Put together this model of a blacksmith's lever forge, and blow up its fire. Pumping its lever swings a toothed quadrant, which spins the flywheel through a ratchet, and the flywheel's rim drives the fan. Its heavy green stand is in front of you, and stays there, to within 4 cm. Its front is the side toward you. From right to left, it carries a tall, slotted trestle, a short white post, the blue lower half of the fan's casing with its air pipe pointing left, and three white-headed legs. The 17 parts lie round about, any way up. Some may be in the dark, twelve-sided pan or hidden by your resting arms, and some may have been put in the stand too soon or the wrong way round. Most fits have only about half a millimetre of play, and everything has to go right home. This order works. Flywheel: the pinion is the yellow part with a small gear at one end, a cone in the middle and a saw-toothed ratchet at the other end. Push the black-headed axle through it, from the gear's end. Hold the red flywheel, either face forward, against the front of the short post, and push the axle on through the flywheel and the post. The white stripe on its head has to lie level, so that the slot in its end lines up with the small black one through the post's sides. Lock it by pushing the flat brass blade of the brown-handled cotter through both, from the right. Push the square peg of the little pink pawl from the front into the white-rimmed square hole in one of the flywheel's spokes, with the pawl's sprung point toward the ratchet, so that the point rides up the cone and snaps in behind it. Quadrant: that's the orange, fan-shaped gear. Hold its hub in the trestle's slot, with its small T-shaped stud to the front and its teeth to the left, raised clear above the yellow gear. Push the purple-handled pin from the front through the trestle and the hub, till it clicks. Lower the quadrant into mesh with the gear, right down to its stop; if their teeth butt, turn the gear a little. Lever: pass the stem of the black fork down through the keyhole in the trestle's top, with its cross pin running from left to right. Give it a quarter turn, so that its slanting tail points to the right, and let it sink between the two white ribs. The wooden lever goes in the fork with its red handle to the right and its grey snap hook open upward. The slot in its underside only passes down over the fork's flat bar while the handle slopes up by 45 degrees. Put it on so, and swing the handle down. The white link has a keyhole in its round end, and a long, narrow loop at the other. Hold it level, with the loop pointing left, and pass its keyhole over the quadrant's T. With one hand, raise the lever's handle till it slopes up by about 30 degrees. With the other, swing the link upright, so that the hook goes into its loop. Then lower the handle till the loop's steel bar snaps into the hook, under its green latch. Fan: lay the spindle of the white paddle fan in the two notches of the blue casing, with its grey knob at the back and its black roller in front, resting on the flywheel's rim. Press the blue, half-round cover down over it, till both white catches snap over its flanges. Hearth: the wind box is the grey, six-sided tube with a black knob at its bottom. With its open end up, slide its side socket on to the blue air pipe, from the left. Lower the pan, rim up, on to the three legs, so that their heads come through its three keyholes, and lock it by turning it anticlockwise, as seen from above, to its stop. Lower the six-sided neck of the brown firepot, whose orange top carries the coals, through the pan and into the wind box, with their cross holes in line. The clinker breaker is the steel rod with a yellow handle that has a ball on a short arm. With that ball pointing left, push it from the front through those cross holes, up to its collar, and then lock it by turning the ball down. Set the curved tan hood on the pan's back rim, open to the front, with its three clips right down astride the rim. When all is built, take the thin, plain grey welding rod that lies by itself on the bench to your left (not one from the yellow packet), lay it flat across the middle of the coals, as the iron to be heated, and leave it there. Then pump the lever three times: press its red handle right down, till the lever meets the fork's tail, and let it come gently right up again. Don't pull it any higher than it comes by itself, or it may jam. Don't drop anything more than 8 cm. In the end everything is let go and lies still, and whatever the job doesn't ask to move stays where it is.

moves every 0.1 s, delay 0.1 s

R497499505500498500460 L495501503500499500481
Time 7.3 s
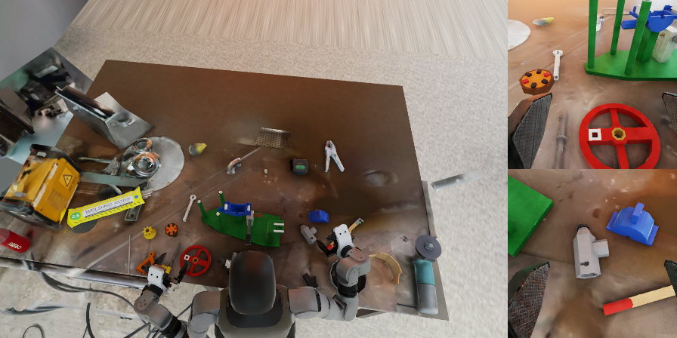C559 R567763336464561571591506541083e572757275 L431760314535524590593495465083e448769251

R493498510500497500460 L491502506501497500481
R490497514500495500466 L487503509501496500489
R490498514500495500485 L486503509500495501500e492494496
R493499509500496500495 L490502507500497501500e492492492
R492499509500496500500e505492504 L492501507501498500500
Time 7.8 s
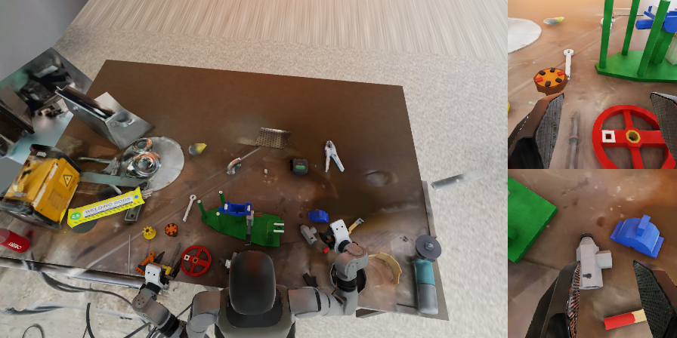C559 R564762340461561569589506545037e573756279 L426762316530525592595496470064e446768252

R490497511500495500500e506490506 L491501509503497499500
R485496513500493500500 L488502510502496499500
R485497513499494501500 L487503510501496500500
R487497513499495500500 L486504510501495500500e494498503
R488497513499495500500 L486504509501495500500e495498503
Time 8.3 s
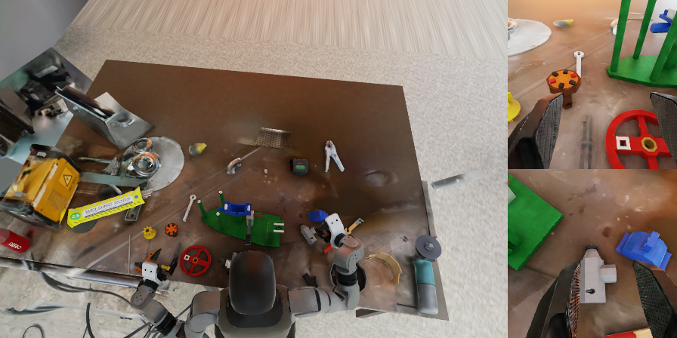C559 R559761345458562566586505551037e574754283 L422763320526522594597495475064e444768252

R488498513499494500500 L487503510501496500500
R490498510499495500500 L490500508502497500500
R489498510499495499500 L490502508501496500500
R488497511500495499500 L489504509501495500500
R487496512499494499500 L487505510501495500500
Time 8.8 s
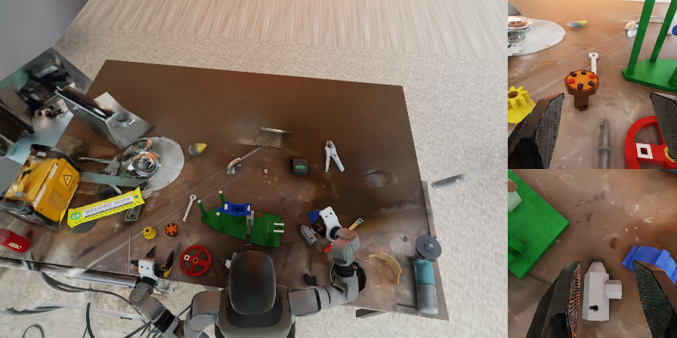C559 R555761350454564562583505556037e573752289 L417764324521521596598494480064e443768255

R487497512499494499500 L487506510501495500500
R487497512499494498500 L487506510501495501500
R486497513499494499500 L487505510501495501500
R486497513499494499500 L487505510501495501500
R489497510499495499500 L490503508500496501500
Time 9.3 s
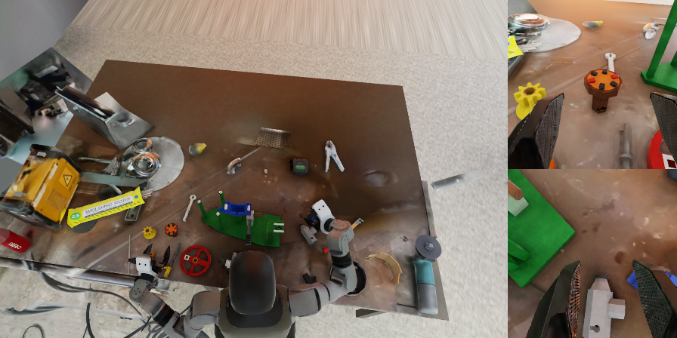C559 R549760355451566557578505562037e572749295 L411768328513520597599493488064e442769258

R489498509499495498500 L490504508500496501500
R488497509499494498500 L490505509500496501500
R487497511499494498500 L488507510500495501500
R487498510498494498500 L488507511500495501500
R487498510498494498500 L488507511500495502500
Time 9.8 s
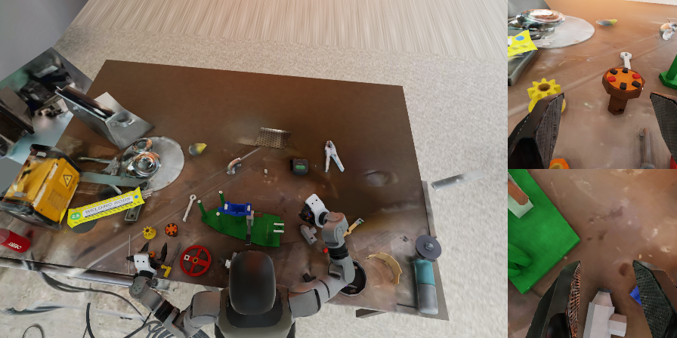C559 R545761359449570551574504567037e571746301 L407772331506520598600493495064e442770262

R487498510498494498500 L488507511500495502500
R487497511499494498500 L488506510500494502500
R490497508500496498500e499489508 L492503507500496501500
R490497507500495498500e498490508 L492503507500496502500
R487497506499494499500 L492506509500496502500
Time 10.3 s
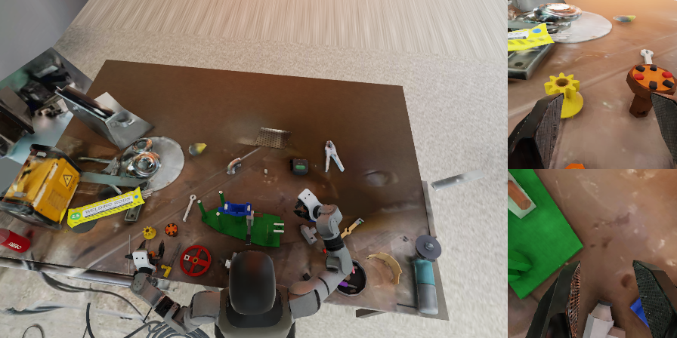C559 R541762362450574545570503572037e569742305 L403775334499521598600493502064e442770265

R485497508499494499500 L490507511499495503500
R486498507498494498500 L489508510499495503500
R487498508499494497500 L489508510499494503500
R487498509499494497500 L489506511499494503500
R488498508499494498500 L491505510499495503500
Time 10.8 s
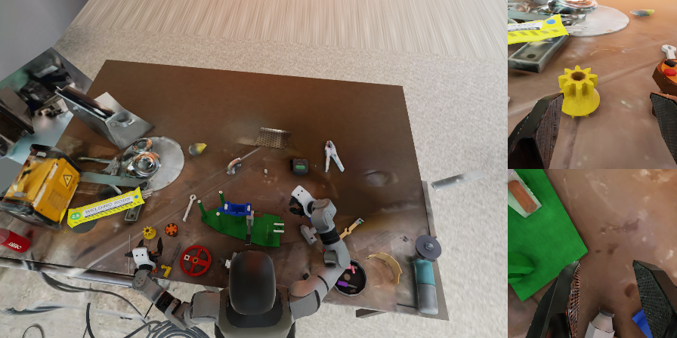C559 R535763365449577538564504577037e566739310 L398780338490524597599496512064e442770269

R487498508499494497500 L492505510499496502500
R485498508499493496500 L491504510500495503500
R483499508499492495500 L490504511500495504500
R484500508498491495500 L490504511500495504500
R487499506499493496500 L493503509499496503500
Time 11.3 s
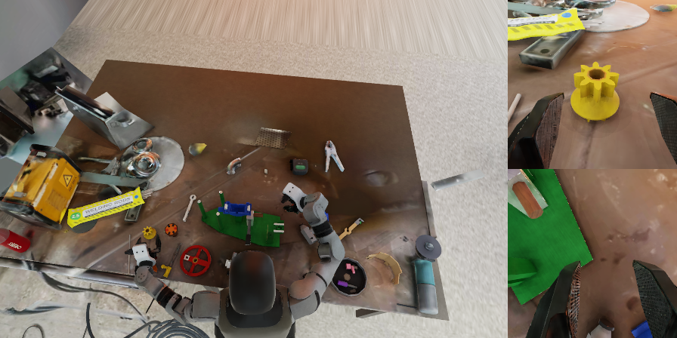C559 R530764367451582530556503583037e561736314 L394784341482525595598497519064e441770272

R487499505499493496500 L496498506500498503500
R485498505499492495500 L499495504
R482498506499490494500 L500494504
R485498505499491494500 L500494504
R485499503499490493500 L500494504
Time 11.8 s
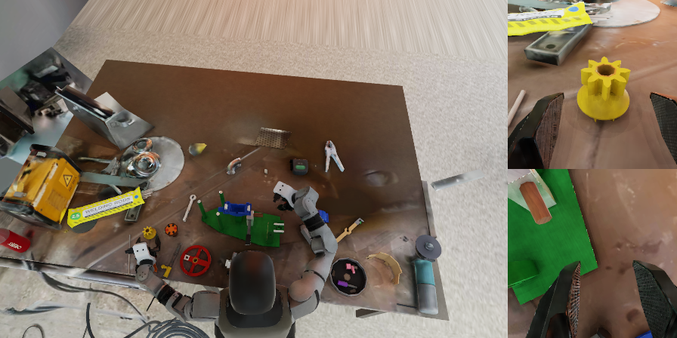C559 R524767368455587521546503589037e555733319 L393785342479526594598498522064e441770273

R484499503499490493500 L501493504
R482499502499489492500e482484510 L501493504
R487497502499492494500e487484507 L500493504
R485497499498491496500 L500494504
R483499498498490496500 L501494504
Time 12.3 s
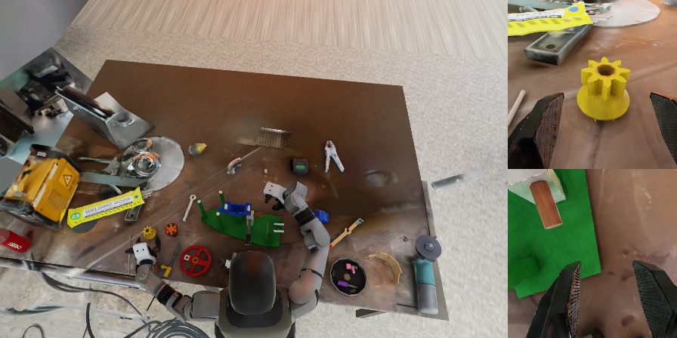C559 R519768368463592512535502594037e549730322 L393785342479526594598499522064e441770273

R481498498499489495500 L501494504
R485496499500491495500 L500493504
R487495500501492496500 L501493504
R488494499501493497500 L501493504
R487494499501493498500 L501493504
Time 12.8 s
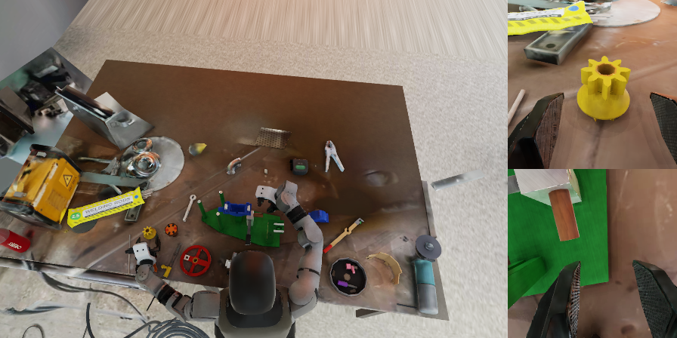C559 R514770366468595504523503597037e544728323 L393785342479526594598499522064e441770273

R488493499501493498500e491487502 L501494504
R488493499501493498500e491487502 L501494503
R489494497499494499500 L500495503
R490496498500495499500 L500495502
R490493500501496500500 L500495502
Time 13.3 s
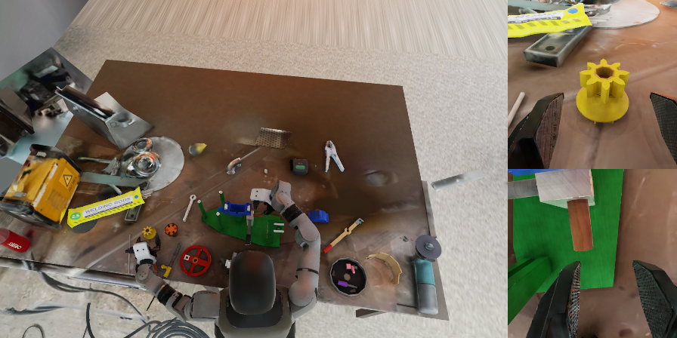C559 R511771364472596500515504599037e541726324 L393785342480526594598499521064e441770273

R490492500501496500500 L500495502
R490492500501496500500 L500496502
R490492499501496500500 L500496502
R491492499501496501500 L500496502
R491492499501496501500e496489500 L500496502
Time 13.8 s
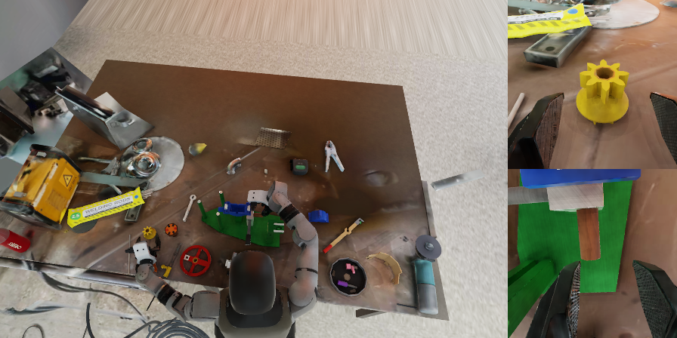C559 R509772363473596497511506599037e539726324 L393784342480525595598499521064e441770273

R490492500501496501500e495488500 L500496502
R489493498501496501500 L500496502
R491494499501497500500 L500496502
R491493499501497500500 L500497502
R491492500 L500498501
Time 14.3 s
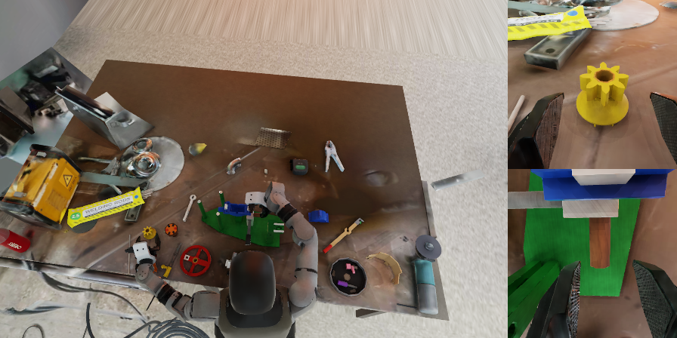C559 R507772361475597495506507600037e538725324 L393784342480525595598500521064e441770274

R492492501
R494491502
R494491502
R495491502
R495491503
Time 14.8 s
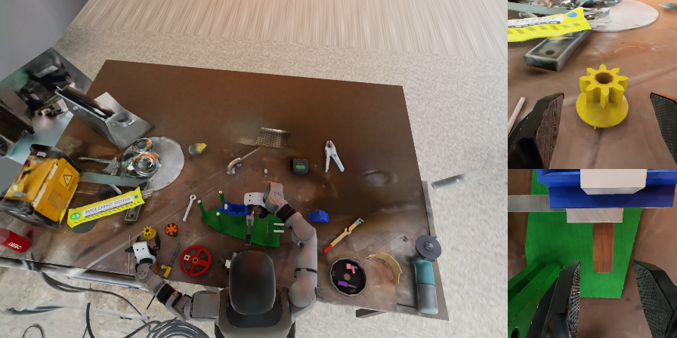C559 R506772361476597494506507600037e538725324 L393784343480525595598500521064e441770274

R495491502
R495491503
R495491503
R495491503
R494491503
R494491503
R495491503
R495491503
R495491503
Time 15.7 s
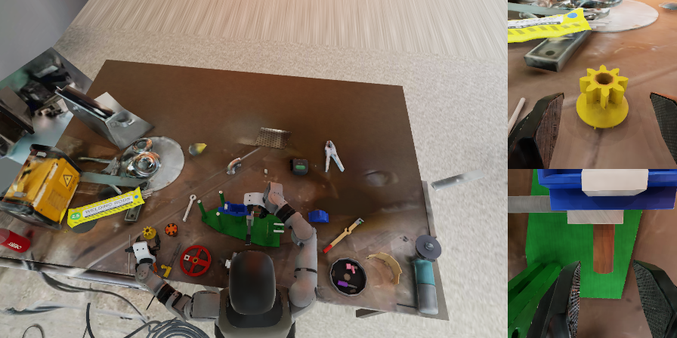C559 R506772361475597494505507600037e538724324 L393784343480525595598500521064e441770274

R495491503
R495491503
R495491503
R496493502
R496494501
R496494501
R496494501
R497494502
R497494502
R498496501
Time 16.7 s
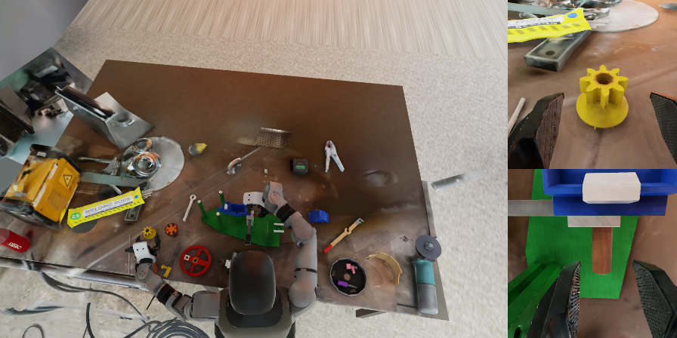C559 R505771361475597495505506600037e537724324 L393784343480525595598500521064e441770274

R498496501
R498496501
R498496501
R498496501
R498496501
R498496501
R498496501
R498496501
R499497501
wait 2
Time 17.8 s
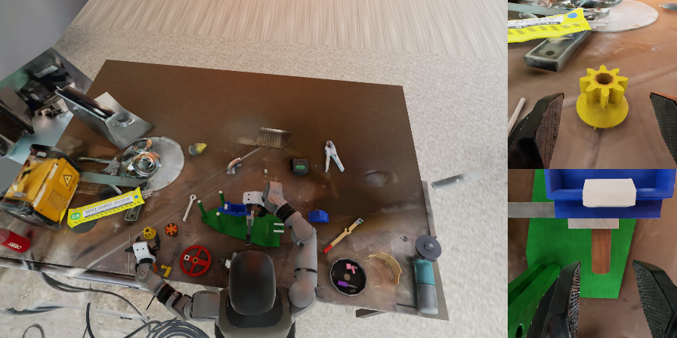C559 R505770361474597496505506600037e537724324 L393783343480525595598500521064e441770274

hold
R498502500 L499501502
R497505499 L498502505
R497507497 L498503506501499500500
R497509496 L499503506
R497508496 L499503505
R499505498 L500504504
R498505497 L500503504
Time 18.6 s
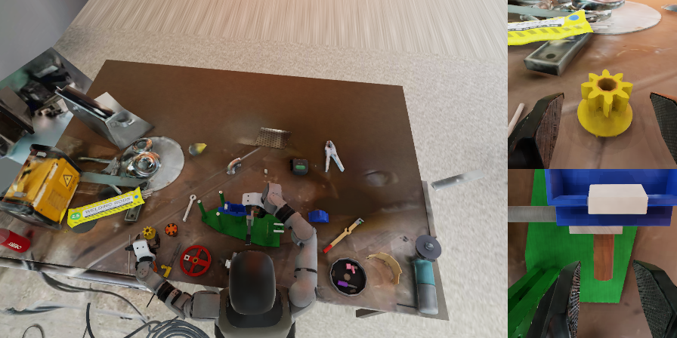C559 R504772361474597496505505600037e538724324 L392784345479524595598500522064e440770276

R498506498 L499501505
R498508498 L499501506
R498508498 L499502506
R499507499 L500503506
R498507499e498498500 L500503506
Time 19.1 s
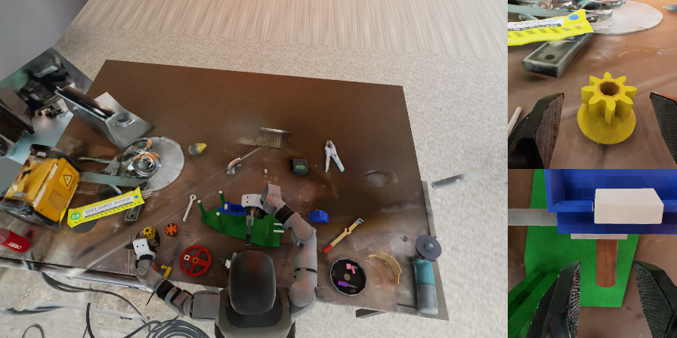C559 R504774360474597496505505600037e537725324 L392785347479524595598500522064e440769277

R498506499e498498500 L500502505
R499507498 L500501505
R500507499 L500501506
R499507499 L500501507
R500507498 L500502505
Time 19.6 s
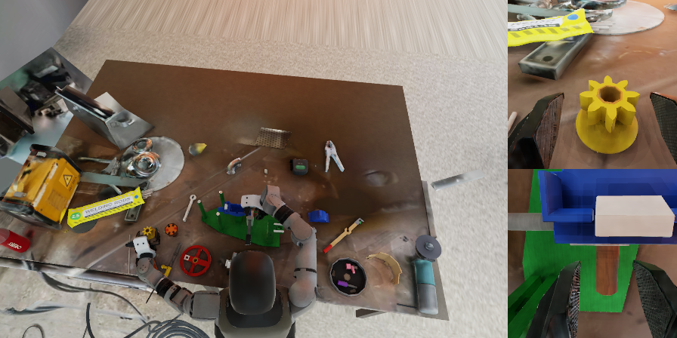C559 R503775360474596496505505600037e537725324 L391785349479524595598500522064e439768279

R500505498 L500502502
R501504498
R501504499
R501504499
R501504499
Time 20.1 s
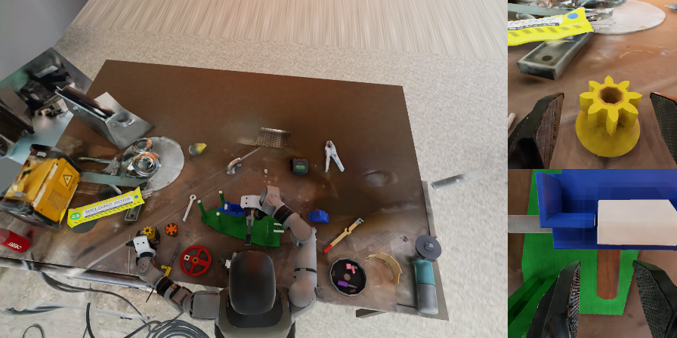C559 R503776360474596496505505600036e537725324 L391786349479524595598500522064e439768280

R501504498
R501504498
R501503498
R501503499
R501503499
R501503499
R501503499
R501503499
R501503499
R501503499
R501503499
R501503499
R501503499
R501503499
R501502499
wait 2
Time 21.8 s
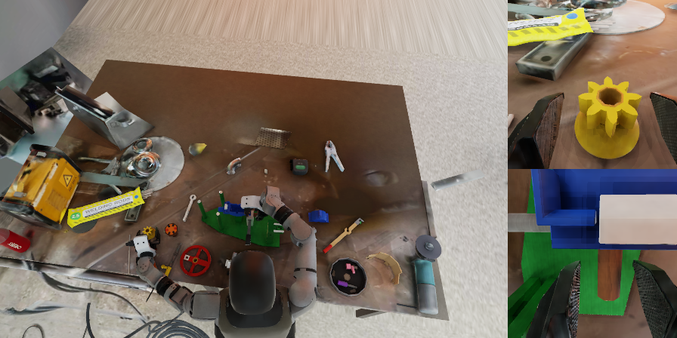C559 R503777360474597496505506600036e537726324 L391786349479524595598500522064e439768280

hold
R500501500500501500464 L500500500500500500460
R500500500500501500464 L500500500500500500460
R500500500500501500477 L500500500500500500460
R500500499499500500485 L500500500500500500461
R500500499499500500485 L500500500500500500461
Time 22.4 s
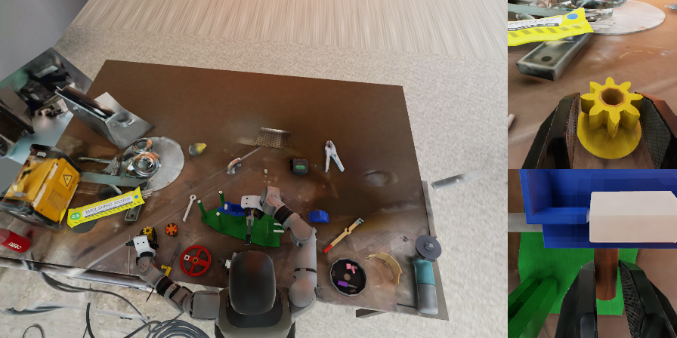C559 R503777361474597497505504600015e537726324 L391786349479524595598500522040e439768280

R499500499499500500485 L500500500500500500461
hold
hold
hold
hold
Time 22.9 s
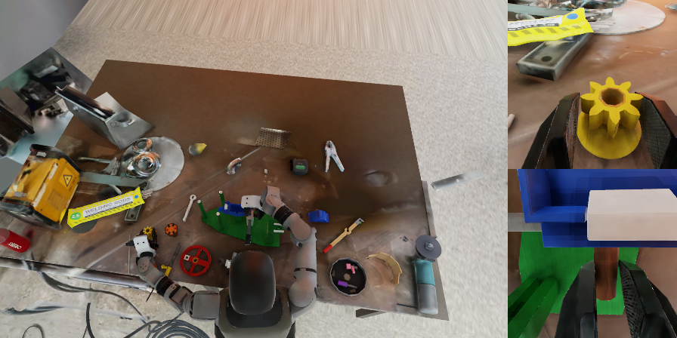C559 R503777361474597497506505600015e537726324 L391786349479524595598500522040e439768280

R501500499500499500505
R503500499
R505500500
R507500500
R508500500499499500500
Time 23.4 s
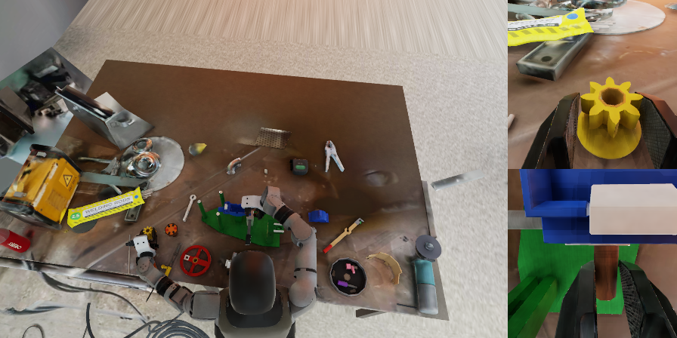C559 R504777361474597497505505600016e537726324 L391786349479524595598500522040e439768280

R509500499
R507500500
R507500499
R507500500
R507500500499500500500
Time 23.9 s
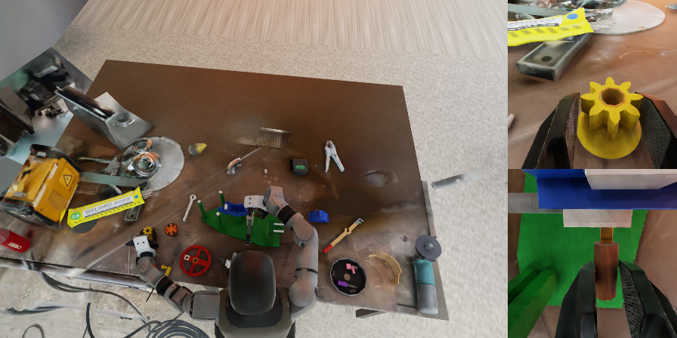C559 R507777360474597496504506600016e539726324 L391786349479524595598500522040e439768280

R504500500
R502500500
hold
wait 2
R507499500500499499500 L501494500
R513498501500498499500 L501489500
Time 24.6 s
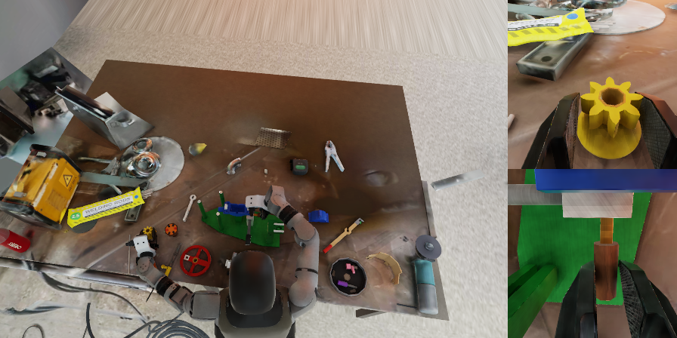C559 R508777360474597495504506600016e541725324 L391786349479524595598500522040e439768280

R517498501 L502484500500501501490
R518497502501497499500 L502484500
R517494503501501500500 L503486500502502504490
R515492504500505501500 L505487500503503507490
R514490504500508503500 L506487500504504509490
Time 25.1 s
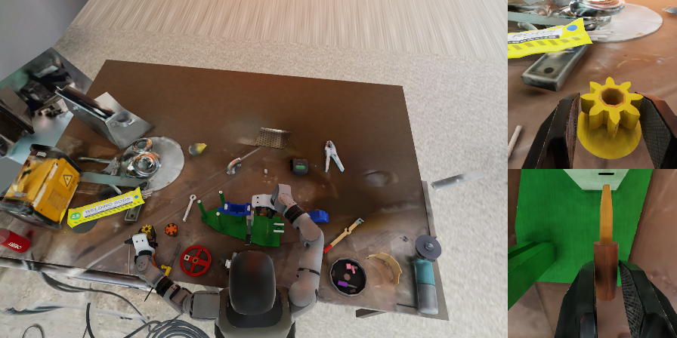C559 R515775361475597494503508600016e544725323 L392780349479524595598504521040e439768279

R513489504500509503500 L507488500504504509490
R511489504500508504500 L506491500503504507490
R510490502499508503500 L507491499503504508490
R511490502498509504500 L508491499503504509490
R514490502498511504500 L509489499503505511490
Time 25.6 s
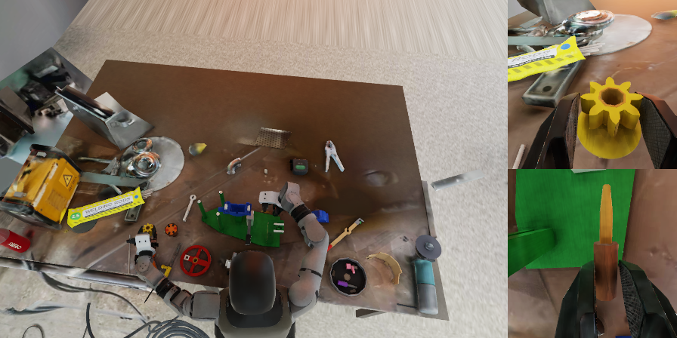C559 R521772362472596494515510598016e548723322 L394776349482518597598515515040e439769277

R514489502498511504500 L509490500503505510490
R515491500498511503500 L509491500503505510490
R515493498498511503500 L509491500503505510490
R515494497497511503500e509491495 L510491499503505511490
R514496496497510502500e508492495 L510491499503505511490
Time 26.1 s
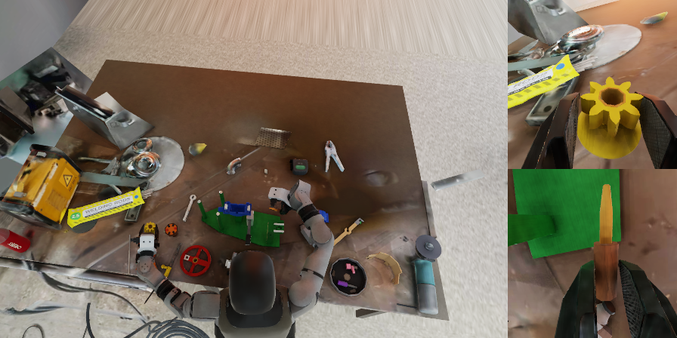C559 R528770361468595495530515594016e552722321 L398773349488513598595529508040e440769275

R510499497497507501500 L507493499502503507490
R511500497497507501500 L508494499502503507490
R511500496497508501500 L508494499502503507490
R515500494496510501500 L510494499503504509490
R517501492496510501500 L509493499503504509490
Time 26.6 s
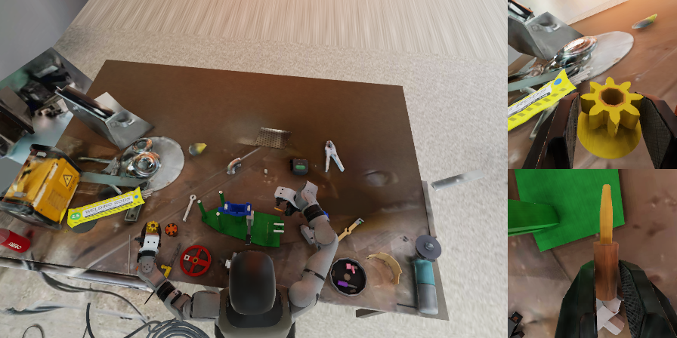C559 R533769359467594493540520590016e555720319 L401771350492510599592540503040e440769274

R513502493496507501500 L508494499502503507490
R512502493496507501500 L507495498502503507490
R511503492496507500500 L508494498502503507490
R514503490495508500500 L509495498503504508490
R514503489495508500500 L509495499503504508490
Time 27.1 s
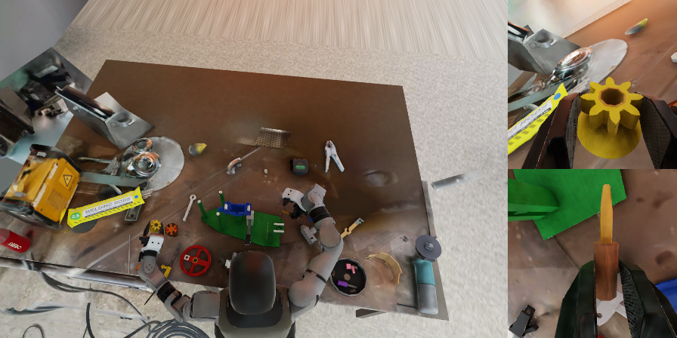C559 R539770356466594491548526584016e558720317 L405768350497507600587550499040e440769273

R514503489495508500500e507494494 L509495499503504508490
R510502493497506500500e504494496 L505497498501502505490
R508504492497505499500 L505497498501501505490
R509504490496505499500 L506496498502502506490
R511504488496506499500 L507496499502503506490
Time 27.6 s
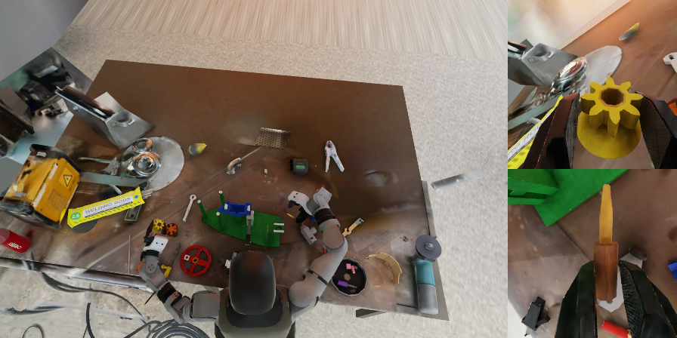C559 R544771352466593488555530578016e561719315 L408767350501505600581558496040e440769272

R512504488495506499500 L508496498502503506490
R511505487495506499500 L507497498502502506490
R512505487495506499500 L507496498502503507490
R508504491497505499500 L505496499502502505490
R507504491497503499500 L505497498502502504490
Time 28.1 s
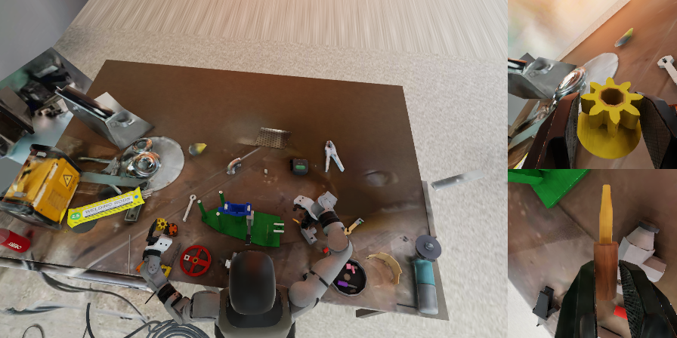C559 R548773347467593484561534572016e564718313 L412766350506504600575565493040e440769272

R507504488497503498500 L504498498502501504490
R509505485496503497500 L506497498502502505490
R508506484496503497500 L507497498502502505490
R508507484495503497500 L507497498502502505490
R509506484496504497500 L507496498503502505490
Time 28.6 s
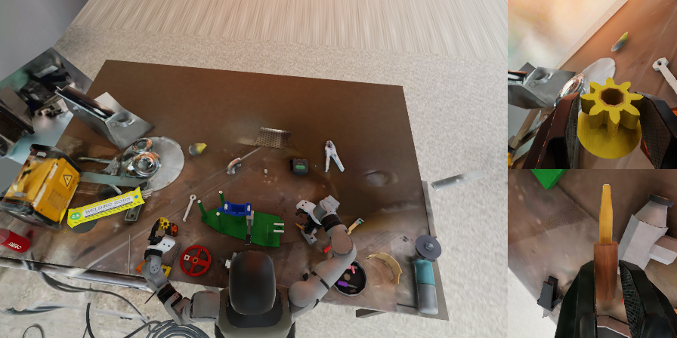C559 R551774341470593480564535568016e566718310 L414765350509503600570571491040e440769271

R509506485496503497500 L507497498502503505490
R506505489497503498500 L504497498502502503490
R504506489498500497500 L505498498502502504490
R504507487499499495500 L507497498502502506490
R505508484499497494500 L509498498502503507490
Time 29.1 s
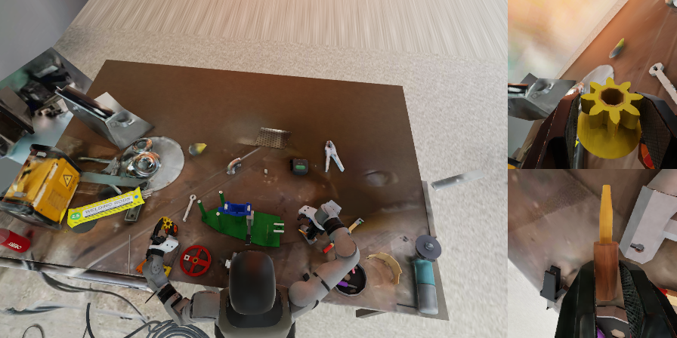C559 R554776336475594477566534567016e568718308 L418765350514503599565576489040e440769271

R504508483499497493500 L510497498503504507490
R503508484499497493500 L511496498503504507490
R502506489499498495500 L506497498502502505490
R500506493501496496500 L508497497502503506490
R499507495503494495500 L512497497503504508490
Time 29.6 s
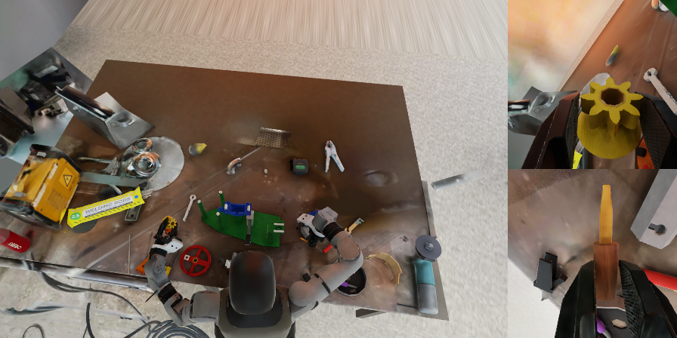C559 R555779331484596476565529571016e570717306 L422764350519503598556582487040e440769271

R498508494504493494500 L516497497504506510490
R498507495504494495500 L513497497504505508490
R496507498505494495500 L513498497503505508490
R494507500507493496500 L513498496503505508490
R492507502507492496500 L516498496504506509490
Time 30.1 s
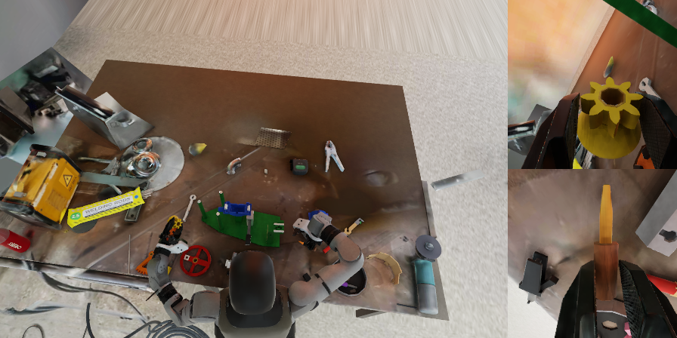C559 R554782329494598481558518580016e571718306 L429763349528503596543589485040e440769270

R493506502507493497500 L514497496504505508490
R492506503507494498500 L514498496504505508490
R489507504508494499500 L515498496503506508490
R487507505509494499500e499501502 L516499496503506508490
R487506505509494499500e498500502 L514499496503506508490
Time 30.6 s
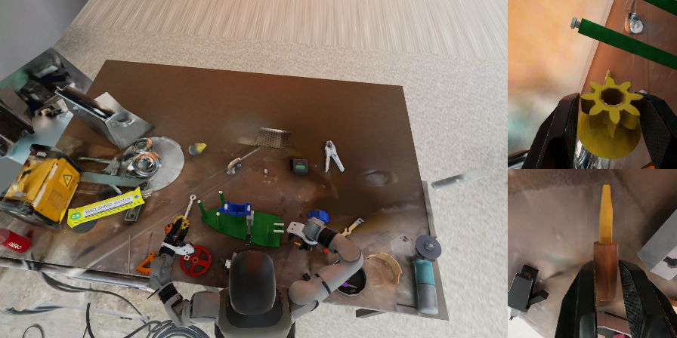C559 R550785330498600492549508587016e571720306 L436763349537504593529594484040e440769270

R489506503507496500500 L514500496504505508490
R489507502506497501500 L515501496504506508490
R489506503506497502500 L516500495504506508490
R489504504507497502500 L515500496503506507490
R493502503505498501500 L515499496504506507490
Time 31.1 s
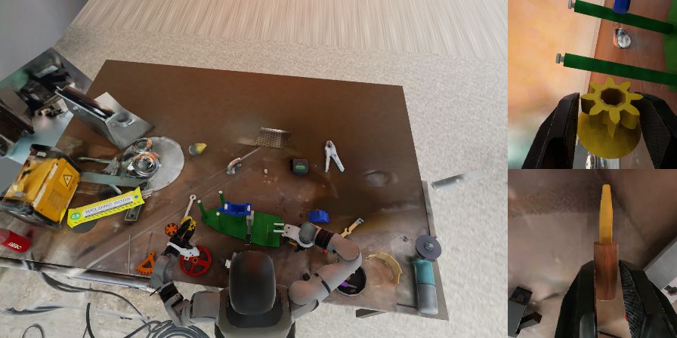C559 R546787332498600501544500590016e570720307 L443764347545507589514598485040e440769270

R496501501 L515501496504506507490
L516501495504506508490
L515500496504506507490
L515501496504506507490
L514501496503505506490
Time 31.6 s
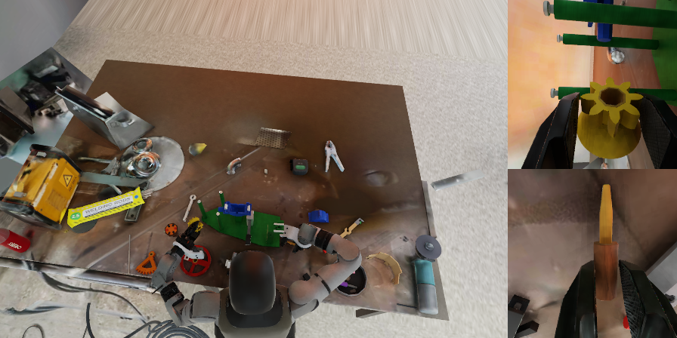C559 R545788332498600504543498590016e570721307 L449766346552511585499599487040e440769271

L513501496503505506490
L512500496503505505490
L510501497503504504490
L509500497503503504490
L509500498503503503490
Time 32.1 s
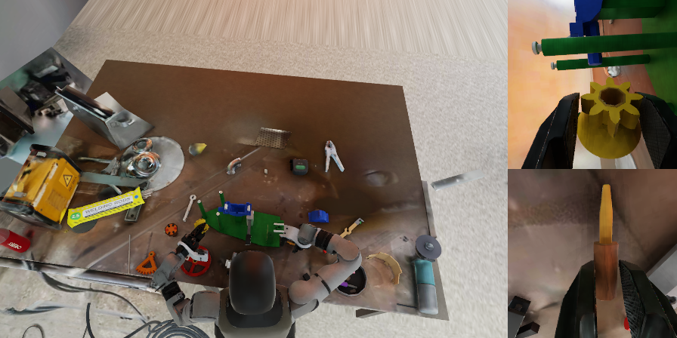C559 R544788332497600504544498590016e570721307 L455767344557515580488599490040e440770271

L508500498503503503490
L508500498502503502490
L507500498502502502490
L506499498502502502490
L506499499502502502490
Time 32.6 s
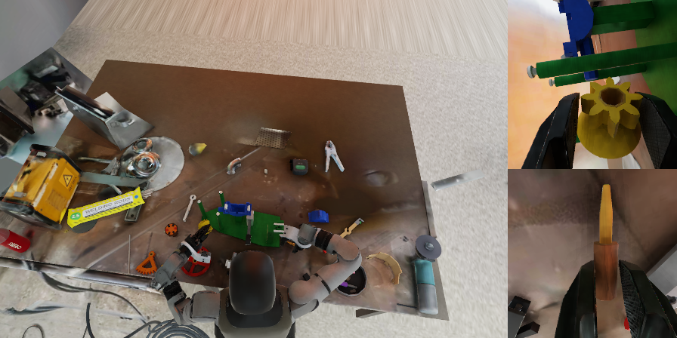C559 R544788332497600504544498590016e570721307 L458769344560518578480598492040e441770272

L506498499502502501490
L505498499502502501490
L505499499502502501490
L505499499502502501490
L505499499502501501490
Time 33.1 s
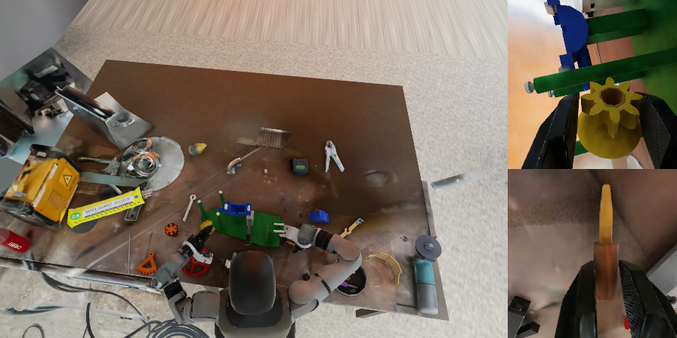C559 R544788332497600504544498590016e570721307 L460770343562521576475597494040e441770272

L505499499502502501490
L506499499502502501490
L506500499502502502490
L504499499
L503498499
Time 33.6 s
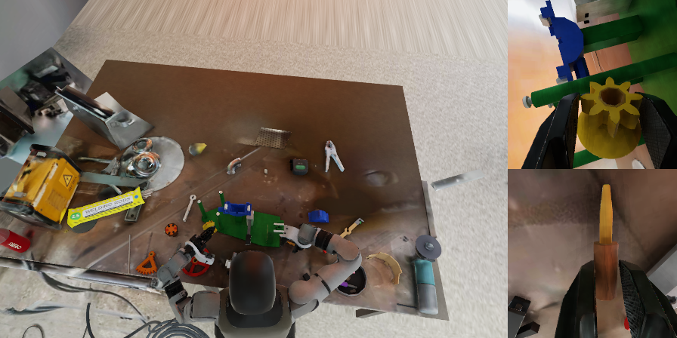C559 R544788332497600504544498590016e570721307 L462771343563523574469595496040e442771273

L502497500
L501497500
L501497500
L501497500
L501497500
L501497500
L501496500
L501496500
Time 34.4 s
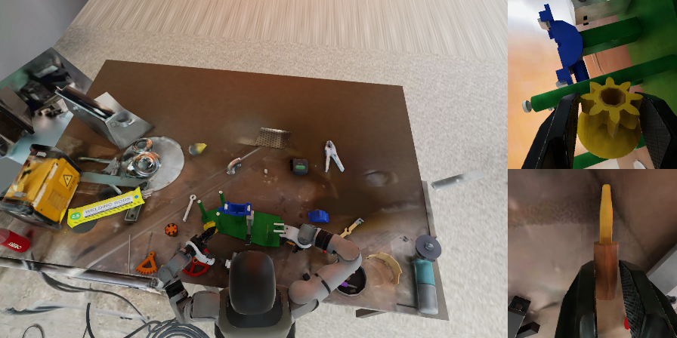C559 R545788332497600504544498590016e570721307 L462771343563523574469595496040e442771273

L500497500
L500497500
L500497500
L500497500
R499503501500501502500 L500497500
R499506501500501503500 L500497500
R498508502500501504500 L500497500
R499508503501501503500 L500498500
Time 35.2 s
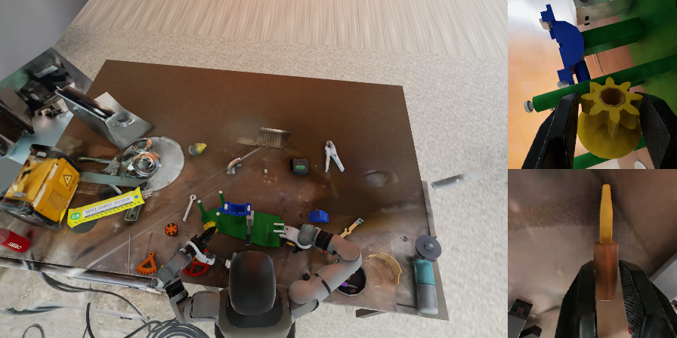C559 R544789332494600503545500590016e571722306 L462770343563523574469595497040e442771273

R500507502 L500498500
R500506502
R501506502
R501507502
R501507502
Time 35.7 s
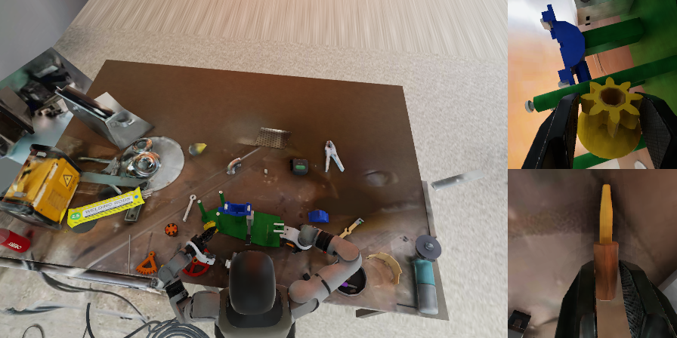C559 R544792331492600503545501589016e571723306 L462770343563523574470595497040e442771273

R501505502
R501502501
hold
hold
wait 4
R501501500500499500515
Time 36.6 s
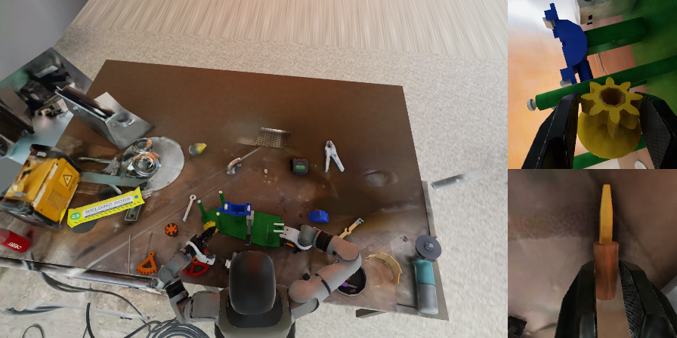C559 R544793332492600503545501589016e571724306 L462770343563521575471596497040e442771272

R501501500500500500515
R499500500500500500510
R498499501
R498499500
R498499500
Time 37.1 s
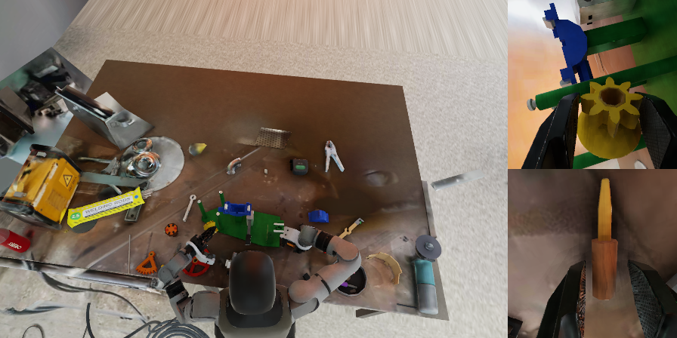C559 R544794332494600503545500589029e571724307 L462770343563521575471596497040e442771272

R498499500
R497499500
R497499500
R498499500
R498499500
R497499500
R497499500
R497499500
R498499500
R498499500
R498499500
R498499500
R498499500
R498499500
R499487499500500502514
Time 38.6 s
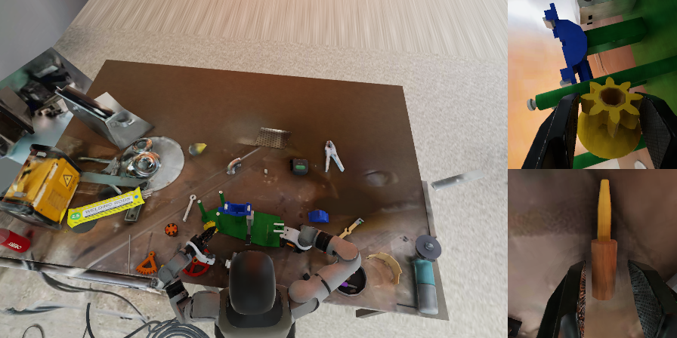C559 R544794332494600504545499589029e571723305 L462770343563521575471596497040e442771272

R499474499500501502514
R502475499506497504508
R501485497511493507500
R500494499516489508500
R495496503519487508500
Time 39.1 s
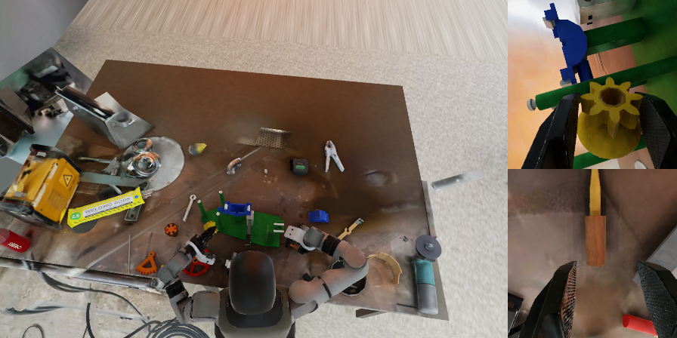C559 R548787331489598514542492590042e575719299 L462770343563521575471596497040e442771272

R490496504519486507500
R488495505520487506500
R485494504520487506500
R485492503520488506500
R482490502520487506500
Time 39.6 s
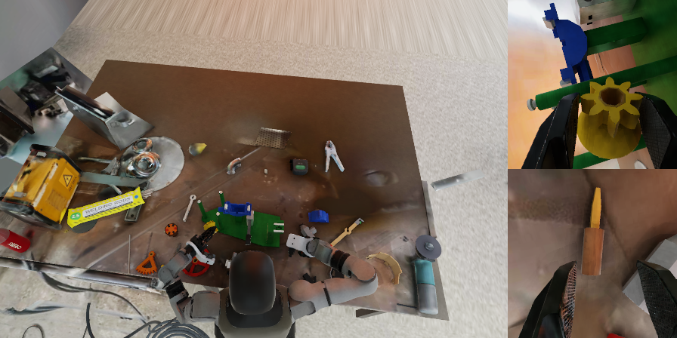C559 R545785332476590537528470591042e578717289 L462770343563521575471596497040e442771272

R480489501519487506500
R479488499519487507500
R478488498519488507500
R477488496519488506500
R476488494518488506500
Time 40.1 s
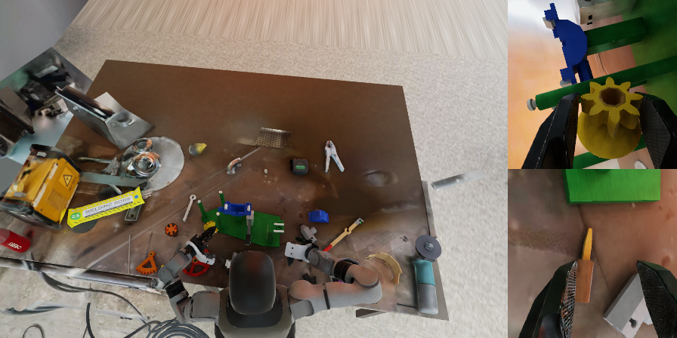C559 R537781333460573555517447583042e579715284 L462770343563521575471596497040e442771272

R477488493518487505500
R477489492518487505500
R476491492518487505500
R475493492517486505500
R476494493517486504500
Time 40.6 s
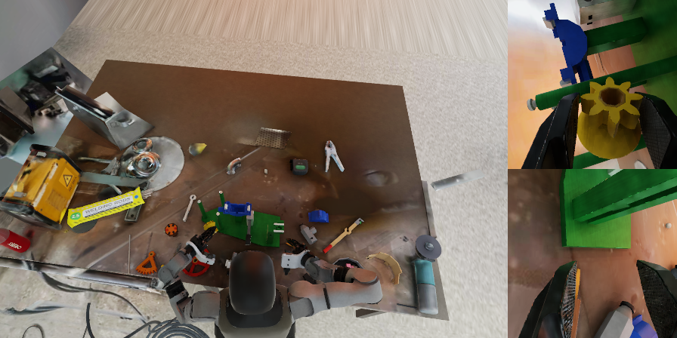C559 R528776331444553564508427568042e579718285 L462770343563521575471596497040e442771272

R478496495518487503500
R479498496518488502500
R480499498518489501500
R479499500519490501500
R478499501519490502500e498529508
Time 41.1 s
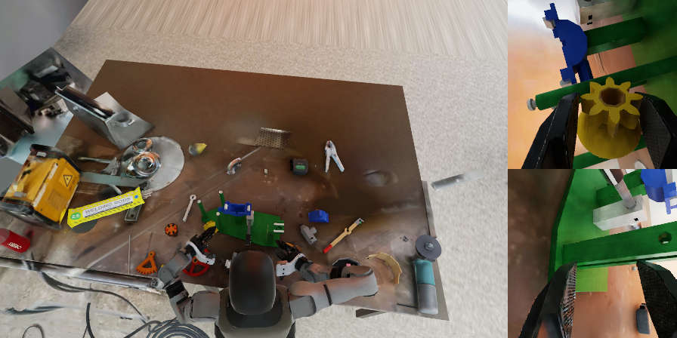C559 R518775330430531564501411545042e579727290 L462770343563521575471596497040e442771272

R475500503519491502500e496532508
R473497507521491502500
R470495509521492502500
R474499506517493501500
R478499504513495501500
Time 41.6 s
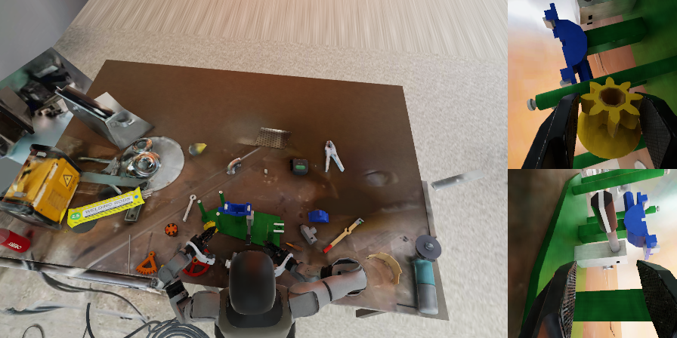C559 R505775331421511560502402520042e576739295 L462770343563521575471596497040e442771272

R485499502509496501500
R488499501506497501500
R489499500505497501500
R488499499504498501500
R490499499503498501500
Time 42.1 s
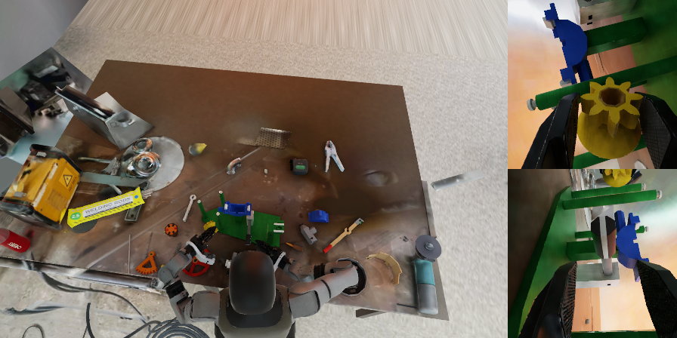C559 R500775332418503557502400509042e572745298 L462770343563521575471596497040e442771272

R491499499503498501500
R492500499502498500500
R491499498502498500500
R492499498502498501500
R494499498
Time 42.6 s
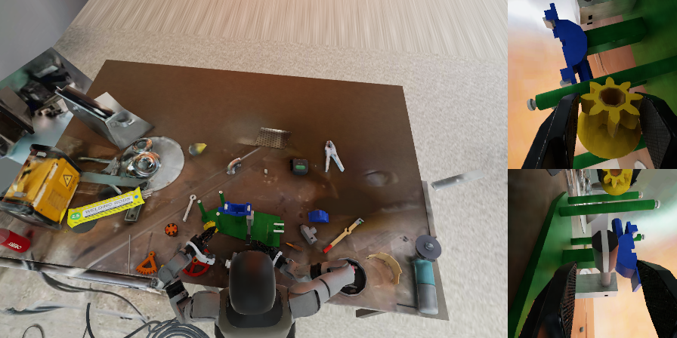C559 R496775332417501556503400505042e570748299 L462770343563521575471596497040e442771272

R496499498
R497498497
R497498497
R498498498
R498498497
R498498497
R497498497
R497498497
R498498497
R498498497
R498498497
R498498497
R498498497
R498498497
R498498497
R498498498
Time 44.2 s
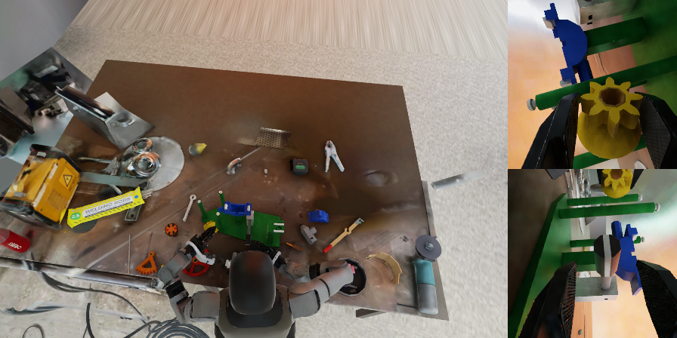C559 R496775332417500556503400505042e570748300 L462770343563521575471596497040e442771272

R498499499
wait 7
R496501505504500498500
R493501510507500496500
R494502511507500495500
R496502510504501497500
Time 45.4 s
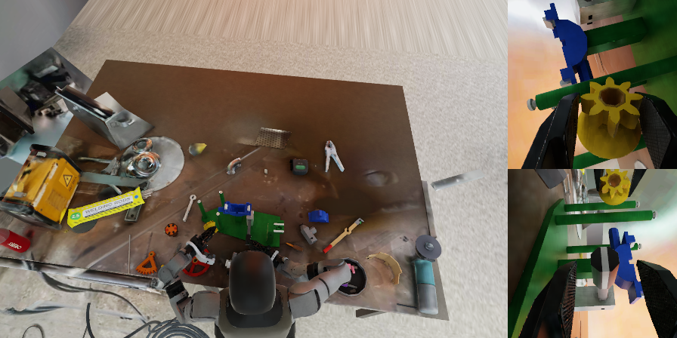C559 R493775334416499554501400500042e568750301 L462770343563521575471596497040e442771272

R495502508
R495500507
R496500508
R497499508
R496500508
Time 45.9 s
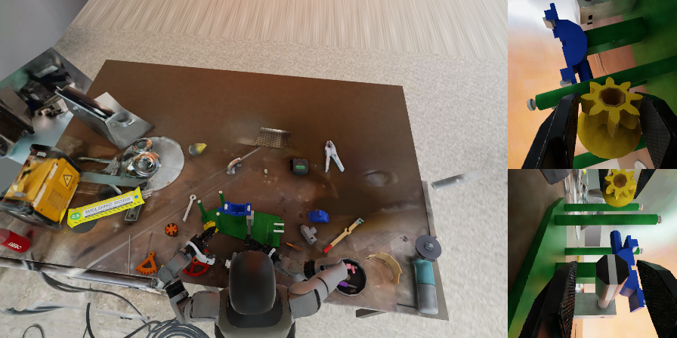C559 R490776335416499554501400498042e566751303 L462770343563521575471596497040e442771272

R497499508
R498499507
R500499506
R501500505
R501499504
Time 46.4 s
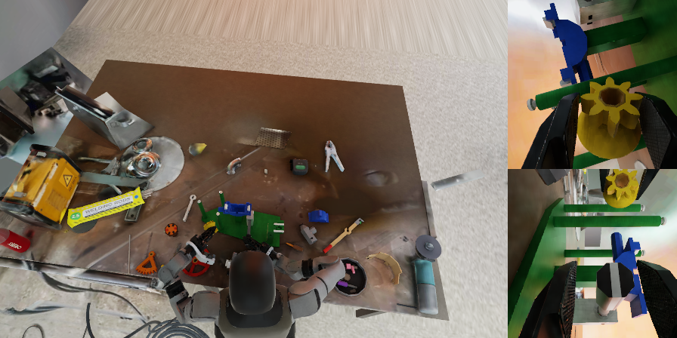C559 R489776336416499554500400498042e565751304 L462770343563521575471596497040e442771272

R501499504
R501499504
R501499503
R501499503
R502499503
R502498503
R501499503
R502499503
R502499503
R502499503
R502499504
R502499504
R501499503
R501499503
R501499503
R501499502
R501499502
R501499502
R501499502
R501499502
R501498502
R501498502
R501498502
R500499502
R500499502
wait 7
R500500500500500500460
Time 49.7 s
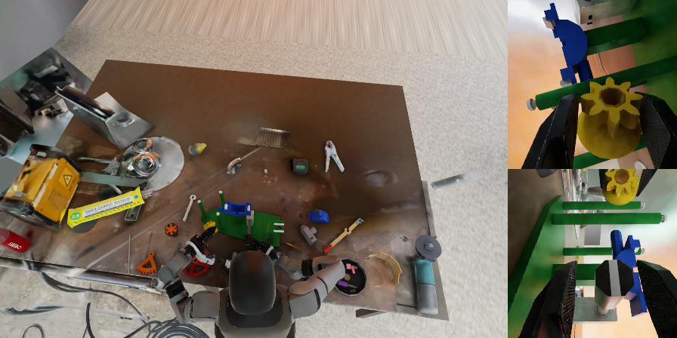C559 R489775337416499554500400498042e565751304 L462770343563521575471596497040e442771272

R500500500500500500460
R500500499500500500471
R500502499500500499482
R500501499500500499482
R500502499500500499482
hold
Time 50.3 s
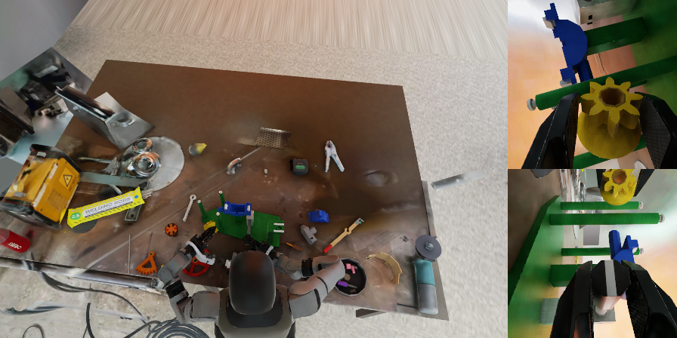C559 R489775337416498554501400498019e565751304 L462770343563521575471596497040e442771272

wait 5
R500500497499500499505
R500498495498501499500
R499499492
R499499490
R499498490
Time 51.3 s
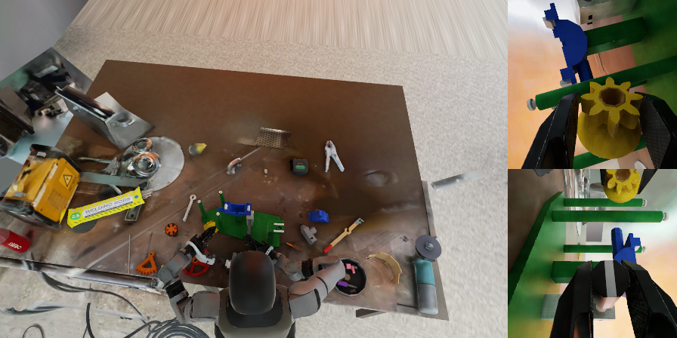C559 R489775337418501557498400498019e565751304 L462770343563521575471596497040e442771272

R498498488499498502500
R497499486499497503500
R497498485499497503500
R497498487499497503500
R497498488499497503500
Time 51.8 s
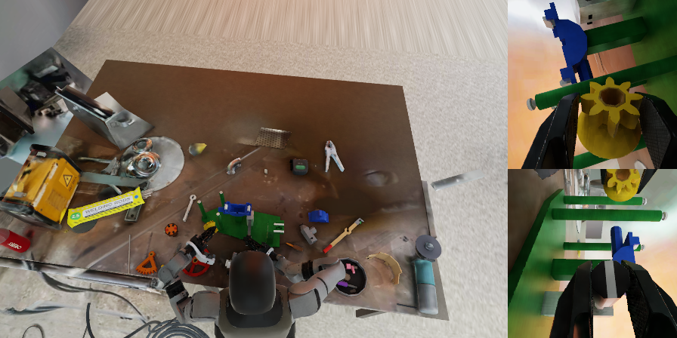C559 R490775336419501558498400498019e565752303 L462770343563521575471596497040e442771272

R496498490499497503500
R496498491498497503500
R496498491498497502500
R497499491498497502500
R497499491498497502500
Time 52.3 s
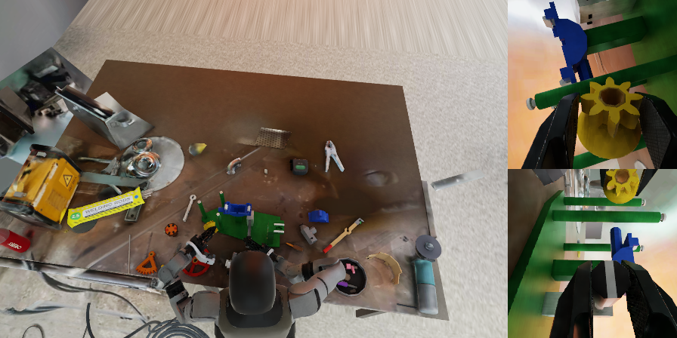C559 R489775335418501557498400499019e565752303 L462770343563521575471596497040e442771272

R498498494499498502500
R497498495499498502500
R498498495499498502500
R498498495499498502500
R498498495499498502500
R497498496499498502500
R497498496499498502500
R498498496
R498498496
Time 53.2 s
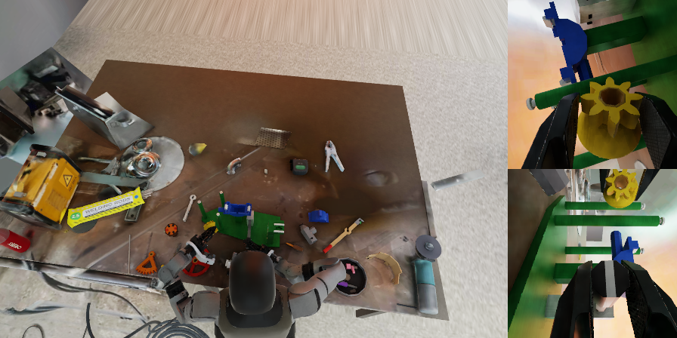C559 R489775334418501557498400499019e565752302 L462770343563521575471596497040e442771272

R498498497
R498498497
R498498497
R498498497
R498498497
R498498497
R498498497
R498498497
R498499498
R498499498
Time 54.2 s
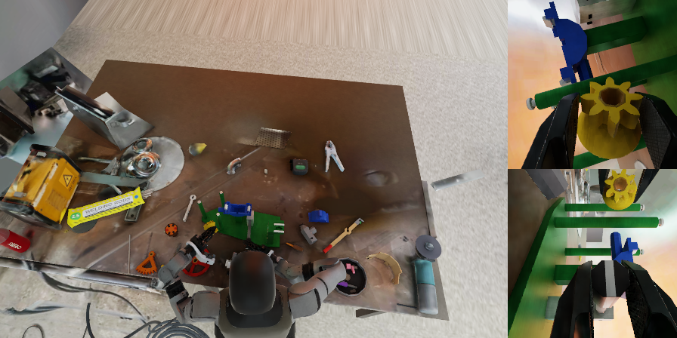C559 R489775333417500556499400499019e565752302 L462770343563521575471596497040e442771272

hold
hold
R499499495500500501490
R498499490
R498499487
R499499489500500499490
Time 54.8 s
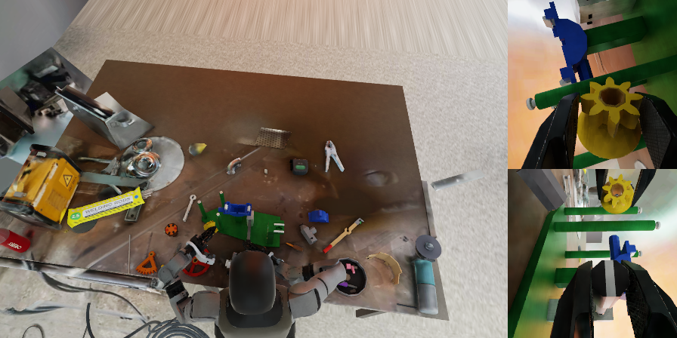C559 R489775331417500556500400500019e565753301 L462770343563521575471596497040e442771272

R499499491
R499499494
R500499496
R501499496
R501499496
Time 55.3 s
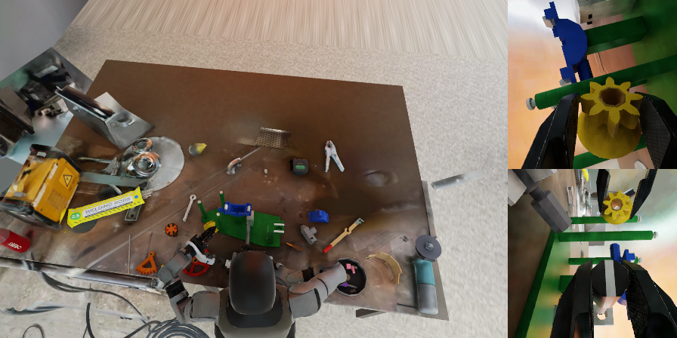C559 R488775327416501555500400502019e566754300 L462770343563521575471596497040e442771272

R500498495
R501498497
R501498499
R501499501
R502499502
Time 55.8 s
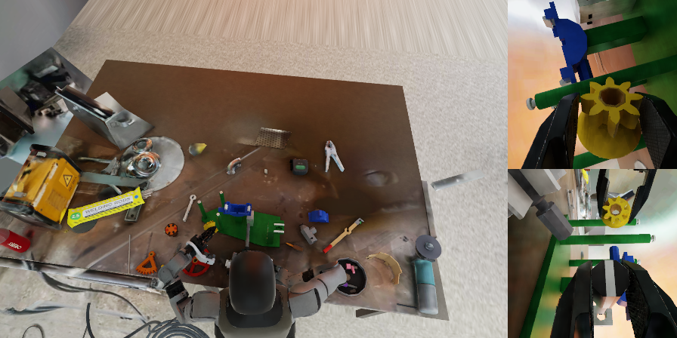C559 R488775325416501555500400501019e566754300 L462770343563521575471596497040e442771272

R502499502
R502499502
R502499503
R502499503
R502499502
R502499503
R502499502
R502499502
R502499502
R502499502
R499499496502498498490
R496498490502495498490
R490498486505489496490
R485497486507484494490
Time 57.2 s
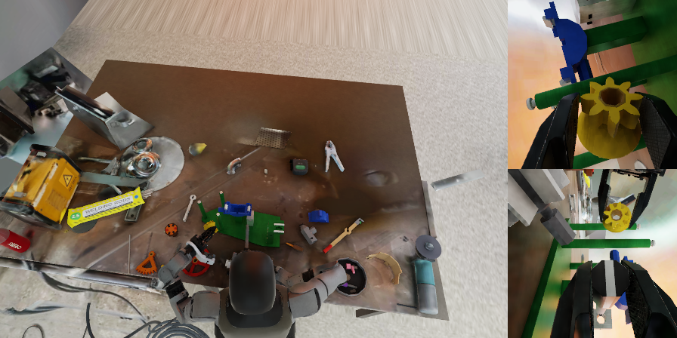C559 R486775322414502550498400500019e565753301 L462770343563521575471596497040e442771272

R483498485508481493490
R484501486507481492490
R486503486507481492490
R487502487507483492490
R491502491505488495490
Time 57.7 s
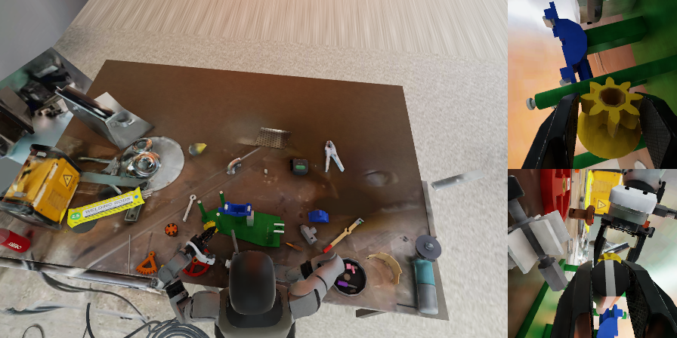C559 R479774315403507522490401488019e563749307 L462770343563521575471596497040e442771272

R493502493505490495490
R494502496505491495490
R493500496505491496490
R494501497504493497490
R497501500503496498490
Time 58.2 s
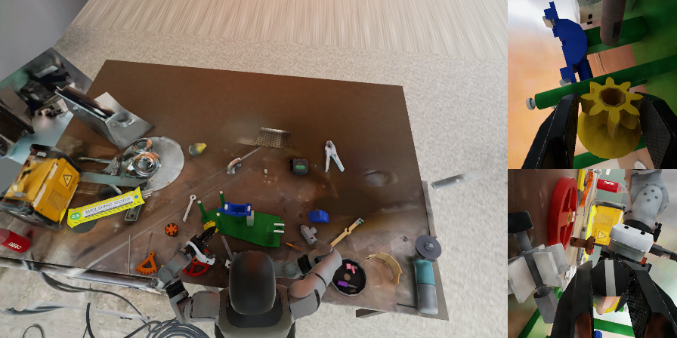C559 R476775310401512507487403481019e561746311 L462770343563521575471596497040e442771272

R497500501503496498490
R497500501504496497490
R496500500504495497490
R496500501504496497490
R497499503503498499490
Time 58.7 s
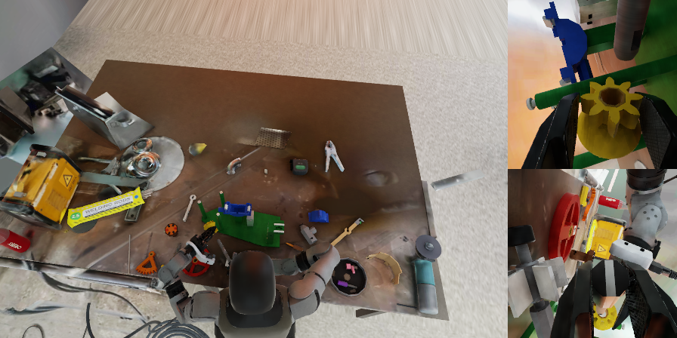C559 R474775308401516499485404477019e559744313 L462770343563521575471596497040e442771272

R499499505
R500499506
R500498506
R500498505
R500498505
R500498506
R500498506
R500498506
R500498506
R500498506
R500498505
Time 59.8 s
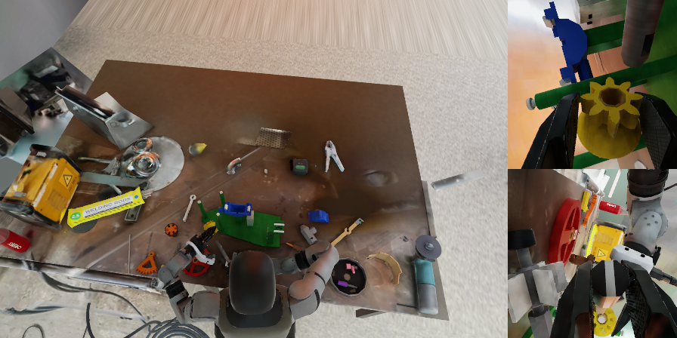C559 R474775308401516498485404476019e559744313 L462770343563521575471596497040e442771272

R500498504
R500498503
R500498503
R500498502
R499499502
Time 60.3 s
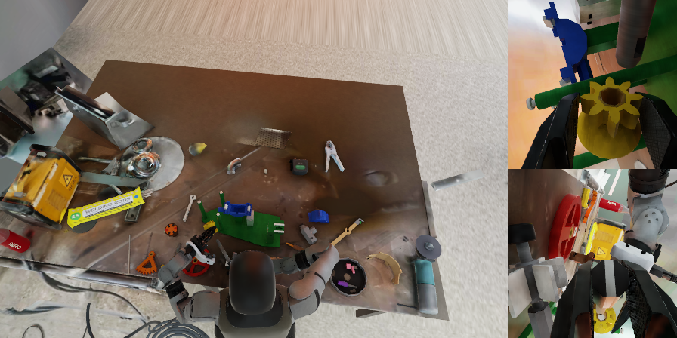C559 R474775309401516499484404475019e559744313 L462770343563521575471596497040e442771272

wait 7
L500500498
L501501497
L502501495
L502500495
L502500494
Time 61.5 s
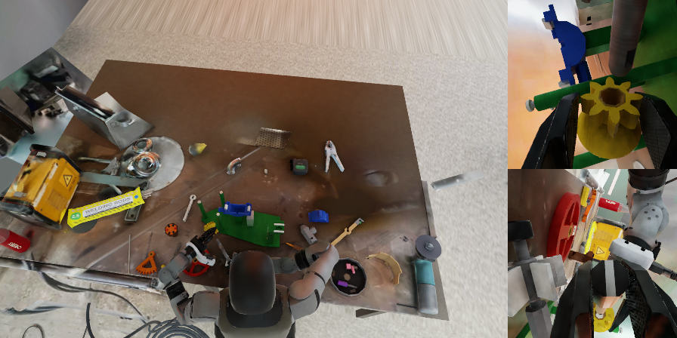C559 R474775309401516499485404475019e559744313 L463771342563522575471596496040e443771271

L502500495
L503500494
L503500494500500499490e498499492
L503500494e497498491
L503500495
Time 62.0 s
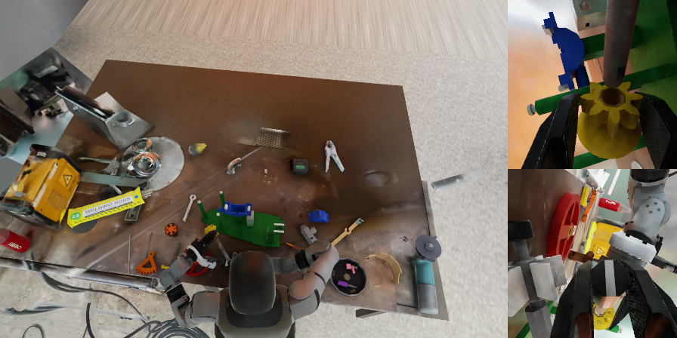C559 R474775309401516499485404475019e559744313 L463771339562522575471596496040e444771269

L503499498
hold
hold
hold
L501500499
L501500498499500501490
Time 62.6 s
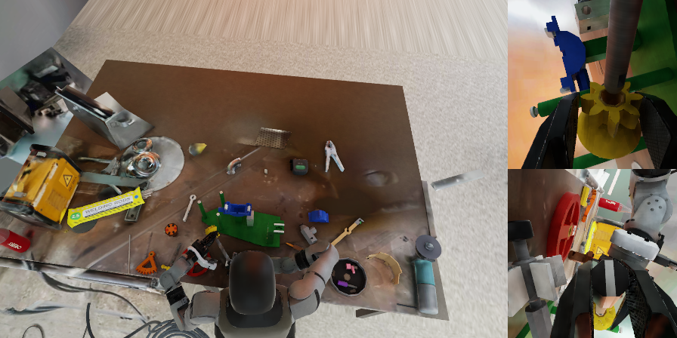C559 R474775309401516499485404475019e559744313 L464771339563521575472596497040e443771267

L502501496
L503500495
L503499496
L503499496
L503500496
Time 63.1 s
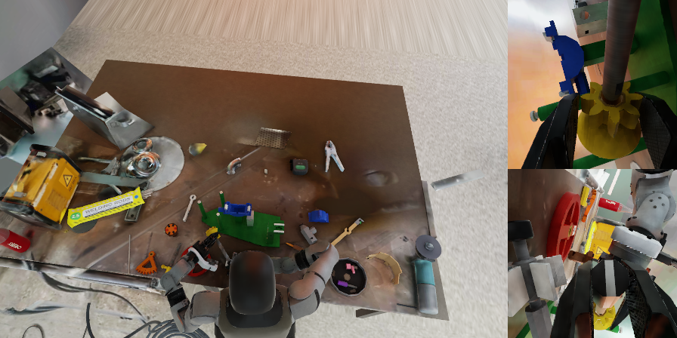C559 R474775309401516499485404475019e559744313 L465771337562523575471595495040e444771266

L502500496
L502500496
L502500495
L502500496
L501500498
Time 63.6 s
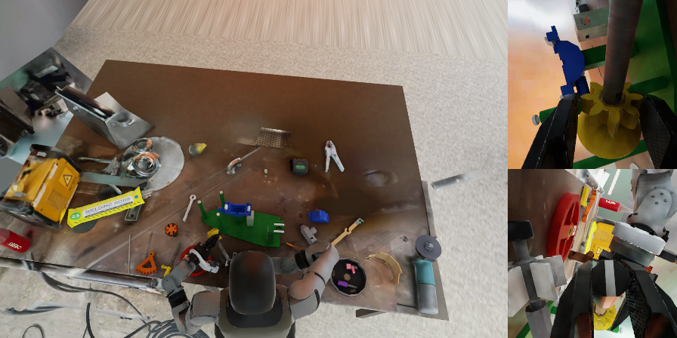C559 R474775309401516499485404475019e559744313 L466772336562522575471596495040e445772264

hold
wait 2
L502500495500500499505
L505501491
L506501490
L506501491
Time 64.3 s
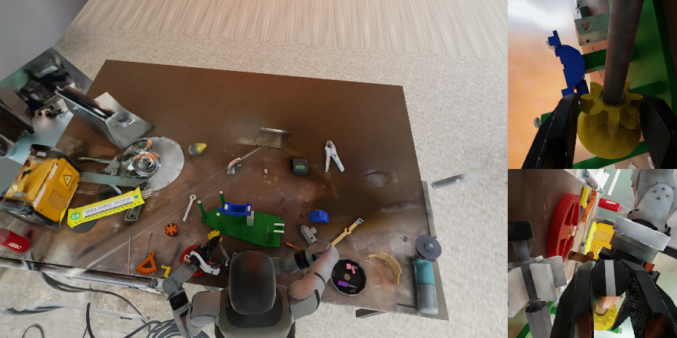C559 R474775309401516499485404475019e559744314 L467772333563522575472596495040e446772262

L505501492
L505501492
L505501492
L506501492
R501500502 L507501492500503500500
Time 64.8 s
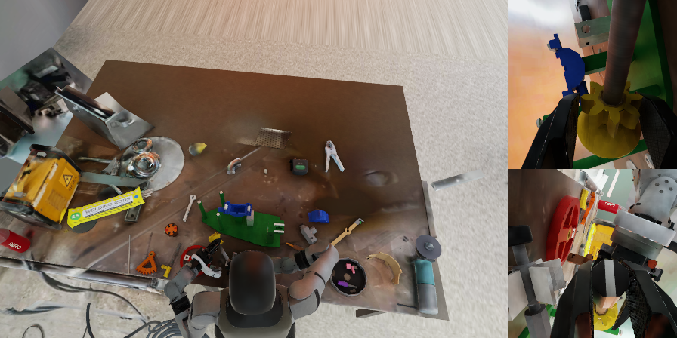C559 R474775308401516498485404475019e559744314 L468772332560522577472596494040e449772259

R501500503 L509501491500504500500
R500500503 L510501490500504500500
L507501492
L504501495
L504501495
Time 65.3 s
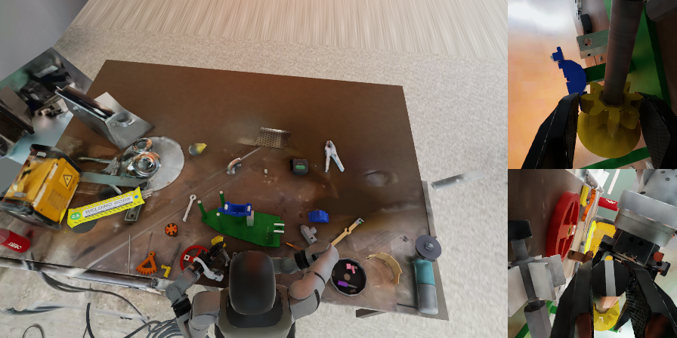C559 R474775309401516500485404475019e559744314 L470772329562522575472596495040e450772258

L504502494
L505502493
L506502492
L507501492e499497492
R501499502 L508501491500503500500e499497492
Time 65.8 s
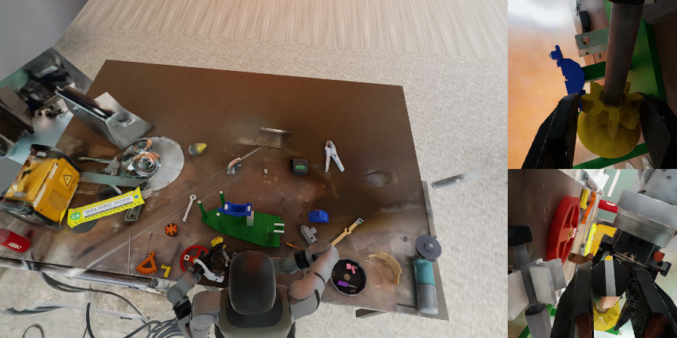C559 R474775309401516499485404475019e559744314 L471773327562522576472596495040e452772256

L506501494
L503501498
L502501498
L501501498
L501501499
L501501499
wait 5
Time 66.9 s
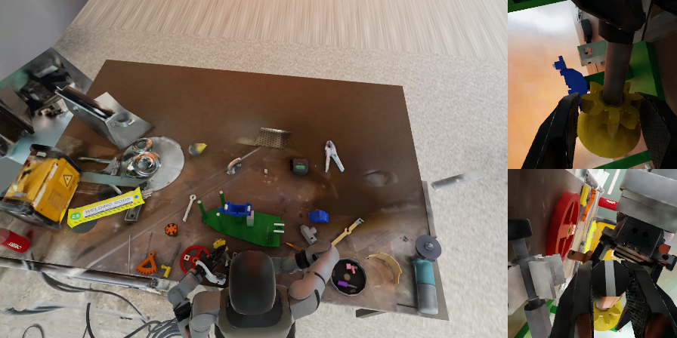C559 R474775309401516500485404475019e559744313 L473773326563522574472596496040e451772255

L500501499500500500524
L500501499500500500524
L500501500500500500516
hold
hold
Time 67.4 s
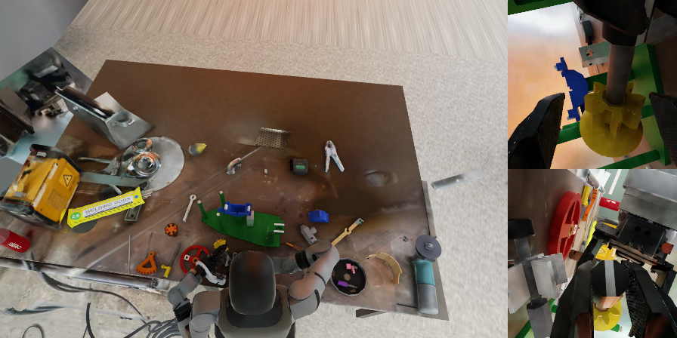C559 R474775310401516500484405475019e559744313 L473773326564521574472596497063e451772254

hold
hold
hold
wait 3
L496499496
L492497491
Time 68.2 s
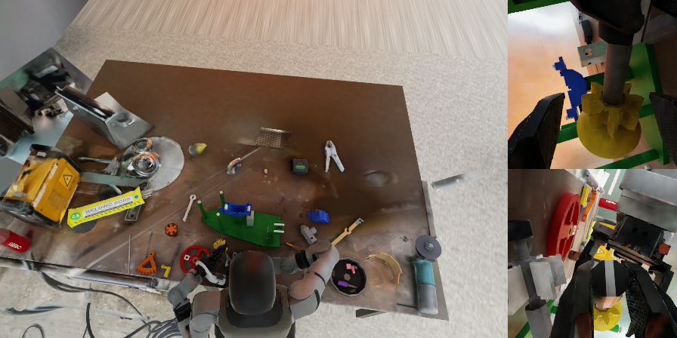C559 R474775309401516500485404475019e559744313 L472773326563522574472596496063e451771254

L489495488
L489493487
L492494491
L491497493500500502500
L488500494500501505500
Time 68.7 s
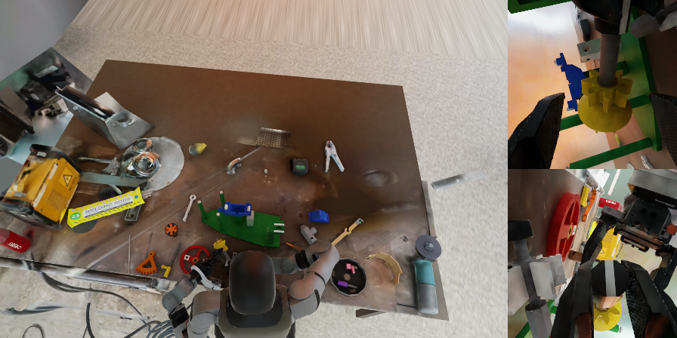C559 R474775309401516500485404475019e559744313 L468772321563523574471595496063e448769250

L485502492500501506500
L485502492500501506500e485488492
L487502493499500505500e487488491
L487506495499501509500
L488506497500502511500
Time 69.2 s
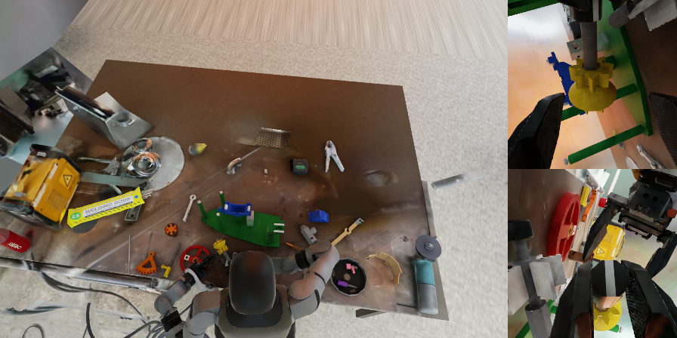C559 R474775309401516500485404475019e559744313 L463773318562529573462592495063e443765248

L486510495499503515500
L485511494498504516500e485487497
L485511493498504517500e485486496
L487510495499504515500
R504500502499502501490 L488509495500504515500
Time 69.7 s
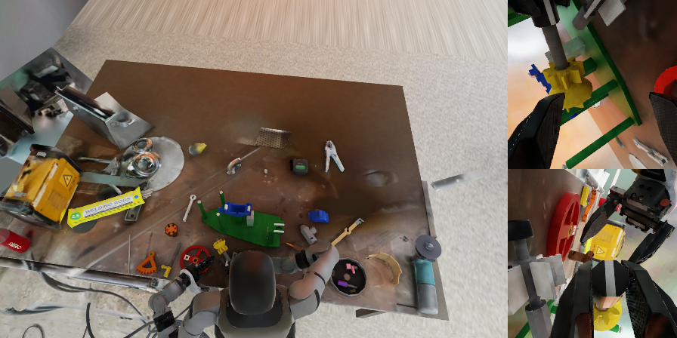C559 R474775309401516500485404475019e559744313 L458777316559545568443582496063e439761247

R508499504498505503490 L486510494500505517500e489487497
R508499505498505503490 L488508494500504514500e488484494
R510499504497506504490 L488506496500504513500
R512498505496507505490 L490505498501504511500
R516499507496510506490 L489505497501505513500
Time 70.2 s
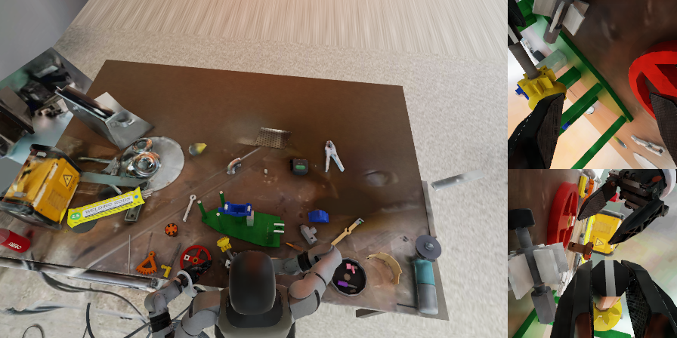C559 R478775312401512507487403479019e562744311 L454780313554556563428569500063e435757246

R512498505497507505490 L490505497500503511500e492487496
R512498505497507504490 L490504497500503511500e490484495
R513497505497507505490 L490504499501503511500
R515498506496509505490 L489503500502504512500
R512498505497507505490 L490504499501503511500
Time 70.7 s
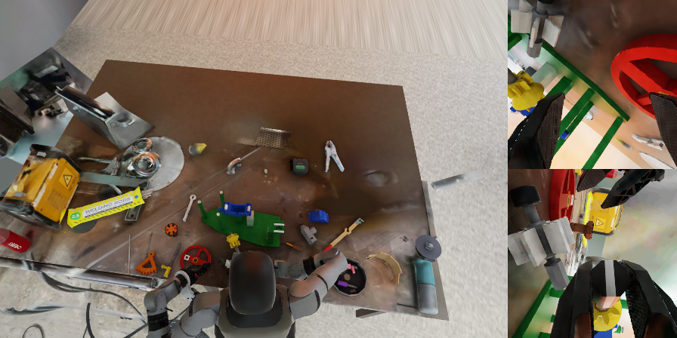C559 R484774315402505518492401485019e566745307 L451782312549564560418558505063e433753245

R512498505497508505490 L489503498500504512500
R514498505497508505490 L489503498500504512500e493487498
R515499507497509505490 L488503498500504512500e492485498
R514498506497507505490 L489503500501503511500
R512498504497507504490 L489502501502503511500
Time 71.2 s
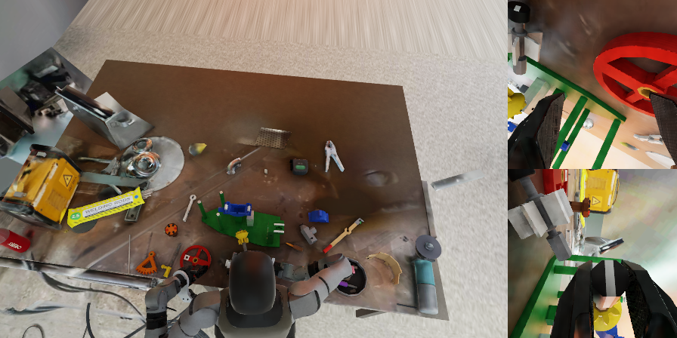C559 R489773318405499530498401490019e569745303 L448784311542571556411545511063e430749245

R512500504497506503490 L488502500501504512500
R511500503497506503490 L488502499501504512500
R509499502498505503490 L488501500501504512500
R507501501498503501490 L487502500501503512500e494485499
R503500500 L487501500501503512500e493483499
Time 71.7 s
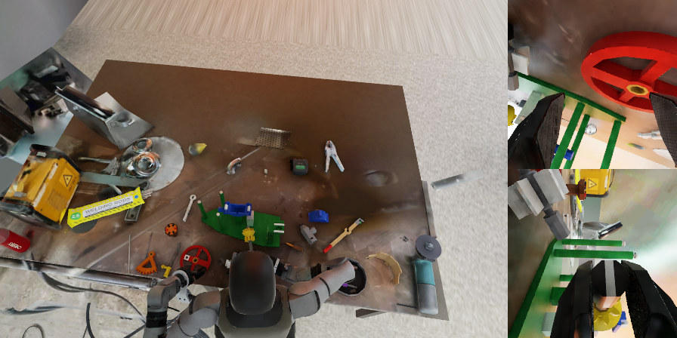C559 R493773320407497538500400493019e571745301 L446785310536577553407532517063e429747245

R501500499 L488501501501503512500
R500500498 L490500502502503511500
R501500498 L491500501501502509500
R501501498 L490500500501502509500e496485500
R501501498 L489500500500502509500e494482501
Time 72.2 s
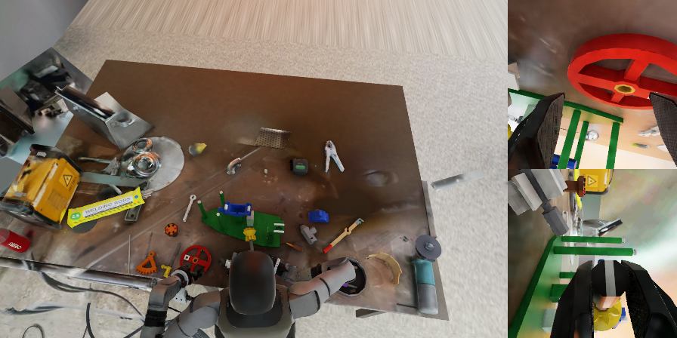C559 R493773320408497538500400493019e571745301 L443785309529581551404520522063e427742245

R500501498 L489500501501503510500
R500501498 L490500503502503510500
R500501498 L490500501501503510500
R500501498 L490501500500503510500e496483503
R500501498 L490501498499502510500e495480503
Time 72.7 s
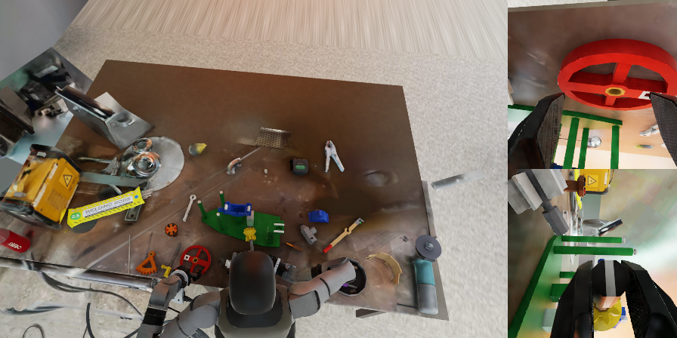C559 R493773320408497538500400493019e571745301 L441786308522585549404509527063e426737246

R500501498 L490500500500502510500
R501501498 L493499502501502507500
L494498502501501505500
L494499502501500504500
L494499502501500503500
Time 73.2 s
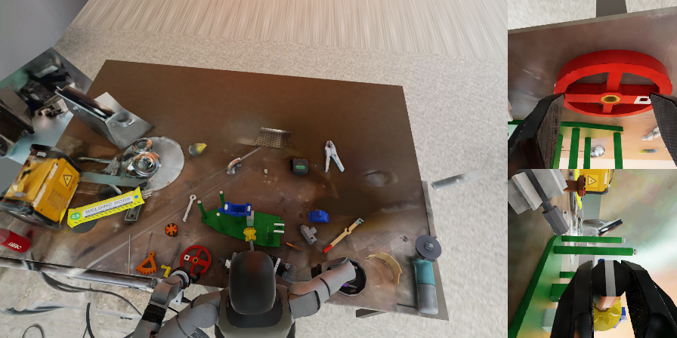C559 R493773320408497538500400493019e571745301 L440787307517587547405502530063e425733247

L495499502e499494500
L495499502
L495498502
L495498503
L494499502
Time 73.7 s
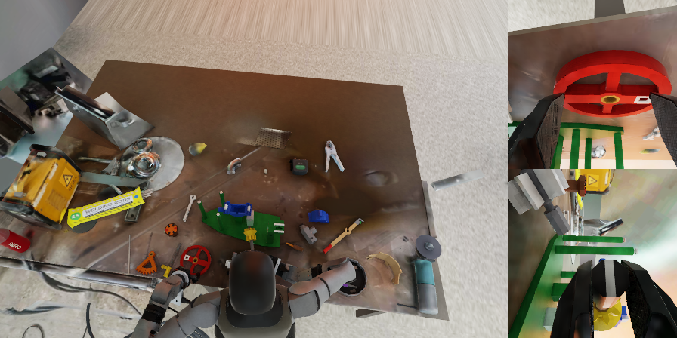C559 R494773320408497538500400493019e571745300 L440787307516587547405501531063e424732247

L494499502
L495499502
L495499502
L495499502
L495499502
L494499502
L494499502
L496499502
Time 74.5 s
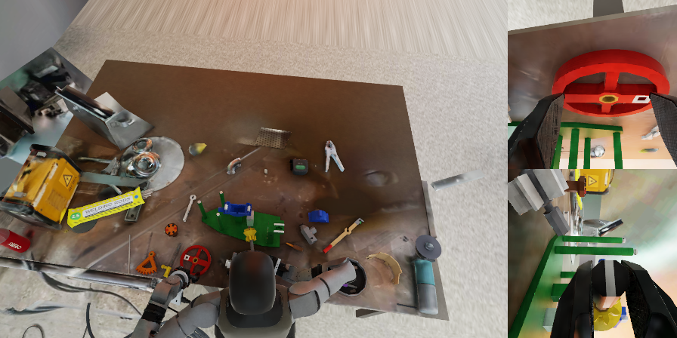C559 R494773320408497538500400493019e571745300 L439787307516587547405501530063e424732247

L496499501
L497499501
L497499501
L497499501
L497499502
L497499502
L497499501
L497499501
L497499501
L497499501
L497499501
L497499502
L497501502
L498503503
L498503503
L498502502
L498501502e499493502
L497500502e499493502
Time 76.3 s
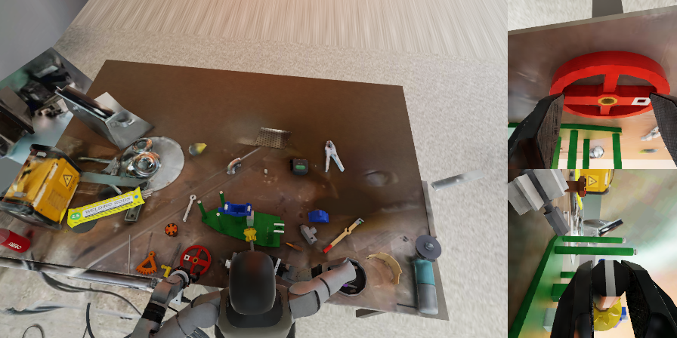C559 R494773320408497538500400493019e571745300 L439787308515587547405501530063e424732247

L498500502
L498499502
L498499501
L498499501
L498499501
L498500501
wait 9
L500499500500500500460
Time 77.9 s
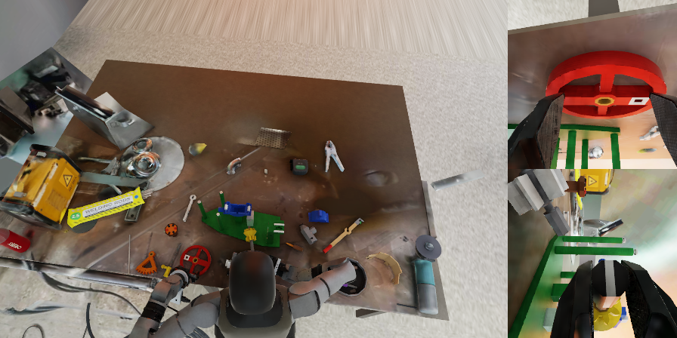C559 R494773320408497538500400493019e571745300 L438788308515587547405500530063e424730248

L500499500500500500460
L500500500500500500468
L500500500500500500487
hold
hold
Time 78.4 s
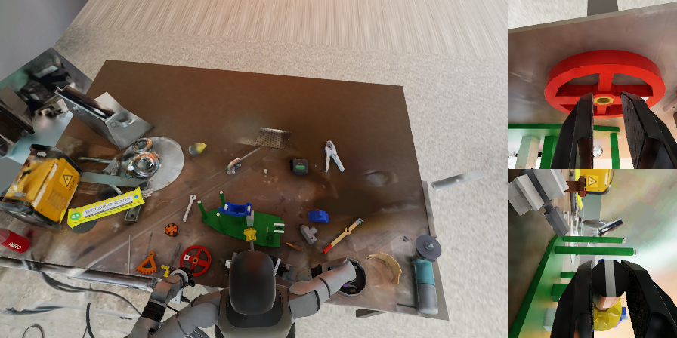C559 R494773320408497538500400493019e571745300 L438787308515587547405500530018e424730248

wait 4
L500503501
L500505502
L501506502
L500506503
L500505502e497490507
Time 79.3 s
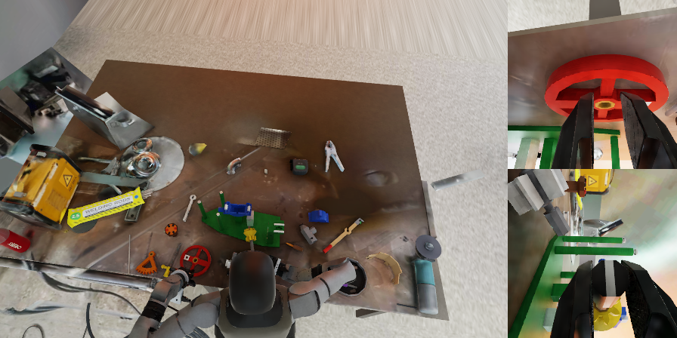C559 R494773320408497538500400493019e571745300 L439789309515587547404501530018e423730249

L500505502e496488509
L501504504
L502503505
L502505503
L502505502
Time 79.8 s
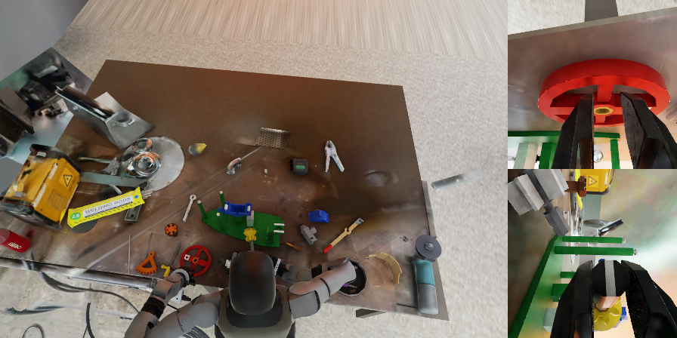C559 R494773320408497538500400493019e571745300 L438791310514587548405499530018e422728252

L501504501e498492508
L501504501e498490509
L502504502
L501505502
L500505499
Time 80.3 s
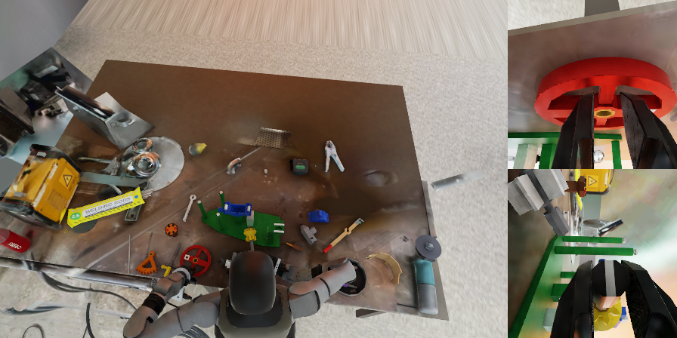C559 R494773320408497538500400493019e571745300 L439792312515586548405499531018e421726255

L500504498
L499503497e499496503
L499503497e499495503
L500502497
L500502497
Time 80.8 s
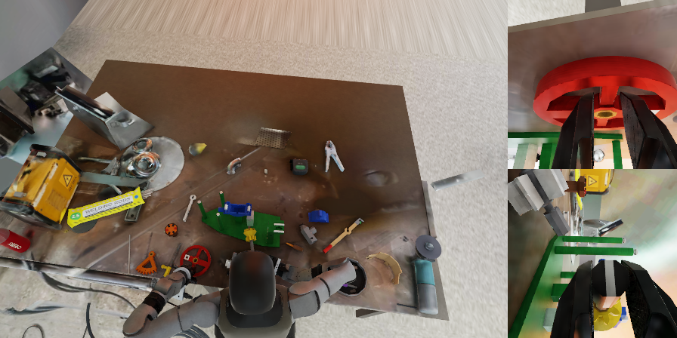C559 R494773320408497538500400493019e571745300 L439793312515586549405499531018e421725256

L499502497
L499502497
L499502497
L499502497
L499502497
L499502497
L499502497
L499502497
L499502497
L499502497
L499502497
L499502497
L499502497
L499502497
L499502497
L500502497
L500502497
L499502497
L499502497
L499502497
L500502497
L499502497
L499502497
L499502497498500500482
L499502497498500500482
L500501498499500500489
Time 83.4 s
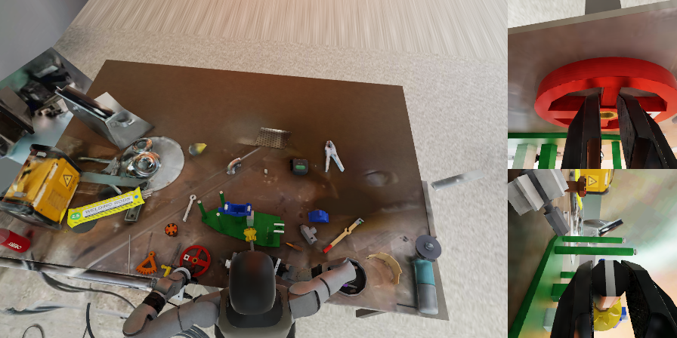C559 R494773320408497538500400493019e571745300 L439793312515586548405499531011e421725256

L500501498499500500489
L500502498499500500489
L499502498
L499501498
L500501498
L500501498
L499502498
L499502498
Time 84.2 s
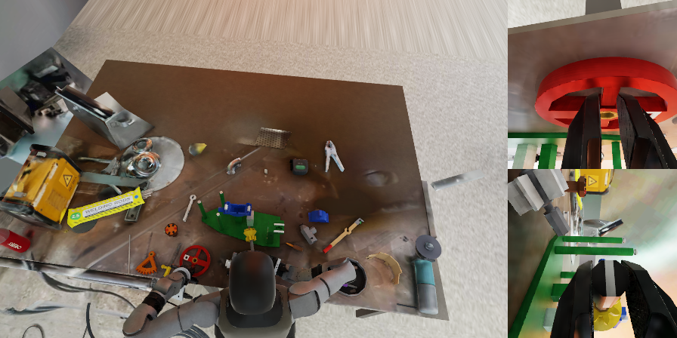C559 R494773320408497538500400493019e571745300 L439793312515586548405500531011e421725256

L500502498
L500501498
L500501498
L499501498
L499501498
L500501498
L500502498
L500502498
L500496498
L500490498
L501484500500499499490
L503481505
L505480512507499496490
L506482514509498494490
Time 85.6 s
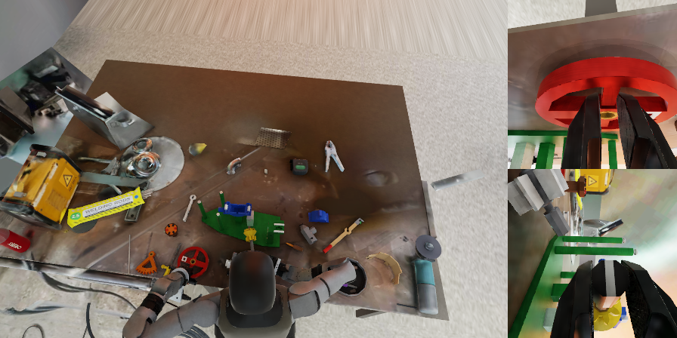C559 R494773320408497538500400493019e571745300 L438789310514587547404500529011e422724253

L507483516511496492490
L507485516511497493490e502498496
L508484516511497493490e502498496
L508482516512498493490
L508479517513497492490
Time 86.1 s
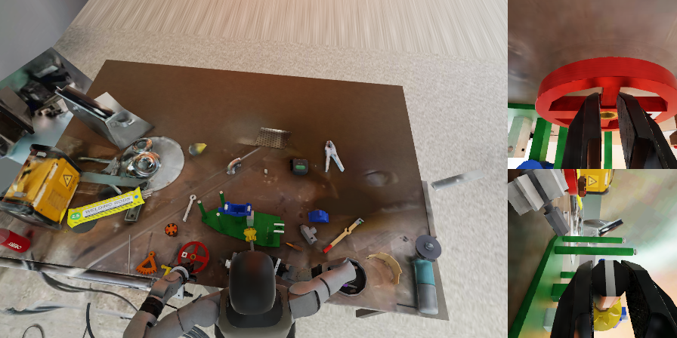C559 R494773320408497538500400493019e571745300 L440784314518580557403506523011e423724250

L508480516512498493490
L506480515512498494490
L504480515512498494490
L503479515513498494490
L503478515513498495490
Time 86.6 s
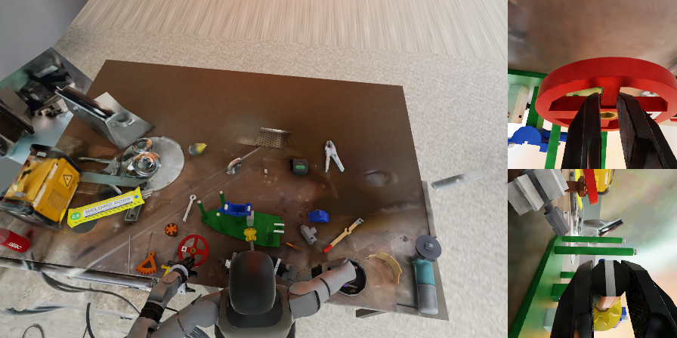C559 R494773320408497538500400493019e571745300 L441779319522570568403511520011e424726247

L502482512510499497490e502498497
L501482511510499497490e502498497
L501479512512498496490
L499476513514497495490
L500476513514497495490
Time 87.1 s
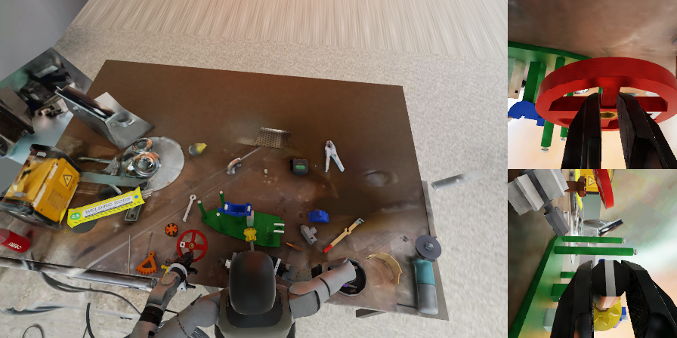C559 R494773320408497538500400493019e571745300 L440773322521560577402513516011e426727244

L503476511514499495490
L503475509514499494490
L504479507512500495490
L503485506506497492490
L504490504502495488490e499496501
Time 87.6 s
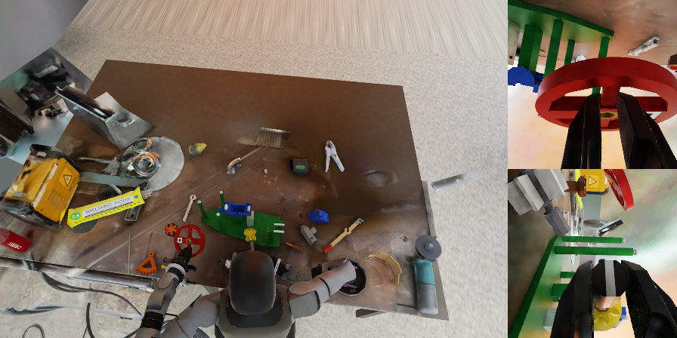C559 R494773320408497538500400493019e571745300 L440767324522548585403518515011e427729242

L503492503499493483490e499494502
L502492504499492482490
L501491505499491482490
L501492504498491482490
L501493504498491482490
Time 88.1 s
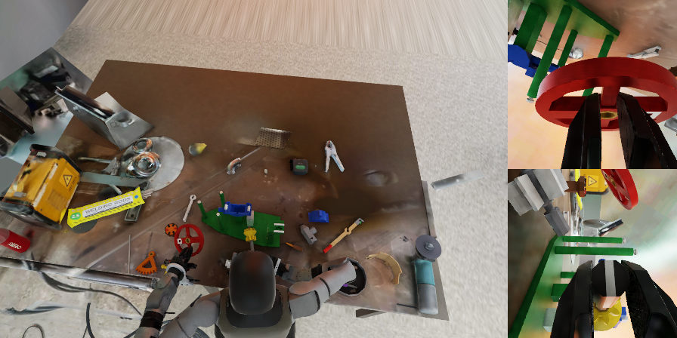C559 R494773320408497538500400493019e571745300 L441766324523547585409542502011e427728242

L500494504498491482490
L500494503497491481490
L501494503497491481490
L501494503497491481490
L501493504498491482490
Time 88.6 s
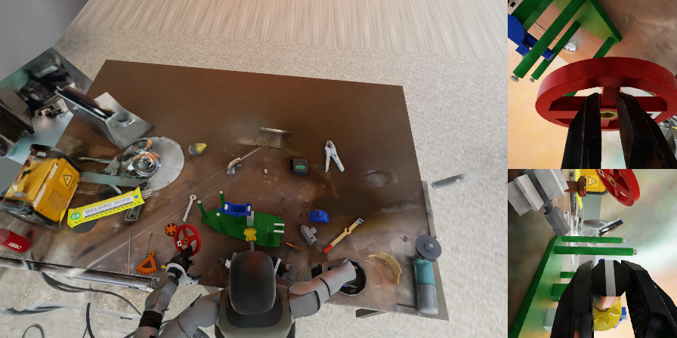C559 R494773320408497538500400493019e571745300 L441766324523546585424563487011e427728242

L501494503497491481490
L501494503497491481490
L500495503497491481490
L501495503497491481490
L501495503497491481490
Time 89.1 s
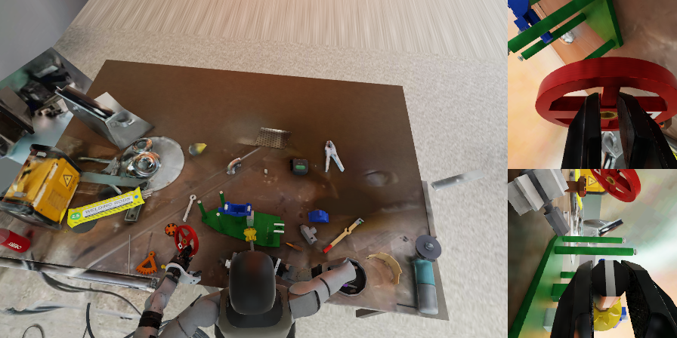C559 R494773320408497538500400493019e571745300 L441766324524546586446579473011e427728242

L501495503497491481490
L500495503497491482490e501507498
L500494503497491482490e502507498
L501494503498491481490
L502496502497491481490
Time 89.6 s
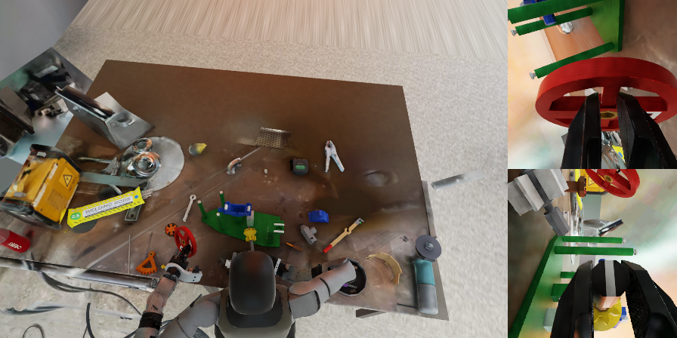C559 R494773320408497538500400493019e571745300 L441766324524545586472588462011e427730242

L501495503497490481490
L500495503497490481490
L501494503497491481490
L502494502497492481490
L501494502497491481490
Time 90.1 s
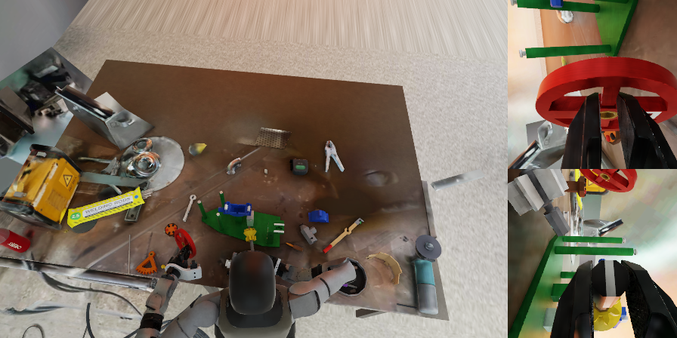C559 R494773320408497538500400493019e571745300 L440766324523545586501588453011e428731241

L501494502497491481490
L501495503497491481490
L503494503498491481490
L503494503498491481490
L503495502497491481490
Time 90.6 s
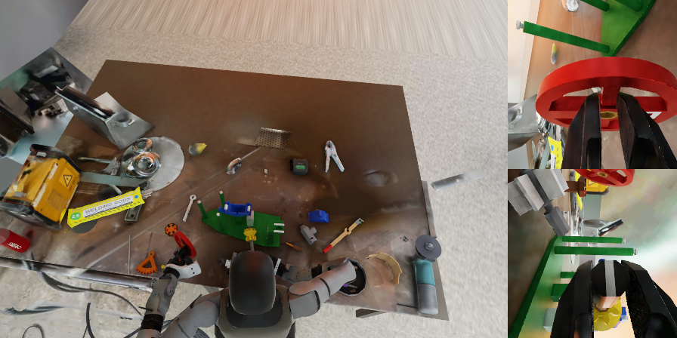C559 R494773320408497538500400493019e571745300 L439766324522544587531581451011e428731241

L503495502497492481490
L503495502497492481490
L503494503497492481490
L503494502497492481490
L503494502497492482490
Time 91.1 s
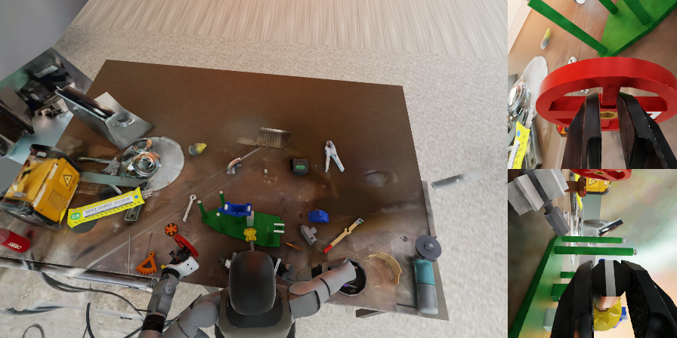C559 R494773320408497538500400493019e571745300 L440766324523544587558565452011e429732240

L503494502497492482490
L504494503497492482490
L503493503498491482490
L503493503498491482490
L502493503498491482490
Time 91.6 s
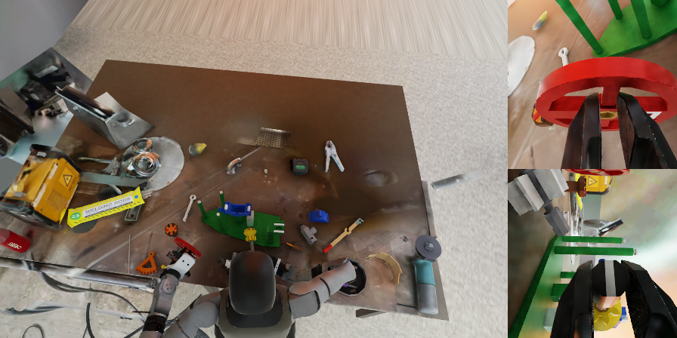C559 R494773320408497538500400493019e571745300 L440767324522544587579544458011e429733240

L503493503499495488490
L502493502501498494490
L503493502503500498490
L503493503503501499490
L503493503503501500490
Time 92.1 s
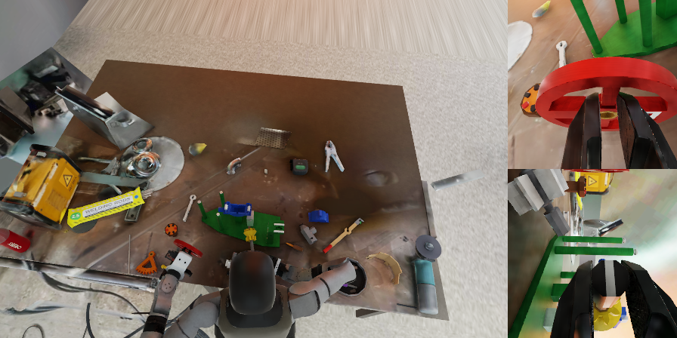C559 R494773320408497538500400493019e571745300 L440767324521544587586535461011e429734240

L503494503503501500490
L503494502503501500490
L503494502503501500490
L503494502503501500490
L502494503503501500490
L502494503503501500490
L502494502
L503494502
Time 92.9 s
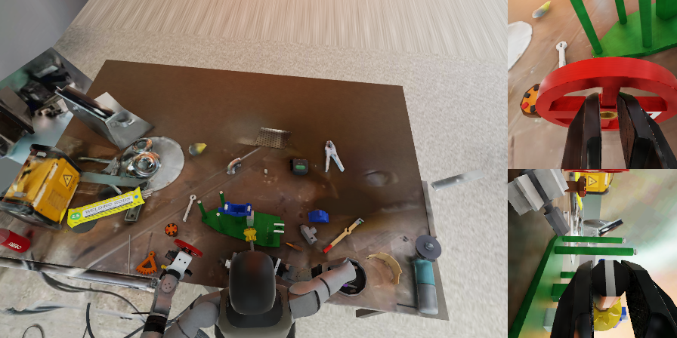C559 R494773320408497538500400493019e571745300 L440767324522544587586534461011e429734240

L503494502503501500490
L503494503
L503494502
L503494502501498494490
L503494502499495488490
L503493503498492483490
L502493503498492482490
L502493503498492482490
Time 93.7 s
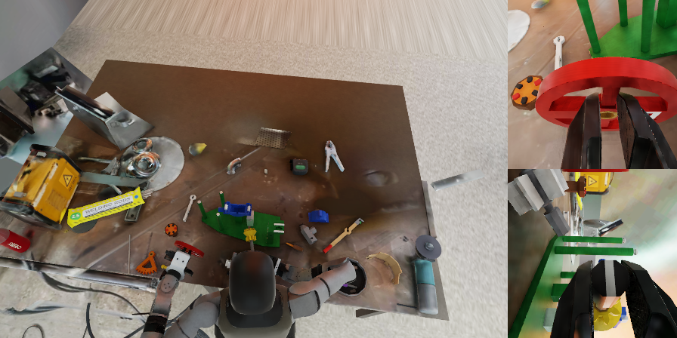C559 R494773320408497538500400493019e571745300 L440767324522544587593519468011e429734240

L502493503497492483490
L502493503497492483490
L503493502497492483490
L505489506502495487490
L506484510506497491490
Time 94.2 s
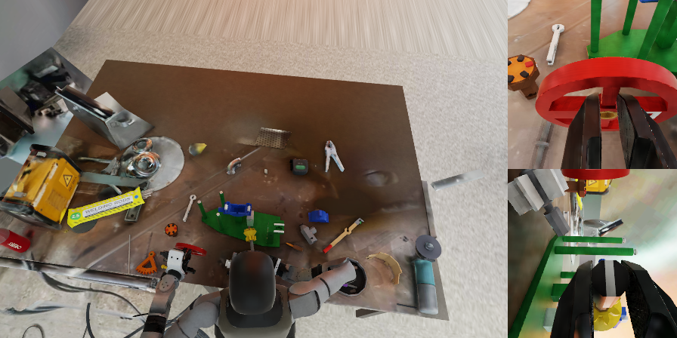C559 R494773320408497538500400493019e571745300 L440766324521544587598494479011e429734240

L507482513509499494490
L507485510507500496490
L507484510507500496490e496500506
L507482511508499496490
L508479513510499494490
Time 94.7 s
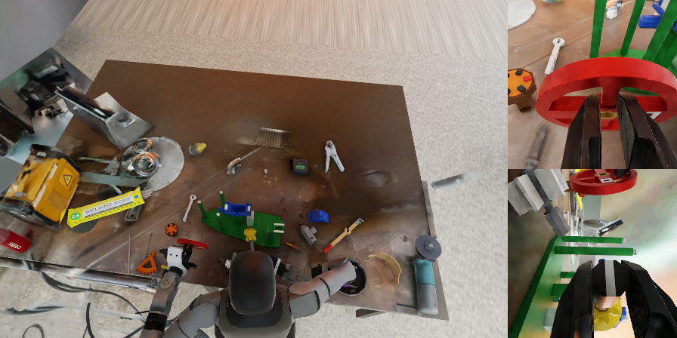C559 R494773320408497538500400493019e571745300 L441762329521536591598490481011e428736242

L507478513510498494490
L507479512510499494490
L506483509508499496490
L505482508508499495490
L505481509508498494490
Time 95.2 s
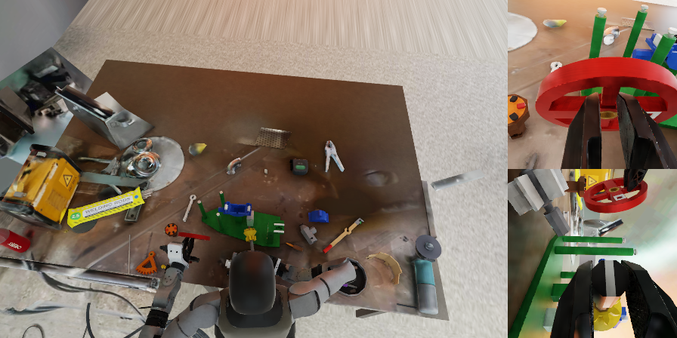C559 R494773320408497538500400493019e571745300 L442757333520526595598485484011e427739244

L506477510510498493490
L505477510510498493490
L504480508509498494490
L504479508509498494490
L503478508510497493490
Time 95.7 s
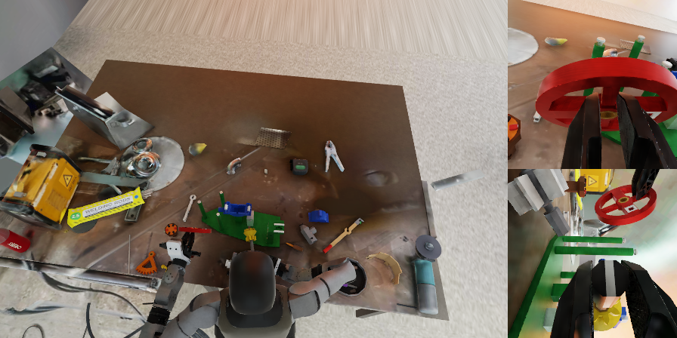C559 R494773320408497538500400493019e571745300 L443751337517514598597479486011e427742247

L504476508511497492490
L503476508511497491490
L503476507510497491490e498506509
L502475506510497490490e499506509
L502475506511497490490
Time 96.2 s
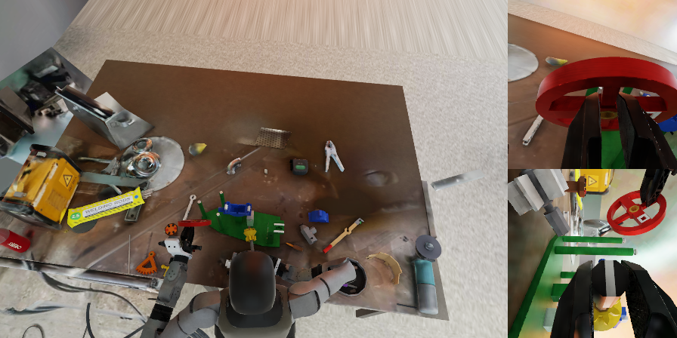C559 R494773320408497538500400493019e571745300 L443745340511502599595469490011e427747250

L503476505511498491490
L502478504510498490490
L501477504510497489490
L501474504511497488490
L502474503512497487490
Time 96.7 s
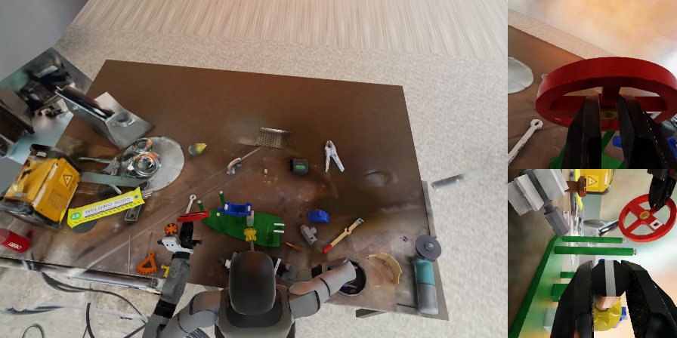C559 R494773320408497538500400493019e571745300 L442738343504488599590456491011e428752254

L502475503511497485490
L502477502510498487490
L503477502510499486490
L504477502511499483490
L504480500510500487490
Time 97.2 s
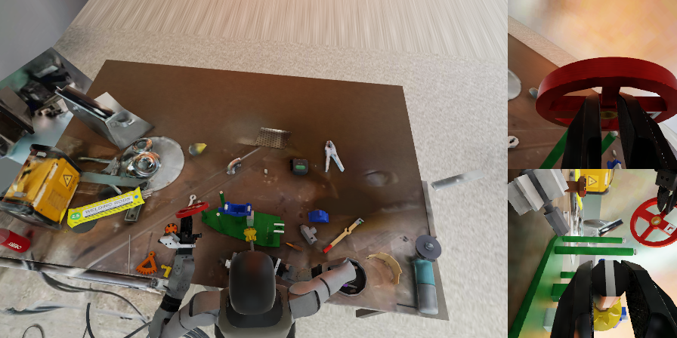C559 R494773320408497538500400493019e571745300 L441731346495476597578439489011e430759260

L506482500509501486490
L507481501509501485490
L511478503510502480490
L514480503509504479490
L517484503507505481490
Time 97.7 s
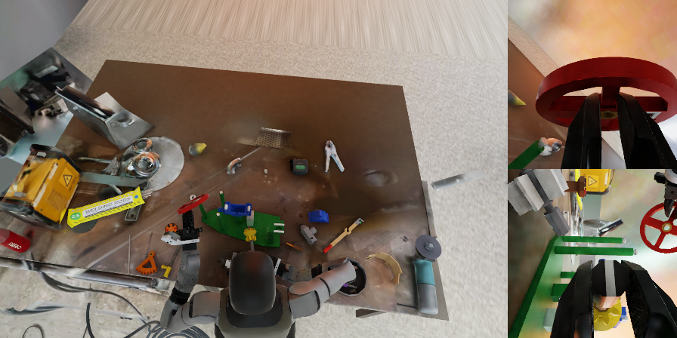C559 R494773320408497538500400493019e571745300 L443727348487470594559421483011e435766268

L519486502506506483490
L518488501505506487490
L519488501504507490490
L519488501504507492490
L521488501504508491490
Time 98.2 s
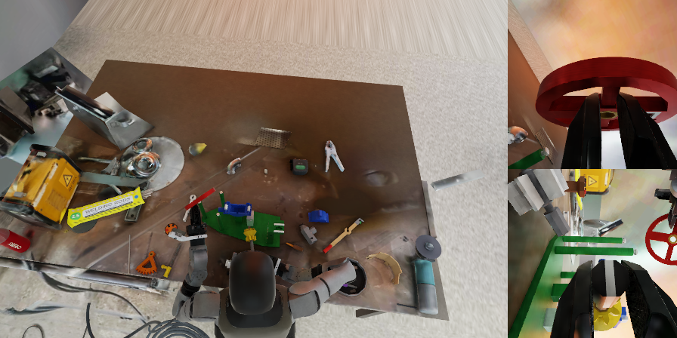C559 R494773320408497538500400493019e571745300 L449725351487471595540411478011e442770276

L521489500503508491490
L522489500503508492490
L522489499503508494490
L523489499503508495490
L522490499502508495490
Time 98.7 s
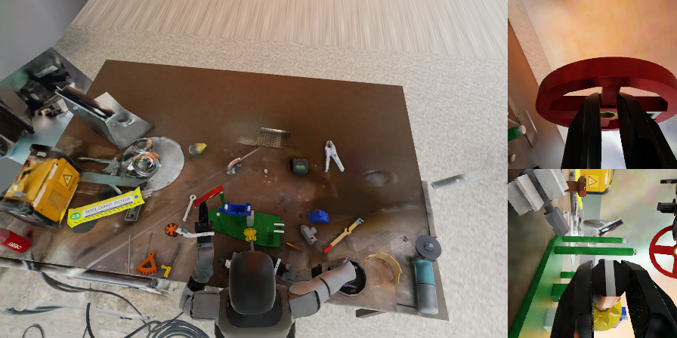C559 R494773320408497538500400493019e571745300 L456726353492474596527407477011e446772281

L523489499502508495490
L518490498503507496490
L519490498503507497490
L520491497503507498490
L523491498502508498490
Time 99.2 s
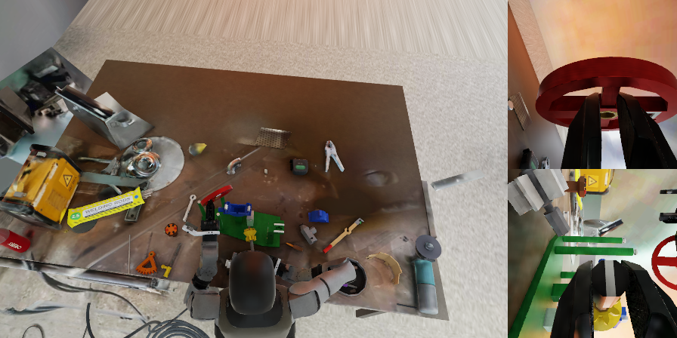C559 R494773320408497538500400493019e571745300 L462726354498477597519405477011e449772284

L523492497502508498490
L523491498502508498490
L523491497502508498490
L520490497502507498490
L520492496502507499490
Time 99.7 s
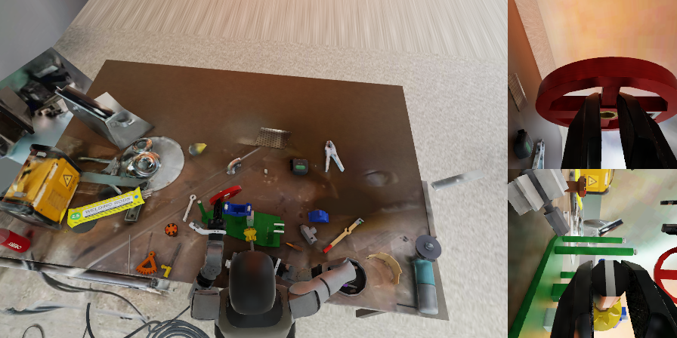C559 R494773320408497538500400493019e571745300 L470727355505480598514403480011e452773286

L521493496502508500490
L523493496502508501490
L524493495501509500490
L524493495501508500490
L524493495501508500490
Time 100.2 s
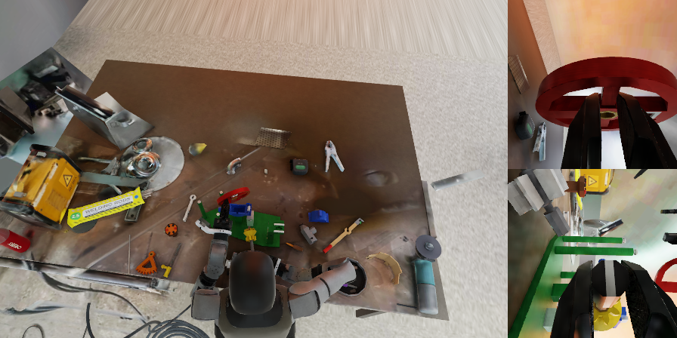C559 R494773320408497538500400493019e571745300 L476729355513485598513402484011e454773288

L522492495502508500490
L521493494502508501490
L521494494502508502490
L523495493502508503490
L523495493501508503490
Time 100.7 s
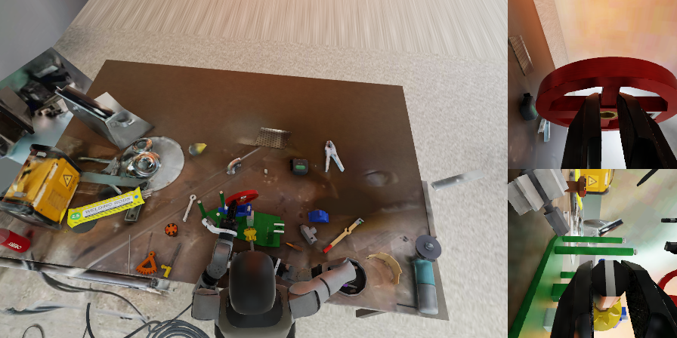C559 R494773320408497538500400493019e571745300 L483731355521490597514402487011e455772289

L523495493501508502490
L522494493502508502490
L519494494502507501490
L518495493502507502490
L519496493502507503490
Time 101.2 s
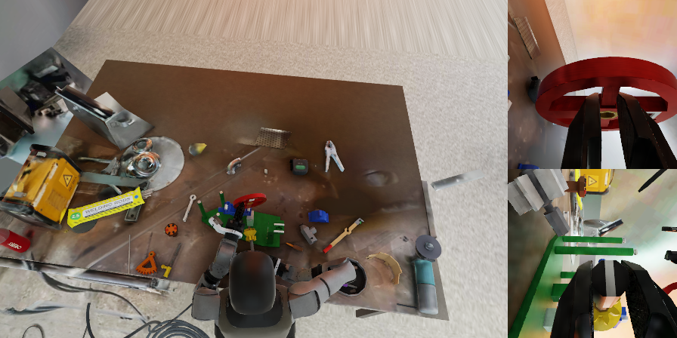C559 R494773320408497538500400493019e571745300 L489734355528496596517402491011e456772290

L520498492501507505490
L520499492501507505490
L520498492501508505490
L518497493502507504490
L517498493502507504490
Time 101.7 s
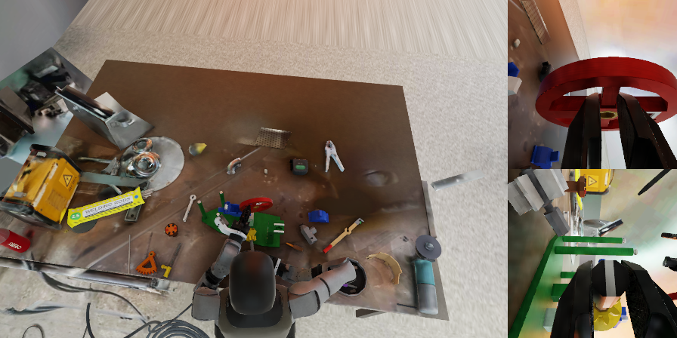C559 R494773320408497538500400493019e571745300 L495738353535504593524403495011e456772290

L516500492502506505490
L516502492502507506490
L516503492501507507490
L515503493501506506490
L514503493501506507490
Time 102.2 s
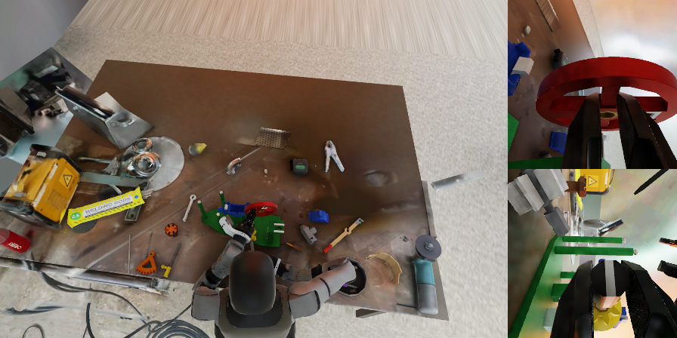C559 R494773320408497538500400493019e571745300 L500744352540513591534406498011e455772290

L512503493502506508490
L510505493502506509490
L510505493502506508490
L509501495502505505490
L507502495502504506490
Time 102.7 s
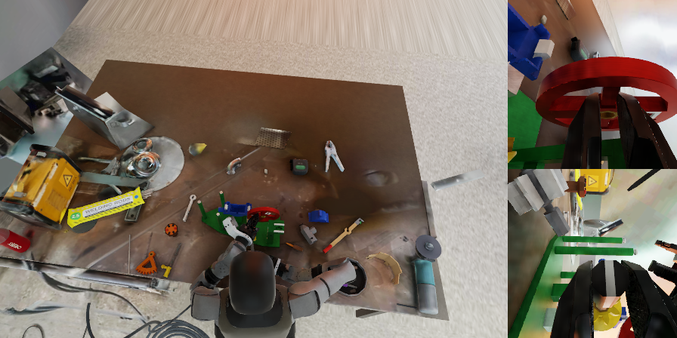C559 R494773320408497538500400493019e571745300 L502750351542522588546411500011e453771290

L505504496503504507490
L504506496503504509490
L503506497503504509490
L504500497503504506490
L502500497503503506490
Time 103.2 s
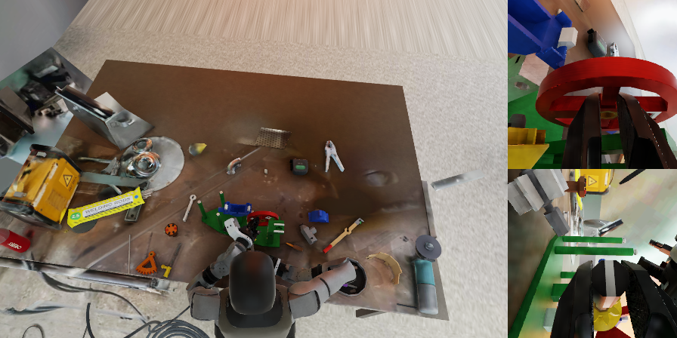C559 R494773320408497538500400493019e571745300 L501757350541530586558419501011e450770290

L500502498503503506490
L498504498504503508490
L497504499504503508490
L500499499504503506490
L499498500504503505490
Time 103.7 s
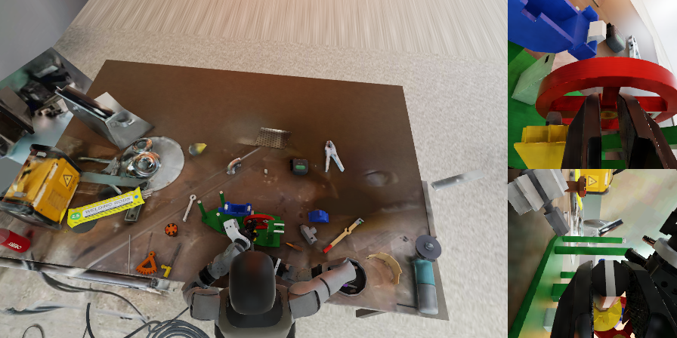C559 R494773320408497538500400493019e571745300 L498762350538537585568427501011e447769289

L498497500505503505490
L496498500505503505490
L498496500505503504490
L498495501504502503490
L498494501504502503490
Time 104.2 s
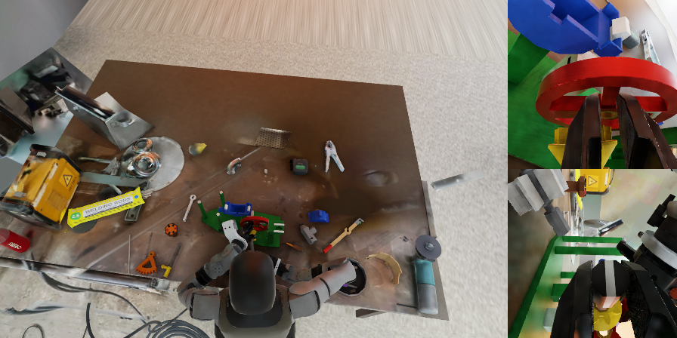C559 R494773320408497538500400493019e571745300 L495766350536540584575434500011e443768288

L498494501504502502490
L499494501505502502490e499500499
L501492501505502501490
L501491502505502501490
L500490502505502501490
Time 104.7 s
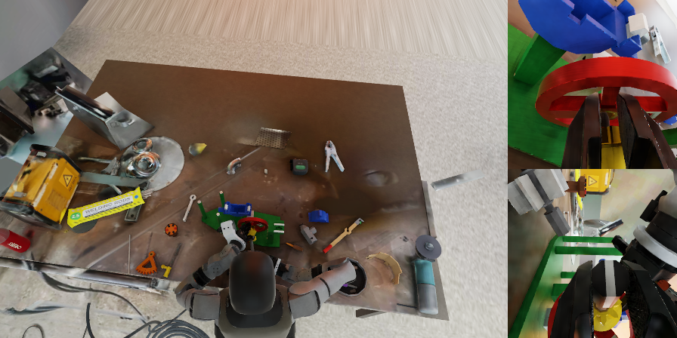C559 R494773320408497538500400493019e571745300 L493768349534542584578438499011e442768287

L499490502505502501490
L499491502505502501490
L500491501505502501490
L500491501505502501490
L499491502505502501490
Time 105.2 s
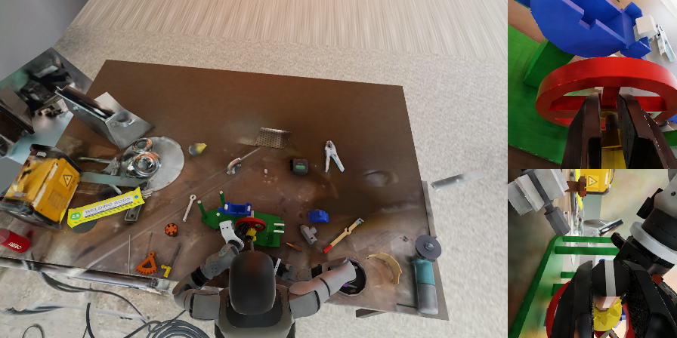C559 R494773320408497538500400494019e571745300 L491769350533543584581441498011e440767286

L499491502505502502490
L498491502505502501490
L499491502505502501490
L500490502505501500490
L503488502505501499490
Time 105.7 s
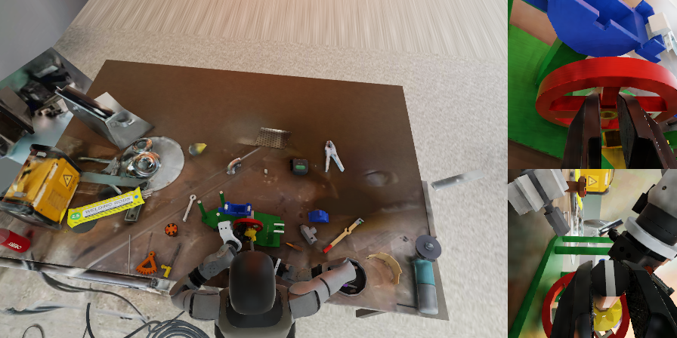C559 R494773320408497538500400493019e571745300 L489771350532544584583444497011e438766285

L503488502505501499490
L504488502504501499490
L504488502504502499490
L504488502504502499490
L504488502504502498490
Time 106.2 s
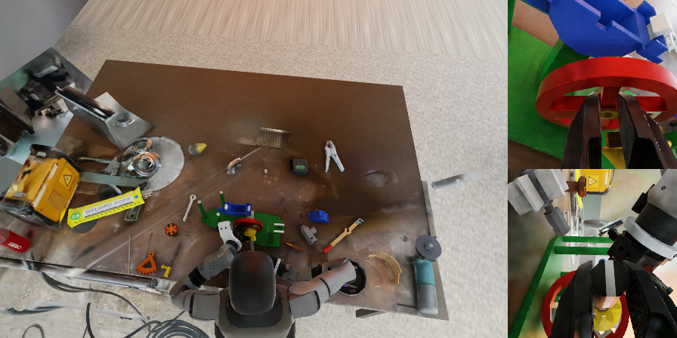C559 R494773320408497538500400493019e571745300 L489771350532544584583445497011e438766285

L504487502505501498490
L504487502505501498490
L504487502505501498490
L504487502505501498490
L504488501504501498490
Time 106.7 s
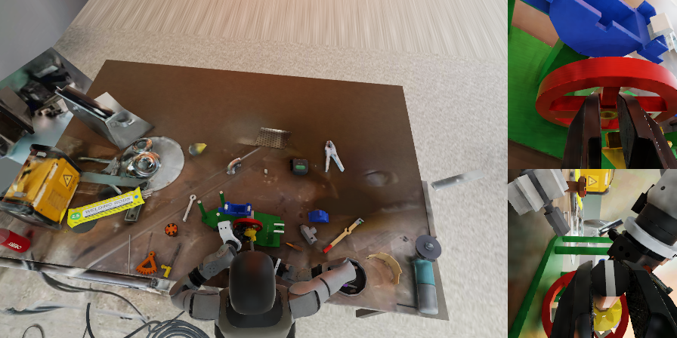C559 R494773320408497538500400493019e571745300 L489771350532544584583445497011e438766285

L504488501504501498490
L504488501504502498490
L504488501505502498490
L505488501505502498490
L504487501504501498490
L504487502504501499490
L504487502504501499490
L505487501504502498490
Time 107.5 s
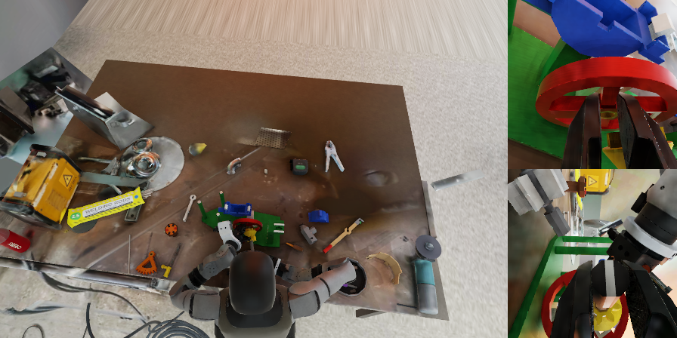C559 R494773320408497538500400493019e571745300 L489771350531544584584445498011e438766285

L505487501505502498490
L505487501505502498490
L505487501505502498490
L504488502505501498490
L504487502505501498490
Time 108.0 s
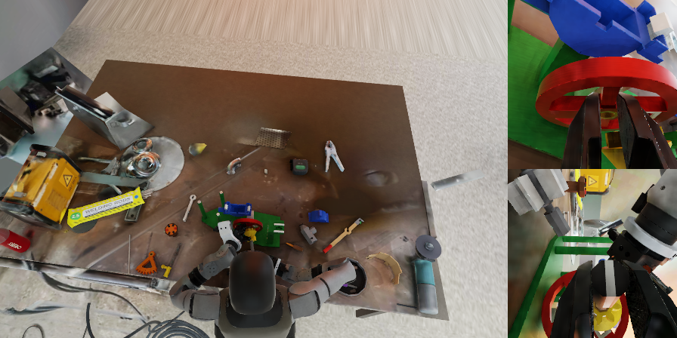C559 R494773320408497538500400493019e571745300 L489771350532544584583445497011e438766285

L504488502504501498490
L504488501504501498490
L504488501504501498490
L504487502504501498490
L505487502504502498490
L505487501504502498490
L505487501505502498490
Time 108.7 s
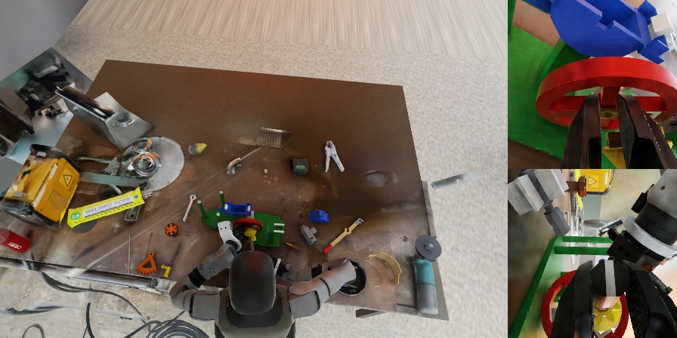C559 R494773320408497538500400493019e571745300 L489771350532544584583445497011e438766285

L504487502505501499490
L504487502505501499490
L504488502505501499490
L505487501505502498490
L505487501505502498490
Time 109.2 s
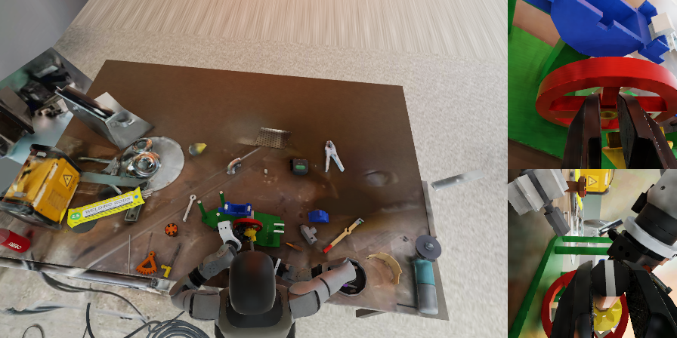C559 R494773320408497538500400493019e571745300 L489771350532544584583445498011e438766285

L504487501505502498490
L504488502504501498490
L504488502504501498490
L504487502504501498490
L504487502505501499490
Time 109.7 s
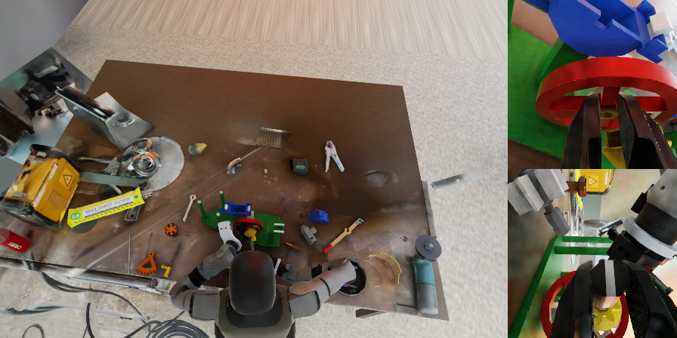C559 R494773320408497538500400493019e571745300 L489771350532544584583445497011e438766285

L504487502505501498490
L504487502505502498490
L504487502505502498490
L504487502504501499490
L504488501504501499490
L504488501504501498490
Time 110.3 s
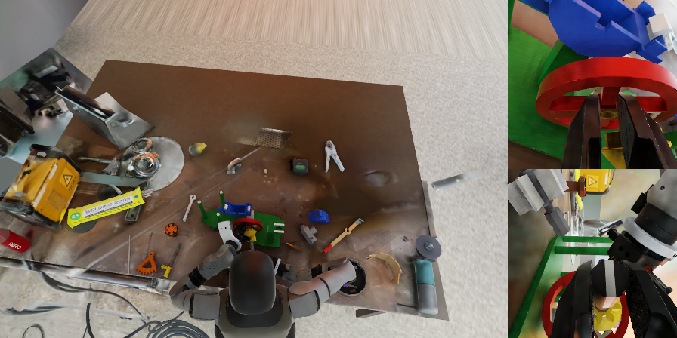C559 R494773320408497538500400493019e571745300 L489771350531544584584445498011e438766285

L505488501504502498490
L505488501504502498490
L505488501504502498490
L505487501504502498490
L505487501504502498490
L504487501505502498490
L504487502505502498490
L504487502505501498490
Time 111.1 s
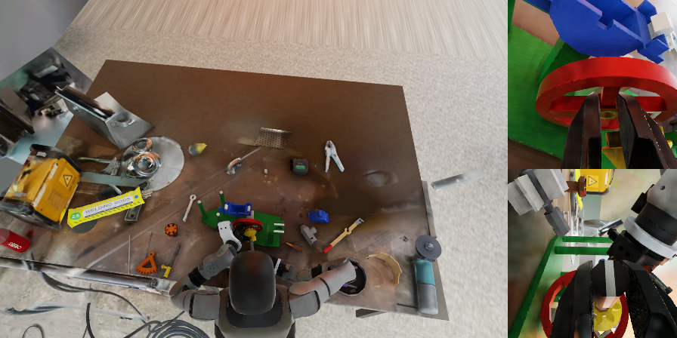C559 R494773320408497538500400493019e571745300 L489771350532544584583445497011e438766285

L504487502505501498490
L504487502505501499490
L503488502504501499490
L504488502504501499490
L504487502505501498490
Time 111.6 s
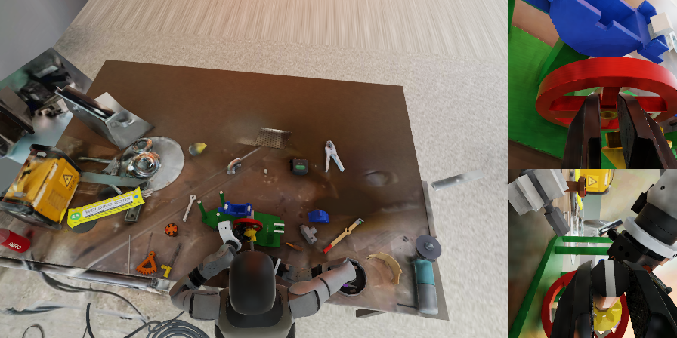C559 R494773320408497538500400493019e571745300 L489771350532544584583445497011e438766285

L505487501505502498490
L505487501505502498490
L504487502505501498490
L504488502504501499490
L504488502504501499490
L505489502504501499490
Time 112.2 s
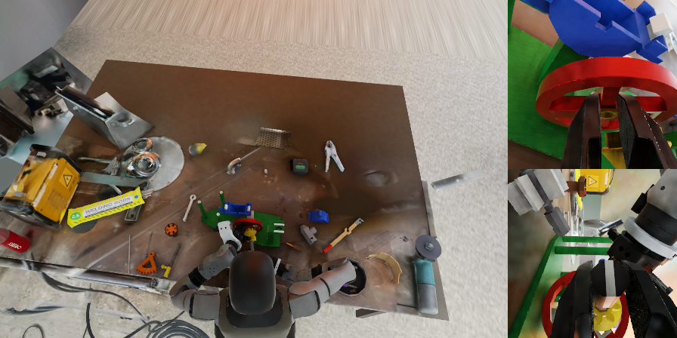C559 R494773320408497538500400493019e571745300 L489771350531544584583445498011e439766285

L507490503505502498490
L508491504505501498490
L507492505505501499490
L506492504505501499490
L505492503504501499490
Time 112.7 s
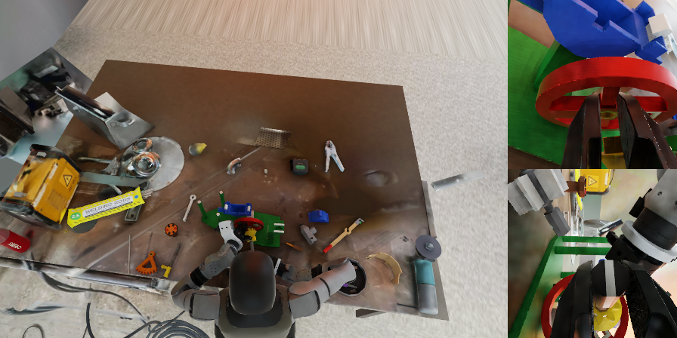C559 R494773320408497538500400493019e571745300 L490771351532542585583444497011e440767286

L504492502504501499490
L504492501503501500490
L504491501503502500490
L503492501503501500490
L503492500503501499490
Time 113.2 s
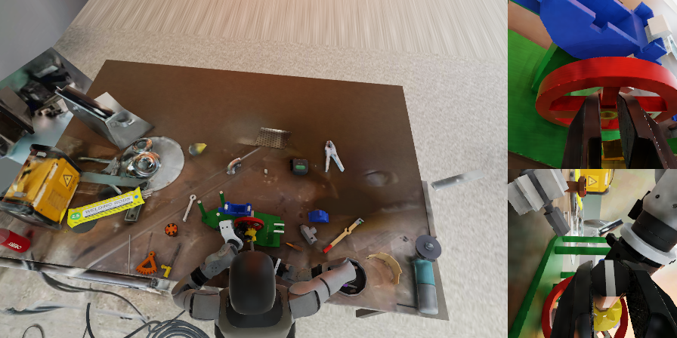C559 R494773320408497538500400493019e571745300 L490771351532542585583444497011e440767286

L503491501503501499490
L503491501503501499490
L503492500503502500490
L503492500503502500490
L504492500503501500490
L503491501503501499490
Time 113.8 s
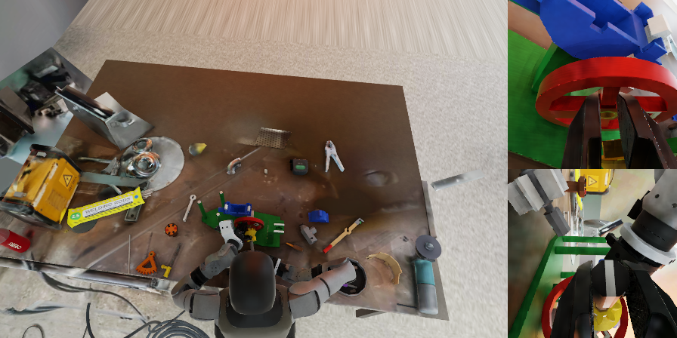C559 R494773320408497538500400493019e571745300 L490771351532542585583444496011e440767286

L503492501503501500490
L504492500503502500490
L503492500503501500490
L503492501503501500490
L503491501503501500490
L503491501503501500490
L504492500503501499490
L504492500503502499490
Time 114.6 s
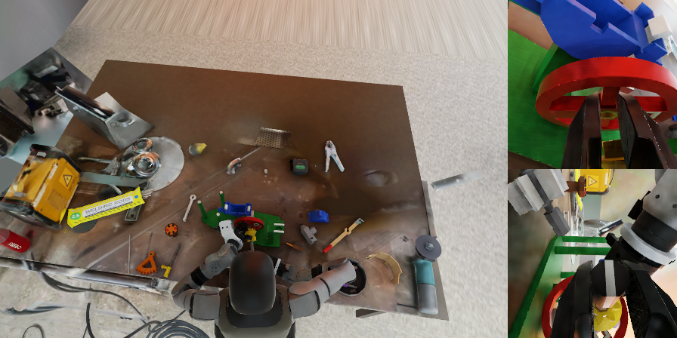C559 R494773320408497538500400493019e571745300 L490771351531542585583444497011e440767286

L504492500503502499490
L504492500503502500490
L504492500503501499490
L504492500503501499490
L504491500503501499490
L504491500503502500490
L506487502503503500490
L508482504504504500490
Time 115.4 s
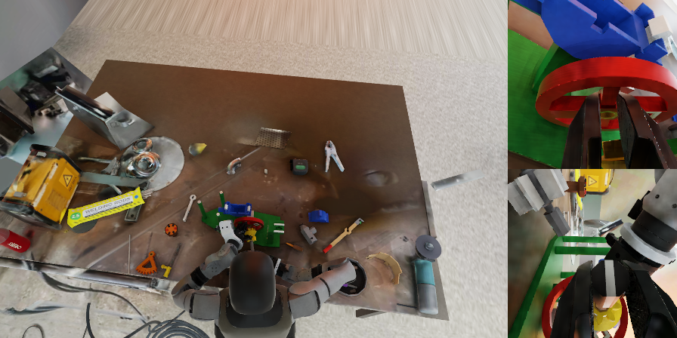C559 R494773320408497538500400493019e571745300 L490771351531542585583445497011e440767286

L507482504504504499490
L505484503504502498490
L503488502504501498490
L504487502504501498490
L504487502504502498490
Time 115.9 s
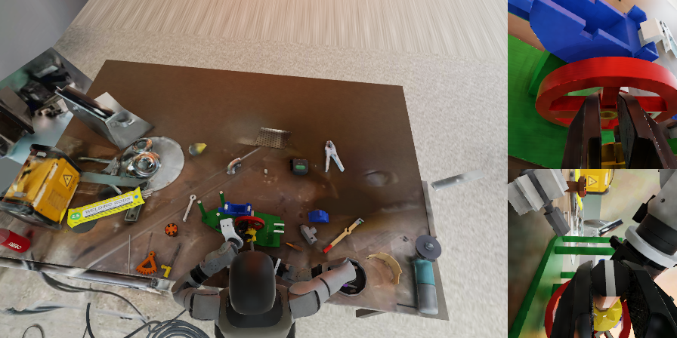C559 R494773320408497538500400493019e571745300 L491770352533543584583445496011e440766288

L504487502504502498490
L504487502504502498490
L505487502505501498490
L505487502505501498490
L504486502505501498490
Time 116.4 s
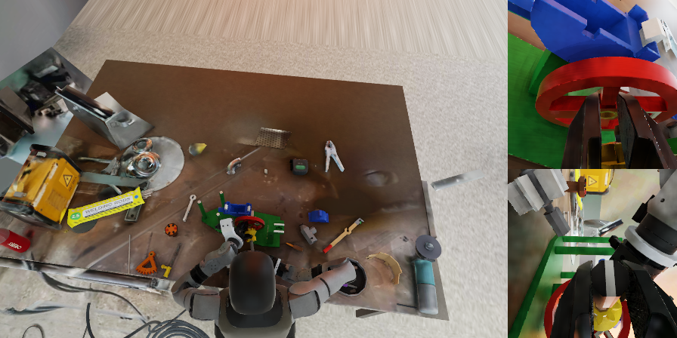C559 R494773320408497538500400493019e571745300 L491770352533543584583445496011e440766288

L504487502505501499490
L504487502504502499490
L504487502504502499490
L504487501504502498490
L504487501505501498490
L504487502505501498490
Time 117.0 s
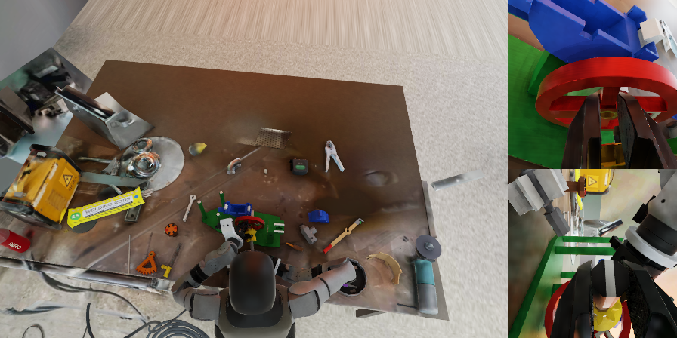C559 R494773320408497538500400493019e571745300 L491770352533543584583445496011e440766288

L504486502505501498490
L504487502505501498490
L504487502505501498490
L504487502505502498490
L505487501505502498490
L504487501504501498490
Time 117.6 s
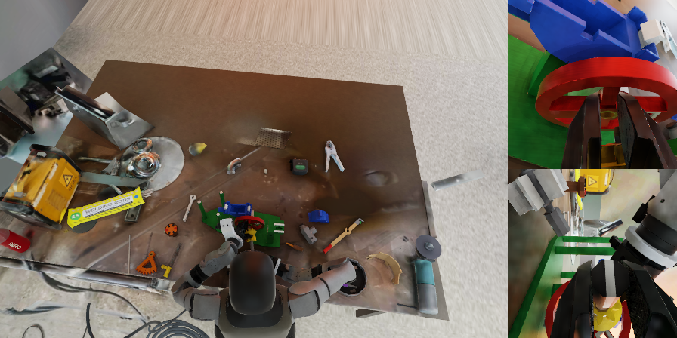C559 R494773320408497538500400493019e571745300 L491770352533543584583445495011e440766288

L504488501504501498490
L504487501504501498490
L505487501504502498490
L505487501504502498490
L505487501504502498490
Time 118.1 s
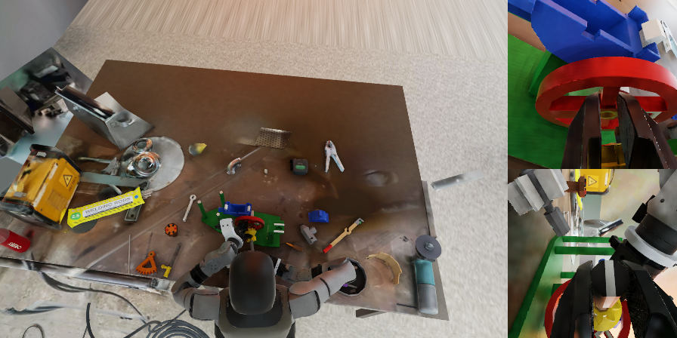C559 R494773320408497538500400493019e571745300 L491770352533543584583445496011e440766288

L504486502505501498490
L504486502505501498490
L503488501504501498490
L503489502504501499490
L503490502504501499490
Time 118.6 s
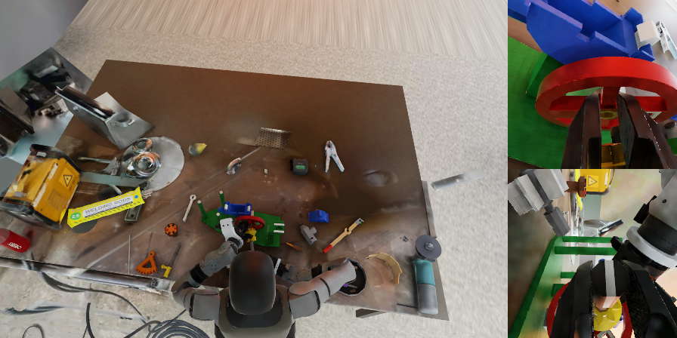C559 R494773320408497538500400493019e571745300 L491769352534542584583444495011e440766288

L503491501504501499490
L503491501503501499490
L502491501503501499490
L502492501503501499490
L503492501503501499490
L503492501503501499490
L503492501503501499490
L502493501503500498490
L502495502503499498490
L502494504503499498490
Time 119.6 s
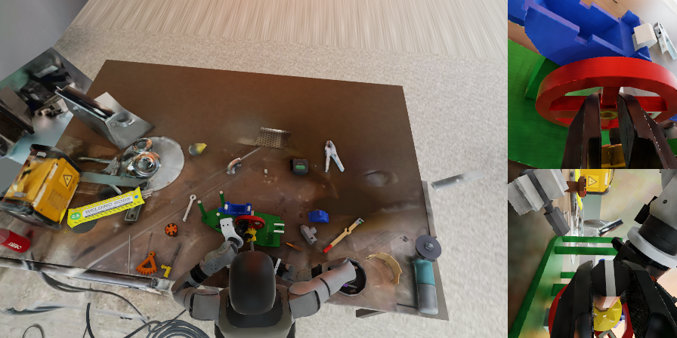C559 R494773320408497538500400493019e571745300 L491769352534542584583444495011e440766288

L503493505503500499490
L503493503503501499490
L503492502503501499490
L503492502503501499490
L503492502503501499490
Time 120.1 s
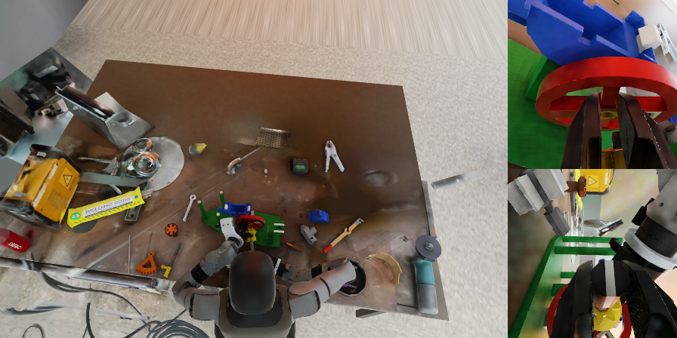C559 R494773320408497538500400493019e571745300 L491769353533542585583444495011e440766288

L503492502503501499490
L503492501503500498490
L503491501503500498490
L502492502503500499490
L501493502503500499490
L501492502503500499490
L501492502503500499490
L501493502503500499490
L501493502503500499490
R496501503499504500490 L501492502503500499490
R492502505498508500490 L501492502503500499490
R491502506497511500490 L501492502503500499490
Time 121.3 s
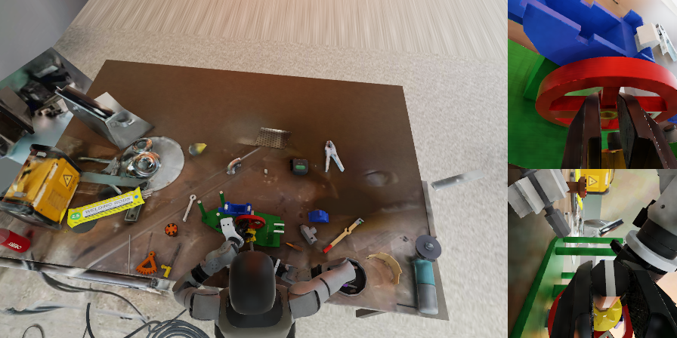C559 R492774320409498541500400495019e570747300 L491769353533541585583444495011e440766288

R493501508498510500490 L501493502503500499490
R495500507498508500490 L501493502503500499490
R496499504499505500490 L501493502503500499490
R497500503499505500490 L501493501503500499490
R496500503499505500490 L501493502503500499490
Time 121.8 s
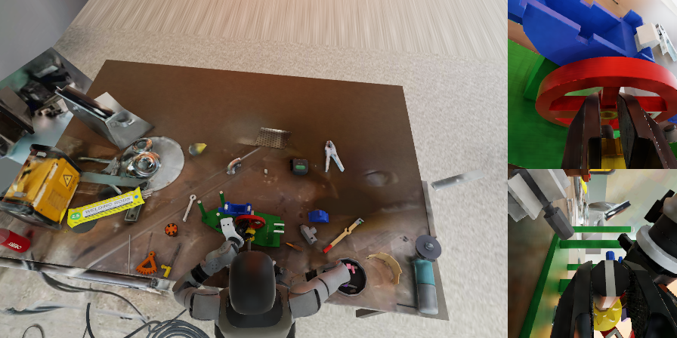C559 R490775322414500551499400499019e567752299 L492769353533541585583444495011e440766288

R494500504499506500490 L501493502
R495499504499505500490 L500494502
R497498502500503501490 L500494502
R499498501 L501494502
R498497499 L501494502
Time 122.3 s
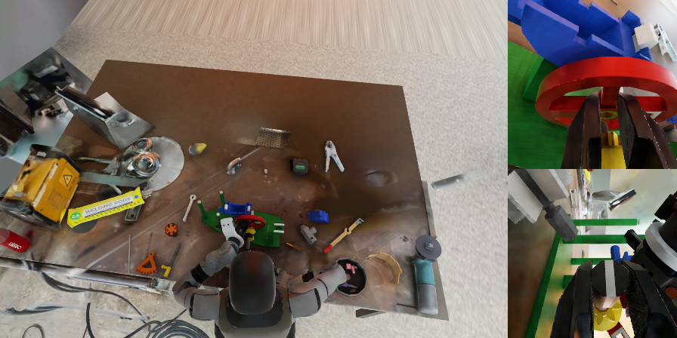C559 R489775323417502556499400501019e566755299 L492769353533541585583444494011e440766288

R498497499 L500494502
R499498500 L500494502
R499498499 L500494502
R499498499 L501494502
R499498500 L501494502
R499498499 L500494502
R499498499 L500494501
R499498499 L500494502
R499498499 L500495502
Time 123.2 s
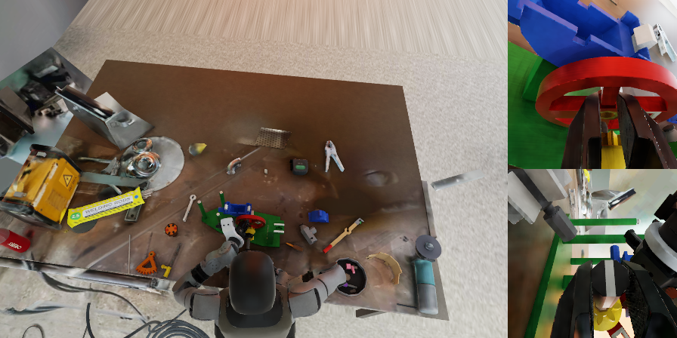C559 R488775323417502556499400501019e565755299 L492769353534540585582444494011e440766288

R499498499 L500496502
R499498499 L500496502
L500496502
L500496502
L500496502
L500496502
L500496502
L500496502
L500496502
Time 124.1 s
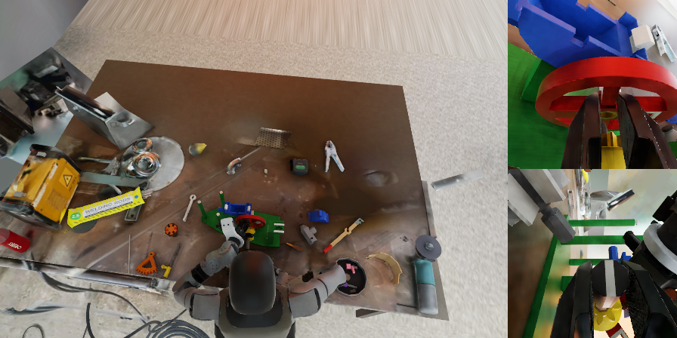C559 R488775323417501556500400500019e565755299 L492769353534540585583444494011e440766288

L500496502
L500496502
L498498502
L497499502
L496499502
L497499502
L497499502
L497499502
L497499502
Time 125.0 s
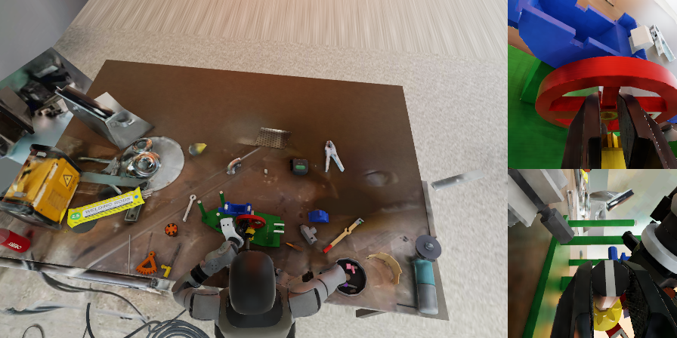C559 R488775323417501556500400500019e565755299 L492768353535539585582443492011e440766288

L497499502
L497499502
L497499502
L497499502
L497500502
L497500502
L497500501
L497500501
L497499502
L497501501
L497502500501498501490
L497503499502497501490
L497504499502496501490
L498503499
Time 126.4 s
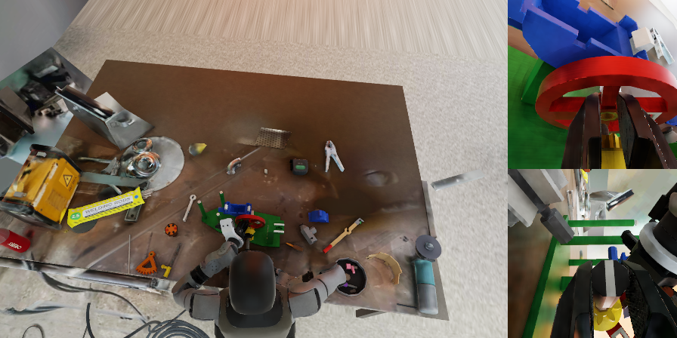C559 R488775323417501556500400500019e565755299 L491768353533537587582443493011e440766287

L499503499
L499503499
L499503499
L499503499
L499503499
L499503499
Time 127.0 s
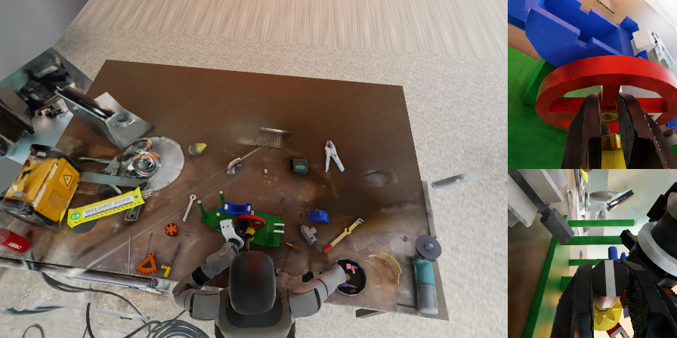C559 R488775323417501556500400500019e565755299 L491769353532536587582443493011e441767286

L499503500
L501502499
hold
hold
hold
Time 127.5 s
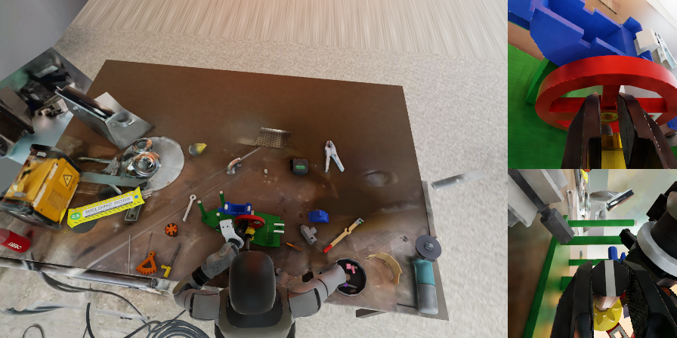C559 R488775323417501556500400500019e565755299 L491769353531537588583444494011e441767286

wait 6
R500500501
R501500501500501499490
R501500503
R501500504
R501500505
R501500507
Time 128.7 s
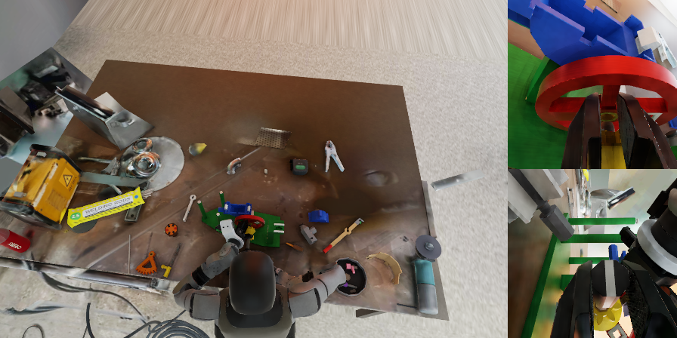C559 R488774324418501557499400500019e565755299 L491769353531537588583444494011e441767286

R502501508
R502501508
R502501506
R502501504
R502501503
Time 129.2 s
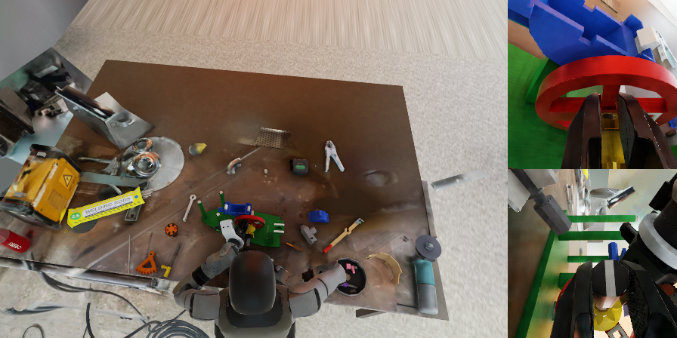C559 R488774325418501557499400500019e565754300 L491769353531537587583444494011e441767286

R502501503
R501501503
R501501503
R501501502
hold
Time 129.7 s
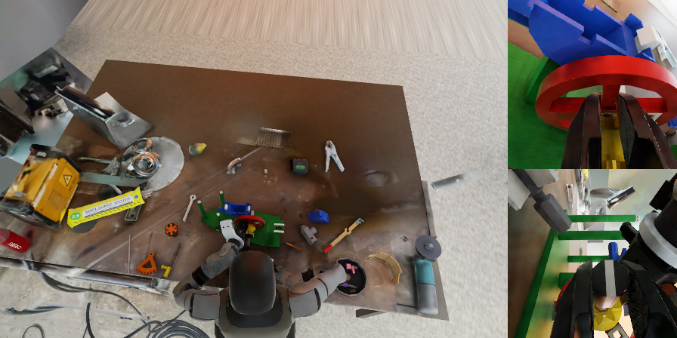C559 R489774326418501557499400500019e565754300 L491769353531537587583444494011e441767286

hold
R501501502
R501501504
R501501505
R501501505
R501501506
R502501506
R502500507
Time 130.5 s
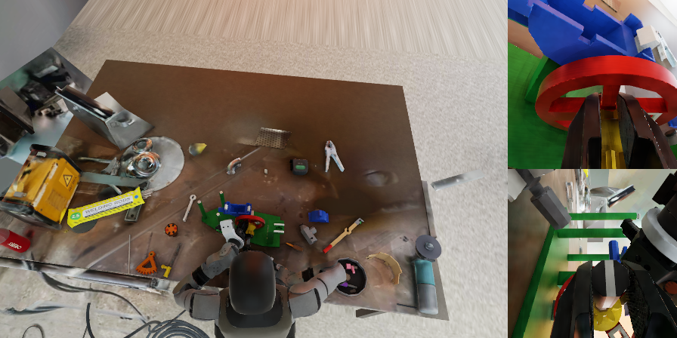C559 R489775328418501557499400500019e565754301 L491769353531537587583444494011e441767286

R502500507
R502501507
R502501507
R501501505
R501501504
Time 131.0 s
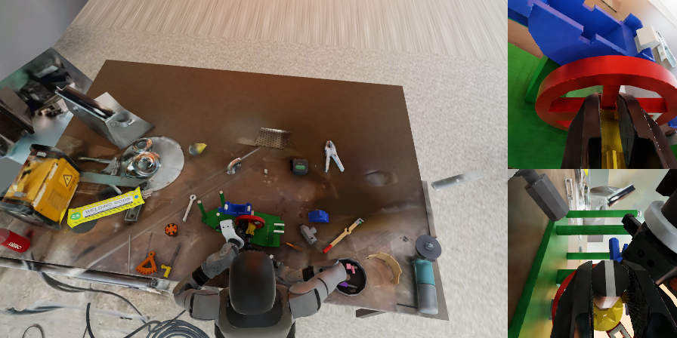C559 R489775329417501556499400500019e565753301 L491769353531537587583444494011e441767286

R501501503
R501501502
R501500502
R501500502
R501501502
R501501502
R501500502
R501500502
R501501502
R501501502
R501501502
R501500504501501500505
R502500507
R501500507
R501500505
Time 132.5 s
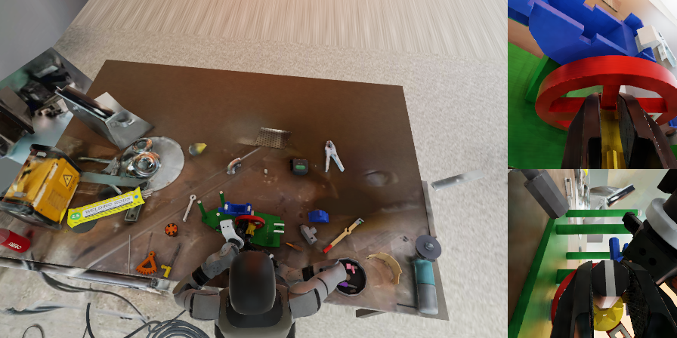C559 R489775330417501556499400500019e565753301 L491769353531537587583444494011e441767286

R501500503
R501500502
R501500502
R501500502
R501500502
R501500502
R500500502
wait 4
L500500500501500500514
L500500499503499499508
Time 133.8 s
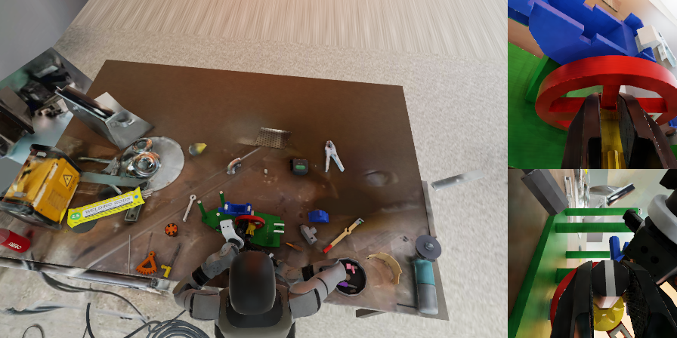C559 R489775331418501557499400500019e565753302 L491769353532537587582444494012e441767286

L500501499502499500505
L499503500
L499504500
L499504500
L499504500
L498504500
L499504500
L499504500
L498504500
L499504500
L499504500
L498504500
L498504500
R501500503500500500507 L499504500
R501500505 L499504500
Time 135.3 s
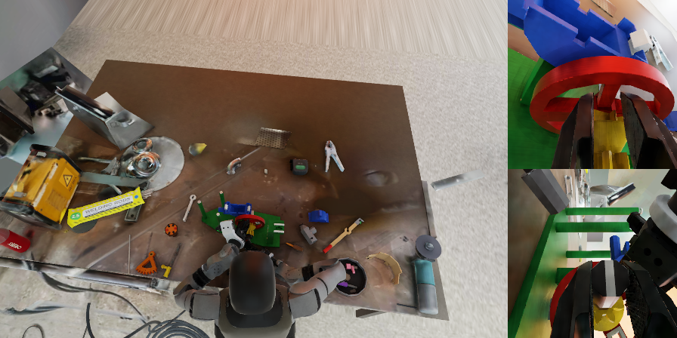C559 R489775331418501557499400500019e565753302 L491768353532534589582443493019e441768286

R501500507 L498504500
R502500507 L498504500
R502500507 L498504500
R502501508 L498504500
R502501508 L498504500
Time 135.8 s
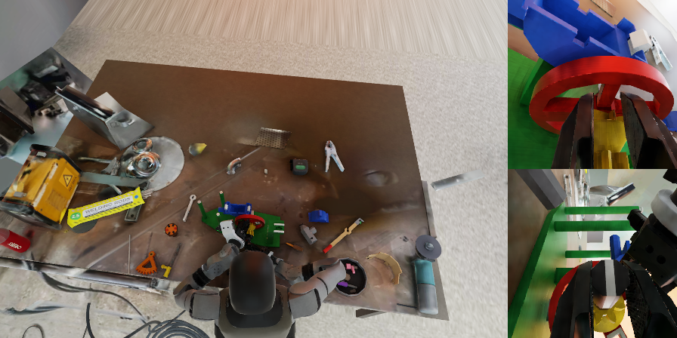C559 R489775333417500556500400500019e565752302 L491768353532534589582443493019e441768286

R502500506 L499504500
R502500504 L499504500
R502500502 L498504500
R502501502 L499504500
R502501502 L499504500
R502500502 L499504500
R501500502 L499504500
R502500502 L499504500
R502501502 L499504500
R501500502 L499503499
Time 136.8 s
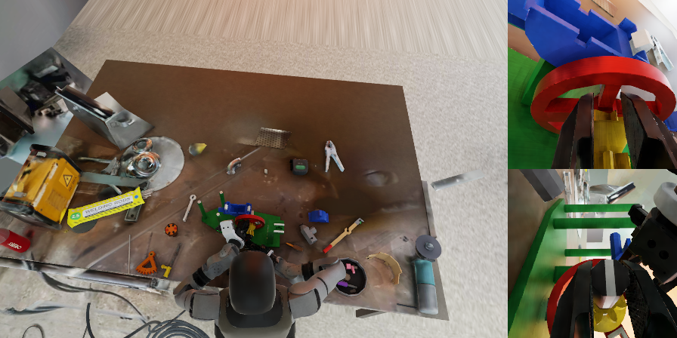C559 R489775334417500556500400500019e565752303 L491769353531534589582443493019e441768286

R501500502 L500502499
R501501502 L500502499
R501501502 L500502499
R501500502
R501500502
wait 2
R502500504
R502500507
R502500507
R501500507
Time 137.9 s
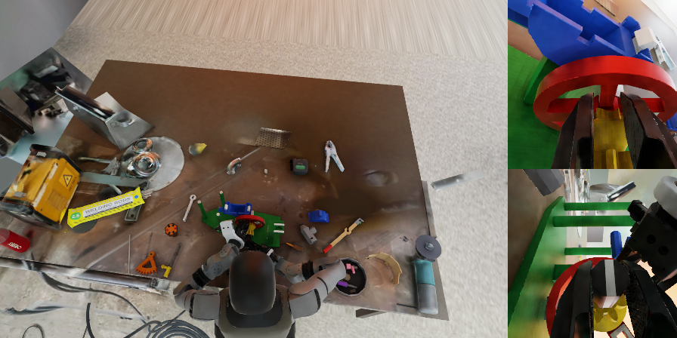C559 R489775335418501557499400500019e565751303 L491769353531535588582444494019e441768285

R502500507
R501500506
R502500505500501499500
R503500505501502499500
R503500505
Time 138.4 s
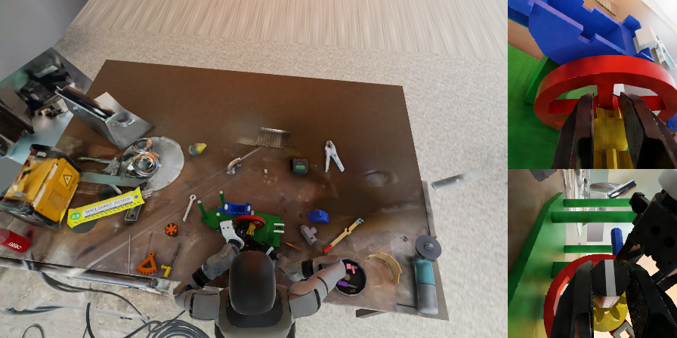C559 R489775337418501557499400500019e565751304 L491769353531535588582444494019e441768285

R503500504
R502500504
R502500503
R502500503
R502500503
R502500503
R502500503
R502500502
R502499502
R502500502
R501500502
R502499502
R502500502
R501500501500500500515
R500501500500500500515
R500503499499499500510
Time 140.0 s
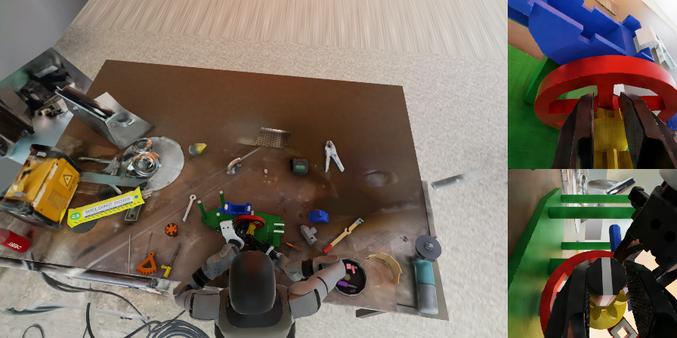C559 R490774338419499558500400497032e565751304 L491769353531535588582444494019e441768285

R499505497
R499505497
R499505497
R499505497
R499505497
R499505497
R499505497
R499504497
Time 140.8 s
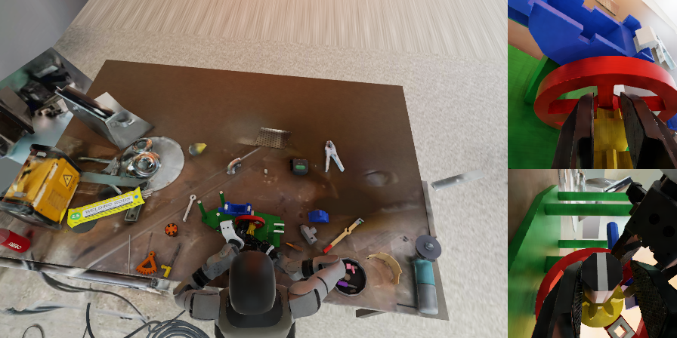C559 R490774338419499558500400497033e565751304 L491769353531535588582444494018e441768285

R500504498
R500503498
R500502498
R500503498
R500503498
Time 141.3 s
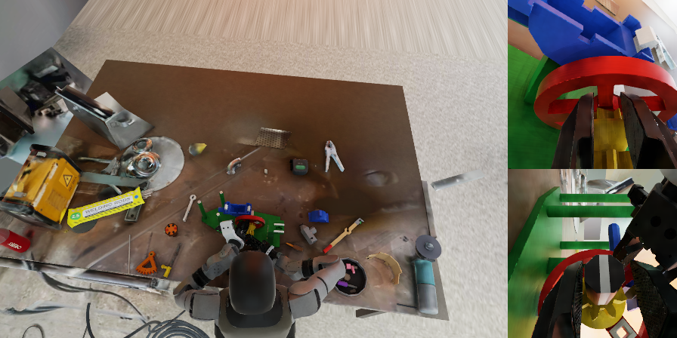C559 R490774338418499558499400498033e565751304 L491769353531535588582444494018e441768285

R500503499
R500503499
R500502499
R500502498
R500502498
R500502498
R500502498
R500502498 L497497495
R500502498 L495495490
R500502499 L493493487
L493492487
L495494491
L492494495501499498500
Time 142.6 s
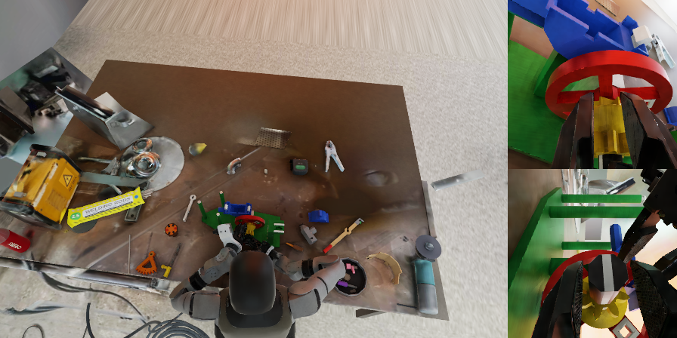C559 R490775338418500558499400498033e565751304 L489767348531535589583444493018e438767282

L487495497
L483494498500497498500
L484493499500497497500
L484493499500497497500
L483494499500497497500
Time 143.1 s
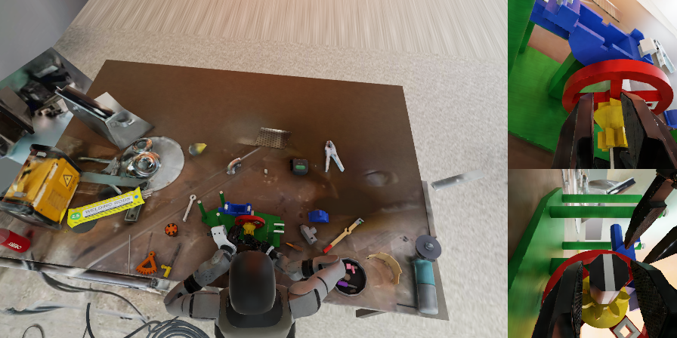C559 R490775338418500558499400498033e565751304 L482766347528534590582443496018e434764278

L483493499500497497500
L486494499500497498500
L486494499
L486494498502499500500
L483493498503500501500
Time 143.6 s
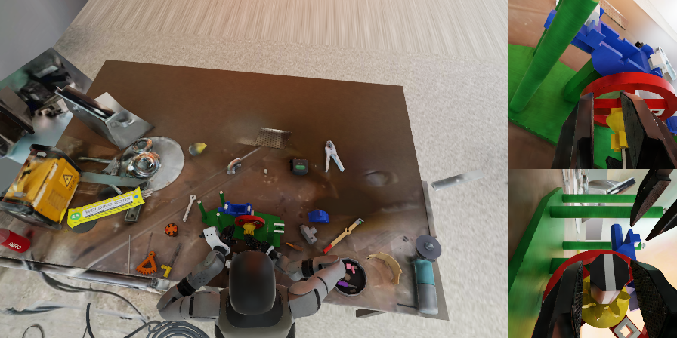C559 R490775338418500558499400498033e565751304 L476764345526534590581442499018e430760274

L483492498503500502500
L483491498503500502500
L484491498503500501500
L483491498503500501500
L485492500503500501500
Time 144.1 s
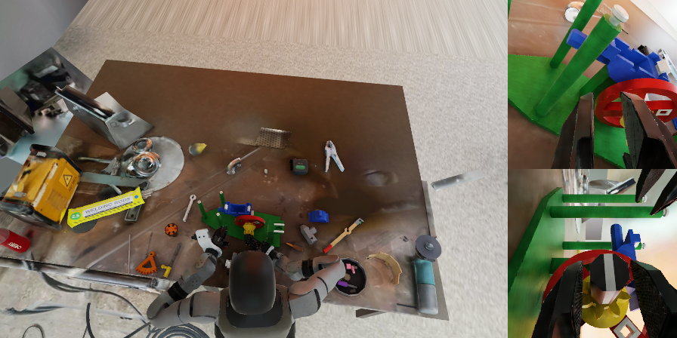C559 R490775338418500558499400498033e565751304 L469762343526533591583445496018e425754268

L486491498504501503500e494488488
L486490497504503505500e494485486
L485490495504504507500
L485488495505505507500
L487488496505505506500
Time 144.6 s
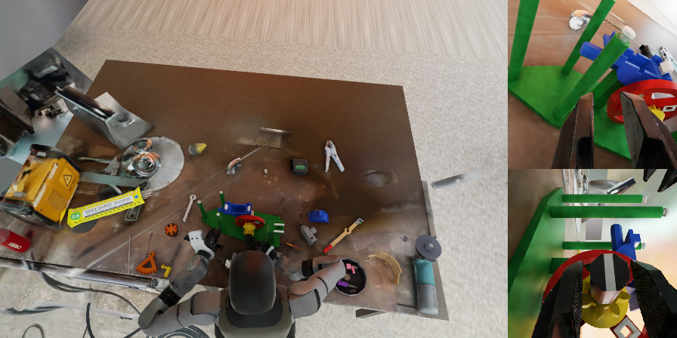C559 R490775338418500558499400498033e565751304 L464760341528531591587451490018e423746262

L487487495505506506500
L487487495505507507500
L485488494504507508500
L486487495505507508500
L486488494504506507500
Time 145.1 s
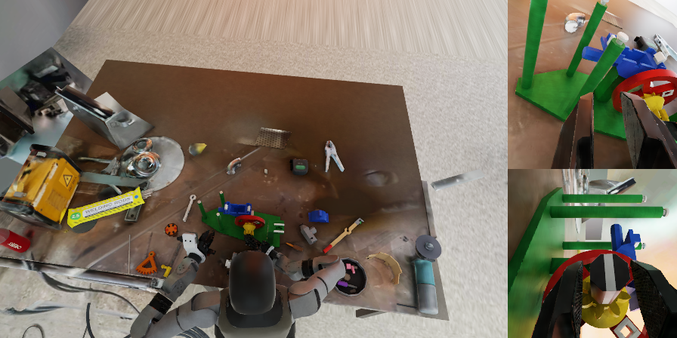C559 R490775338418500558499400498033e565751304 L459756337535531588589461478018e422738255

L485488494504504506500
L484489493503503506500
L484489493503503506500
L484490492502503506500
L483490492502503505500
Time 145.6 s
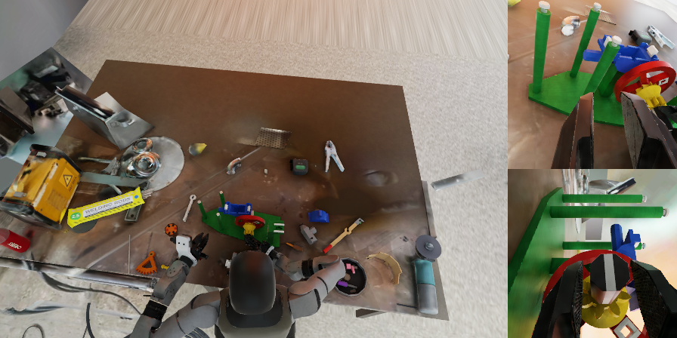C559 R490775338418500558499400498033e565751304 L455752333540531586590468470018e424735249

L485492494502502504500
L485492494502501504500
L485493493501500505500
L483492491501499505500
L483491491501499505500
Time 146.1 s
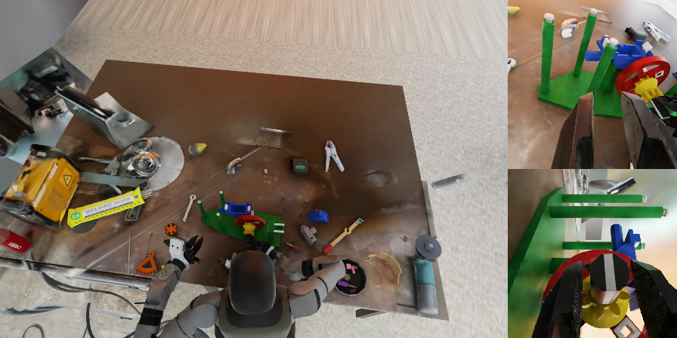C559 R490775338418500558499400498033e565751304 L451749328542531585590473465018e426733244

L483491491501498505500
L483492491501498505500
L483492490502498504500
L484493492501499504500
L485493491501498505500
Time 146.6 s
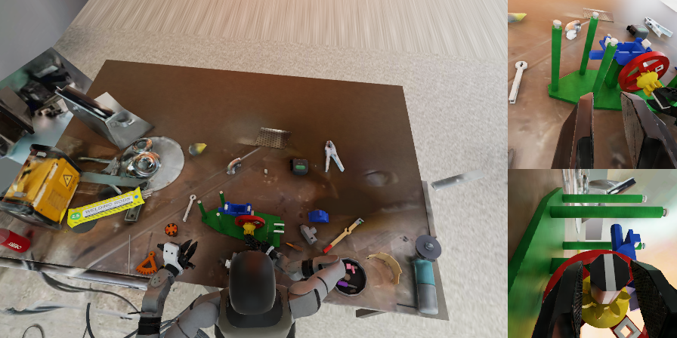C559 R490775338418500558499400498033e565751304 L447745324541532585591479464018e430732239

L485494490500497506500
L485494488501496506500
L487494489500497505500
L488494490500497505500
L489495491500498505500
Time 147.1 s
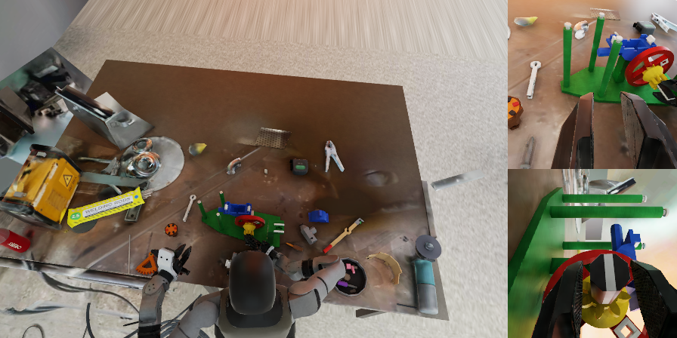C559 R490775338418500558499400498033e565751304 L444743319537534586593485465018e433731235

L488496492500497504500
L489496492500497504500
L489497493500497503500
L490497494500497503500
L490497495499497503500
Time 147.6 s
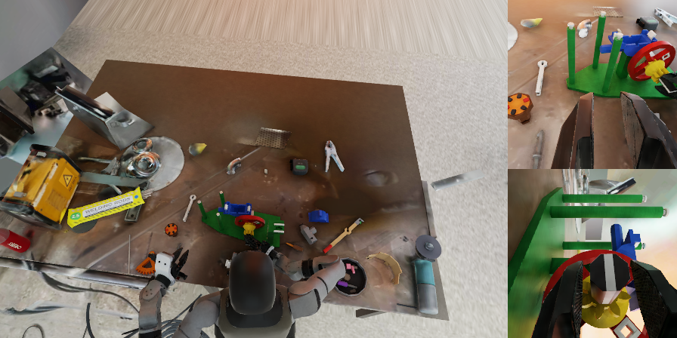C559 R490775338418500558499400498033e565751304 L442741316535535587593491466018e436731232

L491498494499497503500
L491498494499497503500
L491498494499497503500
L492499494499497503500
L492499494499497503500
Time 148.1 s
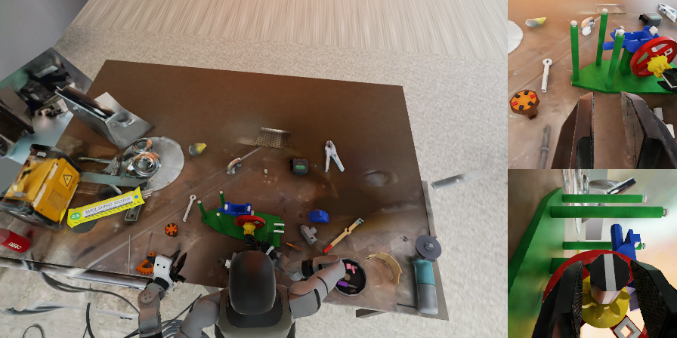C559 R490775338418500558499400498033e565751304 L441741313533536587594494467018e438730231

L492499494499497503500
L492498495499497504500
L492498495499497504500
L492498494499497503500
L492499494499497503500
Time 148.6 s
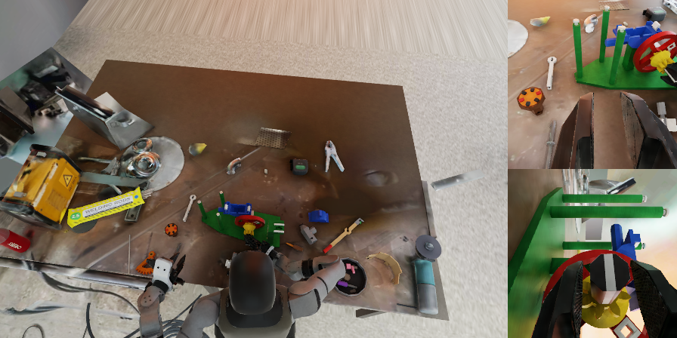C559 R490775338418500558499400498033e565751304 L440740311531538587595498467018e440730229

L492499495499497502500
L493499497499498502500
L493500498
L493500499
L493500499499497500500
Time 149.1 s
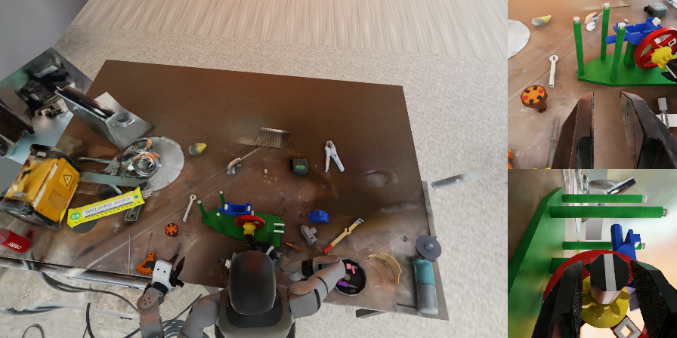C559 R490775338418500558499400499033e565751304 L440740310530539587594500467018e441730229

L493499499499497500500
L493499499499497500500
L493499499
L493499500
L493500499
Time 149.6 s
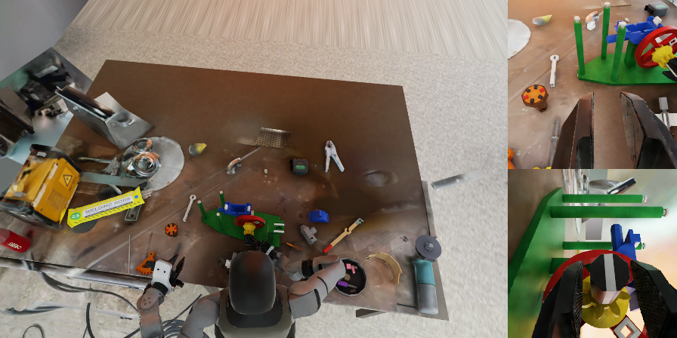C559 R490775338418500558499400499033e565751304 L440740310529540587595501468018e441730229

L494500500
L495499500
L496499500
L496499500
L495500500
L496500500
L496500499
L496499499
L496499500
L496499500
L496500500
L496500499
L496500499
R510499492500500500507 L496500500
R519499485500500500507 L496500500
R528498477497502501500 L496500500
R529497474494504502500 L496500500
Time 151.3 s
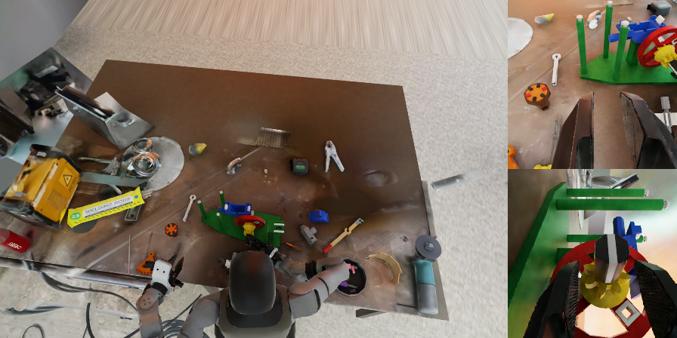C559 R496776335420502559498400501039e569748300 L439740310529540587595501468018e441729228

R527497476492504503500 L496499500
R526494481490506505500 L496499500
R527494484486508506500 L496499500
R526495489483511507500 L496500499
R523494494482512508500 L496500500
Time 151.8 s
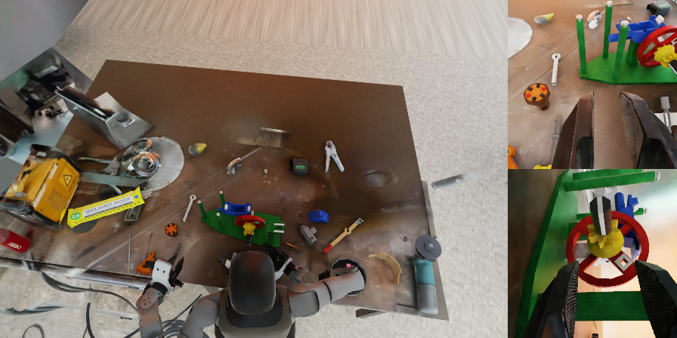C559 R510774328427510568503402517039e577740292 L439740310529540587595501468018e441729229

R520495500482512507500 L497499500
R520497503482513506500 L497499500
R518501506481512504500 L497499500
R517504507480512503500 L497500500
R515507509480510500500 L497500500
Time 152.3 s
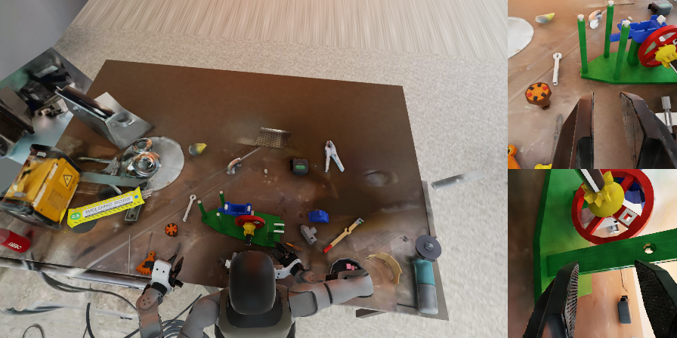C559 R519774331440525576513410541039e580732289 L439740310528540587595501469018e441729228

R513509509479509499500 L497500500
R513512508479508496500 L497500500
R513515506479507495500 L498500500
R513517504479505493500 L498500499
R513517503479504491500 L498499500
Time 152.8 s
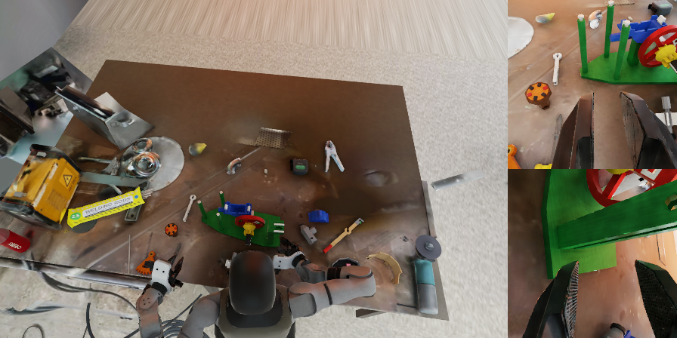C559 R524778334450551570513424564039e579726290 L439740310528540587595501469018e441729229

R515517501479503489500 L498499500
R517517500479503489500 L498500500
R518516498480504489500 L497500500
R520515498481504488500e499502505 L498500499
R520513496481504488500e499503506 L498500499
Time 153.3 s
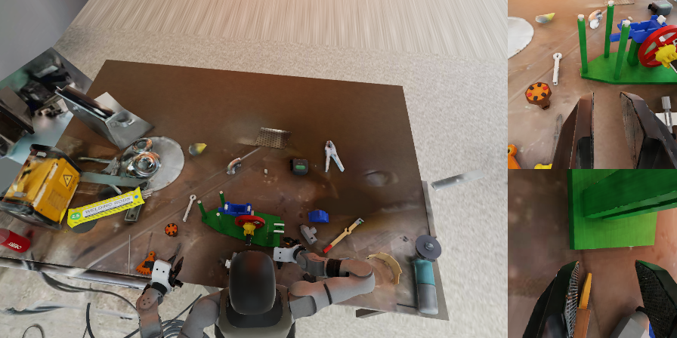C559 R529785334462576552504445583039e578724292 L439740310528540587595501469018e441729229

R521509498482505488500 L498499500
R522505499482507488500 L498500500
R523505497482508488500 L498500500
R524503496482510489500 L498500500
R523501496483511490500 L498500500
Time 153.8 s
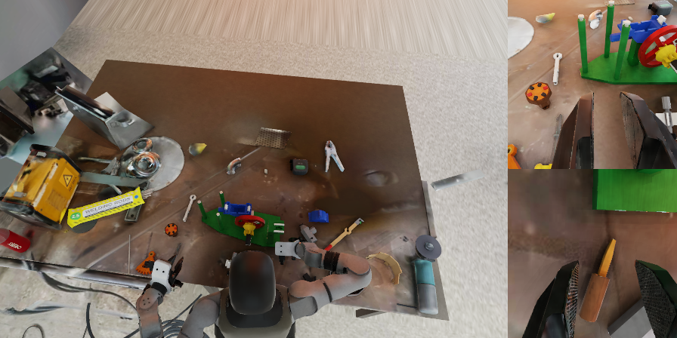C559 R537788332480593532503468595039e577725296 L439740310528540587595501469018e441729228

R517500498488509494500 L498500500
R515499499490510495500 L498500500
R513497500491510496500 L498500500
R512496501491511496500 L498500500
R509497501495508497500
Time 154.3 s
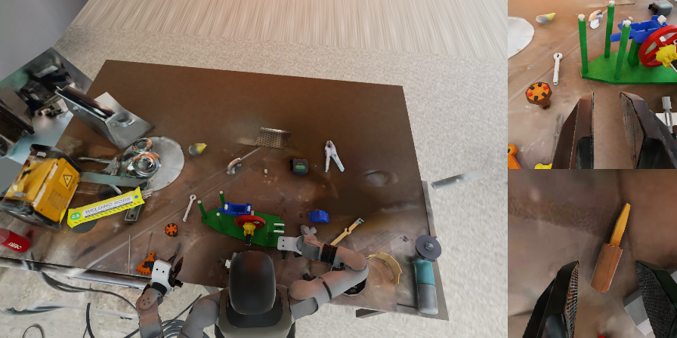C559 R542788331492598517512484598039e575725300 L439740310528540587595501469018e441729228

R508496502494511498500
R508494502492515499500
R506493504491520501500
R505494503491522502500
R502495504493520503500
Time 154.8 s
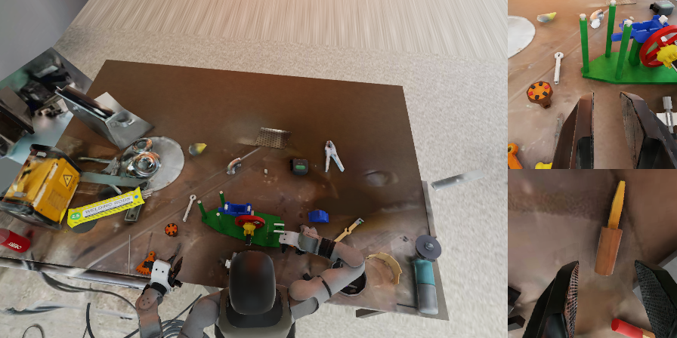C559 R544787330495600506532496595039e573725303 L438740310528540587595500470018e441729228

R501495505496517503500
R501496504498511502500
R501497503500506501500
R501498503
R501498503
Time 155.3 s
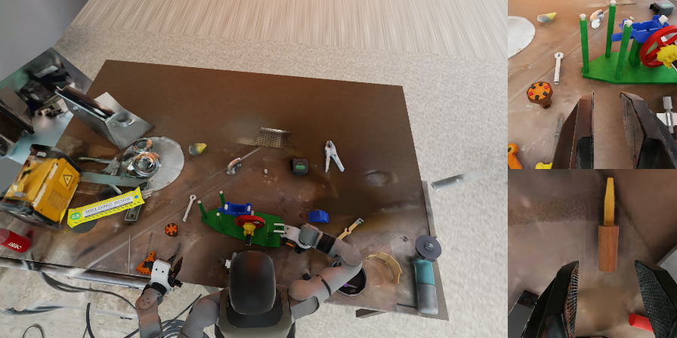C559 R544786331494600502544501590039e572727305 L438740310528540587595501470018e441729228

R501498503
R501498503
R501498503
R501498503
R501498503
R501498503
R501498503
R501498503
R501498503
R501498503
R501498503
R501498503
R501498502
R501499502
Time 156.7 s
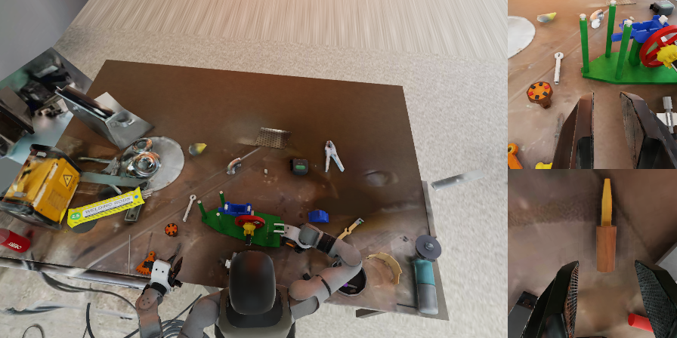C559 R544786331494600503545500589039e573726303 L438740310528540587595501470018e441729228

R500499502
R501499502
R500499502
R500499501
R501499501
R500499501
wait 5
R500501500501501504500
R500502499502502508500
R500503498505503514500
R499503499508503518500
R498501500511501520500
R496499503513499520500
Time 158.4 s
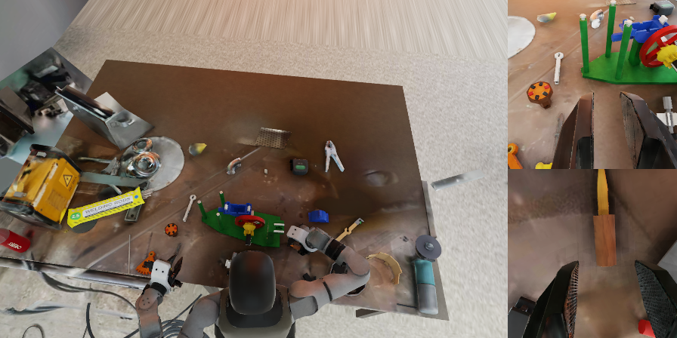C559 R547788329478597509551504586039e577724295 L438740310528540587595501470018e441729228

R495496505515497520500
R495495506515496520500
R498494506516495519500
R500495504515495518500
R504496501514495516500
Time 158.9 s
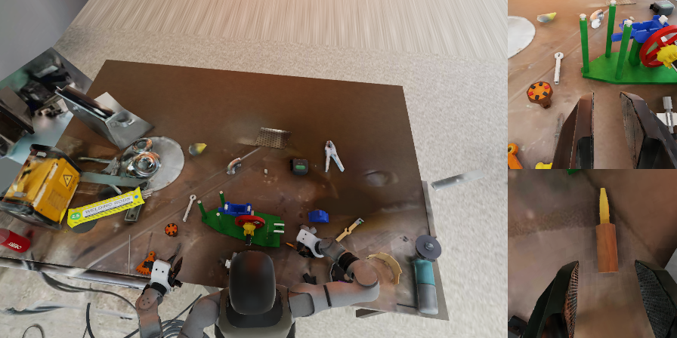C559 R546788330450583525548503588039e580720285 L438740310528540587595501470018e441729228

R506497499513497513500
R508498497511498510500
R505498497507498506500
R505501497504498505500
R503504495503499505500
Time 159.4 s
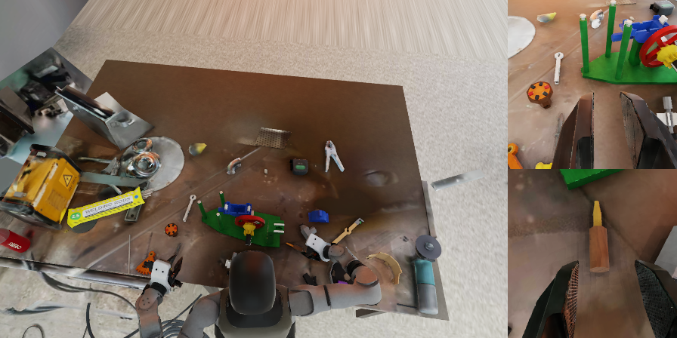C559 R548787331437570534545498589039e580721284 L438740310528540587595501470018e441729228

R505506493503500505500
R505505493503499505500
R504504495502499503500
R503503496
R502502496
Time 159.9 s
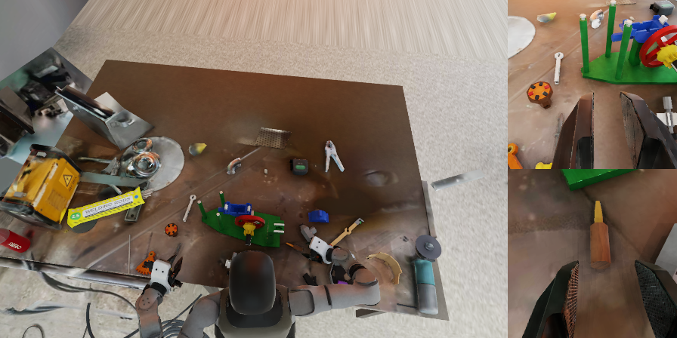C559 R549788330432564537545496589039e581724283 L438740310528540587595501470018e441729228

R501503495
R501503495
R501503495
R501503495
R501503495
R501503495
R501502496
R501501497
hold
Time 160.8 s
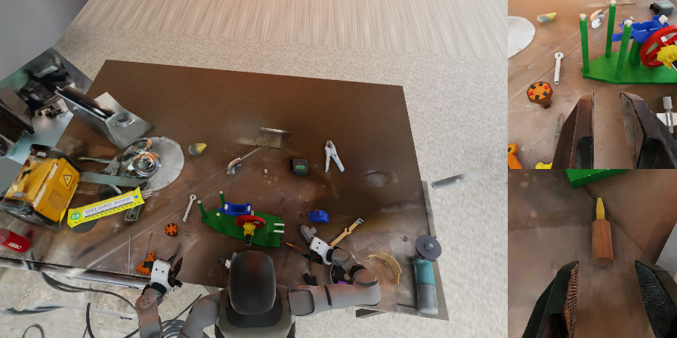C559 R549789329432564536545497589039e581724283 L438740310528540587595501470018e441729228

hold
hold
hold
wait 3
R493496505497501498500
R486492509496501495500
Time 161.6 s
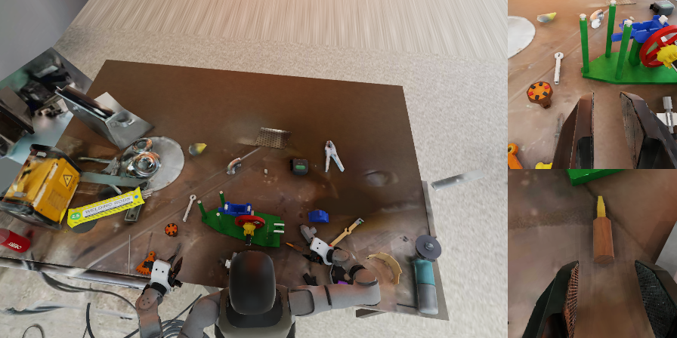C559 R549788329433565535545498589039e581723283 L438740310528540587595501470018e441729228

R486492508496501496500
R486495507494502492500
R487497507491502489500
R490497506493502490500
R495501501491502489500
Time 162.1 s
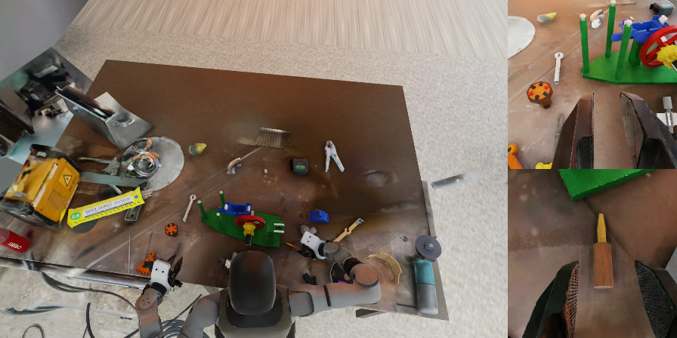C559 R544786332443577530545499589039e580720285 L438740310528540587595501470018e441729228

R496504500490502487500
R498504500489501484500
R500506496488501483500
R504505496489501482500
R505503496489501481500
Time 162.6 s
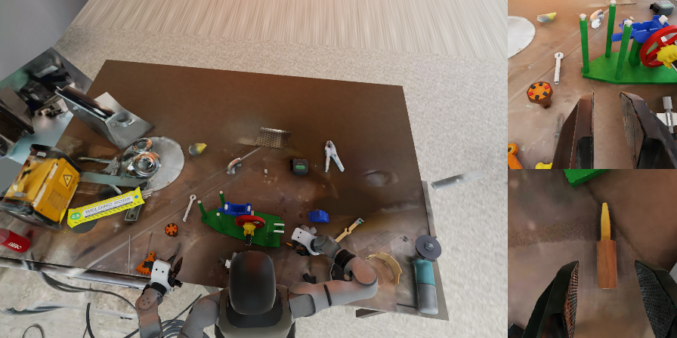C559 R543788331463591518546501589039e579722290 L438740310528540587595501470018e441729228

R506500497490500481500
R506498498490500480500
R504495499491500482500
R503494500492500484500
R503495500495501490500
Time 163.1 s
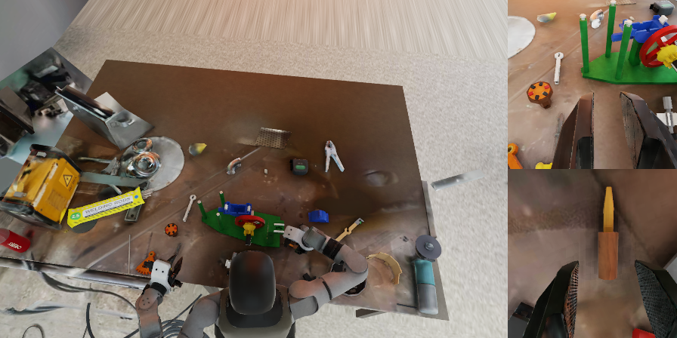C559 R544786331488599506544500590039e575726300 L438740310528540587595501470018e441729228

R502498500498501495500
hold
R498498502
R497498502
R497498502
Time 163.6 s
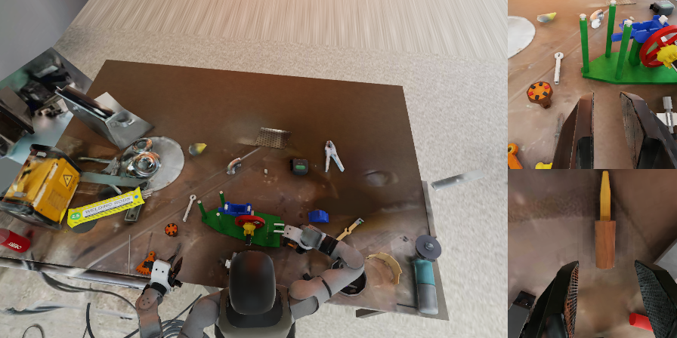C559 R545786330493600504546500589039e574727303 L438740310528540587595501470018e441729228

R497498502
R497498502
R497498502
R497497503
R497497503
R497498503
R497497503
R497497503
R497498503
R497497503
R497497503
R497497503
R497497503
R497498503
R497497503
R497497503
R497498503
R497500503
R496502503
R496502503
R496500503
R497499503
R497499503
R497499503
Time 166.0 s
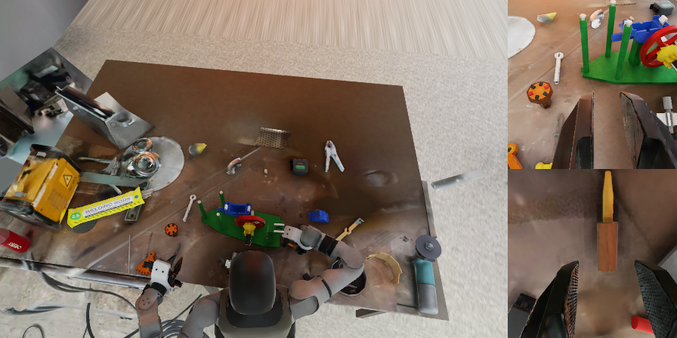C559 R545787330493600503546500589039e573727303 L438740310528540587595501470018e441729228

R497498503
R497498503
R497498503
R497498503
R497498503
R497498503
R497498503
R497498503
R497498503
R497498503
R497498503
R498498503
R498498503
R499498503
R499498503
R499498503
R499498503
R499498503
R499498503
R499498502
R499498502
R499498502
R499499502
R499499502
R499499502
R499499501
R499499501
R499499501
hold
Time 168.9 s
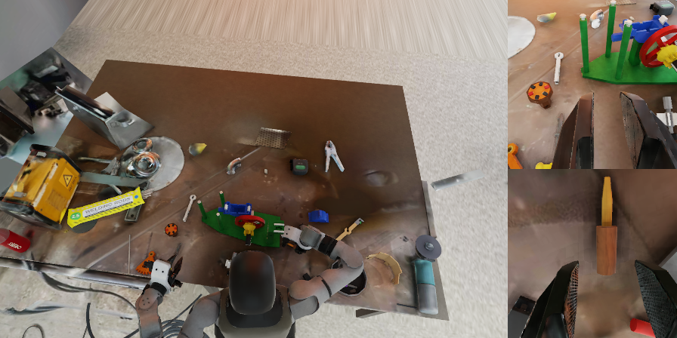C559 R545787331492600504545500589039e573728303 L438740310528540587595501470018e441729228

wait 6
Re500514498
Re500522498
R501498504
R504494509504501499500
R503496505
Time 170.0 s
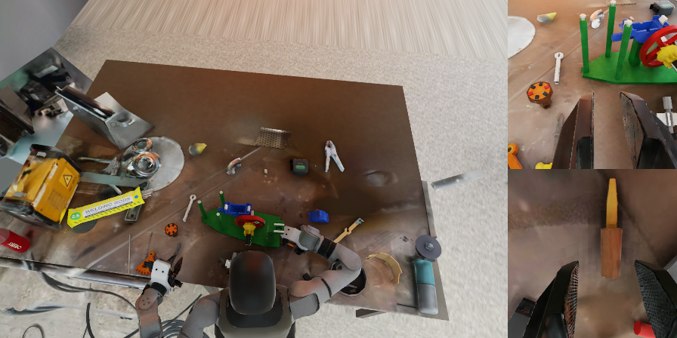C559 R544787331492600504546500589039e573733303 L438740310528540587595501470018e441729228

R502499502
R502499502
R502499502
R502499502
R502499502
R502499502
R502499502
R502499502
R502499502
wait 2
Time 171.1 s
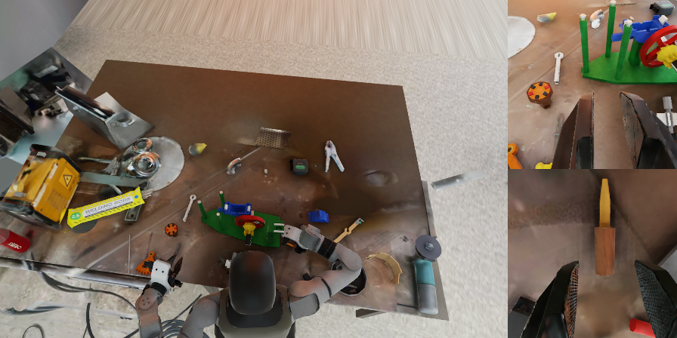C559 R545787331492600505546500589039e574732302 L438740310528540587595501470018e441729228

hold
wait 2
R504499499501502503500
R508498498502505506500
R506496499502509511500
R499495501503510516500
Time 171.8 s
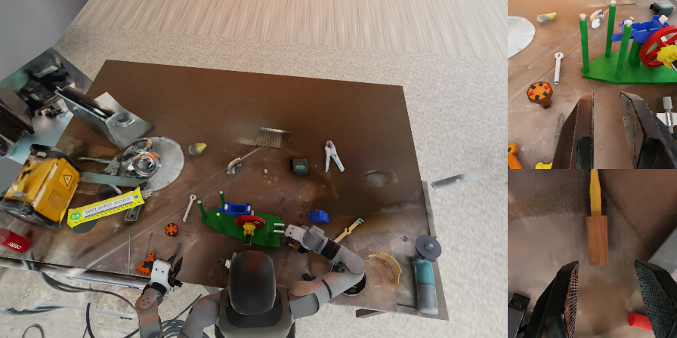C559 R548787330488599506551501586039e576731298 L438740310528540587595501470018e441729228

R497493504505511518500
R497491507506511518500
R495488511509510519500e507487479
R496487513510510519500e505485480
R497486513511508519500
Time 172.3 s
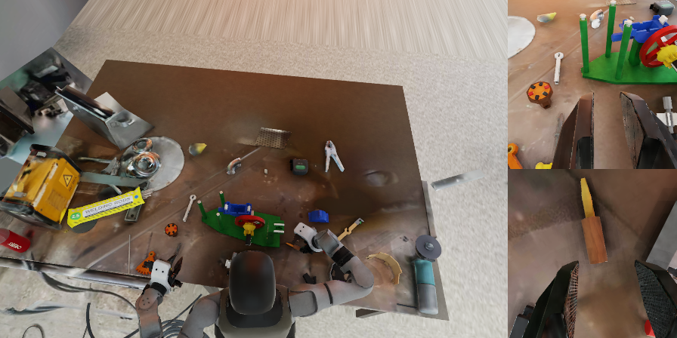C559 R549785332467593517564509577039e580728289 L438740310528540587595501470018e441729228

R496485514513507520500
R497483513515503518500
R496482512517500518500
R494485508518495516500
R494489503518491515500
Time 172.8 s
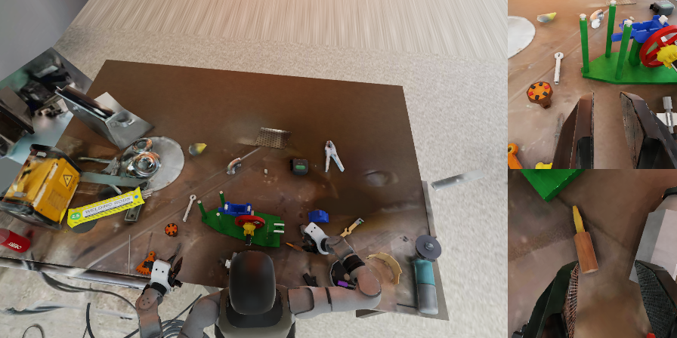C559 R549783334447578532565513575039e581724281 L438740310528540587595501470018e441729228

R494497497517488511500
R497505493514487507500
R499509490510489504500
R502512489506492501500
R503511490503495500500
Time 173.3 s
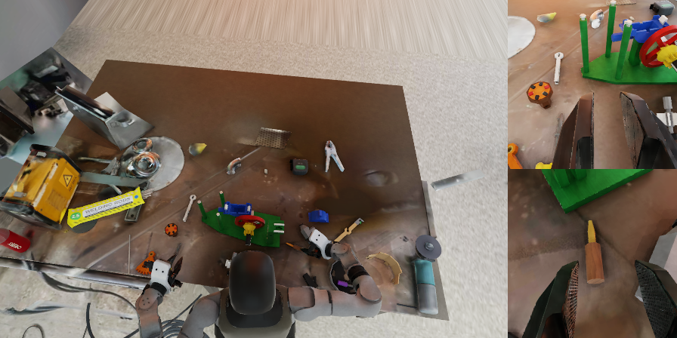C559 R548783332432564536550504586039e582728276 L438740310528540587595501470018e441729228

R503511491501497499500
R503509492500498500500
R503508493501498500500
R503508493
R502508493500499500500
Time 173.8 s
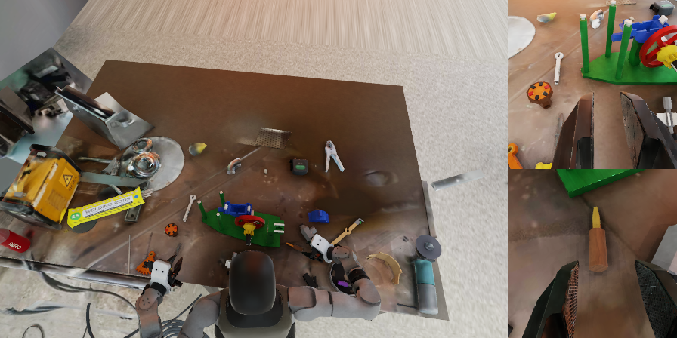C559 R549786330432564535546500589039e582731275 L438740310528540587595501470018e441729228

R502508493500499500500
R501506494
R501504495
R500502496
R500502497
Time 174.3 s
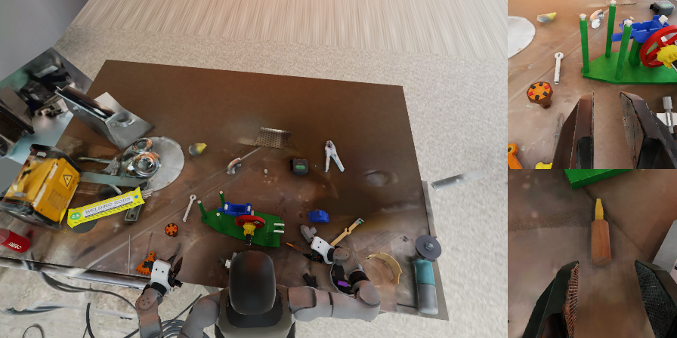C559 R550788329432564535545498590039e582732274 L438740310528540587595501470018e441729228

R500502497
R500502497
R500502497
R500502497
R500502497
R500502497
R500502497
R500502497
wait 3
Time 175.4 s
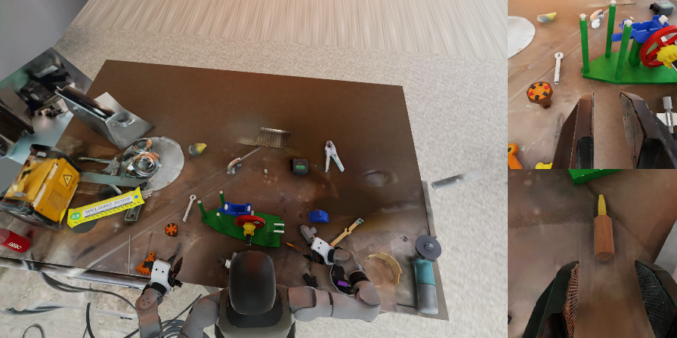C559 R550788328432564535545500589039e582733274 L438740310528540587595501470018e441729228

R494505502501501501500
R490509505
R491509504
R493509502
R494508502
R493507503
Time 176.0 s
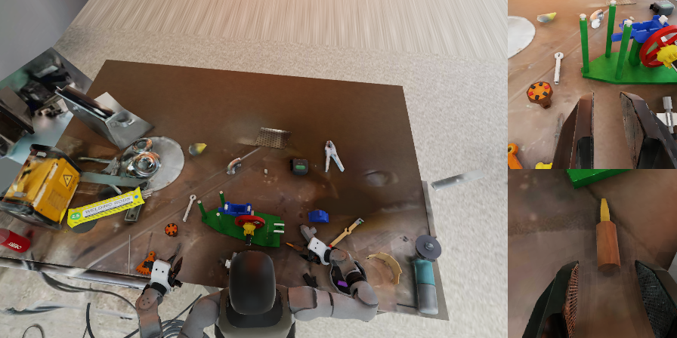C559 R546791330431563535545500589039e581736275 L438740310528540587595501470018e441729228

R494506503
R496505502
R496504502
R496504502
R495505503
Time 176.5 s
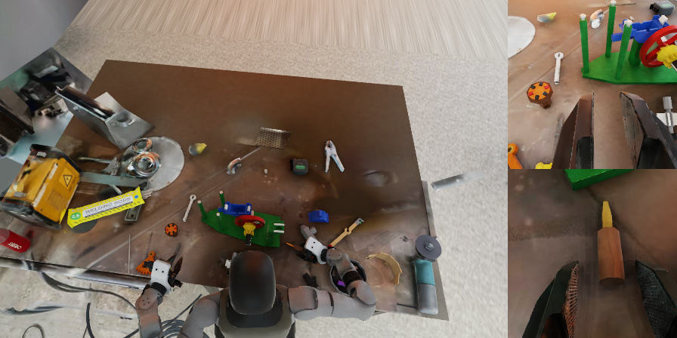C559 R544793331431563535545500589039e581739276 L438740310528540587595501470018e441729228

R496504502
R498503501
R500503499
R500502499
R500503499
R500503499
R500503499
R501503499
R501502499
R501502499
R500502499
R501502499
R501503499
R501503498
R501502498
R501502499
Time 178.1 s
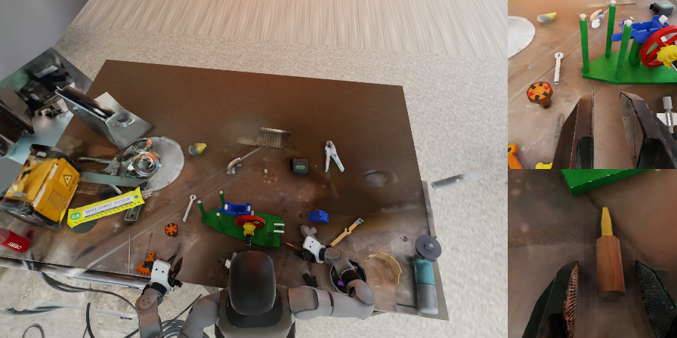C559 R543794332430562535545499589039e580740276 L438740310528540587595501470018e441729228

R501502498
R501503498
R501502498
R501502498
R501502499
R501503498
R501503498
R501502499
R501502498500500499460
R501502498500500499460
R502502500500501499474
R502502500500501499485
R502503500499501499485
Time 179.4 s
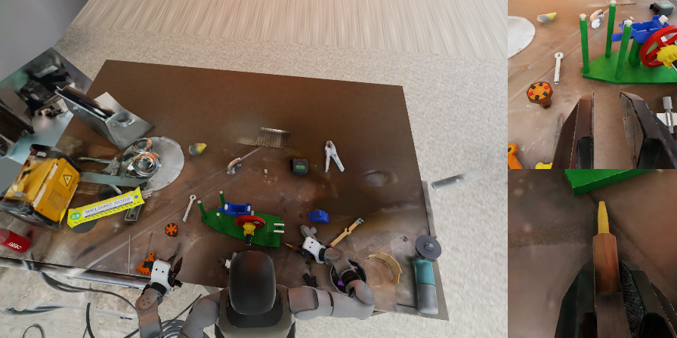C559 R543794331430562535544499590016e581739276 L438740310528540587595501470018e441729228

R502502500499501499485
R502503500
R502502499
R502502499
R502502499
R502502499
R502502499
R502502499
R502502500
R501502500
hold
R499490498
R496479496
R485481485500497501490
R471484481503493504490
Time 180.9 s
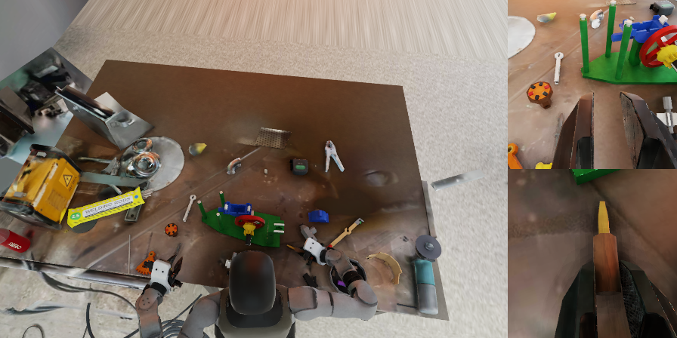C559 R544792328433567533545501589016e581735275 L438740310528540587595501470018e441729228

R465491476503492504490
R465493474503491502490
R467493475503492502490
R471494478503492502490
R476495481502494503490
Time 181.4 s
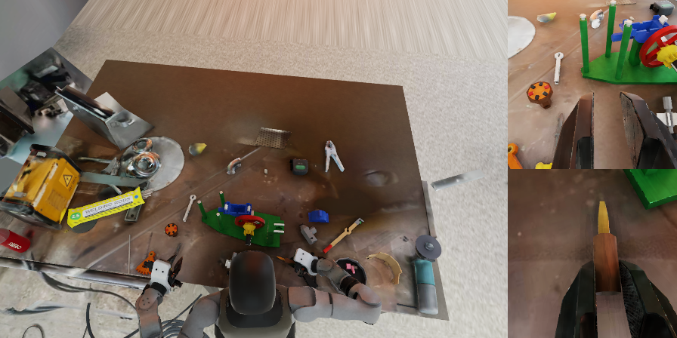C559 R532791316429565528537501593016e582731272 L438740310528540587595501470018e441729228

R483496487502495502490
R486496488501496502490
R487496489501496502490
R486496489501497503490
R487496491501497503490
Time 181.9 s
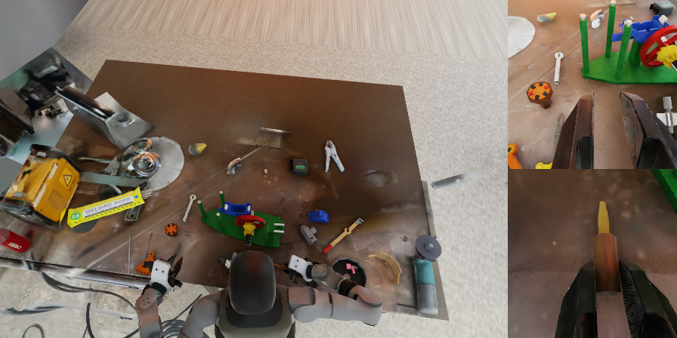C559 R528790311428565525533500594015e582730272 L438740310528540587595501470018e441729228

R488496492501497502490
R489496492500497502490
R490496492500498503490
R491497492500498503490
R490497493501498503490
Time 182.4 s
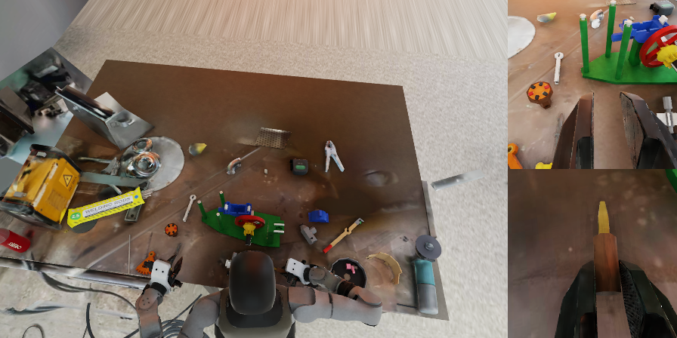C559 R526790309428565524532500595015e582730271 L438740310528540587595501470018e441729228

R491496495501498503490
R492496496500498503490
R494496497
R494496497
R494496498501499503490
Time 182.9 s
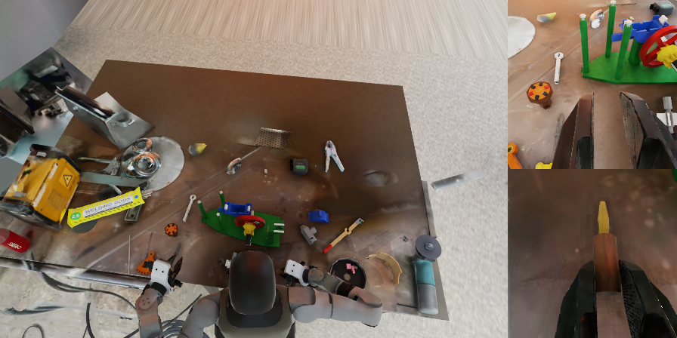C559 R525790308428565524531500595015e582730271 L438740310528540587595501470018e441729228

R494496498
R494496498500499503490
R494496498500498503490
R494496498500498503490
R495496498
R495496499
R495496499
R495496499
R495496498
R495496498
R495496499
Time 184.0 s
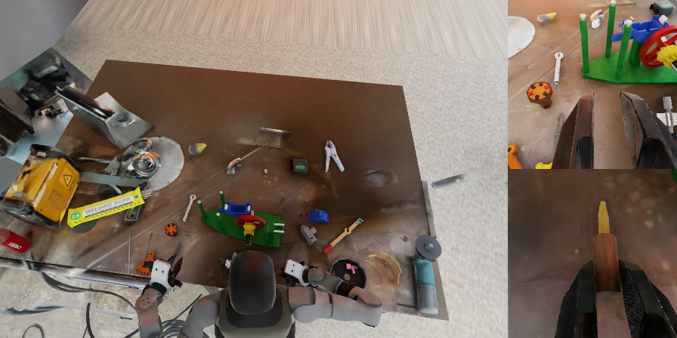C559 R525790308427564524531499595015e582730271 L438740310528540587595501470018e441729228

R496497499
R496497499
R496497499
R496497499
R496497499
R496497499
R496497499
R496497499
R496497499
R497498499
R498499500
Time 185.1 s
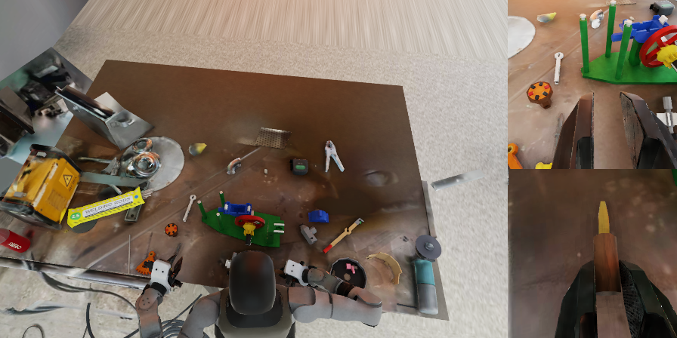C559 R524790308426563523530500595016e582730271 L438740310528540587595501470018e441729228

hold
hold
hold
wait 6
R500501500500500498490
R501503500500500496490
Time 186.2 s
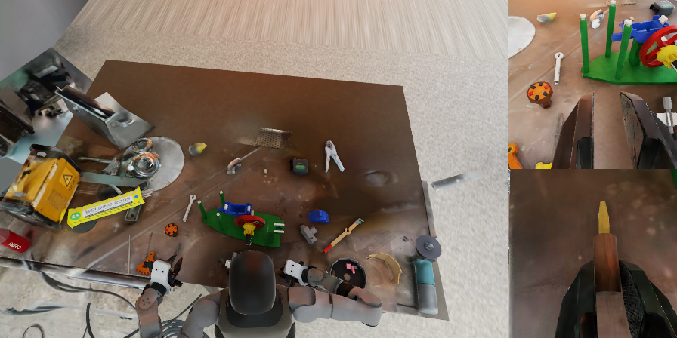C559 R523789308426563523530500596016e582730271 L438740310528540587595501470018e441729228

R501504500499500494490
R501505500499500493490
R501505500499500493490
R501506499499500493490
R501507499499500495490
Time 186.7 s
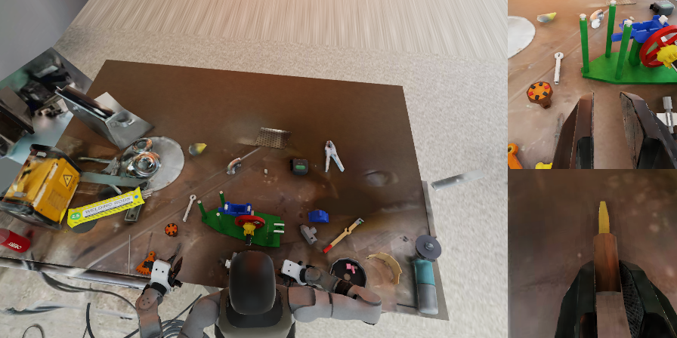C559 R523791308431569522529498596016e582731272 L438740310528540587595501470018e441729228

R501507499
R501507499
R503508500
R503506500
R503504500
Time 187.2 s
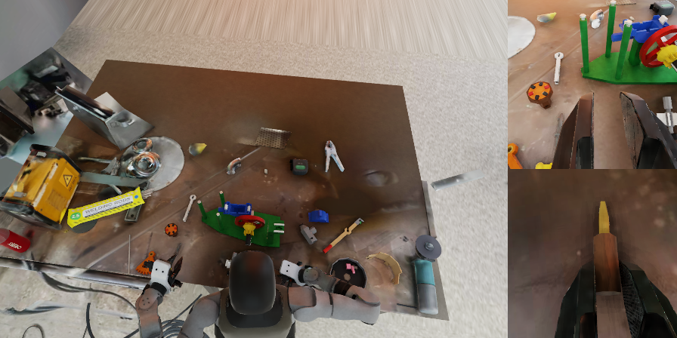C559 R523793308433570522530498595016e582733273 L438740310528540587595501470018e441729228

R502502500
R502502501
R501501501
R501501501
hold
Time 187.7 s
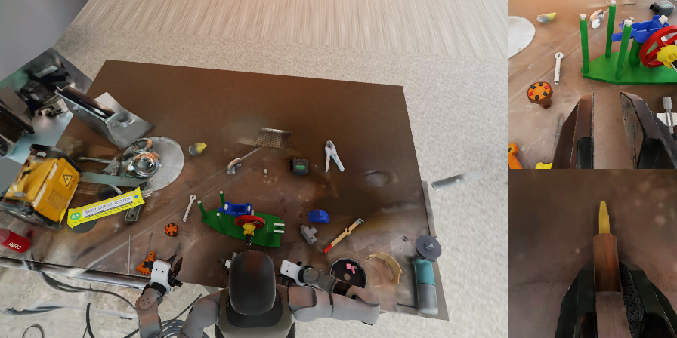C559 R523794308433571522530498595016e582733272 L438740310528540587595501470018e441729228

hold
hold
R501501500501500500515
R501501500501500500515
R501501500500500500513
hold
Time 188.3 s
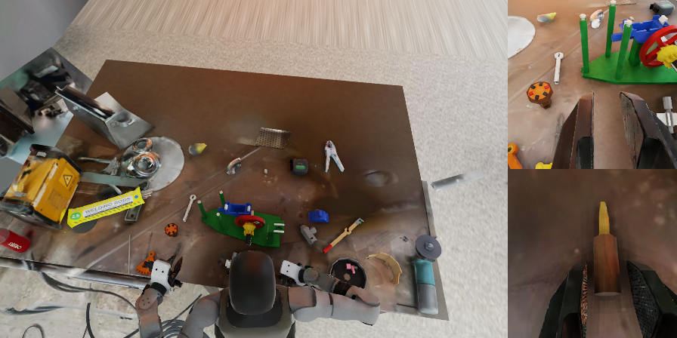C559 R523793308433570523530497595029e582732272 L438740310528540587595501470018e441729228

hold
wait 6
R508492497
R515483494
R509477500494501503500
R494471514491501509500
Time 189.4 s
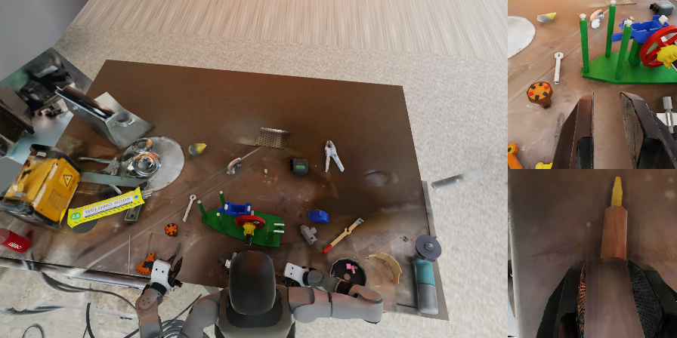C559 R529791304435574517528503596029e582727274 L438740310528540587595501470018e441729228

R490478516486502510500
R495488507481501508500
R498494501478501506500
R501497497477500504500
R503497495476500502500
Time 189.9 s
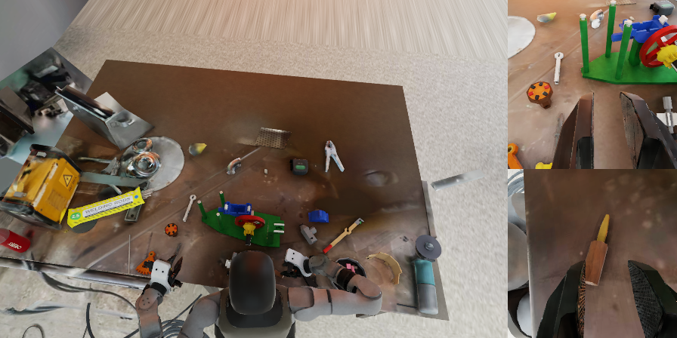C559 R526785309428569501528527592029e581727279 L438740310528540587595501470018e441729228

R503497495477499502500
R505496496477498500500
R506495496477498499500
R508495497477498496500
R509496498478498495500
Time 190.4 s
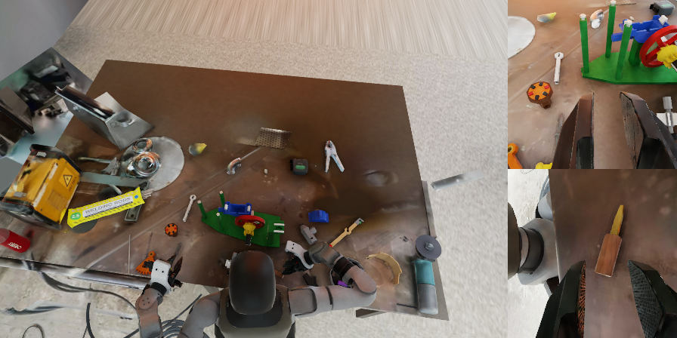C559 R527783308430567476525555580029e580733286 L438740310528540587595501470018e441729228

R510500501480498492500
R511505503482498489500
R508505503488499491500
R506506502493500493500
R504505502496500495500
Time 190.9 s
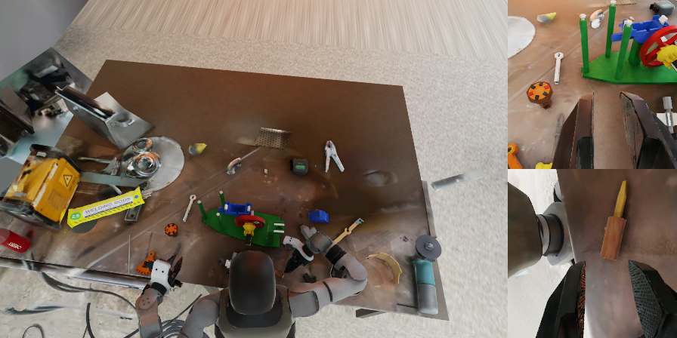C559 R530784308439567458530569566029e577736295 L438740310528540587595501470018e441729228

R501505505498499496500
R501505506499499496500
R501505506499499497500
R501503505
R501501505
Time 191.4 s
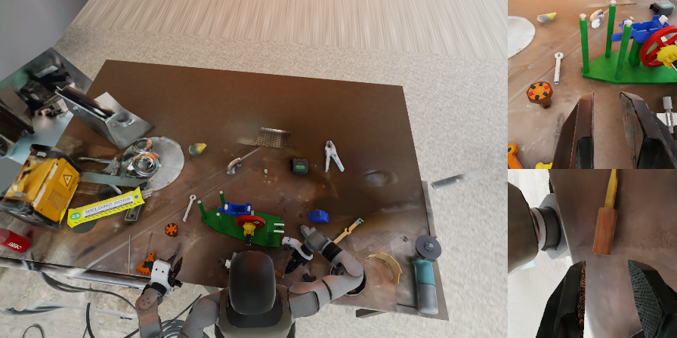C559 R530787308443567453532571563029e575738298 L438740310528540587595501470018e441729228

R500499505
R499498505
R499497505
R499497505
R499497505
R499497505
R499497506
R499498505
R500499504
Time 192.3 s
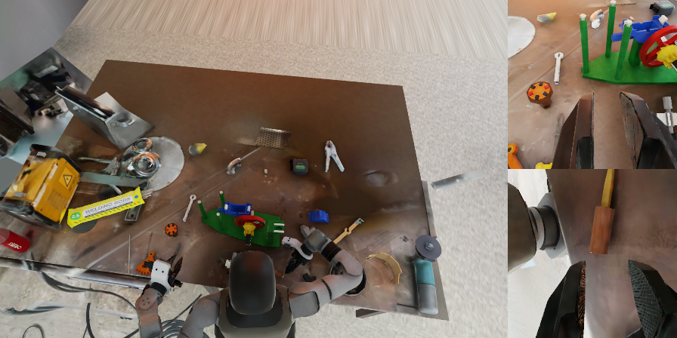C559 R530787308443568453533571563029e575738298 L438740310528540587595501470018e441729228

R499499503
R500499503
R500499503
R500499503
R500499503
R500499503
R500499502
R500499502
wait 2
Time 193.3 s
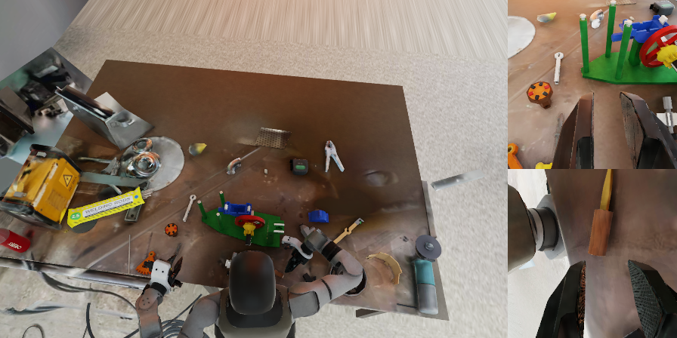C559 R530787309443568454532570564029e575738297 L438740310528540587595501470018e441729228

hold
R496499500501501503510
R493499499503501507510
R488498499506504512506
R484496498509505516500
R483494501512508516500
R484493503515509515500
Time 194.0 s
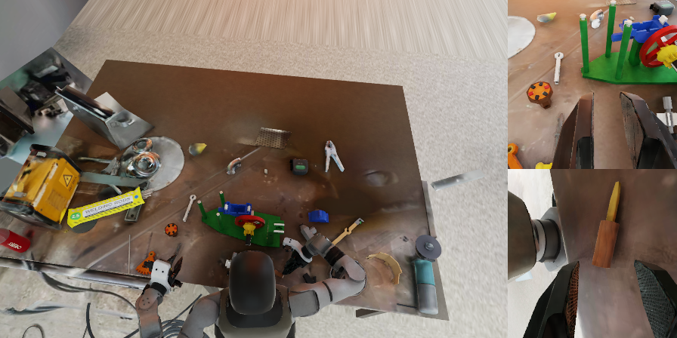C559 R527787308431562463526569567039e577739292 L438740310528540587595501470018e441729228

R487493505516510512500
R489493505518511510500
R493493506518512507500
R495493506519512505500
R497493507520511502500
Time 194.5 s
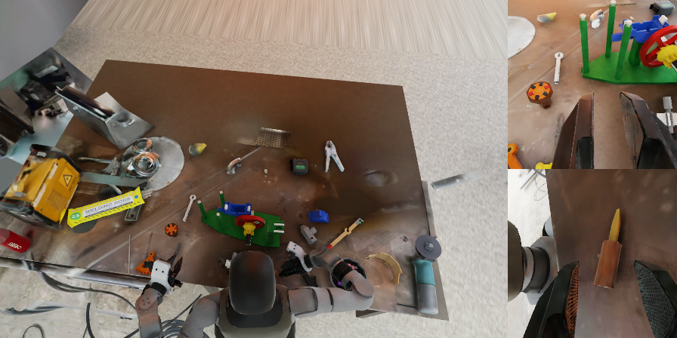C559 R525787309420559490532556577039e581736280 L438740310528540587595501470018e441729228

R498493506520511500500
R499493504520510498500
R500493503520510497500
R501493501521508495500
R502492500521506493500
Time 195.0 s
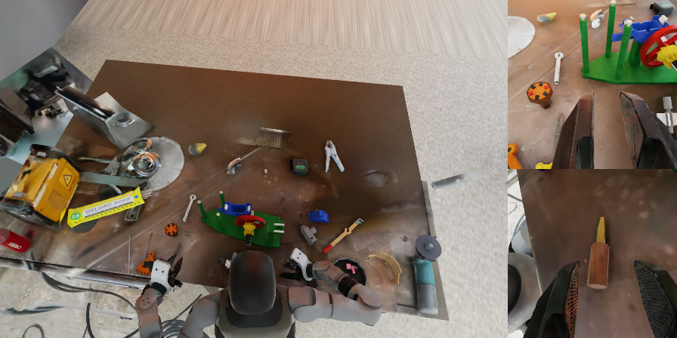C559 R526786309423561519547533582039e582729270 L438740310528540587595501470018e441729228

R502494495521503491500
R502497492518502491500
R501498492514501493500
R500500491509500495500
R500501491505499496500
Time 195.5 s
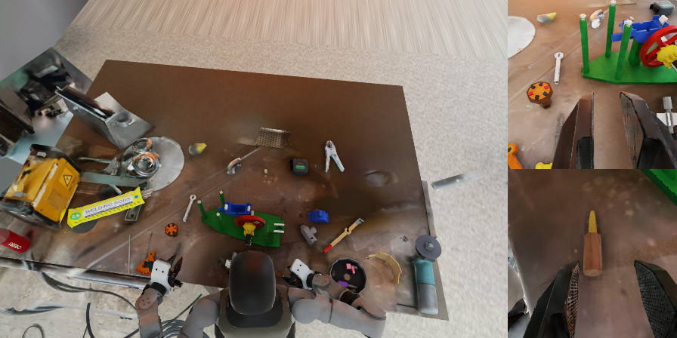C559 R528786306432563537552507585039e581725263 L438740310528540587595501470018e441729228

R500502490502500497500
R500503490501500498500
R499503490500501498500
R499503490500501498500
R499504488
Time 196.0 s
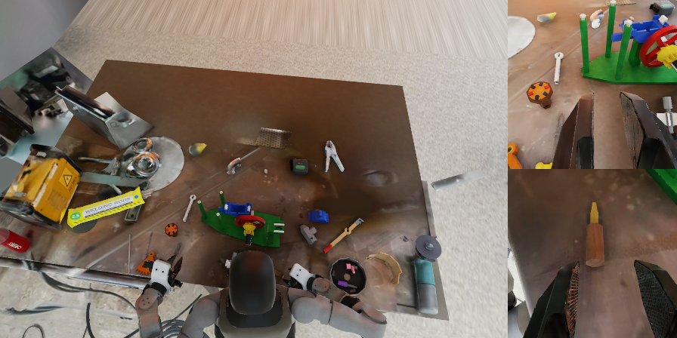C559 R529786304435565539551500586039e580724260 L438740310528540587595501470018e441729228

R499503491e500496501
R498502492e500496502
R498502493
R498502494498502501500
R498502493497501501500
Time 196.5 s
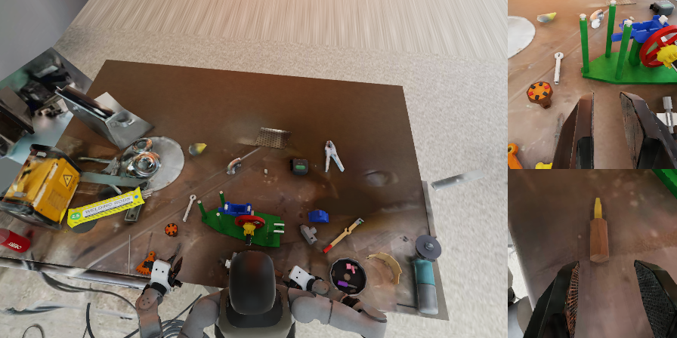C559 R530787304435565540551498586039e580723261 L438740310528540587595501470018e441729228

R498501493
R498501493497501501500
R498501494498501502500
R497501494498501502500
R497501494498501502500
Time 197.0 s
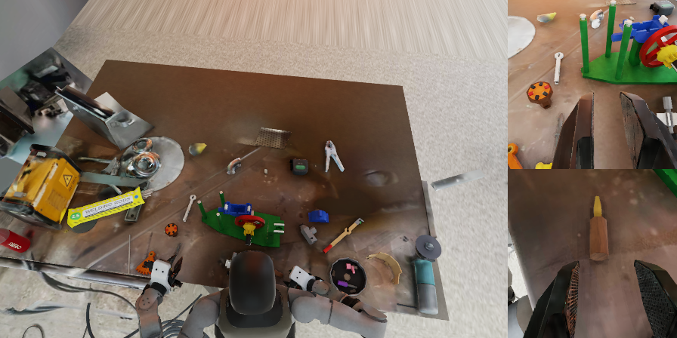C559 R530787304436565540551497586039e580723261 L438740310528540587595501470018e441729228

R498502494497501501500
R498502494497501501500
R498502494497502501500
R498501493497502501500
R497501493497501502500
R497501494497501502500
R498501495498501502500
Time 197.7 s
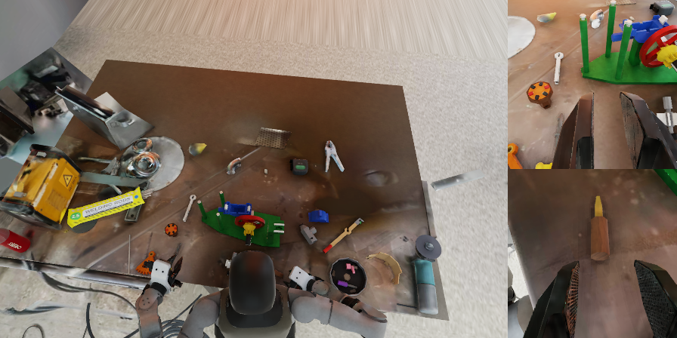C559 R530787304436565540551497586039e580723261 L438740310528540587595501470018e441729228

R498502493497502501500
R498501493497502501500
R498501493497501501500
R498501494497501501500
R498501494497501502500
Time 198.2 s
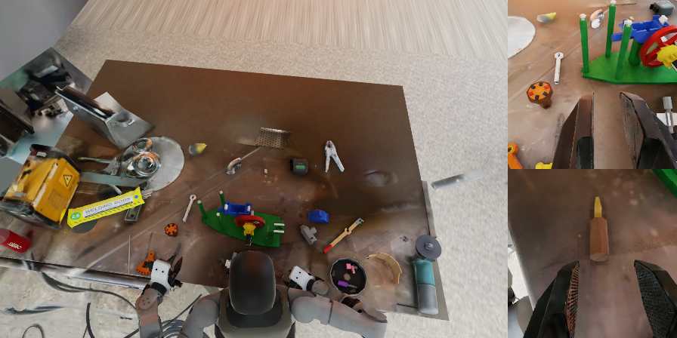C559 R530787304436565540551497586039e580723260 L438740310528540587595501470018e441729228

R498502494497501502500
R498502494497501501500
R498502494497501501500
R498501493497501502500
R497501493497501502500
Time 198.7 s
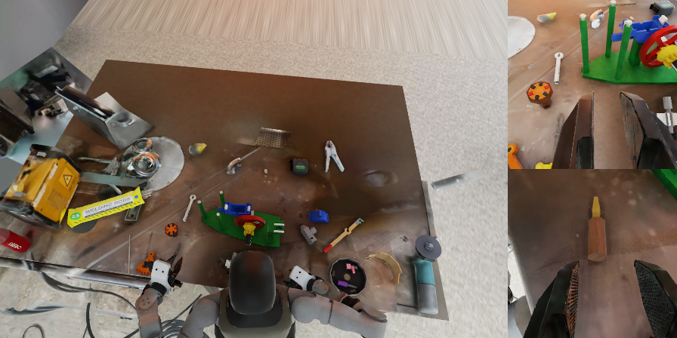C559 R530787304436565540551497586039e580723261 L438740310528540587595501470018e441729228

R498501494497502502500
R498501494497502501500
R498501494497502501500
R498501494497501501500
R497502494497501502500
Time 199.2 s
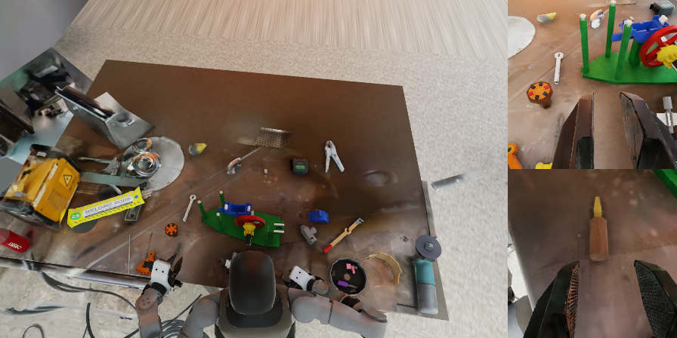C559 R530787304436565540551497586039e580723261 L438740310528540587595501470018e441729228

R497502494497501502500
R498502493497502502500
R499502493497502501500
R499502493497502501500
R498501494497501501500
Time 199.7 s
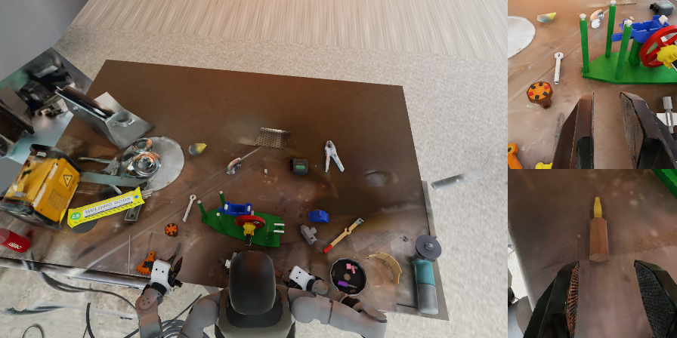C559 R530787304436565540551498586039e580723261 L438740310528540587595501470018e441729228

R498501494497501501500
R496503495497501502500
R494504495497501502500
R495505494497501502500
R498505492496502501500
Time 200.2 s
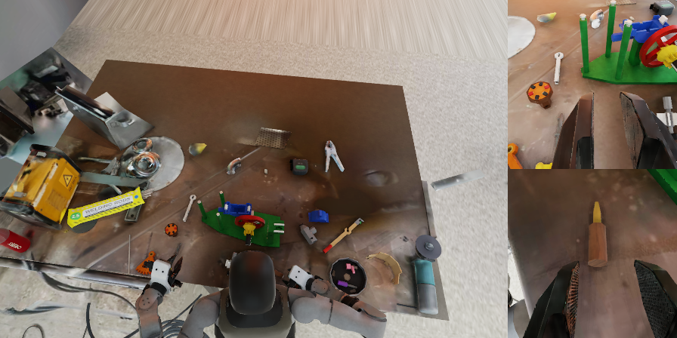C559 R529787304435565540550497586039e580724261 L438740310528540587595501470018e441729228

R498504492496502501500
R498503493497502501500
R498502493497501501500
R498501494497501501500
R498501494
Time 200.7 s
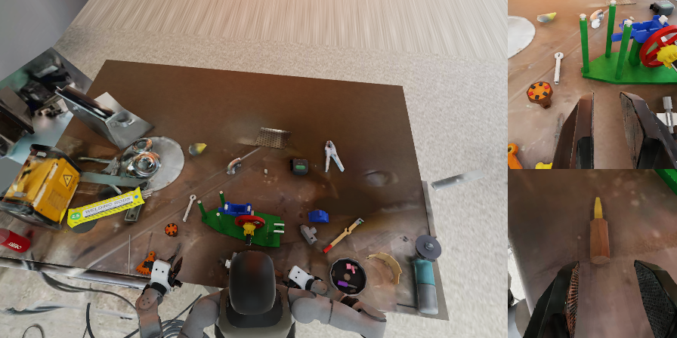C559 R529788304436565540551498586039e580725261 L438740310528540587595501470018e441729228

R497501494497501501500
R497501493497501502500
R497501494497501502500
R497501494497501502500
R498502494497502501500
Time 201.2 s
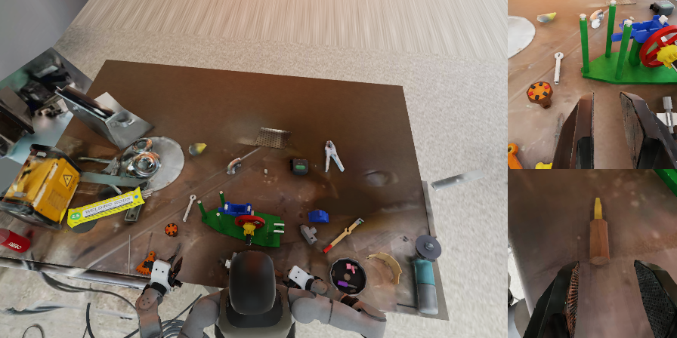C559 R529788304436565540551497586039e580724261 L438740310528540587595501470018e441729228

R498502493497502501500
R498502493497501501500
R497501493497501502500
R497501493497501502500
R497501493497501502500
R498501494497501502500
R498501494497501502500
R498501494497502501500
R498501494497502501500
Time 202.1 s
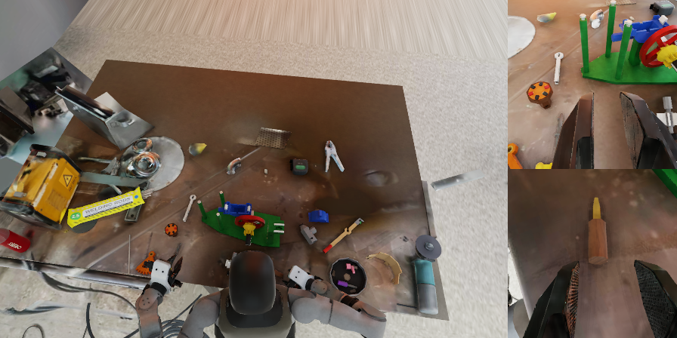C559 R529788304436565540551497586039e580725261 L438740310528540587595501470018e441729228

R497501494497501502500
R497501494497501502500
R498502493497501502500
R498502493497502501500
R498502493497502501500
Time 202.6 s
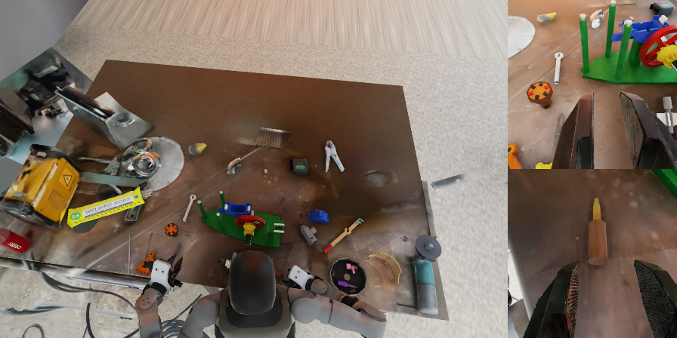C559 R529788304436565540551497586039e580725261 L438740310528540587595501470018e441729228

R498502493497501502500
R497501493497501502500
R498501493497501502500
R497501494497501501500
R497501494497501502500
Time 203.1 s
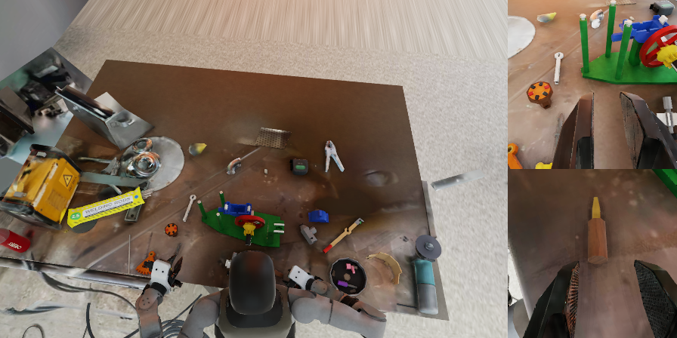C559 R529788304436565540551497586039e580725261 L438740310528540587595501470018e441729228

R494505493496502504500
R491508491495502505500
R492508490494502505500
R493509489494501503500
R494508492495501502500
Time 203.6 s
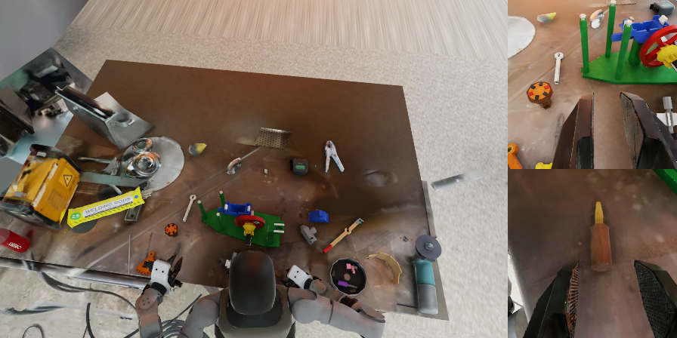C559 R527789304434563540552500585039e580728261 L438740310528540587595501470018e441729228

R493508494496501501500
R494508493496501501500
R493508493496501501500
R493507494496500501500
R494507493496500501500
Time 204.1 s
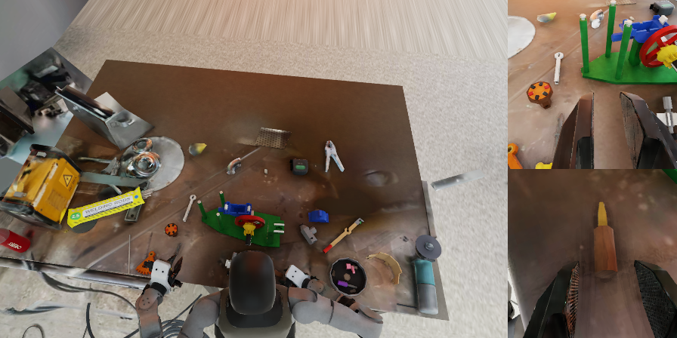C559 R525791305434563540552501585039e580732261 L438740310528540587595501470018e441729228

R495505492496500501500
R497504492496501501500
R497502492497501501500
R497501492497501501500
R496501493497500502500
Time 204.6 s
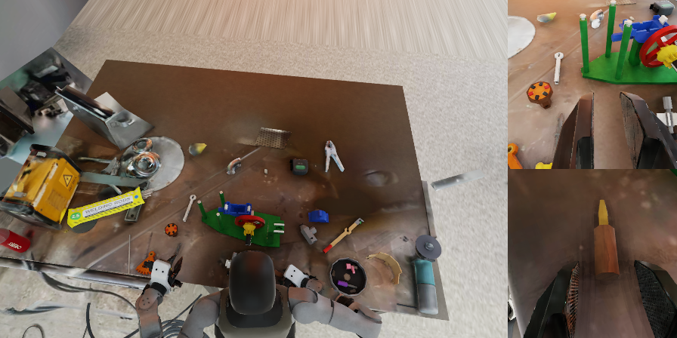C559 R525792305434564539552501585039e580733261 L438740310528540587595501470018e441729228

R496501493497500502500
R497501493497500502500
R497501492497501501500
R497501493
R496501493
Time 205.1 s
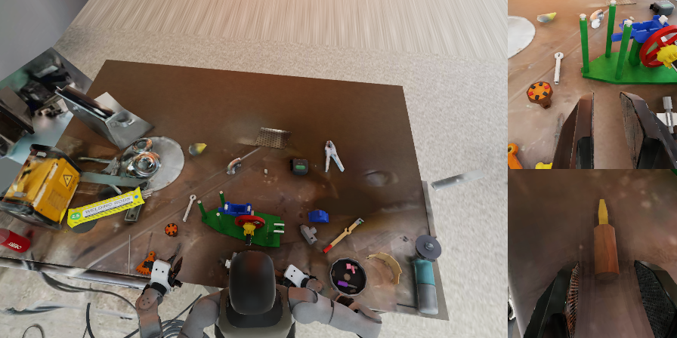C559 R525792305434564539552501585039e580733261 L438740310528540587595501470018e441729228

R496501493497500502500
R496501492497500502500
R496501492497500502500
R497501493
R497501493498501501461
R497501494498501502461
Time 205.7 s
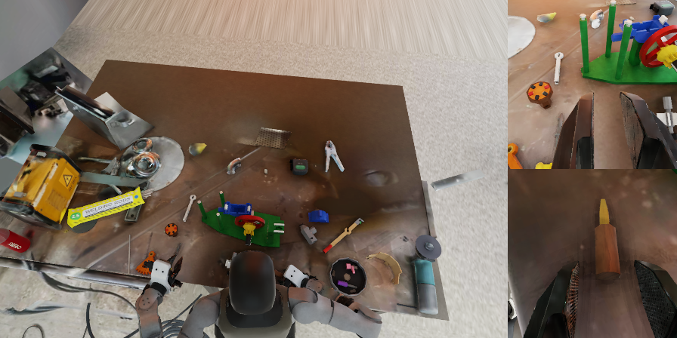C559 R525792305434564539552501585026e580733261 L438740310528540587595501470018e441729228

R496500493498501502475
R496500493497500502485
R496501493497500502485
R496501493497500502485
R496501493497501501490
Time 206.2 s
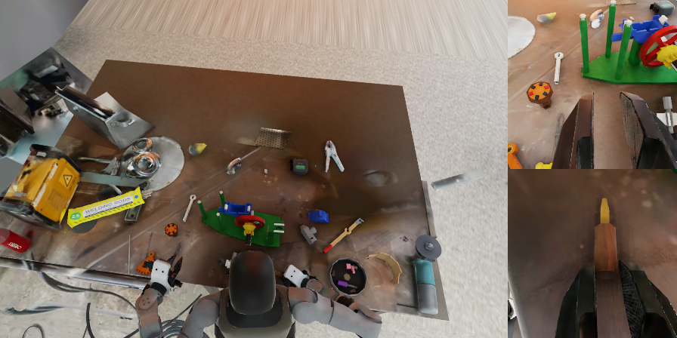C559 R525792305434564539552501585016e580733261 L438740310528540587595501470018e441729228

R497501493497501501490
R496501492497501502490
R496500493497500502490
R496500493497500502490
R497501493497501502490
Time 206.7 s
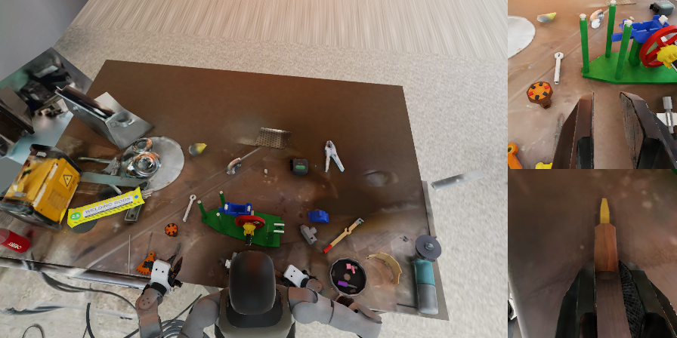C559 R525792305434564539552501586016e580733261 L438740310528540587595501470018e441729228

R497501493498501502490
R497501494498501502490
R496501493497501502490
R496501493497501501490
R496501493497501501490
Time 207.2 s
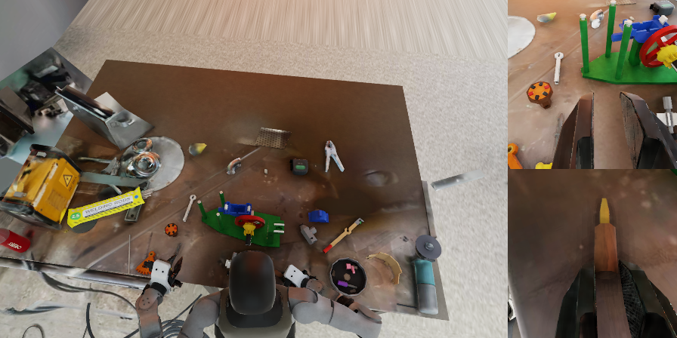C559 R525792305434564539552501585016e580733261 L438740310528540587595501470018e441729228

R496501492497500502490
R496501492497500502490
R496500493497500502490
R496500493497501502490
R497501493497501502490
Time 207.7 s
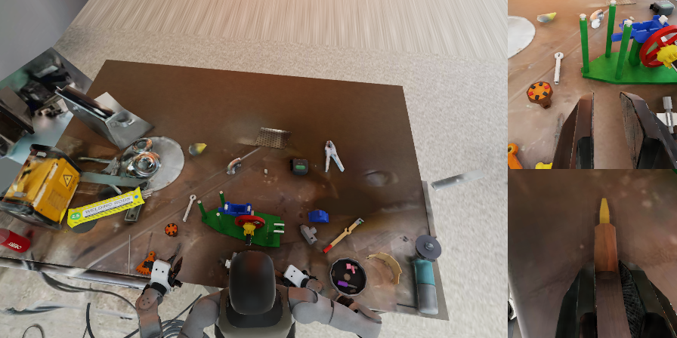C559 R525792305434564539552501585016e580732262 L438740310528540587595501470018e441729228

R498490497
R500480501
R505479514499501503490
R510482528502501505490
R513489531501501506490
R517493530499500505490
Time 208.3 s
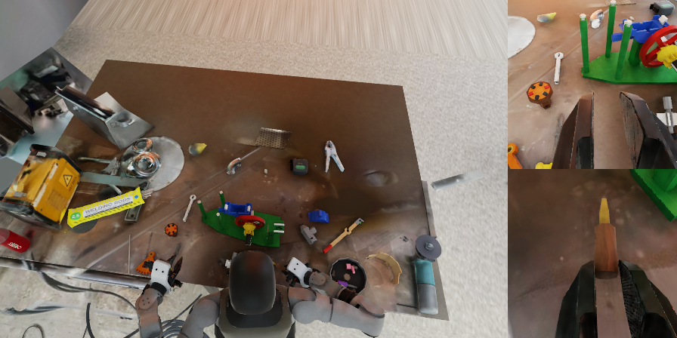C559 R529786313433562540551500586016e581729266 L438740310528540587595501470018e441729228

R518495530499499506490
R519496529498499506490
R519498528496496506490
R519499528495494506490
R519501527494493506490
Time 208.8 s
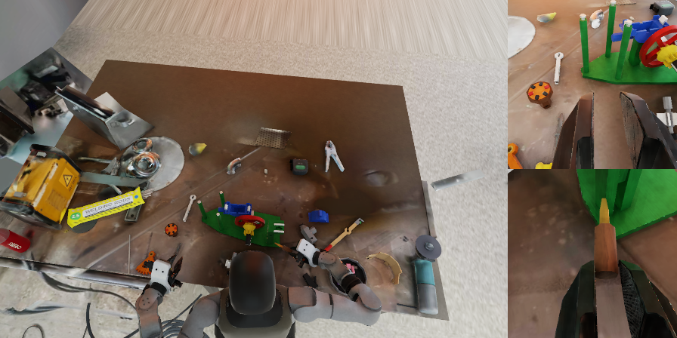C559 R535781330425556536544501590016e581734275 L438740310528540587595501470018e441729228

R513502527493491505490
R508501529494488504490
R505502524495489502490
R499503522495489501490
R492500523497489500490
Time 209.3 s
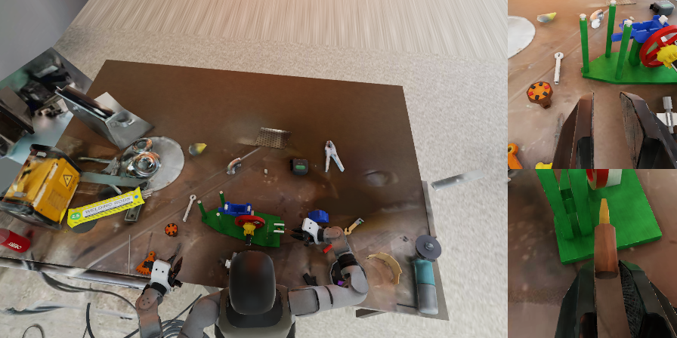C559 R536778344416551521527506596016e576743290 L438740310528540587595501470018e441729228

R487497526499489500490
R484499523499490499490
R482500520499491499490
R482500517499492499490
R485500513499494499490
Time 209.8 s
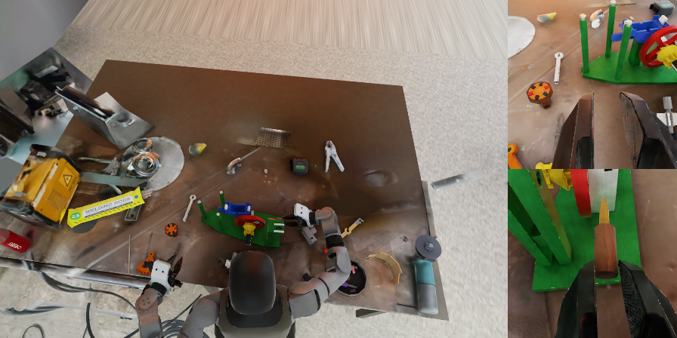C559 R526775355413549507512505599016e567746305 L438740310528540587595501470018e441729228

R491501508499496499490
R491501505499496499490
R490501504499496499490
R488500503499496500490
R490500503499497500490
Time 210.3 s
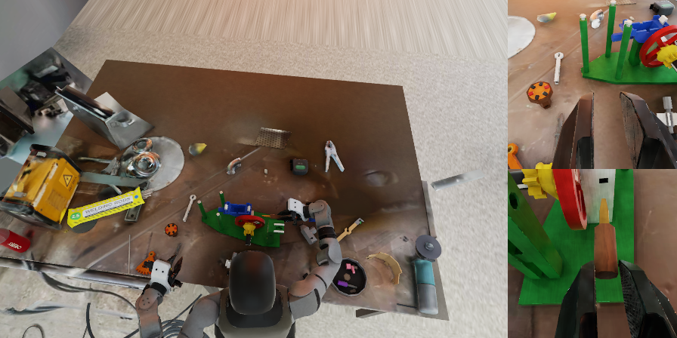C559 R522776358414550502506507600016e561745311 L438740310528540587595501470018e441729228

R491500502499497500490e494493508
R491499502499497500490e495492508
R491499502
R491499502499498501490
R491498502
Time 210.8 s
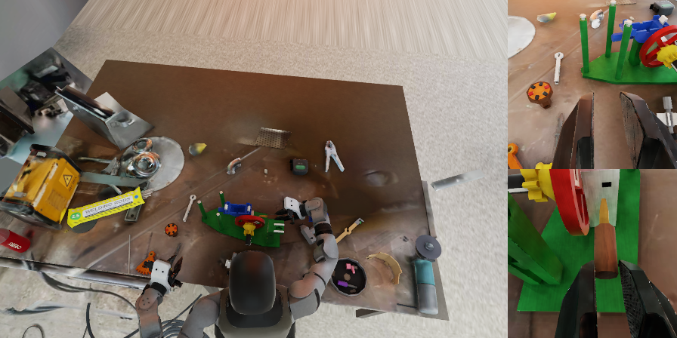C559 R519776359414551498503509600015e559743314 L438740310528540587595501470018e441729228

R494497502
R496498501
R497497501
R496497501
R496497501
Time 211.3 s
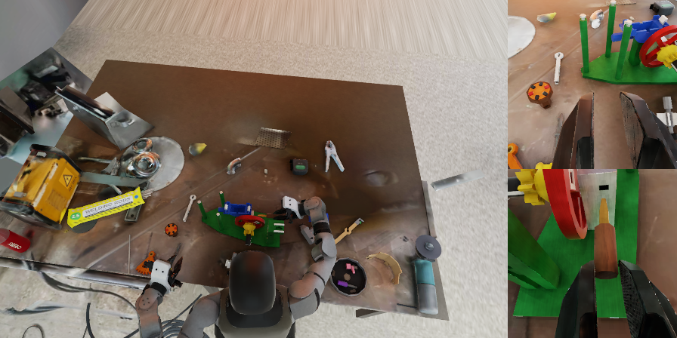C559 R519776359414551498503509600015e558743314 L438740310528540587595501470018e441729228

R496498500
R497497500
R496497500
R497497500
R497498501
R498498501
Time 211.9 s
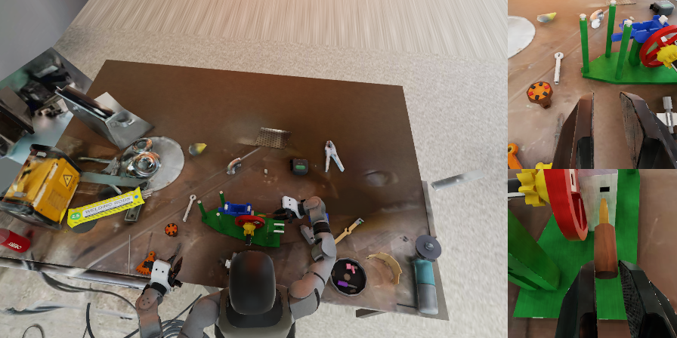C559 R518776359414551498503509600015e558743314 L438740310528540587595501470018e441729228

R498498501
R497497500
R497497500
R496497500
R497498501
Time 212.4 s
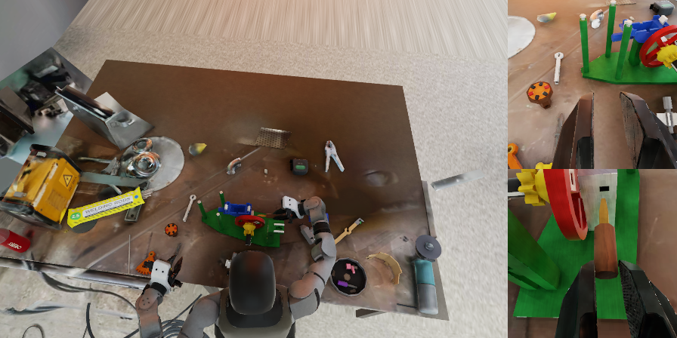C559 R518776359414551497502509600015e558743315 L438740310528540587595501470018e441729228

R498498501
R498498501
R497497500
R497497500
R497497500
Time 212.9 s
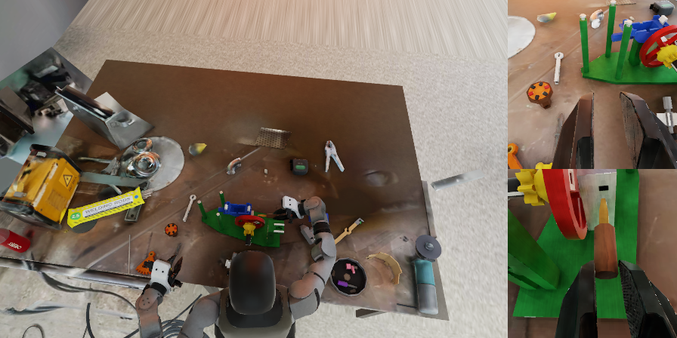C559 R519776359414551498503509600015e558743315 L438740310528540587595501470018e441729228

R497498501
R497498501
R497498501
R497498500
R497497500
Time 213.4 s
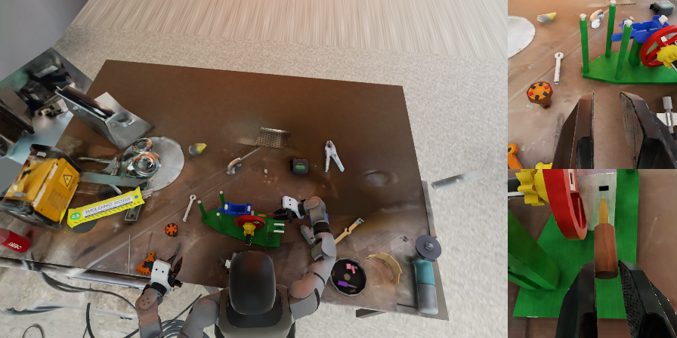C559 R519776359414551498503509600015e557743315 L438740310528540587595501470018e441729228

R495499502500498500490
R495501503500497501490
R495503504
R497503503500498500490
R498501502
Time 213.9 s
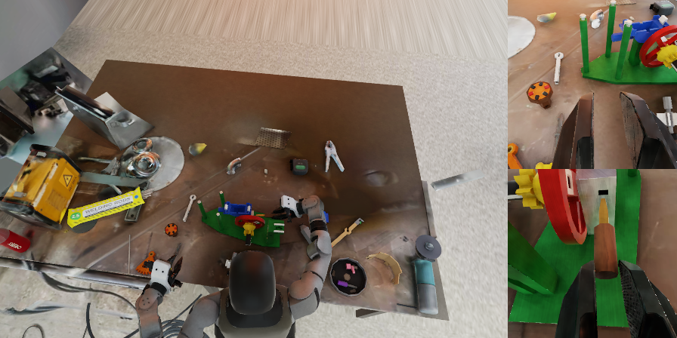C559 R517777360413550495500510599015e554743317 L438740310528540587595501470018e441729228

hold
hold
R497499500
R498499500
hold
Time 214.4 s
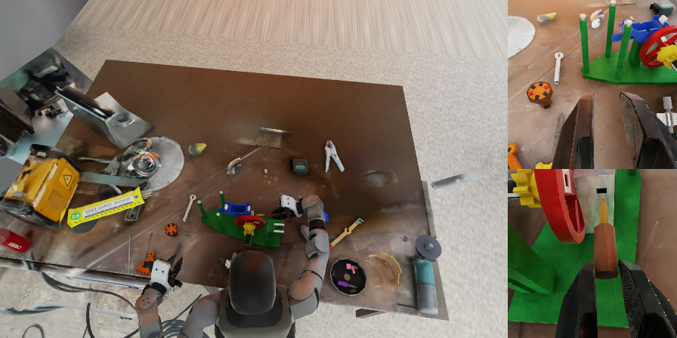C559 R517777360414550495500510600015e552743318 L438740310528540587595501470018e441729228

hold
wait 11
R499500500500500502490
hold
hold
R502499501
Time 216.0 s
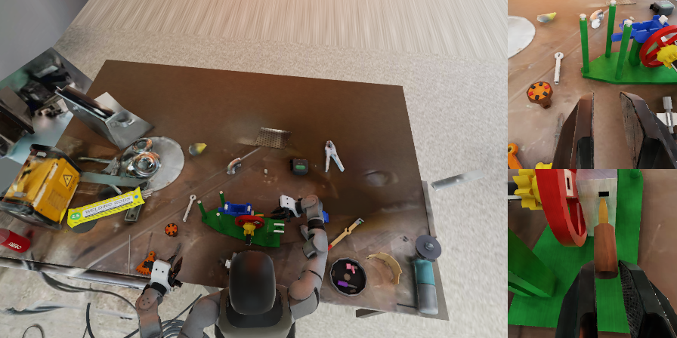C559 R516777360413549494499510600015e551743318 L438740310528540587595501470018e441729228

hold
hold
hold
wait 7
R500500500500501499490
R498500500e508501496
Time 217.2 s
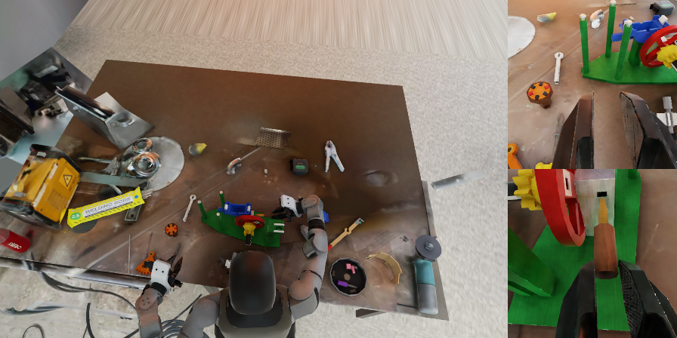C559 R517776360413549495499510600015e551742318 L438740310528540587595501470018e441729228

R495500499
R494502499
R495502499
R495502499
R494502499
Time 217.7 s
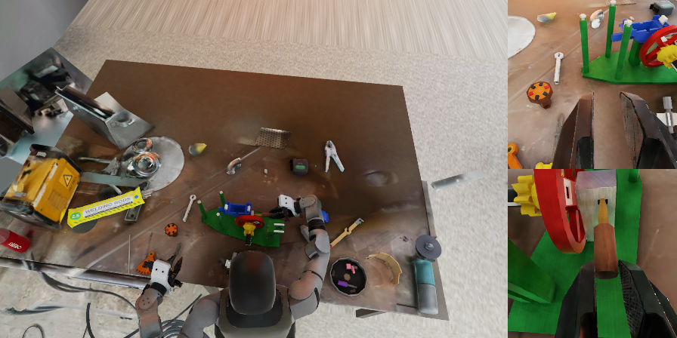C559 R515776360413550495500509600015e553743317 L438740310528540587595501470018e441729228

R494502499
R495503499
R495502499
R495502499
R495502499
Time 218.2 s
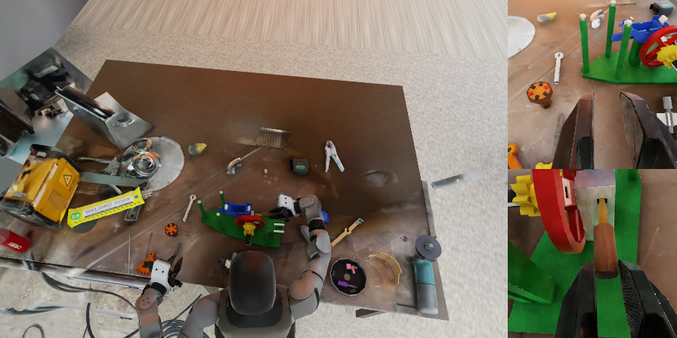C559 R515776361414550495501510600016e553743317 L438740310528540587595501470018e441729228

R495502499
R495502499
R495502499
R495502499
R495502499
R495501499
R495501499
R495501498
R495501499
R495501499
R496501499
R497500499
R502499500
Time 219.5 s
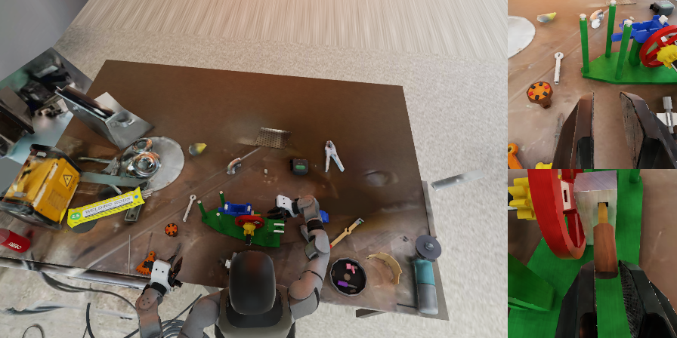C559 R513777360413549495500510600016e553743317 L438740310528540587595501470018e441729228

R502499500
R499499500501501500506
R497499500
R496499500
R495499499501500501500
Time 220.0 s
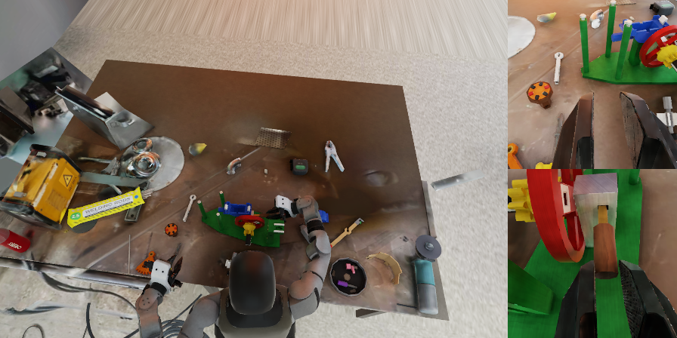C559 R511777360413550496501509600016e554744317 L438740310528540587595501470018e441729228

R497499499
R497499499
R496499499
R496499499
R497499499
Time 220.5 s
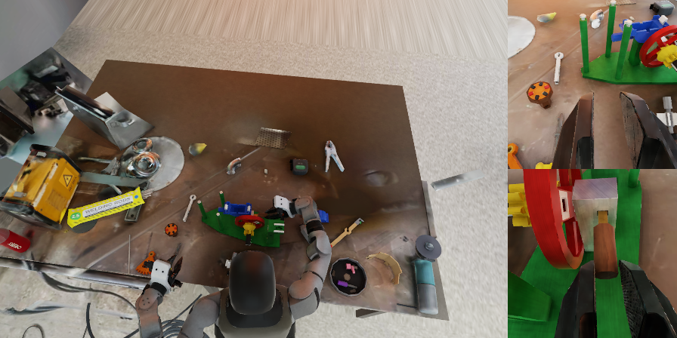C559 R510777361413549497501508600016e554744316 L438740310528540587595501470018e441729228

R498499499
hold
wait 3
R498499499
R495499499
R493499499501500501500
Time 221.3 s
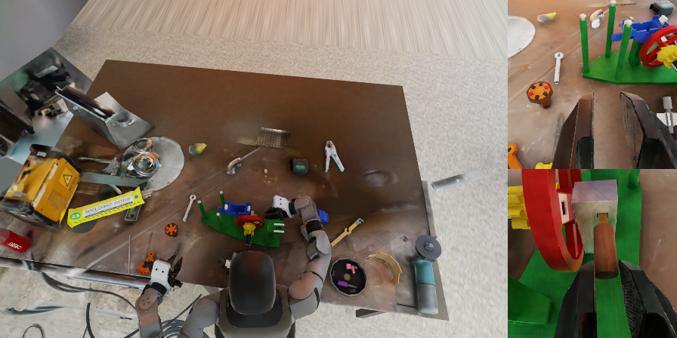C559 R510777361413549497501508600016e554744316 L438740310528540587595501470018e441729228

R491499499
R490499499
R494500499
R498500499
hold
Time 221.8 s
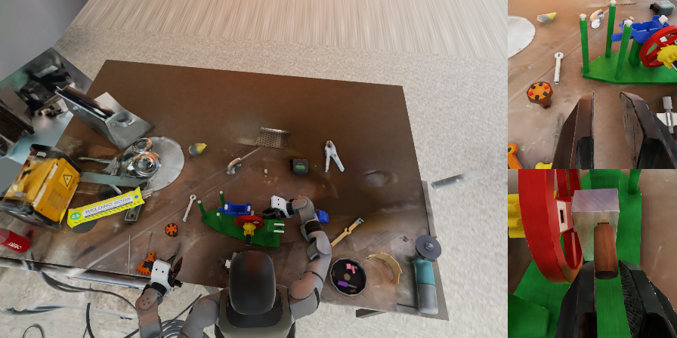C559 R507776361413549498502507600016e554744316 L438740310528540587595501470018e441729228

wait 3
R497500499
R495500499
R493500500
R494500500
R494499499
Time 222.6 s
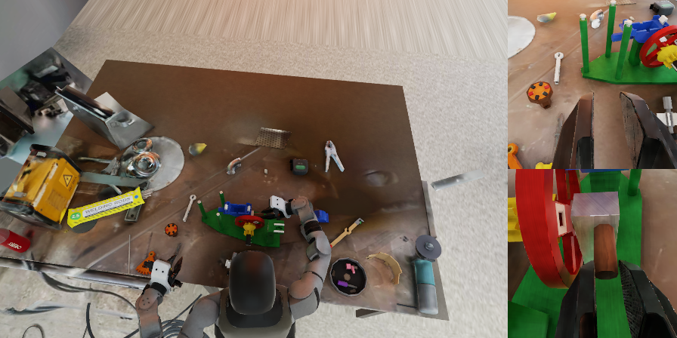C559 R506776361413548498502507600016e554744316 L438740310528540587595501470018e441729228

R493498499
R493498499
R494498499
R494498499
R494498499
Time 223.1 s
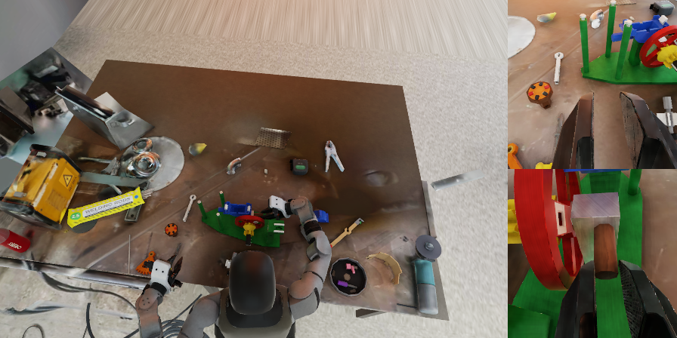C559 R506776360413549498502508600016e554744316 L438740310528540587595501470018e441729228

R494499499
R494499499
R494499499
R495498499
R495498499
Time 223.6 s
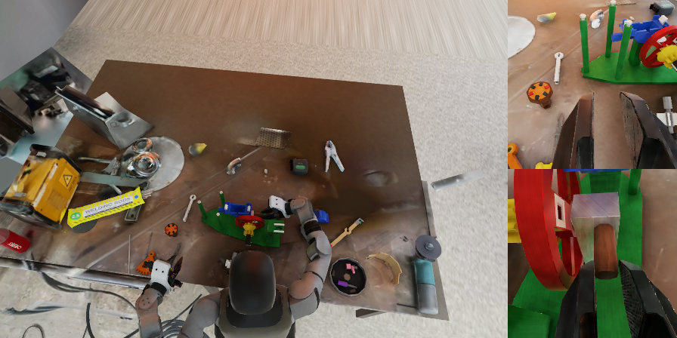C559 R506776360413549498503508600016e554744316 L438740310528540587595501470018e441729228

R494498499
R494499499
R494499499
R495498499
R495498500
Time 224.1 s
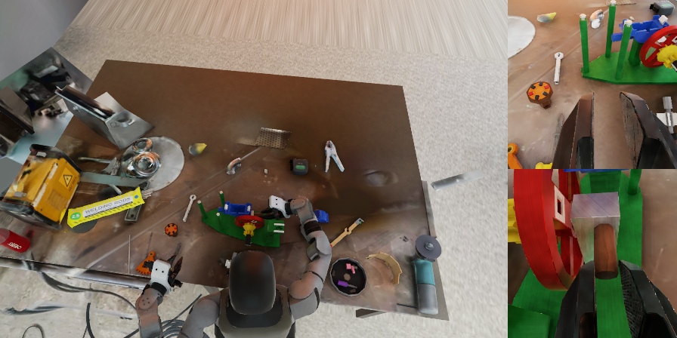C559 R506776360413550498503508600016e554744316 L438740310528540587595501470018e441729228

R495498499
R495499499
R495498499
R495498499
R494499499
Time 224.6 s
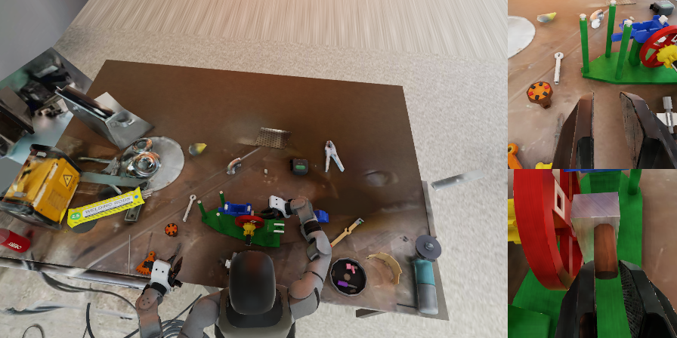C559 R506776360413550498503508600016e554744316 L438740310528540587595501470018e441729228

R494499499
R495498499
R495498499
R495498499
R494499499
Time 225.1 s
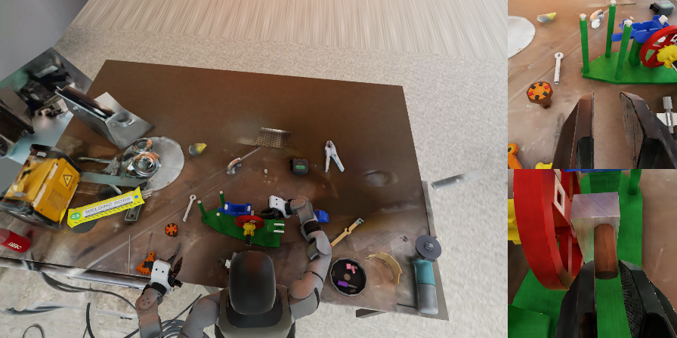C559 R506776360413550498503508600016e554744316 L438740310528540587595501470018e441729228

R494499499
R495498499
R496498500
R495498500
R495498499
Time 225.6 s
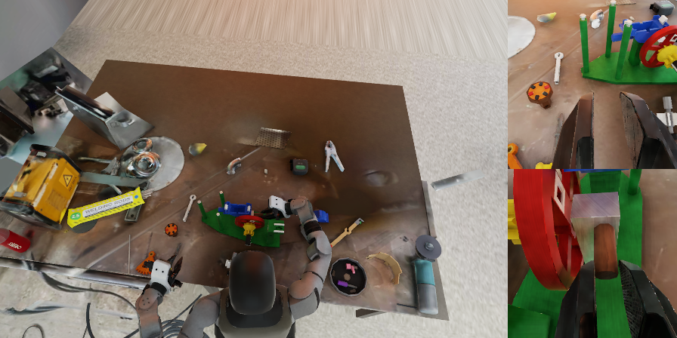C559 R506776360413549498503508600016e554744316 L438740310528540587595501470018e441729228

R495498500
R497499500501499501514
R500500500500500500511
R502501501500501499506
R506502503
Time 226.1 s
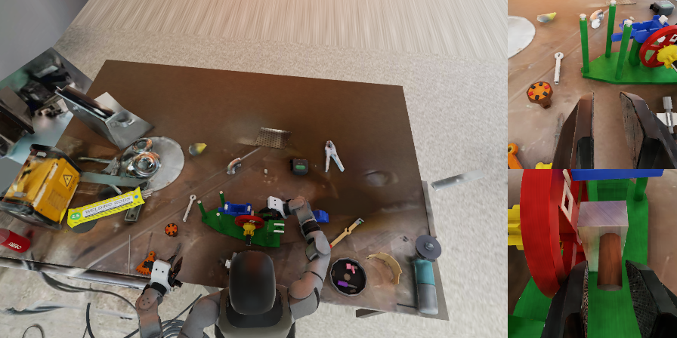C559 R504776359412548496500508600026e553745316 L438740310528540587595501470018e441729228

R505502503
R505502503
R505502503
R505502503
R505502503
R504502503
R505502503
R504502503
R504502503
R503501503
R503501502
R502501502
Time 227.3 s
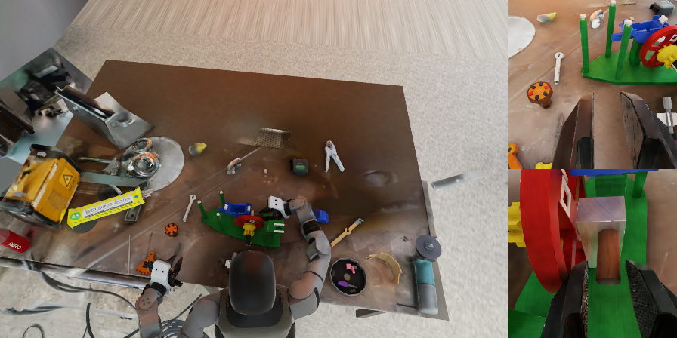C559 R505776360413548497501508600026e554744316 L438740310528540587595501470018e441729228

R502501502
R503501502
R503501502
R503501502
R503502502
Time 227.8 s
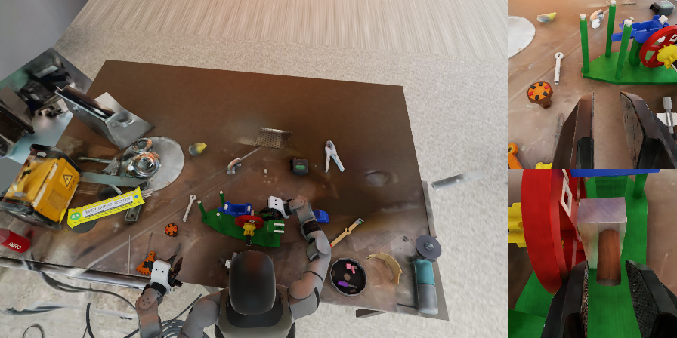C559 R505776359413549496500508600026e555744316 L438740310528540587595501470018e441729228

R503502502
R513499503
R523495504500503500500
R528496505497510502500
R525496506494516505500
R522500503491519506500
R520500503491520506500
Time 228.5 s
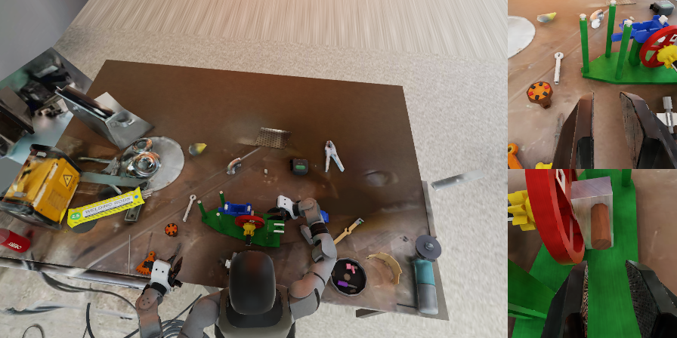C559 R514776360411546505513515598026e560744312 L438740310528540587595501470018e441729228

R521500500491520506500
R521499498491520507500
R522497495491520508500
R523495494492520507500
R527494494495521506500
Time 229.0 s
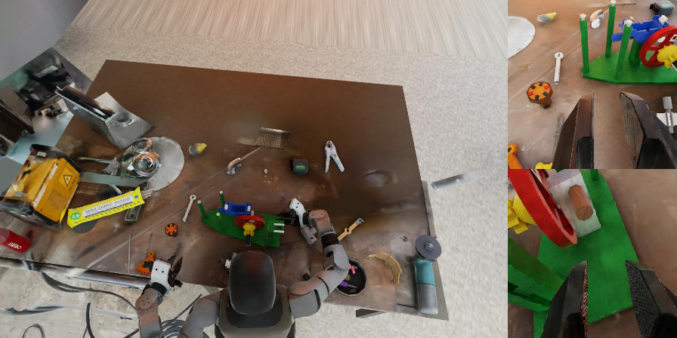C559 R524778358412541524539532586026e569746302 L438740310528540587595501470018e441729228

R529492494497521505500
R534492495500522503500
R537491496501523501500
R541492496503523499500
R543491497504523497500
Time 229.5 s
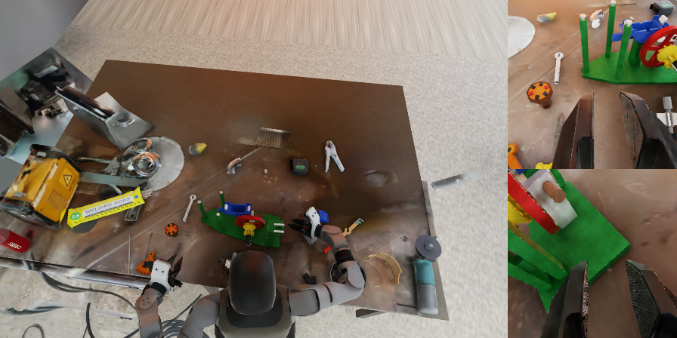C559 R539778353422540549562538568026e577743289 L438740310528540587595501470018e441729228

R530491500504515497500
R530491500504514496500
R535496496503516495500
R533498495502515495500
R532495496503515495500
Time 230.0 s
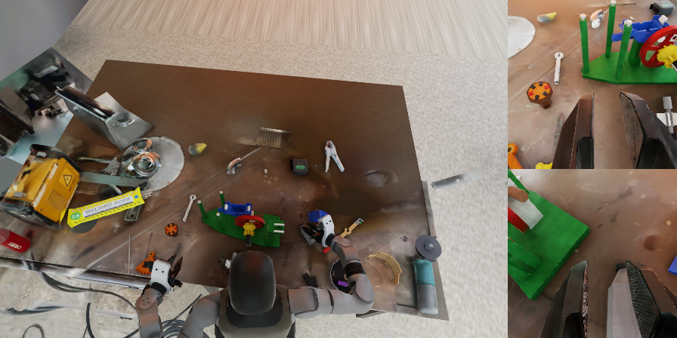C559 R552778350437542565578534552026e581738278 L438740310528540587595501470018e441729228

R537496493502516493500
R534498493501514493500
R533495493502514493500
R536497489501515492500
R534499488500514492500
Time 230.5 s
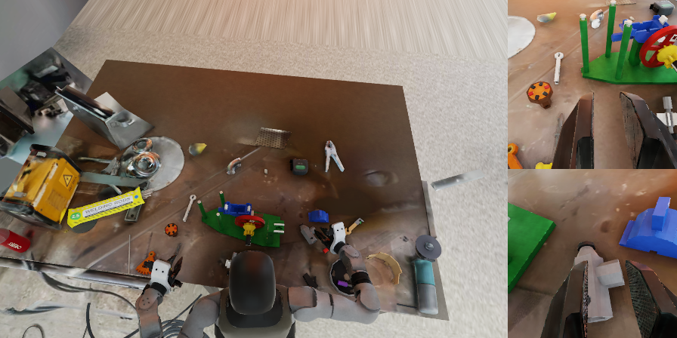C559 R566779345456547576589529534026e582733271 L438740310528540587595501470018e441729228

R533497489501513491500
R535498485500514491500
R533501483499513491500
R532499481499512491500
R532501477497512490500
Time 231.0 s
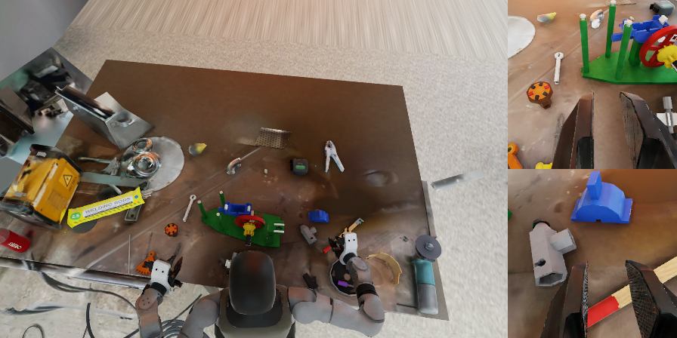C559 R578779338475551582596521517026e581728263 L438740310528540587595501470018e441729228

R532503474496512490500
R529504472495511489500
R527505468494510489500
R526507464492509489500
R521507463492507491500
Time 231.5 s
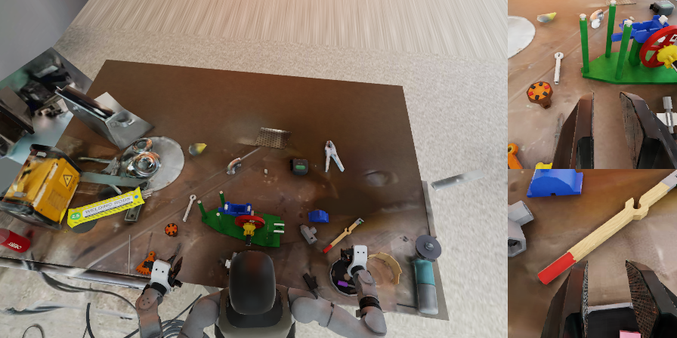C559 R589782325494559580599511499026e579725255 L438740310528540587595501470018e441729228

R516507464491506492500
R512507466491505493500
R510506471492503494500
R509505479494502495500
R507505481494502495500
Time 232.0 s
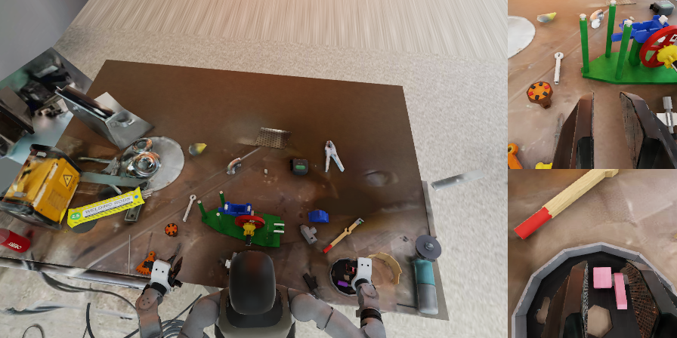C559 R593784314502566575600505493026e576721250 L438740310528540587595501470018e441729228

R506505481494502496500
R505505480493502496500
R506504482494501496500
R505504484494501497500
R506504484495501497500
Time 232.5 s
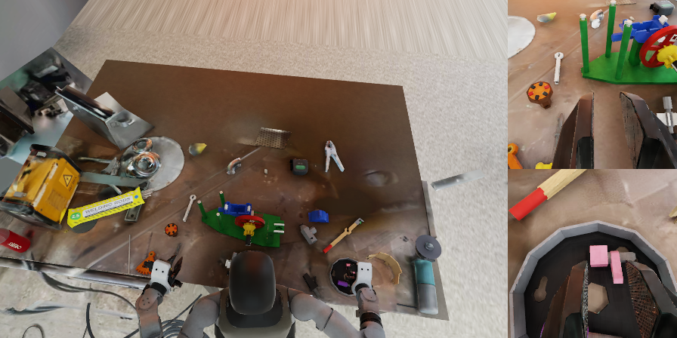C559 R592785310504569573600504492026e575720248 L438740310528540587595501470018e441729228

R506504485495501497500
R506504484494501497500
R505504484494501497500
R506503486495501497500
R506503489496501497500
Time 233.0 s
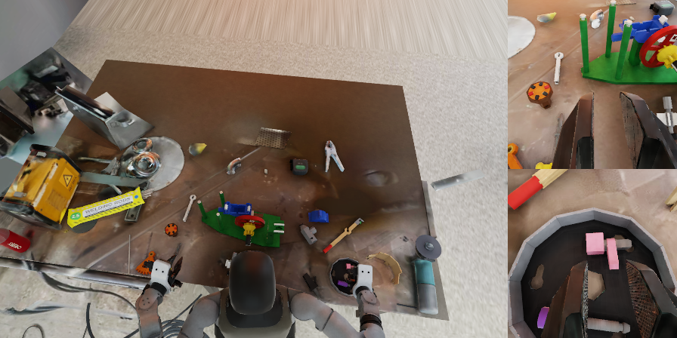C559 R593786307505570571600503491026e574719247 L438740310528540587595501470018e441729228

R506503490496501497500
R506503490496501497500
R506503490496501497500
R506503490496501497500
R506503490496501497500
R506503490496501497500
R505502492497501497500
R504501495
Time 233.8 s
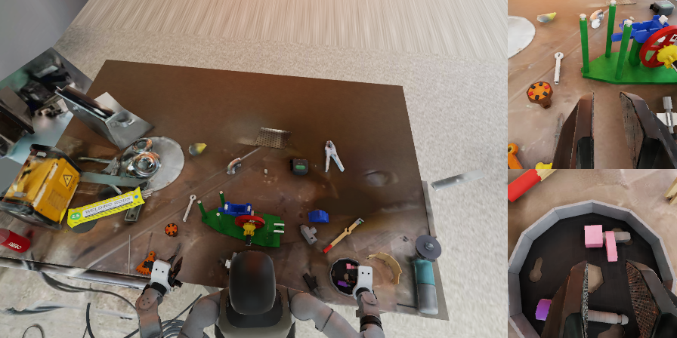C559 R593786305505572569600502491026e574719247 L438740310528540587595501470018e441729228

R502500498
R502500498
R501500498
R501500498
hold
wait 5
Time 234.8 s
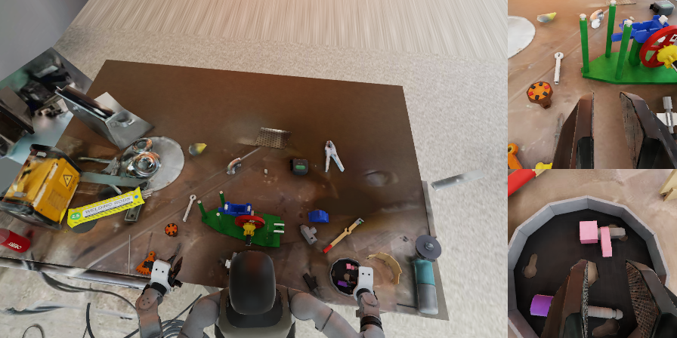C559 R594786305507572569600500490026e574719247 L438740310528540587595501470018e441729228

hold
R501504504503499503489
R503507507506499505489
R503507505505499505493
R502508501
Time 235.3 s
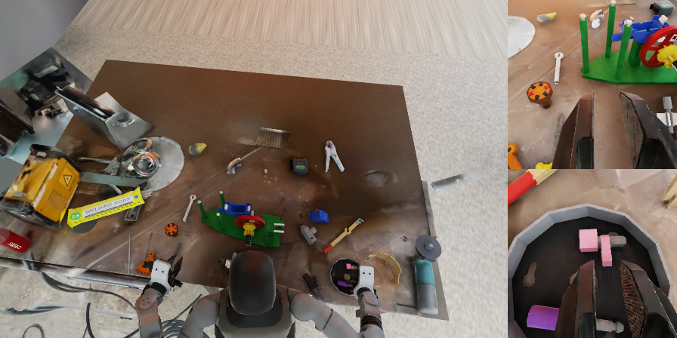C559 R595787307503569573599504491016e574722247 L438740310528540587595501470018e441729228

R500507502
R500506505
R500506506
R500505504
R500505503
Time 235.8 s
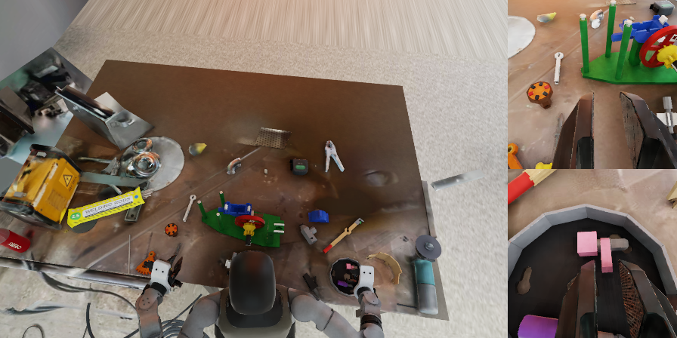C559 R594789309502568573599506492015e575725248 L438740310528540587595501470018e441729228

R500505504
R500505505
R500504503
R500503501
R499501500
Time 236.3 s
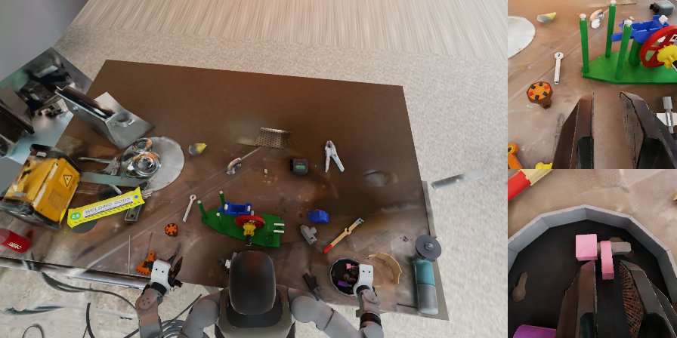C559 R595791309502568573599506491015e576726249 L438740310528540587595501470018e441729228

hold
hold
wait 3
R500500501500500500485
R500500501500500500485
R500500501500500500494
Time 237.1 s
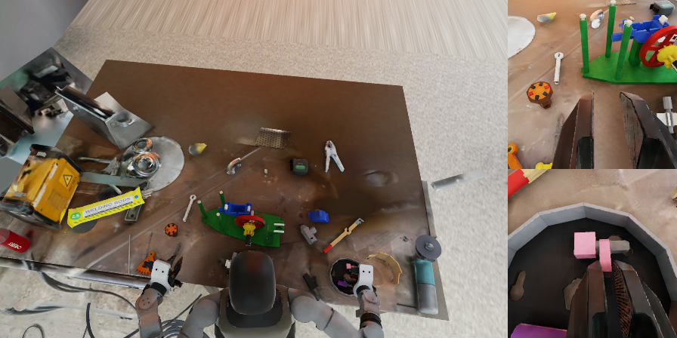C559 R595791309502569573599506491007e576726249 L438740310528540587595501470018e441729228

R499500501500500500494
R499500501500500500494
hold
hold
hold
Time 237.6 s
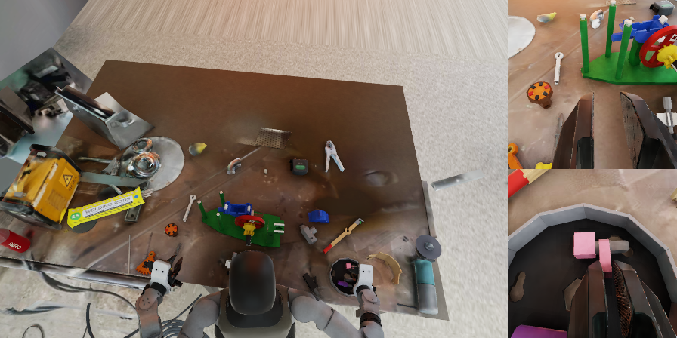C559 R595791310502569573599506491007e576725249 L438740310528540587595501470018e441729228

hold
R499495500 L500500500500500500516
R498489500500499501494 L500500500500500500516
R497483502 L500500500500500500509
R498484504
R493487506505499506494
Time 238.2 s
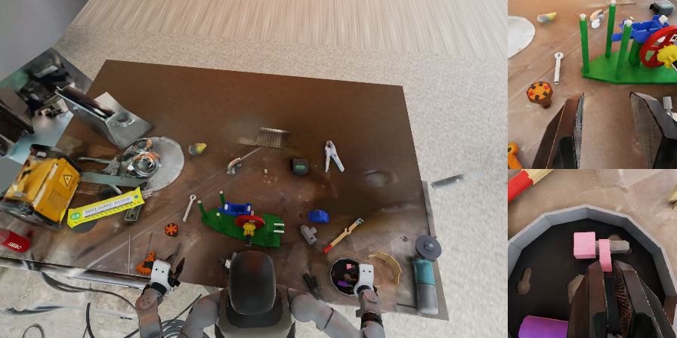C559 R594788309502570571600505492007e575723249 L438740310528540587595501470033e441729228

R489490506508498510494
R488492504508498512494
R488492503508498511494 L501500500502502500500
R487492503508498510494 L501500501503504501500
R486492503509498510494 L501500501505505501500
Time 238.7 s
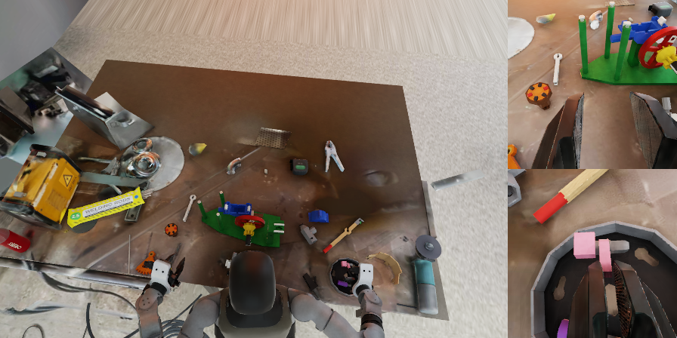C559 R588784311488562577598521498007e575723247 L439740310530538588595501468033e441730229

R489493503507498508494 L500501501503504502500
R488493502507498507494 L502502502504505502500
R487493502507498507494 L503502503505507503500
R485492502508498507494 L504502503507508503500
R484491503508497508494 L504503503506508504500
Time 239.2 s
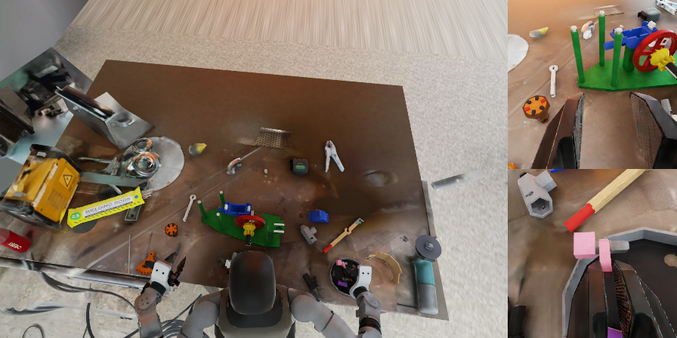C559 R582782311479553582595531504007e573726245 L440740311536532587591507460033e440735230

R483491503508497507494 L505504503505508504500
R483492503508497507494 L505504503505508504500
R483492502508497507494 L506504503505508504500
R483493502507497507494 L506504503505508504500
R484493502506497506494 L506503503504507503500
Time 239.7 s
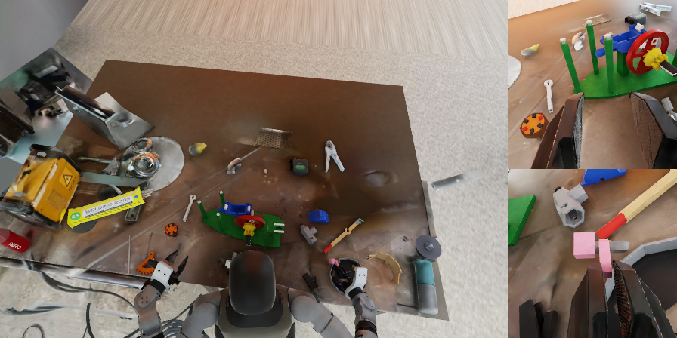C559 R576779312470542586591540512007e572728243 L442741312544527585586515451033e438740233

R483494502506497505494 L506503504504507503500
R482494502506497505494 L507503504504507503500
R481494502506497505494 L508503504504507504500
R481494502506497506494 L508503503504507504500
R481494502506497506494 L508503503504507504500
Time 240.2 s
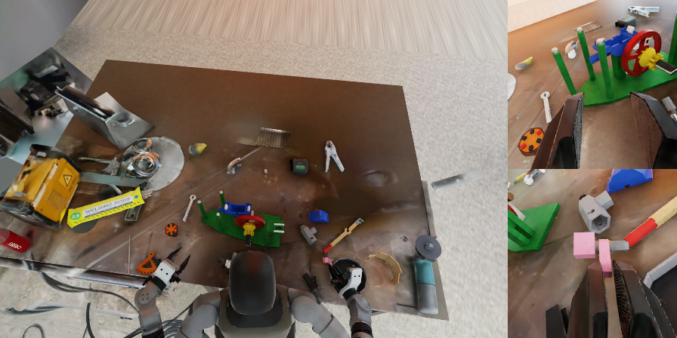C559 R569777313464533587587546518007e570730242 L444742314551524583580522445033e437744235

R484495501505497505494 L507503503504506503500
R483495501505497504494 L508503503504506503500
R483495501505496504494 L509503503504507503500e496500504
R480495502505496505494 L509502503504507503500e495500505
R480495502505496506494 L510502504504507504500
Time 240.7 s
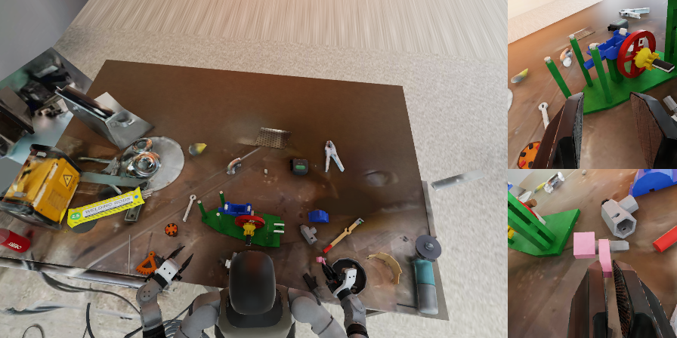C559 R562776313459525588583550524007e569732240 L446743316557522579574528439033e435746237

R480495502505497506494 L509501504504506503500
R480495502505497506494 L510502504504507504500
R485496501504497504494 L507502502503505502500
R485496501504497504494 L508502502503505502500
R484495501504497504494 L509501502503506503500
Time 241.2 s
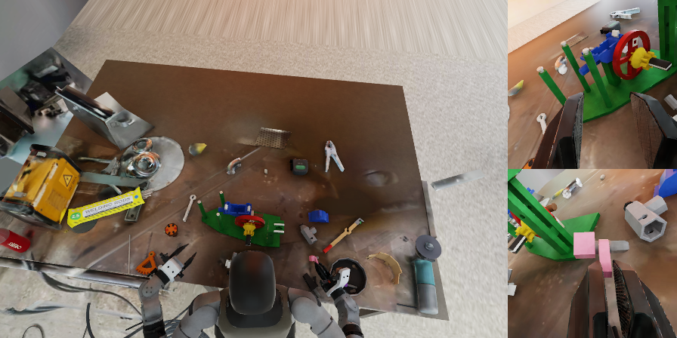C559 R556775314454518587579554530007e568735240 L448744317561521577569534436033e434747240

R481494502505497505494 L510501504504507503500
R480494502505496505494 L511501504504507503500
R479494502505496506494 L511502504504507503500
R479494502505496506494 L511502503504507503500
R483495501504497505494 L509501502503506503500
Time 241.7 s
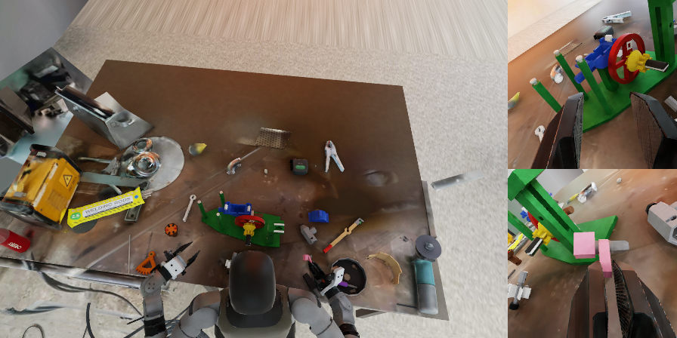C559 R549773315450510586573558536007e567738240 L451745319566519573562540433033e432749243

R483494501504497504494 L509501502503506503500
R482493502504496505494 L511501503504507503500
R480492503505496505494 L512501503505507503500
R480493503505496506494 L512501503504507503500
R479494502504496506494 L512501503504507503500
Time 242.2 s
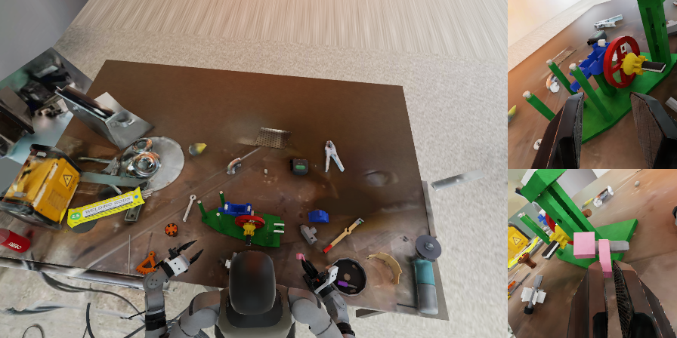C559 R543771315446503584568560542007e566741240 L454746321571518568556545430033e431751246

R479493502504496506494 L513501503504508503500
R483494501503497505494 L510501502503506502500
R483493501504497505494e493510499 L511501502503506503500
R482493502504497505494 L512500502504506503500
R479492502505496506494 L514499503504508503500
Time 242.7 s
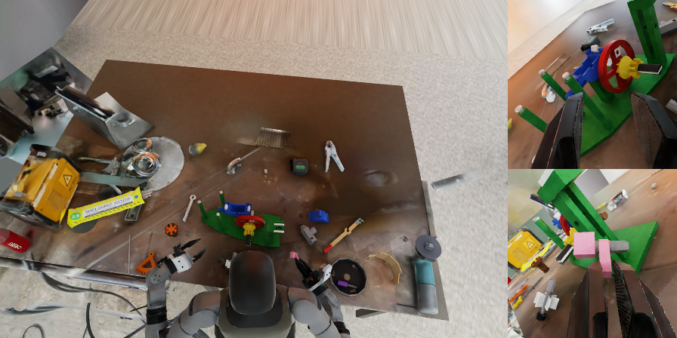C559 R537769317444495583563562547007e564745240 L458746322575518564549549428033e430752250

R478491502505495506494 L514500503504508503500
R479491502505495506494 L513500503504508503500
R478491502504495506494 L513501502504508503500
R483493501503496505494 L511500501503506502500
R483492501503496505494 L512500501503506502500
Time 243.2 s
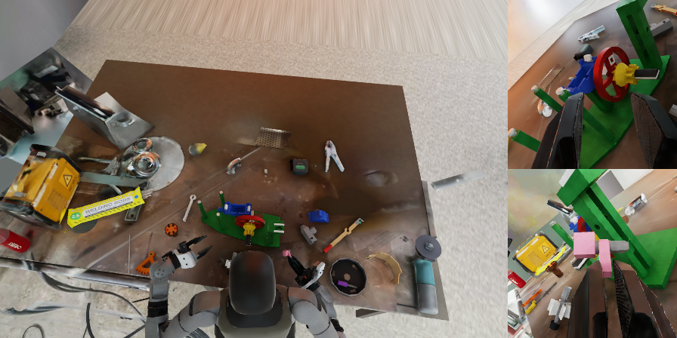C559 R530767318440487579557563553007e562750242 L462747324580518557541554426033e428753254

R482491502504496506494 L513499501504507502500
R479490503505496507494 L514498502505508503500
R479490503505495507494 L514499502504508503500
R479490502505495506494 L515500501504508503500
R479490502505495506494 L515500501504508503500
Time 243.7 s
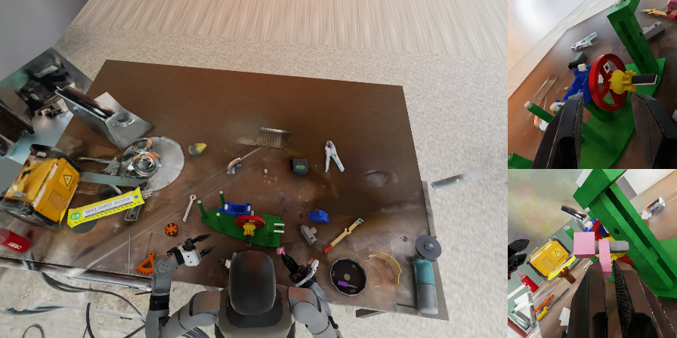C559 R524765319438479575550563559007e561754244 L466747326584518551533558426033e427754259

R484492500503497505494 L512499501503506502500
R484491501503496505494 L512499500503506503500
R483490502504496506494 L513498500504506503500
R480488504505495507494 L514497501505507503500
R480489503504496507494 L515497501505508503500
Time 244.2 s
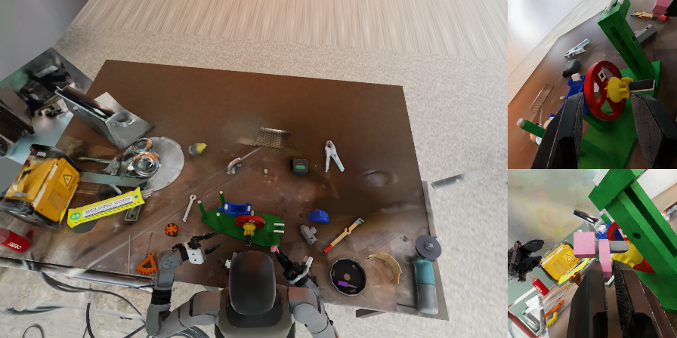C559 R518762321437471572544563564007e559758246 L471747327587518545525562425033e426755263

R480490503504495506494 L515498501504508503500
R480489503504495506494 L515499500504508503500
R484491501503496505494 L512499499503506502500
R485491502503497506494 L511498499503506503500
R484490503504497506494 L512497499504507503500
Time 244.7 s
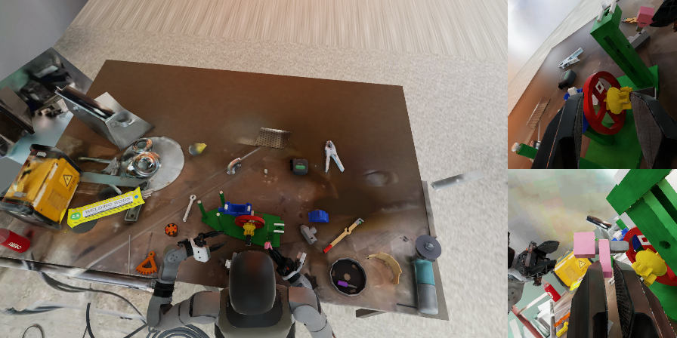C559 R513760323436465569538564567007e556763250 L475747328590519538518565426033e426755268

R482487505504496507494 L514496499504507504500
R481487505504495507494 L515497499504507503500
R481488505504495507494 L515497499504507504500
R482489504504496507494 L514497499505507503500
R485490502503496506494 L511498499504506503500
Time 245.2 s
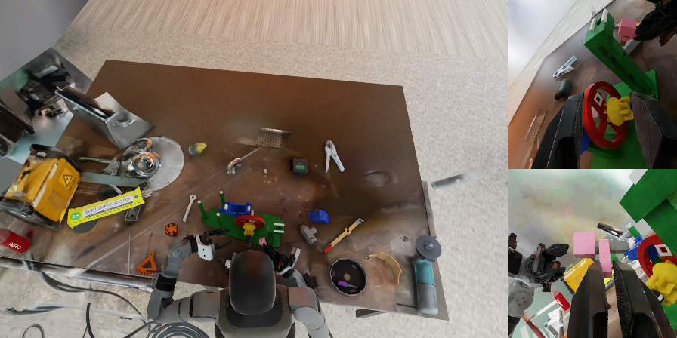C559 R507756327438456565531563572007e553767254 L480746328593522531508568428033e426755274

R486489502503497506494 L512497499504506503500
R487489502503497506494 L513496498504507503500
R488489502502497506494 L513496498504507503500
R489490502502497505494 L511497498504506503500
R489490502502497505494 L510497498504505503500
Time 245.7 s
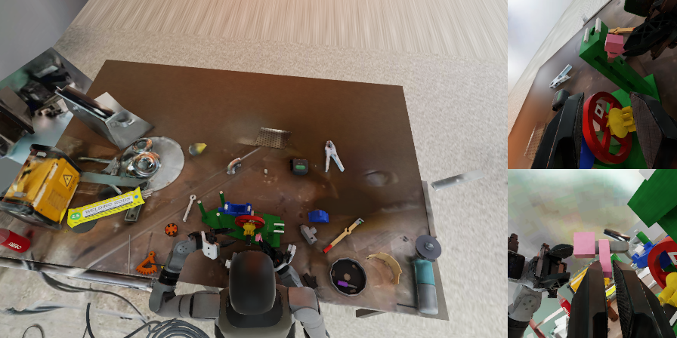C559 R504754329439453564527563573007e550769257 L485746328594524525501571430033e426755278

R490490501503497505494 L510497498504505503500
R490490500503497505494 L510496498504505503500
R491490500502497504494 L509496498504505502500
R491489499502497504494 L508496499503504502500
R492491498502497504494 L507496499503504502500
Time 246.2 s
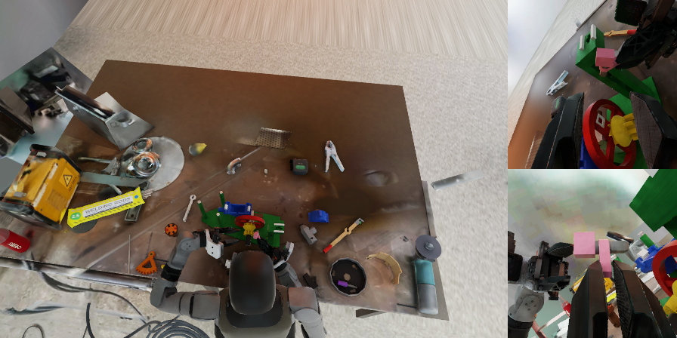C559 R502753331440451563525563573007e548770259 L488746328594526520495573432033e426754282

R493491497503497504494 L507496498504504502500
R494492497502497503494 L507496498504504502500
R494491497502498503494 L508496498504504502500
R495491496502498503494 L508495498504504502500
R495491496503498503494 L508496498504503502500
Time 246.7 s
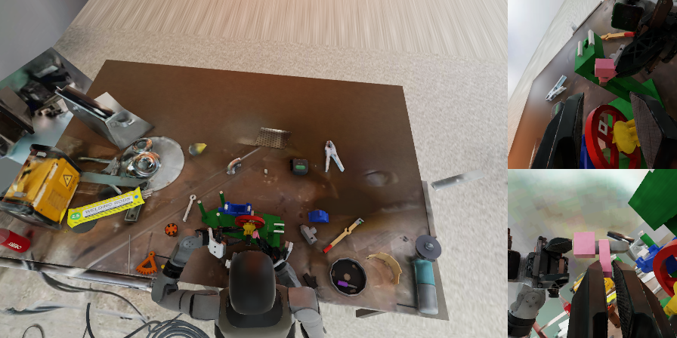C559 R502753331440450563524564573007e548771260 L490745328595528517490575434033e427754285

R495491496503497503494 L507495498504503502500
R495491496503497503494 L508495497504504502500
R494491496502498503494 L507495498504504502500
R494491496502498503494 L505496498503503501500
R495491496502498503494 L503497498503502501500
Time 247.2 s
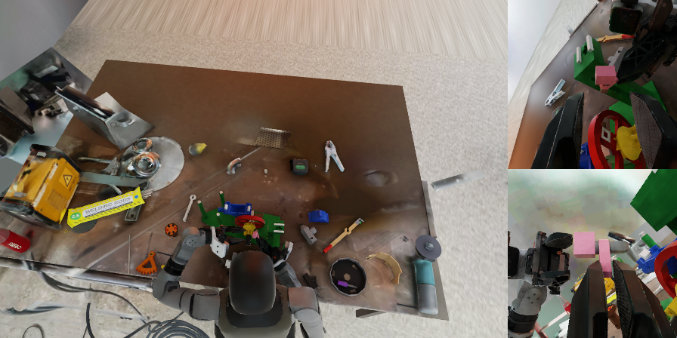C559 R502753331440450563524564573007e548771260 L492745328594529515487576436033e428754287

R495491496502497503494 L502496498
R495491496502498503494 L502496499
R495491496502498503494 L502496498
R495491496503498503494 L502496498
R495491496503498503494 L502496499
R495491496503498503494 L502496499
R495492496502497503494 L502496499
R495491496502497503494 L502496498
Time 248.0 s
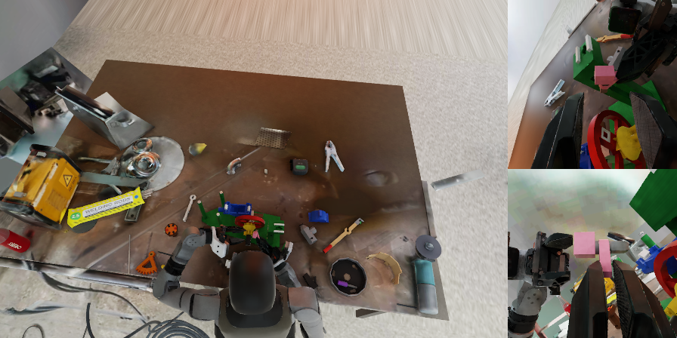C559 R502753331440450563524563574007e548771260 L492745328594530515486576436033e428754287

R494491496502497503494 L502495498
R494491496502498503494 L502496498
R495491496502498503494 L502497499
R495491496503498503494 L501497499
R495491496503498503494 L501497499
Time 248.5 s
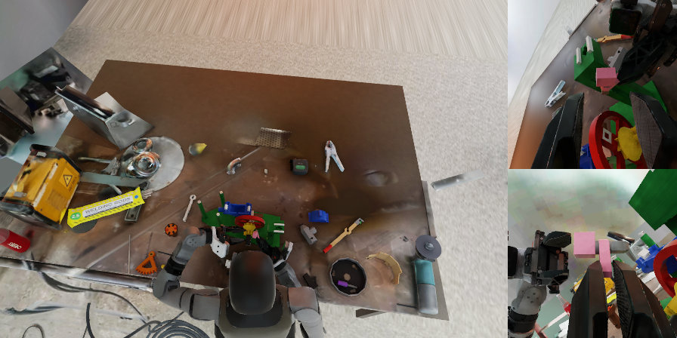C559 R502753331440450563524564573007e548771260 L492744328594529514486576437033e428753287

R495491496503498503494 L501497499
R495491496502497502494 L501497499
R495491496502497503494 L501497499
R494491496502497503494 L501497499
R495491497502498503494 L501497499
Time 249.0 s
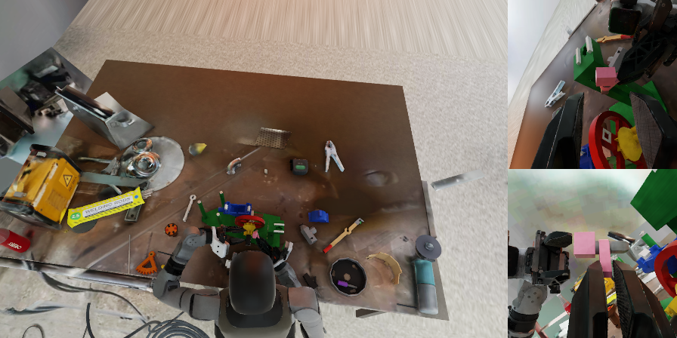C559 R501753331440450562524563574007e548771260 L492744328594530514486576437033e428753288

R495491497502498503494 L501497499
R495491497502498503494 L501497499
R494491496503498503494 L501498499
R494491496503497503494
R495491496503497503494
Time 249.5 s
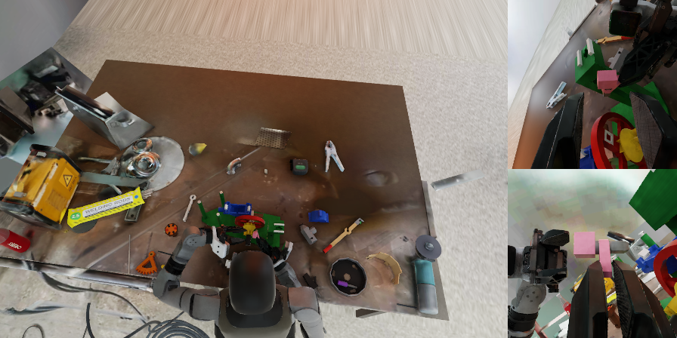C559 R502753331440450563524564573007e548771260 L492744328595529514485577438033e428753288

R495491496502498503494
R495492496502498503494
R495492496502498503494
R495491496502498503494
R495491496502498503494
R495491496502498502494
R495491496503497502494
R495491496503497503494
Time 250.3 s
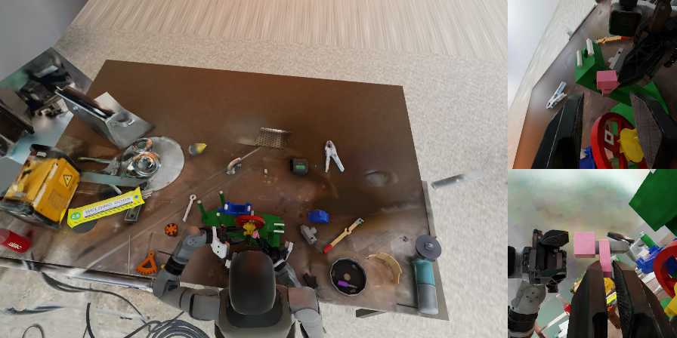C559 R502753331440450563524564573007e548771260 L492744328594530514485577438033e428753288

R494491496502497503494
R494492496502498503494
R494492496502498503494
R495491496502498503494
R495492496502498503494
R495492496502498503494
R495492496502498503494
R495492496502498503494
R495492496502498502494
R495492496502498502494
R495492496502498503494
R495491496503497503494
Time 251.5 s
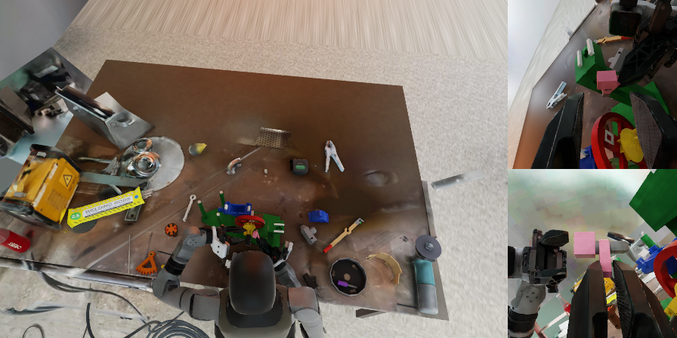C559 R502753331440450563524564573007e548771260 L492744328594530514485577438033e428753288

R495491496503497503494
R495492496502498503494
R495492496502498503494
R495492496502498503494
R495492496502498502494
R495492496502498502494
R495491497502498503494
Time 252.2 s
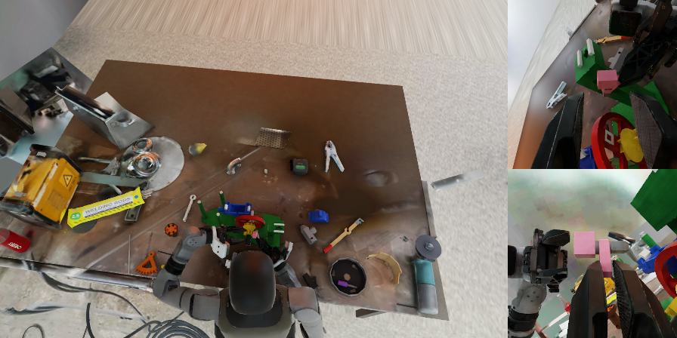C559 R501753331440450563524564573007e548771260 L492744328594530514485577438033e428753288

R495489497503498503494
R495489496503498503494
R494489496503497503494
R494489496502497503494
R495490496502497503494
R495490496502498503494
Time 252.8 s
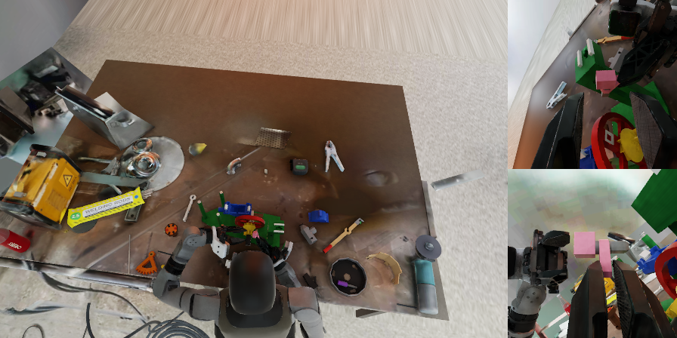C559 R501753331440450563524564574007e548771260 L492744328594530514485577438033e428753288

R495491496502498503494
R495491496502498503494
R495491496503497503494
R495491496503498503494
R495491496503498503494
R495492496502498503494
R495492496502497502494
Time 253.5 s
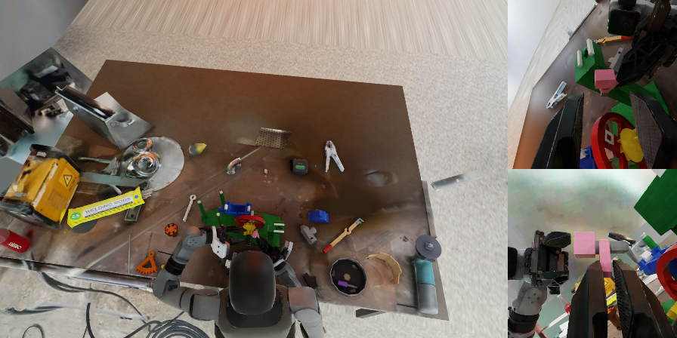C559 R501753331440450563524564573007e548771260 L492744328594530514485577438033e428753288

R495492496502498502494
R495492496502498503494
R495491496502498503494
R495491496502497503494
R495491496502497503494
R495491496502498503494
R495491496502498503494
R495491496503498503494
R495491496503498503494
R495491496503498503494
R495492496502497503494
R495492496502497503494
R494492496502497503494
R494491496502498503494
R494491496502498503494
R495492496502498502494
R495491496502498502494
R495491496503497503494
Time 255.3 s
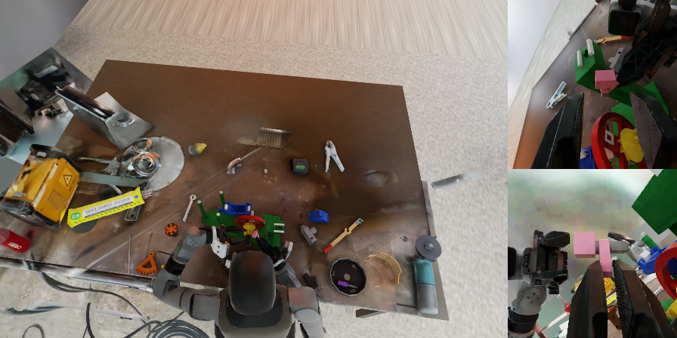C559 R502753331440450563524564573007e548771260 L492744328594530514485577438033e428753288

R495491496503497503494
R494492496502497503494
R494492496502498503494
R494492496502498503494
R495492496502498502494 L503502501499499499500
R495492496502498502494 L506504502498499498500
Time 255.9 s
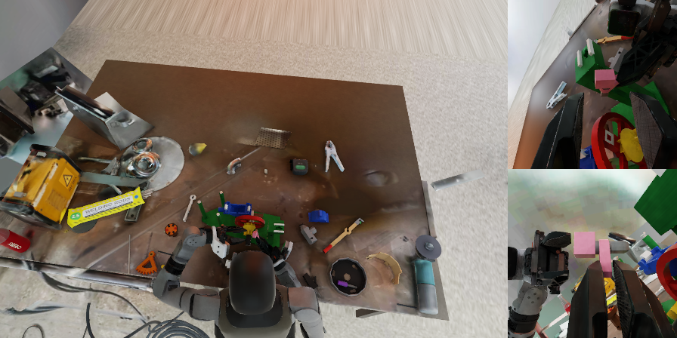C559 R501752331440450562524563574007e548771260 L493744328595529514486577438033e428754288

R495492496502498503494 L508506502497498497500
R495491496502498503494 L507507502498498498500
R495492496502498503494 L506507502498499498500
R495492496502498502494 L504505501
R495491496502498502494 L504505501
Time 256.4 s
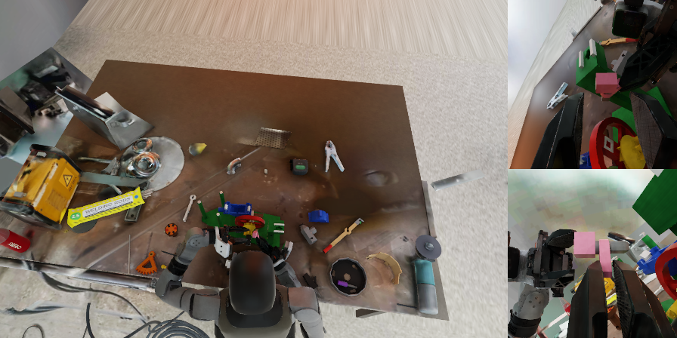C559 R501753331440450563524564573007e548771260 L495745329595526515490576436033e429755288

R495492496502498503494 L505504501
R495491495503497503494 L506504501
R495492496503497503494 L506503501
R495492496502497502494 L506503500
R495492496502498503494 L507502500
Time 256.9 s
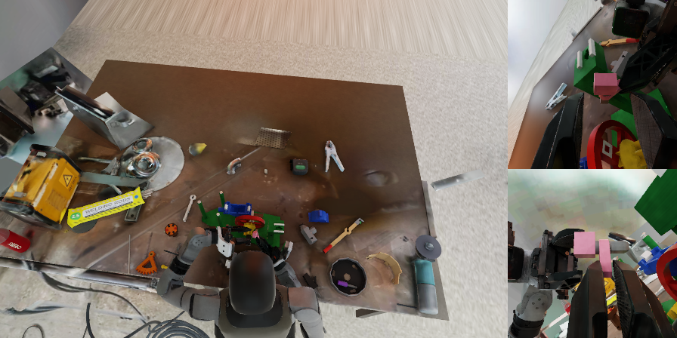C559 R501753331440450562523563574007e548771260 L497746329595526515490575435033e430756289

R494491496502498503494 L507502500
R495491496502498503494 L505502500
R495492496502498502494 L504503500
R495491496503498503494 L505503500
R495491496503498503494 L506502500
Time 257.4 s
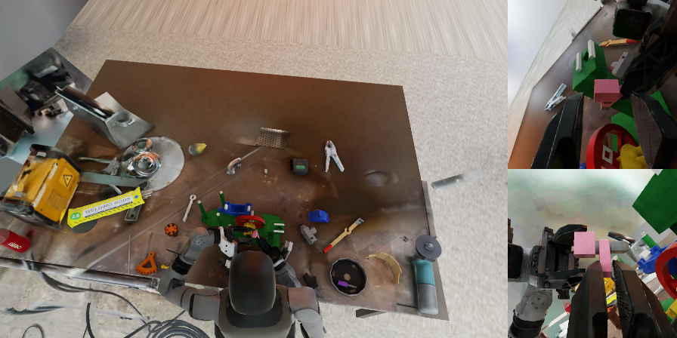C559 R501753331440450563524564573007e548771260 L499747330595526515490575435033e431757290

R495491496503498503494 L506502500
R495492496502497502494 L505502500
R495492496502497502494 L503502500
R495491496502498503494 L502501500
R495491496502498503494
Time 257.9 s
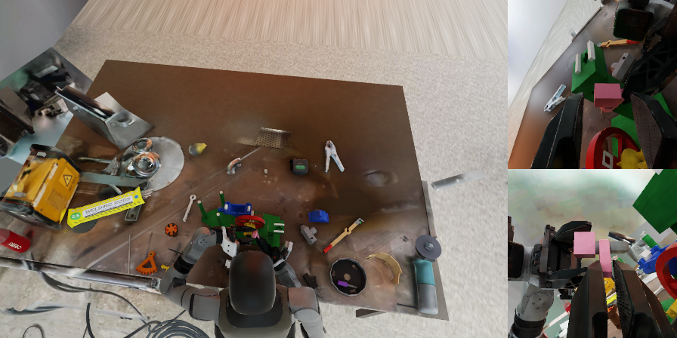C559 R501753331440450562524564573007e548771260 L500747330595526515490575435033e432757291

R495491496503498503494
R494491496503498503494
R495491496503498503494
R495492496502498503494
R495492496502497502494
R495491496502497502494
R494491496502497503494
R494490496503498503494
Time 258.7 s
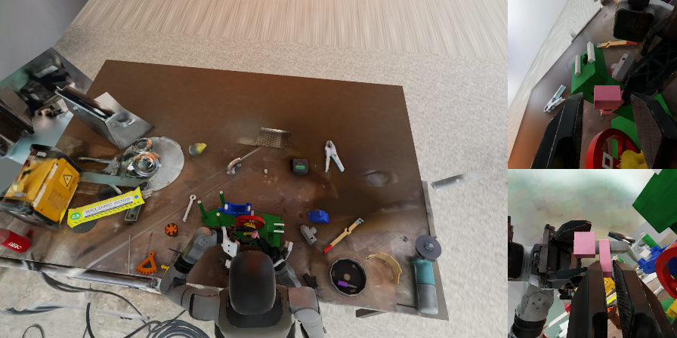C559 R501753331440450563524564573007e548771260 L501747330596526515490575435033e432757291

R495491496503498503494
R495491496503498503494
R495492496502498503494 L500500500500500500467
R495492496502498503494 L500500500500500500467
R495492496502498503494 L500501499500500501480
R495491497502498503494 L500501499500500501483
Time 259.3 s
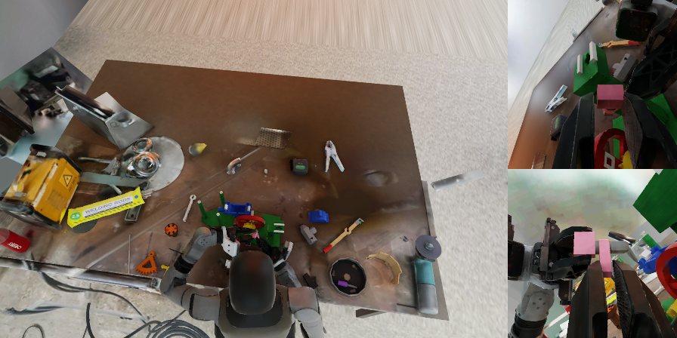C559 R501753331440450562523564573007e548771260 L501747330596525515491576435018e432757291

R495491497502498502494 L500501499500500501483
R495491497503498502494 L499501499500500501483
R495491496503498503494
R495490496503498503494
R495491496503497503494
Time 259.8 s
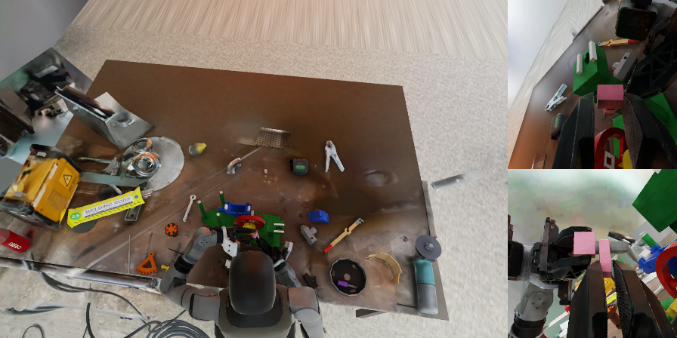C559 R501753331440450563523564573007e548771260 L501747330595526516490576436018e432757291

R495491496503498503494
R495491496502498503494
R495491497502498503494
R495490497503498503494
R495490497503498502494
R495490497503498502494
R495490497503498503494
R495490497503498503494
R495490497503498503494
R495490497503498503494
R496490497503498503514
R495490496503498502508
R495490496503498502505
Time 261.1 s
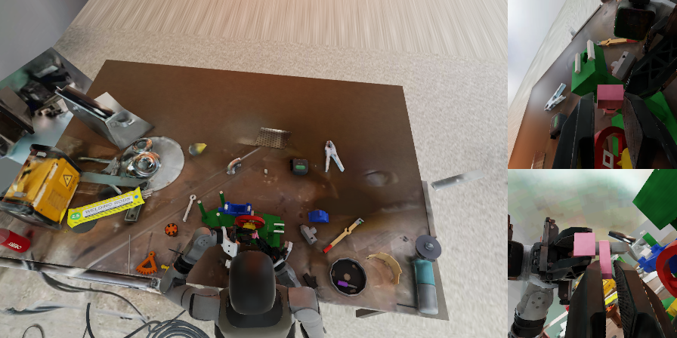C559 R501753331440450562523564573015e548771260 L501748330595527515489575435018e432757291

R495491496503498503500 L501498501
R495491497502498503500
R495491497502498503500
R495492496502498502500
R495491496503498502500
R495491496503498503500
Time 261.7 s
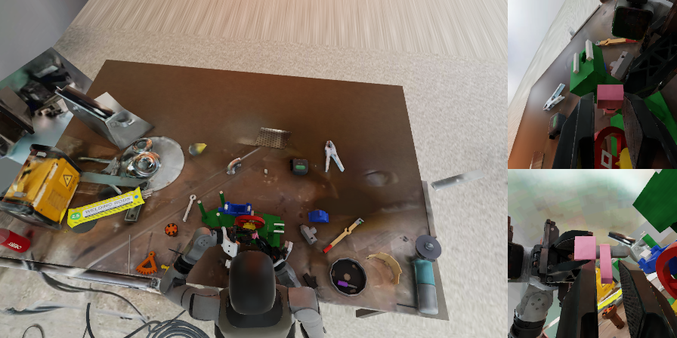C559 R501753331440450563523564573015e548771260 L501747330595527516490576435018e432757291

R495491496502498503500
R495491496502498503500
R495492496502497502500
R495492496502497502500
R495492496502497503500
R495491496503498503500
R495491496503498503500
R495491497502498503500
R495492497502498502500
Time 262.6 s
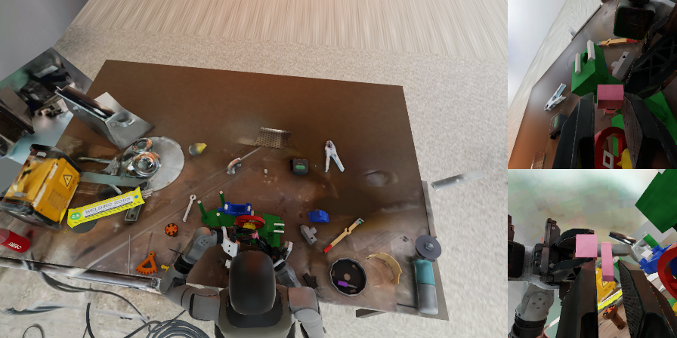C559 R501753331440450562523563574015e548771260 L501747330595527516490576435018e432757291

R495492497502498502500
R495491496502498503500
R495491496502498503500
R499494492502497503500
R502497489502497503500
R506498486503497503500
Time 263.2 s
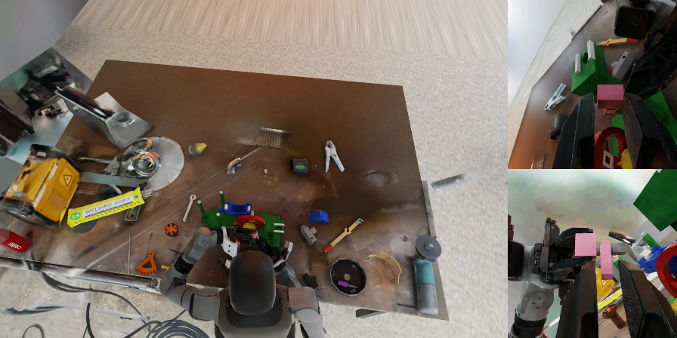C559 R502753329440450562523564573015e548770259 L501747330595527516490576435018e432757291

R508499487503498504500
R505498490502498503500
R507495493501499502500
R509493495500500499500
R512491494500500498500
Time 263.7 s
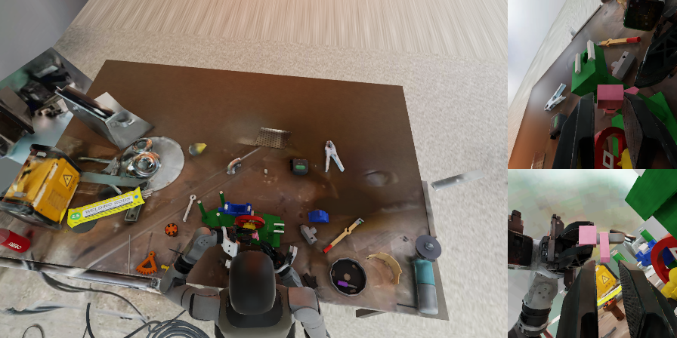C559 R507755327439451562524564573015e552768255 L501747330595527516490576435018e432757291

R513491495499500498500
R514492495499500499500
R514492496499500499500
R514492496500500498500
R508491497
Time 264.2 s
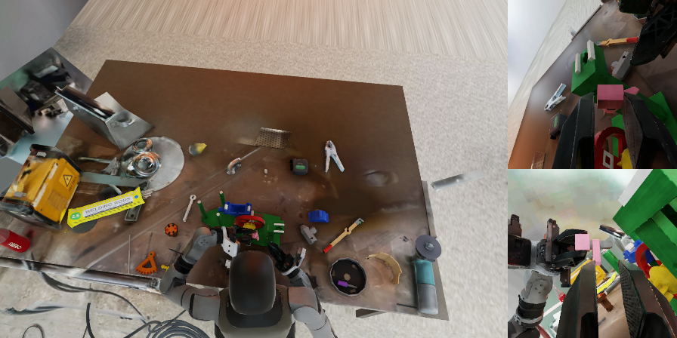C559 R514755325437458565530564570015e558763253 L501747330595527516490576435018e432757291

R508491498500500499500 L500501500501500500490
R509491498499500497500 L500503501503499500490
R513491497498501495500 L500504502504499501490
R514490497499501494500 L500505502505499501490
R514489498499501494500 L500505502505499501490
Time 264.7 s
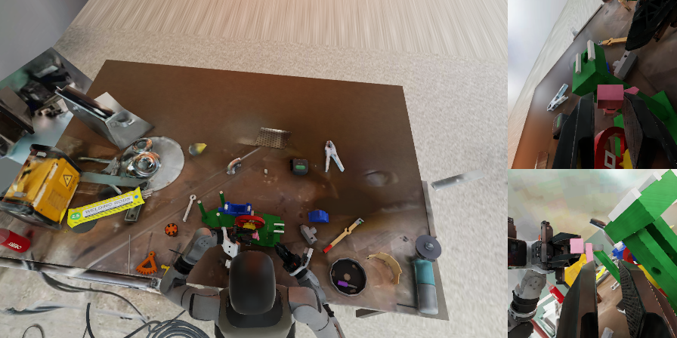C559 R520755325435467568538564567015e563758251 L501748330595526517490578438018e432757290

R508491499500500497500 L499504502503499501490
R508491499500501496500 L499506503505498502490
R510491499499502494500 L499507504508497502490
R513491498498502491500 L499509504510497502490
R512490499499501492500 L500508503510498502490
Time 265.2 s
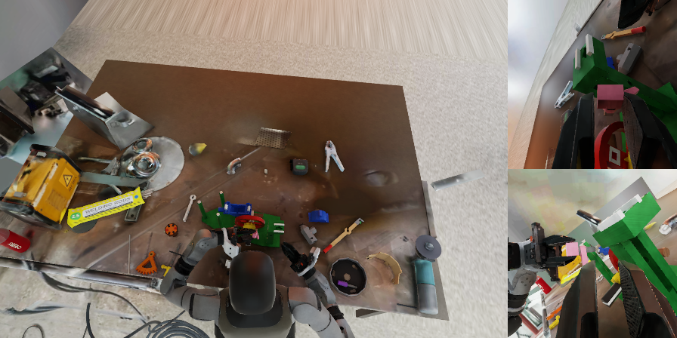C559 R526754325433478571547560564015e568751249 L501750331594526522490583446018e432758289

R513490499499501491500 L500509504511498502490
R514490499499502489500 L499510505512497503490
R514491499498502488500 L499511505514497503490
R509491500500501492500 L499507503510498503490
R509492500500501492500 L499508503510499503490
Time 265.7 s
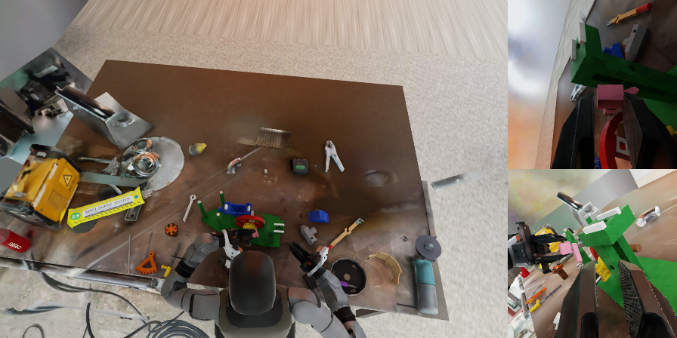C559 R533752324432493573560553560015e572741247 L501753333592525530488591461018e433760287

R511493499499502490500 L499509504511498503490
R512494498498503487500 L499510505513498503490
R513492498498503487500 L499510505514498503490
R514492499498503487500 L498510505514499504490
R515493499498502487500 L498511505514499504490
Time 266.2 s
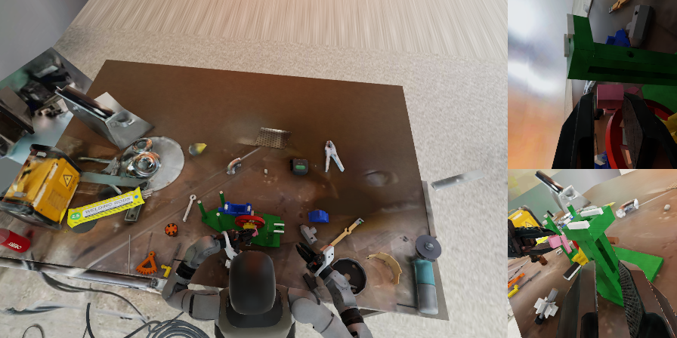C559 R539752324436509576572543555015e573732245 L501756335590523536484596477018e434762285

R515493498499502487500 L498510506513499504490
R515494497499503487500 L498510506513499503490
R515494496499503488500 L497510506513499503490
R511494497499502491500 L497509504510500503490
R512494497499502491500 L497507503508500503490
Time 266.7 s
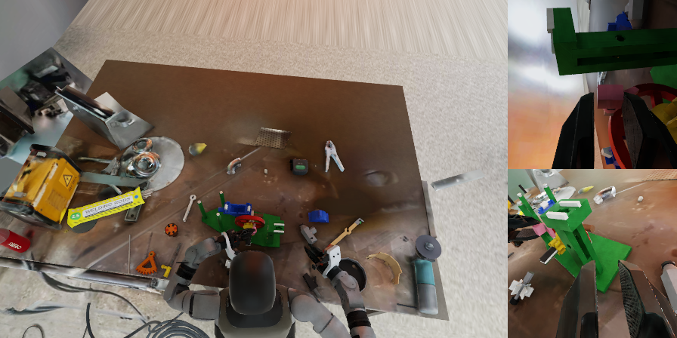C559 R546751322442524578581529551015e571723243 L500759337589520540479598496018e434763284

R513494496498503491500 L498506503506500503490
R515493495498503490500 L498506504506499502490
R515493495499503490500 L498506503506500502490
R510494497500502494500 L498504502504500501490
R510494497500502495500 L499503501
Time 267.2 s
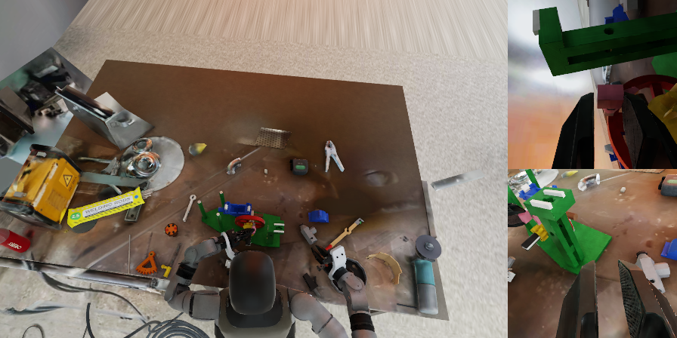C559 R552749320449534579586519547015e569718241 L499761338589520542476597505018e435763284

R510494496499502494500
R511493495499503494500
R511493496500503494500
R510493497500503495500
R509494497500503495500
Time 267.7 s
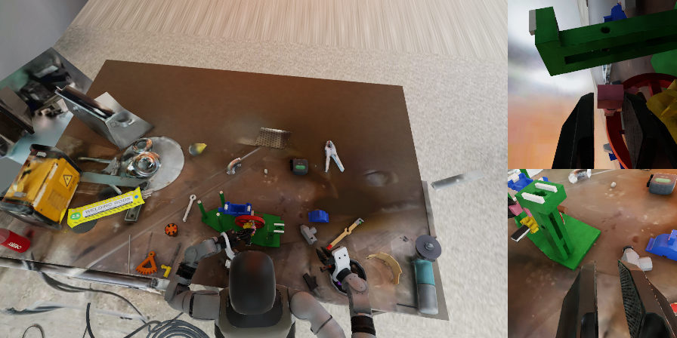C559 R555747319454539579588512546015e567715239 L499761338589520542476597505018e435763284

R509494497500503496500
R508494497500502497500
R506495497500502497500
R507494497500502498500
R506494498501502498500
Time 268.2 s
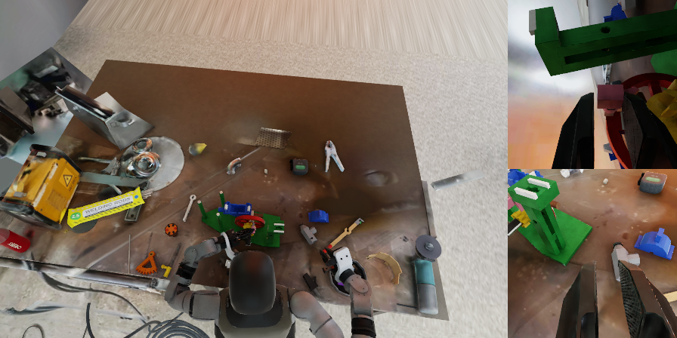C559 R558746318458543580590506544015e565713238 L499761338589520542476597505018e435763284

R505494498501502498500
R506494498501503498500
R506494497501503498500
R505494497501502498500
R505494498
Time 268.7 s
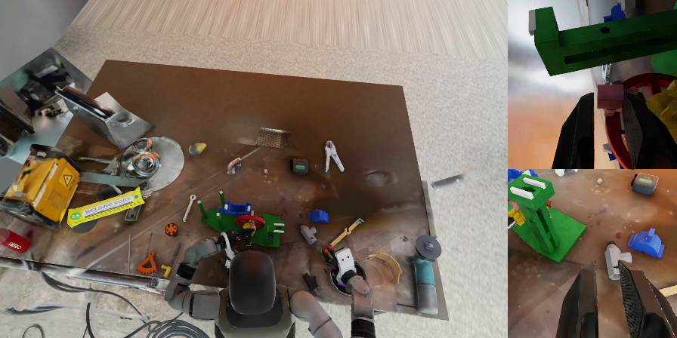C559 R559744317461543581591502542015e563712237 L499761338589520542476597505018e435763284

R505494498500502498500
R506494498
R507494497501503498500
R505495498
R505497499
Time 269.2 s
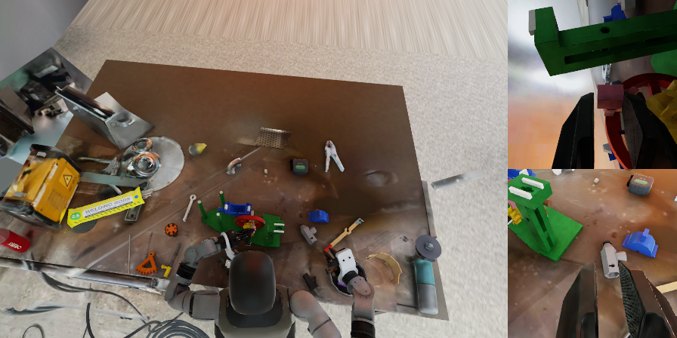C559 R561742316463544582591499541015e562711236 L499761338589520542476597505018e435764284

R503498500
R503498499
R503498499
R503499499
R503499500
R503499500
R503499500
R503498499
R503498499
R503499500
R502499500
R502499500
R502499500 L499502501
R502499500 L499504502500499500490
R502499500 L498506502500498500490
R502498500 L499505502
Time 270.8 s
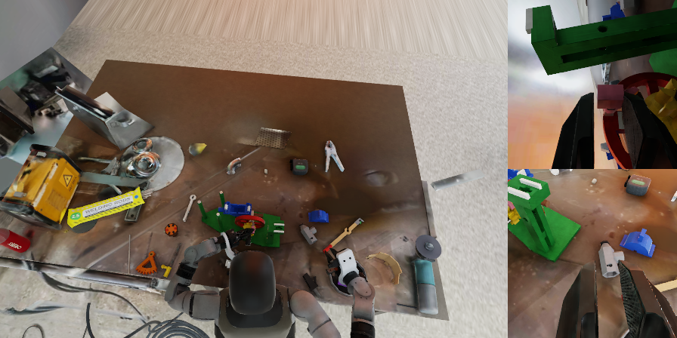C559 R561742316463544582591499541015e562711236 L499763338588520543476597505018e435764284

R502498499 L498504503500498500490
R502498499 L498504504
R502499500 L498504503500498499490
R502499500 L499504503
R502499500 L499503502
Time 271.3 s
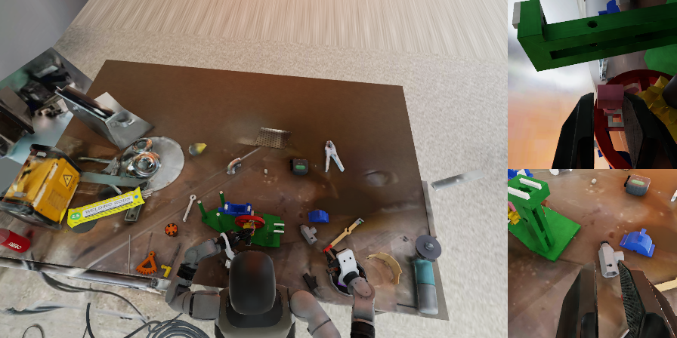C559 R561742316464544582591499541015e561711236 L498765339587519545477597504018e436764283

R502499500 L499503502
R502499500 L499504501
R502499500 L499504501
R502499500 L499505501
R502498500 L500504501
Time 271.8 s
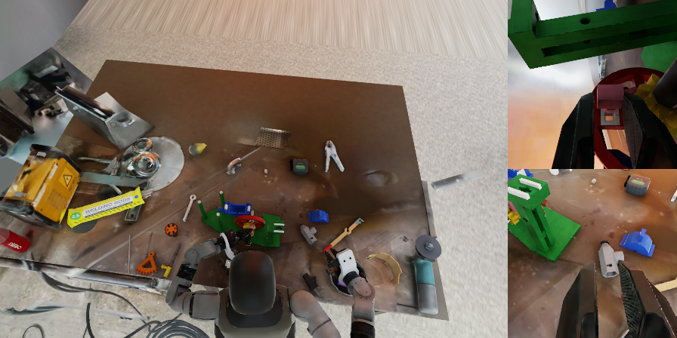C559 R561742316464544582591499541015e561711236 L498766340587519545477597504018e436765283

L500502500
hold
hold
hold
hold
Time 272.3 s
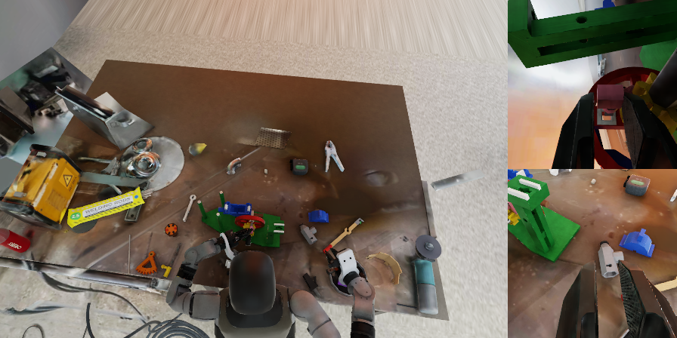C559 R561742316464544582591499541015e561711236 L498767340587519545477597504018e436765283

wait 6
L500501501
L500501501499499501490
hold
hold
hold
hold
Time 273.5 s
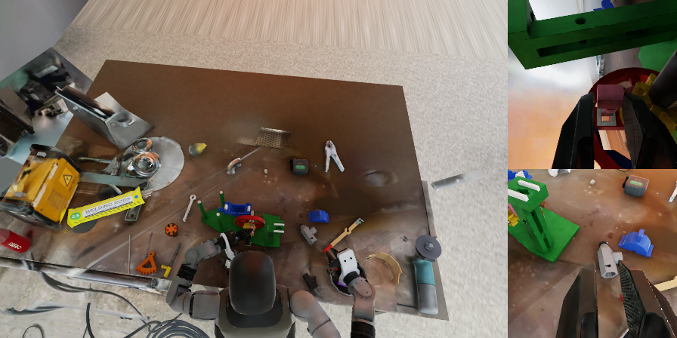C559 R561742316464544582592499540015e561711236 L498767340587520545476597503018e436765283

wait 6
L499500500499501499490
hold
hold
hold
hold
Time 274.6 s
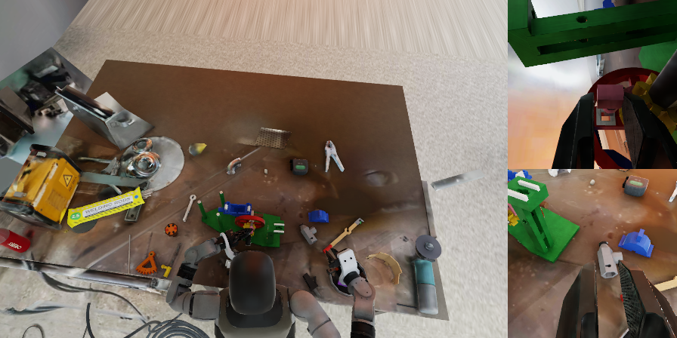C559 R561742316464544582592499540015e561711236 L497767340587519545477597502018e436765283

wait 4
L500501500499499500490
L500501502
L500500504
L500500506
L500501507
L501501506
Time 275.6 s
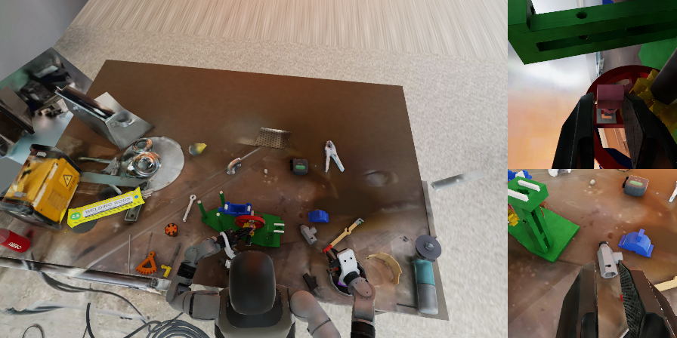C559 R561742316464544582592499540015e561711236 L497767342587520545477597502018e436764284

L500501506
L500501505
L499501504
L499502503
L499502503
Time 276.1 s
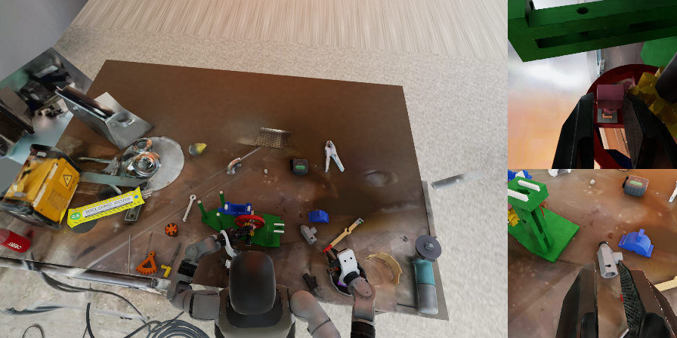C559 R561742316464544582592499540015e561711236 L498767342588519544478597502018e436764285

L499501503
L499502503
L498501503
L498501503
L498501503
L498501503
L499501503
L499501503
L499501502
L499500504500498501506
L500500505
L500500506
L500501506
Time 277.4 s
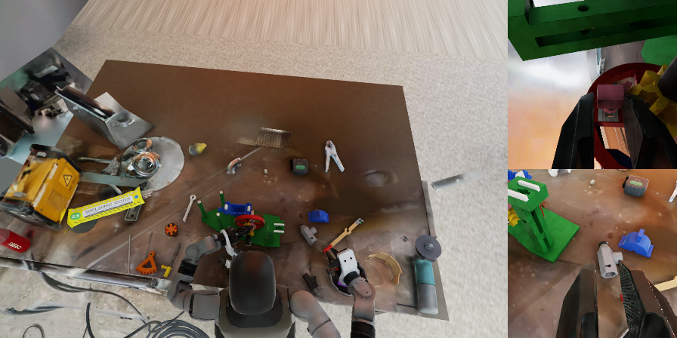C559 R561742316464544582592499540015e561711236 L498766344587520546477597502018e437764286

L501501505
L501502505
L500502504500499500500
L499501503
L498501503
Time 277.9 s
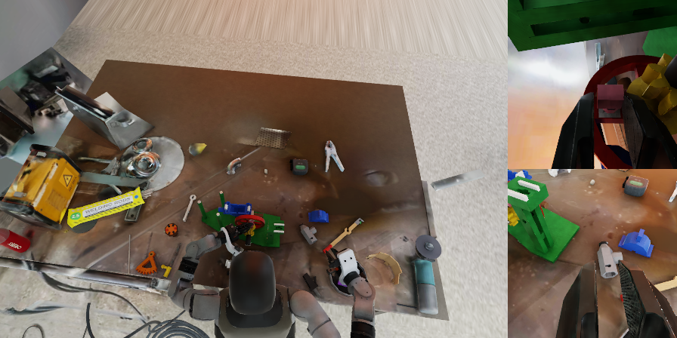C559 R561742316464544582592499540015e561711236 L498766345587520546477597501018e437764287

L499501503
L499501503
L499501503
L498501503
L499501502
L499501503
L499501503
L498501503
L498501503
L499501503
L498501503
L499501502
L499501501500499501514
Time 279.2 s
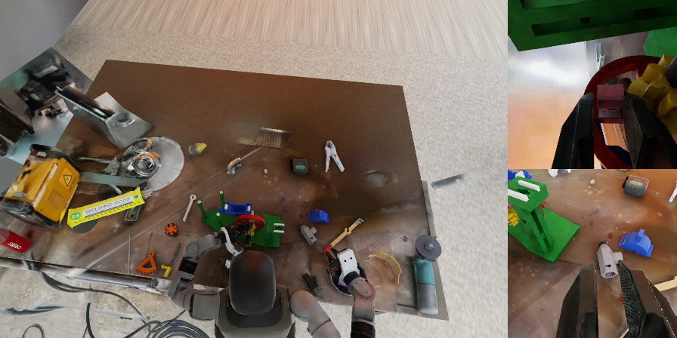C559 R561742316464544582592499540015e561711236 L498766345587519545478597501018e437764287

L500500499500500500500
L501500498
L501504498499501501493
L501505498499501502492
L501504498500501501495
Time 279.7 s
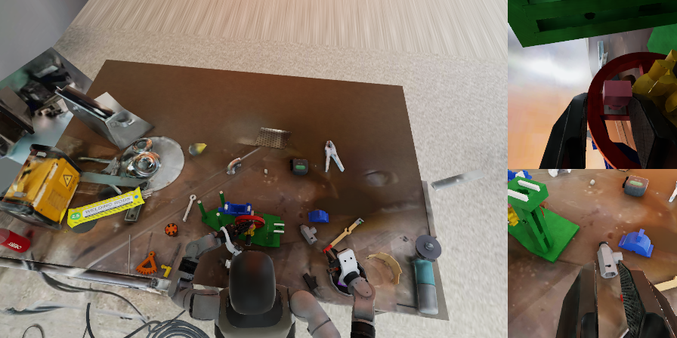C559 R561742316464544582592499540015e561711236 L497766346587519546478598501023e437764287

L501502497
L501501497
L501502497
L501502498
L501502498
L501502497
L501502497
L501502498
L501502498
L501502498
L496501495
L490500493
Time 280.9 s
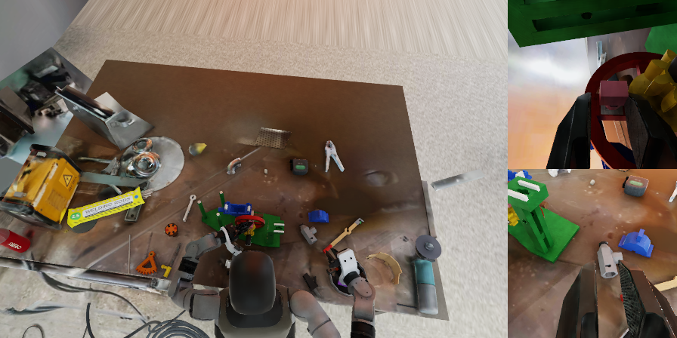C559 R561742316464544582592499540015e561711236 L497766346587519546478598501022e436764287

L486498491
L487496491
L487497491500502501500
L487498492499503502500
L486498494499502503500
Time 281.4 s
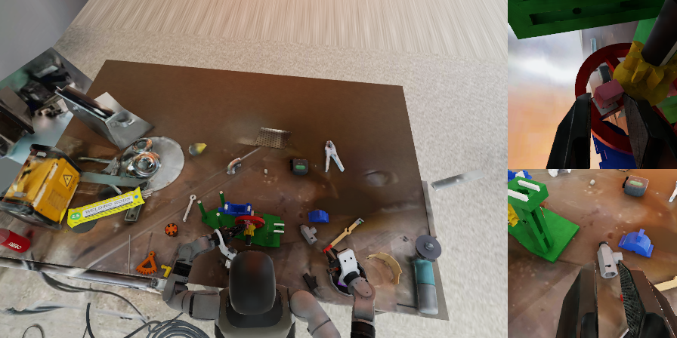C559 R561742316464544582592499540015e561711236 L490767343586523546473596500022e433761284

L485499495499502502500
L485498496500502502500
L485498495500502502500
L486497496500502502500
L486498496499502502500
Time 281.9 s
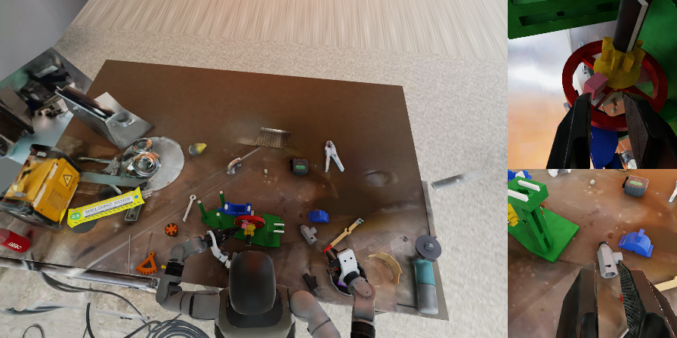C559 R561742316464544582592499540015e561711236 L484769341585531543466594499022e429757283

L486499497498502502500
L485498498498502502500
L485498498498502503500
L485498498498502503500
L485499497498502503500
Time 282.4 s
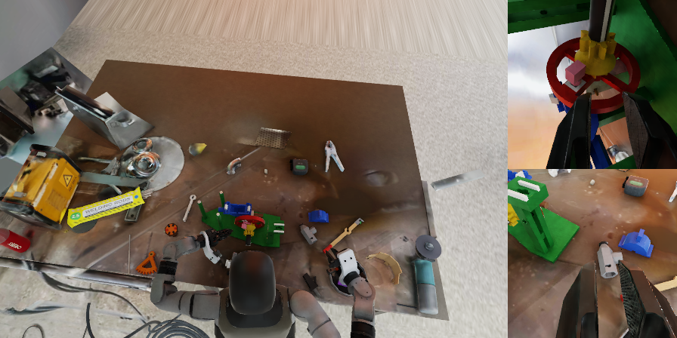C559 R561742316464544582592499540015e561711236 L477771339583539540459591495022e426753283

L489499498
L489499498498501502500
L487498499498500503500
L484499499498500504500
L485500498497501503500
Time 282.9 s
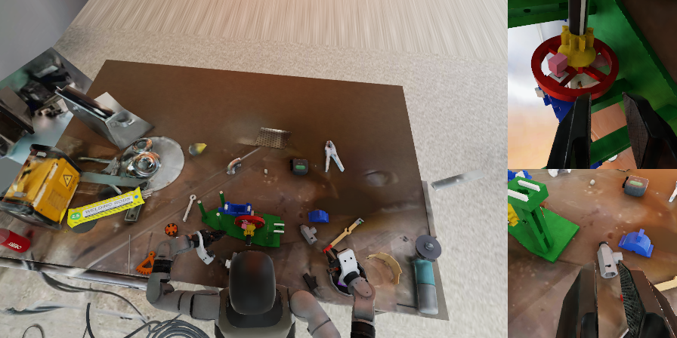C559 R561742316464544582592499540015e561711236 L470772338580547537452588491022e424749283

L485500498497501503500
L485501498497500504500
L490499499
L490499499498500502500
L488499500498500502500
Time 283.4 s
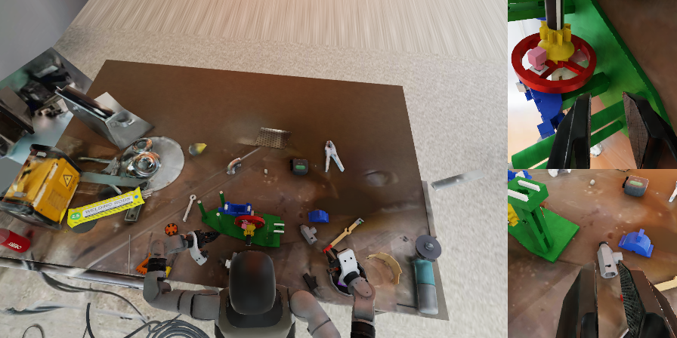C559 R561742316464544582592499540015e561711236 L464774337577554534447584487022e423746283

L485501499497499504500
L484502499497499504500
L484502498497499504500
L484501499497499504500
L489501499498499503500
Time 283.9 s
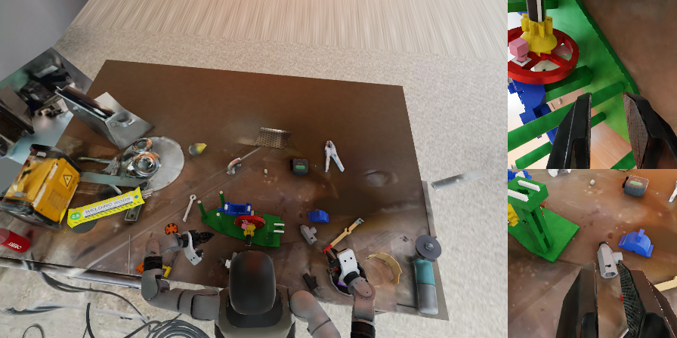C559 R561742316464544582592499540015e561711236 L458776336572561532441579481022e422743284

L488501499498499503500e497488500
L487502499498499504500e497487500
L483503498497498505500
L485504497497498504500
L483503498497498504500
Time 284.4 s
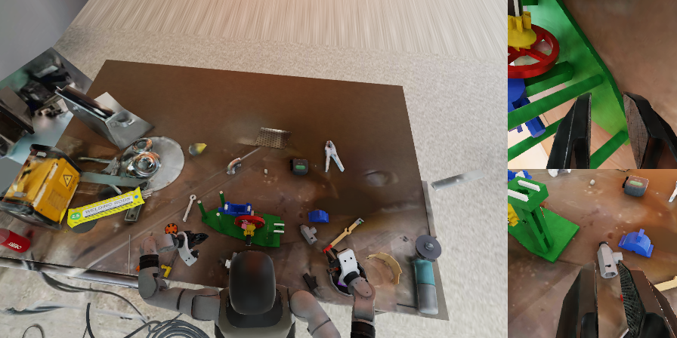C559 R561742316464544582592499540015e561711236 L452778335567568531436573476022e421739285

L483503498498498505500
L483503498497498505500
L483503497497498505500
L483503497497498505500e499488501
L482503496497498506500e498487500
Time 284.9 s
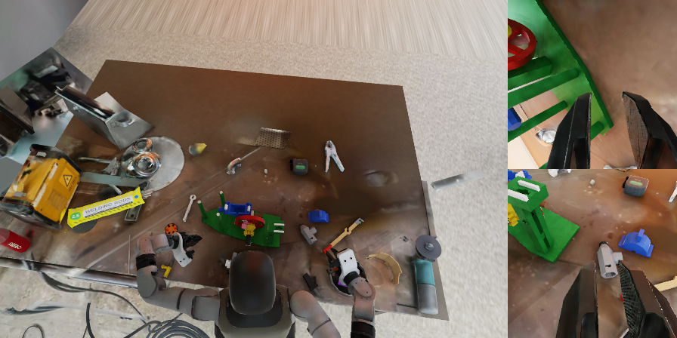C559 R561742316464544582592499540015e561711236 L445780334561574528431567472022e421737285

L482504495497498506500
L484505495496498504500
L482503496497497505500
L482502496497498505500
L483502495497498505500
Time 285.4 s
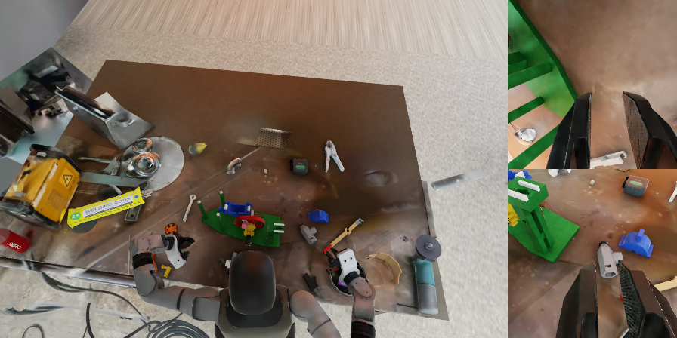C559 R561742316464544582592499540015e561711236 L438782331553581525426559467022e421734286

L482502495497498505500e499489500
L483502494497497505500e499488500
L481504493496497506500
L484505492496498505500
L483502493497498505500
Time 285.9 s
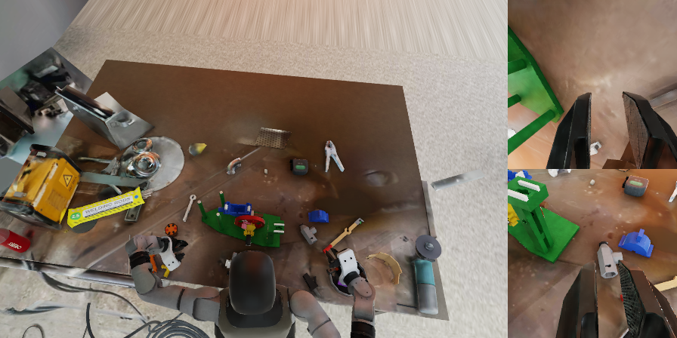C559 R561742316464544582592499540015e561711236 L431783329545586522422551462022e421731286

L482502493496498506500
L481501493497498506500
L482501493496498506500
L482502491496498506500e500491500
L481501492496497506500e500489500
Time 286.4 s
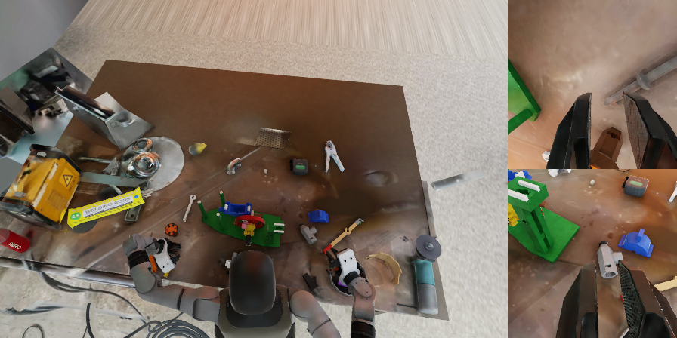C559 R561742316464544582592499540015e561711236 L424784326537591518419542459022e421730287

L481503490496497506500
L482504488495497506500
L481502490496497506500
L481500491497498506500
L481500491497498506500
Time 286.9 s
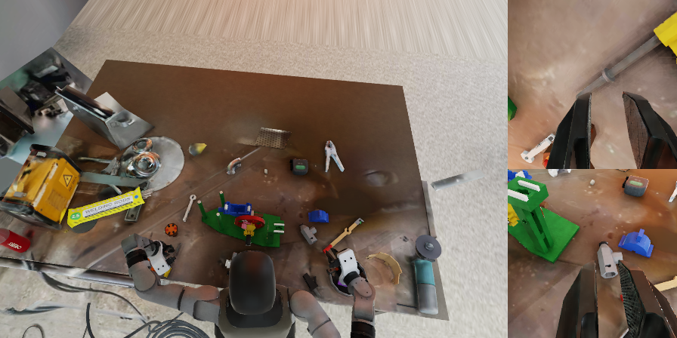C559 R561742316464544582592499540015e561711236 L418785323529594515417533455022e421727287

L487500493497498504500
L487499493498498504500
L485499492497498505500
L484499492497499505500
L484499492497499506500
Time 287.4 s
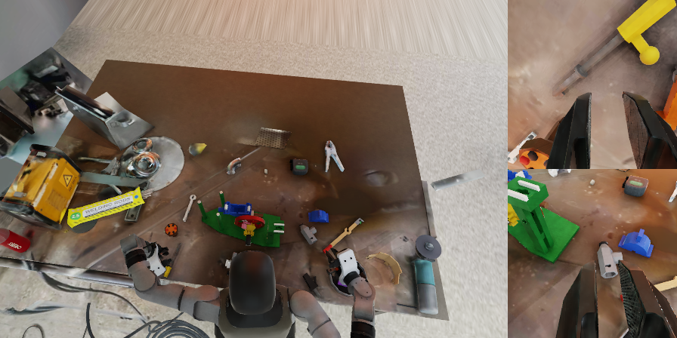C559 R561742316464544582592499540015e561711236 L413785320523597511415525454022e421726287

L485499491497498505500e500492499
L487499492498498504500e500492499
L487500492498498504500
L490503491497498503500
L492500494498499503500
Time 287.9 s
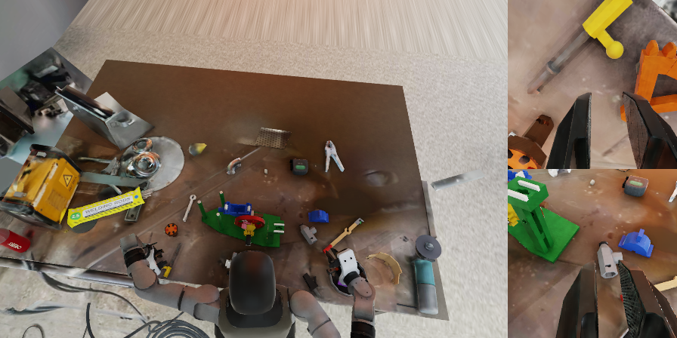C559 R561742316464544582592499540015e561711236 L408785317516598508414518452022e421725287

L491499495499499503500
L491499495499499503500
L491499496
L491499496499499502500
L491499496499499503500
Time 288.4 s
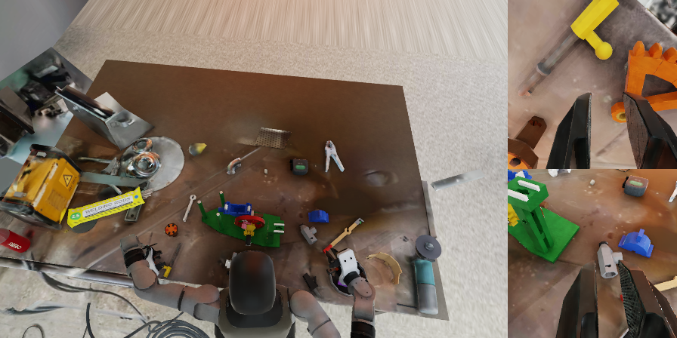C559 R561742316464544582592499540015e561711236 L405784316513599507413515452022e421724287

L491500496499499503500
L492499496
L491499495499499503500
L491499496500499503500
L491499496500499503500
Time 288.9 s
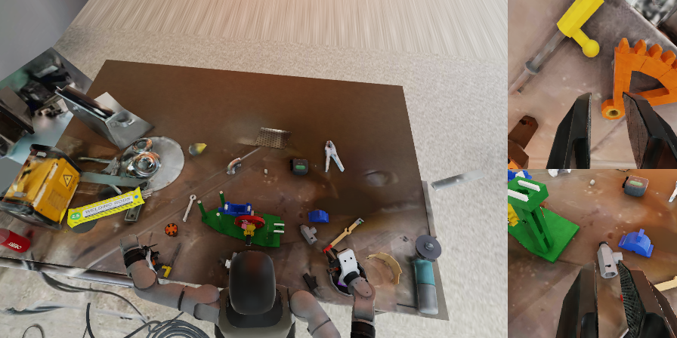C559 R561742316464544582592499540015e561711236 L403784315510599506413512453022e421724287

L492500496500499502500
L492500495499499503500
L493499495499499502500e501494500
L495499496e501494500
L497500495
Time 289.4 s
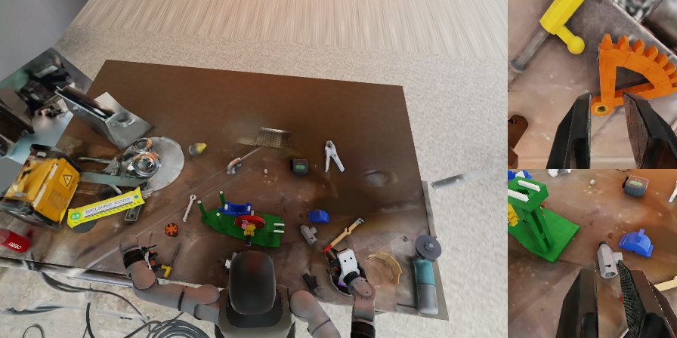C559 R561742316464544582592499540015e561711236 L401783316507600508412509454022e421723286

L497503492497498500500
L498501496
L498500498
L499500498
hold
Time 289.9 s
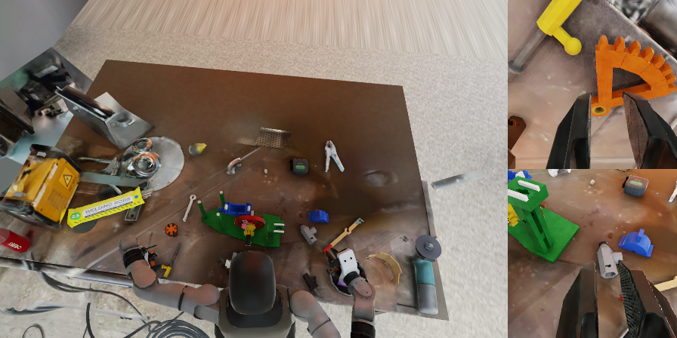C559 R561742316464544582592499540015e561711236 L400784314506600505412508453022e421723287

hold
hold
hold
hold
hold
hold
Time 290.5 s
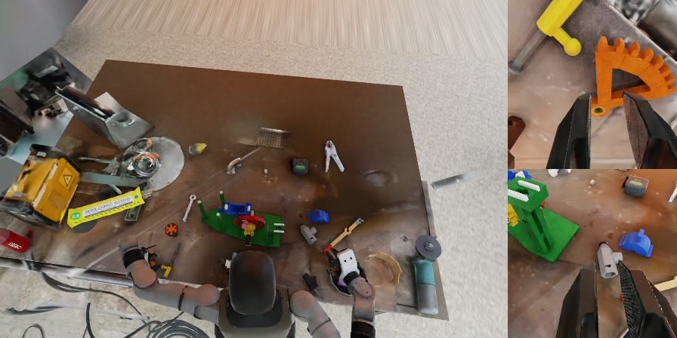C559 R561742316464544582592499540015e561711236 L400784314507600505412508452022e421723286

hold
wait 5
L501503500501499501500
L501505500
L504507502
L504507504502500500500
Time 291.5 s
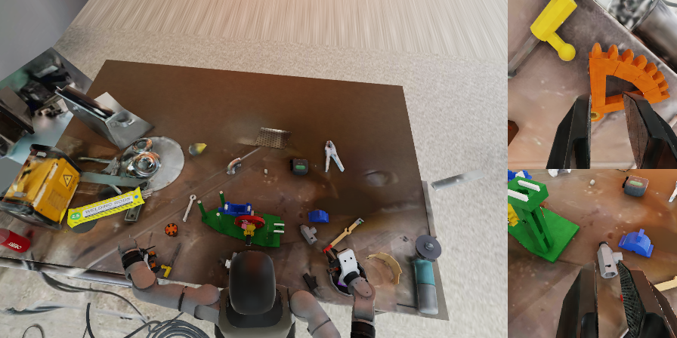C559 R561742316464544582592499540015e561711236 L400786313506600505413507451022e421723285

L504506504
L503503503
L502503503
L502505502
L502506502
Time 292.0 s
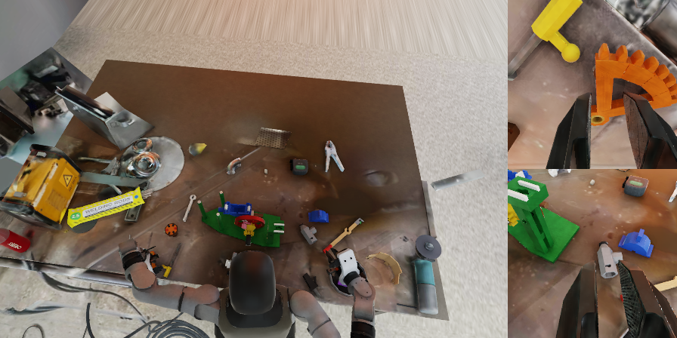C559 R561742316464544582592499540015e561711236 L401788313505600506413507451022e421723285

L502506502
L502506502
L502507502
L502505502
L502505501
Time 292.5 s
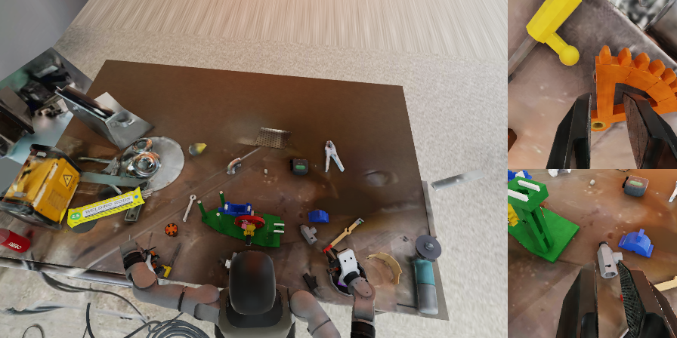C559 R561742316464544582592499540015e561711236 L401790314505600507413508451022e421724285

L501506500
L501507500
L502506500
L501503500
L501502499
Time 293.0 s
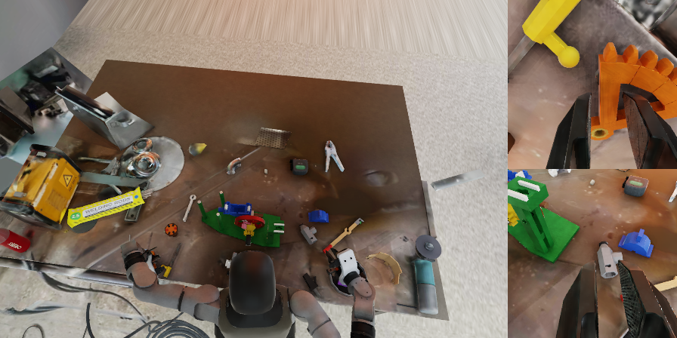C559 R561742316464544582592499540015e561711236 L401791314505600507413508451022e421725286

L501502499
hold
hold
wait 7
L500500500500500500478
L500500500500500500478
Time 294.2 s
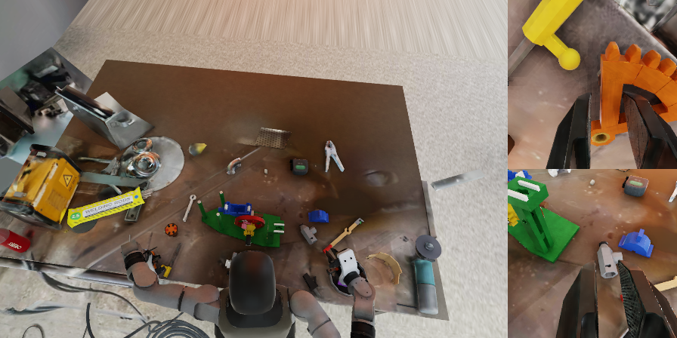C559 R561742316464544582592499540015e561711236 L402792314505600507413508451014e421725286

L500500500501500501487
L500500500501500501487
L500499500500500501487
hold
hold
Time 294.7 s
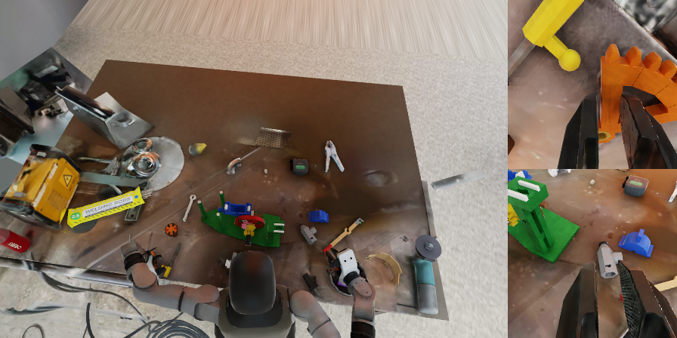C559 R561742316464544582592499540015e561711236 L402792314505600507413508451014e421725285

hold
hold
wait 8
R499500501501498499511 L501494502
R498500501502497498511 L502488502500501501490
R498500502504496498507 L502484501
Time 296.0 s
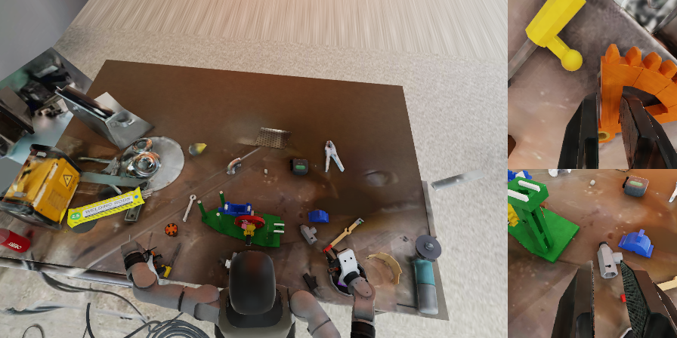C559 R561741316464543583591498541024e562712236 L402790315504600507413507451014e421724285

R498501502504496498500 L502484499
R498501502505495498500 L507489501499504501490
R497501502505494497500 L511494504498507501490
R496501503505494496500 L516497506498509501490
R496502503505494496500 L517497508498509501490
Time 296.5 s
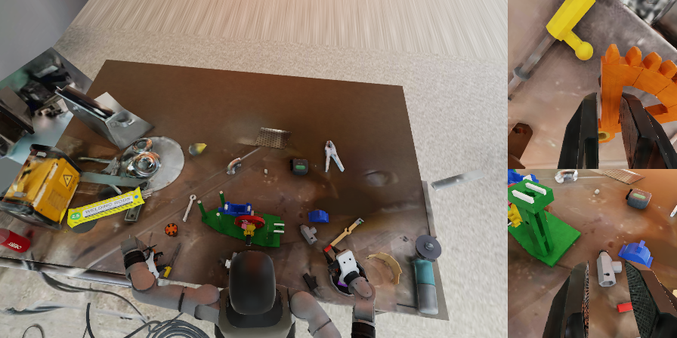C559 R560741317459538583588492547025e563716236 L405786316502600505410504457014e421722285

R496501502505494496500 L517497507499509500490
R496501502505494497500 L518498507499509499490
R495502502504493496500 L518499505499509498490
R494502502505493496500 L520499505500509498490
R494502502505494496500 L520499505500509498490
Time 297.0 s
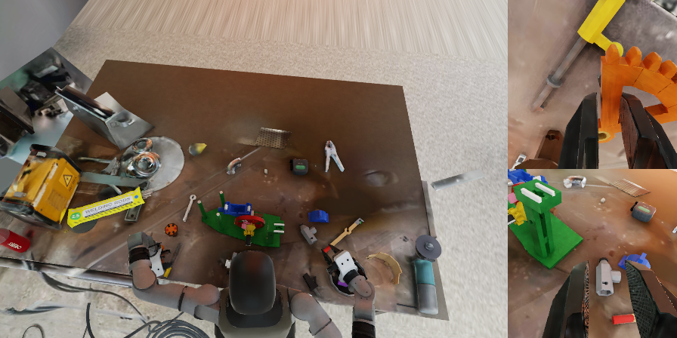C559 R558741318453534582583484554025e565720236 L411785319503600502405503468014e421722286

R495502501505494496500 L521499505500509497490
R496502501503495497500 L516499505500507498490
R495502501503495497500 L517499504500507497490
R494502501504494497500 L518499503501508497490
R493502501504494496500 L520499503501509496490
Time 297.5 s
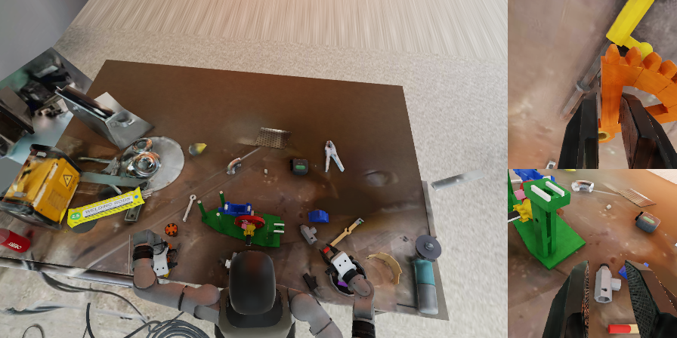C559 R557742319449531580578477558025e566723237 L417785320506600501402506479014e421722287

R493502501504494496500 L521498503501509496490
R492503501504494496500 L520498503501509497490
R493502501504494496500 L520498503501508496490
R493503501504494496500 L520498503501508496490
R492503501504494496500 L520498503501508496490
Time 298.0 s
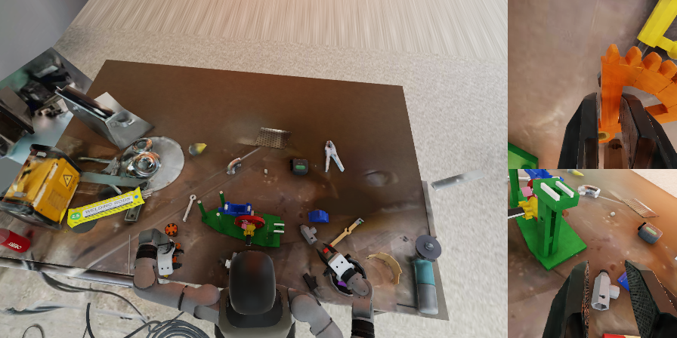C559 R555743319445529578572470562025e567727238 L424785321509600501401509490014e421722287

R491503501504493496500 L521497502501508496490
R491503501504493496500 L522497501501508496490
R492503501504493496500 L522496501502508495490
R492503501503494496500 L521497502502508495490
R492503501503494496500 L521496501502508495490e502494502
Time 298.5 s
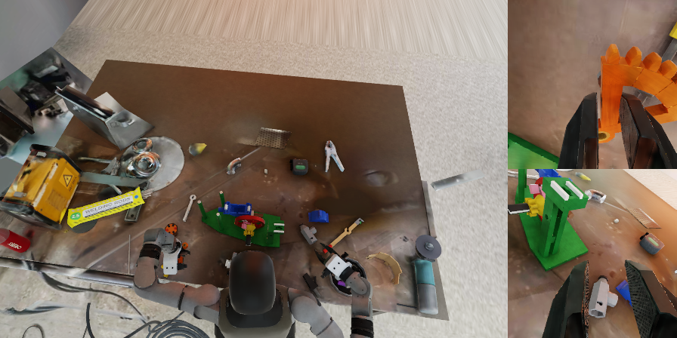C559 R553744320441527576566462565025e569730239 L431784321514599500401514501014e422722287

R491503500504494496500 L520496500501508496490e502494502
R490503500504493496500 L521497496500508495490
R490503500504493496500 L521500493498507495490
R490503501504493496500 L522497496500508495490
R491503501504493496500 L521496498501508495490
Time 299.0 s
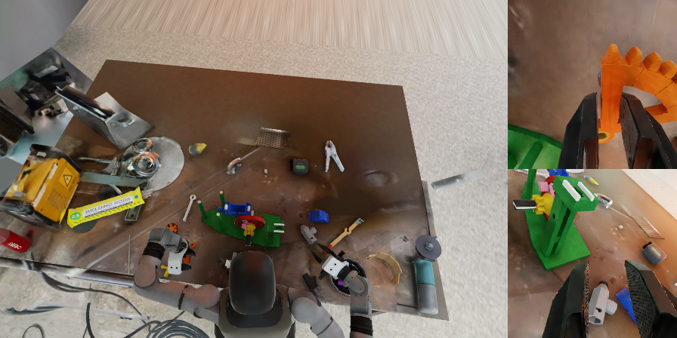C559 R550745320436526573559455567025e570732241 L438783321518598500402518511014e422720288

R490504500504493496500 L521495498501508495490
R490504500503493496500 L522494498502508495490
R489504500504493496500 L523493498502508494490
R490503500504493496500 L522494497502508494490
R490503500504493496500 L522493497501508494490
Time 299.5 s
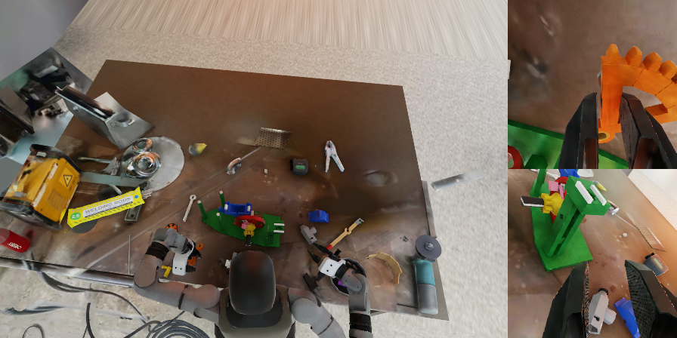C559 R547747320432525569551448569025e571735243 L445782319523597499405523522014e422720288

R490503500503494497500 L522493497501508495490
R489503501504493497500 L522492497501508495490
R489504501504493496500 L521493495501508495490
R489504500504493496500 L521492495502508494490
R489504499504493496500 L522492495502508494490
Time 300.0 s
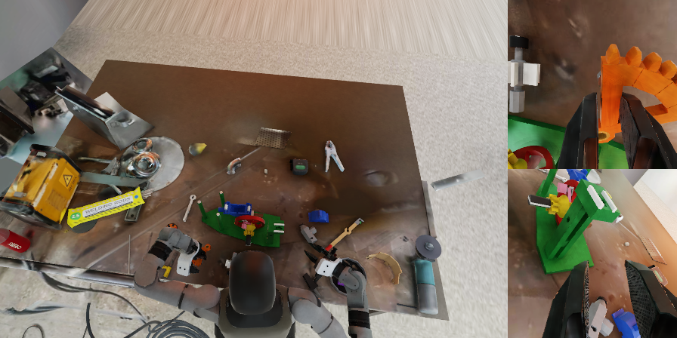C559 R544748320428525565543442569025e572738245 L452780318527596498409527531014e422720289

R488503500504493496500 L522491496502508494490
R489503500504493496500 L521492495501508494490
R488503500504493496500 L521492495501508494490
R489503500504493496500 L521491494502508494490
R488503500504492496500 L522490494502509494490
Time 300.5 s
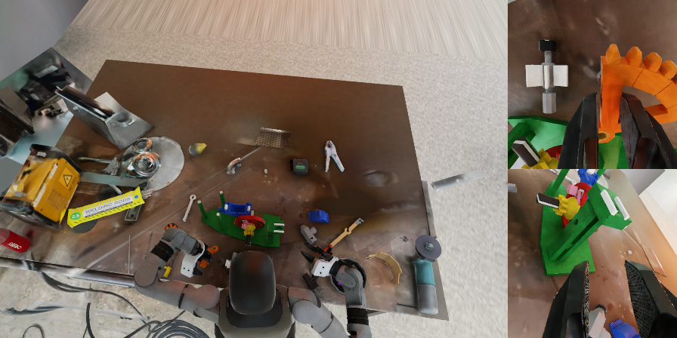C559 R541750321425525561534436569025e572740247 L459777317533594497414531541014e422720289

R488503500504492496500 L521491493502509494490
R488503500504492496500 L521491493502509495490
R489503500504493496500 L519491494502507495490
R489503500504493496500 L520491494502508494490
R488503500505493496500 L519491493502508494490
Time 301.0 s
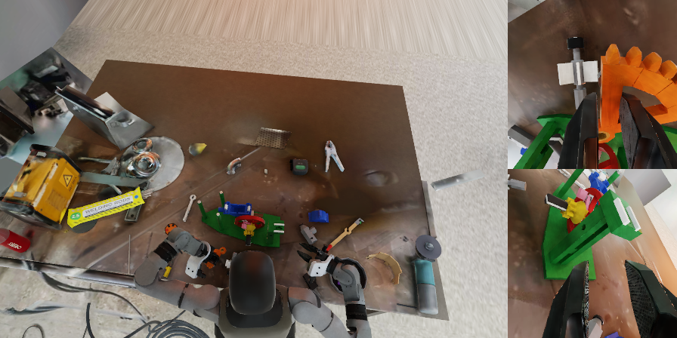C559 R537751321421526556525431568025e573742250 L465774315537593497421533551014e423719290

R487503500505493496500 L521490493502509494490
R487503500505493496500 L521490493502509494490
R488502500505492496500 L521490493502509494490
R490501499504493496500 L516492494501507495490
R489502499504493496500 L517491494502507495490
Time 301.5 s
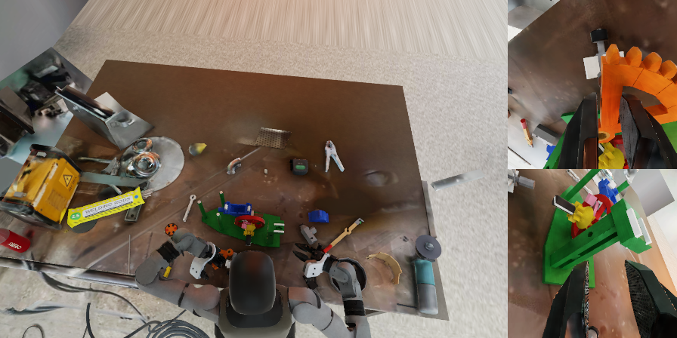C559 R534753321418527551516425564025e574745253 L471771313541591496429535561014e423719292

R488502499504493496500 L518491494502508495490
R487502500505492496500 L521490493503509494490
R487502500505492496500 L521490493503509494490
R487502500505492495500 L520490493503508494490
R487502499506492495500 L521490495503509494490
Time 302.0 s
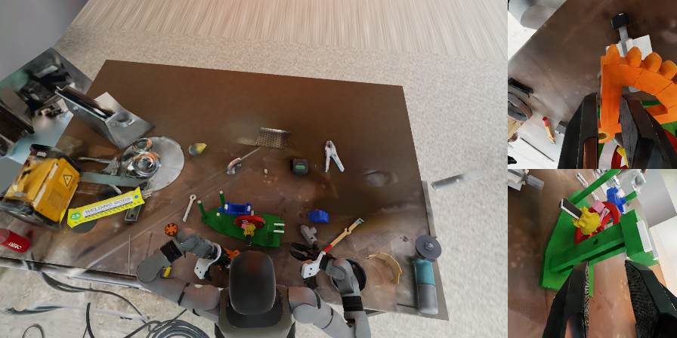C559 R530754322416528546507421561025e575746256 L478768312546589495438536569014e425719294

R487502499506492495500 L521491496503509494490
R487502499506492496500 L521491496503509494490
R487502499506492495500 L520491497503509494490
R488502499505492496500 L519492497503508494490
R488501499506492495500 L519494498504508494490
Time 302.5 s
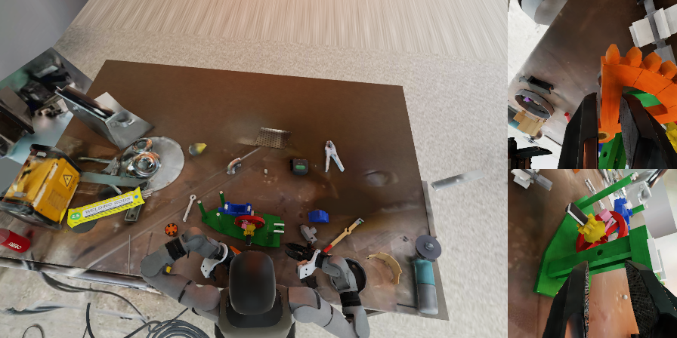C559 R526755322414530541496416555025e575748260 L485766311551586493449536578014e427719298

R488501499506492496500 L519495500504508494490
R488501499506492495500 L521495500504509494490
R489501498505493496500 L519495500503508495490
R490501498505493496500 L518495501503506495490
R491500498504494497500 L514496501502505495490
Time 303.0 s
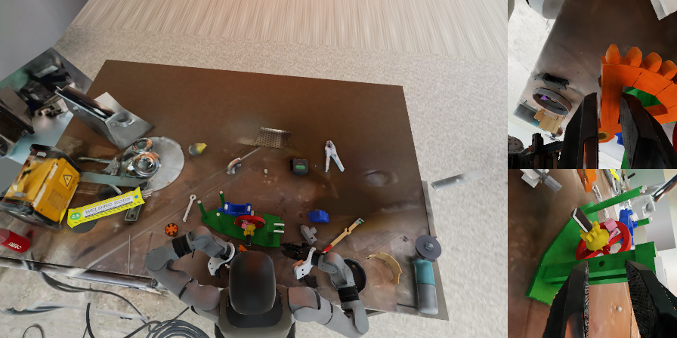C559 R523757322413533536487413548025e576749264 L492765311554584492460535585014e429720302

R491500499505493497500 L514496501502505495490
R491500499505493496500 L513497501502505496490
R490500498506493496500 L514498500502505496490
R490500498505494496500 L512498500502505496490
R491500498505494497500 L512498500501505496490
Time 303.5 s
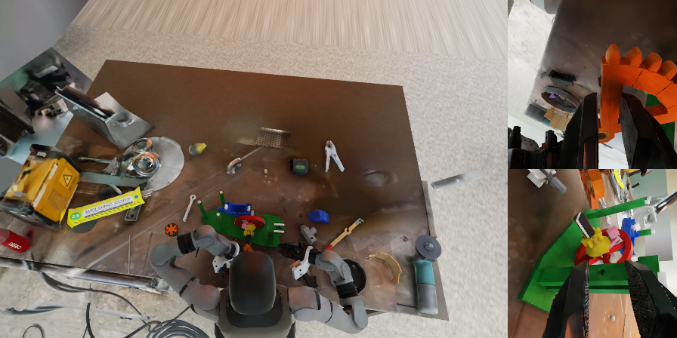C559 R520757322412535532480411542025e576750267 L496765312557582490467533588014e431721305

R491499498505494497500 L511497500501504496490
R492499498504494498500 L509497500501503497490
R492499498505495497500 L506497499501502497490
R492499498505494497500 L505497499
R492499498506493496500 L505497499
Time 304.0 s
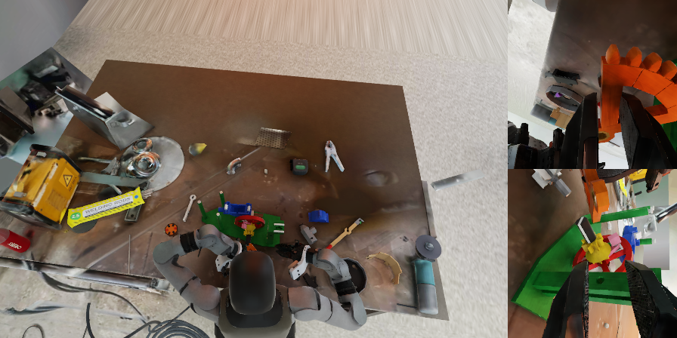C559 R518758322412536529475410536025e576751269 L498765312558581489470533589014e433722307

R491499498506493496500 L504497499
R492500498505493496500 L504497498
R491500498505493496500 L504497498
R493500497504495497500 L504496498
R494500498504495497500 L504497498
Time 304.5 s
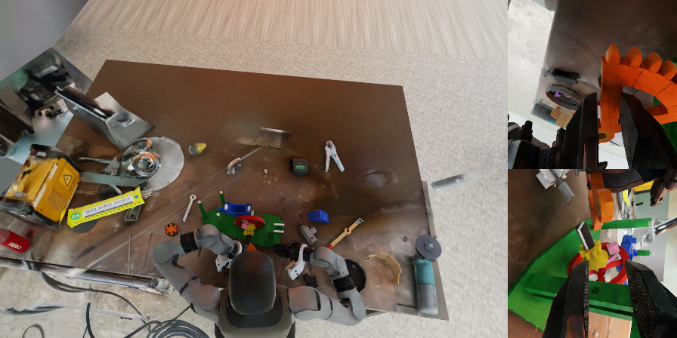C559 R516758322411538525469409528025e576752272 L498765312558581489470533590014e433722307

R493500498505494496500 L504497498
R491500497507493496500 L504497498
R493501497506494496500 L504497498
R495499498504495498500 L504497498
R496497498502496499500 L503497498
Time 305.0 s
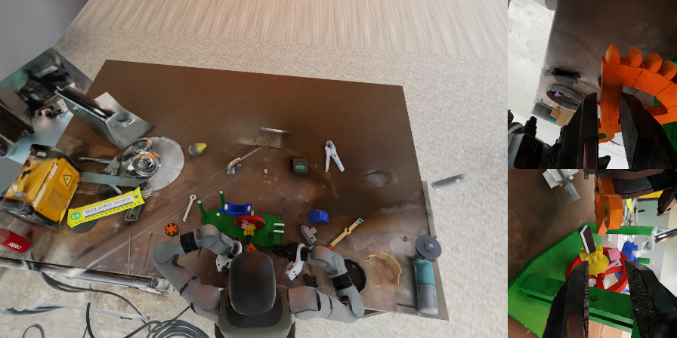C559 R514759321411540523464409521025e575752274 L498765312559580490471533590014e433722307

R497498498 L502498499
R497497498 L501499499
R497497498
R497497498
R497497498
R497497498
R497497498
R497497499
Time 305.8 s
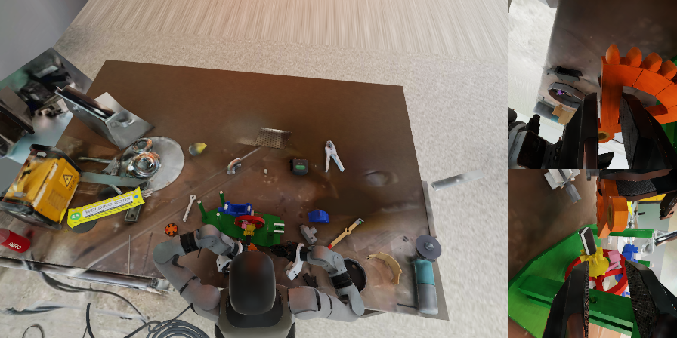C559 R514759321411541522463409520025e575752275 L499764312559580489472533590014e433722307

R498497499
R499498499
hold
hold
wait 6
R494502502500501497500
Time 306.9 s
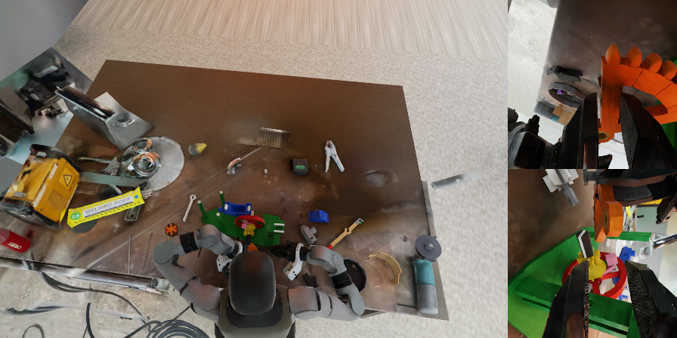C559 R513759321411540521463409519025e575752276 L499764312559580489472533590014e433722307

R488505502499501495500
R484507503499501494500
R484510503498502494500
R484510503498502494500
R485510503498501495500
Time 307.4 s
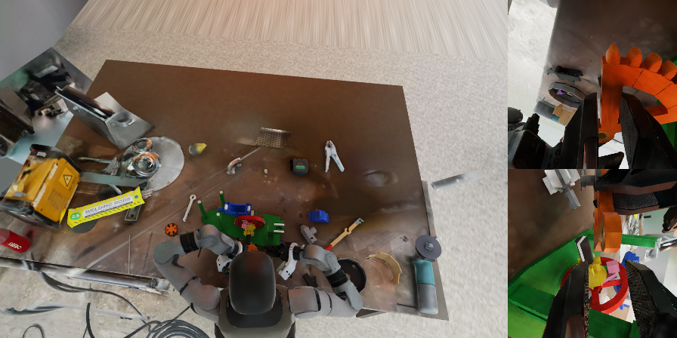C559 R507760321414546521457412520025e574753279 L499764312559580489472533590014e433722307

R489508502499501496500
R491508502
R492507502
R493506503
R494506502
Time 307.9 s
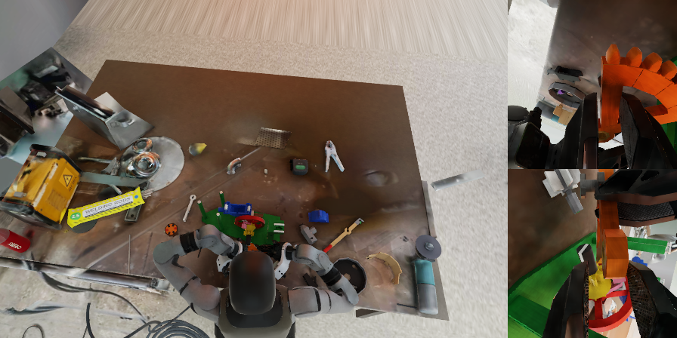C559 R503762322415549521455413522025e573756282 L499764312559580489472533590014e433722307

R495505502
R495504502
R495504503
R495504503
R497504502
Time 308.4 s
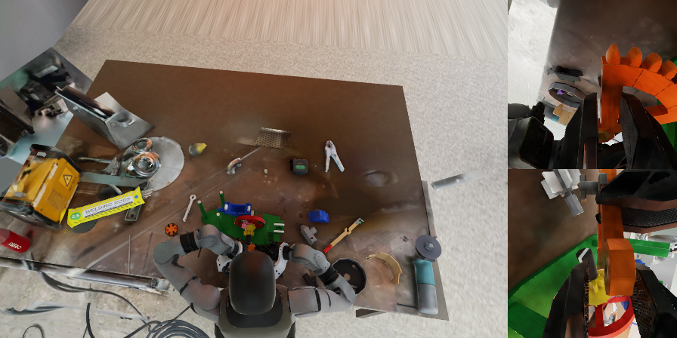C559 R501763322415549521455413521025e571757283 L499764312559580489472533590014e433722307

R499503502
R500502501
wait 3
R499502501
hold
hold
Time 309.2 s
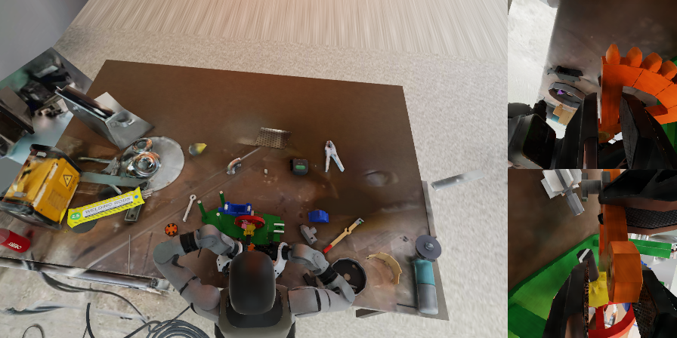C559 R501764322416550521454414521025e571757283 L499764312559580489472533590014e433722307

hold
hold
R500500501500500500475
R500499501500500500475
R501501500500500499487
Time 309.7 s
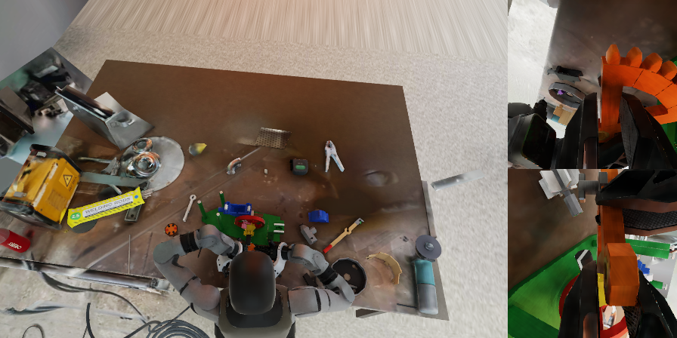C559 R500764323415549521455413521010e571757283 L499764312559580489472533590013e433723307

R501502500499500499491
R501502500499500499491
R501502500499500499491
R501502500
R501502500
R501502500
hold
L500500500500500500514
L501500500500500500510
L500500500500500501508
R498494500502500503491 L499502500
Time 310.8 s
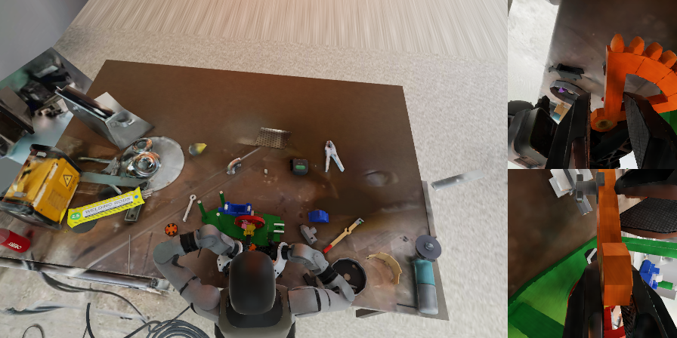C559 R501766323417552521453415523010e571757284 L499764312560579489472534590023e433722307

R498495500502500502491 L498503501
R499496500 L498503500
R499496500 L497503501
R499496500 L497503500
R499496500 L497504501
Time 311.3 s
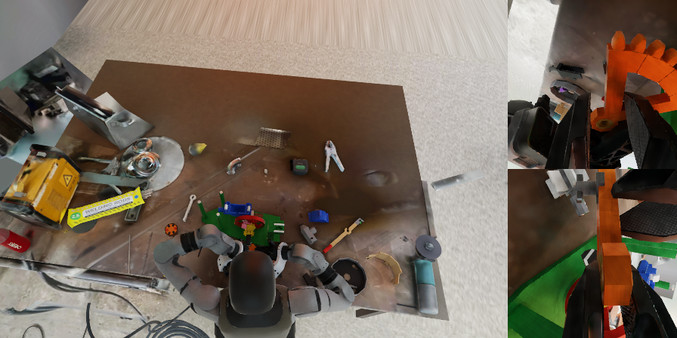C559 R501765322416551521454414523010e571757283 L500763312560579489472534590023e433722307

R499497501 L498503501
R499497500 L498504501
R499497501 L498504501
R499497500 L497504501
R499497500 L497503501
R499497500 L497503501
R499498500 L497503501
R500498501 L498503501
R500498501 L498503501
R500498501 L498503501
R500498501 L498503500
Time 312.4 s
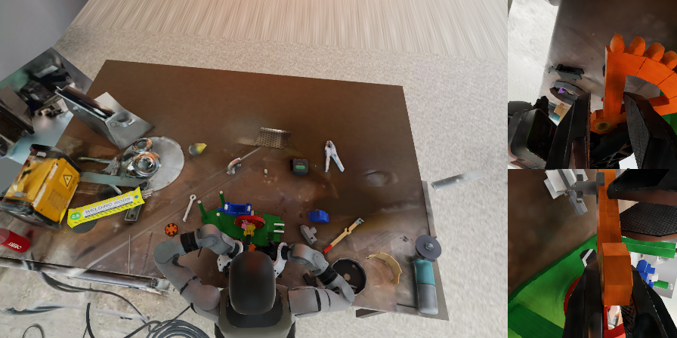C559 R501765323416551521454414523010e571757283 L499764312560580489472534590023e433722307

R500498501 L498502500
R500498501 L498503500
R500498501 L498503500
L498503500
L498503500
L498503500
L498503500
L498503500
L499502500
L499502501
hold
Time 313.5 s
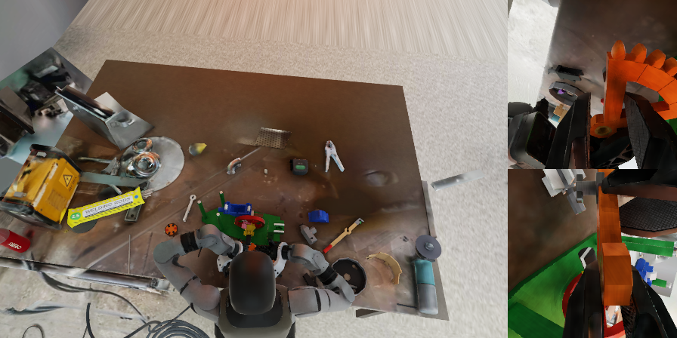C559 R501765323416550522454414522010e571757283 L499764312559580489471533590023e433722307

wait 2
L496495501
L493491502
L491486503
L491485503
L494488501
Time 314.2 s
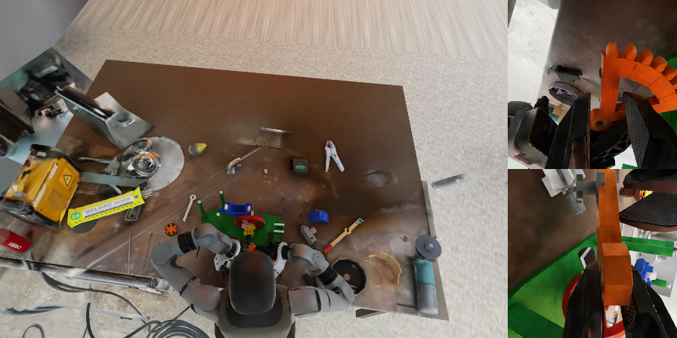C559 R501764323416550522454414522010e571757283 L496761312558581489471533590023e431721305

L495490501494496495500
L496491500489492491500
L497492502486489488500
L501493502486489487500
L503495502486490486500
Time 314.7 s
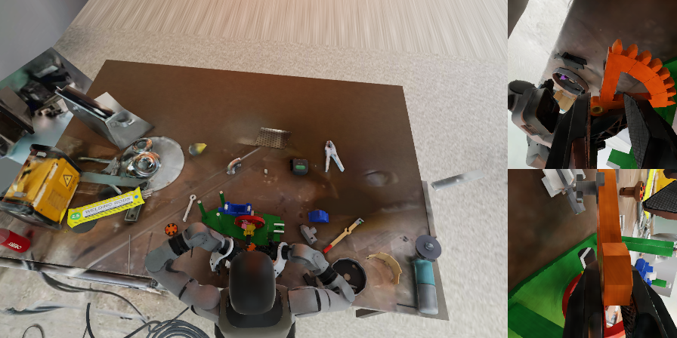C559 R501764323416550522454414522010e571757283 L494759312569571484466550580023e427722300

L503495502486490486500
L502495502486490486500
L502495502486490486500
L502496502486490486500
L502496501485491486500
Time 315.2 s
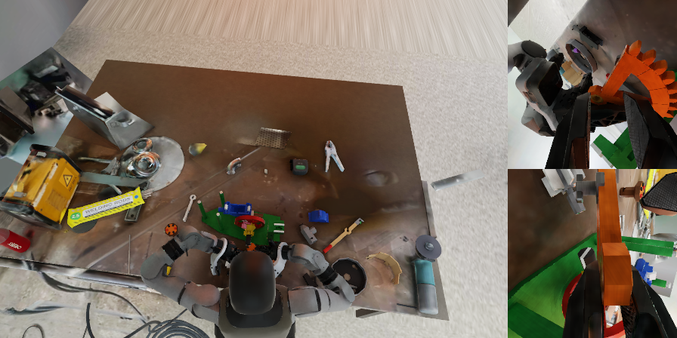C559 R501764323416550522454414522010e571757283 L494758312584551482468573560023e424726295

L501496501485491486500
L501496501484491486500
L501496501484490486500
L502496501483490486500
L501496501483490486500e497512492
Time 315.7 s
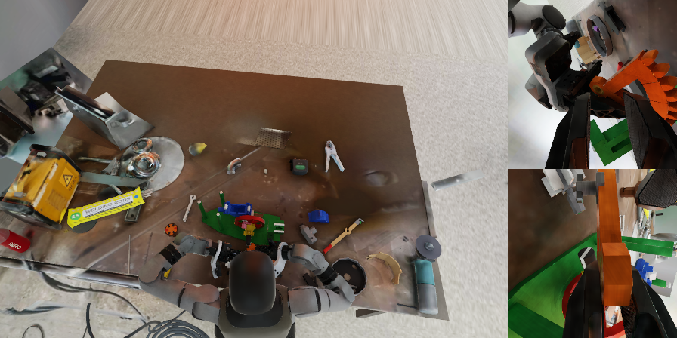C559 R501764323416550522454414522010e571757283 L494758312594530486477590537023e422730291

L501495501483491487500e497513492
L501494502484491487500
L502493502485491486500
L502495502484490486500
L502496502483490487500
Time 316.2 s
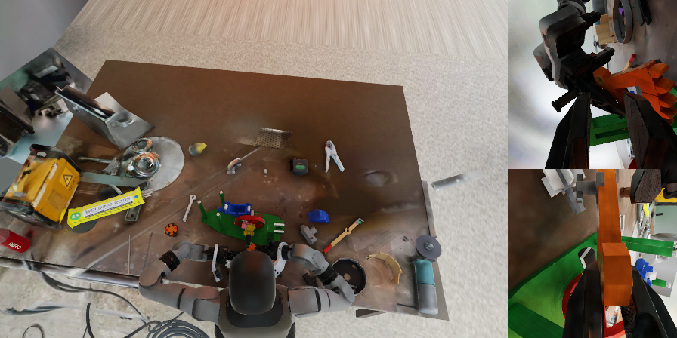C559 R501764323416550522454414522010e571757283 L494759312599509495492599512023e421735288

L502496502482490487500
L502496502482490487500
L503496502482490487500
L504496502482490487500
L505495500484492488500
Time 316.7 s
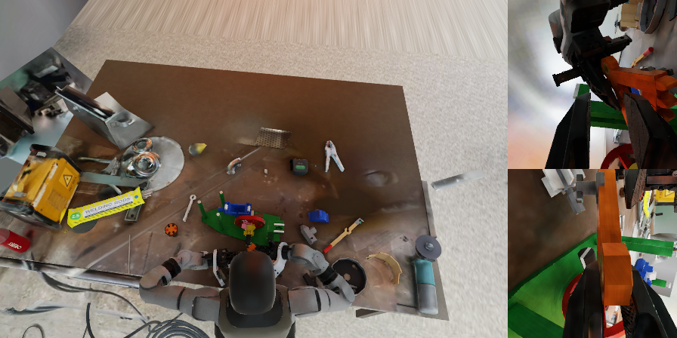C559 R501764323416550522454414522010e571757283 L495759314599491511510599487023e421738285

L505495499486493490500
L503496499491496493500
L502496498495498496500
L501497498498500498500
L501498498
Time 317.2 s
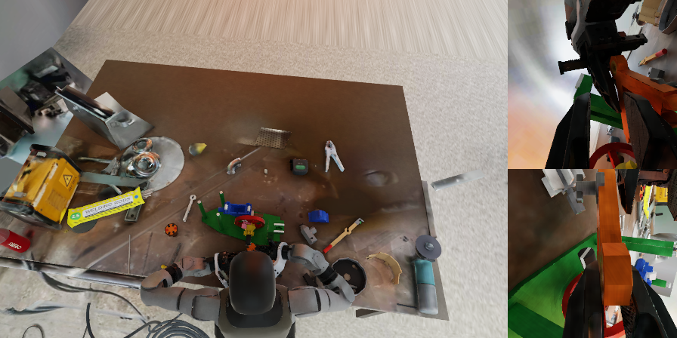C559 R501764323416550522454414522010e571757283 L496758314597485519519596478023e421740284

L501498498
L501498498
L501498498
L501498498
L501498498
L501498498
L500499498
hold
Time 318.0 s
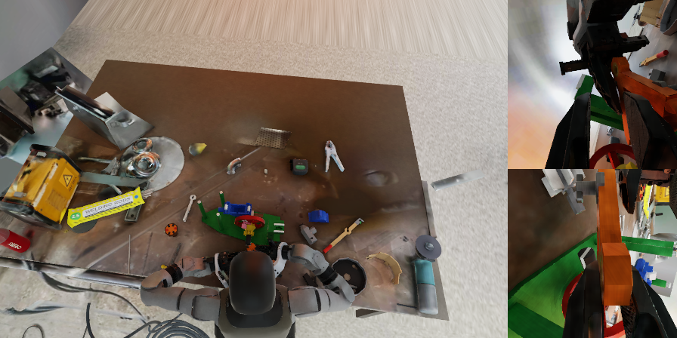C559 R501764323416550522454414522010e571757283 L496758314597484518520595477023e421740284

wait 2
R510501500498501500491
R520503501496503500491
R532498500495504502491
R537491501497504504491
R533487501498503504491
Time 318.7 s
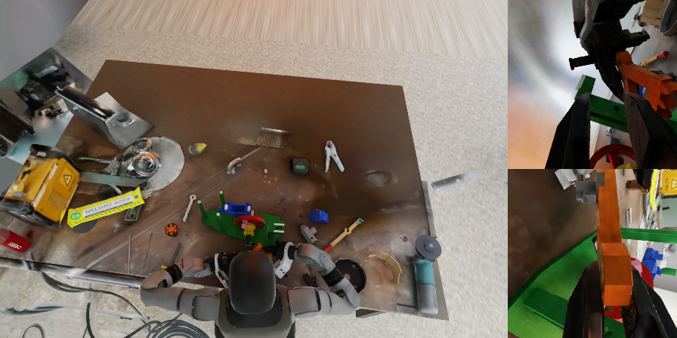C559 R510765323417552523455415529010e574754279 L496758314597484518520595477023e421740284

R525478500503500507491
R520471498506497511491
R508478501507498514491
R497487504506500515491
R492496505504501512491
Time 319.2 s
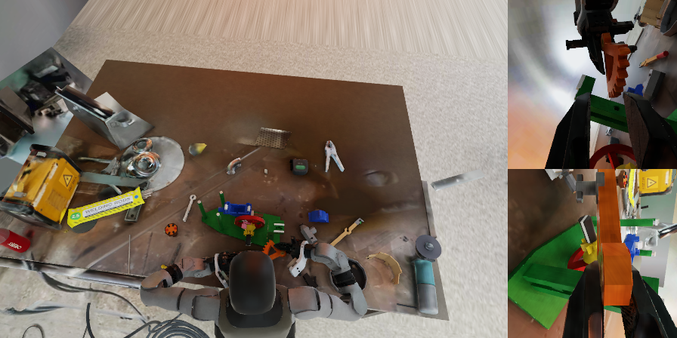C559 R517756324410535525470408524010e576751275 L496758314597484518520595477023e421740284

R493502505502502506491
R495503504501502503491
R494502504501502503491
R494502504501502502491
R494501504501502503491
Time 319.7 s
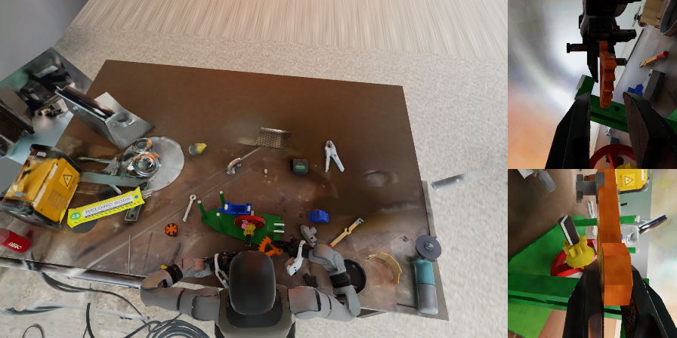C559 R514757326408528529478405522010e573756275 L496758313597484518520595477023e421740284

R494502504501502502491
R496501503
R497501501
hold
hold
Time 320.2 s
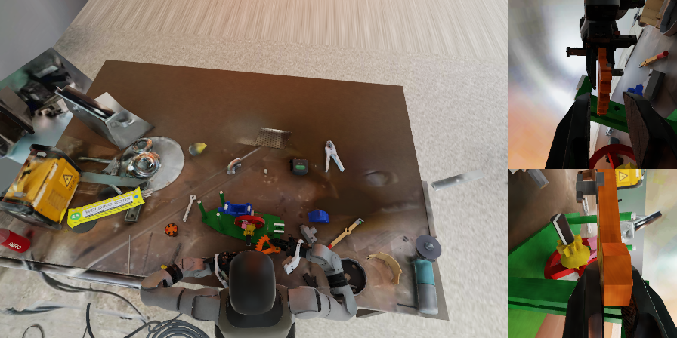C559 R513757328408526531481404522010e572758275 L496758313597484518520595477023e421741284

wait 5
L503500501
L506500502501499500500
L508501503
L507500503502499500500
L506500503
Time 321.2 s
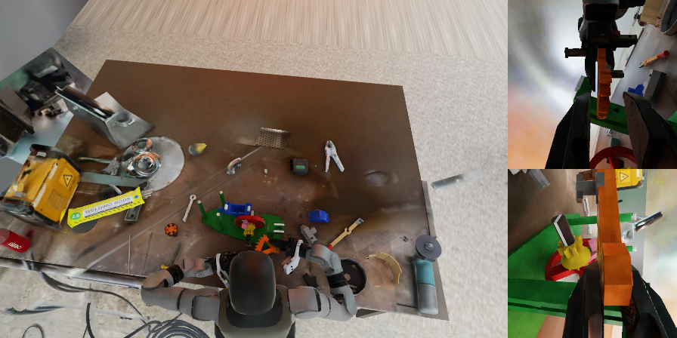C559 R512757327408526530480404522010e572758275 L498758314597484519520595478023e422742284

L506499503
L506499502
L506498502
L506498502
L507497502
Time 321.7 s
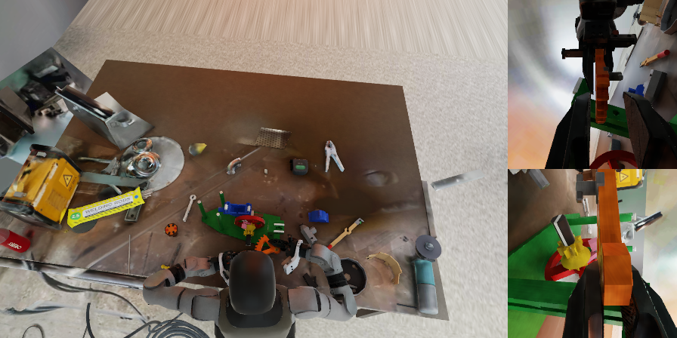C559 R512757327408526530480404522010e572758275 L500758314597484519519596479023e422743285

L507497502
L505497502
L505498502
L505498502
L506497502
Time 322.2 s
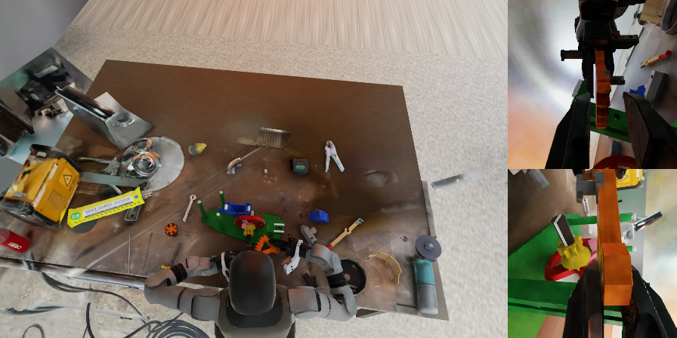C559 R512757327408526530480404522010e572758275 L502758315597484519519596479023e423744286

L504498502
L503498501
L502498501
L501498501
L501498501
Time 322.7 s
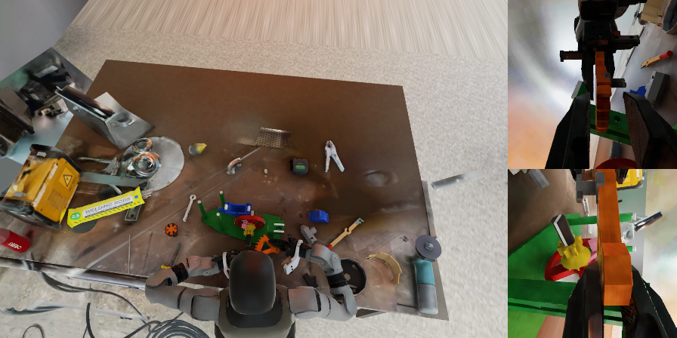C559 R512757327408526530480404522010e572758275 L503758315597485519519596479023e423745287

L501498501
L501498501
L501498501
L501498501
L501498501
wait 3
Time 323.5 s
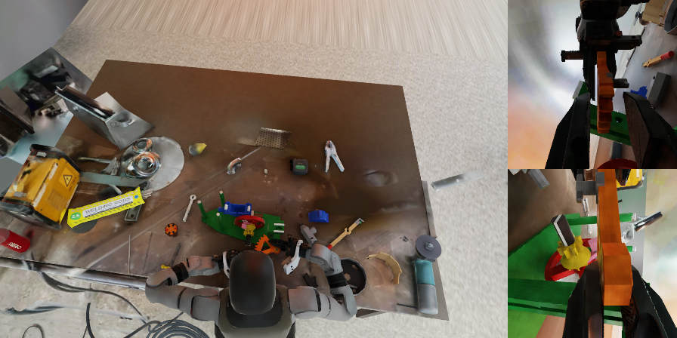C559 R512757327408526530480404522010e572758275 L503757315597484519520596479023e423745287

L500500500500499499477
L500500500500499499477
L500501500500500500489
L500501500500500500490
L500501499500500500491
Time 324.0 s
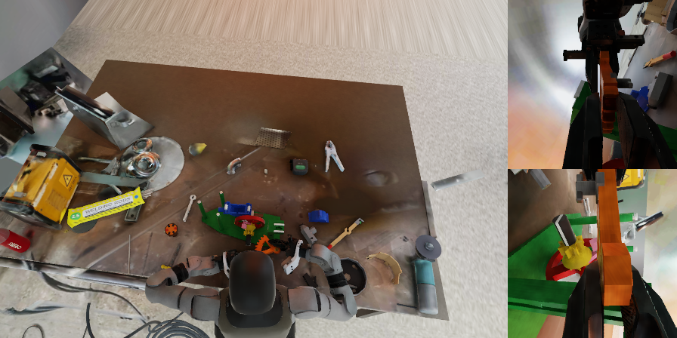C559 R512757327408526530480405522010e572758275 L503757316597483520521595479010e423745287

L500501500500500500490
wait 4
R500500500500500501514
R500499500500500501510
R500501499500500500508
R501503499
R501503499
R501503499
R501503499
R501503499
R501502499
R501502500
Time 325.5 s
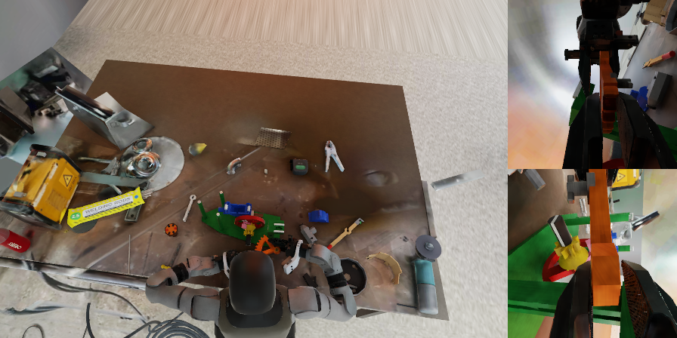C559 R512756327408524531482404521020e572758275 L503757315597483519521596479010e423745287

hold
hold
hold
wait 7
R505499498500500500519
R511497496500500500519
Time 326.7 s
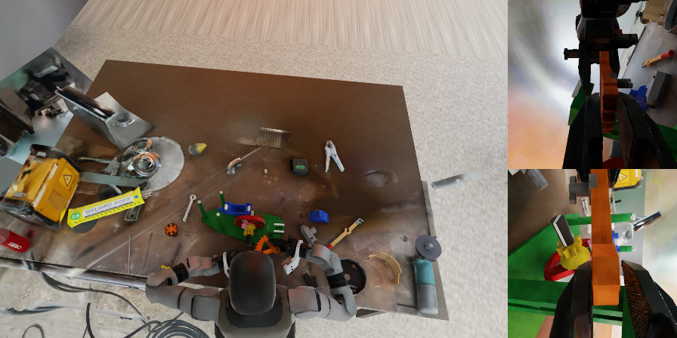C559 R513757327408525531481404522027e572757275 L503758316597484520520596479010e423745287

R515496493500500500512
R515495493
R510496495
R511498496499500500500
R513499495498501499500
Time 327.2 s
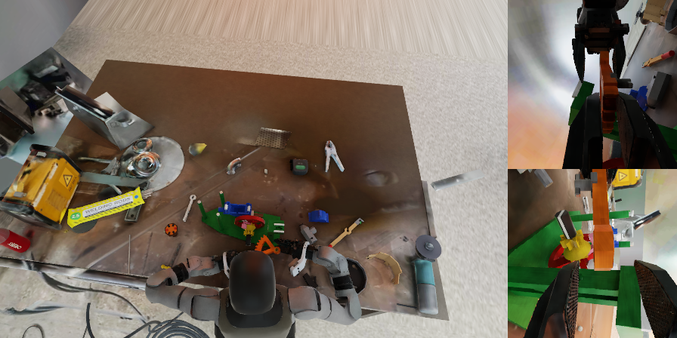C559 R518755325408526531481404522038e574754272 L503757315597484520520596479010e423745287

R516500493497502498500
R516499493498503499500
R516498494498503499500
R512498495
R512502496497505497500
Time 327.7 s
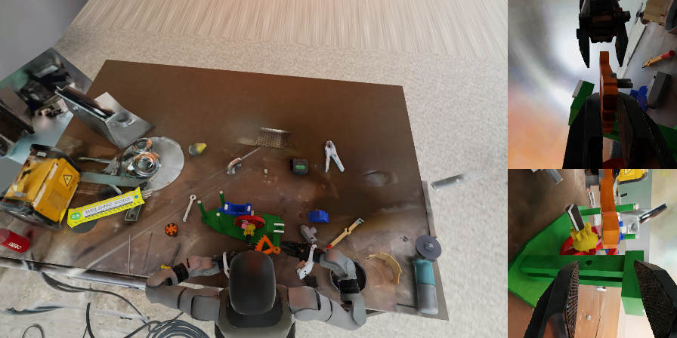C559 R525755323410529533479406526038e576751267 L503757315597484520520596479010e423745287

R513506495495507495500
R514508494493509494500
R510505496495507496500
R510505497495507495500
R511506497494508494500
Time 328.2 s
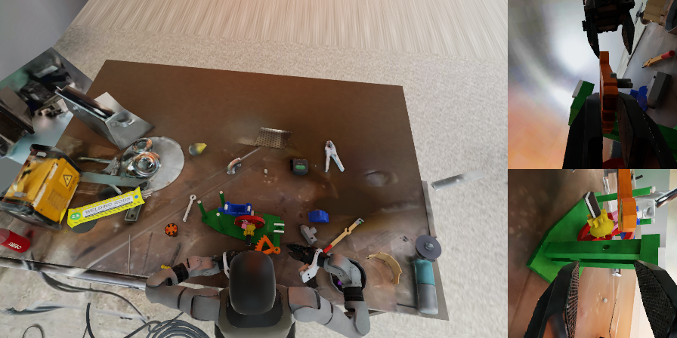C559 R530758321416539539475410536038e576747262 L503757315597484520521596479010e423745287

R514508495493510493500
R510505497495507495500
R511505497495507496500
R512506496494508495500
R515508494492510493500
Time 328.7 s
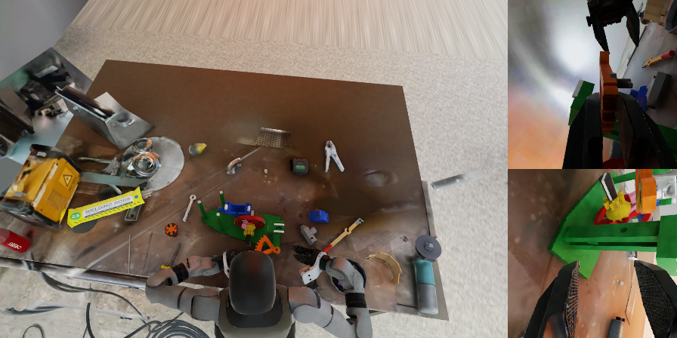C559 R535761320425549544472416547038e576745257 L503757315597484520521596479010e423745287

R510505496495507495500
R511505497495507495500 L500501498498501501491
R513507496493508495500 L500502497496501503491
R516509494491510493500 L500504496494500504490
R511506496494507495500 L500503497495500503491
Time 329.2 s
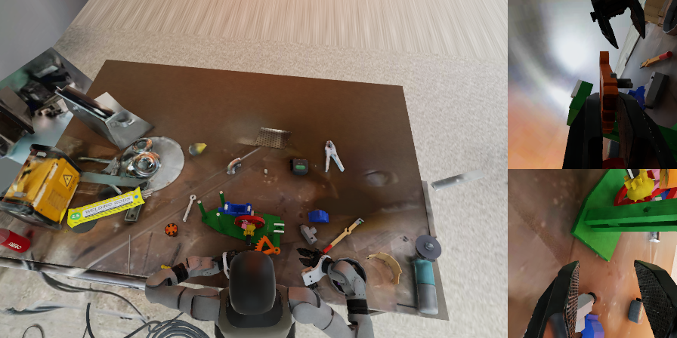C559 R540764318436561547470424558038e575741253 L503758315597486520518595475010e423744286

R511505497494507495500 L500504498493499504491
R513507496493508495500 L499505498490499506491
R516509494491510493500 L499505497488499507491
R512506496494507495500 L500504498491499505491
R513506496494508495500 L500502499491499505491
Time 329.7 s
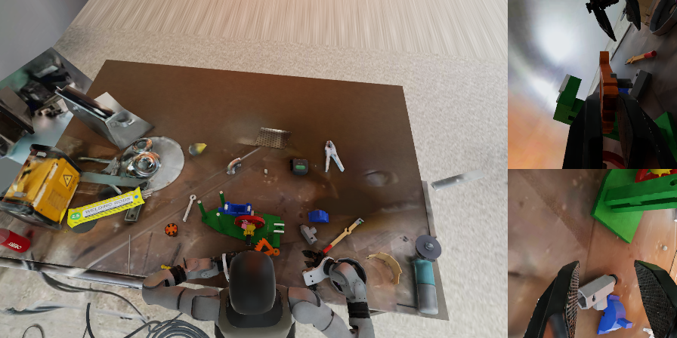C559 R545766317446569547471432567038e575739250 L502759314597495523513592464010e422741285

R515508495493509494500 L500502500490499506491
R517509493491510493500 L499502500488498507491
R513507495494507495500 L500501499491499504491
R514507495493508494500 L500500501491499504491
R516509494492509493500 L500499502491499505491
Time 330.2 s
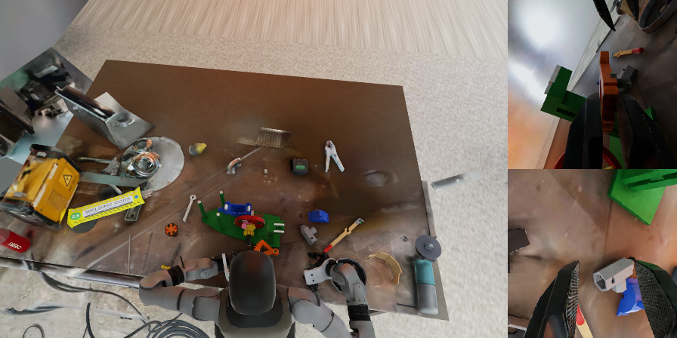C559 R550768315455576546474440575038e574736248 L502759315597505525508587452010e421737284

R519510492491510492500 L499499503488498507491
R515508494494508494500 L499500502491499505491
R515507494493508494500 L500498503491499505491
R516508493492509494500 L501497504491499505491
R519510492491510493500 L500495506489499507491
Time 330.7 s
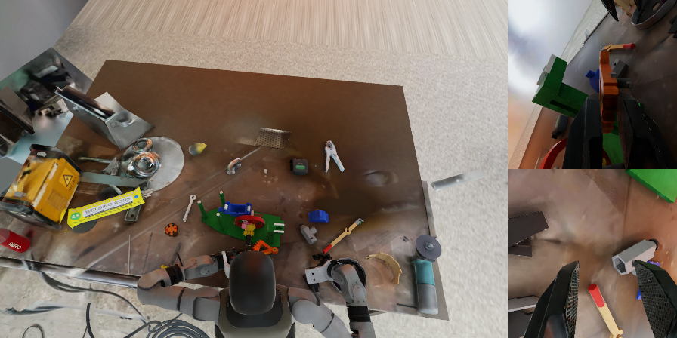C559 R555771313466584542479450584038e574734248 L502758316595516526503580440010e420734285

R515508494493508494500 L500497504491500505491
R516508494493508494500 L500496505491500506491
R517508492492509493500 L501495505491501507491
R520509491491510493500 L501492507490501508491
R516507492493508494500 L500495505492501506491
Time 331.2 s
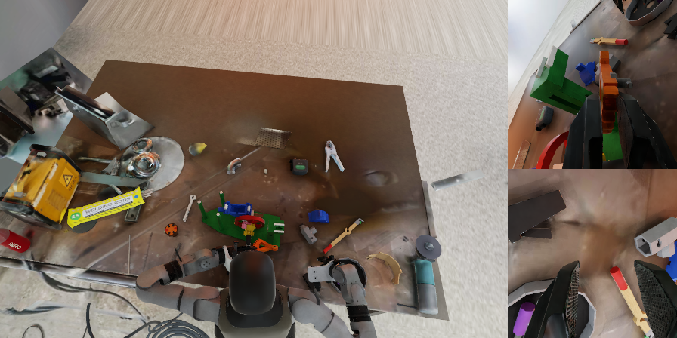C559 R560774311477590536486460591038e575732248 L502755319593527523496571430010e421730286

R516507492493509494500 L499496506492501507491
R518508491492510493500 L499496506493502509491
R519509490491510492500 L499494508492502510491
R516507492493508494500 L499497507494501508491
R516508491493509494500 L497498508494501508491
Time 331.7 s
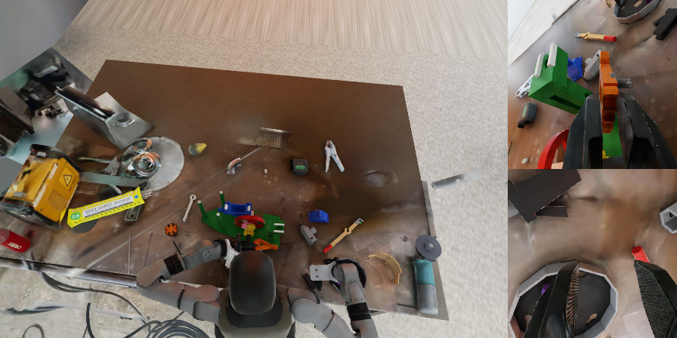C559 R566776309487595529494470595038e575730249 L503752320590540516487561422010e422728290

R517508490492510494500 L496498509494501509491
R519509488491511493500 L496495510493501510491
R516508490493508494500 L496497509494500508491
R516508489493508494500 L495498509494500509491
R517508489492509494500 L494498509494500509491
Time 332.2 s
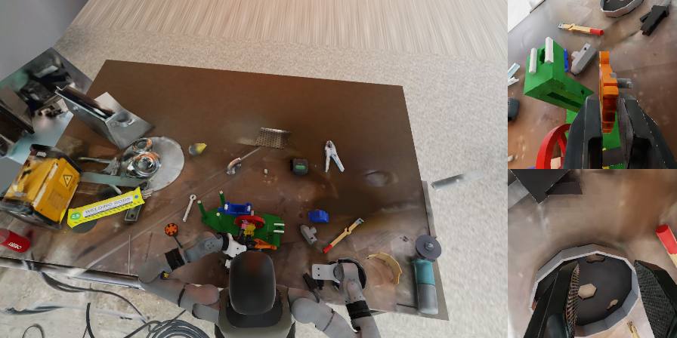C559 R570779306495598521503479598038e576729250 L502751322585552508477551417010e423726294

R520508487491511493500 L494496510494500510491
R518507489492509493500 L494497510495499508491
R517507488493509493500 L494497510494498508491
R518507488492509493500 L493497511494497509491
R519508486492510492500 L493496512493497509491
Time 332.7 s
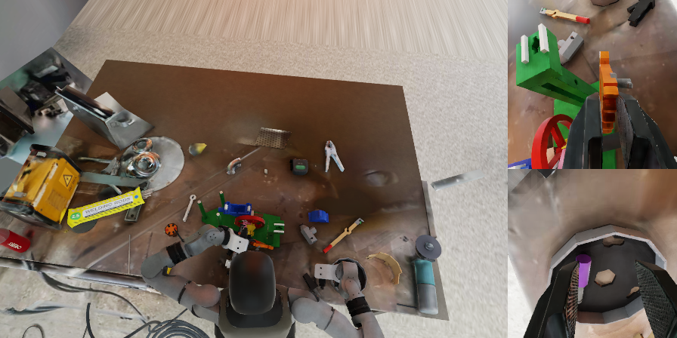C559 R575782302504599511513488598038e577727252 L500750323578562502471540413010e426724298

R518506488493509493500 L493497511494497508491e507500510
R518506487493509493500 L492496512491496509491
R518506488493508493500e503491507 L491494514491495510491
R516505489493507493500e503491507 L491493515493494509491
R512503492496505495500 L492495514491493509491
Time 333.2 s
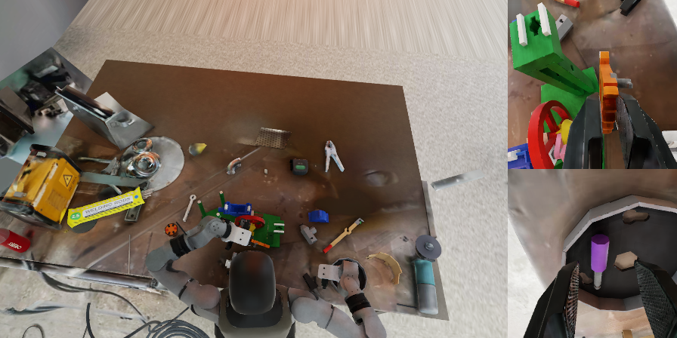C559 R581784299513599500523497597038e578725255 L498749326569572496469525408010e429722303

R507502495498504497500 L493496514489492509491
R505501496 L494496515490492508491
R505501497 L494496515492491506491
R504500498 L496496514494492505490
R504500498 L497495514495493504491
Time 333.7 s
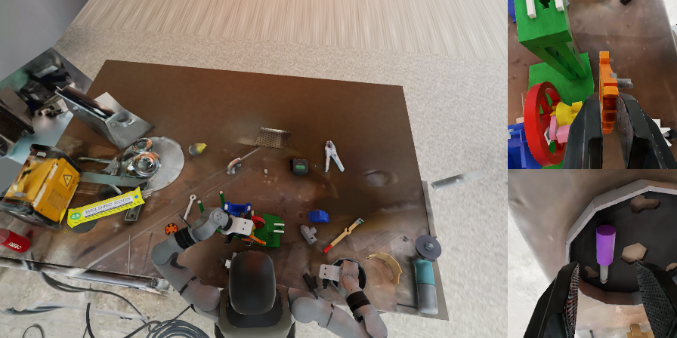C559 R582785298514599498525498597038e579724256 L496748330562578491476509403010e433719307

R504500498 L497496513496493504491
R504500498 L497496513497493503491
R504500498 L498496512498494503490
R504500498 L499495511498495502491
R504500498 L499495511499496501491
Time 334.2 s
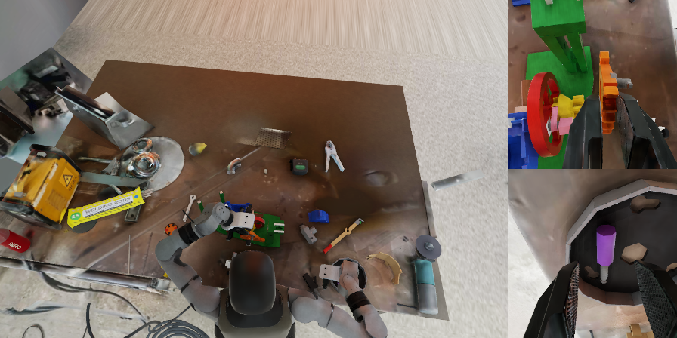C559 R582785298514599498526498597038e579724256 L496748332559580490482501402010e436718309

R504500498 L498495512500496501491
R504500499 L499495512501496501491
R503500499 L499495512501496501491
R503500499 L499495511501496500491
R502500499 L499495511501495500491
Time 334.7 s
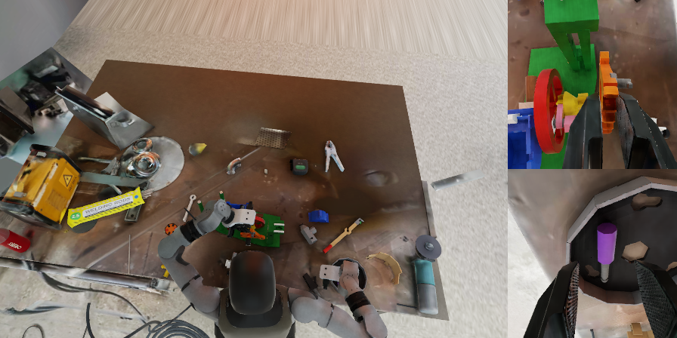C559 R582785297515599498526498597038e579724256 L497748335558581491485499401010e438717310

L500494511501496501491
L500494511501496501491
L500494511501496501491
L498495509501496500491
L499495507
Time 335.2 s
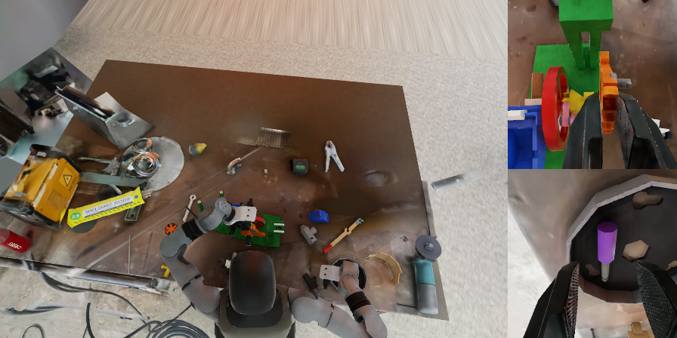C559 R583785297515599498526498597038e579724256 L497748337558581492489498401010e439717311

L498494506
L498495506
L498494505
L498494505
L498494505
L499495505
L499494505
L499495505
L499495504
L499495504
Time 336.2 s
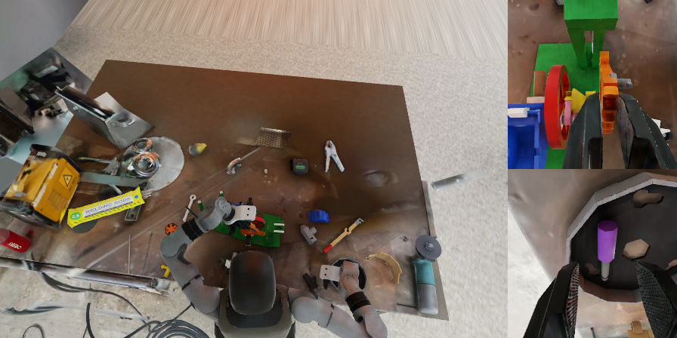C559 R583785297516599498526498597038e579724256 L497748337558581493490498400010e439717311

L499495504
L499495504
L499496504
L499496504
L499496503
L500497503
L500497503
L500497503
L500497502
L500497502
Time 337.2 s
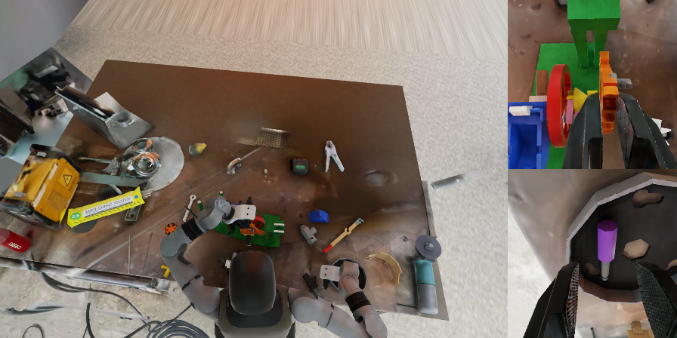C559 R583785297516599498526498597038e579724256 L496747338558581494491499400010e439717311

L500497502
L500497502
L500497502
L500497502
L500498501
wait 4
R502506501499498500500
R503511501499497499500
R502510501499497499500
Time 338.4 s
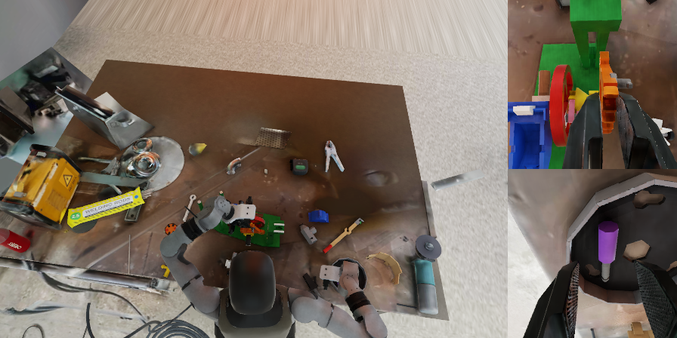C559 R583786297516599497525498597038e579724256 L496747338558581494491499400010e439716311

R502510501
R502509501
R502509501
R501508500
R501506501
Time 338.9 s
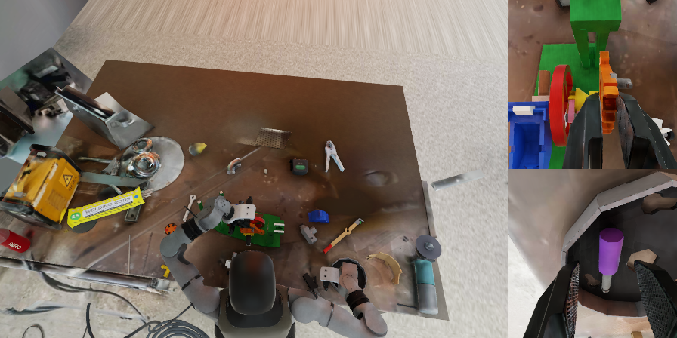C559 R584790297517599497524499597038e580725258 L496747338558581494491500400010e439716311

R502506500
R502506501
R501506500
R500503501
hold
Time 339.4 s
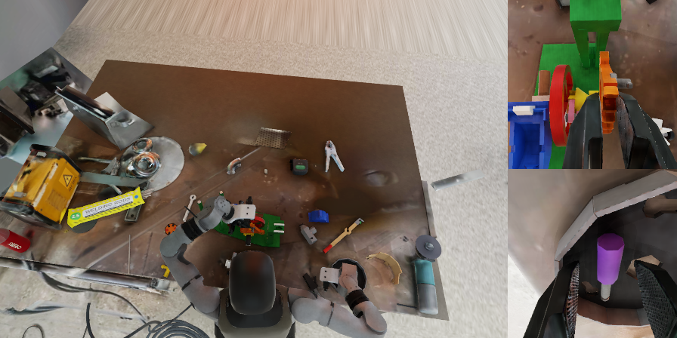C559 R584792297517599498524498597038e580725258 L496747338558581494491500400010e439716311

hold
hold
R500500501500499500461
R500500501500499500461
R500500501500499500475
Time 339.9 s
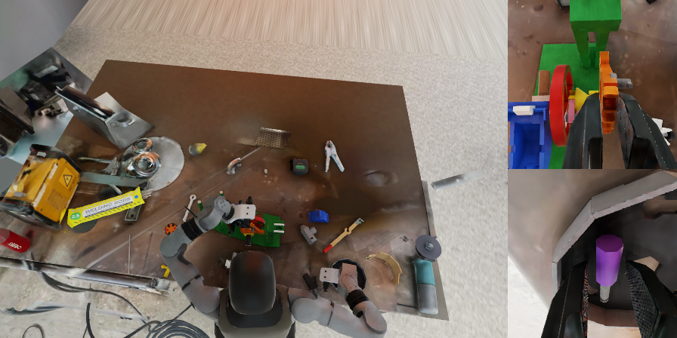C559 R584793297517599498523498597015e580725258 L496747338558581494491500400010e439716311

R500500500500500500486
R500500500500500500486
R500500500500500500486
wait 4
R498490502501499501490
R496479503502498502490
R487476511507494505490
R480479519512489508490
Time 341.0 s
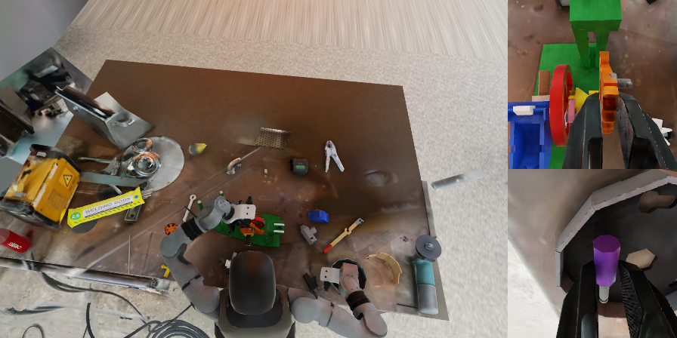C559 R584788298516599501522496598015e579725256 L496747338558581494491500400010e439716311

R473485523515486510490
R471488523515485511490
R469490523515485510490
R468490524515485510490
R466490522515486510490
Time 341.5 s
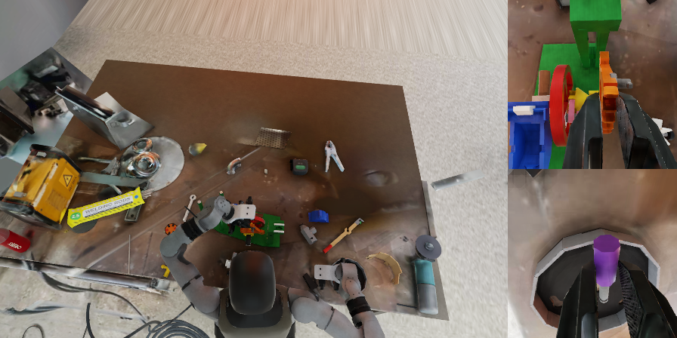C559 R572783307499598522504478598015e577727252 L496747338558581494491500400010e439716311

R466490522516486510490
R464490520516486510490
R464491518515486510490
R463491516515486510490
R463490515515486510490
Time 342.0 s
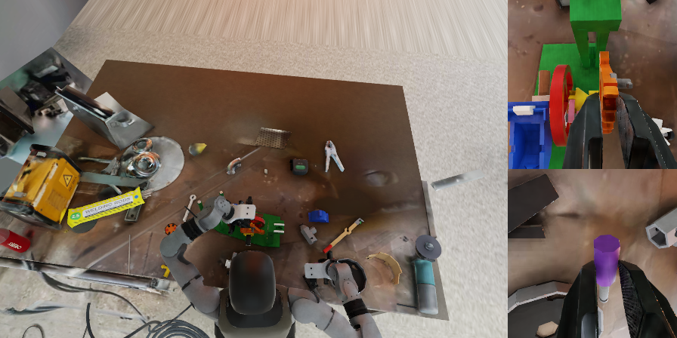C559 R558779315479589541489456589015e577731251 L496747338558581494491500400010e439716311

R463490513516486510490
R464490512516486510490
R464490510516486510490
R465489509515486510490
R467490506515486510490
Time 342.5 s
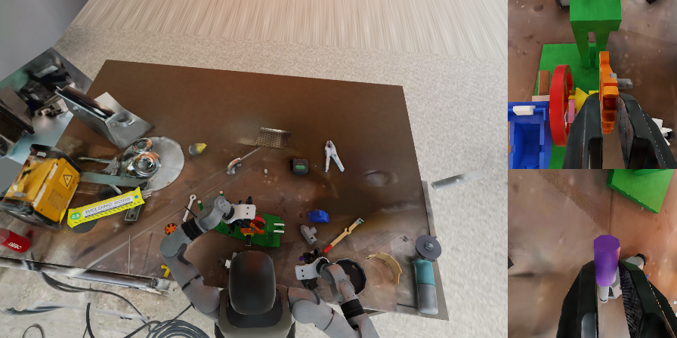C559 R543775321458572554481434573015e576736251 L496747338558581494491500400010e439716311

R468490504515487510490
R469491501516487510490e495517499
R470492500516486510490
R471493498515485510490
R472494496515485509490
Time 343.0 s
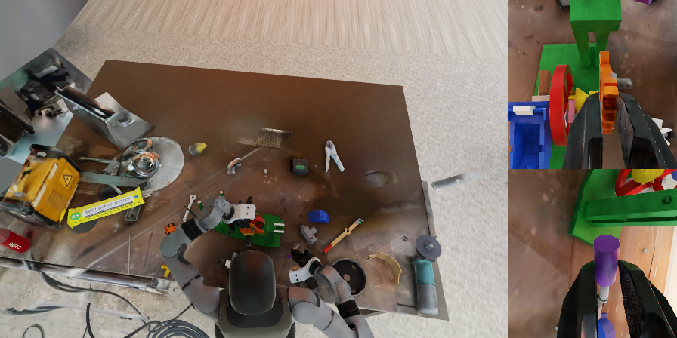C559 R531771323438551560479416551015e574742252 L496747338558581494491500400010e439716311

R474494494515485510490
R476495493515485510490
R478496492514485510490
R479496492514485510490
R480496492514485510490
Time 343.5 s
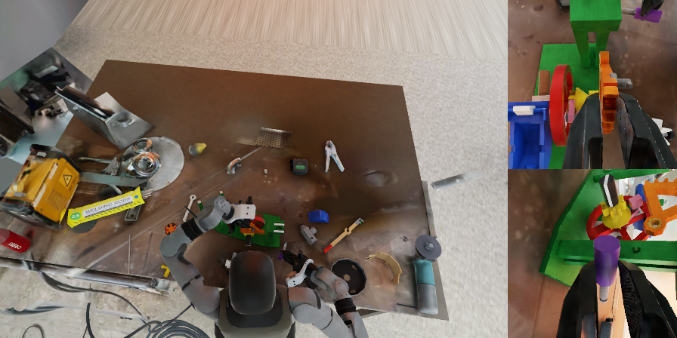C559 R523769321421529555483405526015e573749255 L496747338558581494491500400010e439716311

R481495493514485510490
R486497494509489507490
R488496495507491506490
R489495497507492506490
R489493498507491507490
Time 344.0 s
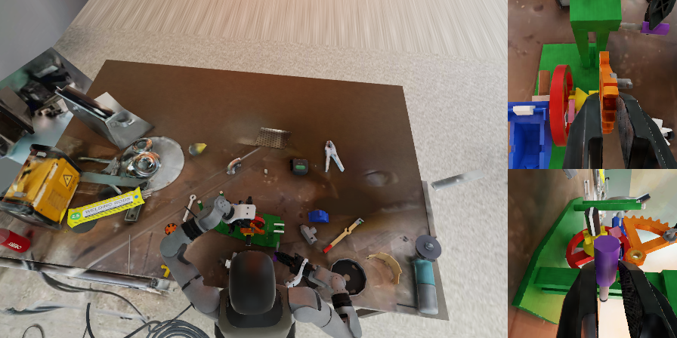C559 R517768320412513545490401508015e571755259 L496747338558581494491500400010e439716311

R491495497506492506490
R492495497505493506490
R491494498505494506490
R491493499505494506490
R492493499504495505490
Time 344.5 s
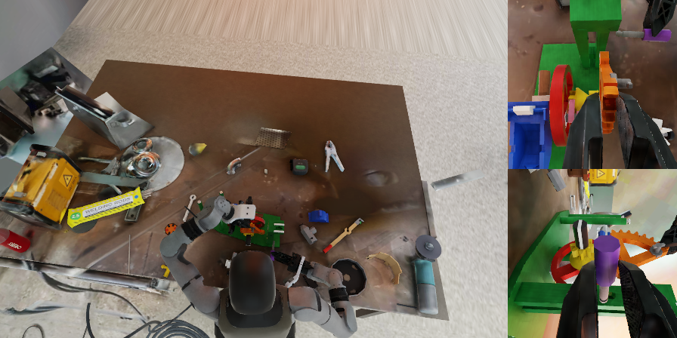C559 R514767320407504537495400499015e570758263 L496747338558581494491500400010e439716311

R495494498502496504490
R497495498501498503490
R497495498501499503490
R497494499
R497494499
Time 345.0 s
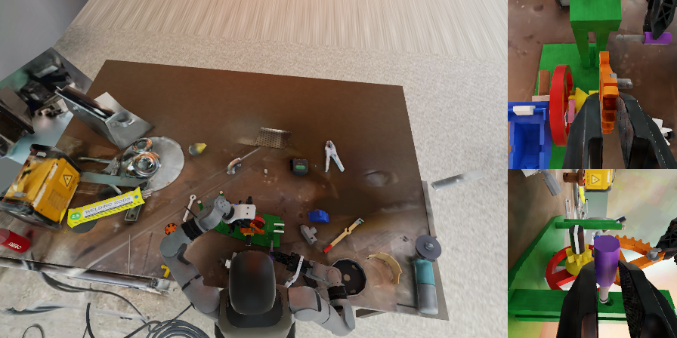C559 R514767320407502536497400498015e569759265 L496747338558581494491500400010e439716311

R498494498
R498494498
R498494498
R498494499
R498494499
R498494499
R498494499
R498494499
R498494499
R498495499
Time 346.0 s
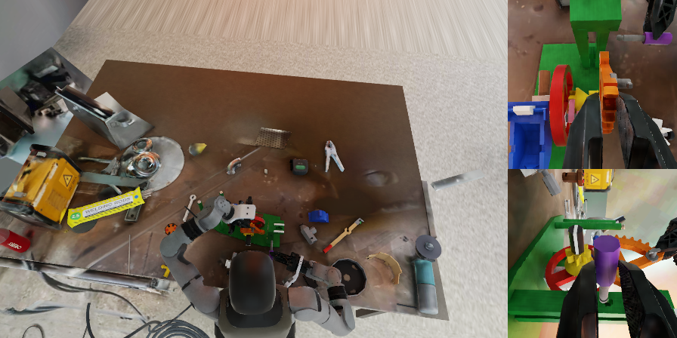C559 R514766320406501535498400497014e569759265 L496747338558581494491500400010e439716311

R498497499
R499498499
R499498499
R499498500
hold
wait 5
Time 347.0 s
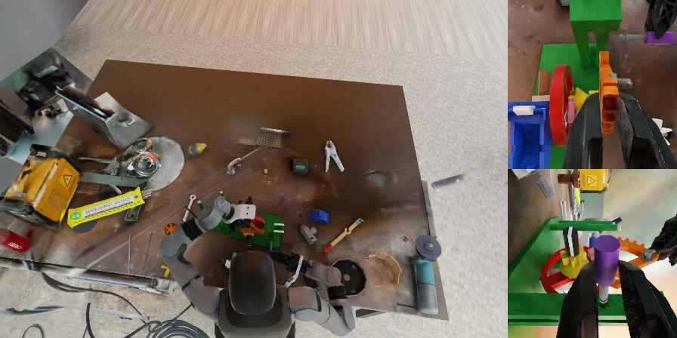C559 R513766320406500535499400497014e569759265 L496747338558581494491500400010e439716311

hold
L501502501
L502504502500500501491
L502505502
L502506503501499502490
L501506504
L501507502
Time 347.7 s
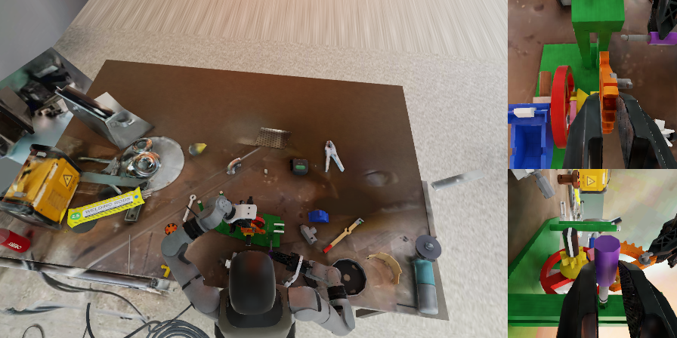C559 R513766320406500535499400497014e569759265 L497748339557582495491500400010e440717312

L501507502
L501507502500499501490
L502507502
L501507503501499502490
L501508503
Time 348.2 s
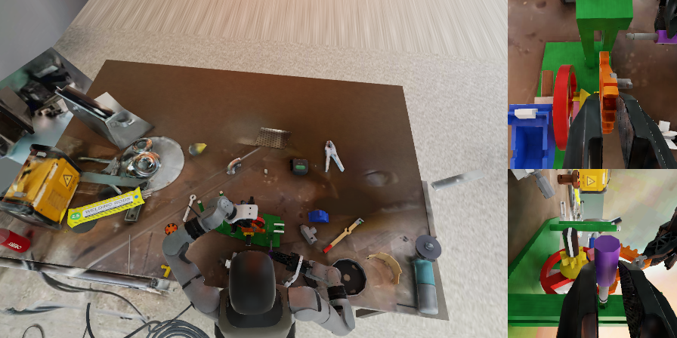C559 R513766320406500535499400497014e569759265 L498750340557582496492501400010e440717312

L501507503
L501505501
L500503501
L499502501
L499502500
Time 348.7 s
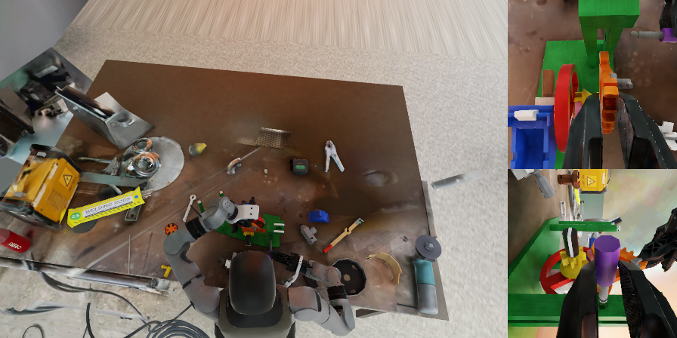C559 R513766320406500535499400497014e569759265 L498751340556583497492501400010e441718313

L499503500
L500502500
L500502500
L500502500
L500502500
L500502500
L500502500
L500502500
L499502500
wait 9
L500500501500500499491
L502500500
L504500500
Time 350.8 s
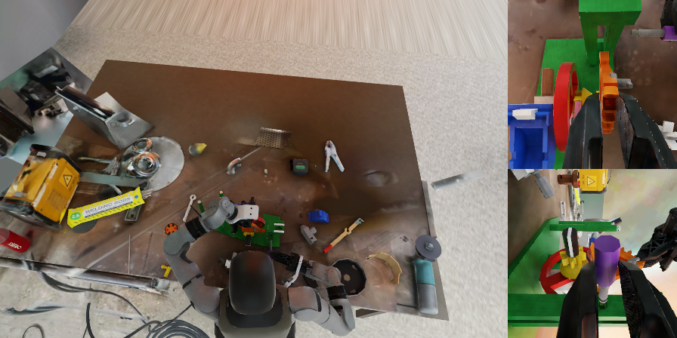C559 R513766320406500535499400497014e569759265 L498752340556583496492501400010e441718313

L505499500
L506499499
L506498499
L506498499
L506497499
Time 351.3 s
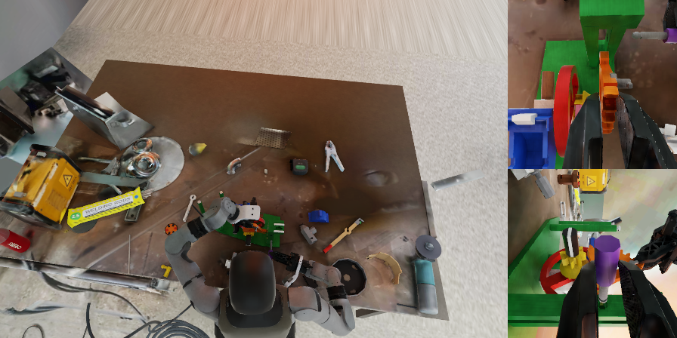C559 R513766320406500535499400497014e569759265 L499752341555583497493502400010e442718313

L507497499
L506496499
L504497499
L503497499
L503497499
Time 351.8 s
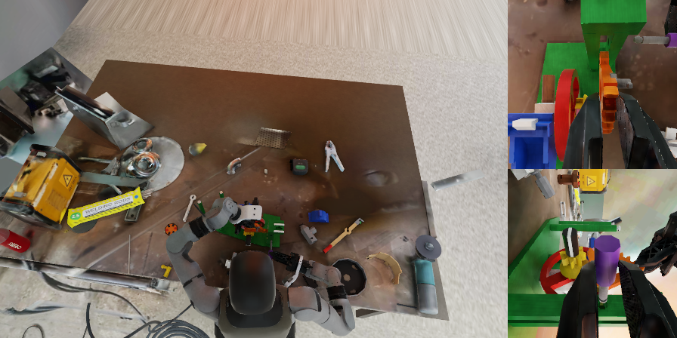C559 R513766320406500535499400497014e569759265 L501752341555583497493502400010e443718314

L503497499
L502497499
L502497499
L502497499
L502497499
L502497499
L502497499
L502498500
L501498500
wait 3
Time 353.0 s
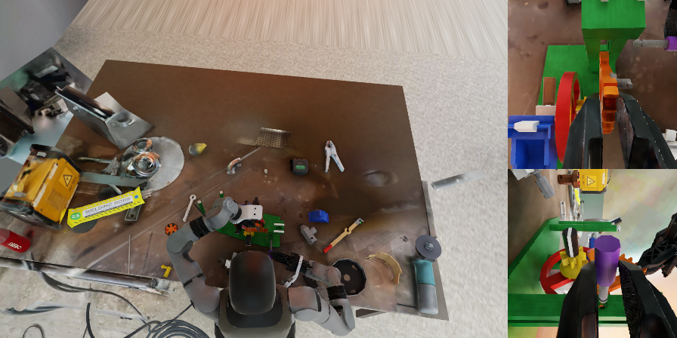C559 R513766320406500535499400497014e569759265 L501752341556583497493502400010e443718314

L502500499
L504500499
L506500499
L506501499
L505500499
L505500499
L505500499
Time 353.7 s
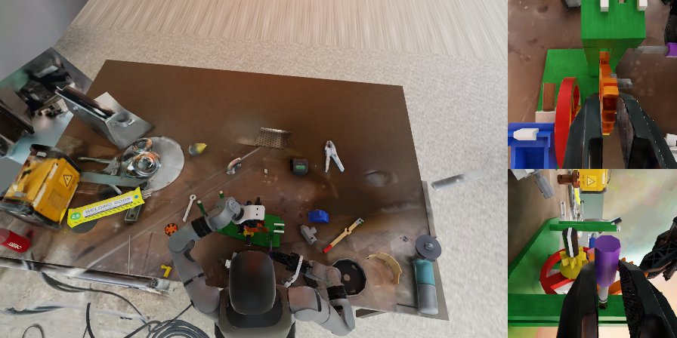C559 R513766320406500535499400497014e569759265 L503752341556583498493502400010e445718315

L506501498
L505501499
L505500499
L503500499
hold
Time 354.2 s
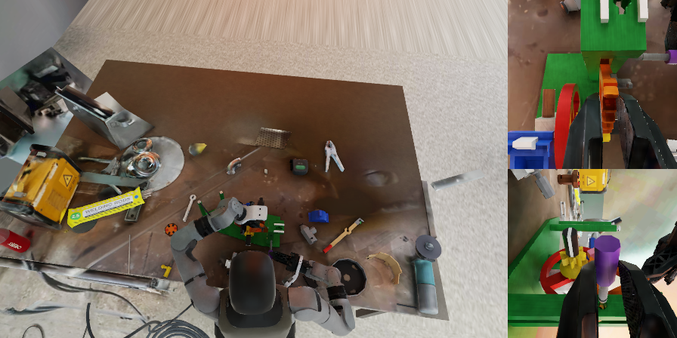C559 R513766320406500535499400497014e569759265 L506752340556583498493502400010e446718316

hold
hold
R500500502499499501490
R500500504499498501490
R500501506498497502490
R500501506497497503490
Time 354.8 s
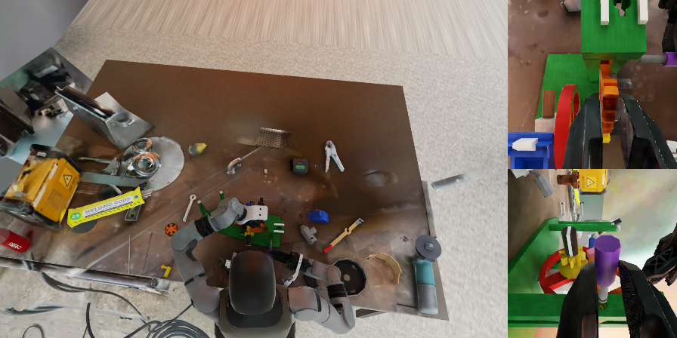C559 R513766321406500533499400497014e569760267 L506752340556583498493502400010e446718316

R500501504498498503490
hold
hold
hold
hold
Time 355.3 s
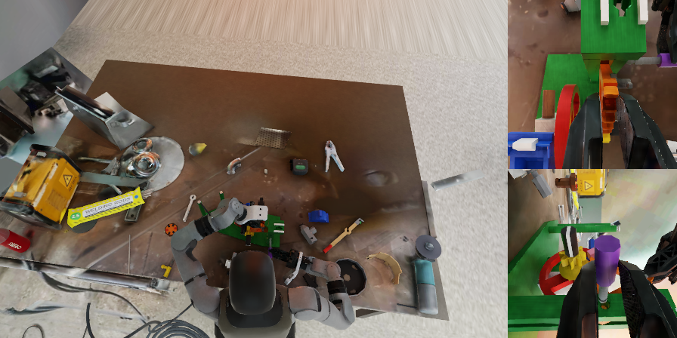C559 R513766322405498531502400499014e569760269 L506752340556583498493502400010e446718316

hold
R500500500499500501490
R500500502
R500500504
R500499506
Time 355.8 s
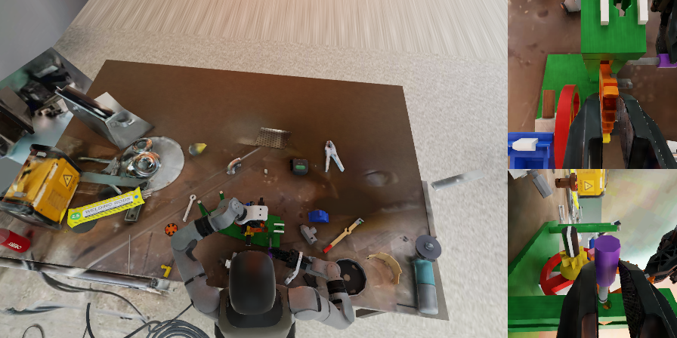C559 R513766323405498531502400500014e569760270 L506752340556583498493502400010e446718316

R501499506
R501499507
R502499507
R502499505
R502499503
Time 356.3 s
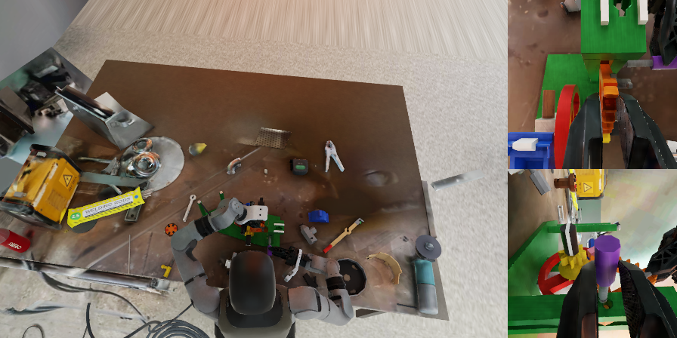C559 R512766324404497529503400500014e569760272 L506752340556583498493502400010e446718316

R502499503
R502499503
R502499503
R502499503
R502499503
R501499503
R501499503
R501499503
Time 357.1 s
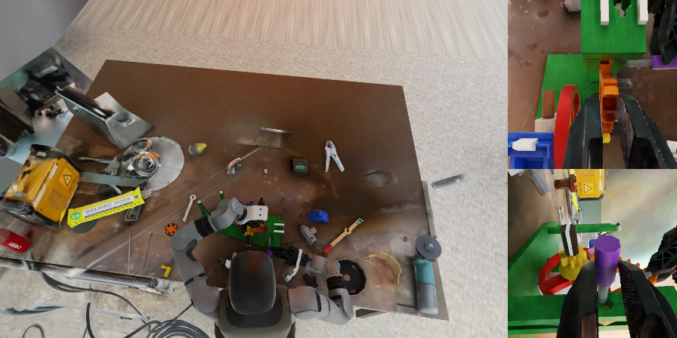C559 R512766324404497529503400501014e569760273 L506752340556583498493502400010e446718316

R501499503
R501499503
R501499503
R501499503
R501499502
R501500502
R501499502
R501500502
R500500504501502500490
R500501506
R500501508
R501501510
R502501510
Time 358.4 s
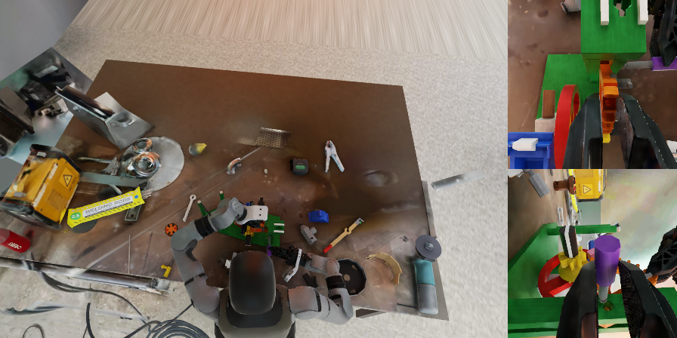C559 R512766324404497528504400501015e569761273 L506752340556583498493502400010e446718316

R503501512501503499490
R504501514501504499490
R504500514502504499490
R504500514502505499490
R505500513502506499490
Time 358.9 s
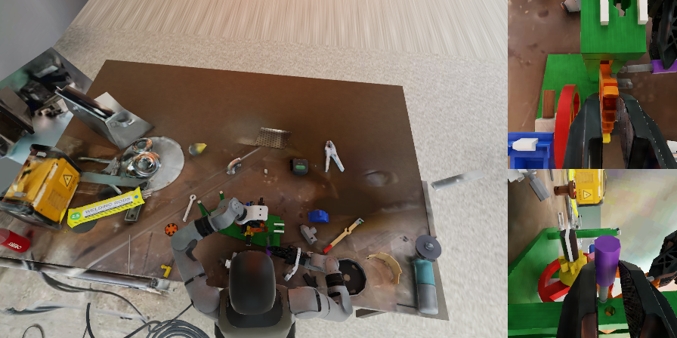C559 R511766324403496525504400502015e569761275 L506752340556583498493502400010e446718316

R505500513502506499490
R505500513502506498490
R505500513502506498490
R505500513502506499490
R505500513502506499490
R505500513502506499490
R505500513502506499490
R505500513502506499490
R505500513502506499490
R505500513502506499490
R505500513502506499490
R505500513502506499490 L499500500
R505500513502506499490 L498500500
R505500513502506499490 L498499500
R505500513502506499490 L498498500
R505500513502506499490 L499498500
R505500513502506499490 L500498500
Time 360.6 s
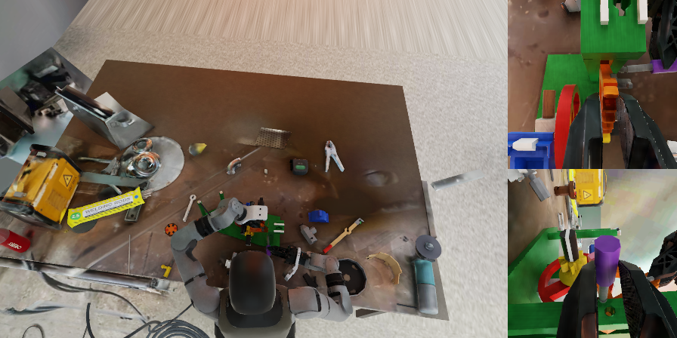C559 R511766324403497525504400502015e569761275 L506752340556583498493502400010e446718316

R505500513502506499490 L501498500
R505500513502506499490 L502499500
R505500513502506499490
R505500513502506499490 L502500499
R505500513502506499490 L501501499
R505500513502506499490 L500502500
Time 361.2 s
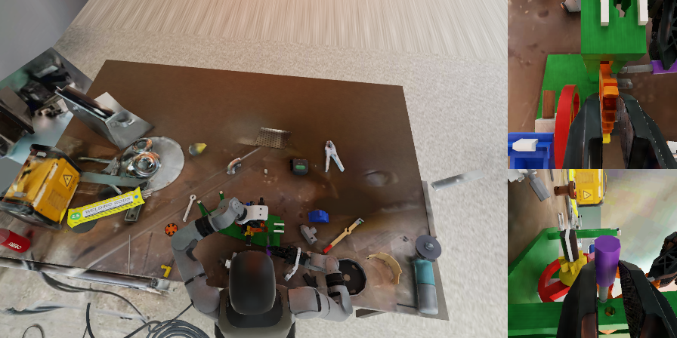C559 R511766324403497525504400502015e569761275 L506752340556583498493502400010e446718316

R505500513502506499490
R505500513502506499490 L499502500
R505500513502506499490 L498501501
R505500513502506499490 L497500501
R505500513502506499490 L497500501
R505500513502506499490 L497499501
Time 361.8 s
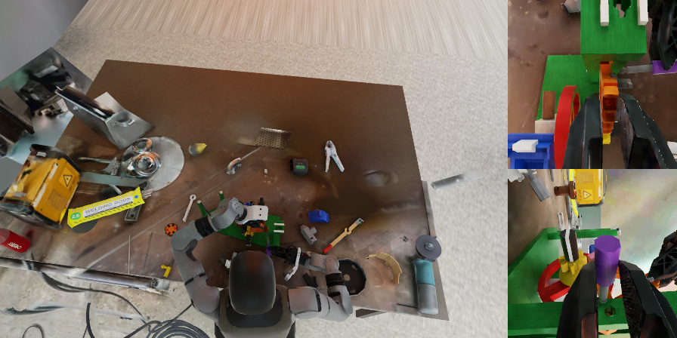C559 R511766324403497525504400502015e569761275 L506752340556583498493502400010e446718316

R505500513502506499490 L498499501
R505500513502506499490 L499500500
R505500513502506499490 L500500500
R505500513502506499490
R505500513502506499490
R505500513502506499490
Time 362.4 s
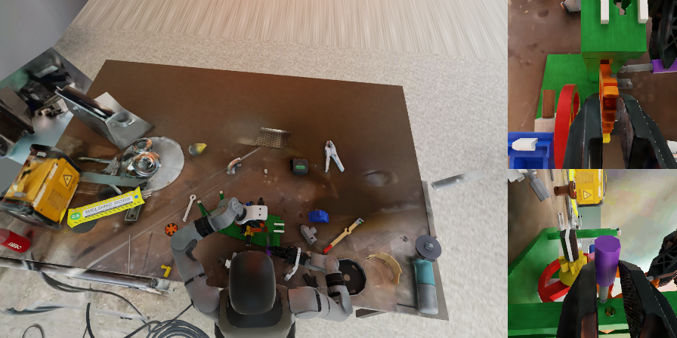C559 R511766324403497525504400502015e569761275 L506752340556583498493502400010e446718316

R505500513502506499490
R505500513502506499490
R505500513502506499490
R505500513502506499490
R505500513502506499490
R505500513502506499490
R505500513502506499490
R505500513502506499490
R505500513502506499490
R505500513502506499490 L498499501
R505500513502506499490 L497499501
R505500513502506499490 L497498501
R505500513502506499490 L499498501
R505500513502506499490 L501498500
R505500513502506499490 L502498500
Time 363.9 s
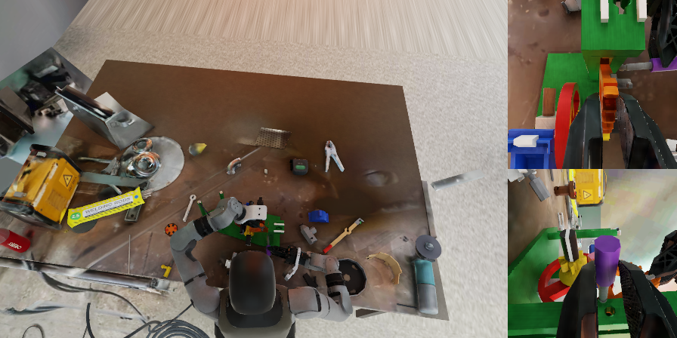C559 R511766324403497525504400502015e569761275 L505751340556583498493502400010e446718316

R505500513502506499490 L503500500
R505500513502506499490 L504501499
R505500513502506499490 L504502499
R505500513502506499490 L503503499
R505500513502506499490 L502504500
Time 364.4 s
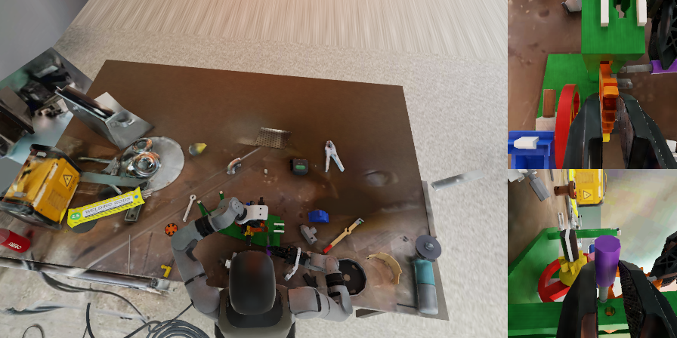C559 R511766324403497525504400502015e569761275 L506751340556583498494502400010e446718316

R505500513502506499490 L502505500
R505500513502506499490 L500505500
R505500513502506499490 L499505500
R505500513502506499490 L497504500
R505500513502506499490 L496504501
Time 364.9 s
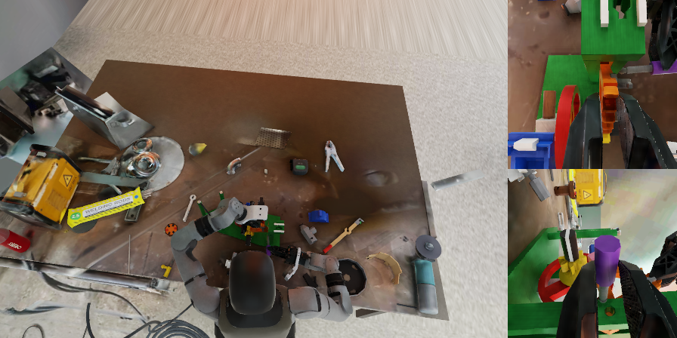C559 R511766324403497525504400502015e569761275 L506752340556583498493503400010e446718316

R505500513502506499490 L496502501
R505500513502506499490 L496501501
R505500513502506499490 L498501501
R505500513502506499490 L500501500
R505500513502506499490
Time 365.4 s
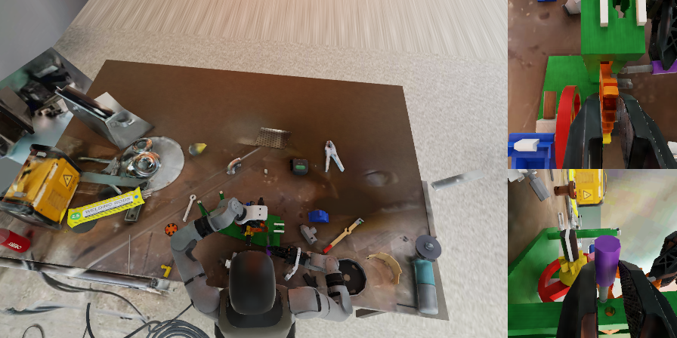C559 R511766324403497525504400502015e569761275 L506752340557582498493503400010e446718316

R505500513502506499490
R505500513502506499490
R505500513502506499490
R505500513502506499490
R505500513502506499490
R505500513502506499490
R505500513502506499490
R505500513502506499490
R505500513502506499490
R505500513502506499490
R505500513502506499490
R505500513502506499490
R505500511502506499490
R504499508502506499490
R505500508502506499490
R505500511502506498490
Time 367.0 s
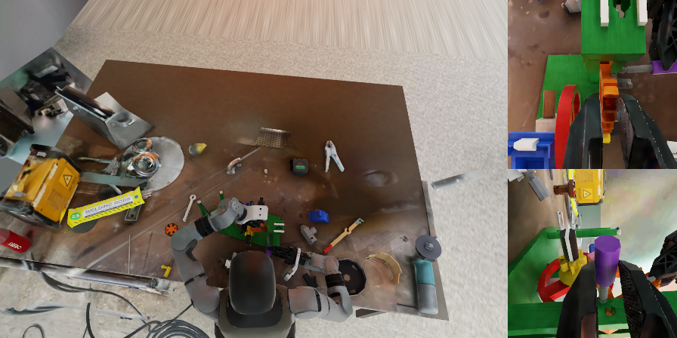C559 R511766324404496527504400501015e569761275 L506752340556583498493503400010e446718316

R505500513502505499490
R505500514502505499490
R505500513502505499490
R505499513502505499490
R505499513502505499490
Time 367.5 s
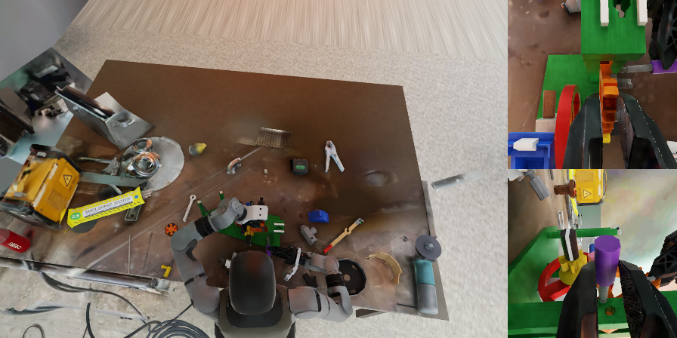C559 R511766324403497526504400501015e569761275 L506752340556583498493503400010e446718316

R505499513502505499490
R505499513502506499490
R505499513502506499490
R505499513502506499490
R505500513502506499490
R505500513502506499490
R505500513502506499490
R505500513502506499490
R505500513502506499490
R505500513502506499490
R505499511502507499490
R505499508502507499490
R506499506502507499490
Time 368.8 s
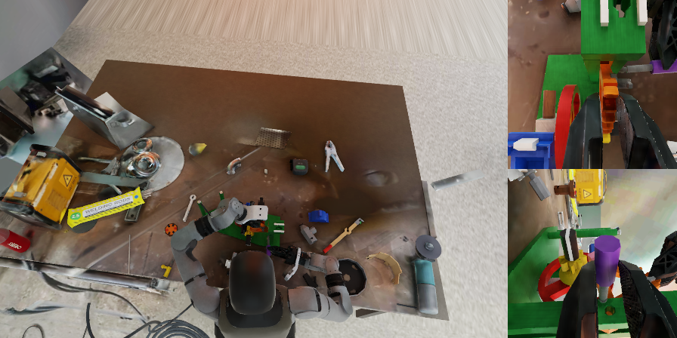C559 R511766324404497527504400501015e569761274 L506752340556583498493503400010e446718316

R506499507502506499490
R505499507502505499490
R504499507502504499490
R504499507502504499490
R503499507502504500490
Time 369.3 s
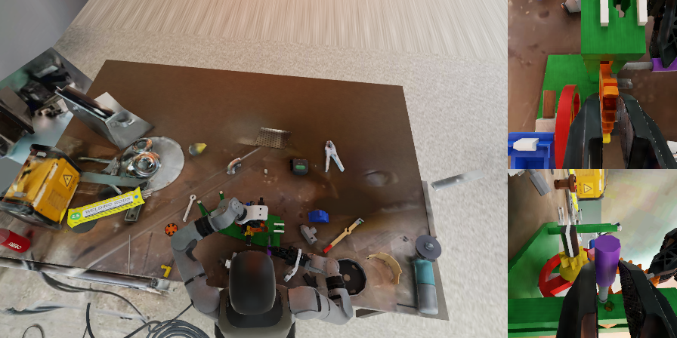C559 R512766324404497529503400501015e569761273 L506752340556583498493502400010e446718316

R503499507502504500490
R504499507502504500490
R504499507501503499490
R504499507501503499490
R504499507501503499490
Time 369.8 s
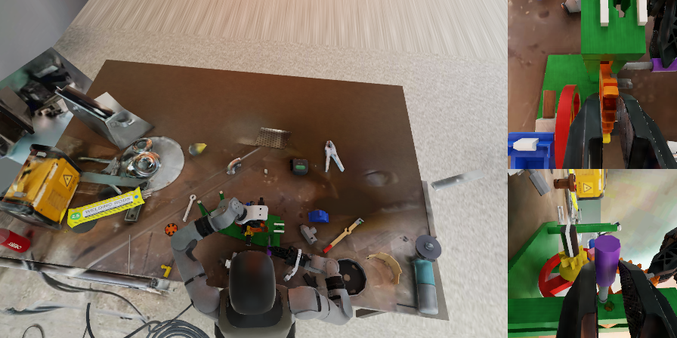C559 R512766324404497529503400501015e569761273 L506752340556583498493502400010e446718316

R503499507501504500490
R503499507502504500490
R503499507502504500490
R503499507502503500490
R503499507501503499490
R503499507501503499490
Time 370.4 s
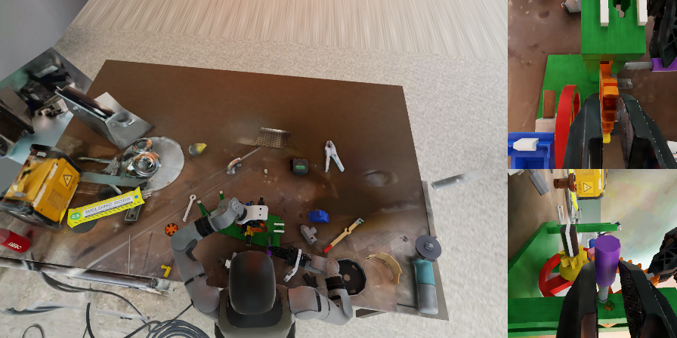C559 R512766324405497530503400500015e569761272 L506752340556583498493502400010e446718316

R506499506503504500507
R508499505505504501500
R507499506504506501500
R504500506501506500500
R502499507499505499500
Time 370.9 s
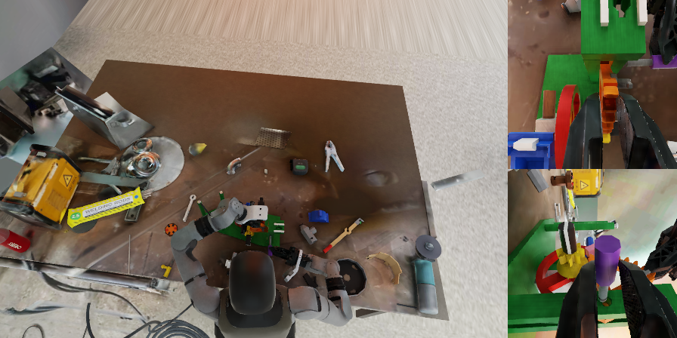C559 R513766324405495532505400498015e569761272 L506752340556583498493502400010e446718316

R501499507498504499500
R502498507498502500500
R503498507498501500500
R504498507500500500500
R505498507501500500500
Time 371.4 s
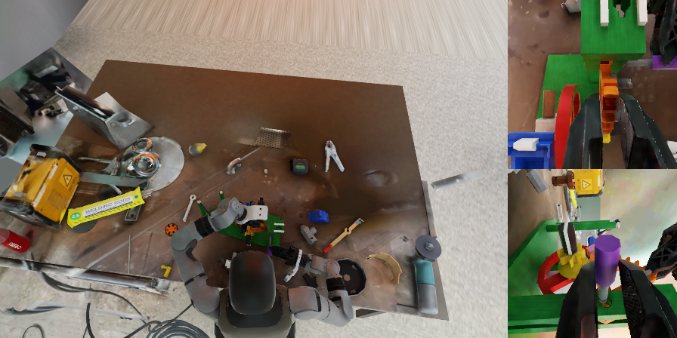C559 R513766324405497530504400502015e569761272 L506752340556583498493502400010e446718316

R505499507503501500500
R505500507505502499500
R504501507505504499500
R504501508504506499500
R503500508502506500500
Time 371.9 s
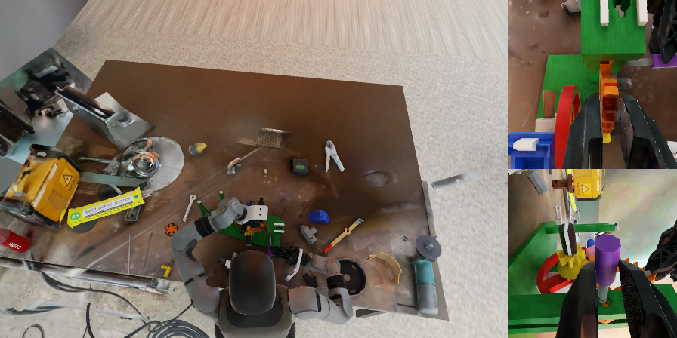C559 R513766324404495529505400499015e569761273 L506752340556583498493502400010e446718316

R503499509500505499500
R503499509500504499500
R503499509500504499500
R503499508501504500500
R503499508501504500500
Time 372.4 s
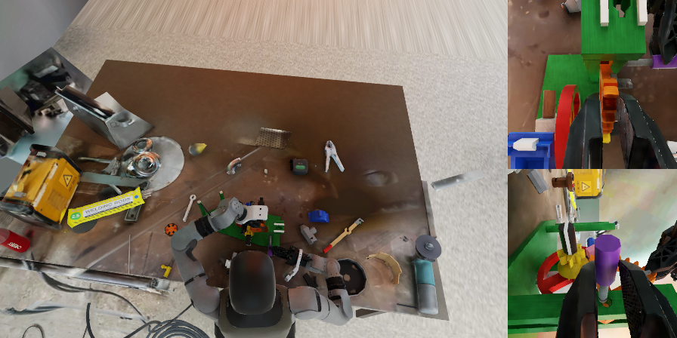C559 R513766324405496530504400500015e569761272 L506752340556583498493502400010e446718316

R504499508501504500500
R504499508501504500500
R503499508501504500500
R504499508501504500500
R504499508501504500500
R504499508501504500500
R503499508501504500500
R503499508501504500500
R504499508501504500500
R503499508501503500500
R502500508
R503500508
R503500508501503499500
R503500508501503499500
R503500508501503499500
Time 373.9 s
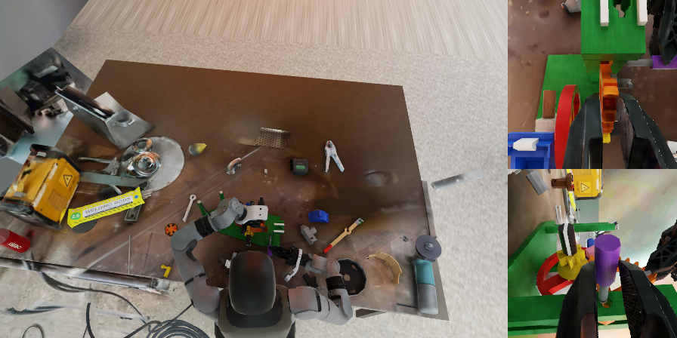C559 R513766324404496529505400500015e569761273 L506752340556583498493502400010e446718316

R503500508501503499500
R503500508501504499500
R504500508501504499500
R504500508501504499500
R504500508501504500500
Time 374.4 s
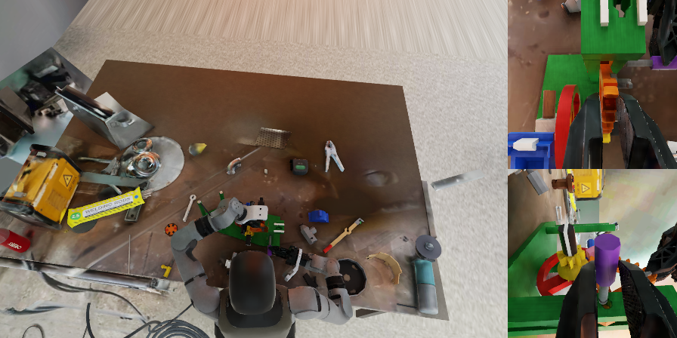C559 R512766324404496529505400500015e569761273 L506752340556583498493502400010e446718316

R504500508501504500500
R504500508501504499500
R504500508501504499500
R504500508501504499500
R505500507503503499500
R506501506506502498500
R505501507505504498500
R503501508502506499500
R502499508498506500500
R501498508496505500500
R502497508496502500500
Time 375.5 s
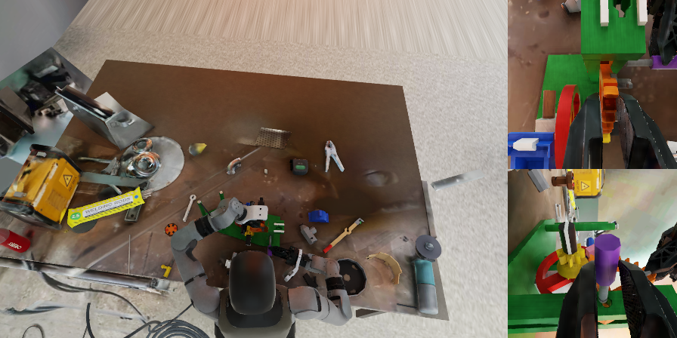C559 R513766324405496530504400500015e569761273 L506752340556583498493502400010e446718316

R503497508497500500500
R505498508500499500500
R506498508502499500500
R506499508505501500500
R506500508507502499500
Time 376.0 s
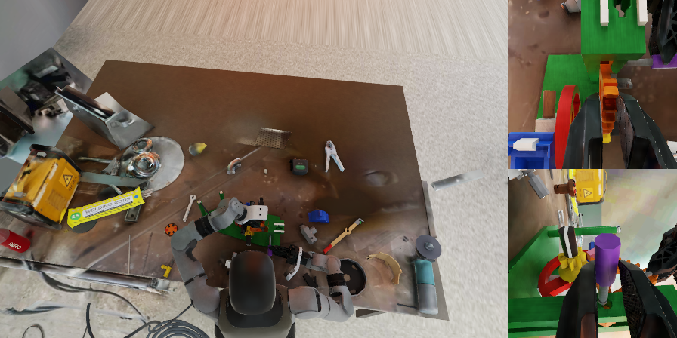C559 R513765324403497525504400502015e569760275 L506752340556583498493502400010e446718316

R505501508507505499500
R504502508506507499500
R503500509502507499500
R503498510499505499500
R503498510498504499500
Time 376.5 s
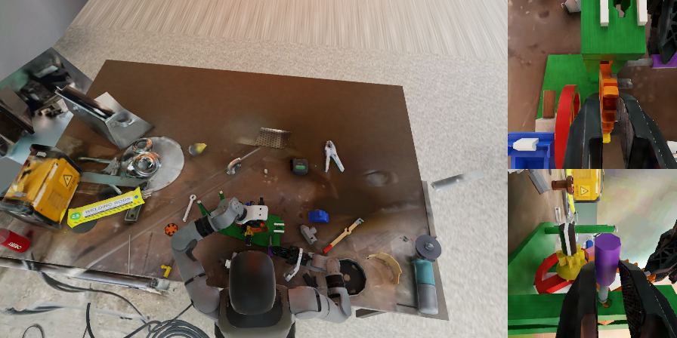C559 R513766324404496527504400498015e568761274 L506752340556583498493502400010e446718316

R503498509499504500500
R503499509501504500500
R504499509501504500500
R504499509501504500500
R504499509502504500500
R503499509502504500500
R503499509502504499500
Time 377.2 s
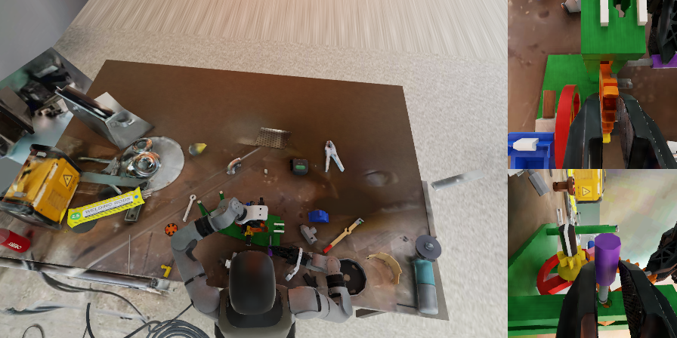C559 R513766324404496527504400500015e569761274 L506752340556583498493502400010e446718316

R504499509502504499500
R504499509501504499500
R504499509502504499500
R504499509502504499500
R504499509502504499500
R504499509502504499500
R503499509501504499500
R502500508501503499500
R502500508
R502500508501503500500
R503500508501503500500
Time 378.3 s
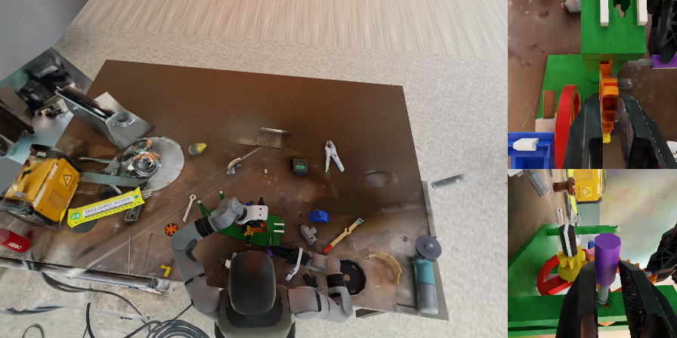C559 R513766324404496527504400500015e569761275 L506752340556583498493502400010e446718316

R503500508501503499500
R503500508501503499500
R503500508502503499500
R503500508502504499500
R503500508501504499500
R503500508501504499500
R503500508501504499500
R503500508501504499500
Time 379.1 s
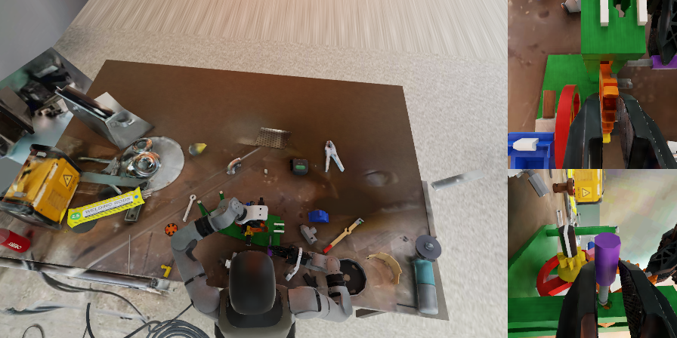C559 R513766324404496526504400500015e569761275 L506752340556583498493502400010e446718316

R503500508501504499500
R503500508501504500500
R505500508505503499500
R507501507508503498500
R505502508506505498500
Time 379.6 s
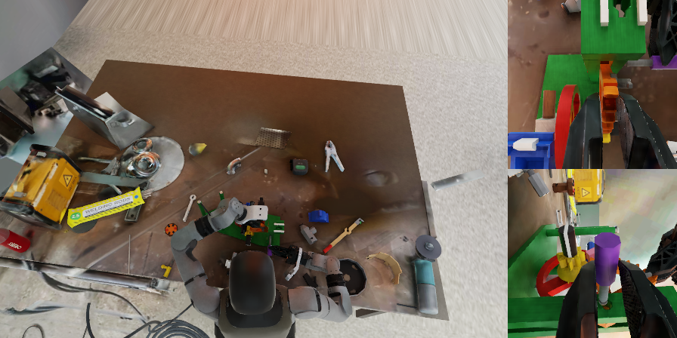C559 R513766324403496526504400498015e569761274 L506752340556583498493502400010e446718316

R503501509502508499500
R501499508497507500500
R501497508494506500500
R502496508494502500500
R503496508496499500500
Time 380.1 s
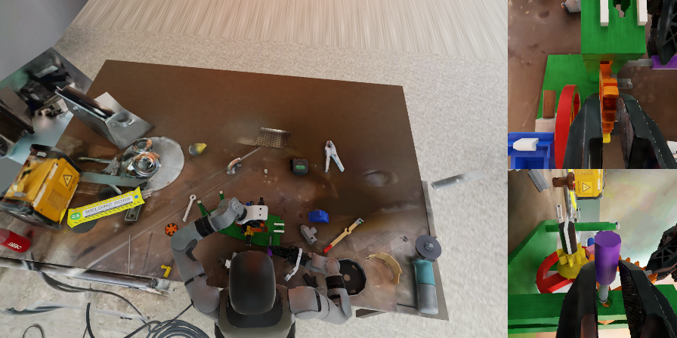C559 R513766325404497529503400501015e569761274 L506752340556583498493502400010e446718316

R505497507499497500500
R506498507502497500500
R506499507506499500500
R506501507508501500500
R505502508508505499500
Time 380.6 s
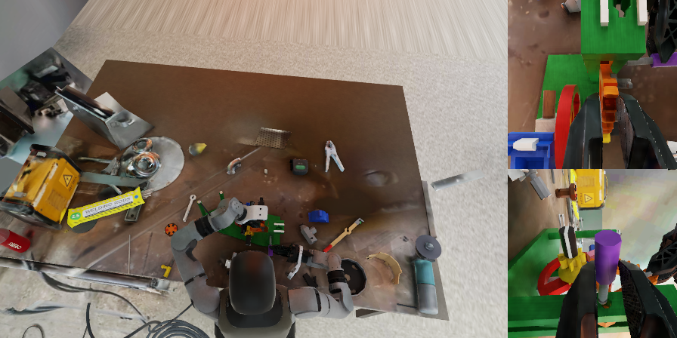C559 R513766325402497522504400500015e570760277 L506752340556583498493502400010e446718316

R504502509507508499500e498502493
R503500509502508499500
R502498510498506499500
R502497509498504500500
R502498509499504500500
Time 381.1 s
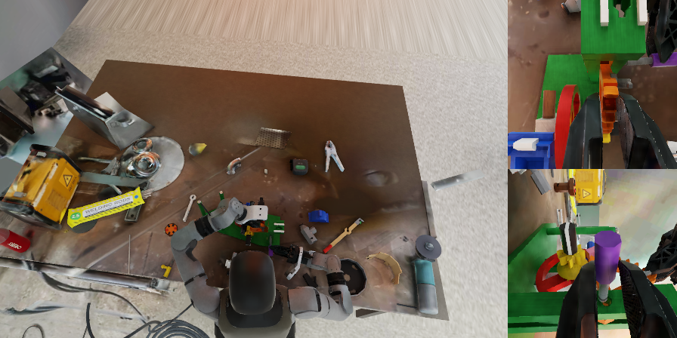C559 R513766325403497525503400499015e569760276 L506752340556583498493502400010e446718316

R502499509501504500500
R503499509501504500500
R503499509502504500500
R503499509502504499500
R503499509502504499500
R503499509502504499500
R503499509502504499500
R503499509502504499500
R503499509502504499500
R503499509502504499500
R503499509501504500500
R503500508501503500500
R502500508501502500500
R502500508
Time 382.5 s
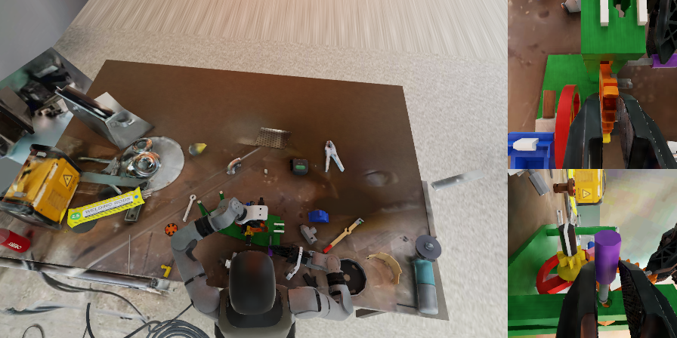C559 R513766325403496525504400500015e570760276 L506752340556583498493502400010e446718316

R502500508
R502500508501503498500
R502500508501503498500
R503500508501503499500
R503500508502503499500
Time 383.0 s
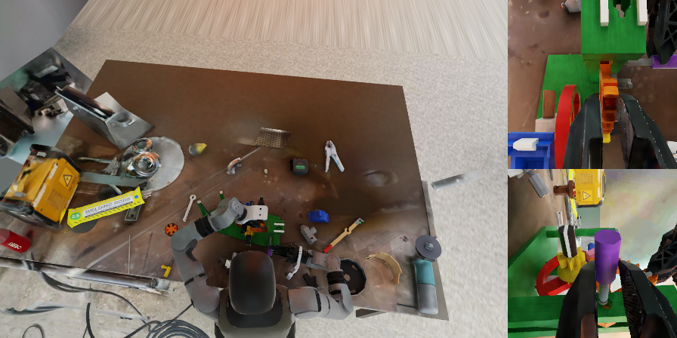C559 R513766325403496524504400501015e570760277 L506752340556583498493502400010e446718316

R503500508502503499500
R503500508502503499500
R503500508501504499500
R503500508501504499500
R503500508501504499500
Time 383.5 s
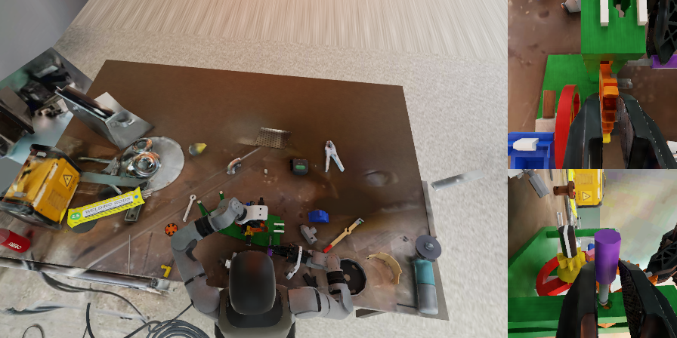C559 R513766325403496524504400500015e570760277 L506752340556583498493502400010e446718316

R503500508501504499500
R503500508501504499500
R505501508505503499500
R507501508508503498500
R505502509506506498500
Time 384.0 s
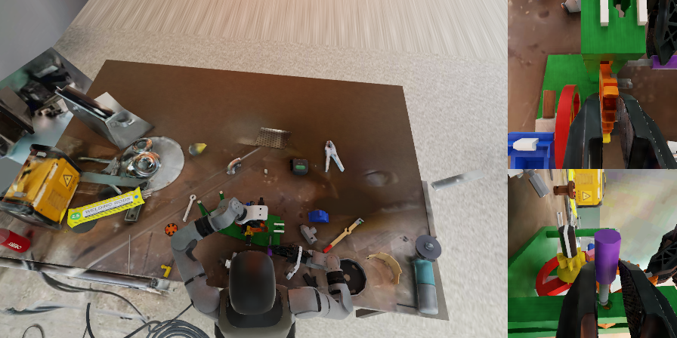C559 R513766325403496523504400498015e569760276 L506752340556583498493502400010e446718316

R503501510502509498500
R501499509497508500500
R500497509494505500500
R502497508494501500500
R503496508496498500500
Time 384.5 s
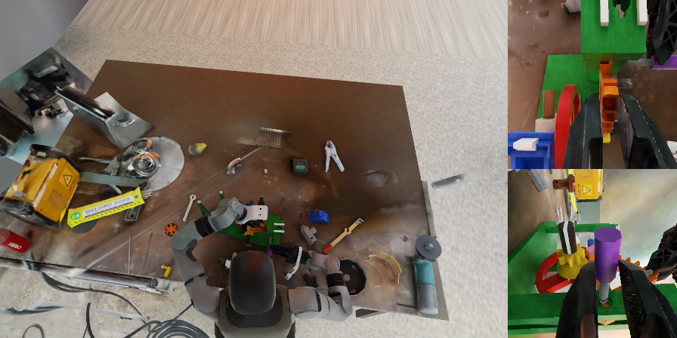C559 R512765326404497527503400502015e569760276 L506752340556583498493502400010e446718316

R505497508500497500500
R506498508502497500500
R507499508506499500500
R507501508509501499500
R503504500508502498500
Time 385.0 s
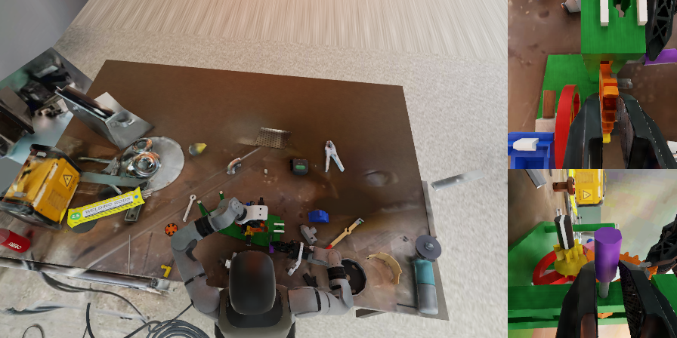C559 R514765328403496523503400498015e570759280 L506752340556583498493502400010e446718316

R502504500506505498500e500501490
R500502501500504498500e504496492
R499500501496502499500
R500500501495501500500
hold
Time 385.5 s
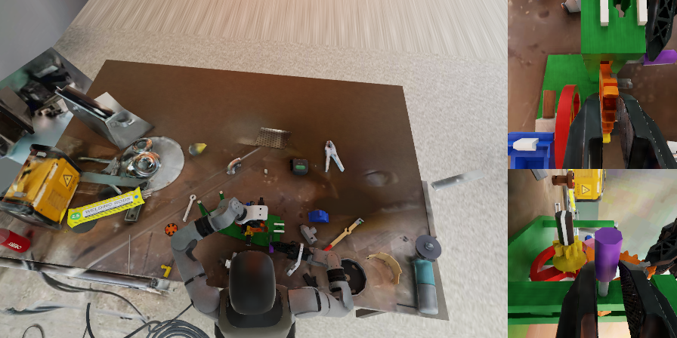C559 R514765328404496527503400497015e570759279 L506752340556583498493502400010e446718316

hold
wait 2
R500502501499499499500
R500502504
R500502506499498500500
R499502508499498500500
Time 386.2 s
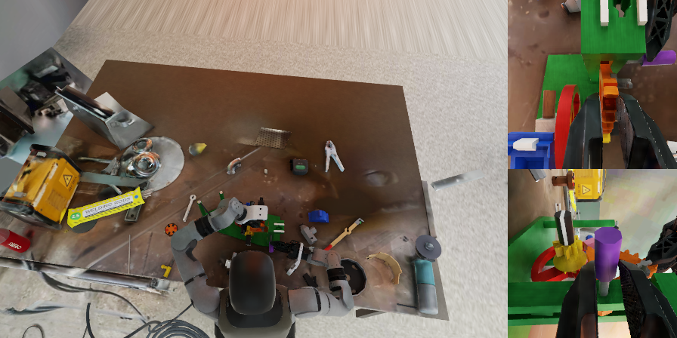C559 R514765329403496525503400499015e570759280 L506752340556583498493502400010e446718316

R500502506
R500503504
R501503504
R501503504
R501503504
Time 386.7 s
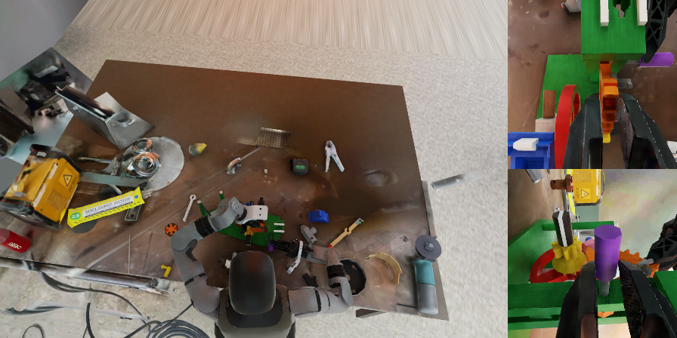C559 R513765330403495523505400500015e570759282 L506752340556583498493502400010e446718316

R501503504
R500502504
R500502503
R500502503
R501502503
R501502503
R501502503
R501502503
R501502505
R501502507
R501502509
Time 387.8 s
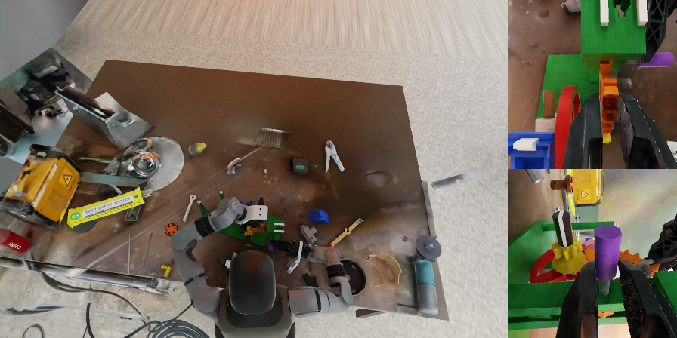C559 R513765330403496522505400500015e570759282 L506752340556583498493502400010e446718316

R501502511
R502502511501502498500
R501502508501502498500
R500502500
R500502499
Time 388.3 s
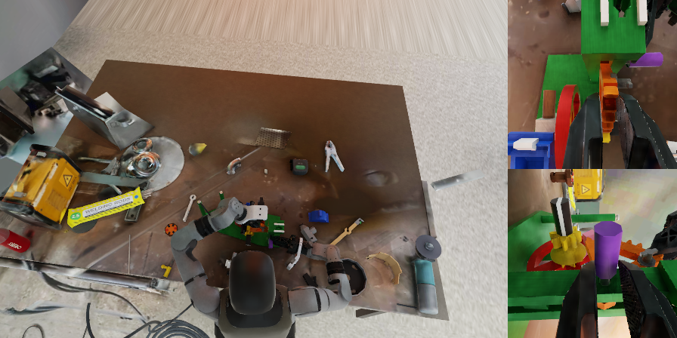C559 R514765333403496524504400499015e569759285 L506752341556583498493502400010e446718316

R500502499
R500502499
R500502499
R500502499
R500502499
R500502499
R500502499
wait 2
R500501503
R500501505
R501501507
R501501508
R502500508500502500500
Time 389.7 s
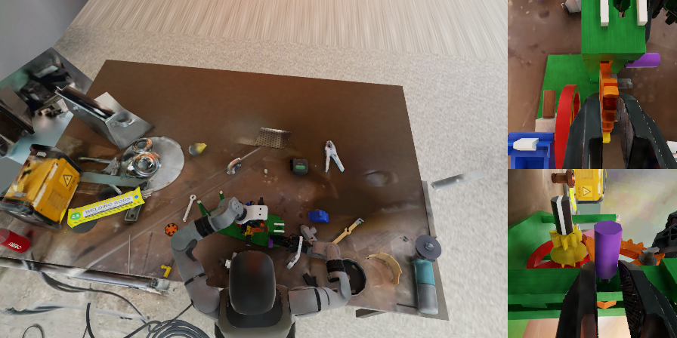C559 R514765334403497523503400499015e569758286 L506752341556583498493502400010e446718316

R503500508501503500500
R503499509501504500500
R503499509501504500500
R503499508501504500500
R503498508501504500500
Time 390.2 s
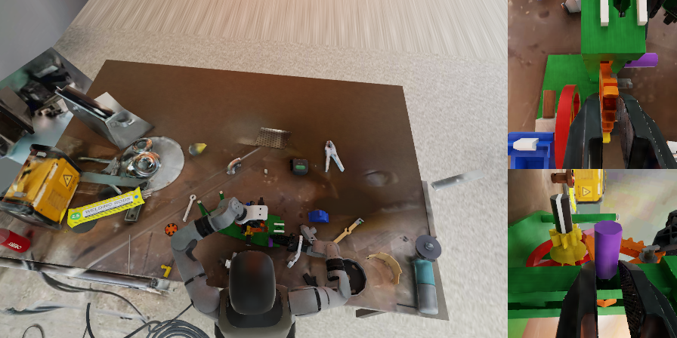C559 R514765334403497522503400499015e569758287 L506752341556583498493502400010e446718316

R503498508501504500500
R503498508501504501500
R503498508502504501500
R503498508502504501500
R503499508501504500500
R503499508501504500500
R503499508501504500500
R503498508501504500500
R503499508501504500500
R503498508501504501500
R502499506501503501500
R501501504500502500500
R500503502
R500503500499501499500
R500503501
R500502501
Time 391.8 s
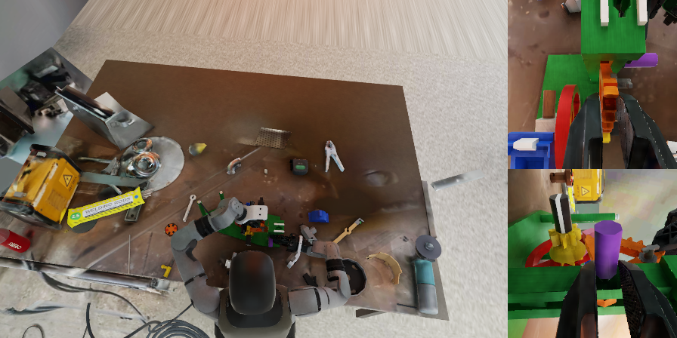C559 R514765334403496523504400499015e569759287 L506752341556583498493502400010e446718316

R500503501
R500502501
R500502501
R500502501
R500502501
R500502501
R500502501
R500502501
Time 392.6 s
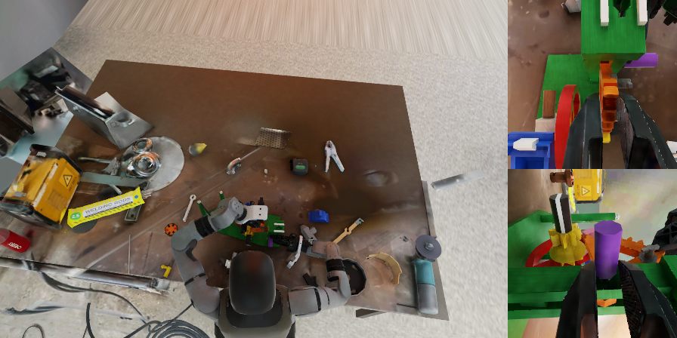C559 R514765334403496523504400499015e569759287 L506752341556583498493502400010e446718316

R500502501
R500502501
R500502501
R500502501
R500502500500500500514
R499501500500499500508
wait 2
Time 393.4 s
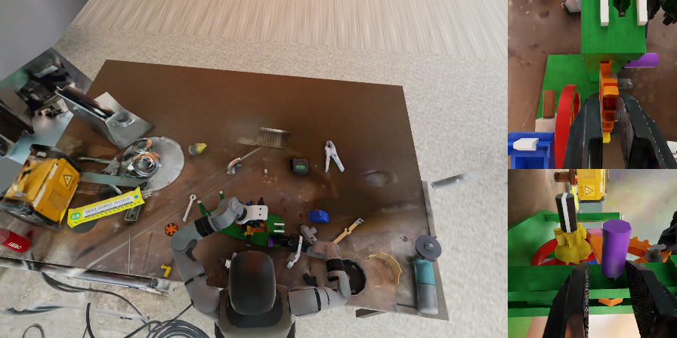C559 R514766335403498523502400500024e569759287 L506752341556583498493502400010e446718316

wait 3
R499499497
R499499495
R498499494
R498499491
R498498489
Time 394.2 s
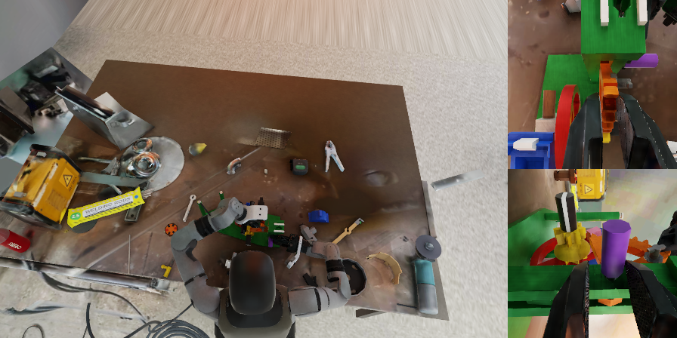C559 R514766335403498525502400498024e569759286 L506752341556583498493502400010e446718316

R498498489
R498498490
R498499491499497501500e504496497
R498499492498497501500e504496498
R498499492498497501500
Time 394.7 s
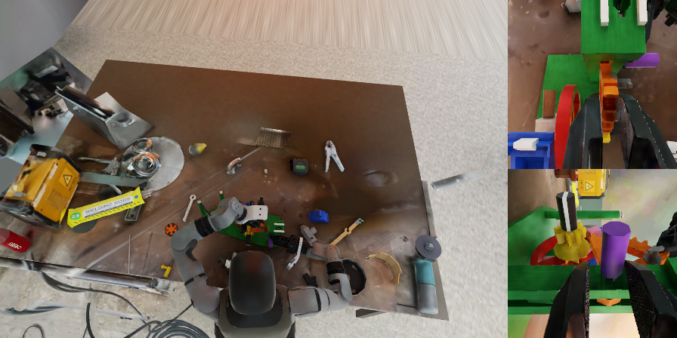C559 R514766334403499526501400498024e570758284 L506752341556583498493502400010e446718316

R498499492498497502500
R498499493499497502500
R498499493499497502500
R498499493499497501500
R498499493499497501500
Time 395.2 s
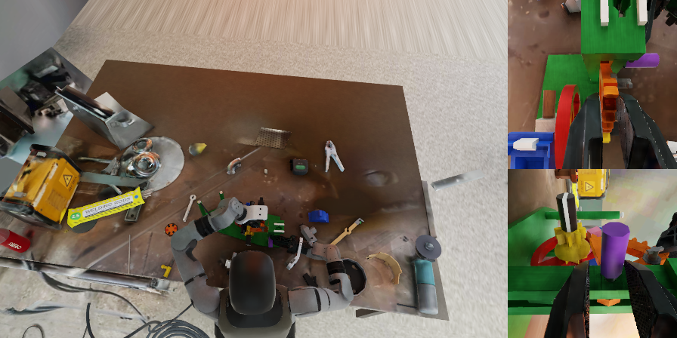C559 R514766334403498526501400498024e570758284 L506752341556583498493502400010e446718316

R498499493499497501500
R498499493499497501500
R498499493499497501500
R498499493499497501500
R498499493499498501500
R499499495
R499499498
hold
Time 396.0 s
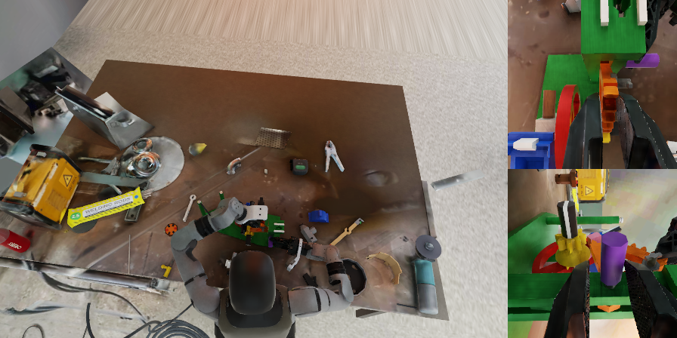C559 R513766332403498524501400499023e570758284 L506752341556583498493502400010e446718316

hold
R500499500500500501477
R500499500500500501477
R500501500499500499486
R500501500499500499486
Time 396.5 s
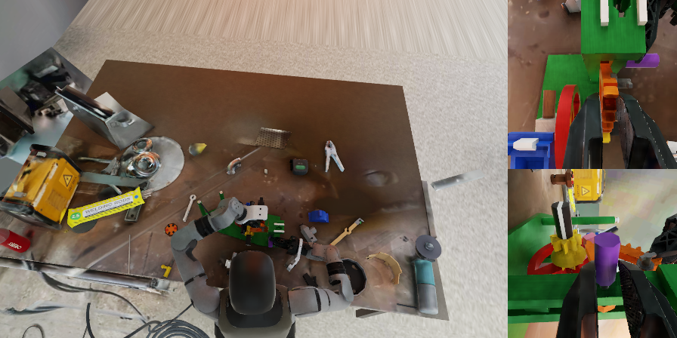C559 R514765332403496524504400498015e570758284 L506752341556583498493502400010e446718316

R500501500499500500486
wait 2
R500503500
R500503500
R500503500
R500503500
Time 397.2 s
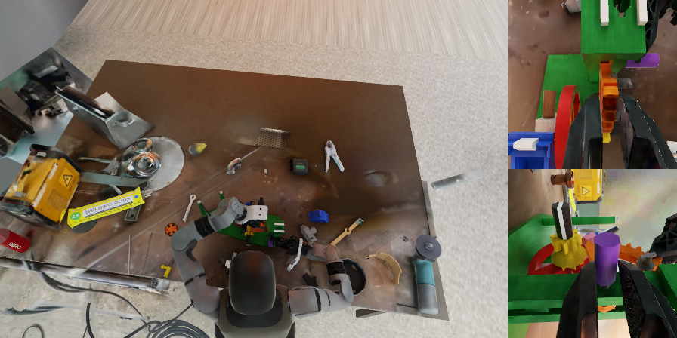C559 R514765332403496524504400499015e570758284 L506752341556583498493502400010e446718316

R500503500
R500502500
R500502500
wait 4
R500501503
R501501505
R501500507500501501490
R501500508
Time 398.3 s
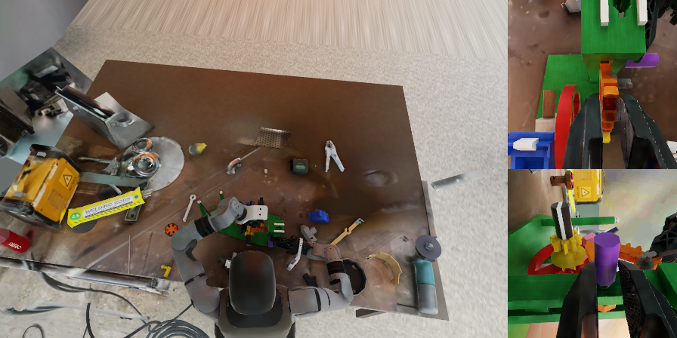C559 R514765332403496522504400500014e570758285 L506752341556583498493502400010e446718316

R501499508500503501490
R502499509501503501490
R502499507501503500490
R502500506
R502500504
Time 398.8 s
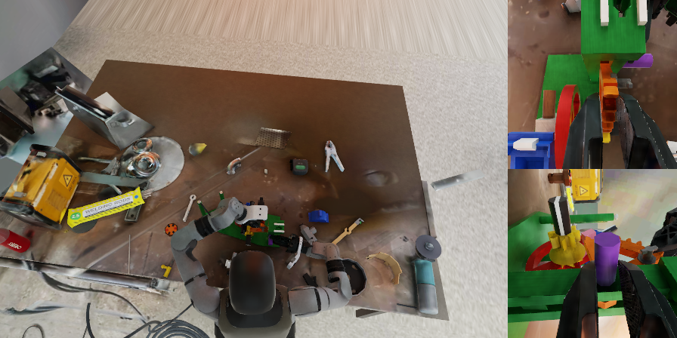C559 R514765334403495523505400500014e570758286 L506752341556583498493502400010e446718316

R502499504
R502499504
R502500504
R502500504
R502500504
R502500504
R502500504
R502499504
R502499504
R501499503
R500500502500500500516
R499501500500499500516
R499501499500499500513
R499497497
R498496497
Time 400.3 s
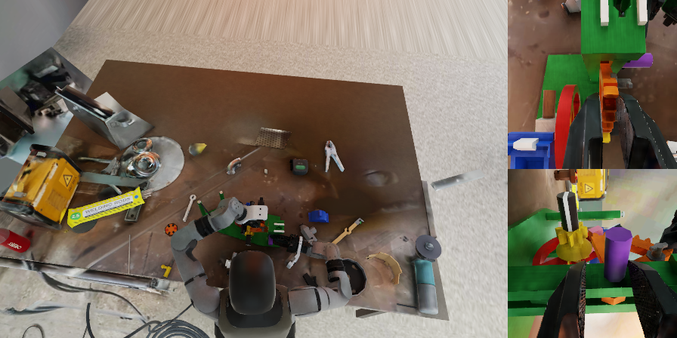C559 R514767335403498524503400500029e570758286 L506752341556583498493502400010e445719316

R498496498
R498496498
R498496497
R498496498
R498496498
R498496497
R499496498
R498496498
R498496498
R499496498
R499496498 L498502500500500496504
R498496498 L497503500499501492500
R498496498 L496504500499501489500
R498496498 L496504499499500489500
R498496497 L497504499499500489500
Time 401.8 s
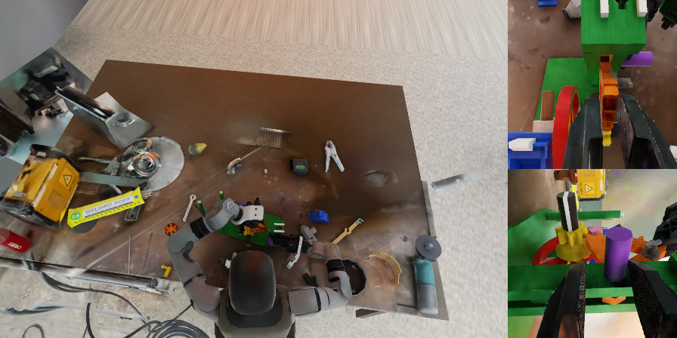C559 R514767335403498524503400500029e570758286 L504753341565576497494502400010e442722314

R498496497 L497503499499501489500
R498496497 L499501499499501492500
R498496497 L500501499499501492500
R498496497 L499502499499501492500
R498496497 L500502499500501492500
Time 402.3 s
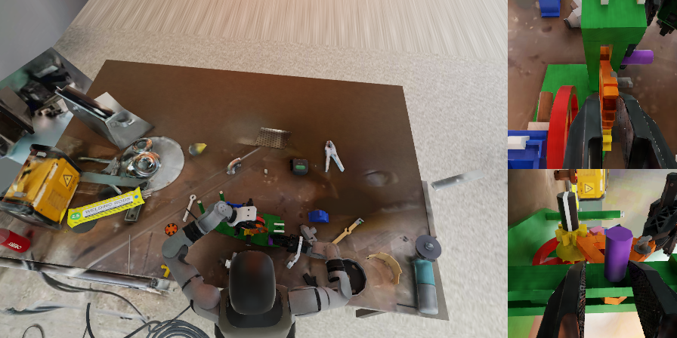C559 R514767335403498524503400500029e570758286 L502755341574568497494502400010e437727311

R498496497 L500502499500501492500
R499496498 L500502499499501492500
R499497499 L499502499499501491500
R499497499 L500502499499501491500
R500497499 L500502499499501490500
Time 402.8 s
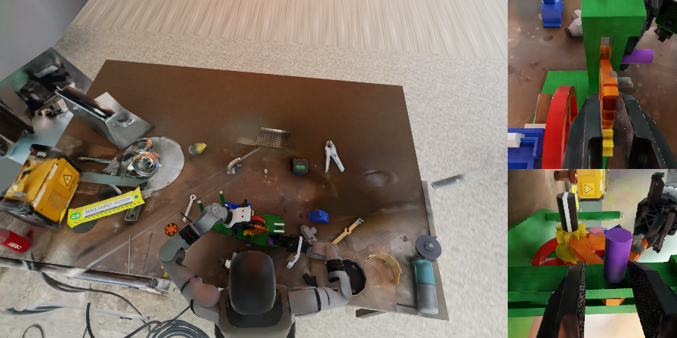C559 R514767335403497524503400500029e570758286 L501757341581559496494502400010e434732309

R500497499 L500502499499501490500
R499497500 L500502498499501490500
R499497500 L500502498499501491500
R500497500 L500502498499501491500
R500497500 L501501498500501494500
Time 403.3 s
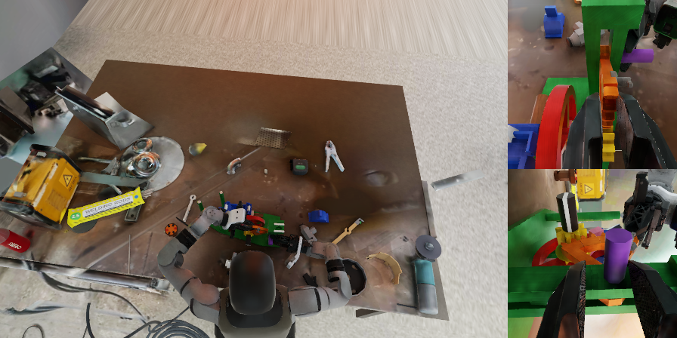C559 R514767334403497524503400500029e570758286 L500759341587549496494502400010e433736306

R500497500 L502499498500501496500
R500497500 L502498498
R500497500 L502498498
R500497500 L502498498
R500498500 L502498498
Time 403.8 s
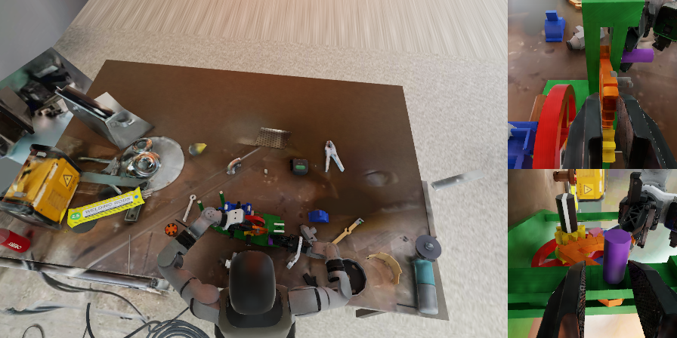C559 R514766334403497524503400500029e570758286 L500759341588546496494502400010e432737306

R500498500 L502498498
R500498500 L502498498
L502498498
L502498498
L502498498
L502499499
L501499499
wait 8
L501499499500500500514
L501499499500500500514
L499501501500499501509
L496504507501496502500
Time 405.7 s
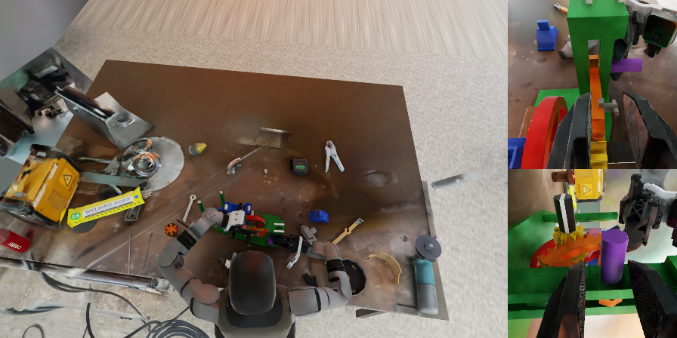C559 R514766334403496524504400500029e570758286 L502758338590543491489501401023e433738306

L494504509501495503500
L494504509501495503500
L494505509500495503500
L494505509500495503500
L494505509500495503500
L494505510501494503500
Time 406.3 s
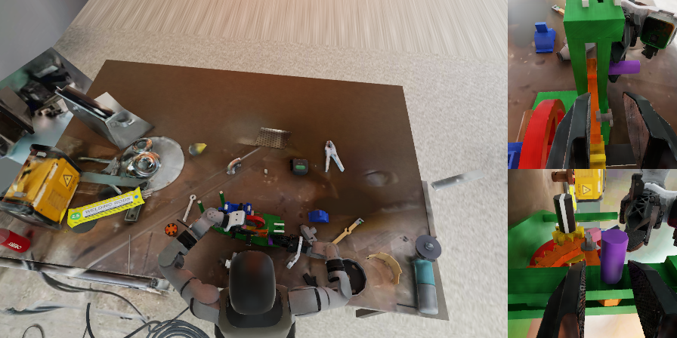C559 R514766334403496524504400500029e570758286 L502758338590543491489502401023e433738306

L494505510501494503500
L495504508501496503500
L495504506500497503500
L495504506500496503500
L496504506501496503500
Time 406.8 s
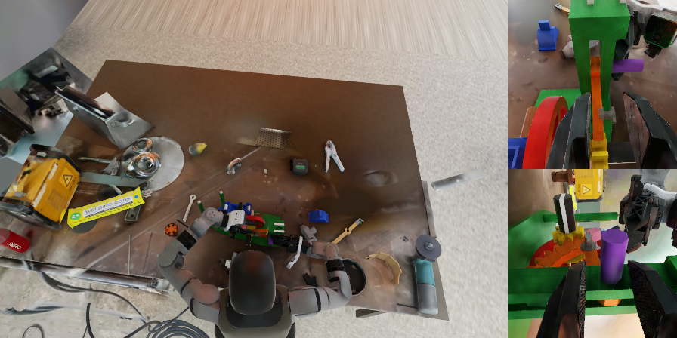C559 R514766334403496524504400500029e570758286 L501758339590544492490501400023e433738306

L496503506501497502500
L496503506501497502500
L496503506501497502500
L496503506501497502500
L496503506501497502500
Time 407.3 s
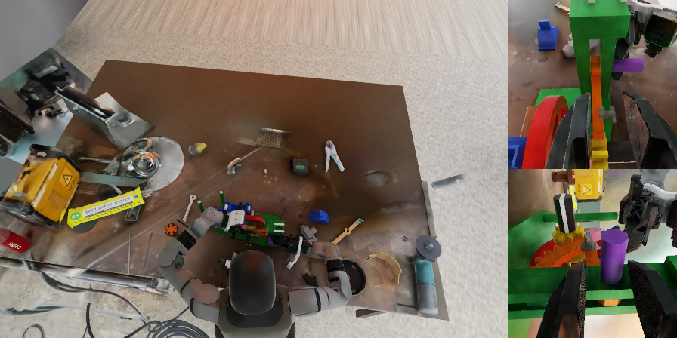C559 R514766334403496524504400500029e570758286 L501758339590544492491501400023e432737306

L496503506501497502500
L496504506501496502500
R505500498 L492500506501497502500
R511500496 L488497504500499501500
R516501493500499500500 L485494503
R517504492 L486491503500500499500
R512504494 L490493503
R509506495497501498500e508490495 L491491504
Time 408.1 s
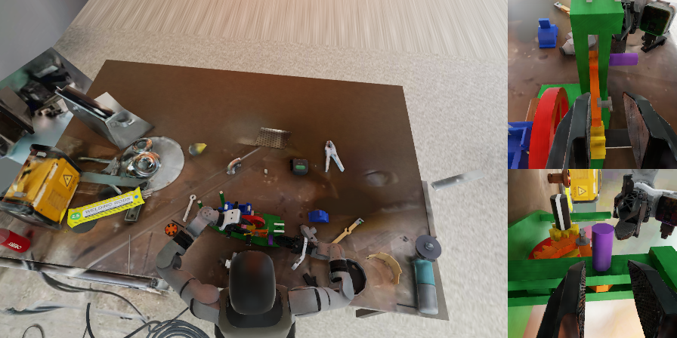C559 R519765333403494523506400499029e571756285 L497756339590543490489501401023e431736304

R508507494495502498500e509490492 L490488505500499499500
R508508492494504499500 L489485505
R506505492494504501500 L489485505500498498500
R507505492495504500500 L489485504500498498500
R507504495496504499500 L490487504500497498500
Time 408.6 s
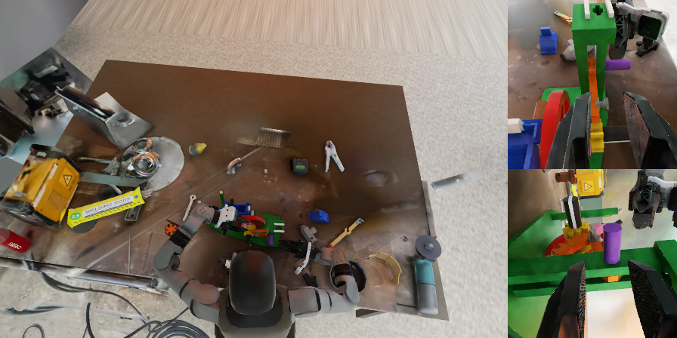C559 R522768330404497528505400507029e574754281 L494750339591541489488501401023e430734304

R507505494494506499500 L493485502499498495500
R508506493492507499500 L495484499499498492500
R509505492491508499500 L496483497498499490500
R507504494493507499500 L496486498498499491500
R507503494493507499500 L497485497498499491500
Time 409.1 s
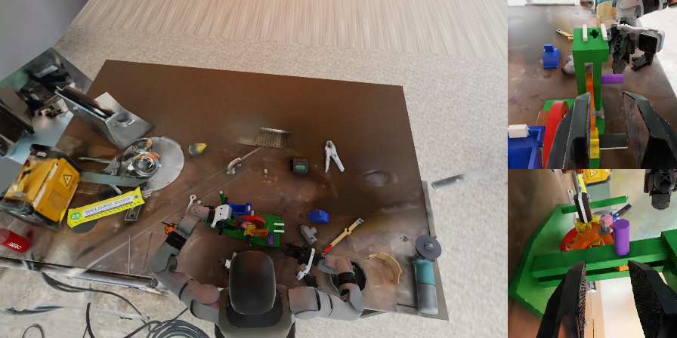C559 R526770326407502537505402518029e576751274 L492744337595530488487501401023e428734302

R506504494492507500500 L496484497498499490500
R507504494491508500500 L496483496498499489500
R506503495492507500500e505487488 L496485497499499490500
R508503494491509499500e505484486 L496485497499499491500
R509505493488510500500 L495484497498499490500
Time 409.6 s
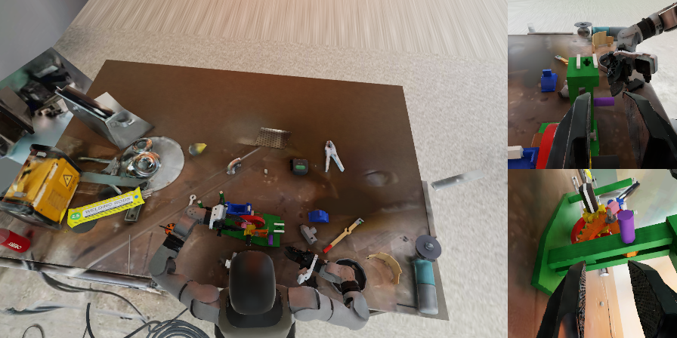C559 R529771324412508547507404528029e578747268 L492737335598516487487501401023e427735300

R507504494489509501500 L496486497498499492500
R509503495488510500500 L497492499499499495500
R510505493486512500500 L498497501e500504499
R511506492483514501500 L498500503
R511504494483514501500 L498502503
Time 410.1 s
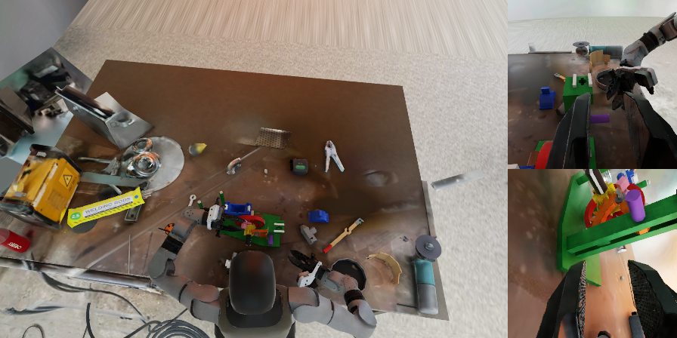C559 R533774321421518559514412546029e579739261 L491733334599506486485502401023e427736299

R511504493483514501500 L498503504500497502500
R511505493483514501500 L498503503499498502500
R510505493483513502500 L498503503499498502500
R510506493482513502500 L498503503499498502500
R509506492482513502500 L498503503
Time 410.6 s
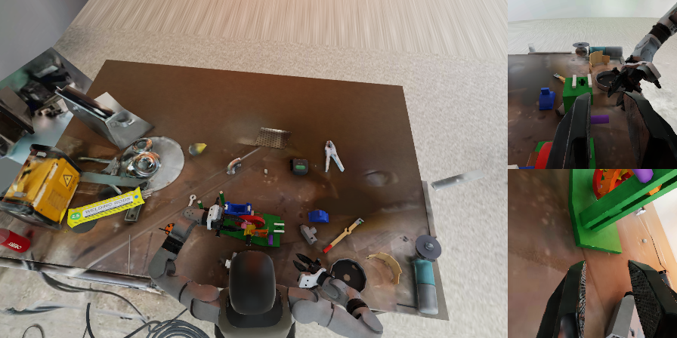C559 R539776318434534567527427563029e579730256 L491733334599507486486501401023e427737299

R509507491482514502500 L498503503
R508507491482513503500 L498503503
R508507491482513503500 L498503503
R508507490482513503500 L498503503
R508508489482514503500 L499503503
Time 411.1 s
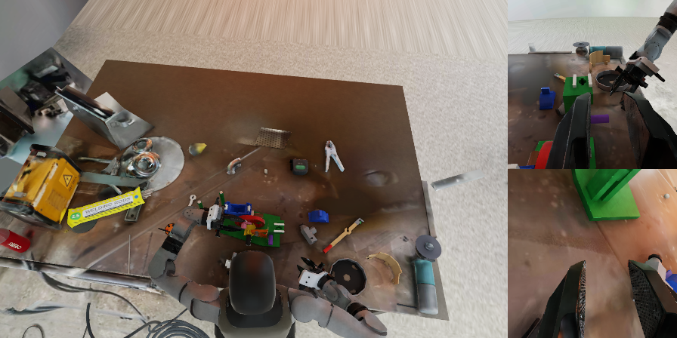C559 R543778315447550568543446573029e578722254 L491734334599507486486501401023e427737299

R508508488482514503500 L499502502
R508508488482514503500
R508508487482514503500
R508508487483514503500
R505507489488510502500
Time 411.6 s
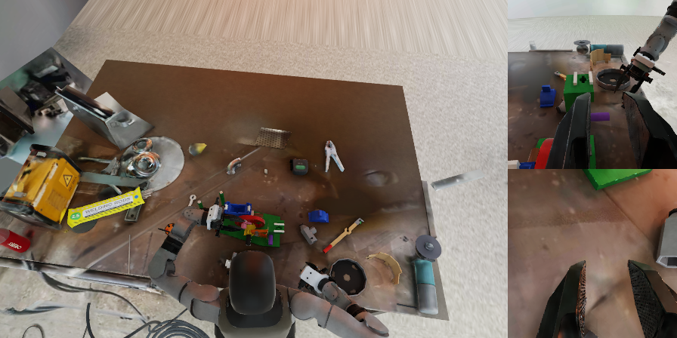C559 R546781311458565564560467573029e577716253 L491734334599508487487501401023e427737298

R504506489489509502500
R504507488489509502500
R505507487488509502500
R504507488488509501500
R504506488489508501500
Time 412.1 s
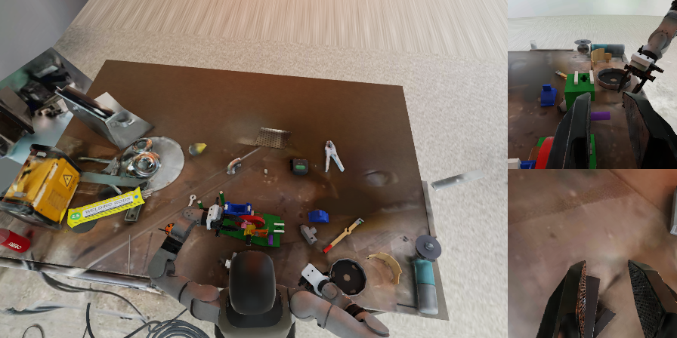C559 R548783308464572559570479568029e576714253 L491734334599508487487501401023e427737298

R504506488490508501500
R504505489491507501500
R503505490493505501500e500491506
R503504490493505501500e500491507
R503504491494505501500
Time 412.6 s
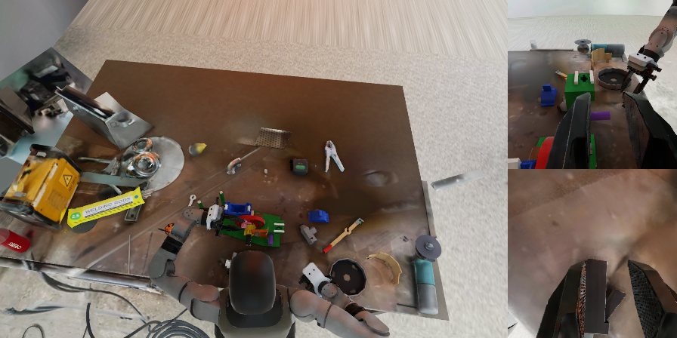C559 R549784305468578554576488564029e576711254 L491734334599508487487501401023e427737298

R504503492494506500500
R503504490493506500500
R503504489492506500500
R503504490493505500500
R503504490493505500500
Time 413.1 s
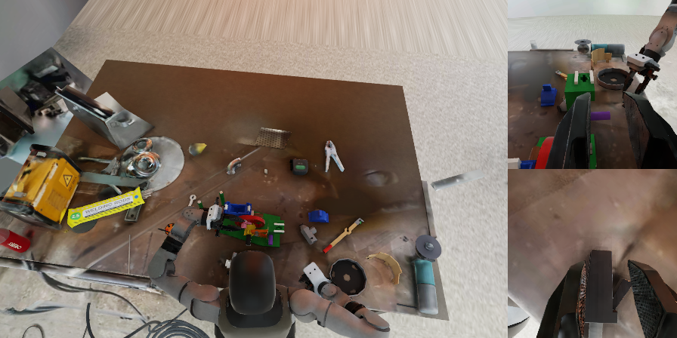C559 R550785303472581551581492558029e576710256 L491734334599508487487501401023e427737298

R503504489493505500500e500493506
R502504488492506501500e500492506
R502503490493505501500
R501502494496504500500
R502503493497502499500
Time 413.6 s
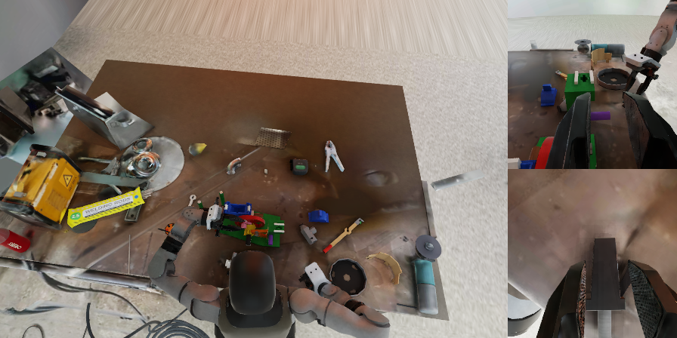C559 R551785301474585547585497552029e576708257 L491734334599508487487501401023e427737298

R501503494
R501502493
R501502493
R501502493
R501503493
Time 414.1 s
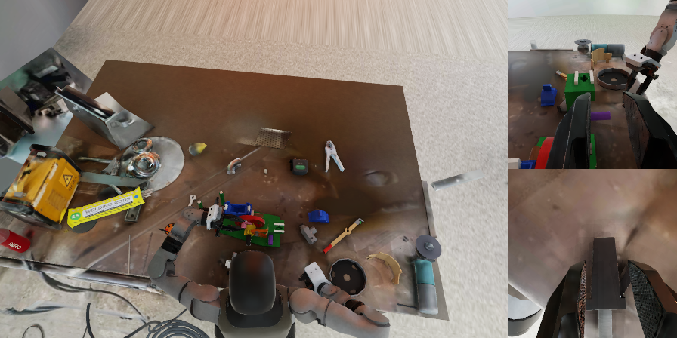C559 R551785301475585547586497552029e576708257 L491734334599508487487501401023e427737298

R501503494
R501503493
R501503494
R501502494
R502502494
R502502494
R502502494
R502503494
R502503494
R501502494
R501502494
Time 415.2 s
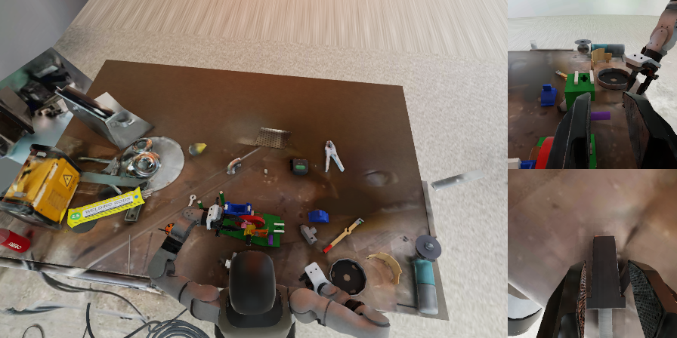C559 R551785301475585547586497551029e575708257 L491734334599508487487501401023e427737298

R501502495
R500502495
R501502495
R500502495
R500502496
R501502496
R500502496
R501502496
R501502496
R501502496
R501502496
R501502496
R501501496
R501501496
R501501497
R501501497
R500501497
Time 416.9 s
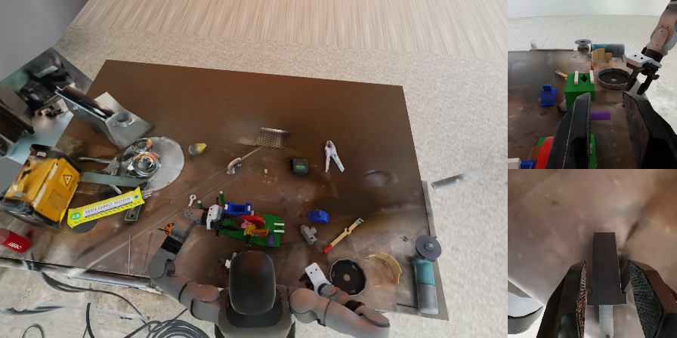C559 R551786300476585546586497551029e575708257 L491734334599508487487501401023e427737298

R500501497
R500501497
R500501497
R500501497
R500501497
R500501497
R500501497
R500501498
R500501498
R500501498
R500501498
R500501498
R500501498
R500501498
R500501498
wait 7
R499505502499499500500
R498511505497499499500
R499514507497500498500
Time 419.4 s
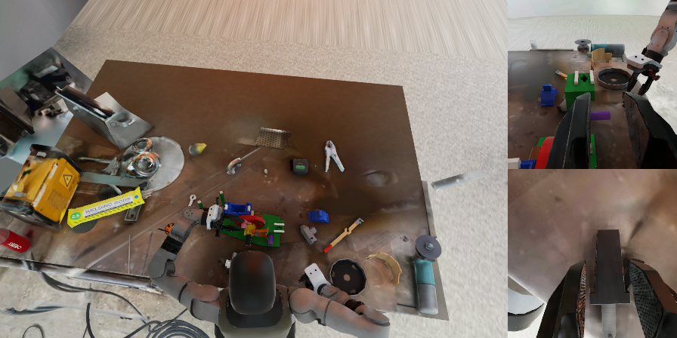C559 R550787301475586544584497554029e576709259 L491734334599508487487501401023e427737298

R500514506497502499500
R501510503
R501508503
R500506504
R499506505
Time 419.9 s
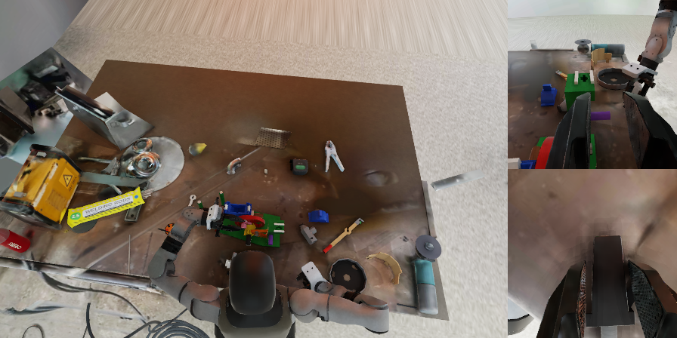C559 R550792302476588541584498554029e579712267 L491734334599508487487501401023e427737298

R500505504
R500505504
R501506503
R500506502
R501504499
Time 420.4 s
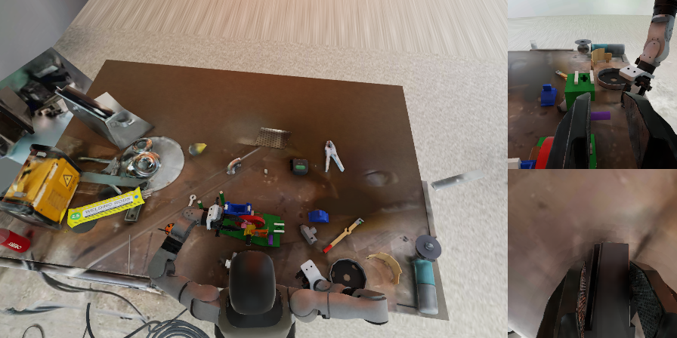C559 R550794305477587544585496552029e580713271 L491734334599508487487501401023e427737298

R501503498
R502503497
R502503497
R503503497
R503503497
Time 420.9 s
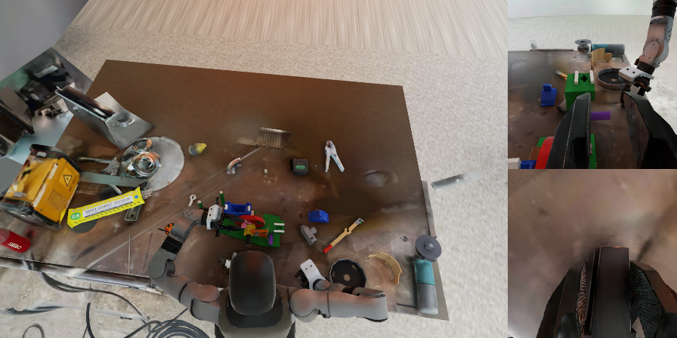C559 R549794305476586545585497552029e580714272 L491734334599508487487501401023e427737298

R502503497
R502503497
R502503497
R503502498
R503502498
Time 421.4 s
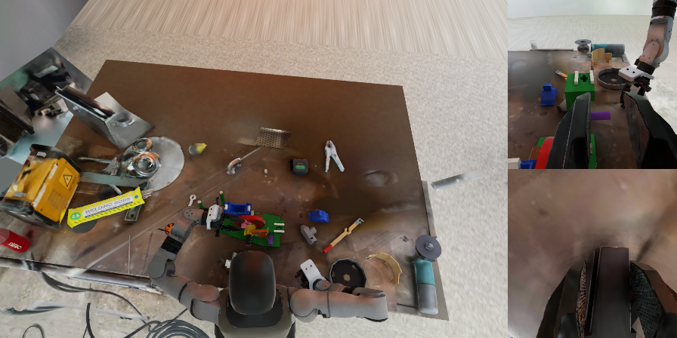C559 R549794305476586545585497552029e580714272 L491734334599508487487501401023e427737298

R502502498
R501503497
R501503497
R502503497
R502502497
R502502498
R502503498
R502503497
R502503497
R502502498
R502502497
R502502498
R502504496497500498500
R503505495496500498500
R504504495496500498500
R504504495496500498500
R504504495497500498500
R503504495497500498500
R503504495497500498500
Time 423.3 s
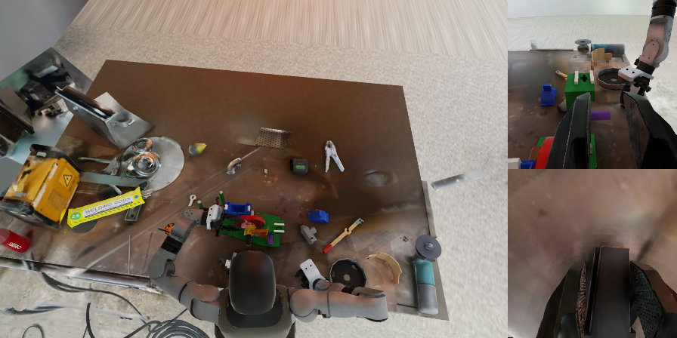C559 R549794305477587544585497552029e580714272 L491734334599508487487501401023e427737298

R503503496497500498500
R503503496497500499500
R503504495497500499500
R503504495497500499500
R503504495497500499500
R503503496
R502503496
R502504496
R502504495497500499500
R503504496497500499500
R503503496
R503503496498500499471
R503503496497500499471
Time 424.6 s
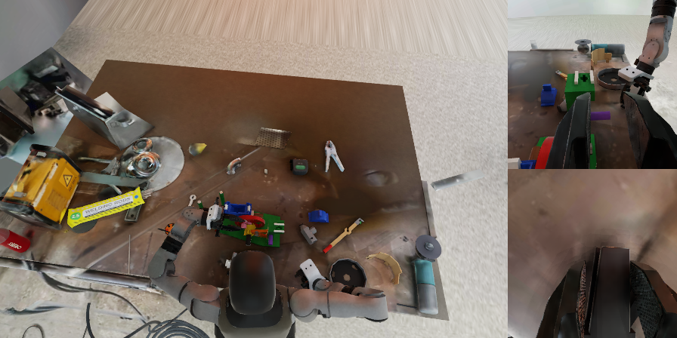C559 R549794305477587544585496552023e580714272 L491734334599508487487501401023e427737298

R502504495497500499477
R502504495497500499478
R503504495497500499478
R503503496
R503503496
R502503496
R502504495497500499490
R502504495497500499490
R503504495497500499490
R503503496
R503503496
R502504495497500499490
R502504495497500499490
R502504495497500499490
R503503496
R503503496
R503498496
R502493495497500499490
R501488497
R497484502
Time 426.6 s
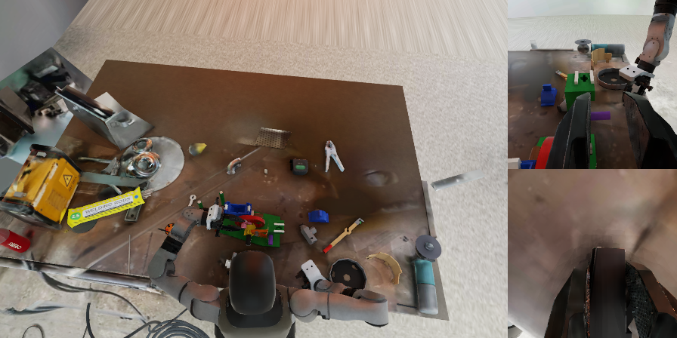C559 R551793303479589540585497552023e579713269 L491734334599508487487501401023e427737298

R496487504
R497493503
R498497502
R499498502
R499498502
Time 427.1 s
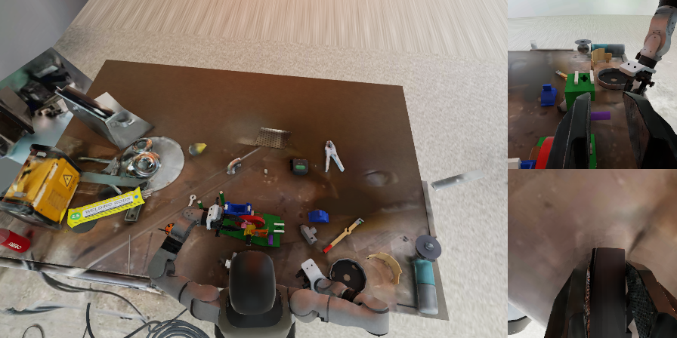C559 R550790303478589540585497553023e579712265 L491734334599508487487501401023e427737298

R499499503
R499499502
R499499502
R499498502
R499498502
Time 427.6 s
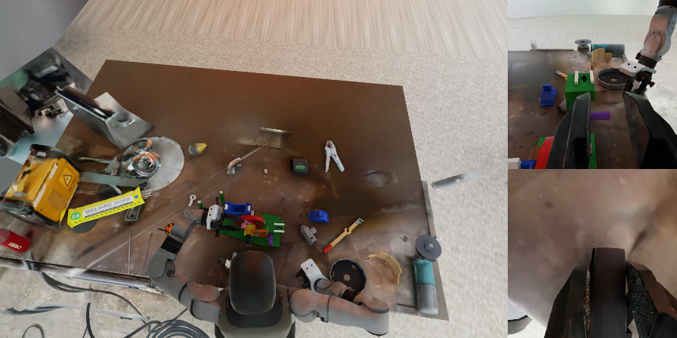C559 R550790303478589540585497553023e579711266 L491734334599508487487501401023e427737298

R499498502
R499499503
R499499503
R499499503e500493513
R500498502e498487524
R500496507503500500490
R499492519508500500490
R499493518508500500490
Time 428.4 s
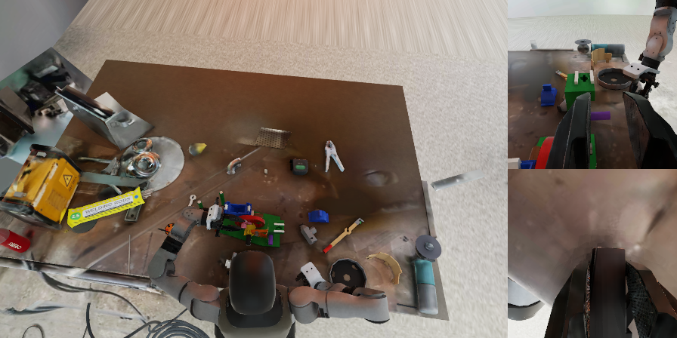C559 R549790302477590538585499553023e578708271 L491734334599508487487501401023e427737298

R500497507503500500490
R501498505
R501498503
R501498503
R501498503
R501498504
R501498504
R501498503
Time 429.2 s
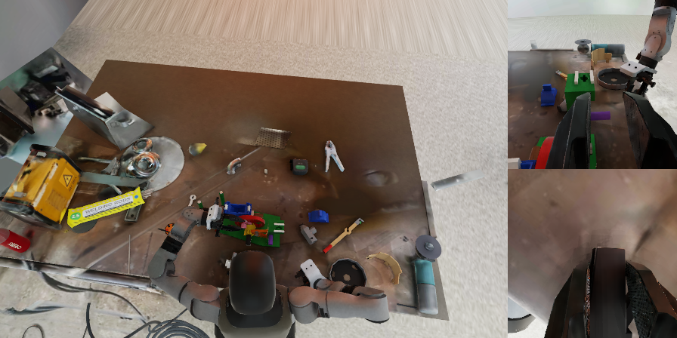C559 R549790303478589539585498553023e578709270 L491734334599508487487501401023e427737298

R501498503
R501498503
R501498503
R501498503
R501498503e501506486
R501498503e501514473
R500501497e501519469
R499507486494502501490
R498507487494501501490
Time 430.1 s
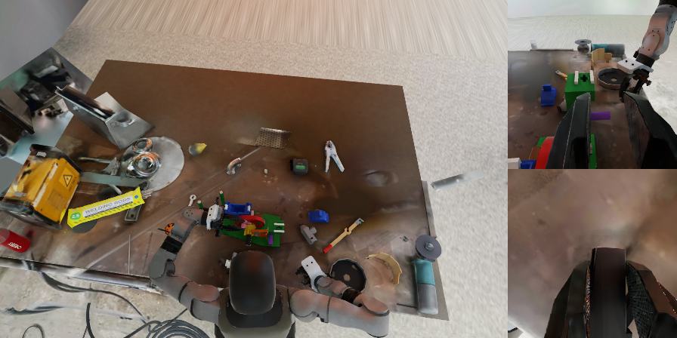C559 R550789305479588543585495552023e579712264 L491734334599508487487501401023e427737298

R498503494
hold
R498499502
R498498502
R498498502
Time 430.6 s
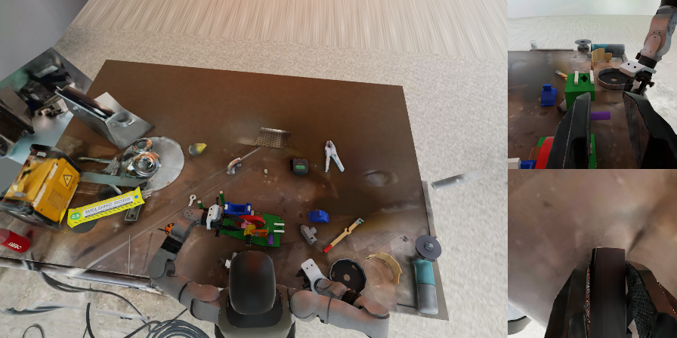C559 R550790303479589540585496553023e579713263 L491734334599508487487501401023e427737298

R499498502
R499498503
R499498503
R499498503
R499498503
R499498503
R499498503e500492512
R499498503e499484525
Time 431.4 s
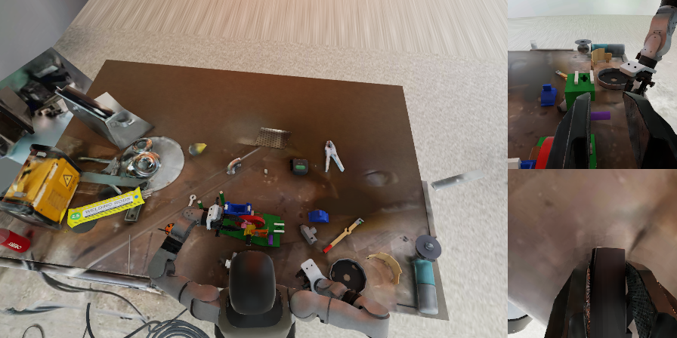C559 R550790302479589539585497552023e579712264 L491734334599508487487501401023e427737298

R499498506e499484530
R500494516507500501490
R500493519508500501490
R500494513506500500490
R501498505
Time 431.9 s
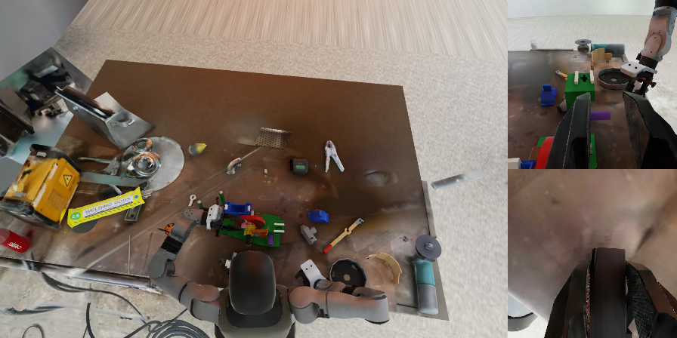C559 R549790302477589539585499553023e578709271 L491734334599508487487501401023e427737298

R500498503
R500498503
R500499502
hold
hold
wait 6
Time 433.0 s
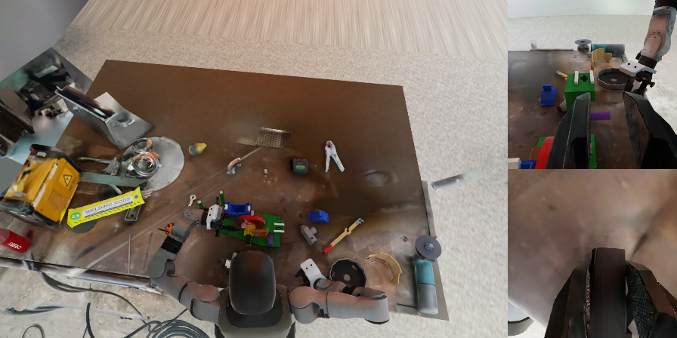C559 R549790303477588541585498553023e578709270 L491734334599508487487501401023e427737298

hold
Re501506486
Re501514473
R501503494497501500490
R500509482491501500490
R499507486493500500490
R499502495
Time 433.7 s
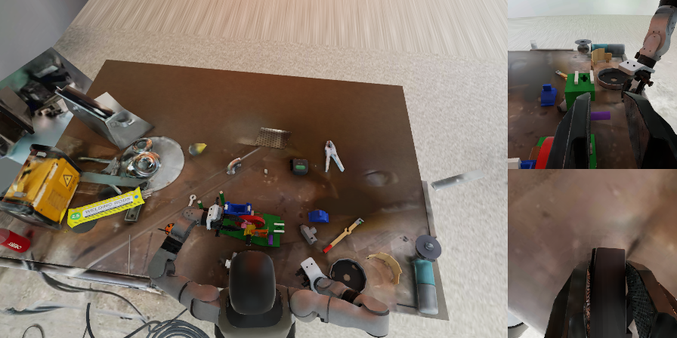C559 R550789304478588542585496553023e579712265 L491734334599508487487501401023e427737298

R499501497
R500501498
R500501498
R500501498
R500501498
R500501498
R500501498
R500501498
R500501498
R500501498
R500501498e500492513
Re499485526
R500498505
R500494516507500501490
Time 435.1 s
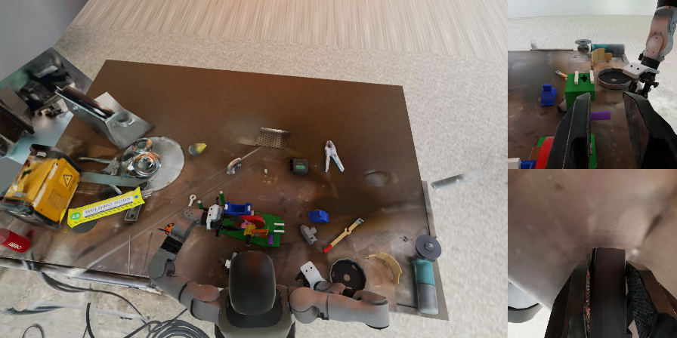C559 R549791299478591535585501553023e578709269 L491734334599508487487501401023e427737298

R501494516507500500490
R501498505
R501499503
R500499503
R500499502
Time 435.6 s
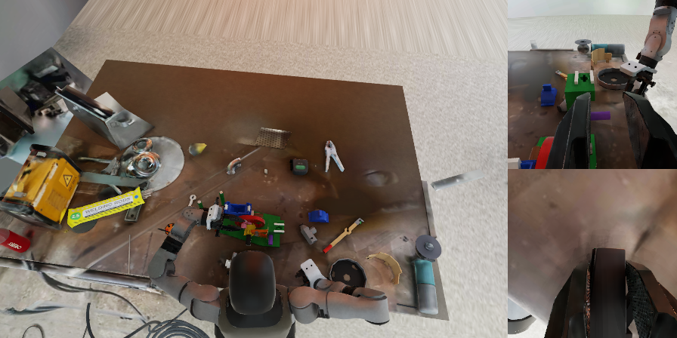C559 R549790303477589540585498553023e578709269 L491734334599508487487501401023e427737298

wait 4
Re501507487
Re501515474
R500503494e501516475
R500509483492500501490
R499508486493499500490
R500503495
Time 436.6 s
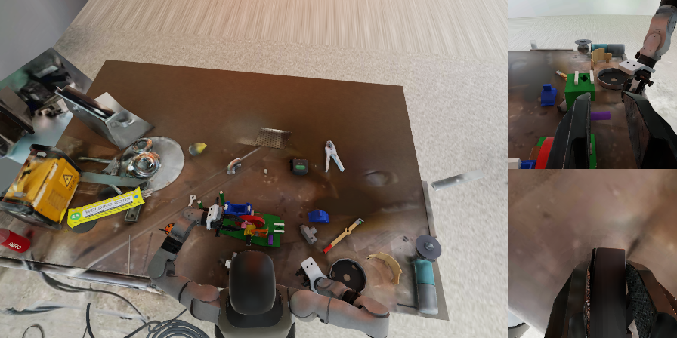C559 R550789304478588542585497552023e579713263 L491734334599508487487501401023e427737298

R500502497
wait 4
R498497504503499502490
R496494510507497504490
R495489518513494507490
R494486522516492509490
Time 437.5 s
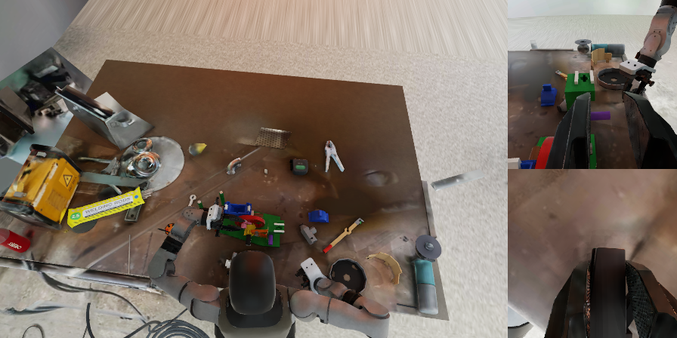C559 R548788306473585546584497555023e579713262 L491734334599508487487501401023e427737298

R494486520515491512490
R494487517513490515490
R497486516510491517490
R499485517509492518490e504505510
R499480521509494519490e504505512
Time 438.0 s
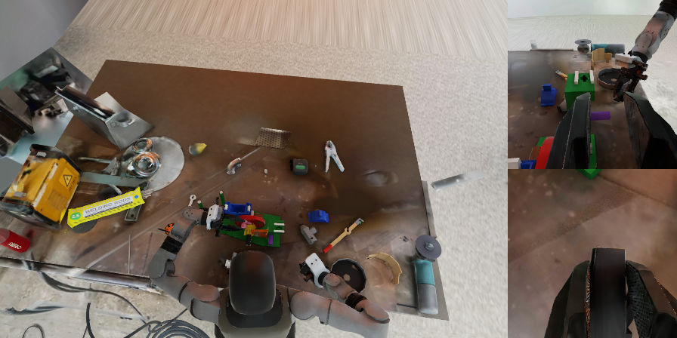C559 R546782314449567554576506565023e579716261 L491734334599508487487501401023e427737298

R499475525511495519490
R498468529514497518490
R498466528514497517490
R495463527515497516490
R495461526516496515490
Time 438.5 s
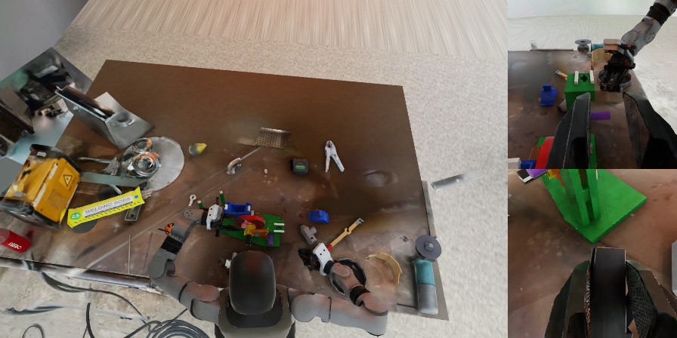C559 R542770325429540558567513573023e581719266 L491734334599508487487501401023e427737298

R494460523517496515490
R494460521517495514490
R493460518517495514490
R492461516516494513490
R492461513516494513490
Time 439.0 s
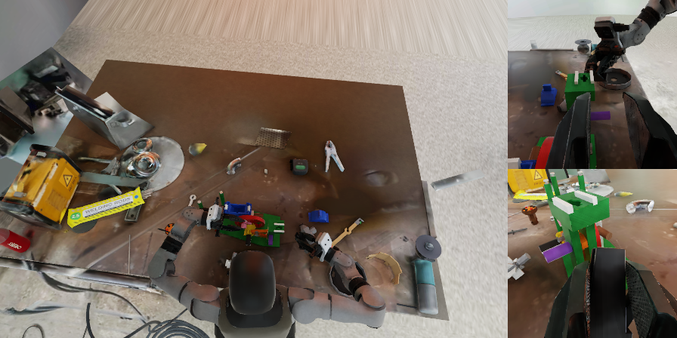C559 R537752334418507557557508581023e582724271 L491734334599508487487501401023e427737298

R492463511516494513490
R491464508516493513490
R490465506515491512490
R489468504513490511490
R489469504513489511490
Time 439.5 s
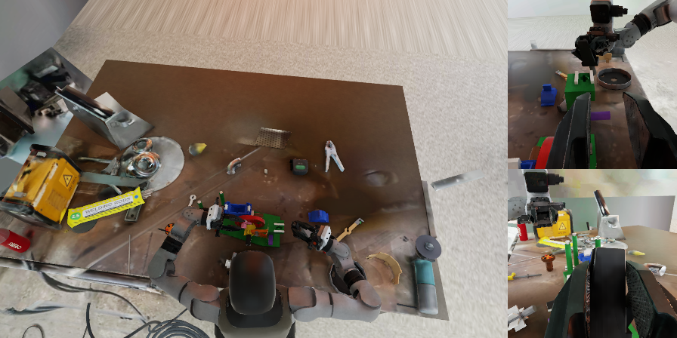C559 R531736337413477544545499589023e581734276 L491734334599508487487501401023e427737298

R487472502512488511490
R487474502512487510490
R485480501510485509490
R483483501508483509490
R487491501504487506490
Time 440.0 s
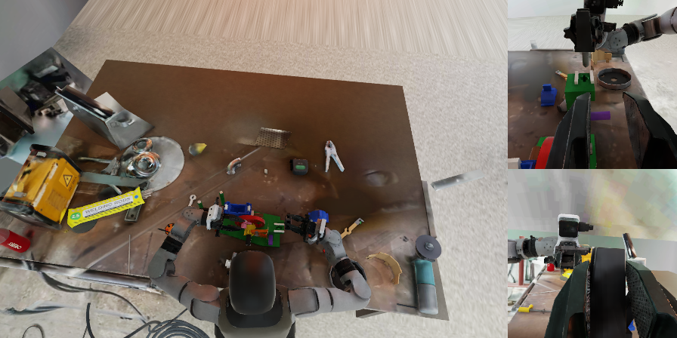C559 R523726337412456518525490596023e579743284 L491734334599508487487501401023e427737298

R492496501502491503490
R496497501502495501490
R496495501503495501490
R497495501503496501490
R499495501502498500490
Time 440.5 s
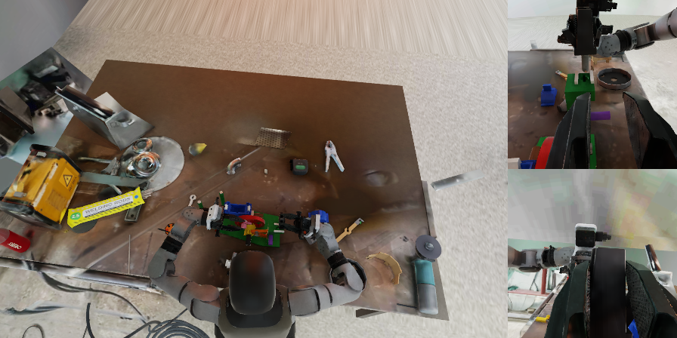C559 R520726337413452508514491599023e576747290 L491734334599508487487501401023e427737298

R500495501
R501494501
R501493500
R501493500503500500490
R501493500503500500490
R502493500503500500490
R502493501503501500490
R502493501503501500490
R502493501503501500490
R502493500503501500490
R502493500503501500490
R502493500503501500490
R502493500503500500490e505484505
R502493500503500500490e508470509
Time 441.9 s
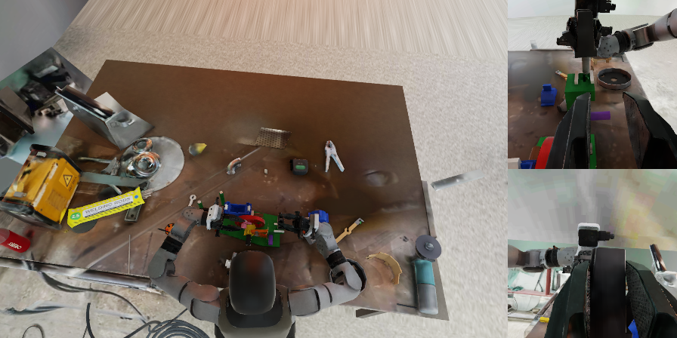C559 R519726337412453506512490599023e575746291 L491734334599508487487501401023e427737298

R502494501
R503498502
R502498502
R502496501
R502495501
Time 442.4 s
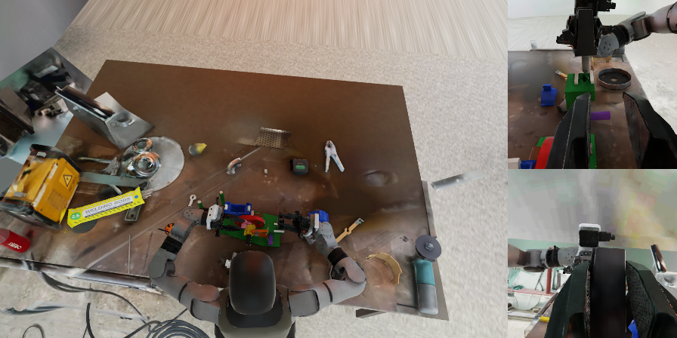C559 R519726337412453506512491599023e577740293 L491734334599508487487501401023e427737298

R502495501
R502495501
R502495501
R502495501
R502495502
R502495502
R501495501
R501496501
R501496501
R501496501
R501496501
R501496501
R501496501
R501496501
R501497501
R501497501
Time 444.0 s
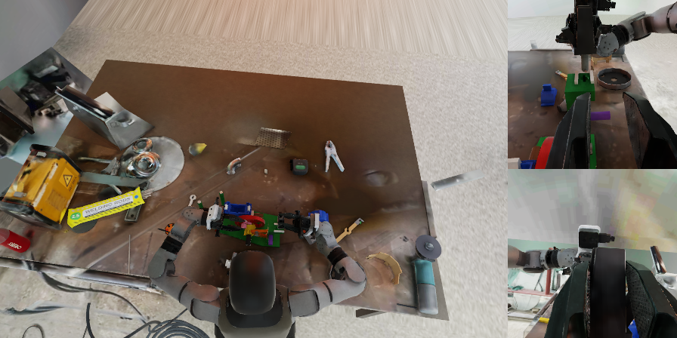C559 R520725337412452506512490599023e577740293 L491734334599508487487501401023e427737298

R501498500
hold
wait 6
R500502501500503501490
R499505501499505503490
R499505501499505503490
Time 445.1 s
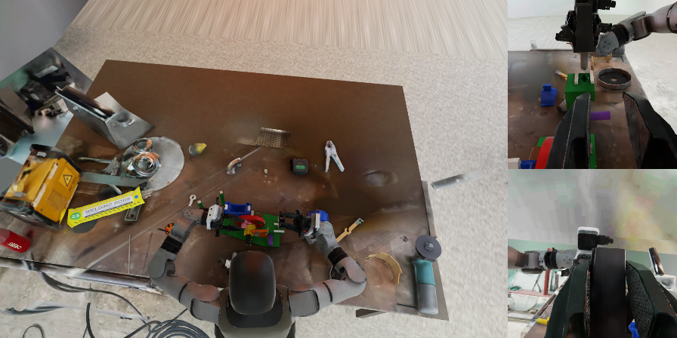C559 R520725338414450509516490598023e577741292 L491734334599508487487501401023e427737298

R497506500499505503490
R498507500499505503490
R497507499499504502490
R498505499
R497503499
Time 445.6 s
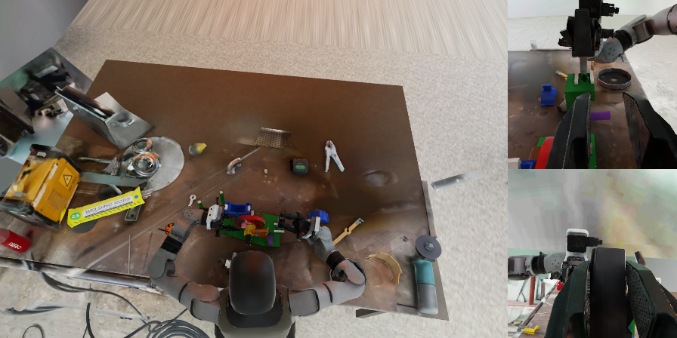C559 R520726338417447515523492597023e577743291 L491734334599508487487501401023e427737298

R498503499
R498504499
R498503499
R498503499
R498503499
R498503499
R498504499
R498503499
R498502499
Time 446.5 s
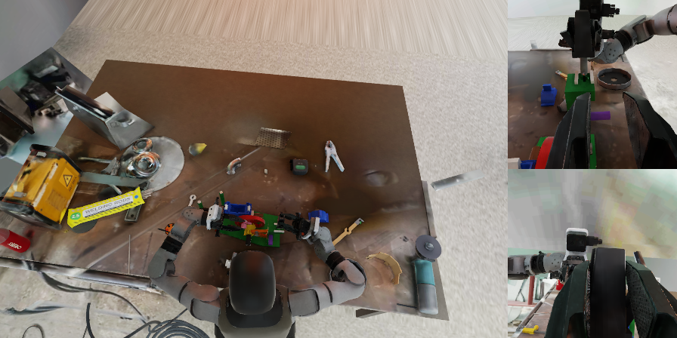C559 R520727338417447515523492597023e577743291 L491734334599508487487501401023e427737298

R499502500
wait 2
R499501501
R499503501499499499490
R499505501
R499506500
R500506500
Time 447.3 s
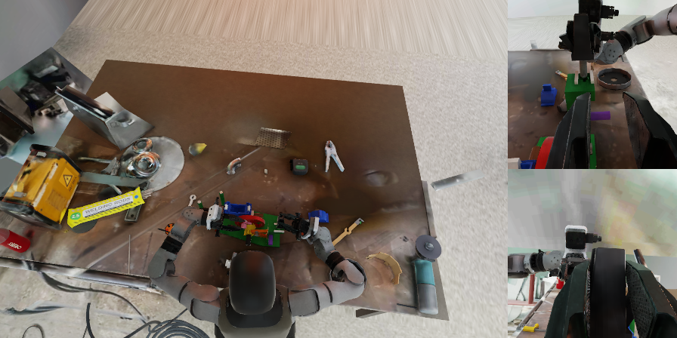C559 R520728339416447516523493597023e576743291 L491734334599508487487501401023e427737298

R500506500
R500506500
R499504500
R499503500
R500502500
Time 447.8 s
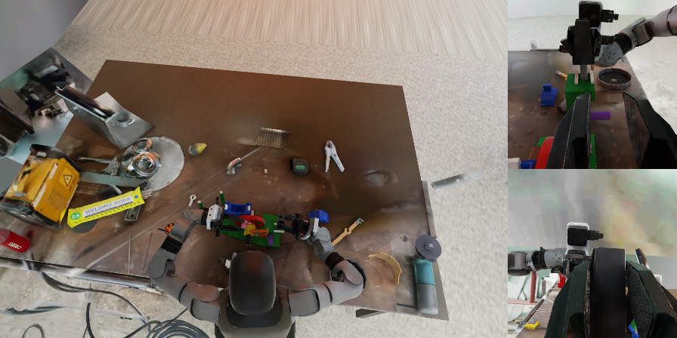C559 R520729338416447515522492597023e576745291 L491734334599508487487501401023e427737298

R500502500
R500502500
R500502500
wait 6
R499505500499501500504
R499509500
R499511499
R500510500
R500508500
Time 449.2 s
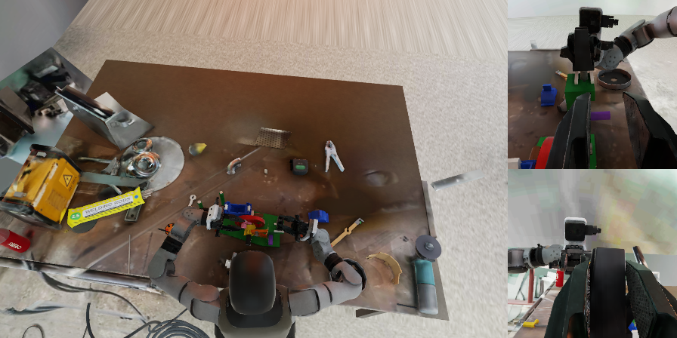C559 R520733339416448517524494597023e575746291 L491734334599508487487501401023e427737298

R500507499
R500506499
R500506499
R500505499
R500504500
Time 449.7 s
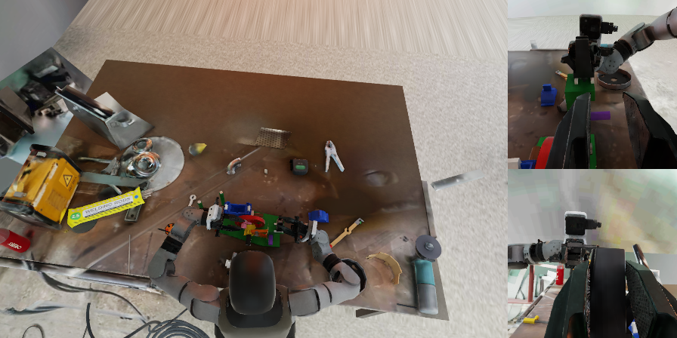C559 R520735338417447517524493597023e575748291 L491734334599508487487501401023e427737298

R499504500
R499504500
R499503500
R499504500
R499504500
R499504500
R499503500
R499503500
R499503500
R499503500
R499503500
R499503500
R499503500
R499503500
R499502500499507499500
R500501500500514500500
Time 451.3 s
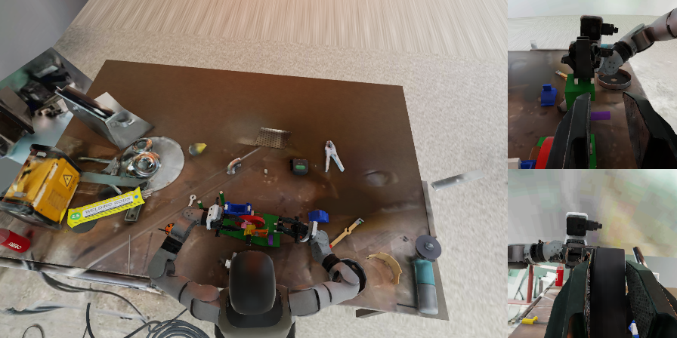C559 R520735338417447517525492596023e575749290 L491734334599508487487501401023e427737298

R500501499500519500500
R500500499501520500500
R500501499500521500500
R500501500500521500500
R500501499500521500500
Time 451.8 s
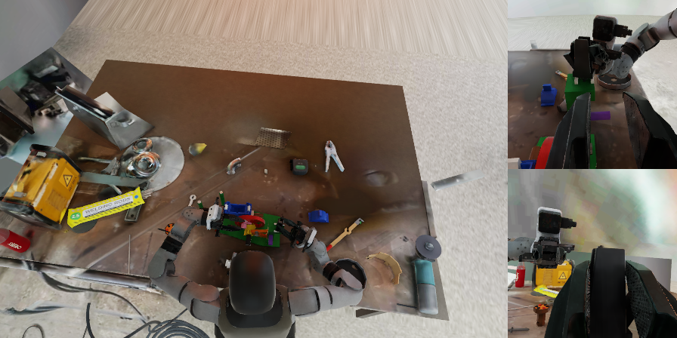C559 R520735339427446542554492584023e576749285 L491734334599508487487501401023e427737298

R500501499500521500500
R500501499500521500500
R500501500500521500500
R500501500500521499500
R500501500500521499500
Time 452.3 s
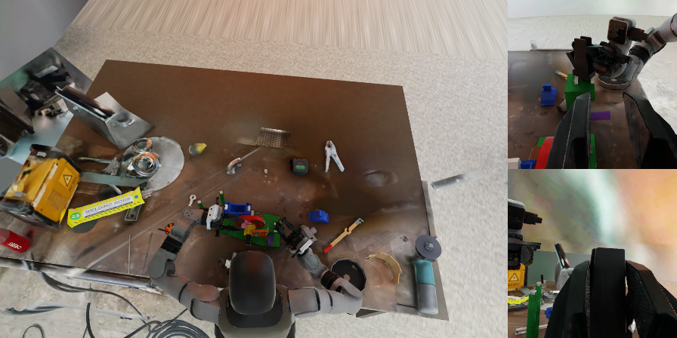C559 R521735339445445563578493562023e575753279 L491734334599508487487501401023e427737298

R500502500500521499500
R501501500499521500500
R501501499499522500500
R501501499499522500500
R501501499499522500500
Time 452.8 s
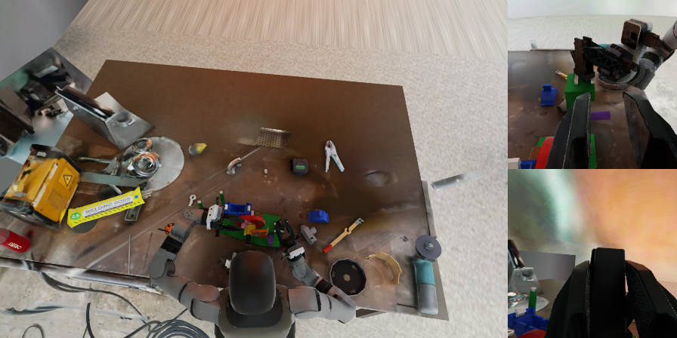C559 R522735339468445577594493534023e569760274 L491734334599508487487501401023e427737298

R501502499499521500500
R501502499499521500500
R501502499499522500500
R501502499499522500500
R501501498499522501500
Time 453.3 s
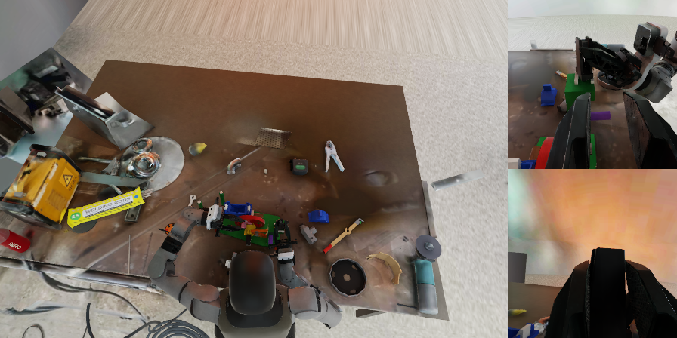C559 R522735339495445583600494502023e559768272 L491734334599508487487501401023e427737298

R501501498499521501500
R501500497499521501500
R500502498499516500500
R500503497499512500500
R500502497500501501500
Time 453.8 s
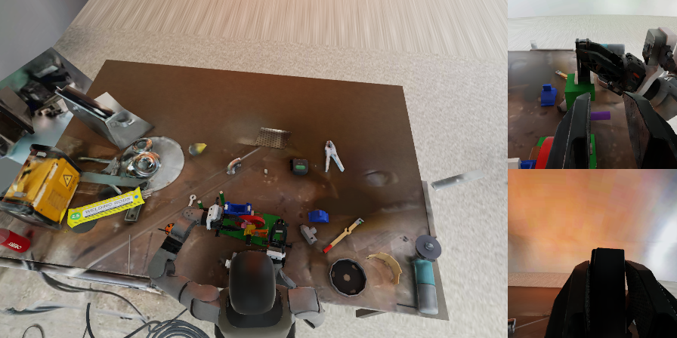C559 R522736339516446582596491475023e549773272 L491734334599508487487501401023e427737298

R501502497500494502500
R501503497500495503500
R502503497500502504500
R502503497500503504500
R501504498499501502500
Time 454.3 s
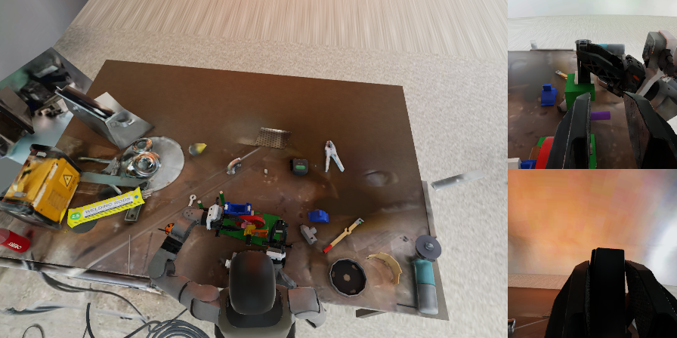C559 R523736339516444582597493476023e550772272 L491734334599508487487501401023e427737298

R500504498
R500504498498499502500
R500503498498499502500
R500503498498499502500
R501503498498500503500
R501503498498500503500
R501503498498500503500
R500503498498500502500
R500503498498500503500
R501503498
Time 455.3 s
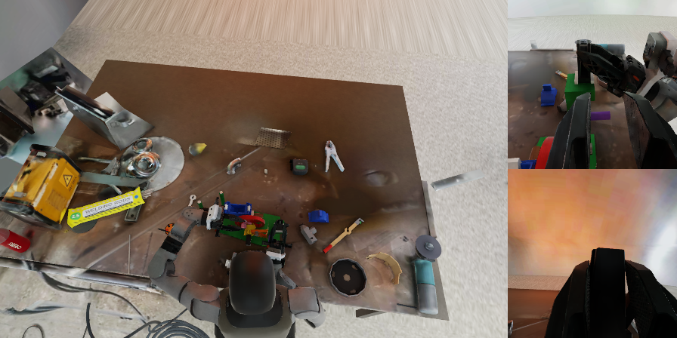C559 R522736339515444581597492476023e549773272 L491734334599508487487501401023e427737298

R501503498
R501503498
R501503498
R500502499499500501514
R499501500500501500505
R498500500
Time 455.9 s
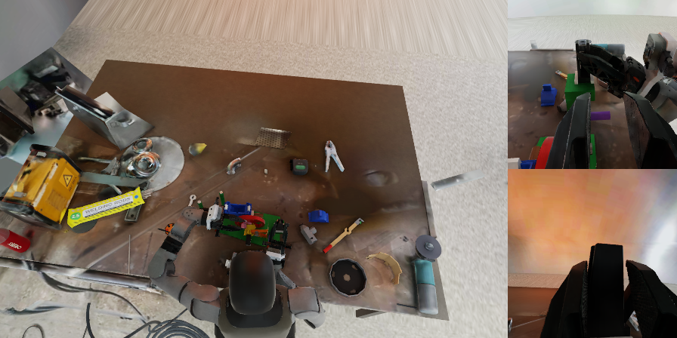C559 R523737339516445582597492475031e549773272 L491734334599508487487501401023e427737298

R498498500
R498498500
R498498500
R498498499
R498498499
R498498499
R498498499
R498498500
R498498500
R498498499
R498498499
R498498499
R498493499500495500500 L495501503499498502512
R498488498500492500500 L490503505498496504512
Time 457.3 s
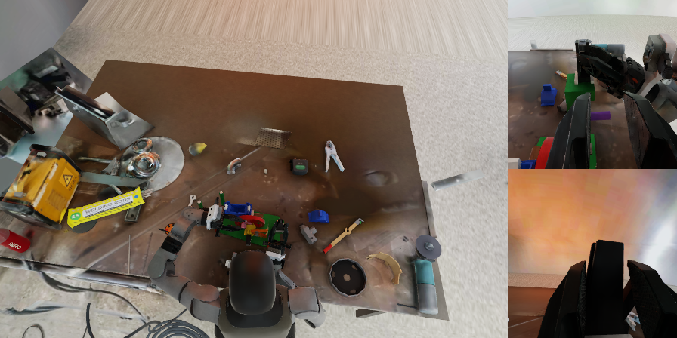C559 R523737339516445582596491474028e550772272 L490734334599508488488501401028e426736298

R500484497500491501500 L486504507498494505507
R501483497501491502500 L485504507497494505500
R501484497501491502500 L485504507497494504500
R501484497501491502500 L485505507497494504500
R502484496501491503500 L485505508497494504500
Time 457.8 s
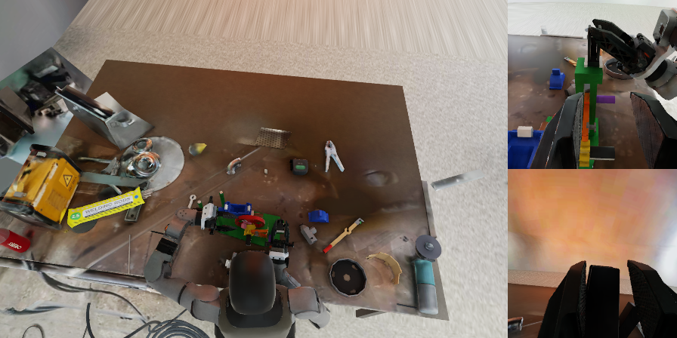C559 R523732339505446584598489487028e554771271 L484736337599516496497496400034e424734295

R502484496502491502500 L484505508496493504500
R501487496502493502500 L488504506497495503500
R506491495502499503500 L489504505497495503500
R511494493501504504500 L488505506497494503500
R515496492501507504500e493502487 L485507507497493504500
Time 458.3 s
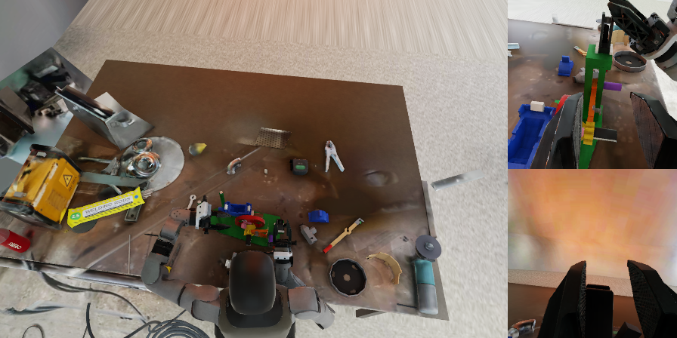C559 R524730338500447585599490493028e556770270 L479738339598521503504492400034e423732293

R518496492501509504500e492502486 L485508508497492504500
R521495491502512504500 L485508509497492504500
R525498493500513504500 L486509508496493504500
R527503495498512505500 L486509508497493504500
R515506497497505503500 L486510507497493504500
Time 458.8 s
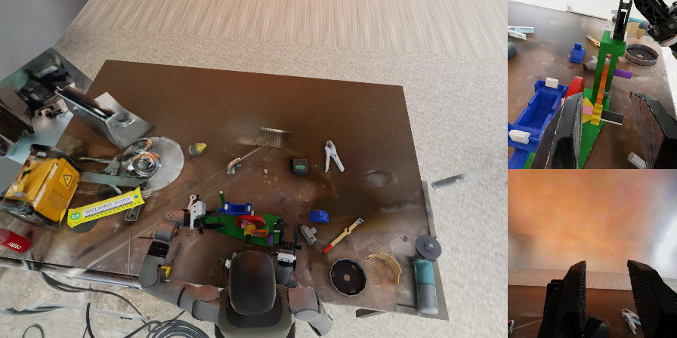C559 R531731336514449585598492479028e554770265 L473741342596525511515488402034e422731291

R515505497498504504500 L486510507497493504500
R515505497498504505500 L487509507497493504500
R514505497498504505500 L487509507497493504500
R513506499497503505500 L487510507497493504500
R513507500496503505500e494499490 L487511507497493504500
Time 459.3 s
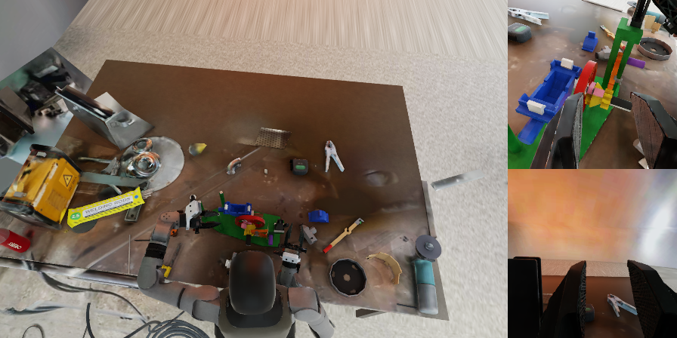C559 R537735336522456587596494473028e555769261 L468744344593530519524485404034e422730290

R513508502495503505500e493500491 L486512508497492504500
R513508502495503504500 L486512508497492505500
R512508502495503503500 L486511507497492505500
R511507501496502504500 L487510506497493504500
R511507501496503504500 L487511506497493504500
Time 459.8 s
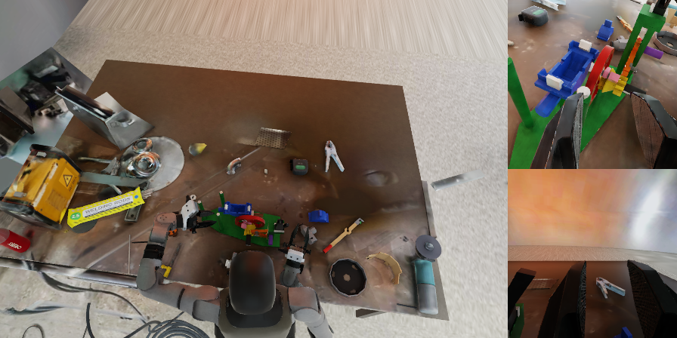C559 R543740337529465589594494467028e553768258 L463748347589536526534483408034e421730289

R511508502496503504500 L486512507497493504500
R512509502495503504500 L485513507497492504500
R512509503494503504500 L485513508497492504500
R512510503494504504500 L485513507497492504500
R509506502496503503500 L488511506497493504500
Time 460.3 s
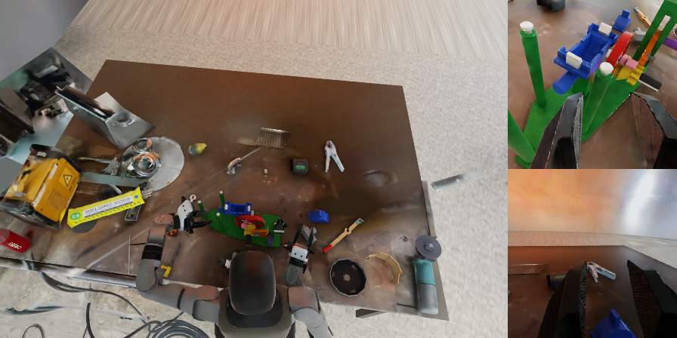C559 R548746338535476590592494462028e553768258 L458752349585541533544481412034e421730288

R509505502497503503500 L488511505497493504500
R510507502496503503500 L487512506497493504500
R511508502495503504500 L485514507497492505500
R512509503494503503500 L485514508497492505500
R512509503494503504500 L486515507497492505500
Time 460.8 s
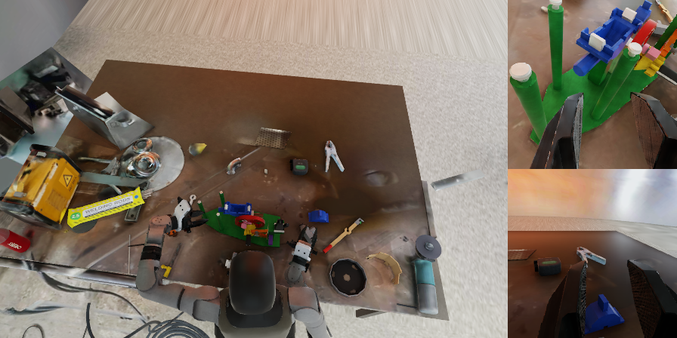C559 R553751340541485590590492458028e552769258 L454757351579546540553480417034e421730288

R508504502497503503500 L489512505498494503500
R508504501497503503500 L489511505498494503500
R509505501496503503500 L489512507498493504500
R510508502495503504500 L487514508497492505500
R510508502495504504500 L487514507497492505500
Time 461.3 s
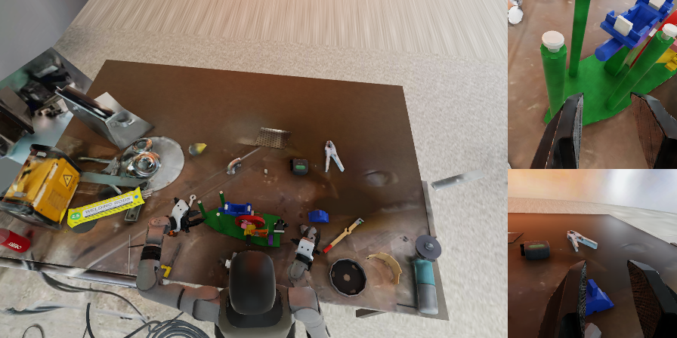C559 R557755341546495589588490454028e551769259 L450761354573551545561480423034e421731288

R511508502495504504500 L486514508497491504500
R508505502497502503500 L490509506499494503500
R508505501497503504500 L490511506498494503500
R508507501496503504500 L489512506498493504500
R510509502495504505500 L487514508498491505500
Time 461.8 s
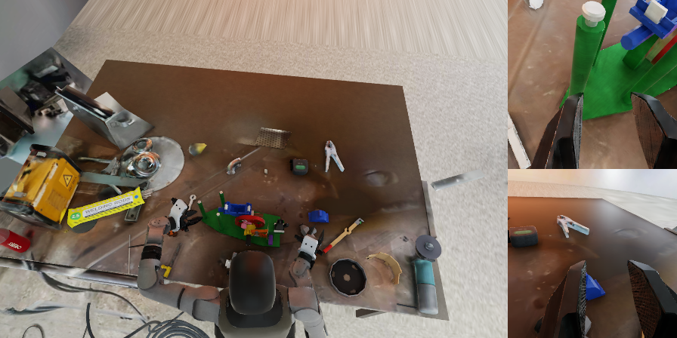C559 R561759341550504586586489450028e550770261 L446765357567555551569481430034e421732289

R511509501495504504500 L487513509498491505500
R511509501495504504500e505501508 L487514508497492505500
R510510501495504505500e506500508 L487514509497492505500
R509510501495504506500 L487512510498491505500
R510511501495505507500 L487512510499491505500
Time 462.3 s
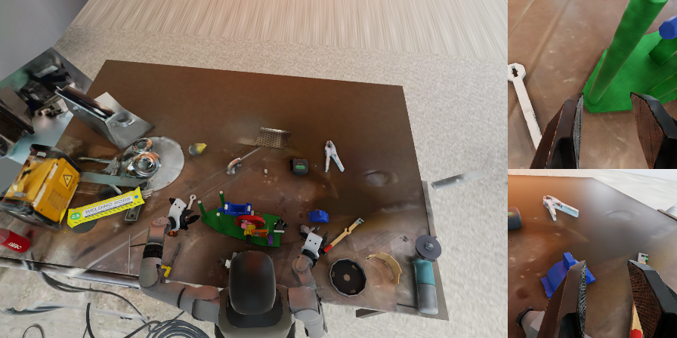C559 R565765342555515582583488446028e550771264 L442770360557560556578483440034e422733290

R510511500494505506500 L487512510499491505500
R509509501495504505500 L488511509499492504500
R509509500495504506500 L488511509498491505500
R509510500496504507500 L488511510498491505500
R509511499496504507500e503500507 L488511511498491505500e504509506
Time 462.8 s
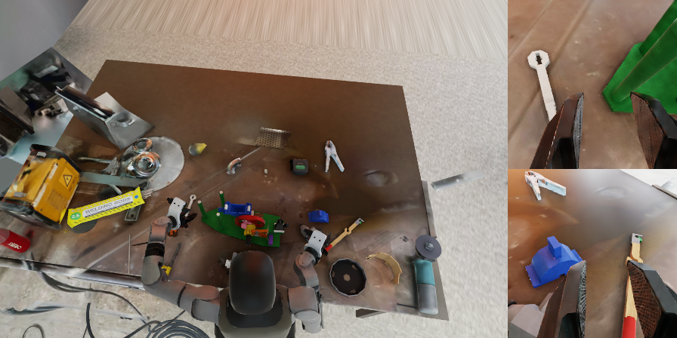C559 R569770342559528575580488441028e549772268 L437775364546564562586486450034e423735292

R509511500495504507500e504500507 L488512511498491505500e505510506
R506508501497503506500 L488508509499491505500
R506508500497504507500 L487508508499491506500
R506510499497505507500 L489509509499491505500
R507510500496505508500 L489512510499491505500
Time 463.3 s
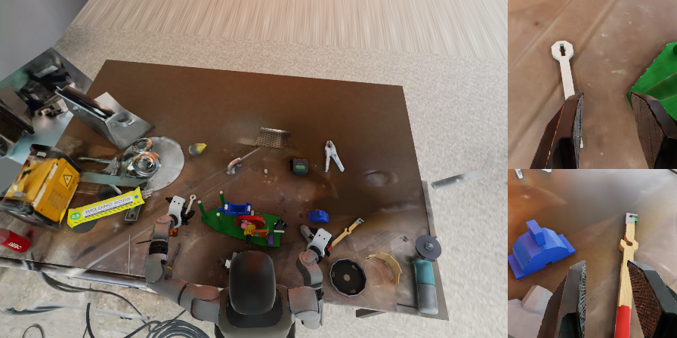C559 R573775341562539569577490437028e549773271 L434780368535568565592489461034e425738295

R508511500496505508500 L488512510499491506500
R506507500498503507500 L490509507499493505500
R505508499498504507500 L491508505499494505500
R504507499498504508500 L491508504499494505500
R504508500498505508500e503499508 L492508505499495505500
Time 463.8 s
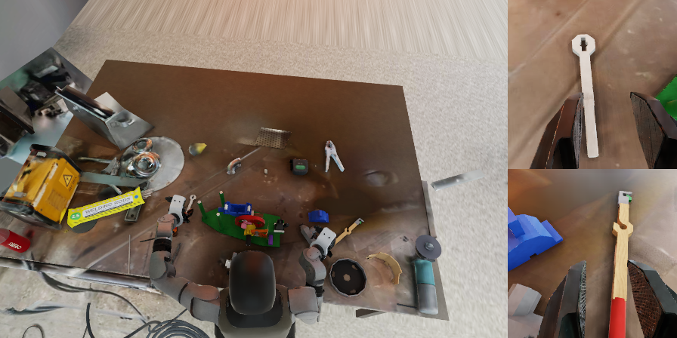C559 R576780340562549561573492432028e548773274 L431784371524570567596494472034e427740298

R505508499498504508500e504499506 L493507505498495504500
R503507501499504507500 L493506504498496504500
R502506501500504507500 L495505501499497503500
R502505501500503506500 L496503500500499503500
R502504501500503506500
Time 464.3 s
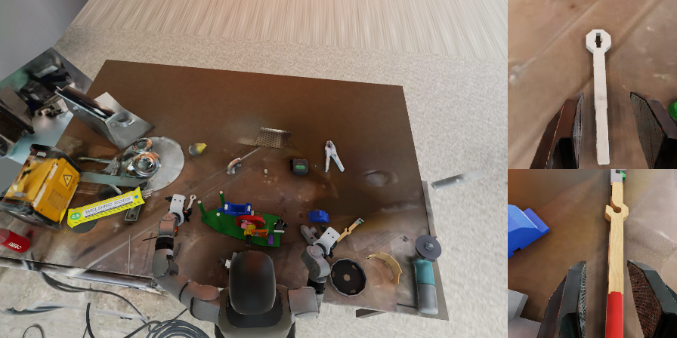C559 R578784339561558554569494428028e548773277 L429786372518572567597496477034e428741299

R502503501500503506500
R501503501500503506500
R501503501500503505500
R500502502501502505500
R500502502501502504500
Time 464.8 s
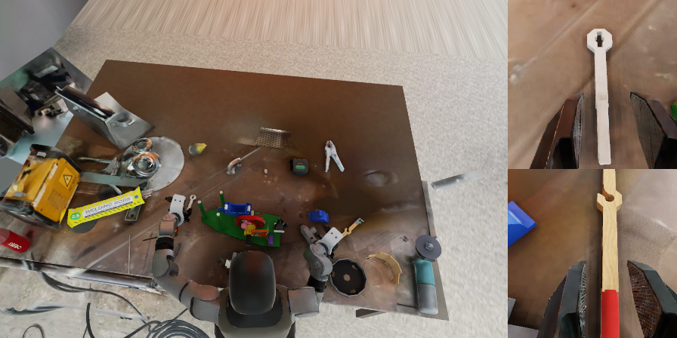C559 R580787338560564548566496425028e547773279 L429786372518572567597497477034e428741299

R499500503501501503500
R499501503501502504500
R500501503502502504500
R500502502502502505500
R500501503501502505500e494500509
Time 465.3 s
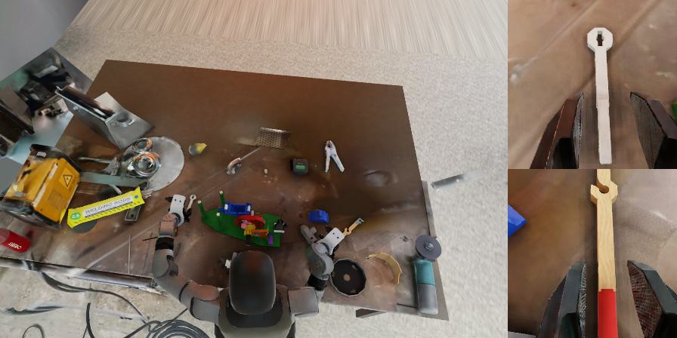C559 R581789337559567545563496422028e546773280 L429786372518572567597498477034e428741299

R500501503501503505500e493500511
R501502502501503504500
R503500500501502502500
R500498503
R499497504
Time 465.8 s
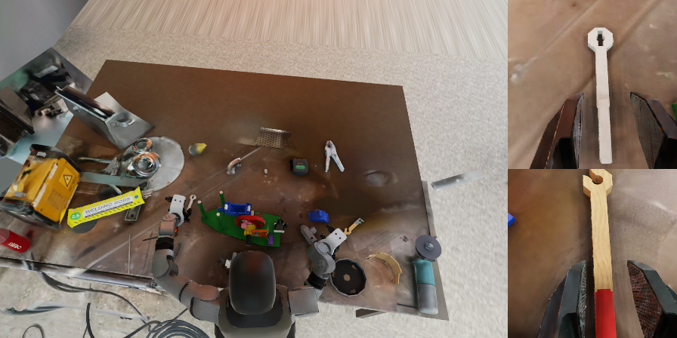C559 R581790336557571542560498420028e545773282 L428786372518572567597498477034e428741299

R498496505
R498496505
R498496505
R498496505
R498496505
R498496505
R498496505
R498496505
R498496505
R498497504
R499498502
R499498502
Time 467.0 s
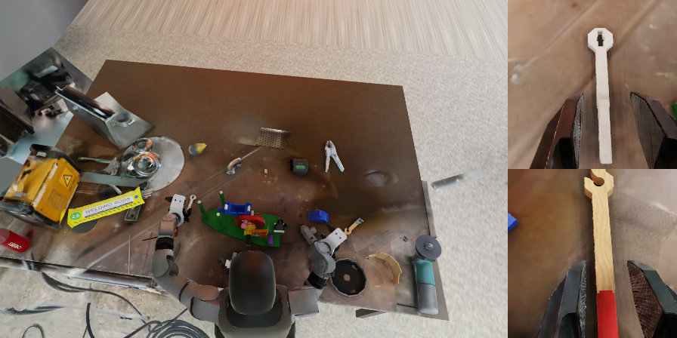C559 R581789337557570543560500420028e545773283 L428786372518572567597498477034e428741299

R500498501
R500498501
R499498502
R499498501
R499498501
R499498502
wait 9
R502502501499500500510 L500503501499499500500
R504504502498499501510 L500507501498498501500
R505506502497498501506 L500510502498498501500
R504506502497498502500 L500511501
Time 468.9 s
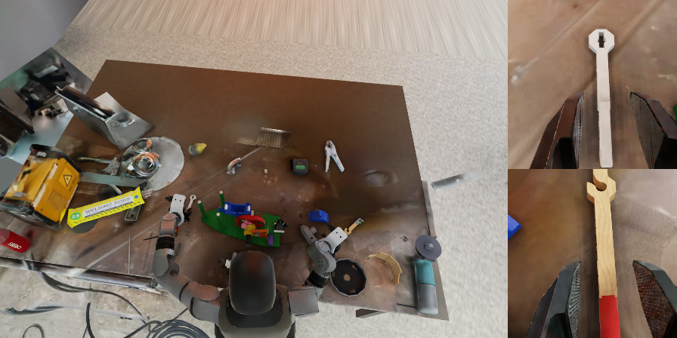C559 R582790338557571543561499421037e546773283 L429787373516573567598498478034e429741300

R503506502498499502500 L500510501498499501500
R503506502 L500507502
R504506501 L501507503
R505505501 L501507503
R505505500 L502507503
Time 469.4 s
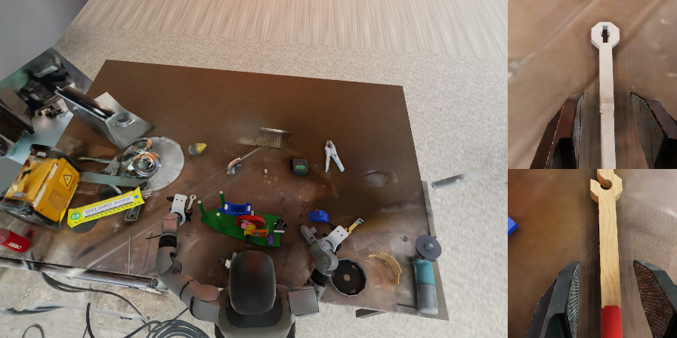C559 R583792340554572543562500422037e548772284 L428790374515574566598499479034e431742302

R505505499 L501506503
R505505499 L501506503
R505505499 L501506503
R504504498 L502505502
R504504498 L502504502
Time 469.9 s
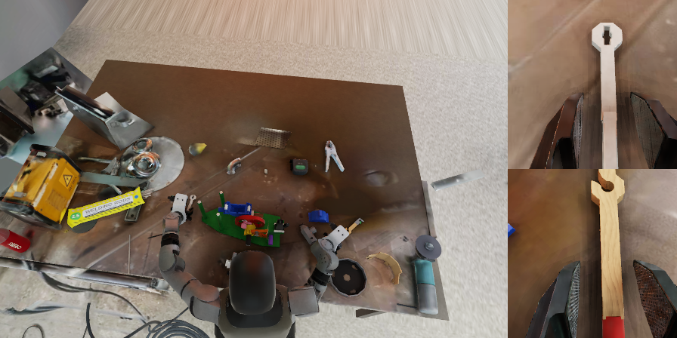C559 R584793340554572543562500422037e549772284 L429792376515574566598499480034e433743304

R505505499 L502505502
R505505499 L502506503
R505505499 L502506503
R504504498 L501505501
R504503497 L501504500
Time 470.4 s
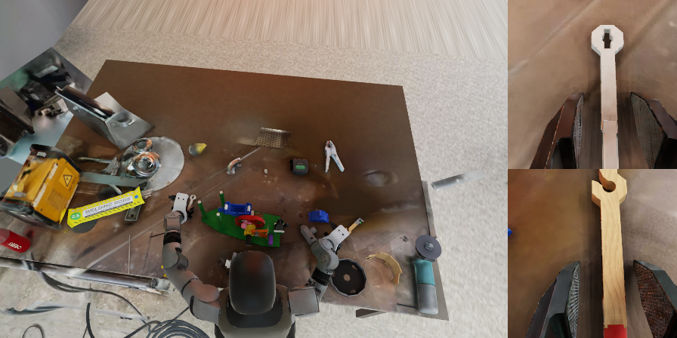C559 R585794341554572543562500422037e549772284 L429793377515574566598499480034e435744306

R503503497 L502502500
R503503496 L502503499
R503503496 L502502499
R502503496 L502502499
R502503497 L502502499
R502503496 L502502499
R503503496 L502502499
R503503496 L502502499
R502503496 L501502499
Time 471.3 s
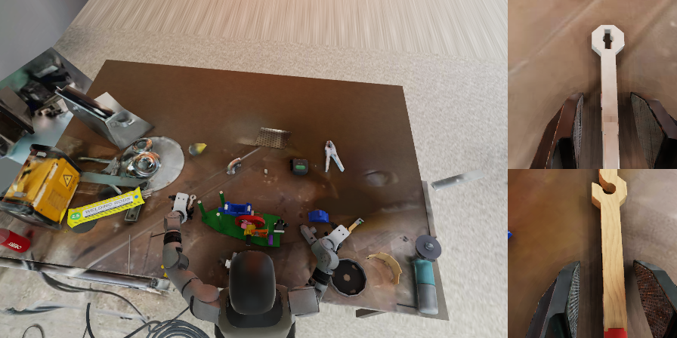C559 R585794341554572543562500422037e549772284 L429793377515574566598499480034e435744306

R502503497 L501503499
R502503497 L501503499
R502503496 L501502499
R502503496 L503502499
R502503496 L503502500
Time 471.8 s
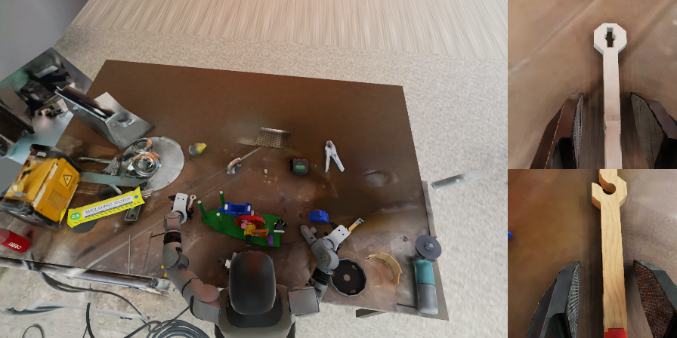C559 R585794341554572543562500422037e549772284 L429793377515574566598499480034e435744306

R502503496 L502502499
R502503497 L501503499
R502503497 L502502499
R501503497 L501502499
R501503497 L502502499
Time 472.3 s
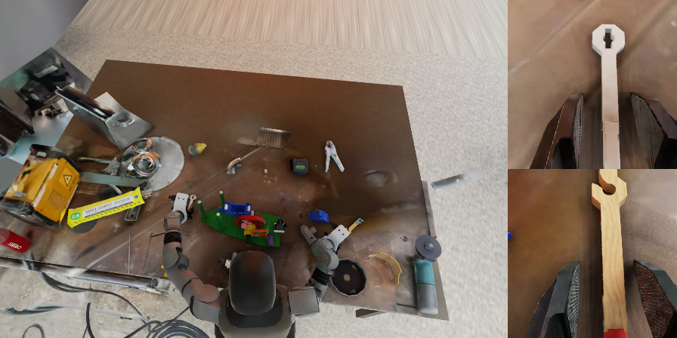C559 R585794341554572543562500422037e549772284 L429793377515574566598499480034e435744306

R501503497 L501502499
R501503497 L501502499
R501503497 L501502499
R501503497 L501502499
R501503498 L501502499
R500502498 L501502499
R500502498 L501502499
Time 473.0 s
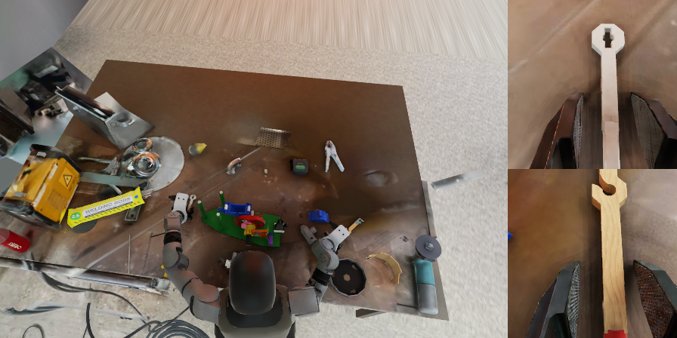C559 R585794341554572544563500422037e549772284 L429793377515574566598499480034e435744306

R500502498499500500463 L501501499500500500466
R500502498499500500463 L501501499500500500466
R500502498499500500476 L501502499500500500479
R500502498499500500487 L501502499499500500490
R500502498499500500487 L500502499499500500490
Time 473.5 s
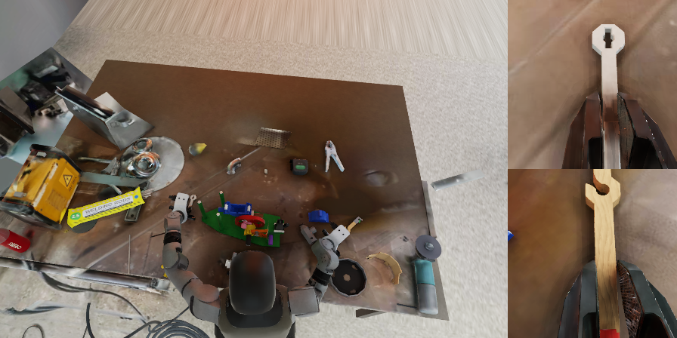C559 R585794342554572544563501422014e549772284 L429793377514574566598499479011e435744306

R500502498499500500487 L501502499499500500490
R500502498 L501502499
R500502497 L502502499
R500502498 L502502499
R500502498 L502502499
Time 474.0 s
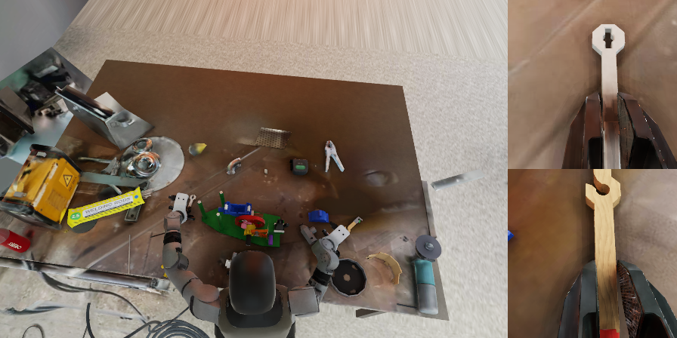C559 R585794342554571544563501422014e549772284 L429793377514574566598499479011e435743306

R500502498 L502502499
R500502498 L502502499
R500502498 L502502499
R500502498 L501502499
R500502498 L501502499
R500502498 L501502499
R500502498 L501502499
R500502498 L501502499
R500502498 L501502499
R500496500 L499496499
R499490501 L498491500
R499485503 L497486500
R498480507 L497484501
R498482509505500500490 L498489500
R497481512506496498490 L498490501503500500490
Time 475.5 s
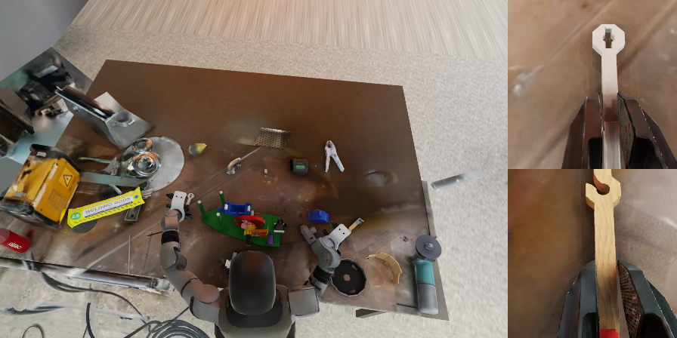C559 R585791341555573540562496422014e549771286 L427788377513574566598500480011e433742305

R497480514507493495490 L496490502507501501490
R495478517507490494490 L495486504510501501490
R495479517507491494490 L498486505510502501490
R495479517507491494490 L498485505510502501490
R495479516507491494490 L497486504510502502490
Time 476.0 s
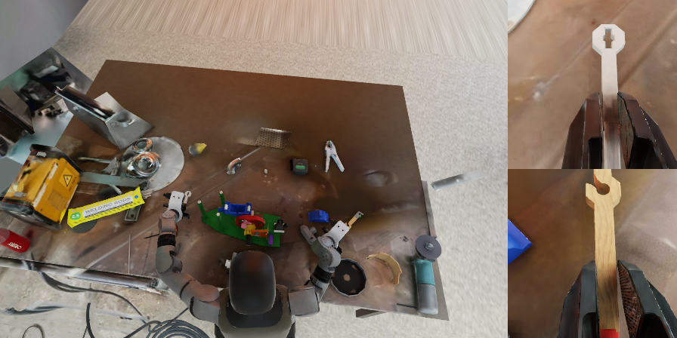C559 R584786344555568548569495428014e551771287 L425784378512568573597506478011e430741302

R495478517506491493490 L496485504511501502490
R496478517506492493490 L496484505511501502490
R496481514506493495490e512495499 L498486504509501501490
R495480515506493495490e512494499 L498486504509501502490
R492479517507492495490 L497485502509501502490
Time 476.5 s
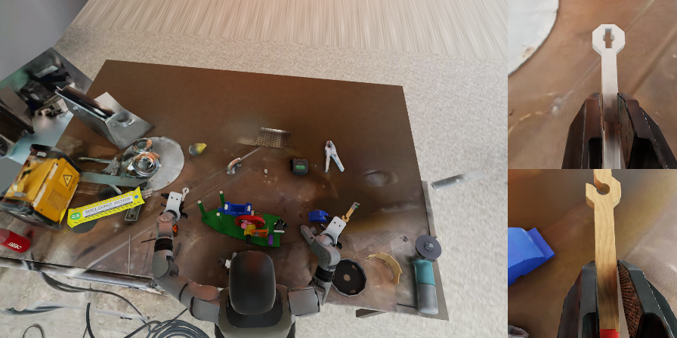C559 R583781348555561557576490436014e555769287 L423780379511559580596514477011e428742298

R491479518507491495490 L497482503510502503490
R492478518507491495490 L498481503510502503490
R495480514506493495490 L499485502508501502490
R494480513506493495490 L499484501509501502490
R493478514506492494490 L499482501510502503490
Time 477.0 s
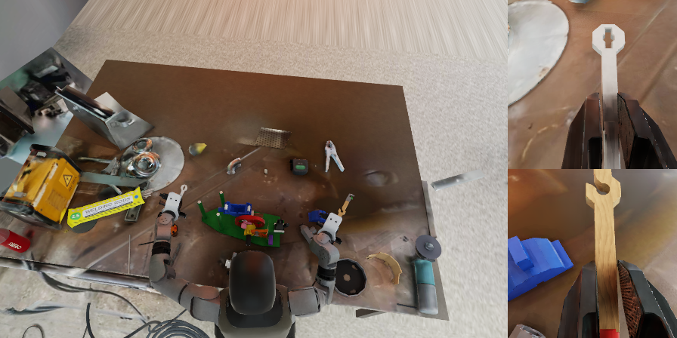C559 R580777352552555565583487445014e558767287 L422775379510550586595521477011e426742295

R492477515506491493490 L500479501511502504490
R492477516506491493490 L500478501511502504490
R492477515506491493490 L502478500511502504490
R492477514506491493490 L504478500511502504490
R492478513506491494490 L505478500511503504490
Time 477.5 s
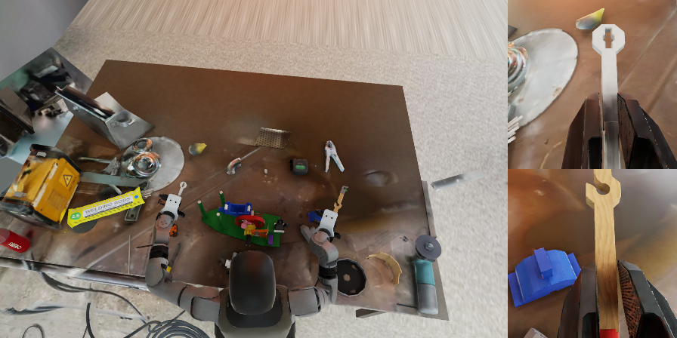C559 R577772356548549573587479456014e561765287 L423767379510538592592531477011e424741292

R491478513506491494490 L504478500510503505490
R494480511506493496490 L502482500508502504490
R494481511506494495490 L503483498508501503490
R494480511506494495490 L505483497508502503490
R492479511505492494490 L507481497509502504490
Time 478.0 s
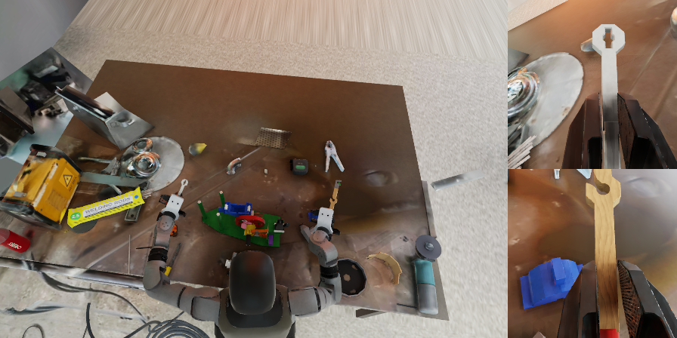C559 R574768359543545578590473466014e564763287 L425762378512529595589539477011e423740289

R492478511505492494490 L508480498509503505490e498503494
R493480510505493495490 L507482498508502504490e499504494
R494482509505493495490e509490501 L506481498509502504490
R494482509505493495490 L508482497509502504490
R493481509506493495490 L509483495509503504490
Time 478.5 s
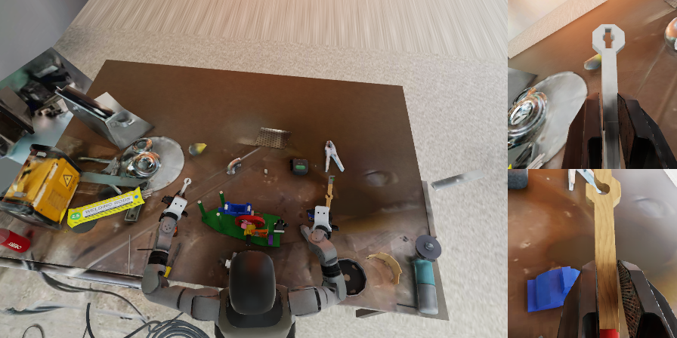C559 R572765361538540583590465475014e567760288 L429756377515520597585547477011e422741287

R491482509505493496490 L511482495509503504490
R494480508505493495490 L511482495508503504490
R496483507505495497490 L507486497506501503490
R496482507506495497490 L507488496506501503490
R496483507505495497490 L508489495506502503490
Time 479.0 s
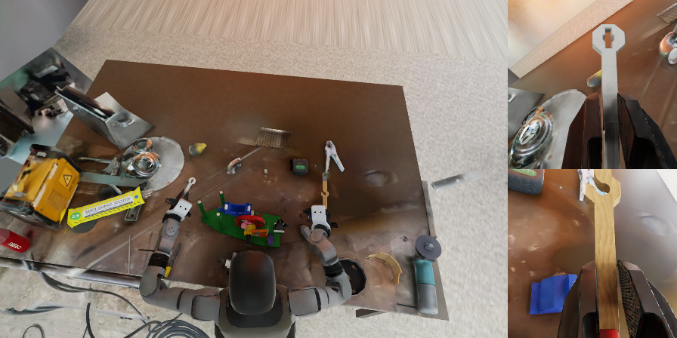C559 R569763363532539586591461484014e570757288 L434751376518513598582553478011e421740285

R496482507505494495490 L511487493507503504490
R495482507505493495490 L512486493508503504490
R494480508506493495490 L512486493508503504490
R495482507505494496490 L510488495507502503490
R496482507505495496490 L510489494507502503490
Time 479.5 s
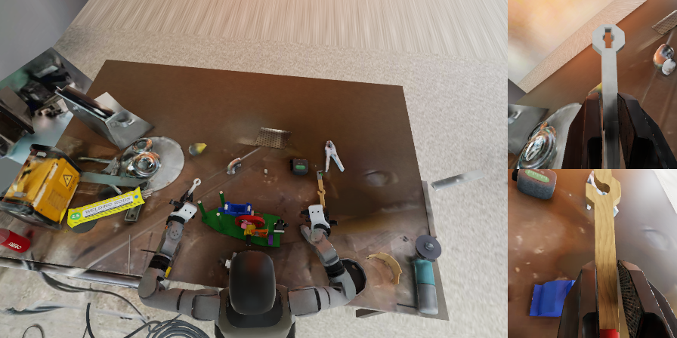C559 R567762364526537589589454493014e572754287 L440748373522506597577560479011e421739283

R496481506505495496490 L511490493507502503490
R496480507505494496490 L512491491507503504490
R495479507506493496490 L513490491507503504490
R496480507506494496490 L513491491507503504490
R496480507506494496490 L513491491507503504490
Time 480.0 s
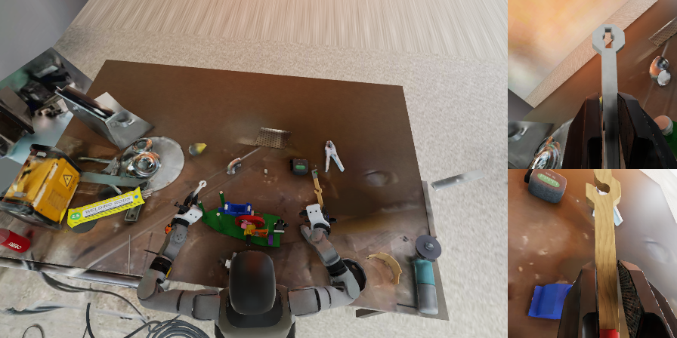C559 R565760365521535591586449500014e574751287 L446745370526500597573566481011e420738282

R496481506505494496490 L512493490506503504490
R496480506505494495490 L512494490506502504490
R496480506505494495490 L512495489506502504490
R495480506506493495490 L513496489506503504490
R495479506506493495490 L512497489506503504490
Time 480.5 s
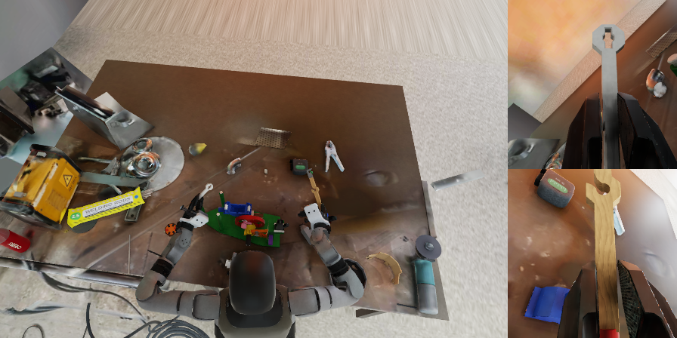C559 R563758365515535593582443508014e576748287 L451743366531494595568572483011e420738280

R495479506506494496490 L513496489506503504490
R496478506506494496490 L512497488507503504490
R495478506506493495490 L511499487507503504490e500505494
R496477506506493495490 L511500487506503504490
R495478506506493495490 L512497487507503504490
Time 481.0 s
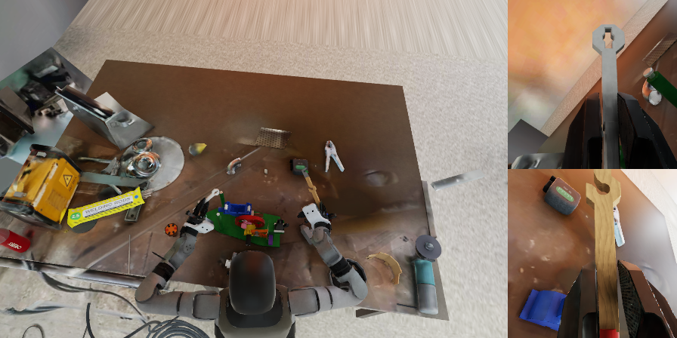C559 R561756366509534594577438515014e578744286 L457744361536489593562577485011e420738279

R495478506506493495490 L512495487507503504490
R496478506506494495490 L509498488506502504490
R496478505506494495490 L509501488506503504490
R496478505506494495490 L509502487506503504490
R496477505506494495490 L510503486506503504490
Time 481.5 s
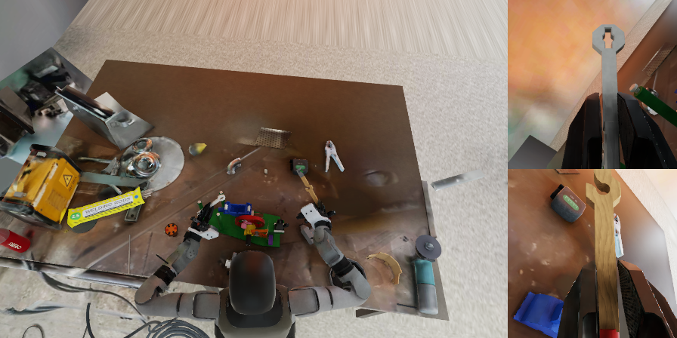C559 R560754366503533595571433521014e579740285 L462743356541483590557582490011e420738277

R495476505506493494490 L511503485506504504490
R495476505506493494490 L511503486506504505490
R496478505506494495490 L509503488505503504490
R496478504506494496490 L508504488504503504490
R496477504506494495490 L508506487504504504490
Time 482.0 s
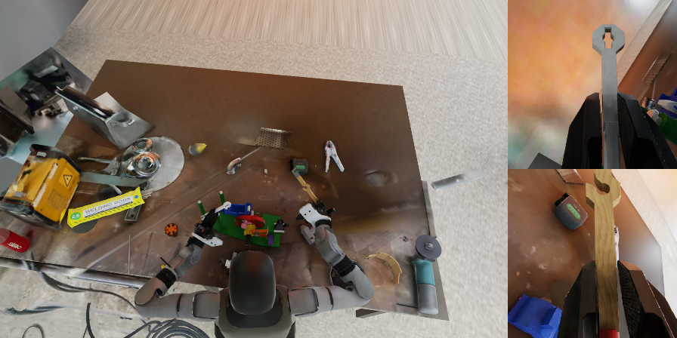C559 R558751367496532595564428527014e580737285 L467744351547479586551586494011e420739276

R495474504506494494490 L509508486504504504490
R495472505507493494490 L510508485505505504490
R494473505507493494490 L510508485504504504490
R495473505508494495490 L508507487504504503490
R495475504507494495490 L508508488503504504490e501507494
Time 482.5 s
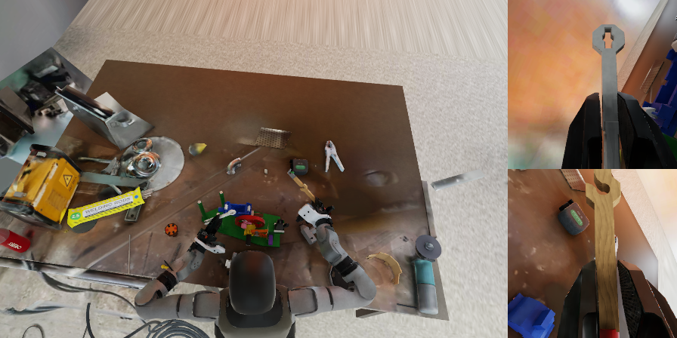C559 R556748367491532594556423531014e581733284 L471747346554477581544590496011e420740275

R495474503507494495490 L508509489503504504490
R494473503507494494490 L508510489503504505490
R494472503507493494490 L508510488503505505490
R493473503507493494490 L509513487502505505490
R494474504507494494490 L507512489502504504490
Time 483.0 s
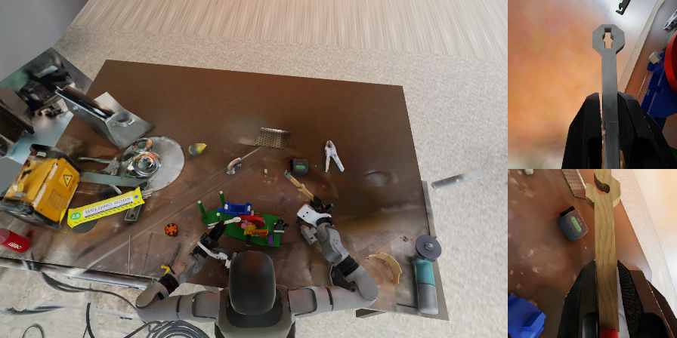C559 R554745366485532594547419535014e581730283 L475750342561478576537593498011e420742274

R494474503507494494490 L507512490501504505490
R494474502507494494490 L507513490501504505490
R493473502507493494490 L509514490501504505490
R493472502507493494490 L509516490501504506490
R493473502507493493490 L509515490501504506490
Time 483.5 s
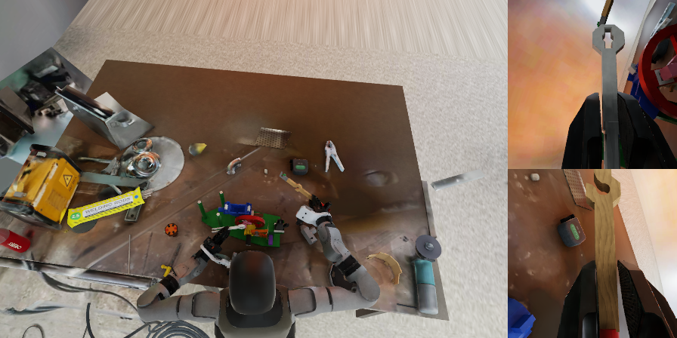C559 R552742366480532593538415537014e581727283 L479755338568480571530595498011e421743273

R494474502507494494490 L507513491500503505490
R493474502507494494490 L508513492500503505490
R493474501507494494490 L509514493501503506490
R493474500507494493490 L510516493501503506490
R493474500507493493490 L510517494501503507490
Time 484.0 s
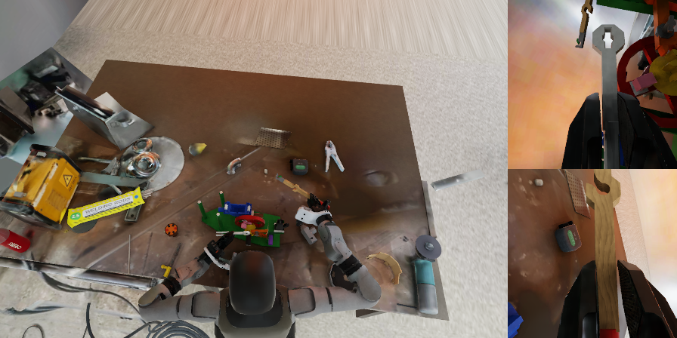C559 R550739365476532592528412538014e581725282 L483760335573485567521598499011e421745274

R492473500507493493490 L510517494500503507490
R492474500507494494490 L508514494500503506490
R492473499507494493490 L509514496500502505490
R491473498507492491490 L510514498501501506490
R489471497507491490490 L512515499501500506490
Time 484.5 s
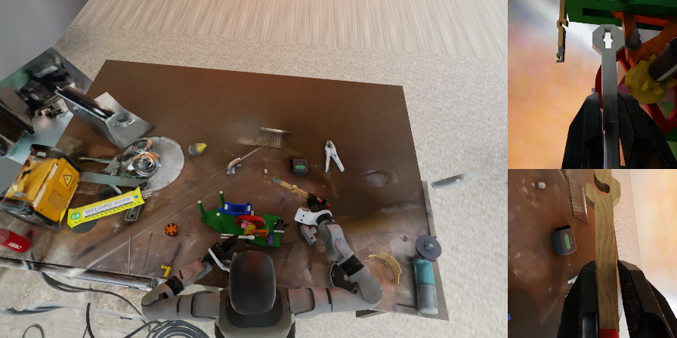C559 R548736364471533590517409538014e581723281 L487765334577491563511599501011e422748274

R489471497508491490490 L510514499501500506490
R490471496508491490490 L507510499500500504490
R489472494507491489490 L503506498
R489471493507490488490 L501503498
R492474495507493491490 L500501498
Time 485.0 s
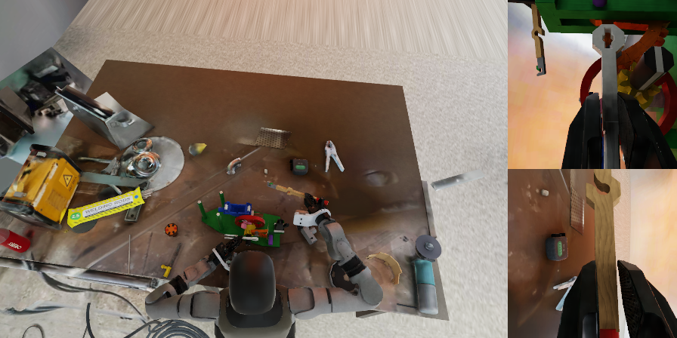C559 R544731361465534587499407537014e581722281 L489768334578495563505600502011e424751275

R491475494507493491490 L501501498
R492475493507493490490 L501501498
R489474490507491488490 L500501498
R491477492507493490490 L501501498
R492478491506493491490 L501501498
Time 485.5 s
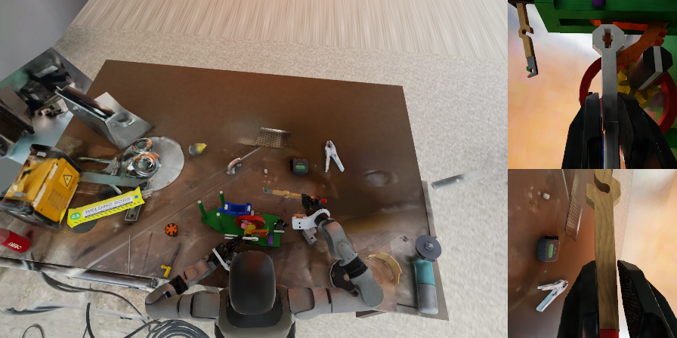C559 R541726358461536584483407532014e581722280 L489768334578495563505600502011e424751275

R492479490506493490490 L500501498
R491477488507491488490 L501501498
R493479491507493491490 L501501498
R493479490507493491490 L500501498
R494479488506494490490 L501501498
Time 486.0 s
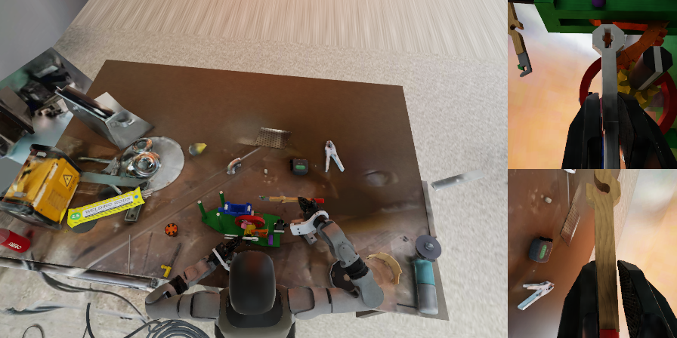C559 R537723354457540581467409527014e581722280 L489768334578495563505600502011e424751275

R493478486507493488490 L501501498
R494480489506494490490 L501501498
R494482488506494491490 L501501498
R494483488506494491490 L501501498
R495483487506494491490 L500501498
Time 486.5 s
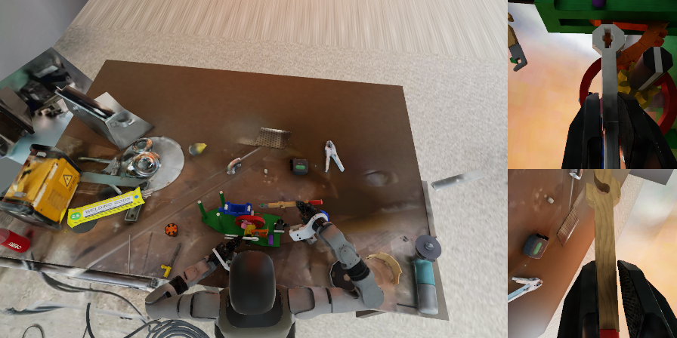C559 R535720349456543579453414521014e581722280 L489768334577495563505600502011e424751275

R495484488506494491490
R496485490506496493490
R496486491505496493490
R497488491505496494490
R497488491505496494490
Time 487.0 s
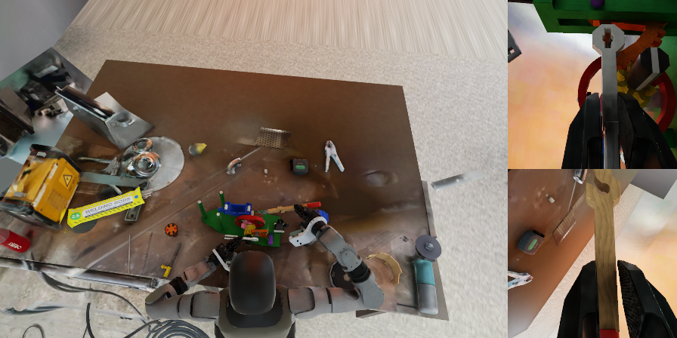C559 R534719345456546577442420515014e581722280 L489769334577495563505600501011e424751275

R498488491505497495490
R497488492505497494490
R498488492504497495490
R498489493504497496490
R498489493504497496490
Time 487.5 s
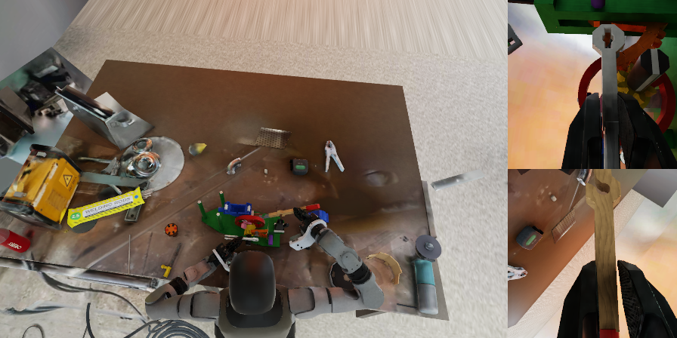C559 R533718342457548576436424511014e581722280 L489769334577495563505600501011e424751275

R498489494504497497490
R498490494504497497490
R498490493504497497490
R498490493504497496490
R497490492504497496490
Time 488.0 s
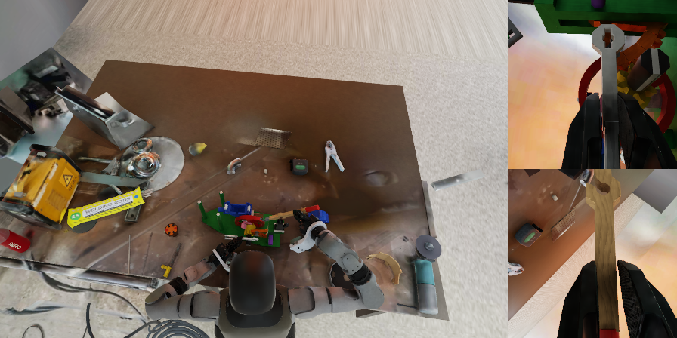C559 R533717340457549576432427508014e581722280 L489768334577495563505600501011e424751275

R497491492503497496490
R497491492503497496490
R498491493503497497490
R498491495503498498490
R499491497503499499490
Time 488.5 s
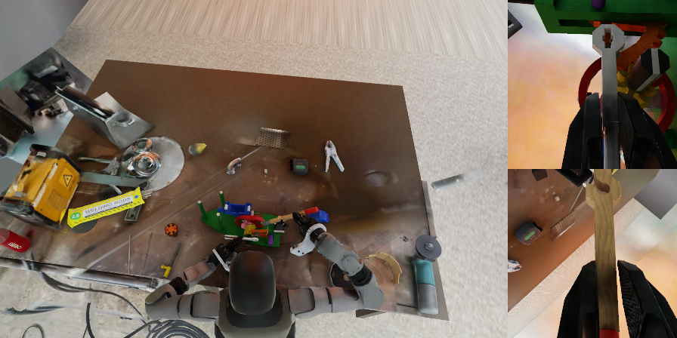C559 R532717338457550575428431506014e581722280 L489768334577495563505600501011e424751275

R499491498503499500490
R499491498503499500490
R499491498503499500490
R499491498503499500490
R499491498503499500490
R499491498503499500490
R500493499
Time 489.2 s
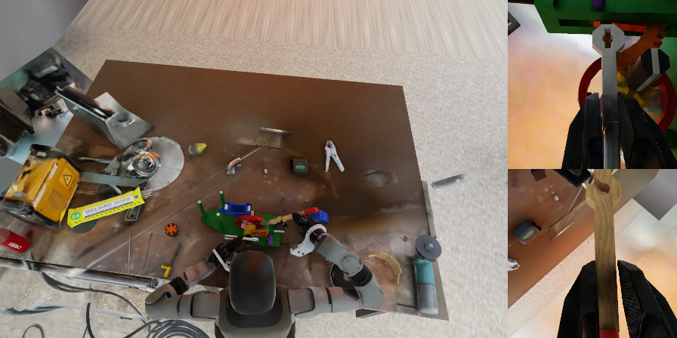C559 R532716337457549576428431504014e581721280 L489768334577495563505600501011e424751275

R500496500
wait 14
R499502500
R498505501499499501490
R498507501
R499508501
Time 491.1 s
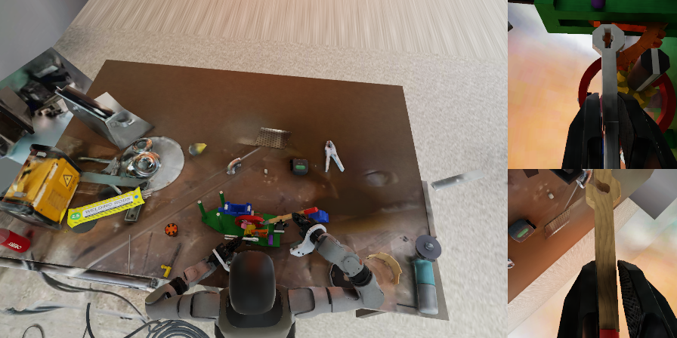C559 R531715337455548575429430503014e581721280 L489768334577495563505600501011e424751275

R500506501
R501504502
R502503502
R502503502
R502503501
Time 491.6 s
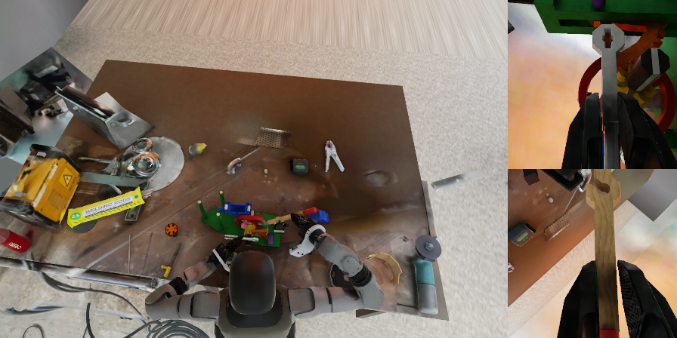C559 R531716337455549575429430502014e581722280 L489768334577495563505600501011e424751275

R502502501
R502502501
R502503501
R502503501
R502503501
R502502501
R502502501
R502502501
R501502501
R501502501
R501502501
R501502501
R501502501
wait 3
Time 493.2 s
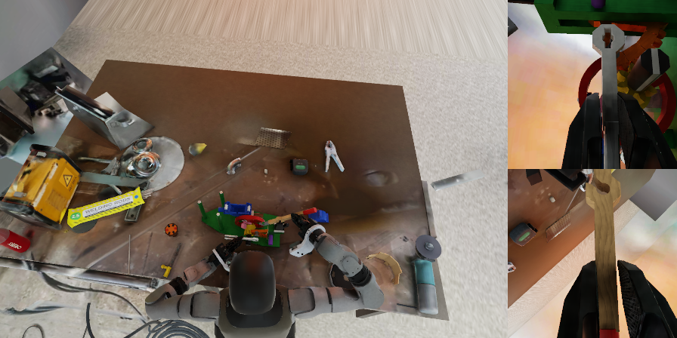C559 R531717337455549575429430503014e581722280 L489768334577495563505600501011e424751275

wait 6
R501500500
R501500501
hold
hold
hold
hold
hold
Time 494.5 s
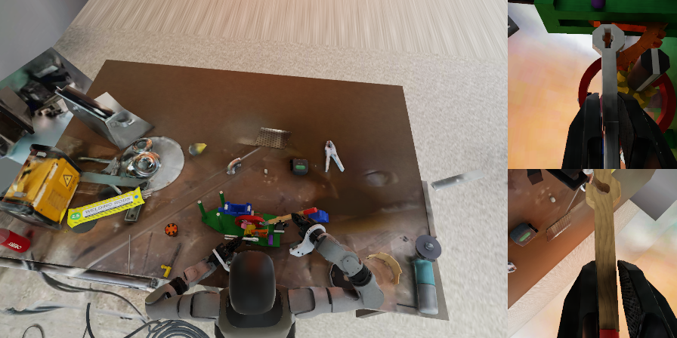C559 R531717338455549575429430503014e581722280 L489768334577495563505600501011e424751275

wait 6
R500502500
R500505500
R500507500
R500508499
R500505499
R499505500499500500490
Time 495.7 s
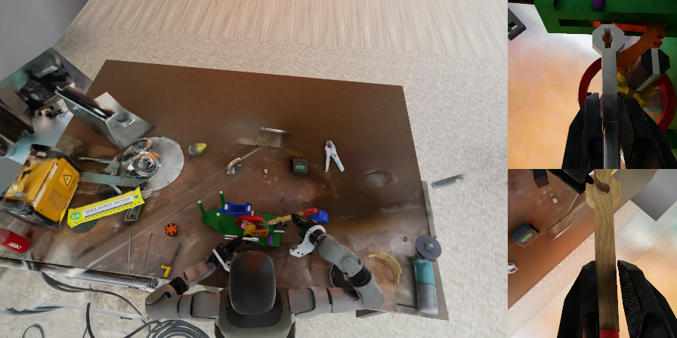C559 R531719338455549575429430503014e581723280 L489768334577495563505600501011e424751275

R499506500
R499505500
R500503499
hold
hold
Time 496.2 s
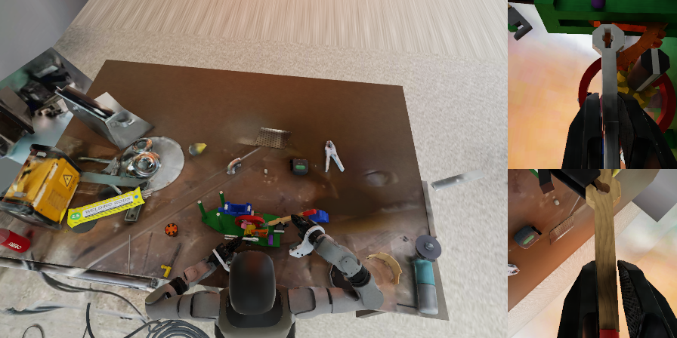C559 R531721338456550575429430504014e582724280 L489768334577495563505600501011e424751275

hold
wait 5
R500500500
R500501501
R500503501
R499505500
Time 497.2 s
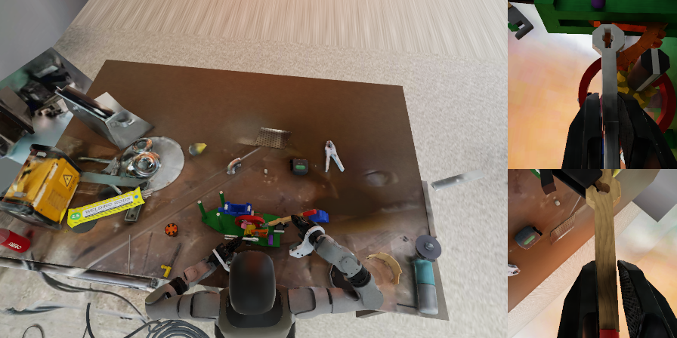C559 R532721338456550575428430504014e582725280 L489768334577495563505600501011e424751275

R499507500
R499508500
R500505501
R499503500
R499501500
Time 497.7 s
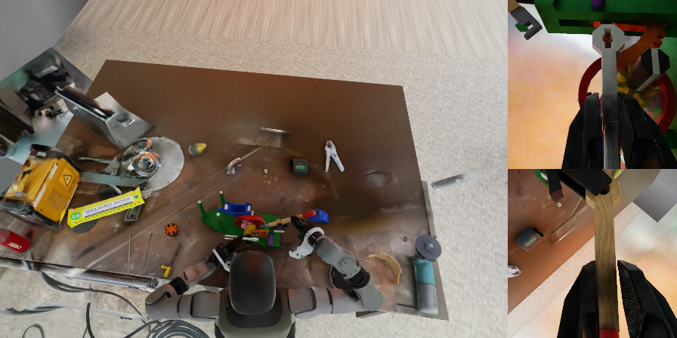C559 R531723338456550575428430504014e582726279 L489768334577495563505600501011e424751275

hold
hold
hold
R500503500
R500505500
R500506500
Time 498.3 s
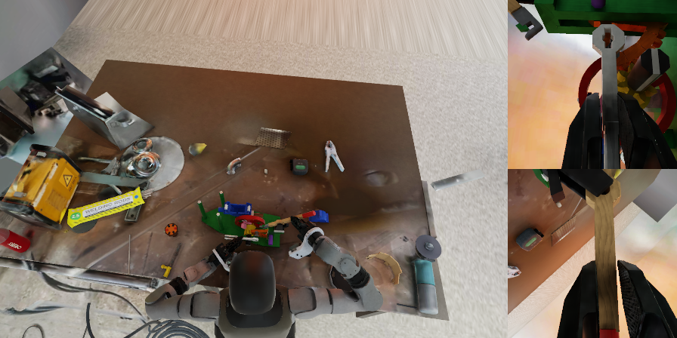C559 R531724338456550575429430504014e582727279 L489768334577495563505600501011e424751275

R500506500
R500506500
R499505500
R499504500
R499503499
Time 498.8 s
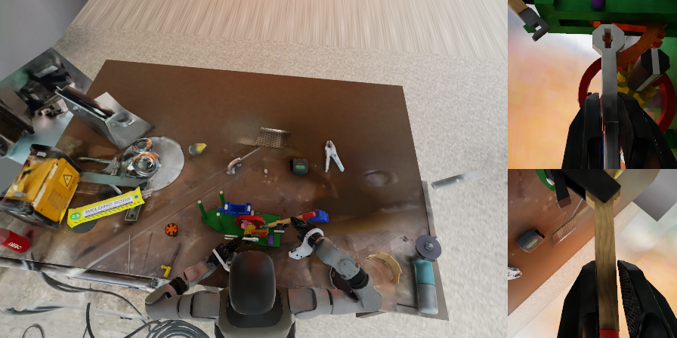C559 R531726338455549575429430503014e582729278 L489768334577495563505600501011e424751275

R500504499
R500503499
R500503499
R500503499
R500503499
R500503499
R500503499
R500503499
R500503499
R500503499
R500502500
hold
hold
R500502500
R500502500
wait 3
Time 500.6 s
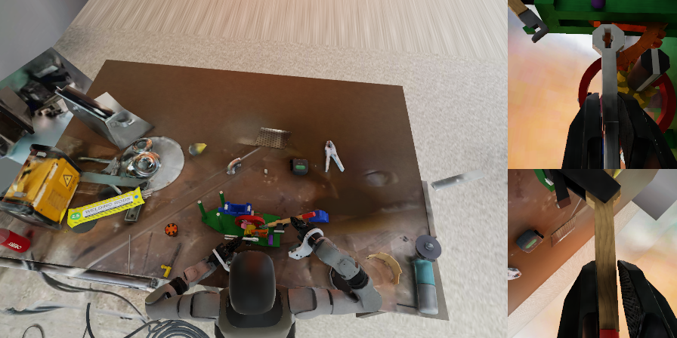C559 R531726338455548575430429503014e582729278 L489768334577495563505600501011e424751275

hold
hold
hold
R502503499500500506490
R503505499501500511490
R503504500502500511490
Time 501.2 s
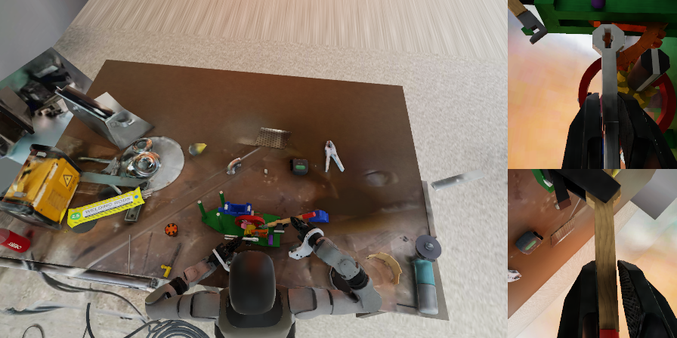C559 R532726338452545575435424504014e582732278 L489768334577495563505600501011e424751275

R502503500503500509490
R502504500503500510490
R503505499502499512490
R502504499502499509490
R501502500501500505490
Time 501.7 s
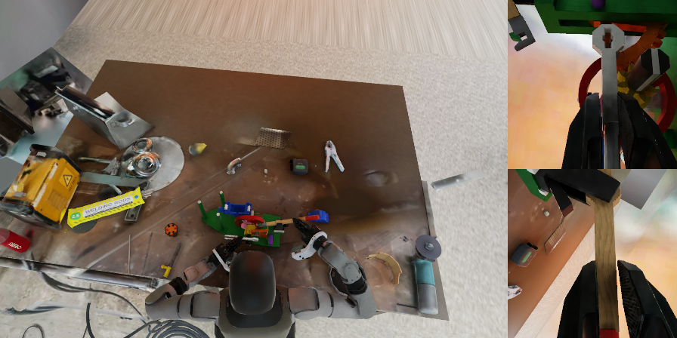C559 R533728338445535576449414502014e581740275 L489768334577495563505600501011e424751275

hold
hold
hold
L502501501500499501490
L503501502499498502490
L504502503499497503490
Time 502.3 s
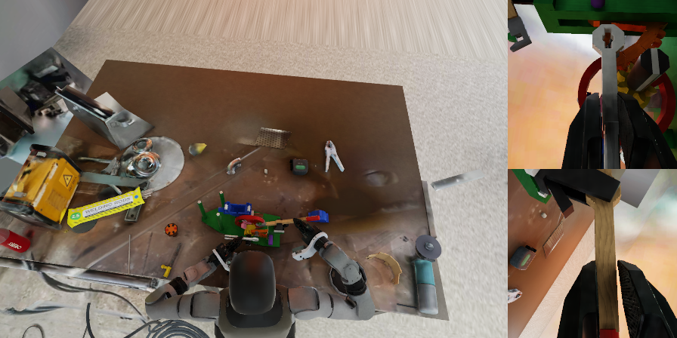C559 R533728338444534576450414502014e580742274 L490769334577496564504600501011e424752275

L505502503499497504490
L504502502
L502501500
hold
hold
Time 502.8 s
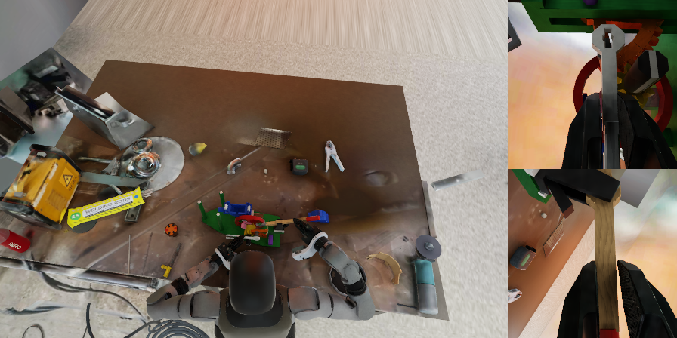C559 R533728338444534576450414502014e580742274 L491769335575499566501600500011e424752275

hold
hold
L501501500
L500501501
hold
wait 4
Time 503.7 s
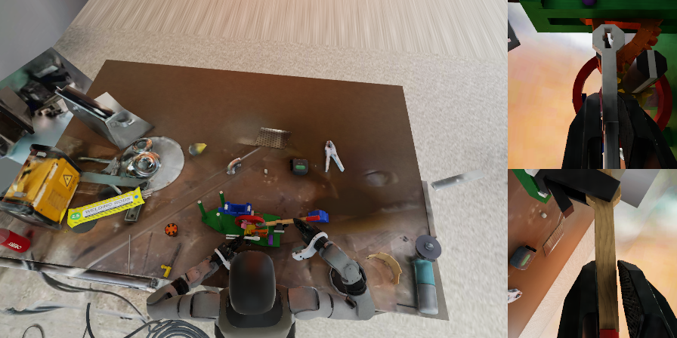C559 R533728338444534576450414502014e580742274 L491770335575500566501600500011e425753275

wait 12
L501500500501500499490
L501500500501501499490
L501500502
L500500503
L500501503
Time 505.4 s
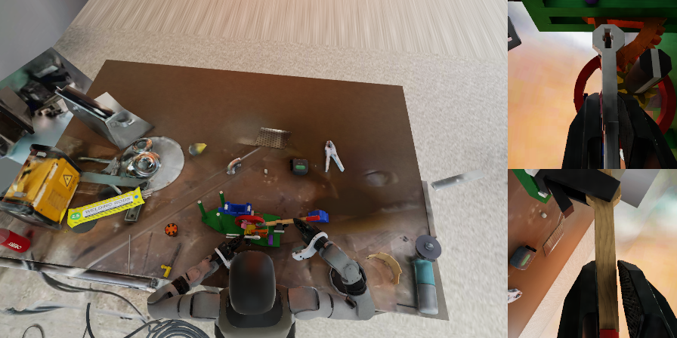C559 R533728338445534576450414502014e580742274 L491769336576498566502600501011e425753276

L500501503
L500501504
L500500504
L500500503
hold
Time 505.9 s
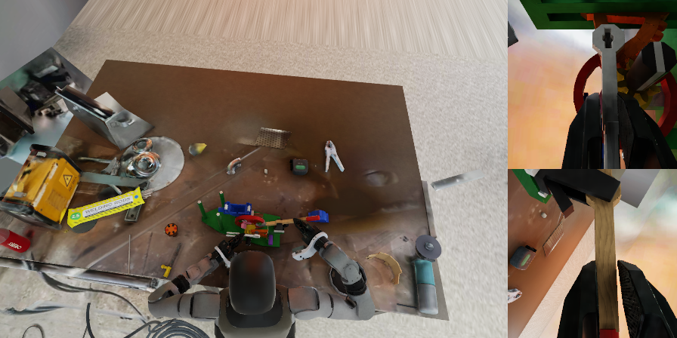C559 R533728338445534576450414502014e580742274 L491769337576498565501600502011e425753277

hold
hold
L500500502500499499490
L500500503
L500500505
L500500505
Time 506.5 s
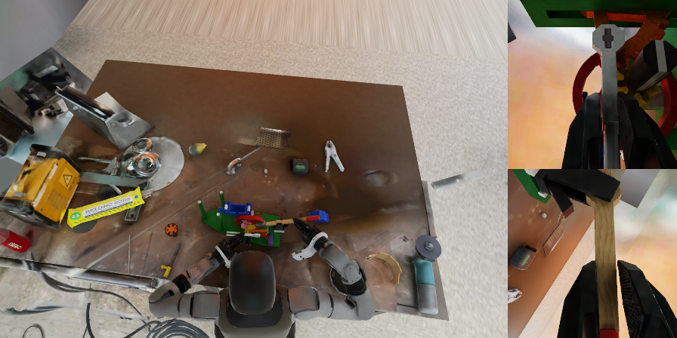C559 R533728338445534576450414502014e580742274 L491769338575497566502600502011e425754277

L500500504
L500500502
hold
hold
hold
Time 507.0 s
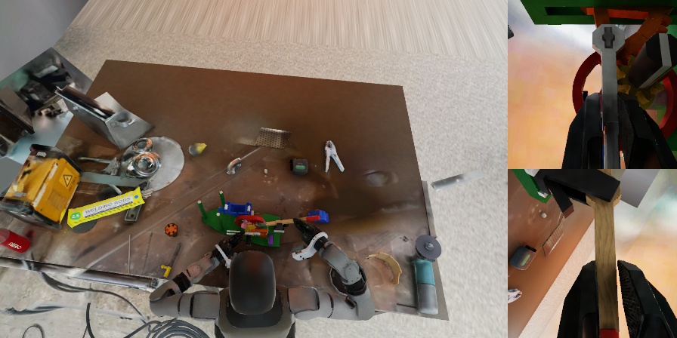C559 R533728338445534576450414502014e580742274 L491769339576497565502600502011e426754278

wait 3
L499499501499500501490
L499499502
L500499503498501502490
L499498503
L499499502
L499499501
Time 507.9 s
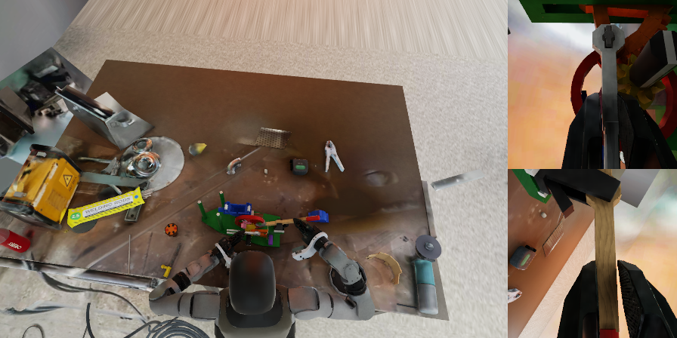C559 R533728338445534576450414502014e580742274 L491769340576500565501600499011e425753279

L499499501
L499499501
L499499501
L499499501
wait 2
L500496500501500507490
L500493500502501514490
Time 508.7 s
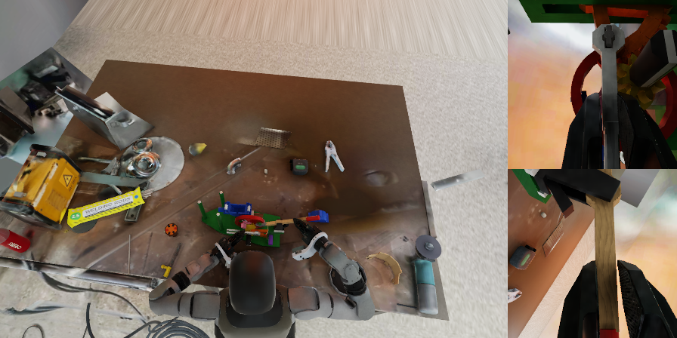C559 R533728338445534576450414502014e580742274 L491769340576502564498600499011e425752279

L501491500502500520490
L502491500503500521490
L503491499503500521490
L503491499504500520490
L504491499504500520490
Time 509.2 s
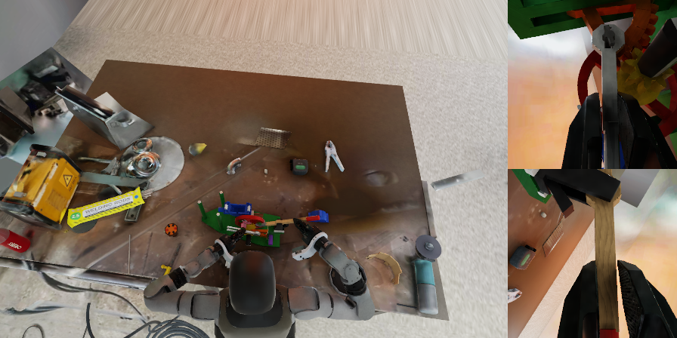C559 R533728338445534576450414502014e580742274 L492766340573524564468595500011e423747282

L504491499504500521490
L505492499504501521490
L505492498503500521490
L506493498503500520490
L506493498503500520490e512506522
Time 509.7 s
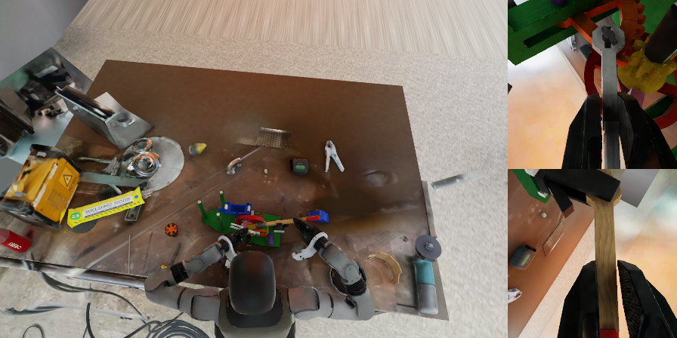C559 R533728338445534576450414502014e580742274 L493762340562545564439579503011e425744289

L506494499504501520490e516507525
L507494499504501521490
L507494499504501521490
L507495499504500520490
L506496499503500517490
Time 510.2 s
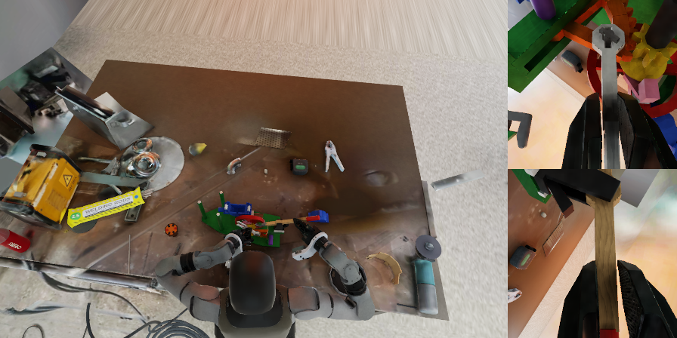C559 R533728338445534576450414502014e580742274 L496760339545561565417556505011e431745301

L506498500503500514490
L505498501503500512490
L505499501502500509490
L505498501502500509490
L505498502502500510490e514482515
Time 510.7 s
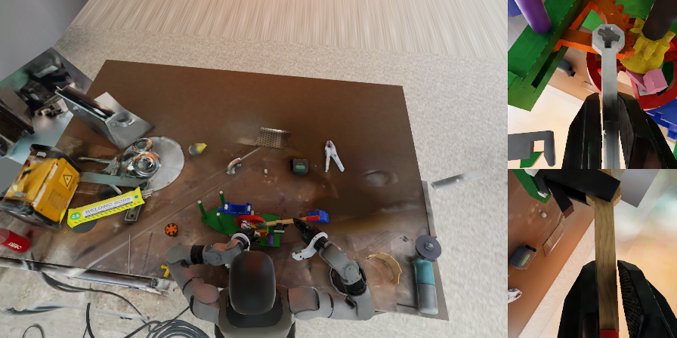C559 R533728338445534576450414502014e580742274 L498759339533567566408539506011e438742310

L505498502503500512490e516478516
L505499501501500509490
L503502501500499504490
L502500501
L502499502
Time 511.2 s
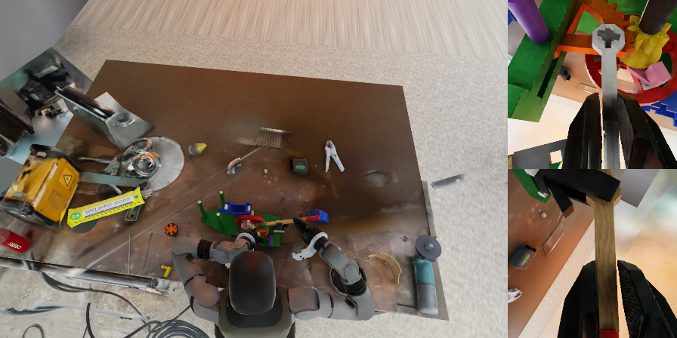C559 R533728338445534576450414502014e580742274 L499759339525570566404528507011e443737314

L502498502
L502498502
L502498502
L502498502
L502498502
L502498502
L502498502
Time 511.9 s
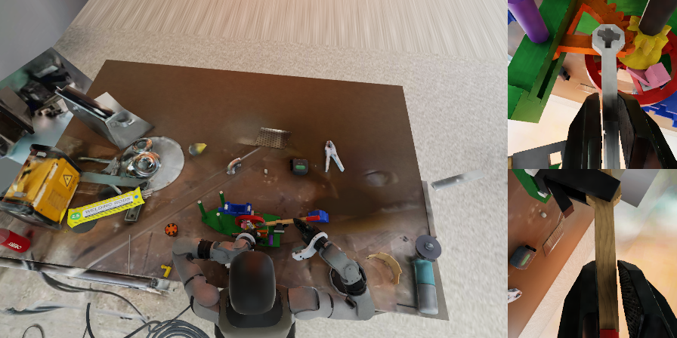C559 R533728338445534576450414502014e580742274 L499759339525570567404528507011e443737314

L502498502
L502498501
L501498501
L501498501
L501498500
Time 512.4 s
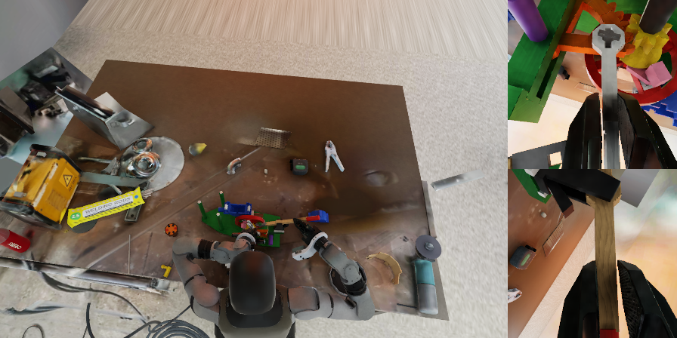C559 R533728338445534576450414502014e580742274 L499759339525570567404528507011e444735315

L501498500
L502498500
L502498500
L501498500
L501499501
L501499500
L501498500
L501498500
L501498500
L502498500
L501498500
R501501500498500500490 L502499500501500502490
R501501500497501500490 L503499500502499505490
R501501500497501500490 L503500499501498507490e513467509
L503502499500497507490
L504503499500498508490
L504503499500498510490
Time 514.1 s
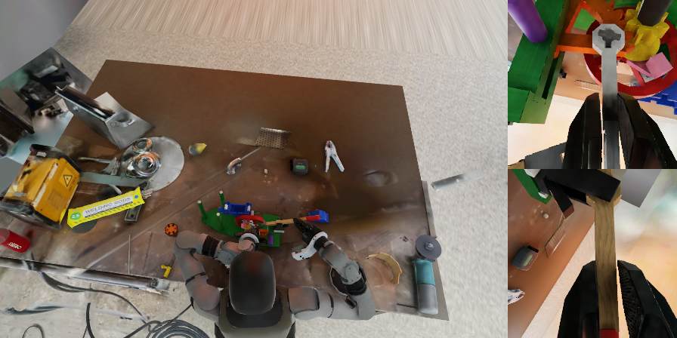C559 R533728338445535576450414503014e580741274 L500758339516570569402516506011e448725317

L503502500500499508490e518474502
L503502500500498508490
L504503500500499508490
L505502500500499510490
L505501500501500511490
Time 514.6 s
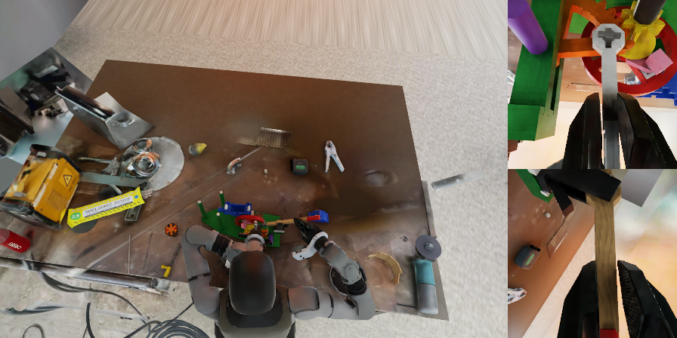C559 R534729338446536576449414504014e580741274 L502758339505571570400502506011e456717319

L503501500500499507490
hold
hold
hold
hold
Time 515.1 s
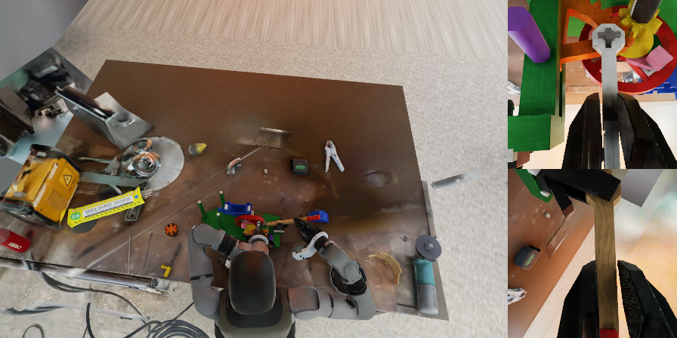C559 R534729338446536576450414505014e580741274 L503758339500571570400495505011e460714319

hold
hold
hold
R501502499500500503490
R502503499501500506490 L500500501499501500490
R502504499501500508490 L500501501
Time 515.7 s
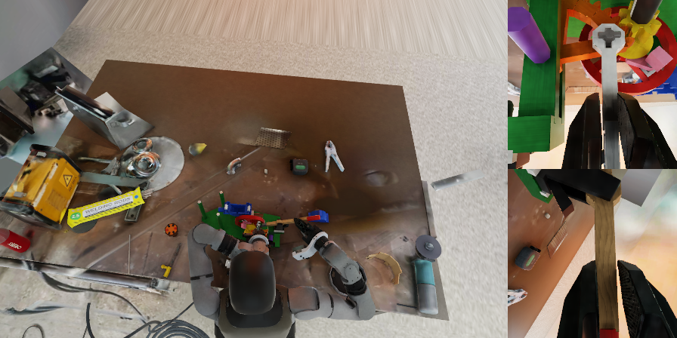C559 R534729338445534576453412505014e580743273 L503758339500571570400495505011e461713319

R501503499502500507490 Le503487496
R501503499501500506490 L500502501e506484495
R501503499502500506490 L500503500
R501503499502499507490 L500504500
R501504500502499507490 L500504500
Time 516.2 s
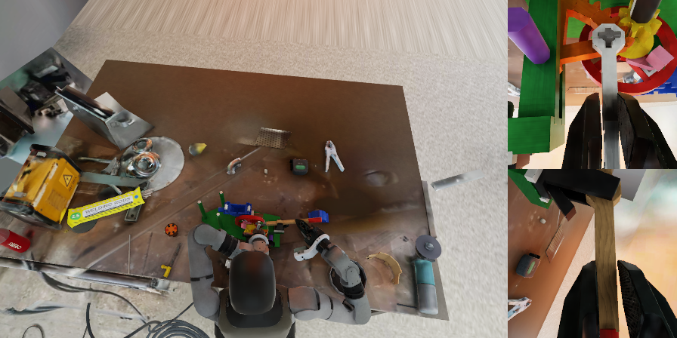C559 R535731338442526577464407505014e578748271 L503758339500571570400495505011e462708317

R501504500501499507490 L500504500e506490496
R500504500501500506490 L500504500e508487495
R501503499501500507490 L500505500499499501490
R501503499501500507490 L500505500
R501504499501500508490 L500504500
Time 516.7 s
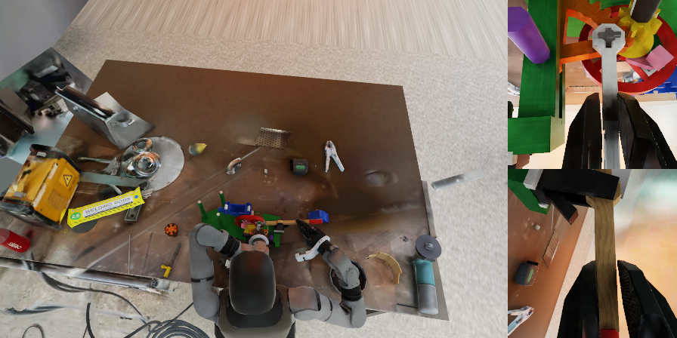C559 R536732338439519577473404503014e575752269 L503758339499571571400494504011e464705316

R501505500501500508490 L500505499e505492496
R501504500500500506490 L500505499e505493496
R501503500499500503490 L500507499
R501502501 L500508499
R501502500 L500508499
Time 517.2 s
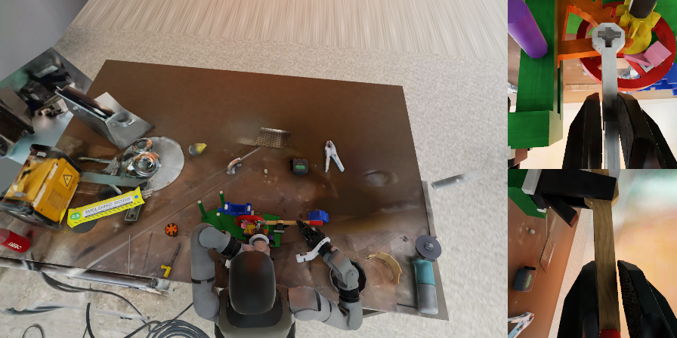C559 R536732337437515577479402501014e574754268 L502757339498570571400494503011e465703315

L500508499
L500508499
L500508499
L500507499
L500508499
L500508499498502500490
L501508499498502500490
L501508499498502500490
L500507499497502501490
L500507499
R500500501498499499490 L500506499499502501490
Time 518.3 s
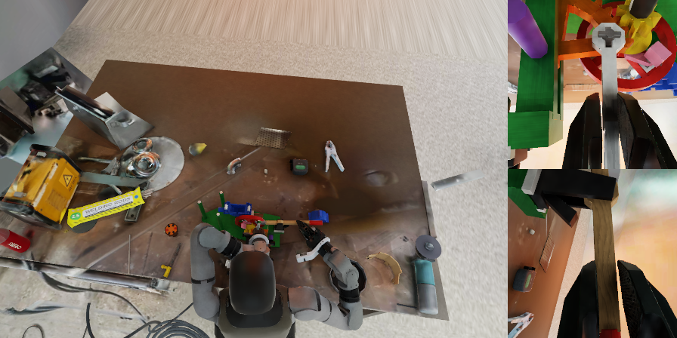C559 R536732337437515577479402501014e574754268 L502758339499570571400494504011e465702315

R499499501497498496490 L500504499501502501490
R499500500497498497490 L500504499
L500503499
L500503499
L500503500
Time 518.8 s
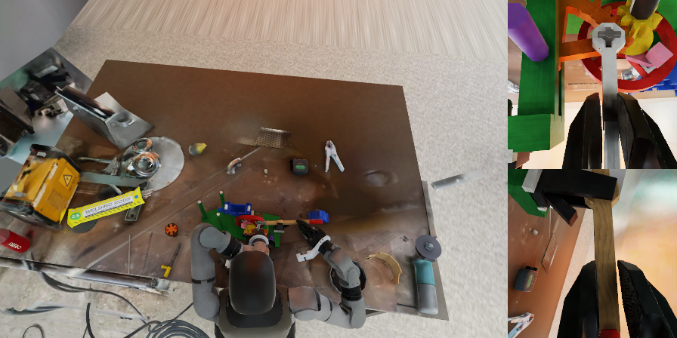C559 R536732338437518575476403503014e575752269 L503758339499570572400494505011e466702315

L500503500
L499503500
L500503500
L500503499
L500503499
L500503500
L500503500
L500503499
L500503499
R499500500500500500515 L500501499500501500515
R499500500500500500515 L500499499501500500515
R499500500500500500512 L500499500501500500512
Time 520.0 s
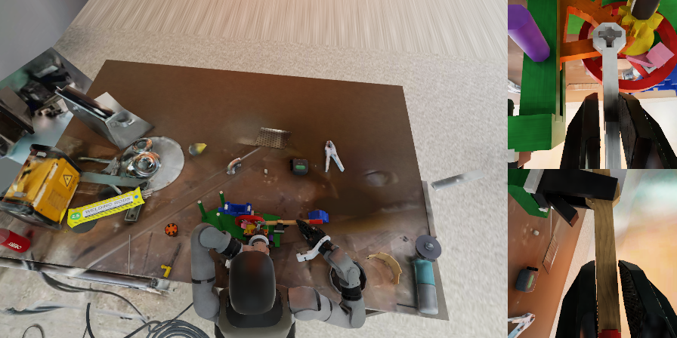C559 R536734338437521575475403506026e575752269 L504758338502570572400495508023e466702315

R500497500 L496499502
R500497500 L495499502
R500497500 L495499502
R500496500 L495499502
R500496500 L495499502
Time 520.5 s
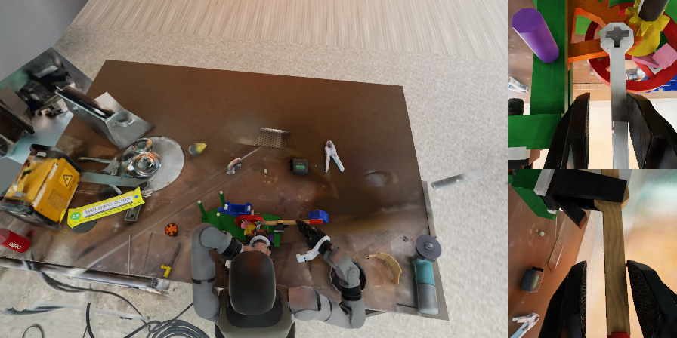C559 R536734337437521574475403506027e575752269 L504758338502569572400495507024e466702315

R500496500 L495499502
R500496500 L495500502
R500496500 L496500501
R500496500 L497501501
R500496500 L497501501
R500497501 L498501501
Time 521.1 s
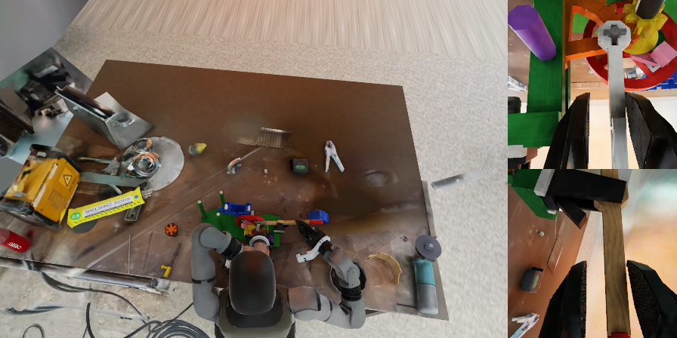C559 R535734337436521574474403505027e575752269 L504758338501569572400495507024e466702314

R500498501 L498501501
R500498501 L498501501
R500498501 L498501501
R500498501 L497501501
R500498501 L498501501
R500497501
R501498501
R501498501
R501498501
hold
R504498496501500500506 L499497496500500500512
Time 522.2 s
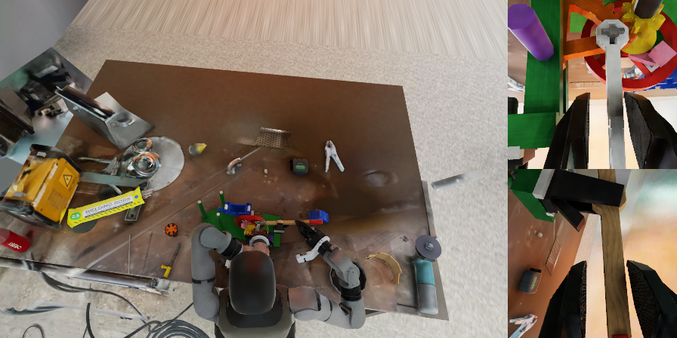C559 R535733337436520574475403505027e575752268 L503758339500569573400494506024e466702314

R508497491501500500506 L499493492500500500512
R511497487 L500490488500500500507
R511496486 L500489487e504484489
R507496490 L500492490e505484489
R509499493499502497500 L498500490496503498500
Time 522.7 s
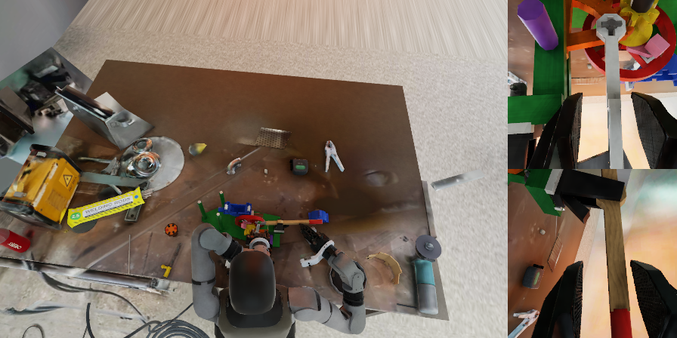C559 R539733333436520574474404504033e575752265 L504753335500567574400494506035e466700313

R512503494497504493500 L496507491493505497500
R515505493496505490500 L495508490491507496500
R512503495497504492500 L497507491493506497500
R511505497497504492500 L498508490493507497500
R511509499496504492500 L499510489493508496500
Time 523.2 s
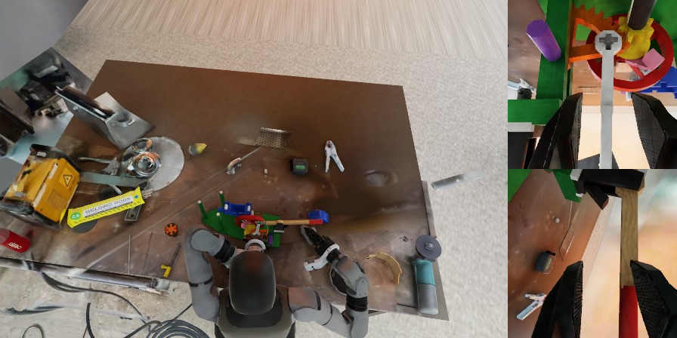C559 R543735331444531577464407510033e575749262 L502756332509574567401501513035e460699312

R513512500494504490500 L499511489493508495500
R512512501495504491500 L500510490494508496500
R512512502495504492500 L500508491495508496500
R512513503495503492500 L500506491495507496500
R513515504494503492500 L500506490495507495500
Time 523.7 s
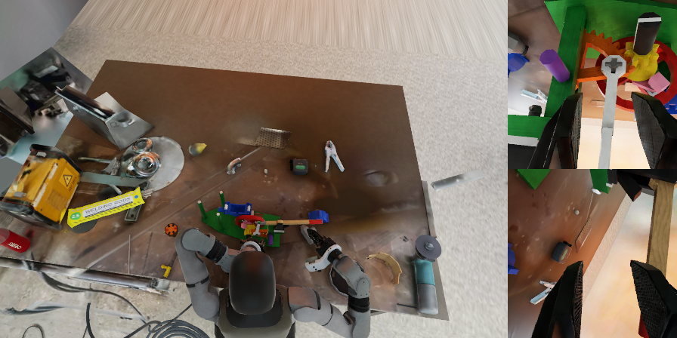C559 R548740331451542576453414518033e576747261 L502759329521578559403510522035e453701312

R512516504494503492500 L500506490495508495500
R511515503494503493500 L499506491496507496500
R510514505495502493500 L499505491497507496500
R509514506495501493500 L498505491497506496500
R509515507495501493500 L497504492497506495500e476521499
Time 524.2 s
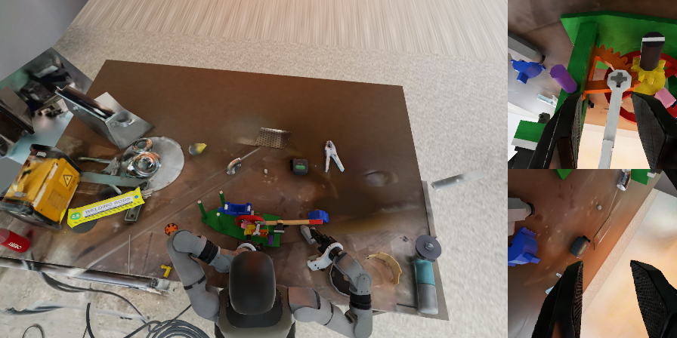C559 R551746333459553574444421525033e577746262 L501761326532579553406519529035e446705310

R510515508496501493500 L497504491497506495500
R510515508496501493500e502502509 L499500491498507495500
R509514508496501494500 L501496492501508495500
R509514508496501493500 L497497493501508495500
R509514509497500493500 L493499492501507495500
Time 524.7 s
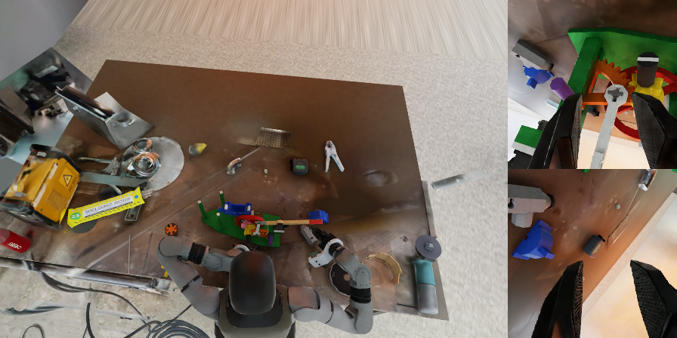C559 R554752336464561571438428530033e578745266 L499764323541579545410528532035e435717307

R509513510498500492500 L490499493502507495500e474536480
R508513511498499492500 L491498492502508495500
R508513510498499492500 L490495495504507495500
R509513511498499492500 L491497493503507495500
R506509507499500495500 L496498494502506496500
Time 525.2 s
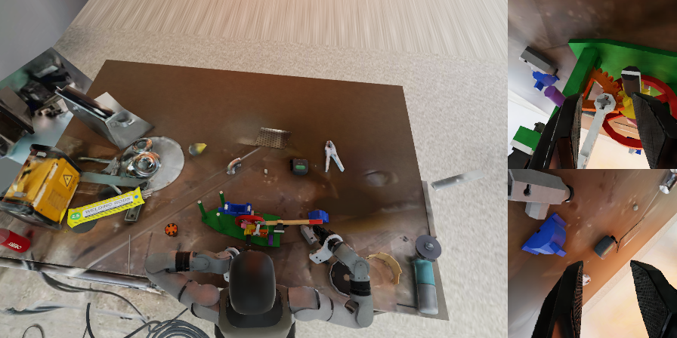C559 R557758341470566569430436531033e579745270 L493766320549577541414535536035e425728297

R506507507499500495500 L495498495502506498500e491496484
R505506507500500495500 L493501493501505499500e492492483
R506507509500499493500 L488506490498504500500
R506507510500499493500 L490506488498505499500
R507507510500498493500 L490505489499505500500
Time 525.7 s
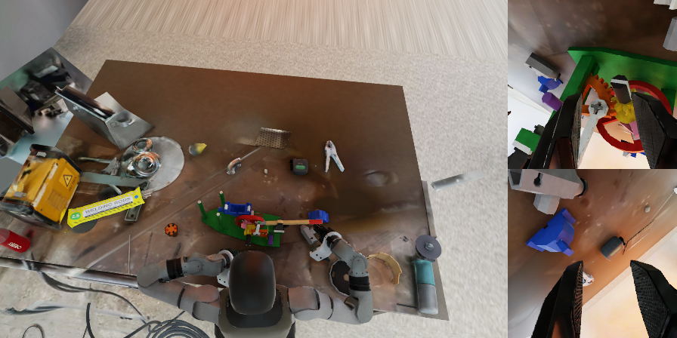C559 R559762344474569567425442531033e579745273 L488767318551576539416536541035e421727288

R507507510500499493500 L490506488498505499500
R507508509499499493500 L490505489498505499500
R505505506500499495500 L494503492499504500500
R505504506500499495500 L496505491498504499500
R504503508500498494500 L495507489496503499500
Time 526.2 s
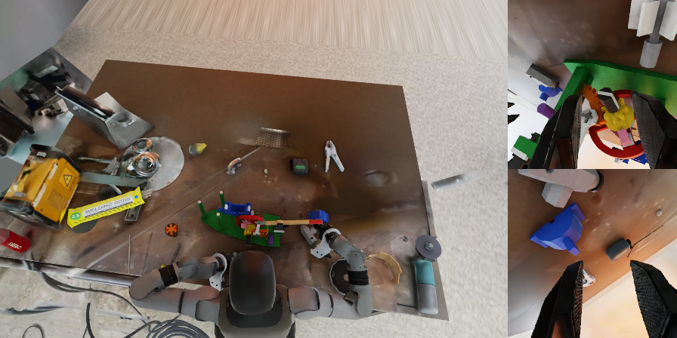C559 R560765347478572566420448530033e579744276 L484769315554577535418537544035e420721280

R505504510500498493500 L490510487494502500500
R506505509500498493500 L492510487494503499500
R506506508500498493500 L491511486493503499500
R506505509500498493500 L491511487494502499500
R506504509500498493500 L490511487493502500500
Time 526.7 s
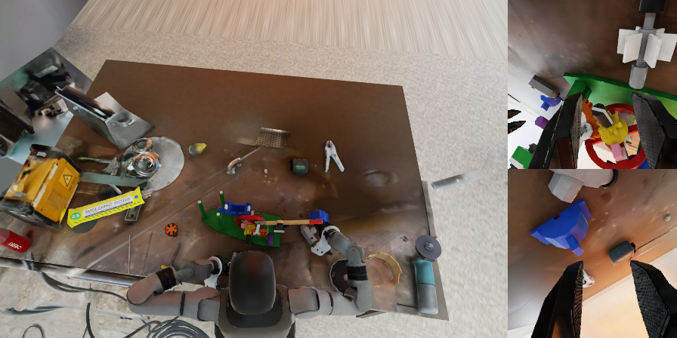C559 R561768350482574565414456527033e579744279 L480773311554579529419540543035e421717276

R507505510500498492500 L492512488493500499500
R507506510500497491500 L492513488492499498500
R507506511500497491500 L492514488491497497500
R507506510499497491500 L492513490492497497500
R507505509499497491500 L493512490492497497500
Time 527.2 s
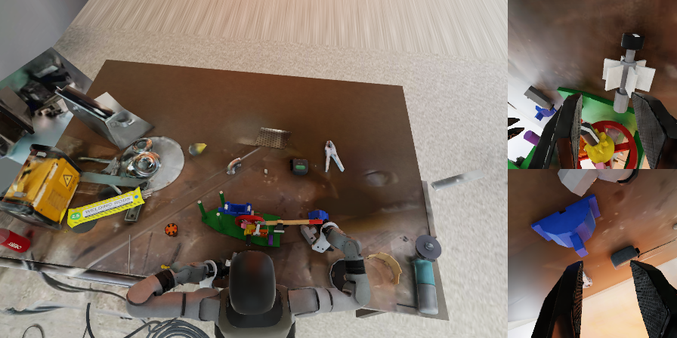C559 R563772354487576563409465523033e579743284 L476778307556580523419545538035e421715274

R506503507500498493500 L494510492493497497500
R506503508499497493500 L496509492494497497500
R506503509499497492500 L497508493495497497500
R506504509499496492500 L498508493495497497500
R507504508499497492500 L498507494495497498500
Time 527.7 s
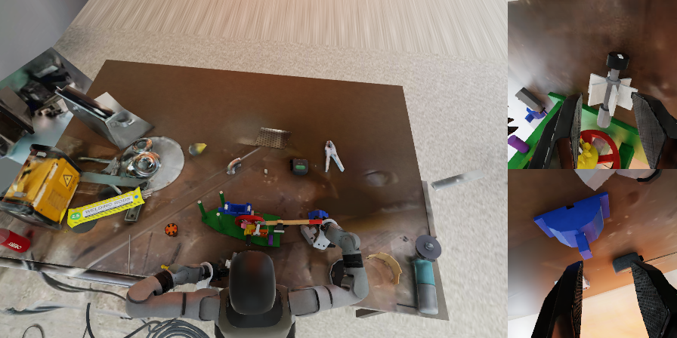C559 R564775357491579561405475519033e578742288 L473782306557579521419550531035e421715274

R506502508499497493500 L498506494495497498500
R505501507499498493500 L499505493495497497500
R505502506499498494500 L500503493496498498500
R505501506499498494500 L501502494497499498500
R504500507499497494500 L502501495
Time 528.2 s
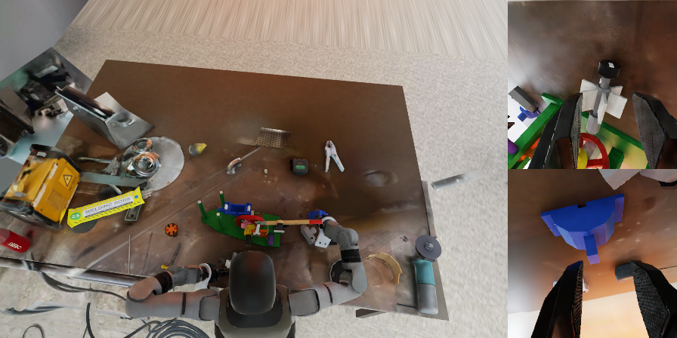C559 R566777359496581558403484515033e577742291 L472784306558579521419552527035e421716274

R504499507499497494500 L502500495
R504500506499497494500 L503500495
R504500506499498494500 L503500494
R504500506499498494500 L502500495
R503499506500498496500 L502500495
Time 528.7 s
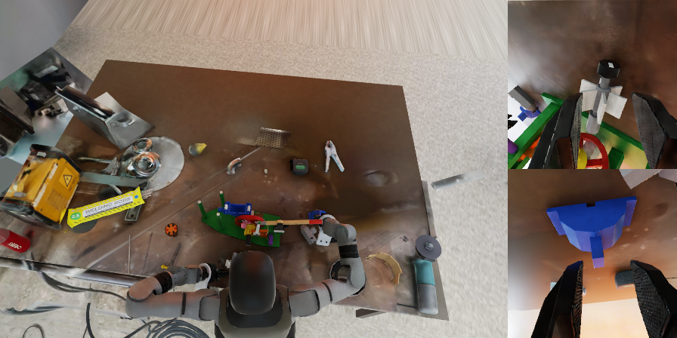C559 R566779361500583556401492511033e576741295 L472784306558579521419552527035e421716274

R504499506500498495500 L502500494
R504498507499498494500 L502500494
R504497508499497493500 L503500494
R505498506498497493500 L503500494
R504498504499499495500 L502500494
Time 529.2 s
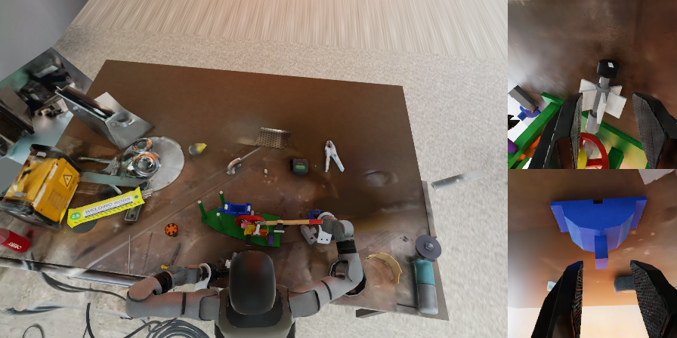C559 R567780362504585553400500507033e575740297 L472784306558579521419552527035e421716274

R503497504 L503500494
R501495504 L503500494
R501494504 L503500494
R501494504 L503500494
R500493504 L503500494
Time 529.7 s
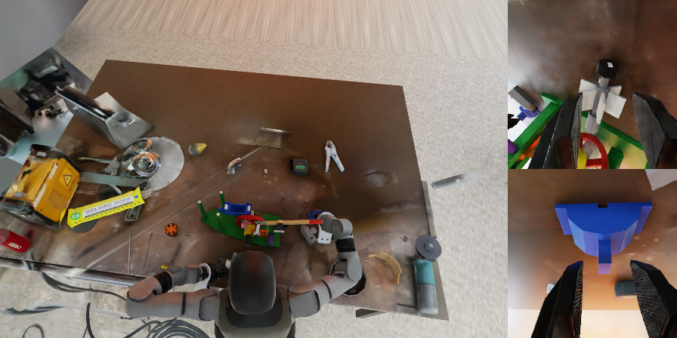C559 R568780362505585552400501507033e574740298 L472784306558579521419552527035e421716274

R500493504 L502500495
R500494504 L501500497
R500494504
R500494505
R500493505
R500494504
R501494504
R500494504
R501494504
R501494504
R501494504
R501493504
R501493504
R501494504
R501494504
R501494504
R501493504
R501493504
R501494504
R501494504
R501496506
R501498507
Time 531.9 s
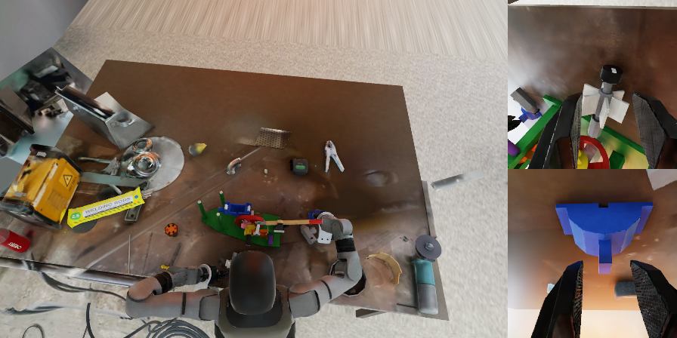C559 R568781362505585552400502507033e574740299 L472784304559579519420553527035e421716274

R502498507
R501495506
R501493505
R501493505
R500493506
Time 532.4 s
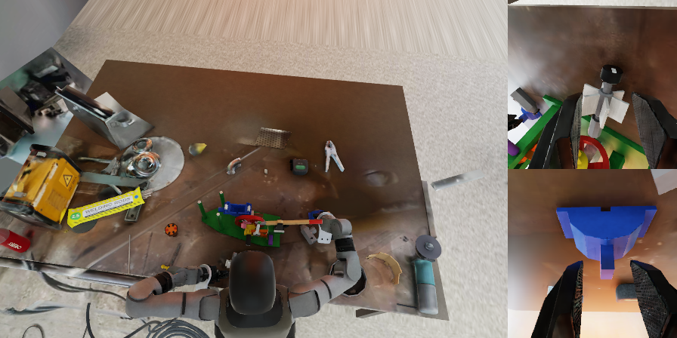C559 R568782363505585552400502507033e574740299 L472784304559579519420553527035e421716274

R500493505
R501493505
R501493505
R501493505
R501493505
R501493505
R501494504
R501494504
R501494504
R501494504
R501494504
R501494504
R500494504
R501494504
R501495503
R501495503
R501496503
R501496503
R501496502
R501496502
R501496502
R500496503
R500496502
R501496502
R500496502
R500496502
R501497502
R500496502
R500496502
R500497502
R500497502
R500497502
R500496502
R500496502
R500497502
R500496502
R500496502
R500497502
R500496502 L500497506502499499494
R500497502 L500495511505499498494
R500497502 L500493517507499497500
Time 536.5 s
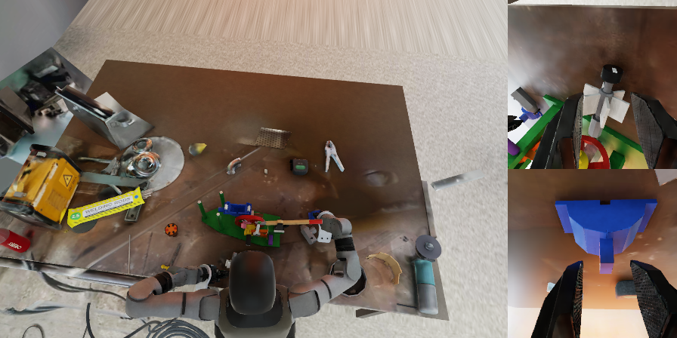C559 R568781363505585553400502507033e574740299 L472784305559578520420554527031e421715274

R500496502 L500494514506499497500
R500497502 L500495515507499497500
R500497502 L501494515508499496500
R500497502 L500495517509499497500
R500496502 L501495515508499496500
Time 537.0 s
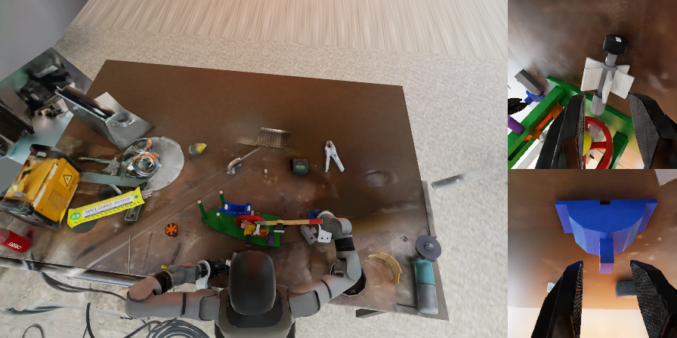C559 R568781363505585553400502507033e574740299 L473781311563572529422556530030e421715274

R500496502 L501496514507499497500
R500497502 L500497511506500498500
R500497502 L500497510507500497500
R500496502 L501498510508500496500
R500497502 L501498511508500496500
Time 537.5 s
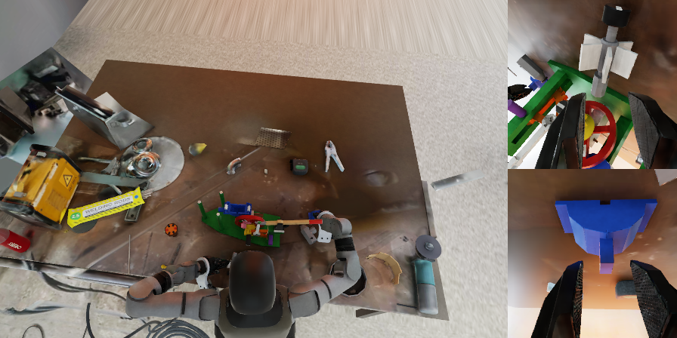C559 R568781363505585553400502507033e574740299 L473780315566566536425557534030e421717274

R500497502 L502498511508500496500
R500497502 L501498510508500497500
R500496502 L501499508507500497500
R500497502 L500499506505501498500
R500497502 L501500505506501497500
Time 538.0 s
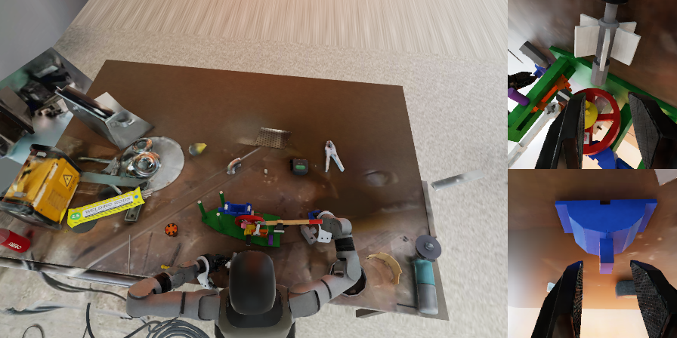C559 R568781363505585553400502507033e574740299 L473780319569559542427557538030e420719275

R500496502 L503500505508501496500
R500497502 L504501505510500495500
R500497502 L504500506511500495500
R500496502 L503500505509500496500
R500496502 L503500503508501497500
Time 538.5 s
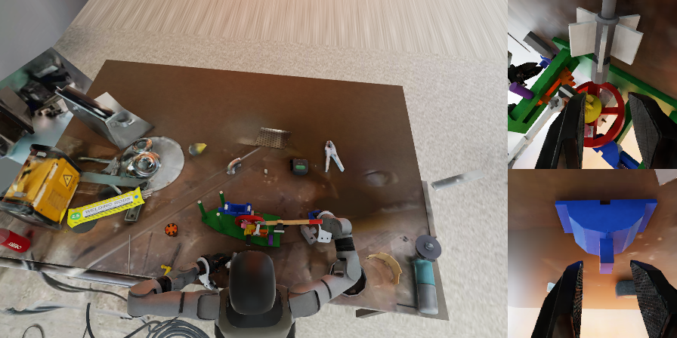C559 R568781363505585553400502507033e574740299 L474781320572550548431558544030e419723275

R500497502 L504500500507501497500
R500497502 L505500498507501496500
R500497502 L505500498507501496500
R500496502 L505500499507501497500
R500497502 L503500500505501498500
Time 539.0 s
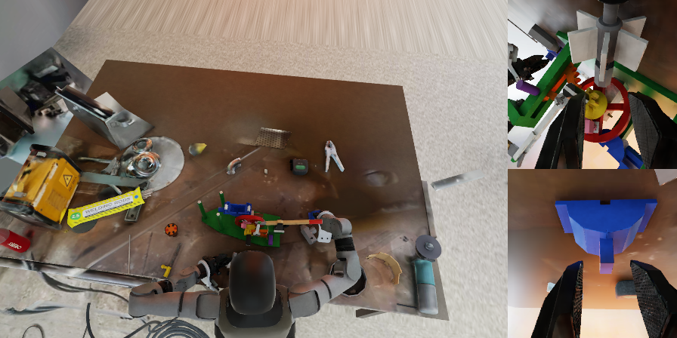C559 R568781363505585553400502507033e574740299 L476781320574542552434557548030e419727275

R500497502 L502499500503501499500
R500497502
R500497502 L502499499
R500497502 L502499499
R500496502 L502499499
R500497502 L502499500
R500497502 L502499500
R500497502 L502499500
R500497502 L501499500
R500496502 L501499500
R500497502 L501499500
R500497502 L502499500
R500497502 L502498500
R500496502 L501499500
R500497502 L501499500
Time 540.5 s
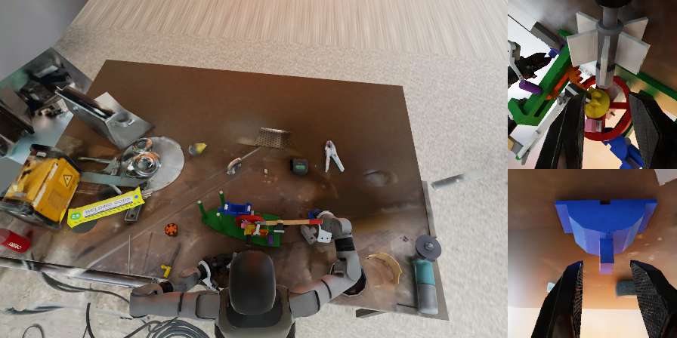C559 R568781363505585553400502507033e574740300 L476782320575540553434557549030e419729275

R500497502
R500497502
R500497504500499501500 L503500501501500501500
R500498506 L505501502501500502500
R502500505498498501500 L507502503
R502503503497498501500 L507501503501500502500
R502503502497498501500 L506501503
R502503501 L505500502
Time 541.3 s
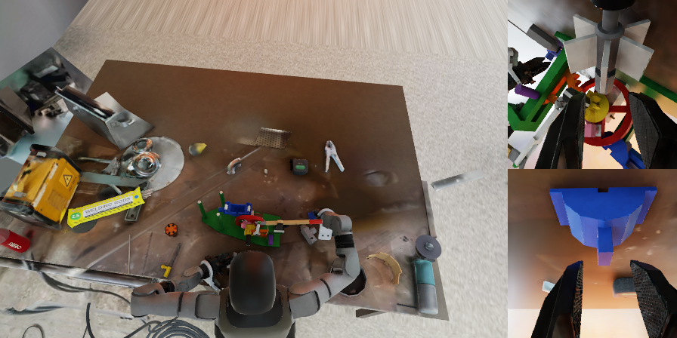C559 R568780366502585552400500505033e573739302 L478783321573543554432555548030e419731276

R500504502 L506500502
R500504503 L506501503
R500505503 L506501503
R501504503 L504501504
R500504504 L504501504
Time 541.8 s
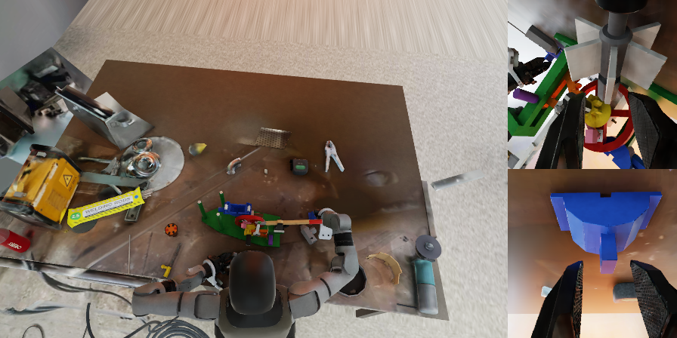C559 R568782366502586551400500504033e572738303 L480784322573542553432555549030e419733276

R500502503 L503501503
R500502504e501494501 L504501503
R501503504e501494501 L504502503
R500505503 L505502503
R499505502 L503502502
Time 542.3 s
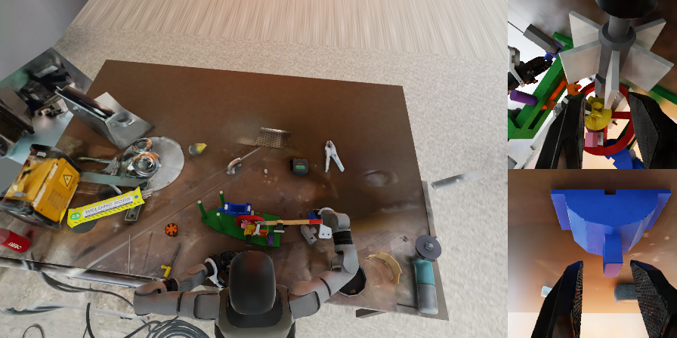C559 R569784367503586551400501504033e572738303 L481784323573542554432555549030e419735277

R499501502
hold
hold
hold
hold
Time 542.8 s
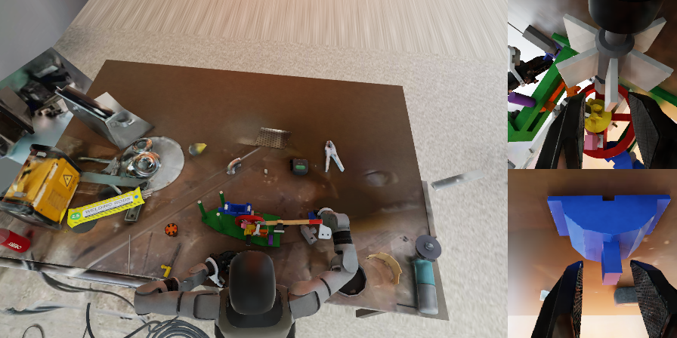C559 R568784368502586551400500504033e572738304 L482785323573542554432555549030e419736277

hold
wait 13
R499502499
R499504498499500499500
R499503498
R499502498
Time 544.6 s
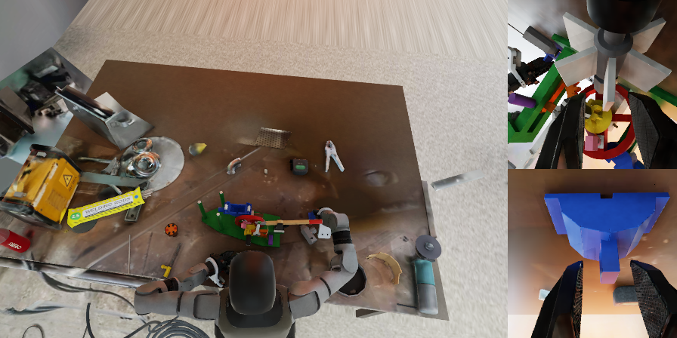C559 R568784368502586551400500504033e572738304 L482785323573542554432555549030e419736277

R499502498
R499502498
R499502498
R499502498
R499502498
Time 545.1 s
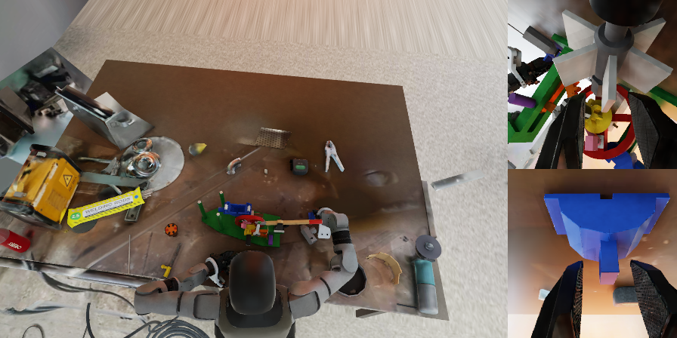C559 R568784368503586551400501504033e572738304 L482785323573542554432555549030e419736277

R499502498
R499502498
R499501498
hold
hold
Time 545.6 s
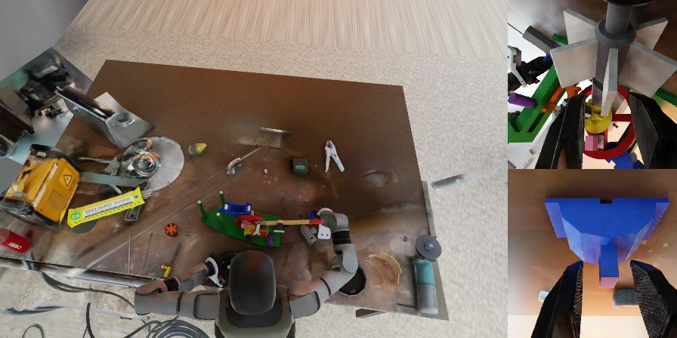C559 R568785367502586550400501504033e572738304 L482785323573542554432555549030e419736277

hold
hold
R501499500500500501467 L500500500500500501470
R501499500500500501467 L500500500500500501470
R501500500500501500480 L500500499500500501483
R502499501501501499491 L499500499500500500485
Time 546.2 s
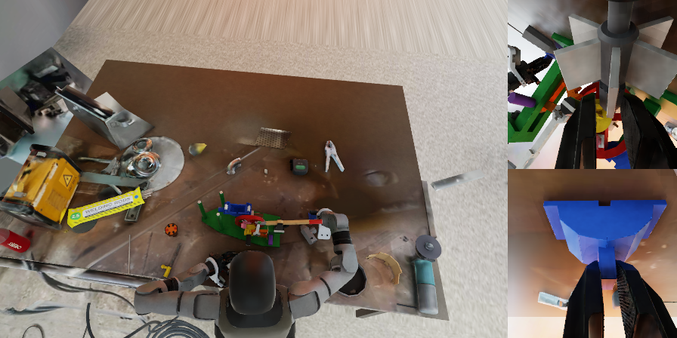C559 R568785367502587550400500504010e572738303 L482784324573542554432554549016e419736277

R501499501501501500491 L499500499500500500485
R500499501501500500491 L499501499500500500485
hold
hold
hold
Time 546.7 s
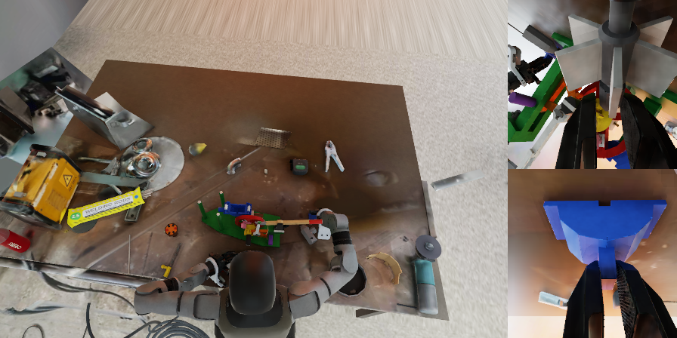C559 R568785367502586550400500504010e572738303 L482784324573542554432554550016e419736277

hold
hold
hold
L500495501
L500490502
L501484504500500500490
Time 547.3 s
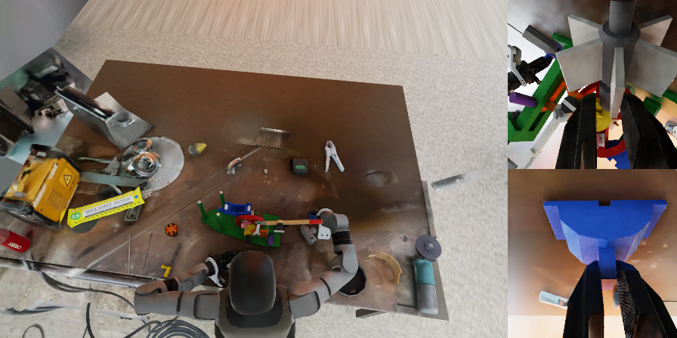C559 R568785367502586550400500504010e572738303 L481784323573543554431553550016e419734277

L503481505501500499490
L502485509500499499490
L502488513499498500490
L502491516498497500490
L502492517497497501490
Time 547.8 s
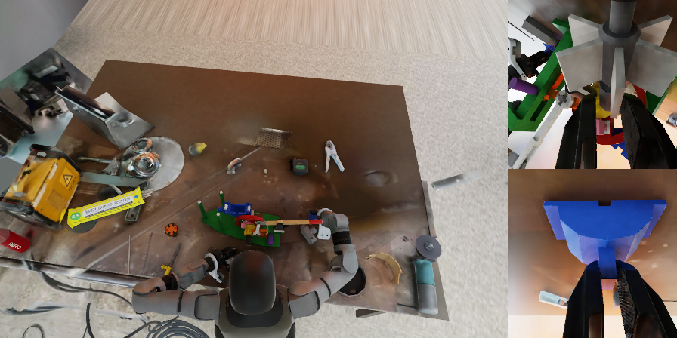C559 R568785367502586550400500504010e572738303 L482778328571544555430552549015e419731279

L502492517497496501490
L501492517497496501490
L501492517497496501490
L501494512498497500490
L500494513495497501490
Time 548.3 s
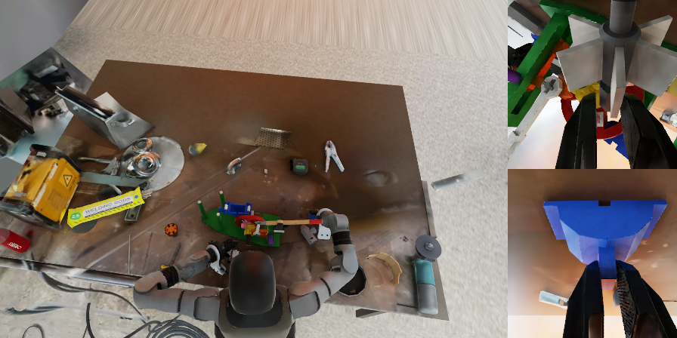C559 R568785367502586550400500504010e572738303 L482776334568548556427552544015e420731282

L500494515493497503490
L501492518492496504490
L501494516491496504490
L500492515489496505490
L500489515487497506490
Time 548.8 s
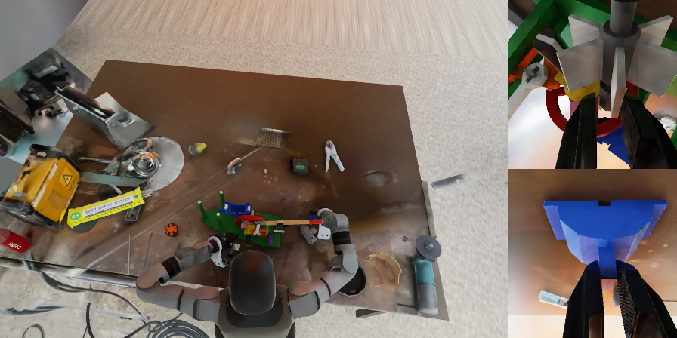C559 R568785367502586550400500504010e572738303 L482774340562558553422552535015e421731287

L500489511488498506490
L501488508489499506490
L500485508492500505490
L502481508493500505490
L501481508493500505490
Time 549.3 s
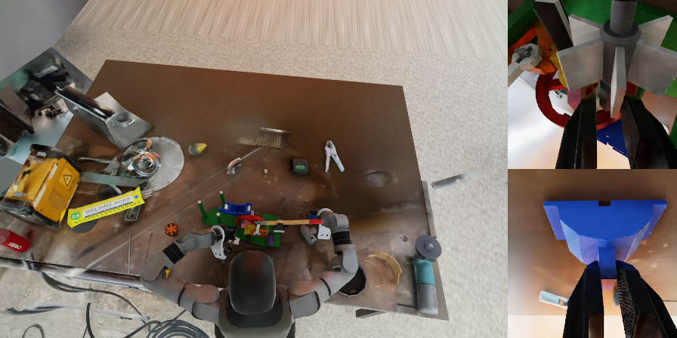C559 R568785367502586550400500504010e572738303 L482769344555571543417548527015e424729295

L502485506494500503490
L501486507496500502490
L501484508498500502490
L503480511500501502490
L503479511500501502490
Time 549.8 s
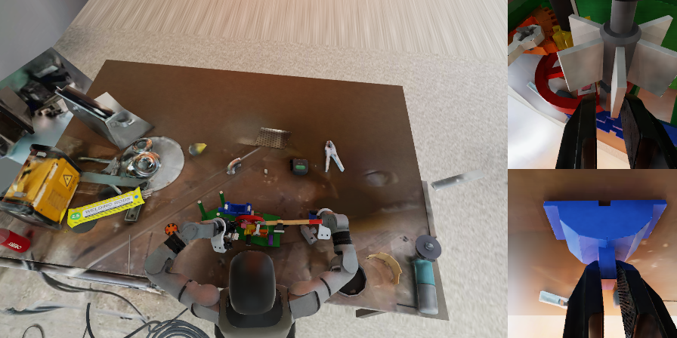C559 R568785367502586550400500504010e572738303 L482764347550577539414543526015e427726300

L503480511500501502490
L503479510500500502490
L503479510499500502490
L504483508
L504484510500500500490e509498509
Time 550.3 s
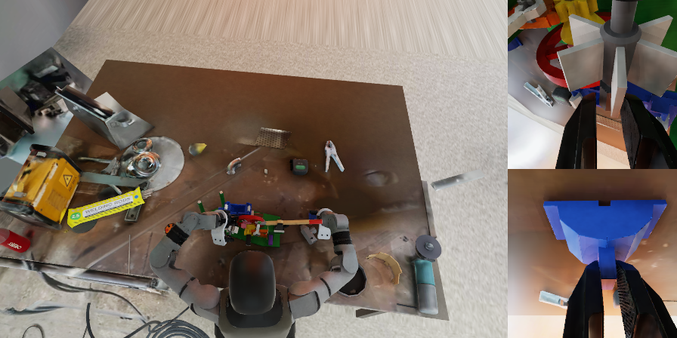C559 R568785367502586550400500504010e572738303 L482758351546581537411538526015e431723305

L504484512502499500490
L506479515503499500490
L505479516503498500490
L506479515503498500490
L505481514502498501490
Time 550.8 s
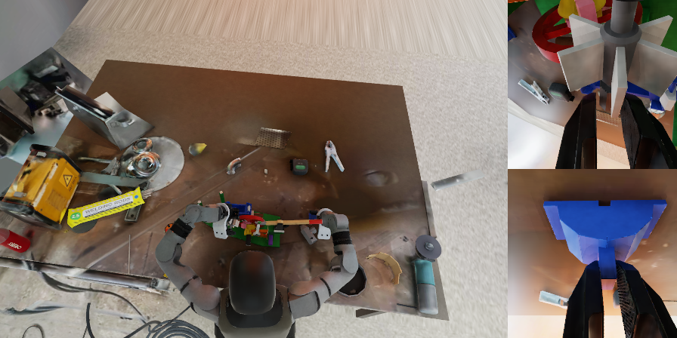C559 R568785367502586550400500504010e572738303 L482755356541582539409534525015e435722309

L505481514502498501490
L505484511
L504489512501498500490
L505491514502497501490
L506491516502496502490
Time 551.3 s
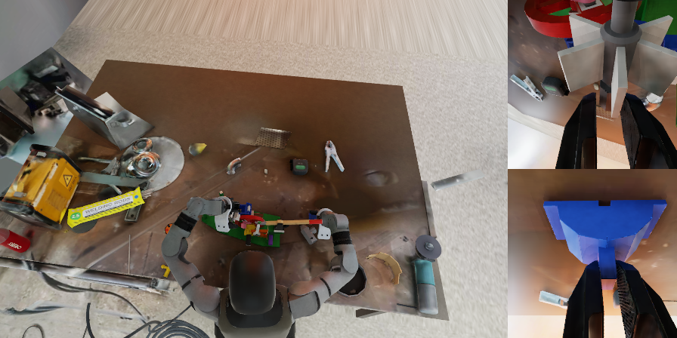C559 R568785367502586550400500504010e572738303 L483752361537584540407530523015e440720313

L504491516503496502490
L504492515502496502490
L503492513502497502490
L504491512502497501490
L503491511502497501490
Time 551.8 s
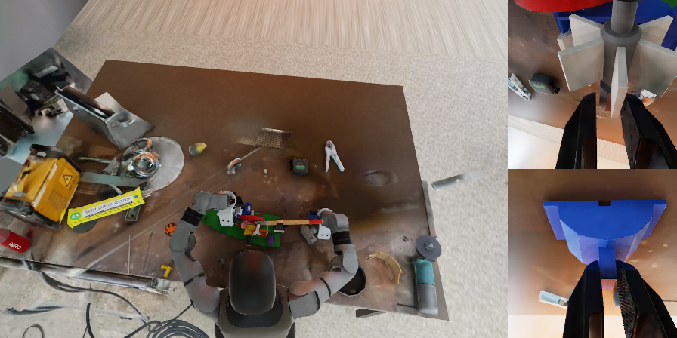C559 R568785367502586550400500504010e572738303 L484753366530586542405525518015e446718316

L504491510502498500490
L504491507
L503492506502499500490
L504493505
L504494505502499501490
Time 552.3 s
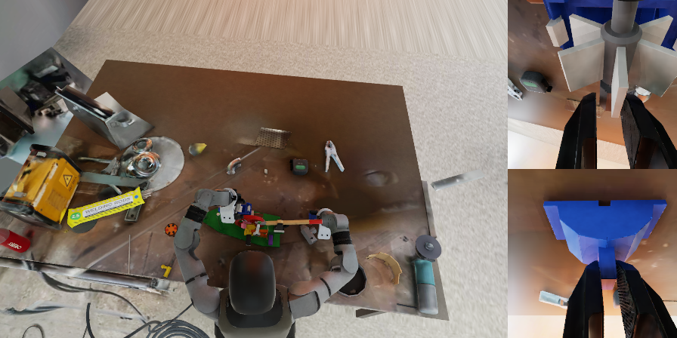C559 R568785367502586550400500504010e572738303 L484754369527587542404522515015e449718317

L504494506
L504494506502499501490
L504494506
L504494506502499500490
L504494506503499500490
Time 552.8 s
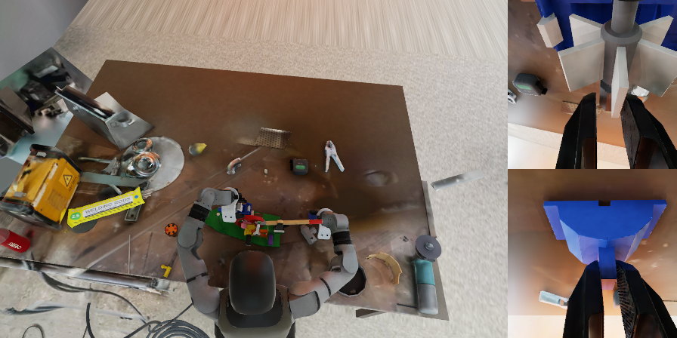C559 R568785367502586551400500504010e572738303 L484756370524587542403520514015e451718318

L503494506502499501490
L504494506
L503495506502499501490
L503493505
L504491504
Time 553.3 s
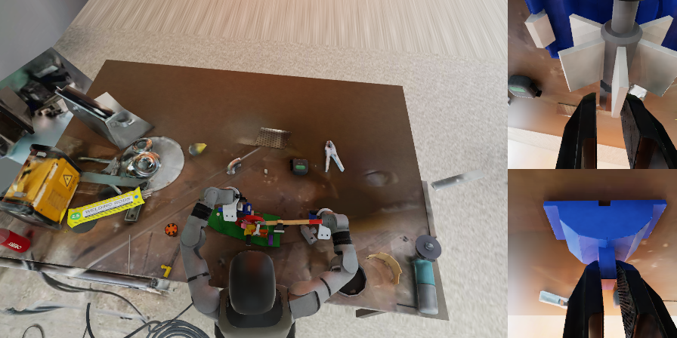C559 R568785367502586551400500504010e572738303 L484758372520588542402517512015e453718318

L504490503
L504490502
L504490502
L504489502
L504490502
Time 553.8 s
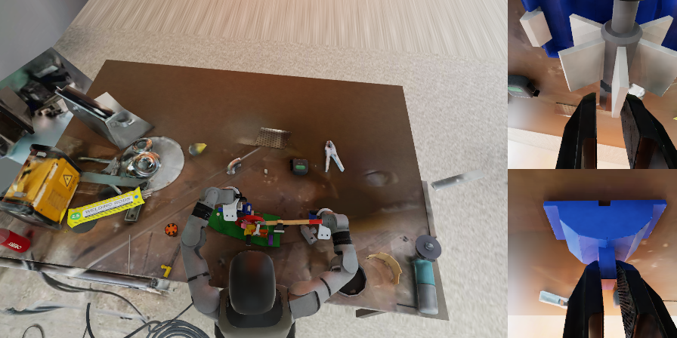C559 R568785367502586551400500504010e572738303 L483758372520588543402516512015e453718319

L504490502
L505490502
L505490502
L505490502
L505490501
L504490502
L504490502
L504490502
L505490502
L505490502
L504490502
L504490502
L504490502
L504490502
L504490502
L504490502
L503492501
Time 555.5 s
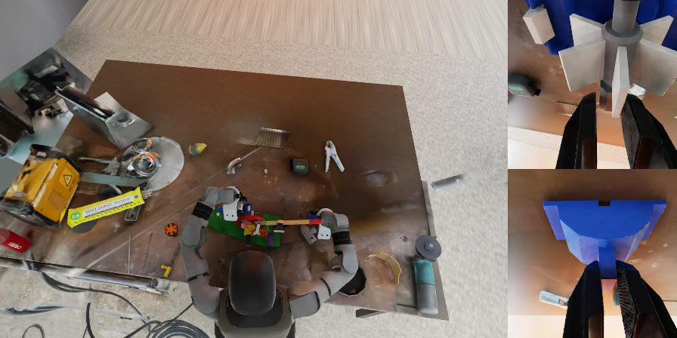C559 R568785367502586551400500504010e572738303 L484756372520588544402517512015e453718319

L503495500
L503496500
L503496500
L503496500
L503496500
L503495500
L503496500
L502496500
L502497500
L502497500
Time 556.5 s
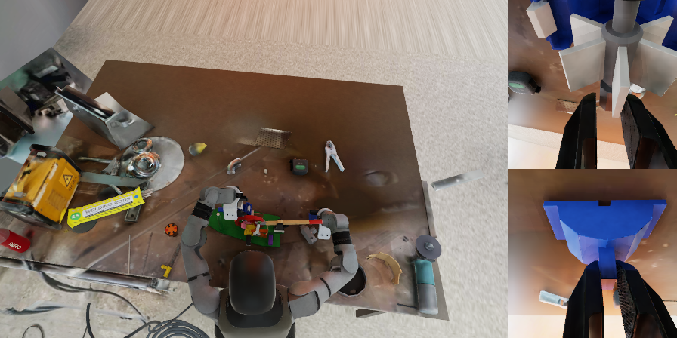C559 R568785367502586551400500504010e572738303 L484756372520587544402517512015e454718319

L502497500
L502497500
L502497500
L502497500
L502497500
L501497500
L501498500
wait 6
L499502500499499500490
L499504501498498501490
L499504500
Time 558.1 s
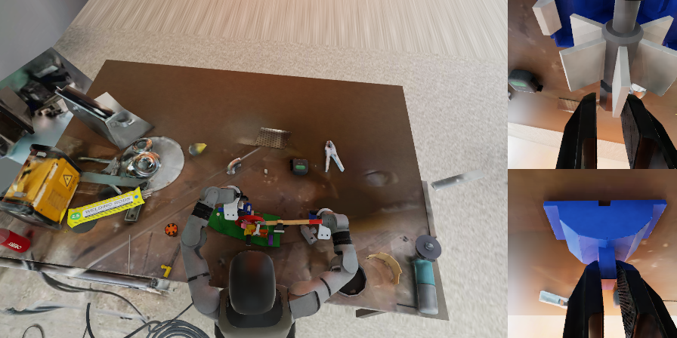C559 R568785367502586551400500504010e572738303 L485755372521587544402518511015e454717319

L499505500497499501490
L498506500497499501490
L498506500497499501490
L496506500
L497506500
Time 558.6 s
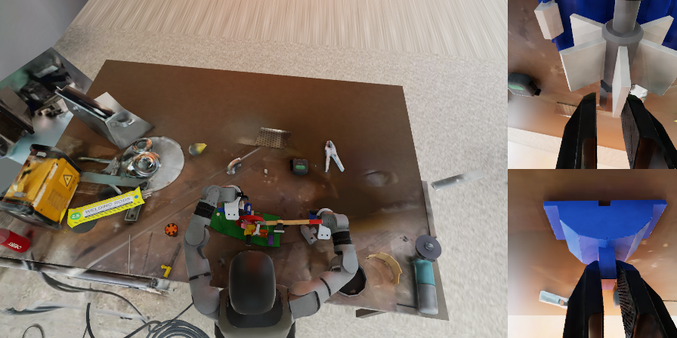C559 R568785367502586551400500504010e572738303 L485757372520589541402518509015e456718319

L498508500
L498508501
L497508501
L497508500
L498509500
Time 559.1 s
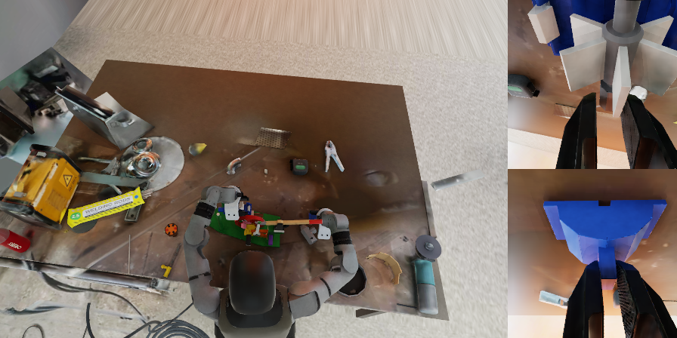C559 R568785367502586551400500504010e572738303 L485759373521589541402518509015e456718319

L497507500
L497505500
L498505500
L498504500
L498504500
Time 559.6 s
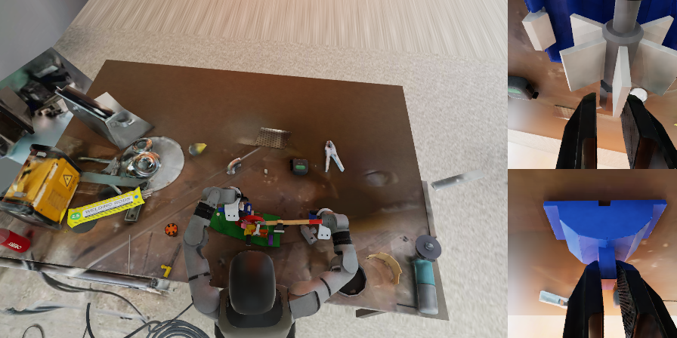C559 R568785367502586551400500504010e572738303 L485759373520589542402518509015e455719319

L498504500
L498504500
L498504500
L498504500
L498504500
L498504499
L498504499
L498504499
L498503500
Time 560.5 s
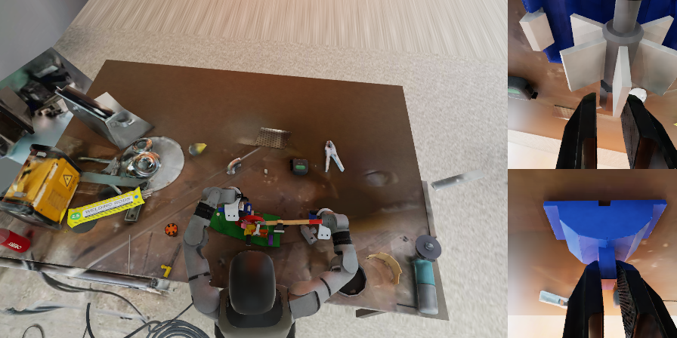C559 R568785367502586551400500504010e572738303 L484760373520589542402518509015e455719319

L499503500
L498503500
L499503499
L499503499
L498503500
L499503500
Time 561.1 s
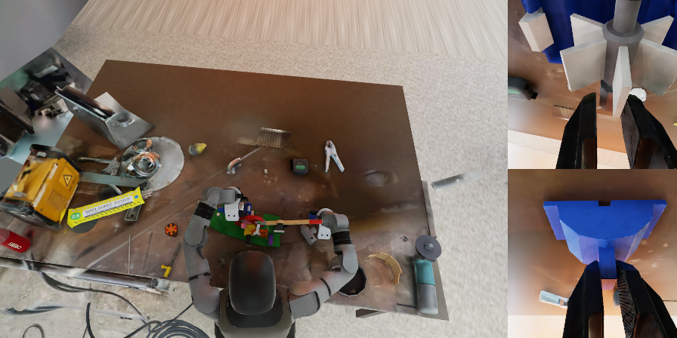C559 R568785367502586551400500504010e572738303 L484760373520589542402517509015e455719319

L499503500
L498503499
L498503499
L498503499
L499503500
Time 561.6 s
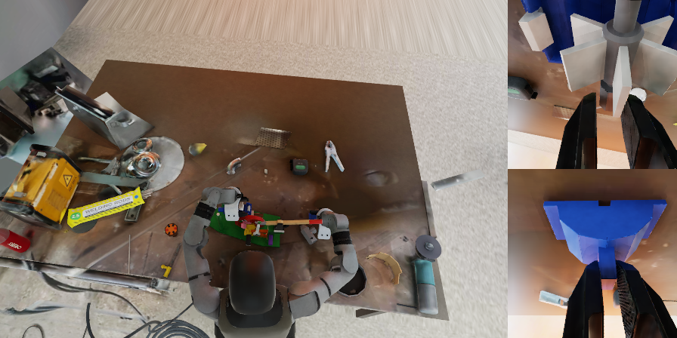C559 R568785367503586551400500504010e572738303 L484760373520589542402517509015e455719319

L499503500
L499503500
L499503500
L499502500
L498502500
L498502500
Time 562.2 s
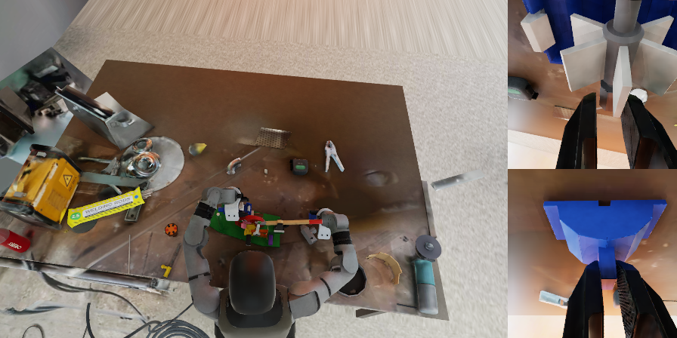C559 R568785367503586551400500504010e572738303 L485760372520589541402518509015e455719319

L499502500
L499502500
L499502500
L498502500
L498502500
L498502500
L498502500
L498502500
L498502500
L499502500
L499502500
L499502500
L499502500
L499502500
L499502500
L499503499500498501490
L499504499500497502490
L500505499
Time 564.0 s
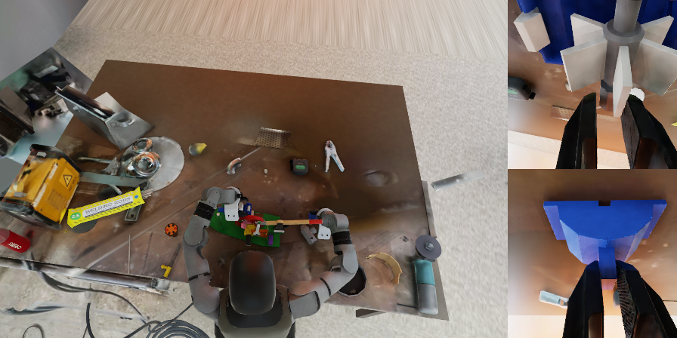C559 R568785367503586551400500504010e572738303 L484761373518589542402516507015e455720319

L502505500
L501505500
L500505500
L500506499
L499505500
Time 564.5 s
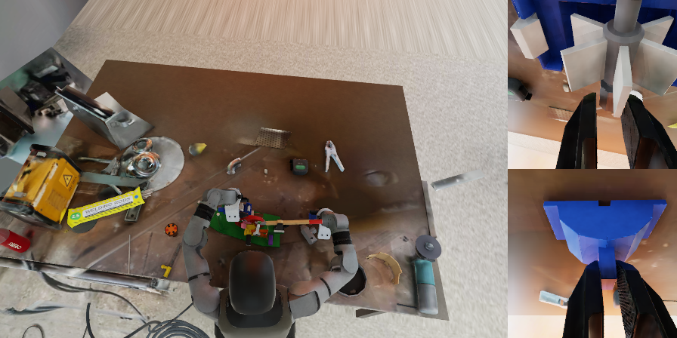C559 R568785367503586551400500504010e572738303 L484762372518589542402517506015e454721319

L499505500
L498506501
L499506500
L498505501
L499506500
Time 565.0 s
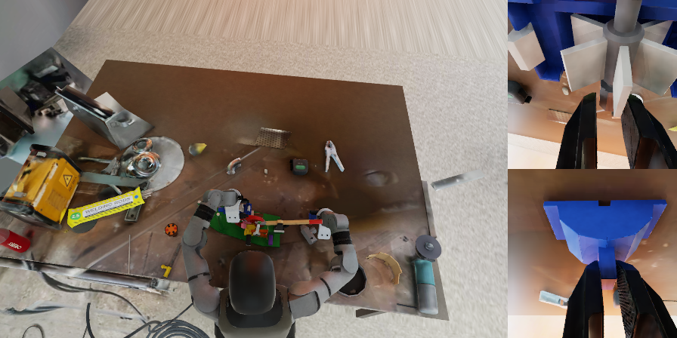C559 R568785367503586551400500504010e572738303 L484764372518589542402517506015e453722319

L498505500
L499504500
L499502500
L499502500
L499502500
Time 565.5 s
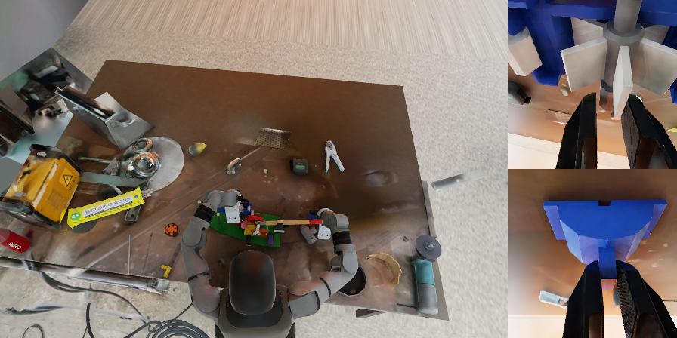C559 R568785367503586551400500504010e572738303 L484764372518589542402517506015e453722319

L499502500
L499502500
L499502500
L499502500
L500502500
L500502500
L499502500
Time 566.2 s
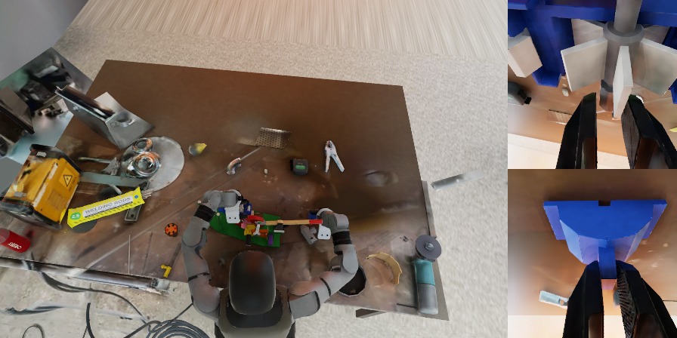C559 R568785367503586551400500504010e572738303 L484764372518589542402517507015e453722319

hold
hold
L499502500500499501490
hold
L499502500500498502490
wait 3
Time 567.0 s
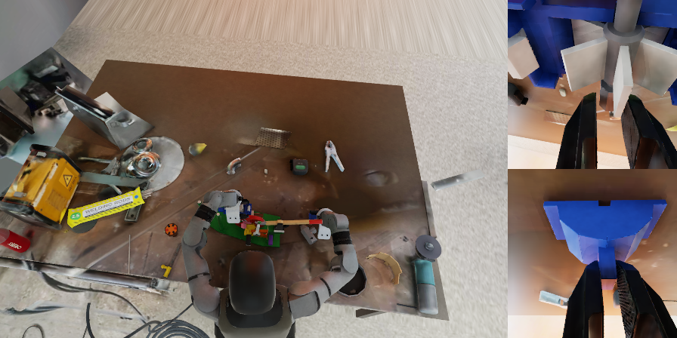C559 R568785367503586551400500504010e572738303 L484765372516589543401515505015e453723319

hold
hold
L500500499500500500514
L500499500500500500514
L500500499500500500511
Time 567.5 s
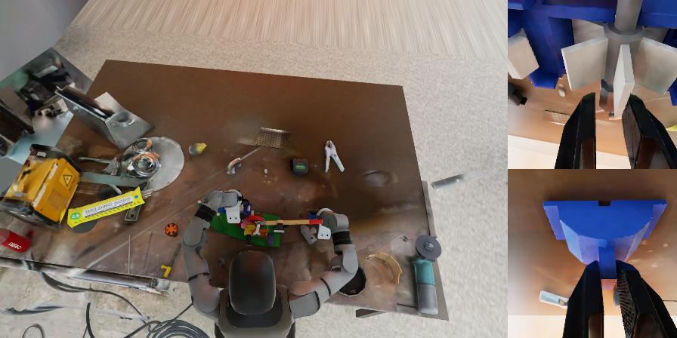C559 R568785367503586551400500504010e572738303 L484765372515589543401515505026e453723319

L500499500
hold
hold
hold
hold
L501493500
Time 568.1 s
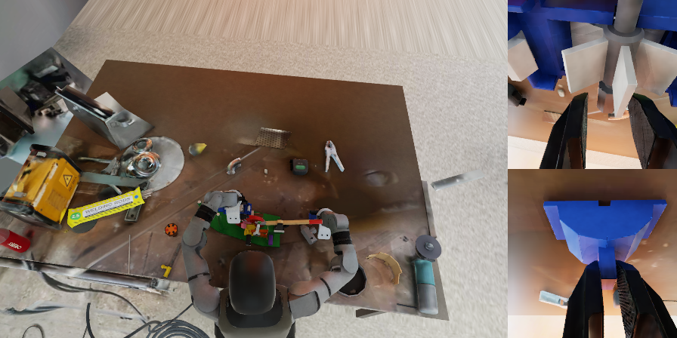C559 R568785367503586551400500504010e572738303 L484765372515589542401514505027e453722319

L501487500
L501485500
L500485499
L500484499
L500485499
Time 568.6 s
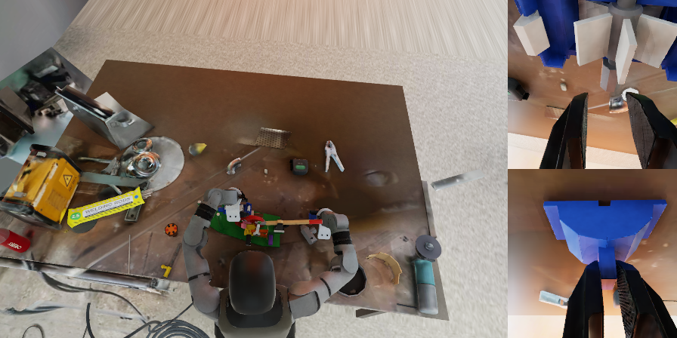C559 R568785367503586551400500504010e572738303 L484759372515589543401514505027e454720319

L500491500
L500497500
hold
hold
hold
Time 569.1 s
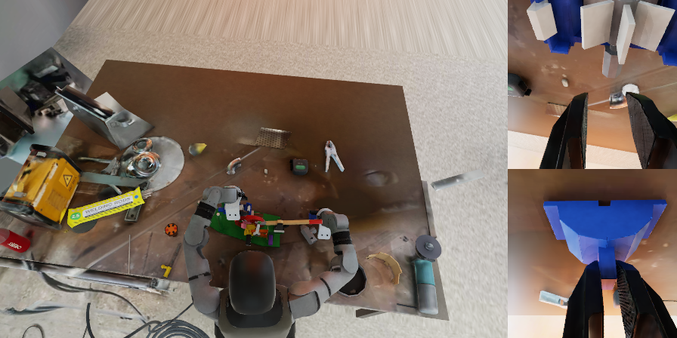C559 R568785367503586551400500504010e572738303 L484757372515589542401514505027e456719319

Le504513503
Le506516504
L499498501
L495495503
L498498501
L498501500
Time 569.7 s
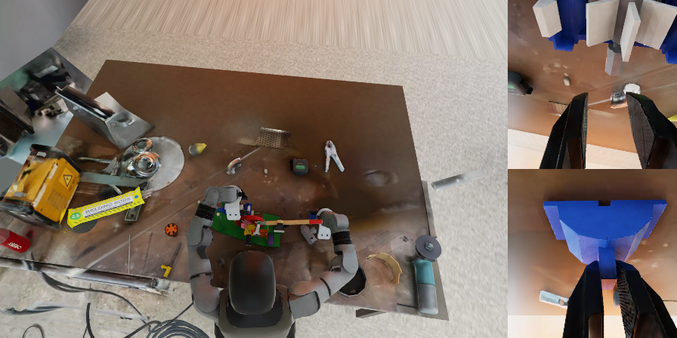C559 R568785367503586551400500504010e572738303 L484757372516589542401515504027e457722320

hold
hold
hold
hold
hold
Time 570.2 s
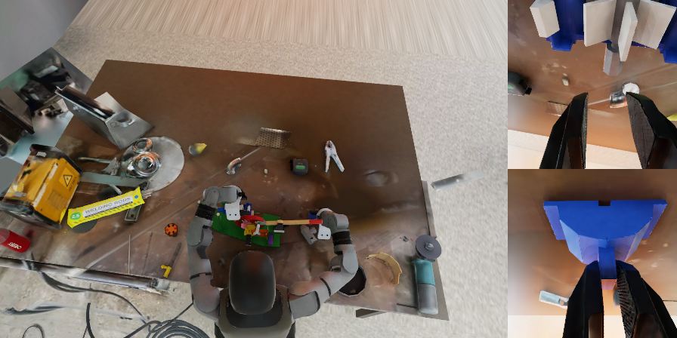C559 R568785367503586551400500504010e572738303 L484757372515589543401515505027e456722320

hold
hold
L494498499500499498500
L490495497500499495500
L488492495500499493500
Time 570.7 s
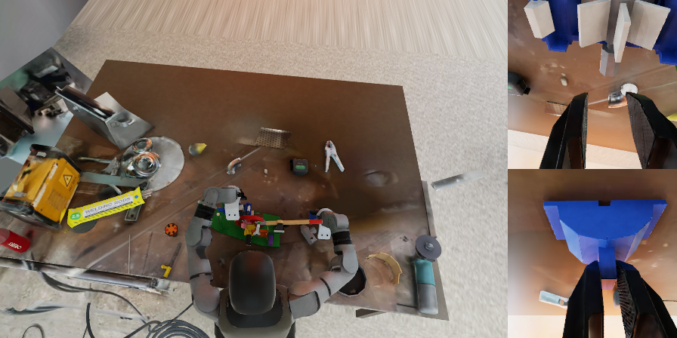C559 R568785367503586551400500504010e572738303 L481757372516589543401516503027e454723319

L493491495500500493500
L493492494500500493500
L492493492499499493500
L490494491499499492500
L492493491500499492500
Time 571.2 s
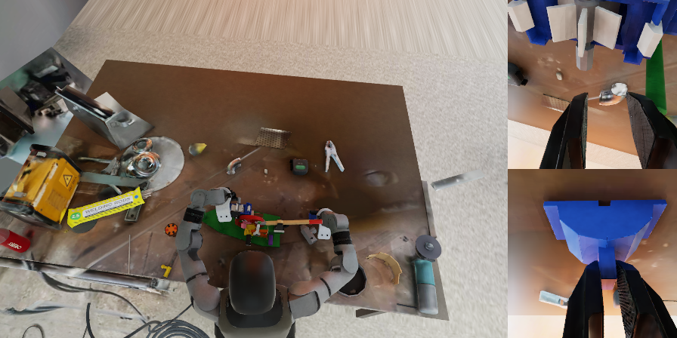C559 R568785367503586551400500504010e572738303 L476754369523587543403525500027e447725317

L491493491500499492500
L491492491500499491500
L495493493500500493500
L495494493500500493500
L494495491499499493500
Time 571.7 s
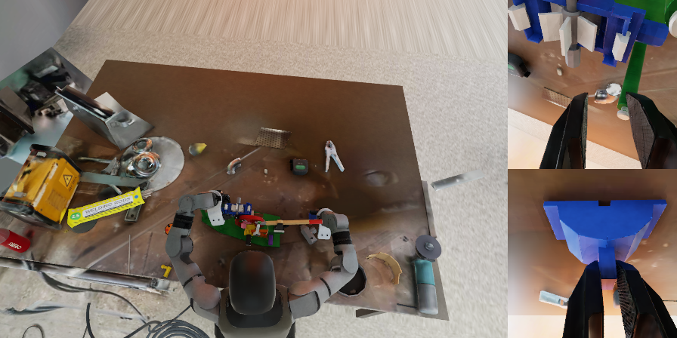C559 R568785367503586551400500504010e572738303 L471752366530585544406534498027e439727313

L490495489499498491500
L492494488499499491500
L492494489500499490500e483499486
L494494490500499491500e485498487
L493497489499499491500
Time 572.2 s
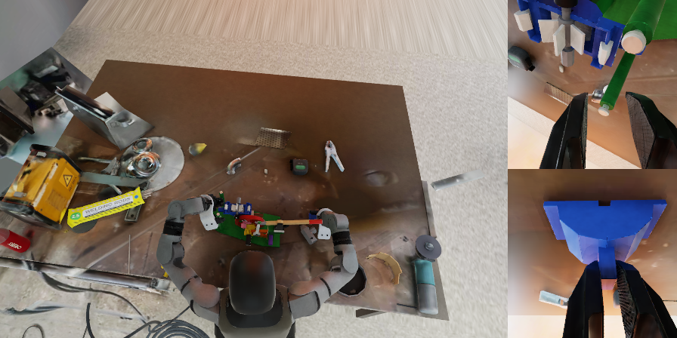C559 R568785367503586551400500504010e572738303 L465751361537582545410544494027e433728307

L495498488498499490500
L493496488499498490500
L493494488500498489500
L494495488500498489500
L494495487500498488500
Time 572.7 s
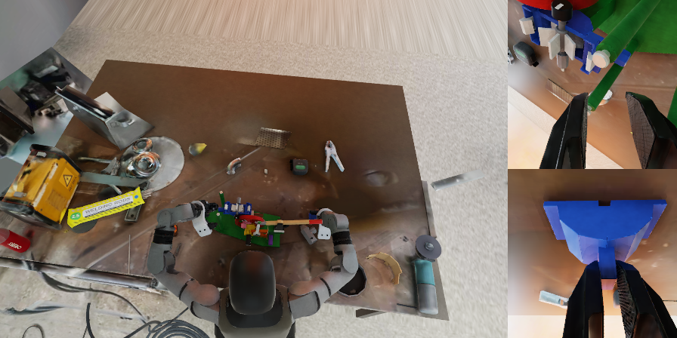C559 R568785367503586551400500504010e572738303 L461752355545578544417554489027e427729300

L495496486500497487500
L495496486500497486500
L497495488501498487500
L499497489501497486500
L500500489500496485500
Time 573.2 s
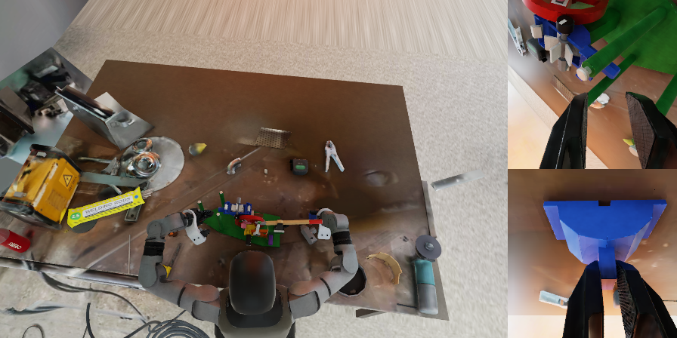C559 R568785367503586551400500504010e572738303 L459753349555570545427567485027e422730291

L500502489500496485500
L502497494501498489500
L502499496501497490500
L502505496500496490500
L500510494499494489500
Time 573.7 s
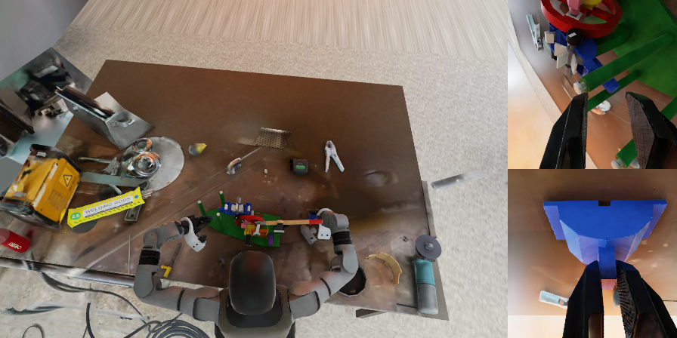C559 R568785367503586551400500504010e572738303 L460756344564561546441578479027e420731284

L501506497501495490500
L501504499502495492500
L502504500501496493500
L501506499500496494500
L501506500500496495500
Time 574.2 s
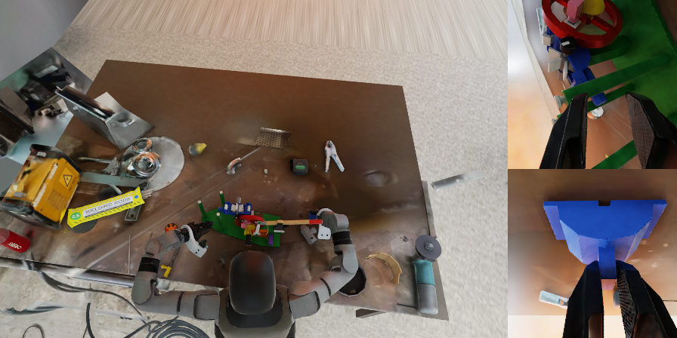C559 R568785367503586551400500504010e572738303 L461761343569553550453585475027e419732279

L501506499500496496500
L501505500501496496500
L500504500501497496500
L500504500501497496500
L500503500500498497500
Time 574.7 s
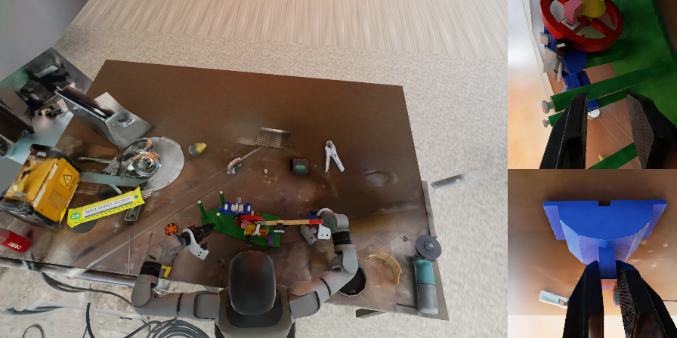C559 R568785367503586551400500504010e572738303 L462764342569549553460587473027e419733277

L500503500
L500503500500498498500
L500504500500497498500
L500505499500497498500
L501503500500497497500
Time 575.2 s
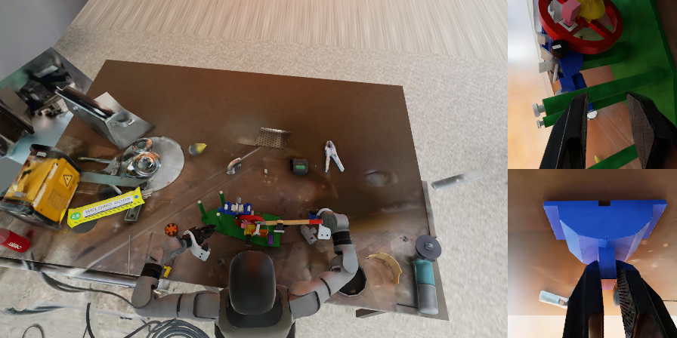C559 R568785367503586551400500504010e572738303 L463766341569547555463588471027e419735276

L501504500500498497500
L501504500500498497500
L500505500500498498500
L500506499499497498500
L500505499
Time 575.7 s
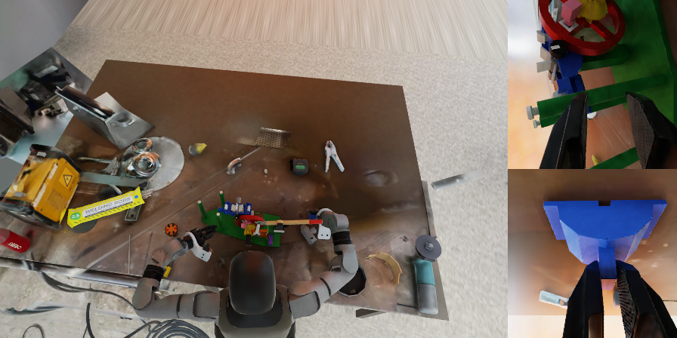C559 R568785367503586551400500504010e572738303 L464767341570544557468590470027e419736275

L500503499
hold
hold
L498501499
L498502499
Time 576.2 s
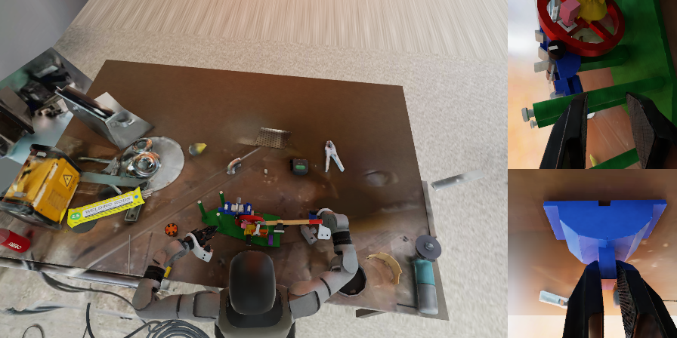C559 R568785367503586551400500504010e572738303 L464768341569544557469590469027e419737275

hold
hold
hold
R499489500
R499477500
R497460504500503502491
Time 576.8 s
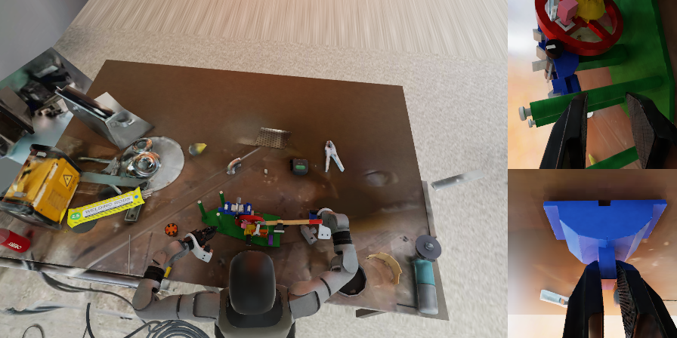C559 R568782368503586551400501504010e571736304 L464768341569544557469590469027e419737275

R495450507500507503491
R484450509500506506491
R474454508501502508491
R464459507503496509491e492480511
R460459507504493508491e492480508
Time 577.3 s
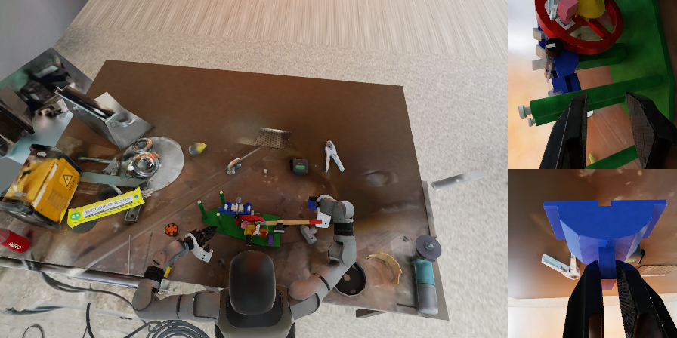C559 R561759373501584555401495510010e568728310 L463768341569544558469590469027e419737274

R455463506504491507491
R451465506504490506491
R449468506504490503491
R448469506504491501491
R451478506502495498491
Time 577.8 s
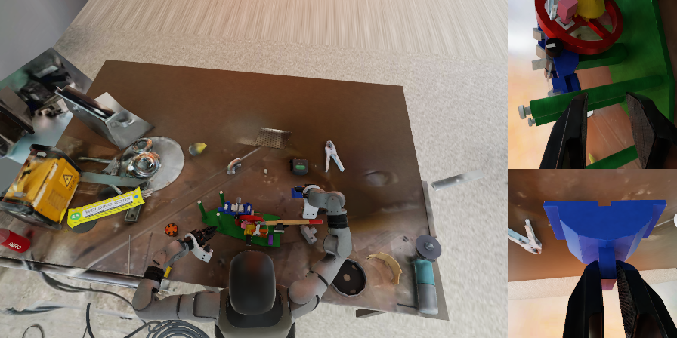C559 R542742375489579561401489496010e562721315 L463768341569544558469590469027e419737274

R455486506500498496491
R460491506499500495491
R462497507499503494491
R462502507499506493491e471490511
R463504506499508493491e470490510
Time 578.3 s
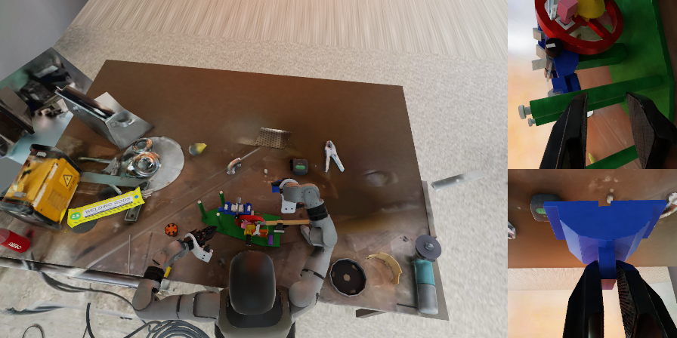C559 R523738378495578562400497496010e550718321 L463768341569544558469590469027e419737274

R463505502498508494491
R461509498497507496491
R463507497498507497491
R463505493499505499491
R463504490499504500491e476492500
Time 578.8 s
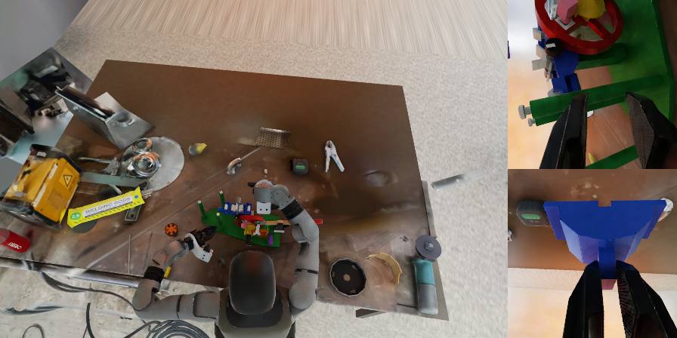C559 R506740377505580560400503504010e537716323 L463768341569544558469590469027e419737274

R465503489499503500491e478490498
R465505486497502501491
R467509484496501501491
R473506486496501502491
R478503488497501501491
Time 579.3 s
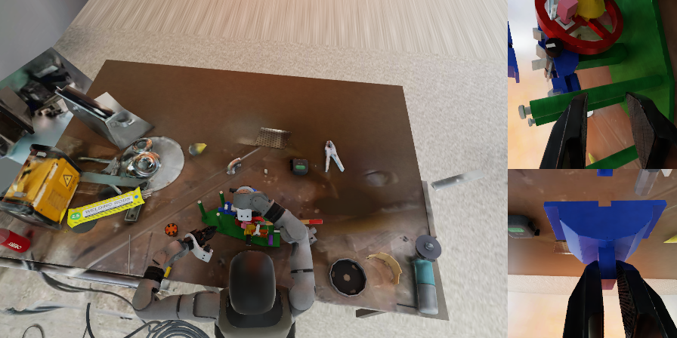C559 R491743370505582557400502506010e528714323 L463768341569544558469590469027e419737274

R485501493e491490496
R489500494499500501491e494488496
R491502494
R491505493498500501491
R491502493
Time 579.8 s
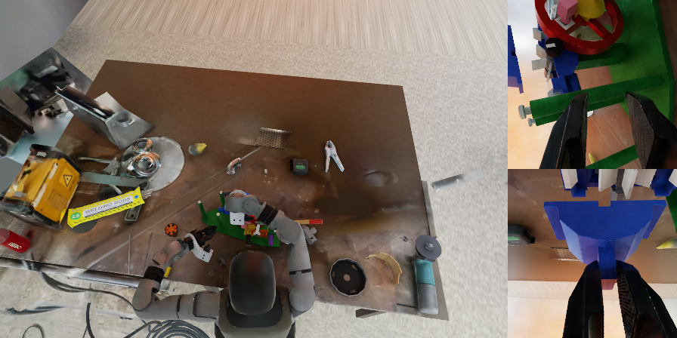C559 R486744367505583555400501506010e525712321 L463768341569544558469590469027e419737274

R492501494
R492500495499500500491e494490496
R492500496e494488495
R494501496
R496504497
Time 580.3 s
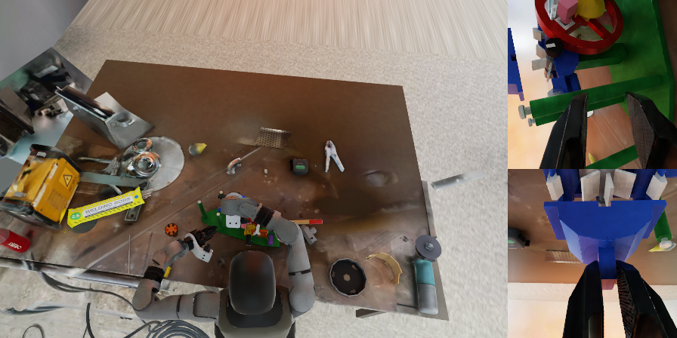C559 R483744364504584554400501506010e523710320 L463768341569544558469590469027e419737274

R497501498
R498500499
hold
hold
hold
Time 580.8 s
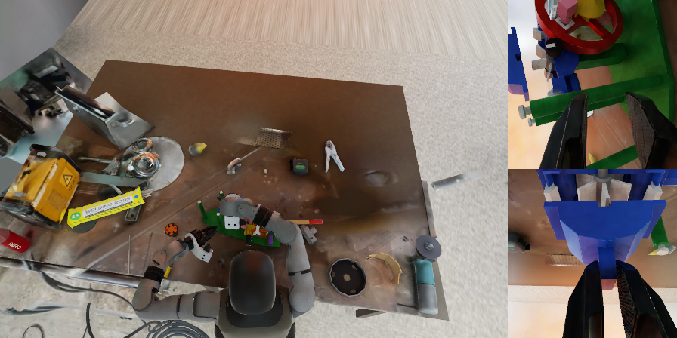C559 R483745364504584554400501506010e523710320 L463768341569544558469590469027e419737274

hold
hold
hold
hold
hold
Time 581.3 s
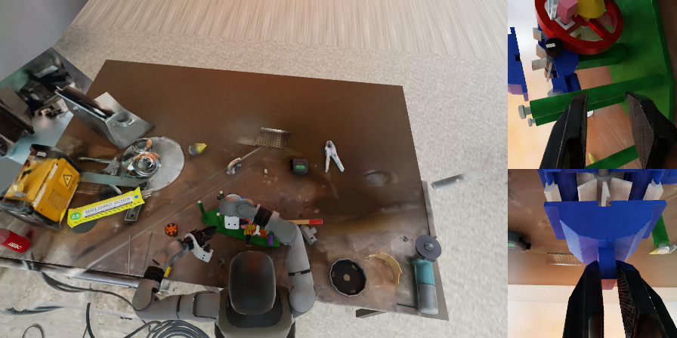C559 R483744364505584554400501506010e523710320 L463768341569544558469590469027e419737274

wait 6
R500502500498500501491
R500505500496500502491
R500507500495499502491
R500507500495499501491
R499505499496499501491e498497498
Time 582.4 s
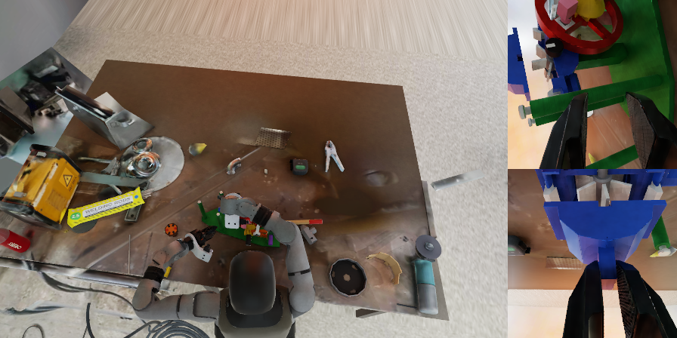C559 R483745364504586551400500506010e522710320 L463768341569544558469590469027e419737274

R499503499e499497498
R502502500
R502502501
R502501500
R502501500
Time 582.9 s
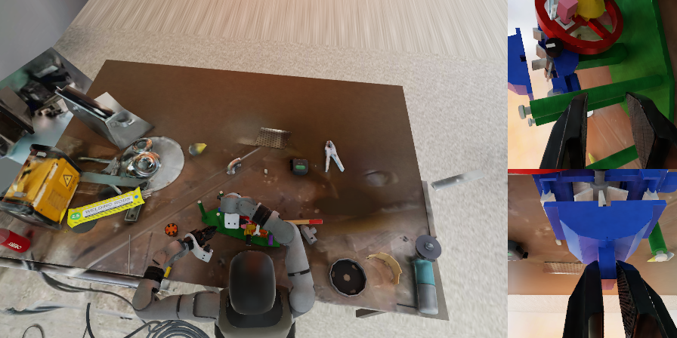C559 R482746364502587549400500506010e522709320 L463768341569544558469590469027e419737274

hold
R502501501
R502501501
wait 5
R501501500501501499491
hold
R500504500
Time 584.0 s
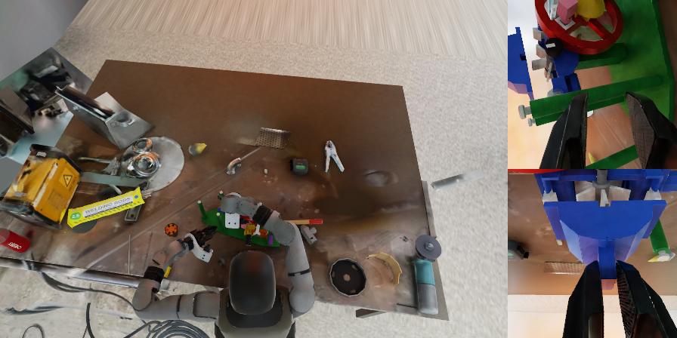C559 R483746364503587549400500506010e522709320 L463768341569544558469590469027e419737274

R500505500
R500507500
R500506501e500496498
R501506501e499495498
R501507500
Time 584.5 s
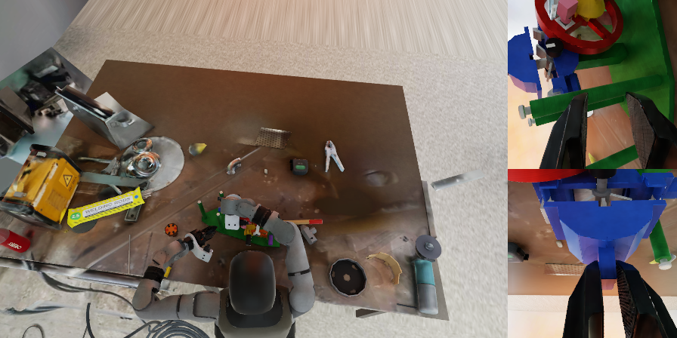C559 R483749364504587550400501506010e522709320 L463768341569544558469590469027e419737274

R500507499
R499506500
R499505500
R500502500
hold
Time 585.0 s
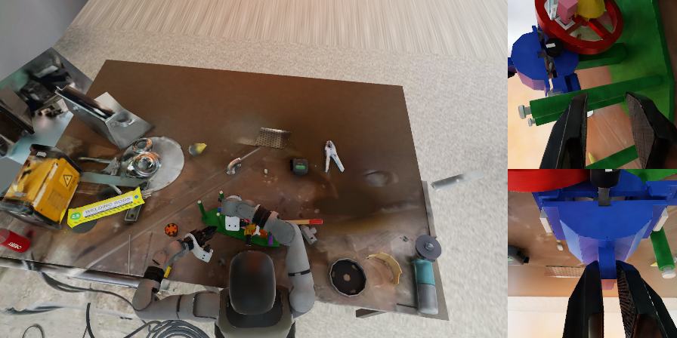C559 R483751364503587549400500506010e522709320 L463768341569544558469590469027e419737274

hold
R500504500
R500507499499499499491
R500510499
R500512498498499498491
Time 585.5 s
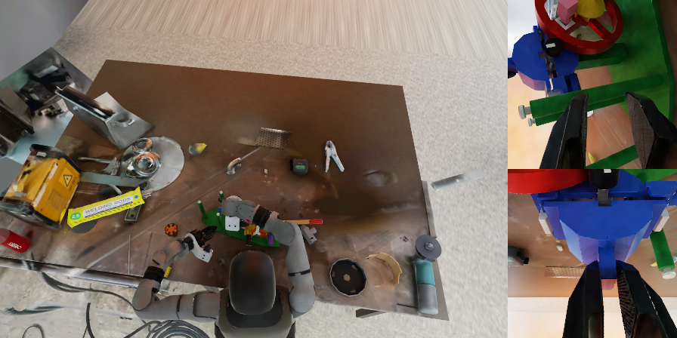C559 R483751364503587549400500507010e523709320 L463768341569544558469590469027e419737274

R500513498
R500513498
R500513498
R499510496
R500512495497499498491
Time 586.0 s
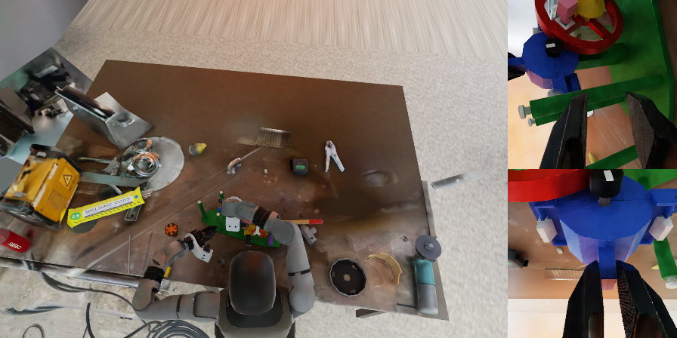C559 R483754364504587549400500507010e522710320 L463768341569544558469590469027e419737274

R500514494496498498491e496501499
R500516494495498497491e495501499
R500516494495498498491
R500515495496499498491
R499515494496499499491
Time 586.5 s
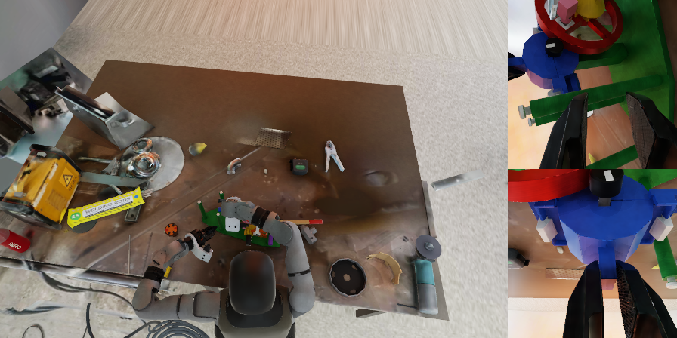C559 R483754364504587549400501507010e522709320 L463768341569544558469590469027e419737274

R499514494496499499491
R499515494496498498491
R500515494496498498491
R499515494496498498491
R499515494496498499491
R500514494496498499491
R499515494495498498491
R500515494496498498491
R500514495496499499491
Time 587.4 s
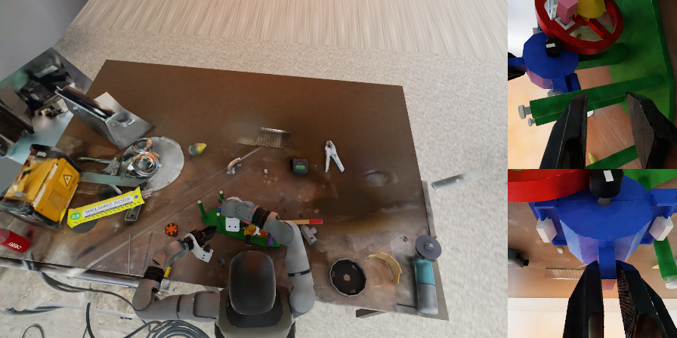C559 R483754364504587549400501507010e522709320 L463768341569544558469590469027e419737274

R499515494496498499491
R500514495496499498491
R500515494496499498491
R500508497498499499515
R500500500500500500515
R500501500500500499512
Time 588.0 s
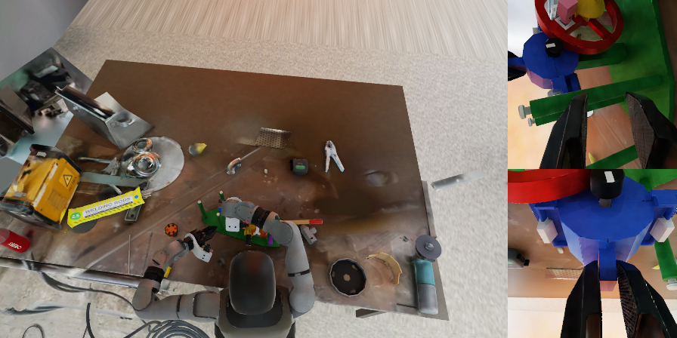C559 R483754364504587549400501506021e522709320 L463768341569544558469590469027e419737274

hold
hold
hold
hold
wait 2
R501489496500500500518
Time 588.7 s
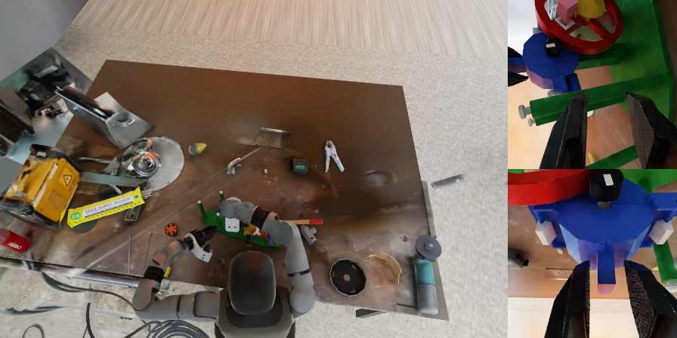C559 R483754364504587549400501506023e522708319 L463768341569544558469590469027e419737274

R502478492500500500519
R509471499497504506511
R516471508495507513500
R525475515495509516500
R530478516496509515500
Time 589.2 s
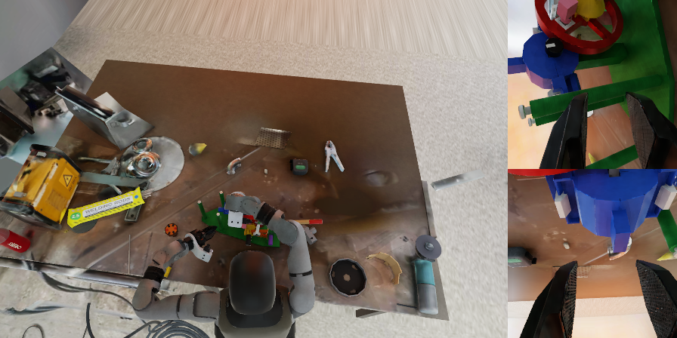C559 R489744366500589546401492515041e527706319 L463768341569544558469590469027e419737274

R528483514497508513500
R530487512497508511500
R533490510498508509500
R536492509498509508500
R537496506498509507500
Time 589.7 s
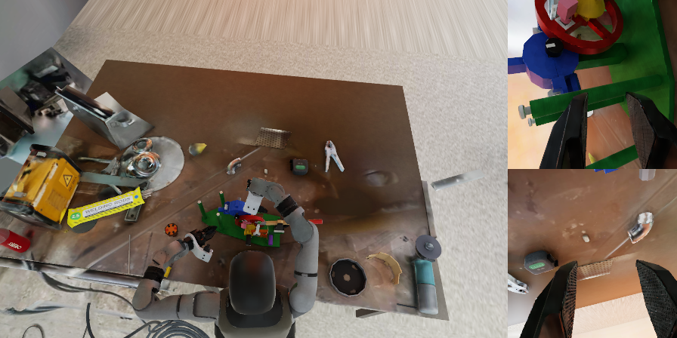C559 R505739373494590543407479530041e537705320 L463768341569544558469590469027e419737274

R537500504497509506500
R538502503497509505500
R536506499496508504500e519499494
R537508498496510504500e520499493
R538511496495510503500
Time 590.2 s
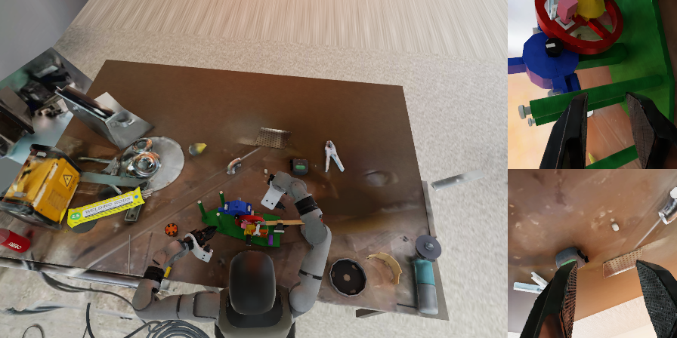C559 R524741375495592539415476546041e546706318 L463768341569544558469590469027e419737274

R520507497497505503500
R521510495496506502500
R525513493495508502500
R534517490494510503500
R520512493496506502500
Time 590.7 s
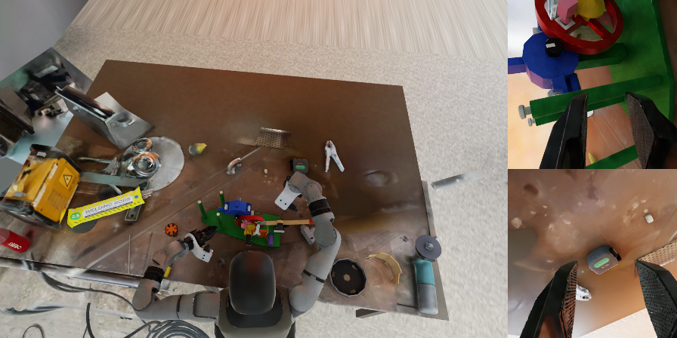C559 R537746373497594533422477559041e553708316 L463768341569544558469590469027e419737274

R518513491496506502500
R521516489495508503500
R528522486493510503500
R516514491495506503500
R514515489495506503500
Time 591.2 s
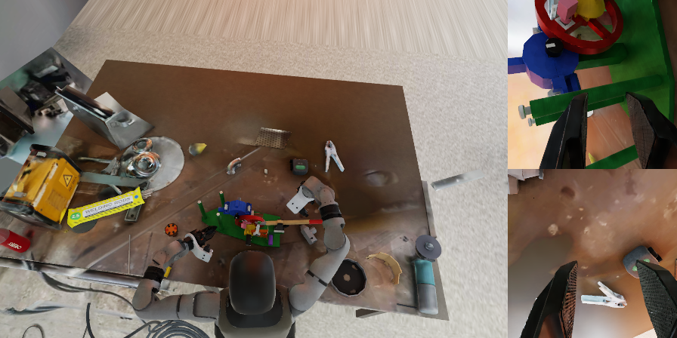C559 R549754369499597526431481570041e560710313 L463768341569544558469590469027e419737274

R517518486495508504500
R524524482493511504500
R520527481493512504500
R517528480493512505500
R516529479493512505500
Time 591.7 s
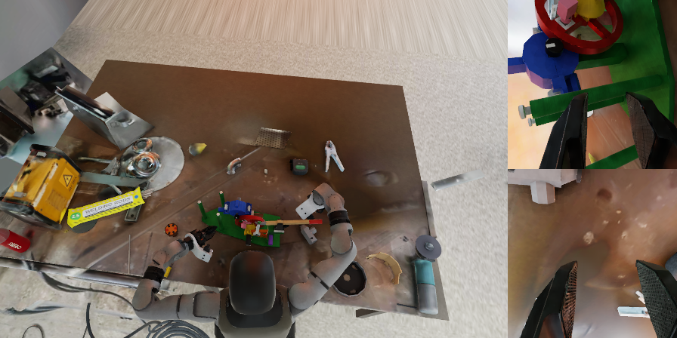C559 R559764362499599516444486582041e565713310 L463768341569544558469590469027e419737274

R508531481494509504500
R501531483494506502500
R497529485495504501500
R498524488496503501500
R499515492
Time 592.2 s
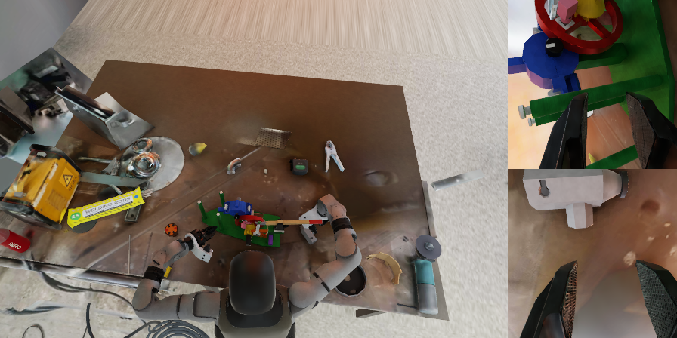C559 R562776355498600508453492588041e569716307 L463768341569544558469590469027e419737274

R498511494498500499500
R496510494498498499500
R496511493497498498500
R496510494497498498500
R496509495498498499500
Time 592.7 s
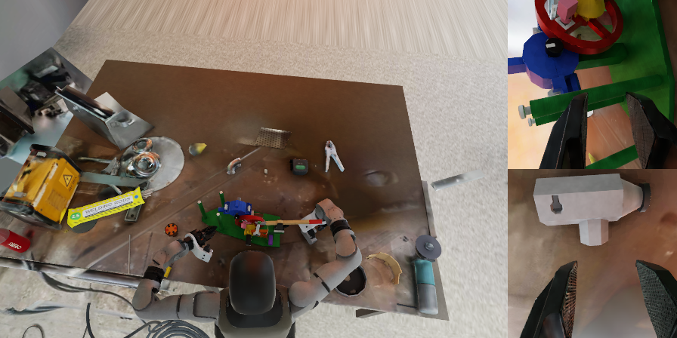C559 R561781352499600504453496588041e569718307 L463768341569544558469590469027e419737274

R497508496498498499500
R498507496
R498506496499498499500
R497507496499498499500
R498505497
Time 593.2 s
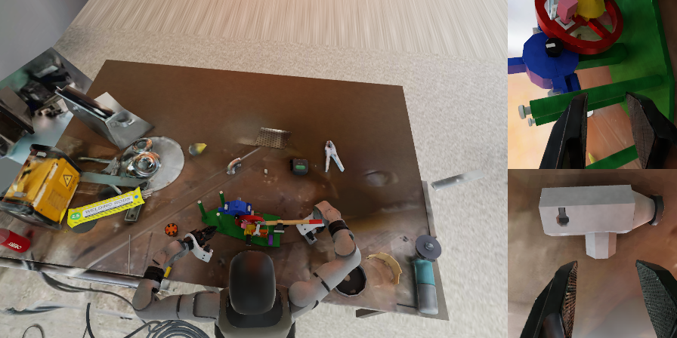C559 R560783350500600503451498587041e569718308 L463768341569544558469590469027e419737274

R499503498
hold
hold
hold
R500507500498499500500
R501511500497498501500
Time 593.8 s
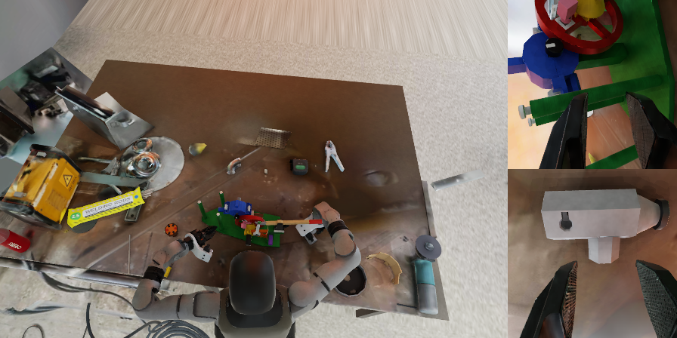C559 R560785350501600501450499587041e569719308 L463768341569544558469590469027e419737274

R502510502
R502507502
R500507501
R500507500
R500507500
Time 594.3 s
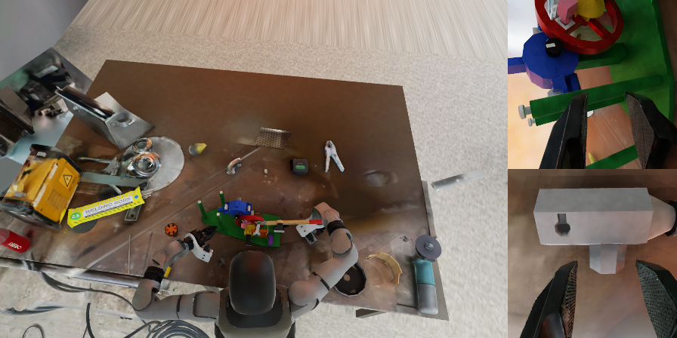C559 R561789350500600500449500586041e568721310 L463768341569544558469590469027e419737274

R500505501
R500505501
R500506500
R501506500
R501503500
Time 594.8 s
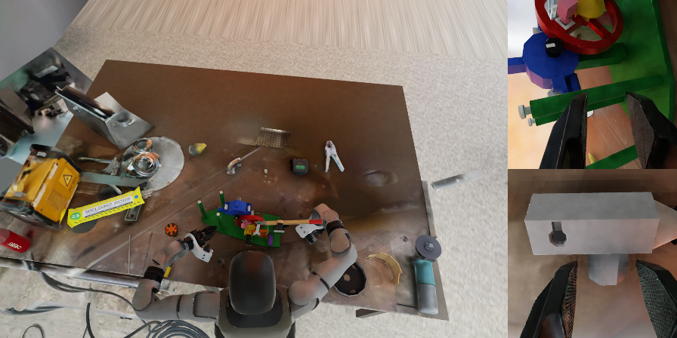C559 R561792350500600500449500586041e567723310 L463768341569544558469590469027e419737274

hold
hold
hold
R500500500500500500460
R500500500500500500460
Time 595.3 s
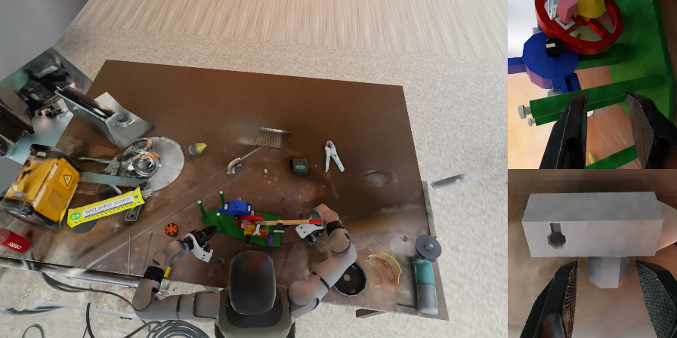C559 R561792350500600500450500586028e567723311 L463768341569544558469590469027e419737274

R500500500500500500472
R500500500500500500475
R500500500500500500475
R500500500500500500475
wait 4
L503499498502503502522
L506498496504506504522
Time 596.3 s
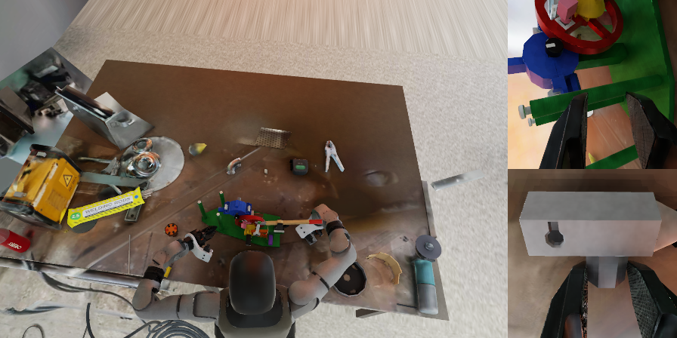C559 R561792350500600500450500586026e567723311 L463768341569544558469590469036e419737275

L510497492508511508512
L513496490511514510500
L509497492508511509500
L510497492509511509500
L511497491510513510500
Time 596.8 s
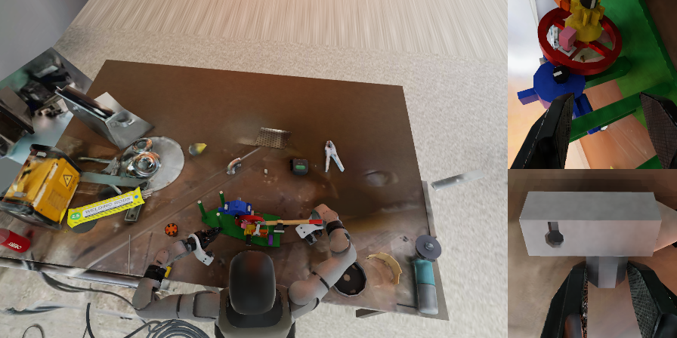C559 R561792350500600500450500586026e567723310 L468767338572546551455588484048e419736275

L509497493508510507500
R499494499 L507498494507509507500
R497488498 L506498494506508506500
R496484497500500501490 L508498493508510508500
R496487498 L506499495506508506500
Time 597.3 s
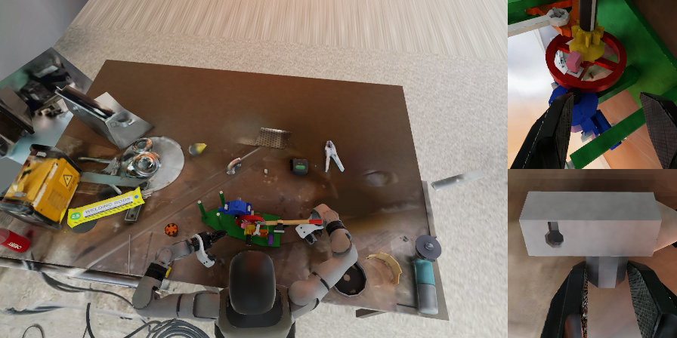C559 R560789350500600500449500586026e568721310 L472766335574549545445583501048e419736276

R492491495498504506490 L507498495507509507500
R486493493497508511490 L508498493508511508500
R486494493497509512490 L508499492507511507500
R485497492496509511490 L508500492507511507500
R484498491496509511490 L508500493507510507500
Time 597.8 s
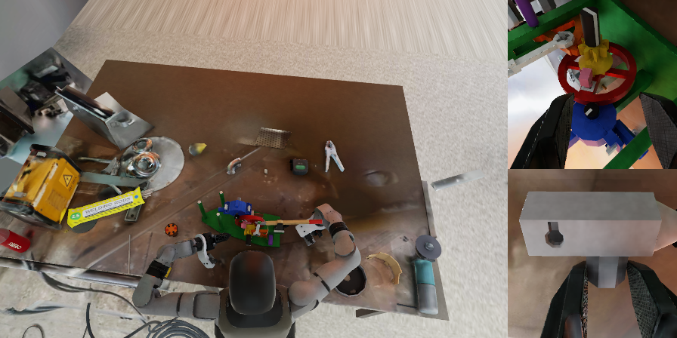C559 R558787346490599496457499590026e570720307 L475764334575552540438576518048e419735278

R484498490496510512490 L509500493507511508500
R483498489496510513490 L509500493507511508500
R482499489495509513490 L509501493507511509500
R482499490495509512490 L508501493507511509500
R482498490495509512490 L508501493508511509500
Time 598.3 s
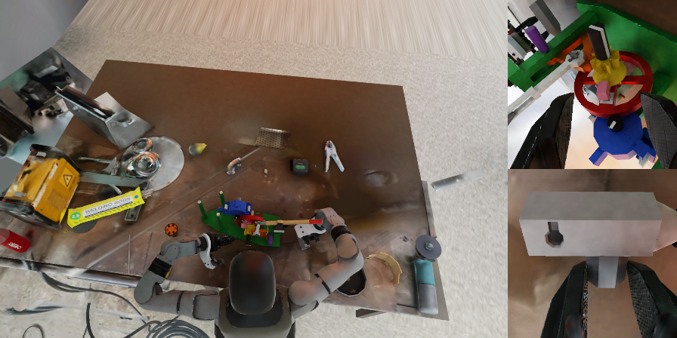C559 R552787341474596491470501595026e571720305 L479763331575556534434566537048e420736282

R483498490495509512490 L508501493507511509500
R482498490495509512490 L508501493507510509500
R482498490494509512490 L508501494507510509500
R482497490494510512490 L508502493507510509500
R482497491494510512490 L508502494507511509500
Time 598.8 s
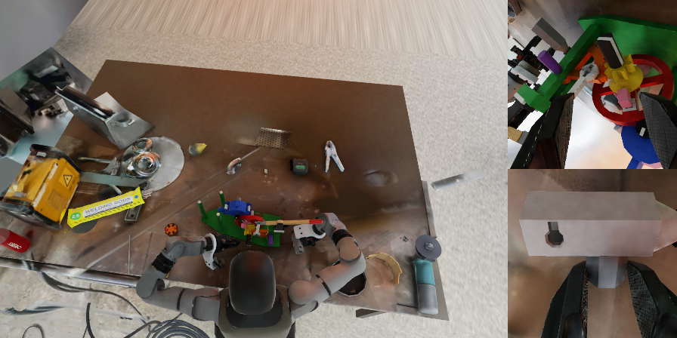C559 R547787335459590486482508598026e573721303 L483761329573562529434552554048e421735286

R482497491494509512490 L507502494506511509500
R482498491494509512490 L507502494506511509500
R483497491494509512490 L507502494506510509500
R483497491494509512490 L507503494507510510500
R482496491493509512490 L507502494507510510500
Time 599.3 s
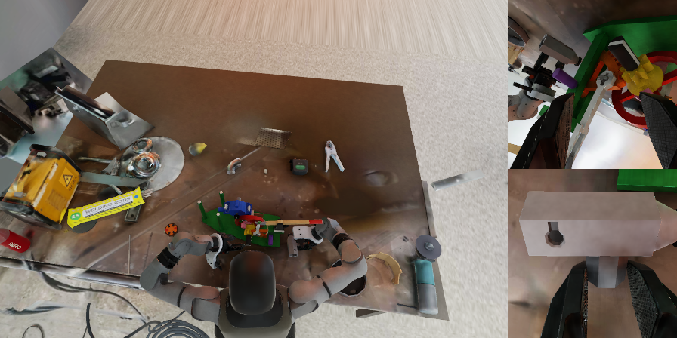C559 R541788331445582484494515599026e574722302 L487761327569568525438537570048e423735293

R482496491493509511490 L507502493506510509500
R483496491493510511490 L507502493505510509500
R483497491493510512490 L507502493506511509500
R483497491492509512490 L507501493506511509500
R482496491492509511490 L506502493506511509500
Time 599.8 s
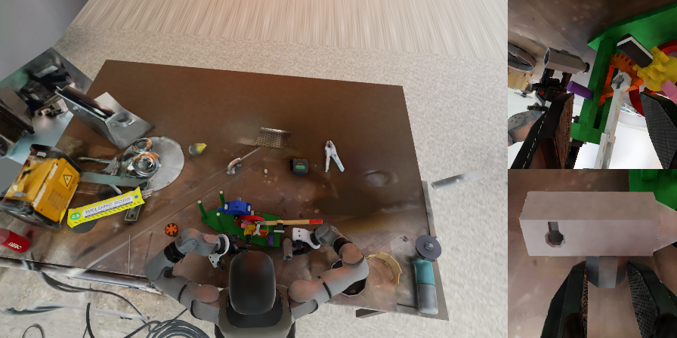C559 R535787327432572484505526596026e575723300 L491760325563574522447521582048e426732299

R482496490492509511490 L506501494506510509500
R483496489492508511490 L506502494505510509500
R484496490492509511490 L506501494506510509500
R483495491492509512490 L506501494506511510500
R483495491492509511490 L506501494506510509500
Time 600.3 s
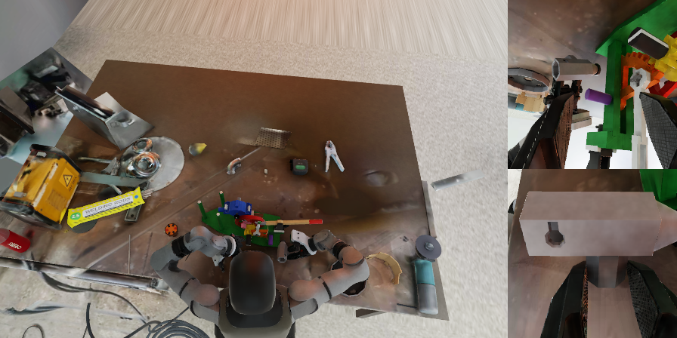C559 R529787322421560486512538592026e576725299 L494759322557580520460506591048e431728305

R483494492491509511490 L506502494506510510500
R482493491491508512490 L506502495506510510500e513482510
R483494491491508511490 L506501494506510509500e513481509
R482494491491508512490 L506502495506510509500
R482493492491509512490 L508502495506511509500
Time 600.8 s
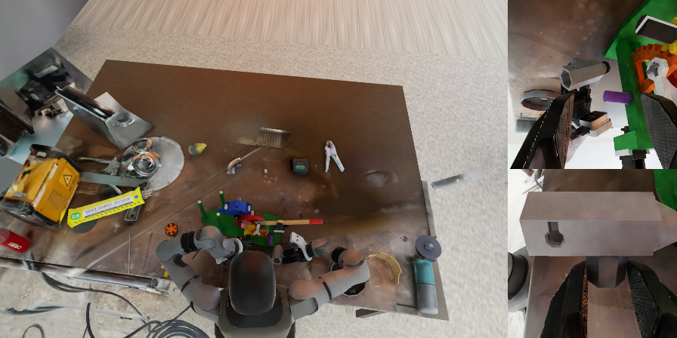C559 R523786319413547489517551584026e576727298 L497758319550585519475493597048e437722310

R484493492492508511490 L507501496507510509500
R484491493491509512490 L505501498506508508500
R483491493491509513490 L504501497505507508500
R485491494491508511490 L504501498504506506500
R485490494491509512490 L502501500502502504500
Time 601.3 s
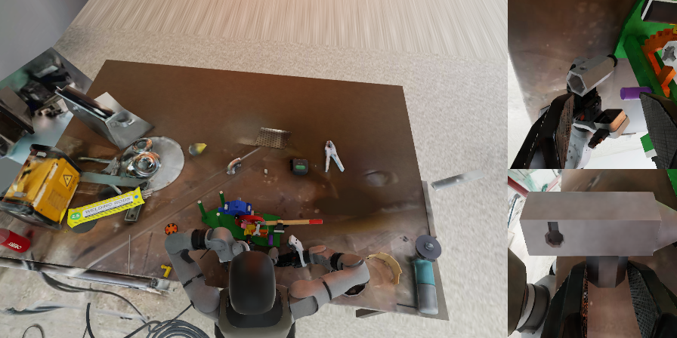C559 R517783316406533496519564574026e577729297 L500758317543588520491483598048e442717314

R484490494490510513490 L500501502e501490498
R487491494492508511490 L500500503e499490497
R487489496492509512490 L501500503
R487488496490511513490 L501501503
R485487497488513515490 L501500504
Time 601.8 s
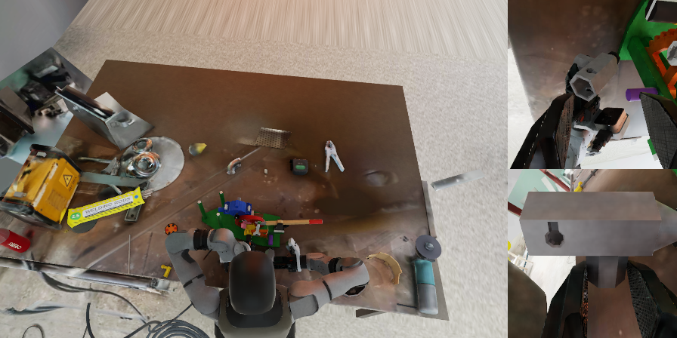C559 R512780314402519506518575563026e577732296 L500758316542589518492484598048e443714313

R485487498488513515490 L500500504
R490490499492509511490e502511491 L500500504
R491490499492509511490e502512490 L501500504
R491488501493509512490 L501500504
R491488502494507511490 L501500504e500493498
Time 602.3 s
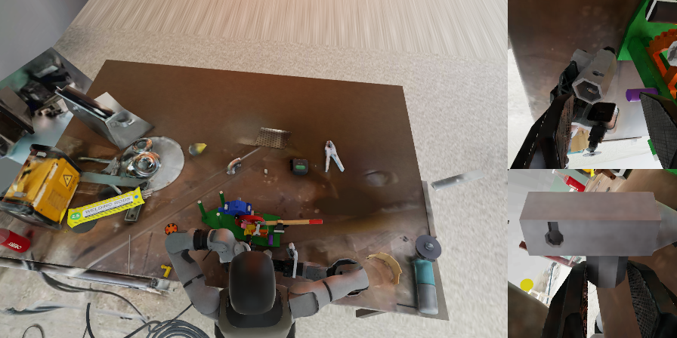C559 R508777313402506520515586549026e577737293 L500758316542589518492484598048e443714313

R492490502494507511490 L501500504e500493497
R491491501493508511490 L501500504
R490491499492508512490 L501500503
R491492500493506510490 L500499504
R492493500494504509490e499512490 L500499504
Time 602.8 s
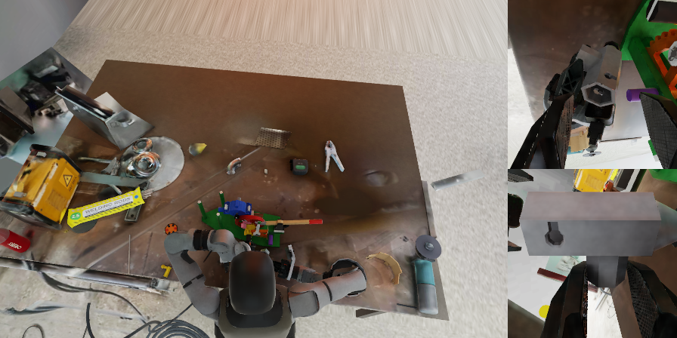C559 R505775314405496530508592539026e577741292 L500758316542589518492484598048e443713313

R493494499495504508490e500512488 L500500504
R493494499496503508490 L501500504
R492492500497502507490 L501500504
R492494498496502507490 L501499504
R495496498496501505490 L501499504
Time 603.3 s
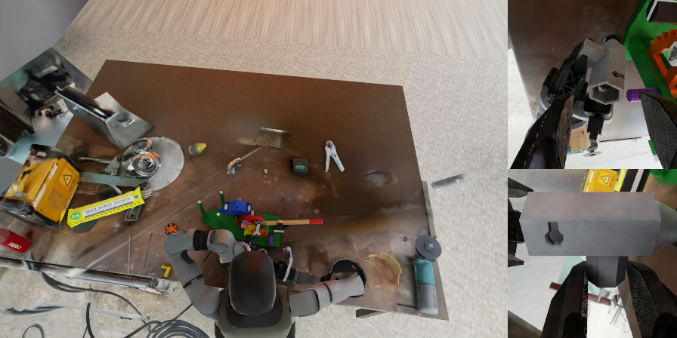C559 R502774315407491536503594533026e576746289 L500758316542589518492484598048e443713313

R494495497497501505490e499508489 L501500504
R494495497497500505490e500508488 L501500504
R493494497498500505490 L501500504e500494498
R492493498499499505490 L501499504e500494498
R492494497498500505490 L500500504
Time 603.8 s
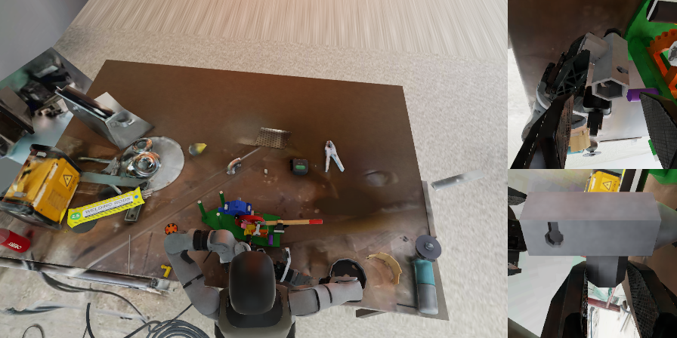C559 R500774315408488538499596529026e575749287 L500758316542589518492484598048e443712312

R492495496497500506490 L500500504
R494496496497500505490e498509489 L500500504
R496496497497500504490e499506489 L501500504
R498495497 L501500504
R497494497 L500500504
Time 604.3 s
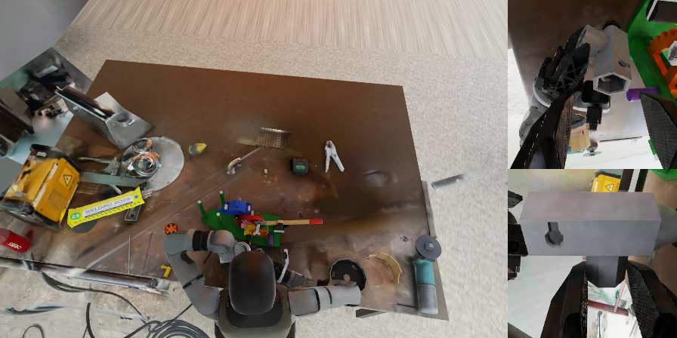C559 R499774315409486540496597526026e575751285 L500758316541589518492484598048e443711312

R497495496 L501500504
R498496495 L501500504
R498496495 L501500504
R498495495 L500500504
R498495495 L500500504
R498495495 L501499504
R497495495 L500499503
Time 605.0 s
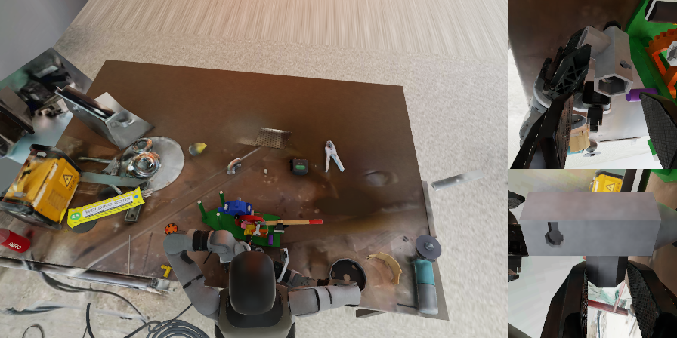C559 R499774315409486539496597526026e575751285 L500758317541589518492484598048e443711312

R497495495 L500499503
R498495495 L500500503
R498495495 L500500503
R498495495 L500499503
R497495495 L500499503
R498495495 L500499503
R498496496 L500499503
R498496497 L500500503
R498496497 L501500503
R498496497
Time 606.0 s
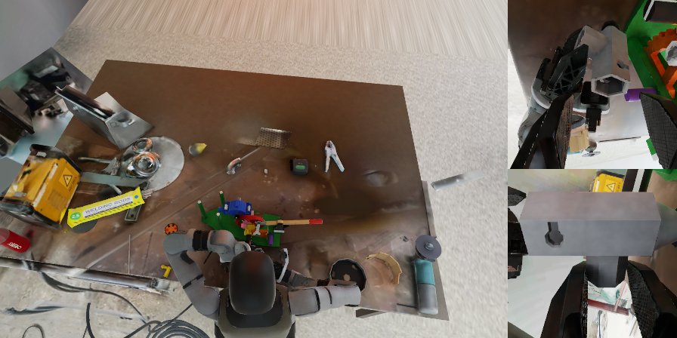C559 R498774315409486539496597526026e575751285 L500758317541589519492483598048e443711312

R498496497
R498496497
R498496497
R499497497
R499498498
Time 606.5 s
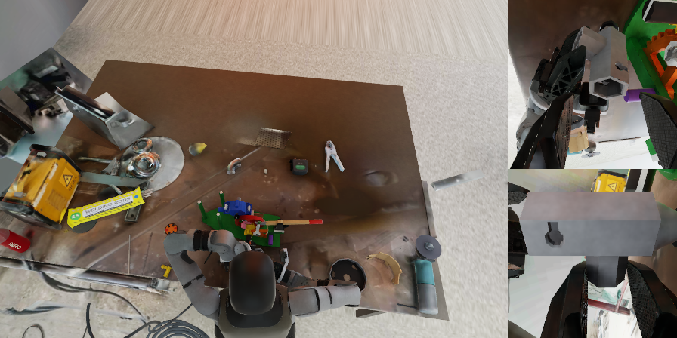C559 R498773314409485539495597526026e575751284 L500758317541589519491483598048e443712312

hold
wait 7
L500502500503501499500
L501505501505501498500
L502507500505502497500
L502506501505501497500
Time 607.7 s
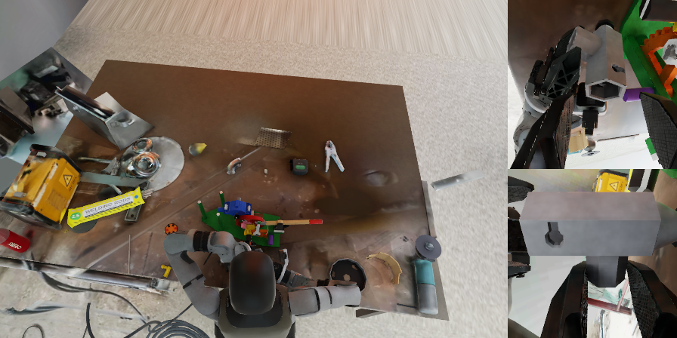C559 R498773314409484539494596526026e575751284 L501760318543587523492479597048e443712312

L501504501504501497500
L501504501503501498500
L502504501
L503504501
L502505500
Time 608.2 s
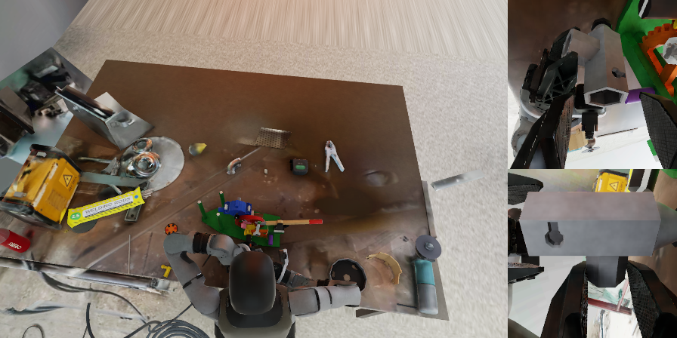C559 R498773314409484539494596526026e575751284 L502761318545585526493475597048e442715313

L501506501
L502506501
L502505501
L502504501
L501505501
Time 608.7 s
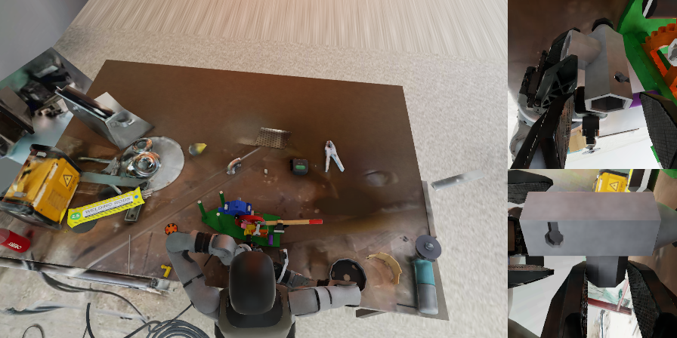C559 R498773314409484539494596526026e575751284 L503763319545585526493475597048e443716314

L502505501
L501504500
L501502500
hold
hold
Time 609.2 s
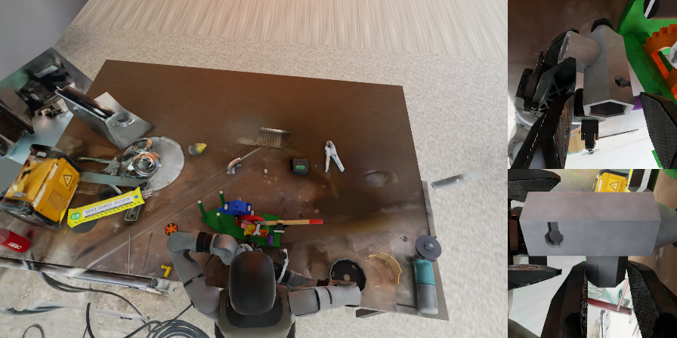C559 R498773314409484539494596526026e575751284 L503764319545585526493475596048e444717314

hold
hold
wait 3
L500500500500500500460
L499500500500500500460
L499500500500500500465
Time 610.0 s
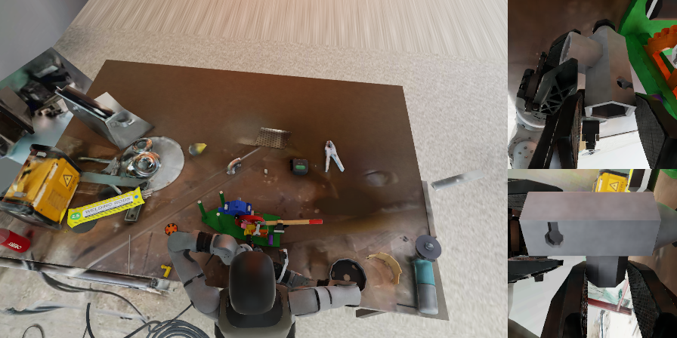C559 R498773314409484539494596526026e575751284 L503765319545586525493476597033e444717314

L499500501500499500468
L499500501500499500468
L499500501500499500468
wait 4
R500501500500500500514
R500501500500500500511
R500500500500500500509
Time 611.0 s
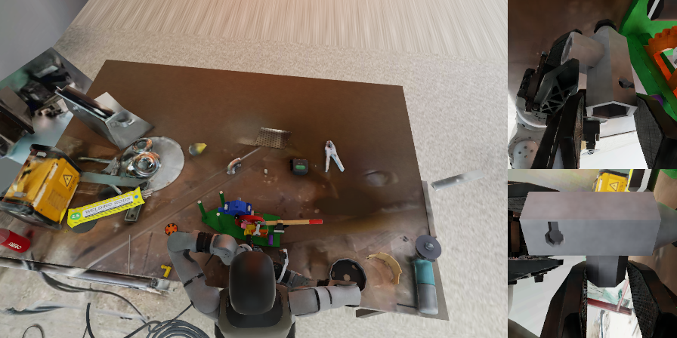C559 R498772314409483538493596526035e575751284 L503765319545585526491475596033e444717314

L501500498
L501500498
hold
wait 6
R506502497
R511502495
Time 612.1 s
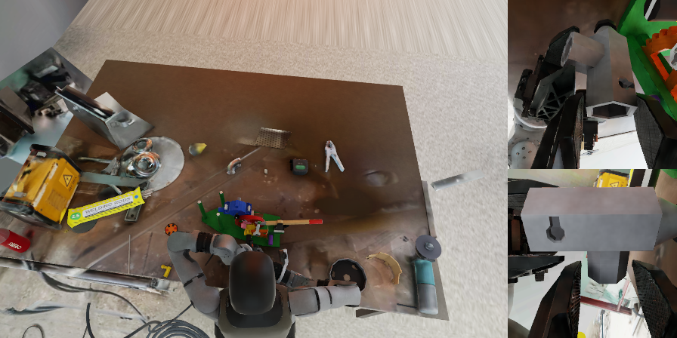C559 R498773314409484539494596526035e575751284 L503765319545585526492475597033e444717314

R515503493
R515503493
R510503495e503498488
R510500500500502498500e503496488
R512496506503503496500
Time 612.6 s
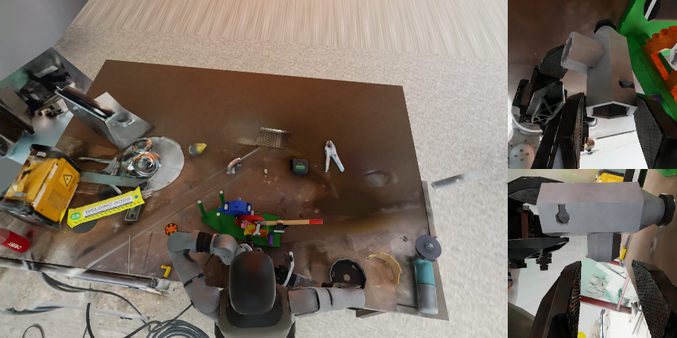C559 R504774311409485540495597525035e577747281 L503765319545585526492475597033e444717314

R514493510504504494500
R514493509503504495500
R515494509502505495500
R513495508501505496500e504491492
R513495509502505495500e503491491
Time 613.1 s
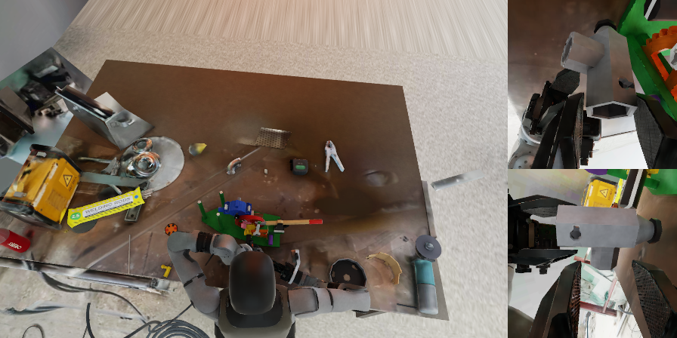C559 R510772315410491544505596529035e580742279 L503765319545585526492475597033e444717314

R513493510503505494500
R514492511505504493500
R514493511504505493500
R514494511504505493500
R514494511503506493500 L497500500499499500490
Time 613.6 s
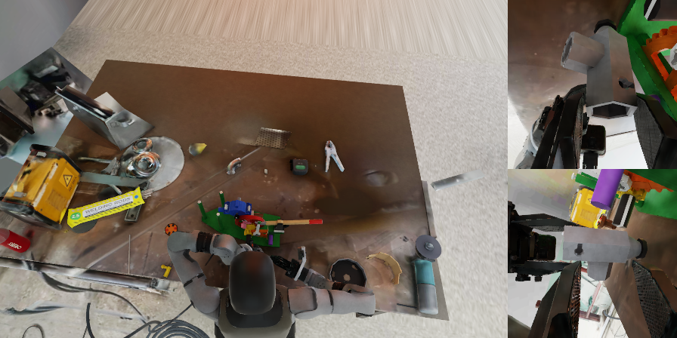C559 R515770318412498548516593534035e581736277 L503765319545585526492475597033e443717314

R515493511503506493500 L495499499499497501490
R516493511503506492500 L493498499498495501490
R516492512504506492500 L492499497497495501490e495501498
R513492512505505493500 L492501498497496500490e494504498
R511491512506504494500 L490499498497493500490
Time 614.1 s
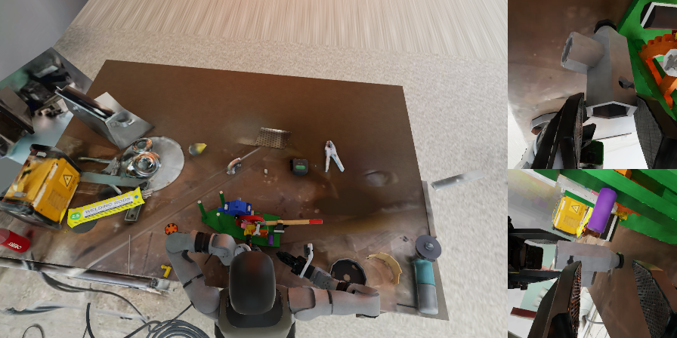C559 R521768321416506554530589535035e582729276 L501764319543586526487478597033e442716313

R512491513505504493500 L486496500498490500490
R513491512505505492500 L483496498496487500490
R510491511505504494500 L487498498496490500490
R505492510512501491500 L487498498496490500490
R503496507518500488500 L486498500497489500490
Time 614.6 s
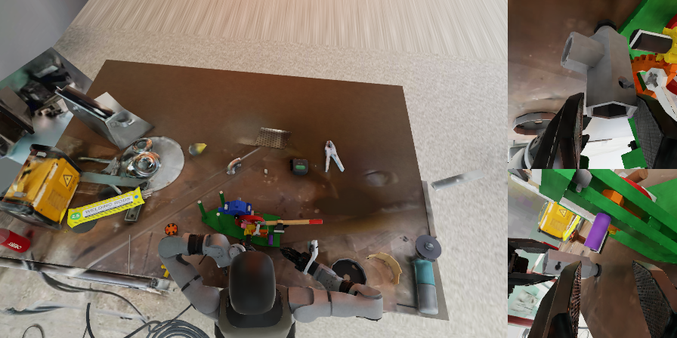C559 R525765325420511559540583540035e582726274 L495762319540587530472481594033e437715309

R502498503522498483500 L483497502497486500490
R503499502516499487500 L490499500498491500490
R503500502520499483500e500508492 L490498501498490499490
R503501502526498479500e499512490 L488498503498489499490
R502500502534497473500 L485497506498486499490
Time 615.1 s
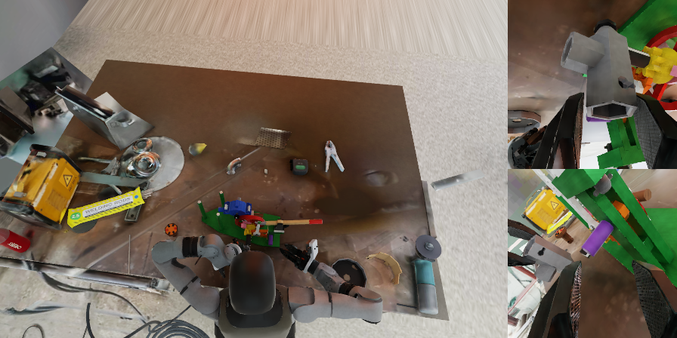C559 R525765325420510559554557562035e582729272 L490760321535586536455482587033e434713305

R502499502535496471500 L485498506498486500490
R502499502535496472500 L486498508498485499490
R502499502535495472500 L485498509498484499490e493504493
R502499502524497481500 L490499505498489499490
R502499501524497481500 L491499505499490499490
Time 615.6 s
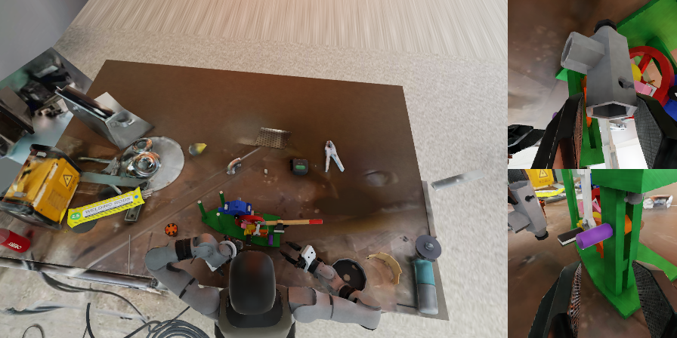C559 R525765325419511558558499581035e581733269 L484759324528587541438484577033e430713301

R503499502527498479500 L490498508500489499490
R502499502532497475500 L486499510499486499490
R502500502524498481500 L490501506498489500490
R503500502523498481500 L489502506498489500490
R503500502526498479500 L489502507498488499490
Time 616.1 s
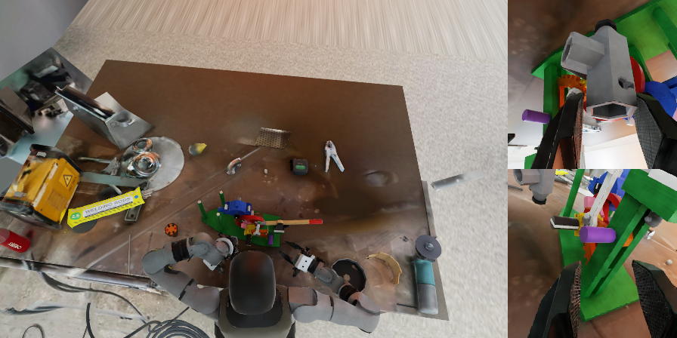C559 R525765326419511558548454575035e581736267 L480758327522586546427484566033e429714299

R503499502531497475500 L486501510499486499490
R503500502524498481500 L489501507498489499490
R504501503524499480500 L489502507498489500490
R504500503526499479500 L488502508498488500490
R504500503530498476500 L486502510498486499490
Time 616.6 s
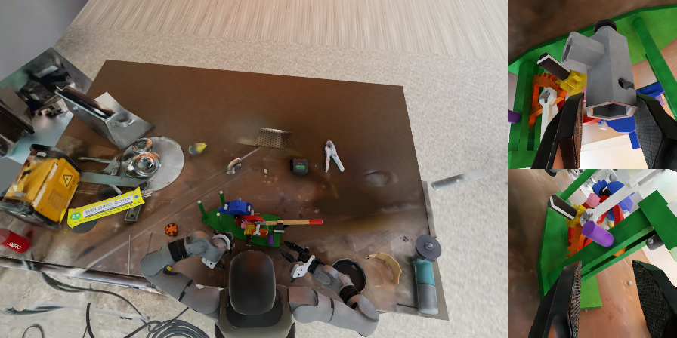C559 R525764326420511558525417550035e580738265 L475757332515586549416484553033e428714297

R503499503524498481500 L488502507498489499490
R504499503524498481500 L488503507498489499490
R503499502526498479500 L487503507498488500490
R503499502530498476500 L485503509498486500490
R503499502524499481500 L488503507498489500490
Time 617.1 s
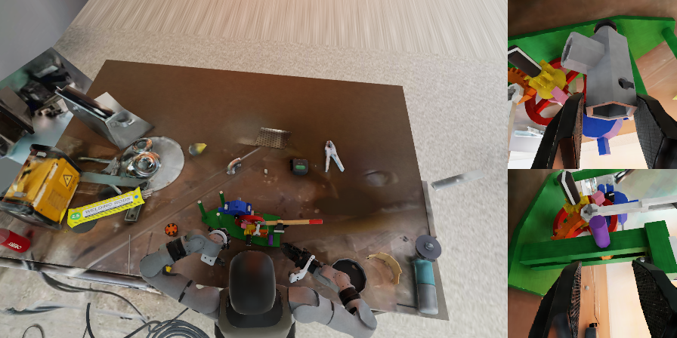C559 R525764326419511558495401512035e578741262 L470758335507586551408486537033e427714296

R504499503520499484500 L488503507498489499490
R503499503519499485500 L487503507498488499490
R503498503520499484500 L485503509498486499490
R503498502516500488500 L489503506499489499490
R509500500508502492500 L489503506499489499490
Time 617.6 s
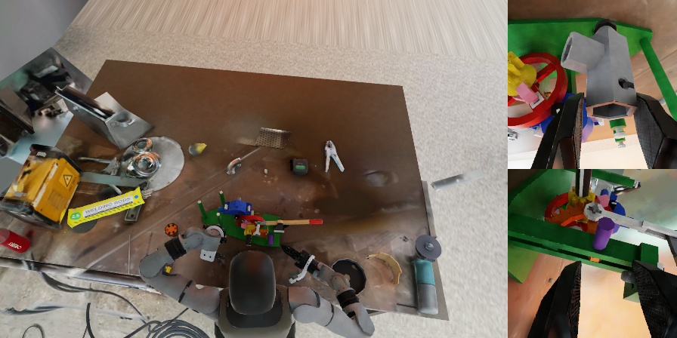C559 R525764326419511558474405482035e577743259 L465758339499586550403487521033e427715296

R514503498501504495500 L488503507499488499490
R517504497498505495500 L486504509498486499490
R515502499499505496500 L489503507498489499490
R515502498499505496500 L492503505498491499490
R516502497499505496500 L493503504499492499490
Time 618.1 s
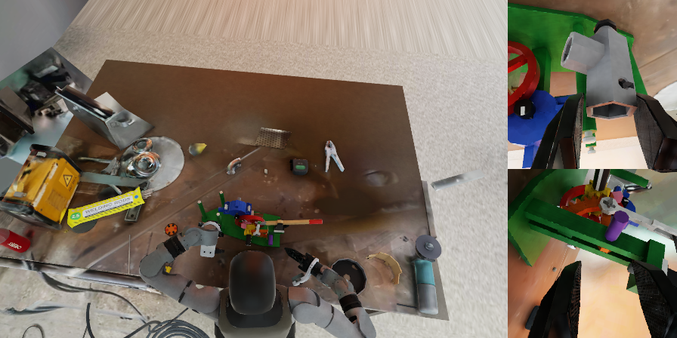C559 R530766324423518561465408484035e577740255 L460759342492587549401488506033e427715296

R518503497498505495500 L493503504499492499490
R518503497498505495500 L492502505499492499490
R518503496498505494500 L492502505499492500490
R518504496498505494500 L493502504499492500490
R518504496498505494500 L493502504499492499490
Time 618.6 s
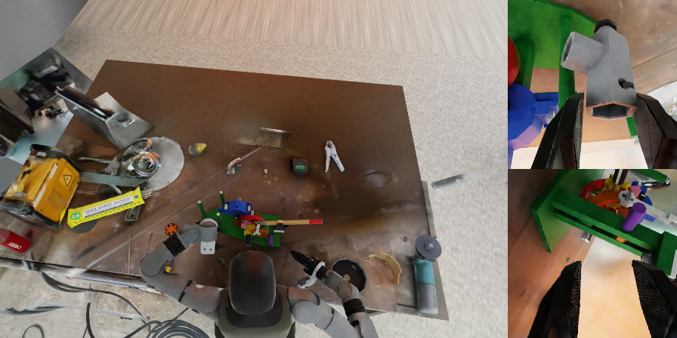C559 R536769321429527564456411489035e576736252 L457759345487587548401489494033e427716297

R518503496498505495500 L493502505499492498490
R519504496497505494500 L493502506499492498490
R520504496497506494500 L494502506499492499490
R520504495497506493500 L494502506499492499490
R518504496498505494500 L494502504499493499490e502495501
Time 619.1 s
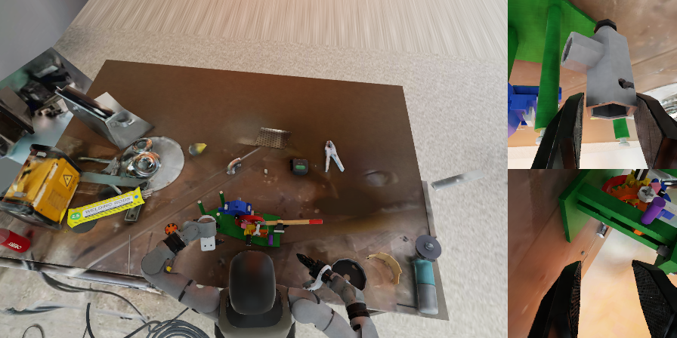C559 R542771319435536566448415495035e575732249 L454760347483587546402490483033e427716298

R518504496498505494500 L494501505500492498490e502494500
R519504496497505494500 L494502505500492498490
R521505494496506493500 L494503506499491498490
R521505494497505493500 L496501507500492498490
R521505494497505493500 L495500507500492498490
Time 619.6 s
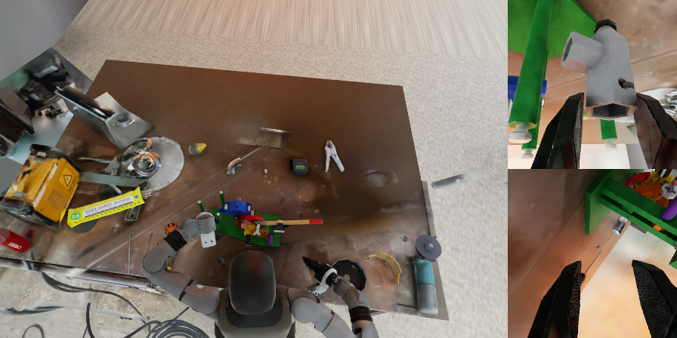C559 R548773316441545567440420501035e574729247 L452760350480587544404492472033e428715299

R519504496497505494500 L495500505500493498490
R519503496497505494500 L497500505500494498490
R520504495497505493500 L498500504500495498490
R522504493497505493500 L498500505501495498490
R522504493497506492500 L497500505501494498490
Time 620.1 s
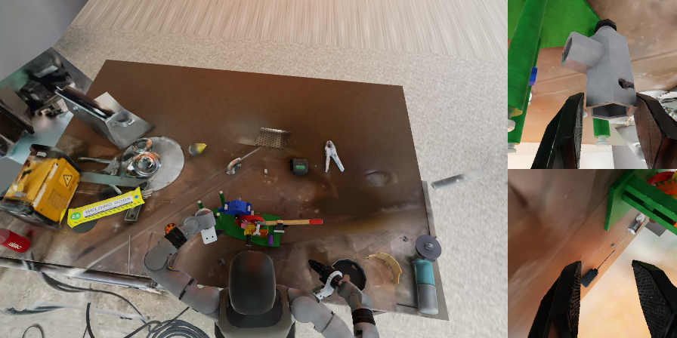C559 R554775314448553567432427506035e574727245 L450760353478587544407495463033e429715300

R522504493496506492500 L498500505501494498490
R519503495497505494500 L498500504500496499490e503494502
R518503495497504494500 L499500502e503494501
R520504494497505493500
R522504492496505492500 L500502499
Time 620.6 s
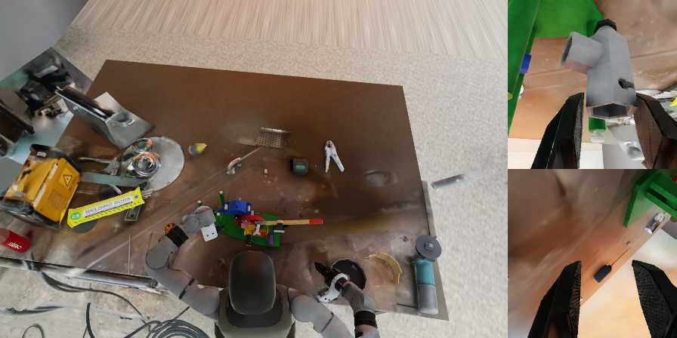C559 R560776312456560567426433511035e573725244 L449760354476587543409495458033e430714301

R523504492496505492500
R524504492496505492500
R520503494497505493500
R521503493497505493500
R521503493497505493500
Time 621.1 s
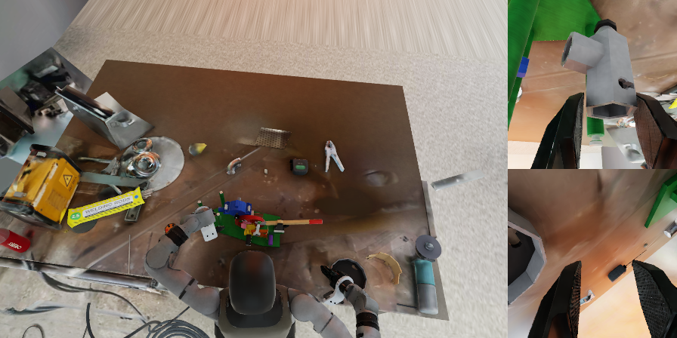C559 R566778310464567565420442516035e572723243 L449760354476587542409495458033e430714301

R524503492497505492500
R524503492497506491500
R525503491496506491500
R521502493497505492500
R522502493497505493500 Le502494499
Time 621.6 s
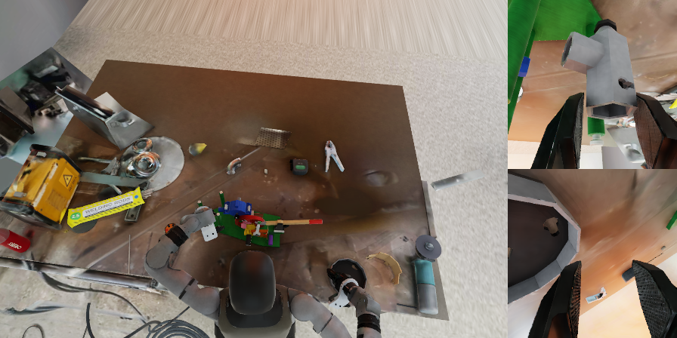C559 R572780307474573563415451521035e571722243 L449760354476587542409496458033e430713301

R523502492497505492500 Le502494499
R525502491497505491500 L498503499
R524502491497505491500 L498506497
R525502491497505491500 L499503498
R522501491497505492500 L499503499
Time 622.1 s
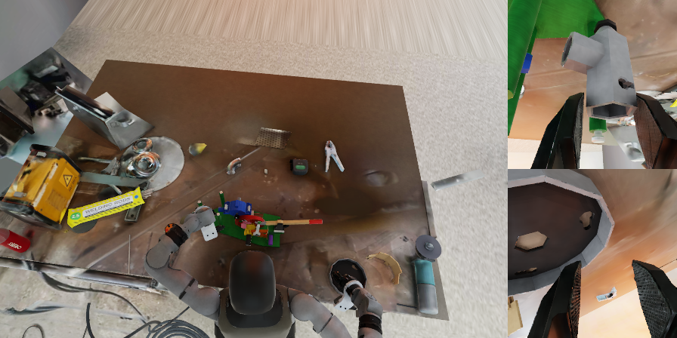C559 R578782305483577561412461525035e571721243 L449759354477587543409496459033e430712301

R523501491497505492500 L499502499
R523501491497506492500 L499502499
R525501490496506491500 L499502499
R525501490496506491500 L498502499
R526501489496505491500 L499502499
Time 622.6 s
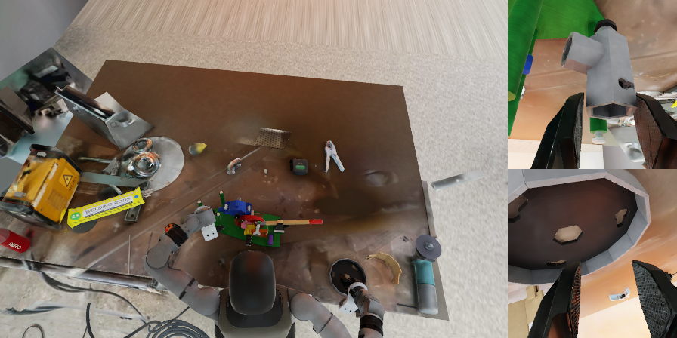C559 R585783302493581558409471530035e571720243 L449759354477587543409496459033e430712301

R523500491497505492500 L499502499
R522500491497505492500e498502498 L499502499
R521500491497505492500 L499502499
R522500490497505492500 L499502499
R521500490497504493500 L499502499
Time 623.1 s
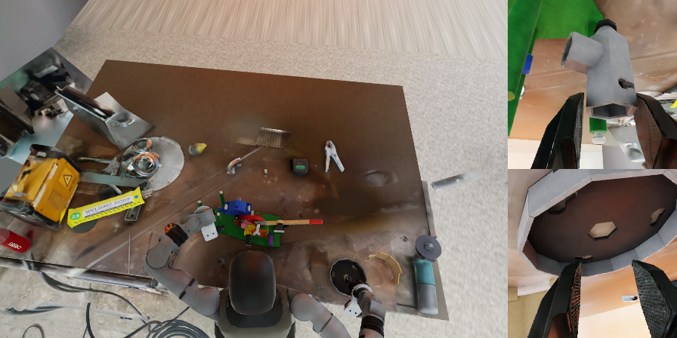C559 R591784300502584555408481533035e571721242 L449759354477587543409496458033e430712301

R520500491498504493500 L499502499
R519499492498504494500 L499502499
R517499493498505494500 L499502499
R516500492498505495500
R514500493498504495500
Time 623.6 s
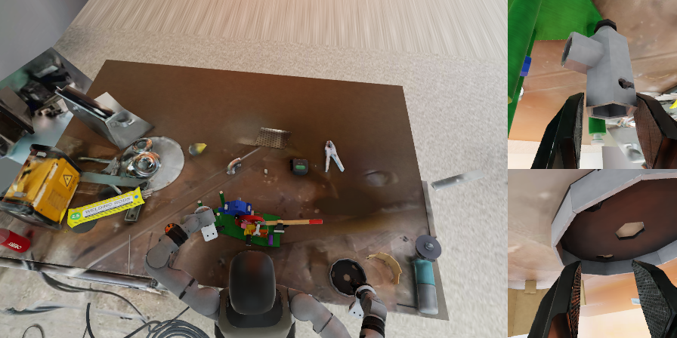C559 R595785299509585552407488536035e571721243 L449760354477587543409496458033e430712301

R514499493499504496500
R514499493499504496500 Le501495499
R514499493499504496500e501493502 Le502495499
R514499493499504496500e501492503
R513498494499504496500
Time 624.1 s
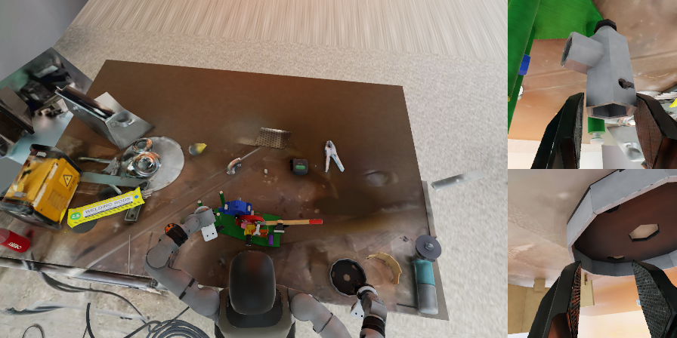C559 R598786297513585551407493536035e571720243 L449760354476587542409496458033e431711301

R513498494500505497500
R513499493499504496500
R513499492498504496500
R513499493498504496500
R514499493498504496500
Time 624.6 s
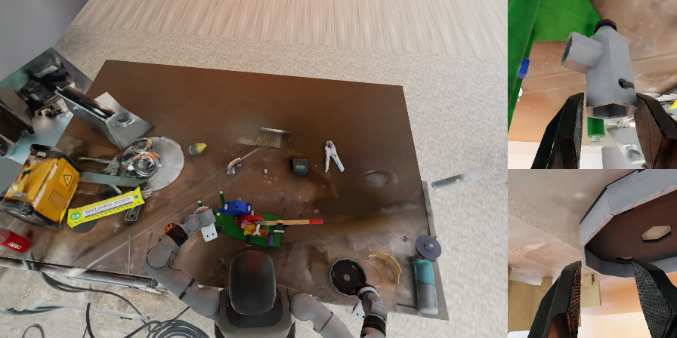C559 R600786297516585550408495538035e572719244 L449760354476587542409496458033e431711301

R513499493499504496500
R511498494499503497500
R509497495500503498500e500495501
R508497495500503498500
R508497495500503498500
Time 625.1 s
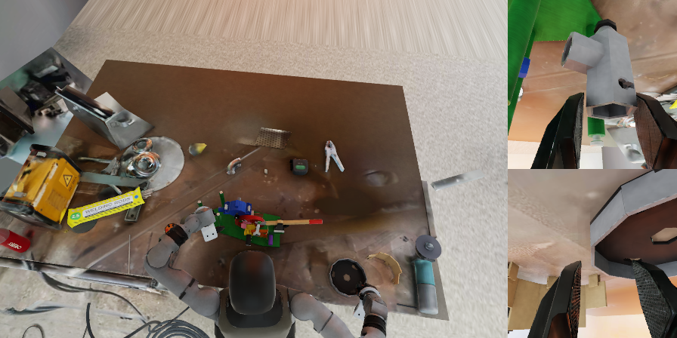C559 R601786296519585549407499538035e572719244 L449760354476587542409496458033e431711301

R507498495500504499500
R507498495500504499500
R507498495500504499500
R507498495500503499500
R507498495500503499500
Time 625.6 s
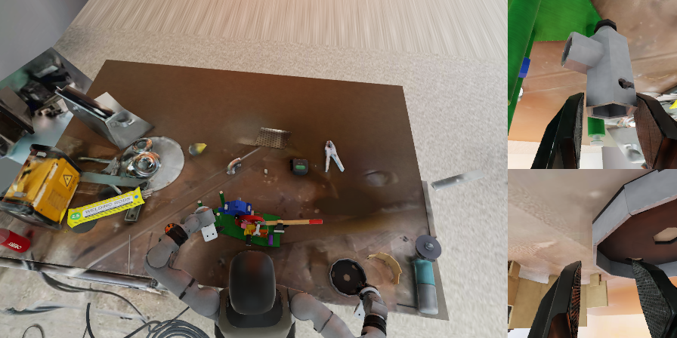C559 R601786296519585549408498538035e572719244 L449760354476587542409496458033e431711301

R507498495500503499500
R507498495500503499500
R507497495500503499500
R508497495500503499500
R508497495500503498500
R508497495500503498500
R508497495500503498500
R508498495499504499500
R508498495499504499500
R507498495500503499500
R507497495500503499500
R508497495500503498500
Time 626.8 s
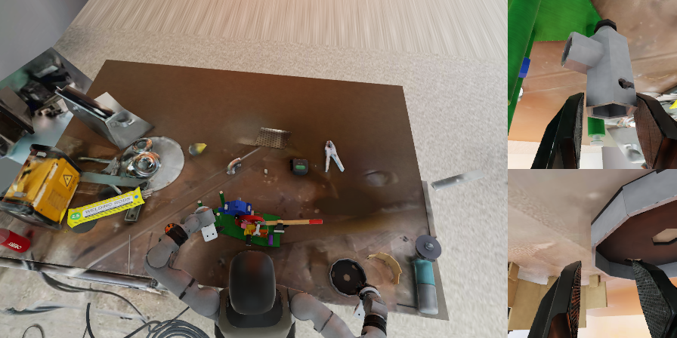C559 R601786296519585549408498538035e572719244 L449760354476587542409496458033e431711301

R508497495500503498500
R508497495500503498500
R507497495500503499500
R508497495500503499500
R508497495500503499500
R508497495500504498500
R508497495499503498500
R507497495500503498500
R508499496500503499500
R508501497500503499500
R508502498500503499500
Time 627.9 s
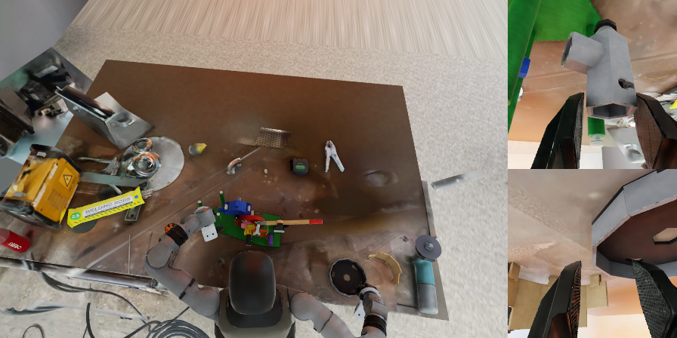C559 R601787297518585549408498538035e572719244 L449760354476587542409496458033e431711301

R508500496500503498500
R508499495500503498500
R508498495500503498500
R508498495499503498500
R508498495499503498500
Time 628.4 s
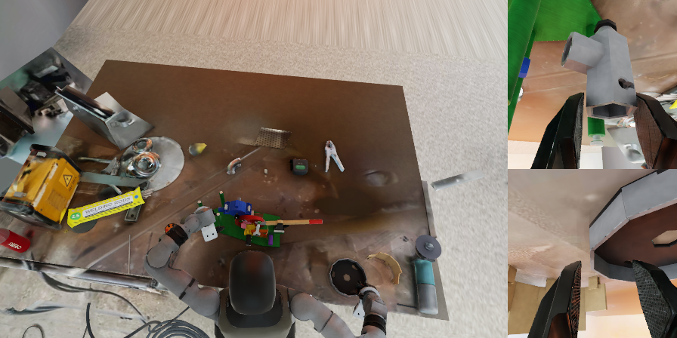C559 R601787297518585549408498538035e573720245 L449760354476587542409496458033e431711301

R508498496500503499500
R507498496500503499500
R508497495500503499500
R507498495499503499500
R507498495499503499500
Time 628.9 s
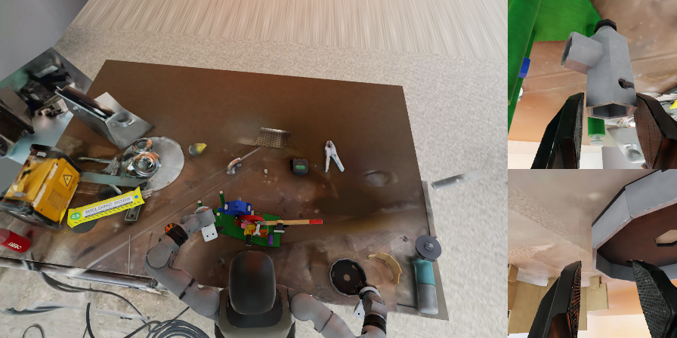C559 R601787297519585549408498539035e573720245 L449760354476587542409496458033e431711301

R508498495499503498500
R508497495500503498500
R508497495500503498500
R507497495500503499500
R508497495500503499500
R508497495500503499500
R508497495500503498500
R508497495500503498500
R508497495500503498500
R508497495500503498500
R508497495500503498500
R508497495500503498500
R508497495500503498500
R508498495500503498500
R506498496
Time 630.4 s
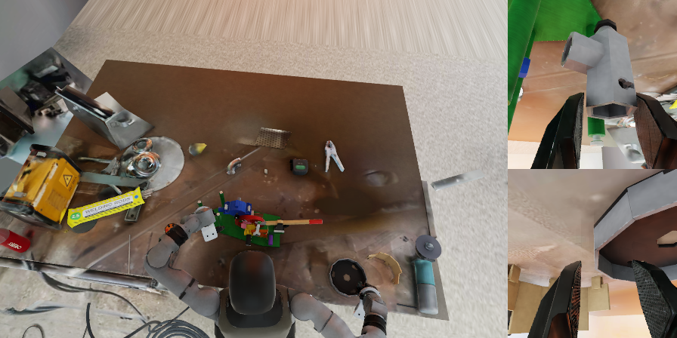C559 R602787296520585549408498540035e573720245 L449760354476587542409496458033e431711301

R505498498
R503498498
R503499498
R503499498
R503499499
R503499499
R503499499
R503499499
R503499499
R503499499
R502499499
hold
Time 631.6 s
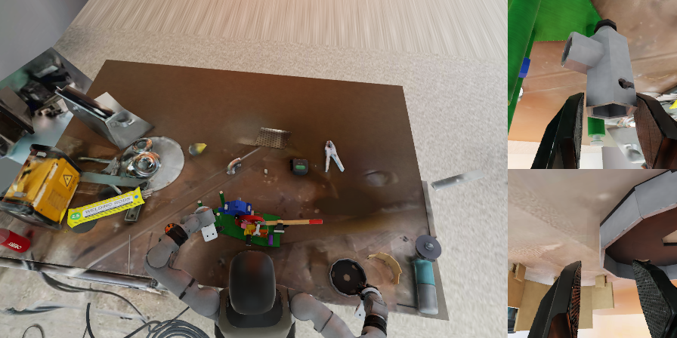C559 R603787296521585549409499540035e572719245 L449760354476587542409496458033e431711301

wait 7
L502501503501499499490
L505502506502499498490
L506502508503498497490
L505503508503498497490
L503502506502498497490
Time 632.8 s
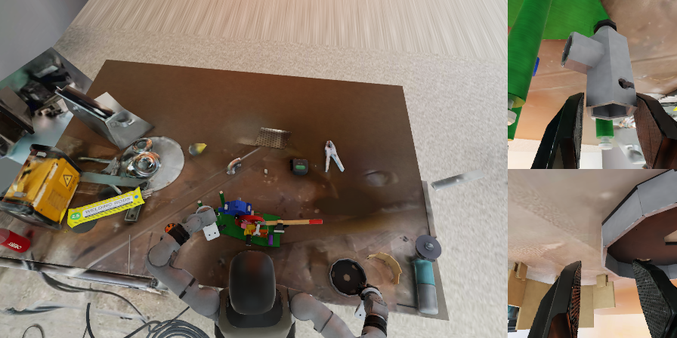C559 R603787296521585549409499541035e572719244 L451761356478587544410499457033e432711302

L503501507
L503500507
L503501507
L502501506
L503501505
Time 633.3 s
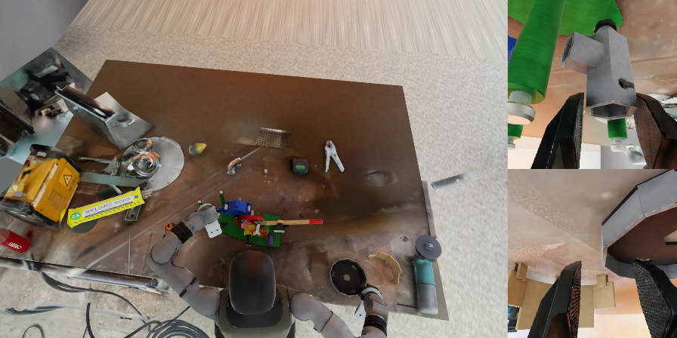C559 R603787296521585549409499541035e572719244 L452761358479587545410501456033e433711304

L503501505
L502501504
L502501504
L501501505
L502500505
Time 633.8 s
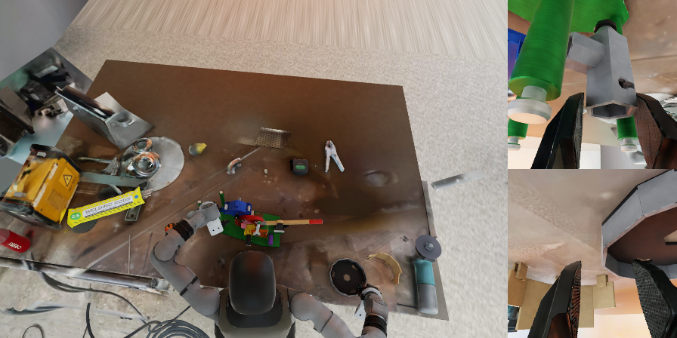C559 R603787296521585549409499541035e572719244 L454762360479587545410501456033e435712306

L501500505
L502500505
L502500505
L502500505
L501500505
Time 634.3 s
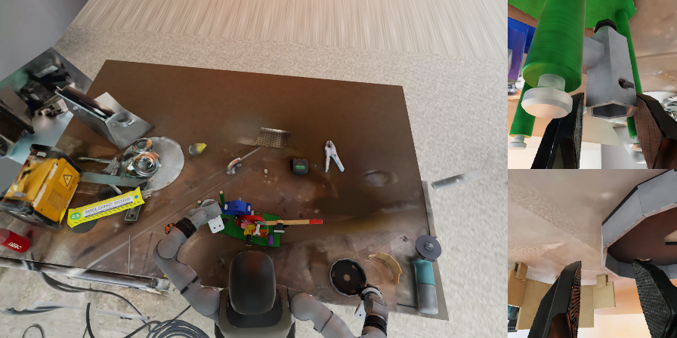C559 R603787296521585549409499541035e572719244 L454762363478587545410500456033e436712307

L500500503
hold
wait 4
L502500499
L504500499
L505500499
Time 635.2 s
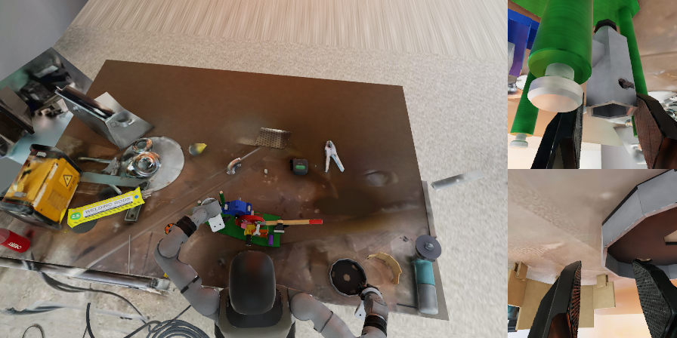C559 R603787296521585549409499541035e572719244 L455762363479587545410501456033e437712308

L506500499
L506500499
L506500500
L505500500
L504500500
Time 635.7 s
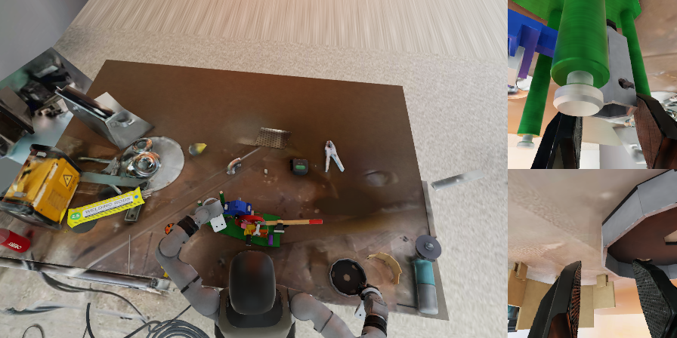C559 R603787296521585549409499541035e572719244 L456762363478587545411500455033e437712308

L504500500
L504500500
L504500500
L504500500
L504500500
L504500500
L503500500
L503500500
L503500500
L503500500
L503500500
L503500500
L502500501
hold
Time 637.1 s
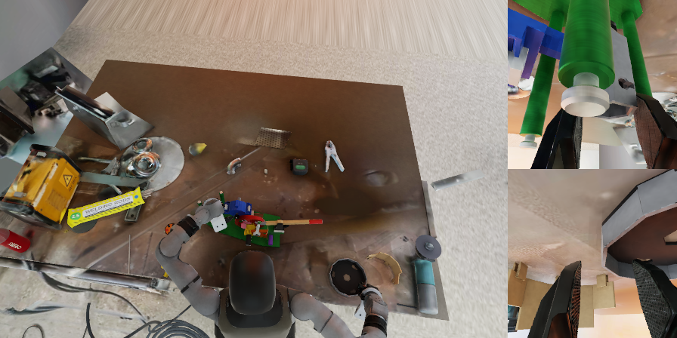C559 R603787296521585549409499541035e572719244 L458762363480587545410502457033e438712308

L495500500
L495500500
L497500500
L499500500
L500500500499498500490
L501500499
hold
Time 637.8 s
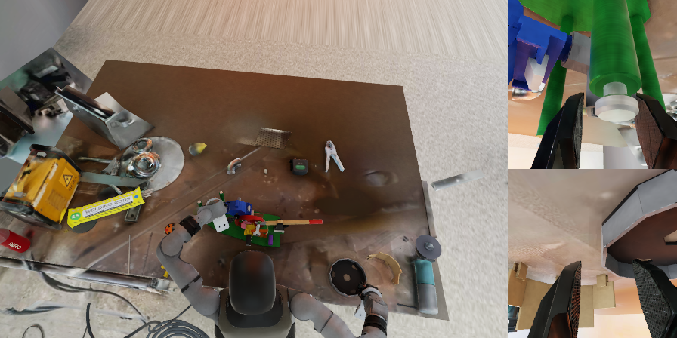C559 R603787296521585549409499541035e572719244 L459762363480587545410502457033e438712309

L500500500499498500490
L502500500
L503500499498498500490
L505500499
L505500499
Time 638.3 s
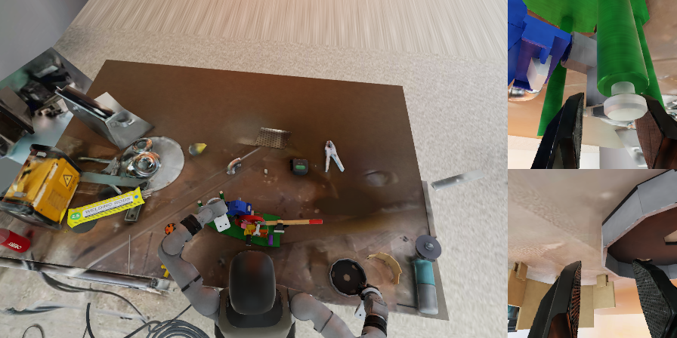C559 R603787296521585549409499541035e572719244 L459761363478588543411500454033e439712310

L507500499499500497490
L509500499499501497490
L510500500499502497490
L509500500499502497490
L509500500500503497490
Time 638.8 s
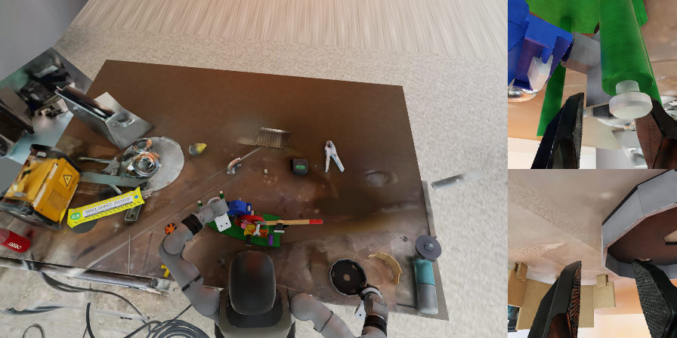C559 R603787296521585549409499541035e572719244 L459761363477588542412500453033e440712310

L509500500500503497490
L509500500500503497490
L508500500500502497490
L508500500500502497490
L508500500500502497490
L508500500500502497490
L508500500500502497490
L508500500500502497490
L508500500500502497490
L508500500500502497490
L508500500500502497490
L507500499501503496507
L507501499502504495500
L507501499504505496500
L505501500505505499500
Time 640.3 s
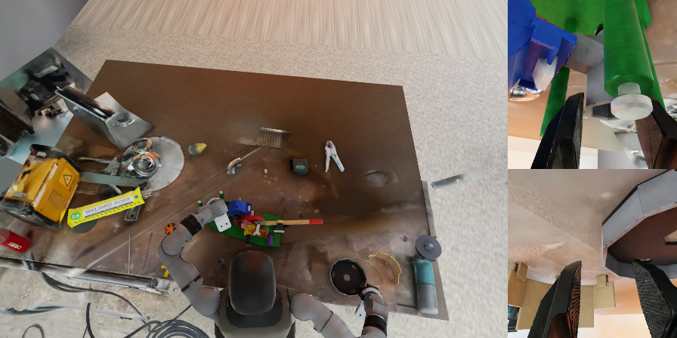C559 R603787296521585549409499541035e572719244 L460762363481588544411504454033e439712310

L506501502500505502500
L506500503495504503500
L507500503497502503500
L507500500501500500500
L506499499505498498500
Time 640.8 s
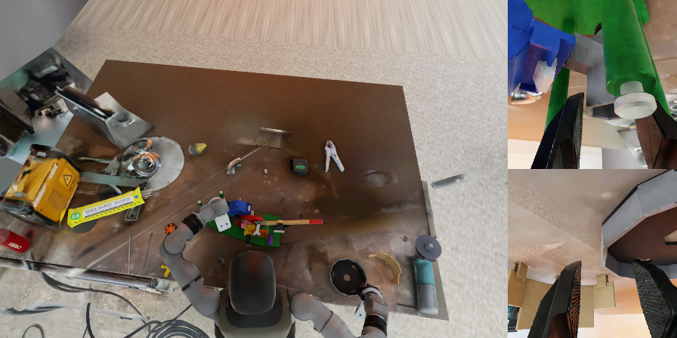C559 R603787296521585549409499541035e572719244 L460761363477588543411499455033e440712310

L506498499506499497500
L506499500500500496500
L506499500495501496500
L507500500496503496500
L507501499500505496500
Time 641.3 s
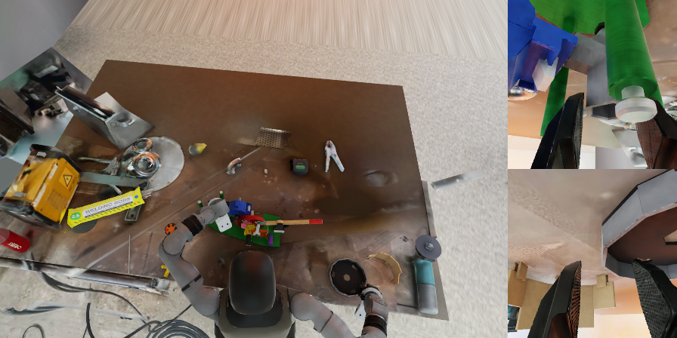C559 R603787296521585549409499541035e572719244 L460761363478588542412501453033e440712310

L507500500502504498500
L507499501502504500500
L507500501501503501500
L507500501501503500500
L507500501501503499500
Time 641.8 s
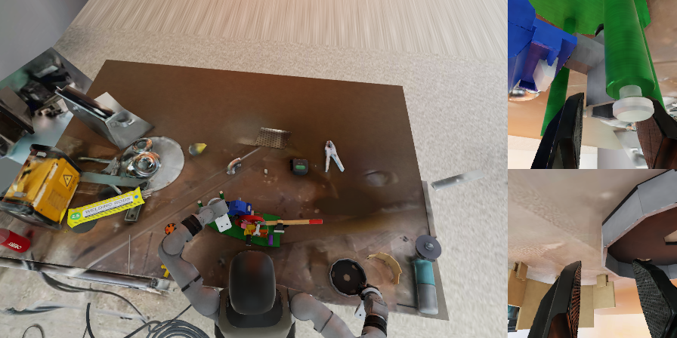C559 R603787296521585549409499541035e572719244 L460761363479588543411501454033e439712310

L507500501501503499500
L506500501501503499500
L507500501501503499500
L506500501501503499500
L506500501501503499500
L507500501500503499500
L507500501500503499500
L506500501500503499500
L507500500500503498500
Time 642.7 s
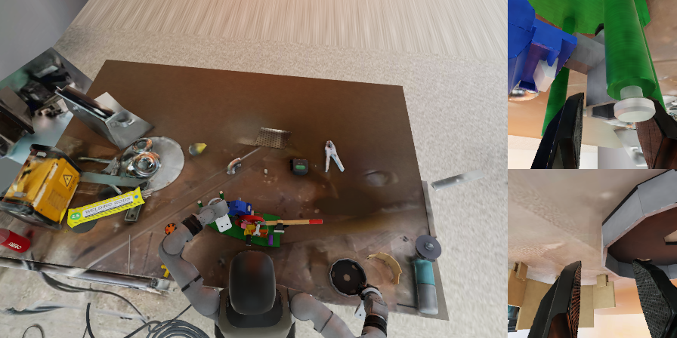C559 R603787296521585549409499541035e572719244 L460761363478587543411501454033e440712310

L507500500500503498500
L505500500500502499514
L503500500500500499512
L499500499500499500507
L496500499
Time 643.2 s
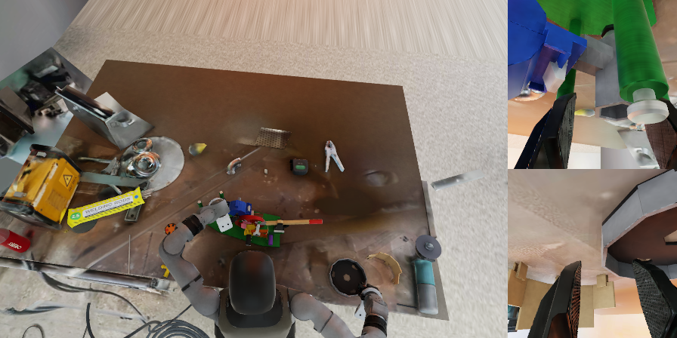C559 R603787296521585549409499541035e572719245 L462761363480587544411503455045e440712310

L497500499
L497500499
L497500499
L497500499
L497500500
L497500499
L497500499
L497500499
L497500500
L497500500
L497500499
L497500499
L497500499
R501503502497499501491 L497500499
R502506503495498502491 L497500499
R503509504495499502495 L497500499
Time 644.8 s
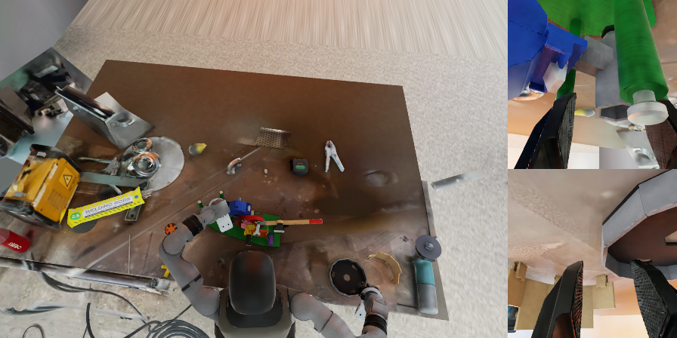C559 R604787297520586547408501539028e573720246 L462761363480587544411503455045e440712310

R502509502 L497500500
R501509501 L497500500
R500507501 L497500500
R501507502 L497500499
R501506503 L497500499
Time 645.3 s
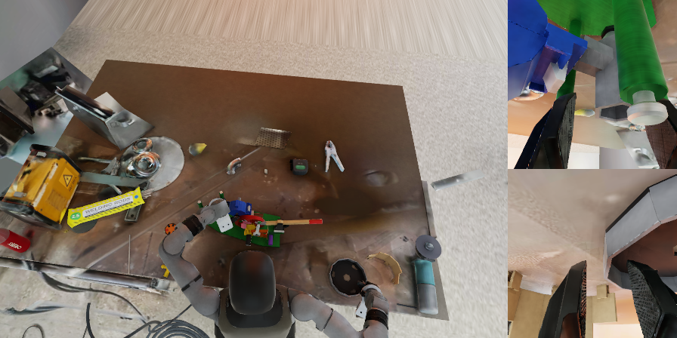C559 R604790298519587545408500539028e575721249 L462761363480587544411503455045e440712310

R501506503 L497500499
R500504501 L497500500
R500502501e502497504 L497500500
Re502496503 L497500500
L497500500
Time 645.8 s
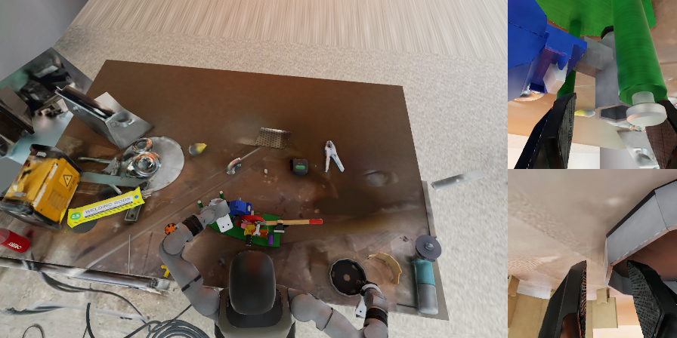C559 R604792299519588544408501539028e576722250 L462762363480588544411503455045e440712310

L497500500
L497499500
L497500500
L497500500
L497499500
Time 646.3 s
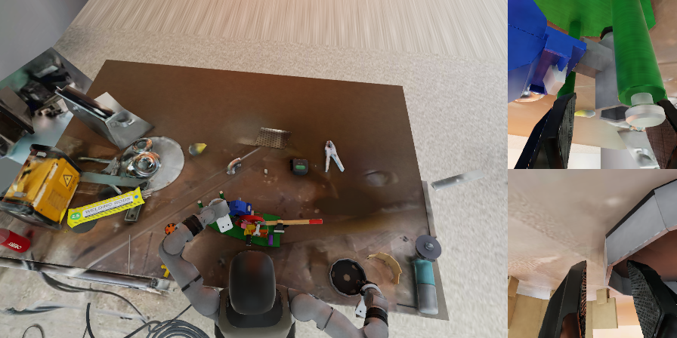C559 R604792299519588544408500539028e576721250 L462761363480588544411502455045e440712310

L497499500
L497499500
L497499500
L497499500
L498500500
hold
hold
R500500500500500500472
R500500500500500500472
R500500500500500500485
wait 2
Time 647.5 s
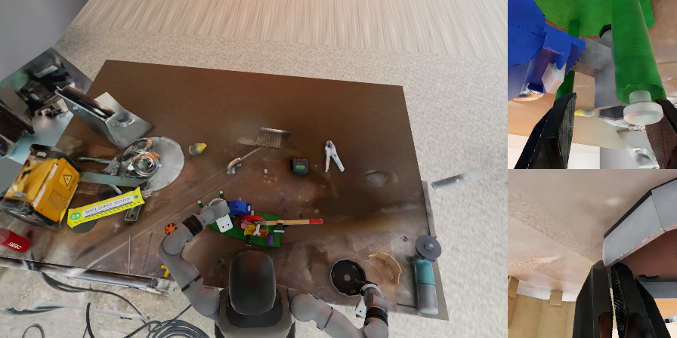C559 R604792299519587545408500539003e576720250 L461761363480588544411502455045e440712310

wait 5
R499494501
R497489501499499500498
R496484504
R496485506
R492489509500496501498 L501496498
R488493510500493501498 L503491496
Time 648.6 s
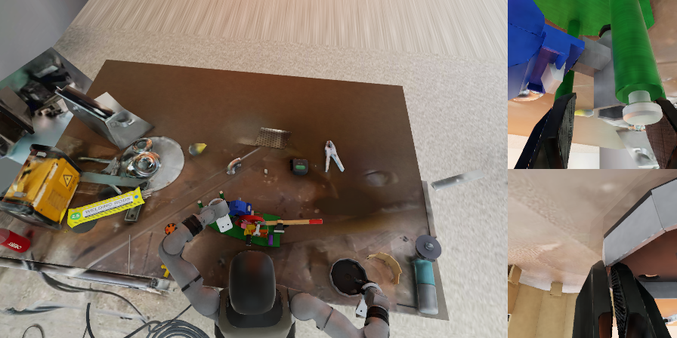C559 R603788299519588543408501538003e575718250 L461761362480588544411502455045e440711310

R485495510499492501498 L504488494
R485495510499491501498 L507486494
R485496510498491500498 L506486494501500498500
R490497507499494500498 L506490496
R490495506499494499498 L504491493500503498500
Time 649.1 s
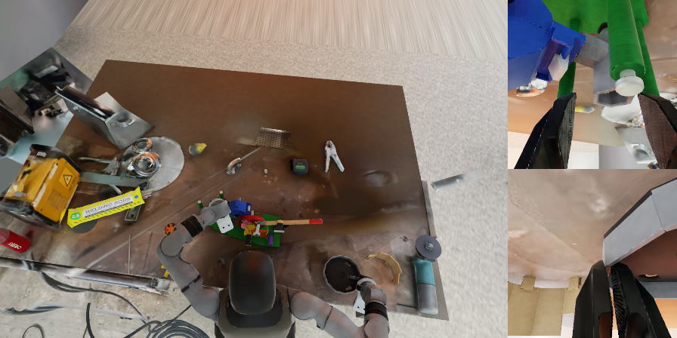C559 R597786302512590543404500528003e576716251 L462757360480587544411502454045e439710308

R489494506500493499498 L505490490499506499500
R487493508500492499498 L505488487498508499500
R487492510500491499498 L506489486498509499500
R487492509499491499498 L506489486498509498500e496489490
R488493508500492499498 L506490488498508499500e497489491
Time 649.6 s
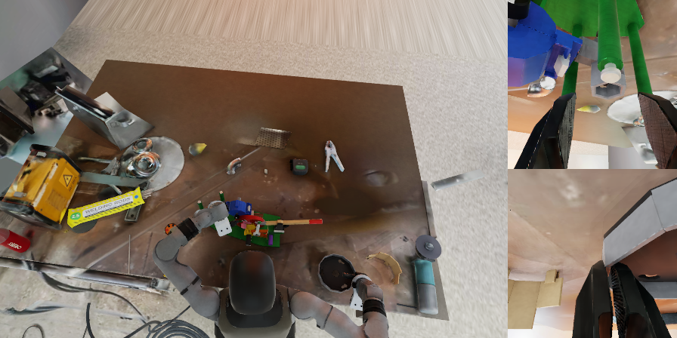C559 R592784305508590543402501518003e576714252 L464752356485588545407503462045e437707305

R488493508500493499498 L506496488498508499500
R488492508500492499498 L505501487497508499500
R487491508500492498498 L506499487499509499500
R487490508500491499498 L508498487499510499500
R486490509501491499498 L508498487499510499500
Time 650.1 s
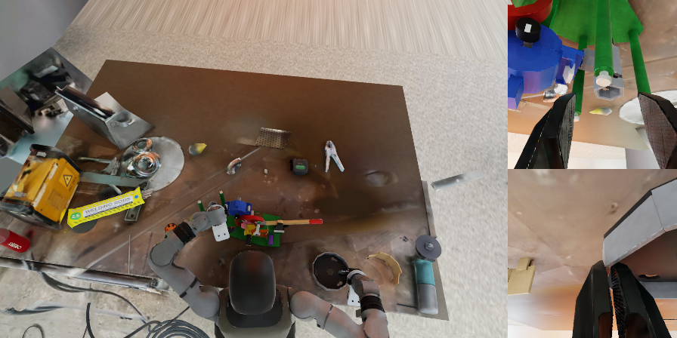C559 R585781308504590543400501506003e576713253 L465750351491589544404503473045e435705302

R490492507501493499498 L507499490499508499500
R490493506501493498498 L509500490499508499500
R489493506500492498498 L511501489500509499500
R487492507500491498498 L512502488500510498500
R486491507500490499498 L512503488500510498500
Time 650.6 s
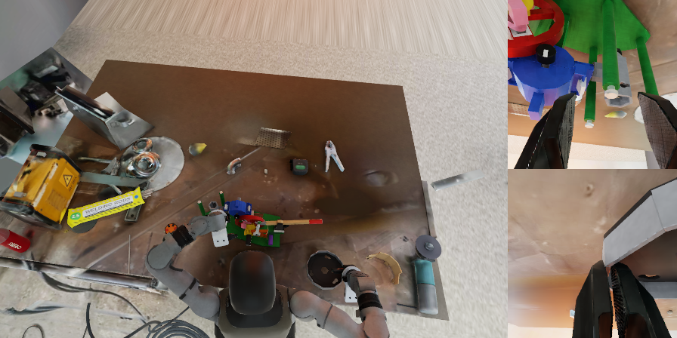C559 R580778310500590543400502495003e576712254 L469751346497590544401505485045e433705300

R487491507500491499498 L512502489500510499500
R488492506500491498498 L513503489499510499500
R488492506500491498498 L514504490499510499500
R488492505500491499498 L515504491499510499500
R488492505500491499498 L515505490499510499500
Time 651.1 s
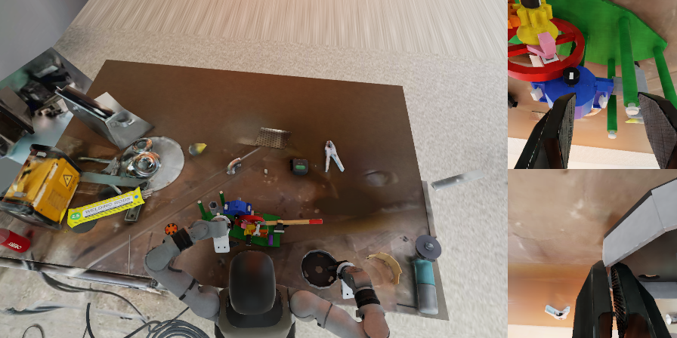C559 R574775312494591542402502482003e576711255 L474752342505590543400507498045e433705299

R488492505500491498498 L515505490499510499500
R489492505500491498498 L515506490499510499500
R489493504500491498498 L515506491500509499500
R490493504500492498498 L515506491499509498500
R490493504499492498498 L516505492499509498500
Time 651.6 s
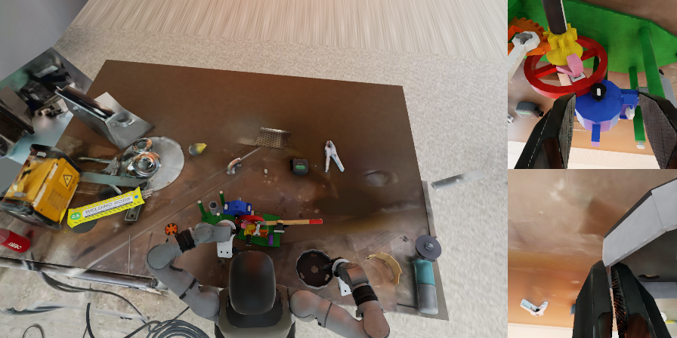C559 R569773314491591540405503469003e576710257 L480754338513590541401509512045e434705301

R490493504499492498498 L516505492499509498500
R492494503500494499498 L513504493500507499500
R492494502500494499498 L512504493500507499500
R492493502500494499498 L514504493499507499500
R491493503500493498498 L516504492499508499500
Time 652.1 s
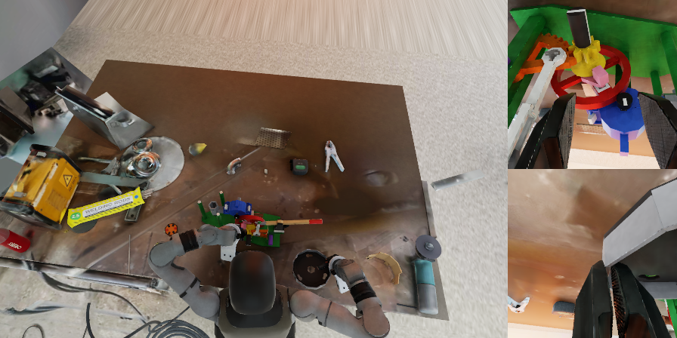C559 R565771315489592538409505460003e577709259 L486755335519590539403511522045e436705303

R490493503500493498498 L516504492499508498500
R490493503500492498498 L516504492499508498500
R491493503500493499498 L514504493499508498500
R492493502500494499498 L515504493499507498500
R492493503500494498498 L515503493500507499500
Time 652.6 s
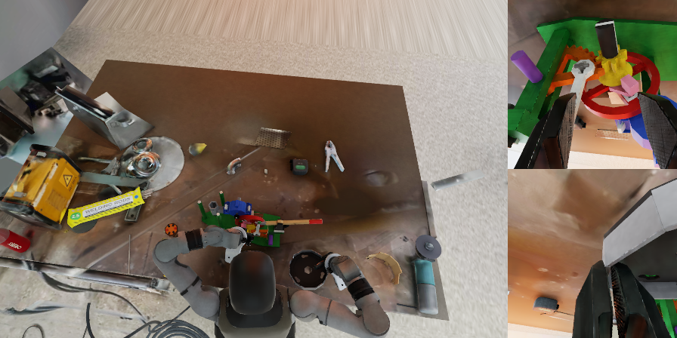C559 R561768315487593535414507450003e577709261 L493756332526590535407514533045e438705305

R491492502499493498498 L516503492500508499500
R491492503500493499498 L516503492500508498500
R492491503500494499498 L516503492499507498500
R492492503500494499498 L516503492499507498500
R494493503500495499498 L511502494500505499500
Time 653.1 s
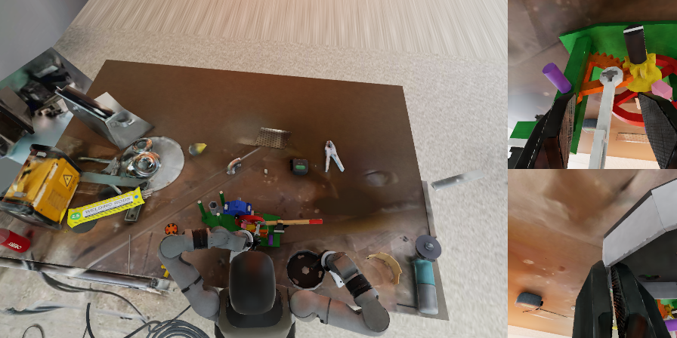C559 R557766316485594532419507441003e578709264 L500758328531590531411515544045e442705308

R496494503501496499498 L511502495500505498500
R496494503501497499498 L513502494500506498500
R495493503501497499498 L516502492500507498500
R494493502501496499498 L516502492500507498500
R495493503501496499498 L516502492500506498500
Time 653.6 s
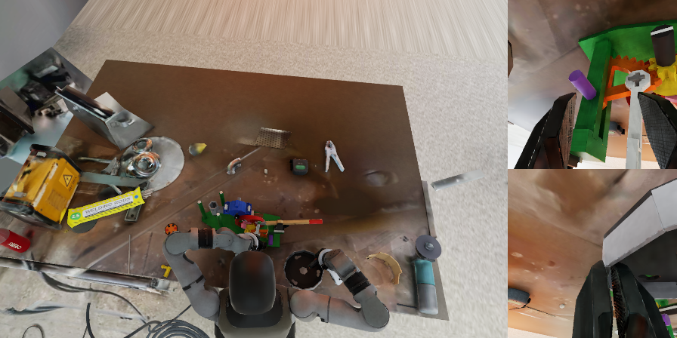C559 R554764316484594530423507437003e578709266 L505758326536589529416517551045e445705310

R495493503501496499498 L516502492500506498500
R495494503501497500498 L514501493500506498500
R498495503 L514501493500506498500
R500496502 L515500493500505498500
R501497502 L516501492500505498500
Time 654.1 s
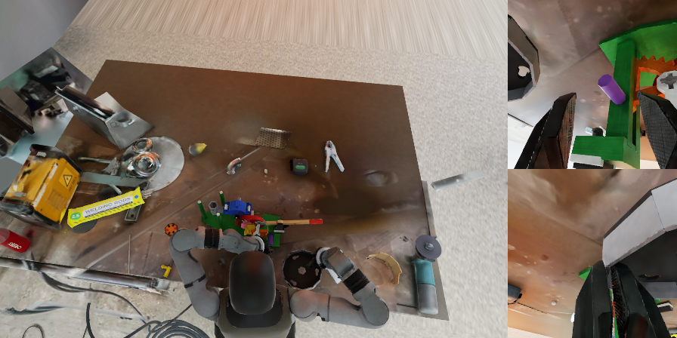C559 R552763316484594529426508433003e578709268 L511759322540588525421518559045e450706313

R501497502 L515500492501505498500
R501497502 L515500493501505498500
R501497502 L514499493501505498500
R501498502 L513499494501505498500
R502498502 L511499496501504498500
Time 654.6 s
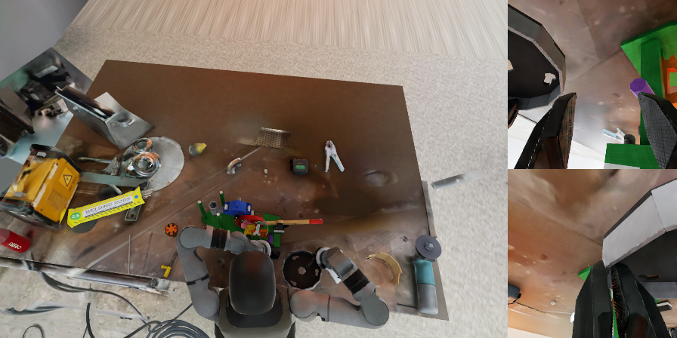C559 R552763316483594529426508433003e578709268 L517759319543587523427519565045e454706315

R501498502 L511499496501504499500
R502498503 L507499498
R501498502 L507499498
R501498503 L506499498500501498500
R501498502 L508498497500502498500
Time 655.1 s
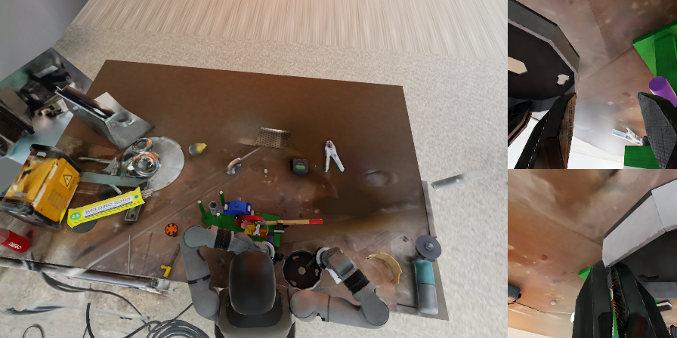C559 R552763316483594529426508433003e578709268 L520760317545587522429519568045e457706315

R501498502 L507498497
R502498502 L507499496501502499500
R502498502 L506499497
R502498502 L506499497501502499500
R502498503 L506499497
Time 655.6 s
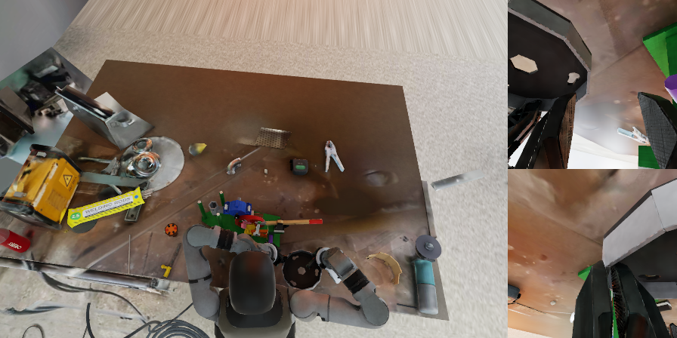C559 R552763316483594529426507433003e578709268 L523759316546586521431520569045e459706316

R502498503 L506499497501503499500
R502498503 L506499498
R502498503 L506499498
R502498503 L507499497500502499500
R502498502 L507499498
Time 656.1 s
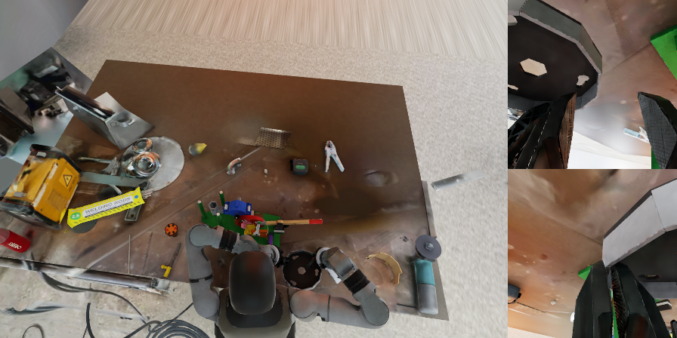C559 R552763316483594529426507433003e578709268 L525759315547586520433520572045e461706316

R502498502 L506499498501502499500
R502498502 L504499498
R502498502 L503498499
R502498502 L502499499
R502499502
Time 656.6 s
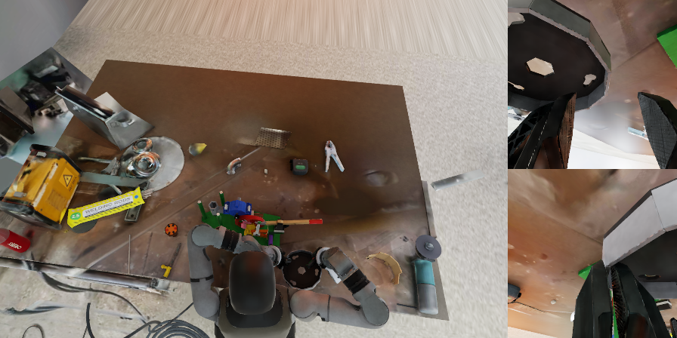C559 R552763316483594529426507433003e578709268 L526759314548585520434520573045e462706316

R502499502
R502498502
R502498502
R502499502
R502499502
R502499502
R502499501
R501498501
R502498502
R501499502
R501499502
R501499502
R501498501
R501498501
R501499501
R501499502
R501499501
R501499501
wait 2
R501499501
R501498501
R501497501
R501497501
R501497501
R501498501
R501498501
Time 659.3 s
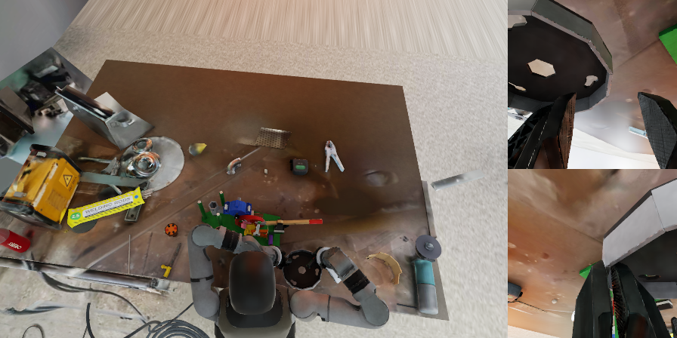C559 R552762316483594530426508433003e578709268 L526759314548585520435520573045e462706316

R501498501
R501498501
R501498502
R501499502
R501499501
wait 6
L500500500500500500474
L500500500500500499474
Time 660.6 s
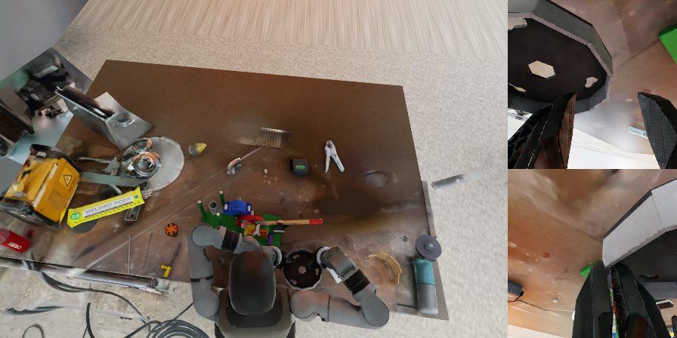C559 R553762317483594530426508434003e578709268 L526759314548585520435520573035e462706316

L500500501500500500484
hold
hold
hold
hold
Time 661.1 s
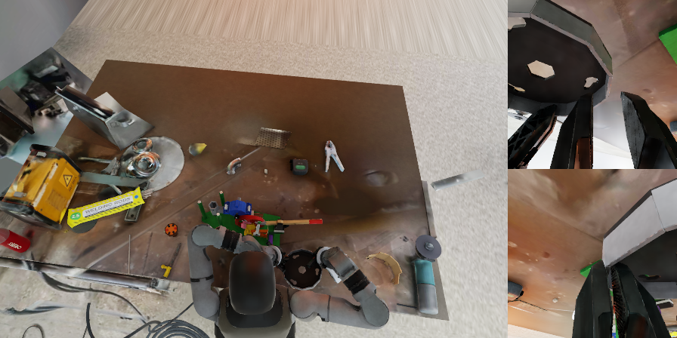C559 R553762317483594530426508434003e578709268 L526759314548585520435520573019e462706316

L502502501502500498500
L503504503504501497500
L504505504506501496500
L503506504506501496500
L503505503505501497500
L502505503503500498500
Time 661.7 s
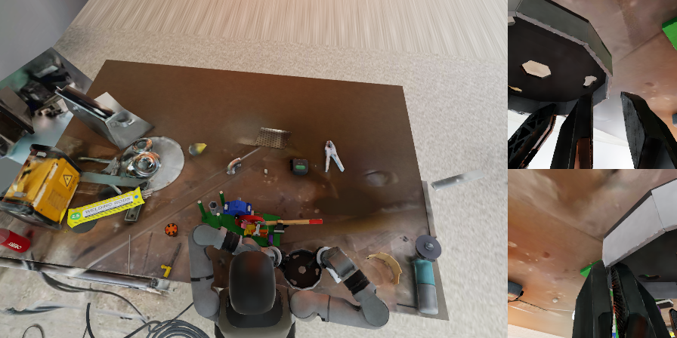C559 R553762317483594530426508434003e578709268 L528761315553581525436518575019e463708317

L502505502
L502505502
L503505501
L503505502
L503505502
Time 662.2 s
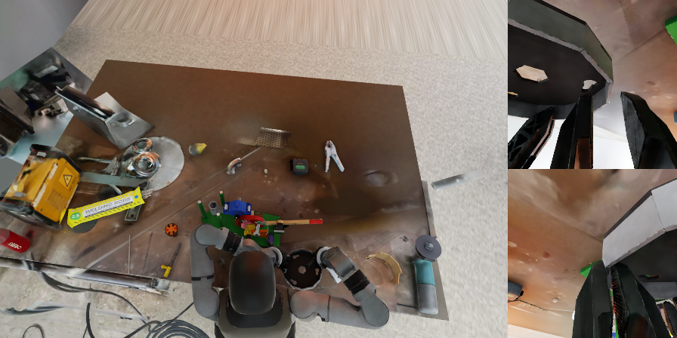C559 R553762317483594530426508434003e578709268 L529763316553581526436517575019e464709318

L503505503
L502503502
L502504502
L502504502
L503505502
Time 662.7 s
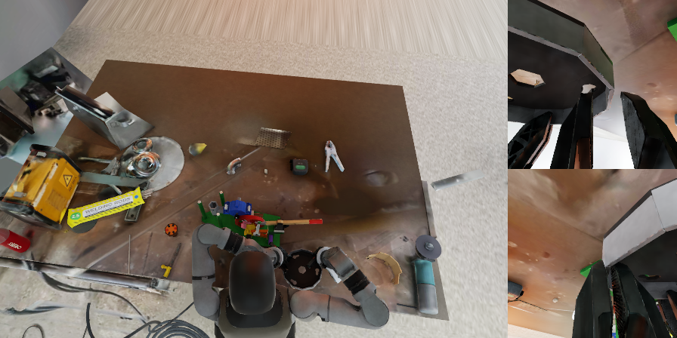C559 R553762317483594530426508434003e578709268 L530765317553581526436517575019e465710318

L502503502
L501502501
hold
hold
hold
L500500500500500500481
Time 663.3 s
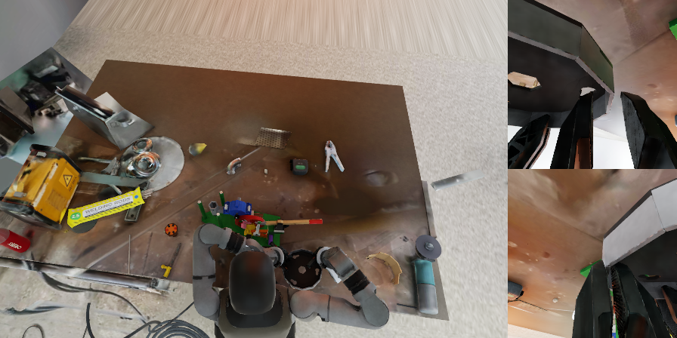C559 R553762317483594530426508434003e578709267 L530765317553581526436517575019e466711318

L500500500500500500481
L500500500500500500492
hold
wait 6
R500500500500500500514
R499501500500500500511
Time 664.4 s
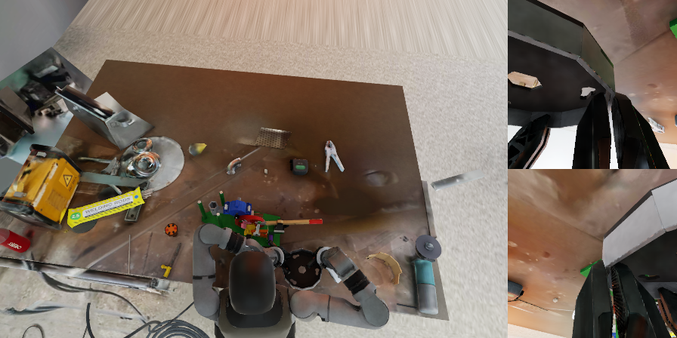C559 R552762317483594530426508433005e578709267 L530765317553581526436517575003e466711318

R499501500500500500508
hold
R498501499
R498501499
R498501499
hold
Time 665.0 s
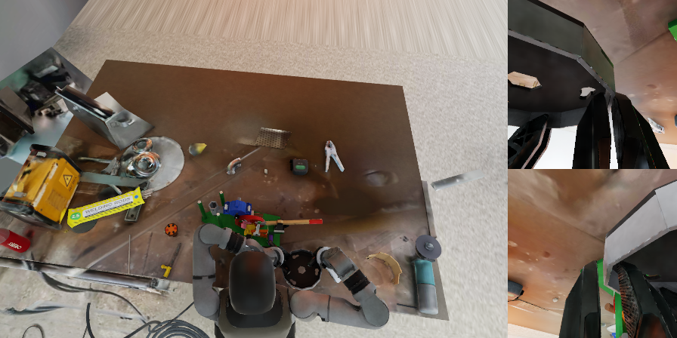C559 R552762317483594531426508433012e578709268 L530765317553581527436517575003e466711318

hold
R500495498499500500514
R501489497499500500514
R503484497500500500509
R504482498
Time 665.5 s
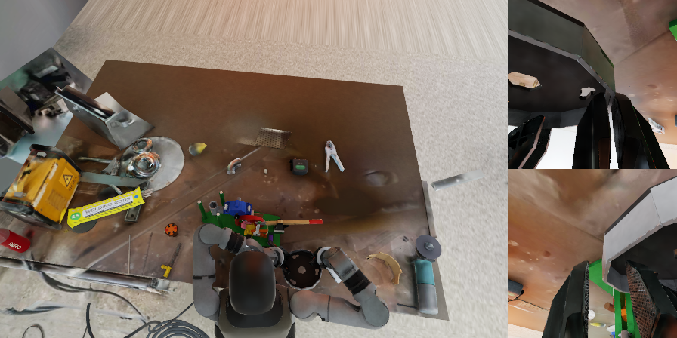C559 R553759316483594530426508433026e578709267 L530765317553581526436517575003e466711318

R505485504503502503500
R506488512505504506500
R506490517507505509500
R505494513505503507500
R507496513505503506500
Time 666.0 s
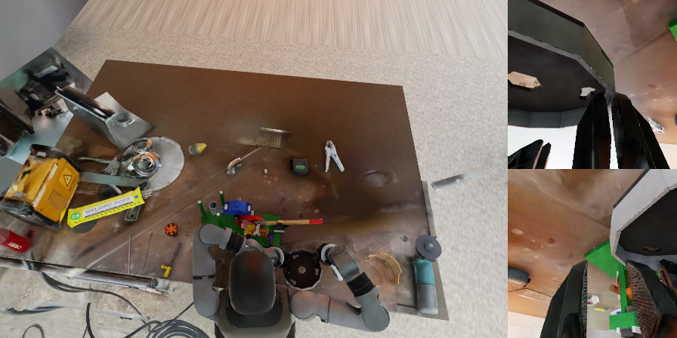C559 R554755319476590535423504436026e578710265 L530765317553581526436517575003e466711318

R509498513505504506500
R512499516506505507500
R512499516506505507500
R510499513505504505500
R512500511505504504500
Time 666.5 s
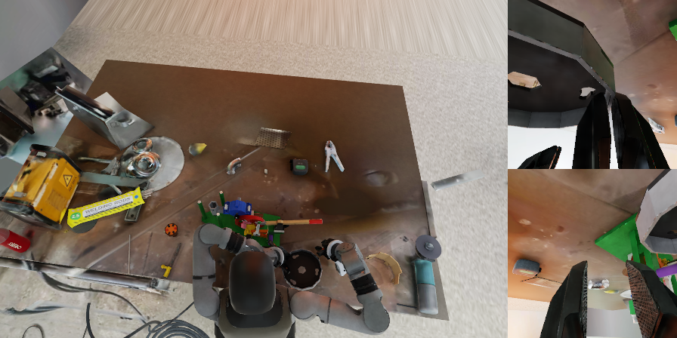C559 R557755325469585542419500441026e578710264 L530765317553581526436517575003e466711318

R514501509504504504500
R516502509504505505500
R517503509504505505500
R517503509504505505500 L500500500500501501498
R516503508504504504500
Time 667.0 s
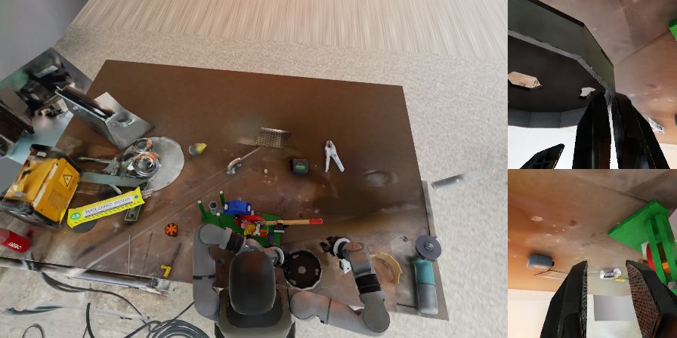C559 R562756329465581548416496447026e578711263 L530765317553581526436517575003e466711318

R515504506503505503500
R515505504503505503500
R516506502502505503500
R517506502502505503500
R517507501502505503500e499495501
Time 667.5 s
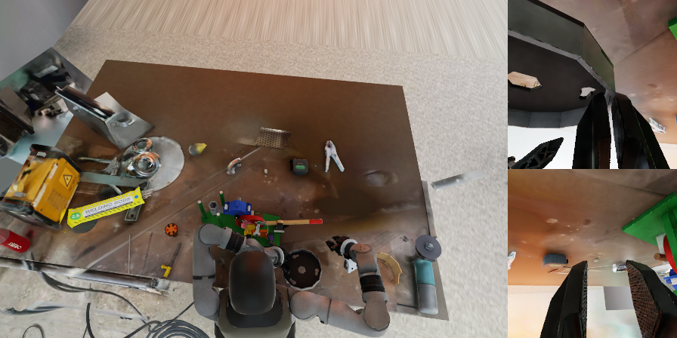C559 R568759330465577553412492453026e578711263 L530765317553581526437517576003e466711318

R517507501502505503500e499495502
R515505503503504504500
R513503503504504504500 L501497500499499499498
R514506499502505504500 L501494500498499498498
R514506498501505503500 L502492500497499498498
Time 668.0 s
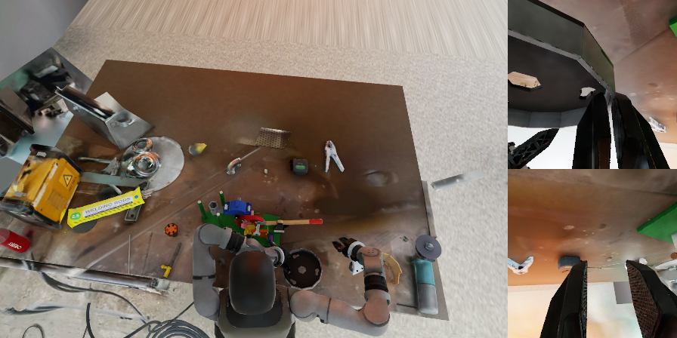C559 R575763330465575556410489459026e578711264 L531764317553581526437518575003e465711318

R515506498501506503500 L501491501497498498498
R514506498501505503500 L502491500497498498498
R514507497502506504500 L501491501497498498498
R514507497502505504500 L502491501497499498498
R510505498501504503500 L501493501498499498498
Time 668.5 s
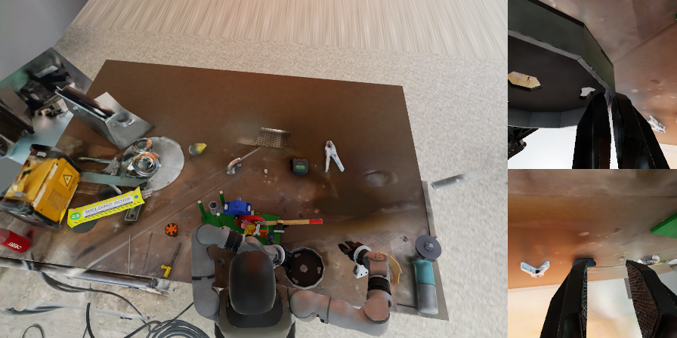C559 R581766329467573559407485466026e579712265 L532761317555580524436522574003e464709318

R511505497501504502500 L500491501497499498498
R512505496501505502500 L500487501496498497498
R514505495501506502500 L500484501495498496498
R514506495501506502500 L500483501495498496498
R514506495501506502500 L500483501495498496498
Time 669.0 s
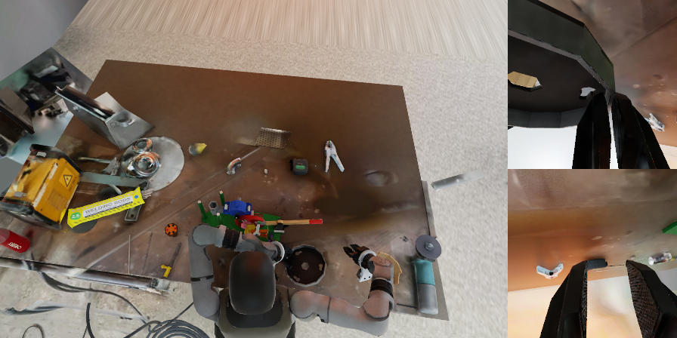C559 R587769327469573562405483473026e579712265 L532755318558578521436529571003e462708317

R514506494501506502500e500499505 L500483501495498496498
R515506494501507501500 L501483501495498496498
R511504496501505501500 L501487501496498497498
R512502496502505501500 L499487501496498497498
R513503494501505500500 L496486502495498497498
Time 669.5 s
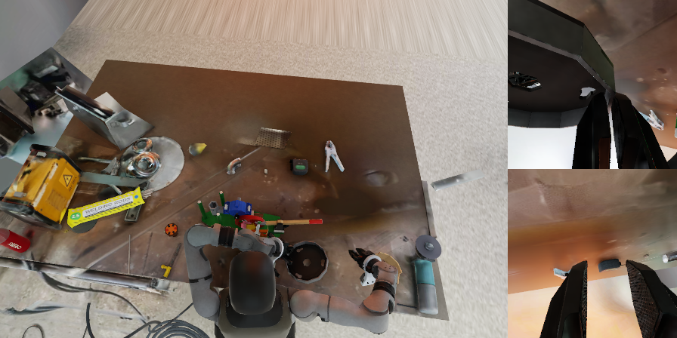C559 R592772325473572564404482480026e579713266 L532749318562576518436536568003e458706316

R516504493501506500500 L495483502495498496498
R516505492500507500500 L495483501494498496498
R516505492501507500500 L495483501494498497498
R516505491501507500500 L495483501494498497498
R516505491501507500500 L496483501495498497498
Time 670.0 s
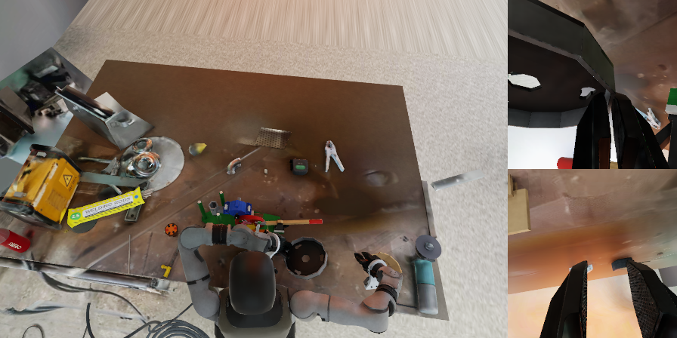C559 R598774322479571567402482488026e580714267 L529742319565574515436543563003e454705314

R513504492500505500500 L496486502496498497498
R513503491500505499500 L494488503496498498498
R514502490500506498500 L491488504496498498498
R516502489500506498500 L490487505496498498498
R517503489500507498500 L489487505496498498498
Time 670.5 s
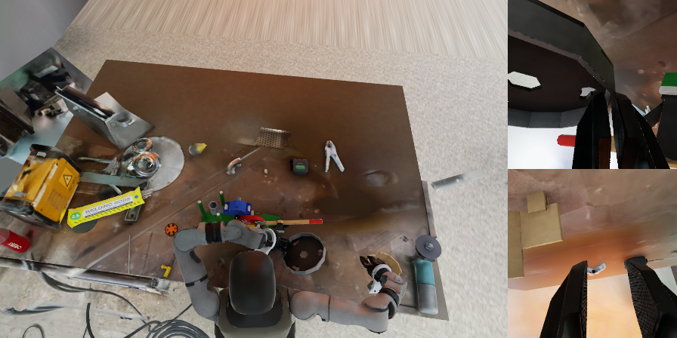C559 R603775319485571569401484495026e580715266 L526737321567573514436548560003e451704312

R517503489500507498500 L489487505496498498498
R516503489500507498500 L489487505496497498498
R517503488500507498500 L489487504496497499498
R515502489500506498500 L491489503497498499498
R515502488499505498500 L490492505497498499498
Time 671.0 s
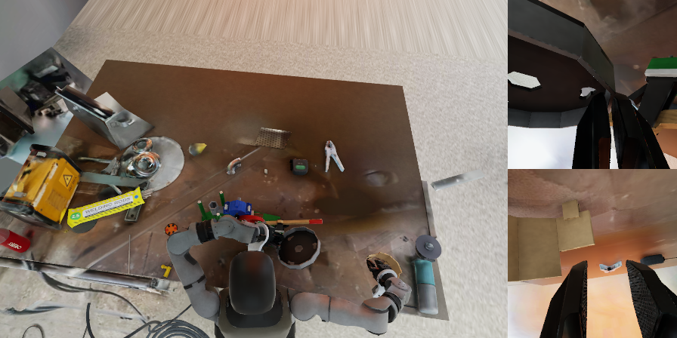C559 R610776315493570571401486503026e580717265 L522732323568572513435552556003e447703310

R515502488499505498500 L489494506498497500498
R516501488500506497500 L487494508498497500498
R516501486500507497500 L486494508498497500498
R516501486499506497500 L485494509499497500498
R516501488499506496500 L485495508498496501498
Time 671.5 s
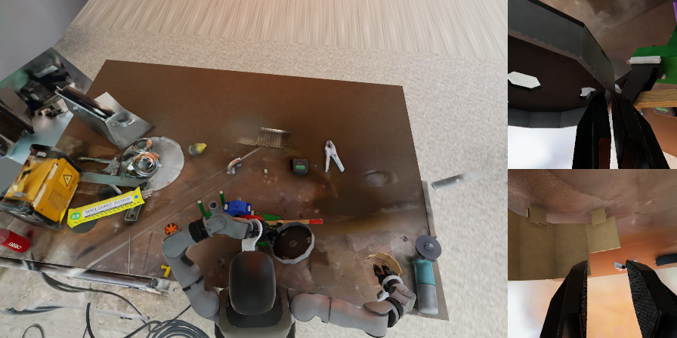C559 R615777311500570571401489510026e580718264 L516729326568572516433552553003e444703308

R516501487499506496500 L486495508498497501498
R514501488499505497500 L489496506498497500498
R514501489500505497500 L488497507499497501498
R514502487499505497500 L487499508499496501498
R514503485498506497500 L485499509499496502498
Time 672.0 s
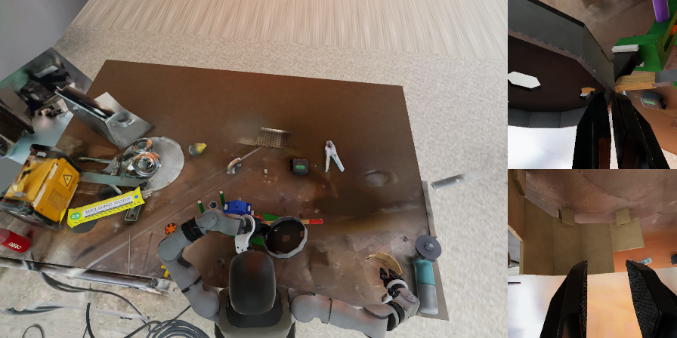C559 R621777308508568572402492517026e580721262 L511727329566573519430550550003e441703306

R514502485498505496500 L485499510500496502498
R514503485498505496500 L485500509500496502498
R515503485498505496500 L485500509500496501498
R515502486498506496500 L485500510500495502498
R513502487497505497500 L487500509500496502498
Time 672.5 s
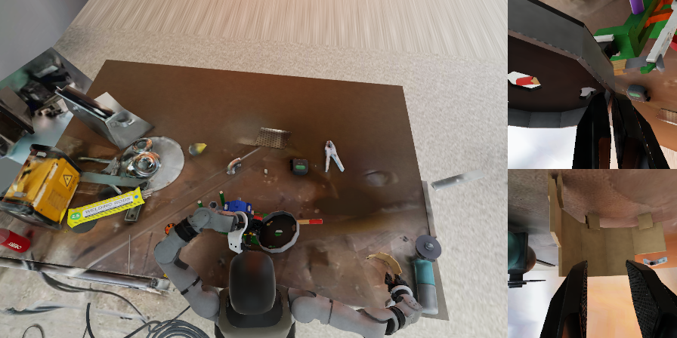C559 R626778304516568572403496524026e580723261 L504727332563574524426548547003e439703305

R510504489497504498500 L486502509499496502498
R508506491498504498500 L486501508500496502498
R507508490498504498500 L485502509500495502498
R507507491497504498500 L484503510500495503498
R508507492497503498500 L484503510500495503498
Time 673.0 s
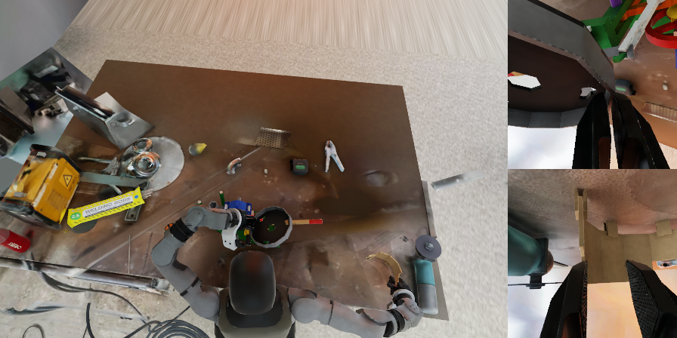C559 R629780302521567571405498530026e580726260 L498727336559576528422545543003e437704303

R508507491497503499500 L484504510500495503498
R508508490498504499500 L484504510500495503498
R507506490497504499500 L486503509500496503498
R505504492497502499500 L485504509500495503498
R503501495497501499500 L485505509500495503498
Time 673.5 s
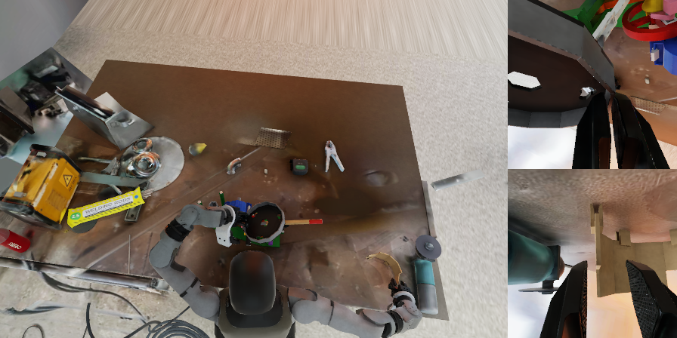C559 R631783300525567570406499534026e580729260 L492727339554578533418541539003e436704302

R502500496 L483505509500494503498
R501500497 L484506509500495504498
R501498499 L483506509500494504498
R502498499 L483506509500495504498
R502498499 L483506509500494503498
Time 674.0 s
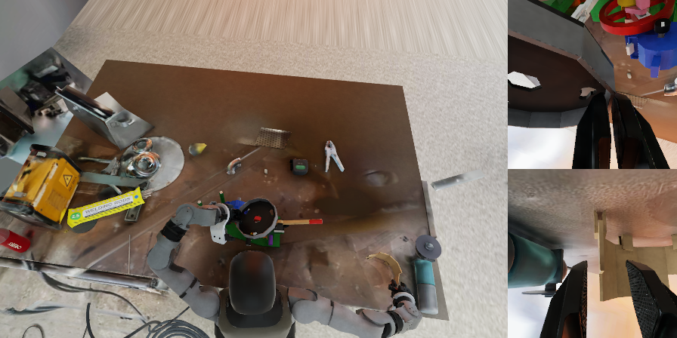C559 R631783299525568569406499535026e580729260 L485728343547579538413536534003e435704301

R502498499 L486505508499495503498
R502498498 L486506507499495503498
R502498498 L485506507499495504498
R502498498 L484507507499495504498
R502498498 L482507508499494504498
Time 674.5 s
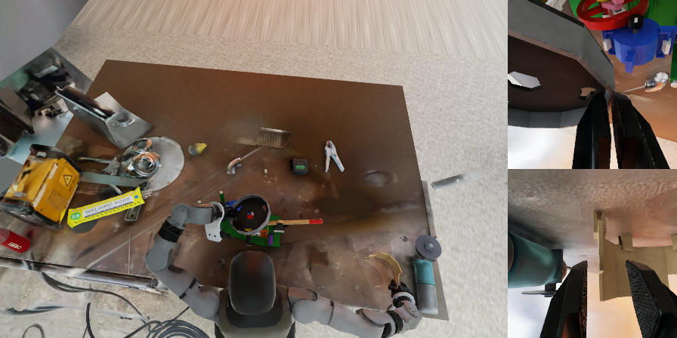C559 R631783299525568569406499535026e580729260 L479730345541581541409532528003e434705300

R502498498 L482507508500494504498
R502498498 L482507508500494504498
R502498498 L483508508499494504498
R502499499 L488506506499496503498
R502499500 L488506505499495503498
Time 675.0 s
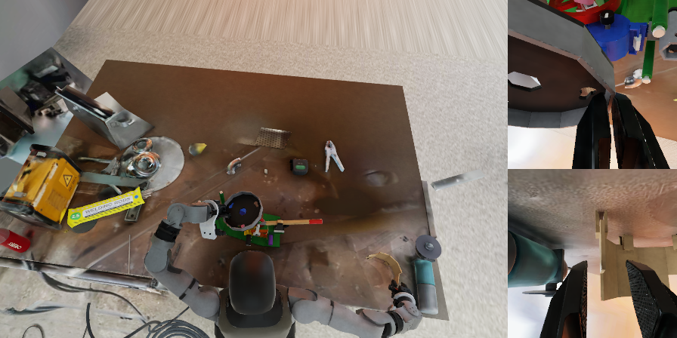C559 R631783299525568568406500535026e580729260 L473731348534583545406527521003e433706299

L486507505499495504498
L483508506499494504498
L483509507499494504498
L483508507499493504498
L483508507499493505498
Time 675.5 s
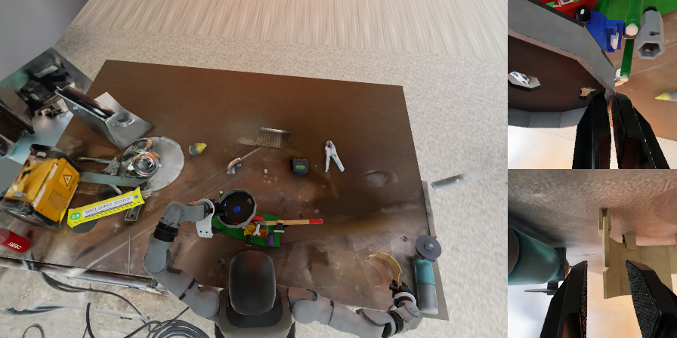C559 R632783299526568568406500535026e580729260 L467733351526584547403522514003e432706299

L485507506499494504498
L485508506498494504498
L484509506498494504498
L483510506498494505498
L483510505499494505498
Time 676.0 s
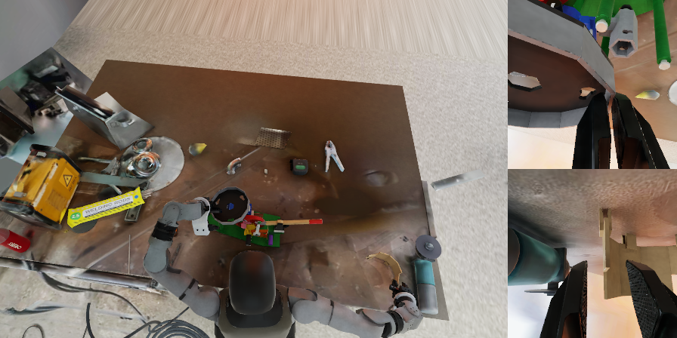C559 R632783299526568568406501535026e580729261 L461736353517586548402517506003e432707299

L483509506499493505498
L484509506499493505498
L489507504499495503498
L489508504499495504498
L489508504499495504498
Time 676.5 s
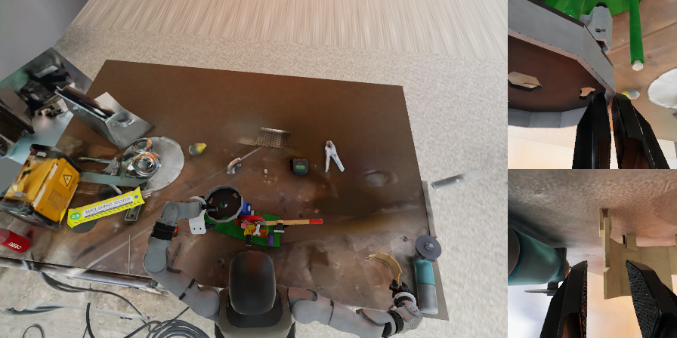C559 R632783299526568568406501535026e580729261 L455738355509587549401511498003e432708300

L487509505499495505498
L488508505498495504498e500506505
L489508505499495504498
L492505504500496503498
L492502504501496503498
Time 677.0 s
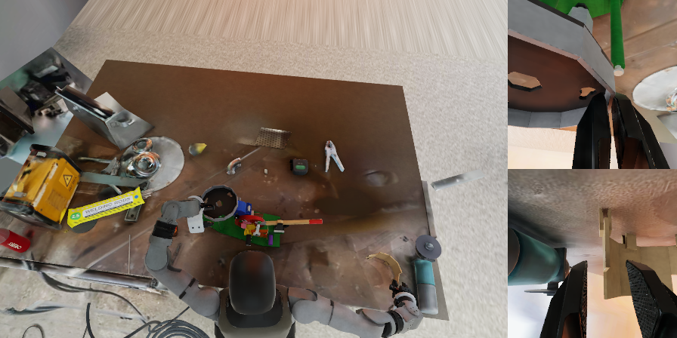C559 R632783299526568568406501535026e580729261 L450741357501588548401506491003e432709301

L492504503499497503498
L493505503499497502498
L495504502499498502498
L495504501499498502498
L495504502499498502498
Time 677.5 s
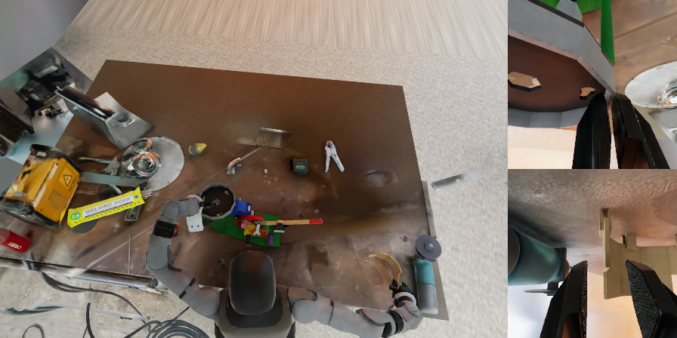C559 R632783299526568568406501535026e580729261 L448742358497588548401503488003e432710301

L494505502499497502498
L494506502499497503498
L495506502499497503498
L495505502499497503498
L495505502500498502498
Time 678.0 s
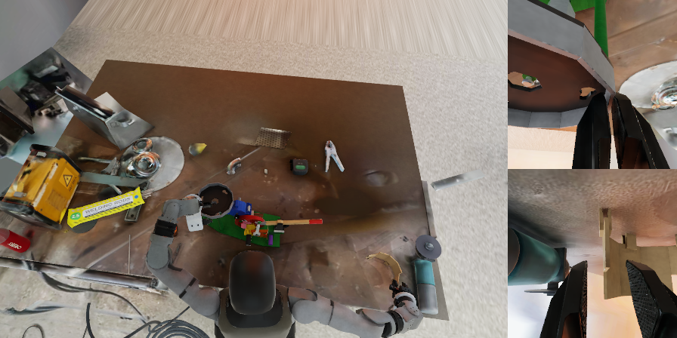C559 R632783299526568568406501535026e580729261 L447744359493588547401501484003e432710302

L494505502500498502498
L494505502500498503498
L495504502499498503498
L496504502499498502498
L497504501
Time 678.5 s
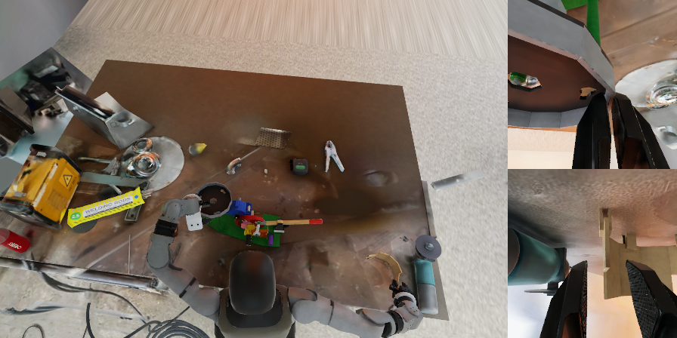C559 R632783299526568568406501535026e580729261 L445745360490588547402499482003e432710302

L497503500
L499502500
L499502500
L499502499
L498502499
L499502499
L498502499
L498502499
L499502499
L499502499
L499502499
L499502499
L498502499
L498502499
L498502499
L498502499
L499502499
L499502499
hold
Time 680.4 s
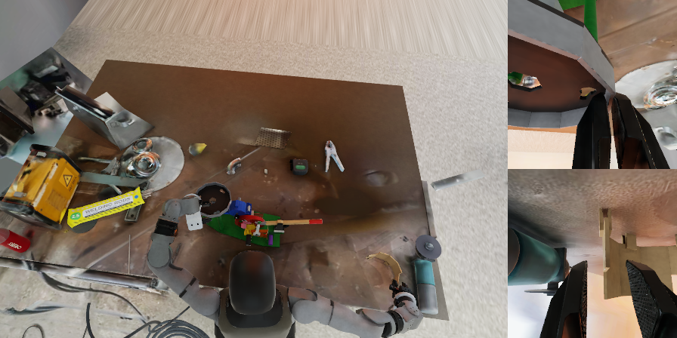C559 R632783299526568568406501535026e580729261 L444745360489588546402498481003e432711302

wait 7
L500502500501500500498
L500504500502500499498
L500504500
L501503501503500498498
L502503501503500498498
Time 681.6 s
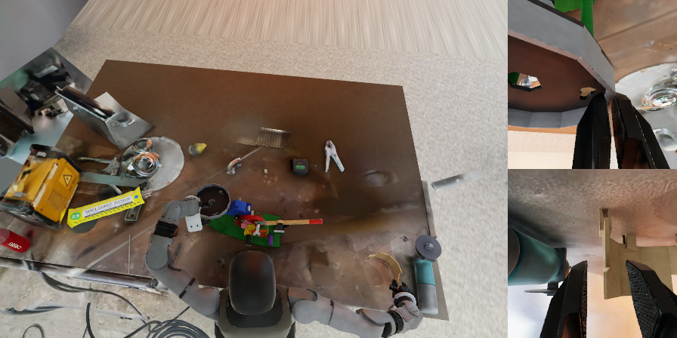C559 R632783299526568568406501535026e580729261 L444747359489587547402498480003e431711301

L501503501503499498498
L502501501
L502499501
L502498501
L502499501
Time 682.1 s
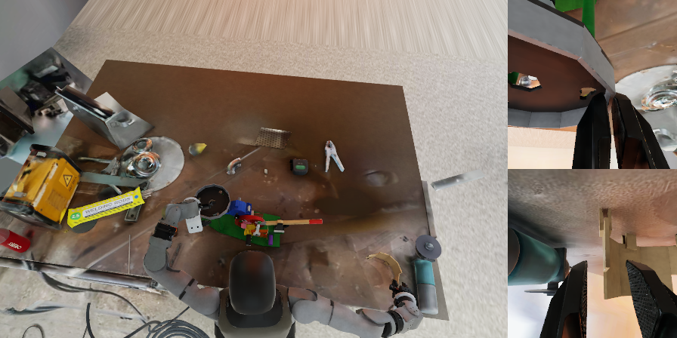C559 R632783299526568568406501535026e580729261 L443749359489587549402500479003e430712300

L502498501
L502498501
L501498501
L501498501
L501498501
L502498501
L502498501
hold
hold
hold
L501499501
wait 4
L500501500
hold
L500503500
L500505499
L500506499
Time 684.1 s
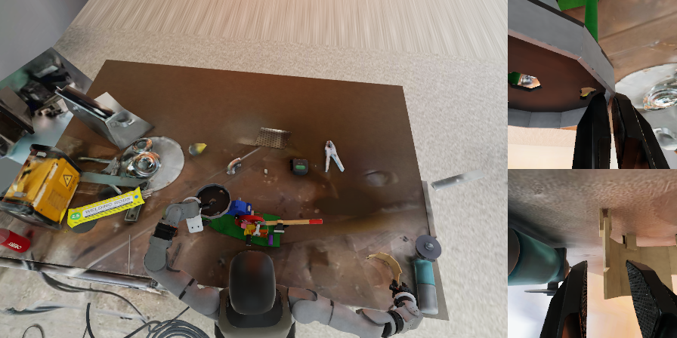C559 R632783299526568568406501535026e580729261 L444749360490586550402501479003e430712300

L500506499
L499506500
L499507500
L499507499
L499506499
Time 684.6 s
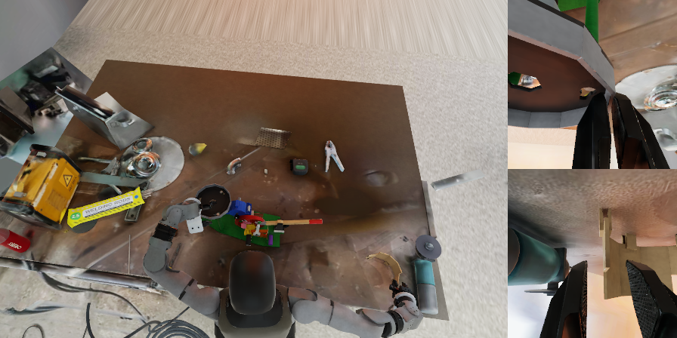C559 R632783299526568568406501535026e580729261 L444750360491586551402501480003e429713300

L500506499
L499506499
L499506499
L499506499
L499506499
L499506499
L499506499
L499506499
L499506499
L499506499
L499506499
L499506499
L499505499
L499505499
L499506499
L499506499
L499504499
L499503499
L499502499
L499501498
L500501498
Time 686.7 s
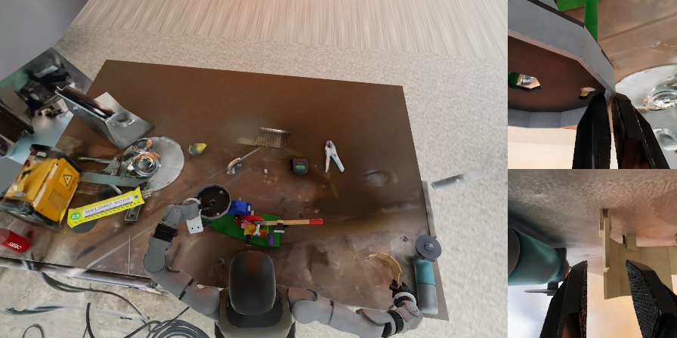C559 R632783299526568568406501535026e580729261 L444750360490586551402501479003e429713300

L501501499
L501501498
L500501498
L500501498
L500501498
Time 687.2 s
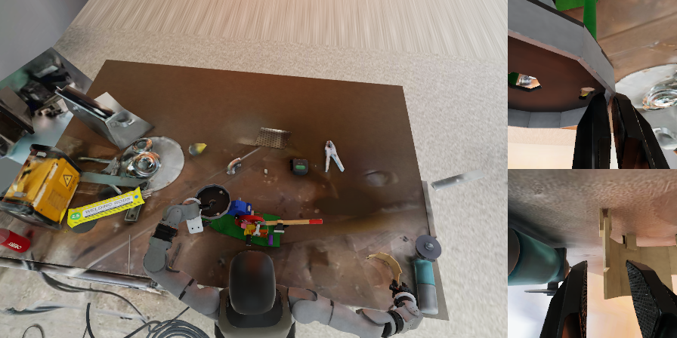C559 R632783299526568568406501535026e580729261 L444750360489586550402500479003e429713300

L499501498
L498501498
L499501499
L498501500
L498501500
L499501501
hold
L500500500
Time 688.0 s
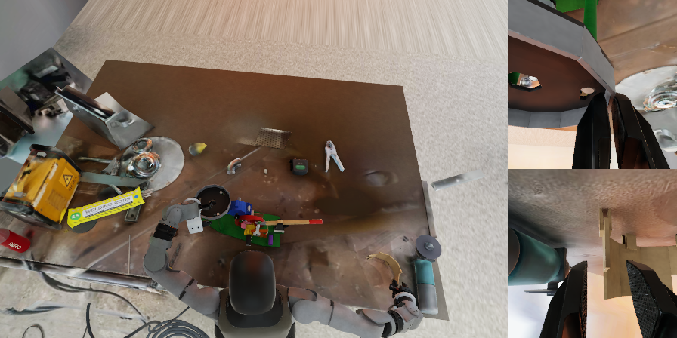C559 R632783299526568568406501535026e580729261 L444750360490586550402500480003e430713300

L501499500
hold
L501499499
hold
L500500499
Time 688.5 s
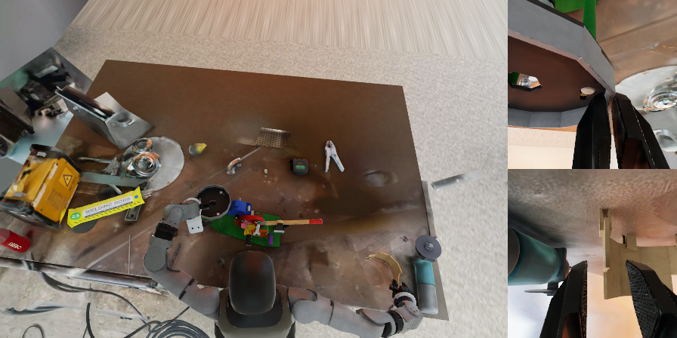C559 R632783299526568568406501535026e580729261 L444750360489586549402500479003e430713300

L500501500
L500502500
L499503500
L500502500
hold
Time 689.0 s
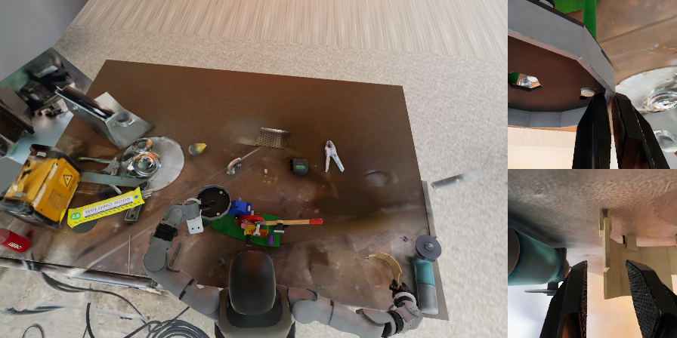C559 R632783299526568568406501535026e580729261 L444751360490586549402501479003e429713300

hold
hold
L500500499501499500498
L501501498501498500498
L501500496501495500498
L501500495500492500498
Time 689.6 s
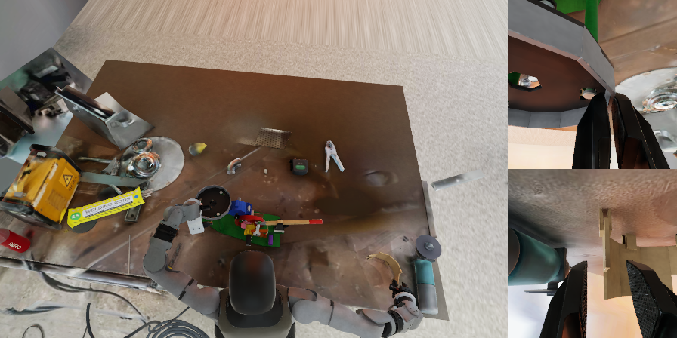C559 R632783299526568568406501535026e580729261 L444751359488585551403500477003e429714299

L500500496500493500498
L501500496500493499498
L502500495500492499498
L502500496500494499498
L501500498500496499498
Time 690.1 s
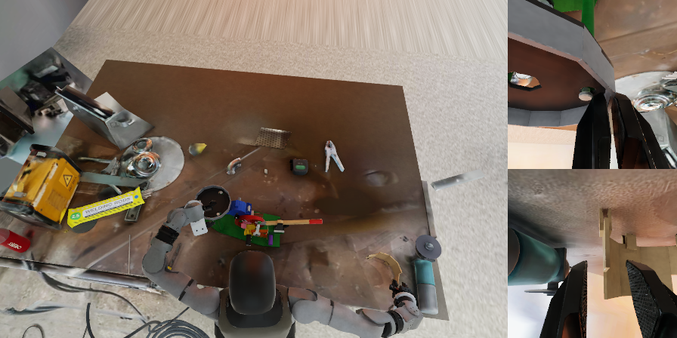C559 R632783299526568568406501535026e580729261 L444751358483585549406500467003e429714299

hold
hold
hold
L501499497499496500498
L501499496499493500498
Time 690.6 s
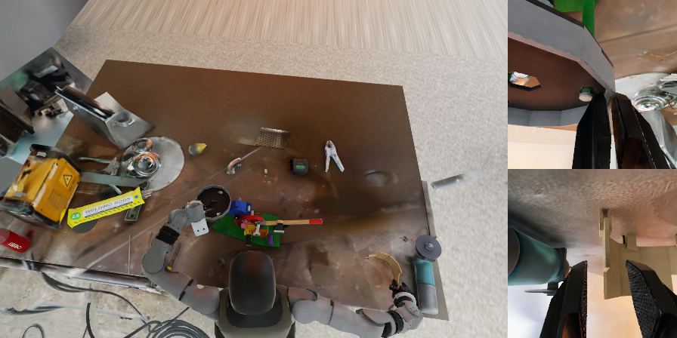C559 R632783299526568568406501535026e580729261 L444752357482585549406500465003e428714299

L502499496500494500498
L502499496500494500498
L502499496500492499498
L502499496500492499498
L502499497500494500498
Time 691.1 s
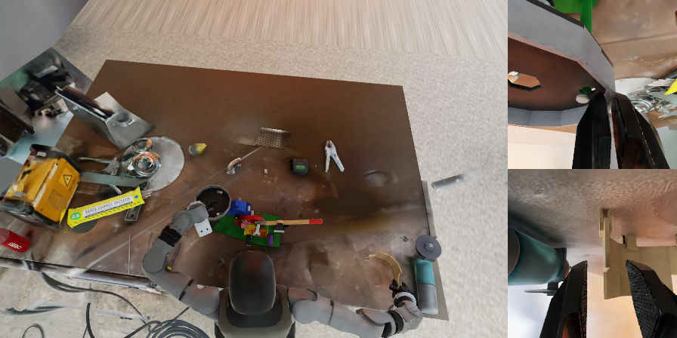C559 R632783299526568568406501535026e580729261 L445751356477586546411500455003e429713299

L502499497500495500498
L501499498500497500498e502494499
L501499498e501494499
hold
hold
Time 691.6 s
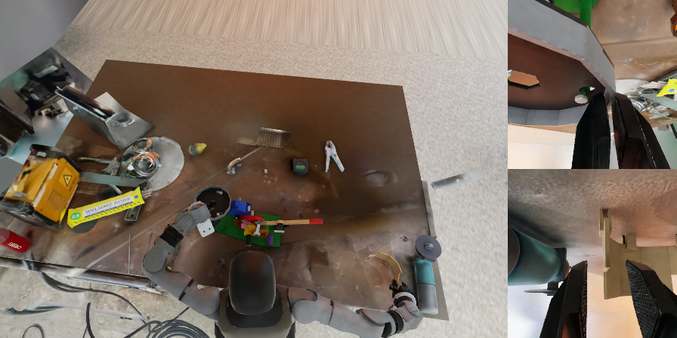C559 R632783299526568568406501535026e580729261 L445751355475585545413500451004e429712299

hold
hold
hold
hold
hold
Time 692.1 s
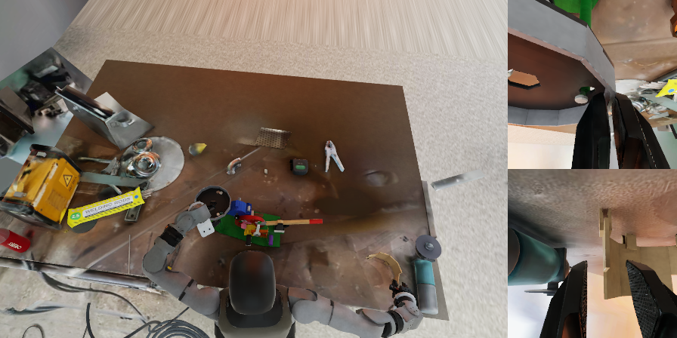C559 R632783299526568568406501535026e580729261 L445751355475586545413500451004e429712299

hold
L501500500500500500514
L501500500500500500513
L501500501501500500510
L499501502
L499501502
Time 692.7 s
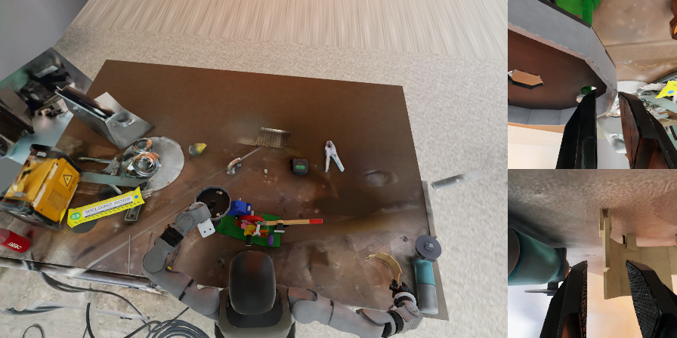C559 R632783299526568568406501535026e580729261 L446751355475586545413501450015e429712299

L498501502
L498501502
L498501502
L498501502
L498501502
L498501502
L498501502
L499501501
hold
L501496498500501501540
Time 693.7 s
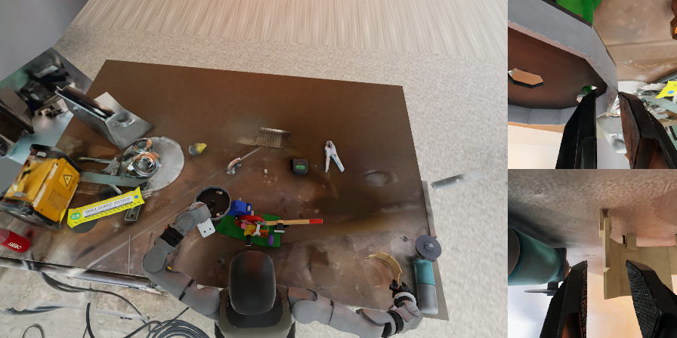C559 R632783299526568568406501535026e580729261 L446751355475586545413501450015e429712299

L502491495500501501540
L503487492500500500540
L503486491499500500525
L503491493499500500513
L497493495502502499500e497493489
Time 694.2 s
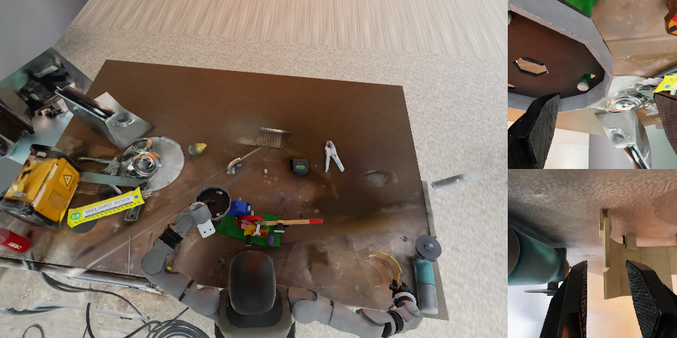C559 R632783299526568568406501535026e580729261 L447746353474585545413500450072e428711296

L491493496506503498500e492495482
L486495495507503498500
L487498495506504499500
L490497497506504500500
L490498498505505502500
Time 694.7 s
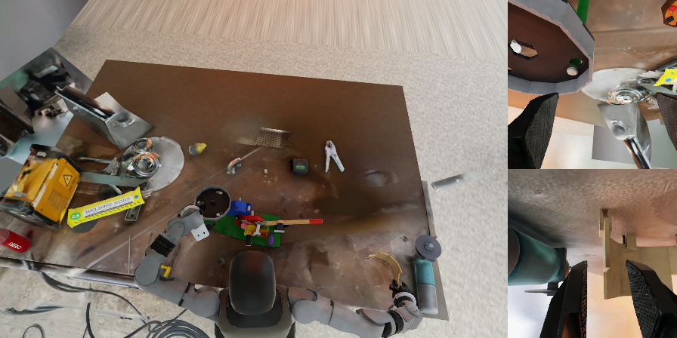C559 R632783299526568568406501535026e580729261 L442743350479581554412508453073e425710290

L488500499505505504500
L485502498506505505500
L483503498506505506500
L484503497506505506500
L488508498504506506500
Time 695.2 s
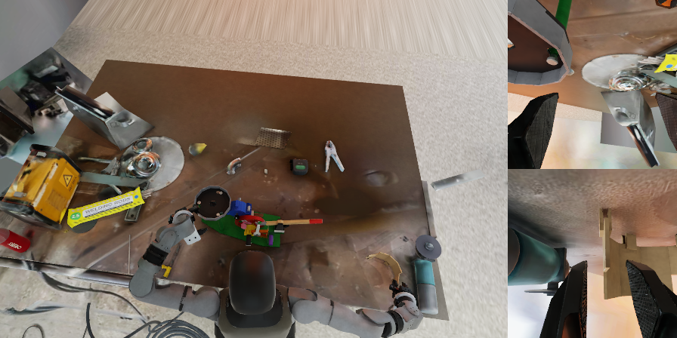C559 R632783299526568568406501535026e580729261 L436742349479575563409508460073e423712283

L491513498502506505500
L492517499500506505500
L491518498500506505500
L491518498500506506500
L492517498500506505500
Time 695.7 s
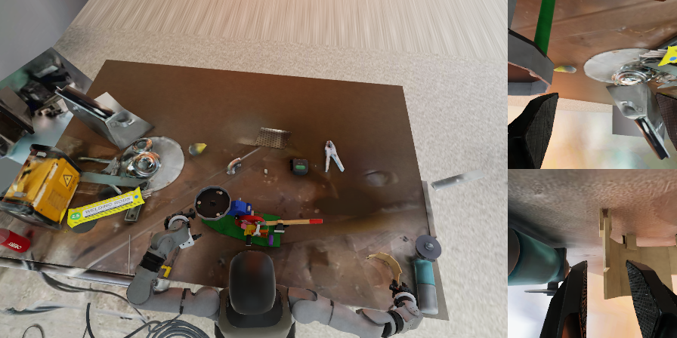C559 R632783299526568568406501535027e580729261 L432748348480572567405503468073e422714279

L492517498500504504500
L491518497499502503500
L491518497
L491518497499501501500
L492518497
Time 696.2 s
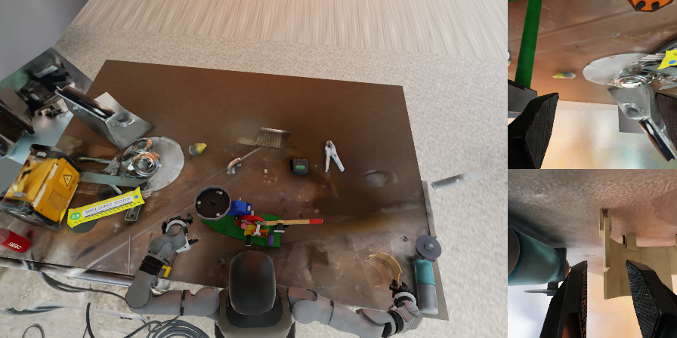C559 R632783299526568568406501535027e580729261 L429754347480571567404500471073e421715276

L491518496499502501500
L492518496
L493515497
L493515497
L492516496
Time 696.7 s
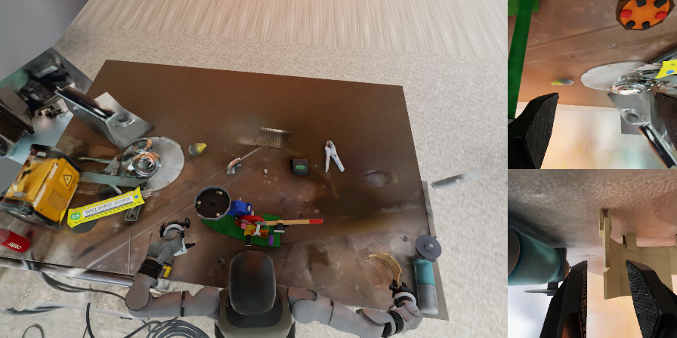C559 R632783299526568568406501535027e580729261 L426760346481571567404500473073e421716274

L490517494499501502500
L491517495
L492516495
L493515495
L493514495498501501500
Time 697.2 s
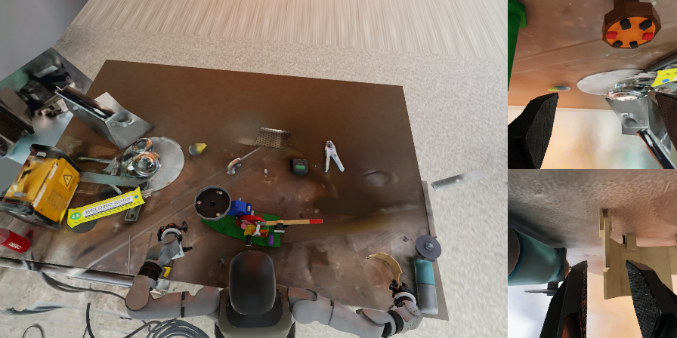C559 R632783299526568568406501535027e580729261 L422766345481571567404499473073e421716273

L493513496
L493512496
L495510496
L496509496499501501500
L496509496499502501500
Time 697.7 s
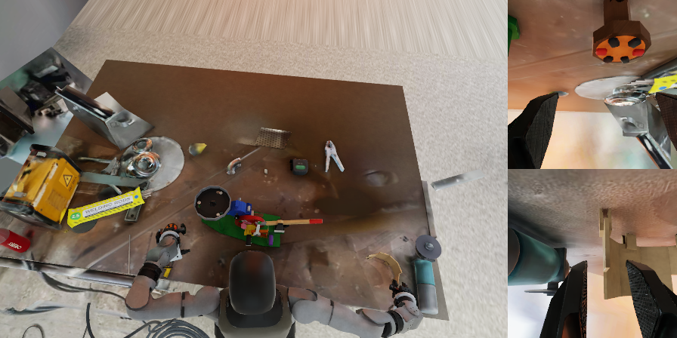C559 R632783299526568568406501535027e580729261 L421769344481572567403499474073e421716273

L496510495
L495509496499502501500
L496509496
L496509496
L496509495499501501500
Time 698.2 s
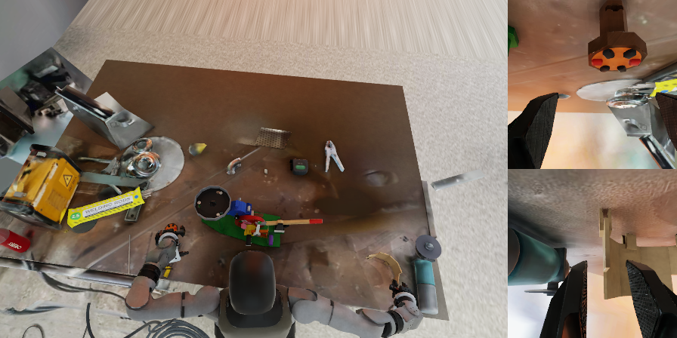C559 R632783299526568568406501535027e580729261 L419772343483572567403499477073e421717272

L496508495
L496508495499502502500
L496509495
L496509495
L496509496498502501500
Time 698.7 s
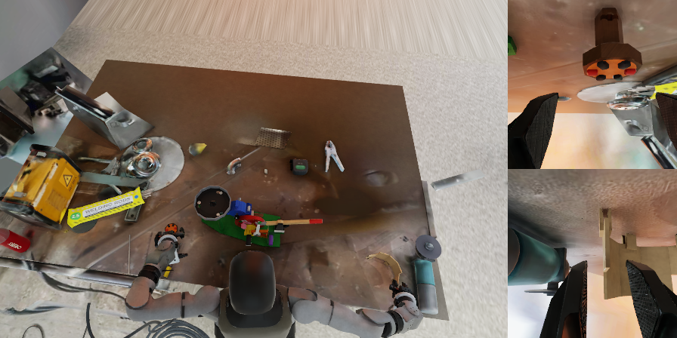C559 R632783299526568568406501535027e580729261 L418774342483572568402498479073e421717272

L497508496
L497508496
L498507495
L499505496
L499504497
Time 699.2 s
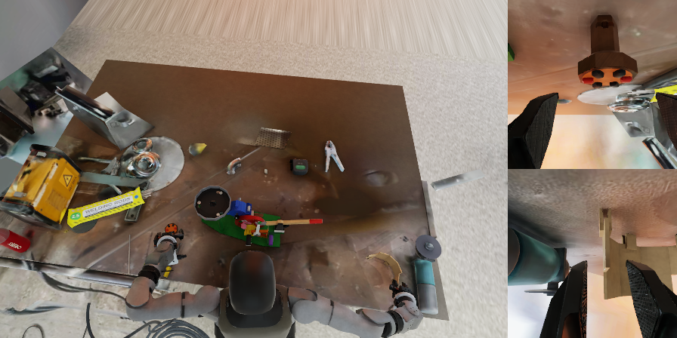C559 R632783299526568568406501535027e580729261 L418775342484572568402497480073e421717272

L499504497
L499504496
L499504496
L500504497
L500505497
L499504497
L499504496
L499504496
L499504496
L500504496
L499504496
L499505496
L500504496
L499504496
L499504497
L500504497
L499504497
L499504496
L500504496
L499504496
L500504497
L500504497
L499504497
L500504497
L500504496
L500504496
L500506498
L499507499
L498507500
L498506498
L499505497
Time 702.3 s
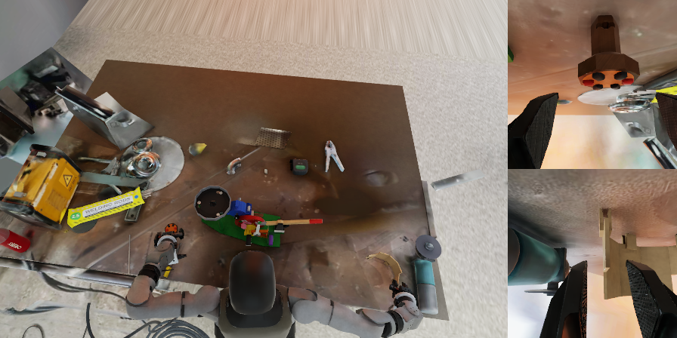C559 R632783299526568568406501535027e580729261 L418776343484572568402497480073e421717273

L499505496
L499504497
L499504497
L500504497
L500505496
L500504496
L500504497
L500504496
L500504496
L500504496
L500504496
L500504497
L500504497
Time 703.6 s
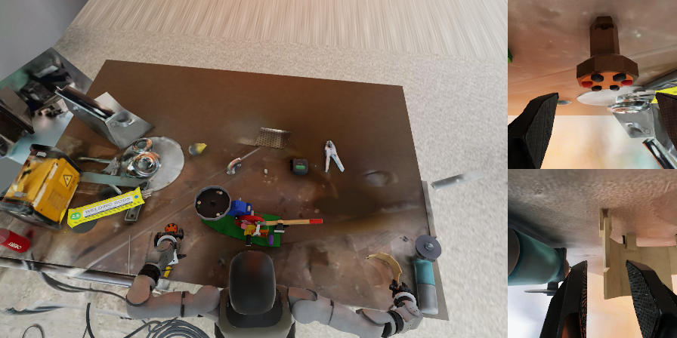C559 R632783299526568568406501535027e580729261 L418776342484572567402497480073e421717274

L500503498
L500502499
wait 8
L499502501501500499500
L499503503502500498500
L499504504503500498500
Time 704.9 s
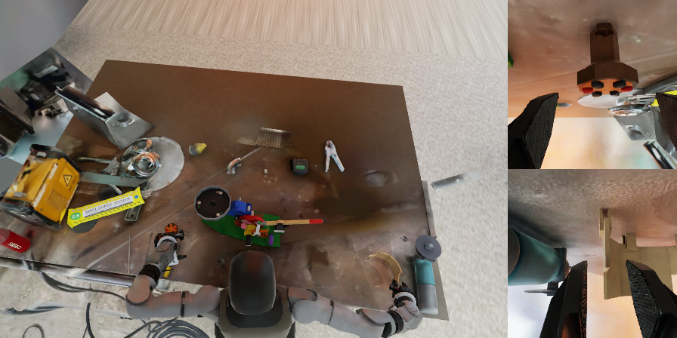C559 R632783299526568568406501535027e580729261 L418778342485572567402498481073e421717274

L498503504503499498500
L498503504
L498503504
L499503504
L498503504
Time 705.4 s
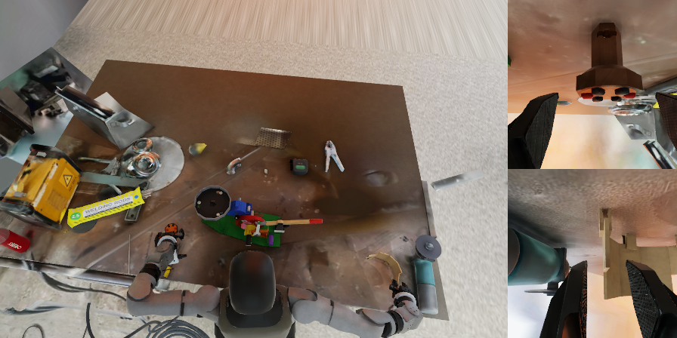C559 R632783299526568568406501535027e580729261 L417779344486571569402499481073e421718276

L498503504
L498503502
L498503502
L499503503
L499503504
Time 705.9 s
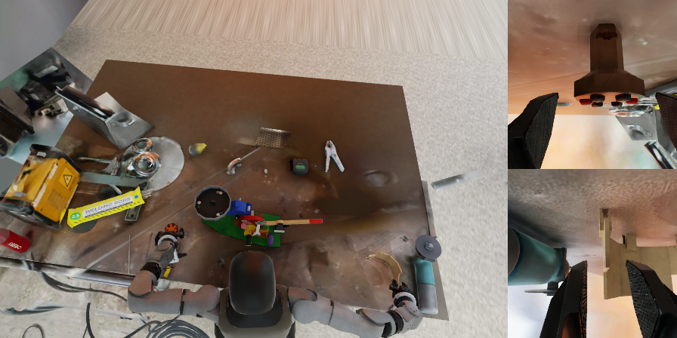C559 R632783299526568568406501535027e580729261 L417781345486571569402499481073e421718278

L498502503
L498501501
hold
hold
hold
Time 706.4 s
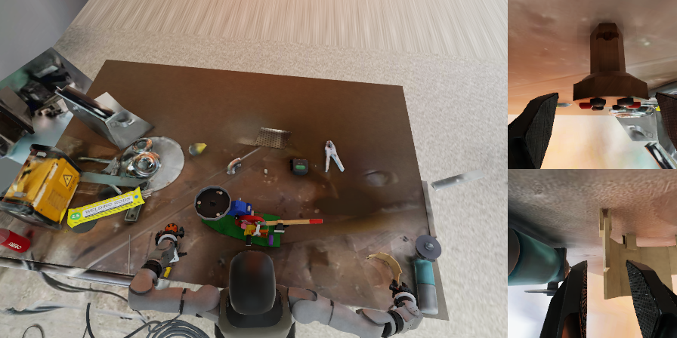C559 R632783299526568568406501535027e580729261 L417781346486571569402499481073e421718279

L499500499500500499460
L499500500500500499460
L499500500500500500460
L499500500500499500460
L499500500500499500460
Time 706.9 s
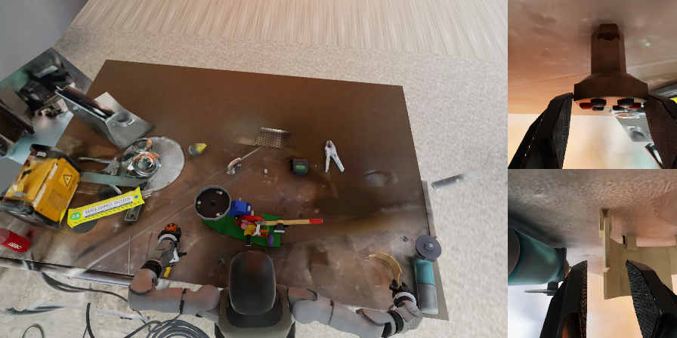C559 R632783299526568568406501535027e580729261 L417781346486571569402500481050e421718279

L500500500500500500460
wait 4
L500494501
L501488503
L502483505501501501490
L503481507
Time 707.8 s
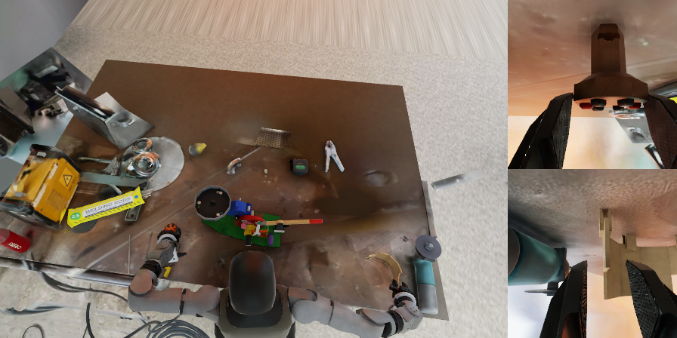C559 R632783299526568568406501535027e580729261 L417779346486571569402499481050e421718279

L504484509502502502490
L504486513501503503490
L505486516501503504490
L503485517501503504490
L502484517501503504490
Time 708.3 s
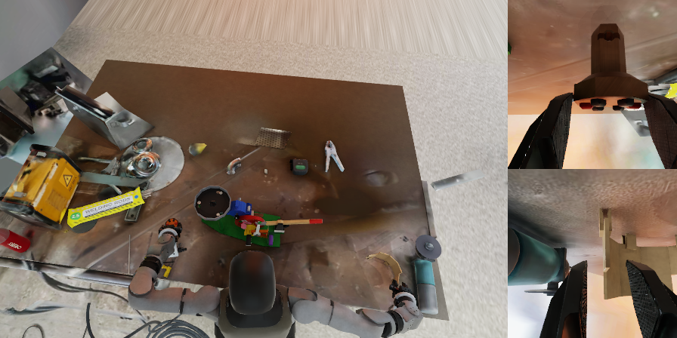C559 R632783299526568568406501535027e580729261 L418775350486571569401495485050e421717280

L502484517501503504490
L503485517502503504490
L503484515502502504490
L503482515502501504490
L502480515502500503490
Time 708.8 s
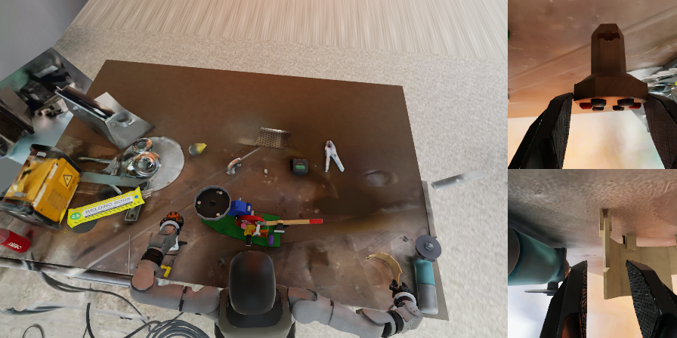C559 R632783299526568568406501535027e580729261 L420770356485572568401489489050e422717284

L502481515501500503490
L502481514
L503481514501501502490
L503481514502500502490
L502484512
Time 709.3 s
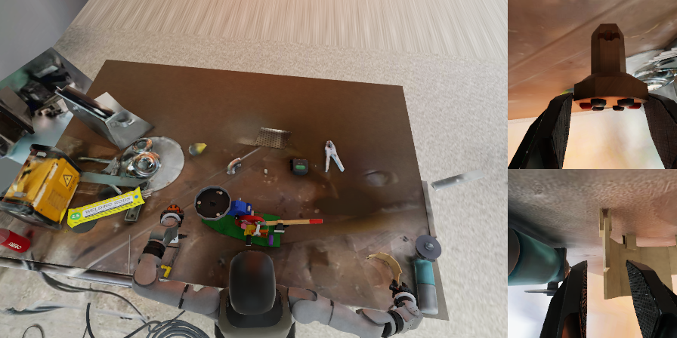C559 R632783299526568568406501535027e580729261 L420765360482572567402484491050e423715288

L503483510
L503480509
L505477510502500500490
L505477510
L505478510501499500490
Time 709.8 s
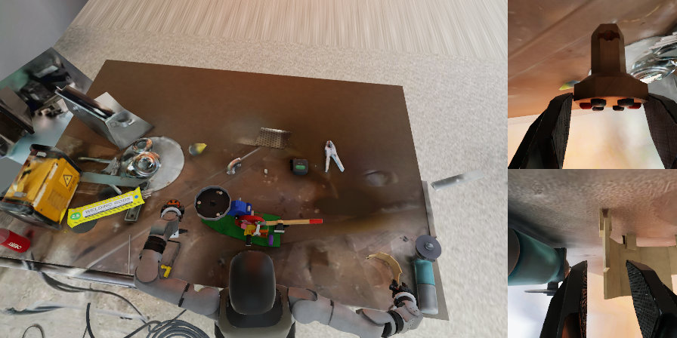C559 R632783299526568568406501535027e580729261 L421760363481572567402483491050e425714291

L505478510
L505477509
L504482507502499499490
L505482505502499498490
L507480505502499497490
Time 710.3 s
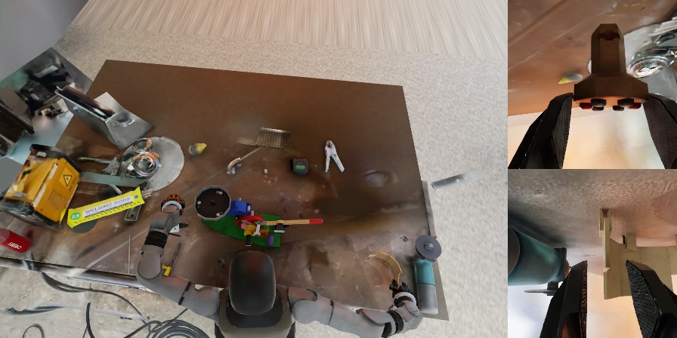C559 R632783299526568568406501535027e580729261 L422754365481573566402483489050e426711294

L509477505502499496490
L510477505502499495490
L509478504502499495490
L509477504502500496490
L509477503502500496490
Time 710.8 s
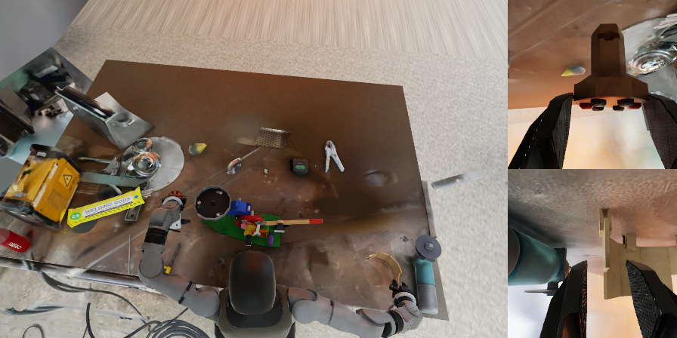C559 R632783299526568568406501535027e580729261 L425747367483574566401488488050e428709295

L508482503502500497490
L509483502503500496490
L512482502503501496490
L514479502504502495490
L514480502503502495490
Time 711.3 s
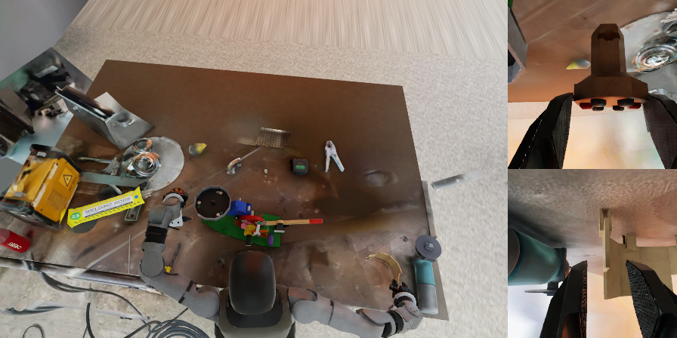C559 R632783299526568568406501535027e580729261 L429742367487574566401493488050e429707295

L515480502503502495490
L515480502503502495490
L515479502504502495490
L512483502503501496490
L514485501503502497490
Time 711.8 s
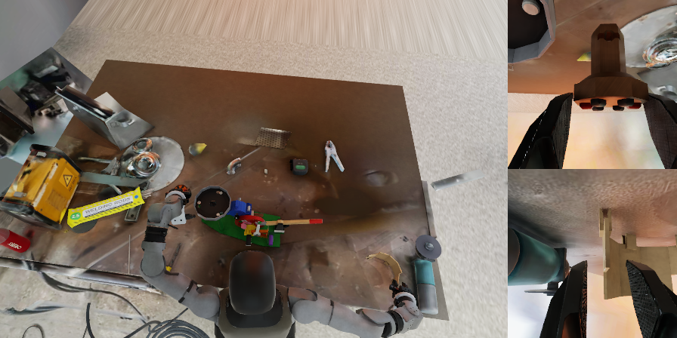C559 R632783299526568568406501535027e580729261 L433737367492573568401499490050e430706296

L516486501503503498490
L519485501504504498490
L520485501504504498490
L521484501504504498490
L521483501504504497490
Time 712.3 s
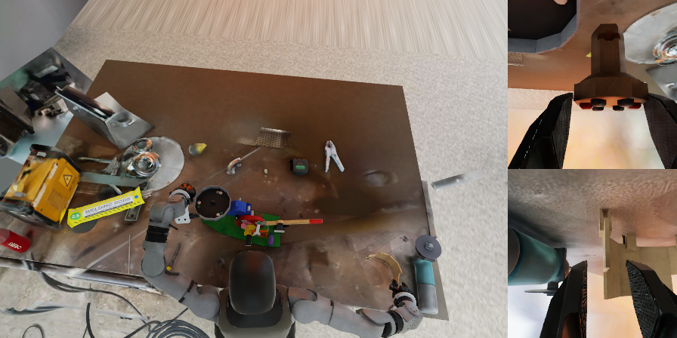C559 R632783299526568568406501535027e580729261 L439734367495572569400500493050e431705296

L521484501504504497490
L516487501504503498490
L516490500503503499490
L518492498503504500490
L521493497502504500490
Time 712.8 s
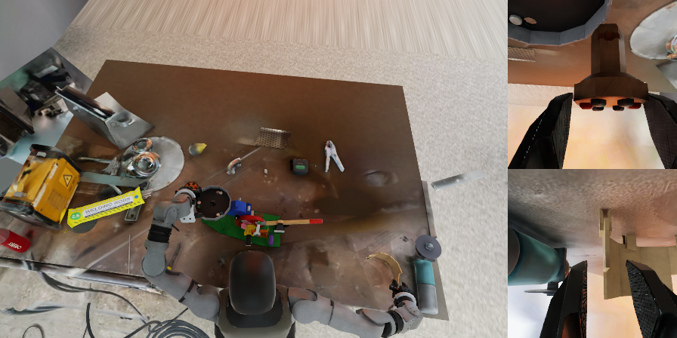C559 R632783299526568568406501535027e580729261 L444732367499571570400501497050e431704296

L521494497502504500490
L519493498502503500490
L518493498502504499490
L517493498502504499490
L515493498503503499490
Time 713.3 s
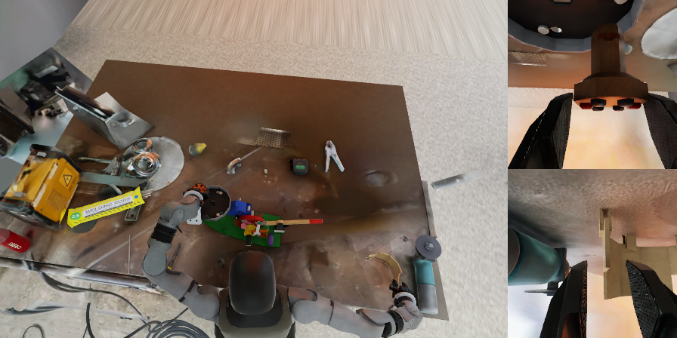C559 R632783299526568568406501535027e580729261 L451733365501572570400500502050e432704297

L515493499503502500490
L513494499502502500490
L510495498
L509495498501502499490
L509495498
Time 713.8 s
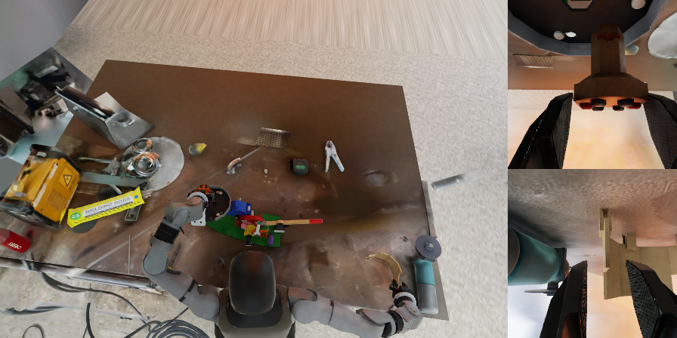C559 R632783299526568568406501535027e580729261 L455734364502572569400499504050e432703297

L508495499501501500490
L509496498
L508496498501502500490
L507496498
L506496499
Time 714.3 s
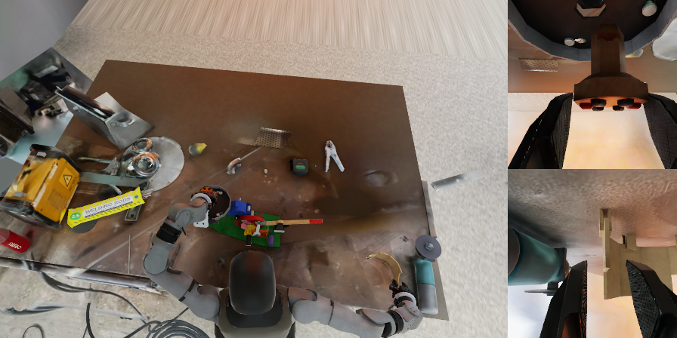C559 R632783299526568568406501535027e580729261 L457735363502573569400498506050e433703297

L507496498501501500490
L506497499
L506497498501501500490
L508497499
L506497499
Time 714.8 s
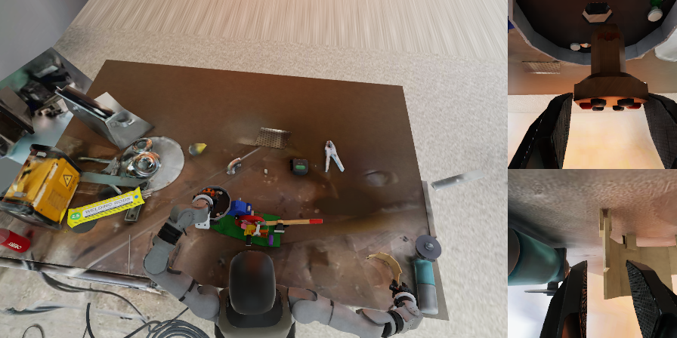C559 R632783299526568568406501535027e580729261 L459735362503573568400497507050e433703297

L505496500
L503495500
L502495501
L502495501
L502495501
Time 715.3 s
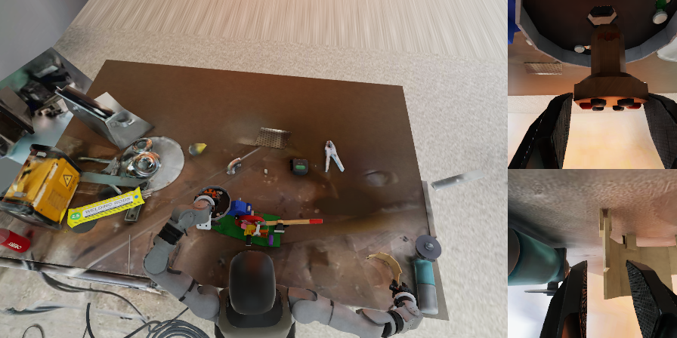C559 R632783299526568568406501535027e580729261 L460736362503573568400497507050e433703297

L502495501
L502495501
L502495501
L501496501
L501497501
L501497501
L501497501
L501497501
L501497501
L500497501
L501497500
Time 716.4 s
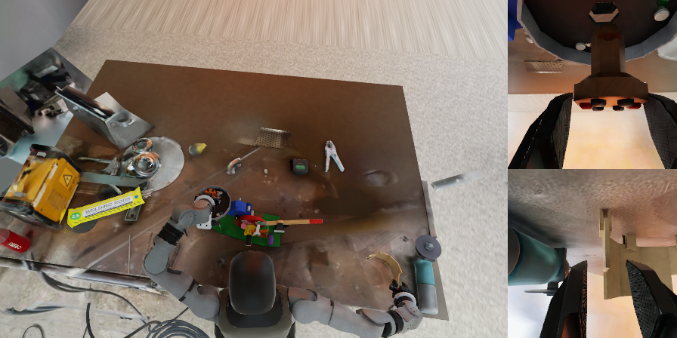C559 R632783299526568568406501535027e580729261 L460735362503573569400497507050e433703297

L500498500
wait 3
L500502500
L500504500
L501505500501501500490
L500506500
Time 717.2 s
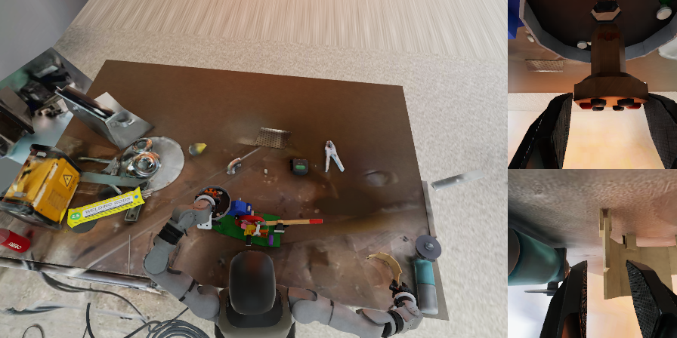C559 R632783299526568568406501535027e580729261 L460735362504572569400498508050e432703297

L500505500501501499490
L499505501
L499506501502500499490
L500506501
L500506500502500500490
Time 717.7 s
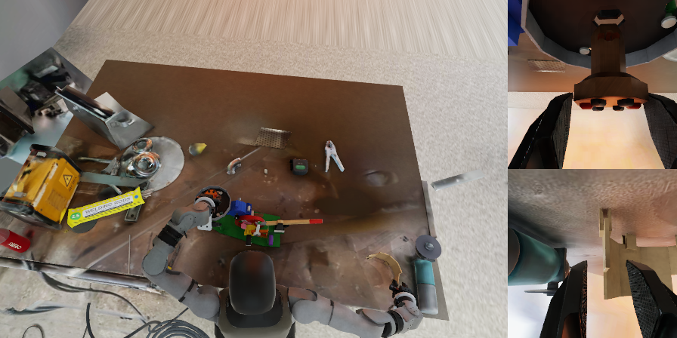C559 R632783299526568568406501535027e580729261 L460738362506571570400500508050e431705297

L500505501
L500503501
hold
hold
hold
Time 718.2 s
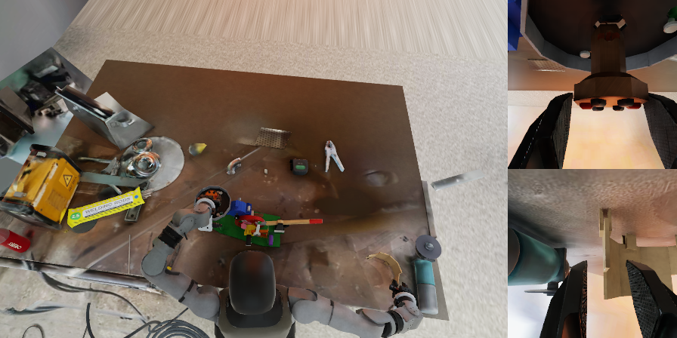C559 R632783299526568568406501535027e580729261 L461739362506571571400500508050e431705296

hold
hold
hold
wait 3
L499501500501500499490
L499501501502499499490
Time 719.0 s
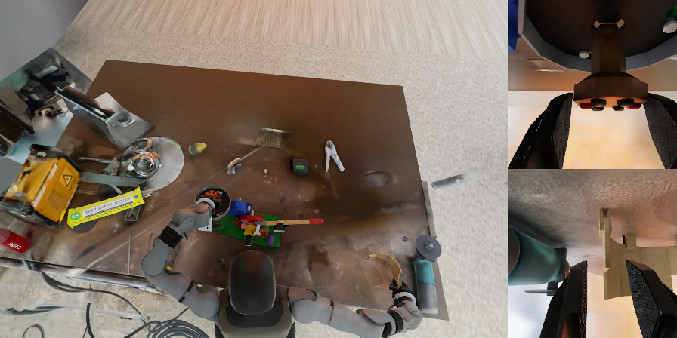C559 R632783299526568568406501535027e580729261 L461739362506570571400500509050e431705296

hold
hold
hold
hold
hold
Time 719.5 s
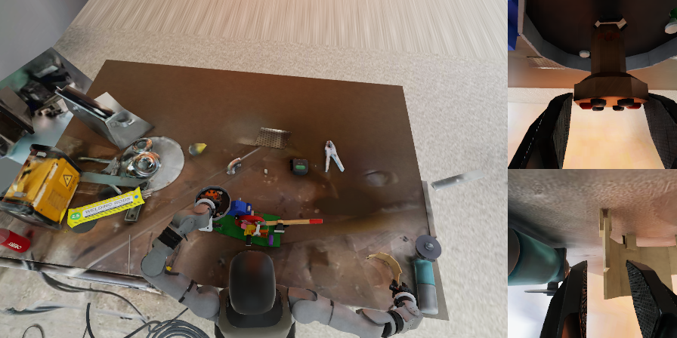C559 R632783299526568568406501535027e580729261 L460739362506569572400500508050e430706296

hold
hold
hold
hold
hold
L499500500
L499500500501500501490
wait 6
L500502500
L500504500
L500504500
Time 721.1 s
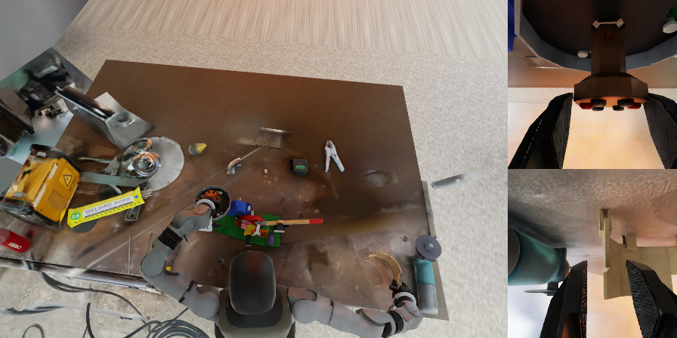C559 R632783299526568568406501535027e580729261 L460740362505569572400499508050e430706296

L500504500
L500505500
L500505500
L500505499
L500505499
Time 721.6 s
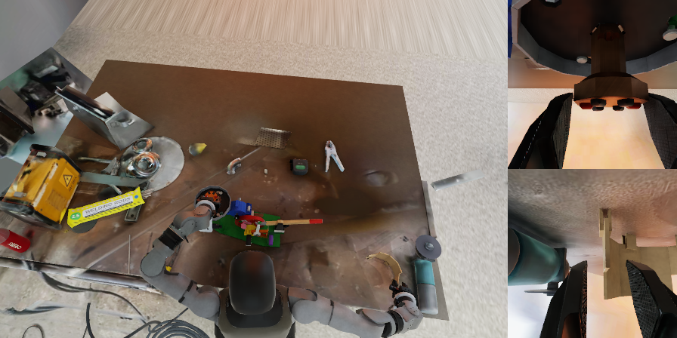C559 R632783299526568568406501535027e580729261 L460741362505568573400499508050e430707296

L500505500
L500503500
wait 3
L500502500
L501503500
L501504500
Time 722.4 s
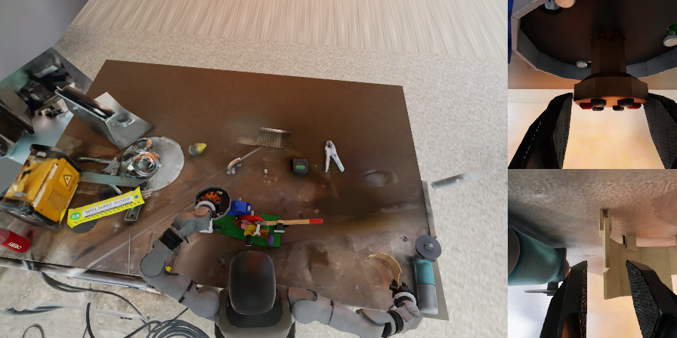C559 R632783299526568568406501535027e580729261 L460742362505569573400499508050e429707296

L500505500
L500504500
L500504500
L500505500
L500504500
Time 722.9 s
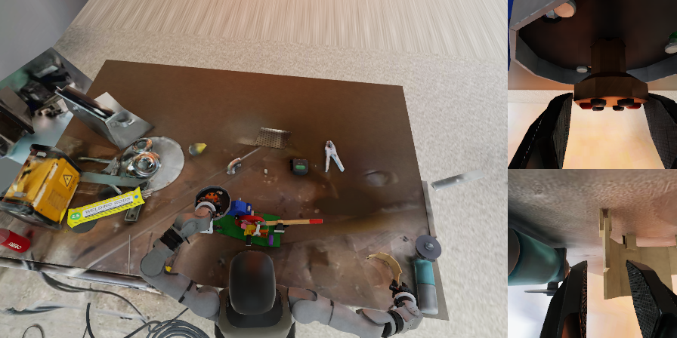C559 R632783299526568568406501535027e580729261 L460744362505569572400499508050e429708296

L500504500
L500505500
L500505499
L501502500
L501500500
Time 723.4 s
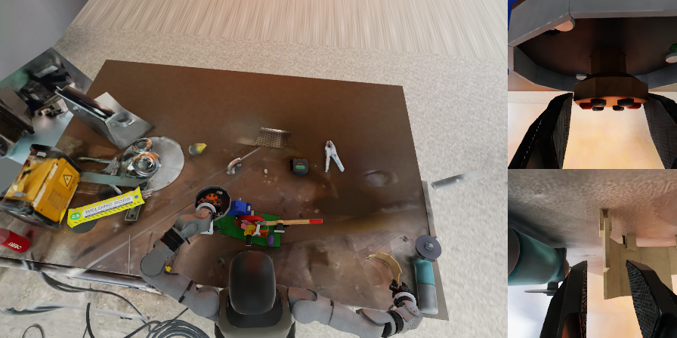C559 R632783299526568568406501535027e580729261 L460746362505569573400499508050e429709296

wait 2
L500503500
L500505500
L501506499
L501505499
L501505499
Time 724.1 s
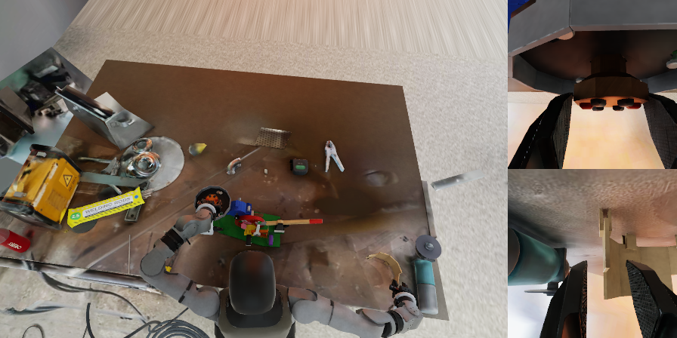C559 R632783299526568568406501535027e580729261 L460747362505569573400499507050e429709296

L501506500
L501506500
L501505500
L501505500
L501505500
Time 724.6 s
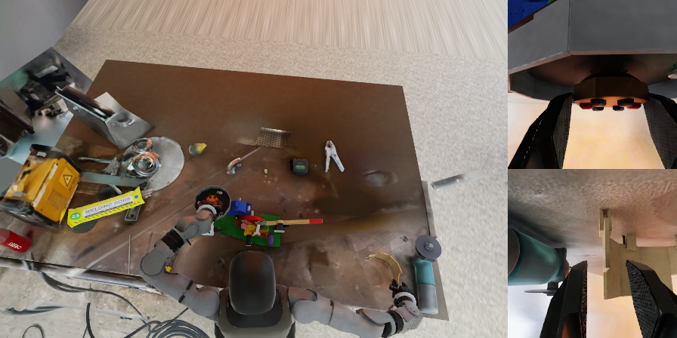C559 R632783299526568568406501535027e580729261 L460749362505569573400499507050e428710296

L501506499
L501507499
L501508498498501500490
L501506498
L500505498
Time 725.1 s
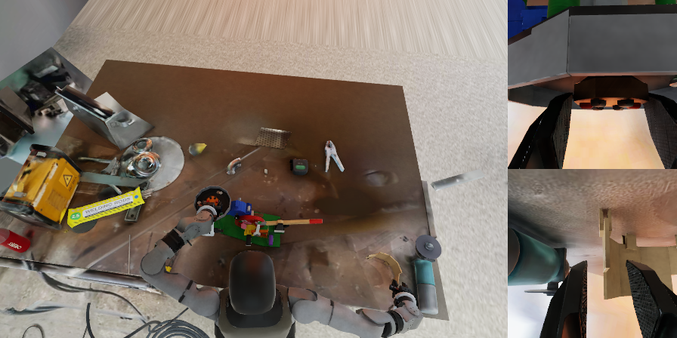C559 R632783299526568568406501535027e580729261 L460751362505568573400499507050e428710296

L500504498
L500504498
L501504498
L500505497
L500504497
L500504498
L500505498
L501504498
L500504498
L500504498
L500504498
L500505498
L501502499499500500515
L501499500500500499515
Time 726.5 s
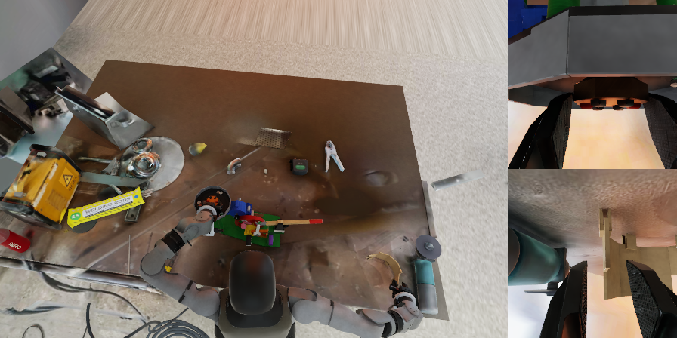C559 R632783299526568568406501535027e580729261 L460751362505568573400500507051e428710296

L501499500500500499513
hold
hold
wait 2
L499497495
L498493490
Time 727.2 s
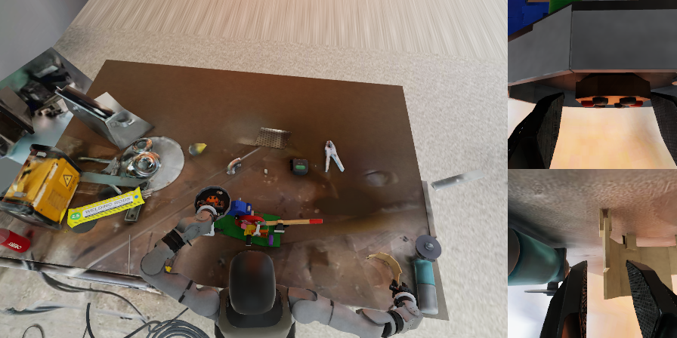C559 R632783299526568568406501535027e580729261 L460750363505567574400500507063e428710296

L499490487
L500490486
L501494490
L495496493500499501500
L491497495502498501500
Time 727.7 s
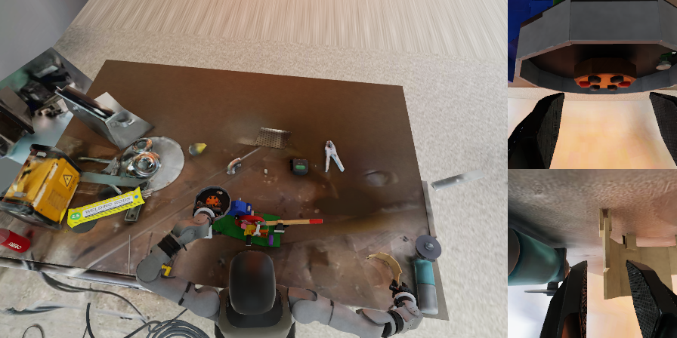C559 R632783299526568568406501535027e580729261 L459746359505567574400500507063e426710292

L487495494503498501500
L486494495503498502500
L486493496503499502500
L486494496503499502500
L485495496503498502500
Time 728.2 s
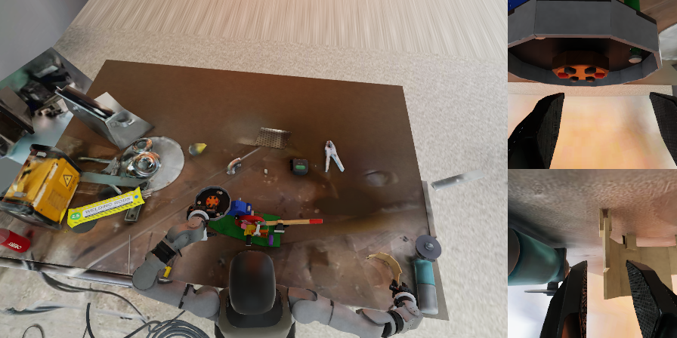C559 R632783299526568568406501535027e580729261 L453743356501564577400500502063e424710287

L491497497
L491499499501500503500
L488501500501500504500
L483501500501499504500
L482501500501499504500
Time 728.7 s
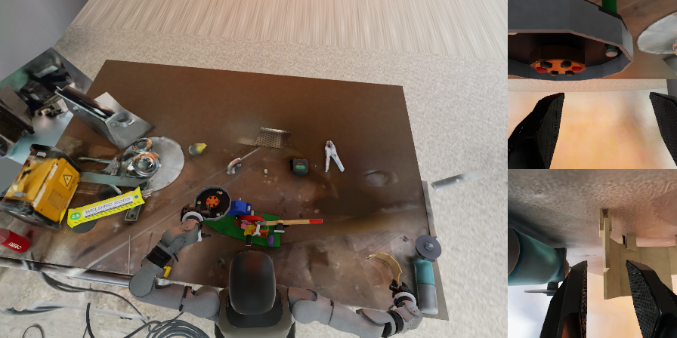C559 R632783299526568568406501535027e580729261 L447742355498561579400497500063e423711283

L482502500501499505500
L482503501501499505500
L482503501501499505500
L485504500500499504500
L485506499499499503500
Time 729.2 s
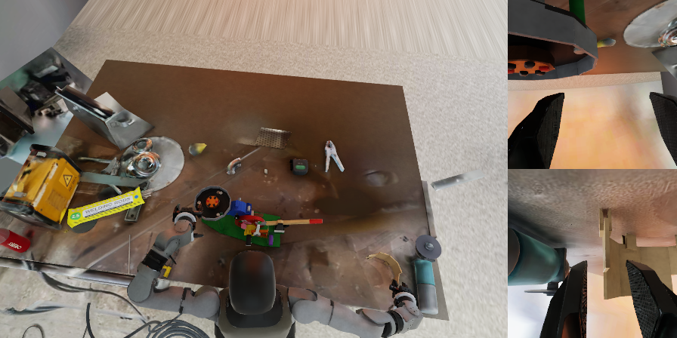C559 R632783299526568568406501535027e580729261 L440741355494559581400491498063e422713280

L485509498498499503500
L483511498498499503500
L483511498498499503500
L483511499498499502500
L483511499498499502500
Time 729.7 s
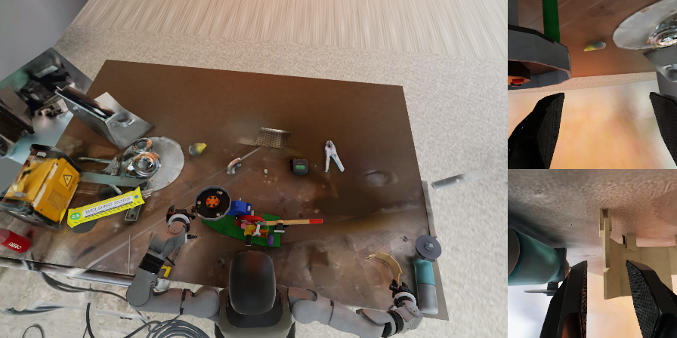C559 R632783299526568568406501535027e580729261 L434744355491559580401489497064e422714278

L483511498498499503500
L486509498498499503500
L488510497498499502500
L488513496497500501500
L486515496497500501500
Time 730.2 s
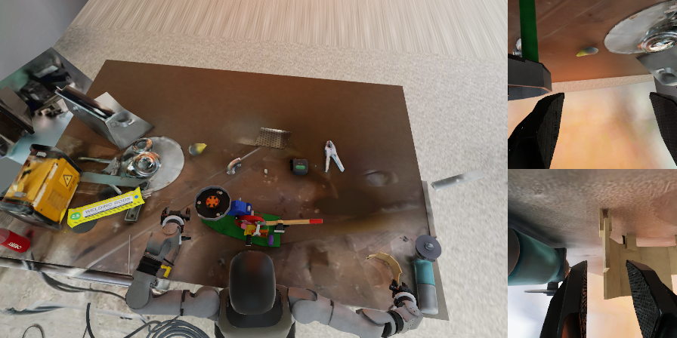C559 R632783299526568568406501535027e580729261 L428747354489561579401488496064e421715276

L486515496497500501500
L486515496497500502500
L487515496497500502500
L487514496
L489512497
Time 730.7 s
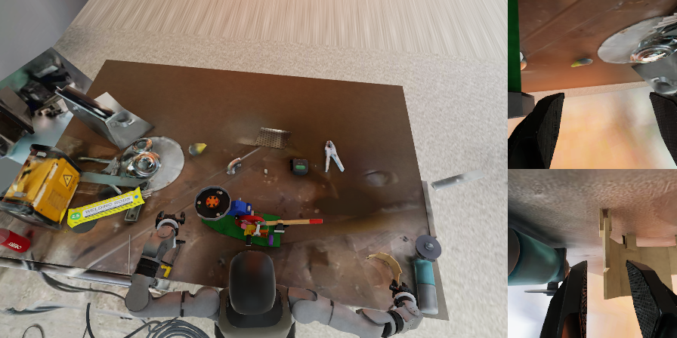C559 R632783299526568568406501535027e580729261 L423752352489563577401487497064e421716274

L490512495498500501500
L492514494497501500500
L491516493496501500500
L490517493496501501500
L490516492497501501500
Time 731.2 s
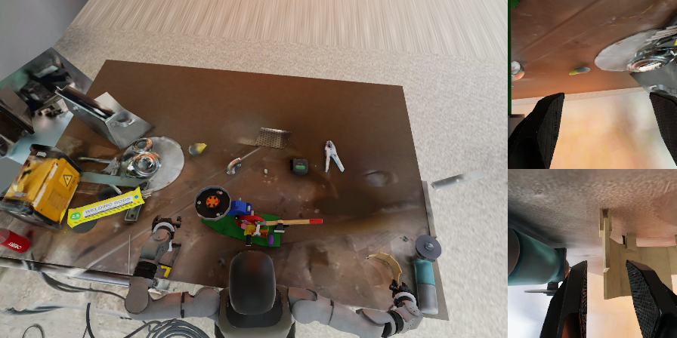C559 R632783299526568568406501535027e580729261 L419757350490565575401488498064e421716272

L490516492497501501500
L491516492497502501500
L493514494497501501500
L494514492497502500500
L494515491496502500500
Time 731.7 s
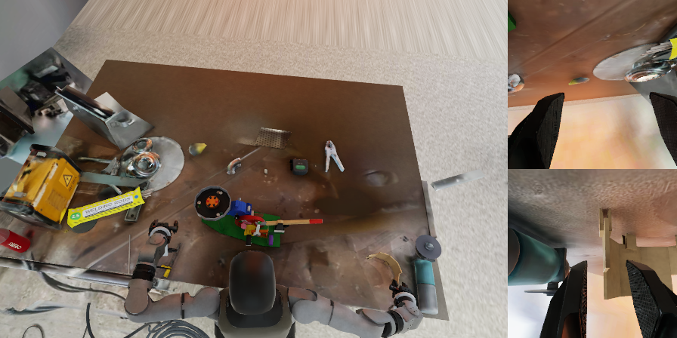C559 R632783299526568568406501535027e580729261 L416762347491567574401488500064e421717271

L494516489496503500500
L493516488496502501500
L494516488496502501500
L494517488496503501500
L495517488496503500500
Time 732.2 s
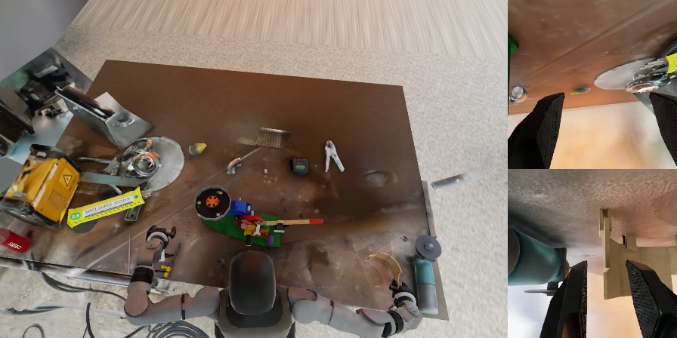C559 R632783299526568568406501535027e580729261 L414767343494570571401488504064e421717269

L495514490497502500500
L496513489496502500500
L497514487496503500500
L496515484495503500500
L497515484495503500500
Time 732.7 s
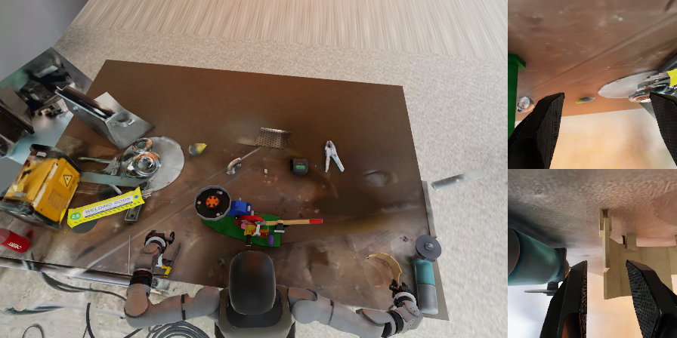C559 R632783299526568568406501535027e580729261 L412772339497573569401489508064e421717267

L497515484495503500500
L497516483495503500500
L497516483495504500500
L498513486496503500500
L499512485496503500500
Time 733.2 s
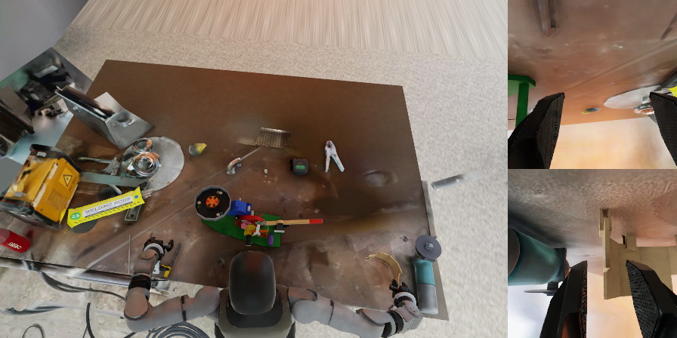C559 R632783299526568568406501535027e580729261 L412776333501576565401490513064e422717266

L499512483496503500500e502494498
L500513481495503499500e502493498
L503509485497505499500
L504504490499505498500
L501509483496504499500
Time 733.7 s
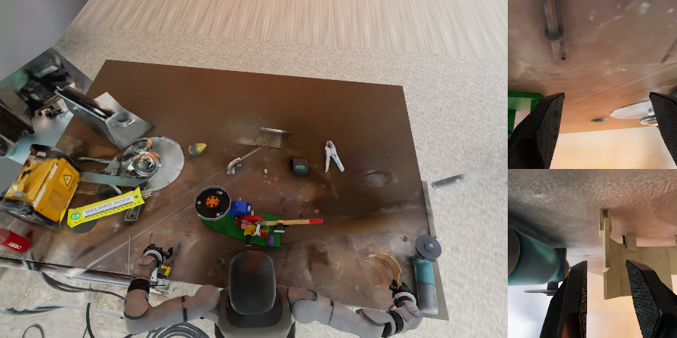C559 R632783299526569568406501535027e580729261 L412780328505578562402492518064e422716264

L500513480494503499500
L499511482495502500500
L500510481495502500500
L500510479495502499500e502492500
L502511477494503499500e503491501
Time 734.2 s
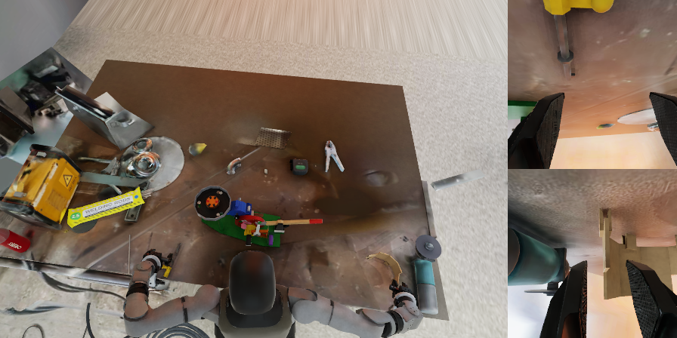C559 R632783299526569568406501535027e580729261 L412783321508581558403494522064e423715263

L504506483496504498500
L505501490499503498500
L502506484496502499500
L501508481495501499500
L501509480495501499500
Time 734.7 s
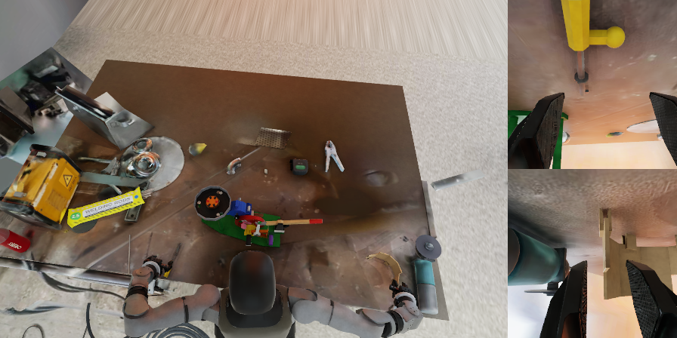C559 R632783299526569568406501535027e580729261 L413784316512583555404497527064e424713263

L501508481495501499500e502493503
L501507485496501499500e501493506
L501503490
L501499496500500499500
L499503489497499499500
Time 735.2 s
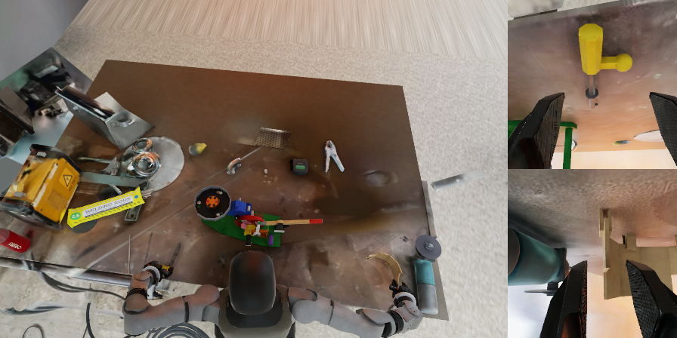C559 R632783299526569568406501535027e580729261 L414786313515584552405498531064e424711264

L499505486496498500500
L499505485496499500500
L499505485495499500500
L498505485495499500500e502494506
L498506484495499500500e502494507
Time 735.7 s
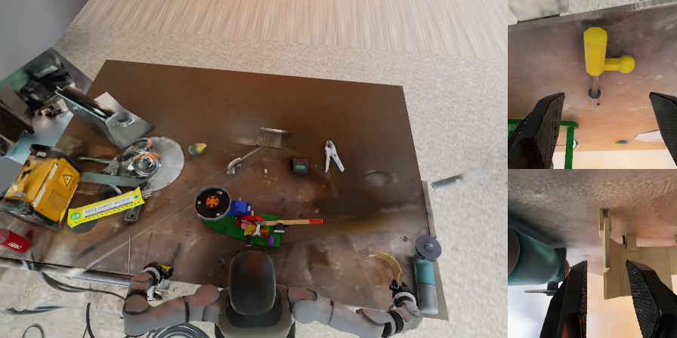C559 R632783299526569568406501535027e580729261 L414786310515586549405499531064e424710264

L500503490
L501500496
L499503489497498499500
L498504486496498499500
L497505484495498500500
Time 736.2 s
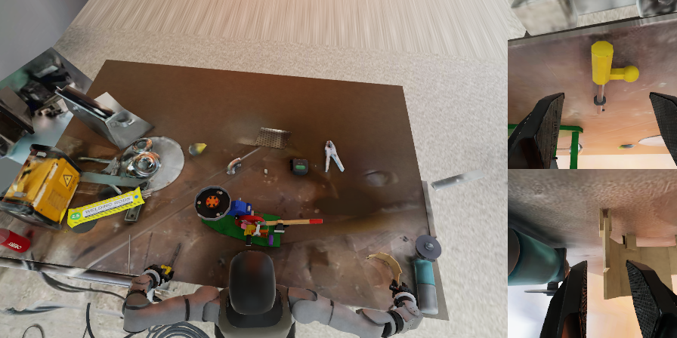C559 R632783299526569568406501535027e580729261 L415787308517586549405500532064e425709265

L497505484496498500500
L497504486496498501500
L497503488496498500500e501496504
L497503489496498500500e501496505
L498502493
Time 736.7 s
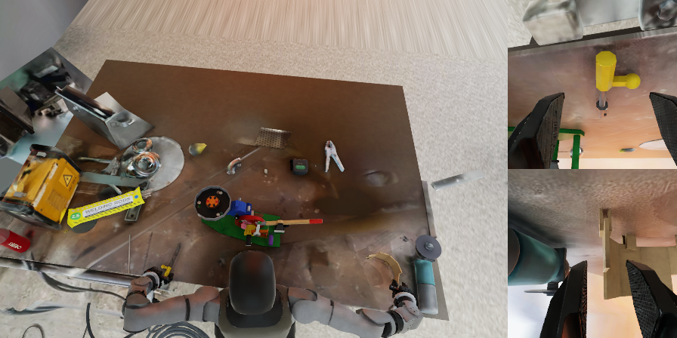C559 R632783299526569568406501535027e580729261 L415788305517588545405501532064e425709265

L498500497
L497503493498497500500
L497503492498497500500
L497503491497497500500
L497503490497497500500
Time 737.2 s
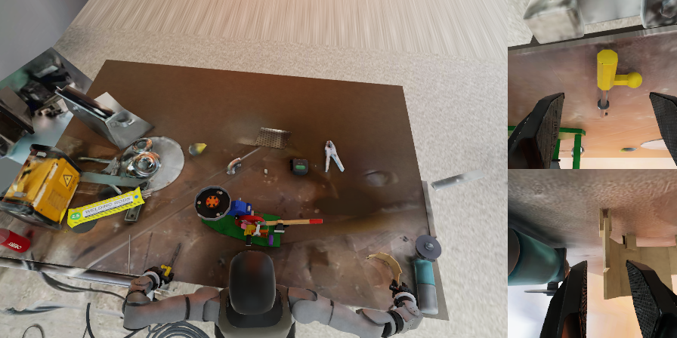C559 R632783299526569568406501535027e580729261 L415787307517586548406501533064e425708266

L497504490497497500500
L497503490497497501500
L497504490497497501500
L497504490497498500500
L496504490496498500500
L496504489496498500500
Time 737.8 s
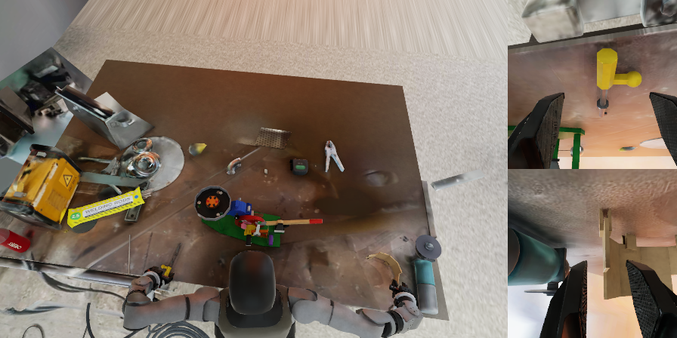C559 R632783299526569568406501535027e580729261 L415787307517586548405500532064e425708266

L497503489496497500500
L497503490497498500500
L497503490497498500500
L497503490497498500500
L497504490497497501500
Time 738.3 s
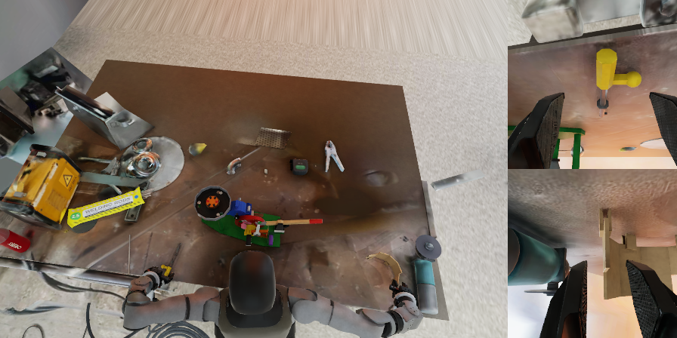C559 R632783299526569568406501535027e580729261 L415787307517586548405501533064e425708266

L497504490497497501500
L498503492497498500500
L498502493497498500500
L497502493498498500500
L497501494
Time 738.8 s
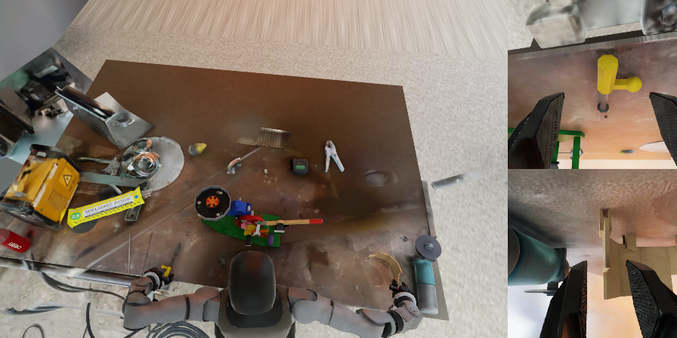C559 R632783299526569568406501535027e580729261 L415788306517587547405501532064e425708266

L497501494
L497502493
L497502493
L497502493498498500500
L498502494
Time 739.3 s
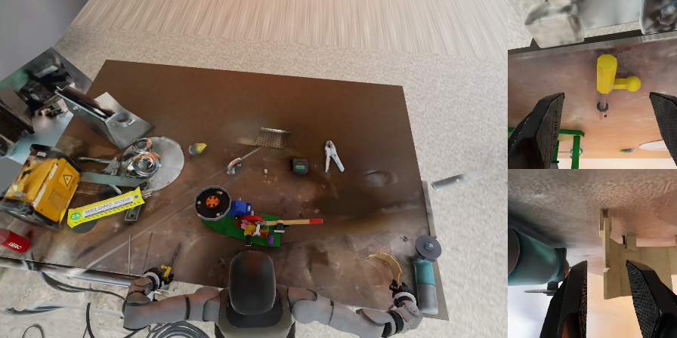C559 R632783299526569568406501535027e580729261 L415787306517587547405501532064e425708266

L498502494
L498502494
L498502494
L498502494
L498502494
L498502494
L498501495
L499501496
L499500498
hold
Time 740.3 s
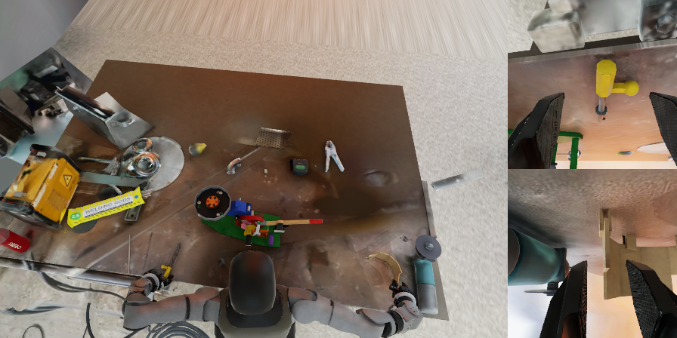C559 R632783299526569568406501535027e580729261 L414788305516587546405501530064e425708266

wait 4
R501502503 L500500499499500501467
R502504506500499501500 L500500499500500500467
R503506505 L501500500500500500479
R502507500
R501507498 L501503502
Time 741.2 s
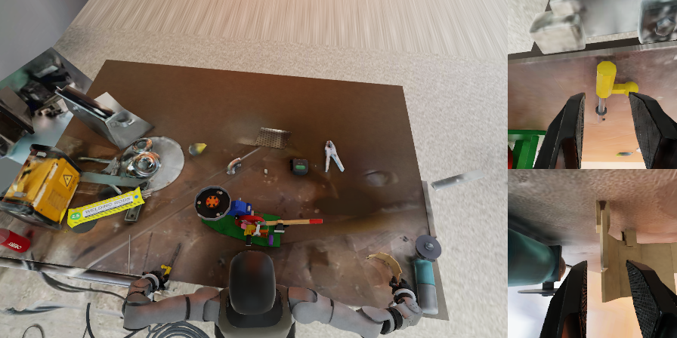C559 R633784302525568569406500534027e581732263 L414788304516588546405501530031e425708266

R501507500 L502505503501501500500
R502507502 L503506505
R502507500 L502506505
R502506500 L502505504501501501500
R501505499 L502504503e499501508
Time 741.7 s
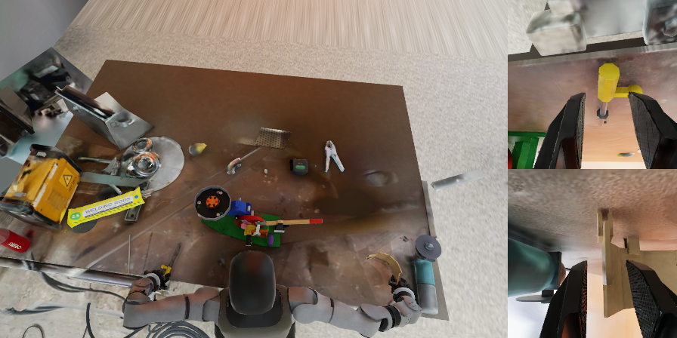C559 R633786304525568569406500534027e581735265 L415790306516587546405501530031e424709267

R500504499 L502504503e499501508
R500504499 L504503508
R500504501 L503501513504501499500
R501504501 L501504507
R501504500 L501504505
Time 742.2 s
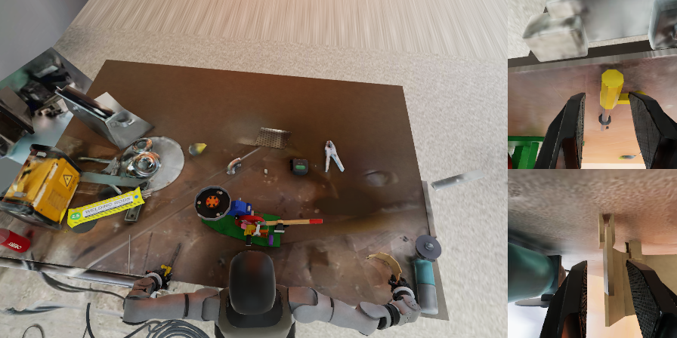C559 R634787304525568569406500534027e581736266 L416792306516587546405501531031e423711269

R500503499 L501503504
R500503498 L501503503
L501504504
L501504505
L501503504
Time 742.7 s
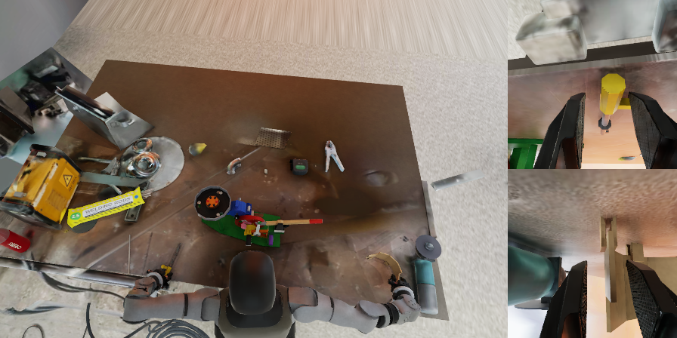C559 R634788304525568569406500535027e581737267 L416793307516587546405501531031e423712270

L500501503
L501501502
L501501502
L501501501
L501501501
L501501501
L501501501
L501501501
L502501501
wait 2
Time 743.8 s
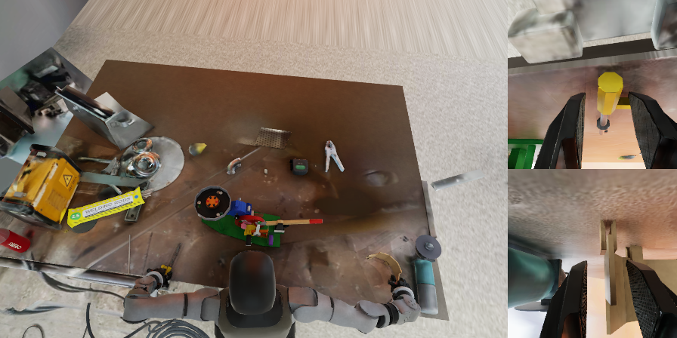C559 R634788304525569568406500534027e581737267 L416793308516587547405500531031e422712270

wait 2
R500499500500500500473 L501501499500500500469
R500499500500500500473 L501501499500500500469
R500499500500500500486 L502501499500501499482
R500499501 L502501498499501499485
L502501498499501499485
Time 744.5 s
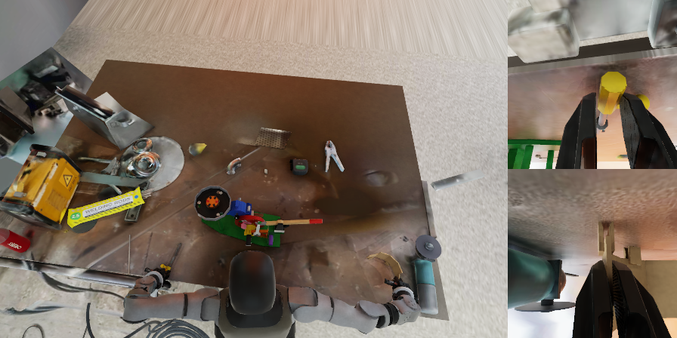C559 R634788304525569568406500534003e581737267 L415793308515587548405499530015e422712270

L502501498499501499485
L502501498
L502501498
L502501499
L502501499
L502501499
L502501499
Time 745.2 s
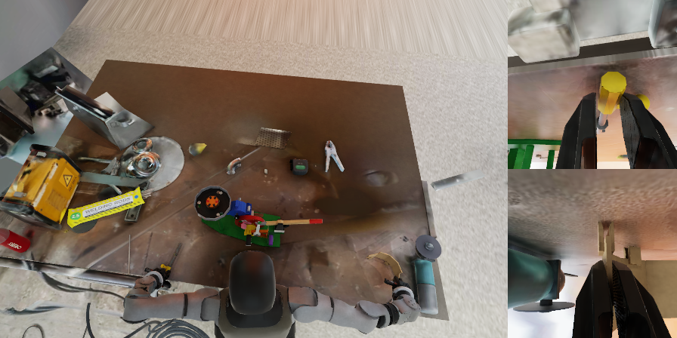C559 R633788304525569568406500534003e581737267 L415793308515587548405500531015e423712270

L502501499
L502501499
L502501499
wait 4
L501495501
L502489503500499500490
L500484505
L496484507502498503490
L497488513504497503490
L500493517505495502490
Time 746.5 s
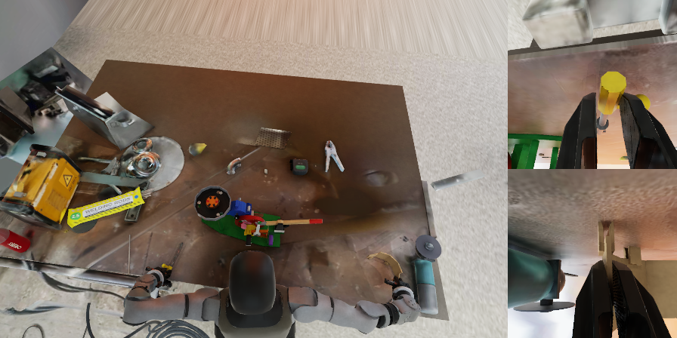C559 R633788304525569568406500534003e581737267 L418791308517588545405503531015e423710269

L500494522506494502490
L500495522506493502490
L500495522506493502490
L500495522506493502490
L499495518506495502490
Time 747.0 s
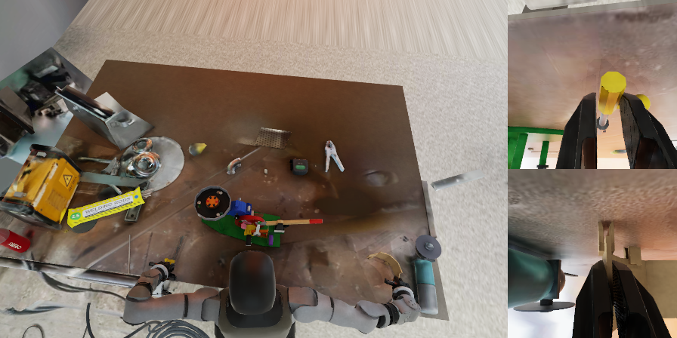C559 R633788304525569568406500534003e581737267 L420791316513586550403501523015e423711270

L500493517504494502490
L502492517503493502490
L505492520503492502490
L506492520503492502490
L506492520503492501490
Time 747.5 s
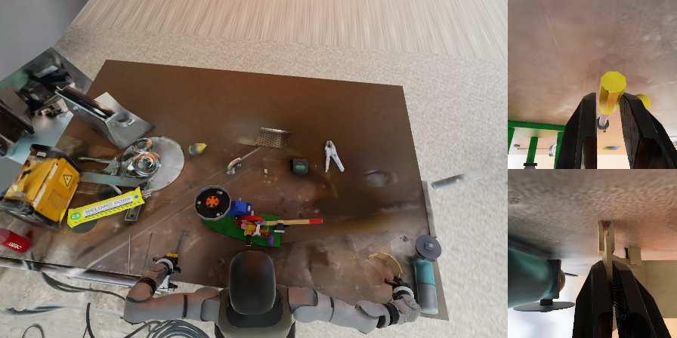C559 R634788304525569568406500534003e581737267 L422790321508585552401500515015e422713271

L504492518503493501490
L506491514502493501490
L509489510500494501490
L512488509499494501490
L513489508499494501490
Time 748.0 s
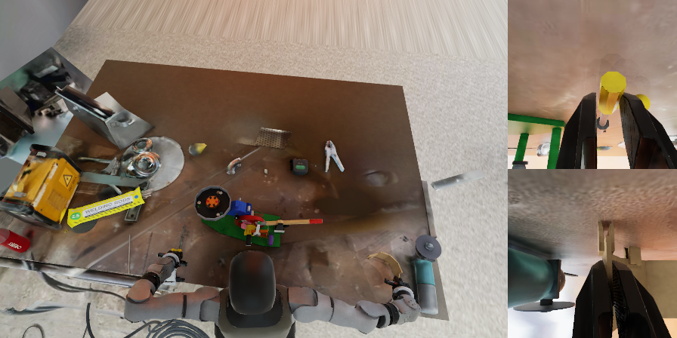C559 R634788304525569568406500534003e581737267 L427789325504587550400500507015e422714272

L513489508499494501490
L514489508499494500490
L508490507500496500490
L508490505501497501490
L509488504501498501490
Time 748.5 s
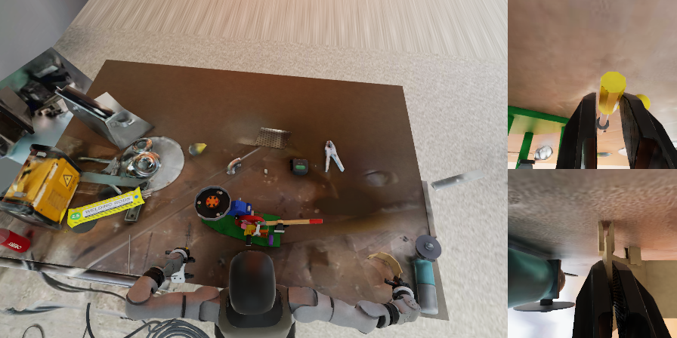C559 R634788304525569568406500534003e581737267 L432787325501589546400501501015e421715273

L513487504501498501490
L513487503500498501490
L514487503500498501490
L514487503500499501490
L512488503500499501490
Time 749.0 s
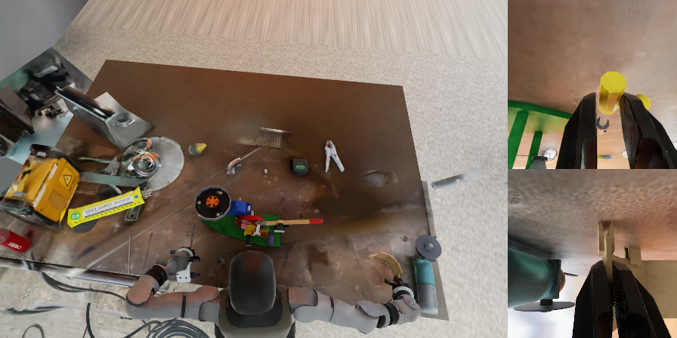C559 R634788304525569568406500534003e581737267 L439784325501591542400501500015e421715274

L511487503
L511485503
L512484503502500501490
L513484503
L512484503501500501490
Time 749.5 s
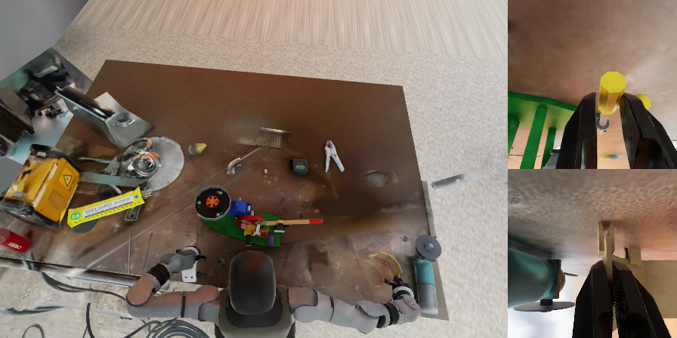C559 R634788304525569568406500534003e581737267 L444780324501591540400501501015e421716275

L512484503501500502490
L511486503
L510485504503500501490
L508483505504500501490
L509481506504501501490
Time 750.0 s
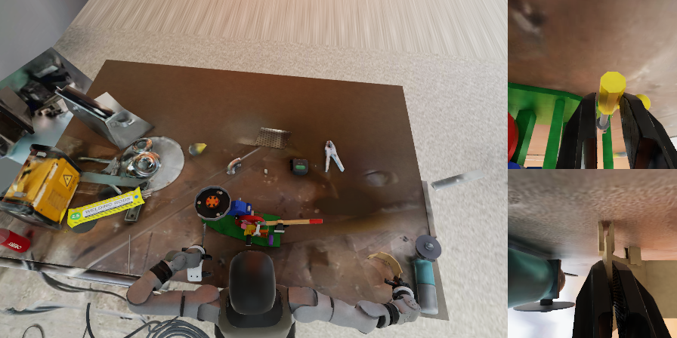C559 R634788304525569568406500534003e581737267 L450776324501592540400500503015e421717277

L509481506504501501490
L509481505504500501490
L508481505504500502490
L508482505504500501490
L507482505504500501490
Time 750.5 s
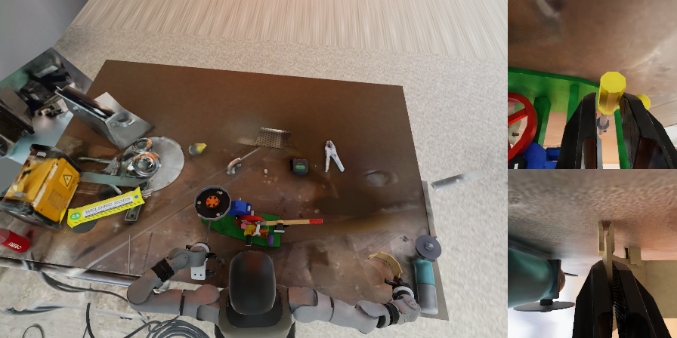C559 R634788304525569568406500534003e581737267 L455770324502591542400499507015e421717279

L506481505504499501490
L507480506504500500490
L506479506505500500490
L504483506504499500490
L501488505504498500490
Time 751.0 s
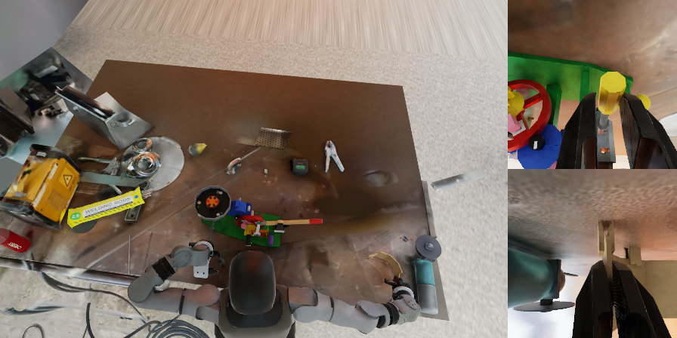C559 R634788304525569568406500534003e581737267 L458764325502589545400498509015e421718281

L499492504503498500490
L497493505503498501490
L498494505503498501490
L498494505503498500490
L498494505503497500490
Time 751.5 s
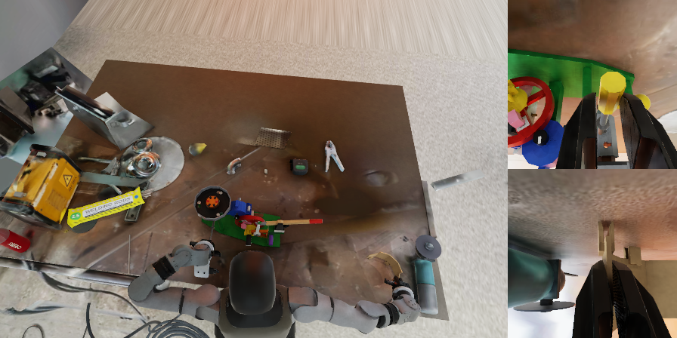C559 R634788304525569568406500534003e581737267 L458764325502590545400498509015e421718281

L498494505503498500490
L498494505503498500490
L498494504503498500490
L498494505503498500490
L498494505503498500490
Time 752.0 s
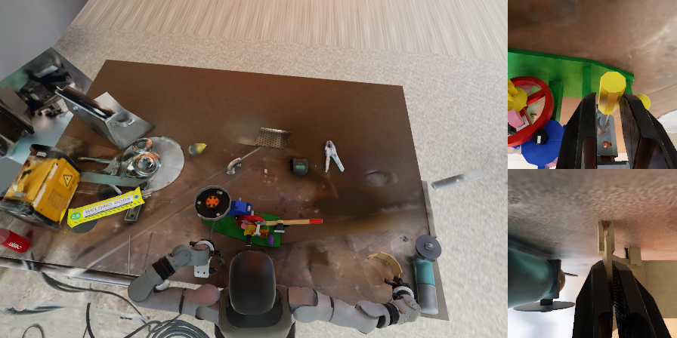C559 R634788304525569568406500534003e581737267 L458764325502589545400498509015e421718281

L498494505503498500490
L498494505503498500490
L498494505503498501490
L497494505503498501490
L498494505503498500490
L498494505503497500490
L497494505503497500490
L498494505503497500490
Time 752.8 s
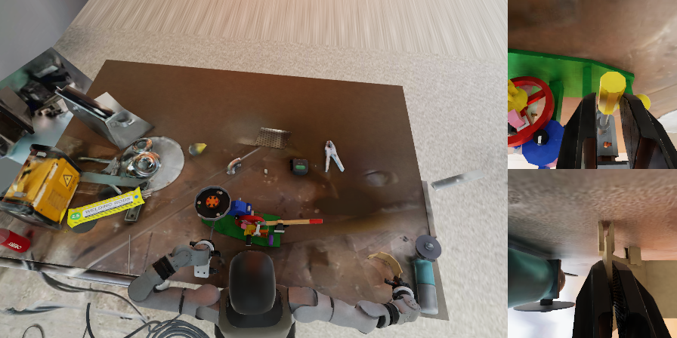C559 R634788304525569568406500534003e581737267 L458764325502589545400498509015e421718281

L498494504503498500490
L498494504503498500490
L498495504503498500490
L498495505503498500490
L498495505503498501490
L497494505503498501490
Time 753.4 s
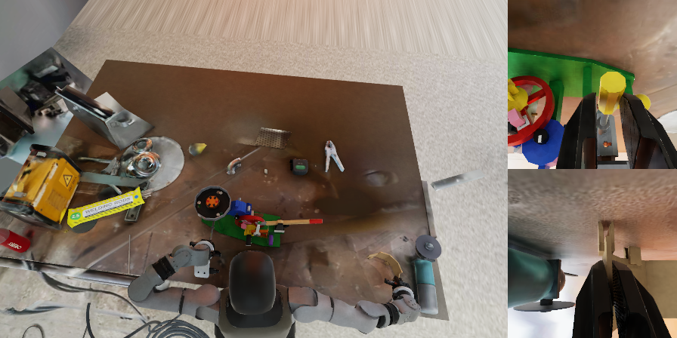C559 R634788304525569568406500534003e581737267 L459764325503589545400498509015e421717281

L497494505503498501490
L497494505503498500490
L497494505503497500490
L497494505503497500490
L497494505503497500490
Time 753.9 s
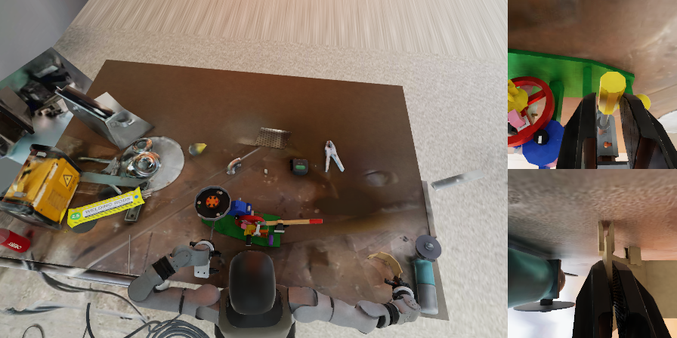C559 R634788304525569568406500534003e581737267 L458764325503589545400498509015e421717281

L498494505503498500490
L497494505503498501490
L498494505503498501490
L498494505503498500490
L498494505503498500490
L498494505503497500490
L498495505503498500490
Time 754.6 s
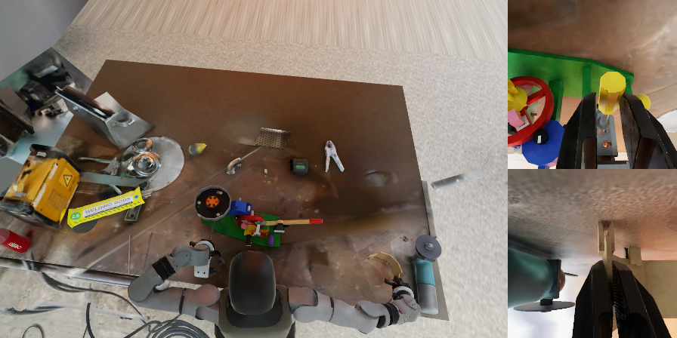C559 R634788304525569568406500534003e581737267 L458763325502589545400498509015e421717281

L498495505503498500490
L498494505503498500490
L497495505502498501490
L497495505502498501490
L497494505503497500490
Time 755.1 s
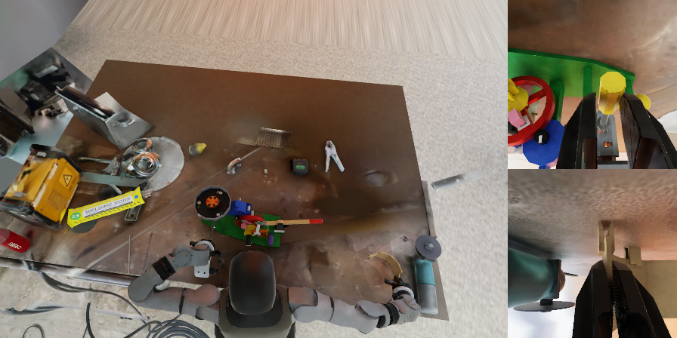C559 R634788304525569568406500534003e581737267 L459764325503590544400498510015e421718281

L497494504503497500490
L497494504503497500490
L498495504503498500490
L498495505503498500490
L498495505503498500490
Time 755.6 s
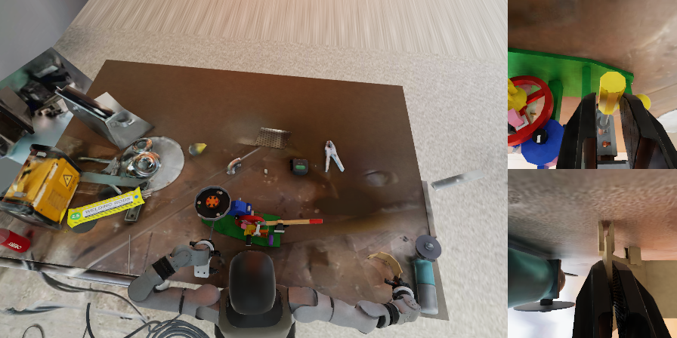C559 R634788304525569568406500534003e581737267 L458763325502589545400498509015e421718281

L498495505503498501490
L498495505502498501490
L497495505502498501490
L497494505503498500490
L497494504503497500490
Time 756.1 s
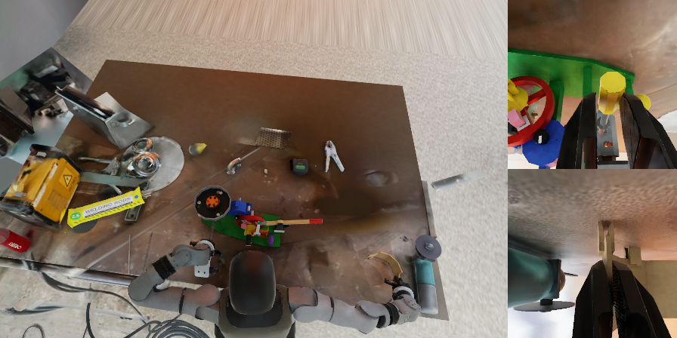C559 R634788304525569568406500534003e581737267 L458763326502589545400498510015e421718281

L497494504503497500490
L498495504503498500490
L498495504503498500490
L498495505503498500490
L497495505503498501490
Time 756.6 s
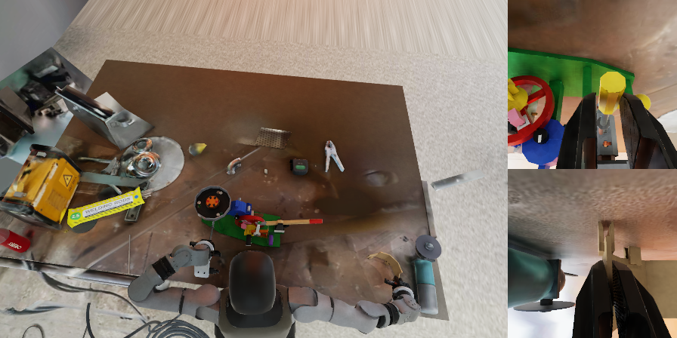C559 R634788304525569568406500534003e581737267 L459763325503589545400498509015e421717281

L497495505502498501490
L497495505502498501490
L497495505503497500490
L497494504503497500490
L497494504503497500490
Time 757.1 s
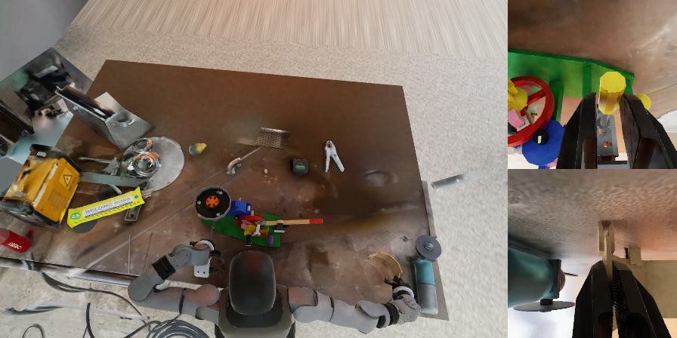C559 R634788304525569568406500534003e581737267 L458763325502589545400498509015e421718281

L498495504503498500490
L498495505503498500490
L499495506503497501490
L500494508502496501490
L500494508502496501490
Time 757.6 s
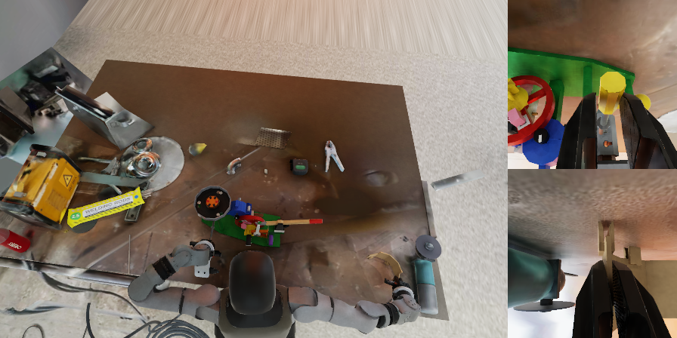C559 R634788304525569568406500534003e581737267 L459763326502589545400498509015e421718282

L499494506502496500490
L497495505503496500490
L498495504503497500490
L498495504503498500490
L497495504503498500490
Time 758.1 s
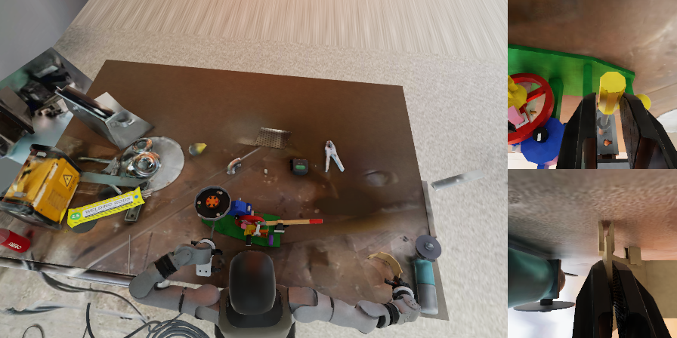C559 R634788304525569568406500534003e581737267 L459763326502589545400498507015e421719283

L497495505503498500490
L497495504502498501490
L497495504502498501490
L497495505502497501490
L497494505503497500490
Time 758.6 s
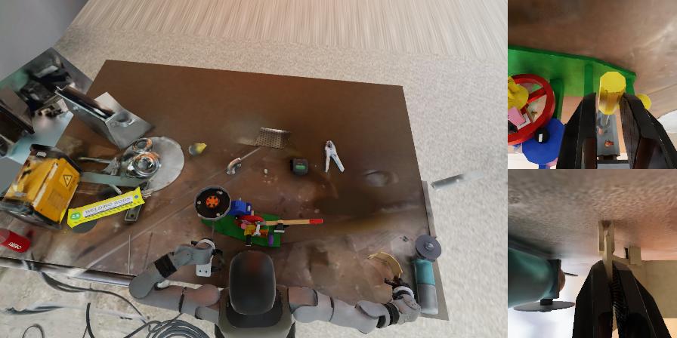C559 R634788304525569568406500534003e581737267 L459763326502590545400498508015e421719283

L498494505503497500490
L498494505503497500490
L498495504503498500490
L498495504503498500490
L498494504503498500490
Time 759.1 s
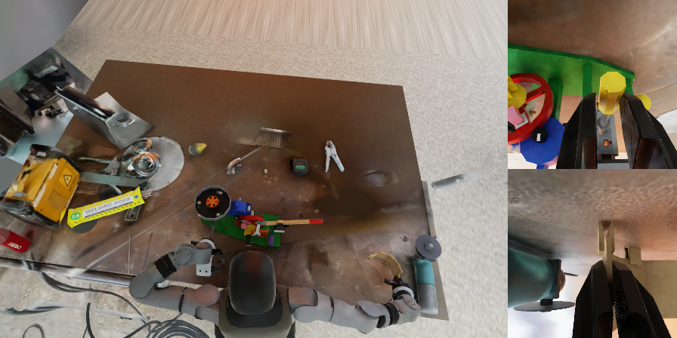C559 R634788304525569568406500534003e581737267 L459763326501589545400498507015e421719283

L498495505503498501490
L498495505502498501490
L498494505503498500490
L497494505503498500490
L497494504503498500490
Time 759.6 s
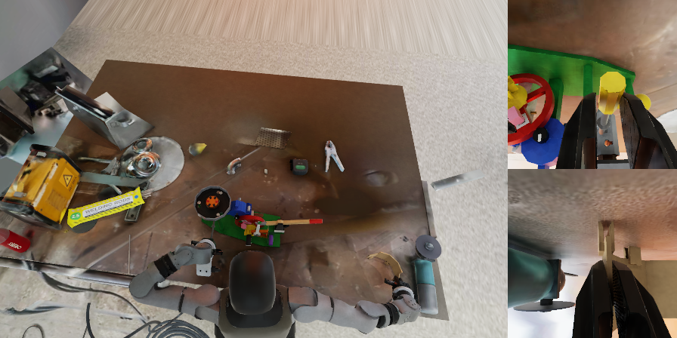C559 R634788304525569568406500534003e581737267 L459763326501589545400498507015e421719283

L498495504503498500490
L497494505503498500490
L497494505503498501490
L497495505503498501490
L497494505503497501490
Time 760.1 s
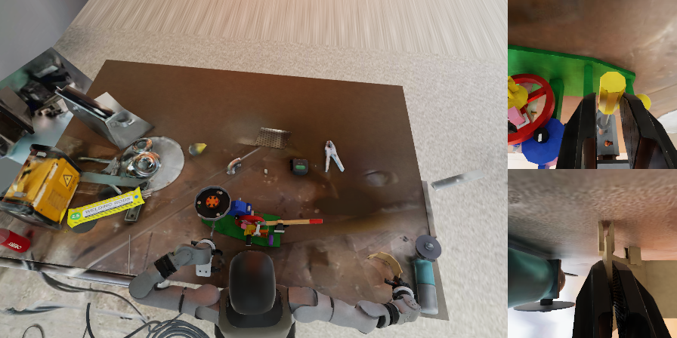C559 R634788304525569568406500534003e581737267 L459763326502590545400498508015e421718283

L497494505503497500490
L497494505503498500490
L498495505503498500490
L498495505503498501490
L497494505503497501490
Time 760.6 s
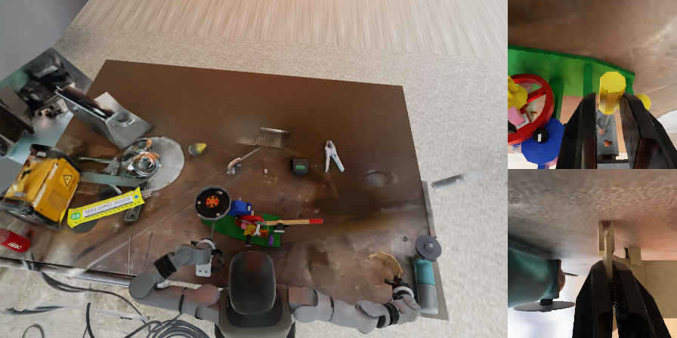C559 R634788304525569568406500534003e581737267 L459763326502589545400498508015e421718283

L497495505502498500490
L497494505503498500490
L497494505503498500490
L497494504503497501490
L498494504503498501490
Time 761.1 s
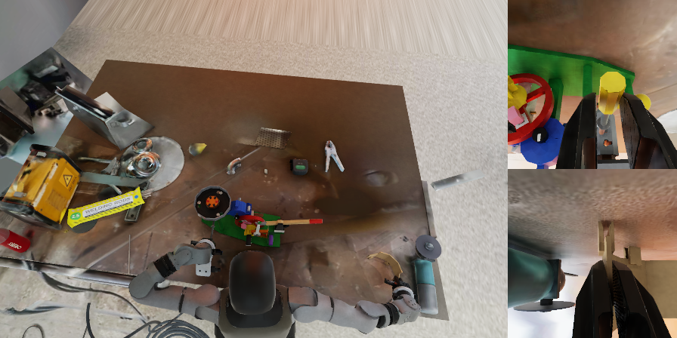C559 R634788304525569568406500534003e581737267 L459763326502590545400498508015e421718283

L498495504503498500490
L498495504503498500490
L498495505503498500490
L498495505503498501490
L497495505502498500490
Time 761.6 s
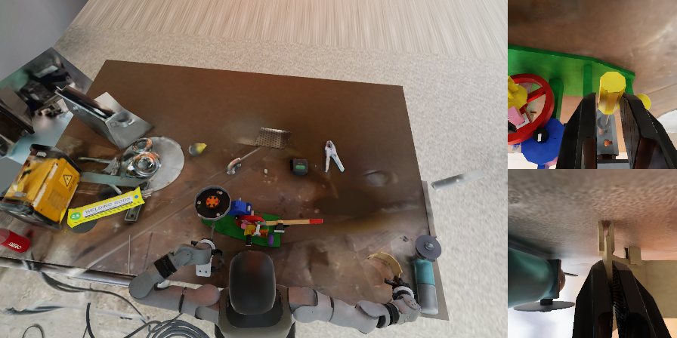C559 R634788304525569568406500534003e581737267 L459763326502589545400498508015e421718283

L497494505502497500490
L497494505503497500490
L498495504503497500490
L498495504503498500490
L497495505503498501490
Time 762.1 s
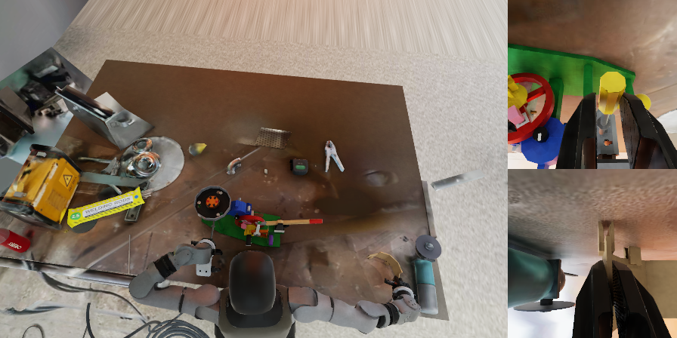C559 R634788304525569568406500534003e581737267 L459763326502589545400499507015e421719283

L497495505503498501490
L497495505502498501490
L497495504502498501490
L497495505503497501490
L497494504503497500490
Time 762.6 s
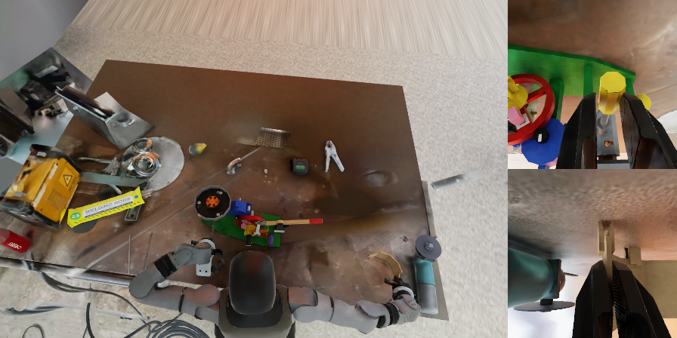C559 R634788304525569568406500534003e581737267 L459763326502590544400498508015e421719283

L498494504503498500490
L497495504503498500490
L498495504503498500490
L498494505503498500490
L498495505503498501490
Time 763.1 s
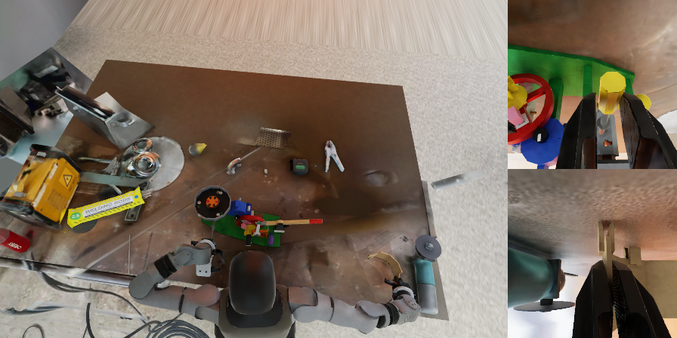C559 R634788304525569568406500534003e581737267 L459763326502589545400498507015e421718283

L497495505503498501490
L497494505503498501490
L497494505503497500490
L497494505503497500490
L495491508506496499490
L493488511509496497490
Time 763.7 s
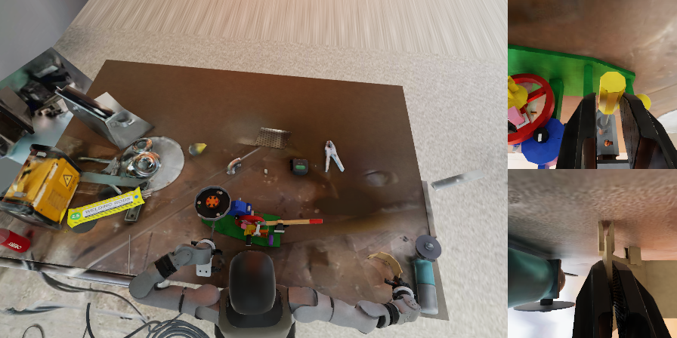C559 R634788304525569568406500534003e581737267 L459763326502589545400499507015e421718282

L494489510509496498490
L496492508507497499490
L499494506504499500490
L497494506503498500490
L497494506503498501490
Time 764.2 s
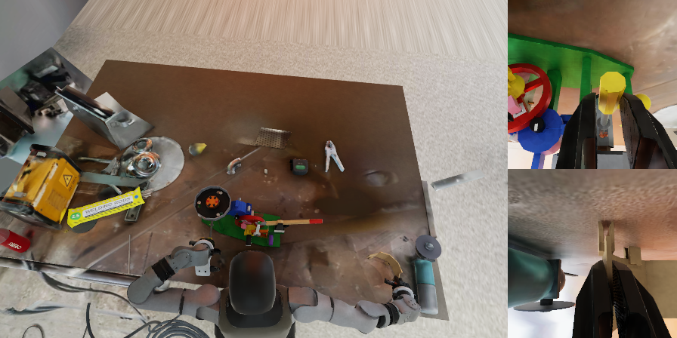C559 R634788304525569568406500534003e581737267 L459762327504587549400501506015e421717280

L497493506504498500490
L498493505504498500490
L497493505504497501490
L498494505503498501490
L497494506503498501490
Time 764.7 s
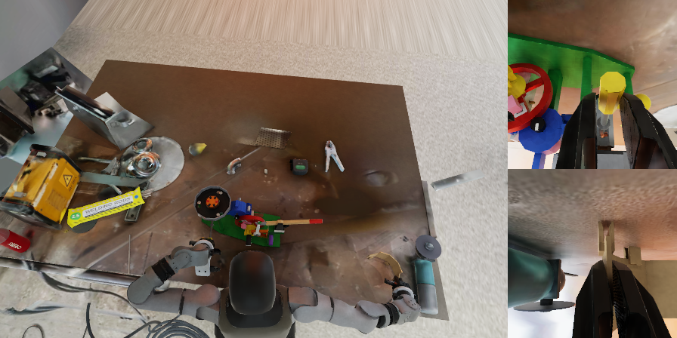C559 R634788304525569568406500534003e581737267 L459762327504587549400501505015e421717280

L497494506503498500490
L497493506504498500490
L497493506504498500490
L497494505503497501490
L497494505503498501490
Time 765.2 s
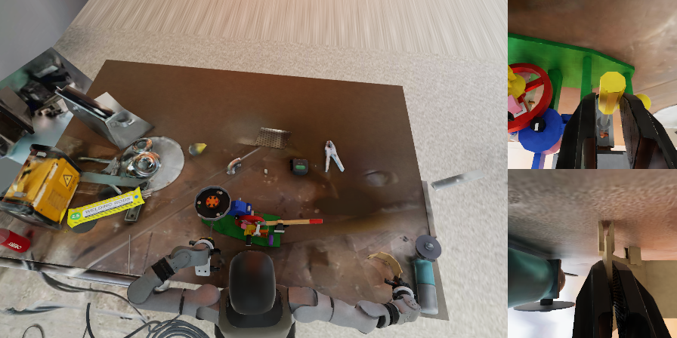C559 R634788304525569568406500534003e581737267 L459762327504587549400502506015e421717280

L497494505503498501490
L497493506504498500490
L497493506504497501490
L497494506504497500490
L497494505503498500490
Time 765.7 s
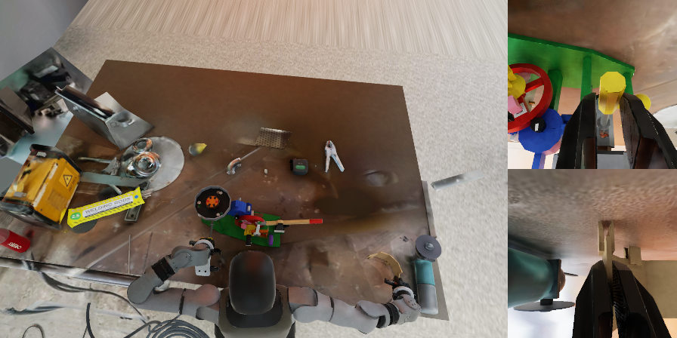C559 R634788304525569568406500534003e581737267 L459762327504587549400501505015e421717280

L497494505503498500490
L497494505503498501490
L496494506504497501490
L497494506503498501490
L496493507504498501490
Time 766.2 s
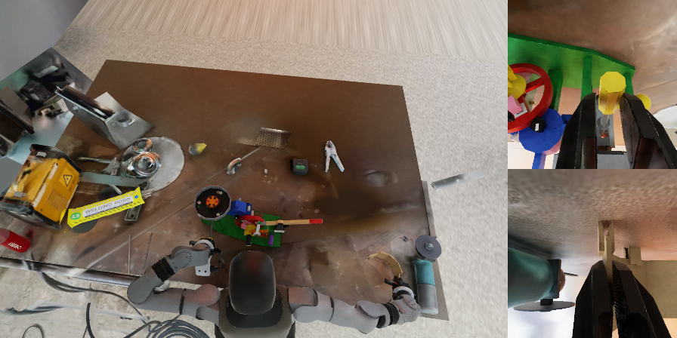C559 R634788304525569568406500534003e581737267 L459762327504587549400502505015e421717280

L495493509505498502490
L495493510506497502490
L495493509505497501490
L496494507504497501490
L496494506503498501490
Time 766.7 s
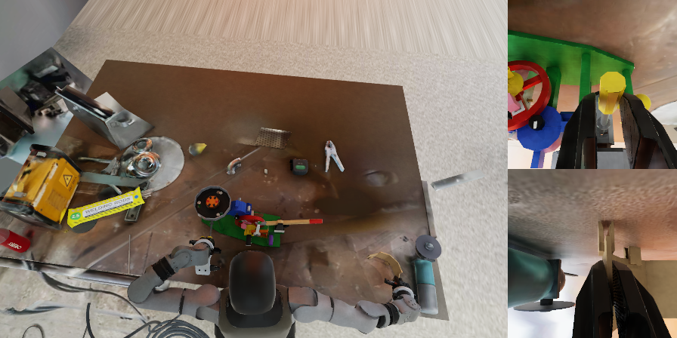C559 R634788304525569568406500534003e581737267 L458762328503586550400500505015e421717280

L497494505503498501490
L496494505503498500490
L497494505503497500490
L497494505503497501490
L497494506503498501490
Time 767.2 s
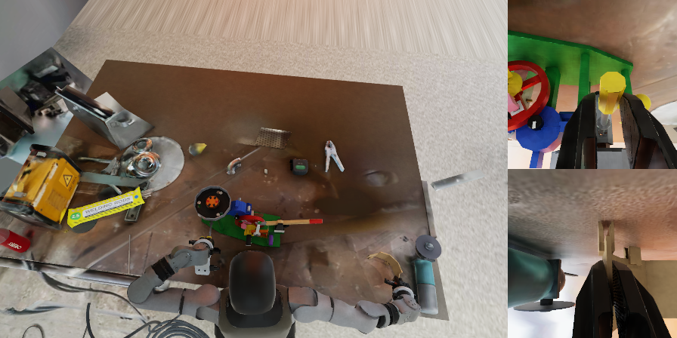C559 R634788304525569568406500534003e581737267 L458762328503586550400500505015e421717280

L497494505503498500490
L497494505504498500490
L497494505504497500490
L497494505503498501490
L496494506503498501490
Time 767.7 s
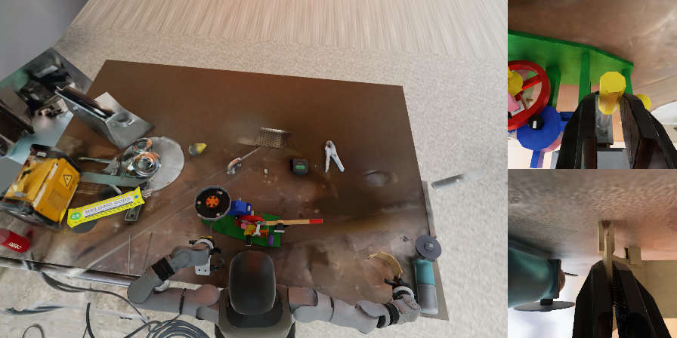C559 R634788304525569568406500534003e581737267 L458762328503586551400501505015e421717280

L497494505503498501490
L497494506503497500490
L497494505503497500490
L497494505503498500490
L497494505504498501490
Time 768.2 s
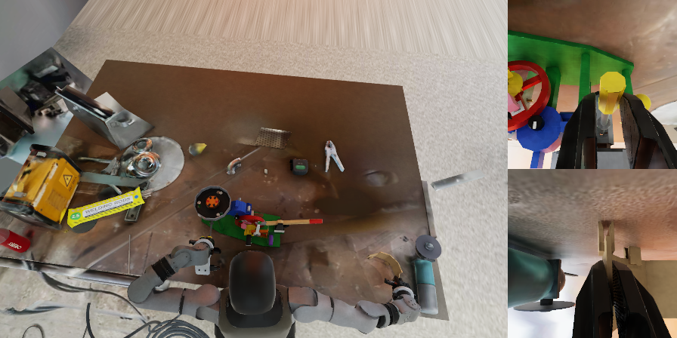C559 R634788304525569568406500534003e581737267 L458762328503586550400500506015e421717280

L496494505503498501490
L497494505503497501490
L496494506503497501490
L497494506504497500490
L497494506504498500490
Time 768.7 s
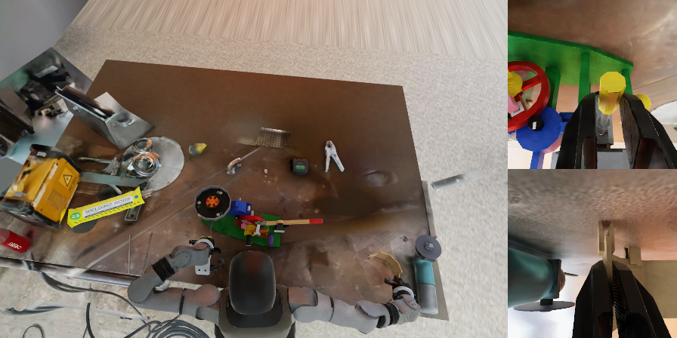C559 R634788304525569568406500534003e581737267 L458762328503586550400500506015e421717280

L497494505503498500490
L496494505503498501490
L496494505503498501490
L496494505503497501490
L497494505503497501490
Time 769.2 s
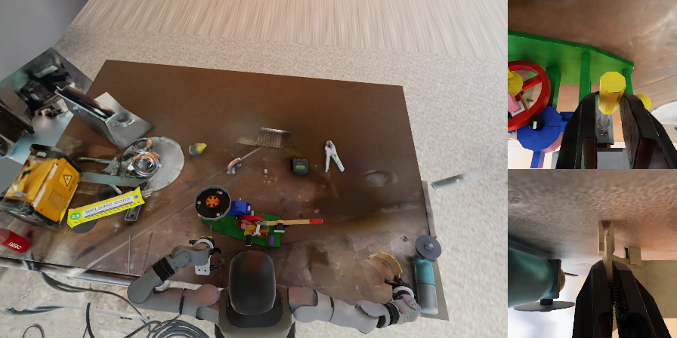C559 R634788304525569568406500534003e581737267 L458762328503586550400500506015e421717280

L497494506503497500490
L497493507504497500490
L496493508504497500490
L496493510504497500490
L496494511504497500490
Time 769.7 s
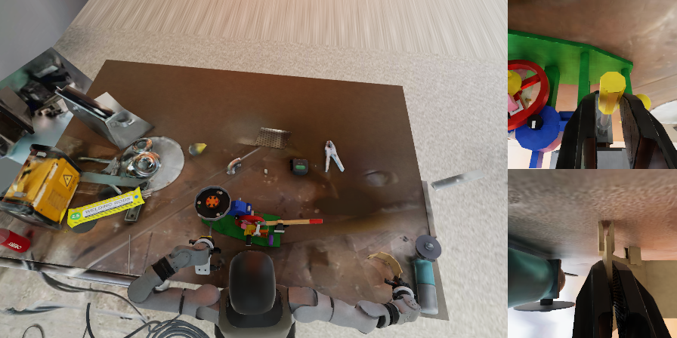C559 R634788304525569568406500534003e581737267 L458762329503586551400500505015e421717281

L497494511504498501490
L497493510504498501490
L496493508503497501490
L496492507504497500490
L496493507504497500490
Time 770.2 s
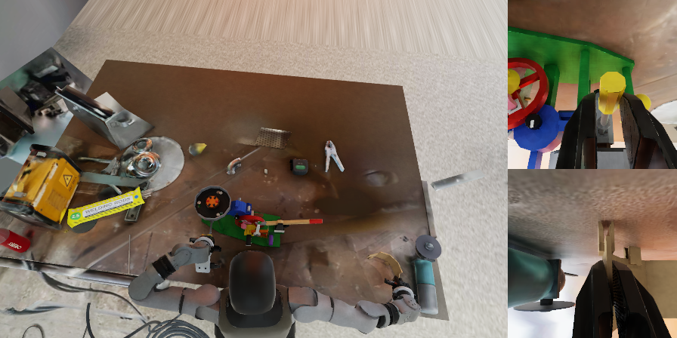C559 R634788304525569568406500534003e581737267 L458762330503586551400500505015e421718282

L496492507504497500490
L497493506504497501490
L497493506504497501490
L497493506504497501490
L496493506503498500490
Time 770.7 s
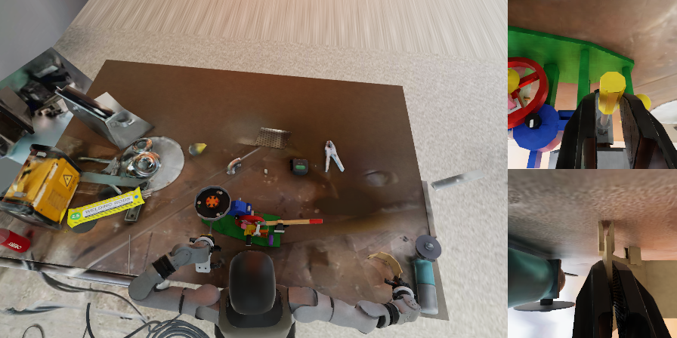C559 R634788304525569568406500534003e581737267 L458762330503586551400500505015e421718282

L496493506503498500490
L496493506504498500490
L497492506504497501490
L496492506504497501490
L497493506504497501490
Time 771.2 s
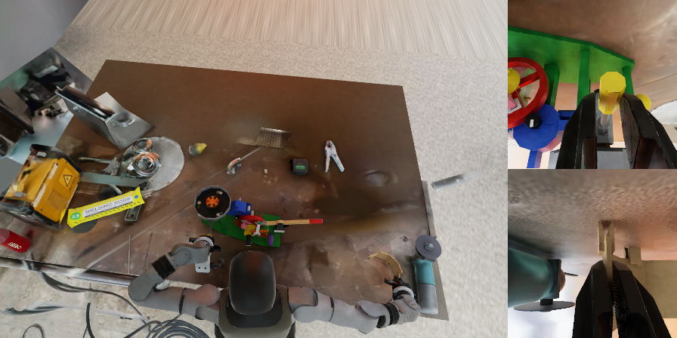C559 R634788304525569568406500534003e581737267 L458762330503586551400500506015e421718282

L497493506504497500490
L497493506504497500490
L497493507504497500508
L496492508504497500500
L496492510504497501500
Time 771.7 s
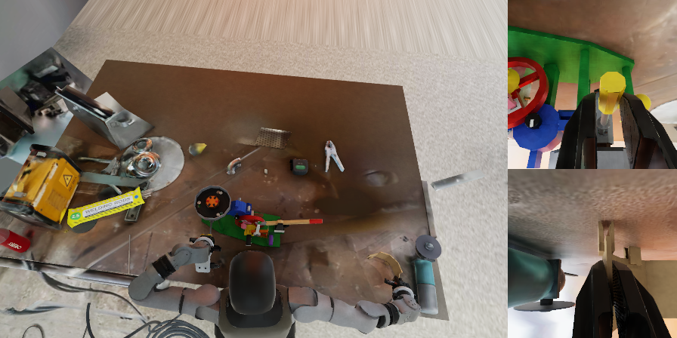C559 R634788304525569568406500534003e581737267 L458762330503586551400500505015e421718282

L496492511504497501500
L497493511504497501500
L497493511504497501500
L497493511504498501500
L496492511504498500500
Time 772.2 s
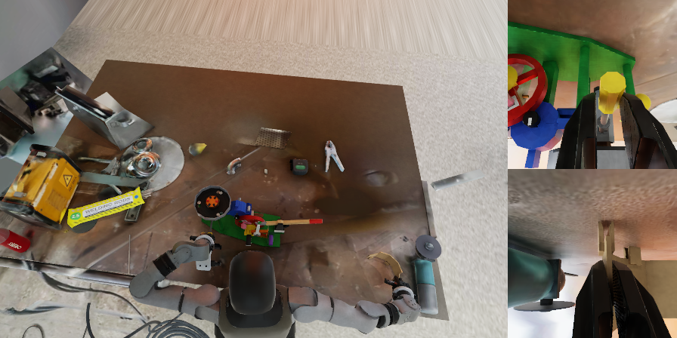C559 R634788304525569568406500534003e581737267 L459762332503586551400500505015e421719284

L496493510503498500500
L497492511503497500500
L497493511504497501500
L497493508504497501500
L496493507504498501500
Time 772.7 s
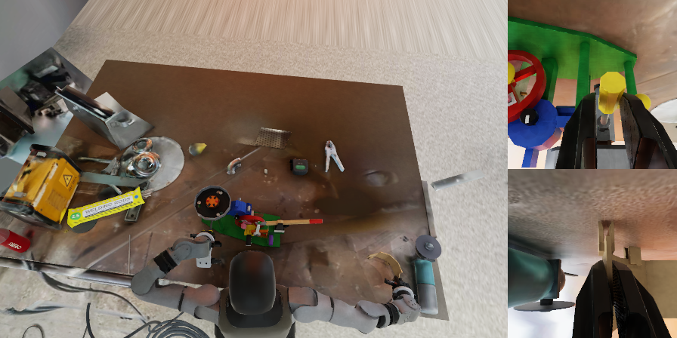C559 R634788304525569568406500534003e581737267 L459762334503586551400501505015e421720286

L496492506504498501500
L496493506503498501500
L496492506503497500500
L497492506504497500500
L497492506504497500500
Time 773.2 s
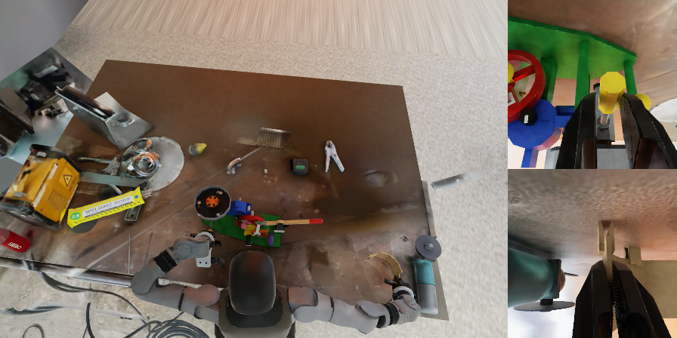C559 R634788304525569568406500534003e581737267 L458762334503586551400500505015e421720286

L496492506504497501500
L496493505503497501500
L496493505503497501500
L496493506504497500500
L496492506504497500500
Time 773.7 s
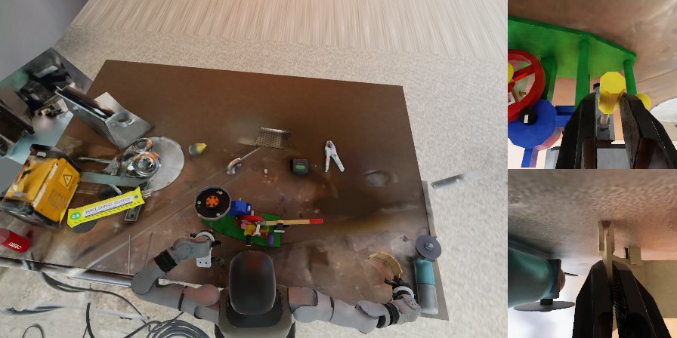C559 R634788304525569568406500534003e581737267 L458762334503586551400500505015e421720286

L496492506504498500500
L496493505503498501500
L496493505503498501500
L497493506504497501500
L497493506504497501500
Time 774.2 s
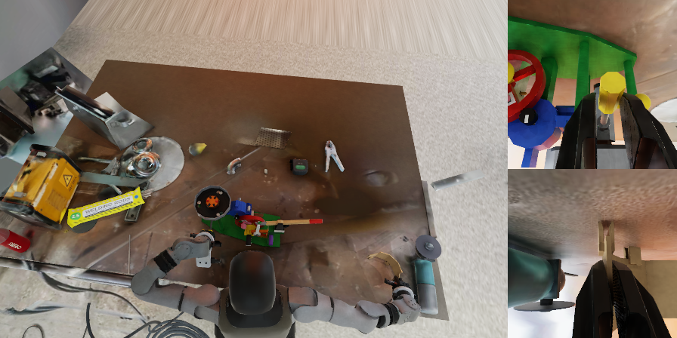C559 R634788304525569568406500534003e581737267 L458762334503586551400501505015e421720286

L497492507505497500500
L497492508506498500500
L497493509505498500500
L497492511505497501500
L497492510504497500500
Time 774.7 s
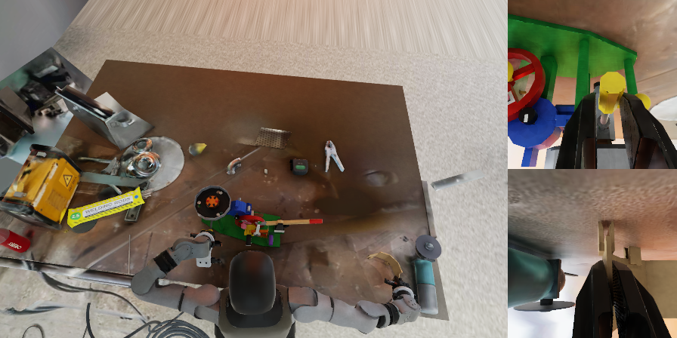C559 R634788304525569568406500534003e581737267 L459762335503585552400500505015e421720286

L497492510504497500500
L496492511504498500500
L496492510504498501500
L496492510504498501500
L497492511504497501500
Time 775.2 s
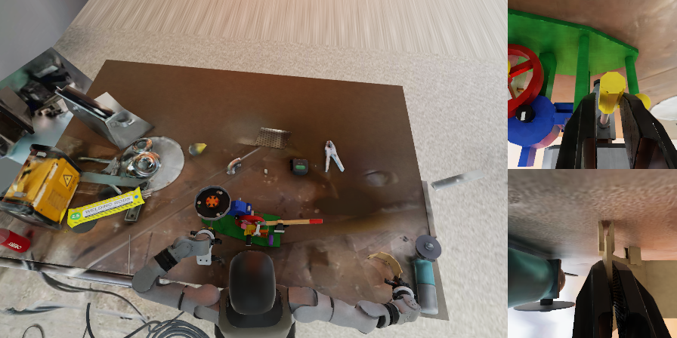C559 R634788304525569568406500534003e581737267 L459762337503585552400501505015e422721287

L497492510504497501500
L497492509504497500500
L497491509505497500500
L497490508505497500500
L497490508505497500500
L497490509505497500500
L497490509505497500500
L497490509505497500500
L497490508505497499500
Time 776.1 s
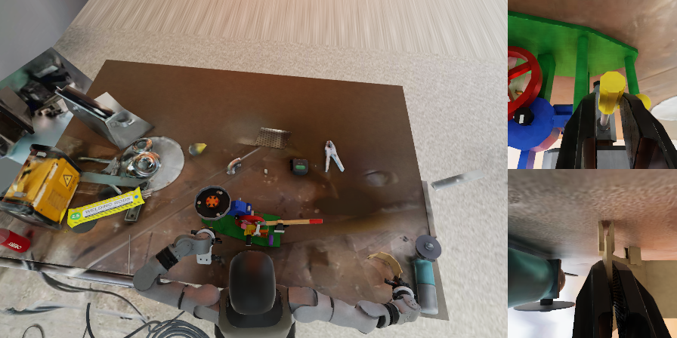C559 R634788304525569568406500534003e581737267 L458763337503586552400499506015e422721288

L497490508505497499500
L497491508505497499500
L497491508504497500500
L497491508504497500500
L497491508504497500500
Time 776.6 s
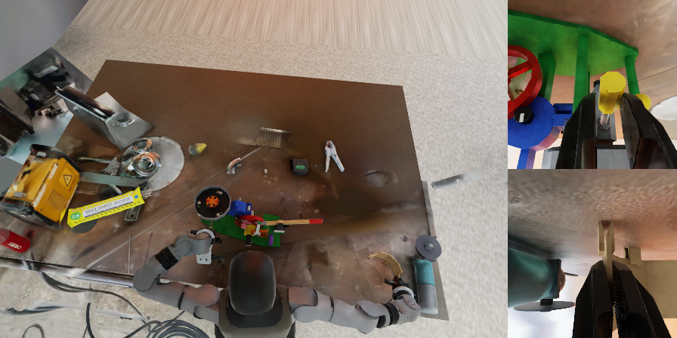C559 R634788304525569568406500534003e581737267 L458762338503585552400500506015e422721288

L498492507504497499500
L497493505504498500500
L497493505504498500500
L497494504503498501500
L497494503503498501500
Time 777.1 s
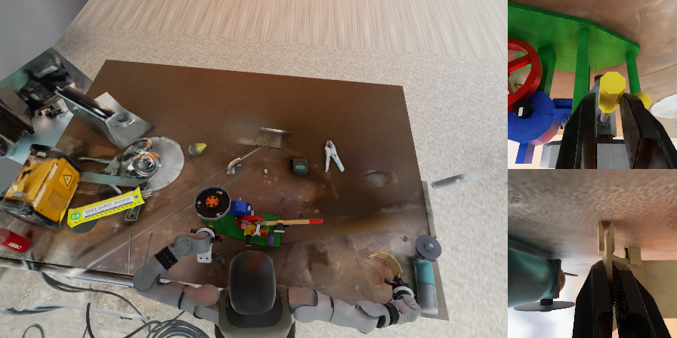C559 R634788304525569568406500534003e581737267 L459762339503585553400501505015e422721288

L497494503503498501500
L497494503503498501500
L497494503502498501500
L497495503
L497495503
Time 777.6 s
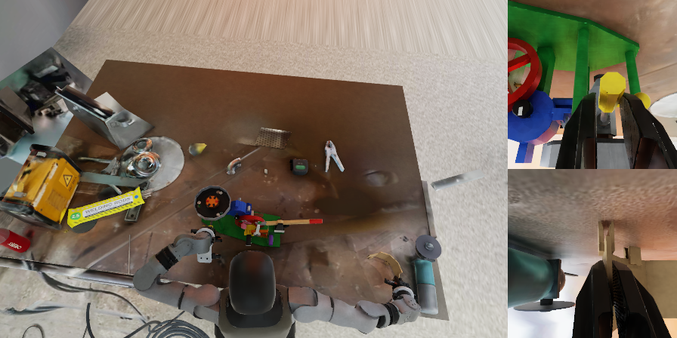C559 R634788304525569568406500534003e581737267 L459761339503584554400500505015e422721288

L496494504503498500500
L496494504503498500500
L497495503
L497495503
L497495503
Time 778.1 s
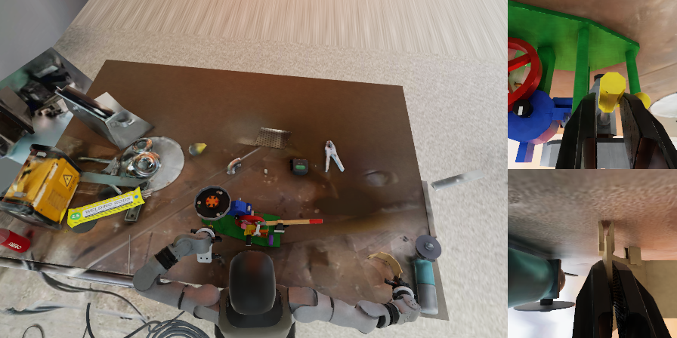C559 R634788304525569568406500534003e581737267 L459761339503584554400501505015e422721288

L497494505504498501500
L497494507506498501500
L497494508507498501500
L497493509506498501500
L497493509504498501500
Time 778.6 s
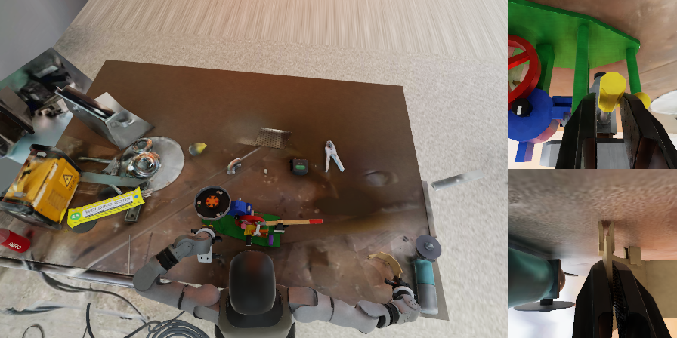C559 R634788304525569568406500534003e581737267 L459762340503583556400500505015e422721288

L497493508503498500500
L497494508503498501500
L497494508503498501500
L496494507503498501500
L496494506503498500500
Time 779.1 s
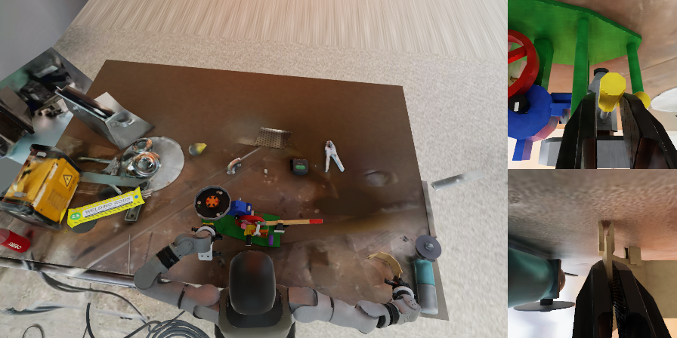C559 R634788304525569568406500534003e581737267 L459762341503582556400500505015e422722289

L496494505503498500500
L496493505503498500500
L496494505503498501500
L496494505503498501500
L497493505503498500500
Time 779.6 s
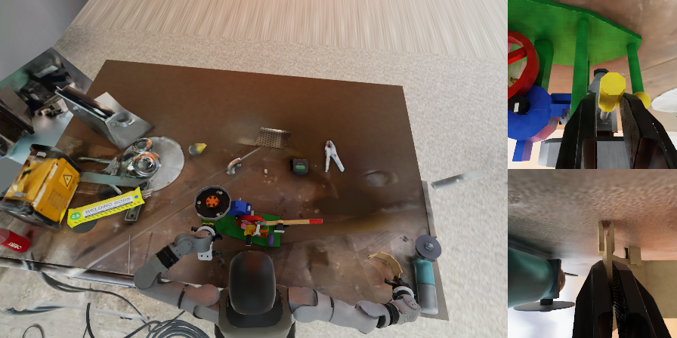C559 R634788304525569568406500534003e581737267 L459762341503583556400500505015e422722289

L497493505503498500500
L497493505503498500500
L497493505503497500500
L497493505503497500500
L497493505503497500500
L497493505503497500500
L497493505503498500500
L497493506504497500504
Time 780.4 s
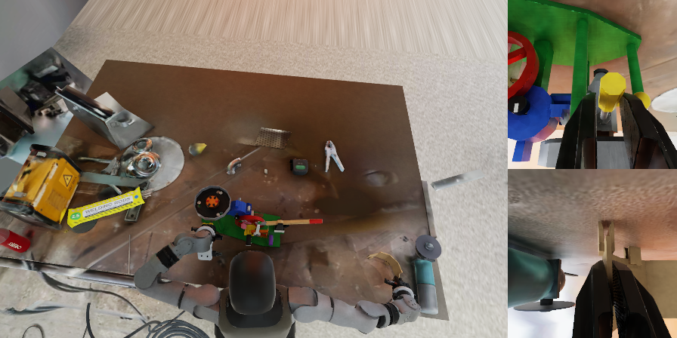C559 R634788304525569568406500534003e581737267 L459762341503583556400500505015e422722289

L497492507504497500500
L497492507504497492500
L497492507503497485500
L497491507502497479500
L497491507502498479500
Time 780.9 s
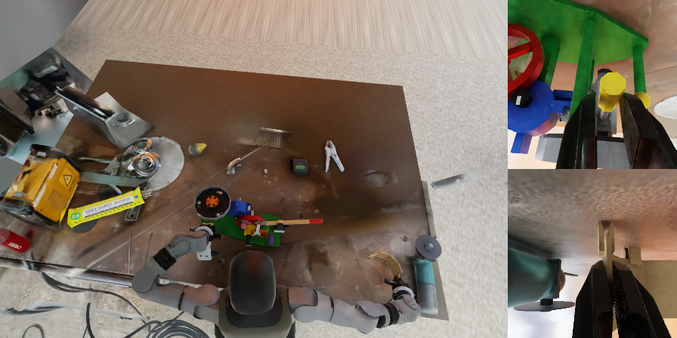C559 R634788304525569568406500534003e581737267 L459762341515582556401515504015e421720285

L497491507502498479500
L497492507502498479500
L497492506501498479500
L497493505500497478500
L497493505500497478500
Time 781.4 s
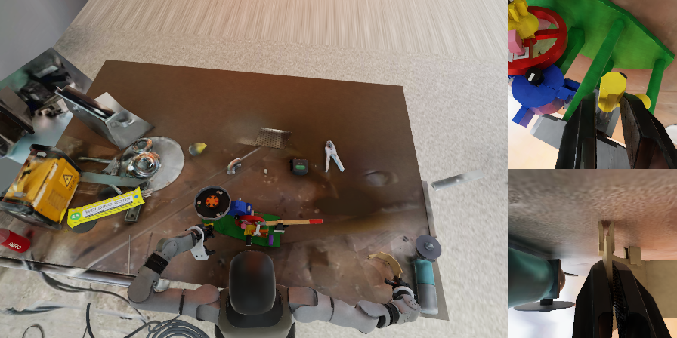C559 R634788304525569568406500534003e581737267 L459761341539575554411545503016e421718279

L496493506501497478500
L496494505501498478500
L496494505500498478500
L496494505500498478500
L496494505500498478500
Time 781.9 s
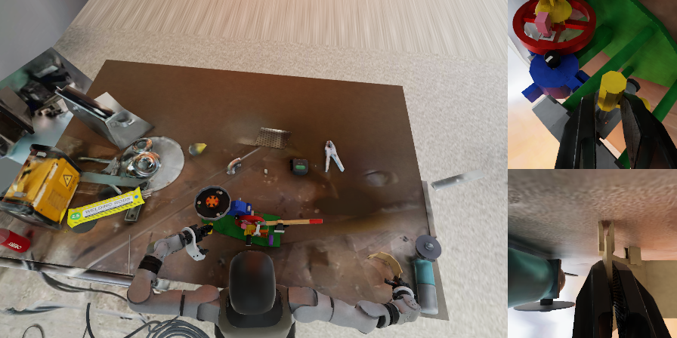C559 R634788304525569568406500534003e581737267 L459761341561559553431572500016e421718278

L496494505500497478500
L496494505500497478500
L496494505500497478500
L496494505500497478500
L495495505500497479500
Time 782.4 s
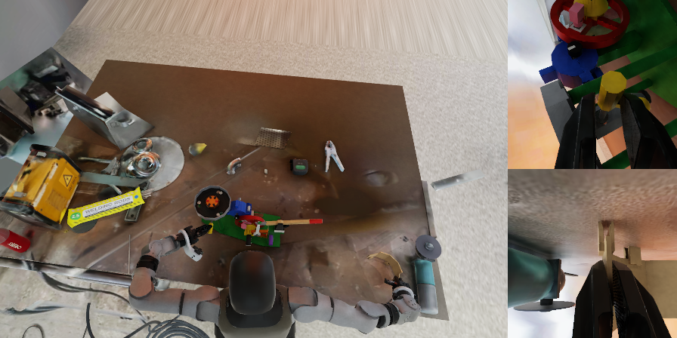C559 R634788304525569568406500534003e581737267 L459761341577536552459591497016e420722280

L495495505500497479500
L495495505500498479500
L495494505500497479500
L494494505500497478500
L494494505500497478500
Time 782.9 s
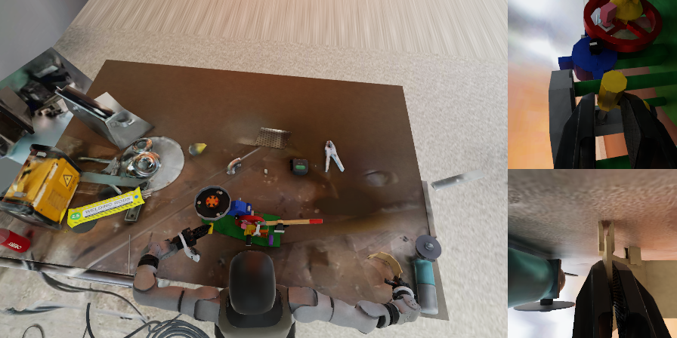C559 R634788304525569568406500534003e581737267 L459761341584511552491599495017e420728284

L495494505500497485500
L495495505501497493500
L495495505502497499500
L495495505502497499500
L495495505502497500500
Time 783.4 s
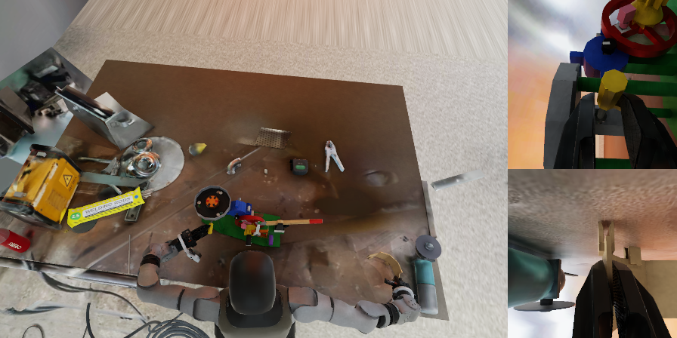C559 R634788304525569568406500534003e581737267 L459761341585501553503600493017e421732286

L496495505502497500500
L496495505502497500500
L496495505502497500500
L495495505502497500500
L496495505502497500500
L496495504502497499500
L496495504502497499500
L496495504502498499500
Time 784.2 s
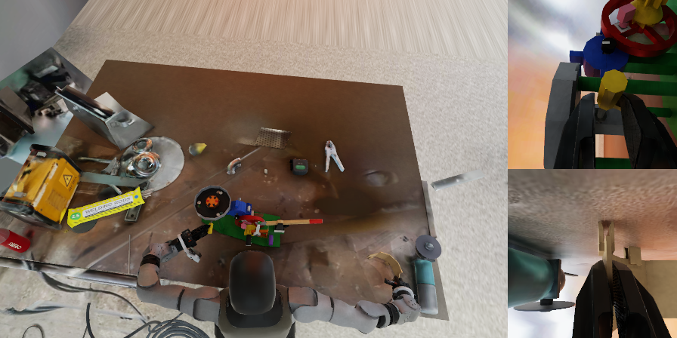C559 R634788304525569568406500534003e581737267 L459761341585501553503600493017e421732286

L496495504502498499500
L496495504502498500500
L496495504503498500500
L496495504503498500500
L496495504502498492500
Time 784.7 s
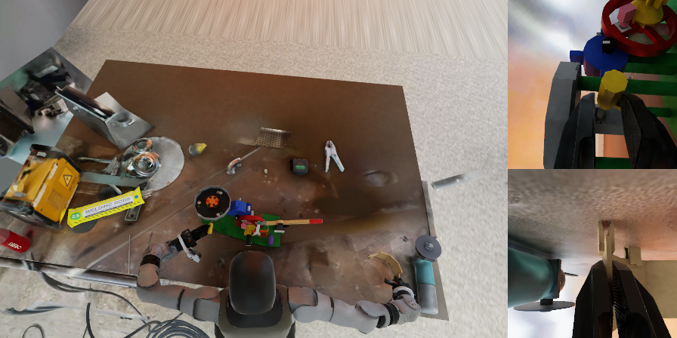C559 R634788304525569568406500534003e581737267 L459761341585501553503600493017e421734286

L496495504501498484500
L496495504500498478500
L495495504499498477500
L495495504499498478500
L495495504500498479500
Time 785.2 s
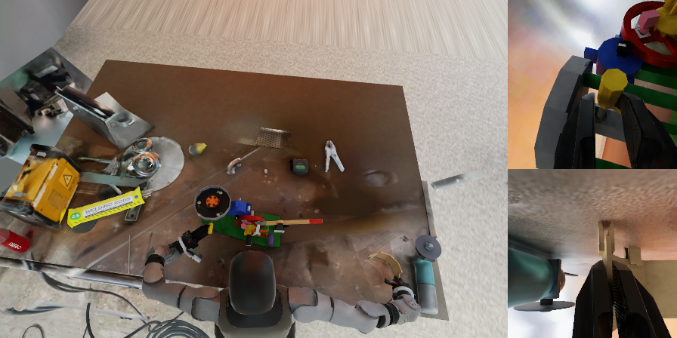C559 R634788304525569568406500534003e581737267 L459761342581478554532594491016e423740289

L496495503501498486500
L496496503501498493500
L497495502
L497495502
L497495502
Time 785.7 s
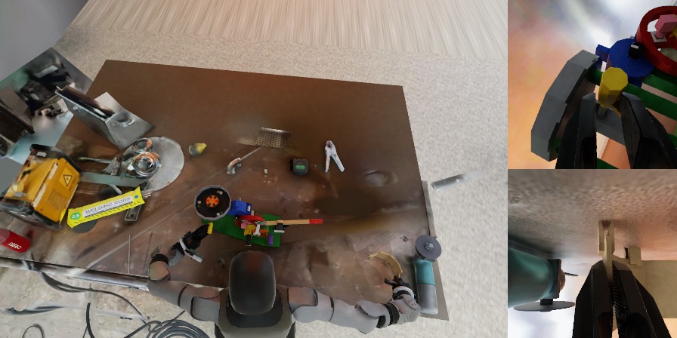C559 R634788304525569568406500534003e581737267 L459761342578469555542590491015e425744291

L497495502
L497495502
L497495502
L497495502
L497495502
L497496502
L497496502
L497496502
L498496502501499499514
L498496502501499499513
L499497500501500499508
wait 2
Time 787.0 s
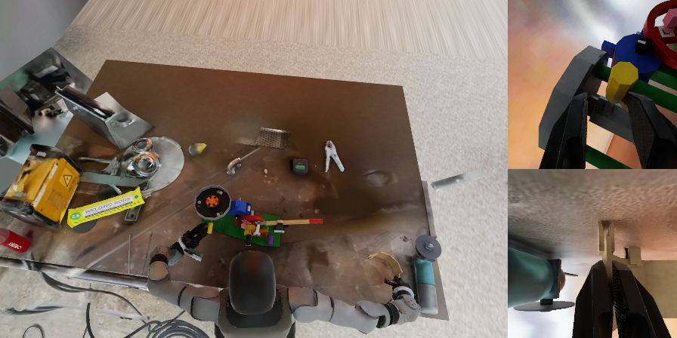C559 R634788304525569568406500534003e581737267 L457760343576468556543590494027e425744291

hold
hold
hold
hold
hold
L503500499501502508500
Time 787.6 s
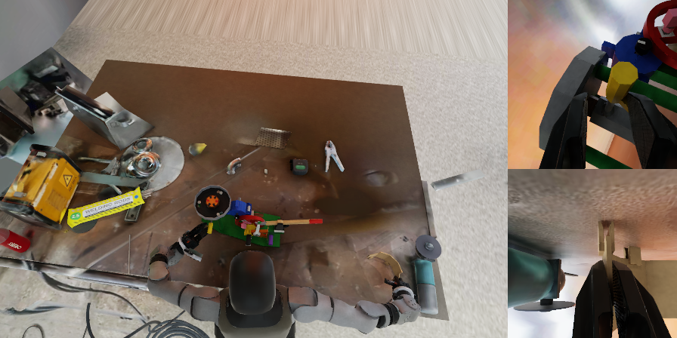C559 R634788304525569568406500534003e581737267 L457760343577468556542590494027e424743291

L505500498503503516500
L506501498504504522500
L506501498504504522500
L506503498504504522500
L506504498504504522500
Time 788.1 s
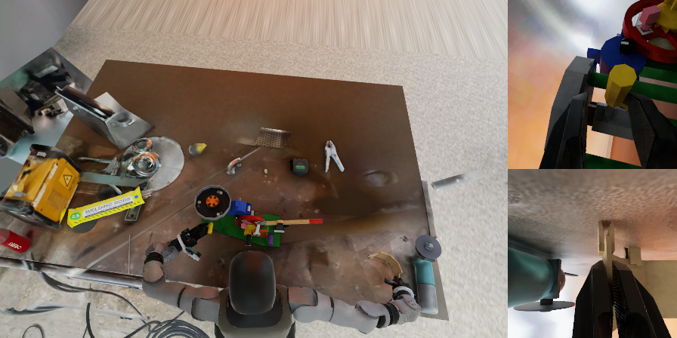C559 R634788304525569568406500534003e581737267 L459759342586489550514599497027e422736289

L506505498503504522500
L506506498502504523500
L505507498502504523500
L503507499502503523500
L502506499502502523500
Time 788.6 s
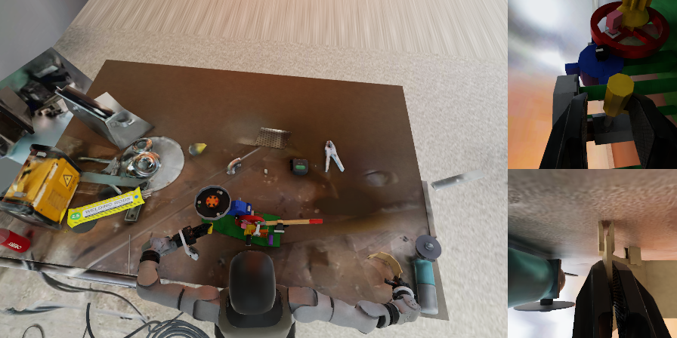C559 R634788304525569568406500534003e581737267 L461761341588516545482598500027e421729287

L500505500502500523500
L501502500501500514500
L501501501500500506500
L501502501
hold
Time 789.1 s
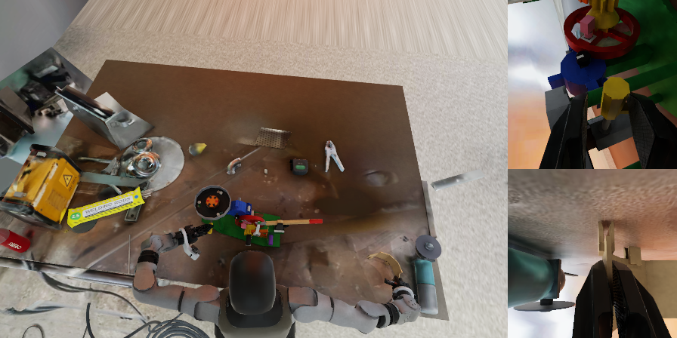C559 R634788304525569568406500534003e581737267 L461761341584533543463593502027e420725285

hold
hold
L500502501500499500473
L499504501500499500473
L500503501500499500485
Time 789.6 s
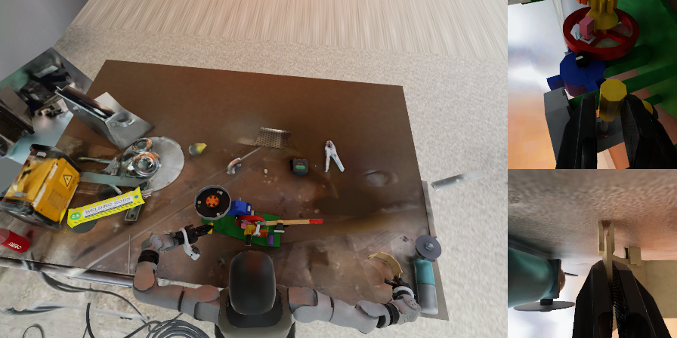C559 R634788304525569568406500534003e581737267 L461762341584533544463593502015e420725285

L499503501500499500486
L500503500500500500486
L499503501
L500503501
L500503501
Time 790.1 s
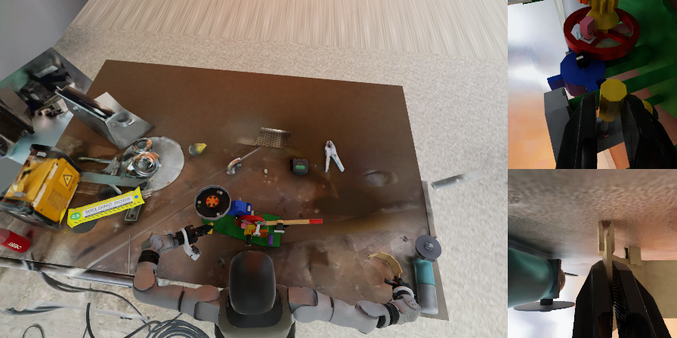C559 R634788304525569568406500534003e581737267 L461762341584532544463593502015e420726285

L500503501
L500503500
L500503500
L500503500
L500502501
L499503501
L500502500
L500502500
L500502501
L499502501
L499502501499499494490
L500501500498500486490
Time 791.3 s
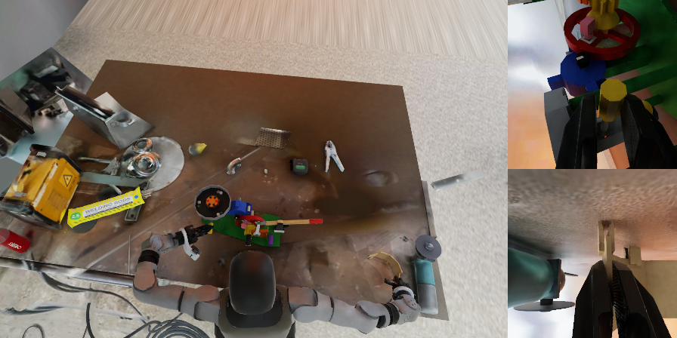C559 R634788304525569568406500534003e581737267 L461762341585531543465594502015e421727286

L500500501497500480490
L499500501497500480490
L499500501497500480490
L498501501498500481490
L498501501499500488490
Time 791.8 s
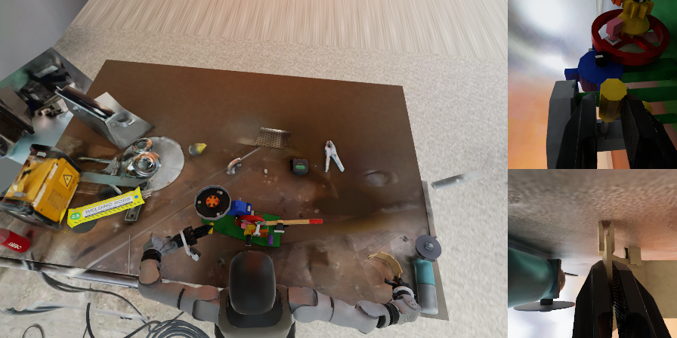C559 R634788304525569568406500534003e581737267 L462761341590502543498600499015e422732289

L497502501499499496490
L498503501
L498503501
L498503501
L498502501
L498502501
L498502501
L498502501
L498503501
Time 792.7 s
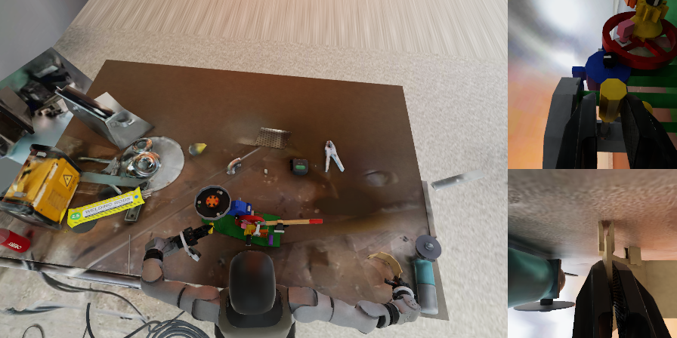C559 R634788304525569568406500534003e581737267 L462761341591498542503600499015e422735290

L498502501
L498503501
L498503501
L498502501500499501514
L499502501499500501514
L499502500499500501511
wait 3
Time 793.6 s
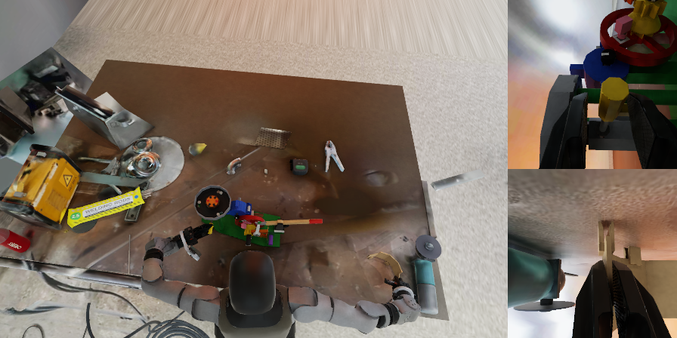C559 R634788304525569568406500534003e581737267 L461761342590499543502600499027e422735291

hold
hold
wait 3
L495499498
L489499496500500499500
L485499494
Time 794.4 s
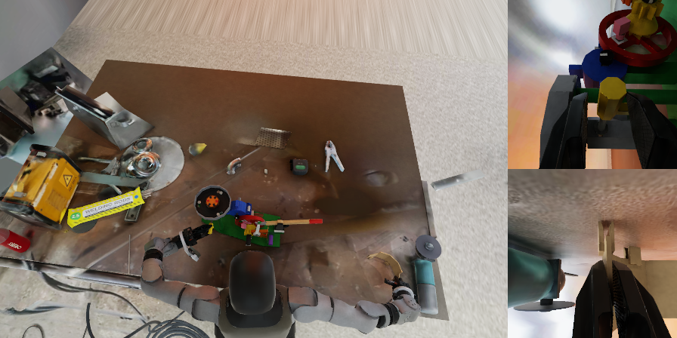C559 R634788304525569568406500534003e581737267 L460761341590499543502600499027e422735290

L484499493501501499500
L489500495
L489503500498496499500
L487505504495491497500
L485505506494487496500
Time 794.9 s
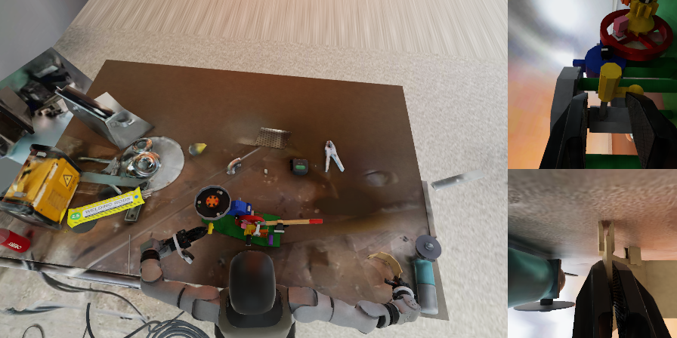C559 R634788304525569568406500534003e581737267 L454762339589498545503600497027e422735289

L485505509493486496500
L487506511493485496500
L489506512494486495500
L488506512494486495500
L487506512495486495500
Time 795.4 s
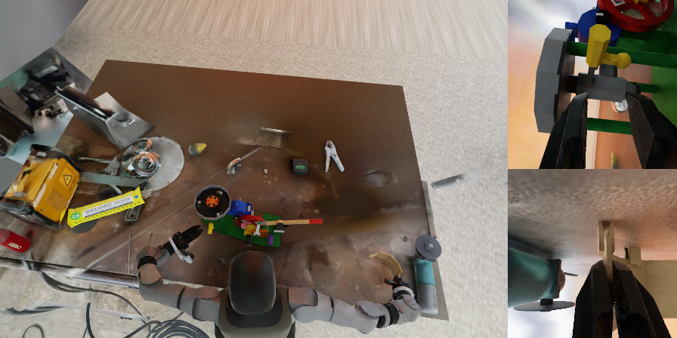C559 R634788304525569568406500534003e581737267 L449765343578499562510599489027e421736287

L487507512494486495500
L486507511494485496500
L486506511494486496500
L485506511494486496500
L490504508496490496500
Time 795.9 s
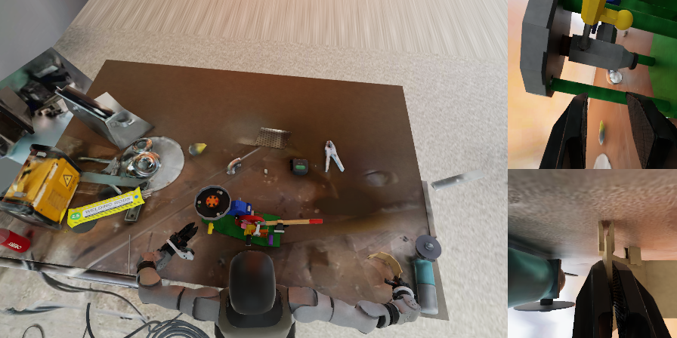C559 R634788304525569568406500534003e581737267 L443768347564501577518597483027e421736285

L489504507496490497500
L486505506495489497500
L483506508494487496500
L486505506495490497500
L486504506495490497500
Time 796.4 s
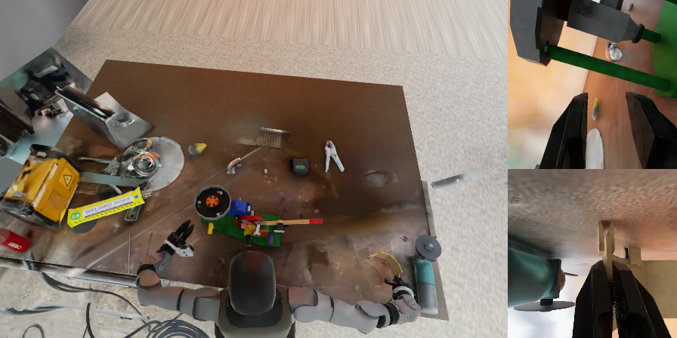C559 R634788304525569568406500534003e581737267 L438770350553504585526595480027e420736284

L484505504495490497500
L482506505494488496500
L484506504495490497500
L483505504494490497500
L482506503494490497500
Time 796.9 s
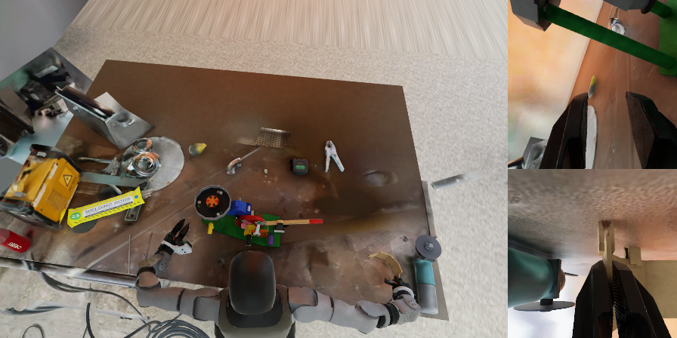C559 R634788304525569568406500534003e581737267 L433772351542508591532592477027e420736282

L480505502493489496500
L482505502494490496500
L482505501494490496500
L481506500493489496500
L479506500492489496500
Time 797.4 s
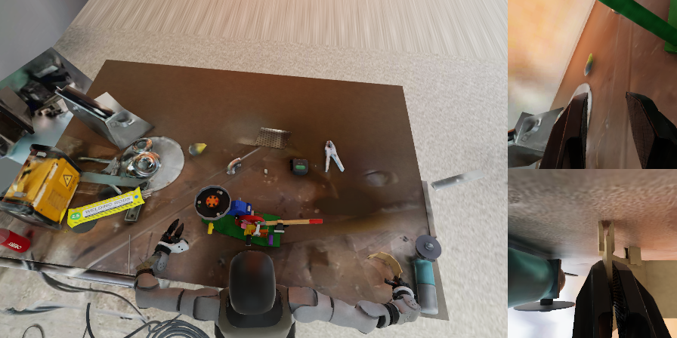C559 R634788304525569568406500534003e581737267 L426773352530514594541587474027e420734281

L481505500493490496500
L481505499493490496500
L480505497493490496500
L479505497493490496500
L481505497493491496500
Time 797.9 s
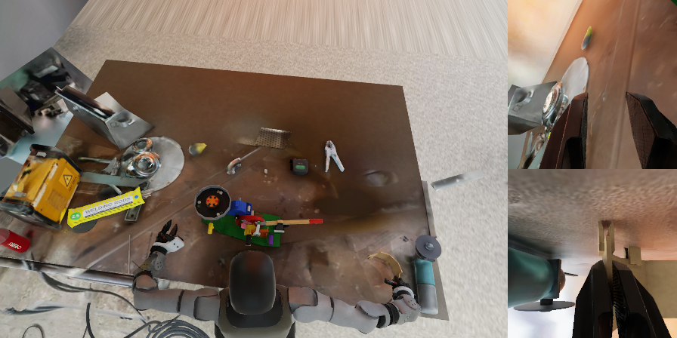C559 R634788304525569568406500534003e581736267 L419775351518522596550582472027e419732280

R498495502502500500498 L480505496493491496500
R497489503503501501498 L480505495493490495500
R496483508505500501498 L480505494492490495500
R496481513506500501498 L481505494493491495500
R494487515506499503498 L483505494493492496500
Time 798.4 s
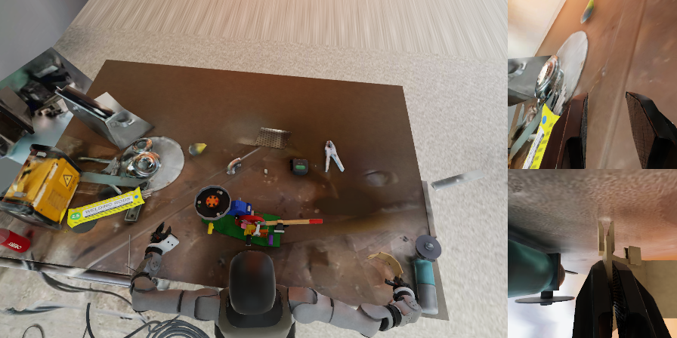C559 R632784304524568569406499534003e581733265 L412776349508530595559575471027e419730279

R492491517506498504498 L485504494494493496500
R491494518505497505498 L485503494495493497500
R490495517504497505498 L486504494495494497500
R490495517504497506498 L486504494495494497500
R489495517504496506498 L486503494495494497500
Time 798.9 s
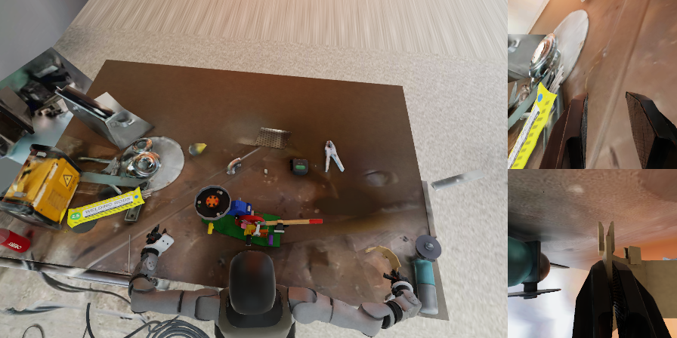C559 R629782310518566573405492531003e581730265 L408777348503536593565570471027e419729278

R493496512503497504498 L488503495496495498500
R494497511502498503498 L489503495496495498500
R493498512502498503498 L489504494496495497500
R490499516502497504498 L488503493495494497500
R490499517503497504498 L488503493495494497500
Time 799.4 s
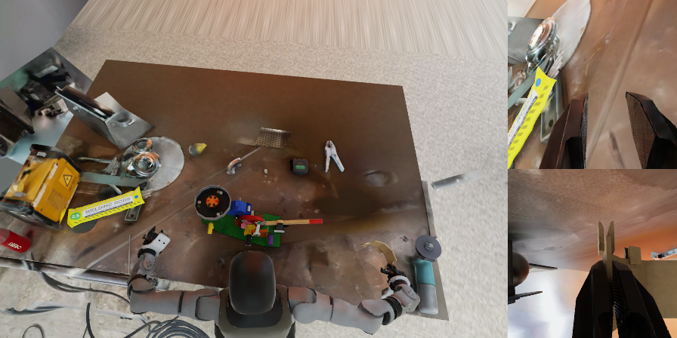C559 R625781315511565575405485526003e582730267 L404778346499540591570565472027e419727277

R490499516502497504498 L487503493495495497500
R490499515501497504498 L488504493495495497500
R489499516501497504498 L487503493495495497500
R489499516501497504498 L487503492495494497500
R489499515501497504498 L488503492496494497500
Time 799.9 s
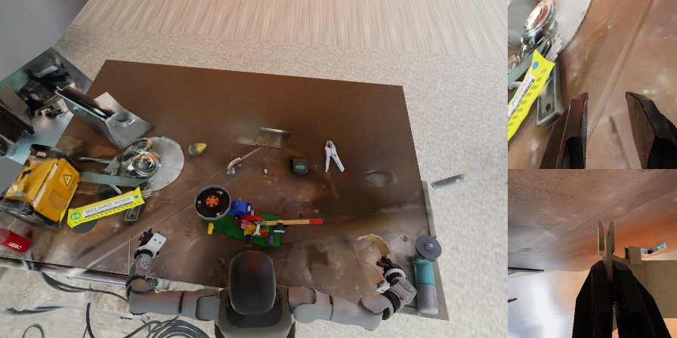C559 R621780322504564577405479522003e582730269 L401778344496546589576559472027e419726277

R490498516501497503498 L488504492495494497500
R490498516501497503498 L488504492495495497500
R489498516500496503498 L488503492495495497500
R489499515500496503498 L488502492496495497500
R489499515500497503498 L486503491495494498500
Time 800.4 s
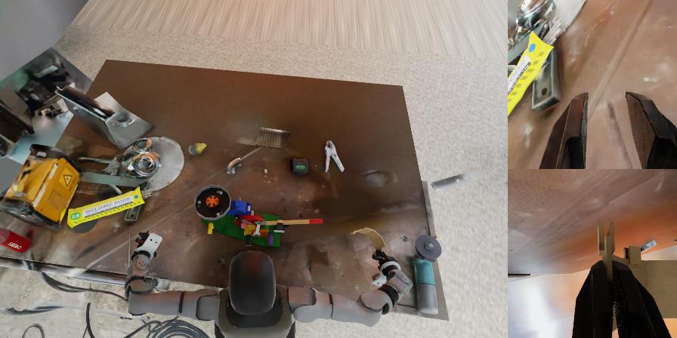C559 R617779328498563578405475518003e582730272 L398779342494551586580553474027e419725276

R492499510500498502498 L489503493496496499500
R492498511500498502498 L489502493496496499500
R491496513501497502498 L490502492496496498500
R489496516501497502498 L488502491496495497500
R489496516501497502498 L488503491496494497500
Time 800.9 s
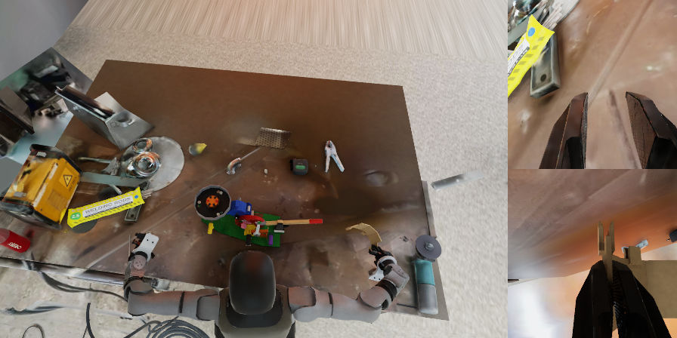C559 R614779332494563578405472516003e582730274 L396780340493555583584549475027e419724276

R489495517501497502498e500495509 L487503491495494497500
R489495517501497502498e500496510 L487503490495494497500
R489495516501497503498 L488503490495495497500
R492497511502498502498 L490501493497496499500
R493496510501498502498 L489502492496496499500
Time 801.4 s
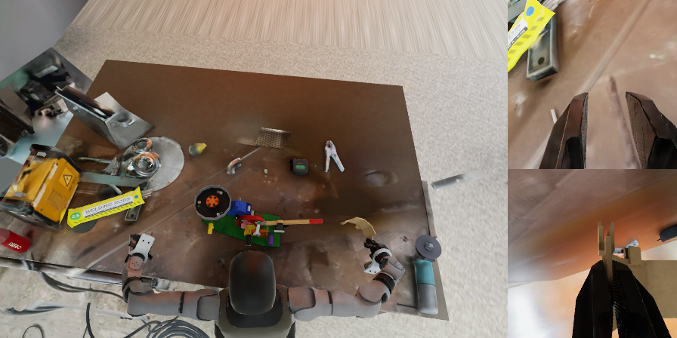C559 R609778338489562578406469512003e582729277 L394781338492559580588542478027e419723275

R492495511 L489502491496495499500
R489493515501498502498 L488502491496495498500
R488492516501497502498 L488502490496495497500
R488491518502497502498 L488503490495495497500
R489492516501497501498 L488504490495494497500
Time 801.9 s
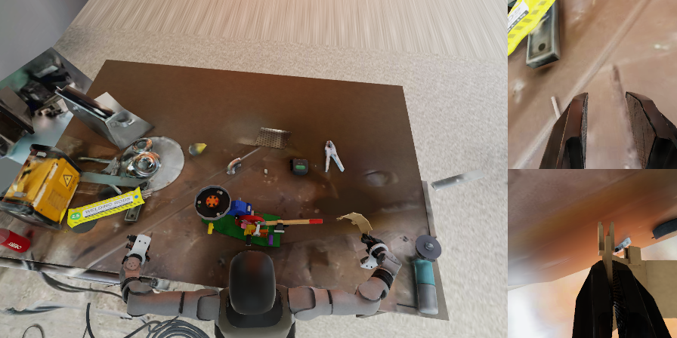C559 R606776343486561578407466510003e582729279 L391781335491563577591537480027e419723275

R489493515500497501498 L488503490495494498500
R489492516501497501498 L488501491496494498500
R489492515501497501498 L488501491496495498500
R489492514 L488501491495495497500
R487491515500498502498 L488501491495494498500
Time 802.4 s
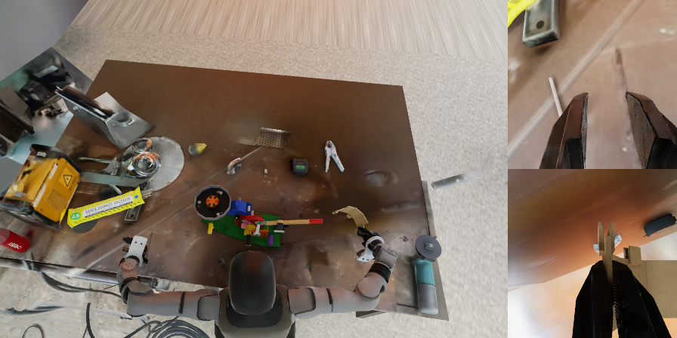C559 R602774348483561578407465507003e581729281 L389783332490568572594531483027e419722275

R487490516501497502498 L489502490495494497500
R488489516501497502498 L489501490496494498500
R489491514 L489500491496495498500
R488492513 L489501491496495498500
R487491514501498501498 L489501491496494498500
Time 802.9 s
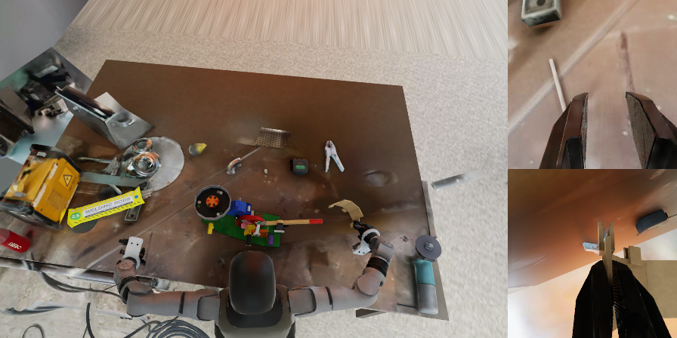C559 R598771353481561577407463507003e581728284 L387784329490573567596525488027e420722275

R486488516502497502498 L489502491496494498500
R486487516502497502498 L490503490496494497500
R487490513 L489502490496494498500
R488490513 L491503491496495497500
R486489515501497501498 L491503491495495497500
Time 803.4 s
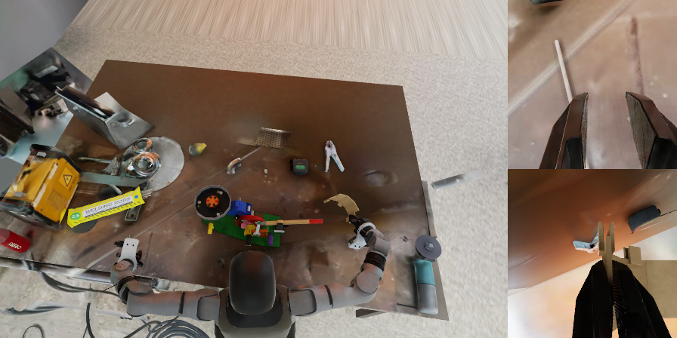C559 R593768358479561577408461505003e580728287 L385785326490577563598519493027e420722275

R489491511501497501498 L492501493497496499500
R490492510 L492502492497495499500
R489491510 L492503491496495499500
R486487514502498501498 L491504489495494498500
R485487514502497502498 L491503490495494498500
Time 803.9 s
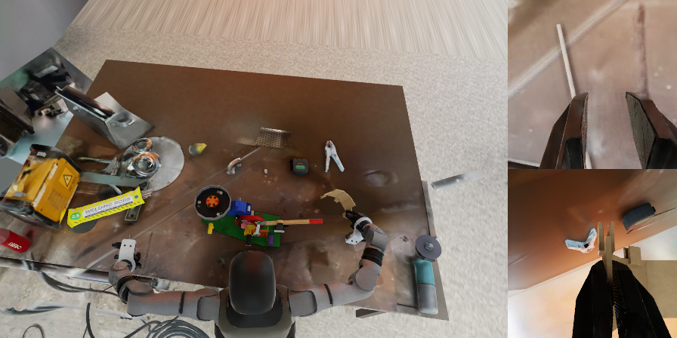C559 R590765362478561576408461504003e580728290 L383786324489580559599515497027e419723276

R484485515502497502498 L491503490496494498500
R486488513 L491503490496494498500
R486488513501498501498 L491503489495494498500
R488490510 L492502491496496499500
R488489509 L492501491496496499500
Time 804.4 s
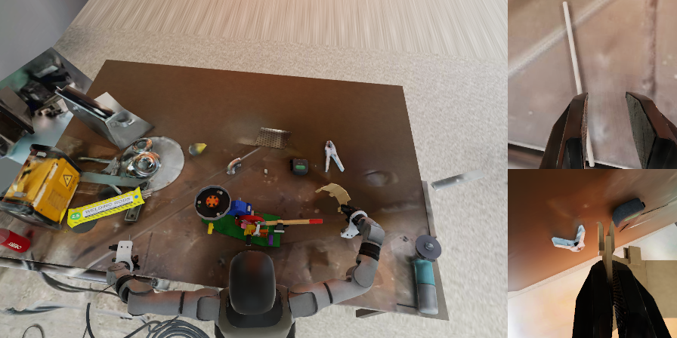C559 R584761367474560576409459502003e579728293 L382787322489583554599511503027e419723276

R487488510501498500498 L492502490496495500500
R483484513502497501498 L492502489495494499500
R482484514503496501498 L492502489495495499500
R486488511501497500498 L491501490496495499500
R487488510501497500498 L492502489496495500500
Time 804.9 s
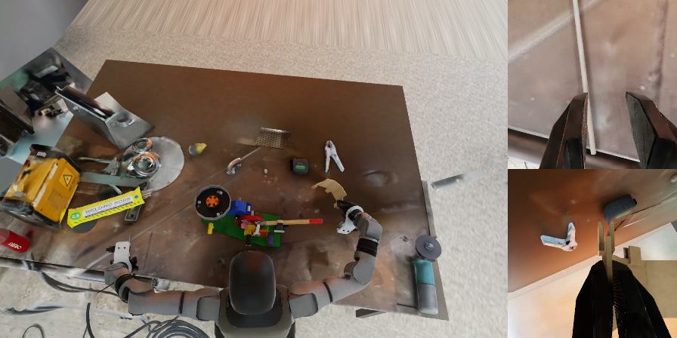C559 R581758370473561575409459501003e578727295 L380788319489586550599508509027e419724276

R487488509 L492501490496495500500
R488490508 L493500491496496500500
R488489509502498501498 L492500491496496500500
R489489508503497501498 L494501492497497500500
R489489508503497501498 L494501492497498501500
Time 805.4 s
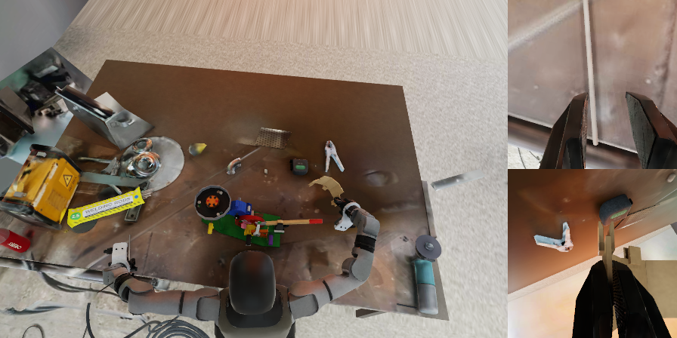C559 R578757372473561574409458501003e576727298 L379788318489588547599505513027e419724277

R490490507502497500498 L494500492497498501500
R488488508503497500498 L493500492497497501500
R490489507502498500498 L493499492497497501500
R489489507502498500498 L493500492497497501500
R488488508503497501498 L494500492497498501500
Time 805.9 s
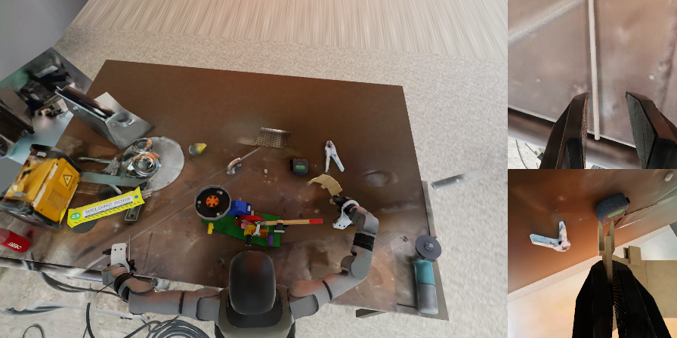C559 R576756373473562574409459501003e576727299 L379788317489588545599505516027e419724277

R489489507503497501498 L493500492497497501500
R489488507503497501498 L494500492497497501500
R488488507503497500498 L494500492497497501500
R489489507503497500498 L494500492497498501500
R488489507503497500498e498493504 L494499492497498501500
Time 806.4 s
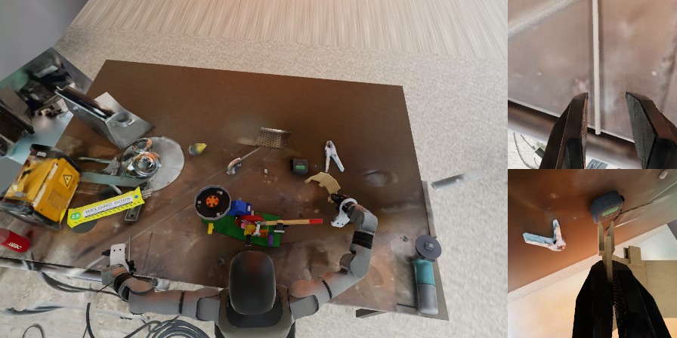C559 R575755374473562573409459501003e575726300 L379788315488589543598504518027e419724277

R487487508503497500498e497493504 L493499492497497501500
R488488508503497501498 L494500492497497501500
R489489507503497501498 L493500492497498501500
R490490506503497501498 L495500493497499501500
R492491505502497501498 L494500494
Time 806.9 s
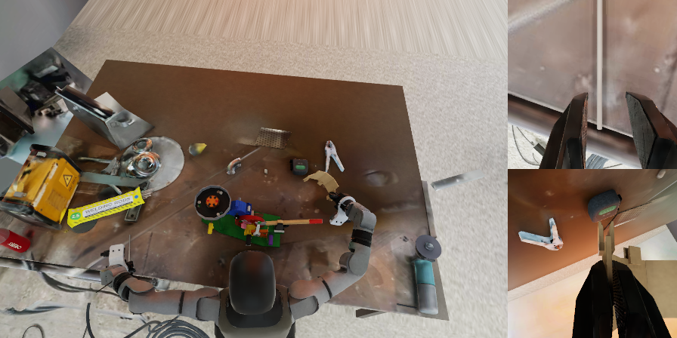C559 R573754375472562573409459500003e575725301 L378788315488590542598504520027e419724277

R492491505503497501498 L495500494
R492492504503498500498 L494500494
R492492504503498500498 L495500494
R491487505504498501498 L495500494
R492487506504497501498 L496500494
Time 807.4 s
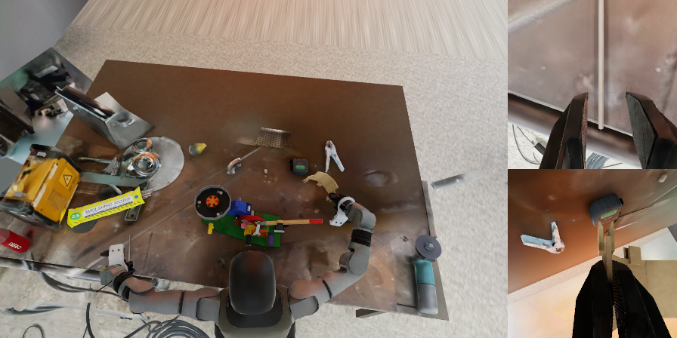C559 R573755375473563572408460501003e575725301 L378788315489590541598503520027e419725278

R492487505504497501498 L496500494
R492489505504497501498 L496500494
R492491504503498500498 L494499494
R493491504503498500498 L494499494
R492489505504497501498 L494499494
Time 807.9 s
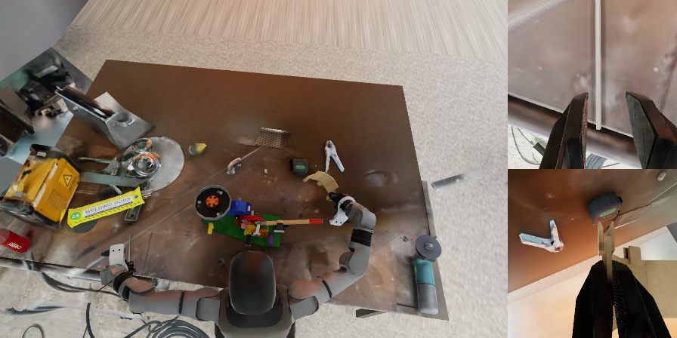C559 R573754375473563572408460500003e575725301 L378788315489590541598503519027e419725278

R492488505504497501498 L494499494
R493489505504498501498 L494499494
R493489505503498500498 L494499494
R493489505503498500498 L495500494
R493489505504498501498 L495500494
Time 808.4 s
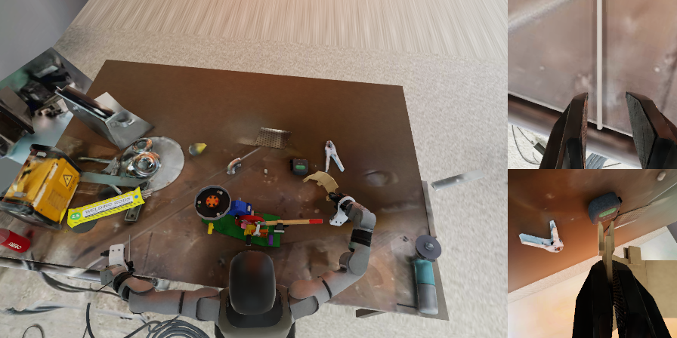C559 R573753375472562573409459500003e575725301 L378788315489590541598503520027e419725278

R493491504503498500498 L496500495
R493490505503497500498 L496500495
R491488506504497501498 L496500495
R492490505504497501498 L496500495
R493492504503498500498 L496500495
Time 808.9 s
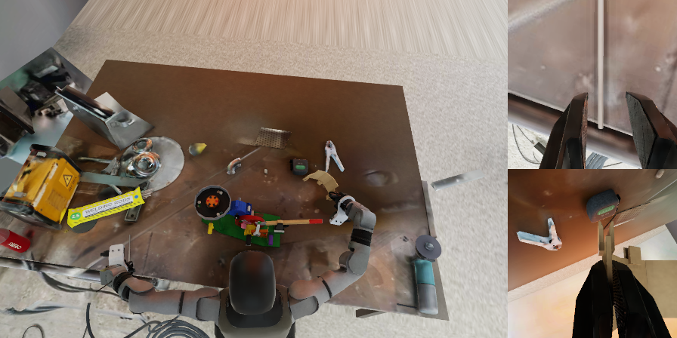C559 R573754375472563573409459500003e574725301 L378788314489590541598503520027e419725278

R492490505504498500498 L496500495
R492488505504497501498 L496500495
R491488505504497501498 L496500495
R493488505504498501498 L496500495
R493491504503498500498 L496500495
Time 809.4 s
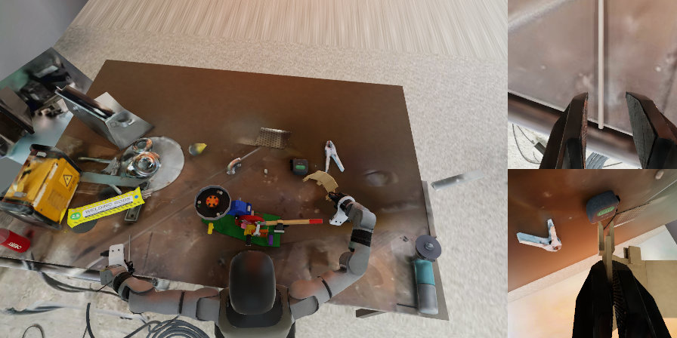C559 R573754375472562573409459500003e575725301 L378788314488590541598504520027e419725278

R493490504503498500498 L496500495
R492489505504497501498 L496500495
R492489505504497501498 L496500495
R492489505504497501498 L496500495
R494489505503498500498 L497500495
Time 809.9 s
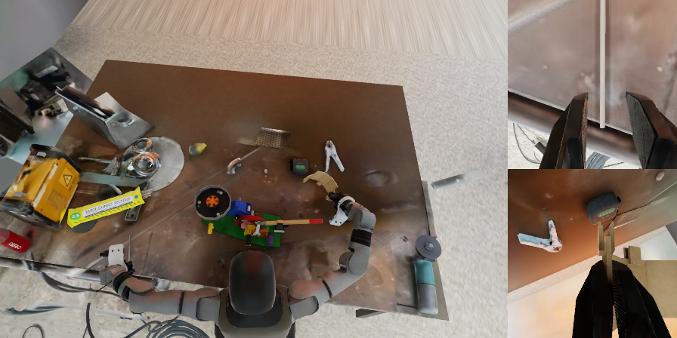C559 R573754375471562573409459500003e575725301 L378788314488590541598504520027e419725278

R494489505503498500498 L497500495
R493490504503498500498 L497500496
R492492504503497501498 L497500495
R492491504503497501498 L496500495
R492489505504497501498 L497500496
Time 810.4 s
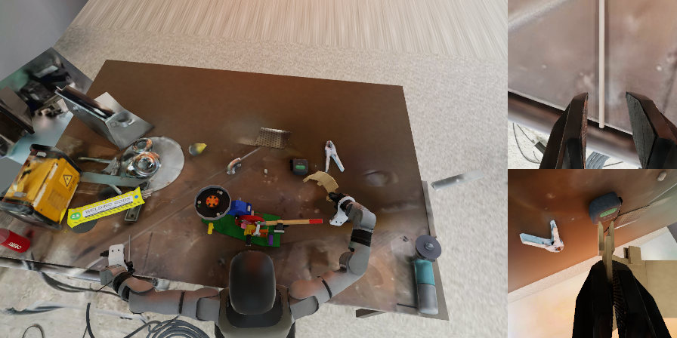C559 R573754375471562573409459500003e575725301 L378788314488591541598504520027e419724278

R493490505503498500498 L496500496
R492490505503498500498 L497500496
R493490505503498500498 L497500496
R491490505504497500498 L497500496
R491490505504497501498 L497500496
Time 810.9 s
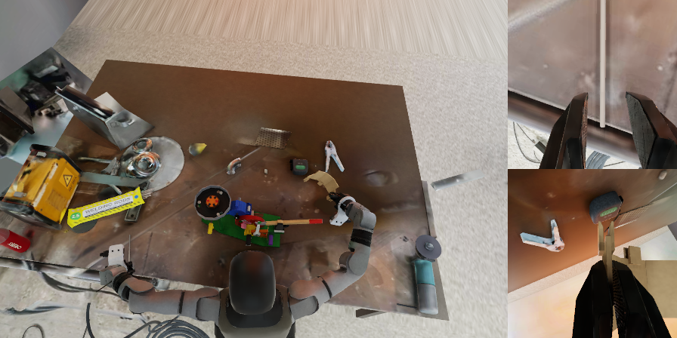C559 R574754375472563573409459501003e575725301 L378788314488590541598504520027e419724278

R491489505504497501498 L497500496
R492487505504498501498 L497500496
R492488505504497501498 L497500496
R491488505504497501498 L497500496
R492488505504497501498 L497500496
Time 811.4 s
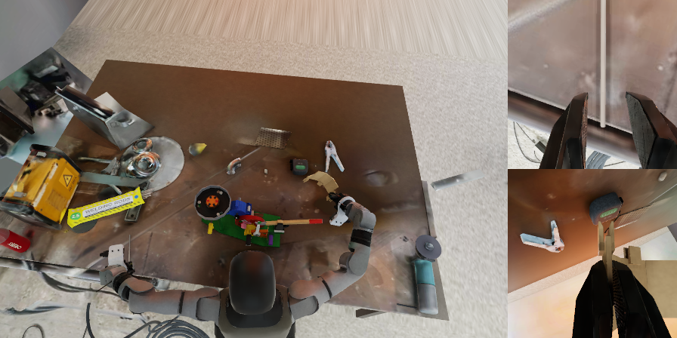C559 R573754375472563573409459500003e575725301 L378788314488591541598504520027e419724278

R493489505503498500498 L498500497
R493489505503498500498 L497500497
R493490505503498500498 L498501497
R493491504503498501498 L498500497
R493491505503498501498 L499501497
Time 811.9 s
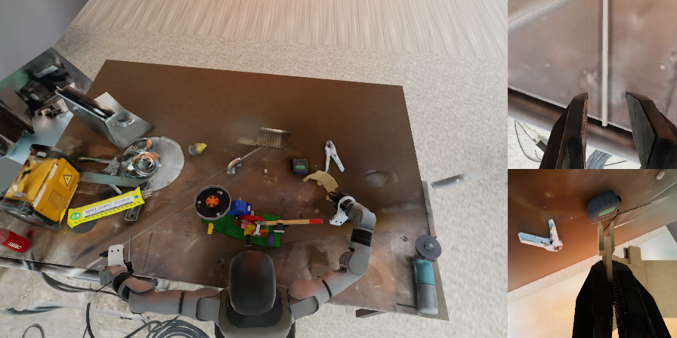C559 R573754375472563573409459500003e574725301 L377788314488591540598504520027e419724277

R493491505503498501498 L499501497
R493491505503497500498 L499500498
R491490504503497500498 L498500498
R492490504503497500498 L498500498
R492490504504497501498 L498500498
R492489505504497501498 L498500498
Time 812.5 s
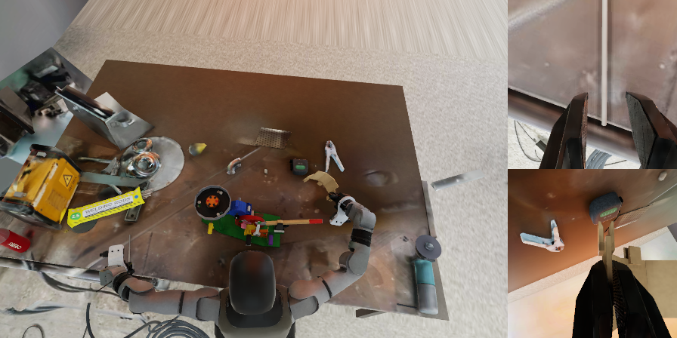C559 R573754375472563572409459500003e574725301 L377788314488591540598504520027e419724277

R492489505504498501498 L498500498
R492489505504498501498 L499500498
R491489505504498501498 L500501498
R491488506504497501498 L500501498
R492488506504497501498 L499500498
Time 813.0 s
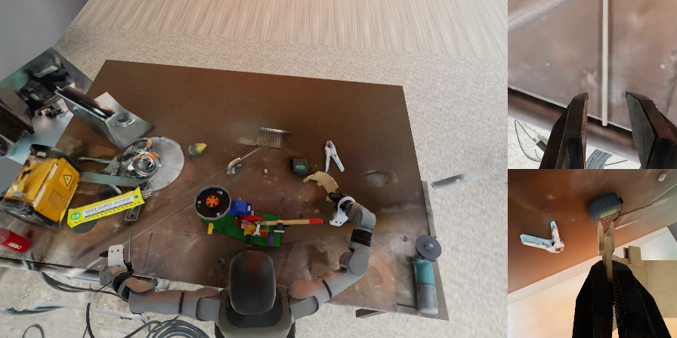C559 R573754375472563572409459500003e575725301 L377788314488591540598504520027e419724277

R493488505504497501498 L499500498
R493491504503498500498 L499500498
R492491504503498500498 L499500498
R492491504503498500498 L498500498
R491488505504497501498 L498500498
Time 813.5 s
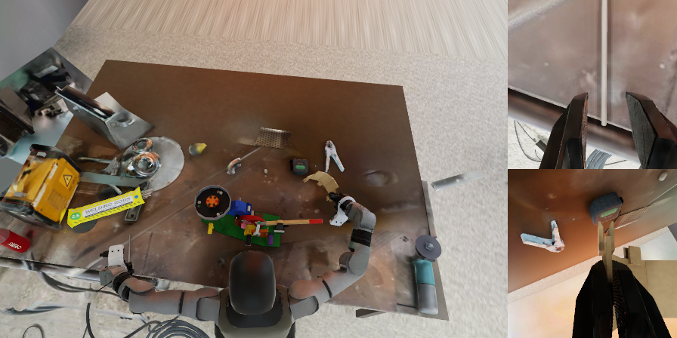C559 R573754375472563572409459501003e575725301 L377788314488591540598504520027e419724277

R492488505504497501498 L498500498
R493488505504497501498 L499500498
R494489505504498500498 L499500498
R494490505503498500498
R493490505503498500498
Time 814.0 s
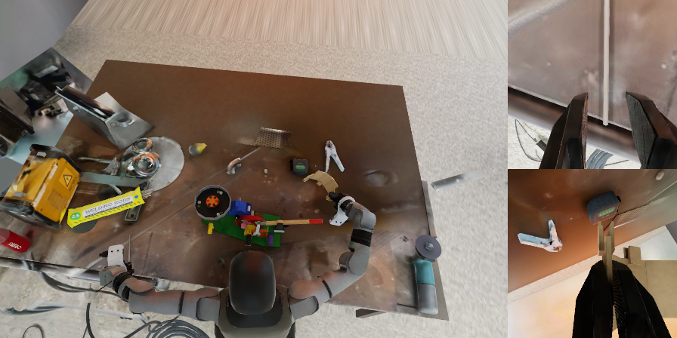C559 R573754375472563573409459500003e575725301 L377788314487591540598505520027e419724277

R492489505503498501498
R492491504503497501498
R492491504503497500498
R492490505504497500498
R493490505503498500498
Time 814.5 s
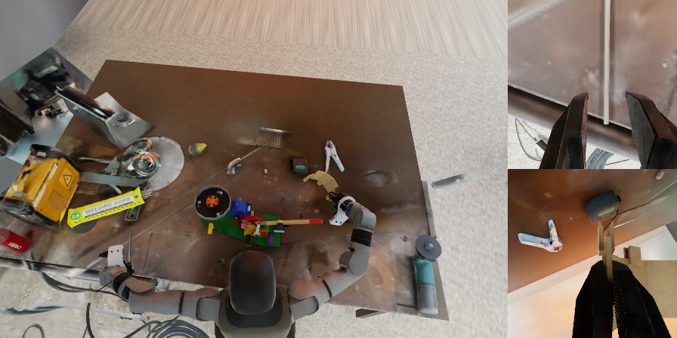C559 R573754375471562573409459500003e574725301 L377788313487591540598505520027e419724277

R493490505503498500498
R493490505503498500498
R493491504503497500498
R492491504503497500498
R488487507503497500498 L500502502503500499500
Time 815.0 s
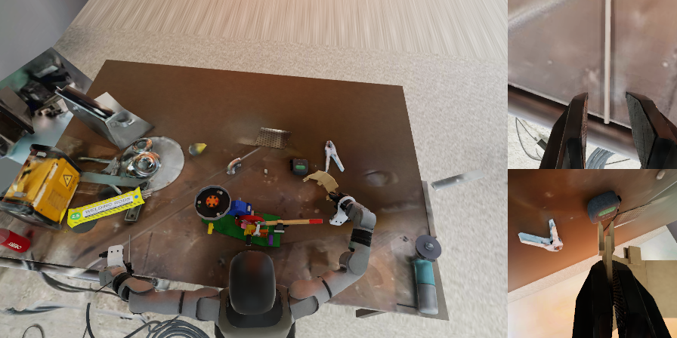C559 R573754375472563573409459500003e574725302 L377788313487591540598505520027e419725277

R484484509503497500498 L500504503506500498500
R480482511503496500498 L500506505509500498500
R479482510503496500498 L502506508510501497500
R478481511503496500498 L501504508508501498500
R478482510502496500498 L500502507505500499500
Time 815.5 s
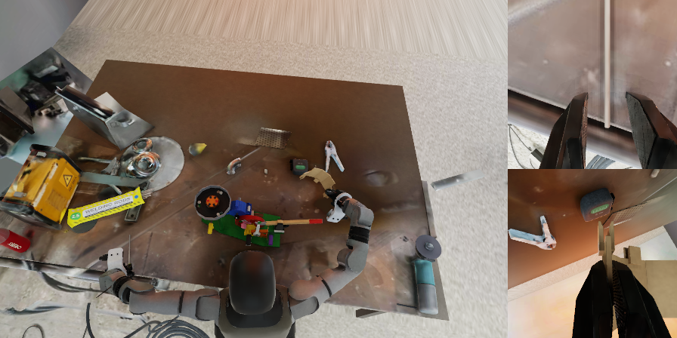C559 R569751377472563572408461499003e573724304 L377790314490588547598501519027e419727277

R476480510503495501498 L499501504
R478482509502495500498 L500503503
R478483509502495500498 L500503503
R478483509502496499498 L500503504
R481485508502496499498 L500502504
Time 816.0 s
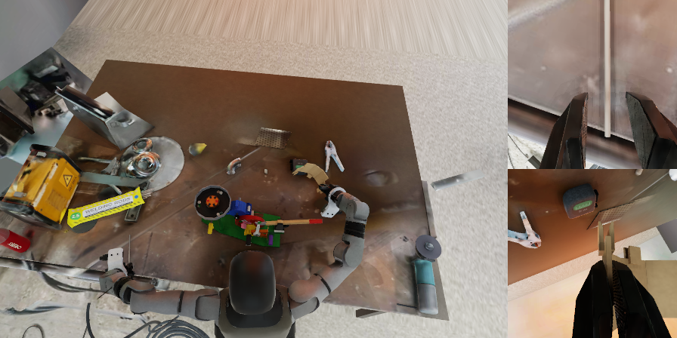C559 R563746380470563571408461496003e570722307 L377791315489587549598501520027e419729278

R483485507502496499498 L500502503
R481483507503496499498 L500502502
R481485506502496498498 L501503502
R477482507503495499498 L501504503
R473479508504494500498 L500504503
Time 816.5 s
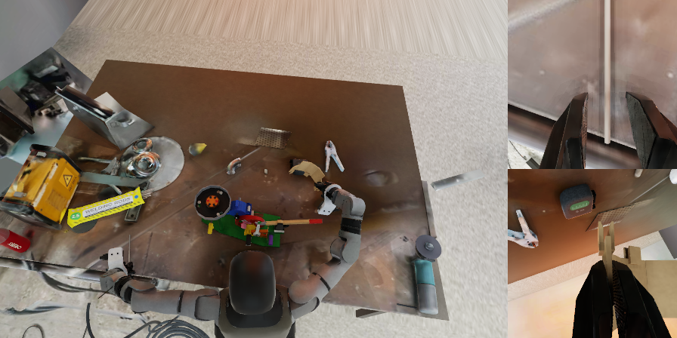C559 R558744382470565570407463494003e568720310 L377792315490586549598500520027e419730278

R476481507503495499498 L500504503
R475481507503495499498 L500503502
R475480506503495499498 L500502503
R479484505503495499498 L500502503
R478483504503495499498 L500502502
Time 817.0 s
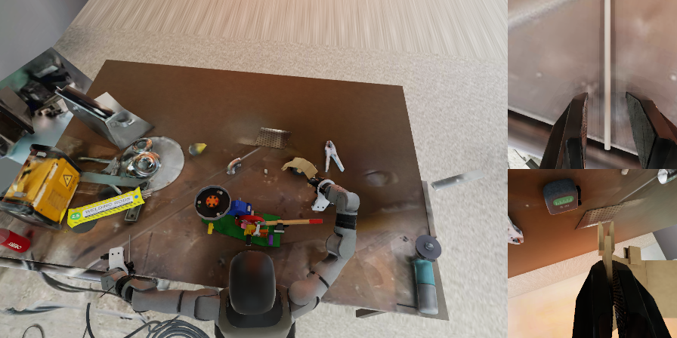C559 R552740383470565569407465492003e564718312 L376793316489586549598500520027e419731279

R477482504503495498498 L500502501
R474481504503494498498 L501502502
R474480504504494498498 L501501502
R474481504504494498498 L501501502
R474481504503494498498e491487504 L501501502
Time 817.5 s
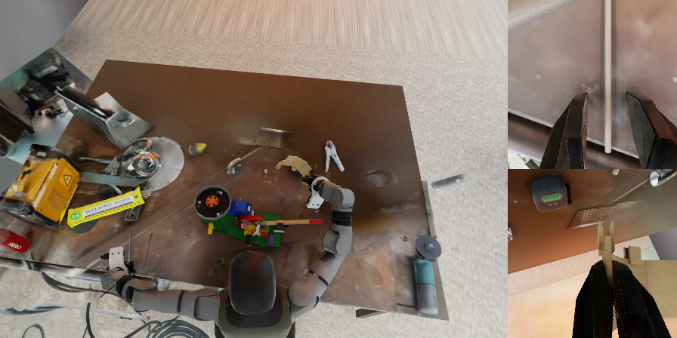C559 R547738384470567568406469490003e562716314 L376793316489586549598501520027e419732279

R472478504504494498498e489485504 L501501502
R479483504503495498498 L501502502
R479487503503495498498 L501502502
R476485502503495498498 L501502502
R474482502504495497498 L500501502
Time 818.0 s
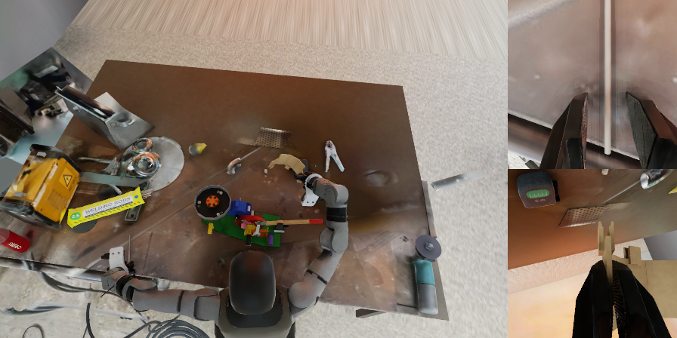C559 R541736385471568567405472487003e559714316 L376794316489586549598500520027e419732279

R470479502505493497498 L501501502
R471479501505493497498 L501501502
R472480501504494497498 L501501502e500505497
R472481500504494497498 L501502502e500505498
R476482500504494499498 L501501503
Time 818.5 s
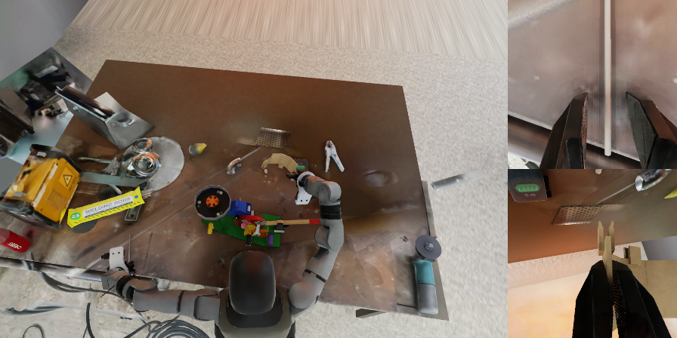C559 R534733385471568567404477482003e555712317 L376794316489586549598501520027e419733279

R477483499504494498498 L502501503
R474482499505494497498 L502501502
R471483499505494497498 L501502501
R471482498505493497498
R470482498505493497498e490489501
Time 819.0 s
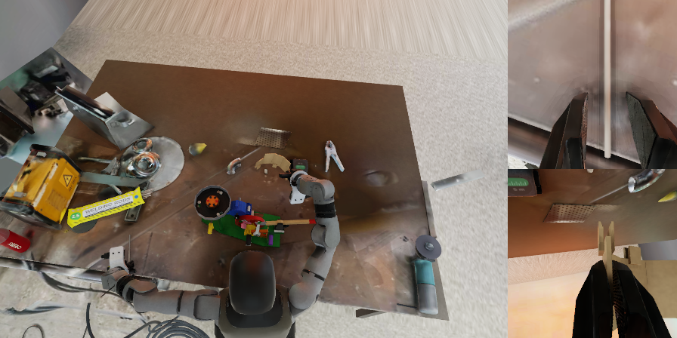C559 R528731385472569567404481479003e553711318 L376794317489586550598501520027e419733279

R471482498505494497498 L502501501
R472484498505494497498 L502501501
R476486499504495497498 L502502501
R475484498504494497498 L501501500
R475485497505495497498 L501501500
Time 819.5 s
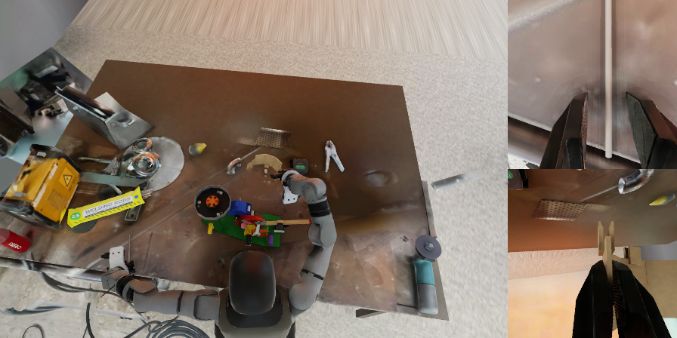C559 R521729384472569567404486474003e550710319 L376794317489586550598501520027e419733279

R475486496505495497498 L501501500
R471486496505494498498 L501501500
R469485496505493498498
R471485496505494497498
R471483495505494497498
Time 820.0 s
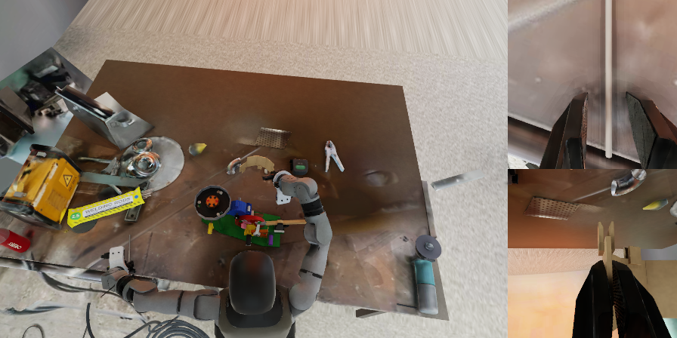C559 R514729383474569567405491471003e547710320 L376794317489586550598501520027e419733279

R476484496505494498498
R476485495505494499498 L501502500
R476488495505495498498 L501502500
R472488494505494498498
R471489494505494498498
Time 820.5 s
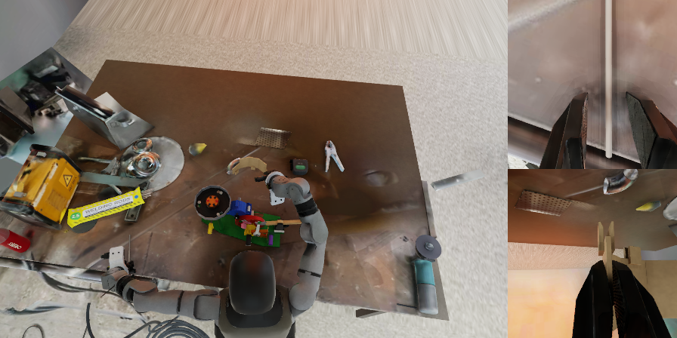C559 R507729382473568568406495467003e543710321 L376794317489586550598501520027e419733279

R472489494505495498498
R472489494505494498498
R472489493505494499498
R478488494504495499498
R477489494504495499498
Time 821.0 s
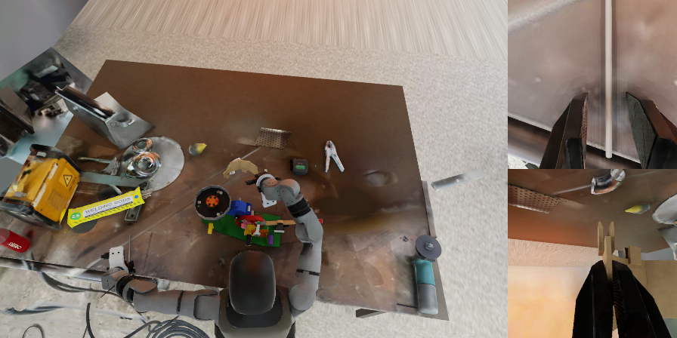C559 R500729380472568568407499463003e540711322 L376794317489586550598501520027e419734279

R476490494504495499498
R474490494505495499498
R473489493505495499498
R472490493505495499498
R473491493505495499498
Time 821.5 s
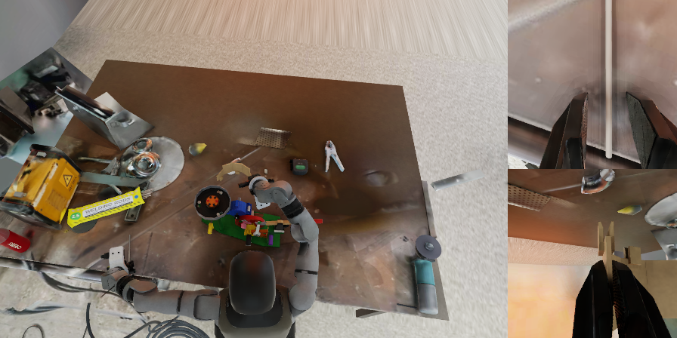C559 R494731379472568568408501461003e537711322 L376794317489586550598501520027e419734279

R473490493505495499498e490492498
R478489494505495500498e493492498
R478491494504496500498
R476493493503496501498
R475495493503496500498
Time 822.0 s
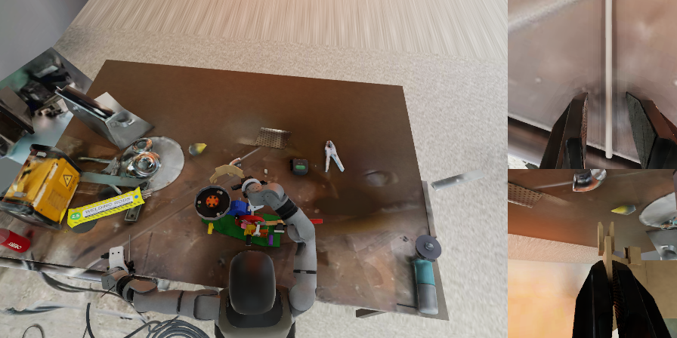C559 R488732377471567569409503459003e534711322 L376794317489586550598501520027e419734279

R476494494504496501498
R477494494504497501498
R479494495504497501498
R480494495503497500498
R482493495503497500498
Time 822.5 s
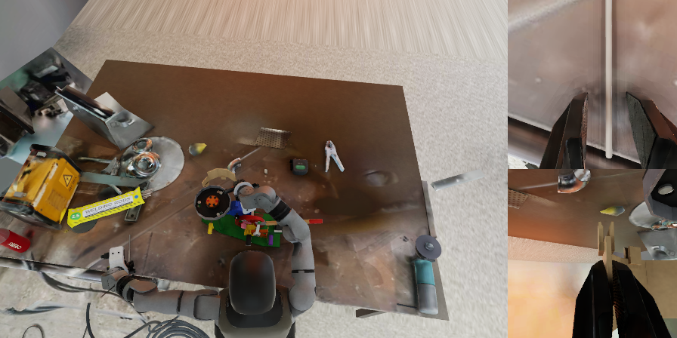C559 R481734376469566568410502457003e531713322 L376794317489586550598501520027e419734279

R483493496503497500498
R486489497505497500498
R487490497504498500498
R487491497504498501498
R487493497503498501498
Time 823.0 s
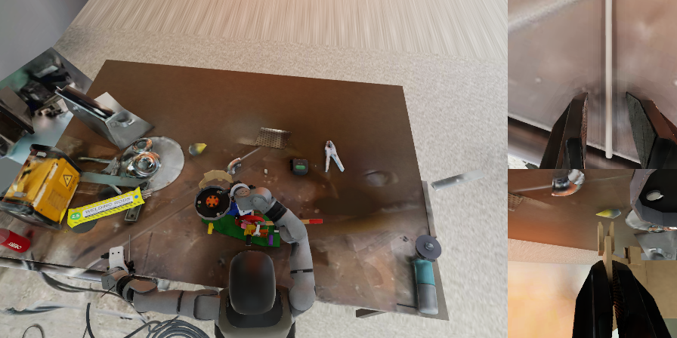C559 R478736375469567568410502457003e528713322 L376794317489586550598501520027e419734279

R488493497503498501498
R488493497503498500498
R489494497503499500498
R489494498503499500498
R489494498503499501498
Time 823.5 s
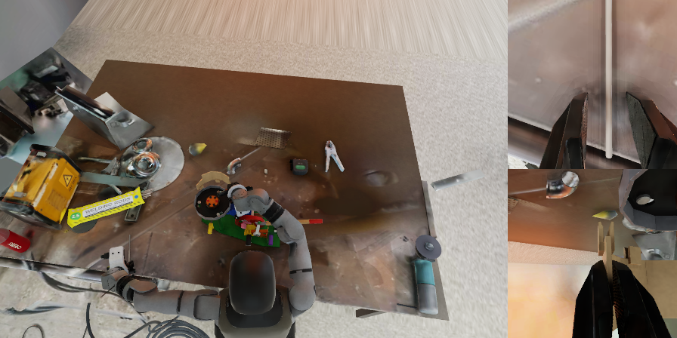C559 R477737375469567567409501458003e527714322 L376794317489586550598501520027e419734279

R488494497503498501498
R488493497504498501498
R488493497504498500498
R488493497503498500498
R488493497503498500498
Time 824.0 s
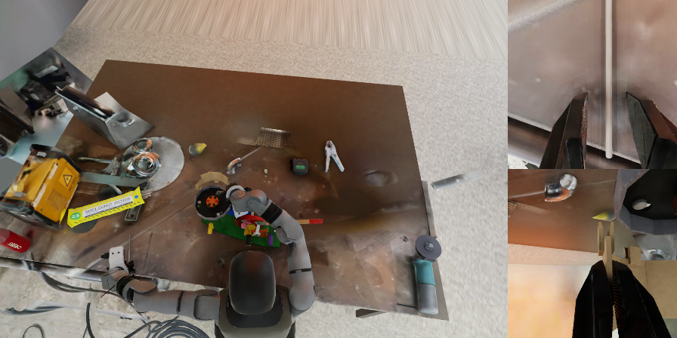C559 R475739375469567567409500458003e526715322 L376794317489586550598501520027e419734279

R490492498503498501498
R491490498504498501498
R491490497504498500498
R491489497504498500498
R491489497504497500498
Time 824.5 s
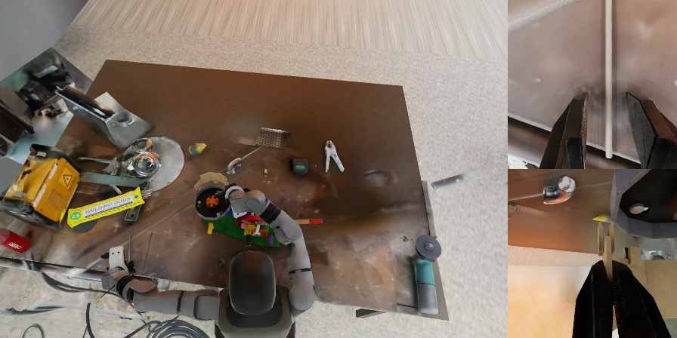C559 R474740375470567567409499460003e525716322 L376794317489586550598501520027e419734279

R491489497504497500498
R491489497504497500498
R492489497503497500498
R492489497503497500498
R492489497503498500498
R491488496504497500498
R491488496504497500498
R490488496504497500498
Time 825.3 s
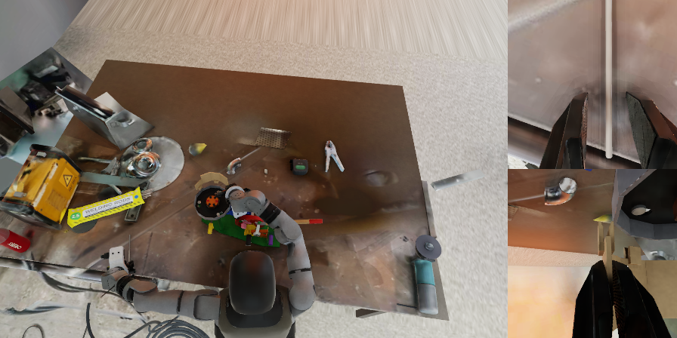C559 R474740375470568567409499459003e525716322 L376794317489586550598501520027e419734279

R492488497504497500498
R492488497504497500498
R491488497504497500498
R492489497504498500498
R492489497504498500498
R491488497504497500498
R492488497503497500498
R492489497503497500498
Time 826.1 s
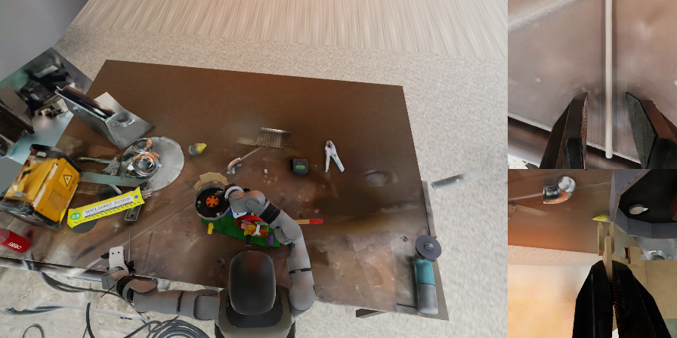C559 R475740375470567567409500460003e525716322 L376794317489586550598501520027e419734279

R492488496504497500498
R491487496504497500498
R490488496504497500498
R491488497503498500498
R491488496504497500498
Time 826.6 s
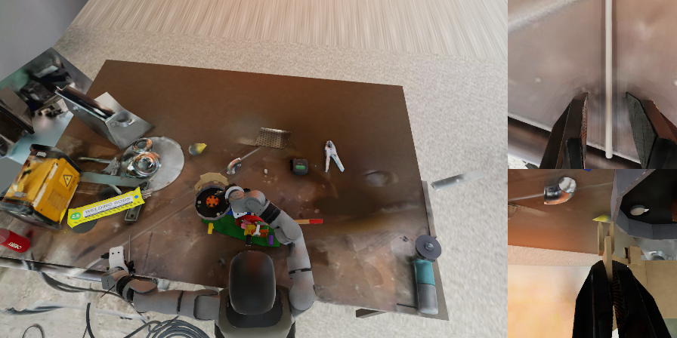C559 R475741375470568567408500460003e525716322 L376794317489586550598501520027e419734279

R491488496504497500498
R491487496504497501498
R491488497503497501498
R491489497503497501498
R492489497503498500498
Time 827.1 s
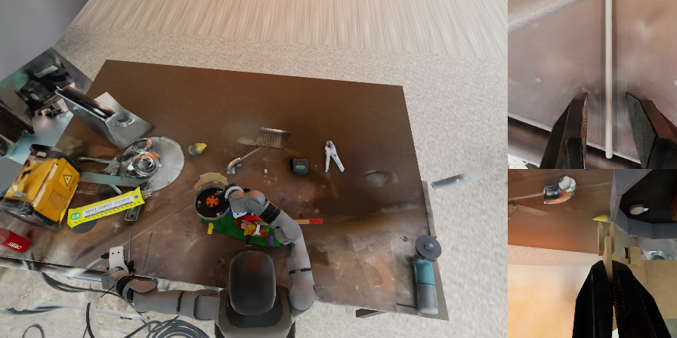C559 R475740375470567568408500460003e525716322 L376794317489586550598501520027e419734279

R491488496504497500498
R491488496504497500498
R491488496504497500498
R492488497503497500498
R492488497503497501498
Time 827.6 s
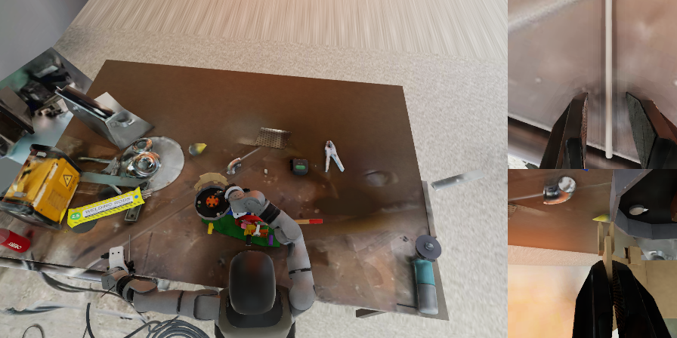C559 R474740375470567567409500459003e525716322 L376794317489586550598501520027e419734279

R492488497503497500498
R491488496504497500498
R491488496504497500498
R491488496504497500498
R491488497504497501498
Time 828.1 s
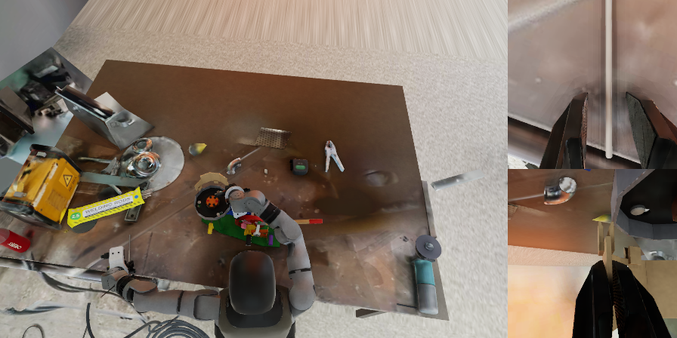C559 R475740375470568567409500459003e525716322 L376794317489586550598501520027e419734279

R491488497504497501498
R490489495503497500498 L501501500499500500473
R490489494503496500498 L501501500499500500473
R489490492503495499498 L503501500500501499485
R488490491503494499498 L503501499
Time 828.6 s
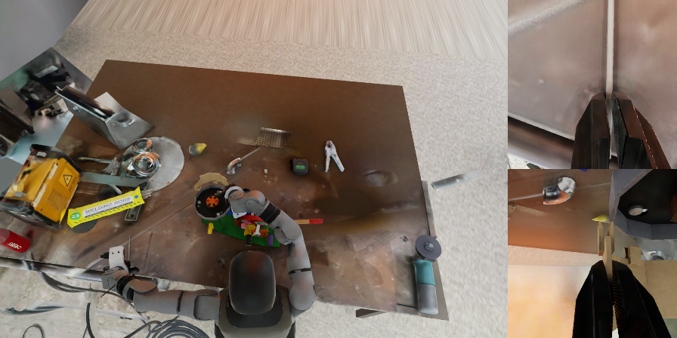C559 R474740375469567567409500458003e525716322 L376794317488586550598502521004e419733279

R488490491502495500498 L503500499
R489490493502496500498 L502501499
R490489494502496500498 L502501498
R490489494503496500498 L501501498
R490488495503496501498 L501501498
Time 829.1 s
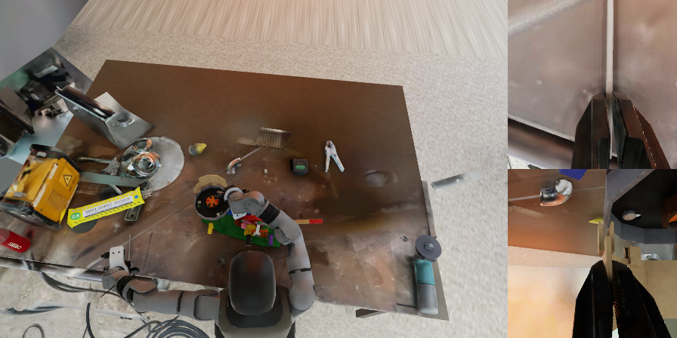C559 R474741374469568566410501457003e525716322 L376794317488586550598502520004e419733279

R490488495503497501498 L501501498
R491488496503497501498 L502501499
R491488496503497501498 L501501498
R490488495503497501498 L501501498
R491488496503497501498 L501501498
R491488496503497501498 L501501498
R490488496503497501498 L502501498
R491488496503497501498 L501501499
R491488496503497501498
R491488496503497501498
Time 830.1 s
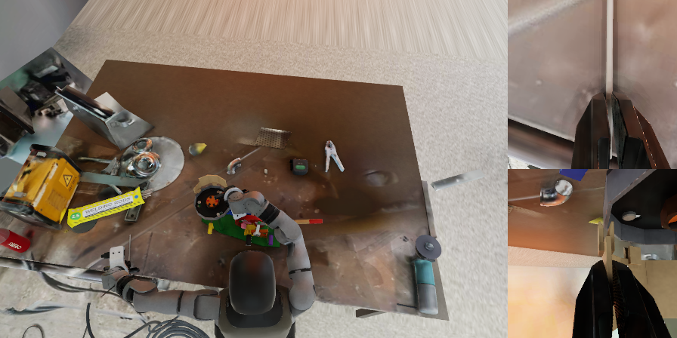C559 R474741374469568566410501457003e525716322 L376794317489586550598501520004e419733279

R491488496503497501498
R491488496503497501498
R491489495503497501498
R490491494503497501498
R490490494503497501498
R489489495503497502498
R490488496503497502498
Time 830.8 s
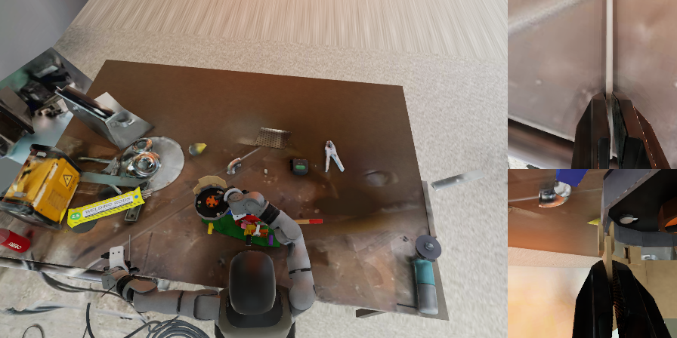C559 R473741373469568566410501456003e525716323 L376794317489586550598501520004e419734279

R490488496503497502498
R491489495503497501498
R491489496503497501498
R491488496502497501498
R491488496502497501498
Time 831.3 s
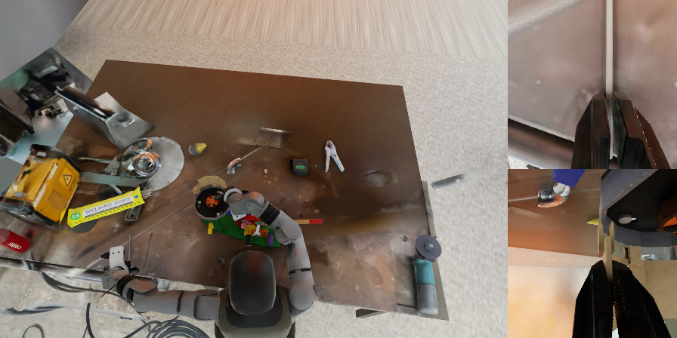C559 R473742373469568566410501456003e525717323 L376794317489586550598501520004e419734279

R491488496503497501498
R489488494503496501498
R489487495503496501498
R491488496503497501498
R490488495503497501498
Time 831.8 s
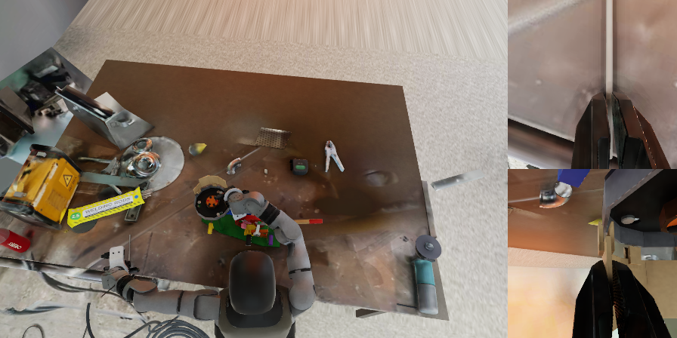C559 R474742373469569566410501457003e525716323 L376794317489586550598501520004e419734279

R490487495504497501498
R490488495503497501498
R490488495503497502498
R491489496503497501498
R491488496503497501498
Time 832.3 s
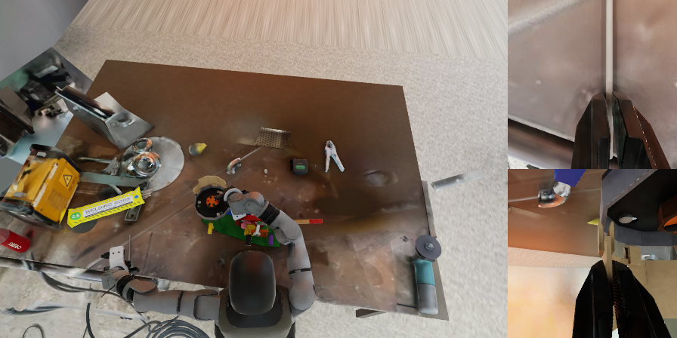C559 R473742373468568566410500456003e525716323 L376794317489586550598501520004e419734279

R490488496503497501498
R491488496503497501498
R491490496503497501498
R491492496503496500498
R492494497503496500498
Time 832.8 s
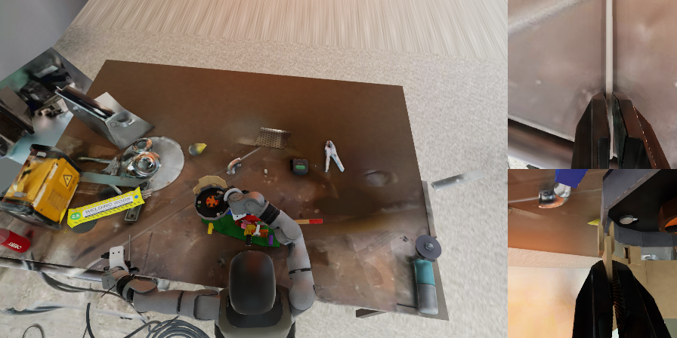C559 R473742373469569565410500456003e526717323 L376794317489586550598501520004e419734279

R492495497504497500498
R493496497504497500498
R492497496503497500498
R492496496503496499498
R492497496503496499498
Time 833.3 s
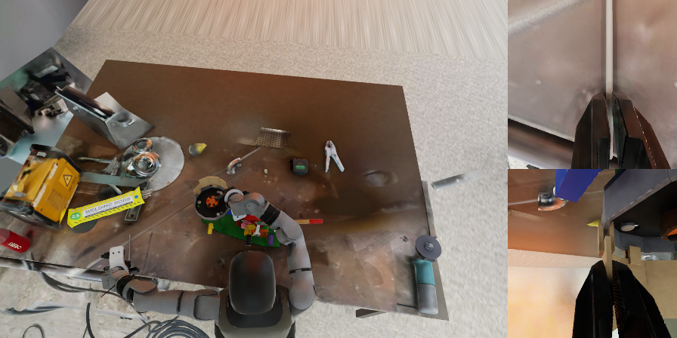C559 R473744373468568566410499457003e526718323 L376794317489586550598501520004e419734279

R492497495503496499498
R492495495503497499498
R492492495503497499498
R492492495502496499498
R491492495502496499498
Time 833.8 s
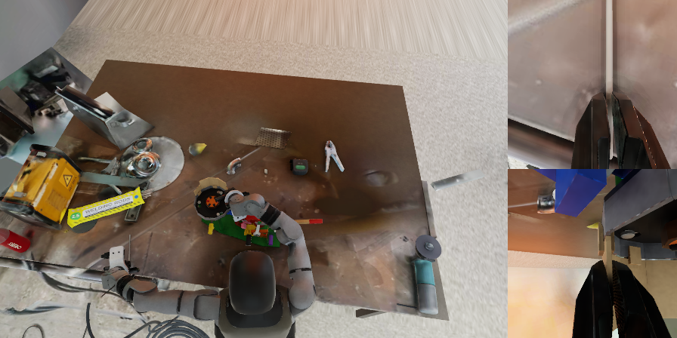C559 R473745373468568565410500456003e527719323 L376794317489586550598501520004e419734279

R491492495503496499498
R491491495503496499498
R491490495503496499498
R491491495503496499498
R492491495503496499498
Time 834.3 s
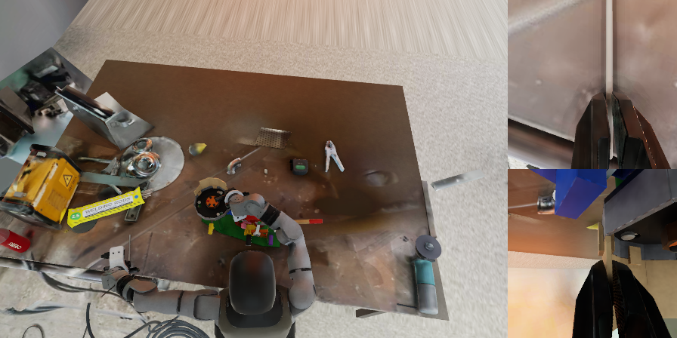C559 R473746373468569565410499456003e527719323 L376794317489586550598501520004e419734279

R491491495503496499498
R491491495503496499498
R491491495503496499498
R491491495503496499498
R491491495503496499498
R491489495503497500518
R492488496503497501518
R493488497503498502513
R493488498503498502500
R494489498503499501500
R494491499
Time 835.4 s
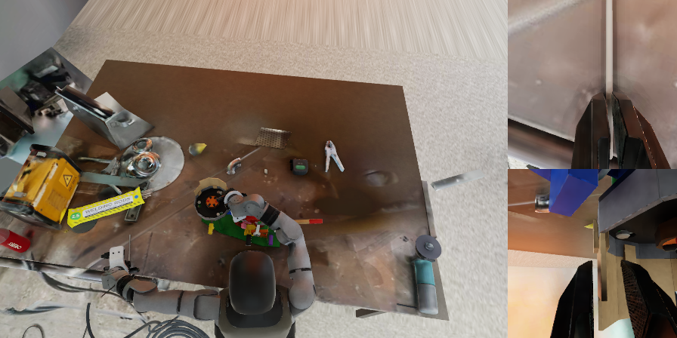C559 R473745372467568565411500455019e526719323 L376794317489586550598501520004e419734279

R494490499502499501500
R493490498502498502500
R494491498502498502500
R494491498503498501500
R494491498
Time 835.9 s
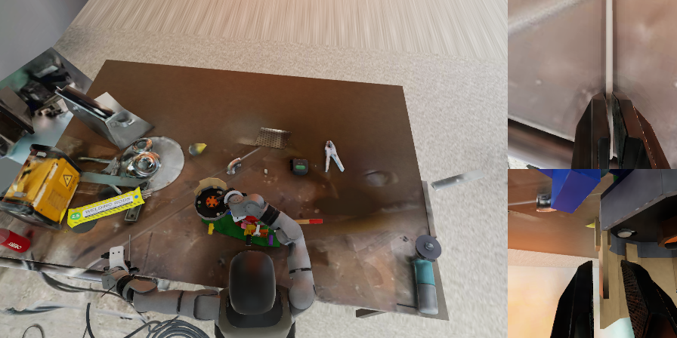C559 R473745373468568566411501455019e526719323 L376794317489586550598501520004e419734279

R494492498
R494492498
R494492498
R494492498
R494492498
R494492498
R494492498
R494492498
R495493498
R496495499
R498497499
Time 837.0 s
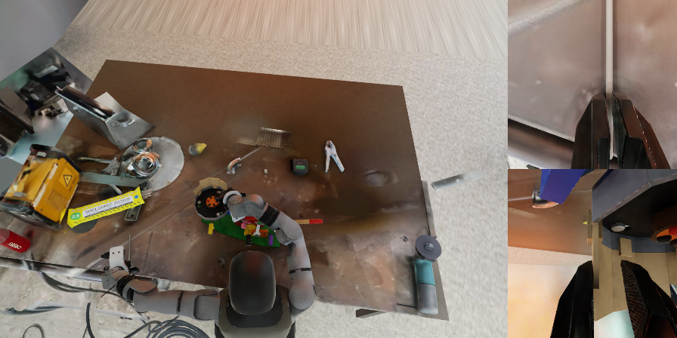C559 R472743372466567566411501454019e526718323 L376794317489586550598501520004e419733279

R499497500
R499497500
R499498500
R499497500
R499497500
R499498500
R499498500
R499498500
R499498500
R499498500
R503494498 L502495502
R507491495 L504489504
R509489492 L505485507
R509491491 L502481508502500502497
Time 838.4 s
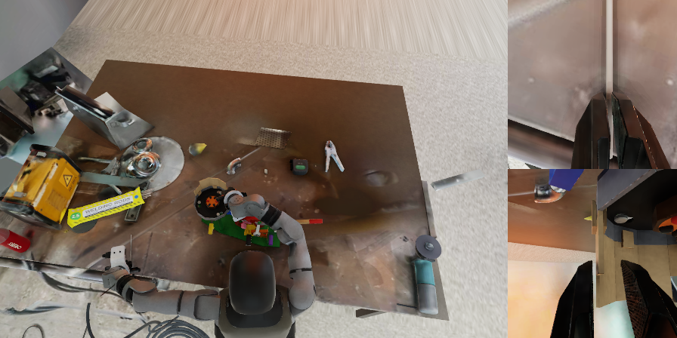C559 R473740371466565568411501454019e528718323 L379794317492588547598499519004e419731278

R510493492498500501500 L500481511503502503497
R511493493497500502500 L500481514504504503497
R511492493497500503500 L501484515504506503497
R511492493497500503500 L500485514503506503497
R512492493497500503500 L500485514504507503497
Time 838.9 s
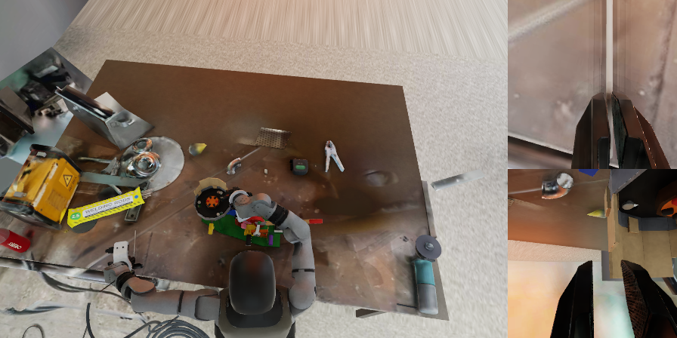C559 R478735369465565567411498455019e533717323 L382790321495587549599498513004e419729279

R512492493497500503500 L500484514504506503497
R512492493497500504500 L499484513503506503497
R508496495497500503500 L498485512503504503497
R508495494497500503500 L498485512504504503497
R509494494497499503500 L499484512504504504497
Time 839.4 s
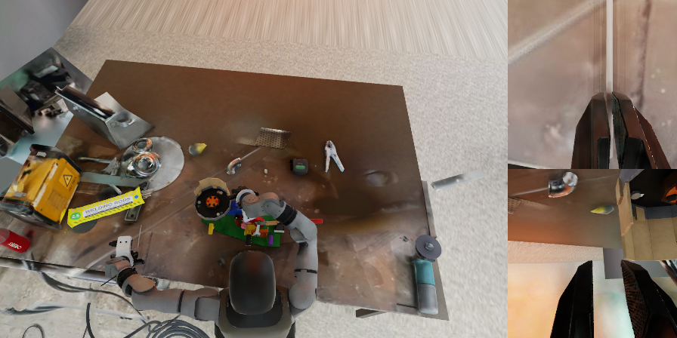C559 R483731368463565566410494456019e538716323 L384788325500587550600497505004e419729280

R511492493497499505500 L502482516504506504497
R512493493497499505500 L503482518504507503497
R511493492497499505500 L501482516504506503497
R511492492497499505500 L501483515504505503497
R511492492497499505500 L501482515504505504497
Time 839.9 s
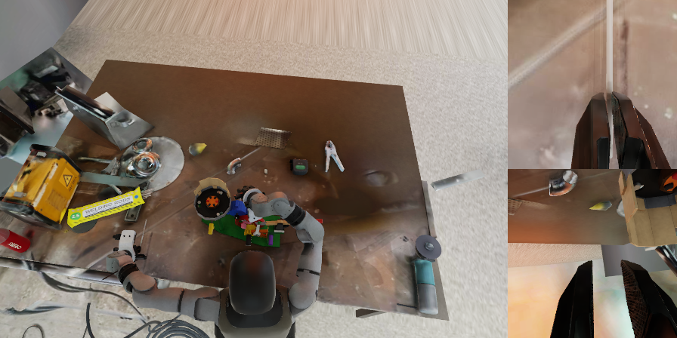C559 R489726366460564565411487457019e543715322 L387785331504586551600498496004e420728282

R508495494498499504500 L501485513504504503497
R507495493498499504500 L502484513504505503497
R508495492498499504500 L502482513504505503497
R510493491497499506500 L503479516505506503497
R510492490497498506500 L504480515505506503497
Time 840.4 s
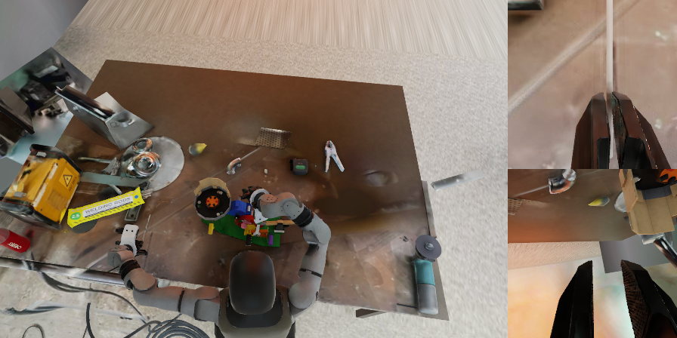C559 R493722363456562565412482457019e548715321 L390781335507585552599500488004e420728283

R510492490497498506500 L504480515505506503497
R510492490497498506500 L503480515505506504497
R509493490497498506500 L503479515505506504497
R507495492498498505500 L502483512504504503497
R506496492498498505500 L503482512505504503497
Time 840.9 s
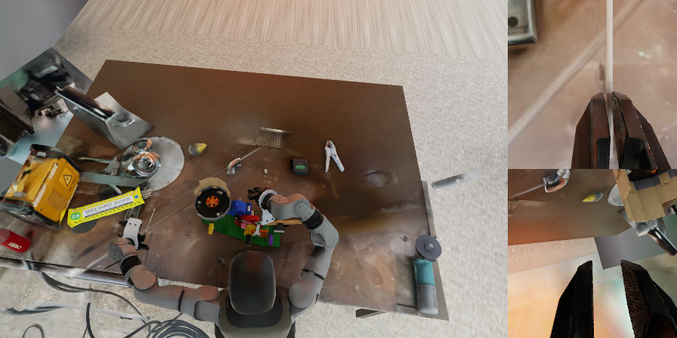C559 R497718360450559563414474456019e554715319 L392777340509584553598502479004e420727285

R507496491498498505500 L503480512505505503497
R507495490498498506500e514499491 L504477513506506503497
R507495490498498506500e514499491 L503475513506505503497
R507496490497498506500 L503476513506505503497
R506496489497497506500 L504476513506505503497
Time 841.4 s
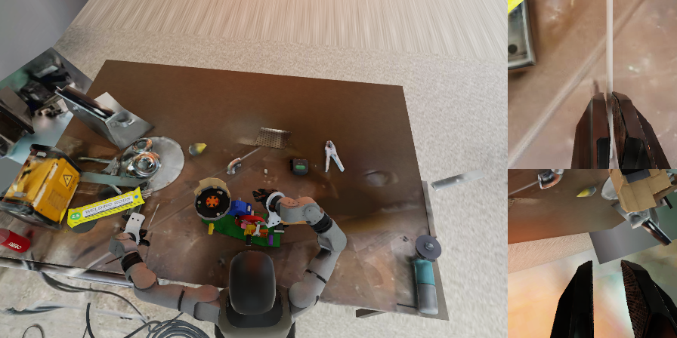C559 R501715357444556562417468454019e559715316 L395772344512583554596504472004e421725286

R507495490497497507500 L504477513506505503497
R506496491498498506500 L504479511505505503497
R506496491498498506500 L504479511506505503497
R506496491498498506500 L504478510506505503497
R507495491498497507500 L506476511506506503497
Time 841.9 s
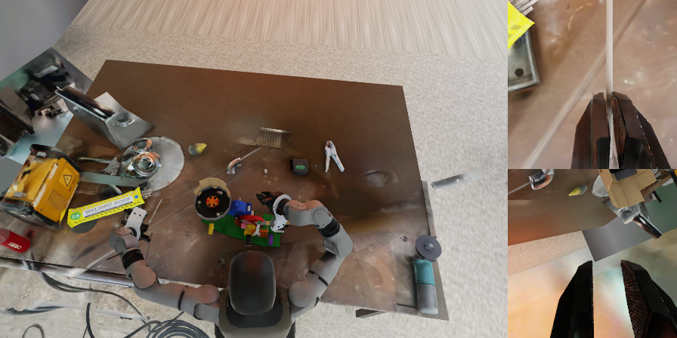C559 R504712353439552560421461453019e563715313 L398767347514582555594507465004e421724287

R507496490498497507500 L506474511507506503497
R508496490498497506500 L505475510507506503497
R507496489498497506500 L506475510507506503497
R507496490498497506500 L506474510507506503497
R505498492498498505500 L504478509506505502497
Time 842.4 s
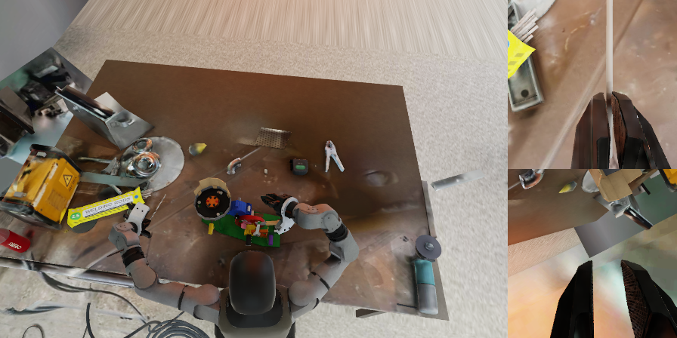C559 R508709349433546558426454451019e567716309 L401761350517580557590511458004e421723288

R506498492498498506500 L504479507506505502497
R508498492498498507500 L505477508507505503497
R510497491499498508500 L508475508508507503497
R509496490499497508500 L509474508508507503497
R509496489499497507500 L509474508507507503497
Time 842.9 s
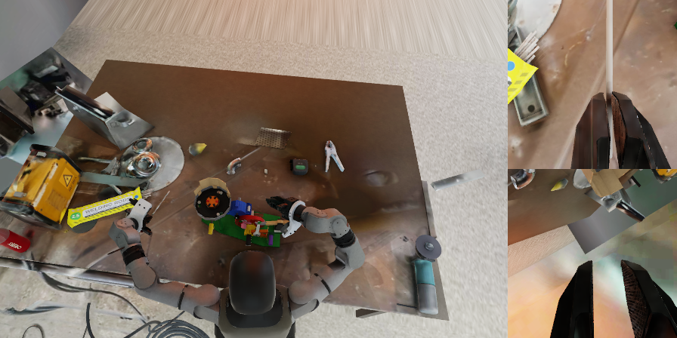C559 R512707346428540557431448450019e571718305 L404756352520579558586514451004e422721288

R509496490499498507500 L508473508508507503497
R507497492499498506500 L506477507507506502497
R508498492499499507500 L508479506507507502497
R511499491499499508500 L510478506507508502497
R514499491499500509500 L511476506508508503497
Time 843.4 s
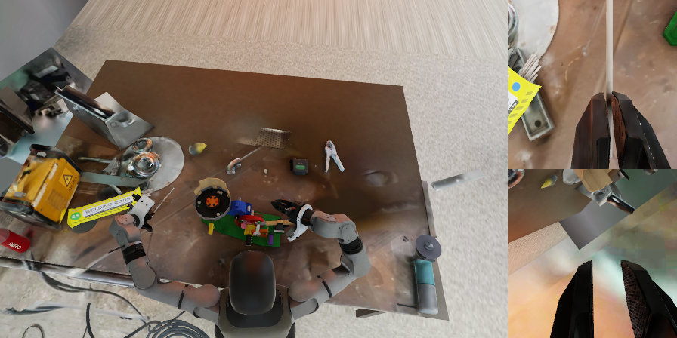C559 R516706343425534556436441450019e575720299 L407751353523577559581518445004e422720288

R513495490500499510500 L511475506508509503497
R513494489501499510500 L512476506509509503497
R510494491501499507500 L509479506508507502497
R511495491501500507500 L510481505507507502497
R512498492501500507500 L510480505507507502497
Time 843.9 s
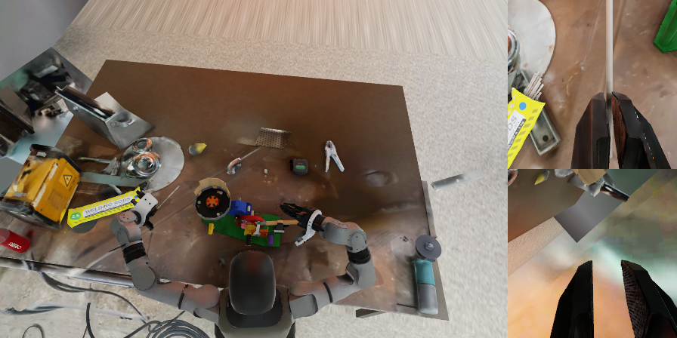C559 R522705340422525557443435450019e578725293 L411746355527575560575522438004e422719288

R515501492500502508500 L512480505508509502497
R516499492500502508500 L513480505508509502497
R516499492500502508500 L514479505508510502497
R513500493500501506500 L512480504508508502497
R513503494499502505500 L511482504508508503497
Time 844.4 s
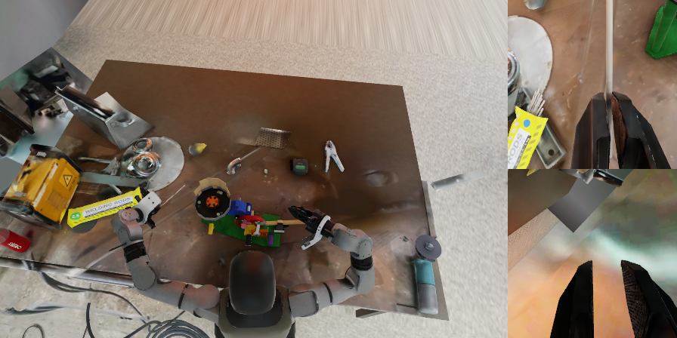C559 R528705338421516560449429452019e579732290 L415743356532574559567526431004e422719289

R514505494498503505500 L511483503508508503497
R516507494497504506500 L512483504508508503497
R516506494498504506500 L513482503508509502497
R515506494498504506500 L512482503508509502497
R513506495498504505500 L511482503508508502497
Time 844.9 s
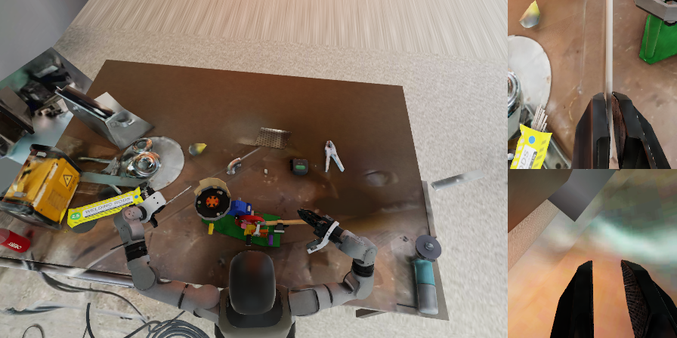C559 R535706336425509565452424456019e579738287 L420741356536573558559530425004e422719289

R513507494497504504500 L512483504508508502497
R514508495497505504500 L513484503508509502497
R515509494496505504500 L514484503508509503497
R514509494497506505500 L514484503508510503497
R514509494496506505500 L514485503508510502497
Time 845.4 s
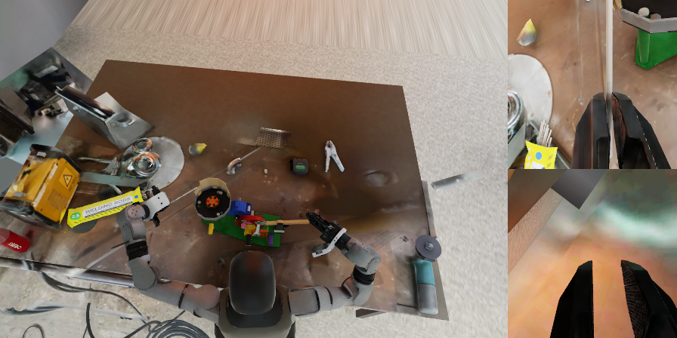C559 R542708335430506571454420461019e579744284 L424740357540572556550534420004e423719289

R511509496497504504500 L512484503508508502497
R511509495496504503500 L512485503508508502497
R511511495495505503500 L513486503508508502497
R512513494495506503500 L514486503509510502497
R512512494495506503500 L515487503509510502497
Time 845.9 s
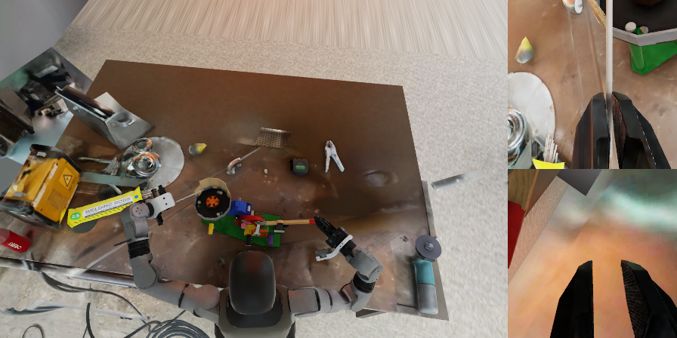C559 R548711333437504578455417468019e577748279 L429739357544572554539539417004e423719290

R512512493495506503500 L515487503508510503497
R512513493494507503500 L516488503508510503497
R511514493494507503500 L517489503508511503497
R510514493493507502500 L518489503509511503497
R510514493493507502500 L518490503509511503497
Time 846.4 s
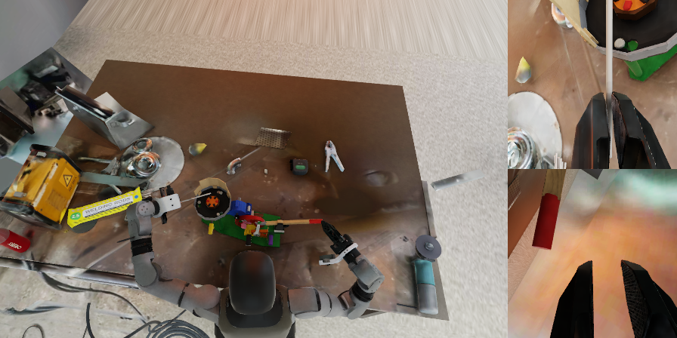C559 R554715330447505584456413477019e576752275 L434740358548572550526543414004e423719292

R507512494494505502500 L515490503508509502497
R505512495494504503500 L515490504508509501497
R502513496493504502500 L515491505507508502497
R502514496492504503500 L516491506507508502497e503495504
R501514497493503502500 L515491506507508502497
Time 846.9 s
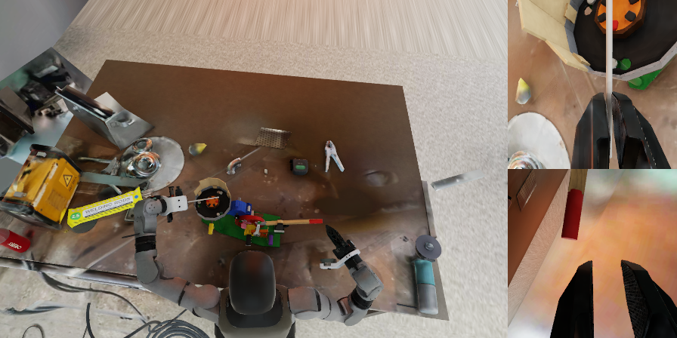C559 R557719328455509589457411487019e574754270 L440742359551573547514547413004e424720294

R501513497493502502500 L515492504507508501497
R501512497493502502500 L514493504506507500497
R501512497493502502500 L512490504506506500497
R499509498495501502500 L509490504506504499497
R497509499495500502500 L507489504506503500497
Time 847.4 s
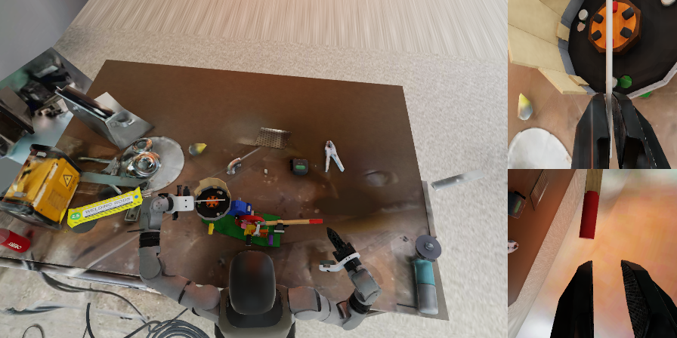C559 R558721327459512590459409493019e573756268 L445744360553573543505548412004e425720296

R496509500495499501500e499498489 L507488504506503500497
R496510500495499501500e499497489 L509488504505503500497
R496509500495499501500 L510487505506503500497
R496509501495499502500 L509487504506503500497
R497509501495500502500 L508487504506503500497
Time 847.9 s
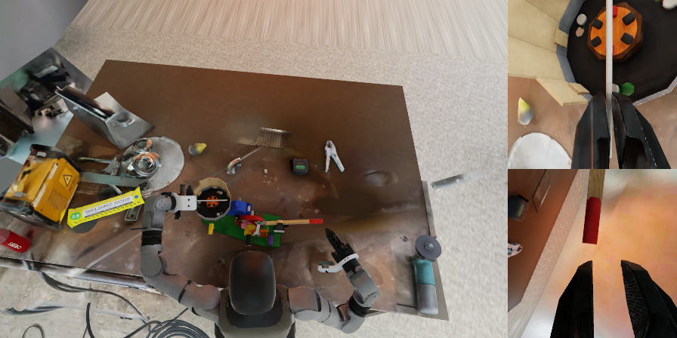C559 R557722327459512590460408494019e572756266 L447745361553574542502548412004e426720297

R497510501495500502500 L508487504505503500497
R497510500495499501500 L508487505506503500497
R497510500495499501500 L508487505505503500497
R497510500495499501500 L508487504506503500497
R497510501494499502500 L508486504506503500497
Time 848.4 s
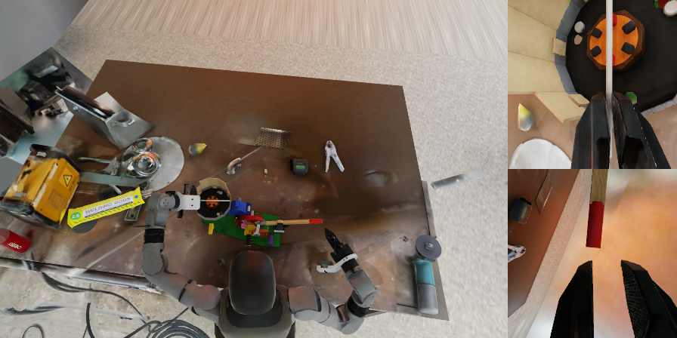C559 R557724327459513590462408496019e572756265 L450745362553575540499548412004e427720299

R497510501494499502500 L507487504506503500497
R497510501494500502500 L508487505505503499497
R496510500495500501500 L508487505505503499497
R497509500495499501500 L505485504506502499497e501492500
R498508500496499500500 L503485503506501499497e500492498
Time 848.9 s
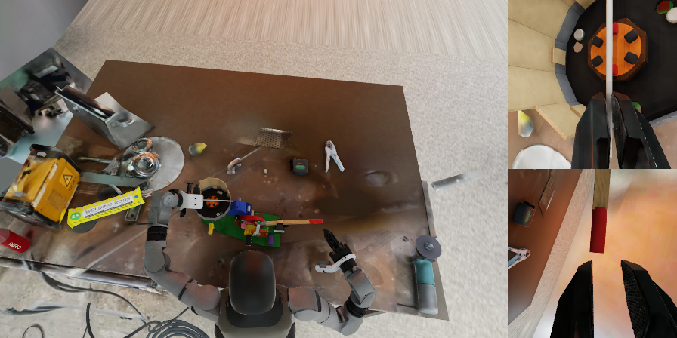C559 R556725327459514590464407498019e571757265 L451746363552576539496548412004e428720300

R499508500496499500500 L504486502505501498497
R499508500496499500500 L504487501505501497497
R499507500496499500500 L504485502505501497497
R499507500496499501500 L505485502506502497497
R499507500496499501500 L505485503505502498497
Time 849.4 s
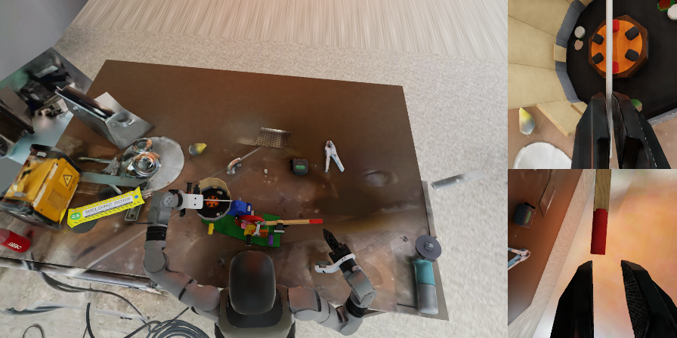C559 R556725327459514590464407498019e571757265 L451746363552576539496548412004e428719300

R499507500496499501500 L505485502505502498497
R499507500496499500500 L504485502505501498497
R499507500496499500500 L503485502506501498497
R499505500 L503485503506501498497
R499504500 L503485503506501497497
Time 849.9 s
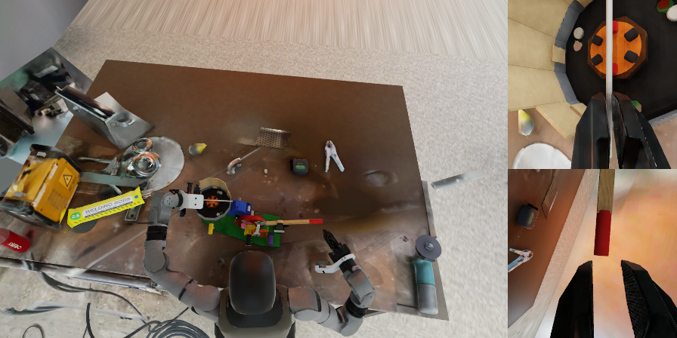C559 R556726327459516590464407500019e571757264 L451746363552576539496547412004e428719300

R499504500 L504485503506501498497
R499504500 L504485502506502498497
R498504500 L504485502505502498497
R498504500 L503485502505502498497
R499503500 L504485502505501498497
R500502500 L504485503506501497497
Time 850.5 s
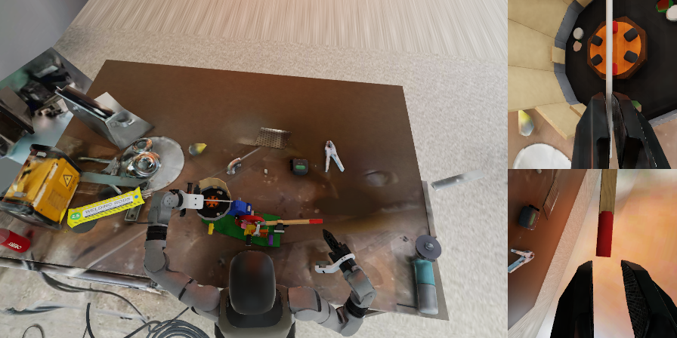C559 R556726327459516590464407500019e571757264 L451746363552576538496547412004e428719300

R500502500 L504485503506501497497
R499502500 L504484503506501497497
R499502500 L504485502505502498497
R499502500 L504485502505502498497
R499502500 L504485502506502498497
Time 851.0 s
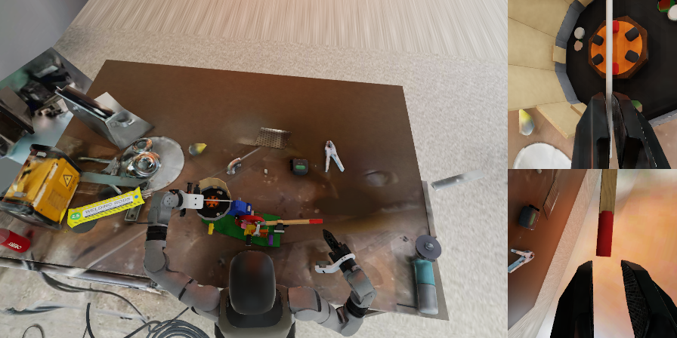C559 R556726327459516590464407500019e571757264 L451746363552576538496547412004e428719300

R499502500 L504484503506501497497
R499503500 L505484503506501497497
R499502500 L504485502506501498497
R499502500 L504485502506502498497
R500502500 L504485502505502498497
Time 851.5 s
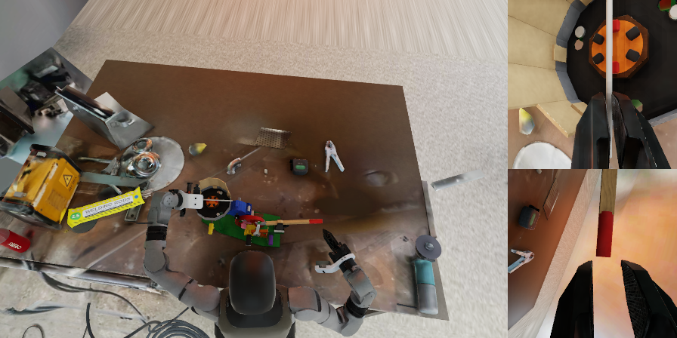C559 R556726327458516589464407500019e571757264 L451746363552576539496548412004e428719300

R500502500 L504485503505502498497
R499502500 L504485503505501498497
R499502500 L504485503506501497497
R499502500 L504484502506501497497
R500502500 L504484502506501498497
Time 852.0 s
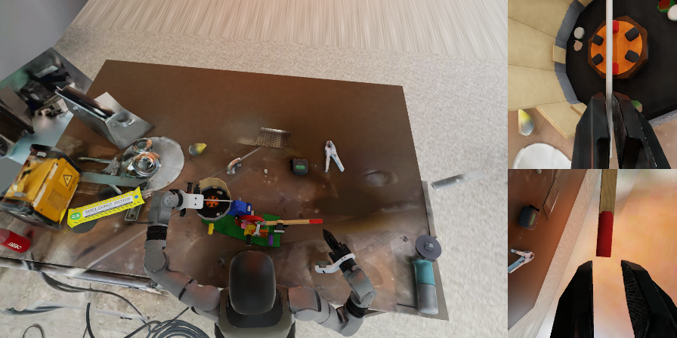C559 R556726327458516589464407500019e571757264 L451746363552576539496548412004e428719300

R500502500 L504485502505502498497
R500502500 L504485503506502498497
R499502500 L504485503506502498497
R499502500 L504484502506501497497
R499502500 L503485503506501497497
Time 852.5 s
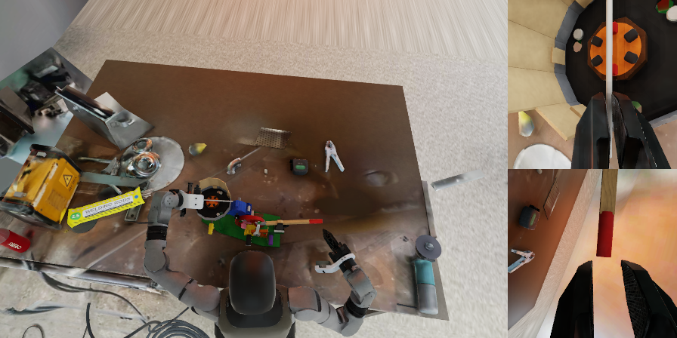C559 R556726327458517589463407501019e571757264 L451746363552576539495548412004e428719300

R499502500 L504485502505501498497
L504485503505501498497
L504485502505501498497
L505485502506502498497
L504485502506502498497
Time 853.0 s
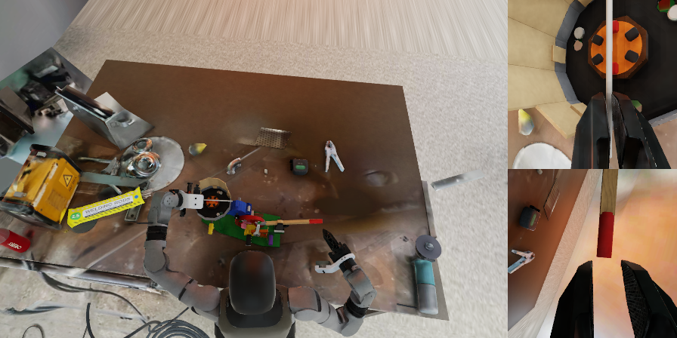C559 R556726327458517589464407501019e571757264 L451746363552576539496547412004e428719300

L504485503506501497497
L504485503506501498497
L504485502505501498497
L503485502505501498497
L503485502505502498497
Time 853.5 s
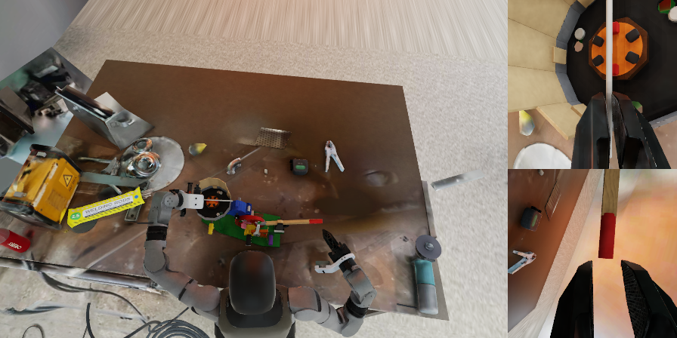C559 R556727327458517589464407501019e571756264 L451746363552576539496547412004e428719300

L503485502506502498497
L503484503506501498497
L504485503506501497497
L504485503506501497497
L504485503506502498497
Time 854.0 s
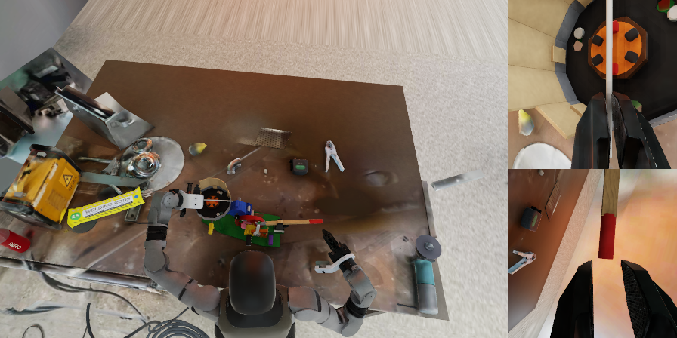C559 R556727327458518589464407501019e571756264 L451746363552576539496548412004e428719300

L504485502505502498497
L504485502505502498497
L504485502505501498497
L504484503506501497497
L504484503506501497497
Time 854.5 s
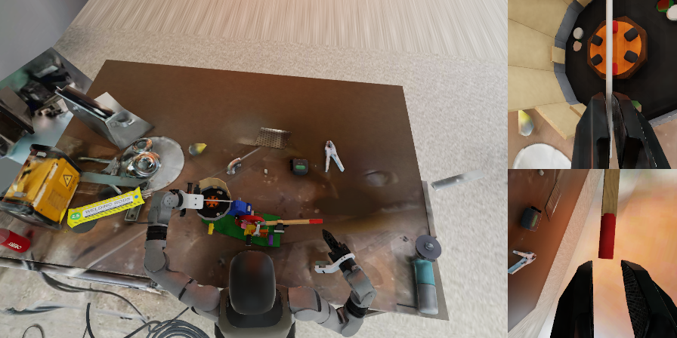C559 R556727327458518589464407501019e571756264 L451746363552576538496547412004e428719300

L504484503506501497497
L504484502506502498497
L506486502506502498497
L507487503506502498497
L507487503506501498497
L505490503505501498497
L504491502505501498497
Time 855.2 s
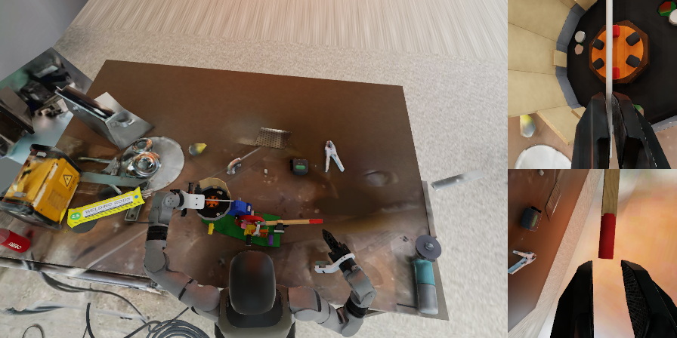C559 R556727327458518589464407501019e571756264 L452746363552576539496548412004e428719300

L503490502505501498497
L504488502505501498497
L503486503505501498497
L503486503505501498497
L503486502505501498497
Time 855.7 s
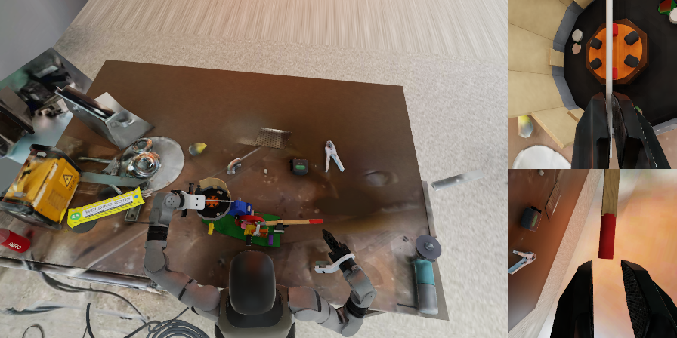C559 R556727327458518589464407501019e571756264 L452747363552576539496548412004e428719300

L503486502505502498497
L504486502505502498497
L504486502505502498497
L504486502505501498497
L504486502505501498497
L504486502505501498497
L503486503505501498497
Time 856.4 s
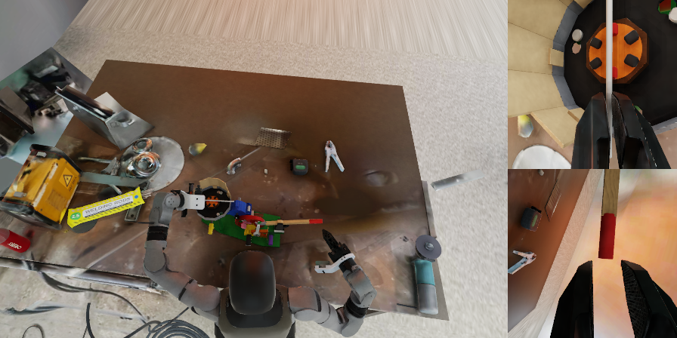C559 R556727327458518589464407501019e571756264 L452747363552576539496548412004e428719300

L503486503505501498497
L504485502506502498514
L505485502506502498511
L505485502506502498507
L504485502506501498500
L503485502505501498500
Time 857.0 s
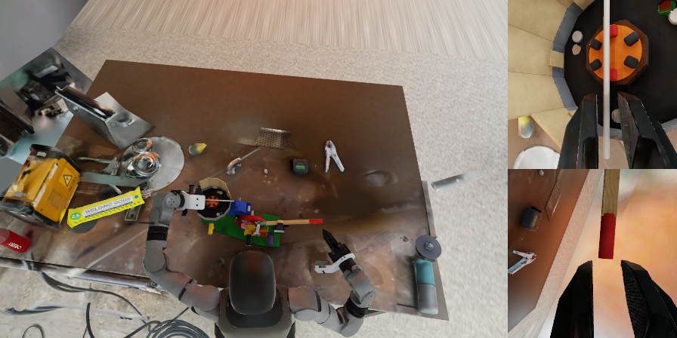C559 R556727327458518589464407501019e571756264 L453747363552576539495548412014e428719300

L503485502505501498500
L503485503505501498500
L503485503506501498500
L504485503506501498500
L504485503506501498500
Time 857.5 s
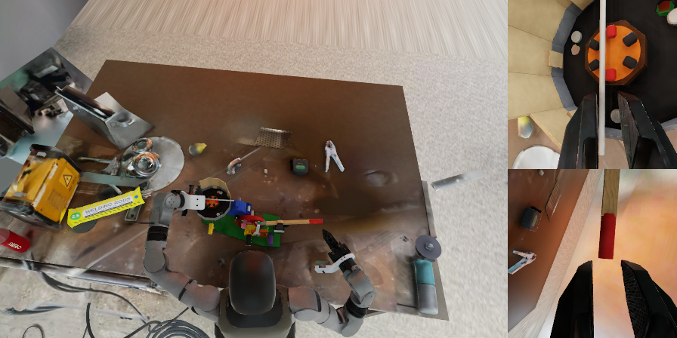C559 R556727327458518589464407501019e571756264 L453747363552576539496548412014e428719300

L503485503505501498500
L503485503505501498500
L503485503505501498500
L503485503506502498500
L503485503506502498500
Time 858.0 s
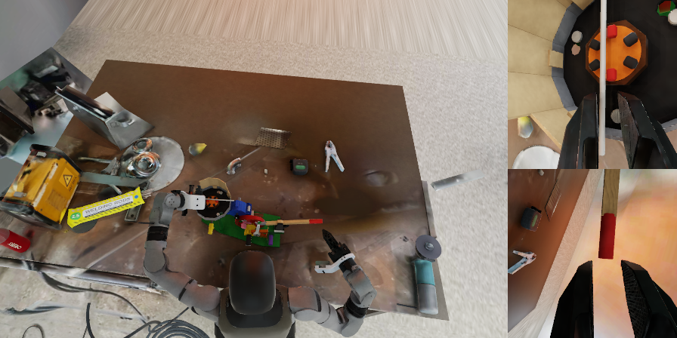C559 R556727327458518589464407501019e572756264 L452747363552576539496548412014e427719300

R500501502499497501531 L502481501506502498500
R500502505497493501531 L500478499506501498500
R500504508495488501519 L497474498506500497500
R498505510494484501500 L497471497506500497500
R499504507496488502500 L500474499506501497500
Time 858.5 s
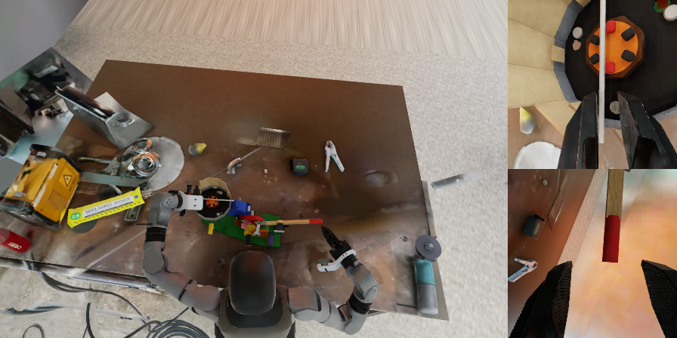C559 R556728330449522583464407502049e574754266 L450744362552576540496548412014e427718298

R499503504497492501500 L498474498507501497500
R498501502499494501500 L497473497508500497500
R498499502499494500500 L495470496509499497500
R498499502500495500500 L496471496509499498500
R499499502500495500500 L497472496508500498500
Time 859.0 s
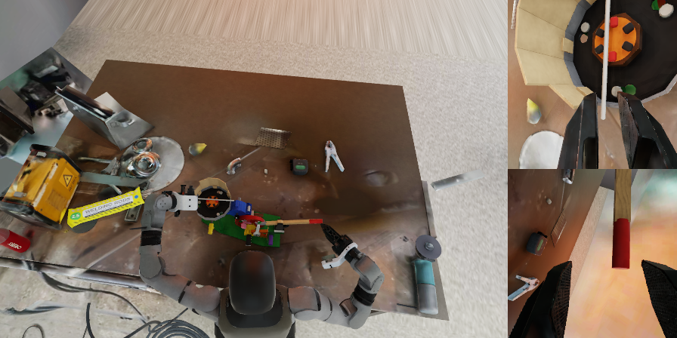C559 R556730332442525577465406503049e576751269 L447739360550574544500551414014e426717295

R498499502500495500500 L497472496508500498500
R497498502500496500500 L494475495509499497500
R496498502 L492478493509498497500
R496498503 L492481492509499497500
R496498504 L493482492509499498500
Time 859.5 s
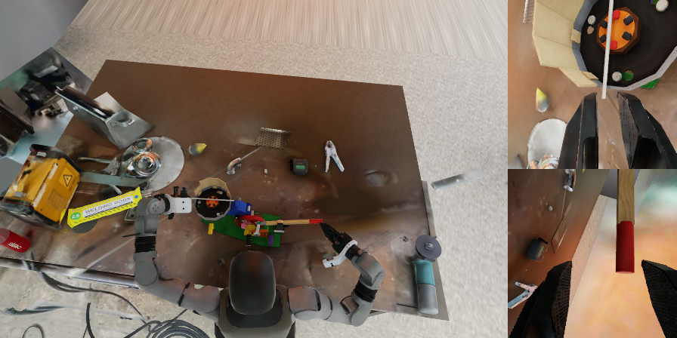C559 R555730333438525574465406503049e577750271 L442735357548572549503555416014e424716290

R496499504 L492483492510499498500
R496499504 L492482492510499498500
R497499503 L495483494509500498500
R497499504 L495485494509500498500
R496499504 L494488494509499498500
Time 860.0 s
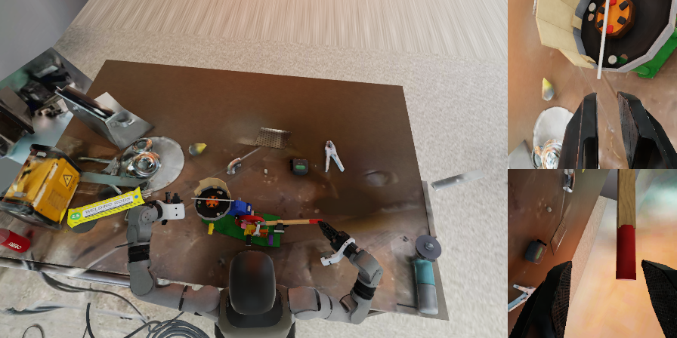C559 R554731335438525574465406503049e577751272 L437734353546569555507559420014e422715284

R496498504 L493490493509498498500
R496499503 L495491493509499498500
R497499503 L496490494509499498500
R497498503 L497490495509500498500
R497498503 L497490496508500498500
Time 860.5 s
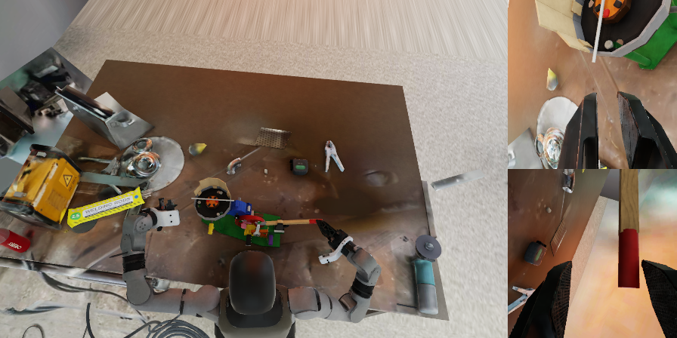C559 R553731336438525574465406503049e576751273 L432735349543566562512564424014e421715278

R497498502 L498490496508500499500
R498498502 L499489497507500499500
R498498502 L499489497507500499500
R498498502 L499489498507500498500
R498498502 L499489498507500498500
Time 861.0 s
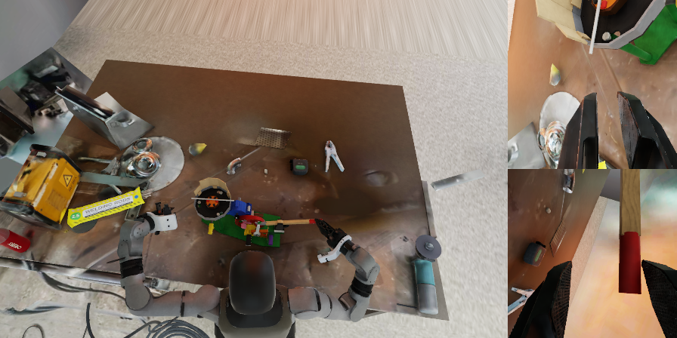C559 R552732337438526574465406503049e576751274 L430736347542564565514566426014e421715274

R497498502 L500489498507500499500
R497497503 L500490498507500499500
R497498503 L499490498507500499500
R497498502 L499490499507501499500
R497498502 L499489499507500499500
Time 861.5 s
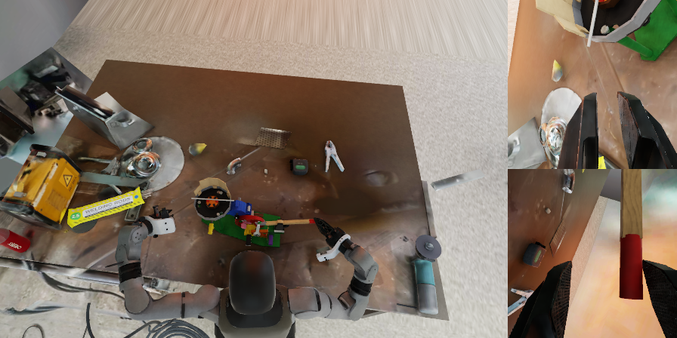C559 R551732338438526574465406503049e576752275 L428737346541562567515568428014e421715272

R498497502 L499489498507500499500
R498497502 L498489498506499498500
R498498502 L500490498506500498500
R498498502 L499490499507500499500
R498497502 L500489499506501499500
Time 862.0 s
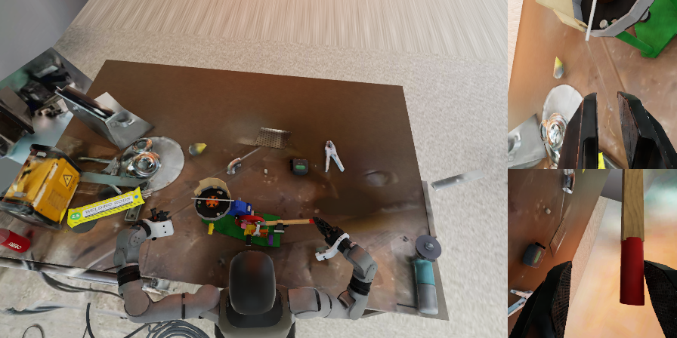C559 R550732339438525574465406503049e576752275 L426737344540560569517569430014e422714270

R498497501 L502488501506501499500
R498497500 L503487501505501499500
R499497500 L503488502505501499500
R499497500 L503488501505501499500
R499497500 L502487502505501499500
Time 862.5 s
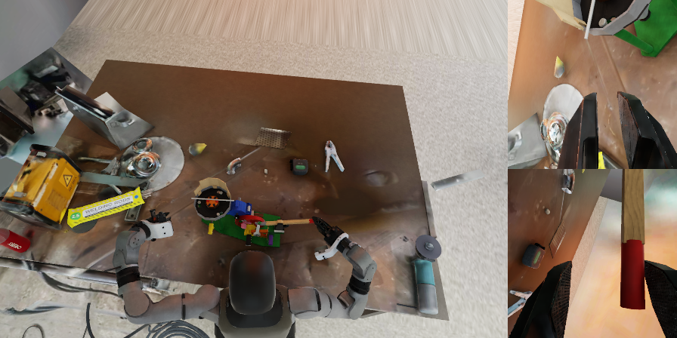C559 R550732339438526574465406503049e576752275 L426738344540560569517569430014e422714270

R500497500 L502487502505501499500
R499497500 L503487502505501499500
R499497500 L503487501505501499500
R499497500 L503487501505501499500
R500497500 L503487501506501499500
R500497500 L503487502506501500500
R500497500 L503487502506501500500
R500498500 L503488502505501500500
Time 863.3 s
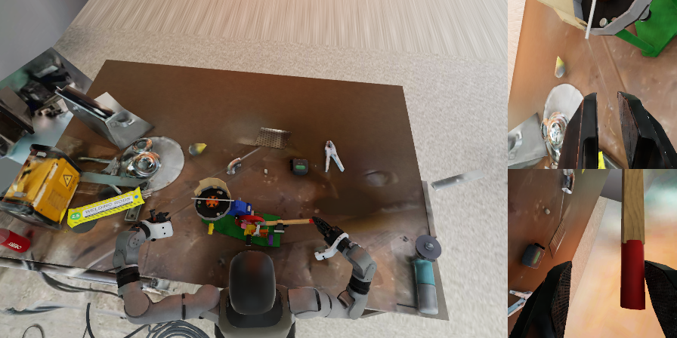C559 R550732339438525574465406503049e576752276 L426737344540560570517570430014e422714270

R500498500 L502488502505501500500
R500497500 L502488502505501500500
R500497500 L502488501505501500500
R500497500 L502488501505501500500
R500497500 L502488502505501500500
R500497500 L502488502505501500500
R500498500 L502488502505501500500
L502488501505501500500
L502488501505501500500
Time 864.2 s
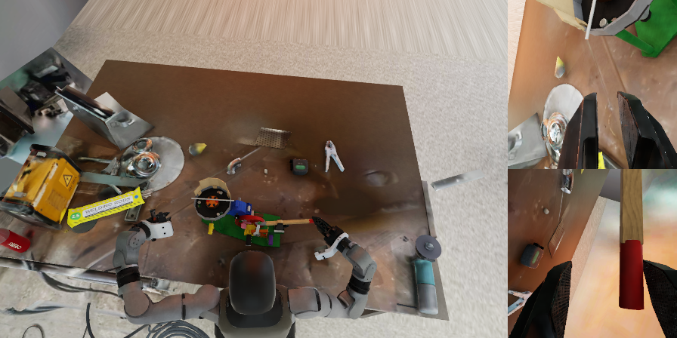C559 R550732339438525574465406502049e576752276 L427737344540559570517570431014e422714270

L502489501504501500500
L502490501504501500500
L502491501504501499500
L502491501504501499500
L501491501503501499500
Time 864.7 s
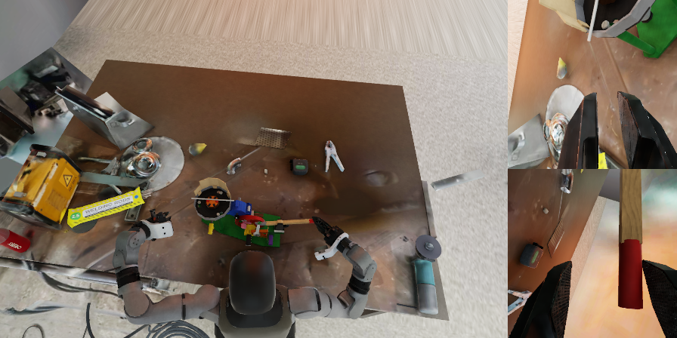C559 R550732339438525574465406502049e576752276 L427737344540559570516571431014e422714270

L501492501503500499500
L501492501503500499500
L502491501504500499500
L502492501504500500500
R500504501500500507500 L502492501503501500500
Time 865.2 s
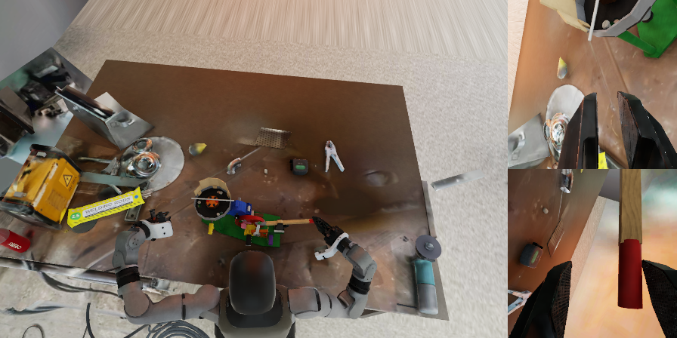C559 R550732339438525574465406502049e575754276 L427736344540558570517571431014e422714270

R500509502501500513500 L502492501
R499516502501500519500 L501492501
R499521502501500520500 L501491501504500500500
R498524501501500520500 L501491502504500500500
R497524501501499519500 L501492502504500500500
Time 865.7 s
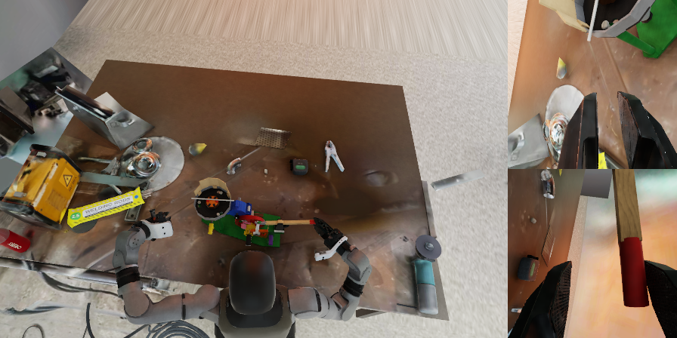C559 R550736339434504575492400499050e568761275 L427736344540559570517571431014e422714270

R495525501500499519500 L502492501503501500500
R494526501500499519500 L502492501503501500500
R492523501500499519500 L502492501503501500500
R491519501500498516500 L502492501503501500500
R491516500500498513500 L502492501504501500500
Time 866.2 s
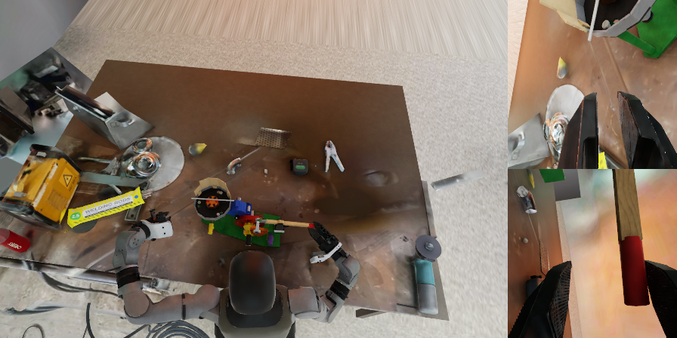C559 R549745340436484575522402497050e559769274 L427737344540559570517570431014e422714270

R492511500500498507500 L502492501504501500500
R493509500500498506500 L501492502504501500500
R492508501500498505500 L501492501
R492509501499498507500 L501492501
R492509501499498506500 L501493500
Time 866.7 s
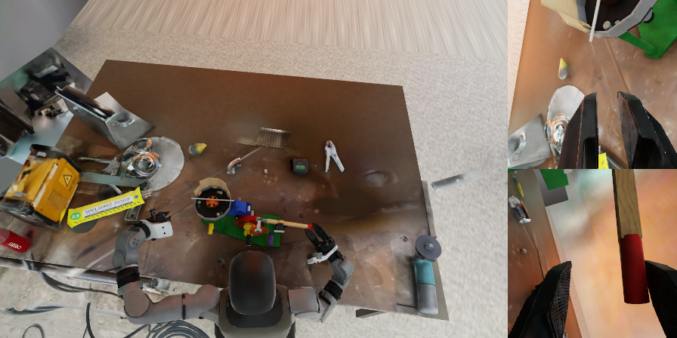C559 R548748340439476575533406496050e554771274 L427736344540559570517571431014e422714270

R491509500499498506500 L501493501
R490510500499498506500 L501492501
R491510500498498504500 L501492501
R492508500498497501500 L501492501
R492507501497497499500 L501492501
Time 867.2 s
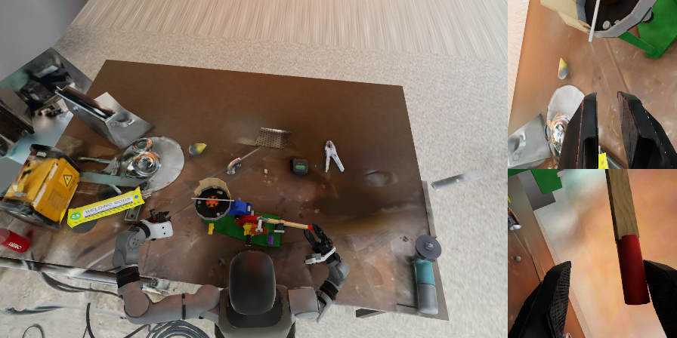C559 R548749340442468575542410494050e551772274 L427736344540559570516571431014e422714270

R492507501497497499500 L502492501
R493506501497498499500 L502492501
R493506500497498499500 L502493501
R493506500497498499500 L502492501503500499500
R492506500497497499500 L502492501503500499500
R492507500497497499500 L501492501503500500500
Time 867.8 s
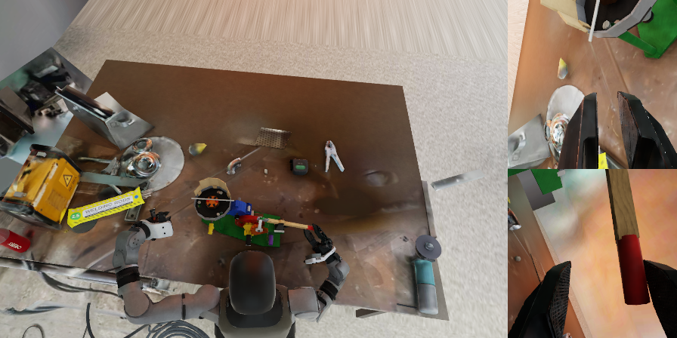C559 R548749340442468575542410494050e551772274 L427737344540559570517570431014e422714270

R492507500497497499500 L501492501503501500500
R493506500497498499500 L501491501503501500500
R492506500497497499500 L502491501504501500500
R493506500497497499500 L502491501504501500500
R493506500497497498500 L502491501504501499500
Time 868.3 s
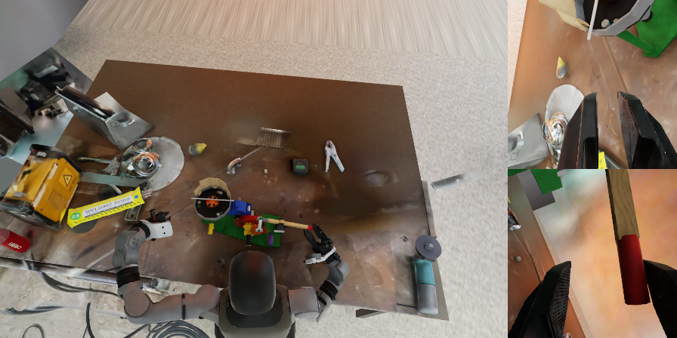C559 R548749340442468575542410494050e551772274 L427737344540559570517570431014e422714270

R492507500497498498500 L502492501504501500500
R492507500498498499500 L502492501503500500500
R492506500498498499500 L502492501503500499500
R492507500497497498500 L501492501503500500500
R492507500497497498500 L501491501504501500500
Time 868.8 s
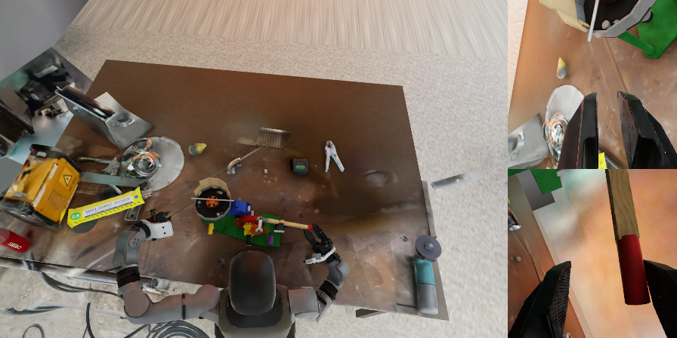C559 R548749340443468575543410494051e551772274 L427737344540559570517570431014e422714270

R492507500497497498500 L501491501504501500500
R492506500497497499500 L501491501504501500500
R492506500497497499500 L501492501503501500500
R493506500497498498500 L501492501503500500500
R492507500497498498500 L502493501
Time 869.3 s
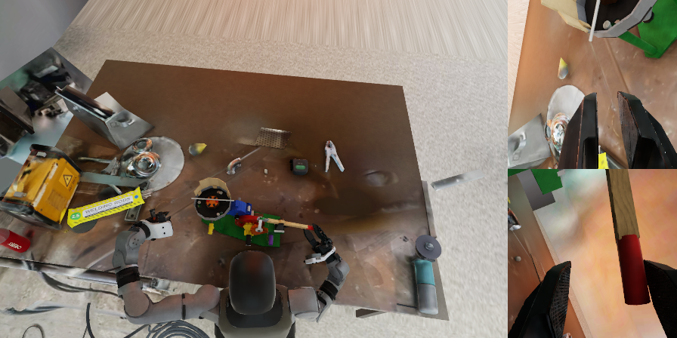C559 R548749340442468575542410494051e551772274 L427736344540558570517571432014e422714270

R493506500497497498500 L502494500
R492507500498497498500 L502494500
R492507500498497499500 L501494501
R492506500498498500500 L501494501
R492506500497498499500 L501494501
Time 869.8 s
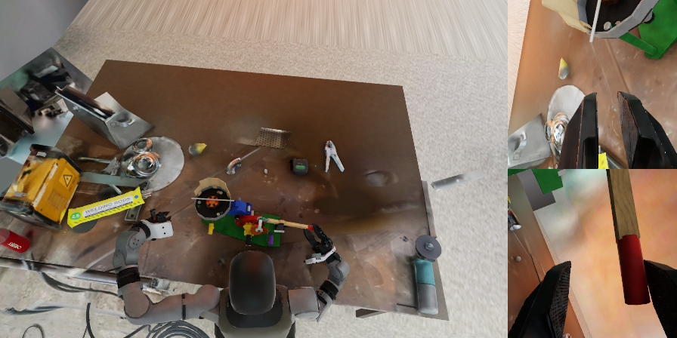C559 R548749340442468575542410494051e551772275 L427736344540558571517571432014e422714269

R492506500497497498500 L501494501
R492507500497497498500 L501494501
R492507500497497498500 L501494501
R493506500497498499500 L501494501
R492506500497498499500 L501495501
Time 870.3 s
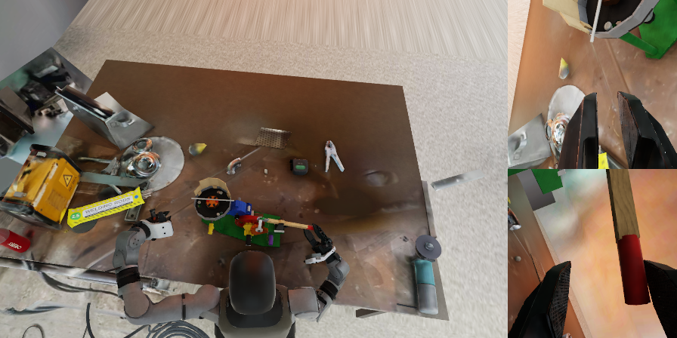C559 R548749340442468575542409494051e551772275 L427736344540558571517571432014e422714269

R492506500497497499500 L501495501
R492507500497497498500 L501495501
R492507499498497498500 L501495501
R493506499498498499500 L501495501
R493506500497498499500 L501495500
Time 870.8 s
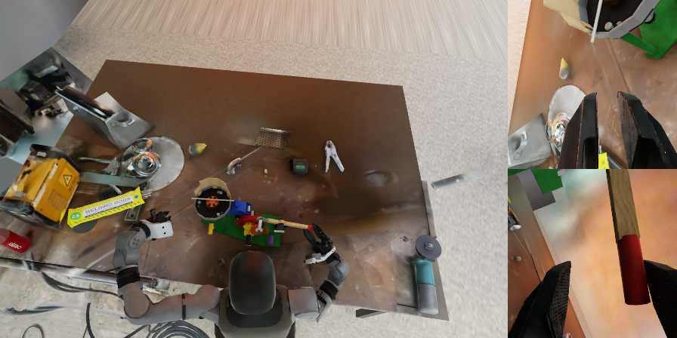C559 R548749340442468575542410494051e551772275 L427735344540558571517572432014e422714269

R492506500497497499500 L500497500
R492507500497497498500 L500497500
R492507500497497498500 L500498500
R493507500497498498500 L500498500
R495503499497498494500 L500498500
R497500499497498489500 L500498500
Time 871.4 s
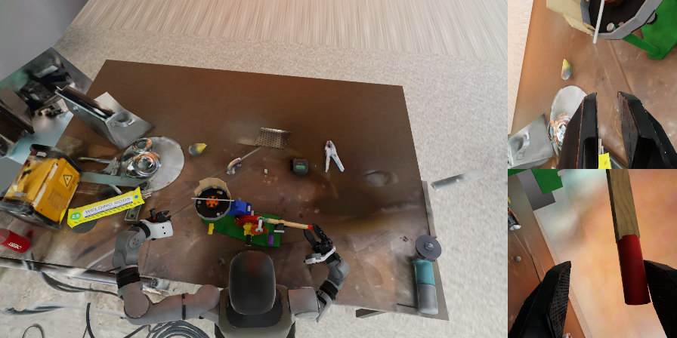C559 R548749340442469575541409494051e552772274 L427735344540557571517572433014e422714269

R498496498497498485500 L500498500
R499493498497499484500 L500498500
R500491499496499485500 L500498500
R500489499497499485500
R500489499498499486500
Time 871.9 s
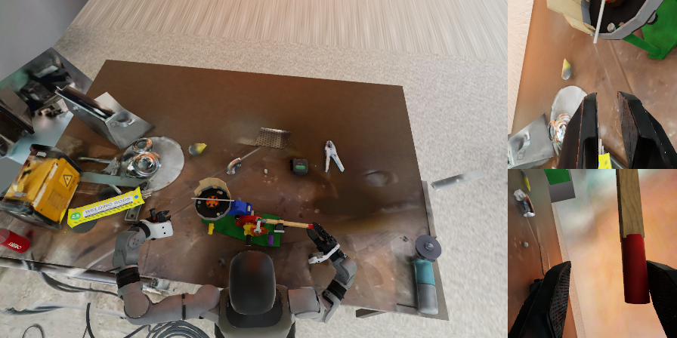C559 R549746340436487576518402498051e558769274 L427735344540557572517572433014e422714269

R500488498498499486500
R499488498498499486500
R499488498498499486500
R498488498498499487500
R499488498497499486500
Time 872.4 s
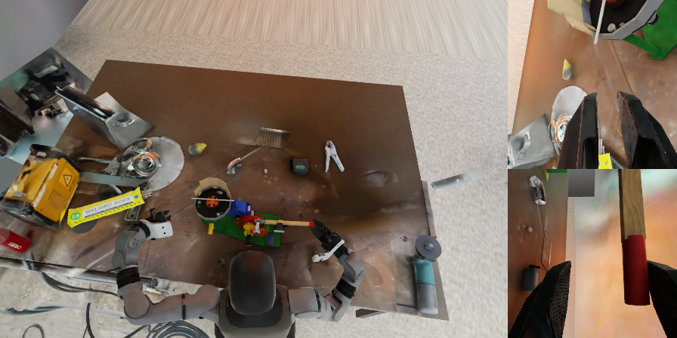C559 R550740340435501576496400498051e566764274 L427735344540557572517572433014e422714269

R498488498497499486500
R498489498497500486500
R497489498498500487500
R497489499498500487500
R497488499497500487500
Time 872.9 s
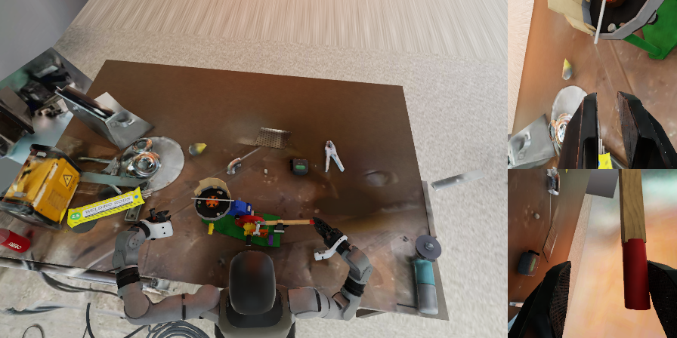C559 R550734339437517576475403500051e572757275 L427735344540557572517572433014e422714269

R497488499497500486500
R497492499498500491500
R498496499
hold
hold
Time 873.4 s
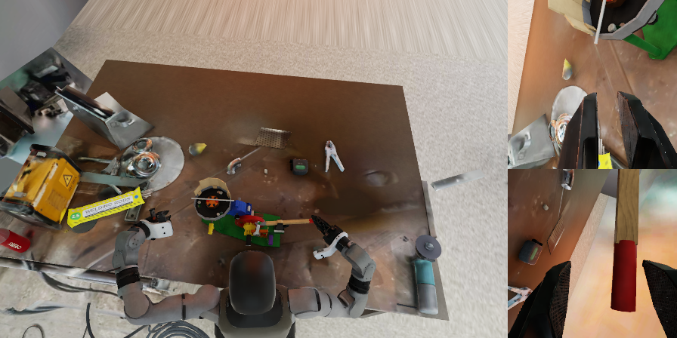C559 R549731339440526576462407502051e575753276 L427735344540557572517572433014e422714269

hold
R500506499500499508500
R501512499500499515500
R501518500500499520500
R500521500501499520500
R499524501501500520500
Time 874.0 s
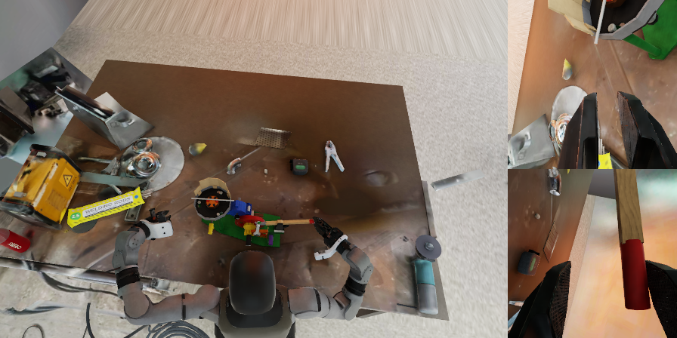C559 R550734339435510575484401500051e570759275 L427735344540557572517572433014e422714269

R498527501500500519500
R496528501499500519500
R494526501500499519500
R493524501500499518500
R492520501500499515500
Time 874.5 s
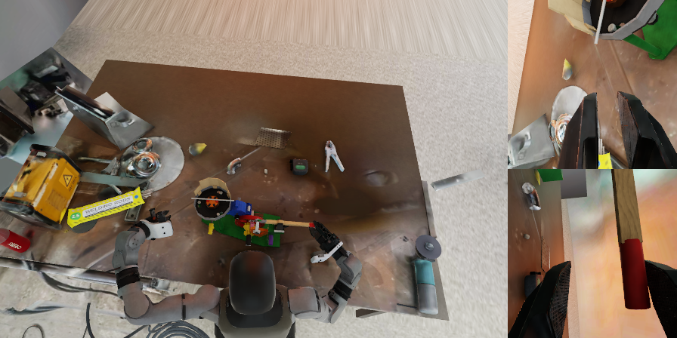C559 R549744339436488576516401498051e560768273 L427735344540557572517572433014e422714269

R492517501500498512500
R493511501500498507500
R493510501499498506500
R492509501499499506500
R492510501499499506500
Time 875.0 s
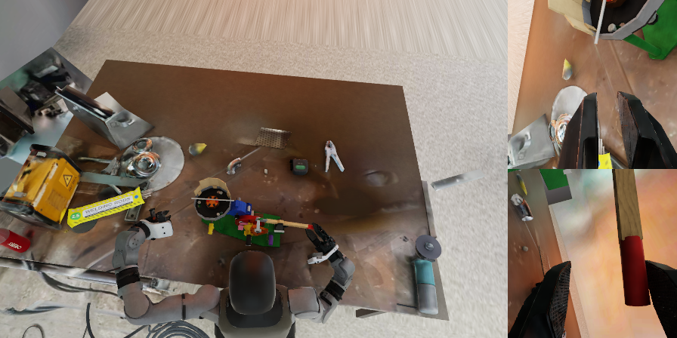C559 R548748339439478576531405498051e555771274 L427735344540557572517572433014e422714269

R492509501500498506500
R492509501500498505500
R491511501499498506500
R491510500498498504500
R492509500497497501500
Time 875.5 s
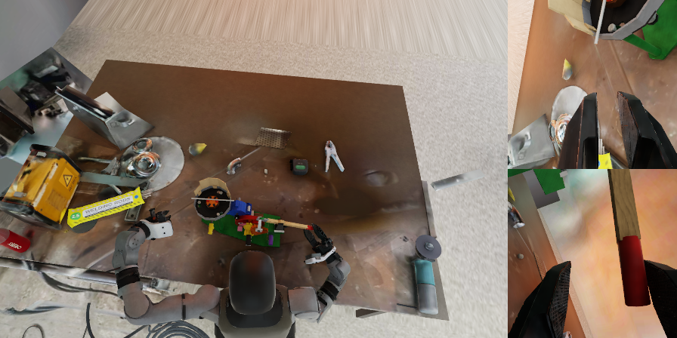C559 R548749340442470576541409495051e551772274 L427735344540557572517572433014e422714269

R492507500497497498500
R492507500497497498500
R492507500498498499500
R492506500498498499500
R493506500498498499500
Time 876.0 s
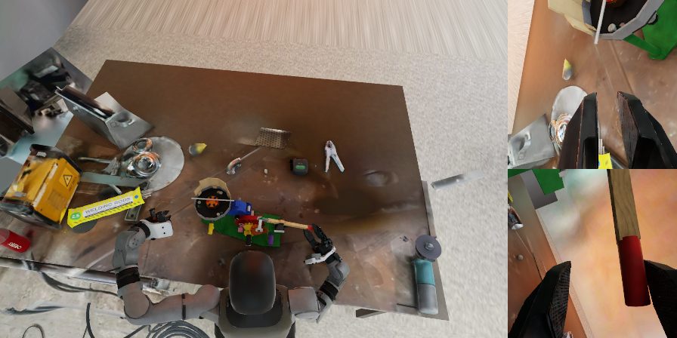C559 R548749340443469576542409495051e551772274 L427735344540557572517572433014e422714269

R492507500497497498500
R492507500497497498500
R492506500497497498500
R493506500497498498500
R493506500497498498500
R493506500498498498500
R492506500498497498500
R492507500498497498500
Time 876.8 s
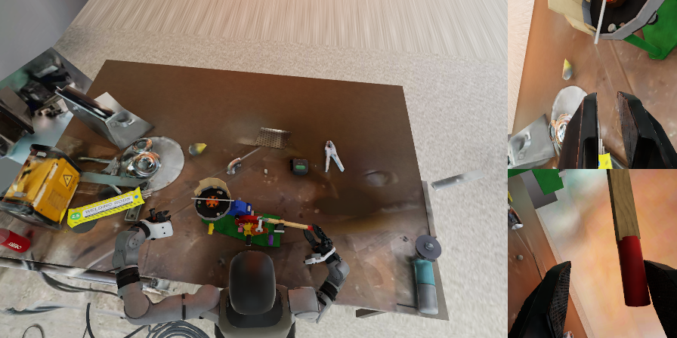C559 R548749340443470576542409495051e551772274 L427735344540557572517572433014e422714269

R494503500498497493500
R497500500498498489500
R498496499497498485500
R500493499497499485500
R500492499497499485500
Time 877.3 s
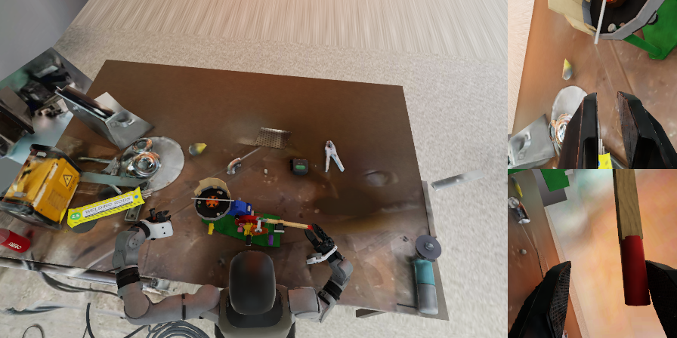C559 R548748340438480576527404497051e555771274 L427735344540557572517572433014e422714269

R500490499497499486500
R500489499498499486500
R500488498498499486500
R500488498498499486500
R500488498498499485500
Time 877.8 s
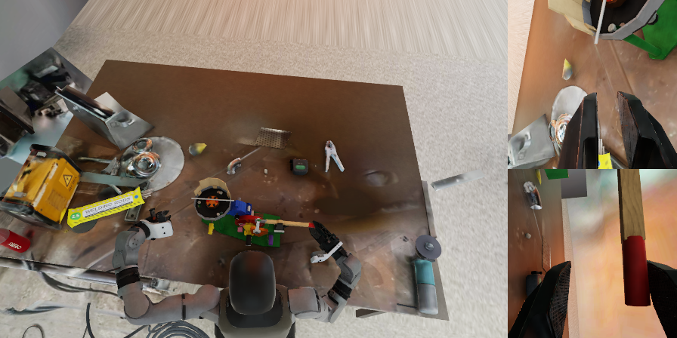C559 R550742339435495576505400499051e563766274 L427735344540557572517572433014e422714269

R499488499498499485500
R499489499497499486500
R498489499497500486500
R498489499497500486500
R498489499498500486500
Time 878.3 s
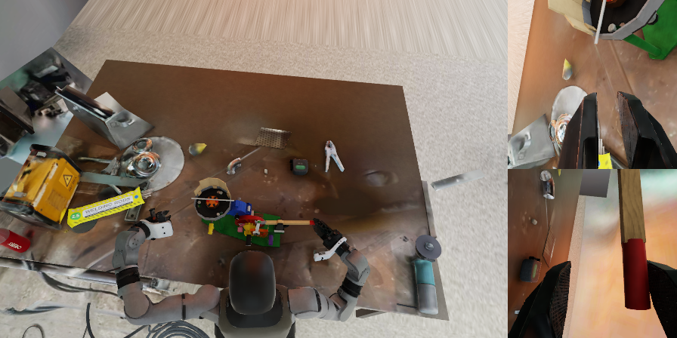C559 R550736339436511576483401500051e570759275 L427735344540557572517572433014e422714269

R498489499498500486500
R497488499498500486500
R497488499498500486500
R498492500498500492500
R499496500
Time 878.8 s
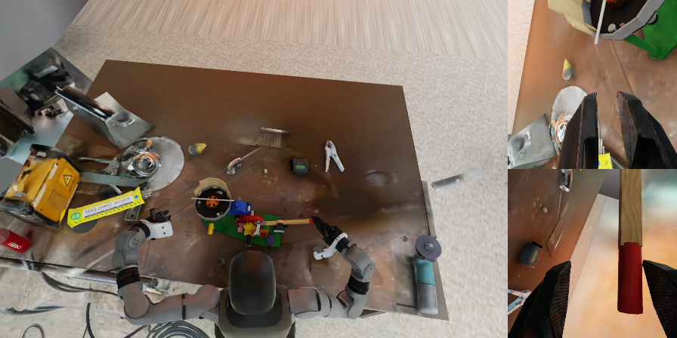C559 R549731339440526575463407502051e575753276 L427735344540557572517572433014e422714269

hold
hold
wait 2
R501507500501499508500
R503513501501499515500
R502519501502499520500
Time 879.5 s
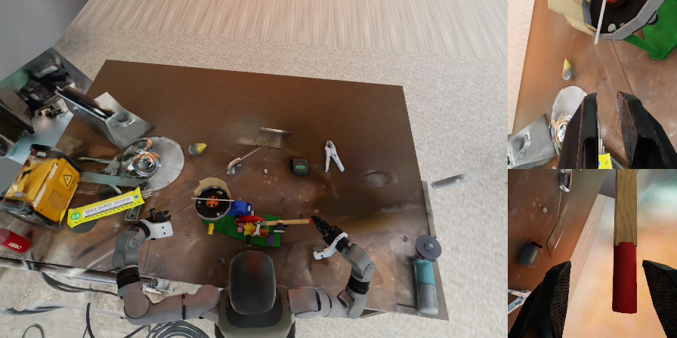C559 R550732339437520575472404502051e574755276 L427735344540557572517572433014e422714269

R501522501501499520500
R499525501501499520500
R498525501501499519500
R497527502500500519500
R495526502500500519500
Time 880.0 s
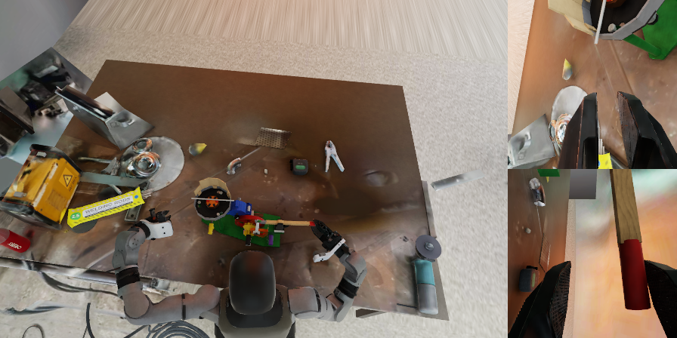C559 R550740339434496575504400498051e564765274 L427735344540557572517572433014e422714269

R493523502500499518500
R491519501500498515500
R491516501500498512500
R493512501500499507500
R493510501500499506500
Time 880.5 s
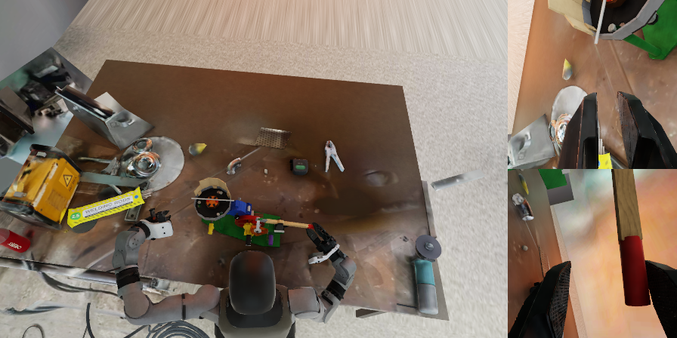C559 R548747339437479575528404497051e556770274 L427735344540557572517572433014e422714269

R493510501499498505500
R492510501499498506500
R492510501499498506500
R492510501499498506500
R491512501499498505500
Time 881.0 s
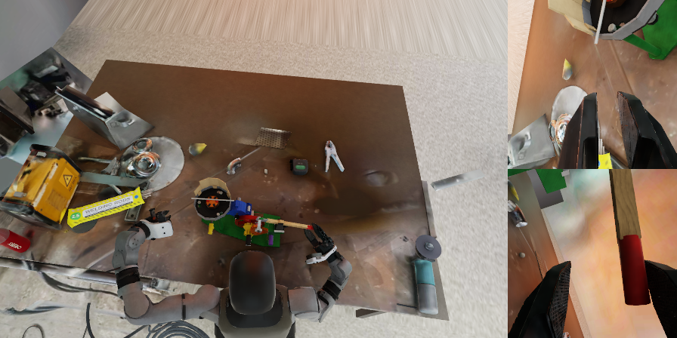C559 R548749340440472575538408495051e553772274 L427735344540557572517572433014e422714269

R491511501498498503500
R492509501497498501500
R492508501497498499500
R492508501497498498500
R492508500497498498500
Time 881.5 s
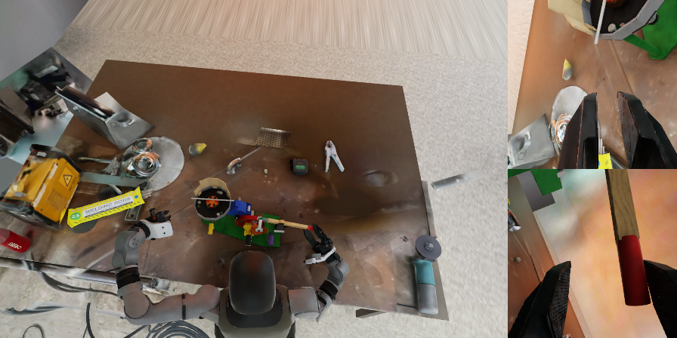C559 R548749340442467575543410494051e551772275 L427735344540557572517572433014e422714269

R492508501497497498500
R492508501497497498500
R492508501497497498500
R493508500497498498500
R493507500496498498500
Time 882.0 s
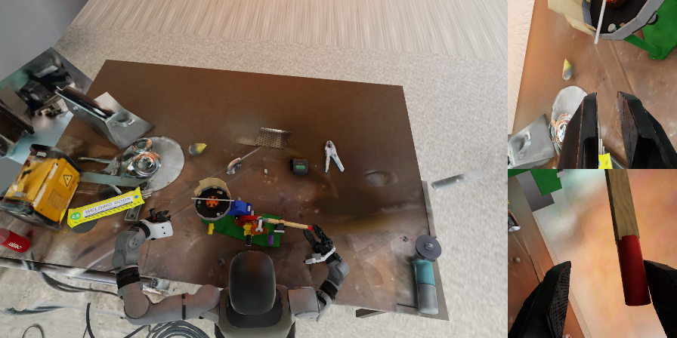C559 R548749340442467575543410493051e551772275 L427735344540557572517572433014e422714269

R493507500497498498500
R493507501497498498500
R493507501497498498500
R493507501497498498500
R495503500497498493500
R497500499497499488500
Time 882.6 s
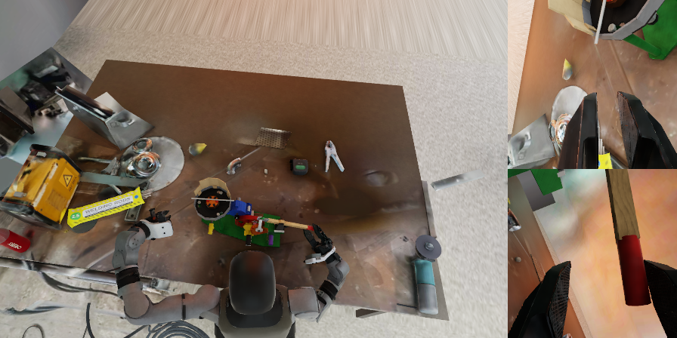C559 R548749340442469575542409495051e552772274 L427735344540557572517572433014e422714269

R499496499497499484500
R500491498498499484500
R501490499498499484500
R502488499498500486500
R503486499499500486500
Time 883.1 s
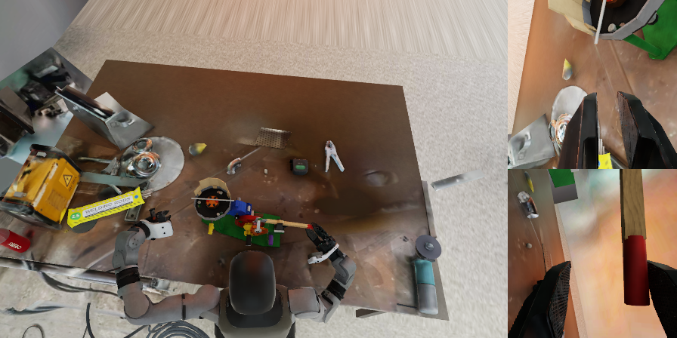C559 R549746340436487575518402499051e558769274 L427735344540557572517572433014e422714269

R502485498499500486500
R502485498499499486500
R501485498499499487500
R501485498499500487500
R500485498500500487500
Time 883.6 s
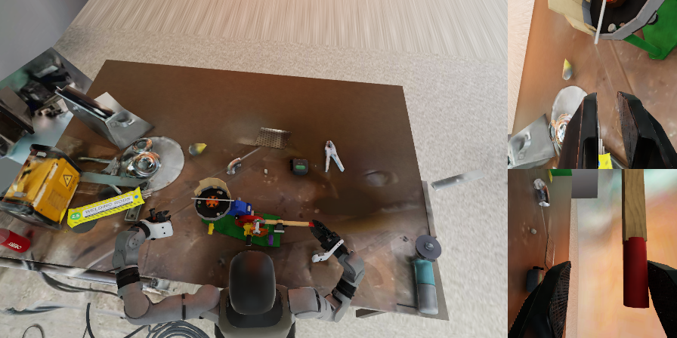C559 R550741340434503575496400501051e566764274 L427735344540557572517572433014e422714269

R500485498500500486500
R500485499499500486500
R499484499499500486500
R498484499499500487500
R498484499500500487500
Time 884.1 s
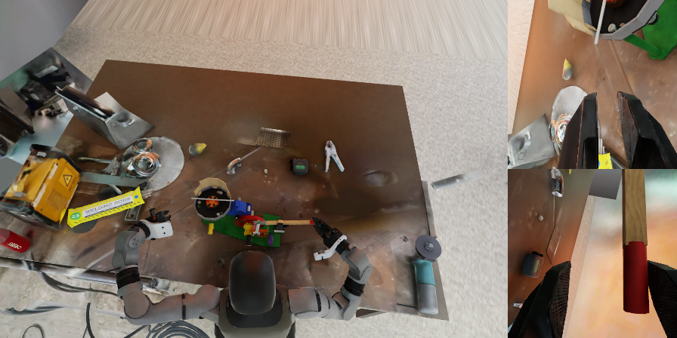C559 R550735340437519575474403502051e572757275 L427735344540557572517572433014e422714269

R497484499500500487500
R498489499500500492500
R499493499
R500495499
R500495500
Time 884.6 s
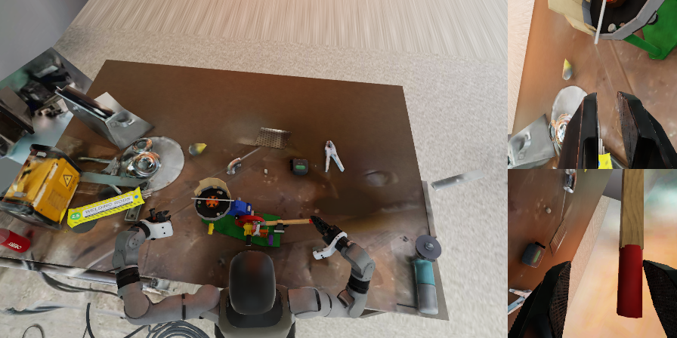C559 R549732339439527575463407503051e576752276 L427735344540557572517572433014e422714269

R500496500
R500496500
R500496500
R500496500
R500496499
R500496499
R500496500
R500497500
R500497500
R500497500
R500497500
R504495495 L500500500500501500540
R507494490 L500500500500500500540
R510493486 L500500500500500500533
R509493488 L501500500500500499513
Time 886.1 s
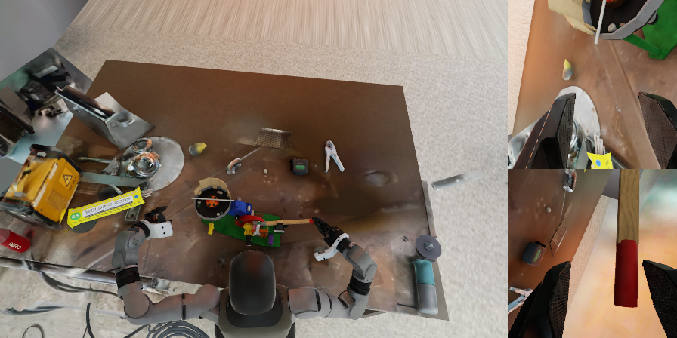C559 R551731337439527575463407504051e576751275 L427735344540557572516572433055e422714269

R511493489501500500500
R512494490
R514494490
R513494491
R512495491
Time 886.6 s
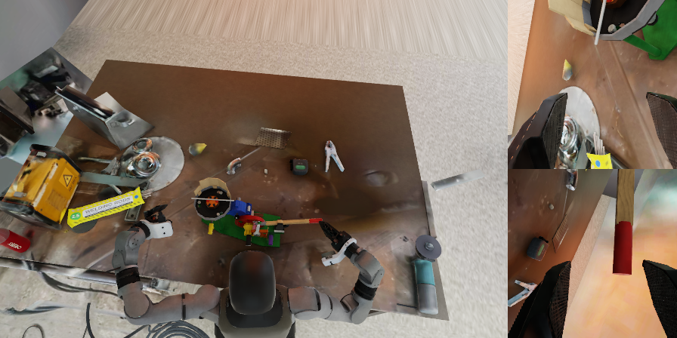C559 R556729333440527575463407504051e577749272 L427734344541557572517573433059e422714269

R511495492e504490490
R510496493e504489489
R508495494
R506494494
R506494495
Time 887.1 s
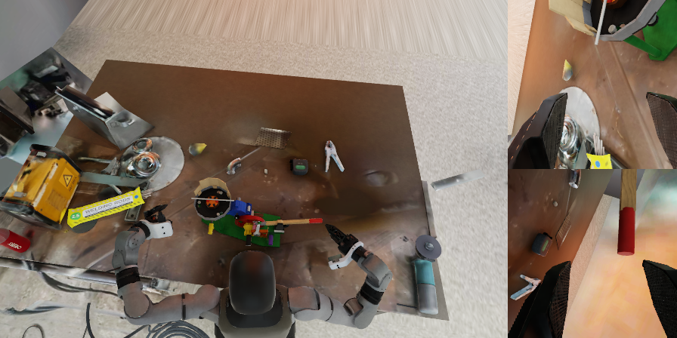C559 R560729331440527575463407504051e578746269 L427734344541556572517573433059e422714269

R507496496
R507496496
R506497496
R506497496
R506497497e502491494
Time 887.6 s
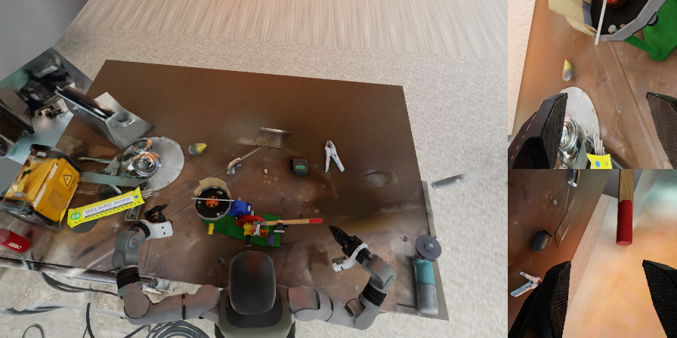C559 R563729329439527575463407504051e579744268 L427734344541556572517573433059e422714269

R506497497e502490494
R505496497
R505495497
R505495496
R506496496
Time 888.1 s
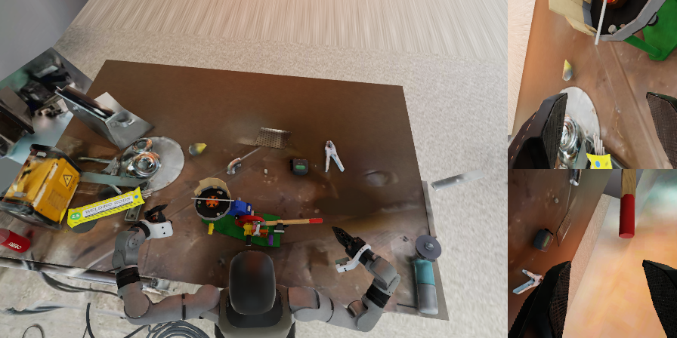C559 R565728329439527575463407504051e580742267 L427734344541556572517573433059e422714269

R506496496
R505496497
R503497498
R501497499
R500498499
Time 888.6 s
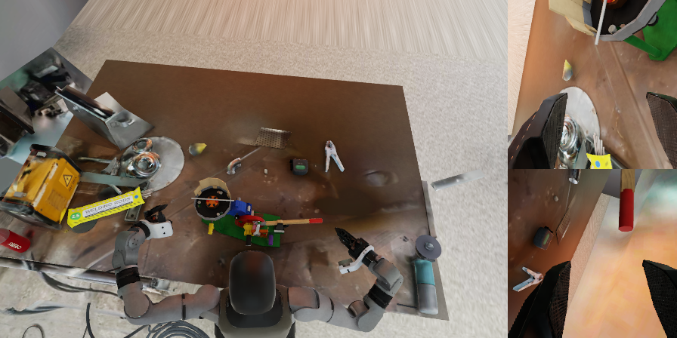C559 R567728328439527575463407503051e580741267 L427734344541556572517573433059e422714269

R500498499
R500498499
R500498499
R500498499
R500497499
R500498500
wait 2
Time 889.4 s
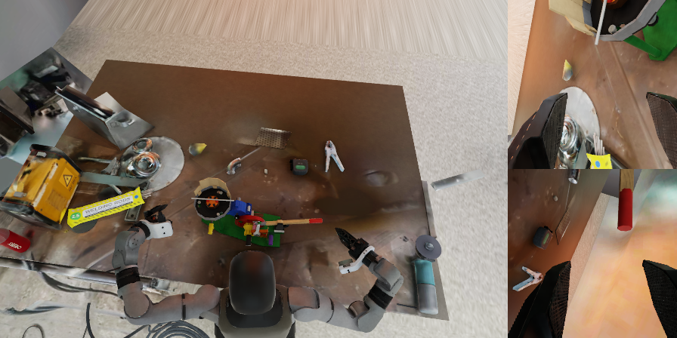C559 R567728328439527575463407503051e580741266 L427734344541556572517573433059e422714269

hold
hold
hold
hold
hold
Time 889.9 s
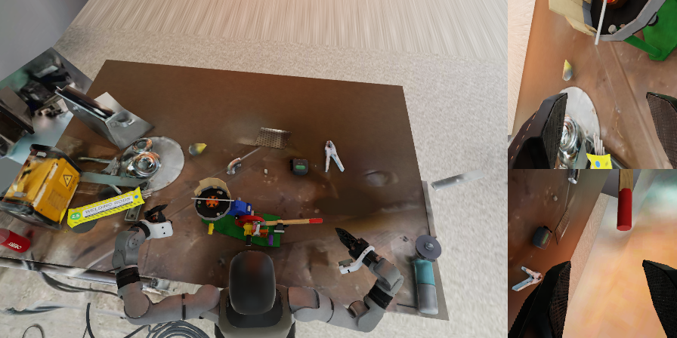C559 R567728328439526575463407503051e580741266 L427734344541556572517573433059e422714269

hold
hold
hold
hold
hold
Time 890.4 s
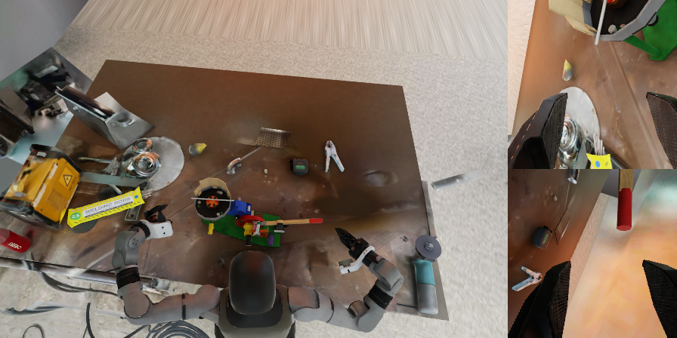C559 R567728328439526575463407503051e580741266 L427734344541556572517573433059e422714269

hold
hold
hold
hold
hold
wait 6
done
